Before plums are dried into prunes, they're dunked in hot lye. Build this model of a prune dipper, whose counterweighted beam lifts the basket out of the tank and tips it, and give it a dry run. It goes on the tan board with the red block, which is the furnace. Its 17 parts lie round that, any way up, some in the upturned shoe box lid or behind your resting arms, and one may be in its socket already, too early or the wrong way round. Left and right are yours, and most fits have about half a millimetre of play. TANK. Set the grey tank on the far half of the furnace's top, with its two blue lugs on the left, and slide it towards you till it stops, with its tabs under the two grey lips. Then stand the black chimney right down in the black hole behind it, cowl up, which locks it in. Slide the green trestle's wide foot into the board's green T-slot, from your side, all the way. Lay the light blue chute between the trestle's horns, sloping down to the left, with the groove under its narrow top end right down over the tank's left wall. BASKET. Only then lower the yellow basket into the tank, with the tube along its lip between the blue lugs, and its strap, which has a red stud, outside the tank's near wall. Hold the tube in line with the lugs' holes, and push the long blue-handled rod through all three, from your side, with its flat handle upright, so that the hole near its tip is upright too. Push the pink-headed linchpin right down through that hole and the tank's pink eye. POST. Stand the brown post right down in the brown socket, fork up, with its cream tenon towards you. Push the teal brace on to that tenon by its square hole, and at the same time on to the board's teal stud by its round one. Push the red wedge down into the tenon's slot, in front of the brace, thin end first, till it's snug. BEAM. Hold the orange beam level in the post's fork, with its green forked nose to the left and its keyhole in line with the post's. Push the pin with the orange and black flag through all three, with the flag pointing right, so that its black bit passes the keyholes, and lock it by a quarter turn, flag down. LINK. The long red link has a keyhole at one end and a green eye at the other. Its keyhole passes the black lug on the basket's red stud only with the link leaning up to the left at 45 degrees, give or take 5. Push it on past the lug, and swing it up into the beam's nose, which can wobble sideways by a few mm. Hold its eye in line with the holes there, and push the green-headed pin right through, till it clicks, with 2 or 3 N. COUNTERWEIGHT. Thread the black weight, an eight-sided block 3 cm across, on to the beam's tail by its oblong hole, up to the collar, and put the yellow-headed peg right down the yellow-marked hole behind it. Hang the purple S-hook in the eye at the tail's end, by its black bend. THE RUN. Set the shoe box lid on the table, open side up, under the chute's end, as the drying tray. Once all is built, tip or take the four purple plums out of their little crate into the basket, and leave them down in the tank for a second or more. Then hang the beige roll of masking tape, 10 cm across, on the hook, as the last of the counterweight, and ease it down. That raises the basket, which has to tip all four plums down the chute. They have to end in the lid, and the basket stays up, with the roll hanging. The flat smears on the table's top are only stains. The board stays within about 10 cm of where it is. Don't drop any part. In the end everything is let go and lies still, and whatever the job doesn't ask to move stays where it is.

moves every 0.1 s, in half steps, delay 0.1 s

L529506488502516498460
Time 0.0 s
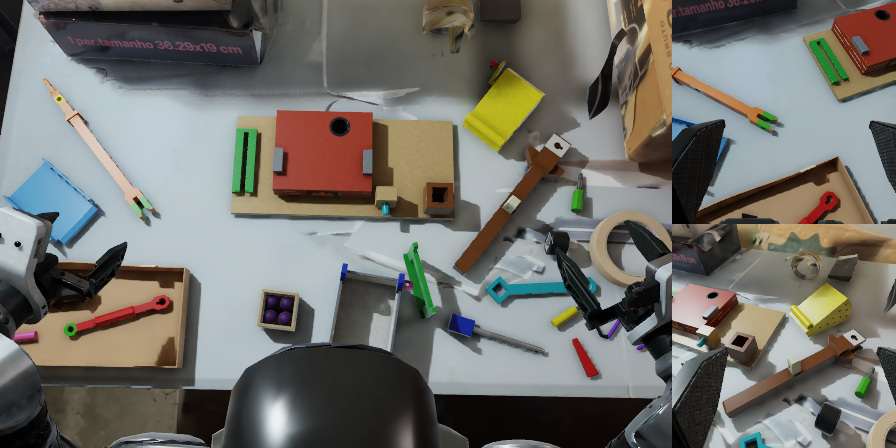C575 R567656290463529588593509536083e560663220 L429660292532561572593495463082e427656227

L555510474502532498460
L549504479502528500460
L551502478504530501478
L563506473504536499491e504498469
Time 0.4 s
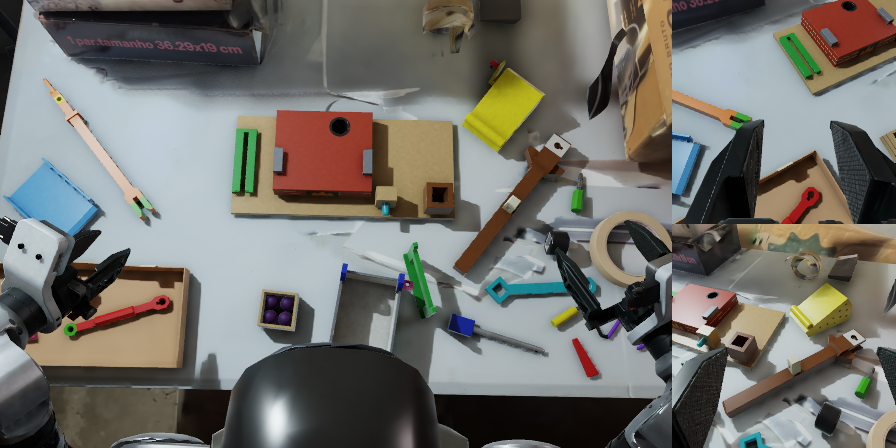C575 R567656290463529588593509536083e560663220 L436662289543560567586494450028e428657223

L551506478504530499500e500492470
L557502477506532497500
L565502474508538497500
L578508464506544497500
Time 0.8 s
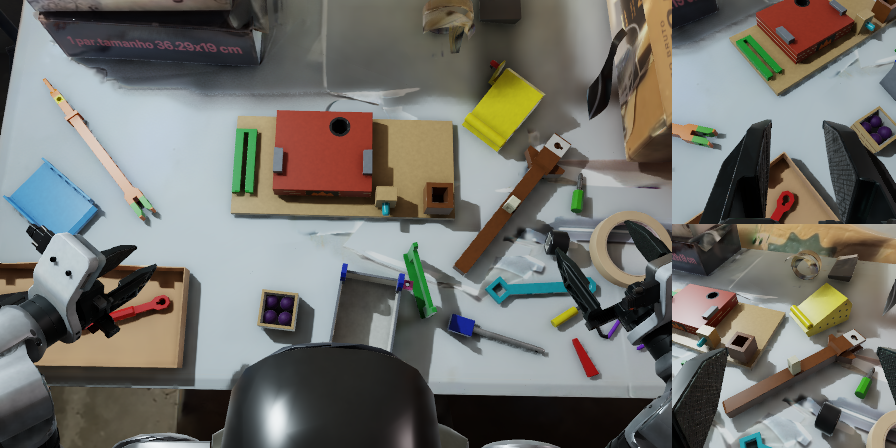C575 R567656290463529588593509536083e560663220 L445664285555559559576493436027e428656220

L581510462504548497500e499490478
L581512462504548497500e495484479
L583512461505548495500
L586508463505548495500
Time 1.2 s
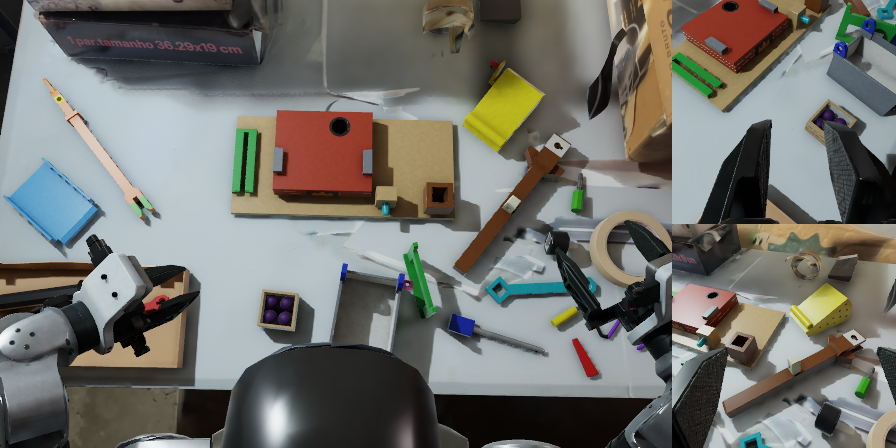C575 R567656290463529588593509536083e560663220 L459666279570557542556493417027e429655216

L583510461505548495500
L581512460503548495500e487488510
L581512460503546495500e484486516
L583510458503548495500
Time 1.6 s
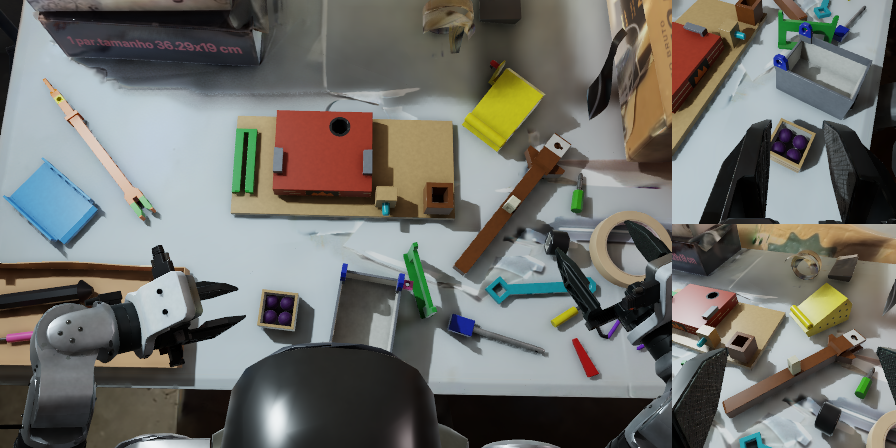C575 R567656290463529588593509536083e560663220 L475669272581556520528494404027e428655219

L585510457503548493500
L581512458503546493500
L571516461503542495500
L554512468502532498500
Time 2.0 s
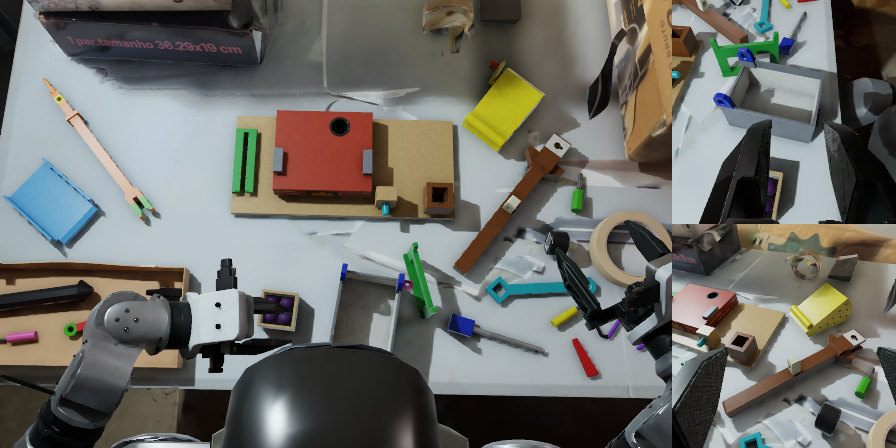C575 R567656290463529588593509536083e560663220 L488670266585552501504495400027e427655224

L543516475500522498500
L536520481500514498500
L530520485500512498500e502504516
L527516488502510498500e500500514
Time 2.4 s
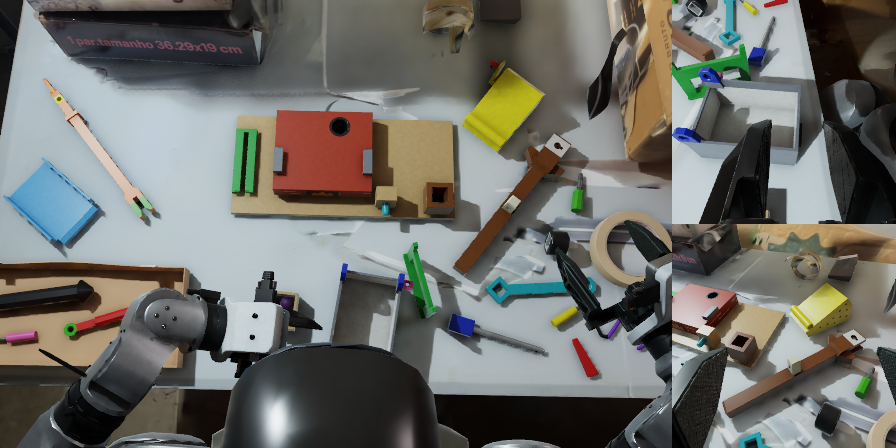C575 R567656290463529588593509536083e560663220 L496674262585552489490496401027e428657229

L523512491502508498500
L519508491502508498500
L517506493502506498500
L515506494502506498500
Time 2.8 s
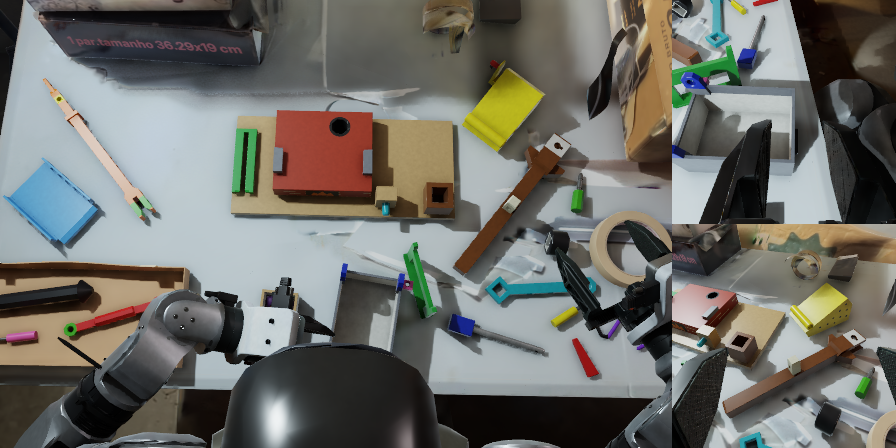C575 R567656290463529588593509536083e560663220 L498676261584552486486495401027e428658231

L516504496502506498500
L516504496504506497500
L512502496
L508500497
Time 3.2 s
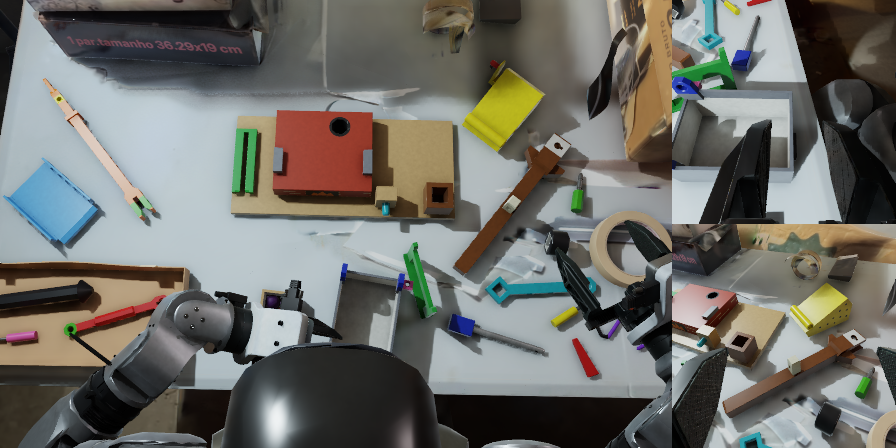C575 R567656290463529588593509536083e560663220 L500678260584551484484495401027e429659232

L506496499
L506496499
L506496499
L504496499
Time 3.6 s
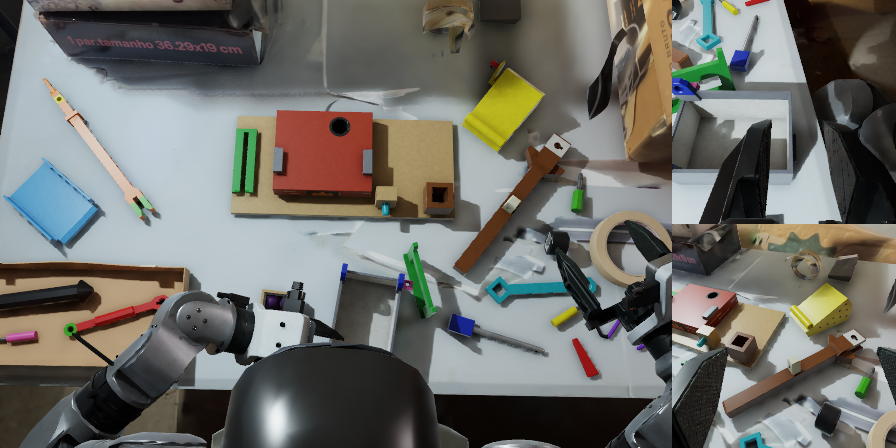C575 R567656290463529588593509536083e560663220 L501678260584551484484496401027e429659232

L504496499
L502496500
hold
hold
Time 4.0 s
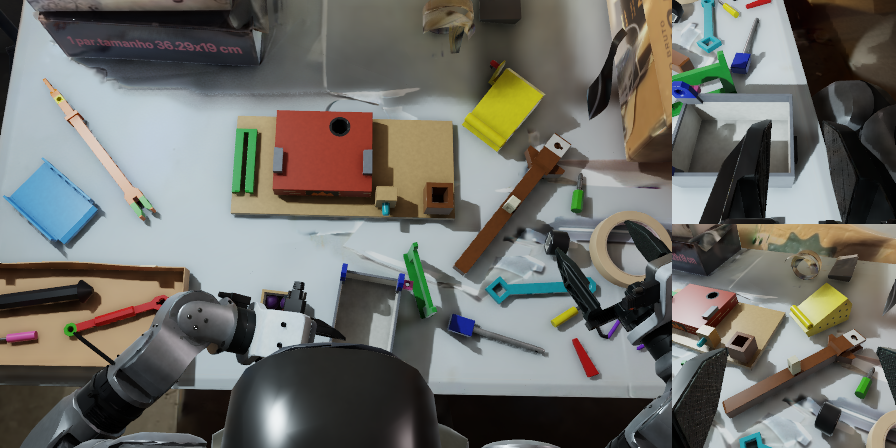C575 R567656290463529588593509536083e560663220 L501678260585551484483496401027e430659232

hold
L516526498
L530552496500498502500
L524548497
L521548493
L523546493
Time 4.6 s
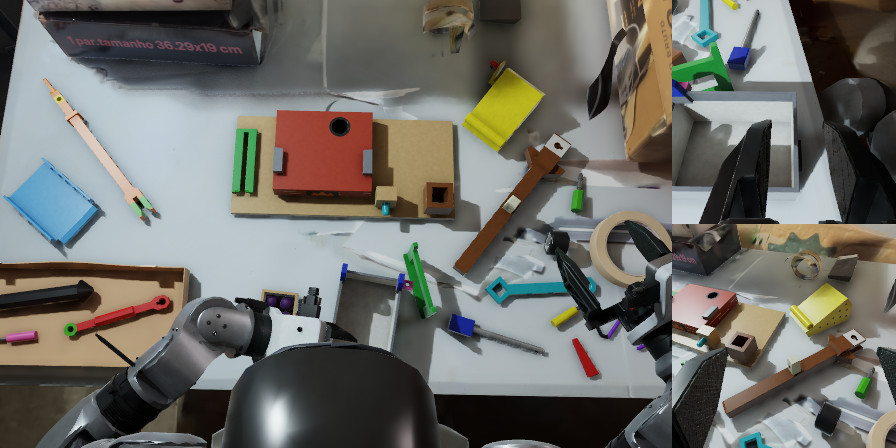C575 R567656290463529588593509536083e560663220 L505684259585551485484497401027e432662231

L523546495
L519542495
L515534494
L513528494
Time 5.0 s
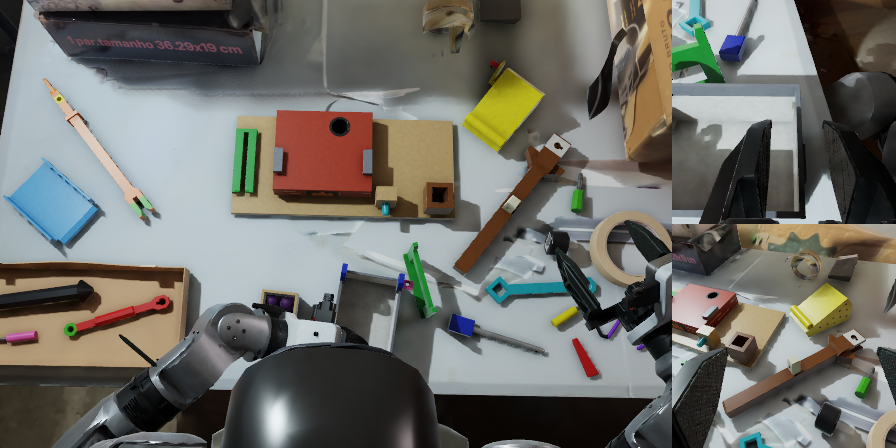C575 R567656290463529588593509536083e560663220 L509692259584552485484497401027e435664231

L511522494
L511518494
L509516495
L508514497
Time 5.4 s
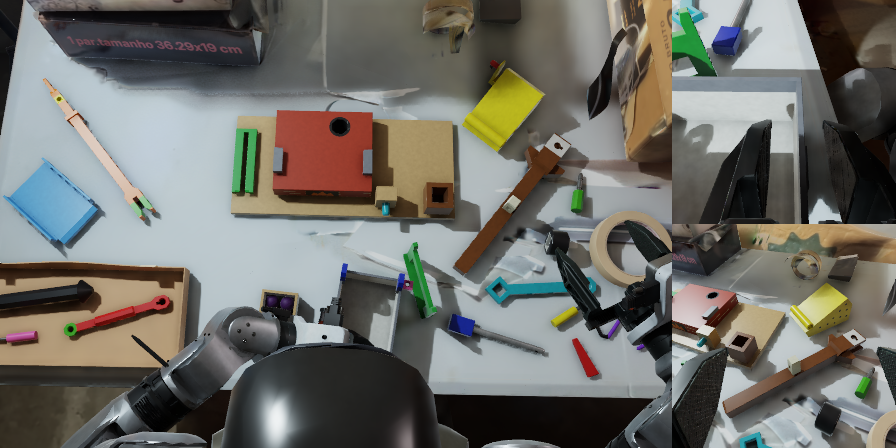C575 R567656290463529588593509536083e560663220 L510695259584552485484497401027e437665231

L508514497
L509514495
L507510495
L503506495
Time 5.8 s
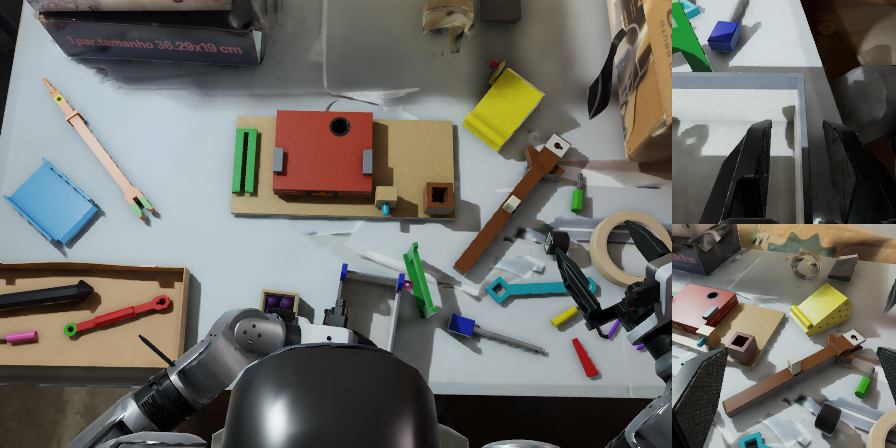C575 R567656290463529588593509536083e560663220 L512697258584552485484497401027e438666231

L502504498
L502504498498502500472
L499504496498500502472
L499504494498500500486
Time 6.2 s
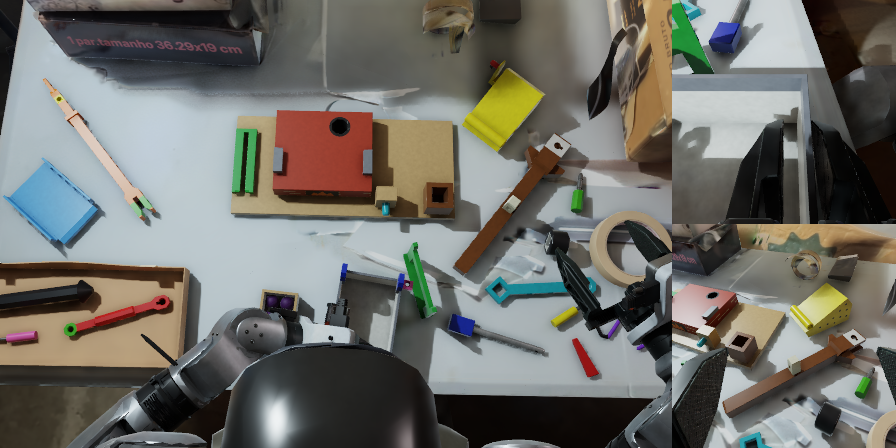C575 R567656290463529588593509536083e560663220 L512697259584552485484498401008e438666231

L499502496
L499502494
L499502496
L499502496
L499502496
L499502496
hold
L500492498
L500484500
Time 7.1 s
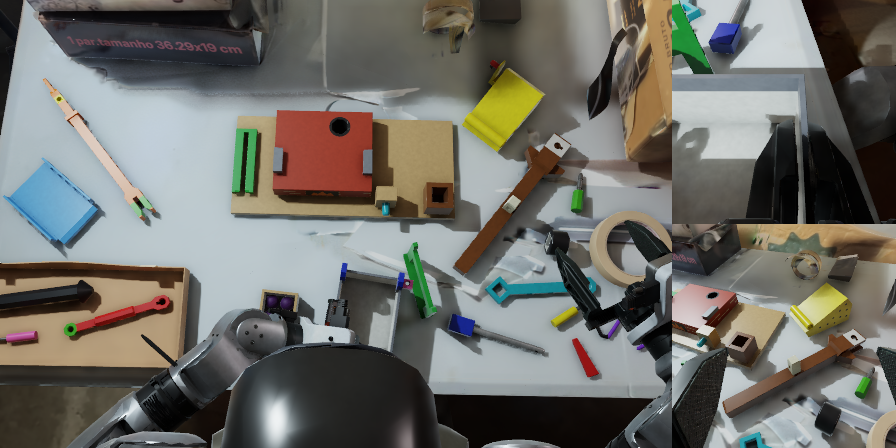C575 R567656290463529588593509536083e560663220 L512697259584552486485498401003e438666231

L502468498
L502452502
L490416518505490495498
L474388532508480497498
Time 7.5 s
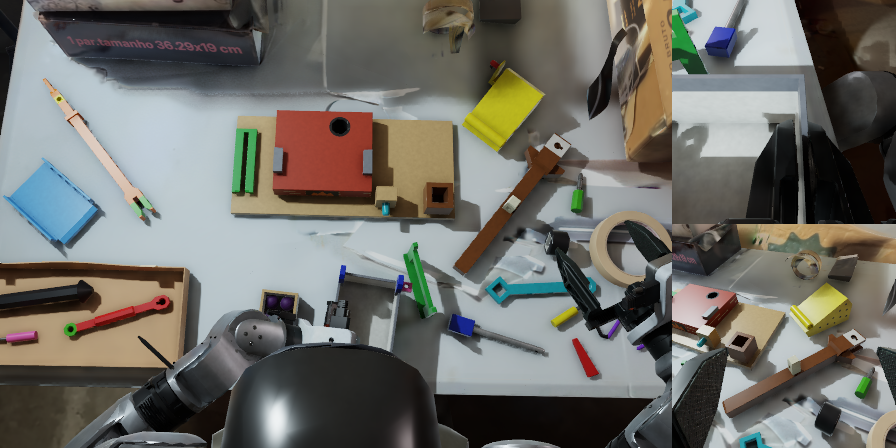C575 R567656290463529588593509536083e560663220 L511693258583553485486495401003e437665231

L458382547508466497498
L447390552508460499498
L446410560508454499498
L456420557504456497498
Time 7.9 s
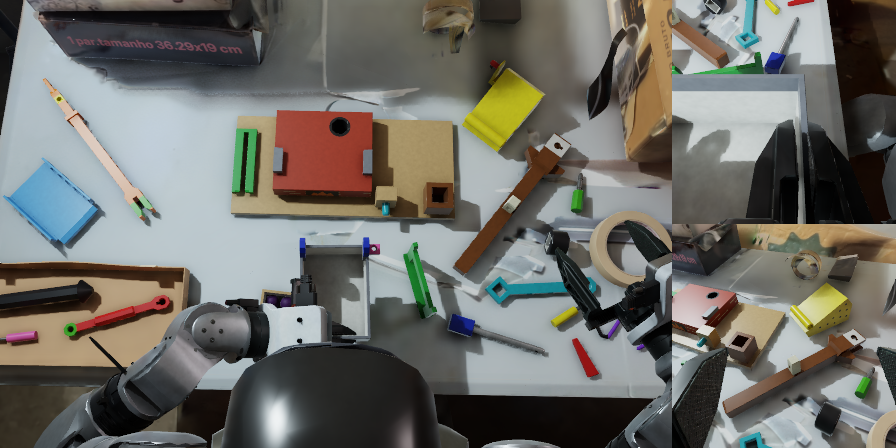C575 R567656290463529588593509536083e560663220 L502677266583556505506499400003e431659234

L490424558504456485498
L502440568508456487498
L501462577509456495498e510502541
L496478579506454501498e515506546
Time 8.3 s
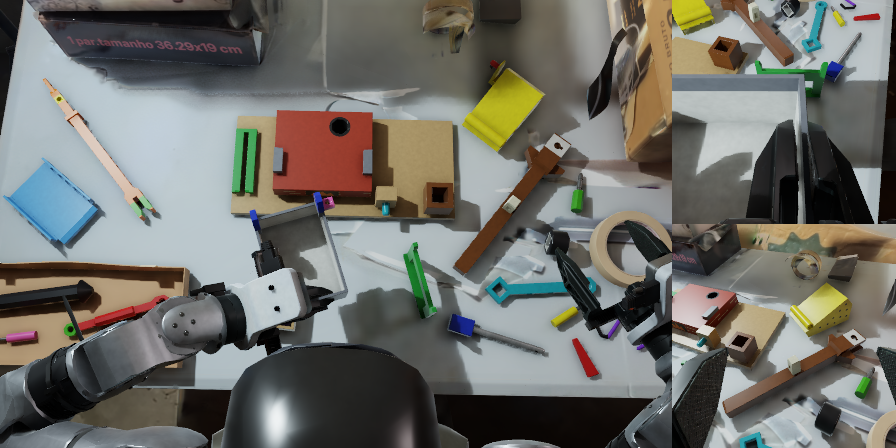C575 R567656290463529588593509536083e560663220 L497667279578554531536501407003e422646242

L494486584504452501498
L492490586502452502498
L488490587502452502498
L487490589504450501498
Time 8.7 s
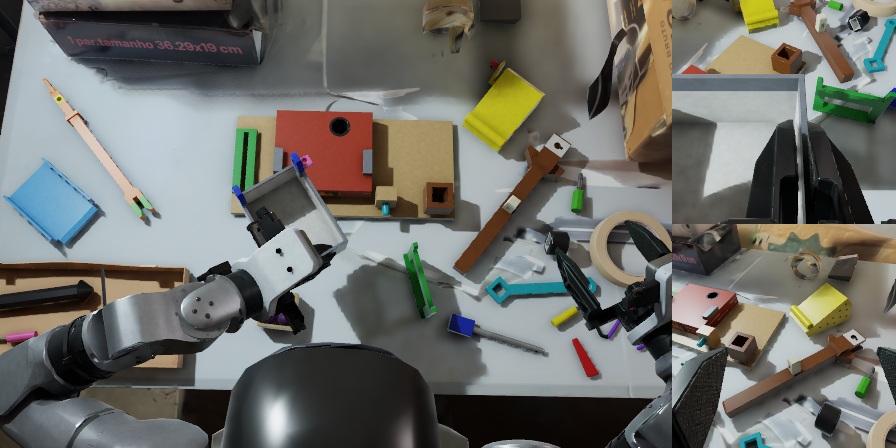C575 R567656290463529588593509536083e560663220 L496666290568555549557503418003e426648249

L487488589504450501498
L489488589504450501498
L487486589505450503498
L485484589507450503498
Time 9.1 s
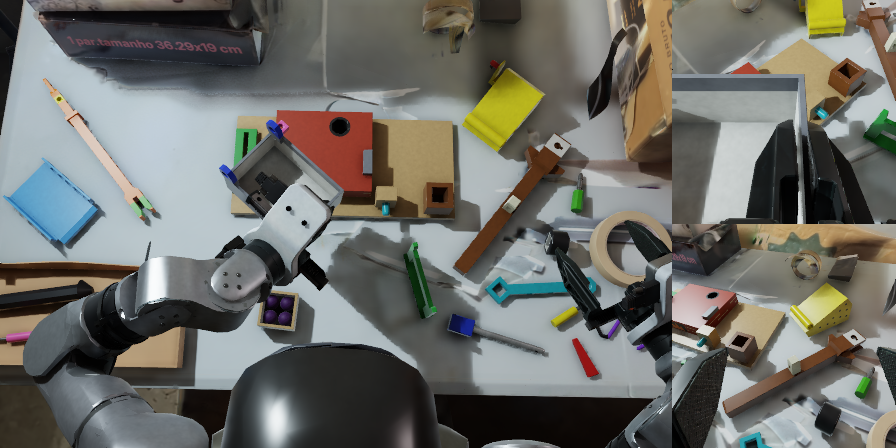C575 R567656290463529588593509536083e560663220 L495666305548556567579506439003e435651259

L487486593506448501498
L492490594506448501498
L503502590506452501498
L507510590508456503498
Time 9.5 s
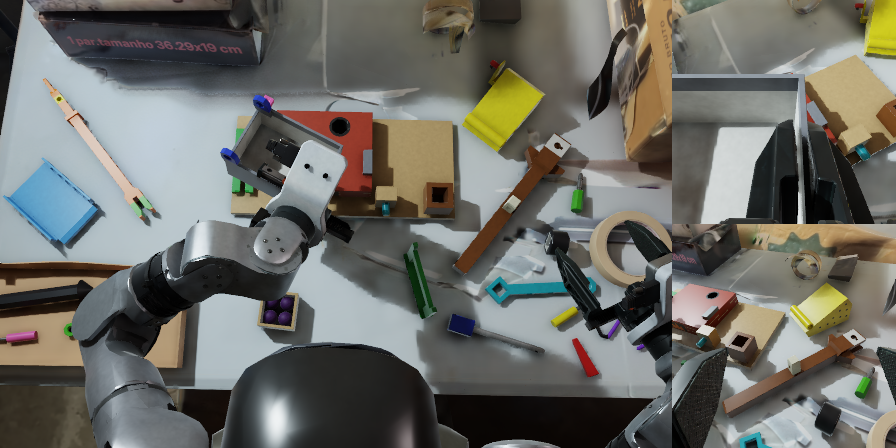C575 R567656290463529588593509536083e560663220 L495667316531557577591507459003e444653265

L510512581510462503498
L512514581510464503498e569506516
L518518578512466500498e575502515
L517518576510468501498
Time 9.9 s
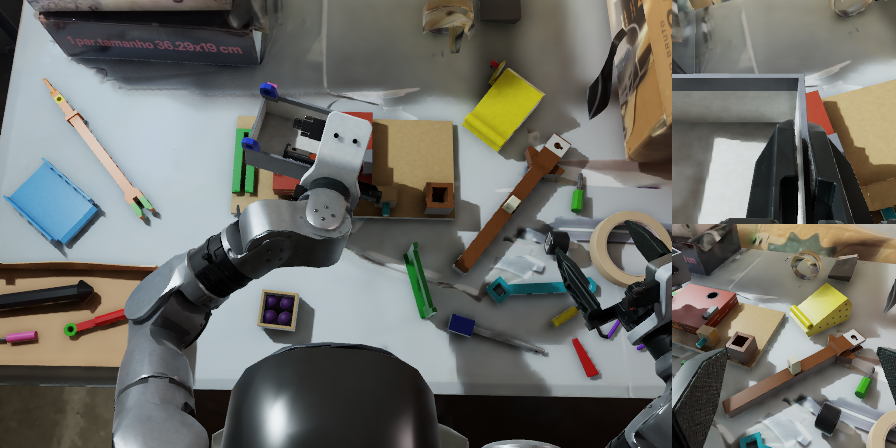C575 R567656290463529588593509536083e560663220 L499674327513557581597509478003e455655268

L505504564512474502498
L503504550510480501498
L506506540510486501498
L509504535510488499498
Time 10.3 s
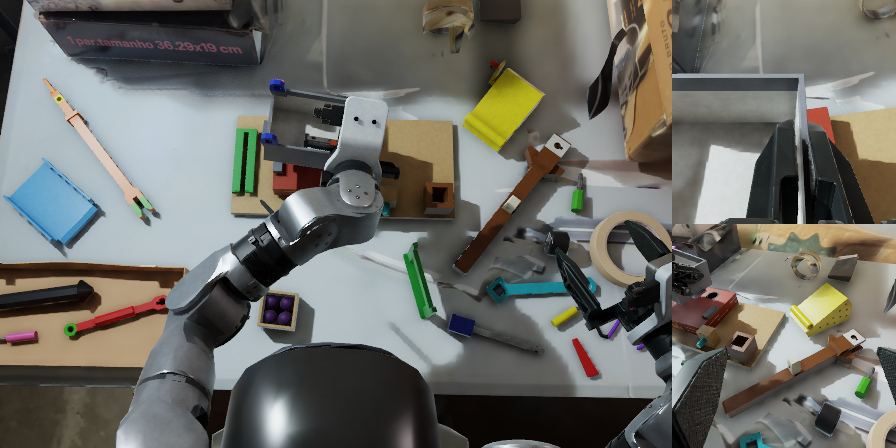C575 R567656290463529588593509536083e560663220 L501682335501557582599511492003e465655269

L507498531512490498498
L506492527512492498498
L506486527512494498498
L508482525510496499498
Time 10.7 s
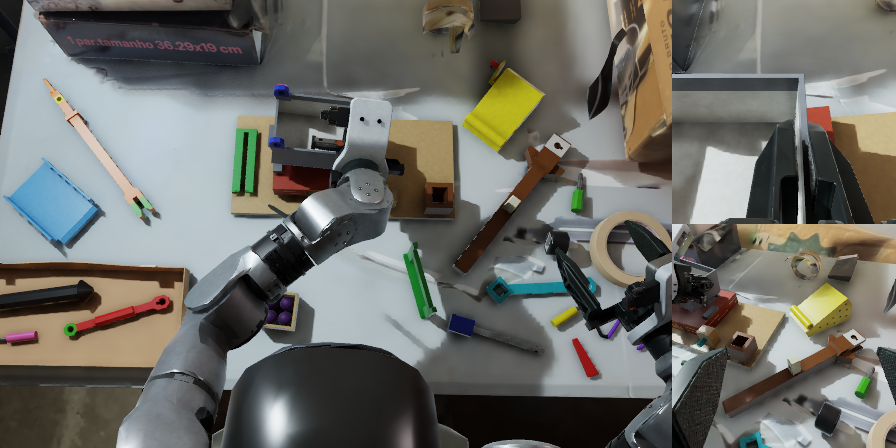C575 R567656290463529588593509536083e560663220 L501686337497556583599512496003e469655269

L507480523510496499498
L509480521510498499498
L509480521510498499498
L509480521510498499498
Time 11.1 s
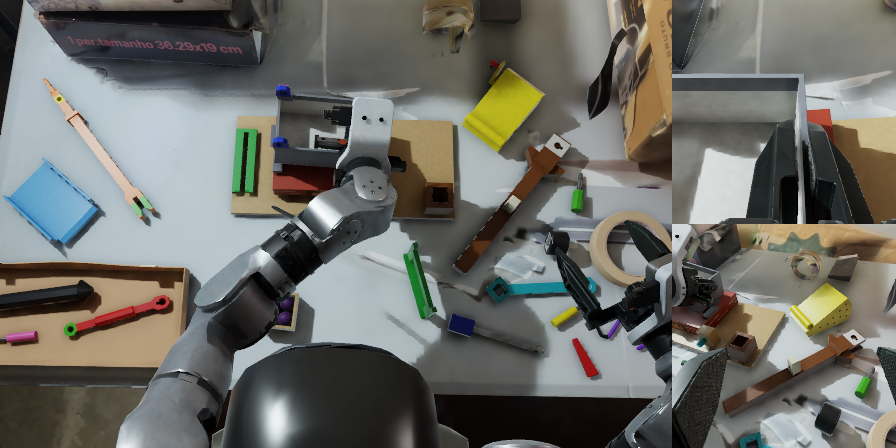C575 R567656290463529588593509536083e560663220 L502688338495555583599512498003e472654269

L507480517508498499498
L504480514508500499498
L506480511506500499498
L506478511506502501498
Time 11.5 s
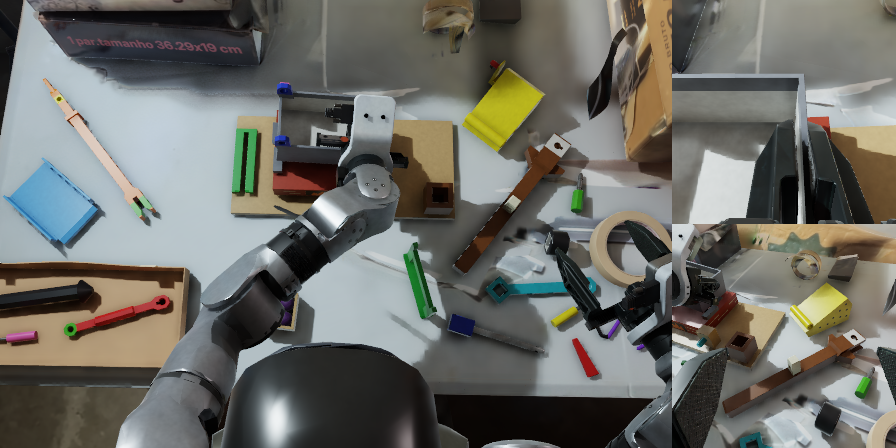C575 R567656290463529588593509536083e560663220 L502688339494554584599511500003e473654269

L503480510
L505480509
L505480509
L505482507
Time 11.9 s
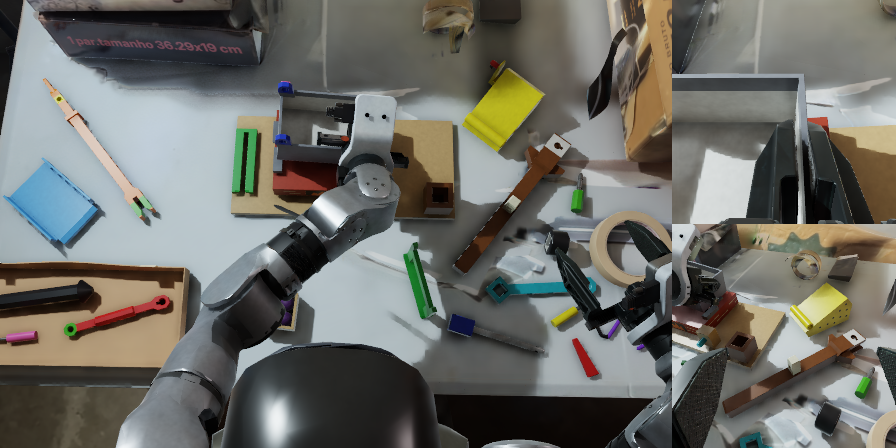C575 R567656290463529588593509536083e560663220 L503687340495554584599512499003e474653269

L503488506
L501492504
L500494502
hold
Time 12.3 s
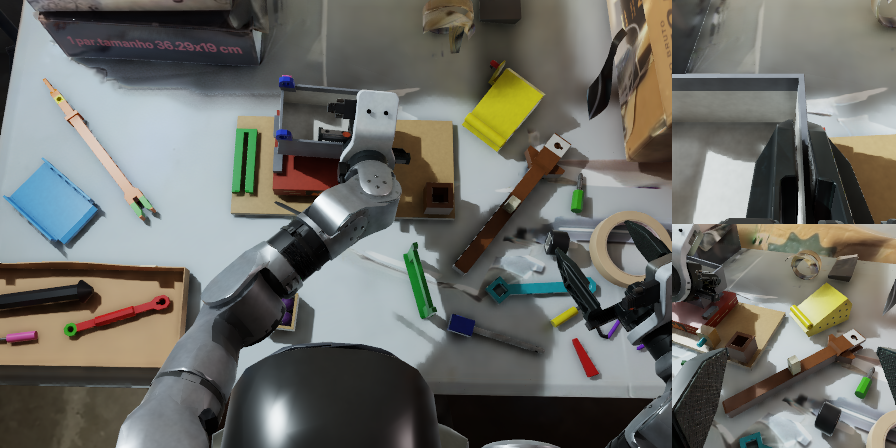C575 R567656290463529588593509536083e560663220 L503686341495552585599512499003e474653270

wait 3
L502506498500498498498
L502512498
L500516498
L497520496
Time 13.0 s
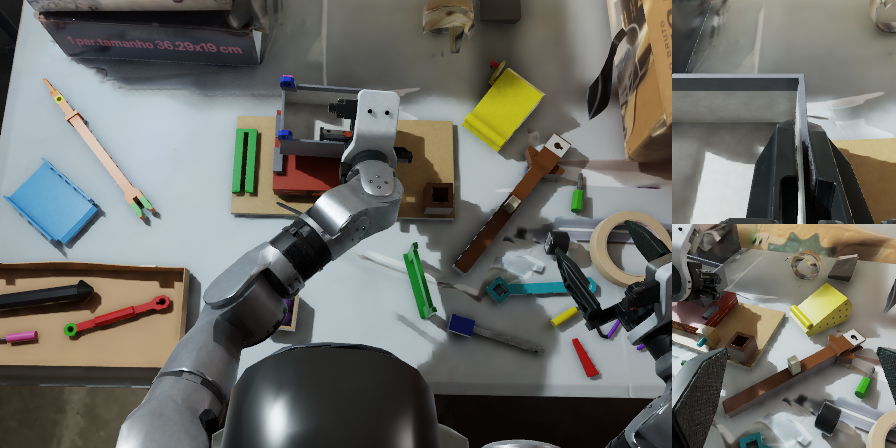C575 R567656290463529588593509536083e560663220 L503685341495551586599511500003e474653269

L499516496
L499512496
L504510497
L506506497
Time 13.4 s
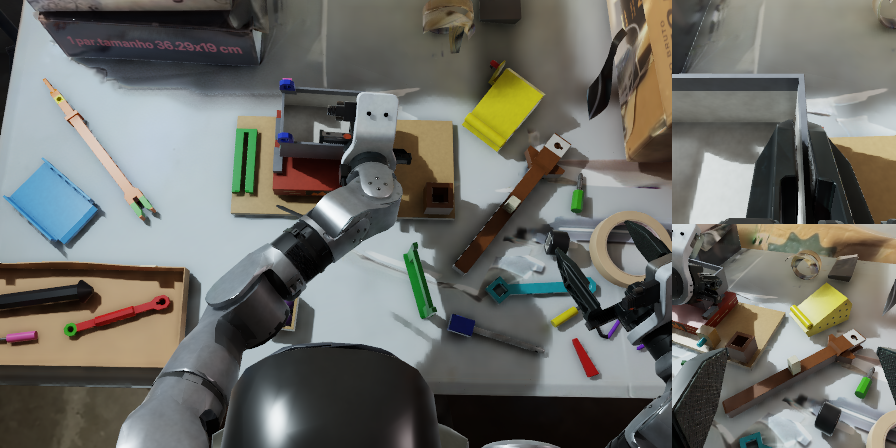C575 R567656290463529588593509536083e560663220 L503687341495552586599510500003e475653269

L508506497
L510500501
L510500501500502498498
L506500501501502494498
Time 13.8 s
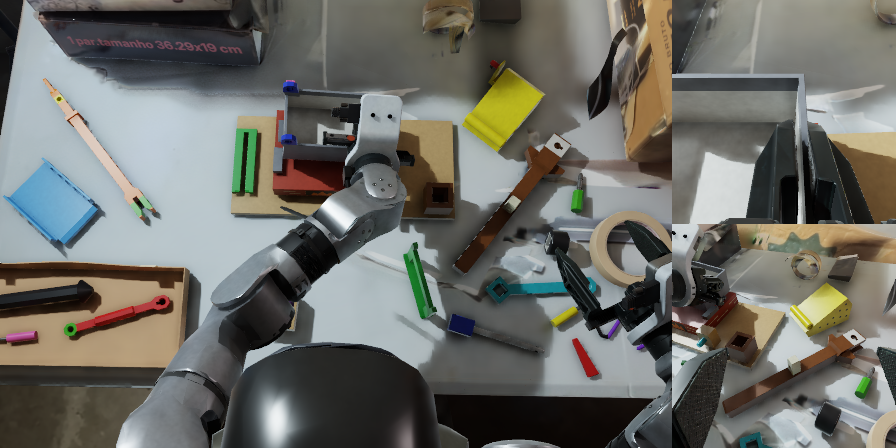C575 R567656290463529588593509536083e560663220 L504688340494552585599511500003e476653269

L506500499501502490498
L506502497500502488498
L506506497498502486498
L504506497498502486498
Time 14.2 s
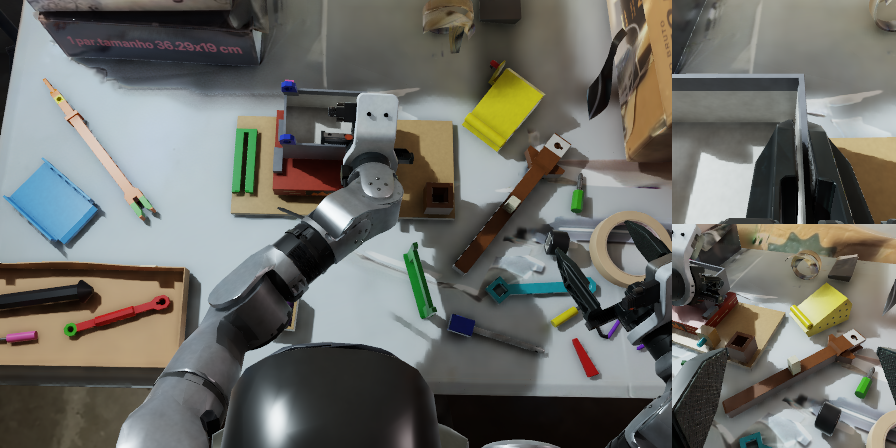C575 R567656290463529588593509536083e560663220 L504687341496551586600507501003e475653269

L501508496498502488498
L501508496499502490498
L501506496499502492498
L502504498
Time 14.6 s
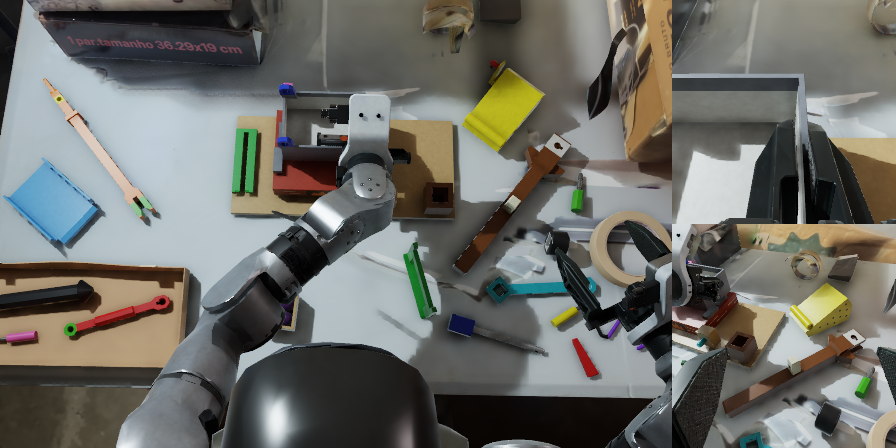C575 R567656290463529588593509536083e560663220 L504688341499552586600501500003e473655268

L503504495
L501506496
L501506496
L502504498
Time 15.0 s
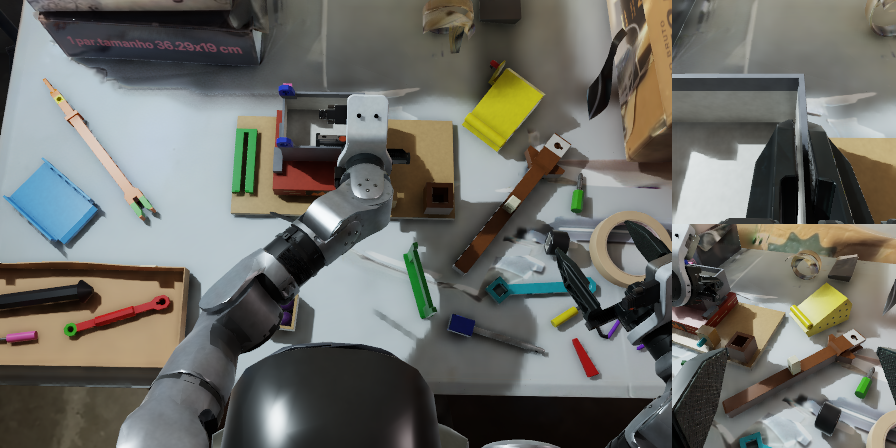C575 R567656290463529588593509536083e560663220 L503688341500552586600499500003e473655268

L502504498
L502504498
L502504498
L502504498
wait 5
L501502494
L501502490498500498498
L502504484
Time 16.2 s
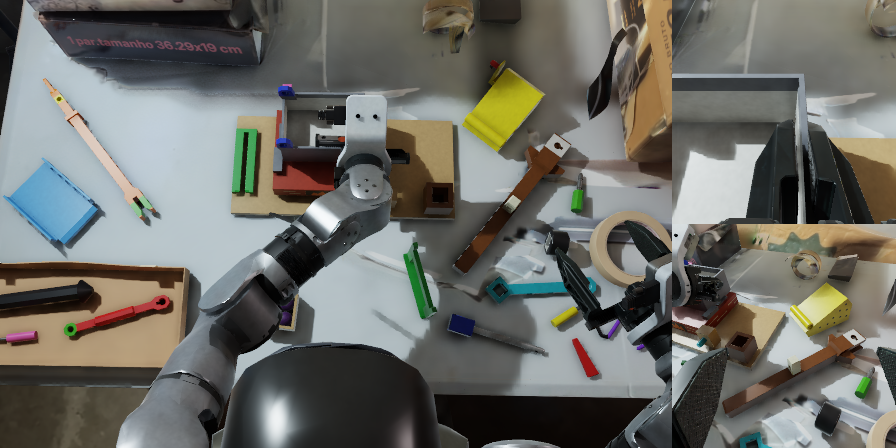C575 R567656290463529588593509536083e560663220 L503688340501551586600499500003e472655268

L502504484496502501498
L502504484
L501504482494502501498
L500504488
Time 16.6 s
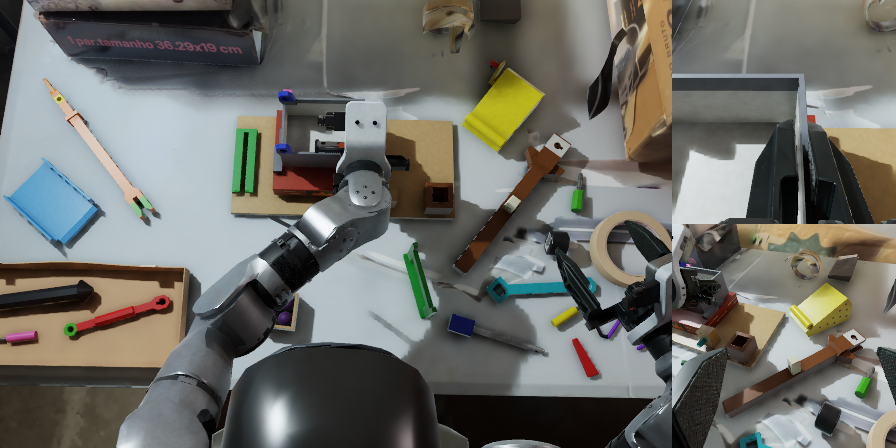C575 R567656290463529588593509536083e560663220 L504688338502552585600498499003e471657267

L501504492
L499504496
L499504496
L499504496
L499502496
L500502498
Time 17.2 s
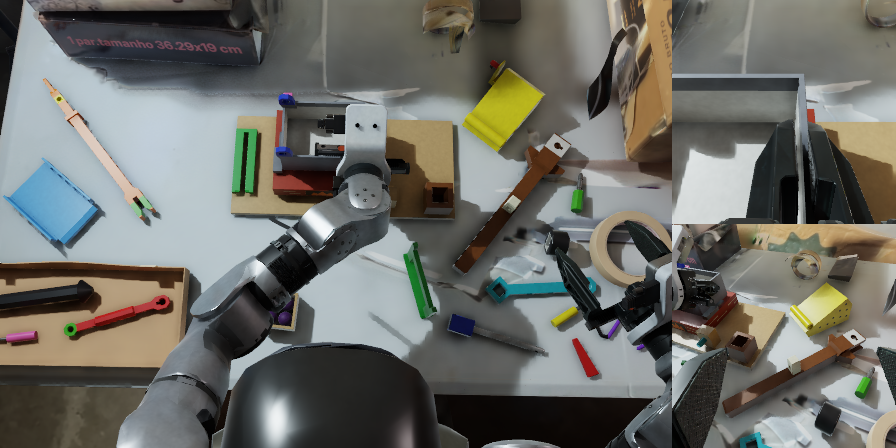C575 R567656290463529588593509536083e560663220 L504688337502553585600498499003e470657267

L500504498
hold
L502502498
L501500496
L502502488
L503502481
L504502483
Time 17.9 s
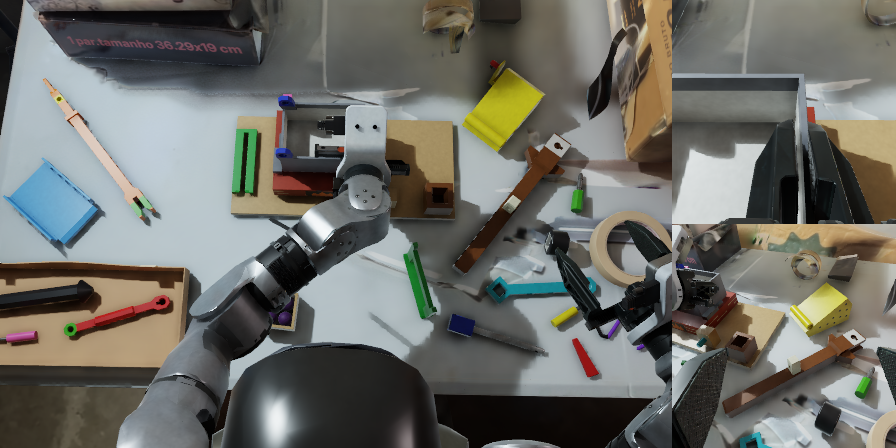C575 R567656290463529588593509536083e560663220 L503688336501553585600498500003e470658266

L504502485
L504502485
L504502485
L504502485
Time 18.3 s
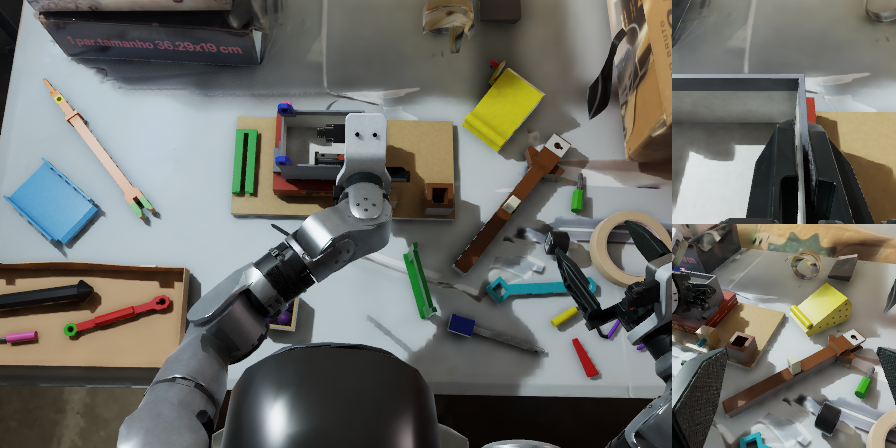C575 R567656290463529588593509536083e560663220 L503688334501553585600498500003e469659265

L504502483
L504502483
L504502489
L503502493
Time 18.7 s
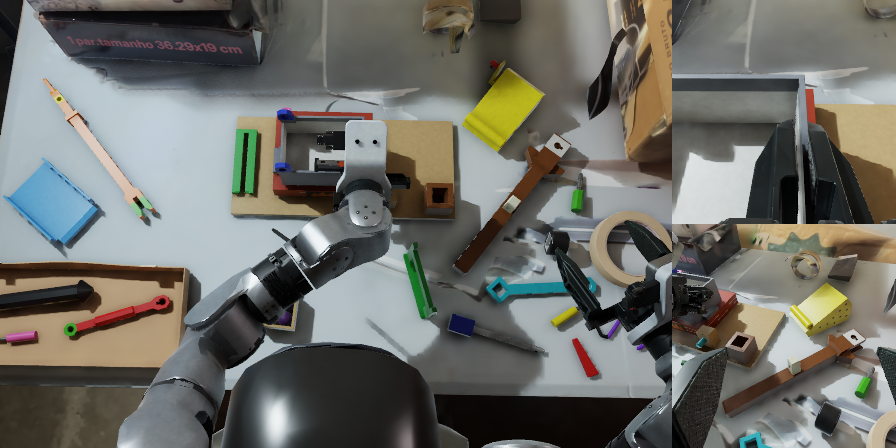C575 R567656290463529588593509536083e560663220 L503688332501553585600498500003e468660264

L503502495
L503502495
L503502495
L504502497
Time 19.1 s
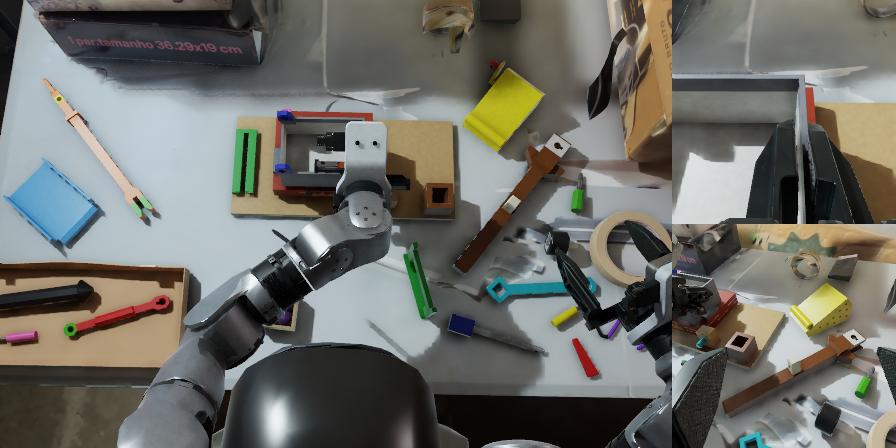C575 R567656290463529588593509536083e560663220 L503688332501553585600498500003e468660264

L504502497
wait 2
L502500500500500498525
L500500500500500500525
L496496501500498500517
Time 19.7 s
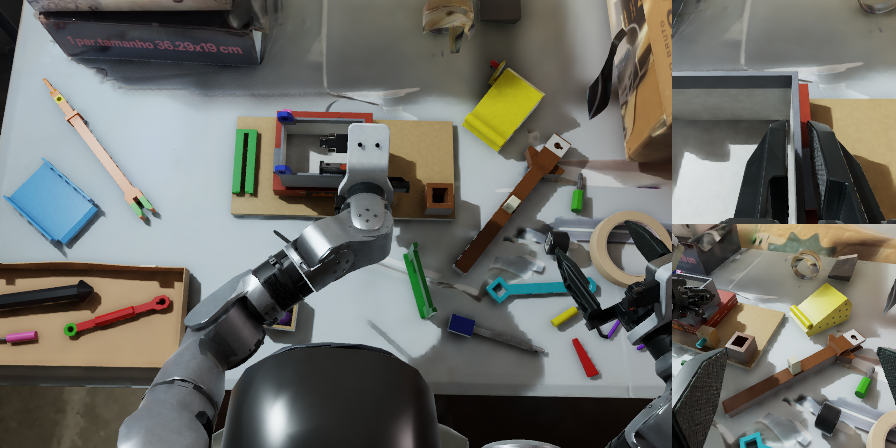C575 R567656290463529588593509536083e560663220 L505688331503554584600498498017e468660264

L484494502501494504500
L483454482500494502500
L484416462502494502500
L480390446502500500500
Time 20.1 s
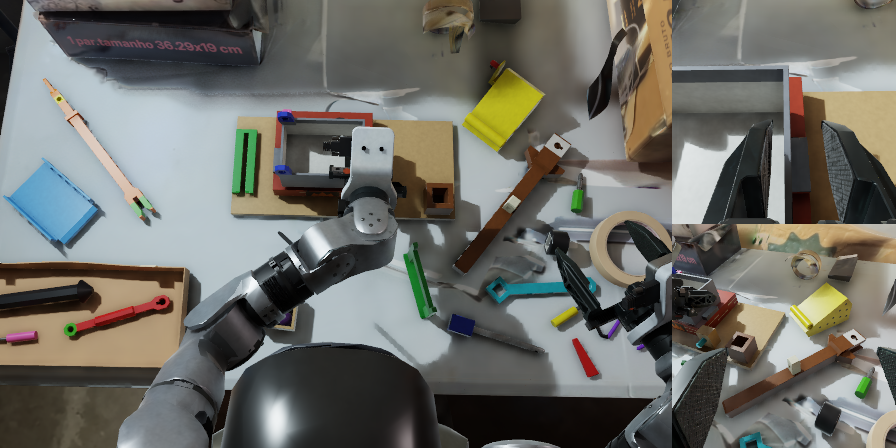C575 R567656290463529588593509536083e560663220 L505684326502556582600499498026e467661264

L475380441502504498500
L450420447497512496517
L437456455493518495517e448516479
L425478460491520495509e435514473
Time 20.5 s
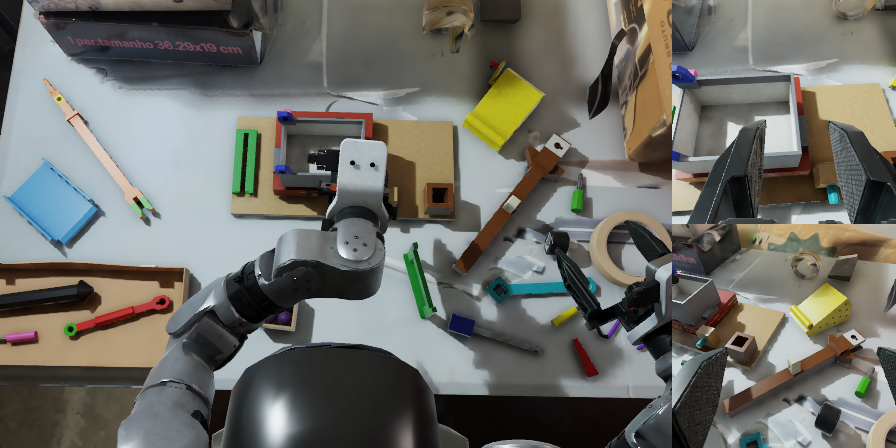C575 R567656290463529588593509536083e560663220 L498672315508559580600499491042e460662262

L430484464491522493500
L423490469491522495500
L429496468491522493500
L431500468490524497500
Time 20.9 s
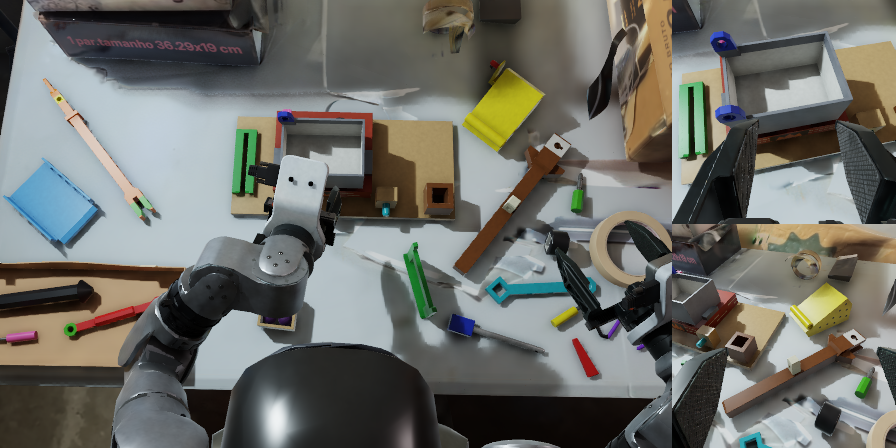C575 R567656290463529588593509536083e560663220 L488672309520565573597496477042e448662257

L431504470488526504500e401448470
L444500480491520507500e414442478
L446504480490518512500
L448510475488520514500
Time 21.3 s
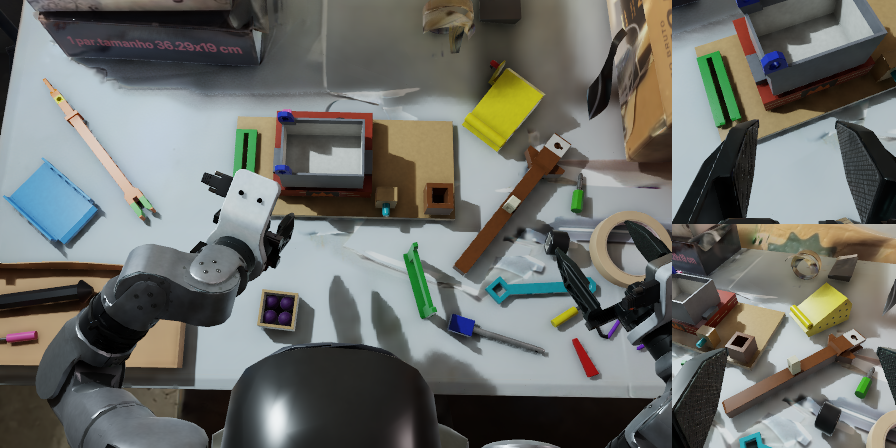C575 R567656290463529588593509536083e560663220 L477675302529573562591498459042e431653251

L432516476487522524500
L434516477489526524500
L425514483492524527500
L419516486492522529500e472452472
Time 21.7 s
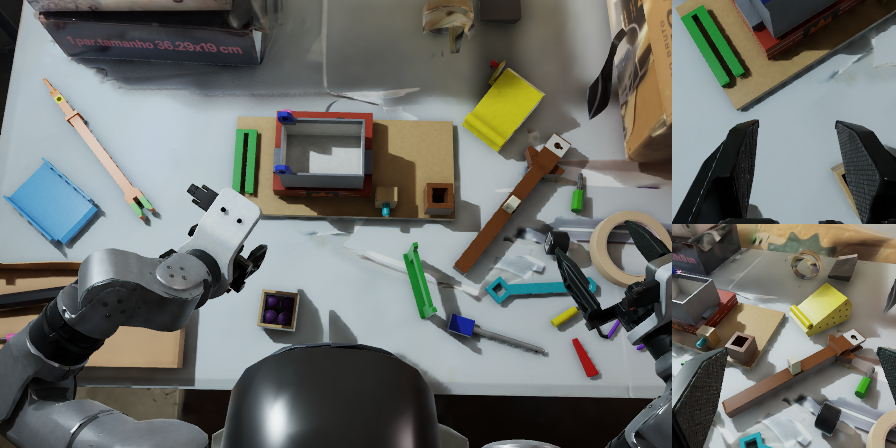C575 R567656290463529588593509536083e560663220 L467681294529584546581504442042e423645247

L419514486492522531500e472442472
L421514485495524533500
L427516484494526529500
L424514489496528531500
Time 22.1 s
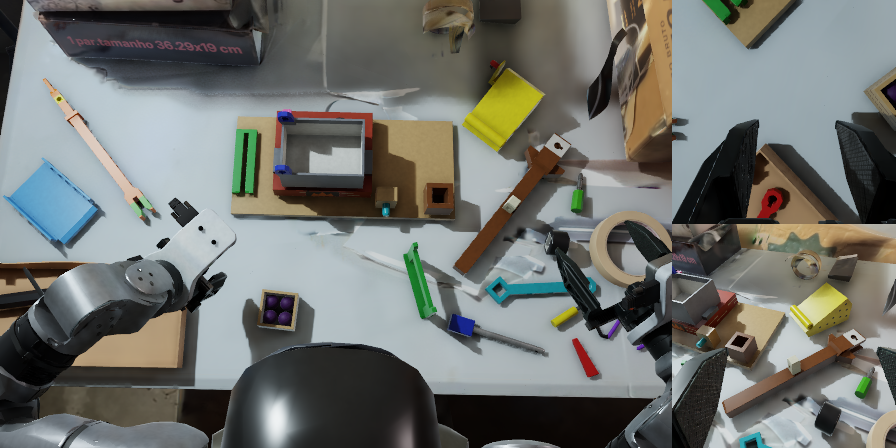C575 R567656290463529588593509536083e560663220 L456686287521592533571509430042e420637242

L426512493496530531500
L430512492496530531500
L428514488494530531500
L425516487494532531500
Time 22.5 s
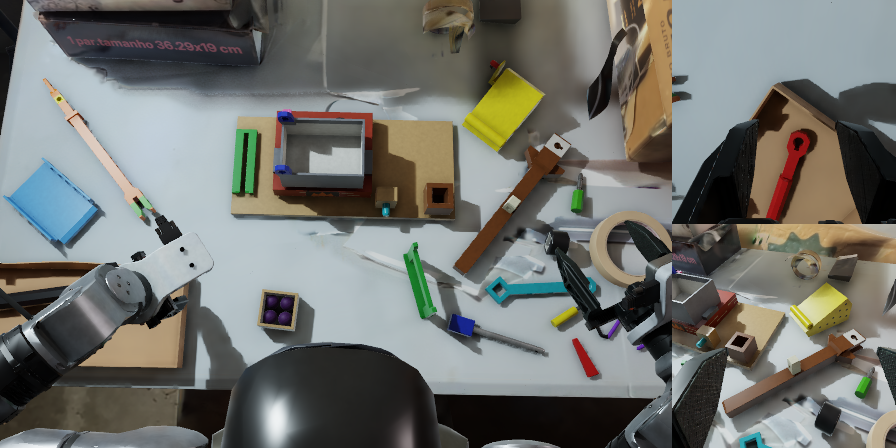C575 R567656290463529588593509536083e560663220 L444690281510597522555513417042e418628238

L423516487494532531500
L424516489492532531500
L423506497491530534500
L420496504489526538500
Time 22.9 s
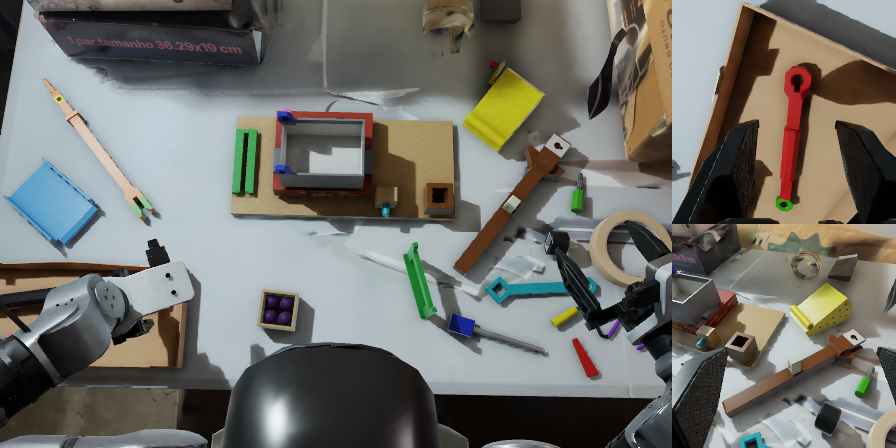C575 R567656290463529588593509536083e560663220 L434695275498599511537511408042e418622237

L417478516488520542500
L419466526486514544500
L420458530487510546500
L421458528488508544500
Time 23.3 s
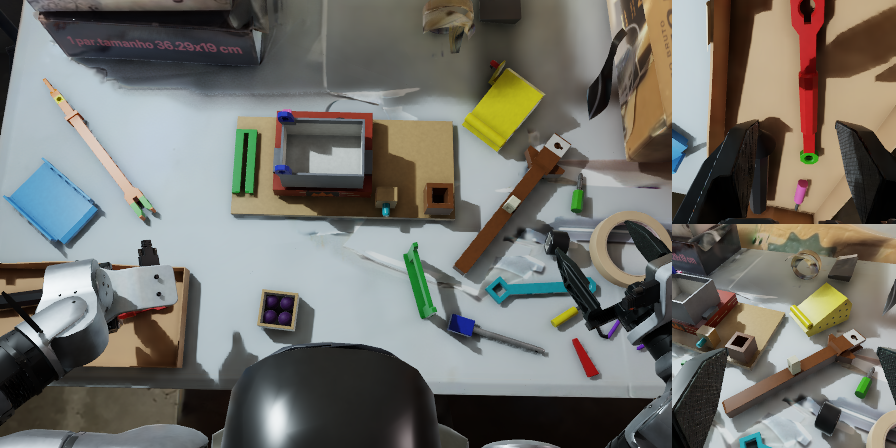C575 R567656290463529588593509536083e560663220 L423693276477597500522505403042e418625239

L434466520491506536500
L442480517494504527500
L450488517497502523500
L452492519501502520500
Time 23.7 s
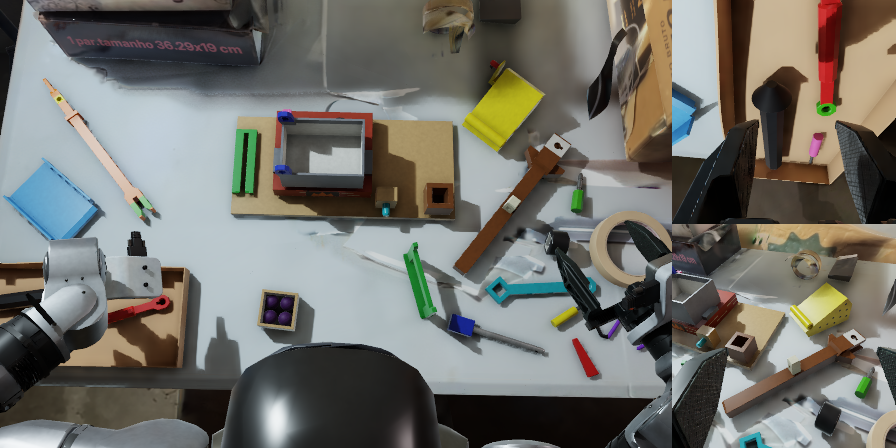C575 R567656290463529588593509536083e560663220 L415691277463593493519500402042e418627241

L457490521503502518500
L460488518502502514500
L464486519504502514500
L466486519504502514500
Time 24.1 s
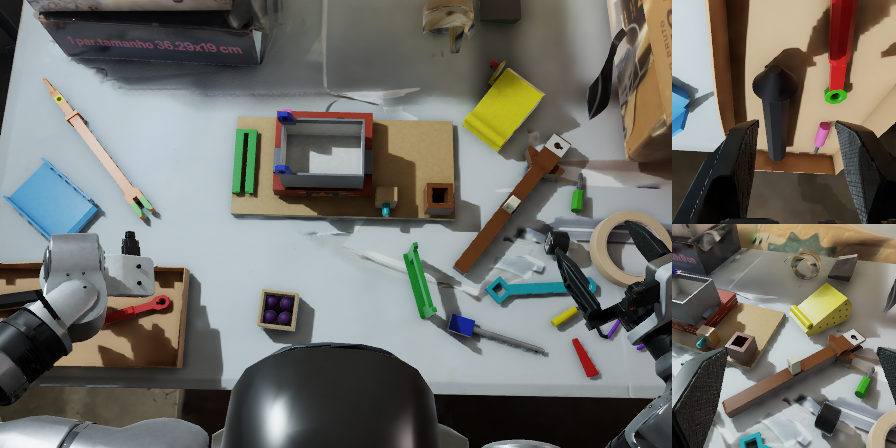C575 R567656290463529588593509536083e560663220 L412693277459591490518498402042e418629242

L466486519504502514500
L466486519504502514500
L472484518506502511500
L476482518507502509500
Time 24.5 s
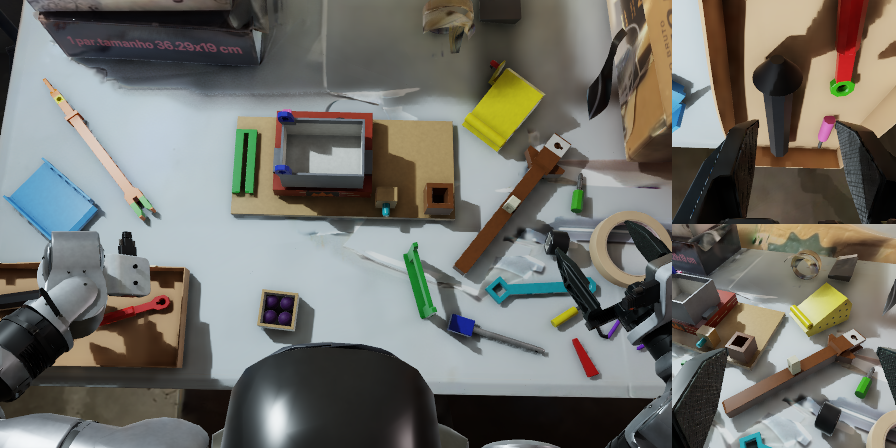C575 R567656290463529588593509536083e560663220 L410693277456589489517497401042e419630243

L480482517507500507500
L480482517507500507500
L480482517507500507500
L480480517507500507500
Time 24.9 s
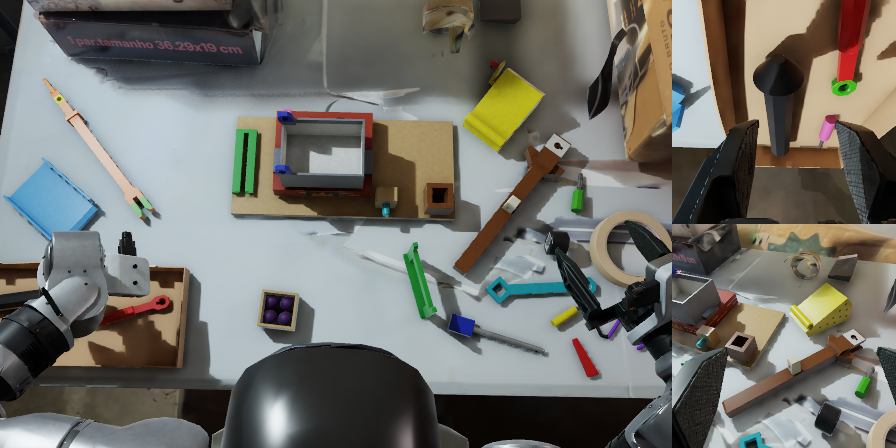C575 R567656290463529588593509536083e560663220 L409693278455589489517497401042e419630243

L486484514507500505500
L491490509
L495494507
L496496503
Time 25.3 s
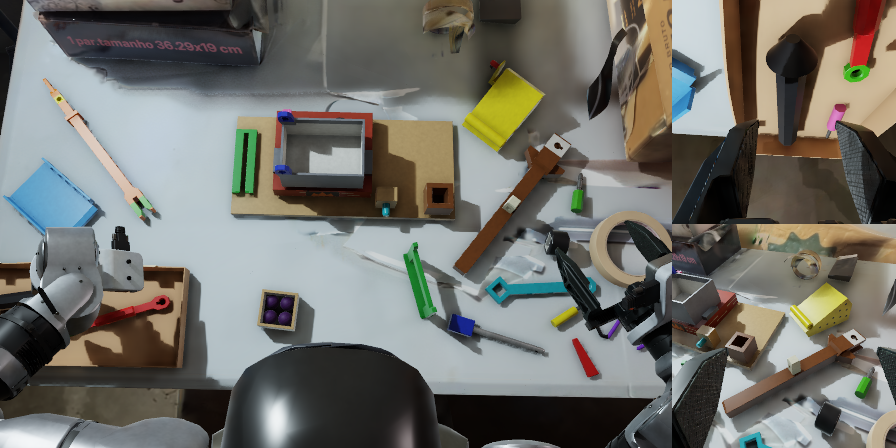C575 R567656290463529588593509536083e560663220 L408691279453588492517499401042e419629243

hold
hold
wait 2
L494520499
L490536499502500498500
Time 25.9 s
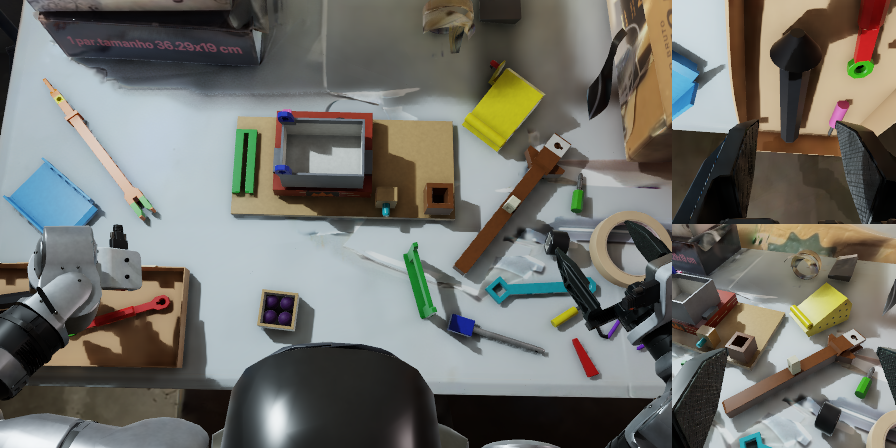C575 R567656290463529588593509536083e560663220 L407691280453588492517500401042e419629243

L490534497
L489530494
L489528494
L489528492
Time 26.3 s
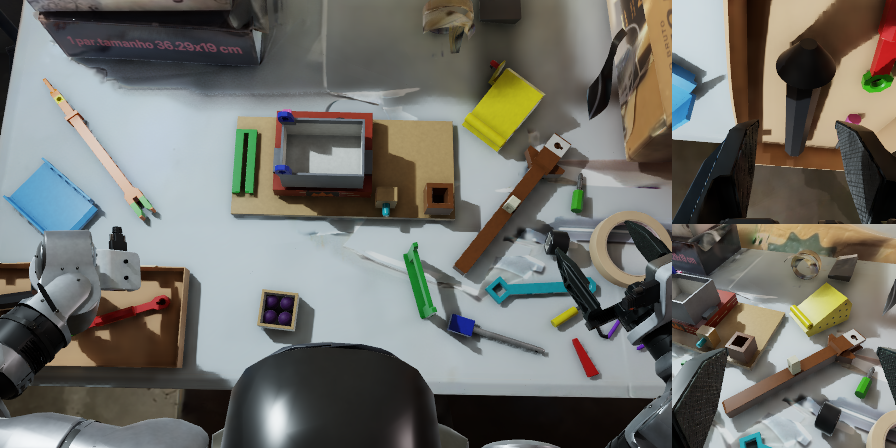C575 R567656290463529588593509536083e560663220 L405696280453588494516502401042e419632243

L491524493
L493522493
L493520493
L493518491
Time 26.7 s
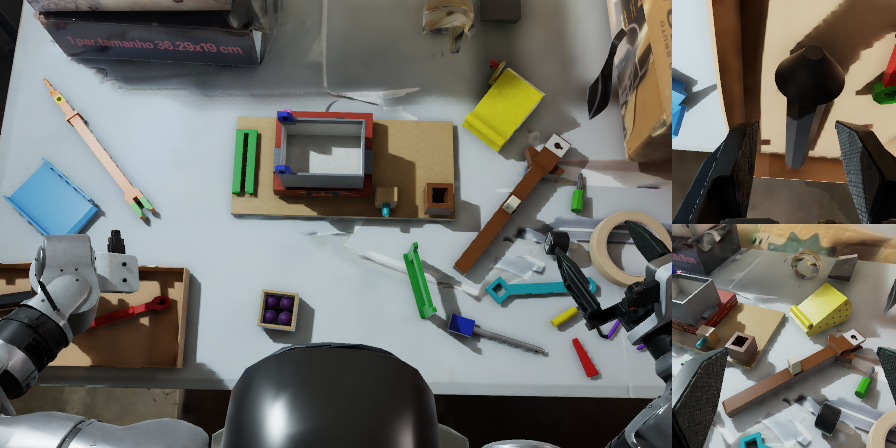C575 R567656290463529588593509536083e560663220 L403700280453588494516502401042e419634243

L495514493
L497514492
L497516492
L497514492
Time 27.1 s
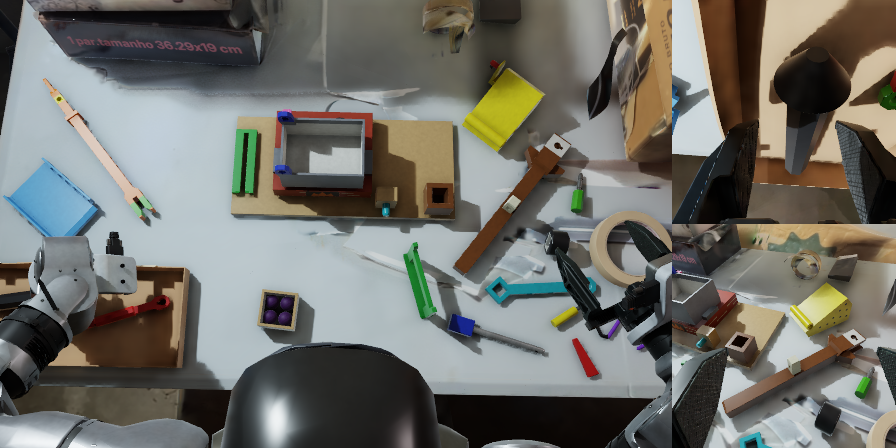C575 R567656290463529588593509536083e560663220 L402701280453588494516502401042e419634243

L499510492
L501508492
L501508492496500499460
L501506494496500499460
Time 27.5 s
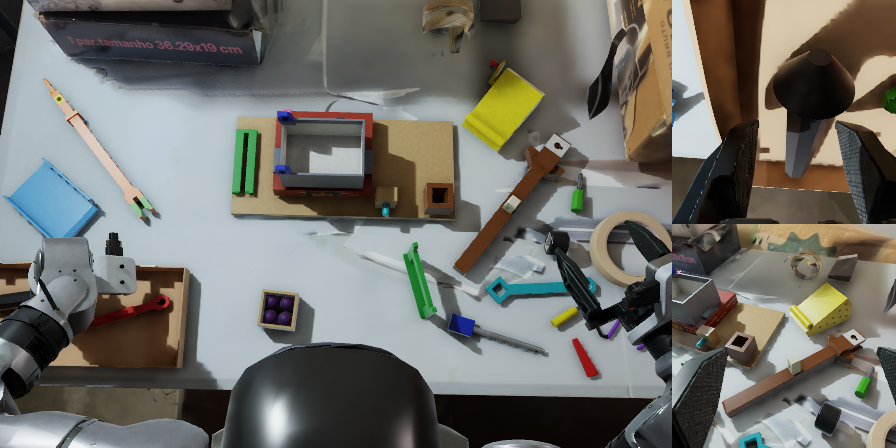C575 R567656290463529588593509536083e560663220 L402702280453588494516502401028e419635243

L501506494496500499472
L503506495498500498481
L503506495498500498481
L503504495498500498481
L501504496
L501504496
L502504498
L501504496
L501504496
L501504496
L501504496
L501504496
L501504496
L501504496
L501504496
L501504496
L501504496
L502494498
L502486500
L502470500
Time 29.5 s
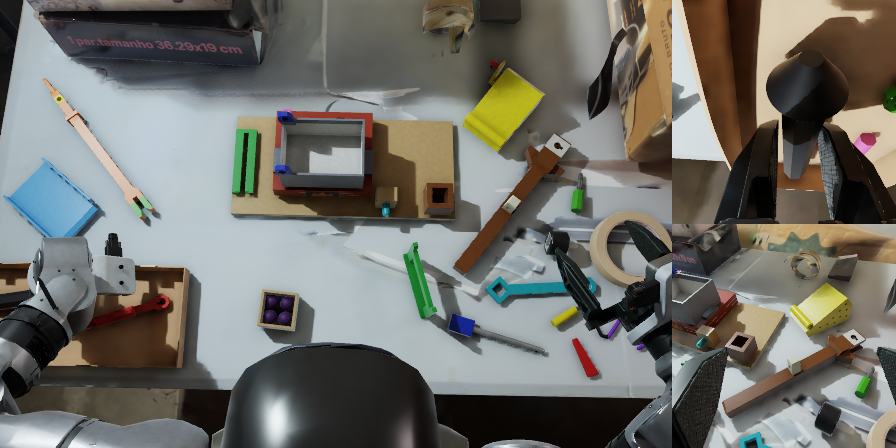C575 R567656290463529588593509536083e560663220 L402702279453588493516500401019e419634243

L501454504
L517430534512500496490
L537414561517500489490
L548428576520500487490
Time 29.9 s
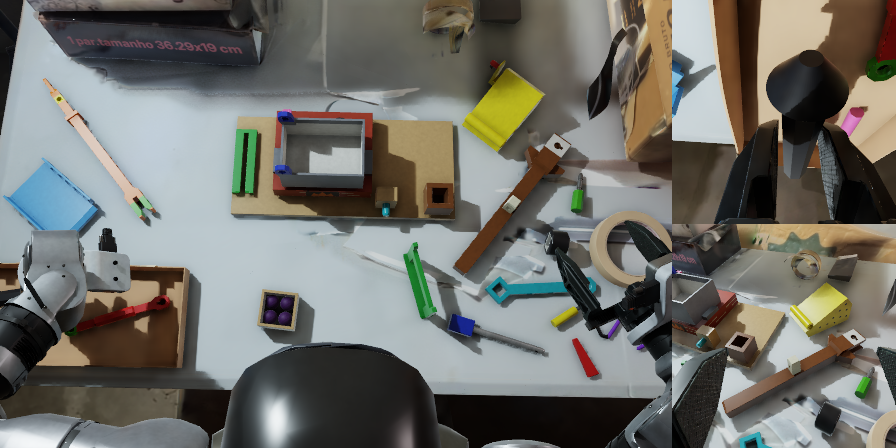C575 R567656290463529588593509536083e560663220 L403694281455589493517501401019e419630243

L547452572518500487490
L545468570518500487490
L524474555515498494490
L524474555517496493490
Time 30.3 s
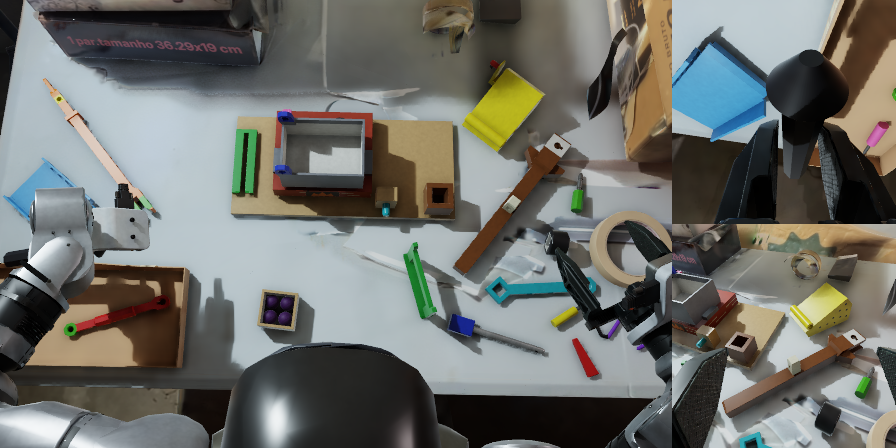C575 R567656290463529588593509536083e560663220 L413687293464593502516508402019e420630248

L531472560519496491490
L541468573523498489490
L526472555517498491490
L528472554517496489490
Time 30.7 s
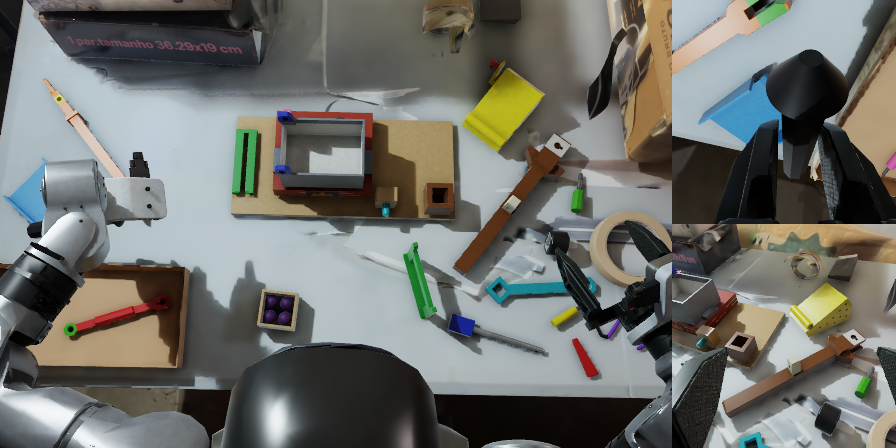C575 R567656290463529588593509536083e560663220 L420684303470595509518515403019e422632253

L537468561520496487490e515490530
L549464572526496484490e519490536
L534474550518496487490
L537482545516496486490
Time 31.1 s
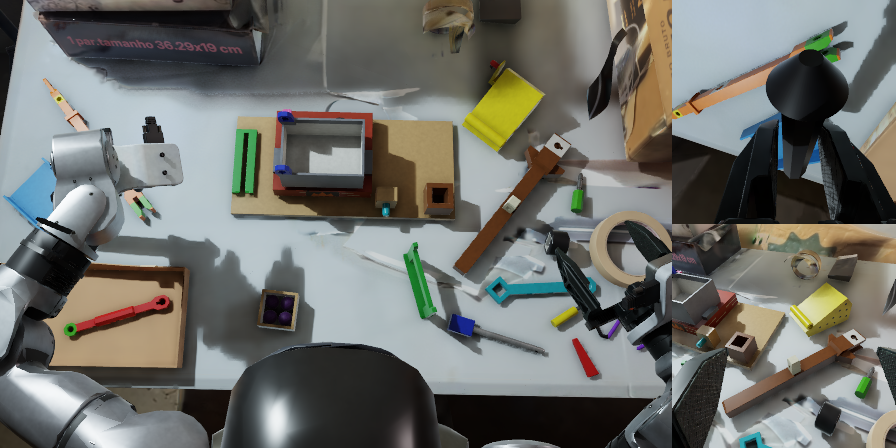C575 R567656290463529588593509536083e560663220 L428680313478596519521523405019e426633259

L545472556522494483490
L555464569525494478490
L536466551520494485490
L536466549520494483490
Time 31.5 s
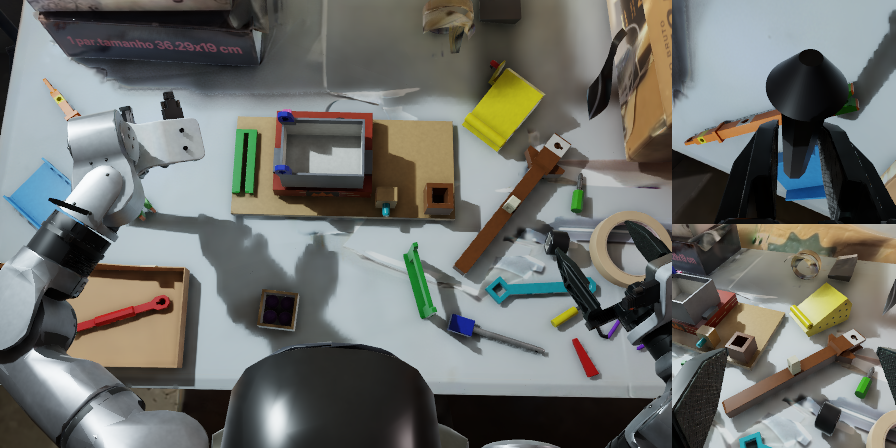C575 R567656290463529588593509536083e560663220 L436678321487596526526529408019e430634263

L547464556523496480490
L558460564527496476490
L558458564526494474490
L560458564524492472490
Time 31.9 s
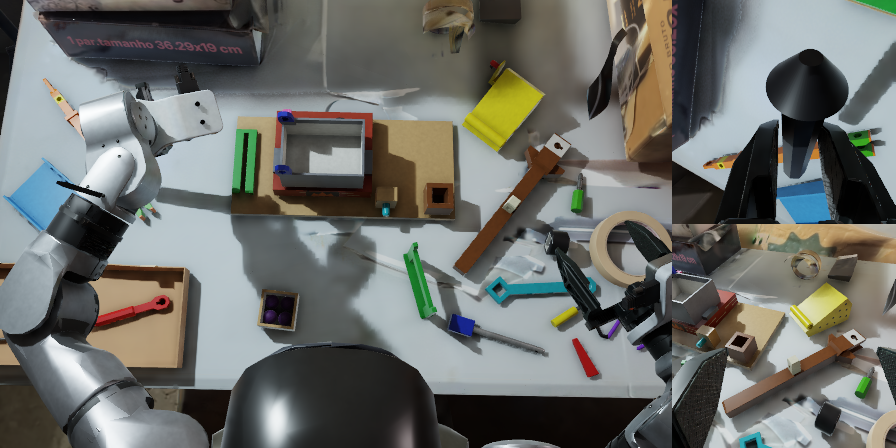C575 R567656290463529588593509536083e560663220 L443676328497594535531534411019e433635267

L557458560524492474490
L557458556522492472490
L561456556524492470490
L558456550522494472490
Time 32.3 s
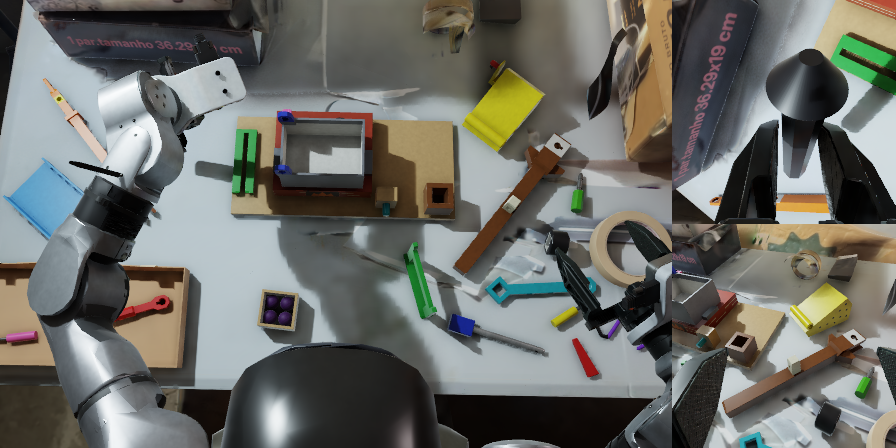C575 R567656290463529588593509536083e560663220 L454673337510589544541537417019e439637271

L560456548520492471490
L564454549520492469490
L557456542518494471490
L558456538518494469490
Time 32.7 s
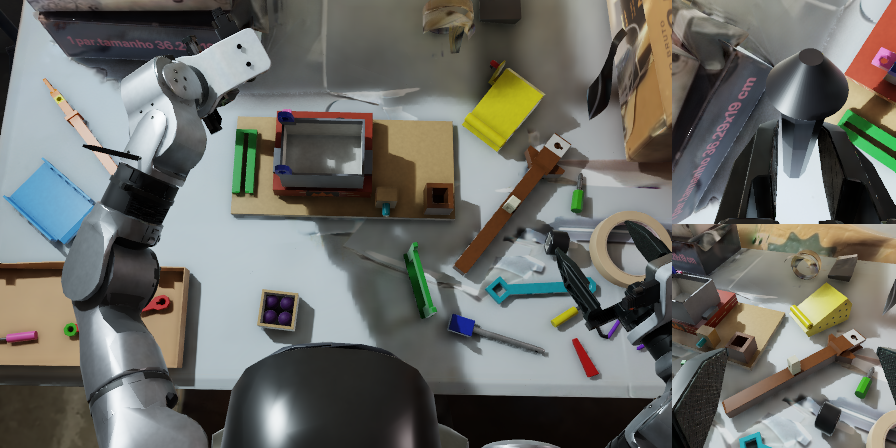C575 R567656290463529588593509536083e560663220 L465670344522582552551536422019e446637274

L568452538517494465490
L561454531514496470490
L561454527513494468490
L570454524513494464490
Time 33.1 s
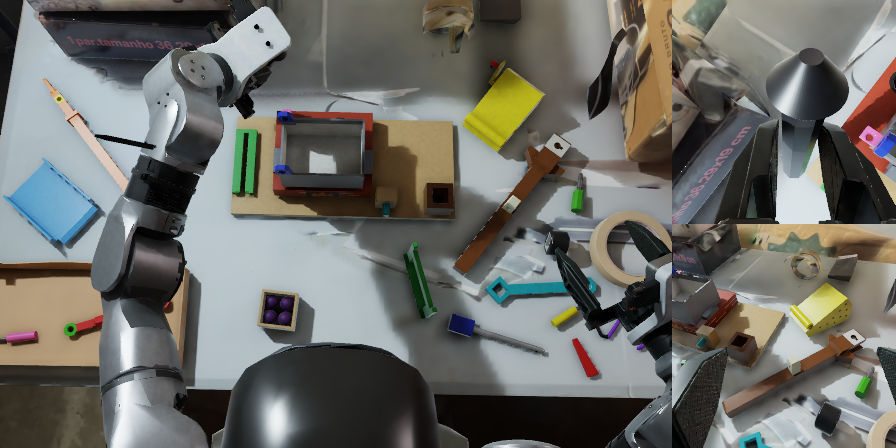C575 R567656290463529588593509536083e560663220 L475667349534574558561530426019e451638276

L561458519510498470490
L560458509508498469490
L571456500507498463490
L560460497508500471490
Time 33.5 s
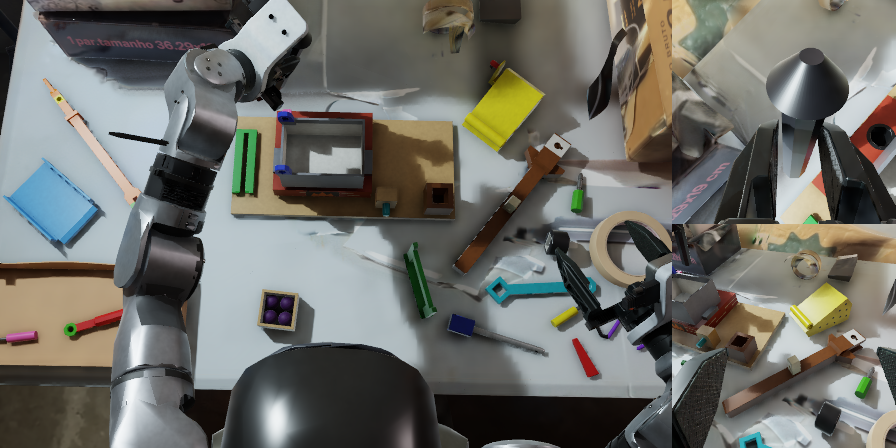C575 R567656290463529588593509536083e560663220 L485664351545566560568518429019e456640277

L551470478504500473490
L551478462502502471490
L558476457502504469490
L540484472505502479490
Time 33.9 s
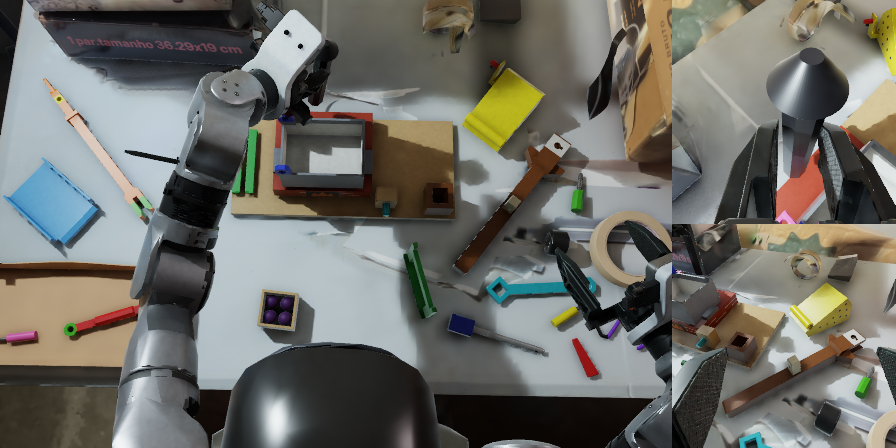C575 R567656290463529588593509536083e560663220 L495666344556558559571502430019e457646274

L524498486508502489490
L517506491507502493490
L518500495509504495490
L516492496510504497490
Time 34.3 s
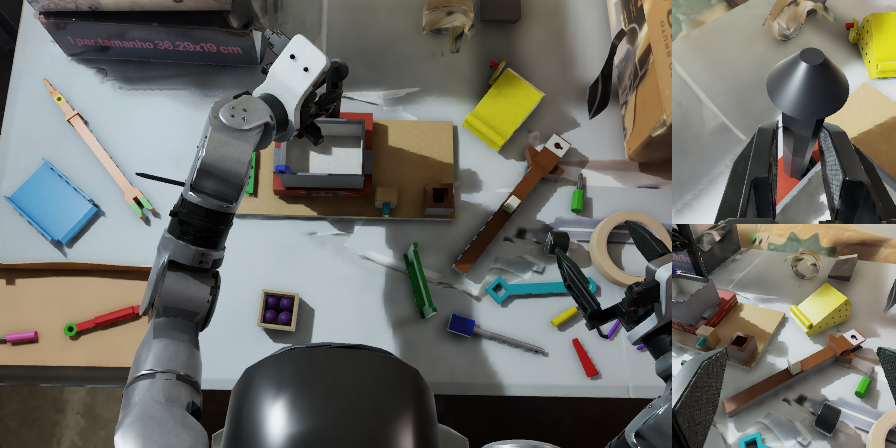C575 R567656290463529588593509536083e560663220 L496670342558556559572498431019e458652271

L514490498510504497490
L516488498510504497490
L516488500508504497490
L514488500508504497490
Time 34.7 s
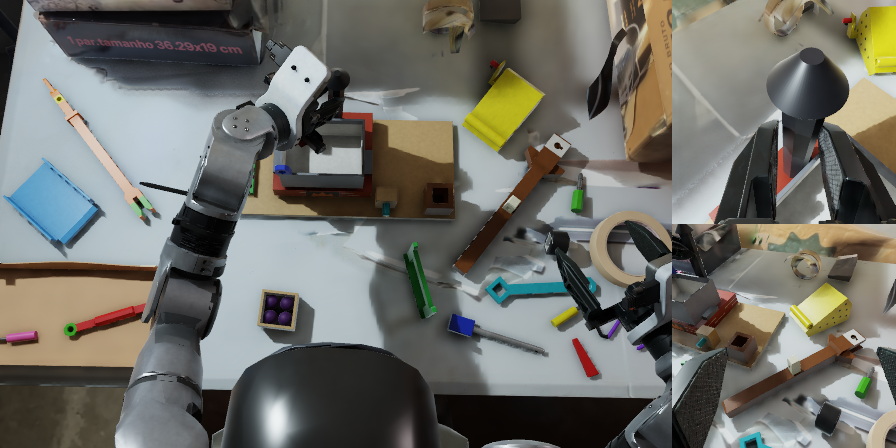C575 R567656290463529588593509536083e560663220 L497673341559555559572497431019e457654270

L514490498508504497490
L514492498508504497490
L512488498506504499490
L512484500506504499490
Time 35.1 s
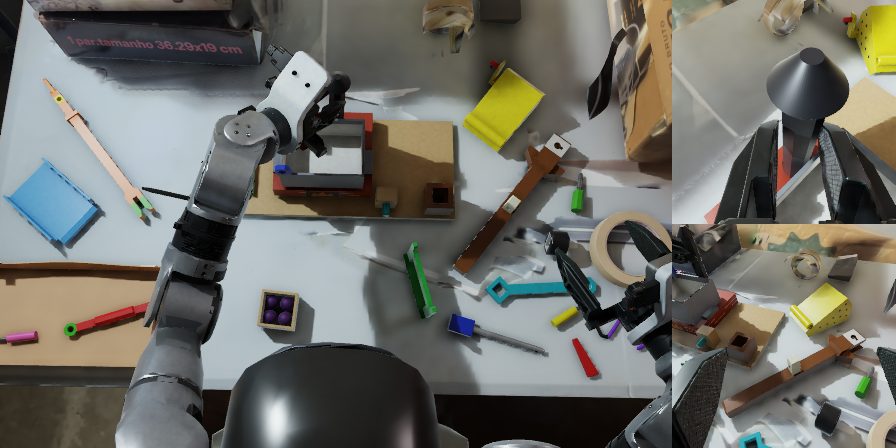C575 R567656290463529588593509536083e560663220 L497674341559554560572498430019e458655269

L512484500506504499490
L512484500506504499490
L512484500504504499490
L512484500
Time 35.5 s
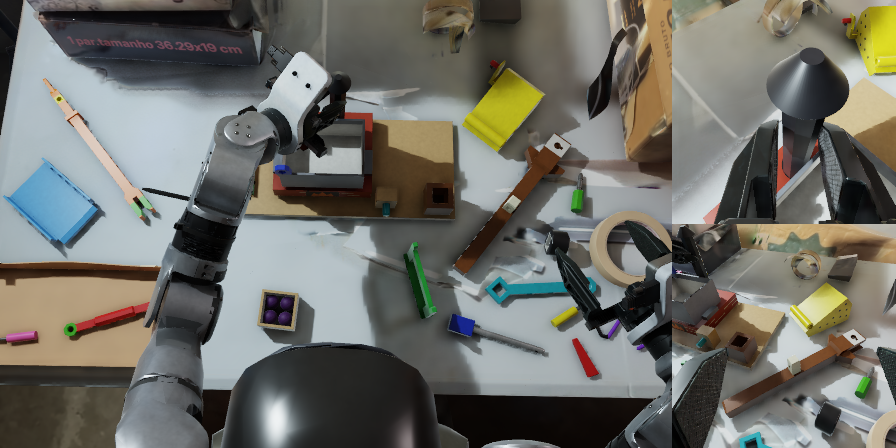C575 R567656290463529588593509536083e560663220 L497674341560554560572498430019e458655269

L510484501
L508486501
L504488501
L502490502
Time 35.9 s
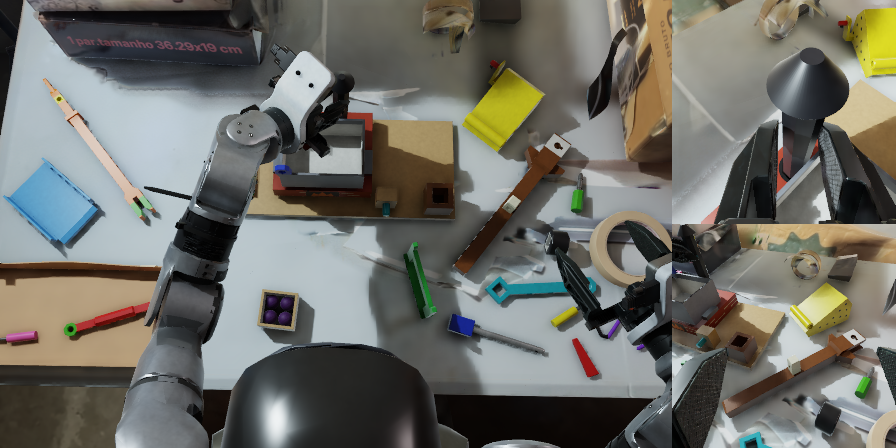C575 R567656290463529588593509536083e560663220 L498673340560553559571498429019e458655269

L500494500
hold
hold
hold
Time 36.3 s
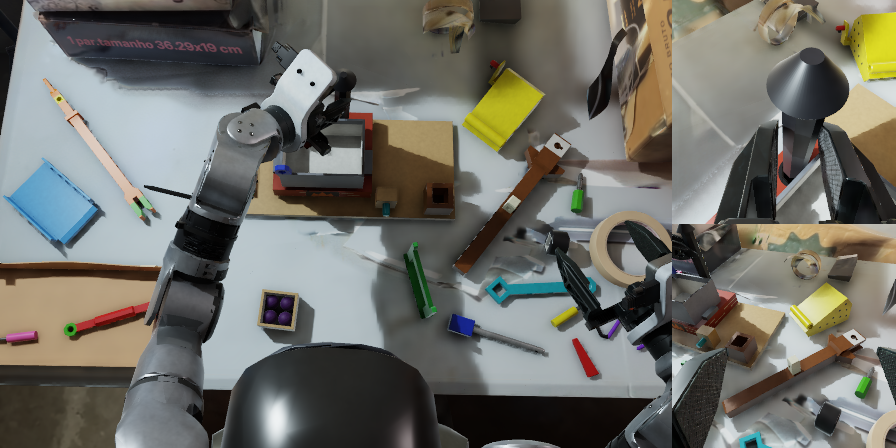C575 R567656290463529588593509536083e560663220 L499672341561553560570499429019e458655269

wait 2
L498500500500498498490
L496500501
L498504498
L499510496
L497510496
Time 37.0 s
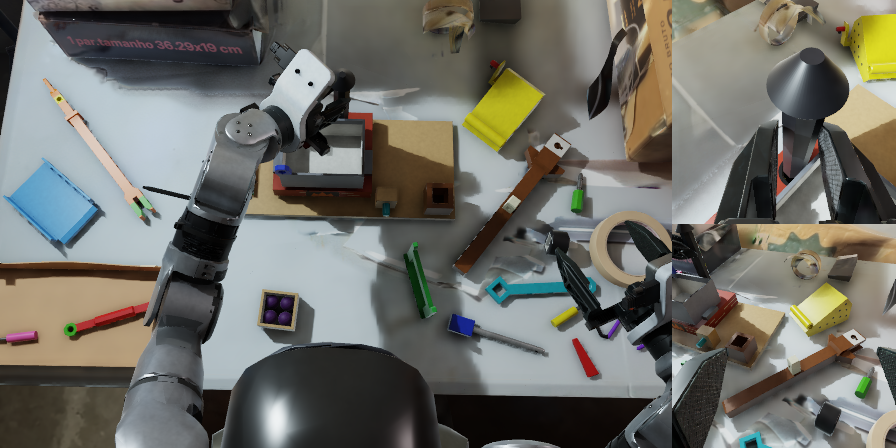C575 R567656290463529588593509536083e560663220 L498672340561552560571498429019e458655269

L500508498
L498508498
L498510498
L498510498
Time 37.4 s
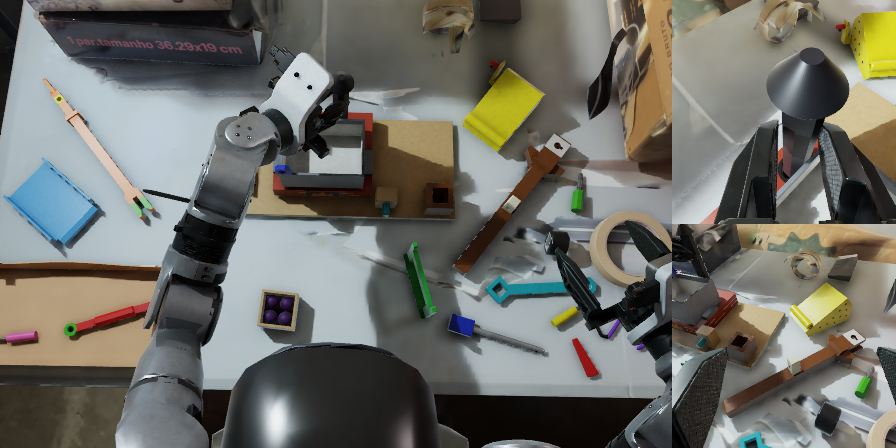C575 R567656290463529588593509536083e560663220 L498673340561552560571498429019e457656268

L496512501
L498514500
L498514502
L500514500
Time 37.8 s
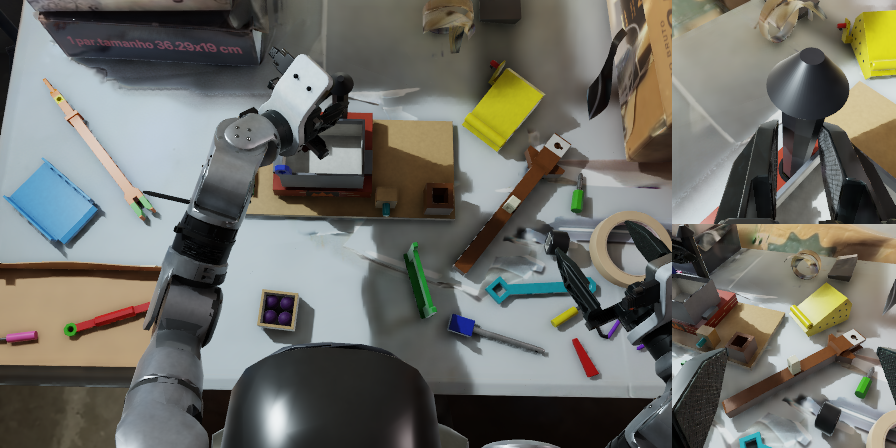C575 R567656290463529588593509536083e560663220 L498674340561552560571498429019e457656268

L502512498
L503512495
L501512496
L501512496
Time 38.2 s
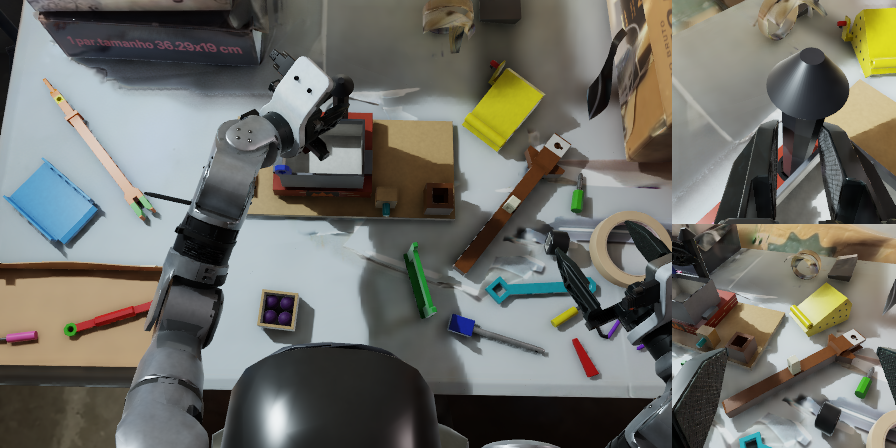C575 R567656290463529588593509536083e560663220 L498675340561552560571498430019e458656268

L500510498
L500510498
L500510498
L500510498
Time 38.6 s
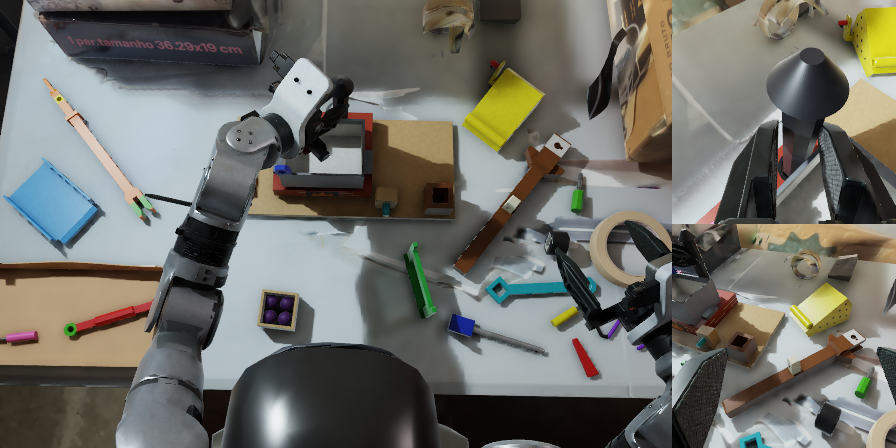C575 R567656290463529588593509536083e560663220 L498675340561551560571498430019e457657267

L499508496
L499508496
L499508496
L502508498
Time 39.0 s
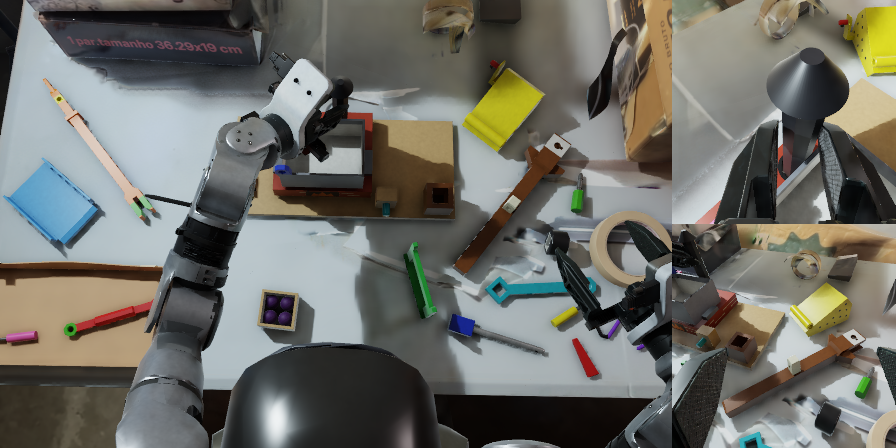C575 R567656290463529588593509536083e560663220 L498676340561551560571498430019e457657267

L502506498
L500506498
L500504498
L500504498
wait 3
L500504500
L500506500
L500512500
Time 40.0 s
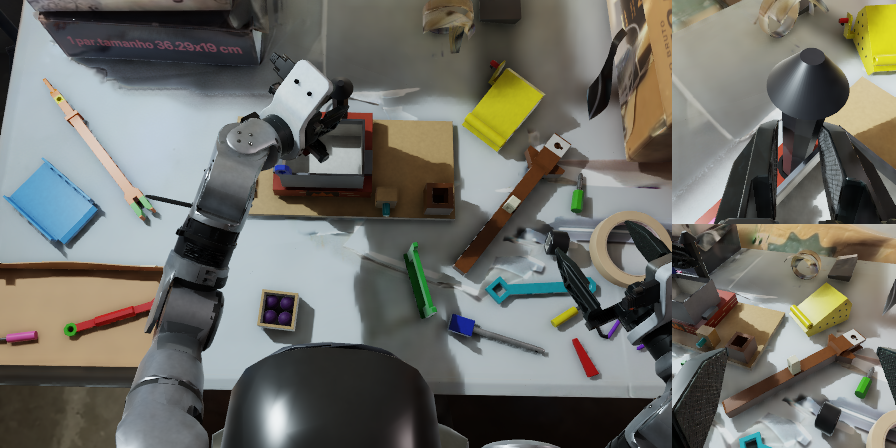C575 R567656290463529588593509536083e560663220 L498676340561552560571498430019e458657267

L500514500
L500516500
L500510500
L500510500
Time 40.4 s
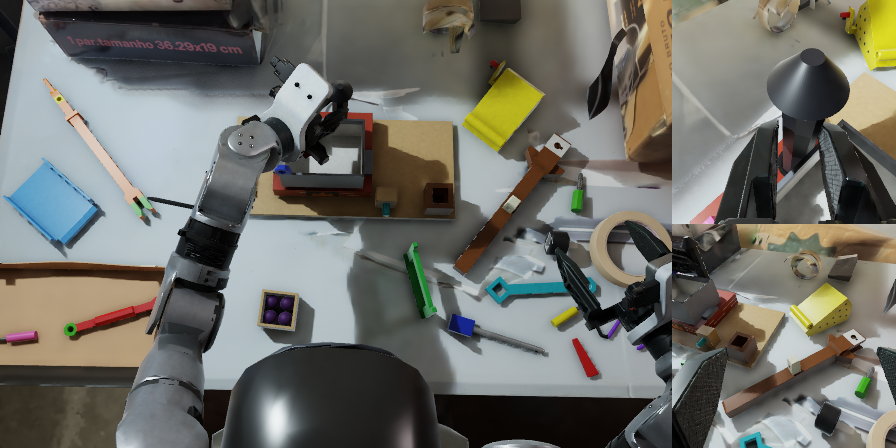C575 R567656290463529588593509536083e560663220 L498679340561552560571498430019e458657267

L500512500
L500514500
L500508500
L500506500
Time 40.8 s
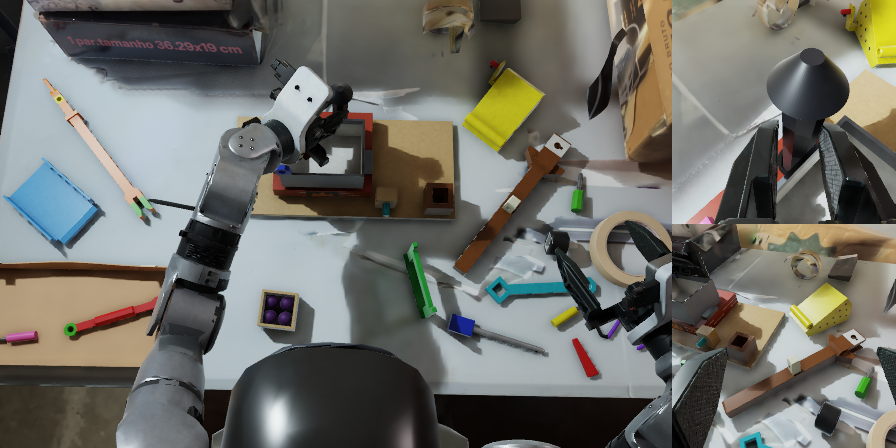C575 R567656290463529588593509536083e560663220 L498680340561551560571498429019e458658267

L498506500
L500506500
L500506500
L498506500
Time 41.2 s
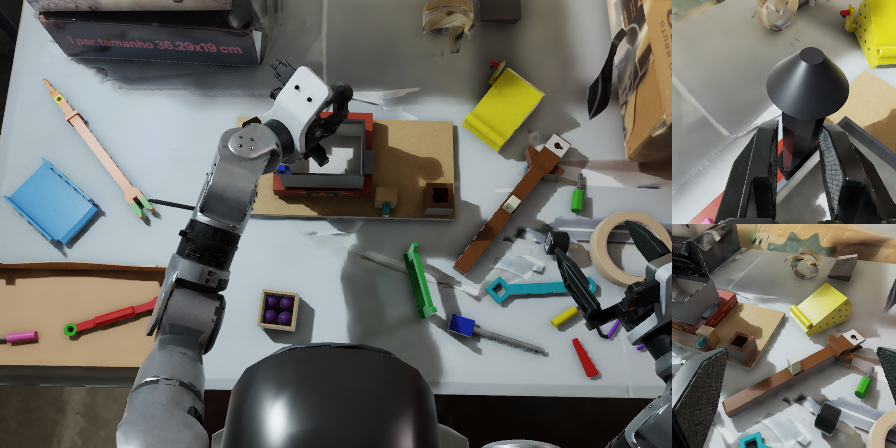C575 R567656290463529588593509536083e560663220 L498680340562551560571498429019e458658266

L498506498
L498506498
L498506500
L500506498
L500506498
L498506498
L498506498
L500504500498500500525
L500500500500500500525
L498496498502500500519
L497474505508500499500
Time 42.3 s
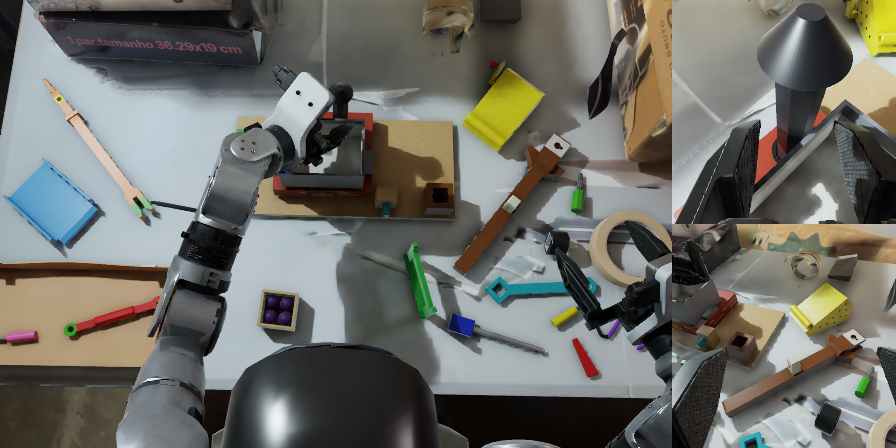C575 R567656290463529588593509536083e560663220 L498683339561554558571496430041e458658266

L483460492510500499500
L471450480510500499500
L468440462511508504500
L472434449513516508500
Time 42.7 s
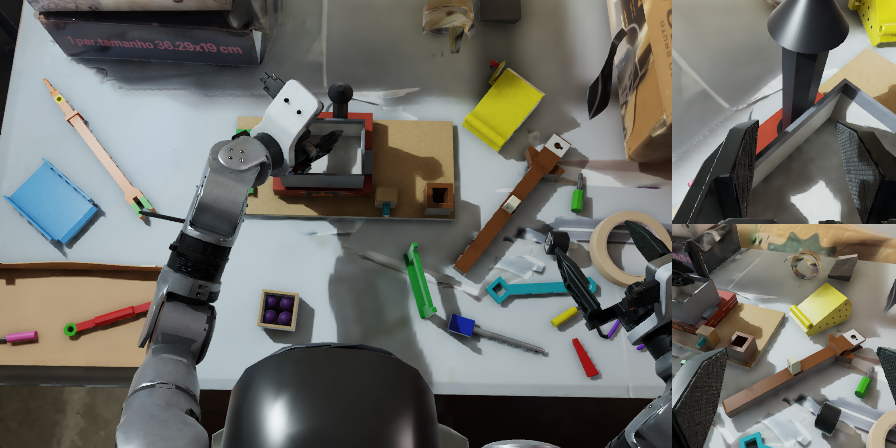C575 R567656290463529588593509536083e560663220 L493682335559555559572497430042e454660263

L484444460513516508500
L507462467512522514487
L521474475513526522487
L523480476517530530493
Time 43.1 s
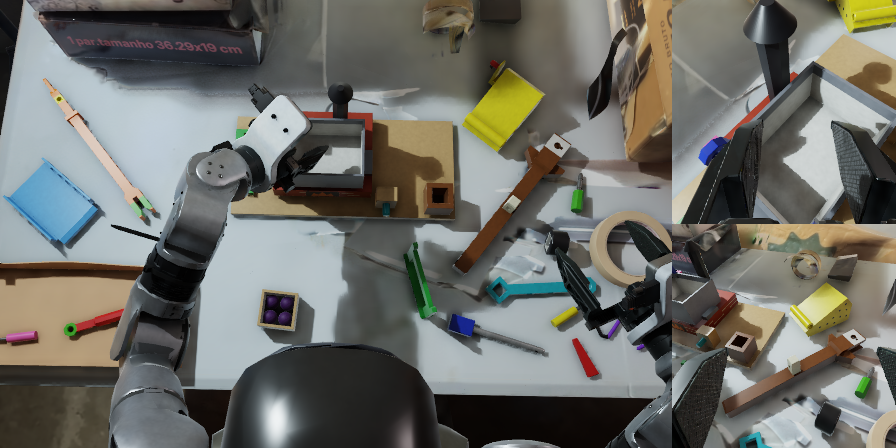C575 R567656290463529588593509536083e560663220 L491677327560559554564505423034e448660261

L527480478519530530500
L527484478519530530500
L527486478517530532500
L525484478517530532500
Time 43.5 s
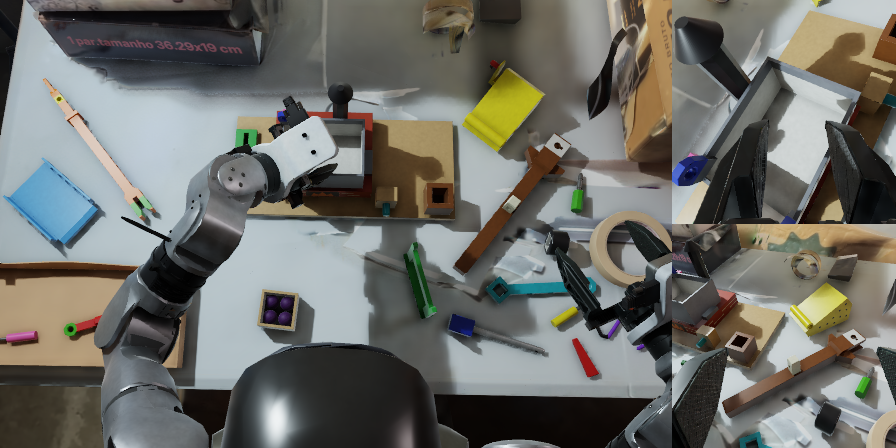C575 R567656290463529588593509536083e560663220 L496677322558567546546520414030e446656263

L523486478517530532500
L523488478517530530500
L523488480517530530500
L523488480517530530500
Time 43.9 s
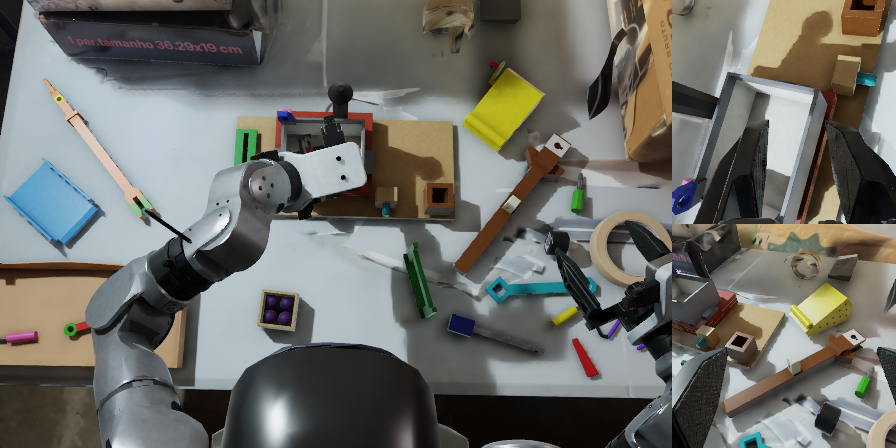C575 R567656290463529588593509536083e560663220 L500677317552575540524532408030e446652267

L521488481517530532500
L521488481517530532500
L521488481515528530500
L521490481515528530500
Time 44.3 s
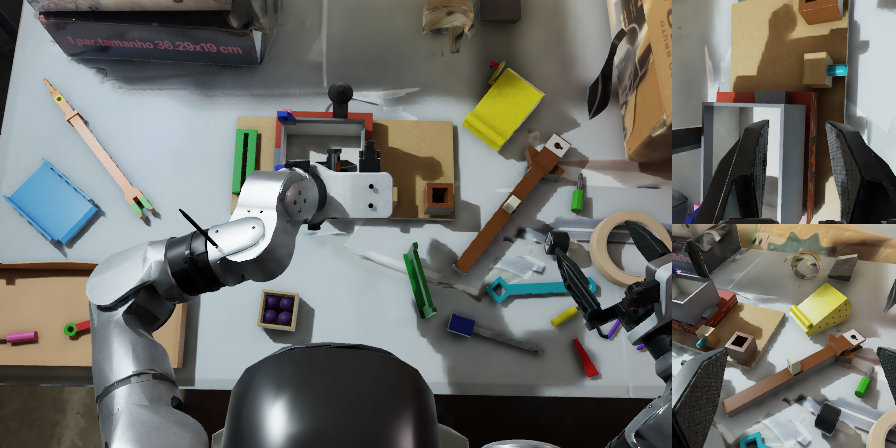C575 R567656290463529588593509536083e560663220 L505677311543583536500540408030e448646272

L523490480515530530500
L523490480515530530500
L523490480515528530500
L522490483514528528500
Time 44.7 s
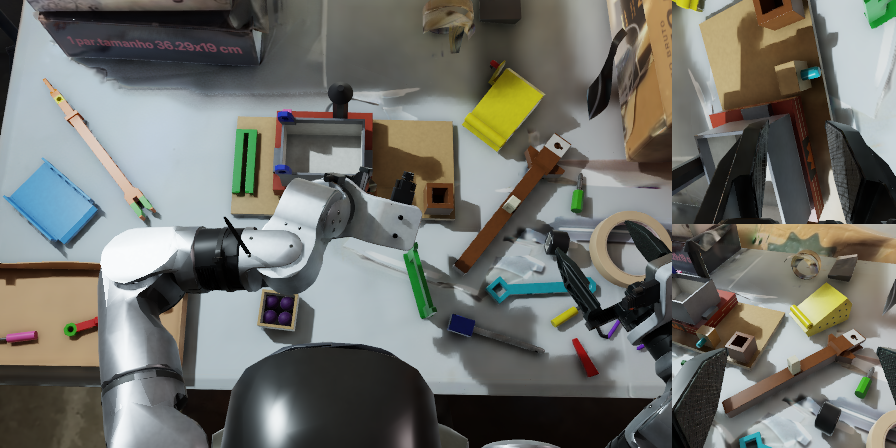C575 R567656290463529588593509536083e560663220 L509678305531589533472542414030e454639276

L522490485514528528500
L522490485514528528500
L524490484515528530500
L522490487515528530500
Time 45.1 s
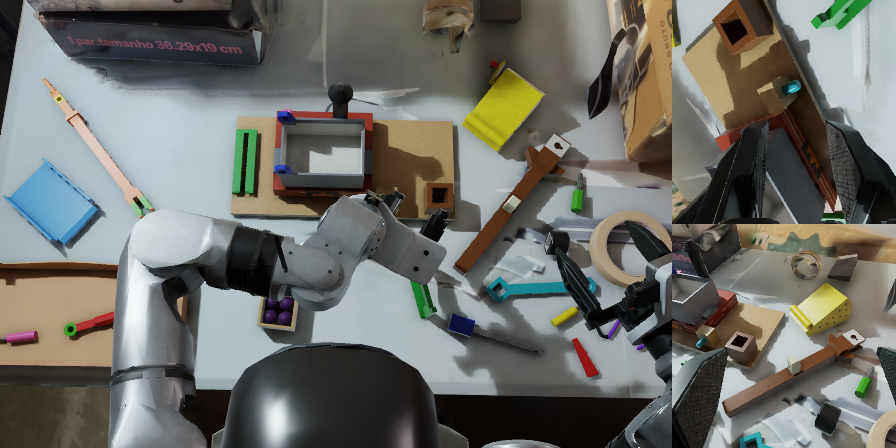C575 R567656290463529588593509536083e560663220 L514679300519592533448539424030e462633279

L522492487514528528500
L522492487514526528500
L524492486514526528500
L524490486514528528500
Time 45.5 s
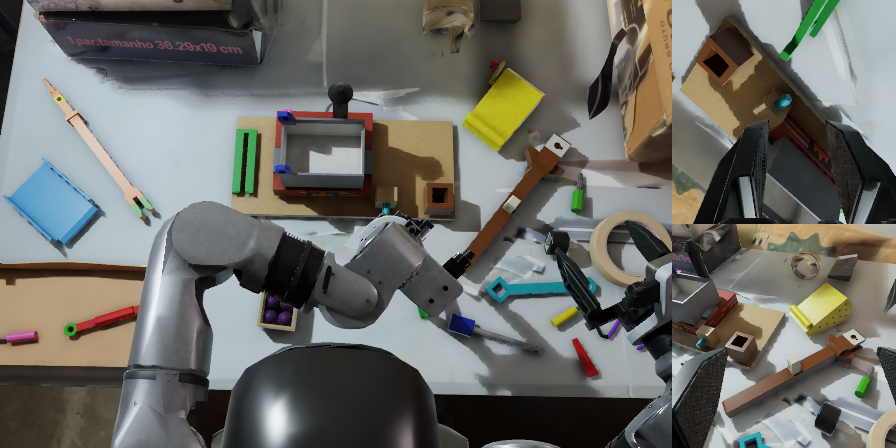C575 R567656290463529588593509536083e560663220 L518680294507593537428530437030e471628279

L523490489512526529500
L525490488512526529500
L526492486512526529500
L524492486510526529500
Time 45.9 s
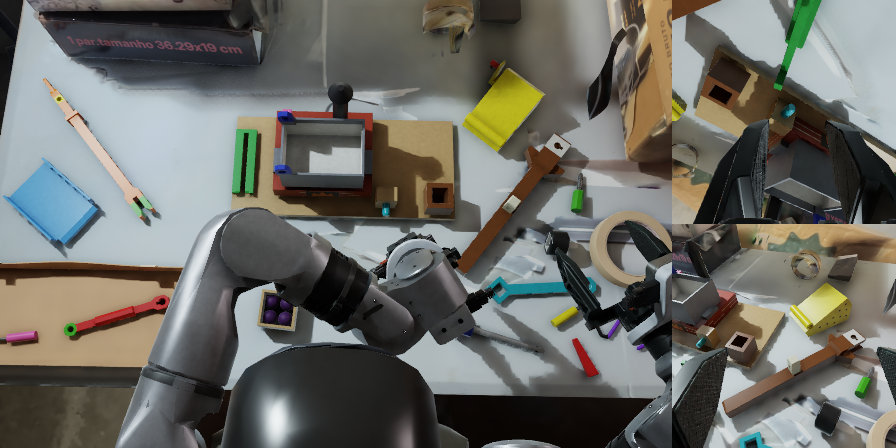C575 R567656290463529588593509536083e560663220 L522680290497591542413519453030e481624276

L522494487510526529500
L516492496507516519500
L511500504506510511500e524480484
L508506511503506508500e517484489
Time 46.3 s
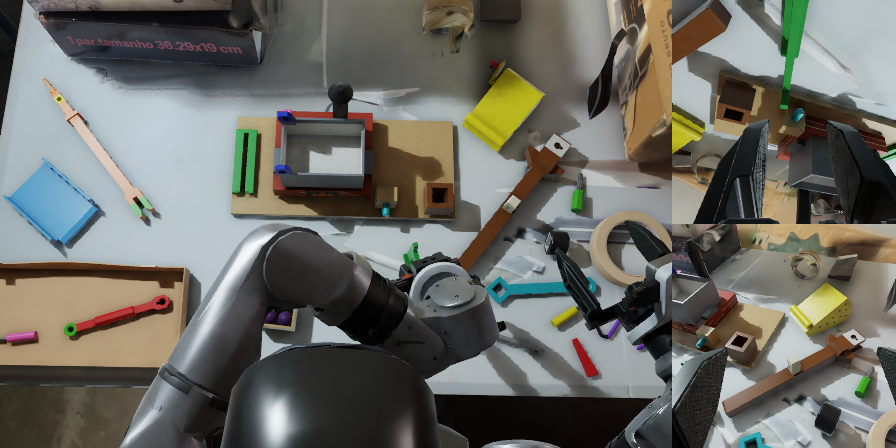C575 R567656290463529588593509536083e560663220 L524681287490588547407508465030e488622273

L510508511503506506500
L510508511503504504500
L510504511503506504500
L509506509503506504500
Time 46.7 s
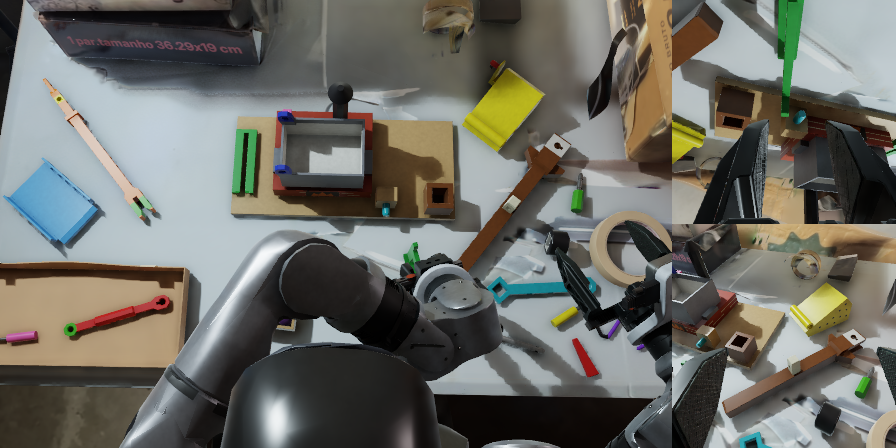C575 R567656290463529588593509536083e560663220 L525684287487586548405503469030e491622271

L509506509503506504500
L509504509
L510498511
L509494509
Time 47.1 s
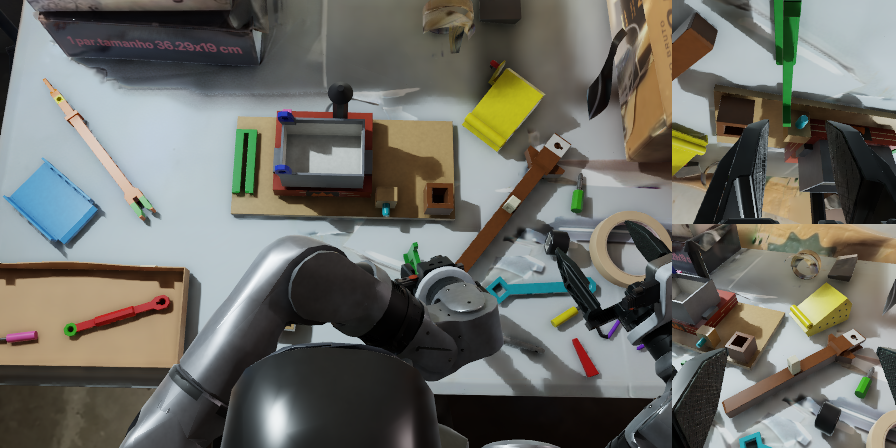C575 R567656290463529588593509536083e560663220 L525686287485586550404499472030e492623271

L509492507
L509492507
L509492507
L507494505
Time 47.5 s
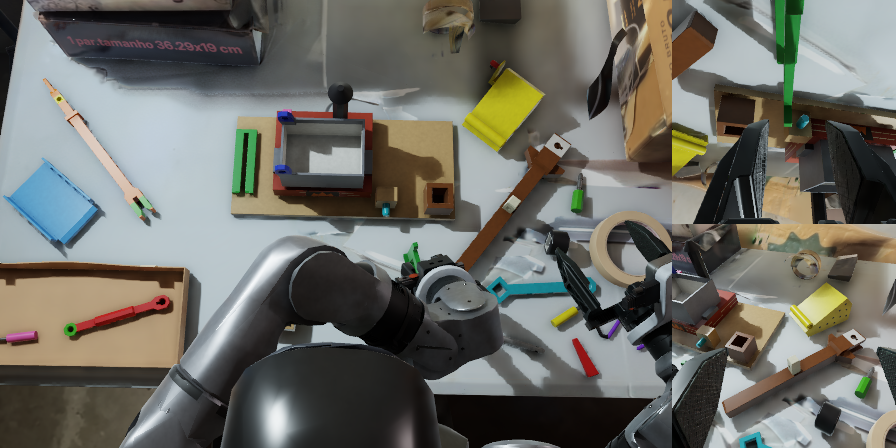C575 R567656290463529588593509536083e560663220 L525686288485585550404500472030e492623271

L505496503
L503496504
hold
hold
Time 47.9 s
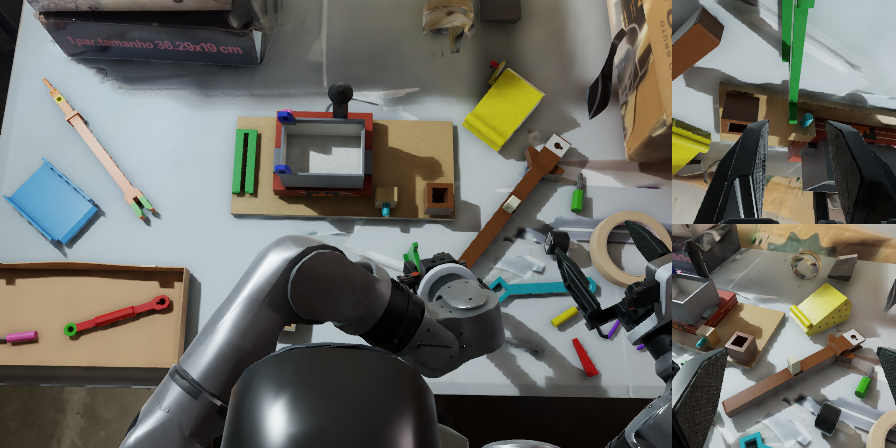C575 R567656290463529588593509536083e560663220 L526685288486586550404501472030e492623271

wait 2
L499514508
L498530514
L496528513
L496526513
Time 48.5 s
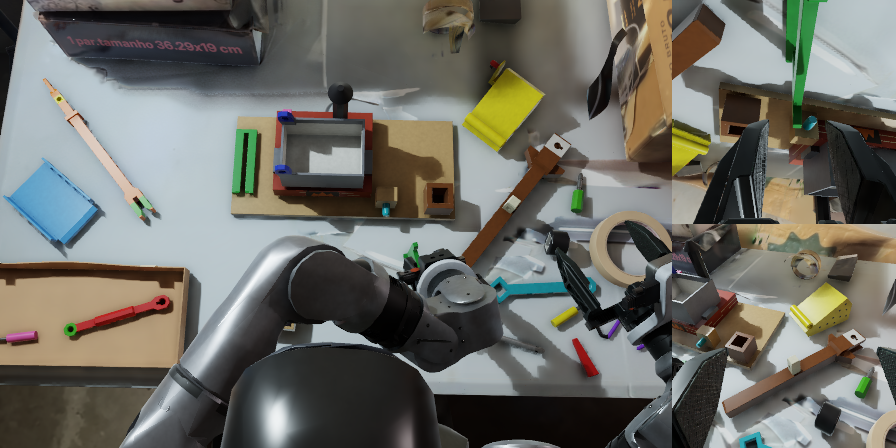C575 R567656290463529588593509536083e560663220 L526688290487586550404502472030e492625271

L496526513
L496528511
L495524509
L495520507
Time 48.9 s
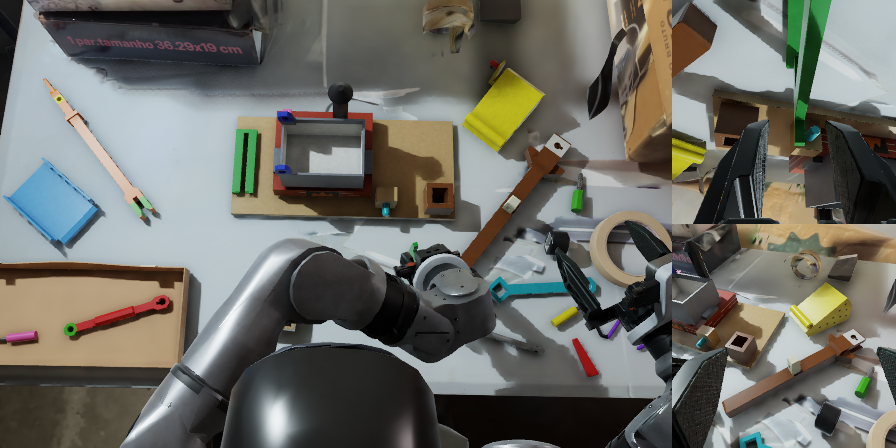C575 R567656290463529588593509536083e560663220 L525692292487586550404502472030e491627271

L497518507
L497516505
L498512502
L496514501
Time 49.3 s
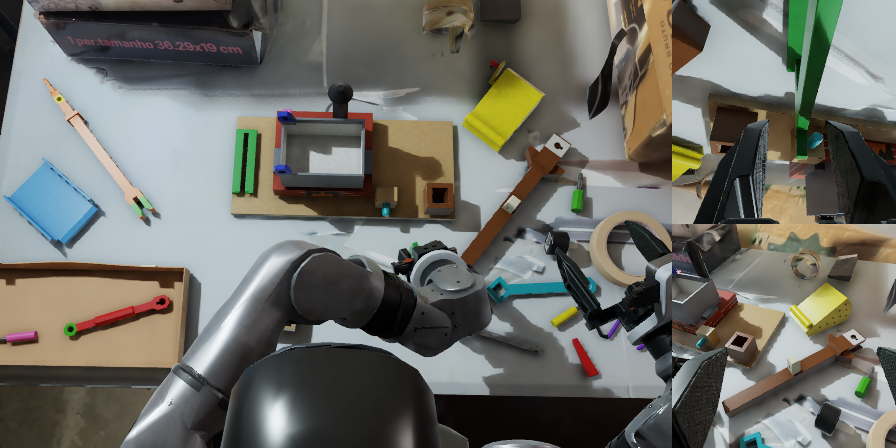C575 R567656290463529588593509536083e560663220 L525694294487585550404502472030e491629271

L496514503
L498514500
L498508498
L497506496
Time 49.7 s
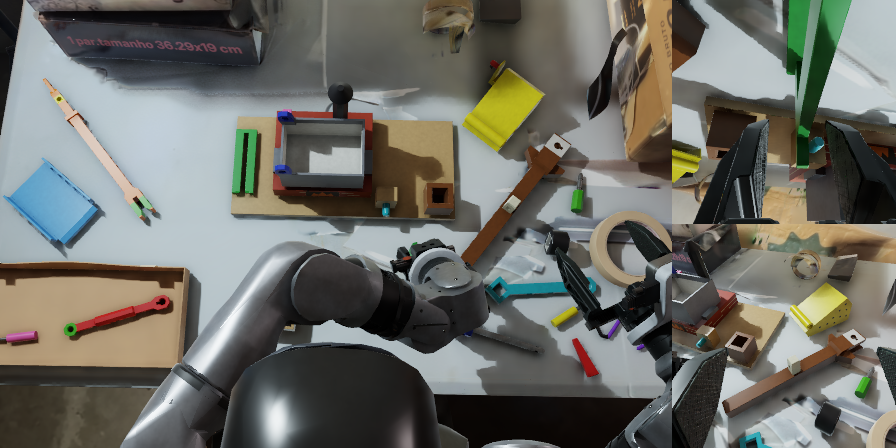C575 R567656290463529588593509536083e560663220 L525695294487585550404502472030e491630271

L497506496498502500469
L497506496498502500469
L497506494498502500484
L499504494498500500495
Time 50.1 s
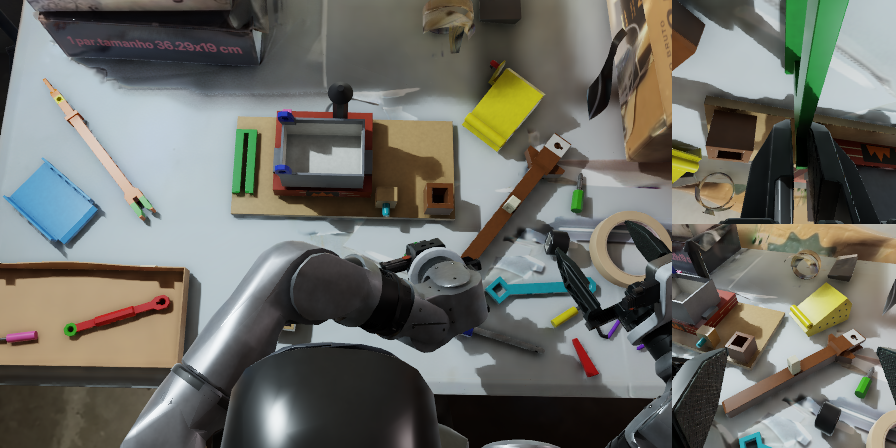C575 R567656290463529588593509536083e560663220 L525695295487585550404502472006e491630271

L499504496498500500495
L499504496498500502495
L499504494
L499504496
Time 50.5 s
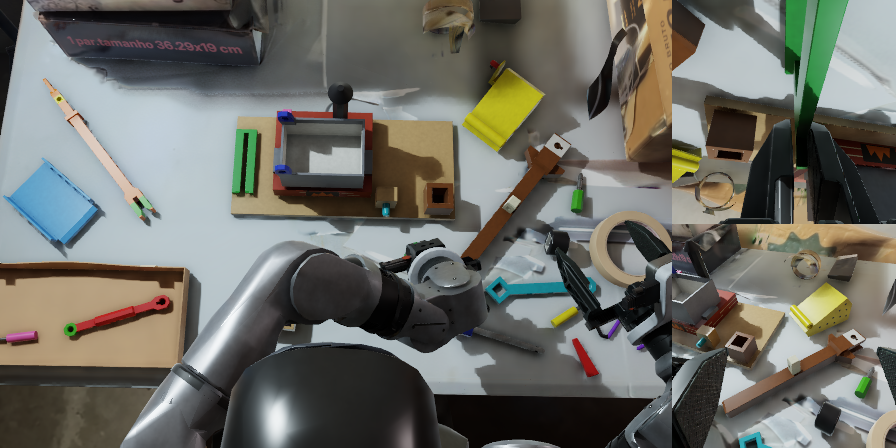C575 R567656290463529588593509536083e560663220 L525695295487585551404502472006e491630271

L499504496
L499504496
L499504496
L499504496
L499504496
L499504496
L499504496
L499504496
L499504496
L499504496
L499504496
L500494498
L500484500500500500495
L500468500
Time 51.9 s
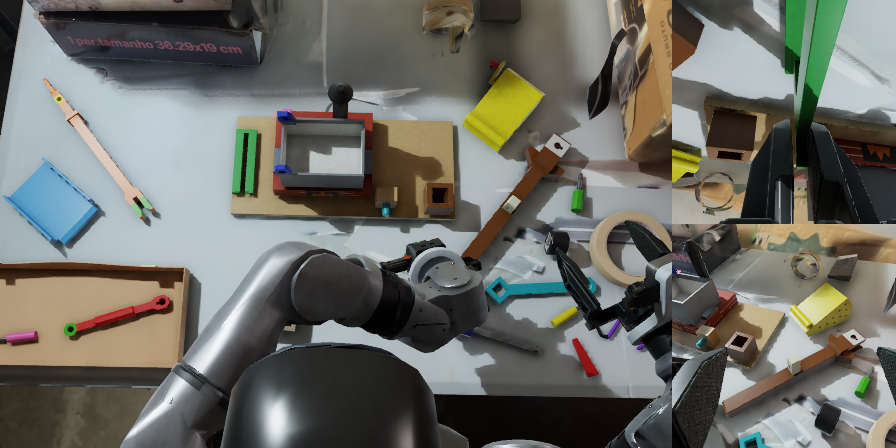C575 R567656290463529588593509536083e560663220 L525695295487585550404501472006e491629271

L502452502
L469440511502502498495
L436436518500508498495
L420456518500510500495
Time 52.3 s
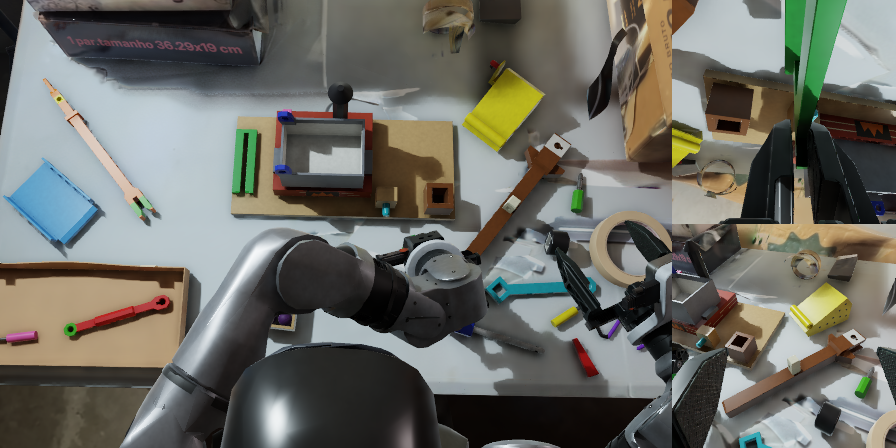C575 R567656290463529588593509536083e560663220 L518686298486585551404501472006e485623274

L429480510500516500495
L431494512502516500495
L428494519502516500495
L428496519502516500495
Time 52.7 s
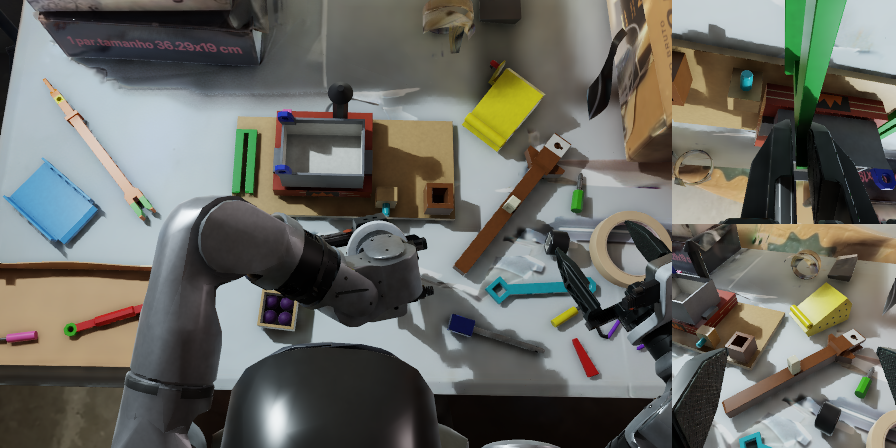C575 R567656290463529588593509536083e560663220 L504684300490586551402501478006e471616278

L428496519502516500495
L457496512502512500495
L457496512502512500495e448492493
L448496518504512499495e440490489
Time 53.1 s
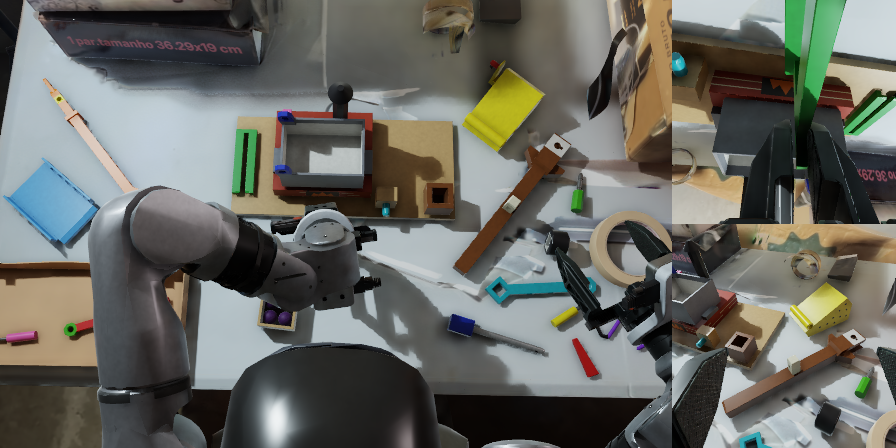C575 R567656290463529588593509536083e560663220 L494685302494586551401502485006e459613278

L429496525504514499495
L457498512502514502495
L456498515500512502495
L448498518502512500495
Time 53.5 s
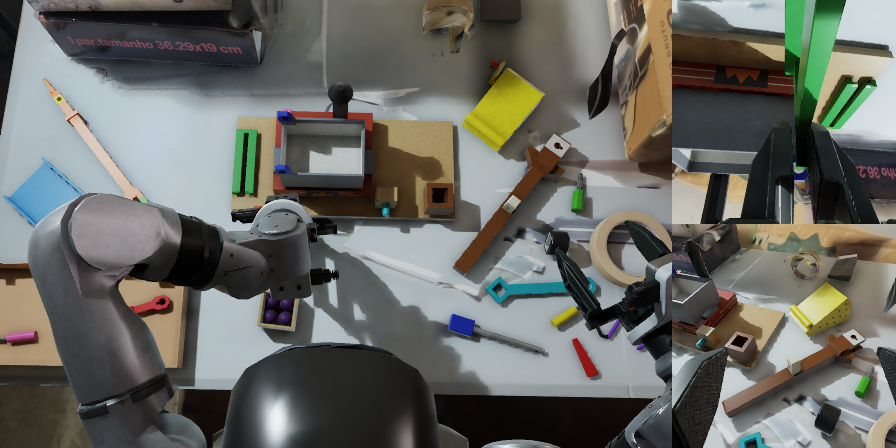C575 R567656290463529588593509536083e560663220 L483685305497586551400502490006e449612275

L435498524502510502495
L454498519502510502495
L466504519502508502495e467510485
L473510522504506499495e470520488
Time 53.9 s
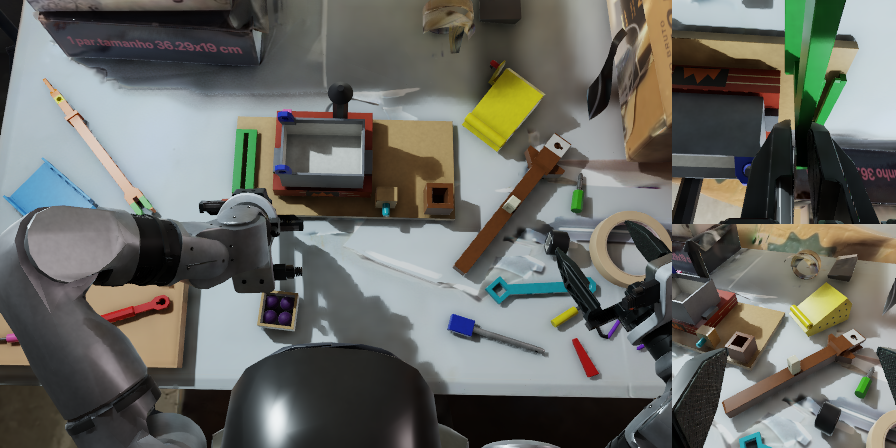C575 R567656290463529588593509536083e560663220 L473686307498586551400501494006e443611272

L477510526506506499495
L487504524506506499495
L487504520
L486506516
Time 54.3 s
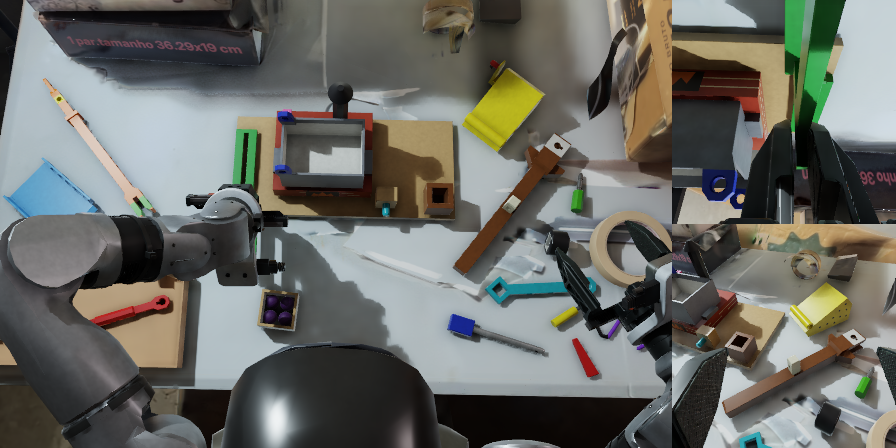C575 R567656290463529588593509536083e560663220 L470689310500586551400502497006e440613271

L488502516504502499495
L488502516e487512494
L488502514e485514494
L490500516
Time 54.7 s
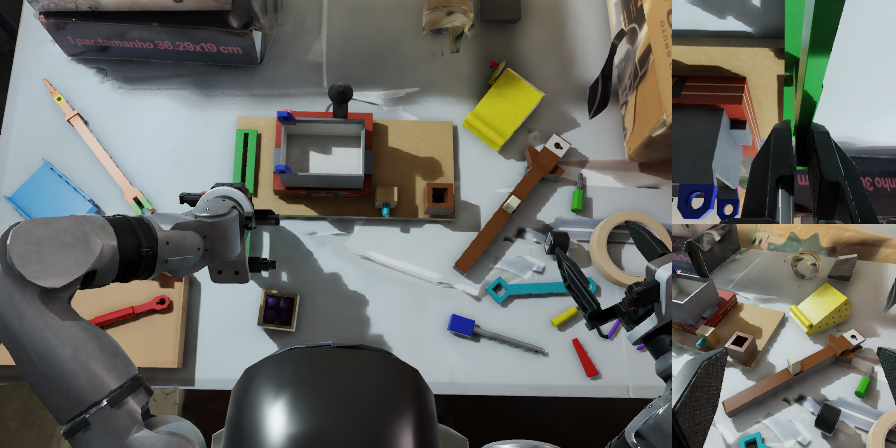C575 R567656290463529588593509536083e560663220 L467692310501586551400502498006e438615271

L498492516
L498492512
L501492510
L501492510
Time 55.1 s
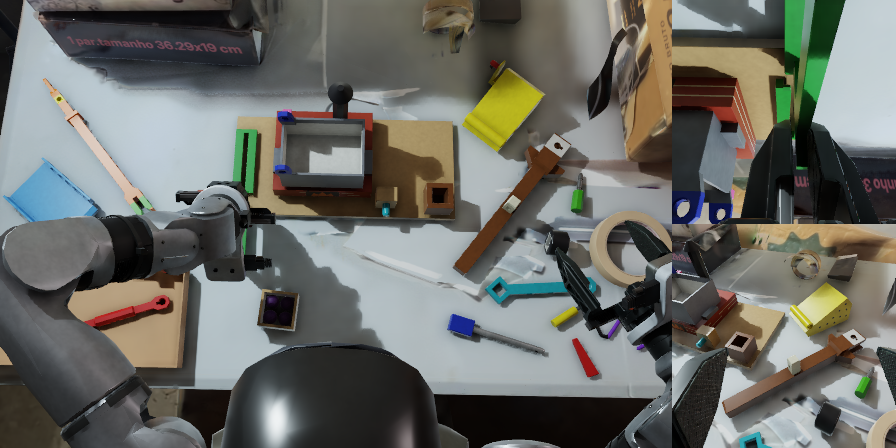C575 R567656290463529588593509536083e560663220 L466692311501586551400502498006e437616271

L501492510
L503492508
L503492506
L501494506
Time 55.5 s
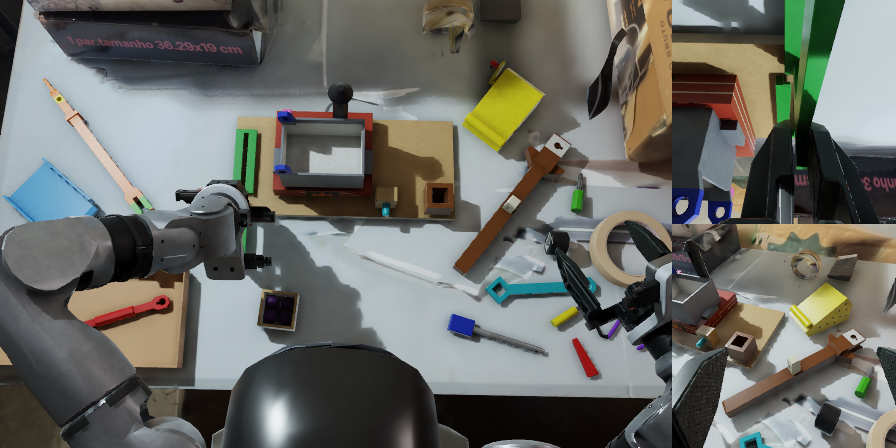C575 R567656290463529588593509536083e560663220 L466692312501585552400502498006e437616270

L501496504
L501496504
L501496504
hold
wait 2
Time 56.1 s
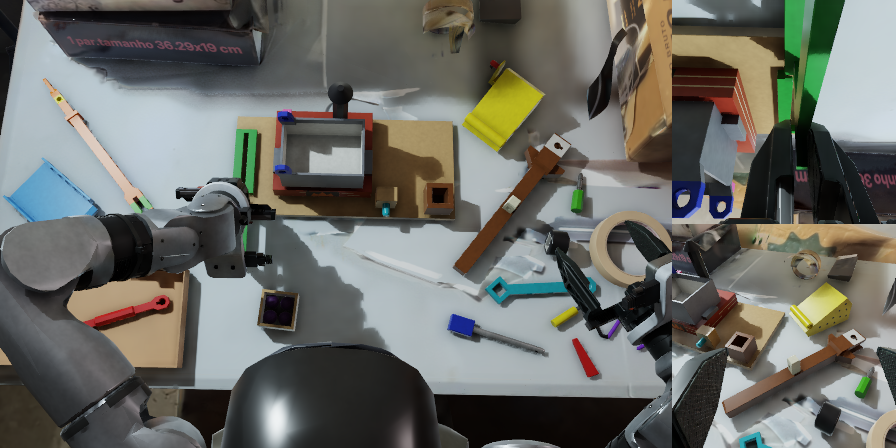C575 R567656290463529588593509536083e560663220 L467691312501585553400502498006e437616270

hold
L500500500498502502495
L500500502
L500500500
hold
L500506498
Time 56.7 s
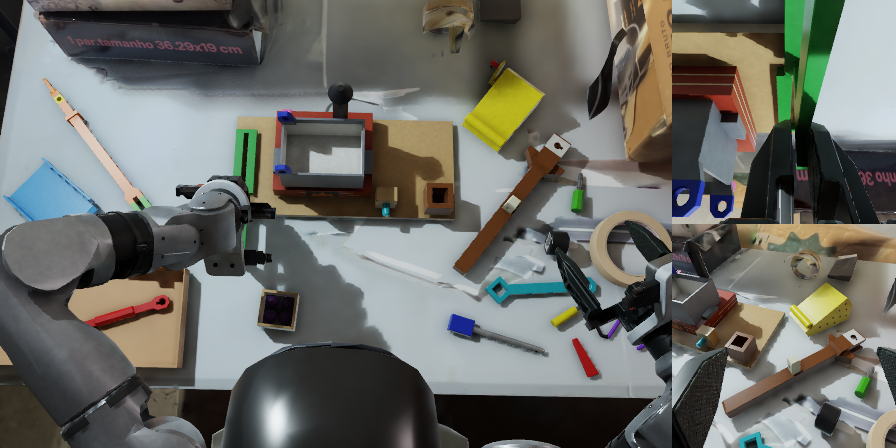C575 R567656290463529588593509536083e560663220 L466691313501585553400501499006e438616271

L500510498
L500514500
L498516498
L498512498
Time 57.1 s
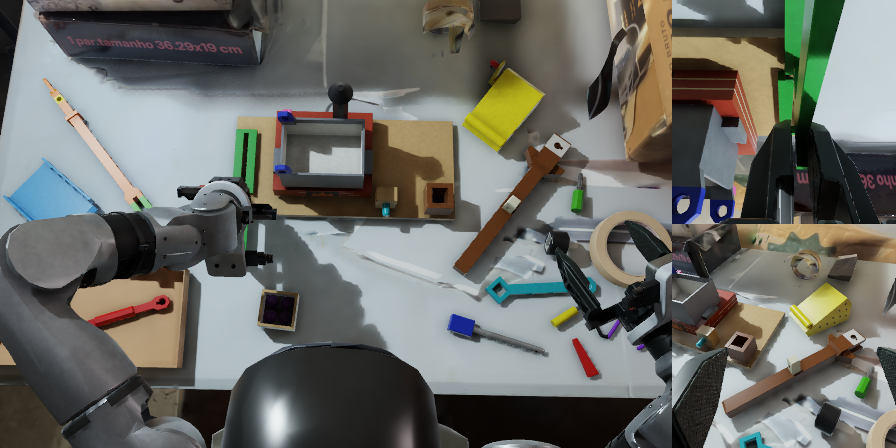C575 R567656290463529588593509536083e560663220 L467692313501585552400501499006e438616271

L498506498
L498504500
L498504498
L498504498
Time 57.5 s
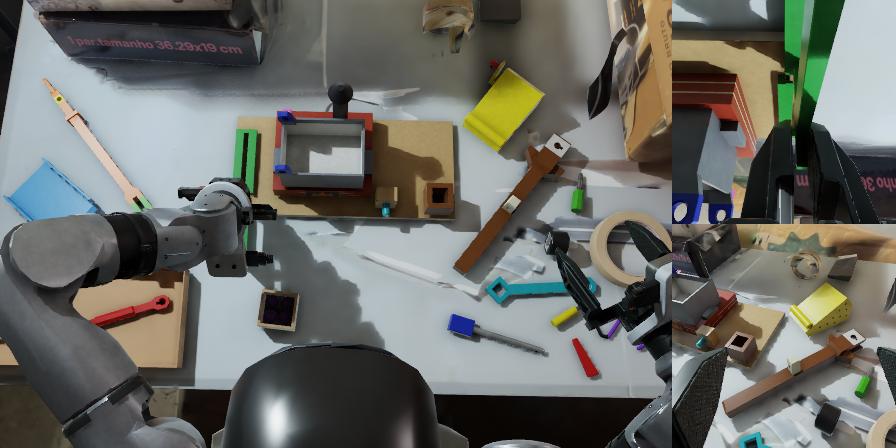C575 R567656290463529588593509536083e560663220 L467692313501585553400502499006e438617271

L500504498
L500504498
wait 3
L501500504
L503500508
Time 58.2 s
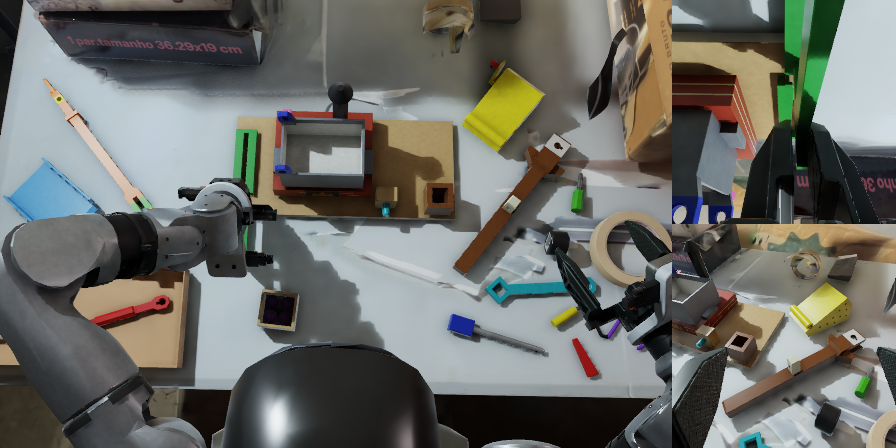C575 R567656290463529588593509536083e560663220 L467693313501585552400501499006e438617271

L499500510
L499500510
L497500508
L497500507
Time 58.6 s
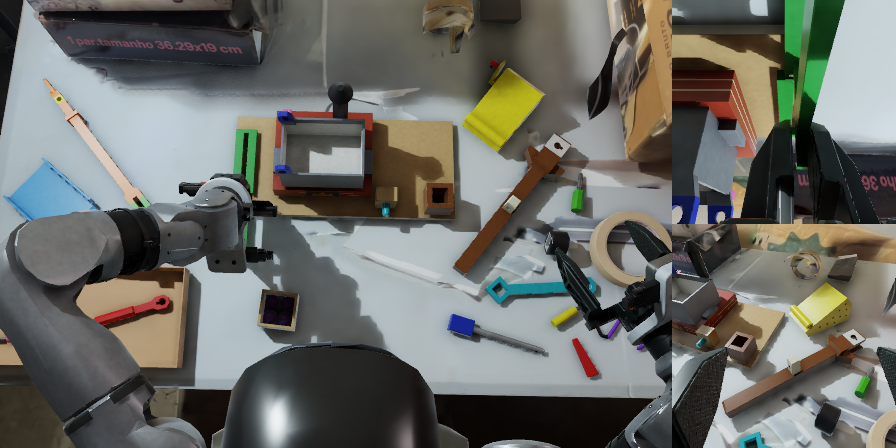C575 R567656290463529588593509536083e560663220 L467693314501585552400501500006e439617272

L497498508
L497498510
L499498510502498500495
L500498512e498508500
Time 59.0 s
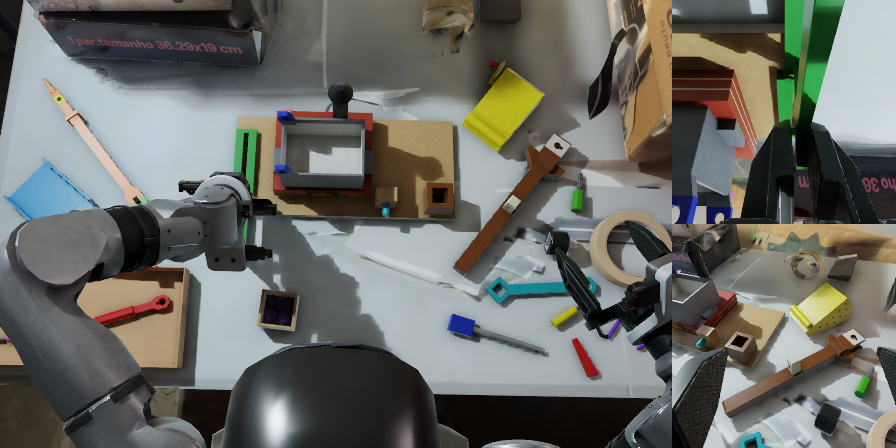C575 R567656290463529588593509536083e560663220 L466693315501585552400501500006e439617272

L501498508
L503498510
L501500510
L501500510
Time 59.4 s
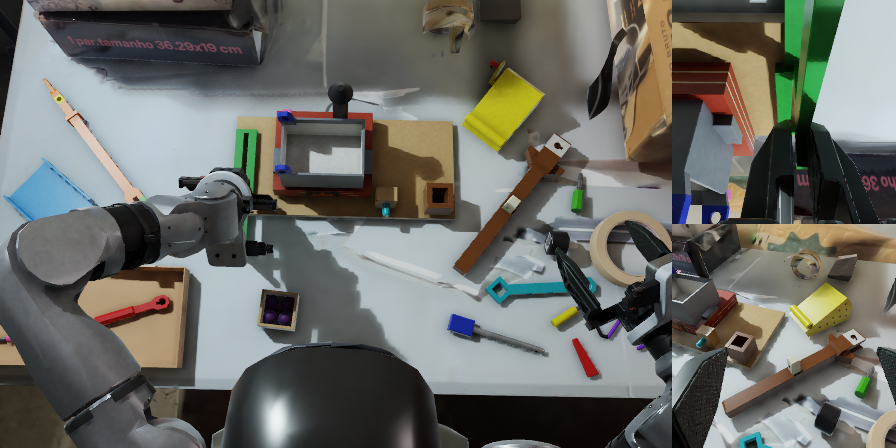C575 R567656290463529588593509536083e560663220 L467693316500585552400501500006e439618272

L499500508
L499500508
L499500506
L499500504
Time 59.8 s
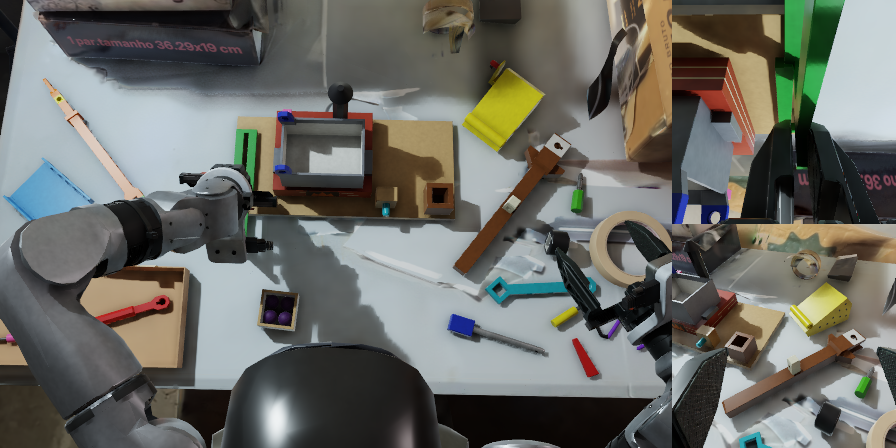C575 R567656290463529588593509536083e560663220 L467693318501585552400501500006e440618272

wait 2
L500502502
L501502504
L500500516
L500500526502500500495
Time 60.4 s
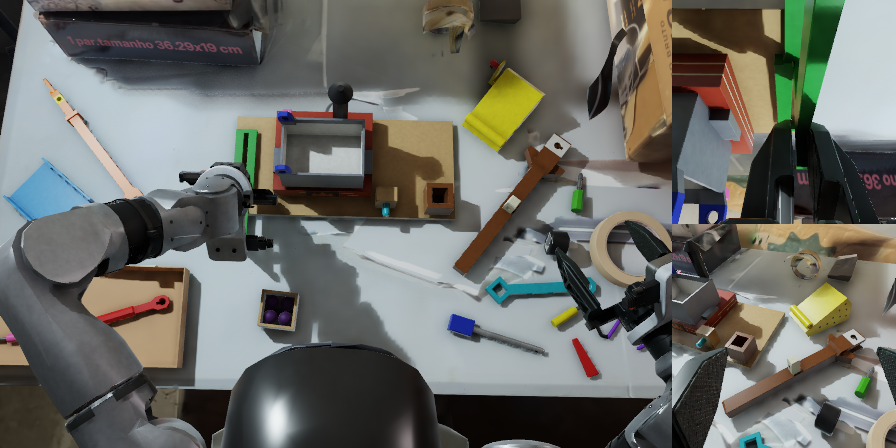C575 R567656290463529588593509536083e560663220 L467693318500585552400501499006e440618273

L499500533
L499498533
L498498531
L498498531
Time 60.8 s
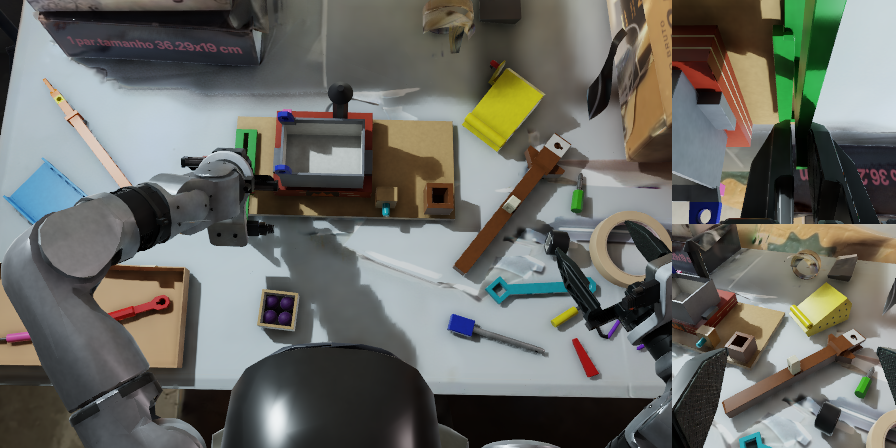C575 R567656290463529588593509536083e560663220 L467693324501584554400501500006e443619274

L498498531
L498500531
L498500531
L498498531
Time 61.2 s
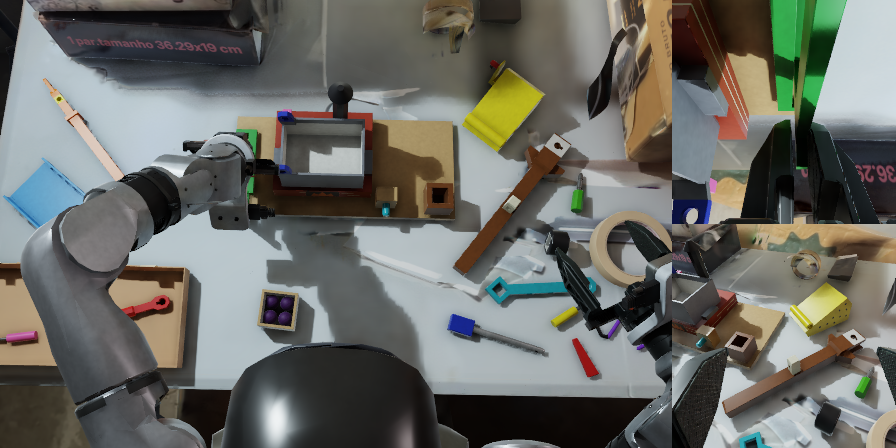C575 R567656290463529588593509536083e560663220 L467693329501585553400500501006e445620276

L500500500500500500495
L500500500500500500495
L503498495
L509502480
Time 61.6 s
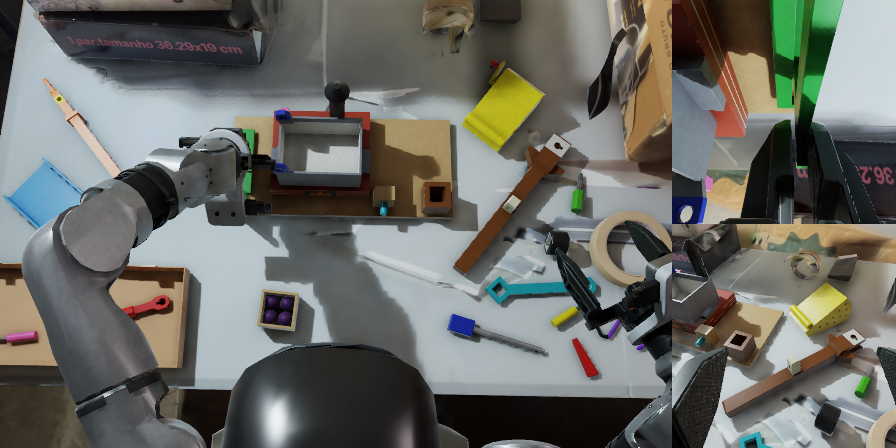C575 R567656290463529588593509536083e560663220 L466693329501585553400502499006e445620276

L511502480
L512502486
L511502490
L511502492
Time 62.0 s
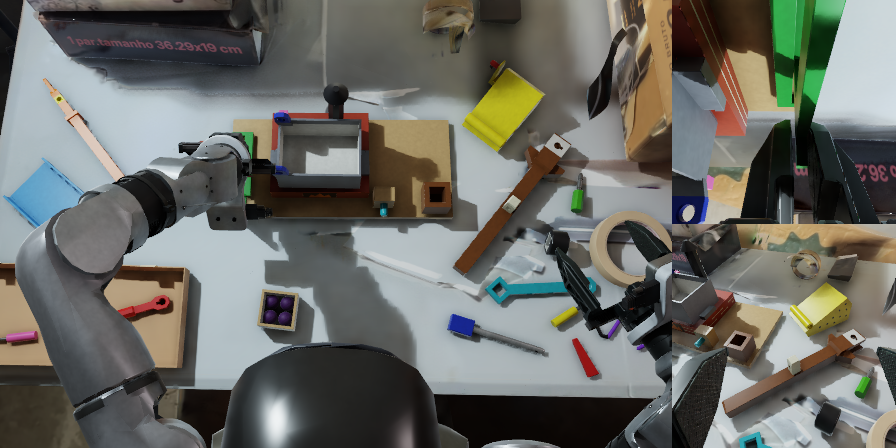C575 R567656290463529588593509536083e560663220 L466693328500584554400501498006e444620275

L511502492
L510504486
L512504484
L512504482498504500495
L510504486
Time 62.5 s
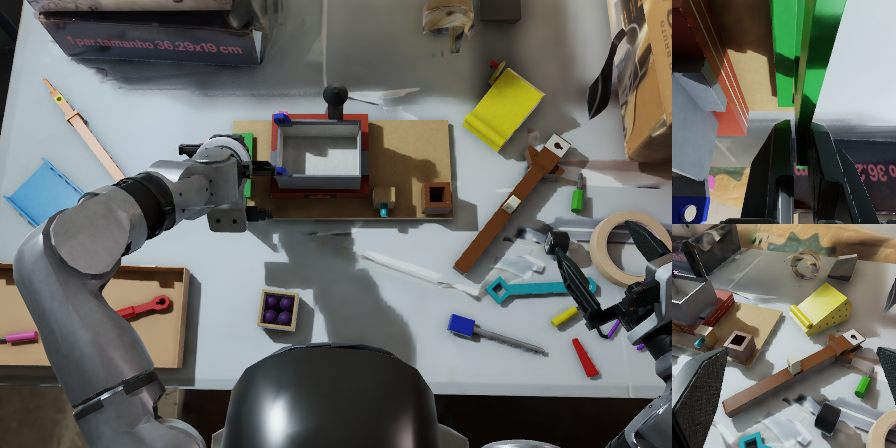C575 R567656290463529588593509536083e560663220 L466693327499584555400501498006e444620275

L510504488
L511504490
L511504490
L511504492
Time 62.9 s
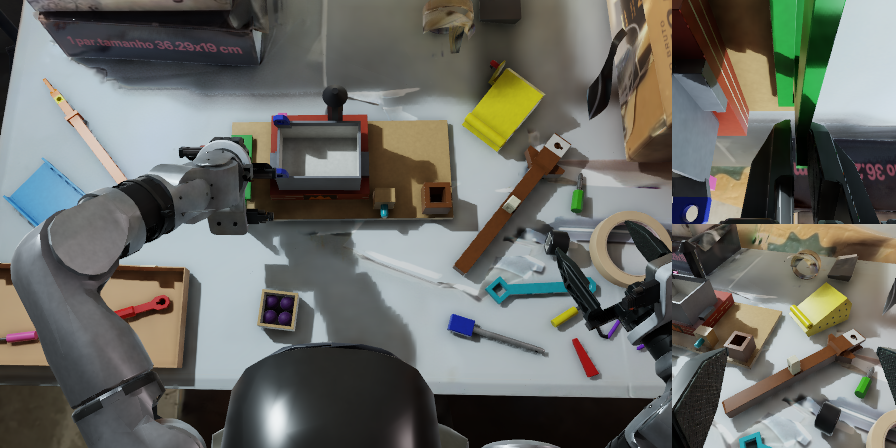C575 R567656290463529588593509536083e560663220 L466693327499583555400500497006e443620275

L511504492
L511504492
L509504493
L507504493
L507504493
L507504493
L507504493
L509504493
L509504493
L507504493
L507504493
L507504493
L508504489
L512504486498502498495
L511502494500502500495
L511500504
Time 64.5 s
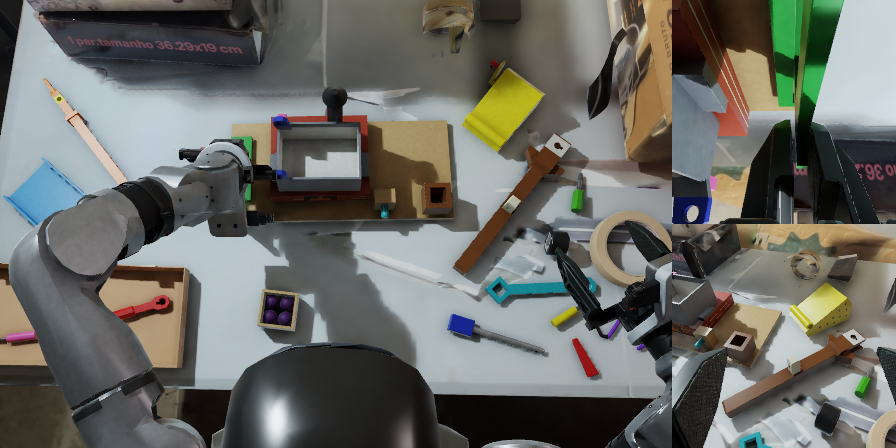C575 R567656290463529588593509536083e560663220 L466693326499583555400500497006e443620275

L509502509
L508502511
L508502513
L508502515
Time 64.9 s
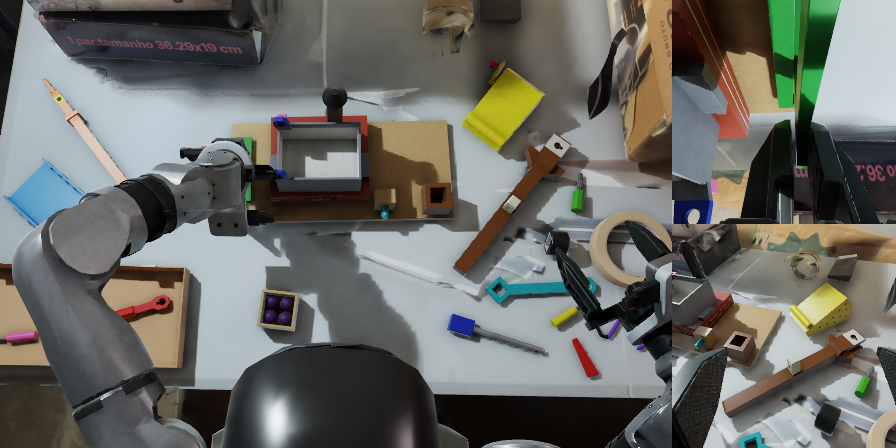C575 R567656290463529588593509536083e560663220 L466693326498584554400499498006e444620275

L509500519
L509500519503500495495
L507500521505498495495
L500500500500500500495
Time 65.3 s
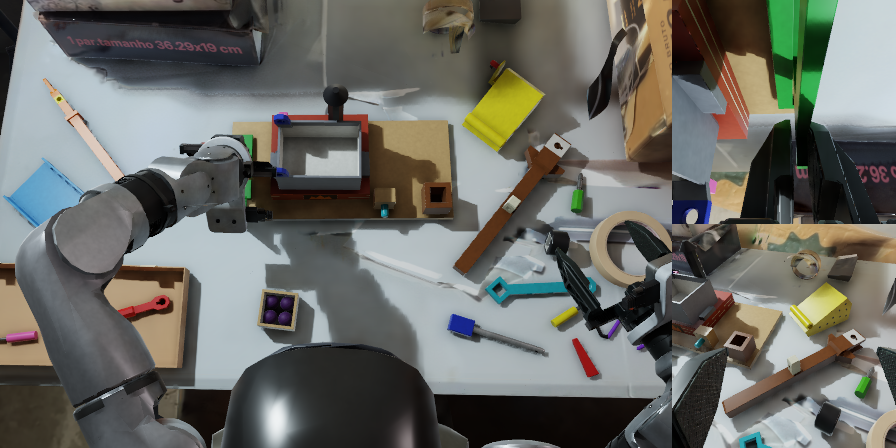C575 R567656290463529588593509536083e560663220 L466693327498585553400498499006e444620275

L500500500500500500495
L499500496
hold
hold
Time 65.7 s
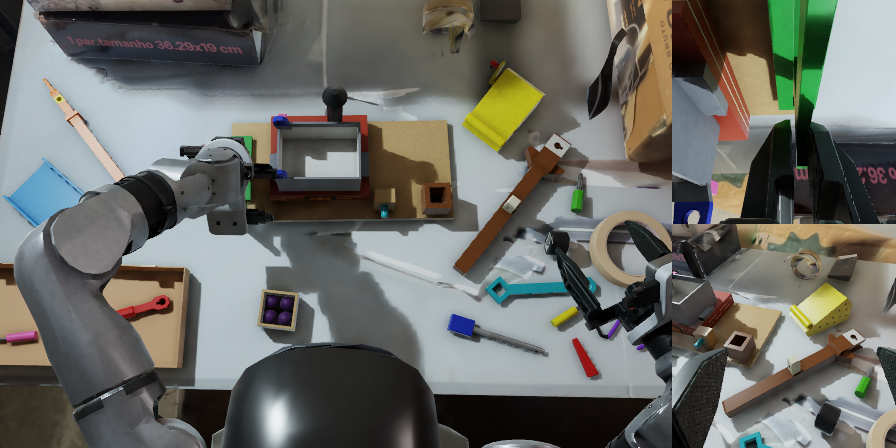C575 R567656290463529588593509536083e560663220 L466693326498585553400499498006e444620275

hold
hold
hold
L502502498
L501502496502498498495
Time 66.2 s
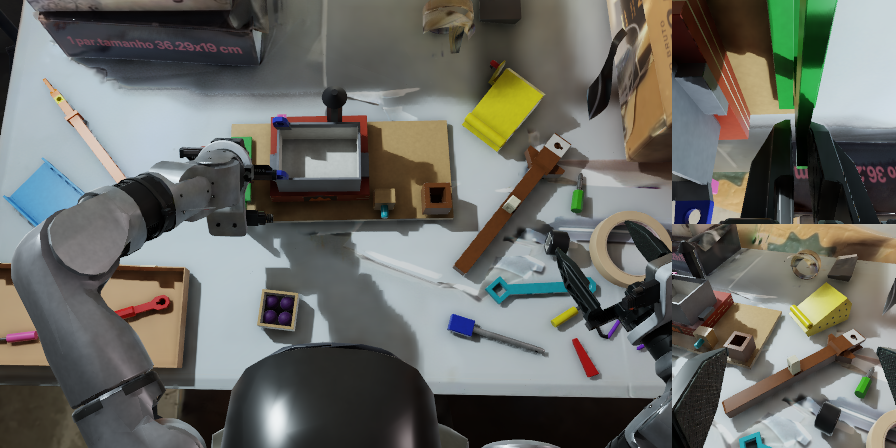C575 R567656290463529588593509536083e560663220 L466693326498585553400499499006e444620275

L501502496
L501502496
L501502496
hold
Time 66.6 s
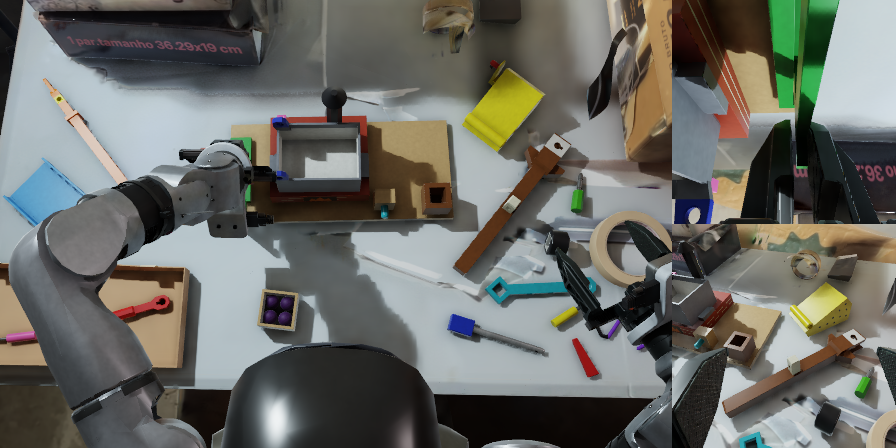C575 R567656290463529588593509536083e560663220 L465693326498584554400499498006e443620275

hold
hold
L500502500500498498495
L501502504
L501500510502498500495
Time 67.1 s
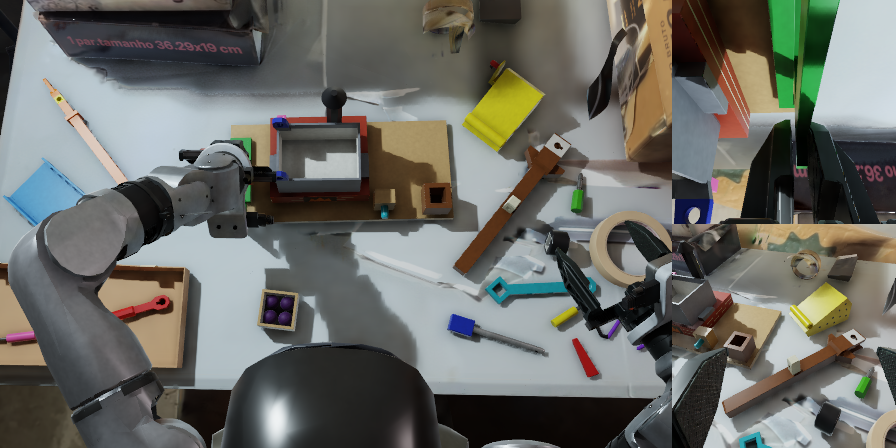C575 R567656290463529588593509536083e560663220 L465693326498584554400500497006e443620275

L501496518505498503495
L499498520504498497495
L495498521504498489495
L495498523504498489495
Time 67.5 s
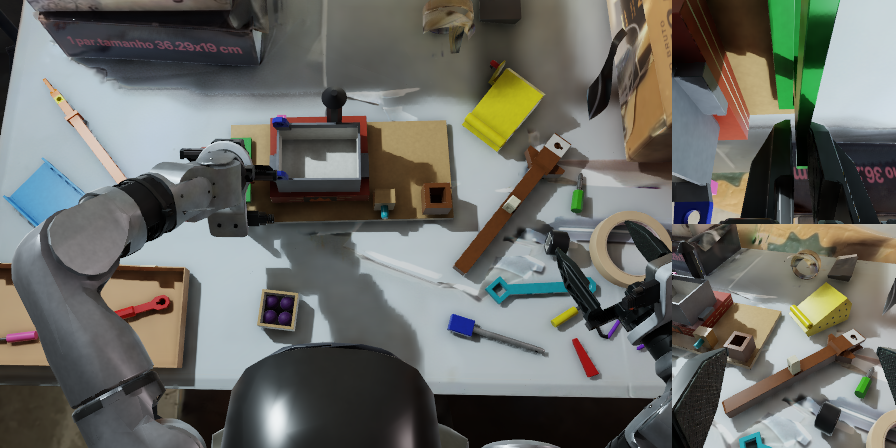C575 R567656290463529588593509536083e560663220 L465693326498585553400499497006e444620275

L496498525507498493495
L496496527506496501495
L500500500500500500495
L500500500500500500495
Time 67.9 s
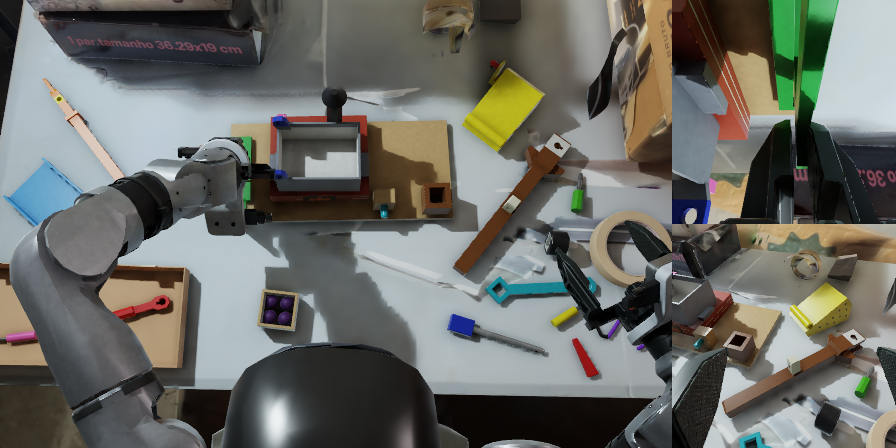C575 R567656290463529588593509536083e560663220 L465693326500586552400501498006e443620275

L493502495
L497502496
L497502496
hold
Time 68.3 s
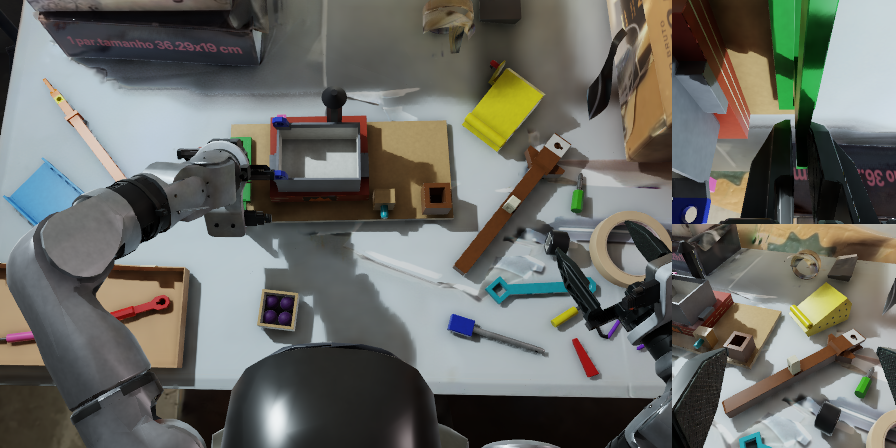C575 R567656290463529588593509536083e560663220 L465693326500585553400501498006e442620274

hold
L497504496
L497504494502498500495
L497504494
L499504494
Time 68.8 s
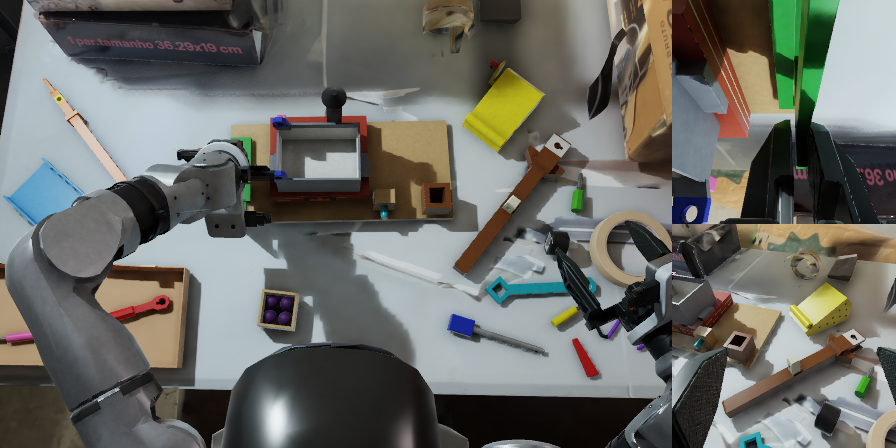C575 R567656290463529588593509536083e560663220 L465693325500584554400502497006e442620274

L497504496
L497504496
L497504496
L497504496
L497504496
L497504496
L497504496
L497504496
L497504496
L497504496
L497504496
L498504500
L498504502500500502495
L499502510503498504495
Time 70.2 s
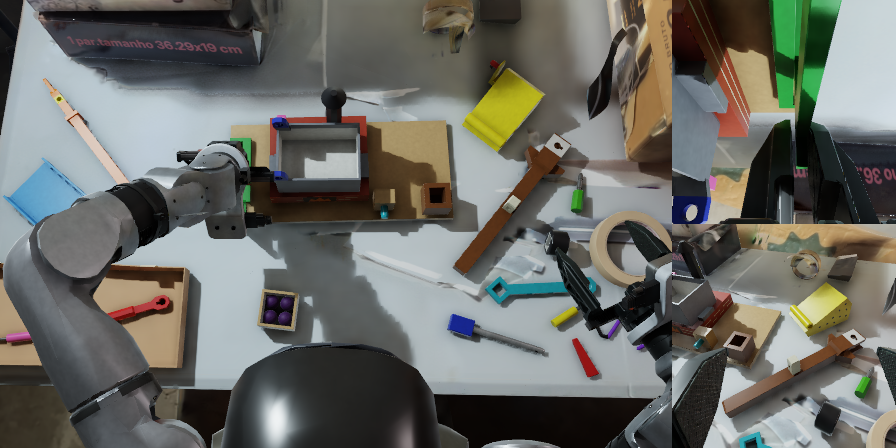C575 R567656290463529588593509536083e560663220 L465693325500584554400502497006e442620274

L501498518505498507495
L495500519504498499495
L491502520504498489495
L491500522506498489495
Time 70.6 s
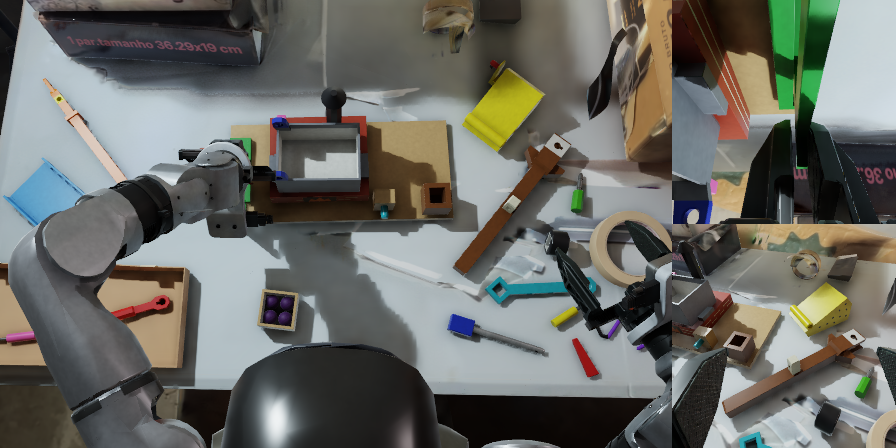C575 R567656290463529588593509536083e560663220 L465693325499585553400500498006e443620274

L490500526507498495495
L492498527507496505494
L494496529508496511494
L500500500500500500494
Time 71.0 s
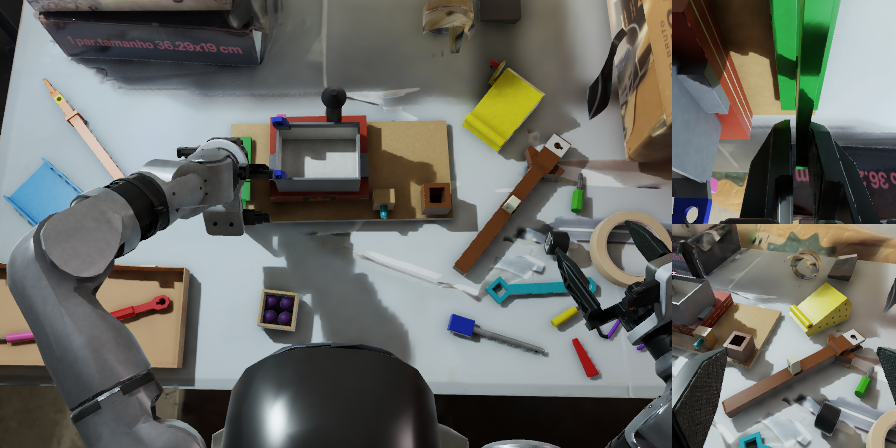C575 R567656290463529588593509536083e560663220 L465693326501586552400502499006e442620274

L500500500500500500494
L508506487501502492495
L499502494
L499502494
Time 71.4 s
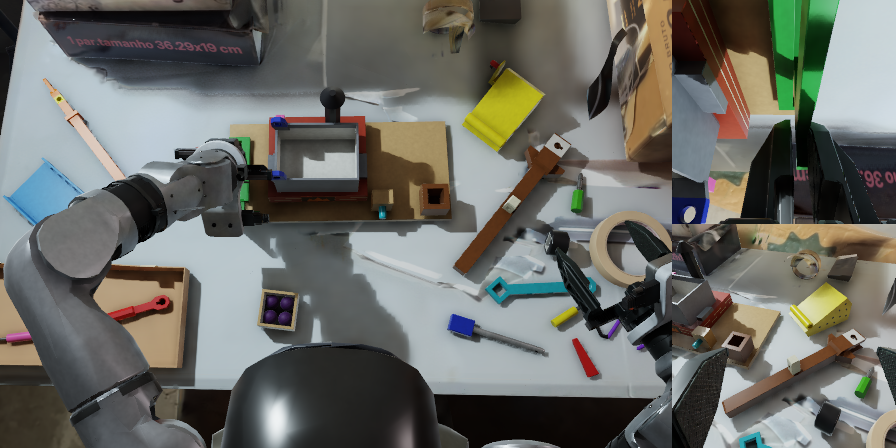C575 R567656290463529588593509536083e560663220 L465693325501585553400503498006e442620274

L497502496
L497502496
L500502498
L499504494
L499504492502500502495
L499504492
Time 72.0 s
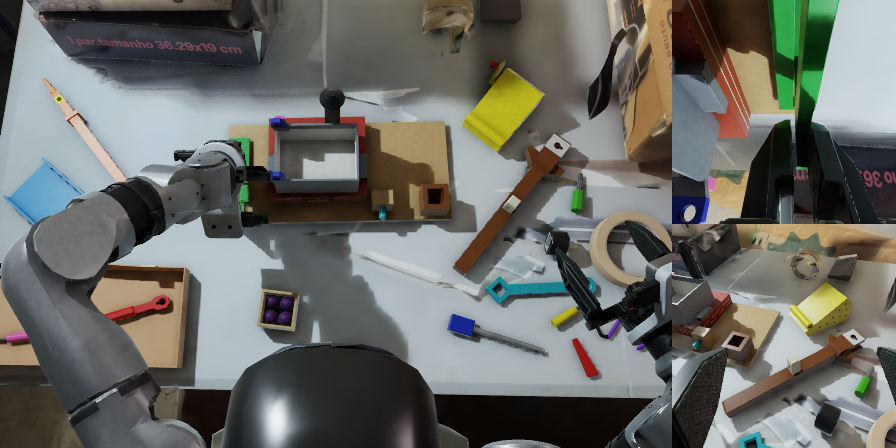C575 R567656290463529588593509536083e560663220 L465693325501585553400503498006e441620274

L499504494
L499504496
L499504496
L499504496
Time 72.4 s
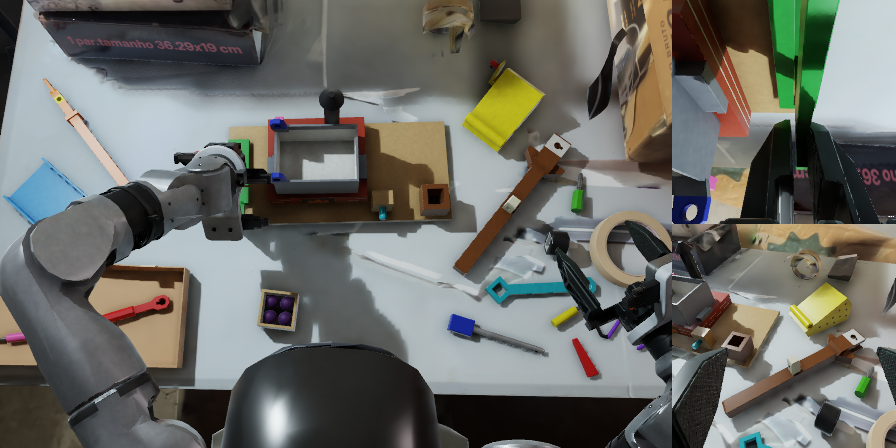C575 R567656290463529588593509536083e560663220 L465693325501584554400503498006e441620273

L499504496
L499504496
L499504496
L499504496
L499504496
L499504496
L499504496
L499504496
L500506498500498502495
L500506500501498504495
L499502508503496508495
L502500514503498508495
L496502517504498499495
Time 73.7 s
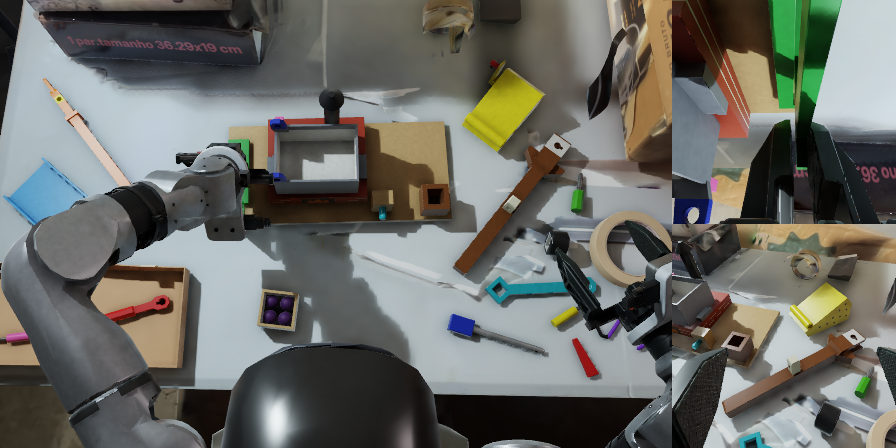C575 R567656290463529588593509536083e560663220 L465693325498584555400500497006e441621274

L493504519504498489495
L491502520504498489495
L489502524505498493495
L492500525507496503494
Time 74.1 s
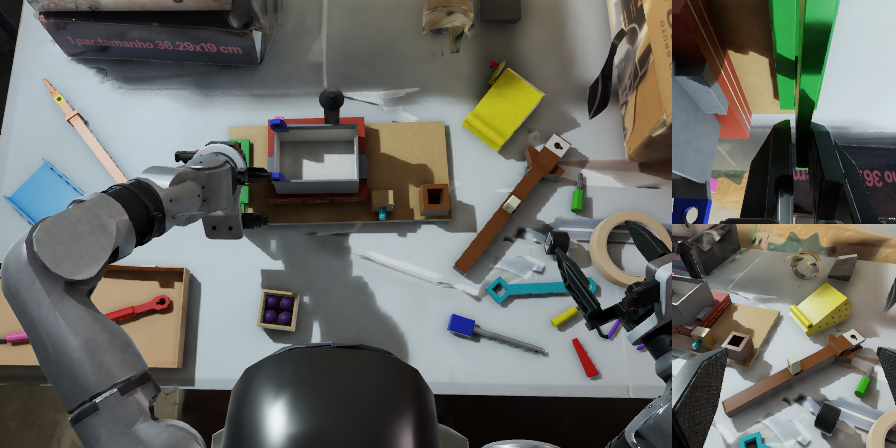C575 R567656290463529588593509536083e560663220 L465693325501585553400503498006e441621274

L492496529506494511494
L500500500500500500494
L500500500500500500494
L495504495
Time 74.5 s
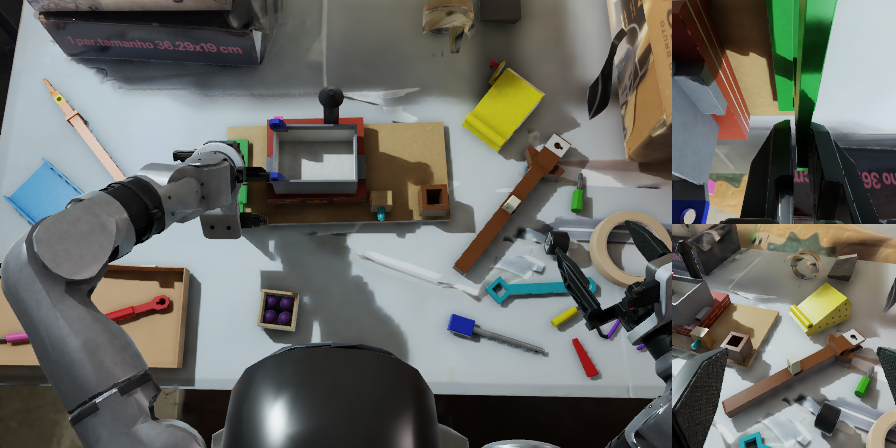C575 R567656290463529588593509536083e560663220 L464693325499585552400500498006e441620274

L499504496
L500504498
L499504496
L499504496
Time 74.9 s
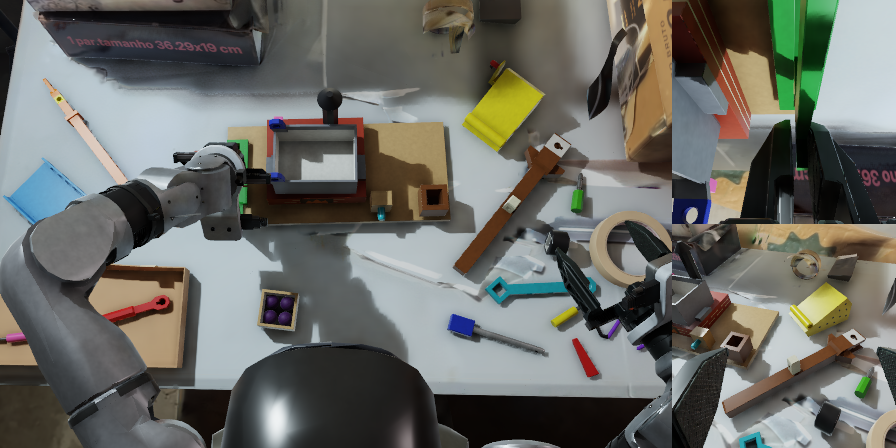C575 R567656290463529588593509536083e560663220 L464693325500585553400502498006e441621273

L499504496500500498495
L499504494501498496495
L499504494
L501504496
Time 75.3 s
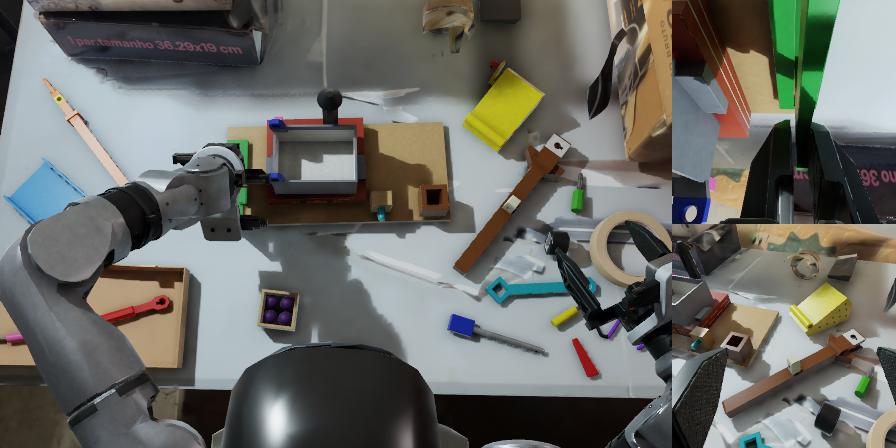C575 R567656290463529588593509536083e560663220 L464693325501584554400503497006e440621273

L501504496
L499504496
L499504496
L501504496
L501504496
L499504496
L499504496
L501504496
L499504496
L499504496
L501504496
L499504496500500500514
L499504496502502498511
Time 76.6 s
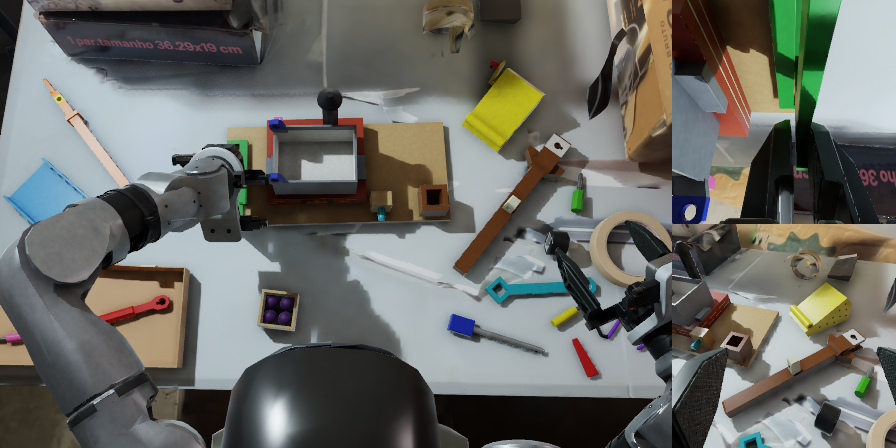C575 R567656290463529588593509536083e560663220 L465693324502584554400504498008e439621272

L497502480502500500507
L491486481510494501500
L492486471508494503500
L496488472508496501500
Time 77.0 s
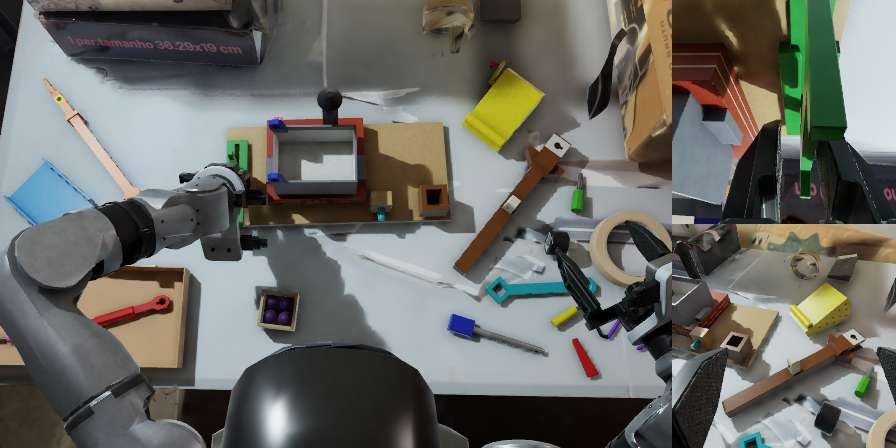C575 R567656290463529588593509536083e560663220 L465695316504586551400505500016e437621271

L497490478506496501500
L495490493506496501500
L493492495506496501500
L491492495506496501500
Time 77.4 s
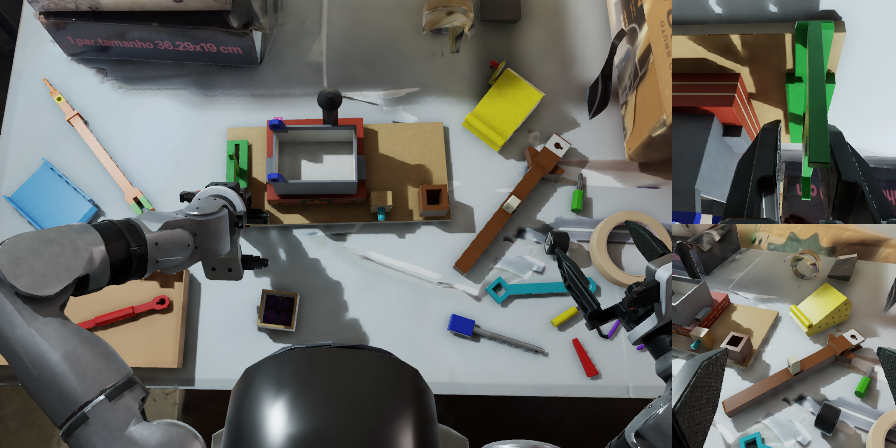C575 R567656290463529588593509536083e560663220 L466695312505586552400505500016e435621269

L491492495506496501500
L493492497506496501500
L492492497507494503500
L492492497506494501500
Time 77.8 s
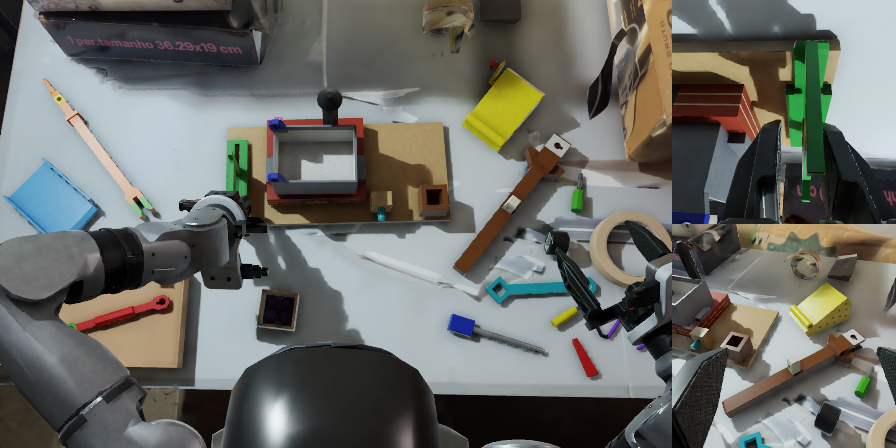C575 R567656290463529588593509536083e560663220 L466695309505585552400505500016e434621268

L492492497506496501500
L492492503506496501500
L493492507506496501500
L492494511506494501483
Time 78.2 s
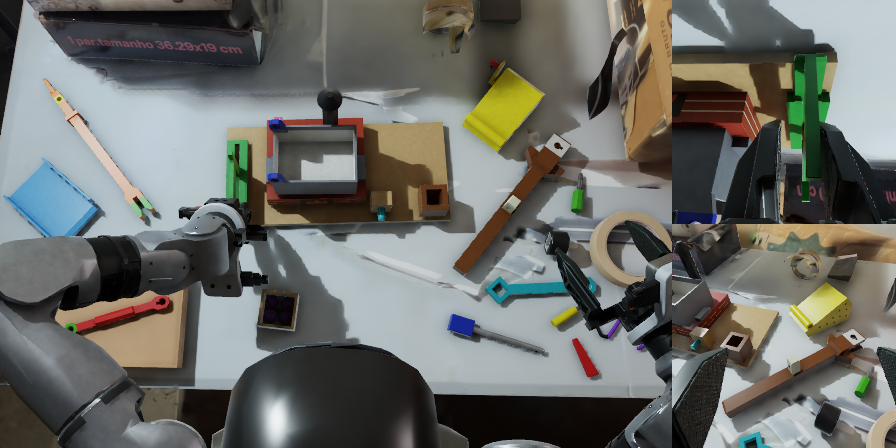C575 R567656290463529588593509536083e560663220 L466695307505585552400505501016e433621268

L492494511506494501483
L499492510506498499495
L499492510506500499494
L501492510506500499494
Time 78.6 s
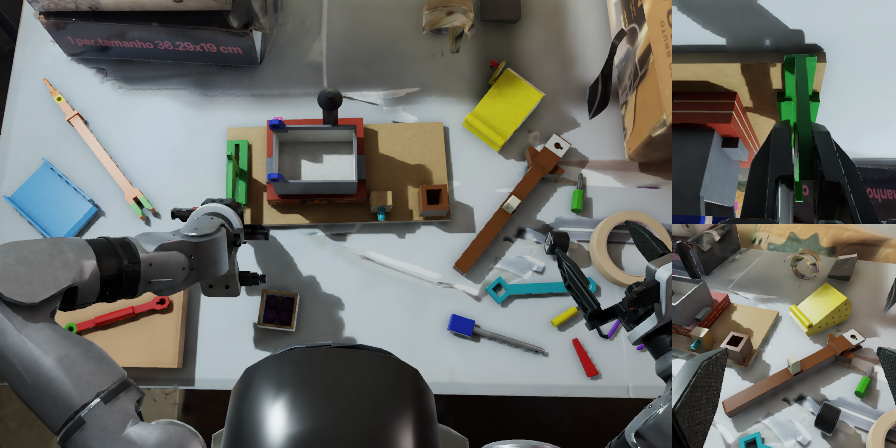C575 R567656290463529588593509536083e560663220 L465695307502585552400503498006e433621267

L501492510
L501492510
L501494510
L501494508
L501494508
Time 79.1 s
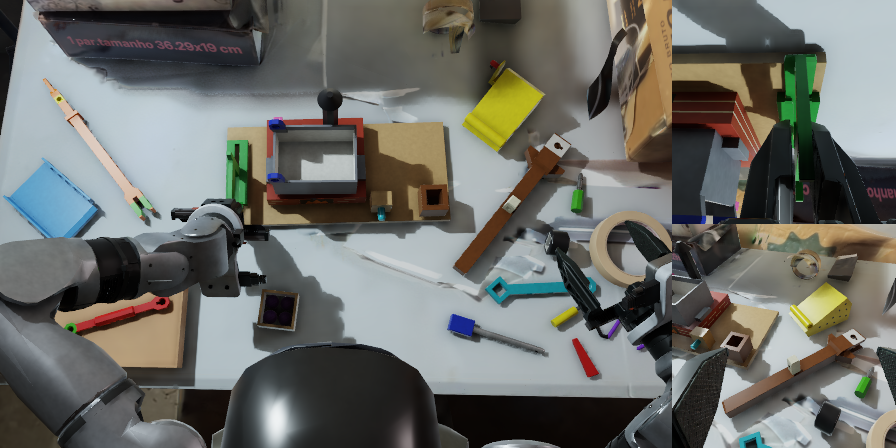C575 R567656290463529588593509536083e560663220 L465695307502585553400503499006e433621267

L501494508
L501494508
L501494506
L501496506
L501496506
L501496506
L501496504
L501496504
L501496504
L501496504
L500496502
L500496502
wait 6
L500506500
L498512502500500502494
L500510512
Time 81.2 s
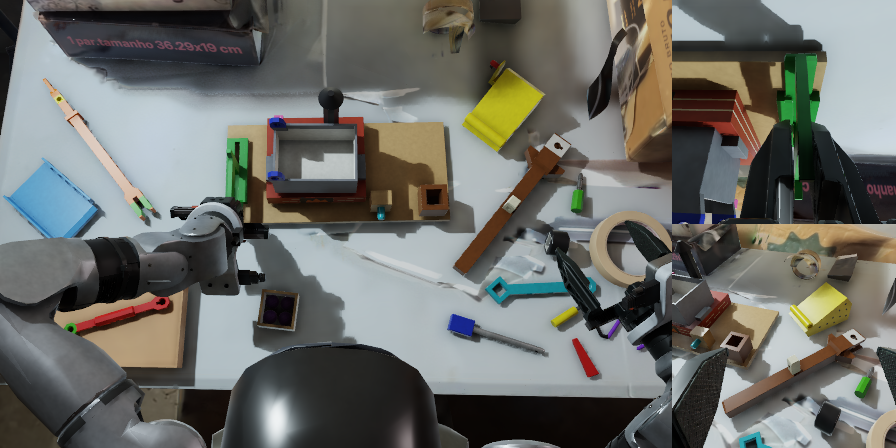C575 R567656290463529588593509536083e560663220 L464695308502584554400503498006e433621268

L499506522
L498506516
L500506514
L500506514
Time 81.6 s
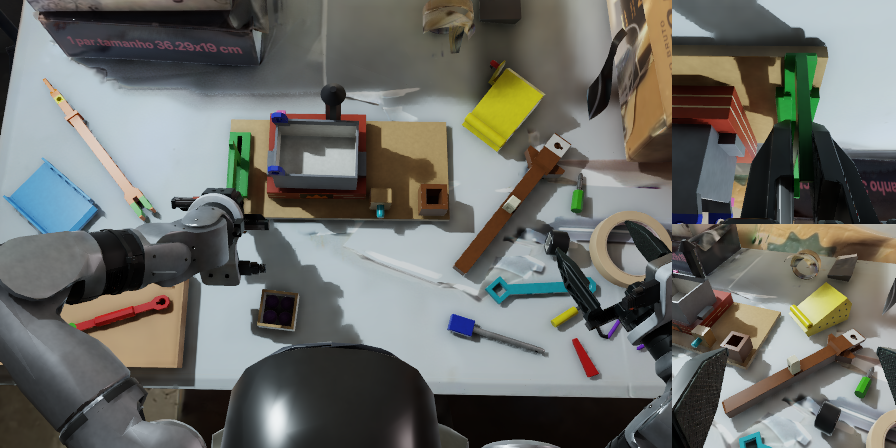C575 R567656290463529588593509536083e560663220 L464695311502584555400503499006e434621269

L498506516
L499506508
L499506506
L499506508
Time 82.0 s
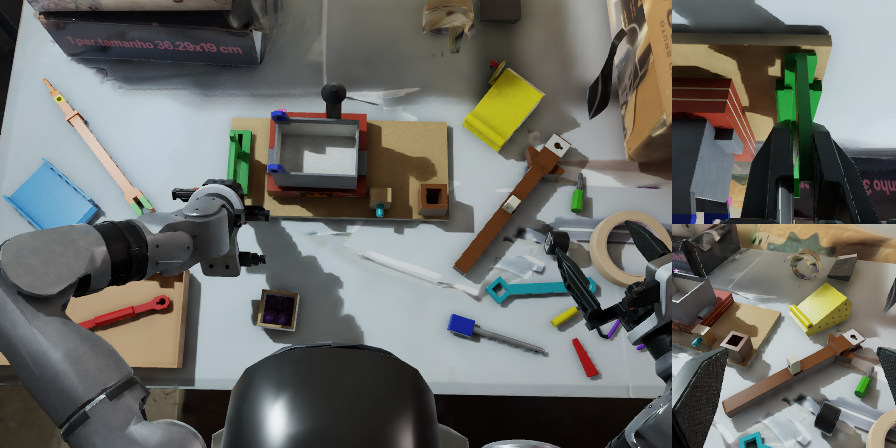C575 R567656290463529588593509536083e560663220 L464695314502584555400503500006e435621270

L497506510
L498506512
L499506508
L499506504
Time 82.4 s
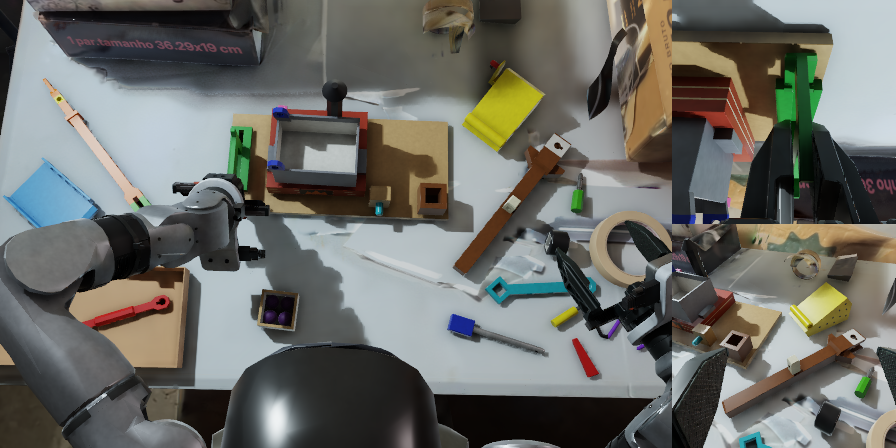C575 R567656290463529588593509536083e560663220 L464695316502584554400502501006e436621270

L498506500
L498506500
L498506500
L498506500
L500506500
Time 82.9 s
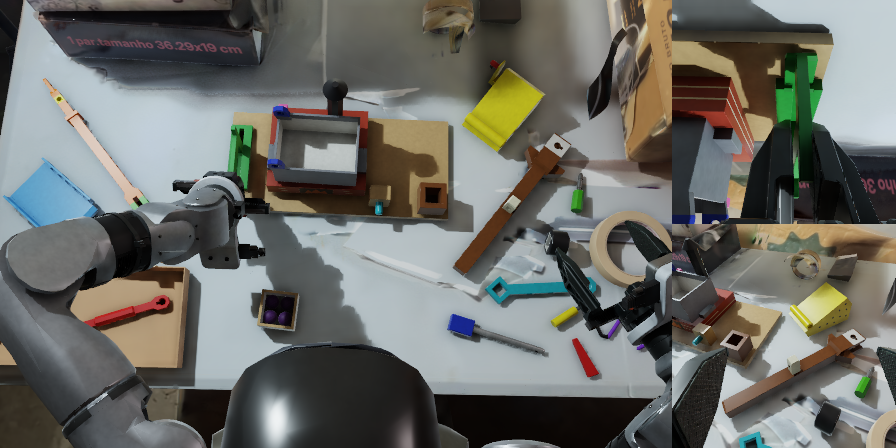C575 R567656290463529588593509536083e560663220 L464695316502584554400502501006e436621270

L500506500
L500506500
L500506498
L500506498
L500506498
L500506498
L500506498
L499506496502502498495
L499506492502504498495
L499506494
L501506494
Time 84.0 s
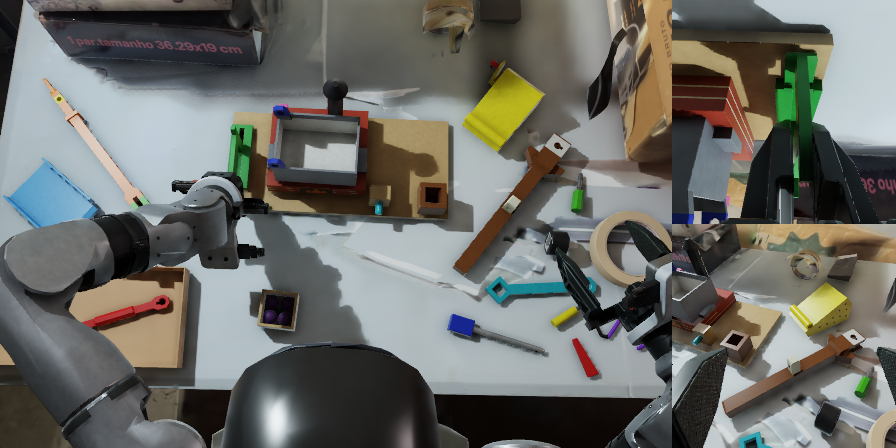C575 R567656290463529588593509536083e560663220 L464695316503583555400503501006e436621270

L499506494
L499506494
L499506494
L499506494
L499506494
L499506494
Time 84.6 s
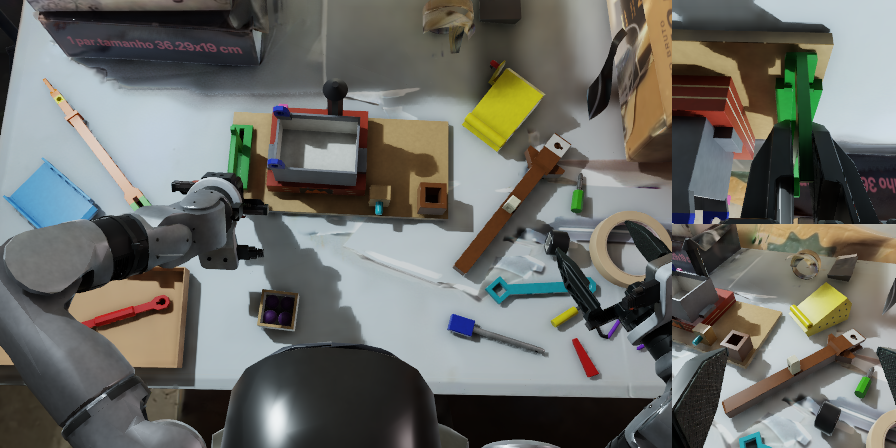C575 R567656290463529588593509536083e560663220 L464695316504583556400503502006e436621270

L499506494
L499506496
L499506496
L499506496
L499504496
L499504496
L499504496
L499504496
L499504496
L499504496
L499504496
L499504496
L500506498500502500495
L500506502
L501504506502502500495
L498502512
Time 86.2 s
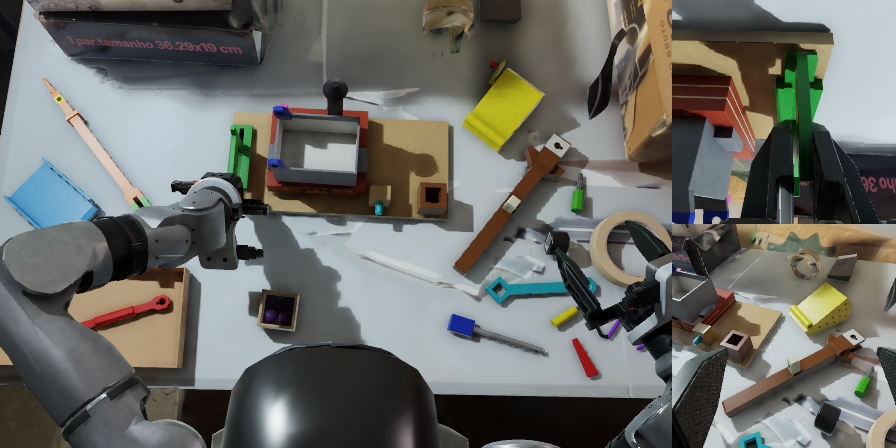C575 R567656290463529588593509536083e560663220 L464695316504583556400504502006e435621270

L498502514
L496504515
L500500500500500500495
L500500500
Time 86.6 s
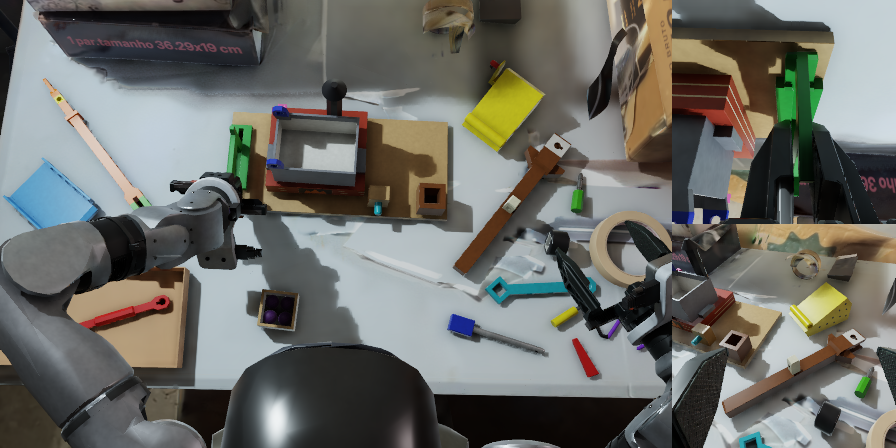C575 R567656290463529588593509536083e560663220 L464695317504582556400504502006e435621270

L508500483
L504500485
L504500485
L505500491
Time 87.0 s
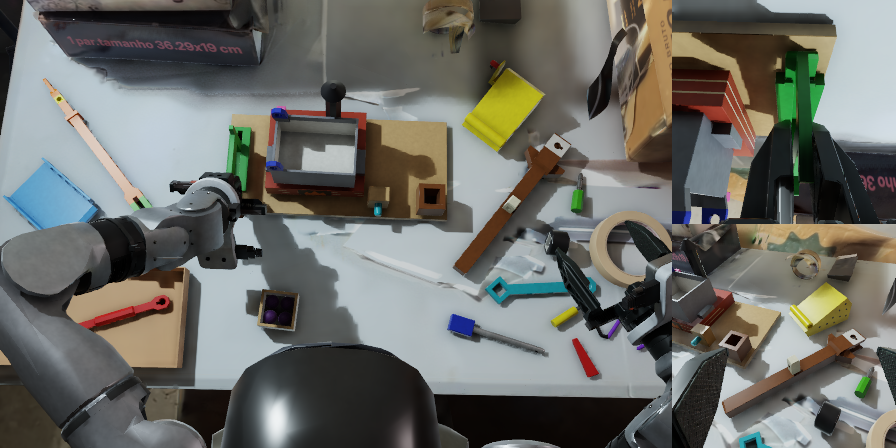C575 R567656290463529588593509536083e560663220 L464695316504582557400505501006e435622269

L503500493
L503500493
L503500493
L503500490498502500514
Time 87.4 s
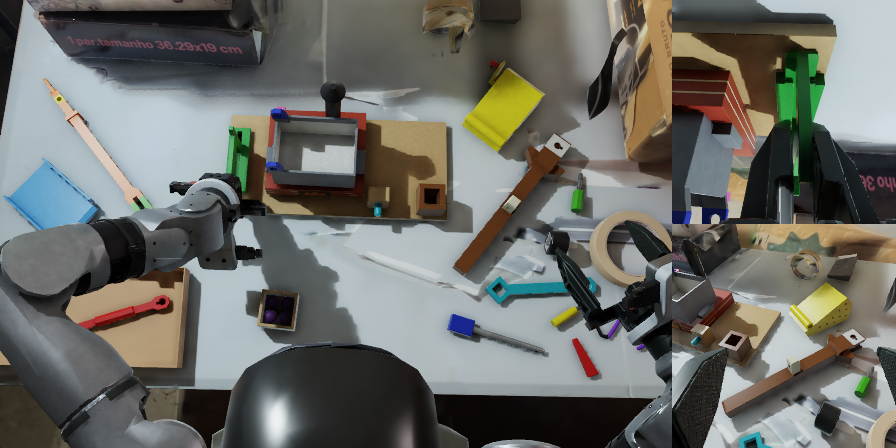C575 R567656290463529588593509536083e560663220 L464695316505582557400505501006e435622269

L503500490498500500511
L499506480497498505507
L488514473497496508500
L489518469495496507500
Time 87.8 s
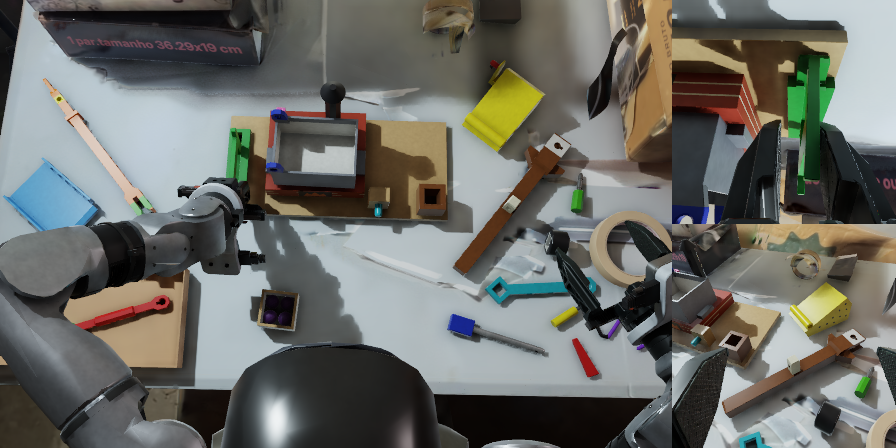C575 R567656290463529588593509536083e560663220 L466694314506582557400506503016e434621269

L490518473493498507500
L490520471491498507500
L490522471491498507500
L490522471493498505500
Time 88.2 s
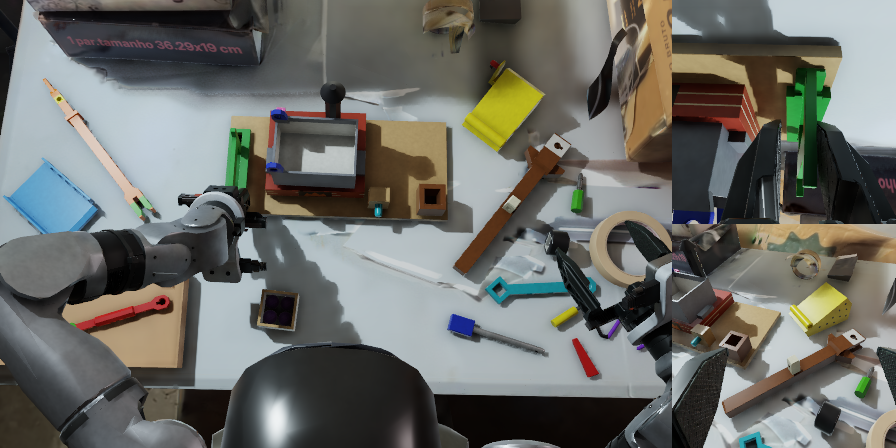C575 R567656290463529588593509536083e560663220 L466695312504582557400504502016e434622269

L488522471493498505500
L490522471491500507500
L488520471491500507500
L488520473491498507500
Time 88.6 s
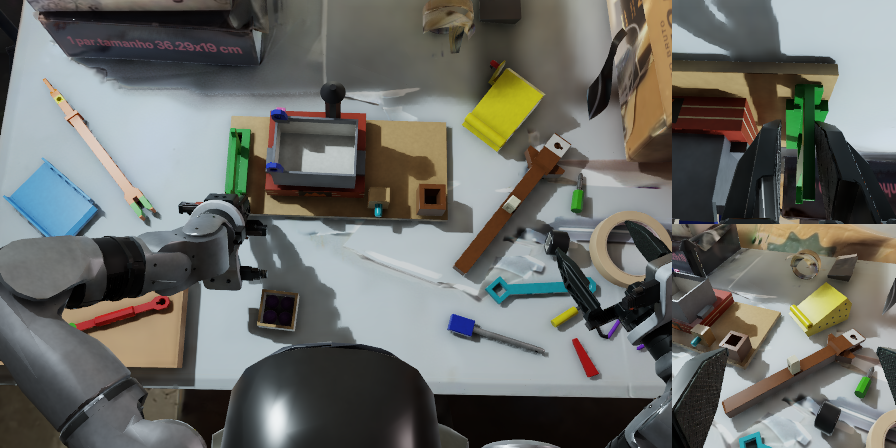C575 R567656290463529588593509536083e560663220 L465696310504582556400504502016e433623268

L489518477493498505483
L486514488495496507483
L485508492497496507495
L483508492497496507500
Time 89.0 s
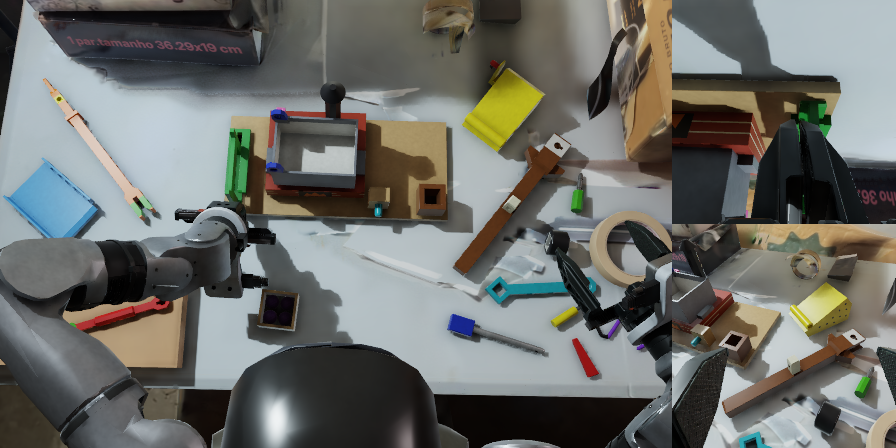C575 R567656290463529588593509536083e560663220 L466698307505584555400504503000e433623268

L483508492497496507500
L487508494497498505500
L492506497
L496504499
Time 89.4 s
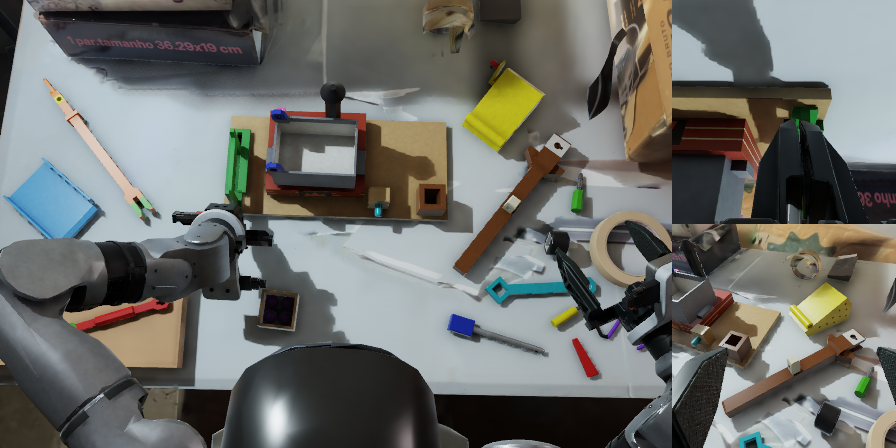C575 R567656290463529588593509536083e560663220 L465698307503584554400502502000e433623268

hold
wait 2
L494500503
L491502507
L491500509
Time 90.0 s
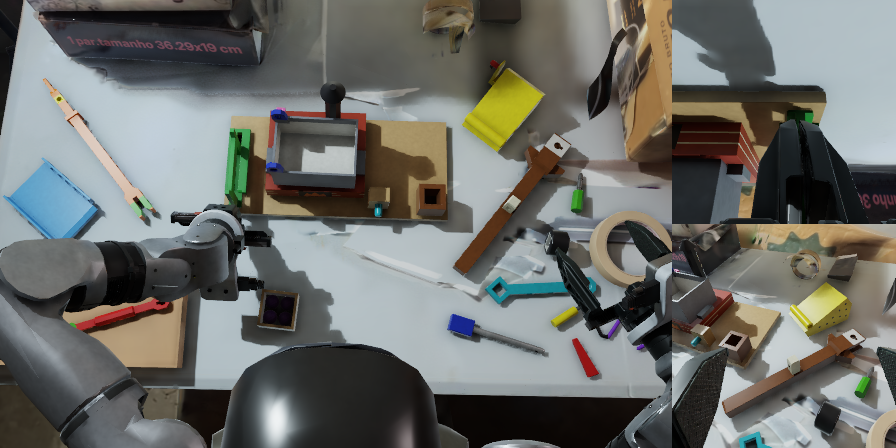C575 R567656290463529588593509536083e560663220 L464699307502585553400501502000e433623268

L496498511
L500498512
L500496516
L503494520
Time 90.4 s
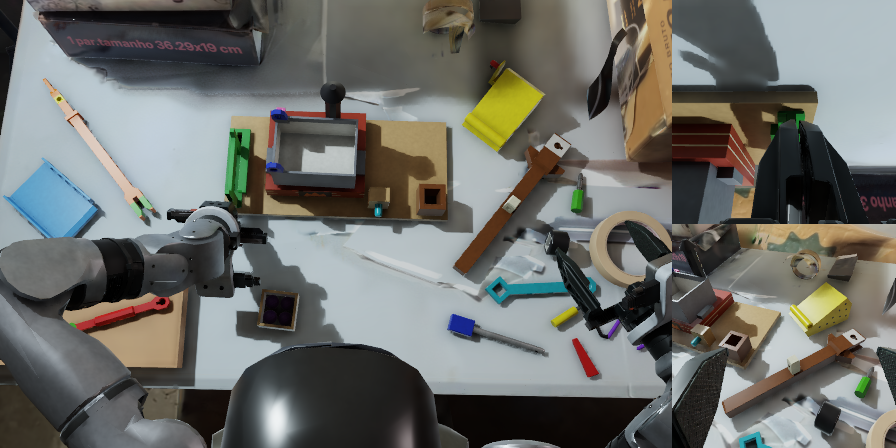C575 R567656290463529588593509536083e560663220 L463700308502585553400501502000e434623268

L505494519
L505494521
L505492521
L503492522
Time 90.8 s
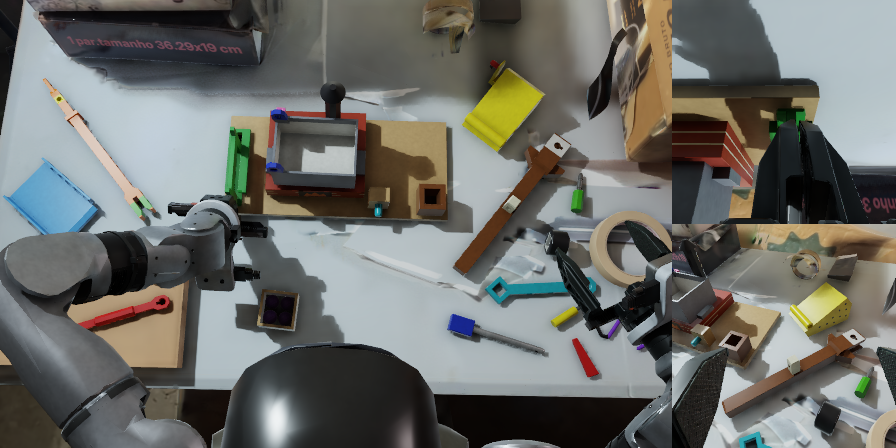C575 R567656290463529588593509536083e560663220 L463700310502585552400501502000e434623269

L505492519
L505492519
L505492519
L504492516
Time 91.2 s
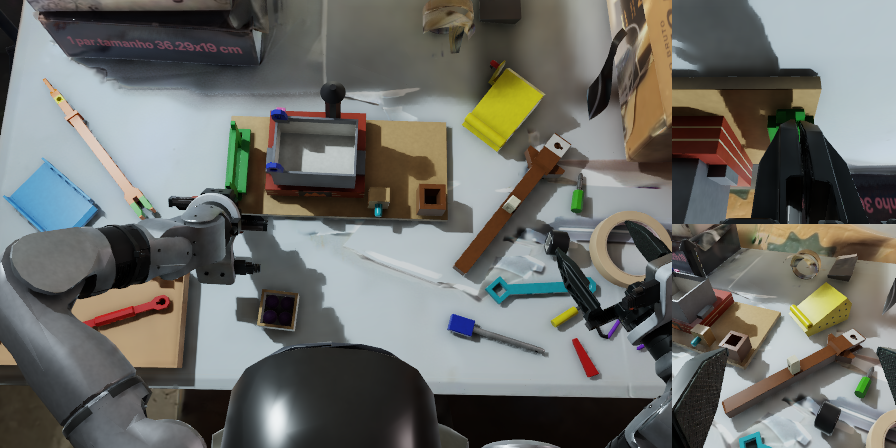C575 R567656290463529588593509536083e560663220 L463700312502585552400501502000e435623270

L504492512
L505490509
L505490509
L505492509
L505492509
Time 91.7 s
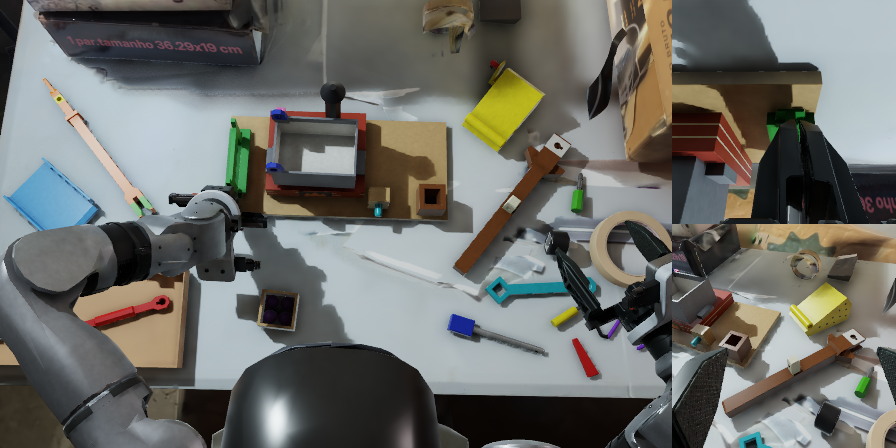C575 R567656290463529588593509536083e560663220 L463700313502585552400501502000e436623270

L503494508
L503496504
hold
hold
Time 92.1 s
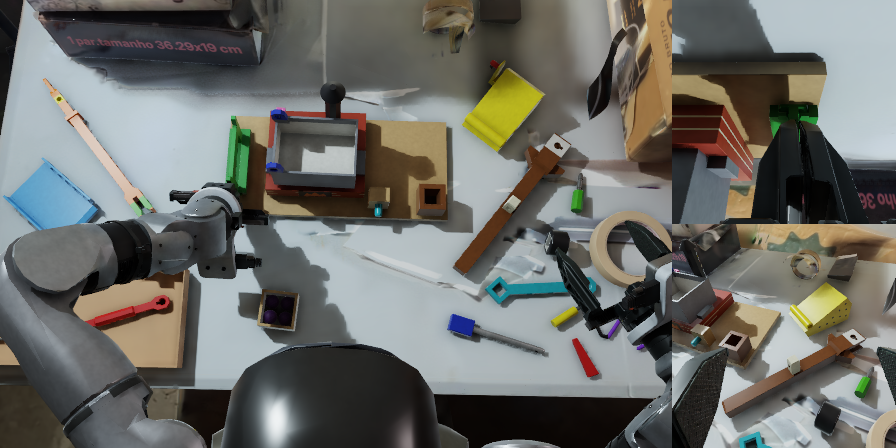C575 R567656290463529588593509536083e560663220 L463699314502585553400501502000e435622270

L506462483498492498500
L511424464493484495500
L523408466488476490500
L535420477482470488500
L535442491478466487500
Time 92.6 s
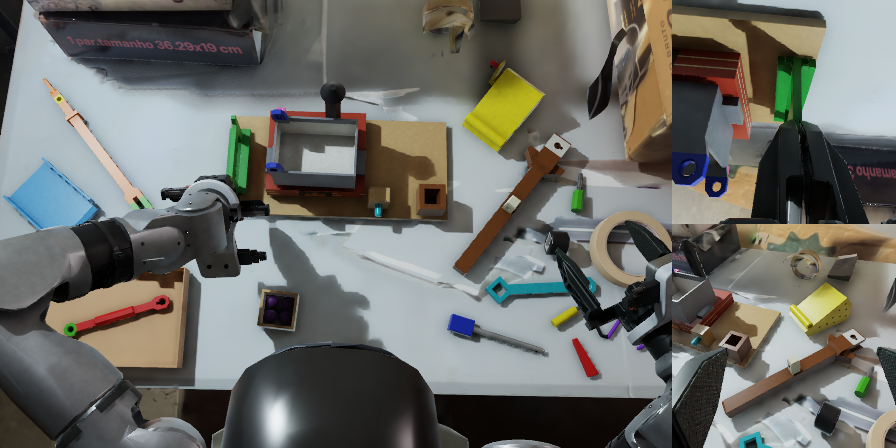C575 R567656290463529588593509536083e560663220 L465685312499585552401505490000e433616267

L532454499478464487500
L531468506480462487500
L530474512484460486500
L530478514484458486500e523508519
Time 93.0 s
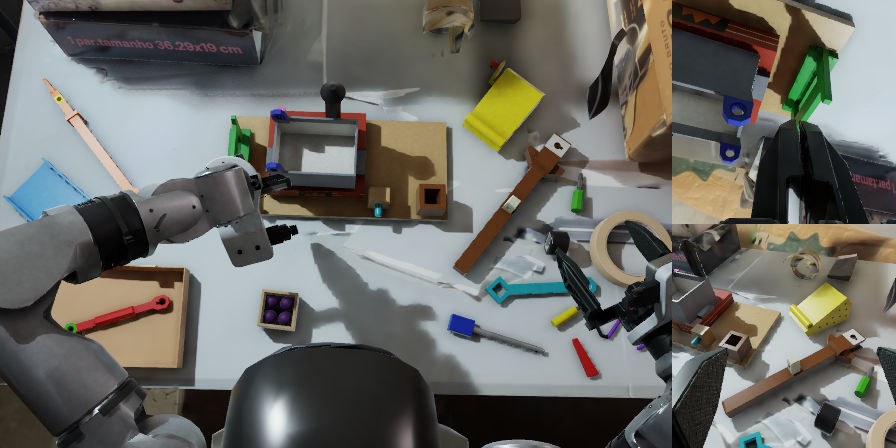C575 R567656290463529588593509536083e560663220 L471678312495591541405509469000e437612269

L529476516484458486500e523510519
L531476518486460484500
L529476518486460484500
L529482516484458486500
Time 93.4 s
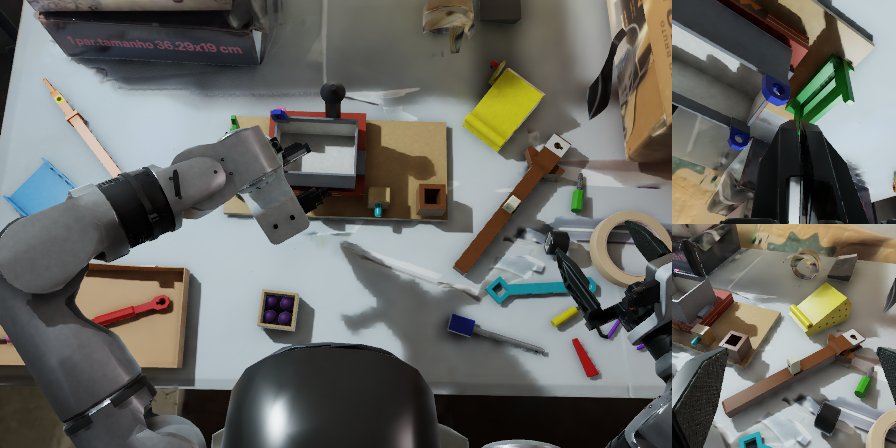C575 R567656290463529588593509536083e560663220 L477673316494595530417512445000e443613273

L529484516484458486500
L527500516484458486500
L527514516484458484500
L520524513486466488500
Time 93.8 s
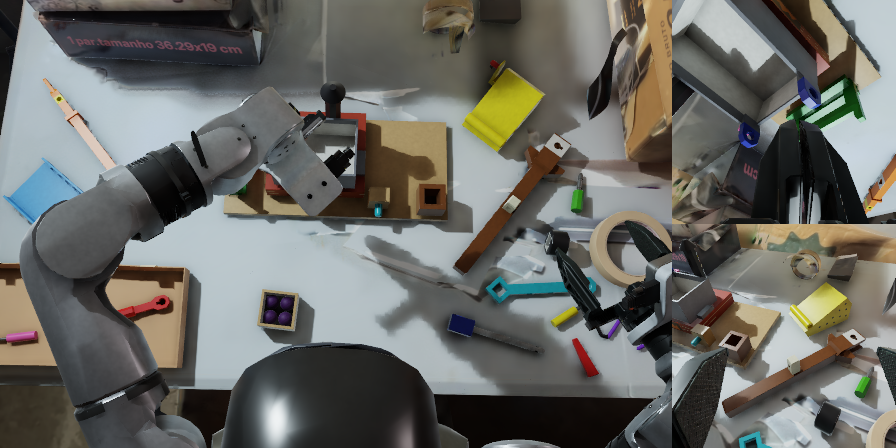C575 R567656290463529588593509536083e560663220 L481673318495598521431511429000e448614276

L512524512493474491500
L505522509495482495500
L505520507495486497500
L505516507497490496500
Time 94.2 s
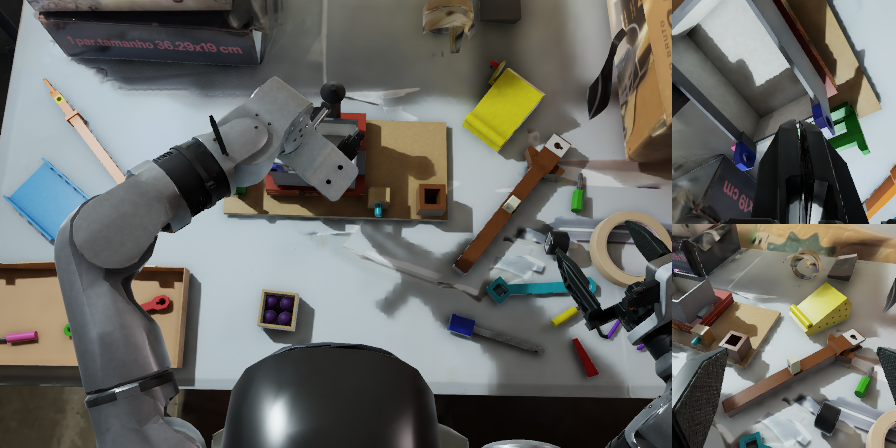C575 R567656290463529588593509536083e560663220 L484677319496599514442510419000e453618278

L503512506497490496500
L503512506497492496500
L505512505497492496500
L503514506497492496500
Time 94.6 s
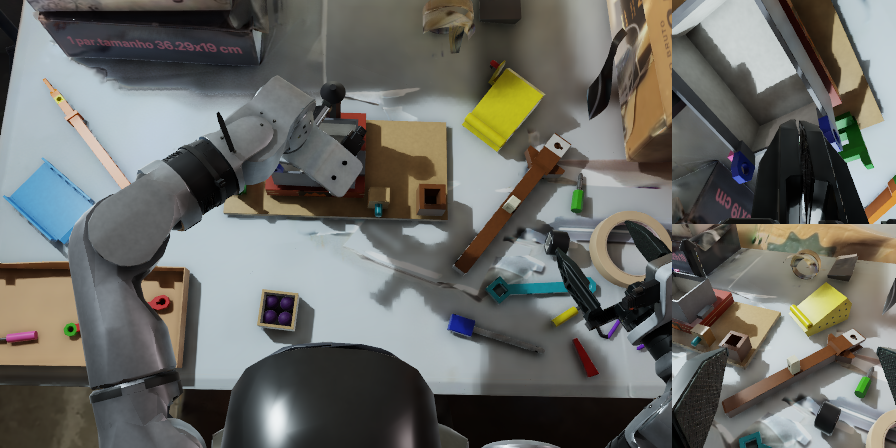C575 R567656290463529588593509536083e560663220 L485680320497599513446509416000e455620279

L503508504
L500504502
hold
hold
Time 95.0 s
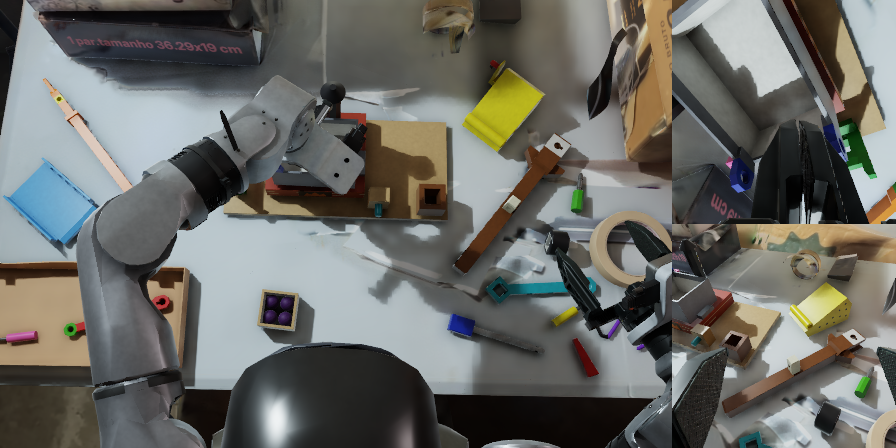C575 R567656290463529588593509536083e560663220 L485681321498599512448509415000e455621279

hold
L500510500
L498518500
L498516502
L498514502
L498514500
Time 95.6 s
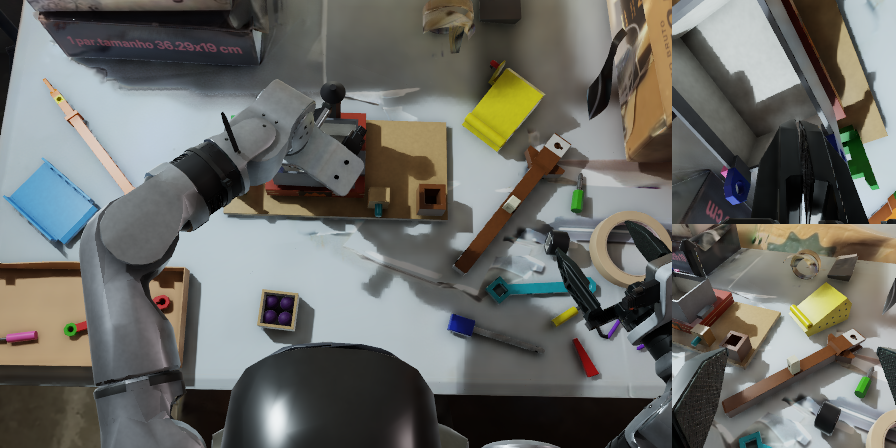C575 R567656290463529588593509536083e560663220 L485684321499599511450509414000e455623279

L497510494
L497506490
L498502488
L498502488
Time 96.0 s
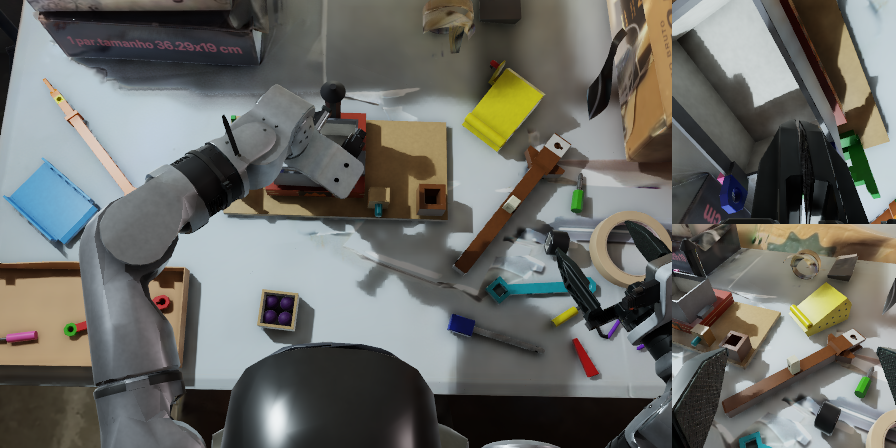C575 R567656290463529588593509536083e560663220 L485685320500599512450511414000e455623279

L498502486
L498502484
L498502486
L498504486497502505500
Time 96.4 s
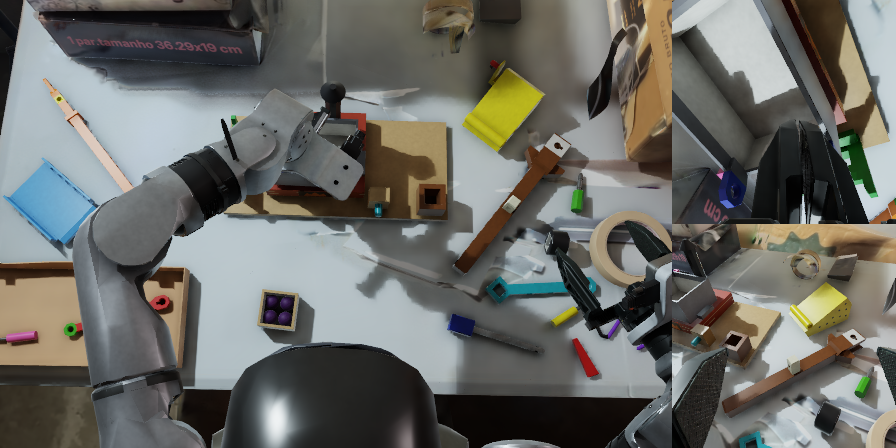C575 R567656290463529588593509536083e560663220 L485684320500599514451512414000e454623279

L499504490
L497504490
L497504490
L499504490
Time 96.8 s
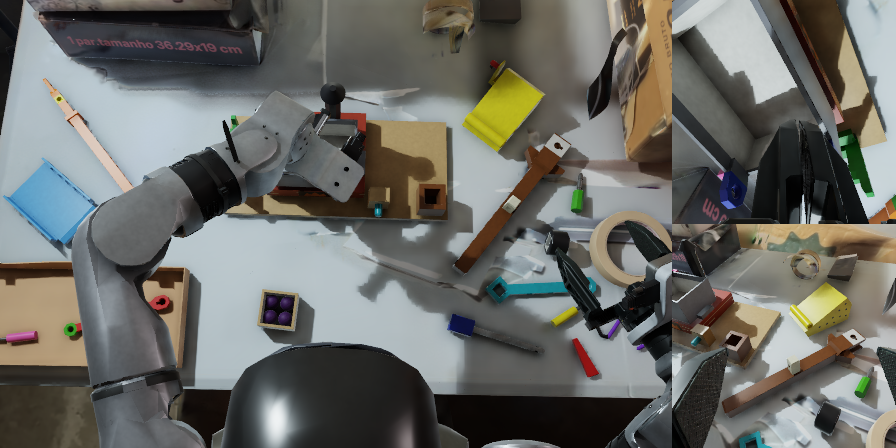C575 R567656290463529588593509536083e560663220 L485684320499599515451512414000e454622279

L499504490
L497504492
L497504492
L499504494
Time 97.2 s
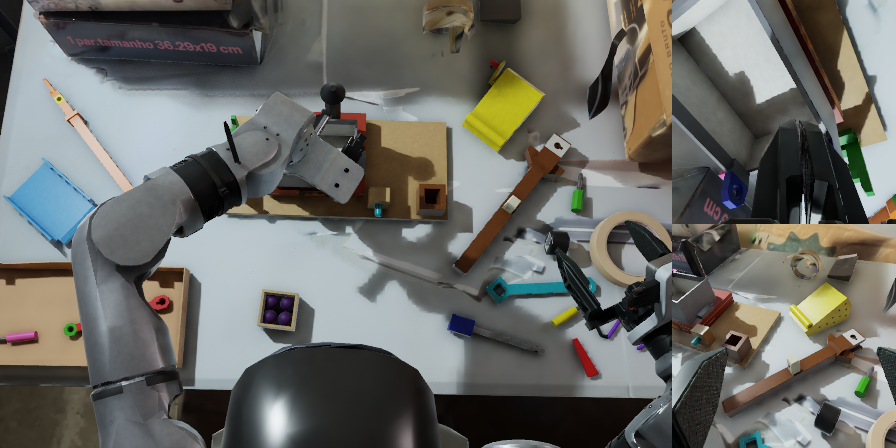C575 R567656290463529588593509536083e560663220 L485684320499599515450512414000e454622279

L499504494
L499504494
L499504494
L497504494
L499504494
L499504494
L497504494
L500496500
L499488508500500500500
L482450501502500502500
L465414495505500503500
L450416491509500505527
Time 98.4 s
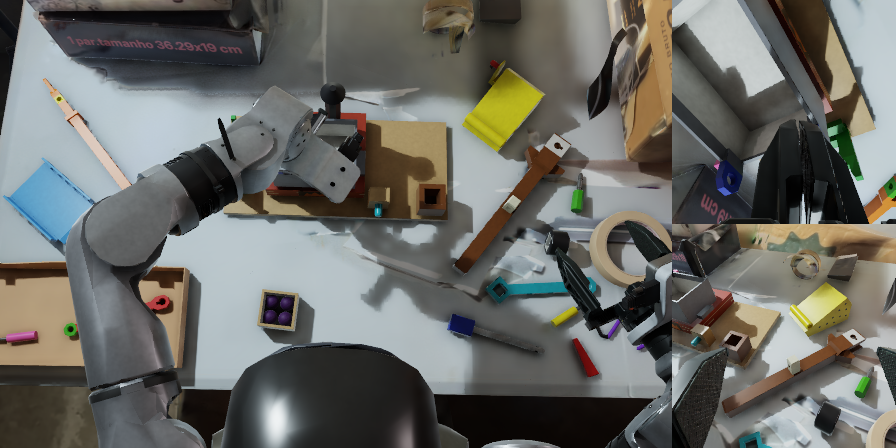C575 R567656290463529588593509536083e560663220 L482680318496599512449508414000e452620278

L448440487509502507527
L443458484507504507518
L437470487509504509500
L433480488511506508500
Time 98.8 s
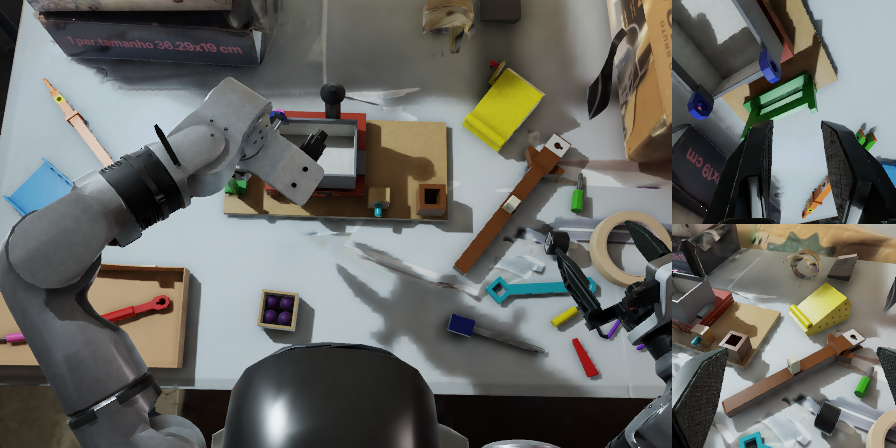C575 R567656290463529588593509536083e560663220 L469669314490599513448506415025e442612272

L431486486512506510500
L432494488512506510500
L430500488512506510500
L430504490512506510500
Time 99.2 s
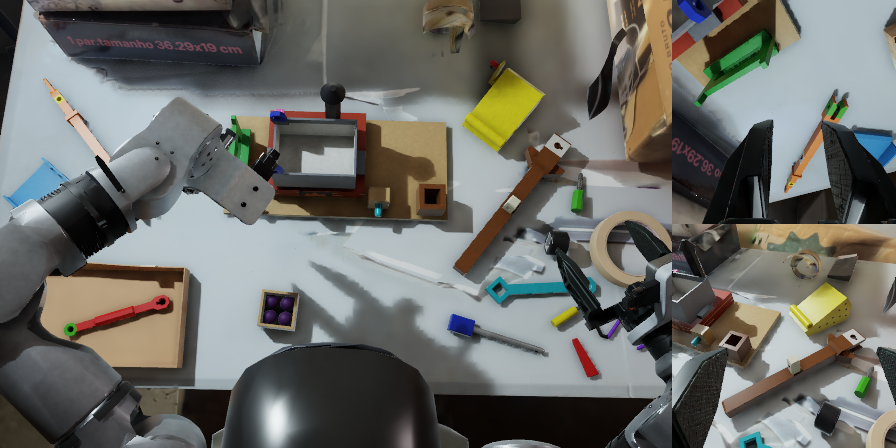C575 R567656290463529588593509536083e560663220 L457669309484598515447504416025e434610266

L430504490514506510500
L430504492514506510500
L430506490514506510500
L430508490512508510500
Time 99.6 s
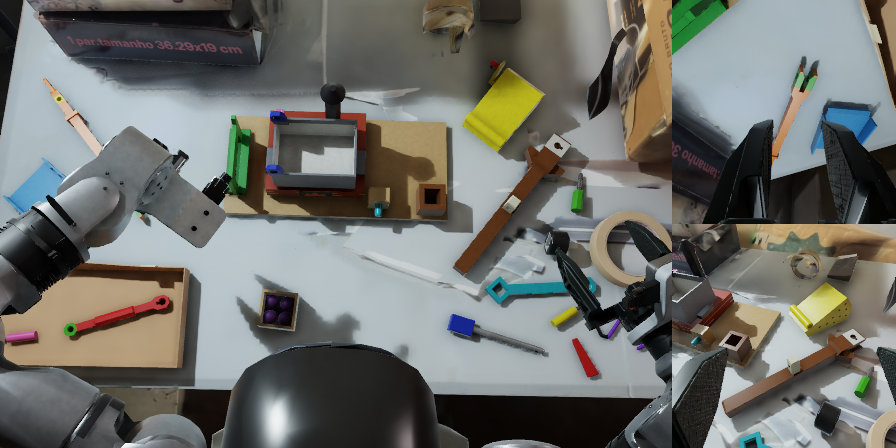C575 R567656290463529588593509536083e560663220 L443670305477596518445503416025e427611257

L428510488510508511500
L426510489510506511500
L428518488510506511500
L426524491510504511500
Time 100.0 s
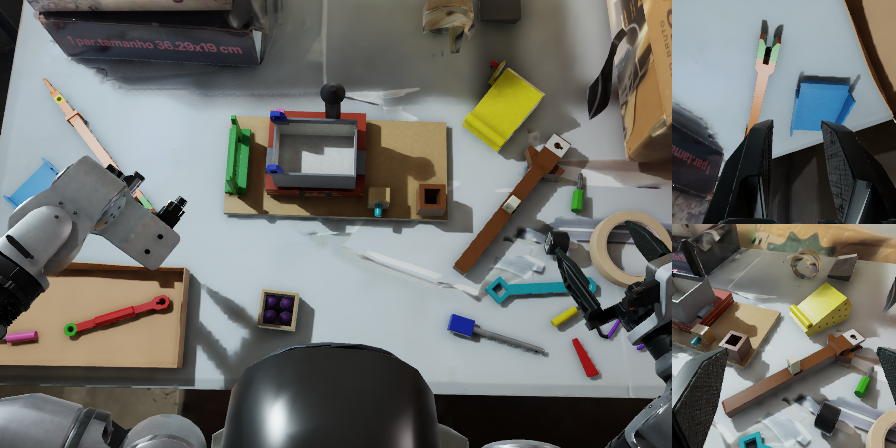C575 R567656290463529588593509536083e560663220 L429672301472593522443502418026e423612249

L426526491510504511500
L428534492509504509500
L432542492509504509500
L439544495509504509500
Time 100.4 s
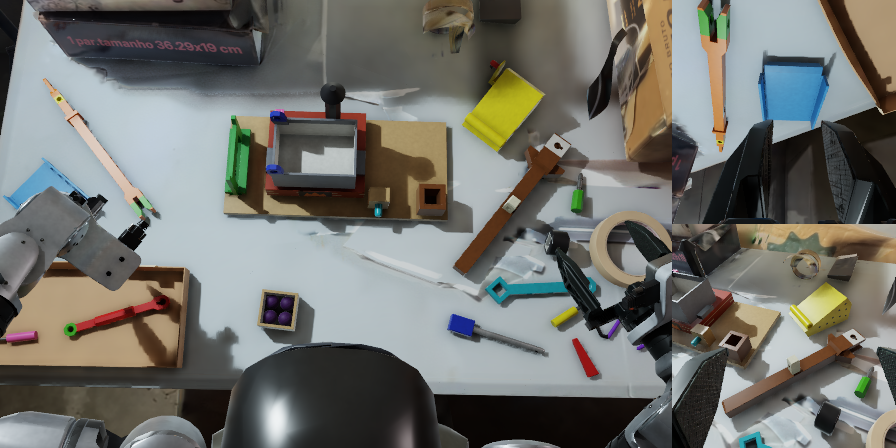C575 R567656290463529588593509536083e560663220 L417678297467591524441500419026e420613244

L456528500509502507500
L465526507509502505500
L469526509508500503500
L469528509507500503500
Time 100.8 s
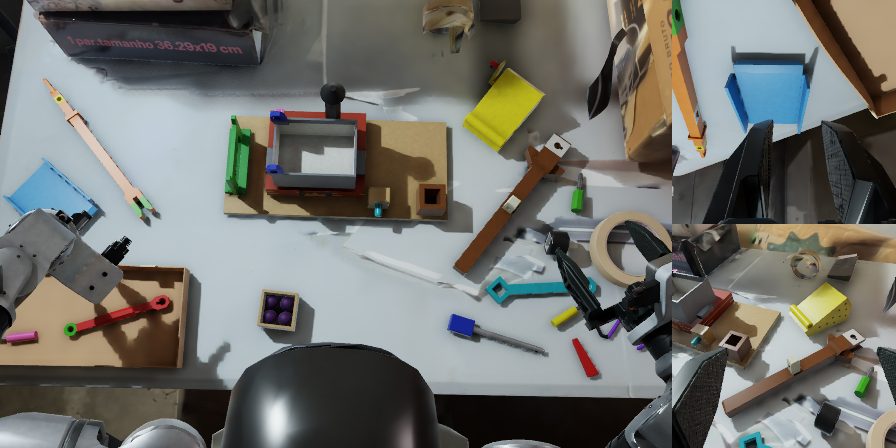C575 R567656290463529588593509536083e560663220 L410684295464589526440499420026e420615243

L473522510507500503500
L477518509507500503500
L479514509506500501500e498514502
L481510509506500501500e498514500
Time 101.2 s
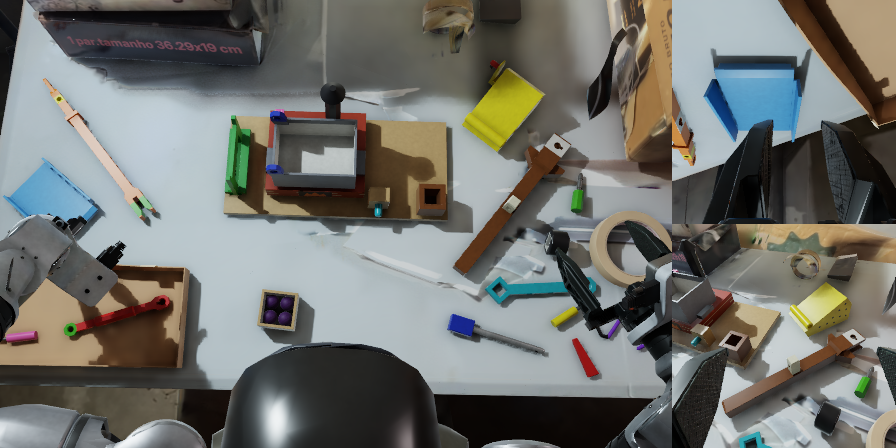C575 R567656290463529588593509536083e560663220 L406689295463589526440498420026e420616246

L486504518510502501500
L490498526512502500500
L488504516508500501500
L485504510506500501500
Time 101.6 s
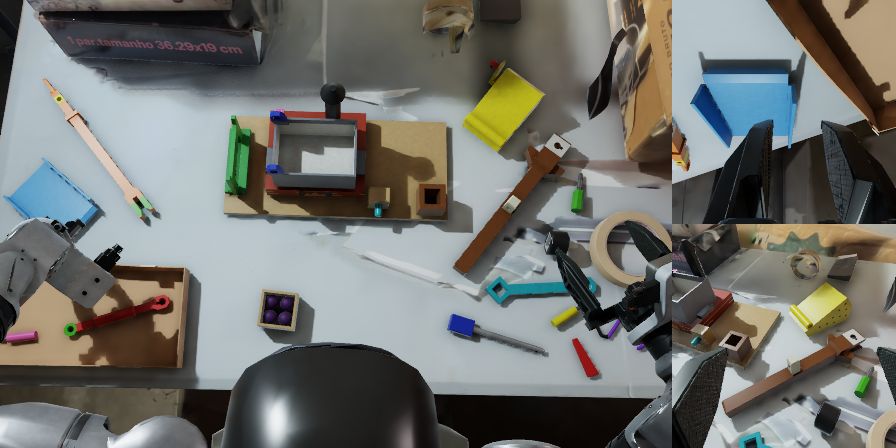C575 R567656290463529588593509536083e560663220 L405691295462589527440499420026e420618246

L489502508506500501500
L491500507
L493500505
L493500505
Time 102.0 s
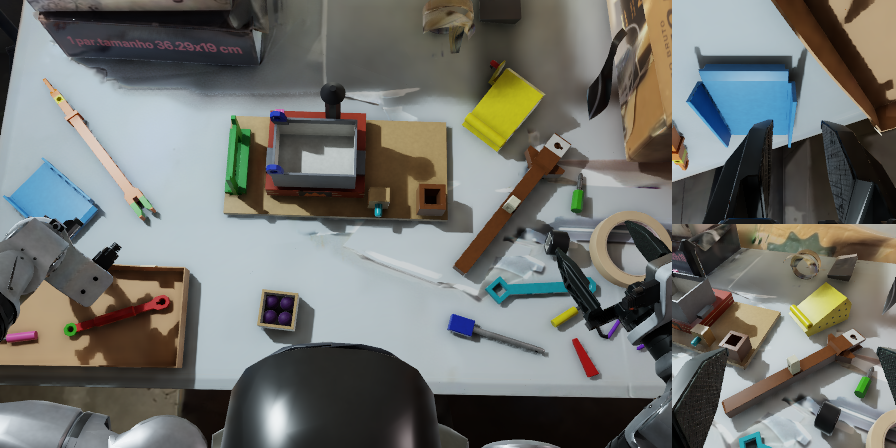C575 R567656290463529588593509536083e560663220 L404692296462588527440499420026e420618247

L493500505
L493498505
L495498505
L496498503
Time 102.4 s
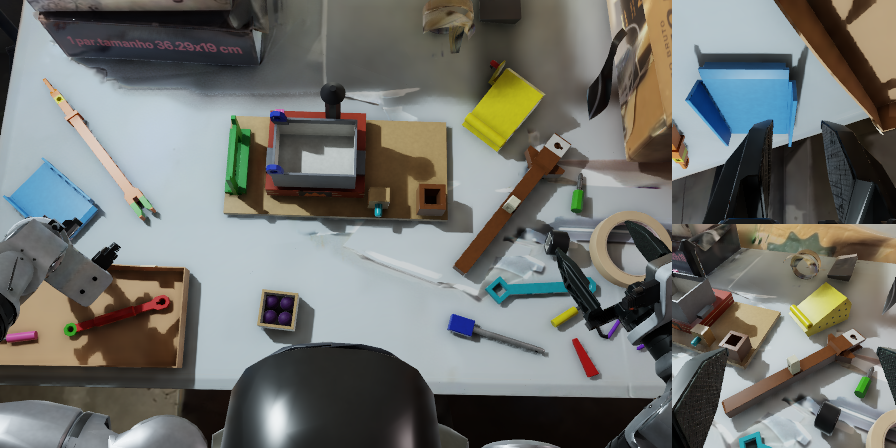C575 R567656290463529588593509536083e560663220 L404692296462588529440500420026e420618247

hold
hold
hold
L491512507
L486524512502500500500
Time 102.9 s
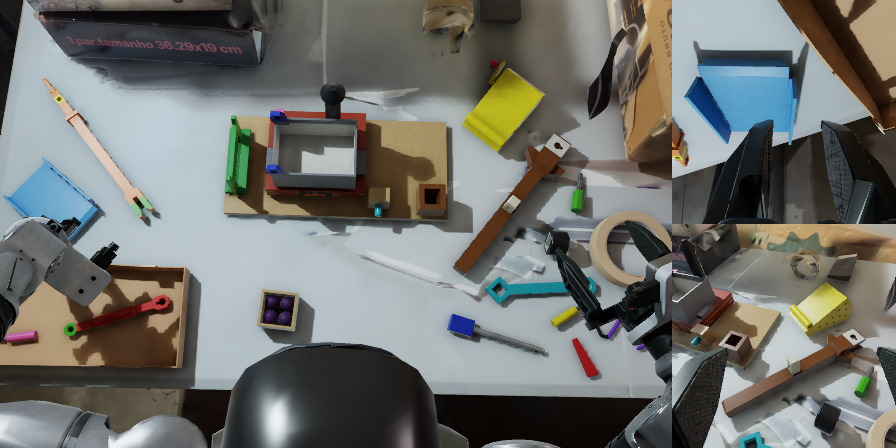C575 R567656290463529588593509536083e560663220 L403692297462588529440500420026e420619247

L485522510
L487522506
L489522506
L490522503
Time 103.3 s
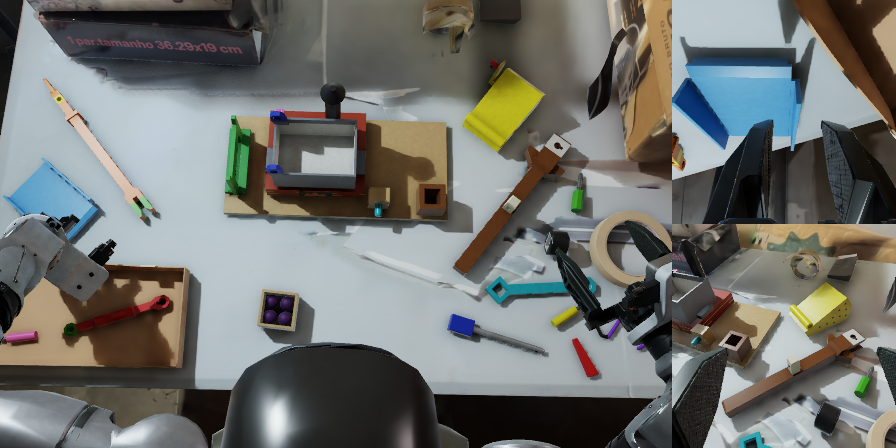C575 R567656290463529588593509536083e560663220 L401696299462587530439501421026e421621250

L490516503
L492514503
L494514503
L494514501
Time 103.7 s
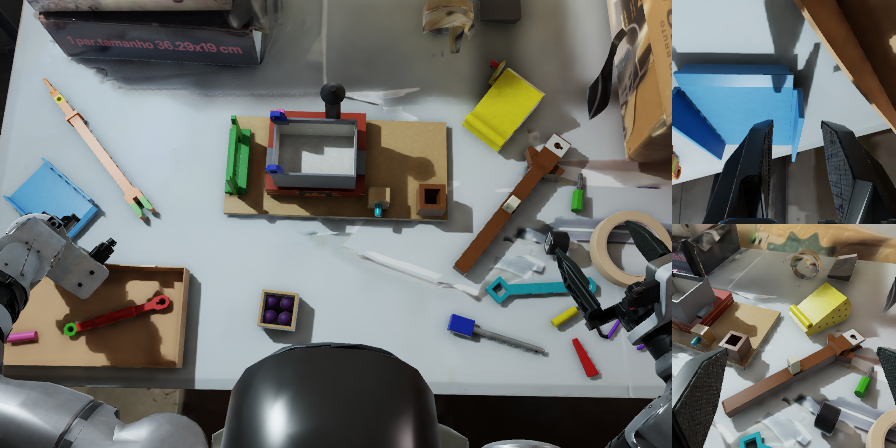C575 R567656290463529588593509536083e560663220 L399699300462587531439501421026e422623253

L494514501
L494514501
L494508499
L495504497
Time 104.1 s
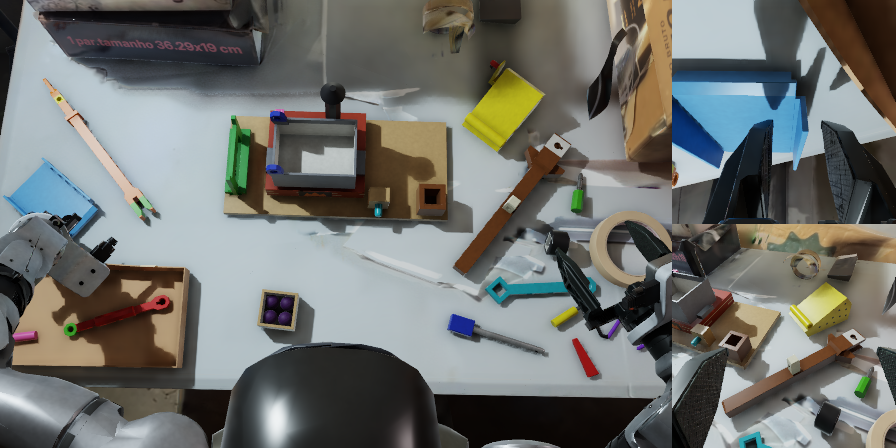C575 R567656290463529588593509536083e560663220 L399701301462587531439501421026e422625254

L497502496
L499502496498498498474
L499502496498498498474
L499502496498500498487
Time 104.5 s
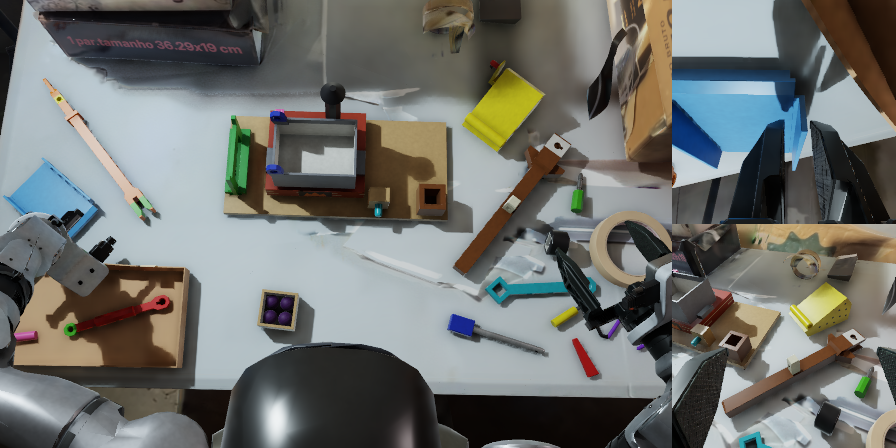C575 R567656290463529588593509536083e560663220 L398701301462587530439501420002e423625254

L499502496
L501502496
hold
hold
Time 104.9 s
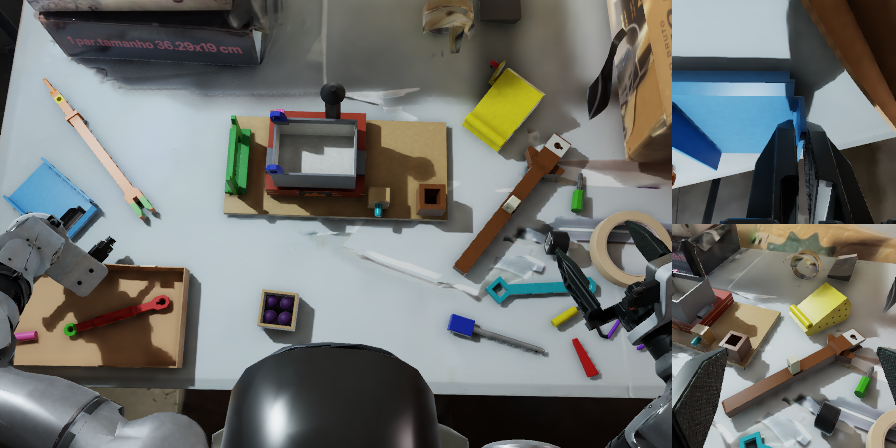C575 R567656290463529588593509535083e560663220 L398701301462587531439502421002e423625254

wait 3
L500494500
L498484500
L498468500
L499454504
L531432516504492499498
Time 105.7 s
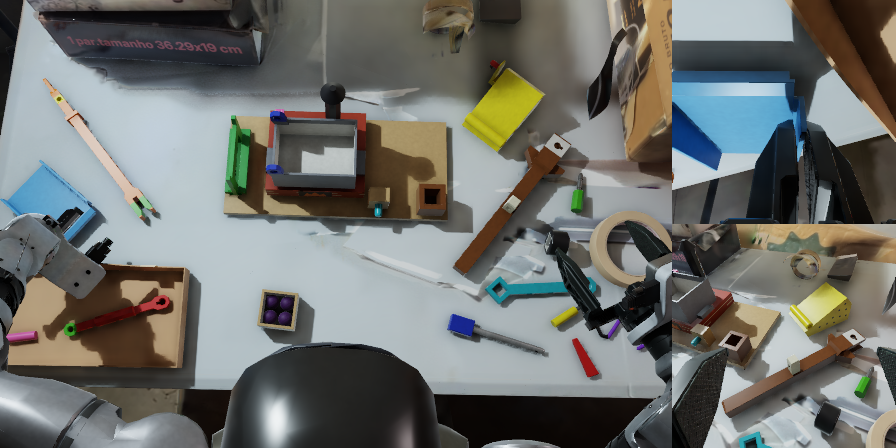C575 R567656290463529588593509535083e560663220 L398697299463589528440501420002e422622252

L566418525501486496498
L588432532503482493498
L587456530501480494498
L581470527501478494498
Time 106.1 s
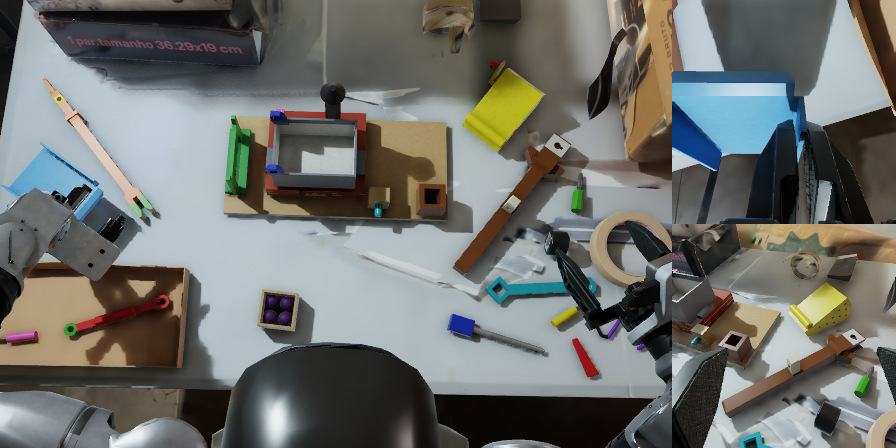C575 R567656290463529588593509535083e560663220 L408687302462589524447500415003e422618250

L558474526505484495498
L558472526505484495498
L567470529505482495498
L582466534505480493498
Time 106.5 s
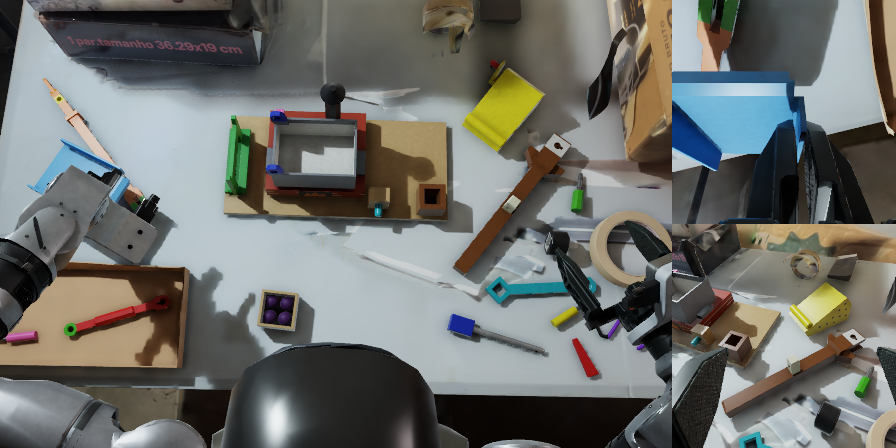C575 R567656290463529588593509535083e560663220 L421684304462591518457500410003e424617255

L556472526505484495498
L556470526507482493498e516508526
L567468529507482493498e523510533
L582466534507480491498
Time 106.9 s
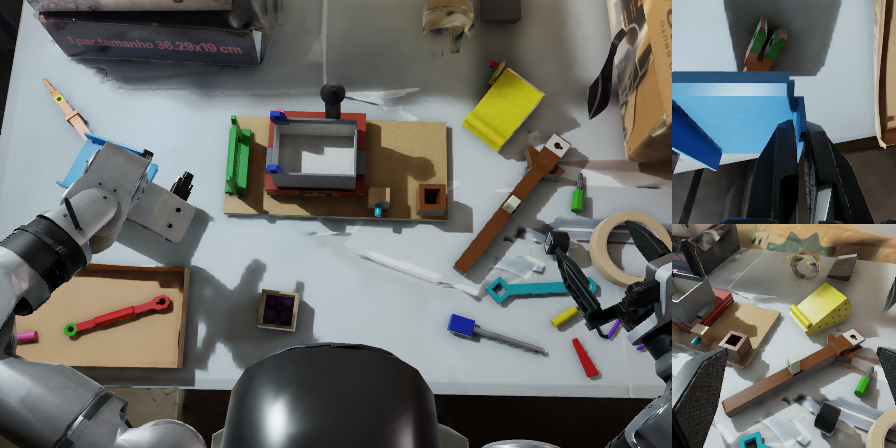C575 R567656290463529588593509535083e560663220 L429681306463592513465499406003e427618260

L559470528507484495498
L557468528507480495498
L563464529507478493498
L580462533507478491498
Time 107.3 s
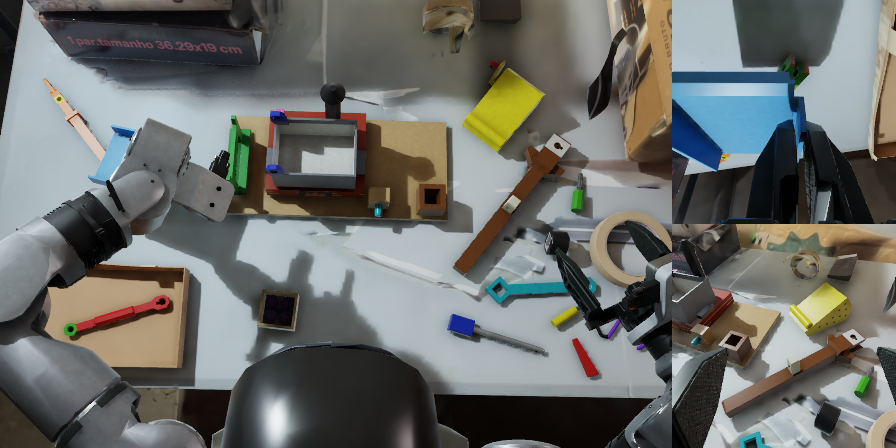C575 R567656290463529588593509535083e560663220 L441678309464593508474498403003e433619267

L552468527507480493498
L554470526507480493498e548478527
L563466529507478493498e559474530
L573468528505480493498
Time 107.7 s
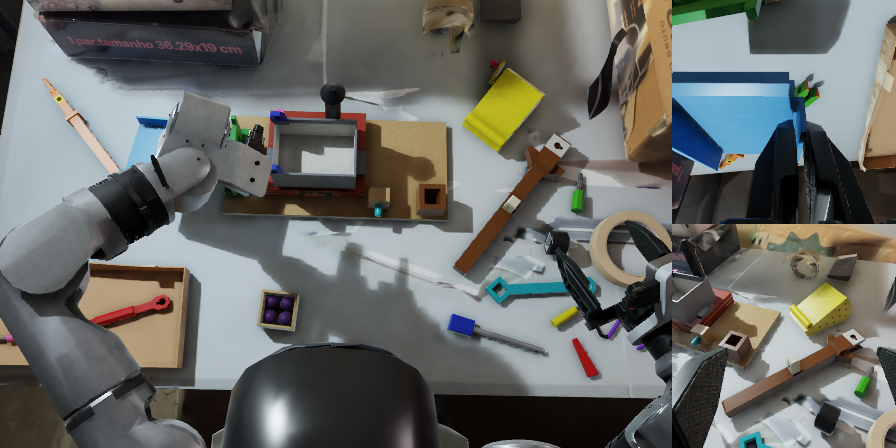C575 R567656290463529588593509535083e560663220 L455674313467594504484499401003e442618273

L550478521503480495498
L539486520505482495498
L538494523507486495498
L537498521507488495498e540492510
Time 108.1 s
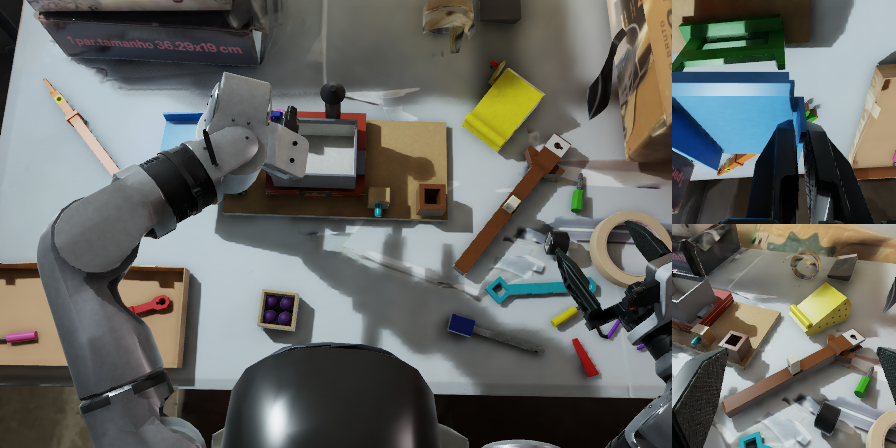C575 R567656290463529588593509535083e560663220 L462673315468595501493498400003e451617277

L529500518505490495498e535490507
L520496515506490497498
L516496516508492497498
L516492516508494499498
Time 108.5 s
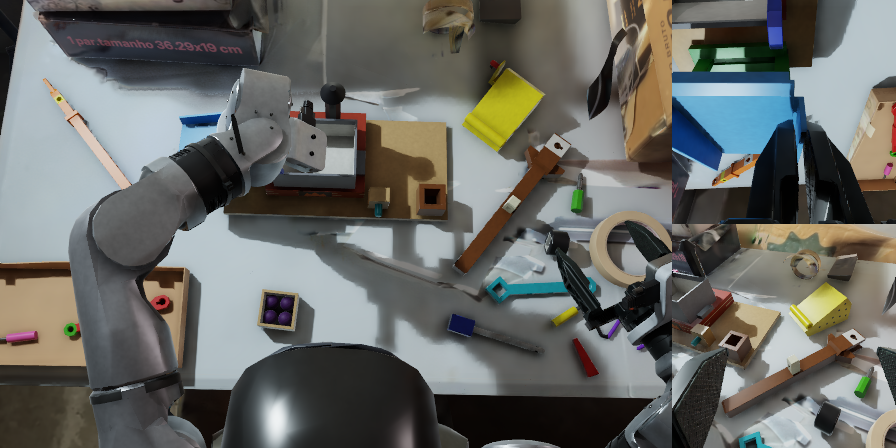C575 R567656290463529588593509535083e560663220 L467675315470595498498497400003e457617279

L516492516508494499498
L516494516506494497498
L514496514506494497498
L512494512506496497498e518488499
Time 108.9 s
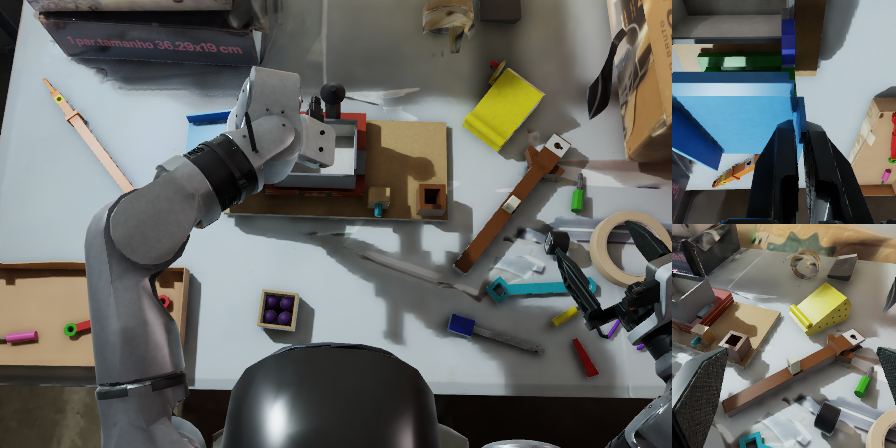C575 R567656290463529588593509535083e560663220 L469676316470595498500498400003e459618279

L508492511506498499498e514484498
L503490510506498499498
L503490510506500499498
L505490509506500499498
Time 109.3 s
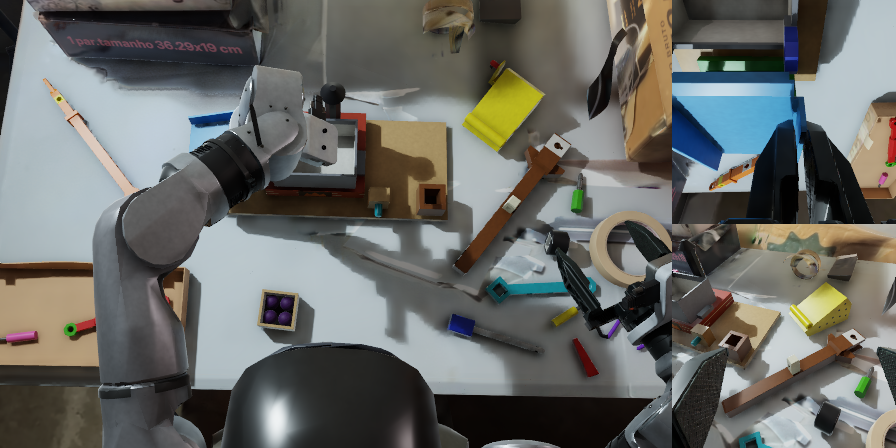C575 R567656290463529588593509535083e560663220 L469676316471596497501498400003e461617279

L504488512506500501498
L505490509
L503492508
L499494504
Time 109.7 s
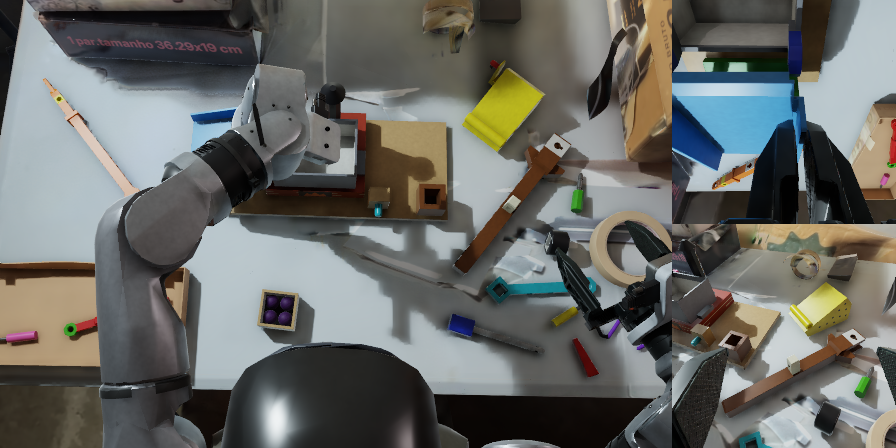C575 R567656290463529588593509535083e560663220 L470676317471596499501499400003e461617279

L499496504
hold
hold
hold
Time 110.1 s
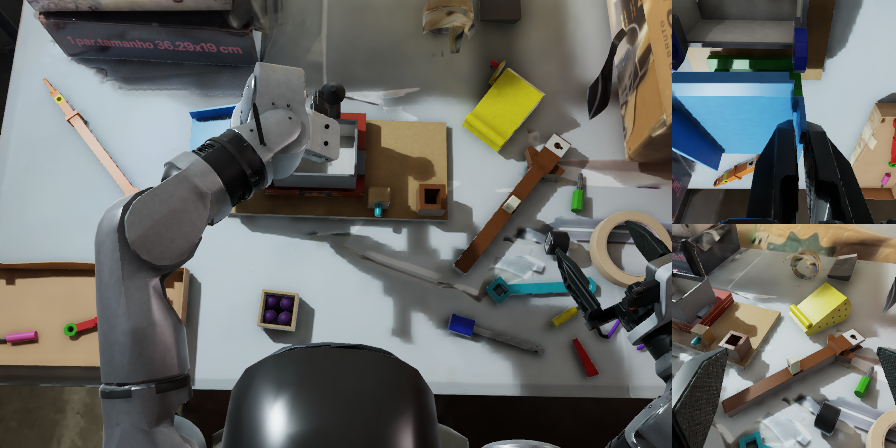C575 R567656290463529588593509535083e560663220 L470675318471596500501500400003e461616279

hold
L500500500500502498498
L500498502
L502506500
L502514500
L502518500
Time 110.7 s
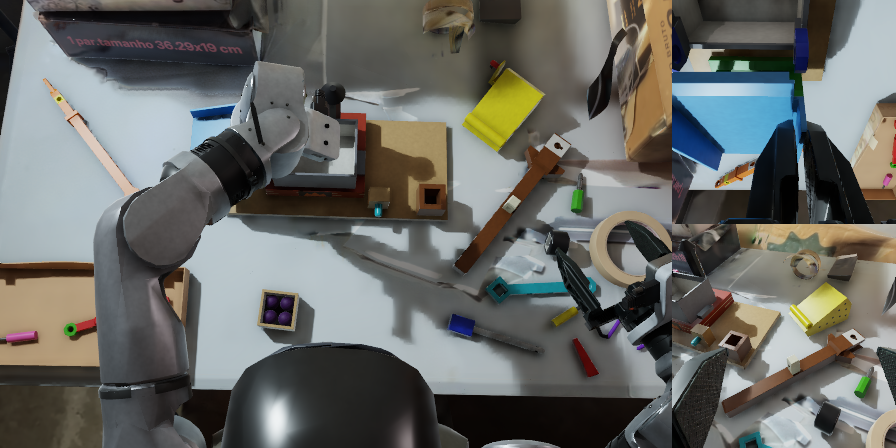C575 R567656290463529588593509535083e560663220 L470675318471596500500500400003e461617279

L500522498
L500522500
L500520500
L498518500e508502501
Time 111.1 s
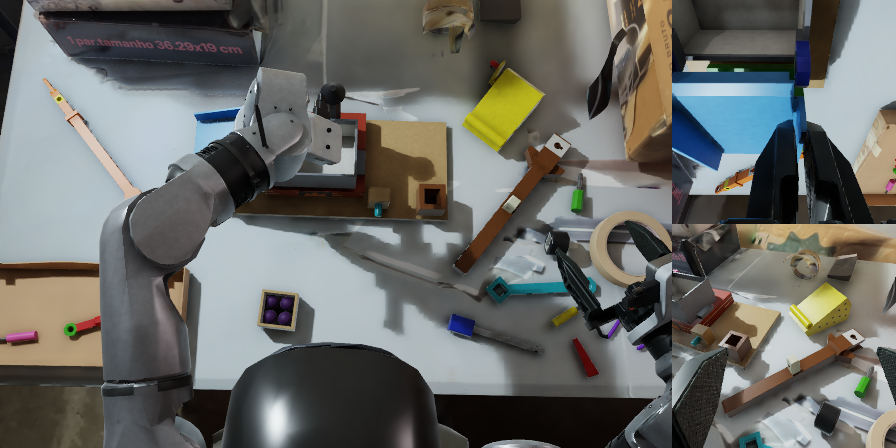C575 R567656290463529588593509535083e560663220 L471678318471596500500500400003e462618280

L498516498e508500501
L497518496
L498516498
L498512498
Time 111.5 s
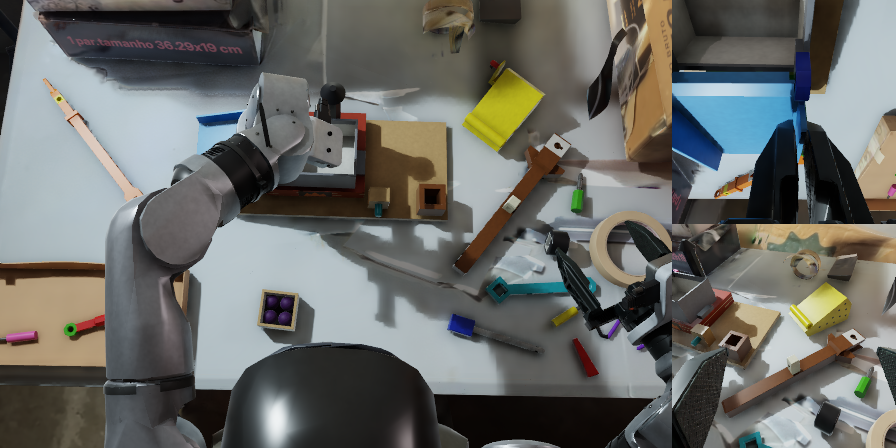C575 R567656290463529588593509535083e560663220 L471680318471596501500501400003e463618280

L497510496
L497506496
L497506496
L497506496
L497506496
L497506496
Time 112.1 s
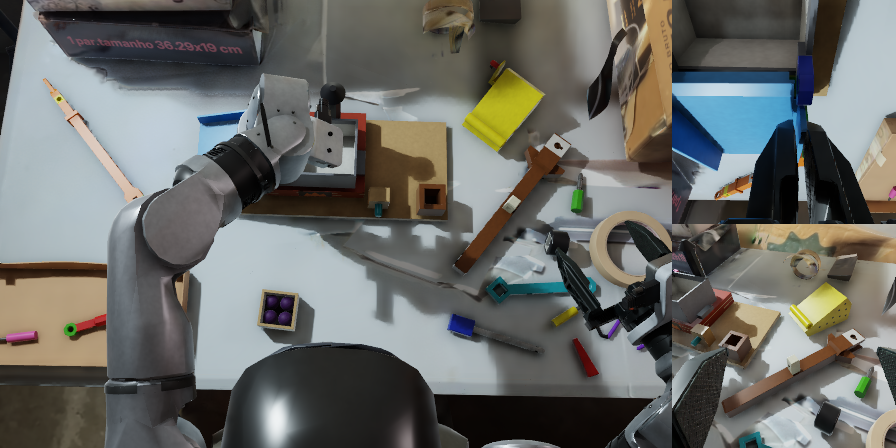C575 R567656290463529588593509535083e560663220 L471681318472596501500501400003e463619280

L498504498
hold
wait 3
L500506500
L500510500
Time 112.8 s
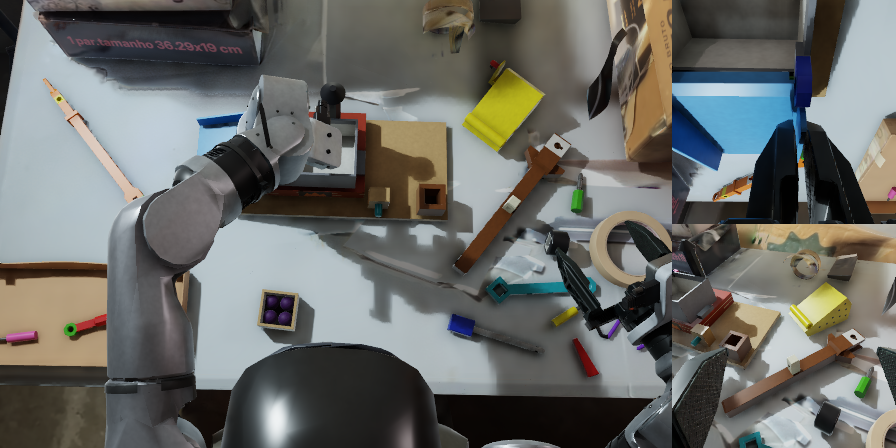C575 R567656290463529588593509535083e560663220 L471682318472596500500500400003e463619280

L500510500
L500510502
L500512502500502500498
L498512500
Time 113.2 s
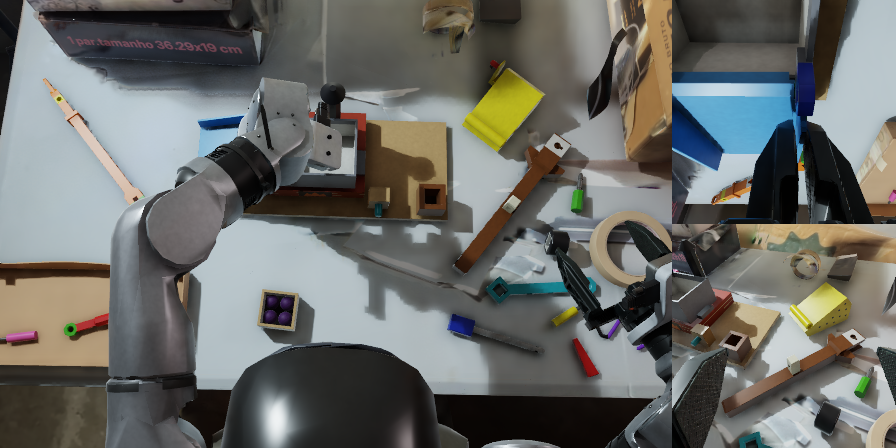C575 R567656290463529588593509535083e560663220 L471683318472596500501500400003e463620280

L498510500
L498510500
L498510500
L498510500
L498510500
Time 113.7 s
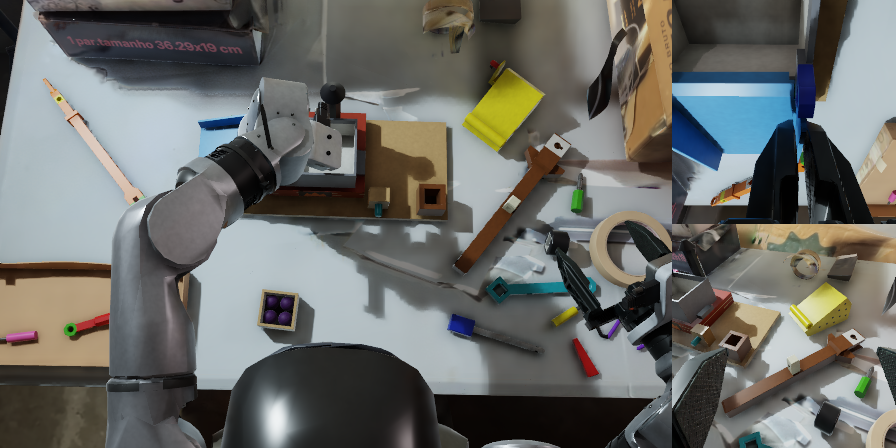C575 R567656290463529588593509535083e560663220 L471683318472596499501500400003e463621280

L498508498
L498508498
L498510498
L498508498
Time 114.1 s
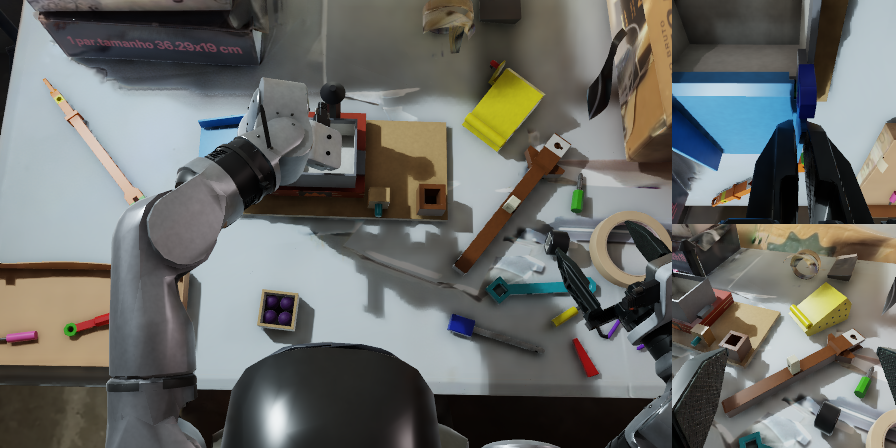C575 R567656290463529588593509535083e560663220 L471683318472596500500500400003e463621280

L498508498
L498508498
L498508498
L498508498
L498500498
L498492498
L498494498
L498494498
L498494500
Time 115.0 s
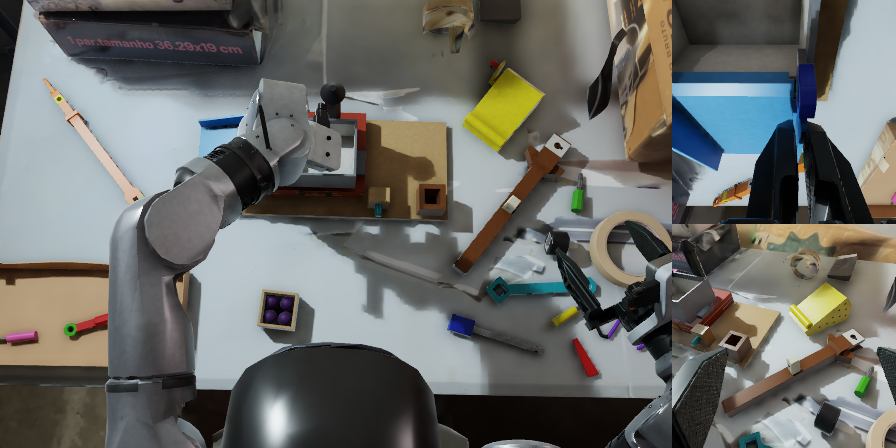C575 R567656290463529588593509535083e560663220 L470683318472596500500500400003e463620280

L498494500
L498494500
L498494500
L498494500
L498496502
hold
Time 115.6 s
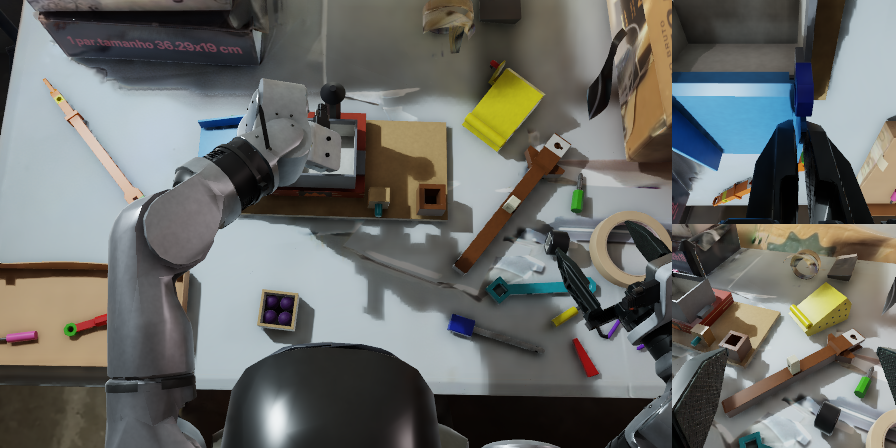C575 R567656290463529588593509535083e560663220 L470683318472596500499500400003e463620280

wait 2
L500500500
L500502500
L500504500
L500504498
L500506498
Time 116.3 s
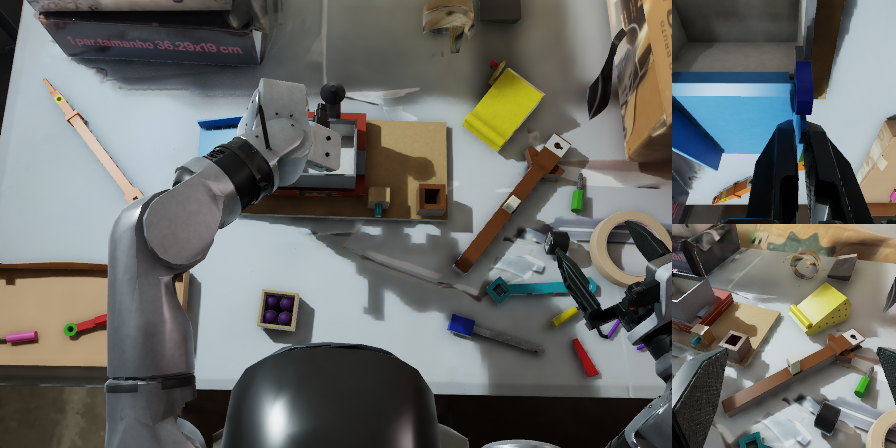C575 R567656290463529588593509535083e560663220 L470683318472596500500500400003e463620280

L500506498
L500508498
L500510498
L500510498
L500512498
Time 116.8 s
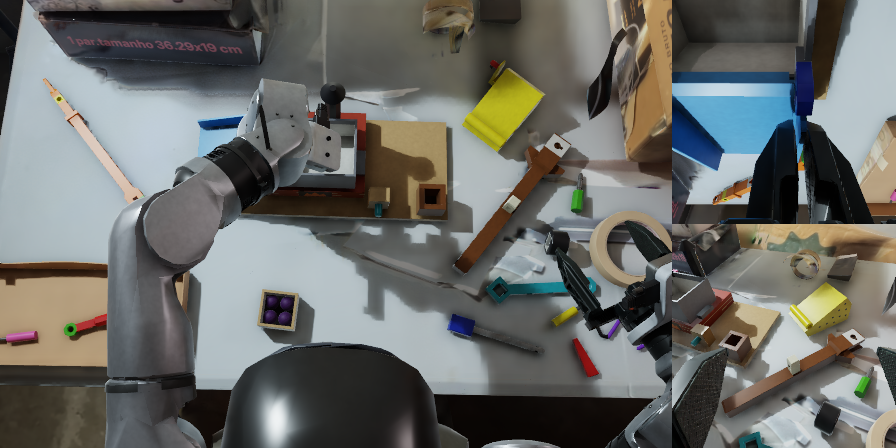C575 R567656290463529588593509535083e560663220 L470683318471596500499500400003e463620280

L499512496
L499510496
L499510496
L499510496
L499510496
L499510496
L499508496
L499508496
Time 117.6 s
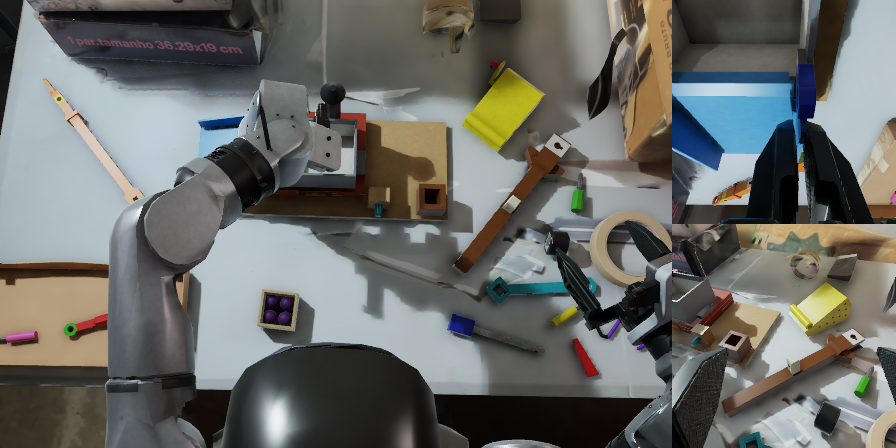C575 R567656290463529588593509535083e560663220 L470683318472596500500501400003e463620280

L499508496
L499508496
L499508496
L499508496
L499508496
L500504498
L500498500500500500498
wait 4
L500500498
L497502496
L497502496
L497504496
L497506496
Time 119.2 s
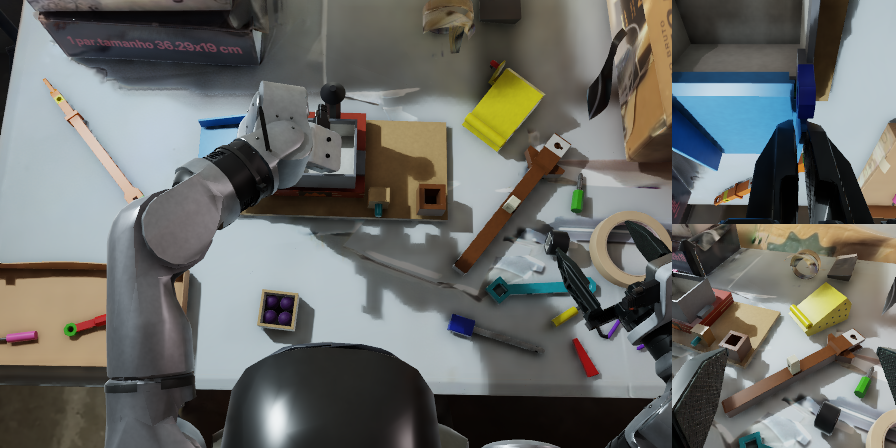C575 R567656290463529588593509535083e560663220 L470683318472596501499501400003e463620280

L497506496
L497508496
L497510496
L497510496
L497510496
L497510496
L497508496
L497508496
L497510496
L497510496
L497508496
L497510496
L497510496
L497508496
L497510496
L497510496
L500504498498500500540
L500500500500500500540
L504498499500500500540
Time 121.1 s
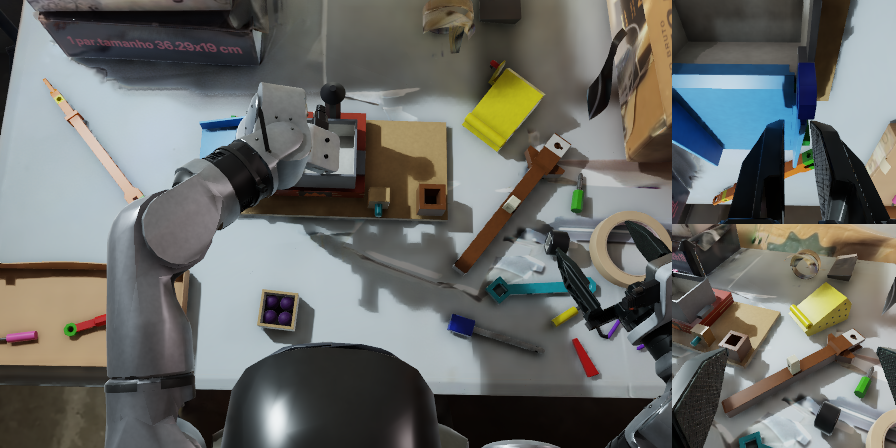C575 R567656290463529588593509535083e560663220 L470684318471596501500501400023e462621280

L506496501500500498527
L508496501500502498513
L508496501
L508496501
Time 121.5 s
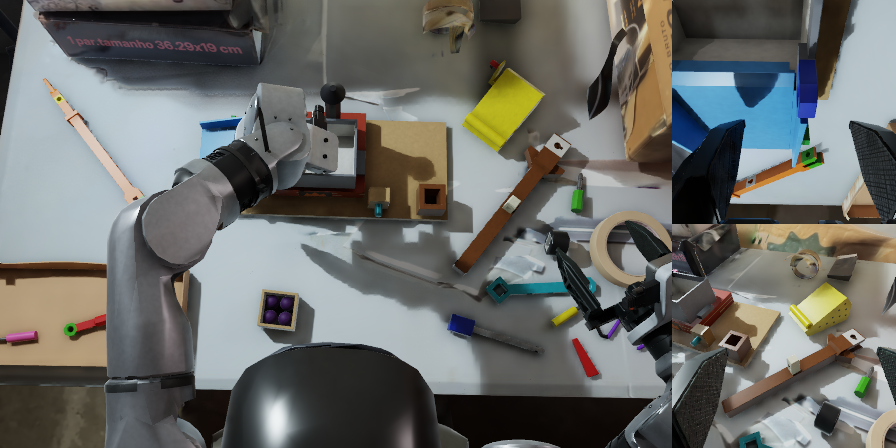C575 R567656290463529588593509535083e560663220 L469684318471596501501501400059e462621280

L508496501
L506496501
L504496501
L502496502
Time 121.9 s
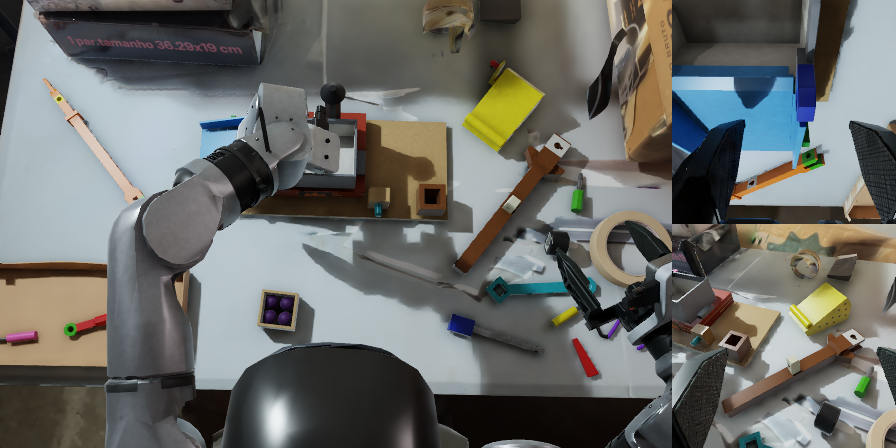C575 R567656290463529588593509535083e560663220 L470684318471596501500501400059e463621280

hold
hold
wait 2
R504512528496510501500 L507472493499498496500
R508524555492518499500 L516444486497500490500
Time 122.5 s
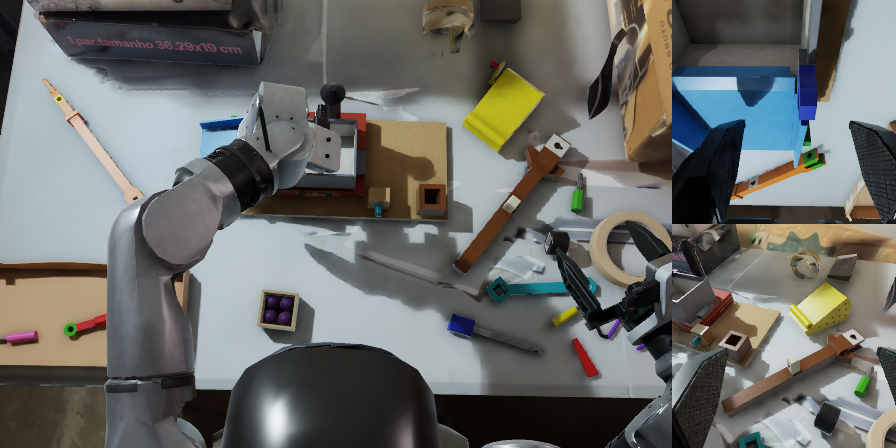C575 R567656291464529589593509535083e560663221 L470683318472596502500502400059e462619280

R511534573488524500500 L521430477494500487500
R509542574484528500500 L517452461491502479500
R505542574482530501500 L511474452490502471500
R503538560484526500500 L507490454490502471500
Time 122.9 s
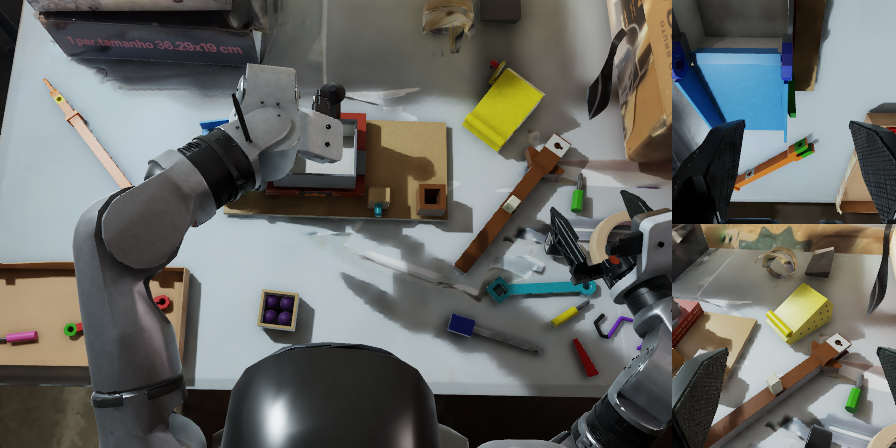C575 R568661305478534591598511519083e558665231 L472672313484599498502499400059e456612277

R492542554482530501500 L513492450489506465500
R484544555480534501500 L512490444490506459500
R474542556480538501500 L513488435489506455500
R474538554479538497500 L516492431487508453500
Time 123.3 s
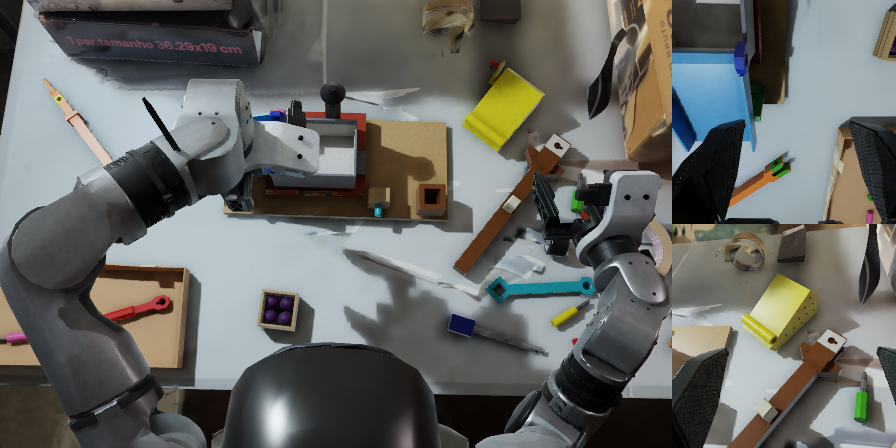C575 R566668316496544590599514497083e552667241 L471669305506600494502494400059e443610271

R473542550477538497500 L516490431487508453500
R471542551477538497500 L514488431487508451500
R471542551477538497500 L516486431487510451500
R471538551479538497500 L514486433487508451500
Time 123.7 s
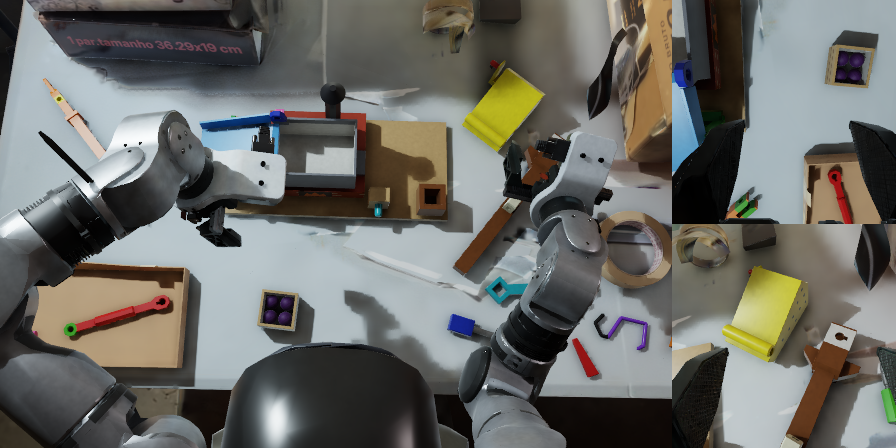C575 R562674324515554583596513474083e541666251 L471668296529595488499488401059e432611263

R469534549481538495500 L514484433489508451500
R466530545481538495500 L512484433489508451500
R458524530481536495500 L513488454493508467500
R454518519483530496500 L515492476496508484500
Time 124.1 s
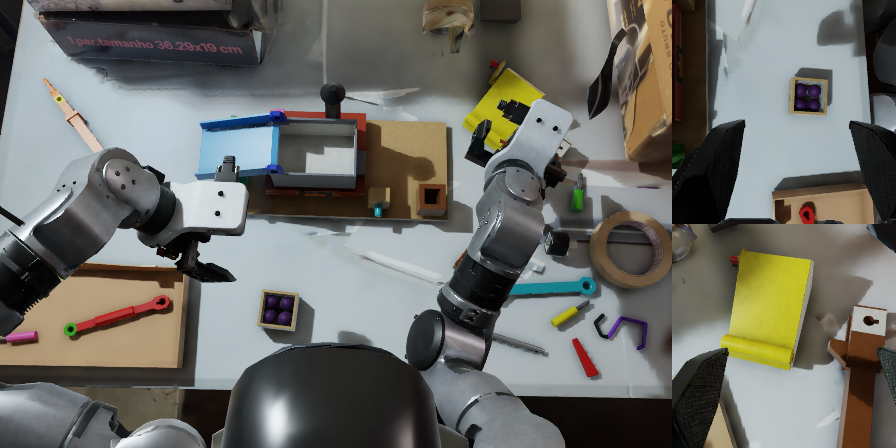C575 R557682331533564569587508451083e527661260 L471665286553583483495483402059e424614253

R459510510489522496500 L512496488497506494500
R472506514495516495500 L509500491
R477504520497510494500 L507500493
R477500524499506496500 L507500493
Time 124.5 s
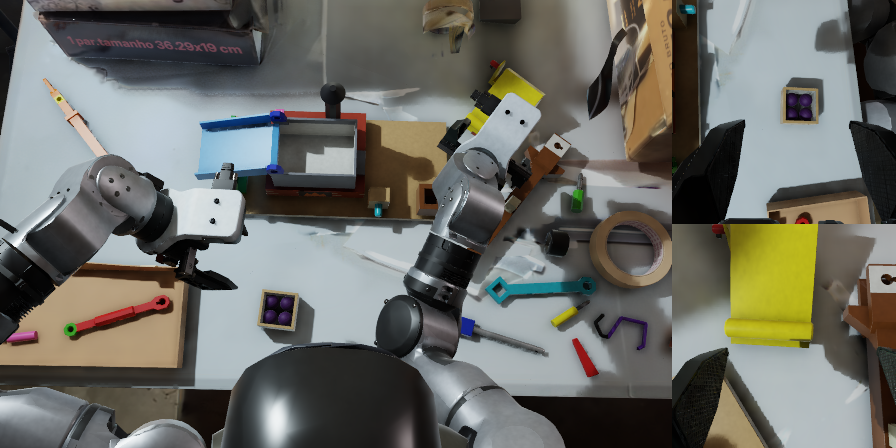C575 R552688331545570555577501436083e519656263 L473665284556581481492483402059e423614252

R475496524502504498500 L505500493
R477492524 L503500495
R475490524504500497500
R477488524504500497500
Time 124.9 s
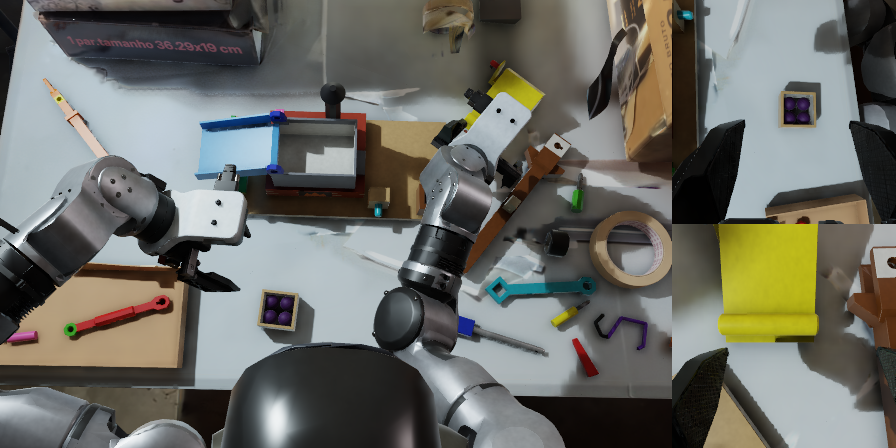C575 R551691332547572551574499433083e519655265 L473665284557580480491482402059e423614252

R477486526504500497500
R479486525
R481482523506498497500
R485478520508496497500
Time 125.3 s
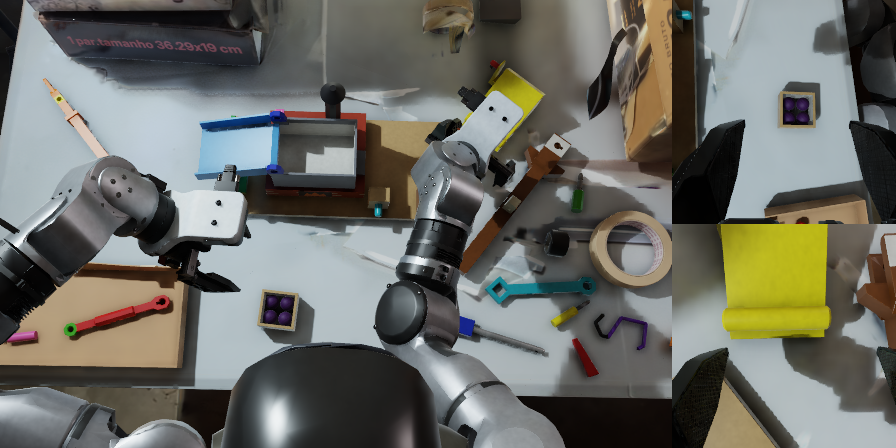C575 R550694333549573548572497430083e519654266 L473665283557580480491482402059e423614252

R485474520508494497500
R487472520508494497500
R487474520508494497500
R487474520508494497500
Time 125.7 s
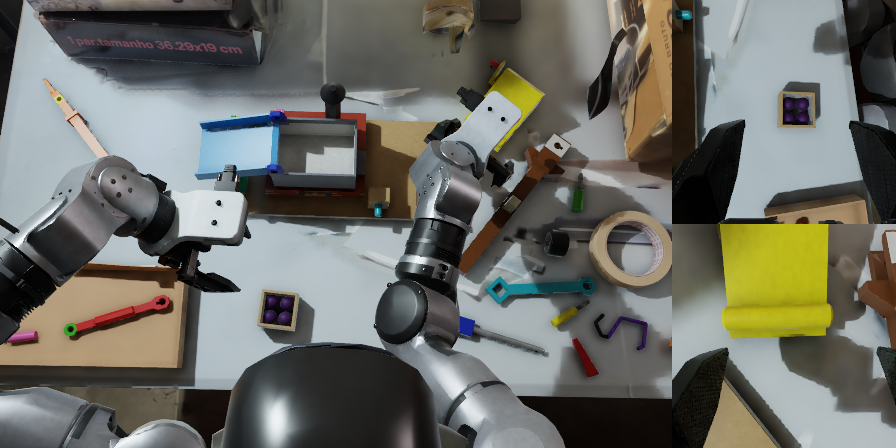C575 R550693333549572548572498430083e519653266 L473665283557580480491482402059e423614252

R486478518506494499500
R492484511
R495492505
hold
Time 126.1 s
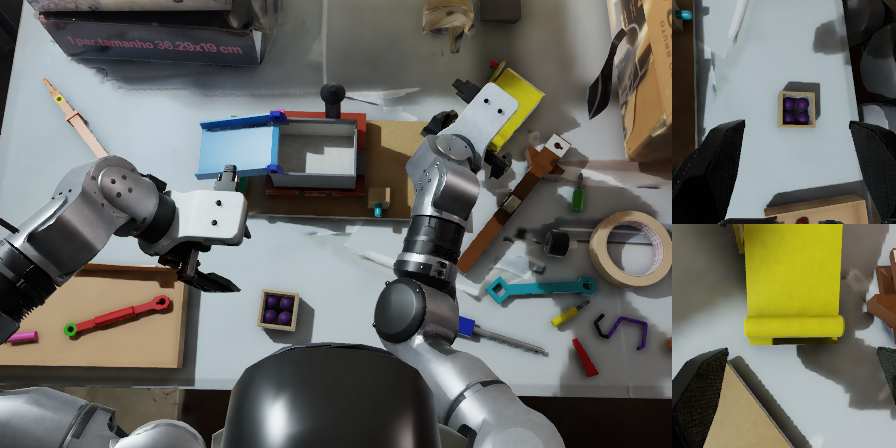C575 R548690335549571551573499432083e519653267 L473665283557580480491482402059e423614252

hold
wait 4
R501510508
R504520516498498500500
R502520512
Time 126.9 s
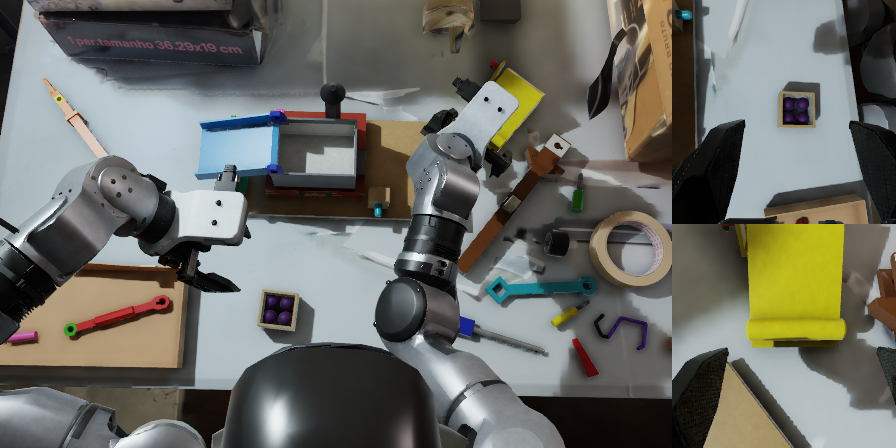C575 R548691336548570552574499433083e520652267 L473665283557580480491482402059e423614252

R505524507
R507520507
R509520509
R509518507
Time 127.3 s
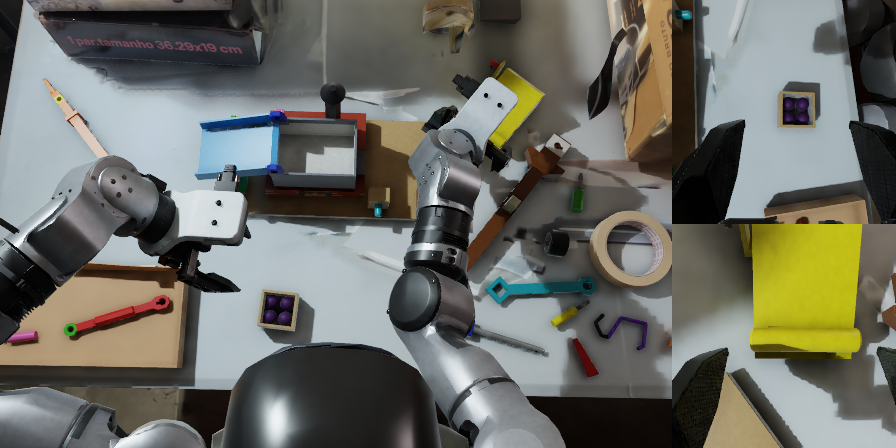C575 R549694338548571552574498433083e524651270 L473665283557580480491482402059e423614252

R509518507
R509518505
R507516503
R505516503
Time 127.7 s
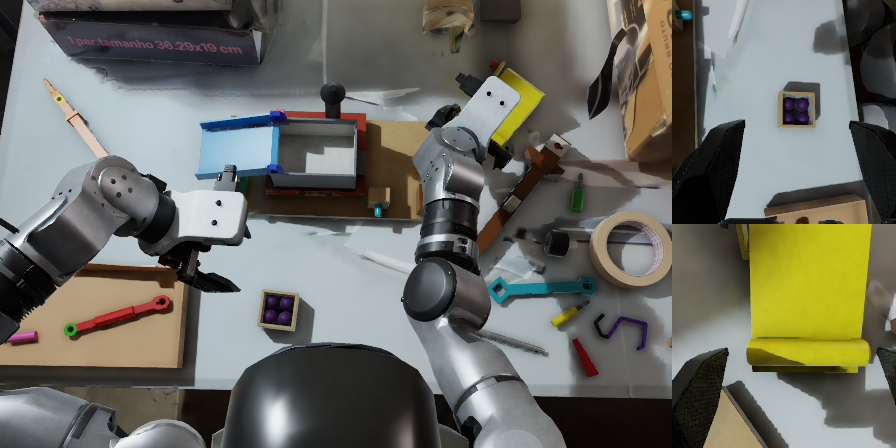C575 R551696340548571552575498434083e527649271 L473665283557580480491482402059e423614252

R504510501
R502508498
R501506496498504502460
R501504496498504502460
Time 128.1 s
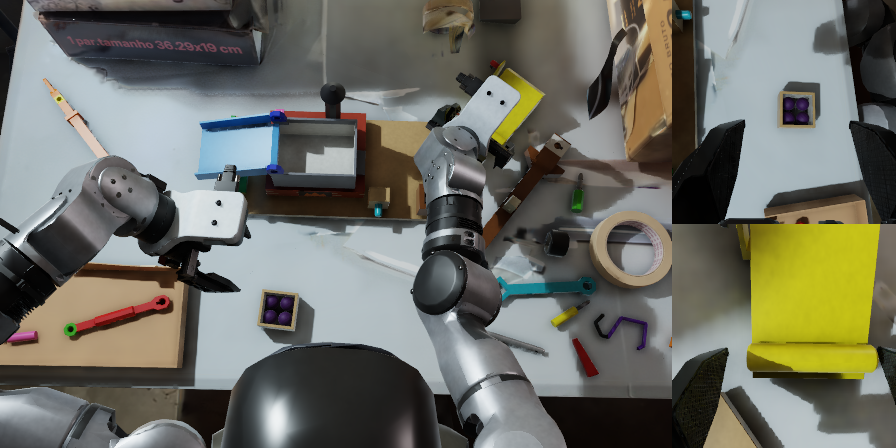C575 R551697340548571552575498433069e529648273 L473665283557580480491482402059e423614252

R502506498498502502460
R504504497498502502460
R501506496498502502460
R501504496498502500460
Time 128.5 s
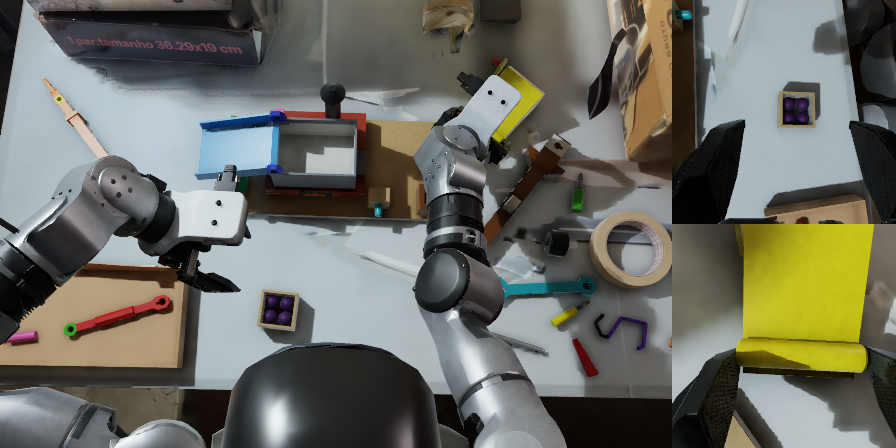C575 R551697341548571552574499433066e529648273 L473665283557580480491482402059e423614252

R501504496
R499504496
R500504498
R500504498
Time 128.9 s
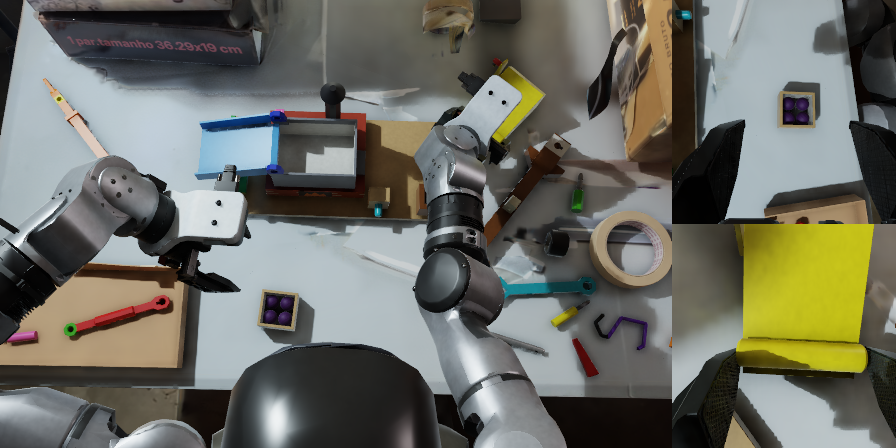C575 R551697340548571551574499432066e529648273 L473665283557580480491482402059e423614252

R498504498
hold
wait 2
R500494500
R500486500
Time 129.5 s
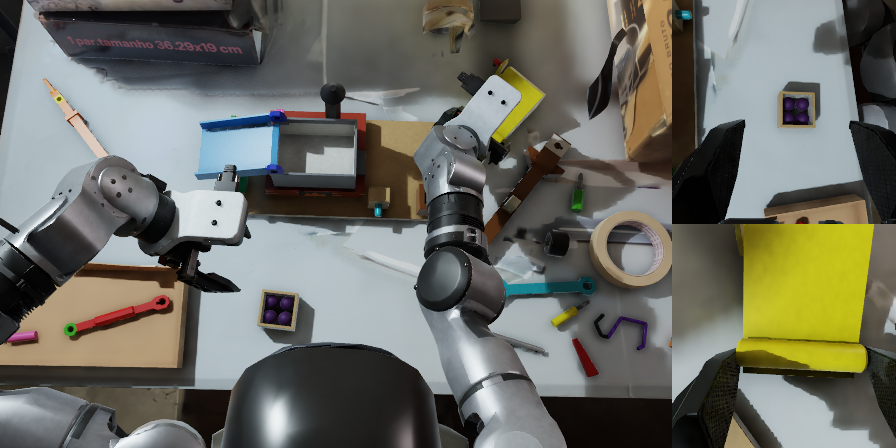C575 R551697340548571551574498432066e529647273 L473665283557580480491482402059e423614252

R500468500
R502454502
R509458507
R514464512507502495490
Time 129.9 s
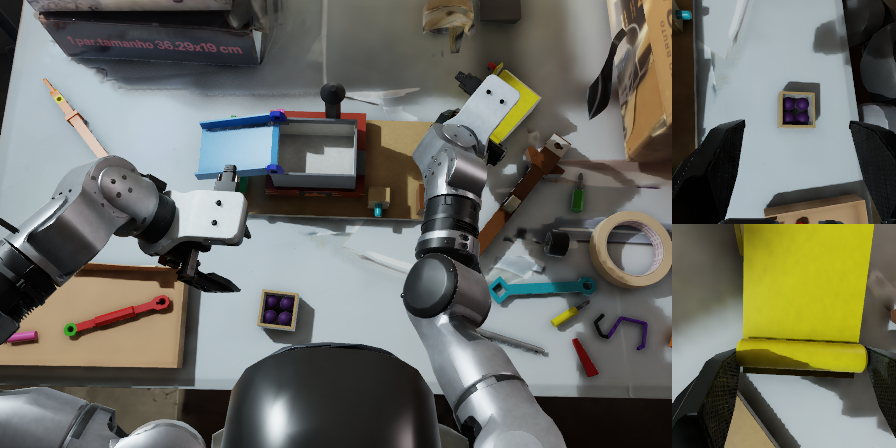C575 R550695339546574549574498433066e526649272 L473665283557580480491482402059e423614252

R510474513507502495490
R508474515509502495490
R506476513509500495490
R506476513509500495490
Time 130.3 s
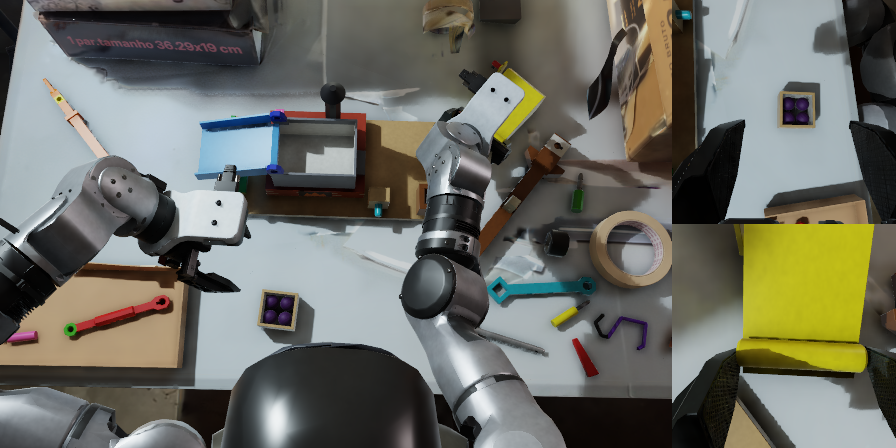C575 R550694339547574548574498433066e526649272 L473665283557580480491482402059e423614252

R504482512508500497490
R501492506
R501494504
R501496504
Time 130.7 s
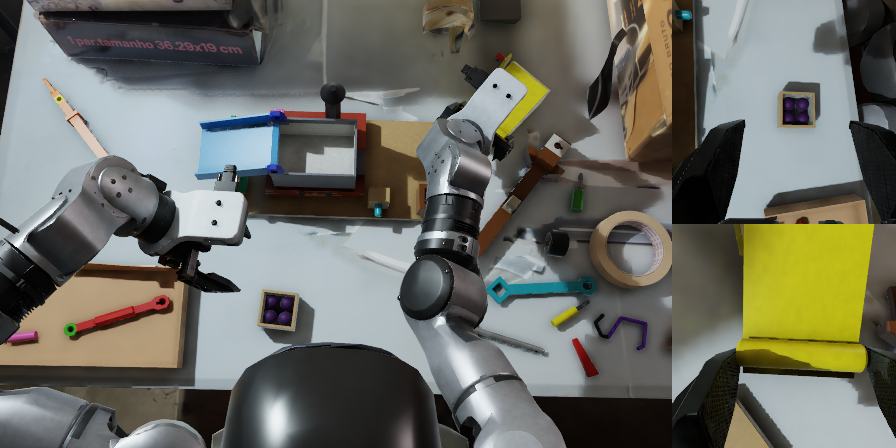C575 R551692340548572550574499432066e525649272 L473665283557580480491482402059e423614252

R500496502
hold
hold
hold
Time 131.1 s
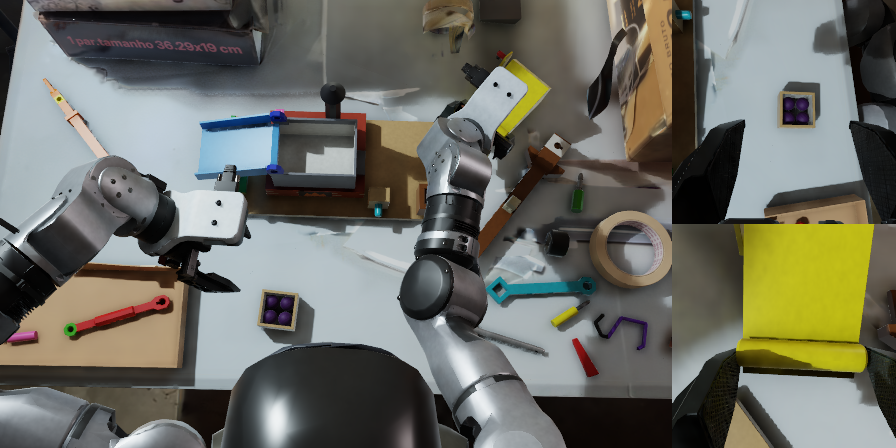C575 R551691340548571551574499432066e525649272 L473665283557580480491482402059e423614252

hold
hold
R498482486500492500490 L525486492500500500519
R494464475502482498490 L548472483500500500519
R499450466503478495490 L565460476502500500510
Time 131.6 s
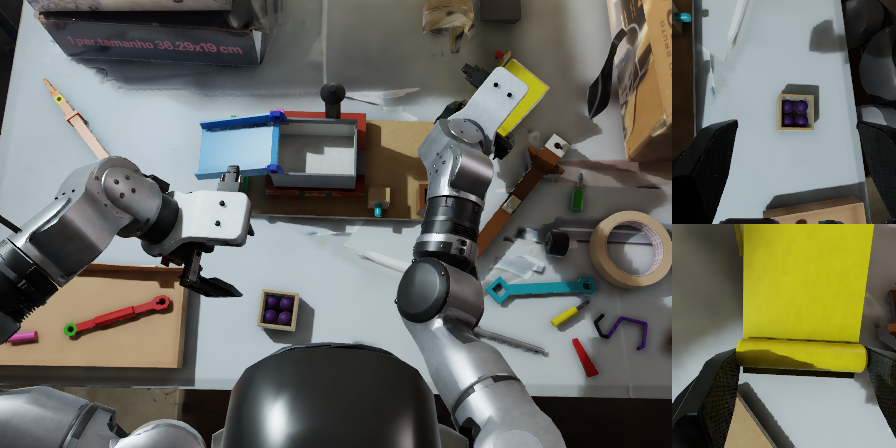C575 R550690339545572553576500435066e524650270 L475663283557580480491482402072e423614253

R505456453503470493490 L542474484
R499470441503462495490 L519488491
R496482458501472496490e513538466 L504498501e500500502
R494482485502486498490e512516486 L503498504e500502502
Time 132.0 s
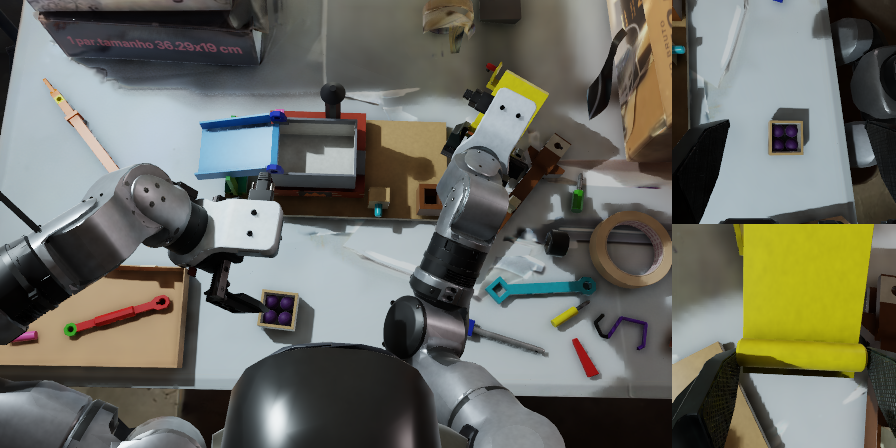C575 R550685330535571562587499451066e522658263 L482659280557580480490482402077e425612254

R496490503e510504499 Le500502502
R494500475500484500490
R491500451502468498490
R491494437502458498490
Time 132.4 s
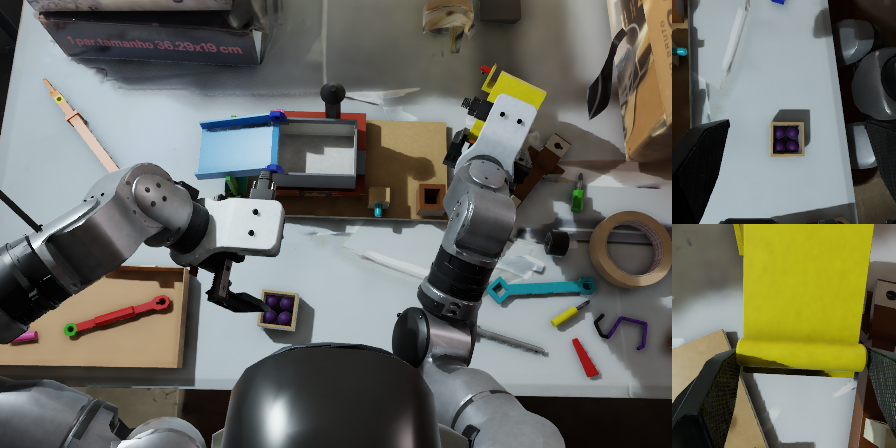C575 R550683327532570564590498457066e525661260 L483659280557580480490482402077e425612254

R479484442504452499490
R472486449502452502490
R473492455500452502490
R479492465498456502490
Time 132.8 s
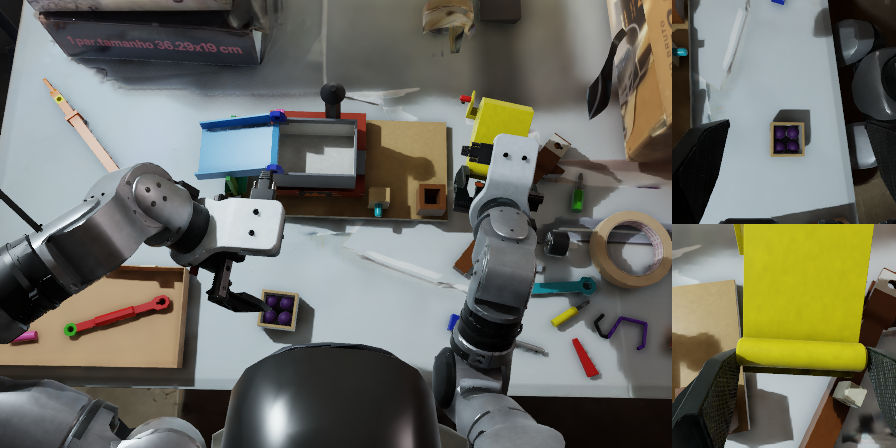C575 R546682318513568573599498484066e536667251 L483659280557580480490482402077e425612254

R493492467498462498490e531504479
R495496468498464498490
R498498470498464498490
R492496473500460500490
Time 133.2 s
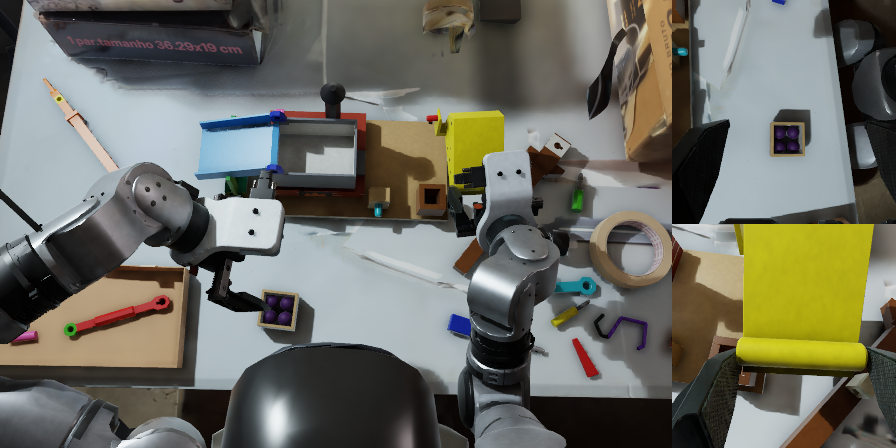C575 R542680313493567573599498511066e542668247 L483659280557580480490482402077e425612254

R488496473500458502490
R488498471499458504490
R492496473501460504490
R496494474501462504490e525496478
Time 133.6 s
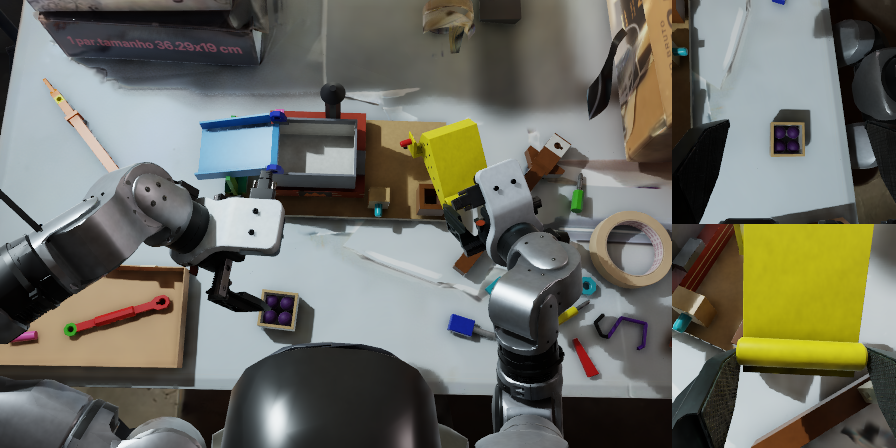C575 R538679309473568568592498539066e550667243 L483659280557580480491482402077e425612254

R497492476501462504490e523494480
R501494478500464502490
R504498475500464500490
R498498474500462502490
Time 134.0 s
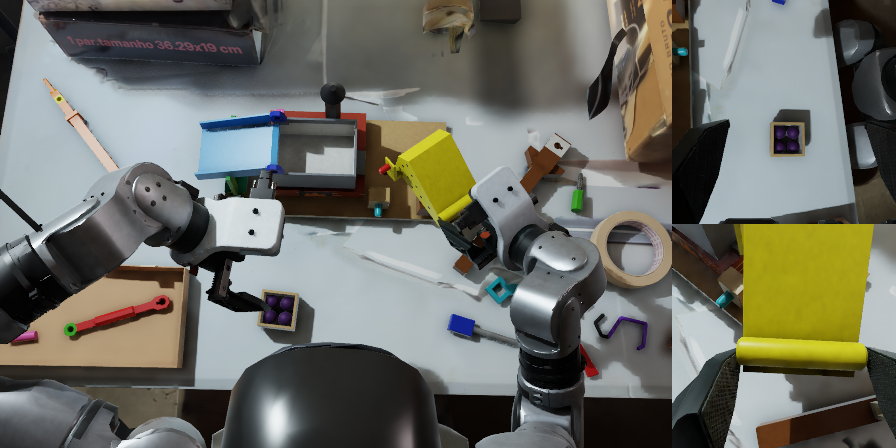C575 R534677304452566557576499565066e556665241 L483659280557580480491482402077e425612254

R500496476500464502490
R498494474498464502490e541476488
R496492470498464502490e543472490
R474490459492462501490
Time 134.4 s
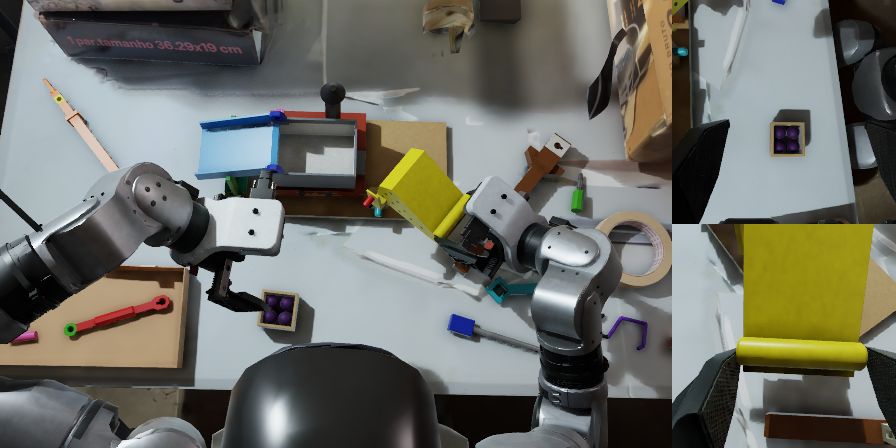C575 R531676300440567545559498581066e560663240 L483659280557580480491482402077e425612254

R453488454490464501490
R471490468492480499490
R469490466492484497490e522476509
R460488463489484496490e523470521
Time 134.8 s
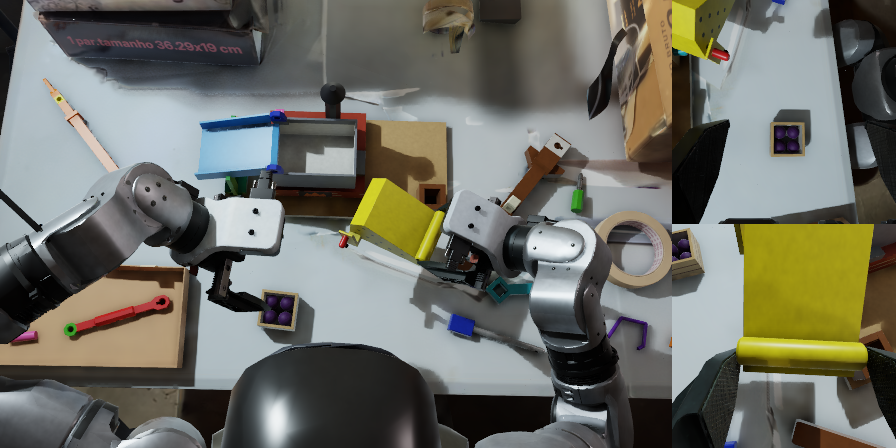C575 R523674293433569528540501592066e564659242 L483659280557580480491482402077e425612254

R451486459487482496490
R445486458485482496490
R451488459485484494490
R456490460485486492490
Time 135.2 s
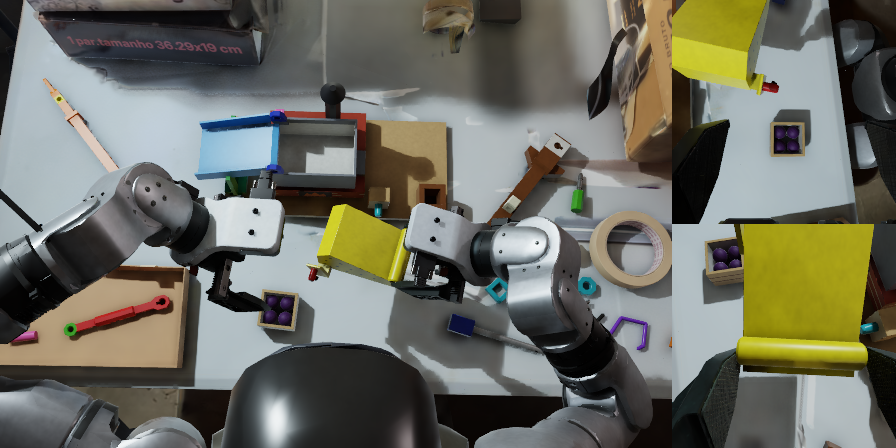C575 R512671285433574512523505597066e565655249 L483659280557580480491482402077e425612254

R474494474487494496490
R479496479490496497490e496484525
R480494485490496499490e495486523
R478492485492496499490
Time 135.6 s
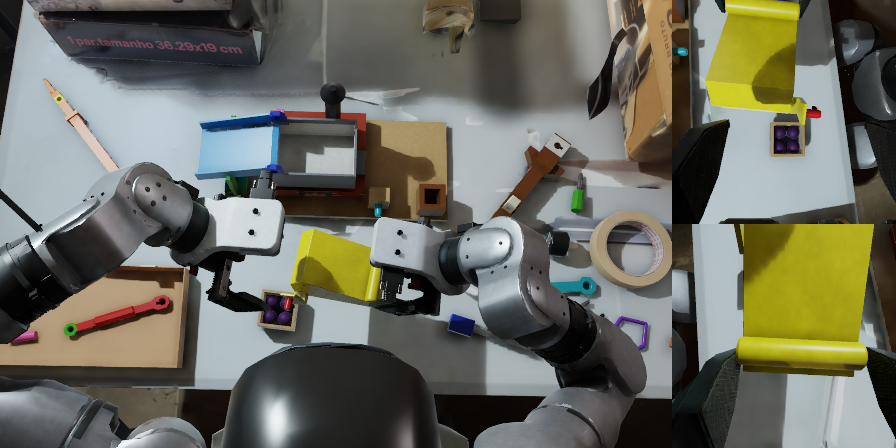C575 R506670280436577502515510598066e563652256 L483659280557580480491482402077e425612254

R482494488492498499490
R487494492
R490494497496502501490
R490492499
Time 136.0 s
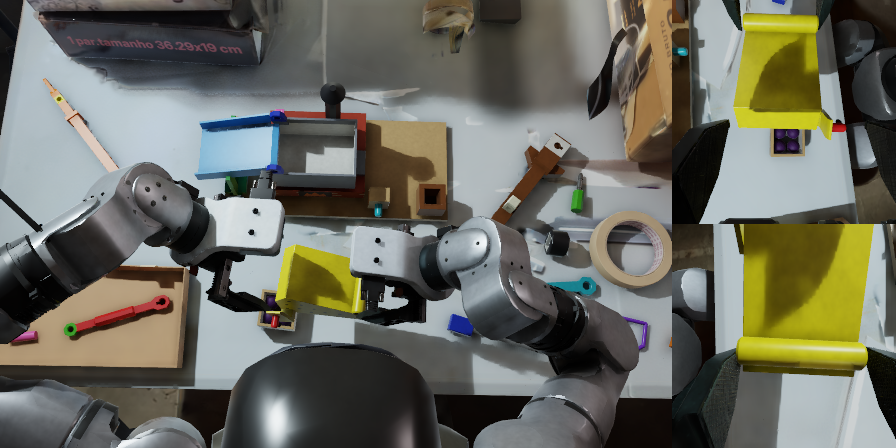C575 R502670276437578496510513599066e560651260 L483659280557580480491482402077e425612254

R492492503496502503490
R492492503
R490492503496502503490
R493494505496506503490
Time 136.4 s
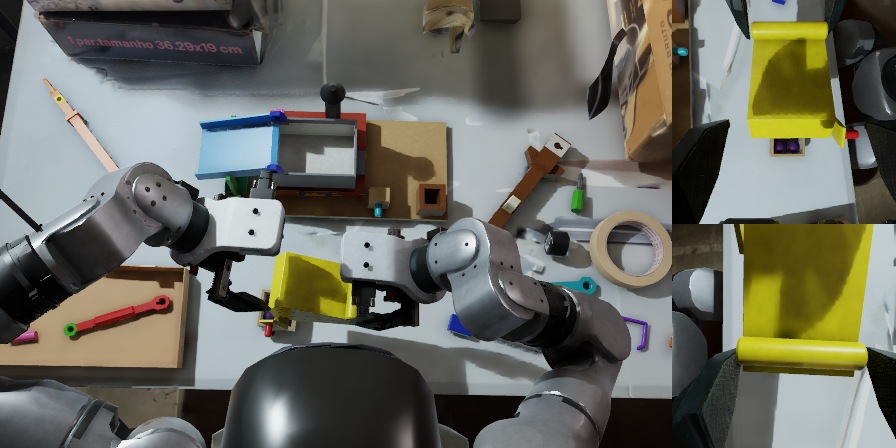C575 R500669275438578493507514599066e559650262 L483659280557580480491482402077e425612254

R499496508496508503490
R501496510497508505490
R502492512499510504490
R502490516501510504490
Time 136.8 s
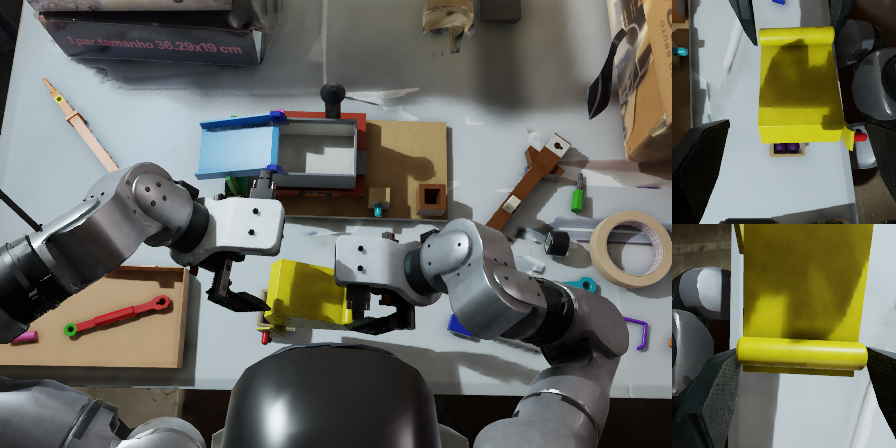C575 R499670274439579491506516599066e558649263 L483659280557580480491482402077e425612254

R502490516501510504490
R502494512500508502490
R501496506
hold
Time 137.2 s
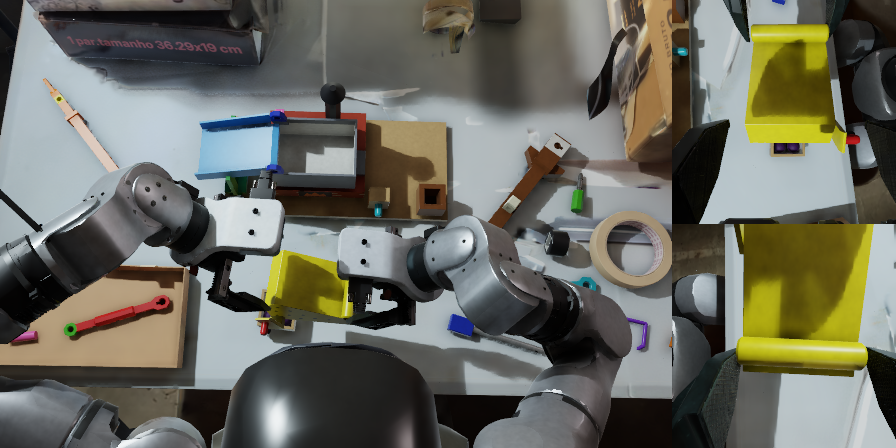C575 R500669276437578493509516598066e559649263 L483659280557580480491482402077e425612254

hold
hold
hold
hold
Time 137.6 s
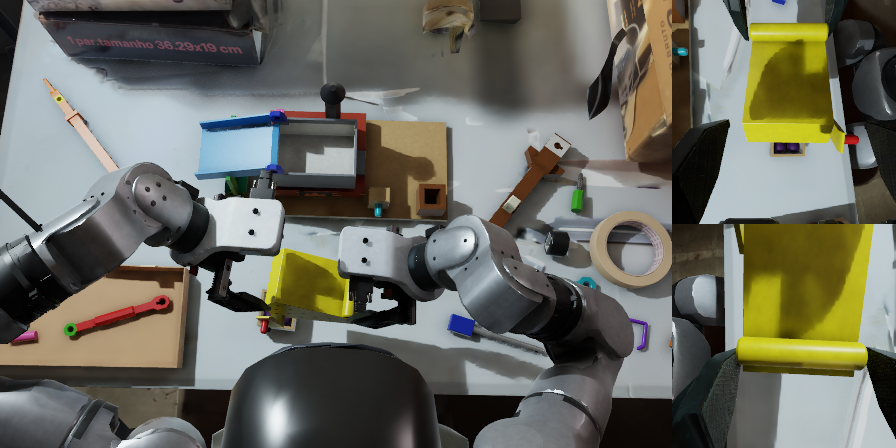C575 R500669276437578494510516598066e559649263 L483659280557580480491482402077e425612255

L497502505496500499500
L492504511493500497500
L505518507
L520532497
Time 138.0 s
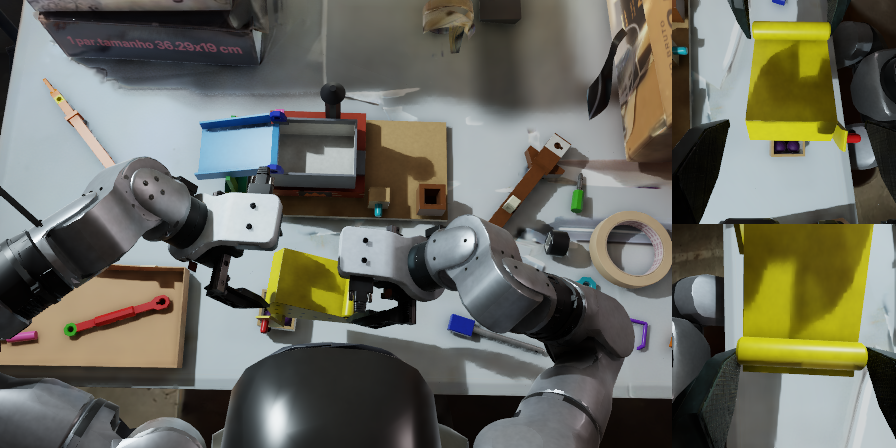C575 R500669276437578494510516598066e559648263 L482660281558579479491480402077e425613255

L529538490
L527534488
L523526489
L517520491
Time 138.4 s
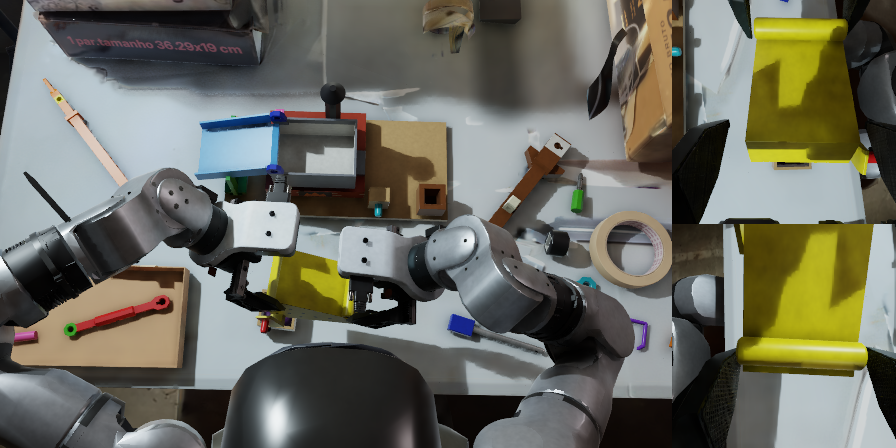C575 R500669276437578494510516598066e559648263 L487667281557579479491481402077e427615259

L515516492
L513514492
L511512490
L509510491
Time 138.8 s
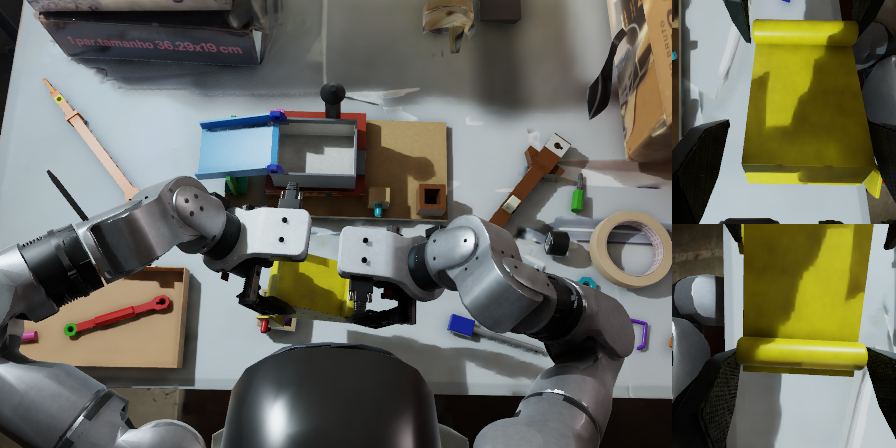C575 R500669276437578494510516598066e559648263 L489669280558579479491481402077e428616261

L509510493
L509510493
L509510493
L505506493
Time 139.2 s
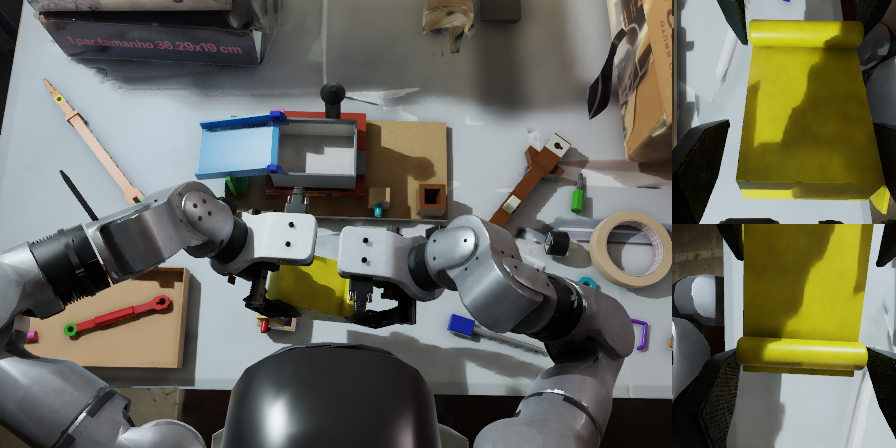C575 R500669276437578494510516598066e559648263 L490671280557579479491481402077e428617262

L503502493
L503500493498502500460
L501500494498502500460
L501498496500500500460
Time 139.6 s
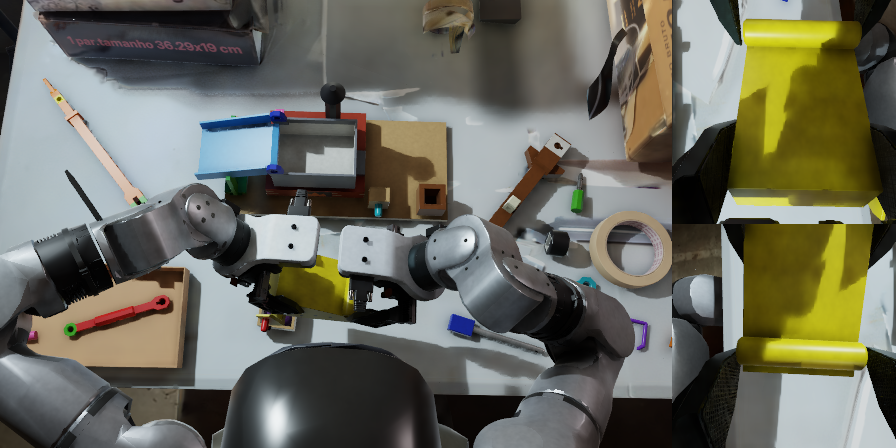C575 R500669276438578494510516598066e559648263 L490672279557579478491480402064e428617262

L501498496500502500460
L502498498500502500460
hold
hold
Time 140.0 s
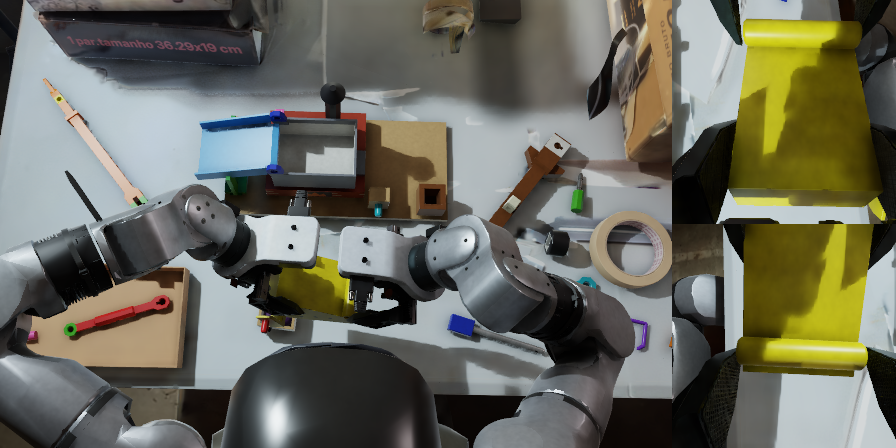C575 R500669276437578494510516598066e559648263 L490672279557579478491480402064e428617262

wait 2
R500500500500500500514
R500500500500500500513
R502498500500500500511
R506494499
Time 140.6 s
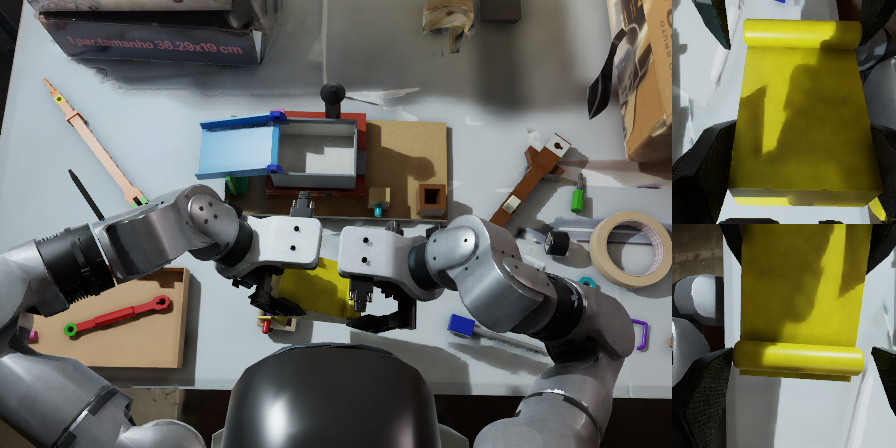C575 R500668276437578494510516598078e560648263 L491672279557579478490480403064e429617262

R514484502
R522474501
R535460501496504511500 L470504502496488486490
R545448502489506524500 L444508504490480475490
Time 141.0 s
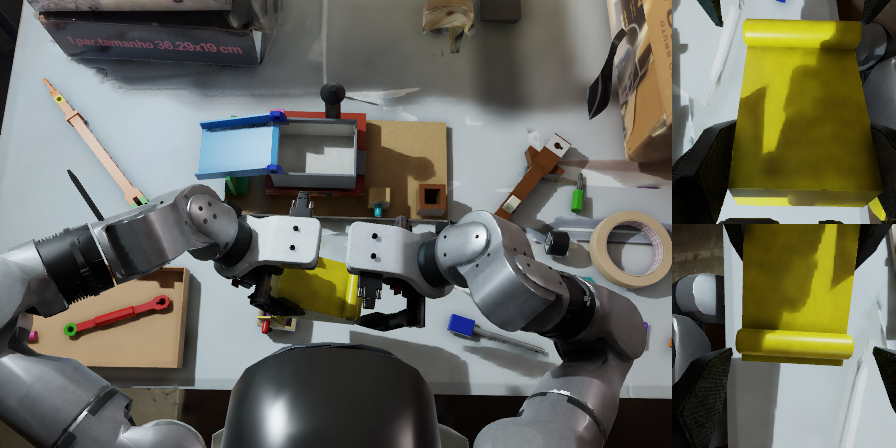C575 R503665277437577494511516598078e562646262 L490671278558578478490480403064e428617261

R533460503485510535460e552494442 L436506503487474468490
R517474508486512541460e536510442 L446496504491478465490
R505486505484512545460 L462490506492476463490
R506490511486514542472 L477488505490476461490
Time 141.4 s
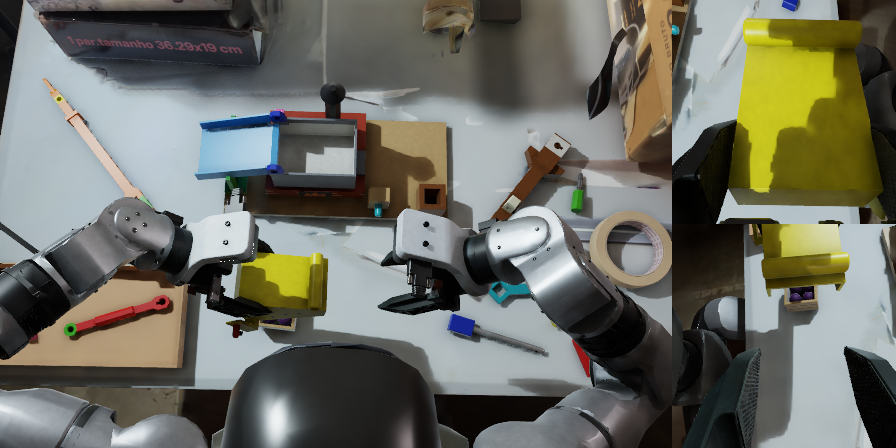C575 R508660277423563492513528595039e569646253 L479672279574565484502474403064e422619251

R505488509486512542484 L495486507488474461490
R507490509486514541495 L501486510488472461490
R509492507486514541500 L508486511488472461490
R509492507486514541500 L508488513488470461490
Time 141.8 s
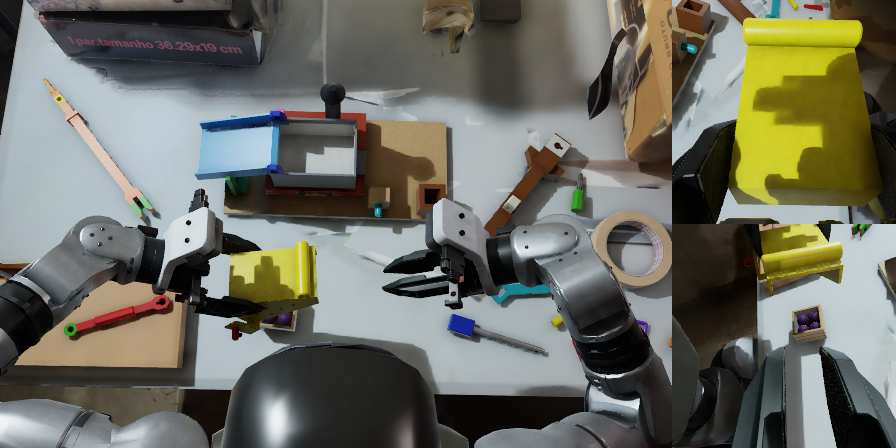C575 R510660278409541494512540591018e569652245 L478670280588546492509466406064e420621247

R509492507486512542500 L510488513488470461490
R509492507486512541500 L508488511488470461490
R511494506484512541500 L508488511489470463490
R511494504484512541500 L508490511489470463490
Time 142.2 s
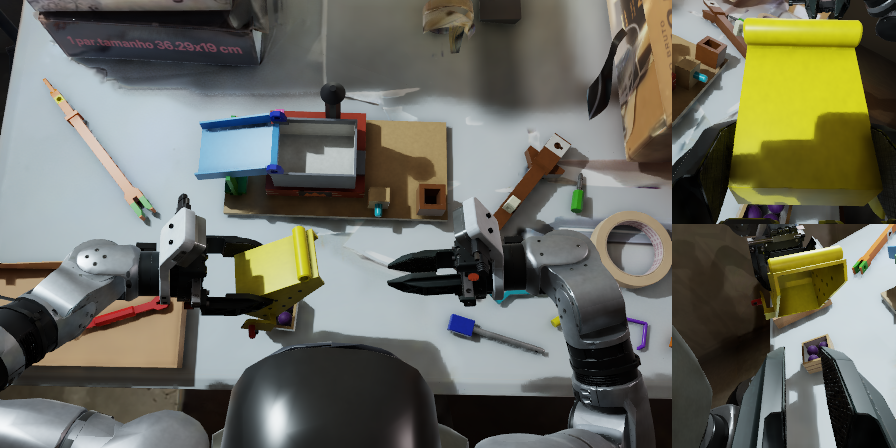C575 R512659280401514500508552585018e566658238 L480668282597522507516457411064e420626247

R511494504484514541500 L508490511489470463490
R512494502484514541500e490512473 L507490509488470461490
R512492502484512543500e490510475 L505490509489470463490
R510494503484512543500 L507490509489470463490e500544486
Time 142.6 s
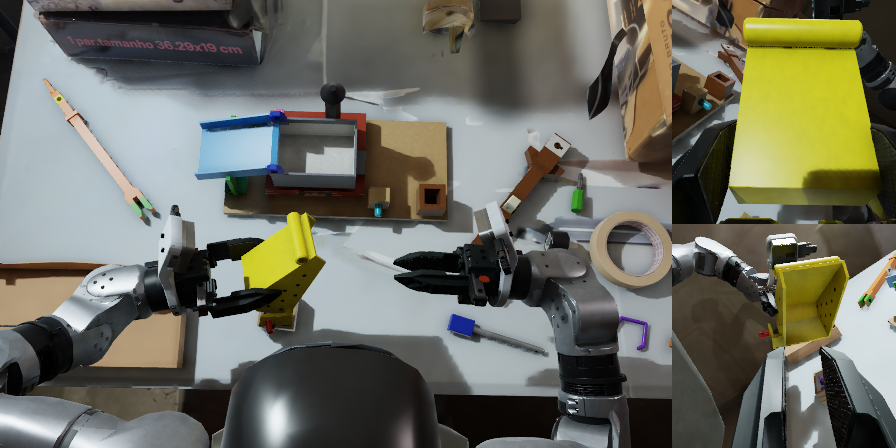C575 R515659282401490509501561579018e562662233 L482667284597501523520447417064e420632247

R508494503482512543500 L518490510487470464490e504550485
R510496501482512543500 L530486512489472463490
R510496501484510541500 L544482514493474465490
R510496501485510535500 L548490507491478469490
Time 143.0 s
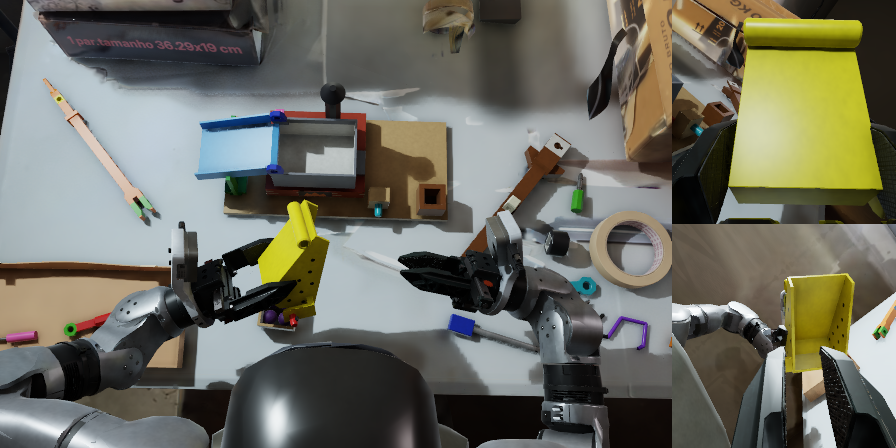C575 R516659283407469518492567574018e559665231 L486665286591485538521438424064e421640246

R510496501488508528500e496502488 L543494502492482475490
R500490502491506522500e499500492 L534496499493486481490
R490488501492502517500 L528496496494490485490
R484488502492502515500 L523498495494492489490
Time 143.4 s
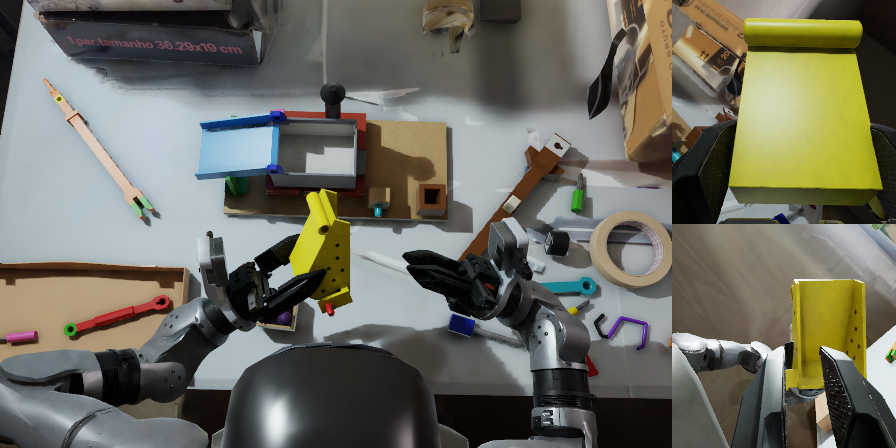C575 R517658284413457525486570570018e557666229 L494664288583473549520432429064e425649247

R486490500494500513500 L521498493497494490490e512528484
R488490498496500511500 L519500493497496492490e512526482
R487490496495498509500 L517500493497498492490
R487490496497498508500 L517498493497498494490
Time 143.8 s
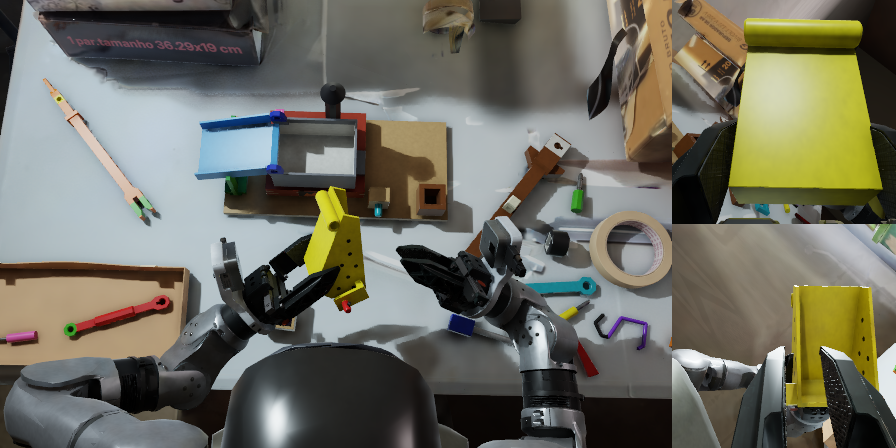C575 R516657285417452529483571569018e555667229 L497664289579469553519430431064e428654245

R487490496497498508500 L517500491497498492490
R489490496497498508500 L515500490497498494490
R491492495497498505500 L509502491
R493496493 L504502489
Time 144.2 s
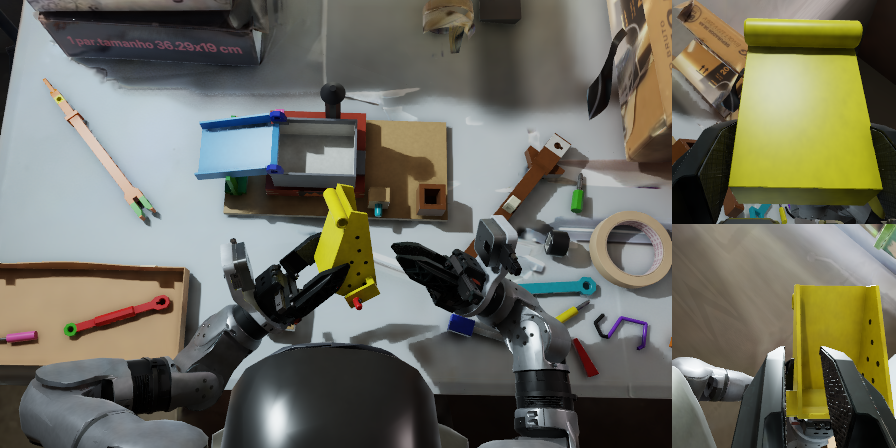C575 R515656286419450530481571568018e554668229 L499663289577467555519429432064e430656245

R495496493 L504502489
R495498493 L504502487
R495498493 L504502487
R497498492 L503500490
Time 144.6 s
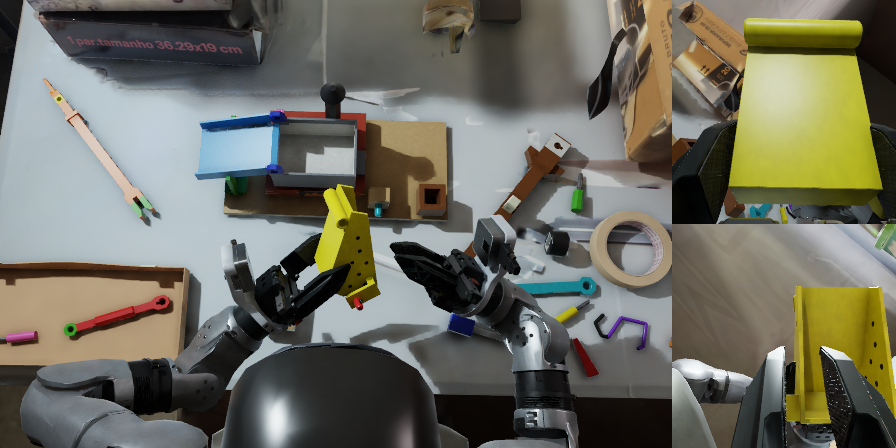C575 R514655286419450530481571567018e554668229 L499664288577468555519429432064e430657245

R497498494 L503498493
L501498496
hold
hold
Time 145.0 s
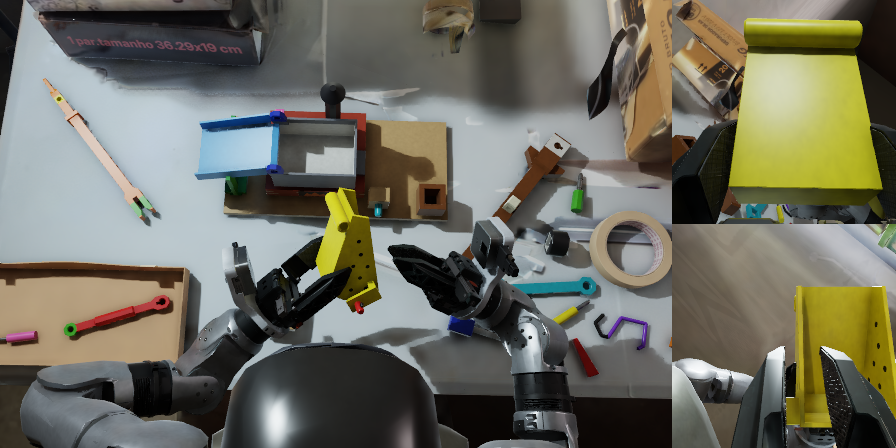C575 R514655285419449530480571567018e553668228 L500663288577467555518428432064e430657245

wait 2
R491492505
R479484511498502500500
R468476515
R462472514
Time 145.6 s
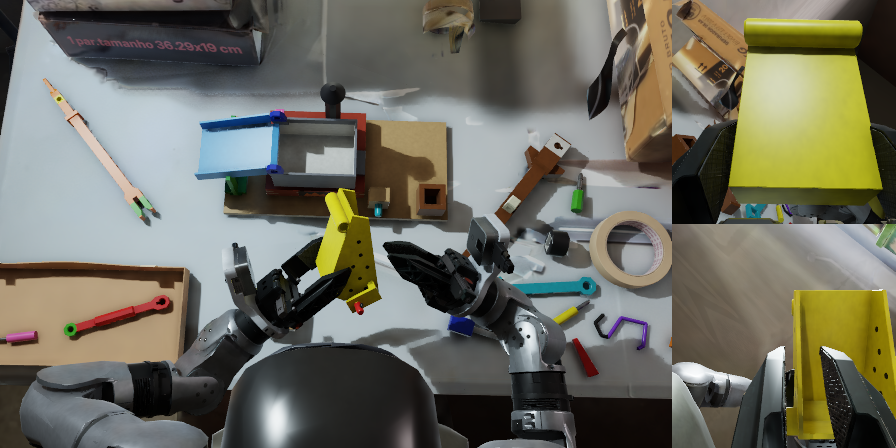C575 R512654286419450531481572567018e553668229 L500664288577467555518428433064e430657245

R463474511
R467478511
R475482508
R479484507
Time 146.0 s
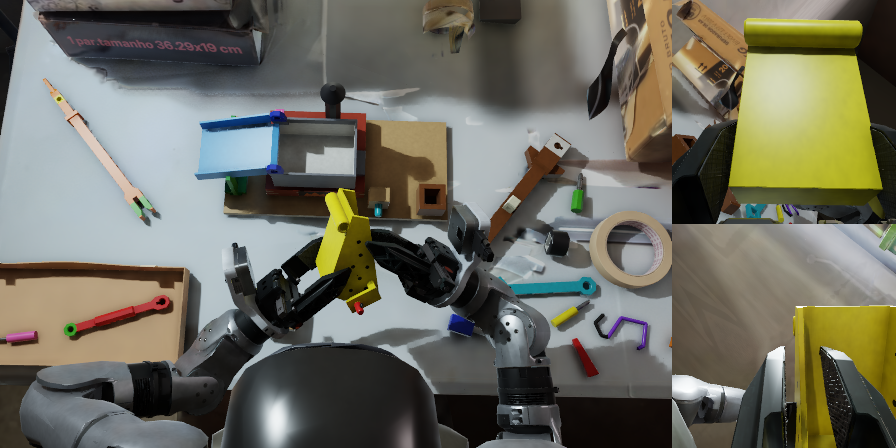C575 R506650288419450531481572567018e550669230 L500664288577467555518428433064e430657245

R488490504
R492494501
R496496499500500502483
R498496498500500502483
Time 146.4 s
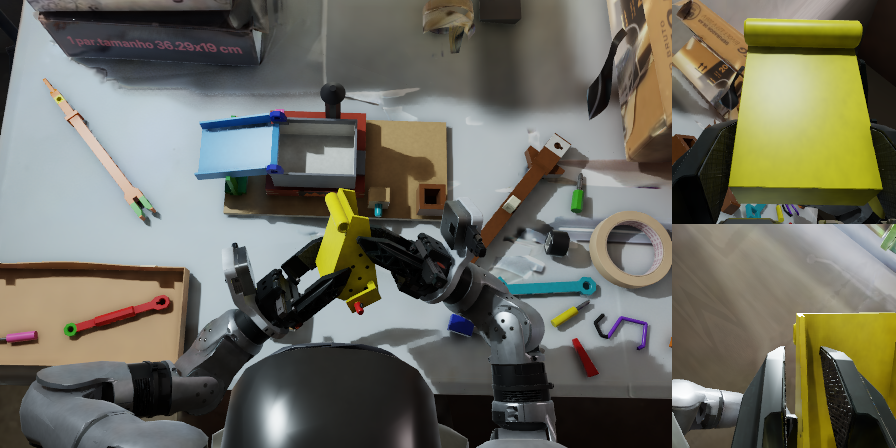C575 R504649289419450531481572566006e549670231 L500664288577467555518428433064e430657245

R498496500500500502495
L500504502
L500504502
hold
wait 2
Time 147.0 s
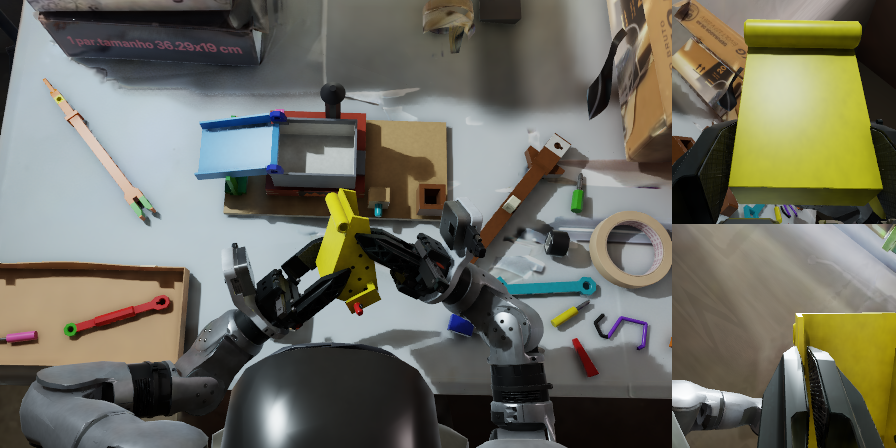C575 R504649289419450531481572567003e549670231 L500663287577467555517429432064e430657245

hold
hold
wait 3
L500502500500500500514
L500500500500500498514
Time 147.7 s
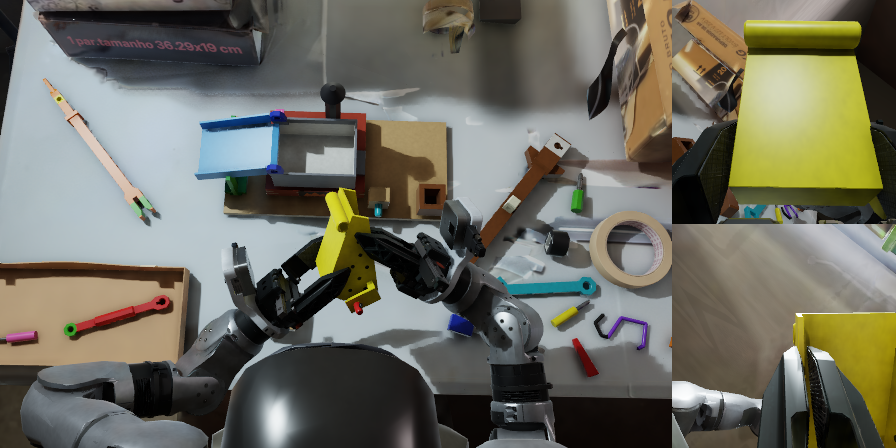C575 R504649289419450531481572566003e549670231 L500663288577467555518429432064e430657245

L497500496500500498512
L491492495
L471504480
L450514465
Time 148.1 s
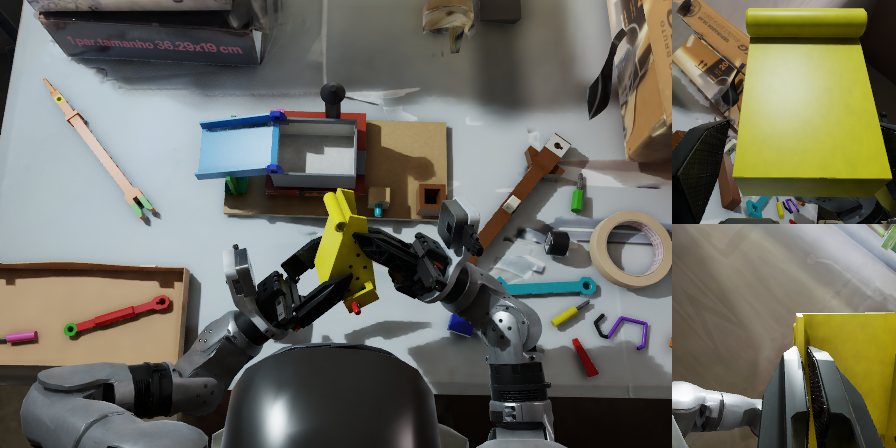C575 R503649289419450531480573566003e549670232 L499665287577468555518428433077e430657244

R504480516508498489498 L444526452505504503500
R507462531515496478498 L450532449509510509500
R509464531513496478498 L466526461509510509500
R498468525513496478498 L495522479512514514469
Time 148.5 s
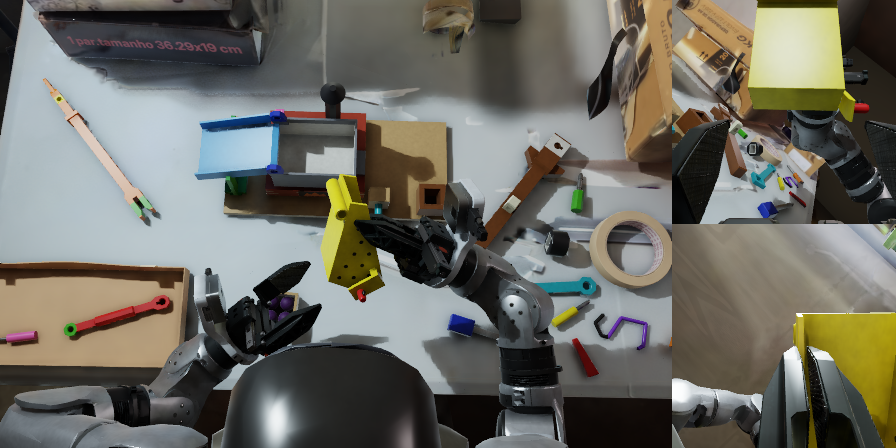C575 R504644292415455526485569570003e551668237 L491670279580469551517431430077e427654239

R485468524516496471498 L519520489517518520469
R478472528521494465498 L535522491522524525481e506502515
R477484526523494464498 L539524492520524527500e507504517
R478502528521494463498 L540522496522524529500
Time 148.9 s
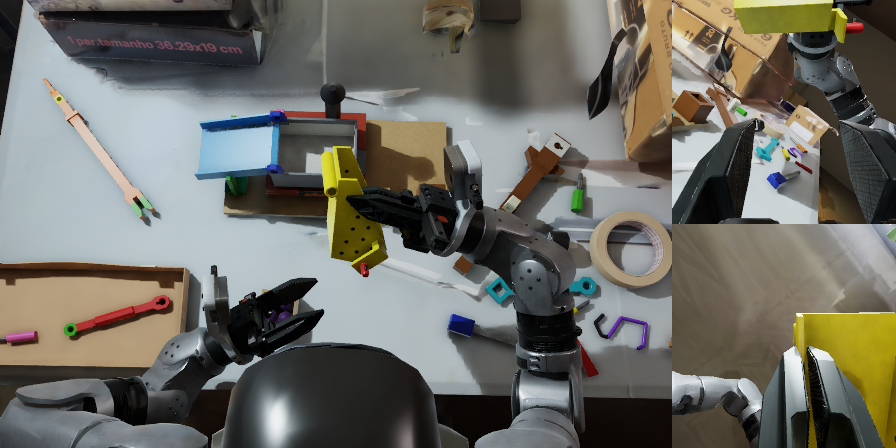C575 R501638296407467517492562578003e555664248 L494674277589475538517440422046e427654241

R477516534520496461498 L540520496522526529500
R477518534520496461498 L542522496522526527500
R479520533520496461498 L542524494520526527500
R481520535523496462498 L542524494520524527500
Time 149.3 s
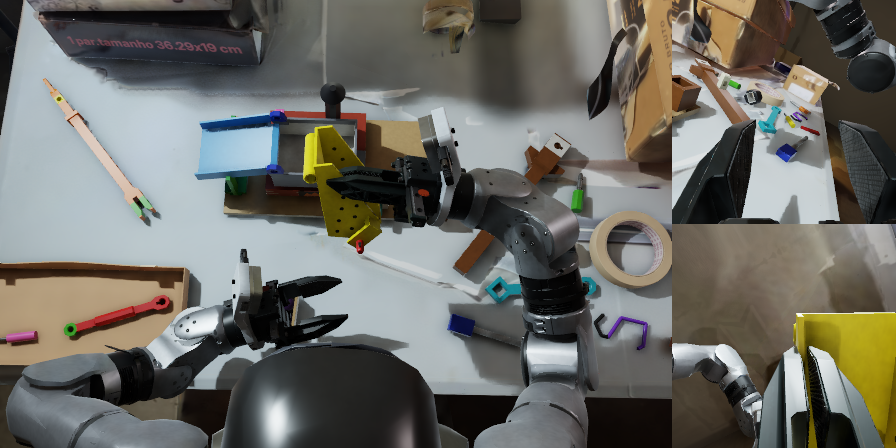C575 R494639301401490508502550586003e555656259 L503678276598490519512456411046e429654247

R481520535523496462498 L540524496520524527500
R479518537525496462498 L540524496520524527500
R481516539525498462498 L540524496520524527500
R483516539525498462498 L540522496520524527500
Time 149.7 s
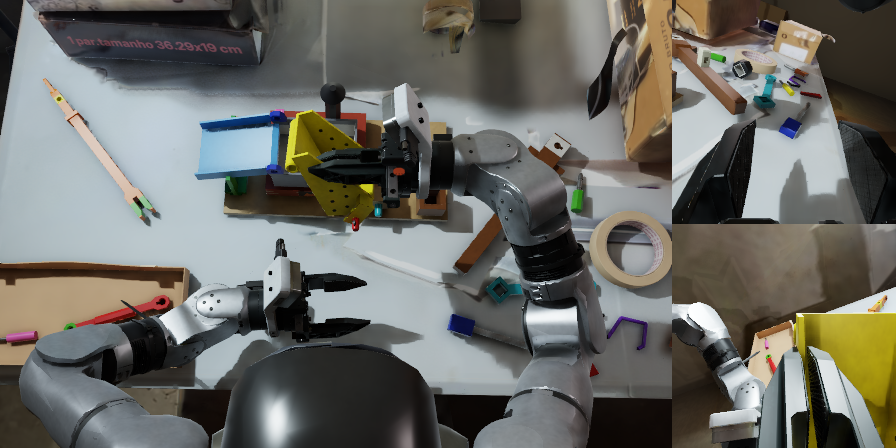C575 R490641304400508502505539592003e554649266 L509682276600504505506467406046e431653253

R484516541525498462498 L540522498520524527500
R484518541525498462498 L540520498520524527500
R484522543527498462498 L540520498520526527500
R482536541527498462498 L540520498520526527500e531496534
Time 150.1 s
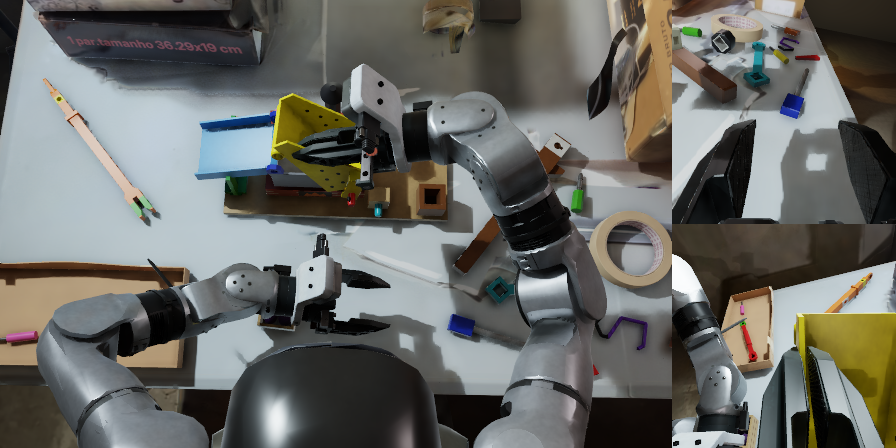C575 R484644309405533499507523597003e550641273 L517688275596525490494481402046e437651261

R482546543527498462498 L540520498520524525500e537496531
R484560543525498464498 L539518504520522525500
R488564540524498468498 L537512507519520521500
R495552535521500477498 L527512504513516516500
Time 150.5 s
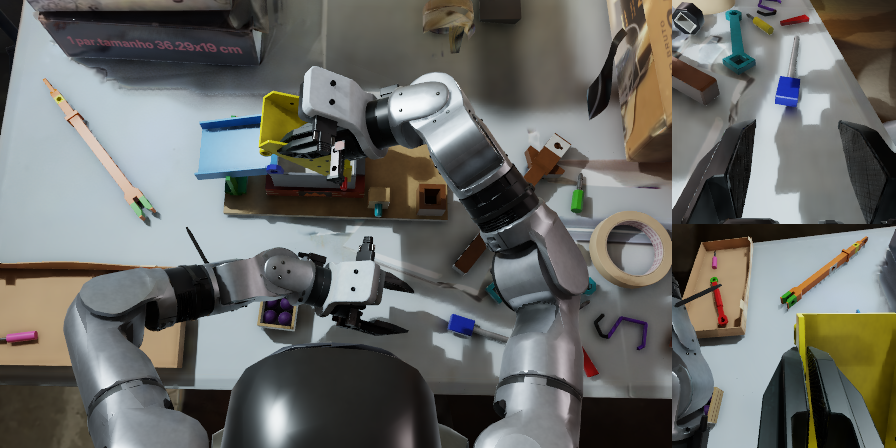C575 R480655313415552500505509599003e544638276 L524692274588542479481491402046e443650267

R500540528516502486498 L527512502510510511500
R502530524513502492498 L529508502507506507500
R501526520510504497498 L531506502507506505500
R503524520508504497498 L527502504505504503500
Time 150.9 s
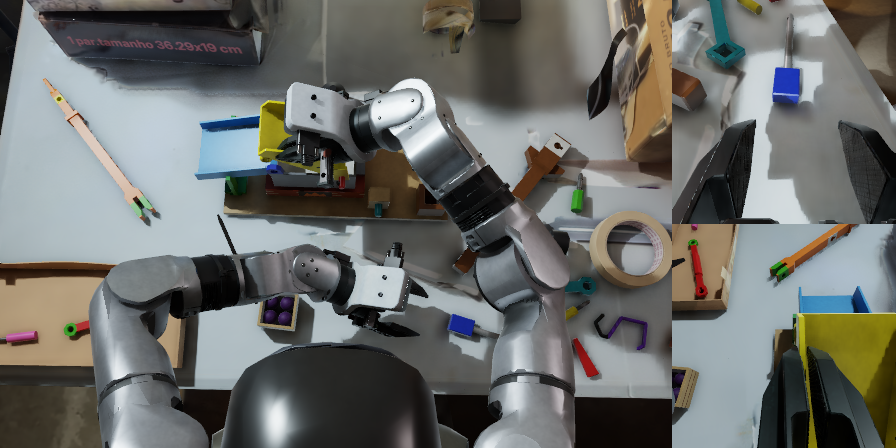C575 R479664314418557501504504600003e541639276 L528696272583550475475493403046e449650270

R503516520508504497498 L523500505504504501500
R503510518508504497498 L519496505
R505508518508504499498 L517494506504502499500
R504510516506504497498 L517492504
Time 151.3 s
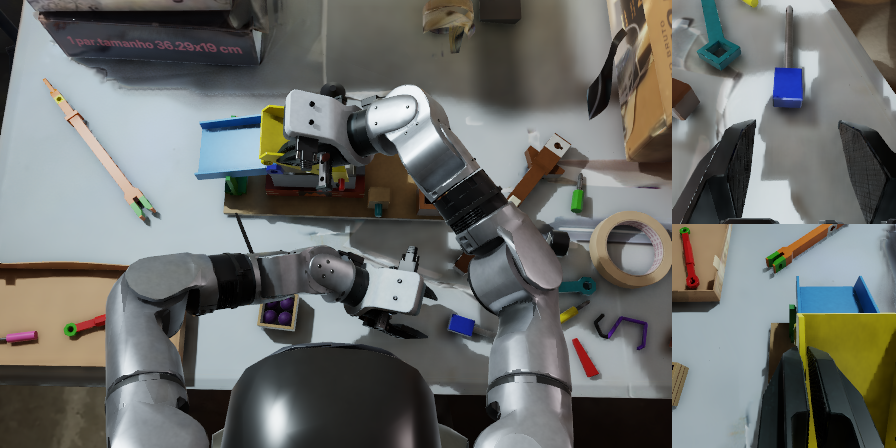C575 R478666315418558501503502600003e540640276 L531698272581553475474494404046e452651270

R504516516506506497498 L517492504504502499500
R506520515503506495498 L519492503
R506522515503508495498 L517492504502502498500
R508522515501508494498 L513490504
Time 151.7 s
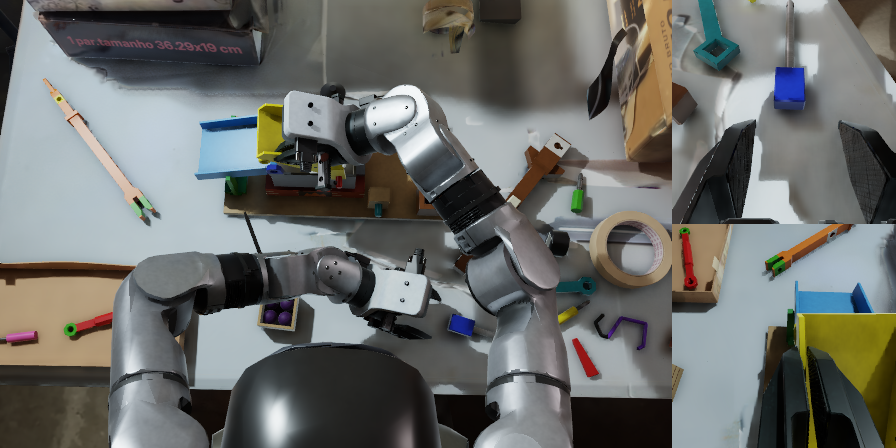C575 R478667315418557502503501600003e539641276 L532699272580554475473495404046e454651271

R508508511502506498498 L509486505
R502492512 L509484505
R502490512 L509484505
R502490512 L507486503
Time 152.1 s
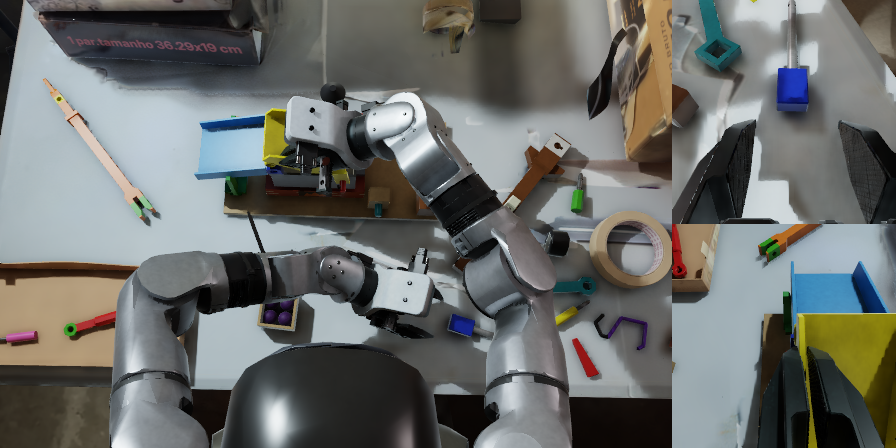C575 R479671316420559503505502600003e539642275 L533699272580555475473496404046e454651271

R502490512 L506490501
R501490510 L504492501
R501490508 L502496500
R501494506
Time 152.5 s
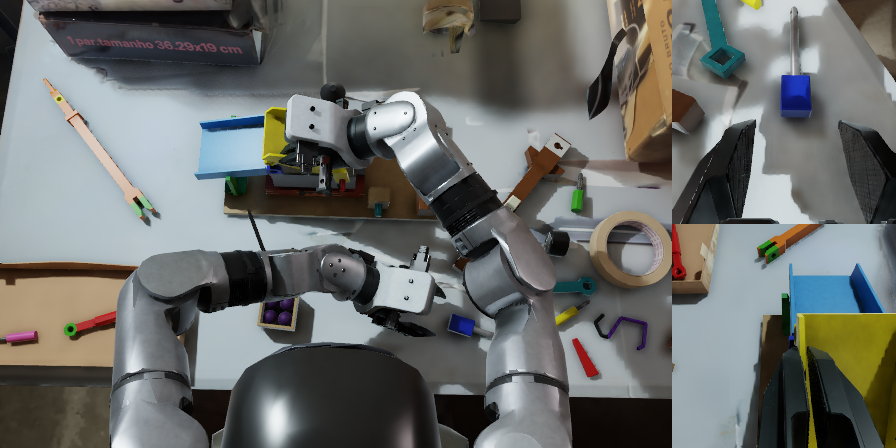C575 R479670316419559504505501600003e539642276 L533698273581554475473497404046e454651271

R501496504
hold
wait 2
L514510496
L527520492500502500500
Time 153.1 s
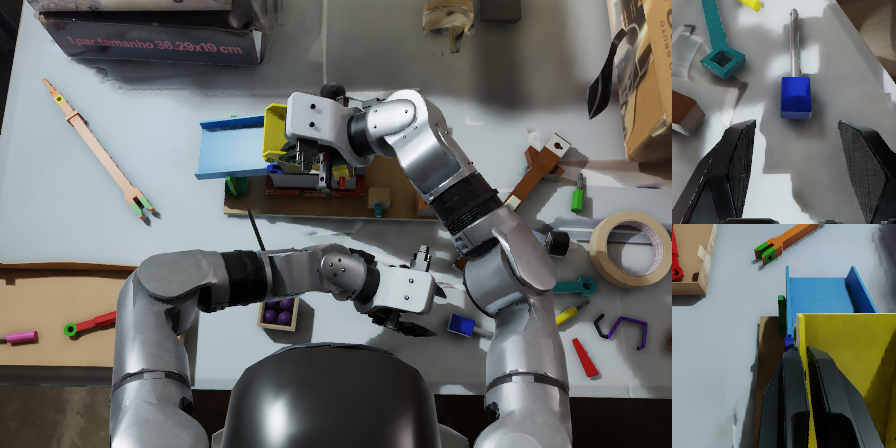C575 R479670317419559505506500600003e539641276 L534697272581553475472497404046e456651271

L521520495
L514524498
L515524494
L517524491
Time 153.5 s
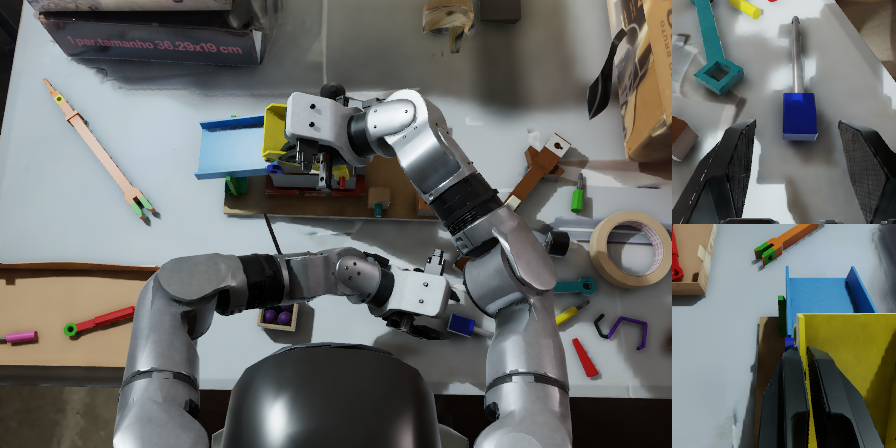C575 R479670317419559505506500600003e539641276 L539700271581552474472496404046e460653270

L513522494
L510520497
L507518495
L505516495
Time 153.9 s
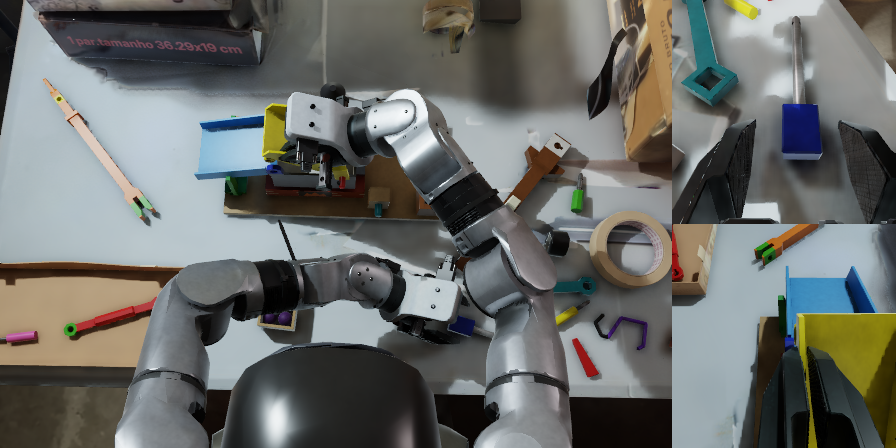C575 R479670317419559505506500600003e539641276 L542702271581552475472496404046e463655269

L503514495
L505514495
L505514493
L503514493
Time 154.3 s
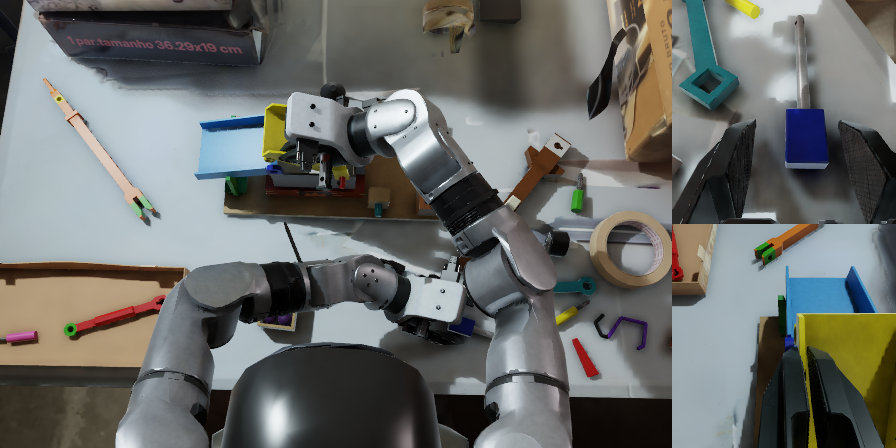C575 R479670317419559505506500600003e539641276 L544703270581553475473497404046e465655269

L499512494
L497510494
L497508492500502502460
L497508494500502502460
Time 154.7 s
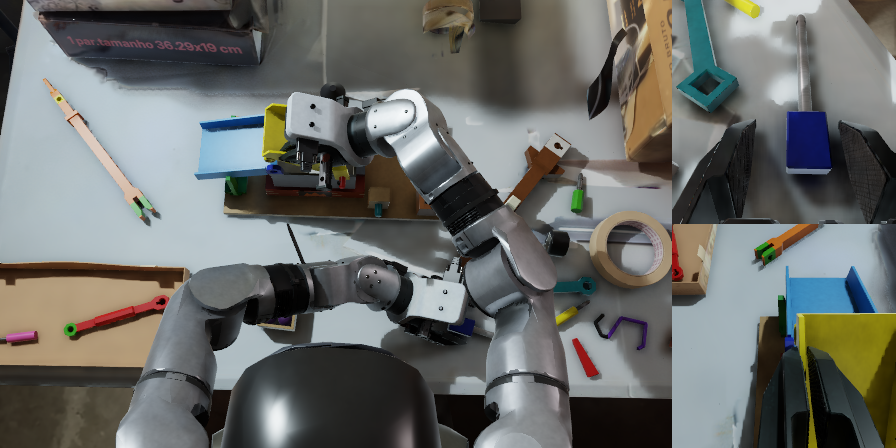C575 R479670317419559505506500600003e539641276 L544703271581553475473497404031e466656269

L497508492500502502469
L497508496498502502479
L497508496498500502479
L497508496500500502479
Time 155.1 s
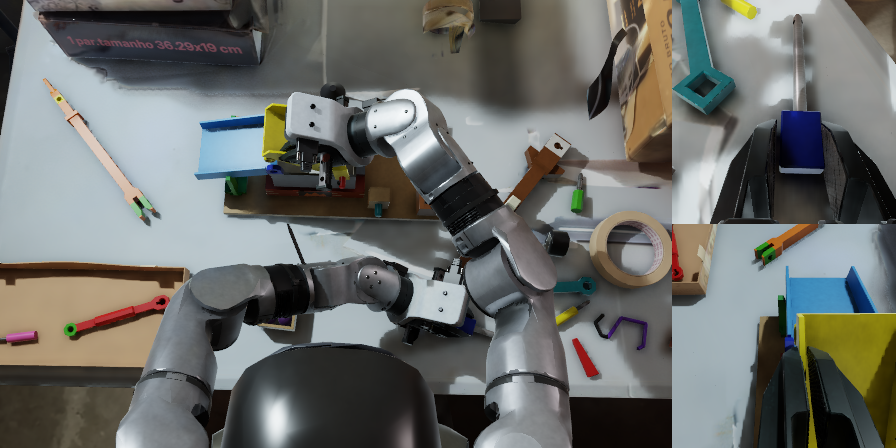C575 R479670317419559505506500600003e539641276 L544703270581552474472497404021e466656268

L497506496
L497506496
L497506496
L497506496
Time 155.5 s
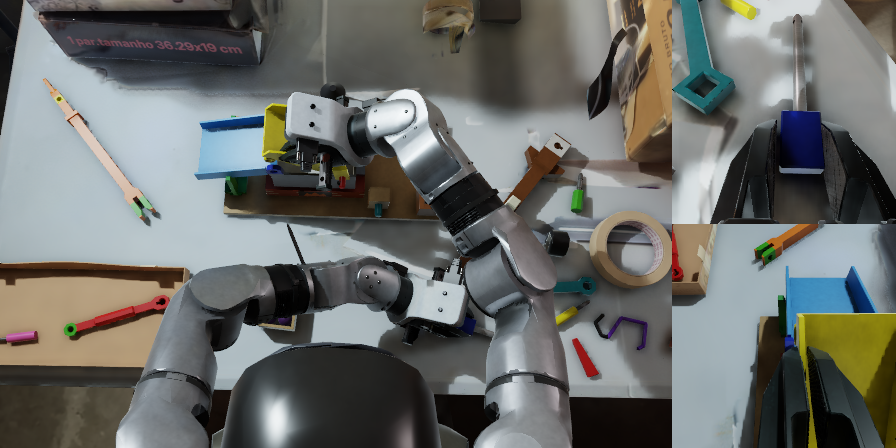C575 R479670317419559505506500600003e539641276 L544703270581552474472497404021e466656268

L497506496
L497506496
L497506496
L497506496
L497506496
L497506496
L497506496
L497506496
L497506496
L498496498
L500486500500500500490
L500468500
L501452504
L479422507493490493490
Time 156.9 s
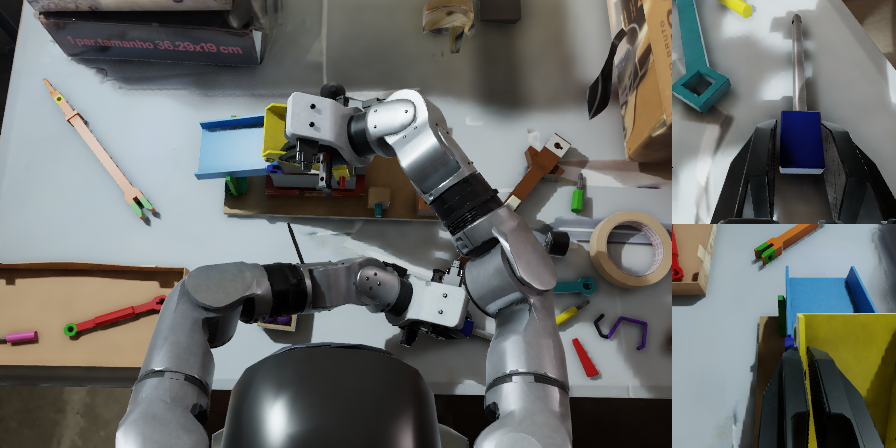C575 R479670317419559505506500600003e539641276 L543702270580554474471497404021e463654269

L455404511488480486490
L437416509483474482490
L440432505483476480490
L448450504485480482490e426500466
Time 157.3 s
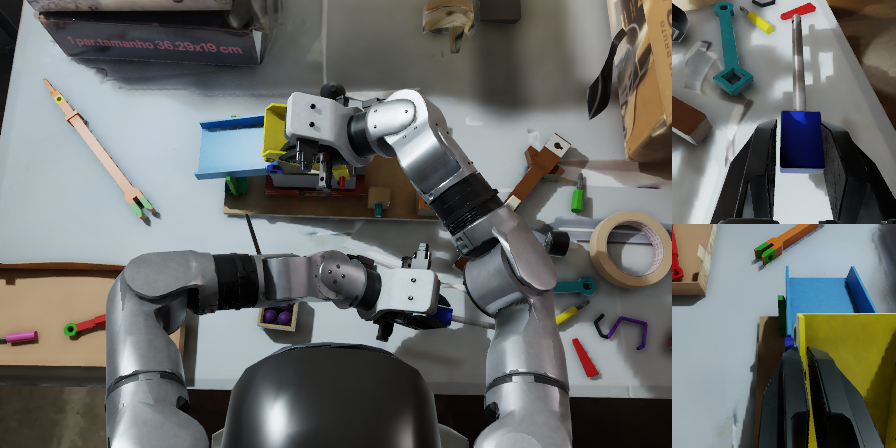C575 R479670317419559505506500600003e539641276 L531691272586549483486490401021e449649269

L449454508487478480490e429500460
L443454512487476480490
L451460513491480483490
L455460513487476482490
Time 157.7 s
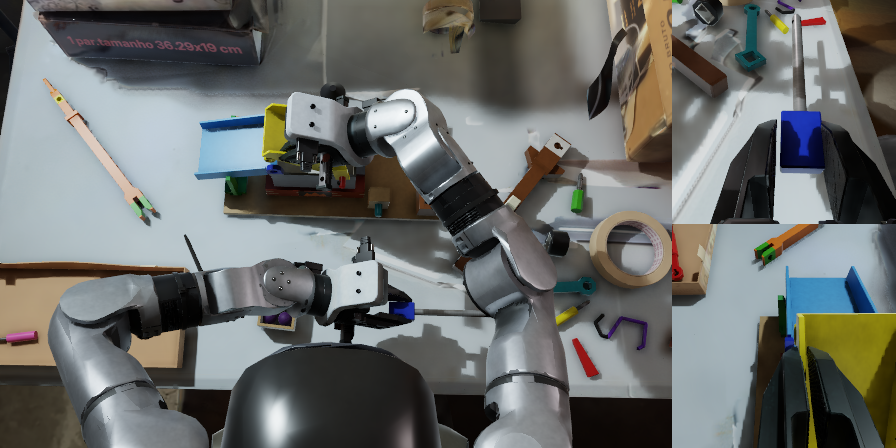C575 R479670317419559505506500600003e539641276 L521688274590543491499482402021e437649263

L451462513485470480490
L448466518483464478490
L456466517482466476490
L458468518482464476490
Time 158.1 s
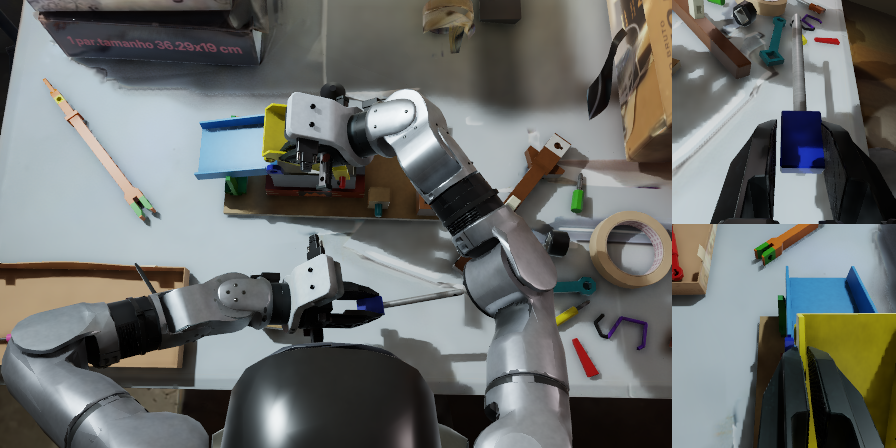C575 R479670317419559505506500600003e539641276 L511685275594535504515471405021e429647255

L455472521483464478490e470494450
L454472519483464478490e474492449
L455470521485464478490
L453470521485464480490
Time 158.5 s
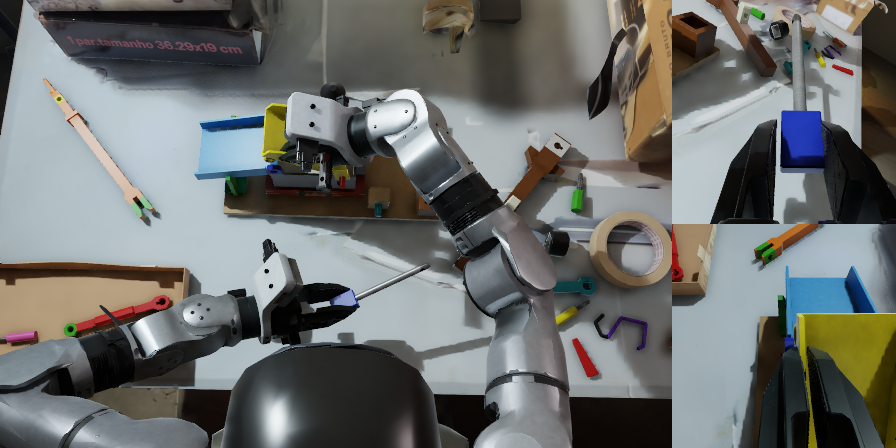C575 R479670317419559505506500600003e539641276 L501683278594526524534455417021e423645245

L453472521483462480490
L450476519483462480490
L450476519483462480490
L448478520483462480490
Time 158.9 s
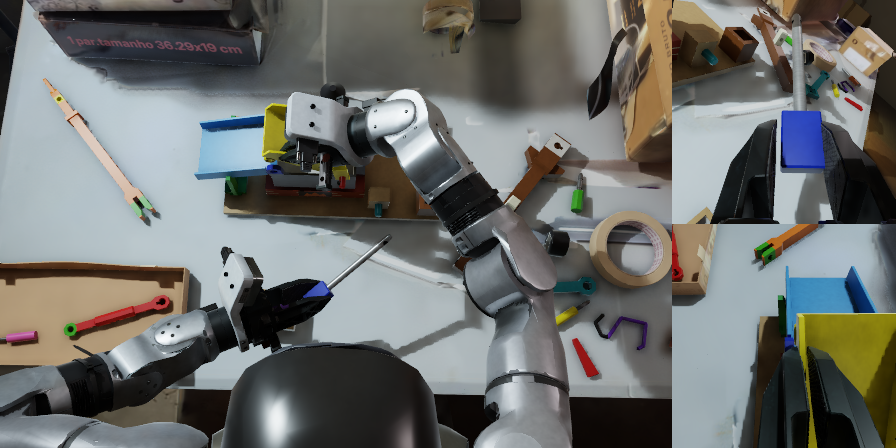C575 R479670317419559505506500600003e539641276 L493681280589522539544444430021e421642240

L448478518483462480490
L448480518481462481490
L448480518481462483490
L452482515481464483490
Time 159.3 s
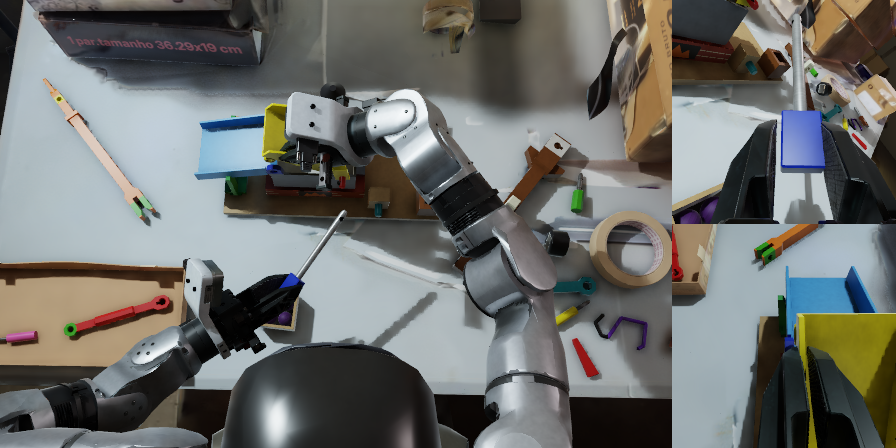C575 R479670317419559505506500600003e539641276 L484679282580519557552431450021e419639236

L454486515481464483490
L466492513481462483490
L475498512481462483490
L487502510482462485490
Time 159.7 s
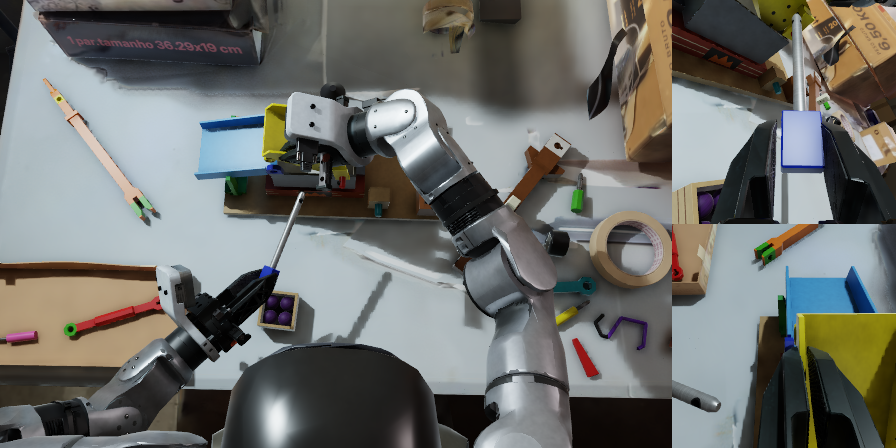C575 R479670317419559505506500600003e539641276 L477678284568520571553420472021e418638233

L493508507480462485490
L497508508484470488490e511534478
L497506510491480493490e510526482
L496504513495488497490
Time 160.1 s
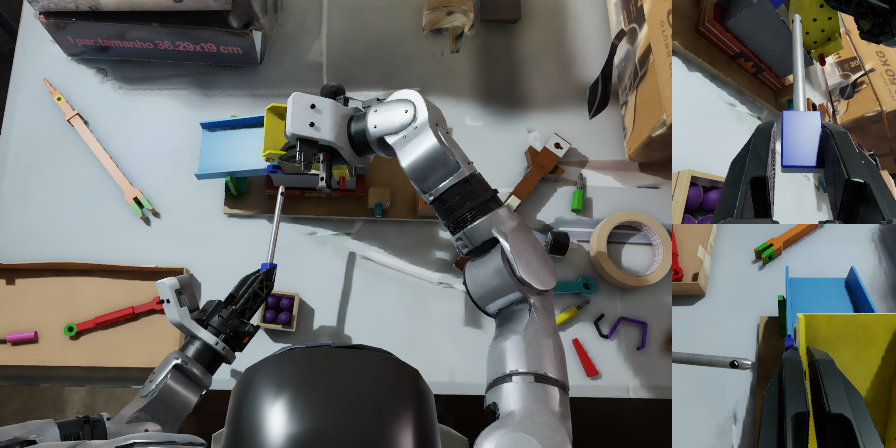C575 R479670317419559505506500600003e539641276 L476681285553524581550414493021e420643230

L498502514497492496490
L497508510495492497490
L498508512496490499490
L497508510496490499490
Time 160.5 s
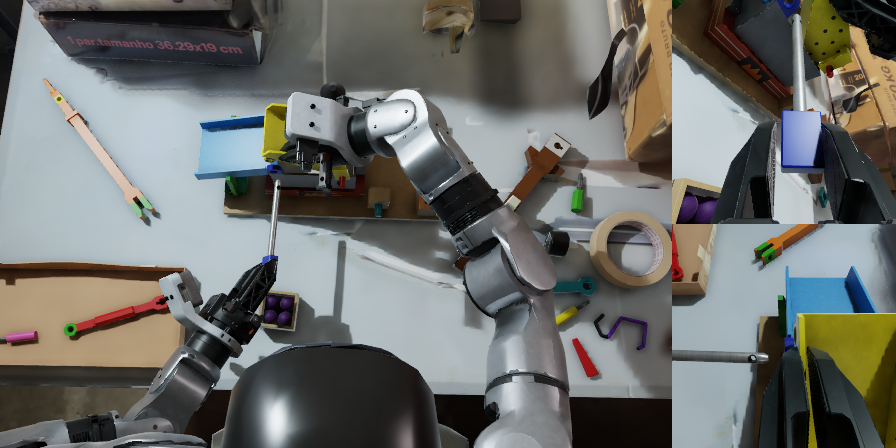C575 R479670317419559505506500600003e539641276 L477682288549526583547412499021e421647230

L495502507498494500490
L494498503
L494496501
L498494502
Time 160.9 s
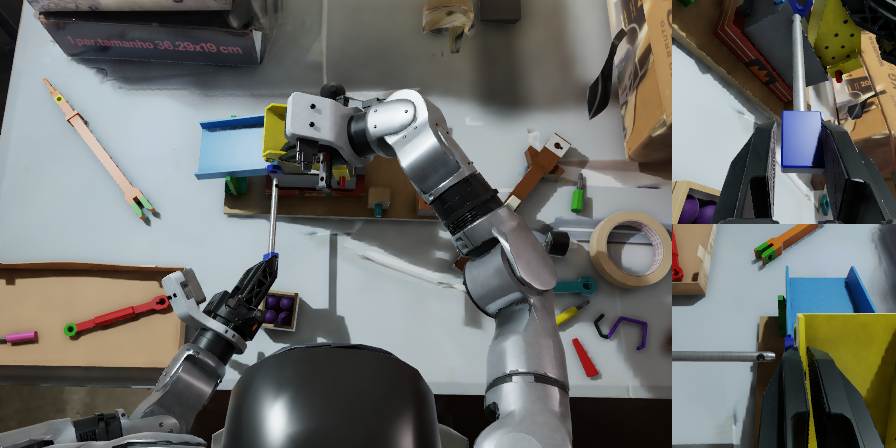C575 R479670317419559505506500600003e539641276 L477683288547527584547412502021e422648230

L498494502
L498494500
L498494500
L500496500
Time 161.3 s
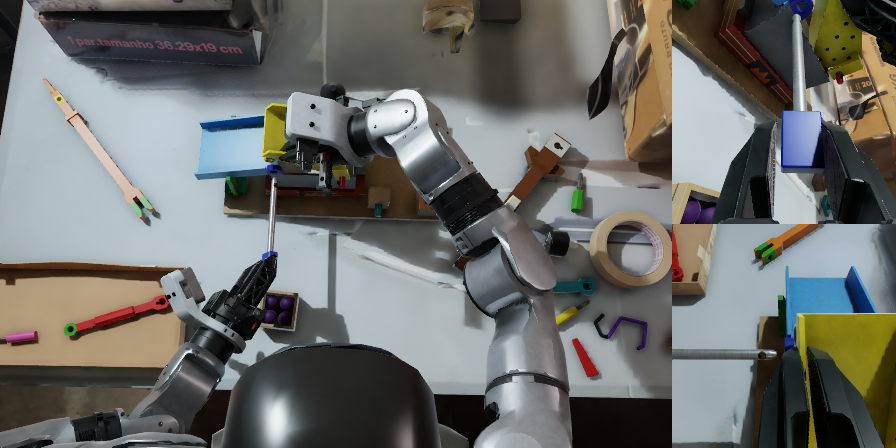C575 R479670317419559505506500600003e539641276 L476683289546527584548412502021e422648230

hold
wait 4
R504502501498500498498 L500498498501500496490
R507504503495498497498 L500496500503500493490
R507504503
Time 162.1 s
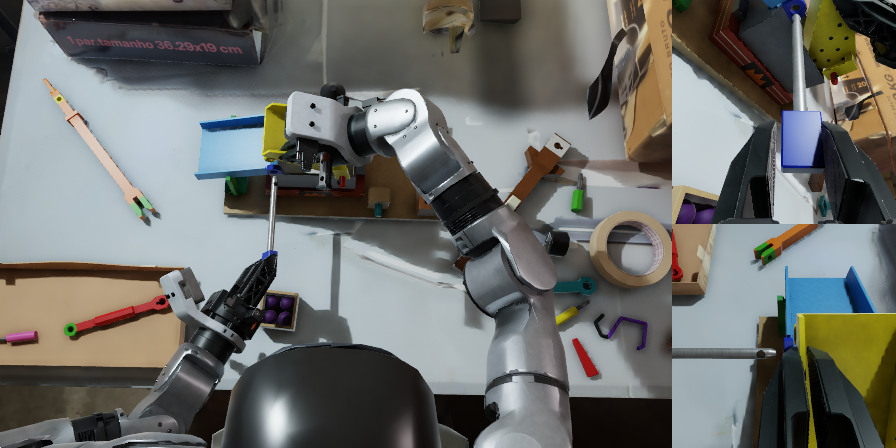C575 R479669317420559504506501600003e539641276 L477682289548524585546411500021e422648230

R504506499 L496502501
R499506496 L496504501
R499504496 L496504501
R499508496499500496498 L496502501
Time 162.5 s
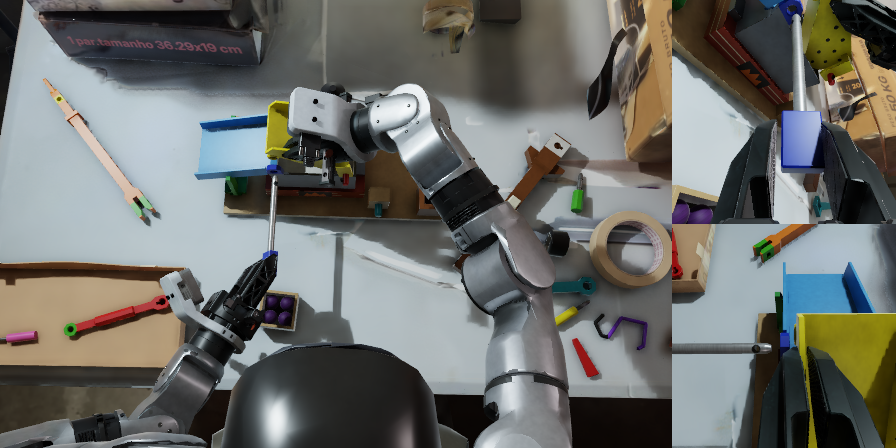C575 R480669318420560504506501600003e538640276 L477682289548524585545411500021e422648230

R497512496499500492498
R498514498501500490498
R498514500501500490498
R500514502501502490498
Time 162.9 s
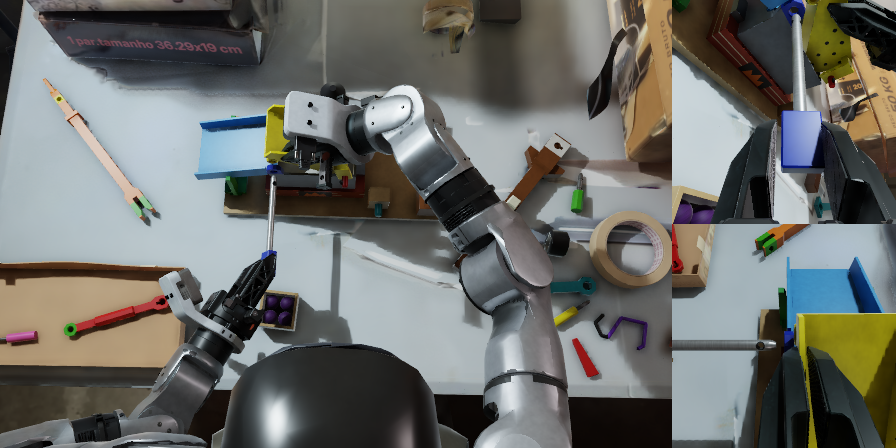C575 R479671317422563503505501600003e538640276 L476682289547524585545411500021e422648230

R500516502498502488498
R502512500499502492498
R502508500
R502504502
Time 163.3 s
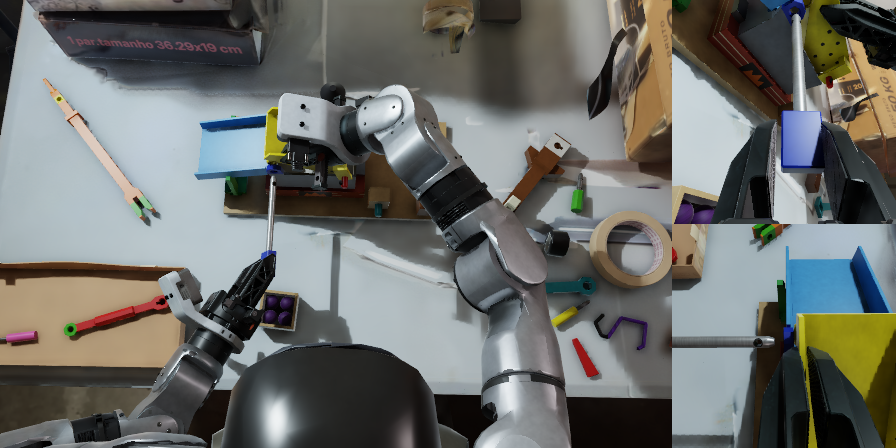C575 R479672317425566503506501600003e536640277 L476682289547524585545411500021e422648230

R502504502
R502504500
hold
hold
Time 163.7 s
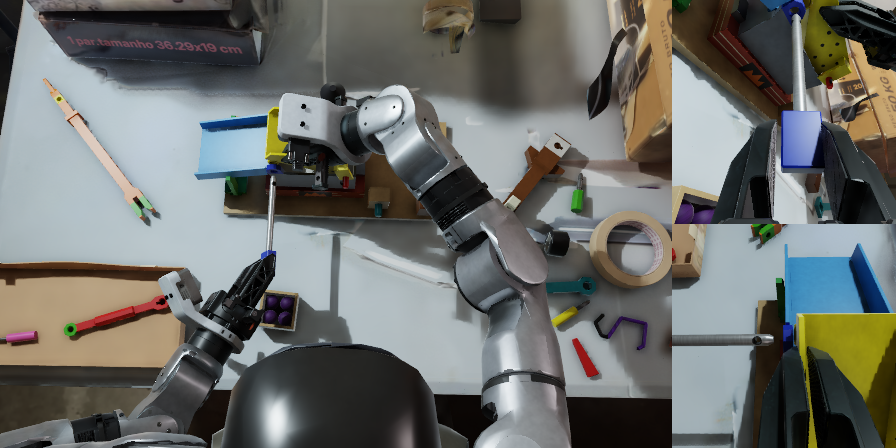C575 R479673317425566504506501600003e536640277 L476682289547524585545411500021e422648230

hold
hold
R500506500498500488498 L500500500
R498508500499500478498 L500502502
R498510502500502470498
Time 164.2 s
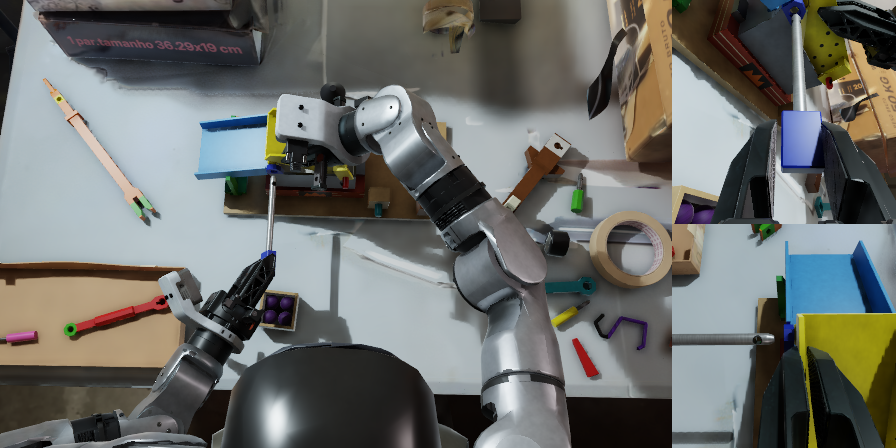C575 R479673317428569504506501600003e535639277 L476682289547524585545411500021e422648230

R502514502497502468498
R504512501497502478498
R508510503498504488498
R506504501
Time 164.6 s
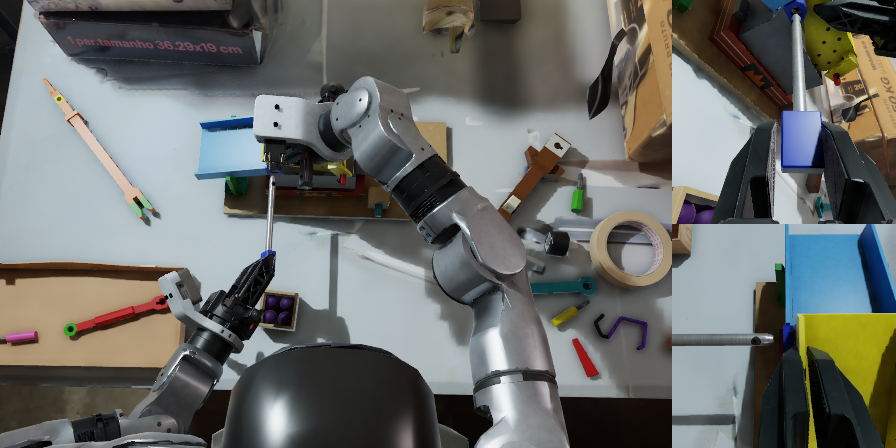C575 R478675317439579503506500600003e530635278 L476682289547524585545411500021e422648230

hold
hold
hold
hold
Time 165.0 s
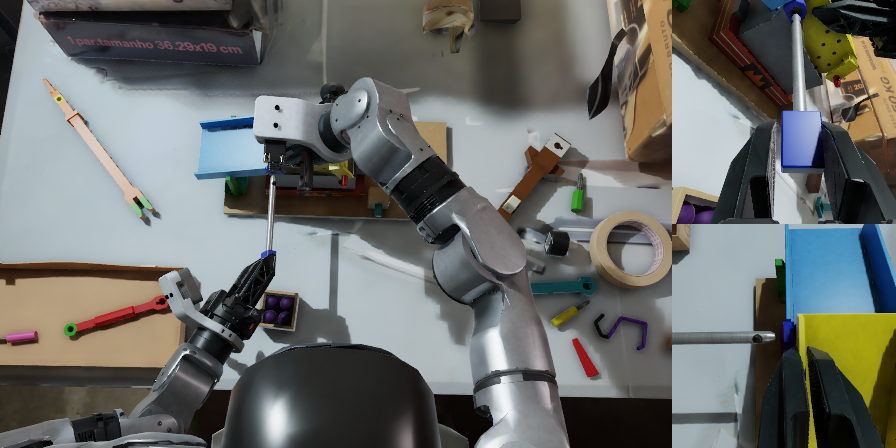C575 R478675317440580503507501600003e530635278 L476682289547524585545411500021e422648230

R502502502 L499498506
R502502502498498500498 L500498512
L500500516
L498502516
L498502514
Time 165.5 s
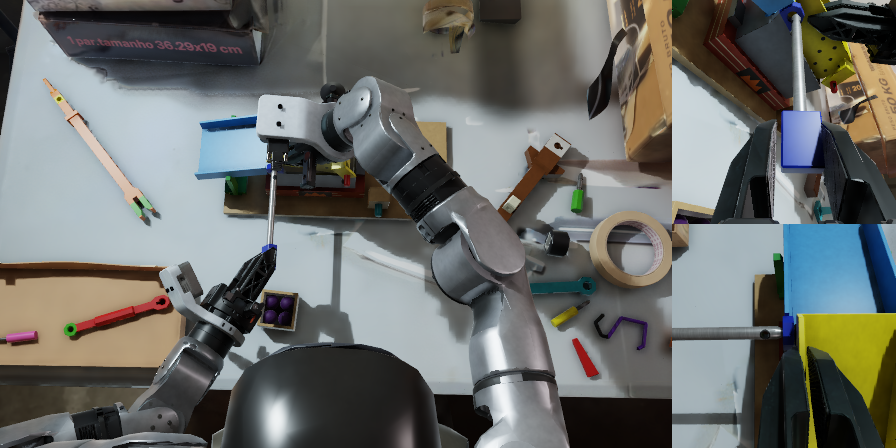C575 R479675318440580503507501600003e530635278 L476682291547523585545411500021e422648231

L498500514
L499500510
L500500512e503508493
L500500512e503508493
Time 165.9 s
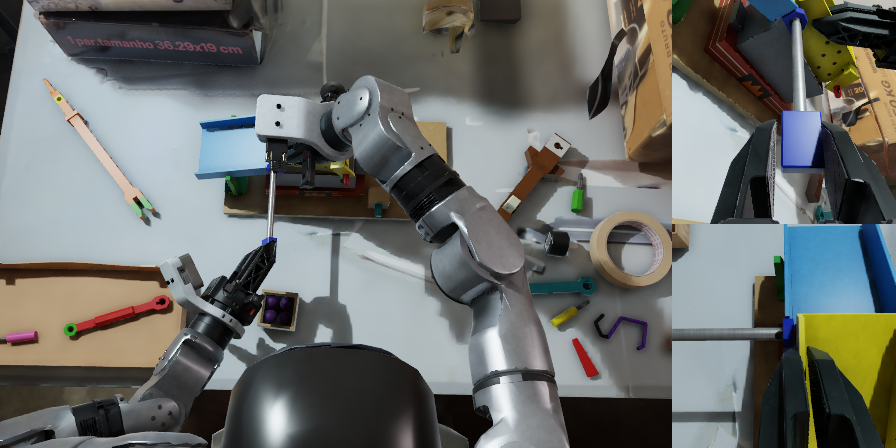C575 R478675318440580503506501600003e530635278 L476682293547524585545411500021e422648232

L499500510
L499498506
hold
hold
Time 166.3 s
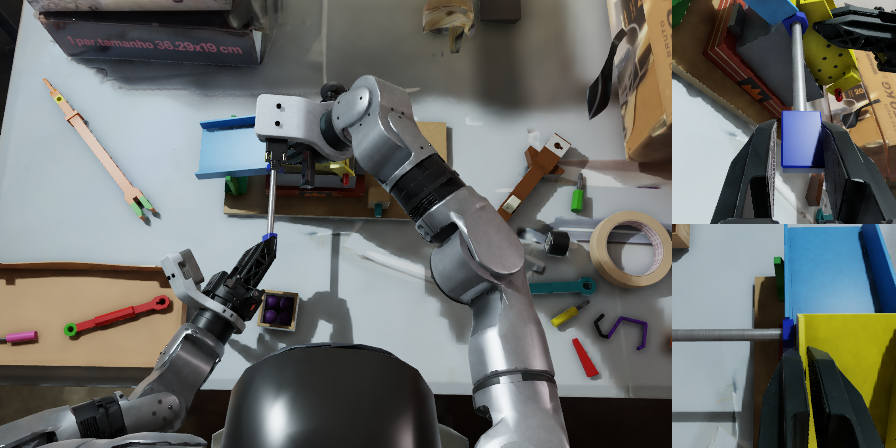C575 R478675318440580503506501600003e530635278 L476682294547524585545411500021e422649231

hold
L499500504
L501500504
L500500516500500488490
L500498526501500478490
L499498522499500480490
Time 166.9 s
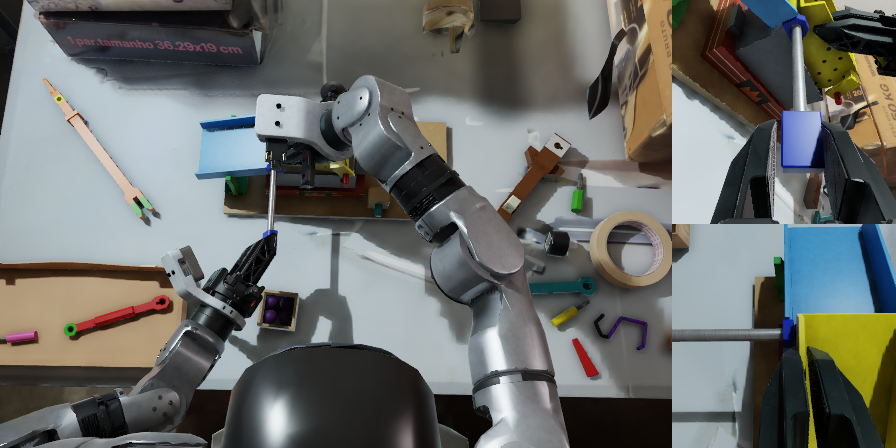C575 R478675318440580503506501600003e530635278 L476682296548522585542409500021e423650231

L499498520499500480490e513524478
L501498520501500478490e524538460
L497500523501500480490
L499498518503502490490
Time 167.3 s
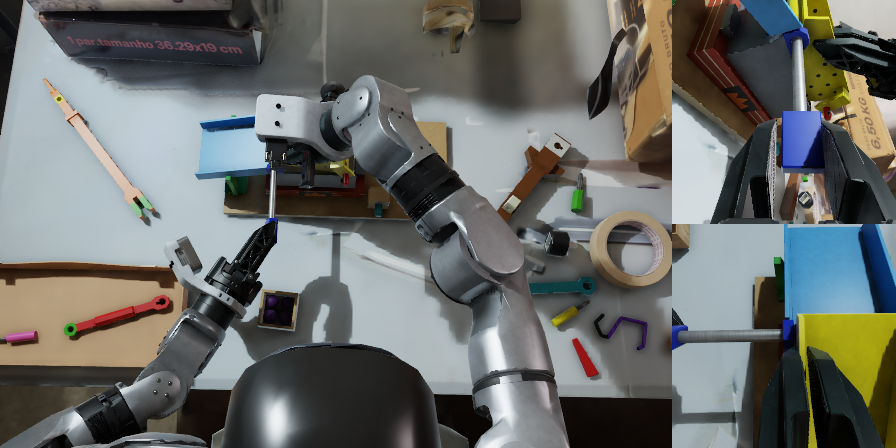C575 R478675318440580503506501600003e530635278 L477682300550515585527404501021e426655228

L498498514501502490490
L500498512500502488490e522524483
L500498514500502486490
L500498514500502486490
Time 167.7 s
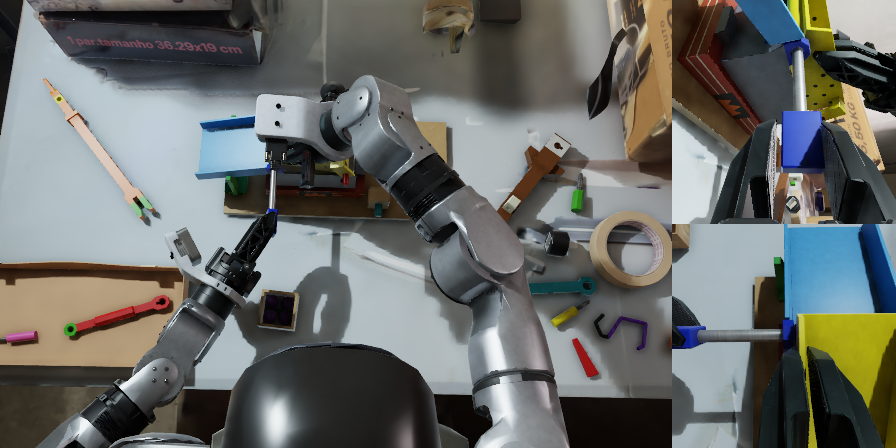C575 R478675318440580503506501600003e530635278 L477682303552512585520402501021e429659226

L500498512500502488490
L499498508501500490490
L500496502
hold
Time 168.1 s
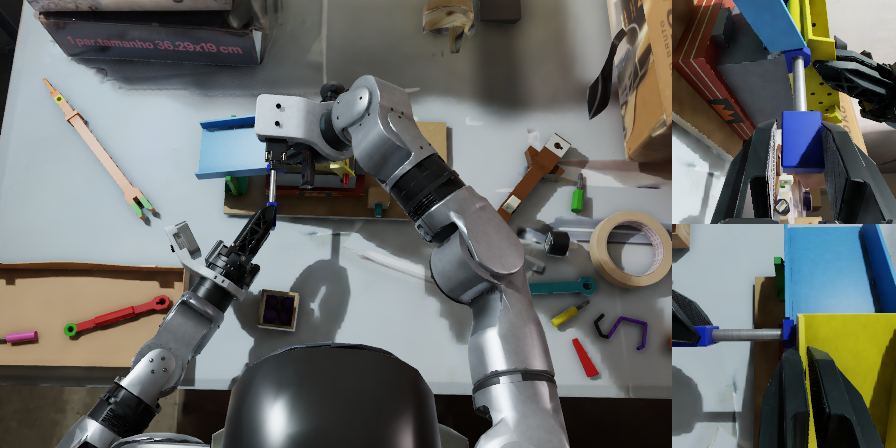C575 R478675318440580503506501600003e530635278 L477682304552509585515401501021e432661225

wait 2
L500498502
L499500504500502498490
L500500512501502492490
L499498520500502486490
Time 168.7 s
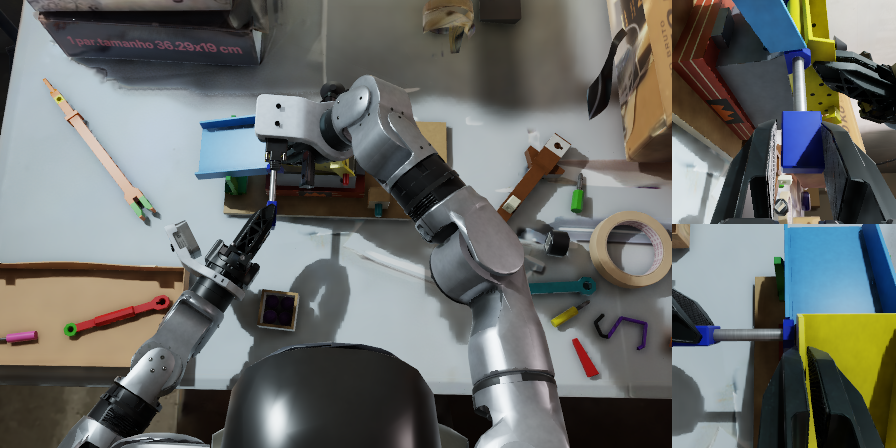C575 R478675318440580503506501600003e530635278 L477682305553508584513401501021e433662225

L498500516500500488490
L498500514500502488490
L500498516500502488490
L501498518500500488490
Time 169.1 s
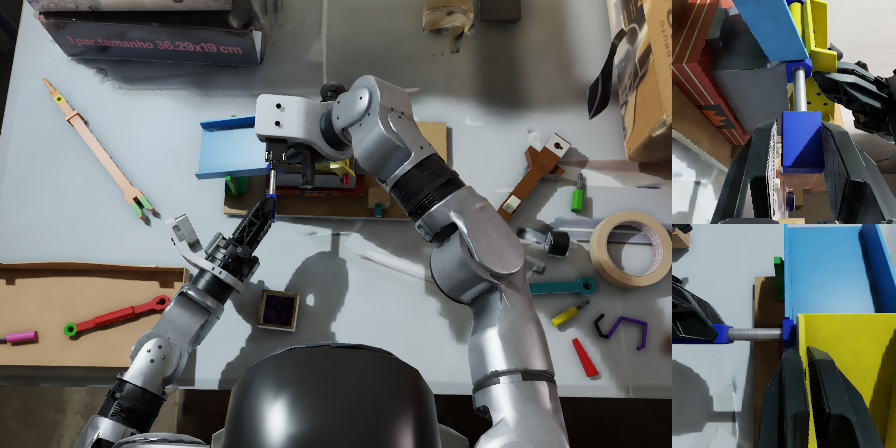C575 R478675318440580503506501600003e530635278 L477682307554503584504400501021e437665225

L500498516500500488490
L501498520500500488490
L501498520500500488490
L500498512501500492490
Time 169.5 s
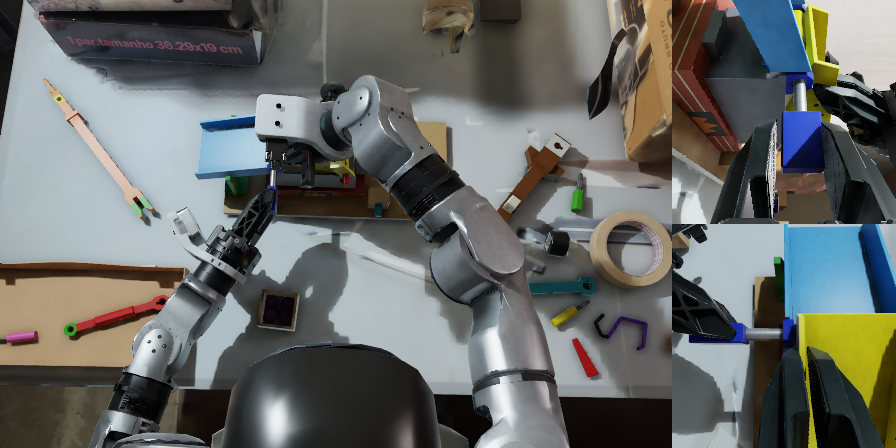C575 R478675318440580503506501600003e530635278 L478682310554499584496400502021e440667226

L501498508
L501498506e514508502
L501498506e514508502
L501498506
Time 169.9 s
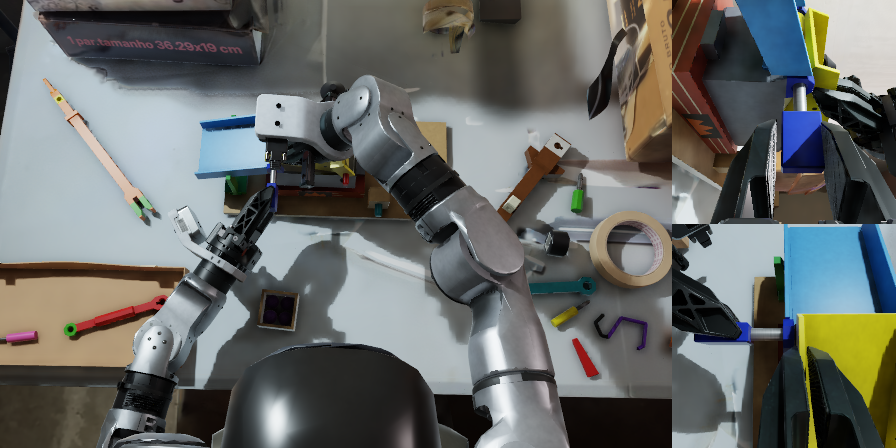C575 R478675318440580503506501600003e530635278 L478682310554498584494400502021e442668227

L501498504
hold
hold
L501498504
L501500504
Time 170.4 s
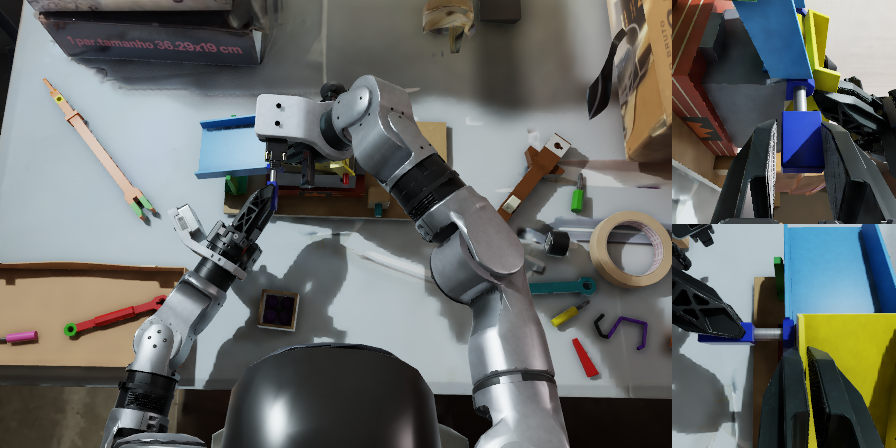C575 R478675318440580503506501600003e530635278 L478682311554499584495400502021e443669227

L499500510
L500500514e525512508
L500500514e529514508
L497500510
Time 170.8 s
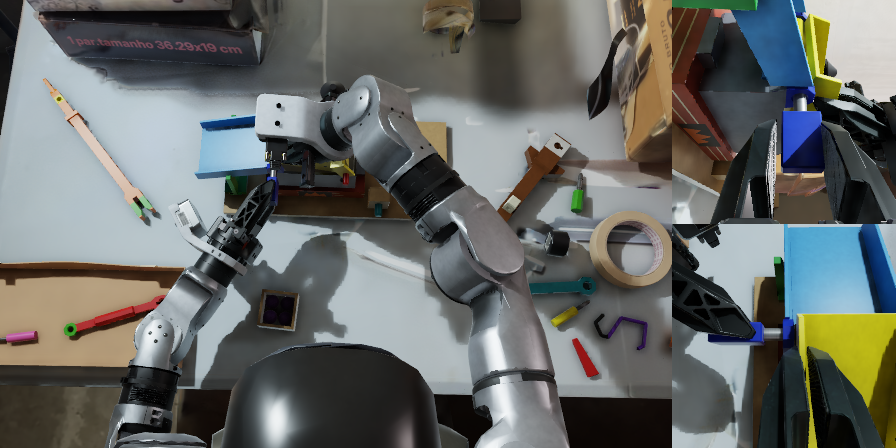C575 R478675318440580503506501600003e530635278 L478682313554498584494400502021e444670229

L499500510
L499500510
L500500514e524508511
L499500510e527510506
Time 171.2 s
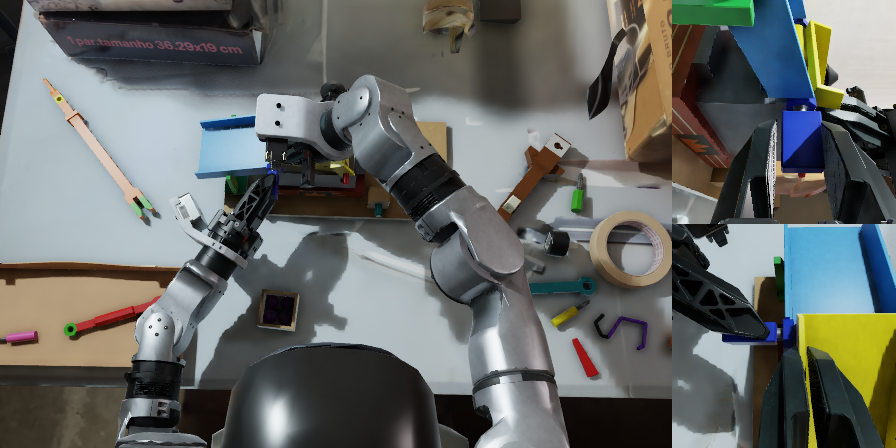C575 R478675318440580503506501600003e530635278 L478682315554498584495400501021e447671230

L497500507
hold
hold
hold
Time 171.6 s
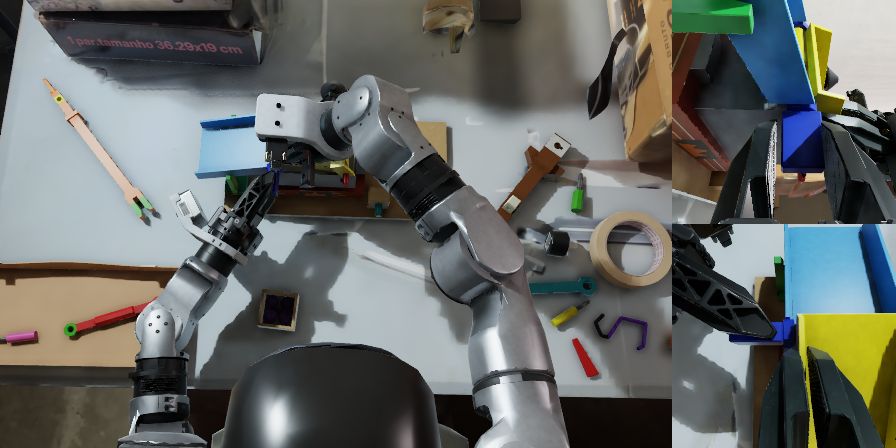C575 R478675318440580503506501600003e530635278 L478682315554498584495400501021e450672231

hold
R502502498500500514498
R504502497500500528498 L500500500502500498490
R504504497502498538498
R504504497502498538498
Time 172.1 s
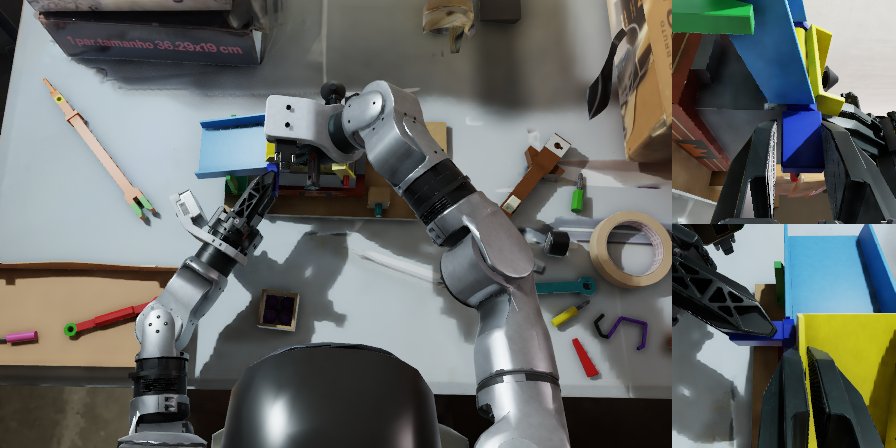C575 R479675318430571504506501600003e534639277 L478682315554498584494400501021e450672231

R504504497501498536498 Le519506503
R502504498499498535498 Le523506503
R502502500499498522498
R502502500499500510498
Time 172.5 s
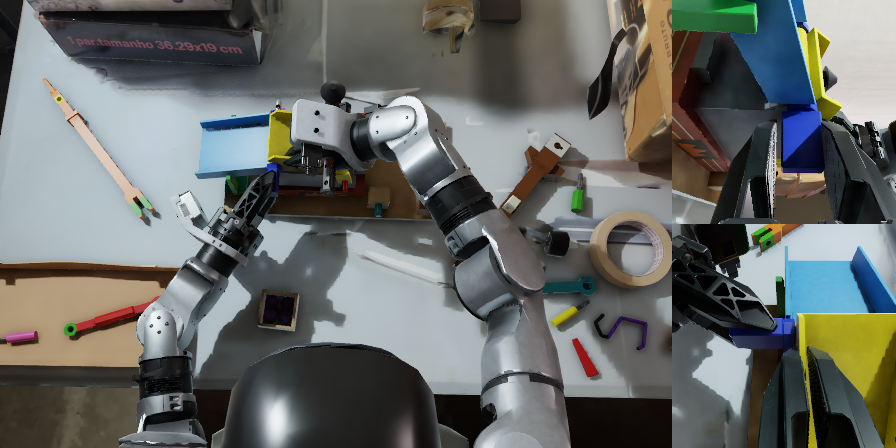C575 R480675318418557504505501600003e537643275 L478682315554497584493400501021e452672231

R502502498498500502525
R502502498498500502525
R500500500500500502517
R499496504
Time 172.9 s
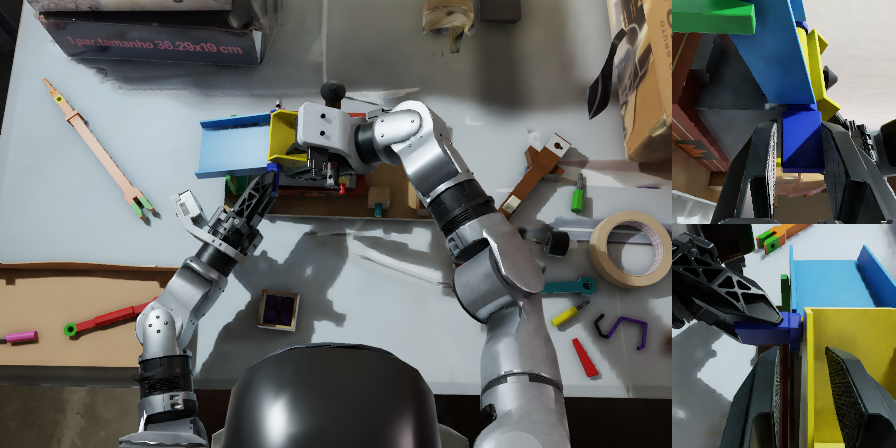C575 R480677317417556502504503600026e537644275 L478682315554497584494400501021e453673231

R499496504
R498496502
R496494501
R500492500
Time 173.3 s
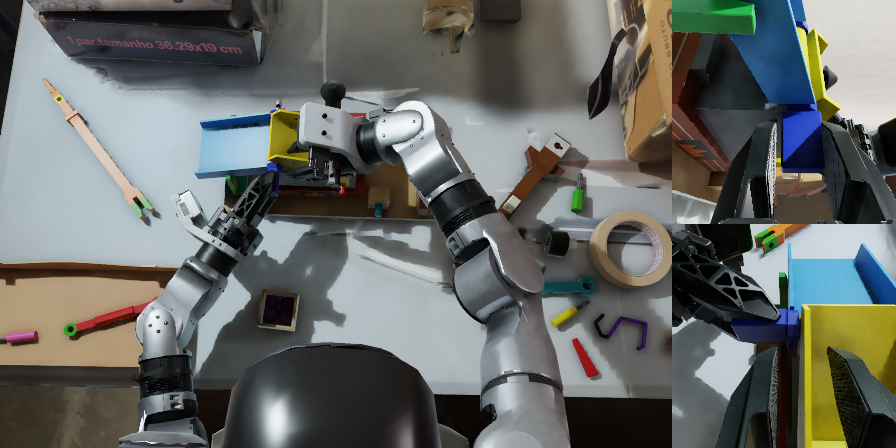C575 R480677317417555502505502600026e537644275 L478682315554497584494400501021e453673231

R504492499
R526478500 L500500500500500500525
R549468501 L500500500500500500525
R536474497 L497502496498500502520
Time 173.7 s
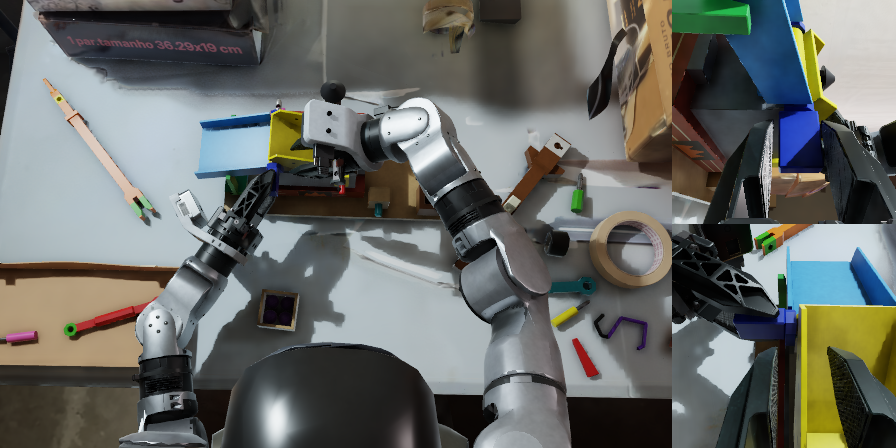C575 R485674318417556504505501600026e539644275 L478680315554494584492400498041e453673231

R509486495 L497512492495500505500e514504496
R499496496 L484512474494500503500e511502480
L473512453
R528486500496508501500 L468502434497510507500
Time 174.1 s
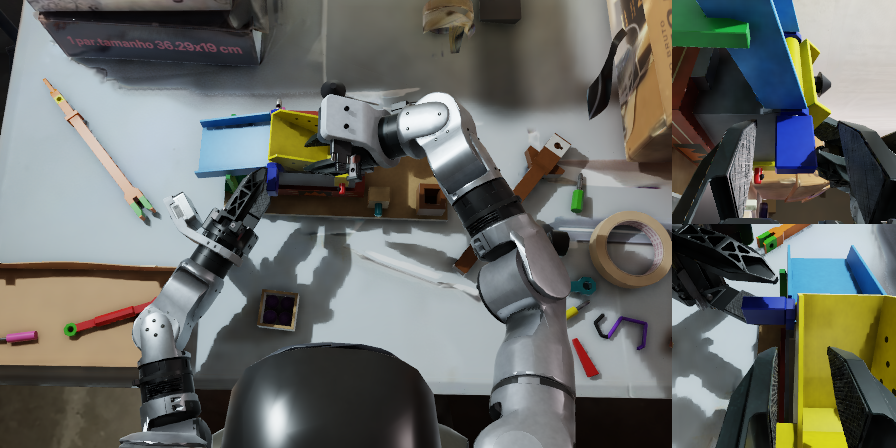C575 R486672317417555503504501600026e544643274 L474682313552498586494400501045e453672229

R555474500496514499500 L465494428497516510500
R564466499496516499500 L466486434499518510500
R550478497492524499517 L472484448498524516490e461484485
R544492498488534498517 L474478459497530523490e454482507
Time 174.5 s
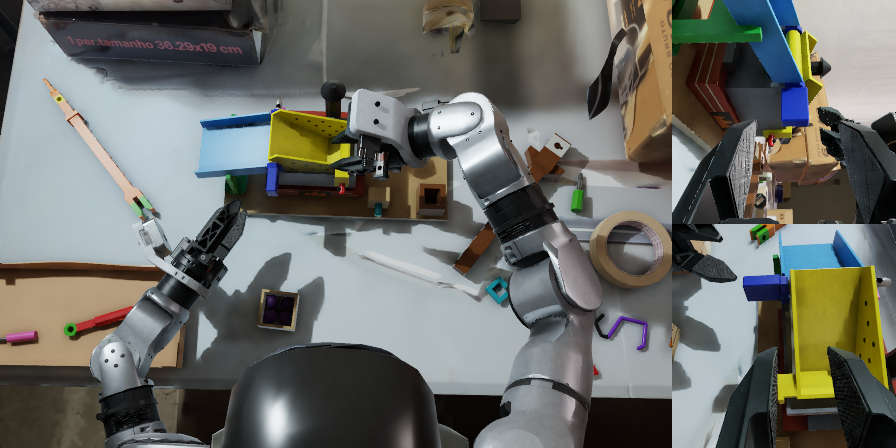C575 R497668317418557509515505599034e551643271 L467681303559502581503400501041e445670224

R542502500485540494509 L475478465496534529494
R543504502485542494500 L473480468494534529500
R545506503485542494500 L473482470494534529500
R547508503485542494500 L473482470494534529500
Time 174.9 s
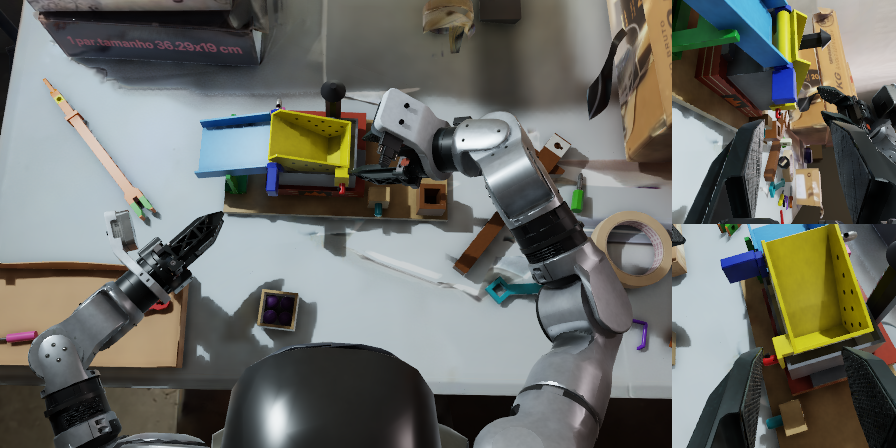C575 R503670318424561522536512593043e557644268 L462676299571515569521402499036e437665227

R547506505485542492500 L471486470494534529500
R547508505485544492500 L471490470494532527500
R551510503485544492500e502520486 L467502470492532529500
R553510502485544492500e498522486 L467510468492532531500e456432517
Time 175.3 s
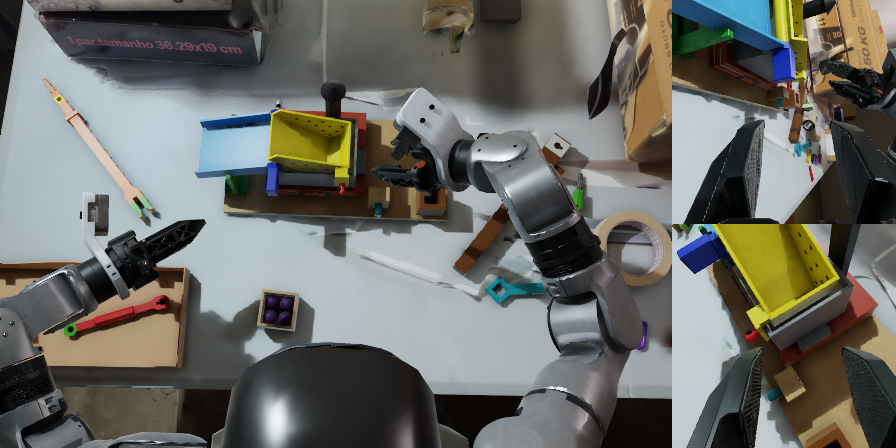C575 R512672318435568535561518577043e559646265 L456672295580531551540409492036e426654232

R553510506487546492500 L465518469491532534500e457424512
R558510510486548490500 L463520471491530534500
R557514504484546490500 L464518473492528531500
R557514502484544490500 L462516473492528531500
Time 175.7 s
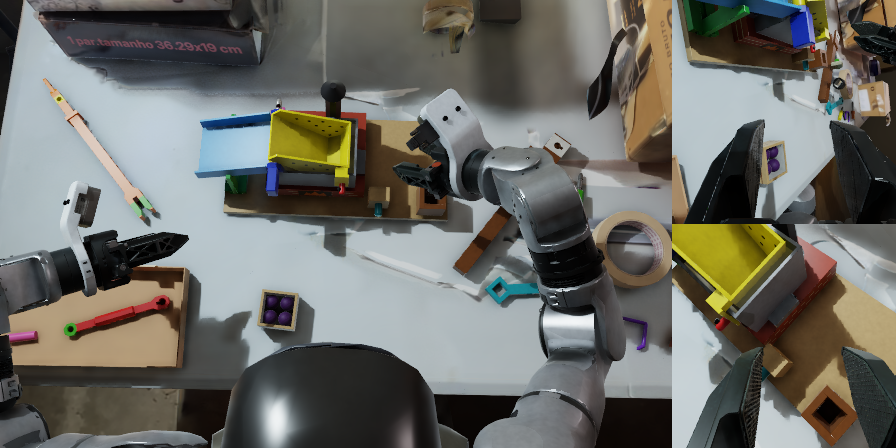C575 R519673320447573543578521560043e558649264 L451673292581546536554417484036e420644236

R557516500482544490500 L460516474493528533500
R554516498483544492500 L458516476493528533500
R549516493481542495500 L456516474493528535500
R544512494481542497500 L454516474493526535500
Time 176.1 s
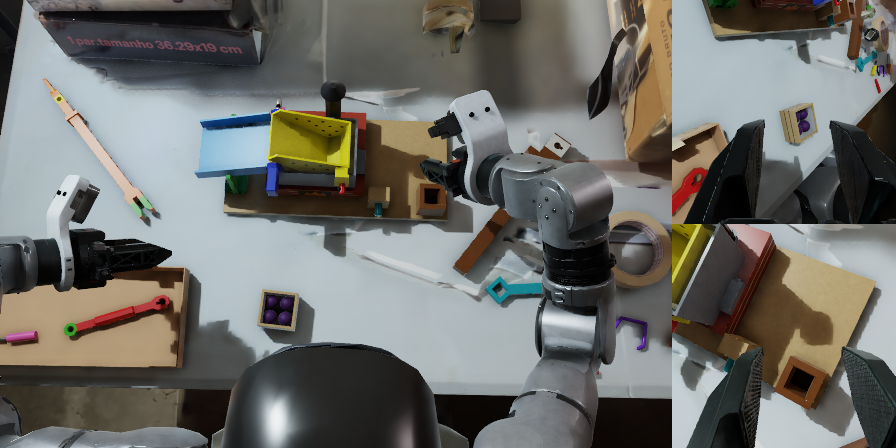C575 R530676320466581549593519532043e557650264 L445675288575563517565430471036e418634239

R548514495481542495500 L454516474495526535500
R548516495481542497500 L454514476495526537500
R546514495483542496500 L452512477495528537500
R548514497483542494500 L452510477495528537500
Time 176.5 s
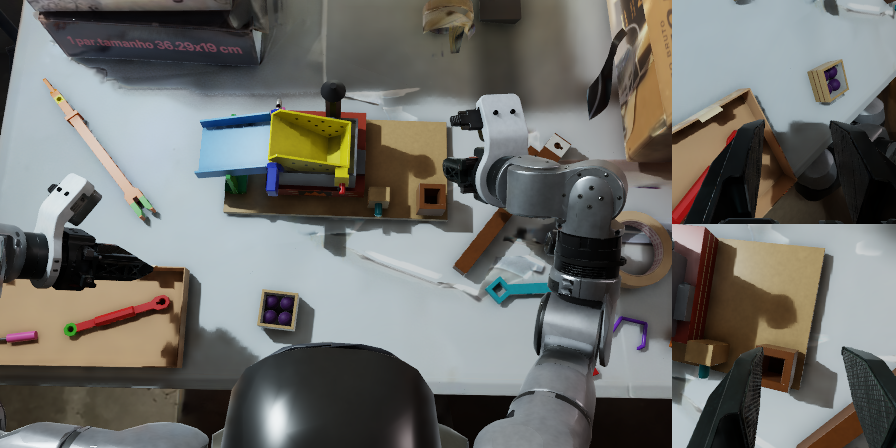C575 R538678320481586548598517509043e557650264 L440676284565575505571441460036e418629241

R546516495481542495500e517490493 L450512475495526537500
R547518493481542493500e504498497 L450510477498526539500
R549520493481544493500 L450508479498526539500
R544520494483542494500 L451506481500526538500
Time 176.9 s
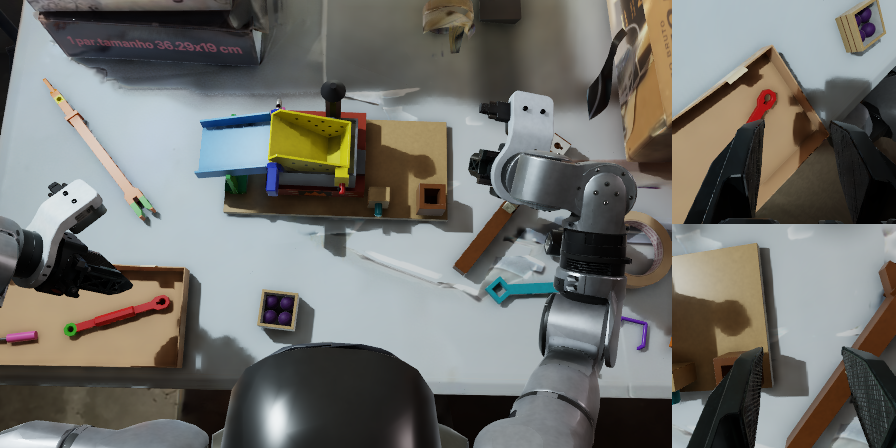C575 R546680320496591542598512482043e558649264 L433677280549587492572455447036e418625241

R556512498485544492500 L449506481500526538500
R552514498482544490500 L449504483500526538500
R552516496482544490500 L449504483500526538500
R556518496482544488500 L449502485500528538500e503472493
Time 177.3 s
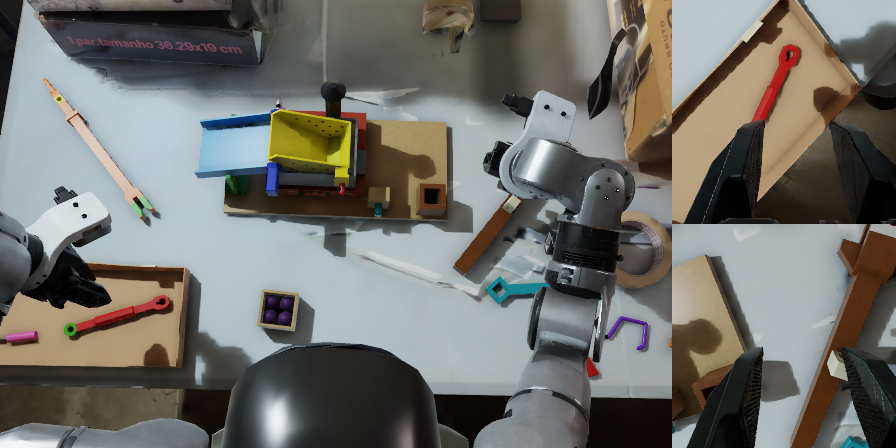C575 R554683320507594533590508457043e556649265 L427678277528595484567469433036e418622240

R555538500482540488500 L449502485502526538500
R557558506484536488500 L451508481499524536500
R547552501488526490500 L459510482498514527500
R534532495492514489500 L458508490500516528500
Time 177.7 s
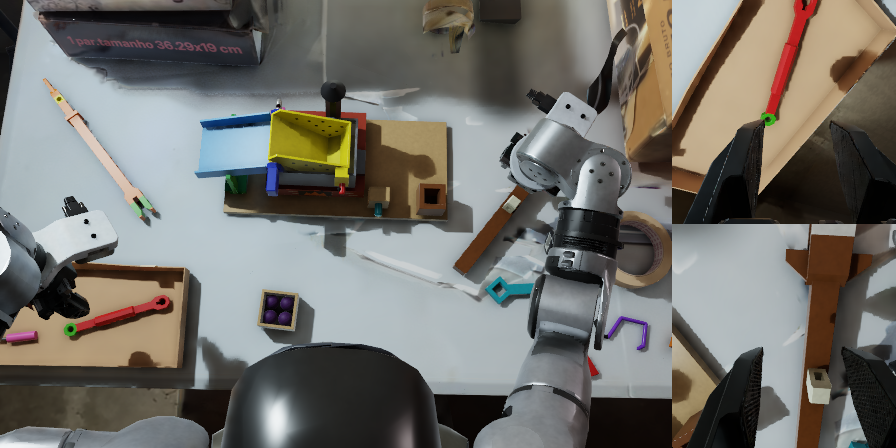C575 R562690321518596520577499436043e555646268 L420679274505598480557481420036e419618239

R518512495497504492500 L452512489503520532500
R514502498497500494500 L447518486502526538500
R510500499 L447524484502528540500
R512500496497500494500 L446526488502528540500
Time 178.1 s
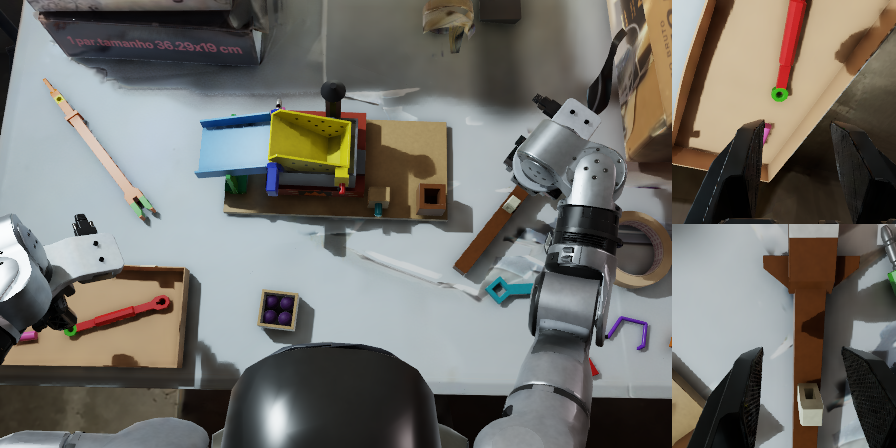C575 R563691320518596519576499435043e555646268 L415683271486597480545488411036e419617238

R512502496499500494500 L443526486504528540500
R508502497 L442526488504528542500
R506500499 L443528486504530540500
L455514497504518530500
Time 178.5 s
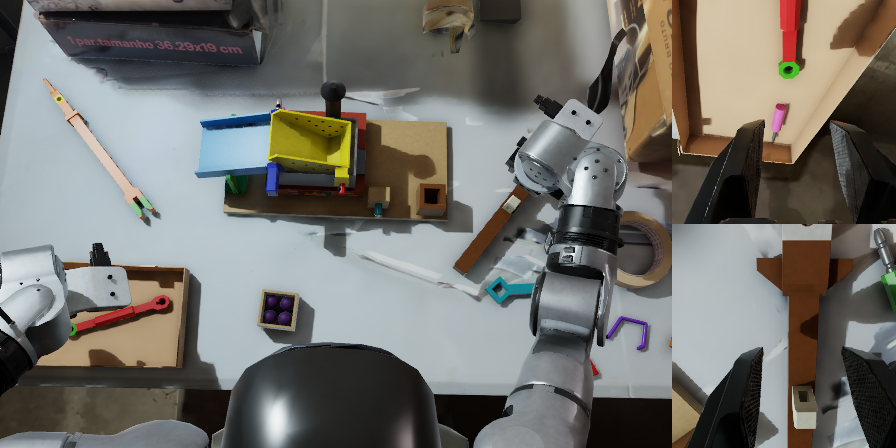C575 R564692320520596519576497435043e555646268 L409688268466593484530495405036e418618237

L459514498503510522500
L462516500505506518500
L459518496505504518500
L459514498505502518500
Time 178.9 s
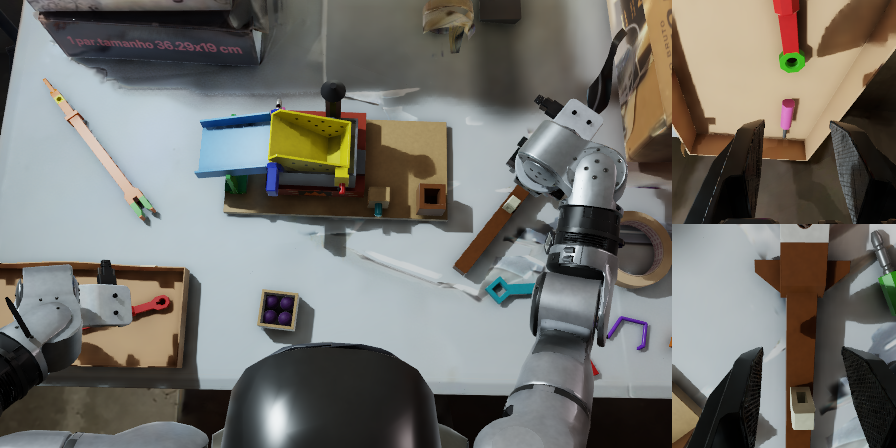C575 R565692320521596519576496435043e555646268 L405693267457589489520497402036e418621237

L464510499504500516500
L465506499502500514500
L467504497502500514500
L469504496502500512500
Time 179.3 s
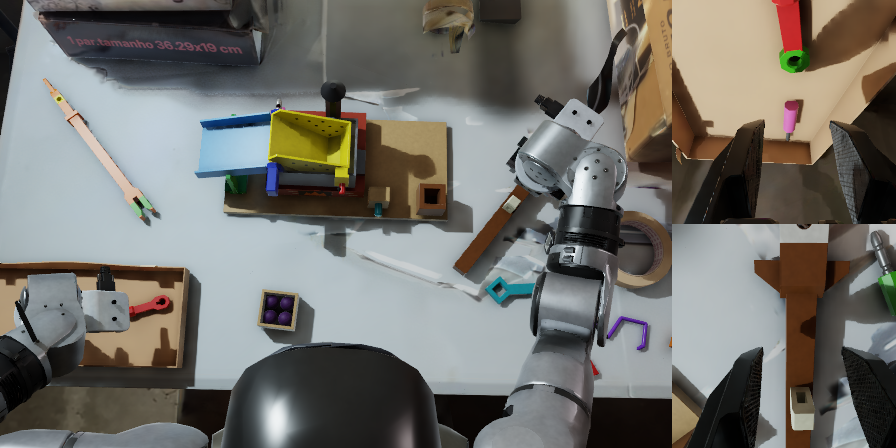C575 R565691320521596519576496435043e555646268 L403695267454588490518498402036e418623238

L469504496502500512500
L469504498504500512500
L472500500504500512500
L476496500503498510500
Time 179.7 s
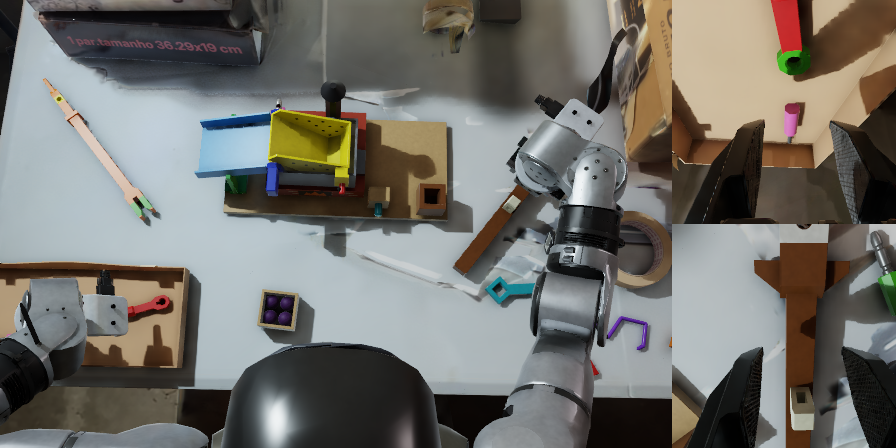C575 R565691320521596519576496435043e555646268 L402697266452587491516499401036e418624238

L478494499501498510500
L480494499501496510500
L478492499501496510500
L478492499503496508500
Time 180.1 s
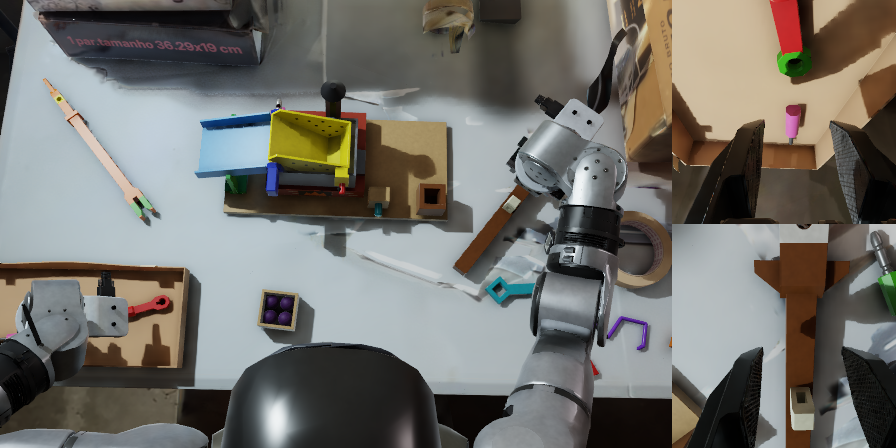C575 R565691320521596519576496435043e555646268 L401697267451587491516499401036e418624237

L482492501503498506500
L490496501
hold
hold
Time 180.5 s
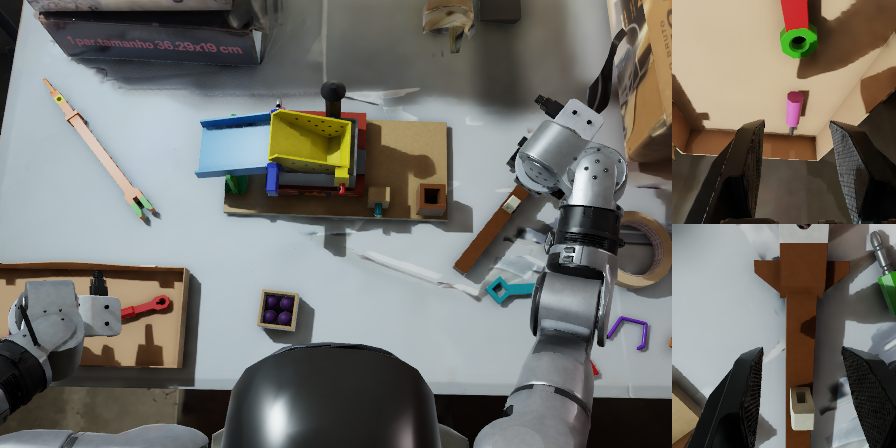C575 R565691320521596519576496435043e555645268 L399696266449586492517500401036e418624237

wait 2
R504514501500500498500 L494510499
R509528505497500496500 L488520498
R508524503 L490518497
R508524503 L490518497
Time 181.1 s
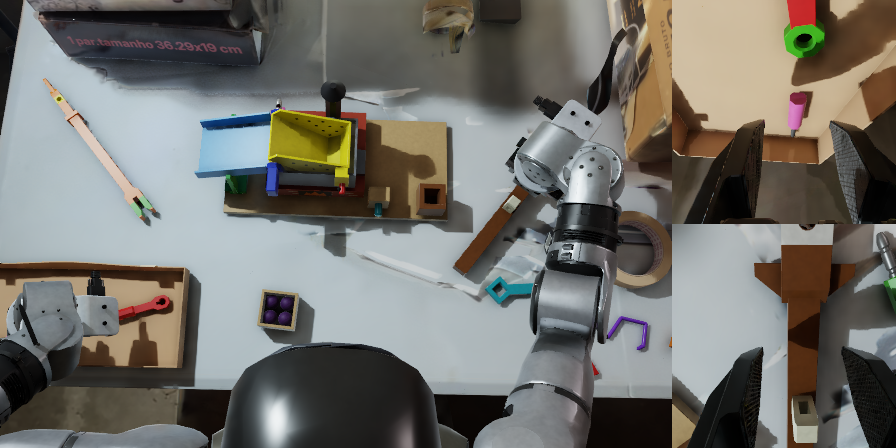C575 R565694321521596519576496435043e555645269 L398698267449585492517501401036e418625237

R507526503 L490518497
R508526503 L492518497
R508524499 L492514497
R506520499 L493514497
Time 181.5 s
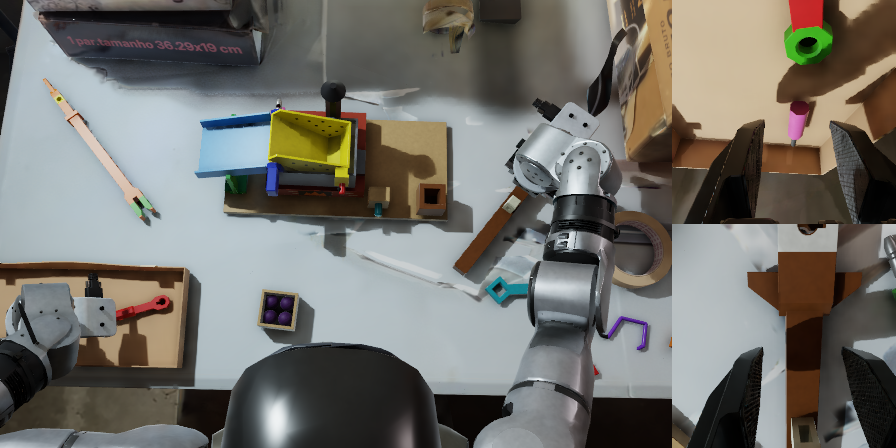C575 R567698322522596518575495434043e553642271 L396701266449585492517501402036e418628237

R502518500 L493514497
R502518500 L493512497
R502518500 L493510497
R504518499 L493510497
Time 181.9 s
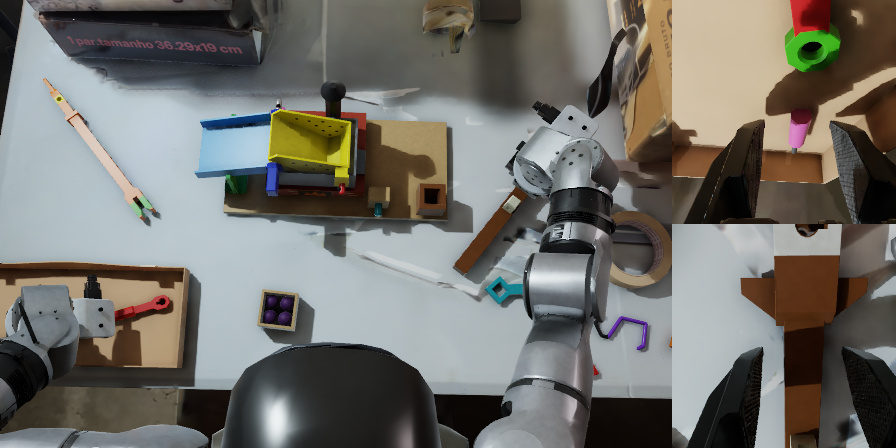C575 R567700322522596519575496434043e552640273 L395703266449585492517501402036e418629238

R503514495 L498508498
R503510495 L500506498
R500504498498498498460 L502504498500502500464
R498504500498498498460 L504504497500502500464
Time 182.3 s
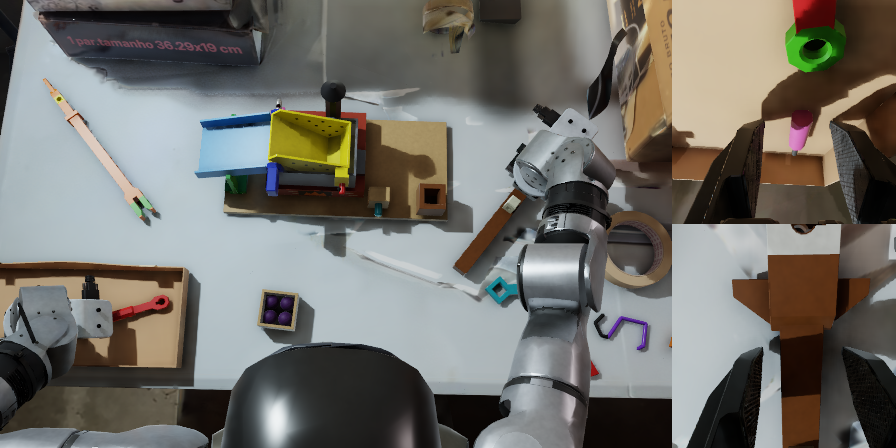C575 R568702322522596519575496434035e550637274 L394703266448585492517502402028e418629238

R498502500498498498472 L503504495498502500479
R498502500498498498481 L503504495498500498490
R498502500498498498481e503508495 L504504497498502498490
R500502500498498500481e503508495 L506504497498500498490
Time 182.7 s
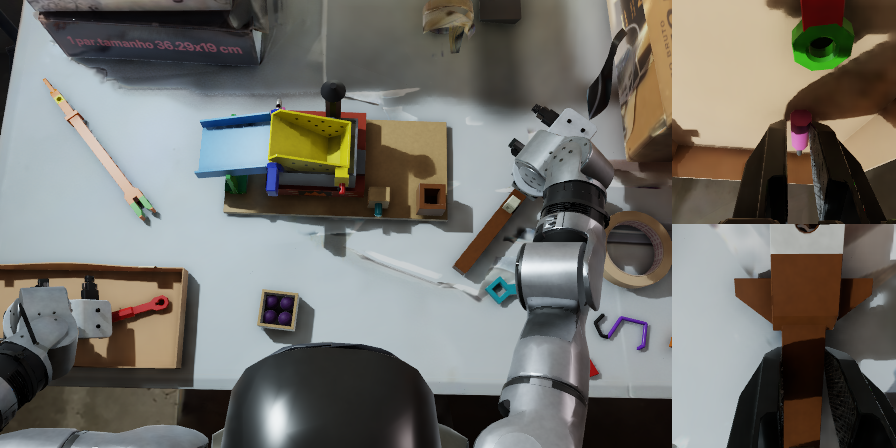C575 R567702322523596519575495434020e550637275 L394703266447585493517502401010e418629238

L506504497
L504504497
L504504497
L504504497
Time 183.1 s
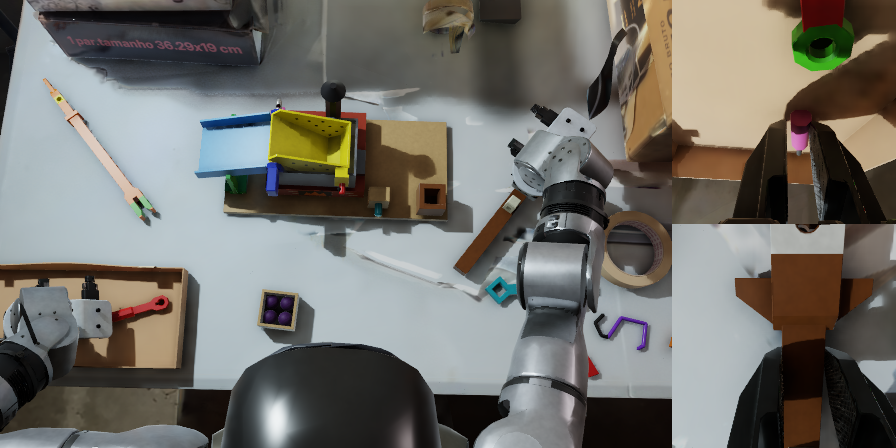C575 R567702322523596519576495435020e550637274 L394703266447585493517502401010e418629238

L504502497
hold
hold
R500492498 L500494500
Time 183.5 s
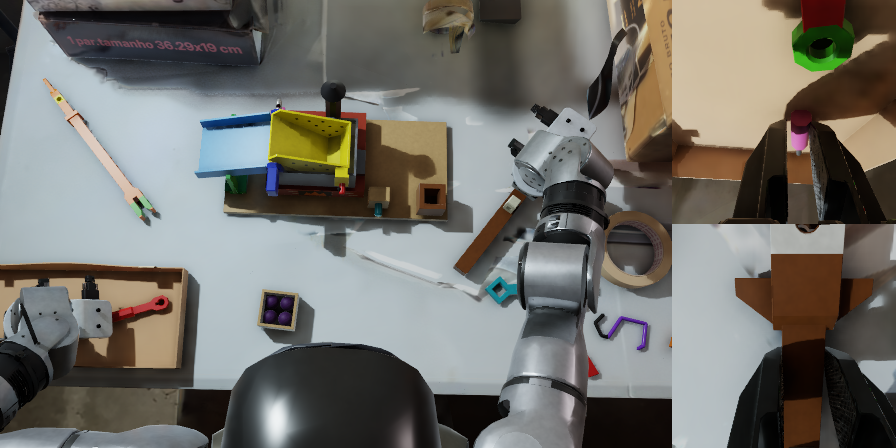C575 R567702322522596519576495435020e550638274 L394703266447585493517502401010e418629238

R502484498500500500490 L500484500
R500468500 L500468500
R501452506e528536474 L497452505
R483420511520494499490e528570453 L512428529511494494490
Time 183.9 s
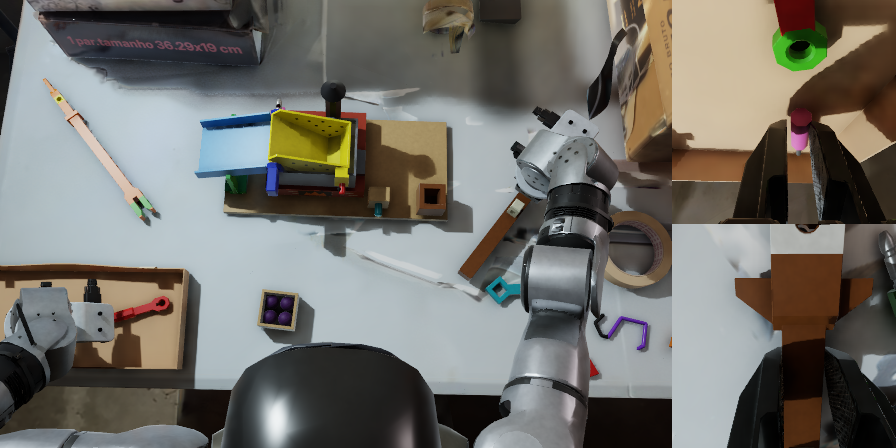C575 R569700320524596515576491435020e551642272 L395700265449585490517499401010e418626237

R472392514534490495490 L537416547518488483490
R468394517544488494490 L556430563523486476490
R466412517546488493490 L562452564524486472490
R477442509535490493490 L546468554521488479490
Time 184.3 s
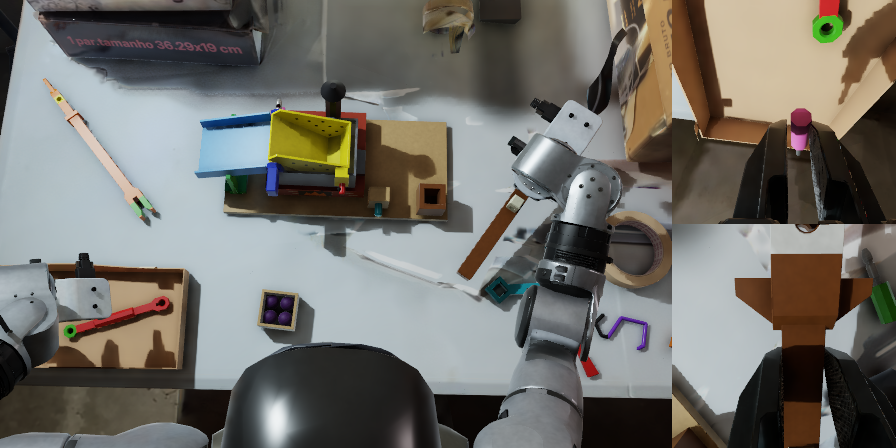C575 R564688320527592530579497439020e553652264 L402690271459591494523503403010e418619237

R477448507535490493490 L542468554521486479490
R475450506535488493490 L546466562523484478490
R474458504531490493490 L541468557519486481490
R474456504531490493490 L538466555520484483490
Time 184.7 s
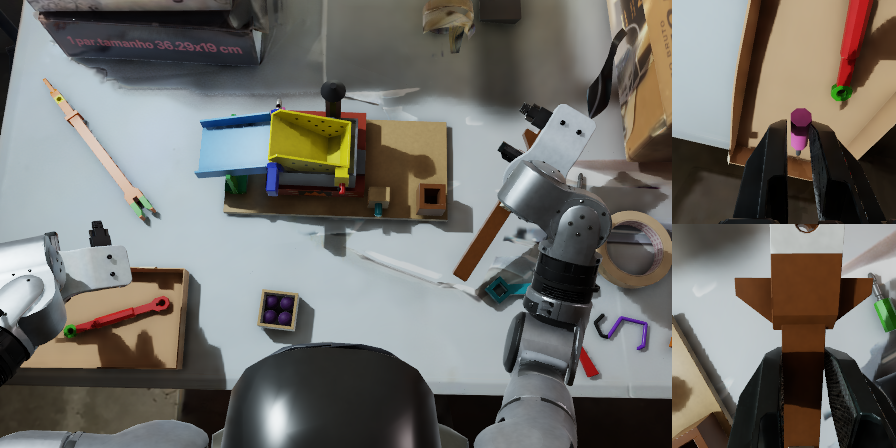C575 R560681320529583548583503444020e552659259 L412687279475597499530507405010e418619238

R472456502533490491490 L541462561523482480491
R476462502531490491490 L534466556522484483491
R476458502531490491490 L536464555521484481491
R474458502533490491490 L541462561523482478491
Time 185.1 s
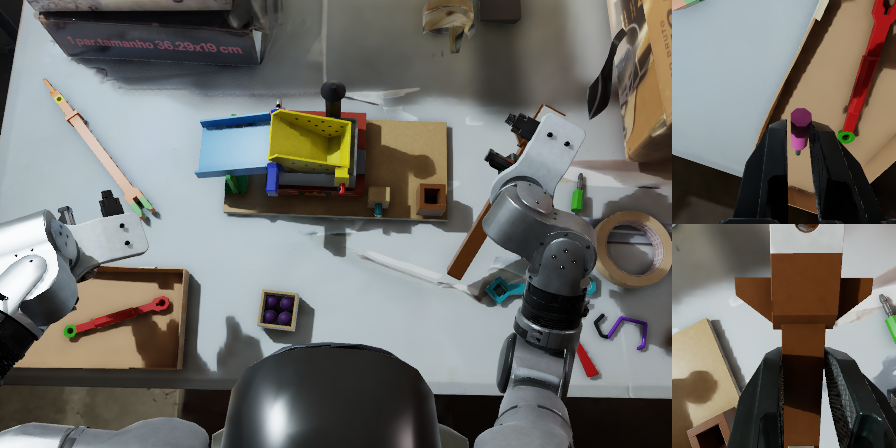C575 R555674319529570565587509452020e551663253 L421684287490599506540510409010e418623241

R476462502529492492490 L537464557523484480491
R476460500531492491490 L535462558523482480491
R474458500533490491490 L539460561523482478491
R478464499529492492490 L535462558523484480491
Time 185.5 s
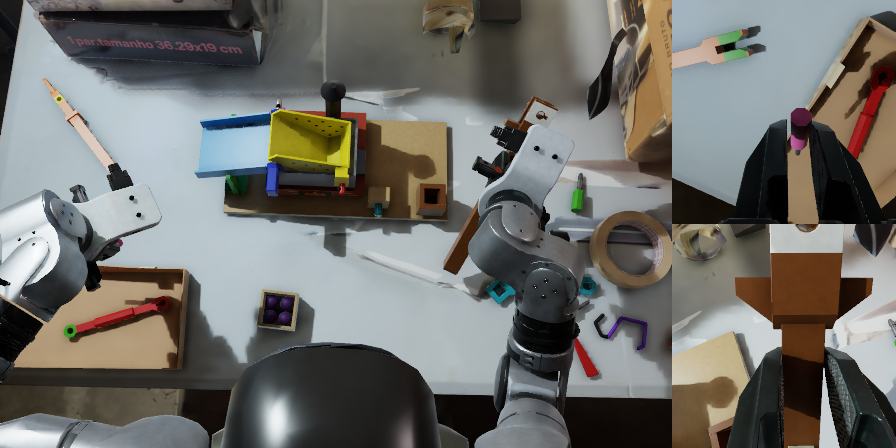C575 R550668318528556578591511459020e551665249 L431681295504599515548511413010e419626244

R476460500531492491490 L534462556521482481491
R473458498535490491490 L539458561523480478491e510530527
R477462497531490491490 L535460558523482480491e510528527
R477460497531490491490 L529458558524480482491
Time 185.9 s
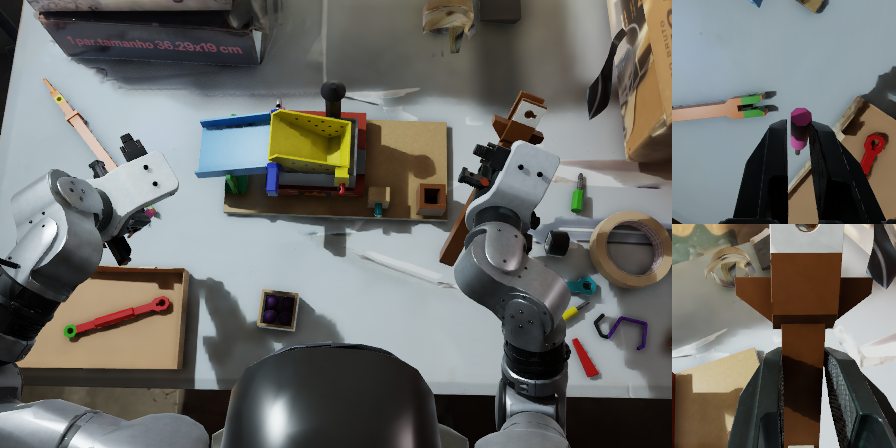C575 R547663318526543587593512466020e551667244 L439678302516596522555510417010e420631249

R475456498533490491490 L533454562525480480491
R479462497529492492490 L532458556521482481491
R477458497533492491490 L532458556523480478491
R475456496535490491490 L537456561525480476491
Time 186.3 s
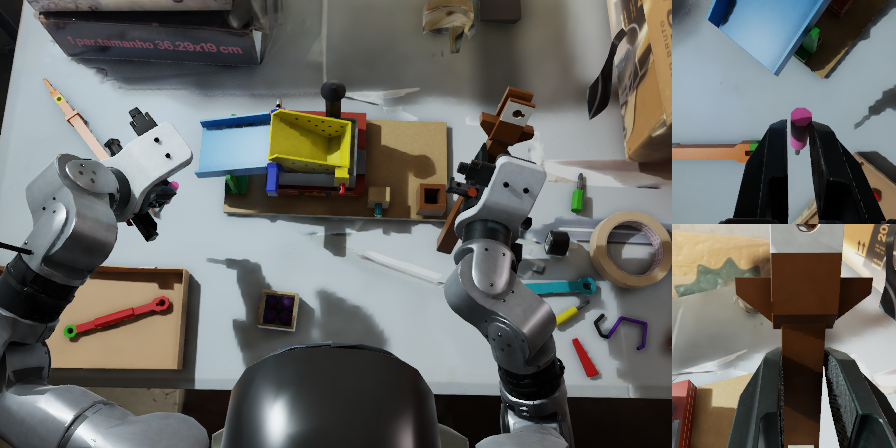C575 R542657317521525595596512475020e552667239 L448674311527590533564509424010e424636254

R479460495531492491490 L532458554521482479491
R479458493531492491490 L531454556521480479491
R477456493535490491490 L537454559523480476491
R481460493531492491490 L532456554521482479491
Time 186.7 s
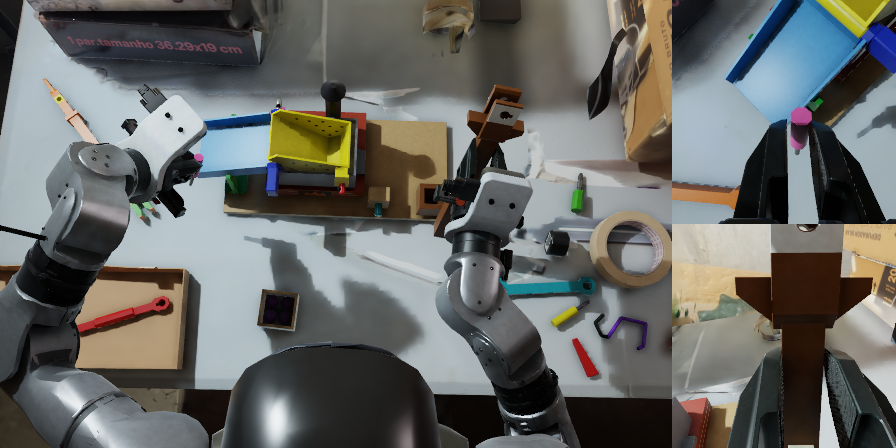C575 R538652316517509598598511482020e553667236 L456671318536583542570506429010e428640258

R479460493531492491490 L528456554521480479491
R476462491533492489490 L533452560523480476491
R481468493529492492490 L530456554521482479491
R481490493529492492490 L524456553521480481491
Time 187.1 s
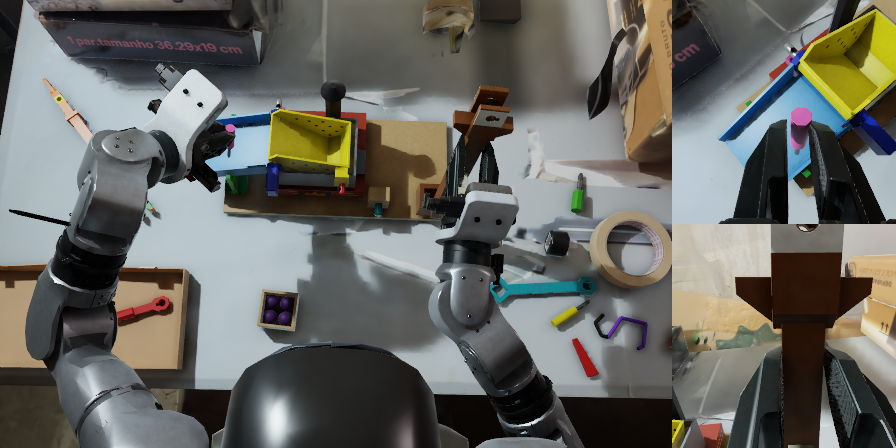C575 R533645314510488599599507491020e554667233 L466667327545572553576499436010e436646264

R483508492527492492490 L526458553521480481491
R483516492525494492490 L528458551521482481491
R487506494518496495490 L509464537517486489491
R493500495510498499490 L505476532515490492491
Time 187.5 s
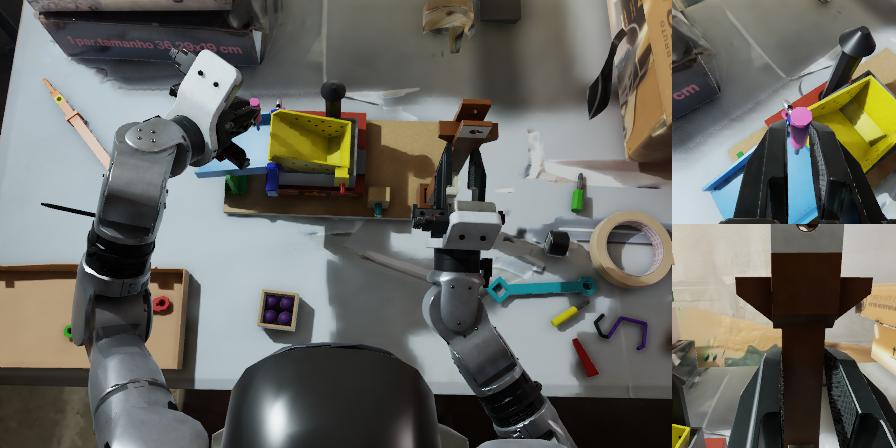C575 R530648313505476597600504495020e554668231 L473664333549562562581494442010e442650266

R499496496 L506486527513490492491
R502496498 L512490527513492492491
R502496498 L503492524511492494491
R504498497 L503490520510494497491
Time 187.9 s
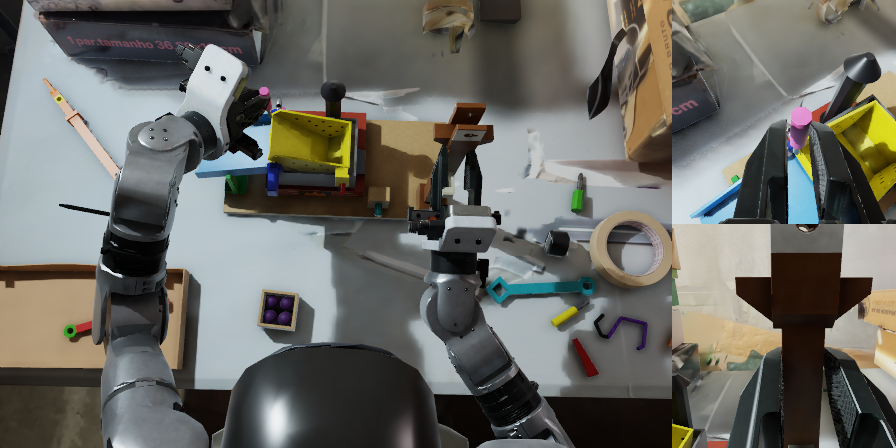C575 R529648313505474597600504496020e554668231 L474665337549557566583493445010e445653266

R504498497 L506490515509496495491
L508488515509496495491
L510492513507496495491
L514496510505498495491
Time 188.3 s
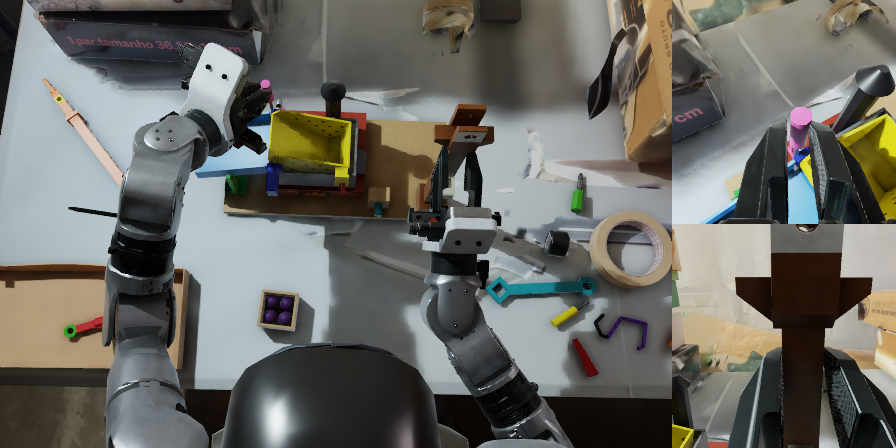C575 R530648313505474596600504496020e554668230 L475666339548554569584493446010e447654266

L505494509504496497491
L497488508506496499491
L495484509506496501491
L495482507506498501491
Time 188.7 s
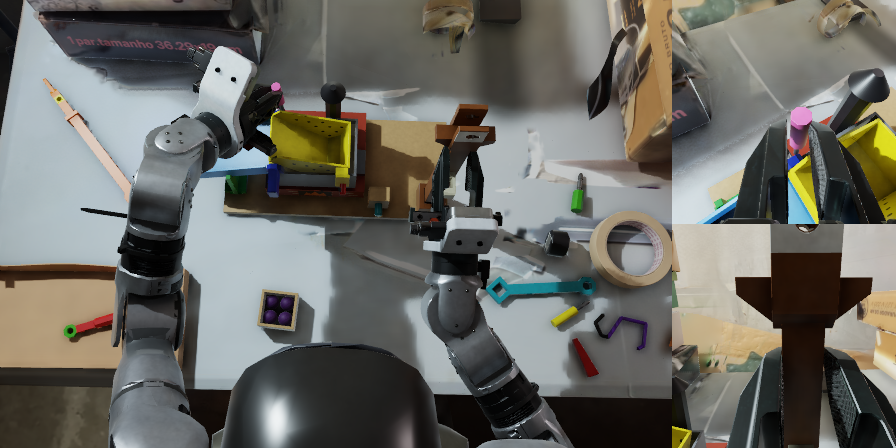C575 R530648313505474596600504496020e554668230 L478668339550553569584490446010e448655266

L495480507506498501491
L495480507506498501491
L497482507
L499486504
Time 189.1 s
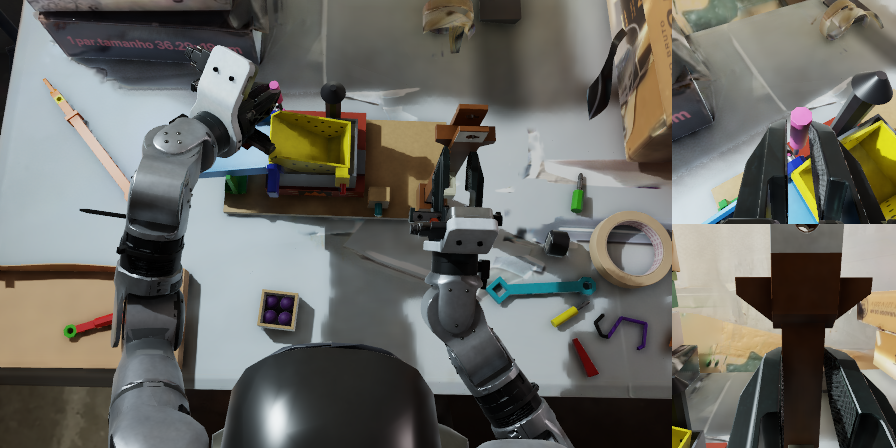C575 R530648313505474596600504496020e554668230 L477667339550552570584491447010e448655266

L498490502
L500496500
hold
hold
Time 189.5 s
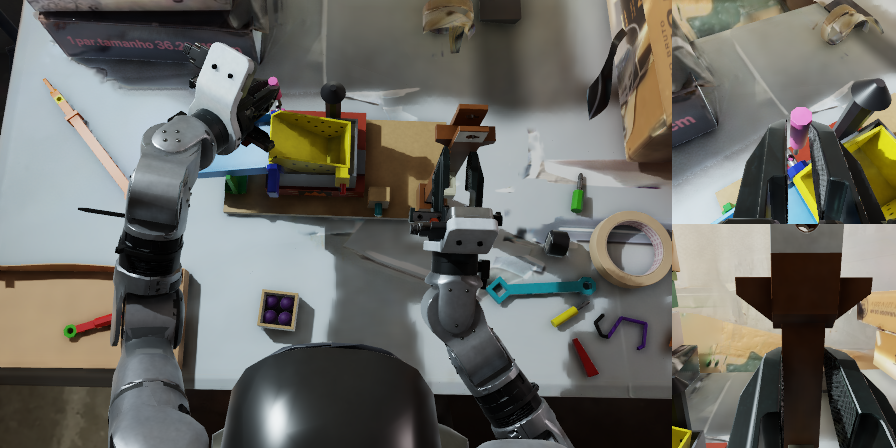C575 R530648313505474596600504496020e554668230 L477665340549551570584492447010e448655266

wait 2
L498500500500500502490
L494500499502498502491
L496500499
hold
L498504498
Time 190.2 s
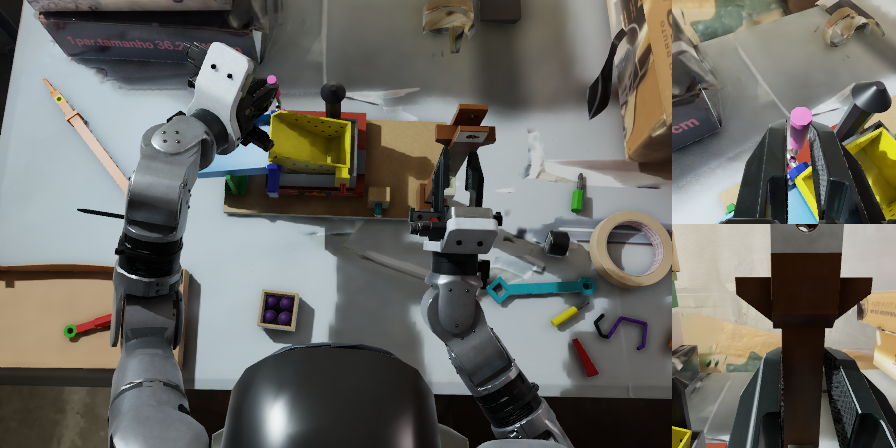C575 R530648313505474596600504496020e554668230 L477664340549550571585493447010e448655266

L498506498
L498512498
L498516498
L500514500
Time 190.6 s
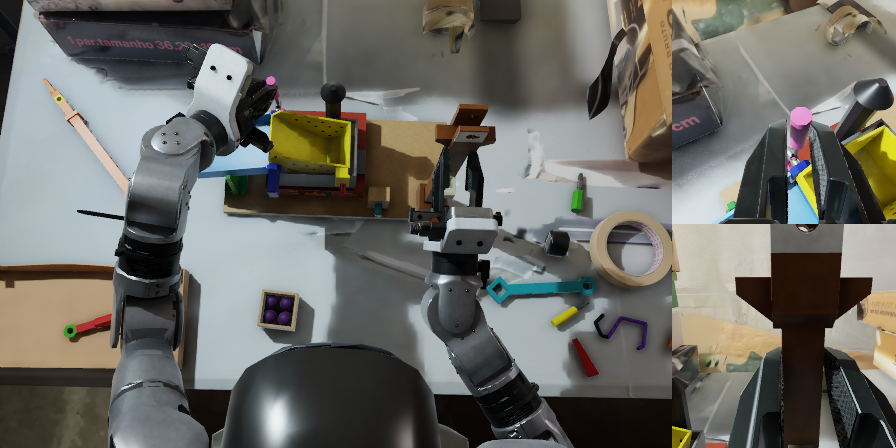C575 R530648313505474596600504496020e554668230 L476665340548551572585493447010e448656265

L500514500
L502516500
L502518500
L502518500
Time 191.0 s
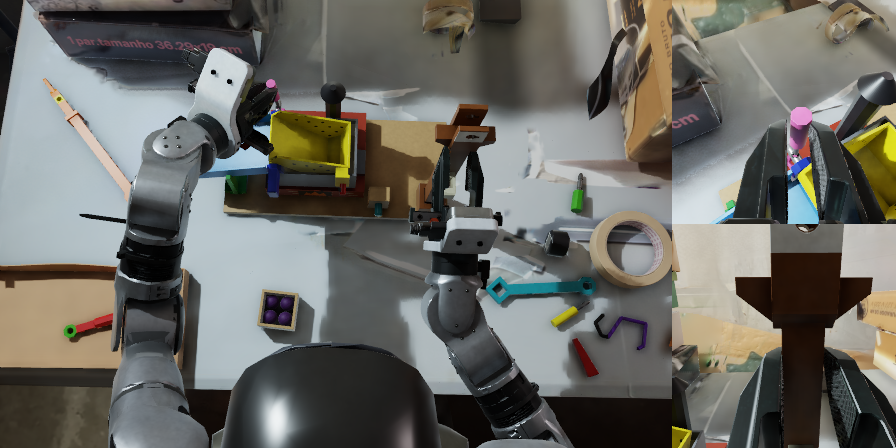C575 R530648313505474596600504496020e554668230 L476667340548550572585493448010e448657264

L502516498
L502512498
L502506498
L502506498
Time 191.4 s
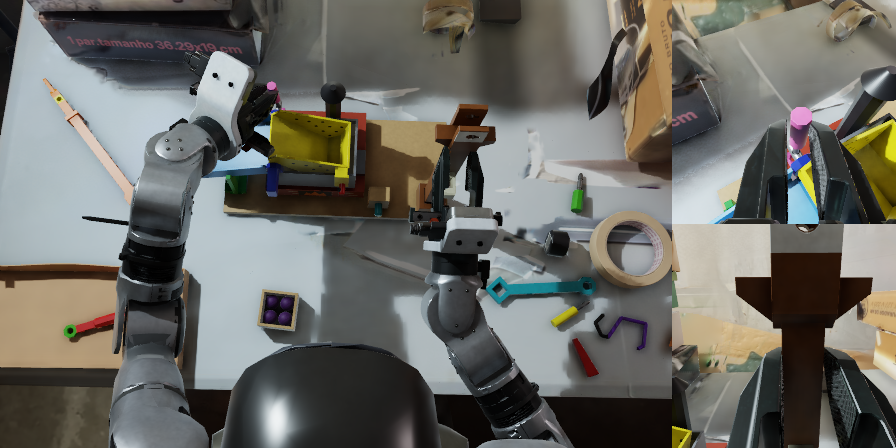C575 R530648313505474596600504496020e554668230 L476668340548550572585494448010e448657264

L502506498
L502506498
L502506498
L500504500
L500504500
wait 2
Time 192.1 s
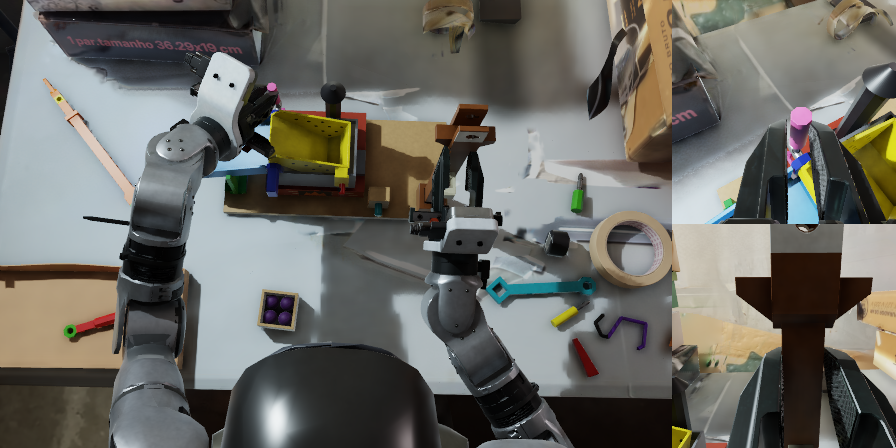C575 R530648313505474596600504496020e554668230 L476669340548551572585494448010e448657264

hold
L500502500
L502504500500502500490
L502512500
L502516500
L500516500
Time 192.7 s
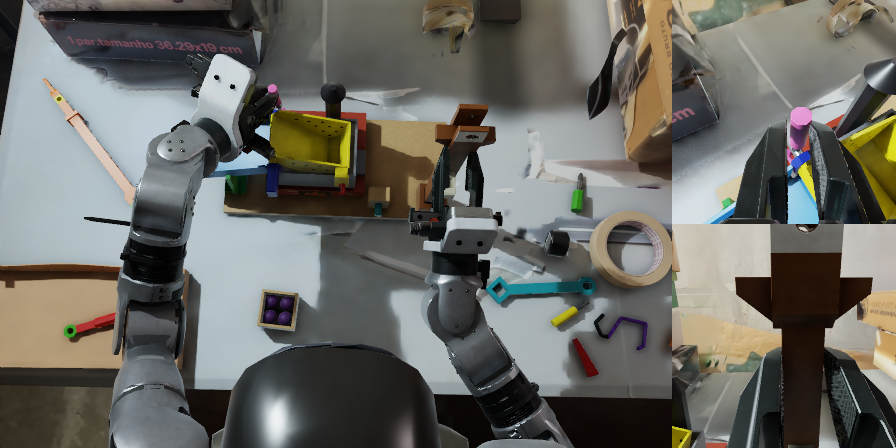C575 R530648313505474596600504496020e554668230 L476671339548551571585493447010e448658263

L500510500
L500508500
L502512500
L502516500
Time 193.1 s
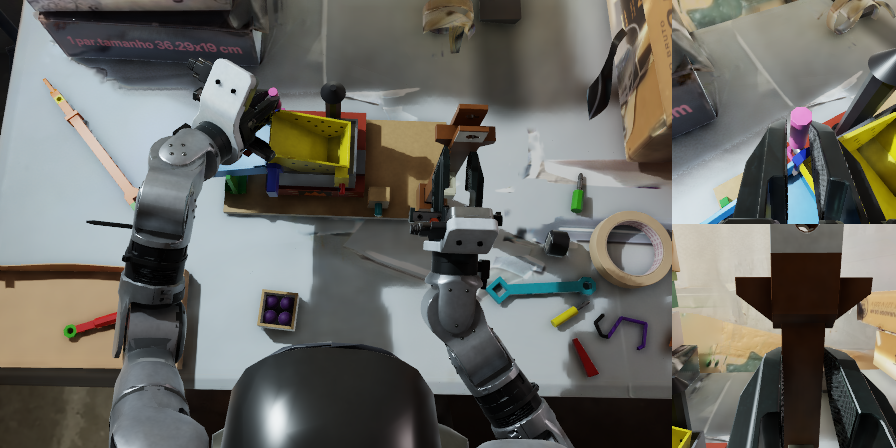C575 R530647313505474596600504496020e554668230 L476672340549550572585494447010e448658263

L502514500
L502512498
L502512498
L502512498
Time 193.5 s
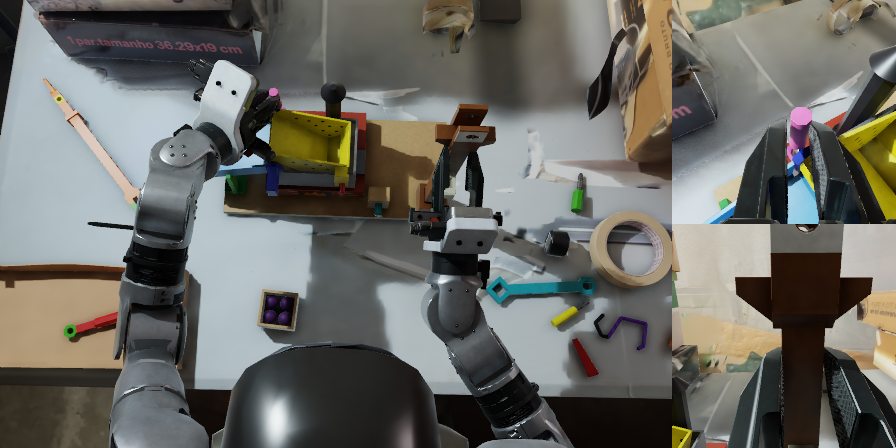C575 R530647313505474596600504496020e554668230 L476673340549549572584494447010e448659262

L502510498
L501510496
L501510496
L502510498
L502508498
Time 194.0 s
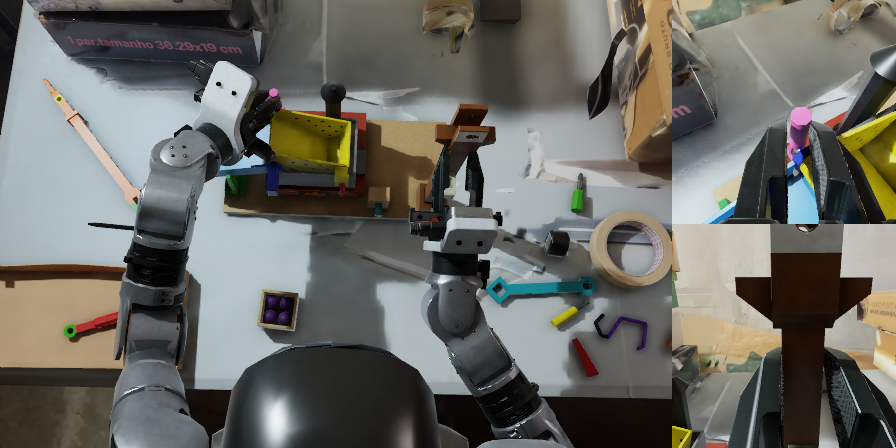C575 R530647313505474596600504496020e554668230 L476673340549549572584494447010e448659262

L502508498
L502506498
L502506498
L502506498
L500506498
L502506498
L502506498
L500506498
L501506496
L502506498
L500502500498500500525
L500500500500500500525
L496494499502500500519
L494484499
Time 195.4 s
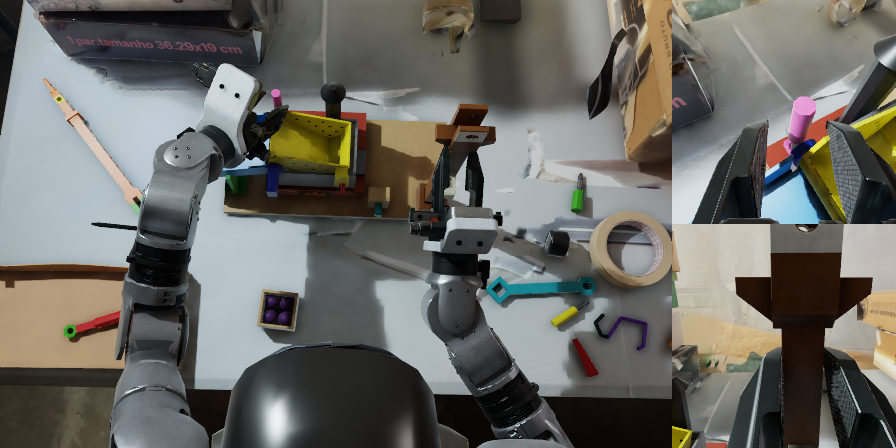C575 R530647313505474596600504496020e554668230 L477675339548551571585493447032e448659262

L488476488
L479470479
L479444453503502492500
L486422429502504484500
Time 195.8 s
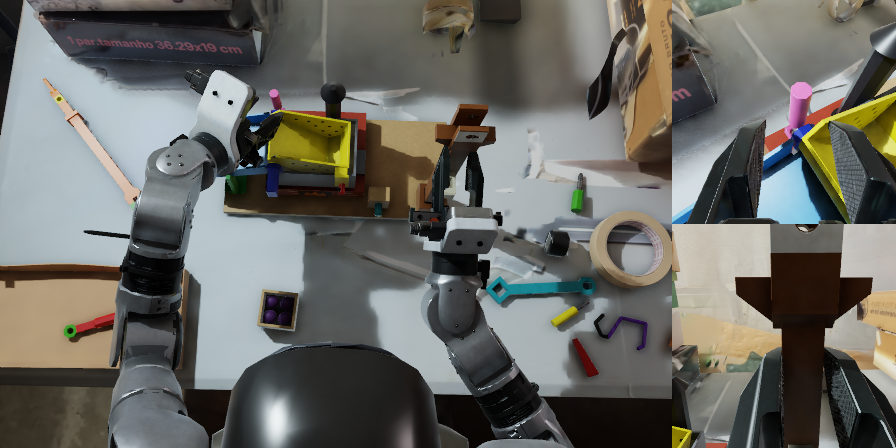C575 R530647313505474596600504496020e554668230 L474673335548552570585492448034e447660259

L509420422500508474525
L523436424499512468525
L522456446500510474514
L524476446500510474500
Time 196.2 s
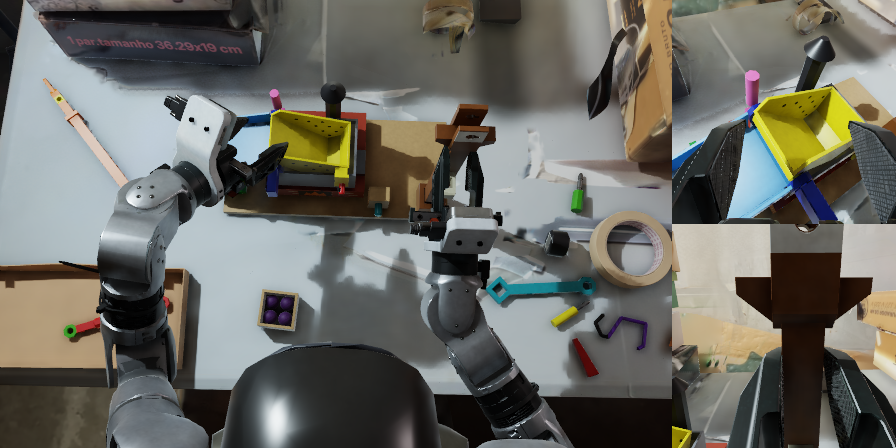C575 R530647313505474596600504496020e554668230 L476665323558547567580479445058e445663256

L532494441498510470500
L525496452498508476500
L526498454500508476500
L530506445500510474500
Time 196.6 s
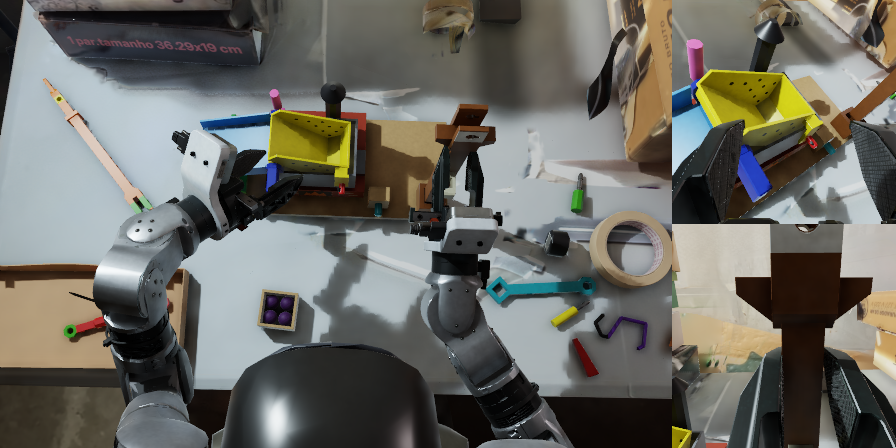C575 R530647313505474596600504496020e554668230 L482666312569539561572462442059e449668248

L527504452500510476500
L526506458505510477500e497514440
L528520455503510477500e496512430
L531528453500510476500
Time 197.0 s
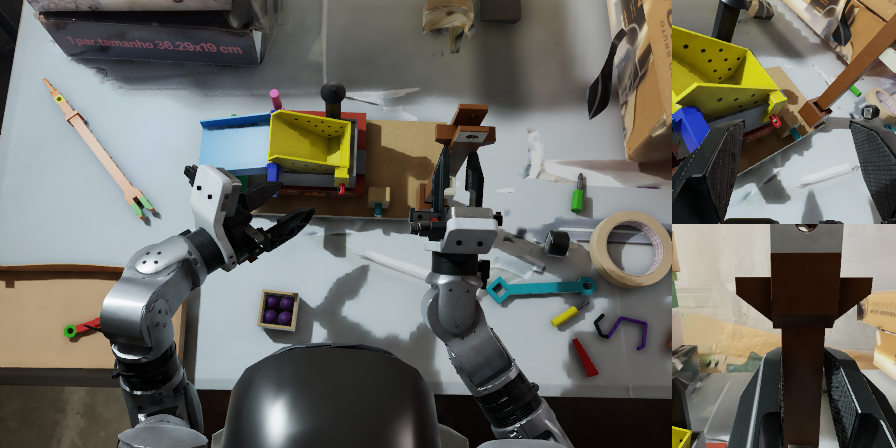C575 R530647313505474596600504496020e554668230 L487672303577531556563449441059e451671238

L523508474506508483500
L518508483506506487500
L512518484505504491500
L512524482501504492500
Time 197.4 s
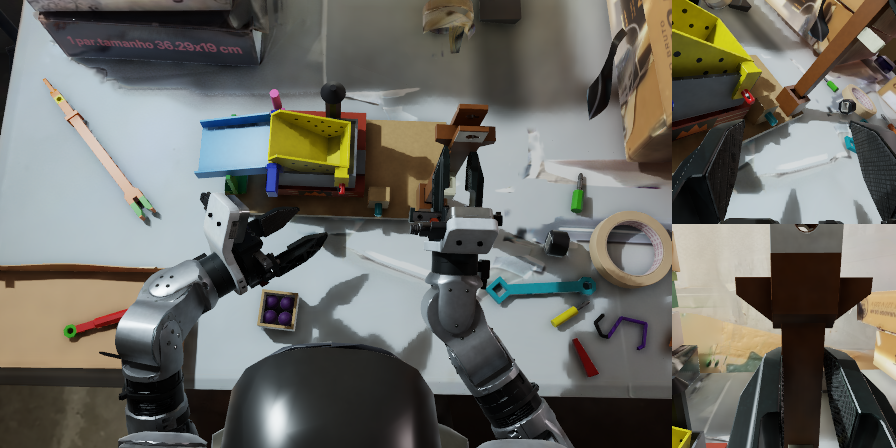C575 R530647313505474596600504496020e554668230 L490676298581523554556444440059e451672230

L510516486503504492500
L508512489503504493500
L506510489503502493500
L507506491503502495500
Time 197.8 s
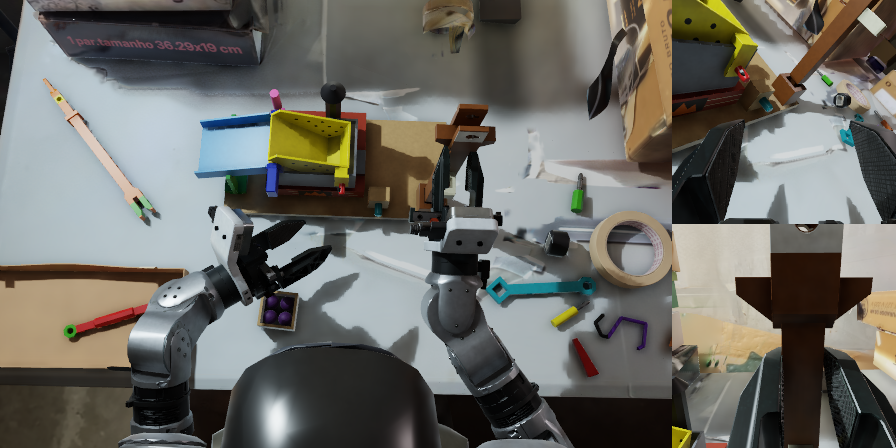C575 R530647313505474596600504496020e554668230 L492680296583521552553441439059e452672226

L505506493
L505506493503502495500
L505506491
L505502493
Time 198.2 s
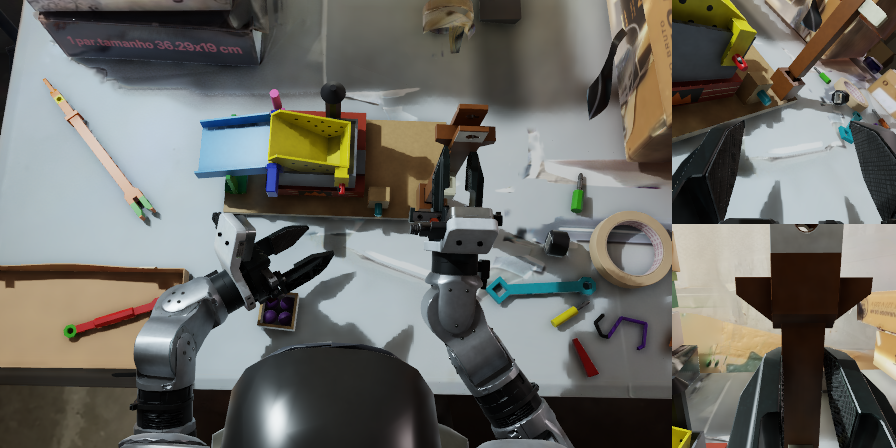C575 R530647313505474596600504496020e554668230 L492682295583519552552440439059e452672225

L503498495
L502496498
L501494496
L502494498
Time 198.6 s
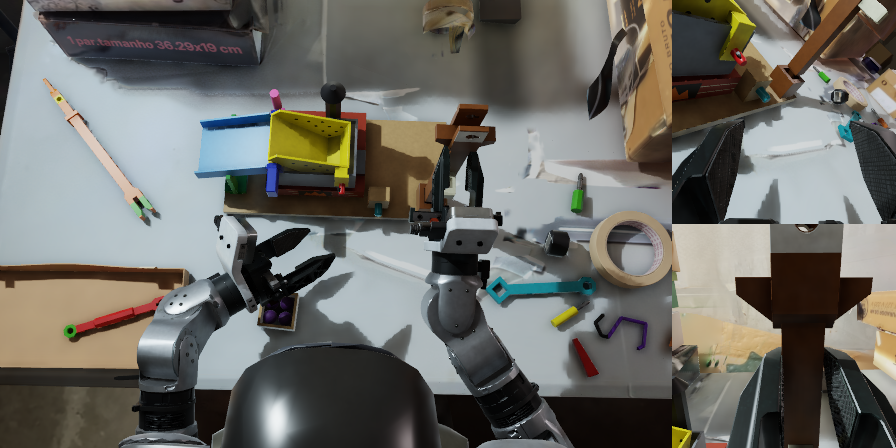C575 R530647313505474596600504496020e554668230 L493683294583519552552440439059e452672224

L502494498
L502492498
L502494498
L502496498
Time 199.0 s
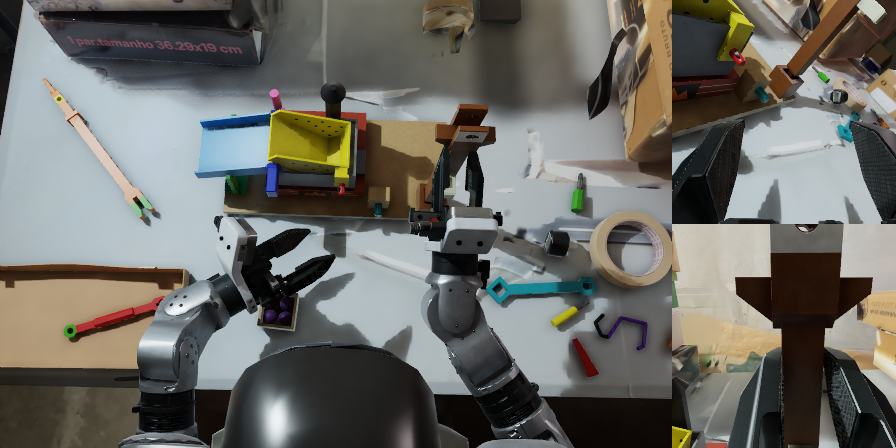C575 R530647313505474596600504496020e554668230 L493682294583518552551440438059e452672224

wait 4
R500500500500498498490
hold
R502504500
R504508499
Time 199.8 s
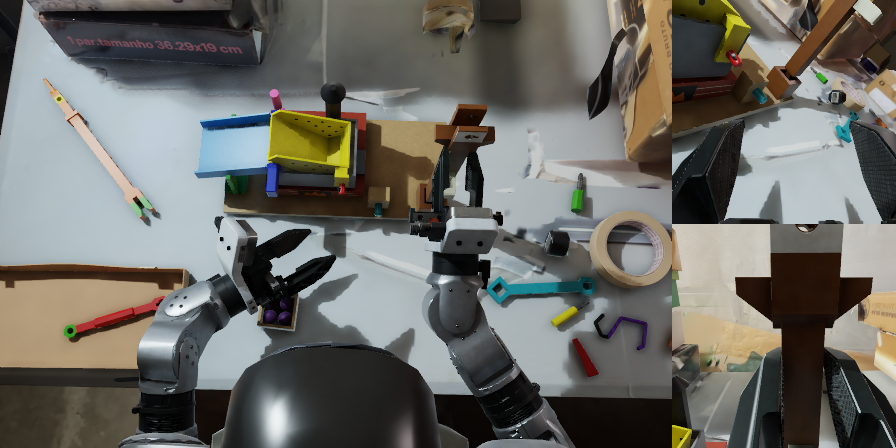C575 R530647312504474596600503497020e554668230 L493682294584518552551440438059e452672223

R502508500
R500510500
R498508500
R496510501
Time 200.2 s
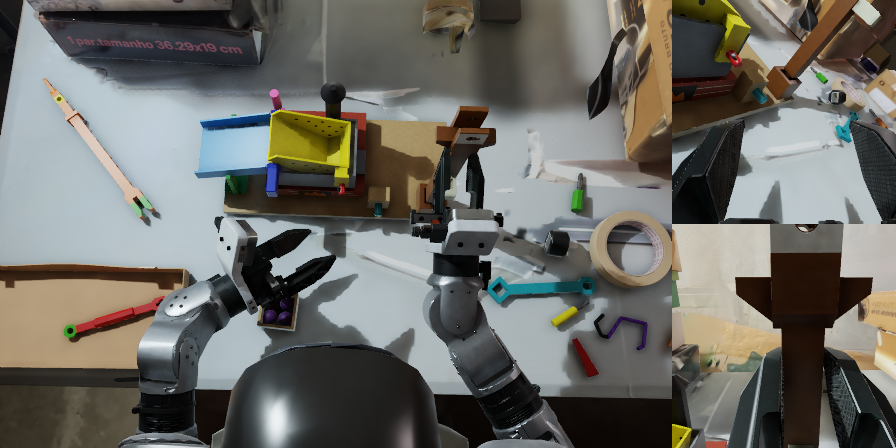C575 R530648312504473596600504497020e554668230 L493682294584518552551440438059e452672223

R496510503
R497508505
R499508504
R498506502
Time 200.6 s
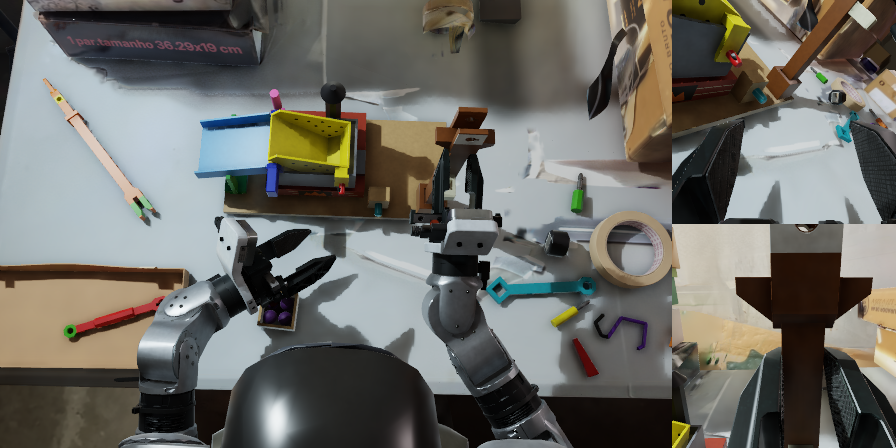C575 R530649313505474596600504496020e554668230 L493682294584518552551440438059e452672223

R498506500
R500506500
R500508498
R500508498
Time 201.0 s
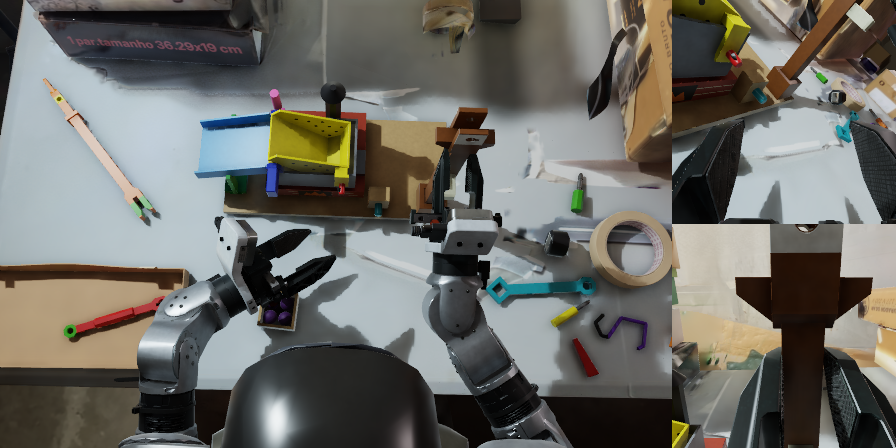C575 R530650313504473596600504497020e553668230 L493682294584518552551440438059e452672223

R498508498
R496510501
R496510501
R496506501
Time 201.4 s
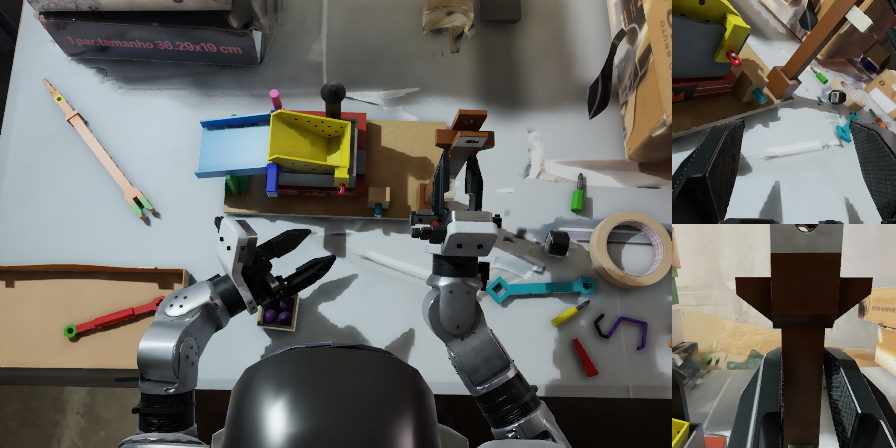C575 R530651313504473596600504497020e553668229 L493682294584518552551440438059e452672223

R496504501
R496504501
R496504501
R498504500
hold
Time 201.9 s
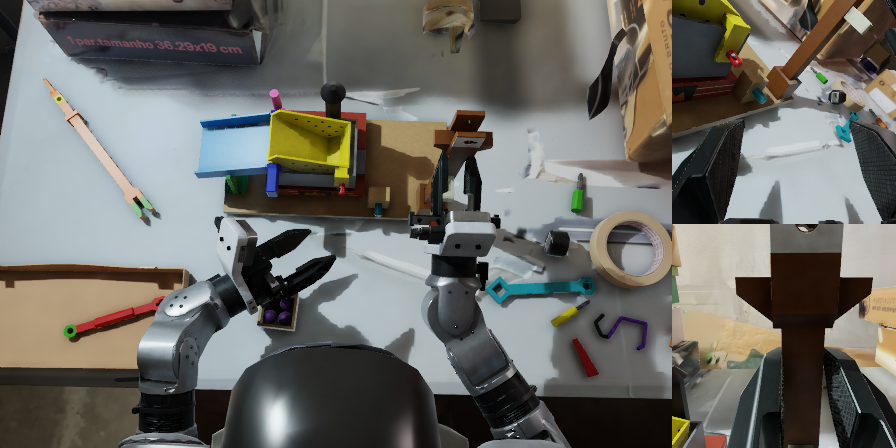C575 R530651312504473596600503497020e553668229 L493682294584518552551440438059e452672223

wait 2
R500504500
R500512500
R500520500
R500516500
R500512498
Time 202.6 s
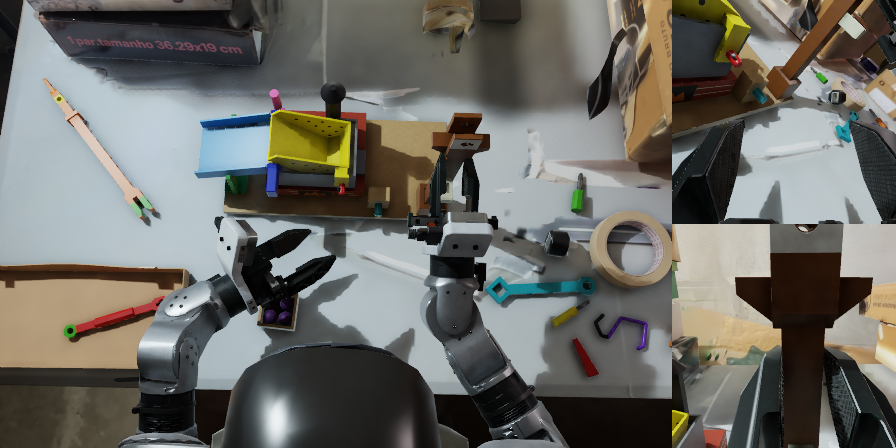C575 R530654313504474596600503497020e553668229 L493682294584518552551440438059e452672223

R502512498
R502510498
R502514498
R500516500
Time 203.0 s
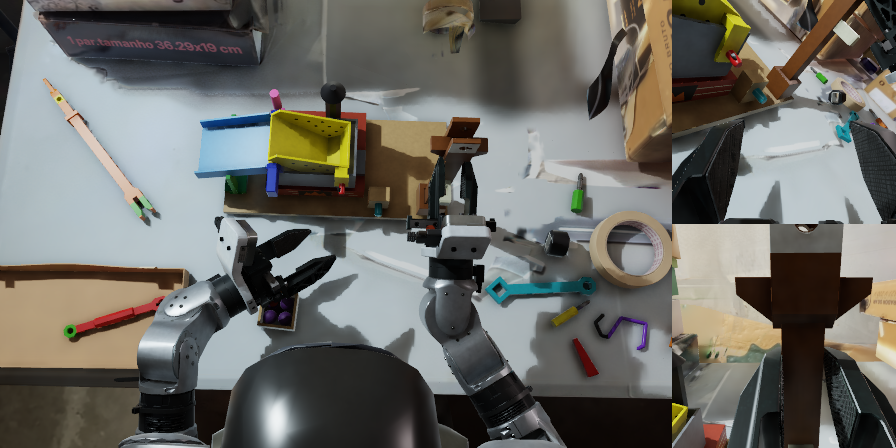C575 R530655313504474596600503497020e552668229 L493682294584518552551440438059e452672223

R500514500
R500508500
R500504500
R500504500
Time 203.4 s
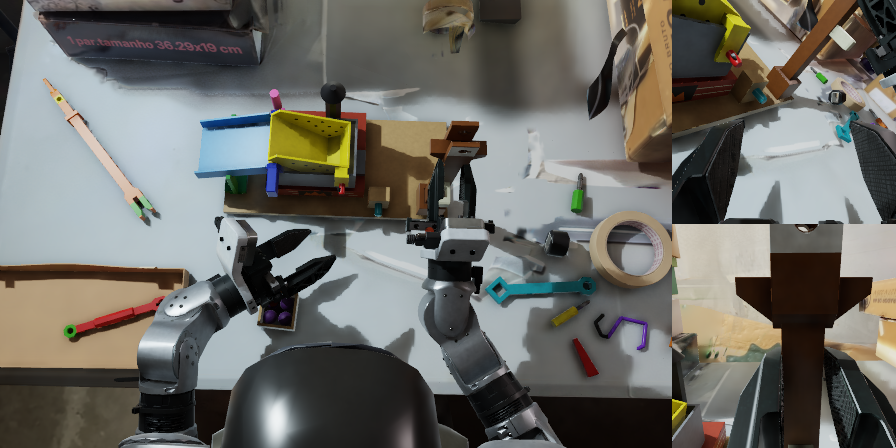C575 R530657312504473596600503497020e552668229 L493682294584518552551440438059e452672223

R500504500
R500504500
R500504500
R500504500
R500504500
R500504500
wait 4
R500502500500500500525
R500500500500500500525
R501498494502500500520
R501488490
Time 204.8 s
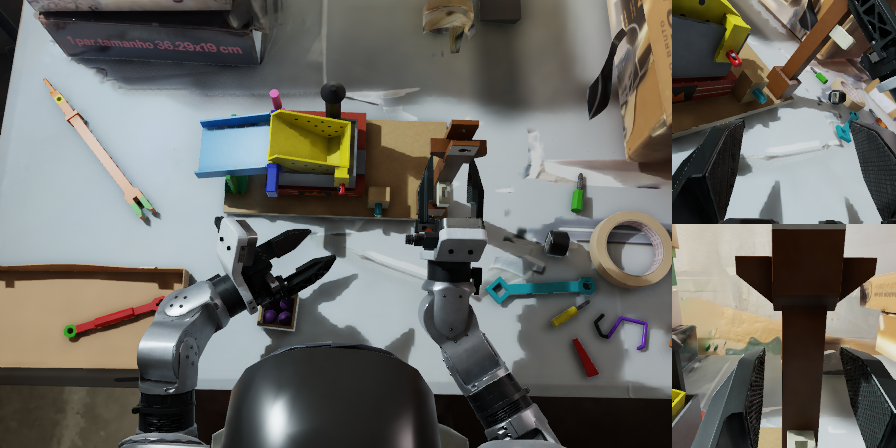C575 R530659312504475597600502497043e552668228 L493682294584518552551440438059e452672223

R498492474506500501500
R498494460506498501500
R499502439503492493500
R502504429500488486500
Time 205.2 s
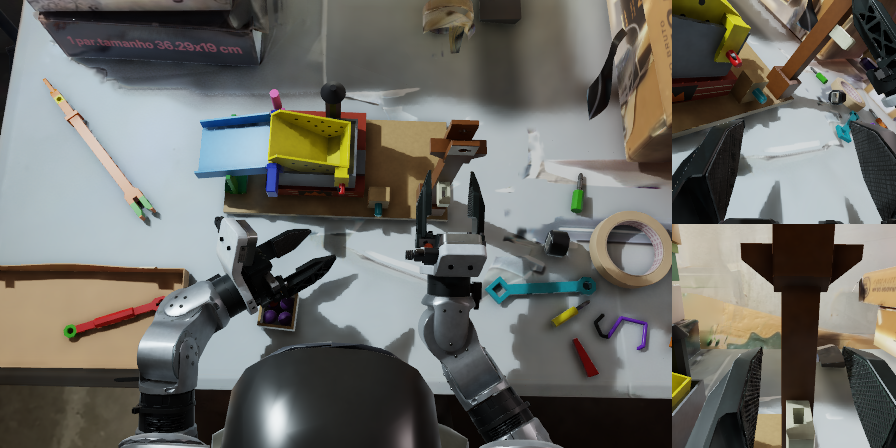C575 R530661307503477597600501497043e553667224 L493682294584518552551440438059e452672223

R500498443502488488500
R499494468500482484507
R502496484497476476507
R510502486490474471500e545462487
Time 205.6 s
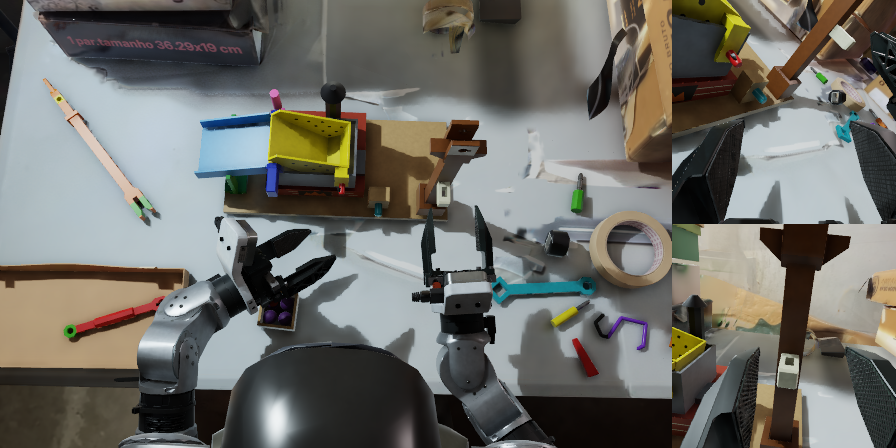C575 R530664298488481598599487509050e560662217 L493682294584518552551440438059e452672223

R515504490488476471500e541460488
R515502492490478471500
R515502494489476469500
R515504494489476469500
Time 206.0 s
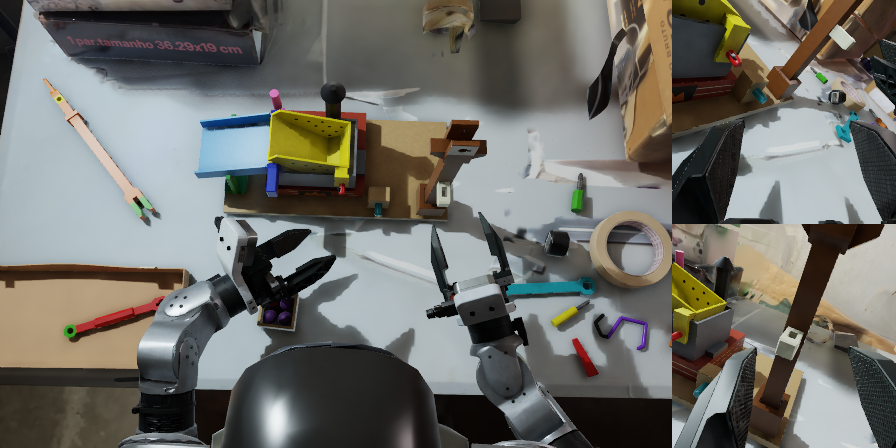C575 R532667296470495595591469527050e568654215 L493682294584518552551440438059e452672223

R515504494487476470500
R513502494487476470500
R515502494487476470500
R515504494489476469500
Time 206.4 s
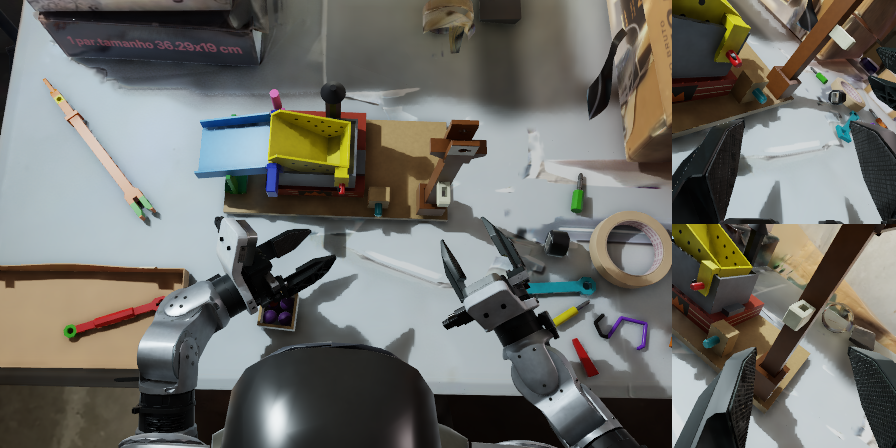C575 R534670294457510590579457543050e574646217 L493682294584518552551440438059e452672223

R515504494489478469500
R516504496489478469500
R516504496489476469500
R516502496489476469500
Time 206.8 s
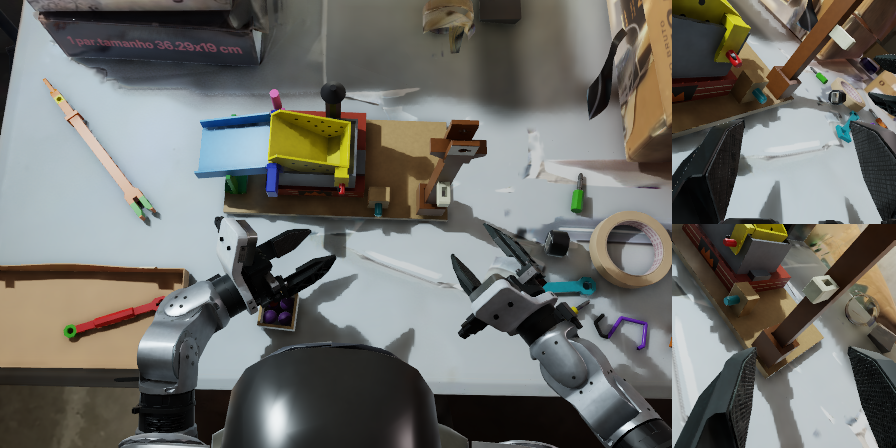C575 R535673291448528580561447559050e578637220 L493682294584518552551440438059e452672223

R518506497489476467500
R520506497489476467500
R520506499489476467500
R520506499489478467500e503470520
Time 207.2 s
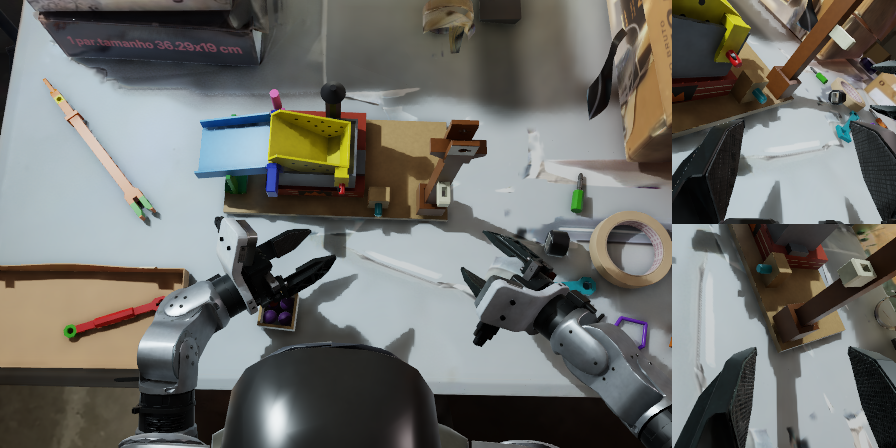C575 R538677288443549566536443574050e580629224 L493682294584518552551440438059e452672223

R518506499489478467500e501474520
R520504501491476465500
R518506499489474465500
R520506499489474465500
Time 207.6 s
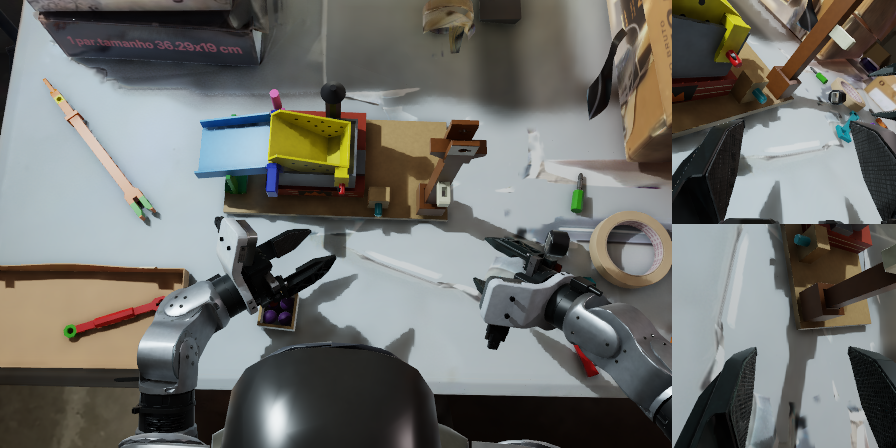C575 R540679286445566552513446583050e580624228 L493682294584518552551440438059e452672223

R522510497489474463500
R523514495489474463500
R523514495489476463500
R525514494487476464500
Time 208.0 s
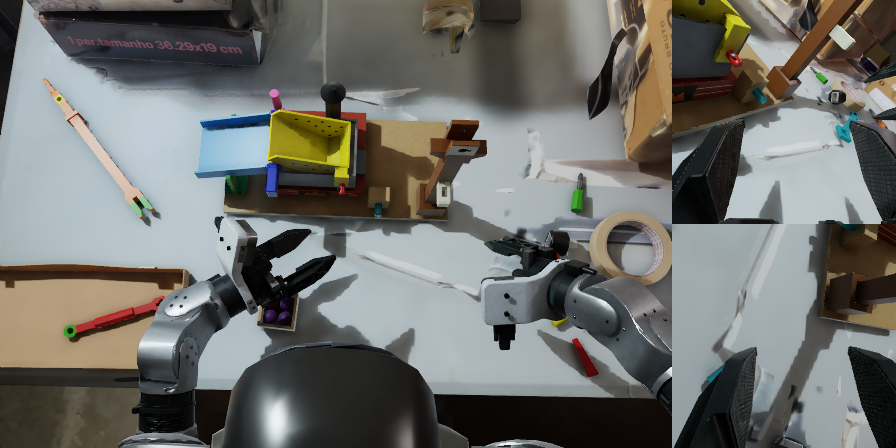C575 R543682285453580537489453588050e580622232 L493682294584518552551440438059e452672223

R525514492486476462500
R523512493487474464500
R525514490486474462500
R525512492487474464500
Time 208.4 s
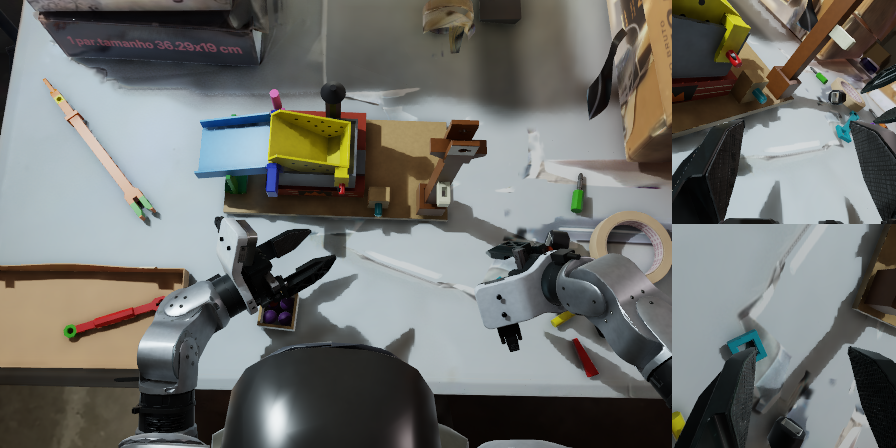C575 R545685282466592522466467588050e580625235 L493682294584518552551440438059e452672223

R527512492486474462500
R525512494486474462500
R527512494486476462500
R524518498492482471500
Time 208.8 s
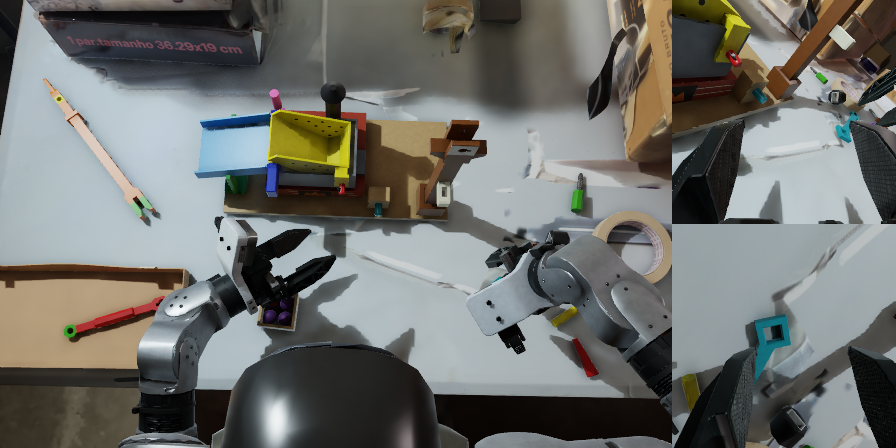C575 R548689279483598508446484583050e579630239 L493682294584518552551440438059e452672223

R522520501495488479500
R517520506498494486500
R514514510501494490500
R512510510503496492500
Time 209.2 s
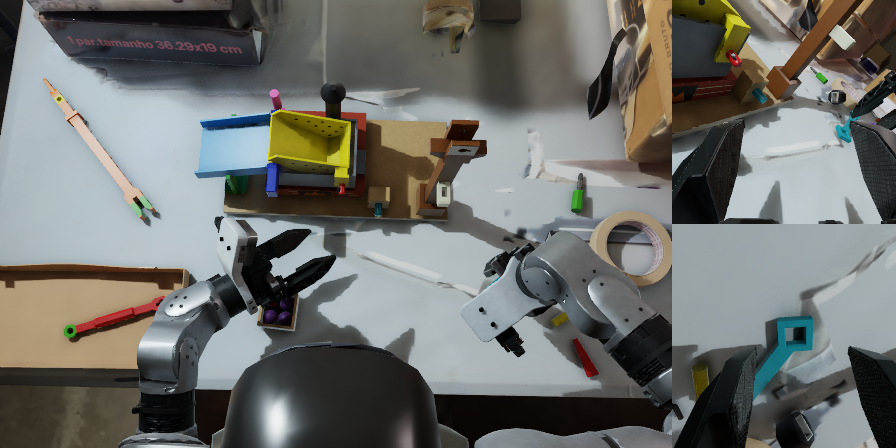C575 R550694278492600502440494580050e578634242 L493682294584518552551440438059e452672223

R512508510503496492500
R510508511503496492500
R510508513503496492500
R508502513503498493500
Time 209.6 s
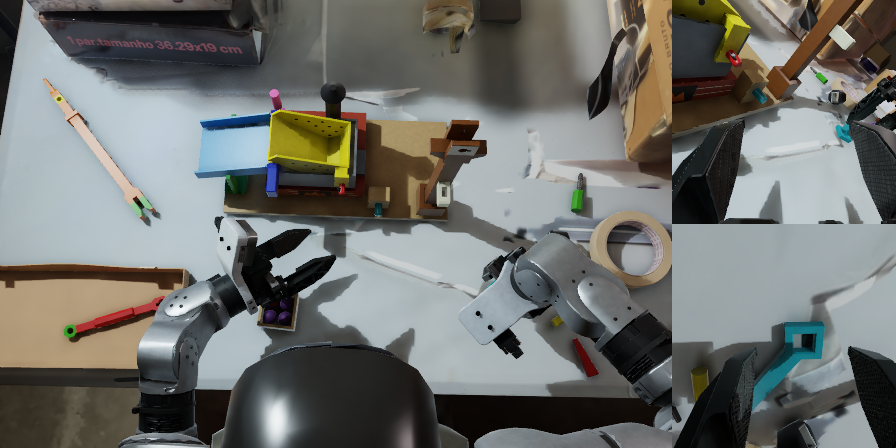C575 R550696277496600500438497578050e578636243 L493682294584518552551440438059e452672223

R508496513
R506492515
R506492515
R506492515506500499500
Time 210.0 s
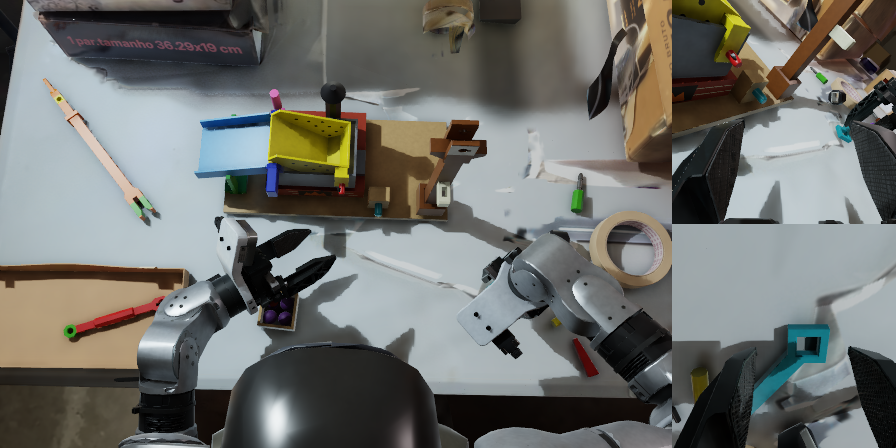C575 R551697277498600499437499578050e577636243 L493682294584518552551440438059e452672223

R506492513
R504492512
R503492510
R501496508
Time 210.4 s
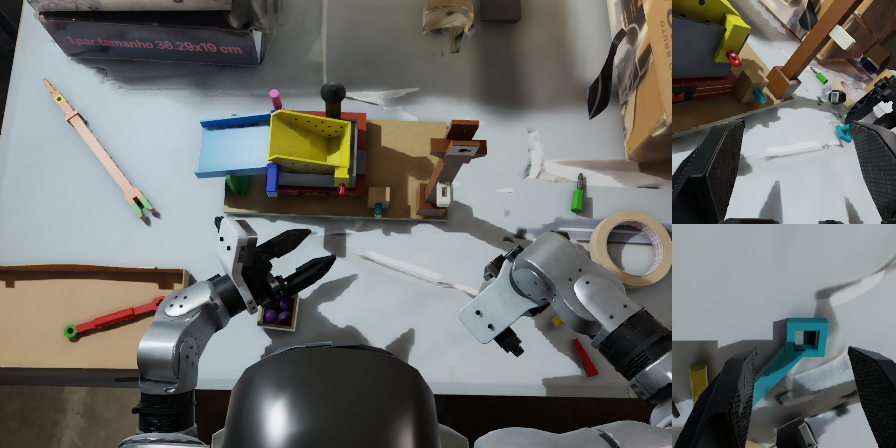C575 R551697278498600501437498578050e577636243 L493682294584518552551440438059e452672223

R501498504
hold
hold
hold
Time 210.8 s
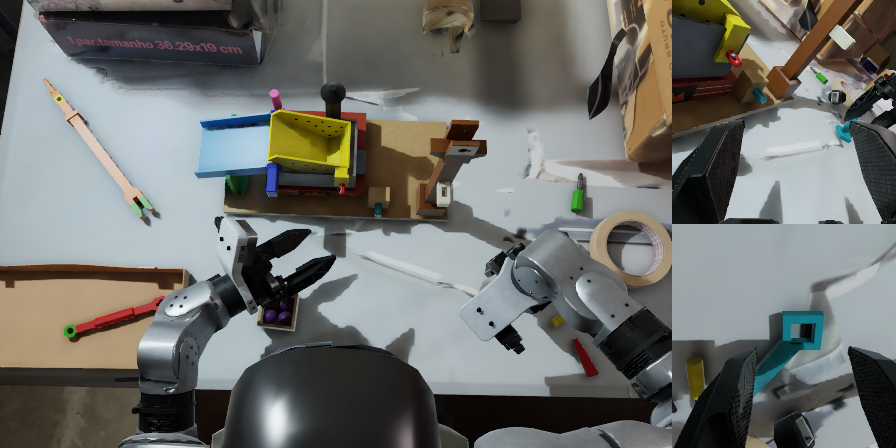C575 R551696279498600502437498578050e577636243 L493682294584518552551440438059e452672223

hold
R498512500
R496520501
R498520498
R499520496
R502520498
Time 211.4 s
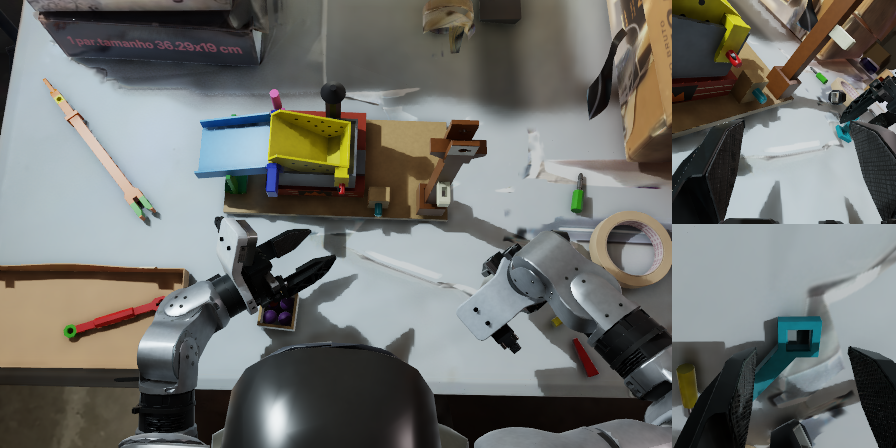C575 R551698279498600502437497578050e577638244 L493682294584518552551440438059e452672223

R501520496
R499520496
R499520496
R499516496
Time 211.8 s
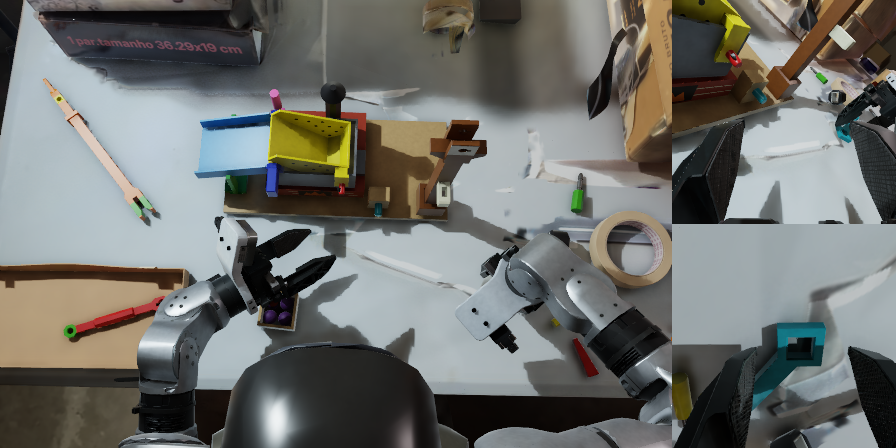C575 R551701279498600502437497578050e576639244 L493682294584518552551440438059e452672223

R499512496
R497512496
R499510496
R499506496
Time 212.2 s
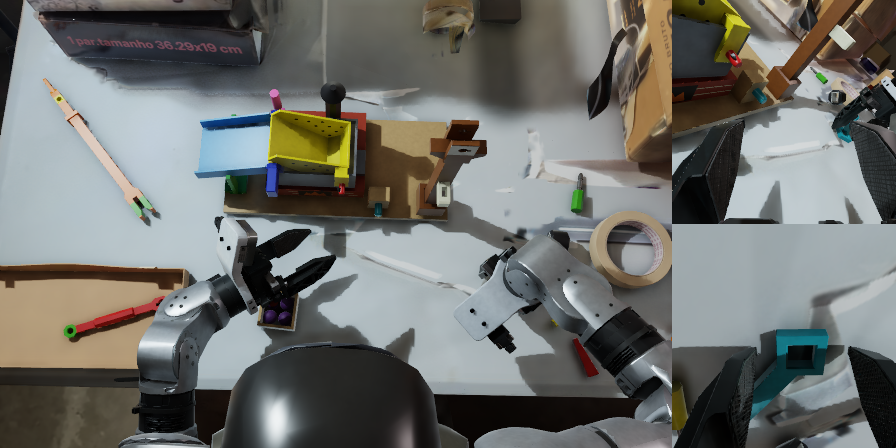C575 R551703279498600502437497578050e576640244 L493682294584518552551440438059e452672223

R499504496498500500460
R499504496498500500460
R497504496498500502464
R495504497498500502475
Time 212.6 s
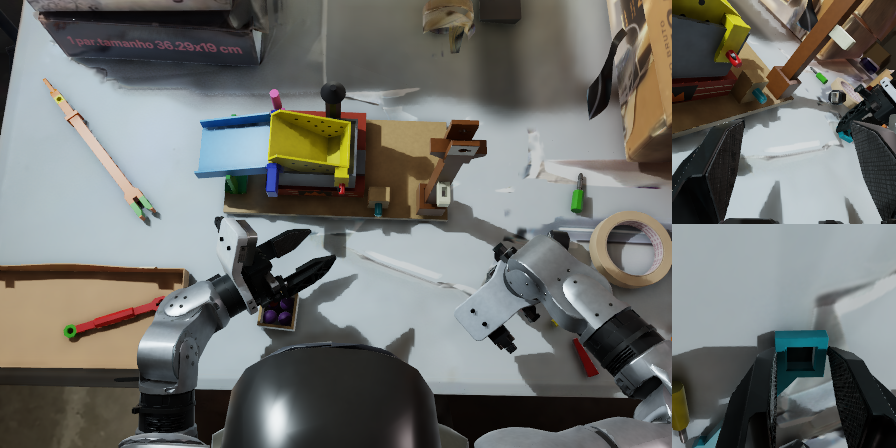C575 R552703279499600502437498578026e576640244 L493682294584518552551440438059e452672223

R495504497498500502475
R497504496500500502475
R498504498
R498504498
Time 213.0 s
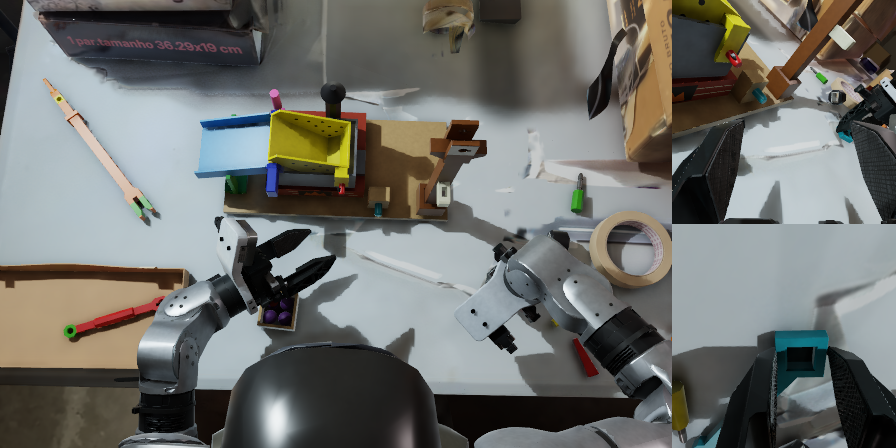C575 R552703279499600502437498577026e576640244 L493682294584518552551440438059e452672223

R495504497
R495504497
R495504497
R495504497
R495504497
R495504497
R495504497
R495504497
R495504497
R495504497
R495504497
R498494498
R500484498
R500468498
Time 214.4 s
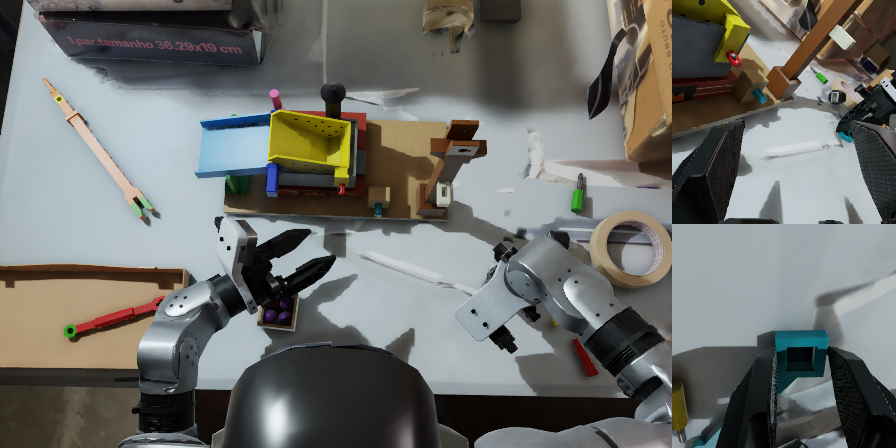C575 R552703279499600503437497577026e576639244 L493682294584518552551440438059e452672223

R497454496
R492430499503508508490
R484410502507516517490
R478418503510524525490
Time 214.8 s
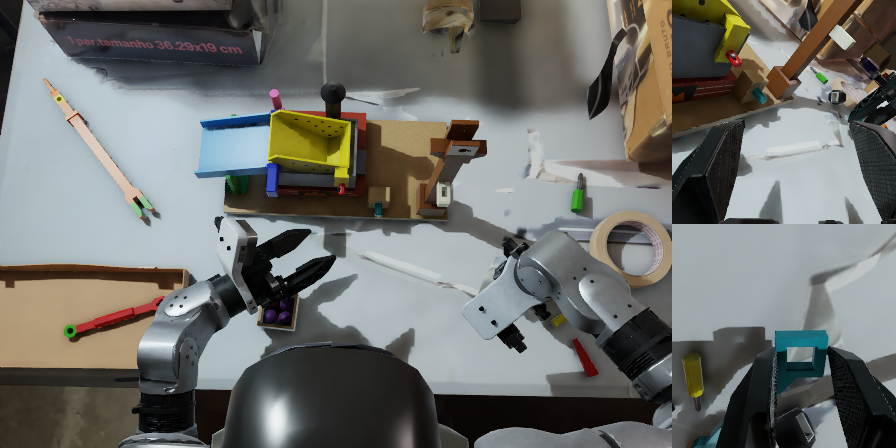C575 R552694280497600504439495579026e578634242 L493682294584518552551440438059e452672223

R470434504513526532490
R471446508515528534490
R471448512515528534490
R470450515515530534490
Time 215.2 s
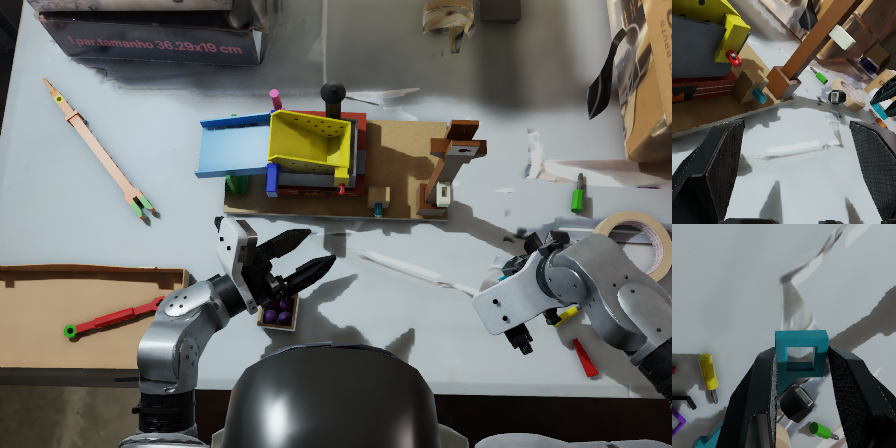C575 R549683280481597514457479588026e579621237 L493682294584518552551440438059e452672223

R470452513515530534490
R470460515517530534490
R464466517517528536490
R462472520518532540490e480460503
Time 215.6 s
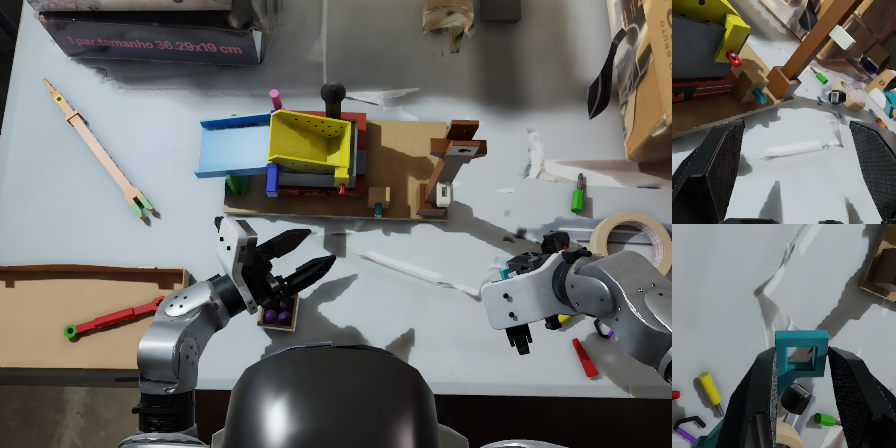C575 R547677281471592525474467591026e576608237 L493682294584518552551440438059e452672223

R473486510514536540490e498492488
R484496498509536535490
R489500494507534531490
R488494500509534531490
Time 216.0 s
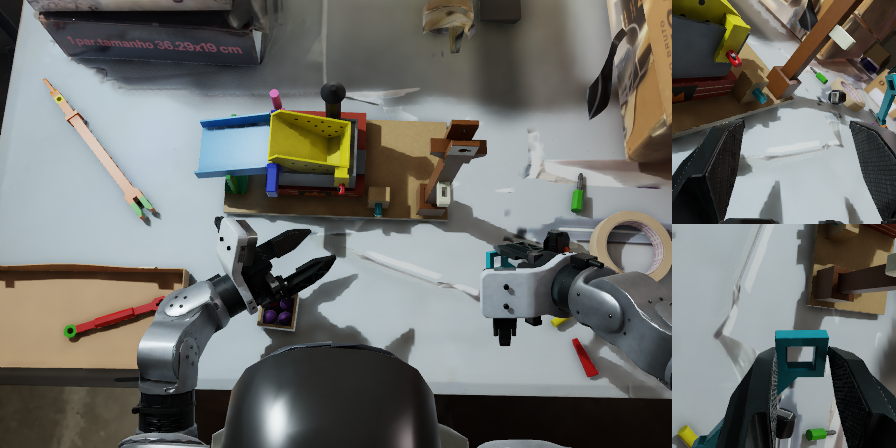C575 R542672285457579544503453588026e573603237 L493682294584518552551440438059e452672223

R486490504509534533490
R486490504511534533490
R486490504511532531490
R486490504511532531490
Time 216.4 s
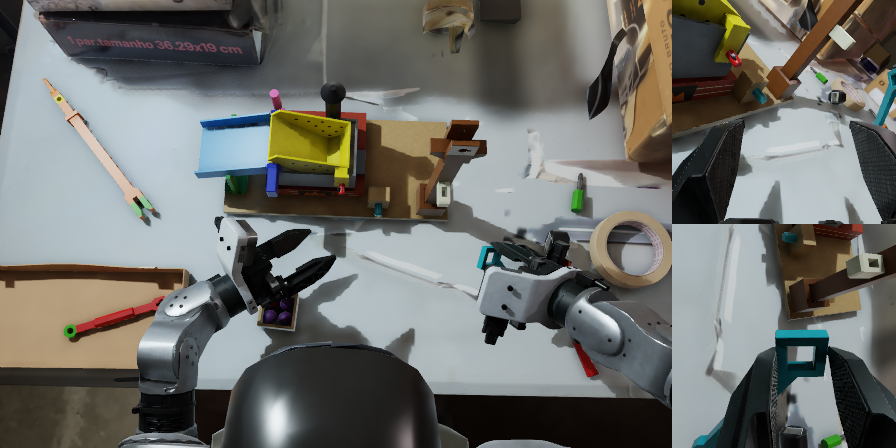C575 R539670287453566559528448581026e574603236 L493682294584518552551440438059e452672223

R488492504509532533490
R488492502509534533490
R488492502509534533490
R486492502511532531490
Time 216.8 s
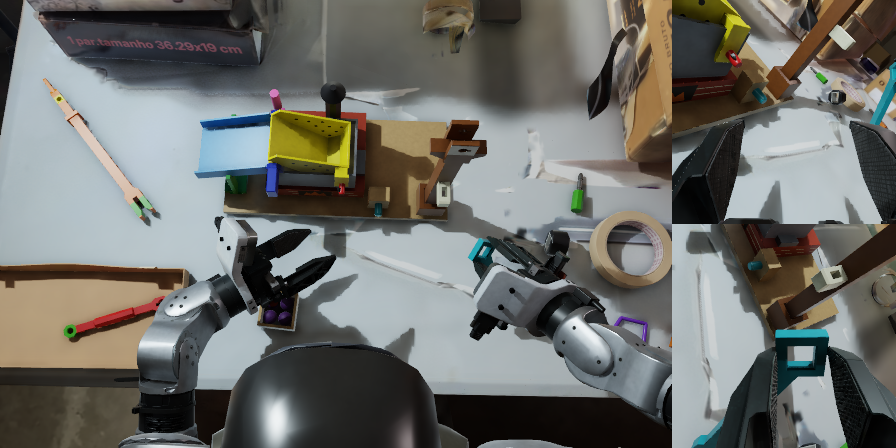C575 R537668288454554571549449571026e575606236 L493682294584518552551440438059e452672223

R488492502511532531490
R488492502511530531490
R488494500508530529490
R486494500510528529490
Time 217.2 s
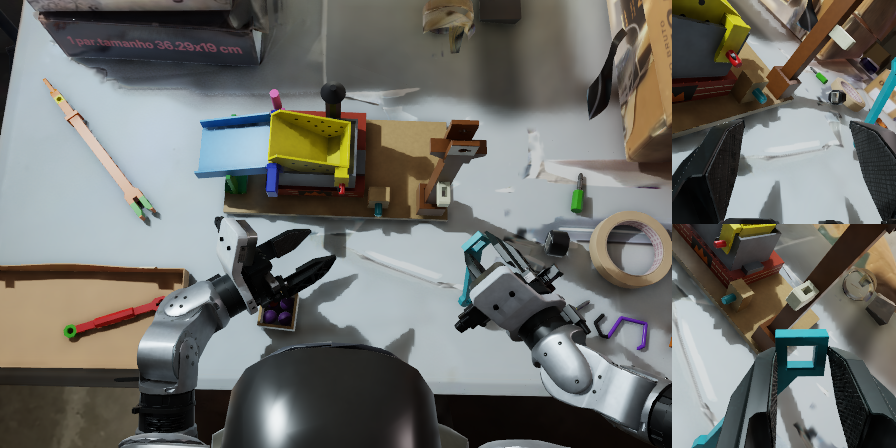C575 R536665290462537585574457552026e578614234 L493682294584518552551440438059e452672223

R486494500510528529490
R484494500510528529490
R484496498510528527490
R484504498510526527490
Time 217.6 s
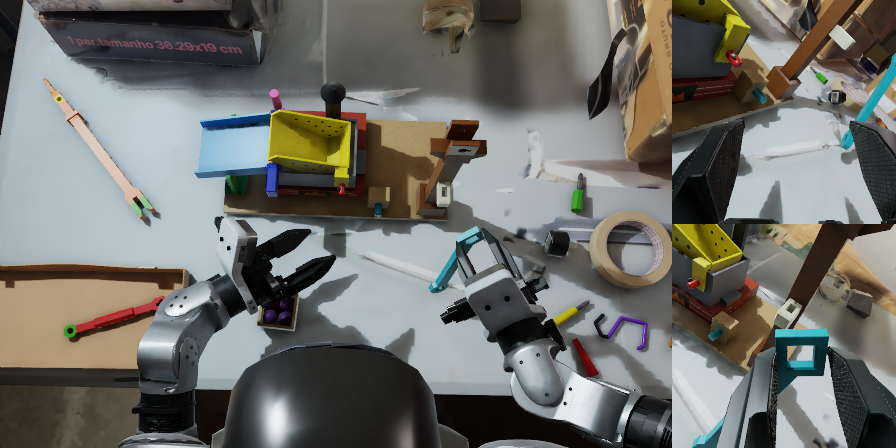C575 R534664291472525593588467535026e580625232 L493682294584518552551440438059e452672223

R484510500512526527490e489584494
R484516500514526526490e481588495
R486524500512526527490
R486528498510526527490
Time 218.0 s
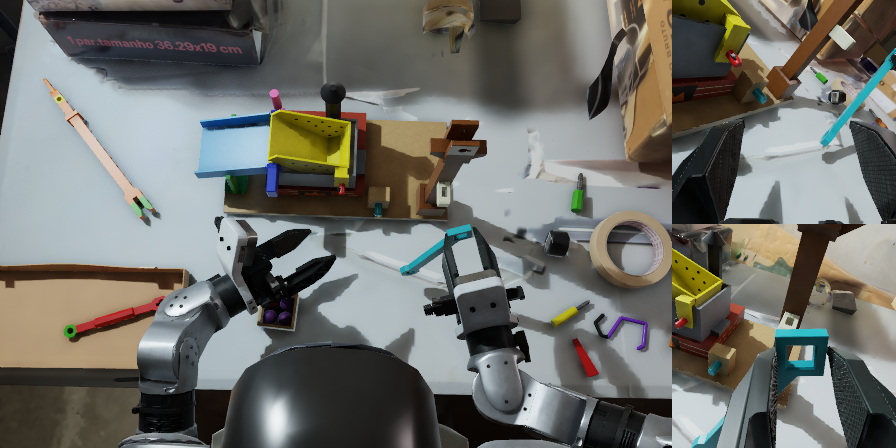C575 R532665293486513598597482516026e578640231 L493682294584518552551440438059e452672223

R486524502512526527490
R487516510511520519490
R492510517508510511490
R493504519505504507490
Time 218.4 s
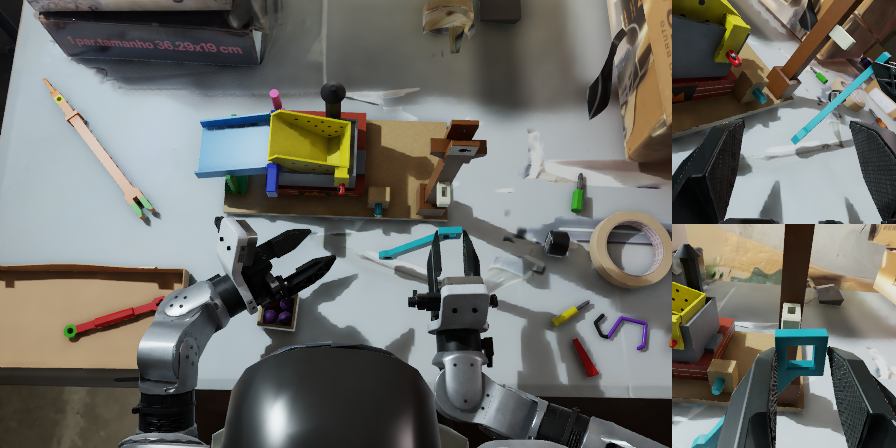C575 R530669294501505600600495499026e571654230 L493682294584518552551440438059e452672223

R492504515503504508490
R492504513501504510490
R494504513501502508490
R494502513501502508490
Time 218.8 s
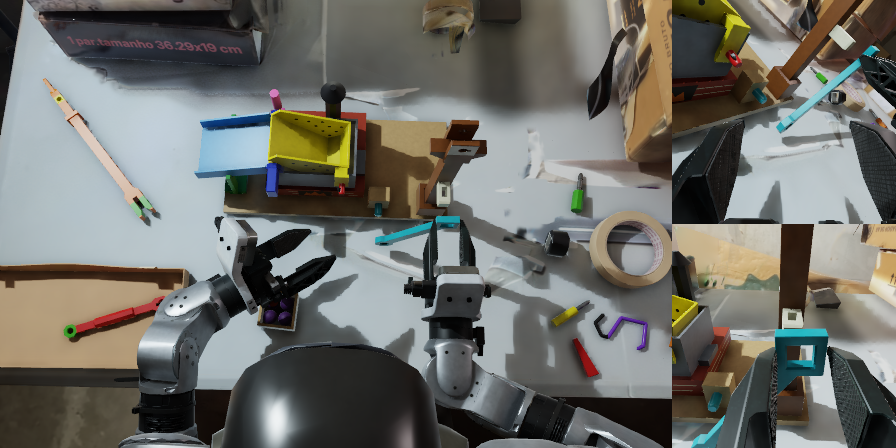C575 R530670298505503600600498495026e568657231 L493682294584518552551440438059e452672223

R492502513501502508490
R491502507501500506490
R492500503
R492500499
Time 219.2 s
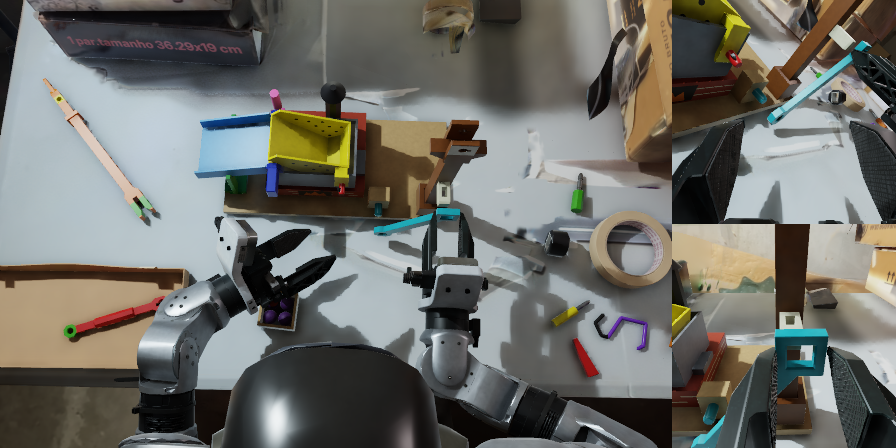C575 R531670300508502600600500492026e567658232 L493682294584518552551440438059e452672223

R490498499e495506493
R492498497
R492498497
R492496497
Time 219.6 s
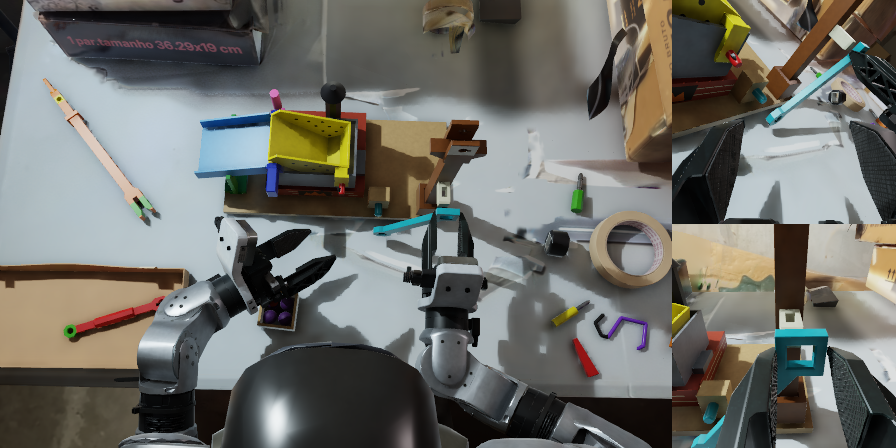C575 R530671300507503600600501492026e566659232 L493682294584518552551440438059e452672223

R493496497
R494496499
R496498499
hold
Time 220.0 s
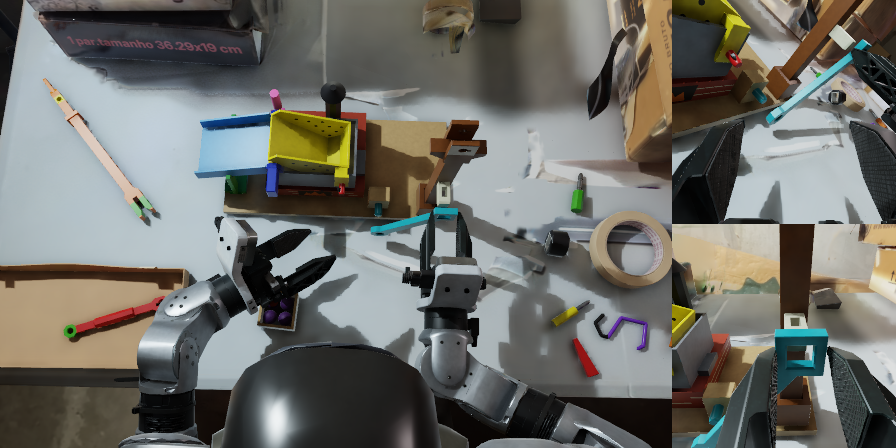C575 R530670300506502600600502494026e566659232 L493682294584518552551440438059e452672223

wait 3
R500502498
R500502498500498502490
R498500502
R501500508
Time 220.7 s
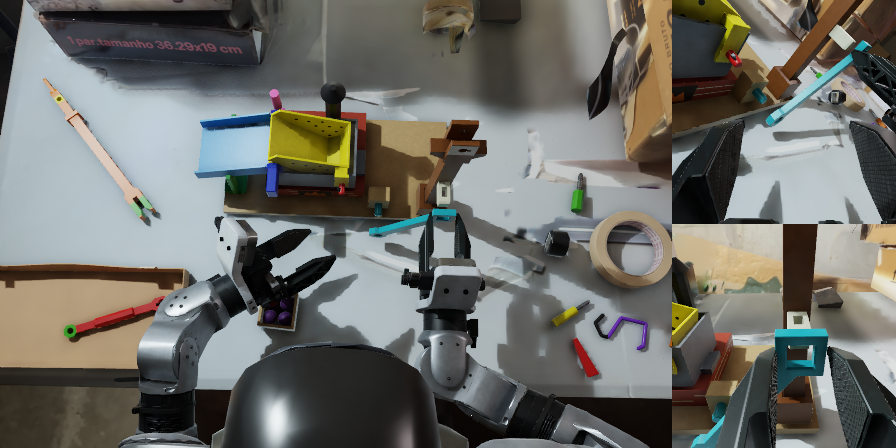C575 R529670300505502600600503495026e566659231 L493682294584518552551440438059e452672223

R504502512
R506504513
R506504513
R506504513
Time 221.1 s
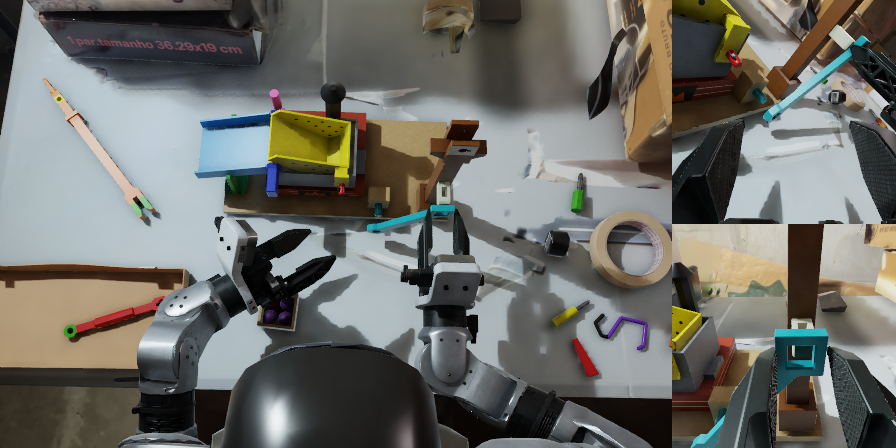C575 R529669301504501600600503496026e566659232 L493682294584518552551440438059e452672223

R504502514
R504502516
R504502512
R505502507
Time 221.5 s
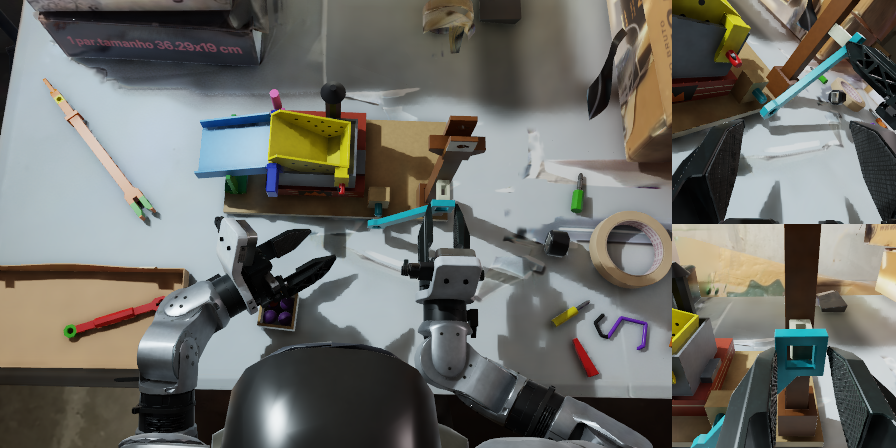C575 R529670303505501600600503495026e566659233 L493682294584518552551440438059e452672223

R503500506
R505502503
R505502503
R505502503
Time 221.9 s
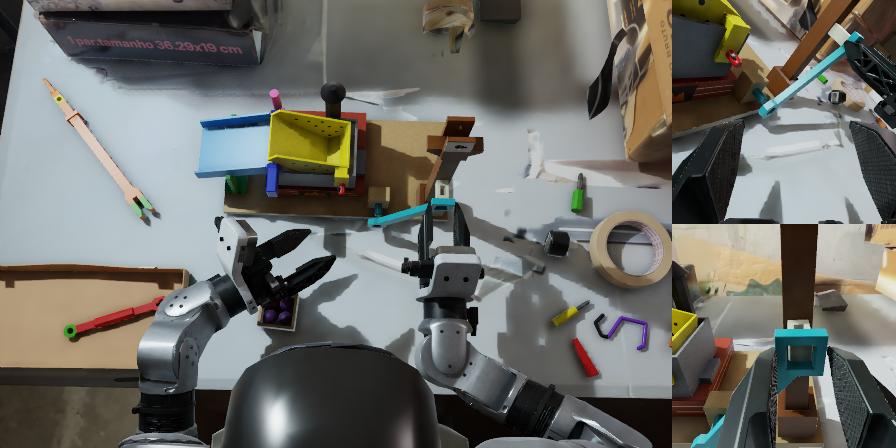C575 R529670303505502600600503495026e566659233 L493682294584518552551440438059e452672223

R503502504
hold
hold
hold
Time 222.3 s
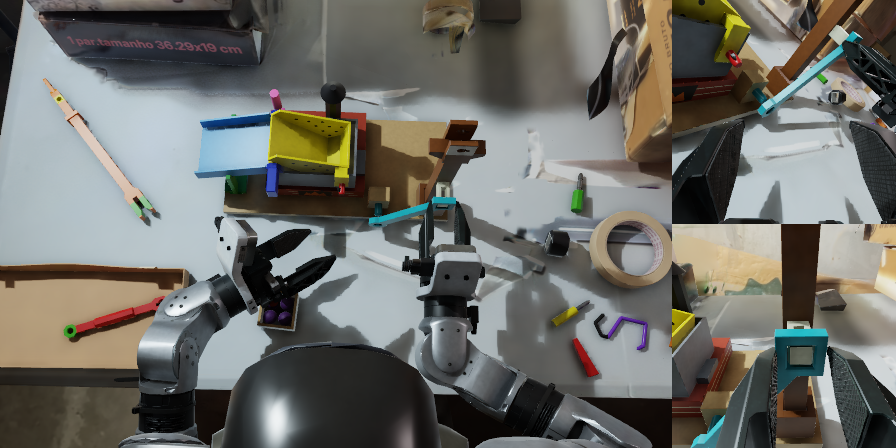C575 R529670303505502600600503495026e566659234 L493682294584518552551440438059e452672223

hold
R500500502
hold
R501500508
R502498512
R500500516
R500500516
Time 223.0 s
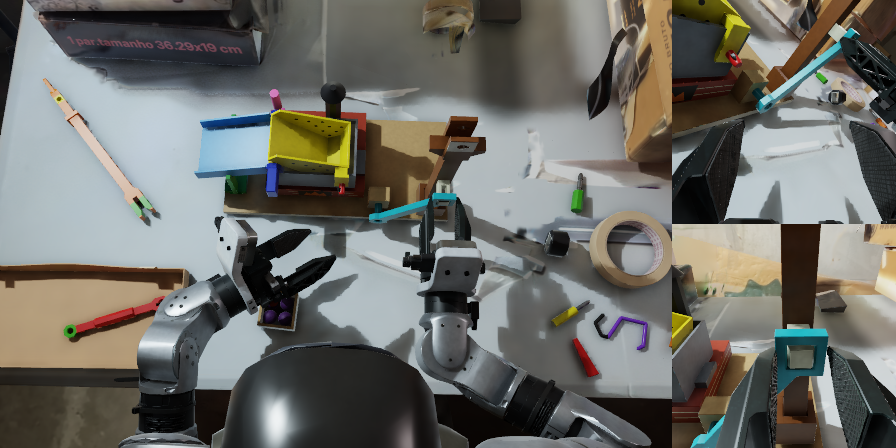C575 R530670305505502600600503495026e565659235 L493682294584518552551440438059e452672223

R501500510
R501500506
hold
hold
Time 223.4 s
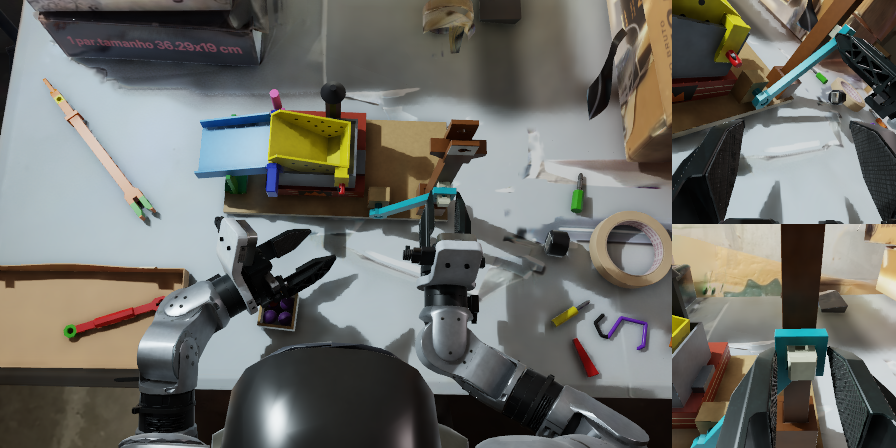C575 R530670306505502600600503495026e565659236 L493682294584518552551440438059e452672223

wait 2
R500500502
R501500504
R501500508
R501498510
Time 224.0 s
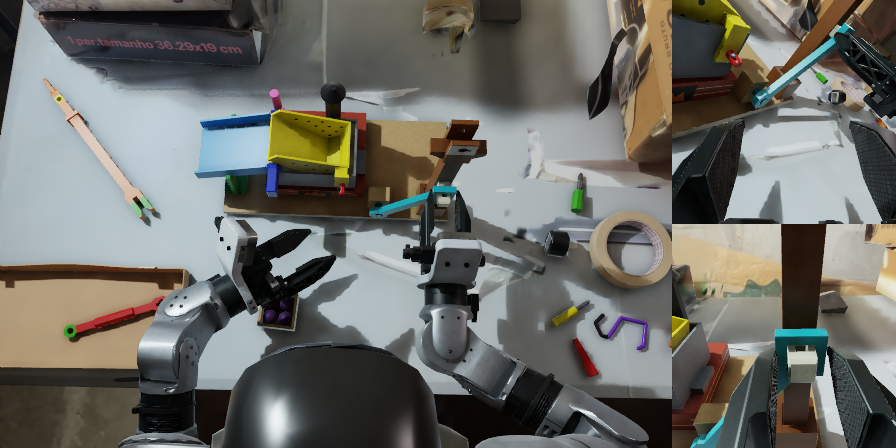C575 R530670307505502600600503495026e565660236 L493682294584518552551440438059e452672223

R499498510
R499500510
R501500508
hold
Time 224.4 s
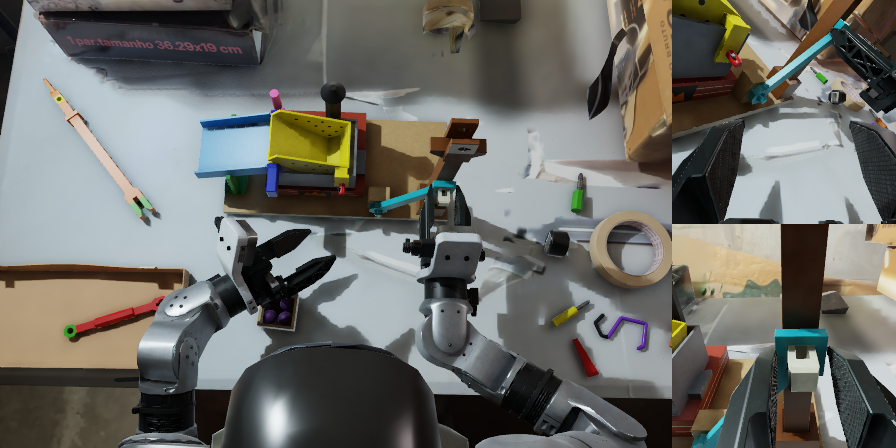C575 R530670309505502600600503495026e565660237 L493682294584518552551440438059e452672223

hold
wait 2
R500500500502500500526
R500502498500500500526
R499500494500500500520
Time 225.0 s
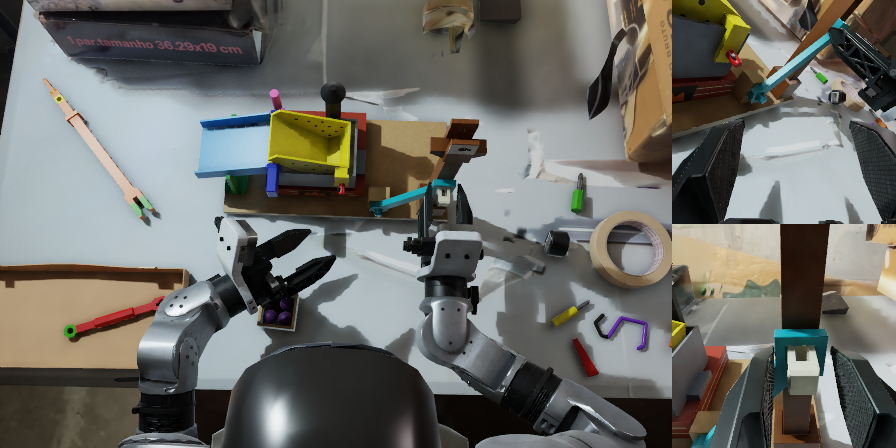C575 R530670309505502600600503495047e565660237 L493682294584518552551440438059e452672223

R499500490
R499500480
R498498470
R507502448493496497500
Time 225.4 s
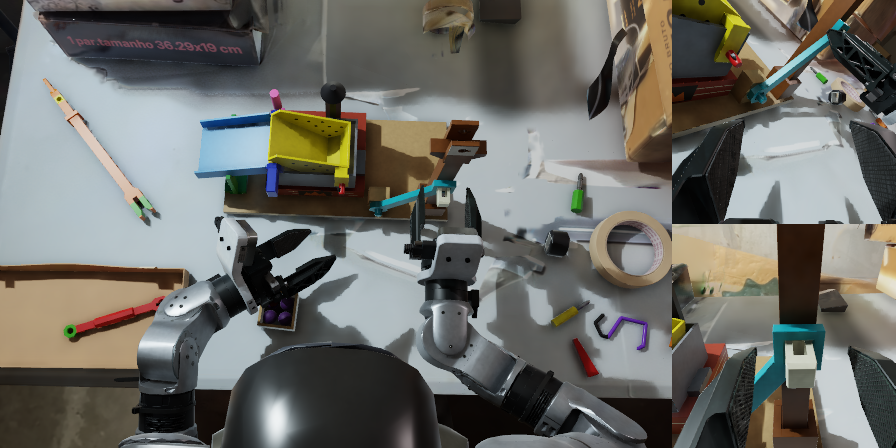C575 R530671307506503600600503494050e566658235 L493682294584518552551440438059e452672223

R518506433485492496500
R522506428481492497500
R529508435473490498488
R540514440465488497488
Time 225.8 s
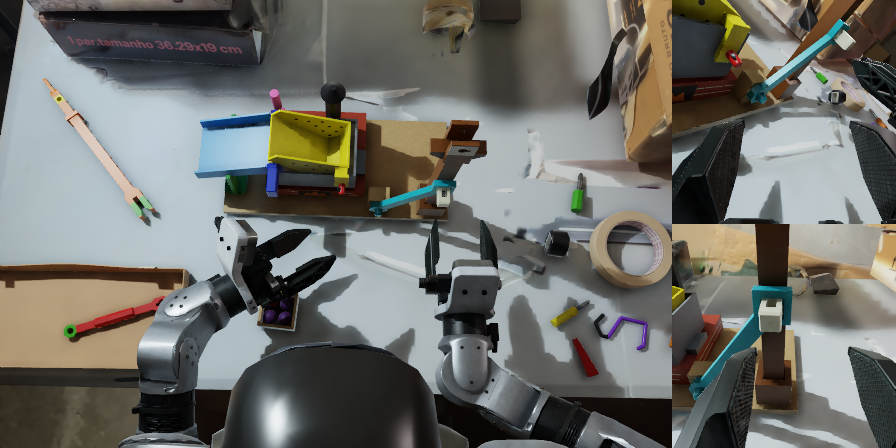C575 R535672295502513599600498498045e572651229 L493682294584518552551440438059e452672223

R529512461474490500493
R529512463472492502500e524434482
R540516458467490499500e523416489
R557520447459488494500
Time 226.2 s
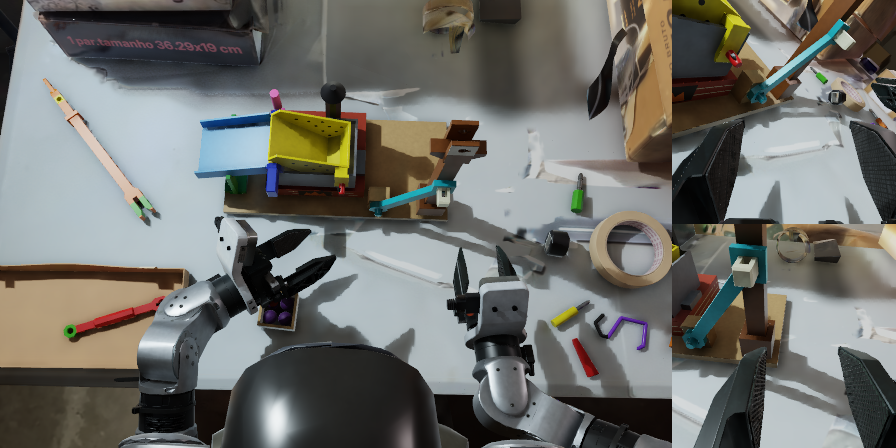C575 R543676288497533594600494505039e578637227 L493682294584518552551440438059e452672223

R553516450459488496500
R534512467474494500500
R535514464474496500500
R544520455467494499500
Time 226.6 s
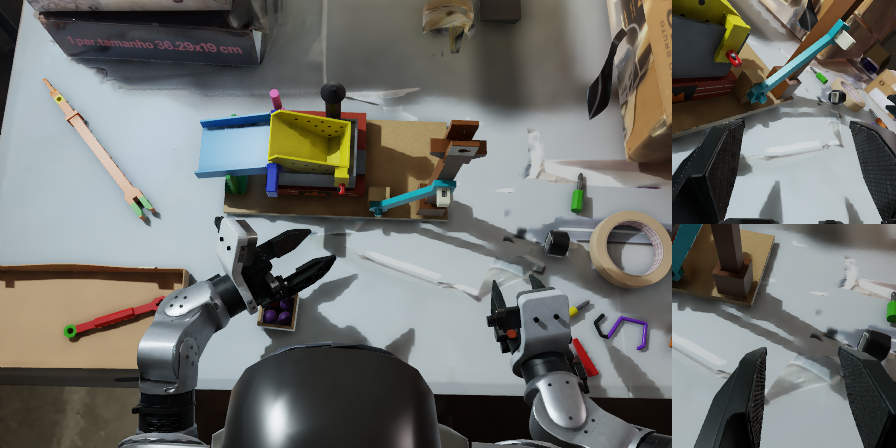C575 R550677282491549587599494514039e580620229 L493682294584518552551440438059e452672223

R543522461471496494500
R545522459469498496500
R555526449465494493500
R550522456471496492500
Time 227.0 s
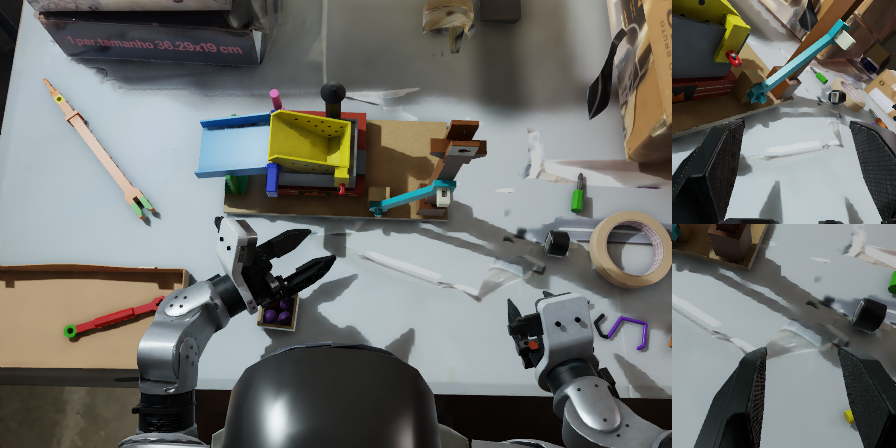C575 R557680275488565575597493521039e577611234 L493682294584518552551440438059e452672223

R552522454471498492500
R561524445462496491500
R554522454468496491500
R557520451468496491500
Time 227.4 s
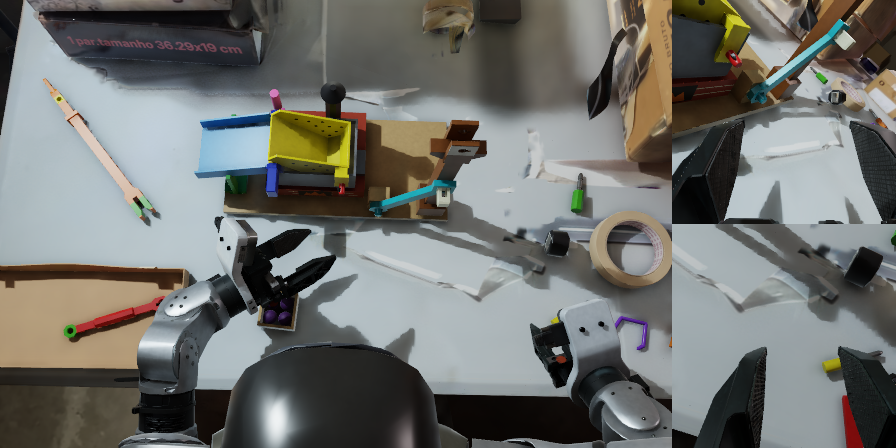C575 R562682270486575564596495526039e575606239 L493682294584518552551440438059e452672223

R564524442462494489500
R559520449468496487500
R559520449468498487500
R559520447466496489500
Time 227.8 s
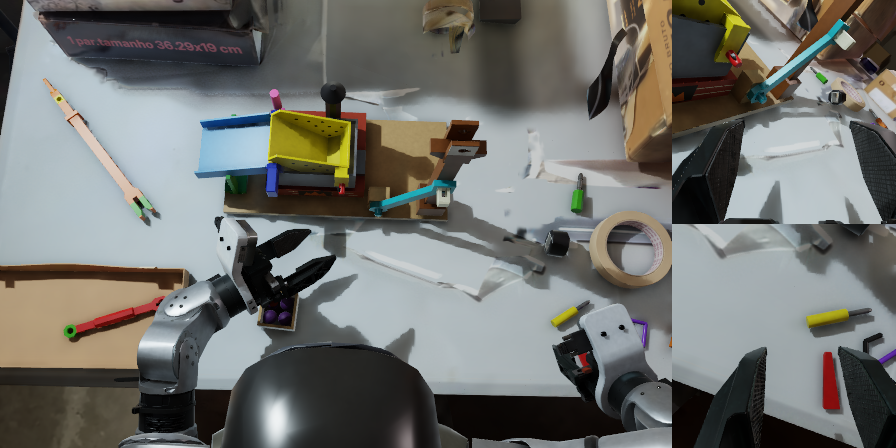C575 R569685265486585551595497532039e573604241 L493682294584518552551440438059e452672223

R563520448468496487500
R553524460474498488500e506504485
R542526470478498489500e511508480
R536528468480498491500
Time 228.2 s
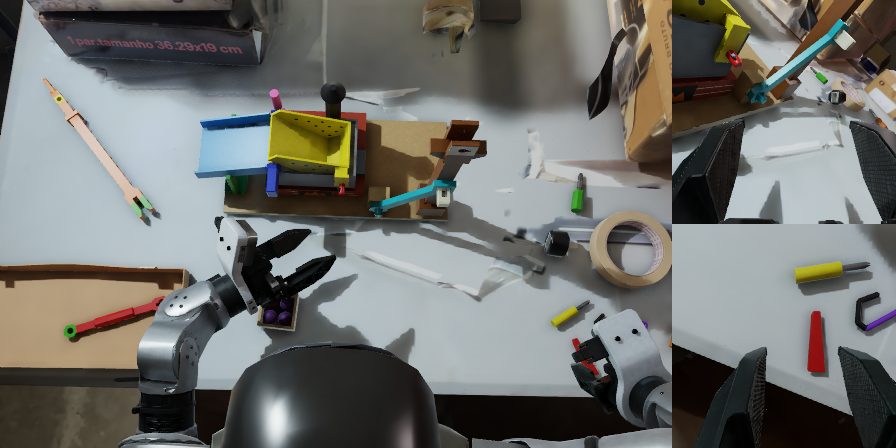C575 R575689261487591539594498535039e573604240 L493682294584518552551440438059e452672223

R536528458478498491500
R530520473485498492500
R527516478487498492500
R527516478487498492500
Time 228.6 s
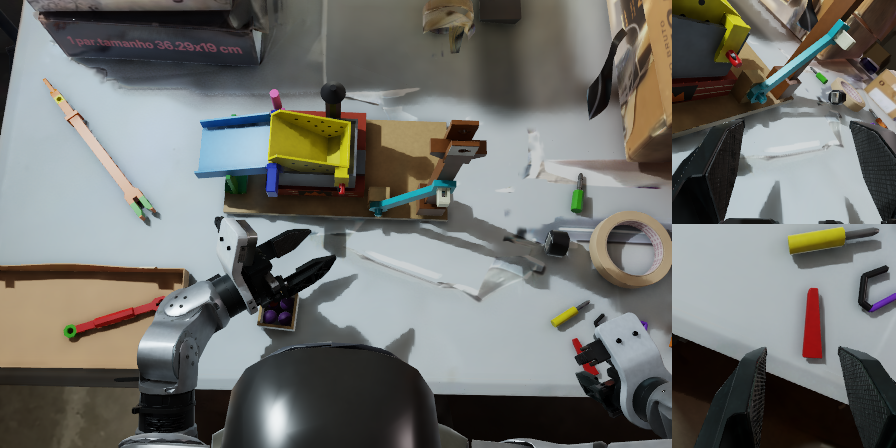C575 R578693257488594531593500536039e575606238 L493682294584518552551440438059e452672223

R527516478489498492500
R527514480489498492500
R524510482491500493500
R520506483493500493500
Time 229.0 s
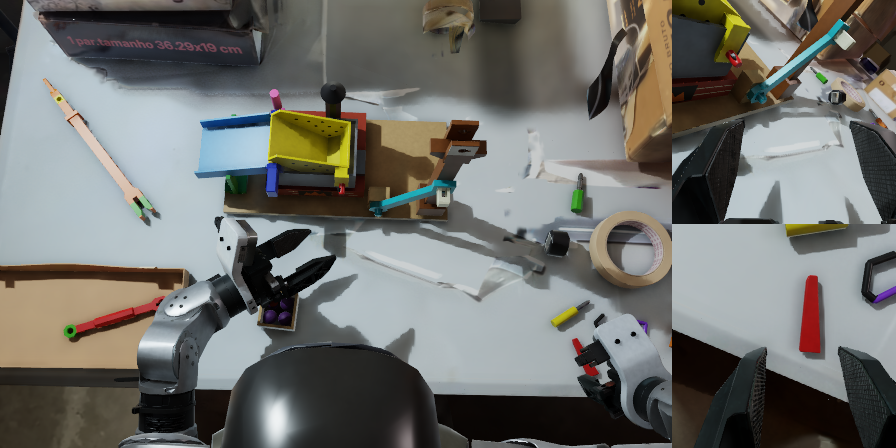C575 R579696256489596527593500538039e576608237 L493682294584518552551440438059e452672223

R518502485495500495500
R518500487495500495500
R518500487495502495500
R516500486495502495500
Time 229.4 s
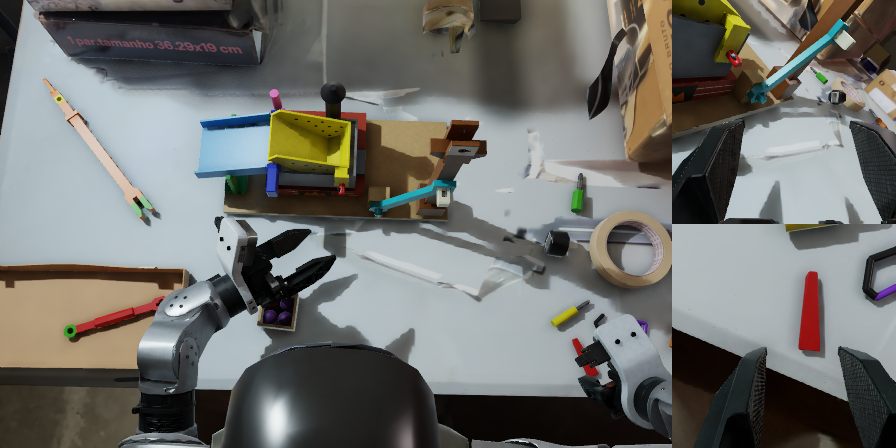C575 R579696256489596527593500538039e576608237 L493682294584518552551440438059e452672223

R514502486495502495500
R511500490
R507500495
R504500497
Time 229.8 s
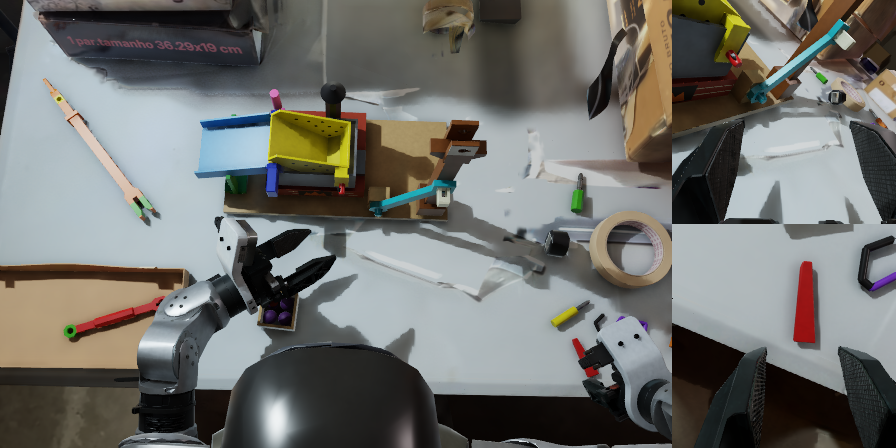C575 R580696255490596526593499538039e576608237 L493682294584518552551440438059e452672223

hold
hold
hold
hold
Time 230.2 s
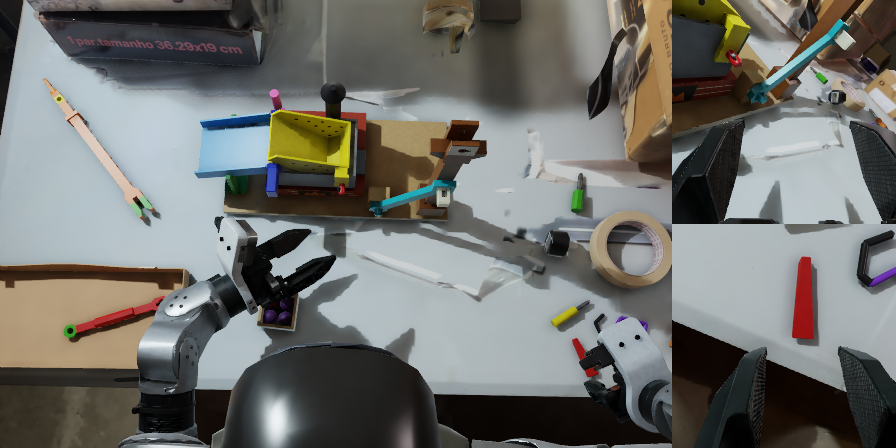C575 R581696255491596525593499538039e576608236 L493682294584518552551440438059e452672223

R502512502
R505522503
R503520504
R501514510
R499514510
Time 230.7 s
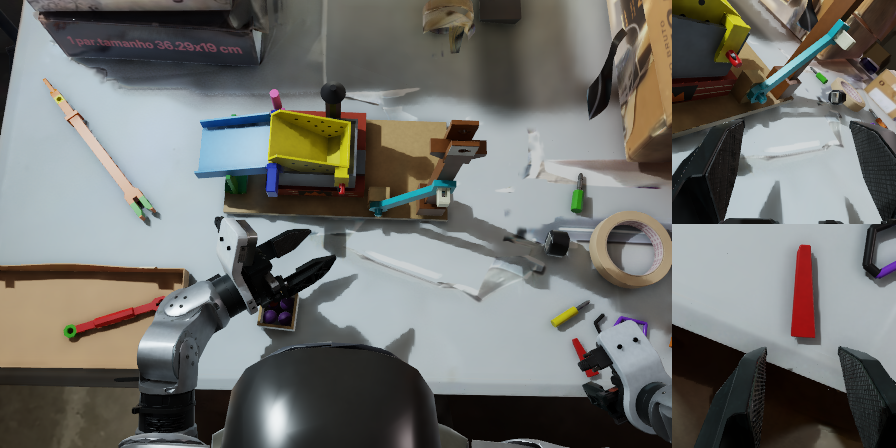C575 R582699254491597524593499537039e578611234 L493682294584518552551440438059e452672223

R497514510
R497514508
R497514510
R497512510
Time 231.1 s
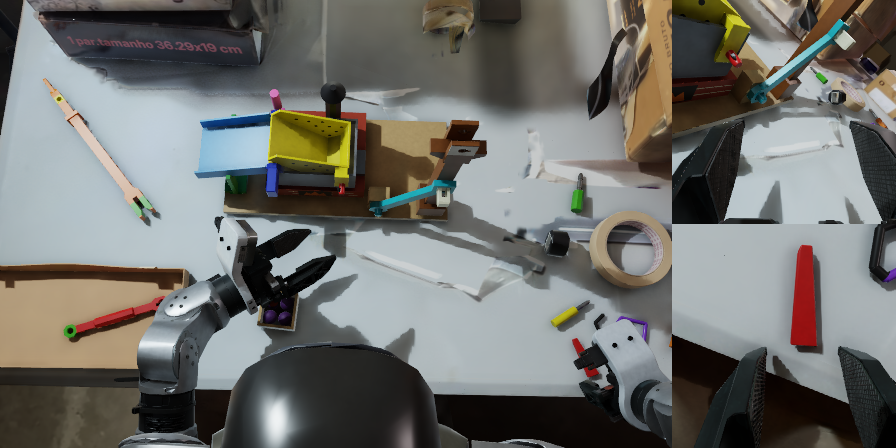C575 R581702255491597524593500536039e578613233 L493682294584518552551440438059e452672223

R499508510
R497508508
R497508508
R499508508
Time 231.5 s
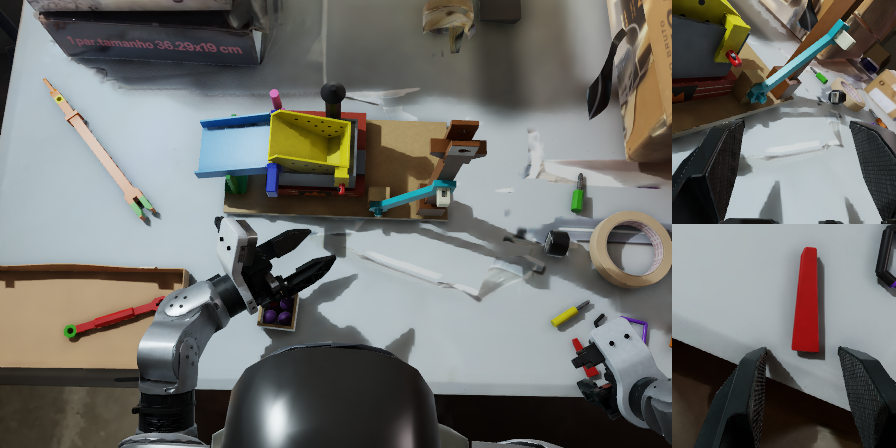C575 R581702255490597523592500538039e579614232 L493682294584518552551440438059e452672223

R497508508506502497462
R497508508506502497462
R499508508506504497475
R509504509507506491494e503510493
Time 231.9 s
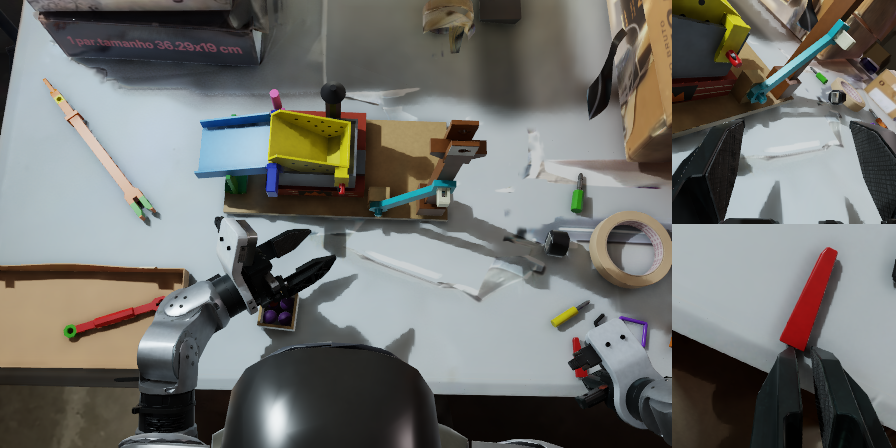C575 R581702254490597522592500539000e579614233 L493682294584518552551440438059e452672223

R499502510506502497500
R500500500500500500500
R500500500500500500500
hold
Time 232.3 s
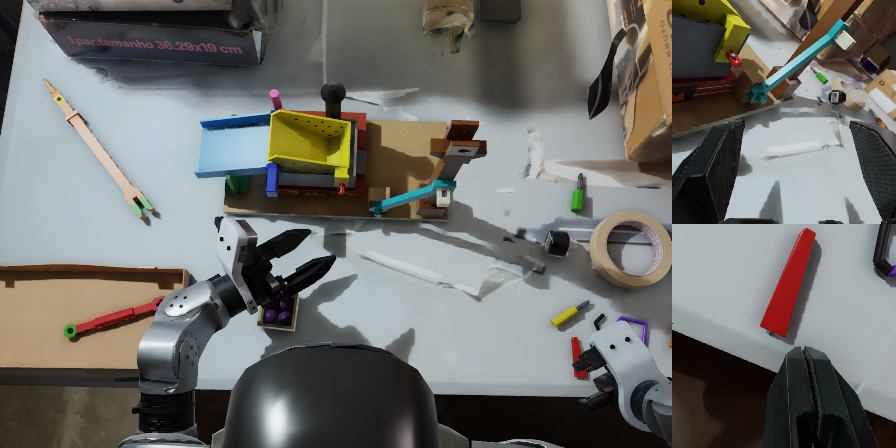C575 R582702254493597522592498540000e578614233 L493682294584518552551440438059e452672223

R492502503
R494500503
R494500503
R494492503500500502532
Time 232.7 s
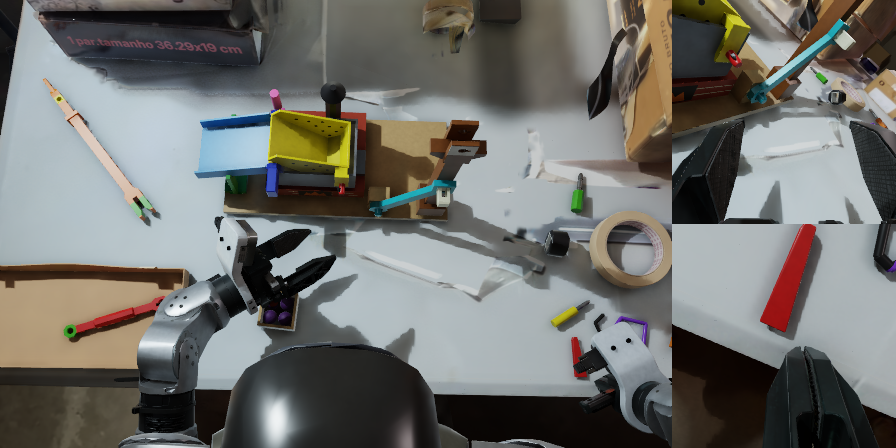C575 R582702253493597521592498540000e578613233 L493682294584518552551440438059e452672223

R495484505500500502532
R487484506503512504522
R481490509505522503505
R479494509505528503500
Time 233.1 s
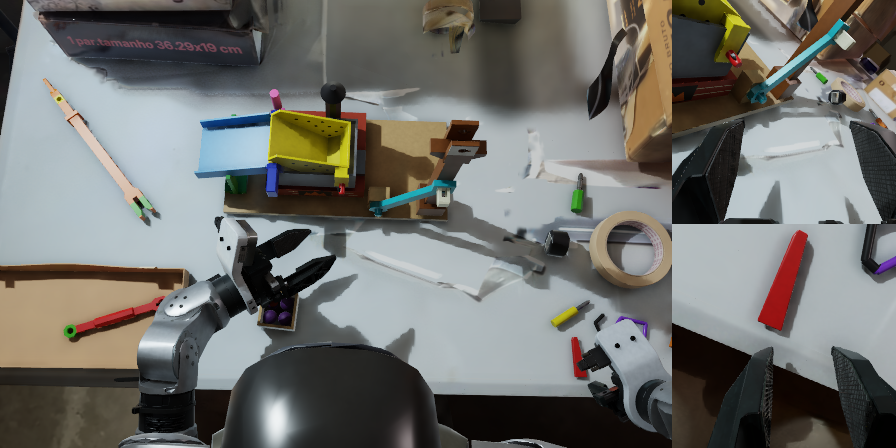C575 R582700254494597522593498537031e577611235 L493682294584518552551440438059e452672223

R479494509505530503500
R487496506502520502500
R487500508502520502500
R485504508504522501500
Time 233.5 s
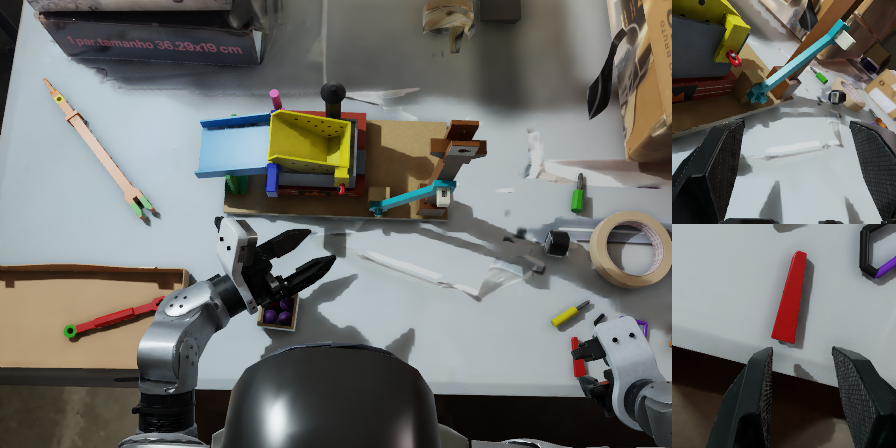C575 R580699255497597525597497522032e577610235 L493682294584518552551440438059e452672223

R487504508504520501500
R483504511505520503500
R482502513505522503500
R483502511505518503500
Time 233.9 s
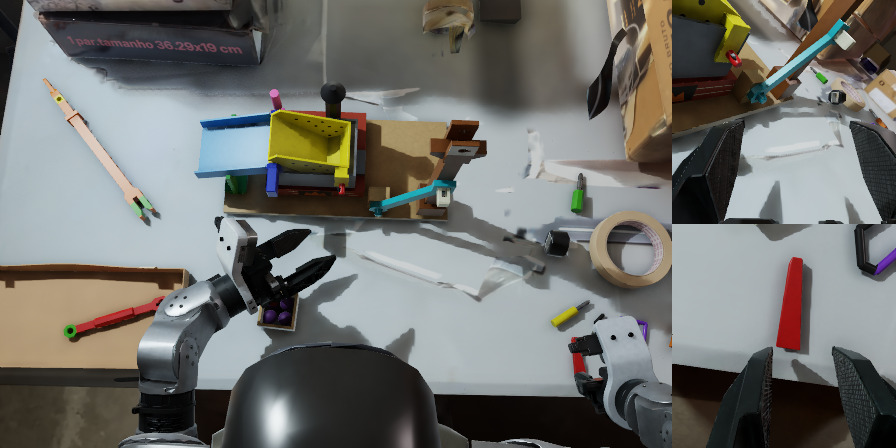C575 R579700256501596527599497510032e577610235 L493682294584518552551440438059e452672223

R487502508503510504500
R493500505
R493500505
R493500505
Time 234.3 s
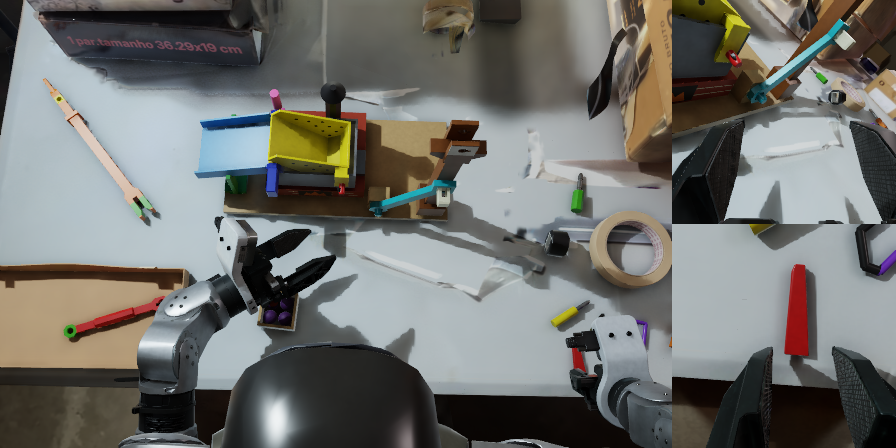C575 R578700256501596527600497506032e577610235 L493682294584518552551440438059e452672223

R495500505
R495500505
R496500503
R496500503
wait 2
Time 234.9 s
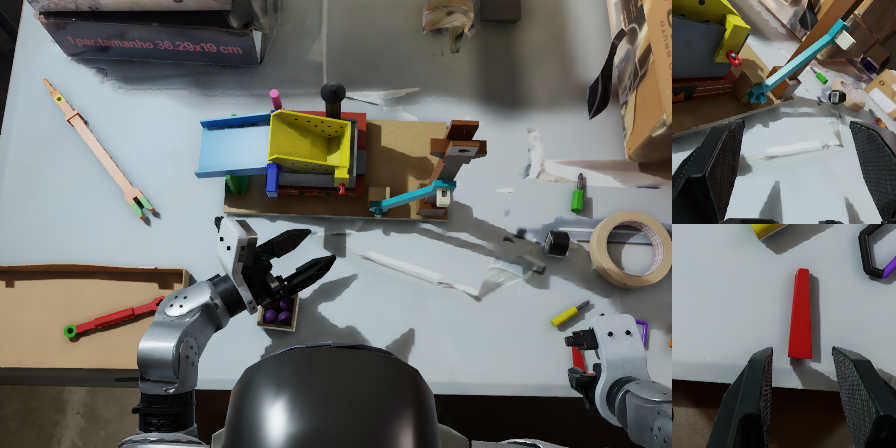C575 R578700257501596528600498505032e577611235 L493682294584518552551440438059e452672223

hold
hold
R500506500
R498512500498502498500
R500510500
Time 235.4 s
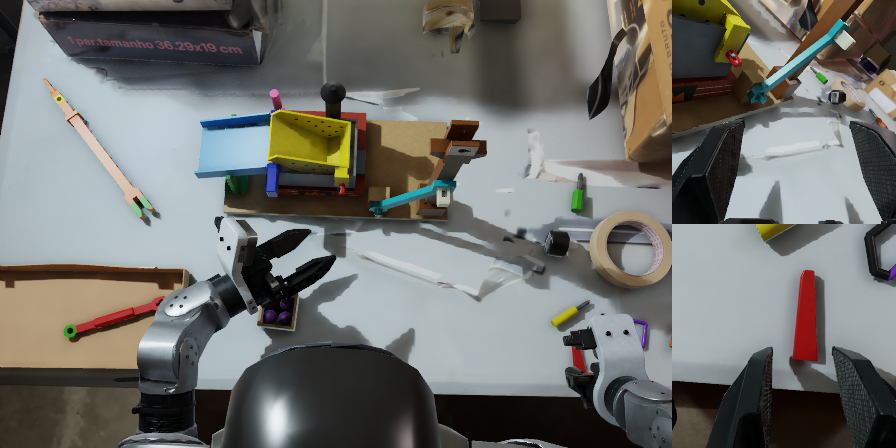C575 R576701257499596528600499504032e578611234 L493682294584518552551440438059e452672223

R504508499
R504506499
R504506501
R506504501
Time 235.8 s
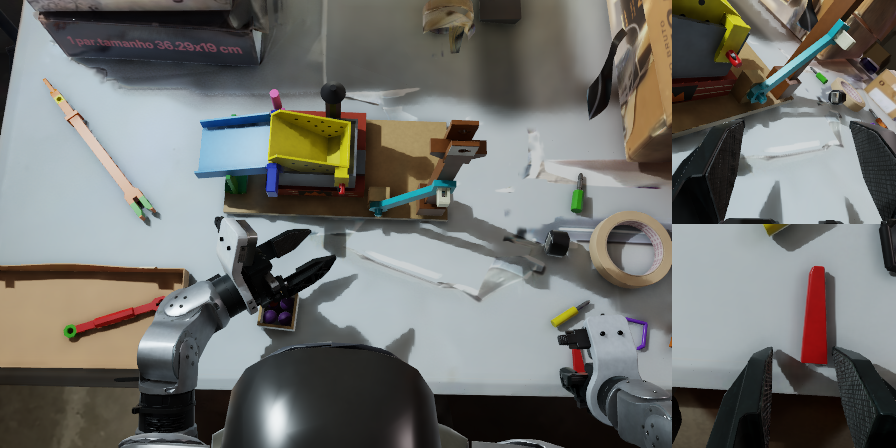C575 R576702257500596527600499503032e578613233 L493682294584518552551440438059e452672223

R506502501
R506500501
R506500501
R506500501
R504500501
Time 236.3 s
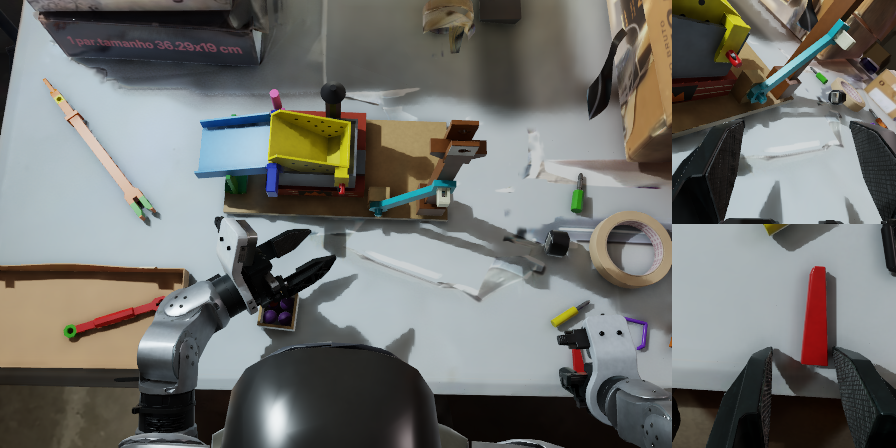C575 R576702257500596527600499504032e578613233 L493682294584518552551440438059e452672223

R504500501
R504500501
R504500501
R504500501
R504500501
R504500501
R504500501
R504500501
R506498501
R508494501
R508496501
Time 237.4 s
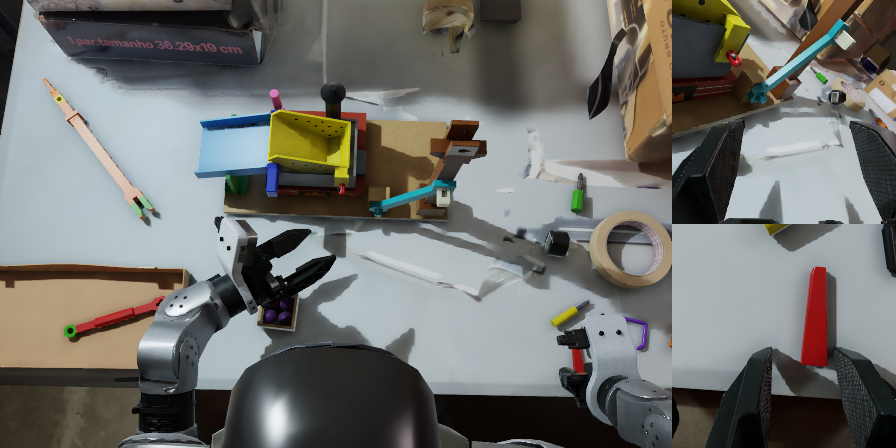C575 R576702257500596527600499504032e578613233 L493682294584518552551440438059e452672223

R506498499
R501500496500500502494
R499502496500500502494
R499502496
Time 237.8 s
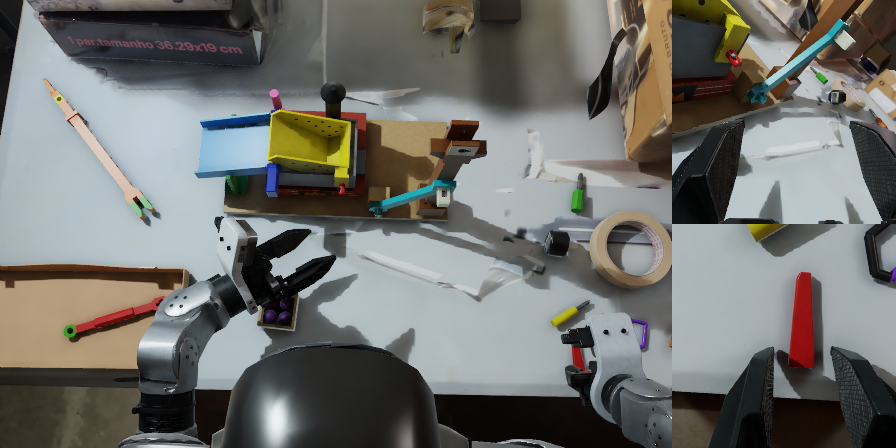C575 R578702257501596528600497504029e578613233 L493682294584518552551440438059e452672223

R499502496
hold
hold
hold
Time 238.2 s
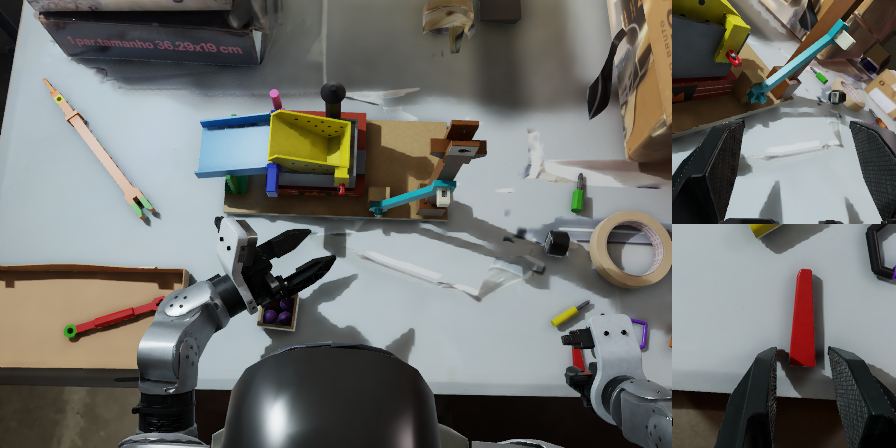C575 R577702257501596528600498504027e578613233 L493682294584518552551440438059e452672223

hold
hold
R500500500500500500473
R500500500500500500473
R500500500500500500487
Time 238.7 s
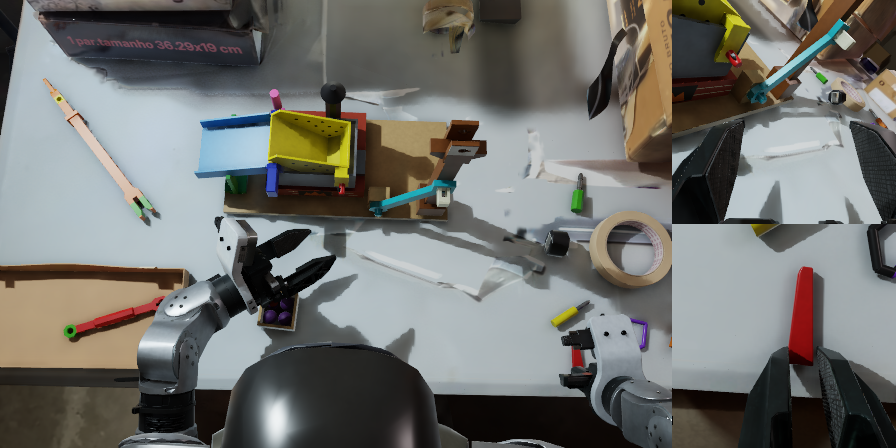C575 R577702257501596528600498504014e578613233 L493682294584518552551440438059e452672223

R500500500500500500488
R500500500500500500488
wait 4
R498494500
R496488503
R495478509
R494472515
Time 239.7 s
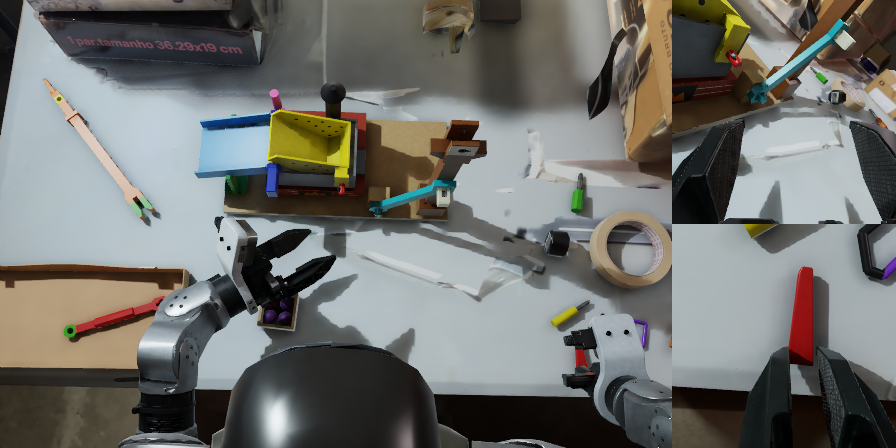C575 R578701257502596528600496506014e578612234 L493682294584518552551440438059e452672223

R495480509
R495492505
R494498503
hold
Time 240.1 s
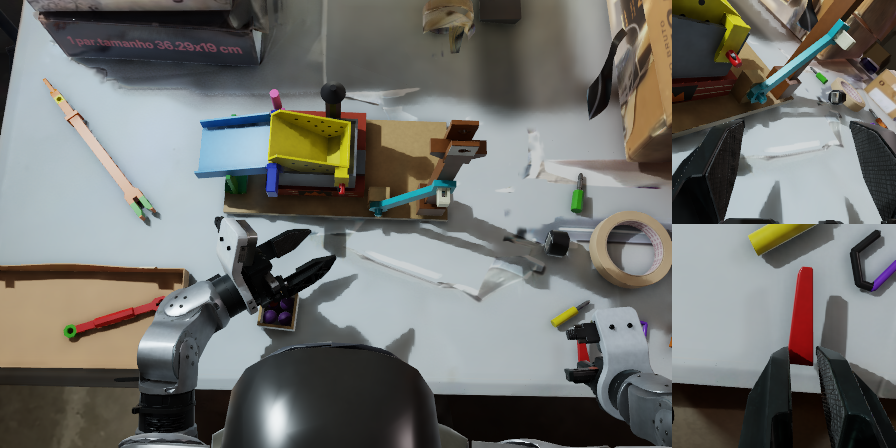C575 R578698259501596528600497506014e576609236 L493682294584518552551440438059e452672223

hold
hold
hold
hold
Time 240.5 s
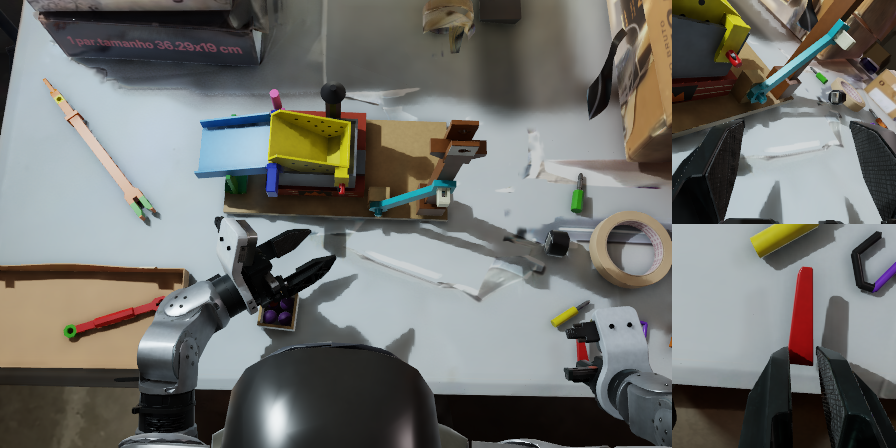C575 R578698259501596528600497505014e576609236 L493682294584518552551440438059e452672223

hold
R503494506505488491490
R506488513509476480490
R511482517514468472490
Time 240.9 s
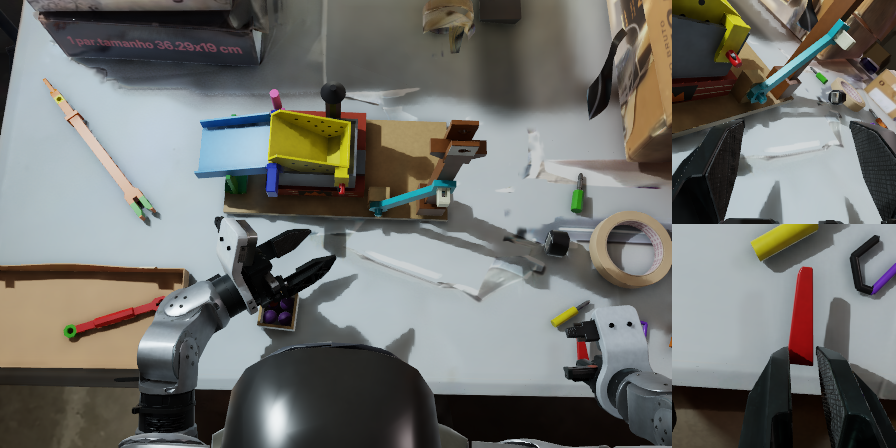C575 R578697260504595530599493509014e576608237 L493682294584518552551440438059e452672223

R513480516514466470490
R513480516516468469490
R513480518516468469490
R513478520515470467490
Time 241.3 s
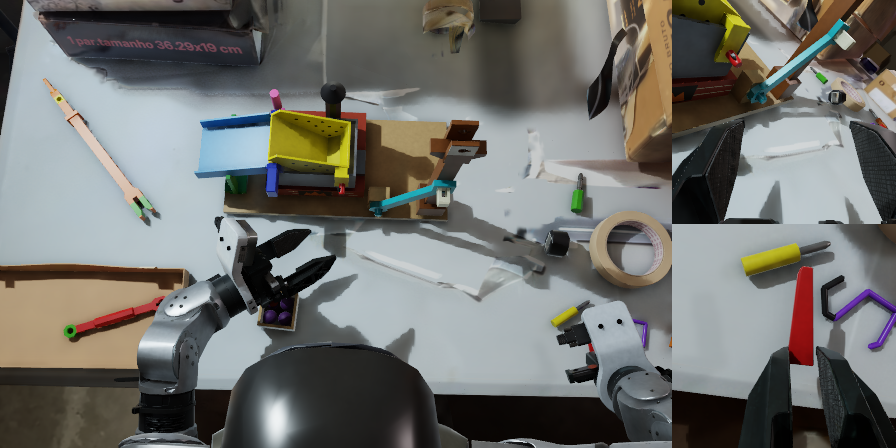C575 R580693263514591539594475524014e575606238 L493682294584518552551440438059e452672223

R513478522517470467490
R511478521517472467490
R511476523517472467490
R509476521517474465490
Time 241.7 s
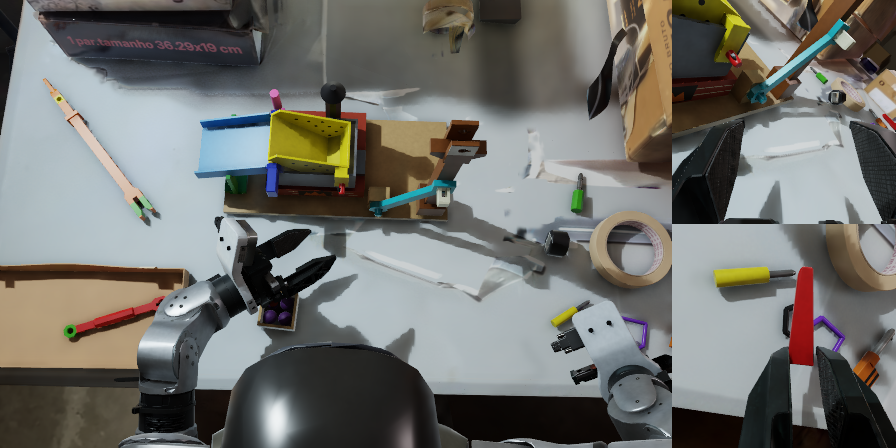C575 R582689266525582551582454535013e575606238 L493682294584518552551440438059e452672223

R509476523517474465490
R506476525519474465490
R504476528519474465490
R502476526519474465490
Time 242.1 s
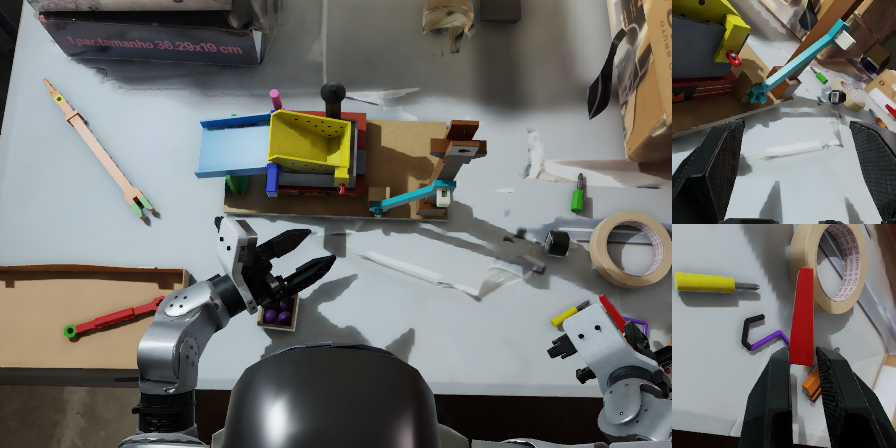C575 R584685270534568564562432539013e575607237 L493682294584518552551440438059e452672223

R500474528519474465490
R498472529521474465490
R496472529521474463490
R494472529521474463490
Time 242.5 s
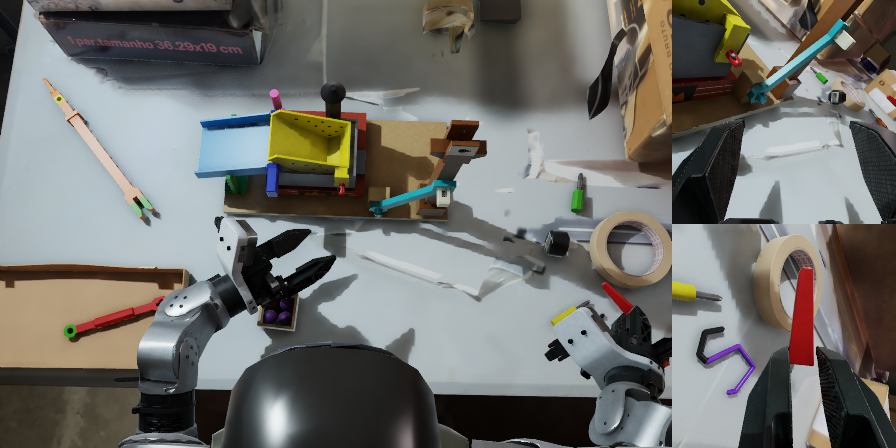C575 R585681274538553576540417538013e577611235 L493682294584518552551440438059e452672223

R492470529521474463490
R489468532523474462490
R485468533523474462490
R483466533523472462490
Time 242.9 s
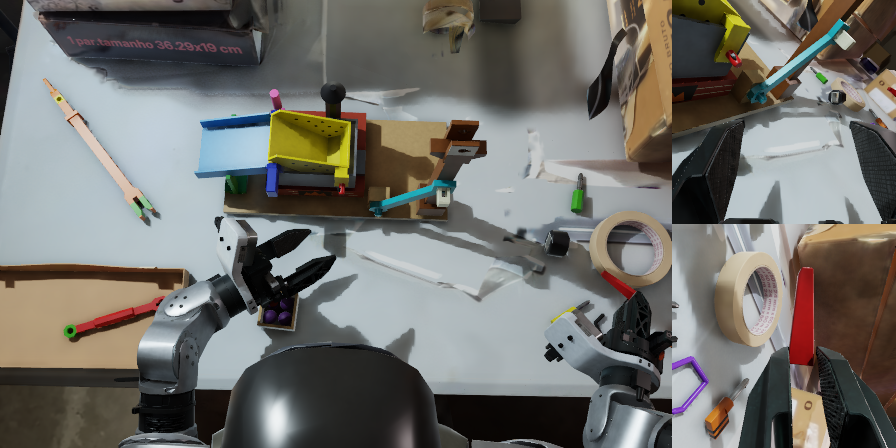C575 R584678277537538585519408533013e579615232 L493682294584518552551440438059e452672223

R480466531523472462490
R478466530523474462490
R480468527522474460490
R477468526522474460490
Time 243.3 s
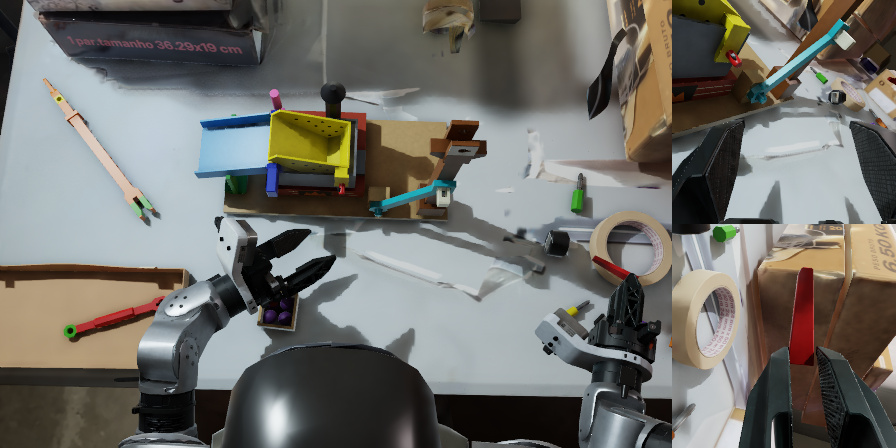C575 R580673283529518594493403521013e580622229 L493682294584518552551440438059e452672223

R475470524522474460490
R471470522520474461490
R469470521520474461490
R466472519520472461490
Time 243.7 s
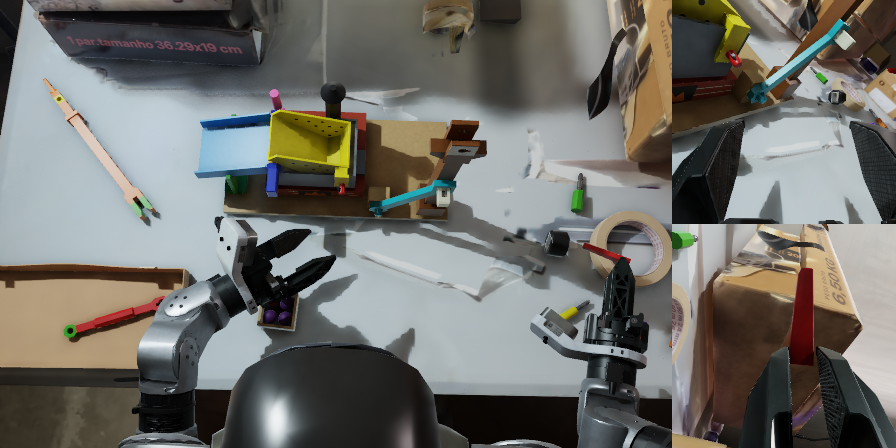C575 R577670286519503598472404509013e580627227 L493682294584518552551440438059e452672223

R464474519521472463490
R462476518519472463490
R460476516519472463490
R458478514519472463490
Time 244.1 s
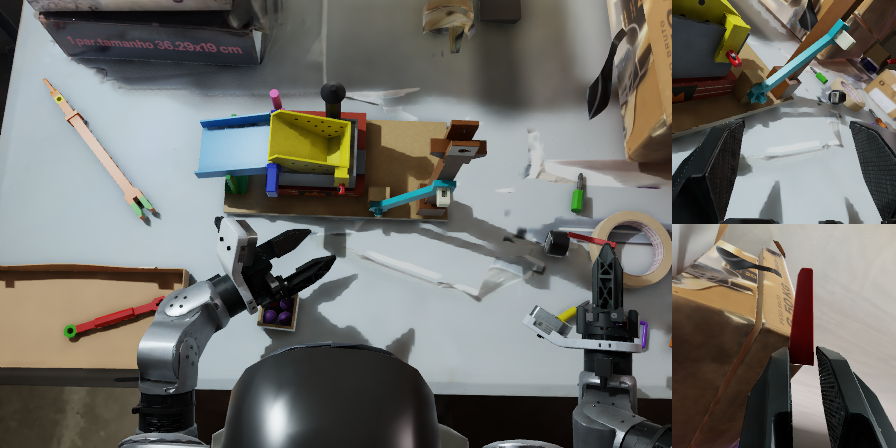C575 R572666289503490599452413493013e580630228 L493682294584518552551440438059e452672223

R458478514519472463490
R455480513519472463490
R453480513519472463490
R453482511517470465490
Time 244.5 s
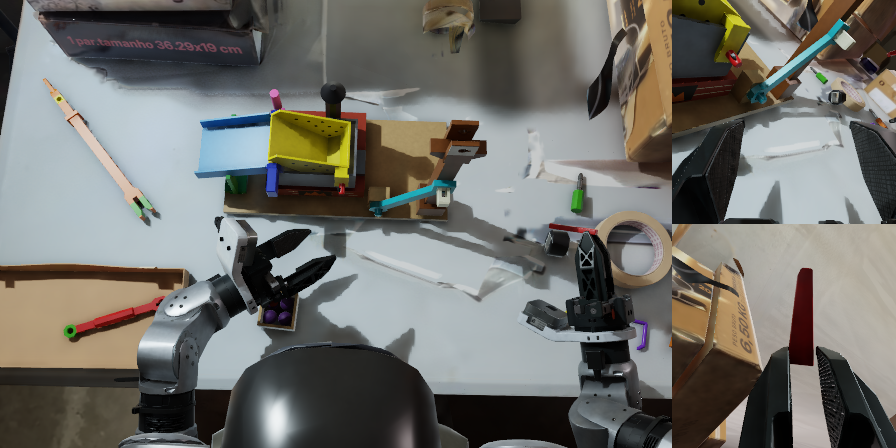C575 R564663292482481596435428474013e580633231 L493682294584518552551440438059e452672223

R453482511517470465490
R451484509517470465490
R451484509517470463490
R451486507517468465490
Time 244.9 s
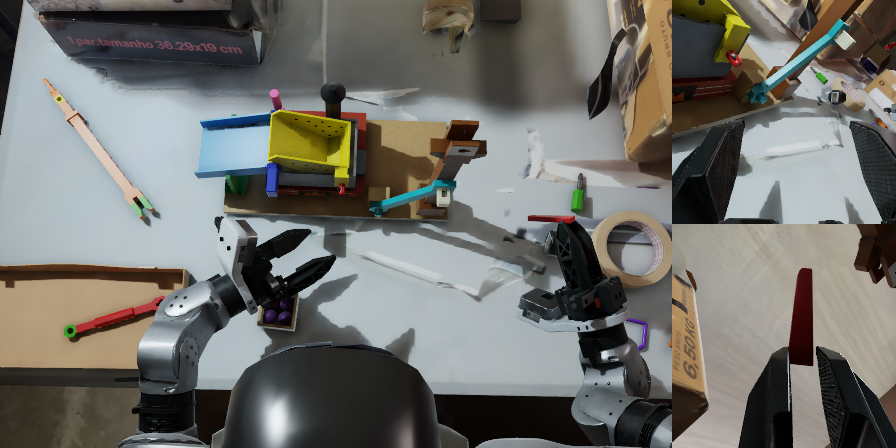C575 R557661295462478590428446456013e580633234 L493682294584518552551440438059e452672223

R450486505515468465490
R453488507515468465490
R450490505515468465490
R452492505515468465490
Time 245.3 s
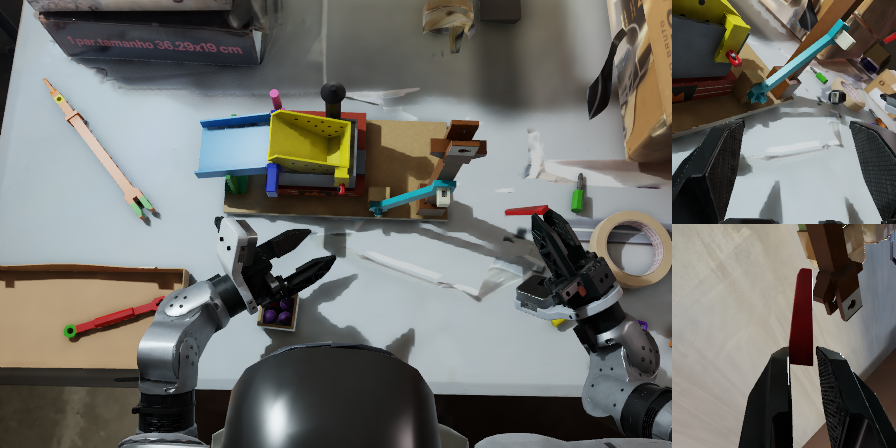C575 R551659296445480581429462441013e579632236 L493682294584518552551440438059e452672223

R454492505513466466490
R456492504513466466490
R456492504513466468490
R458494504511466468490
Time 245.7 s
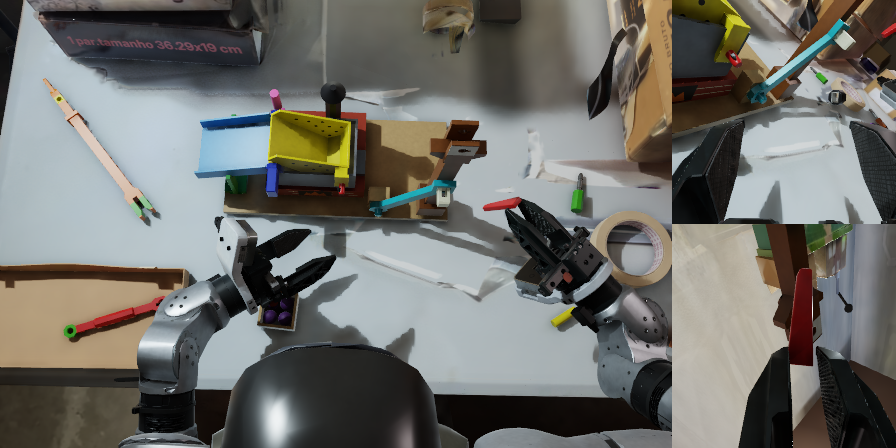C575 R543658298425487565437482424013e579630240 L493682294584518552551440438059e452672223

R460496504511466468490
R464498505511466466490
R464498505513466466490
R466496505513466468490
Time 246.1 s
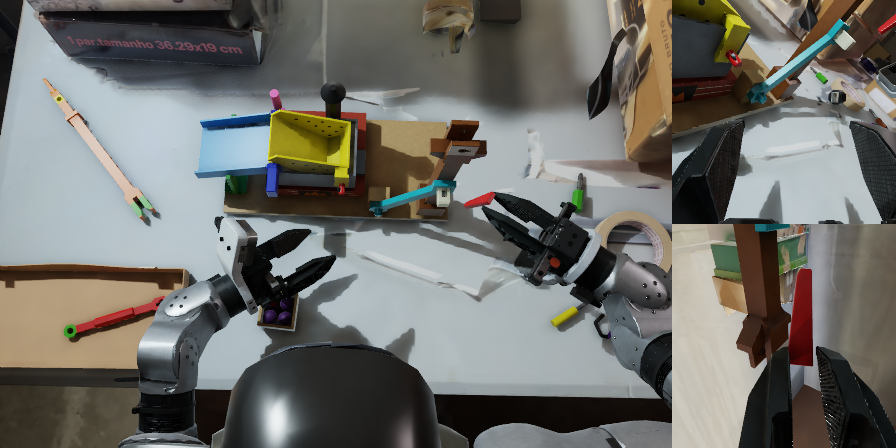C575 R537657299412500548452497412013e578629243 L493682294584518552551440438059e452672223

R471496506512468470490
R481496505509478480490
R482496505508480483490
R483492507510478482490
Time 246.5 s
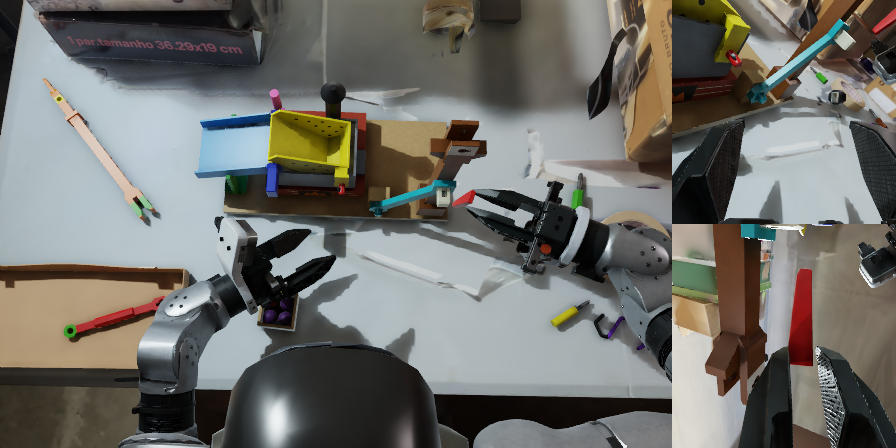C575 R534658299407510535465505406013e578627246 L493682294584518552551440438059e452672223

R481490509511476480490
R483494509511474478490
R483494509511472476490
R487492510510478482490
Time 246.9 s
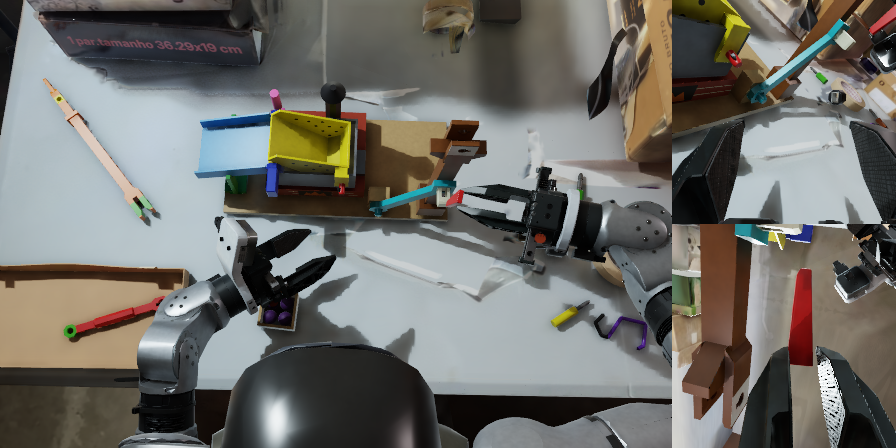C575 R531658300405521522481512403013e577627249 L493682294584518552551440438059e452672223

R495492507509488491490
R499490506508496497490
R497486507508498499490
R495486507506498501490
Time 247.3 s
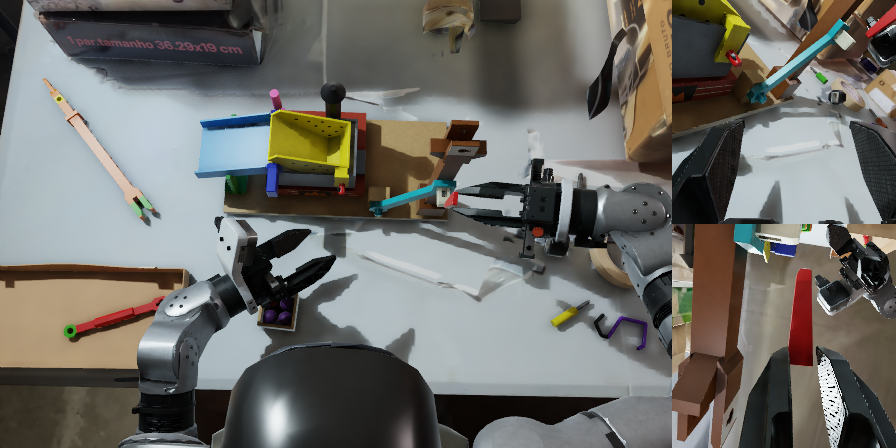C575 R531659299405527514489514402013e576627251 L493682294584518552551440438059e452672223

R495484507506498501490
R497488507
R499492504
R500496502
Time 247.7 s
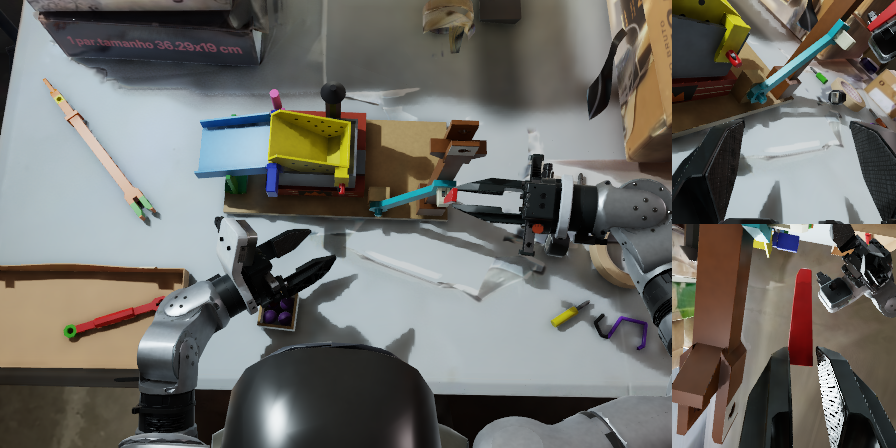C575 R530658300405527514490516402013e576627252 L493682294584518552551440438059e452672223

hold
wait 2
R499504508
R500508512498498502490
R502508512
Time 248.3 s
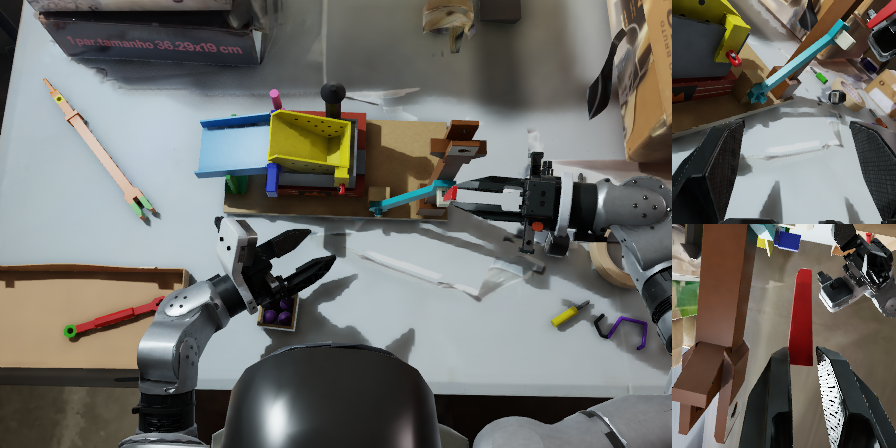C575 R530658301404527513491516402013e575628253 L493682294584518552551440438059e452672223

R504506512
R504504514500498502490
R504504514
R504506514498500502490
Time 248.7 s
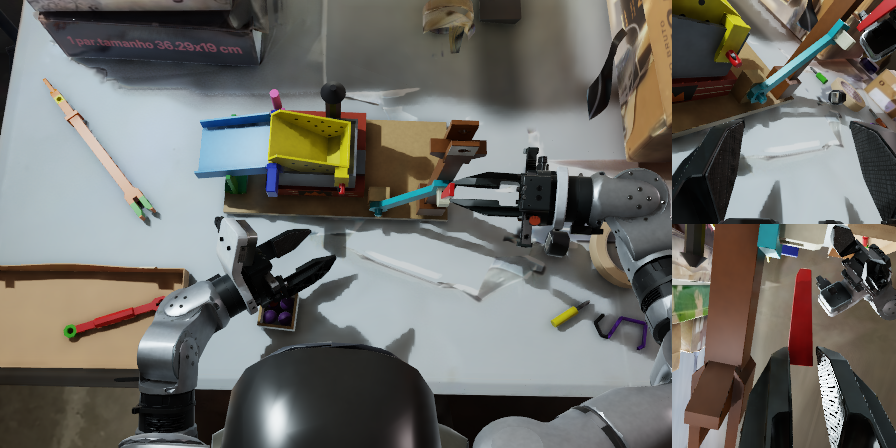C575 R530660303404527511493516401013e574630255 L493682294584518552551440438059e452672223

R504508514e490502518
R501506510e490498516
R505504503
R504506497
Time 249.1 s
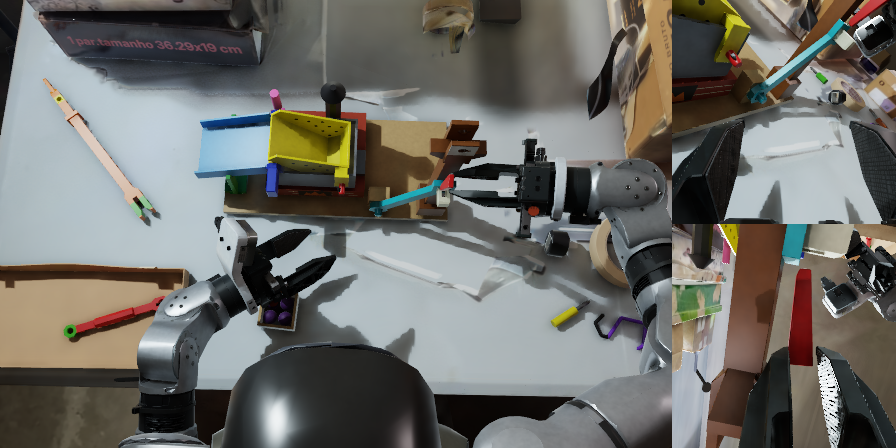C575 R530661305404526511493515401013e572631257 L493682294584518552551440438059e452672223

hold
hold
hold
hold
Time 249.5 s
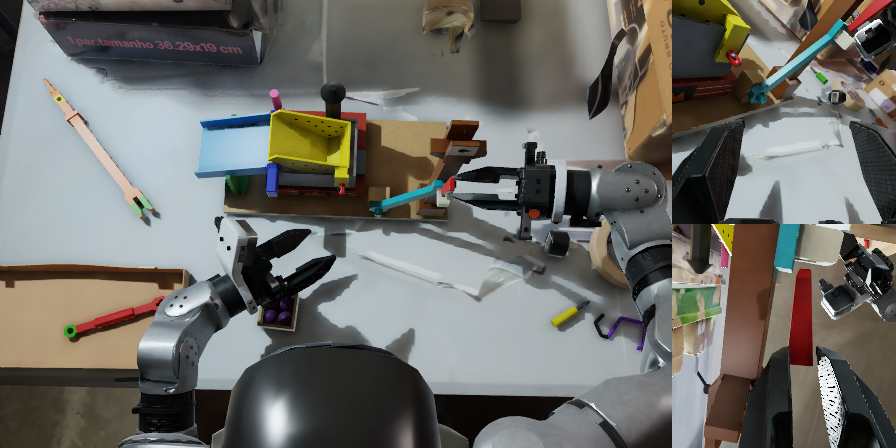C575 R530661304404526511493515401013e572631257 L493682294584518552551440438059e452672223

hold
hold
hold
R502502500498498502490
R504504499
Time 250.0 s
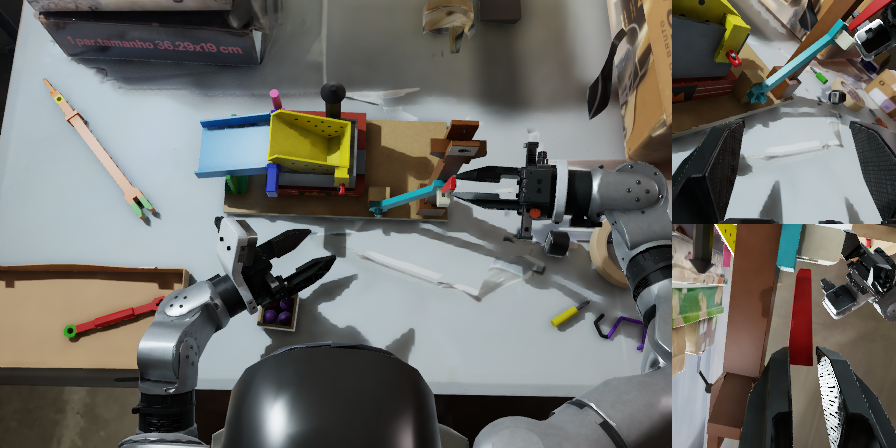C575 R530661305404526511492515401013e572631257 L493682294584518552551440438059e452672223

R502506502
R502508502
R500508500498500500490
R500508500
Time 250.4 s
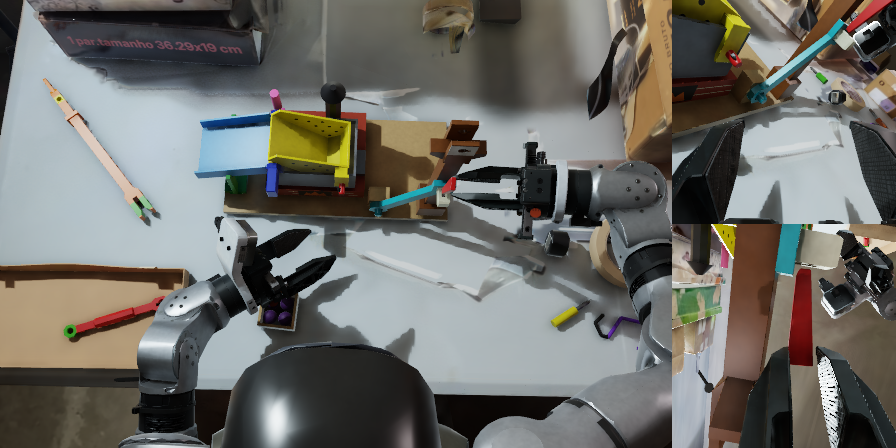C575 R531662305404525510493514401013e572632258 L493682294584518552551440438059e452672223

R498508500
R500510500496500501490
R500512500
R500512500
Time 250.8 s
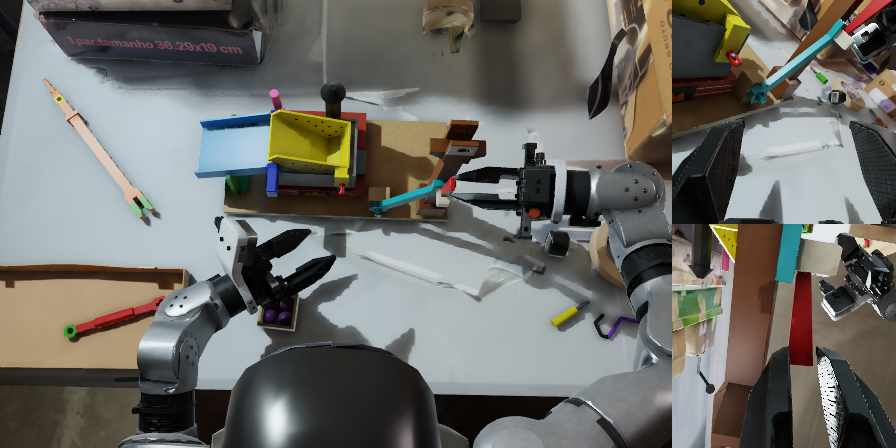C575 R531663305404525510493513401013e571632258 L493682294584518552551440438059e452672223

R500510500
R500506500
hold
hold
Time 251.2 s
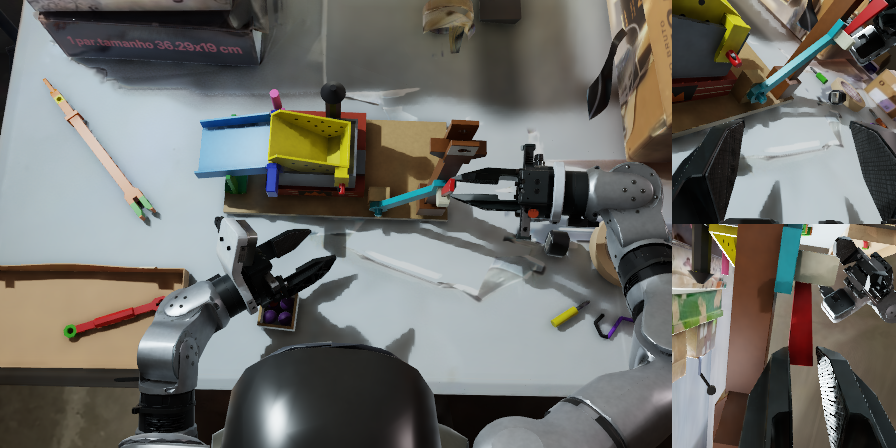C575 R531664305404525510493512401013e571633259 L493682294584518552551440438059e452672223

R498506500496500501490
R498510502
R500514502494502499490
R500514502492500499490
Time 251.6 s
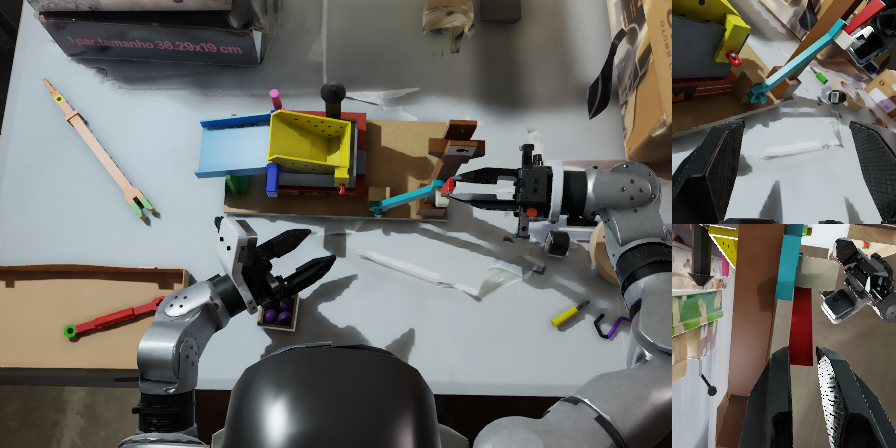C575 R530665305404525510493512401013e570634259 L493682294584518552551440438059e452672223

R500518500492500499490
R502520498492500499490
R502522498493500497490
R500524498492500497490
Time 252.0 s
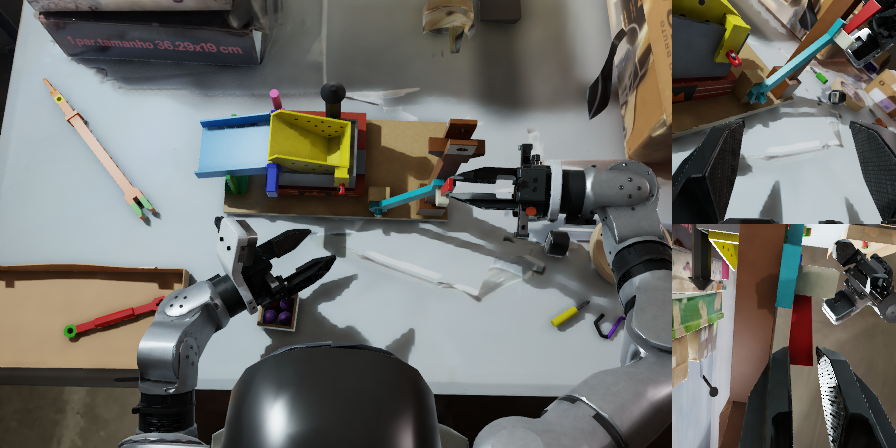C575 R530665305404525509493510401013e570635260 L493682294584518552551440438059e452672223

R500526498492502497490
R500528498492502497490
R501530496490502497490
R501532494489500496490
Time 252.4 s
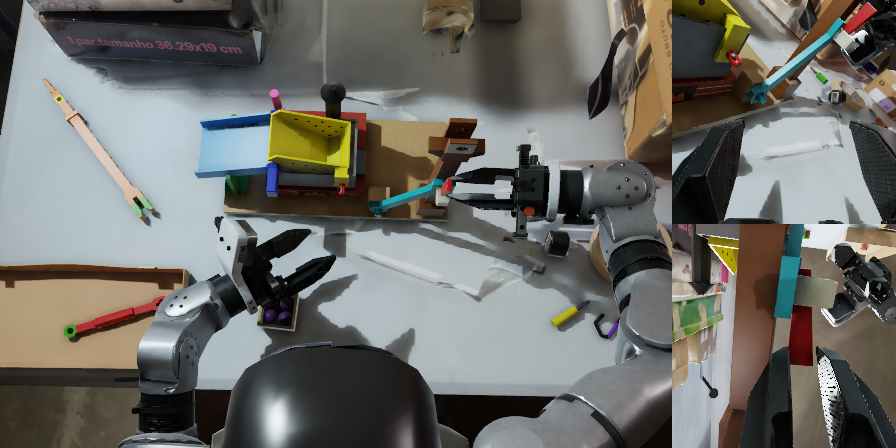C575 R530667306403525508494510401013e569636260 L493682294584518552551440438059e452672223

R501536494487502496490
R501532494489502496490
R501530496489502496490
R501526494491502495490
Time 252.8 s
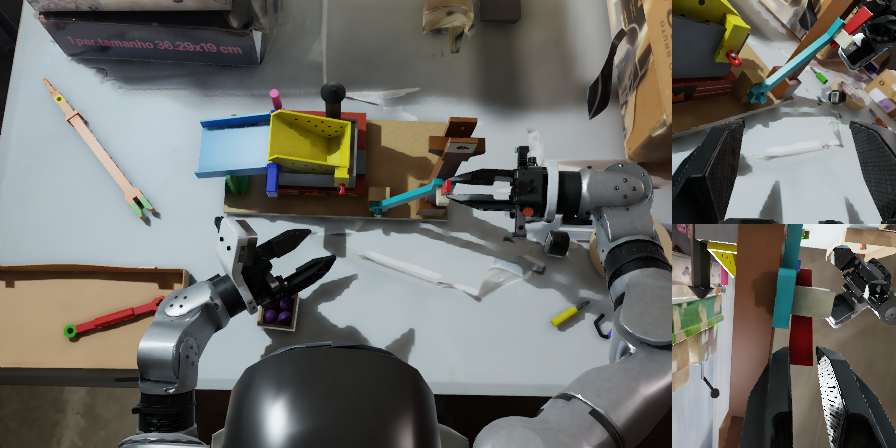C575 R530668306403524508494508401013e568637261 L493682294584518552551440438059e452672223

R501524494491502495490
R501522494491502495490
R501522494491502495490
R501522494491500495490
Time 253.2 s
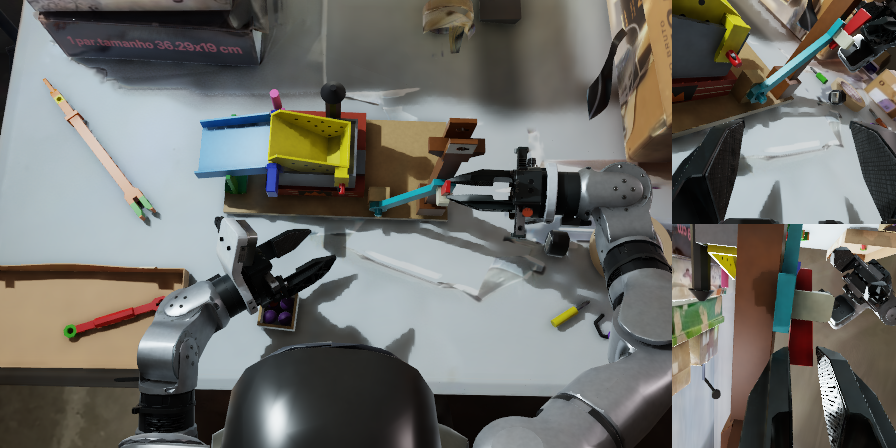C575 R530668306403524509493508401013e568637261 L493682294584518552551440438059e452672223

R501522494493500495490
R501522494493500495490
R501520494493500495490
R501520494493500495490
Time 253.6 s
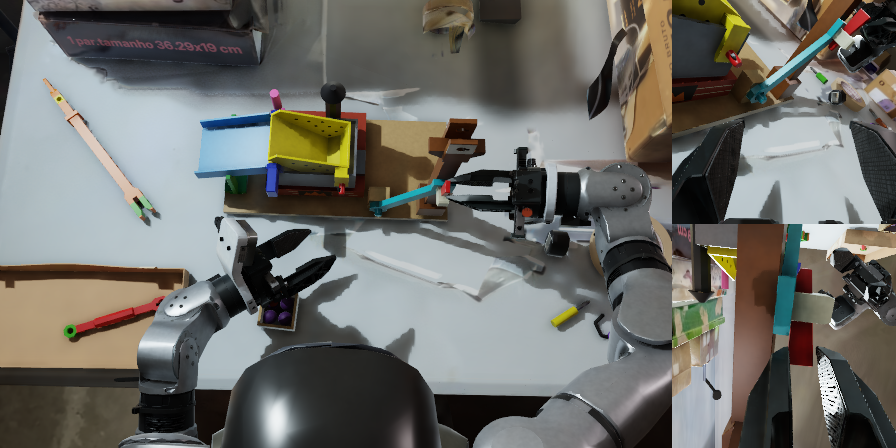C575 R530669306403525509493507401013e568637261 L493682294584518552551440438059e452672223

R501518494493500497490
R501518494493500497490
R501516496493500497490
R501516496493500497490
R501516496493500497490
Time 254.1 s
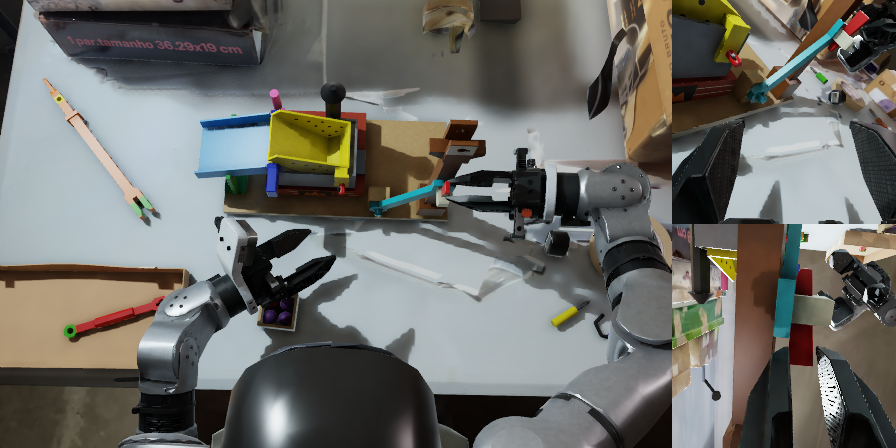C575 R530669306403525508494508400013e568637261 L493682294584518552551440438059e452672223

R501516496493502497490
R501516496493502497490
R501516496493502497490
R501516494493500497490
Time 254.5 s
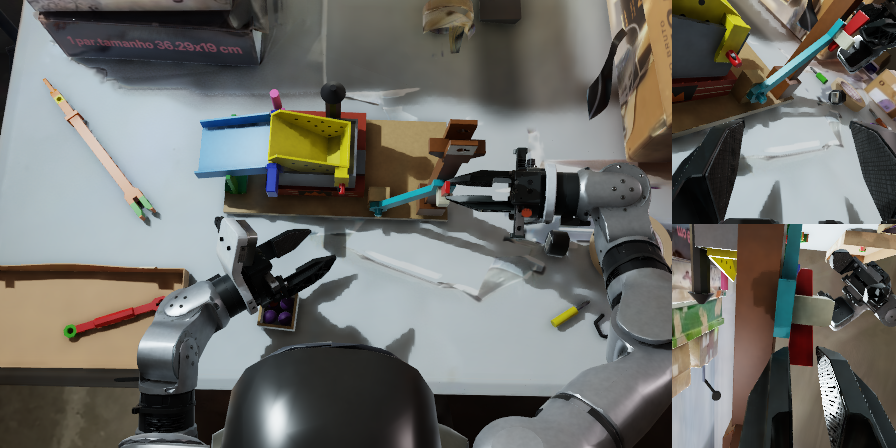C575 R530669306403525508493508401013e568637261 L493682294584518552551440438059e452672223

R501516494493500497490
R501518492493500497490
R503522492491500495490
R503522492491500495490
R503522492491500495490
R501512496496500499490
R500504500498502500490
R500504500
R500504500
R500504500498502500514
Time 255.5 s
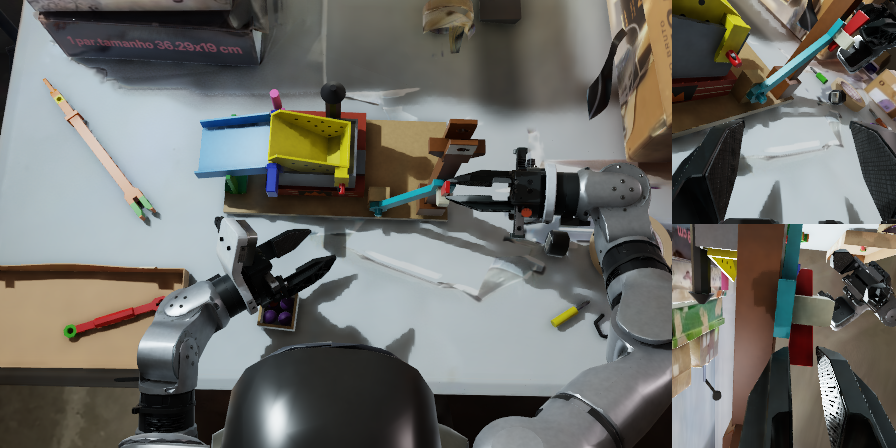C575 R530669306403525509493507401013e568638261 L493682294584518552551440438059e452672223

R500502500500500500508
R502500498
R504494501
R514484498
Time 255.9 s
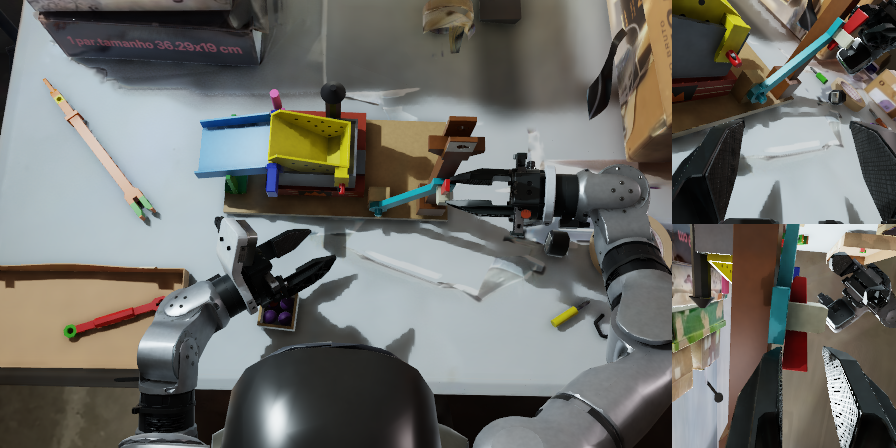C575 R530670305404525509493506400021e568637260 L493682294584518552551440438059e452672223

R524476497
R528462498502512514500
R524456498502520528500
R524460497501526536500
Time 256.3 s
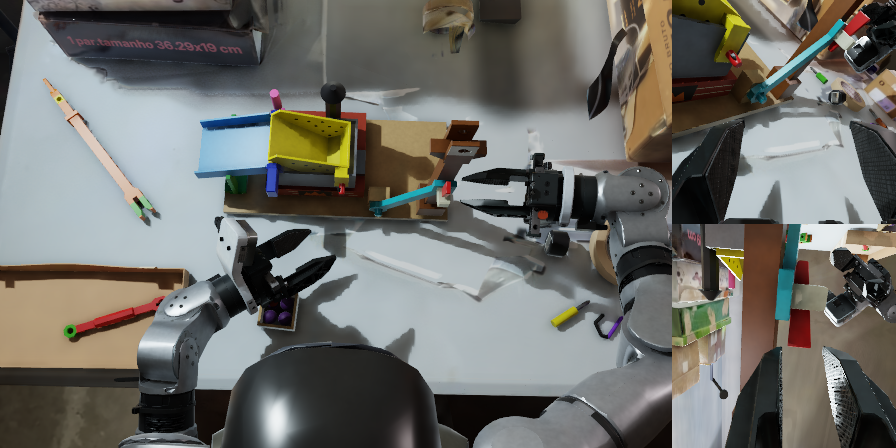C575 R535667305404523513488505401021e570636259 L493682294584518552551440438059e452672223

R524462497504528538500
R528470496504530538500
R530474496504530538500
R531480493502532538500
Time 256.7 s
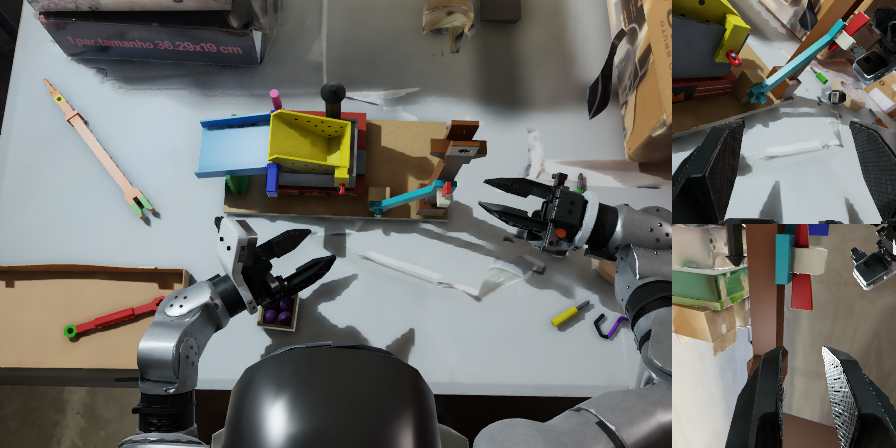C575 R539664303405503530470499405021e574637252 L493682294584518552551440438059e452672223

R533482493501532536500
R535486491499532536500
R535488489499530535500
R534492487499530535526
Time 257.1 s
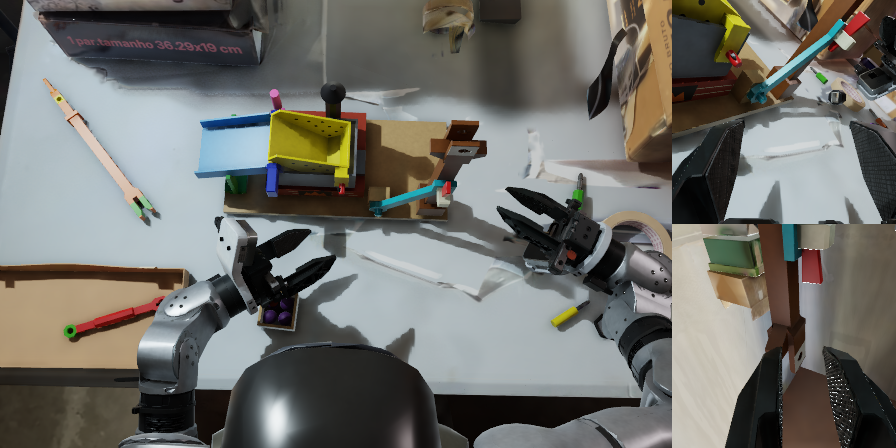C575 R545663300415483551451487414021e575641245 L493682294584518552551440438059e452672223

R534496487497530535526
R534498487497532535515
R534500485495530535500
R534500483495530535500e498520458
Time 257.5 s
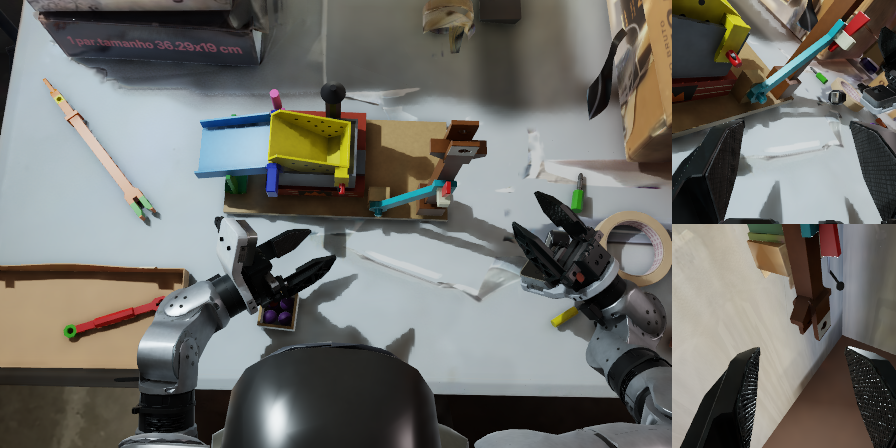C575 R551664298432470567439472426047e576644239 L493682294584518552551440438059e452672223

R536502481493530535500e498520456
R534502481493530533500
R530498483495528533500
R532502483493530535500
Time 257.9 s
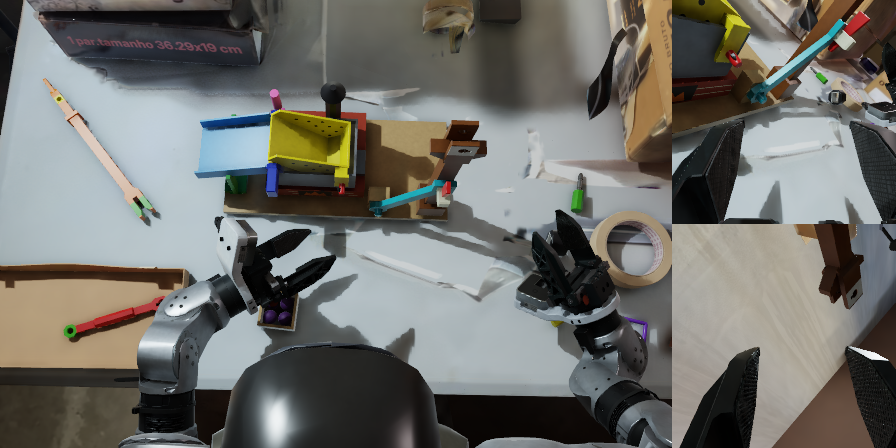C575 R557666294453463580433455440047e575646232 L493682294584518552551440438059e452672223

R534506481493530535500
R533508479491530536500
R533508479491528534500
R531508479489528534500
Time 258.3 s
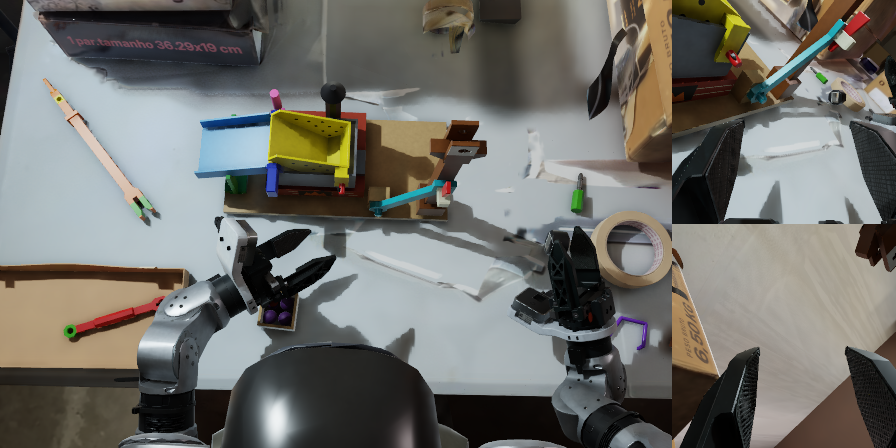C575 R563667291477461589435438456047e574648227 L493682294584518552551440438059e452672223

R531508479489528534500e492504461
R529510478489528536500e492504459
R529506480491528536500
R526504482493526533500
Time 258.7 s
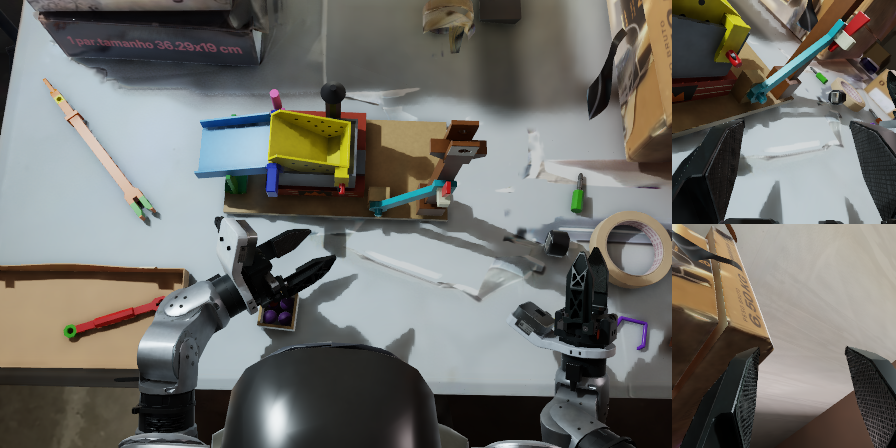C575 R569670288502466594443423473047e573648221 L493682294584518552551440438059e452672223

R529510478489528536500
R529512478489528536500
R527510478489528536500
R527510478489528536500
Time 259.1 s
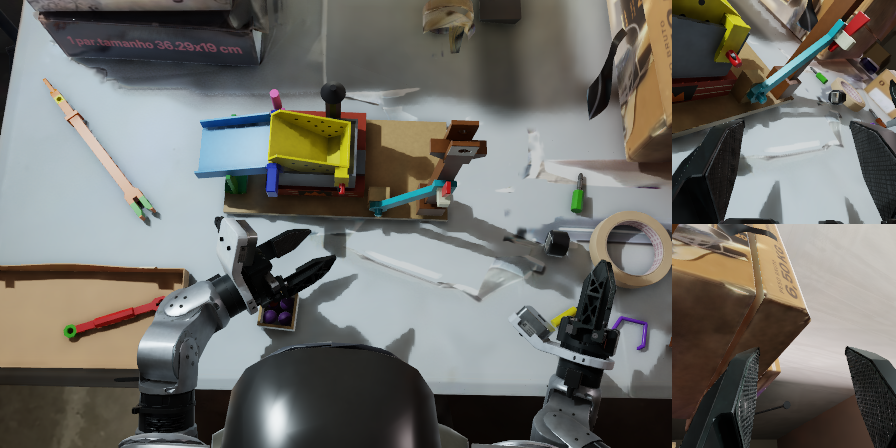C575 R575672285526477594457410490047e573648217 L493682294584518552551440438059e452672223

R527510476489528536500
R527512476489528536500
R527512476489528536500
R527512478489526536500
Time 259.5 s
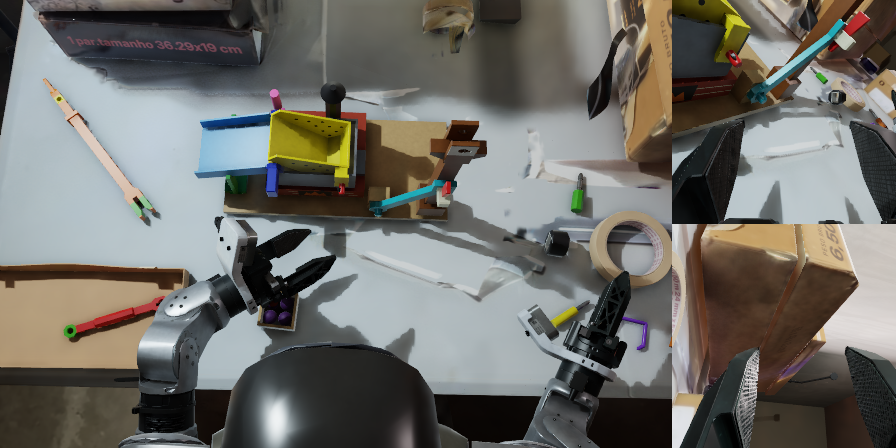C575 R581674281546492588476403503047e572647214 L493682294584518552551440438059e452672223

R527512478491526536500
R525512478491528538500
R525512478491528538500
R525510476491528538500
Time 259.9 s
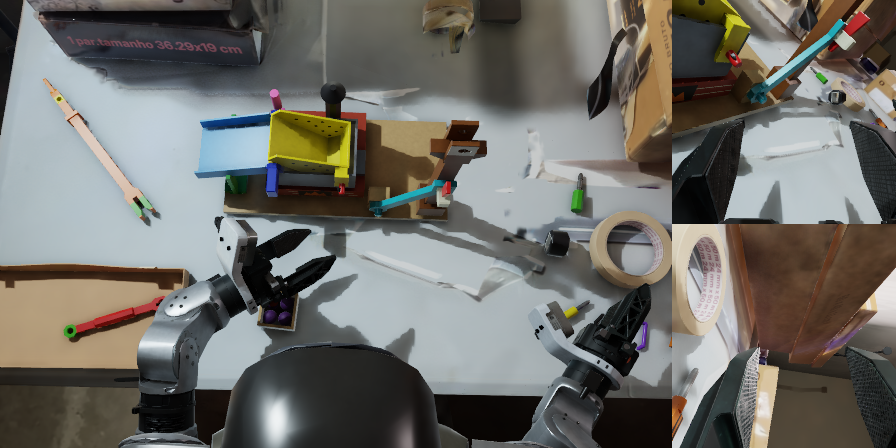C575 R586677278559507580496401512047e572645211 L493682294584518552551440438059e452672223

R527510476491526536500
R525510478493526535500
R525510480493526535500
R525510480495528537500
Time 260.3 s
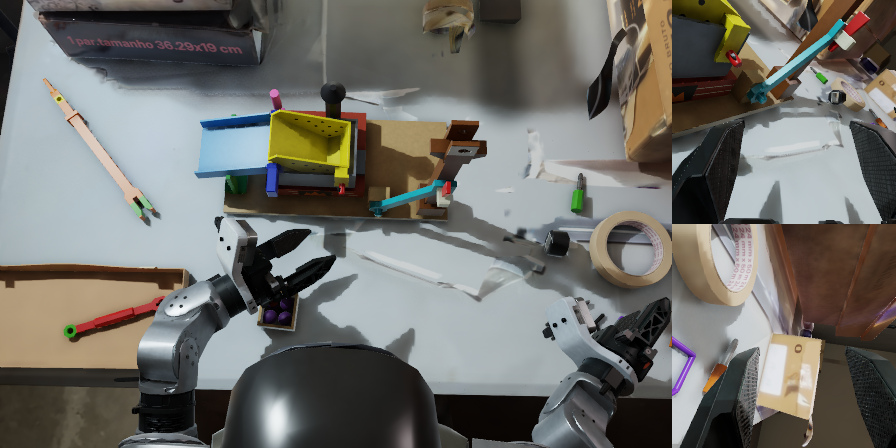C575 R591680275568526568521404517047e572645209 L493682294584518552551440438059e452672223

R525510478495528537500
R525510478495528537500
R525508478495526535500
R525508478497526535500
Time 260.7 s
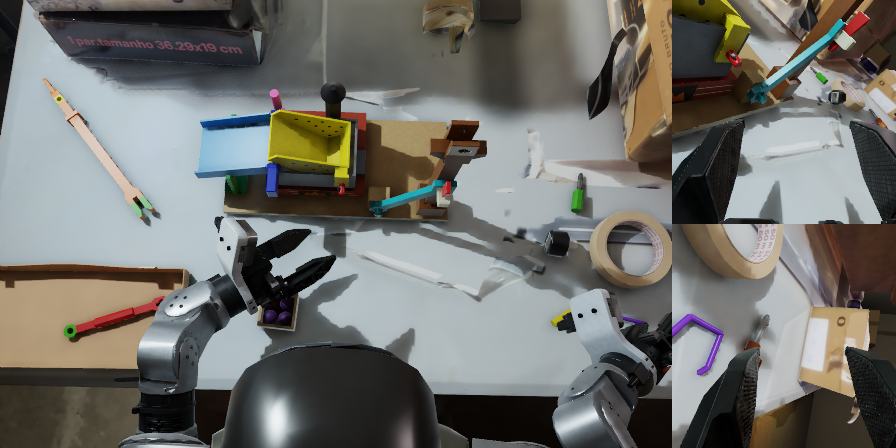C575 R596683271571546554546412515047e571645209 L493682294584518552551440438059e452672223

R525510480499526535500
R529510478499528536500
R529510478499528536500
R529510478501528536500
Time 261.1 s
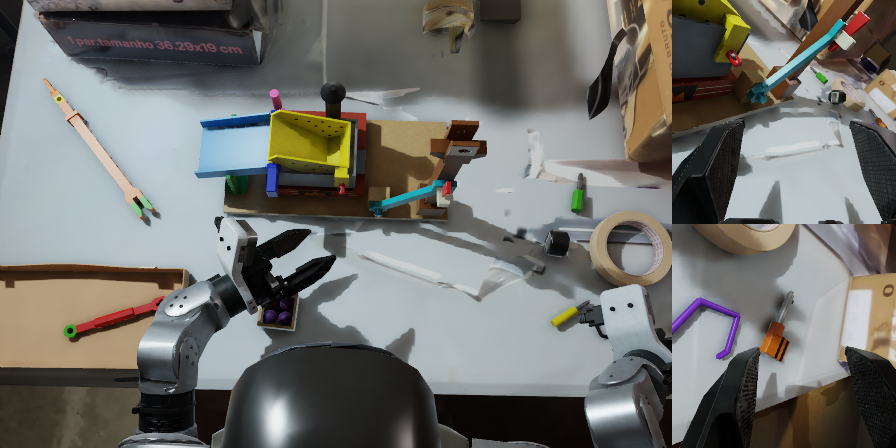C575 R600685268565563542567426507047e571645209 L493682294584518552551440438059e452672223

R527512480503528536500
R527510480505526536500
R528510482505526536500
R526508486509524535500
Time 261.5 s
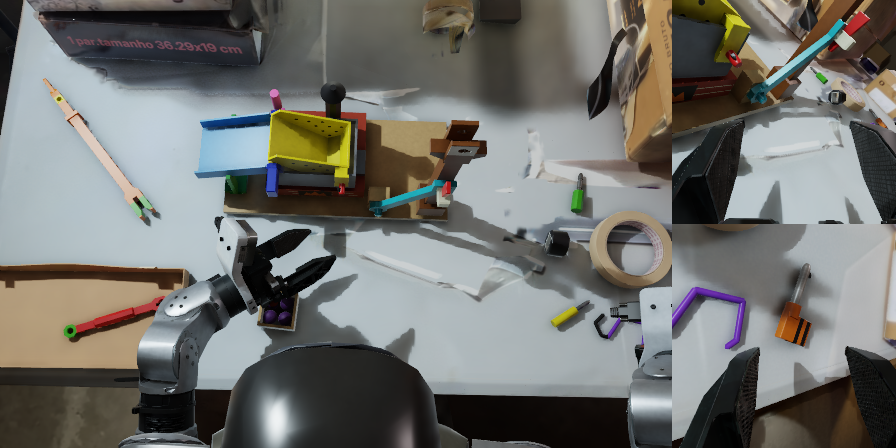C575 R604688265554577533583445494047e572645210 L493682294584518552551440438059e452672223

R527508488511524535500
R525508488513524534500
R523506491515522534500
R521506491517522534500
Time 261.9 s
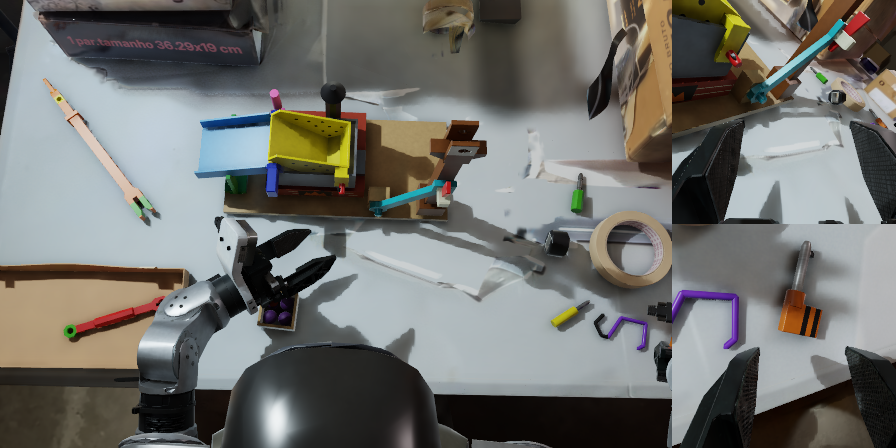C575 R608691263539586531591466478047e573644212 L493682294584518552551440438059e452672223

R521506493519520530500
R518500495513514518500
R516500498515512518500
R514502500520512523500
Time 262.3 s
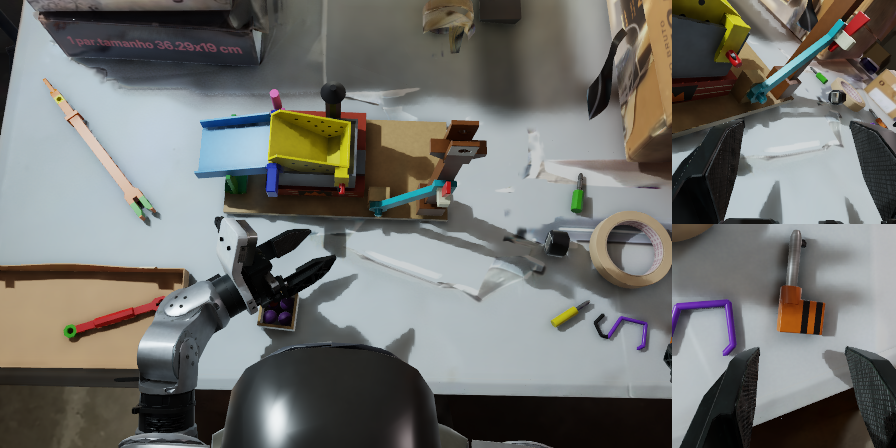C575 R610693262527589536593486465047e573644213 L493682294584518552551440438059e452672223

R514500500517510518500
R512500500519508517500
R510502503523508521500
R510500501518508515500
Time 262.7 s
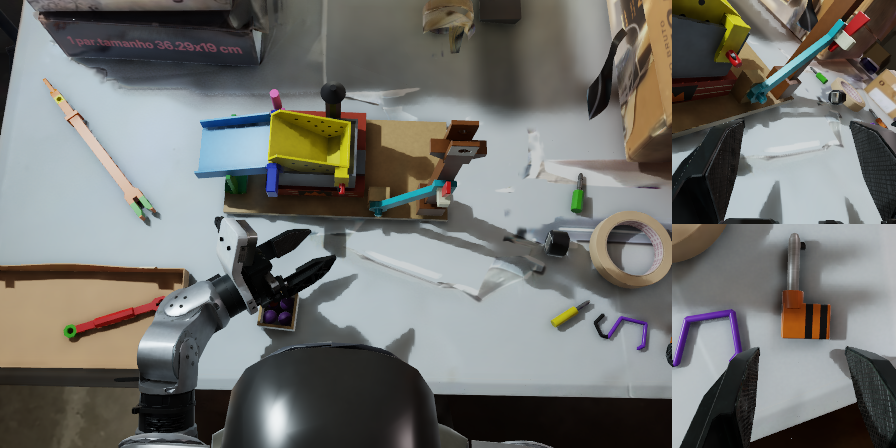C575 R611695263516588545591504459047e573644213 L493682294584518552551440438059e452672223

R508498497509504505500
R506494497
R506494497
R505494495
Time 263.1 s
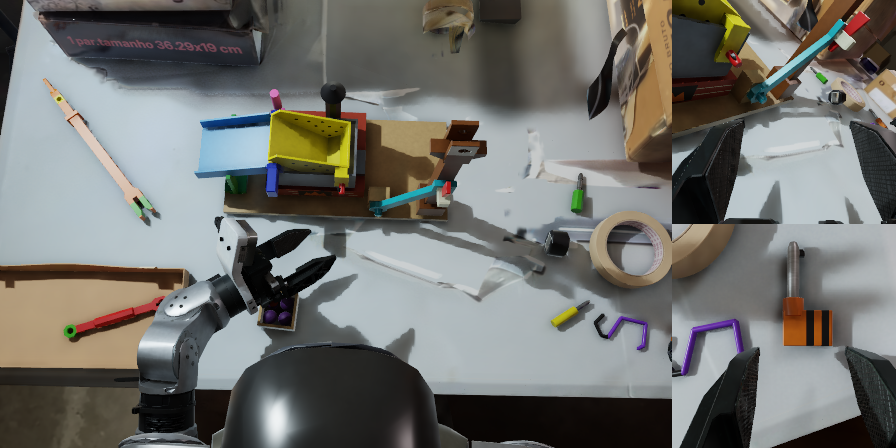C575 R612695263513586550590512457047e573645214 L493682294584518552551440438059e452672223

R505494495
R504496497
R502496502
hold
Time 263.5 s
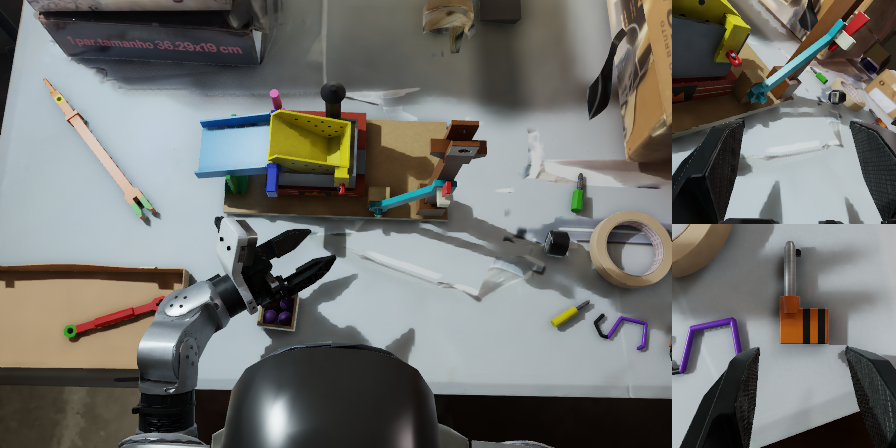C575 R612695263513586550590511457047e573645214 L493682294584518552551440438059e452672223

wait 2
R504508501496502501500
R505516503492502501500
R505524503492502501500
R504528499492502501500
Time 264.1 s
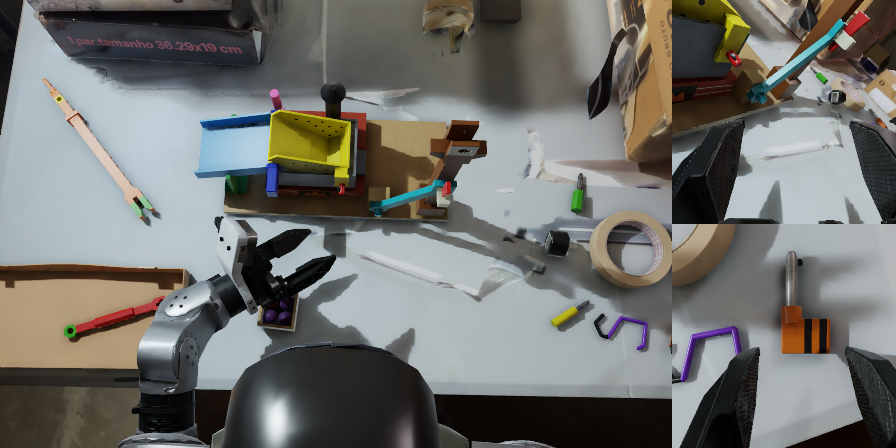C575 R613696265513586550589512457047e574645215 L493682294584518552551440438059e452672223

R504524499
R504522499
R504520499
R504520499
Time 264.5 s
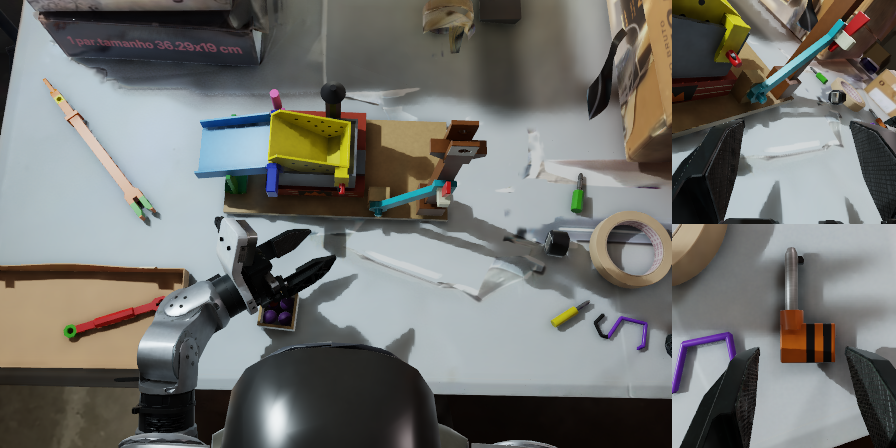C575 R613698265513587548589511456047e574646218 L493682294584518552551440438059e452672223

R502518500
R502518498
R501514496
R499512494
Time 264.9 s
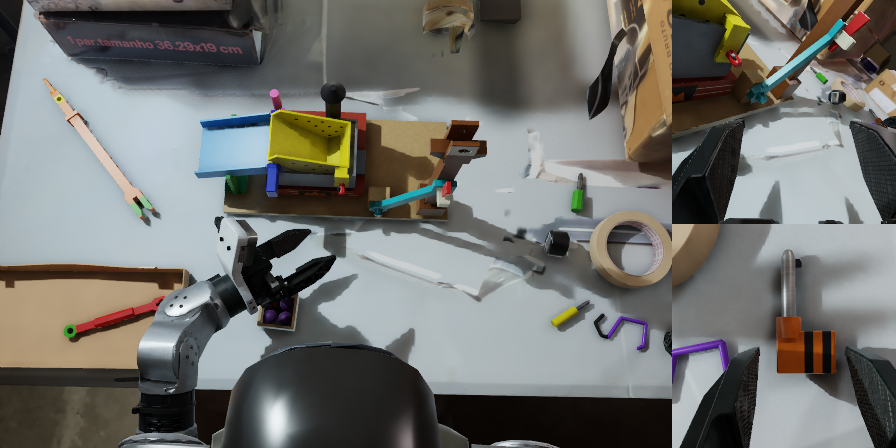C575 R614700266513587548589511456047e574647219 L493682294584518552551440438059e452672223

R497508496498500500460
R497508496498500500460
R497506496498500500468
R497506496498500500469
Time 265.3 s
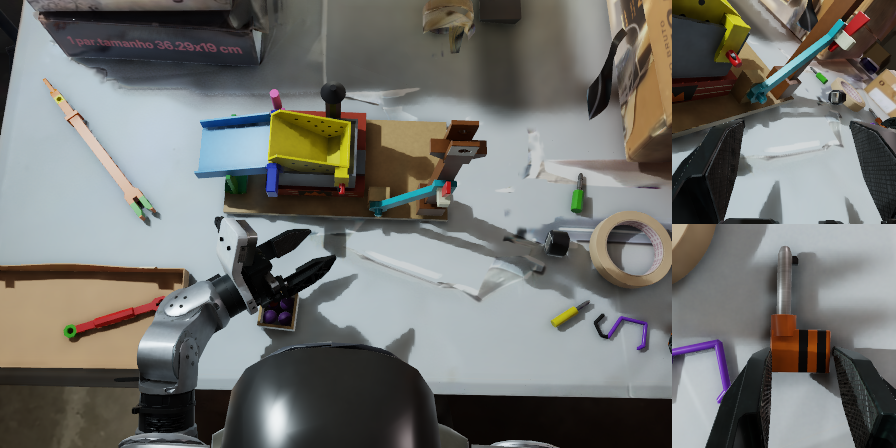C575 R614700266514587548589510456032e574647219 L493682294584518552551440438059e452672223

R497506496498500500469
R497506496498500500469
R497506496
R497506496
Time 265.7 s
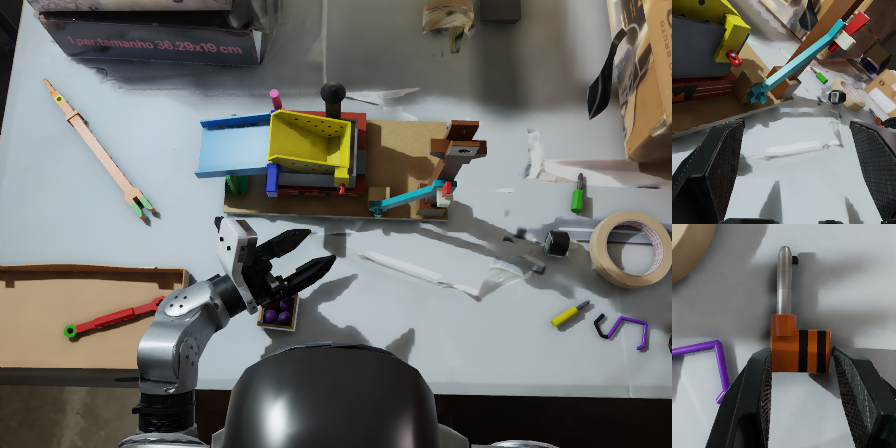C575 R614701266514587548589510456032e574647219 L493682294584518552551440438059e452672223

R497506496
R497506496
R495506497
R495506497
R495506497
R495504497
R495506497
R495506497
R495504497
R497506494
R497504496
R498494498
R500486500500500500490
R501466504
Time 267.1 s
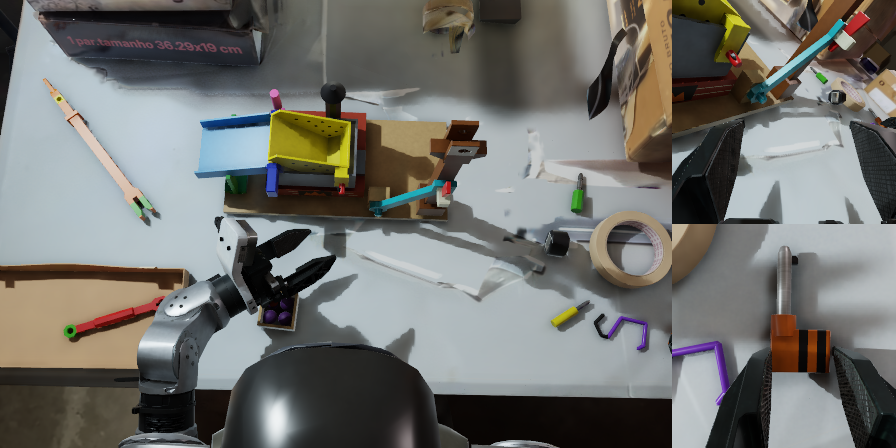C575 R614700266514587547589509456032e574646219 L493682294584518552551440438059e452672223

R503452504
R478426517513490494490 L474478490509506509462
R452410531523478491490 L451456481519510517462
R433422538531470489490 L440440475523512521476
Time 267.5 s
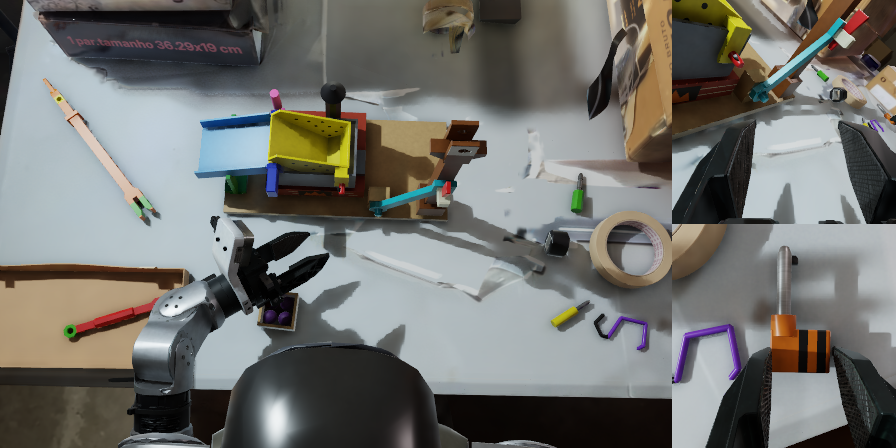C575 R610693264513586549591509460032e573645214 L489679293584520550552446434027e449671223

R427440541533468489490 L442438474525512521495
R446460534527476490490 L457454482518508515500
R448462534527474488490 L455454482518506515500
R442466531529472488490 L449450481519508517500
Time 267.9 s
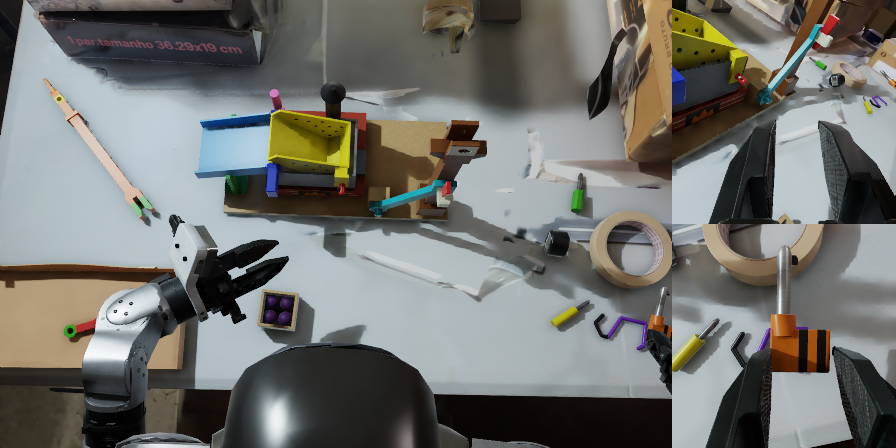C575 R599687268508579561596510474032e569646206 L481671289585523547553460425022e441667222

R449470526523476489490 L453458483516506516500
R444470529525474488490 L453456485518506515500
R435472526525470488490 L447452482521508517500
R446476518521476489490 L452458487519506517500
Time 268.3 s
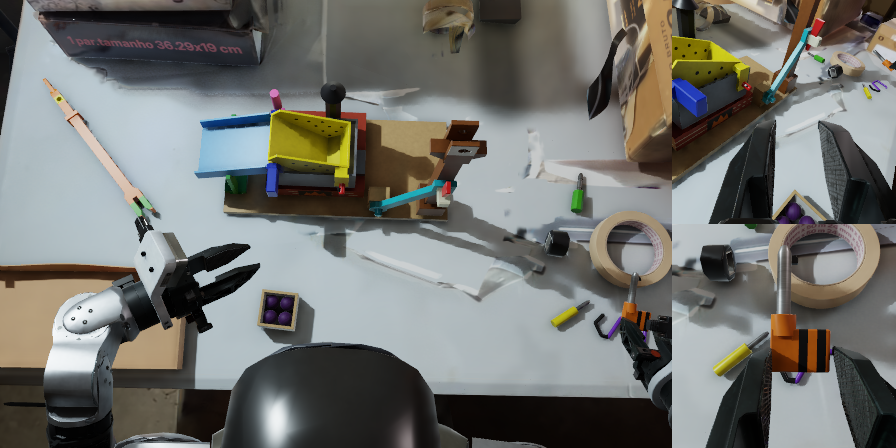C575 R587684272501568573599509490032e564648201 L472662286585528545551475418022e435663221

R443474523523472489490 L469462496521506517500
R433474524525470488490 L482464503523506519500
R446478518519476489490 L489472506518504515500
R440476519521474489490 L491484505509500509500
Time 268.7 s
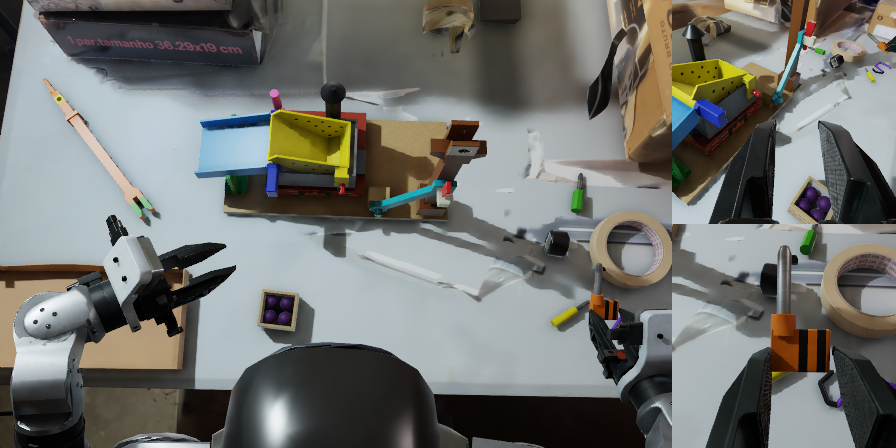C575 R578681274495560579600505503032e560649198 L469657285585530544549488413022e431659221

R432476518525470488490 L491494505
R443480514521474491490 L490498503
R438478517521474489490 L492498503
R428476519523470489490e477514497 L491498505
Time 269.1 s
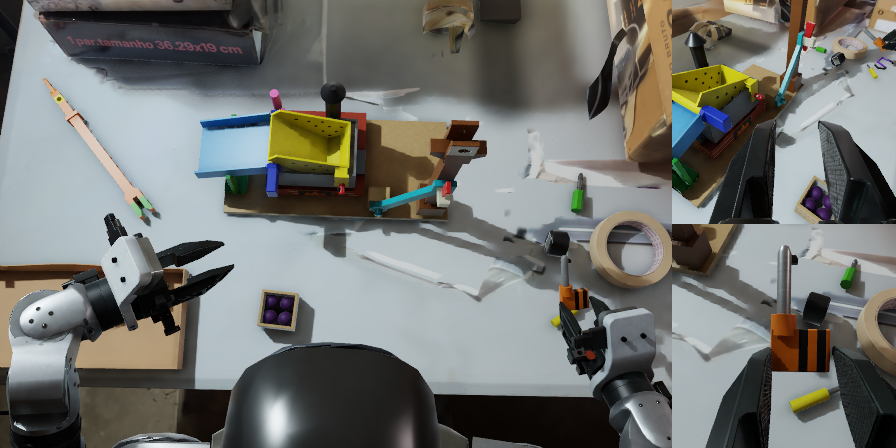C575 R568678277486551585598498518032e556651196 L469656285584531544548491413022e430659222

R440480515519476491490e479512497 L492498503
R438480515521474491490 L494500503e493490495
R428478517523470491490 Le493490495
R439480513521474493490
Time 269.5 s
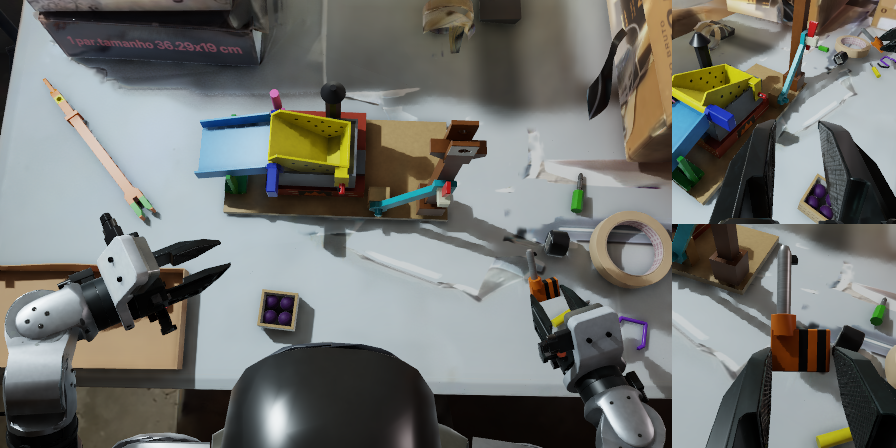C575 R557676279476542587595490531032e553653196 L468655285584532545549492413022e430658221

R435478514521472491490
R425476515525470490490
R437480511519476493490
R433478512521474493490
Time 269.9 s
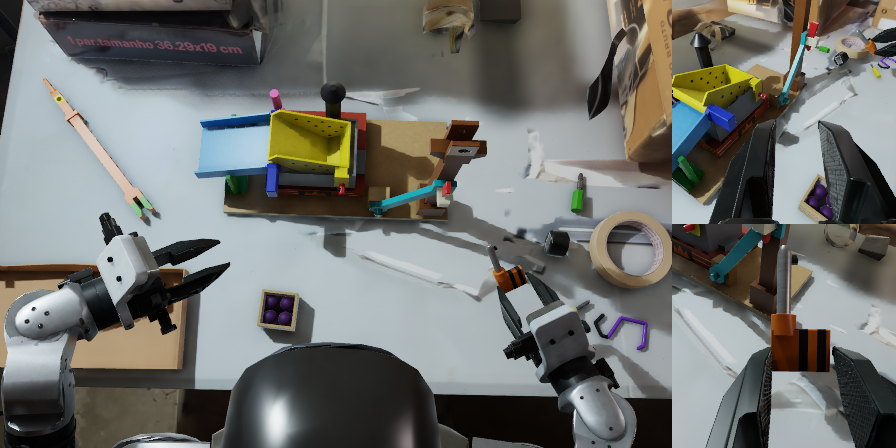C575 R548674281466535587589482542032e551654197 L468655285584531545549492413022e429658221

R423476513525470492490
R437478511521476493490
R435480510521474493490
R425480511523472493490
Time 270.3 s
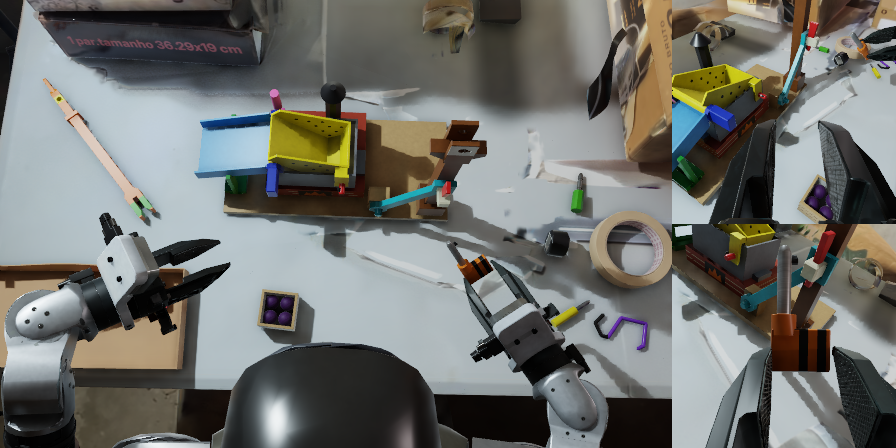C575 R536671283455527585581472552032e551657199 L468655285584531544549492413022e429658221

R437480509519476495490
R434482508519474495490
R426480509523470493490 Le493490495
R438482507519476495490 Le493490495
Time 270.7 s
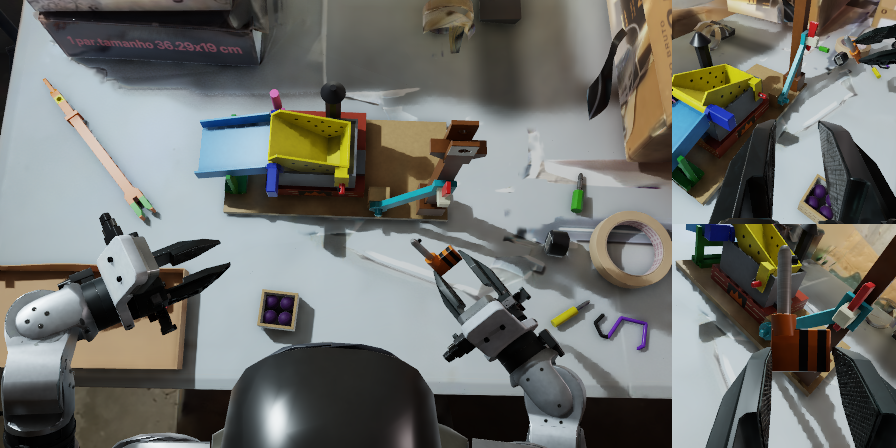C575 R527669285445519581573463558032e551659202 L468655285584532545549492413022e429657221

R436484503517476493490
R426482507521472493490
R436482505519476495490
R434484504519474495490
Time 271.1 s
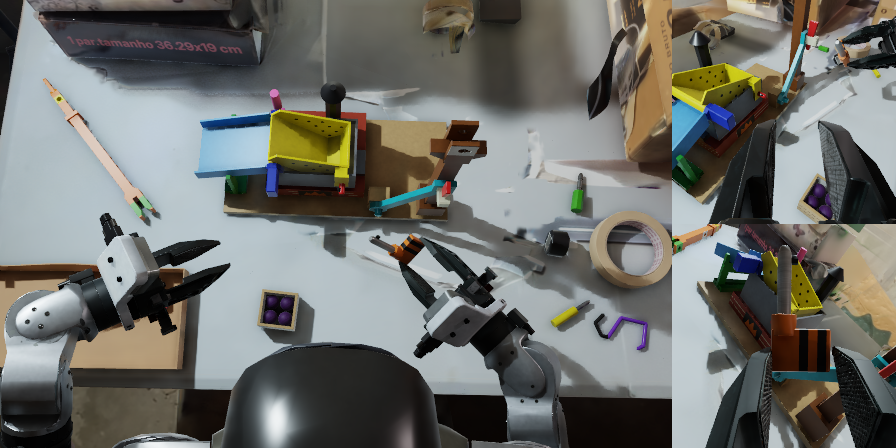C575 R516666287435513574562453563032e551663208 L468656285584532544549492413022e428657220

R426482507521470493490
R438482505518474495490
R436486501518474495490
R426484503521470495490
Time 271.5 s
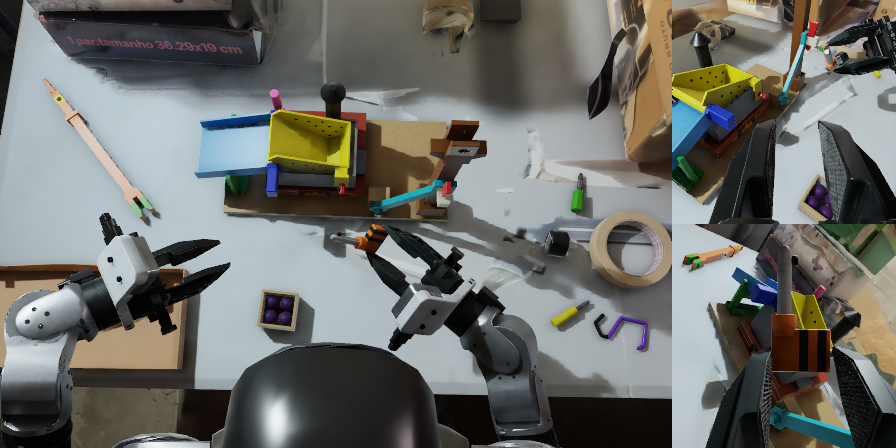C575 R507664289426509566551443565032e551666215 L468655285584531545549492413022e428656220

R436484501519474495490
R439486499516476496490
R439486499516476496490
R437482501518474495490
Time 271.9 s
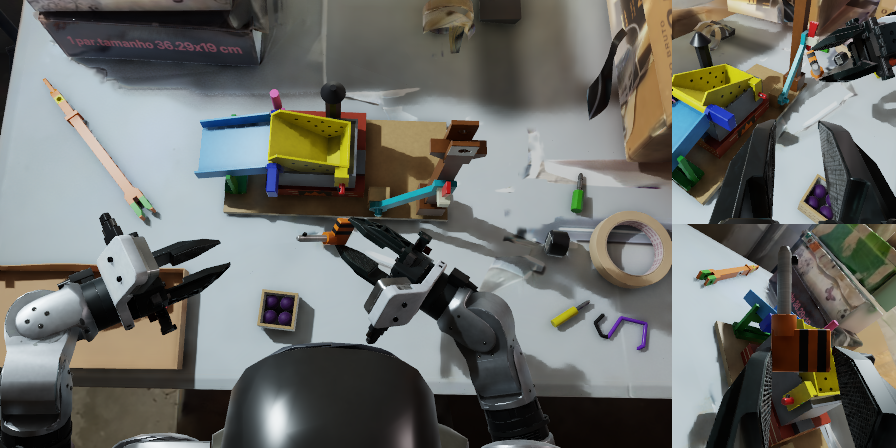C575 R497663291418506556539434564032e550668223 L468655285584531544549492413022e428656220

R457490496512482496490 Le493490495
R465490495510484499490 Le493490495
R465488495510484499490
R463486495512484498490
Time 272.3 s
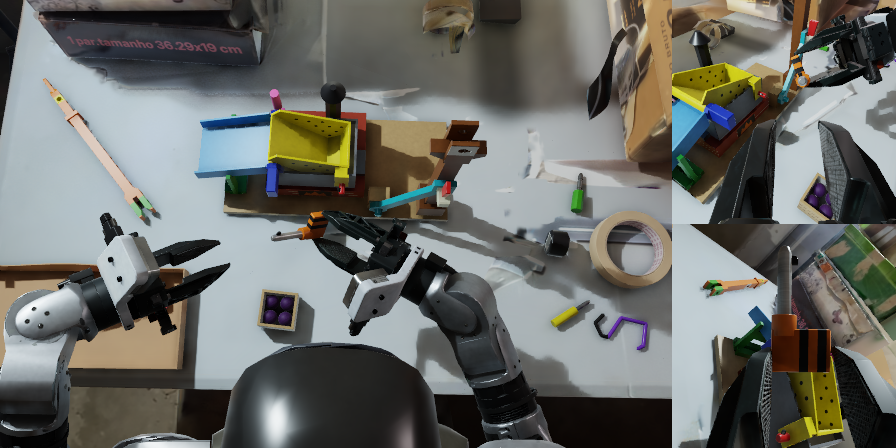C575 R491662292413506549531429563032e549669229 L468655285584532544549492413022e427655220

R469488494510486499490
R473488494508488499490
R475488494508488501490
R475488494508490501490
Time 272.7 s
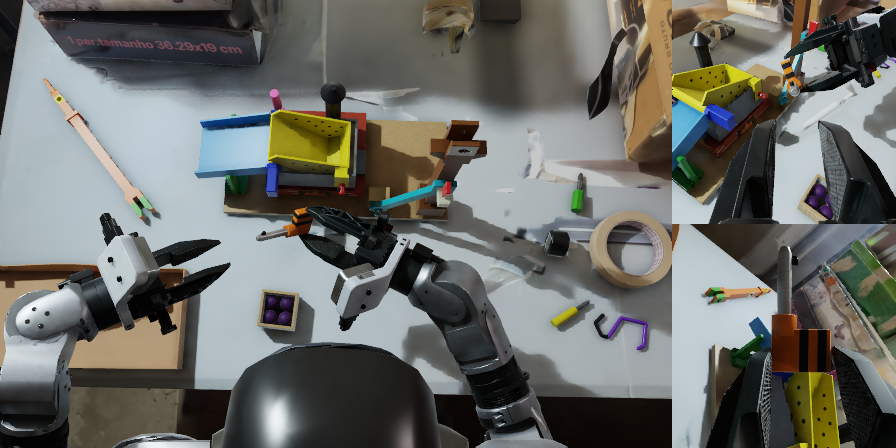C575 R487662292411506545526426562032e548670233 L468655285584531544549492413022e427655220

R477488493508490501490
R477486495508490501490
R483486494506492501490
R487488494505494503490
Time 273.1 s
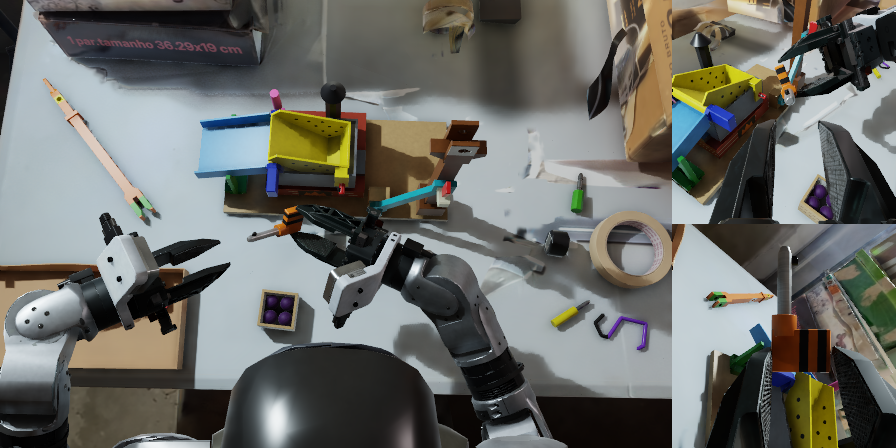C575 R484661293409506542523424560032e548670236 L468655285584531545549492413022e427655220

R491488491503494504490
R491488491503494504490
R491488491505494503490
R491488493505494503490
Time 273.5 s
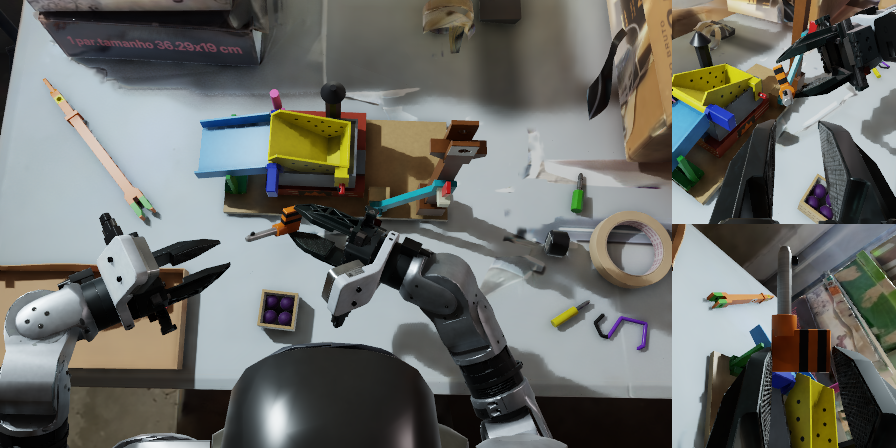C575 R484661292409506541523424560032e547670236 L468655285584531544549492413022e427655220

R493490493
R495492497
R498496498
hold
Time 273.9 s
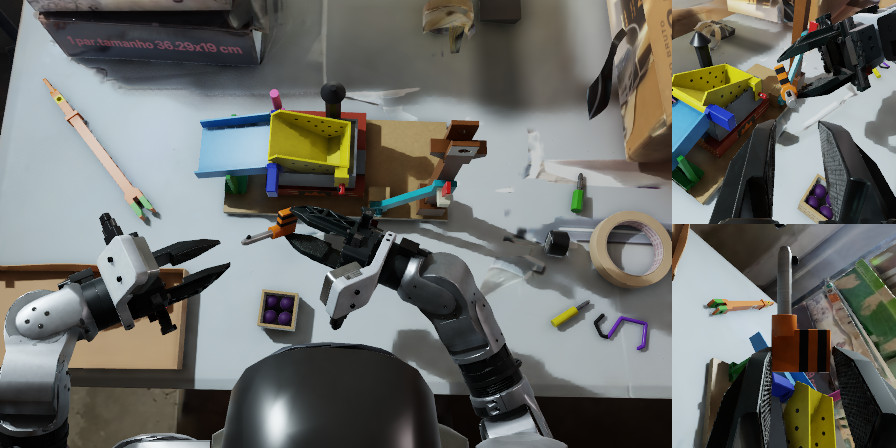C575 R483660292408504540522423560032e547670236 L468655285584531544549492413022e427655220

hold
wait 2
L509508507502500500500
L520516515506498499500
L527516520506498499500
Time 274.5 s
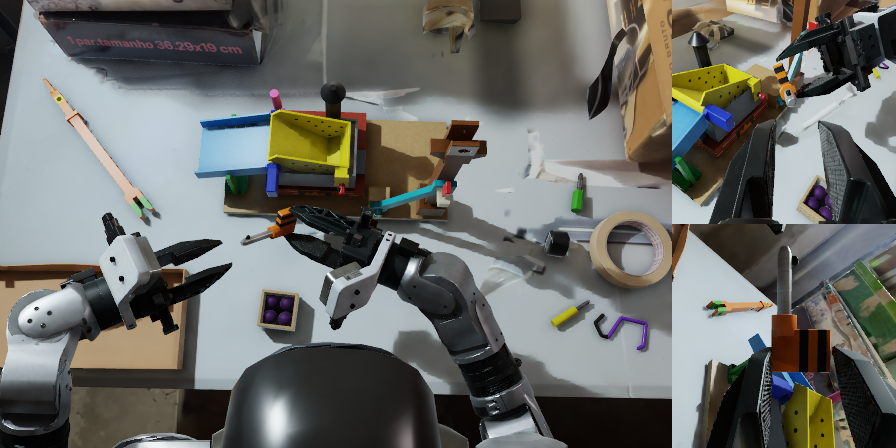C575 R483660292408504539522423560032e547670236 L470656286584530545549492413022e428656220

L527512518
L524506513
L520506509
L517506508
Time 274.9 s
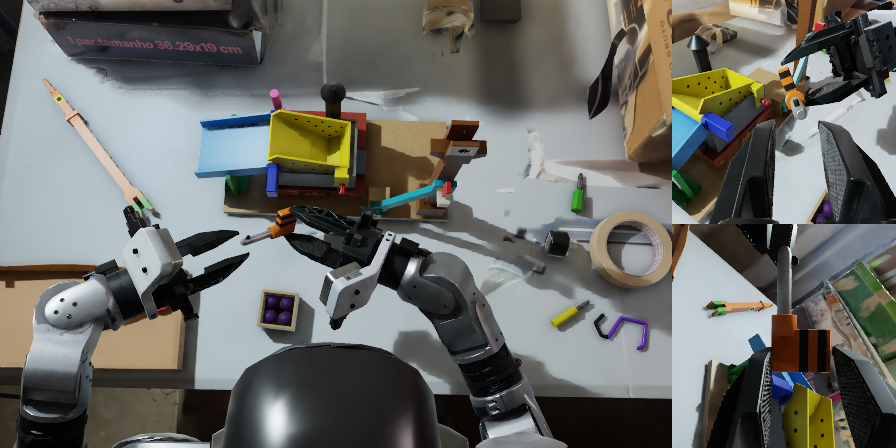C575 R483660292408504539522423560032e547670236 L473658289584530546550493414022e429658222

L517504506
L515502506
L515502506
L515502508
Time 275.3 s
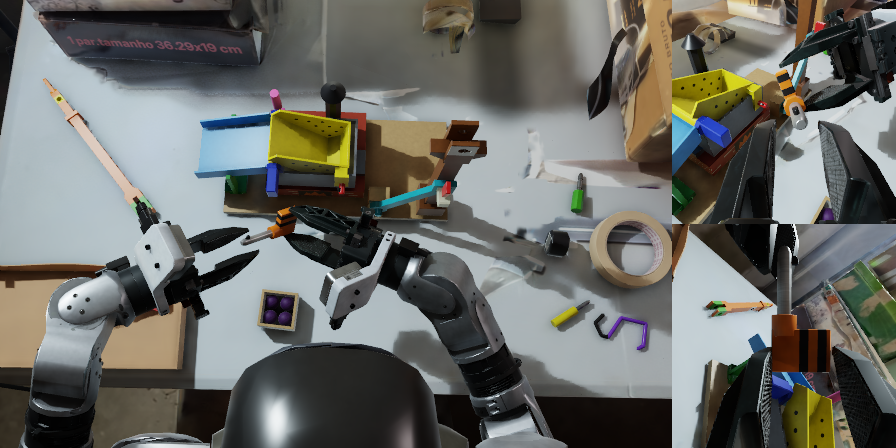C575 R483660292408504539522423560032e547670236 L475659290584530546550493414022e429658224

L511500504e495496507
L507498503e494494503
L504496499
L504498499500500500477
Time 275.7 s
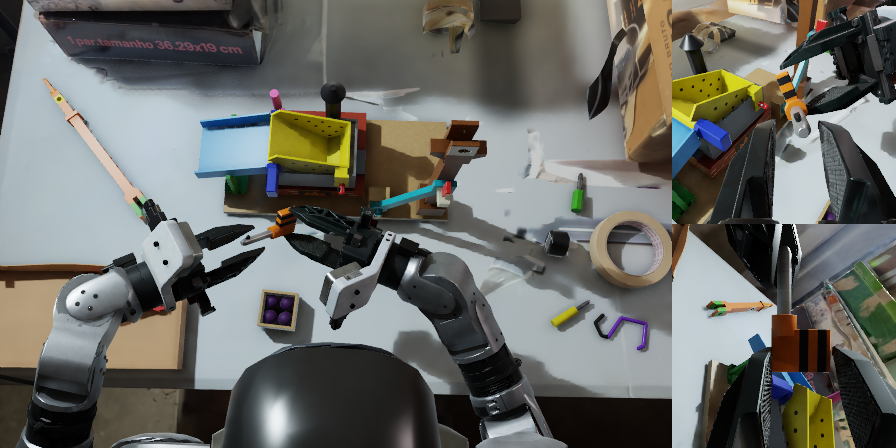C575 R483660292408504539522423560032e547670236 L476660291583531546550494414022e429658225

L502498500500500500477
L502498500500500500491
L504498499500502500493
L502498500500500500493
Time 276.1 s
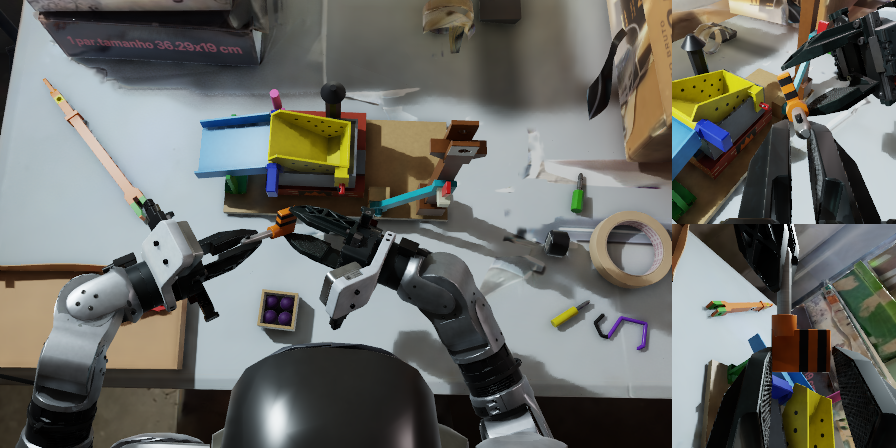C575 R483660292408504540523423560032e547670236 L476660291583531546550493414007e429658225

L502498500500500500493
hold
hold
hold
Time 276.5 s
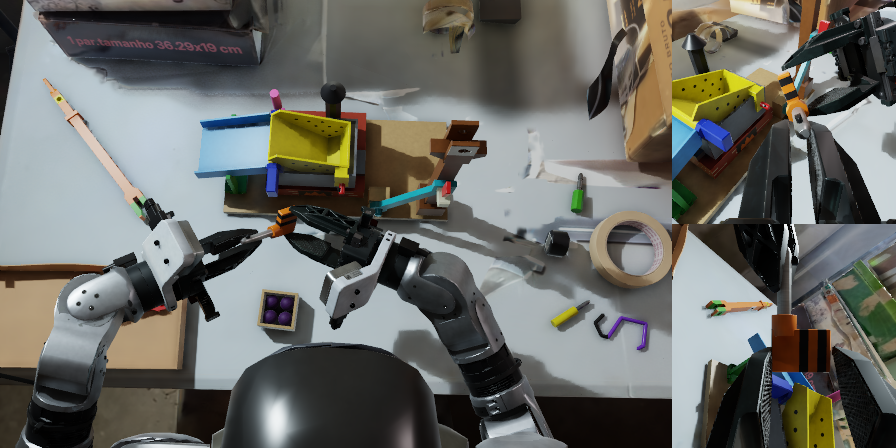C575 R483660292408504540523423560032e547670237 L476660291583531547551493414007e429658225

hold
R500498500500500500515
R498498500500500500515
R502498500500500500512
R506498499
R517498493
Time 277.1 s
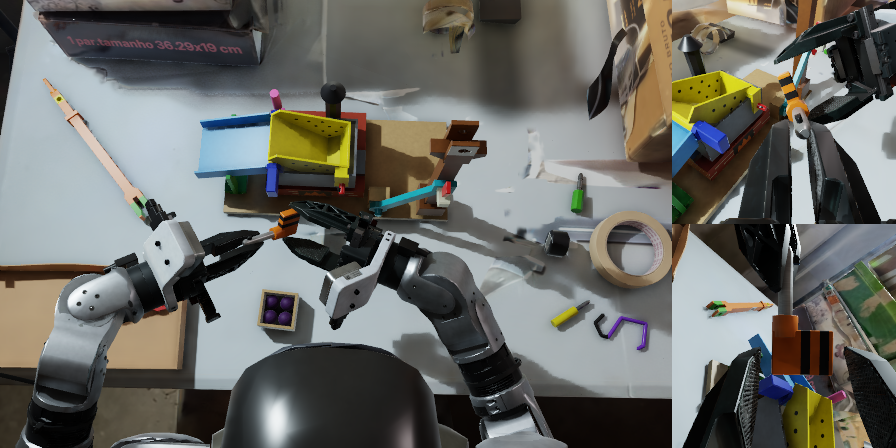C575 R483660291408504539522423560045e548669236 L477659291584531546550493414007e429658225

R529496488
R532500483512494502500
R529502478527488502500
R510508484535484501500
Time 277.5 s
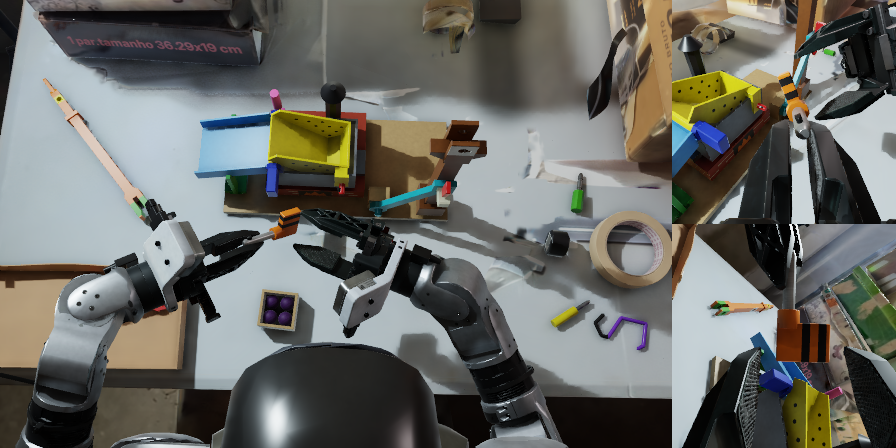C575 R487660288407501535520419555045e550669236 L477659291584530546550493414007e429658225

R491510493538482500500
R492516497540482498500
R501520492538482498500
R516522487538482498477 Le492490497
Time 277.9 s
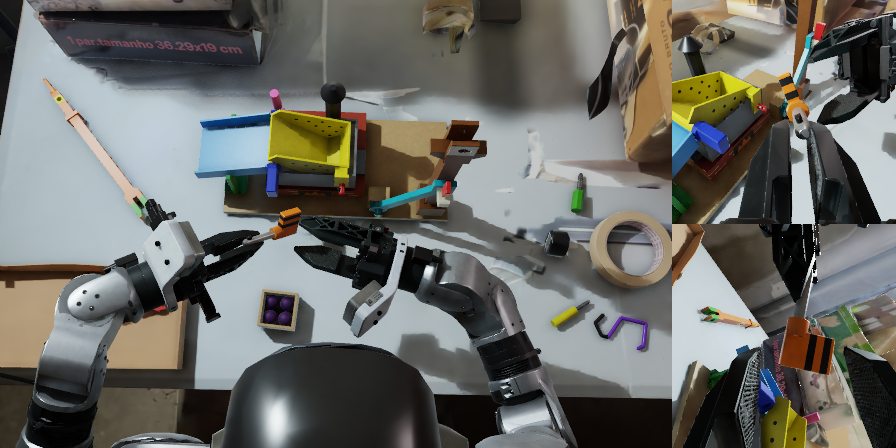C575 R486661287403493525516409538045e551668240 L477659291584530546550493414007e429658225

R527520492538484498477 Le492490497
R533520491538482498488 L501508496487510496493
R533518491538482498500 L503512493475518494493
R535520491538482496500 L512516486467526493493
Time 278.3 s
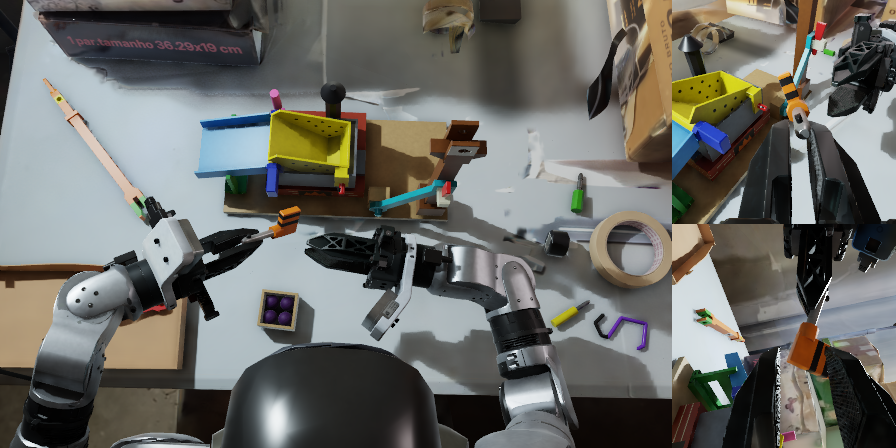C575 R490664284401488508513402513023e552665246 L477660291586532541546489412007e427656227

R535520491536484497500 L521518481464526491493
R533522491536484497500e532472524 L529518478462528491493
R533522493538484496500e544464522 L529516478462528491493
R537520491542484496500 L529516476462528491493
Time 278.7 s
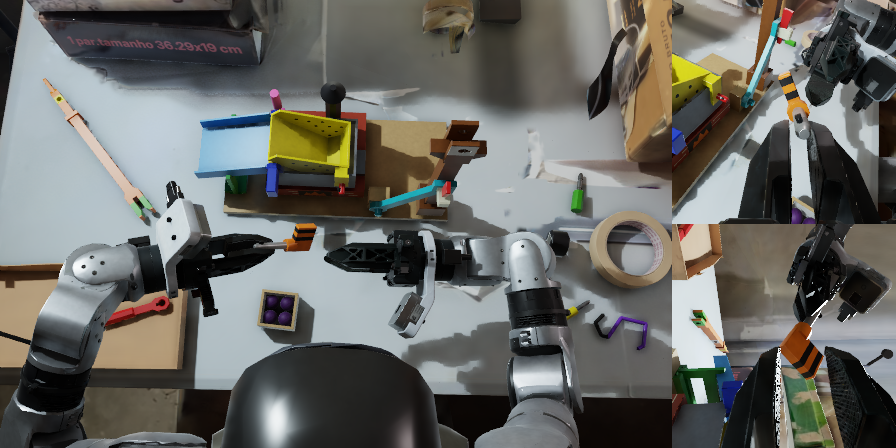C575 R496667282401488496512401495023e554662251 L481662288592533522532472410007e426655233

R536516487540482500500 L529518476462526491493
R551512486540484500500 L525516478467524493493
R555510488534486499500 L521514481471520494493
R551510490528488500500 L518512483477518495493
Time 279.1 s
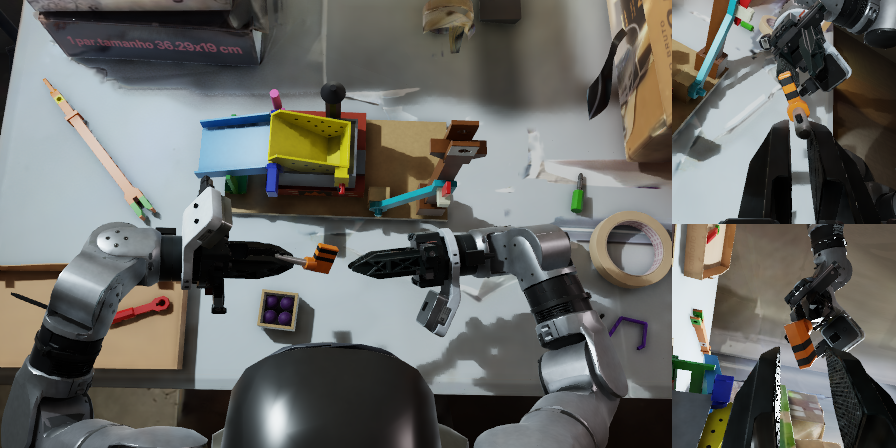C575 R504670280402492483513404474023e561656253 L487665284595531501516453413007e427654241

R532506495518494501500 L510506488485512496493
R523506493520494499500 L511506490483512496493
R521504489522494499500 L513506490483512496493
R520504485524492498500 L513506492481514497493
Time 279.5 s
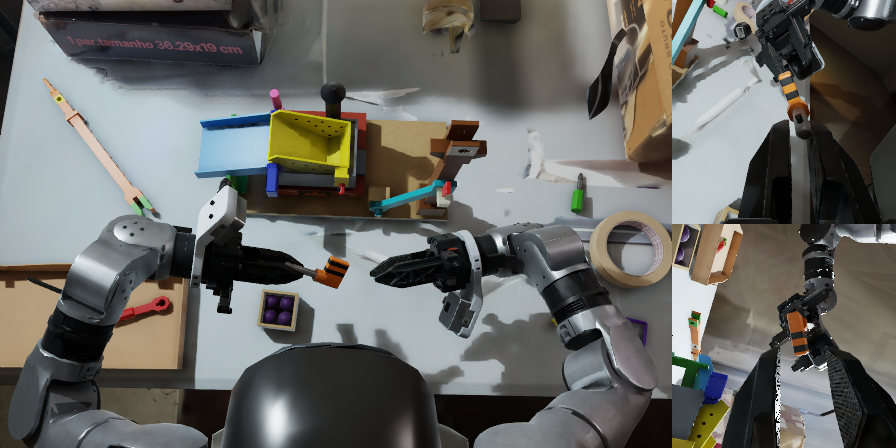C575 R509671277403494476515408464023e565652253 L490667282596527490507443418007e428655244

R515502490520494501500 L509506493486512498493
R510500497512498500500 L509506495488510498493
R508498503508500501500 L509506493488510498493
R507498505e509478509 L509504493488510498493
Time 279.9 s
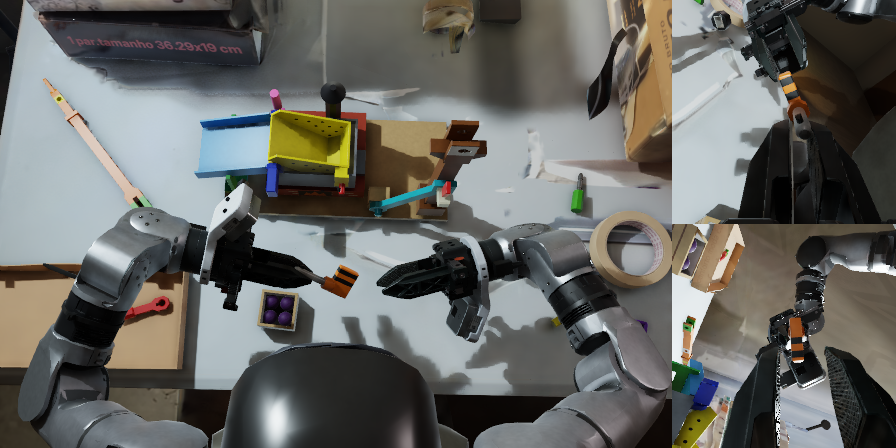C575 R511672275404496471517412457023e567649253 L493668280595523479499435424007e430655248

R507498507e510476511 L509504493488510498493
R505498509 L509504495488510498493
R503500510 L506502497492506499493
R506498511
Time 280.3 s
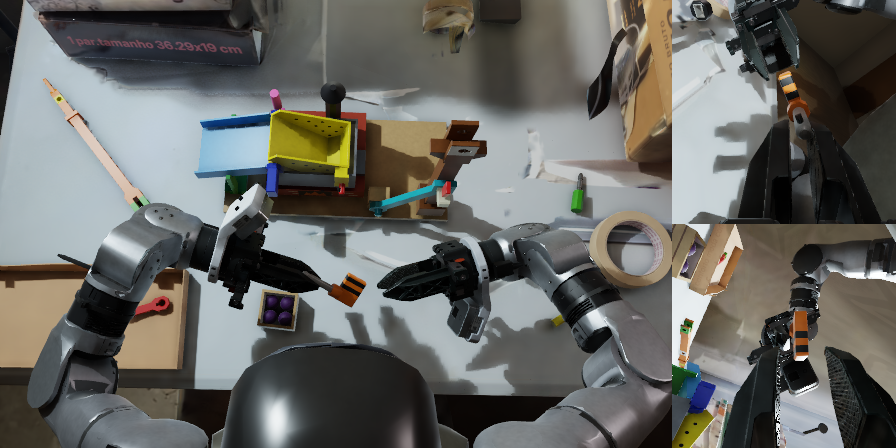C575 R511672274405496470517412456023e568647254 L494669278594520473494430429007e432656250

R503496510
R503494506
R500496502
hold
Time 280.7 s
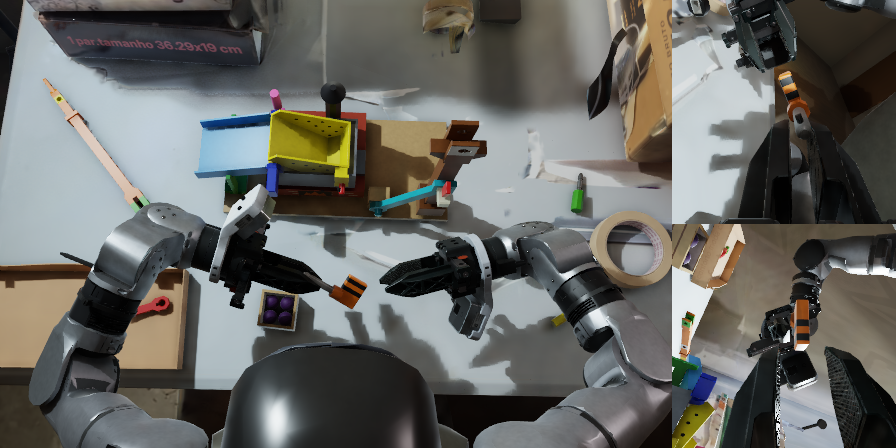C575 R512672276404496472517412455023e568647254 L495669278594520472494429430007e432656250

hold
hold
hold
hold
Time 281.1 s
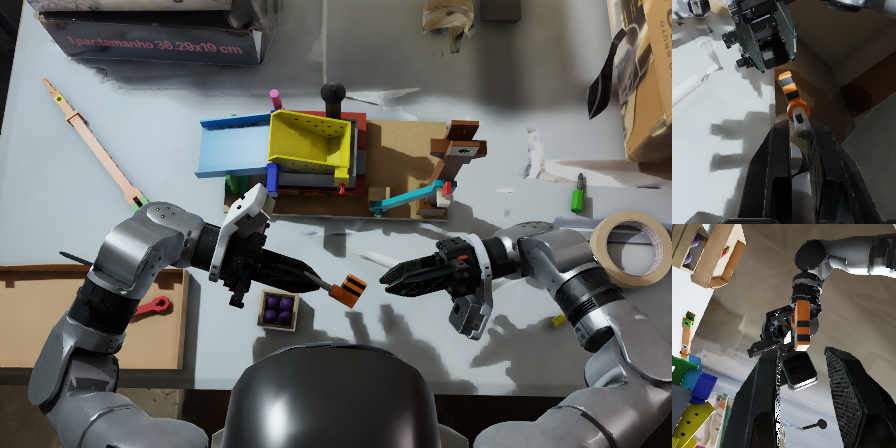C575 R512672275404496472516412455023e568647254 L494669278594520472494429429007e432655250

hold
R485498492498500498500
R470496486495502497500
R459496482
R460494488
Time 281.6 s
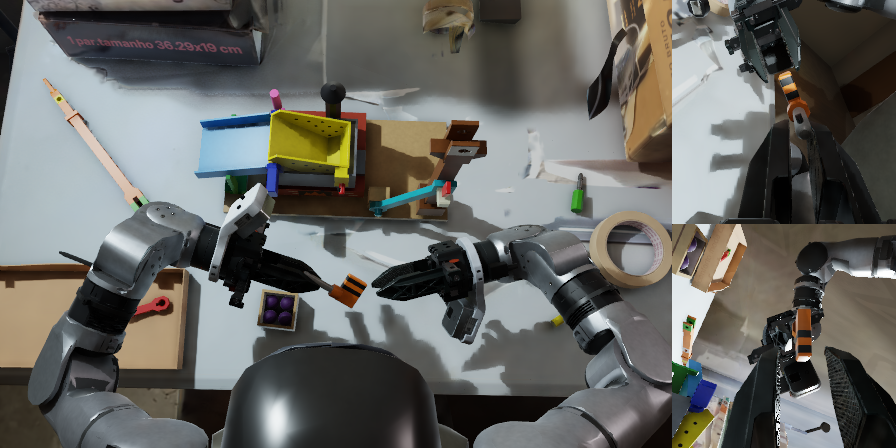C575 R508672274404498472515412456023e568647254 L494669278594520472494429429007e432655250

R466496491e497494508
R473496492e497492510
R476498491
R478500491
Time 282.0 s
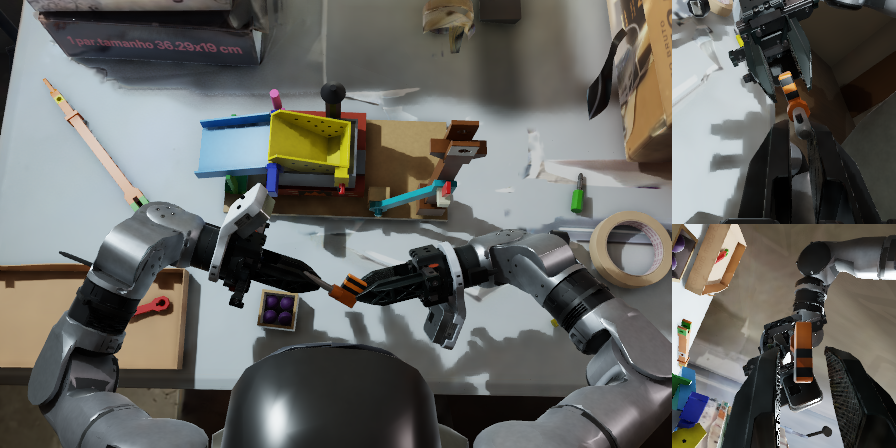C575 R503671273404498473514412455023e568646255 L494669278594520472494429429007e432655250

R479498493
R485498496
R487498496
R485500494
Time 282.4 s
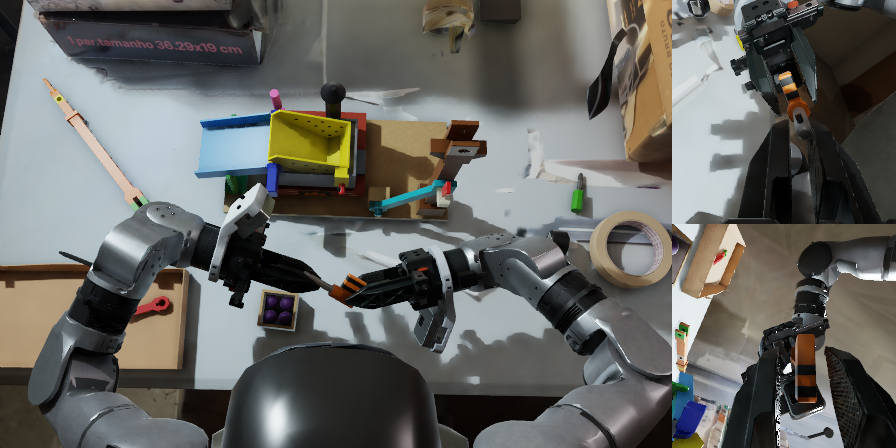C575 R500671272404498473514411456023e568647255 L494669278594520472494429429007e432655250

R485498494
R489498496
R495498497
R495498497500498502477
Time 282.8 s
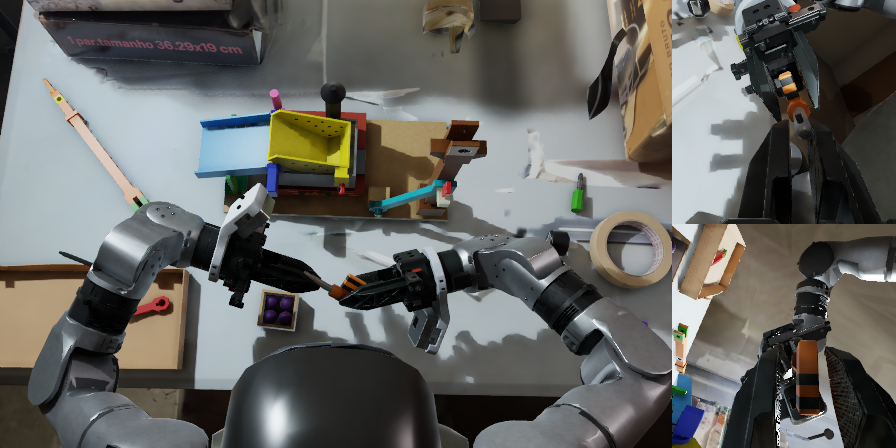C575 R499671272404498473514412455023e567647255 L494669278594520472494429429007e432655250

R497500496500498502477
R498502498500500500488
R498502498500500500488
R498500498500500500488
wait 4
R500500498500498500514
R500500500500498500506
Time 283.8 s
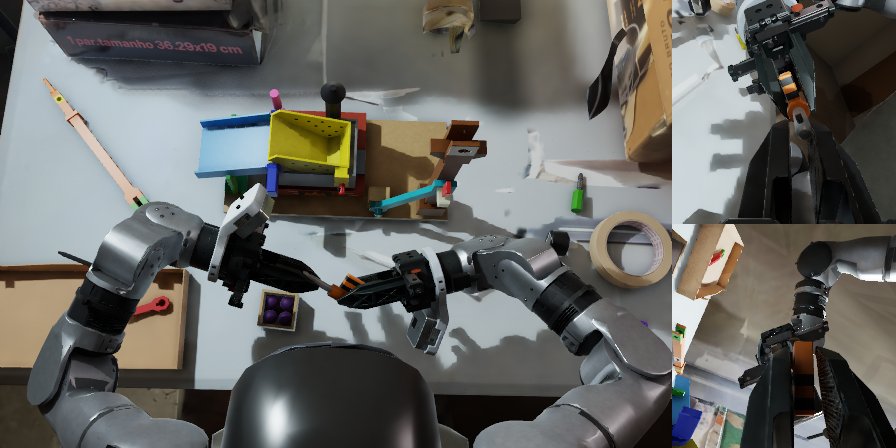C575 R498671271404498473515412456014e567648255 L494669278594520472494429430007e432655250

hold
R504502501
R504502501
R502502502
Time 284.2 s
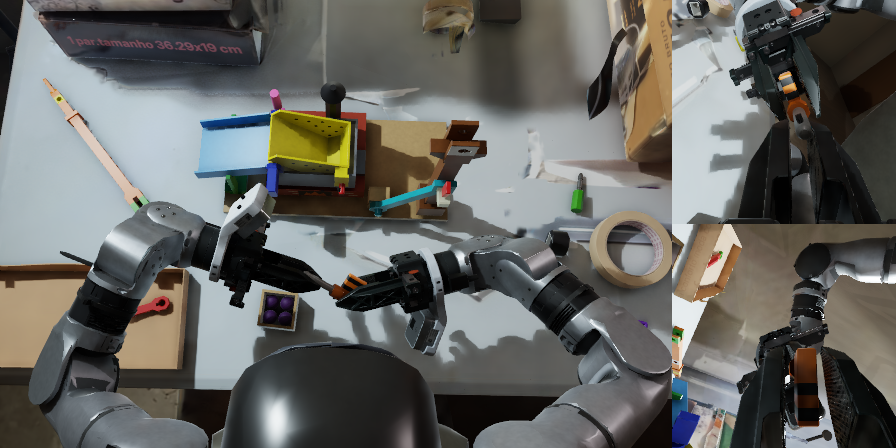C575 R498671271404497472515412456018e567648255 L495669278594519472493430429007e432655250

hold
R506502501
R510502501
R508502501
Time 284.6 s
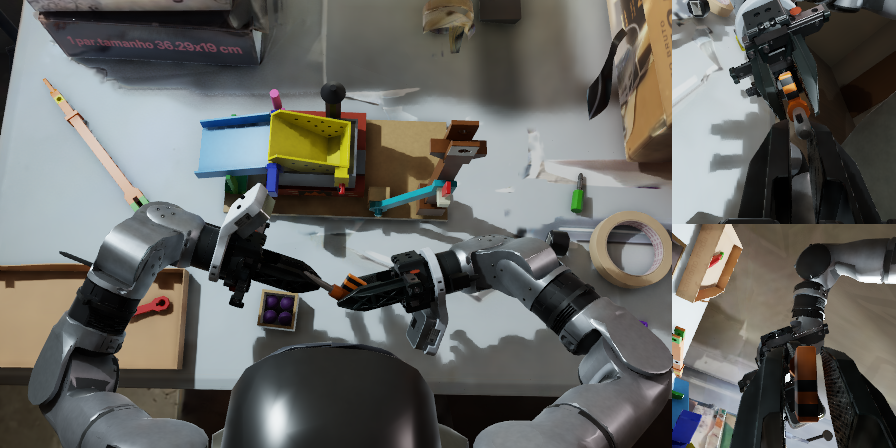C575 R499671271404498472515412456018e567648255 L494669278594520472494429429007e432655250

R504502499
R502502500500502500482
R500500500500502500482
R500502500500502500493
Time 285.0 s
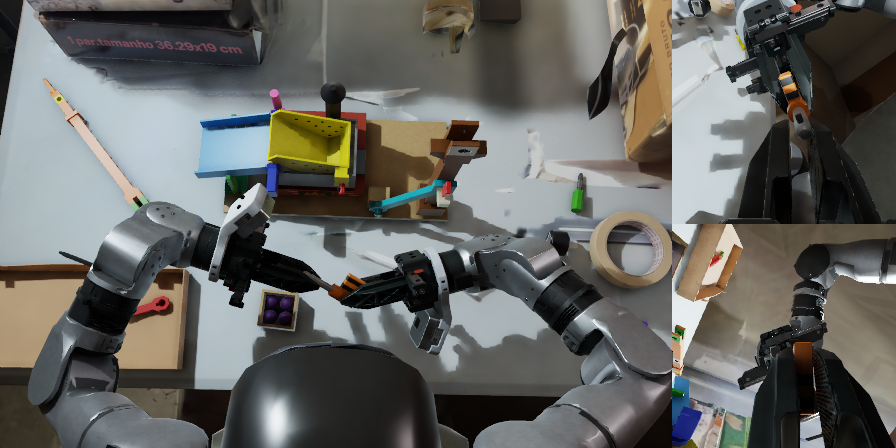C575 R499671271404498472515412455008e567647255 L494669278594520472494429429007e432655250

R500502500500502500493
R500502500500500500493
hold
hold
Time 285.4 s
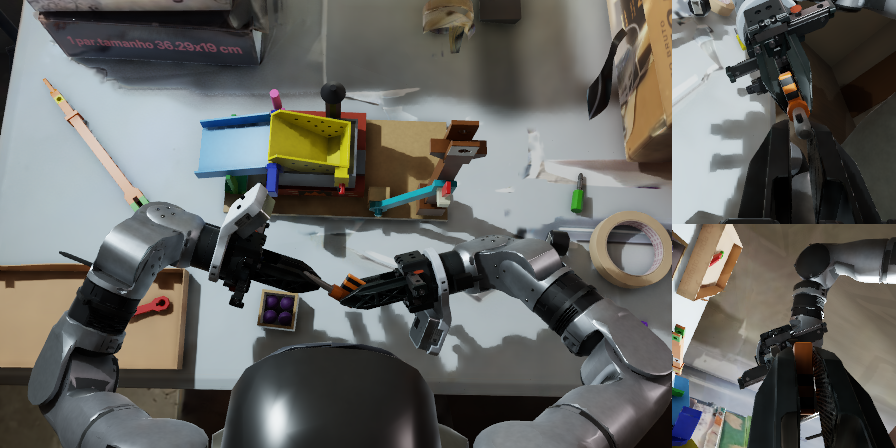C575 R499671271404497472515412455008e567648255 L494669278594520472494429429007e432655250

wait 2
L500500500500500500515
L500498500498500500515
L496498501498500500511
L492500503
L473496508
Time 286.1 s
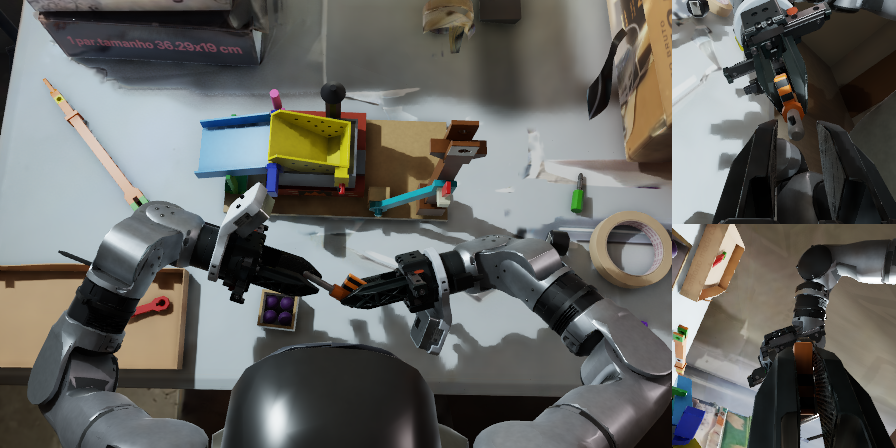C575 R500672271404498472515412455008e567648255 L494668278594519472493429430020e431654250

L458494514
R510482499500504516493 L456500515504486512500
R520470499500508530493 L466504513507474521500e468472472
R531450504500512540493 L469508511510468527500e468476462
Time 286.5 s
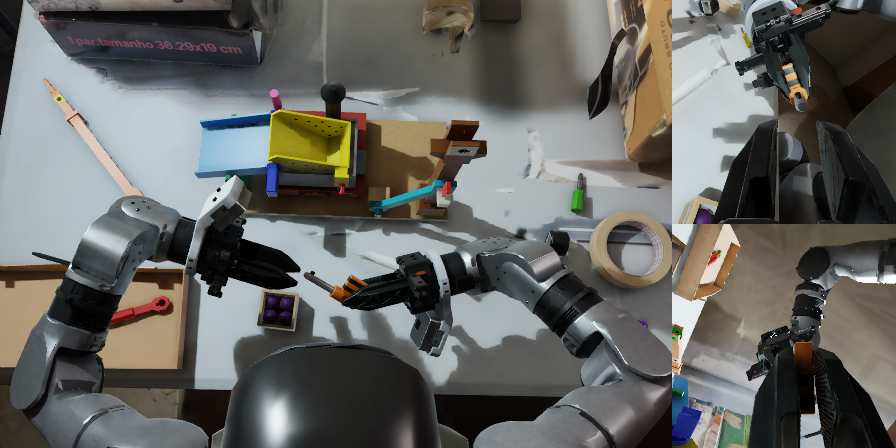C575 R500671270404493473519412456008e568648254 L487668280594524476500430429020e428652249

R536438509502514544493 L473508510510468525500
R538432511502516544493 L469514511510466525516
R538434511503516546493 L462518514510466527516
R536438511503516546493 L456522515510466527509
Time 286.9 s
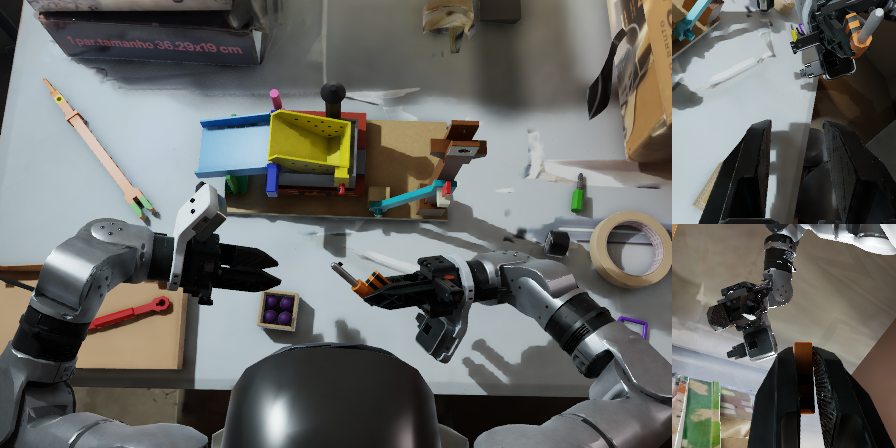C575 R506662271407470481536419454008e570649249 L481670282592540496525435428031e424649242

R534442513500518544493 L454524517510464527500
R535450515500518544493 L450526517510464529500
R535454515500520544493 L446528520512464529500
R535462515500520544493 L442532521512464527500
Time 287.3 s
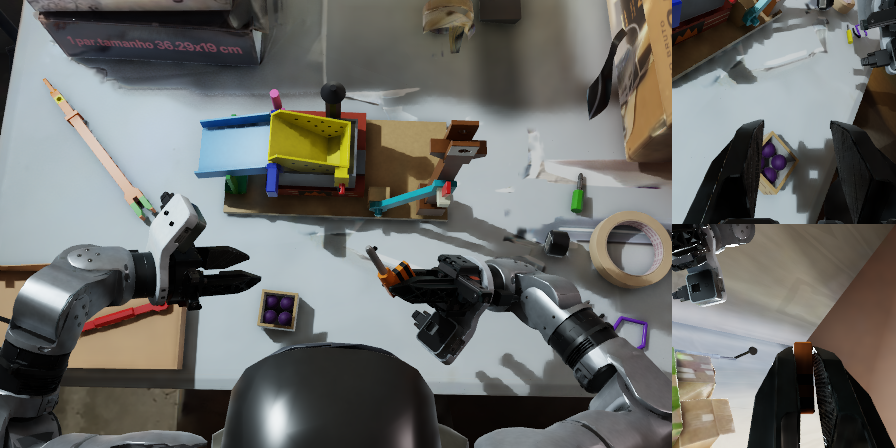C575 R511652273418443490553432449008e570652245 L471675285581555520552447433036e422648234

R535466517500522542493 L439534523512462527500
R535470517498524541493 L435534528512460527500
R535472517498524541493 L431536528512460527500
R535476517496526539493 L429536529512460527500
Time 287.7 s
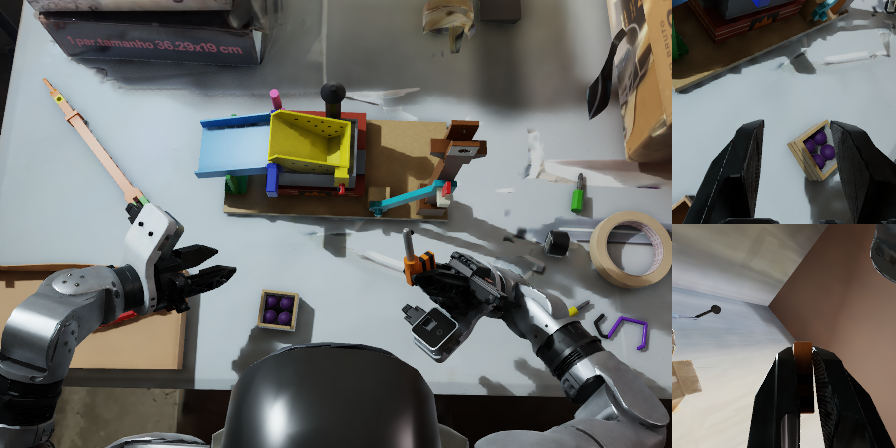C575 R515647275433426500560445443009e567656242 L462680288569562538570458442036e422649228

R535480517497526535493 L427536529512460527500
R535484519494526529493 L428534531512460525500
R537484521489528532493 L426534531509458523500
R538490525479530525493 L424530533509456521500
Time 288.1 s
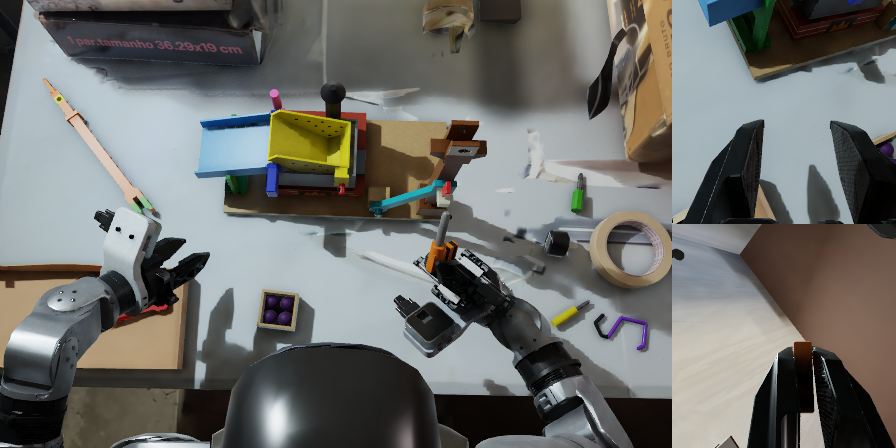C575 R521644279453413514561456434009e562662235 L450685294547566558588473460036e425653223

R536492525475528522493 L422530532507456519500
R530494524469522509493 L424526535507454517500
R526498523464518499493e505496451 L427520539507454517500
R519500519462510489493e515486451 L431516538504454516500
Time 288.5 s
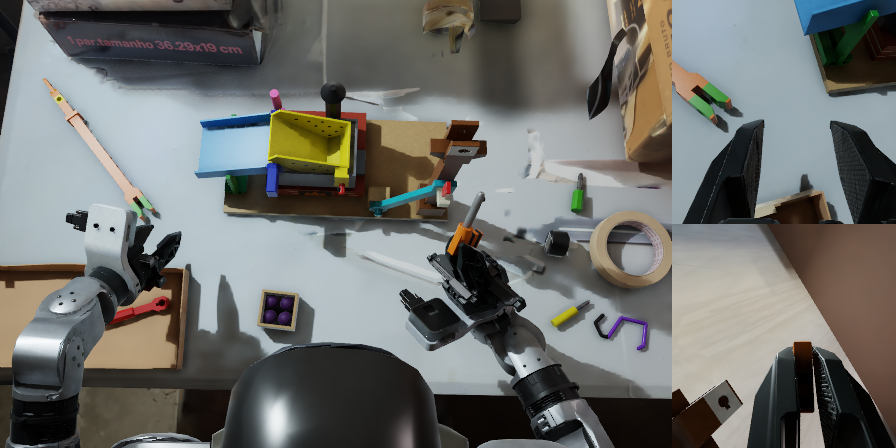C575 R526644284462416538552446434009e562662229 L438688301524565572597482483036e429658224

R513498518463504485493 L433516536502454514500
R506496515465498481493 L438514535499454510500
R504498512463496481493 L443510537497452508500
R501498510465496479493 L446510534493452509500e539528557
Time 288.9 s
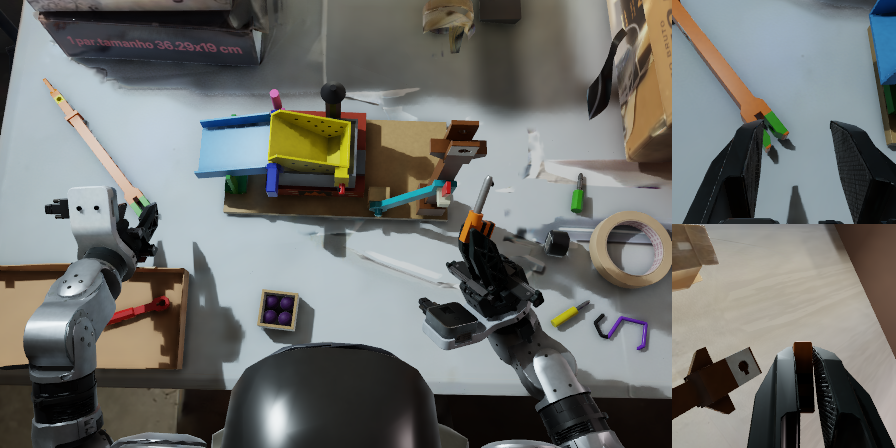C575 R528644287454430555544429445009e566658223 L430688308504563577599486506036e433662229

R499498508464494477493 L452510531491452507500
R497496507466494477493 L455514527489454508500
R497496507466492477493 L459514526487454508500
R499494504480496487493 L471514512489470506500
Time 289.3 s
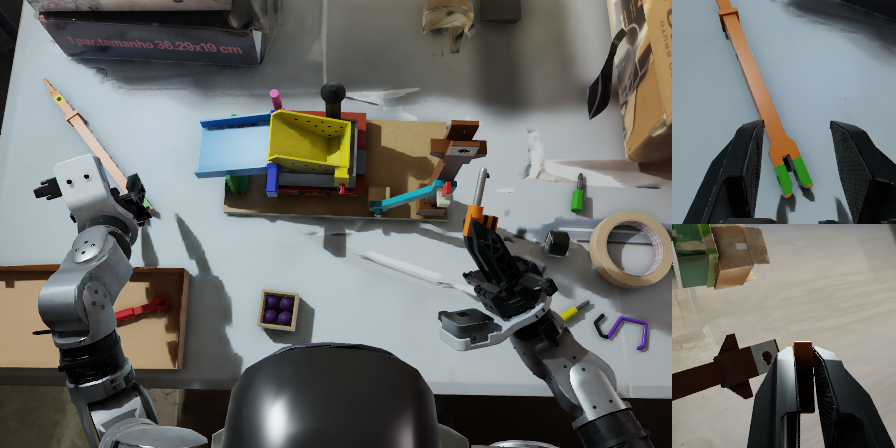C575 R529645289443452566532412464009e572650219 L423688316482564574594488533036e440666241

R498494502480496487493 L477518509487472506500
R496498503477496483493 L479520509487470506500
R496498503480494485493 L486516514488474504500
R496494503484496488493 L485518506489478506500
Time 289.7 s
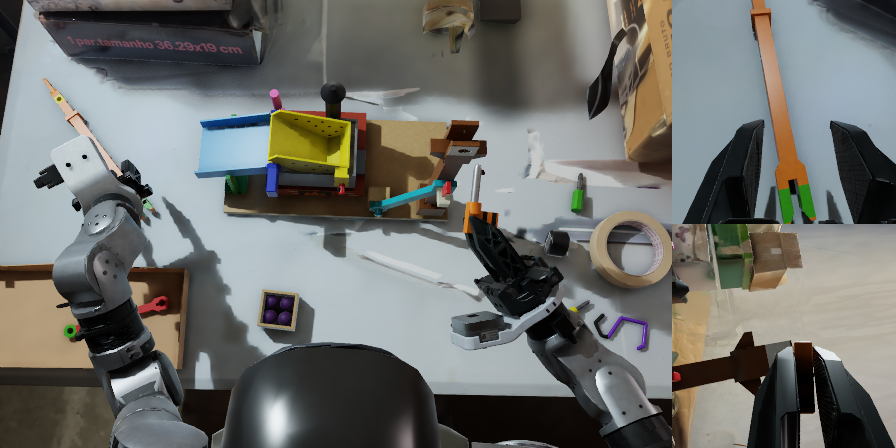C575 R529645289436468570523405477009e576643219 L420690319469568566586490551036e445667248

R498496502484496490493 L486518504491482505500
R498498500486496490493 L493518505491484505500
R498496500489498492493 L493514505493486505500
R496498499489498492493 L495512507493488505500
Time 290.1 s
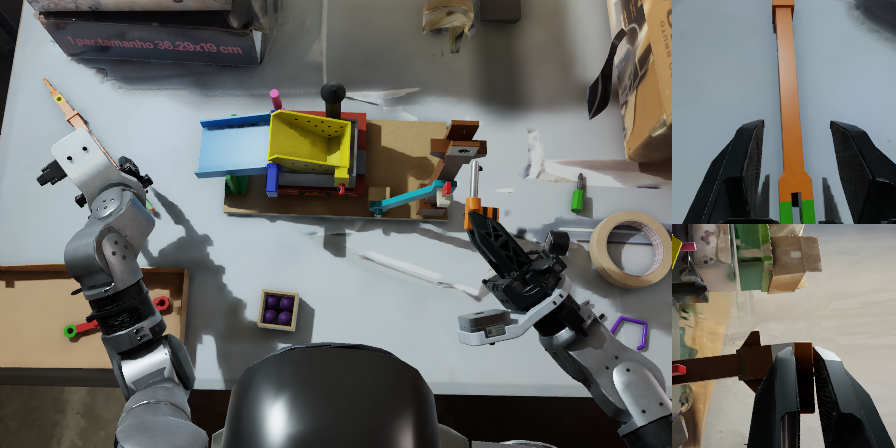C575 R529645290433479571516402485009e578637219 L418693319461571559579493561036e448666252

R498498498489498494493 L497510505493490507500
R496496503482496486493 L499506504495496507500
R494498503474494477493 L500500502497500507500
R494494501481494483493 L502498502
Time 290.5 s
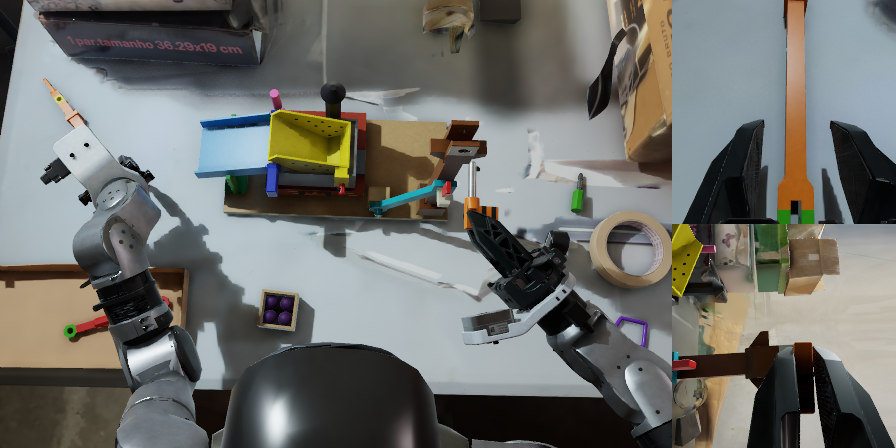C575 R528645290430491571508400495009e579633220 L417695320457572554575495566036e450665254

R496492501493498495493 L503496504
R498494500 L503494504
L503496504
L502496502
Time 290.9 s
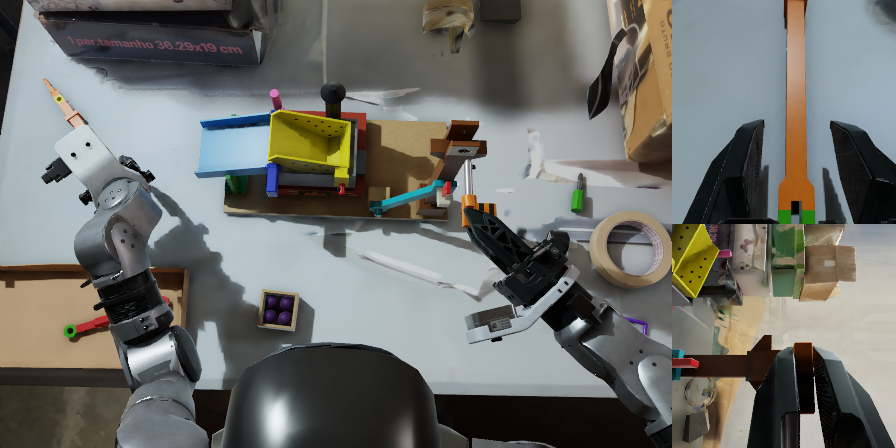C575 R528644290429498570503400500009e580628220 L417694320457572554576496565036e450665254

hold
hold
hold
hold
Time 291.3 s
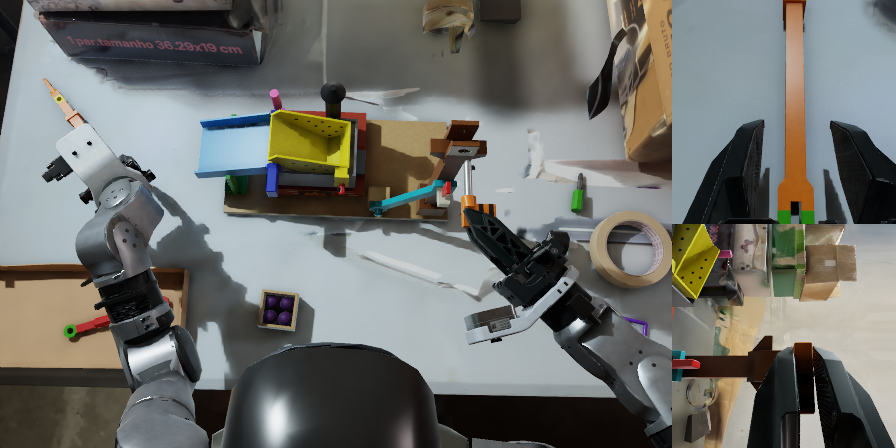C575 R528644290429498570503400500009e579628220 L417694320456572554576497565036e450665255

hold
L494512511
L485524520498500498500
L479536525
L481538519
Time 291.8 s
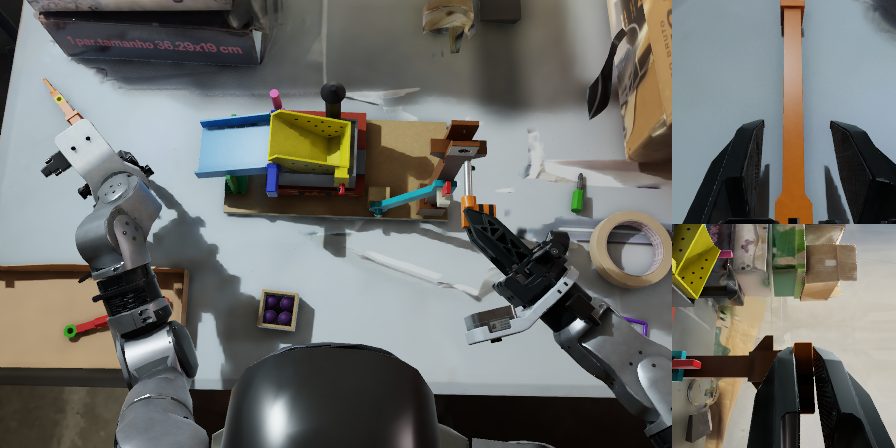C575 R528644290429498570503400501009e579628220 L415696322456572554576497565036e449664256

L484534514
L486526512
L487520510
L487516508
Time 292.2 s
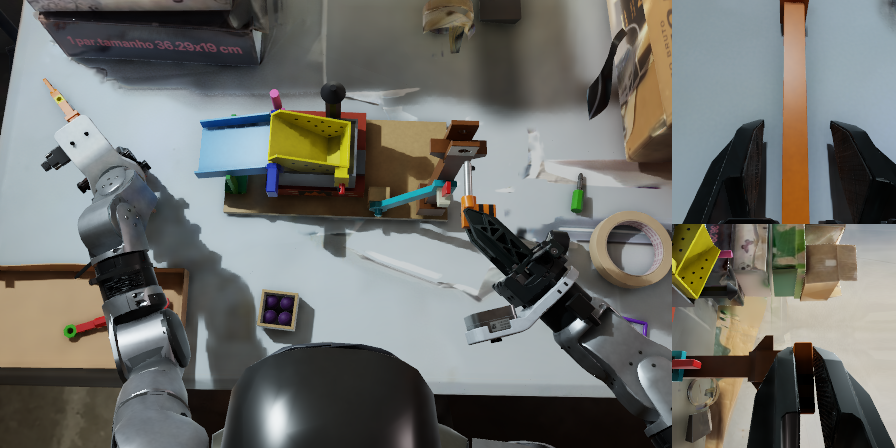C575 R528644290429498570503400501009e579628220 L413701326456572553576498565036e447661259

L489514508
L491512505
L493512505
L493512505
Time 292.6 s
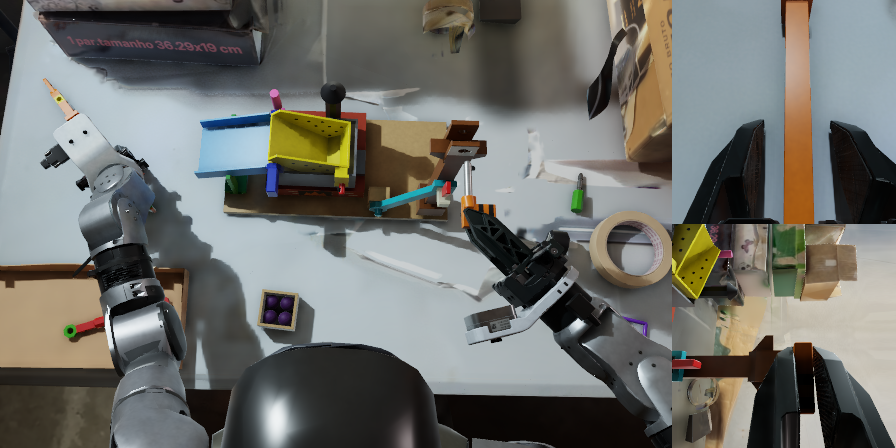C575 R528644290429498570503400501009e579628220 L411703327456573553576498565036e447659261

L493510507
L492506503
L494504501
L496502501500498500463
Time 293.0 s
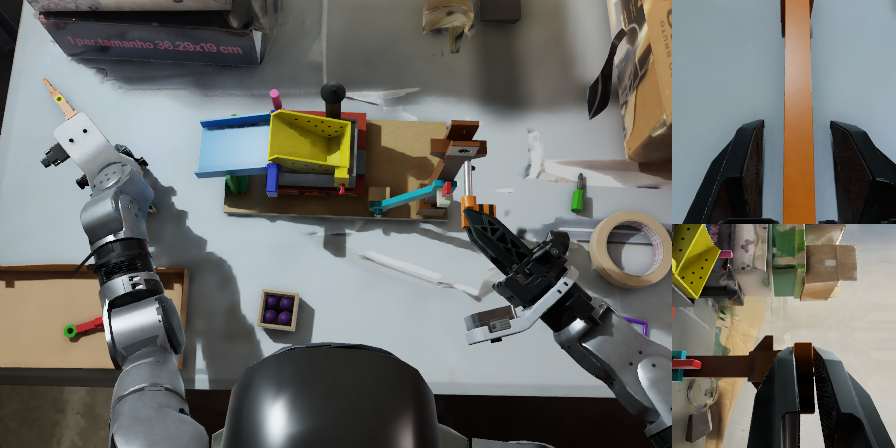C575 R528644290429498570503400501009e579628220 L411704328456573553576498565036e447658262

L498500500500498500463
L498500500500500500478
L498500500500500500487
L498500500500500500487
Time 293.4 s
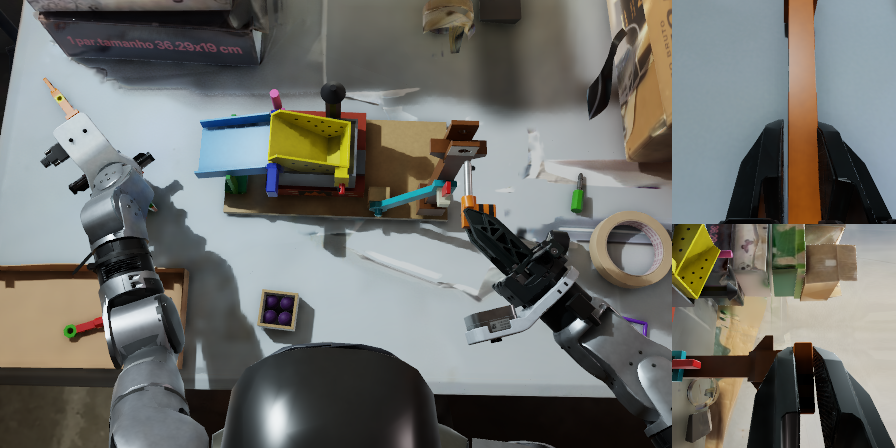C575 R528644290429498570503400501009e579628220 L411704328456573553576498565014e447658262

L498500498500500500487
hold
hold
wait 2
L500492500
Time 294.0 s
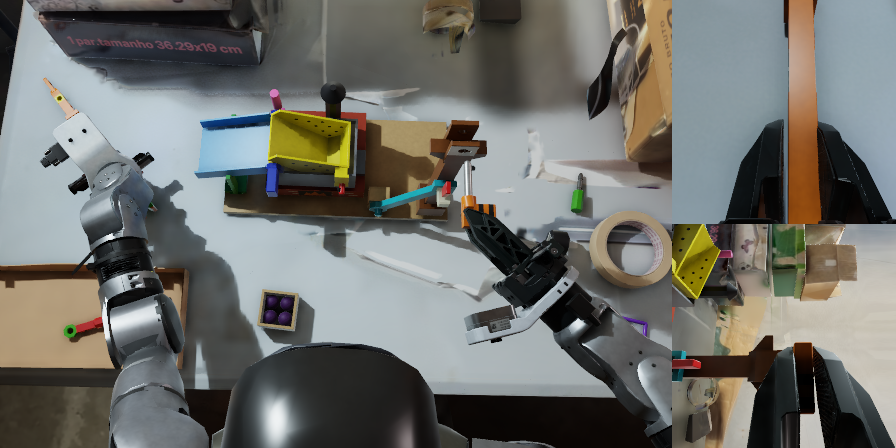C575 R528644290429498570503400501009e579628220 L411704328456573553576498565014e446658262

L500484502
L500468502
L498458500
L512454486505514495490
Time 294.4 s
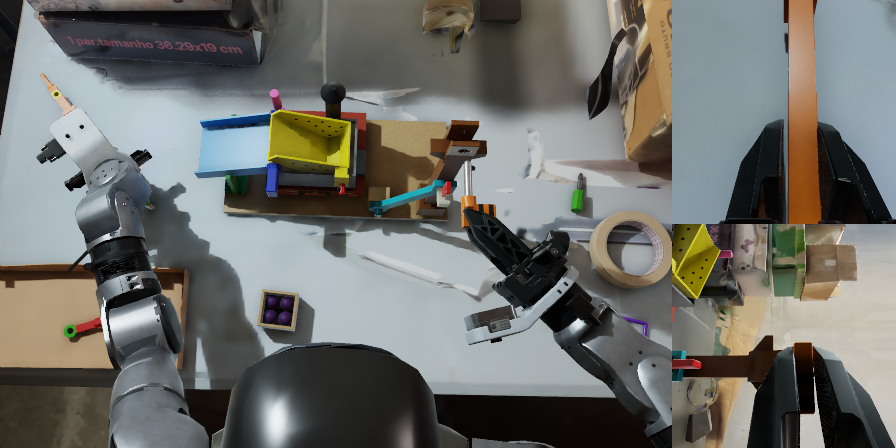C575 R528644290429498570503400501009e579628220 L410699328456572553576499565014e445659260

L522458470511528492490
L534452467515540490490
L541444476517544489490
L543446477517544489490
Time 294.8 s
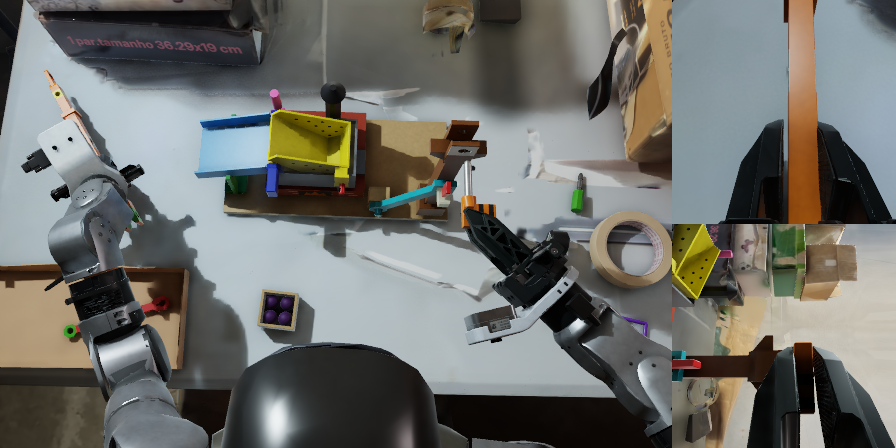C575 R528644290429498570503400501009e579628220 L413694323467571562585494552014e442662253

L545452475515544490490
L545452477512544488490
L545452479512544488490
L546454481510544488490
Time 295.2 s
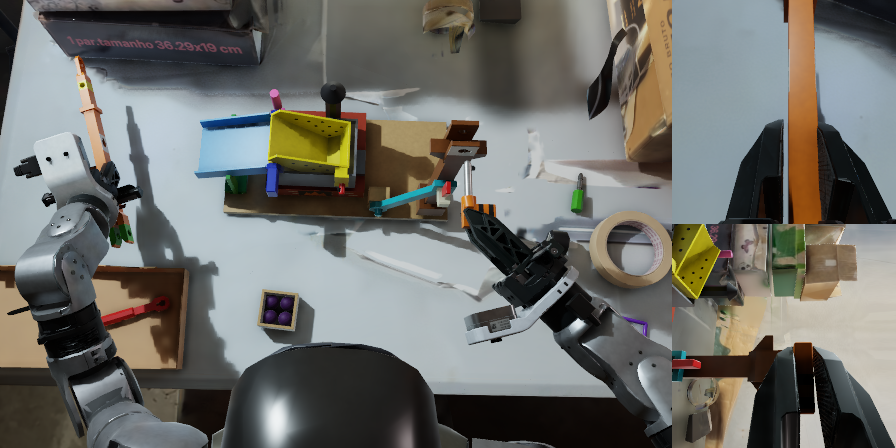C575 R528644290429498570503400501009e579628220 L420685319492567574596486523014e434661245

L548456483511544490490
L550456485509542491490
L553458486509542491490
L555454490509542491490
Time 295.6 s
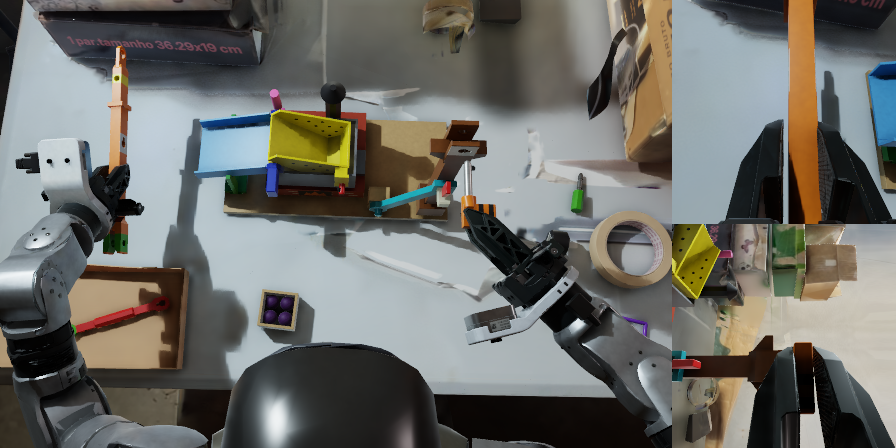C575 R528644290429498570503400501009e579628220 L428678317512563576598483499014e429657241

L557454490507542493490
L562452493507542493490
L564450495507542495490
L570448498507542495490
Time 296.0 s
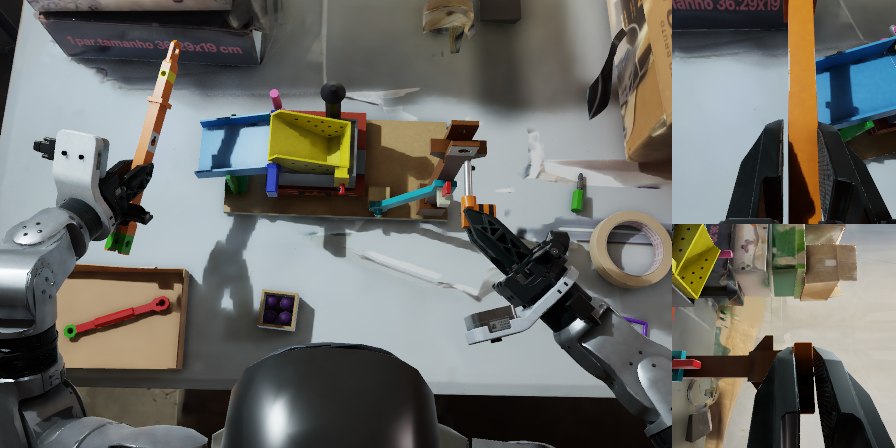C575 R528644290429498570503400501009e579628220 L441670316537560571593481468014e425651242

L573446499507542495490
L575450499505540495490
L571454500506536497490
L555464500504526497490
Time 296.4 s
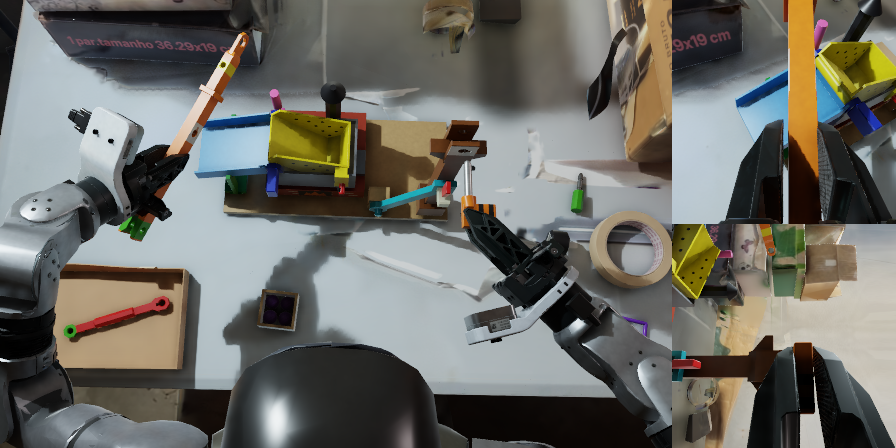C575 R528644290429498570503400501009e579628220 L455661317555557561581482444014e424646247

L553468500502524500490
L559464501502526500490
L557462502502526500490
L557466502500524500490
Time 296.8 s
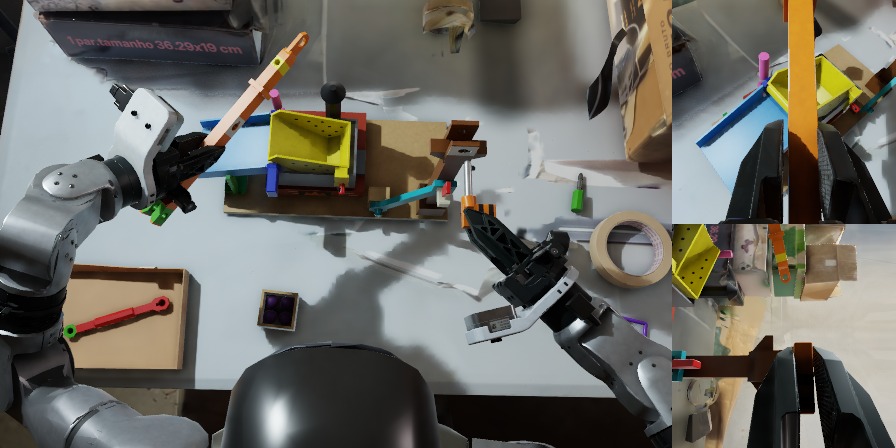C575 R528644290429498570503400501009e579628220 L467655317564557552570486430014e426642254

L561466501500524500490
L565464503502524500490
L565466503500524502490
L565468505500522502490
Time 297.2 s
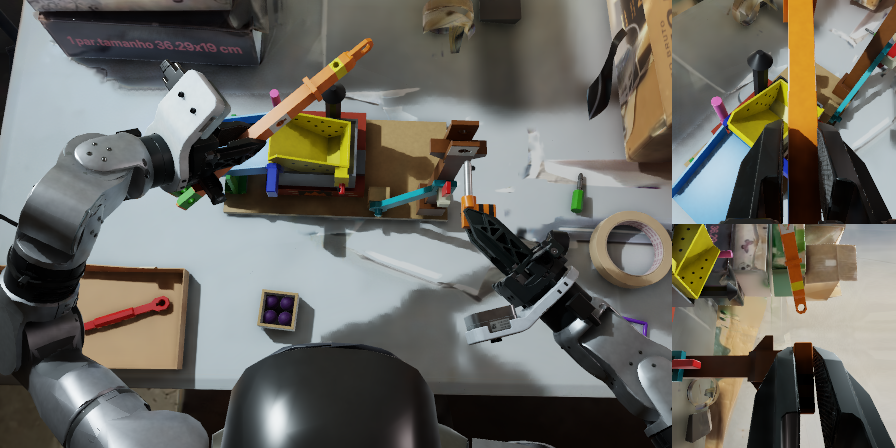C575 R528644290429498570503400501009e579628220 L480649316571558540556488418014e430637262

L567466504501522504490
L543478506500512500490
L543476506500512502490
L555472504500516502490
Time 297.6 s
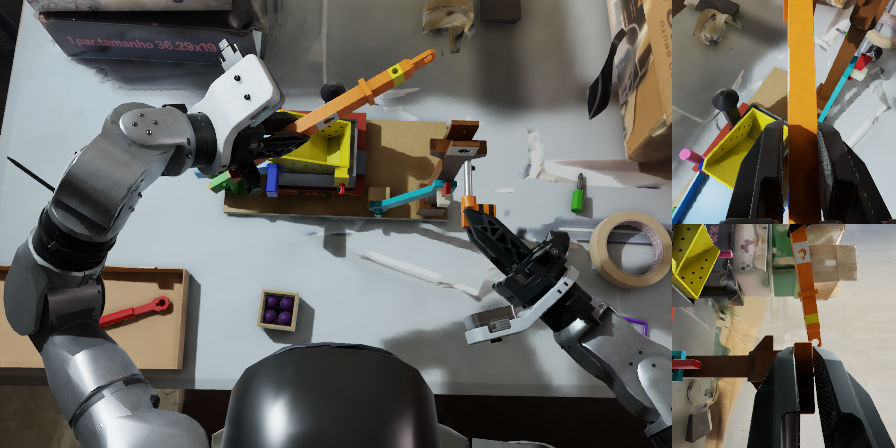C575 R528644290429498570503400501009e579628220 L490645316573561532546491412014e435633269

L571460504500524502490
L545474505500514500490
L546476507500514502490
L559470503501518504490
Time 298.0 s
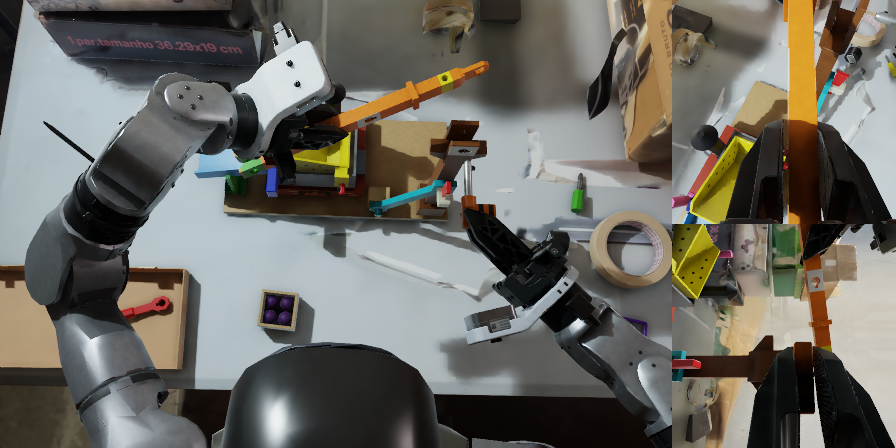C575 R528644290429498570503400501009e579628220 L501642315574564522534493406014e444626275

L575460503503524504490
L567474504501522506490
L557484504501520506490
L547488505501516504490
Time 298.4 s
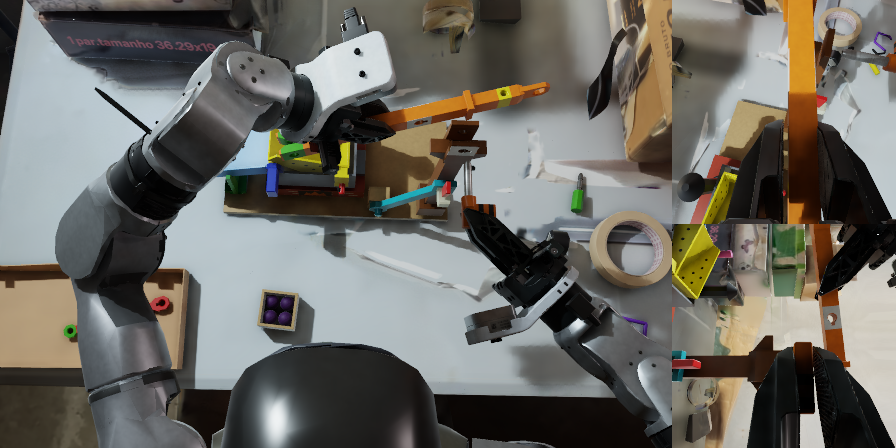C575 R528644290429498570503400501009e579628220 L514638314572568510518496402014e453620278

L539486506500512502490
L523486507500506500490
L517490506502506500490
L517494504502508500490
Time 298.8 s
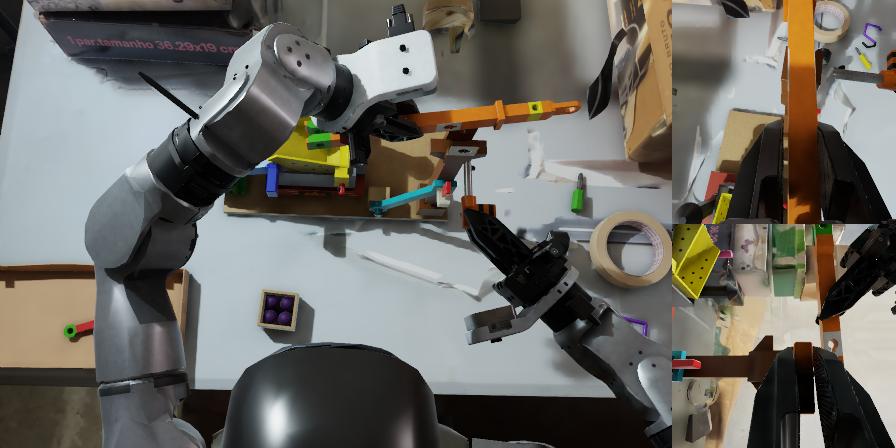C575 R528644290429498570503400501009e579628220 L519638314570571505511496401014e459617279

L521494503502510500490
L519492503502510500490
L517492504502508500490
L517492504500506500490
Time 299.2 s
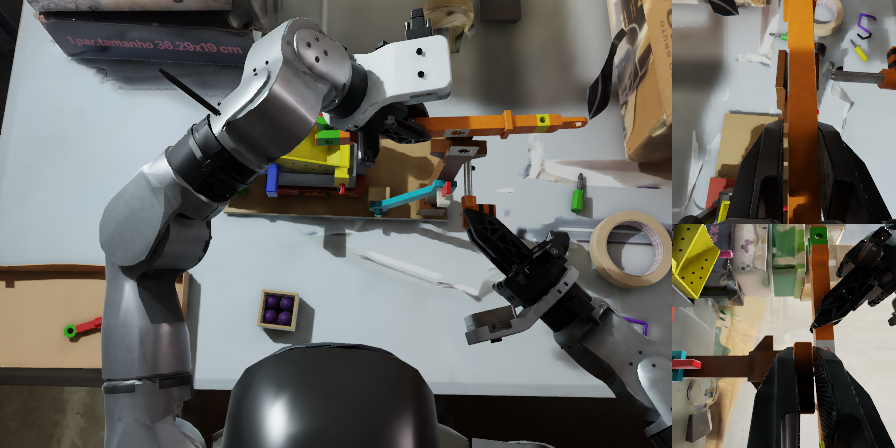C575 R528644290429498570503400501009e579628220 L522640313568574500504496400014e462616279

L517492504500506500490
L513492504502506498490
L509490505
L507486503
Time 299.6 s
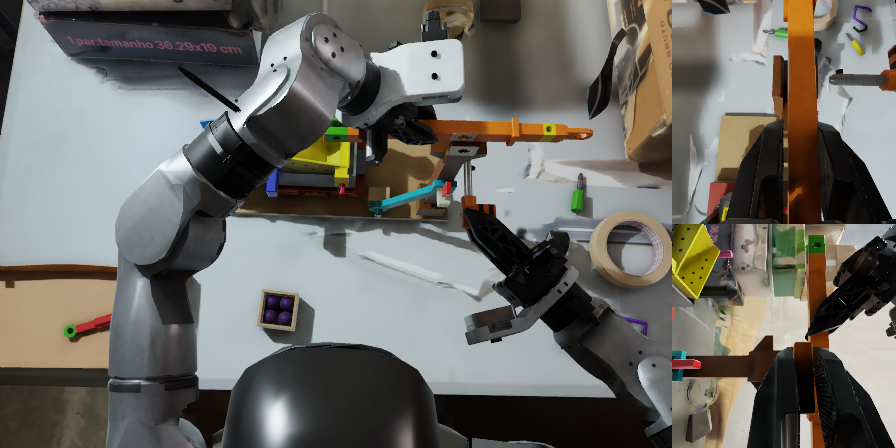C575 R528644290429498570503400501009e579628220 L524641313566575497499497400014e465616279

L507486503
L507486503
L507486503
L505486503
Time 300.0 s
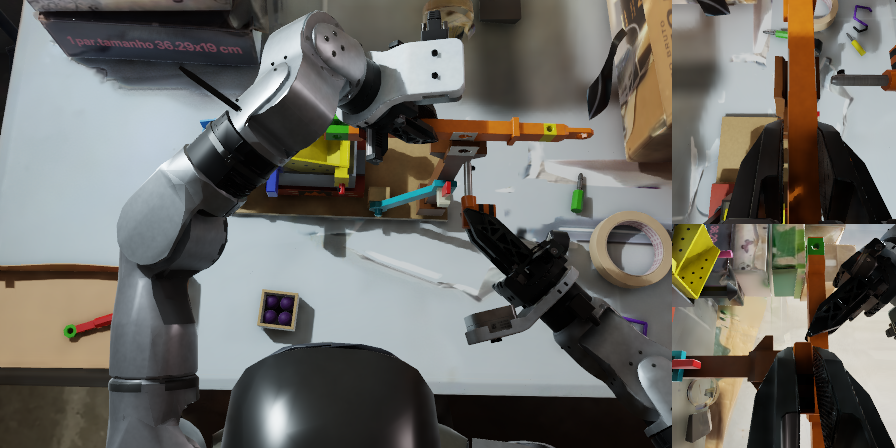C575 R528644290429498570503400501009e579628220 L524641313567575497500497400014e465616279

L504490501
L502494500
hold
hold
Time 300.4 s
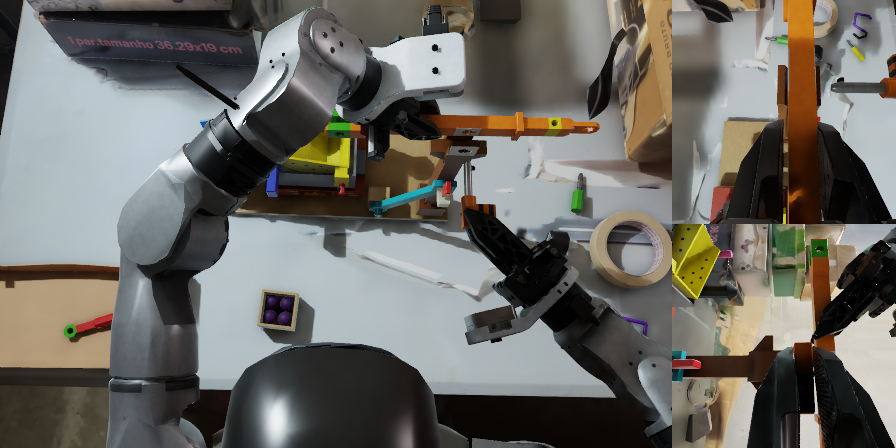C575 R528644290429498570503400501009e580628220 L524640314568573498500497400014e465615279

hold
R497500507498500500493 L502502500
R492500511 L504504499500502502490
R493500509 L504502499
R497504505
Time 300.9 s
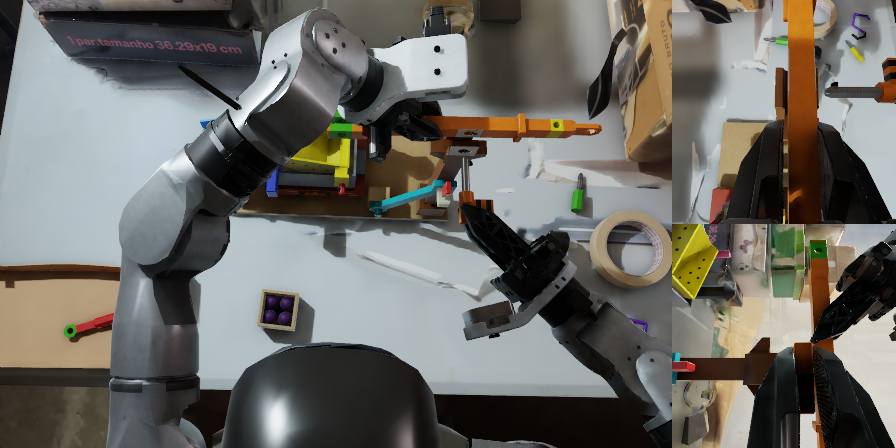C575 R527643291429498570503400500009e580628222 L525640313568573497499497400014e466615279

L498502502
L498508502
L498514502
L498516502
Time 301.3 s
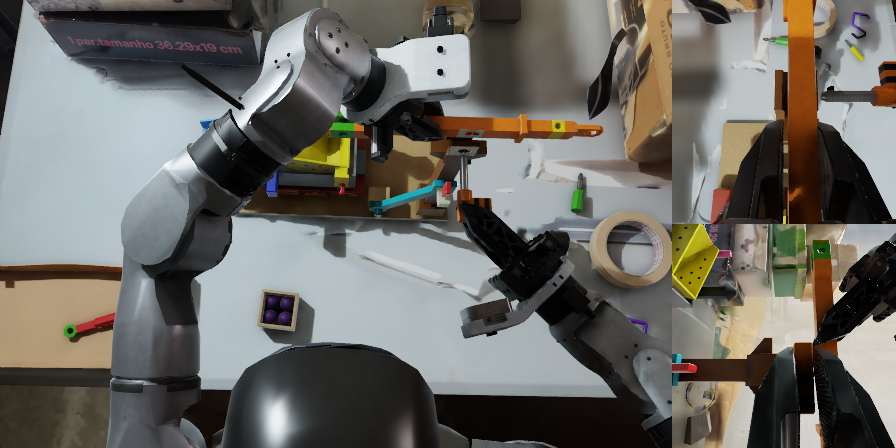C575 R527644292429498570503400501009e580628222 L525640313568574497499497400014e466615279

L498520500
L498518500
L498518502
L498512502
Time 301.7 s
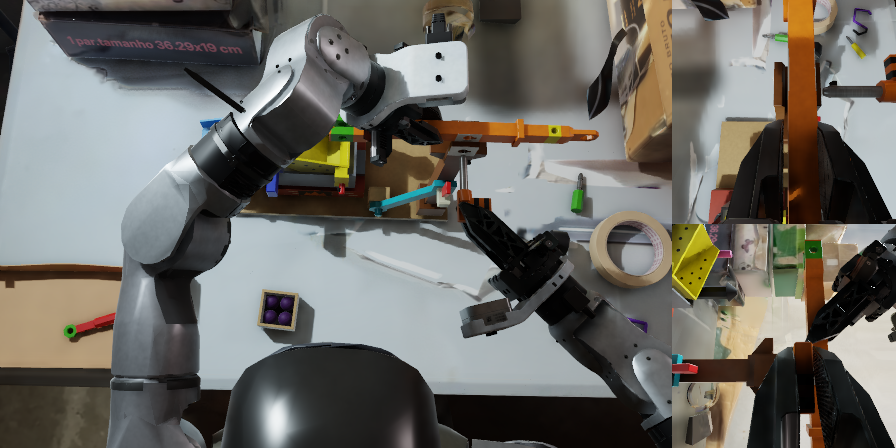C575 R527644292429498570503400501009e580628222 L525642313567574497499497400014e465617279

L500508500
L500504500
L500504500
L498504500
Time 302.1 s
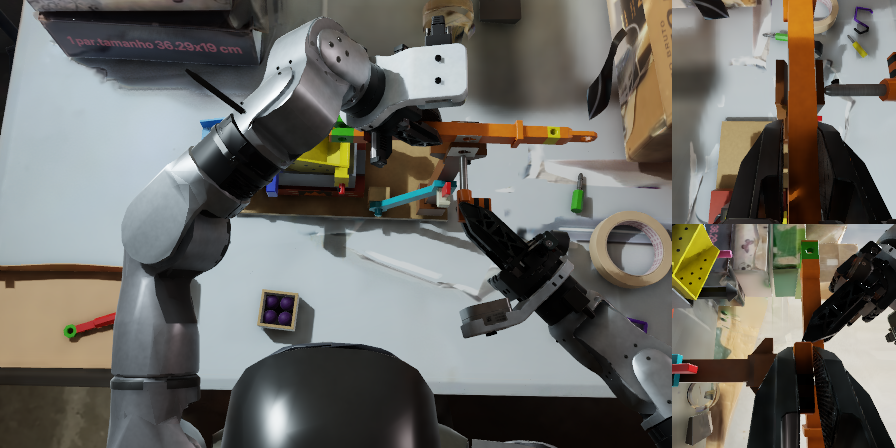C575 R526644292429498570503400501009e580628222 L525643313567574497498497400014e465617280

L498504500
L498504500
hold
hold
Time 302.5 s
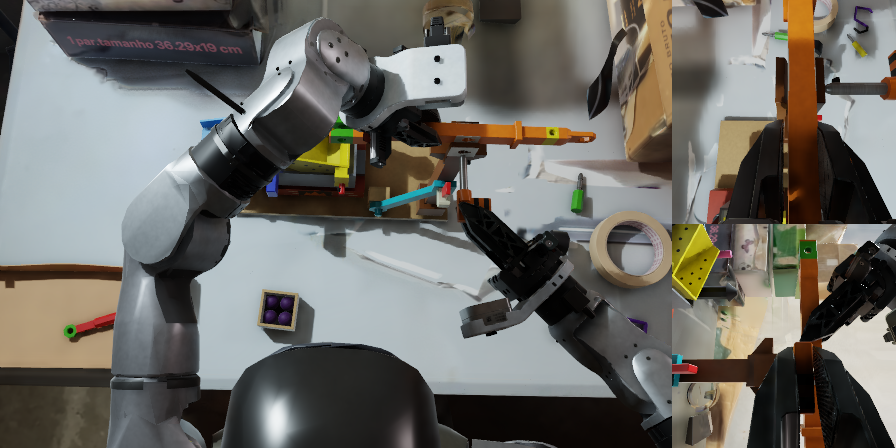C575 R526644292429498570503400501009e580628222 L525643313567574497499497400014e465618280

hold
L500506500
L500512500
L500514500
L500512500
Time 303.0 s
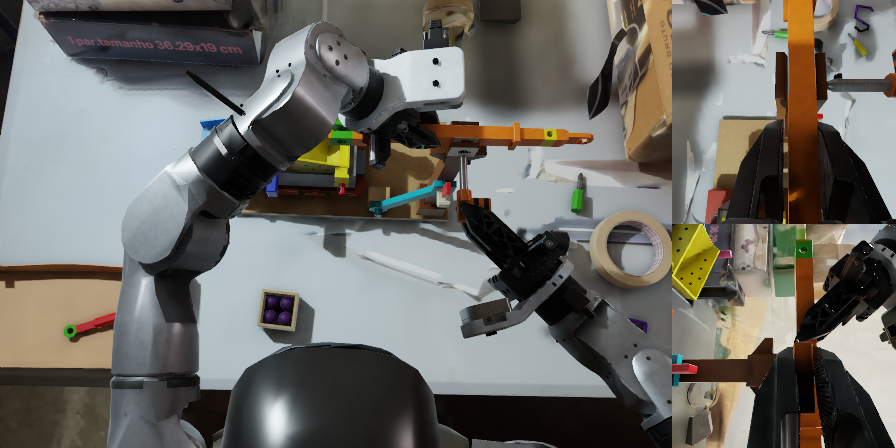C575 R526644292429498570503400501009e580628222 L525645313567574497499496400014e465619280

L500512500502500500490
L500512500
L502506498
L502502498
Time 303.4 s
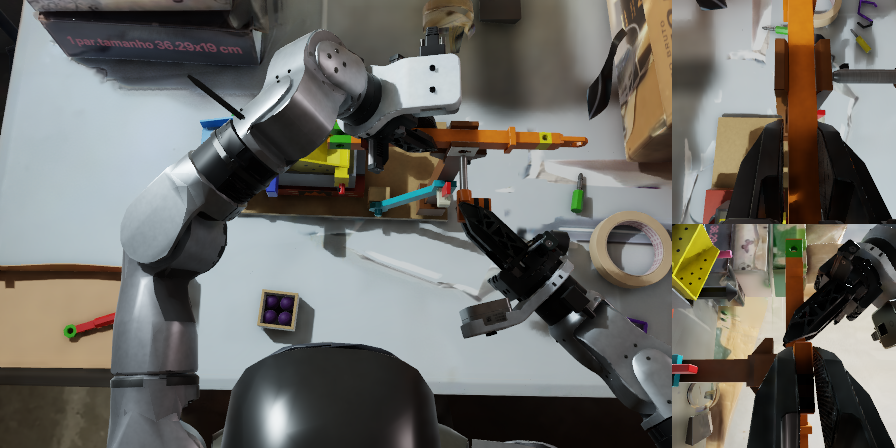C575 R526644292429498570503400501009e580628222 L525647313567574497499497400014e464620280

hold
hold
hold
hold
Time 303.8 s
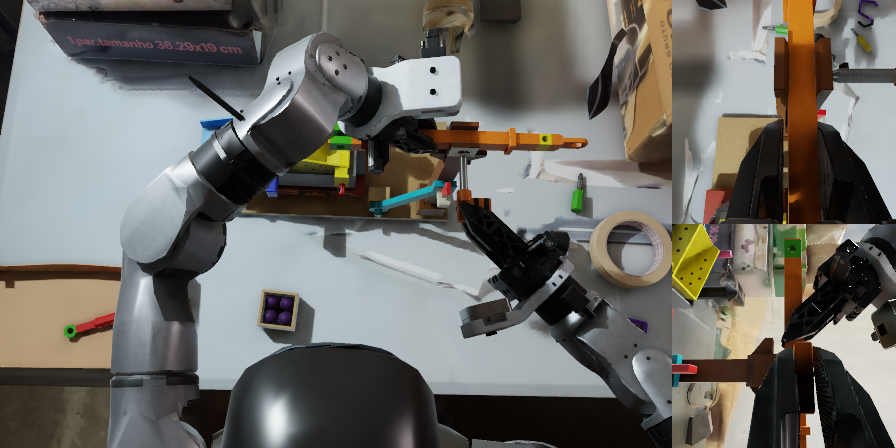C575 R526644292429498570503400501009e580628222 L525647313567574498499497400014e464621280

R501500504499502508493 L500498500502498500490
R501500508500502514493 L502498502
R504500512500502498493
R506506511496502474493
R506504511496502474493
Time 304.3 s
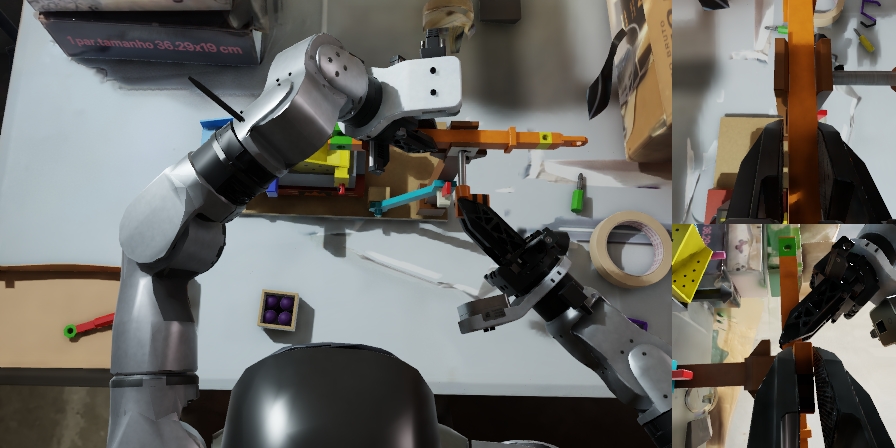C575 R526645293429502570501400503009e580629224 L525647314567574499500498400014e464621280

R502492514502502488493
R504492514503502506493
R504492516504502516493
R508494515504504514493 L501498496
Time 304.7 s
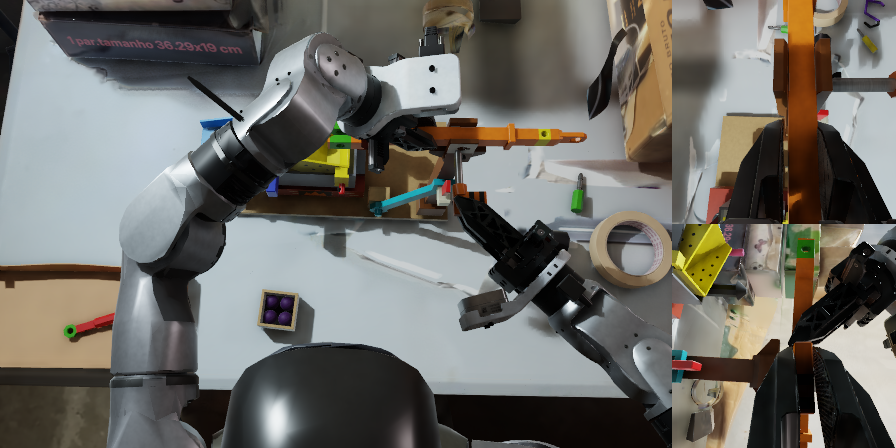C575 R526645294428504569498400504009e580626225 L524647314567574500501499400014e464621280

R510496511503506508493 L501498496
R509496509503506504493 L503498492
R509494509502506502493 L501500494
R509494509 L501500494
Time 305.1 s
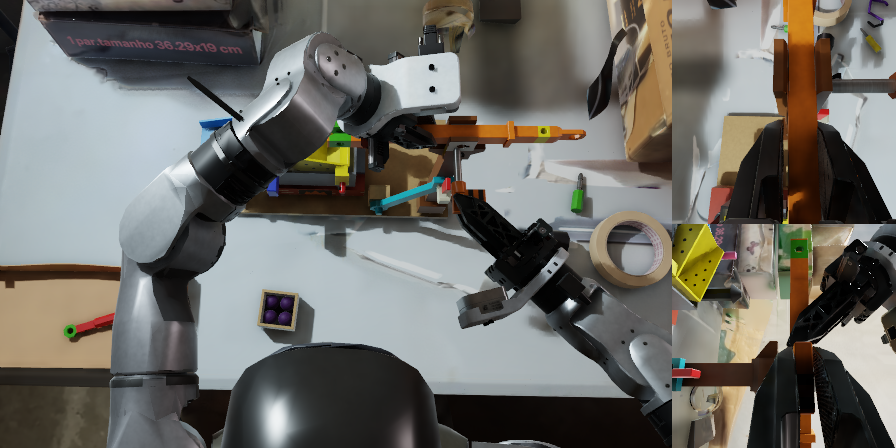C575 R525645294428501569502400504009e580627226 L524647315567574501502500400014e464621280

R509494509 L501498494
R510494511 L501500494
R510494511 L501500496
R509496509 L501500496
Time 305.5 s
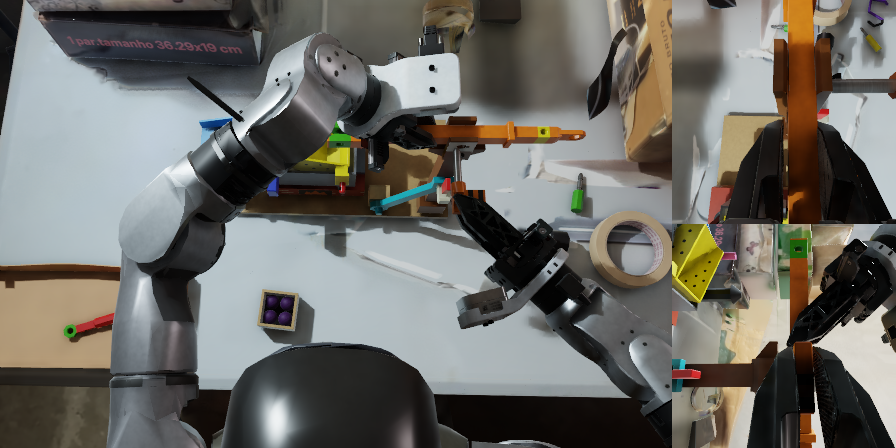C575 R525645294428501569503400504009e580627226 L524647315567574501502500400014e464621280

R507494507 L501500496
R507494507 L501500496
R507494509 L501500496
R509496509 L501500496
R507494509 L501498496
R507494509 L501500496
R507494507 L501500496
R507494509 L501500496
R507496503502502500493 L501498496495502497490
R506498499 L502498498493502495490
R503496495500502498493 L502498498491502495490
R506496497 L502500502493502497490
R508494497502502498493
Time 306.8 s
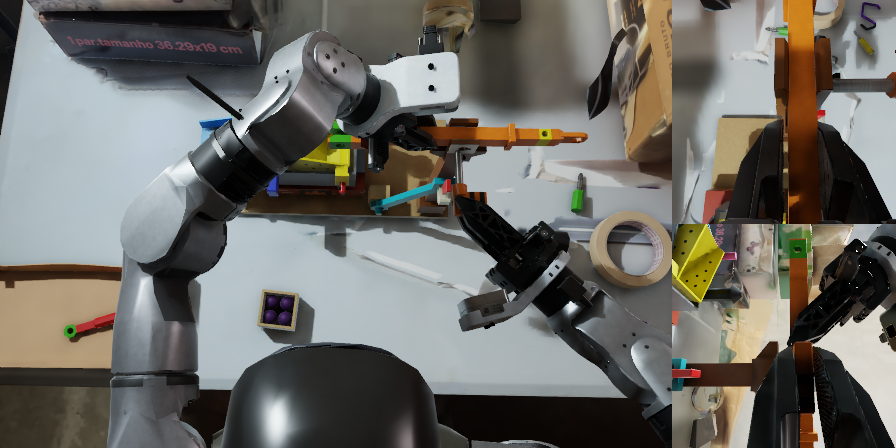C575 R526645293428502570502400504009e580627225 L525647314568573497500496400014e464621280

R506494499
R502496498
hold
R499502496
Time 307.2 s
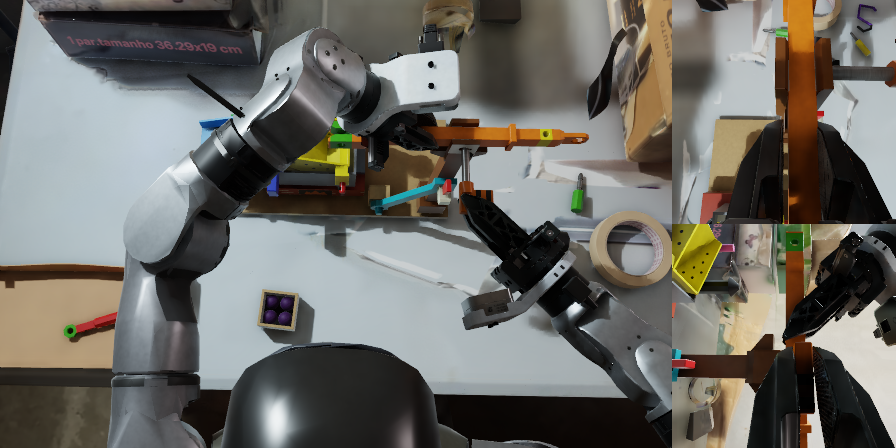C575 R527644294430501571501400503009e580626224 L525647314568573497500495400014e464621280

R497502496
R499502496
R497502496
hold
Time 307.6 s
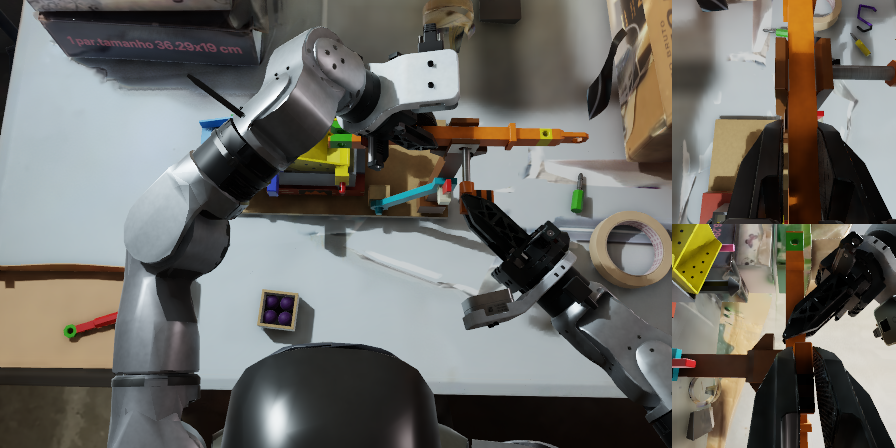C575 R527644294430501571501400503009e580626224 L525647314568573496500495400014e465621280

hold
hold
R498500500502498502493 L500500500504498501490
L500498502506498501490
hold
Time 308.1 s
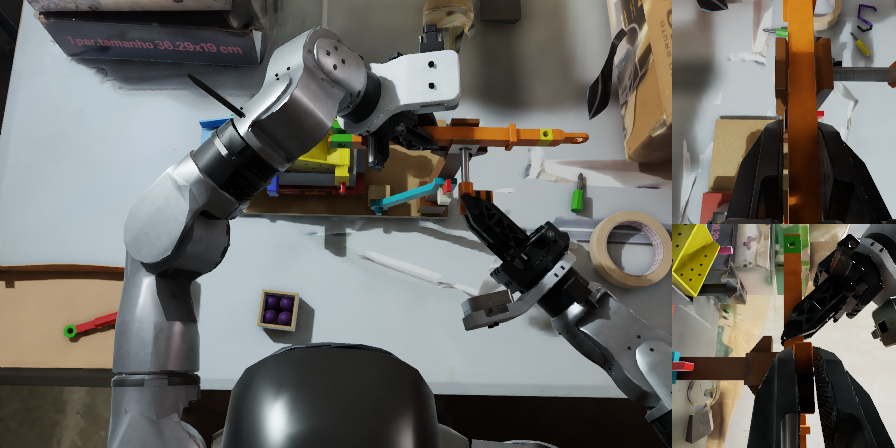C575 R527643294429500570502400503009e580627224 L525647314568573497500496400014e465621280

L499500504
R502502502501500510493 L499500504
R503500504501500518493 L497500505
R503502504500502498493 L497502505
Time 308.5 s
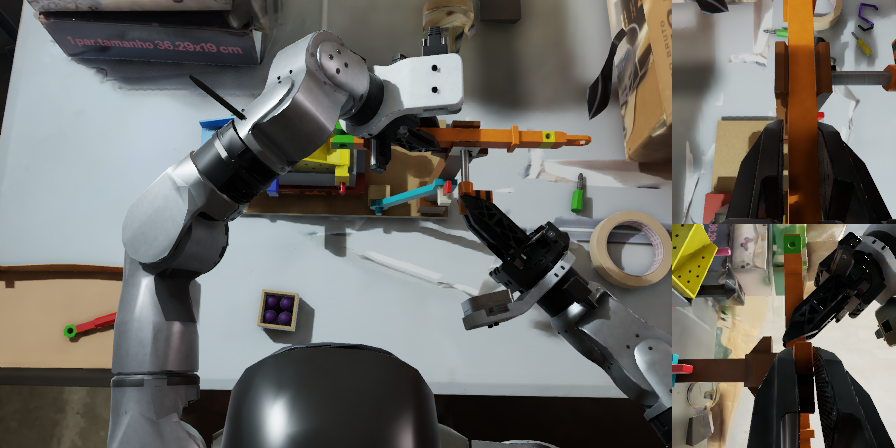C575 R527644294429497570506400502009e580627224 L525647314568573498500498400014e464620280

R501504504498502474493 L499502504
R497502505500500474493
R497498507500500486493
R499496506500500512493
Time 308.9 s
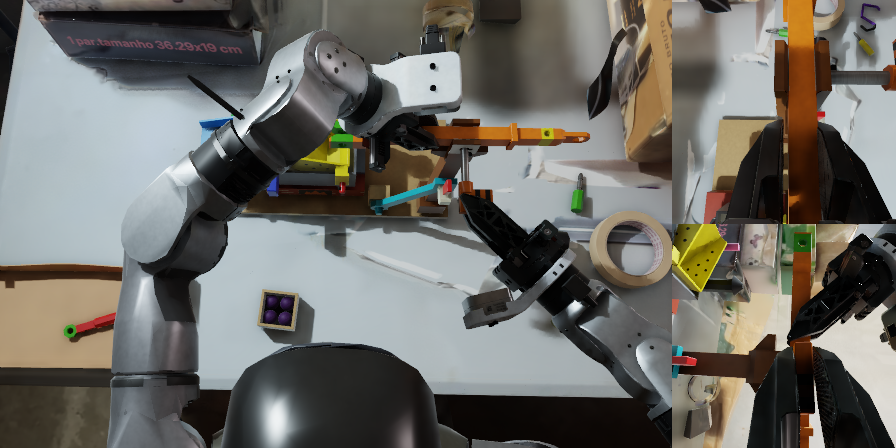C575 R527644294429504570497400502009e580626225 L525647314568573499501498400014e464620280

R499494504500500530493
R501498506500500528493
R505500505498500516493
R505502505498502488493
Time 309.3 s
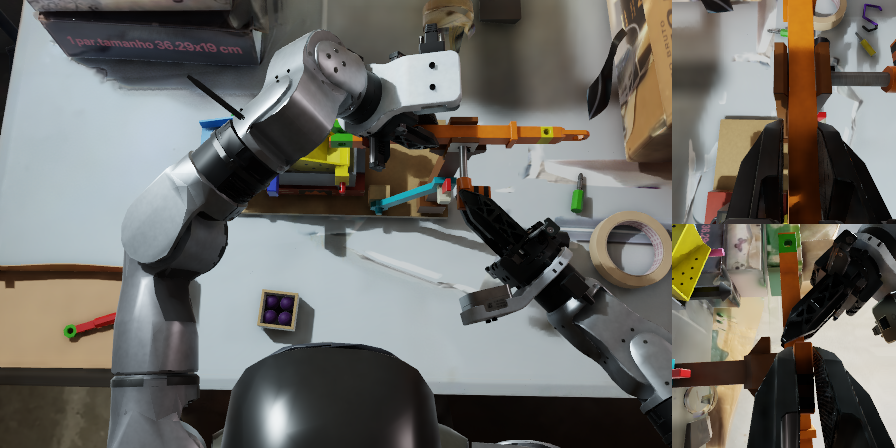C575 R527644295429495570508400501009e580627226 L525647314568573499501498400014e464621280

R503502506498502470493
R499500506498500474493
R499498508500500488493
R499498506499502506493e500514502
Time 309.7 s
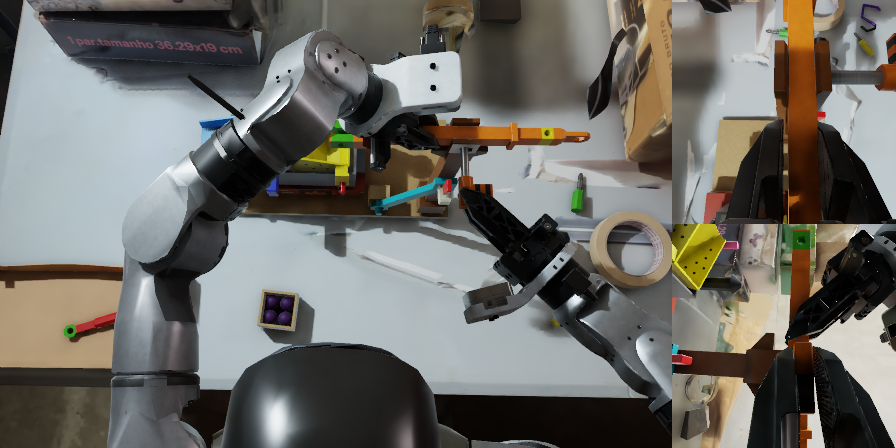C575 R527644295429504570497400502009e580624227 L525647314568573499500498400014e464621280

R501498506500502516493e500522502
R501498504500502514493
R503500504499500506493
hold
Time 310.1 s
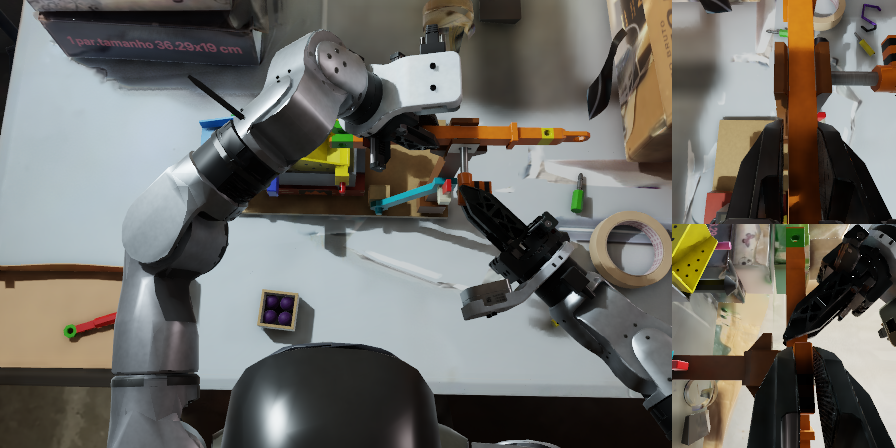C575 R527644296429500570502400502009e580627227 L525647314568573499501498400014e464621280

hold
hold
hold
L500500500498500502490
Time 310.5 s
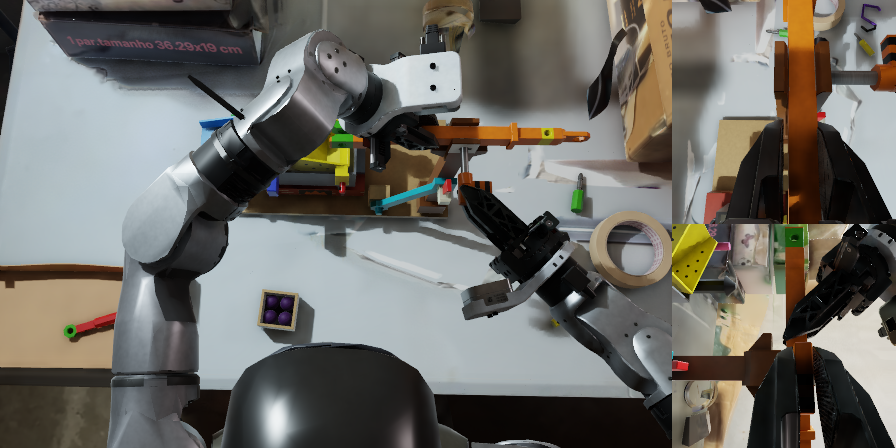C575 R527644296429499570503400502009e580627227 L525647314568573499501498400014e464621280

R501500504
R501500506499500508493
R501500508500500516493
R501502508500500498493
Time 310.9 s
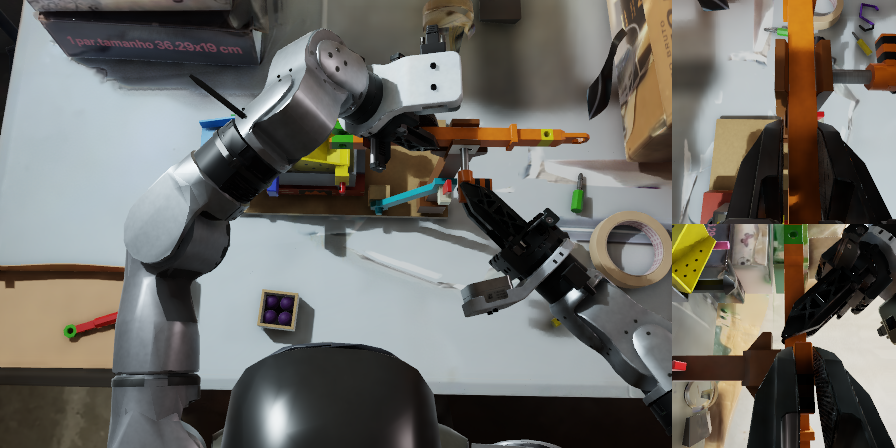C575 R527644297429497570506400502009e580626228 L525647314568574498501496400014e465620280

R501502508498500476493
R501502508498500476493
R501500510500502488493
R501500510501502506493
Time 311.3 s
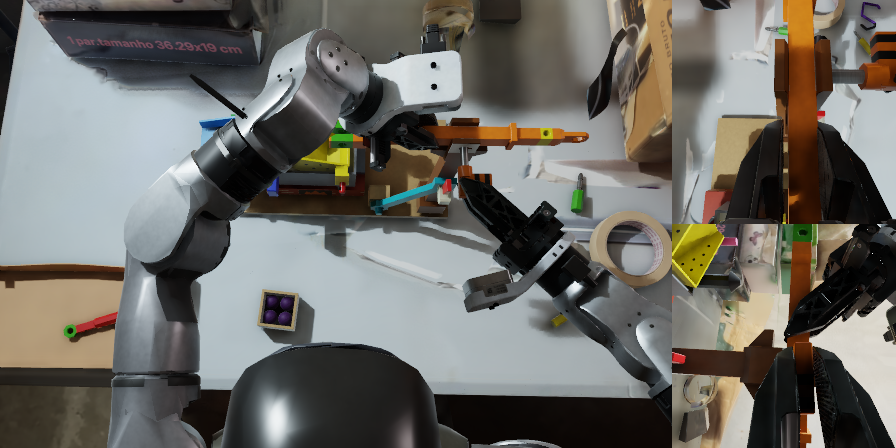C575 R527644298429504570496400502009e580625230 L525647314567574498501497400014e465620280

R501500510500500516493
R501500506500500514493
R500500502499500508493
hold
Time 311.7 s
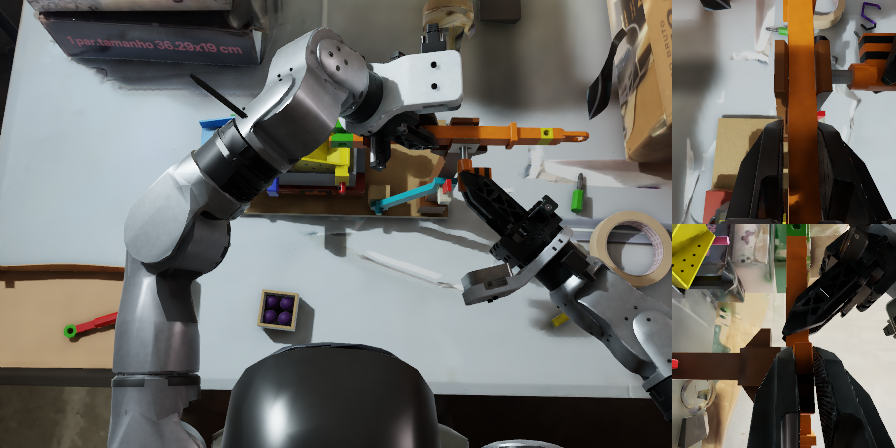C575 R527644300429500570503400502009e580627230 L525647314567574498501497400014e465620280

hold
hold
R500500502
R501500504
R501500508499502506493
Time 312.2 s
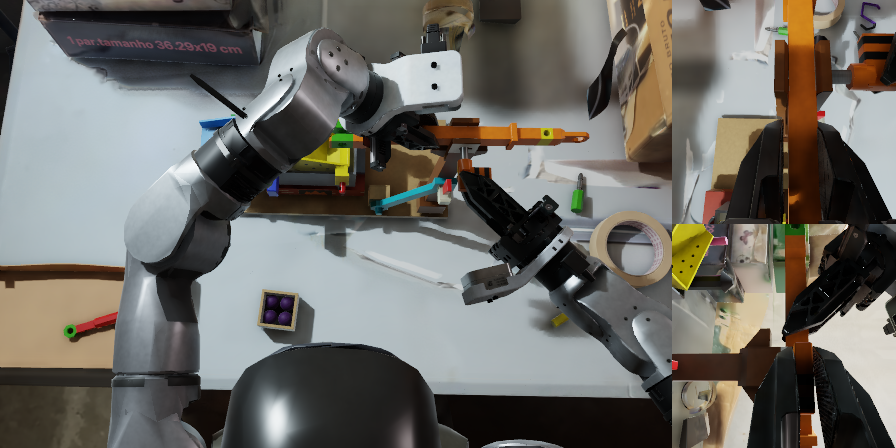C575 R527644300429499570503400502009e580628231 L525647314567574498501497400014e465620280

R503500510500502514493
R501500510499502496493
R501502510498500474493
R501502510498500474493
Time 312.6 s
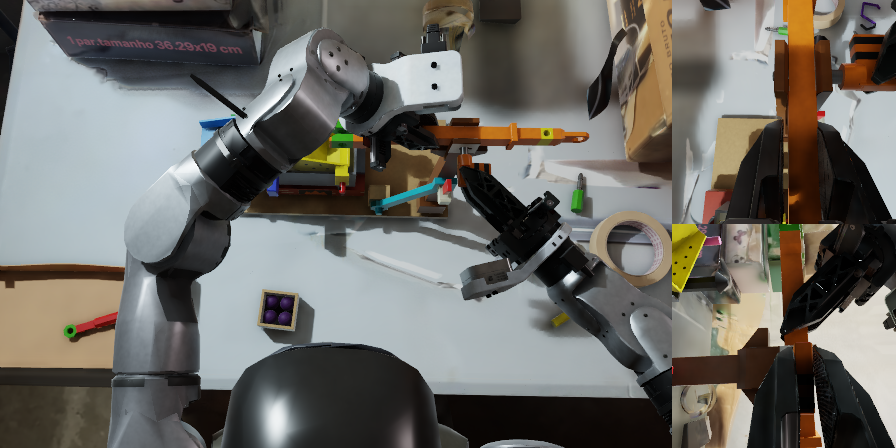C575 R527644301429501570501400503009e580629232 L525647314567574498501497400014e465620280

R501502510500502488493
R502500512501502506493
R502500512500502514493
R501500506502500512493
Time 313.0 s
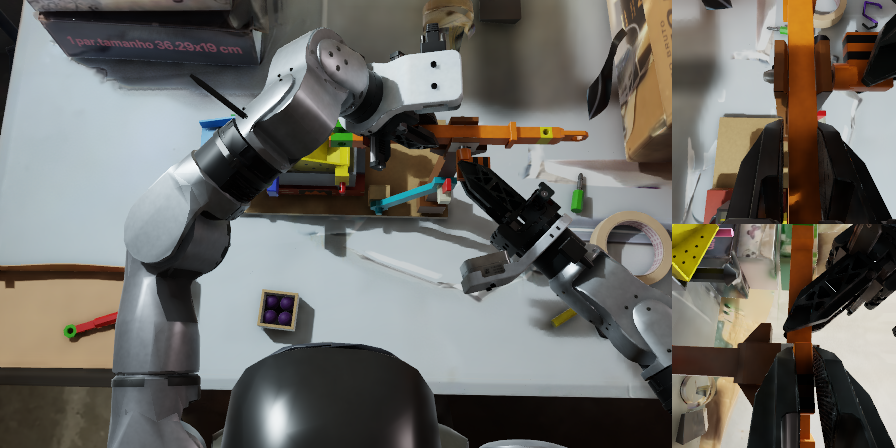C575 R527644303429503570500400503009e580628233 L525647315567574499501497400014e465620280

hold
hold
hold
hold
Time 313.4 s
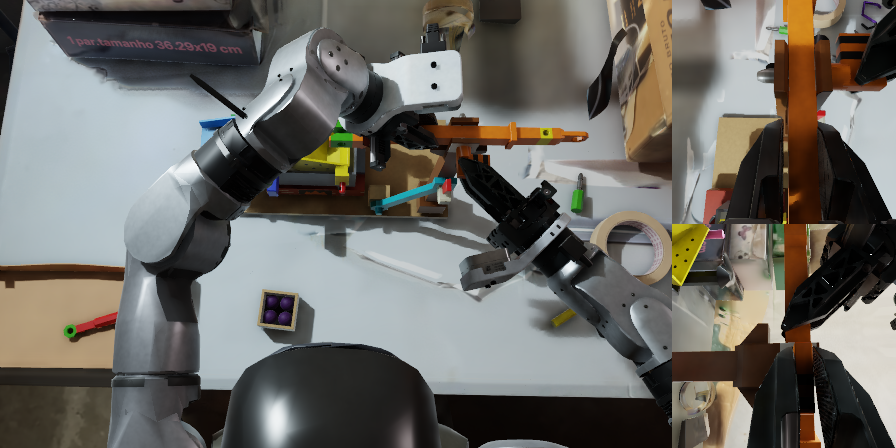C575 R527644303429499570504400503009e580631233 L525647314567574498501497400014e465620280

R500500502
R503500504
R503498504500500514493
R505498503500500530493
R505496503502500542493
R502498502502500544493
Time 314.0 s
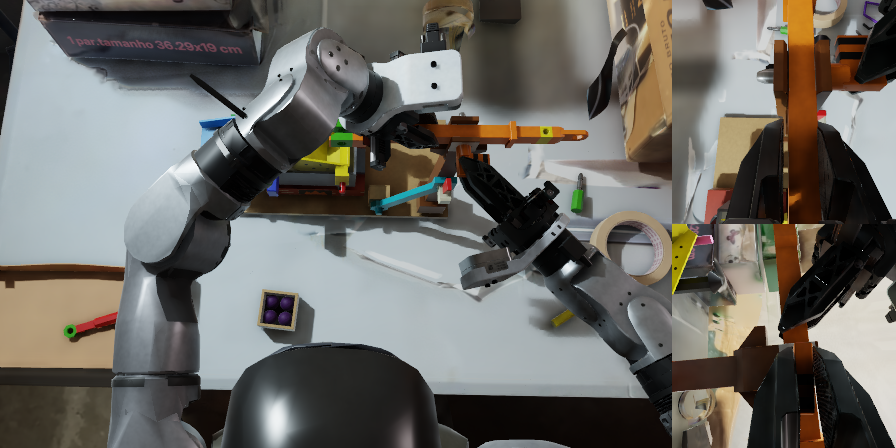C575 R527643304429491570515401503009e579634233 L525647315567574499501497400014e465620280

R502498502502500544493
R504498501500500544493
R505500503500500544493
R505500503500502544493
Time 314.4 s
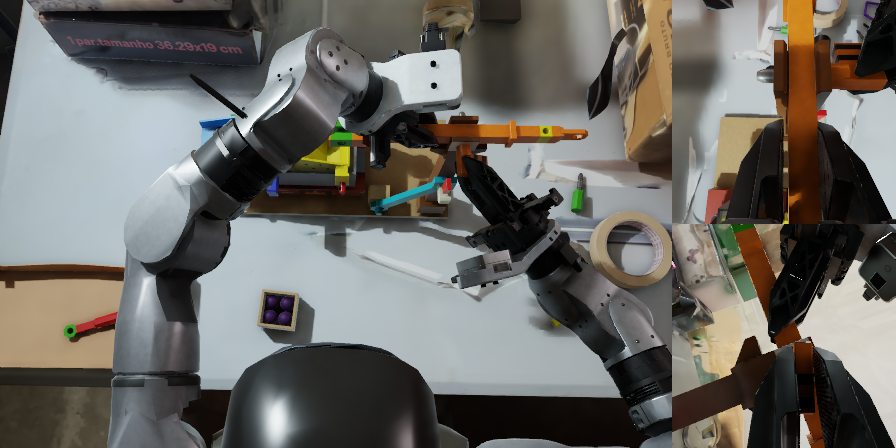C575 R527643304435468569545411501009e576645234 L525647315567574499501497400014e465620280

R505500503498502545493
R504498501498500545493
R504498501499500547493
R504500501499500547493
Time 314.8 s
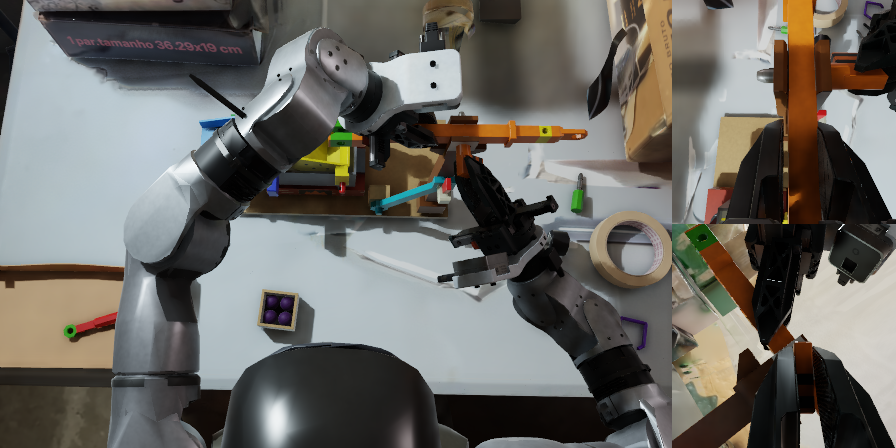C575 R527642304445453569565424501009e572651235 L525647315567574499501497400014e465620280

R504500501501500546493
R505500503501500546493
R505500503499500547493
R503500504498500545493
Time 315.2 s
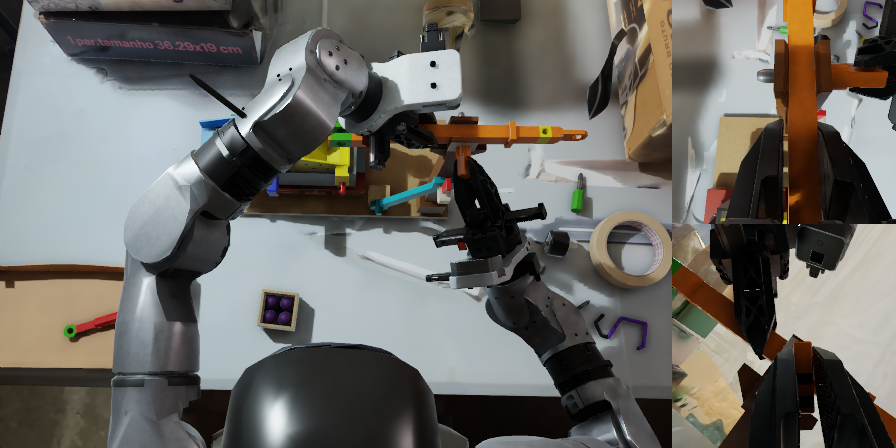C575 R528642303463437568586449501009e565659236 L525647315567574499501497400014e465620280

R503500504499500547493e456534504
R502500502499498547493e454534505
R503500504500498544493
R503500504500498544493
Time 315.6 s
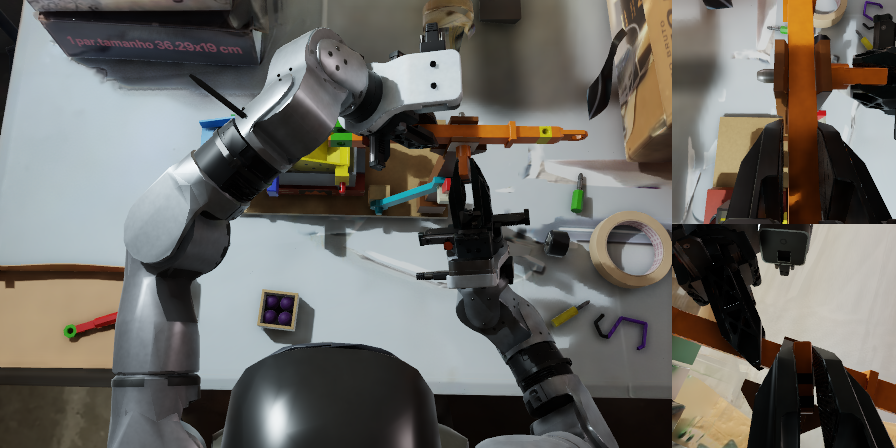C575 R529641303482429568597476501008e558665237 L525647315567574499501497400014e465620280

R500500502500500544493
R500500502499498547493
R498500502498498531493
R498500502498498514493
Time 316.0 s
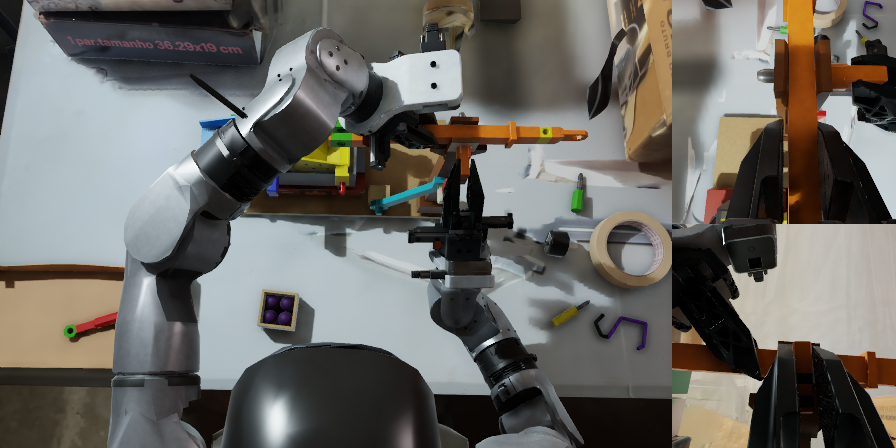C575 R530641303498426567600498501009e552668239 L525647315567574499501497400014e465620280

R496500503
R496500503
R496500503
R496500503
R496500501
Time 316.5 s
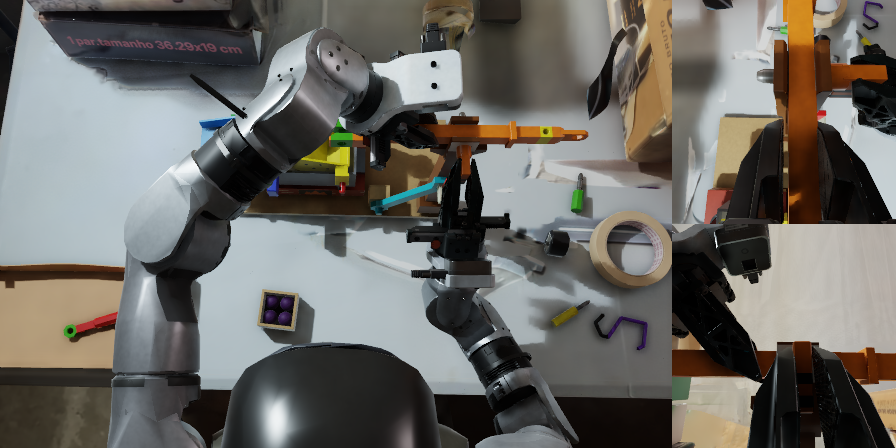C575 R530641303500426568600502501009e551668239 L525647315567574499501497400014e465620280

R496500501
hold
hold
hold
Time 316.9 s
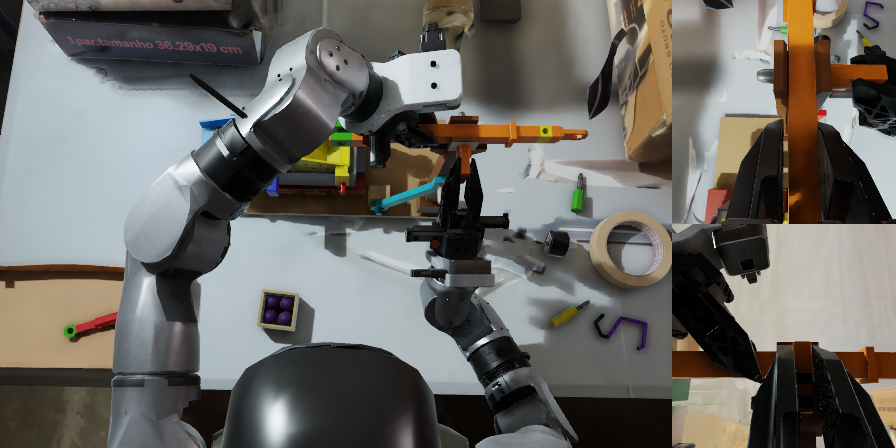C575 R530641304501427568600503501009e551668239 L525647315567574499501497400014e464621280

R498500500502500500517 L502504500500500486490
R500500500502502500517 L504506499500500474490
R501502496502502500512 L506506499501500465490
R500500488 L503506508501496464490
R500522470 L503506508501496464490
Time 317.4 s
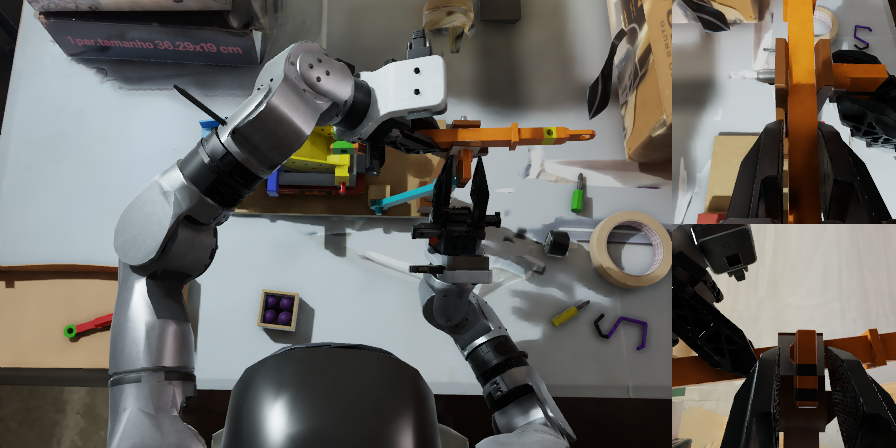C575 R530642304502428569600503500024e550668239 L526648314578563497499496400014e460627280

R499540452 L505506505503496463490
R502536457504492483500 L503504506503496477490
R504520469506486469500 L501502506503496490490
R505510479504482459500 L499504506502496498524
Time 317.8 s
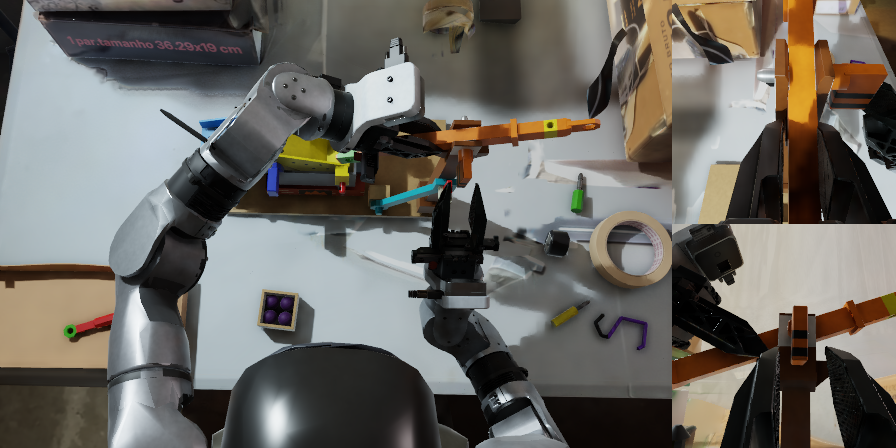C575 R530648299498427569600498501024e551668236 L527649314588548497498496400014e457635278

R505510479502482459500 L499502506502496498524
R507510481500482460505 L495502509502494500518
R506512483500482460505 L489502510502494502500
R508514485498482460500 L465490509
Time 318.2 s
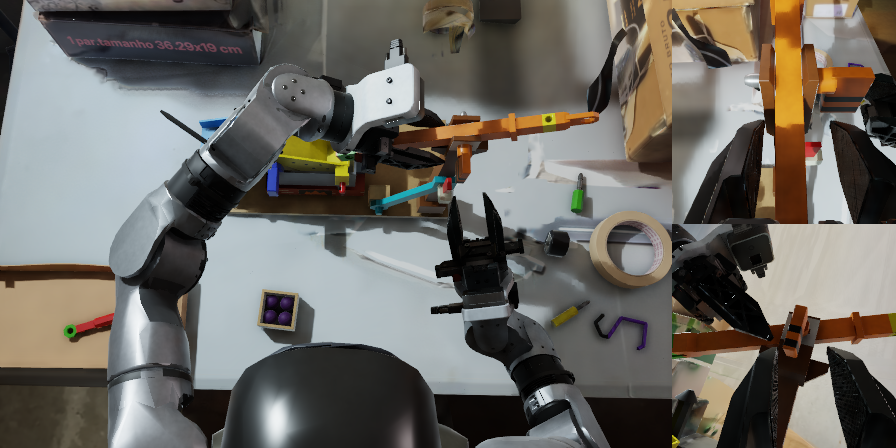C575 R532650296470432566594469511028e560663235 L527648313589546496498497400036e455634278

R508516485498484460500 L441478509
R508514487498484462500 L426474503491488507500
R508512489497486464500 L423476497481482511500
R509508491498488472500 L441484497481482511500
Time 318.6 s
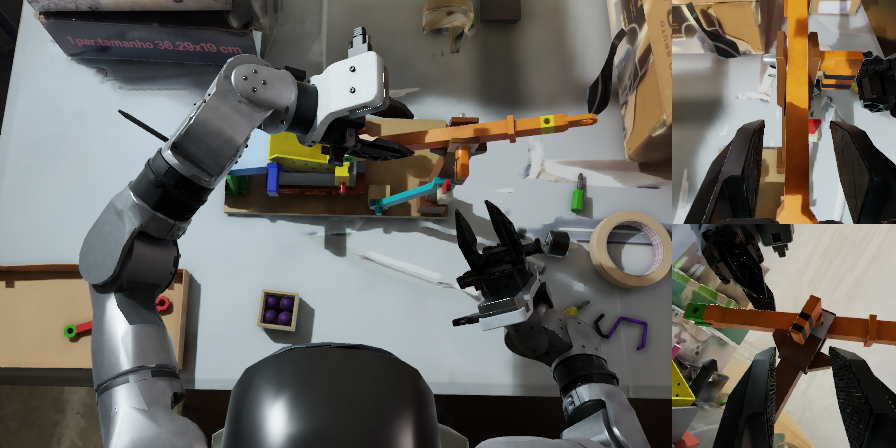C575 R533653294447443563582447521028e567658236 L515644314587549499504492400036e449632277

R507508493497490476500 L441488495483484511500
R511506494498490476500 L430494492486484512500
R513508494498490472500 L418496492486482514500
R513508494498492474500 L419500486486484512500
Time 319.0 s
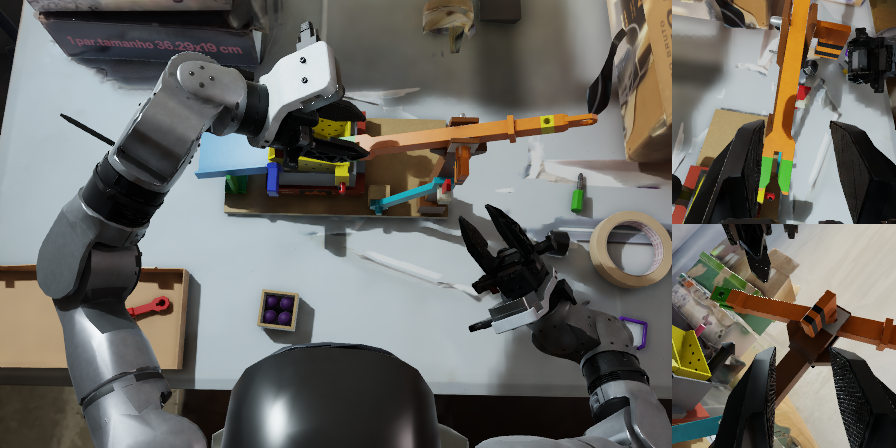C575 R534654293437452561573436526028e570654236 L504642312584554502512485402036e442629274

R511510494496490472500 L419506484486486512500
R511508494496490472500 L419508484487486510500
R514508496496492470500 L421514483489486510500
R516508498496492472500 L420518481489488510500
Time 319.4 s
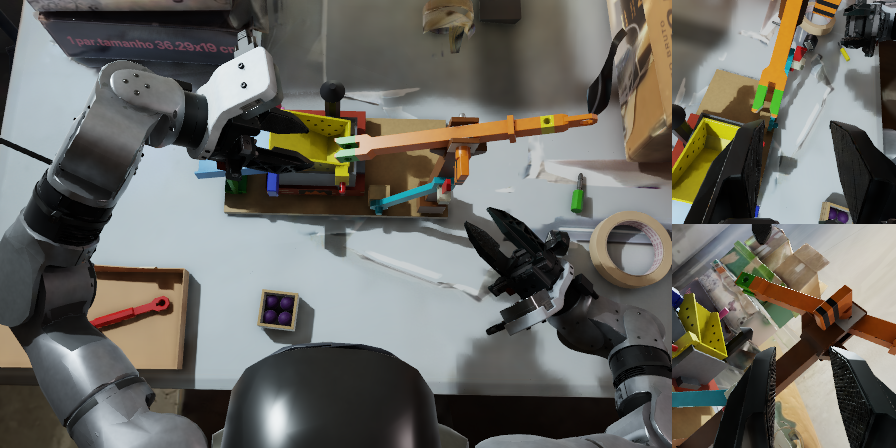C575 R535656292426466558559425531028e573649238 L490642309580560503520478404036e434626269

R516504500498492474500 L420518479491488509500
R516506500498492474500 L420520479493488509500
R518508497496494472500 L422522479495490509500
R516510498496494470500 L424522479495490509500
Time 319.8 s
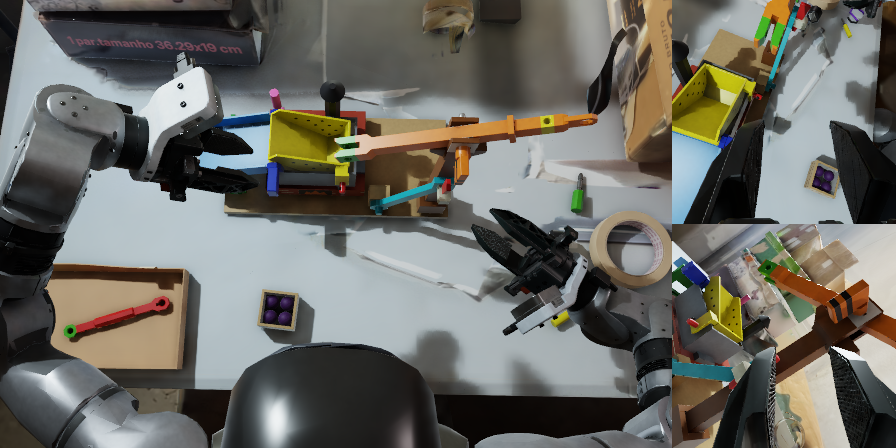C575 R537658292418482554542417536028e576644239 L474646304576564504527473407036e426625260

R516510500496494472500 L424526477497492508500
R517504504498494474500 L422530477497492508500
R519504503496494472500 L424530477499492506500
R520506501496494472500 L426530477501492506500
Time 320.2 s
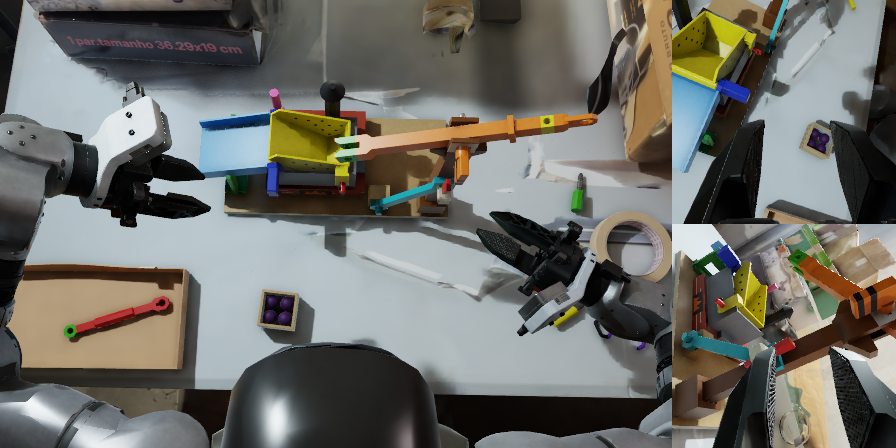C575 R538661292413497550526412540028e577640241 L463650299574567503530471409036e422624252

R521506503496494472500 L426532477501492506500
R521506503496496472500 L428530476503492506500
R523506503496496472500 L430534476505492505500
R523506505498496472500 L430536476507494505500
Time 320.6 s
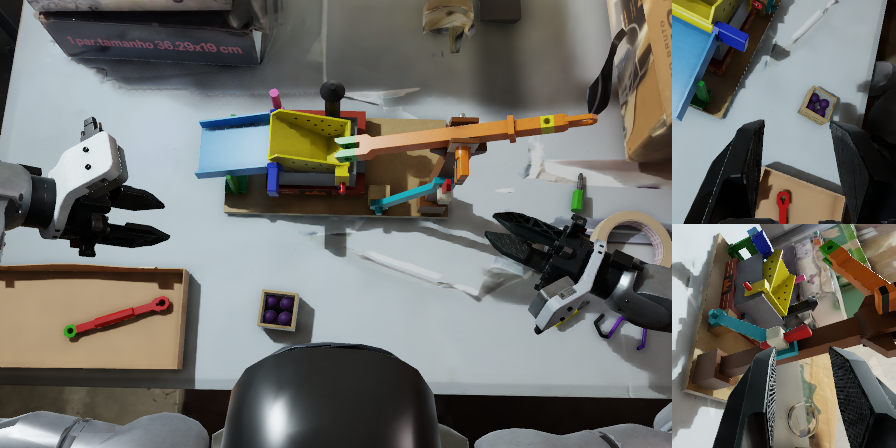C575 R541664292412516545506410544028e578635242 L449658291572570503533470411036e419622243

R521506505498496472500 L432536478509494507500
R525506504498496470500 L432538478509494507500
R523506507498496470500 L434544475509494507500
R524504509498496472500 L433548473507494507500
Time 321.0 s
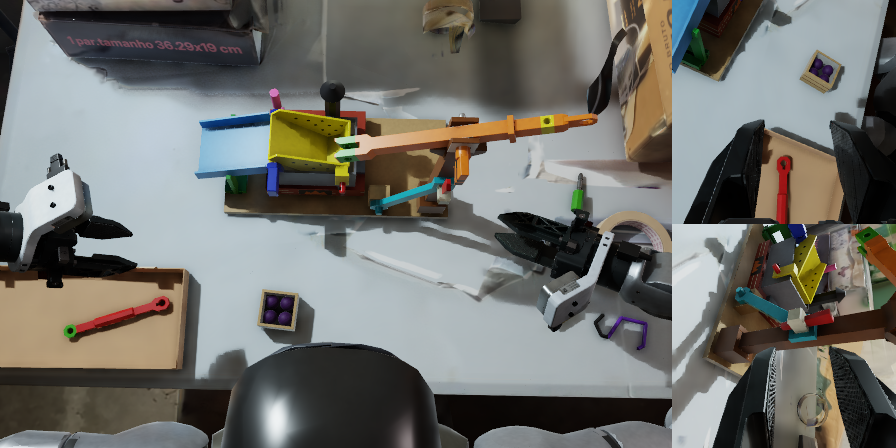C575 R543666292414531541490412545028e578632243 L441664286571570505533472410036e418619238

R525508508498498472500 L433552471509494509500
R525508508498498472500 L435556469509494509500
R527506508498498472500 L438560467507494509500
R525506508500498472500 L440562466510496511500
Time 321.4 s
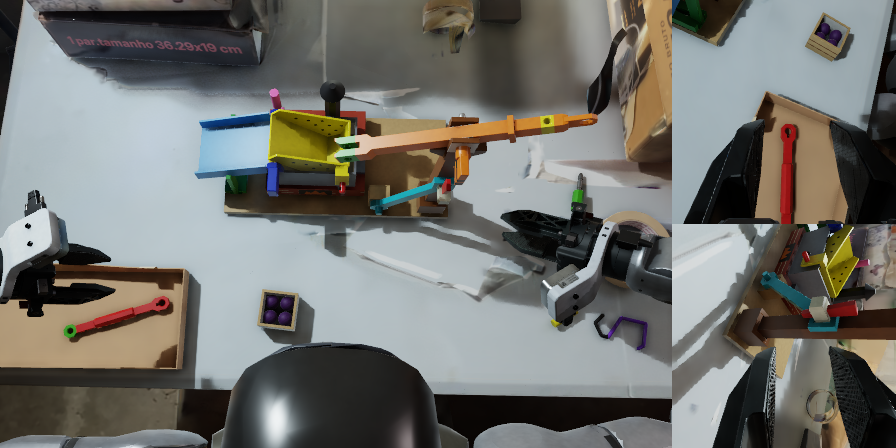C575 R545668293419546536473416547028e578629245 L432673281571570509534477409036e418622236

R525506508500498472500 L442566462510498511500
R528506510500498470500 L444570460508498513500e500546498
R530508510499496468500 L454576462513500516500e504546497
R534512509501496464500 L466580465519502517500
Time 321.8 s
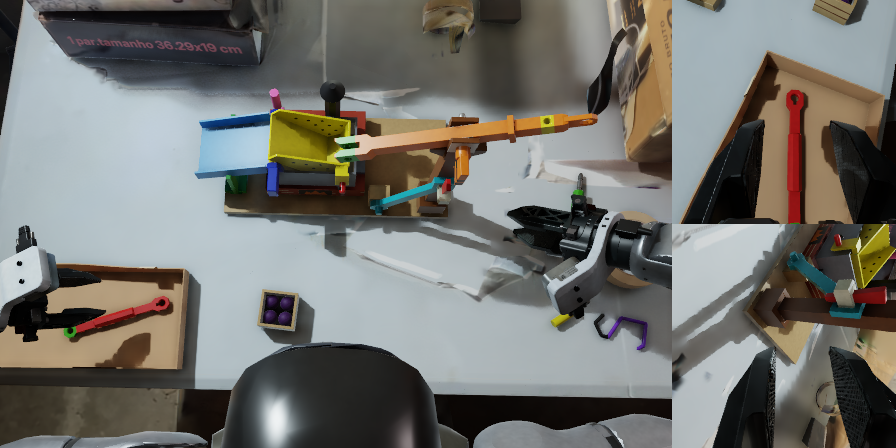C575 R548671294427560534458422547028e578627246 L426684276571569514533485407036e418631235

R531510508499496468500 L475572467516500516500
R534512509501496465500 L474544474506498515500
R538514513502494461500 L475520481500496512500
R542520514503492455500 L477510483495496509500
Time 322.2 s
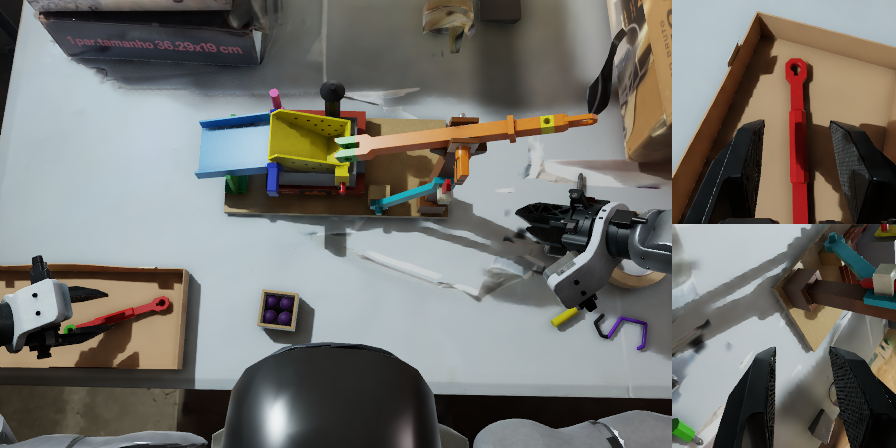C575 R553674296440574531441433545028e577625247 L426693274569570520531497405036e419639235

R545518518505492453500 L482510485493496507500
R547520519505492455500 L482508485493496507500
R550518521507492454500 L482506486493496507500
R554518522512492456500 L486506488495496507500
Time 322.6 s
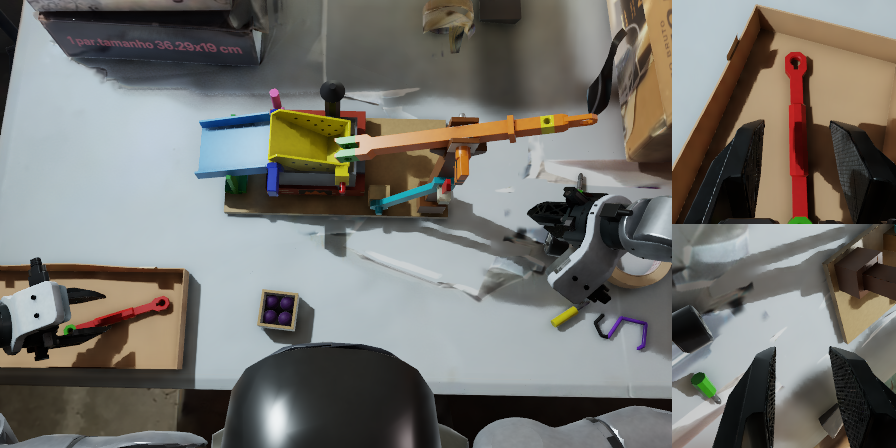C575 R559679298460587528423451540028e577625249 L424694273568571520531497405036e419639235

R558518522514492456500 L491504493497496505500
R560520524516490455500 L495502497
R562520523516488455500
R564522521518488459500
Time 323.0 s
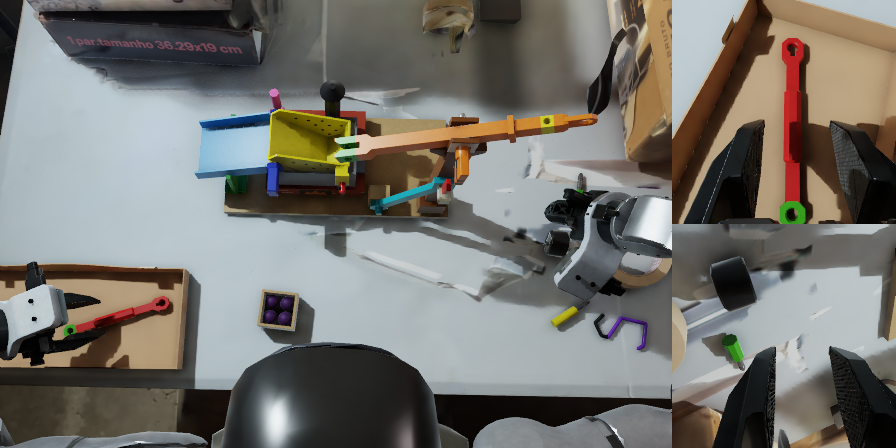C575 R568685300481593532410470533028e577626249 L423694272566573519533496406036e419639234

R559522518519490463500
R548516513516492471500
R539512515515494478500
R533512515512496482500
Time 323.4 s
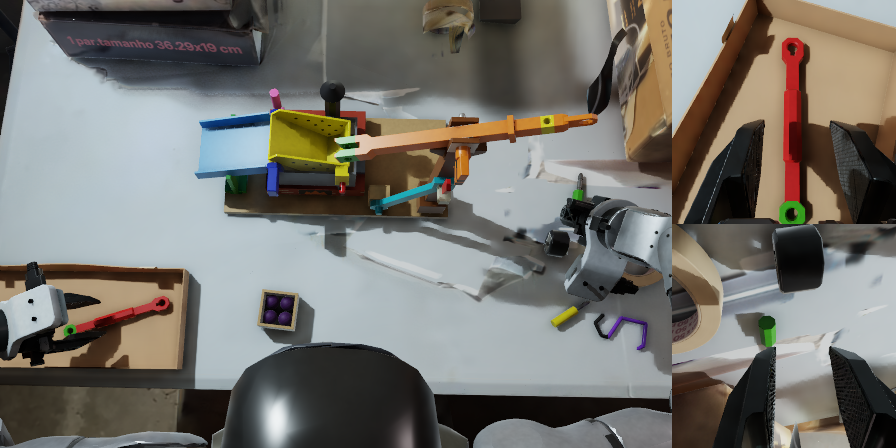C575 R576690302496592539404485524028e577627248 L423694272566573519533496406036e419639234

R528512514510498484500
R522508513508498487500
R524506509506500487500
R522504509506498489500
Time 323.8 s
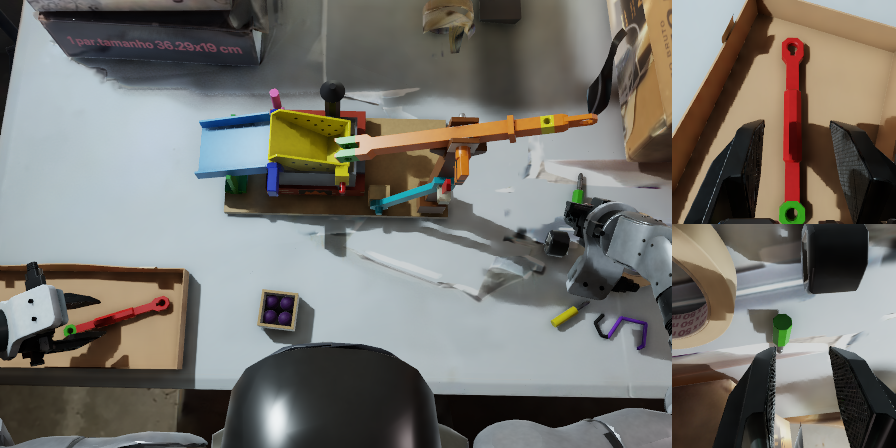C575 R578694304502590544403492521028e577629248 L423694272566573519533496406036e419639234

R521506507505498491500
R521504507505500491500
R521504507505500491500
R523500505505502491500
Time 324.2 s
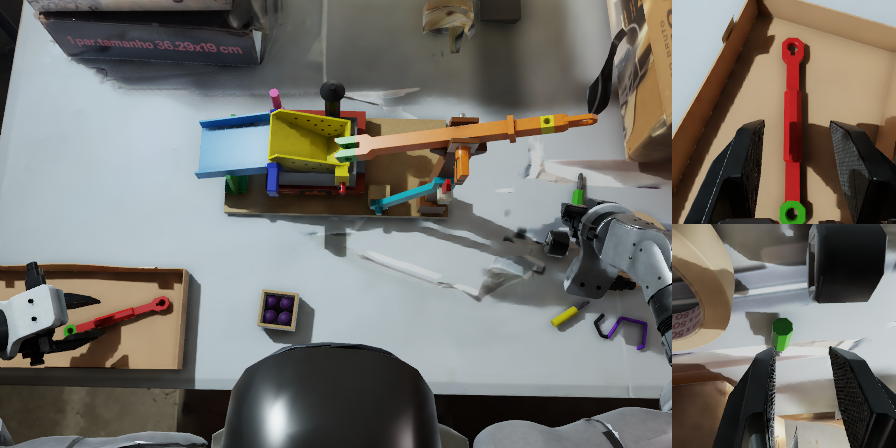C575 R578696305503589545402494518028e577631248 L423694272566573520533496406036e419639234

R521496503503502493500
R517494504
R514492502
R514492502
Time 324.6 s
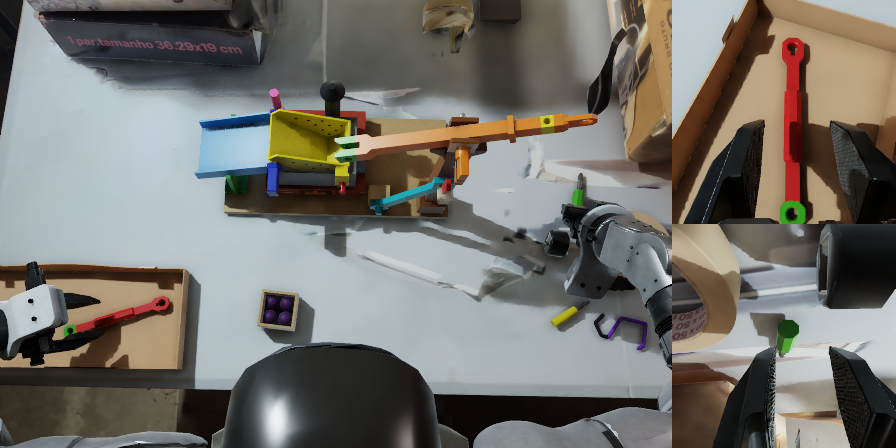C575 R579697305504588546402495518028e577631248 L423694272566573520533496406036e419639234

R517492504
R514492502
R510494503
R503494504
hold
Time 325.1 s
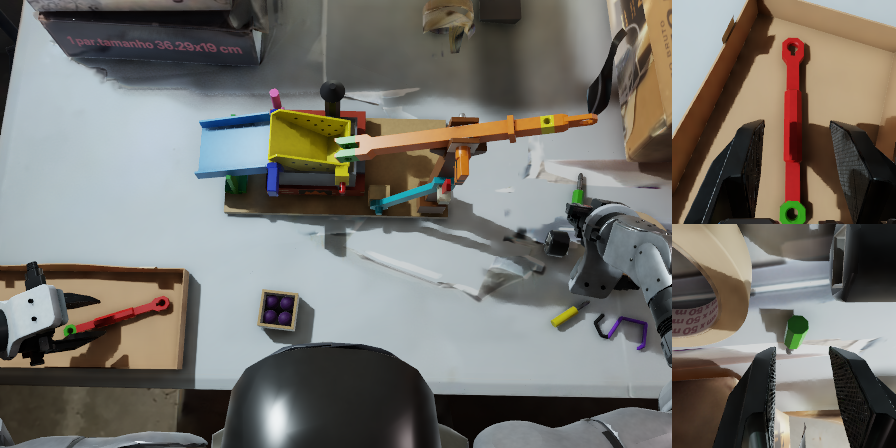C575 R581696305506588547402496519028e577631248 L423694272566573520533496406036e419639234

hold
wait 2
R501496504486510502500 L511514504
R501494506475518506500 L520528509
R503510506477516505500 L519524505
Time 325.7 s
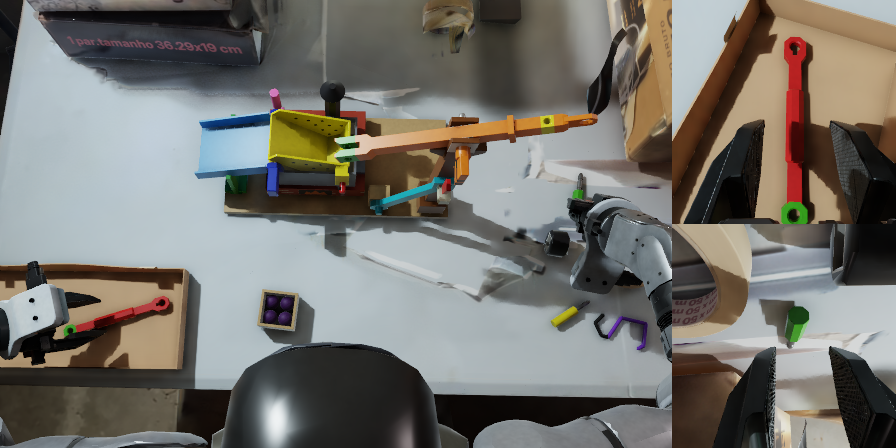C575 R581693308508590543403497523028e576631251 L424696273565573520533497406036e419639234

R505536493482508505500 L512514500
R507542495490502501500 L514514502
R507532503 L519522503
R505526503 L523524505
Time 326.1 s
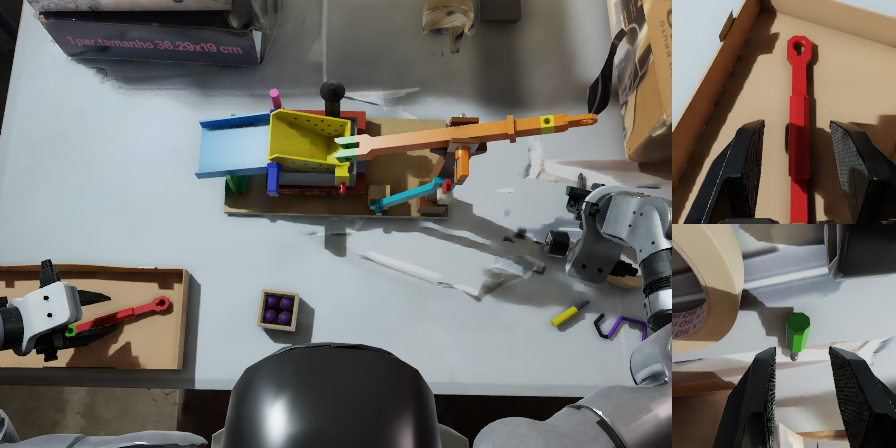C575 R581698308506593536404496527028e573633256 L425698273565574520534496406036e419640235

R503522504 L521520503
R501518504 L518516501
R501516504 L518514501
R500514502 L516514502
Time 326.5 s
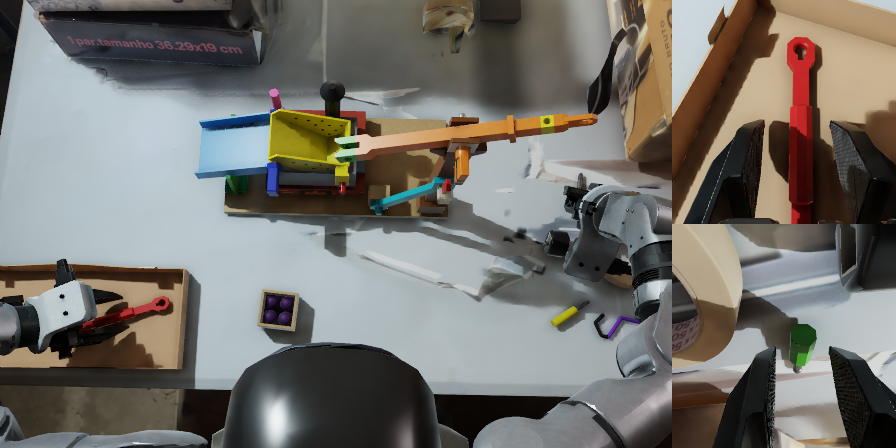C575 R582701309506593536404496527028e571635258 L428701274564574520534496406036e419641235

R498512502 L514510502
R496512503 L512510502
R496512503 L514510502
R498512502 L512508502
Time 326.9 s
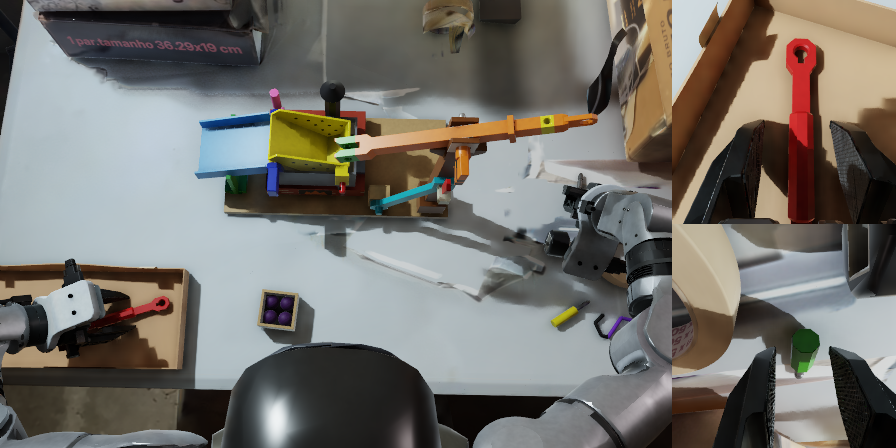C575 R582702310507593536404496527028e570636259 L429703275564574520534496406036e420642235

R498508500 L510506501
R498506500 L508504501
R496504499500498498472 L508504499500502500464
R498504498500498498472 L508502499500502500464
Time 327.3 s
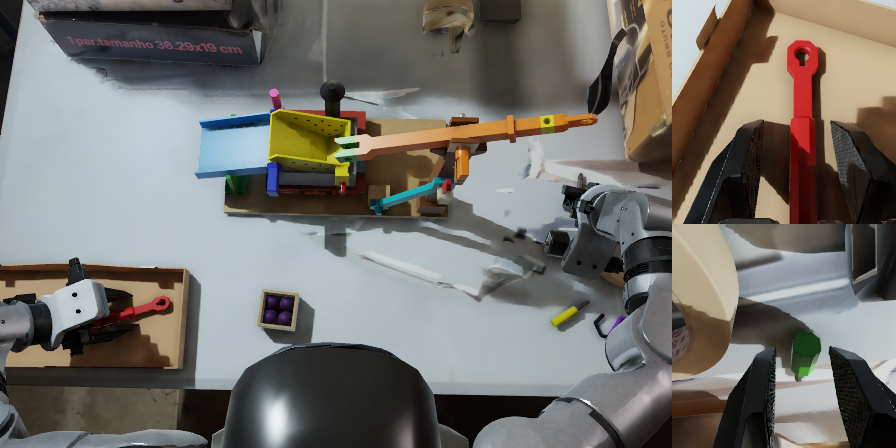C575 R582703310507593536404496527015e569637260 L430704276564574521534497406022e420642236

R496504499500498500486 L507502495498502498478
R498504498498500500487 L503502495498500498488
R497504496498500500487 L502502498500500500488
R497504496498500500488 L504502497500500498488
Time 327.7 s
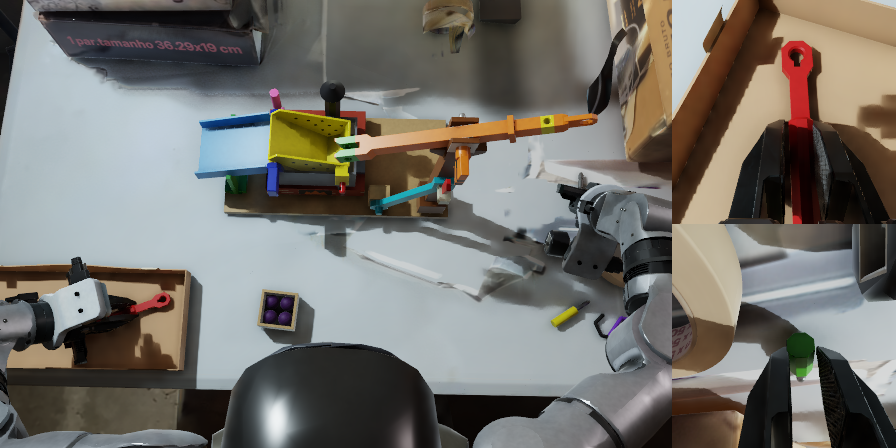C575 R582703310508593536404497527014e569637260 L430704275564574520533497406012e420642236

R496504499 L502502498
R499504496
R498504498
R496504499
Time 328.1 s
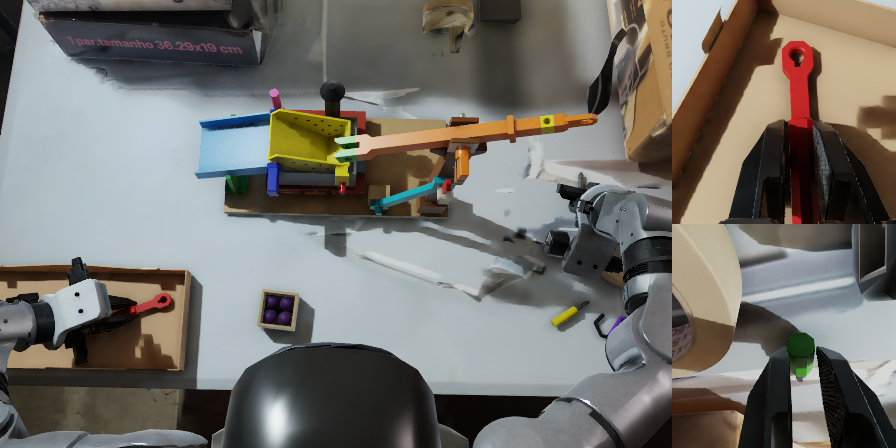C575 R582703310508593536404497527014e569637260 L431704275565573520533497406012e420642236

R498504498
R496504499
R498502498
R498502498
R498502498
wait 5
R500494500 L497492496498502502490
R500484502 L495484495496504503490
R500468500 L495468495
R504452501 L495452505
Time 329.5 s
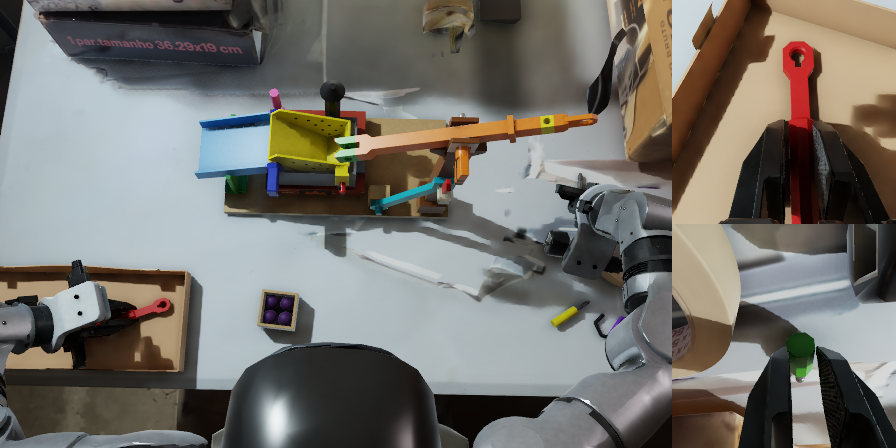C575 R582703309507594535404498527013e569636260 L430703273565574517532494405012e419640235

R479430509498506514490 L521430517515506506490
R451418513494508529490 L545416532530512512490
R432434508493512535490 L570424536532516513490
R431456496494512531490 L586444536530516510490
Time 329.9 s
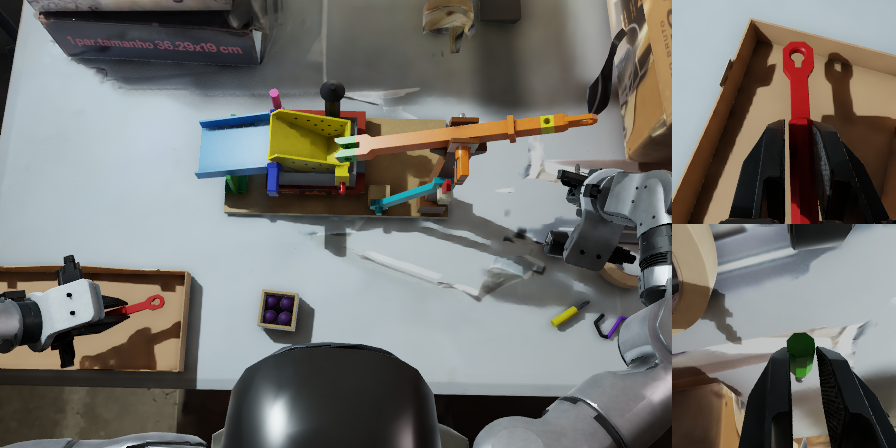C575 R577693310499595531405490528013e570632260 L433692275560578520528503404012e417627234

R423466499496512531490 L586456534525514508490
R444470506501506522490 L556472522517510508490
R442472506505506521490 L556476524517510508490
R435478499506508525490 L561474531522512511490
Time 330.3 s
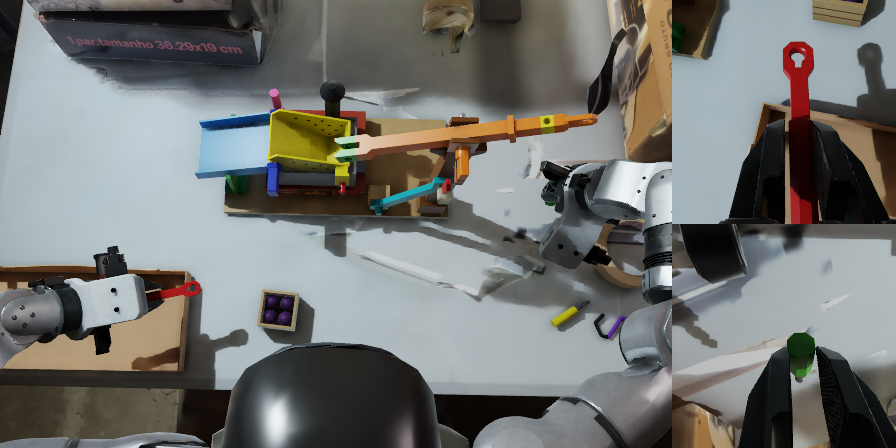C575 R566689308488596526409479535013e570631260 L445686279557578525521515404012e419616235

R419472500509510531490 L576468535524516515490
R445470508509508523490 L552476525518512512490
R450470503513506522490 L554478526518512512490
R449472497514508526490 L561478531522514515490
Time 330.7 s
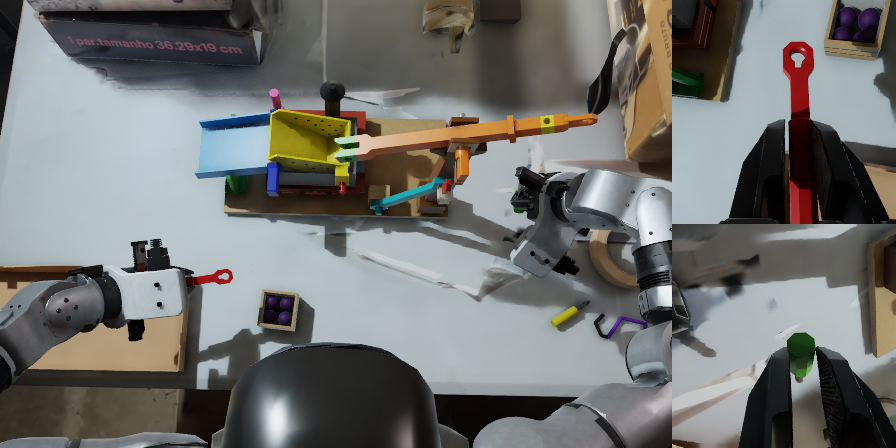C575 R555688305476593527414466539013e573633255 L455683283553579529514526404012e419615236

R445472494514508528490 L570476534526514514490
R445464494521506533490 L568478536529516520490
R452462489526506537490 L568478538534520523490
R465464495522504527490 L547480531527516520490
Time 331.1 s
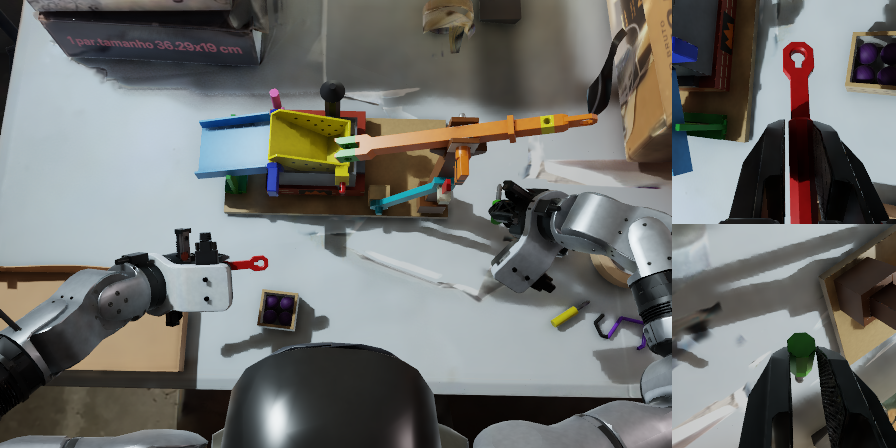C575 R548688301463587532422453540013e576634249 L467680288551579535505538408012e418621237

R467460499526500528490 L537484529528514522490
R473460494529500532490 L543488530530516524490
R482462485532498536490 L553486533538522525490
R484458490536496535490e509496454 L543492532539520529490
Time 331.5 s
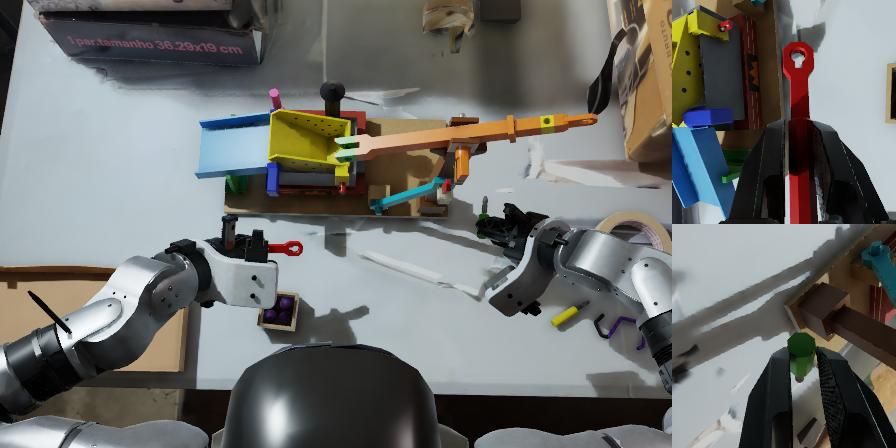C575 R542686295446573542435432534013e579633240 L479678293546578543488553416012e420634245

R489458496539494533490e506502461 L535494529539520529490
R492458499541492530490 L535492531538522527490
R491458505541490528490 L528492528538524525490
R493464505539488529490 L526490528540524522490e520518525
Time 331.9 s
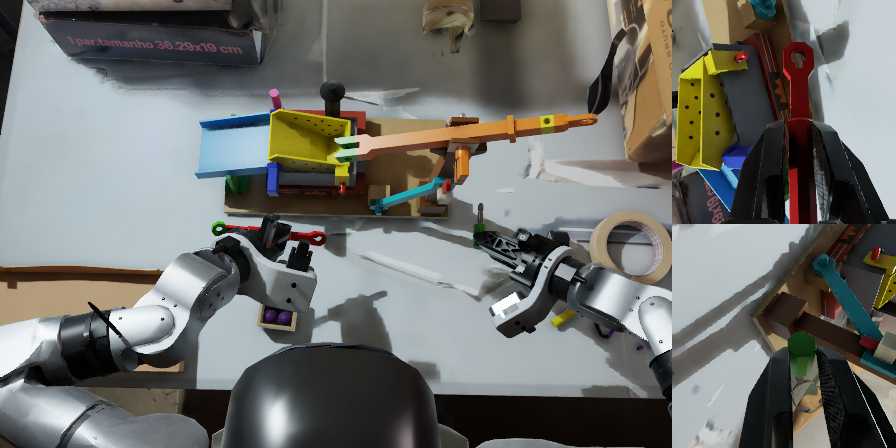C575 R540682292433554551448417520013e579634234 L485678297541576550471563428012e424640252

R492472511536488527490 L523492531539524520490e517516518
R490480512536486525490 L525486533541526520490
R494486511522492515490 L521488531541526520490
R503494504510496503490 L521486531543526518490
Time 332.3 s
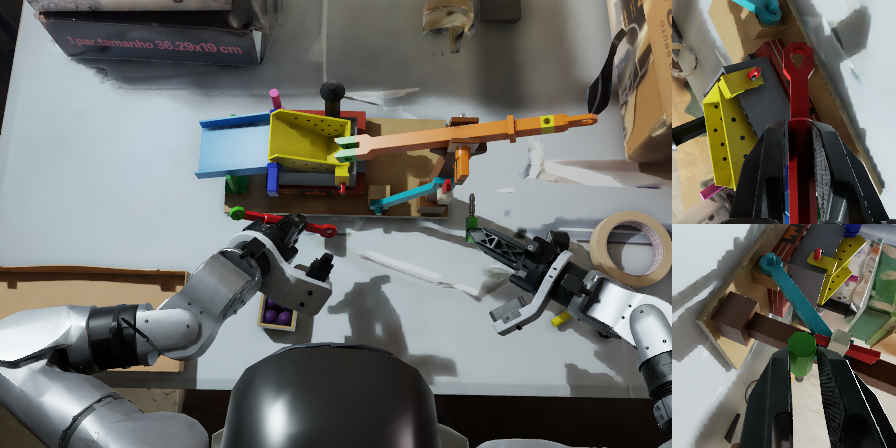C575 R537679294421530554464407499013e578639234 L489680300539571558454570445012e427643256

R507492503 L520488529543526518490
R505492505 L521486531543528516490
R505492505 L520486529541528514490
R505490505 L518486528536526513490
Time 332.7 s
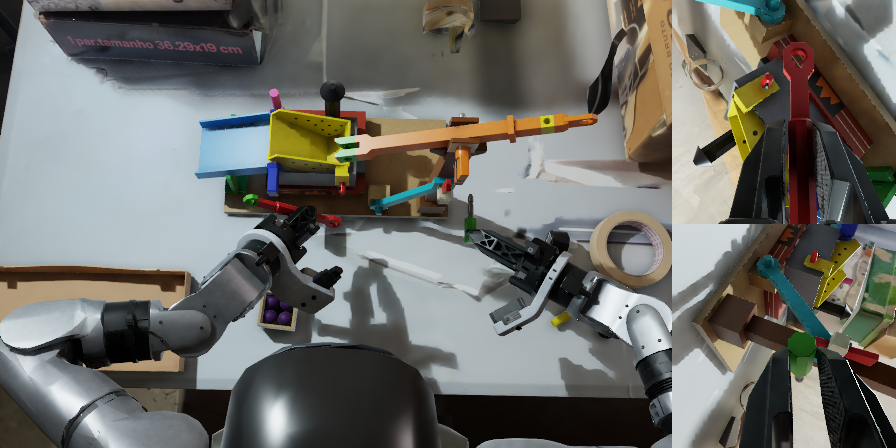C575 R537679293420529553465407497013e578640234 L491681304541563567438572470012e429643258

R503490506 L518484524532520509490
R503492504 L517482522529518506490
R500494502 L515482520527516504490
L515482522527516506490
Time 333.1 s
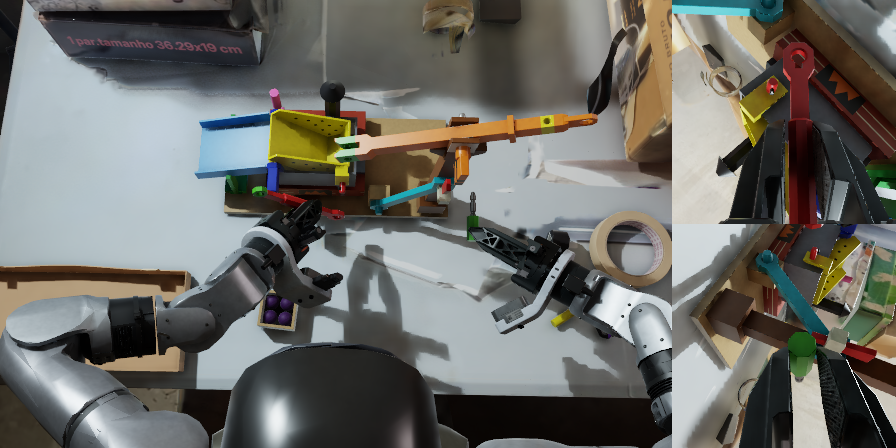C575 R538679294421528554464407496013e578639234 L493683306543557570431571485012e429644259

L517480522525516506490
L517478518521514503490
L512478512516510500490
L511476508512506498490
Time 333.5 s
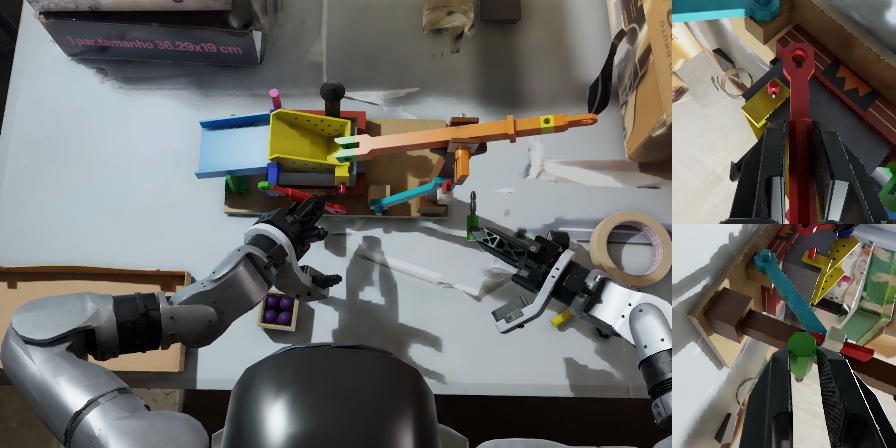C575 R538678294421528554464407496013e578639234 L494683308545553572428569494012e430644259

L511474508510504497490
L511476506508504497490
L509476507508504497490
L509478507508504497490
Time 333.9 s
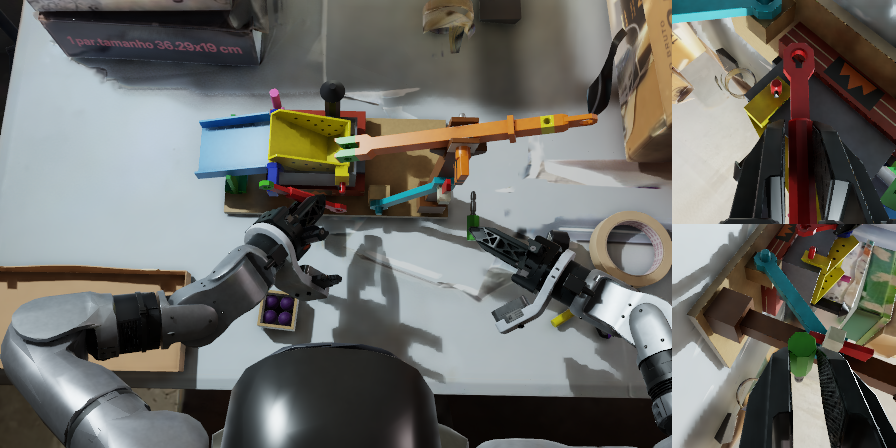C575 R538678294421528554464407496013e578639234 L494682308546552572428570496012e430644259

L507484505506502497490
L505492503
L502496502
hold
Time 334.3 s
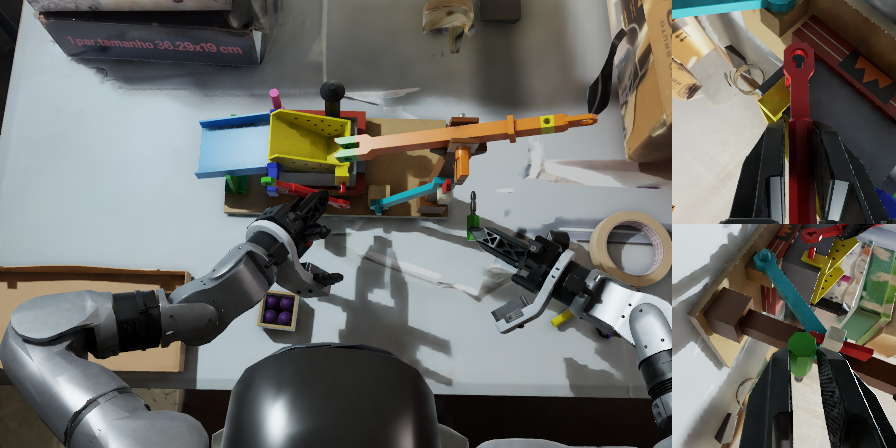C575 R538678294421528554464407496013e578639234 L495680309547550573429570498012e430643259

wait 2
L499494504502504500490
L495488507504506499490
L495494505
L498500502
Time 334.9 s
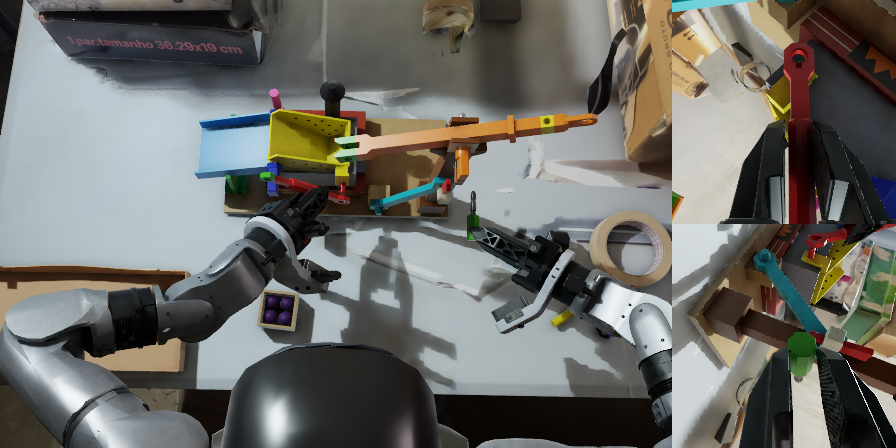C575 R538678294421528554464407496013e578639234 L495679310549547573429571502012e429642260

L500504502
L498504502
L498504502
L498504500
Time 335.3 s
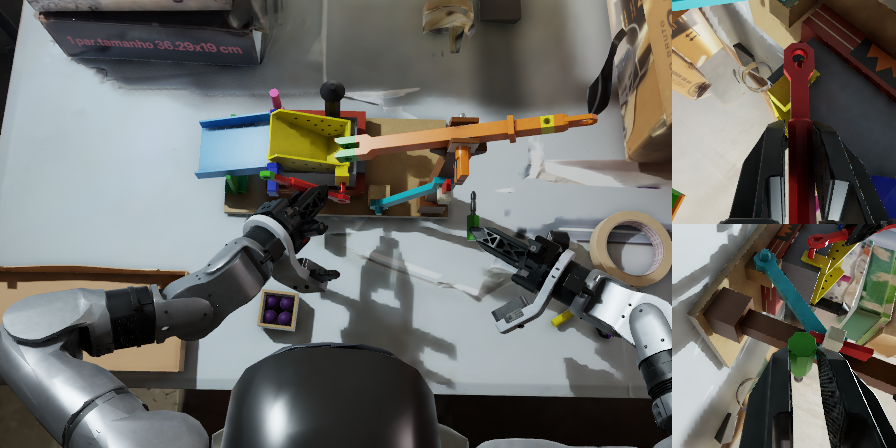C575 R538678294421528554464407496013e578639234 L495678310550547573430571502012e429642259

L498504500
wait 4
L500502500
L498504500
L501502504499500504490
L503498506499500510490
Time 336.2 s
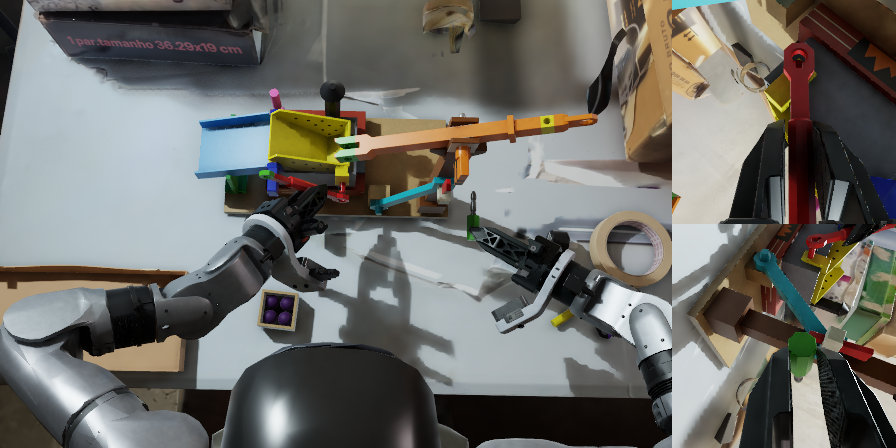C575 R538678294421528554464407496013e578639234 L495679310550548572429571502012e429642260

L499502506500500498490
L493506505499500482490
L490506503499500482490
L493500505501498492490
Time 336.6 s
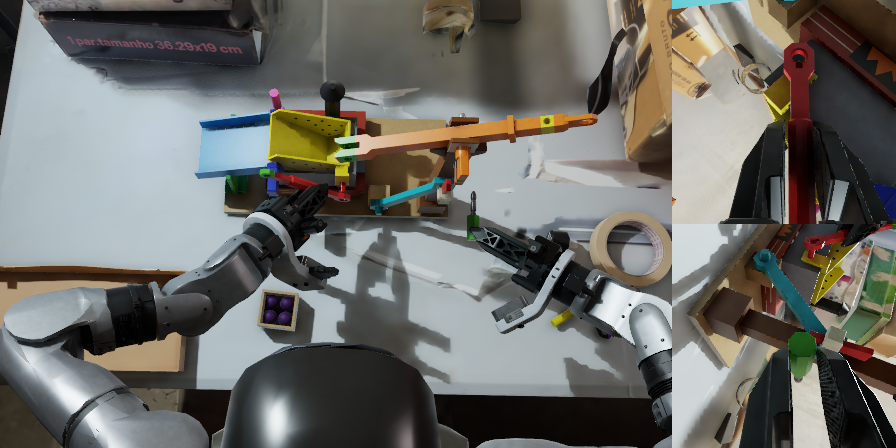C575 R538678294421528554464407496013e578639234 L495679311552546572432573502012e429642260

L501494504501500510490
L503492506500498524490
L505490503501500520490
L504494501501500510490
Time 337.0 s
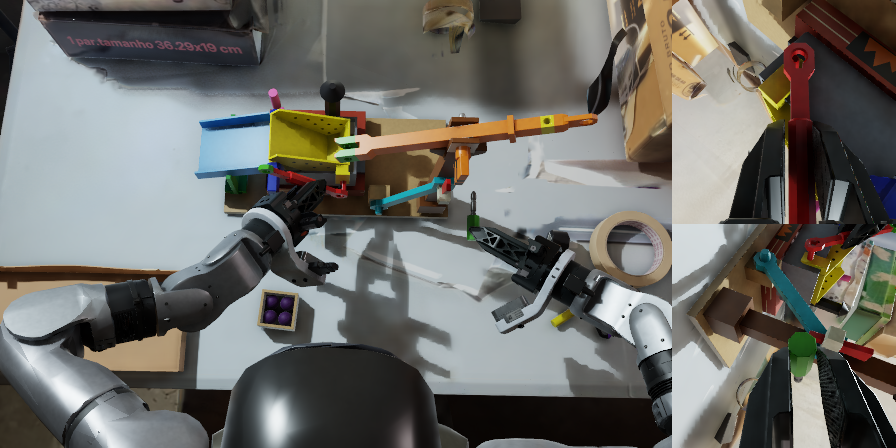C575 R538678294421528554464407496013e578639234 L495679312548550572427568501012e430642260

L496502503501500492490
L495504505501500478490
L493506505501500480490
L495502507501500492490
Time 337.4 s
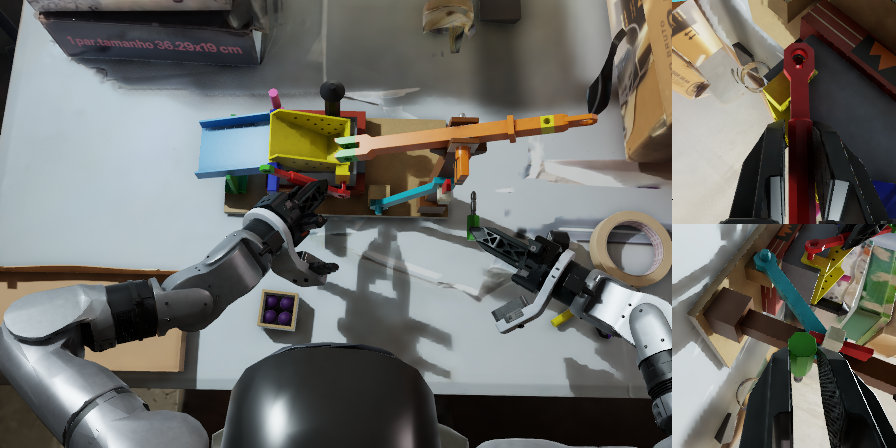C575 R538678294421528554464407496013e578639234 L495679312551547572432573501012e430642260

L499496506501500504490
L499496506500498512490
L499496504501498510490
L498498502501498506490
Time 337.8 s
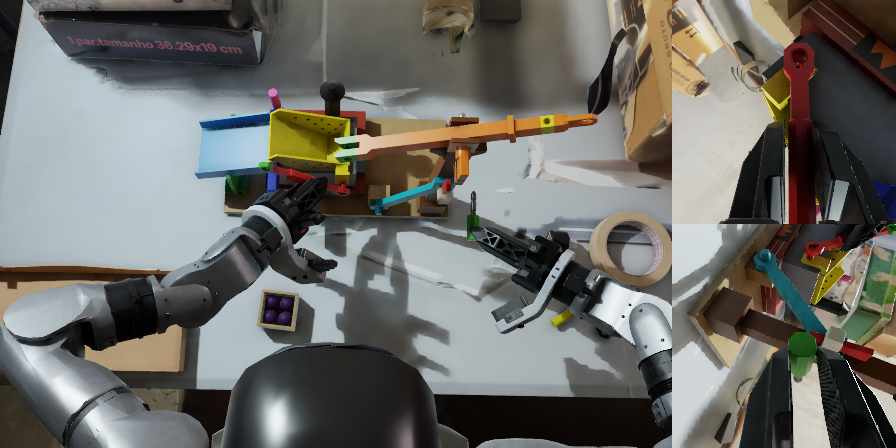C575 R538678294421528554464407496013e578639234 L495679313551547572431573501012e430642260

hold
hold
hold
hold
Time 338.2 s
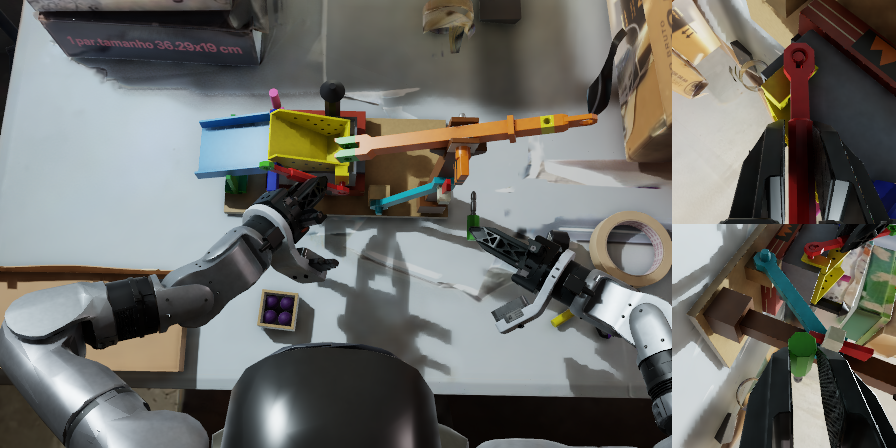C575 R538678294421528554464407496013e578639234 L495679313550548572430572501012e430642260

L498500502
L499500506
L499498510501500506490
L500496512501500510490
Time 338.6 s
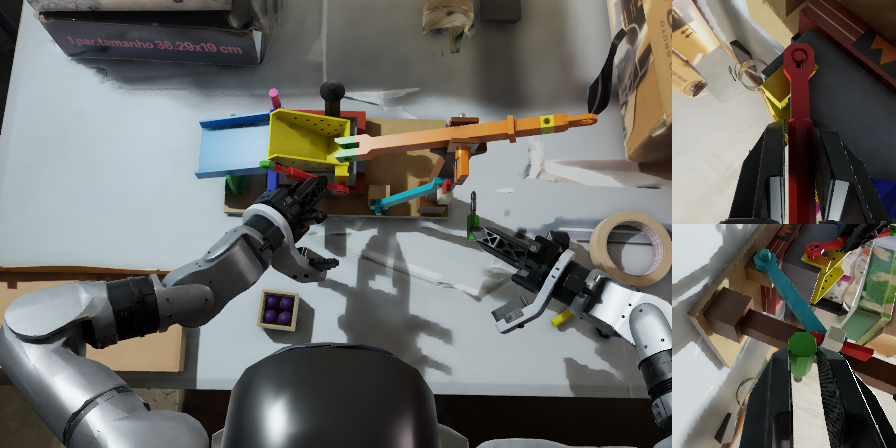C575 R538678294421528554464407496013e578639234 L495679313550548572430571501012e430642261

L499498510499500510490
L497500510500500498490
L496502513501500490490
L495502509501498490490
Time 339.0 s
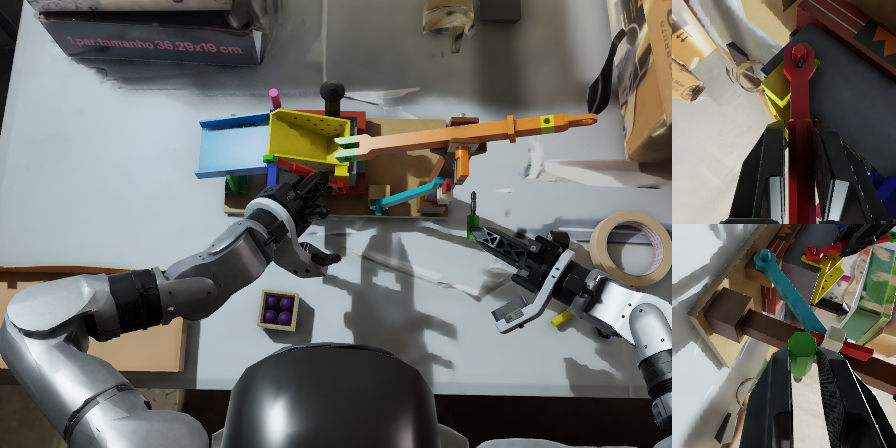C575 R538678294421528554464407496013e578639234 L495679315549549572428569502012e431641262

L497500505
L497500505
L497500505
L497500505
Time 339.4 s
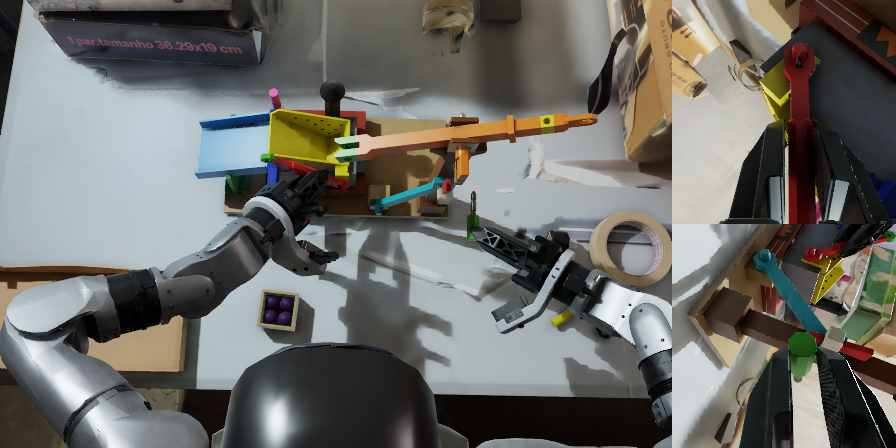C575 R538678294421528554464407496013e578639234 L495679315550548572430571502012e431641262

hold
hold
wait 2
L500496502500500512490
L504494501502500524490
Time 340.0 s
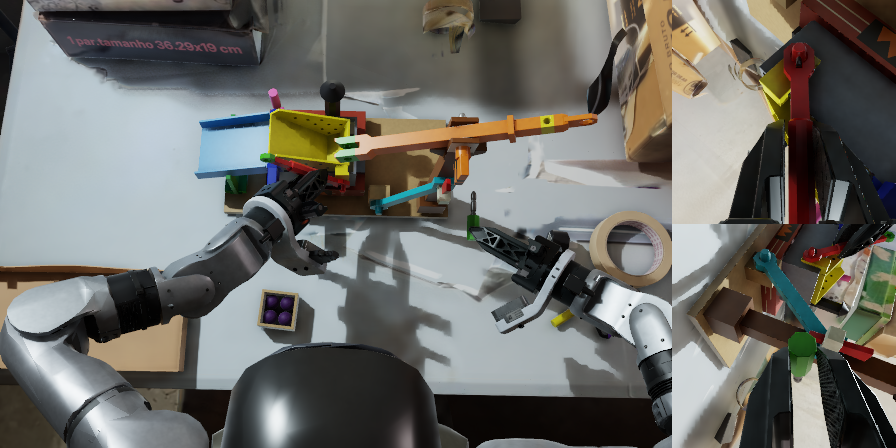C575 R538678294421528554464407496013e578639234 L495679315550548572430571502012e431641262

L508490501503500536490
L508490501504498540490
L510492501504500542490
L510492499504500540490
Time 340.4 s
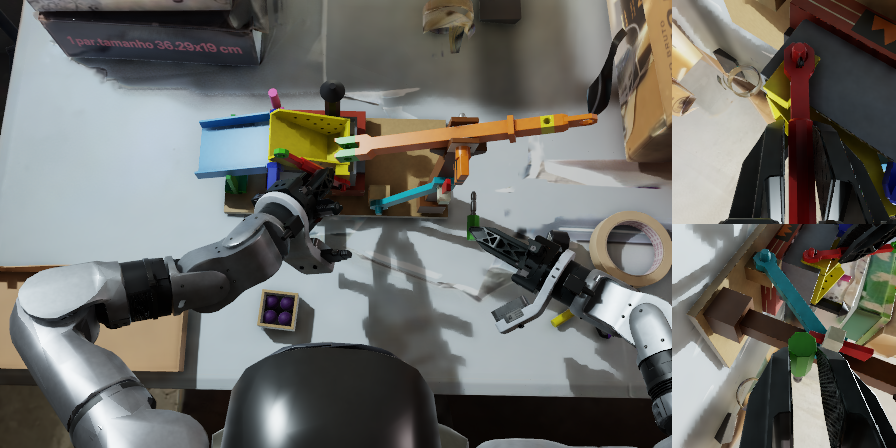C575 R538678294421528554464407496013e578639234 L497678315538558572415553501012e435639267

L510492499504500540490
L510494499504500538490
L506496499502502528490
L506498499502502528490
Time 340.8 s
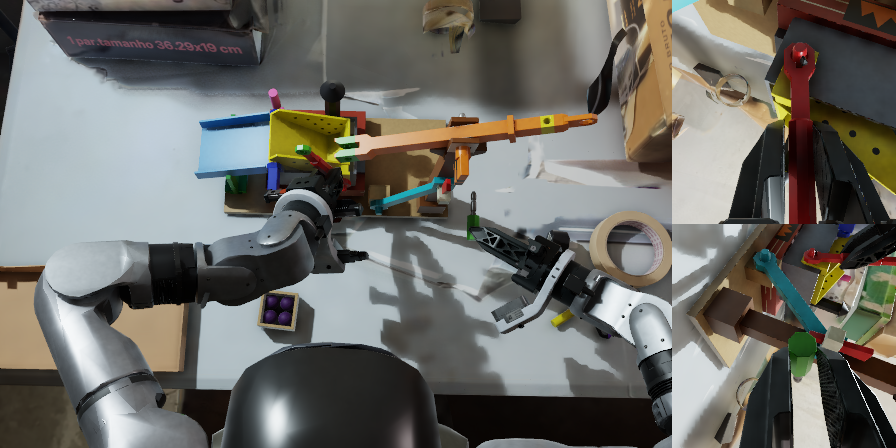C575 R538678294421528554464407496013e578639234 L499678315524564573406535501012e441637272

L510496499503502532490
L508496501502502528490
L502500500500502516490
L500500500501502506490
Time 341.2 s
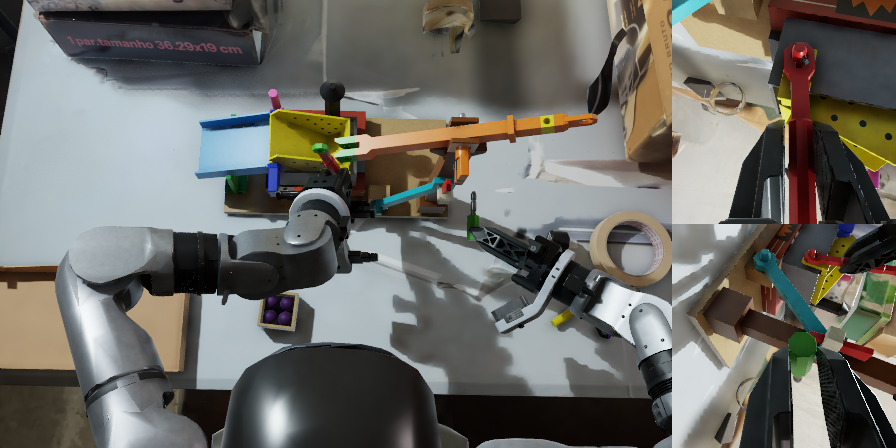C575 R538678294421528554464407496013e578639234 L500678315516566573402522502012e445635274

hold
hold
hold
hold
hold
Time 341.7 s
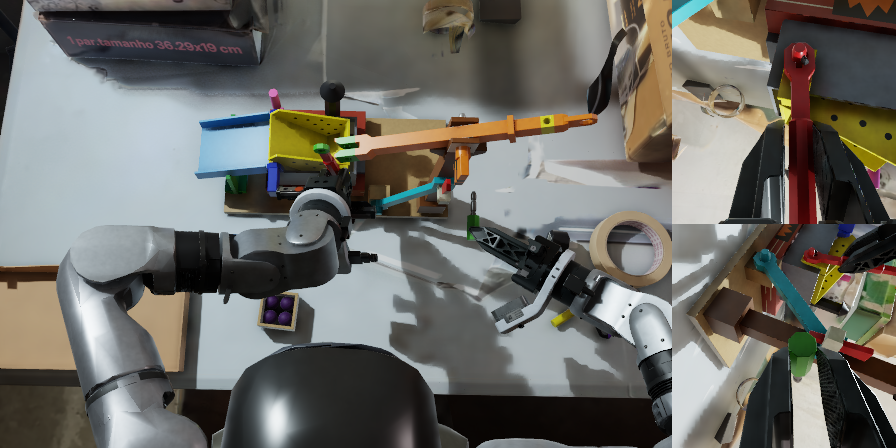C575 R538678294421528554464407496013e578639234 L500678315516566573402521502012e445635275

hold
L500500500
L500502500504500501490
L500500500503498508490
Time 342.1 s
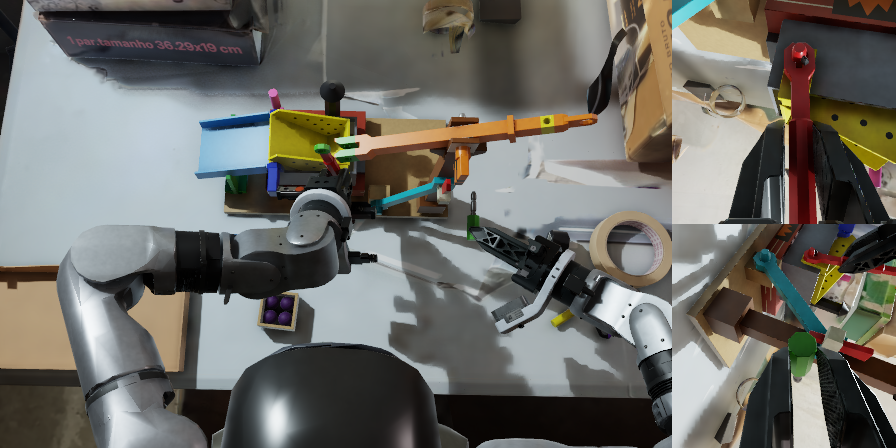C575 R538678294421528554464407496013e578639234 L500678315516566574402520503012e446635275

L502500500502498512490
L502500502500498516490
L502502500498498516490
L502502500498498516490
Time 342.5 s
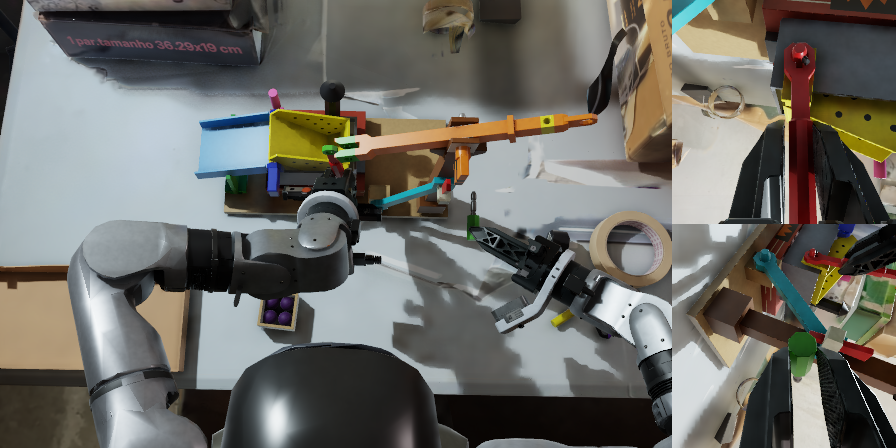C575 R538678294421528554464407496013e578639234 L501677315510566575401511503012e449635276

L502504500498498516490
L502504500499498518490
L502504500499498518490
L502504500499498518490
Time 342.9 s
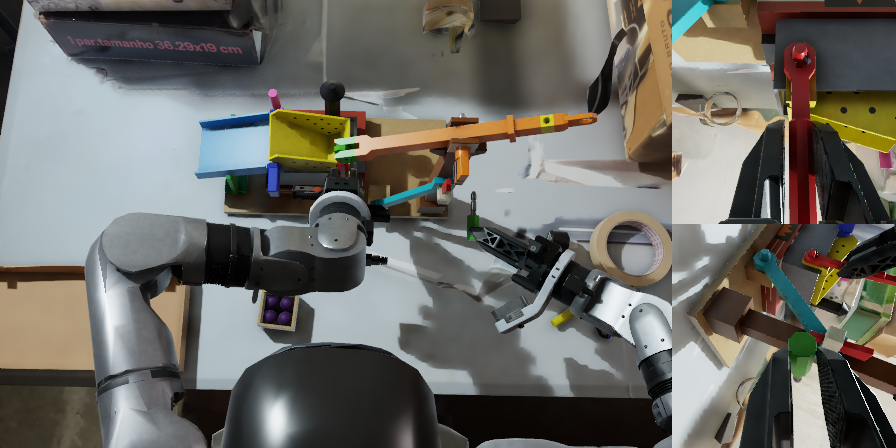C575 R538678294421528554464407496013e578639234 L502678315503566575400502503012e453634278

L502504500499498518490
L500504500498498512490e521484507
Le511486504
L498504500
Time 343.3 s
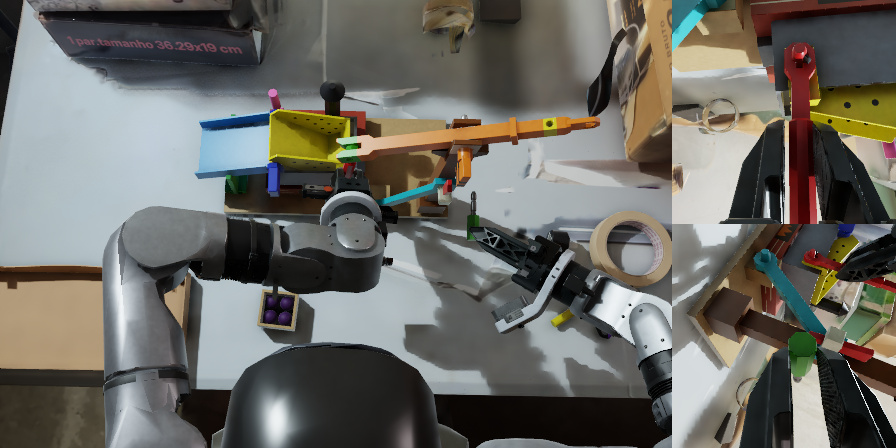C575 R538678294421528554464407496013e578639234 L503678315497566575400493503012e457632279

L498504500
hold
hold
hold
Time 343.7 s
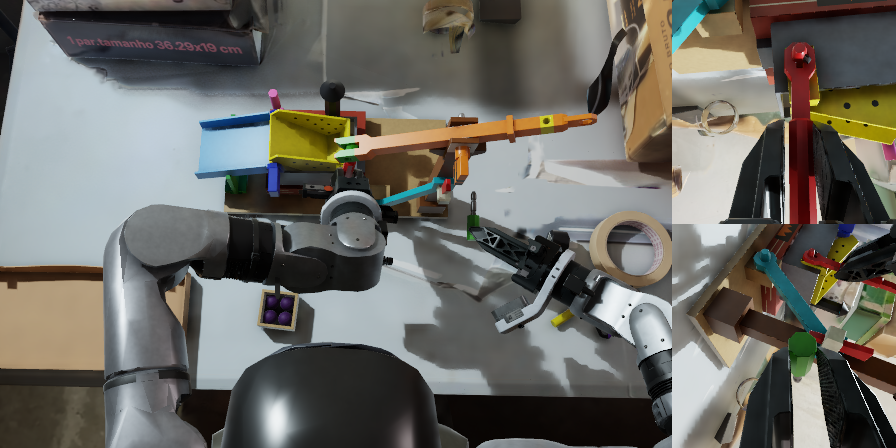C575 R538678294421528554464407496013e578639234 L503678315497566575400493502012e457631279

hold
hold
L498502500500500500516
L498502500500500500516
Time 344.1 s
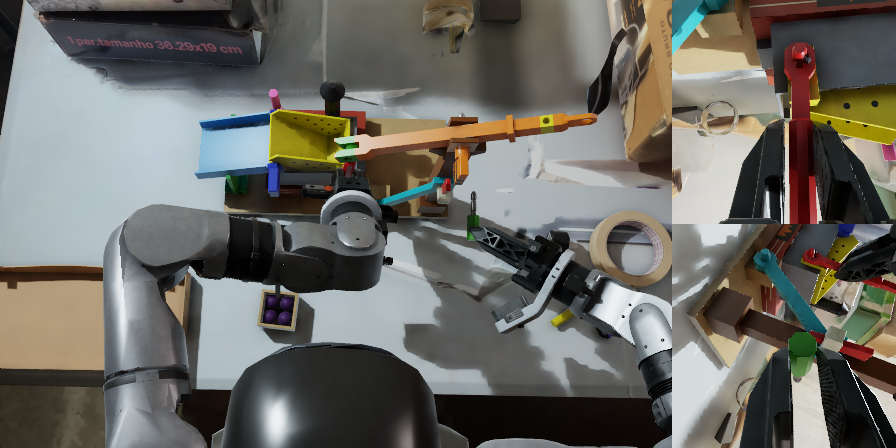C575 R538678294421528554464407496013e578639234 L502678315497567574400493502013e457631279

L498498498500500500512
L499496494
L500480476
L502466459e505468503
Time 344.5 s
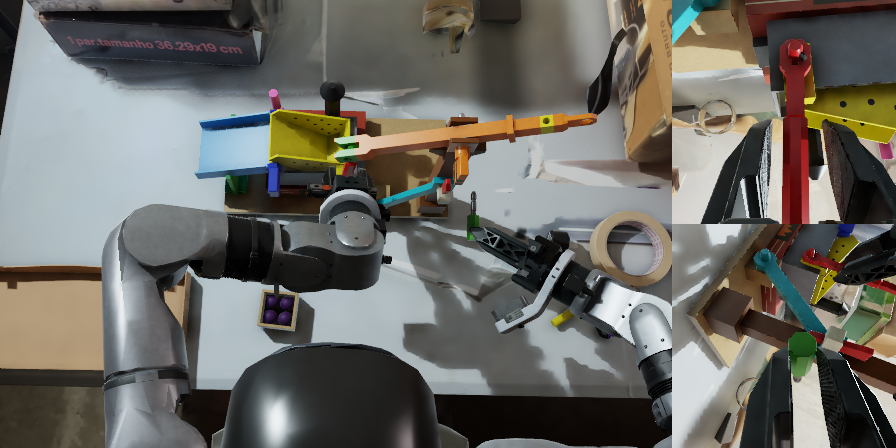C575 R538678294421528554464407496013e578639234 L502678315496566575400493501026e457630279

L500464447488494488500e494462503
L494476442477486479500
L487490441468482472500
L494484446467482468500
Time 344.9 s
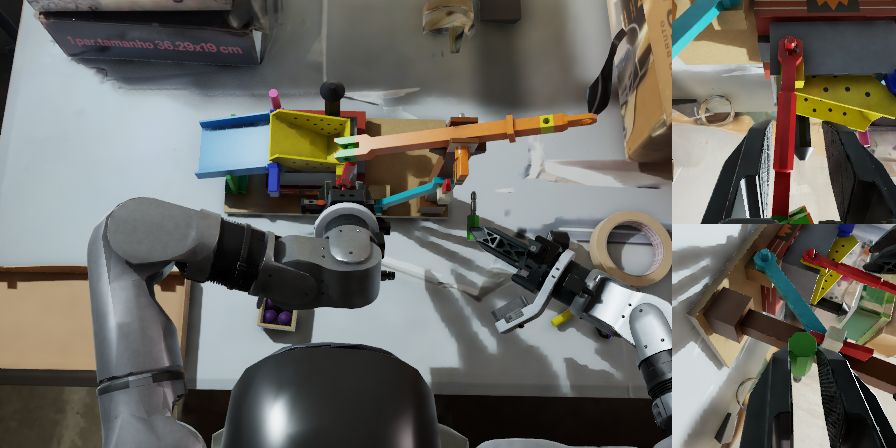C575 R538678294421528554464407496013e578639234 L501671307497571570400500496026e455625279

L494490456467482468510e468480491
L493494465467484468510e466476489
L490500473467482468505
L488506475465482469500
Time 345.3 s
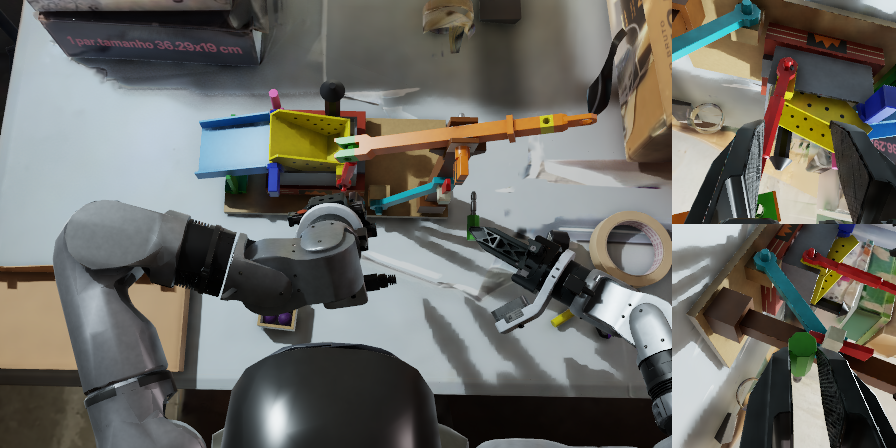C575 R538678294421528554464407496013e578639234 L499668302504582557403517482036e449622277

L493504479465484469500
L493502481467484468500
R497480482498500500490 L493500483469484468500e460500478
R495460464496498501490 L492498485469484468500e460502476
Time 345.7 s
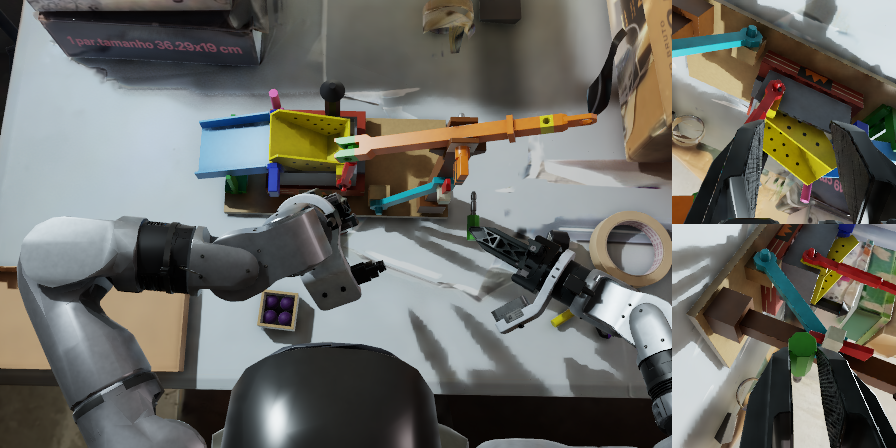C575 R538678293421529554464407496013e578638233 L496669299514590541410529467036e441623274

R480440460497498505490 L491500483467484468500
R467434468499498506490 L494500485467484466500
R452436479499498508490 L494498489469484466500
R441440486501498508490 L493496495469482466500
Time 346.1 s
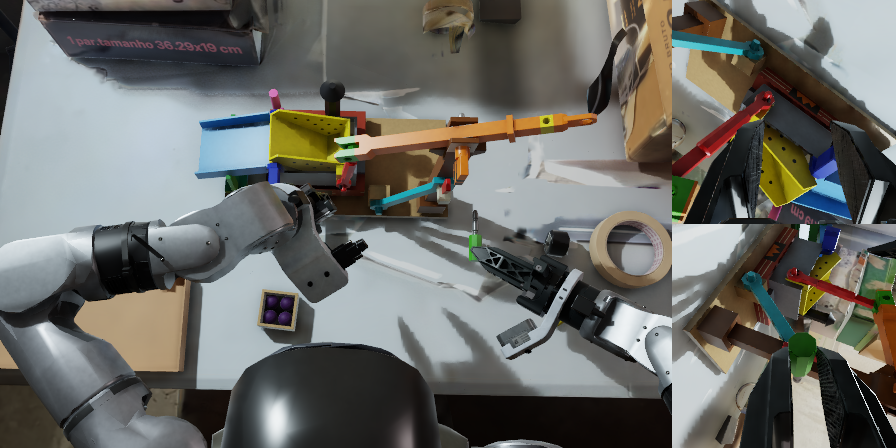C575 R536671286420532551463407500013e580629229 L493668298527593527421537450036e435624269

R431448496501498508490 L494494503469482468500
R427458499 L497494510469482468500
R426464503499500504490 L498492514469482466500
R426470503494502503490 L494492517469482466500
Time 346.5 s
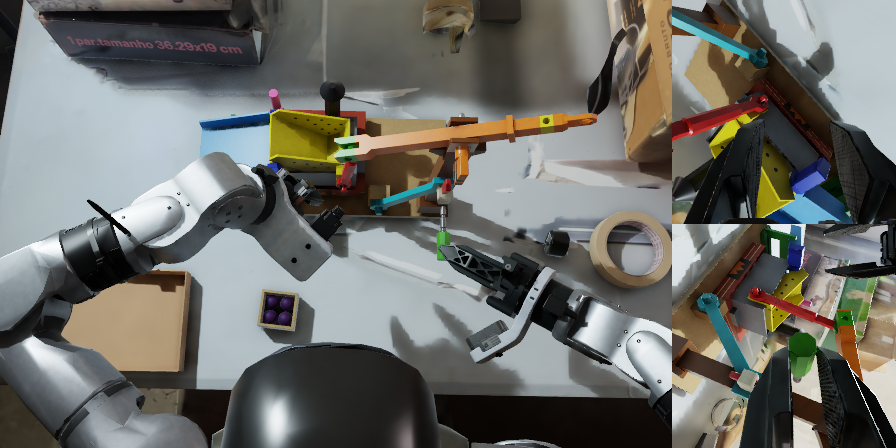C575 R524662285419529550465406499013e580625229 L491668299541590514435540435036e431626266

R424480507492500503490 L495492519469482466500
R424488507490500503490 L495490521469482466500
R429496514488500504490 L495490519469482466500
R432502518486500502490 L493490519469480466500
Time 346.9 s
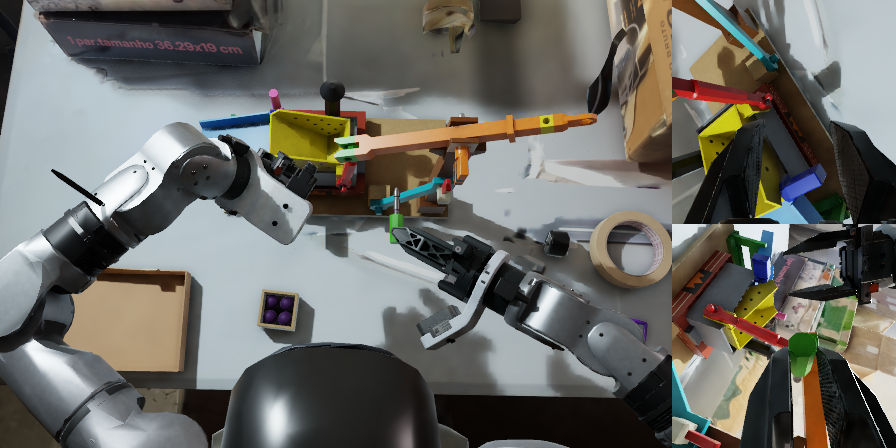C575 R509656288418527550468405498013e579634236 L489667304557582503453536419036e430629265

R438504529488500502490 L493488519468480464500
R440506533488500502490 L495488519471482466500
R465510525490502499490 L498490512480488475500
R488514512493502497490 L496490513480486477500
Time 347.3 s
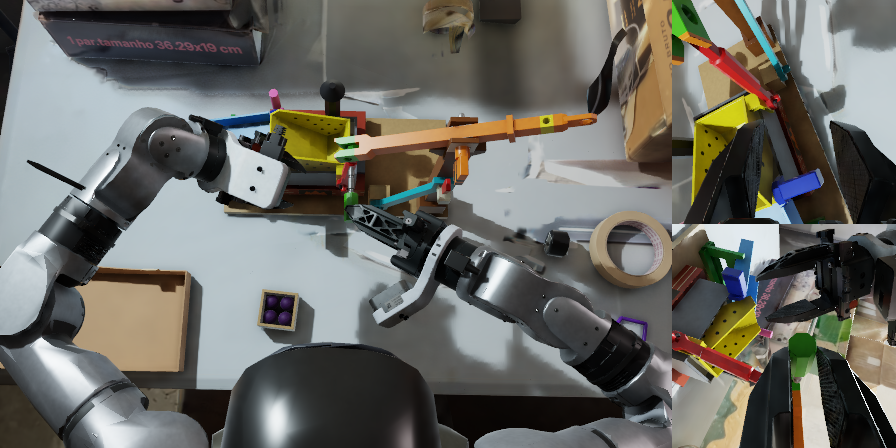C575 R499654293417527549470405501013e575643244 L488667307569572498467529410036e431632265

R498512500 L494490515476484471500
R496502499 L497490519469482466500
L499490522469480466500
R496498499 L513492520471480468500
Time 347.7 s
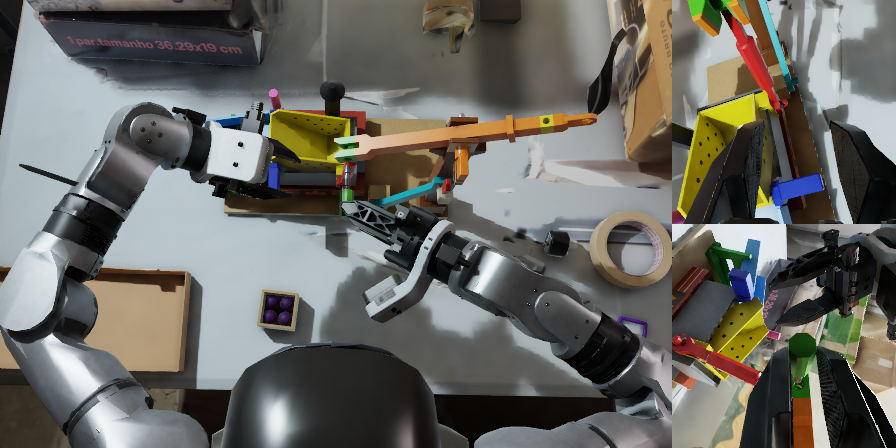C575 R498656294418530549468405504013e574644246 L487666310579561495480519404036e433636266

L521496517473482470500
L520496511478486477500
L518496510485488480500
L515498508487492484500
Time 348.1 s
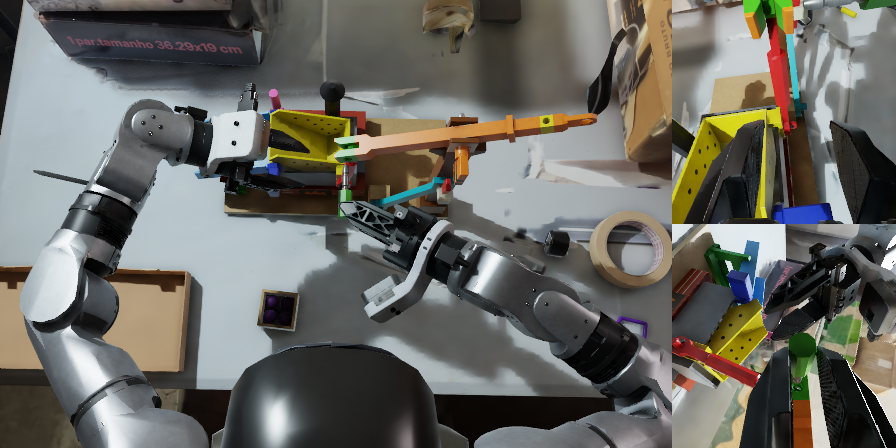C575 R498656294418529548469405504013e574644246 L490666313588548496491507401036e436639268

L517500506490492485500
L513498506490494487500
L513498504490494487500
L515498504490494487500
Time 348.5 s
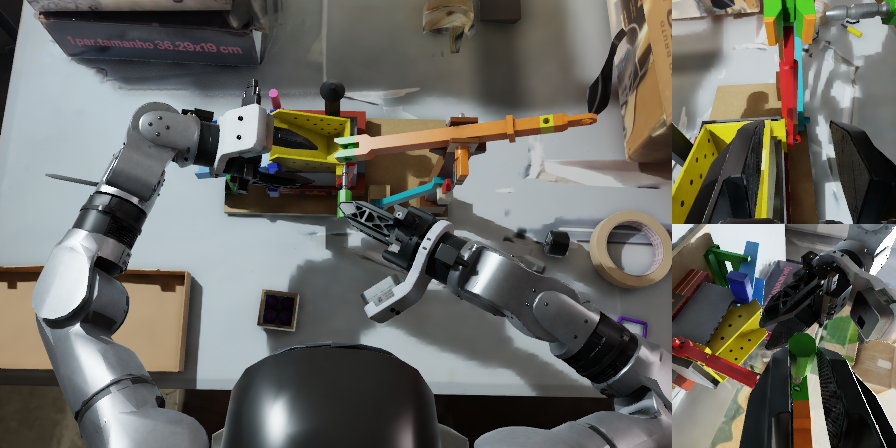C575 R498656294418529548469405504013e573644246 L493667314591541497496501400036e438641268

L510498503492494489500
L506498501495496493500
L504498499497498494500
L502496500
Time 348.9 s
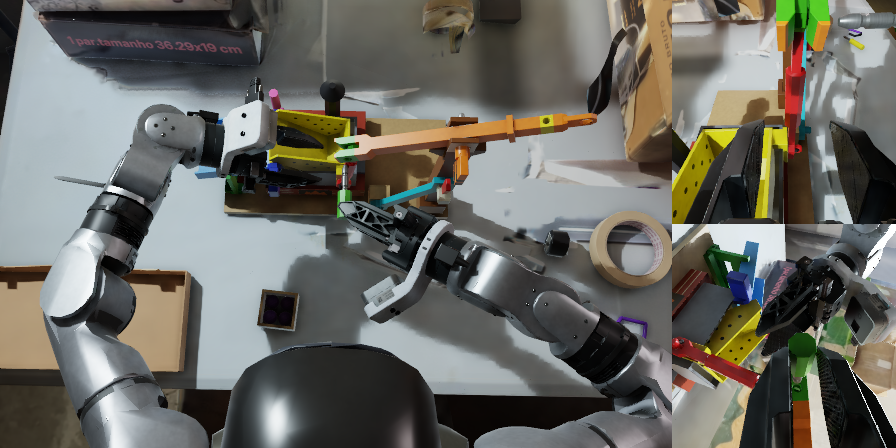C575 R498656294418529548469405504013e573644246 L494667315592538498498498400036e439642269

L502496500
hold
L502498498
hold
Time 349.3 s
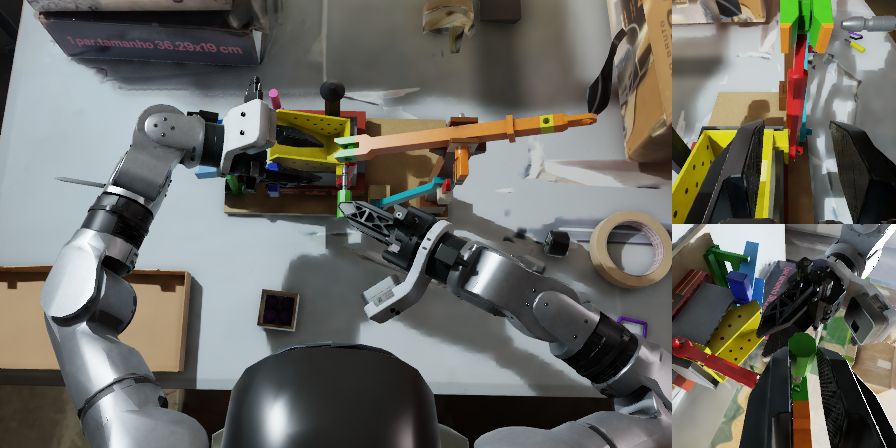C575 R498656294418529548469405504013e573644246 L494667315593537498499497400036e439642269

hold
hold
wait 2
L514502498500496500500
L528506496500492500500
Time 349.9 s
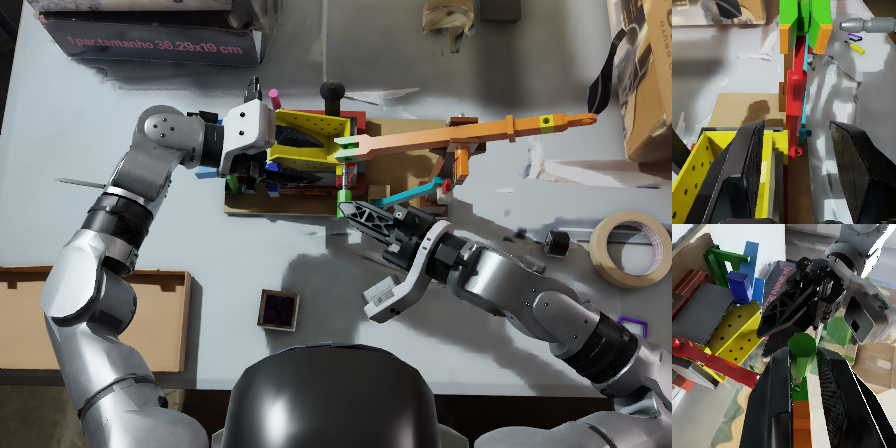C575 R498656294418529548469405504013e573644246 L495667315593536499499498400036e439642269

L522506497500494502500
L520508499
L518510501
L518510501
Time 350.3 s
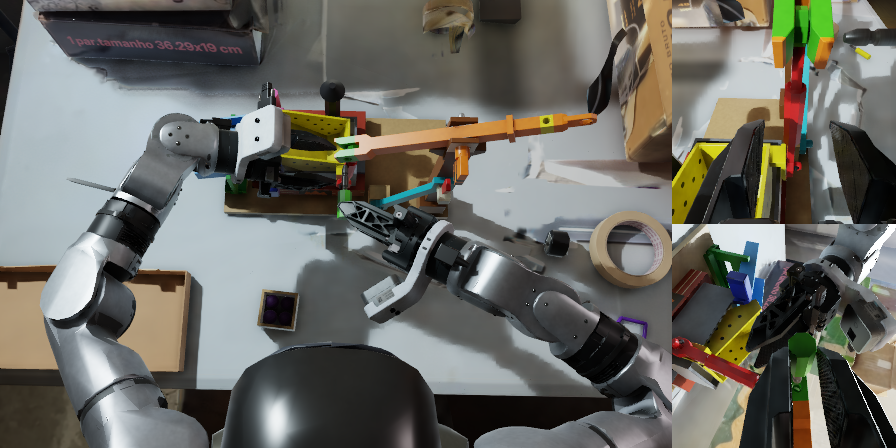C575 R498656294418529548469405504013e573644246 L499667314593536501502497400036e439643268

L516510502
L514508502
L512508502
L508506503
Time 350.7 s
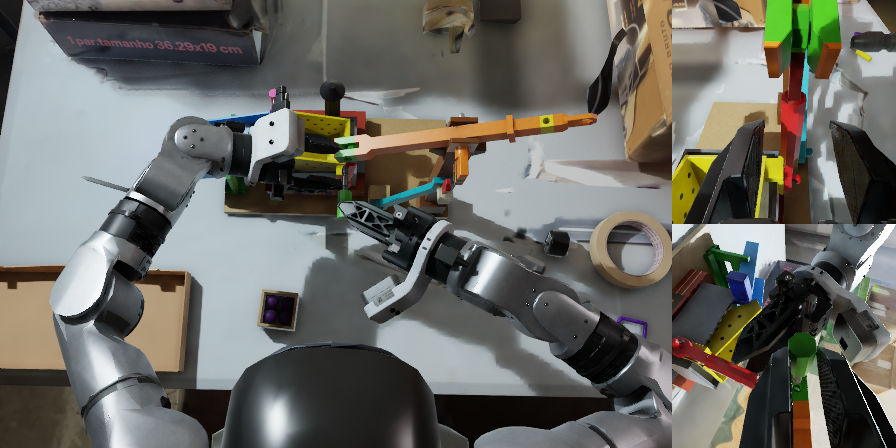C575 R498656294418529548469405504013e573644246 L502669314593536501502497400036e440644269

L509506505
L511506504
L507504503
L501502504
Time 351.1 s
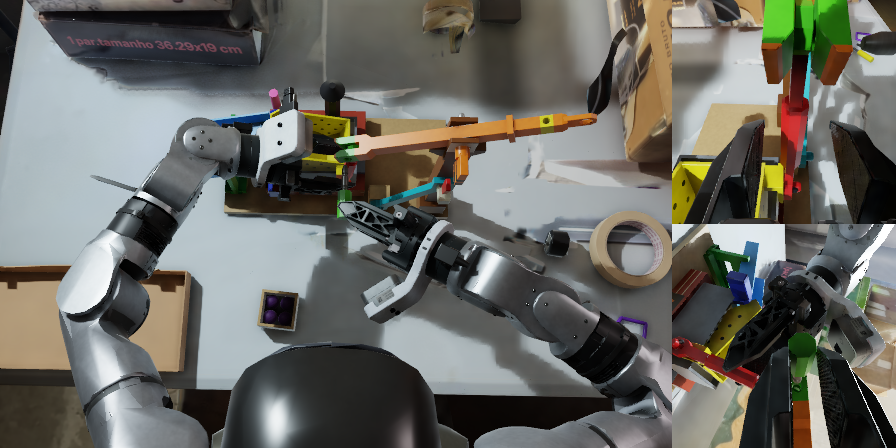C575 R498656294418529548469405504013e573644246 L504669314593536501502497400036e441645269

L498500502502498502464
L498500502502500502464
L500500502500500502478
L500502502500500502488
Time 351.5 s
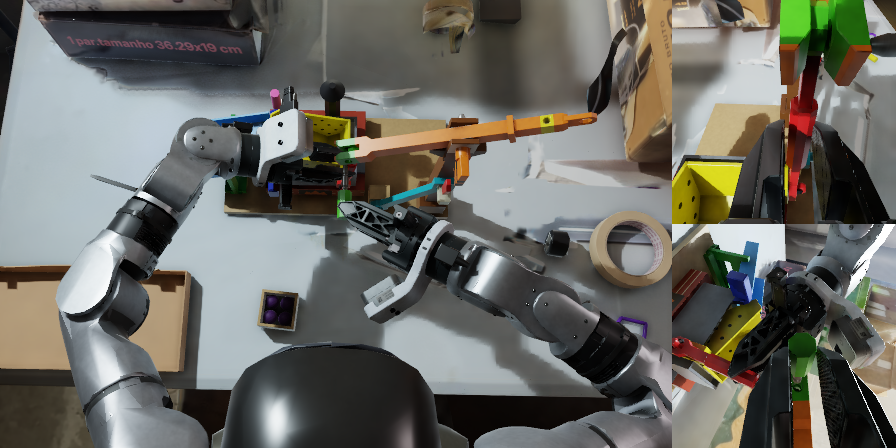C575 R498656294418529548469405504013e573644246 L504669315593536502503498400012e441644269

L500502500500500502488
L500502500500500502488
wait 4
R504500499500498500490 L496498499499504492490
R508498497502494502490 L492494499500508484490
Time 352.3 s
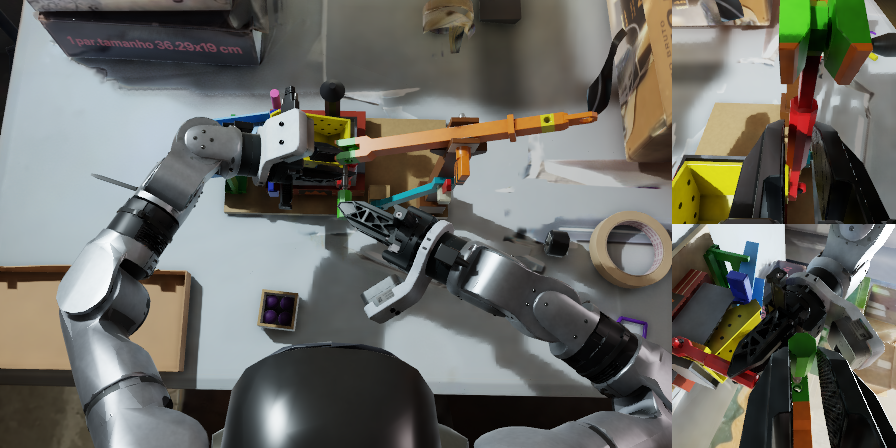C575 R498656294417529548469405504013e574644246 L504669315593536502502498400012e442644269

R508498499 L490494501500506486490
R506500501 L494496503501502492490
R504500501 L498496500
R505500503
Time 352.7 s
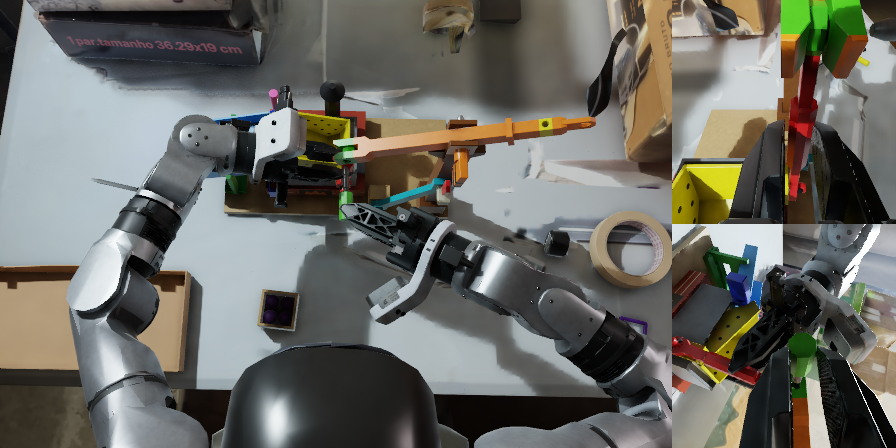C575 R498655293416528546469405501013e574643246 L503669314595532498499498400012e443646270

R505500509
R504500514498504500490
R504498512
R502500512
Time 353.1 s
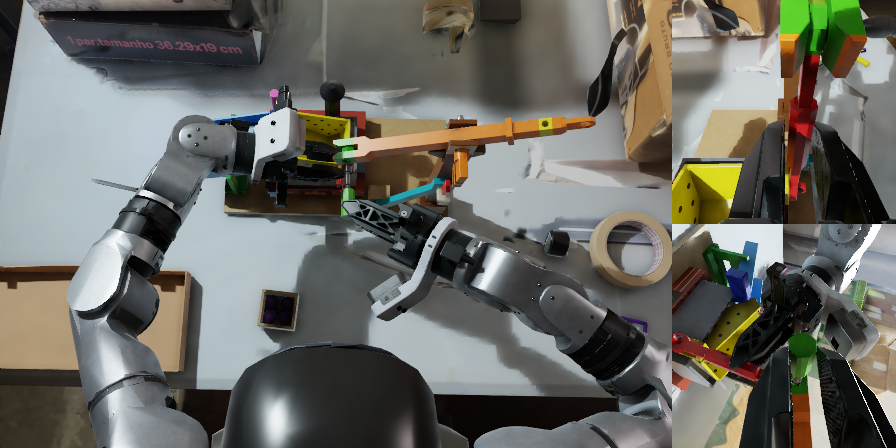C575 R499655294416528547469405502013e574643246 L503669314595531498499498400012e443646270

R502502514
R500502514
R502502514
R501502508
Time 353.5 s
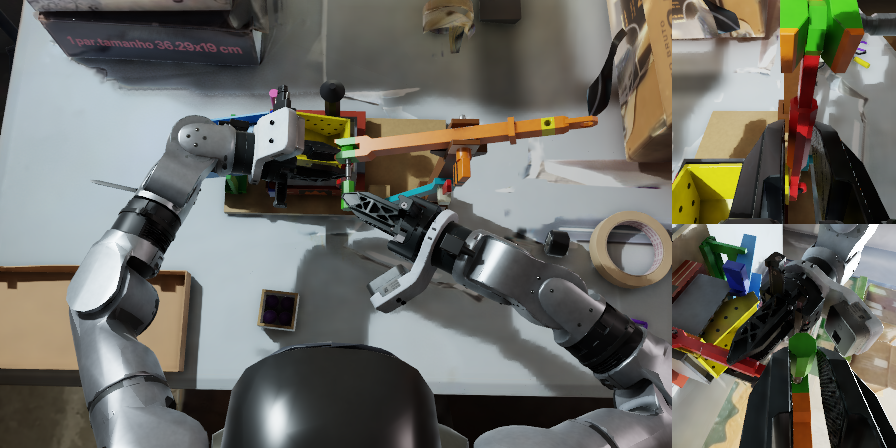C575 R499655297417528547469405502013e573644247 L503669315595531499499498400012e443646270

R501502504
hold
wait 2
R501500504
R499500506
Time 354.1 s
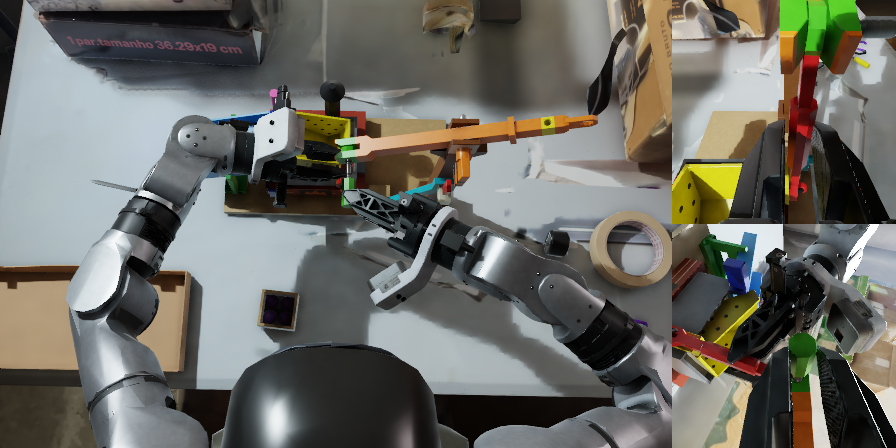C575 R499655297417528547469405502013e573644248 L503669315595531499499498400012e443646270

R499500510
R502500512
R502500512
R500500512
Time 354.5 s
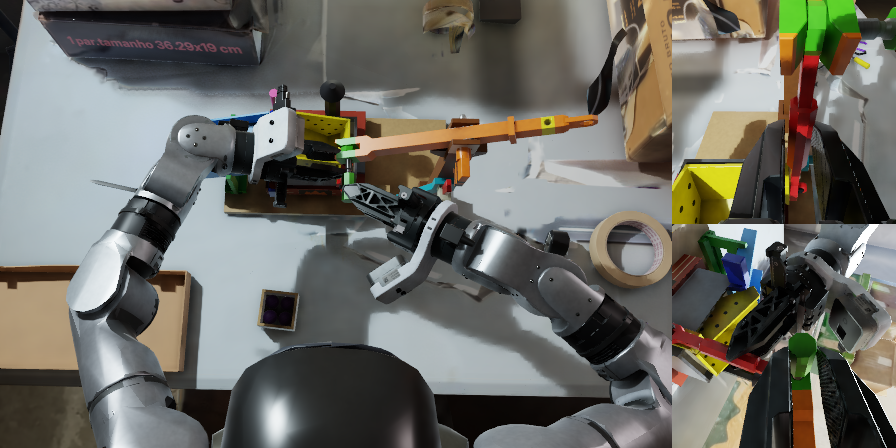C575 R499655299417529547469405503013e573644249 L503669315595531499499498400012e443646270

R499500508
R501500504
hold
hold
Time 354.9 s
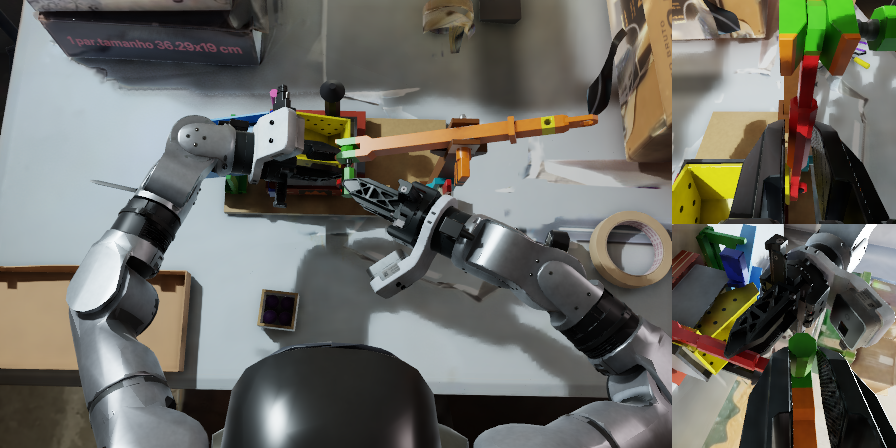C575 R499655300417529547469405503013e572644250 L503669315595531499499498400012e443646270

R503498508501502506490
R504498516501502510490
R504500516500502498490
R506500513501504480490
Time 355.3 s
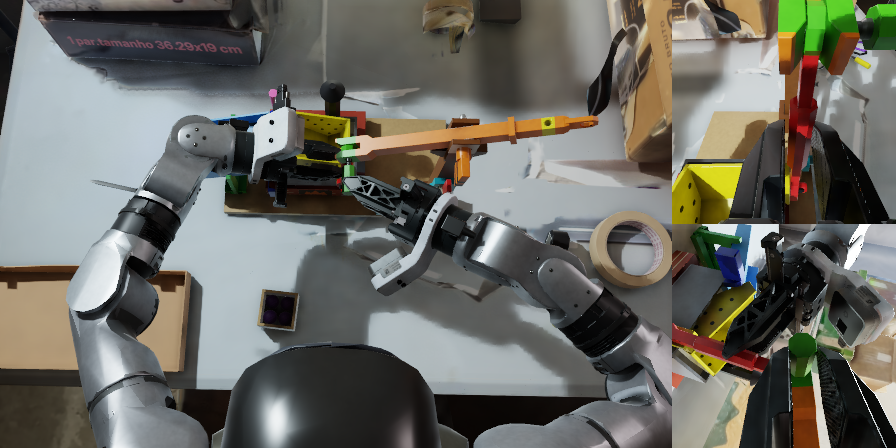C575 R499655301416526547471404503013e572644250 L503669315595531499500498400012e443646270

R505500509501504482490
R503500508501504490490
R503498510499502510490
R504498512501502522490
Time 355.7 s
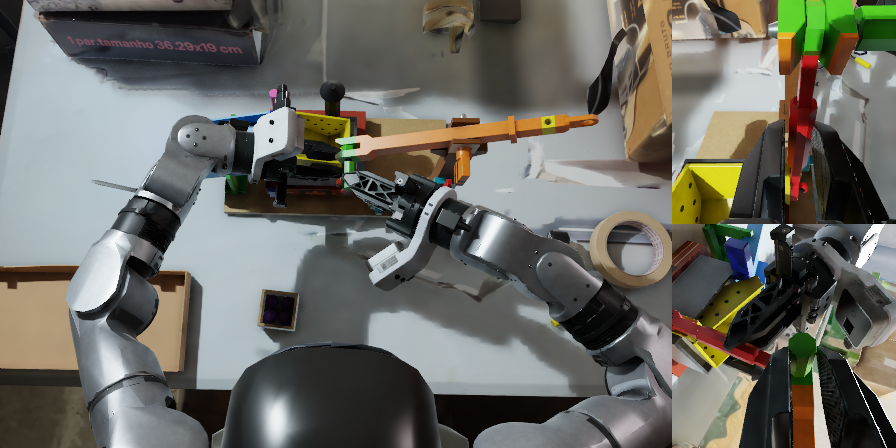C575 R499656302418532548464407503013e572643252 L503669315595531499500498400012e443646270

R504498512501502520490
R505498509503502508490
R505500509502502488490
R506498511502504475490
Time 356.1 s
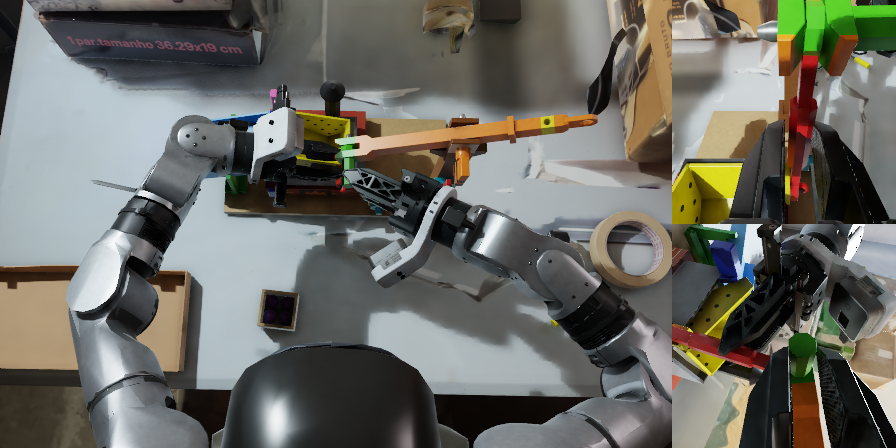C575 R499655303416525547473404503013e571644251 L503669315595531499500498400012e443646270

R506498515502506486490
R509496519503508504490
R509496519501506508490
R508496515503504504490
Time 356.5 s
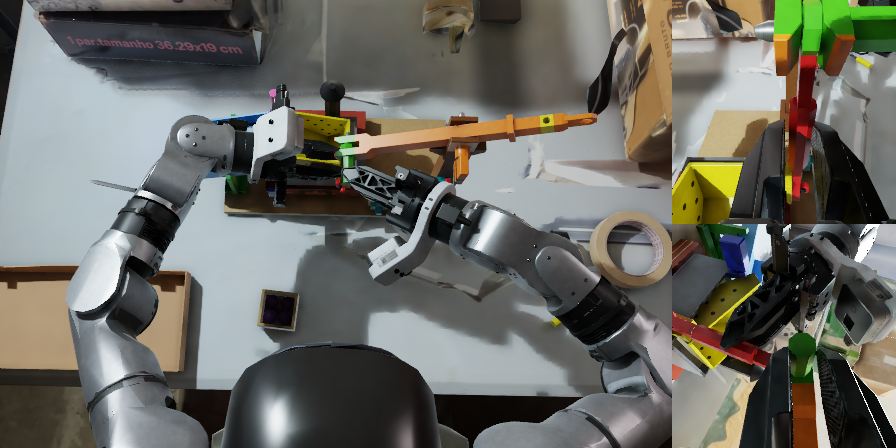C575 R499656304417530547467406503013e571643253 L503669315595531500500498400012e443646270

R508494513504506501490
R508494513502506502490
R508494513502506500490
R508496515502506500490
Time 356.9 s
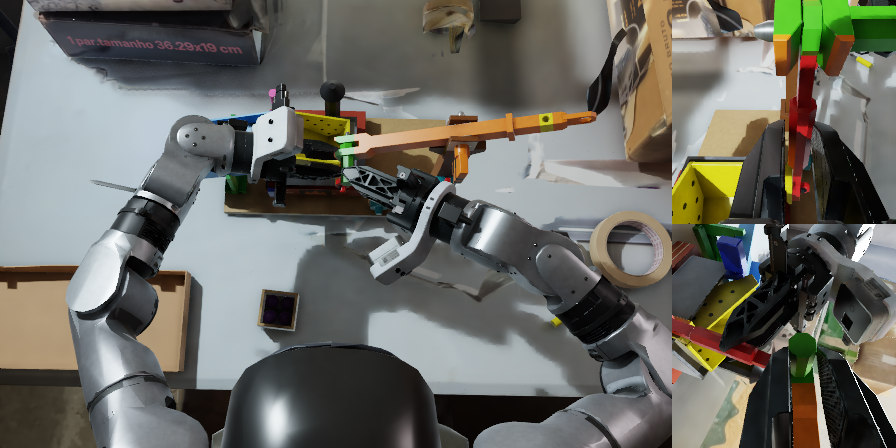C575 R499656304417529547468405503013e571644253 L503669315595531500500498400012e443646270

R508496513502506500490
R508494511502506500490
R506496511502506500490
R506496511502506500490
R506496511
R505496509
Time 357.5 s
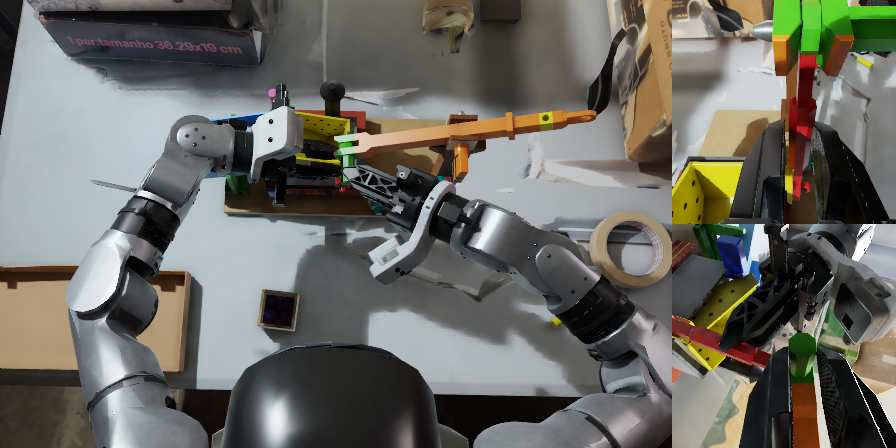C575 R499656304417529547468405503013e571644253 L503669315595531500500498400012e443646270

R505496509
R505494509
R505496509
R505496509
R507496509
R503498506500502500514
R498500500500498500514
R502500500500498498510
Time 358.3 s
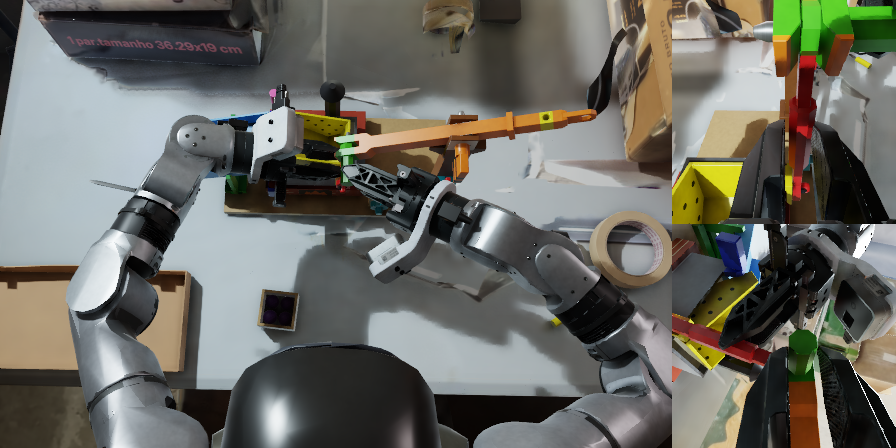C575 R500655307419529551468405504024e571644253 L503668314595530498498499400012e443646270

R495500481498492498500 L501502504
R510496474498494500500 L501502504
R521488467498494500500 L499502504
R526490458489502496500
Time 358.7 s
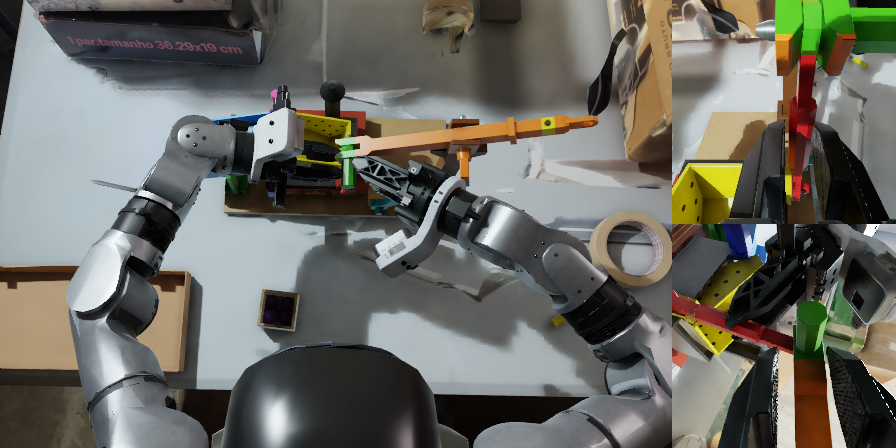C575 R504656305420531551466406505025e573641250 L503669314595531498499498400012e443646270

R523494450478508491500
R525500448468516489500
R527504450466518489500
R531510451464518489532
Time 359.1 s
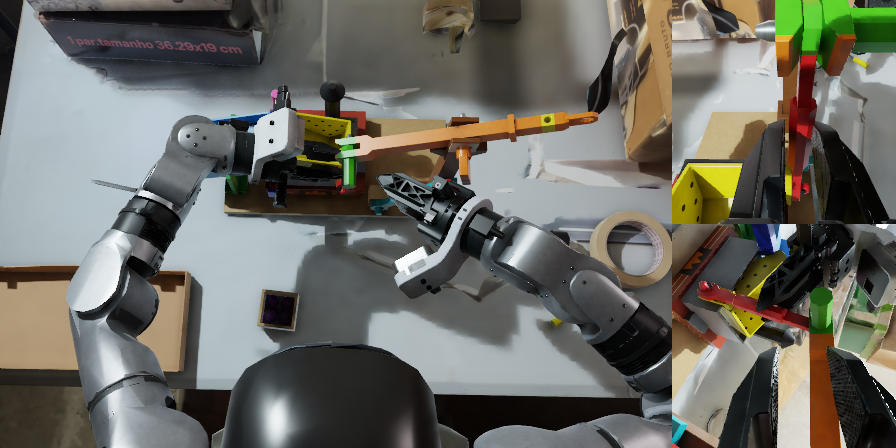C575 R510655300428543554462410520025e577636245 L503669314595531498499498400012e443646270

R533512451464518489532
R535514452464518489519
R536516454464518489500
R540520458462518489500e504460471
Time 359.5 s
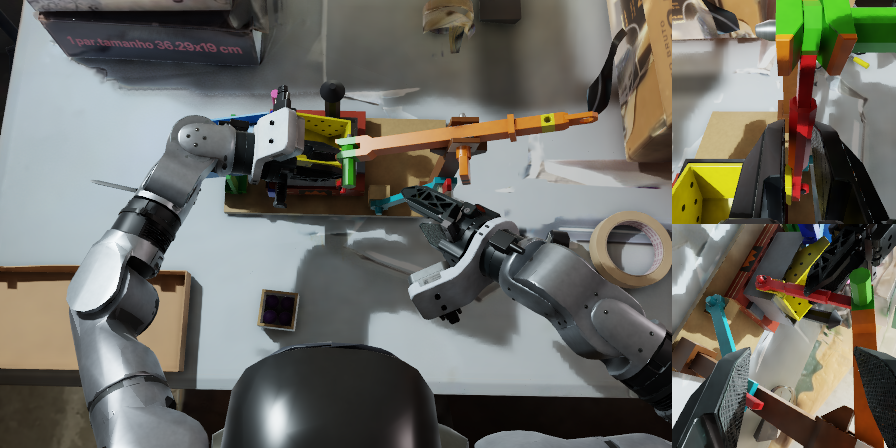C575 R518657294440560553460420545057e579627239 L503669314595531498499498400012e443646270

R543522461462518491500e502466473
R547522465462518491500
R550520470464518491500
R555520478466520491500
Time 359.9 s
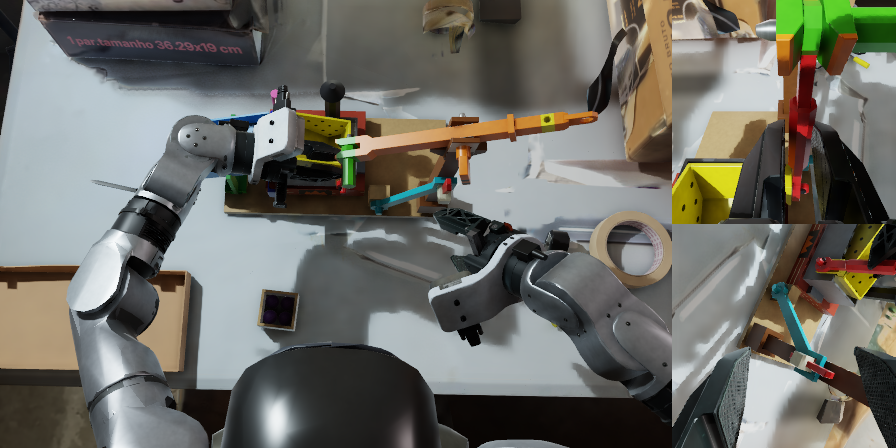C575 R527662287452576545463436568057e580621234 L503669315595531498499498400012e443646270

R560524483466522491500
R567530488466522491500
R571536490464522491500
R574538495466524491500
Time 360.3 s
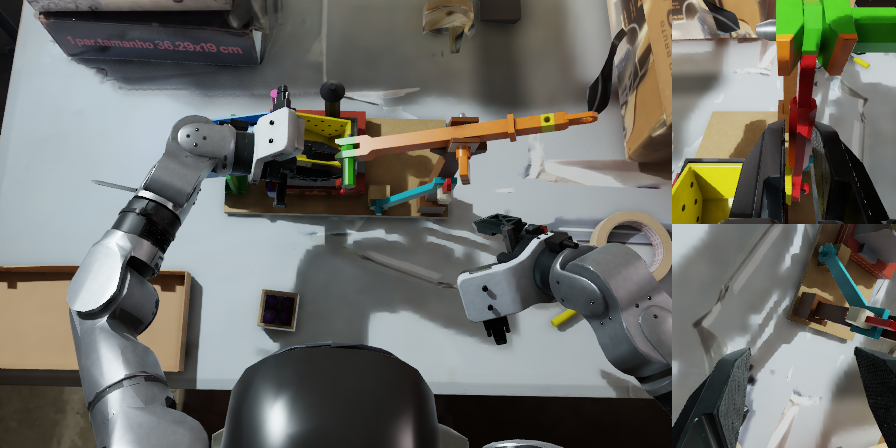C575 R540666286465587534473455585057e580620233 L503669315595531498499498400012e443646270

R572544497466524489500
R550534497475516494500
R552540496473518494500
R560548497471522492500
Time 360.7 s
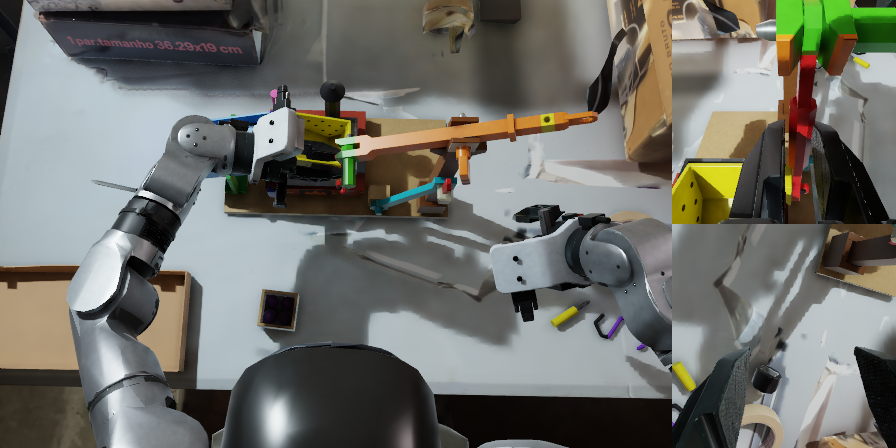C575 R549670289473592527482467593057e579618235 L503669315595531498499498400012e443646270

R557542500475520492500
R564552499472522486500
R566548508475522483500
R556540512480518485500
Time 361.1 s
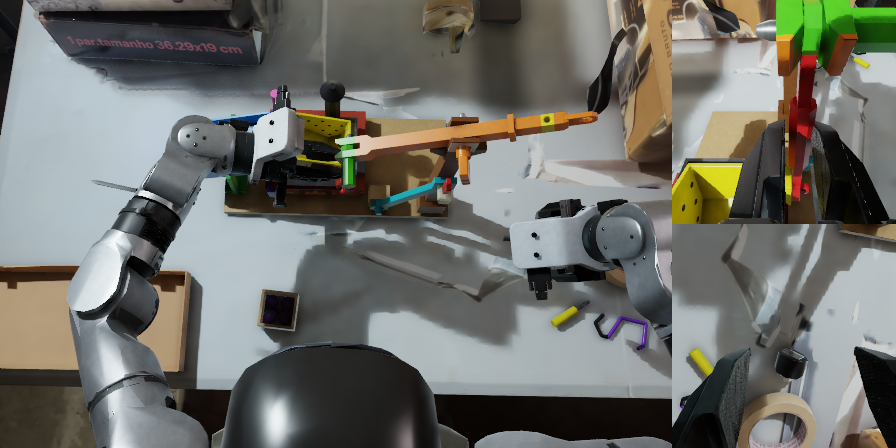C575 R558676293479596518496481598057e579626240 L503669315595531499499498400012e443646270

R553540506480518485500
R545538505482518485500
R540536508486516486500
R535528503488512486500
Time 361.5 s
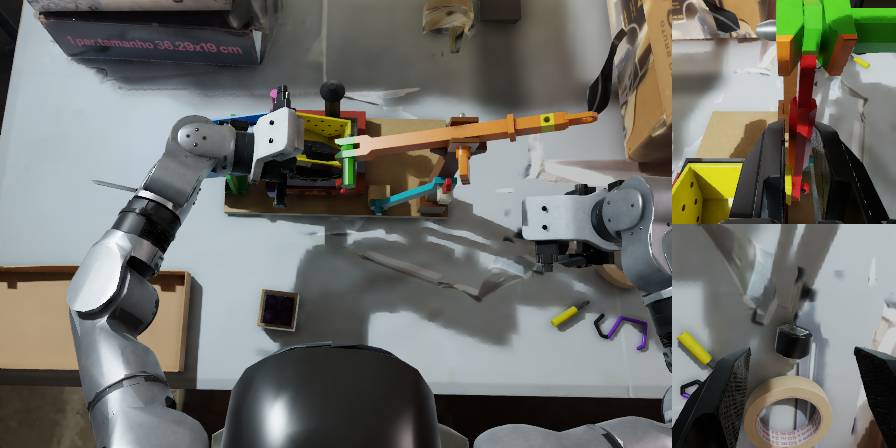C575 R565681296486598511506490599057e578631246 L503669315595531499499498400012e443646270

R526526500488510488500
R518524499490510489500
R514524498492508489500e494498515
R514520498493508491500e496494513
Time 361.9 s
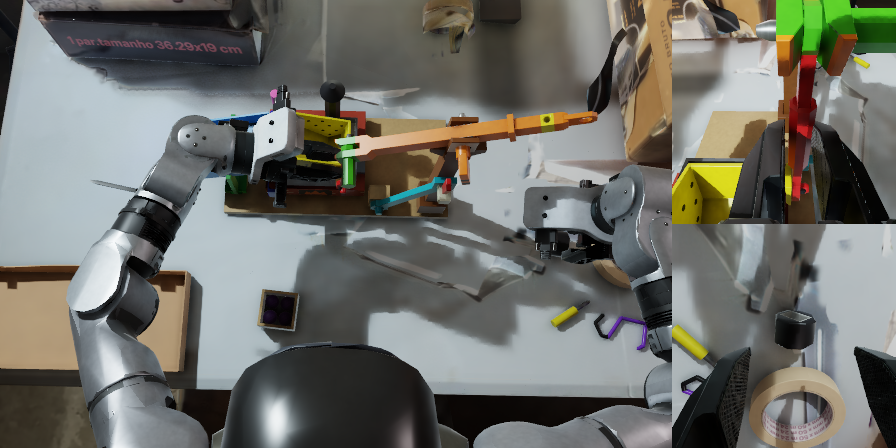C575 R568686297493600507514495599057e576634249 L503669315595531499499498400012e443646270

R512520496493506493500
R509522495491508493500
R506518497493504495500
R506510499495500495500
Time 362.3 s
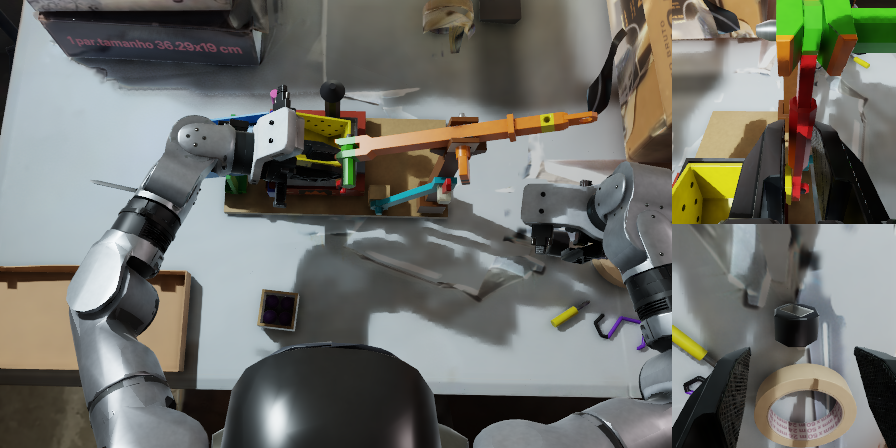C575 R569689298496600503521498598057e575634252 L503669315595531499499498400012e443646270

R508506497497498494500
R504504497
R501504496
R501502496498494498500
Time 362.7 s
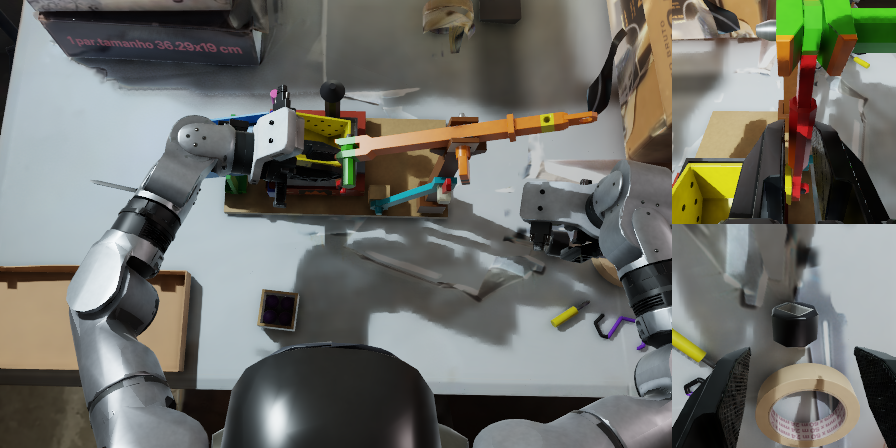C575 R570689298498600503523498597057e574634252 L503669315595531499499498400012e443646270

R502502498500494498500
R502502498
hold
hold
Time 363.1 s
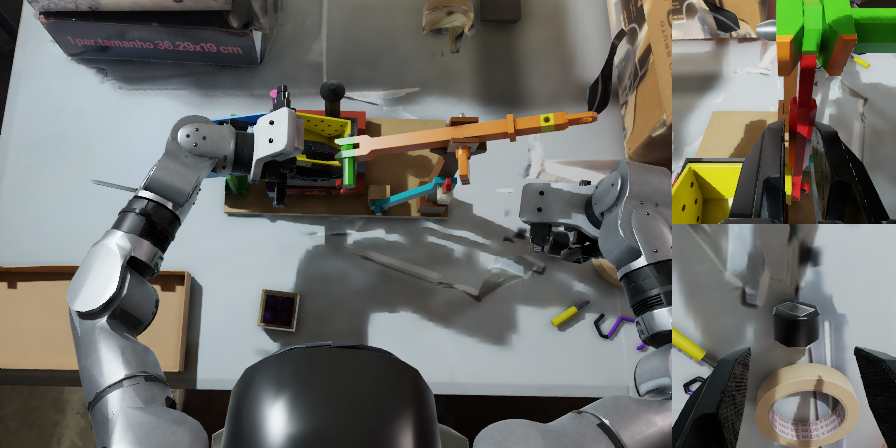C575 R570690297498600502522498598057e574634252 L503669315595531499499498400012e443646270

hold
hold
hold
R502518500500500498500
R502536500497502496500
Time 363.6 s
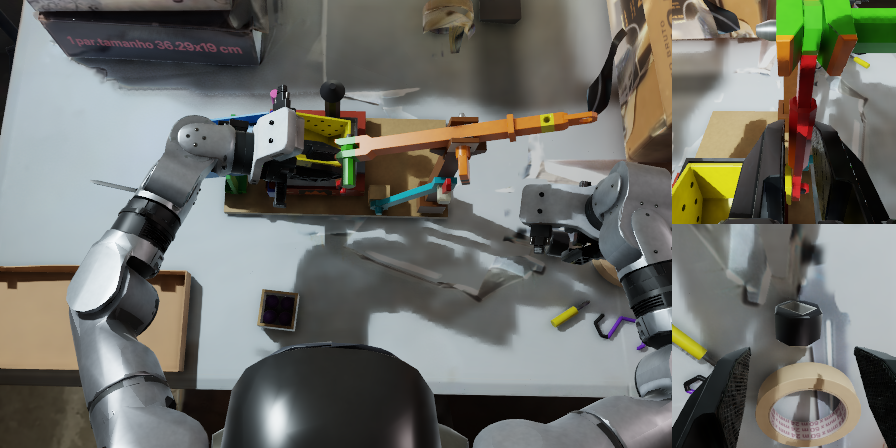C575 R570690297499600502521498598057e574635252 L503669315595531499499498400012e443646270

R502532502
R504530499
R504528501
R500528502
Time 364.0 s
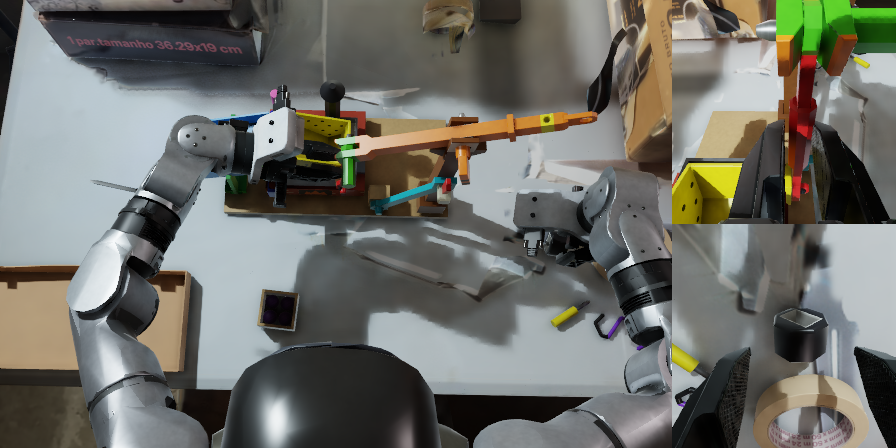C575 R570696297500600501521499598057e573637253 L503669315595531499499498400012e443646270

R502526500
R502522500
R500520500
R500518500
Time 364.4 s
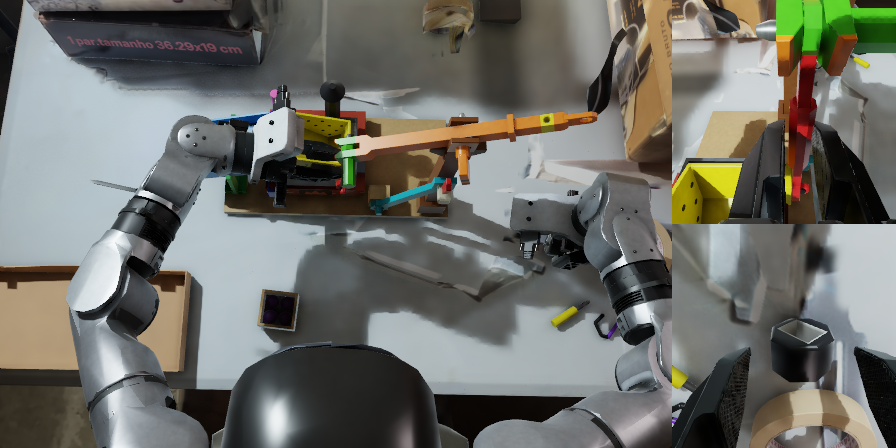C575 R571699297500600501521499598057e572639254 L503669315595531499499498400012e443646270

R498518500
R498520500
R500514500
R500508498
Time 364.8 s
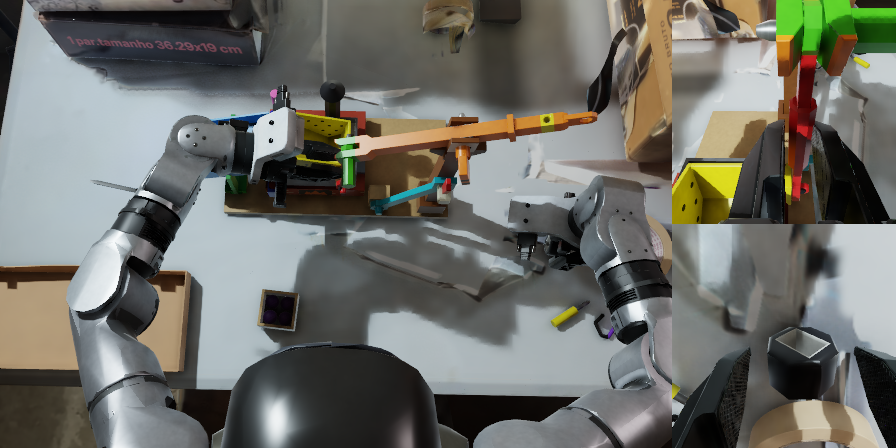C575 R571702297500600501521499598057e571641254 L503669315595531499499498400012e443646270

hold
R498502498500500500460
R498502500500500500460
R498502500500500500460
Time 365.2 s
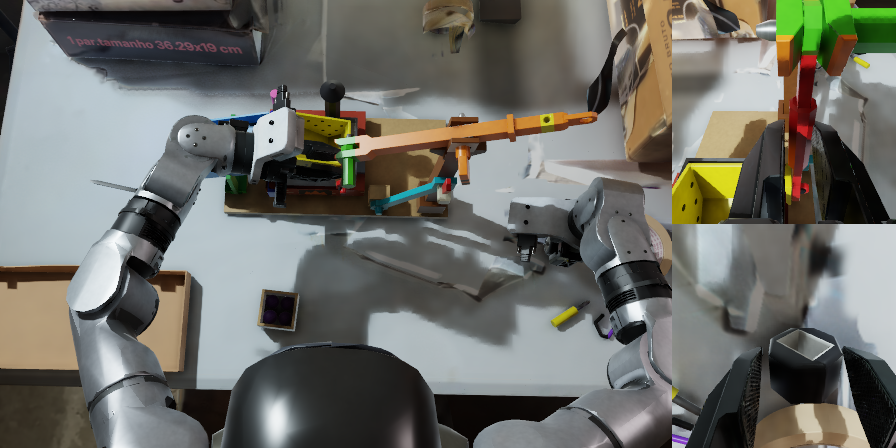C575 R571703297500600501521499598038e571641254 L503669315595531499499498400012e443646270

R500502500500500500468
R500502500500500500468
R500500500500500500468
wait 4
R500494500
R500486500
R498468498
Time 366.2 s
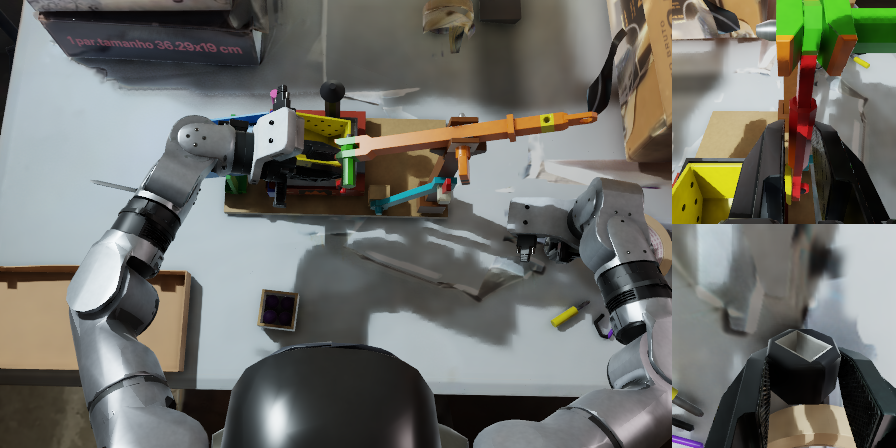C575 R571703297501600501521499598033e572641254 L503669315595531499499498400012e443646270

R498454500
R494454503510508515490
R489460506518516528490
R485464508524520537490
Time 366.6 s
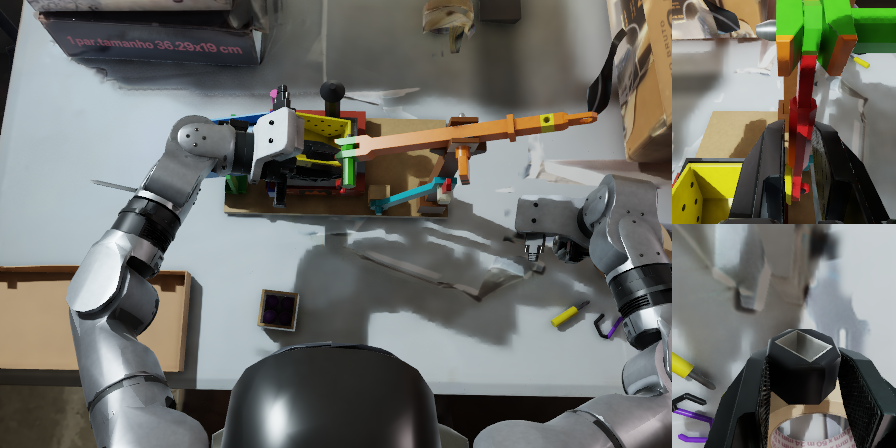C575 R572697296497600503526498597033e574637251 L503669315595531499499498400012e443646270

R482462515528520538490
R483460519528522540490
R483458521528522540490
R481456525526522541490
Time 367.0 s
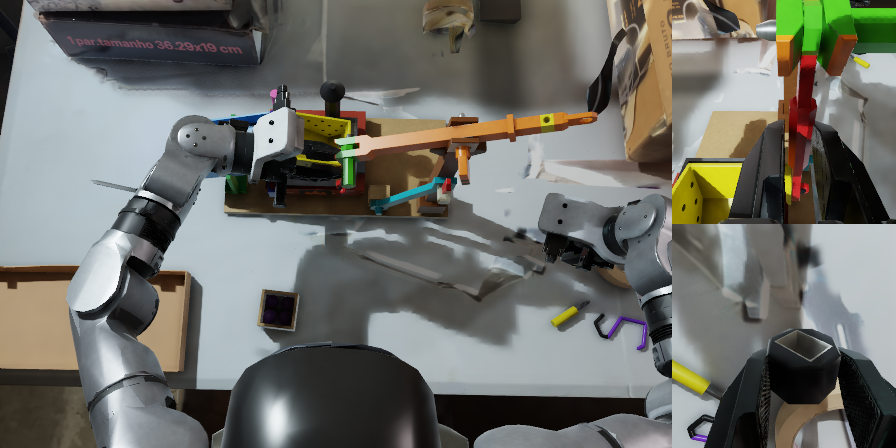C575 R571693296480597516538493592033e577636245 L503669315595531499499498400012e443646270

R487456524526524539490
R489456524524524539490
R491454524524524539490
R492452525524524541490
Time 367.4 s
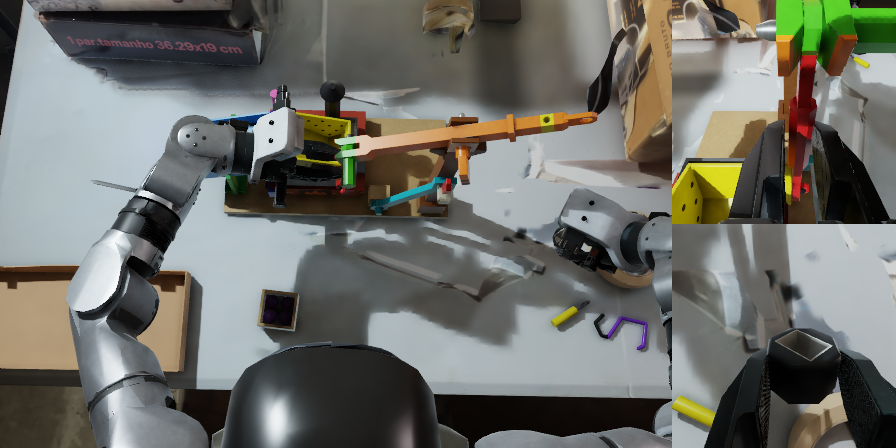C575 R569688298463588530553493585033e578636241 L503669315595531499499498400012e443646270

R490454526522524541490
R490452528520524541490
R492452525520522541490
R493452523519522544490
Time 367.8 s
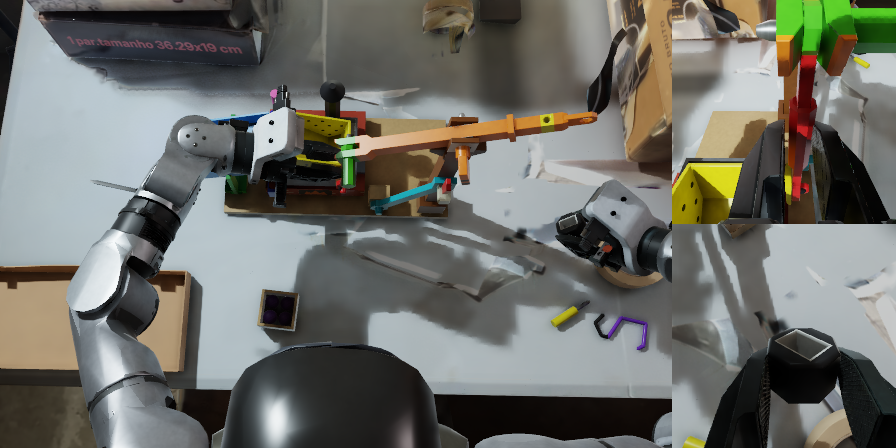C575 R569682301449572547567499574033e578638238 L503669315595531499499498400012e443646270

R493452523519522544490
R493448523517522544490
R495448521515520544490
R495446521515520544490
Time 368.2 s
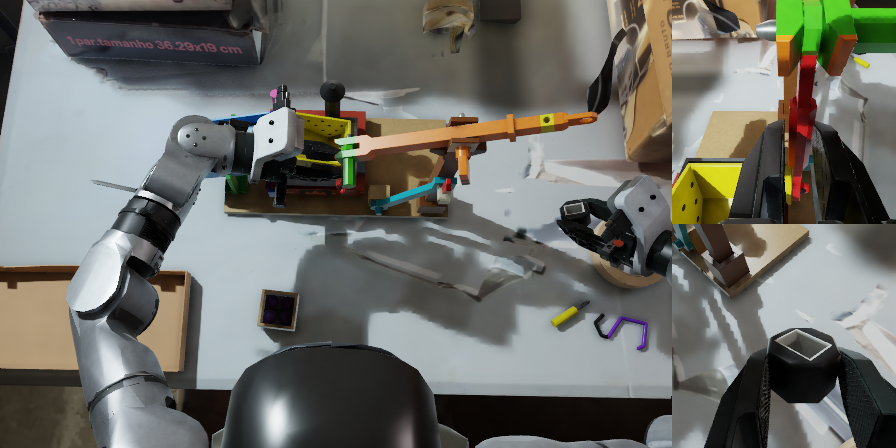C575 R568676304441555559575512565033e578640237 L503669315595531499499498400012e443646270

R497446521513520545490
R497444521513518547490
R497442519513516547490
R497440519513516547490
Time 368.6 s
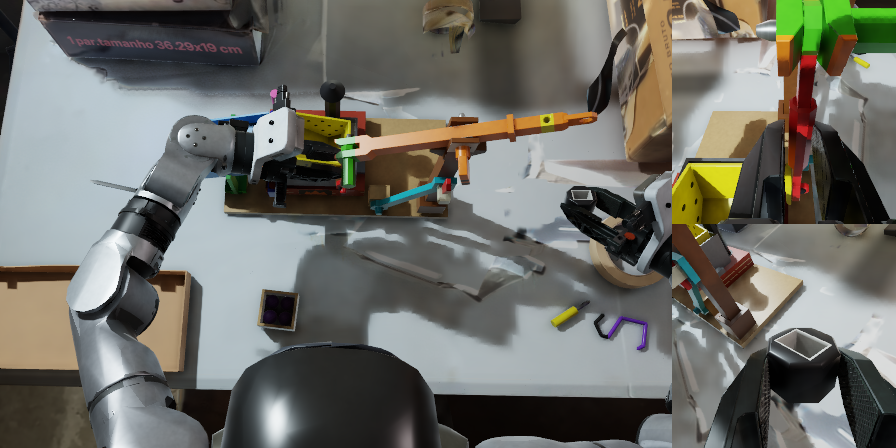C575 R568671307437539567578526557033e577642236 L503669315595531499499498400012e443646270

R499436518515514546490
R501436518513514549490
R501434518513514549490
R500428516515512548490
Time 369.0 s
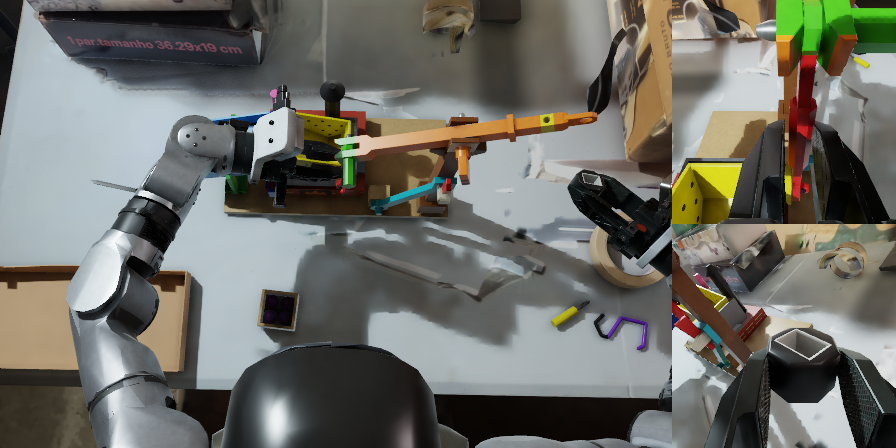C575 R568663310436518575574544552033e576645237 L503669315595531499499498400012e443646270

R500426516515512548490
R498424514517510548490
R498420514519508548490
R500418512519508546490
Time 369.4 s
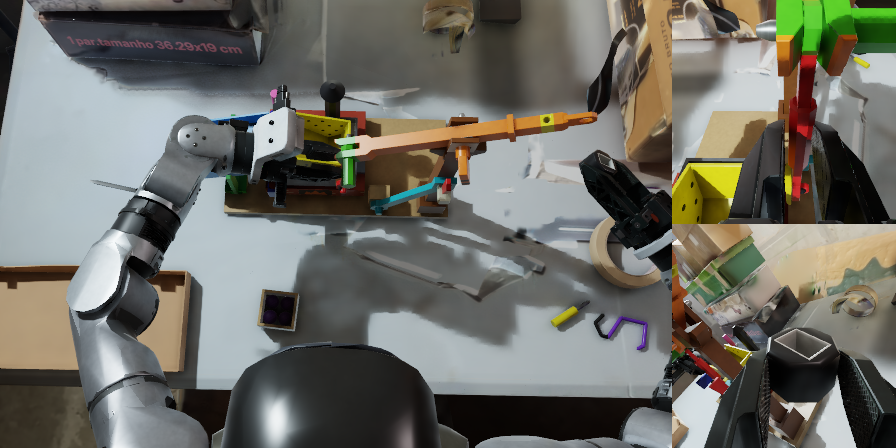C575 R569654312441497581563560548033e575647237 L503669315595531499499498400012e443646270

R500414512521506545490
R497412508525506545490e484526504
R499412506525506545490e481530505
R499410504528508542490
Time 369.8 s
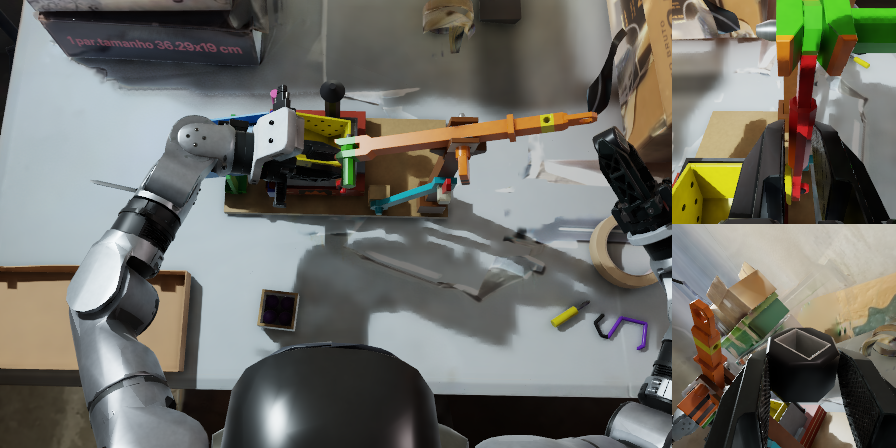C575 R569645315450476583549571551033e572651237 L503669315595531499499498400012e443646270

R498408502530508540490
R492416497532508540490
R489422496534508537490
R487440494533508530490
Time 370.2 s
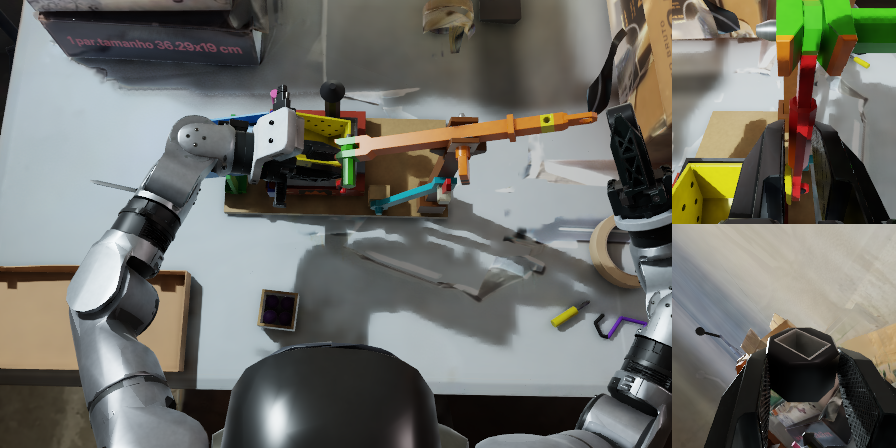C575 R569634316464454581534574557033e567657238 L503669315595531499499498400012e443646270

R487454492528508522490
R484468490525506519490e457530512
R484470490523506517490e458528514
R489476492515504506490
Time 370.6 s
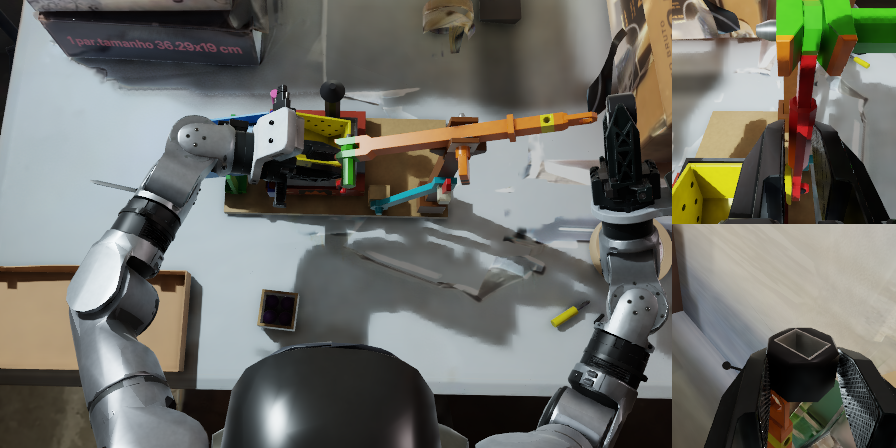C575 R567630316477439576525571565033e561662240 L503669315595531499499498400012e443646270

R493480491510502499490
R495482493508500497490
R495484493508498499490
R493484493508498499490
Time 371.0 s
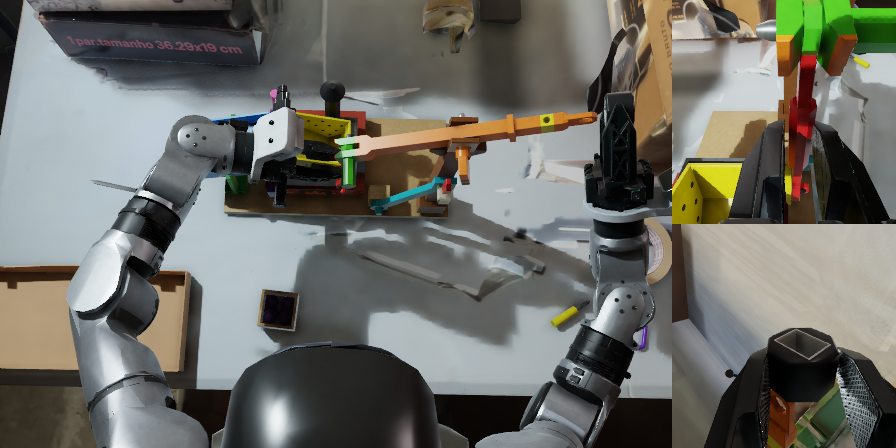C575 R566630316479437575525570567033e558664241 L503669315595531499499498400012e443646270

R493484493508498499490
R495486495
R495492497
R498496498
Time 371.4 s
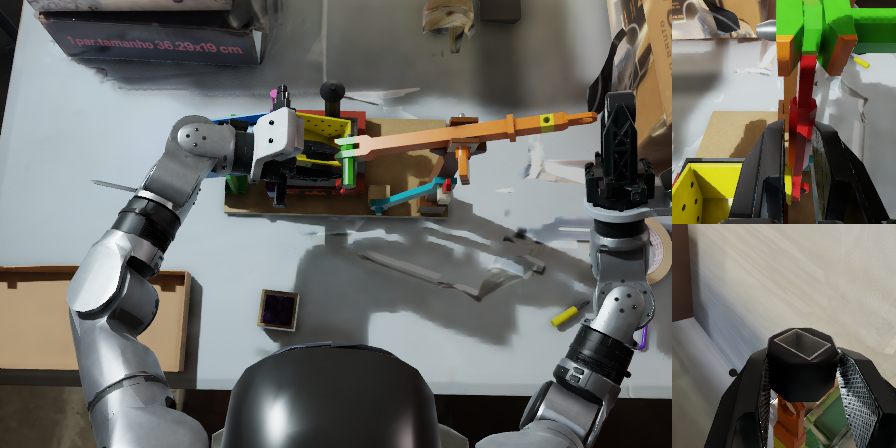C575 R566628316479435573526568569033e558664241 L503669315595531499499498400012e443646270

hold
hold
hold
R497500496496494499490
R495502495493490497490
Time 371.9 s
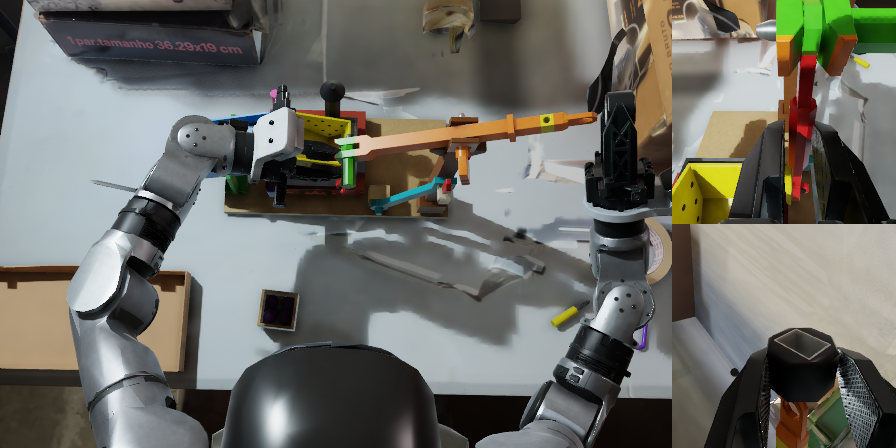C575 R565628315478434572525568569033e558664241 L503669315595531499499498400012e443646270

R495504497493490497490
R498504498
R502504500
R504504499
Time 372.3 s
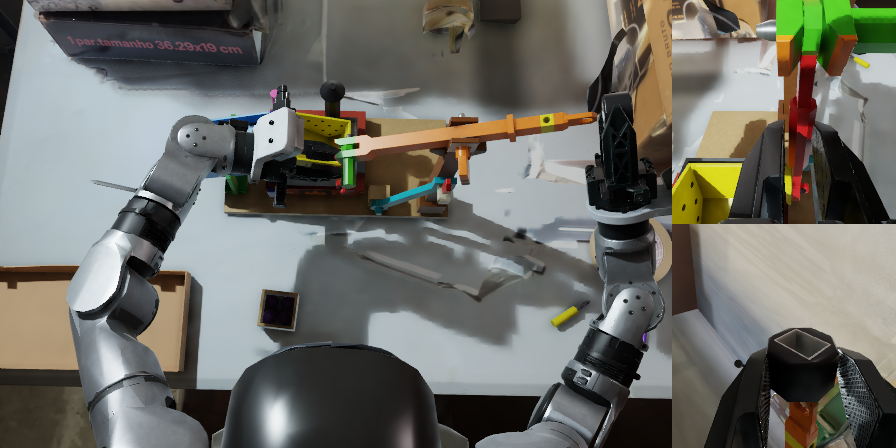C575 R564627315474436572523568569033e560663240 L503669315595531499499498400012e443646270

R500508500
R496510501
R494508501
R490508501
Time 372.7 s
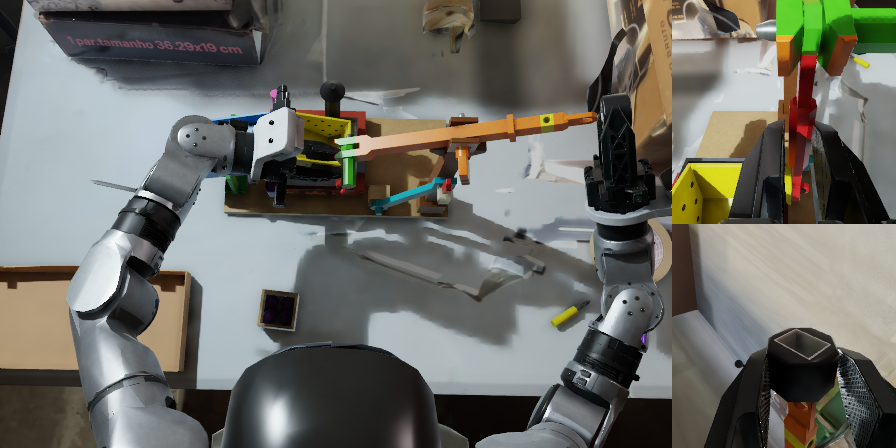C575 R564628315474436572523569569033e559663240 L503669315595531499499498400012e443646270

R490506501
R490508501
R490508501
R490508503
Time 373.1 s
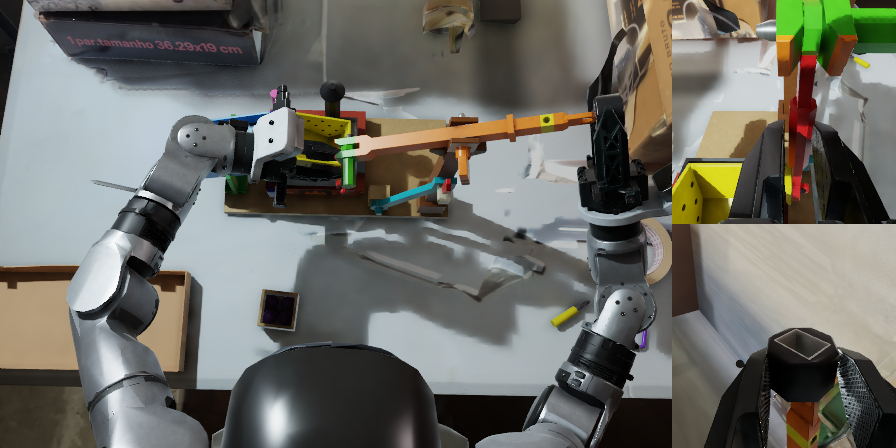C575 R562628315474436572522569569033e558664240 L503669315595531499499498400012e443646270

R490508503
R490510503e486508504
R488510502e484508504
R488508502
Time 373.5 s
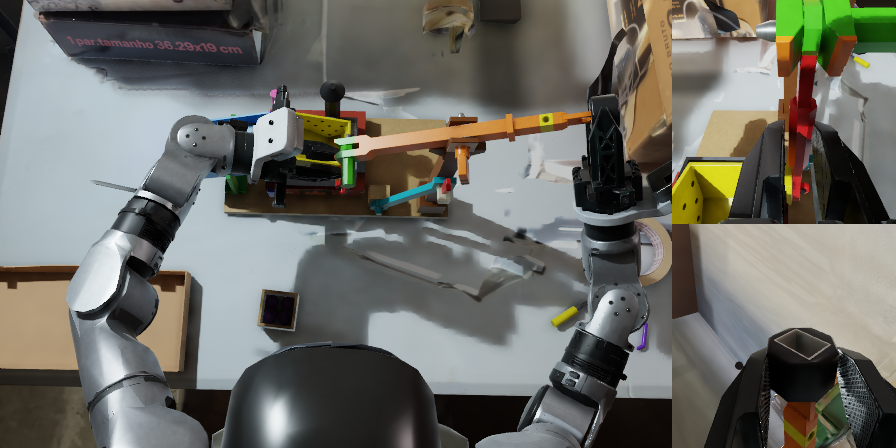C575 R561629315475436573522569569033e557665240 L503669315595531499499498400012e443646270

R492504499
R492504499
R490504499
R490506501
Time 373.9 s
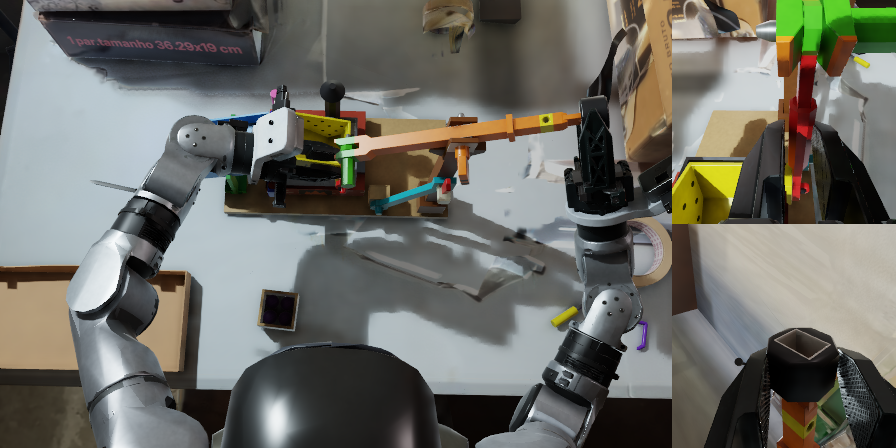C575 R560630315474436572522569569033e555666240 L503669315595531499499498400012e443646270

R492506501
R494506501
R496504501
R496504501
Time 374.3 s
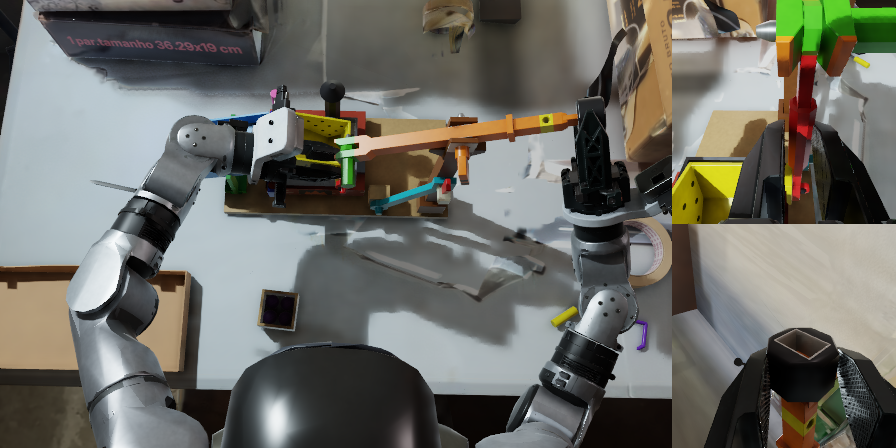C575 R559630315474436573523569569033e555666240 L503669315595531499499498400012e443646270

R496504501
R496504503
hold
hold
hold
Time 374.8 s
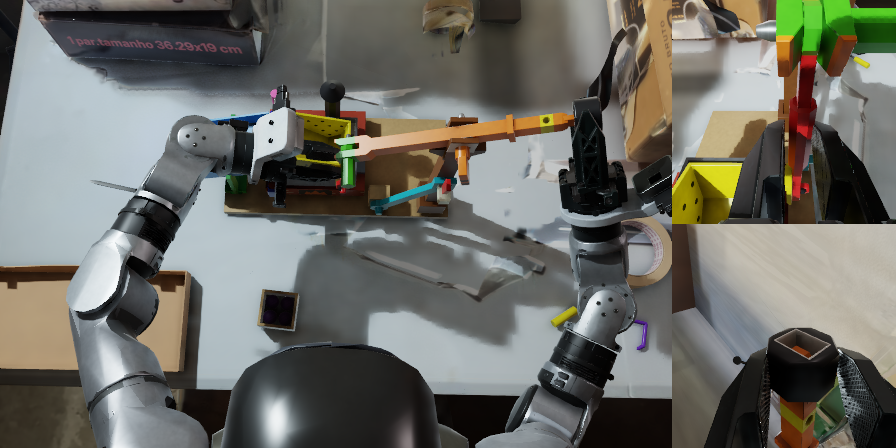C575 R559630315474437573523569568033e554666240 L503669315595531499499498400012e443646270

hold
R498500500
R494502501
R488504500
R484504500
R488502500
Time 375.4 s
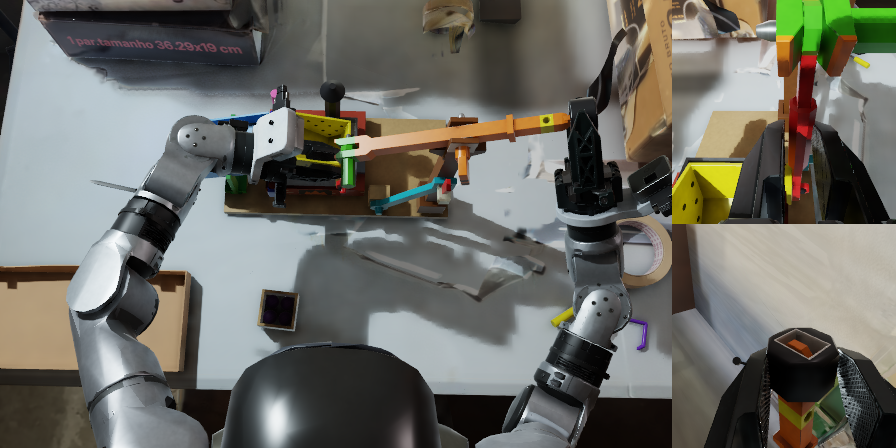C575 R557631315474437573523569568033e554667240 L503669315595531499499498400012e443646270

R490504499
R488506498
R484506498
R484506498
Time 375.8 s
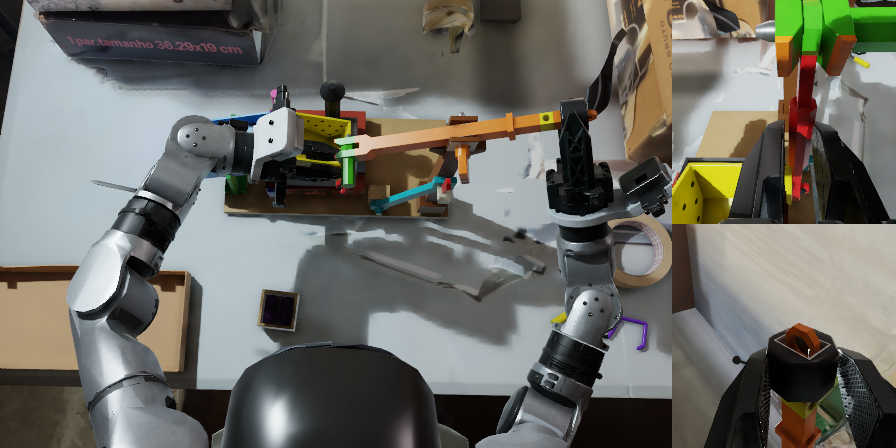C575 R555632315474437573523569568033e552667240 L503669315595531499499498400012e443646270

R488504500
R494502499
hold
hold
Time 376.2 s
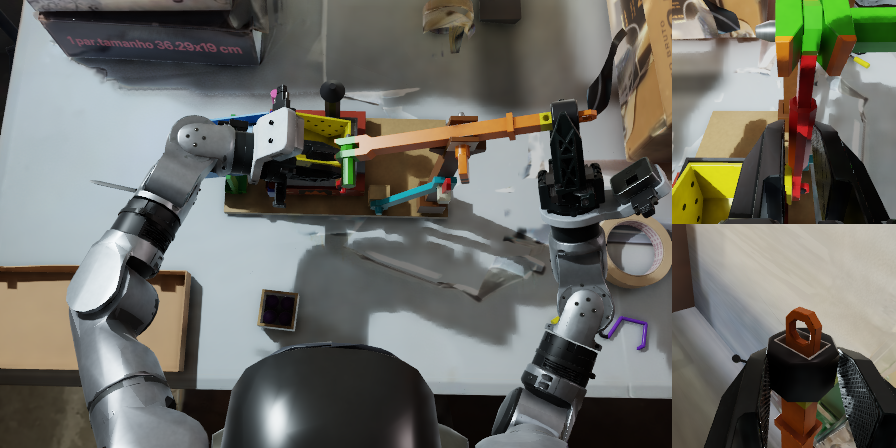C575 R554632315474437573523569568033e551668239 L503669315595531499499498400012e443646270

hold
R496502501
R492502501500500502490
R486506502
R480508501
R476508502
R474508500
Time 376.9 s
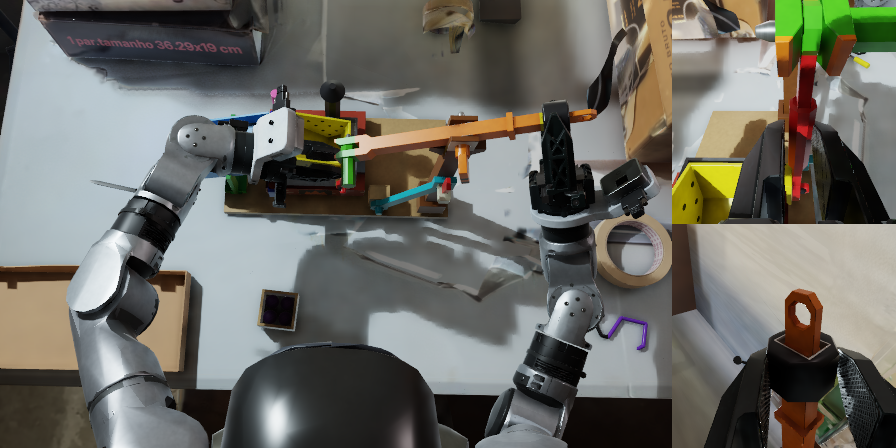C575 R552633315475436573522569569033e549669239 L503669315595531499499498400012e443646270

R476508500
R480508499
R484506498
R484506498
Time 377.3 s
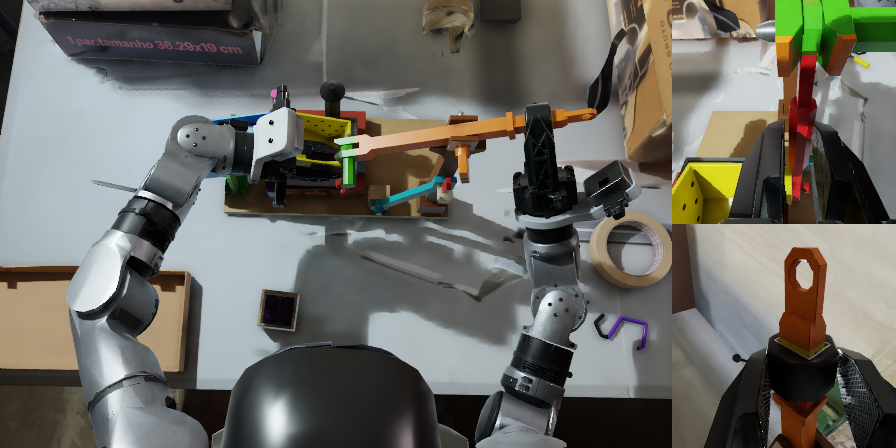C575 R548634315475436573522570568033e547670239 L503669315595531499499498400012e443646270

R482506499
R482506499
R488504500
R492500499
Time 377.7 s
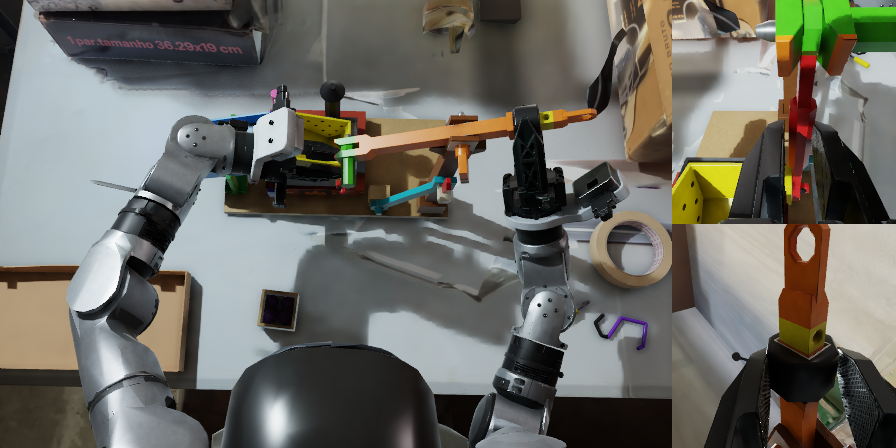C575 R546635315476436573523569568033e545670238 L503669315595531499499498400012e443646270

R494500499
R494500499
R496502501
R496502501
hold
R498500500500498500525
R498500500500500502525
R500502498500500502521
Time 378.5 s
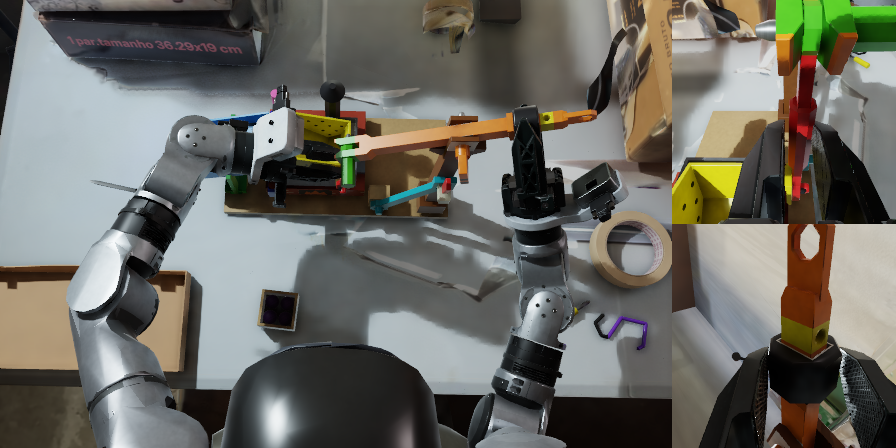C575 R545635315475436573523569569044e545670238 L503669315595531499499498400012e443646270

R503506495
R509520480
R515536465
R513534466498498484500
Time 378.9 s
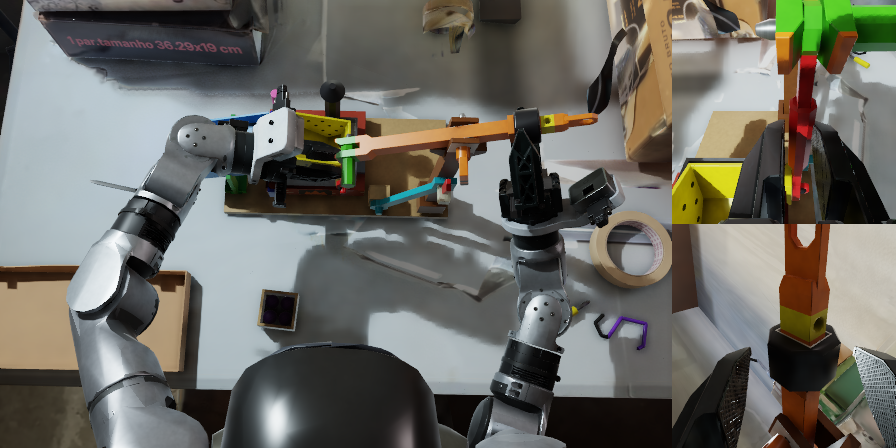C575 R546638312475436572521569569056e546670236 L503669315595531499499498400012e443646270

R510524474499494468500
R508518483500492458500
R508522485498492456500
R510524486498492456474
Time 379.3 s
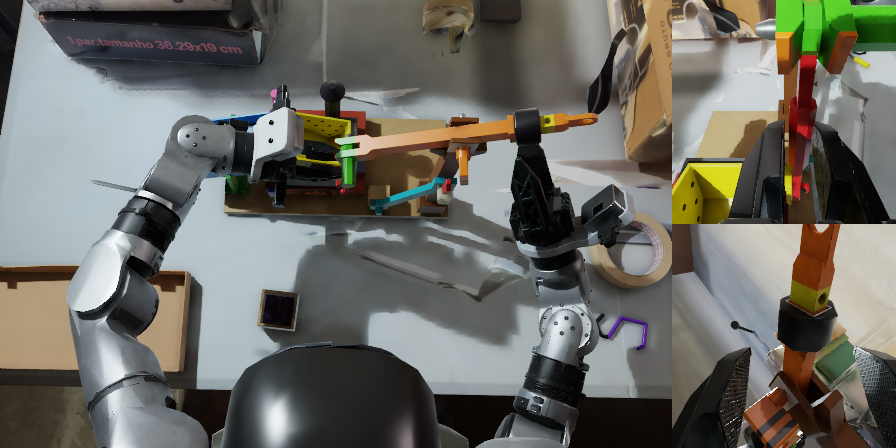C575 R546641308457443570532562571056e552668233 L503669315595531499499498400012e443646270

R512522488498492456474
R513522490496492458485
R515522490496492458500
R515520490496492456500
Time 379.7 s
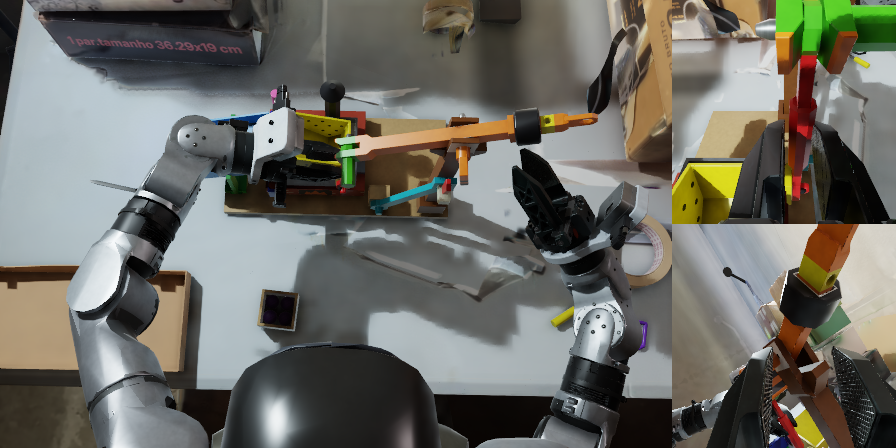C575 R546643306440455566541554574031e559664233 L503669315595531499499498400012e443646270

R515520492498492456500
R513520492498490456500
R515520494498490456500
R517518493498490456500
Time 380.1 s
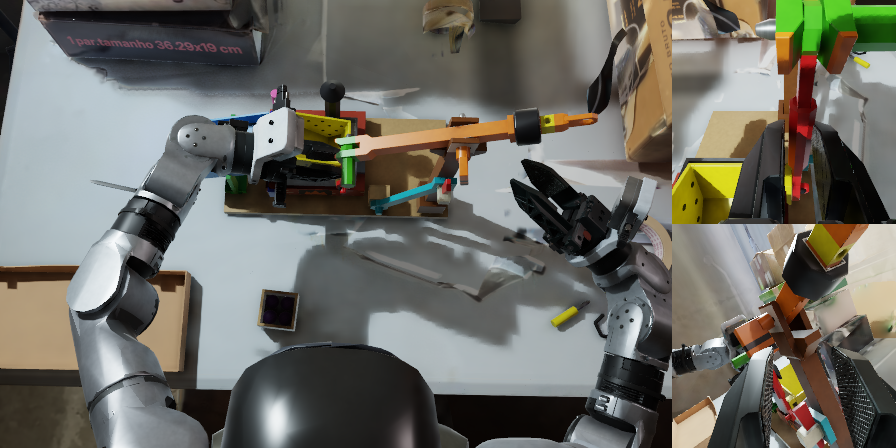C575 R546646305425475561549542577031e566659233 L503669315595531499499498400012e443646270

R517516493498490458500
R518516495498490458500
R519516495498490456500
R521516495498490456500
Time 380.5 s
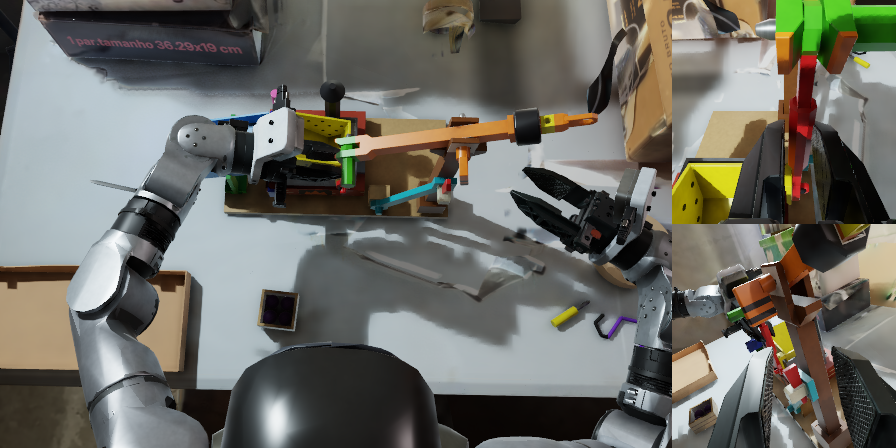C575 R546650303415501552550529581031e572652236 L503669315595531499499498400012e443646270

R521514495500490456500
R521514495500490458500
R523514495500490458500
R523514495498488458500
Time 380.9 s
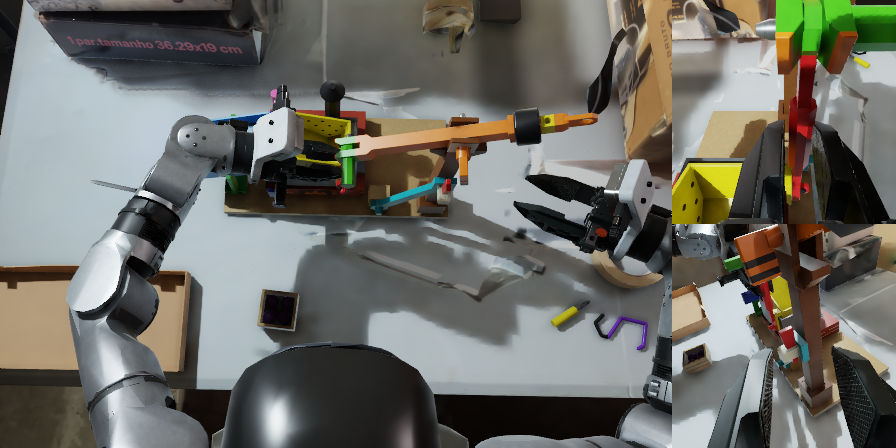C575 R547653301413522545549518585031e575647237 L503669315595531499499498400012e443646270

R525514494498488456500
R527516494498488456500
R527516494500488456500
R527516492500488458500e513452504
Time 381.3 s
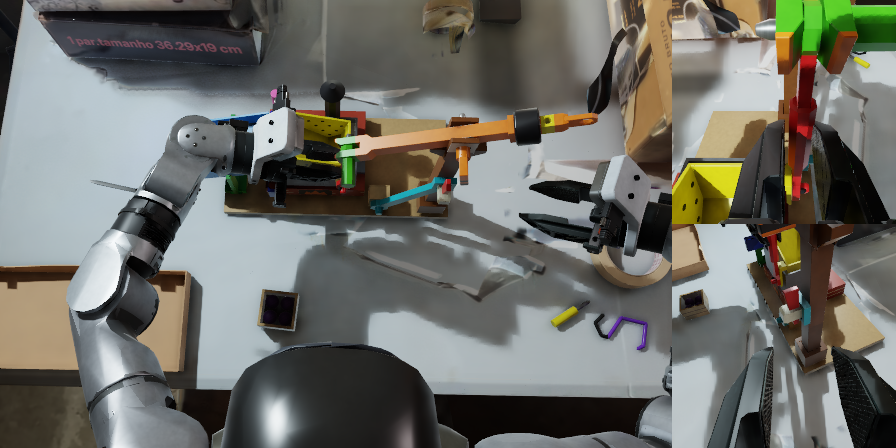C575 R549656299417545534542509590031e577640239 L503669315595531499499498400012e443646270

R527516492500486458500e512450502
R525516490500484458500
R523514491500484462500
R529518488500486458500
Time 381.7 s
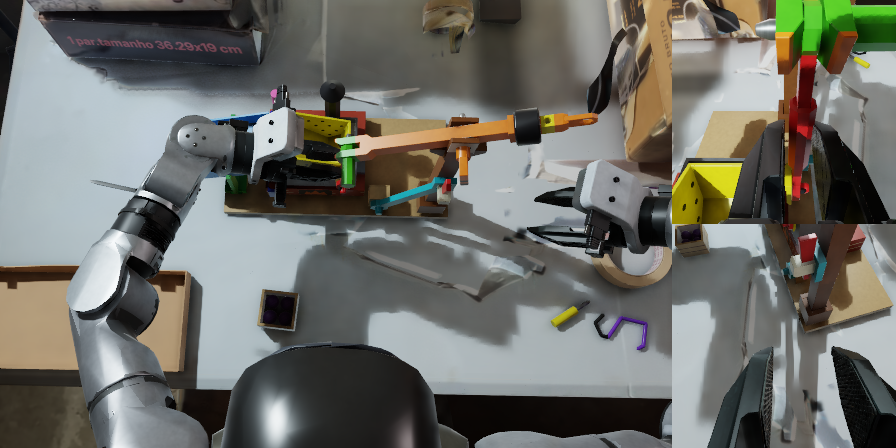C575 R552661296430568522531501595031e579633240 L503669315595531499499498400012e443646270

R530518487502484457500
R532518487502482457500
R532520487502482457500e502462498
R534522485502480457500e501458496
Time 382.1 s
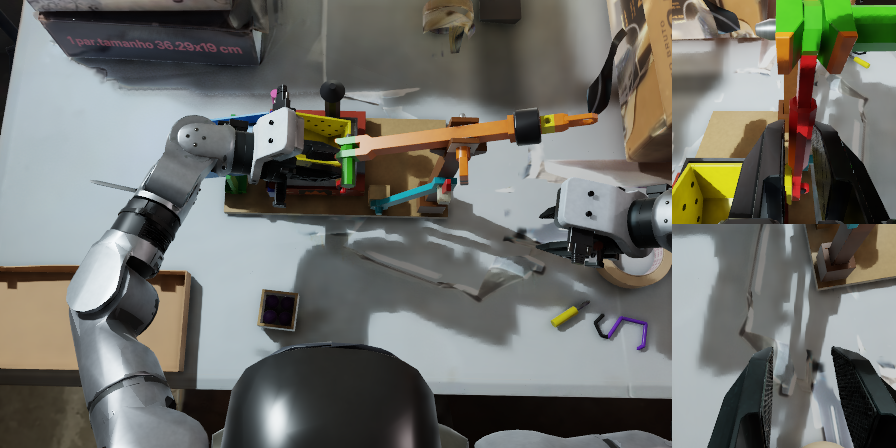C575 R555667292447584512518497598031e579629240 L503669315595531499499498400012e443646270

R536524481502480459500
R533530479502478461500
R537530478504476461500
R541534478504474461500
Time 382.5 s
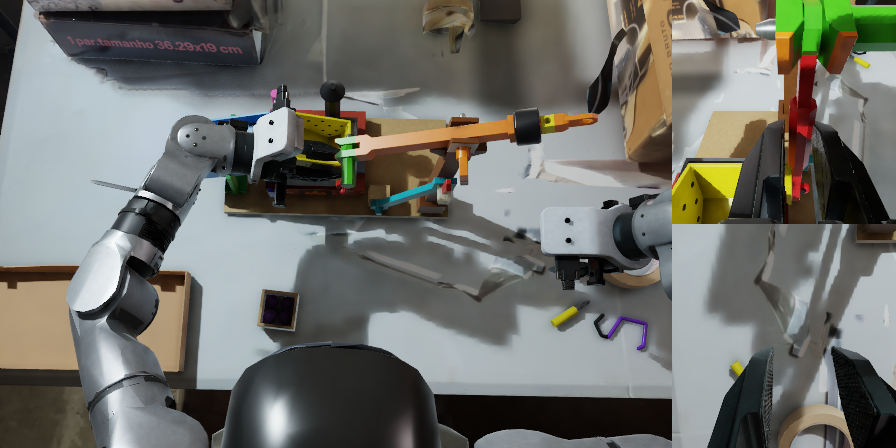C575 R559674286467594504501497600031e579624239 L503669315595531499499498400012e443646270

R543536475507472463500
R545540473507468467500
R544540471508466469500
R530524487509478478500
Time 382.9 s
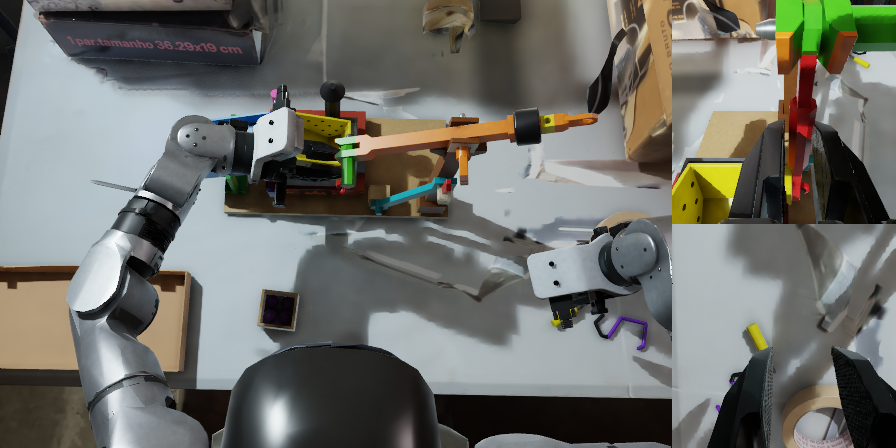C575 R565682279484599499484499599031e580622237 L503669315595531499499498400012e443646270

R527520492508478485500
R525522494508480489500
R529526492506478487500
R526520496506484489500
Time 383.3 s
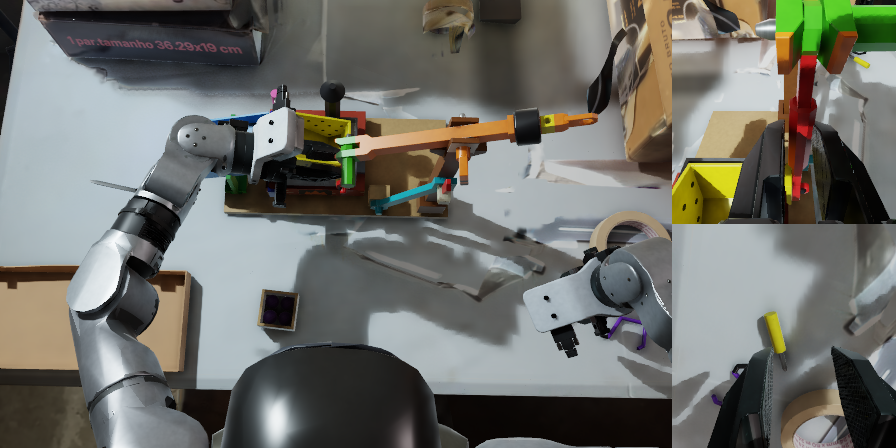C575 R568689273493600498467499594031e580622236 L503669315595531499499498400012e443646270

R523516503507486491500
R521516503505488493500
R519514505505488495500
R519510505505490495500
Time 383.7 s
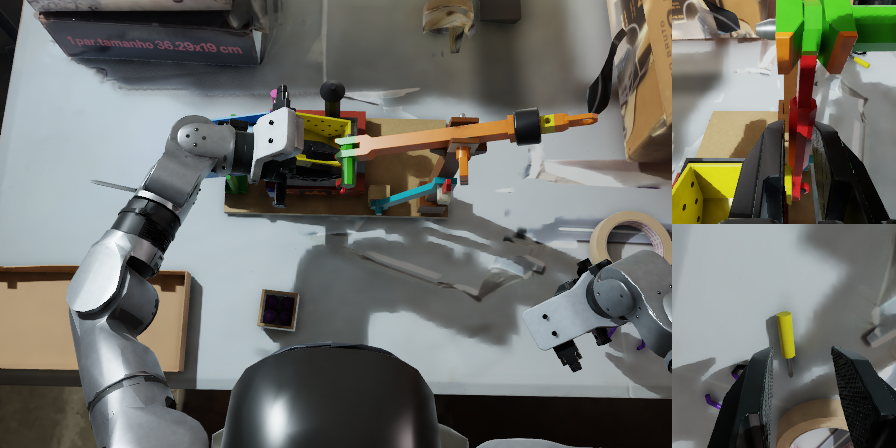C575 R569692272495600498458499591031e580623235 L503669315595531499499498400012e443646270

R519508505505492495500
R519508505505492495500
R519510505505492495500
R517506506503496495500
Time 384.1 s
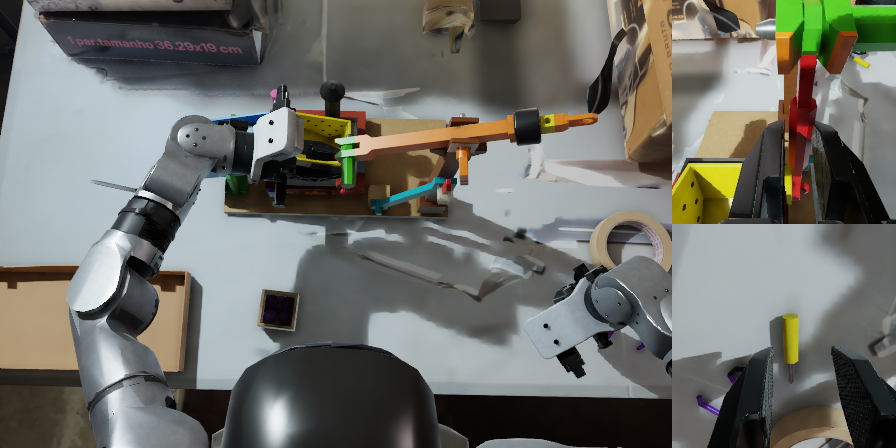C575 R570695271496600499451499587031e580624235 L503669315595531499499498400012e443646270

R515500508
R516496510
R514494510506502497500
R514494510506502497500
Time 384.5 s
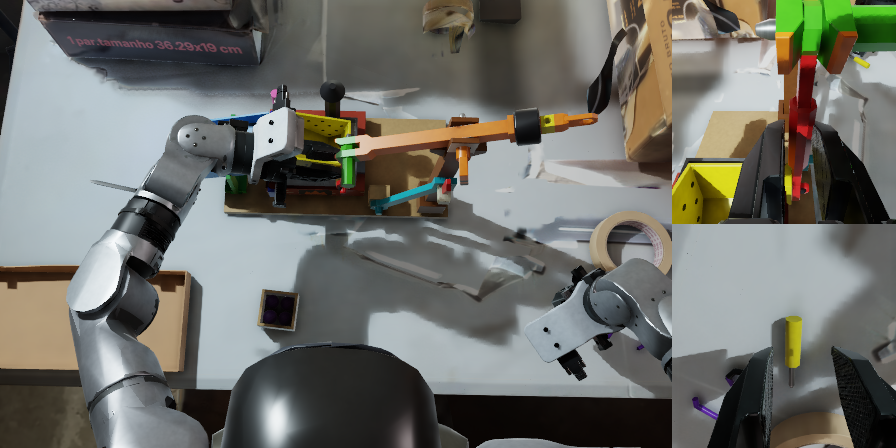C575 R570696270496600499449499586031e580625235 L503669315595531499499498400012e443646270

R514494510504504497500
R512494512504504497500
R507496507
R502498502
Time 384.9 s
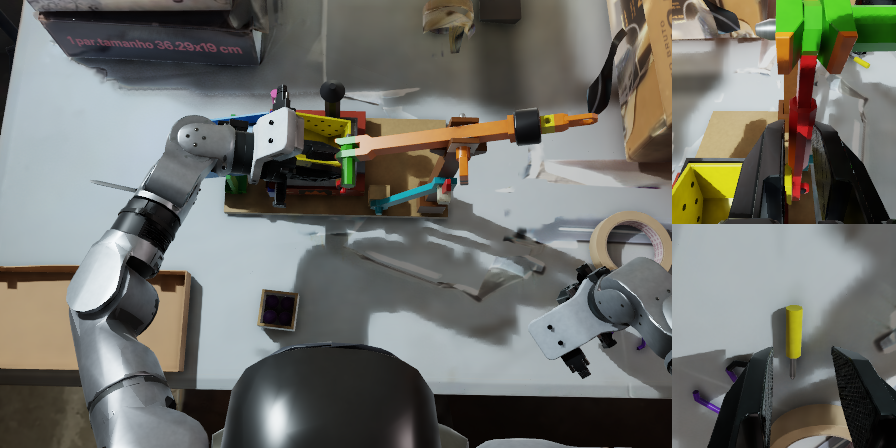C575 R571695271497600500450498587031e580625235 L503669315595531499499498400012e443646270

hold
hold
hold
R504508499502498498500
R508518499
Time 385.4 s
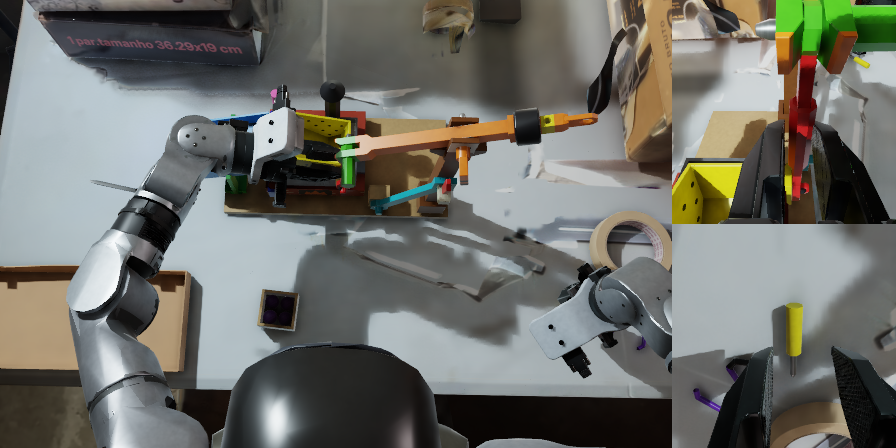C575 R572695271497600500451498587031e580625235 L503669315595531499499498400012e443646270

R506526499
R504526497
R502520498
R502518498
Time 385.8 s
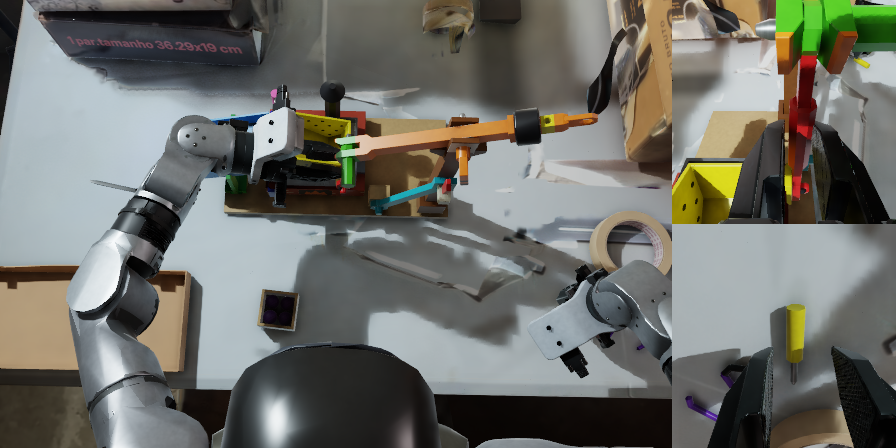C575 R573699272498600502450498587031e580628235 L503669315595531499499498400012e443646270

R499520496
R497518496
R500516498
R500514498
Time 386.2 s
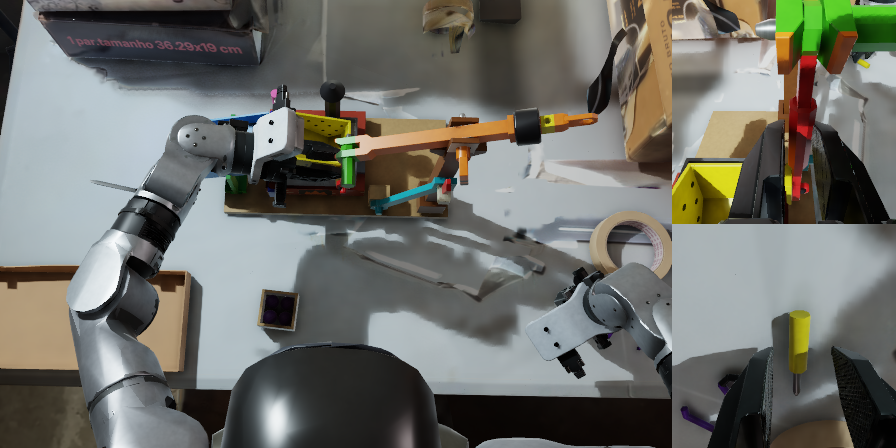C575 R573701272498600501450498587031e580630235 L503669315595531499499498400012e443646270

R498510498
R498506498
R496504499500500500469
R498504498500500500470
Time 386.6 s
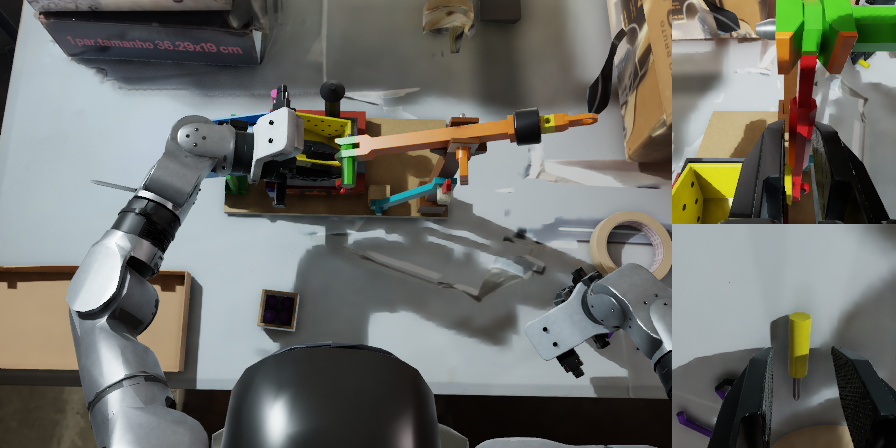C575 R573702272498600502450498587024e580631235 L503669315595531499499498400012e443646270

R497504496500500500484
R497504496500500500491
R497504496500500500491
R497502496498500500491
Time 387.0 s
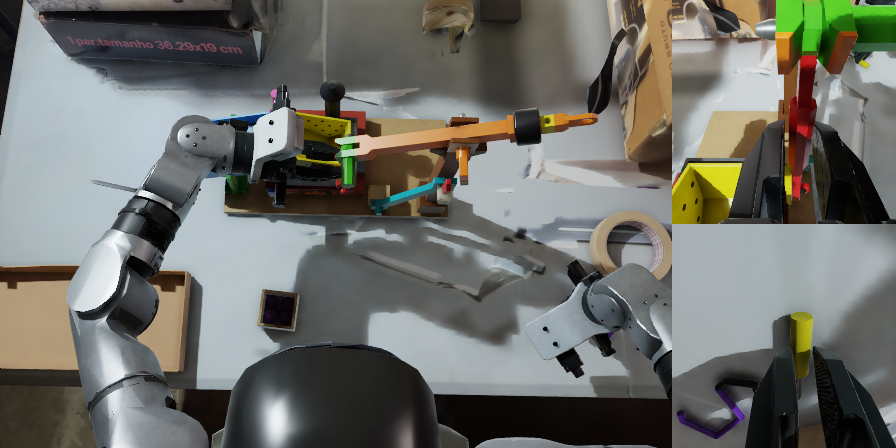C575 R573702272499600502451498587010e580631235 L503669315595531499499498400012e443646270

R497502496
R497502496
R497502496
R497502496
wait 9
R500494500
R498484502
R500468500
R499452504
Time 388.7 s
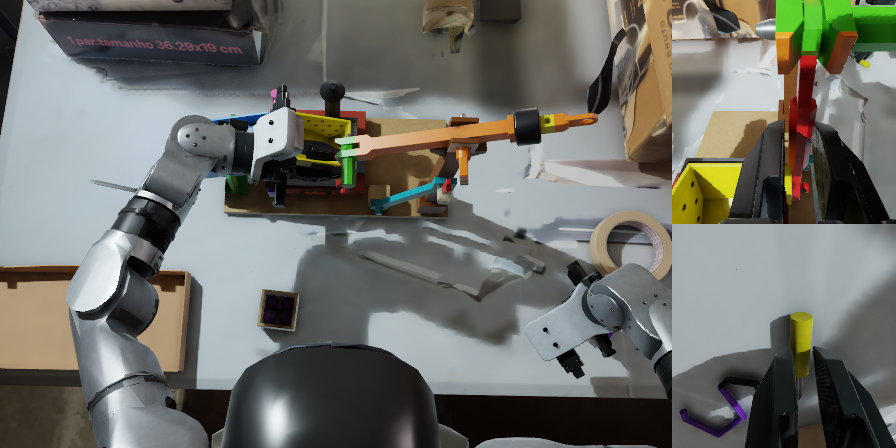C575 R573702271500600501450499587010e580630235 L503669315595531499499498400012e443646270

R493420521510510513491
R483396539514518526491
R474378554517522532491
R461372566519522536491
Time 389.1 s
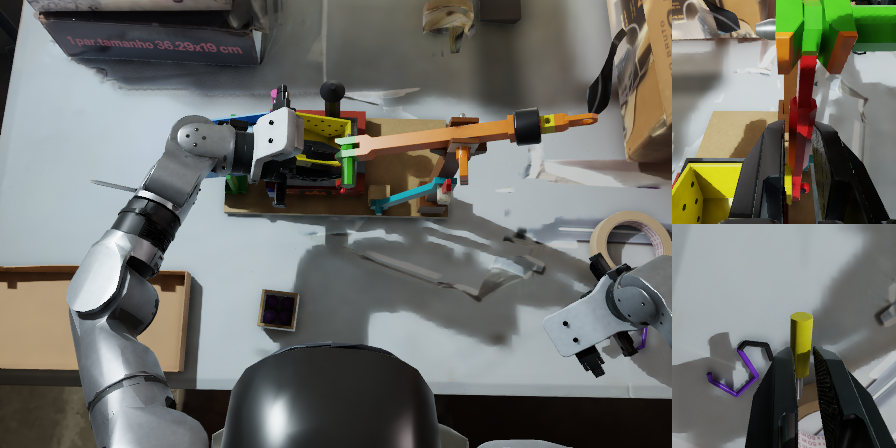C575 R573688273494600503456495590010e579619235 L503669315595531499499498400012e443646270

R461370566519522534491
R457370565517522534491
R453370566519522534491
R451368564519524534491
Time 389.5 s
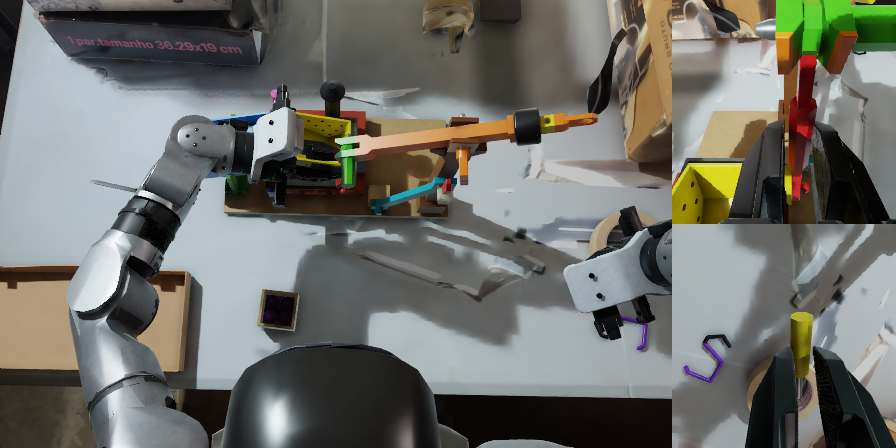C575 R566665284475596514472479594010e576608236 L503669315595531499499498400012e443646270

R450370560519526534491
R446370560520528538491
R446374557520528538491
R445376555522528537491
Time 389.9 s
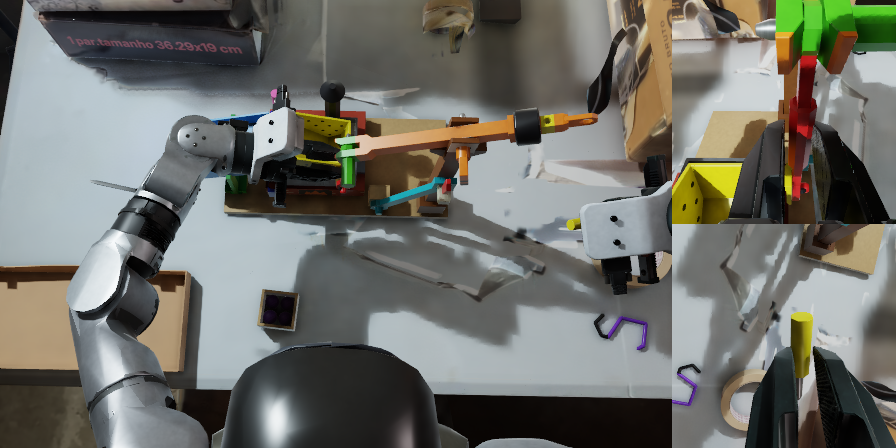C575 R558646293460588526494469595010e574604236 L503669315595531499499498400012e443646270

R444384549522528537491
R448396544520528540491
R449408540520528540491e502502498
R451416536520526538491e506508497
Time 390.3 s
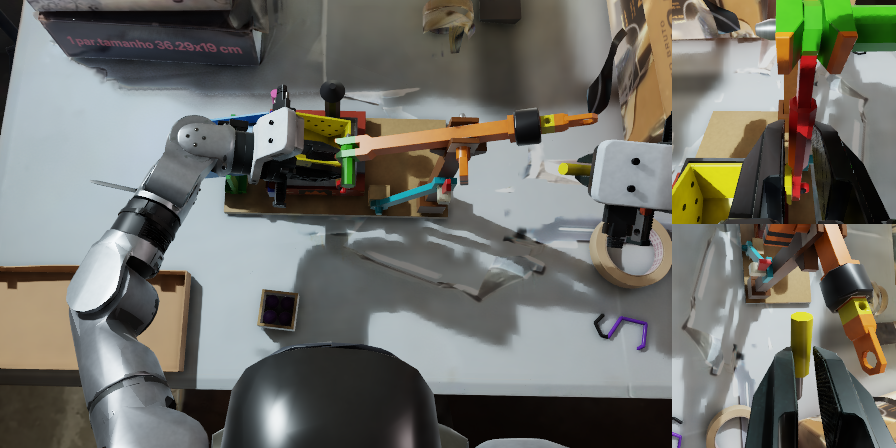C575 R551631300450577541515461591010e573602236 L503669315595531499499498400012e443646270

R454424533522526537491
R458430530520526538491
R463442526520526538491
R467452523518524538491
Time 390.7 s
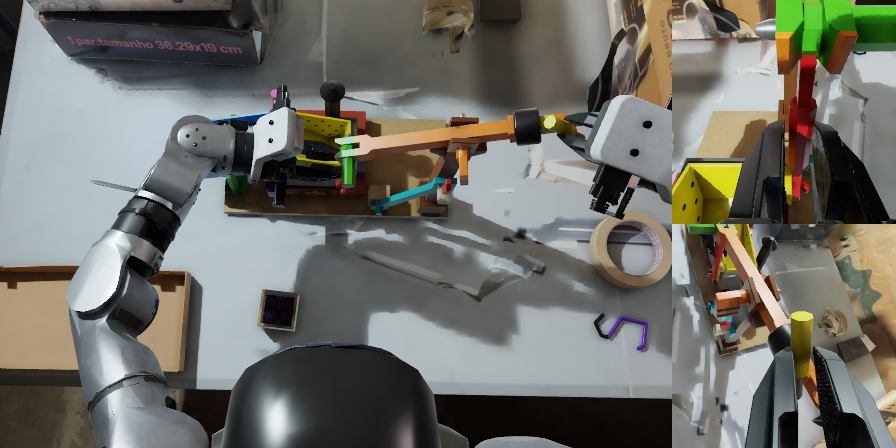C575 R544619307443558559542459581010e575605236 L503669315595531499499498400012e443646270

R475466520518524538491
R481476519515526536491
R486486518517526536491
R490494518517524534491
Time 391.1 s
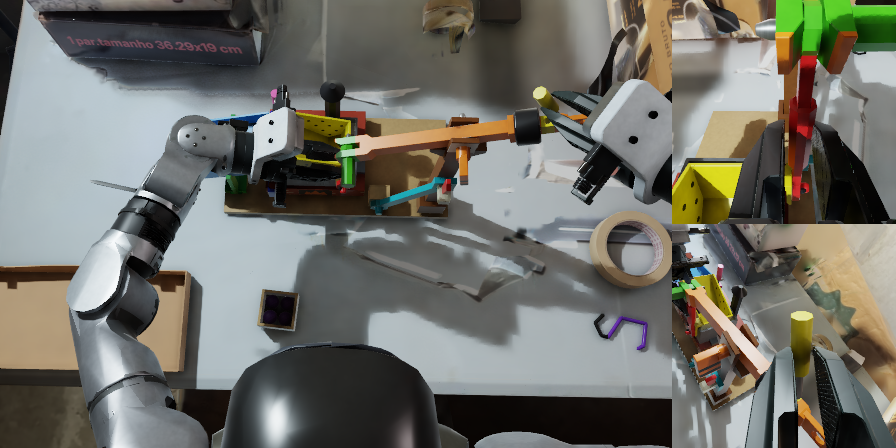C575 R541617310442541570560464571010e578613236 L503669315595531499499498400012e443646270

R497496510516518526491
R501494506514514516491
R503492504514510512491
R503492506512508510491
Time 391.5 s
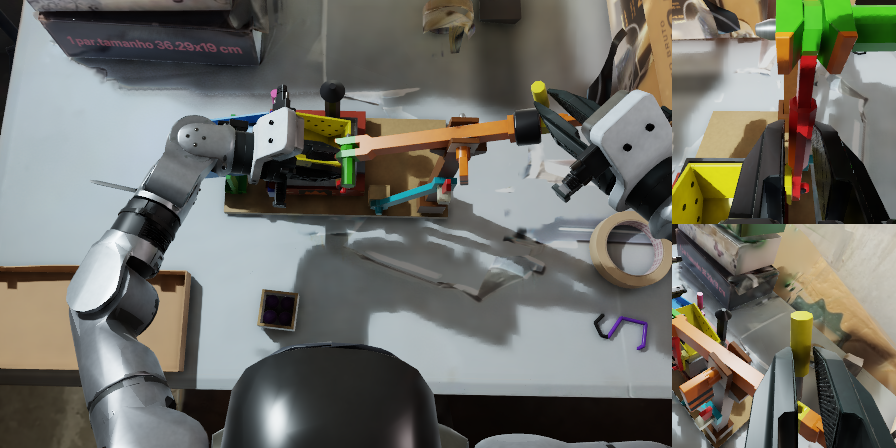C575 R542620312446527579574472561010e580624237 L503669315595531499499498400012e443646270

R505494505511508508491
R505494505511508508491
R503490504511504506491
R502486502508502503491
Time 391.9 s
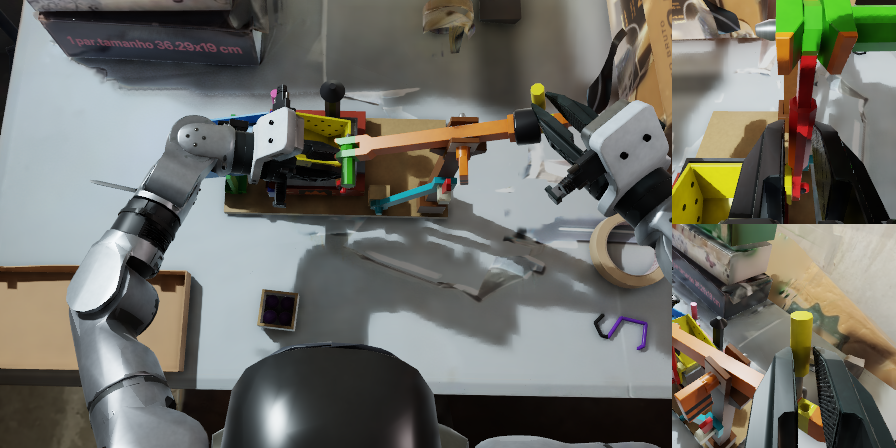C575 R542622313447522582578476557010e580629236 L503669315595531499499498400012e443646270

R502486500506502499491
R500486500506500499491
R500486500
R502486500
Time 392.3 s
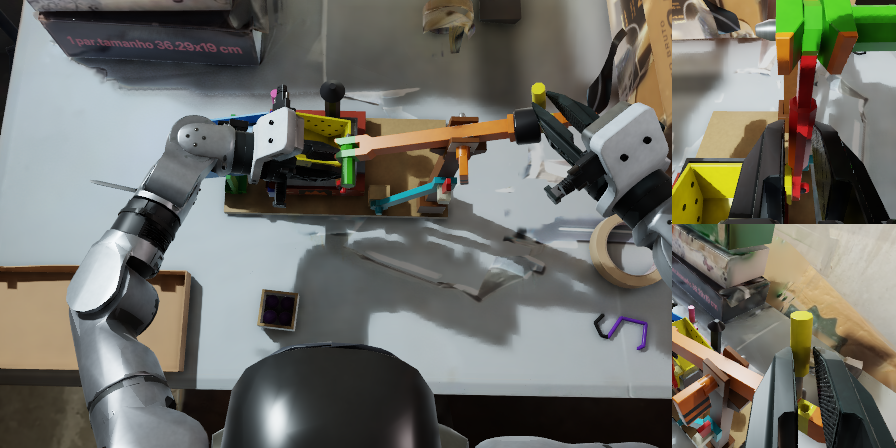C575 R542622313447521582579476557010e580629236 L503669315595531499499498400012e443646270

R502486500
R502488502
R500494500
hold
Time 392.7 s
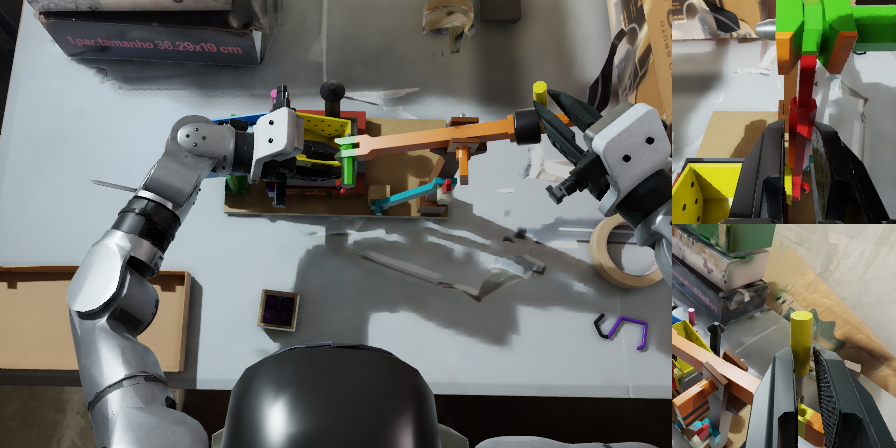C575 R542621313447520582578474557010e580629236 L503669315595531499499498400012e443646270

hold
hold
hold
R506506499
R510510499500502498491
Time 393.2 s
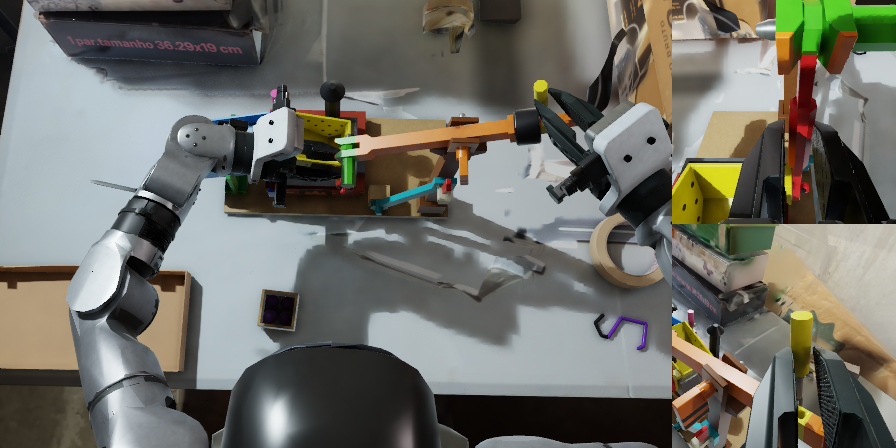C575 R543621313447520583578474556010e580630236 L503669315595531499499498400012e443646270

R508506499
hold
hold
hold
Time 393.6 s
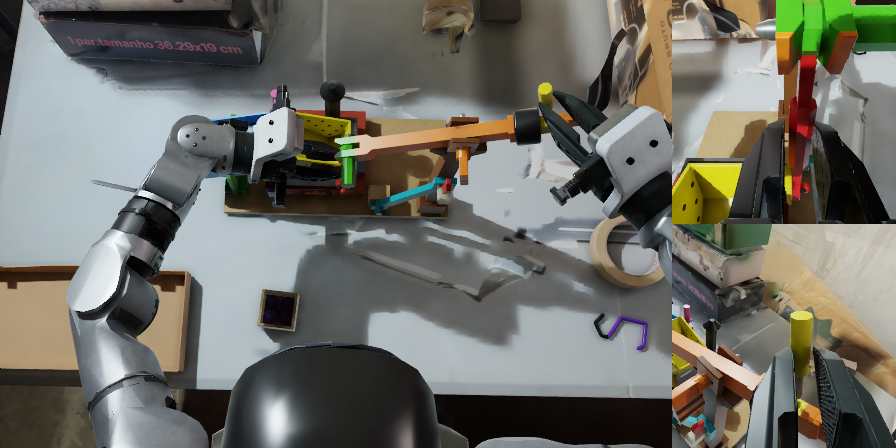C575 R544622313448520583579473556010e580631235 L503669315595531499499498400012e443646270

R500506500504510501491
R502510500508518501491
R502510498502506500491
R500506498494488499491
R502506500490478499491
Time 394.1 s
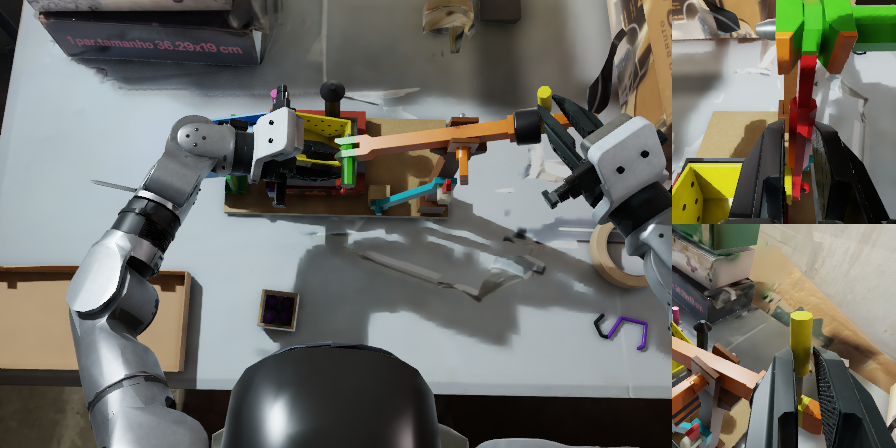C575 R543623312450519585580473553010e580632234 L503669315595531499499498400012e443646270

R505508503490476499491
R506514501496494501491
R508516501502512500491
R504512499504514499491
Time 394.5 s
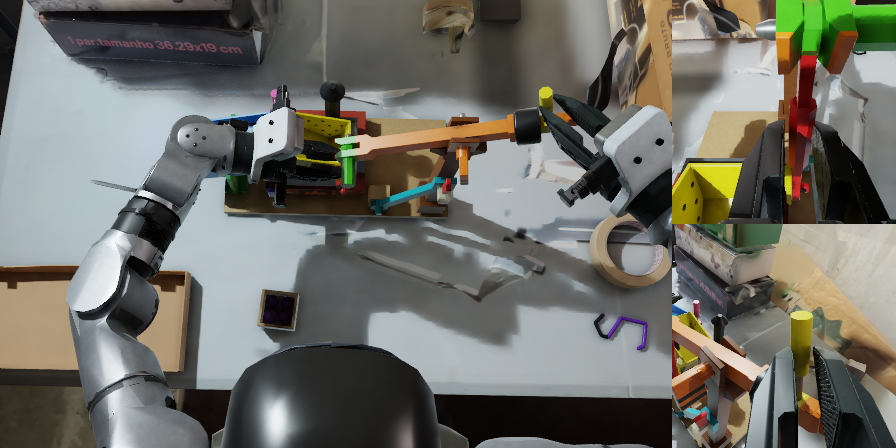C575 R545625313446521582578475558010e580631235 L503669315595531499499498400012e443646270

R498500500504506497491
hold
hold
hold
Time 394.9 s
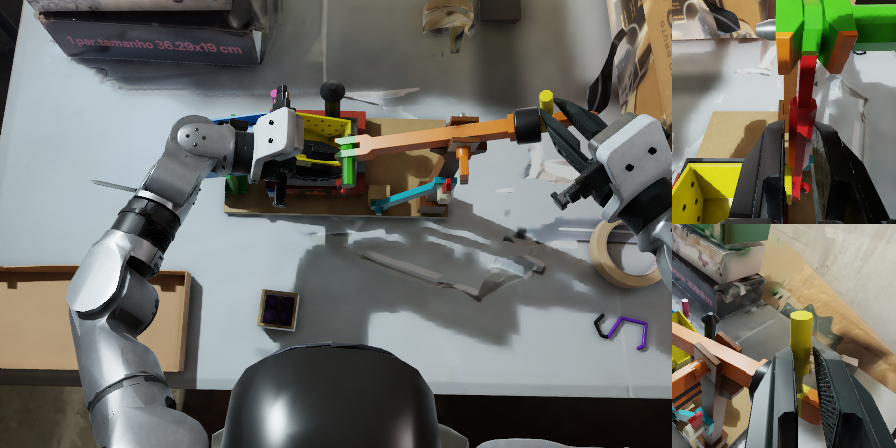C575 R545625313448520583579474555010e580633234 L503669315595531499499498400012e443646270

hold
R500504500504510501491
R502508502506518501491
R502506500502506500491
R500504500496488499491
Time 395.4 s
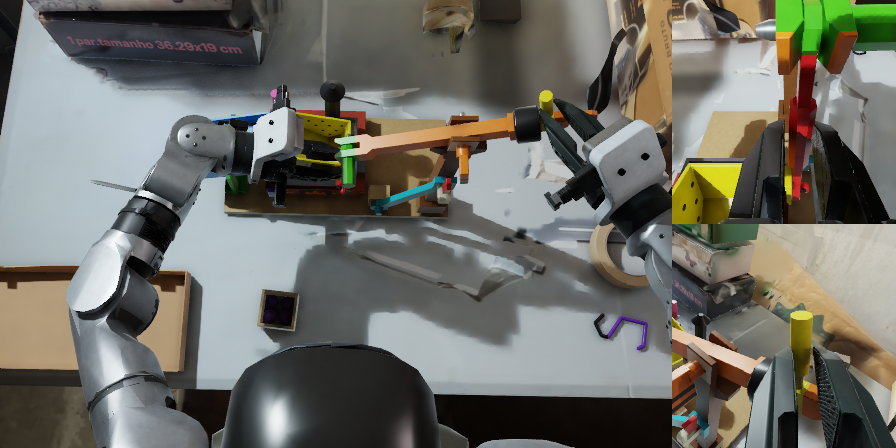C575 R545626313454518587582472550010e580633234 L503669315595531499499498400012e443646270

R502504500490476501491
R502506500488474502491
R502510500492482501491
R504512499494492501491
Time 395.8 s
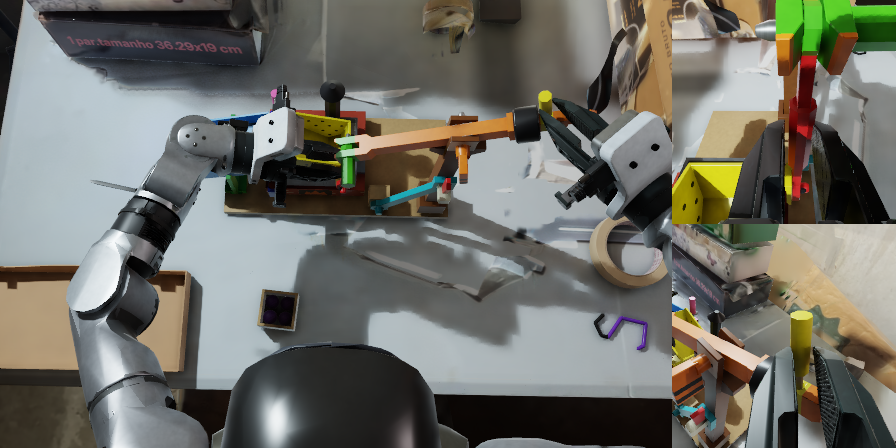C575 R545626313442521579575475561010e580632234 L503669315595531499499498400012e443646270

R502512500500506500491
R502510500506516501491
R502506500510524501491
R500500498512524498491
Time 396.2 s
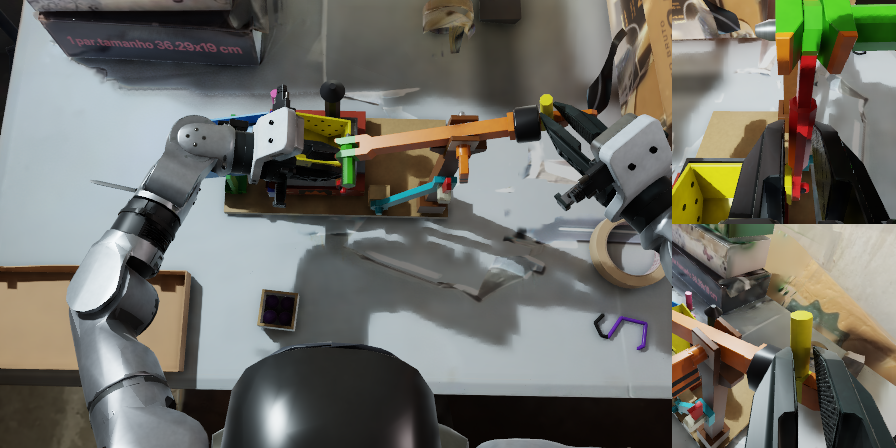C575 R546628313449520584580475555010e580633234 L503669315595531499499498400012e443646270

R500502498502506498491
R500506498494488501491
R502506500492486501491
R502506500496492501491
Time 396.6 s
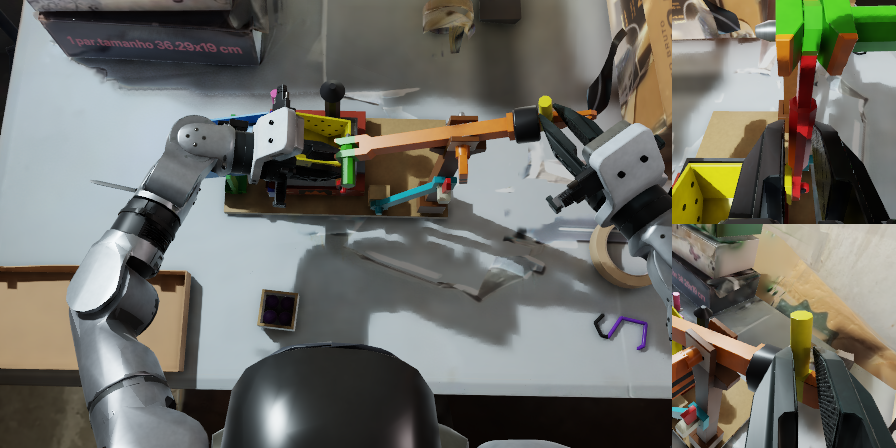C575 R546629313449520584580474555010e580634233 L503669315595531499499498400012e443646270

R500504500
hold
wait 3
R500502500500500500517 L502500500498500500525
R498500502500500502517 L502498498500500500525
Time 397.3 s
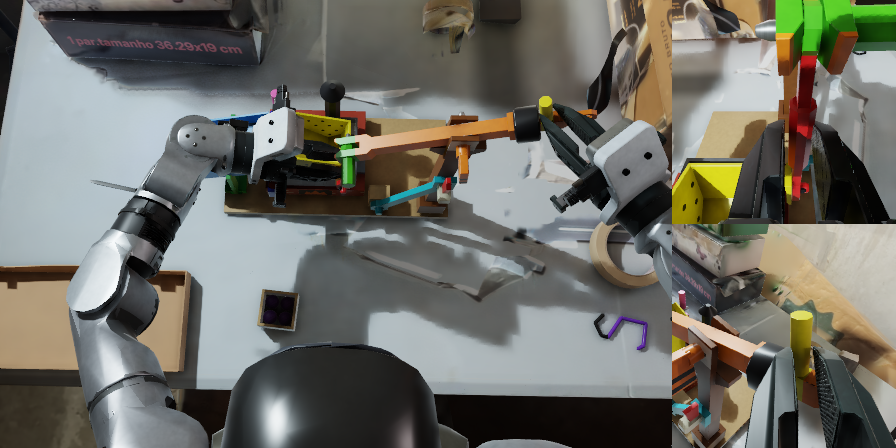C575 R546629313448520583579474556013e580634233 L503669315595531499499498400017e443646270

R502498498500502502513 L498498498500500500519
R505496495 L494496499
R514492484 L474492502
R517488477 L460488502
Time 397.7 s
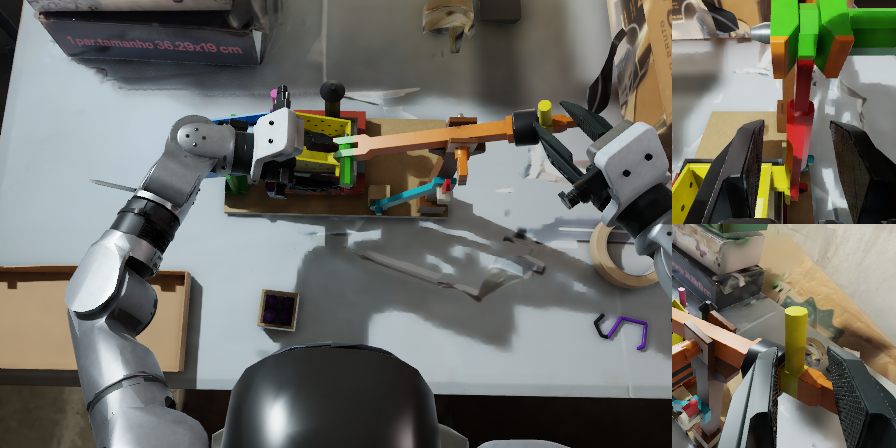C575 R547629313449521583579474555026e580634232 L502669314595531498499498400036e442645269

R531498461500510502500 L450490493499498510500
R543508449498520502500 L451498481499498522500
R543510451498522502500 L460502476498500525500
R542514457498522500500 L466514459498502525500
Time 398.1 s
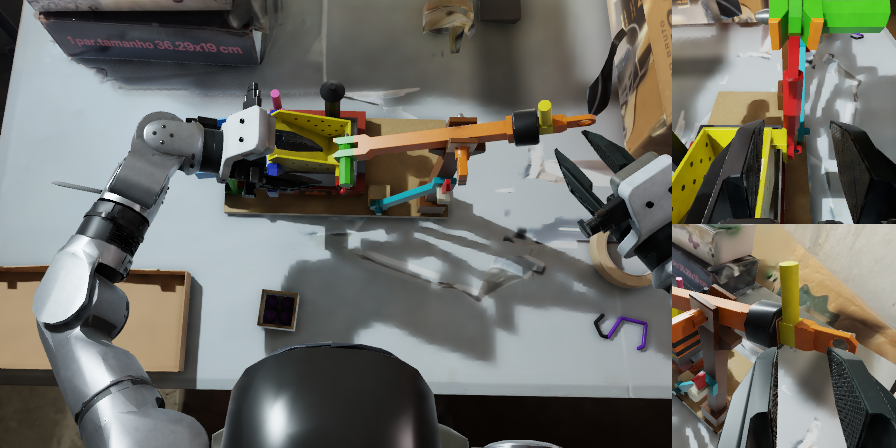C575 R553632306454523586584478550026e579637224 L493667313592539499500498400036e436642267

R545528461496524503500 L462522449498500527500
R549542460494526501500 L459524441500500528500
R547544461494526501500 L462524437500502526494
R547548461492524499500 L460524433500502524494
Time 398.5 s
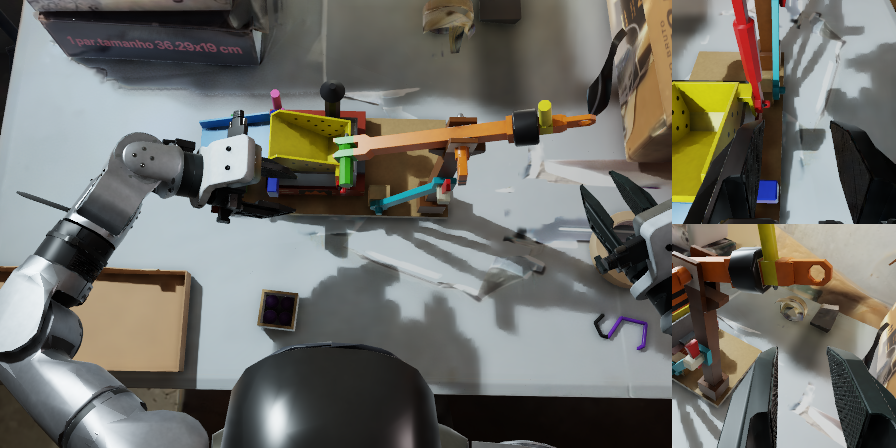C575 R562639298468526591592483537026e575642214 L485671303583556499501498400034e427636259

R545548461490524501500 L456524434499502522500
R543550461488522502500 L456524434499502520500
R543552461488522502500 L454524436499500520500
R543556459488522502500 L452522436501500520500
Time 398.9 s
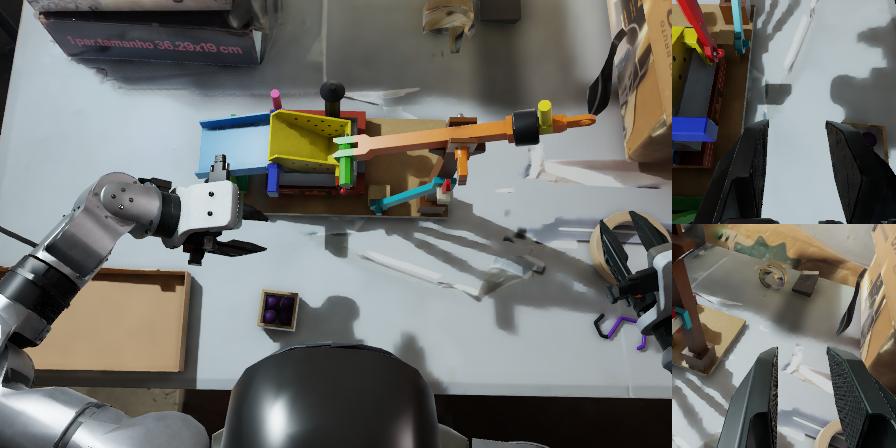C575 R570648291482532593596487523026e570644206 L475675292574567499501497400031e421630250

R543558459486522502500 L451520439501502520500
R542562457482524503500 L449520439501502520500
R542562457482522503500 L449520439501502518500
R542564457482522505500e475510481 L447520439499500518500
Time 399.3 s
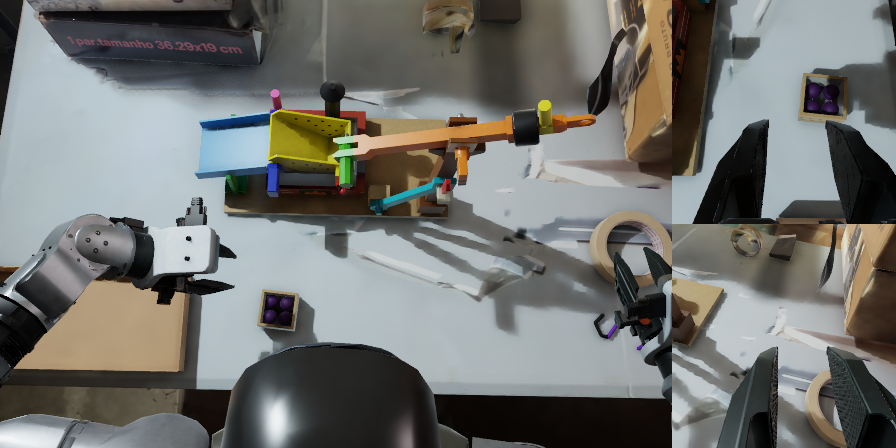C575 R578658284493539592599491511026e565646201 L466678281565576499501498400031e419621241

R544564457482522505500e478512485 L445520441499500518500
R542566455481522505500 L443522440499500520500
R542568455479520505500 L439522440499502520500
R542568453479520505500 L436524439497502523500
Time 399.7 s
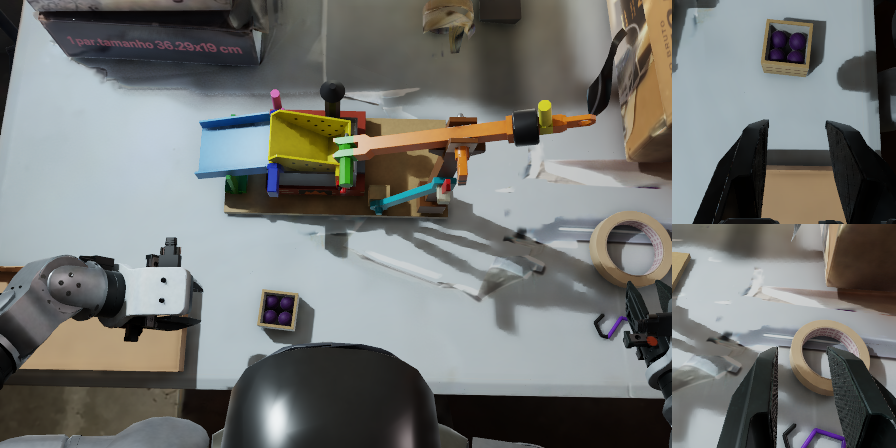C575 R586669278504548588600494499026e562647199 L455681271555583499501499400031e420613235

R542568453481520505500 L434524439497500523500
R542570453481522505500 L432528439496498527500
R538568456481520505500 L437528443496498525500e516468500
R533560461482518503500 L444526450495498523500e514474502
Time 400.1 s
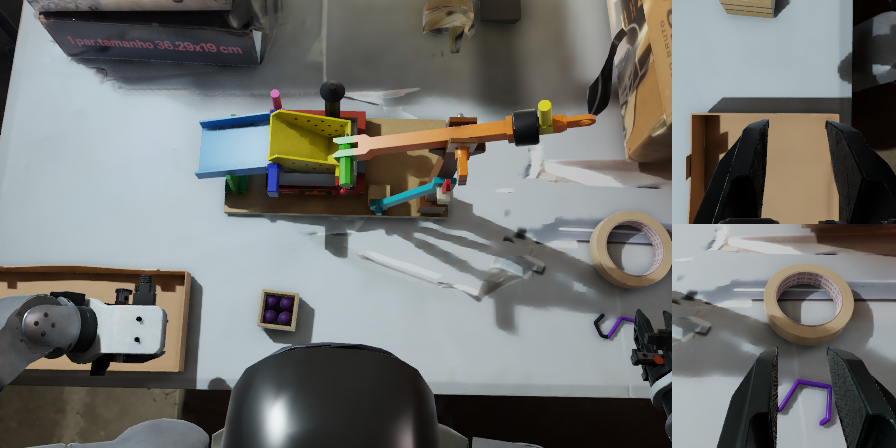C575 R592679272511556582599497489026e561648198 L446684263544590500502499400031e422607232

R526548468486514502500 L456518462499500520500
R519540475488512504500 L465516481501500520500
R515536482488510504500 L472520474495498519500
R512532484488510504500 L476520475494498517500
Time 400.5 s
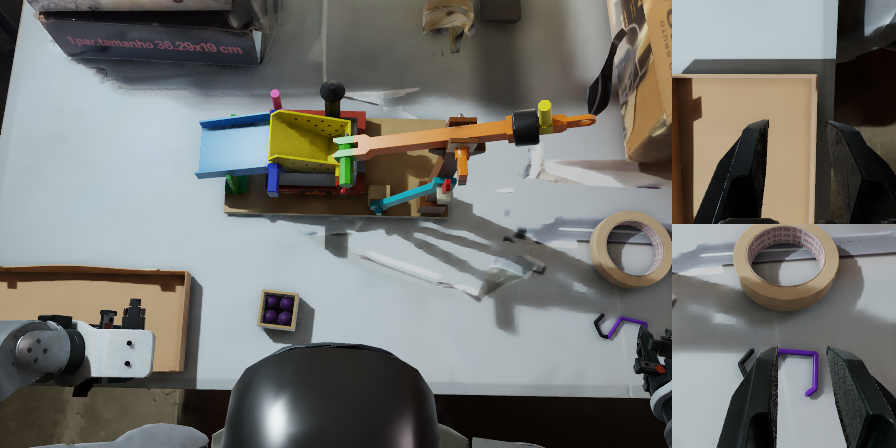C575 R597687269516563576598499481026e561650200 L440687259534594501501500400031e424604233

R510530484488510504500 L478518477494498515500
R508524487490508503500 L479516479494498515500
R506520487490506501500 L481514479494496513500
R506518487490504501500 L483512480494496511500
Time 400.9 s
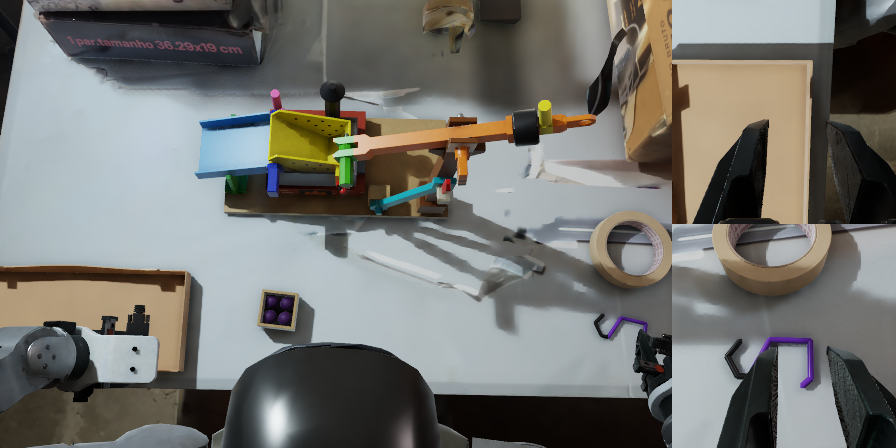C575 R599691268518566573597500476026e562651201 L438690258528596501501500400031e424604233

R504518487492504501500 L481512481496498511500
R506518489492506501500 L481512481496498511500
R504514489494504501500 L483510480495498509500
R501510490 L485508482493498507500
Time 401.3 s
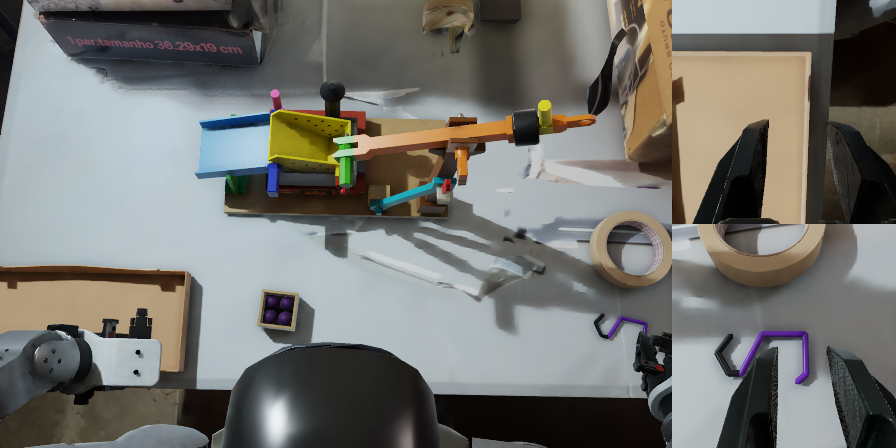C575 R599693267518569570597501474026e562651202 L437691257524597501502501400031e424604233

R501506490 L487506482493498505500
R499502492 L487504484493498505500
R499502494 L489504483494498503500
R499502494 L489504483494498503500
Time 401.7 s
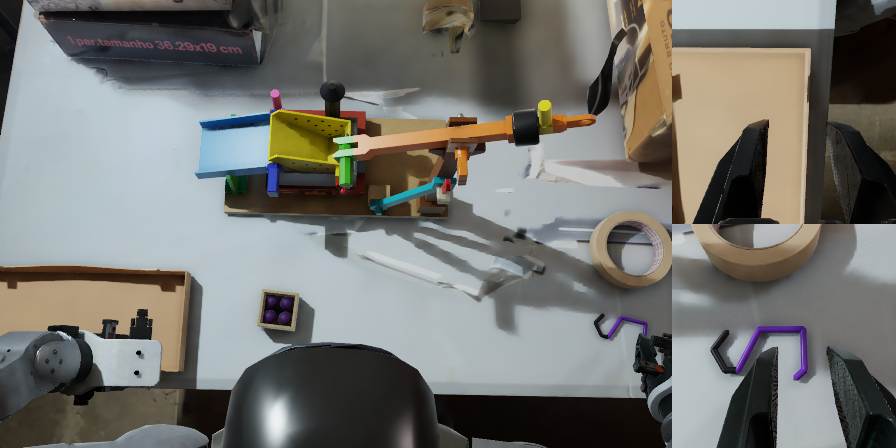C575 R600694267519569570596501474026e562651202 L437691257523597501502500400031e424604233

R497502496 L490504487
L493502493
L493500497
L498500498
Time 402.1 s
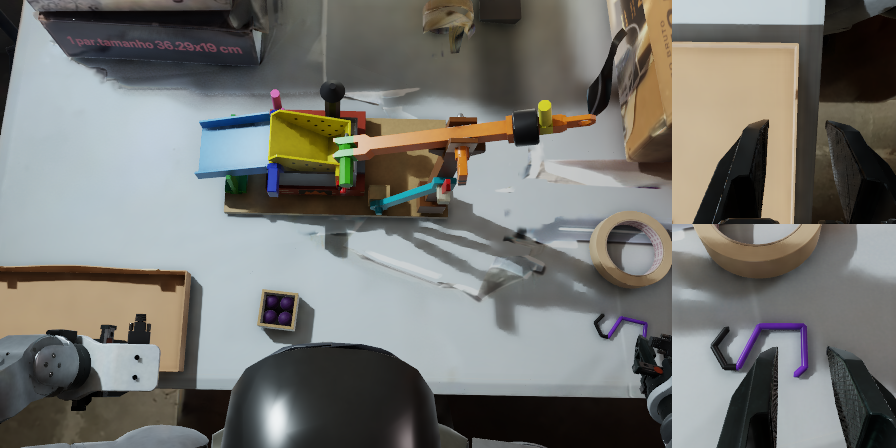C575 R599694266519569569597500474026e562651202 L436691255523597499502498400031e424604233

hold
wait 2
R504512499498500500492
R508522501498500500492
R510520501
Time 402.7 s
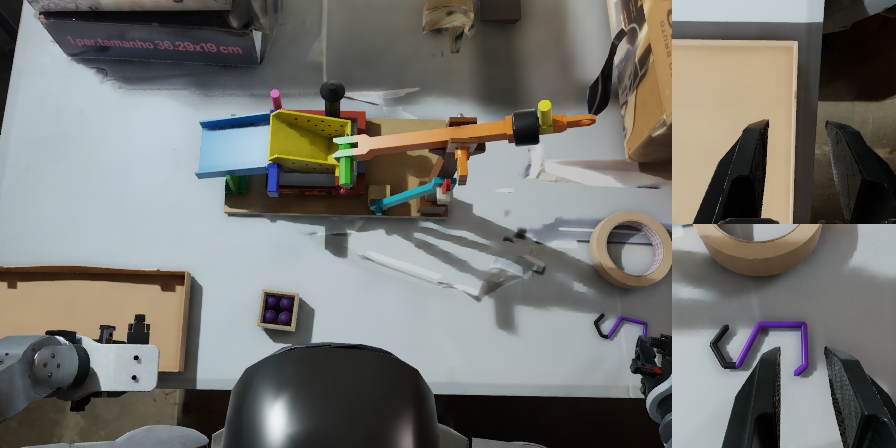C575 R600695266519570569596500474021e562651202 L436691255523597499502498400031e424604233

R507518505
R503516508
R503516508
R503514506
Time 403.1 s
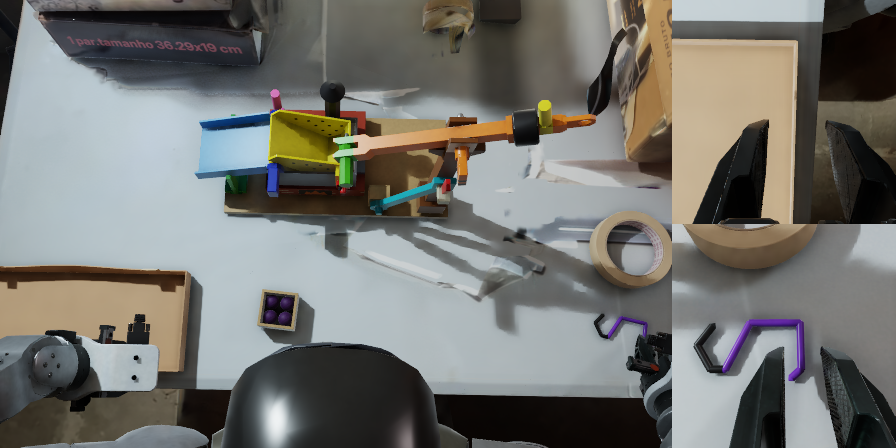C575 R601698267519570568596500474019e562653204 L436691255523597499502498400031e424604233

R503516506
R501514506
R501512504
R501510504
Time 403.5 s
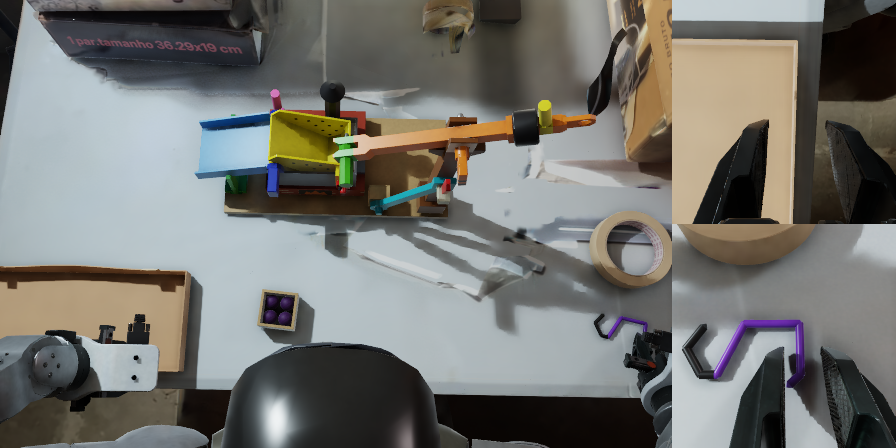C575 R601701268519570568596499474019e563654205 L436691255523597499502498400031e424604233

R501506504
R500506502
R498504500
R498506500
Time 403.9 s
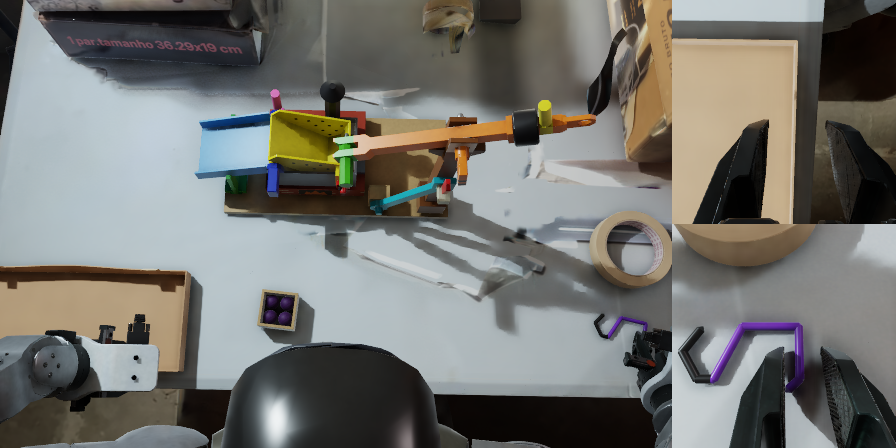C575 R601701268519570569597499474019e563654206 L436691255523597499502498400031e424604233

R498506500
R498506500
R498504498
R498504498
R498504498
R498504498
R498504498
R498504498
R498504498
R498504498
R498504498
R498506498
R498506498
R498506498498502502482
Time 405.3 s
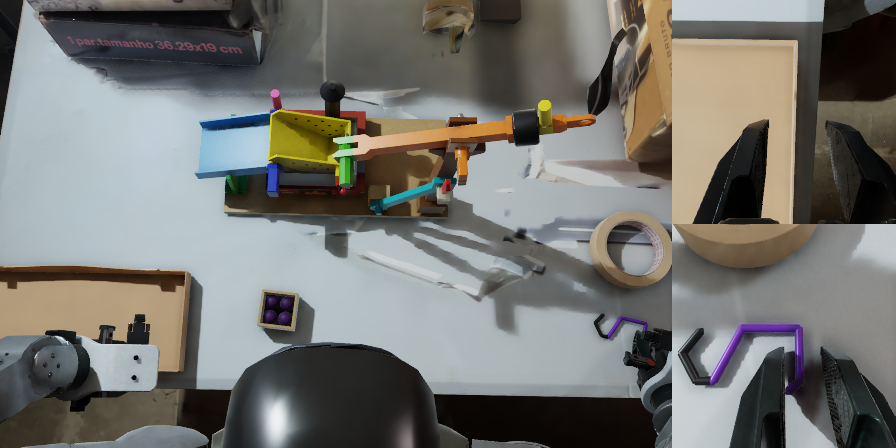C575 R602701269519569569597499474019e563654206 L436691255523597499502498400031e424604233

R498506498498502502482
R501506496498504500494
R503504493
R503504493
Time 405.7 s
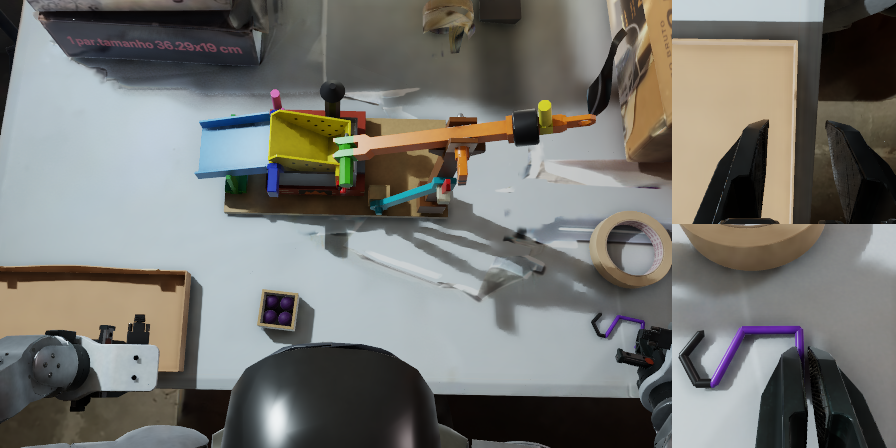C575 R601701269518569570597500475004e563654206 L436691255523597499502498400031e424604233

R503504493
R503504493
R501504494
R501504494
R501504494
R501504494
R501504494
R501504494
R501504494
R501504494
R501504494
R501504494
R501504494
R501504494
R501496494
R503486493
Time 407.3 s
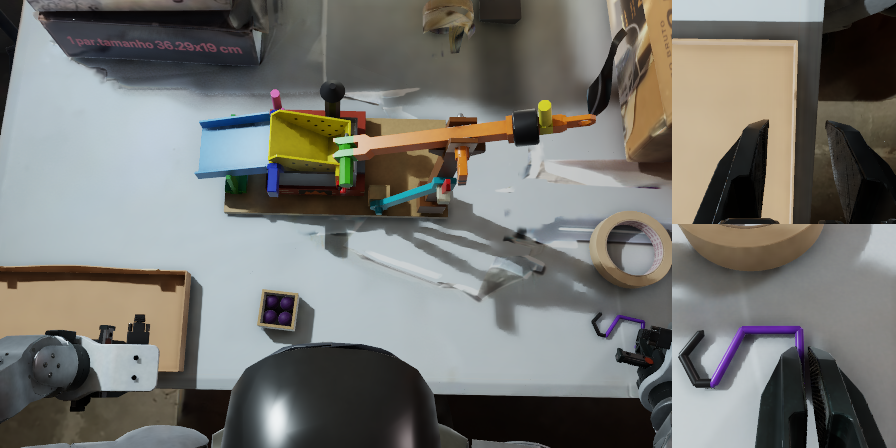C575 R601701269518569570597500475004e563654206 L436691255523597499502498400031e424604233

R501470494
R503454495
R501456508
R502466514508498497497
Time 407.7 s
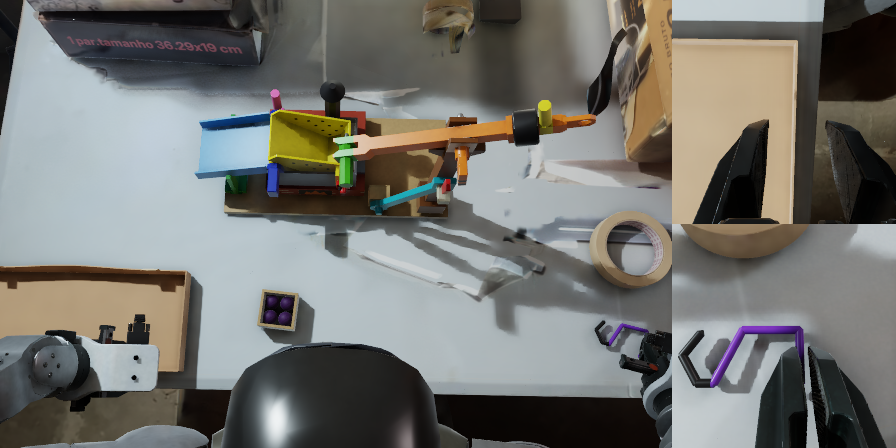C575 R601698267519572566596499473004e563652204 L436691255523597499502498400031e424604233

R502482512506498497497
R503484510506498497497
R503486508
R503484510506498499497
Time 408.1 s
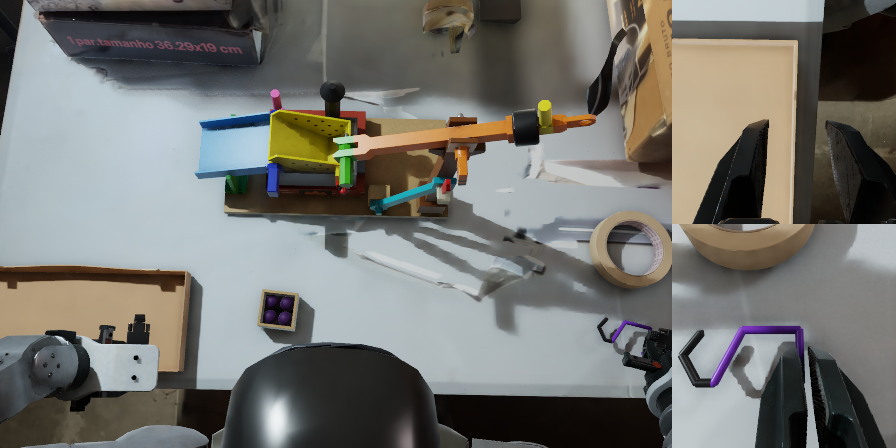C575 R601697267520572566596499473004e563652204 L436691255523597499502498400031e424604233

R503486508
R501492506
R500496502
hold
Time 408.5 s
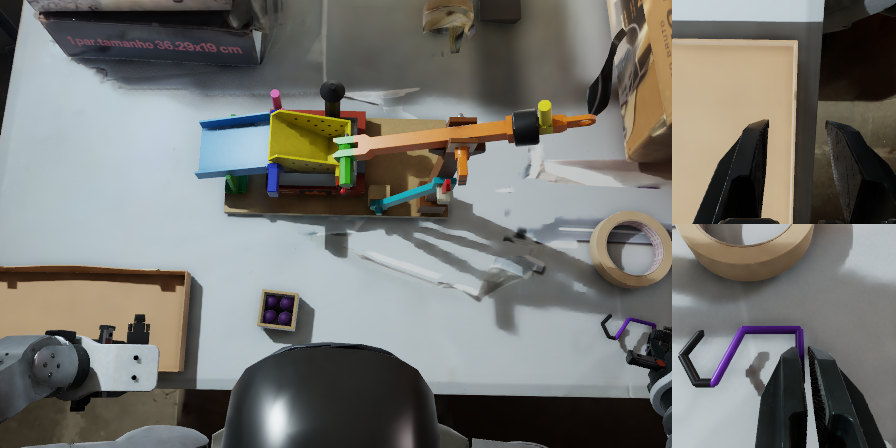C575 R601696268520571568596499473004e564651204 L436691255523597499502498400031e424604233

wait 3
R480470515506496513497
R462438530512490529497
R434424548516488538497
R420428558514488542497
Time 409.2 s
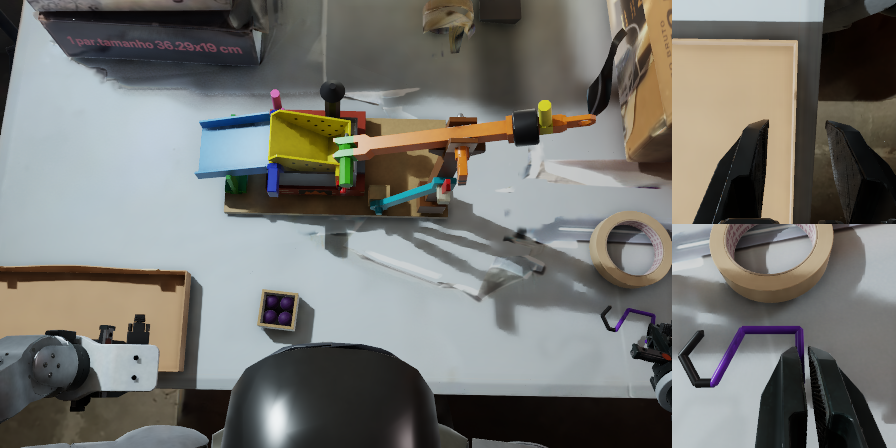C575 R598689272511569572597509477004e565650205 L436691255523597499502498400031e424604233

R412432561514488542497
R416434559514488542497
R421438554512488543497
R427440551512488543497
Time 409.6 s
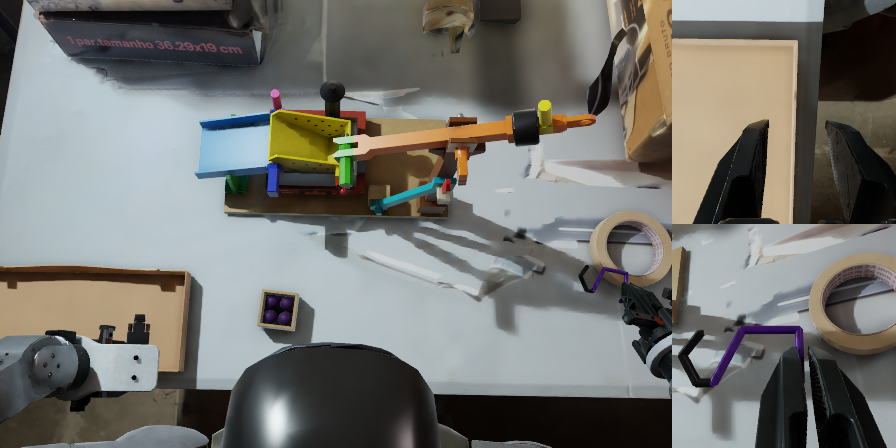C575 R584676283489561579593534486004e568650210 L436691255523597499502498400031e424604233

R434440546512486541497
R439444541512486543497
R447446538510486543497
R451448540510486543497
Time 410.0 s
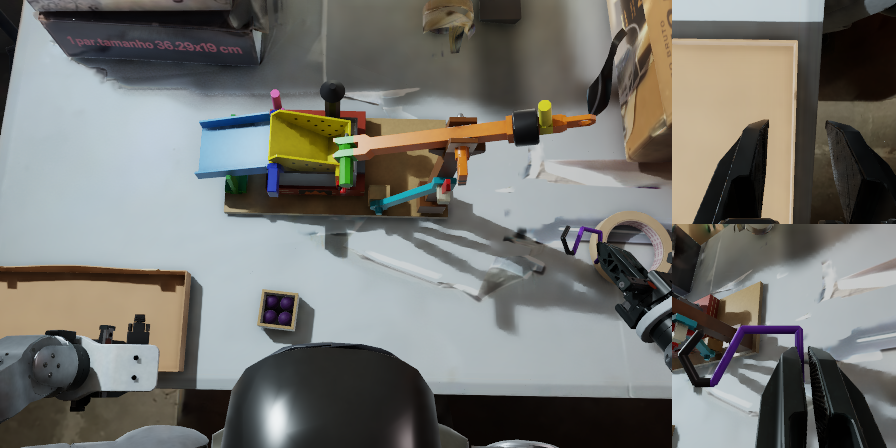C575 R572664293467546582581559499004e571652220 L436691255523597499502498400031e424604233

R457450537512486543497
R459454536512486543497e514486526
R463458536512484543497e513482522
R465456539512484543497
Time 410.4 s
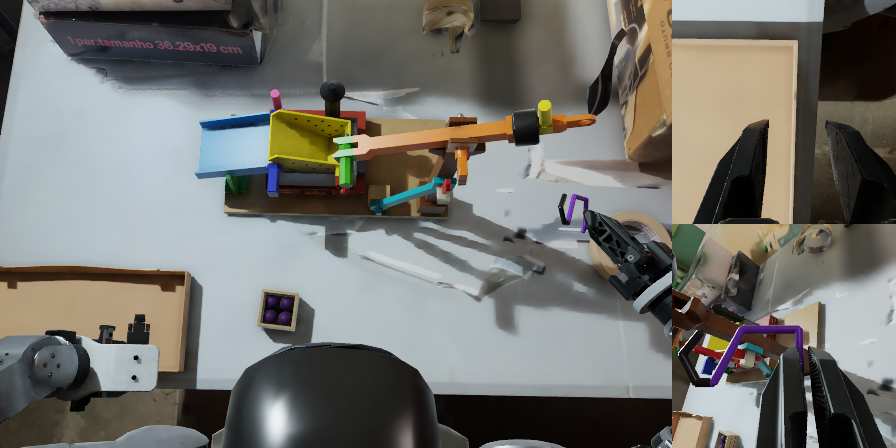C575 R567656299454532583567574509004e572652226 L436691255523597499502498400031e424604233

R469460539515484544497
R475464536515484544497
R483474535512486539497
R489484532509490531497
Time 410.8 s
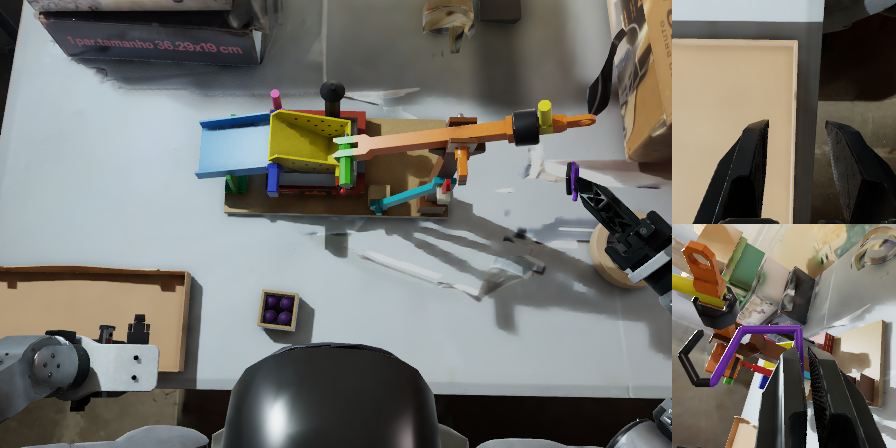C575 R563649306441510580545587522004e573651233 L436691255523597499502498400031e424604233

R492490525506490525497
R492494515504494516497
R494500515502494514497
R494496515506494513497
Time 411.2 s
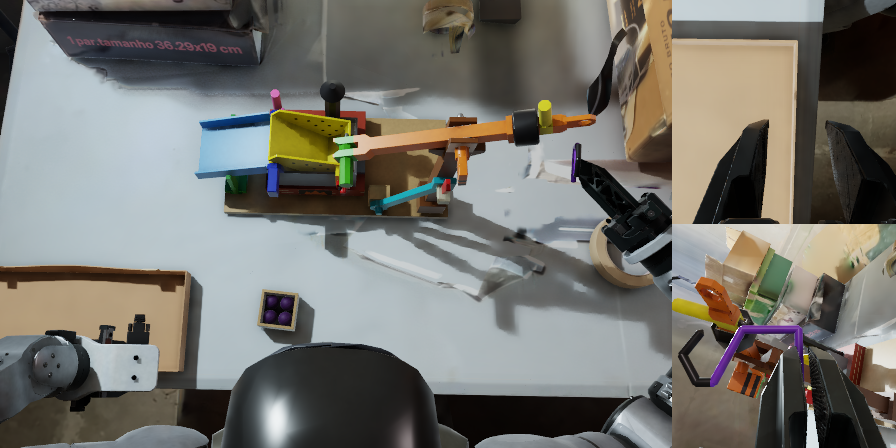C575 R562647309437497578530591528004e573650238 L436691255523597499502498400031e424604233

R495498519504492516497
R495498519504492516497
R495498519504492516497
R494500513503494510497
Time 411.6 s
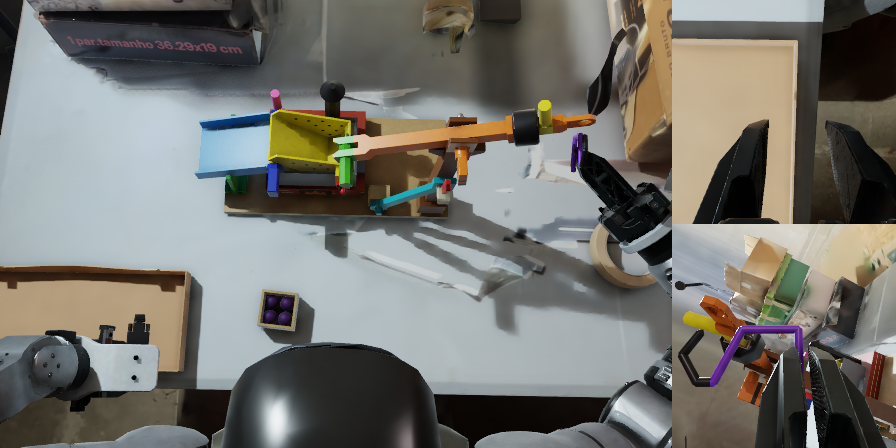C575 R562646312435488575520593532004e572650241 L436691255523597499502498400031e424604233

R495500507
R495498505
R495496505
R495496505
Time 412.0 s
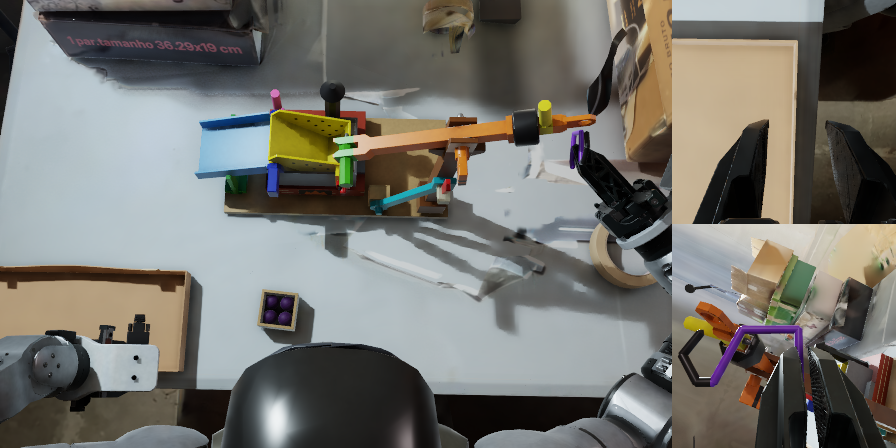C575 R562647313435487575518593532004e572649243 L436691255523597499502498400031e424604233

R494496503
R496498503
hold
hold
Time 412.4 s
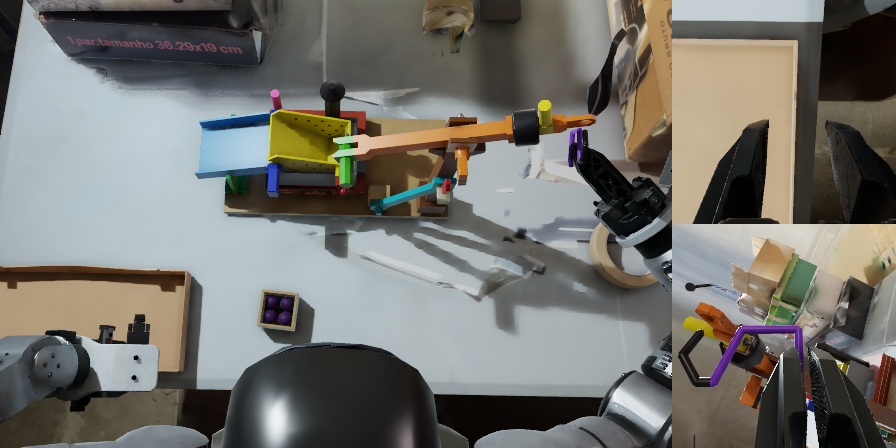C575 R561647313434487574518593533004e572649243 L436691255523597499502498400031e424604233

hold
hold
R500500502500502498497
R503500504
R503498506500502498497
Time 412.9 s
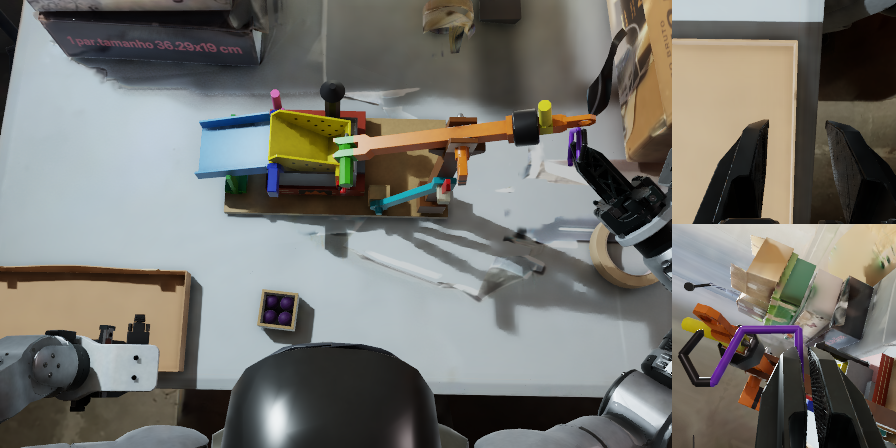C575 R561647314434487574519593532004e572649244 L436691255523597499502498400031e424604233

R503498508
R503502510498502498497
R502506512
R502506512496502501497
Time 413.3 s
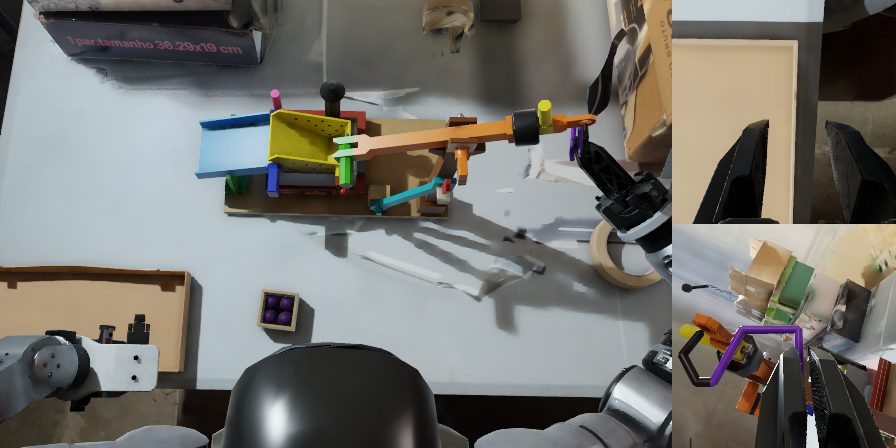C575 R562646315435488575520593532004e572648245 L436691255523597499502498400031e424604233

R502506512
R501506510496500501497
R501508510
R501506510496500499497
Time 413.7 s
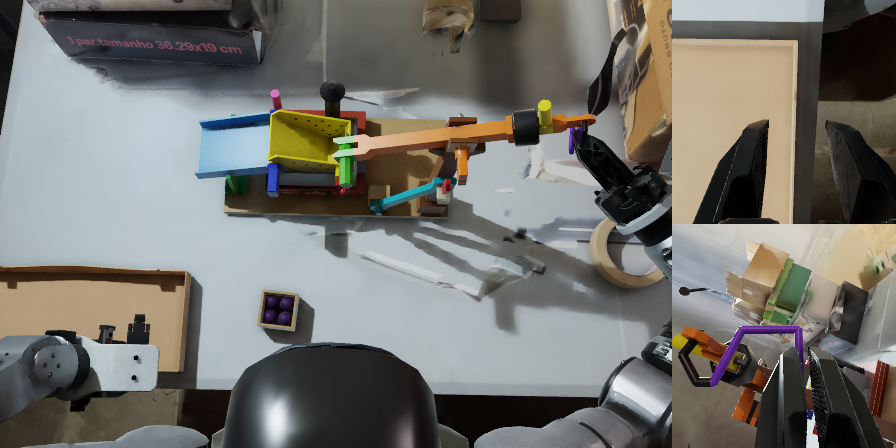C575 R562647317435489575519593531004e572647247 L436691255523597499502498400031e424604233

R501506510
R501504506
R500504502
hold
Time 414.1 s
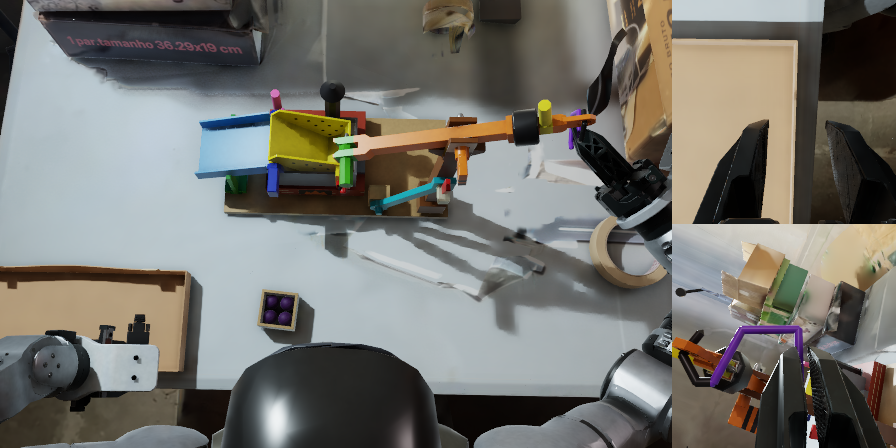C575 R562647318435490575520593530004e572646248 L436691255523597499502498400031e424604233

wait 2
R500504498494502501497
R500504498488502502497
R497498494486502504497
R497498494484502504497
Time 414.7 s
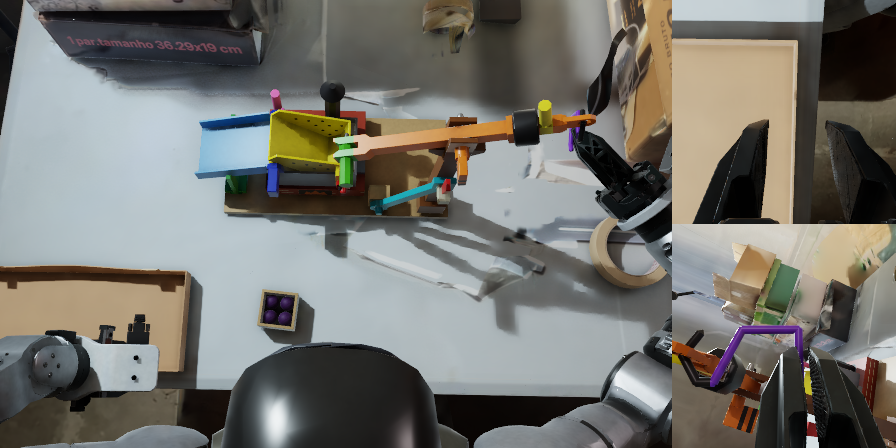C575 R563649318436496577521595523004e572647248 L436691255523597499502498400031e424604233

R497498492484502504497
R497500492485502506497
R497498494491500505497
R497498496
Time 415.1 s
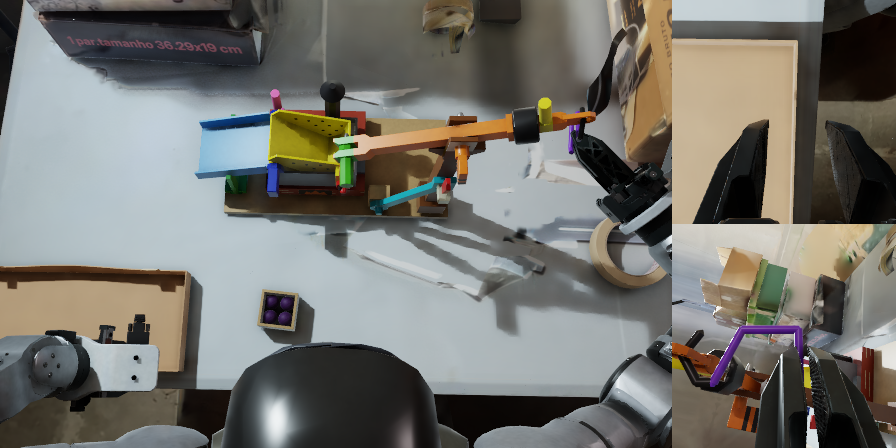C575 R563649317438502578521597514004e572647247 L436691255523597499502498400031e424604233

hold
hold
hold
hold
R500498498500500502517
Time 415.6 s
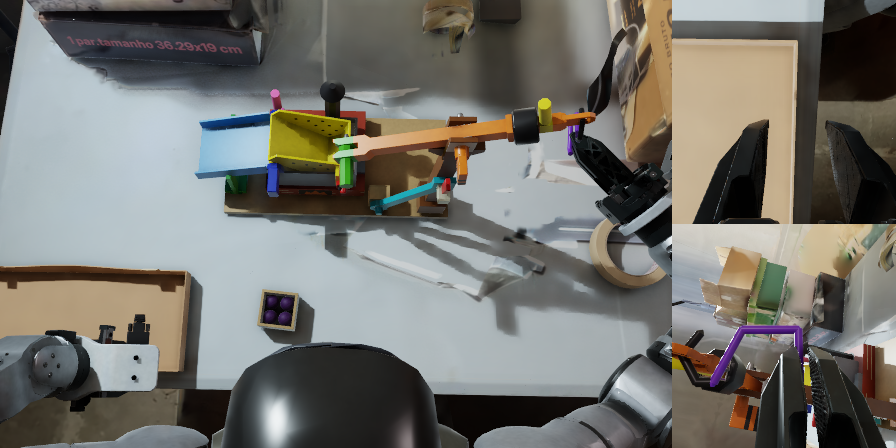C575 R562650317437502578520597513004e572647247 L436691255523597499502498400031e424604233

R500498500500500502517
R500498500500500502512
hold
hold
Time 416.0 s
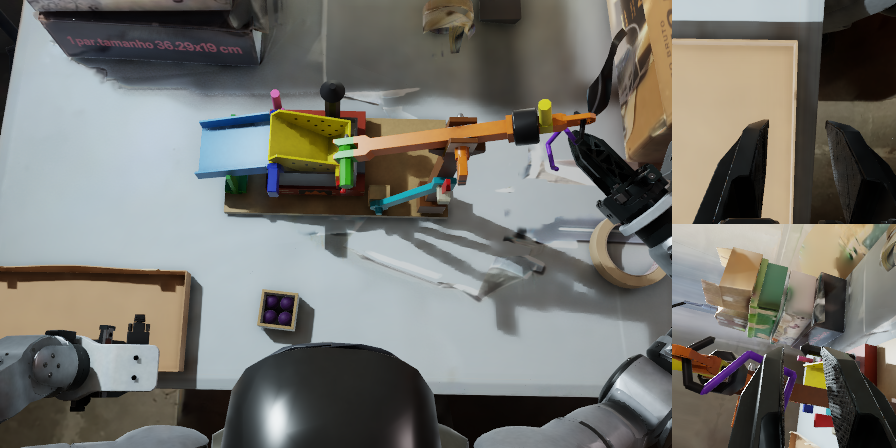C575 R563649317437502578519597513019e572647247 L436691255523597499502498400031e424604233

hold
hold
R502500498
R504502497502502498500
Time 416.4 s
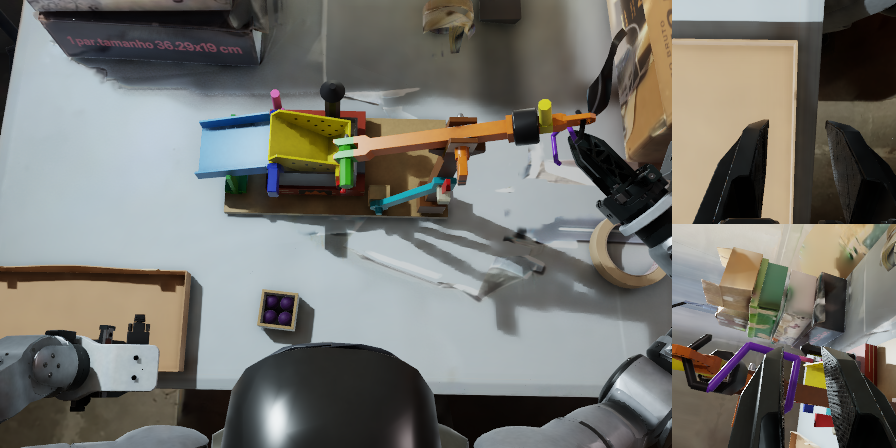C575 R563649317437502578519597513019e572647246 L436691255523597499502498400031e424604233

R514502488
R525500480
R525504478495494482500
R523516480487490470500
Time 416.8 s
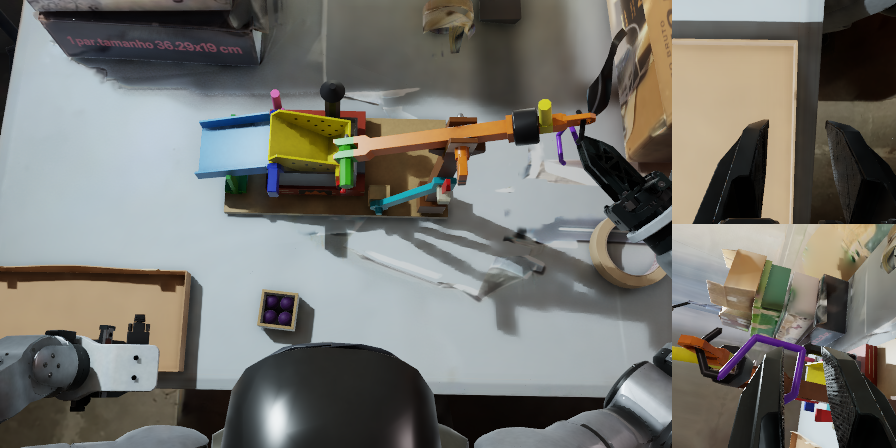C575 R565648315438501578520597515019e573645245 L436691255523597499502498400031e424604233

R519530481480486460500 L504514499
R519538479480484459500e515444506 L508528499
R521546479479486457520 L508536501
R523552478479486457520 L506536501
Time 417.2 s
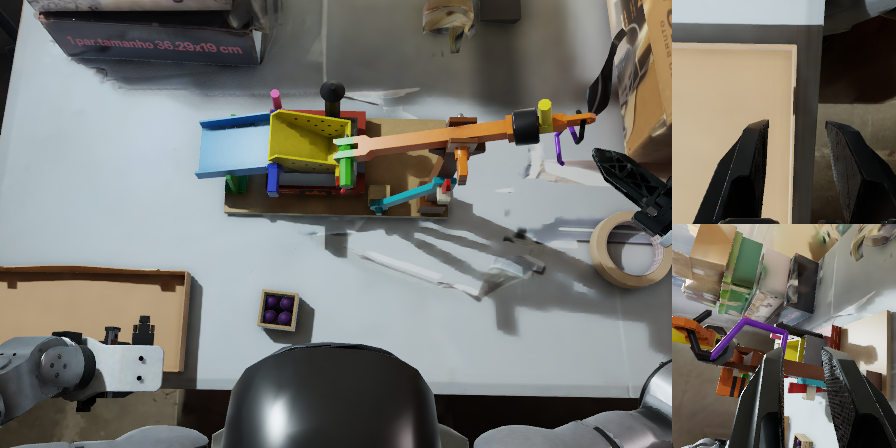C575 R568650312433521572540591510024e576636246 L437694255523597498503498400031e422606234

R523554478480486459511 L506534501
R529554478481486456500 L504534501
R531558475481486454500 L502528502
R531558477481486454500 L498522502
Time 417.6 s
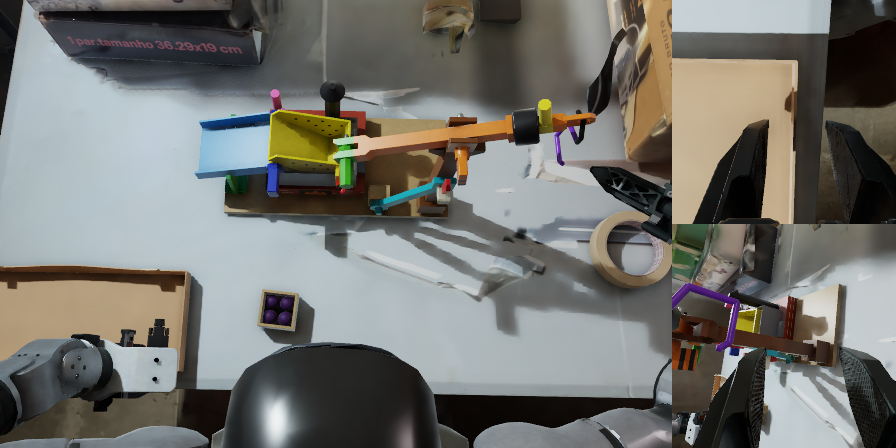C575 R571658309435545561561579507039e577631248 L440701254524597498502497400031e420612234

R531556475481484454500 L496512503
R531554475481482454500 L498506502
R532554473481482454500 L498502500500498502469
R532554473481482454500 L500500502500498502469
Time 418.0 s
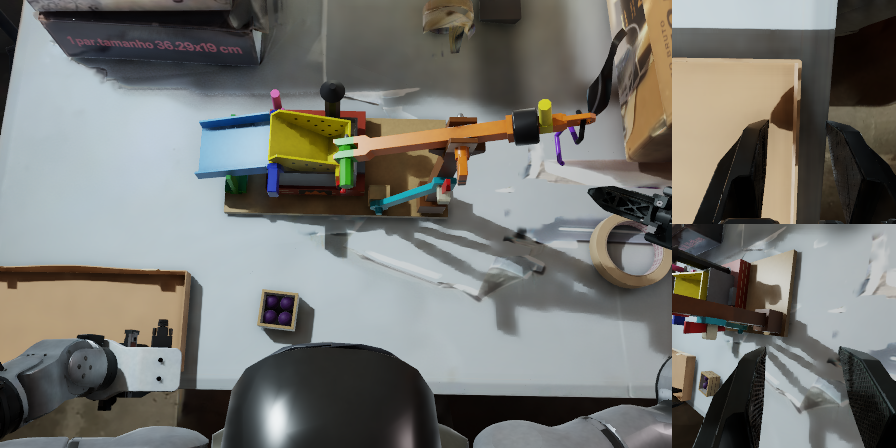C575 R574665306441563551576565507039e577630249 L439703255523597498502498400024e419614235

R534554473481482456500 L500500502502500500483
R537550474483482456500
R539548474483480454500
R536548472481478456500
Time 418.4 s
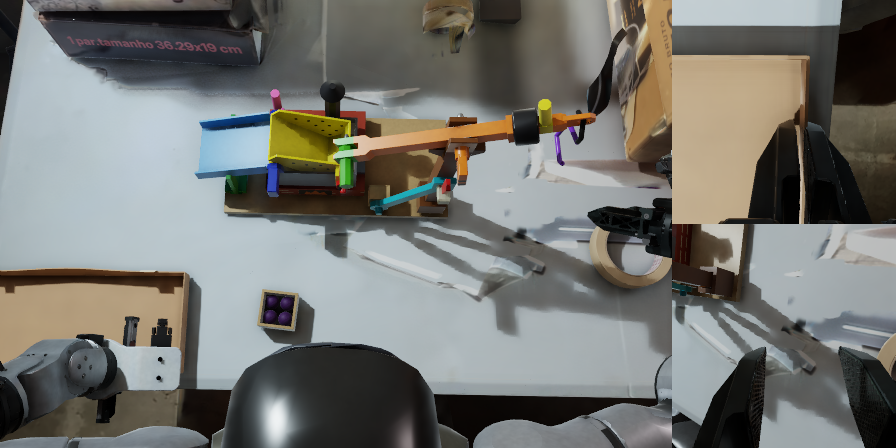C575 R577674302453580538588547512039e576630250 L439703255522598499503498400002e419615235

R540546472481478456500
R538544472481478456500
R535544475481476456500
R533540477482476458500
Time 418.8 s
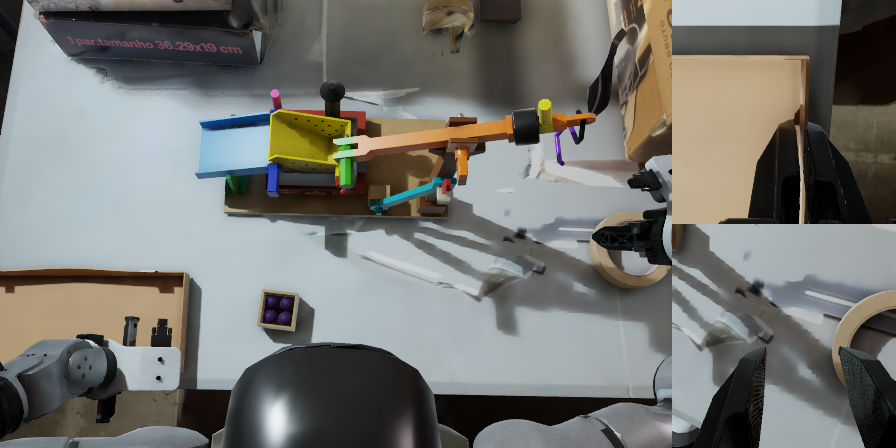C575 R582681298469592523594527520039e576630250 L439703255522598499503499400002e419614235

R528526484488484471500
R524522486488486473500
R523522489488486473500
R523522489488484471500
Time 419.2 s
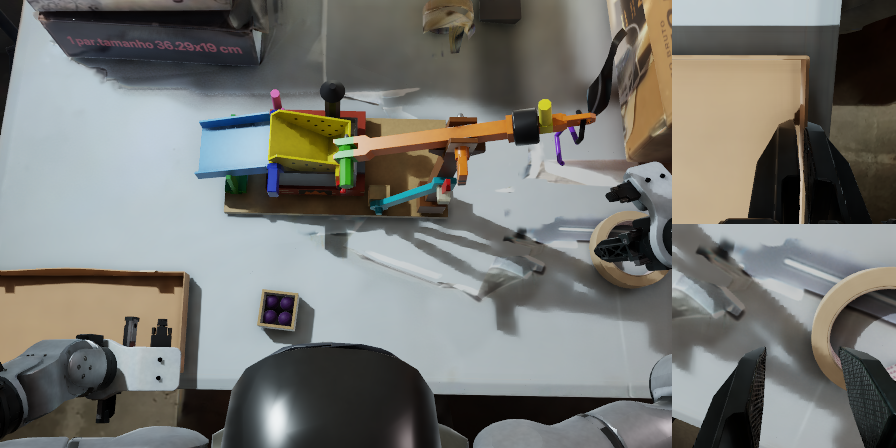C575 R584687295483598512594513530039e576631251 L439703255522597499503499400002e419614235

R521516491491490479500
R517512493493490483500
R516512496493492483500
R516514496493490481500
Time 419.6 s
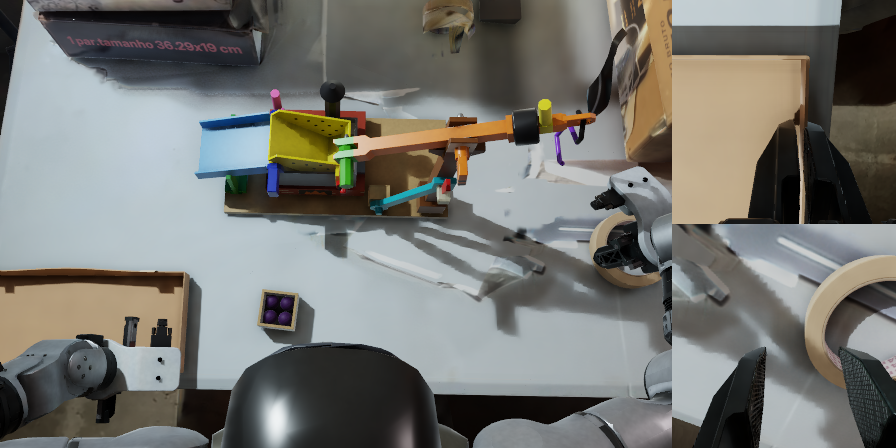C575 R585690293489599507593508535039e575632252 L439703255522597499503499400002e419614235

R516514498493490481500
R518512497493490481500
R516508498495492482500
R516504498496496486500
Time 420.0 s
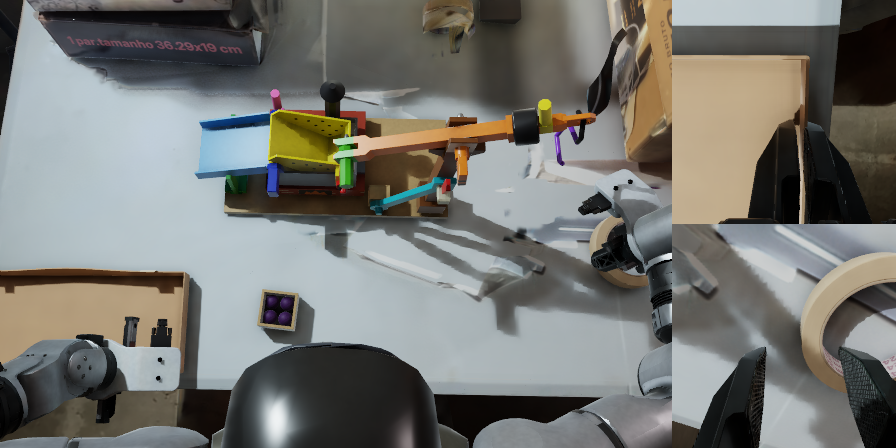C575 R585692293496600503592502540039e574633253 L439703255522597499503499400002e419614235

R514500500499498492500
R514500500499500494500
R512498500499500494500
R514498500499500494500
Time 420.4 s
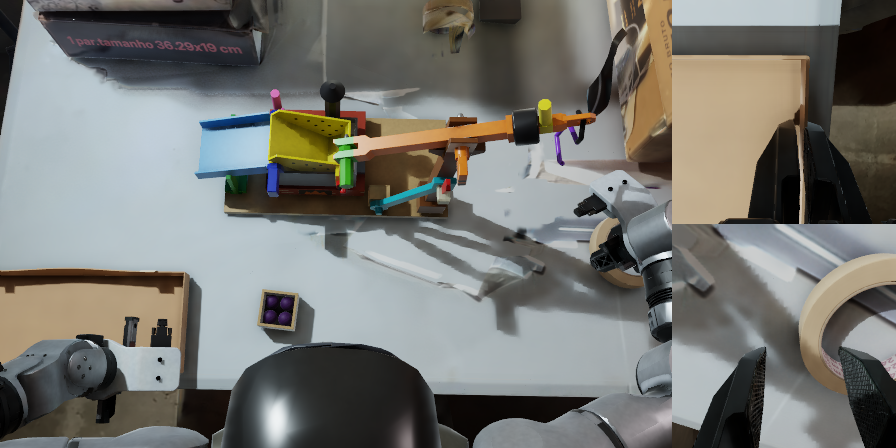C575 R585693293498600502591501542039e574633253 L439703255522597499503499400002e419614235

R510500499
R506500499
hold
hold
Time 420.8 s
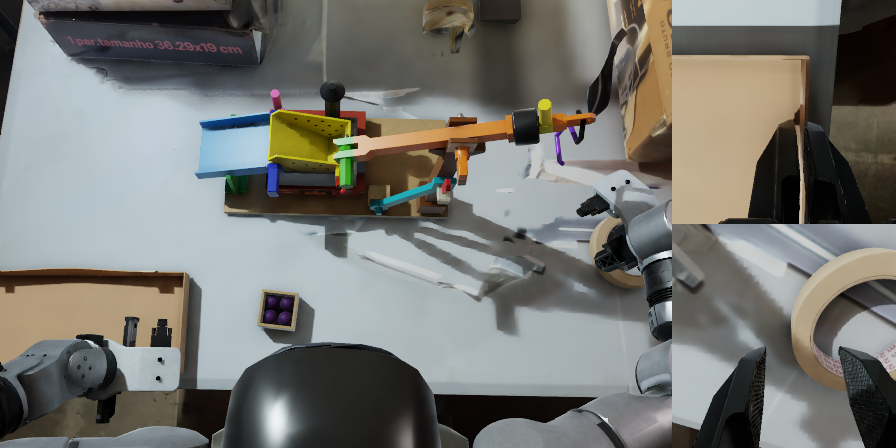C575 R587693293500600502591499542039e574633253 L439703255522597499503499400002e419614235

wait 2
L500494500
L500488500
L502486516
L503488532
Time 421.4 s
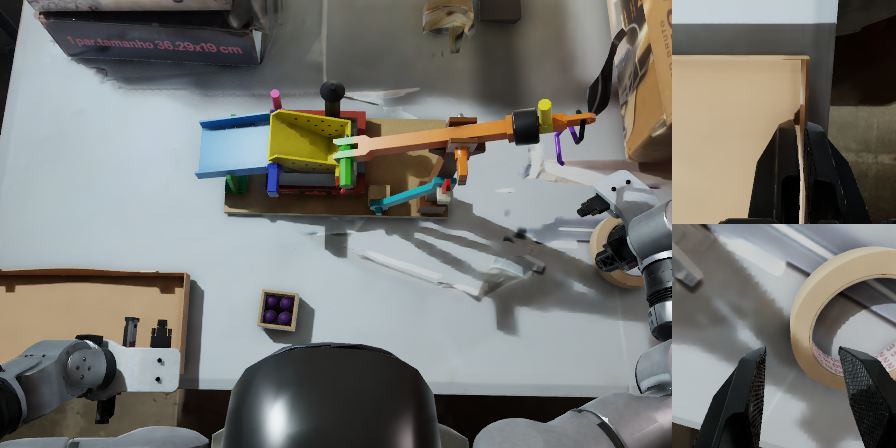C575 R587693293501600502591499542039e574633253 L439702255523597498502498400002e419615235

L505492562
L503496578
L498496567
L496494569
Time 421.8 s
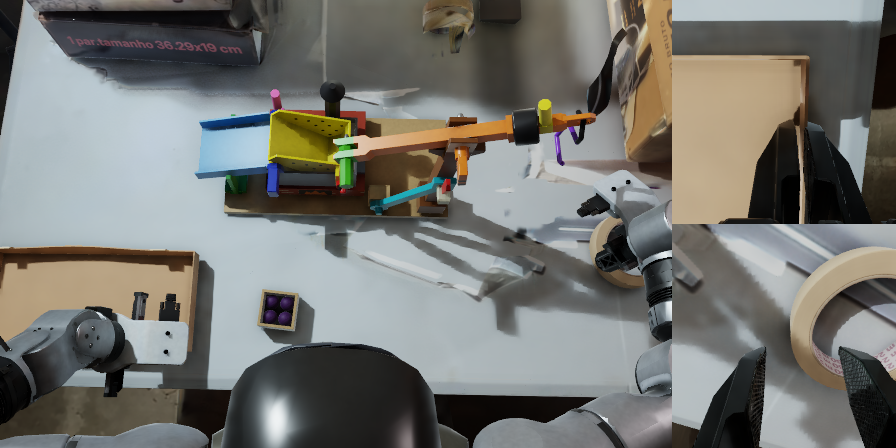C575 R587693293501600502591499542039e574633253 L441701265524597498501498400002e418619237

L499494577
L501494591505498503499
L499494589
L499492591505500505499
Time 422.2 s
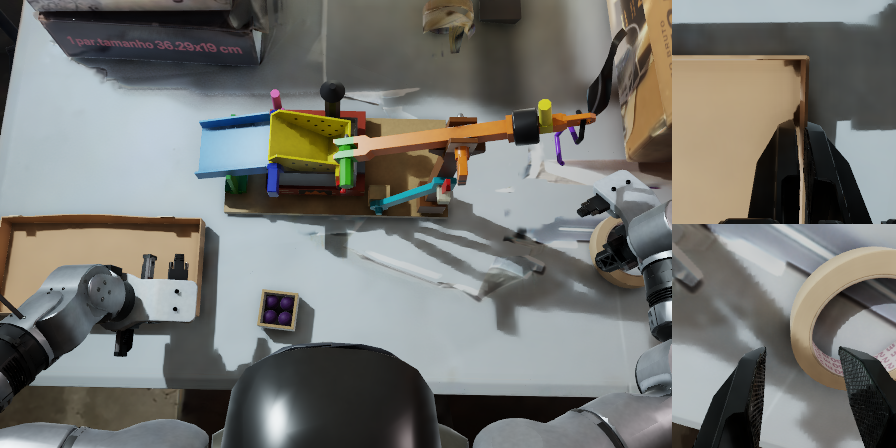C575 R587693293501600502591499542039e574633253 L443702275524597497502497400002e418626241

L499492589505498503499
L497490589505498503499
L496490594505496503499
L498490585505498503499
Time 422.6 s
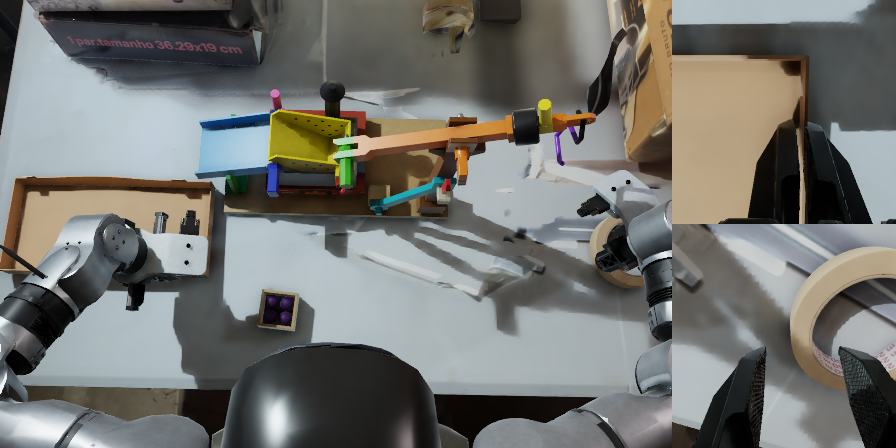C575 R587693293501600502591499542039e574633253 L446702289524597497500496400002e421634248

L495490578505498503499
L494490568505498503499
L495490559505496503499
L495490549505496503499
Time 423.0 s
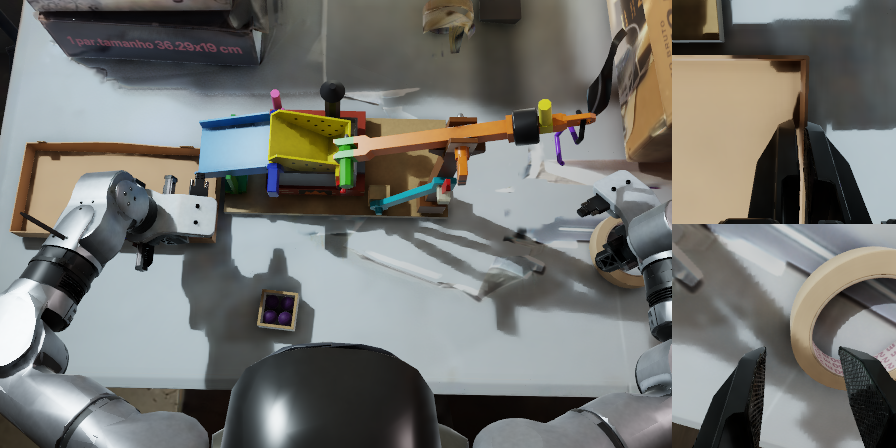C575 R587693293501600502591499542039e574633253 L447703300524597497499497400002e426639257

L494490541504496501499
L495492535
L496492531
L496492529
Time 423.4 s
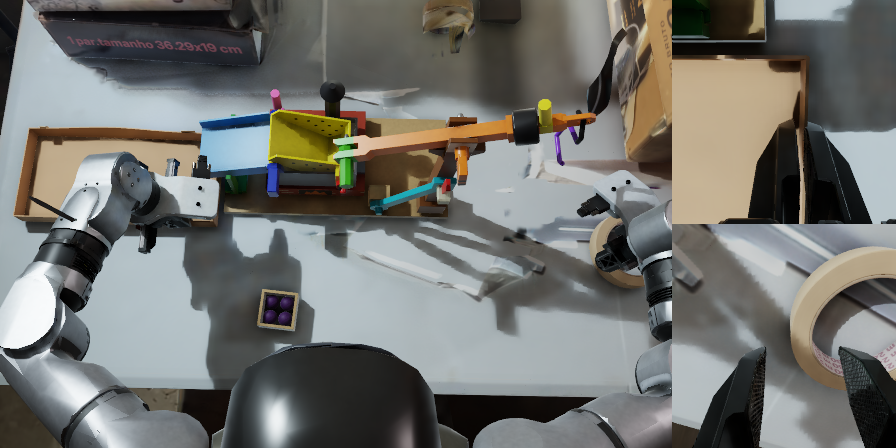C575 R587693293501600502591499542039e574633253 L447703306524597498500498400002e430641261

L498492527
L497492523
L498498516
L498502512
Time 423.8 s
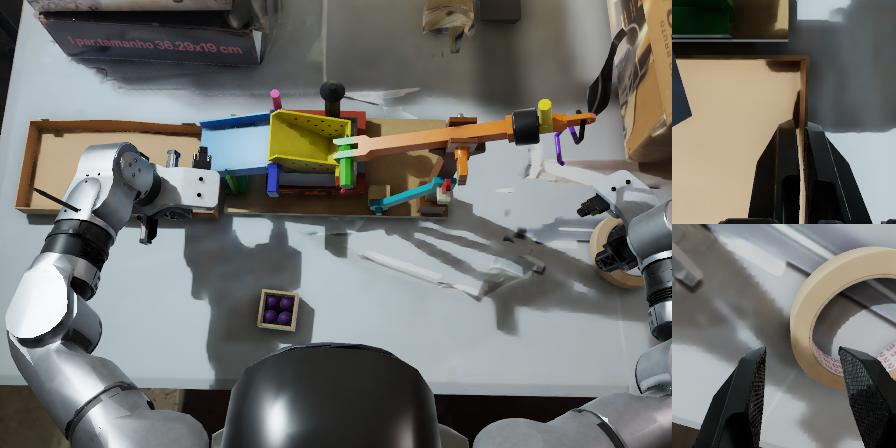C575 R587693293501600502591499542039e574633253 L447703308524597498500498400002e432641263

L499502510
L499500508
L501500508
L501500508
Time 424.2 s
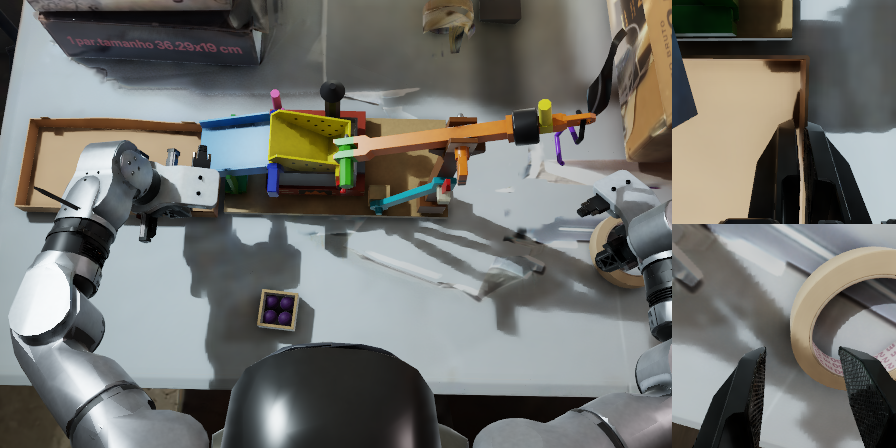C575 R587693293501600502591499542039e574633253 L447703309524597498500498400002e432641264

L501500508
L501500508
L501500506
L501500506
L501500506
L499502506
L499500506
L501500506
L501500506
L501500506502498502523
L499500504502498502523
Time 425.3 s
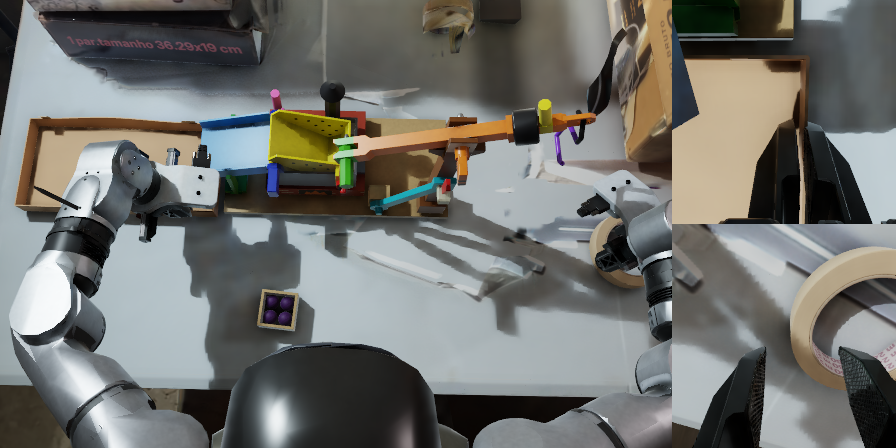C575 R587693293501600502591499542039e574633253 L446704308523597498501497400008e433641264

L501492506502500500515
L500486512
L494466511
L490444512
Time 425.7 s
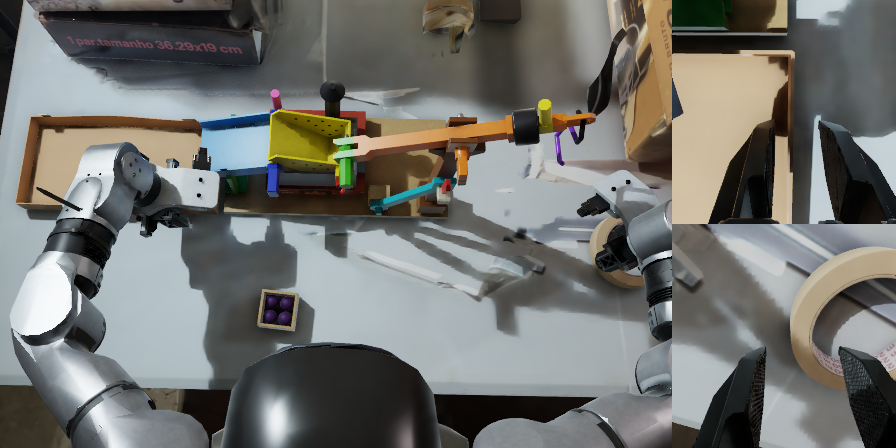C575 R587693293501600502591499542039e574633253 L446704308522597496500496400023e432641263

L500430502504500483500
L517426493505502467500
L538442472506504457500
L552458456504506457500
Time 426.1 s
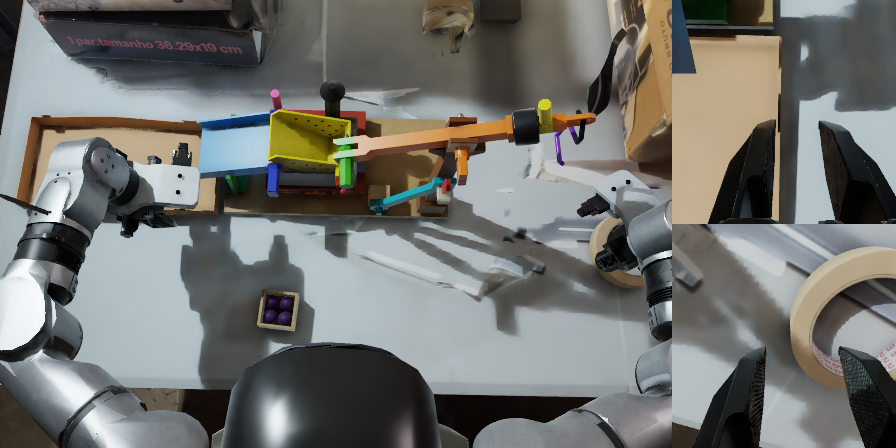C575 R587693293501600502591499542039e574633253 L444696305531595495500495400023e428638260

L550468470505506467500
L551472472508504469540
L551480462508502469540
L547482463506502471534
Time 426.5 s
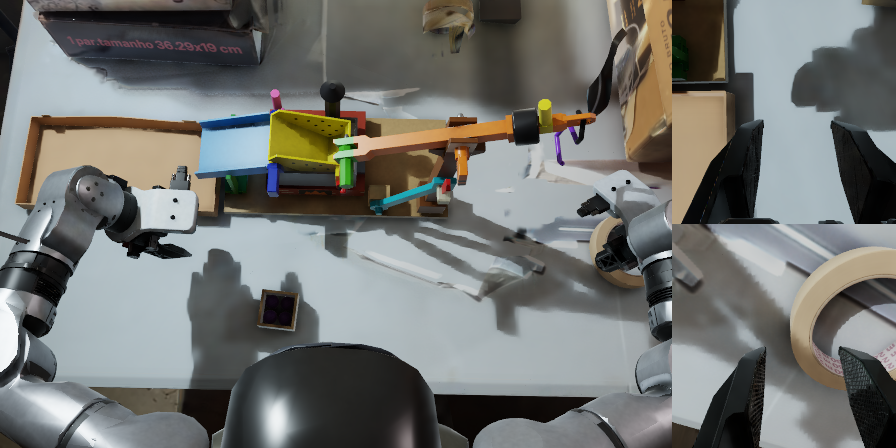C575 R587693293501600502591499542039e574633253 L452694293550587492497493400056e423637252

L551482464507504467515
L549484460507502463505
L536484472508502471500
L533480479510502470500
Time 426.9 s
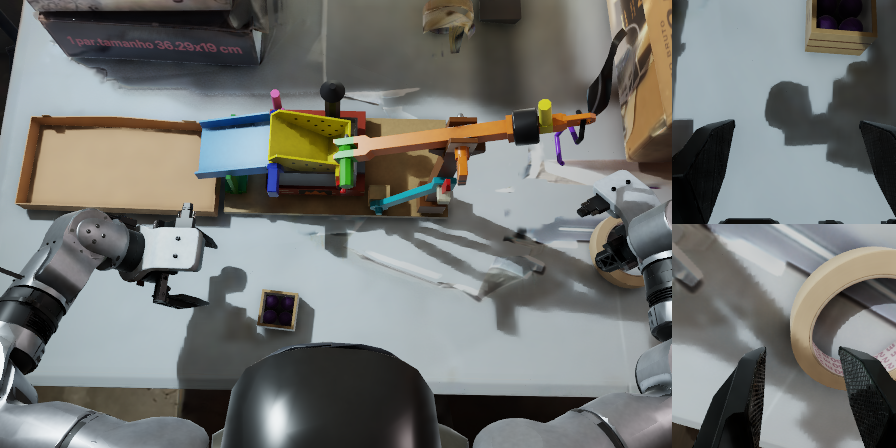C575 R587693293501600502591499542039e574633253 L460695283564576491494492400071e421637246

L529484480508502469500
L523486480504500473500
L521486493506500473500
L519488495506500473500
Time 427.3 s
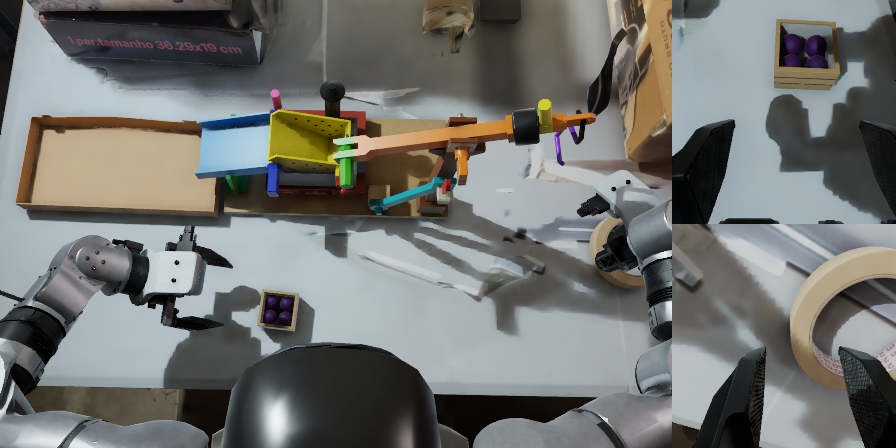C575 R587693293501600502591499542039e574633253 L464694278574566490492494401071e420639243

L516492496504500473500
L506490501504498483500
L507492507504498485500
L509494507504498487500
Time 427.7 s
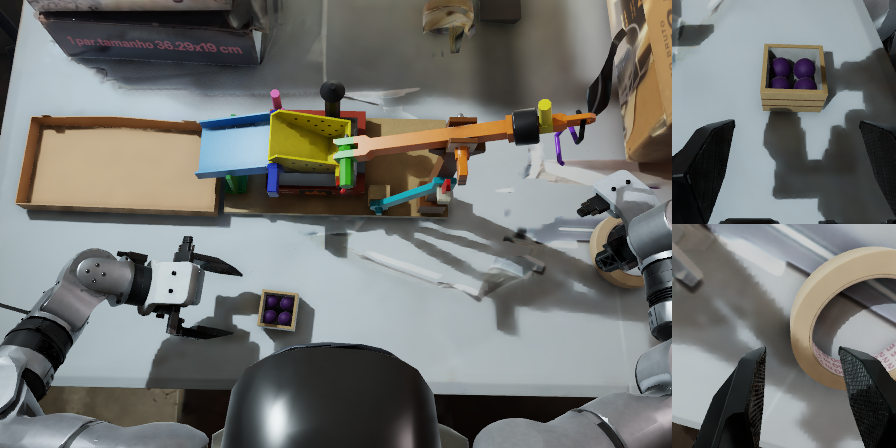C575 R587693293501600502591499542039e574633253 L467694276582556489491495401071e421643242

L509496507504498485500
L509496507502500486500
L509496507502500486500
L507496507502498488500
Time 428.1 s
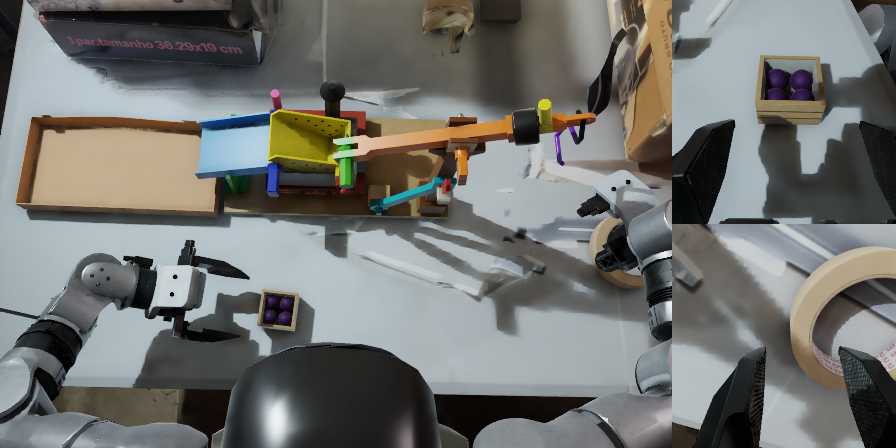C575 R587693293501600502591499542039e574633253 L470695275587548488490494401071e423647242

L503494510505498491500
L499492510503498495500
L497492510
L499492510
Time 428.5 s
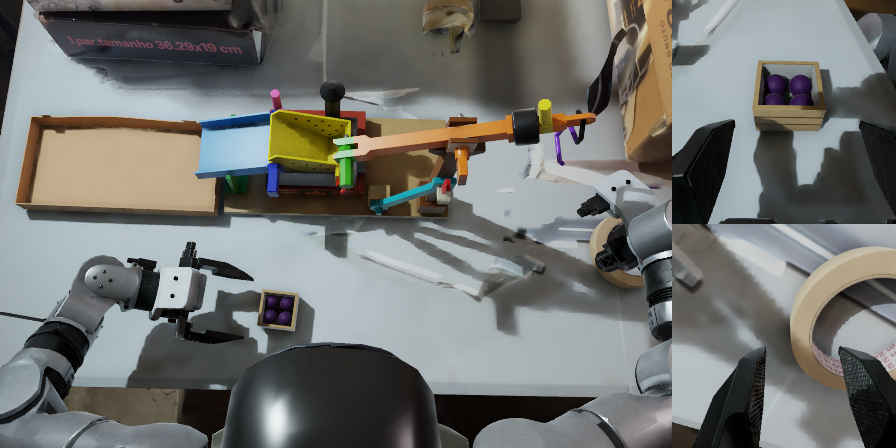C575 R587693293501600502591499542039e574633253 L470696275588545488490495401071e424649242

L499492510
L499492510
L499492510
L499494508
L501496504
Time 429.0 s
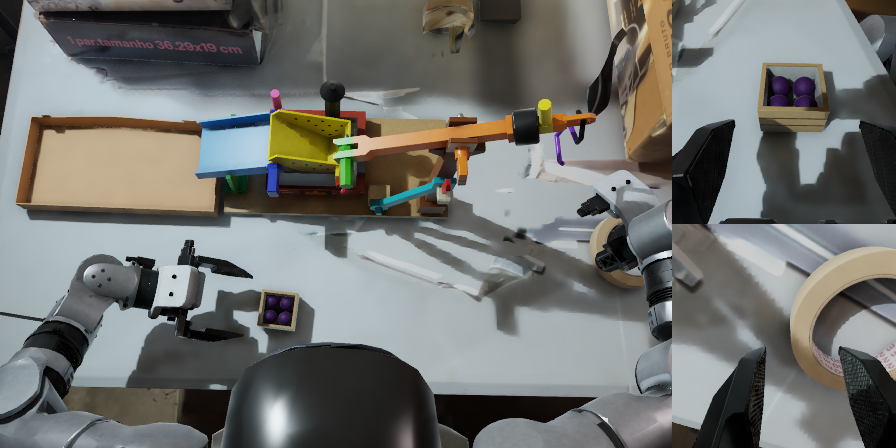C575 R587693293501600502591499542039e574633253 L470695276589545490490496401071e424649242

hold
hold
hold
hold
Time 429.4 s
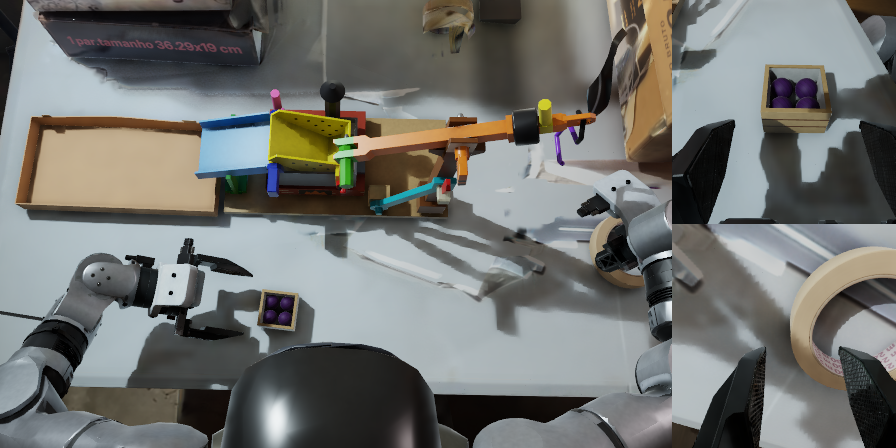C575 R587693293501600502591499542039e574634253 L470695276589545490490496401071e424649243

R504512497500496498500 L516510498
R507524493499494496500 L530520496
R507522493 L525520494
R506520497 L525518492
R504520501 L525518494
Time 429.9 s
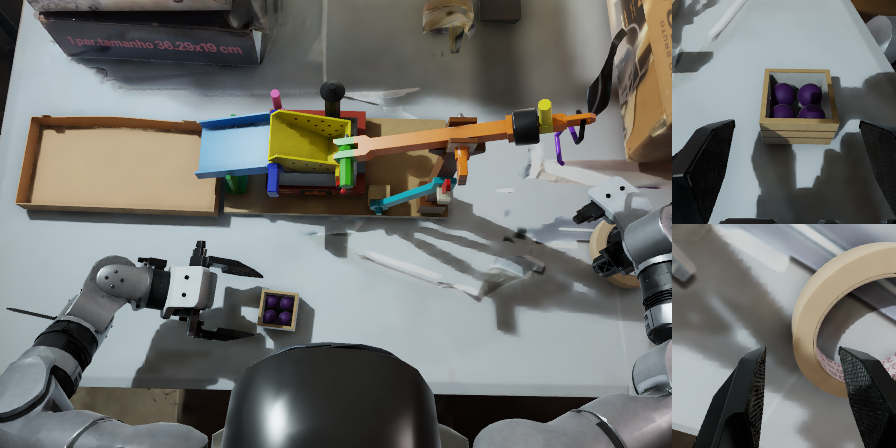C575 R587696292501600501589498545039e574635253 L474697276589545490491497400071e425650243

R504522499 L527518494
R506518499 L521516495
R506514499 L517514493
R506512497 L517512493
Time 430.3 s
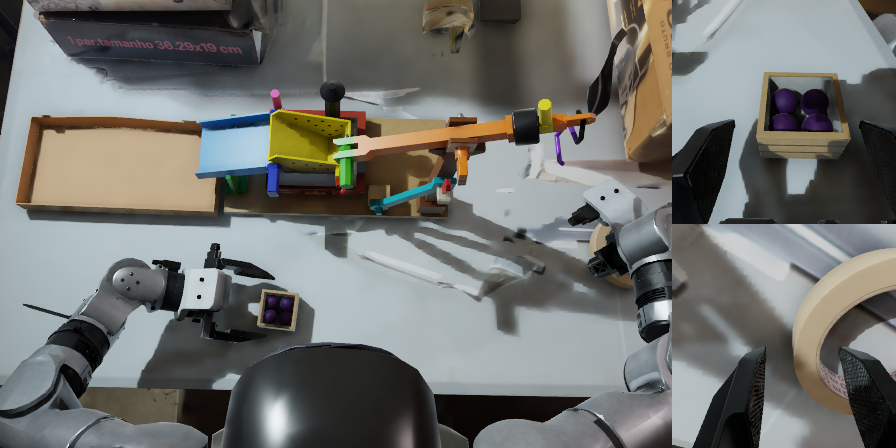C575 R587699292501600501589498545039e573637254 L478699276589545490491496400071e426652243

R504512497 L517512493
R504510497 L513510494
R504510499 L513510494
R506510499 L513510494
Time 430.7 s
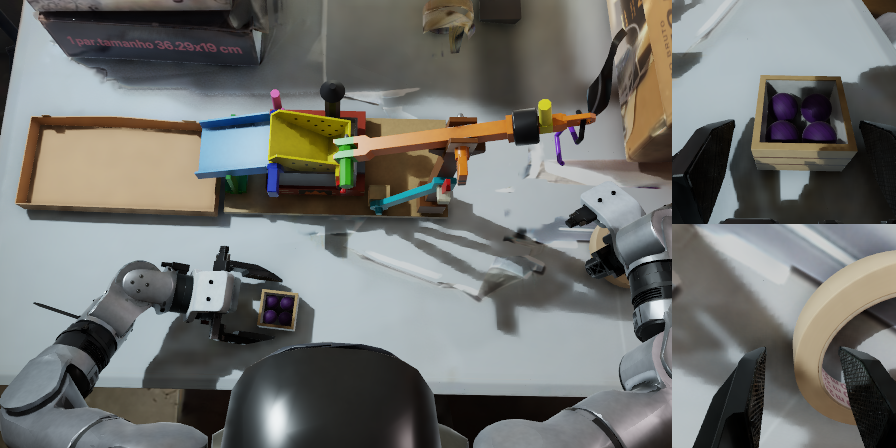C575 R587701292501600501589498545039e573638254 L480701275589545490491497400071e427653243

R504508497500500500493 L509508495500502500491
R504504497500500498493 L505506495500502500491
R504502497 L504504497500502500495
R504500497 L502502498
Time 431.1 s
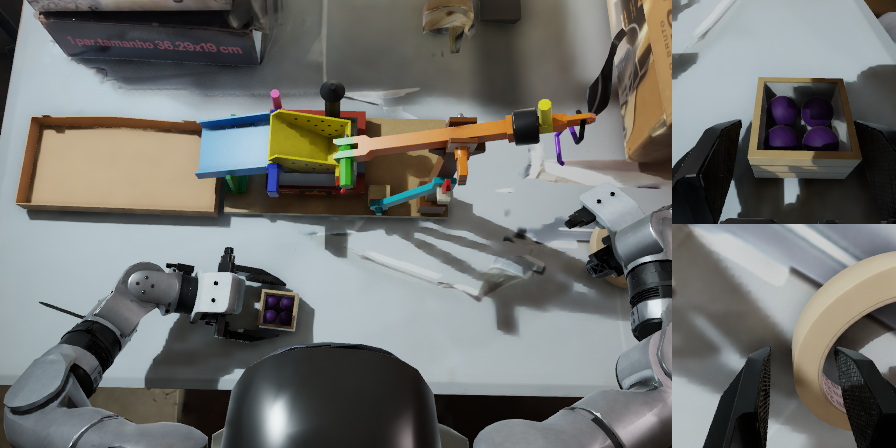C575 R587702292501600502589498545033e572639254 L481701275589545490491497400063e427654244

R504502497 L501502496
R504502497 L501504496
R504500497500502500467 L501502496500502500460
R500500500500500500467 L502502498498500500460
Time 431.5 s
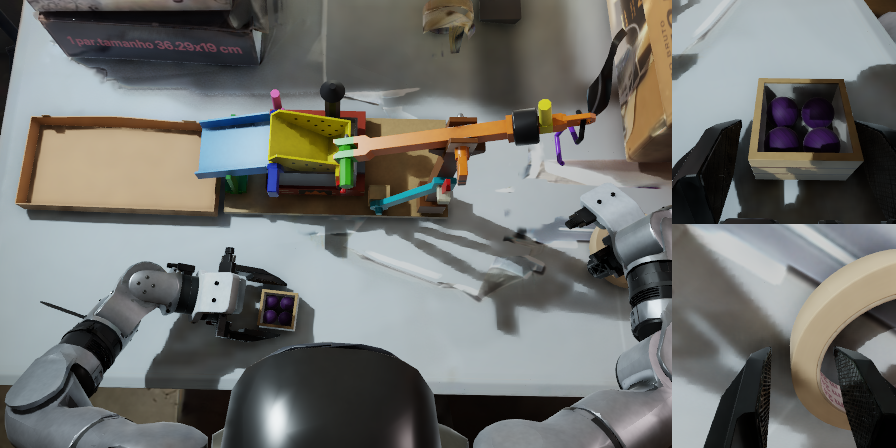C575 R587702292502600502589498545026e572639254 L481701275589545490490497401055e428654244

R500500500500500500482 L502500498500500500460
R500500498500500500485 L502500498500500500460
R500500500500500500485 L500500498500500500460
R500500500500500500485 L500500500498500500460
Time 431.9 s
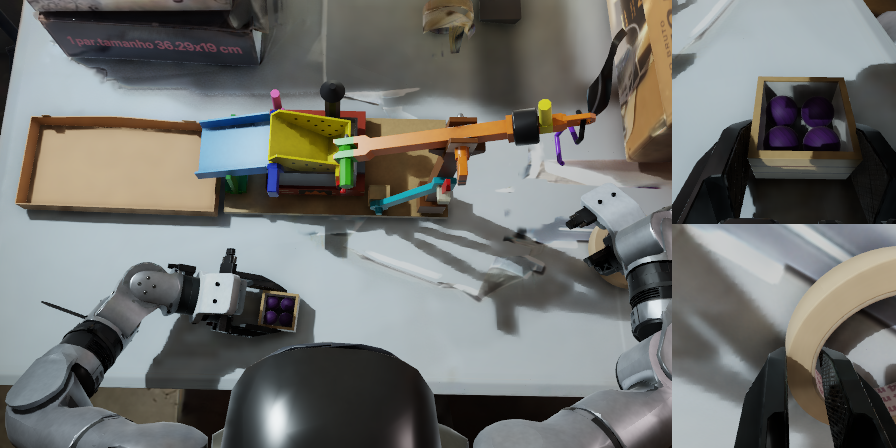C575 R588702292502600502590497544016e572639254 L481702275589545490490497401047e428654244

hold
hold
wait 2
L500492500
L500486500
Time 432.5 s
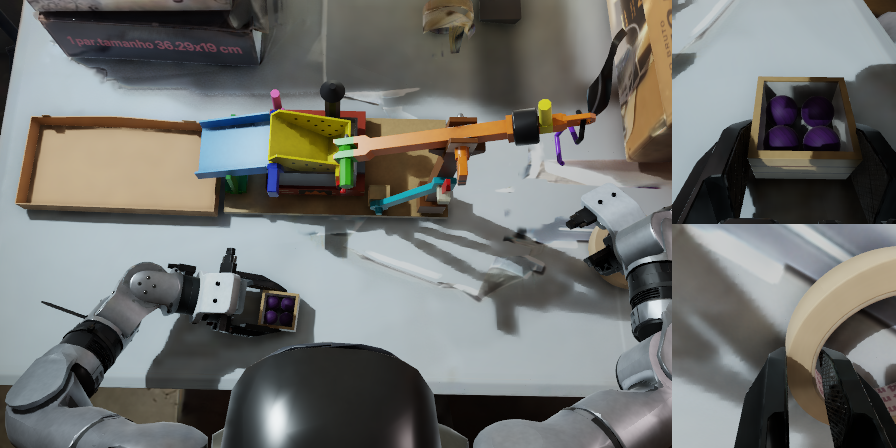C575 R588702292502600502590497544016e572639254 L481702275589545490490496401047e427653244

L502468500
L504456501
L504438512515498504490
L507426523528496510490
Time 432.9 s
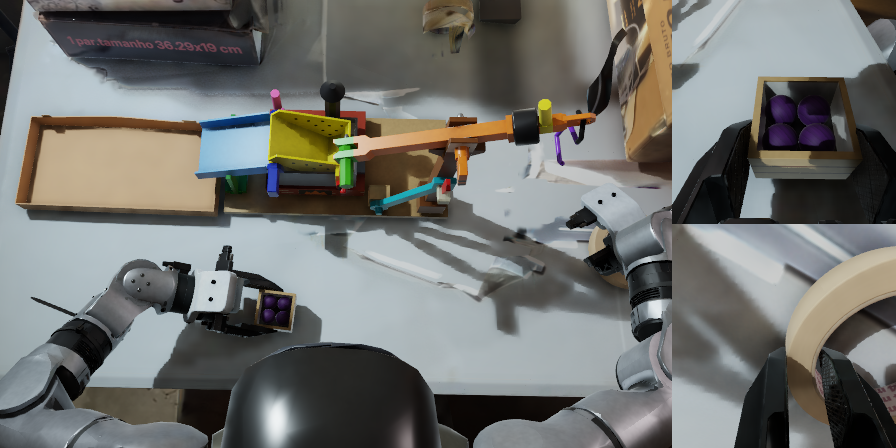C575 R588702292502600502590497544016e572639254 L480695275588547490491497400047e424647243

L511414545538496513490
L515412558541498514490
L513414577538496513490
L510420583534496513490
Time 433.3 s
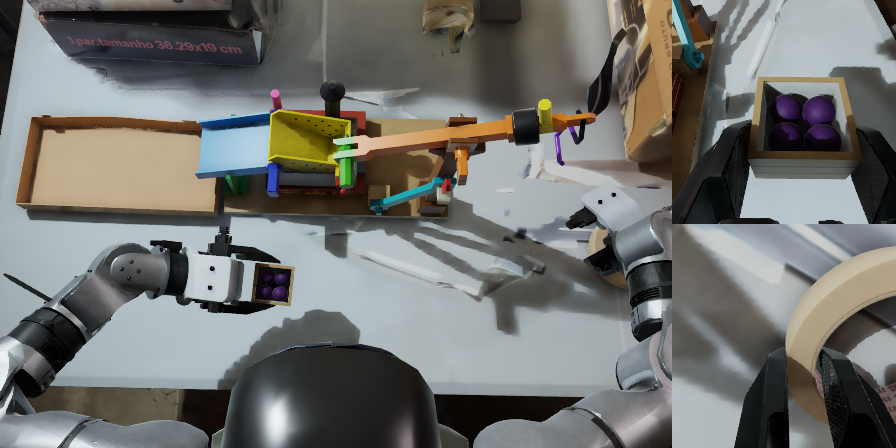C575 R588702292502600502590497544016e572639254 L481681285583556504492519402047e420638245

L507426592534494513490
L502430595532494513490e513502534
L501440589528494512490e517510536
L497448587528492512490
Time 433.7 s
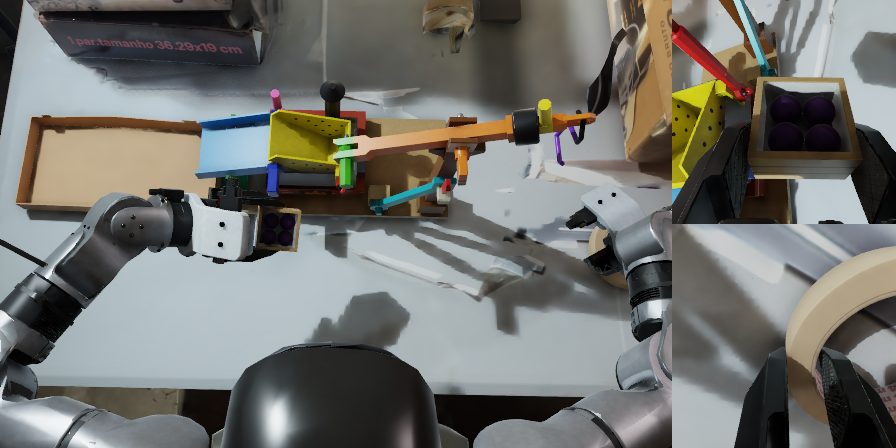C575 R588702292502600502590497544016e572639254 L483670298579560514491534406047e421635250

L492456580526492512490
L493462578526494510490
L494464584526494510490
L496466579524494511490
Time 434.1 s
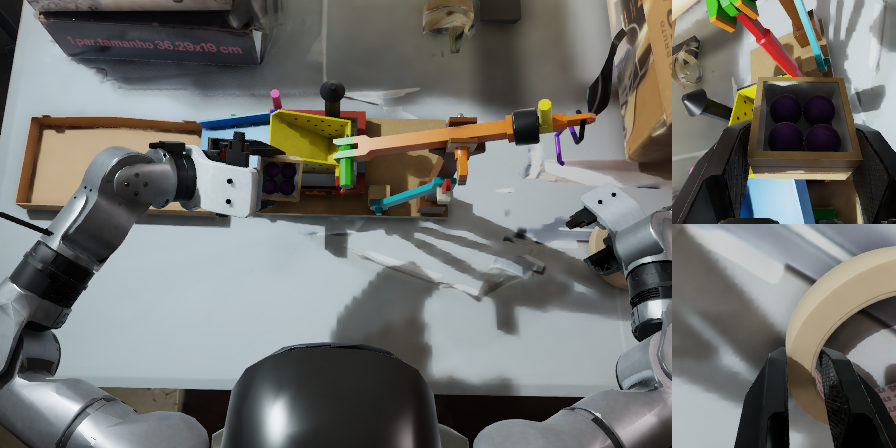C575 R588702292502600502590497544016e572639254 L483662313574562526491548413047e426636257

L493474578526494512490
L493482574526494512490
L494484568526494510490
L494484555521494507490
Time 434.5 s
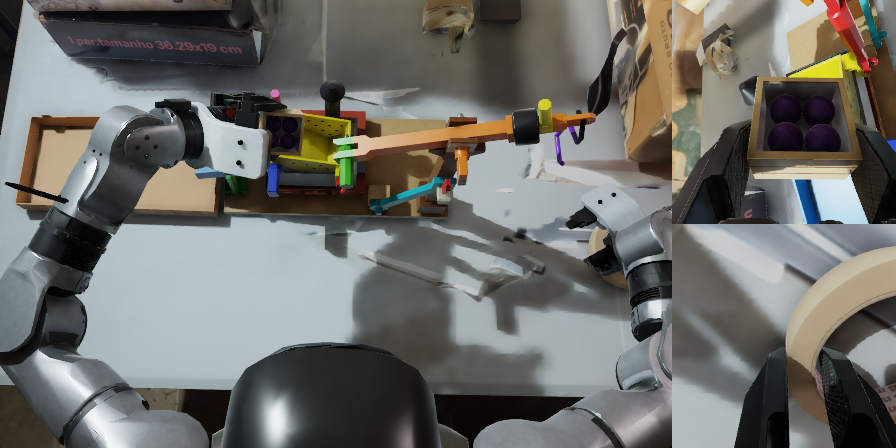C575 R588702292502600502590497544016e572639254 L483659323569563535489557418047e430636263

L495488547519496507490
L498492539519496505490
L499494535519498505490
L500492528517498504490
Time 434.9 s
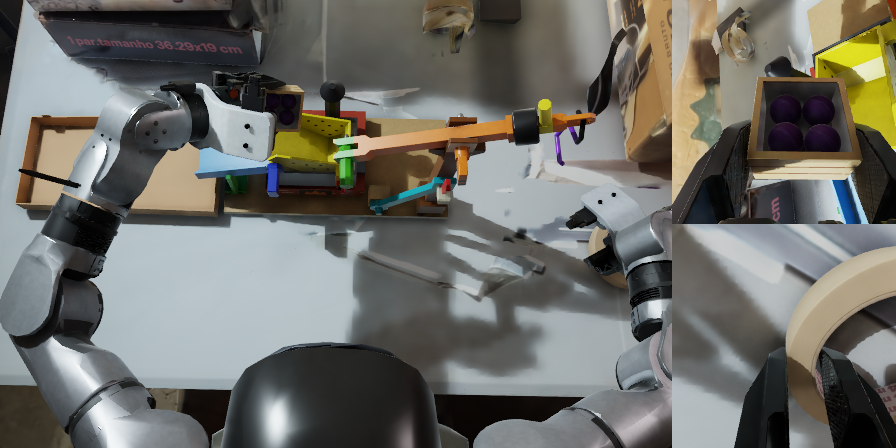C575 R588702292502600502590497544016e572639254 L483660330566563542488563423047e433636266

L500490526515498504490
L500488524512498502490
L501488522512500502490
L501488522512500502490
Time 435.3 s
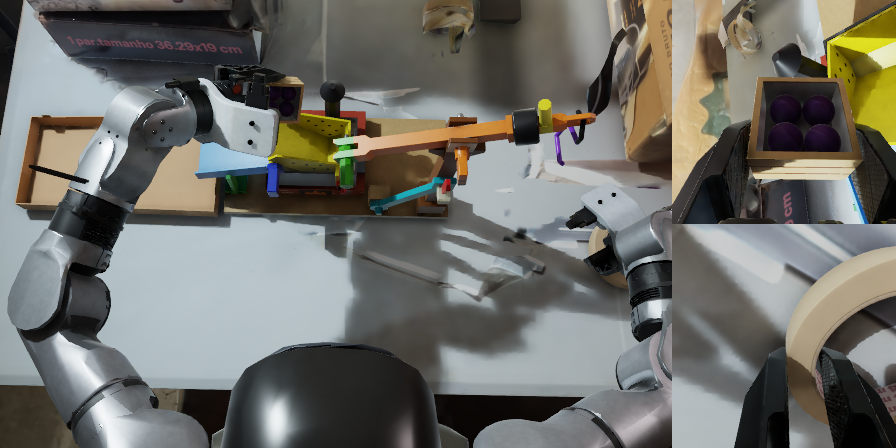C575 R588702292502600502590497544016e572639254 L482661334563563546487567427047e435637267

L503488520512500502490
L502486516510500501490
L504484512508500499490
L503482510506500497490
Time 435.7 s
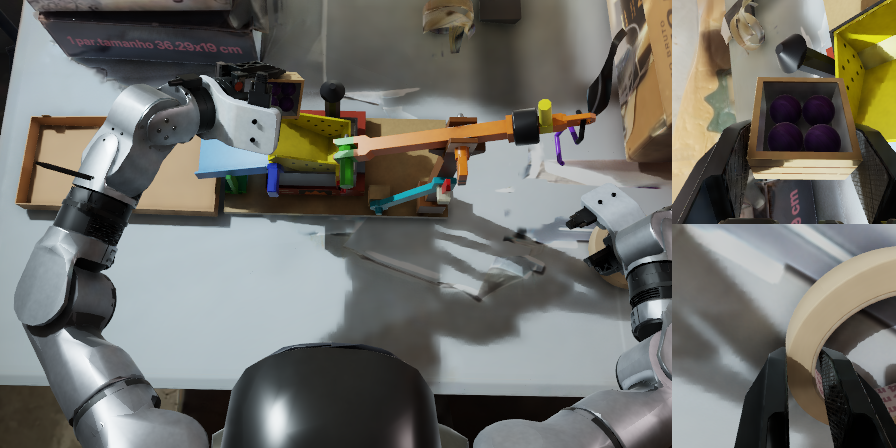C575 R588702292502600502590497544016e572639254 L482662335562562547486569429047e436637268

L505482507506500497490
L503482508506500497490
L505480507506500499490
L503484506
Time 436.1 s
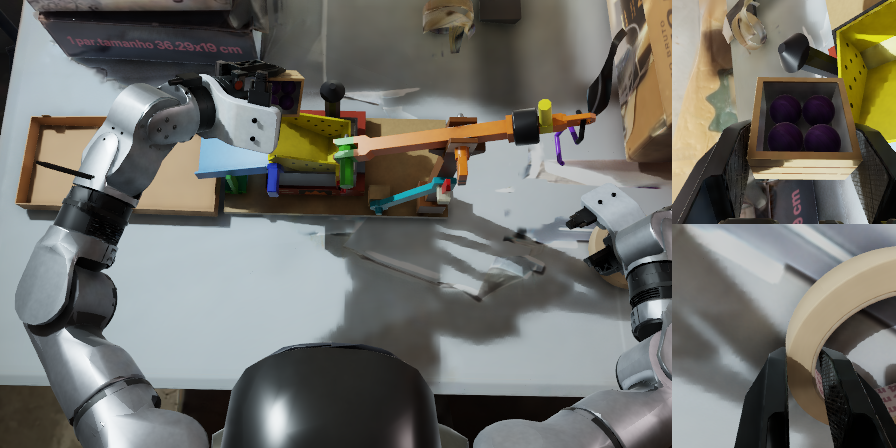C575 R588702292502600502590497544016e572639254 L482661336562562548486569429047e436637268

L501490504
L502494502
hold
hold
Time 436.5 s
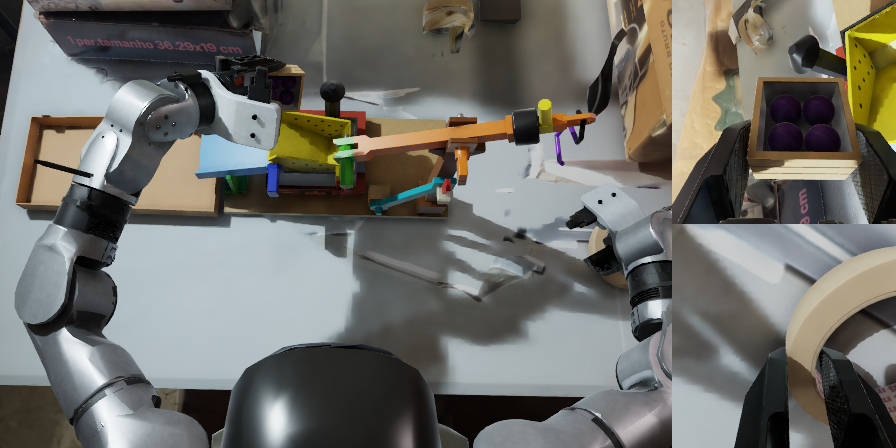C575 R588702292502600502590497544016e572639254 L482660336562561549486570430047e436637269

hold
hold
L503508504513502506490
L503516506526504514490
L504518499535504521490
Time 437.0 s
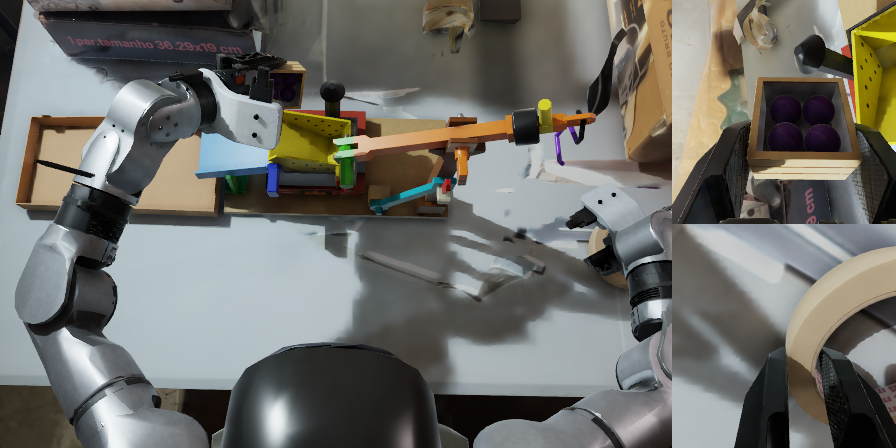C575 R588702292502600502590497544016e572639254 L483659337562559552485574434047e436637268

L501518494538500525490
L503514492538500525490
L505512491540500522490
L503514493538500523490
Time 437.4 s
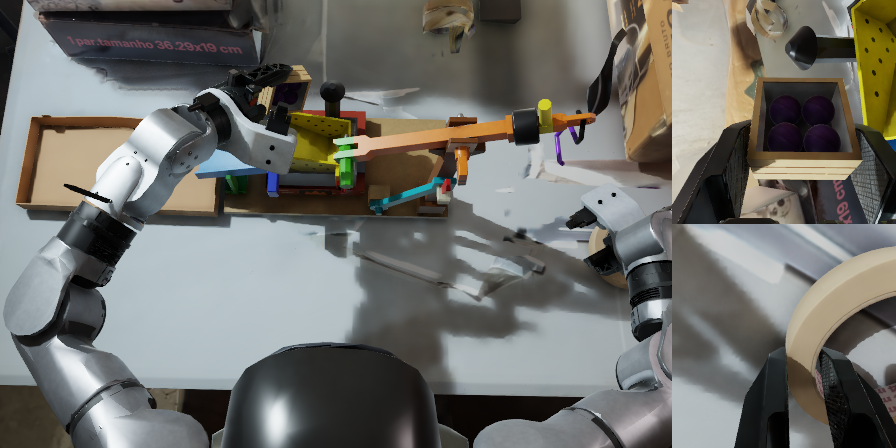C575 R588702292502600502590497544016e572639254 L484661336555552566472585455047e433639265

L501514494535498521490
L499510494531498520490
L497510494529498518490
L495508497524498515490
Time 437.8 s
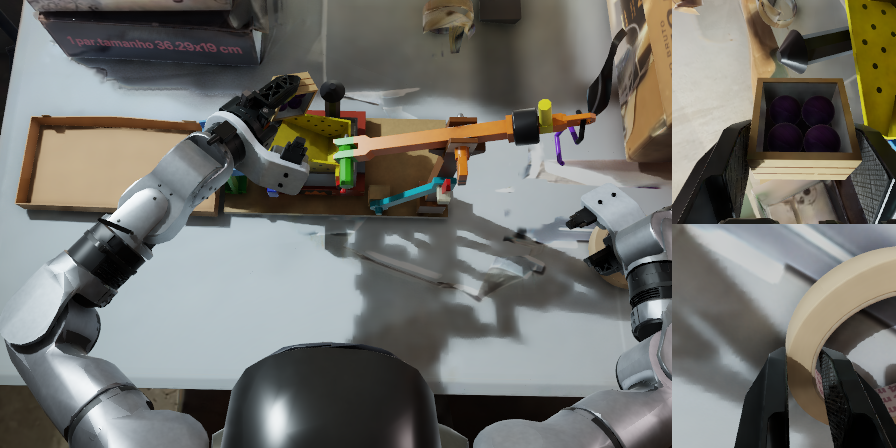C575 R588702292502600502590497544016e572639254 L485662335550545574464589471047e431641263

L495506497520498513490
L495504497518498512490
L495506495516498512490
L495506495516498512490
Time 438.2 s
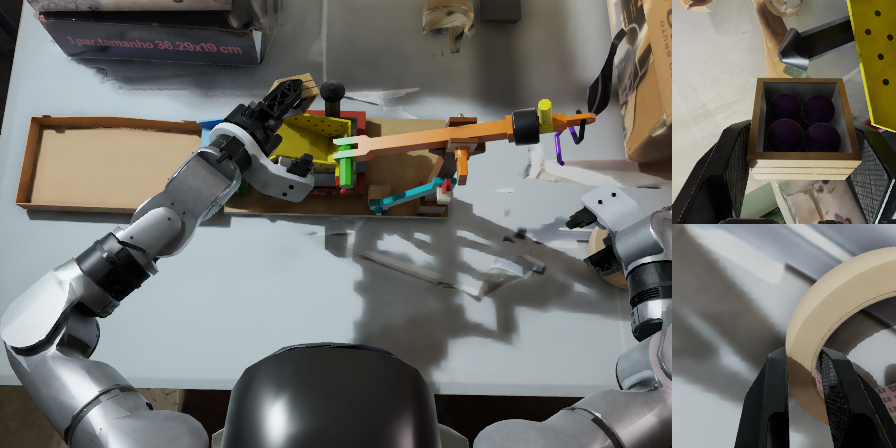C575 R588702292502600502590497544016e572639254 L486661334547538580458589482047e431642262

L495506497516500512490
L495506497516500510490
L495508497514498510490
L497508494514498510490
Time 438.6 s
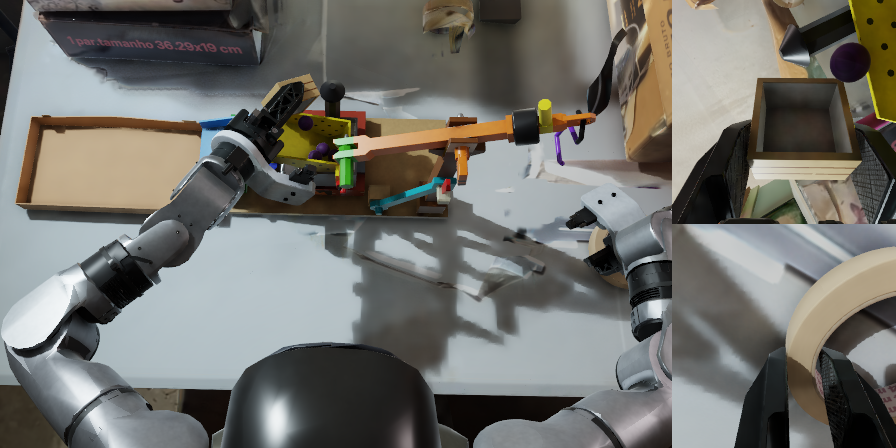C575 R588702292502600502590497544016e572639254 L486661334545532583453588491047e431643261

L499508496514500510490
L499508494514500510490
L499508496514500510490
L499508496509498507490
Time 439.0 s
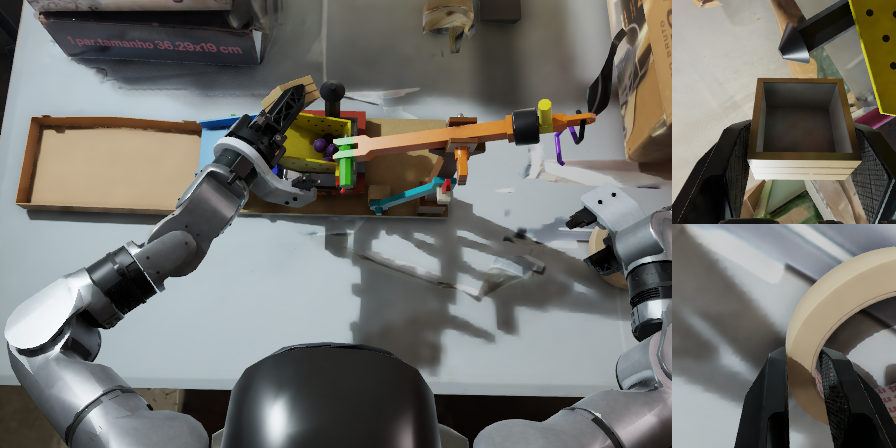C575 R588702292502600502590497544016e572639254 L486661333543527586449586499047e431644260

L499508496e503514493
L497510496
L497508496
L496506499
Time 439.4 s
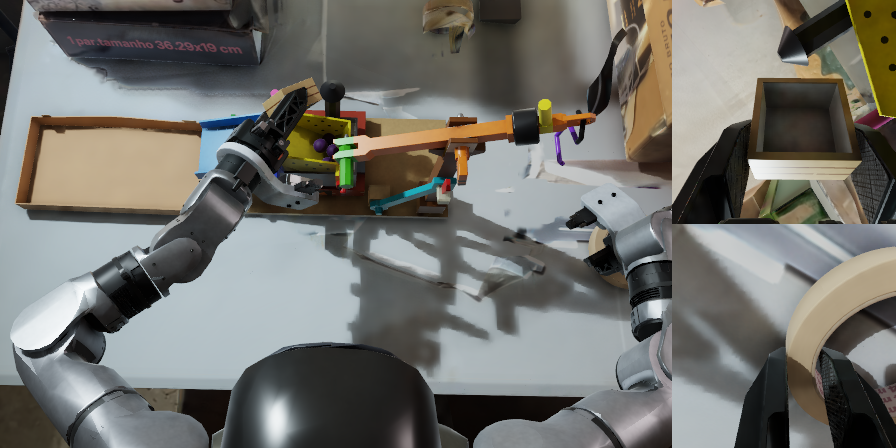C575 R588702292502600502590497544016e572639254 L486661333542525587447585501047e431646260

L496508499
L498506498
L498504498
hold
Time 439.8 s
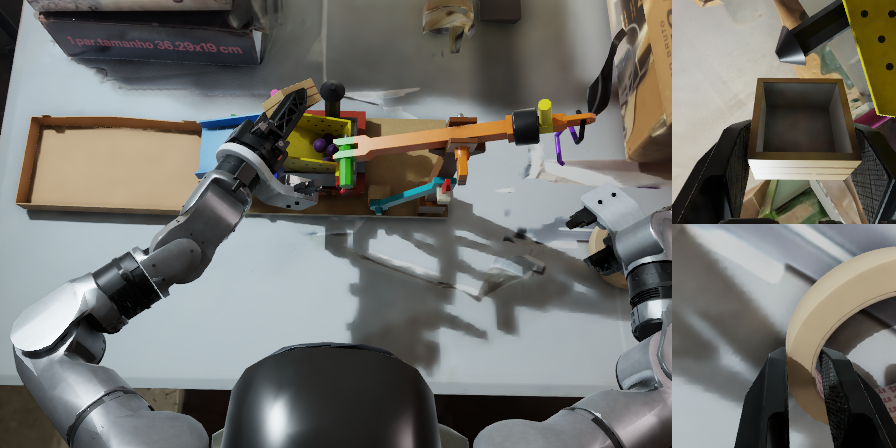C575 R588702292502600502590497544016e572639254 L486662333542525587447585501047e431646260

hold
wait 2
R500494500 L497494492485500494490
R498486500 L495488482472502486490
R498470500 L498484472461502480490
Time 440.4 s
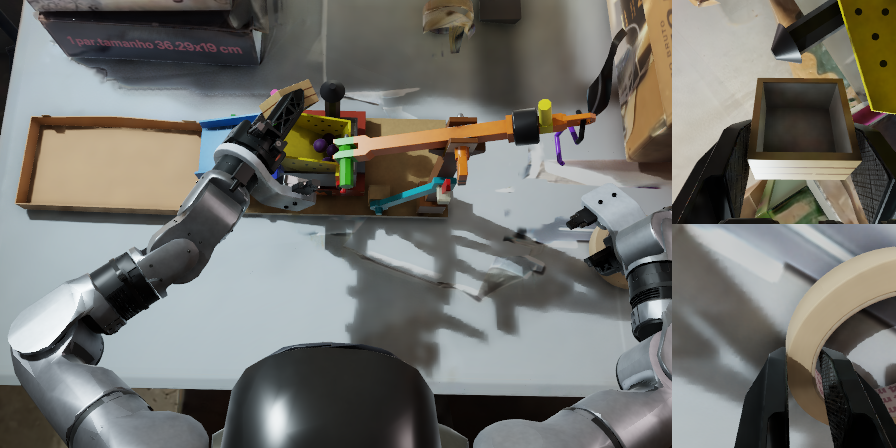C575 R588702292502600502590497544016e573638254 L485662332542529586447585497047e430645259

R496458503 L501476467460504476490
R495458507519496503490 L502478461460504478490
R491466507535492505490 L502480457460504478490
R484472514548490509490 L503484451460504478490
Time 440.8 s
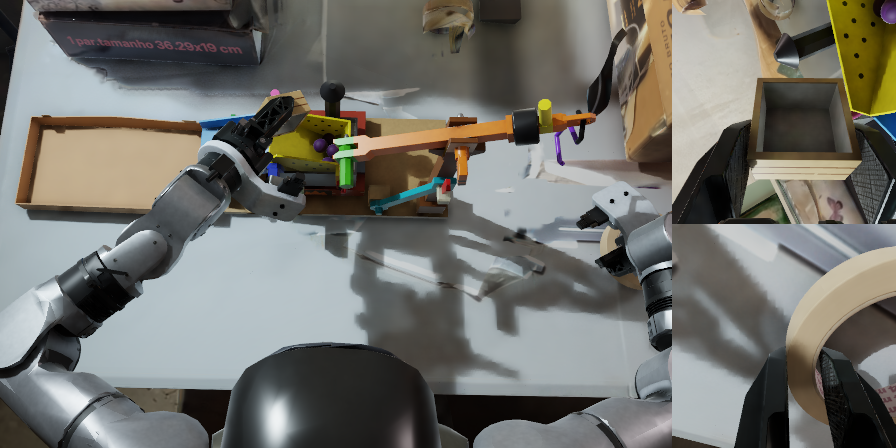C575 R590696289504600506590494544016e576634248 L483659326547545576459587474047e426640257

R470468533556488512490 L500490447458504478490
R469468537558490512490 L498498444456504478490
R469464539560492509490 L499502441456504478490
R467462539560496509490 L499508439458504476490
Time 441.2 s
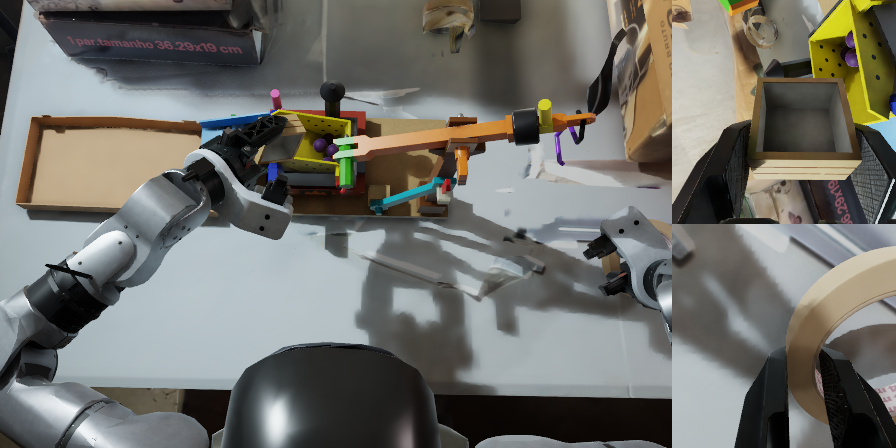C575 R588695287500596528588487545016e580631236 L482658318553555565467583456047e423636253

R467460537560498509490 L501512437458502476490
R463456538562498509490e494520434 L501516437458502478490
R459456534562500509490e488532433 L503520435458502478490
R458448532559502505490 L501526435458504478490
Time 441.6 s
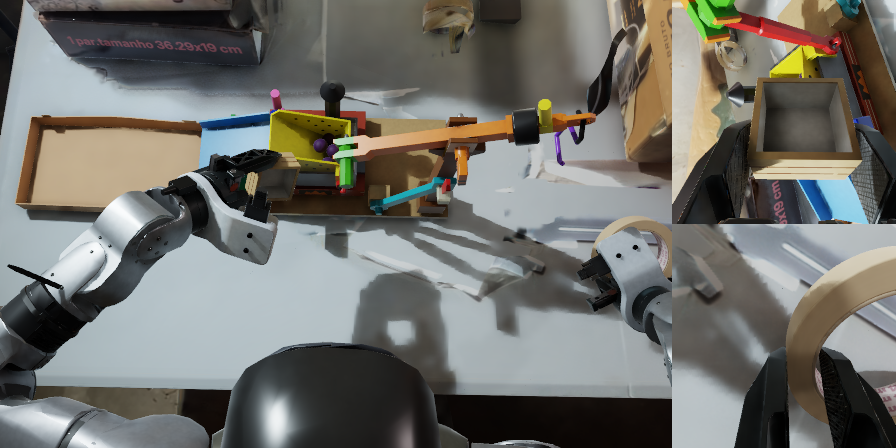C575 R581692289493581559590480538016e579632222 L481662306561563547477572434047e420634247

R459444526557502502490 L500530433458504478490e491502469
R447442522555502504490 L501534435458502478490e494508471
R442440517555504504490 L499536439460500478490
R434434516551504505490 L500536445463500479490
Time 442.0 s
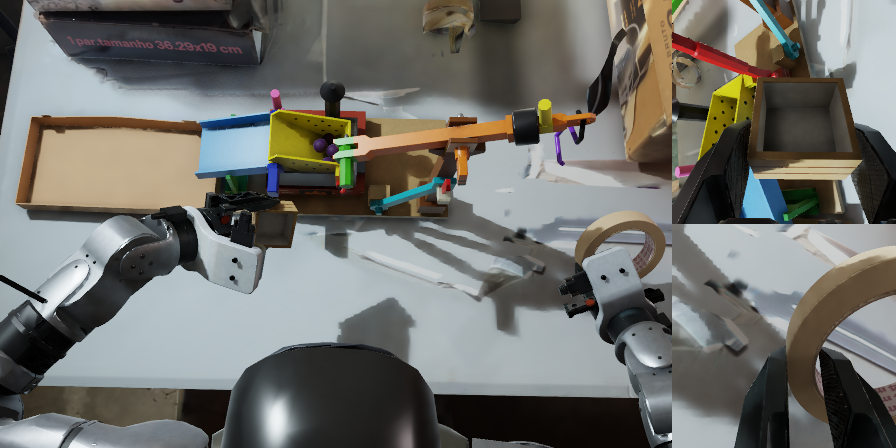C575 R575686290494563578592473529016e576637213 L481669296569565532483557420047e419634243

R431432514549504505490 L497540450463500481490
R443444510537502503490 L497532464471500484490
R443448508531504504490 L499534466472500486490
R439444509531504504490 L499538464472500486490
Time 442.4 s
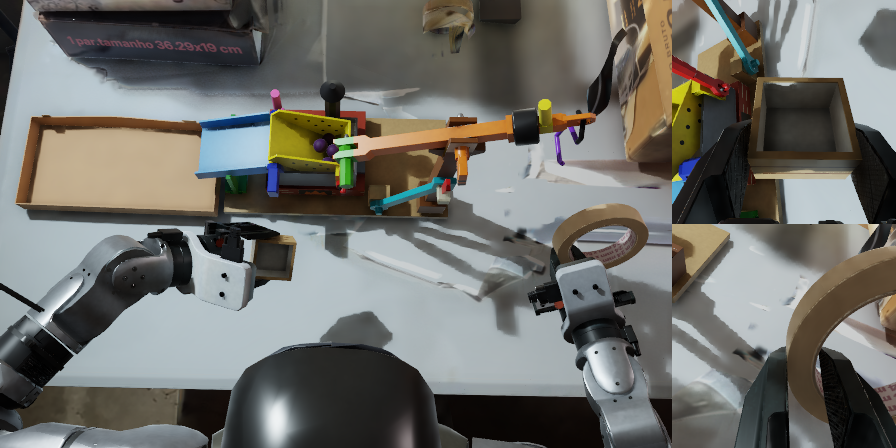C575 R565677292495541591593469519016e572642207 L481675288575563520487544411047e419636240

R435444510531504506490 L498542462470500486490
R436442516533504505490e477538497 L497544464467500485490
R434440520533506505490e477544507 L499544466467500485490
R438442519531506506490 L497544468468500487490
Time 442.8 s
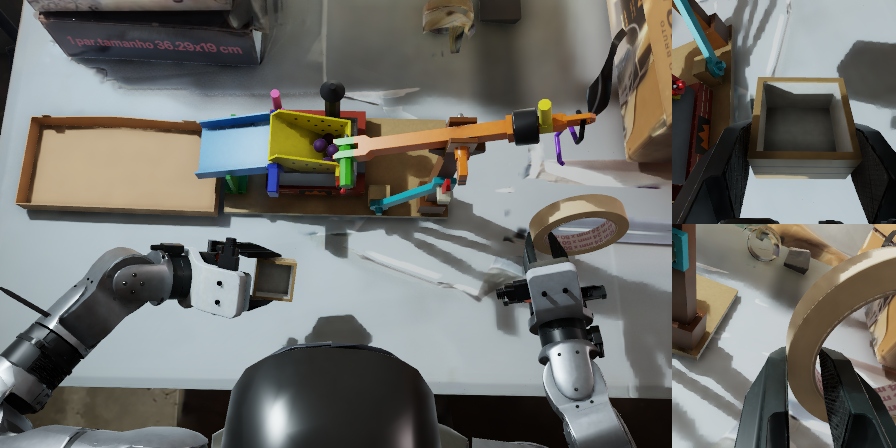C575 R555668295498524597595469510016e569647207 L481682282580559509489530405047e420640239

R446450528533506505490 L497548468465500485490
R459460536533506505490 L496550472465500485490
R469470535529506504490 L497544476470500486490
R484486514514504502490 L495540482472500488490
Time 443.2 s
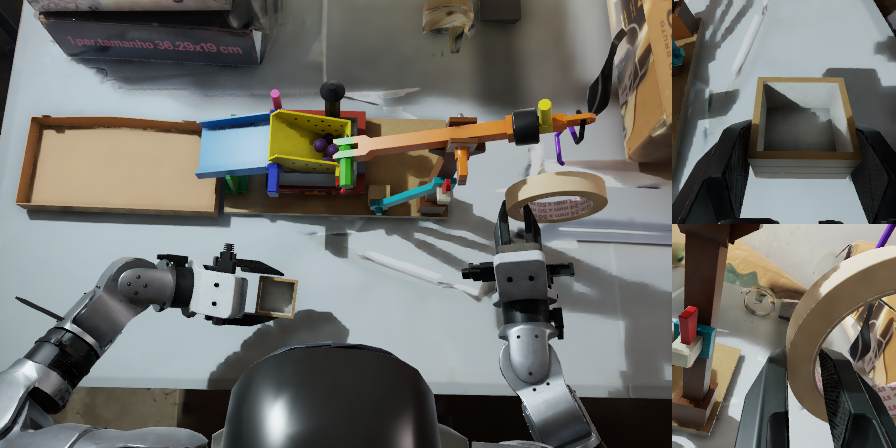C575 R546660302501504600596470500016e565655213 L481690278585553499490514401047e422647239

R492494501507502503490 L496536486474500490490
R495494495 L496532488474500490490
R495492495 L496528488478500491490
R495492495 L497518492485498494490
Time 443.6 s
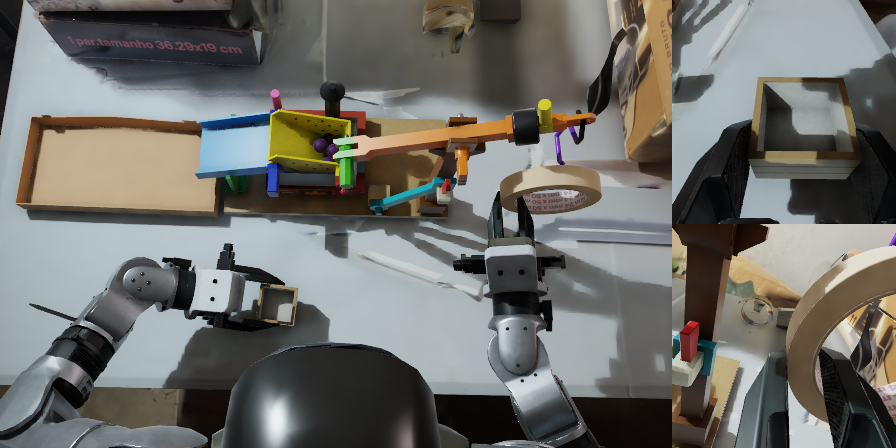C575 R545659303502501600596471498016e564658215 L481696276588547492490501401047e426653240

R495492497 L497516494490498497490
R495490497 L499514494493500497490
R498492498 L501516496
R498496498 L501512494
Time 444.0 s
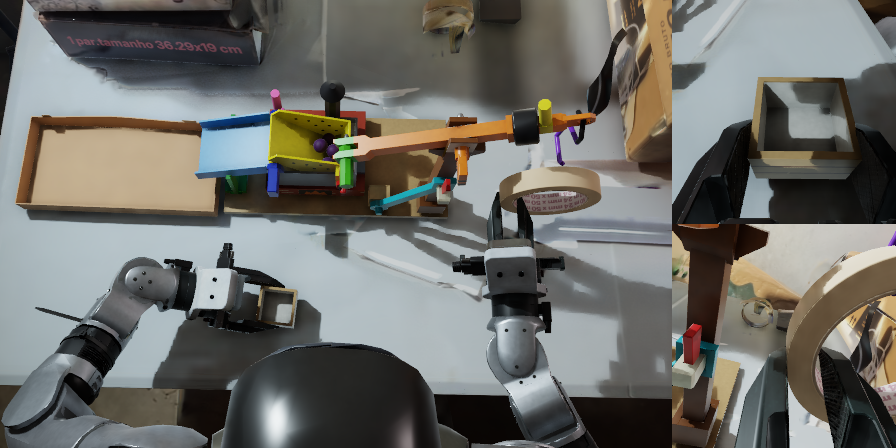C575 R544659302502499600596472498016e564658214 L481699276589545490490497401047e428655241

L499514494
L499514494
L501512494
L499506494
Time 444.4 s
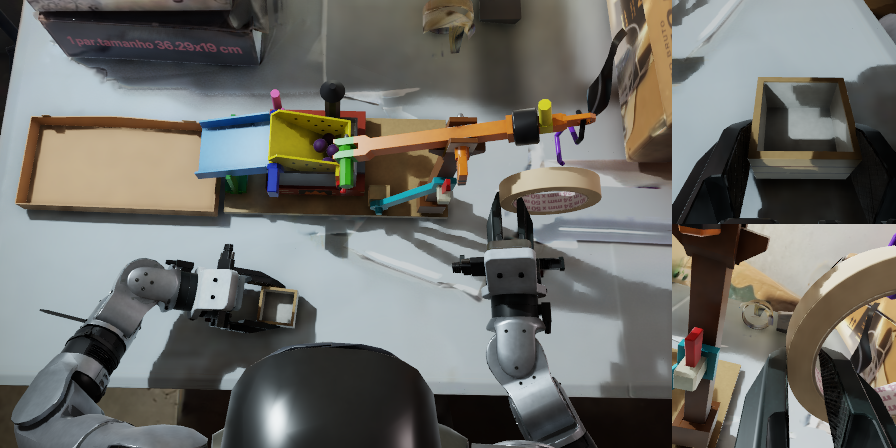C575 R544658302503499600596472497016e564658214 L481701276589545490490497401047e429656241

L501504494
L501502494
L501502494
L501502492
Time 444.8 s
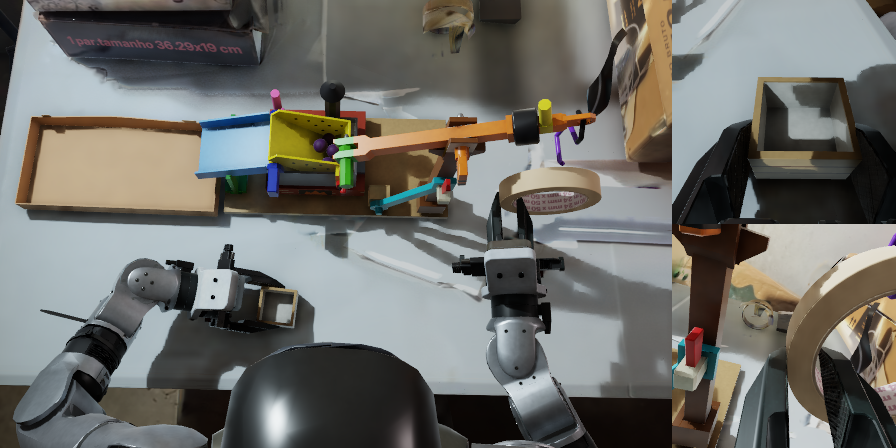C575 R544658302503499600596472497016e564658214 L481701276589545490490497401047e429657241

L501502496
hold
hold
hold
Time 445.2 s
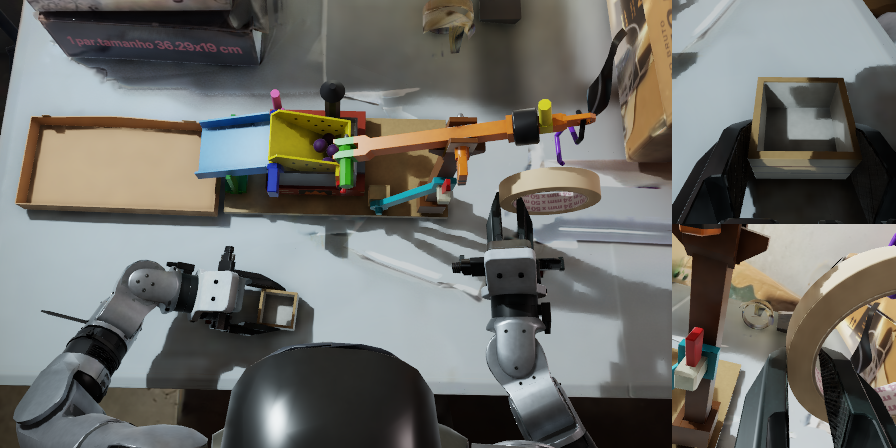C575 R544658302503499600596472497016e564658214 L481701275589544489490496401047e429657241

hold
R505498503500498498490 L500500500500500500523
R507496505 L500500500500500500523
R508498513 L500500500500500500519
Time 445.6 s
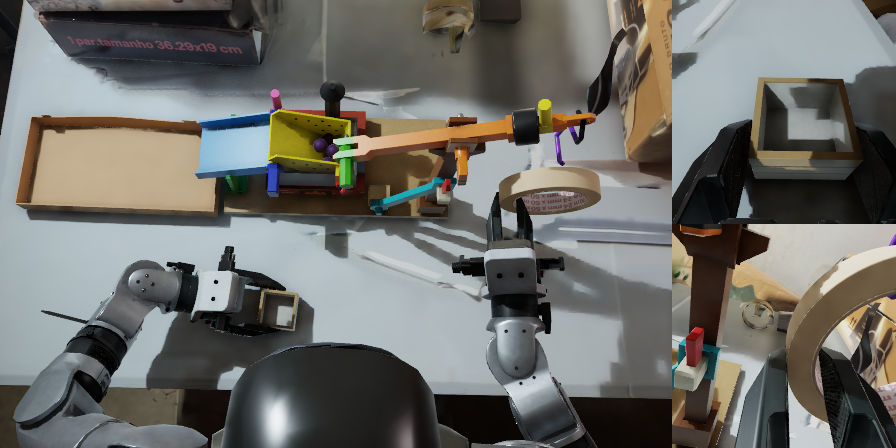C575 R544658303502499600596471498016e564658215 L481701275589544489490496401058e429657241

R507500519
R506504525 L494496501
R506506525 L488494502
R506508525 L476484503
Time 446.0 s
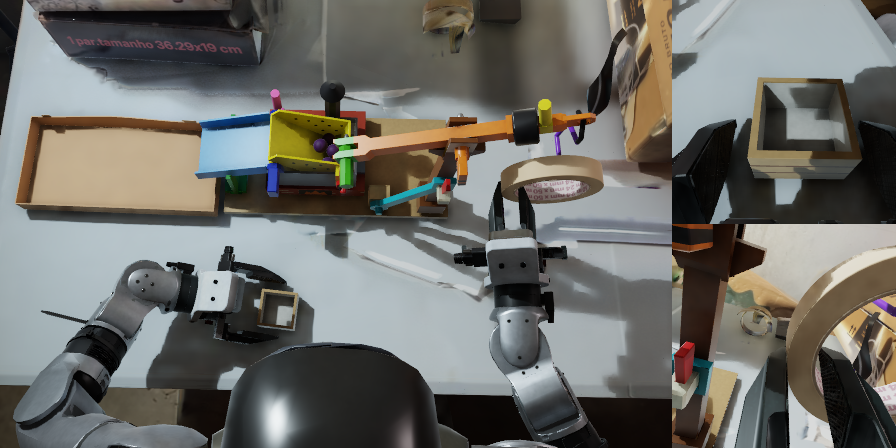C575 R545657306501497600595470498016e564659218 L480701275589544489490496401069e428656241

R504508526 L464478505
R504508526 L456466506
R503508522 L456460504
R504510514 L470468502
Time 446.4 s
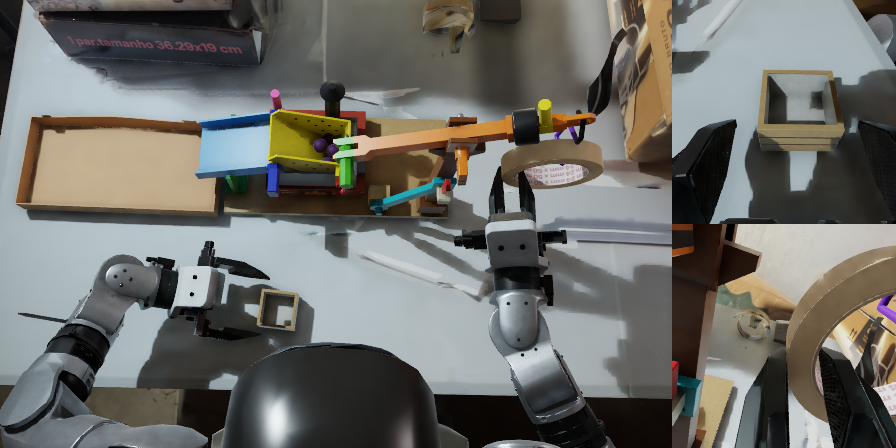C575 R545657310502497600595470498016e564660221 L474697276589545489490496401069e426653241

R503508510 L480468501
R501506510 L482470501
R501504510 L480470501
R501506508 L484474502
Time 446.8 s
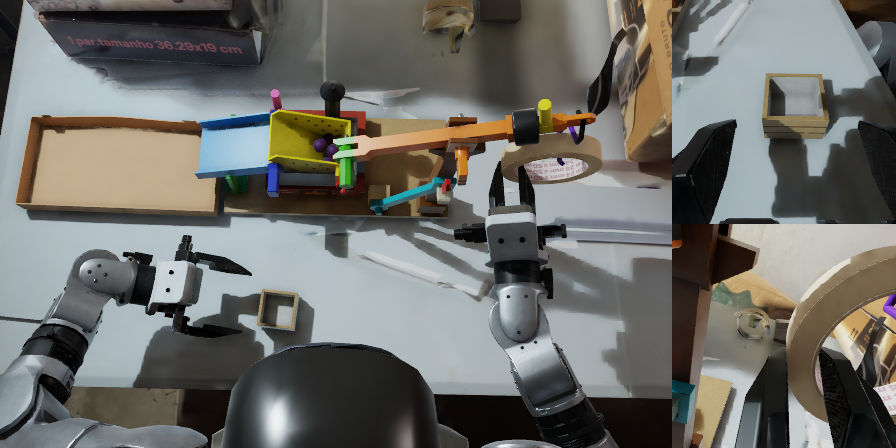C575 R545657311502498600595470498016e564660223 L470692276589544489490496401069e424649240

R501506506 L488480502
R501504506 L490484501
R501504506 L490486501
R503504506 L490486501e492480503
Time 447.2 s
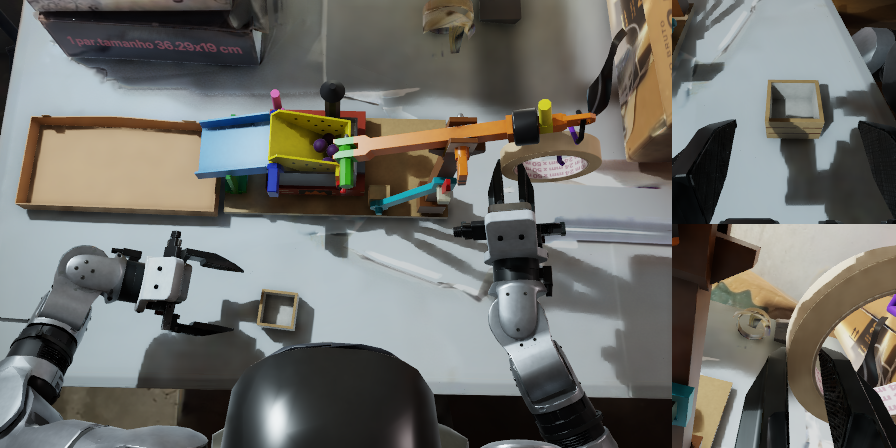C575 R545658312502498600595470498016e564661224 L468688277589544489489496401069e422647240

R501502506 L492486501e490478503
R501500504 L494486499
L498490500
L496494503
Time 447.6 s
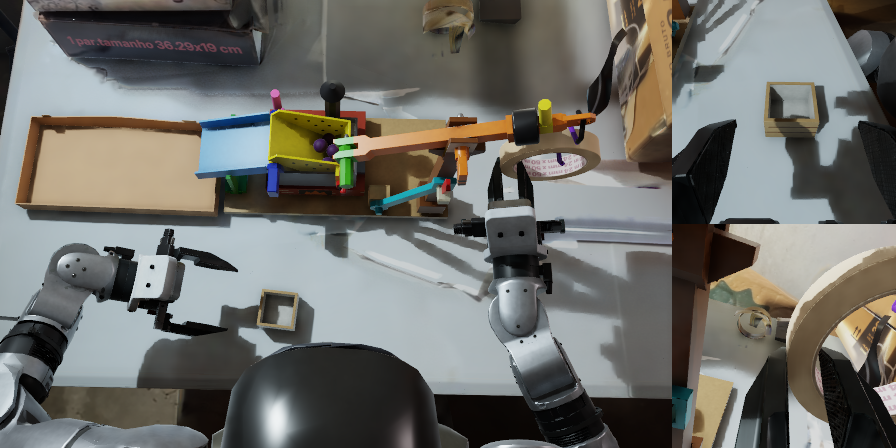C575 R545658313502499600596470498016e564661224 L467686276589544488489495401069e421644240

L498496502
L496498503
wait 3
R502506502
R502514502
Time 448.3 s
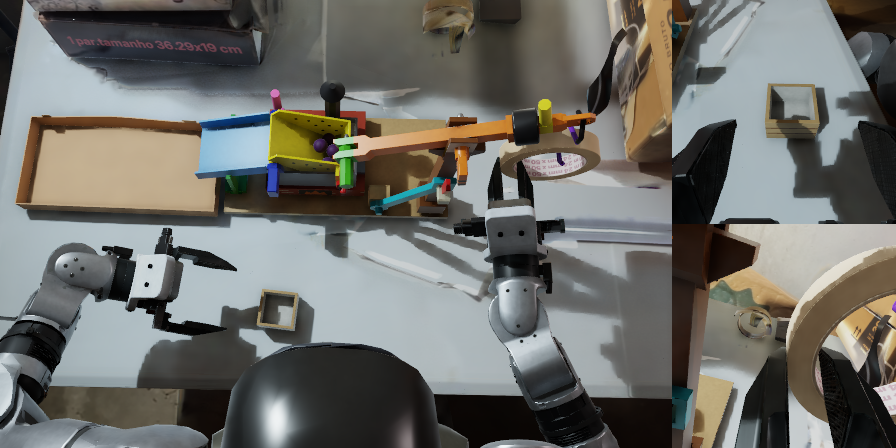C575 R545658313502499600596470498016e564661224 L466686277589544489490495401069e421644240

R500516502
R498516500498500502490
R500516500
R502516500
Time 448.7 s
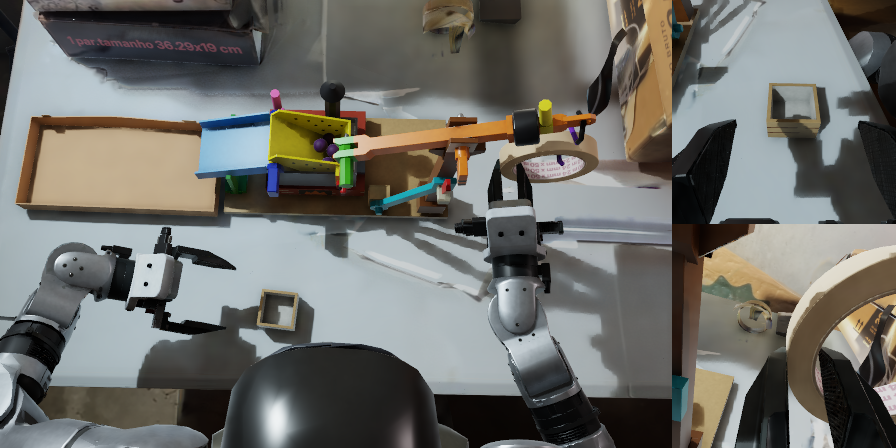C575 R546661313503500600596472498016e563661224 L466685277589544489490496401069e421644240

R502518500
R502518498
R502520498
R500522498
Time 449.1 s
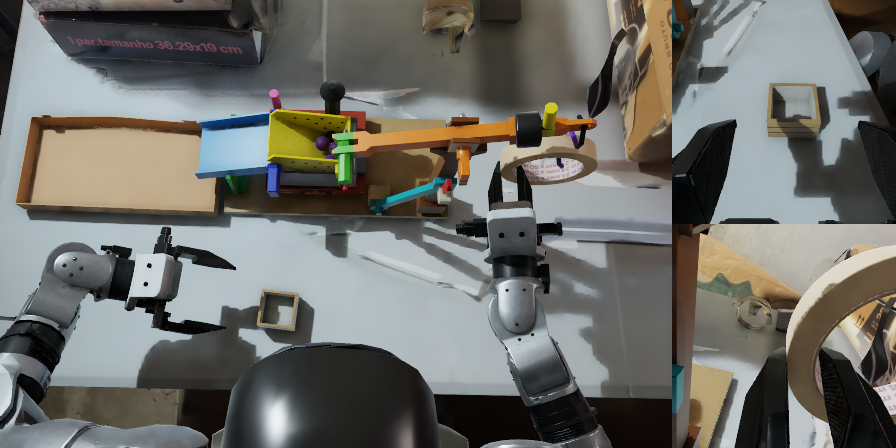C575 R547664313503500600596473497016e562662224 L466685277589544489490496401069e421644240

R500522498
R500522498
R498520498
R497520496
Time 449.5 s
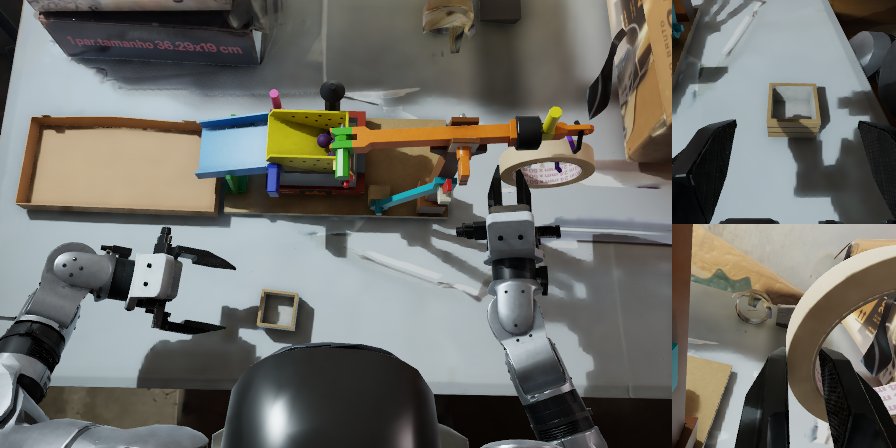C575 R548667314503500600596473497016e561663224 L466685277589544489490496401069e421644240

R495520497
R496520499
R496522499
R496520499
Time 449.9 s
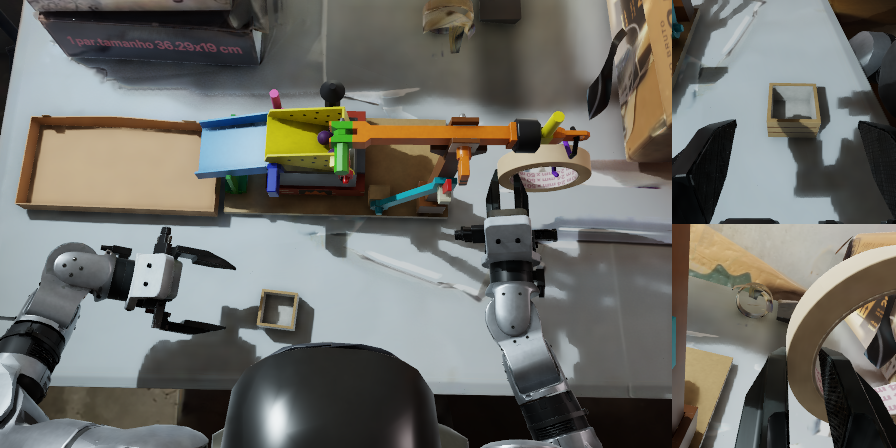C575 R548671313503501600596473497016e560663224 L466685277589544489490496401069e421644240

R494518499
R492518499
R492520497
R492520497
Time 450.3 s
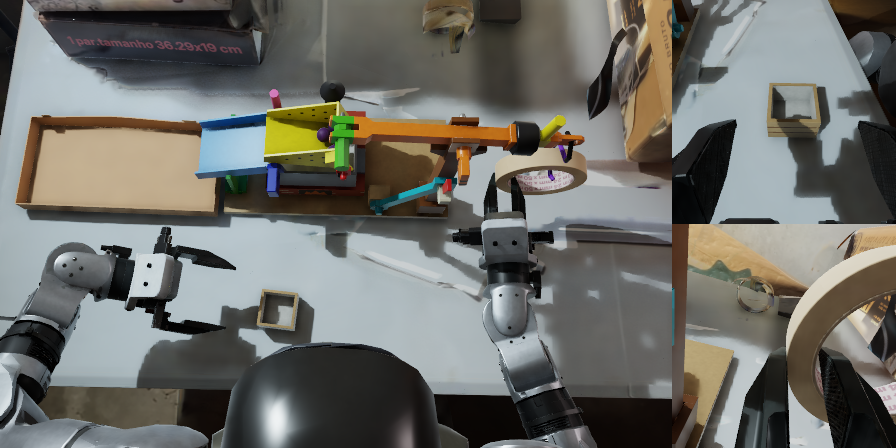C575 R548673313503500600596473497016e559664224 L466685277589544489490496401069e421644240

R492520497
R490518499
R488520500
R488520498
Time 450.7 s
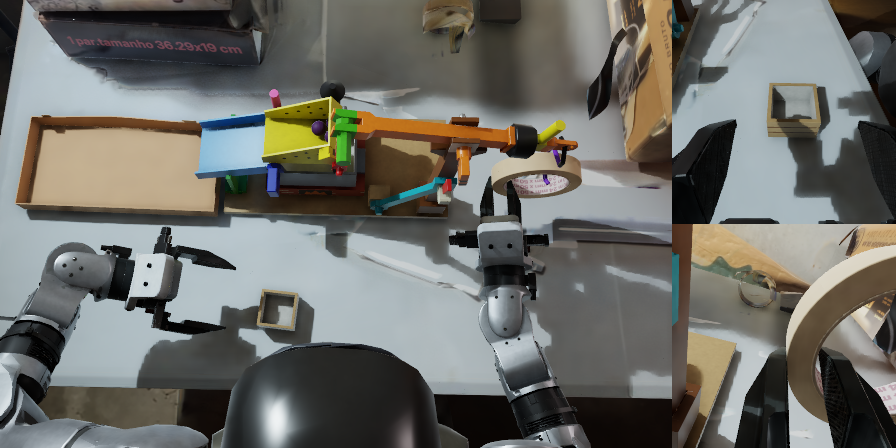C575 R547677313503500600596473497016e558665225 L466685277589544489490496401069e421644240

R490514497
R492514497
R490514499
R490512497
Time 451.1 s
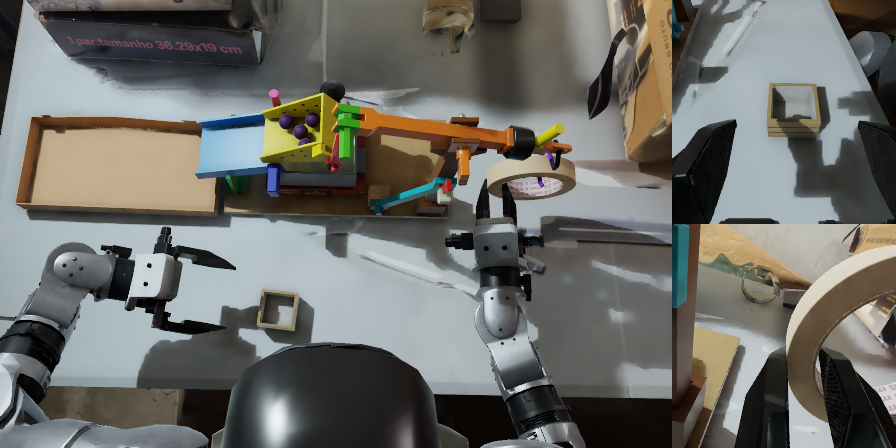C575 R546679313503500600596473497016e557666225 L466685277589544489490496401069e421644240

R490514497
R490514497
R490514497
R492508497
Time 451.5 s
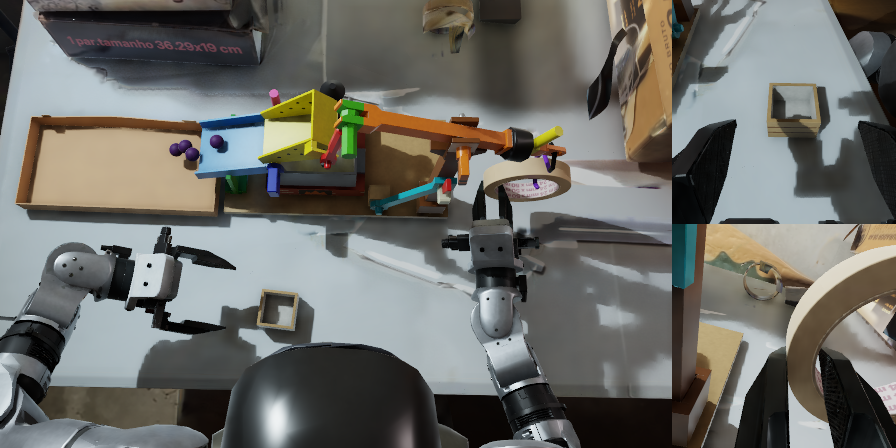C575 R546681313503500600596473497016e556666226 L466685277589544489490496401069e421644240

R492506497
R492506497
R492506497
R493506497
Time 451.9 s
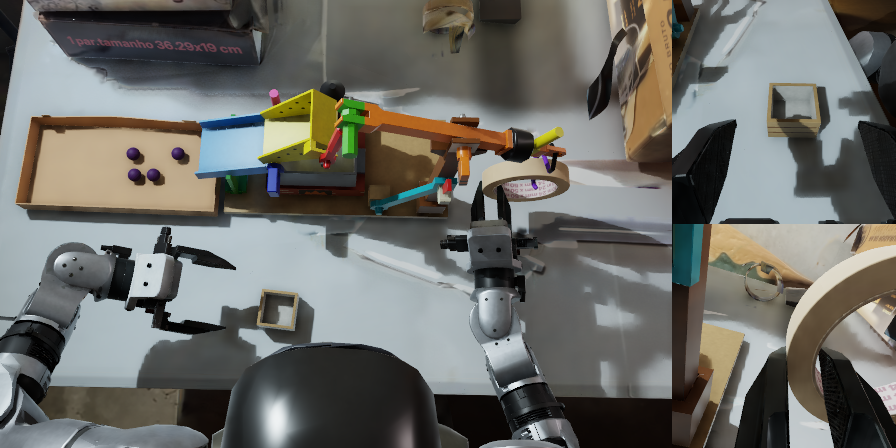C575 R545681313503499600596472497016e556666226 L466685277589544489490496401069e421644240

R498506498
R498504498
R500504498
hold
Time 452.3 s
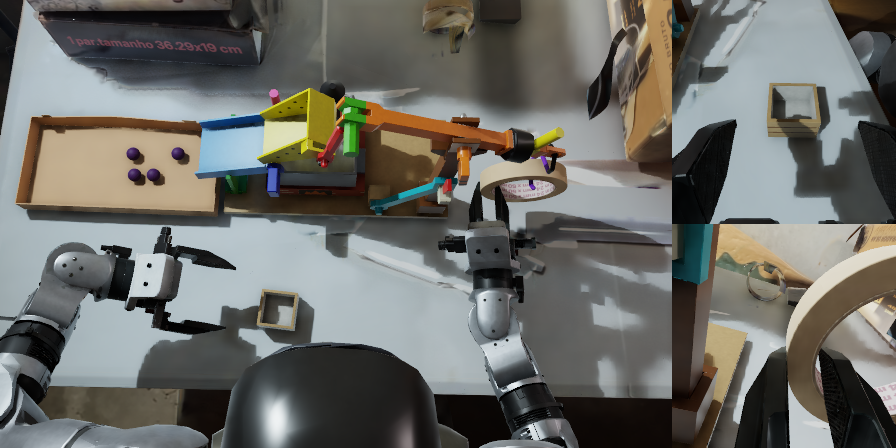C575 R545681313502500600596472498016e556666226 L466685277589544489490496401069e421644240

hold
R504504499
R508504499
R512504498
R514502498
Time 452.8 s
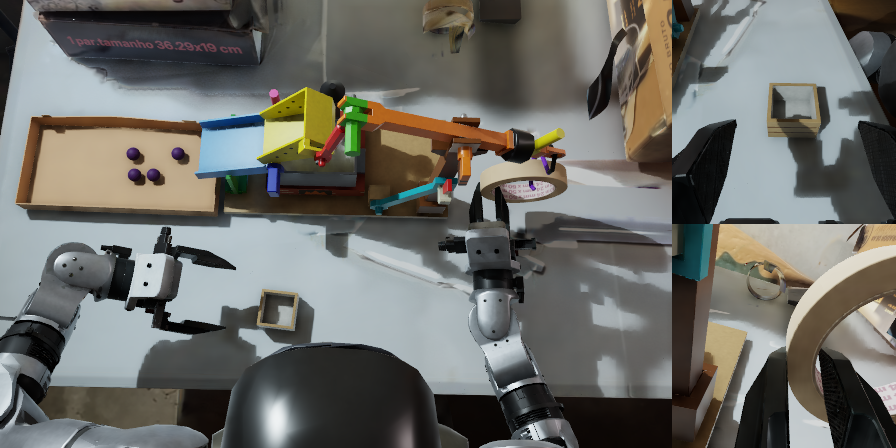C575 R545681313502500600596472498016e556666226 L466685277589544489490496401069e421644240

R514502498
R510502499
R508502499500502500528
R508502499500502500528
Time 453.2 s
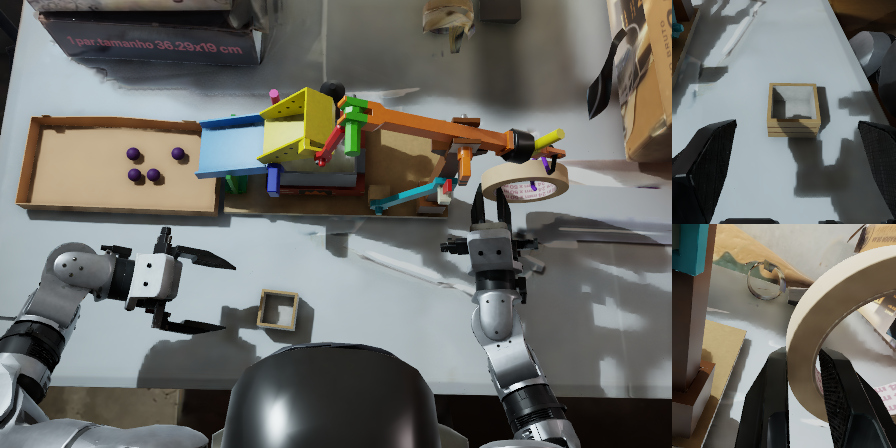C575 R546682313501500600596471499021e556666226 L466685277589544489490496401069e421644240

R508500501502502500521
R505492503
R503492504
R500492502
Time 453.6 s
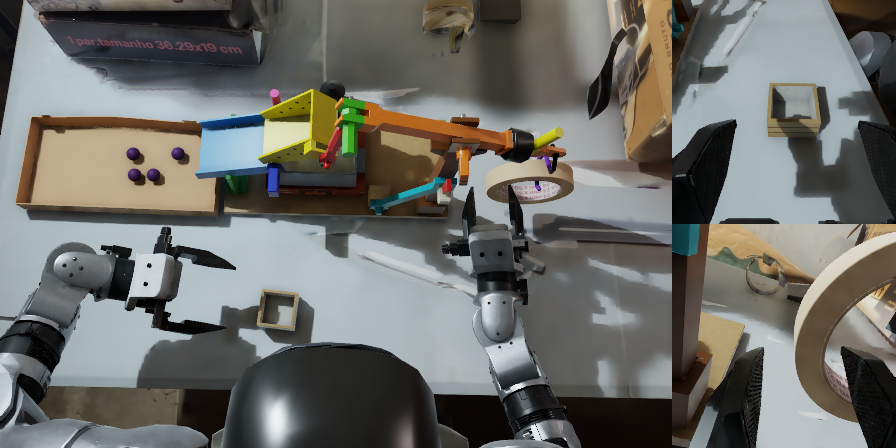C575 R546683313502500600596471499042e556666226 L466685277589544489490496401069e421644240

R500494502
R499496496
R501498492
R499498478
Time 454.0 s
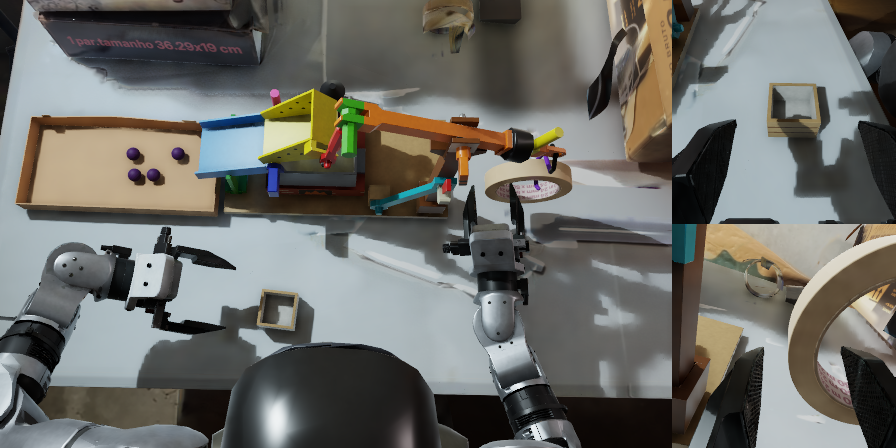C575 R547682312502499600596471498042e556666225 L466685277589544489490496401069e421644240

R500498470
R498494460
R496492460
R494492462
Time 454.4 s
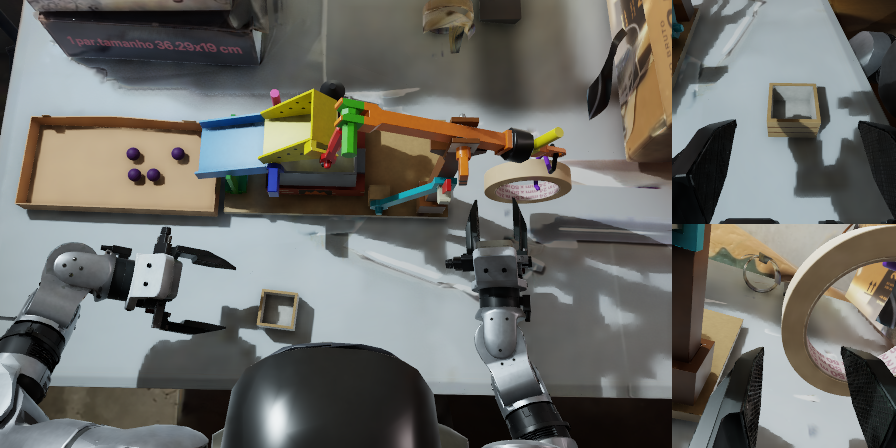C575 R547682307503500600596472497042e557665221 L466685277589544489490496401069e421644240

R495494477
R495494481
R495496481
R495496479
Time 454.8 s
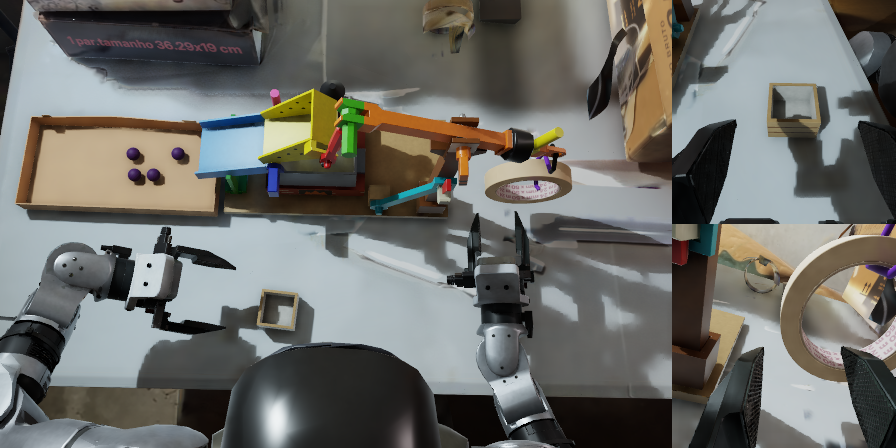C575 R547681302503499600596472497042e557663216 L466685277589544489490496401069e421644240

R495496481
R495498481
R495498481
R495498482
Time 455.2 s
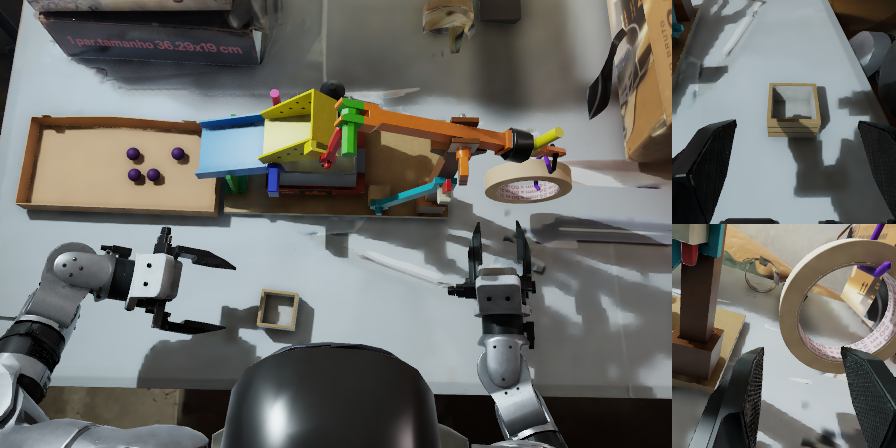C575 R547681299503499600596472497042e558662214 L466685277589544489490496401069e421644240

R496498488
R495500493
R495502495
R497504494
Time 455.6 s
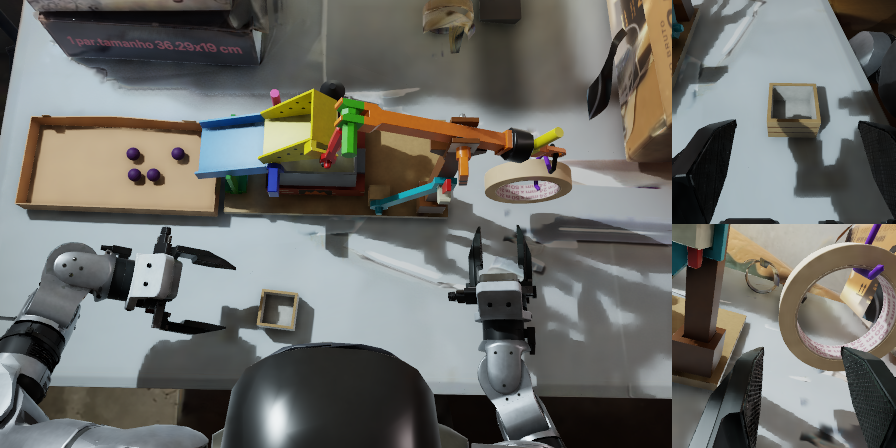C575 R547680298503499600596472497042e558662213 L466685277589544489490496401069e421644240

R497504494
R497504494
R495504497
R496502499
hold
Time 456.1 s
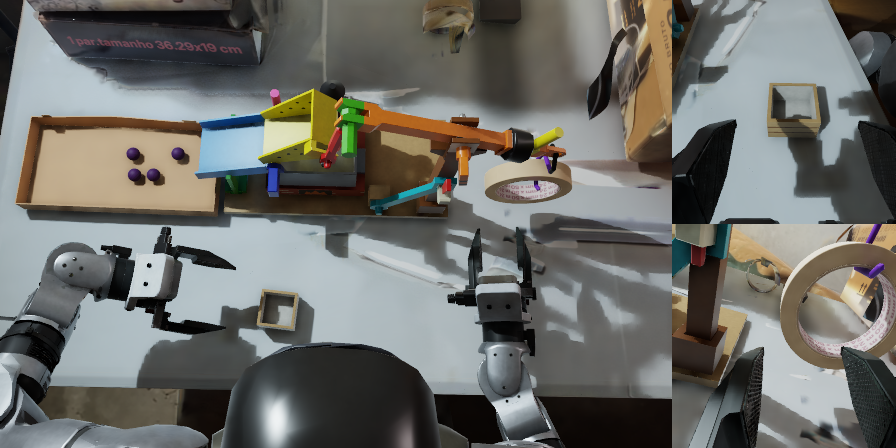C575 R547680297502499600596472497042e558662212 L466685277589544489490496401069e421644240

hold
hold
hold
hold
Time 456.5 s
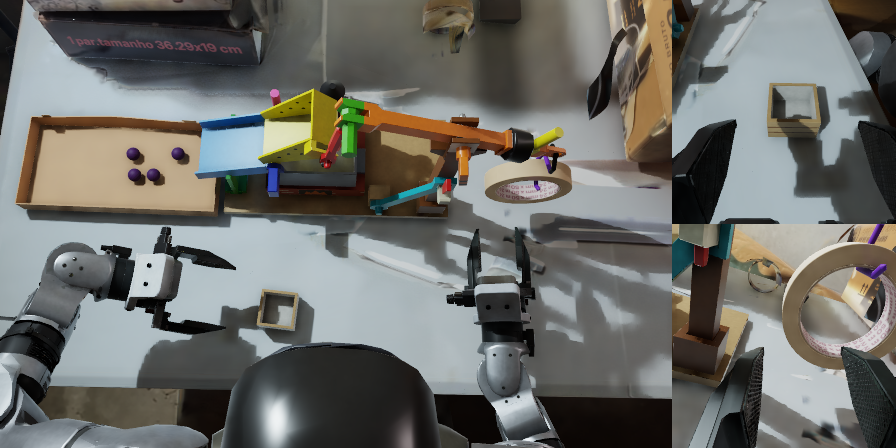C575 R547680297502499600596472498042e558662212 L466685277589544489490496401069e421644240

hold
hold
hold
hold
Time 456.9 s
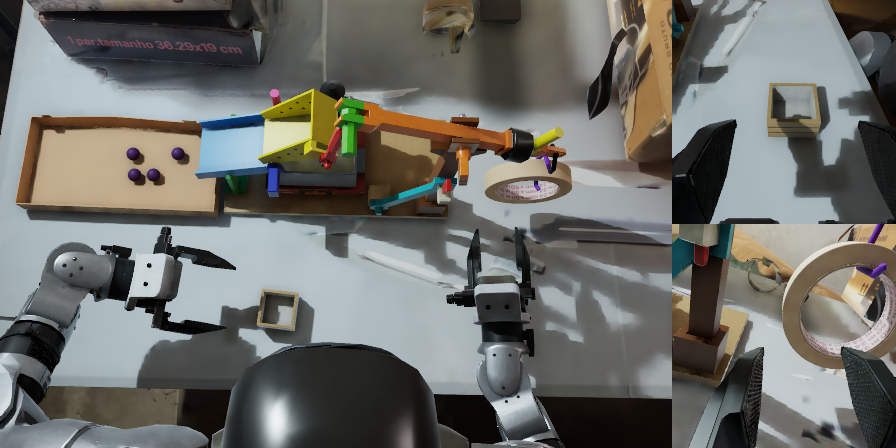C575 R547680297502499600596472498042e558662212 L466685277589544489490496401069e421644240

hold
hold
hold
hold
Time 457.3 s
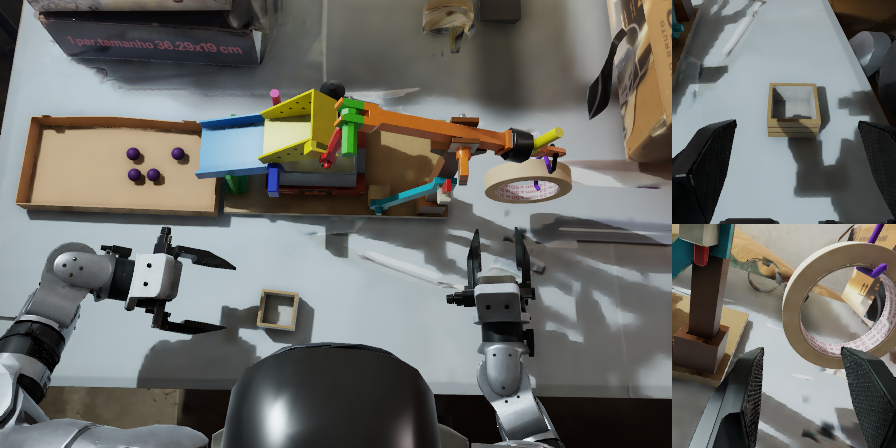C575 R547680297502499600596472498042e558662212 L466685277589544489490496401069e421644240

done
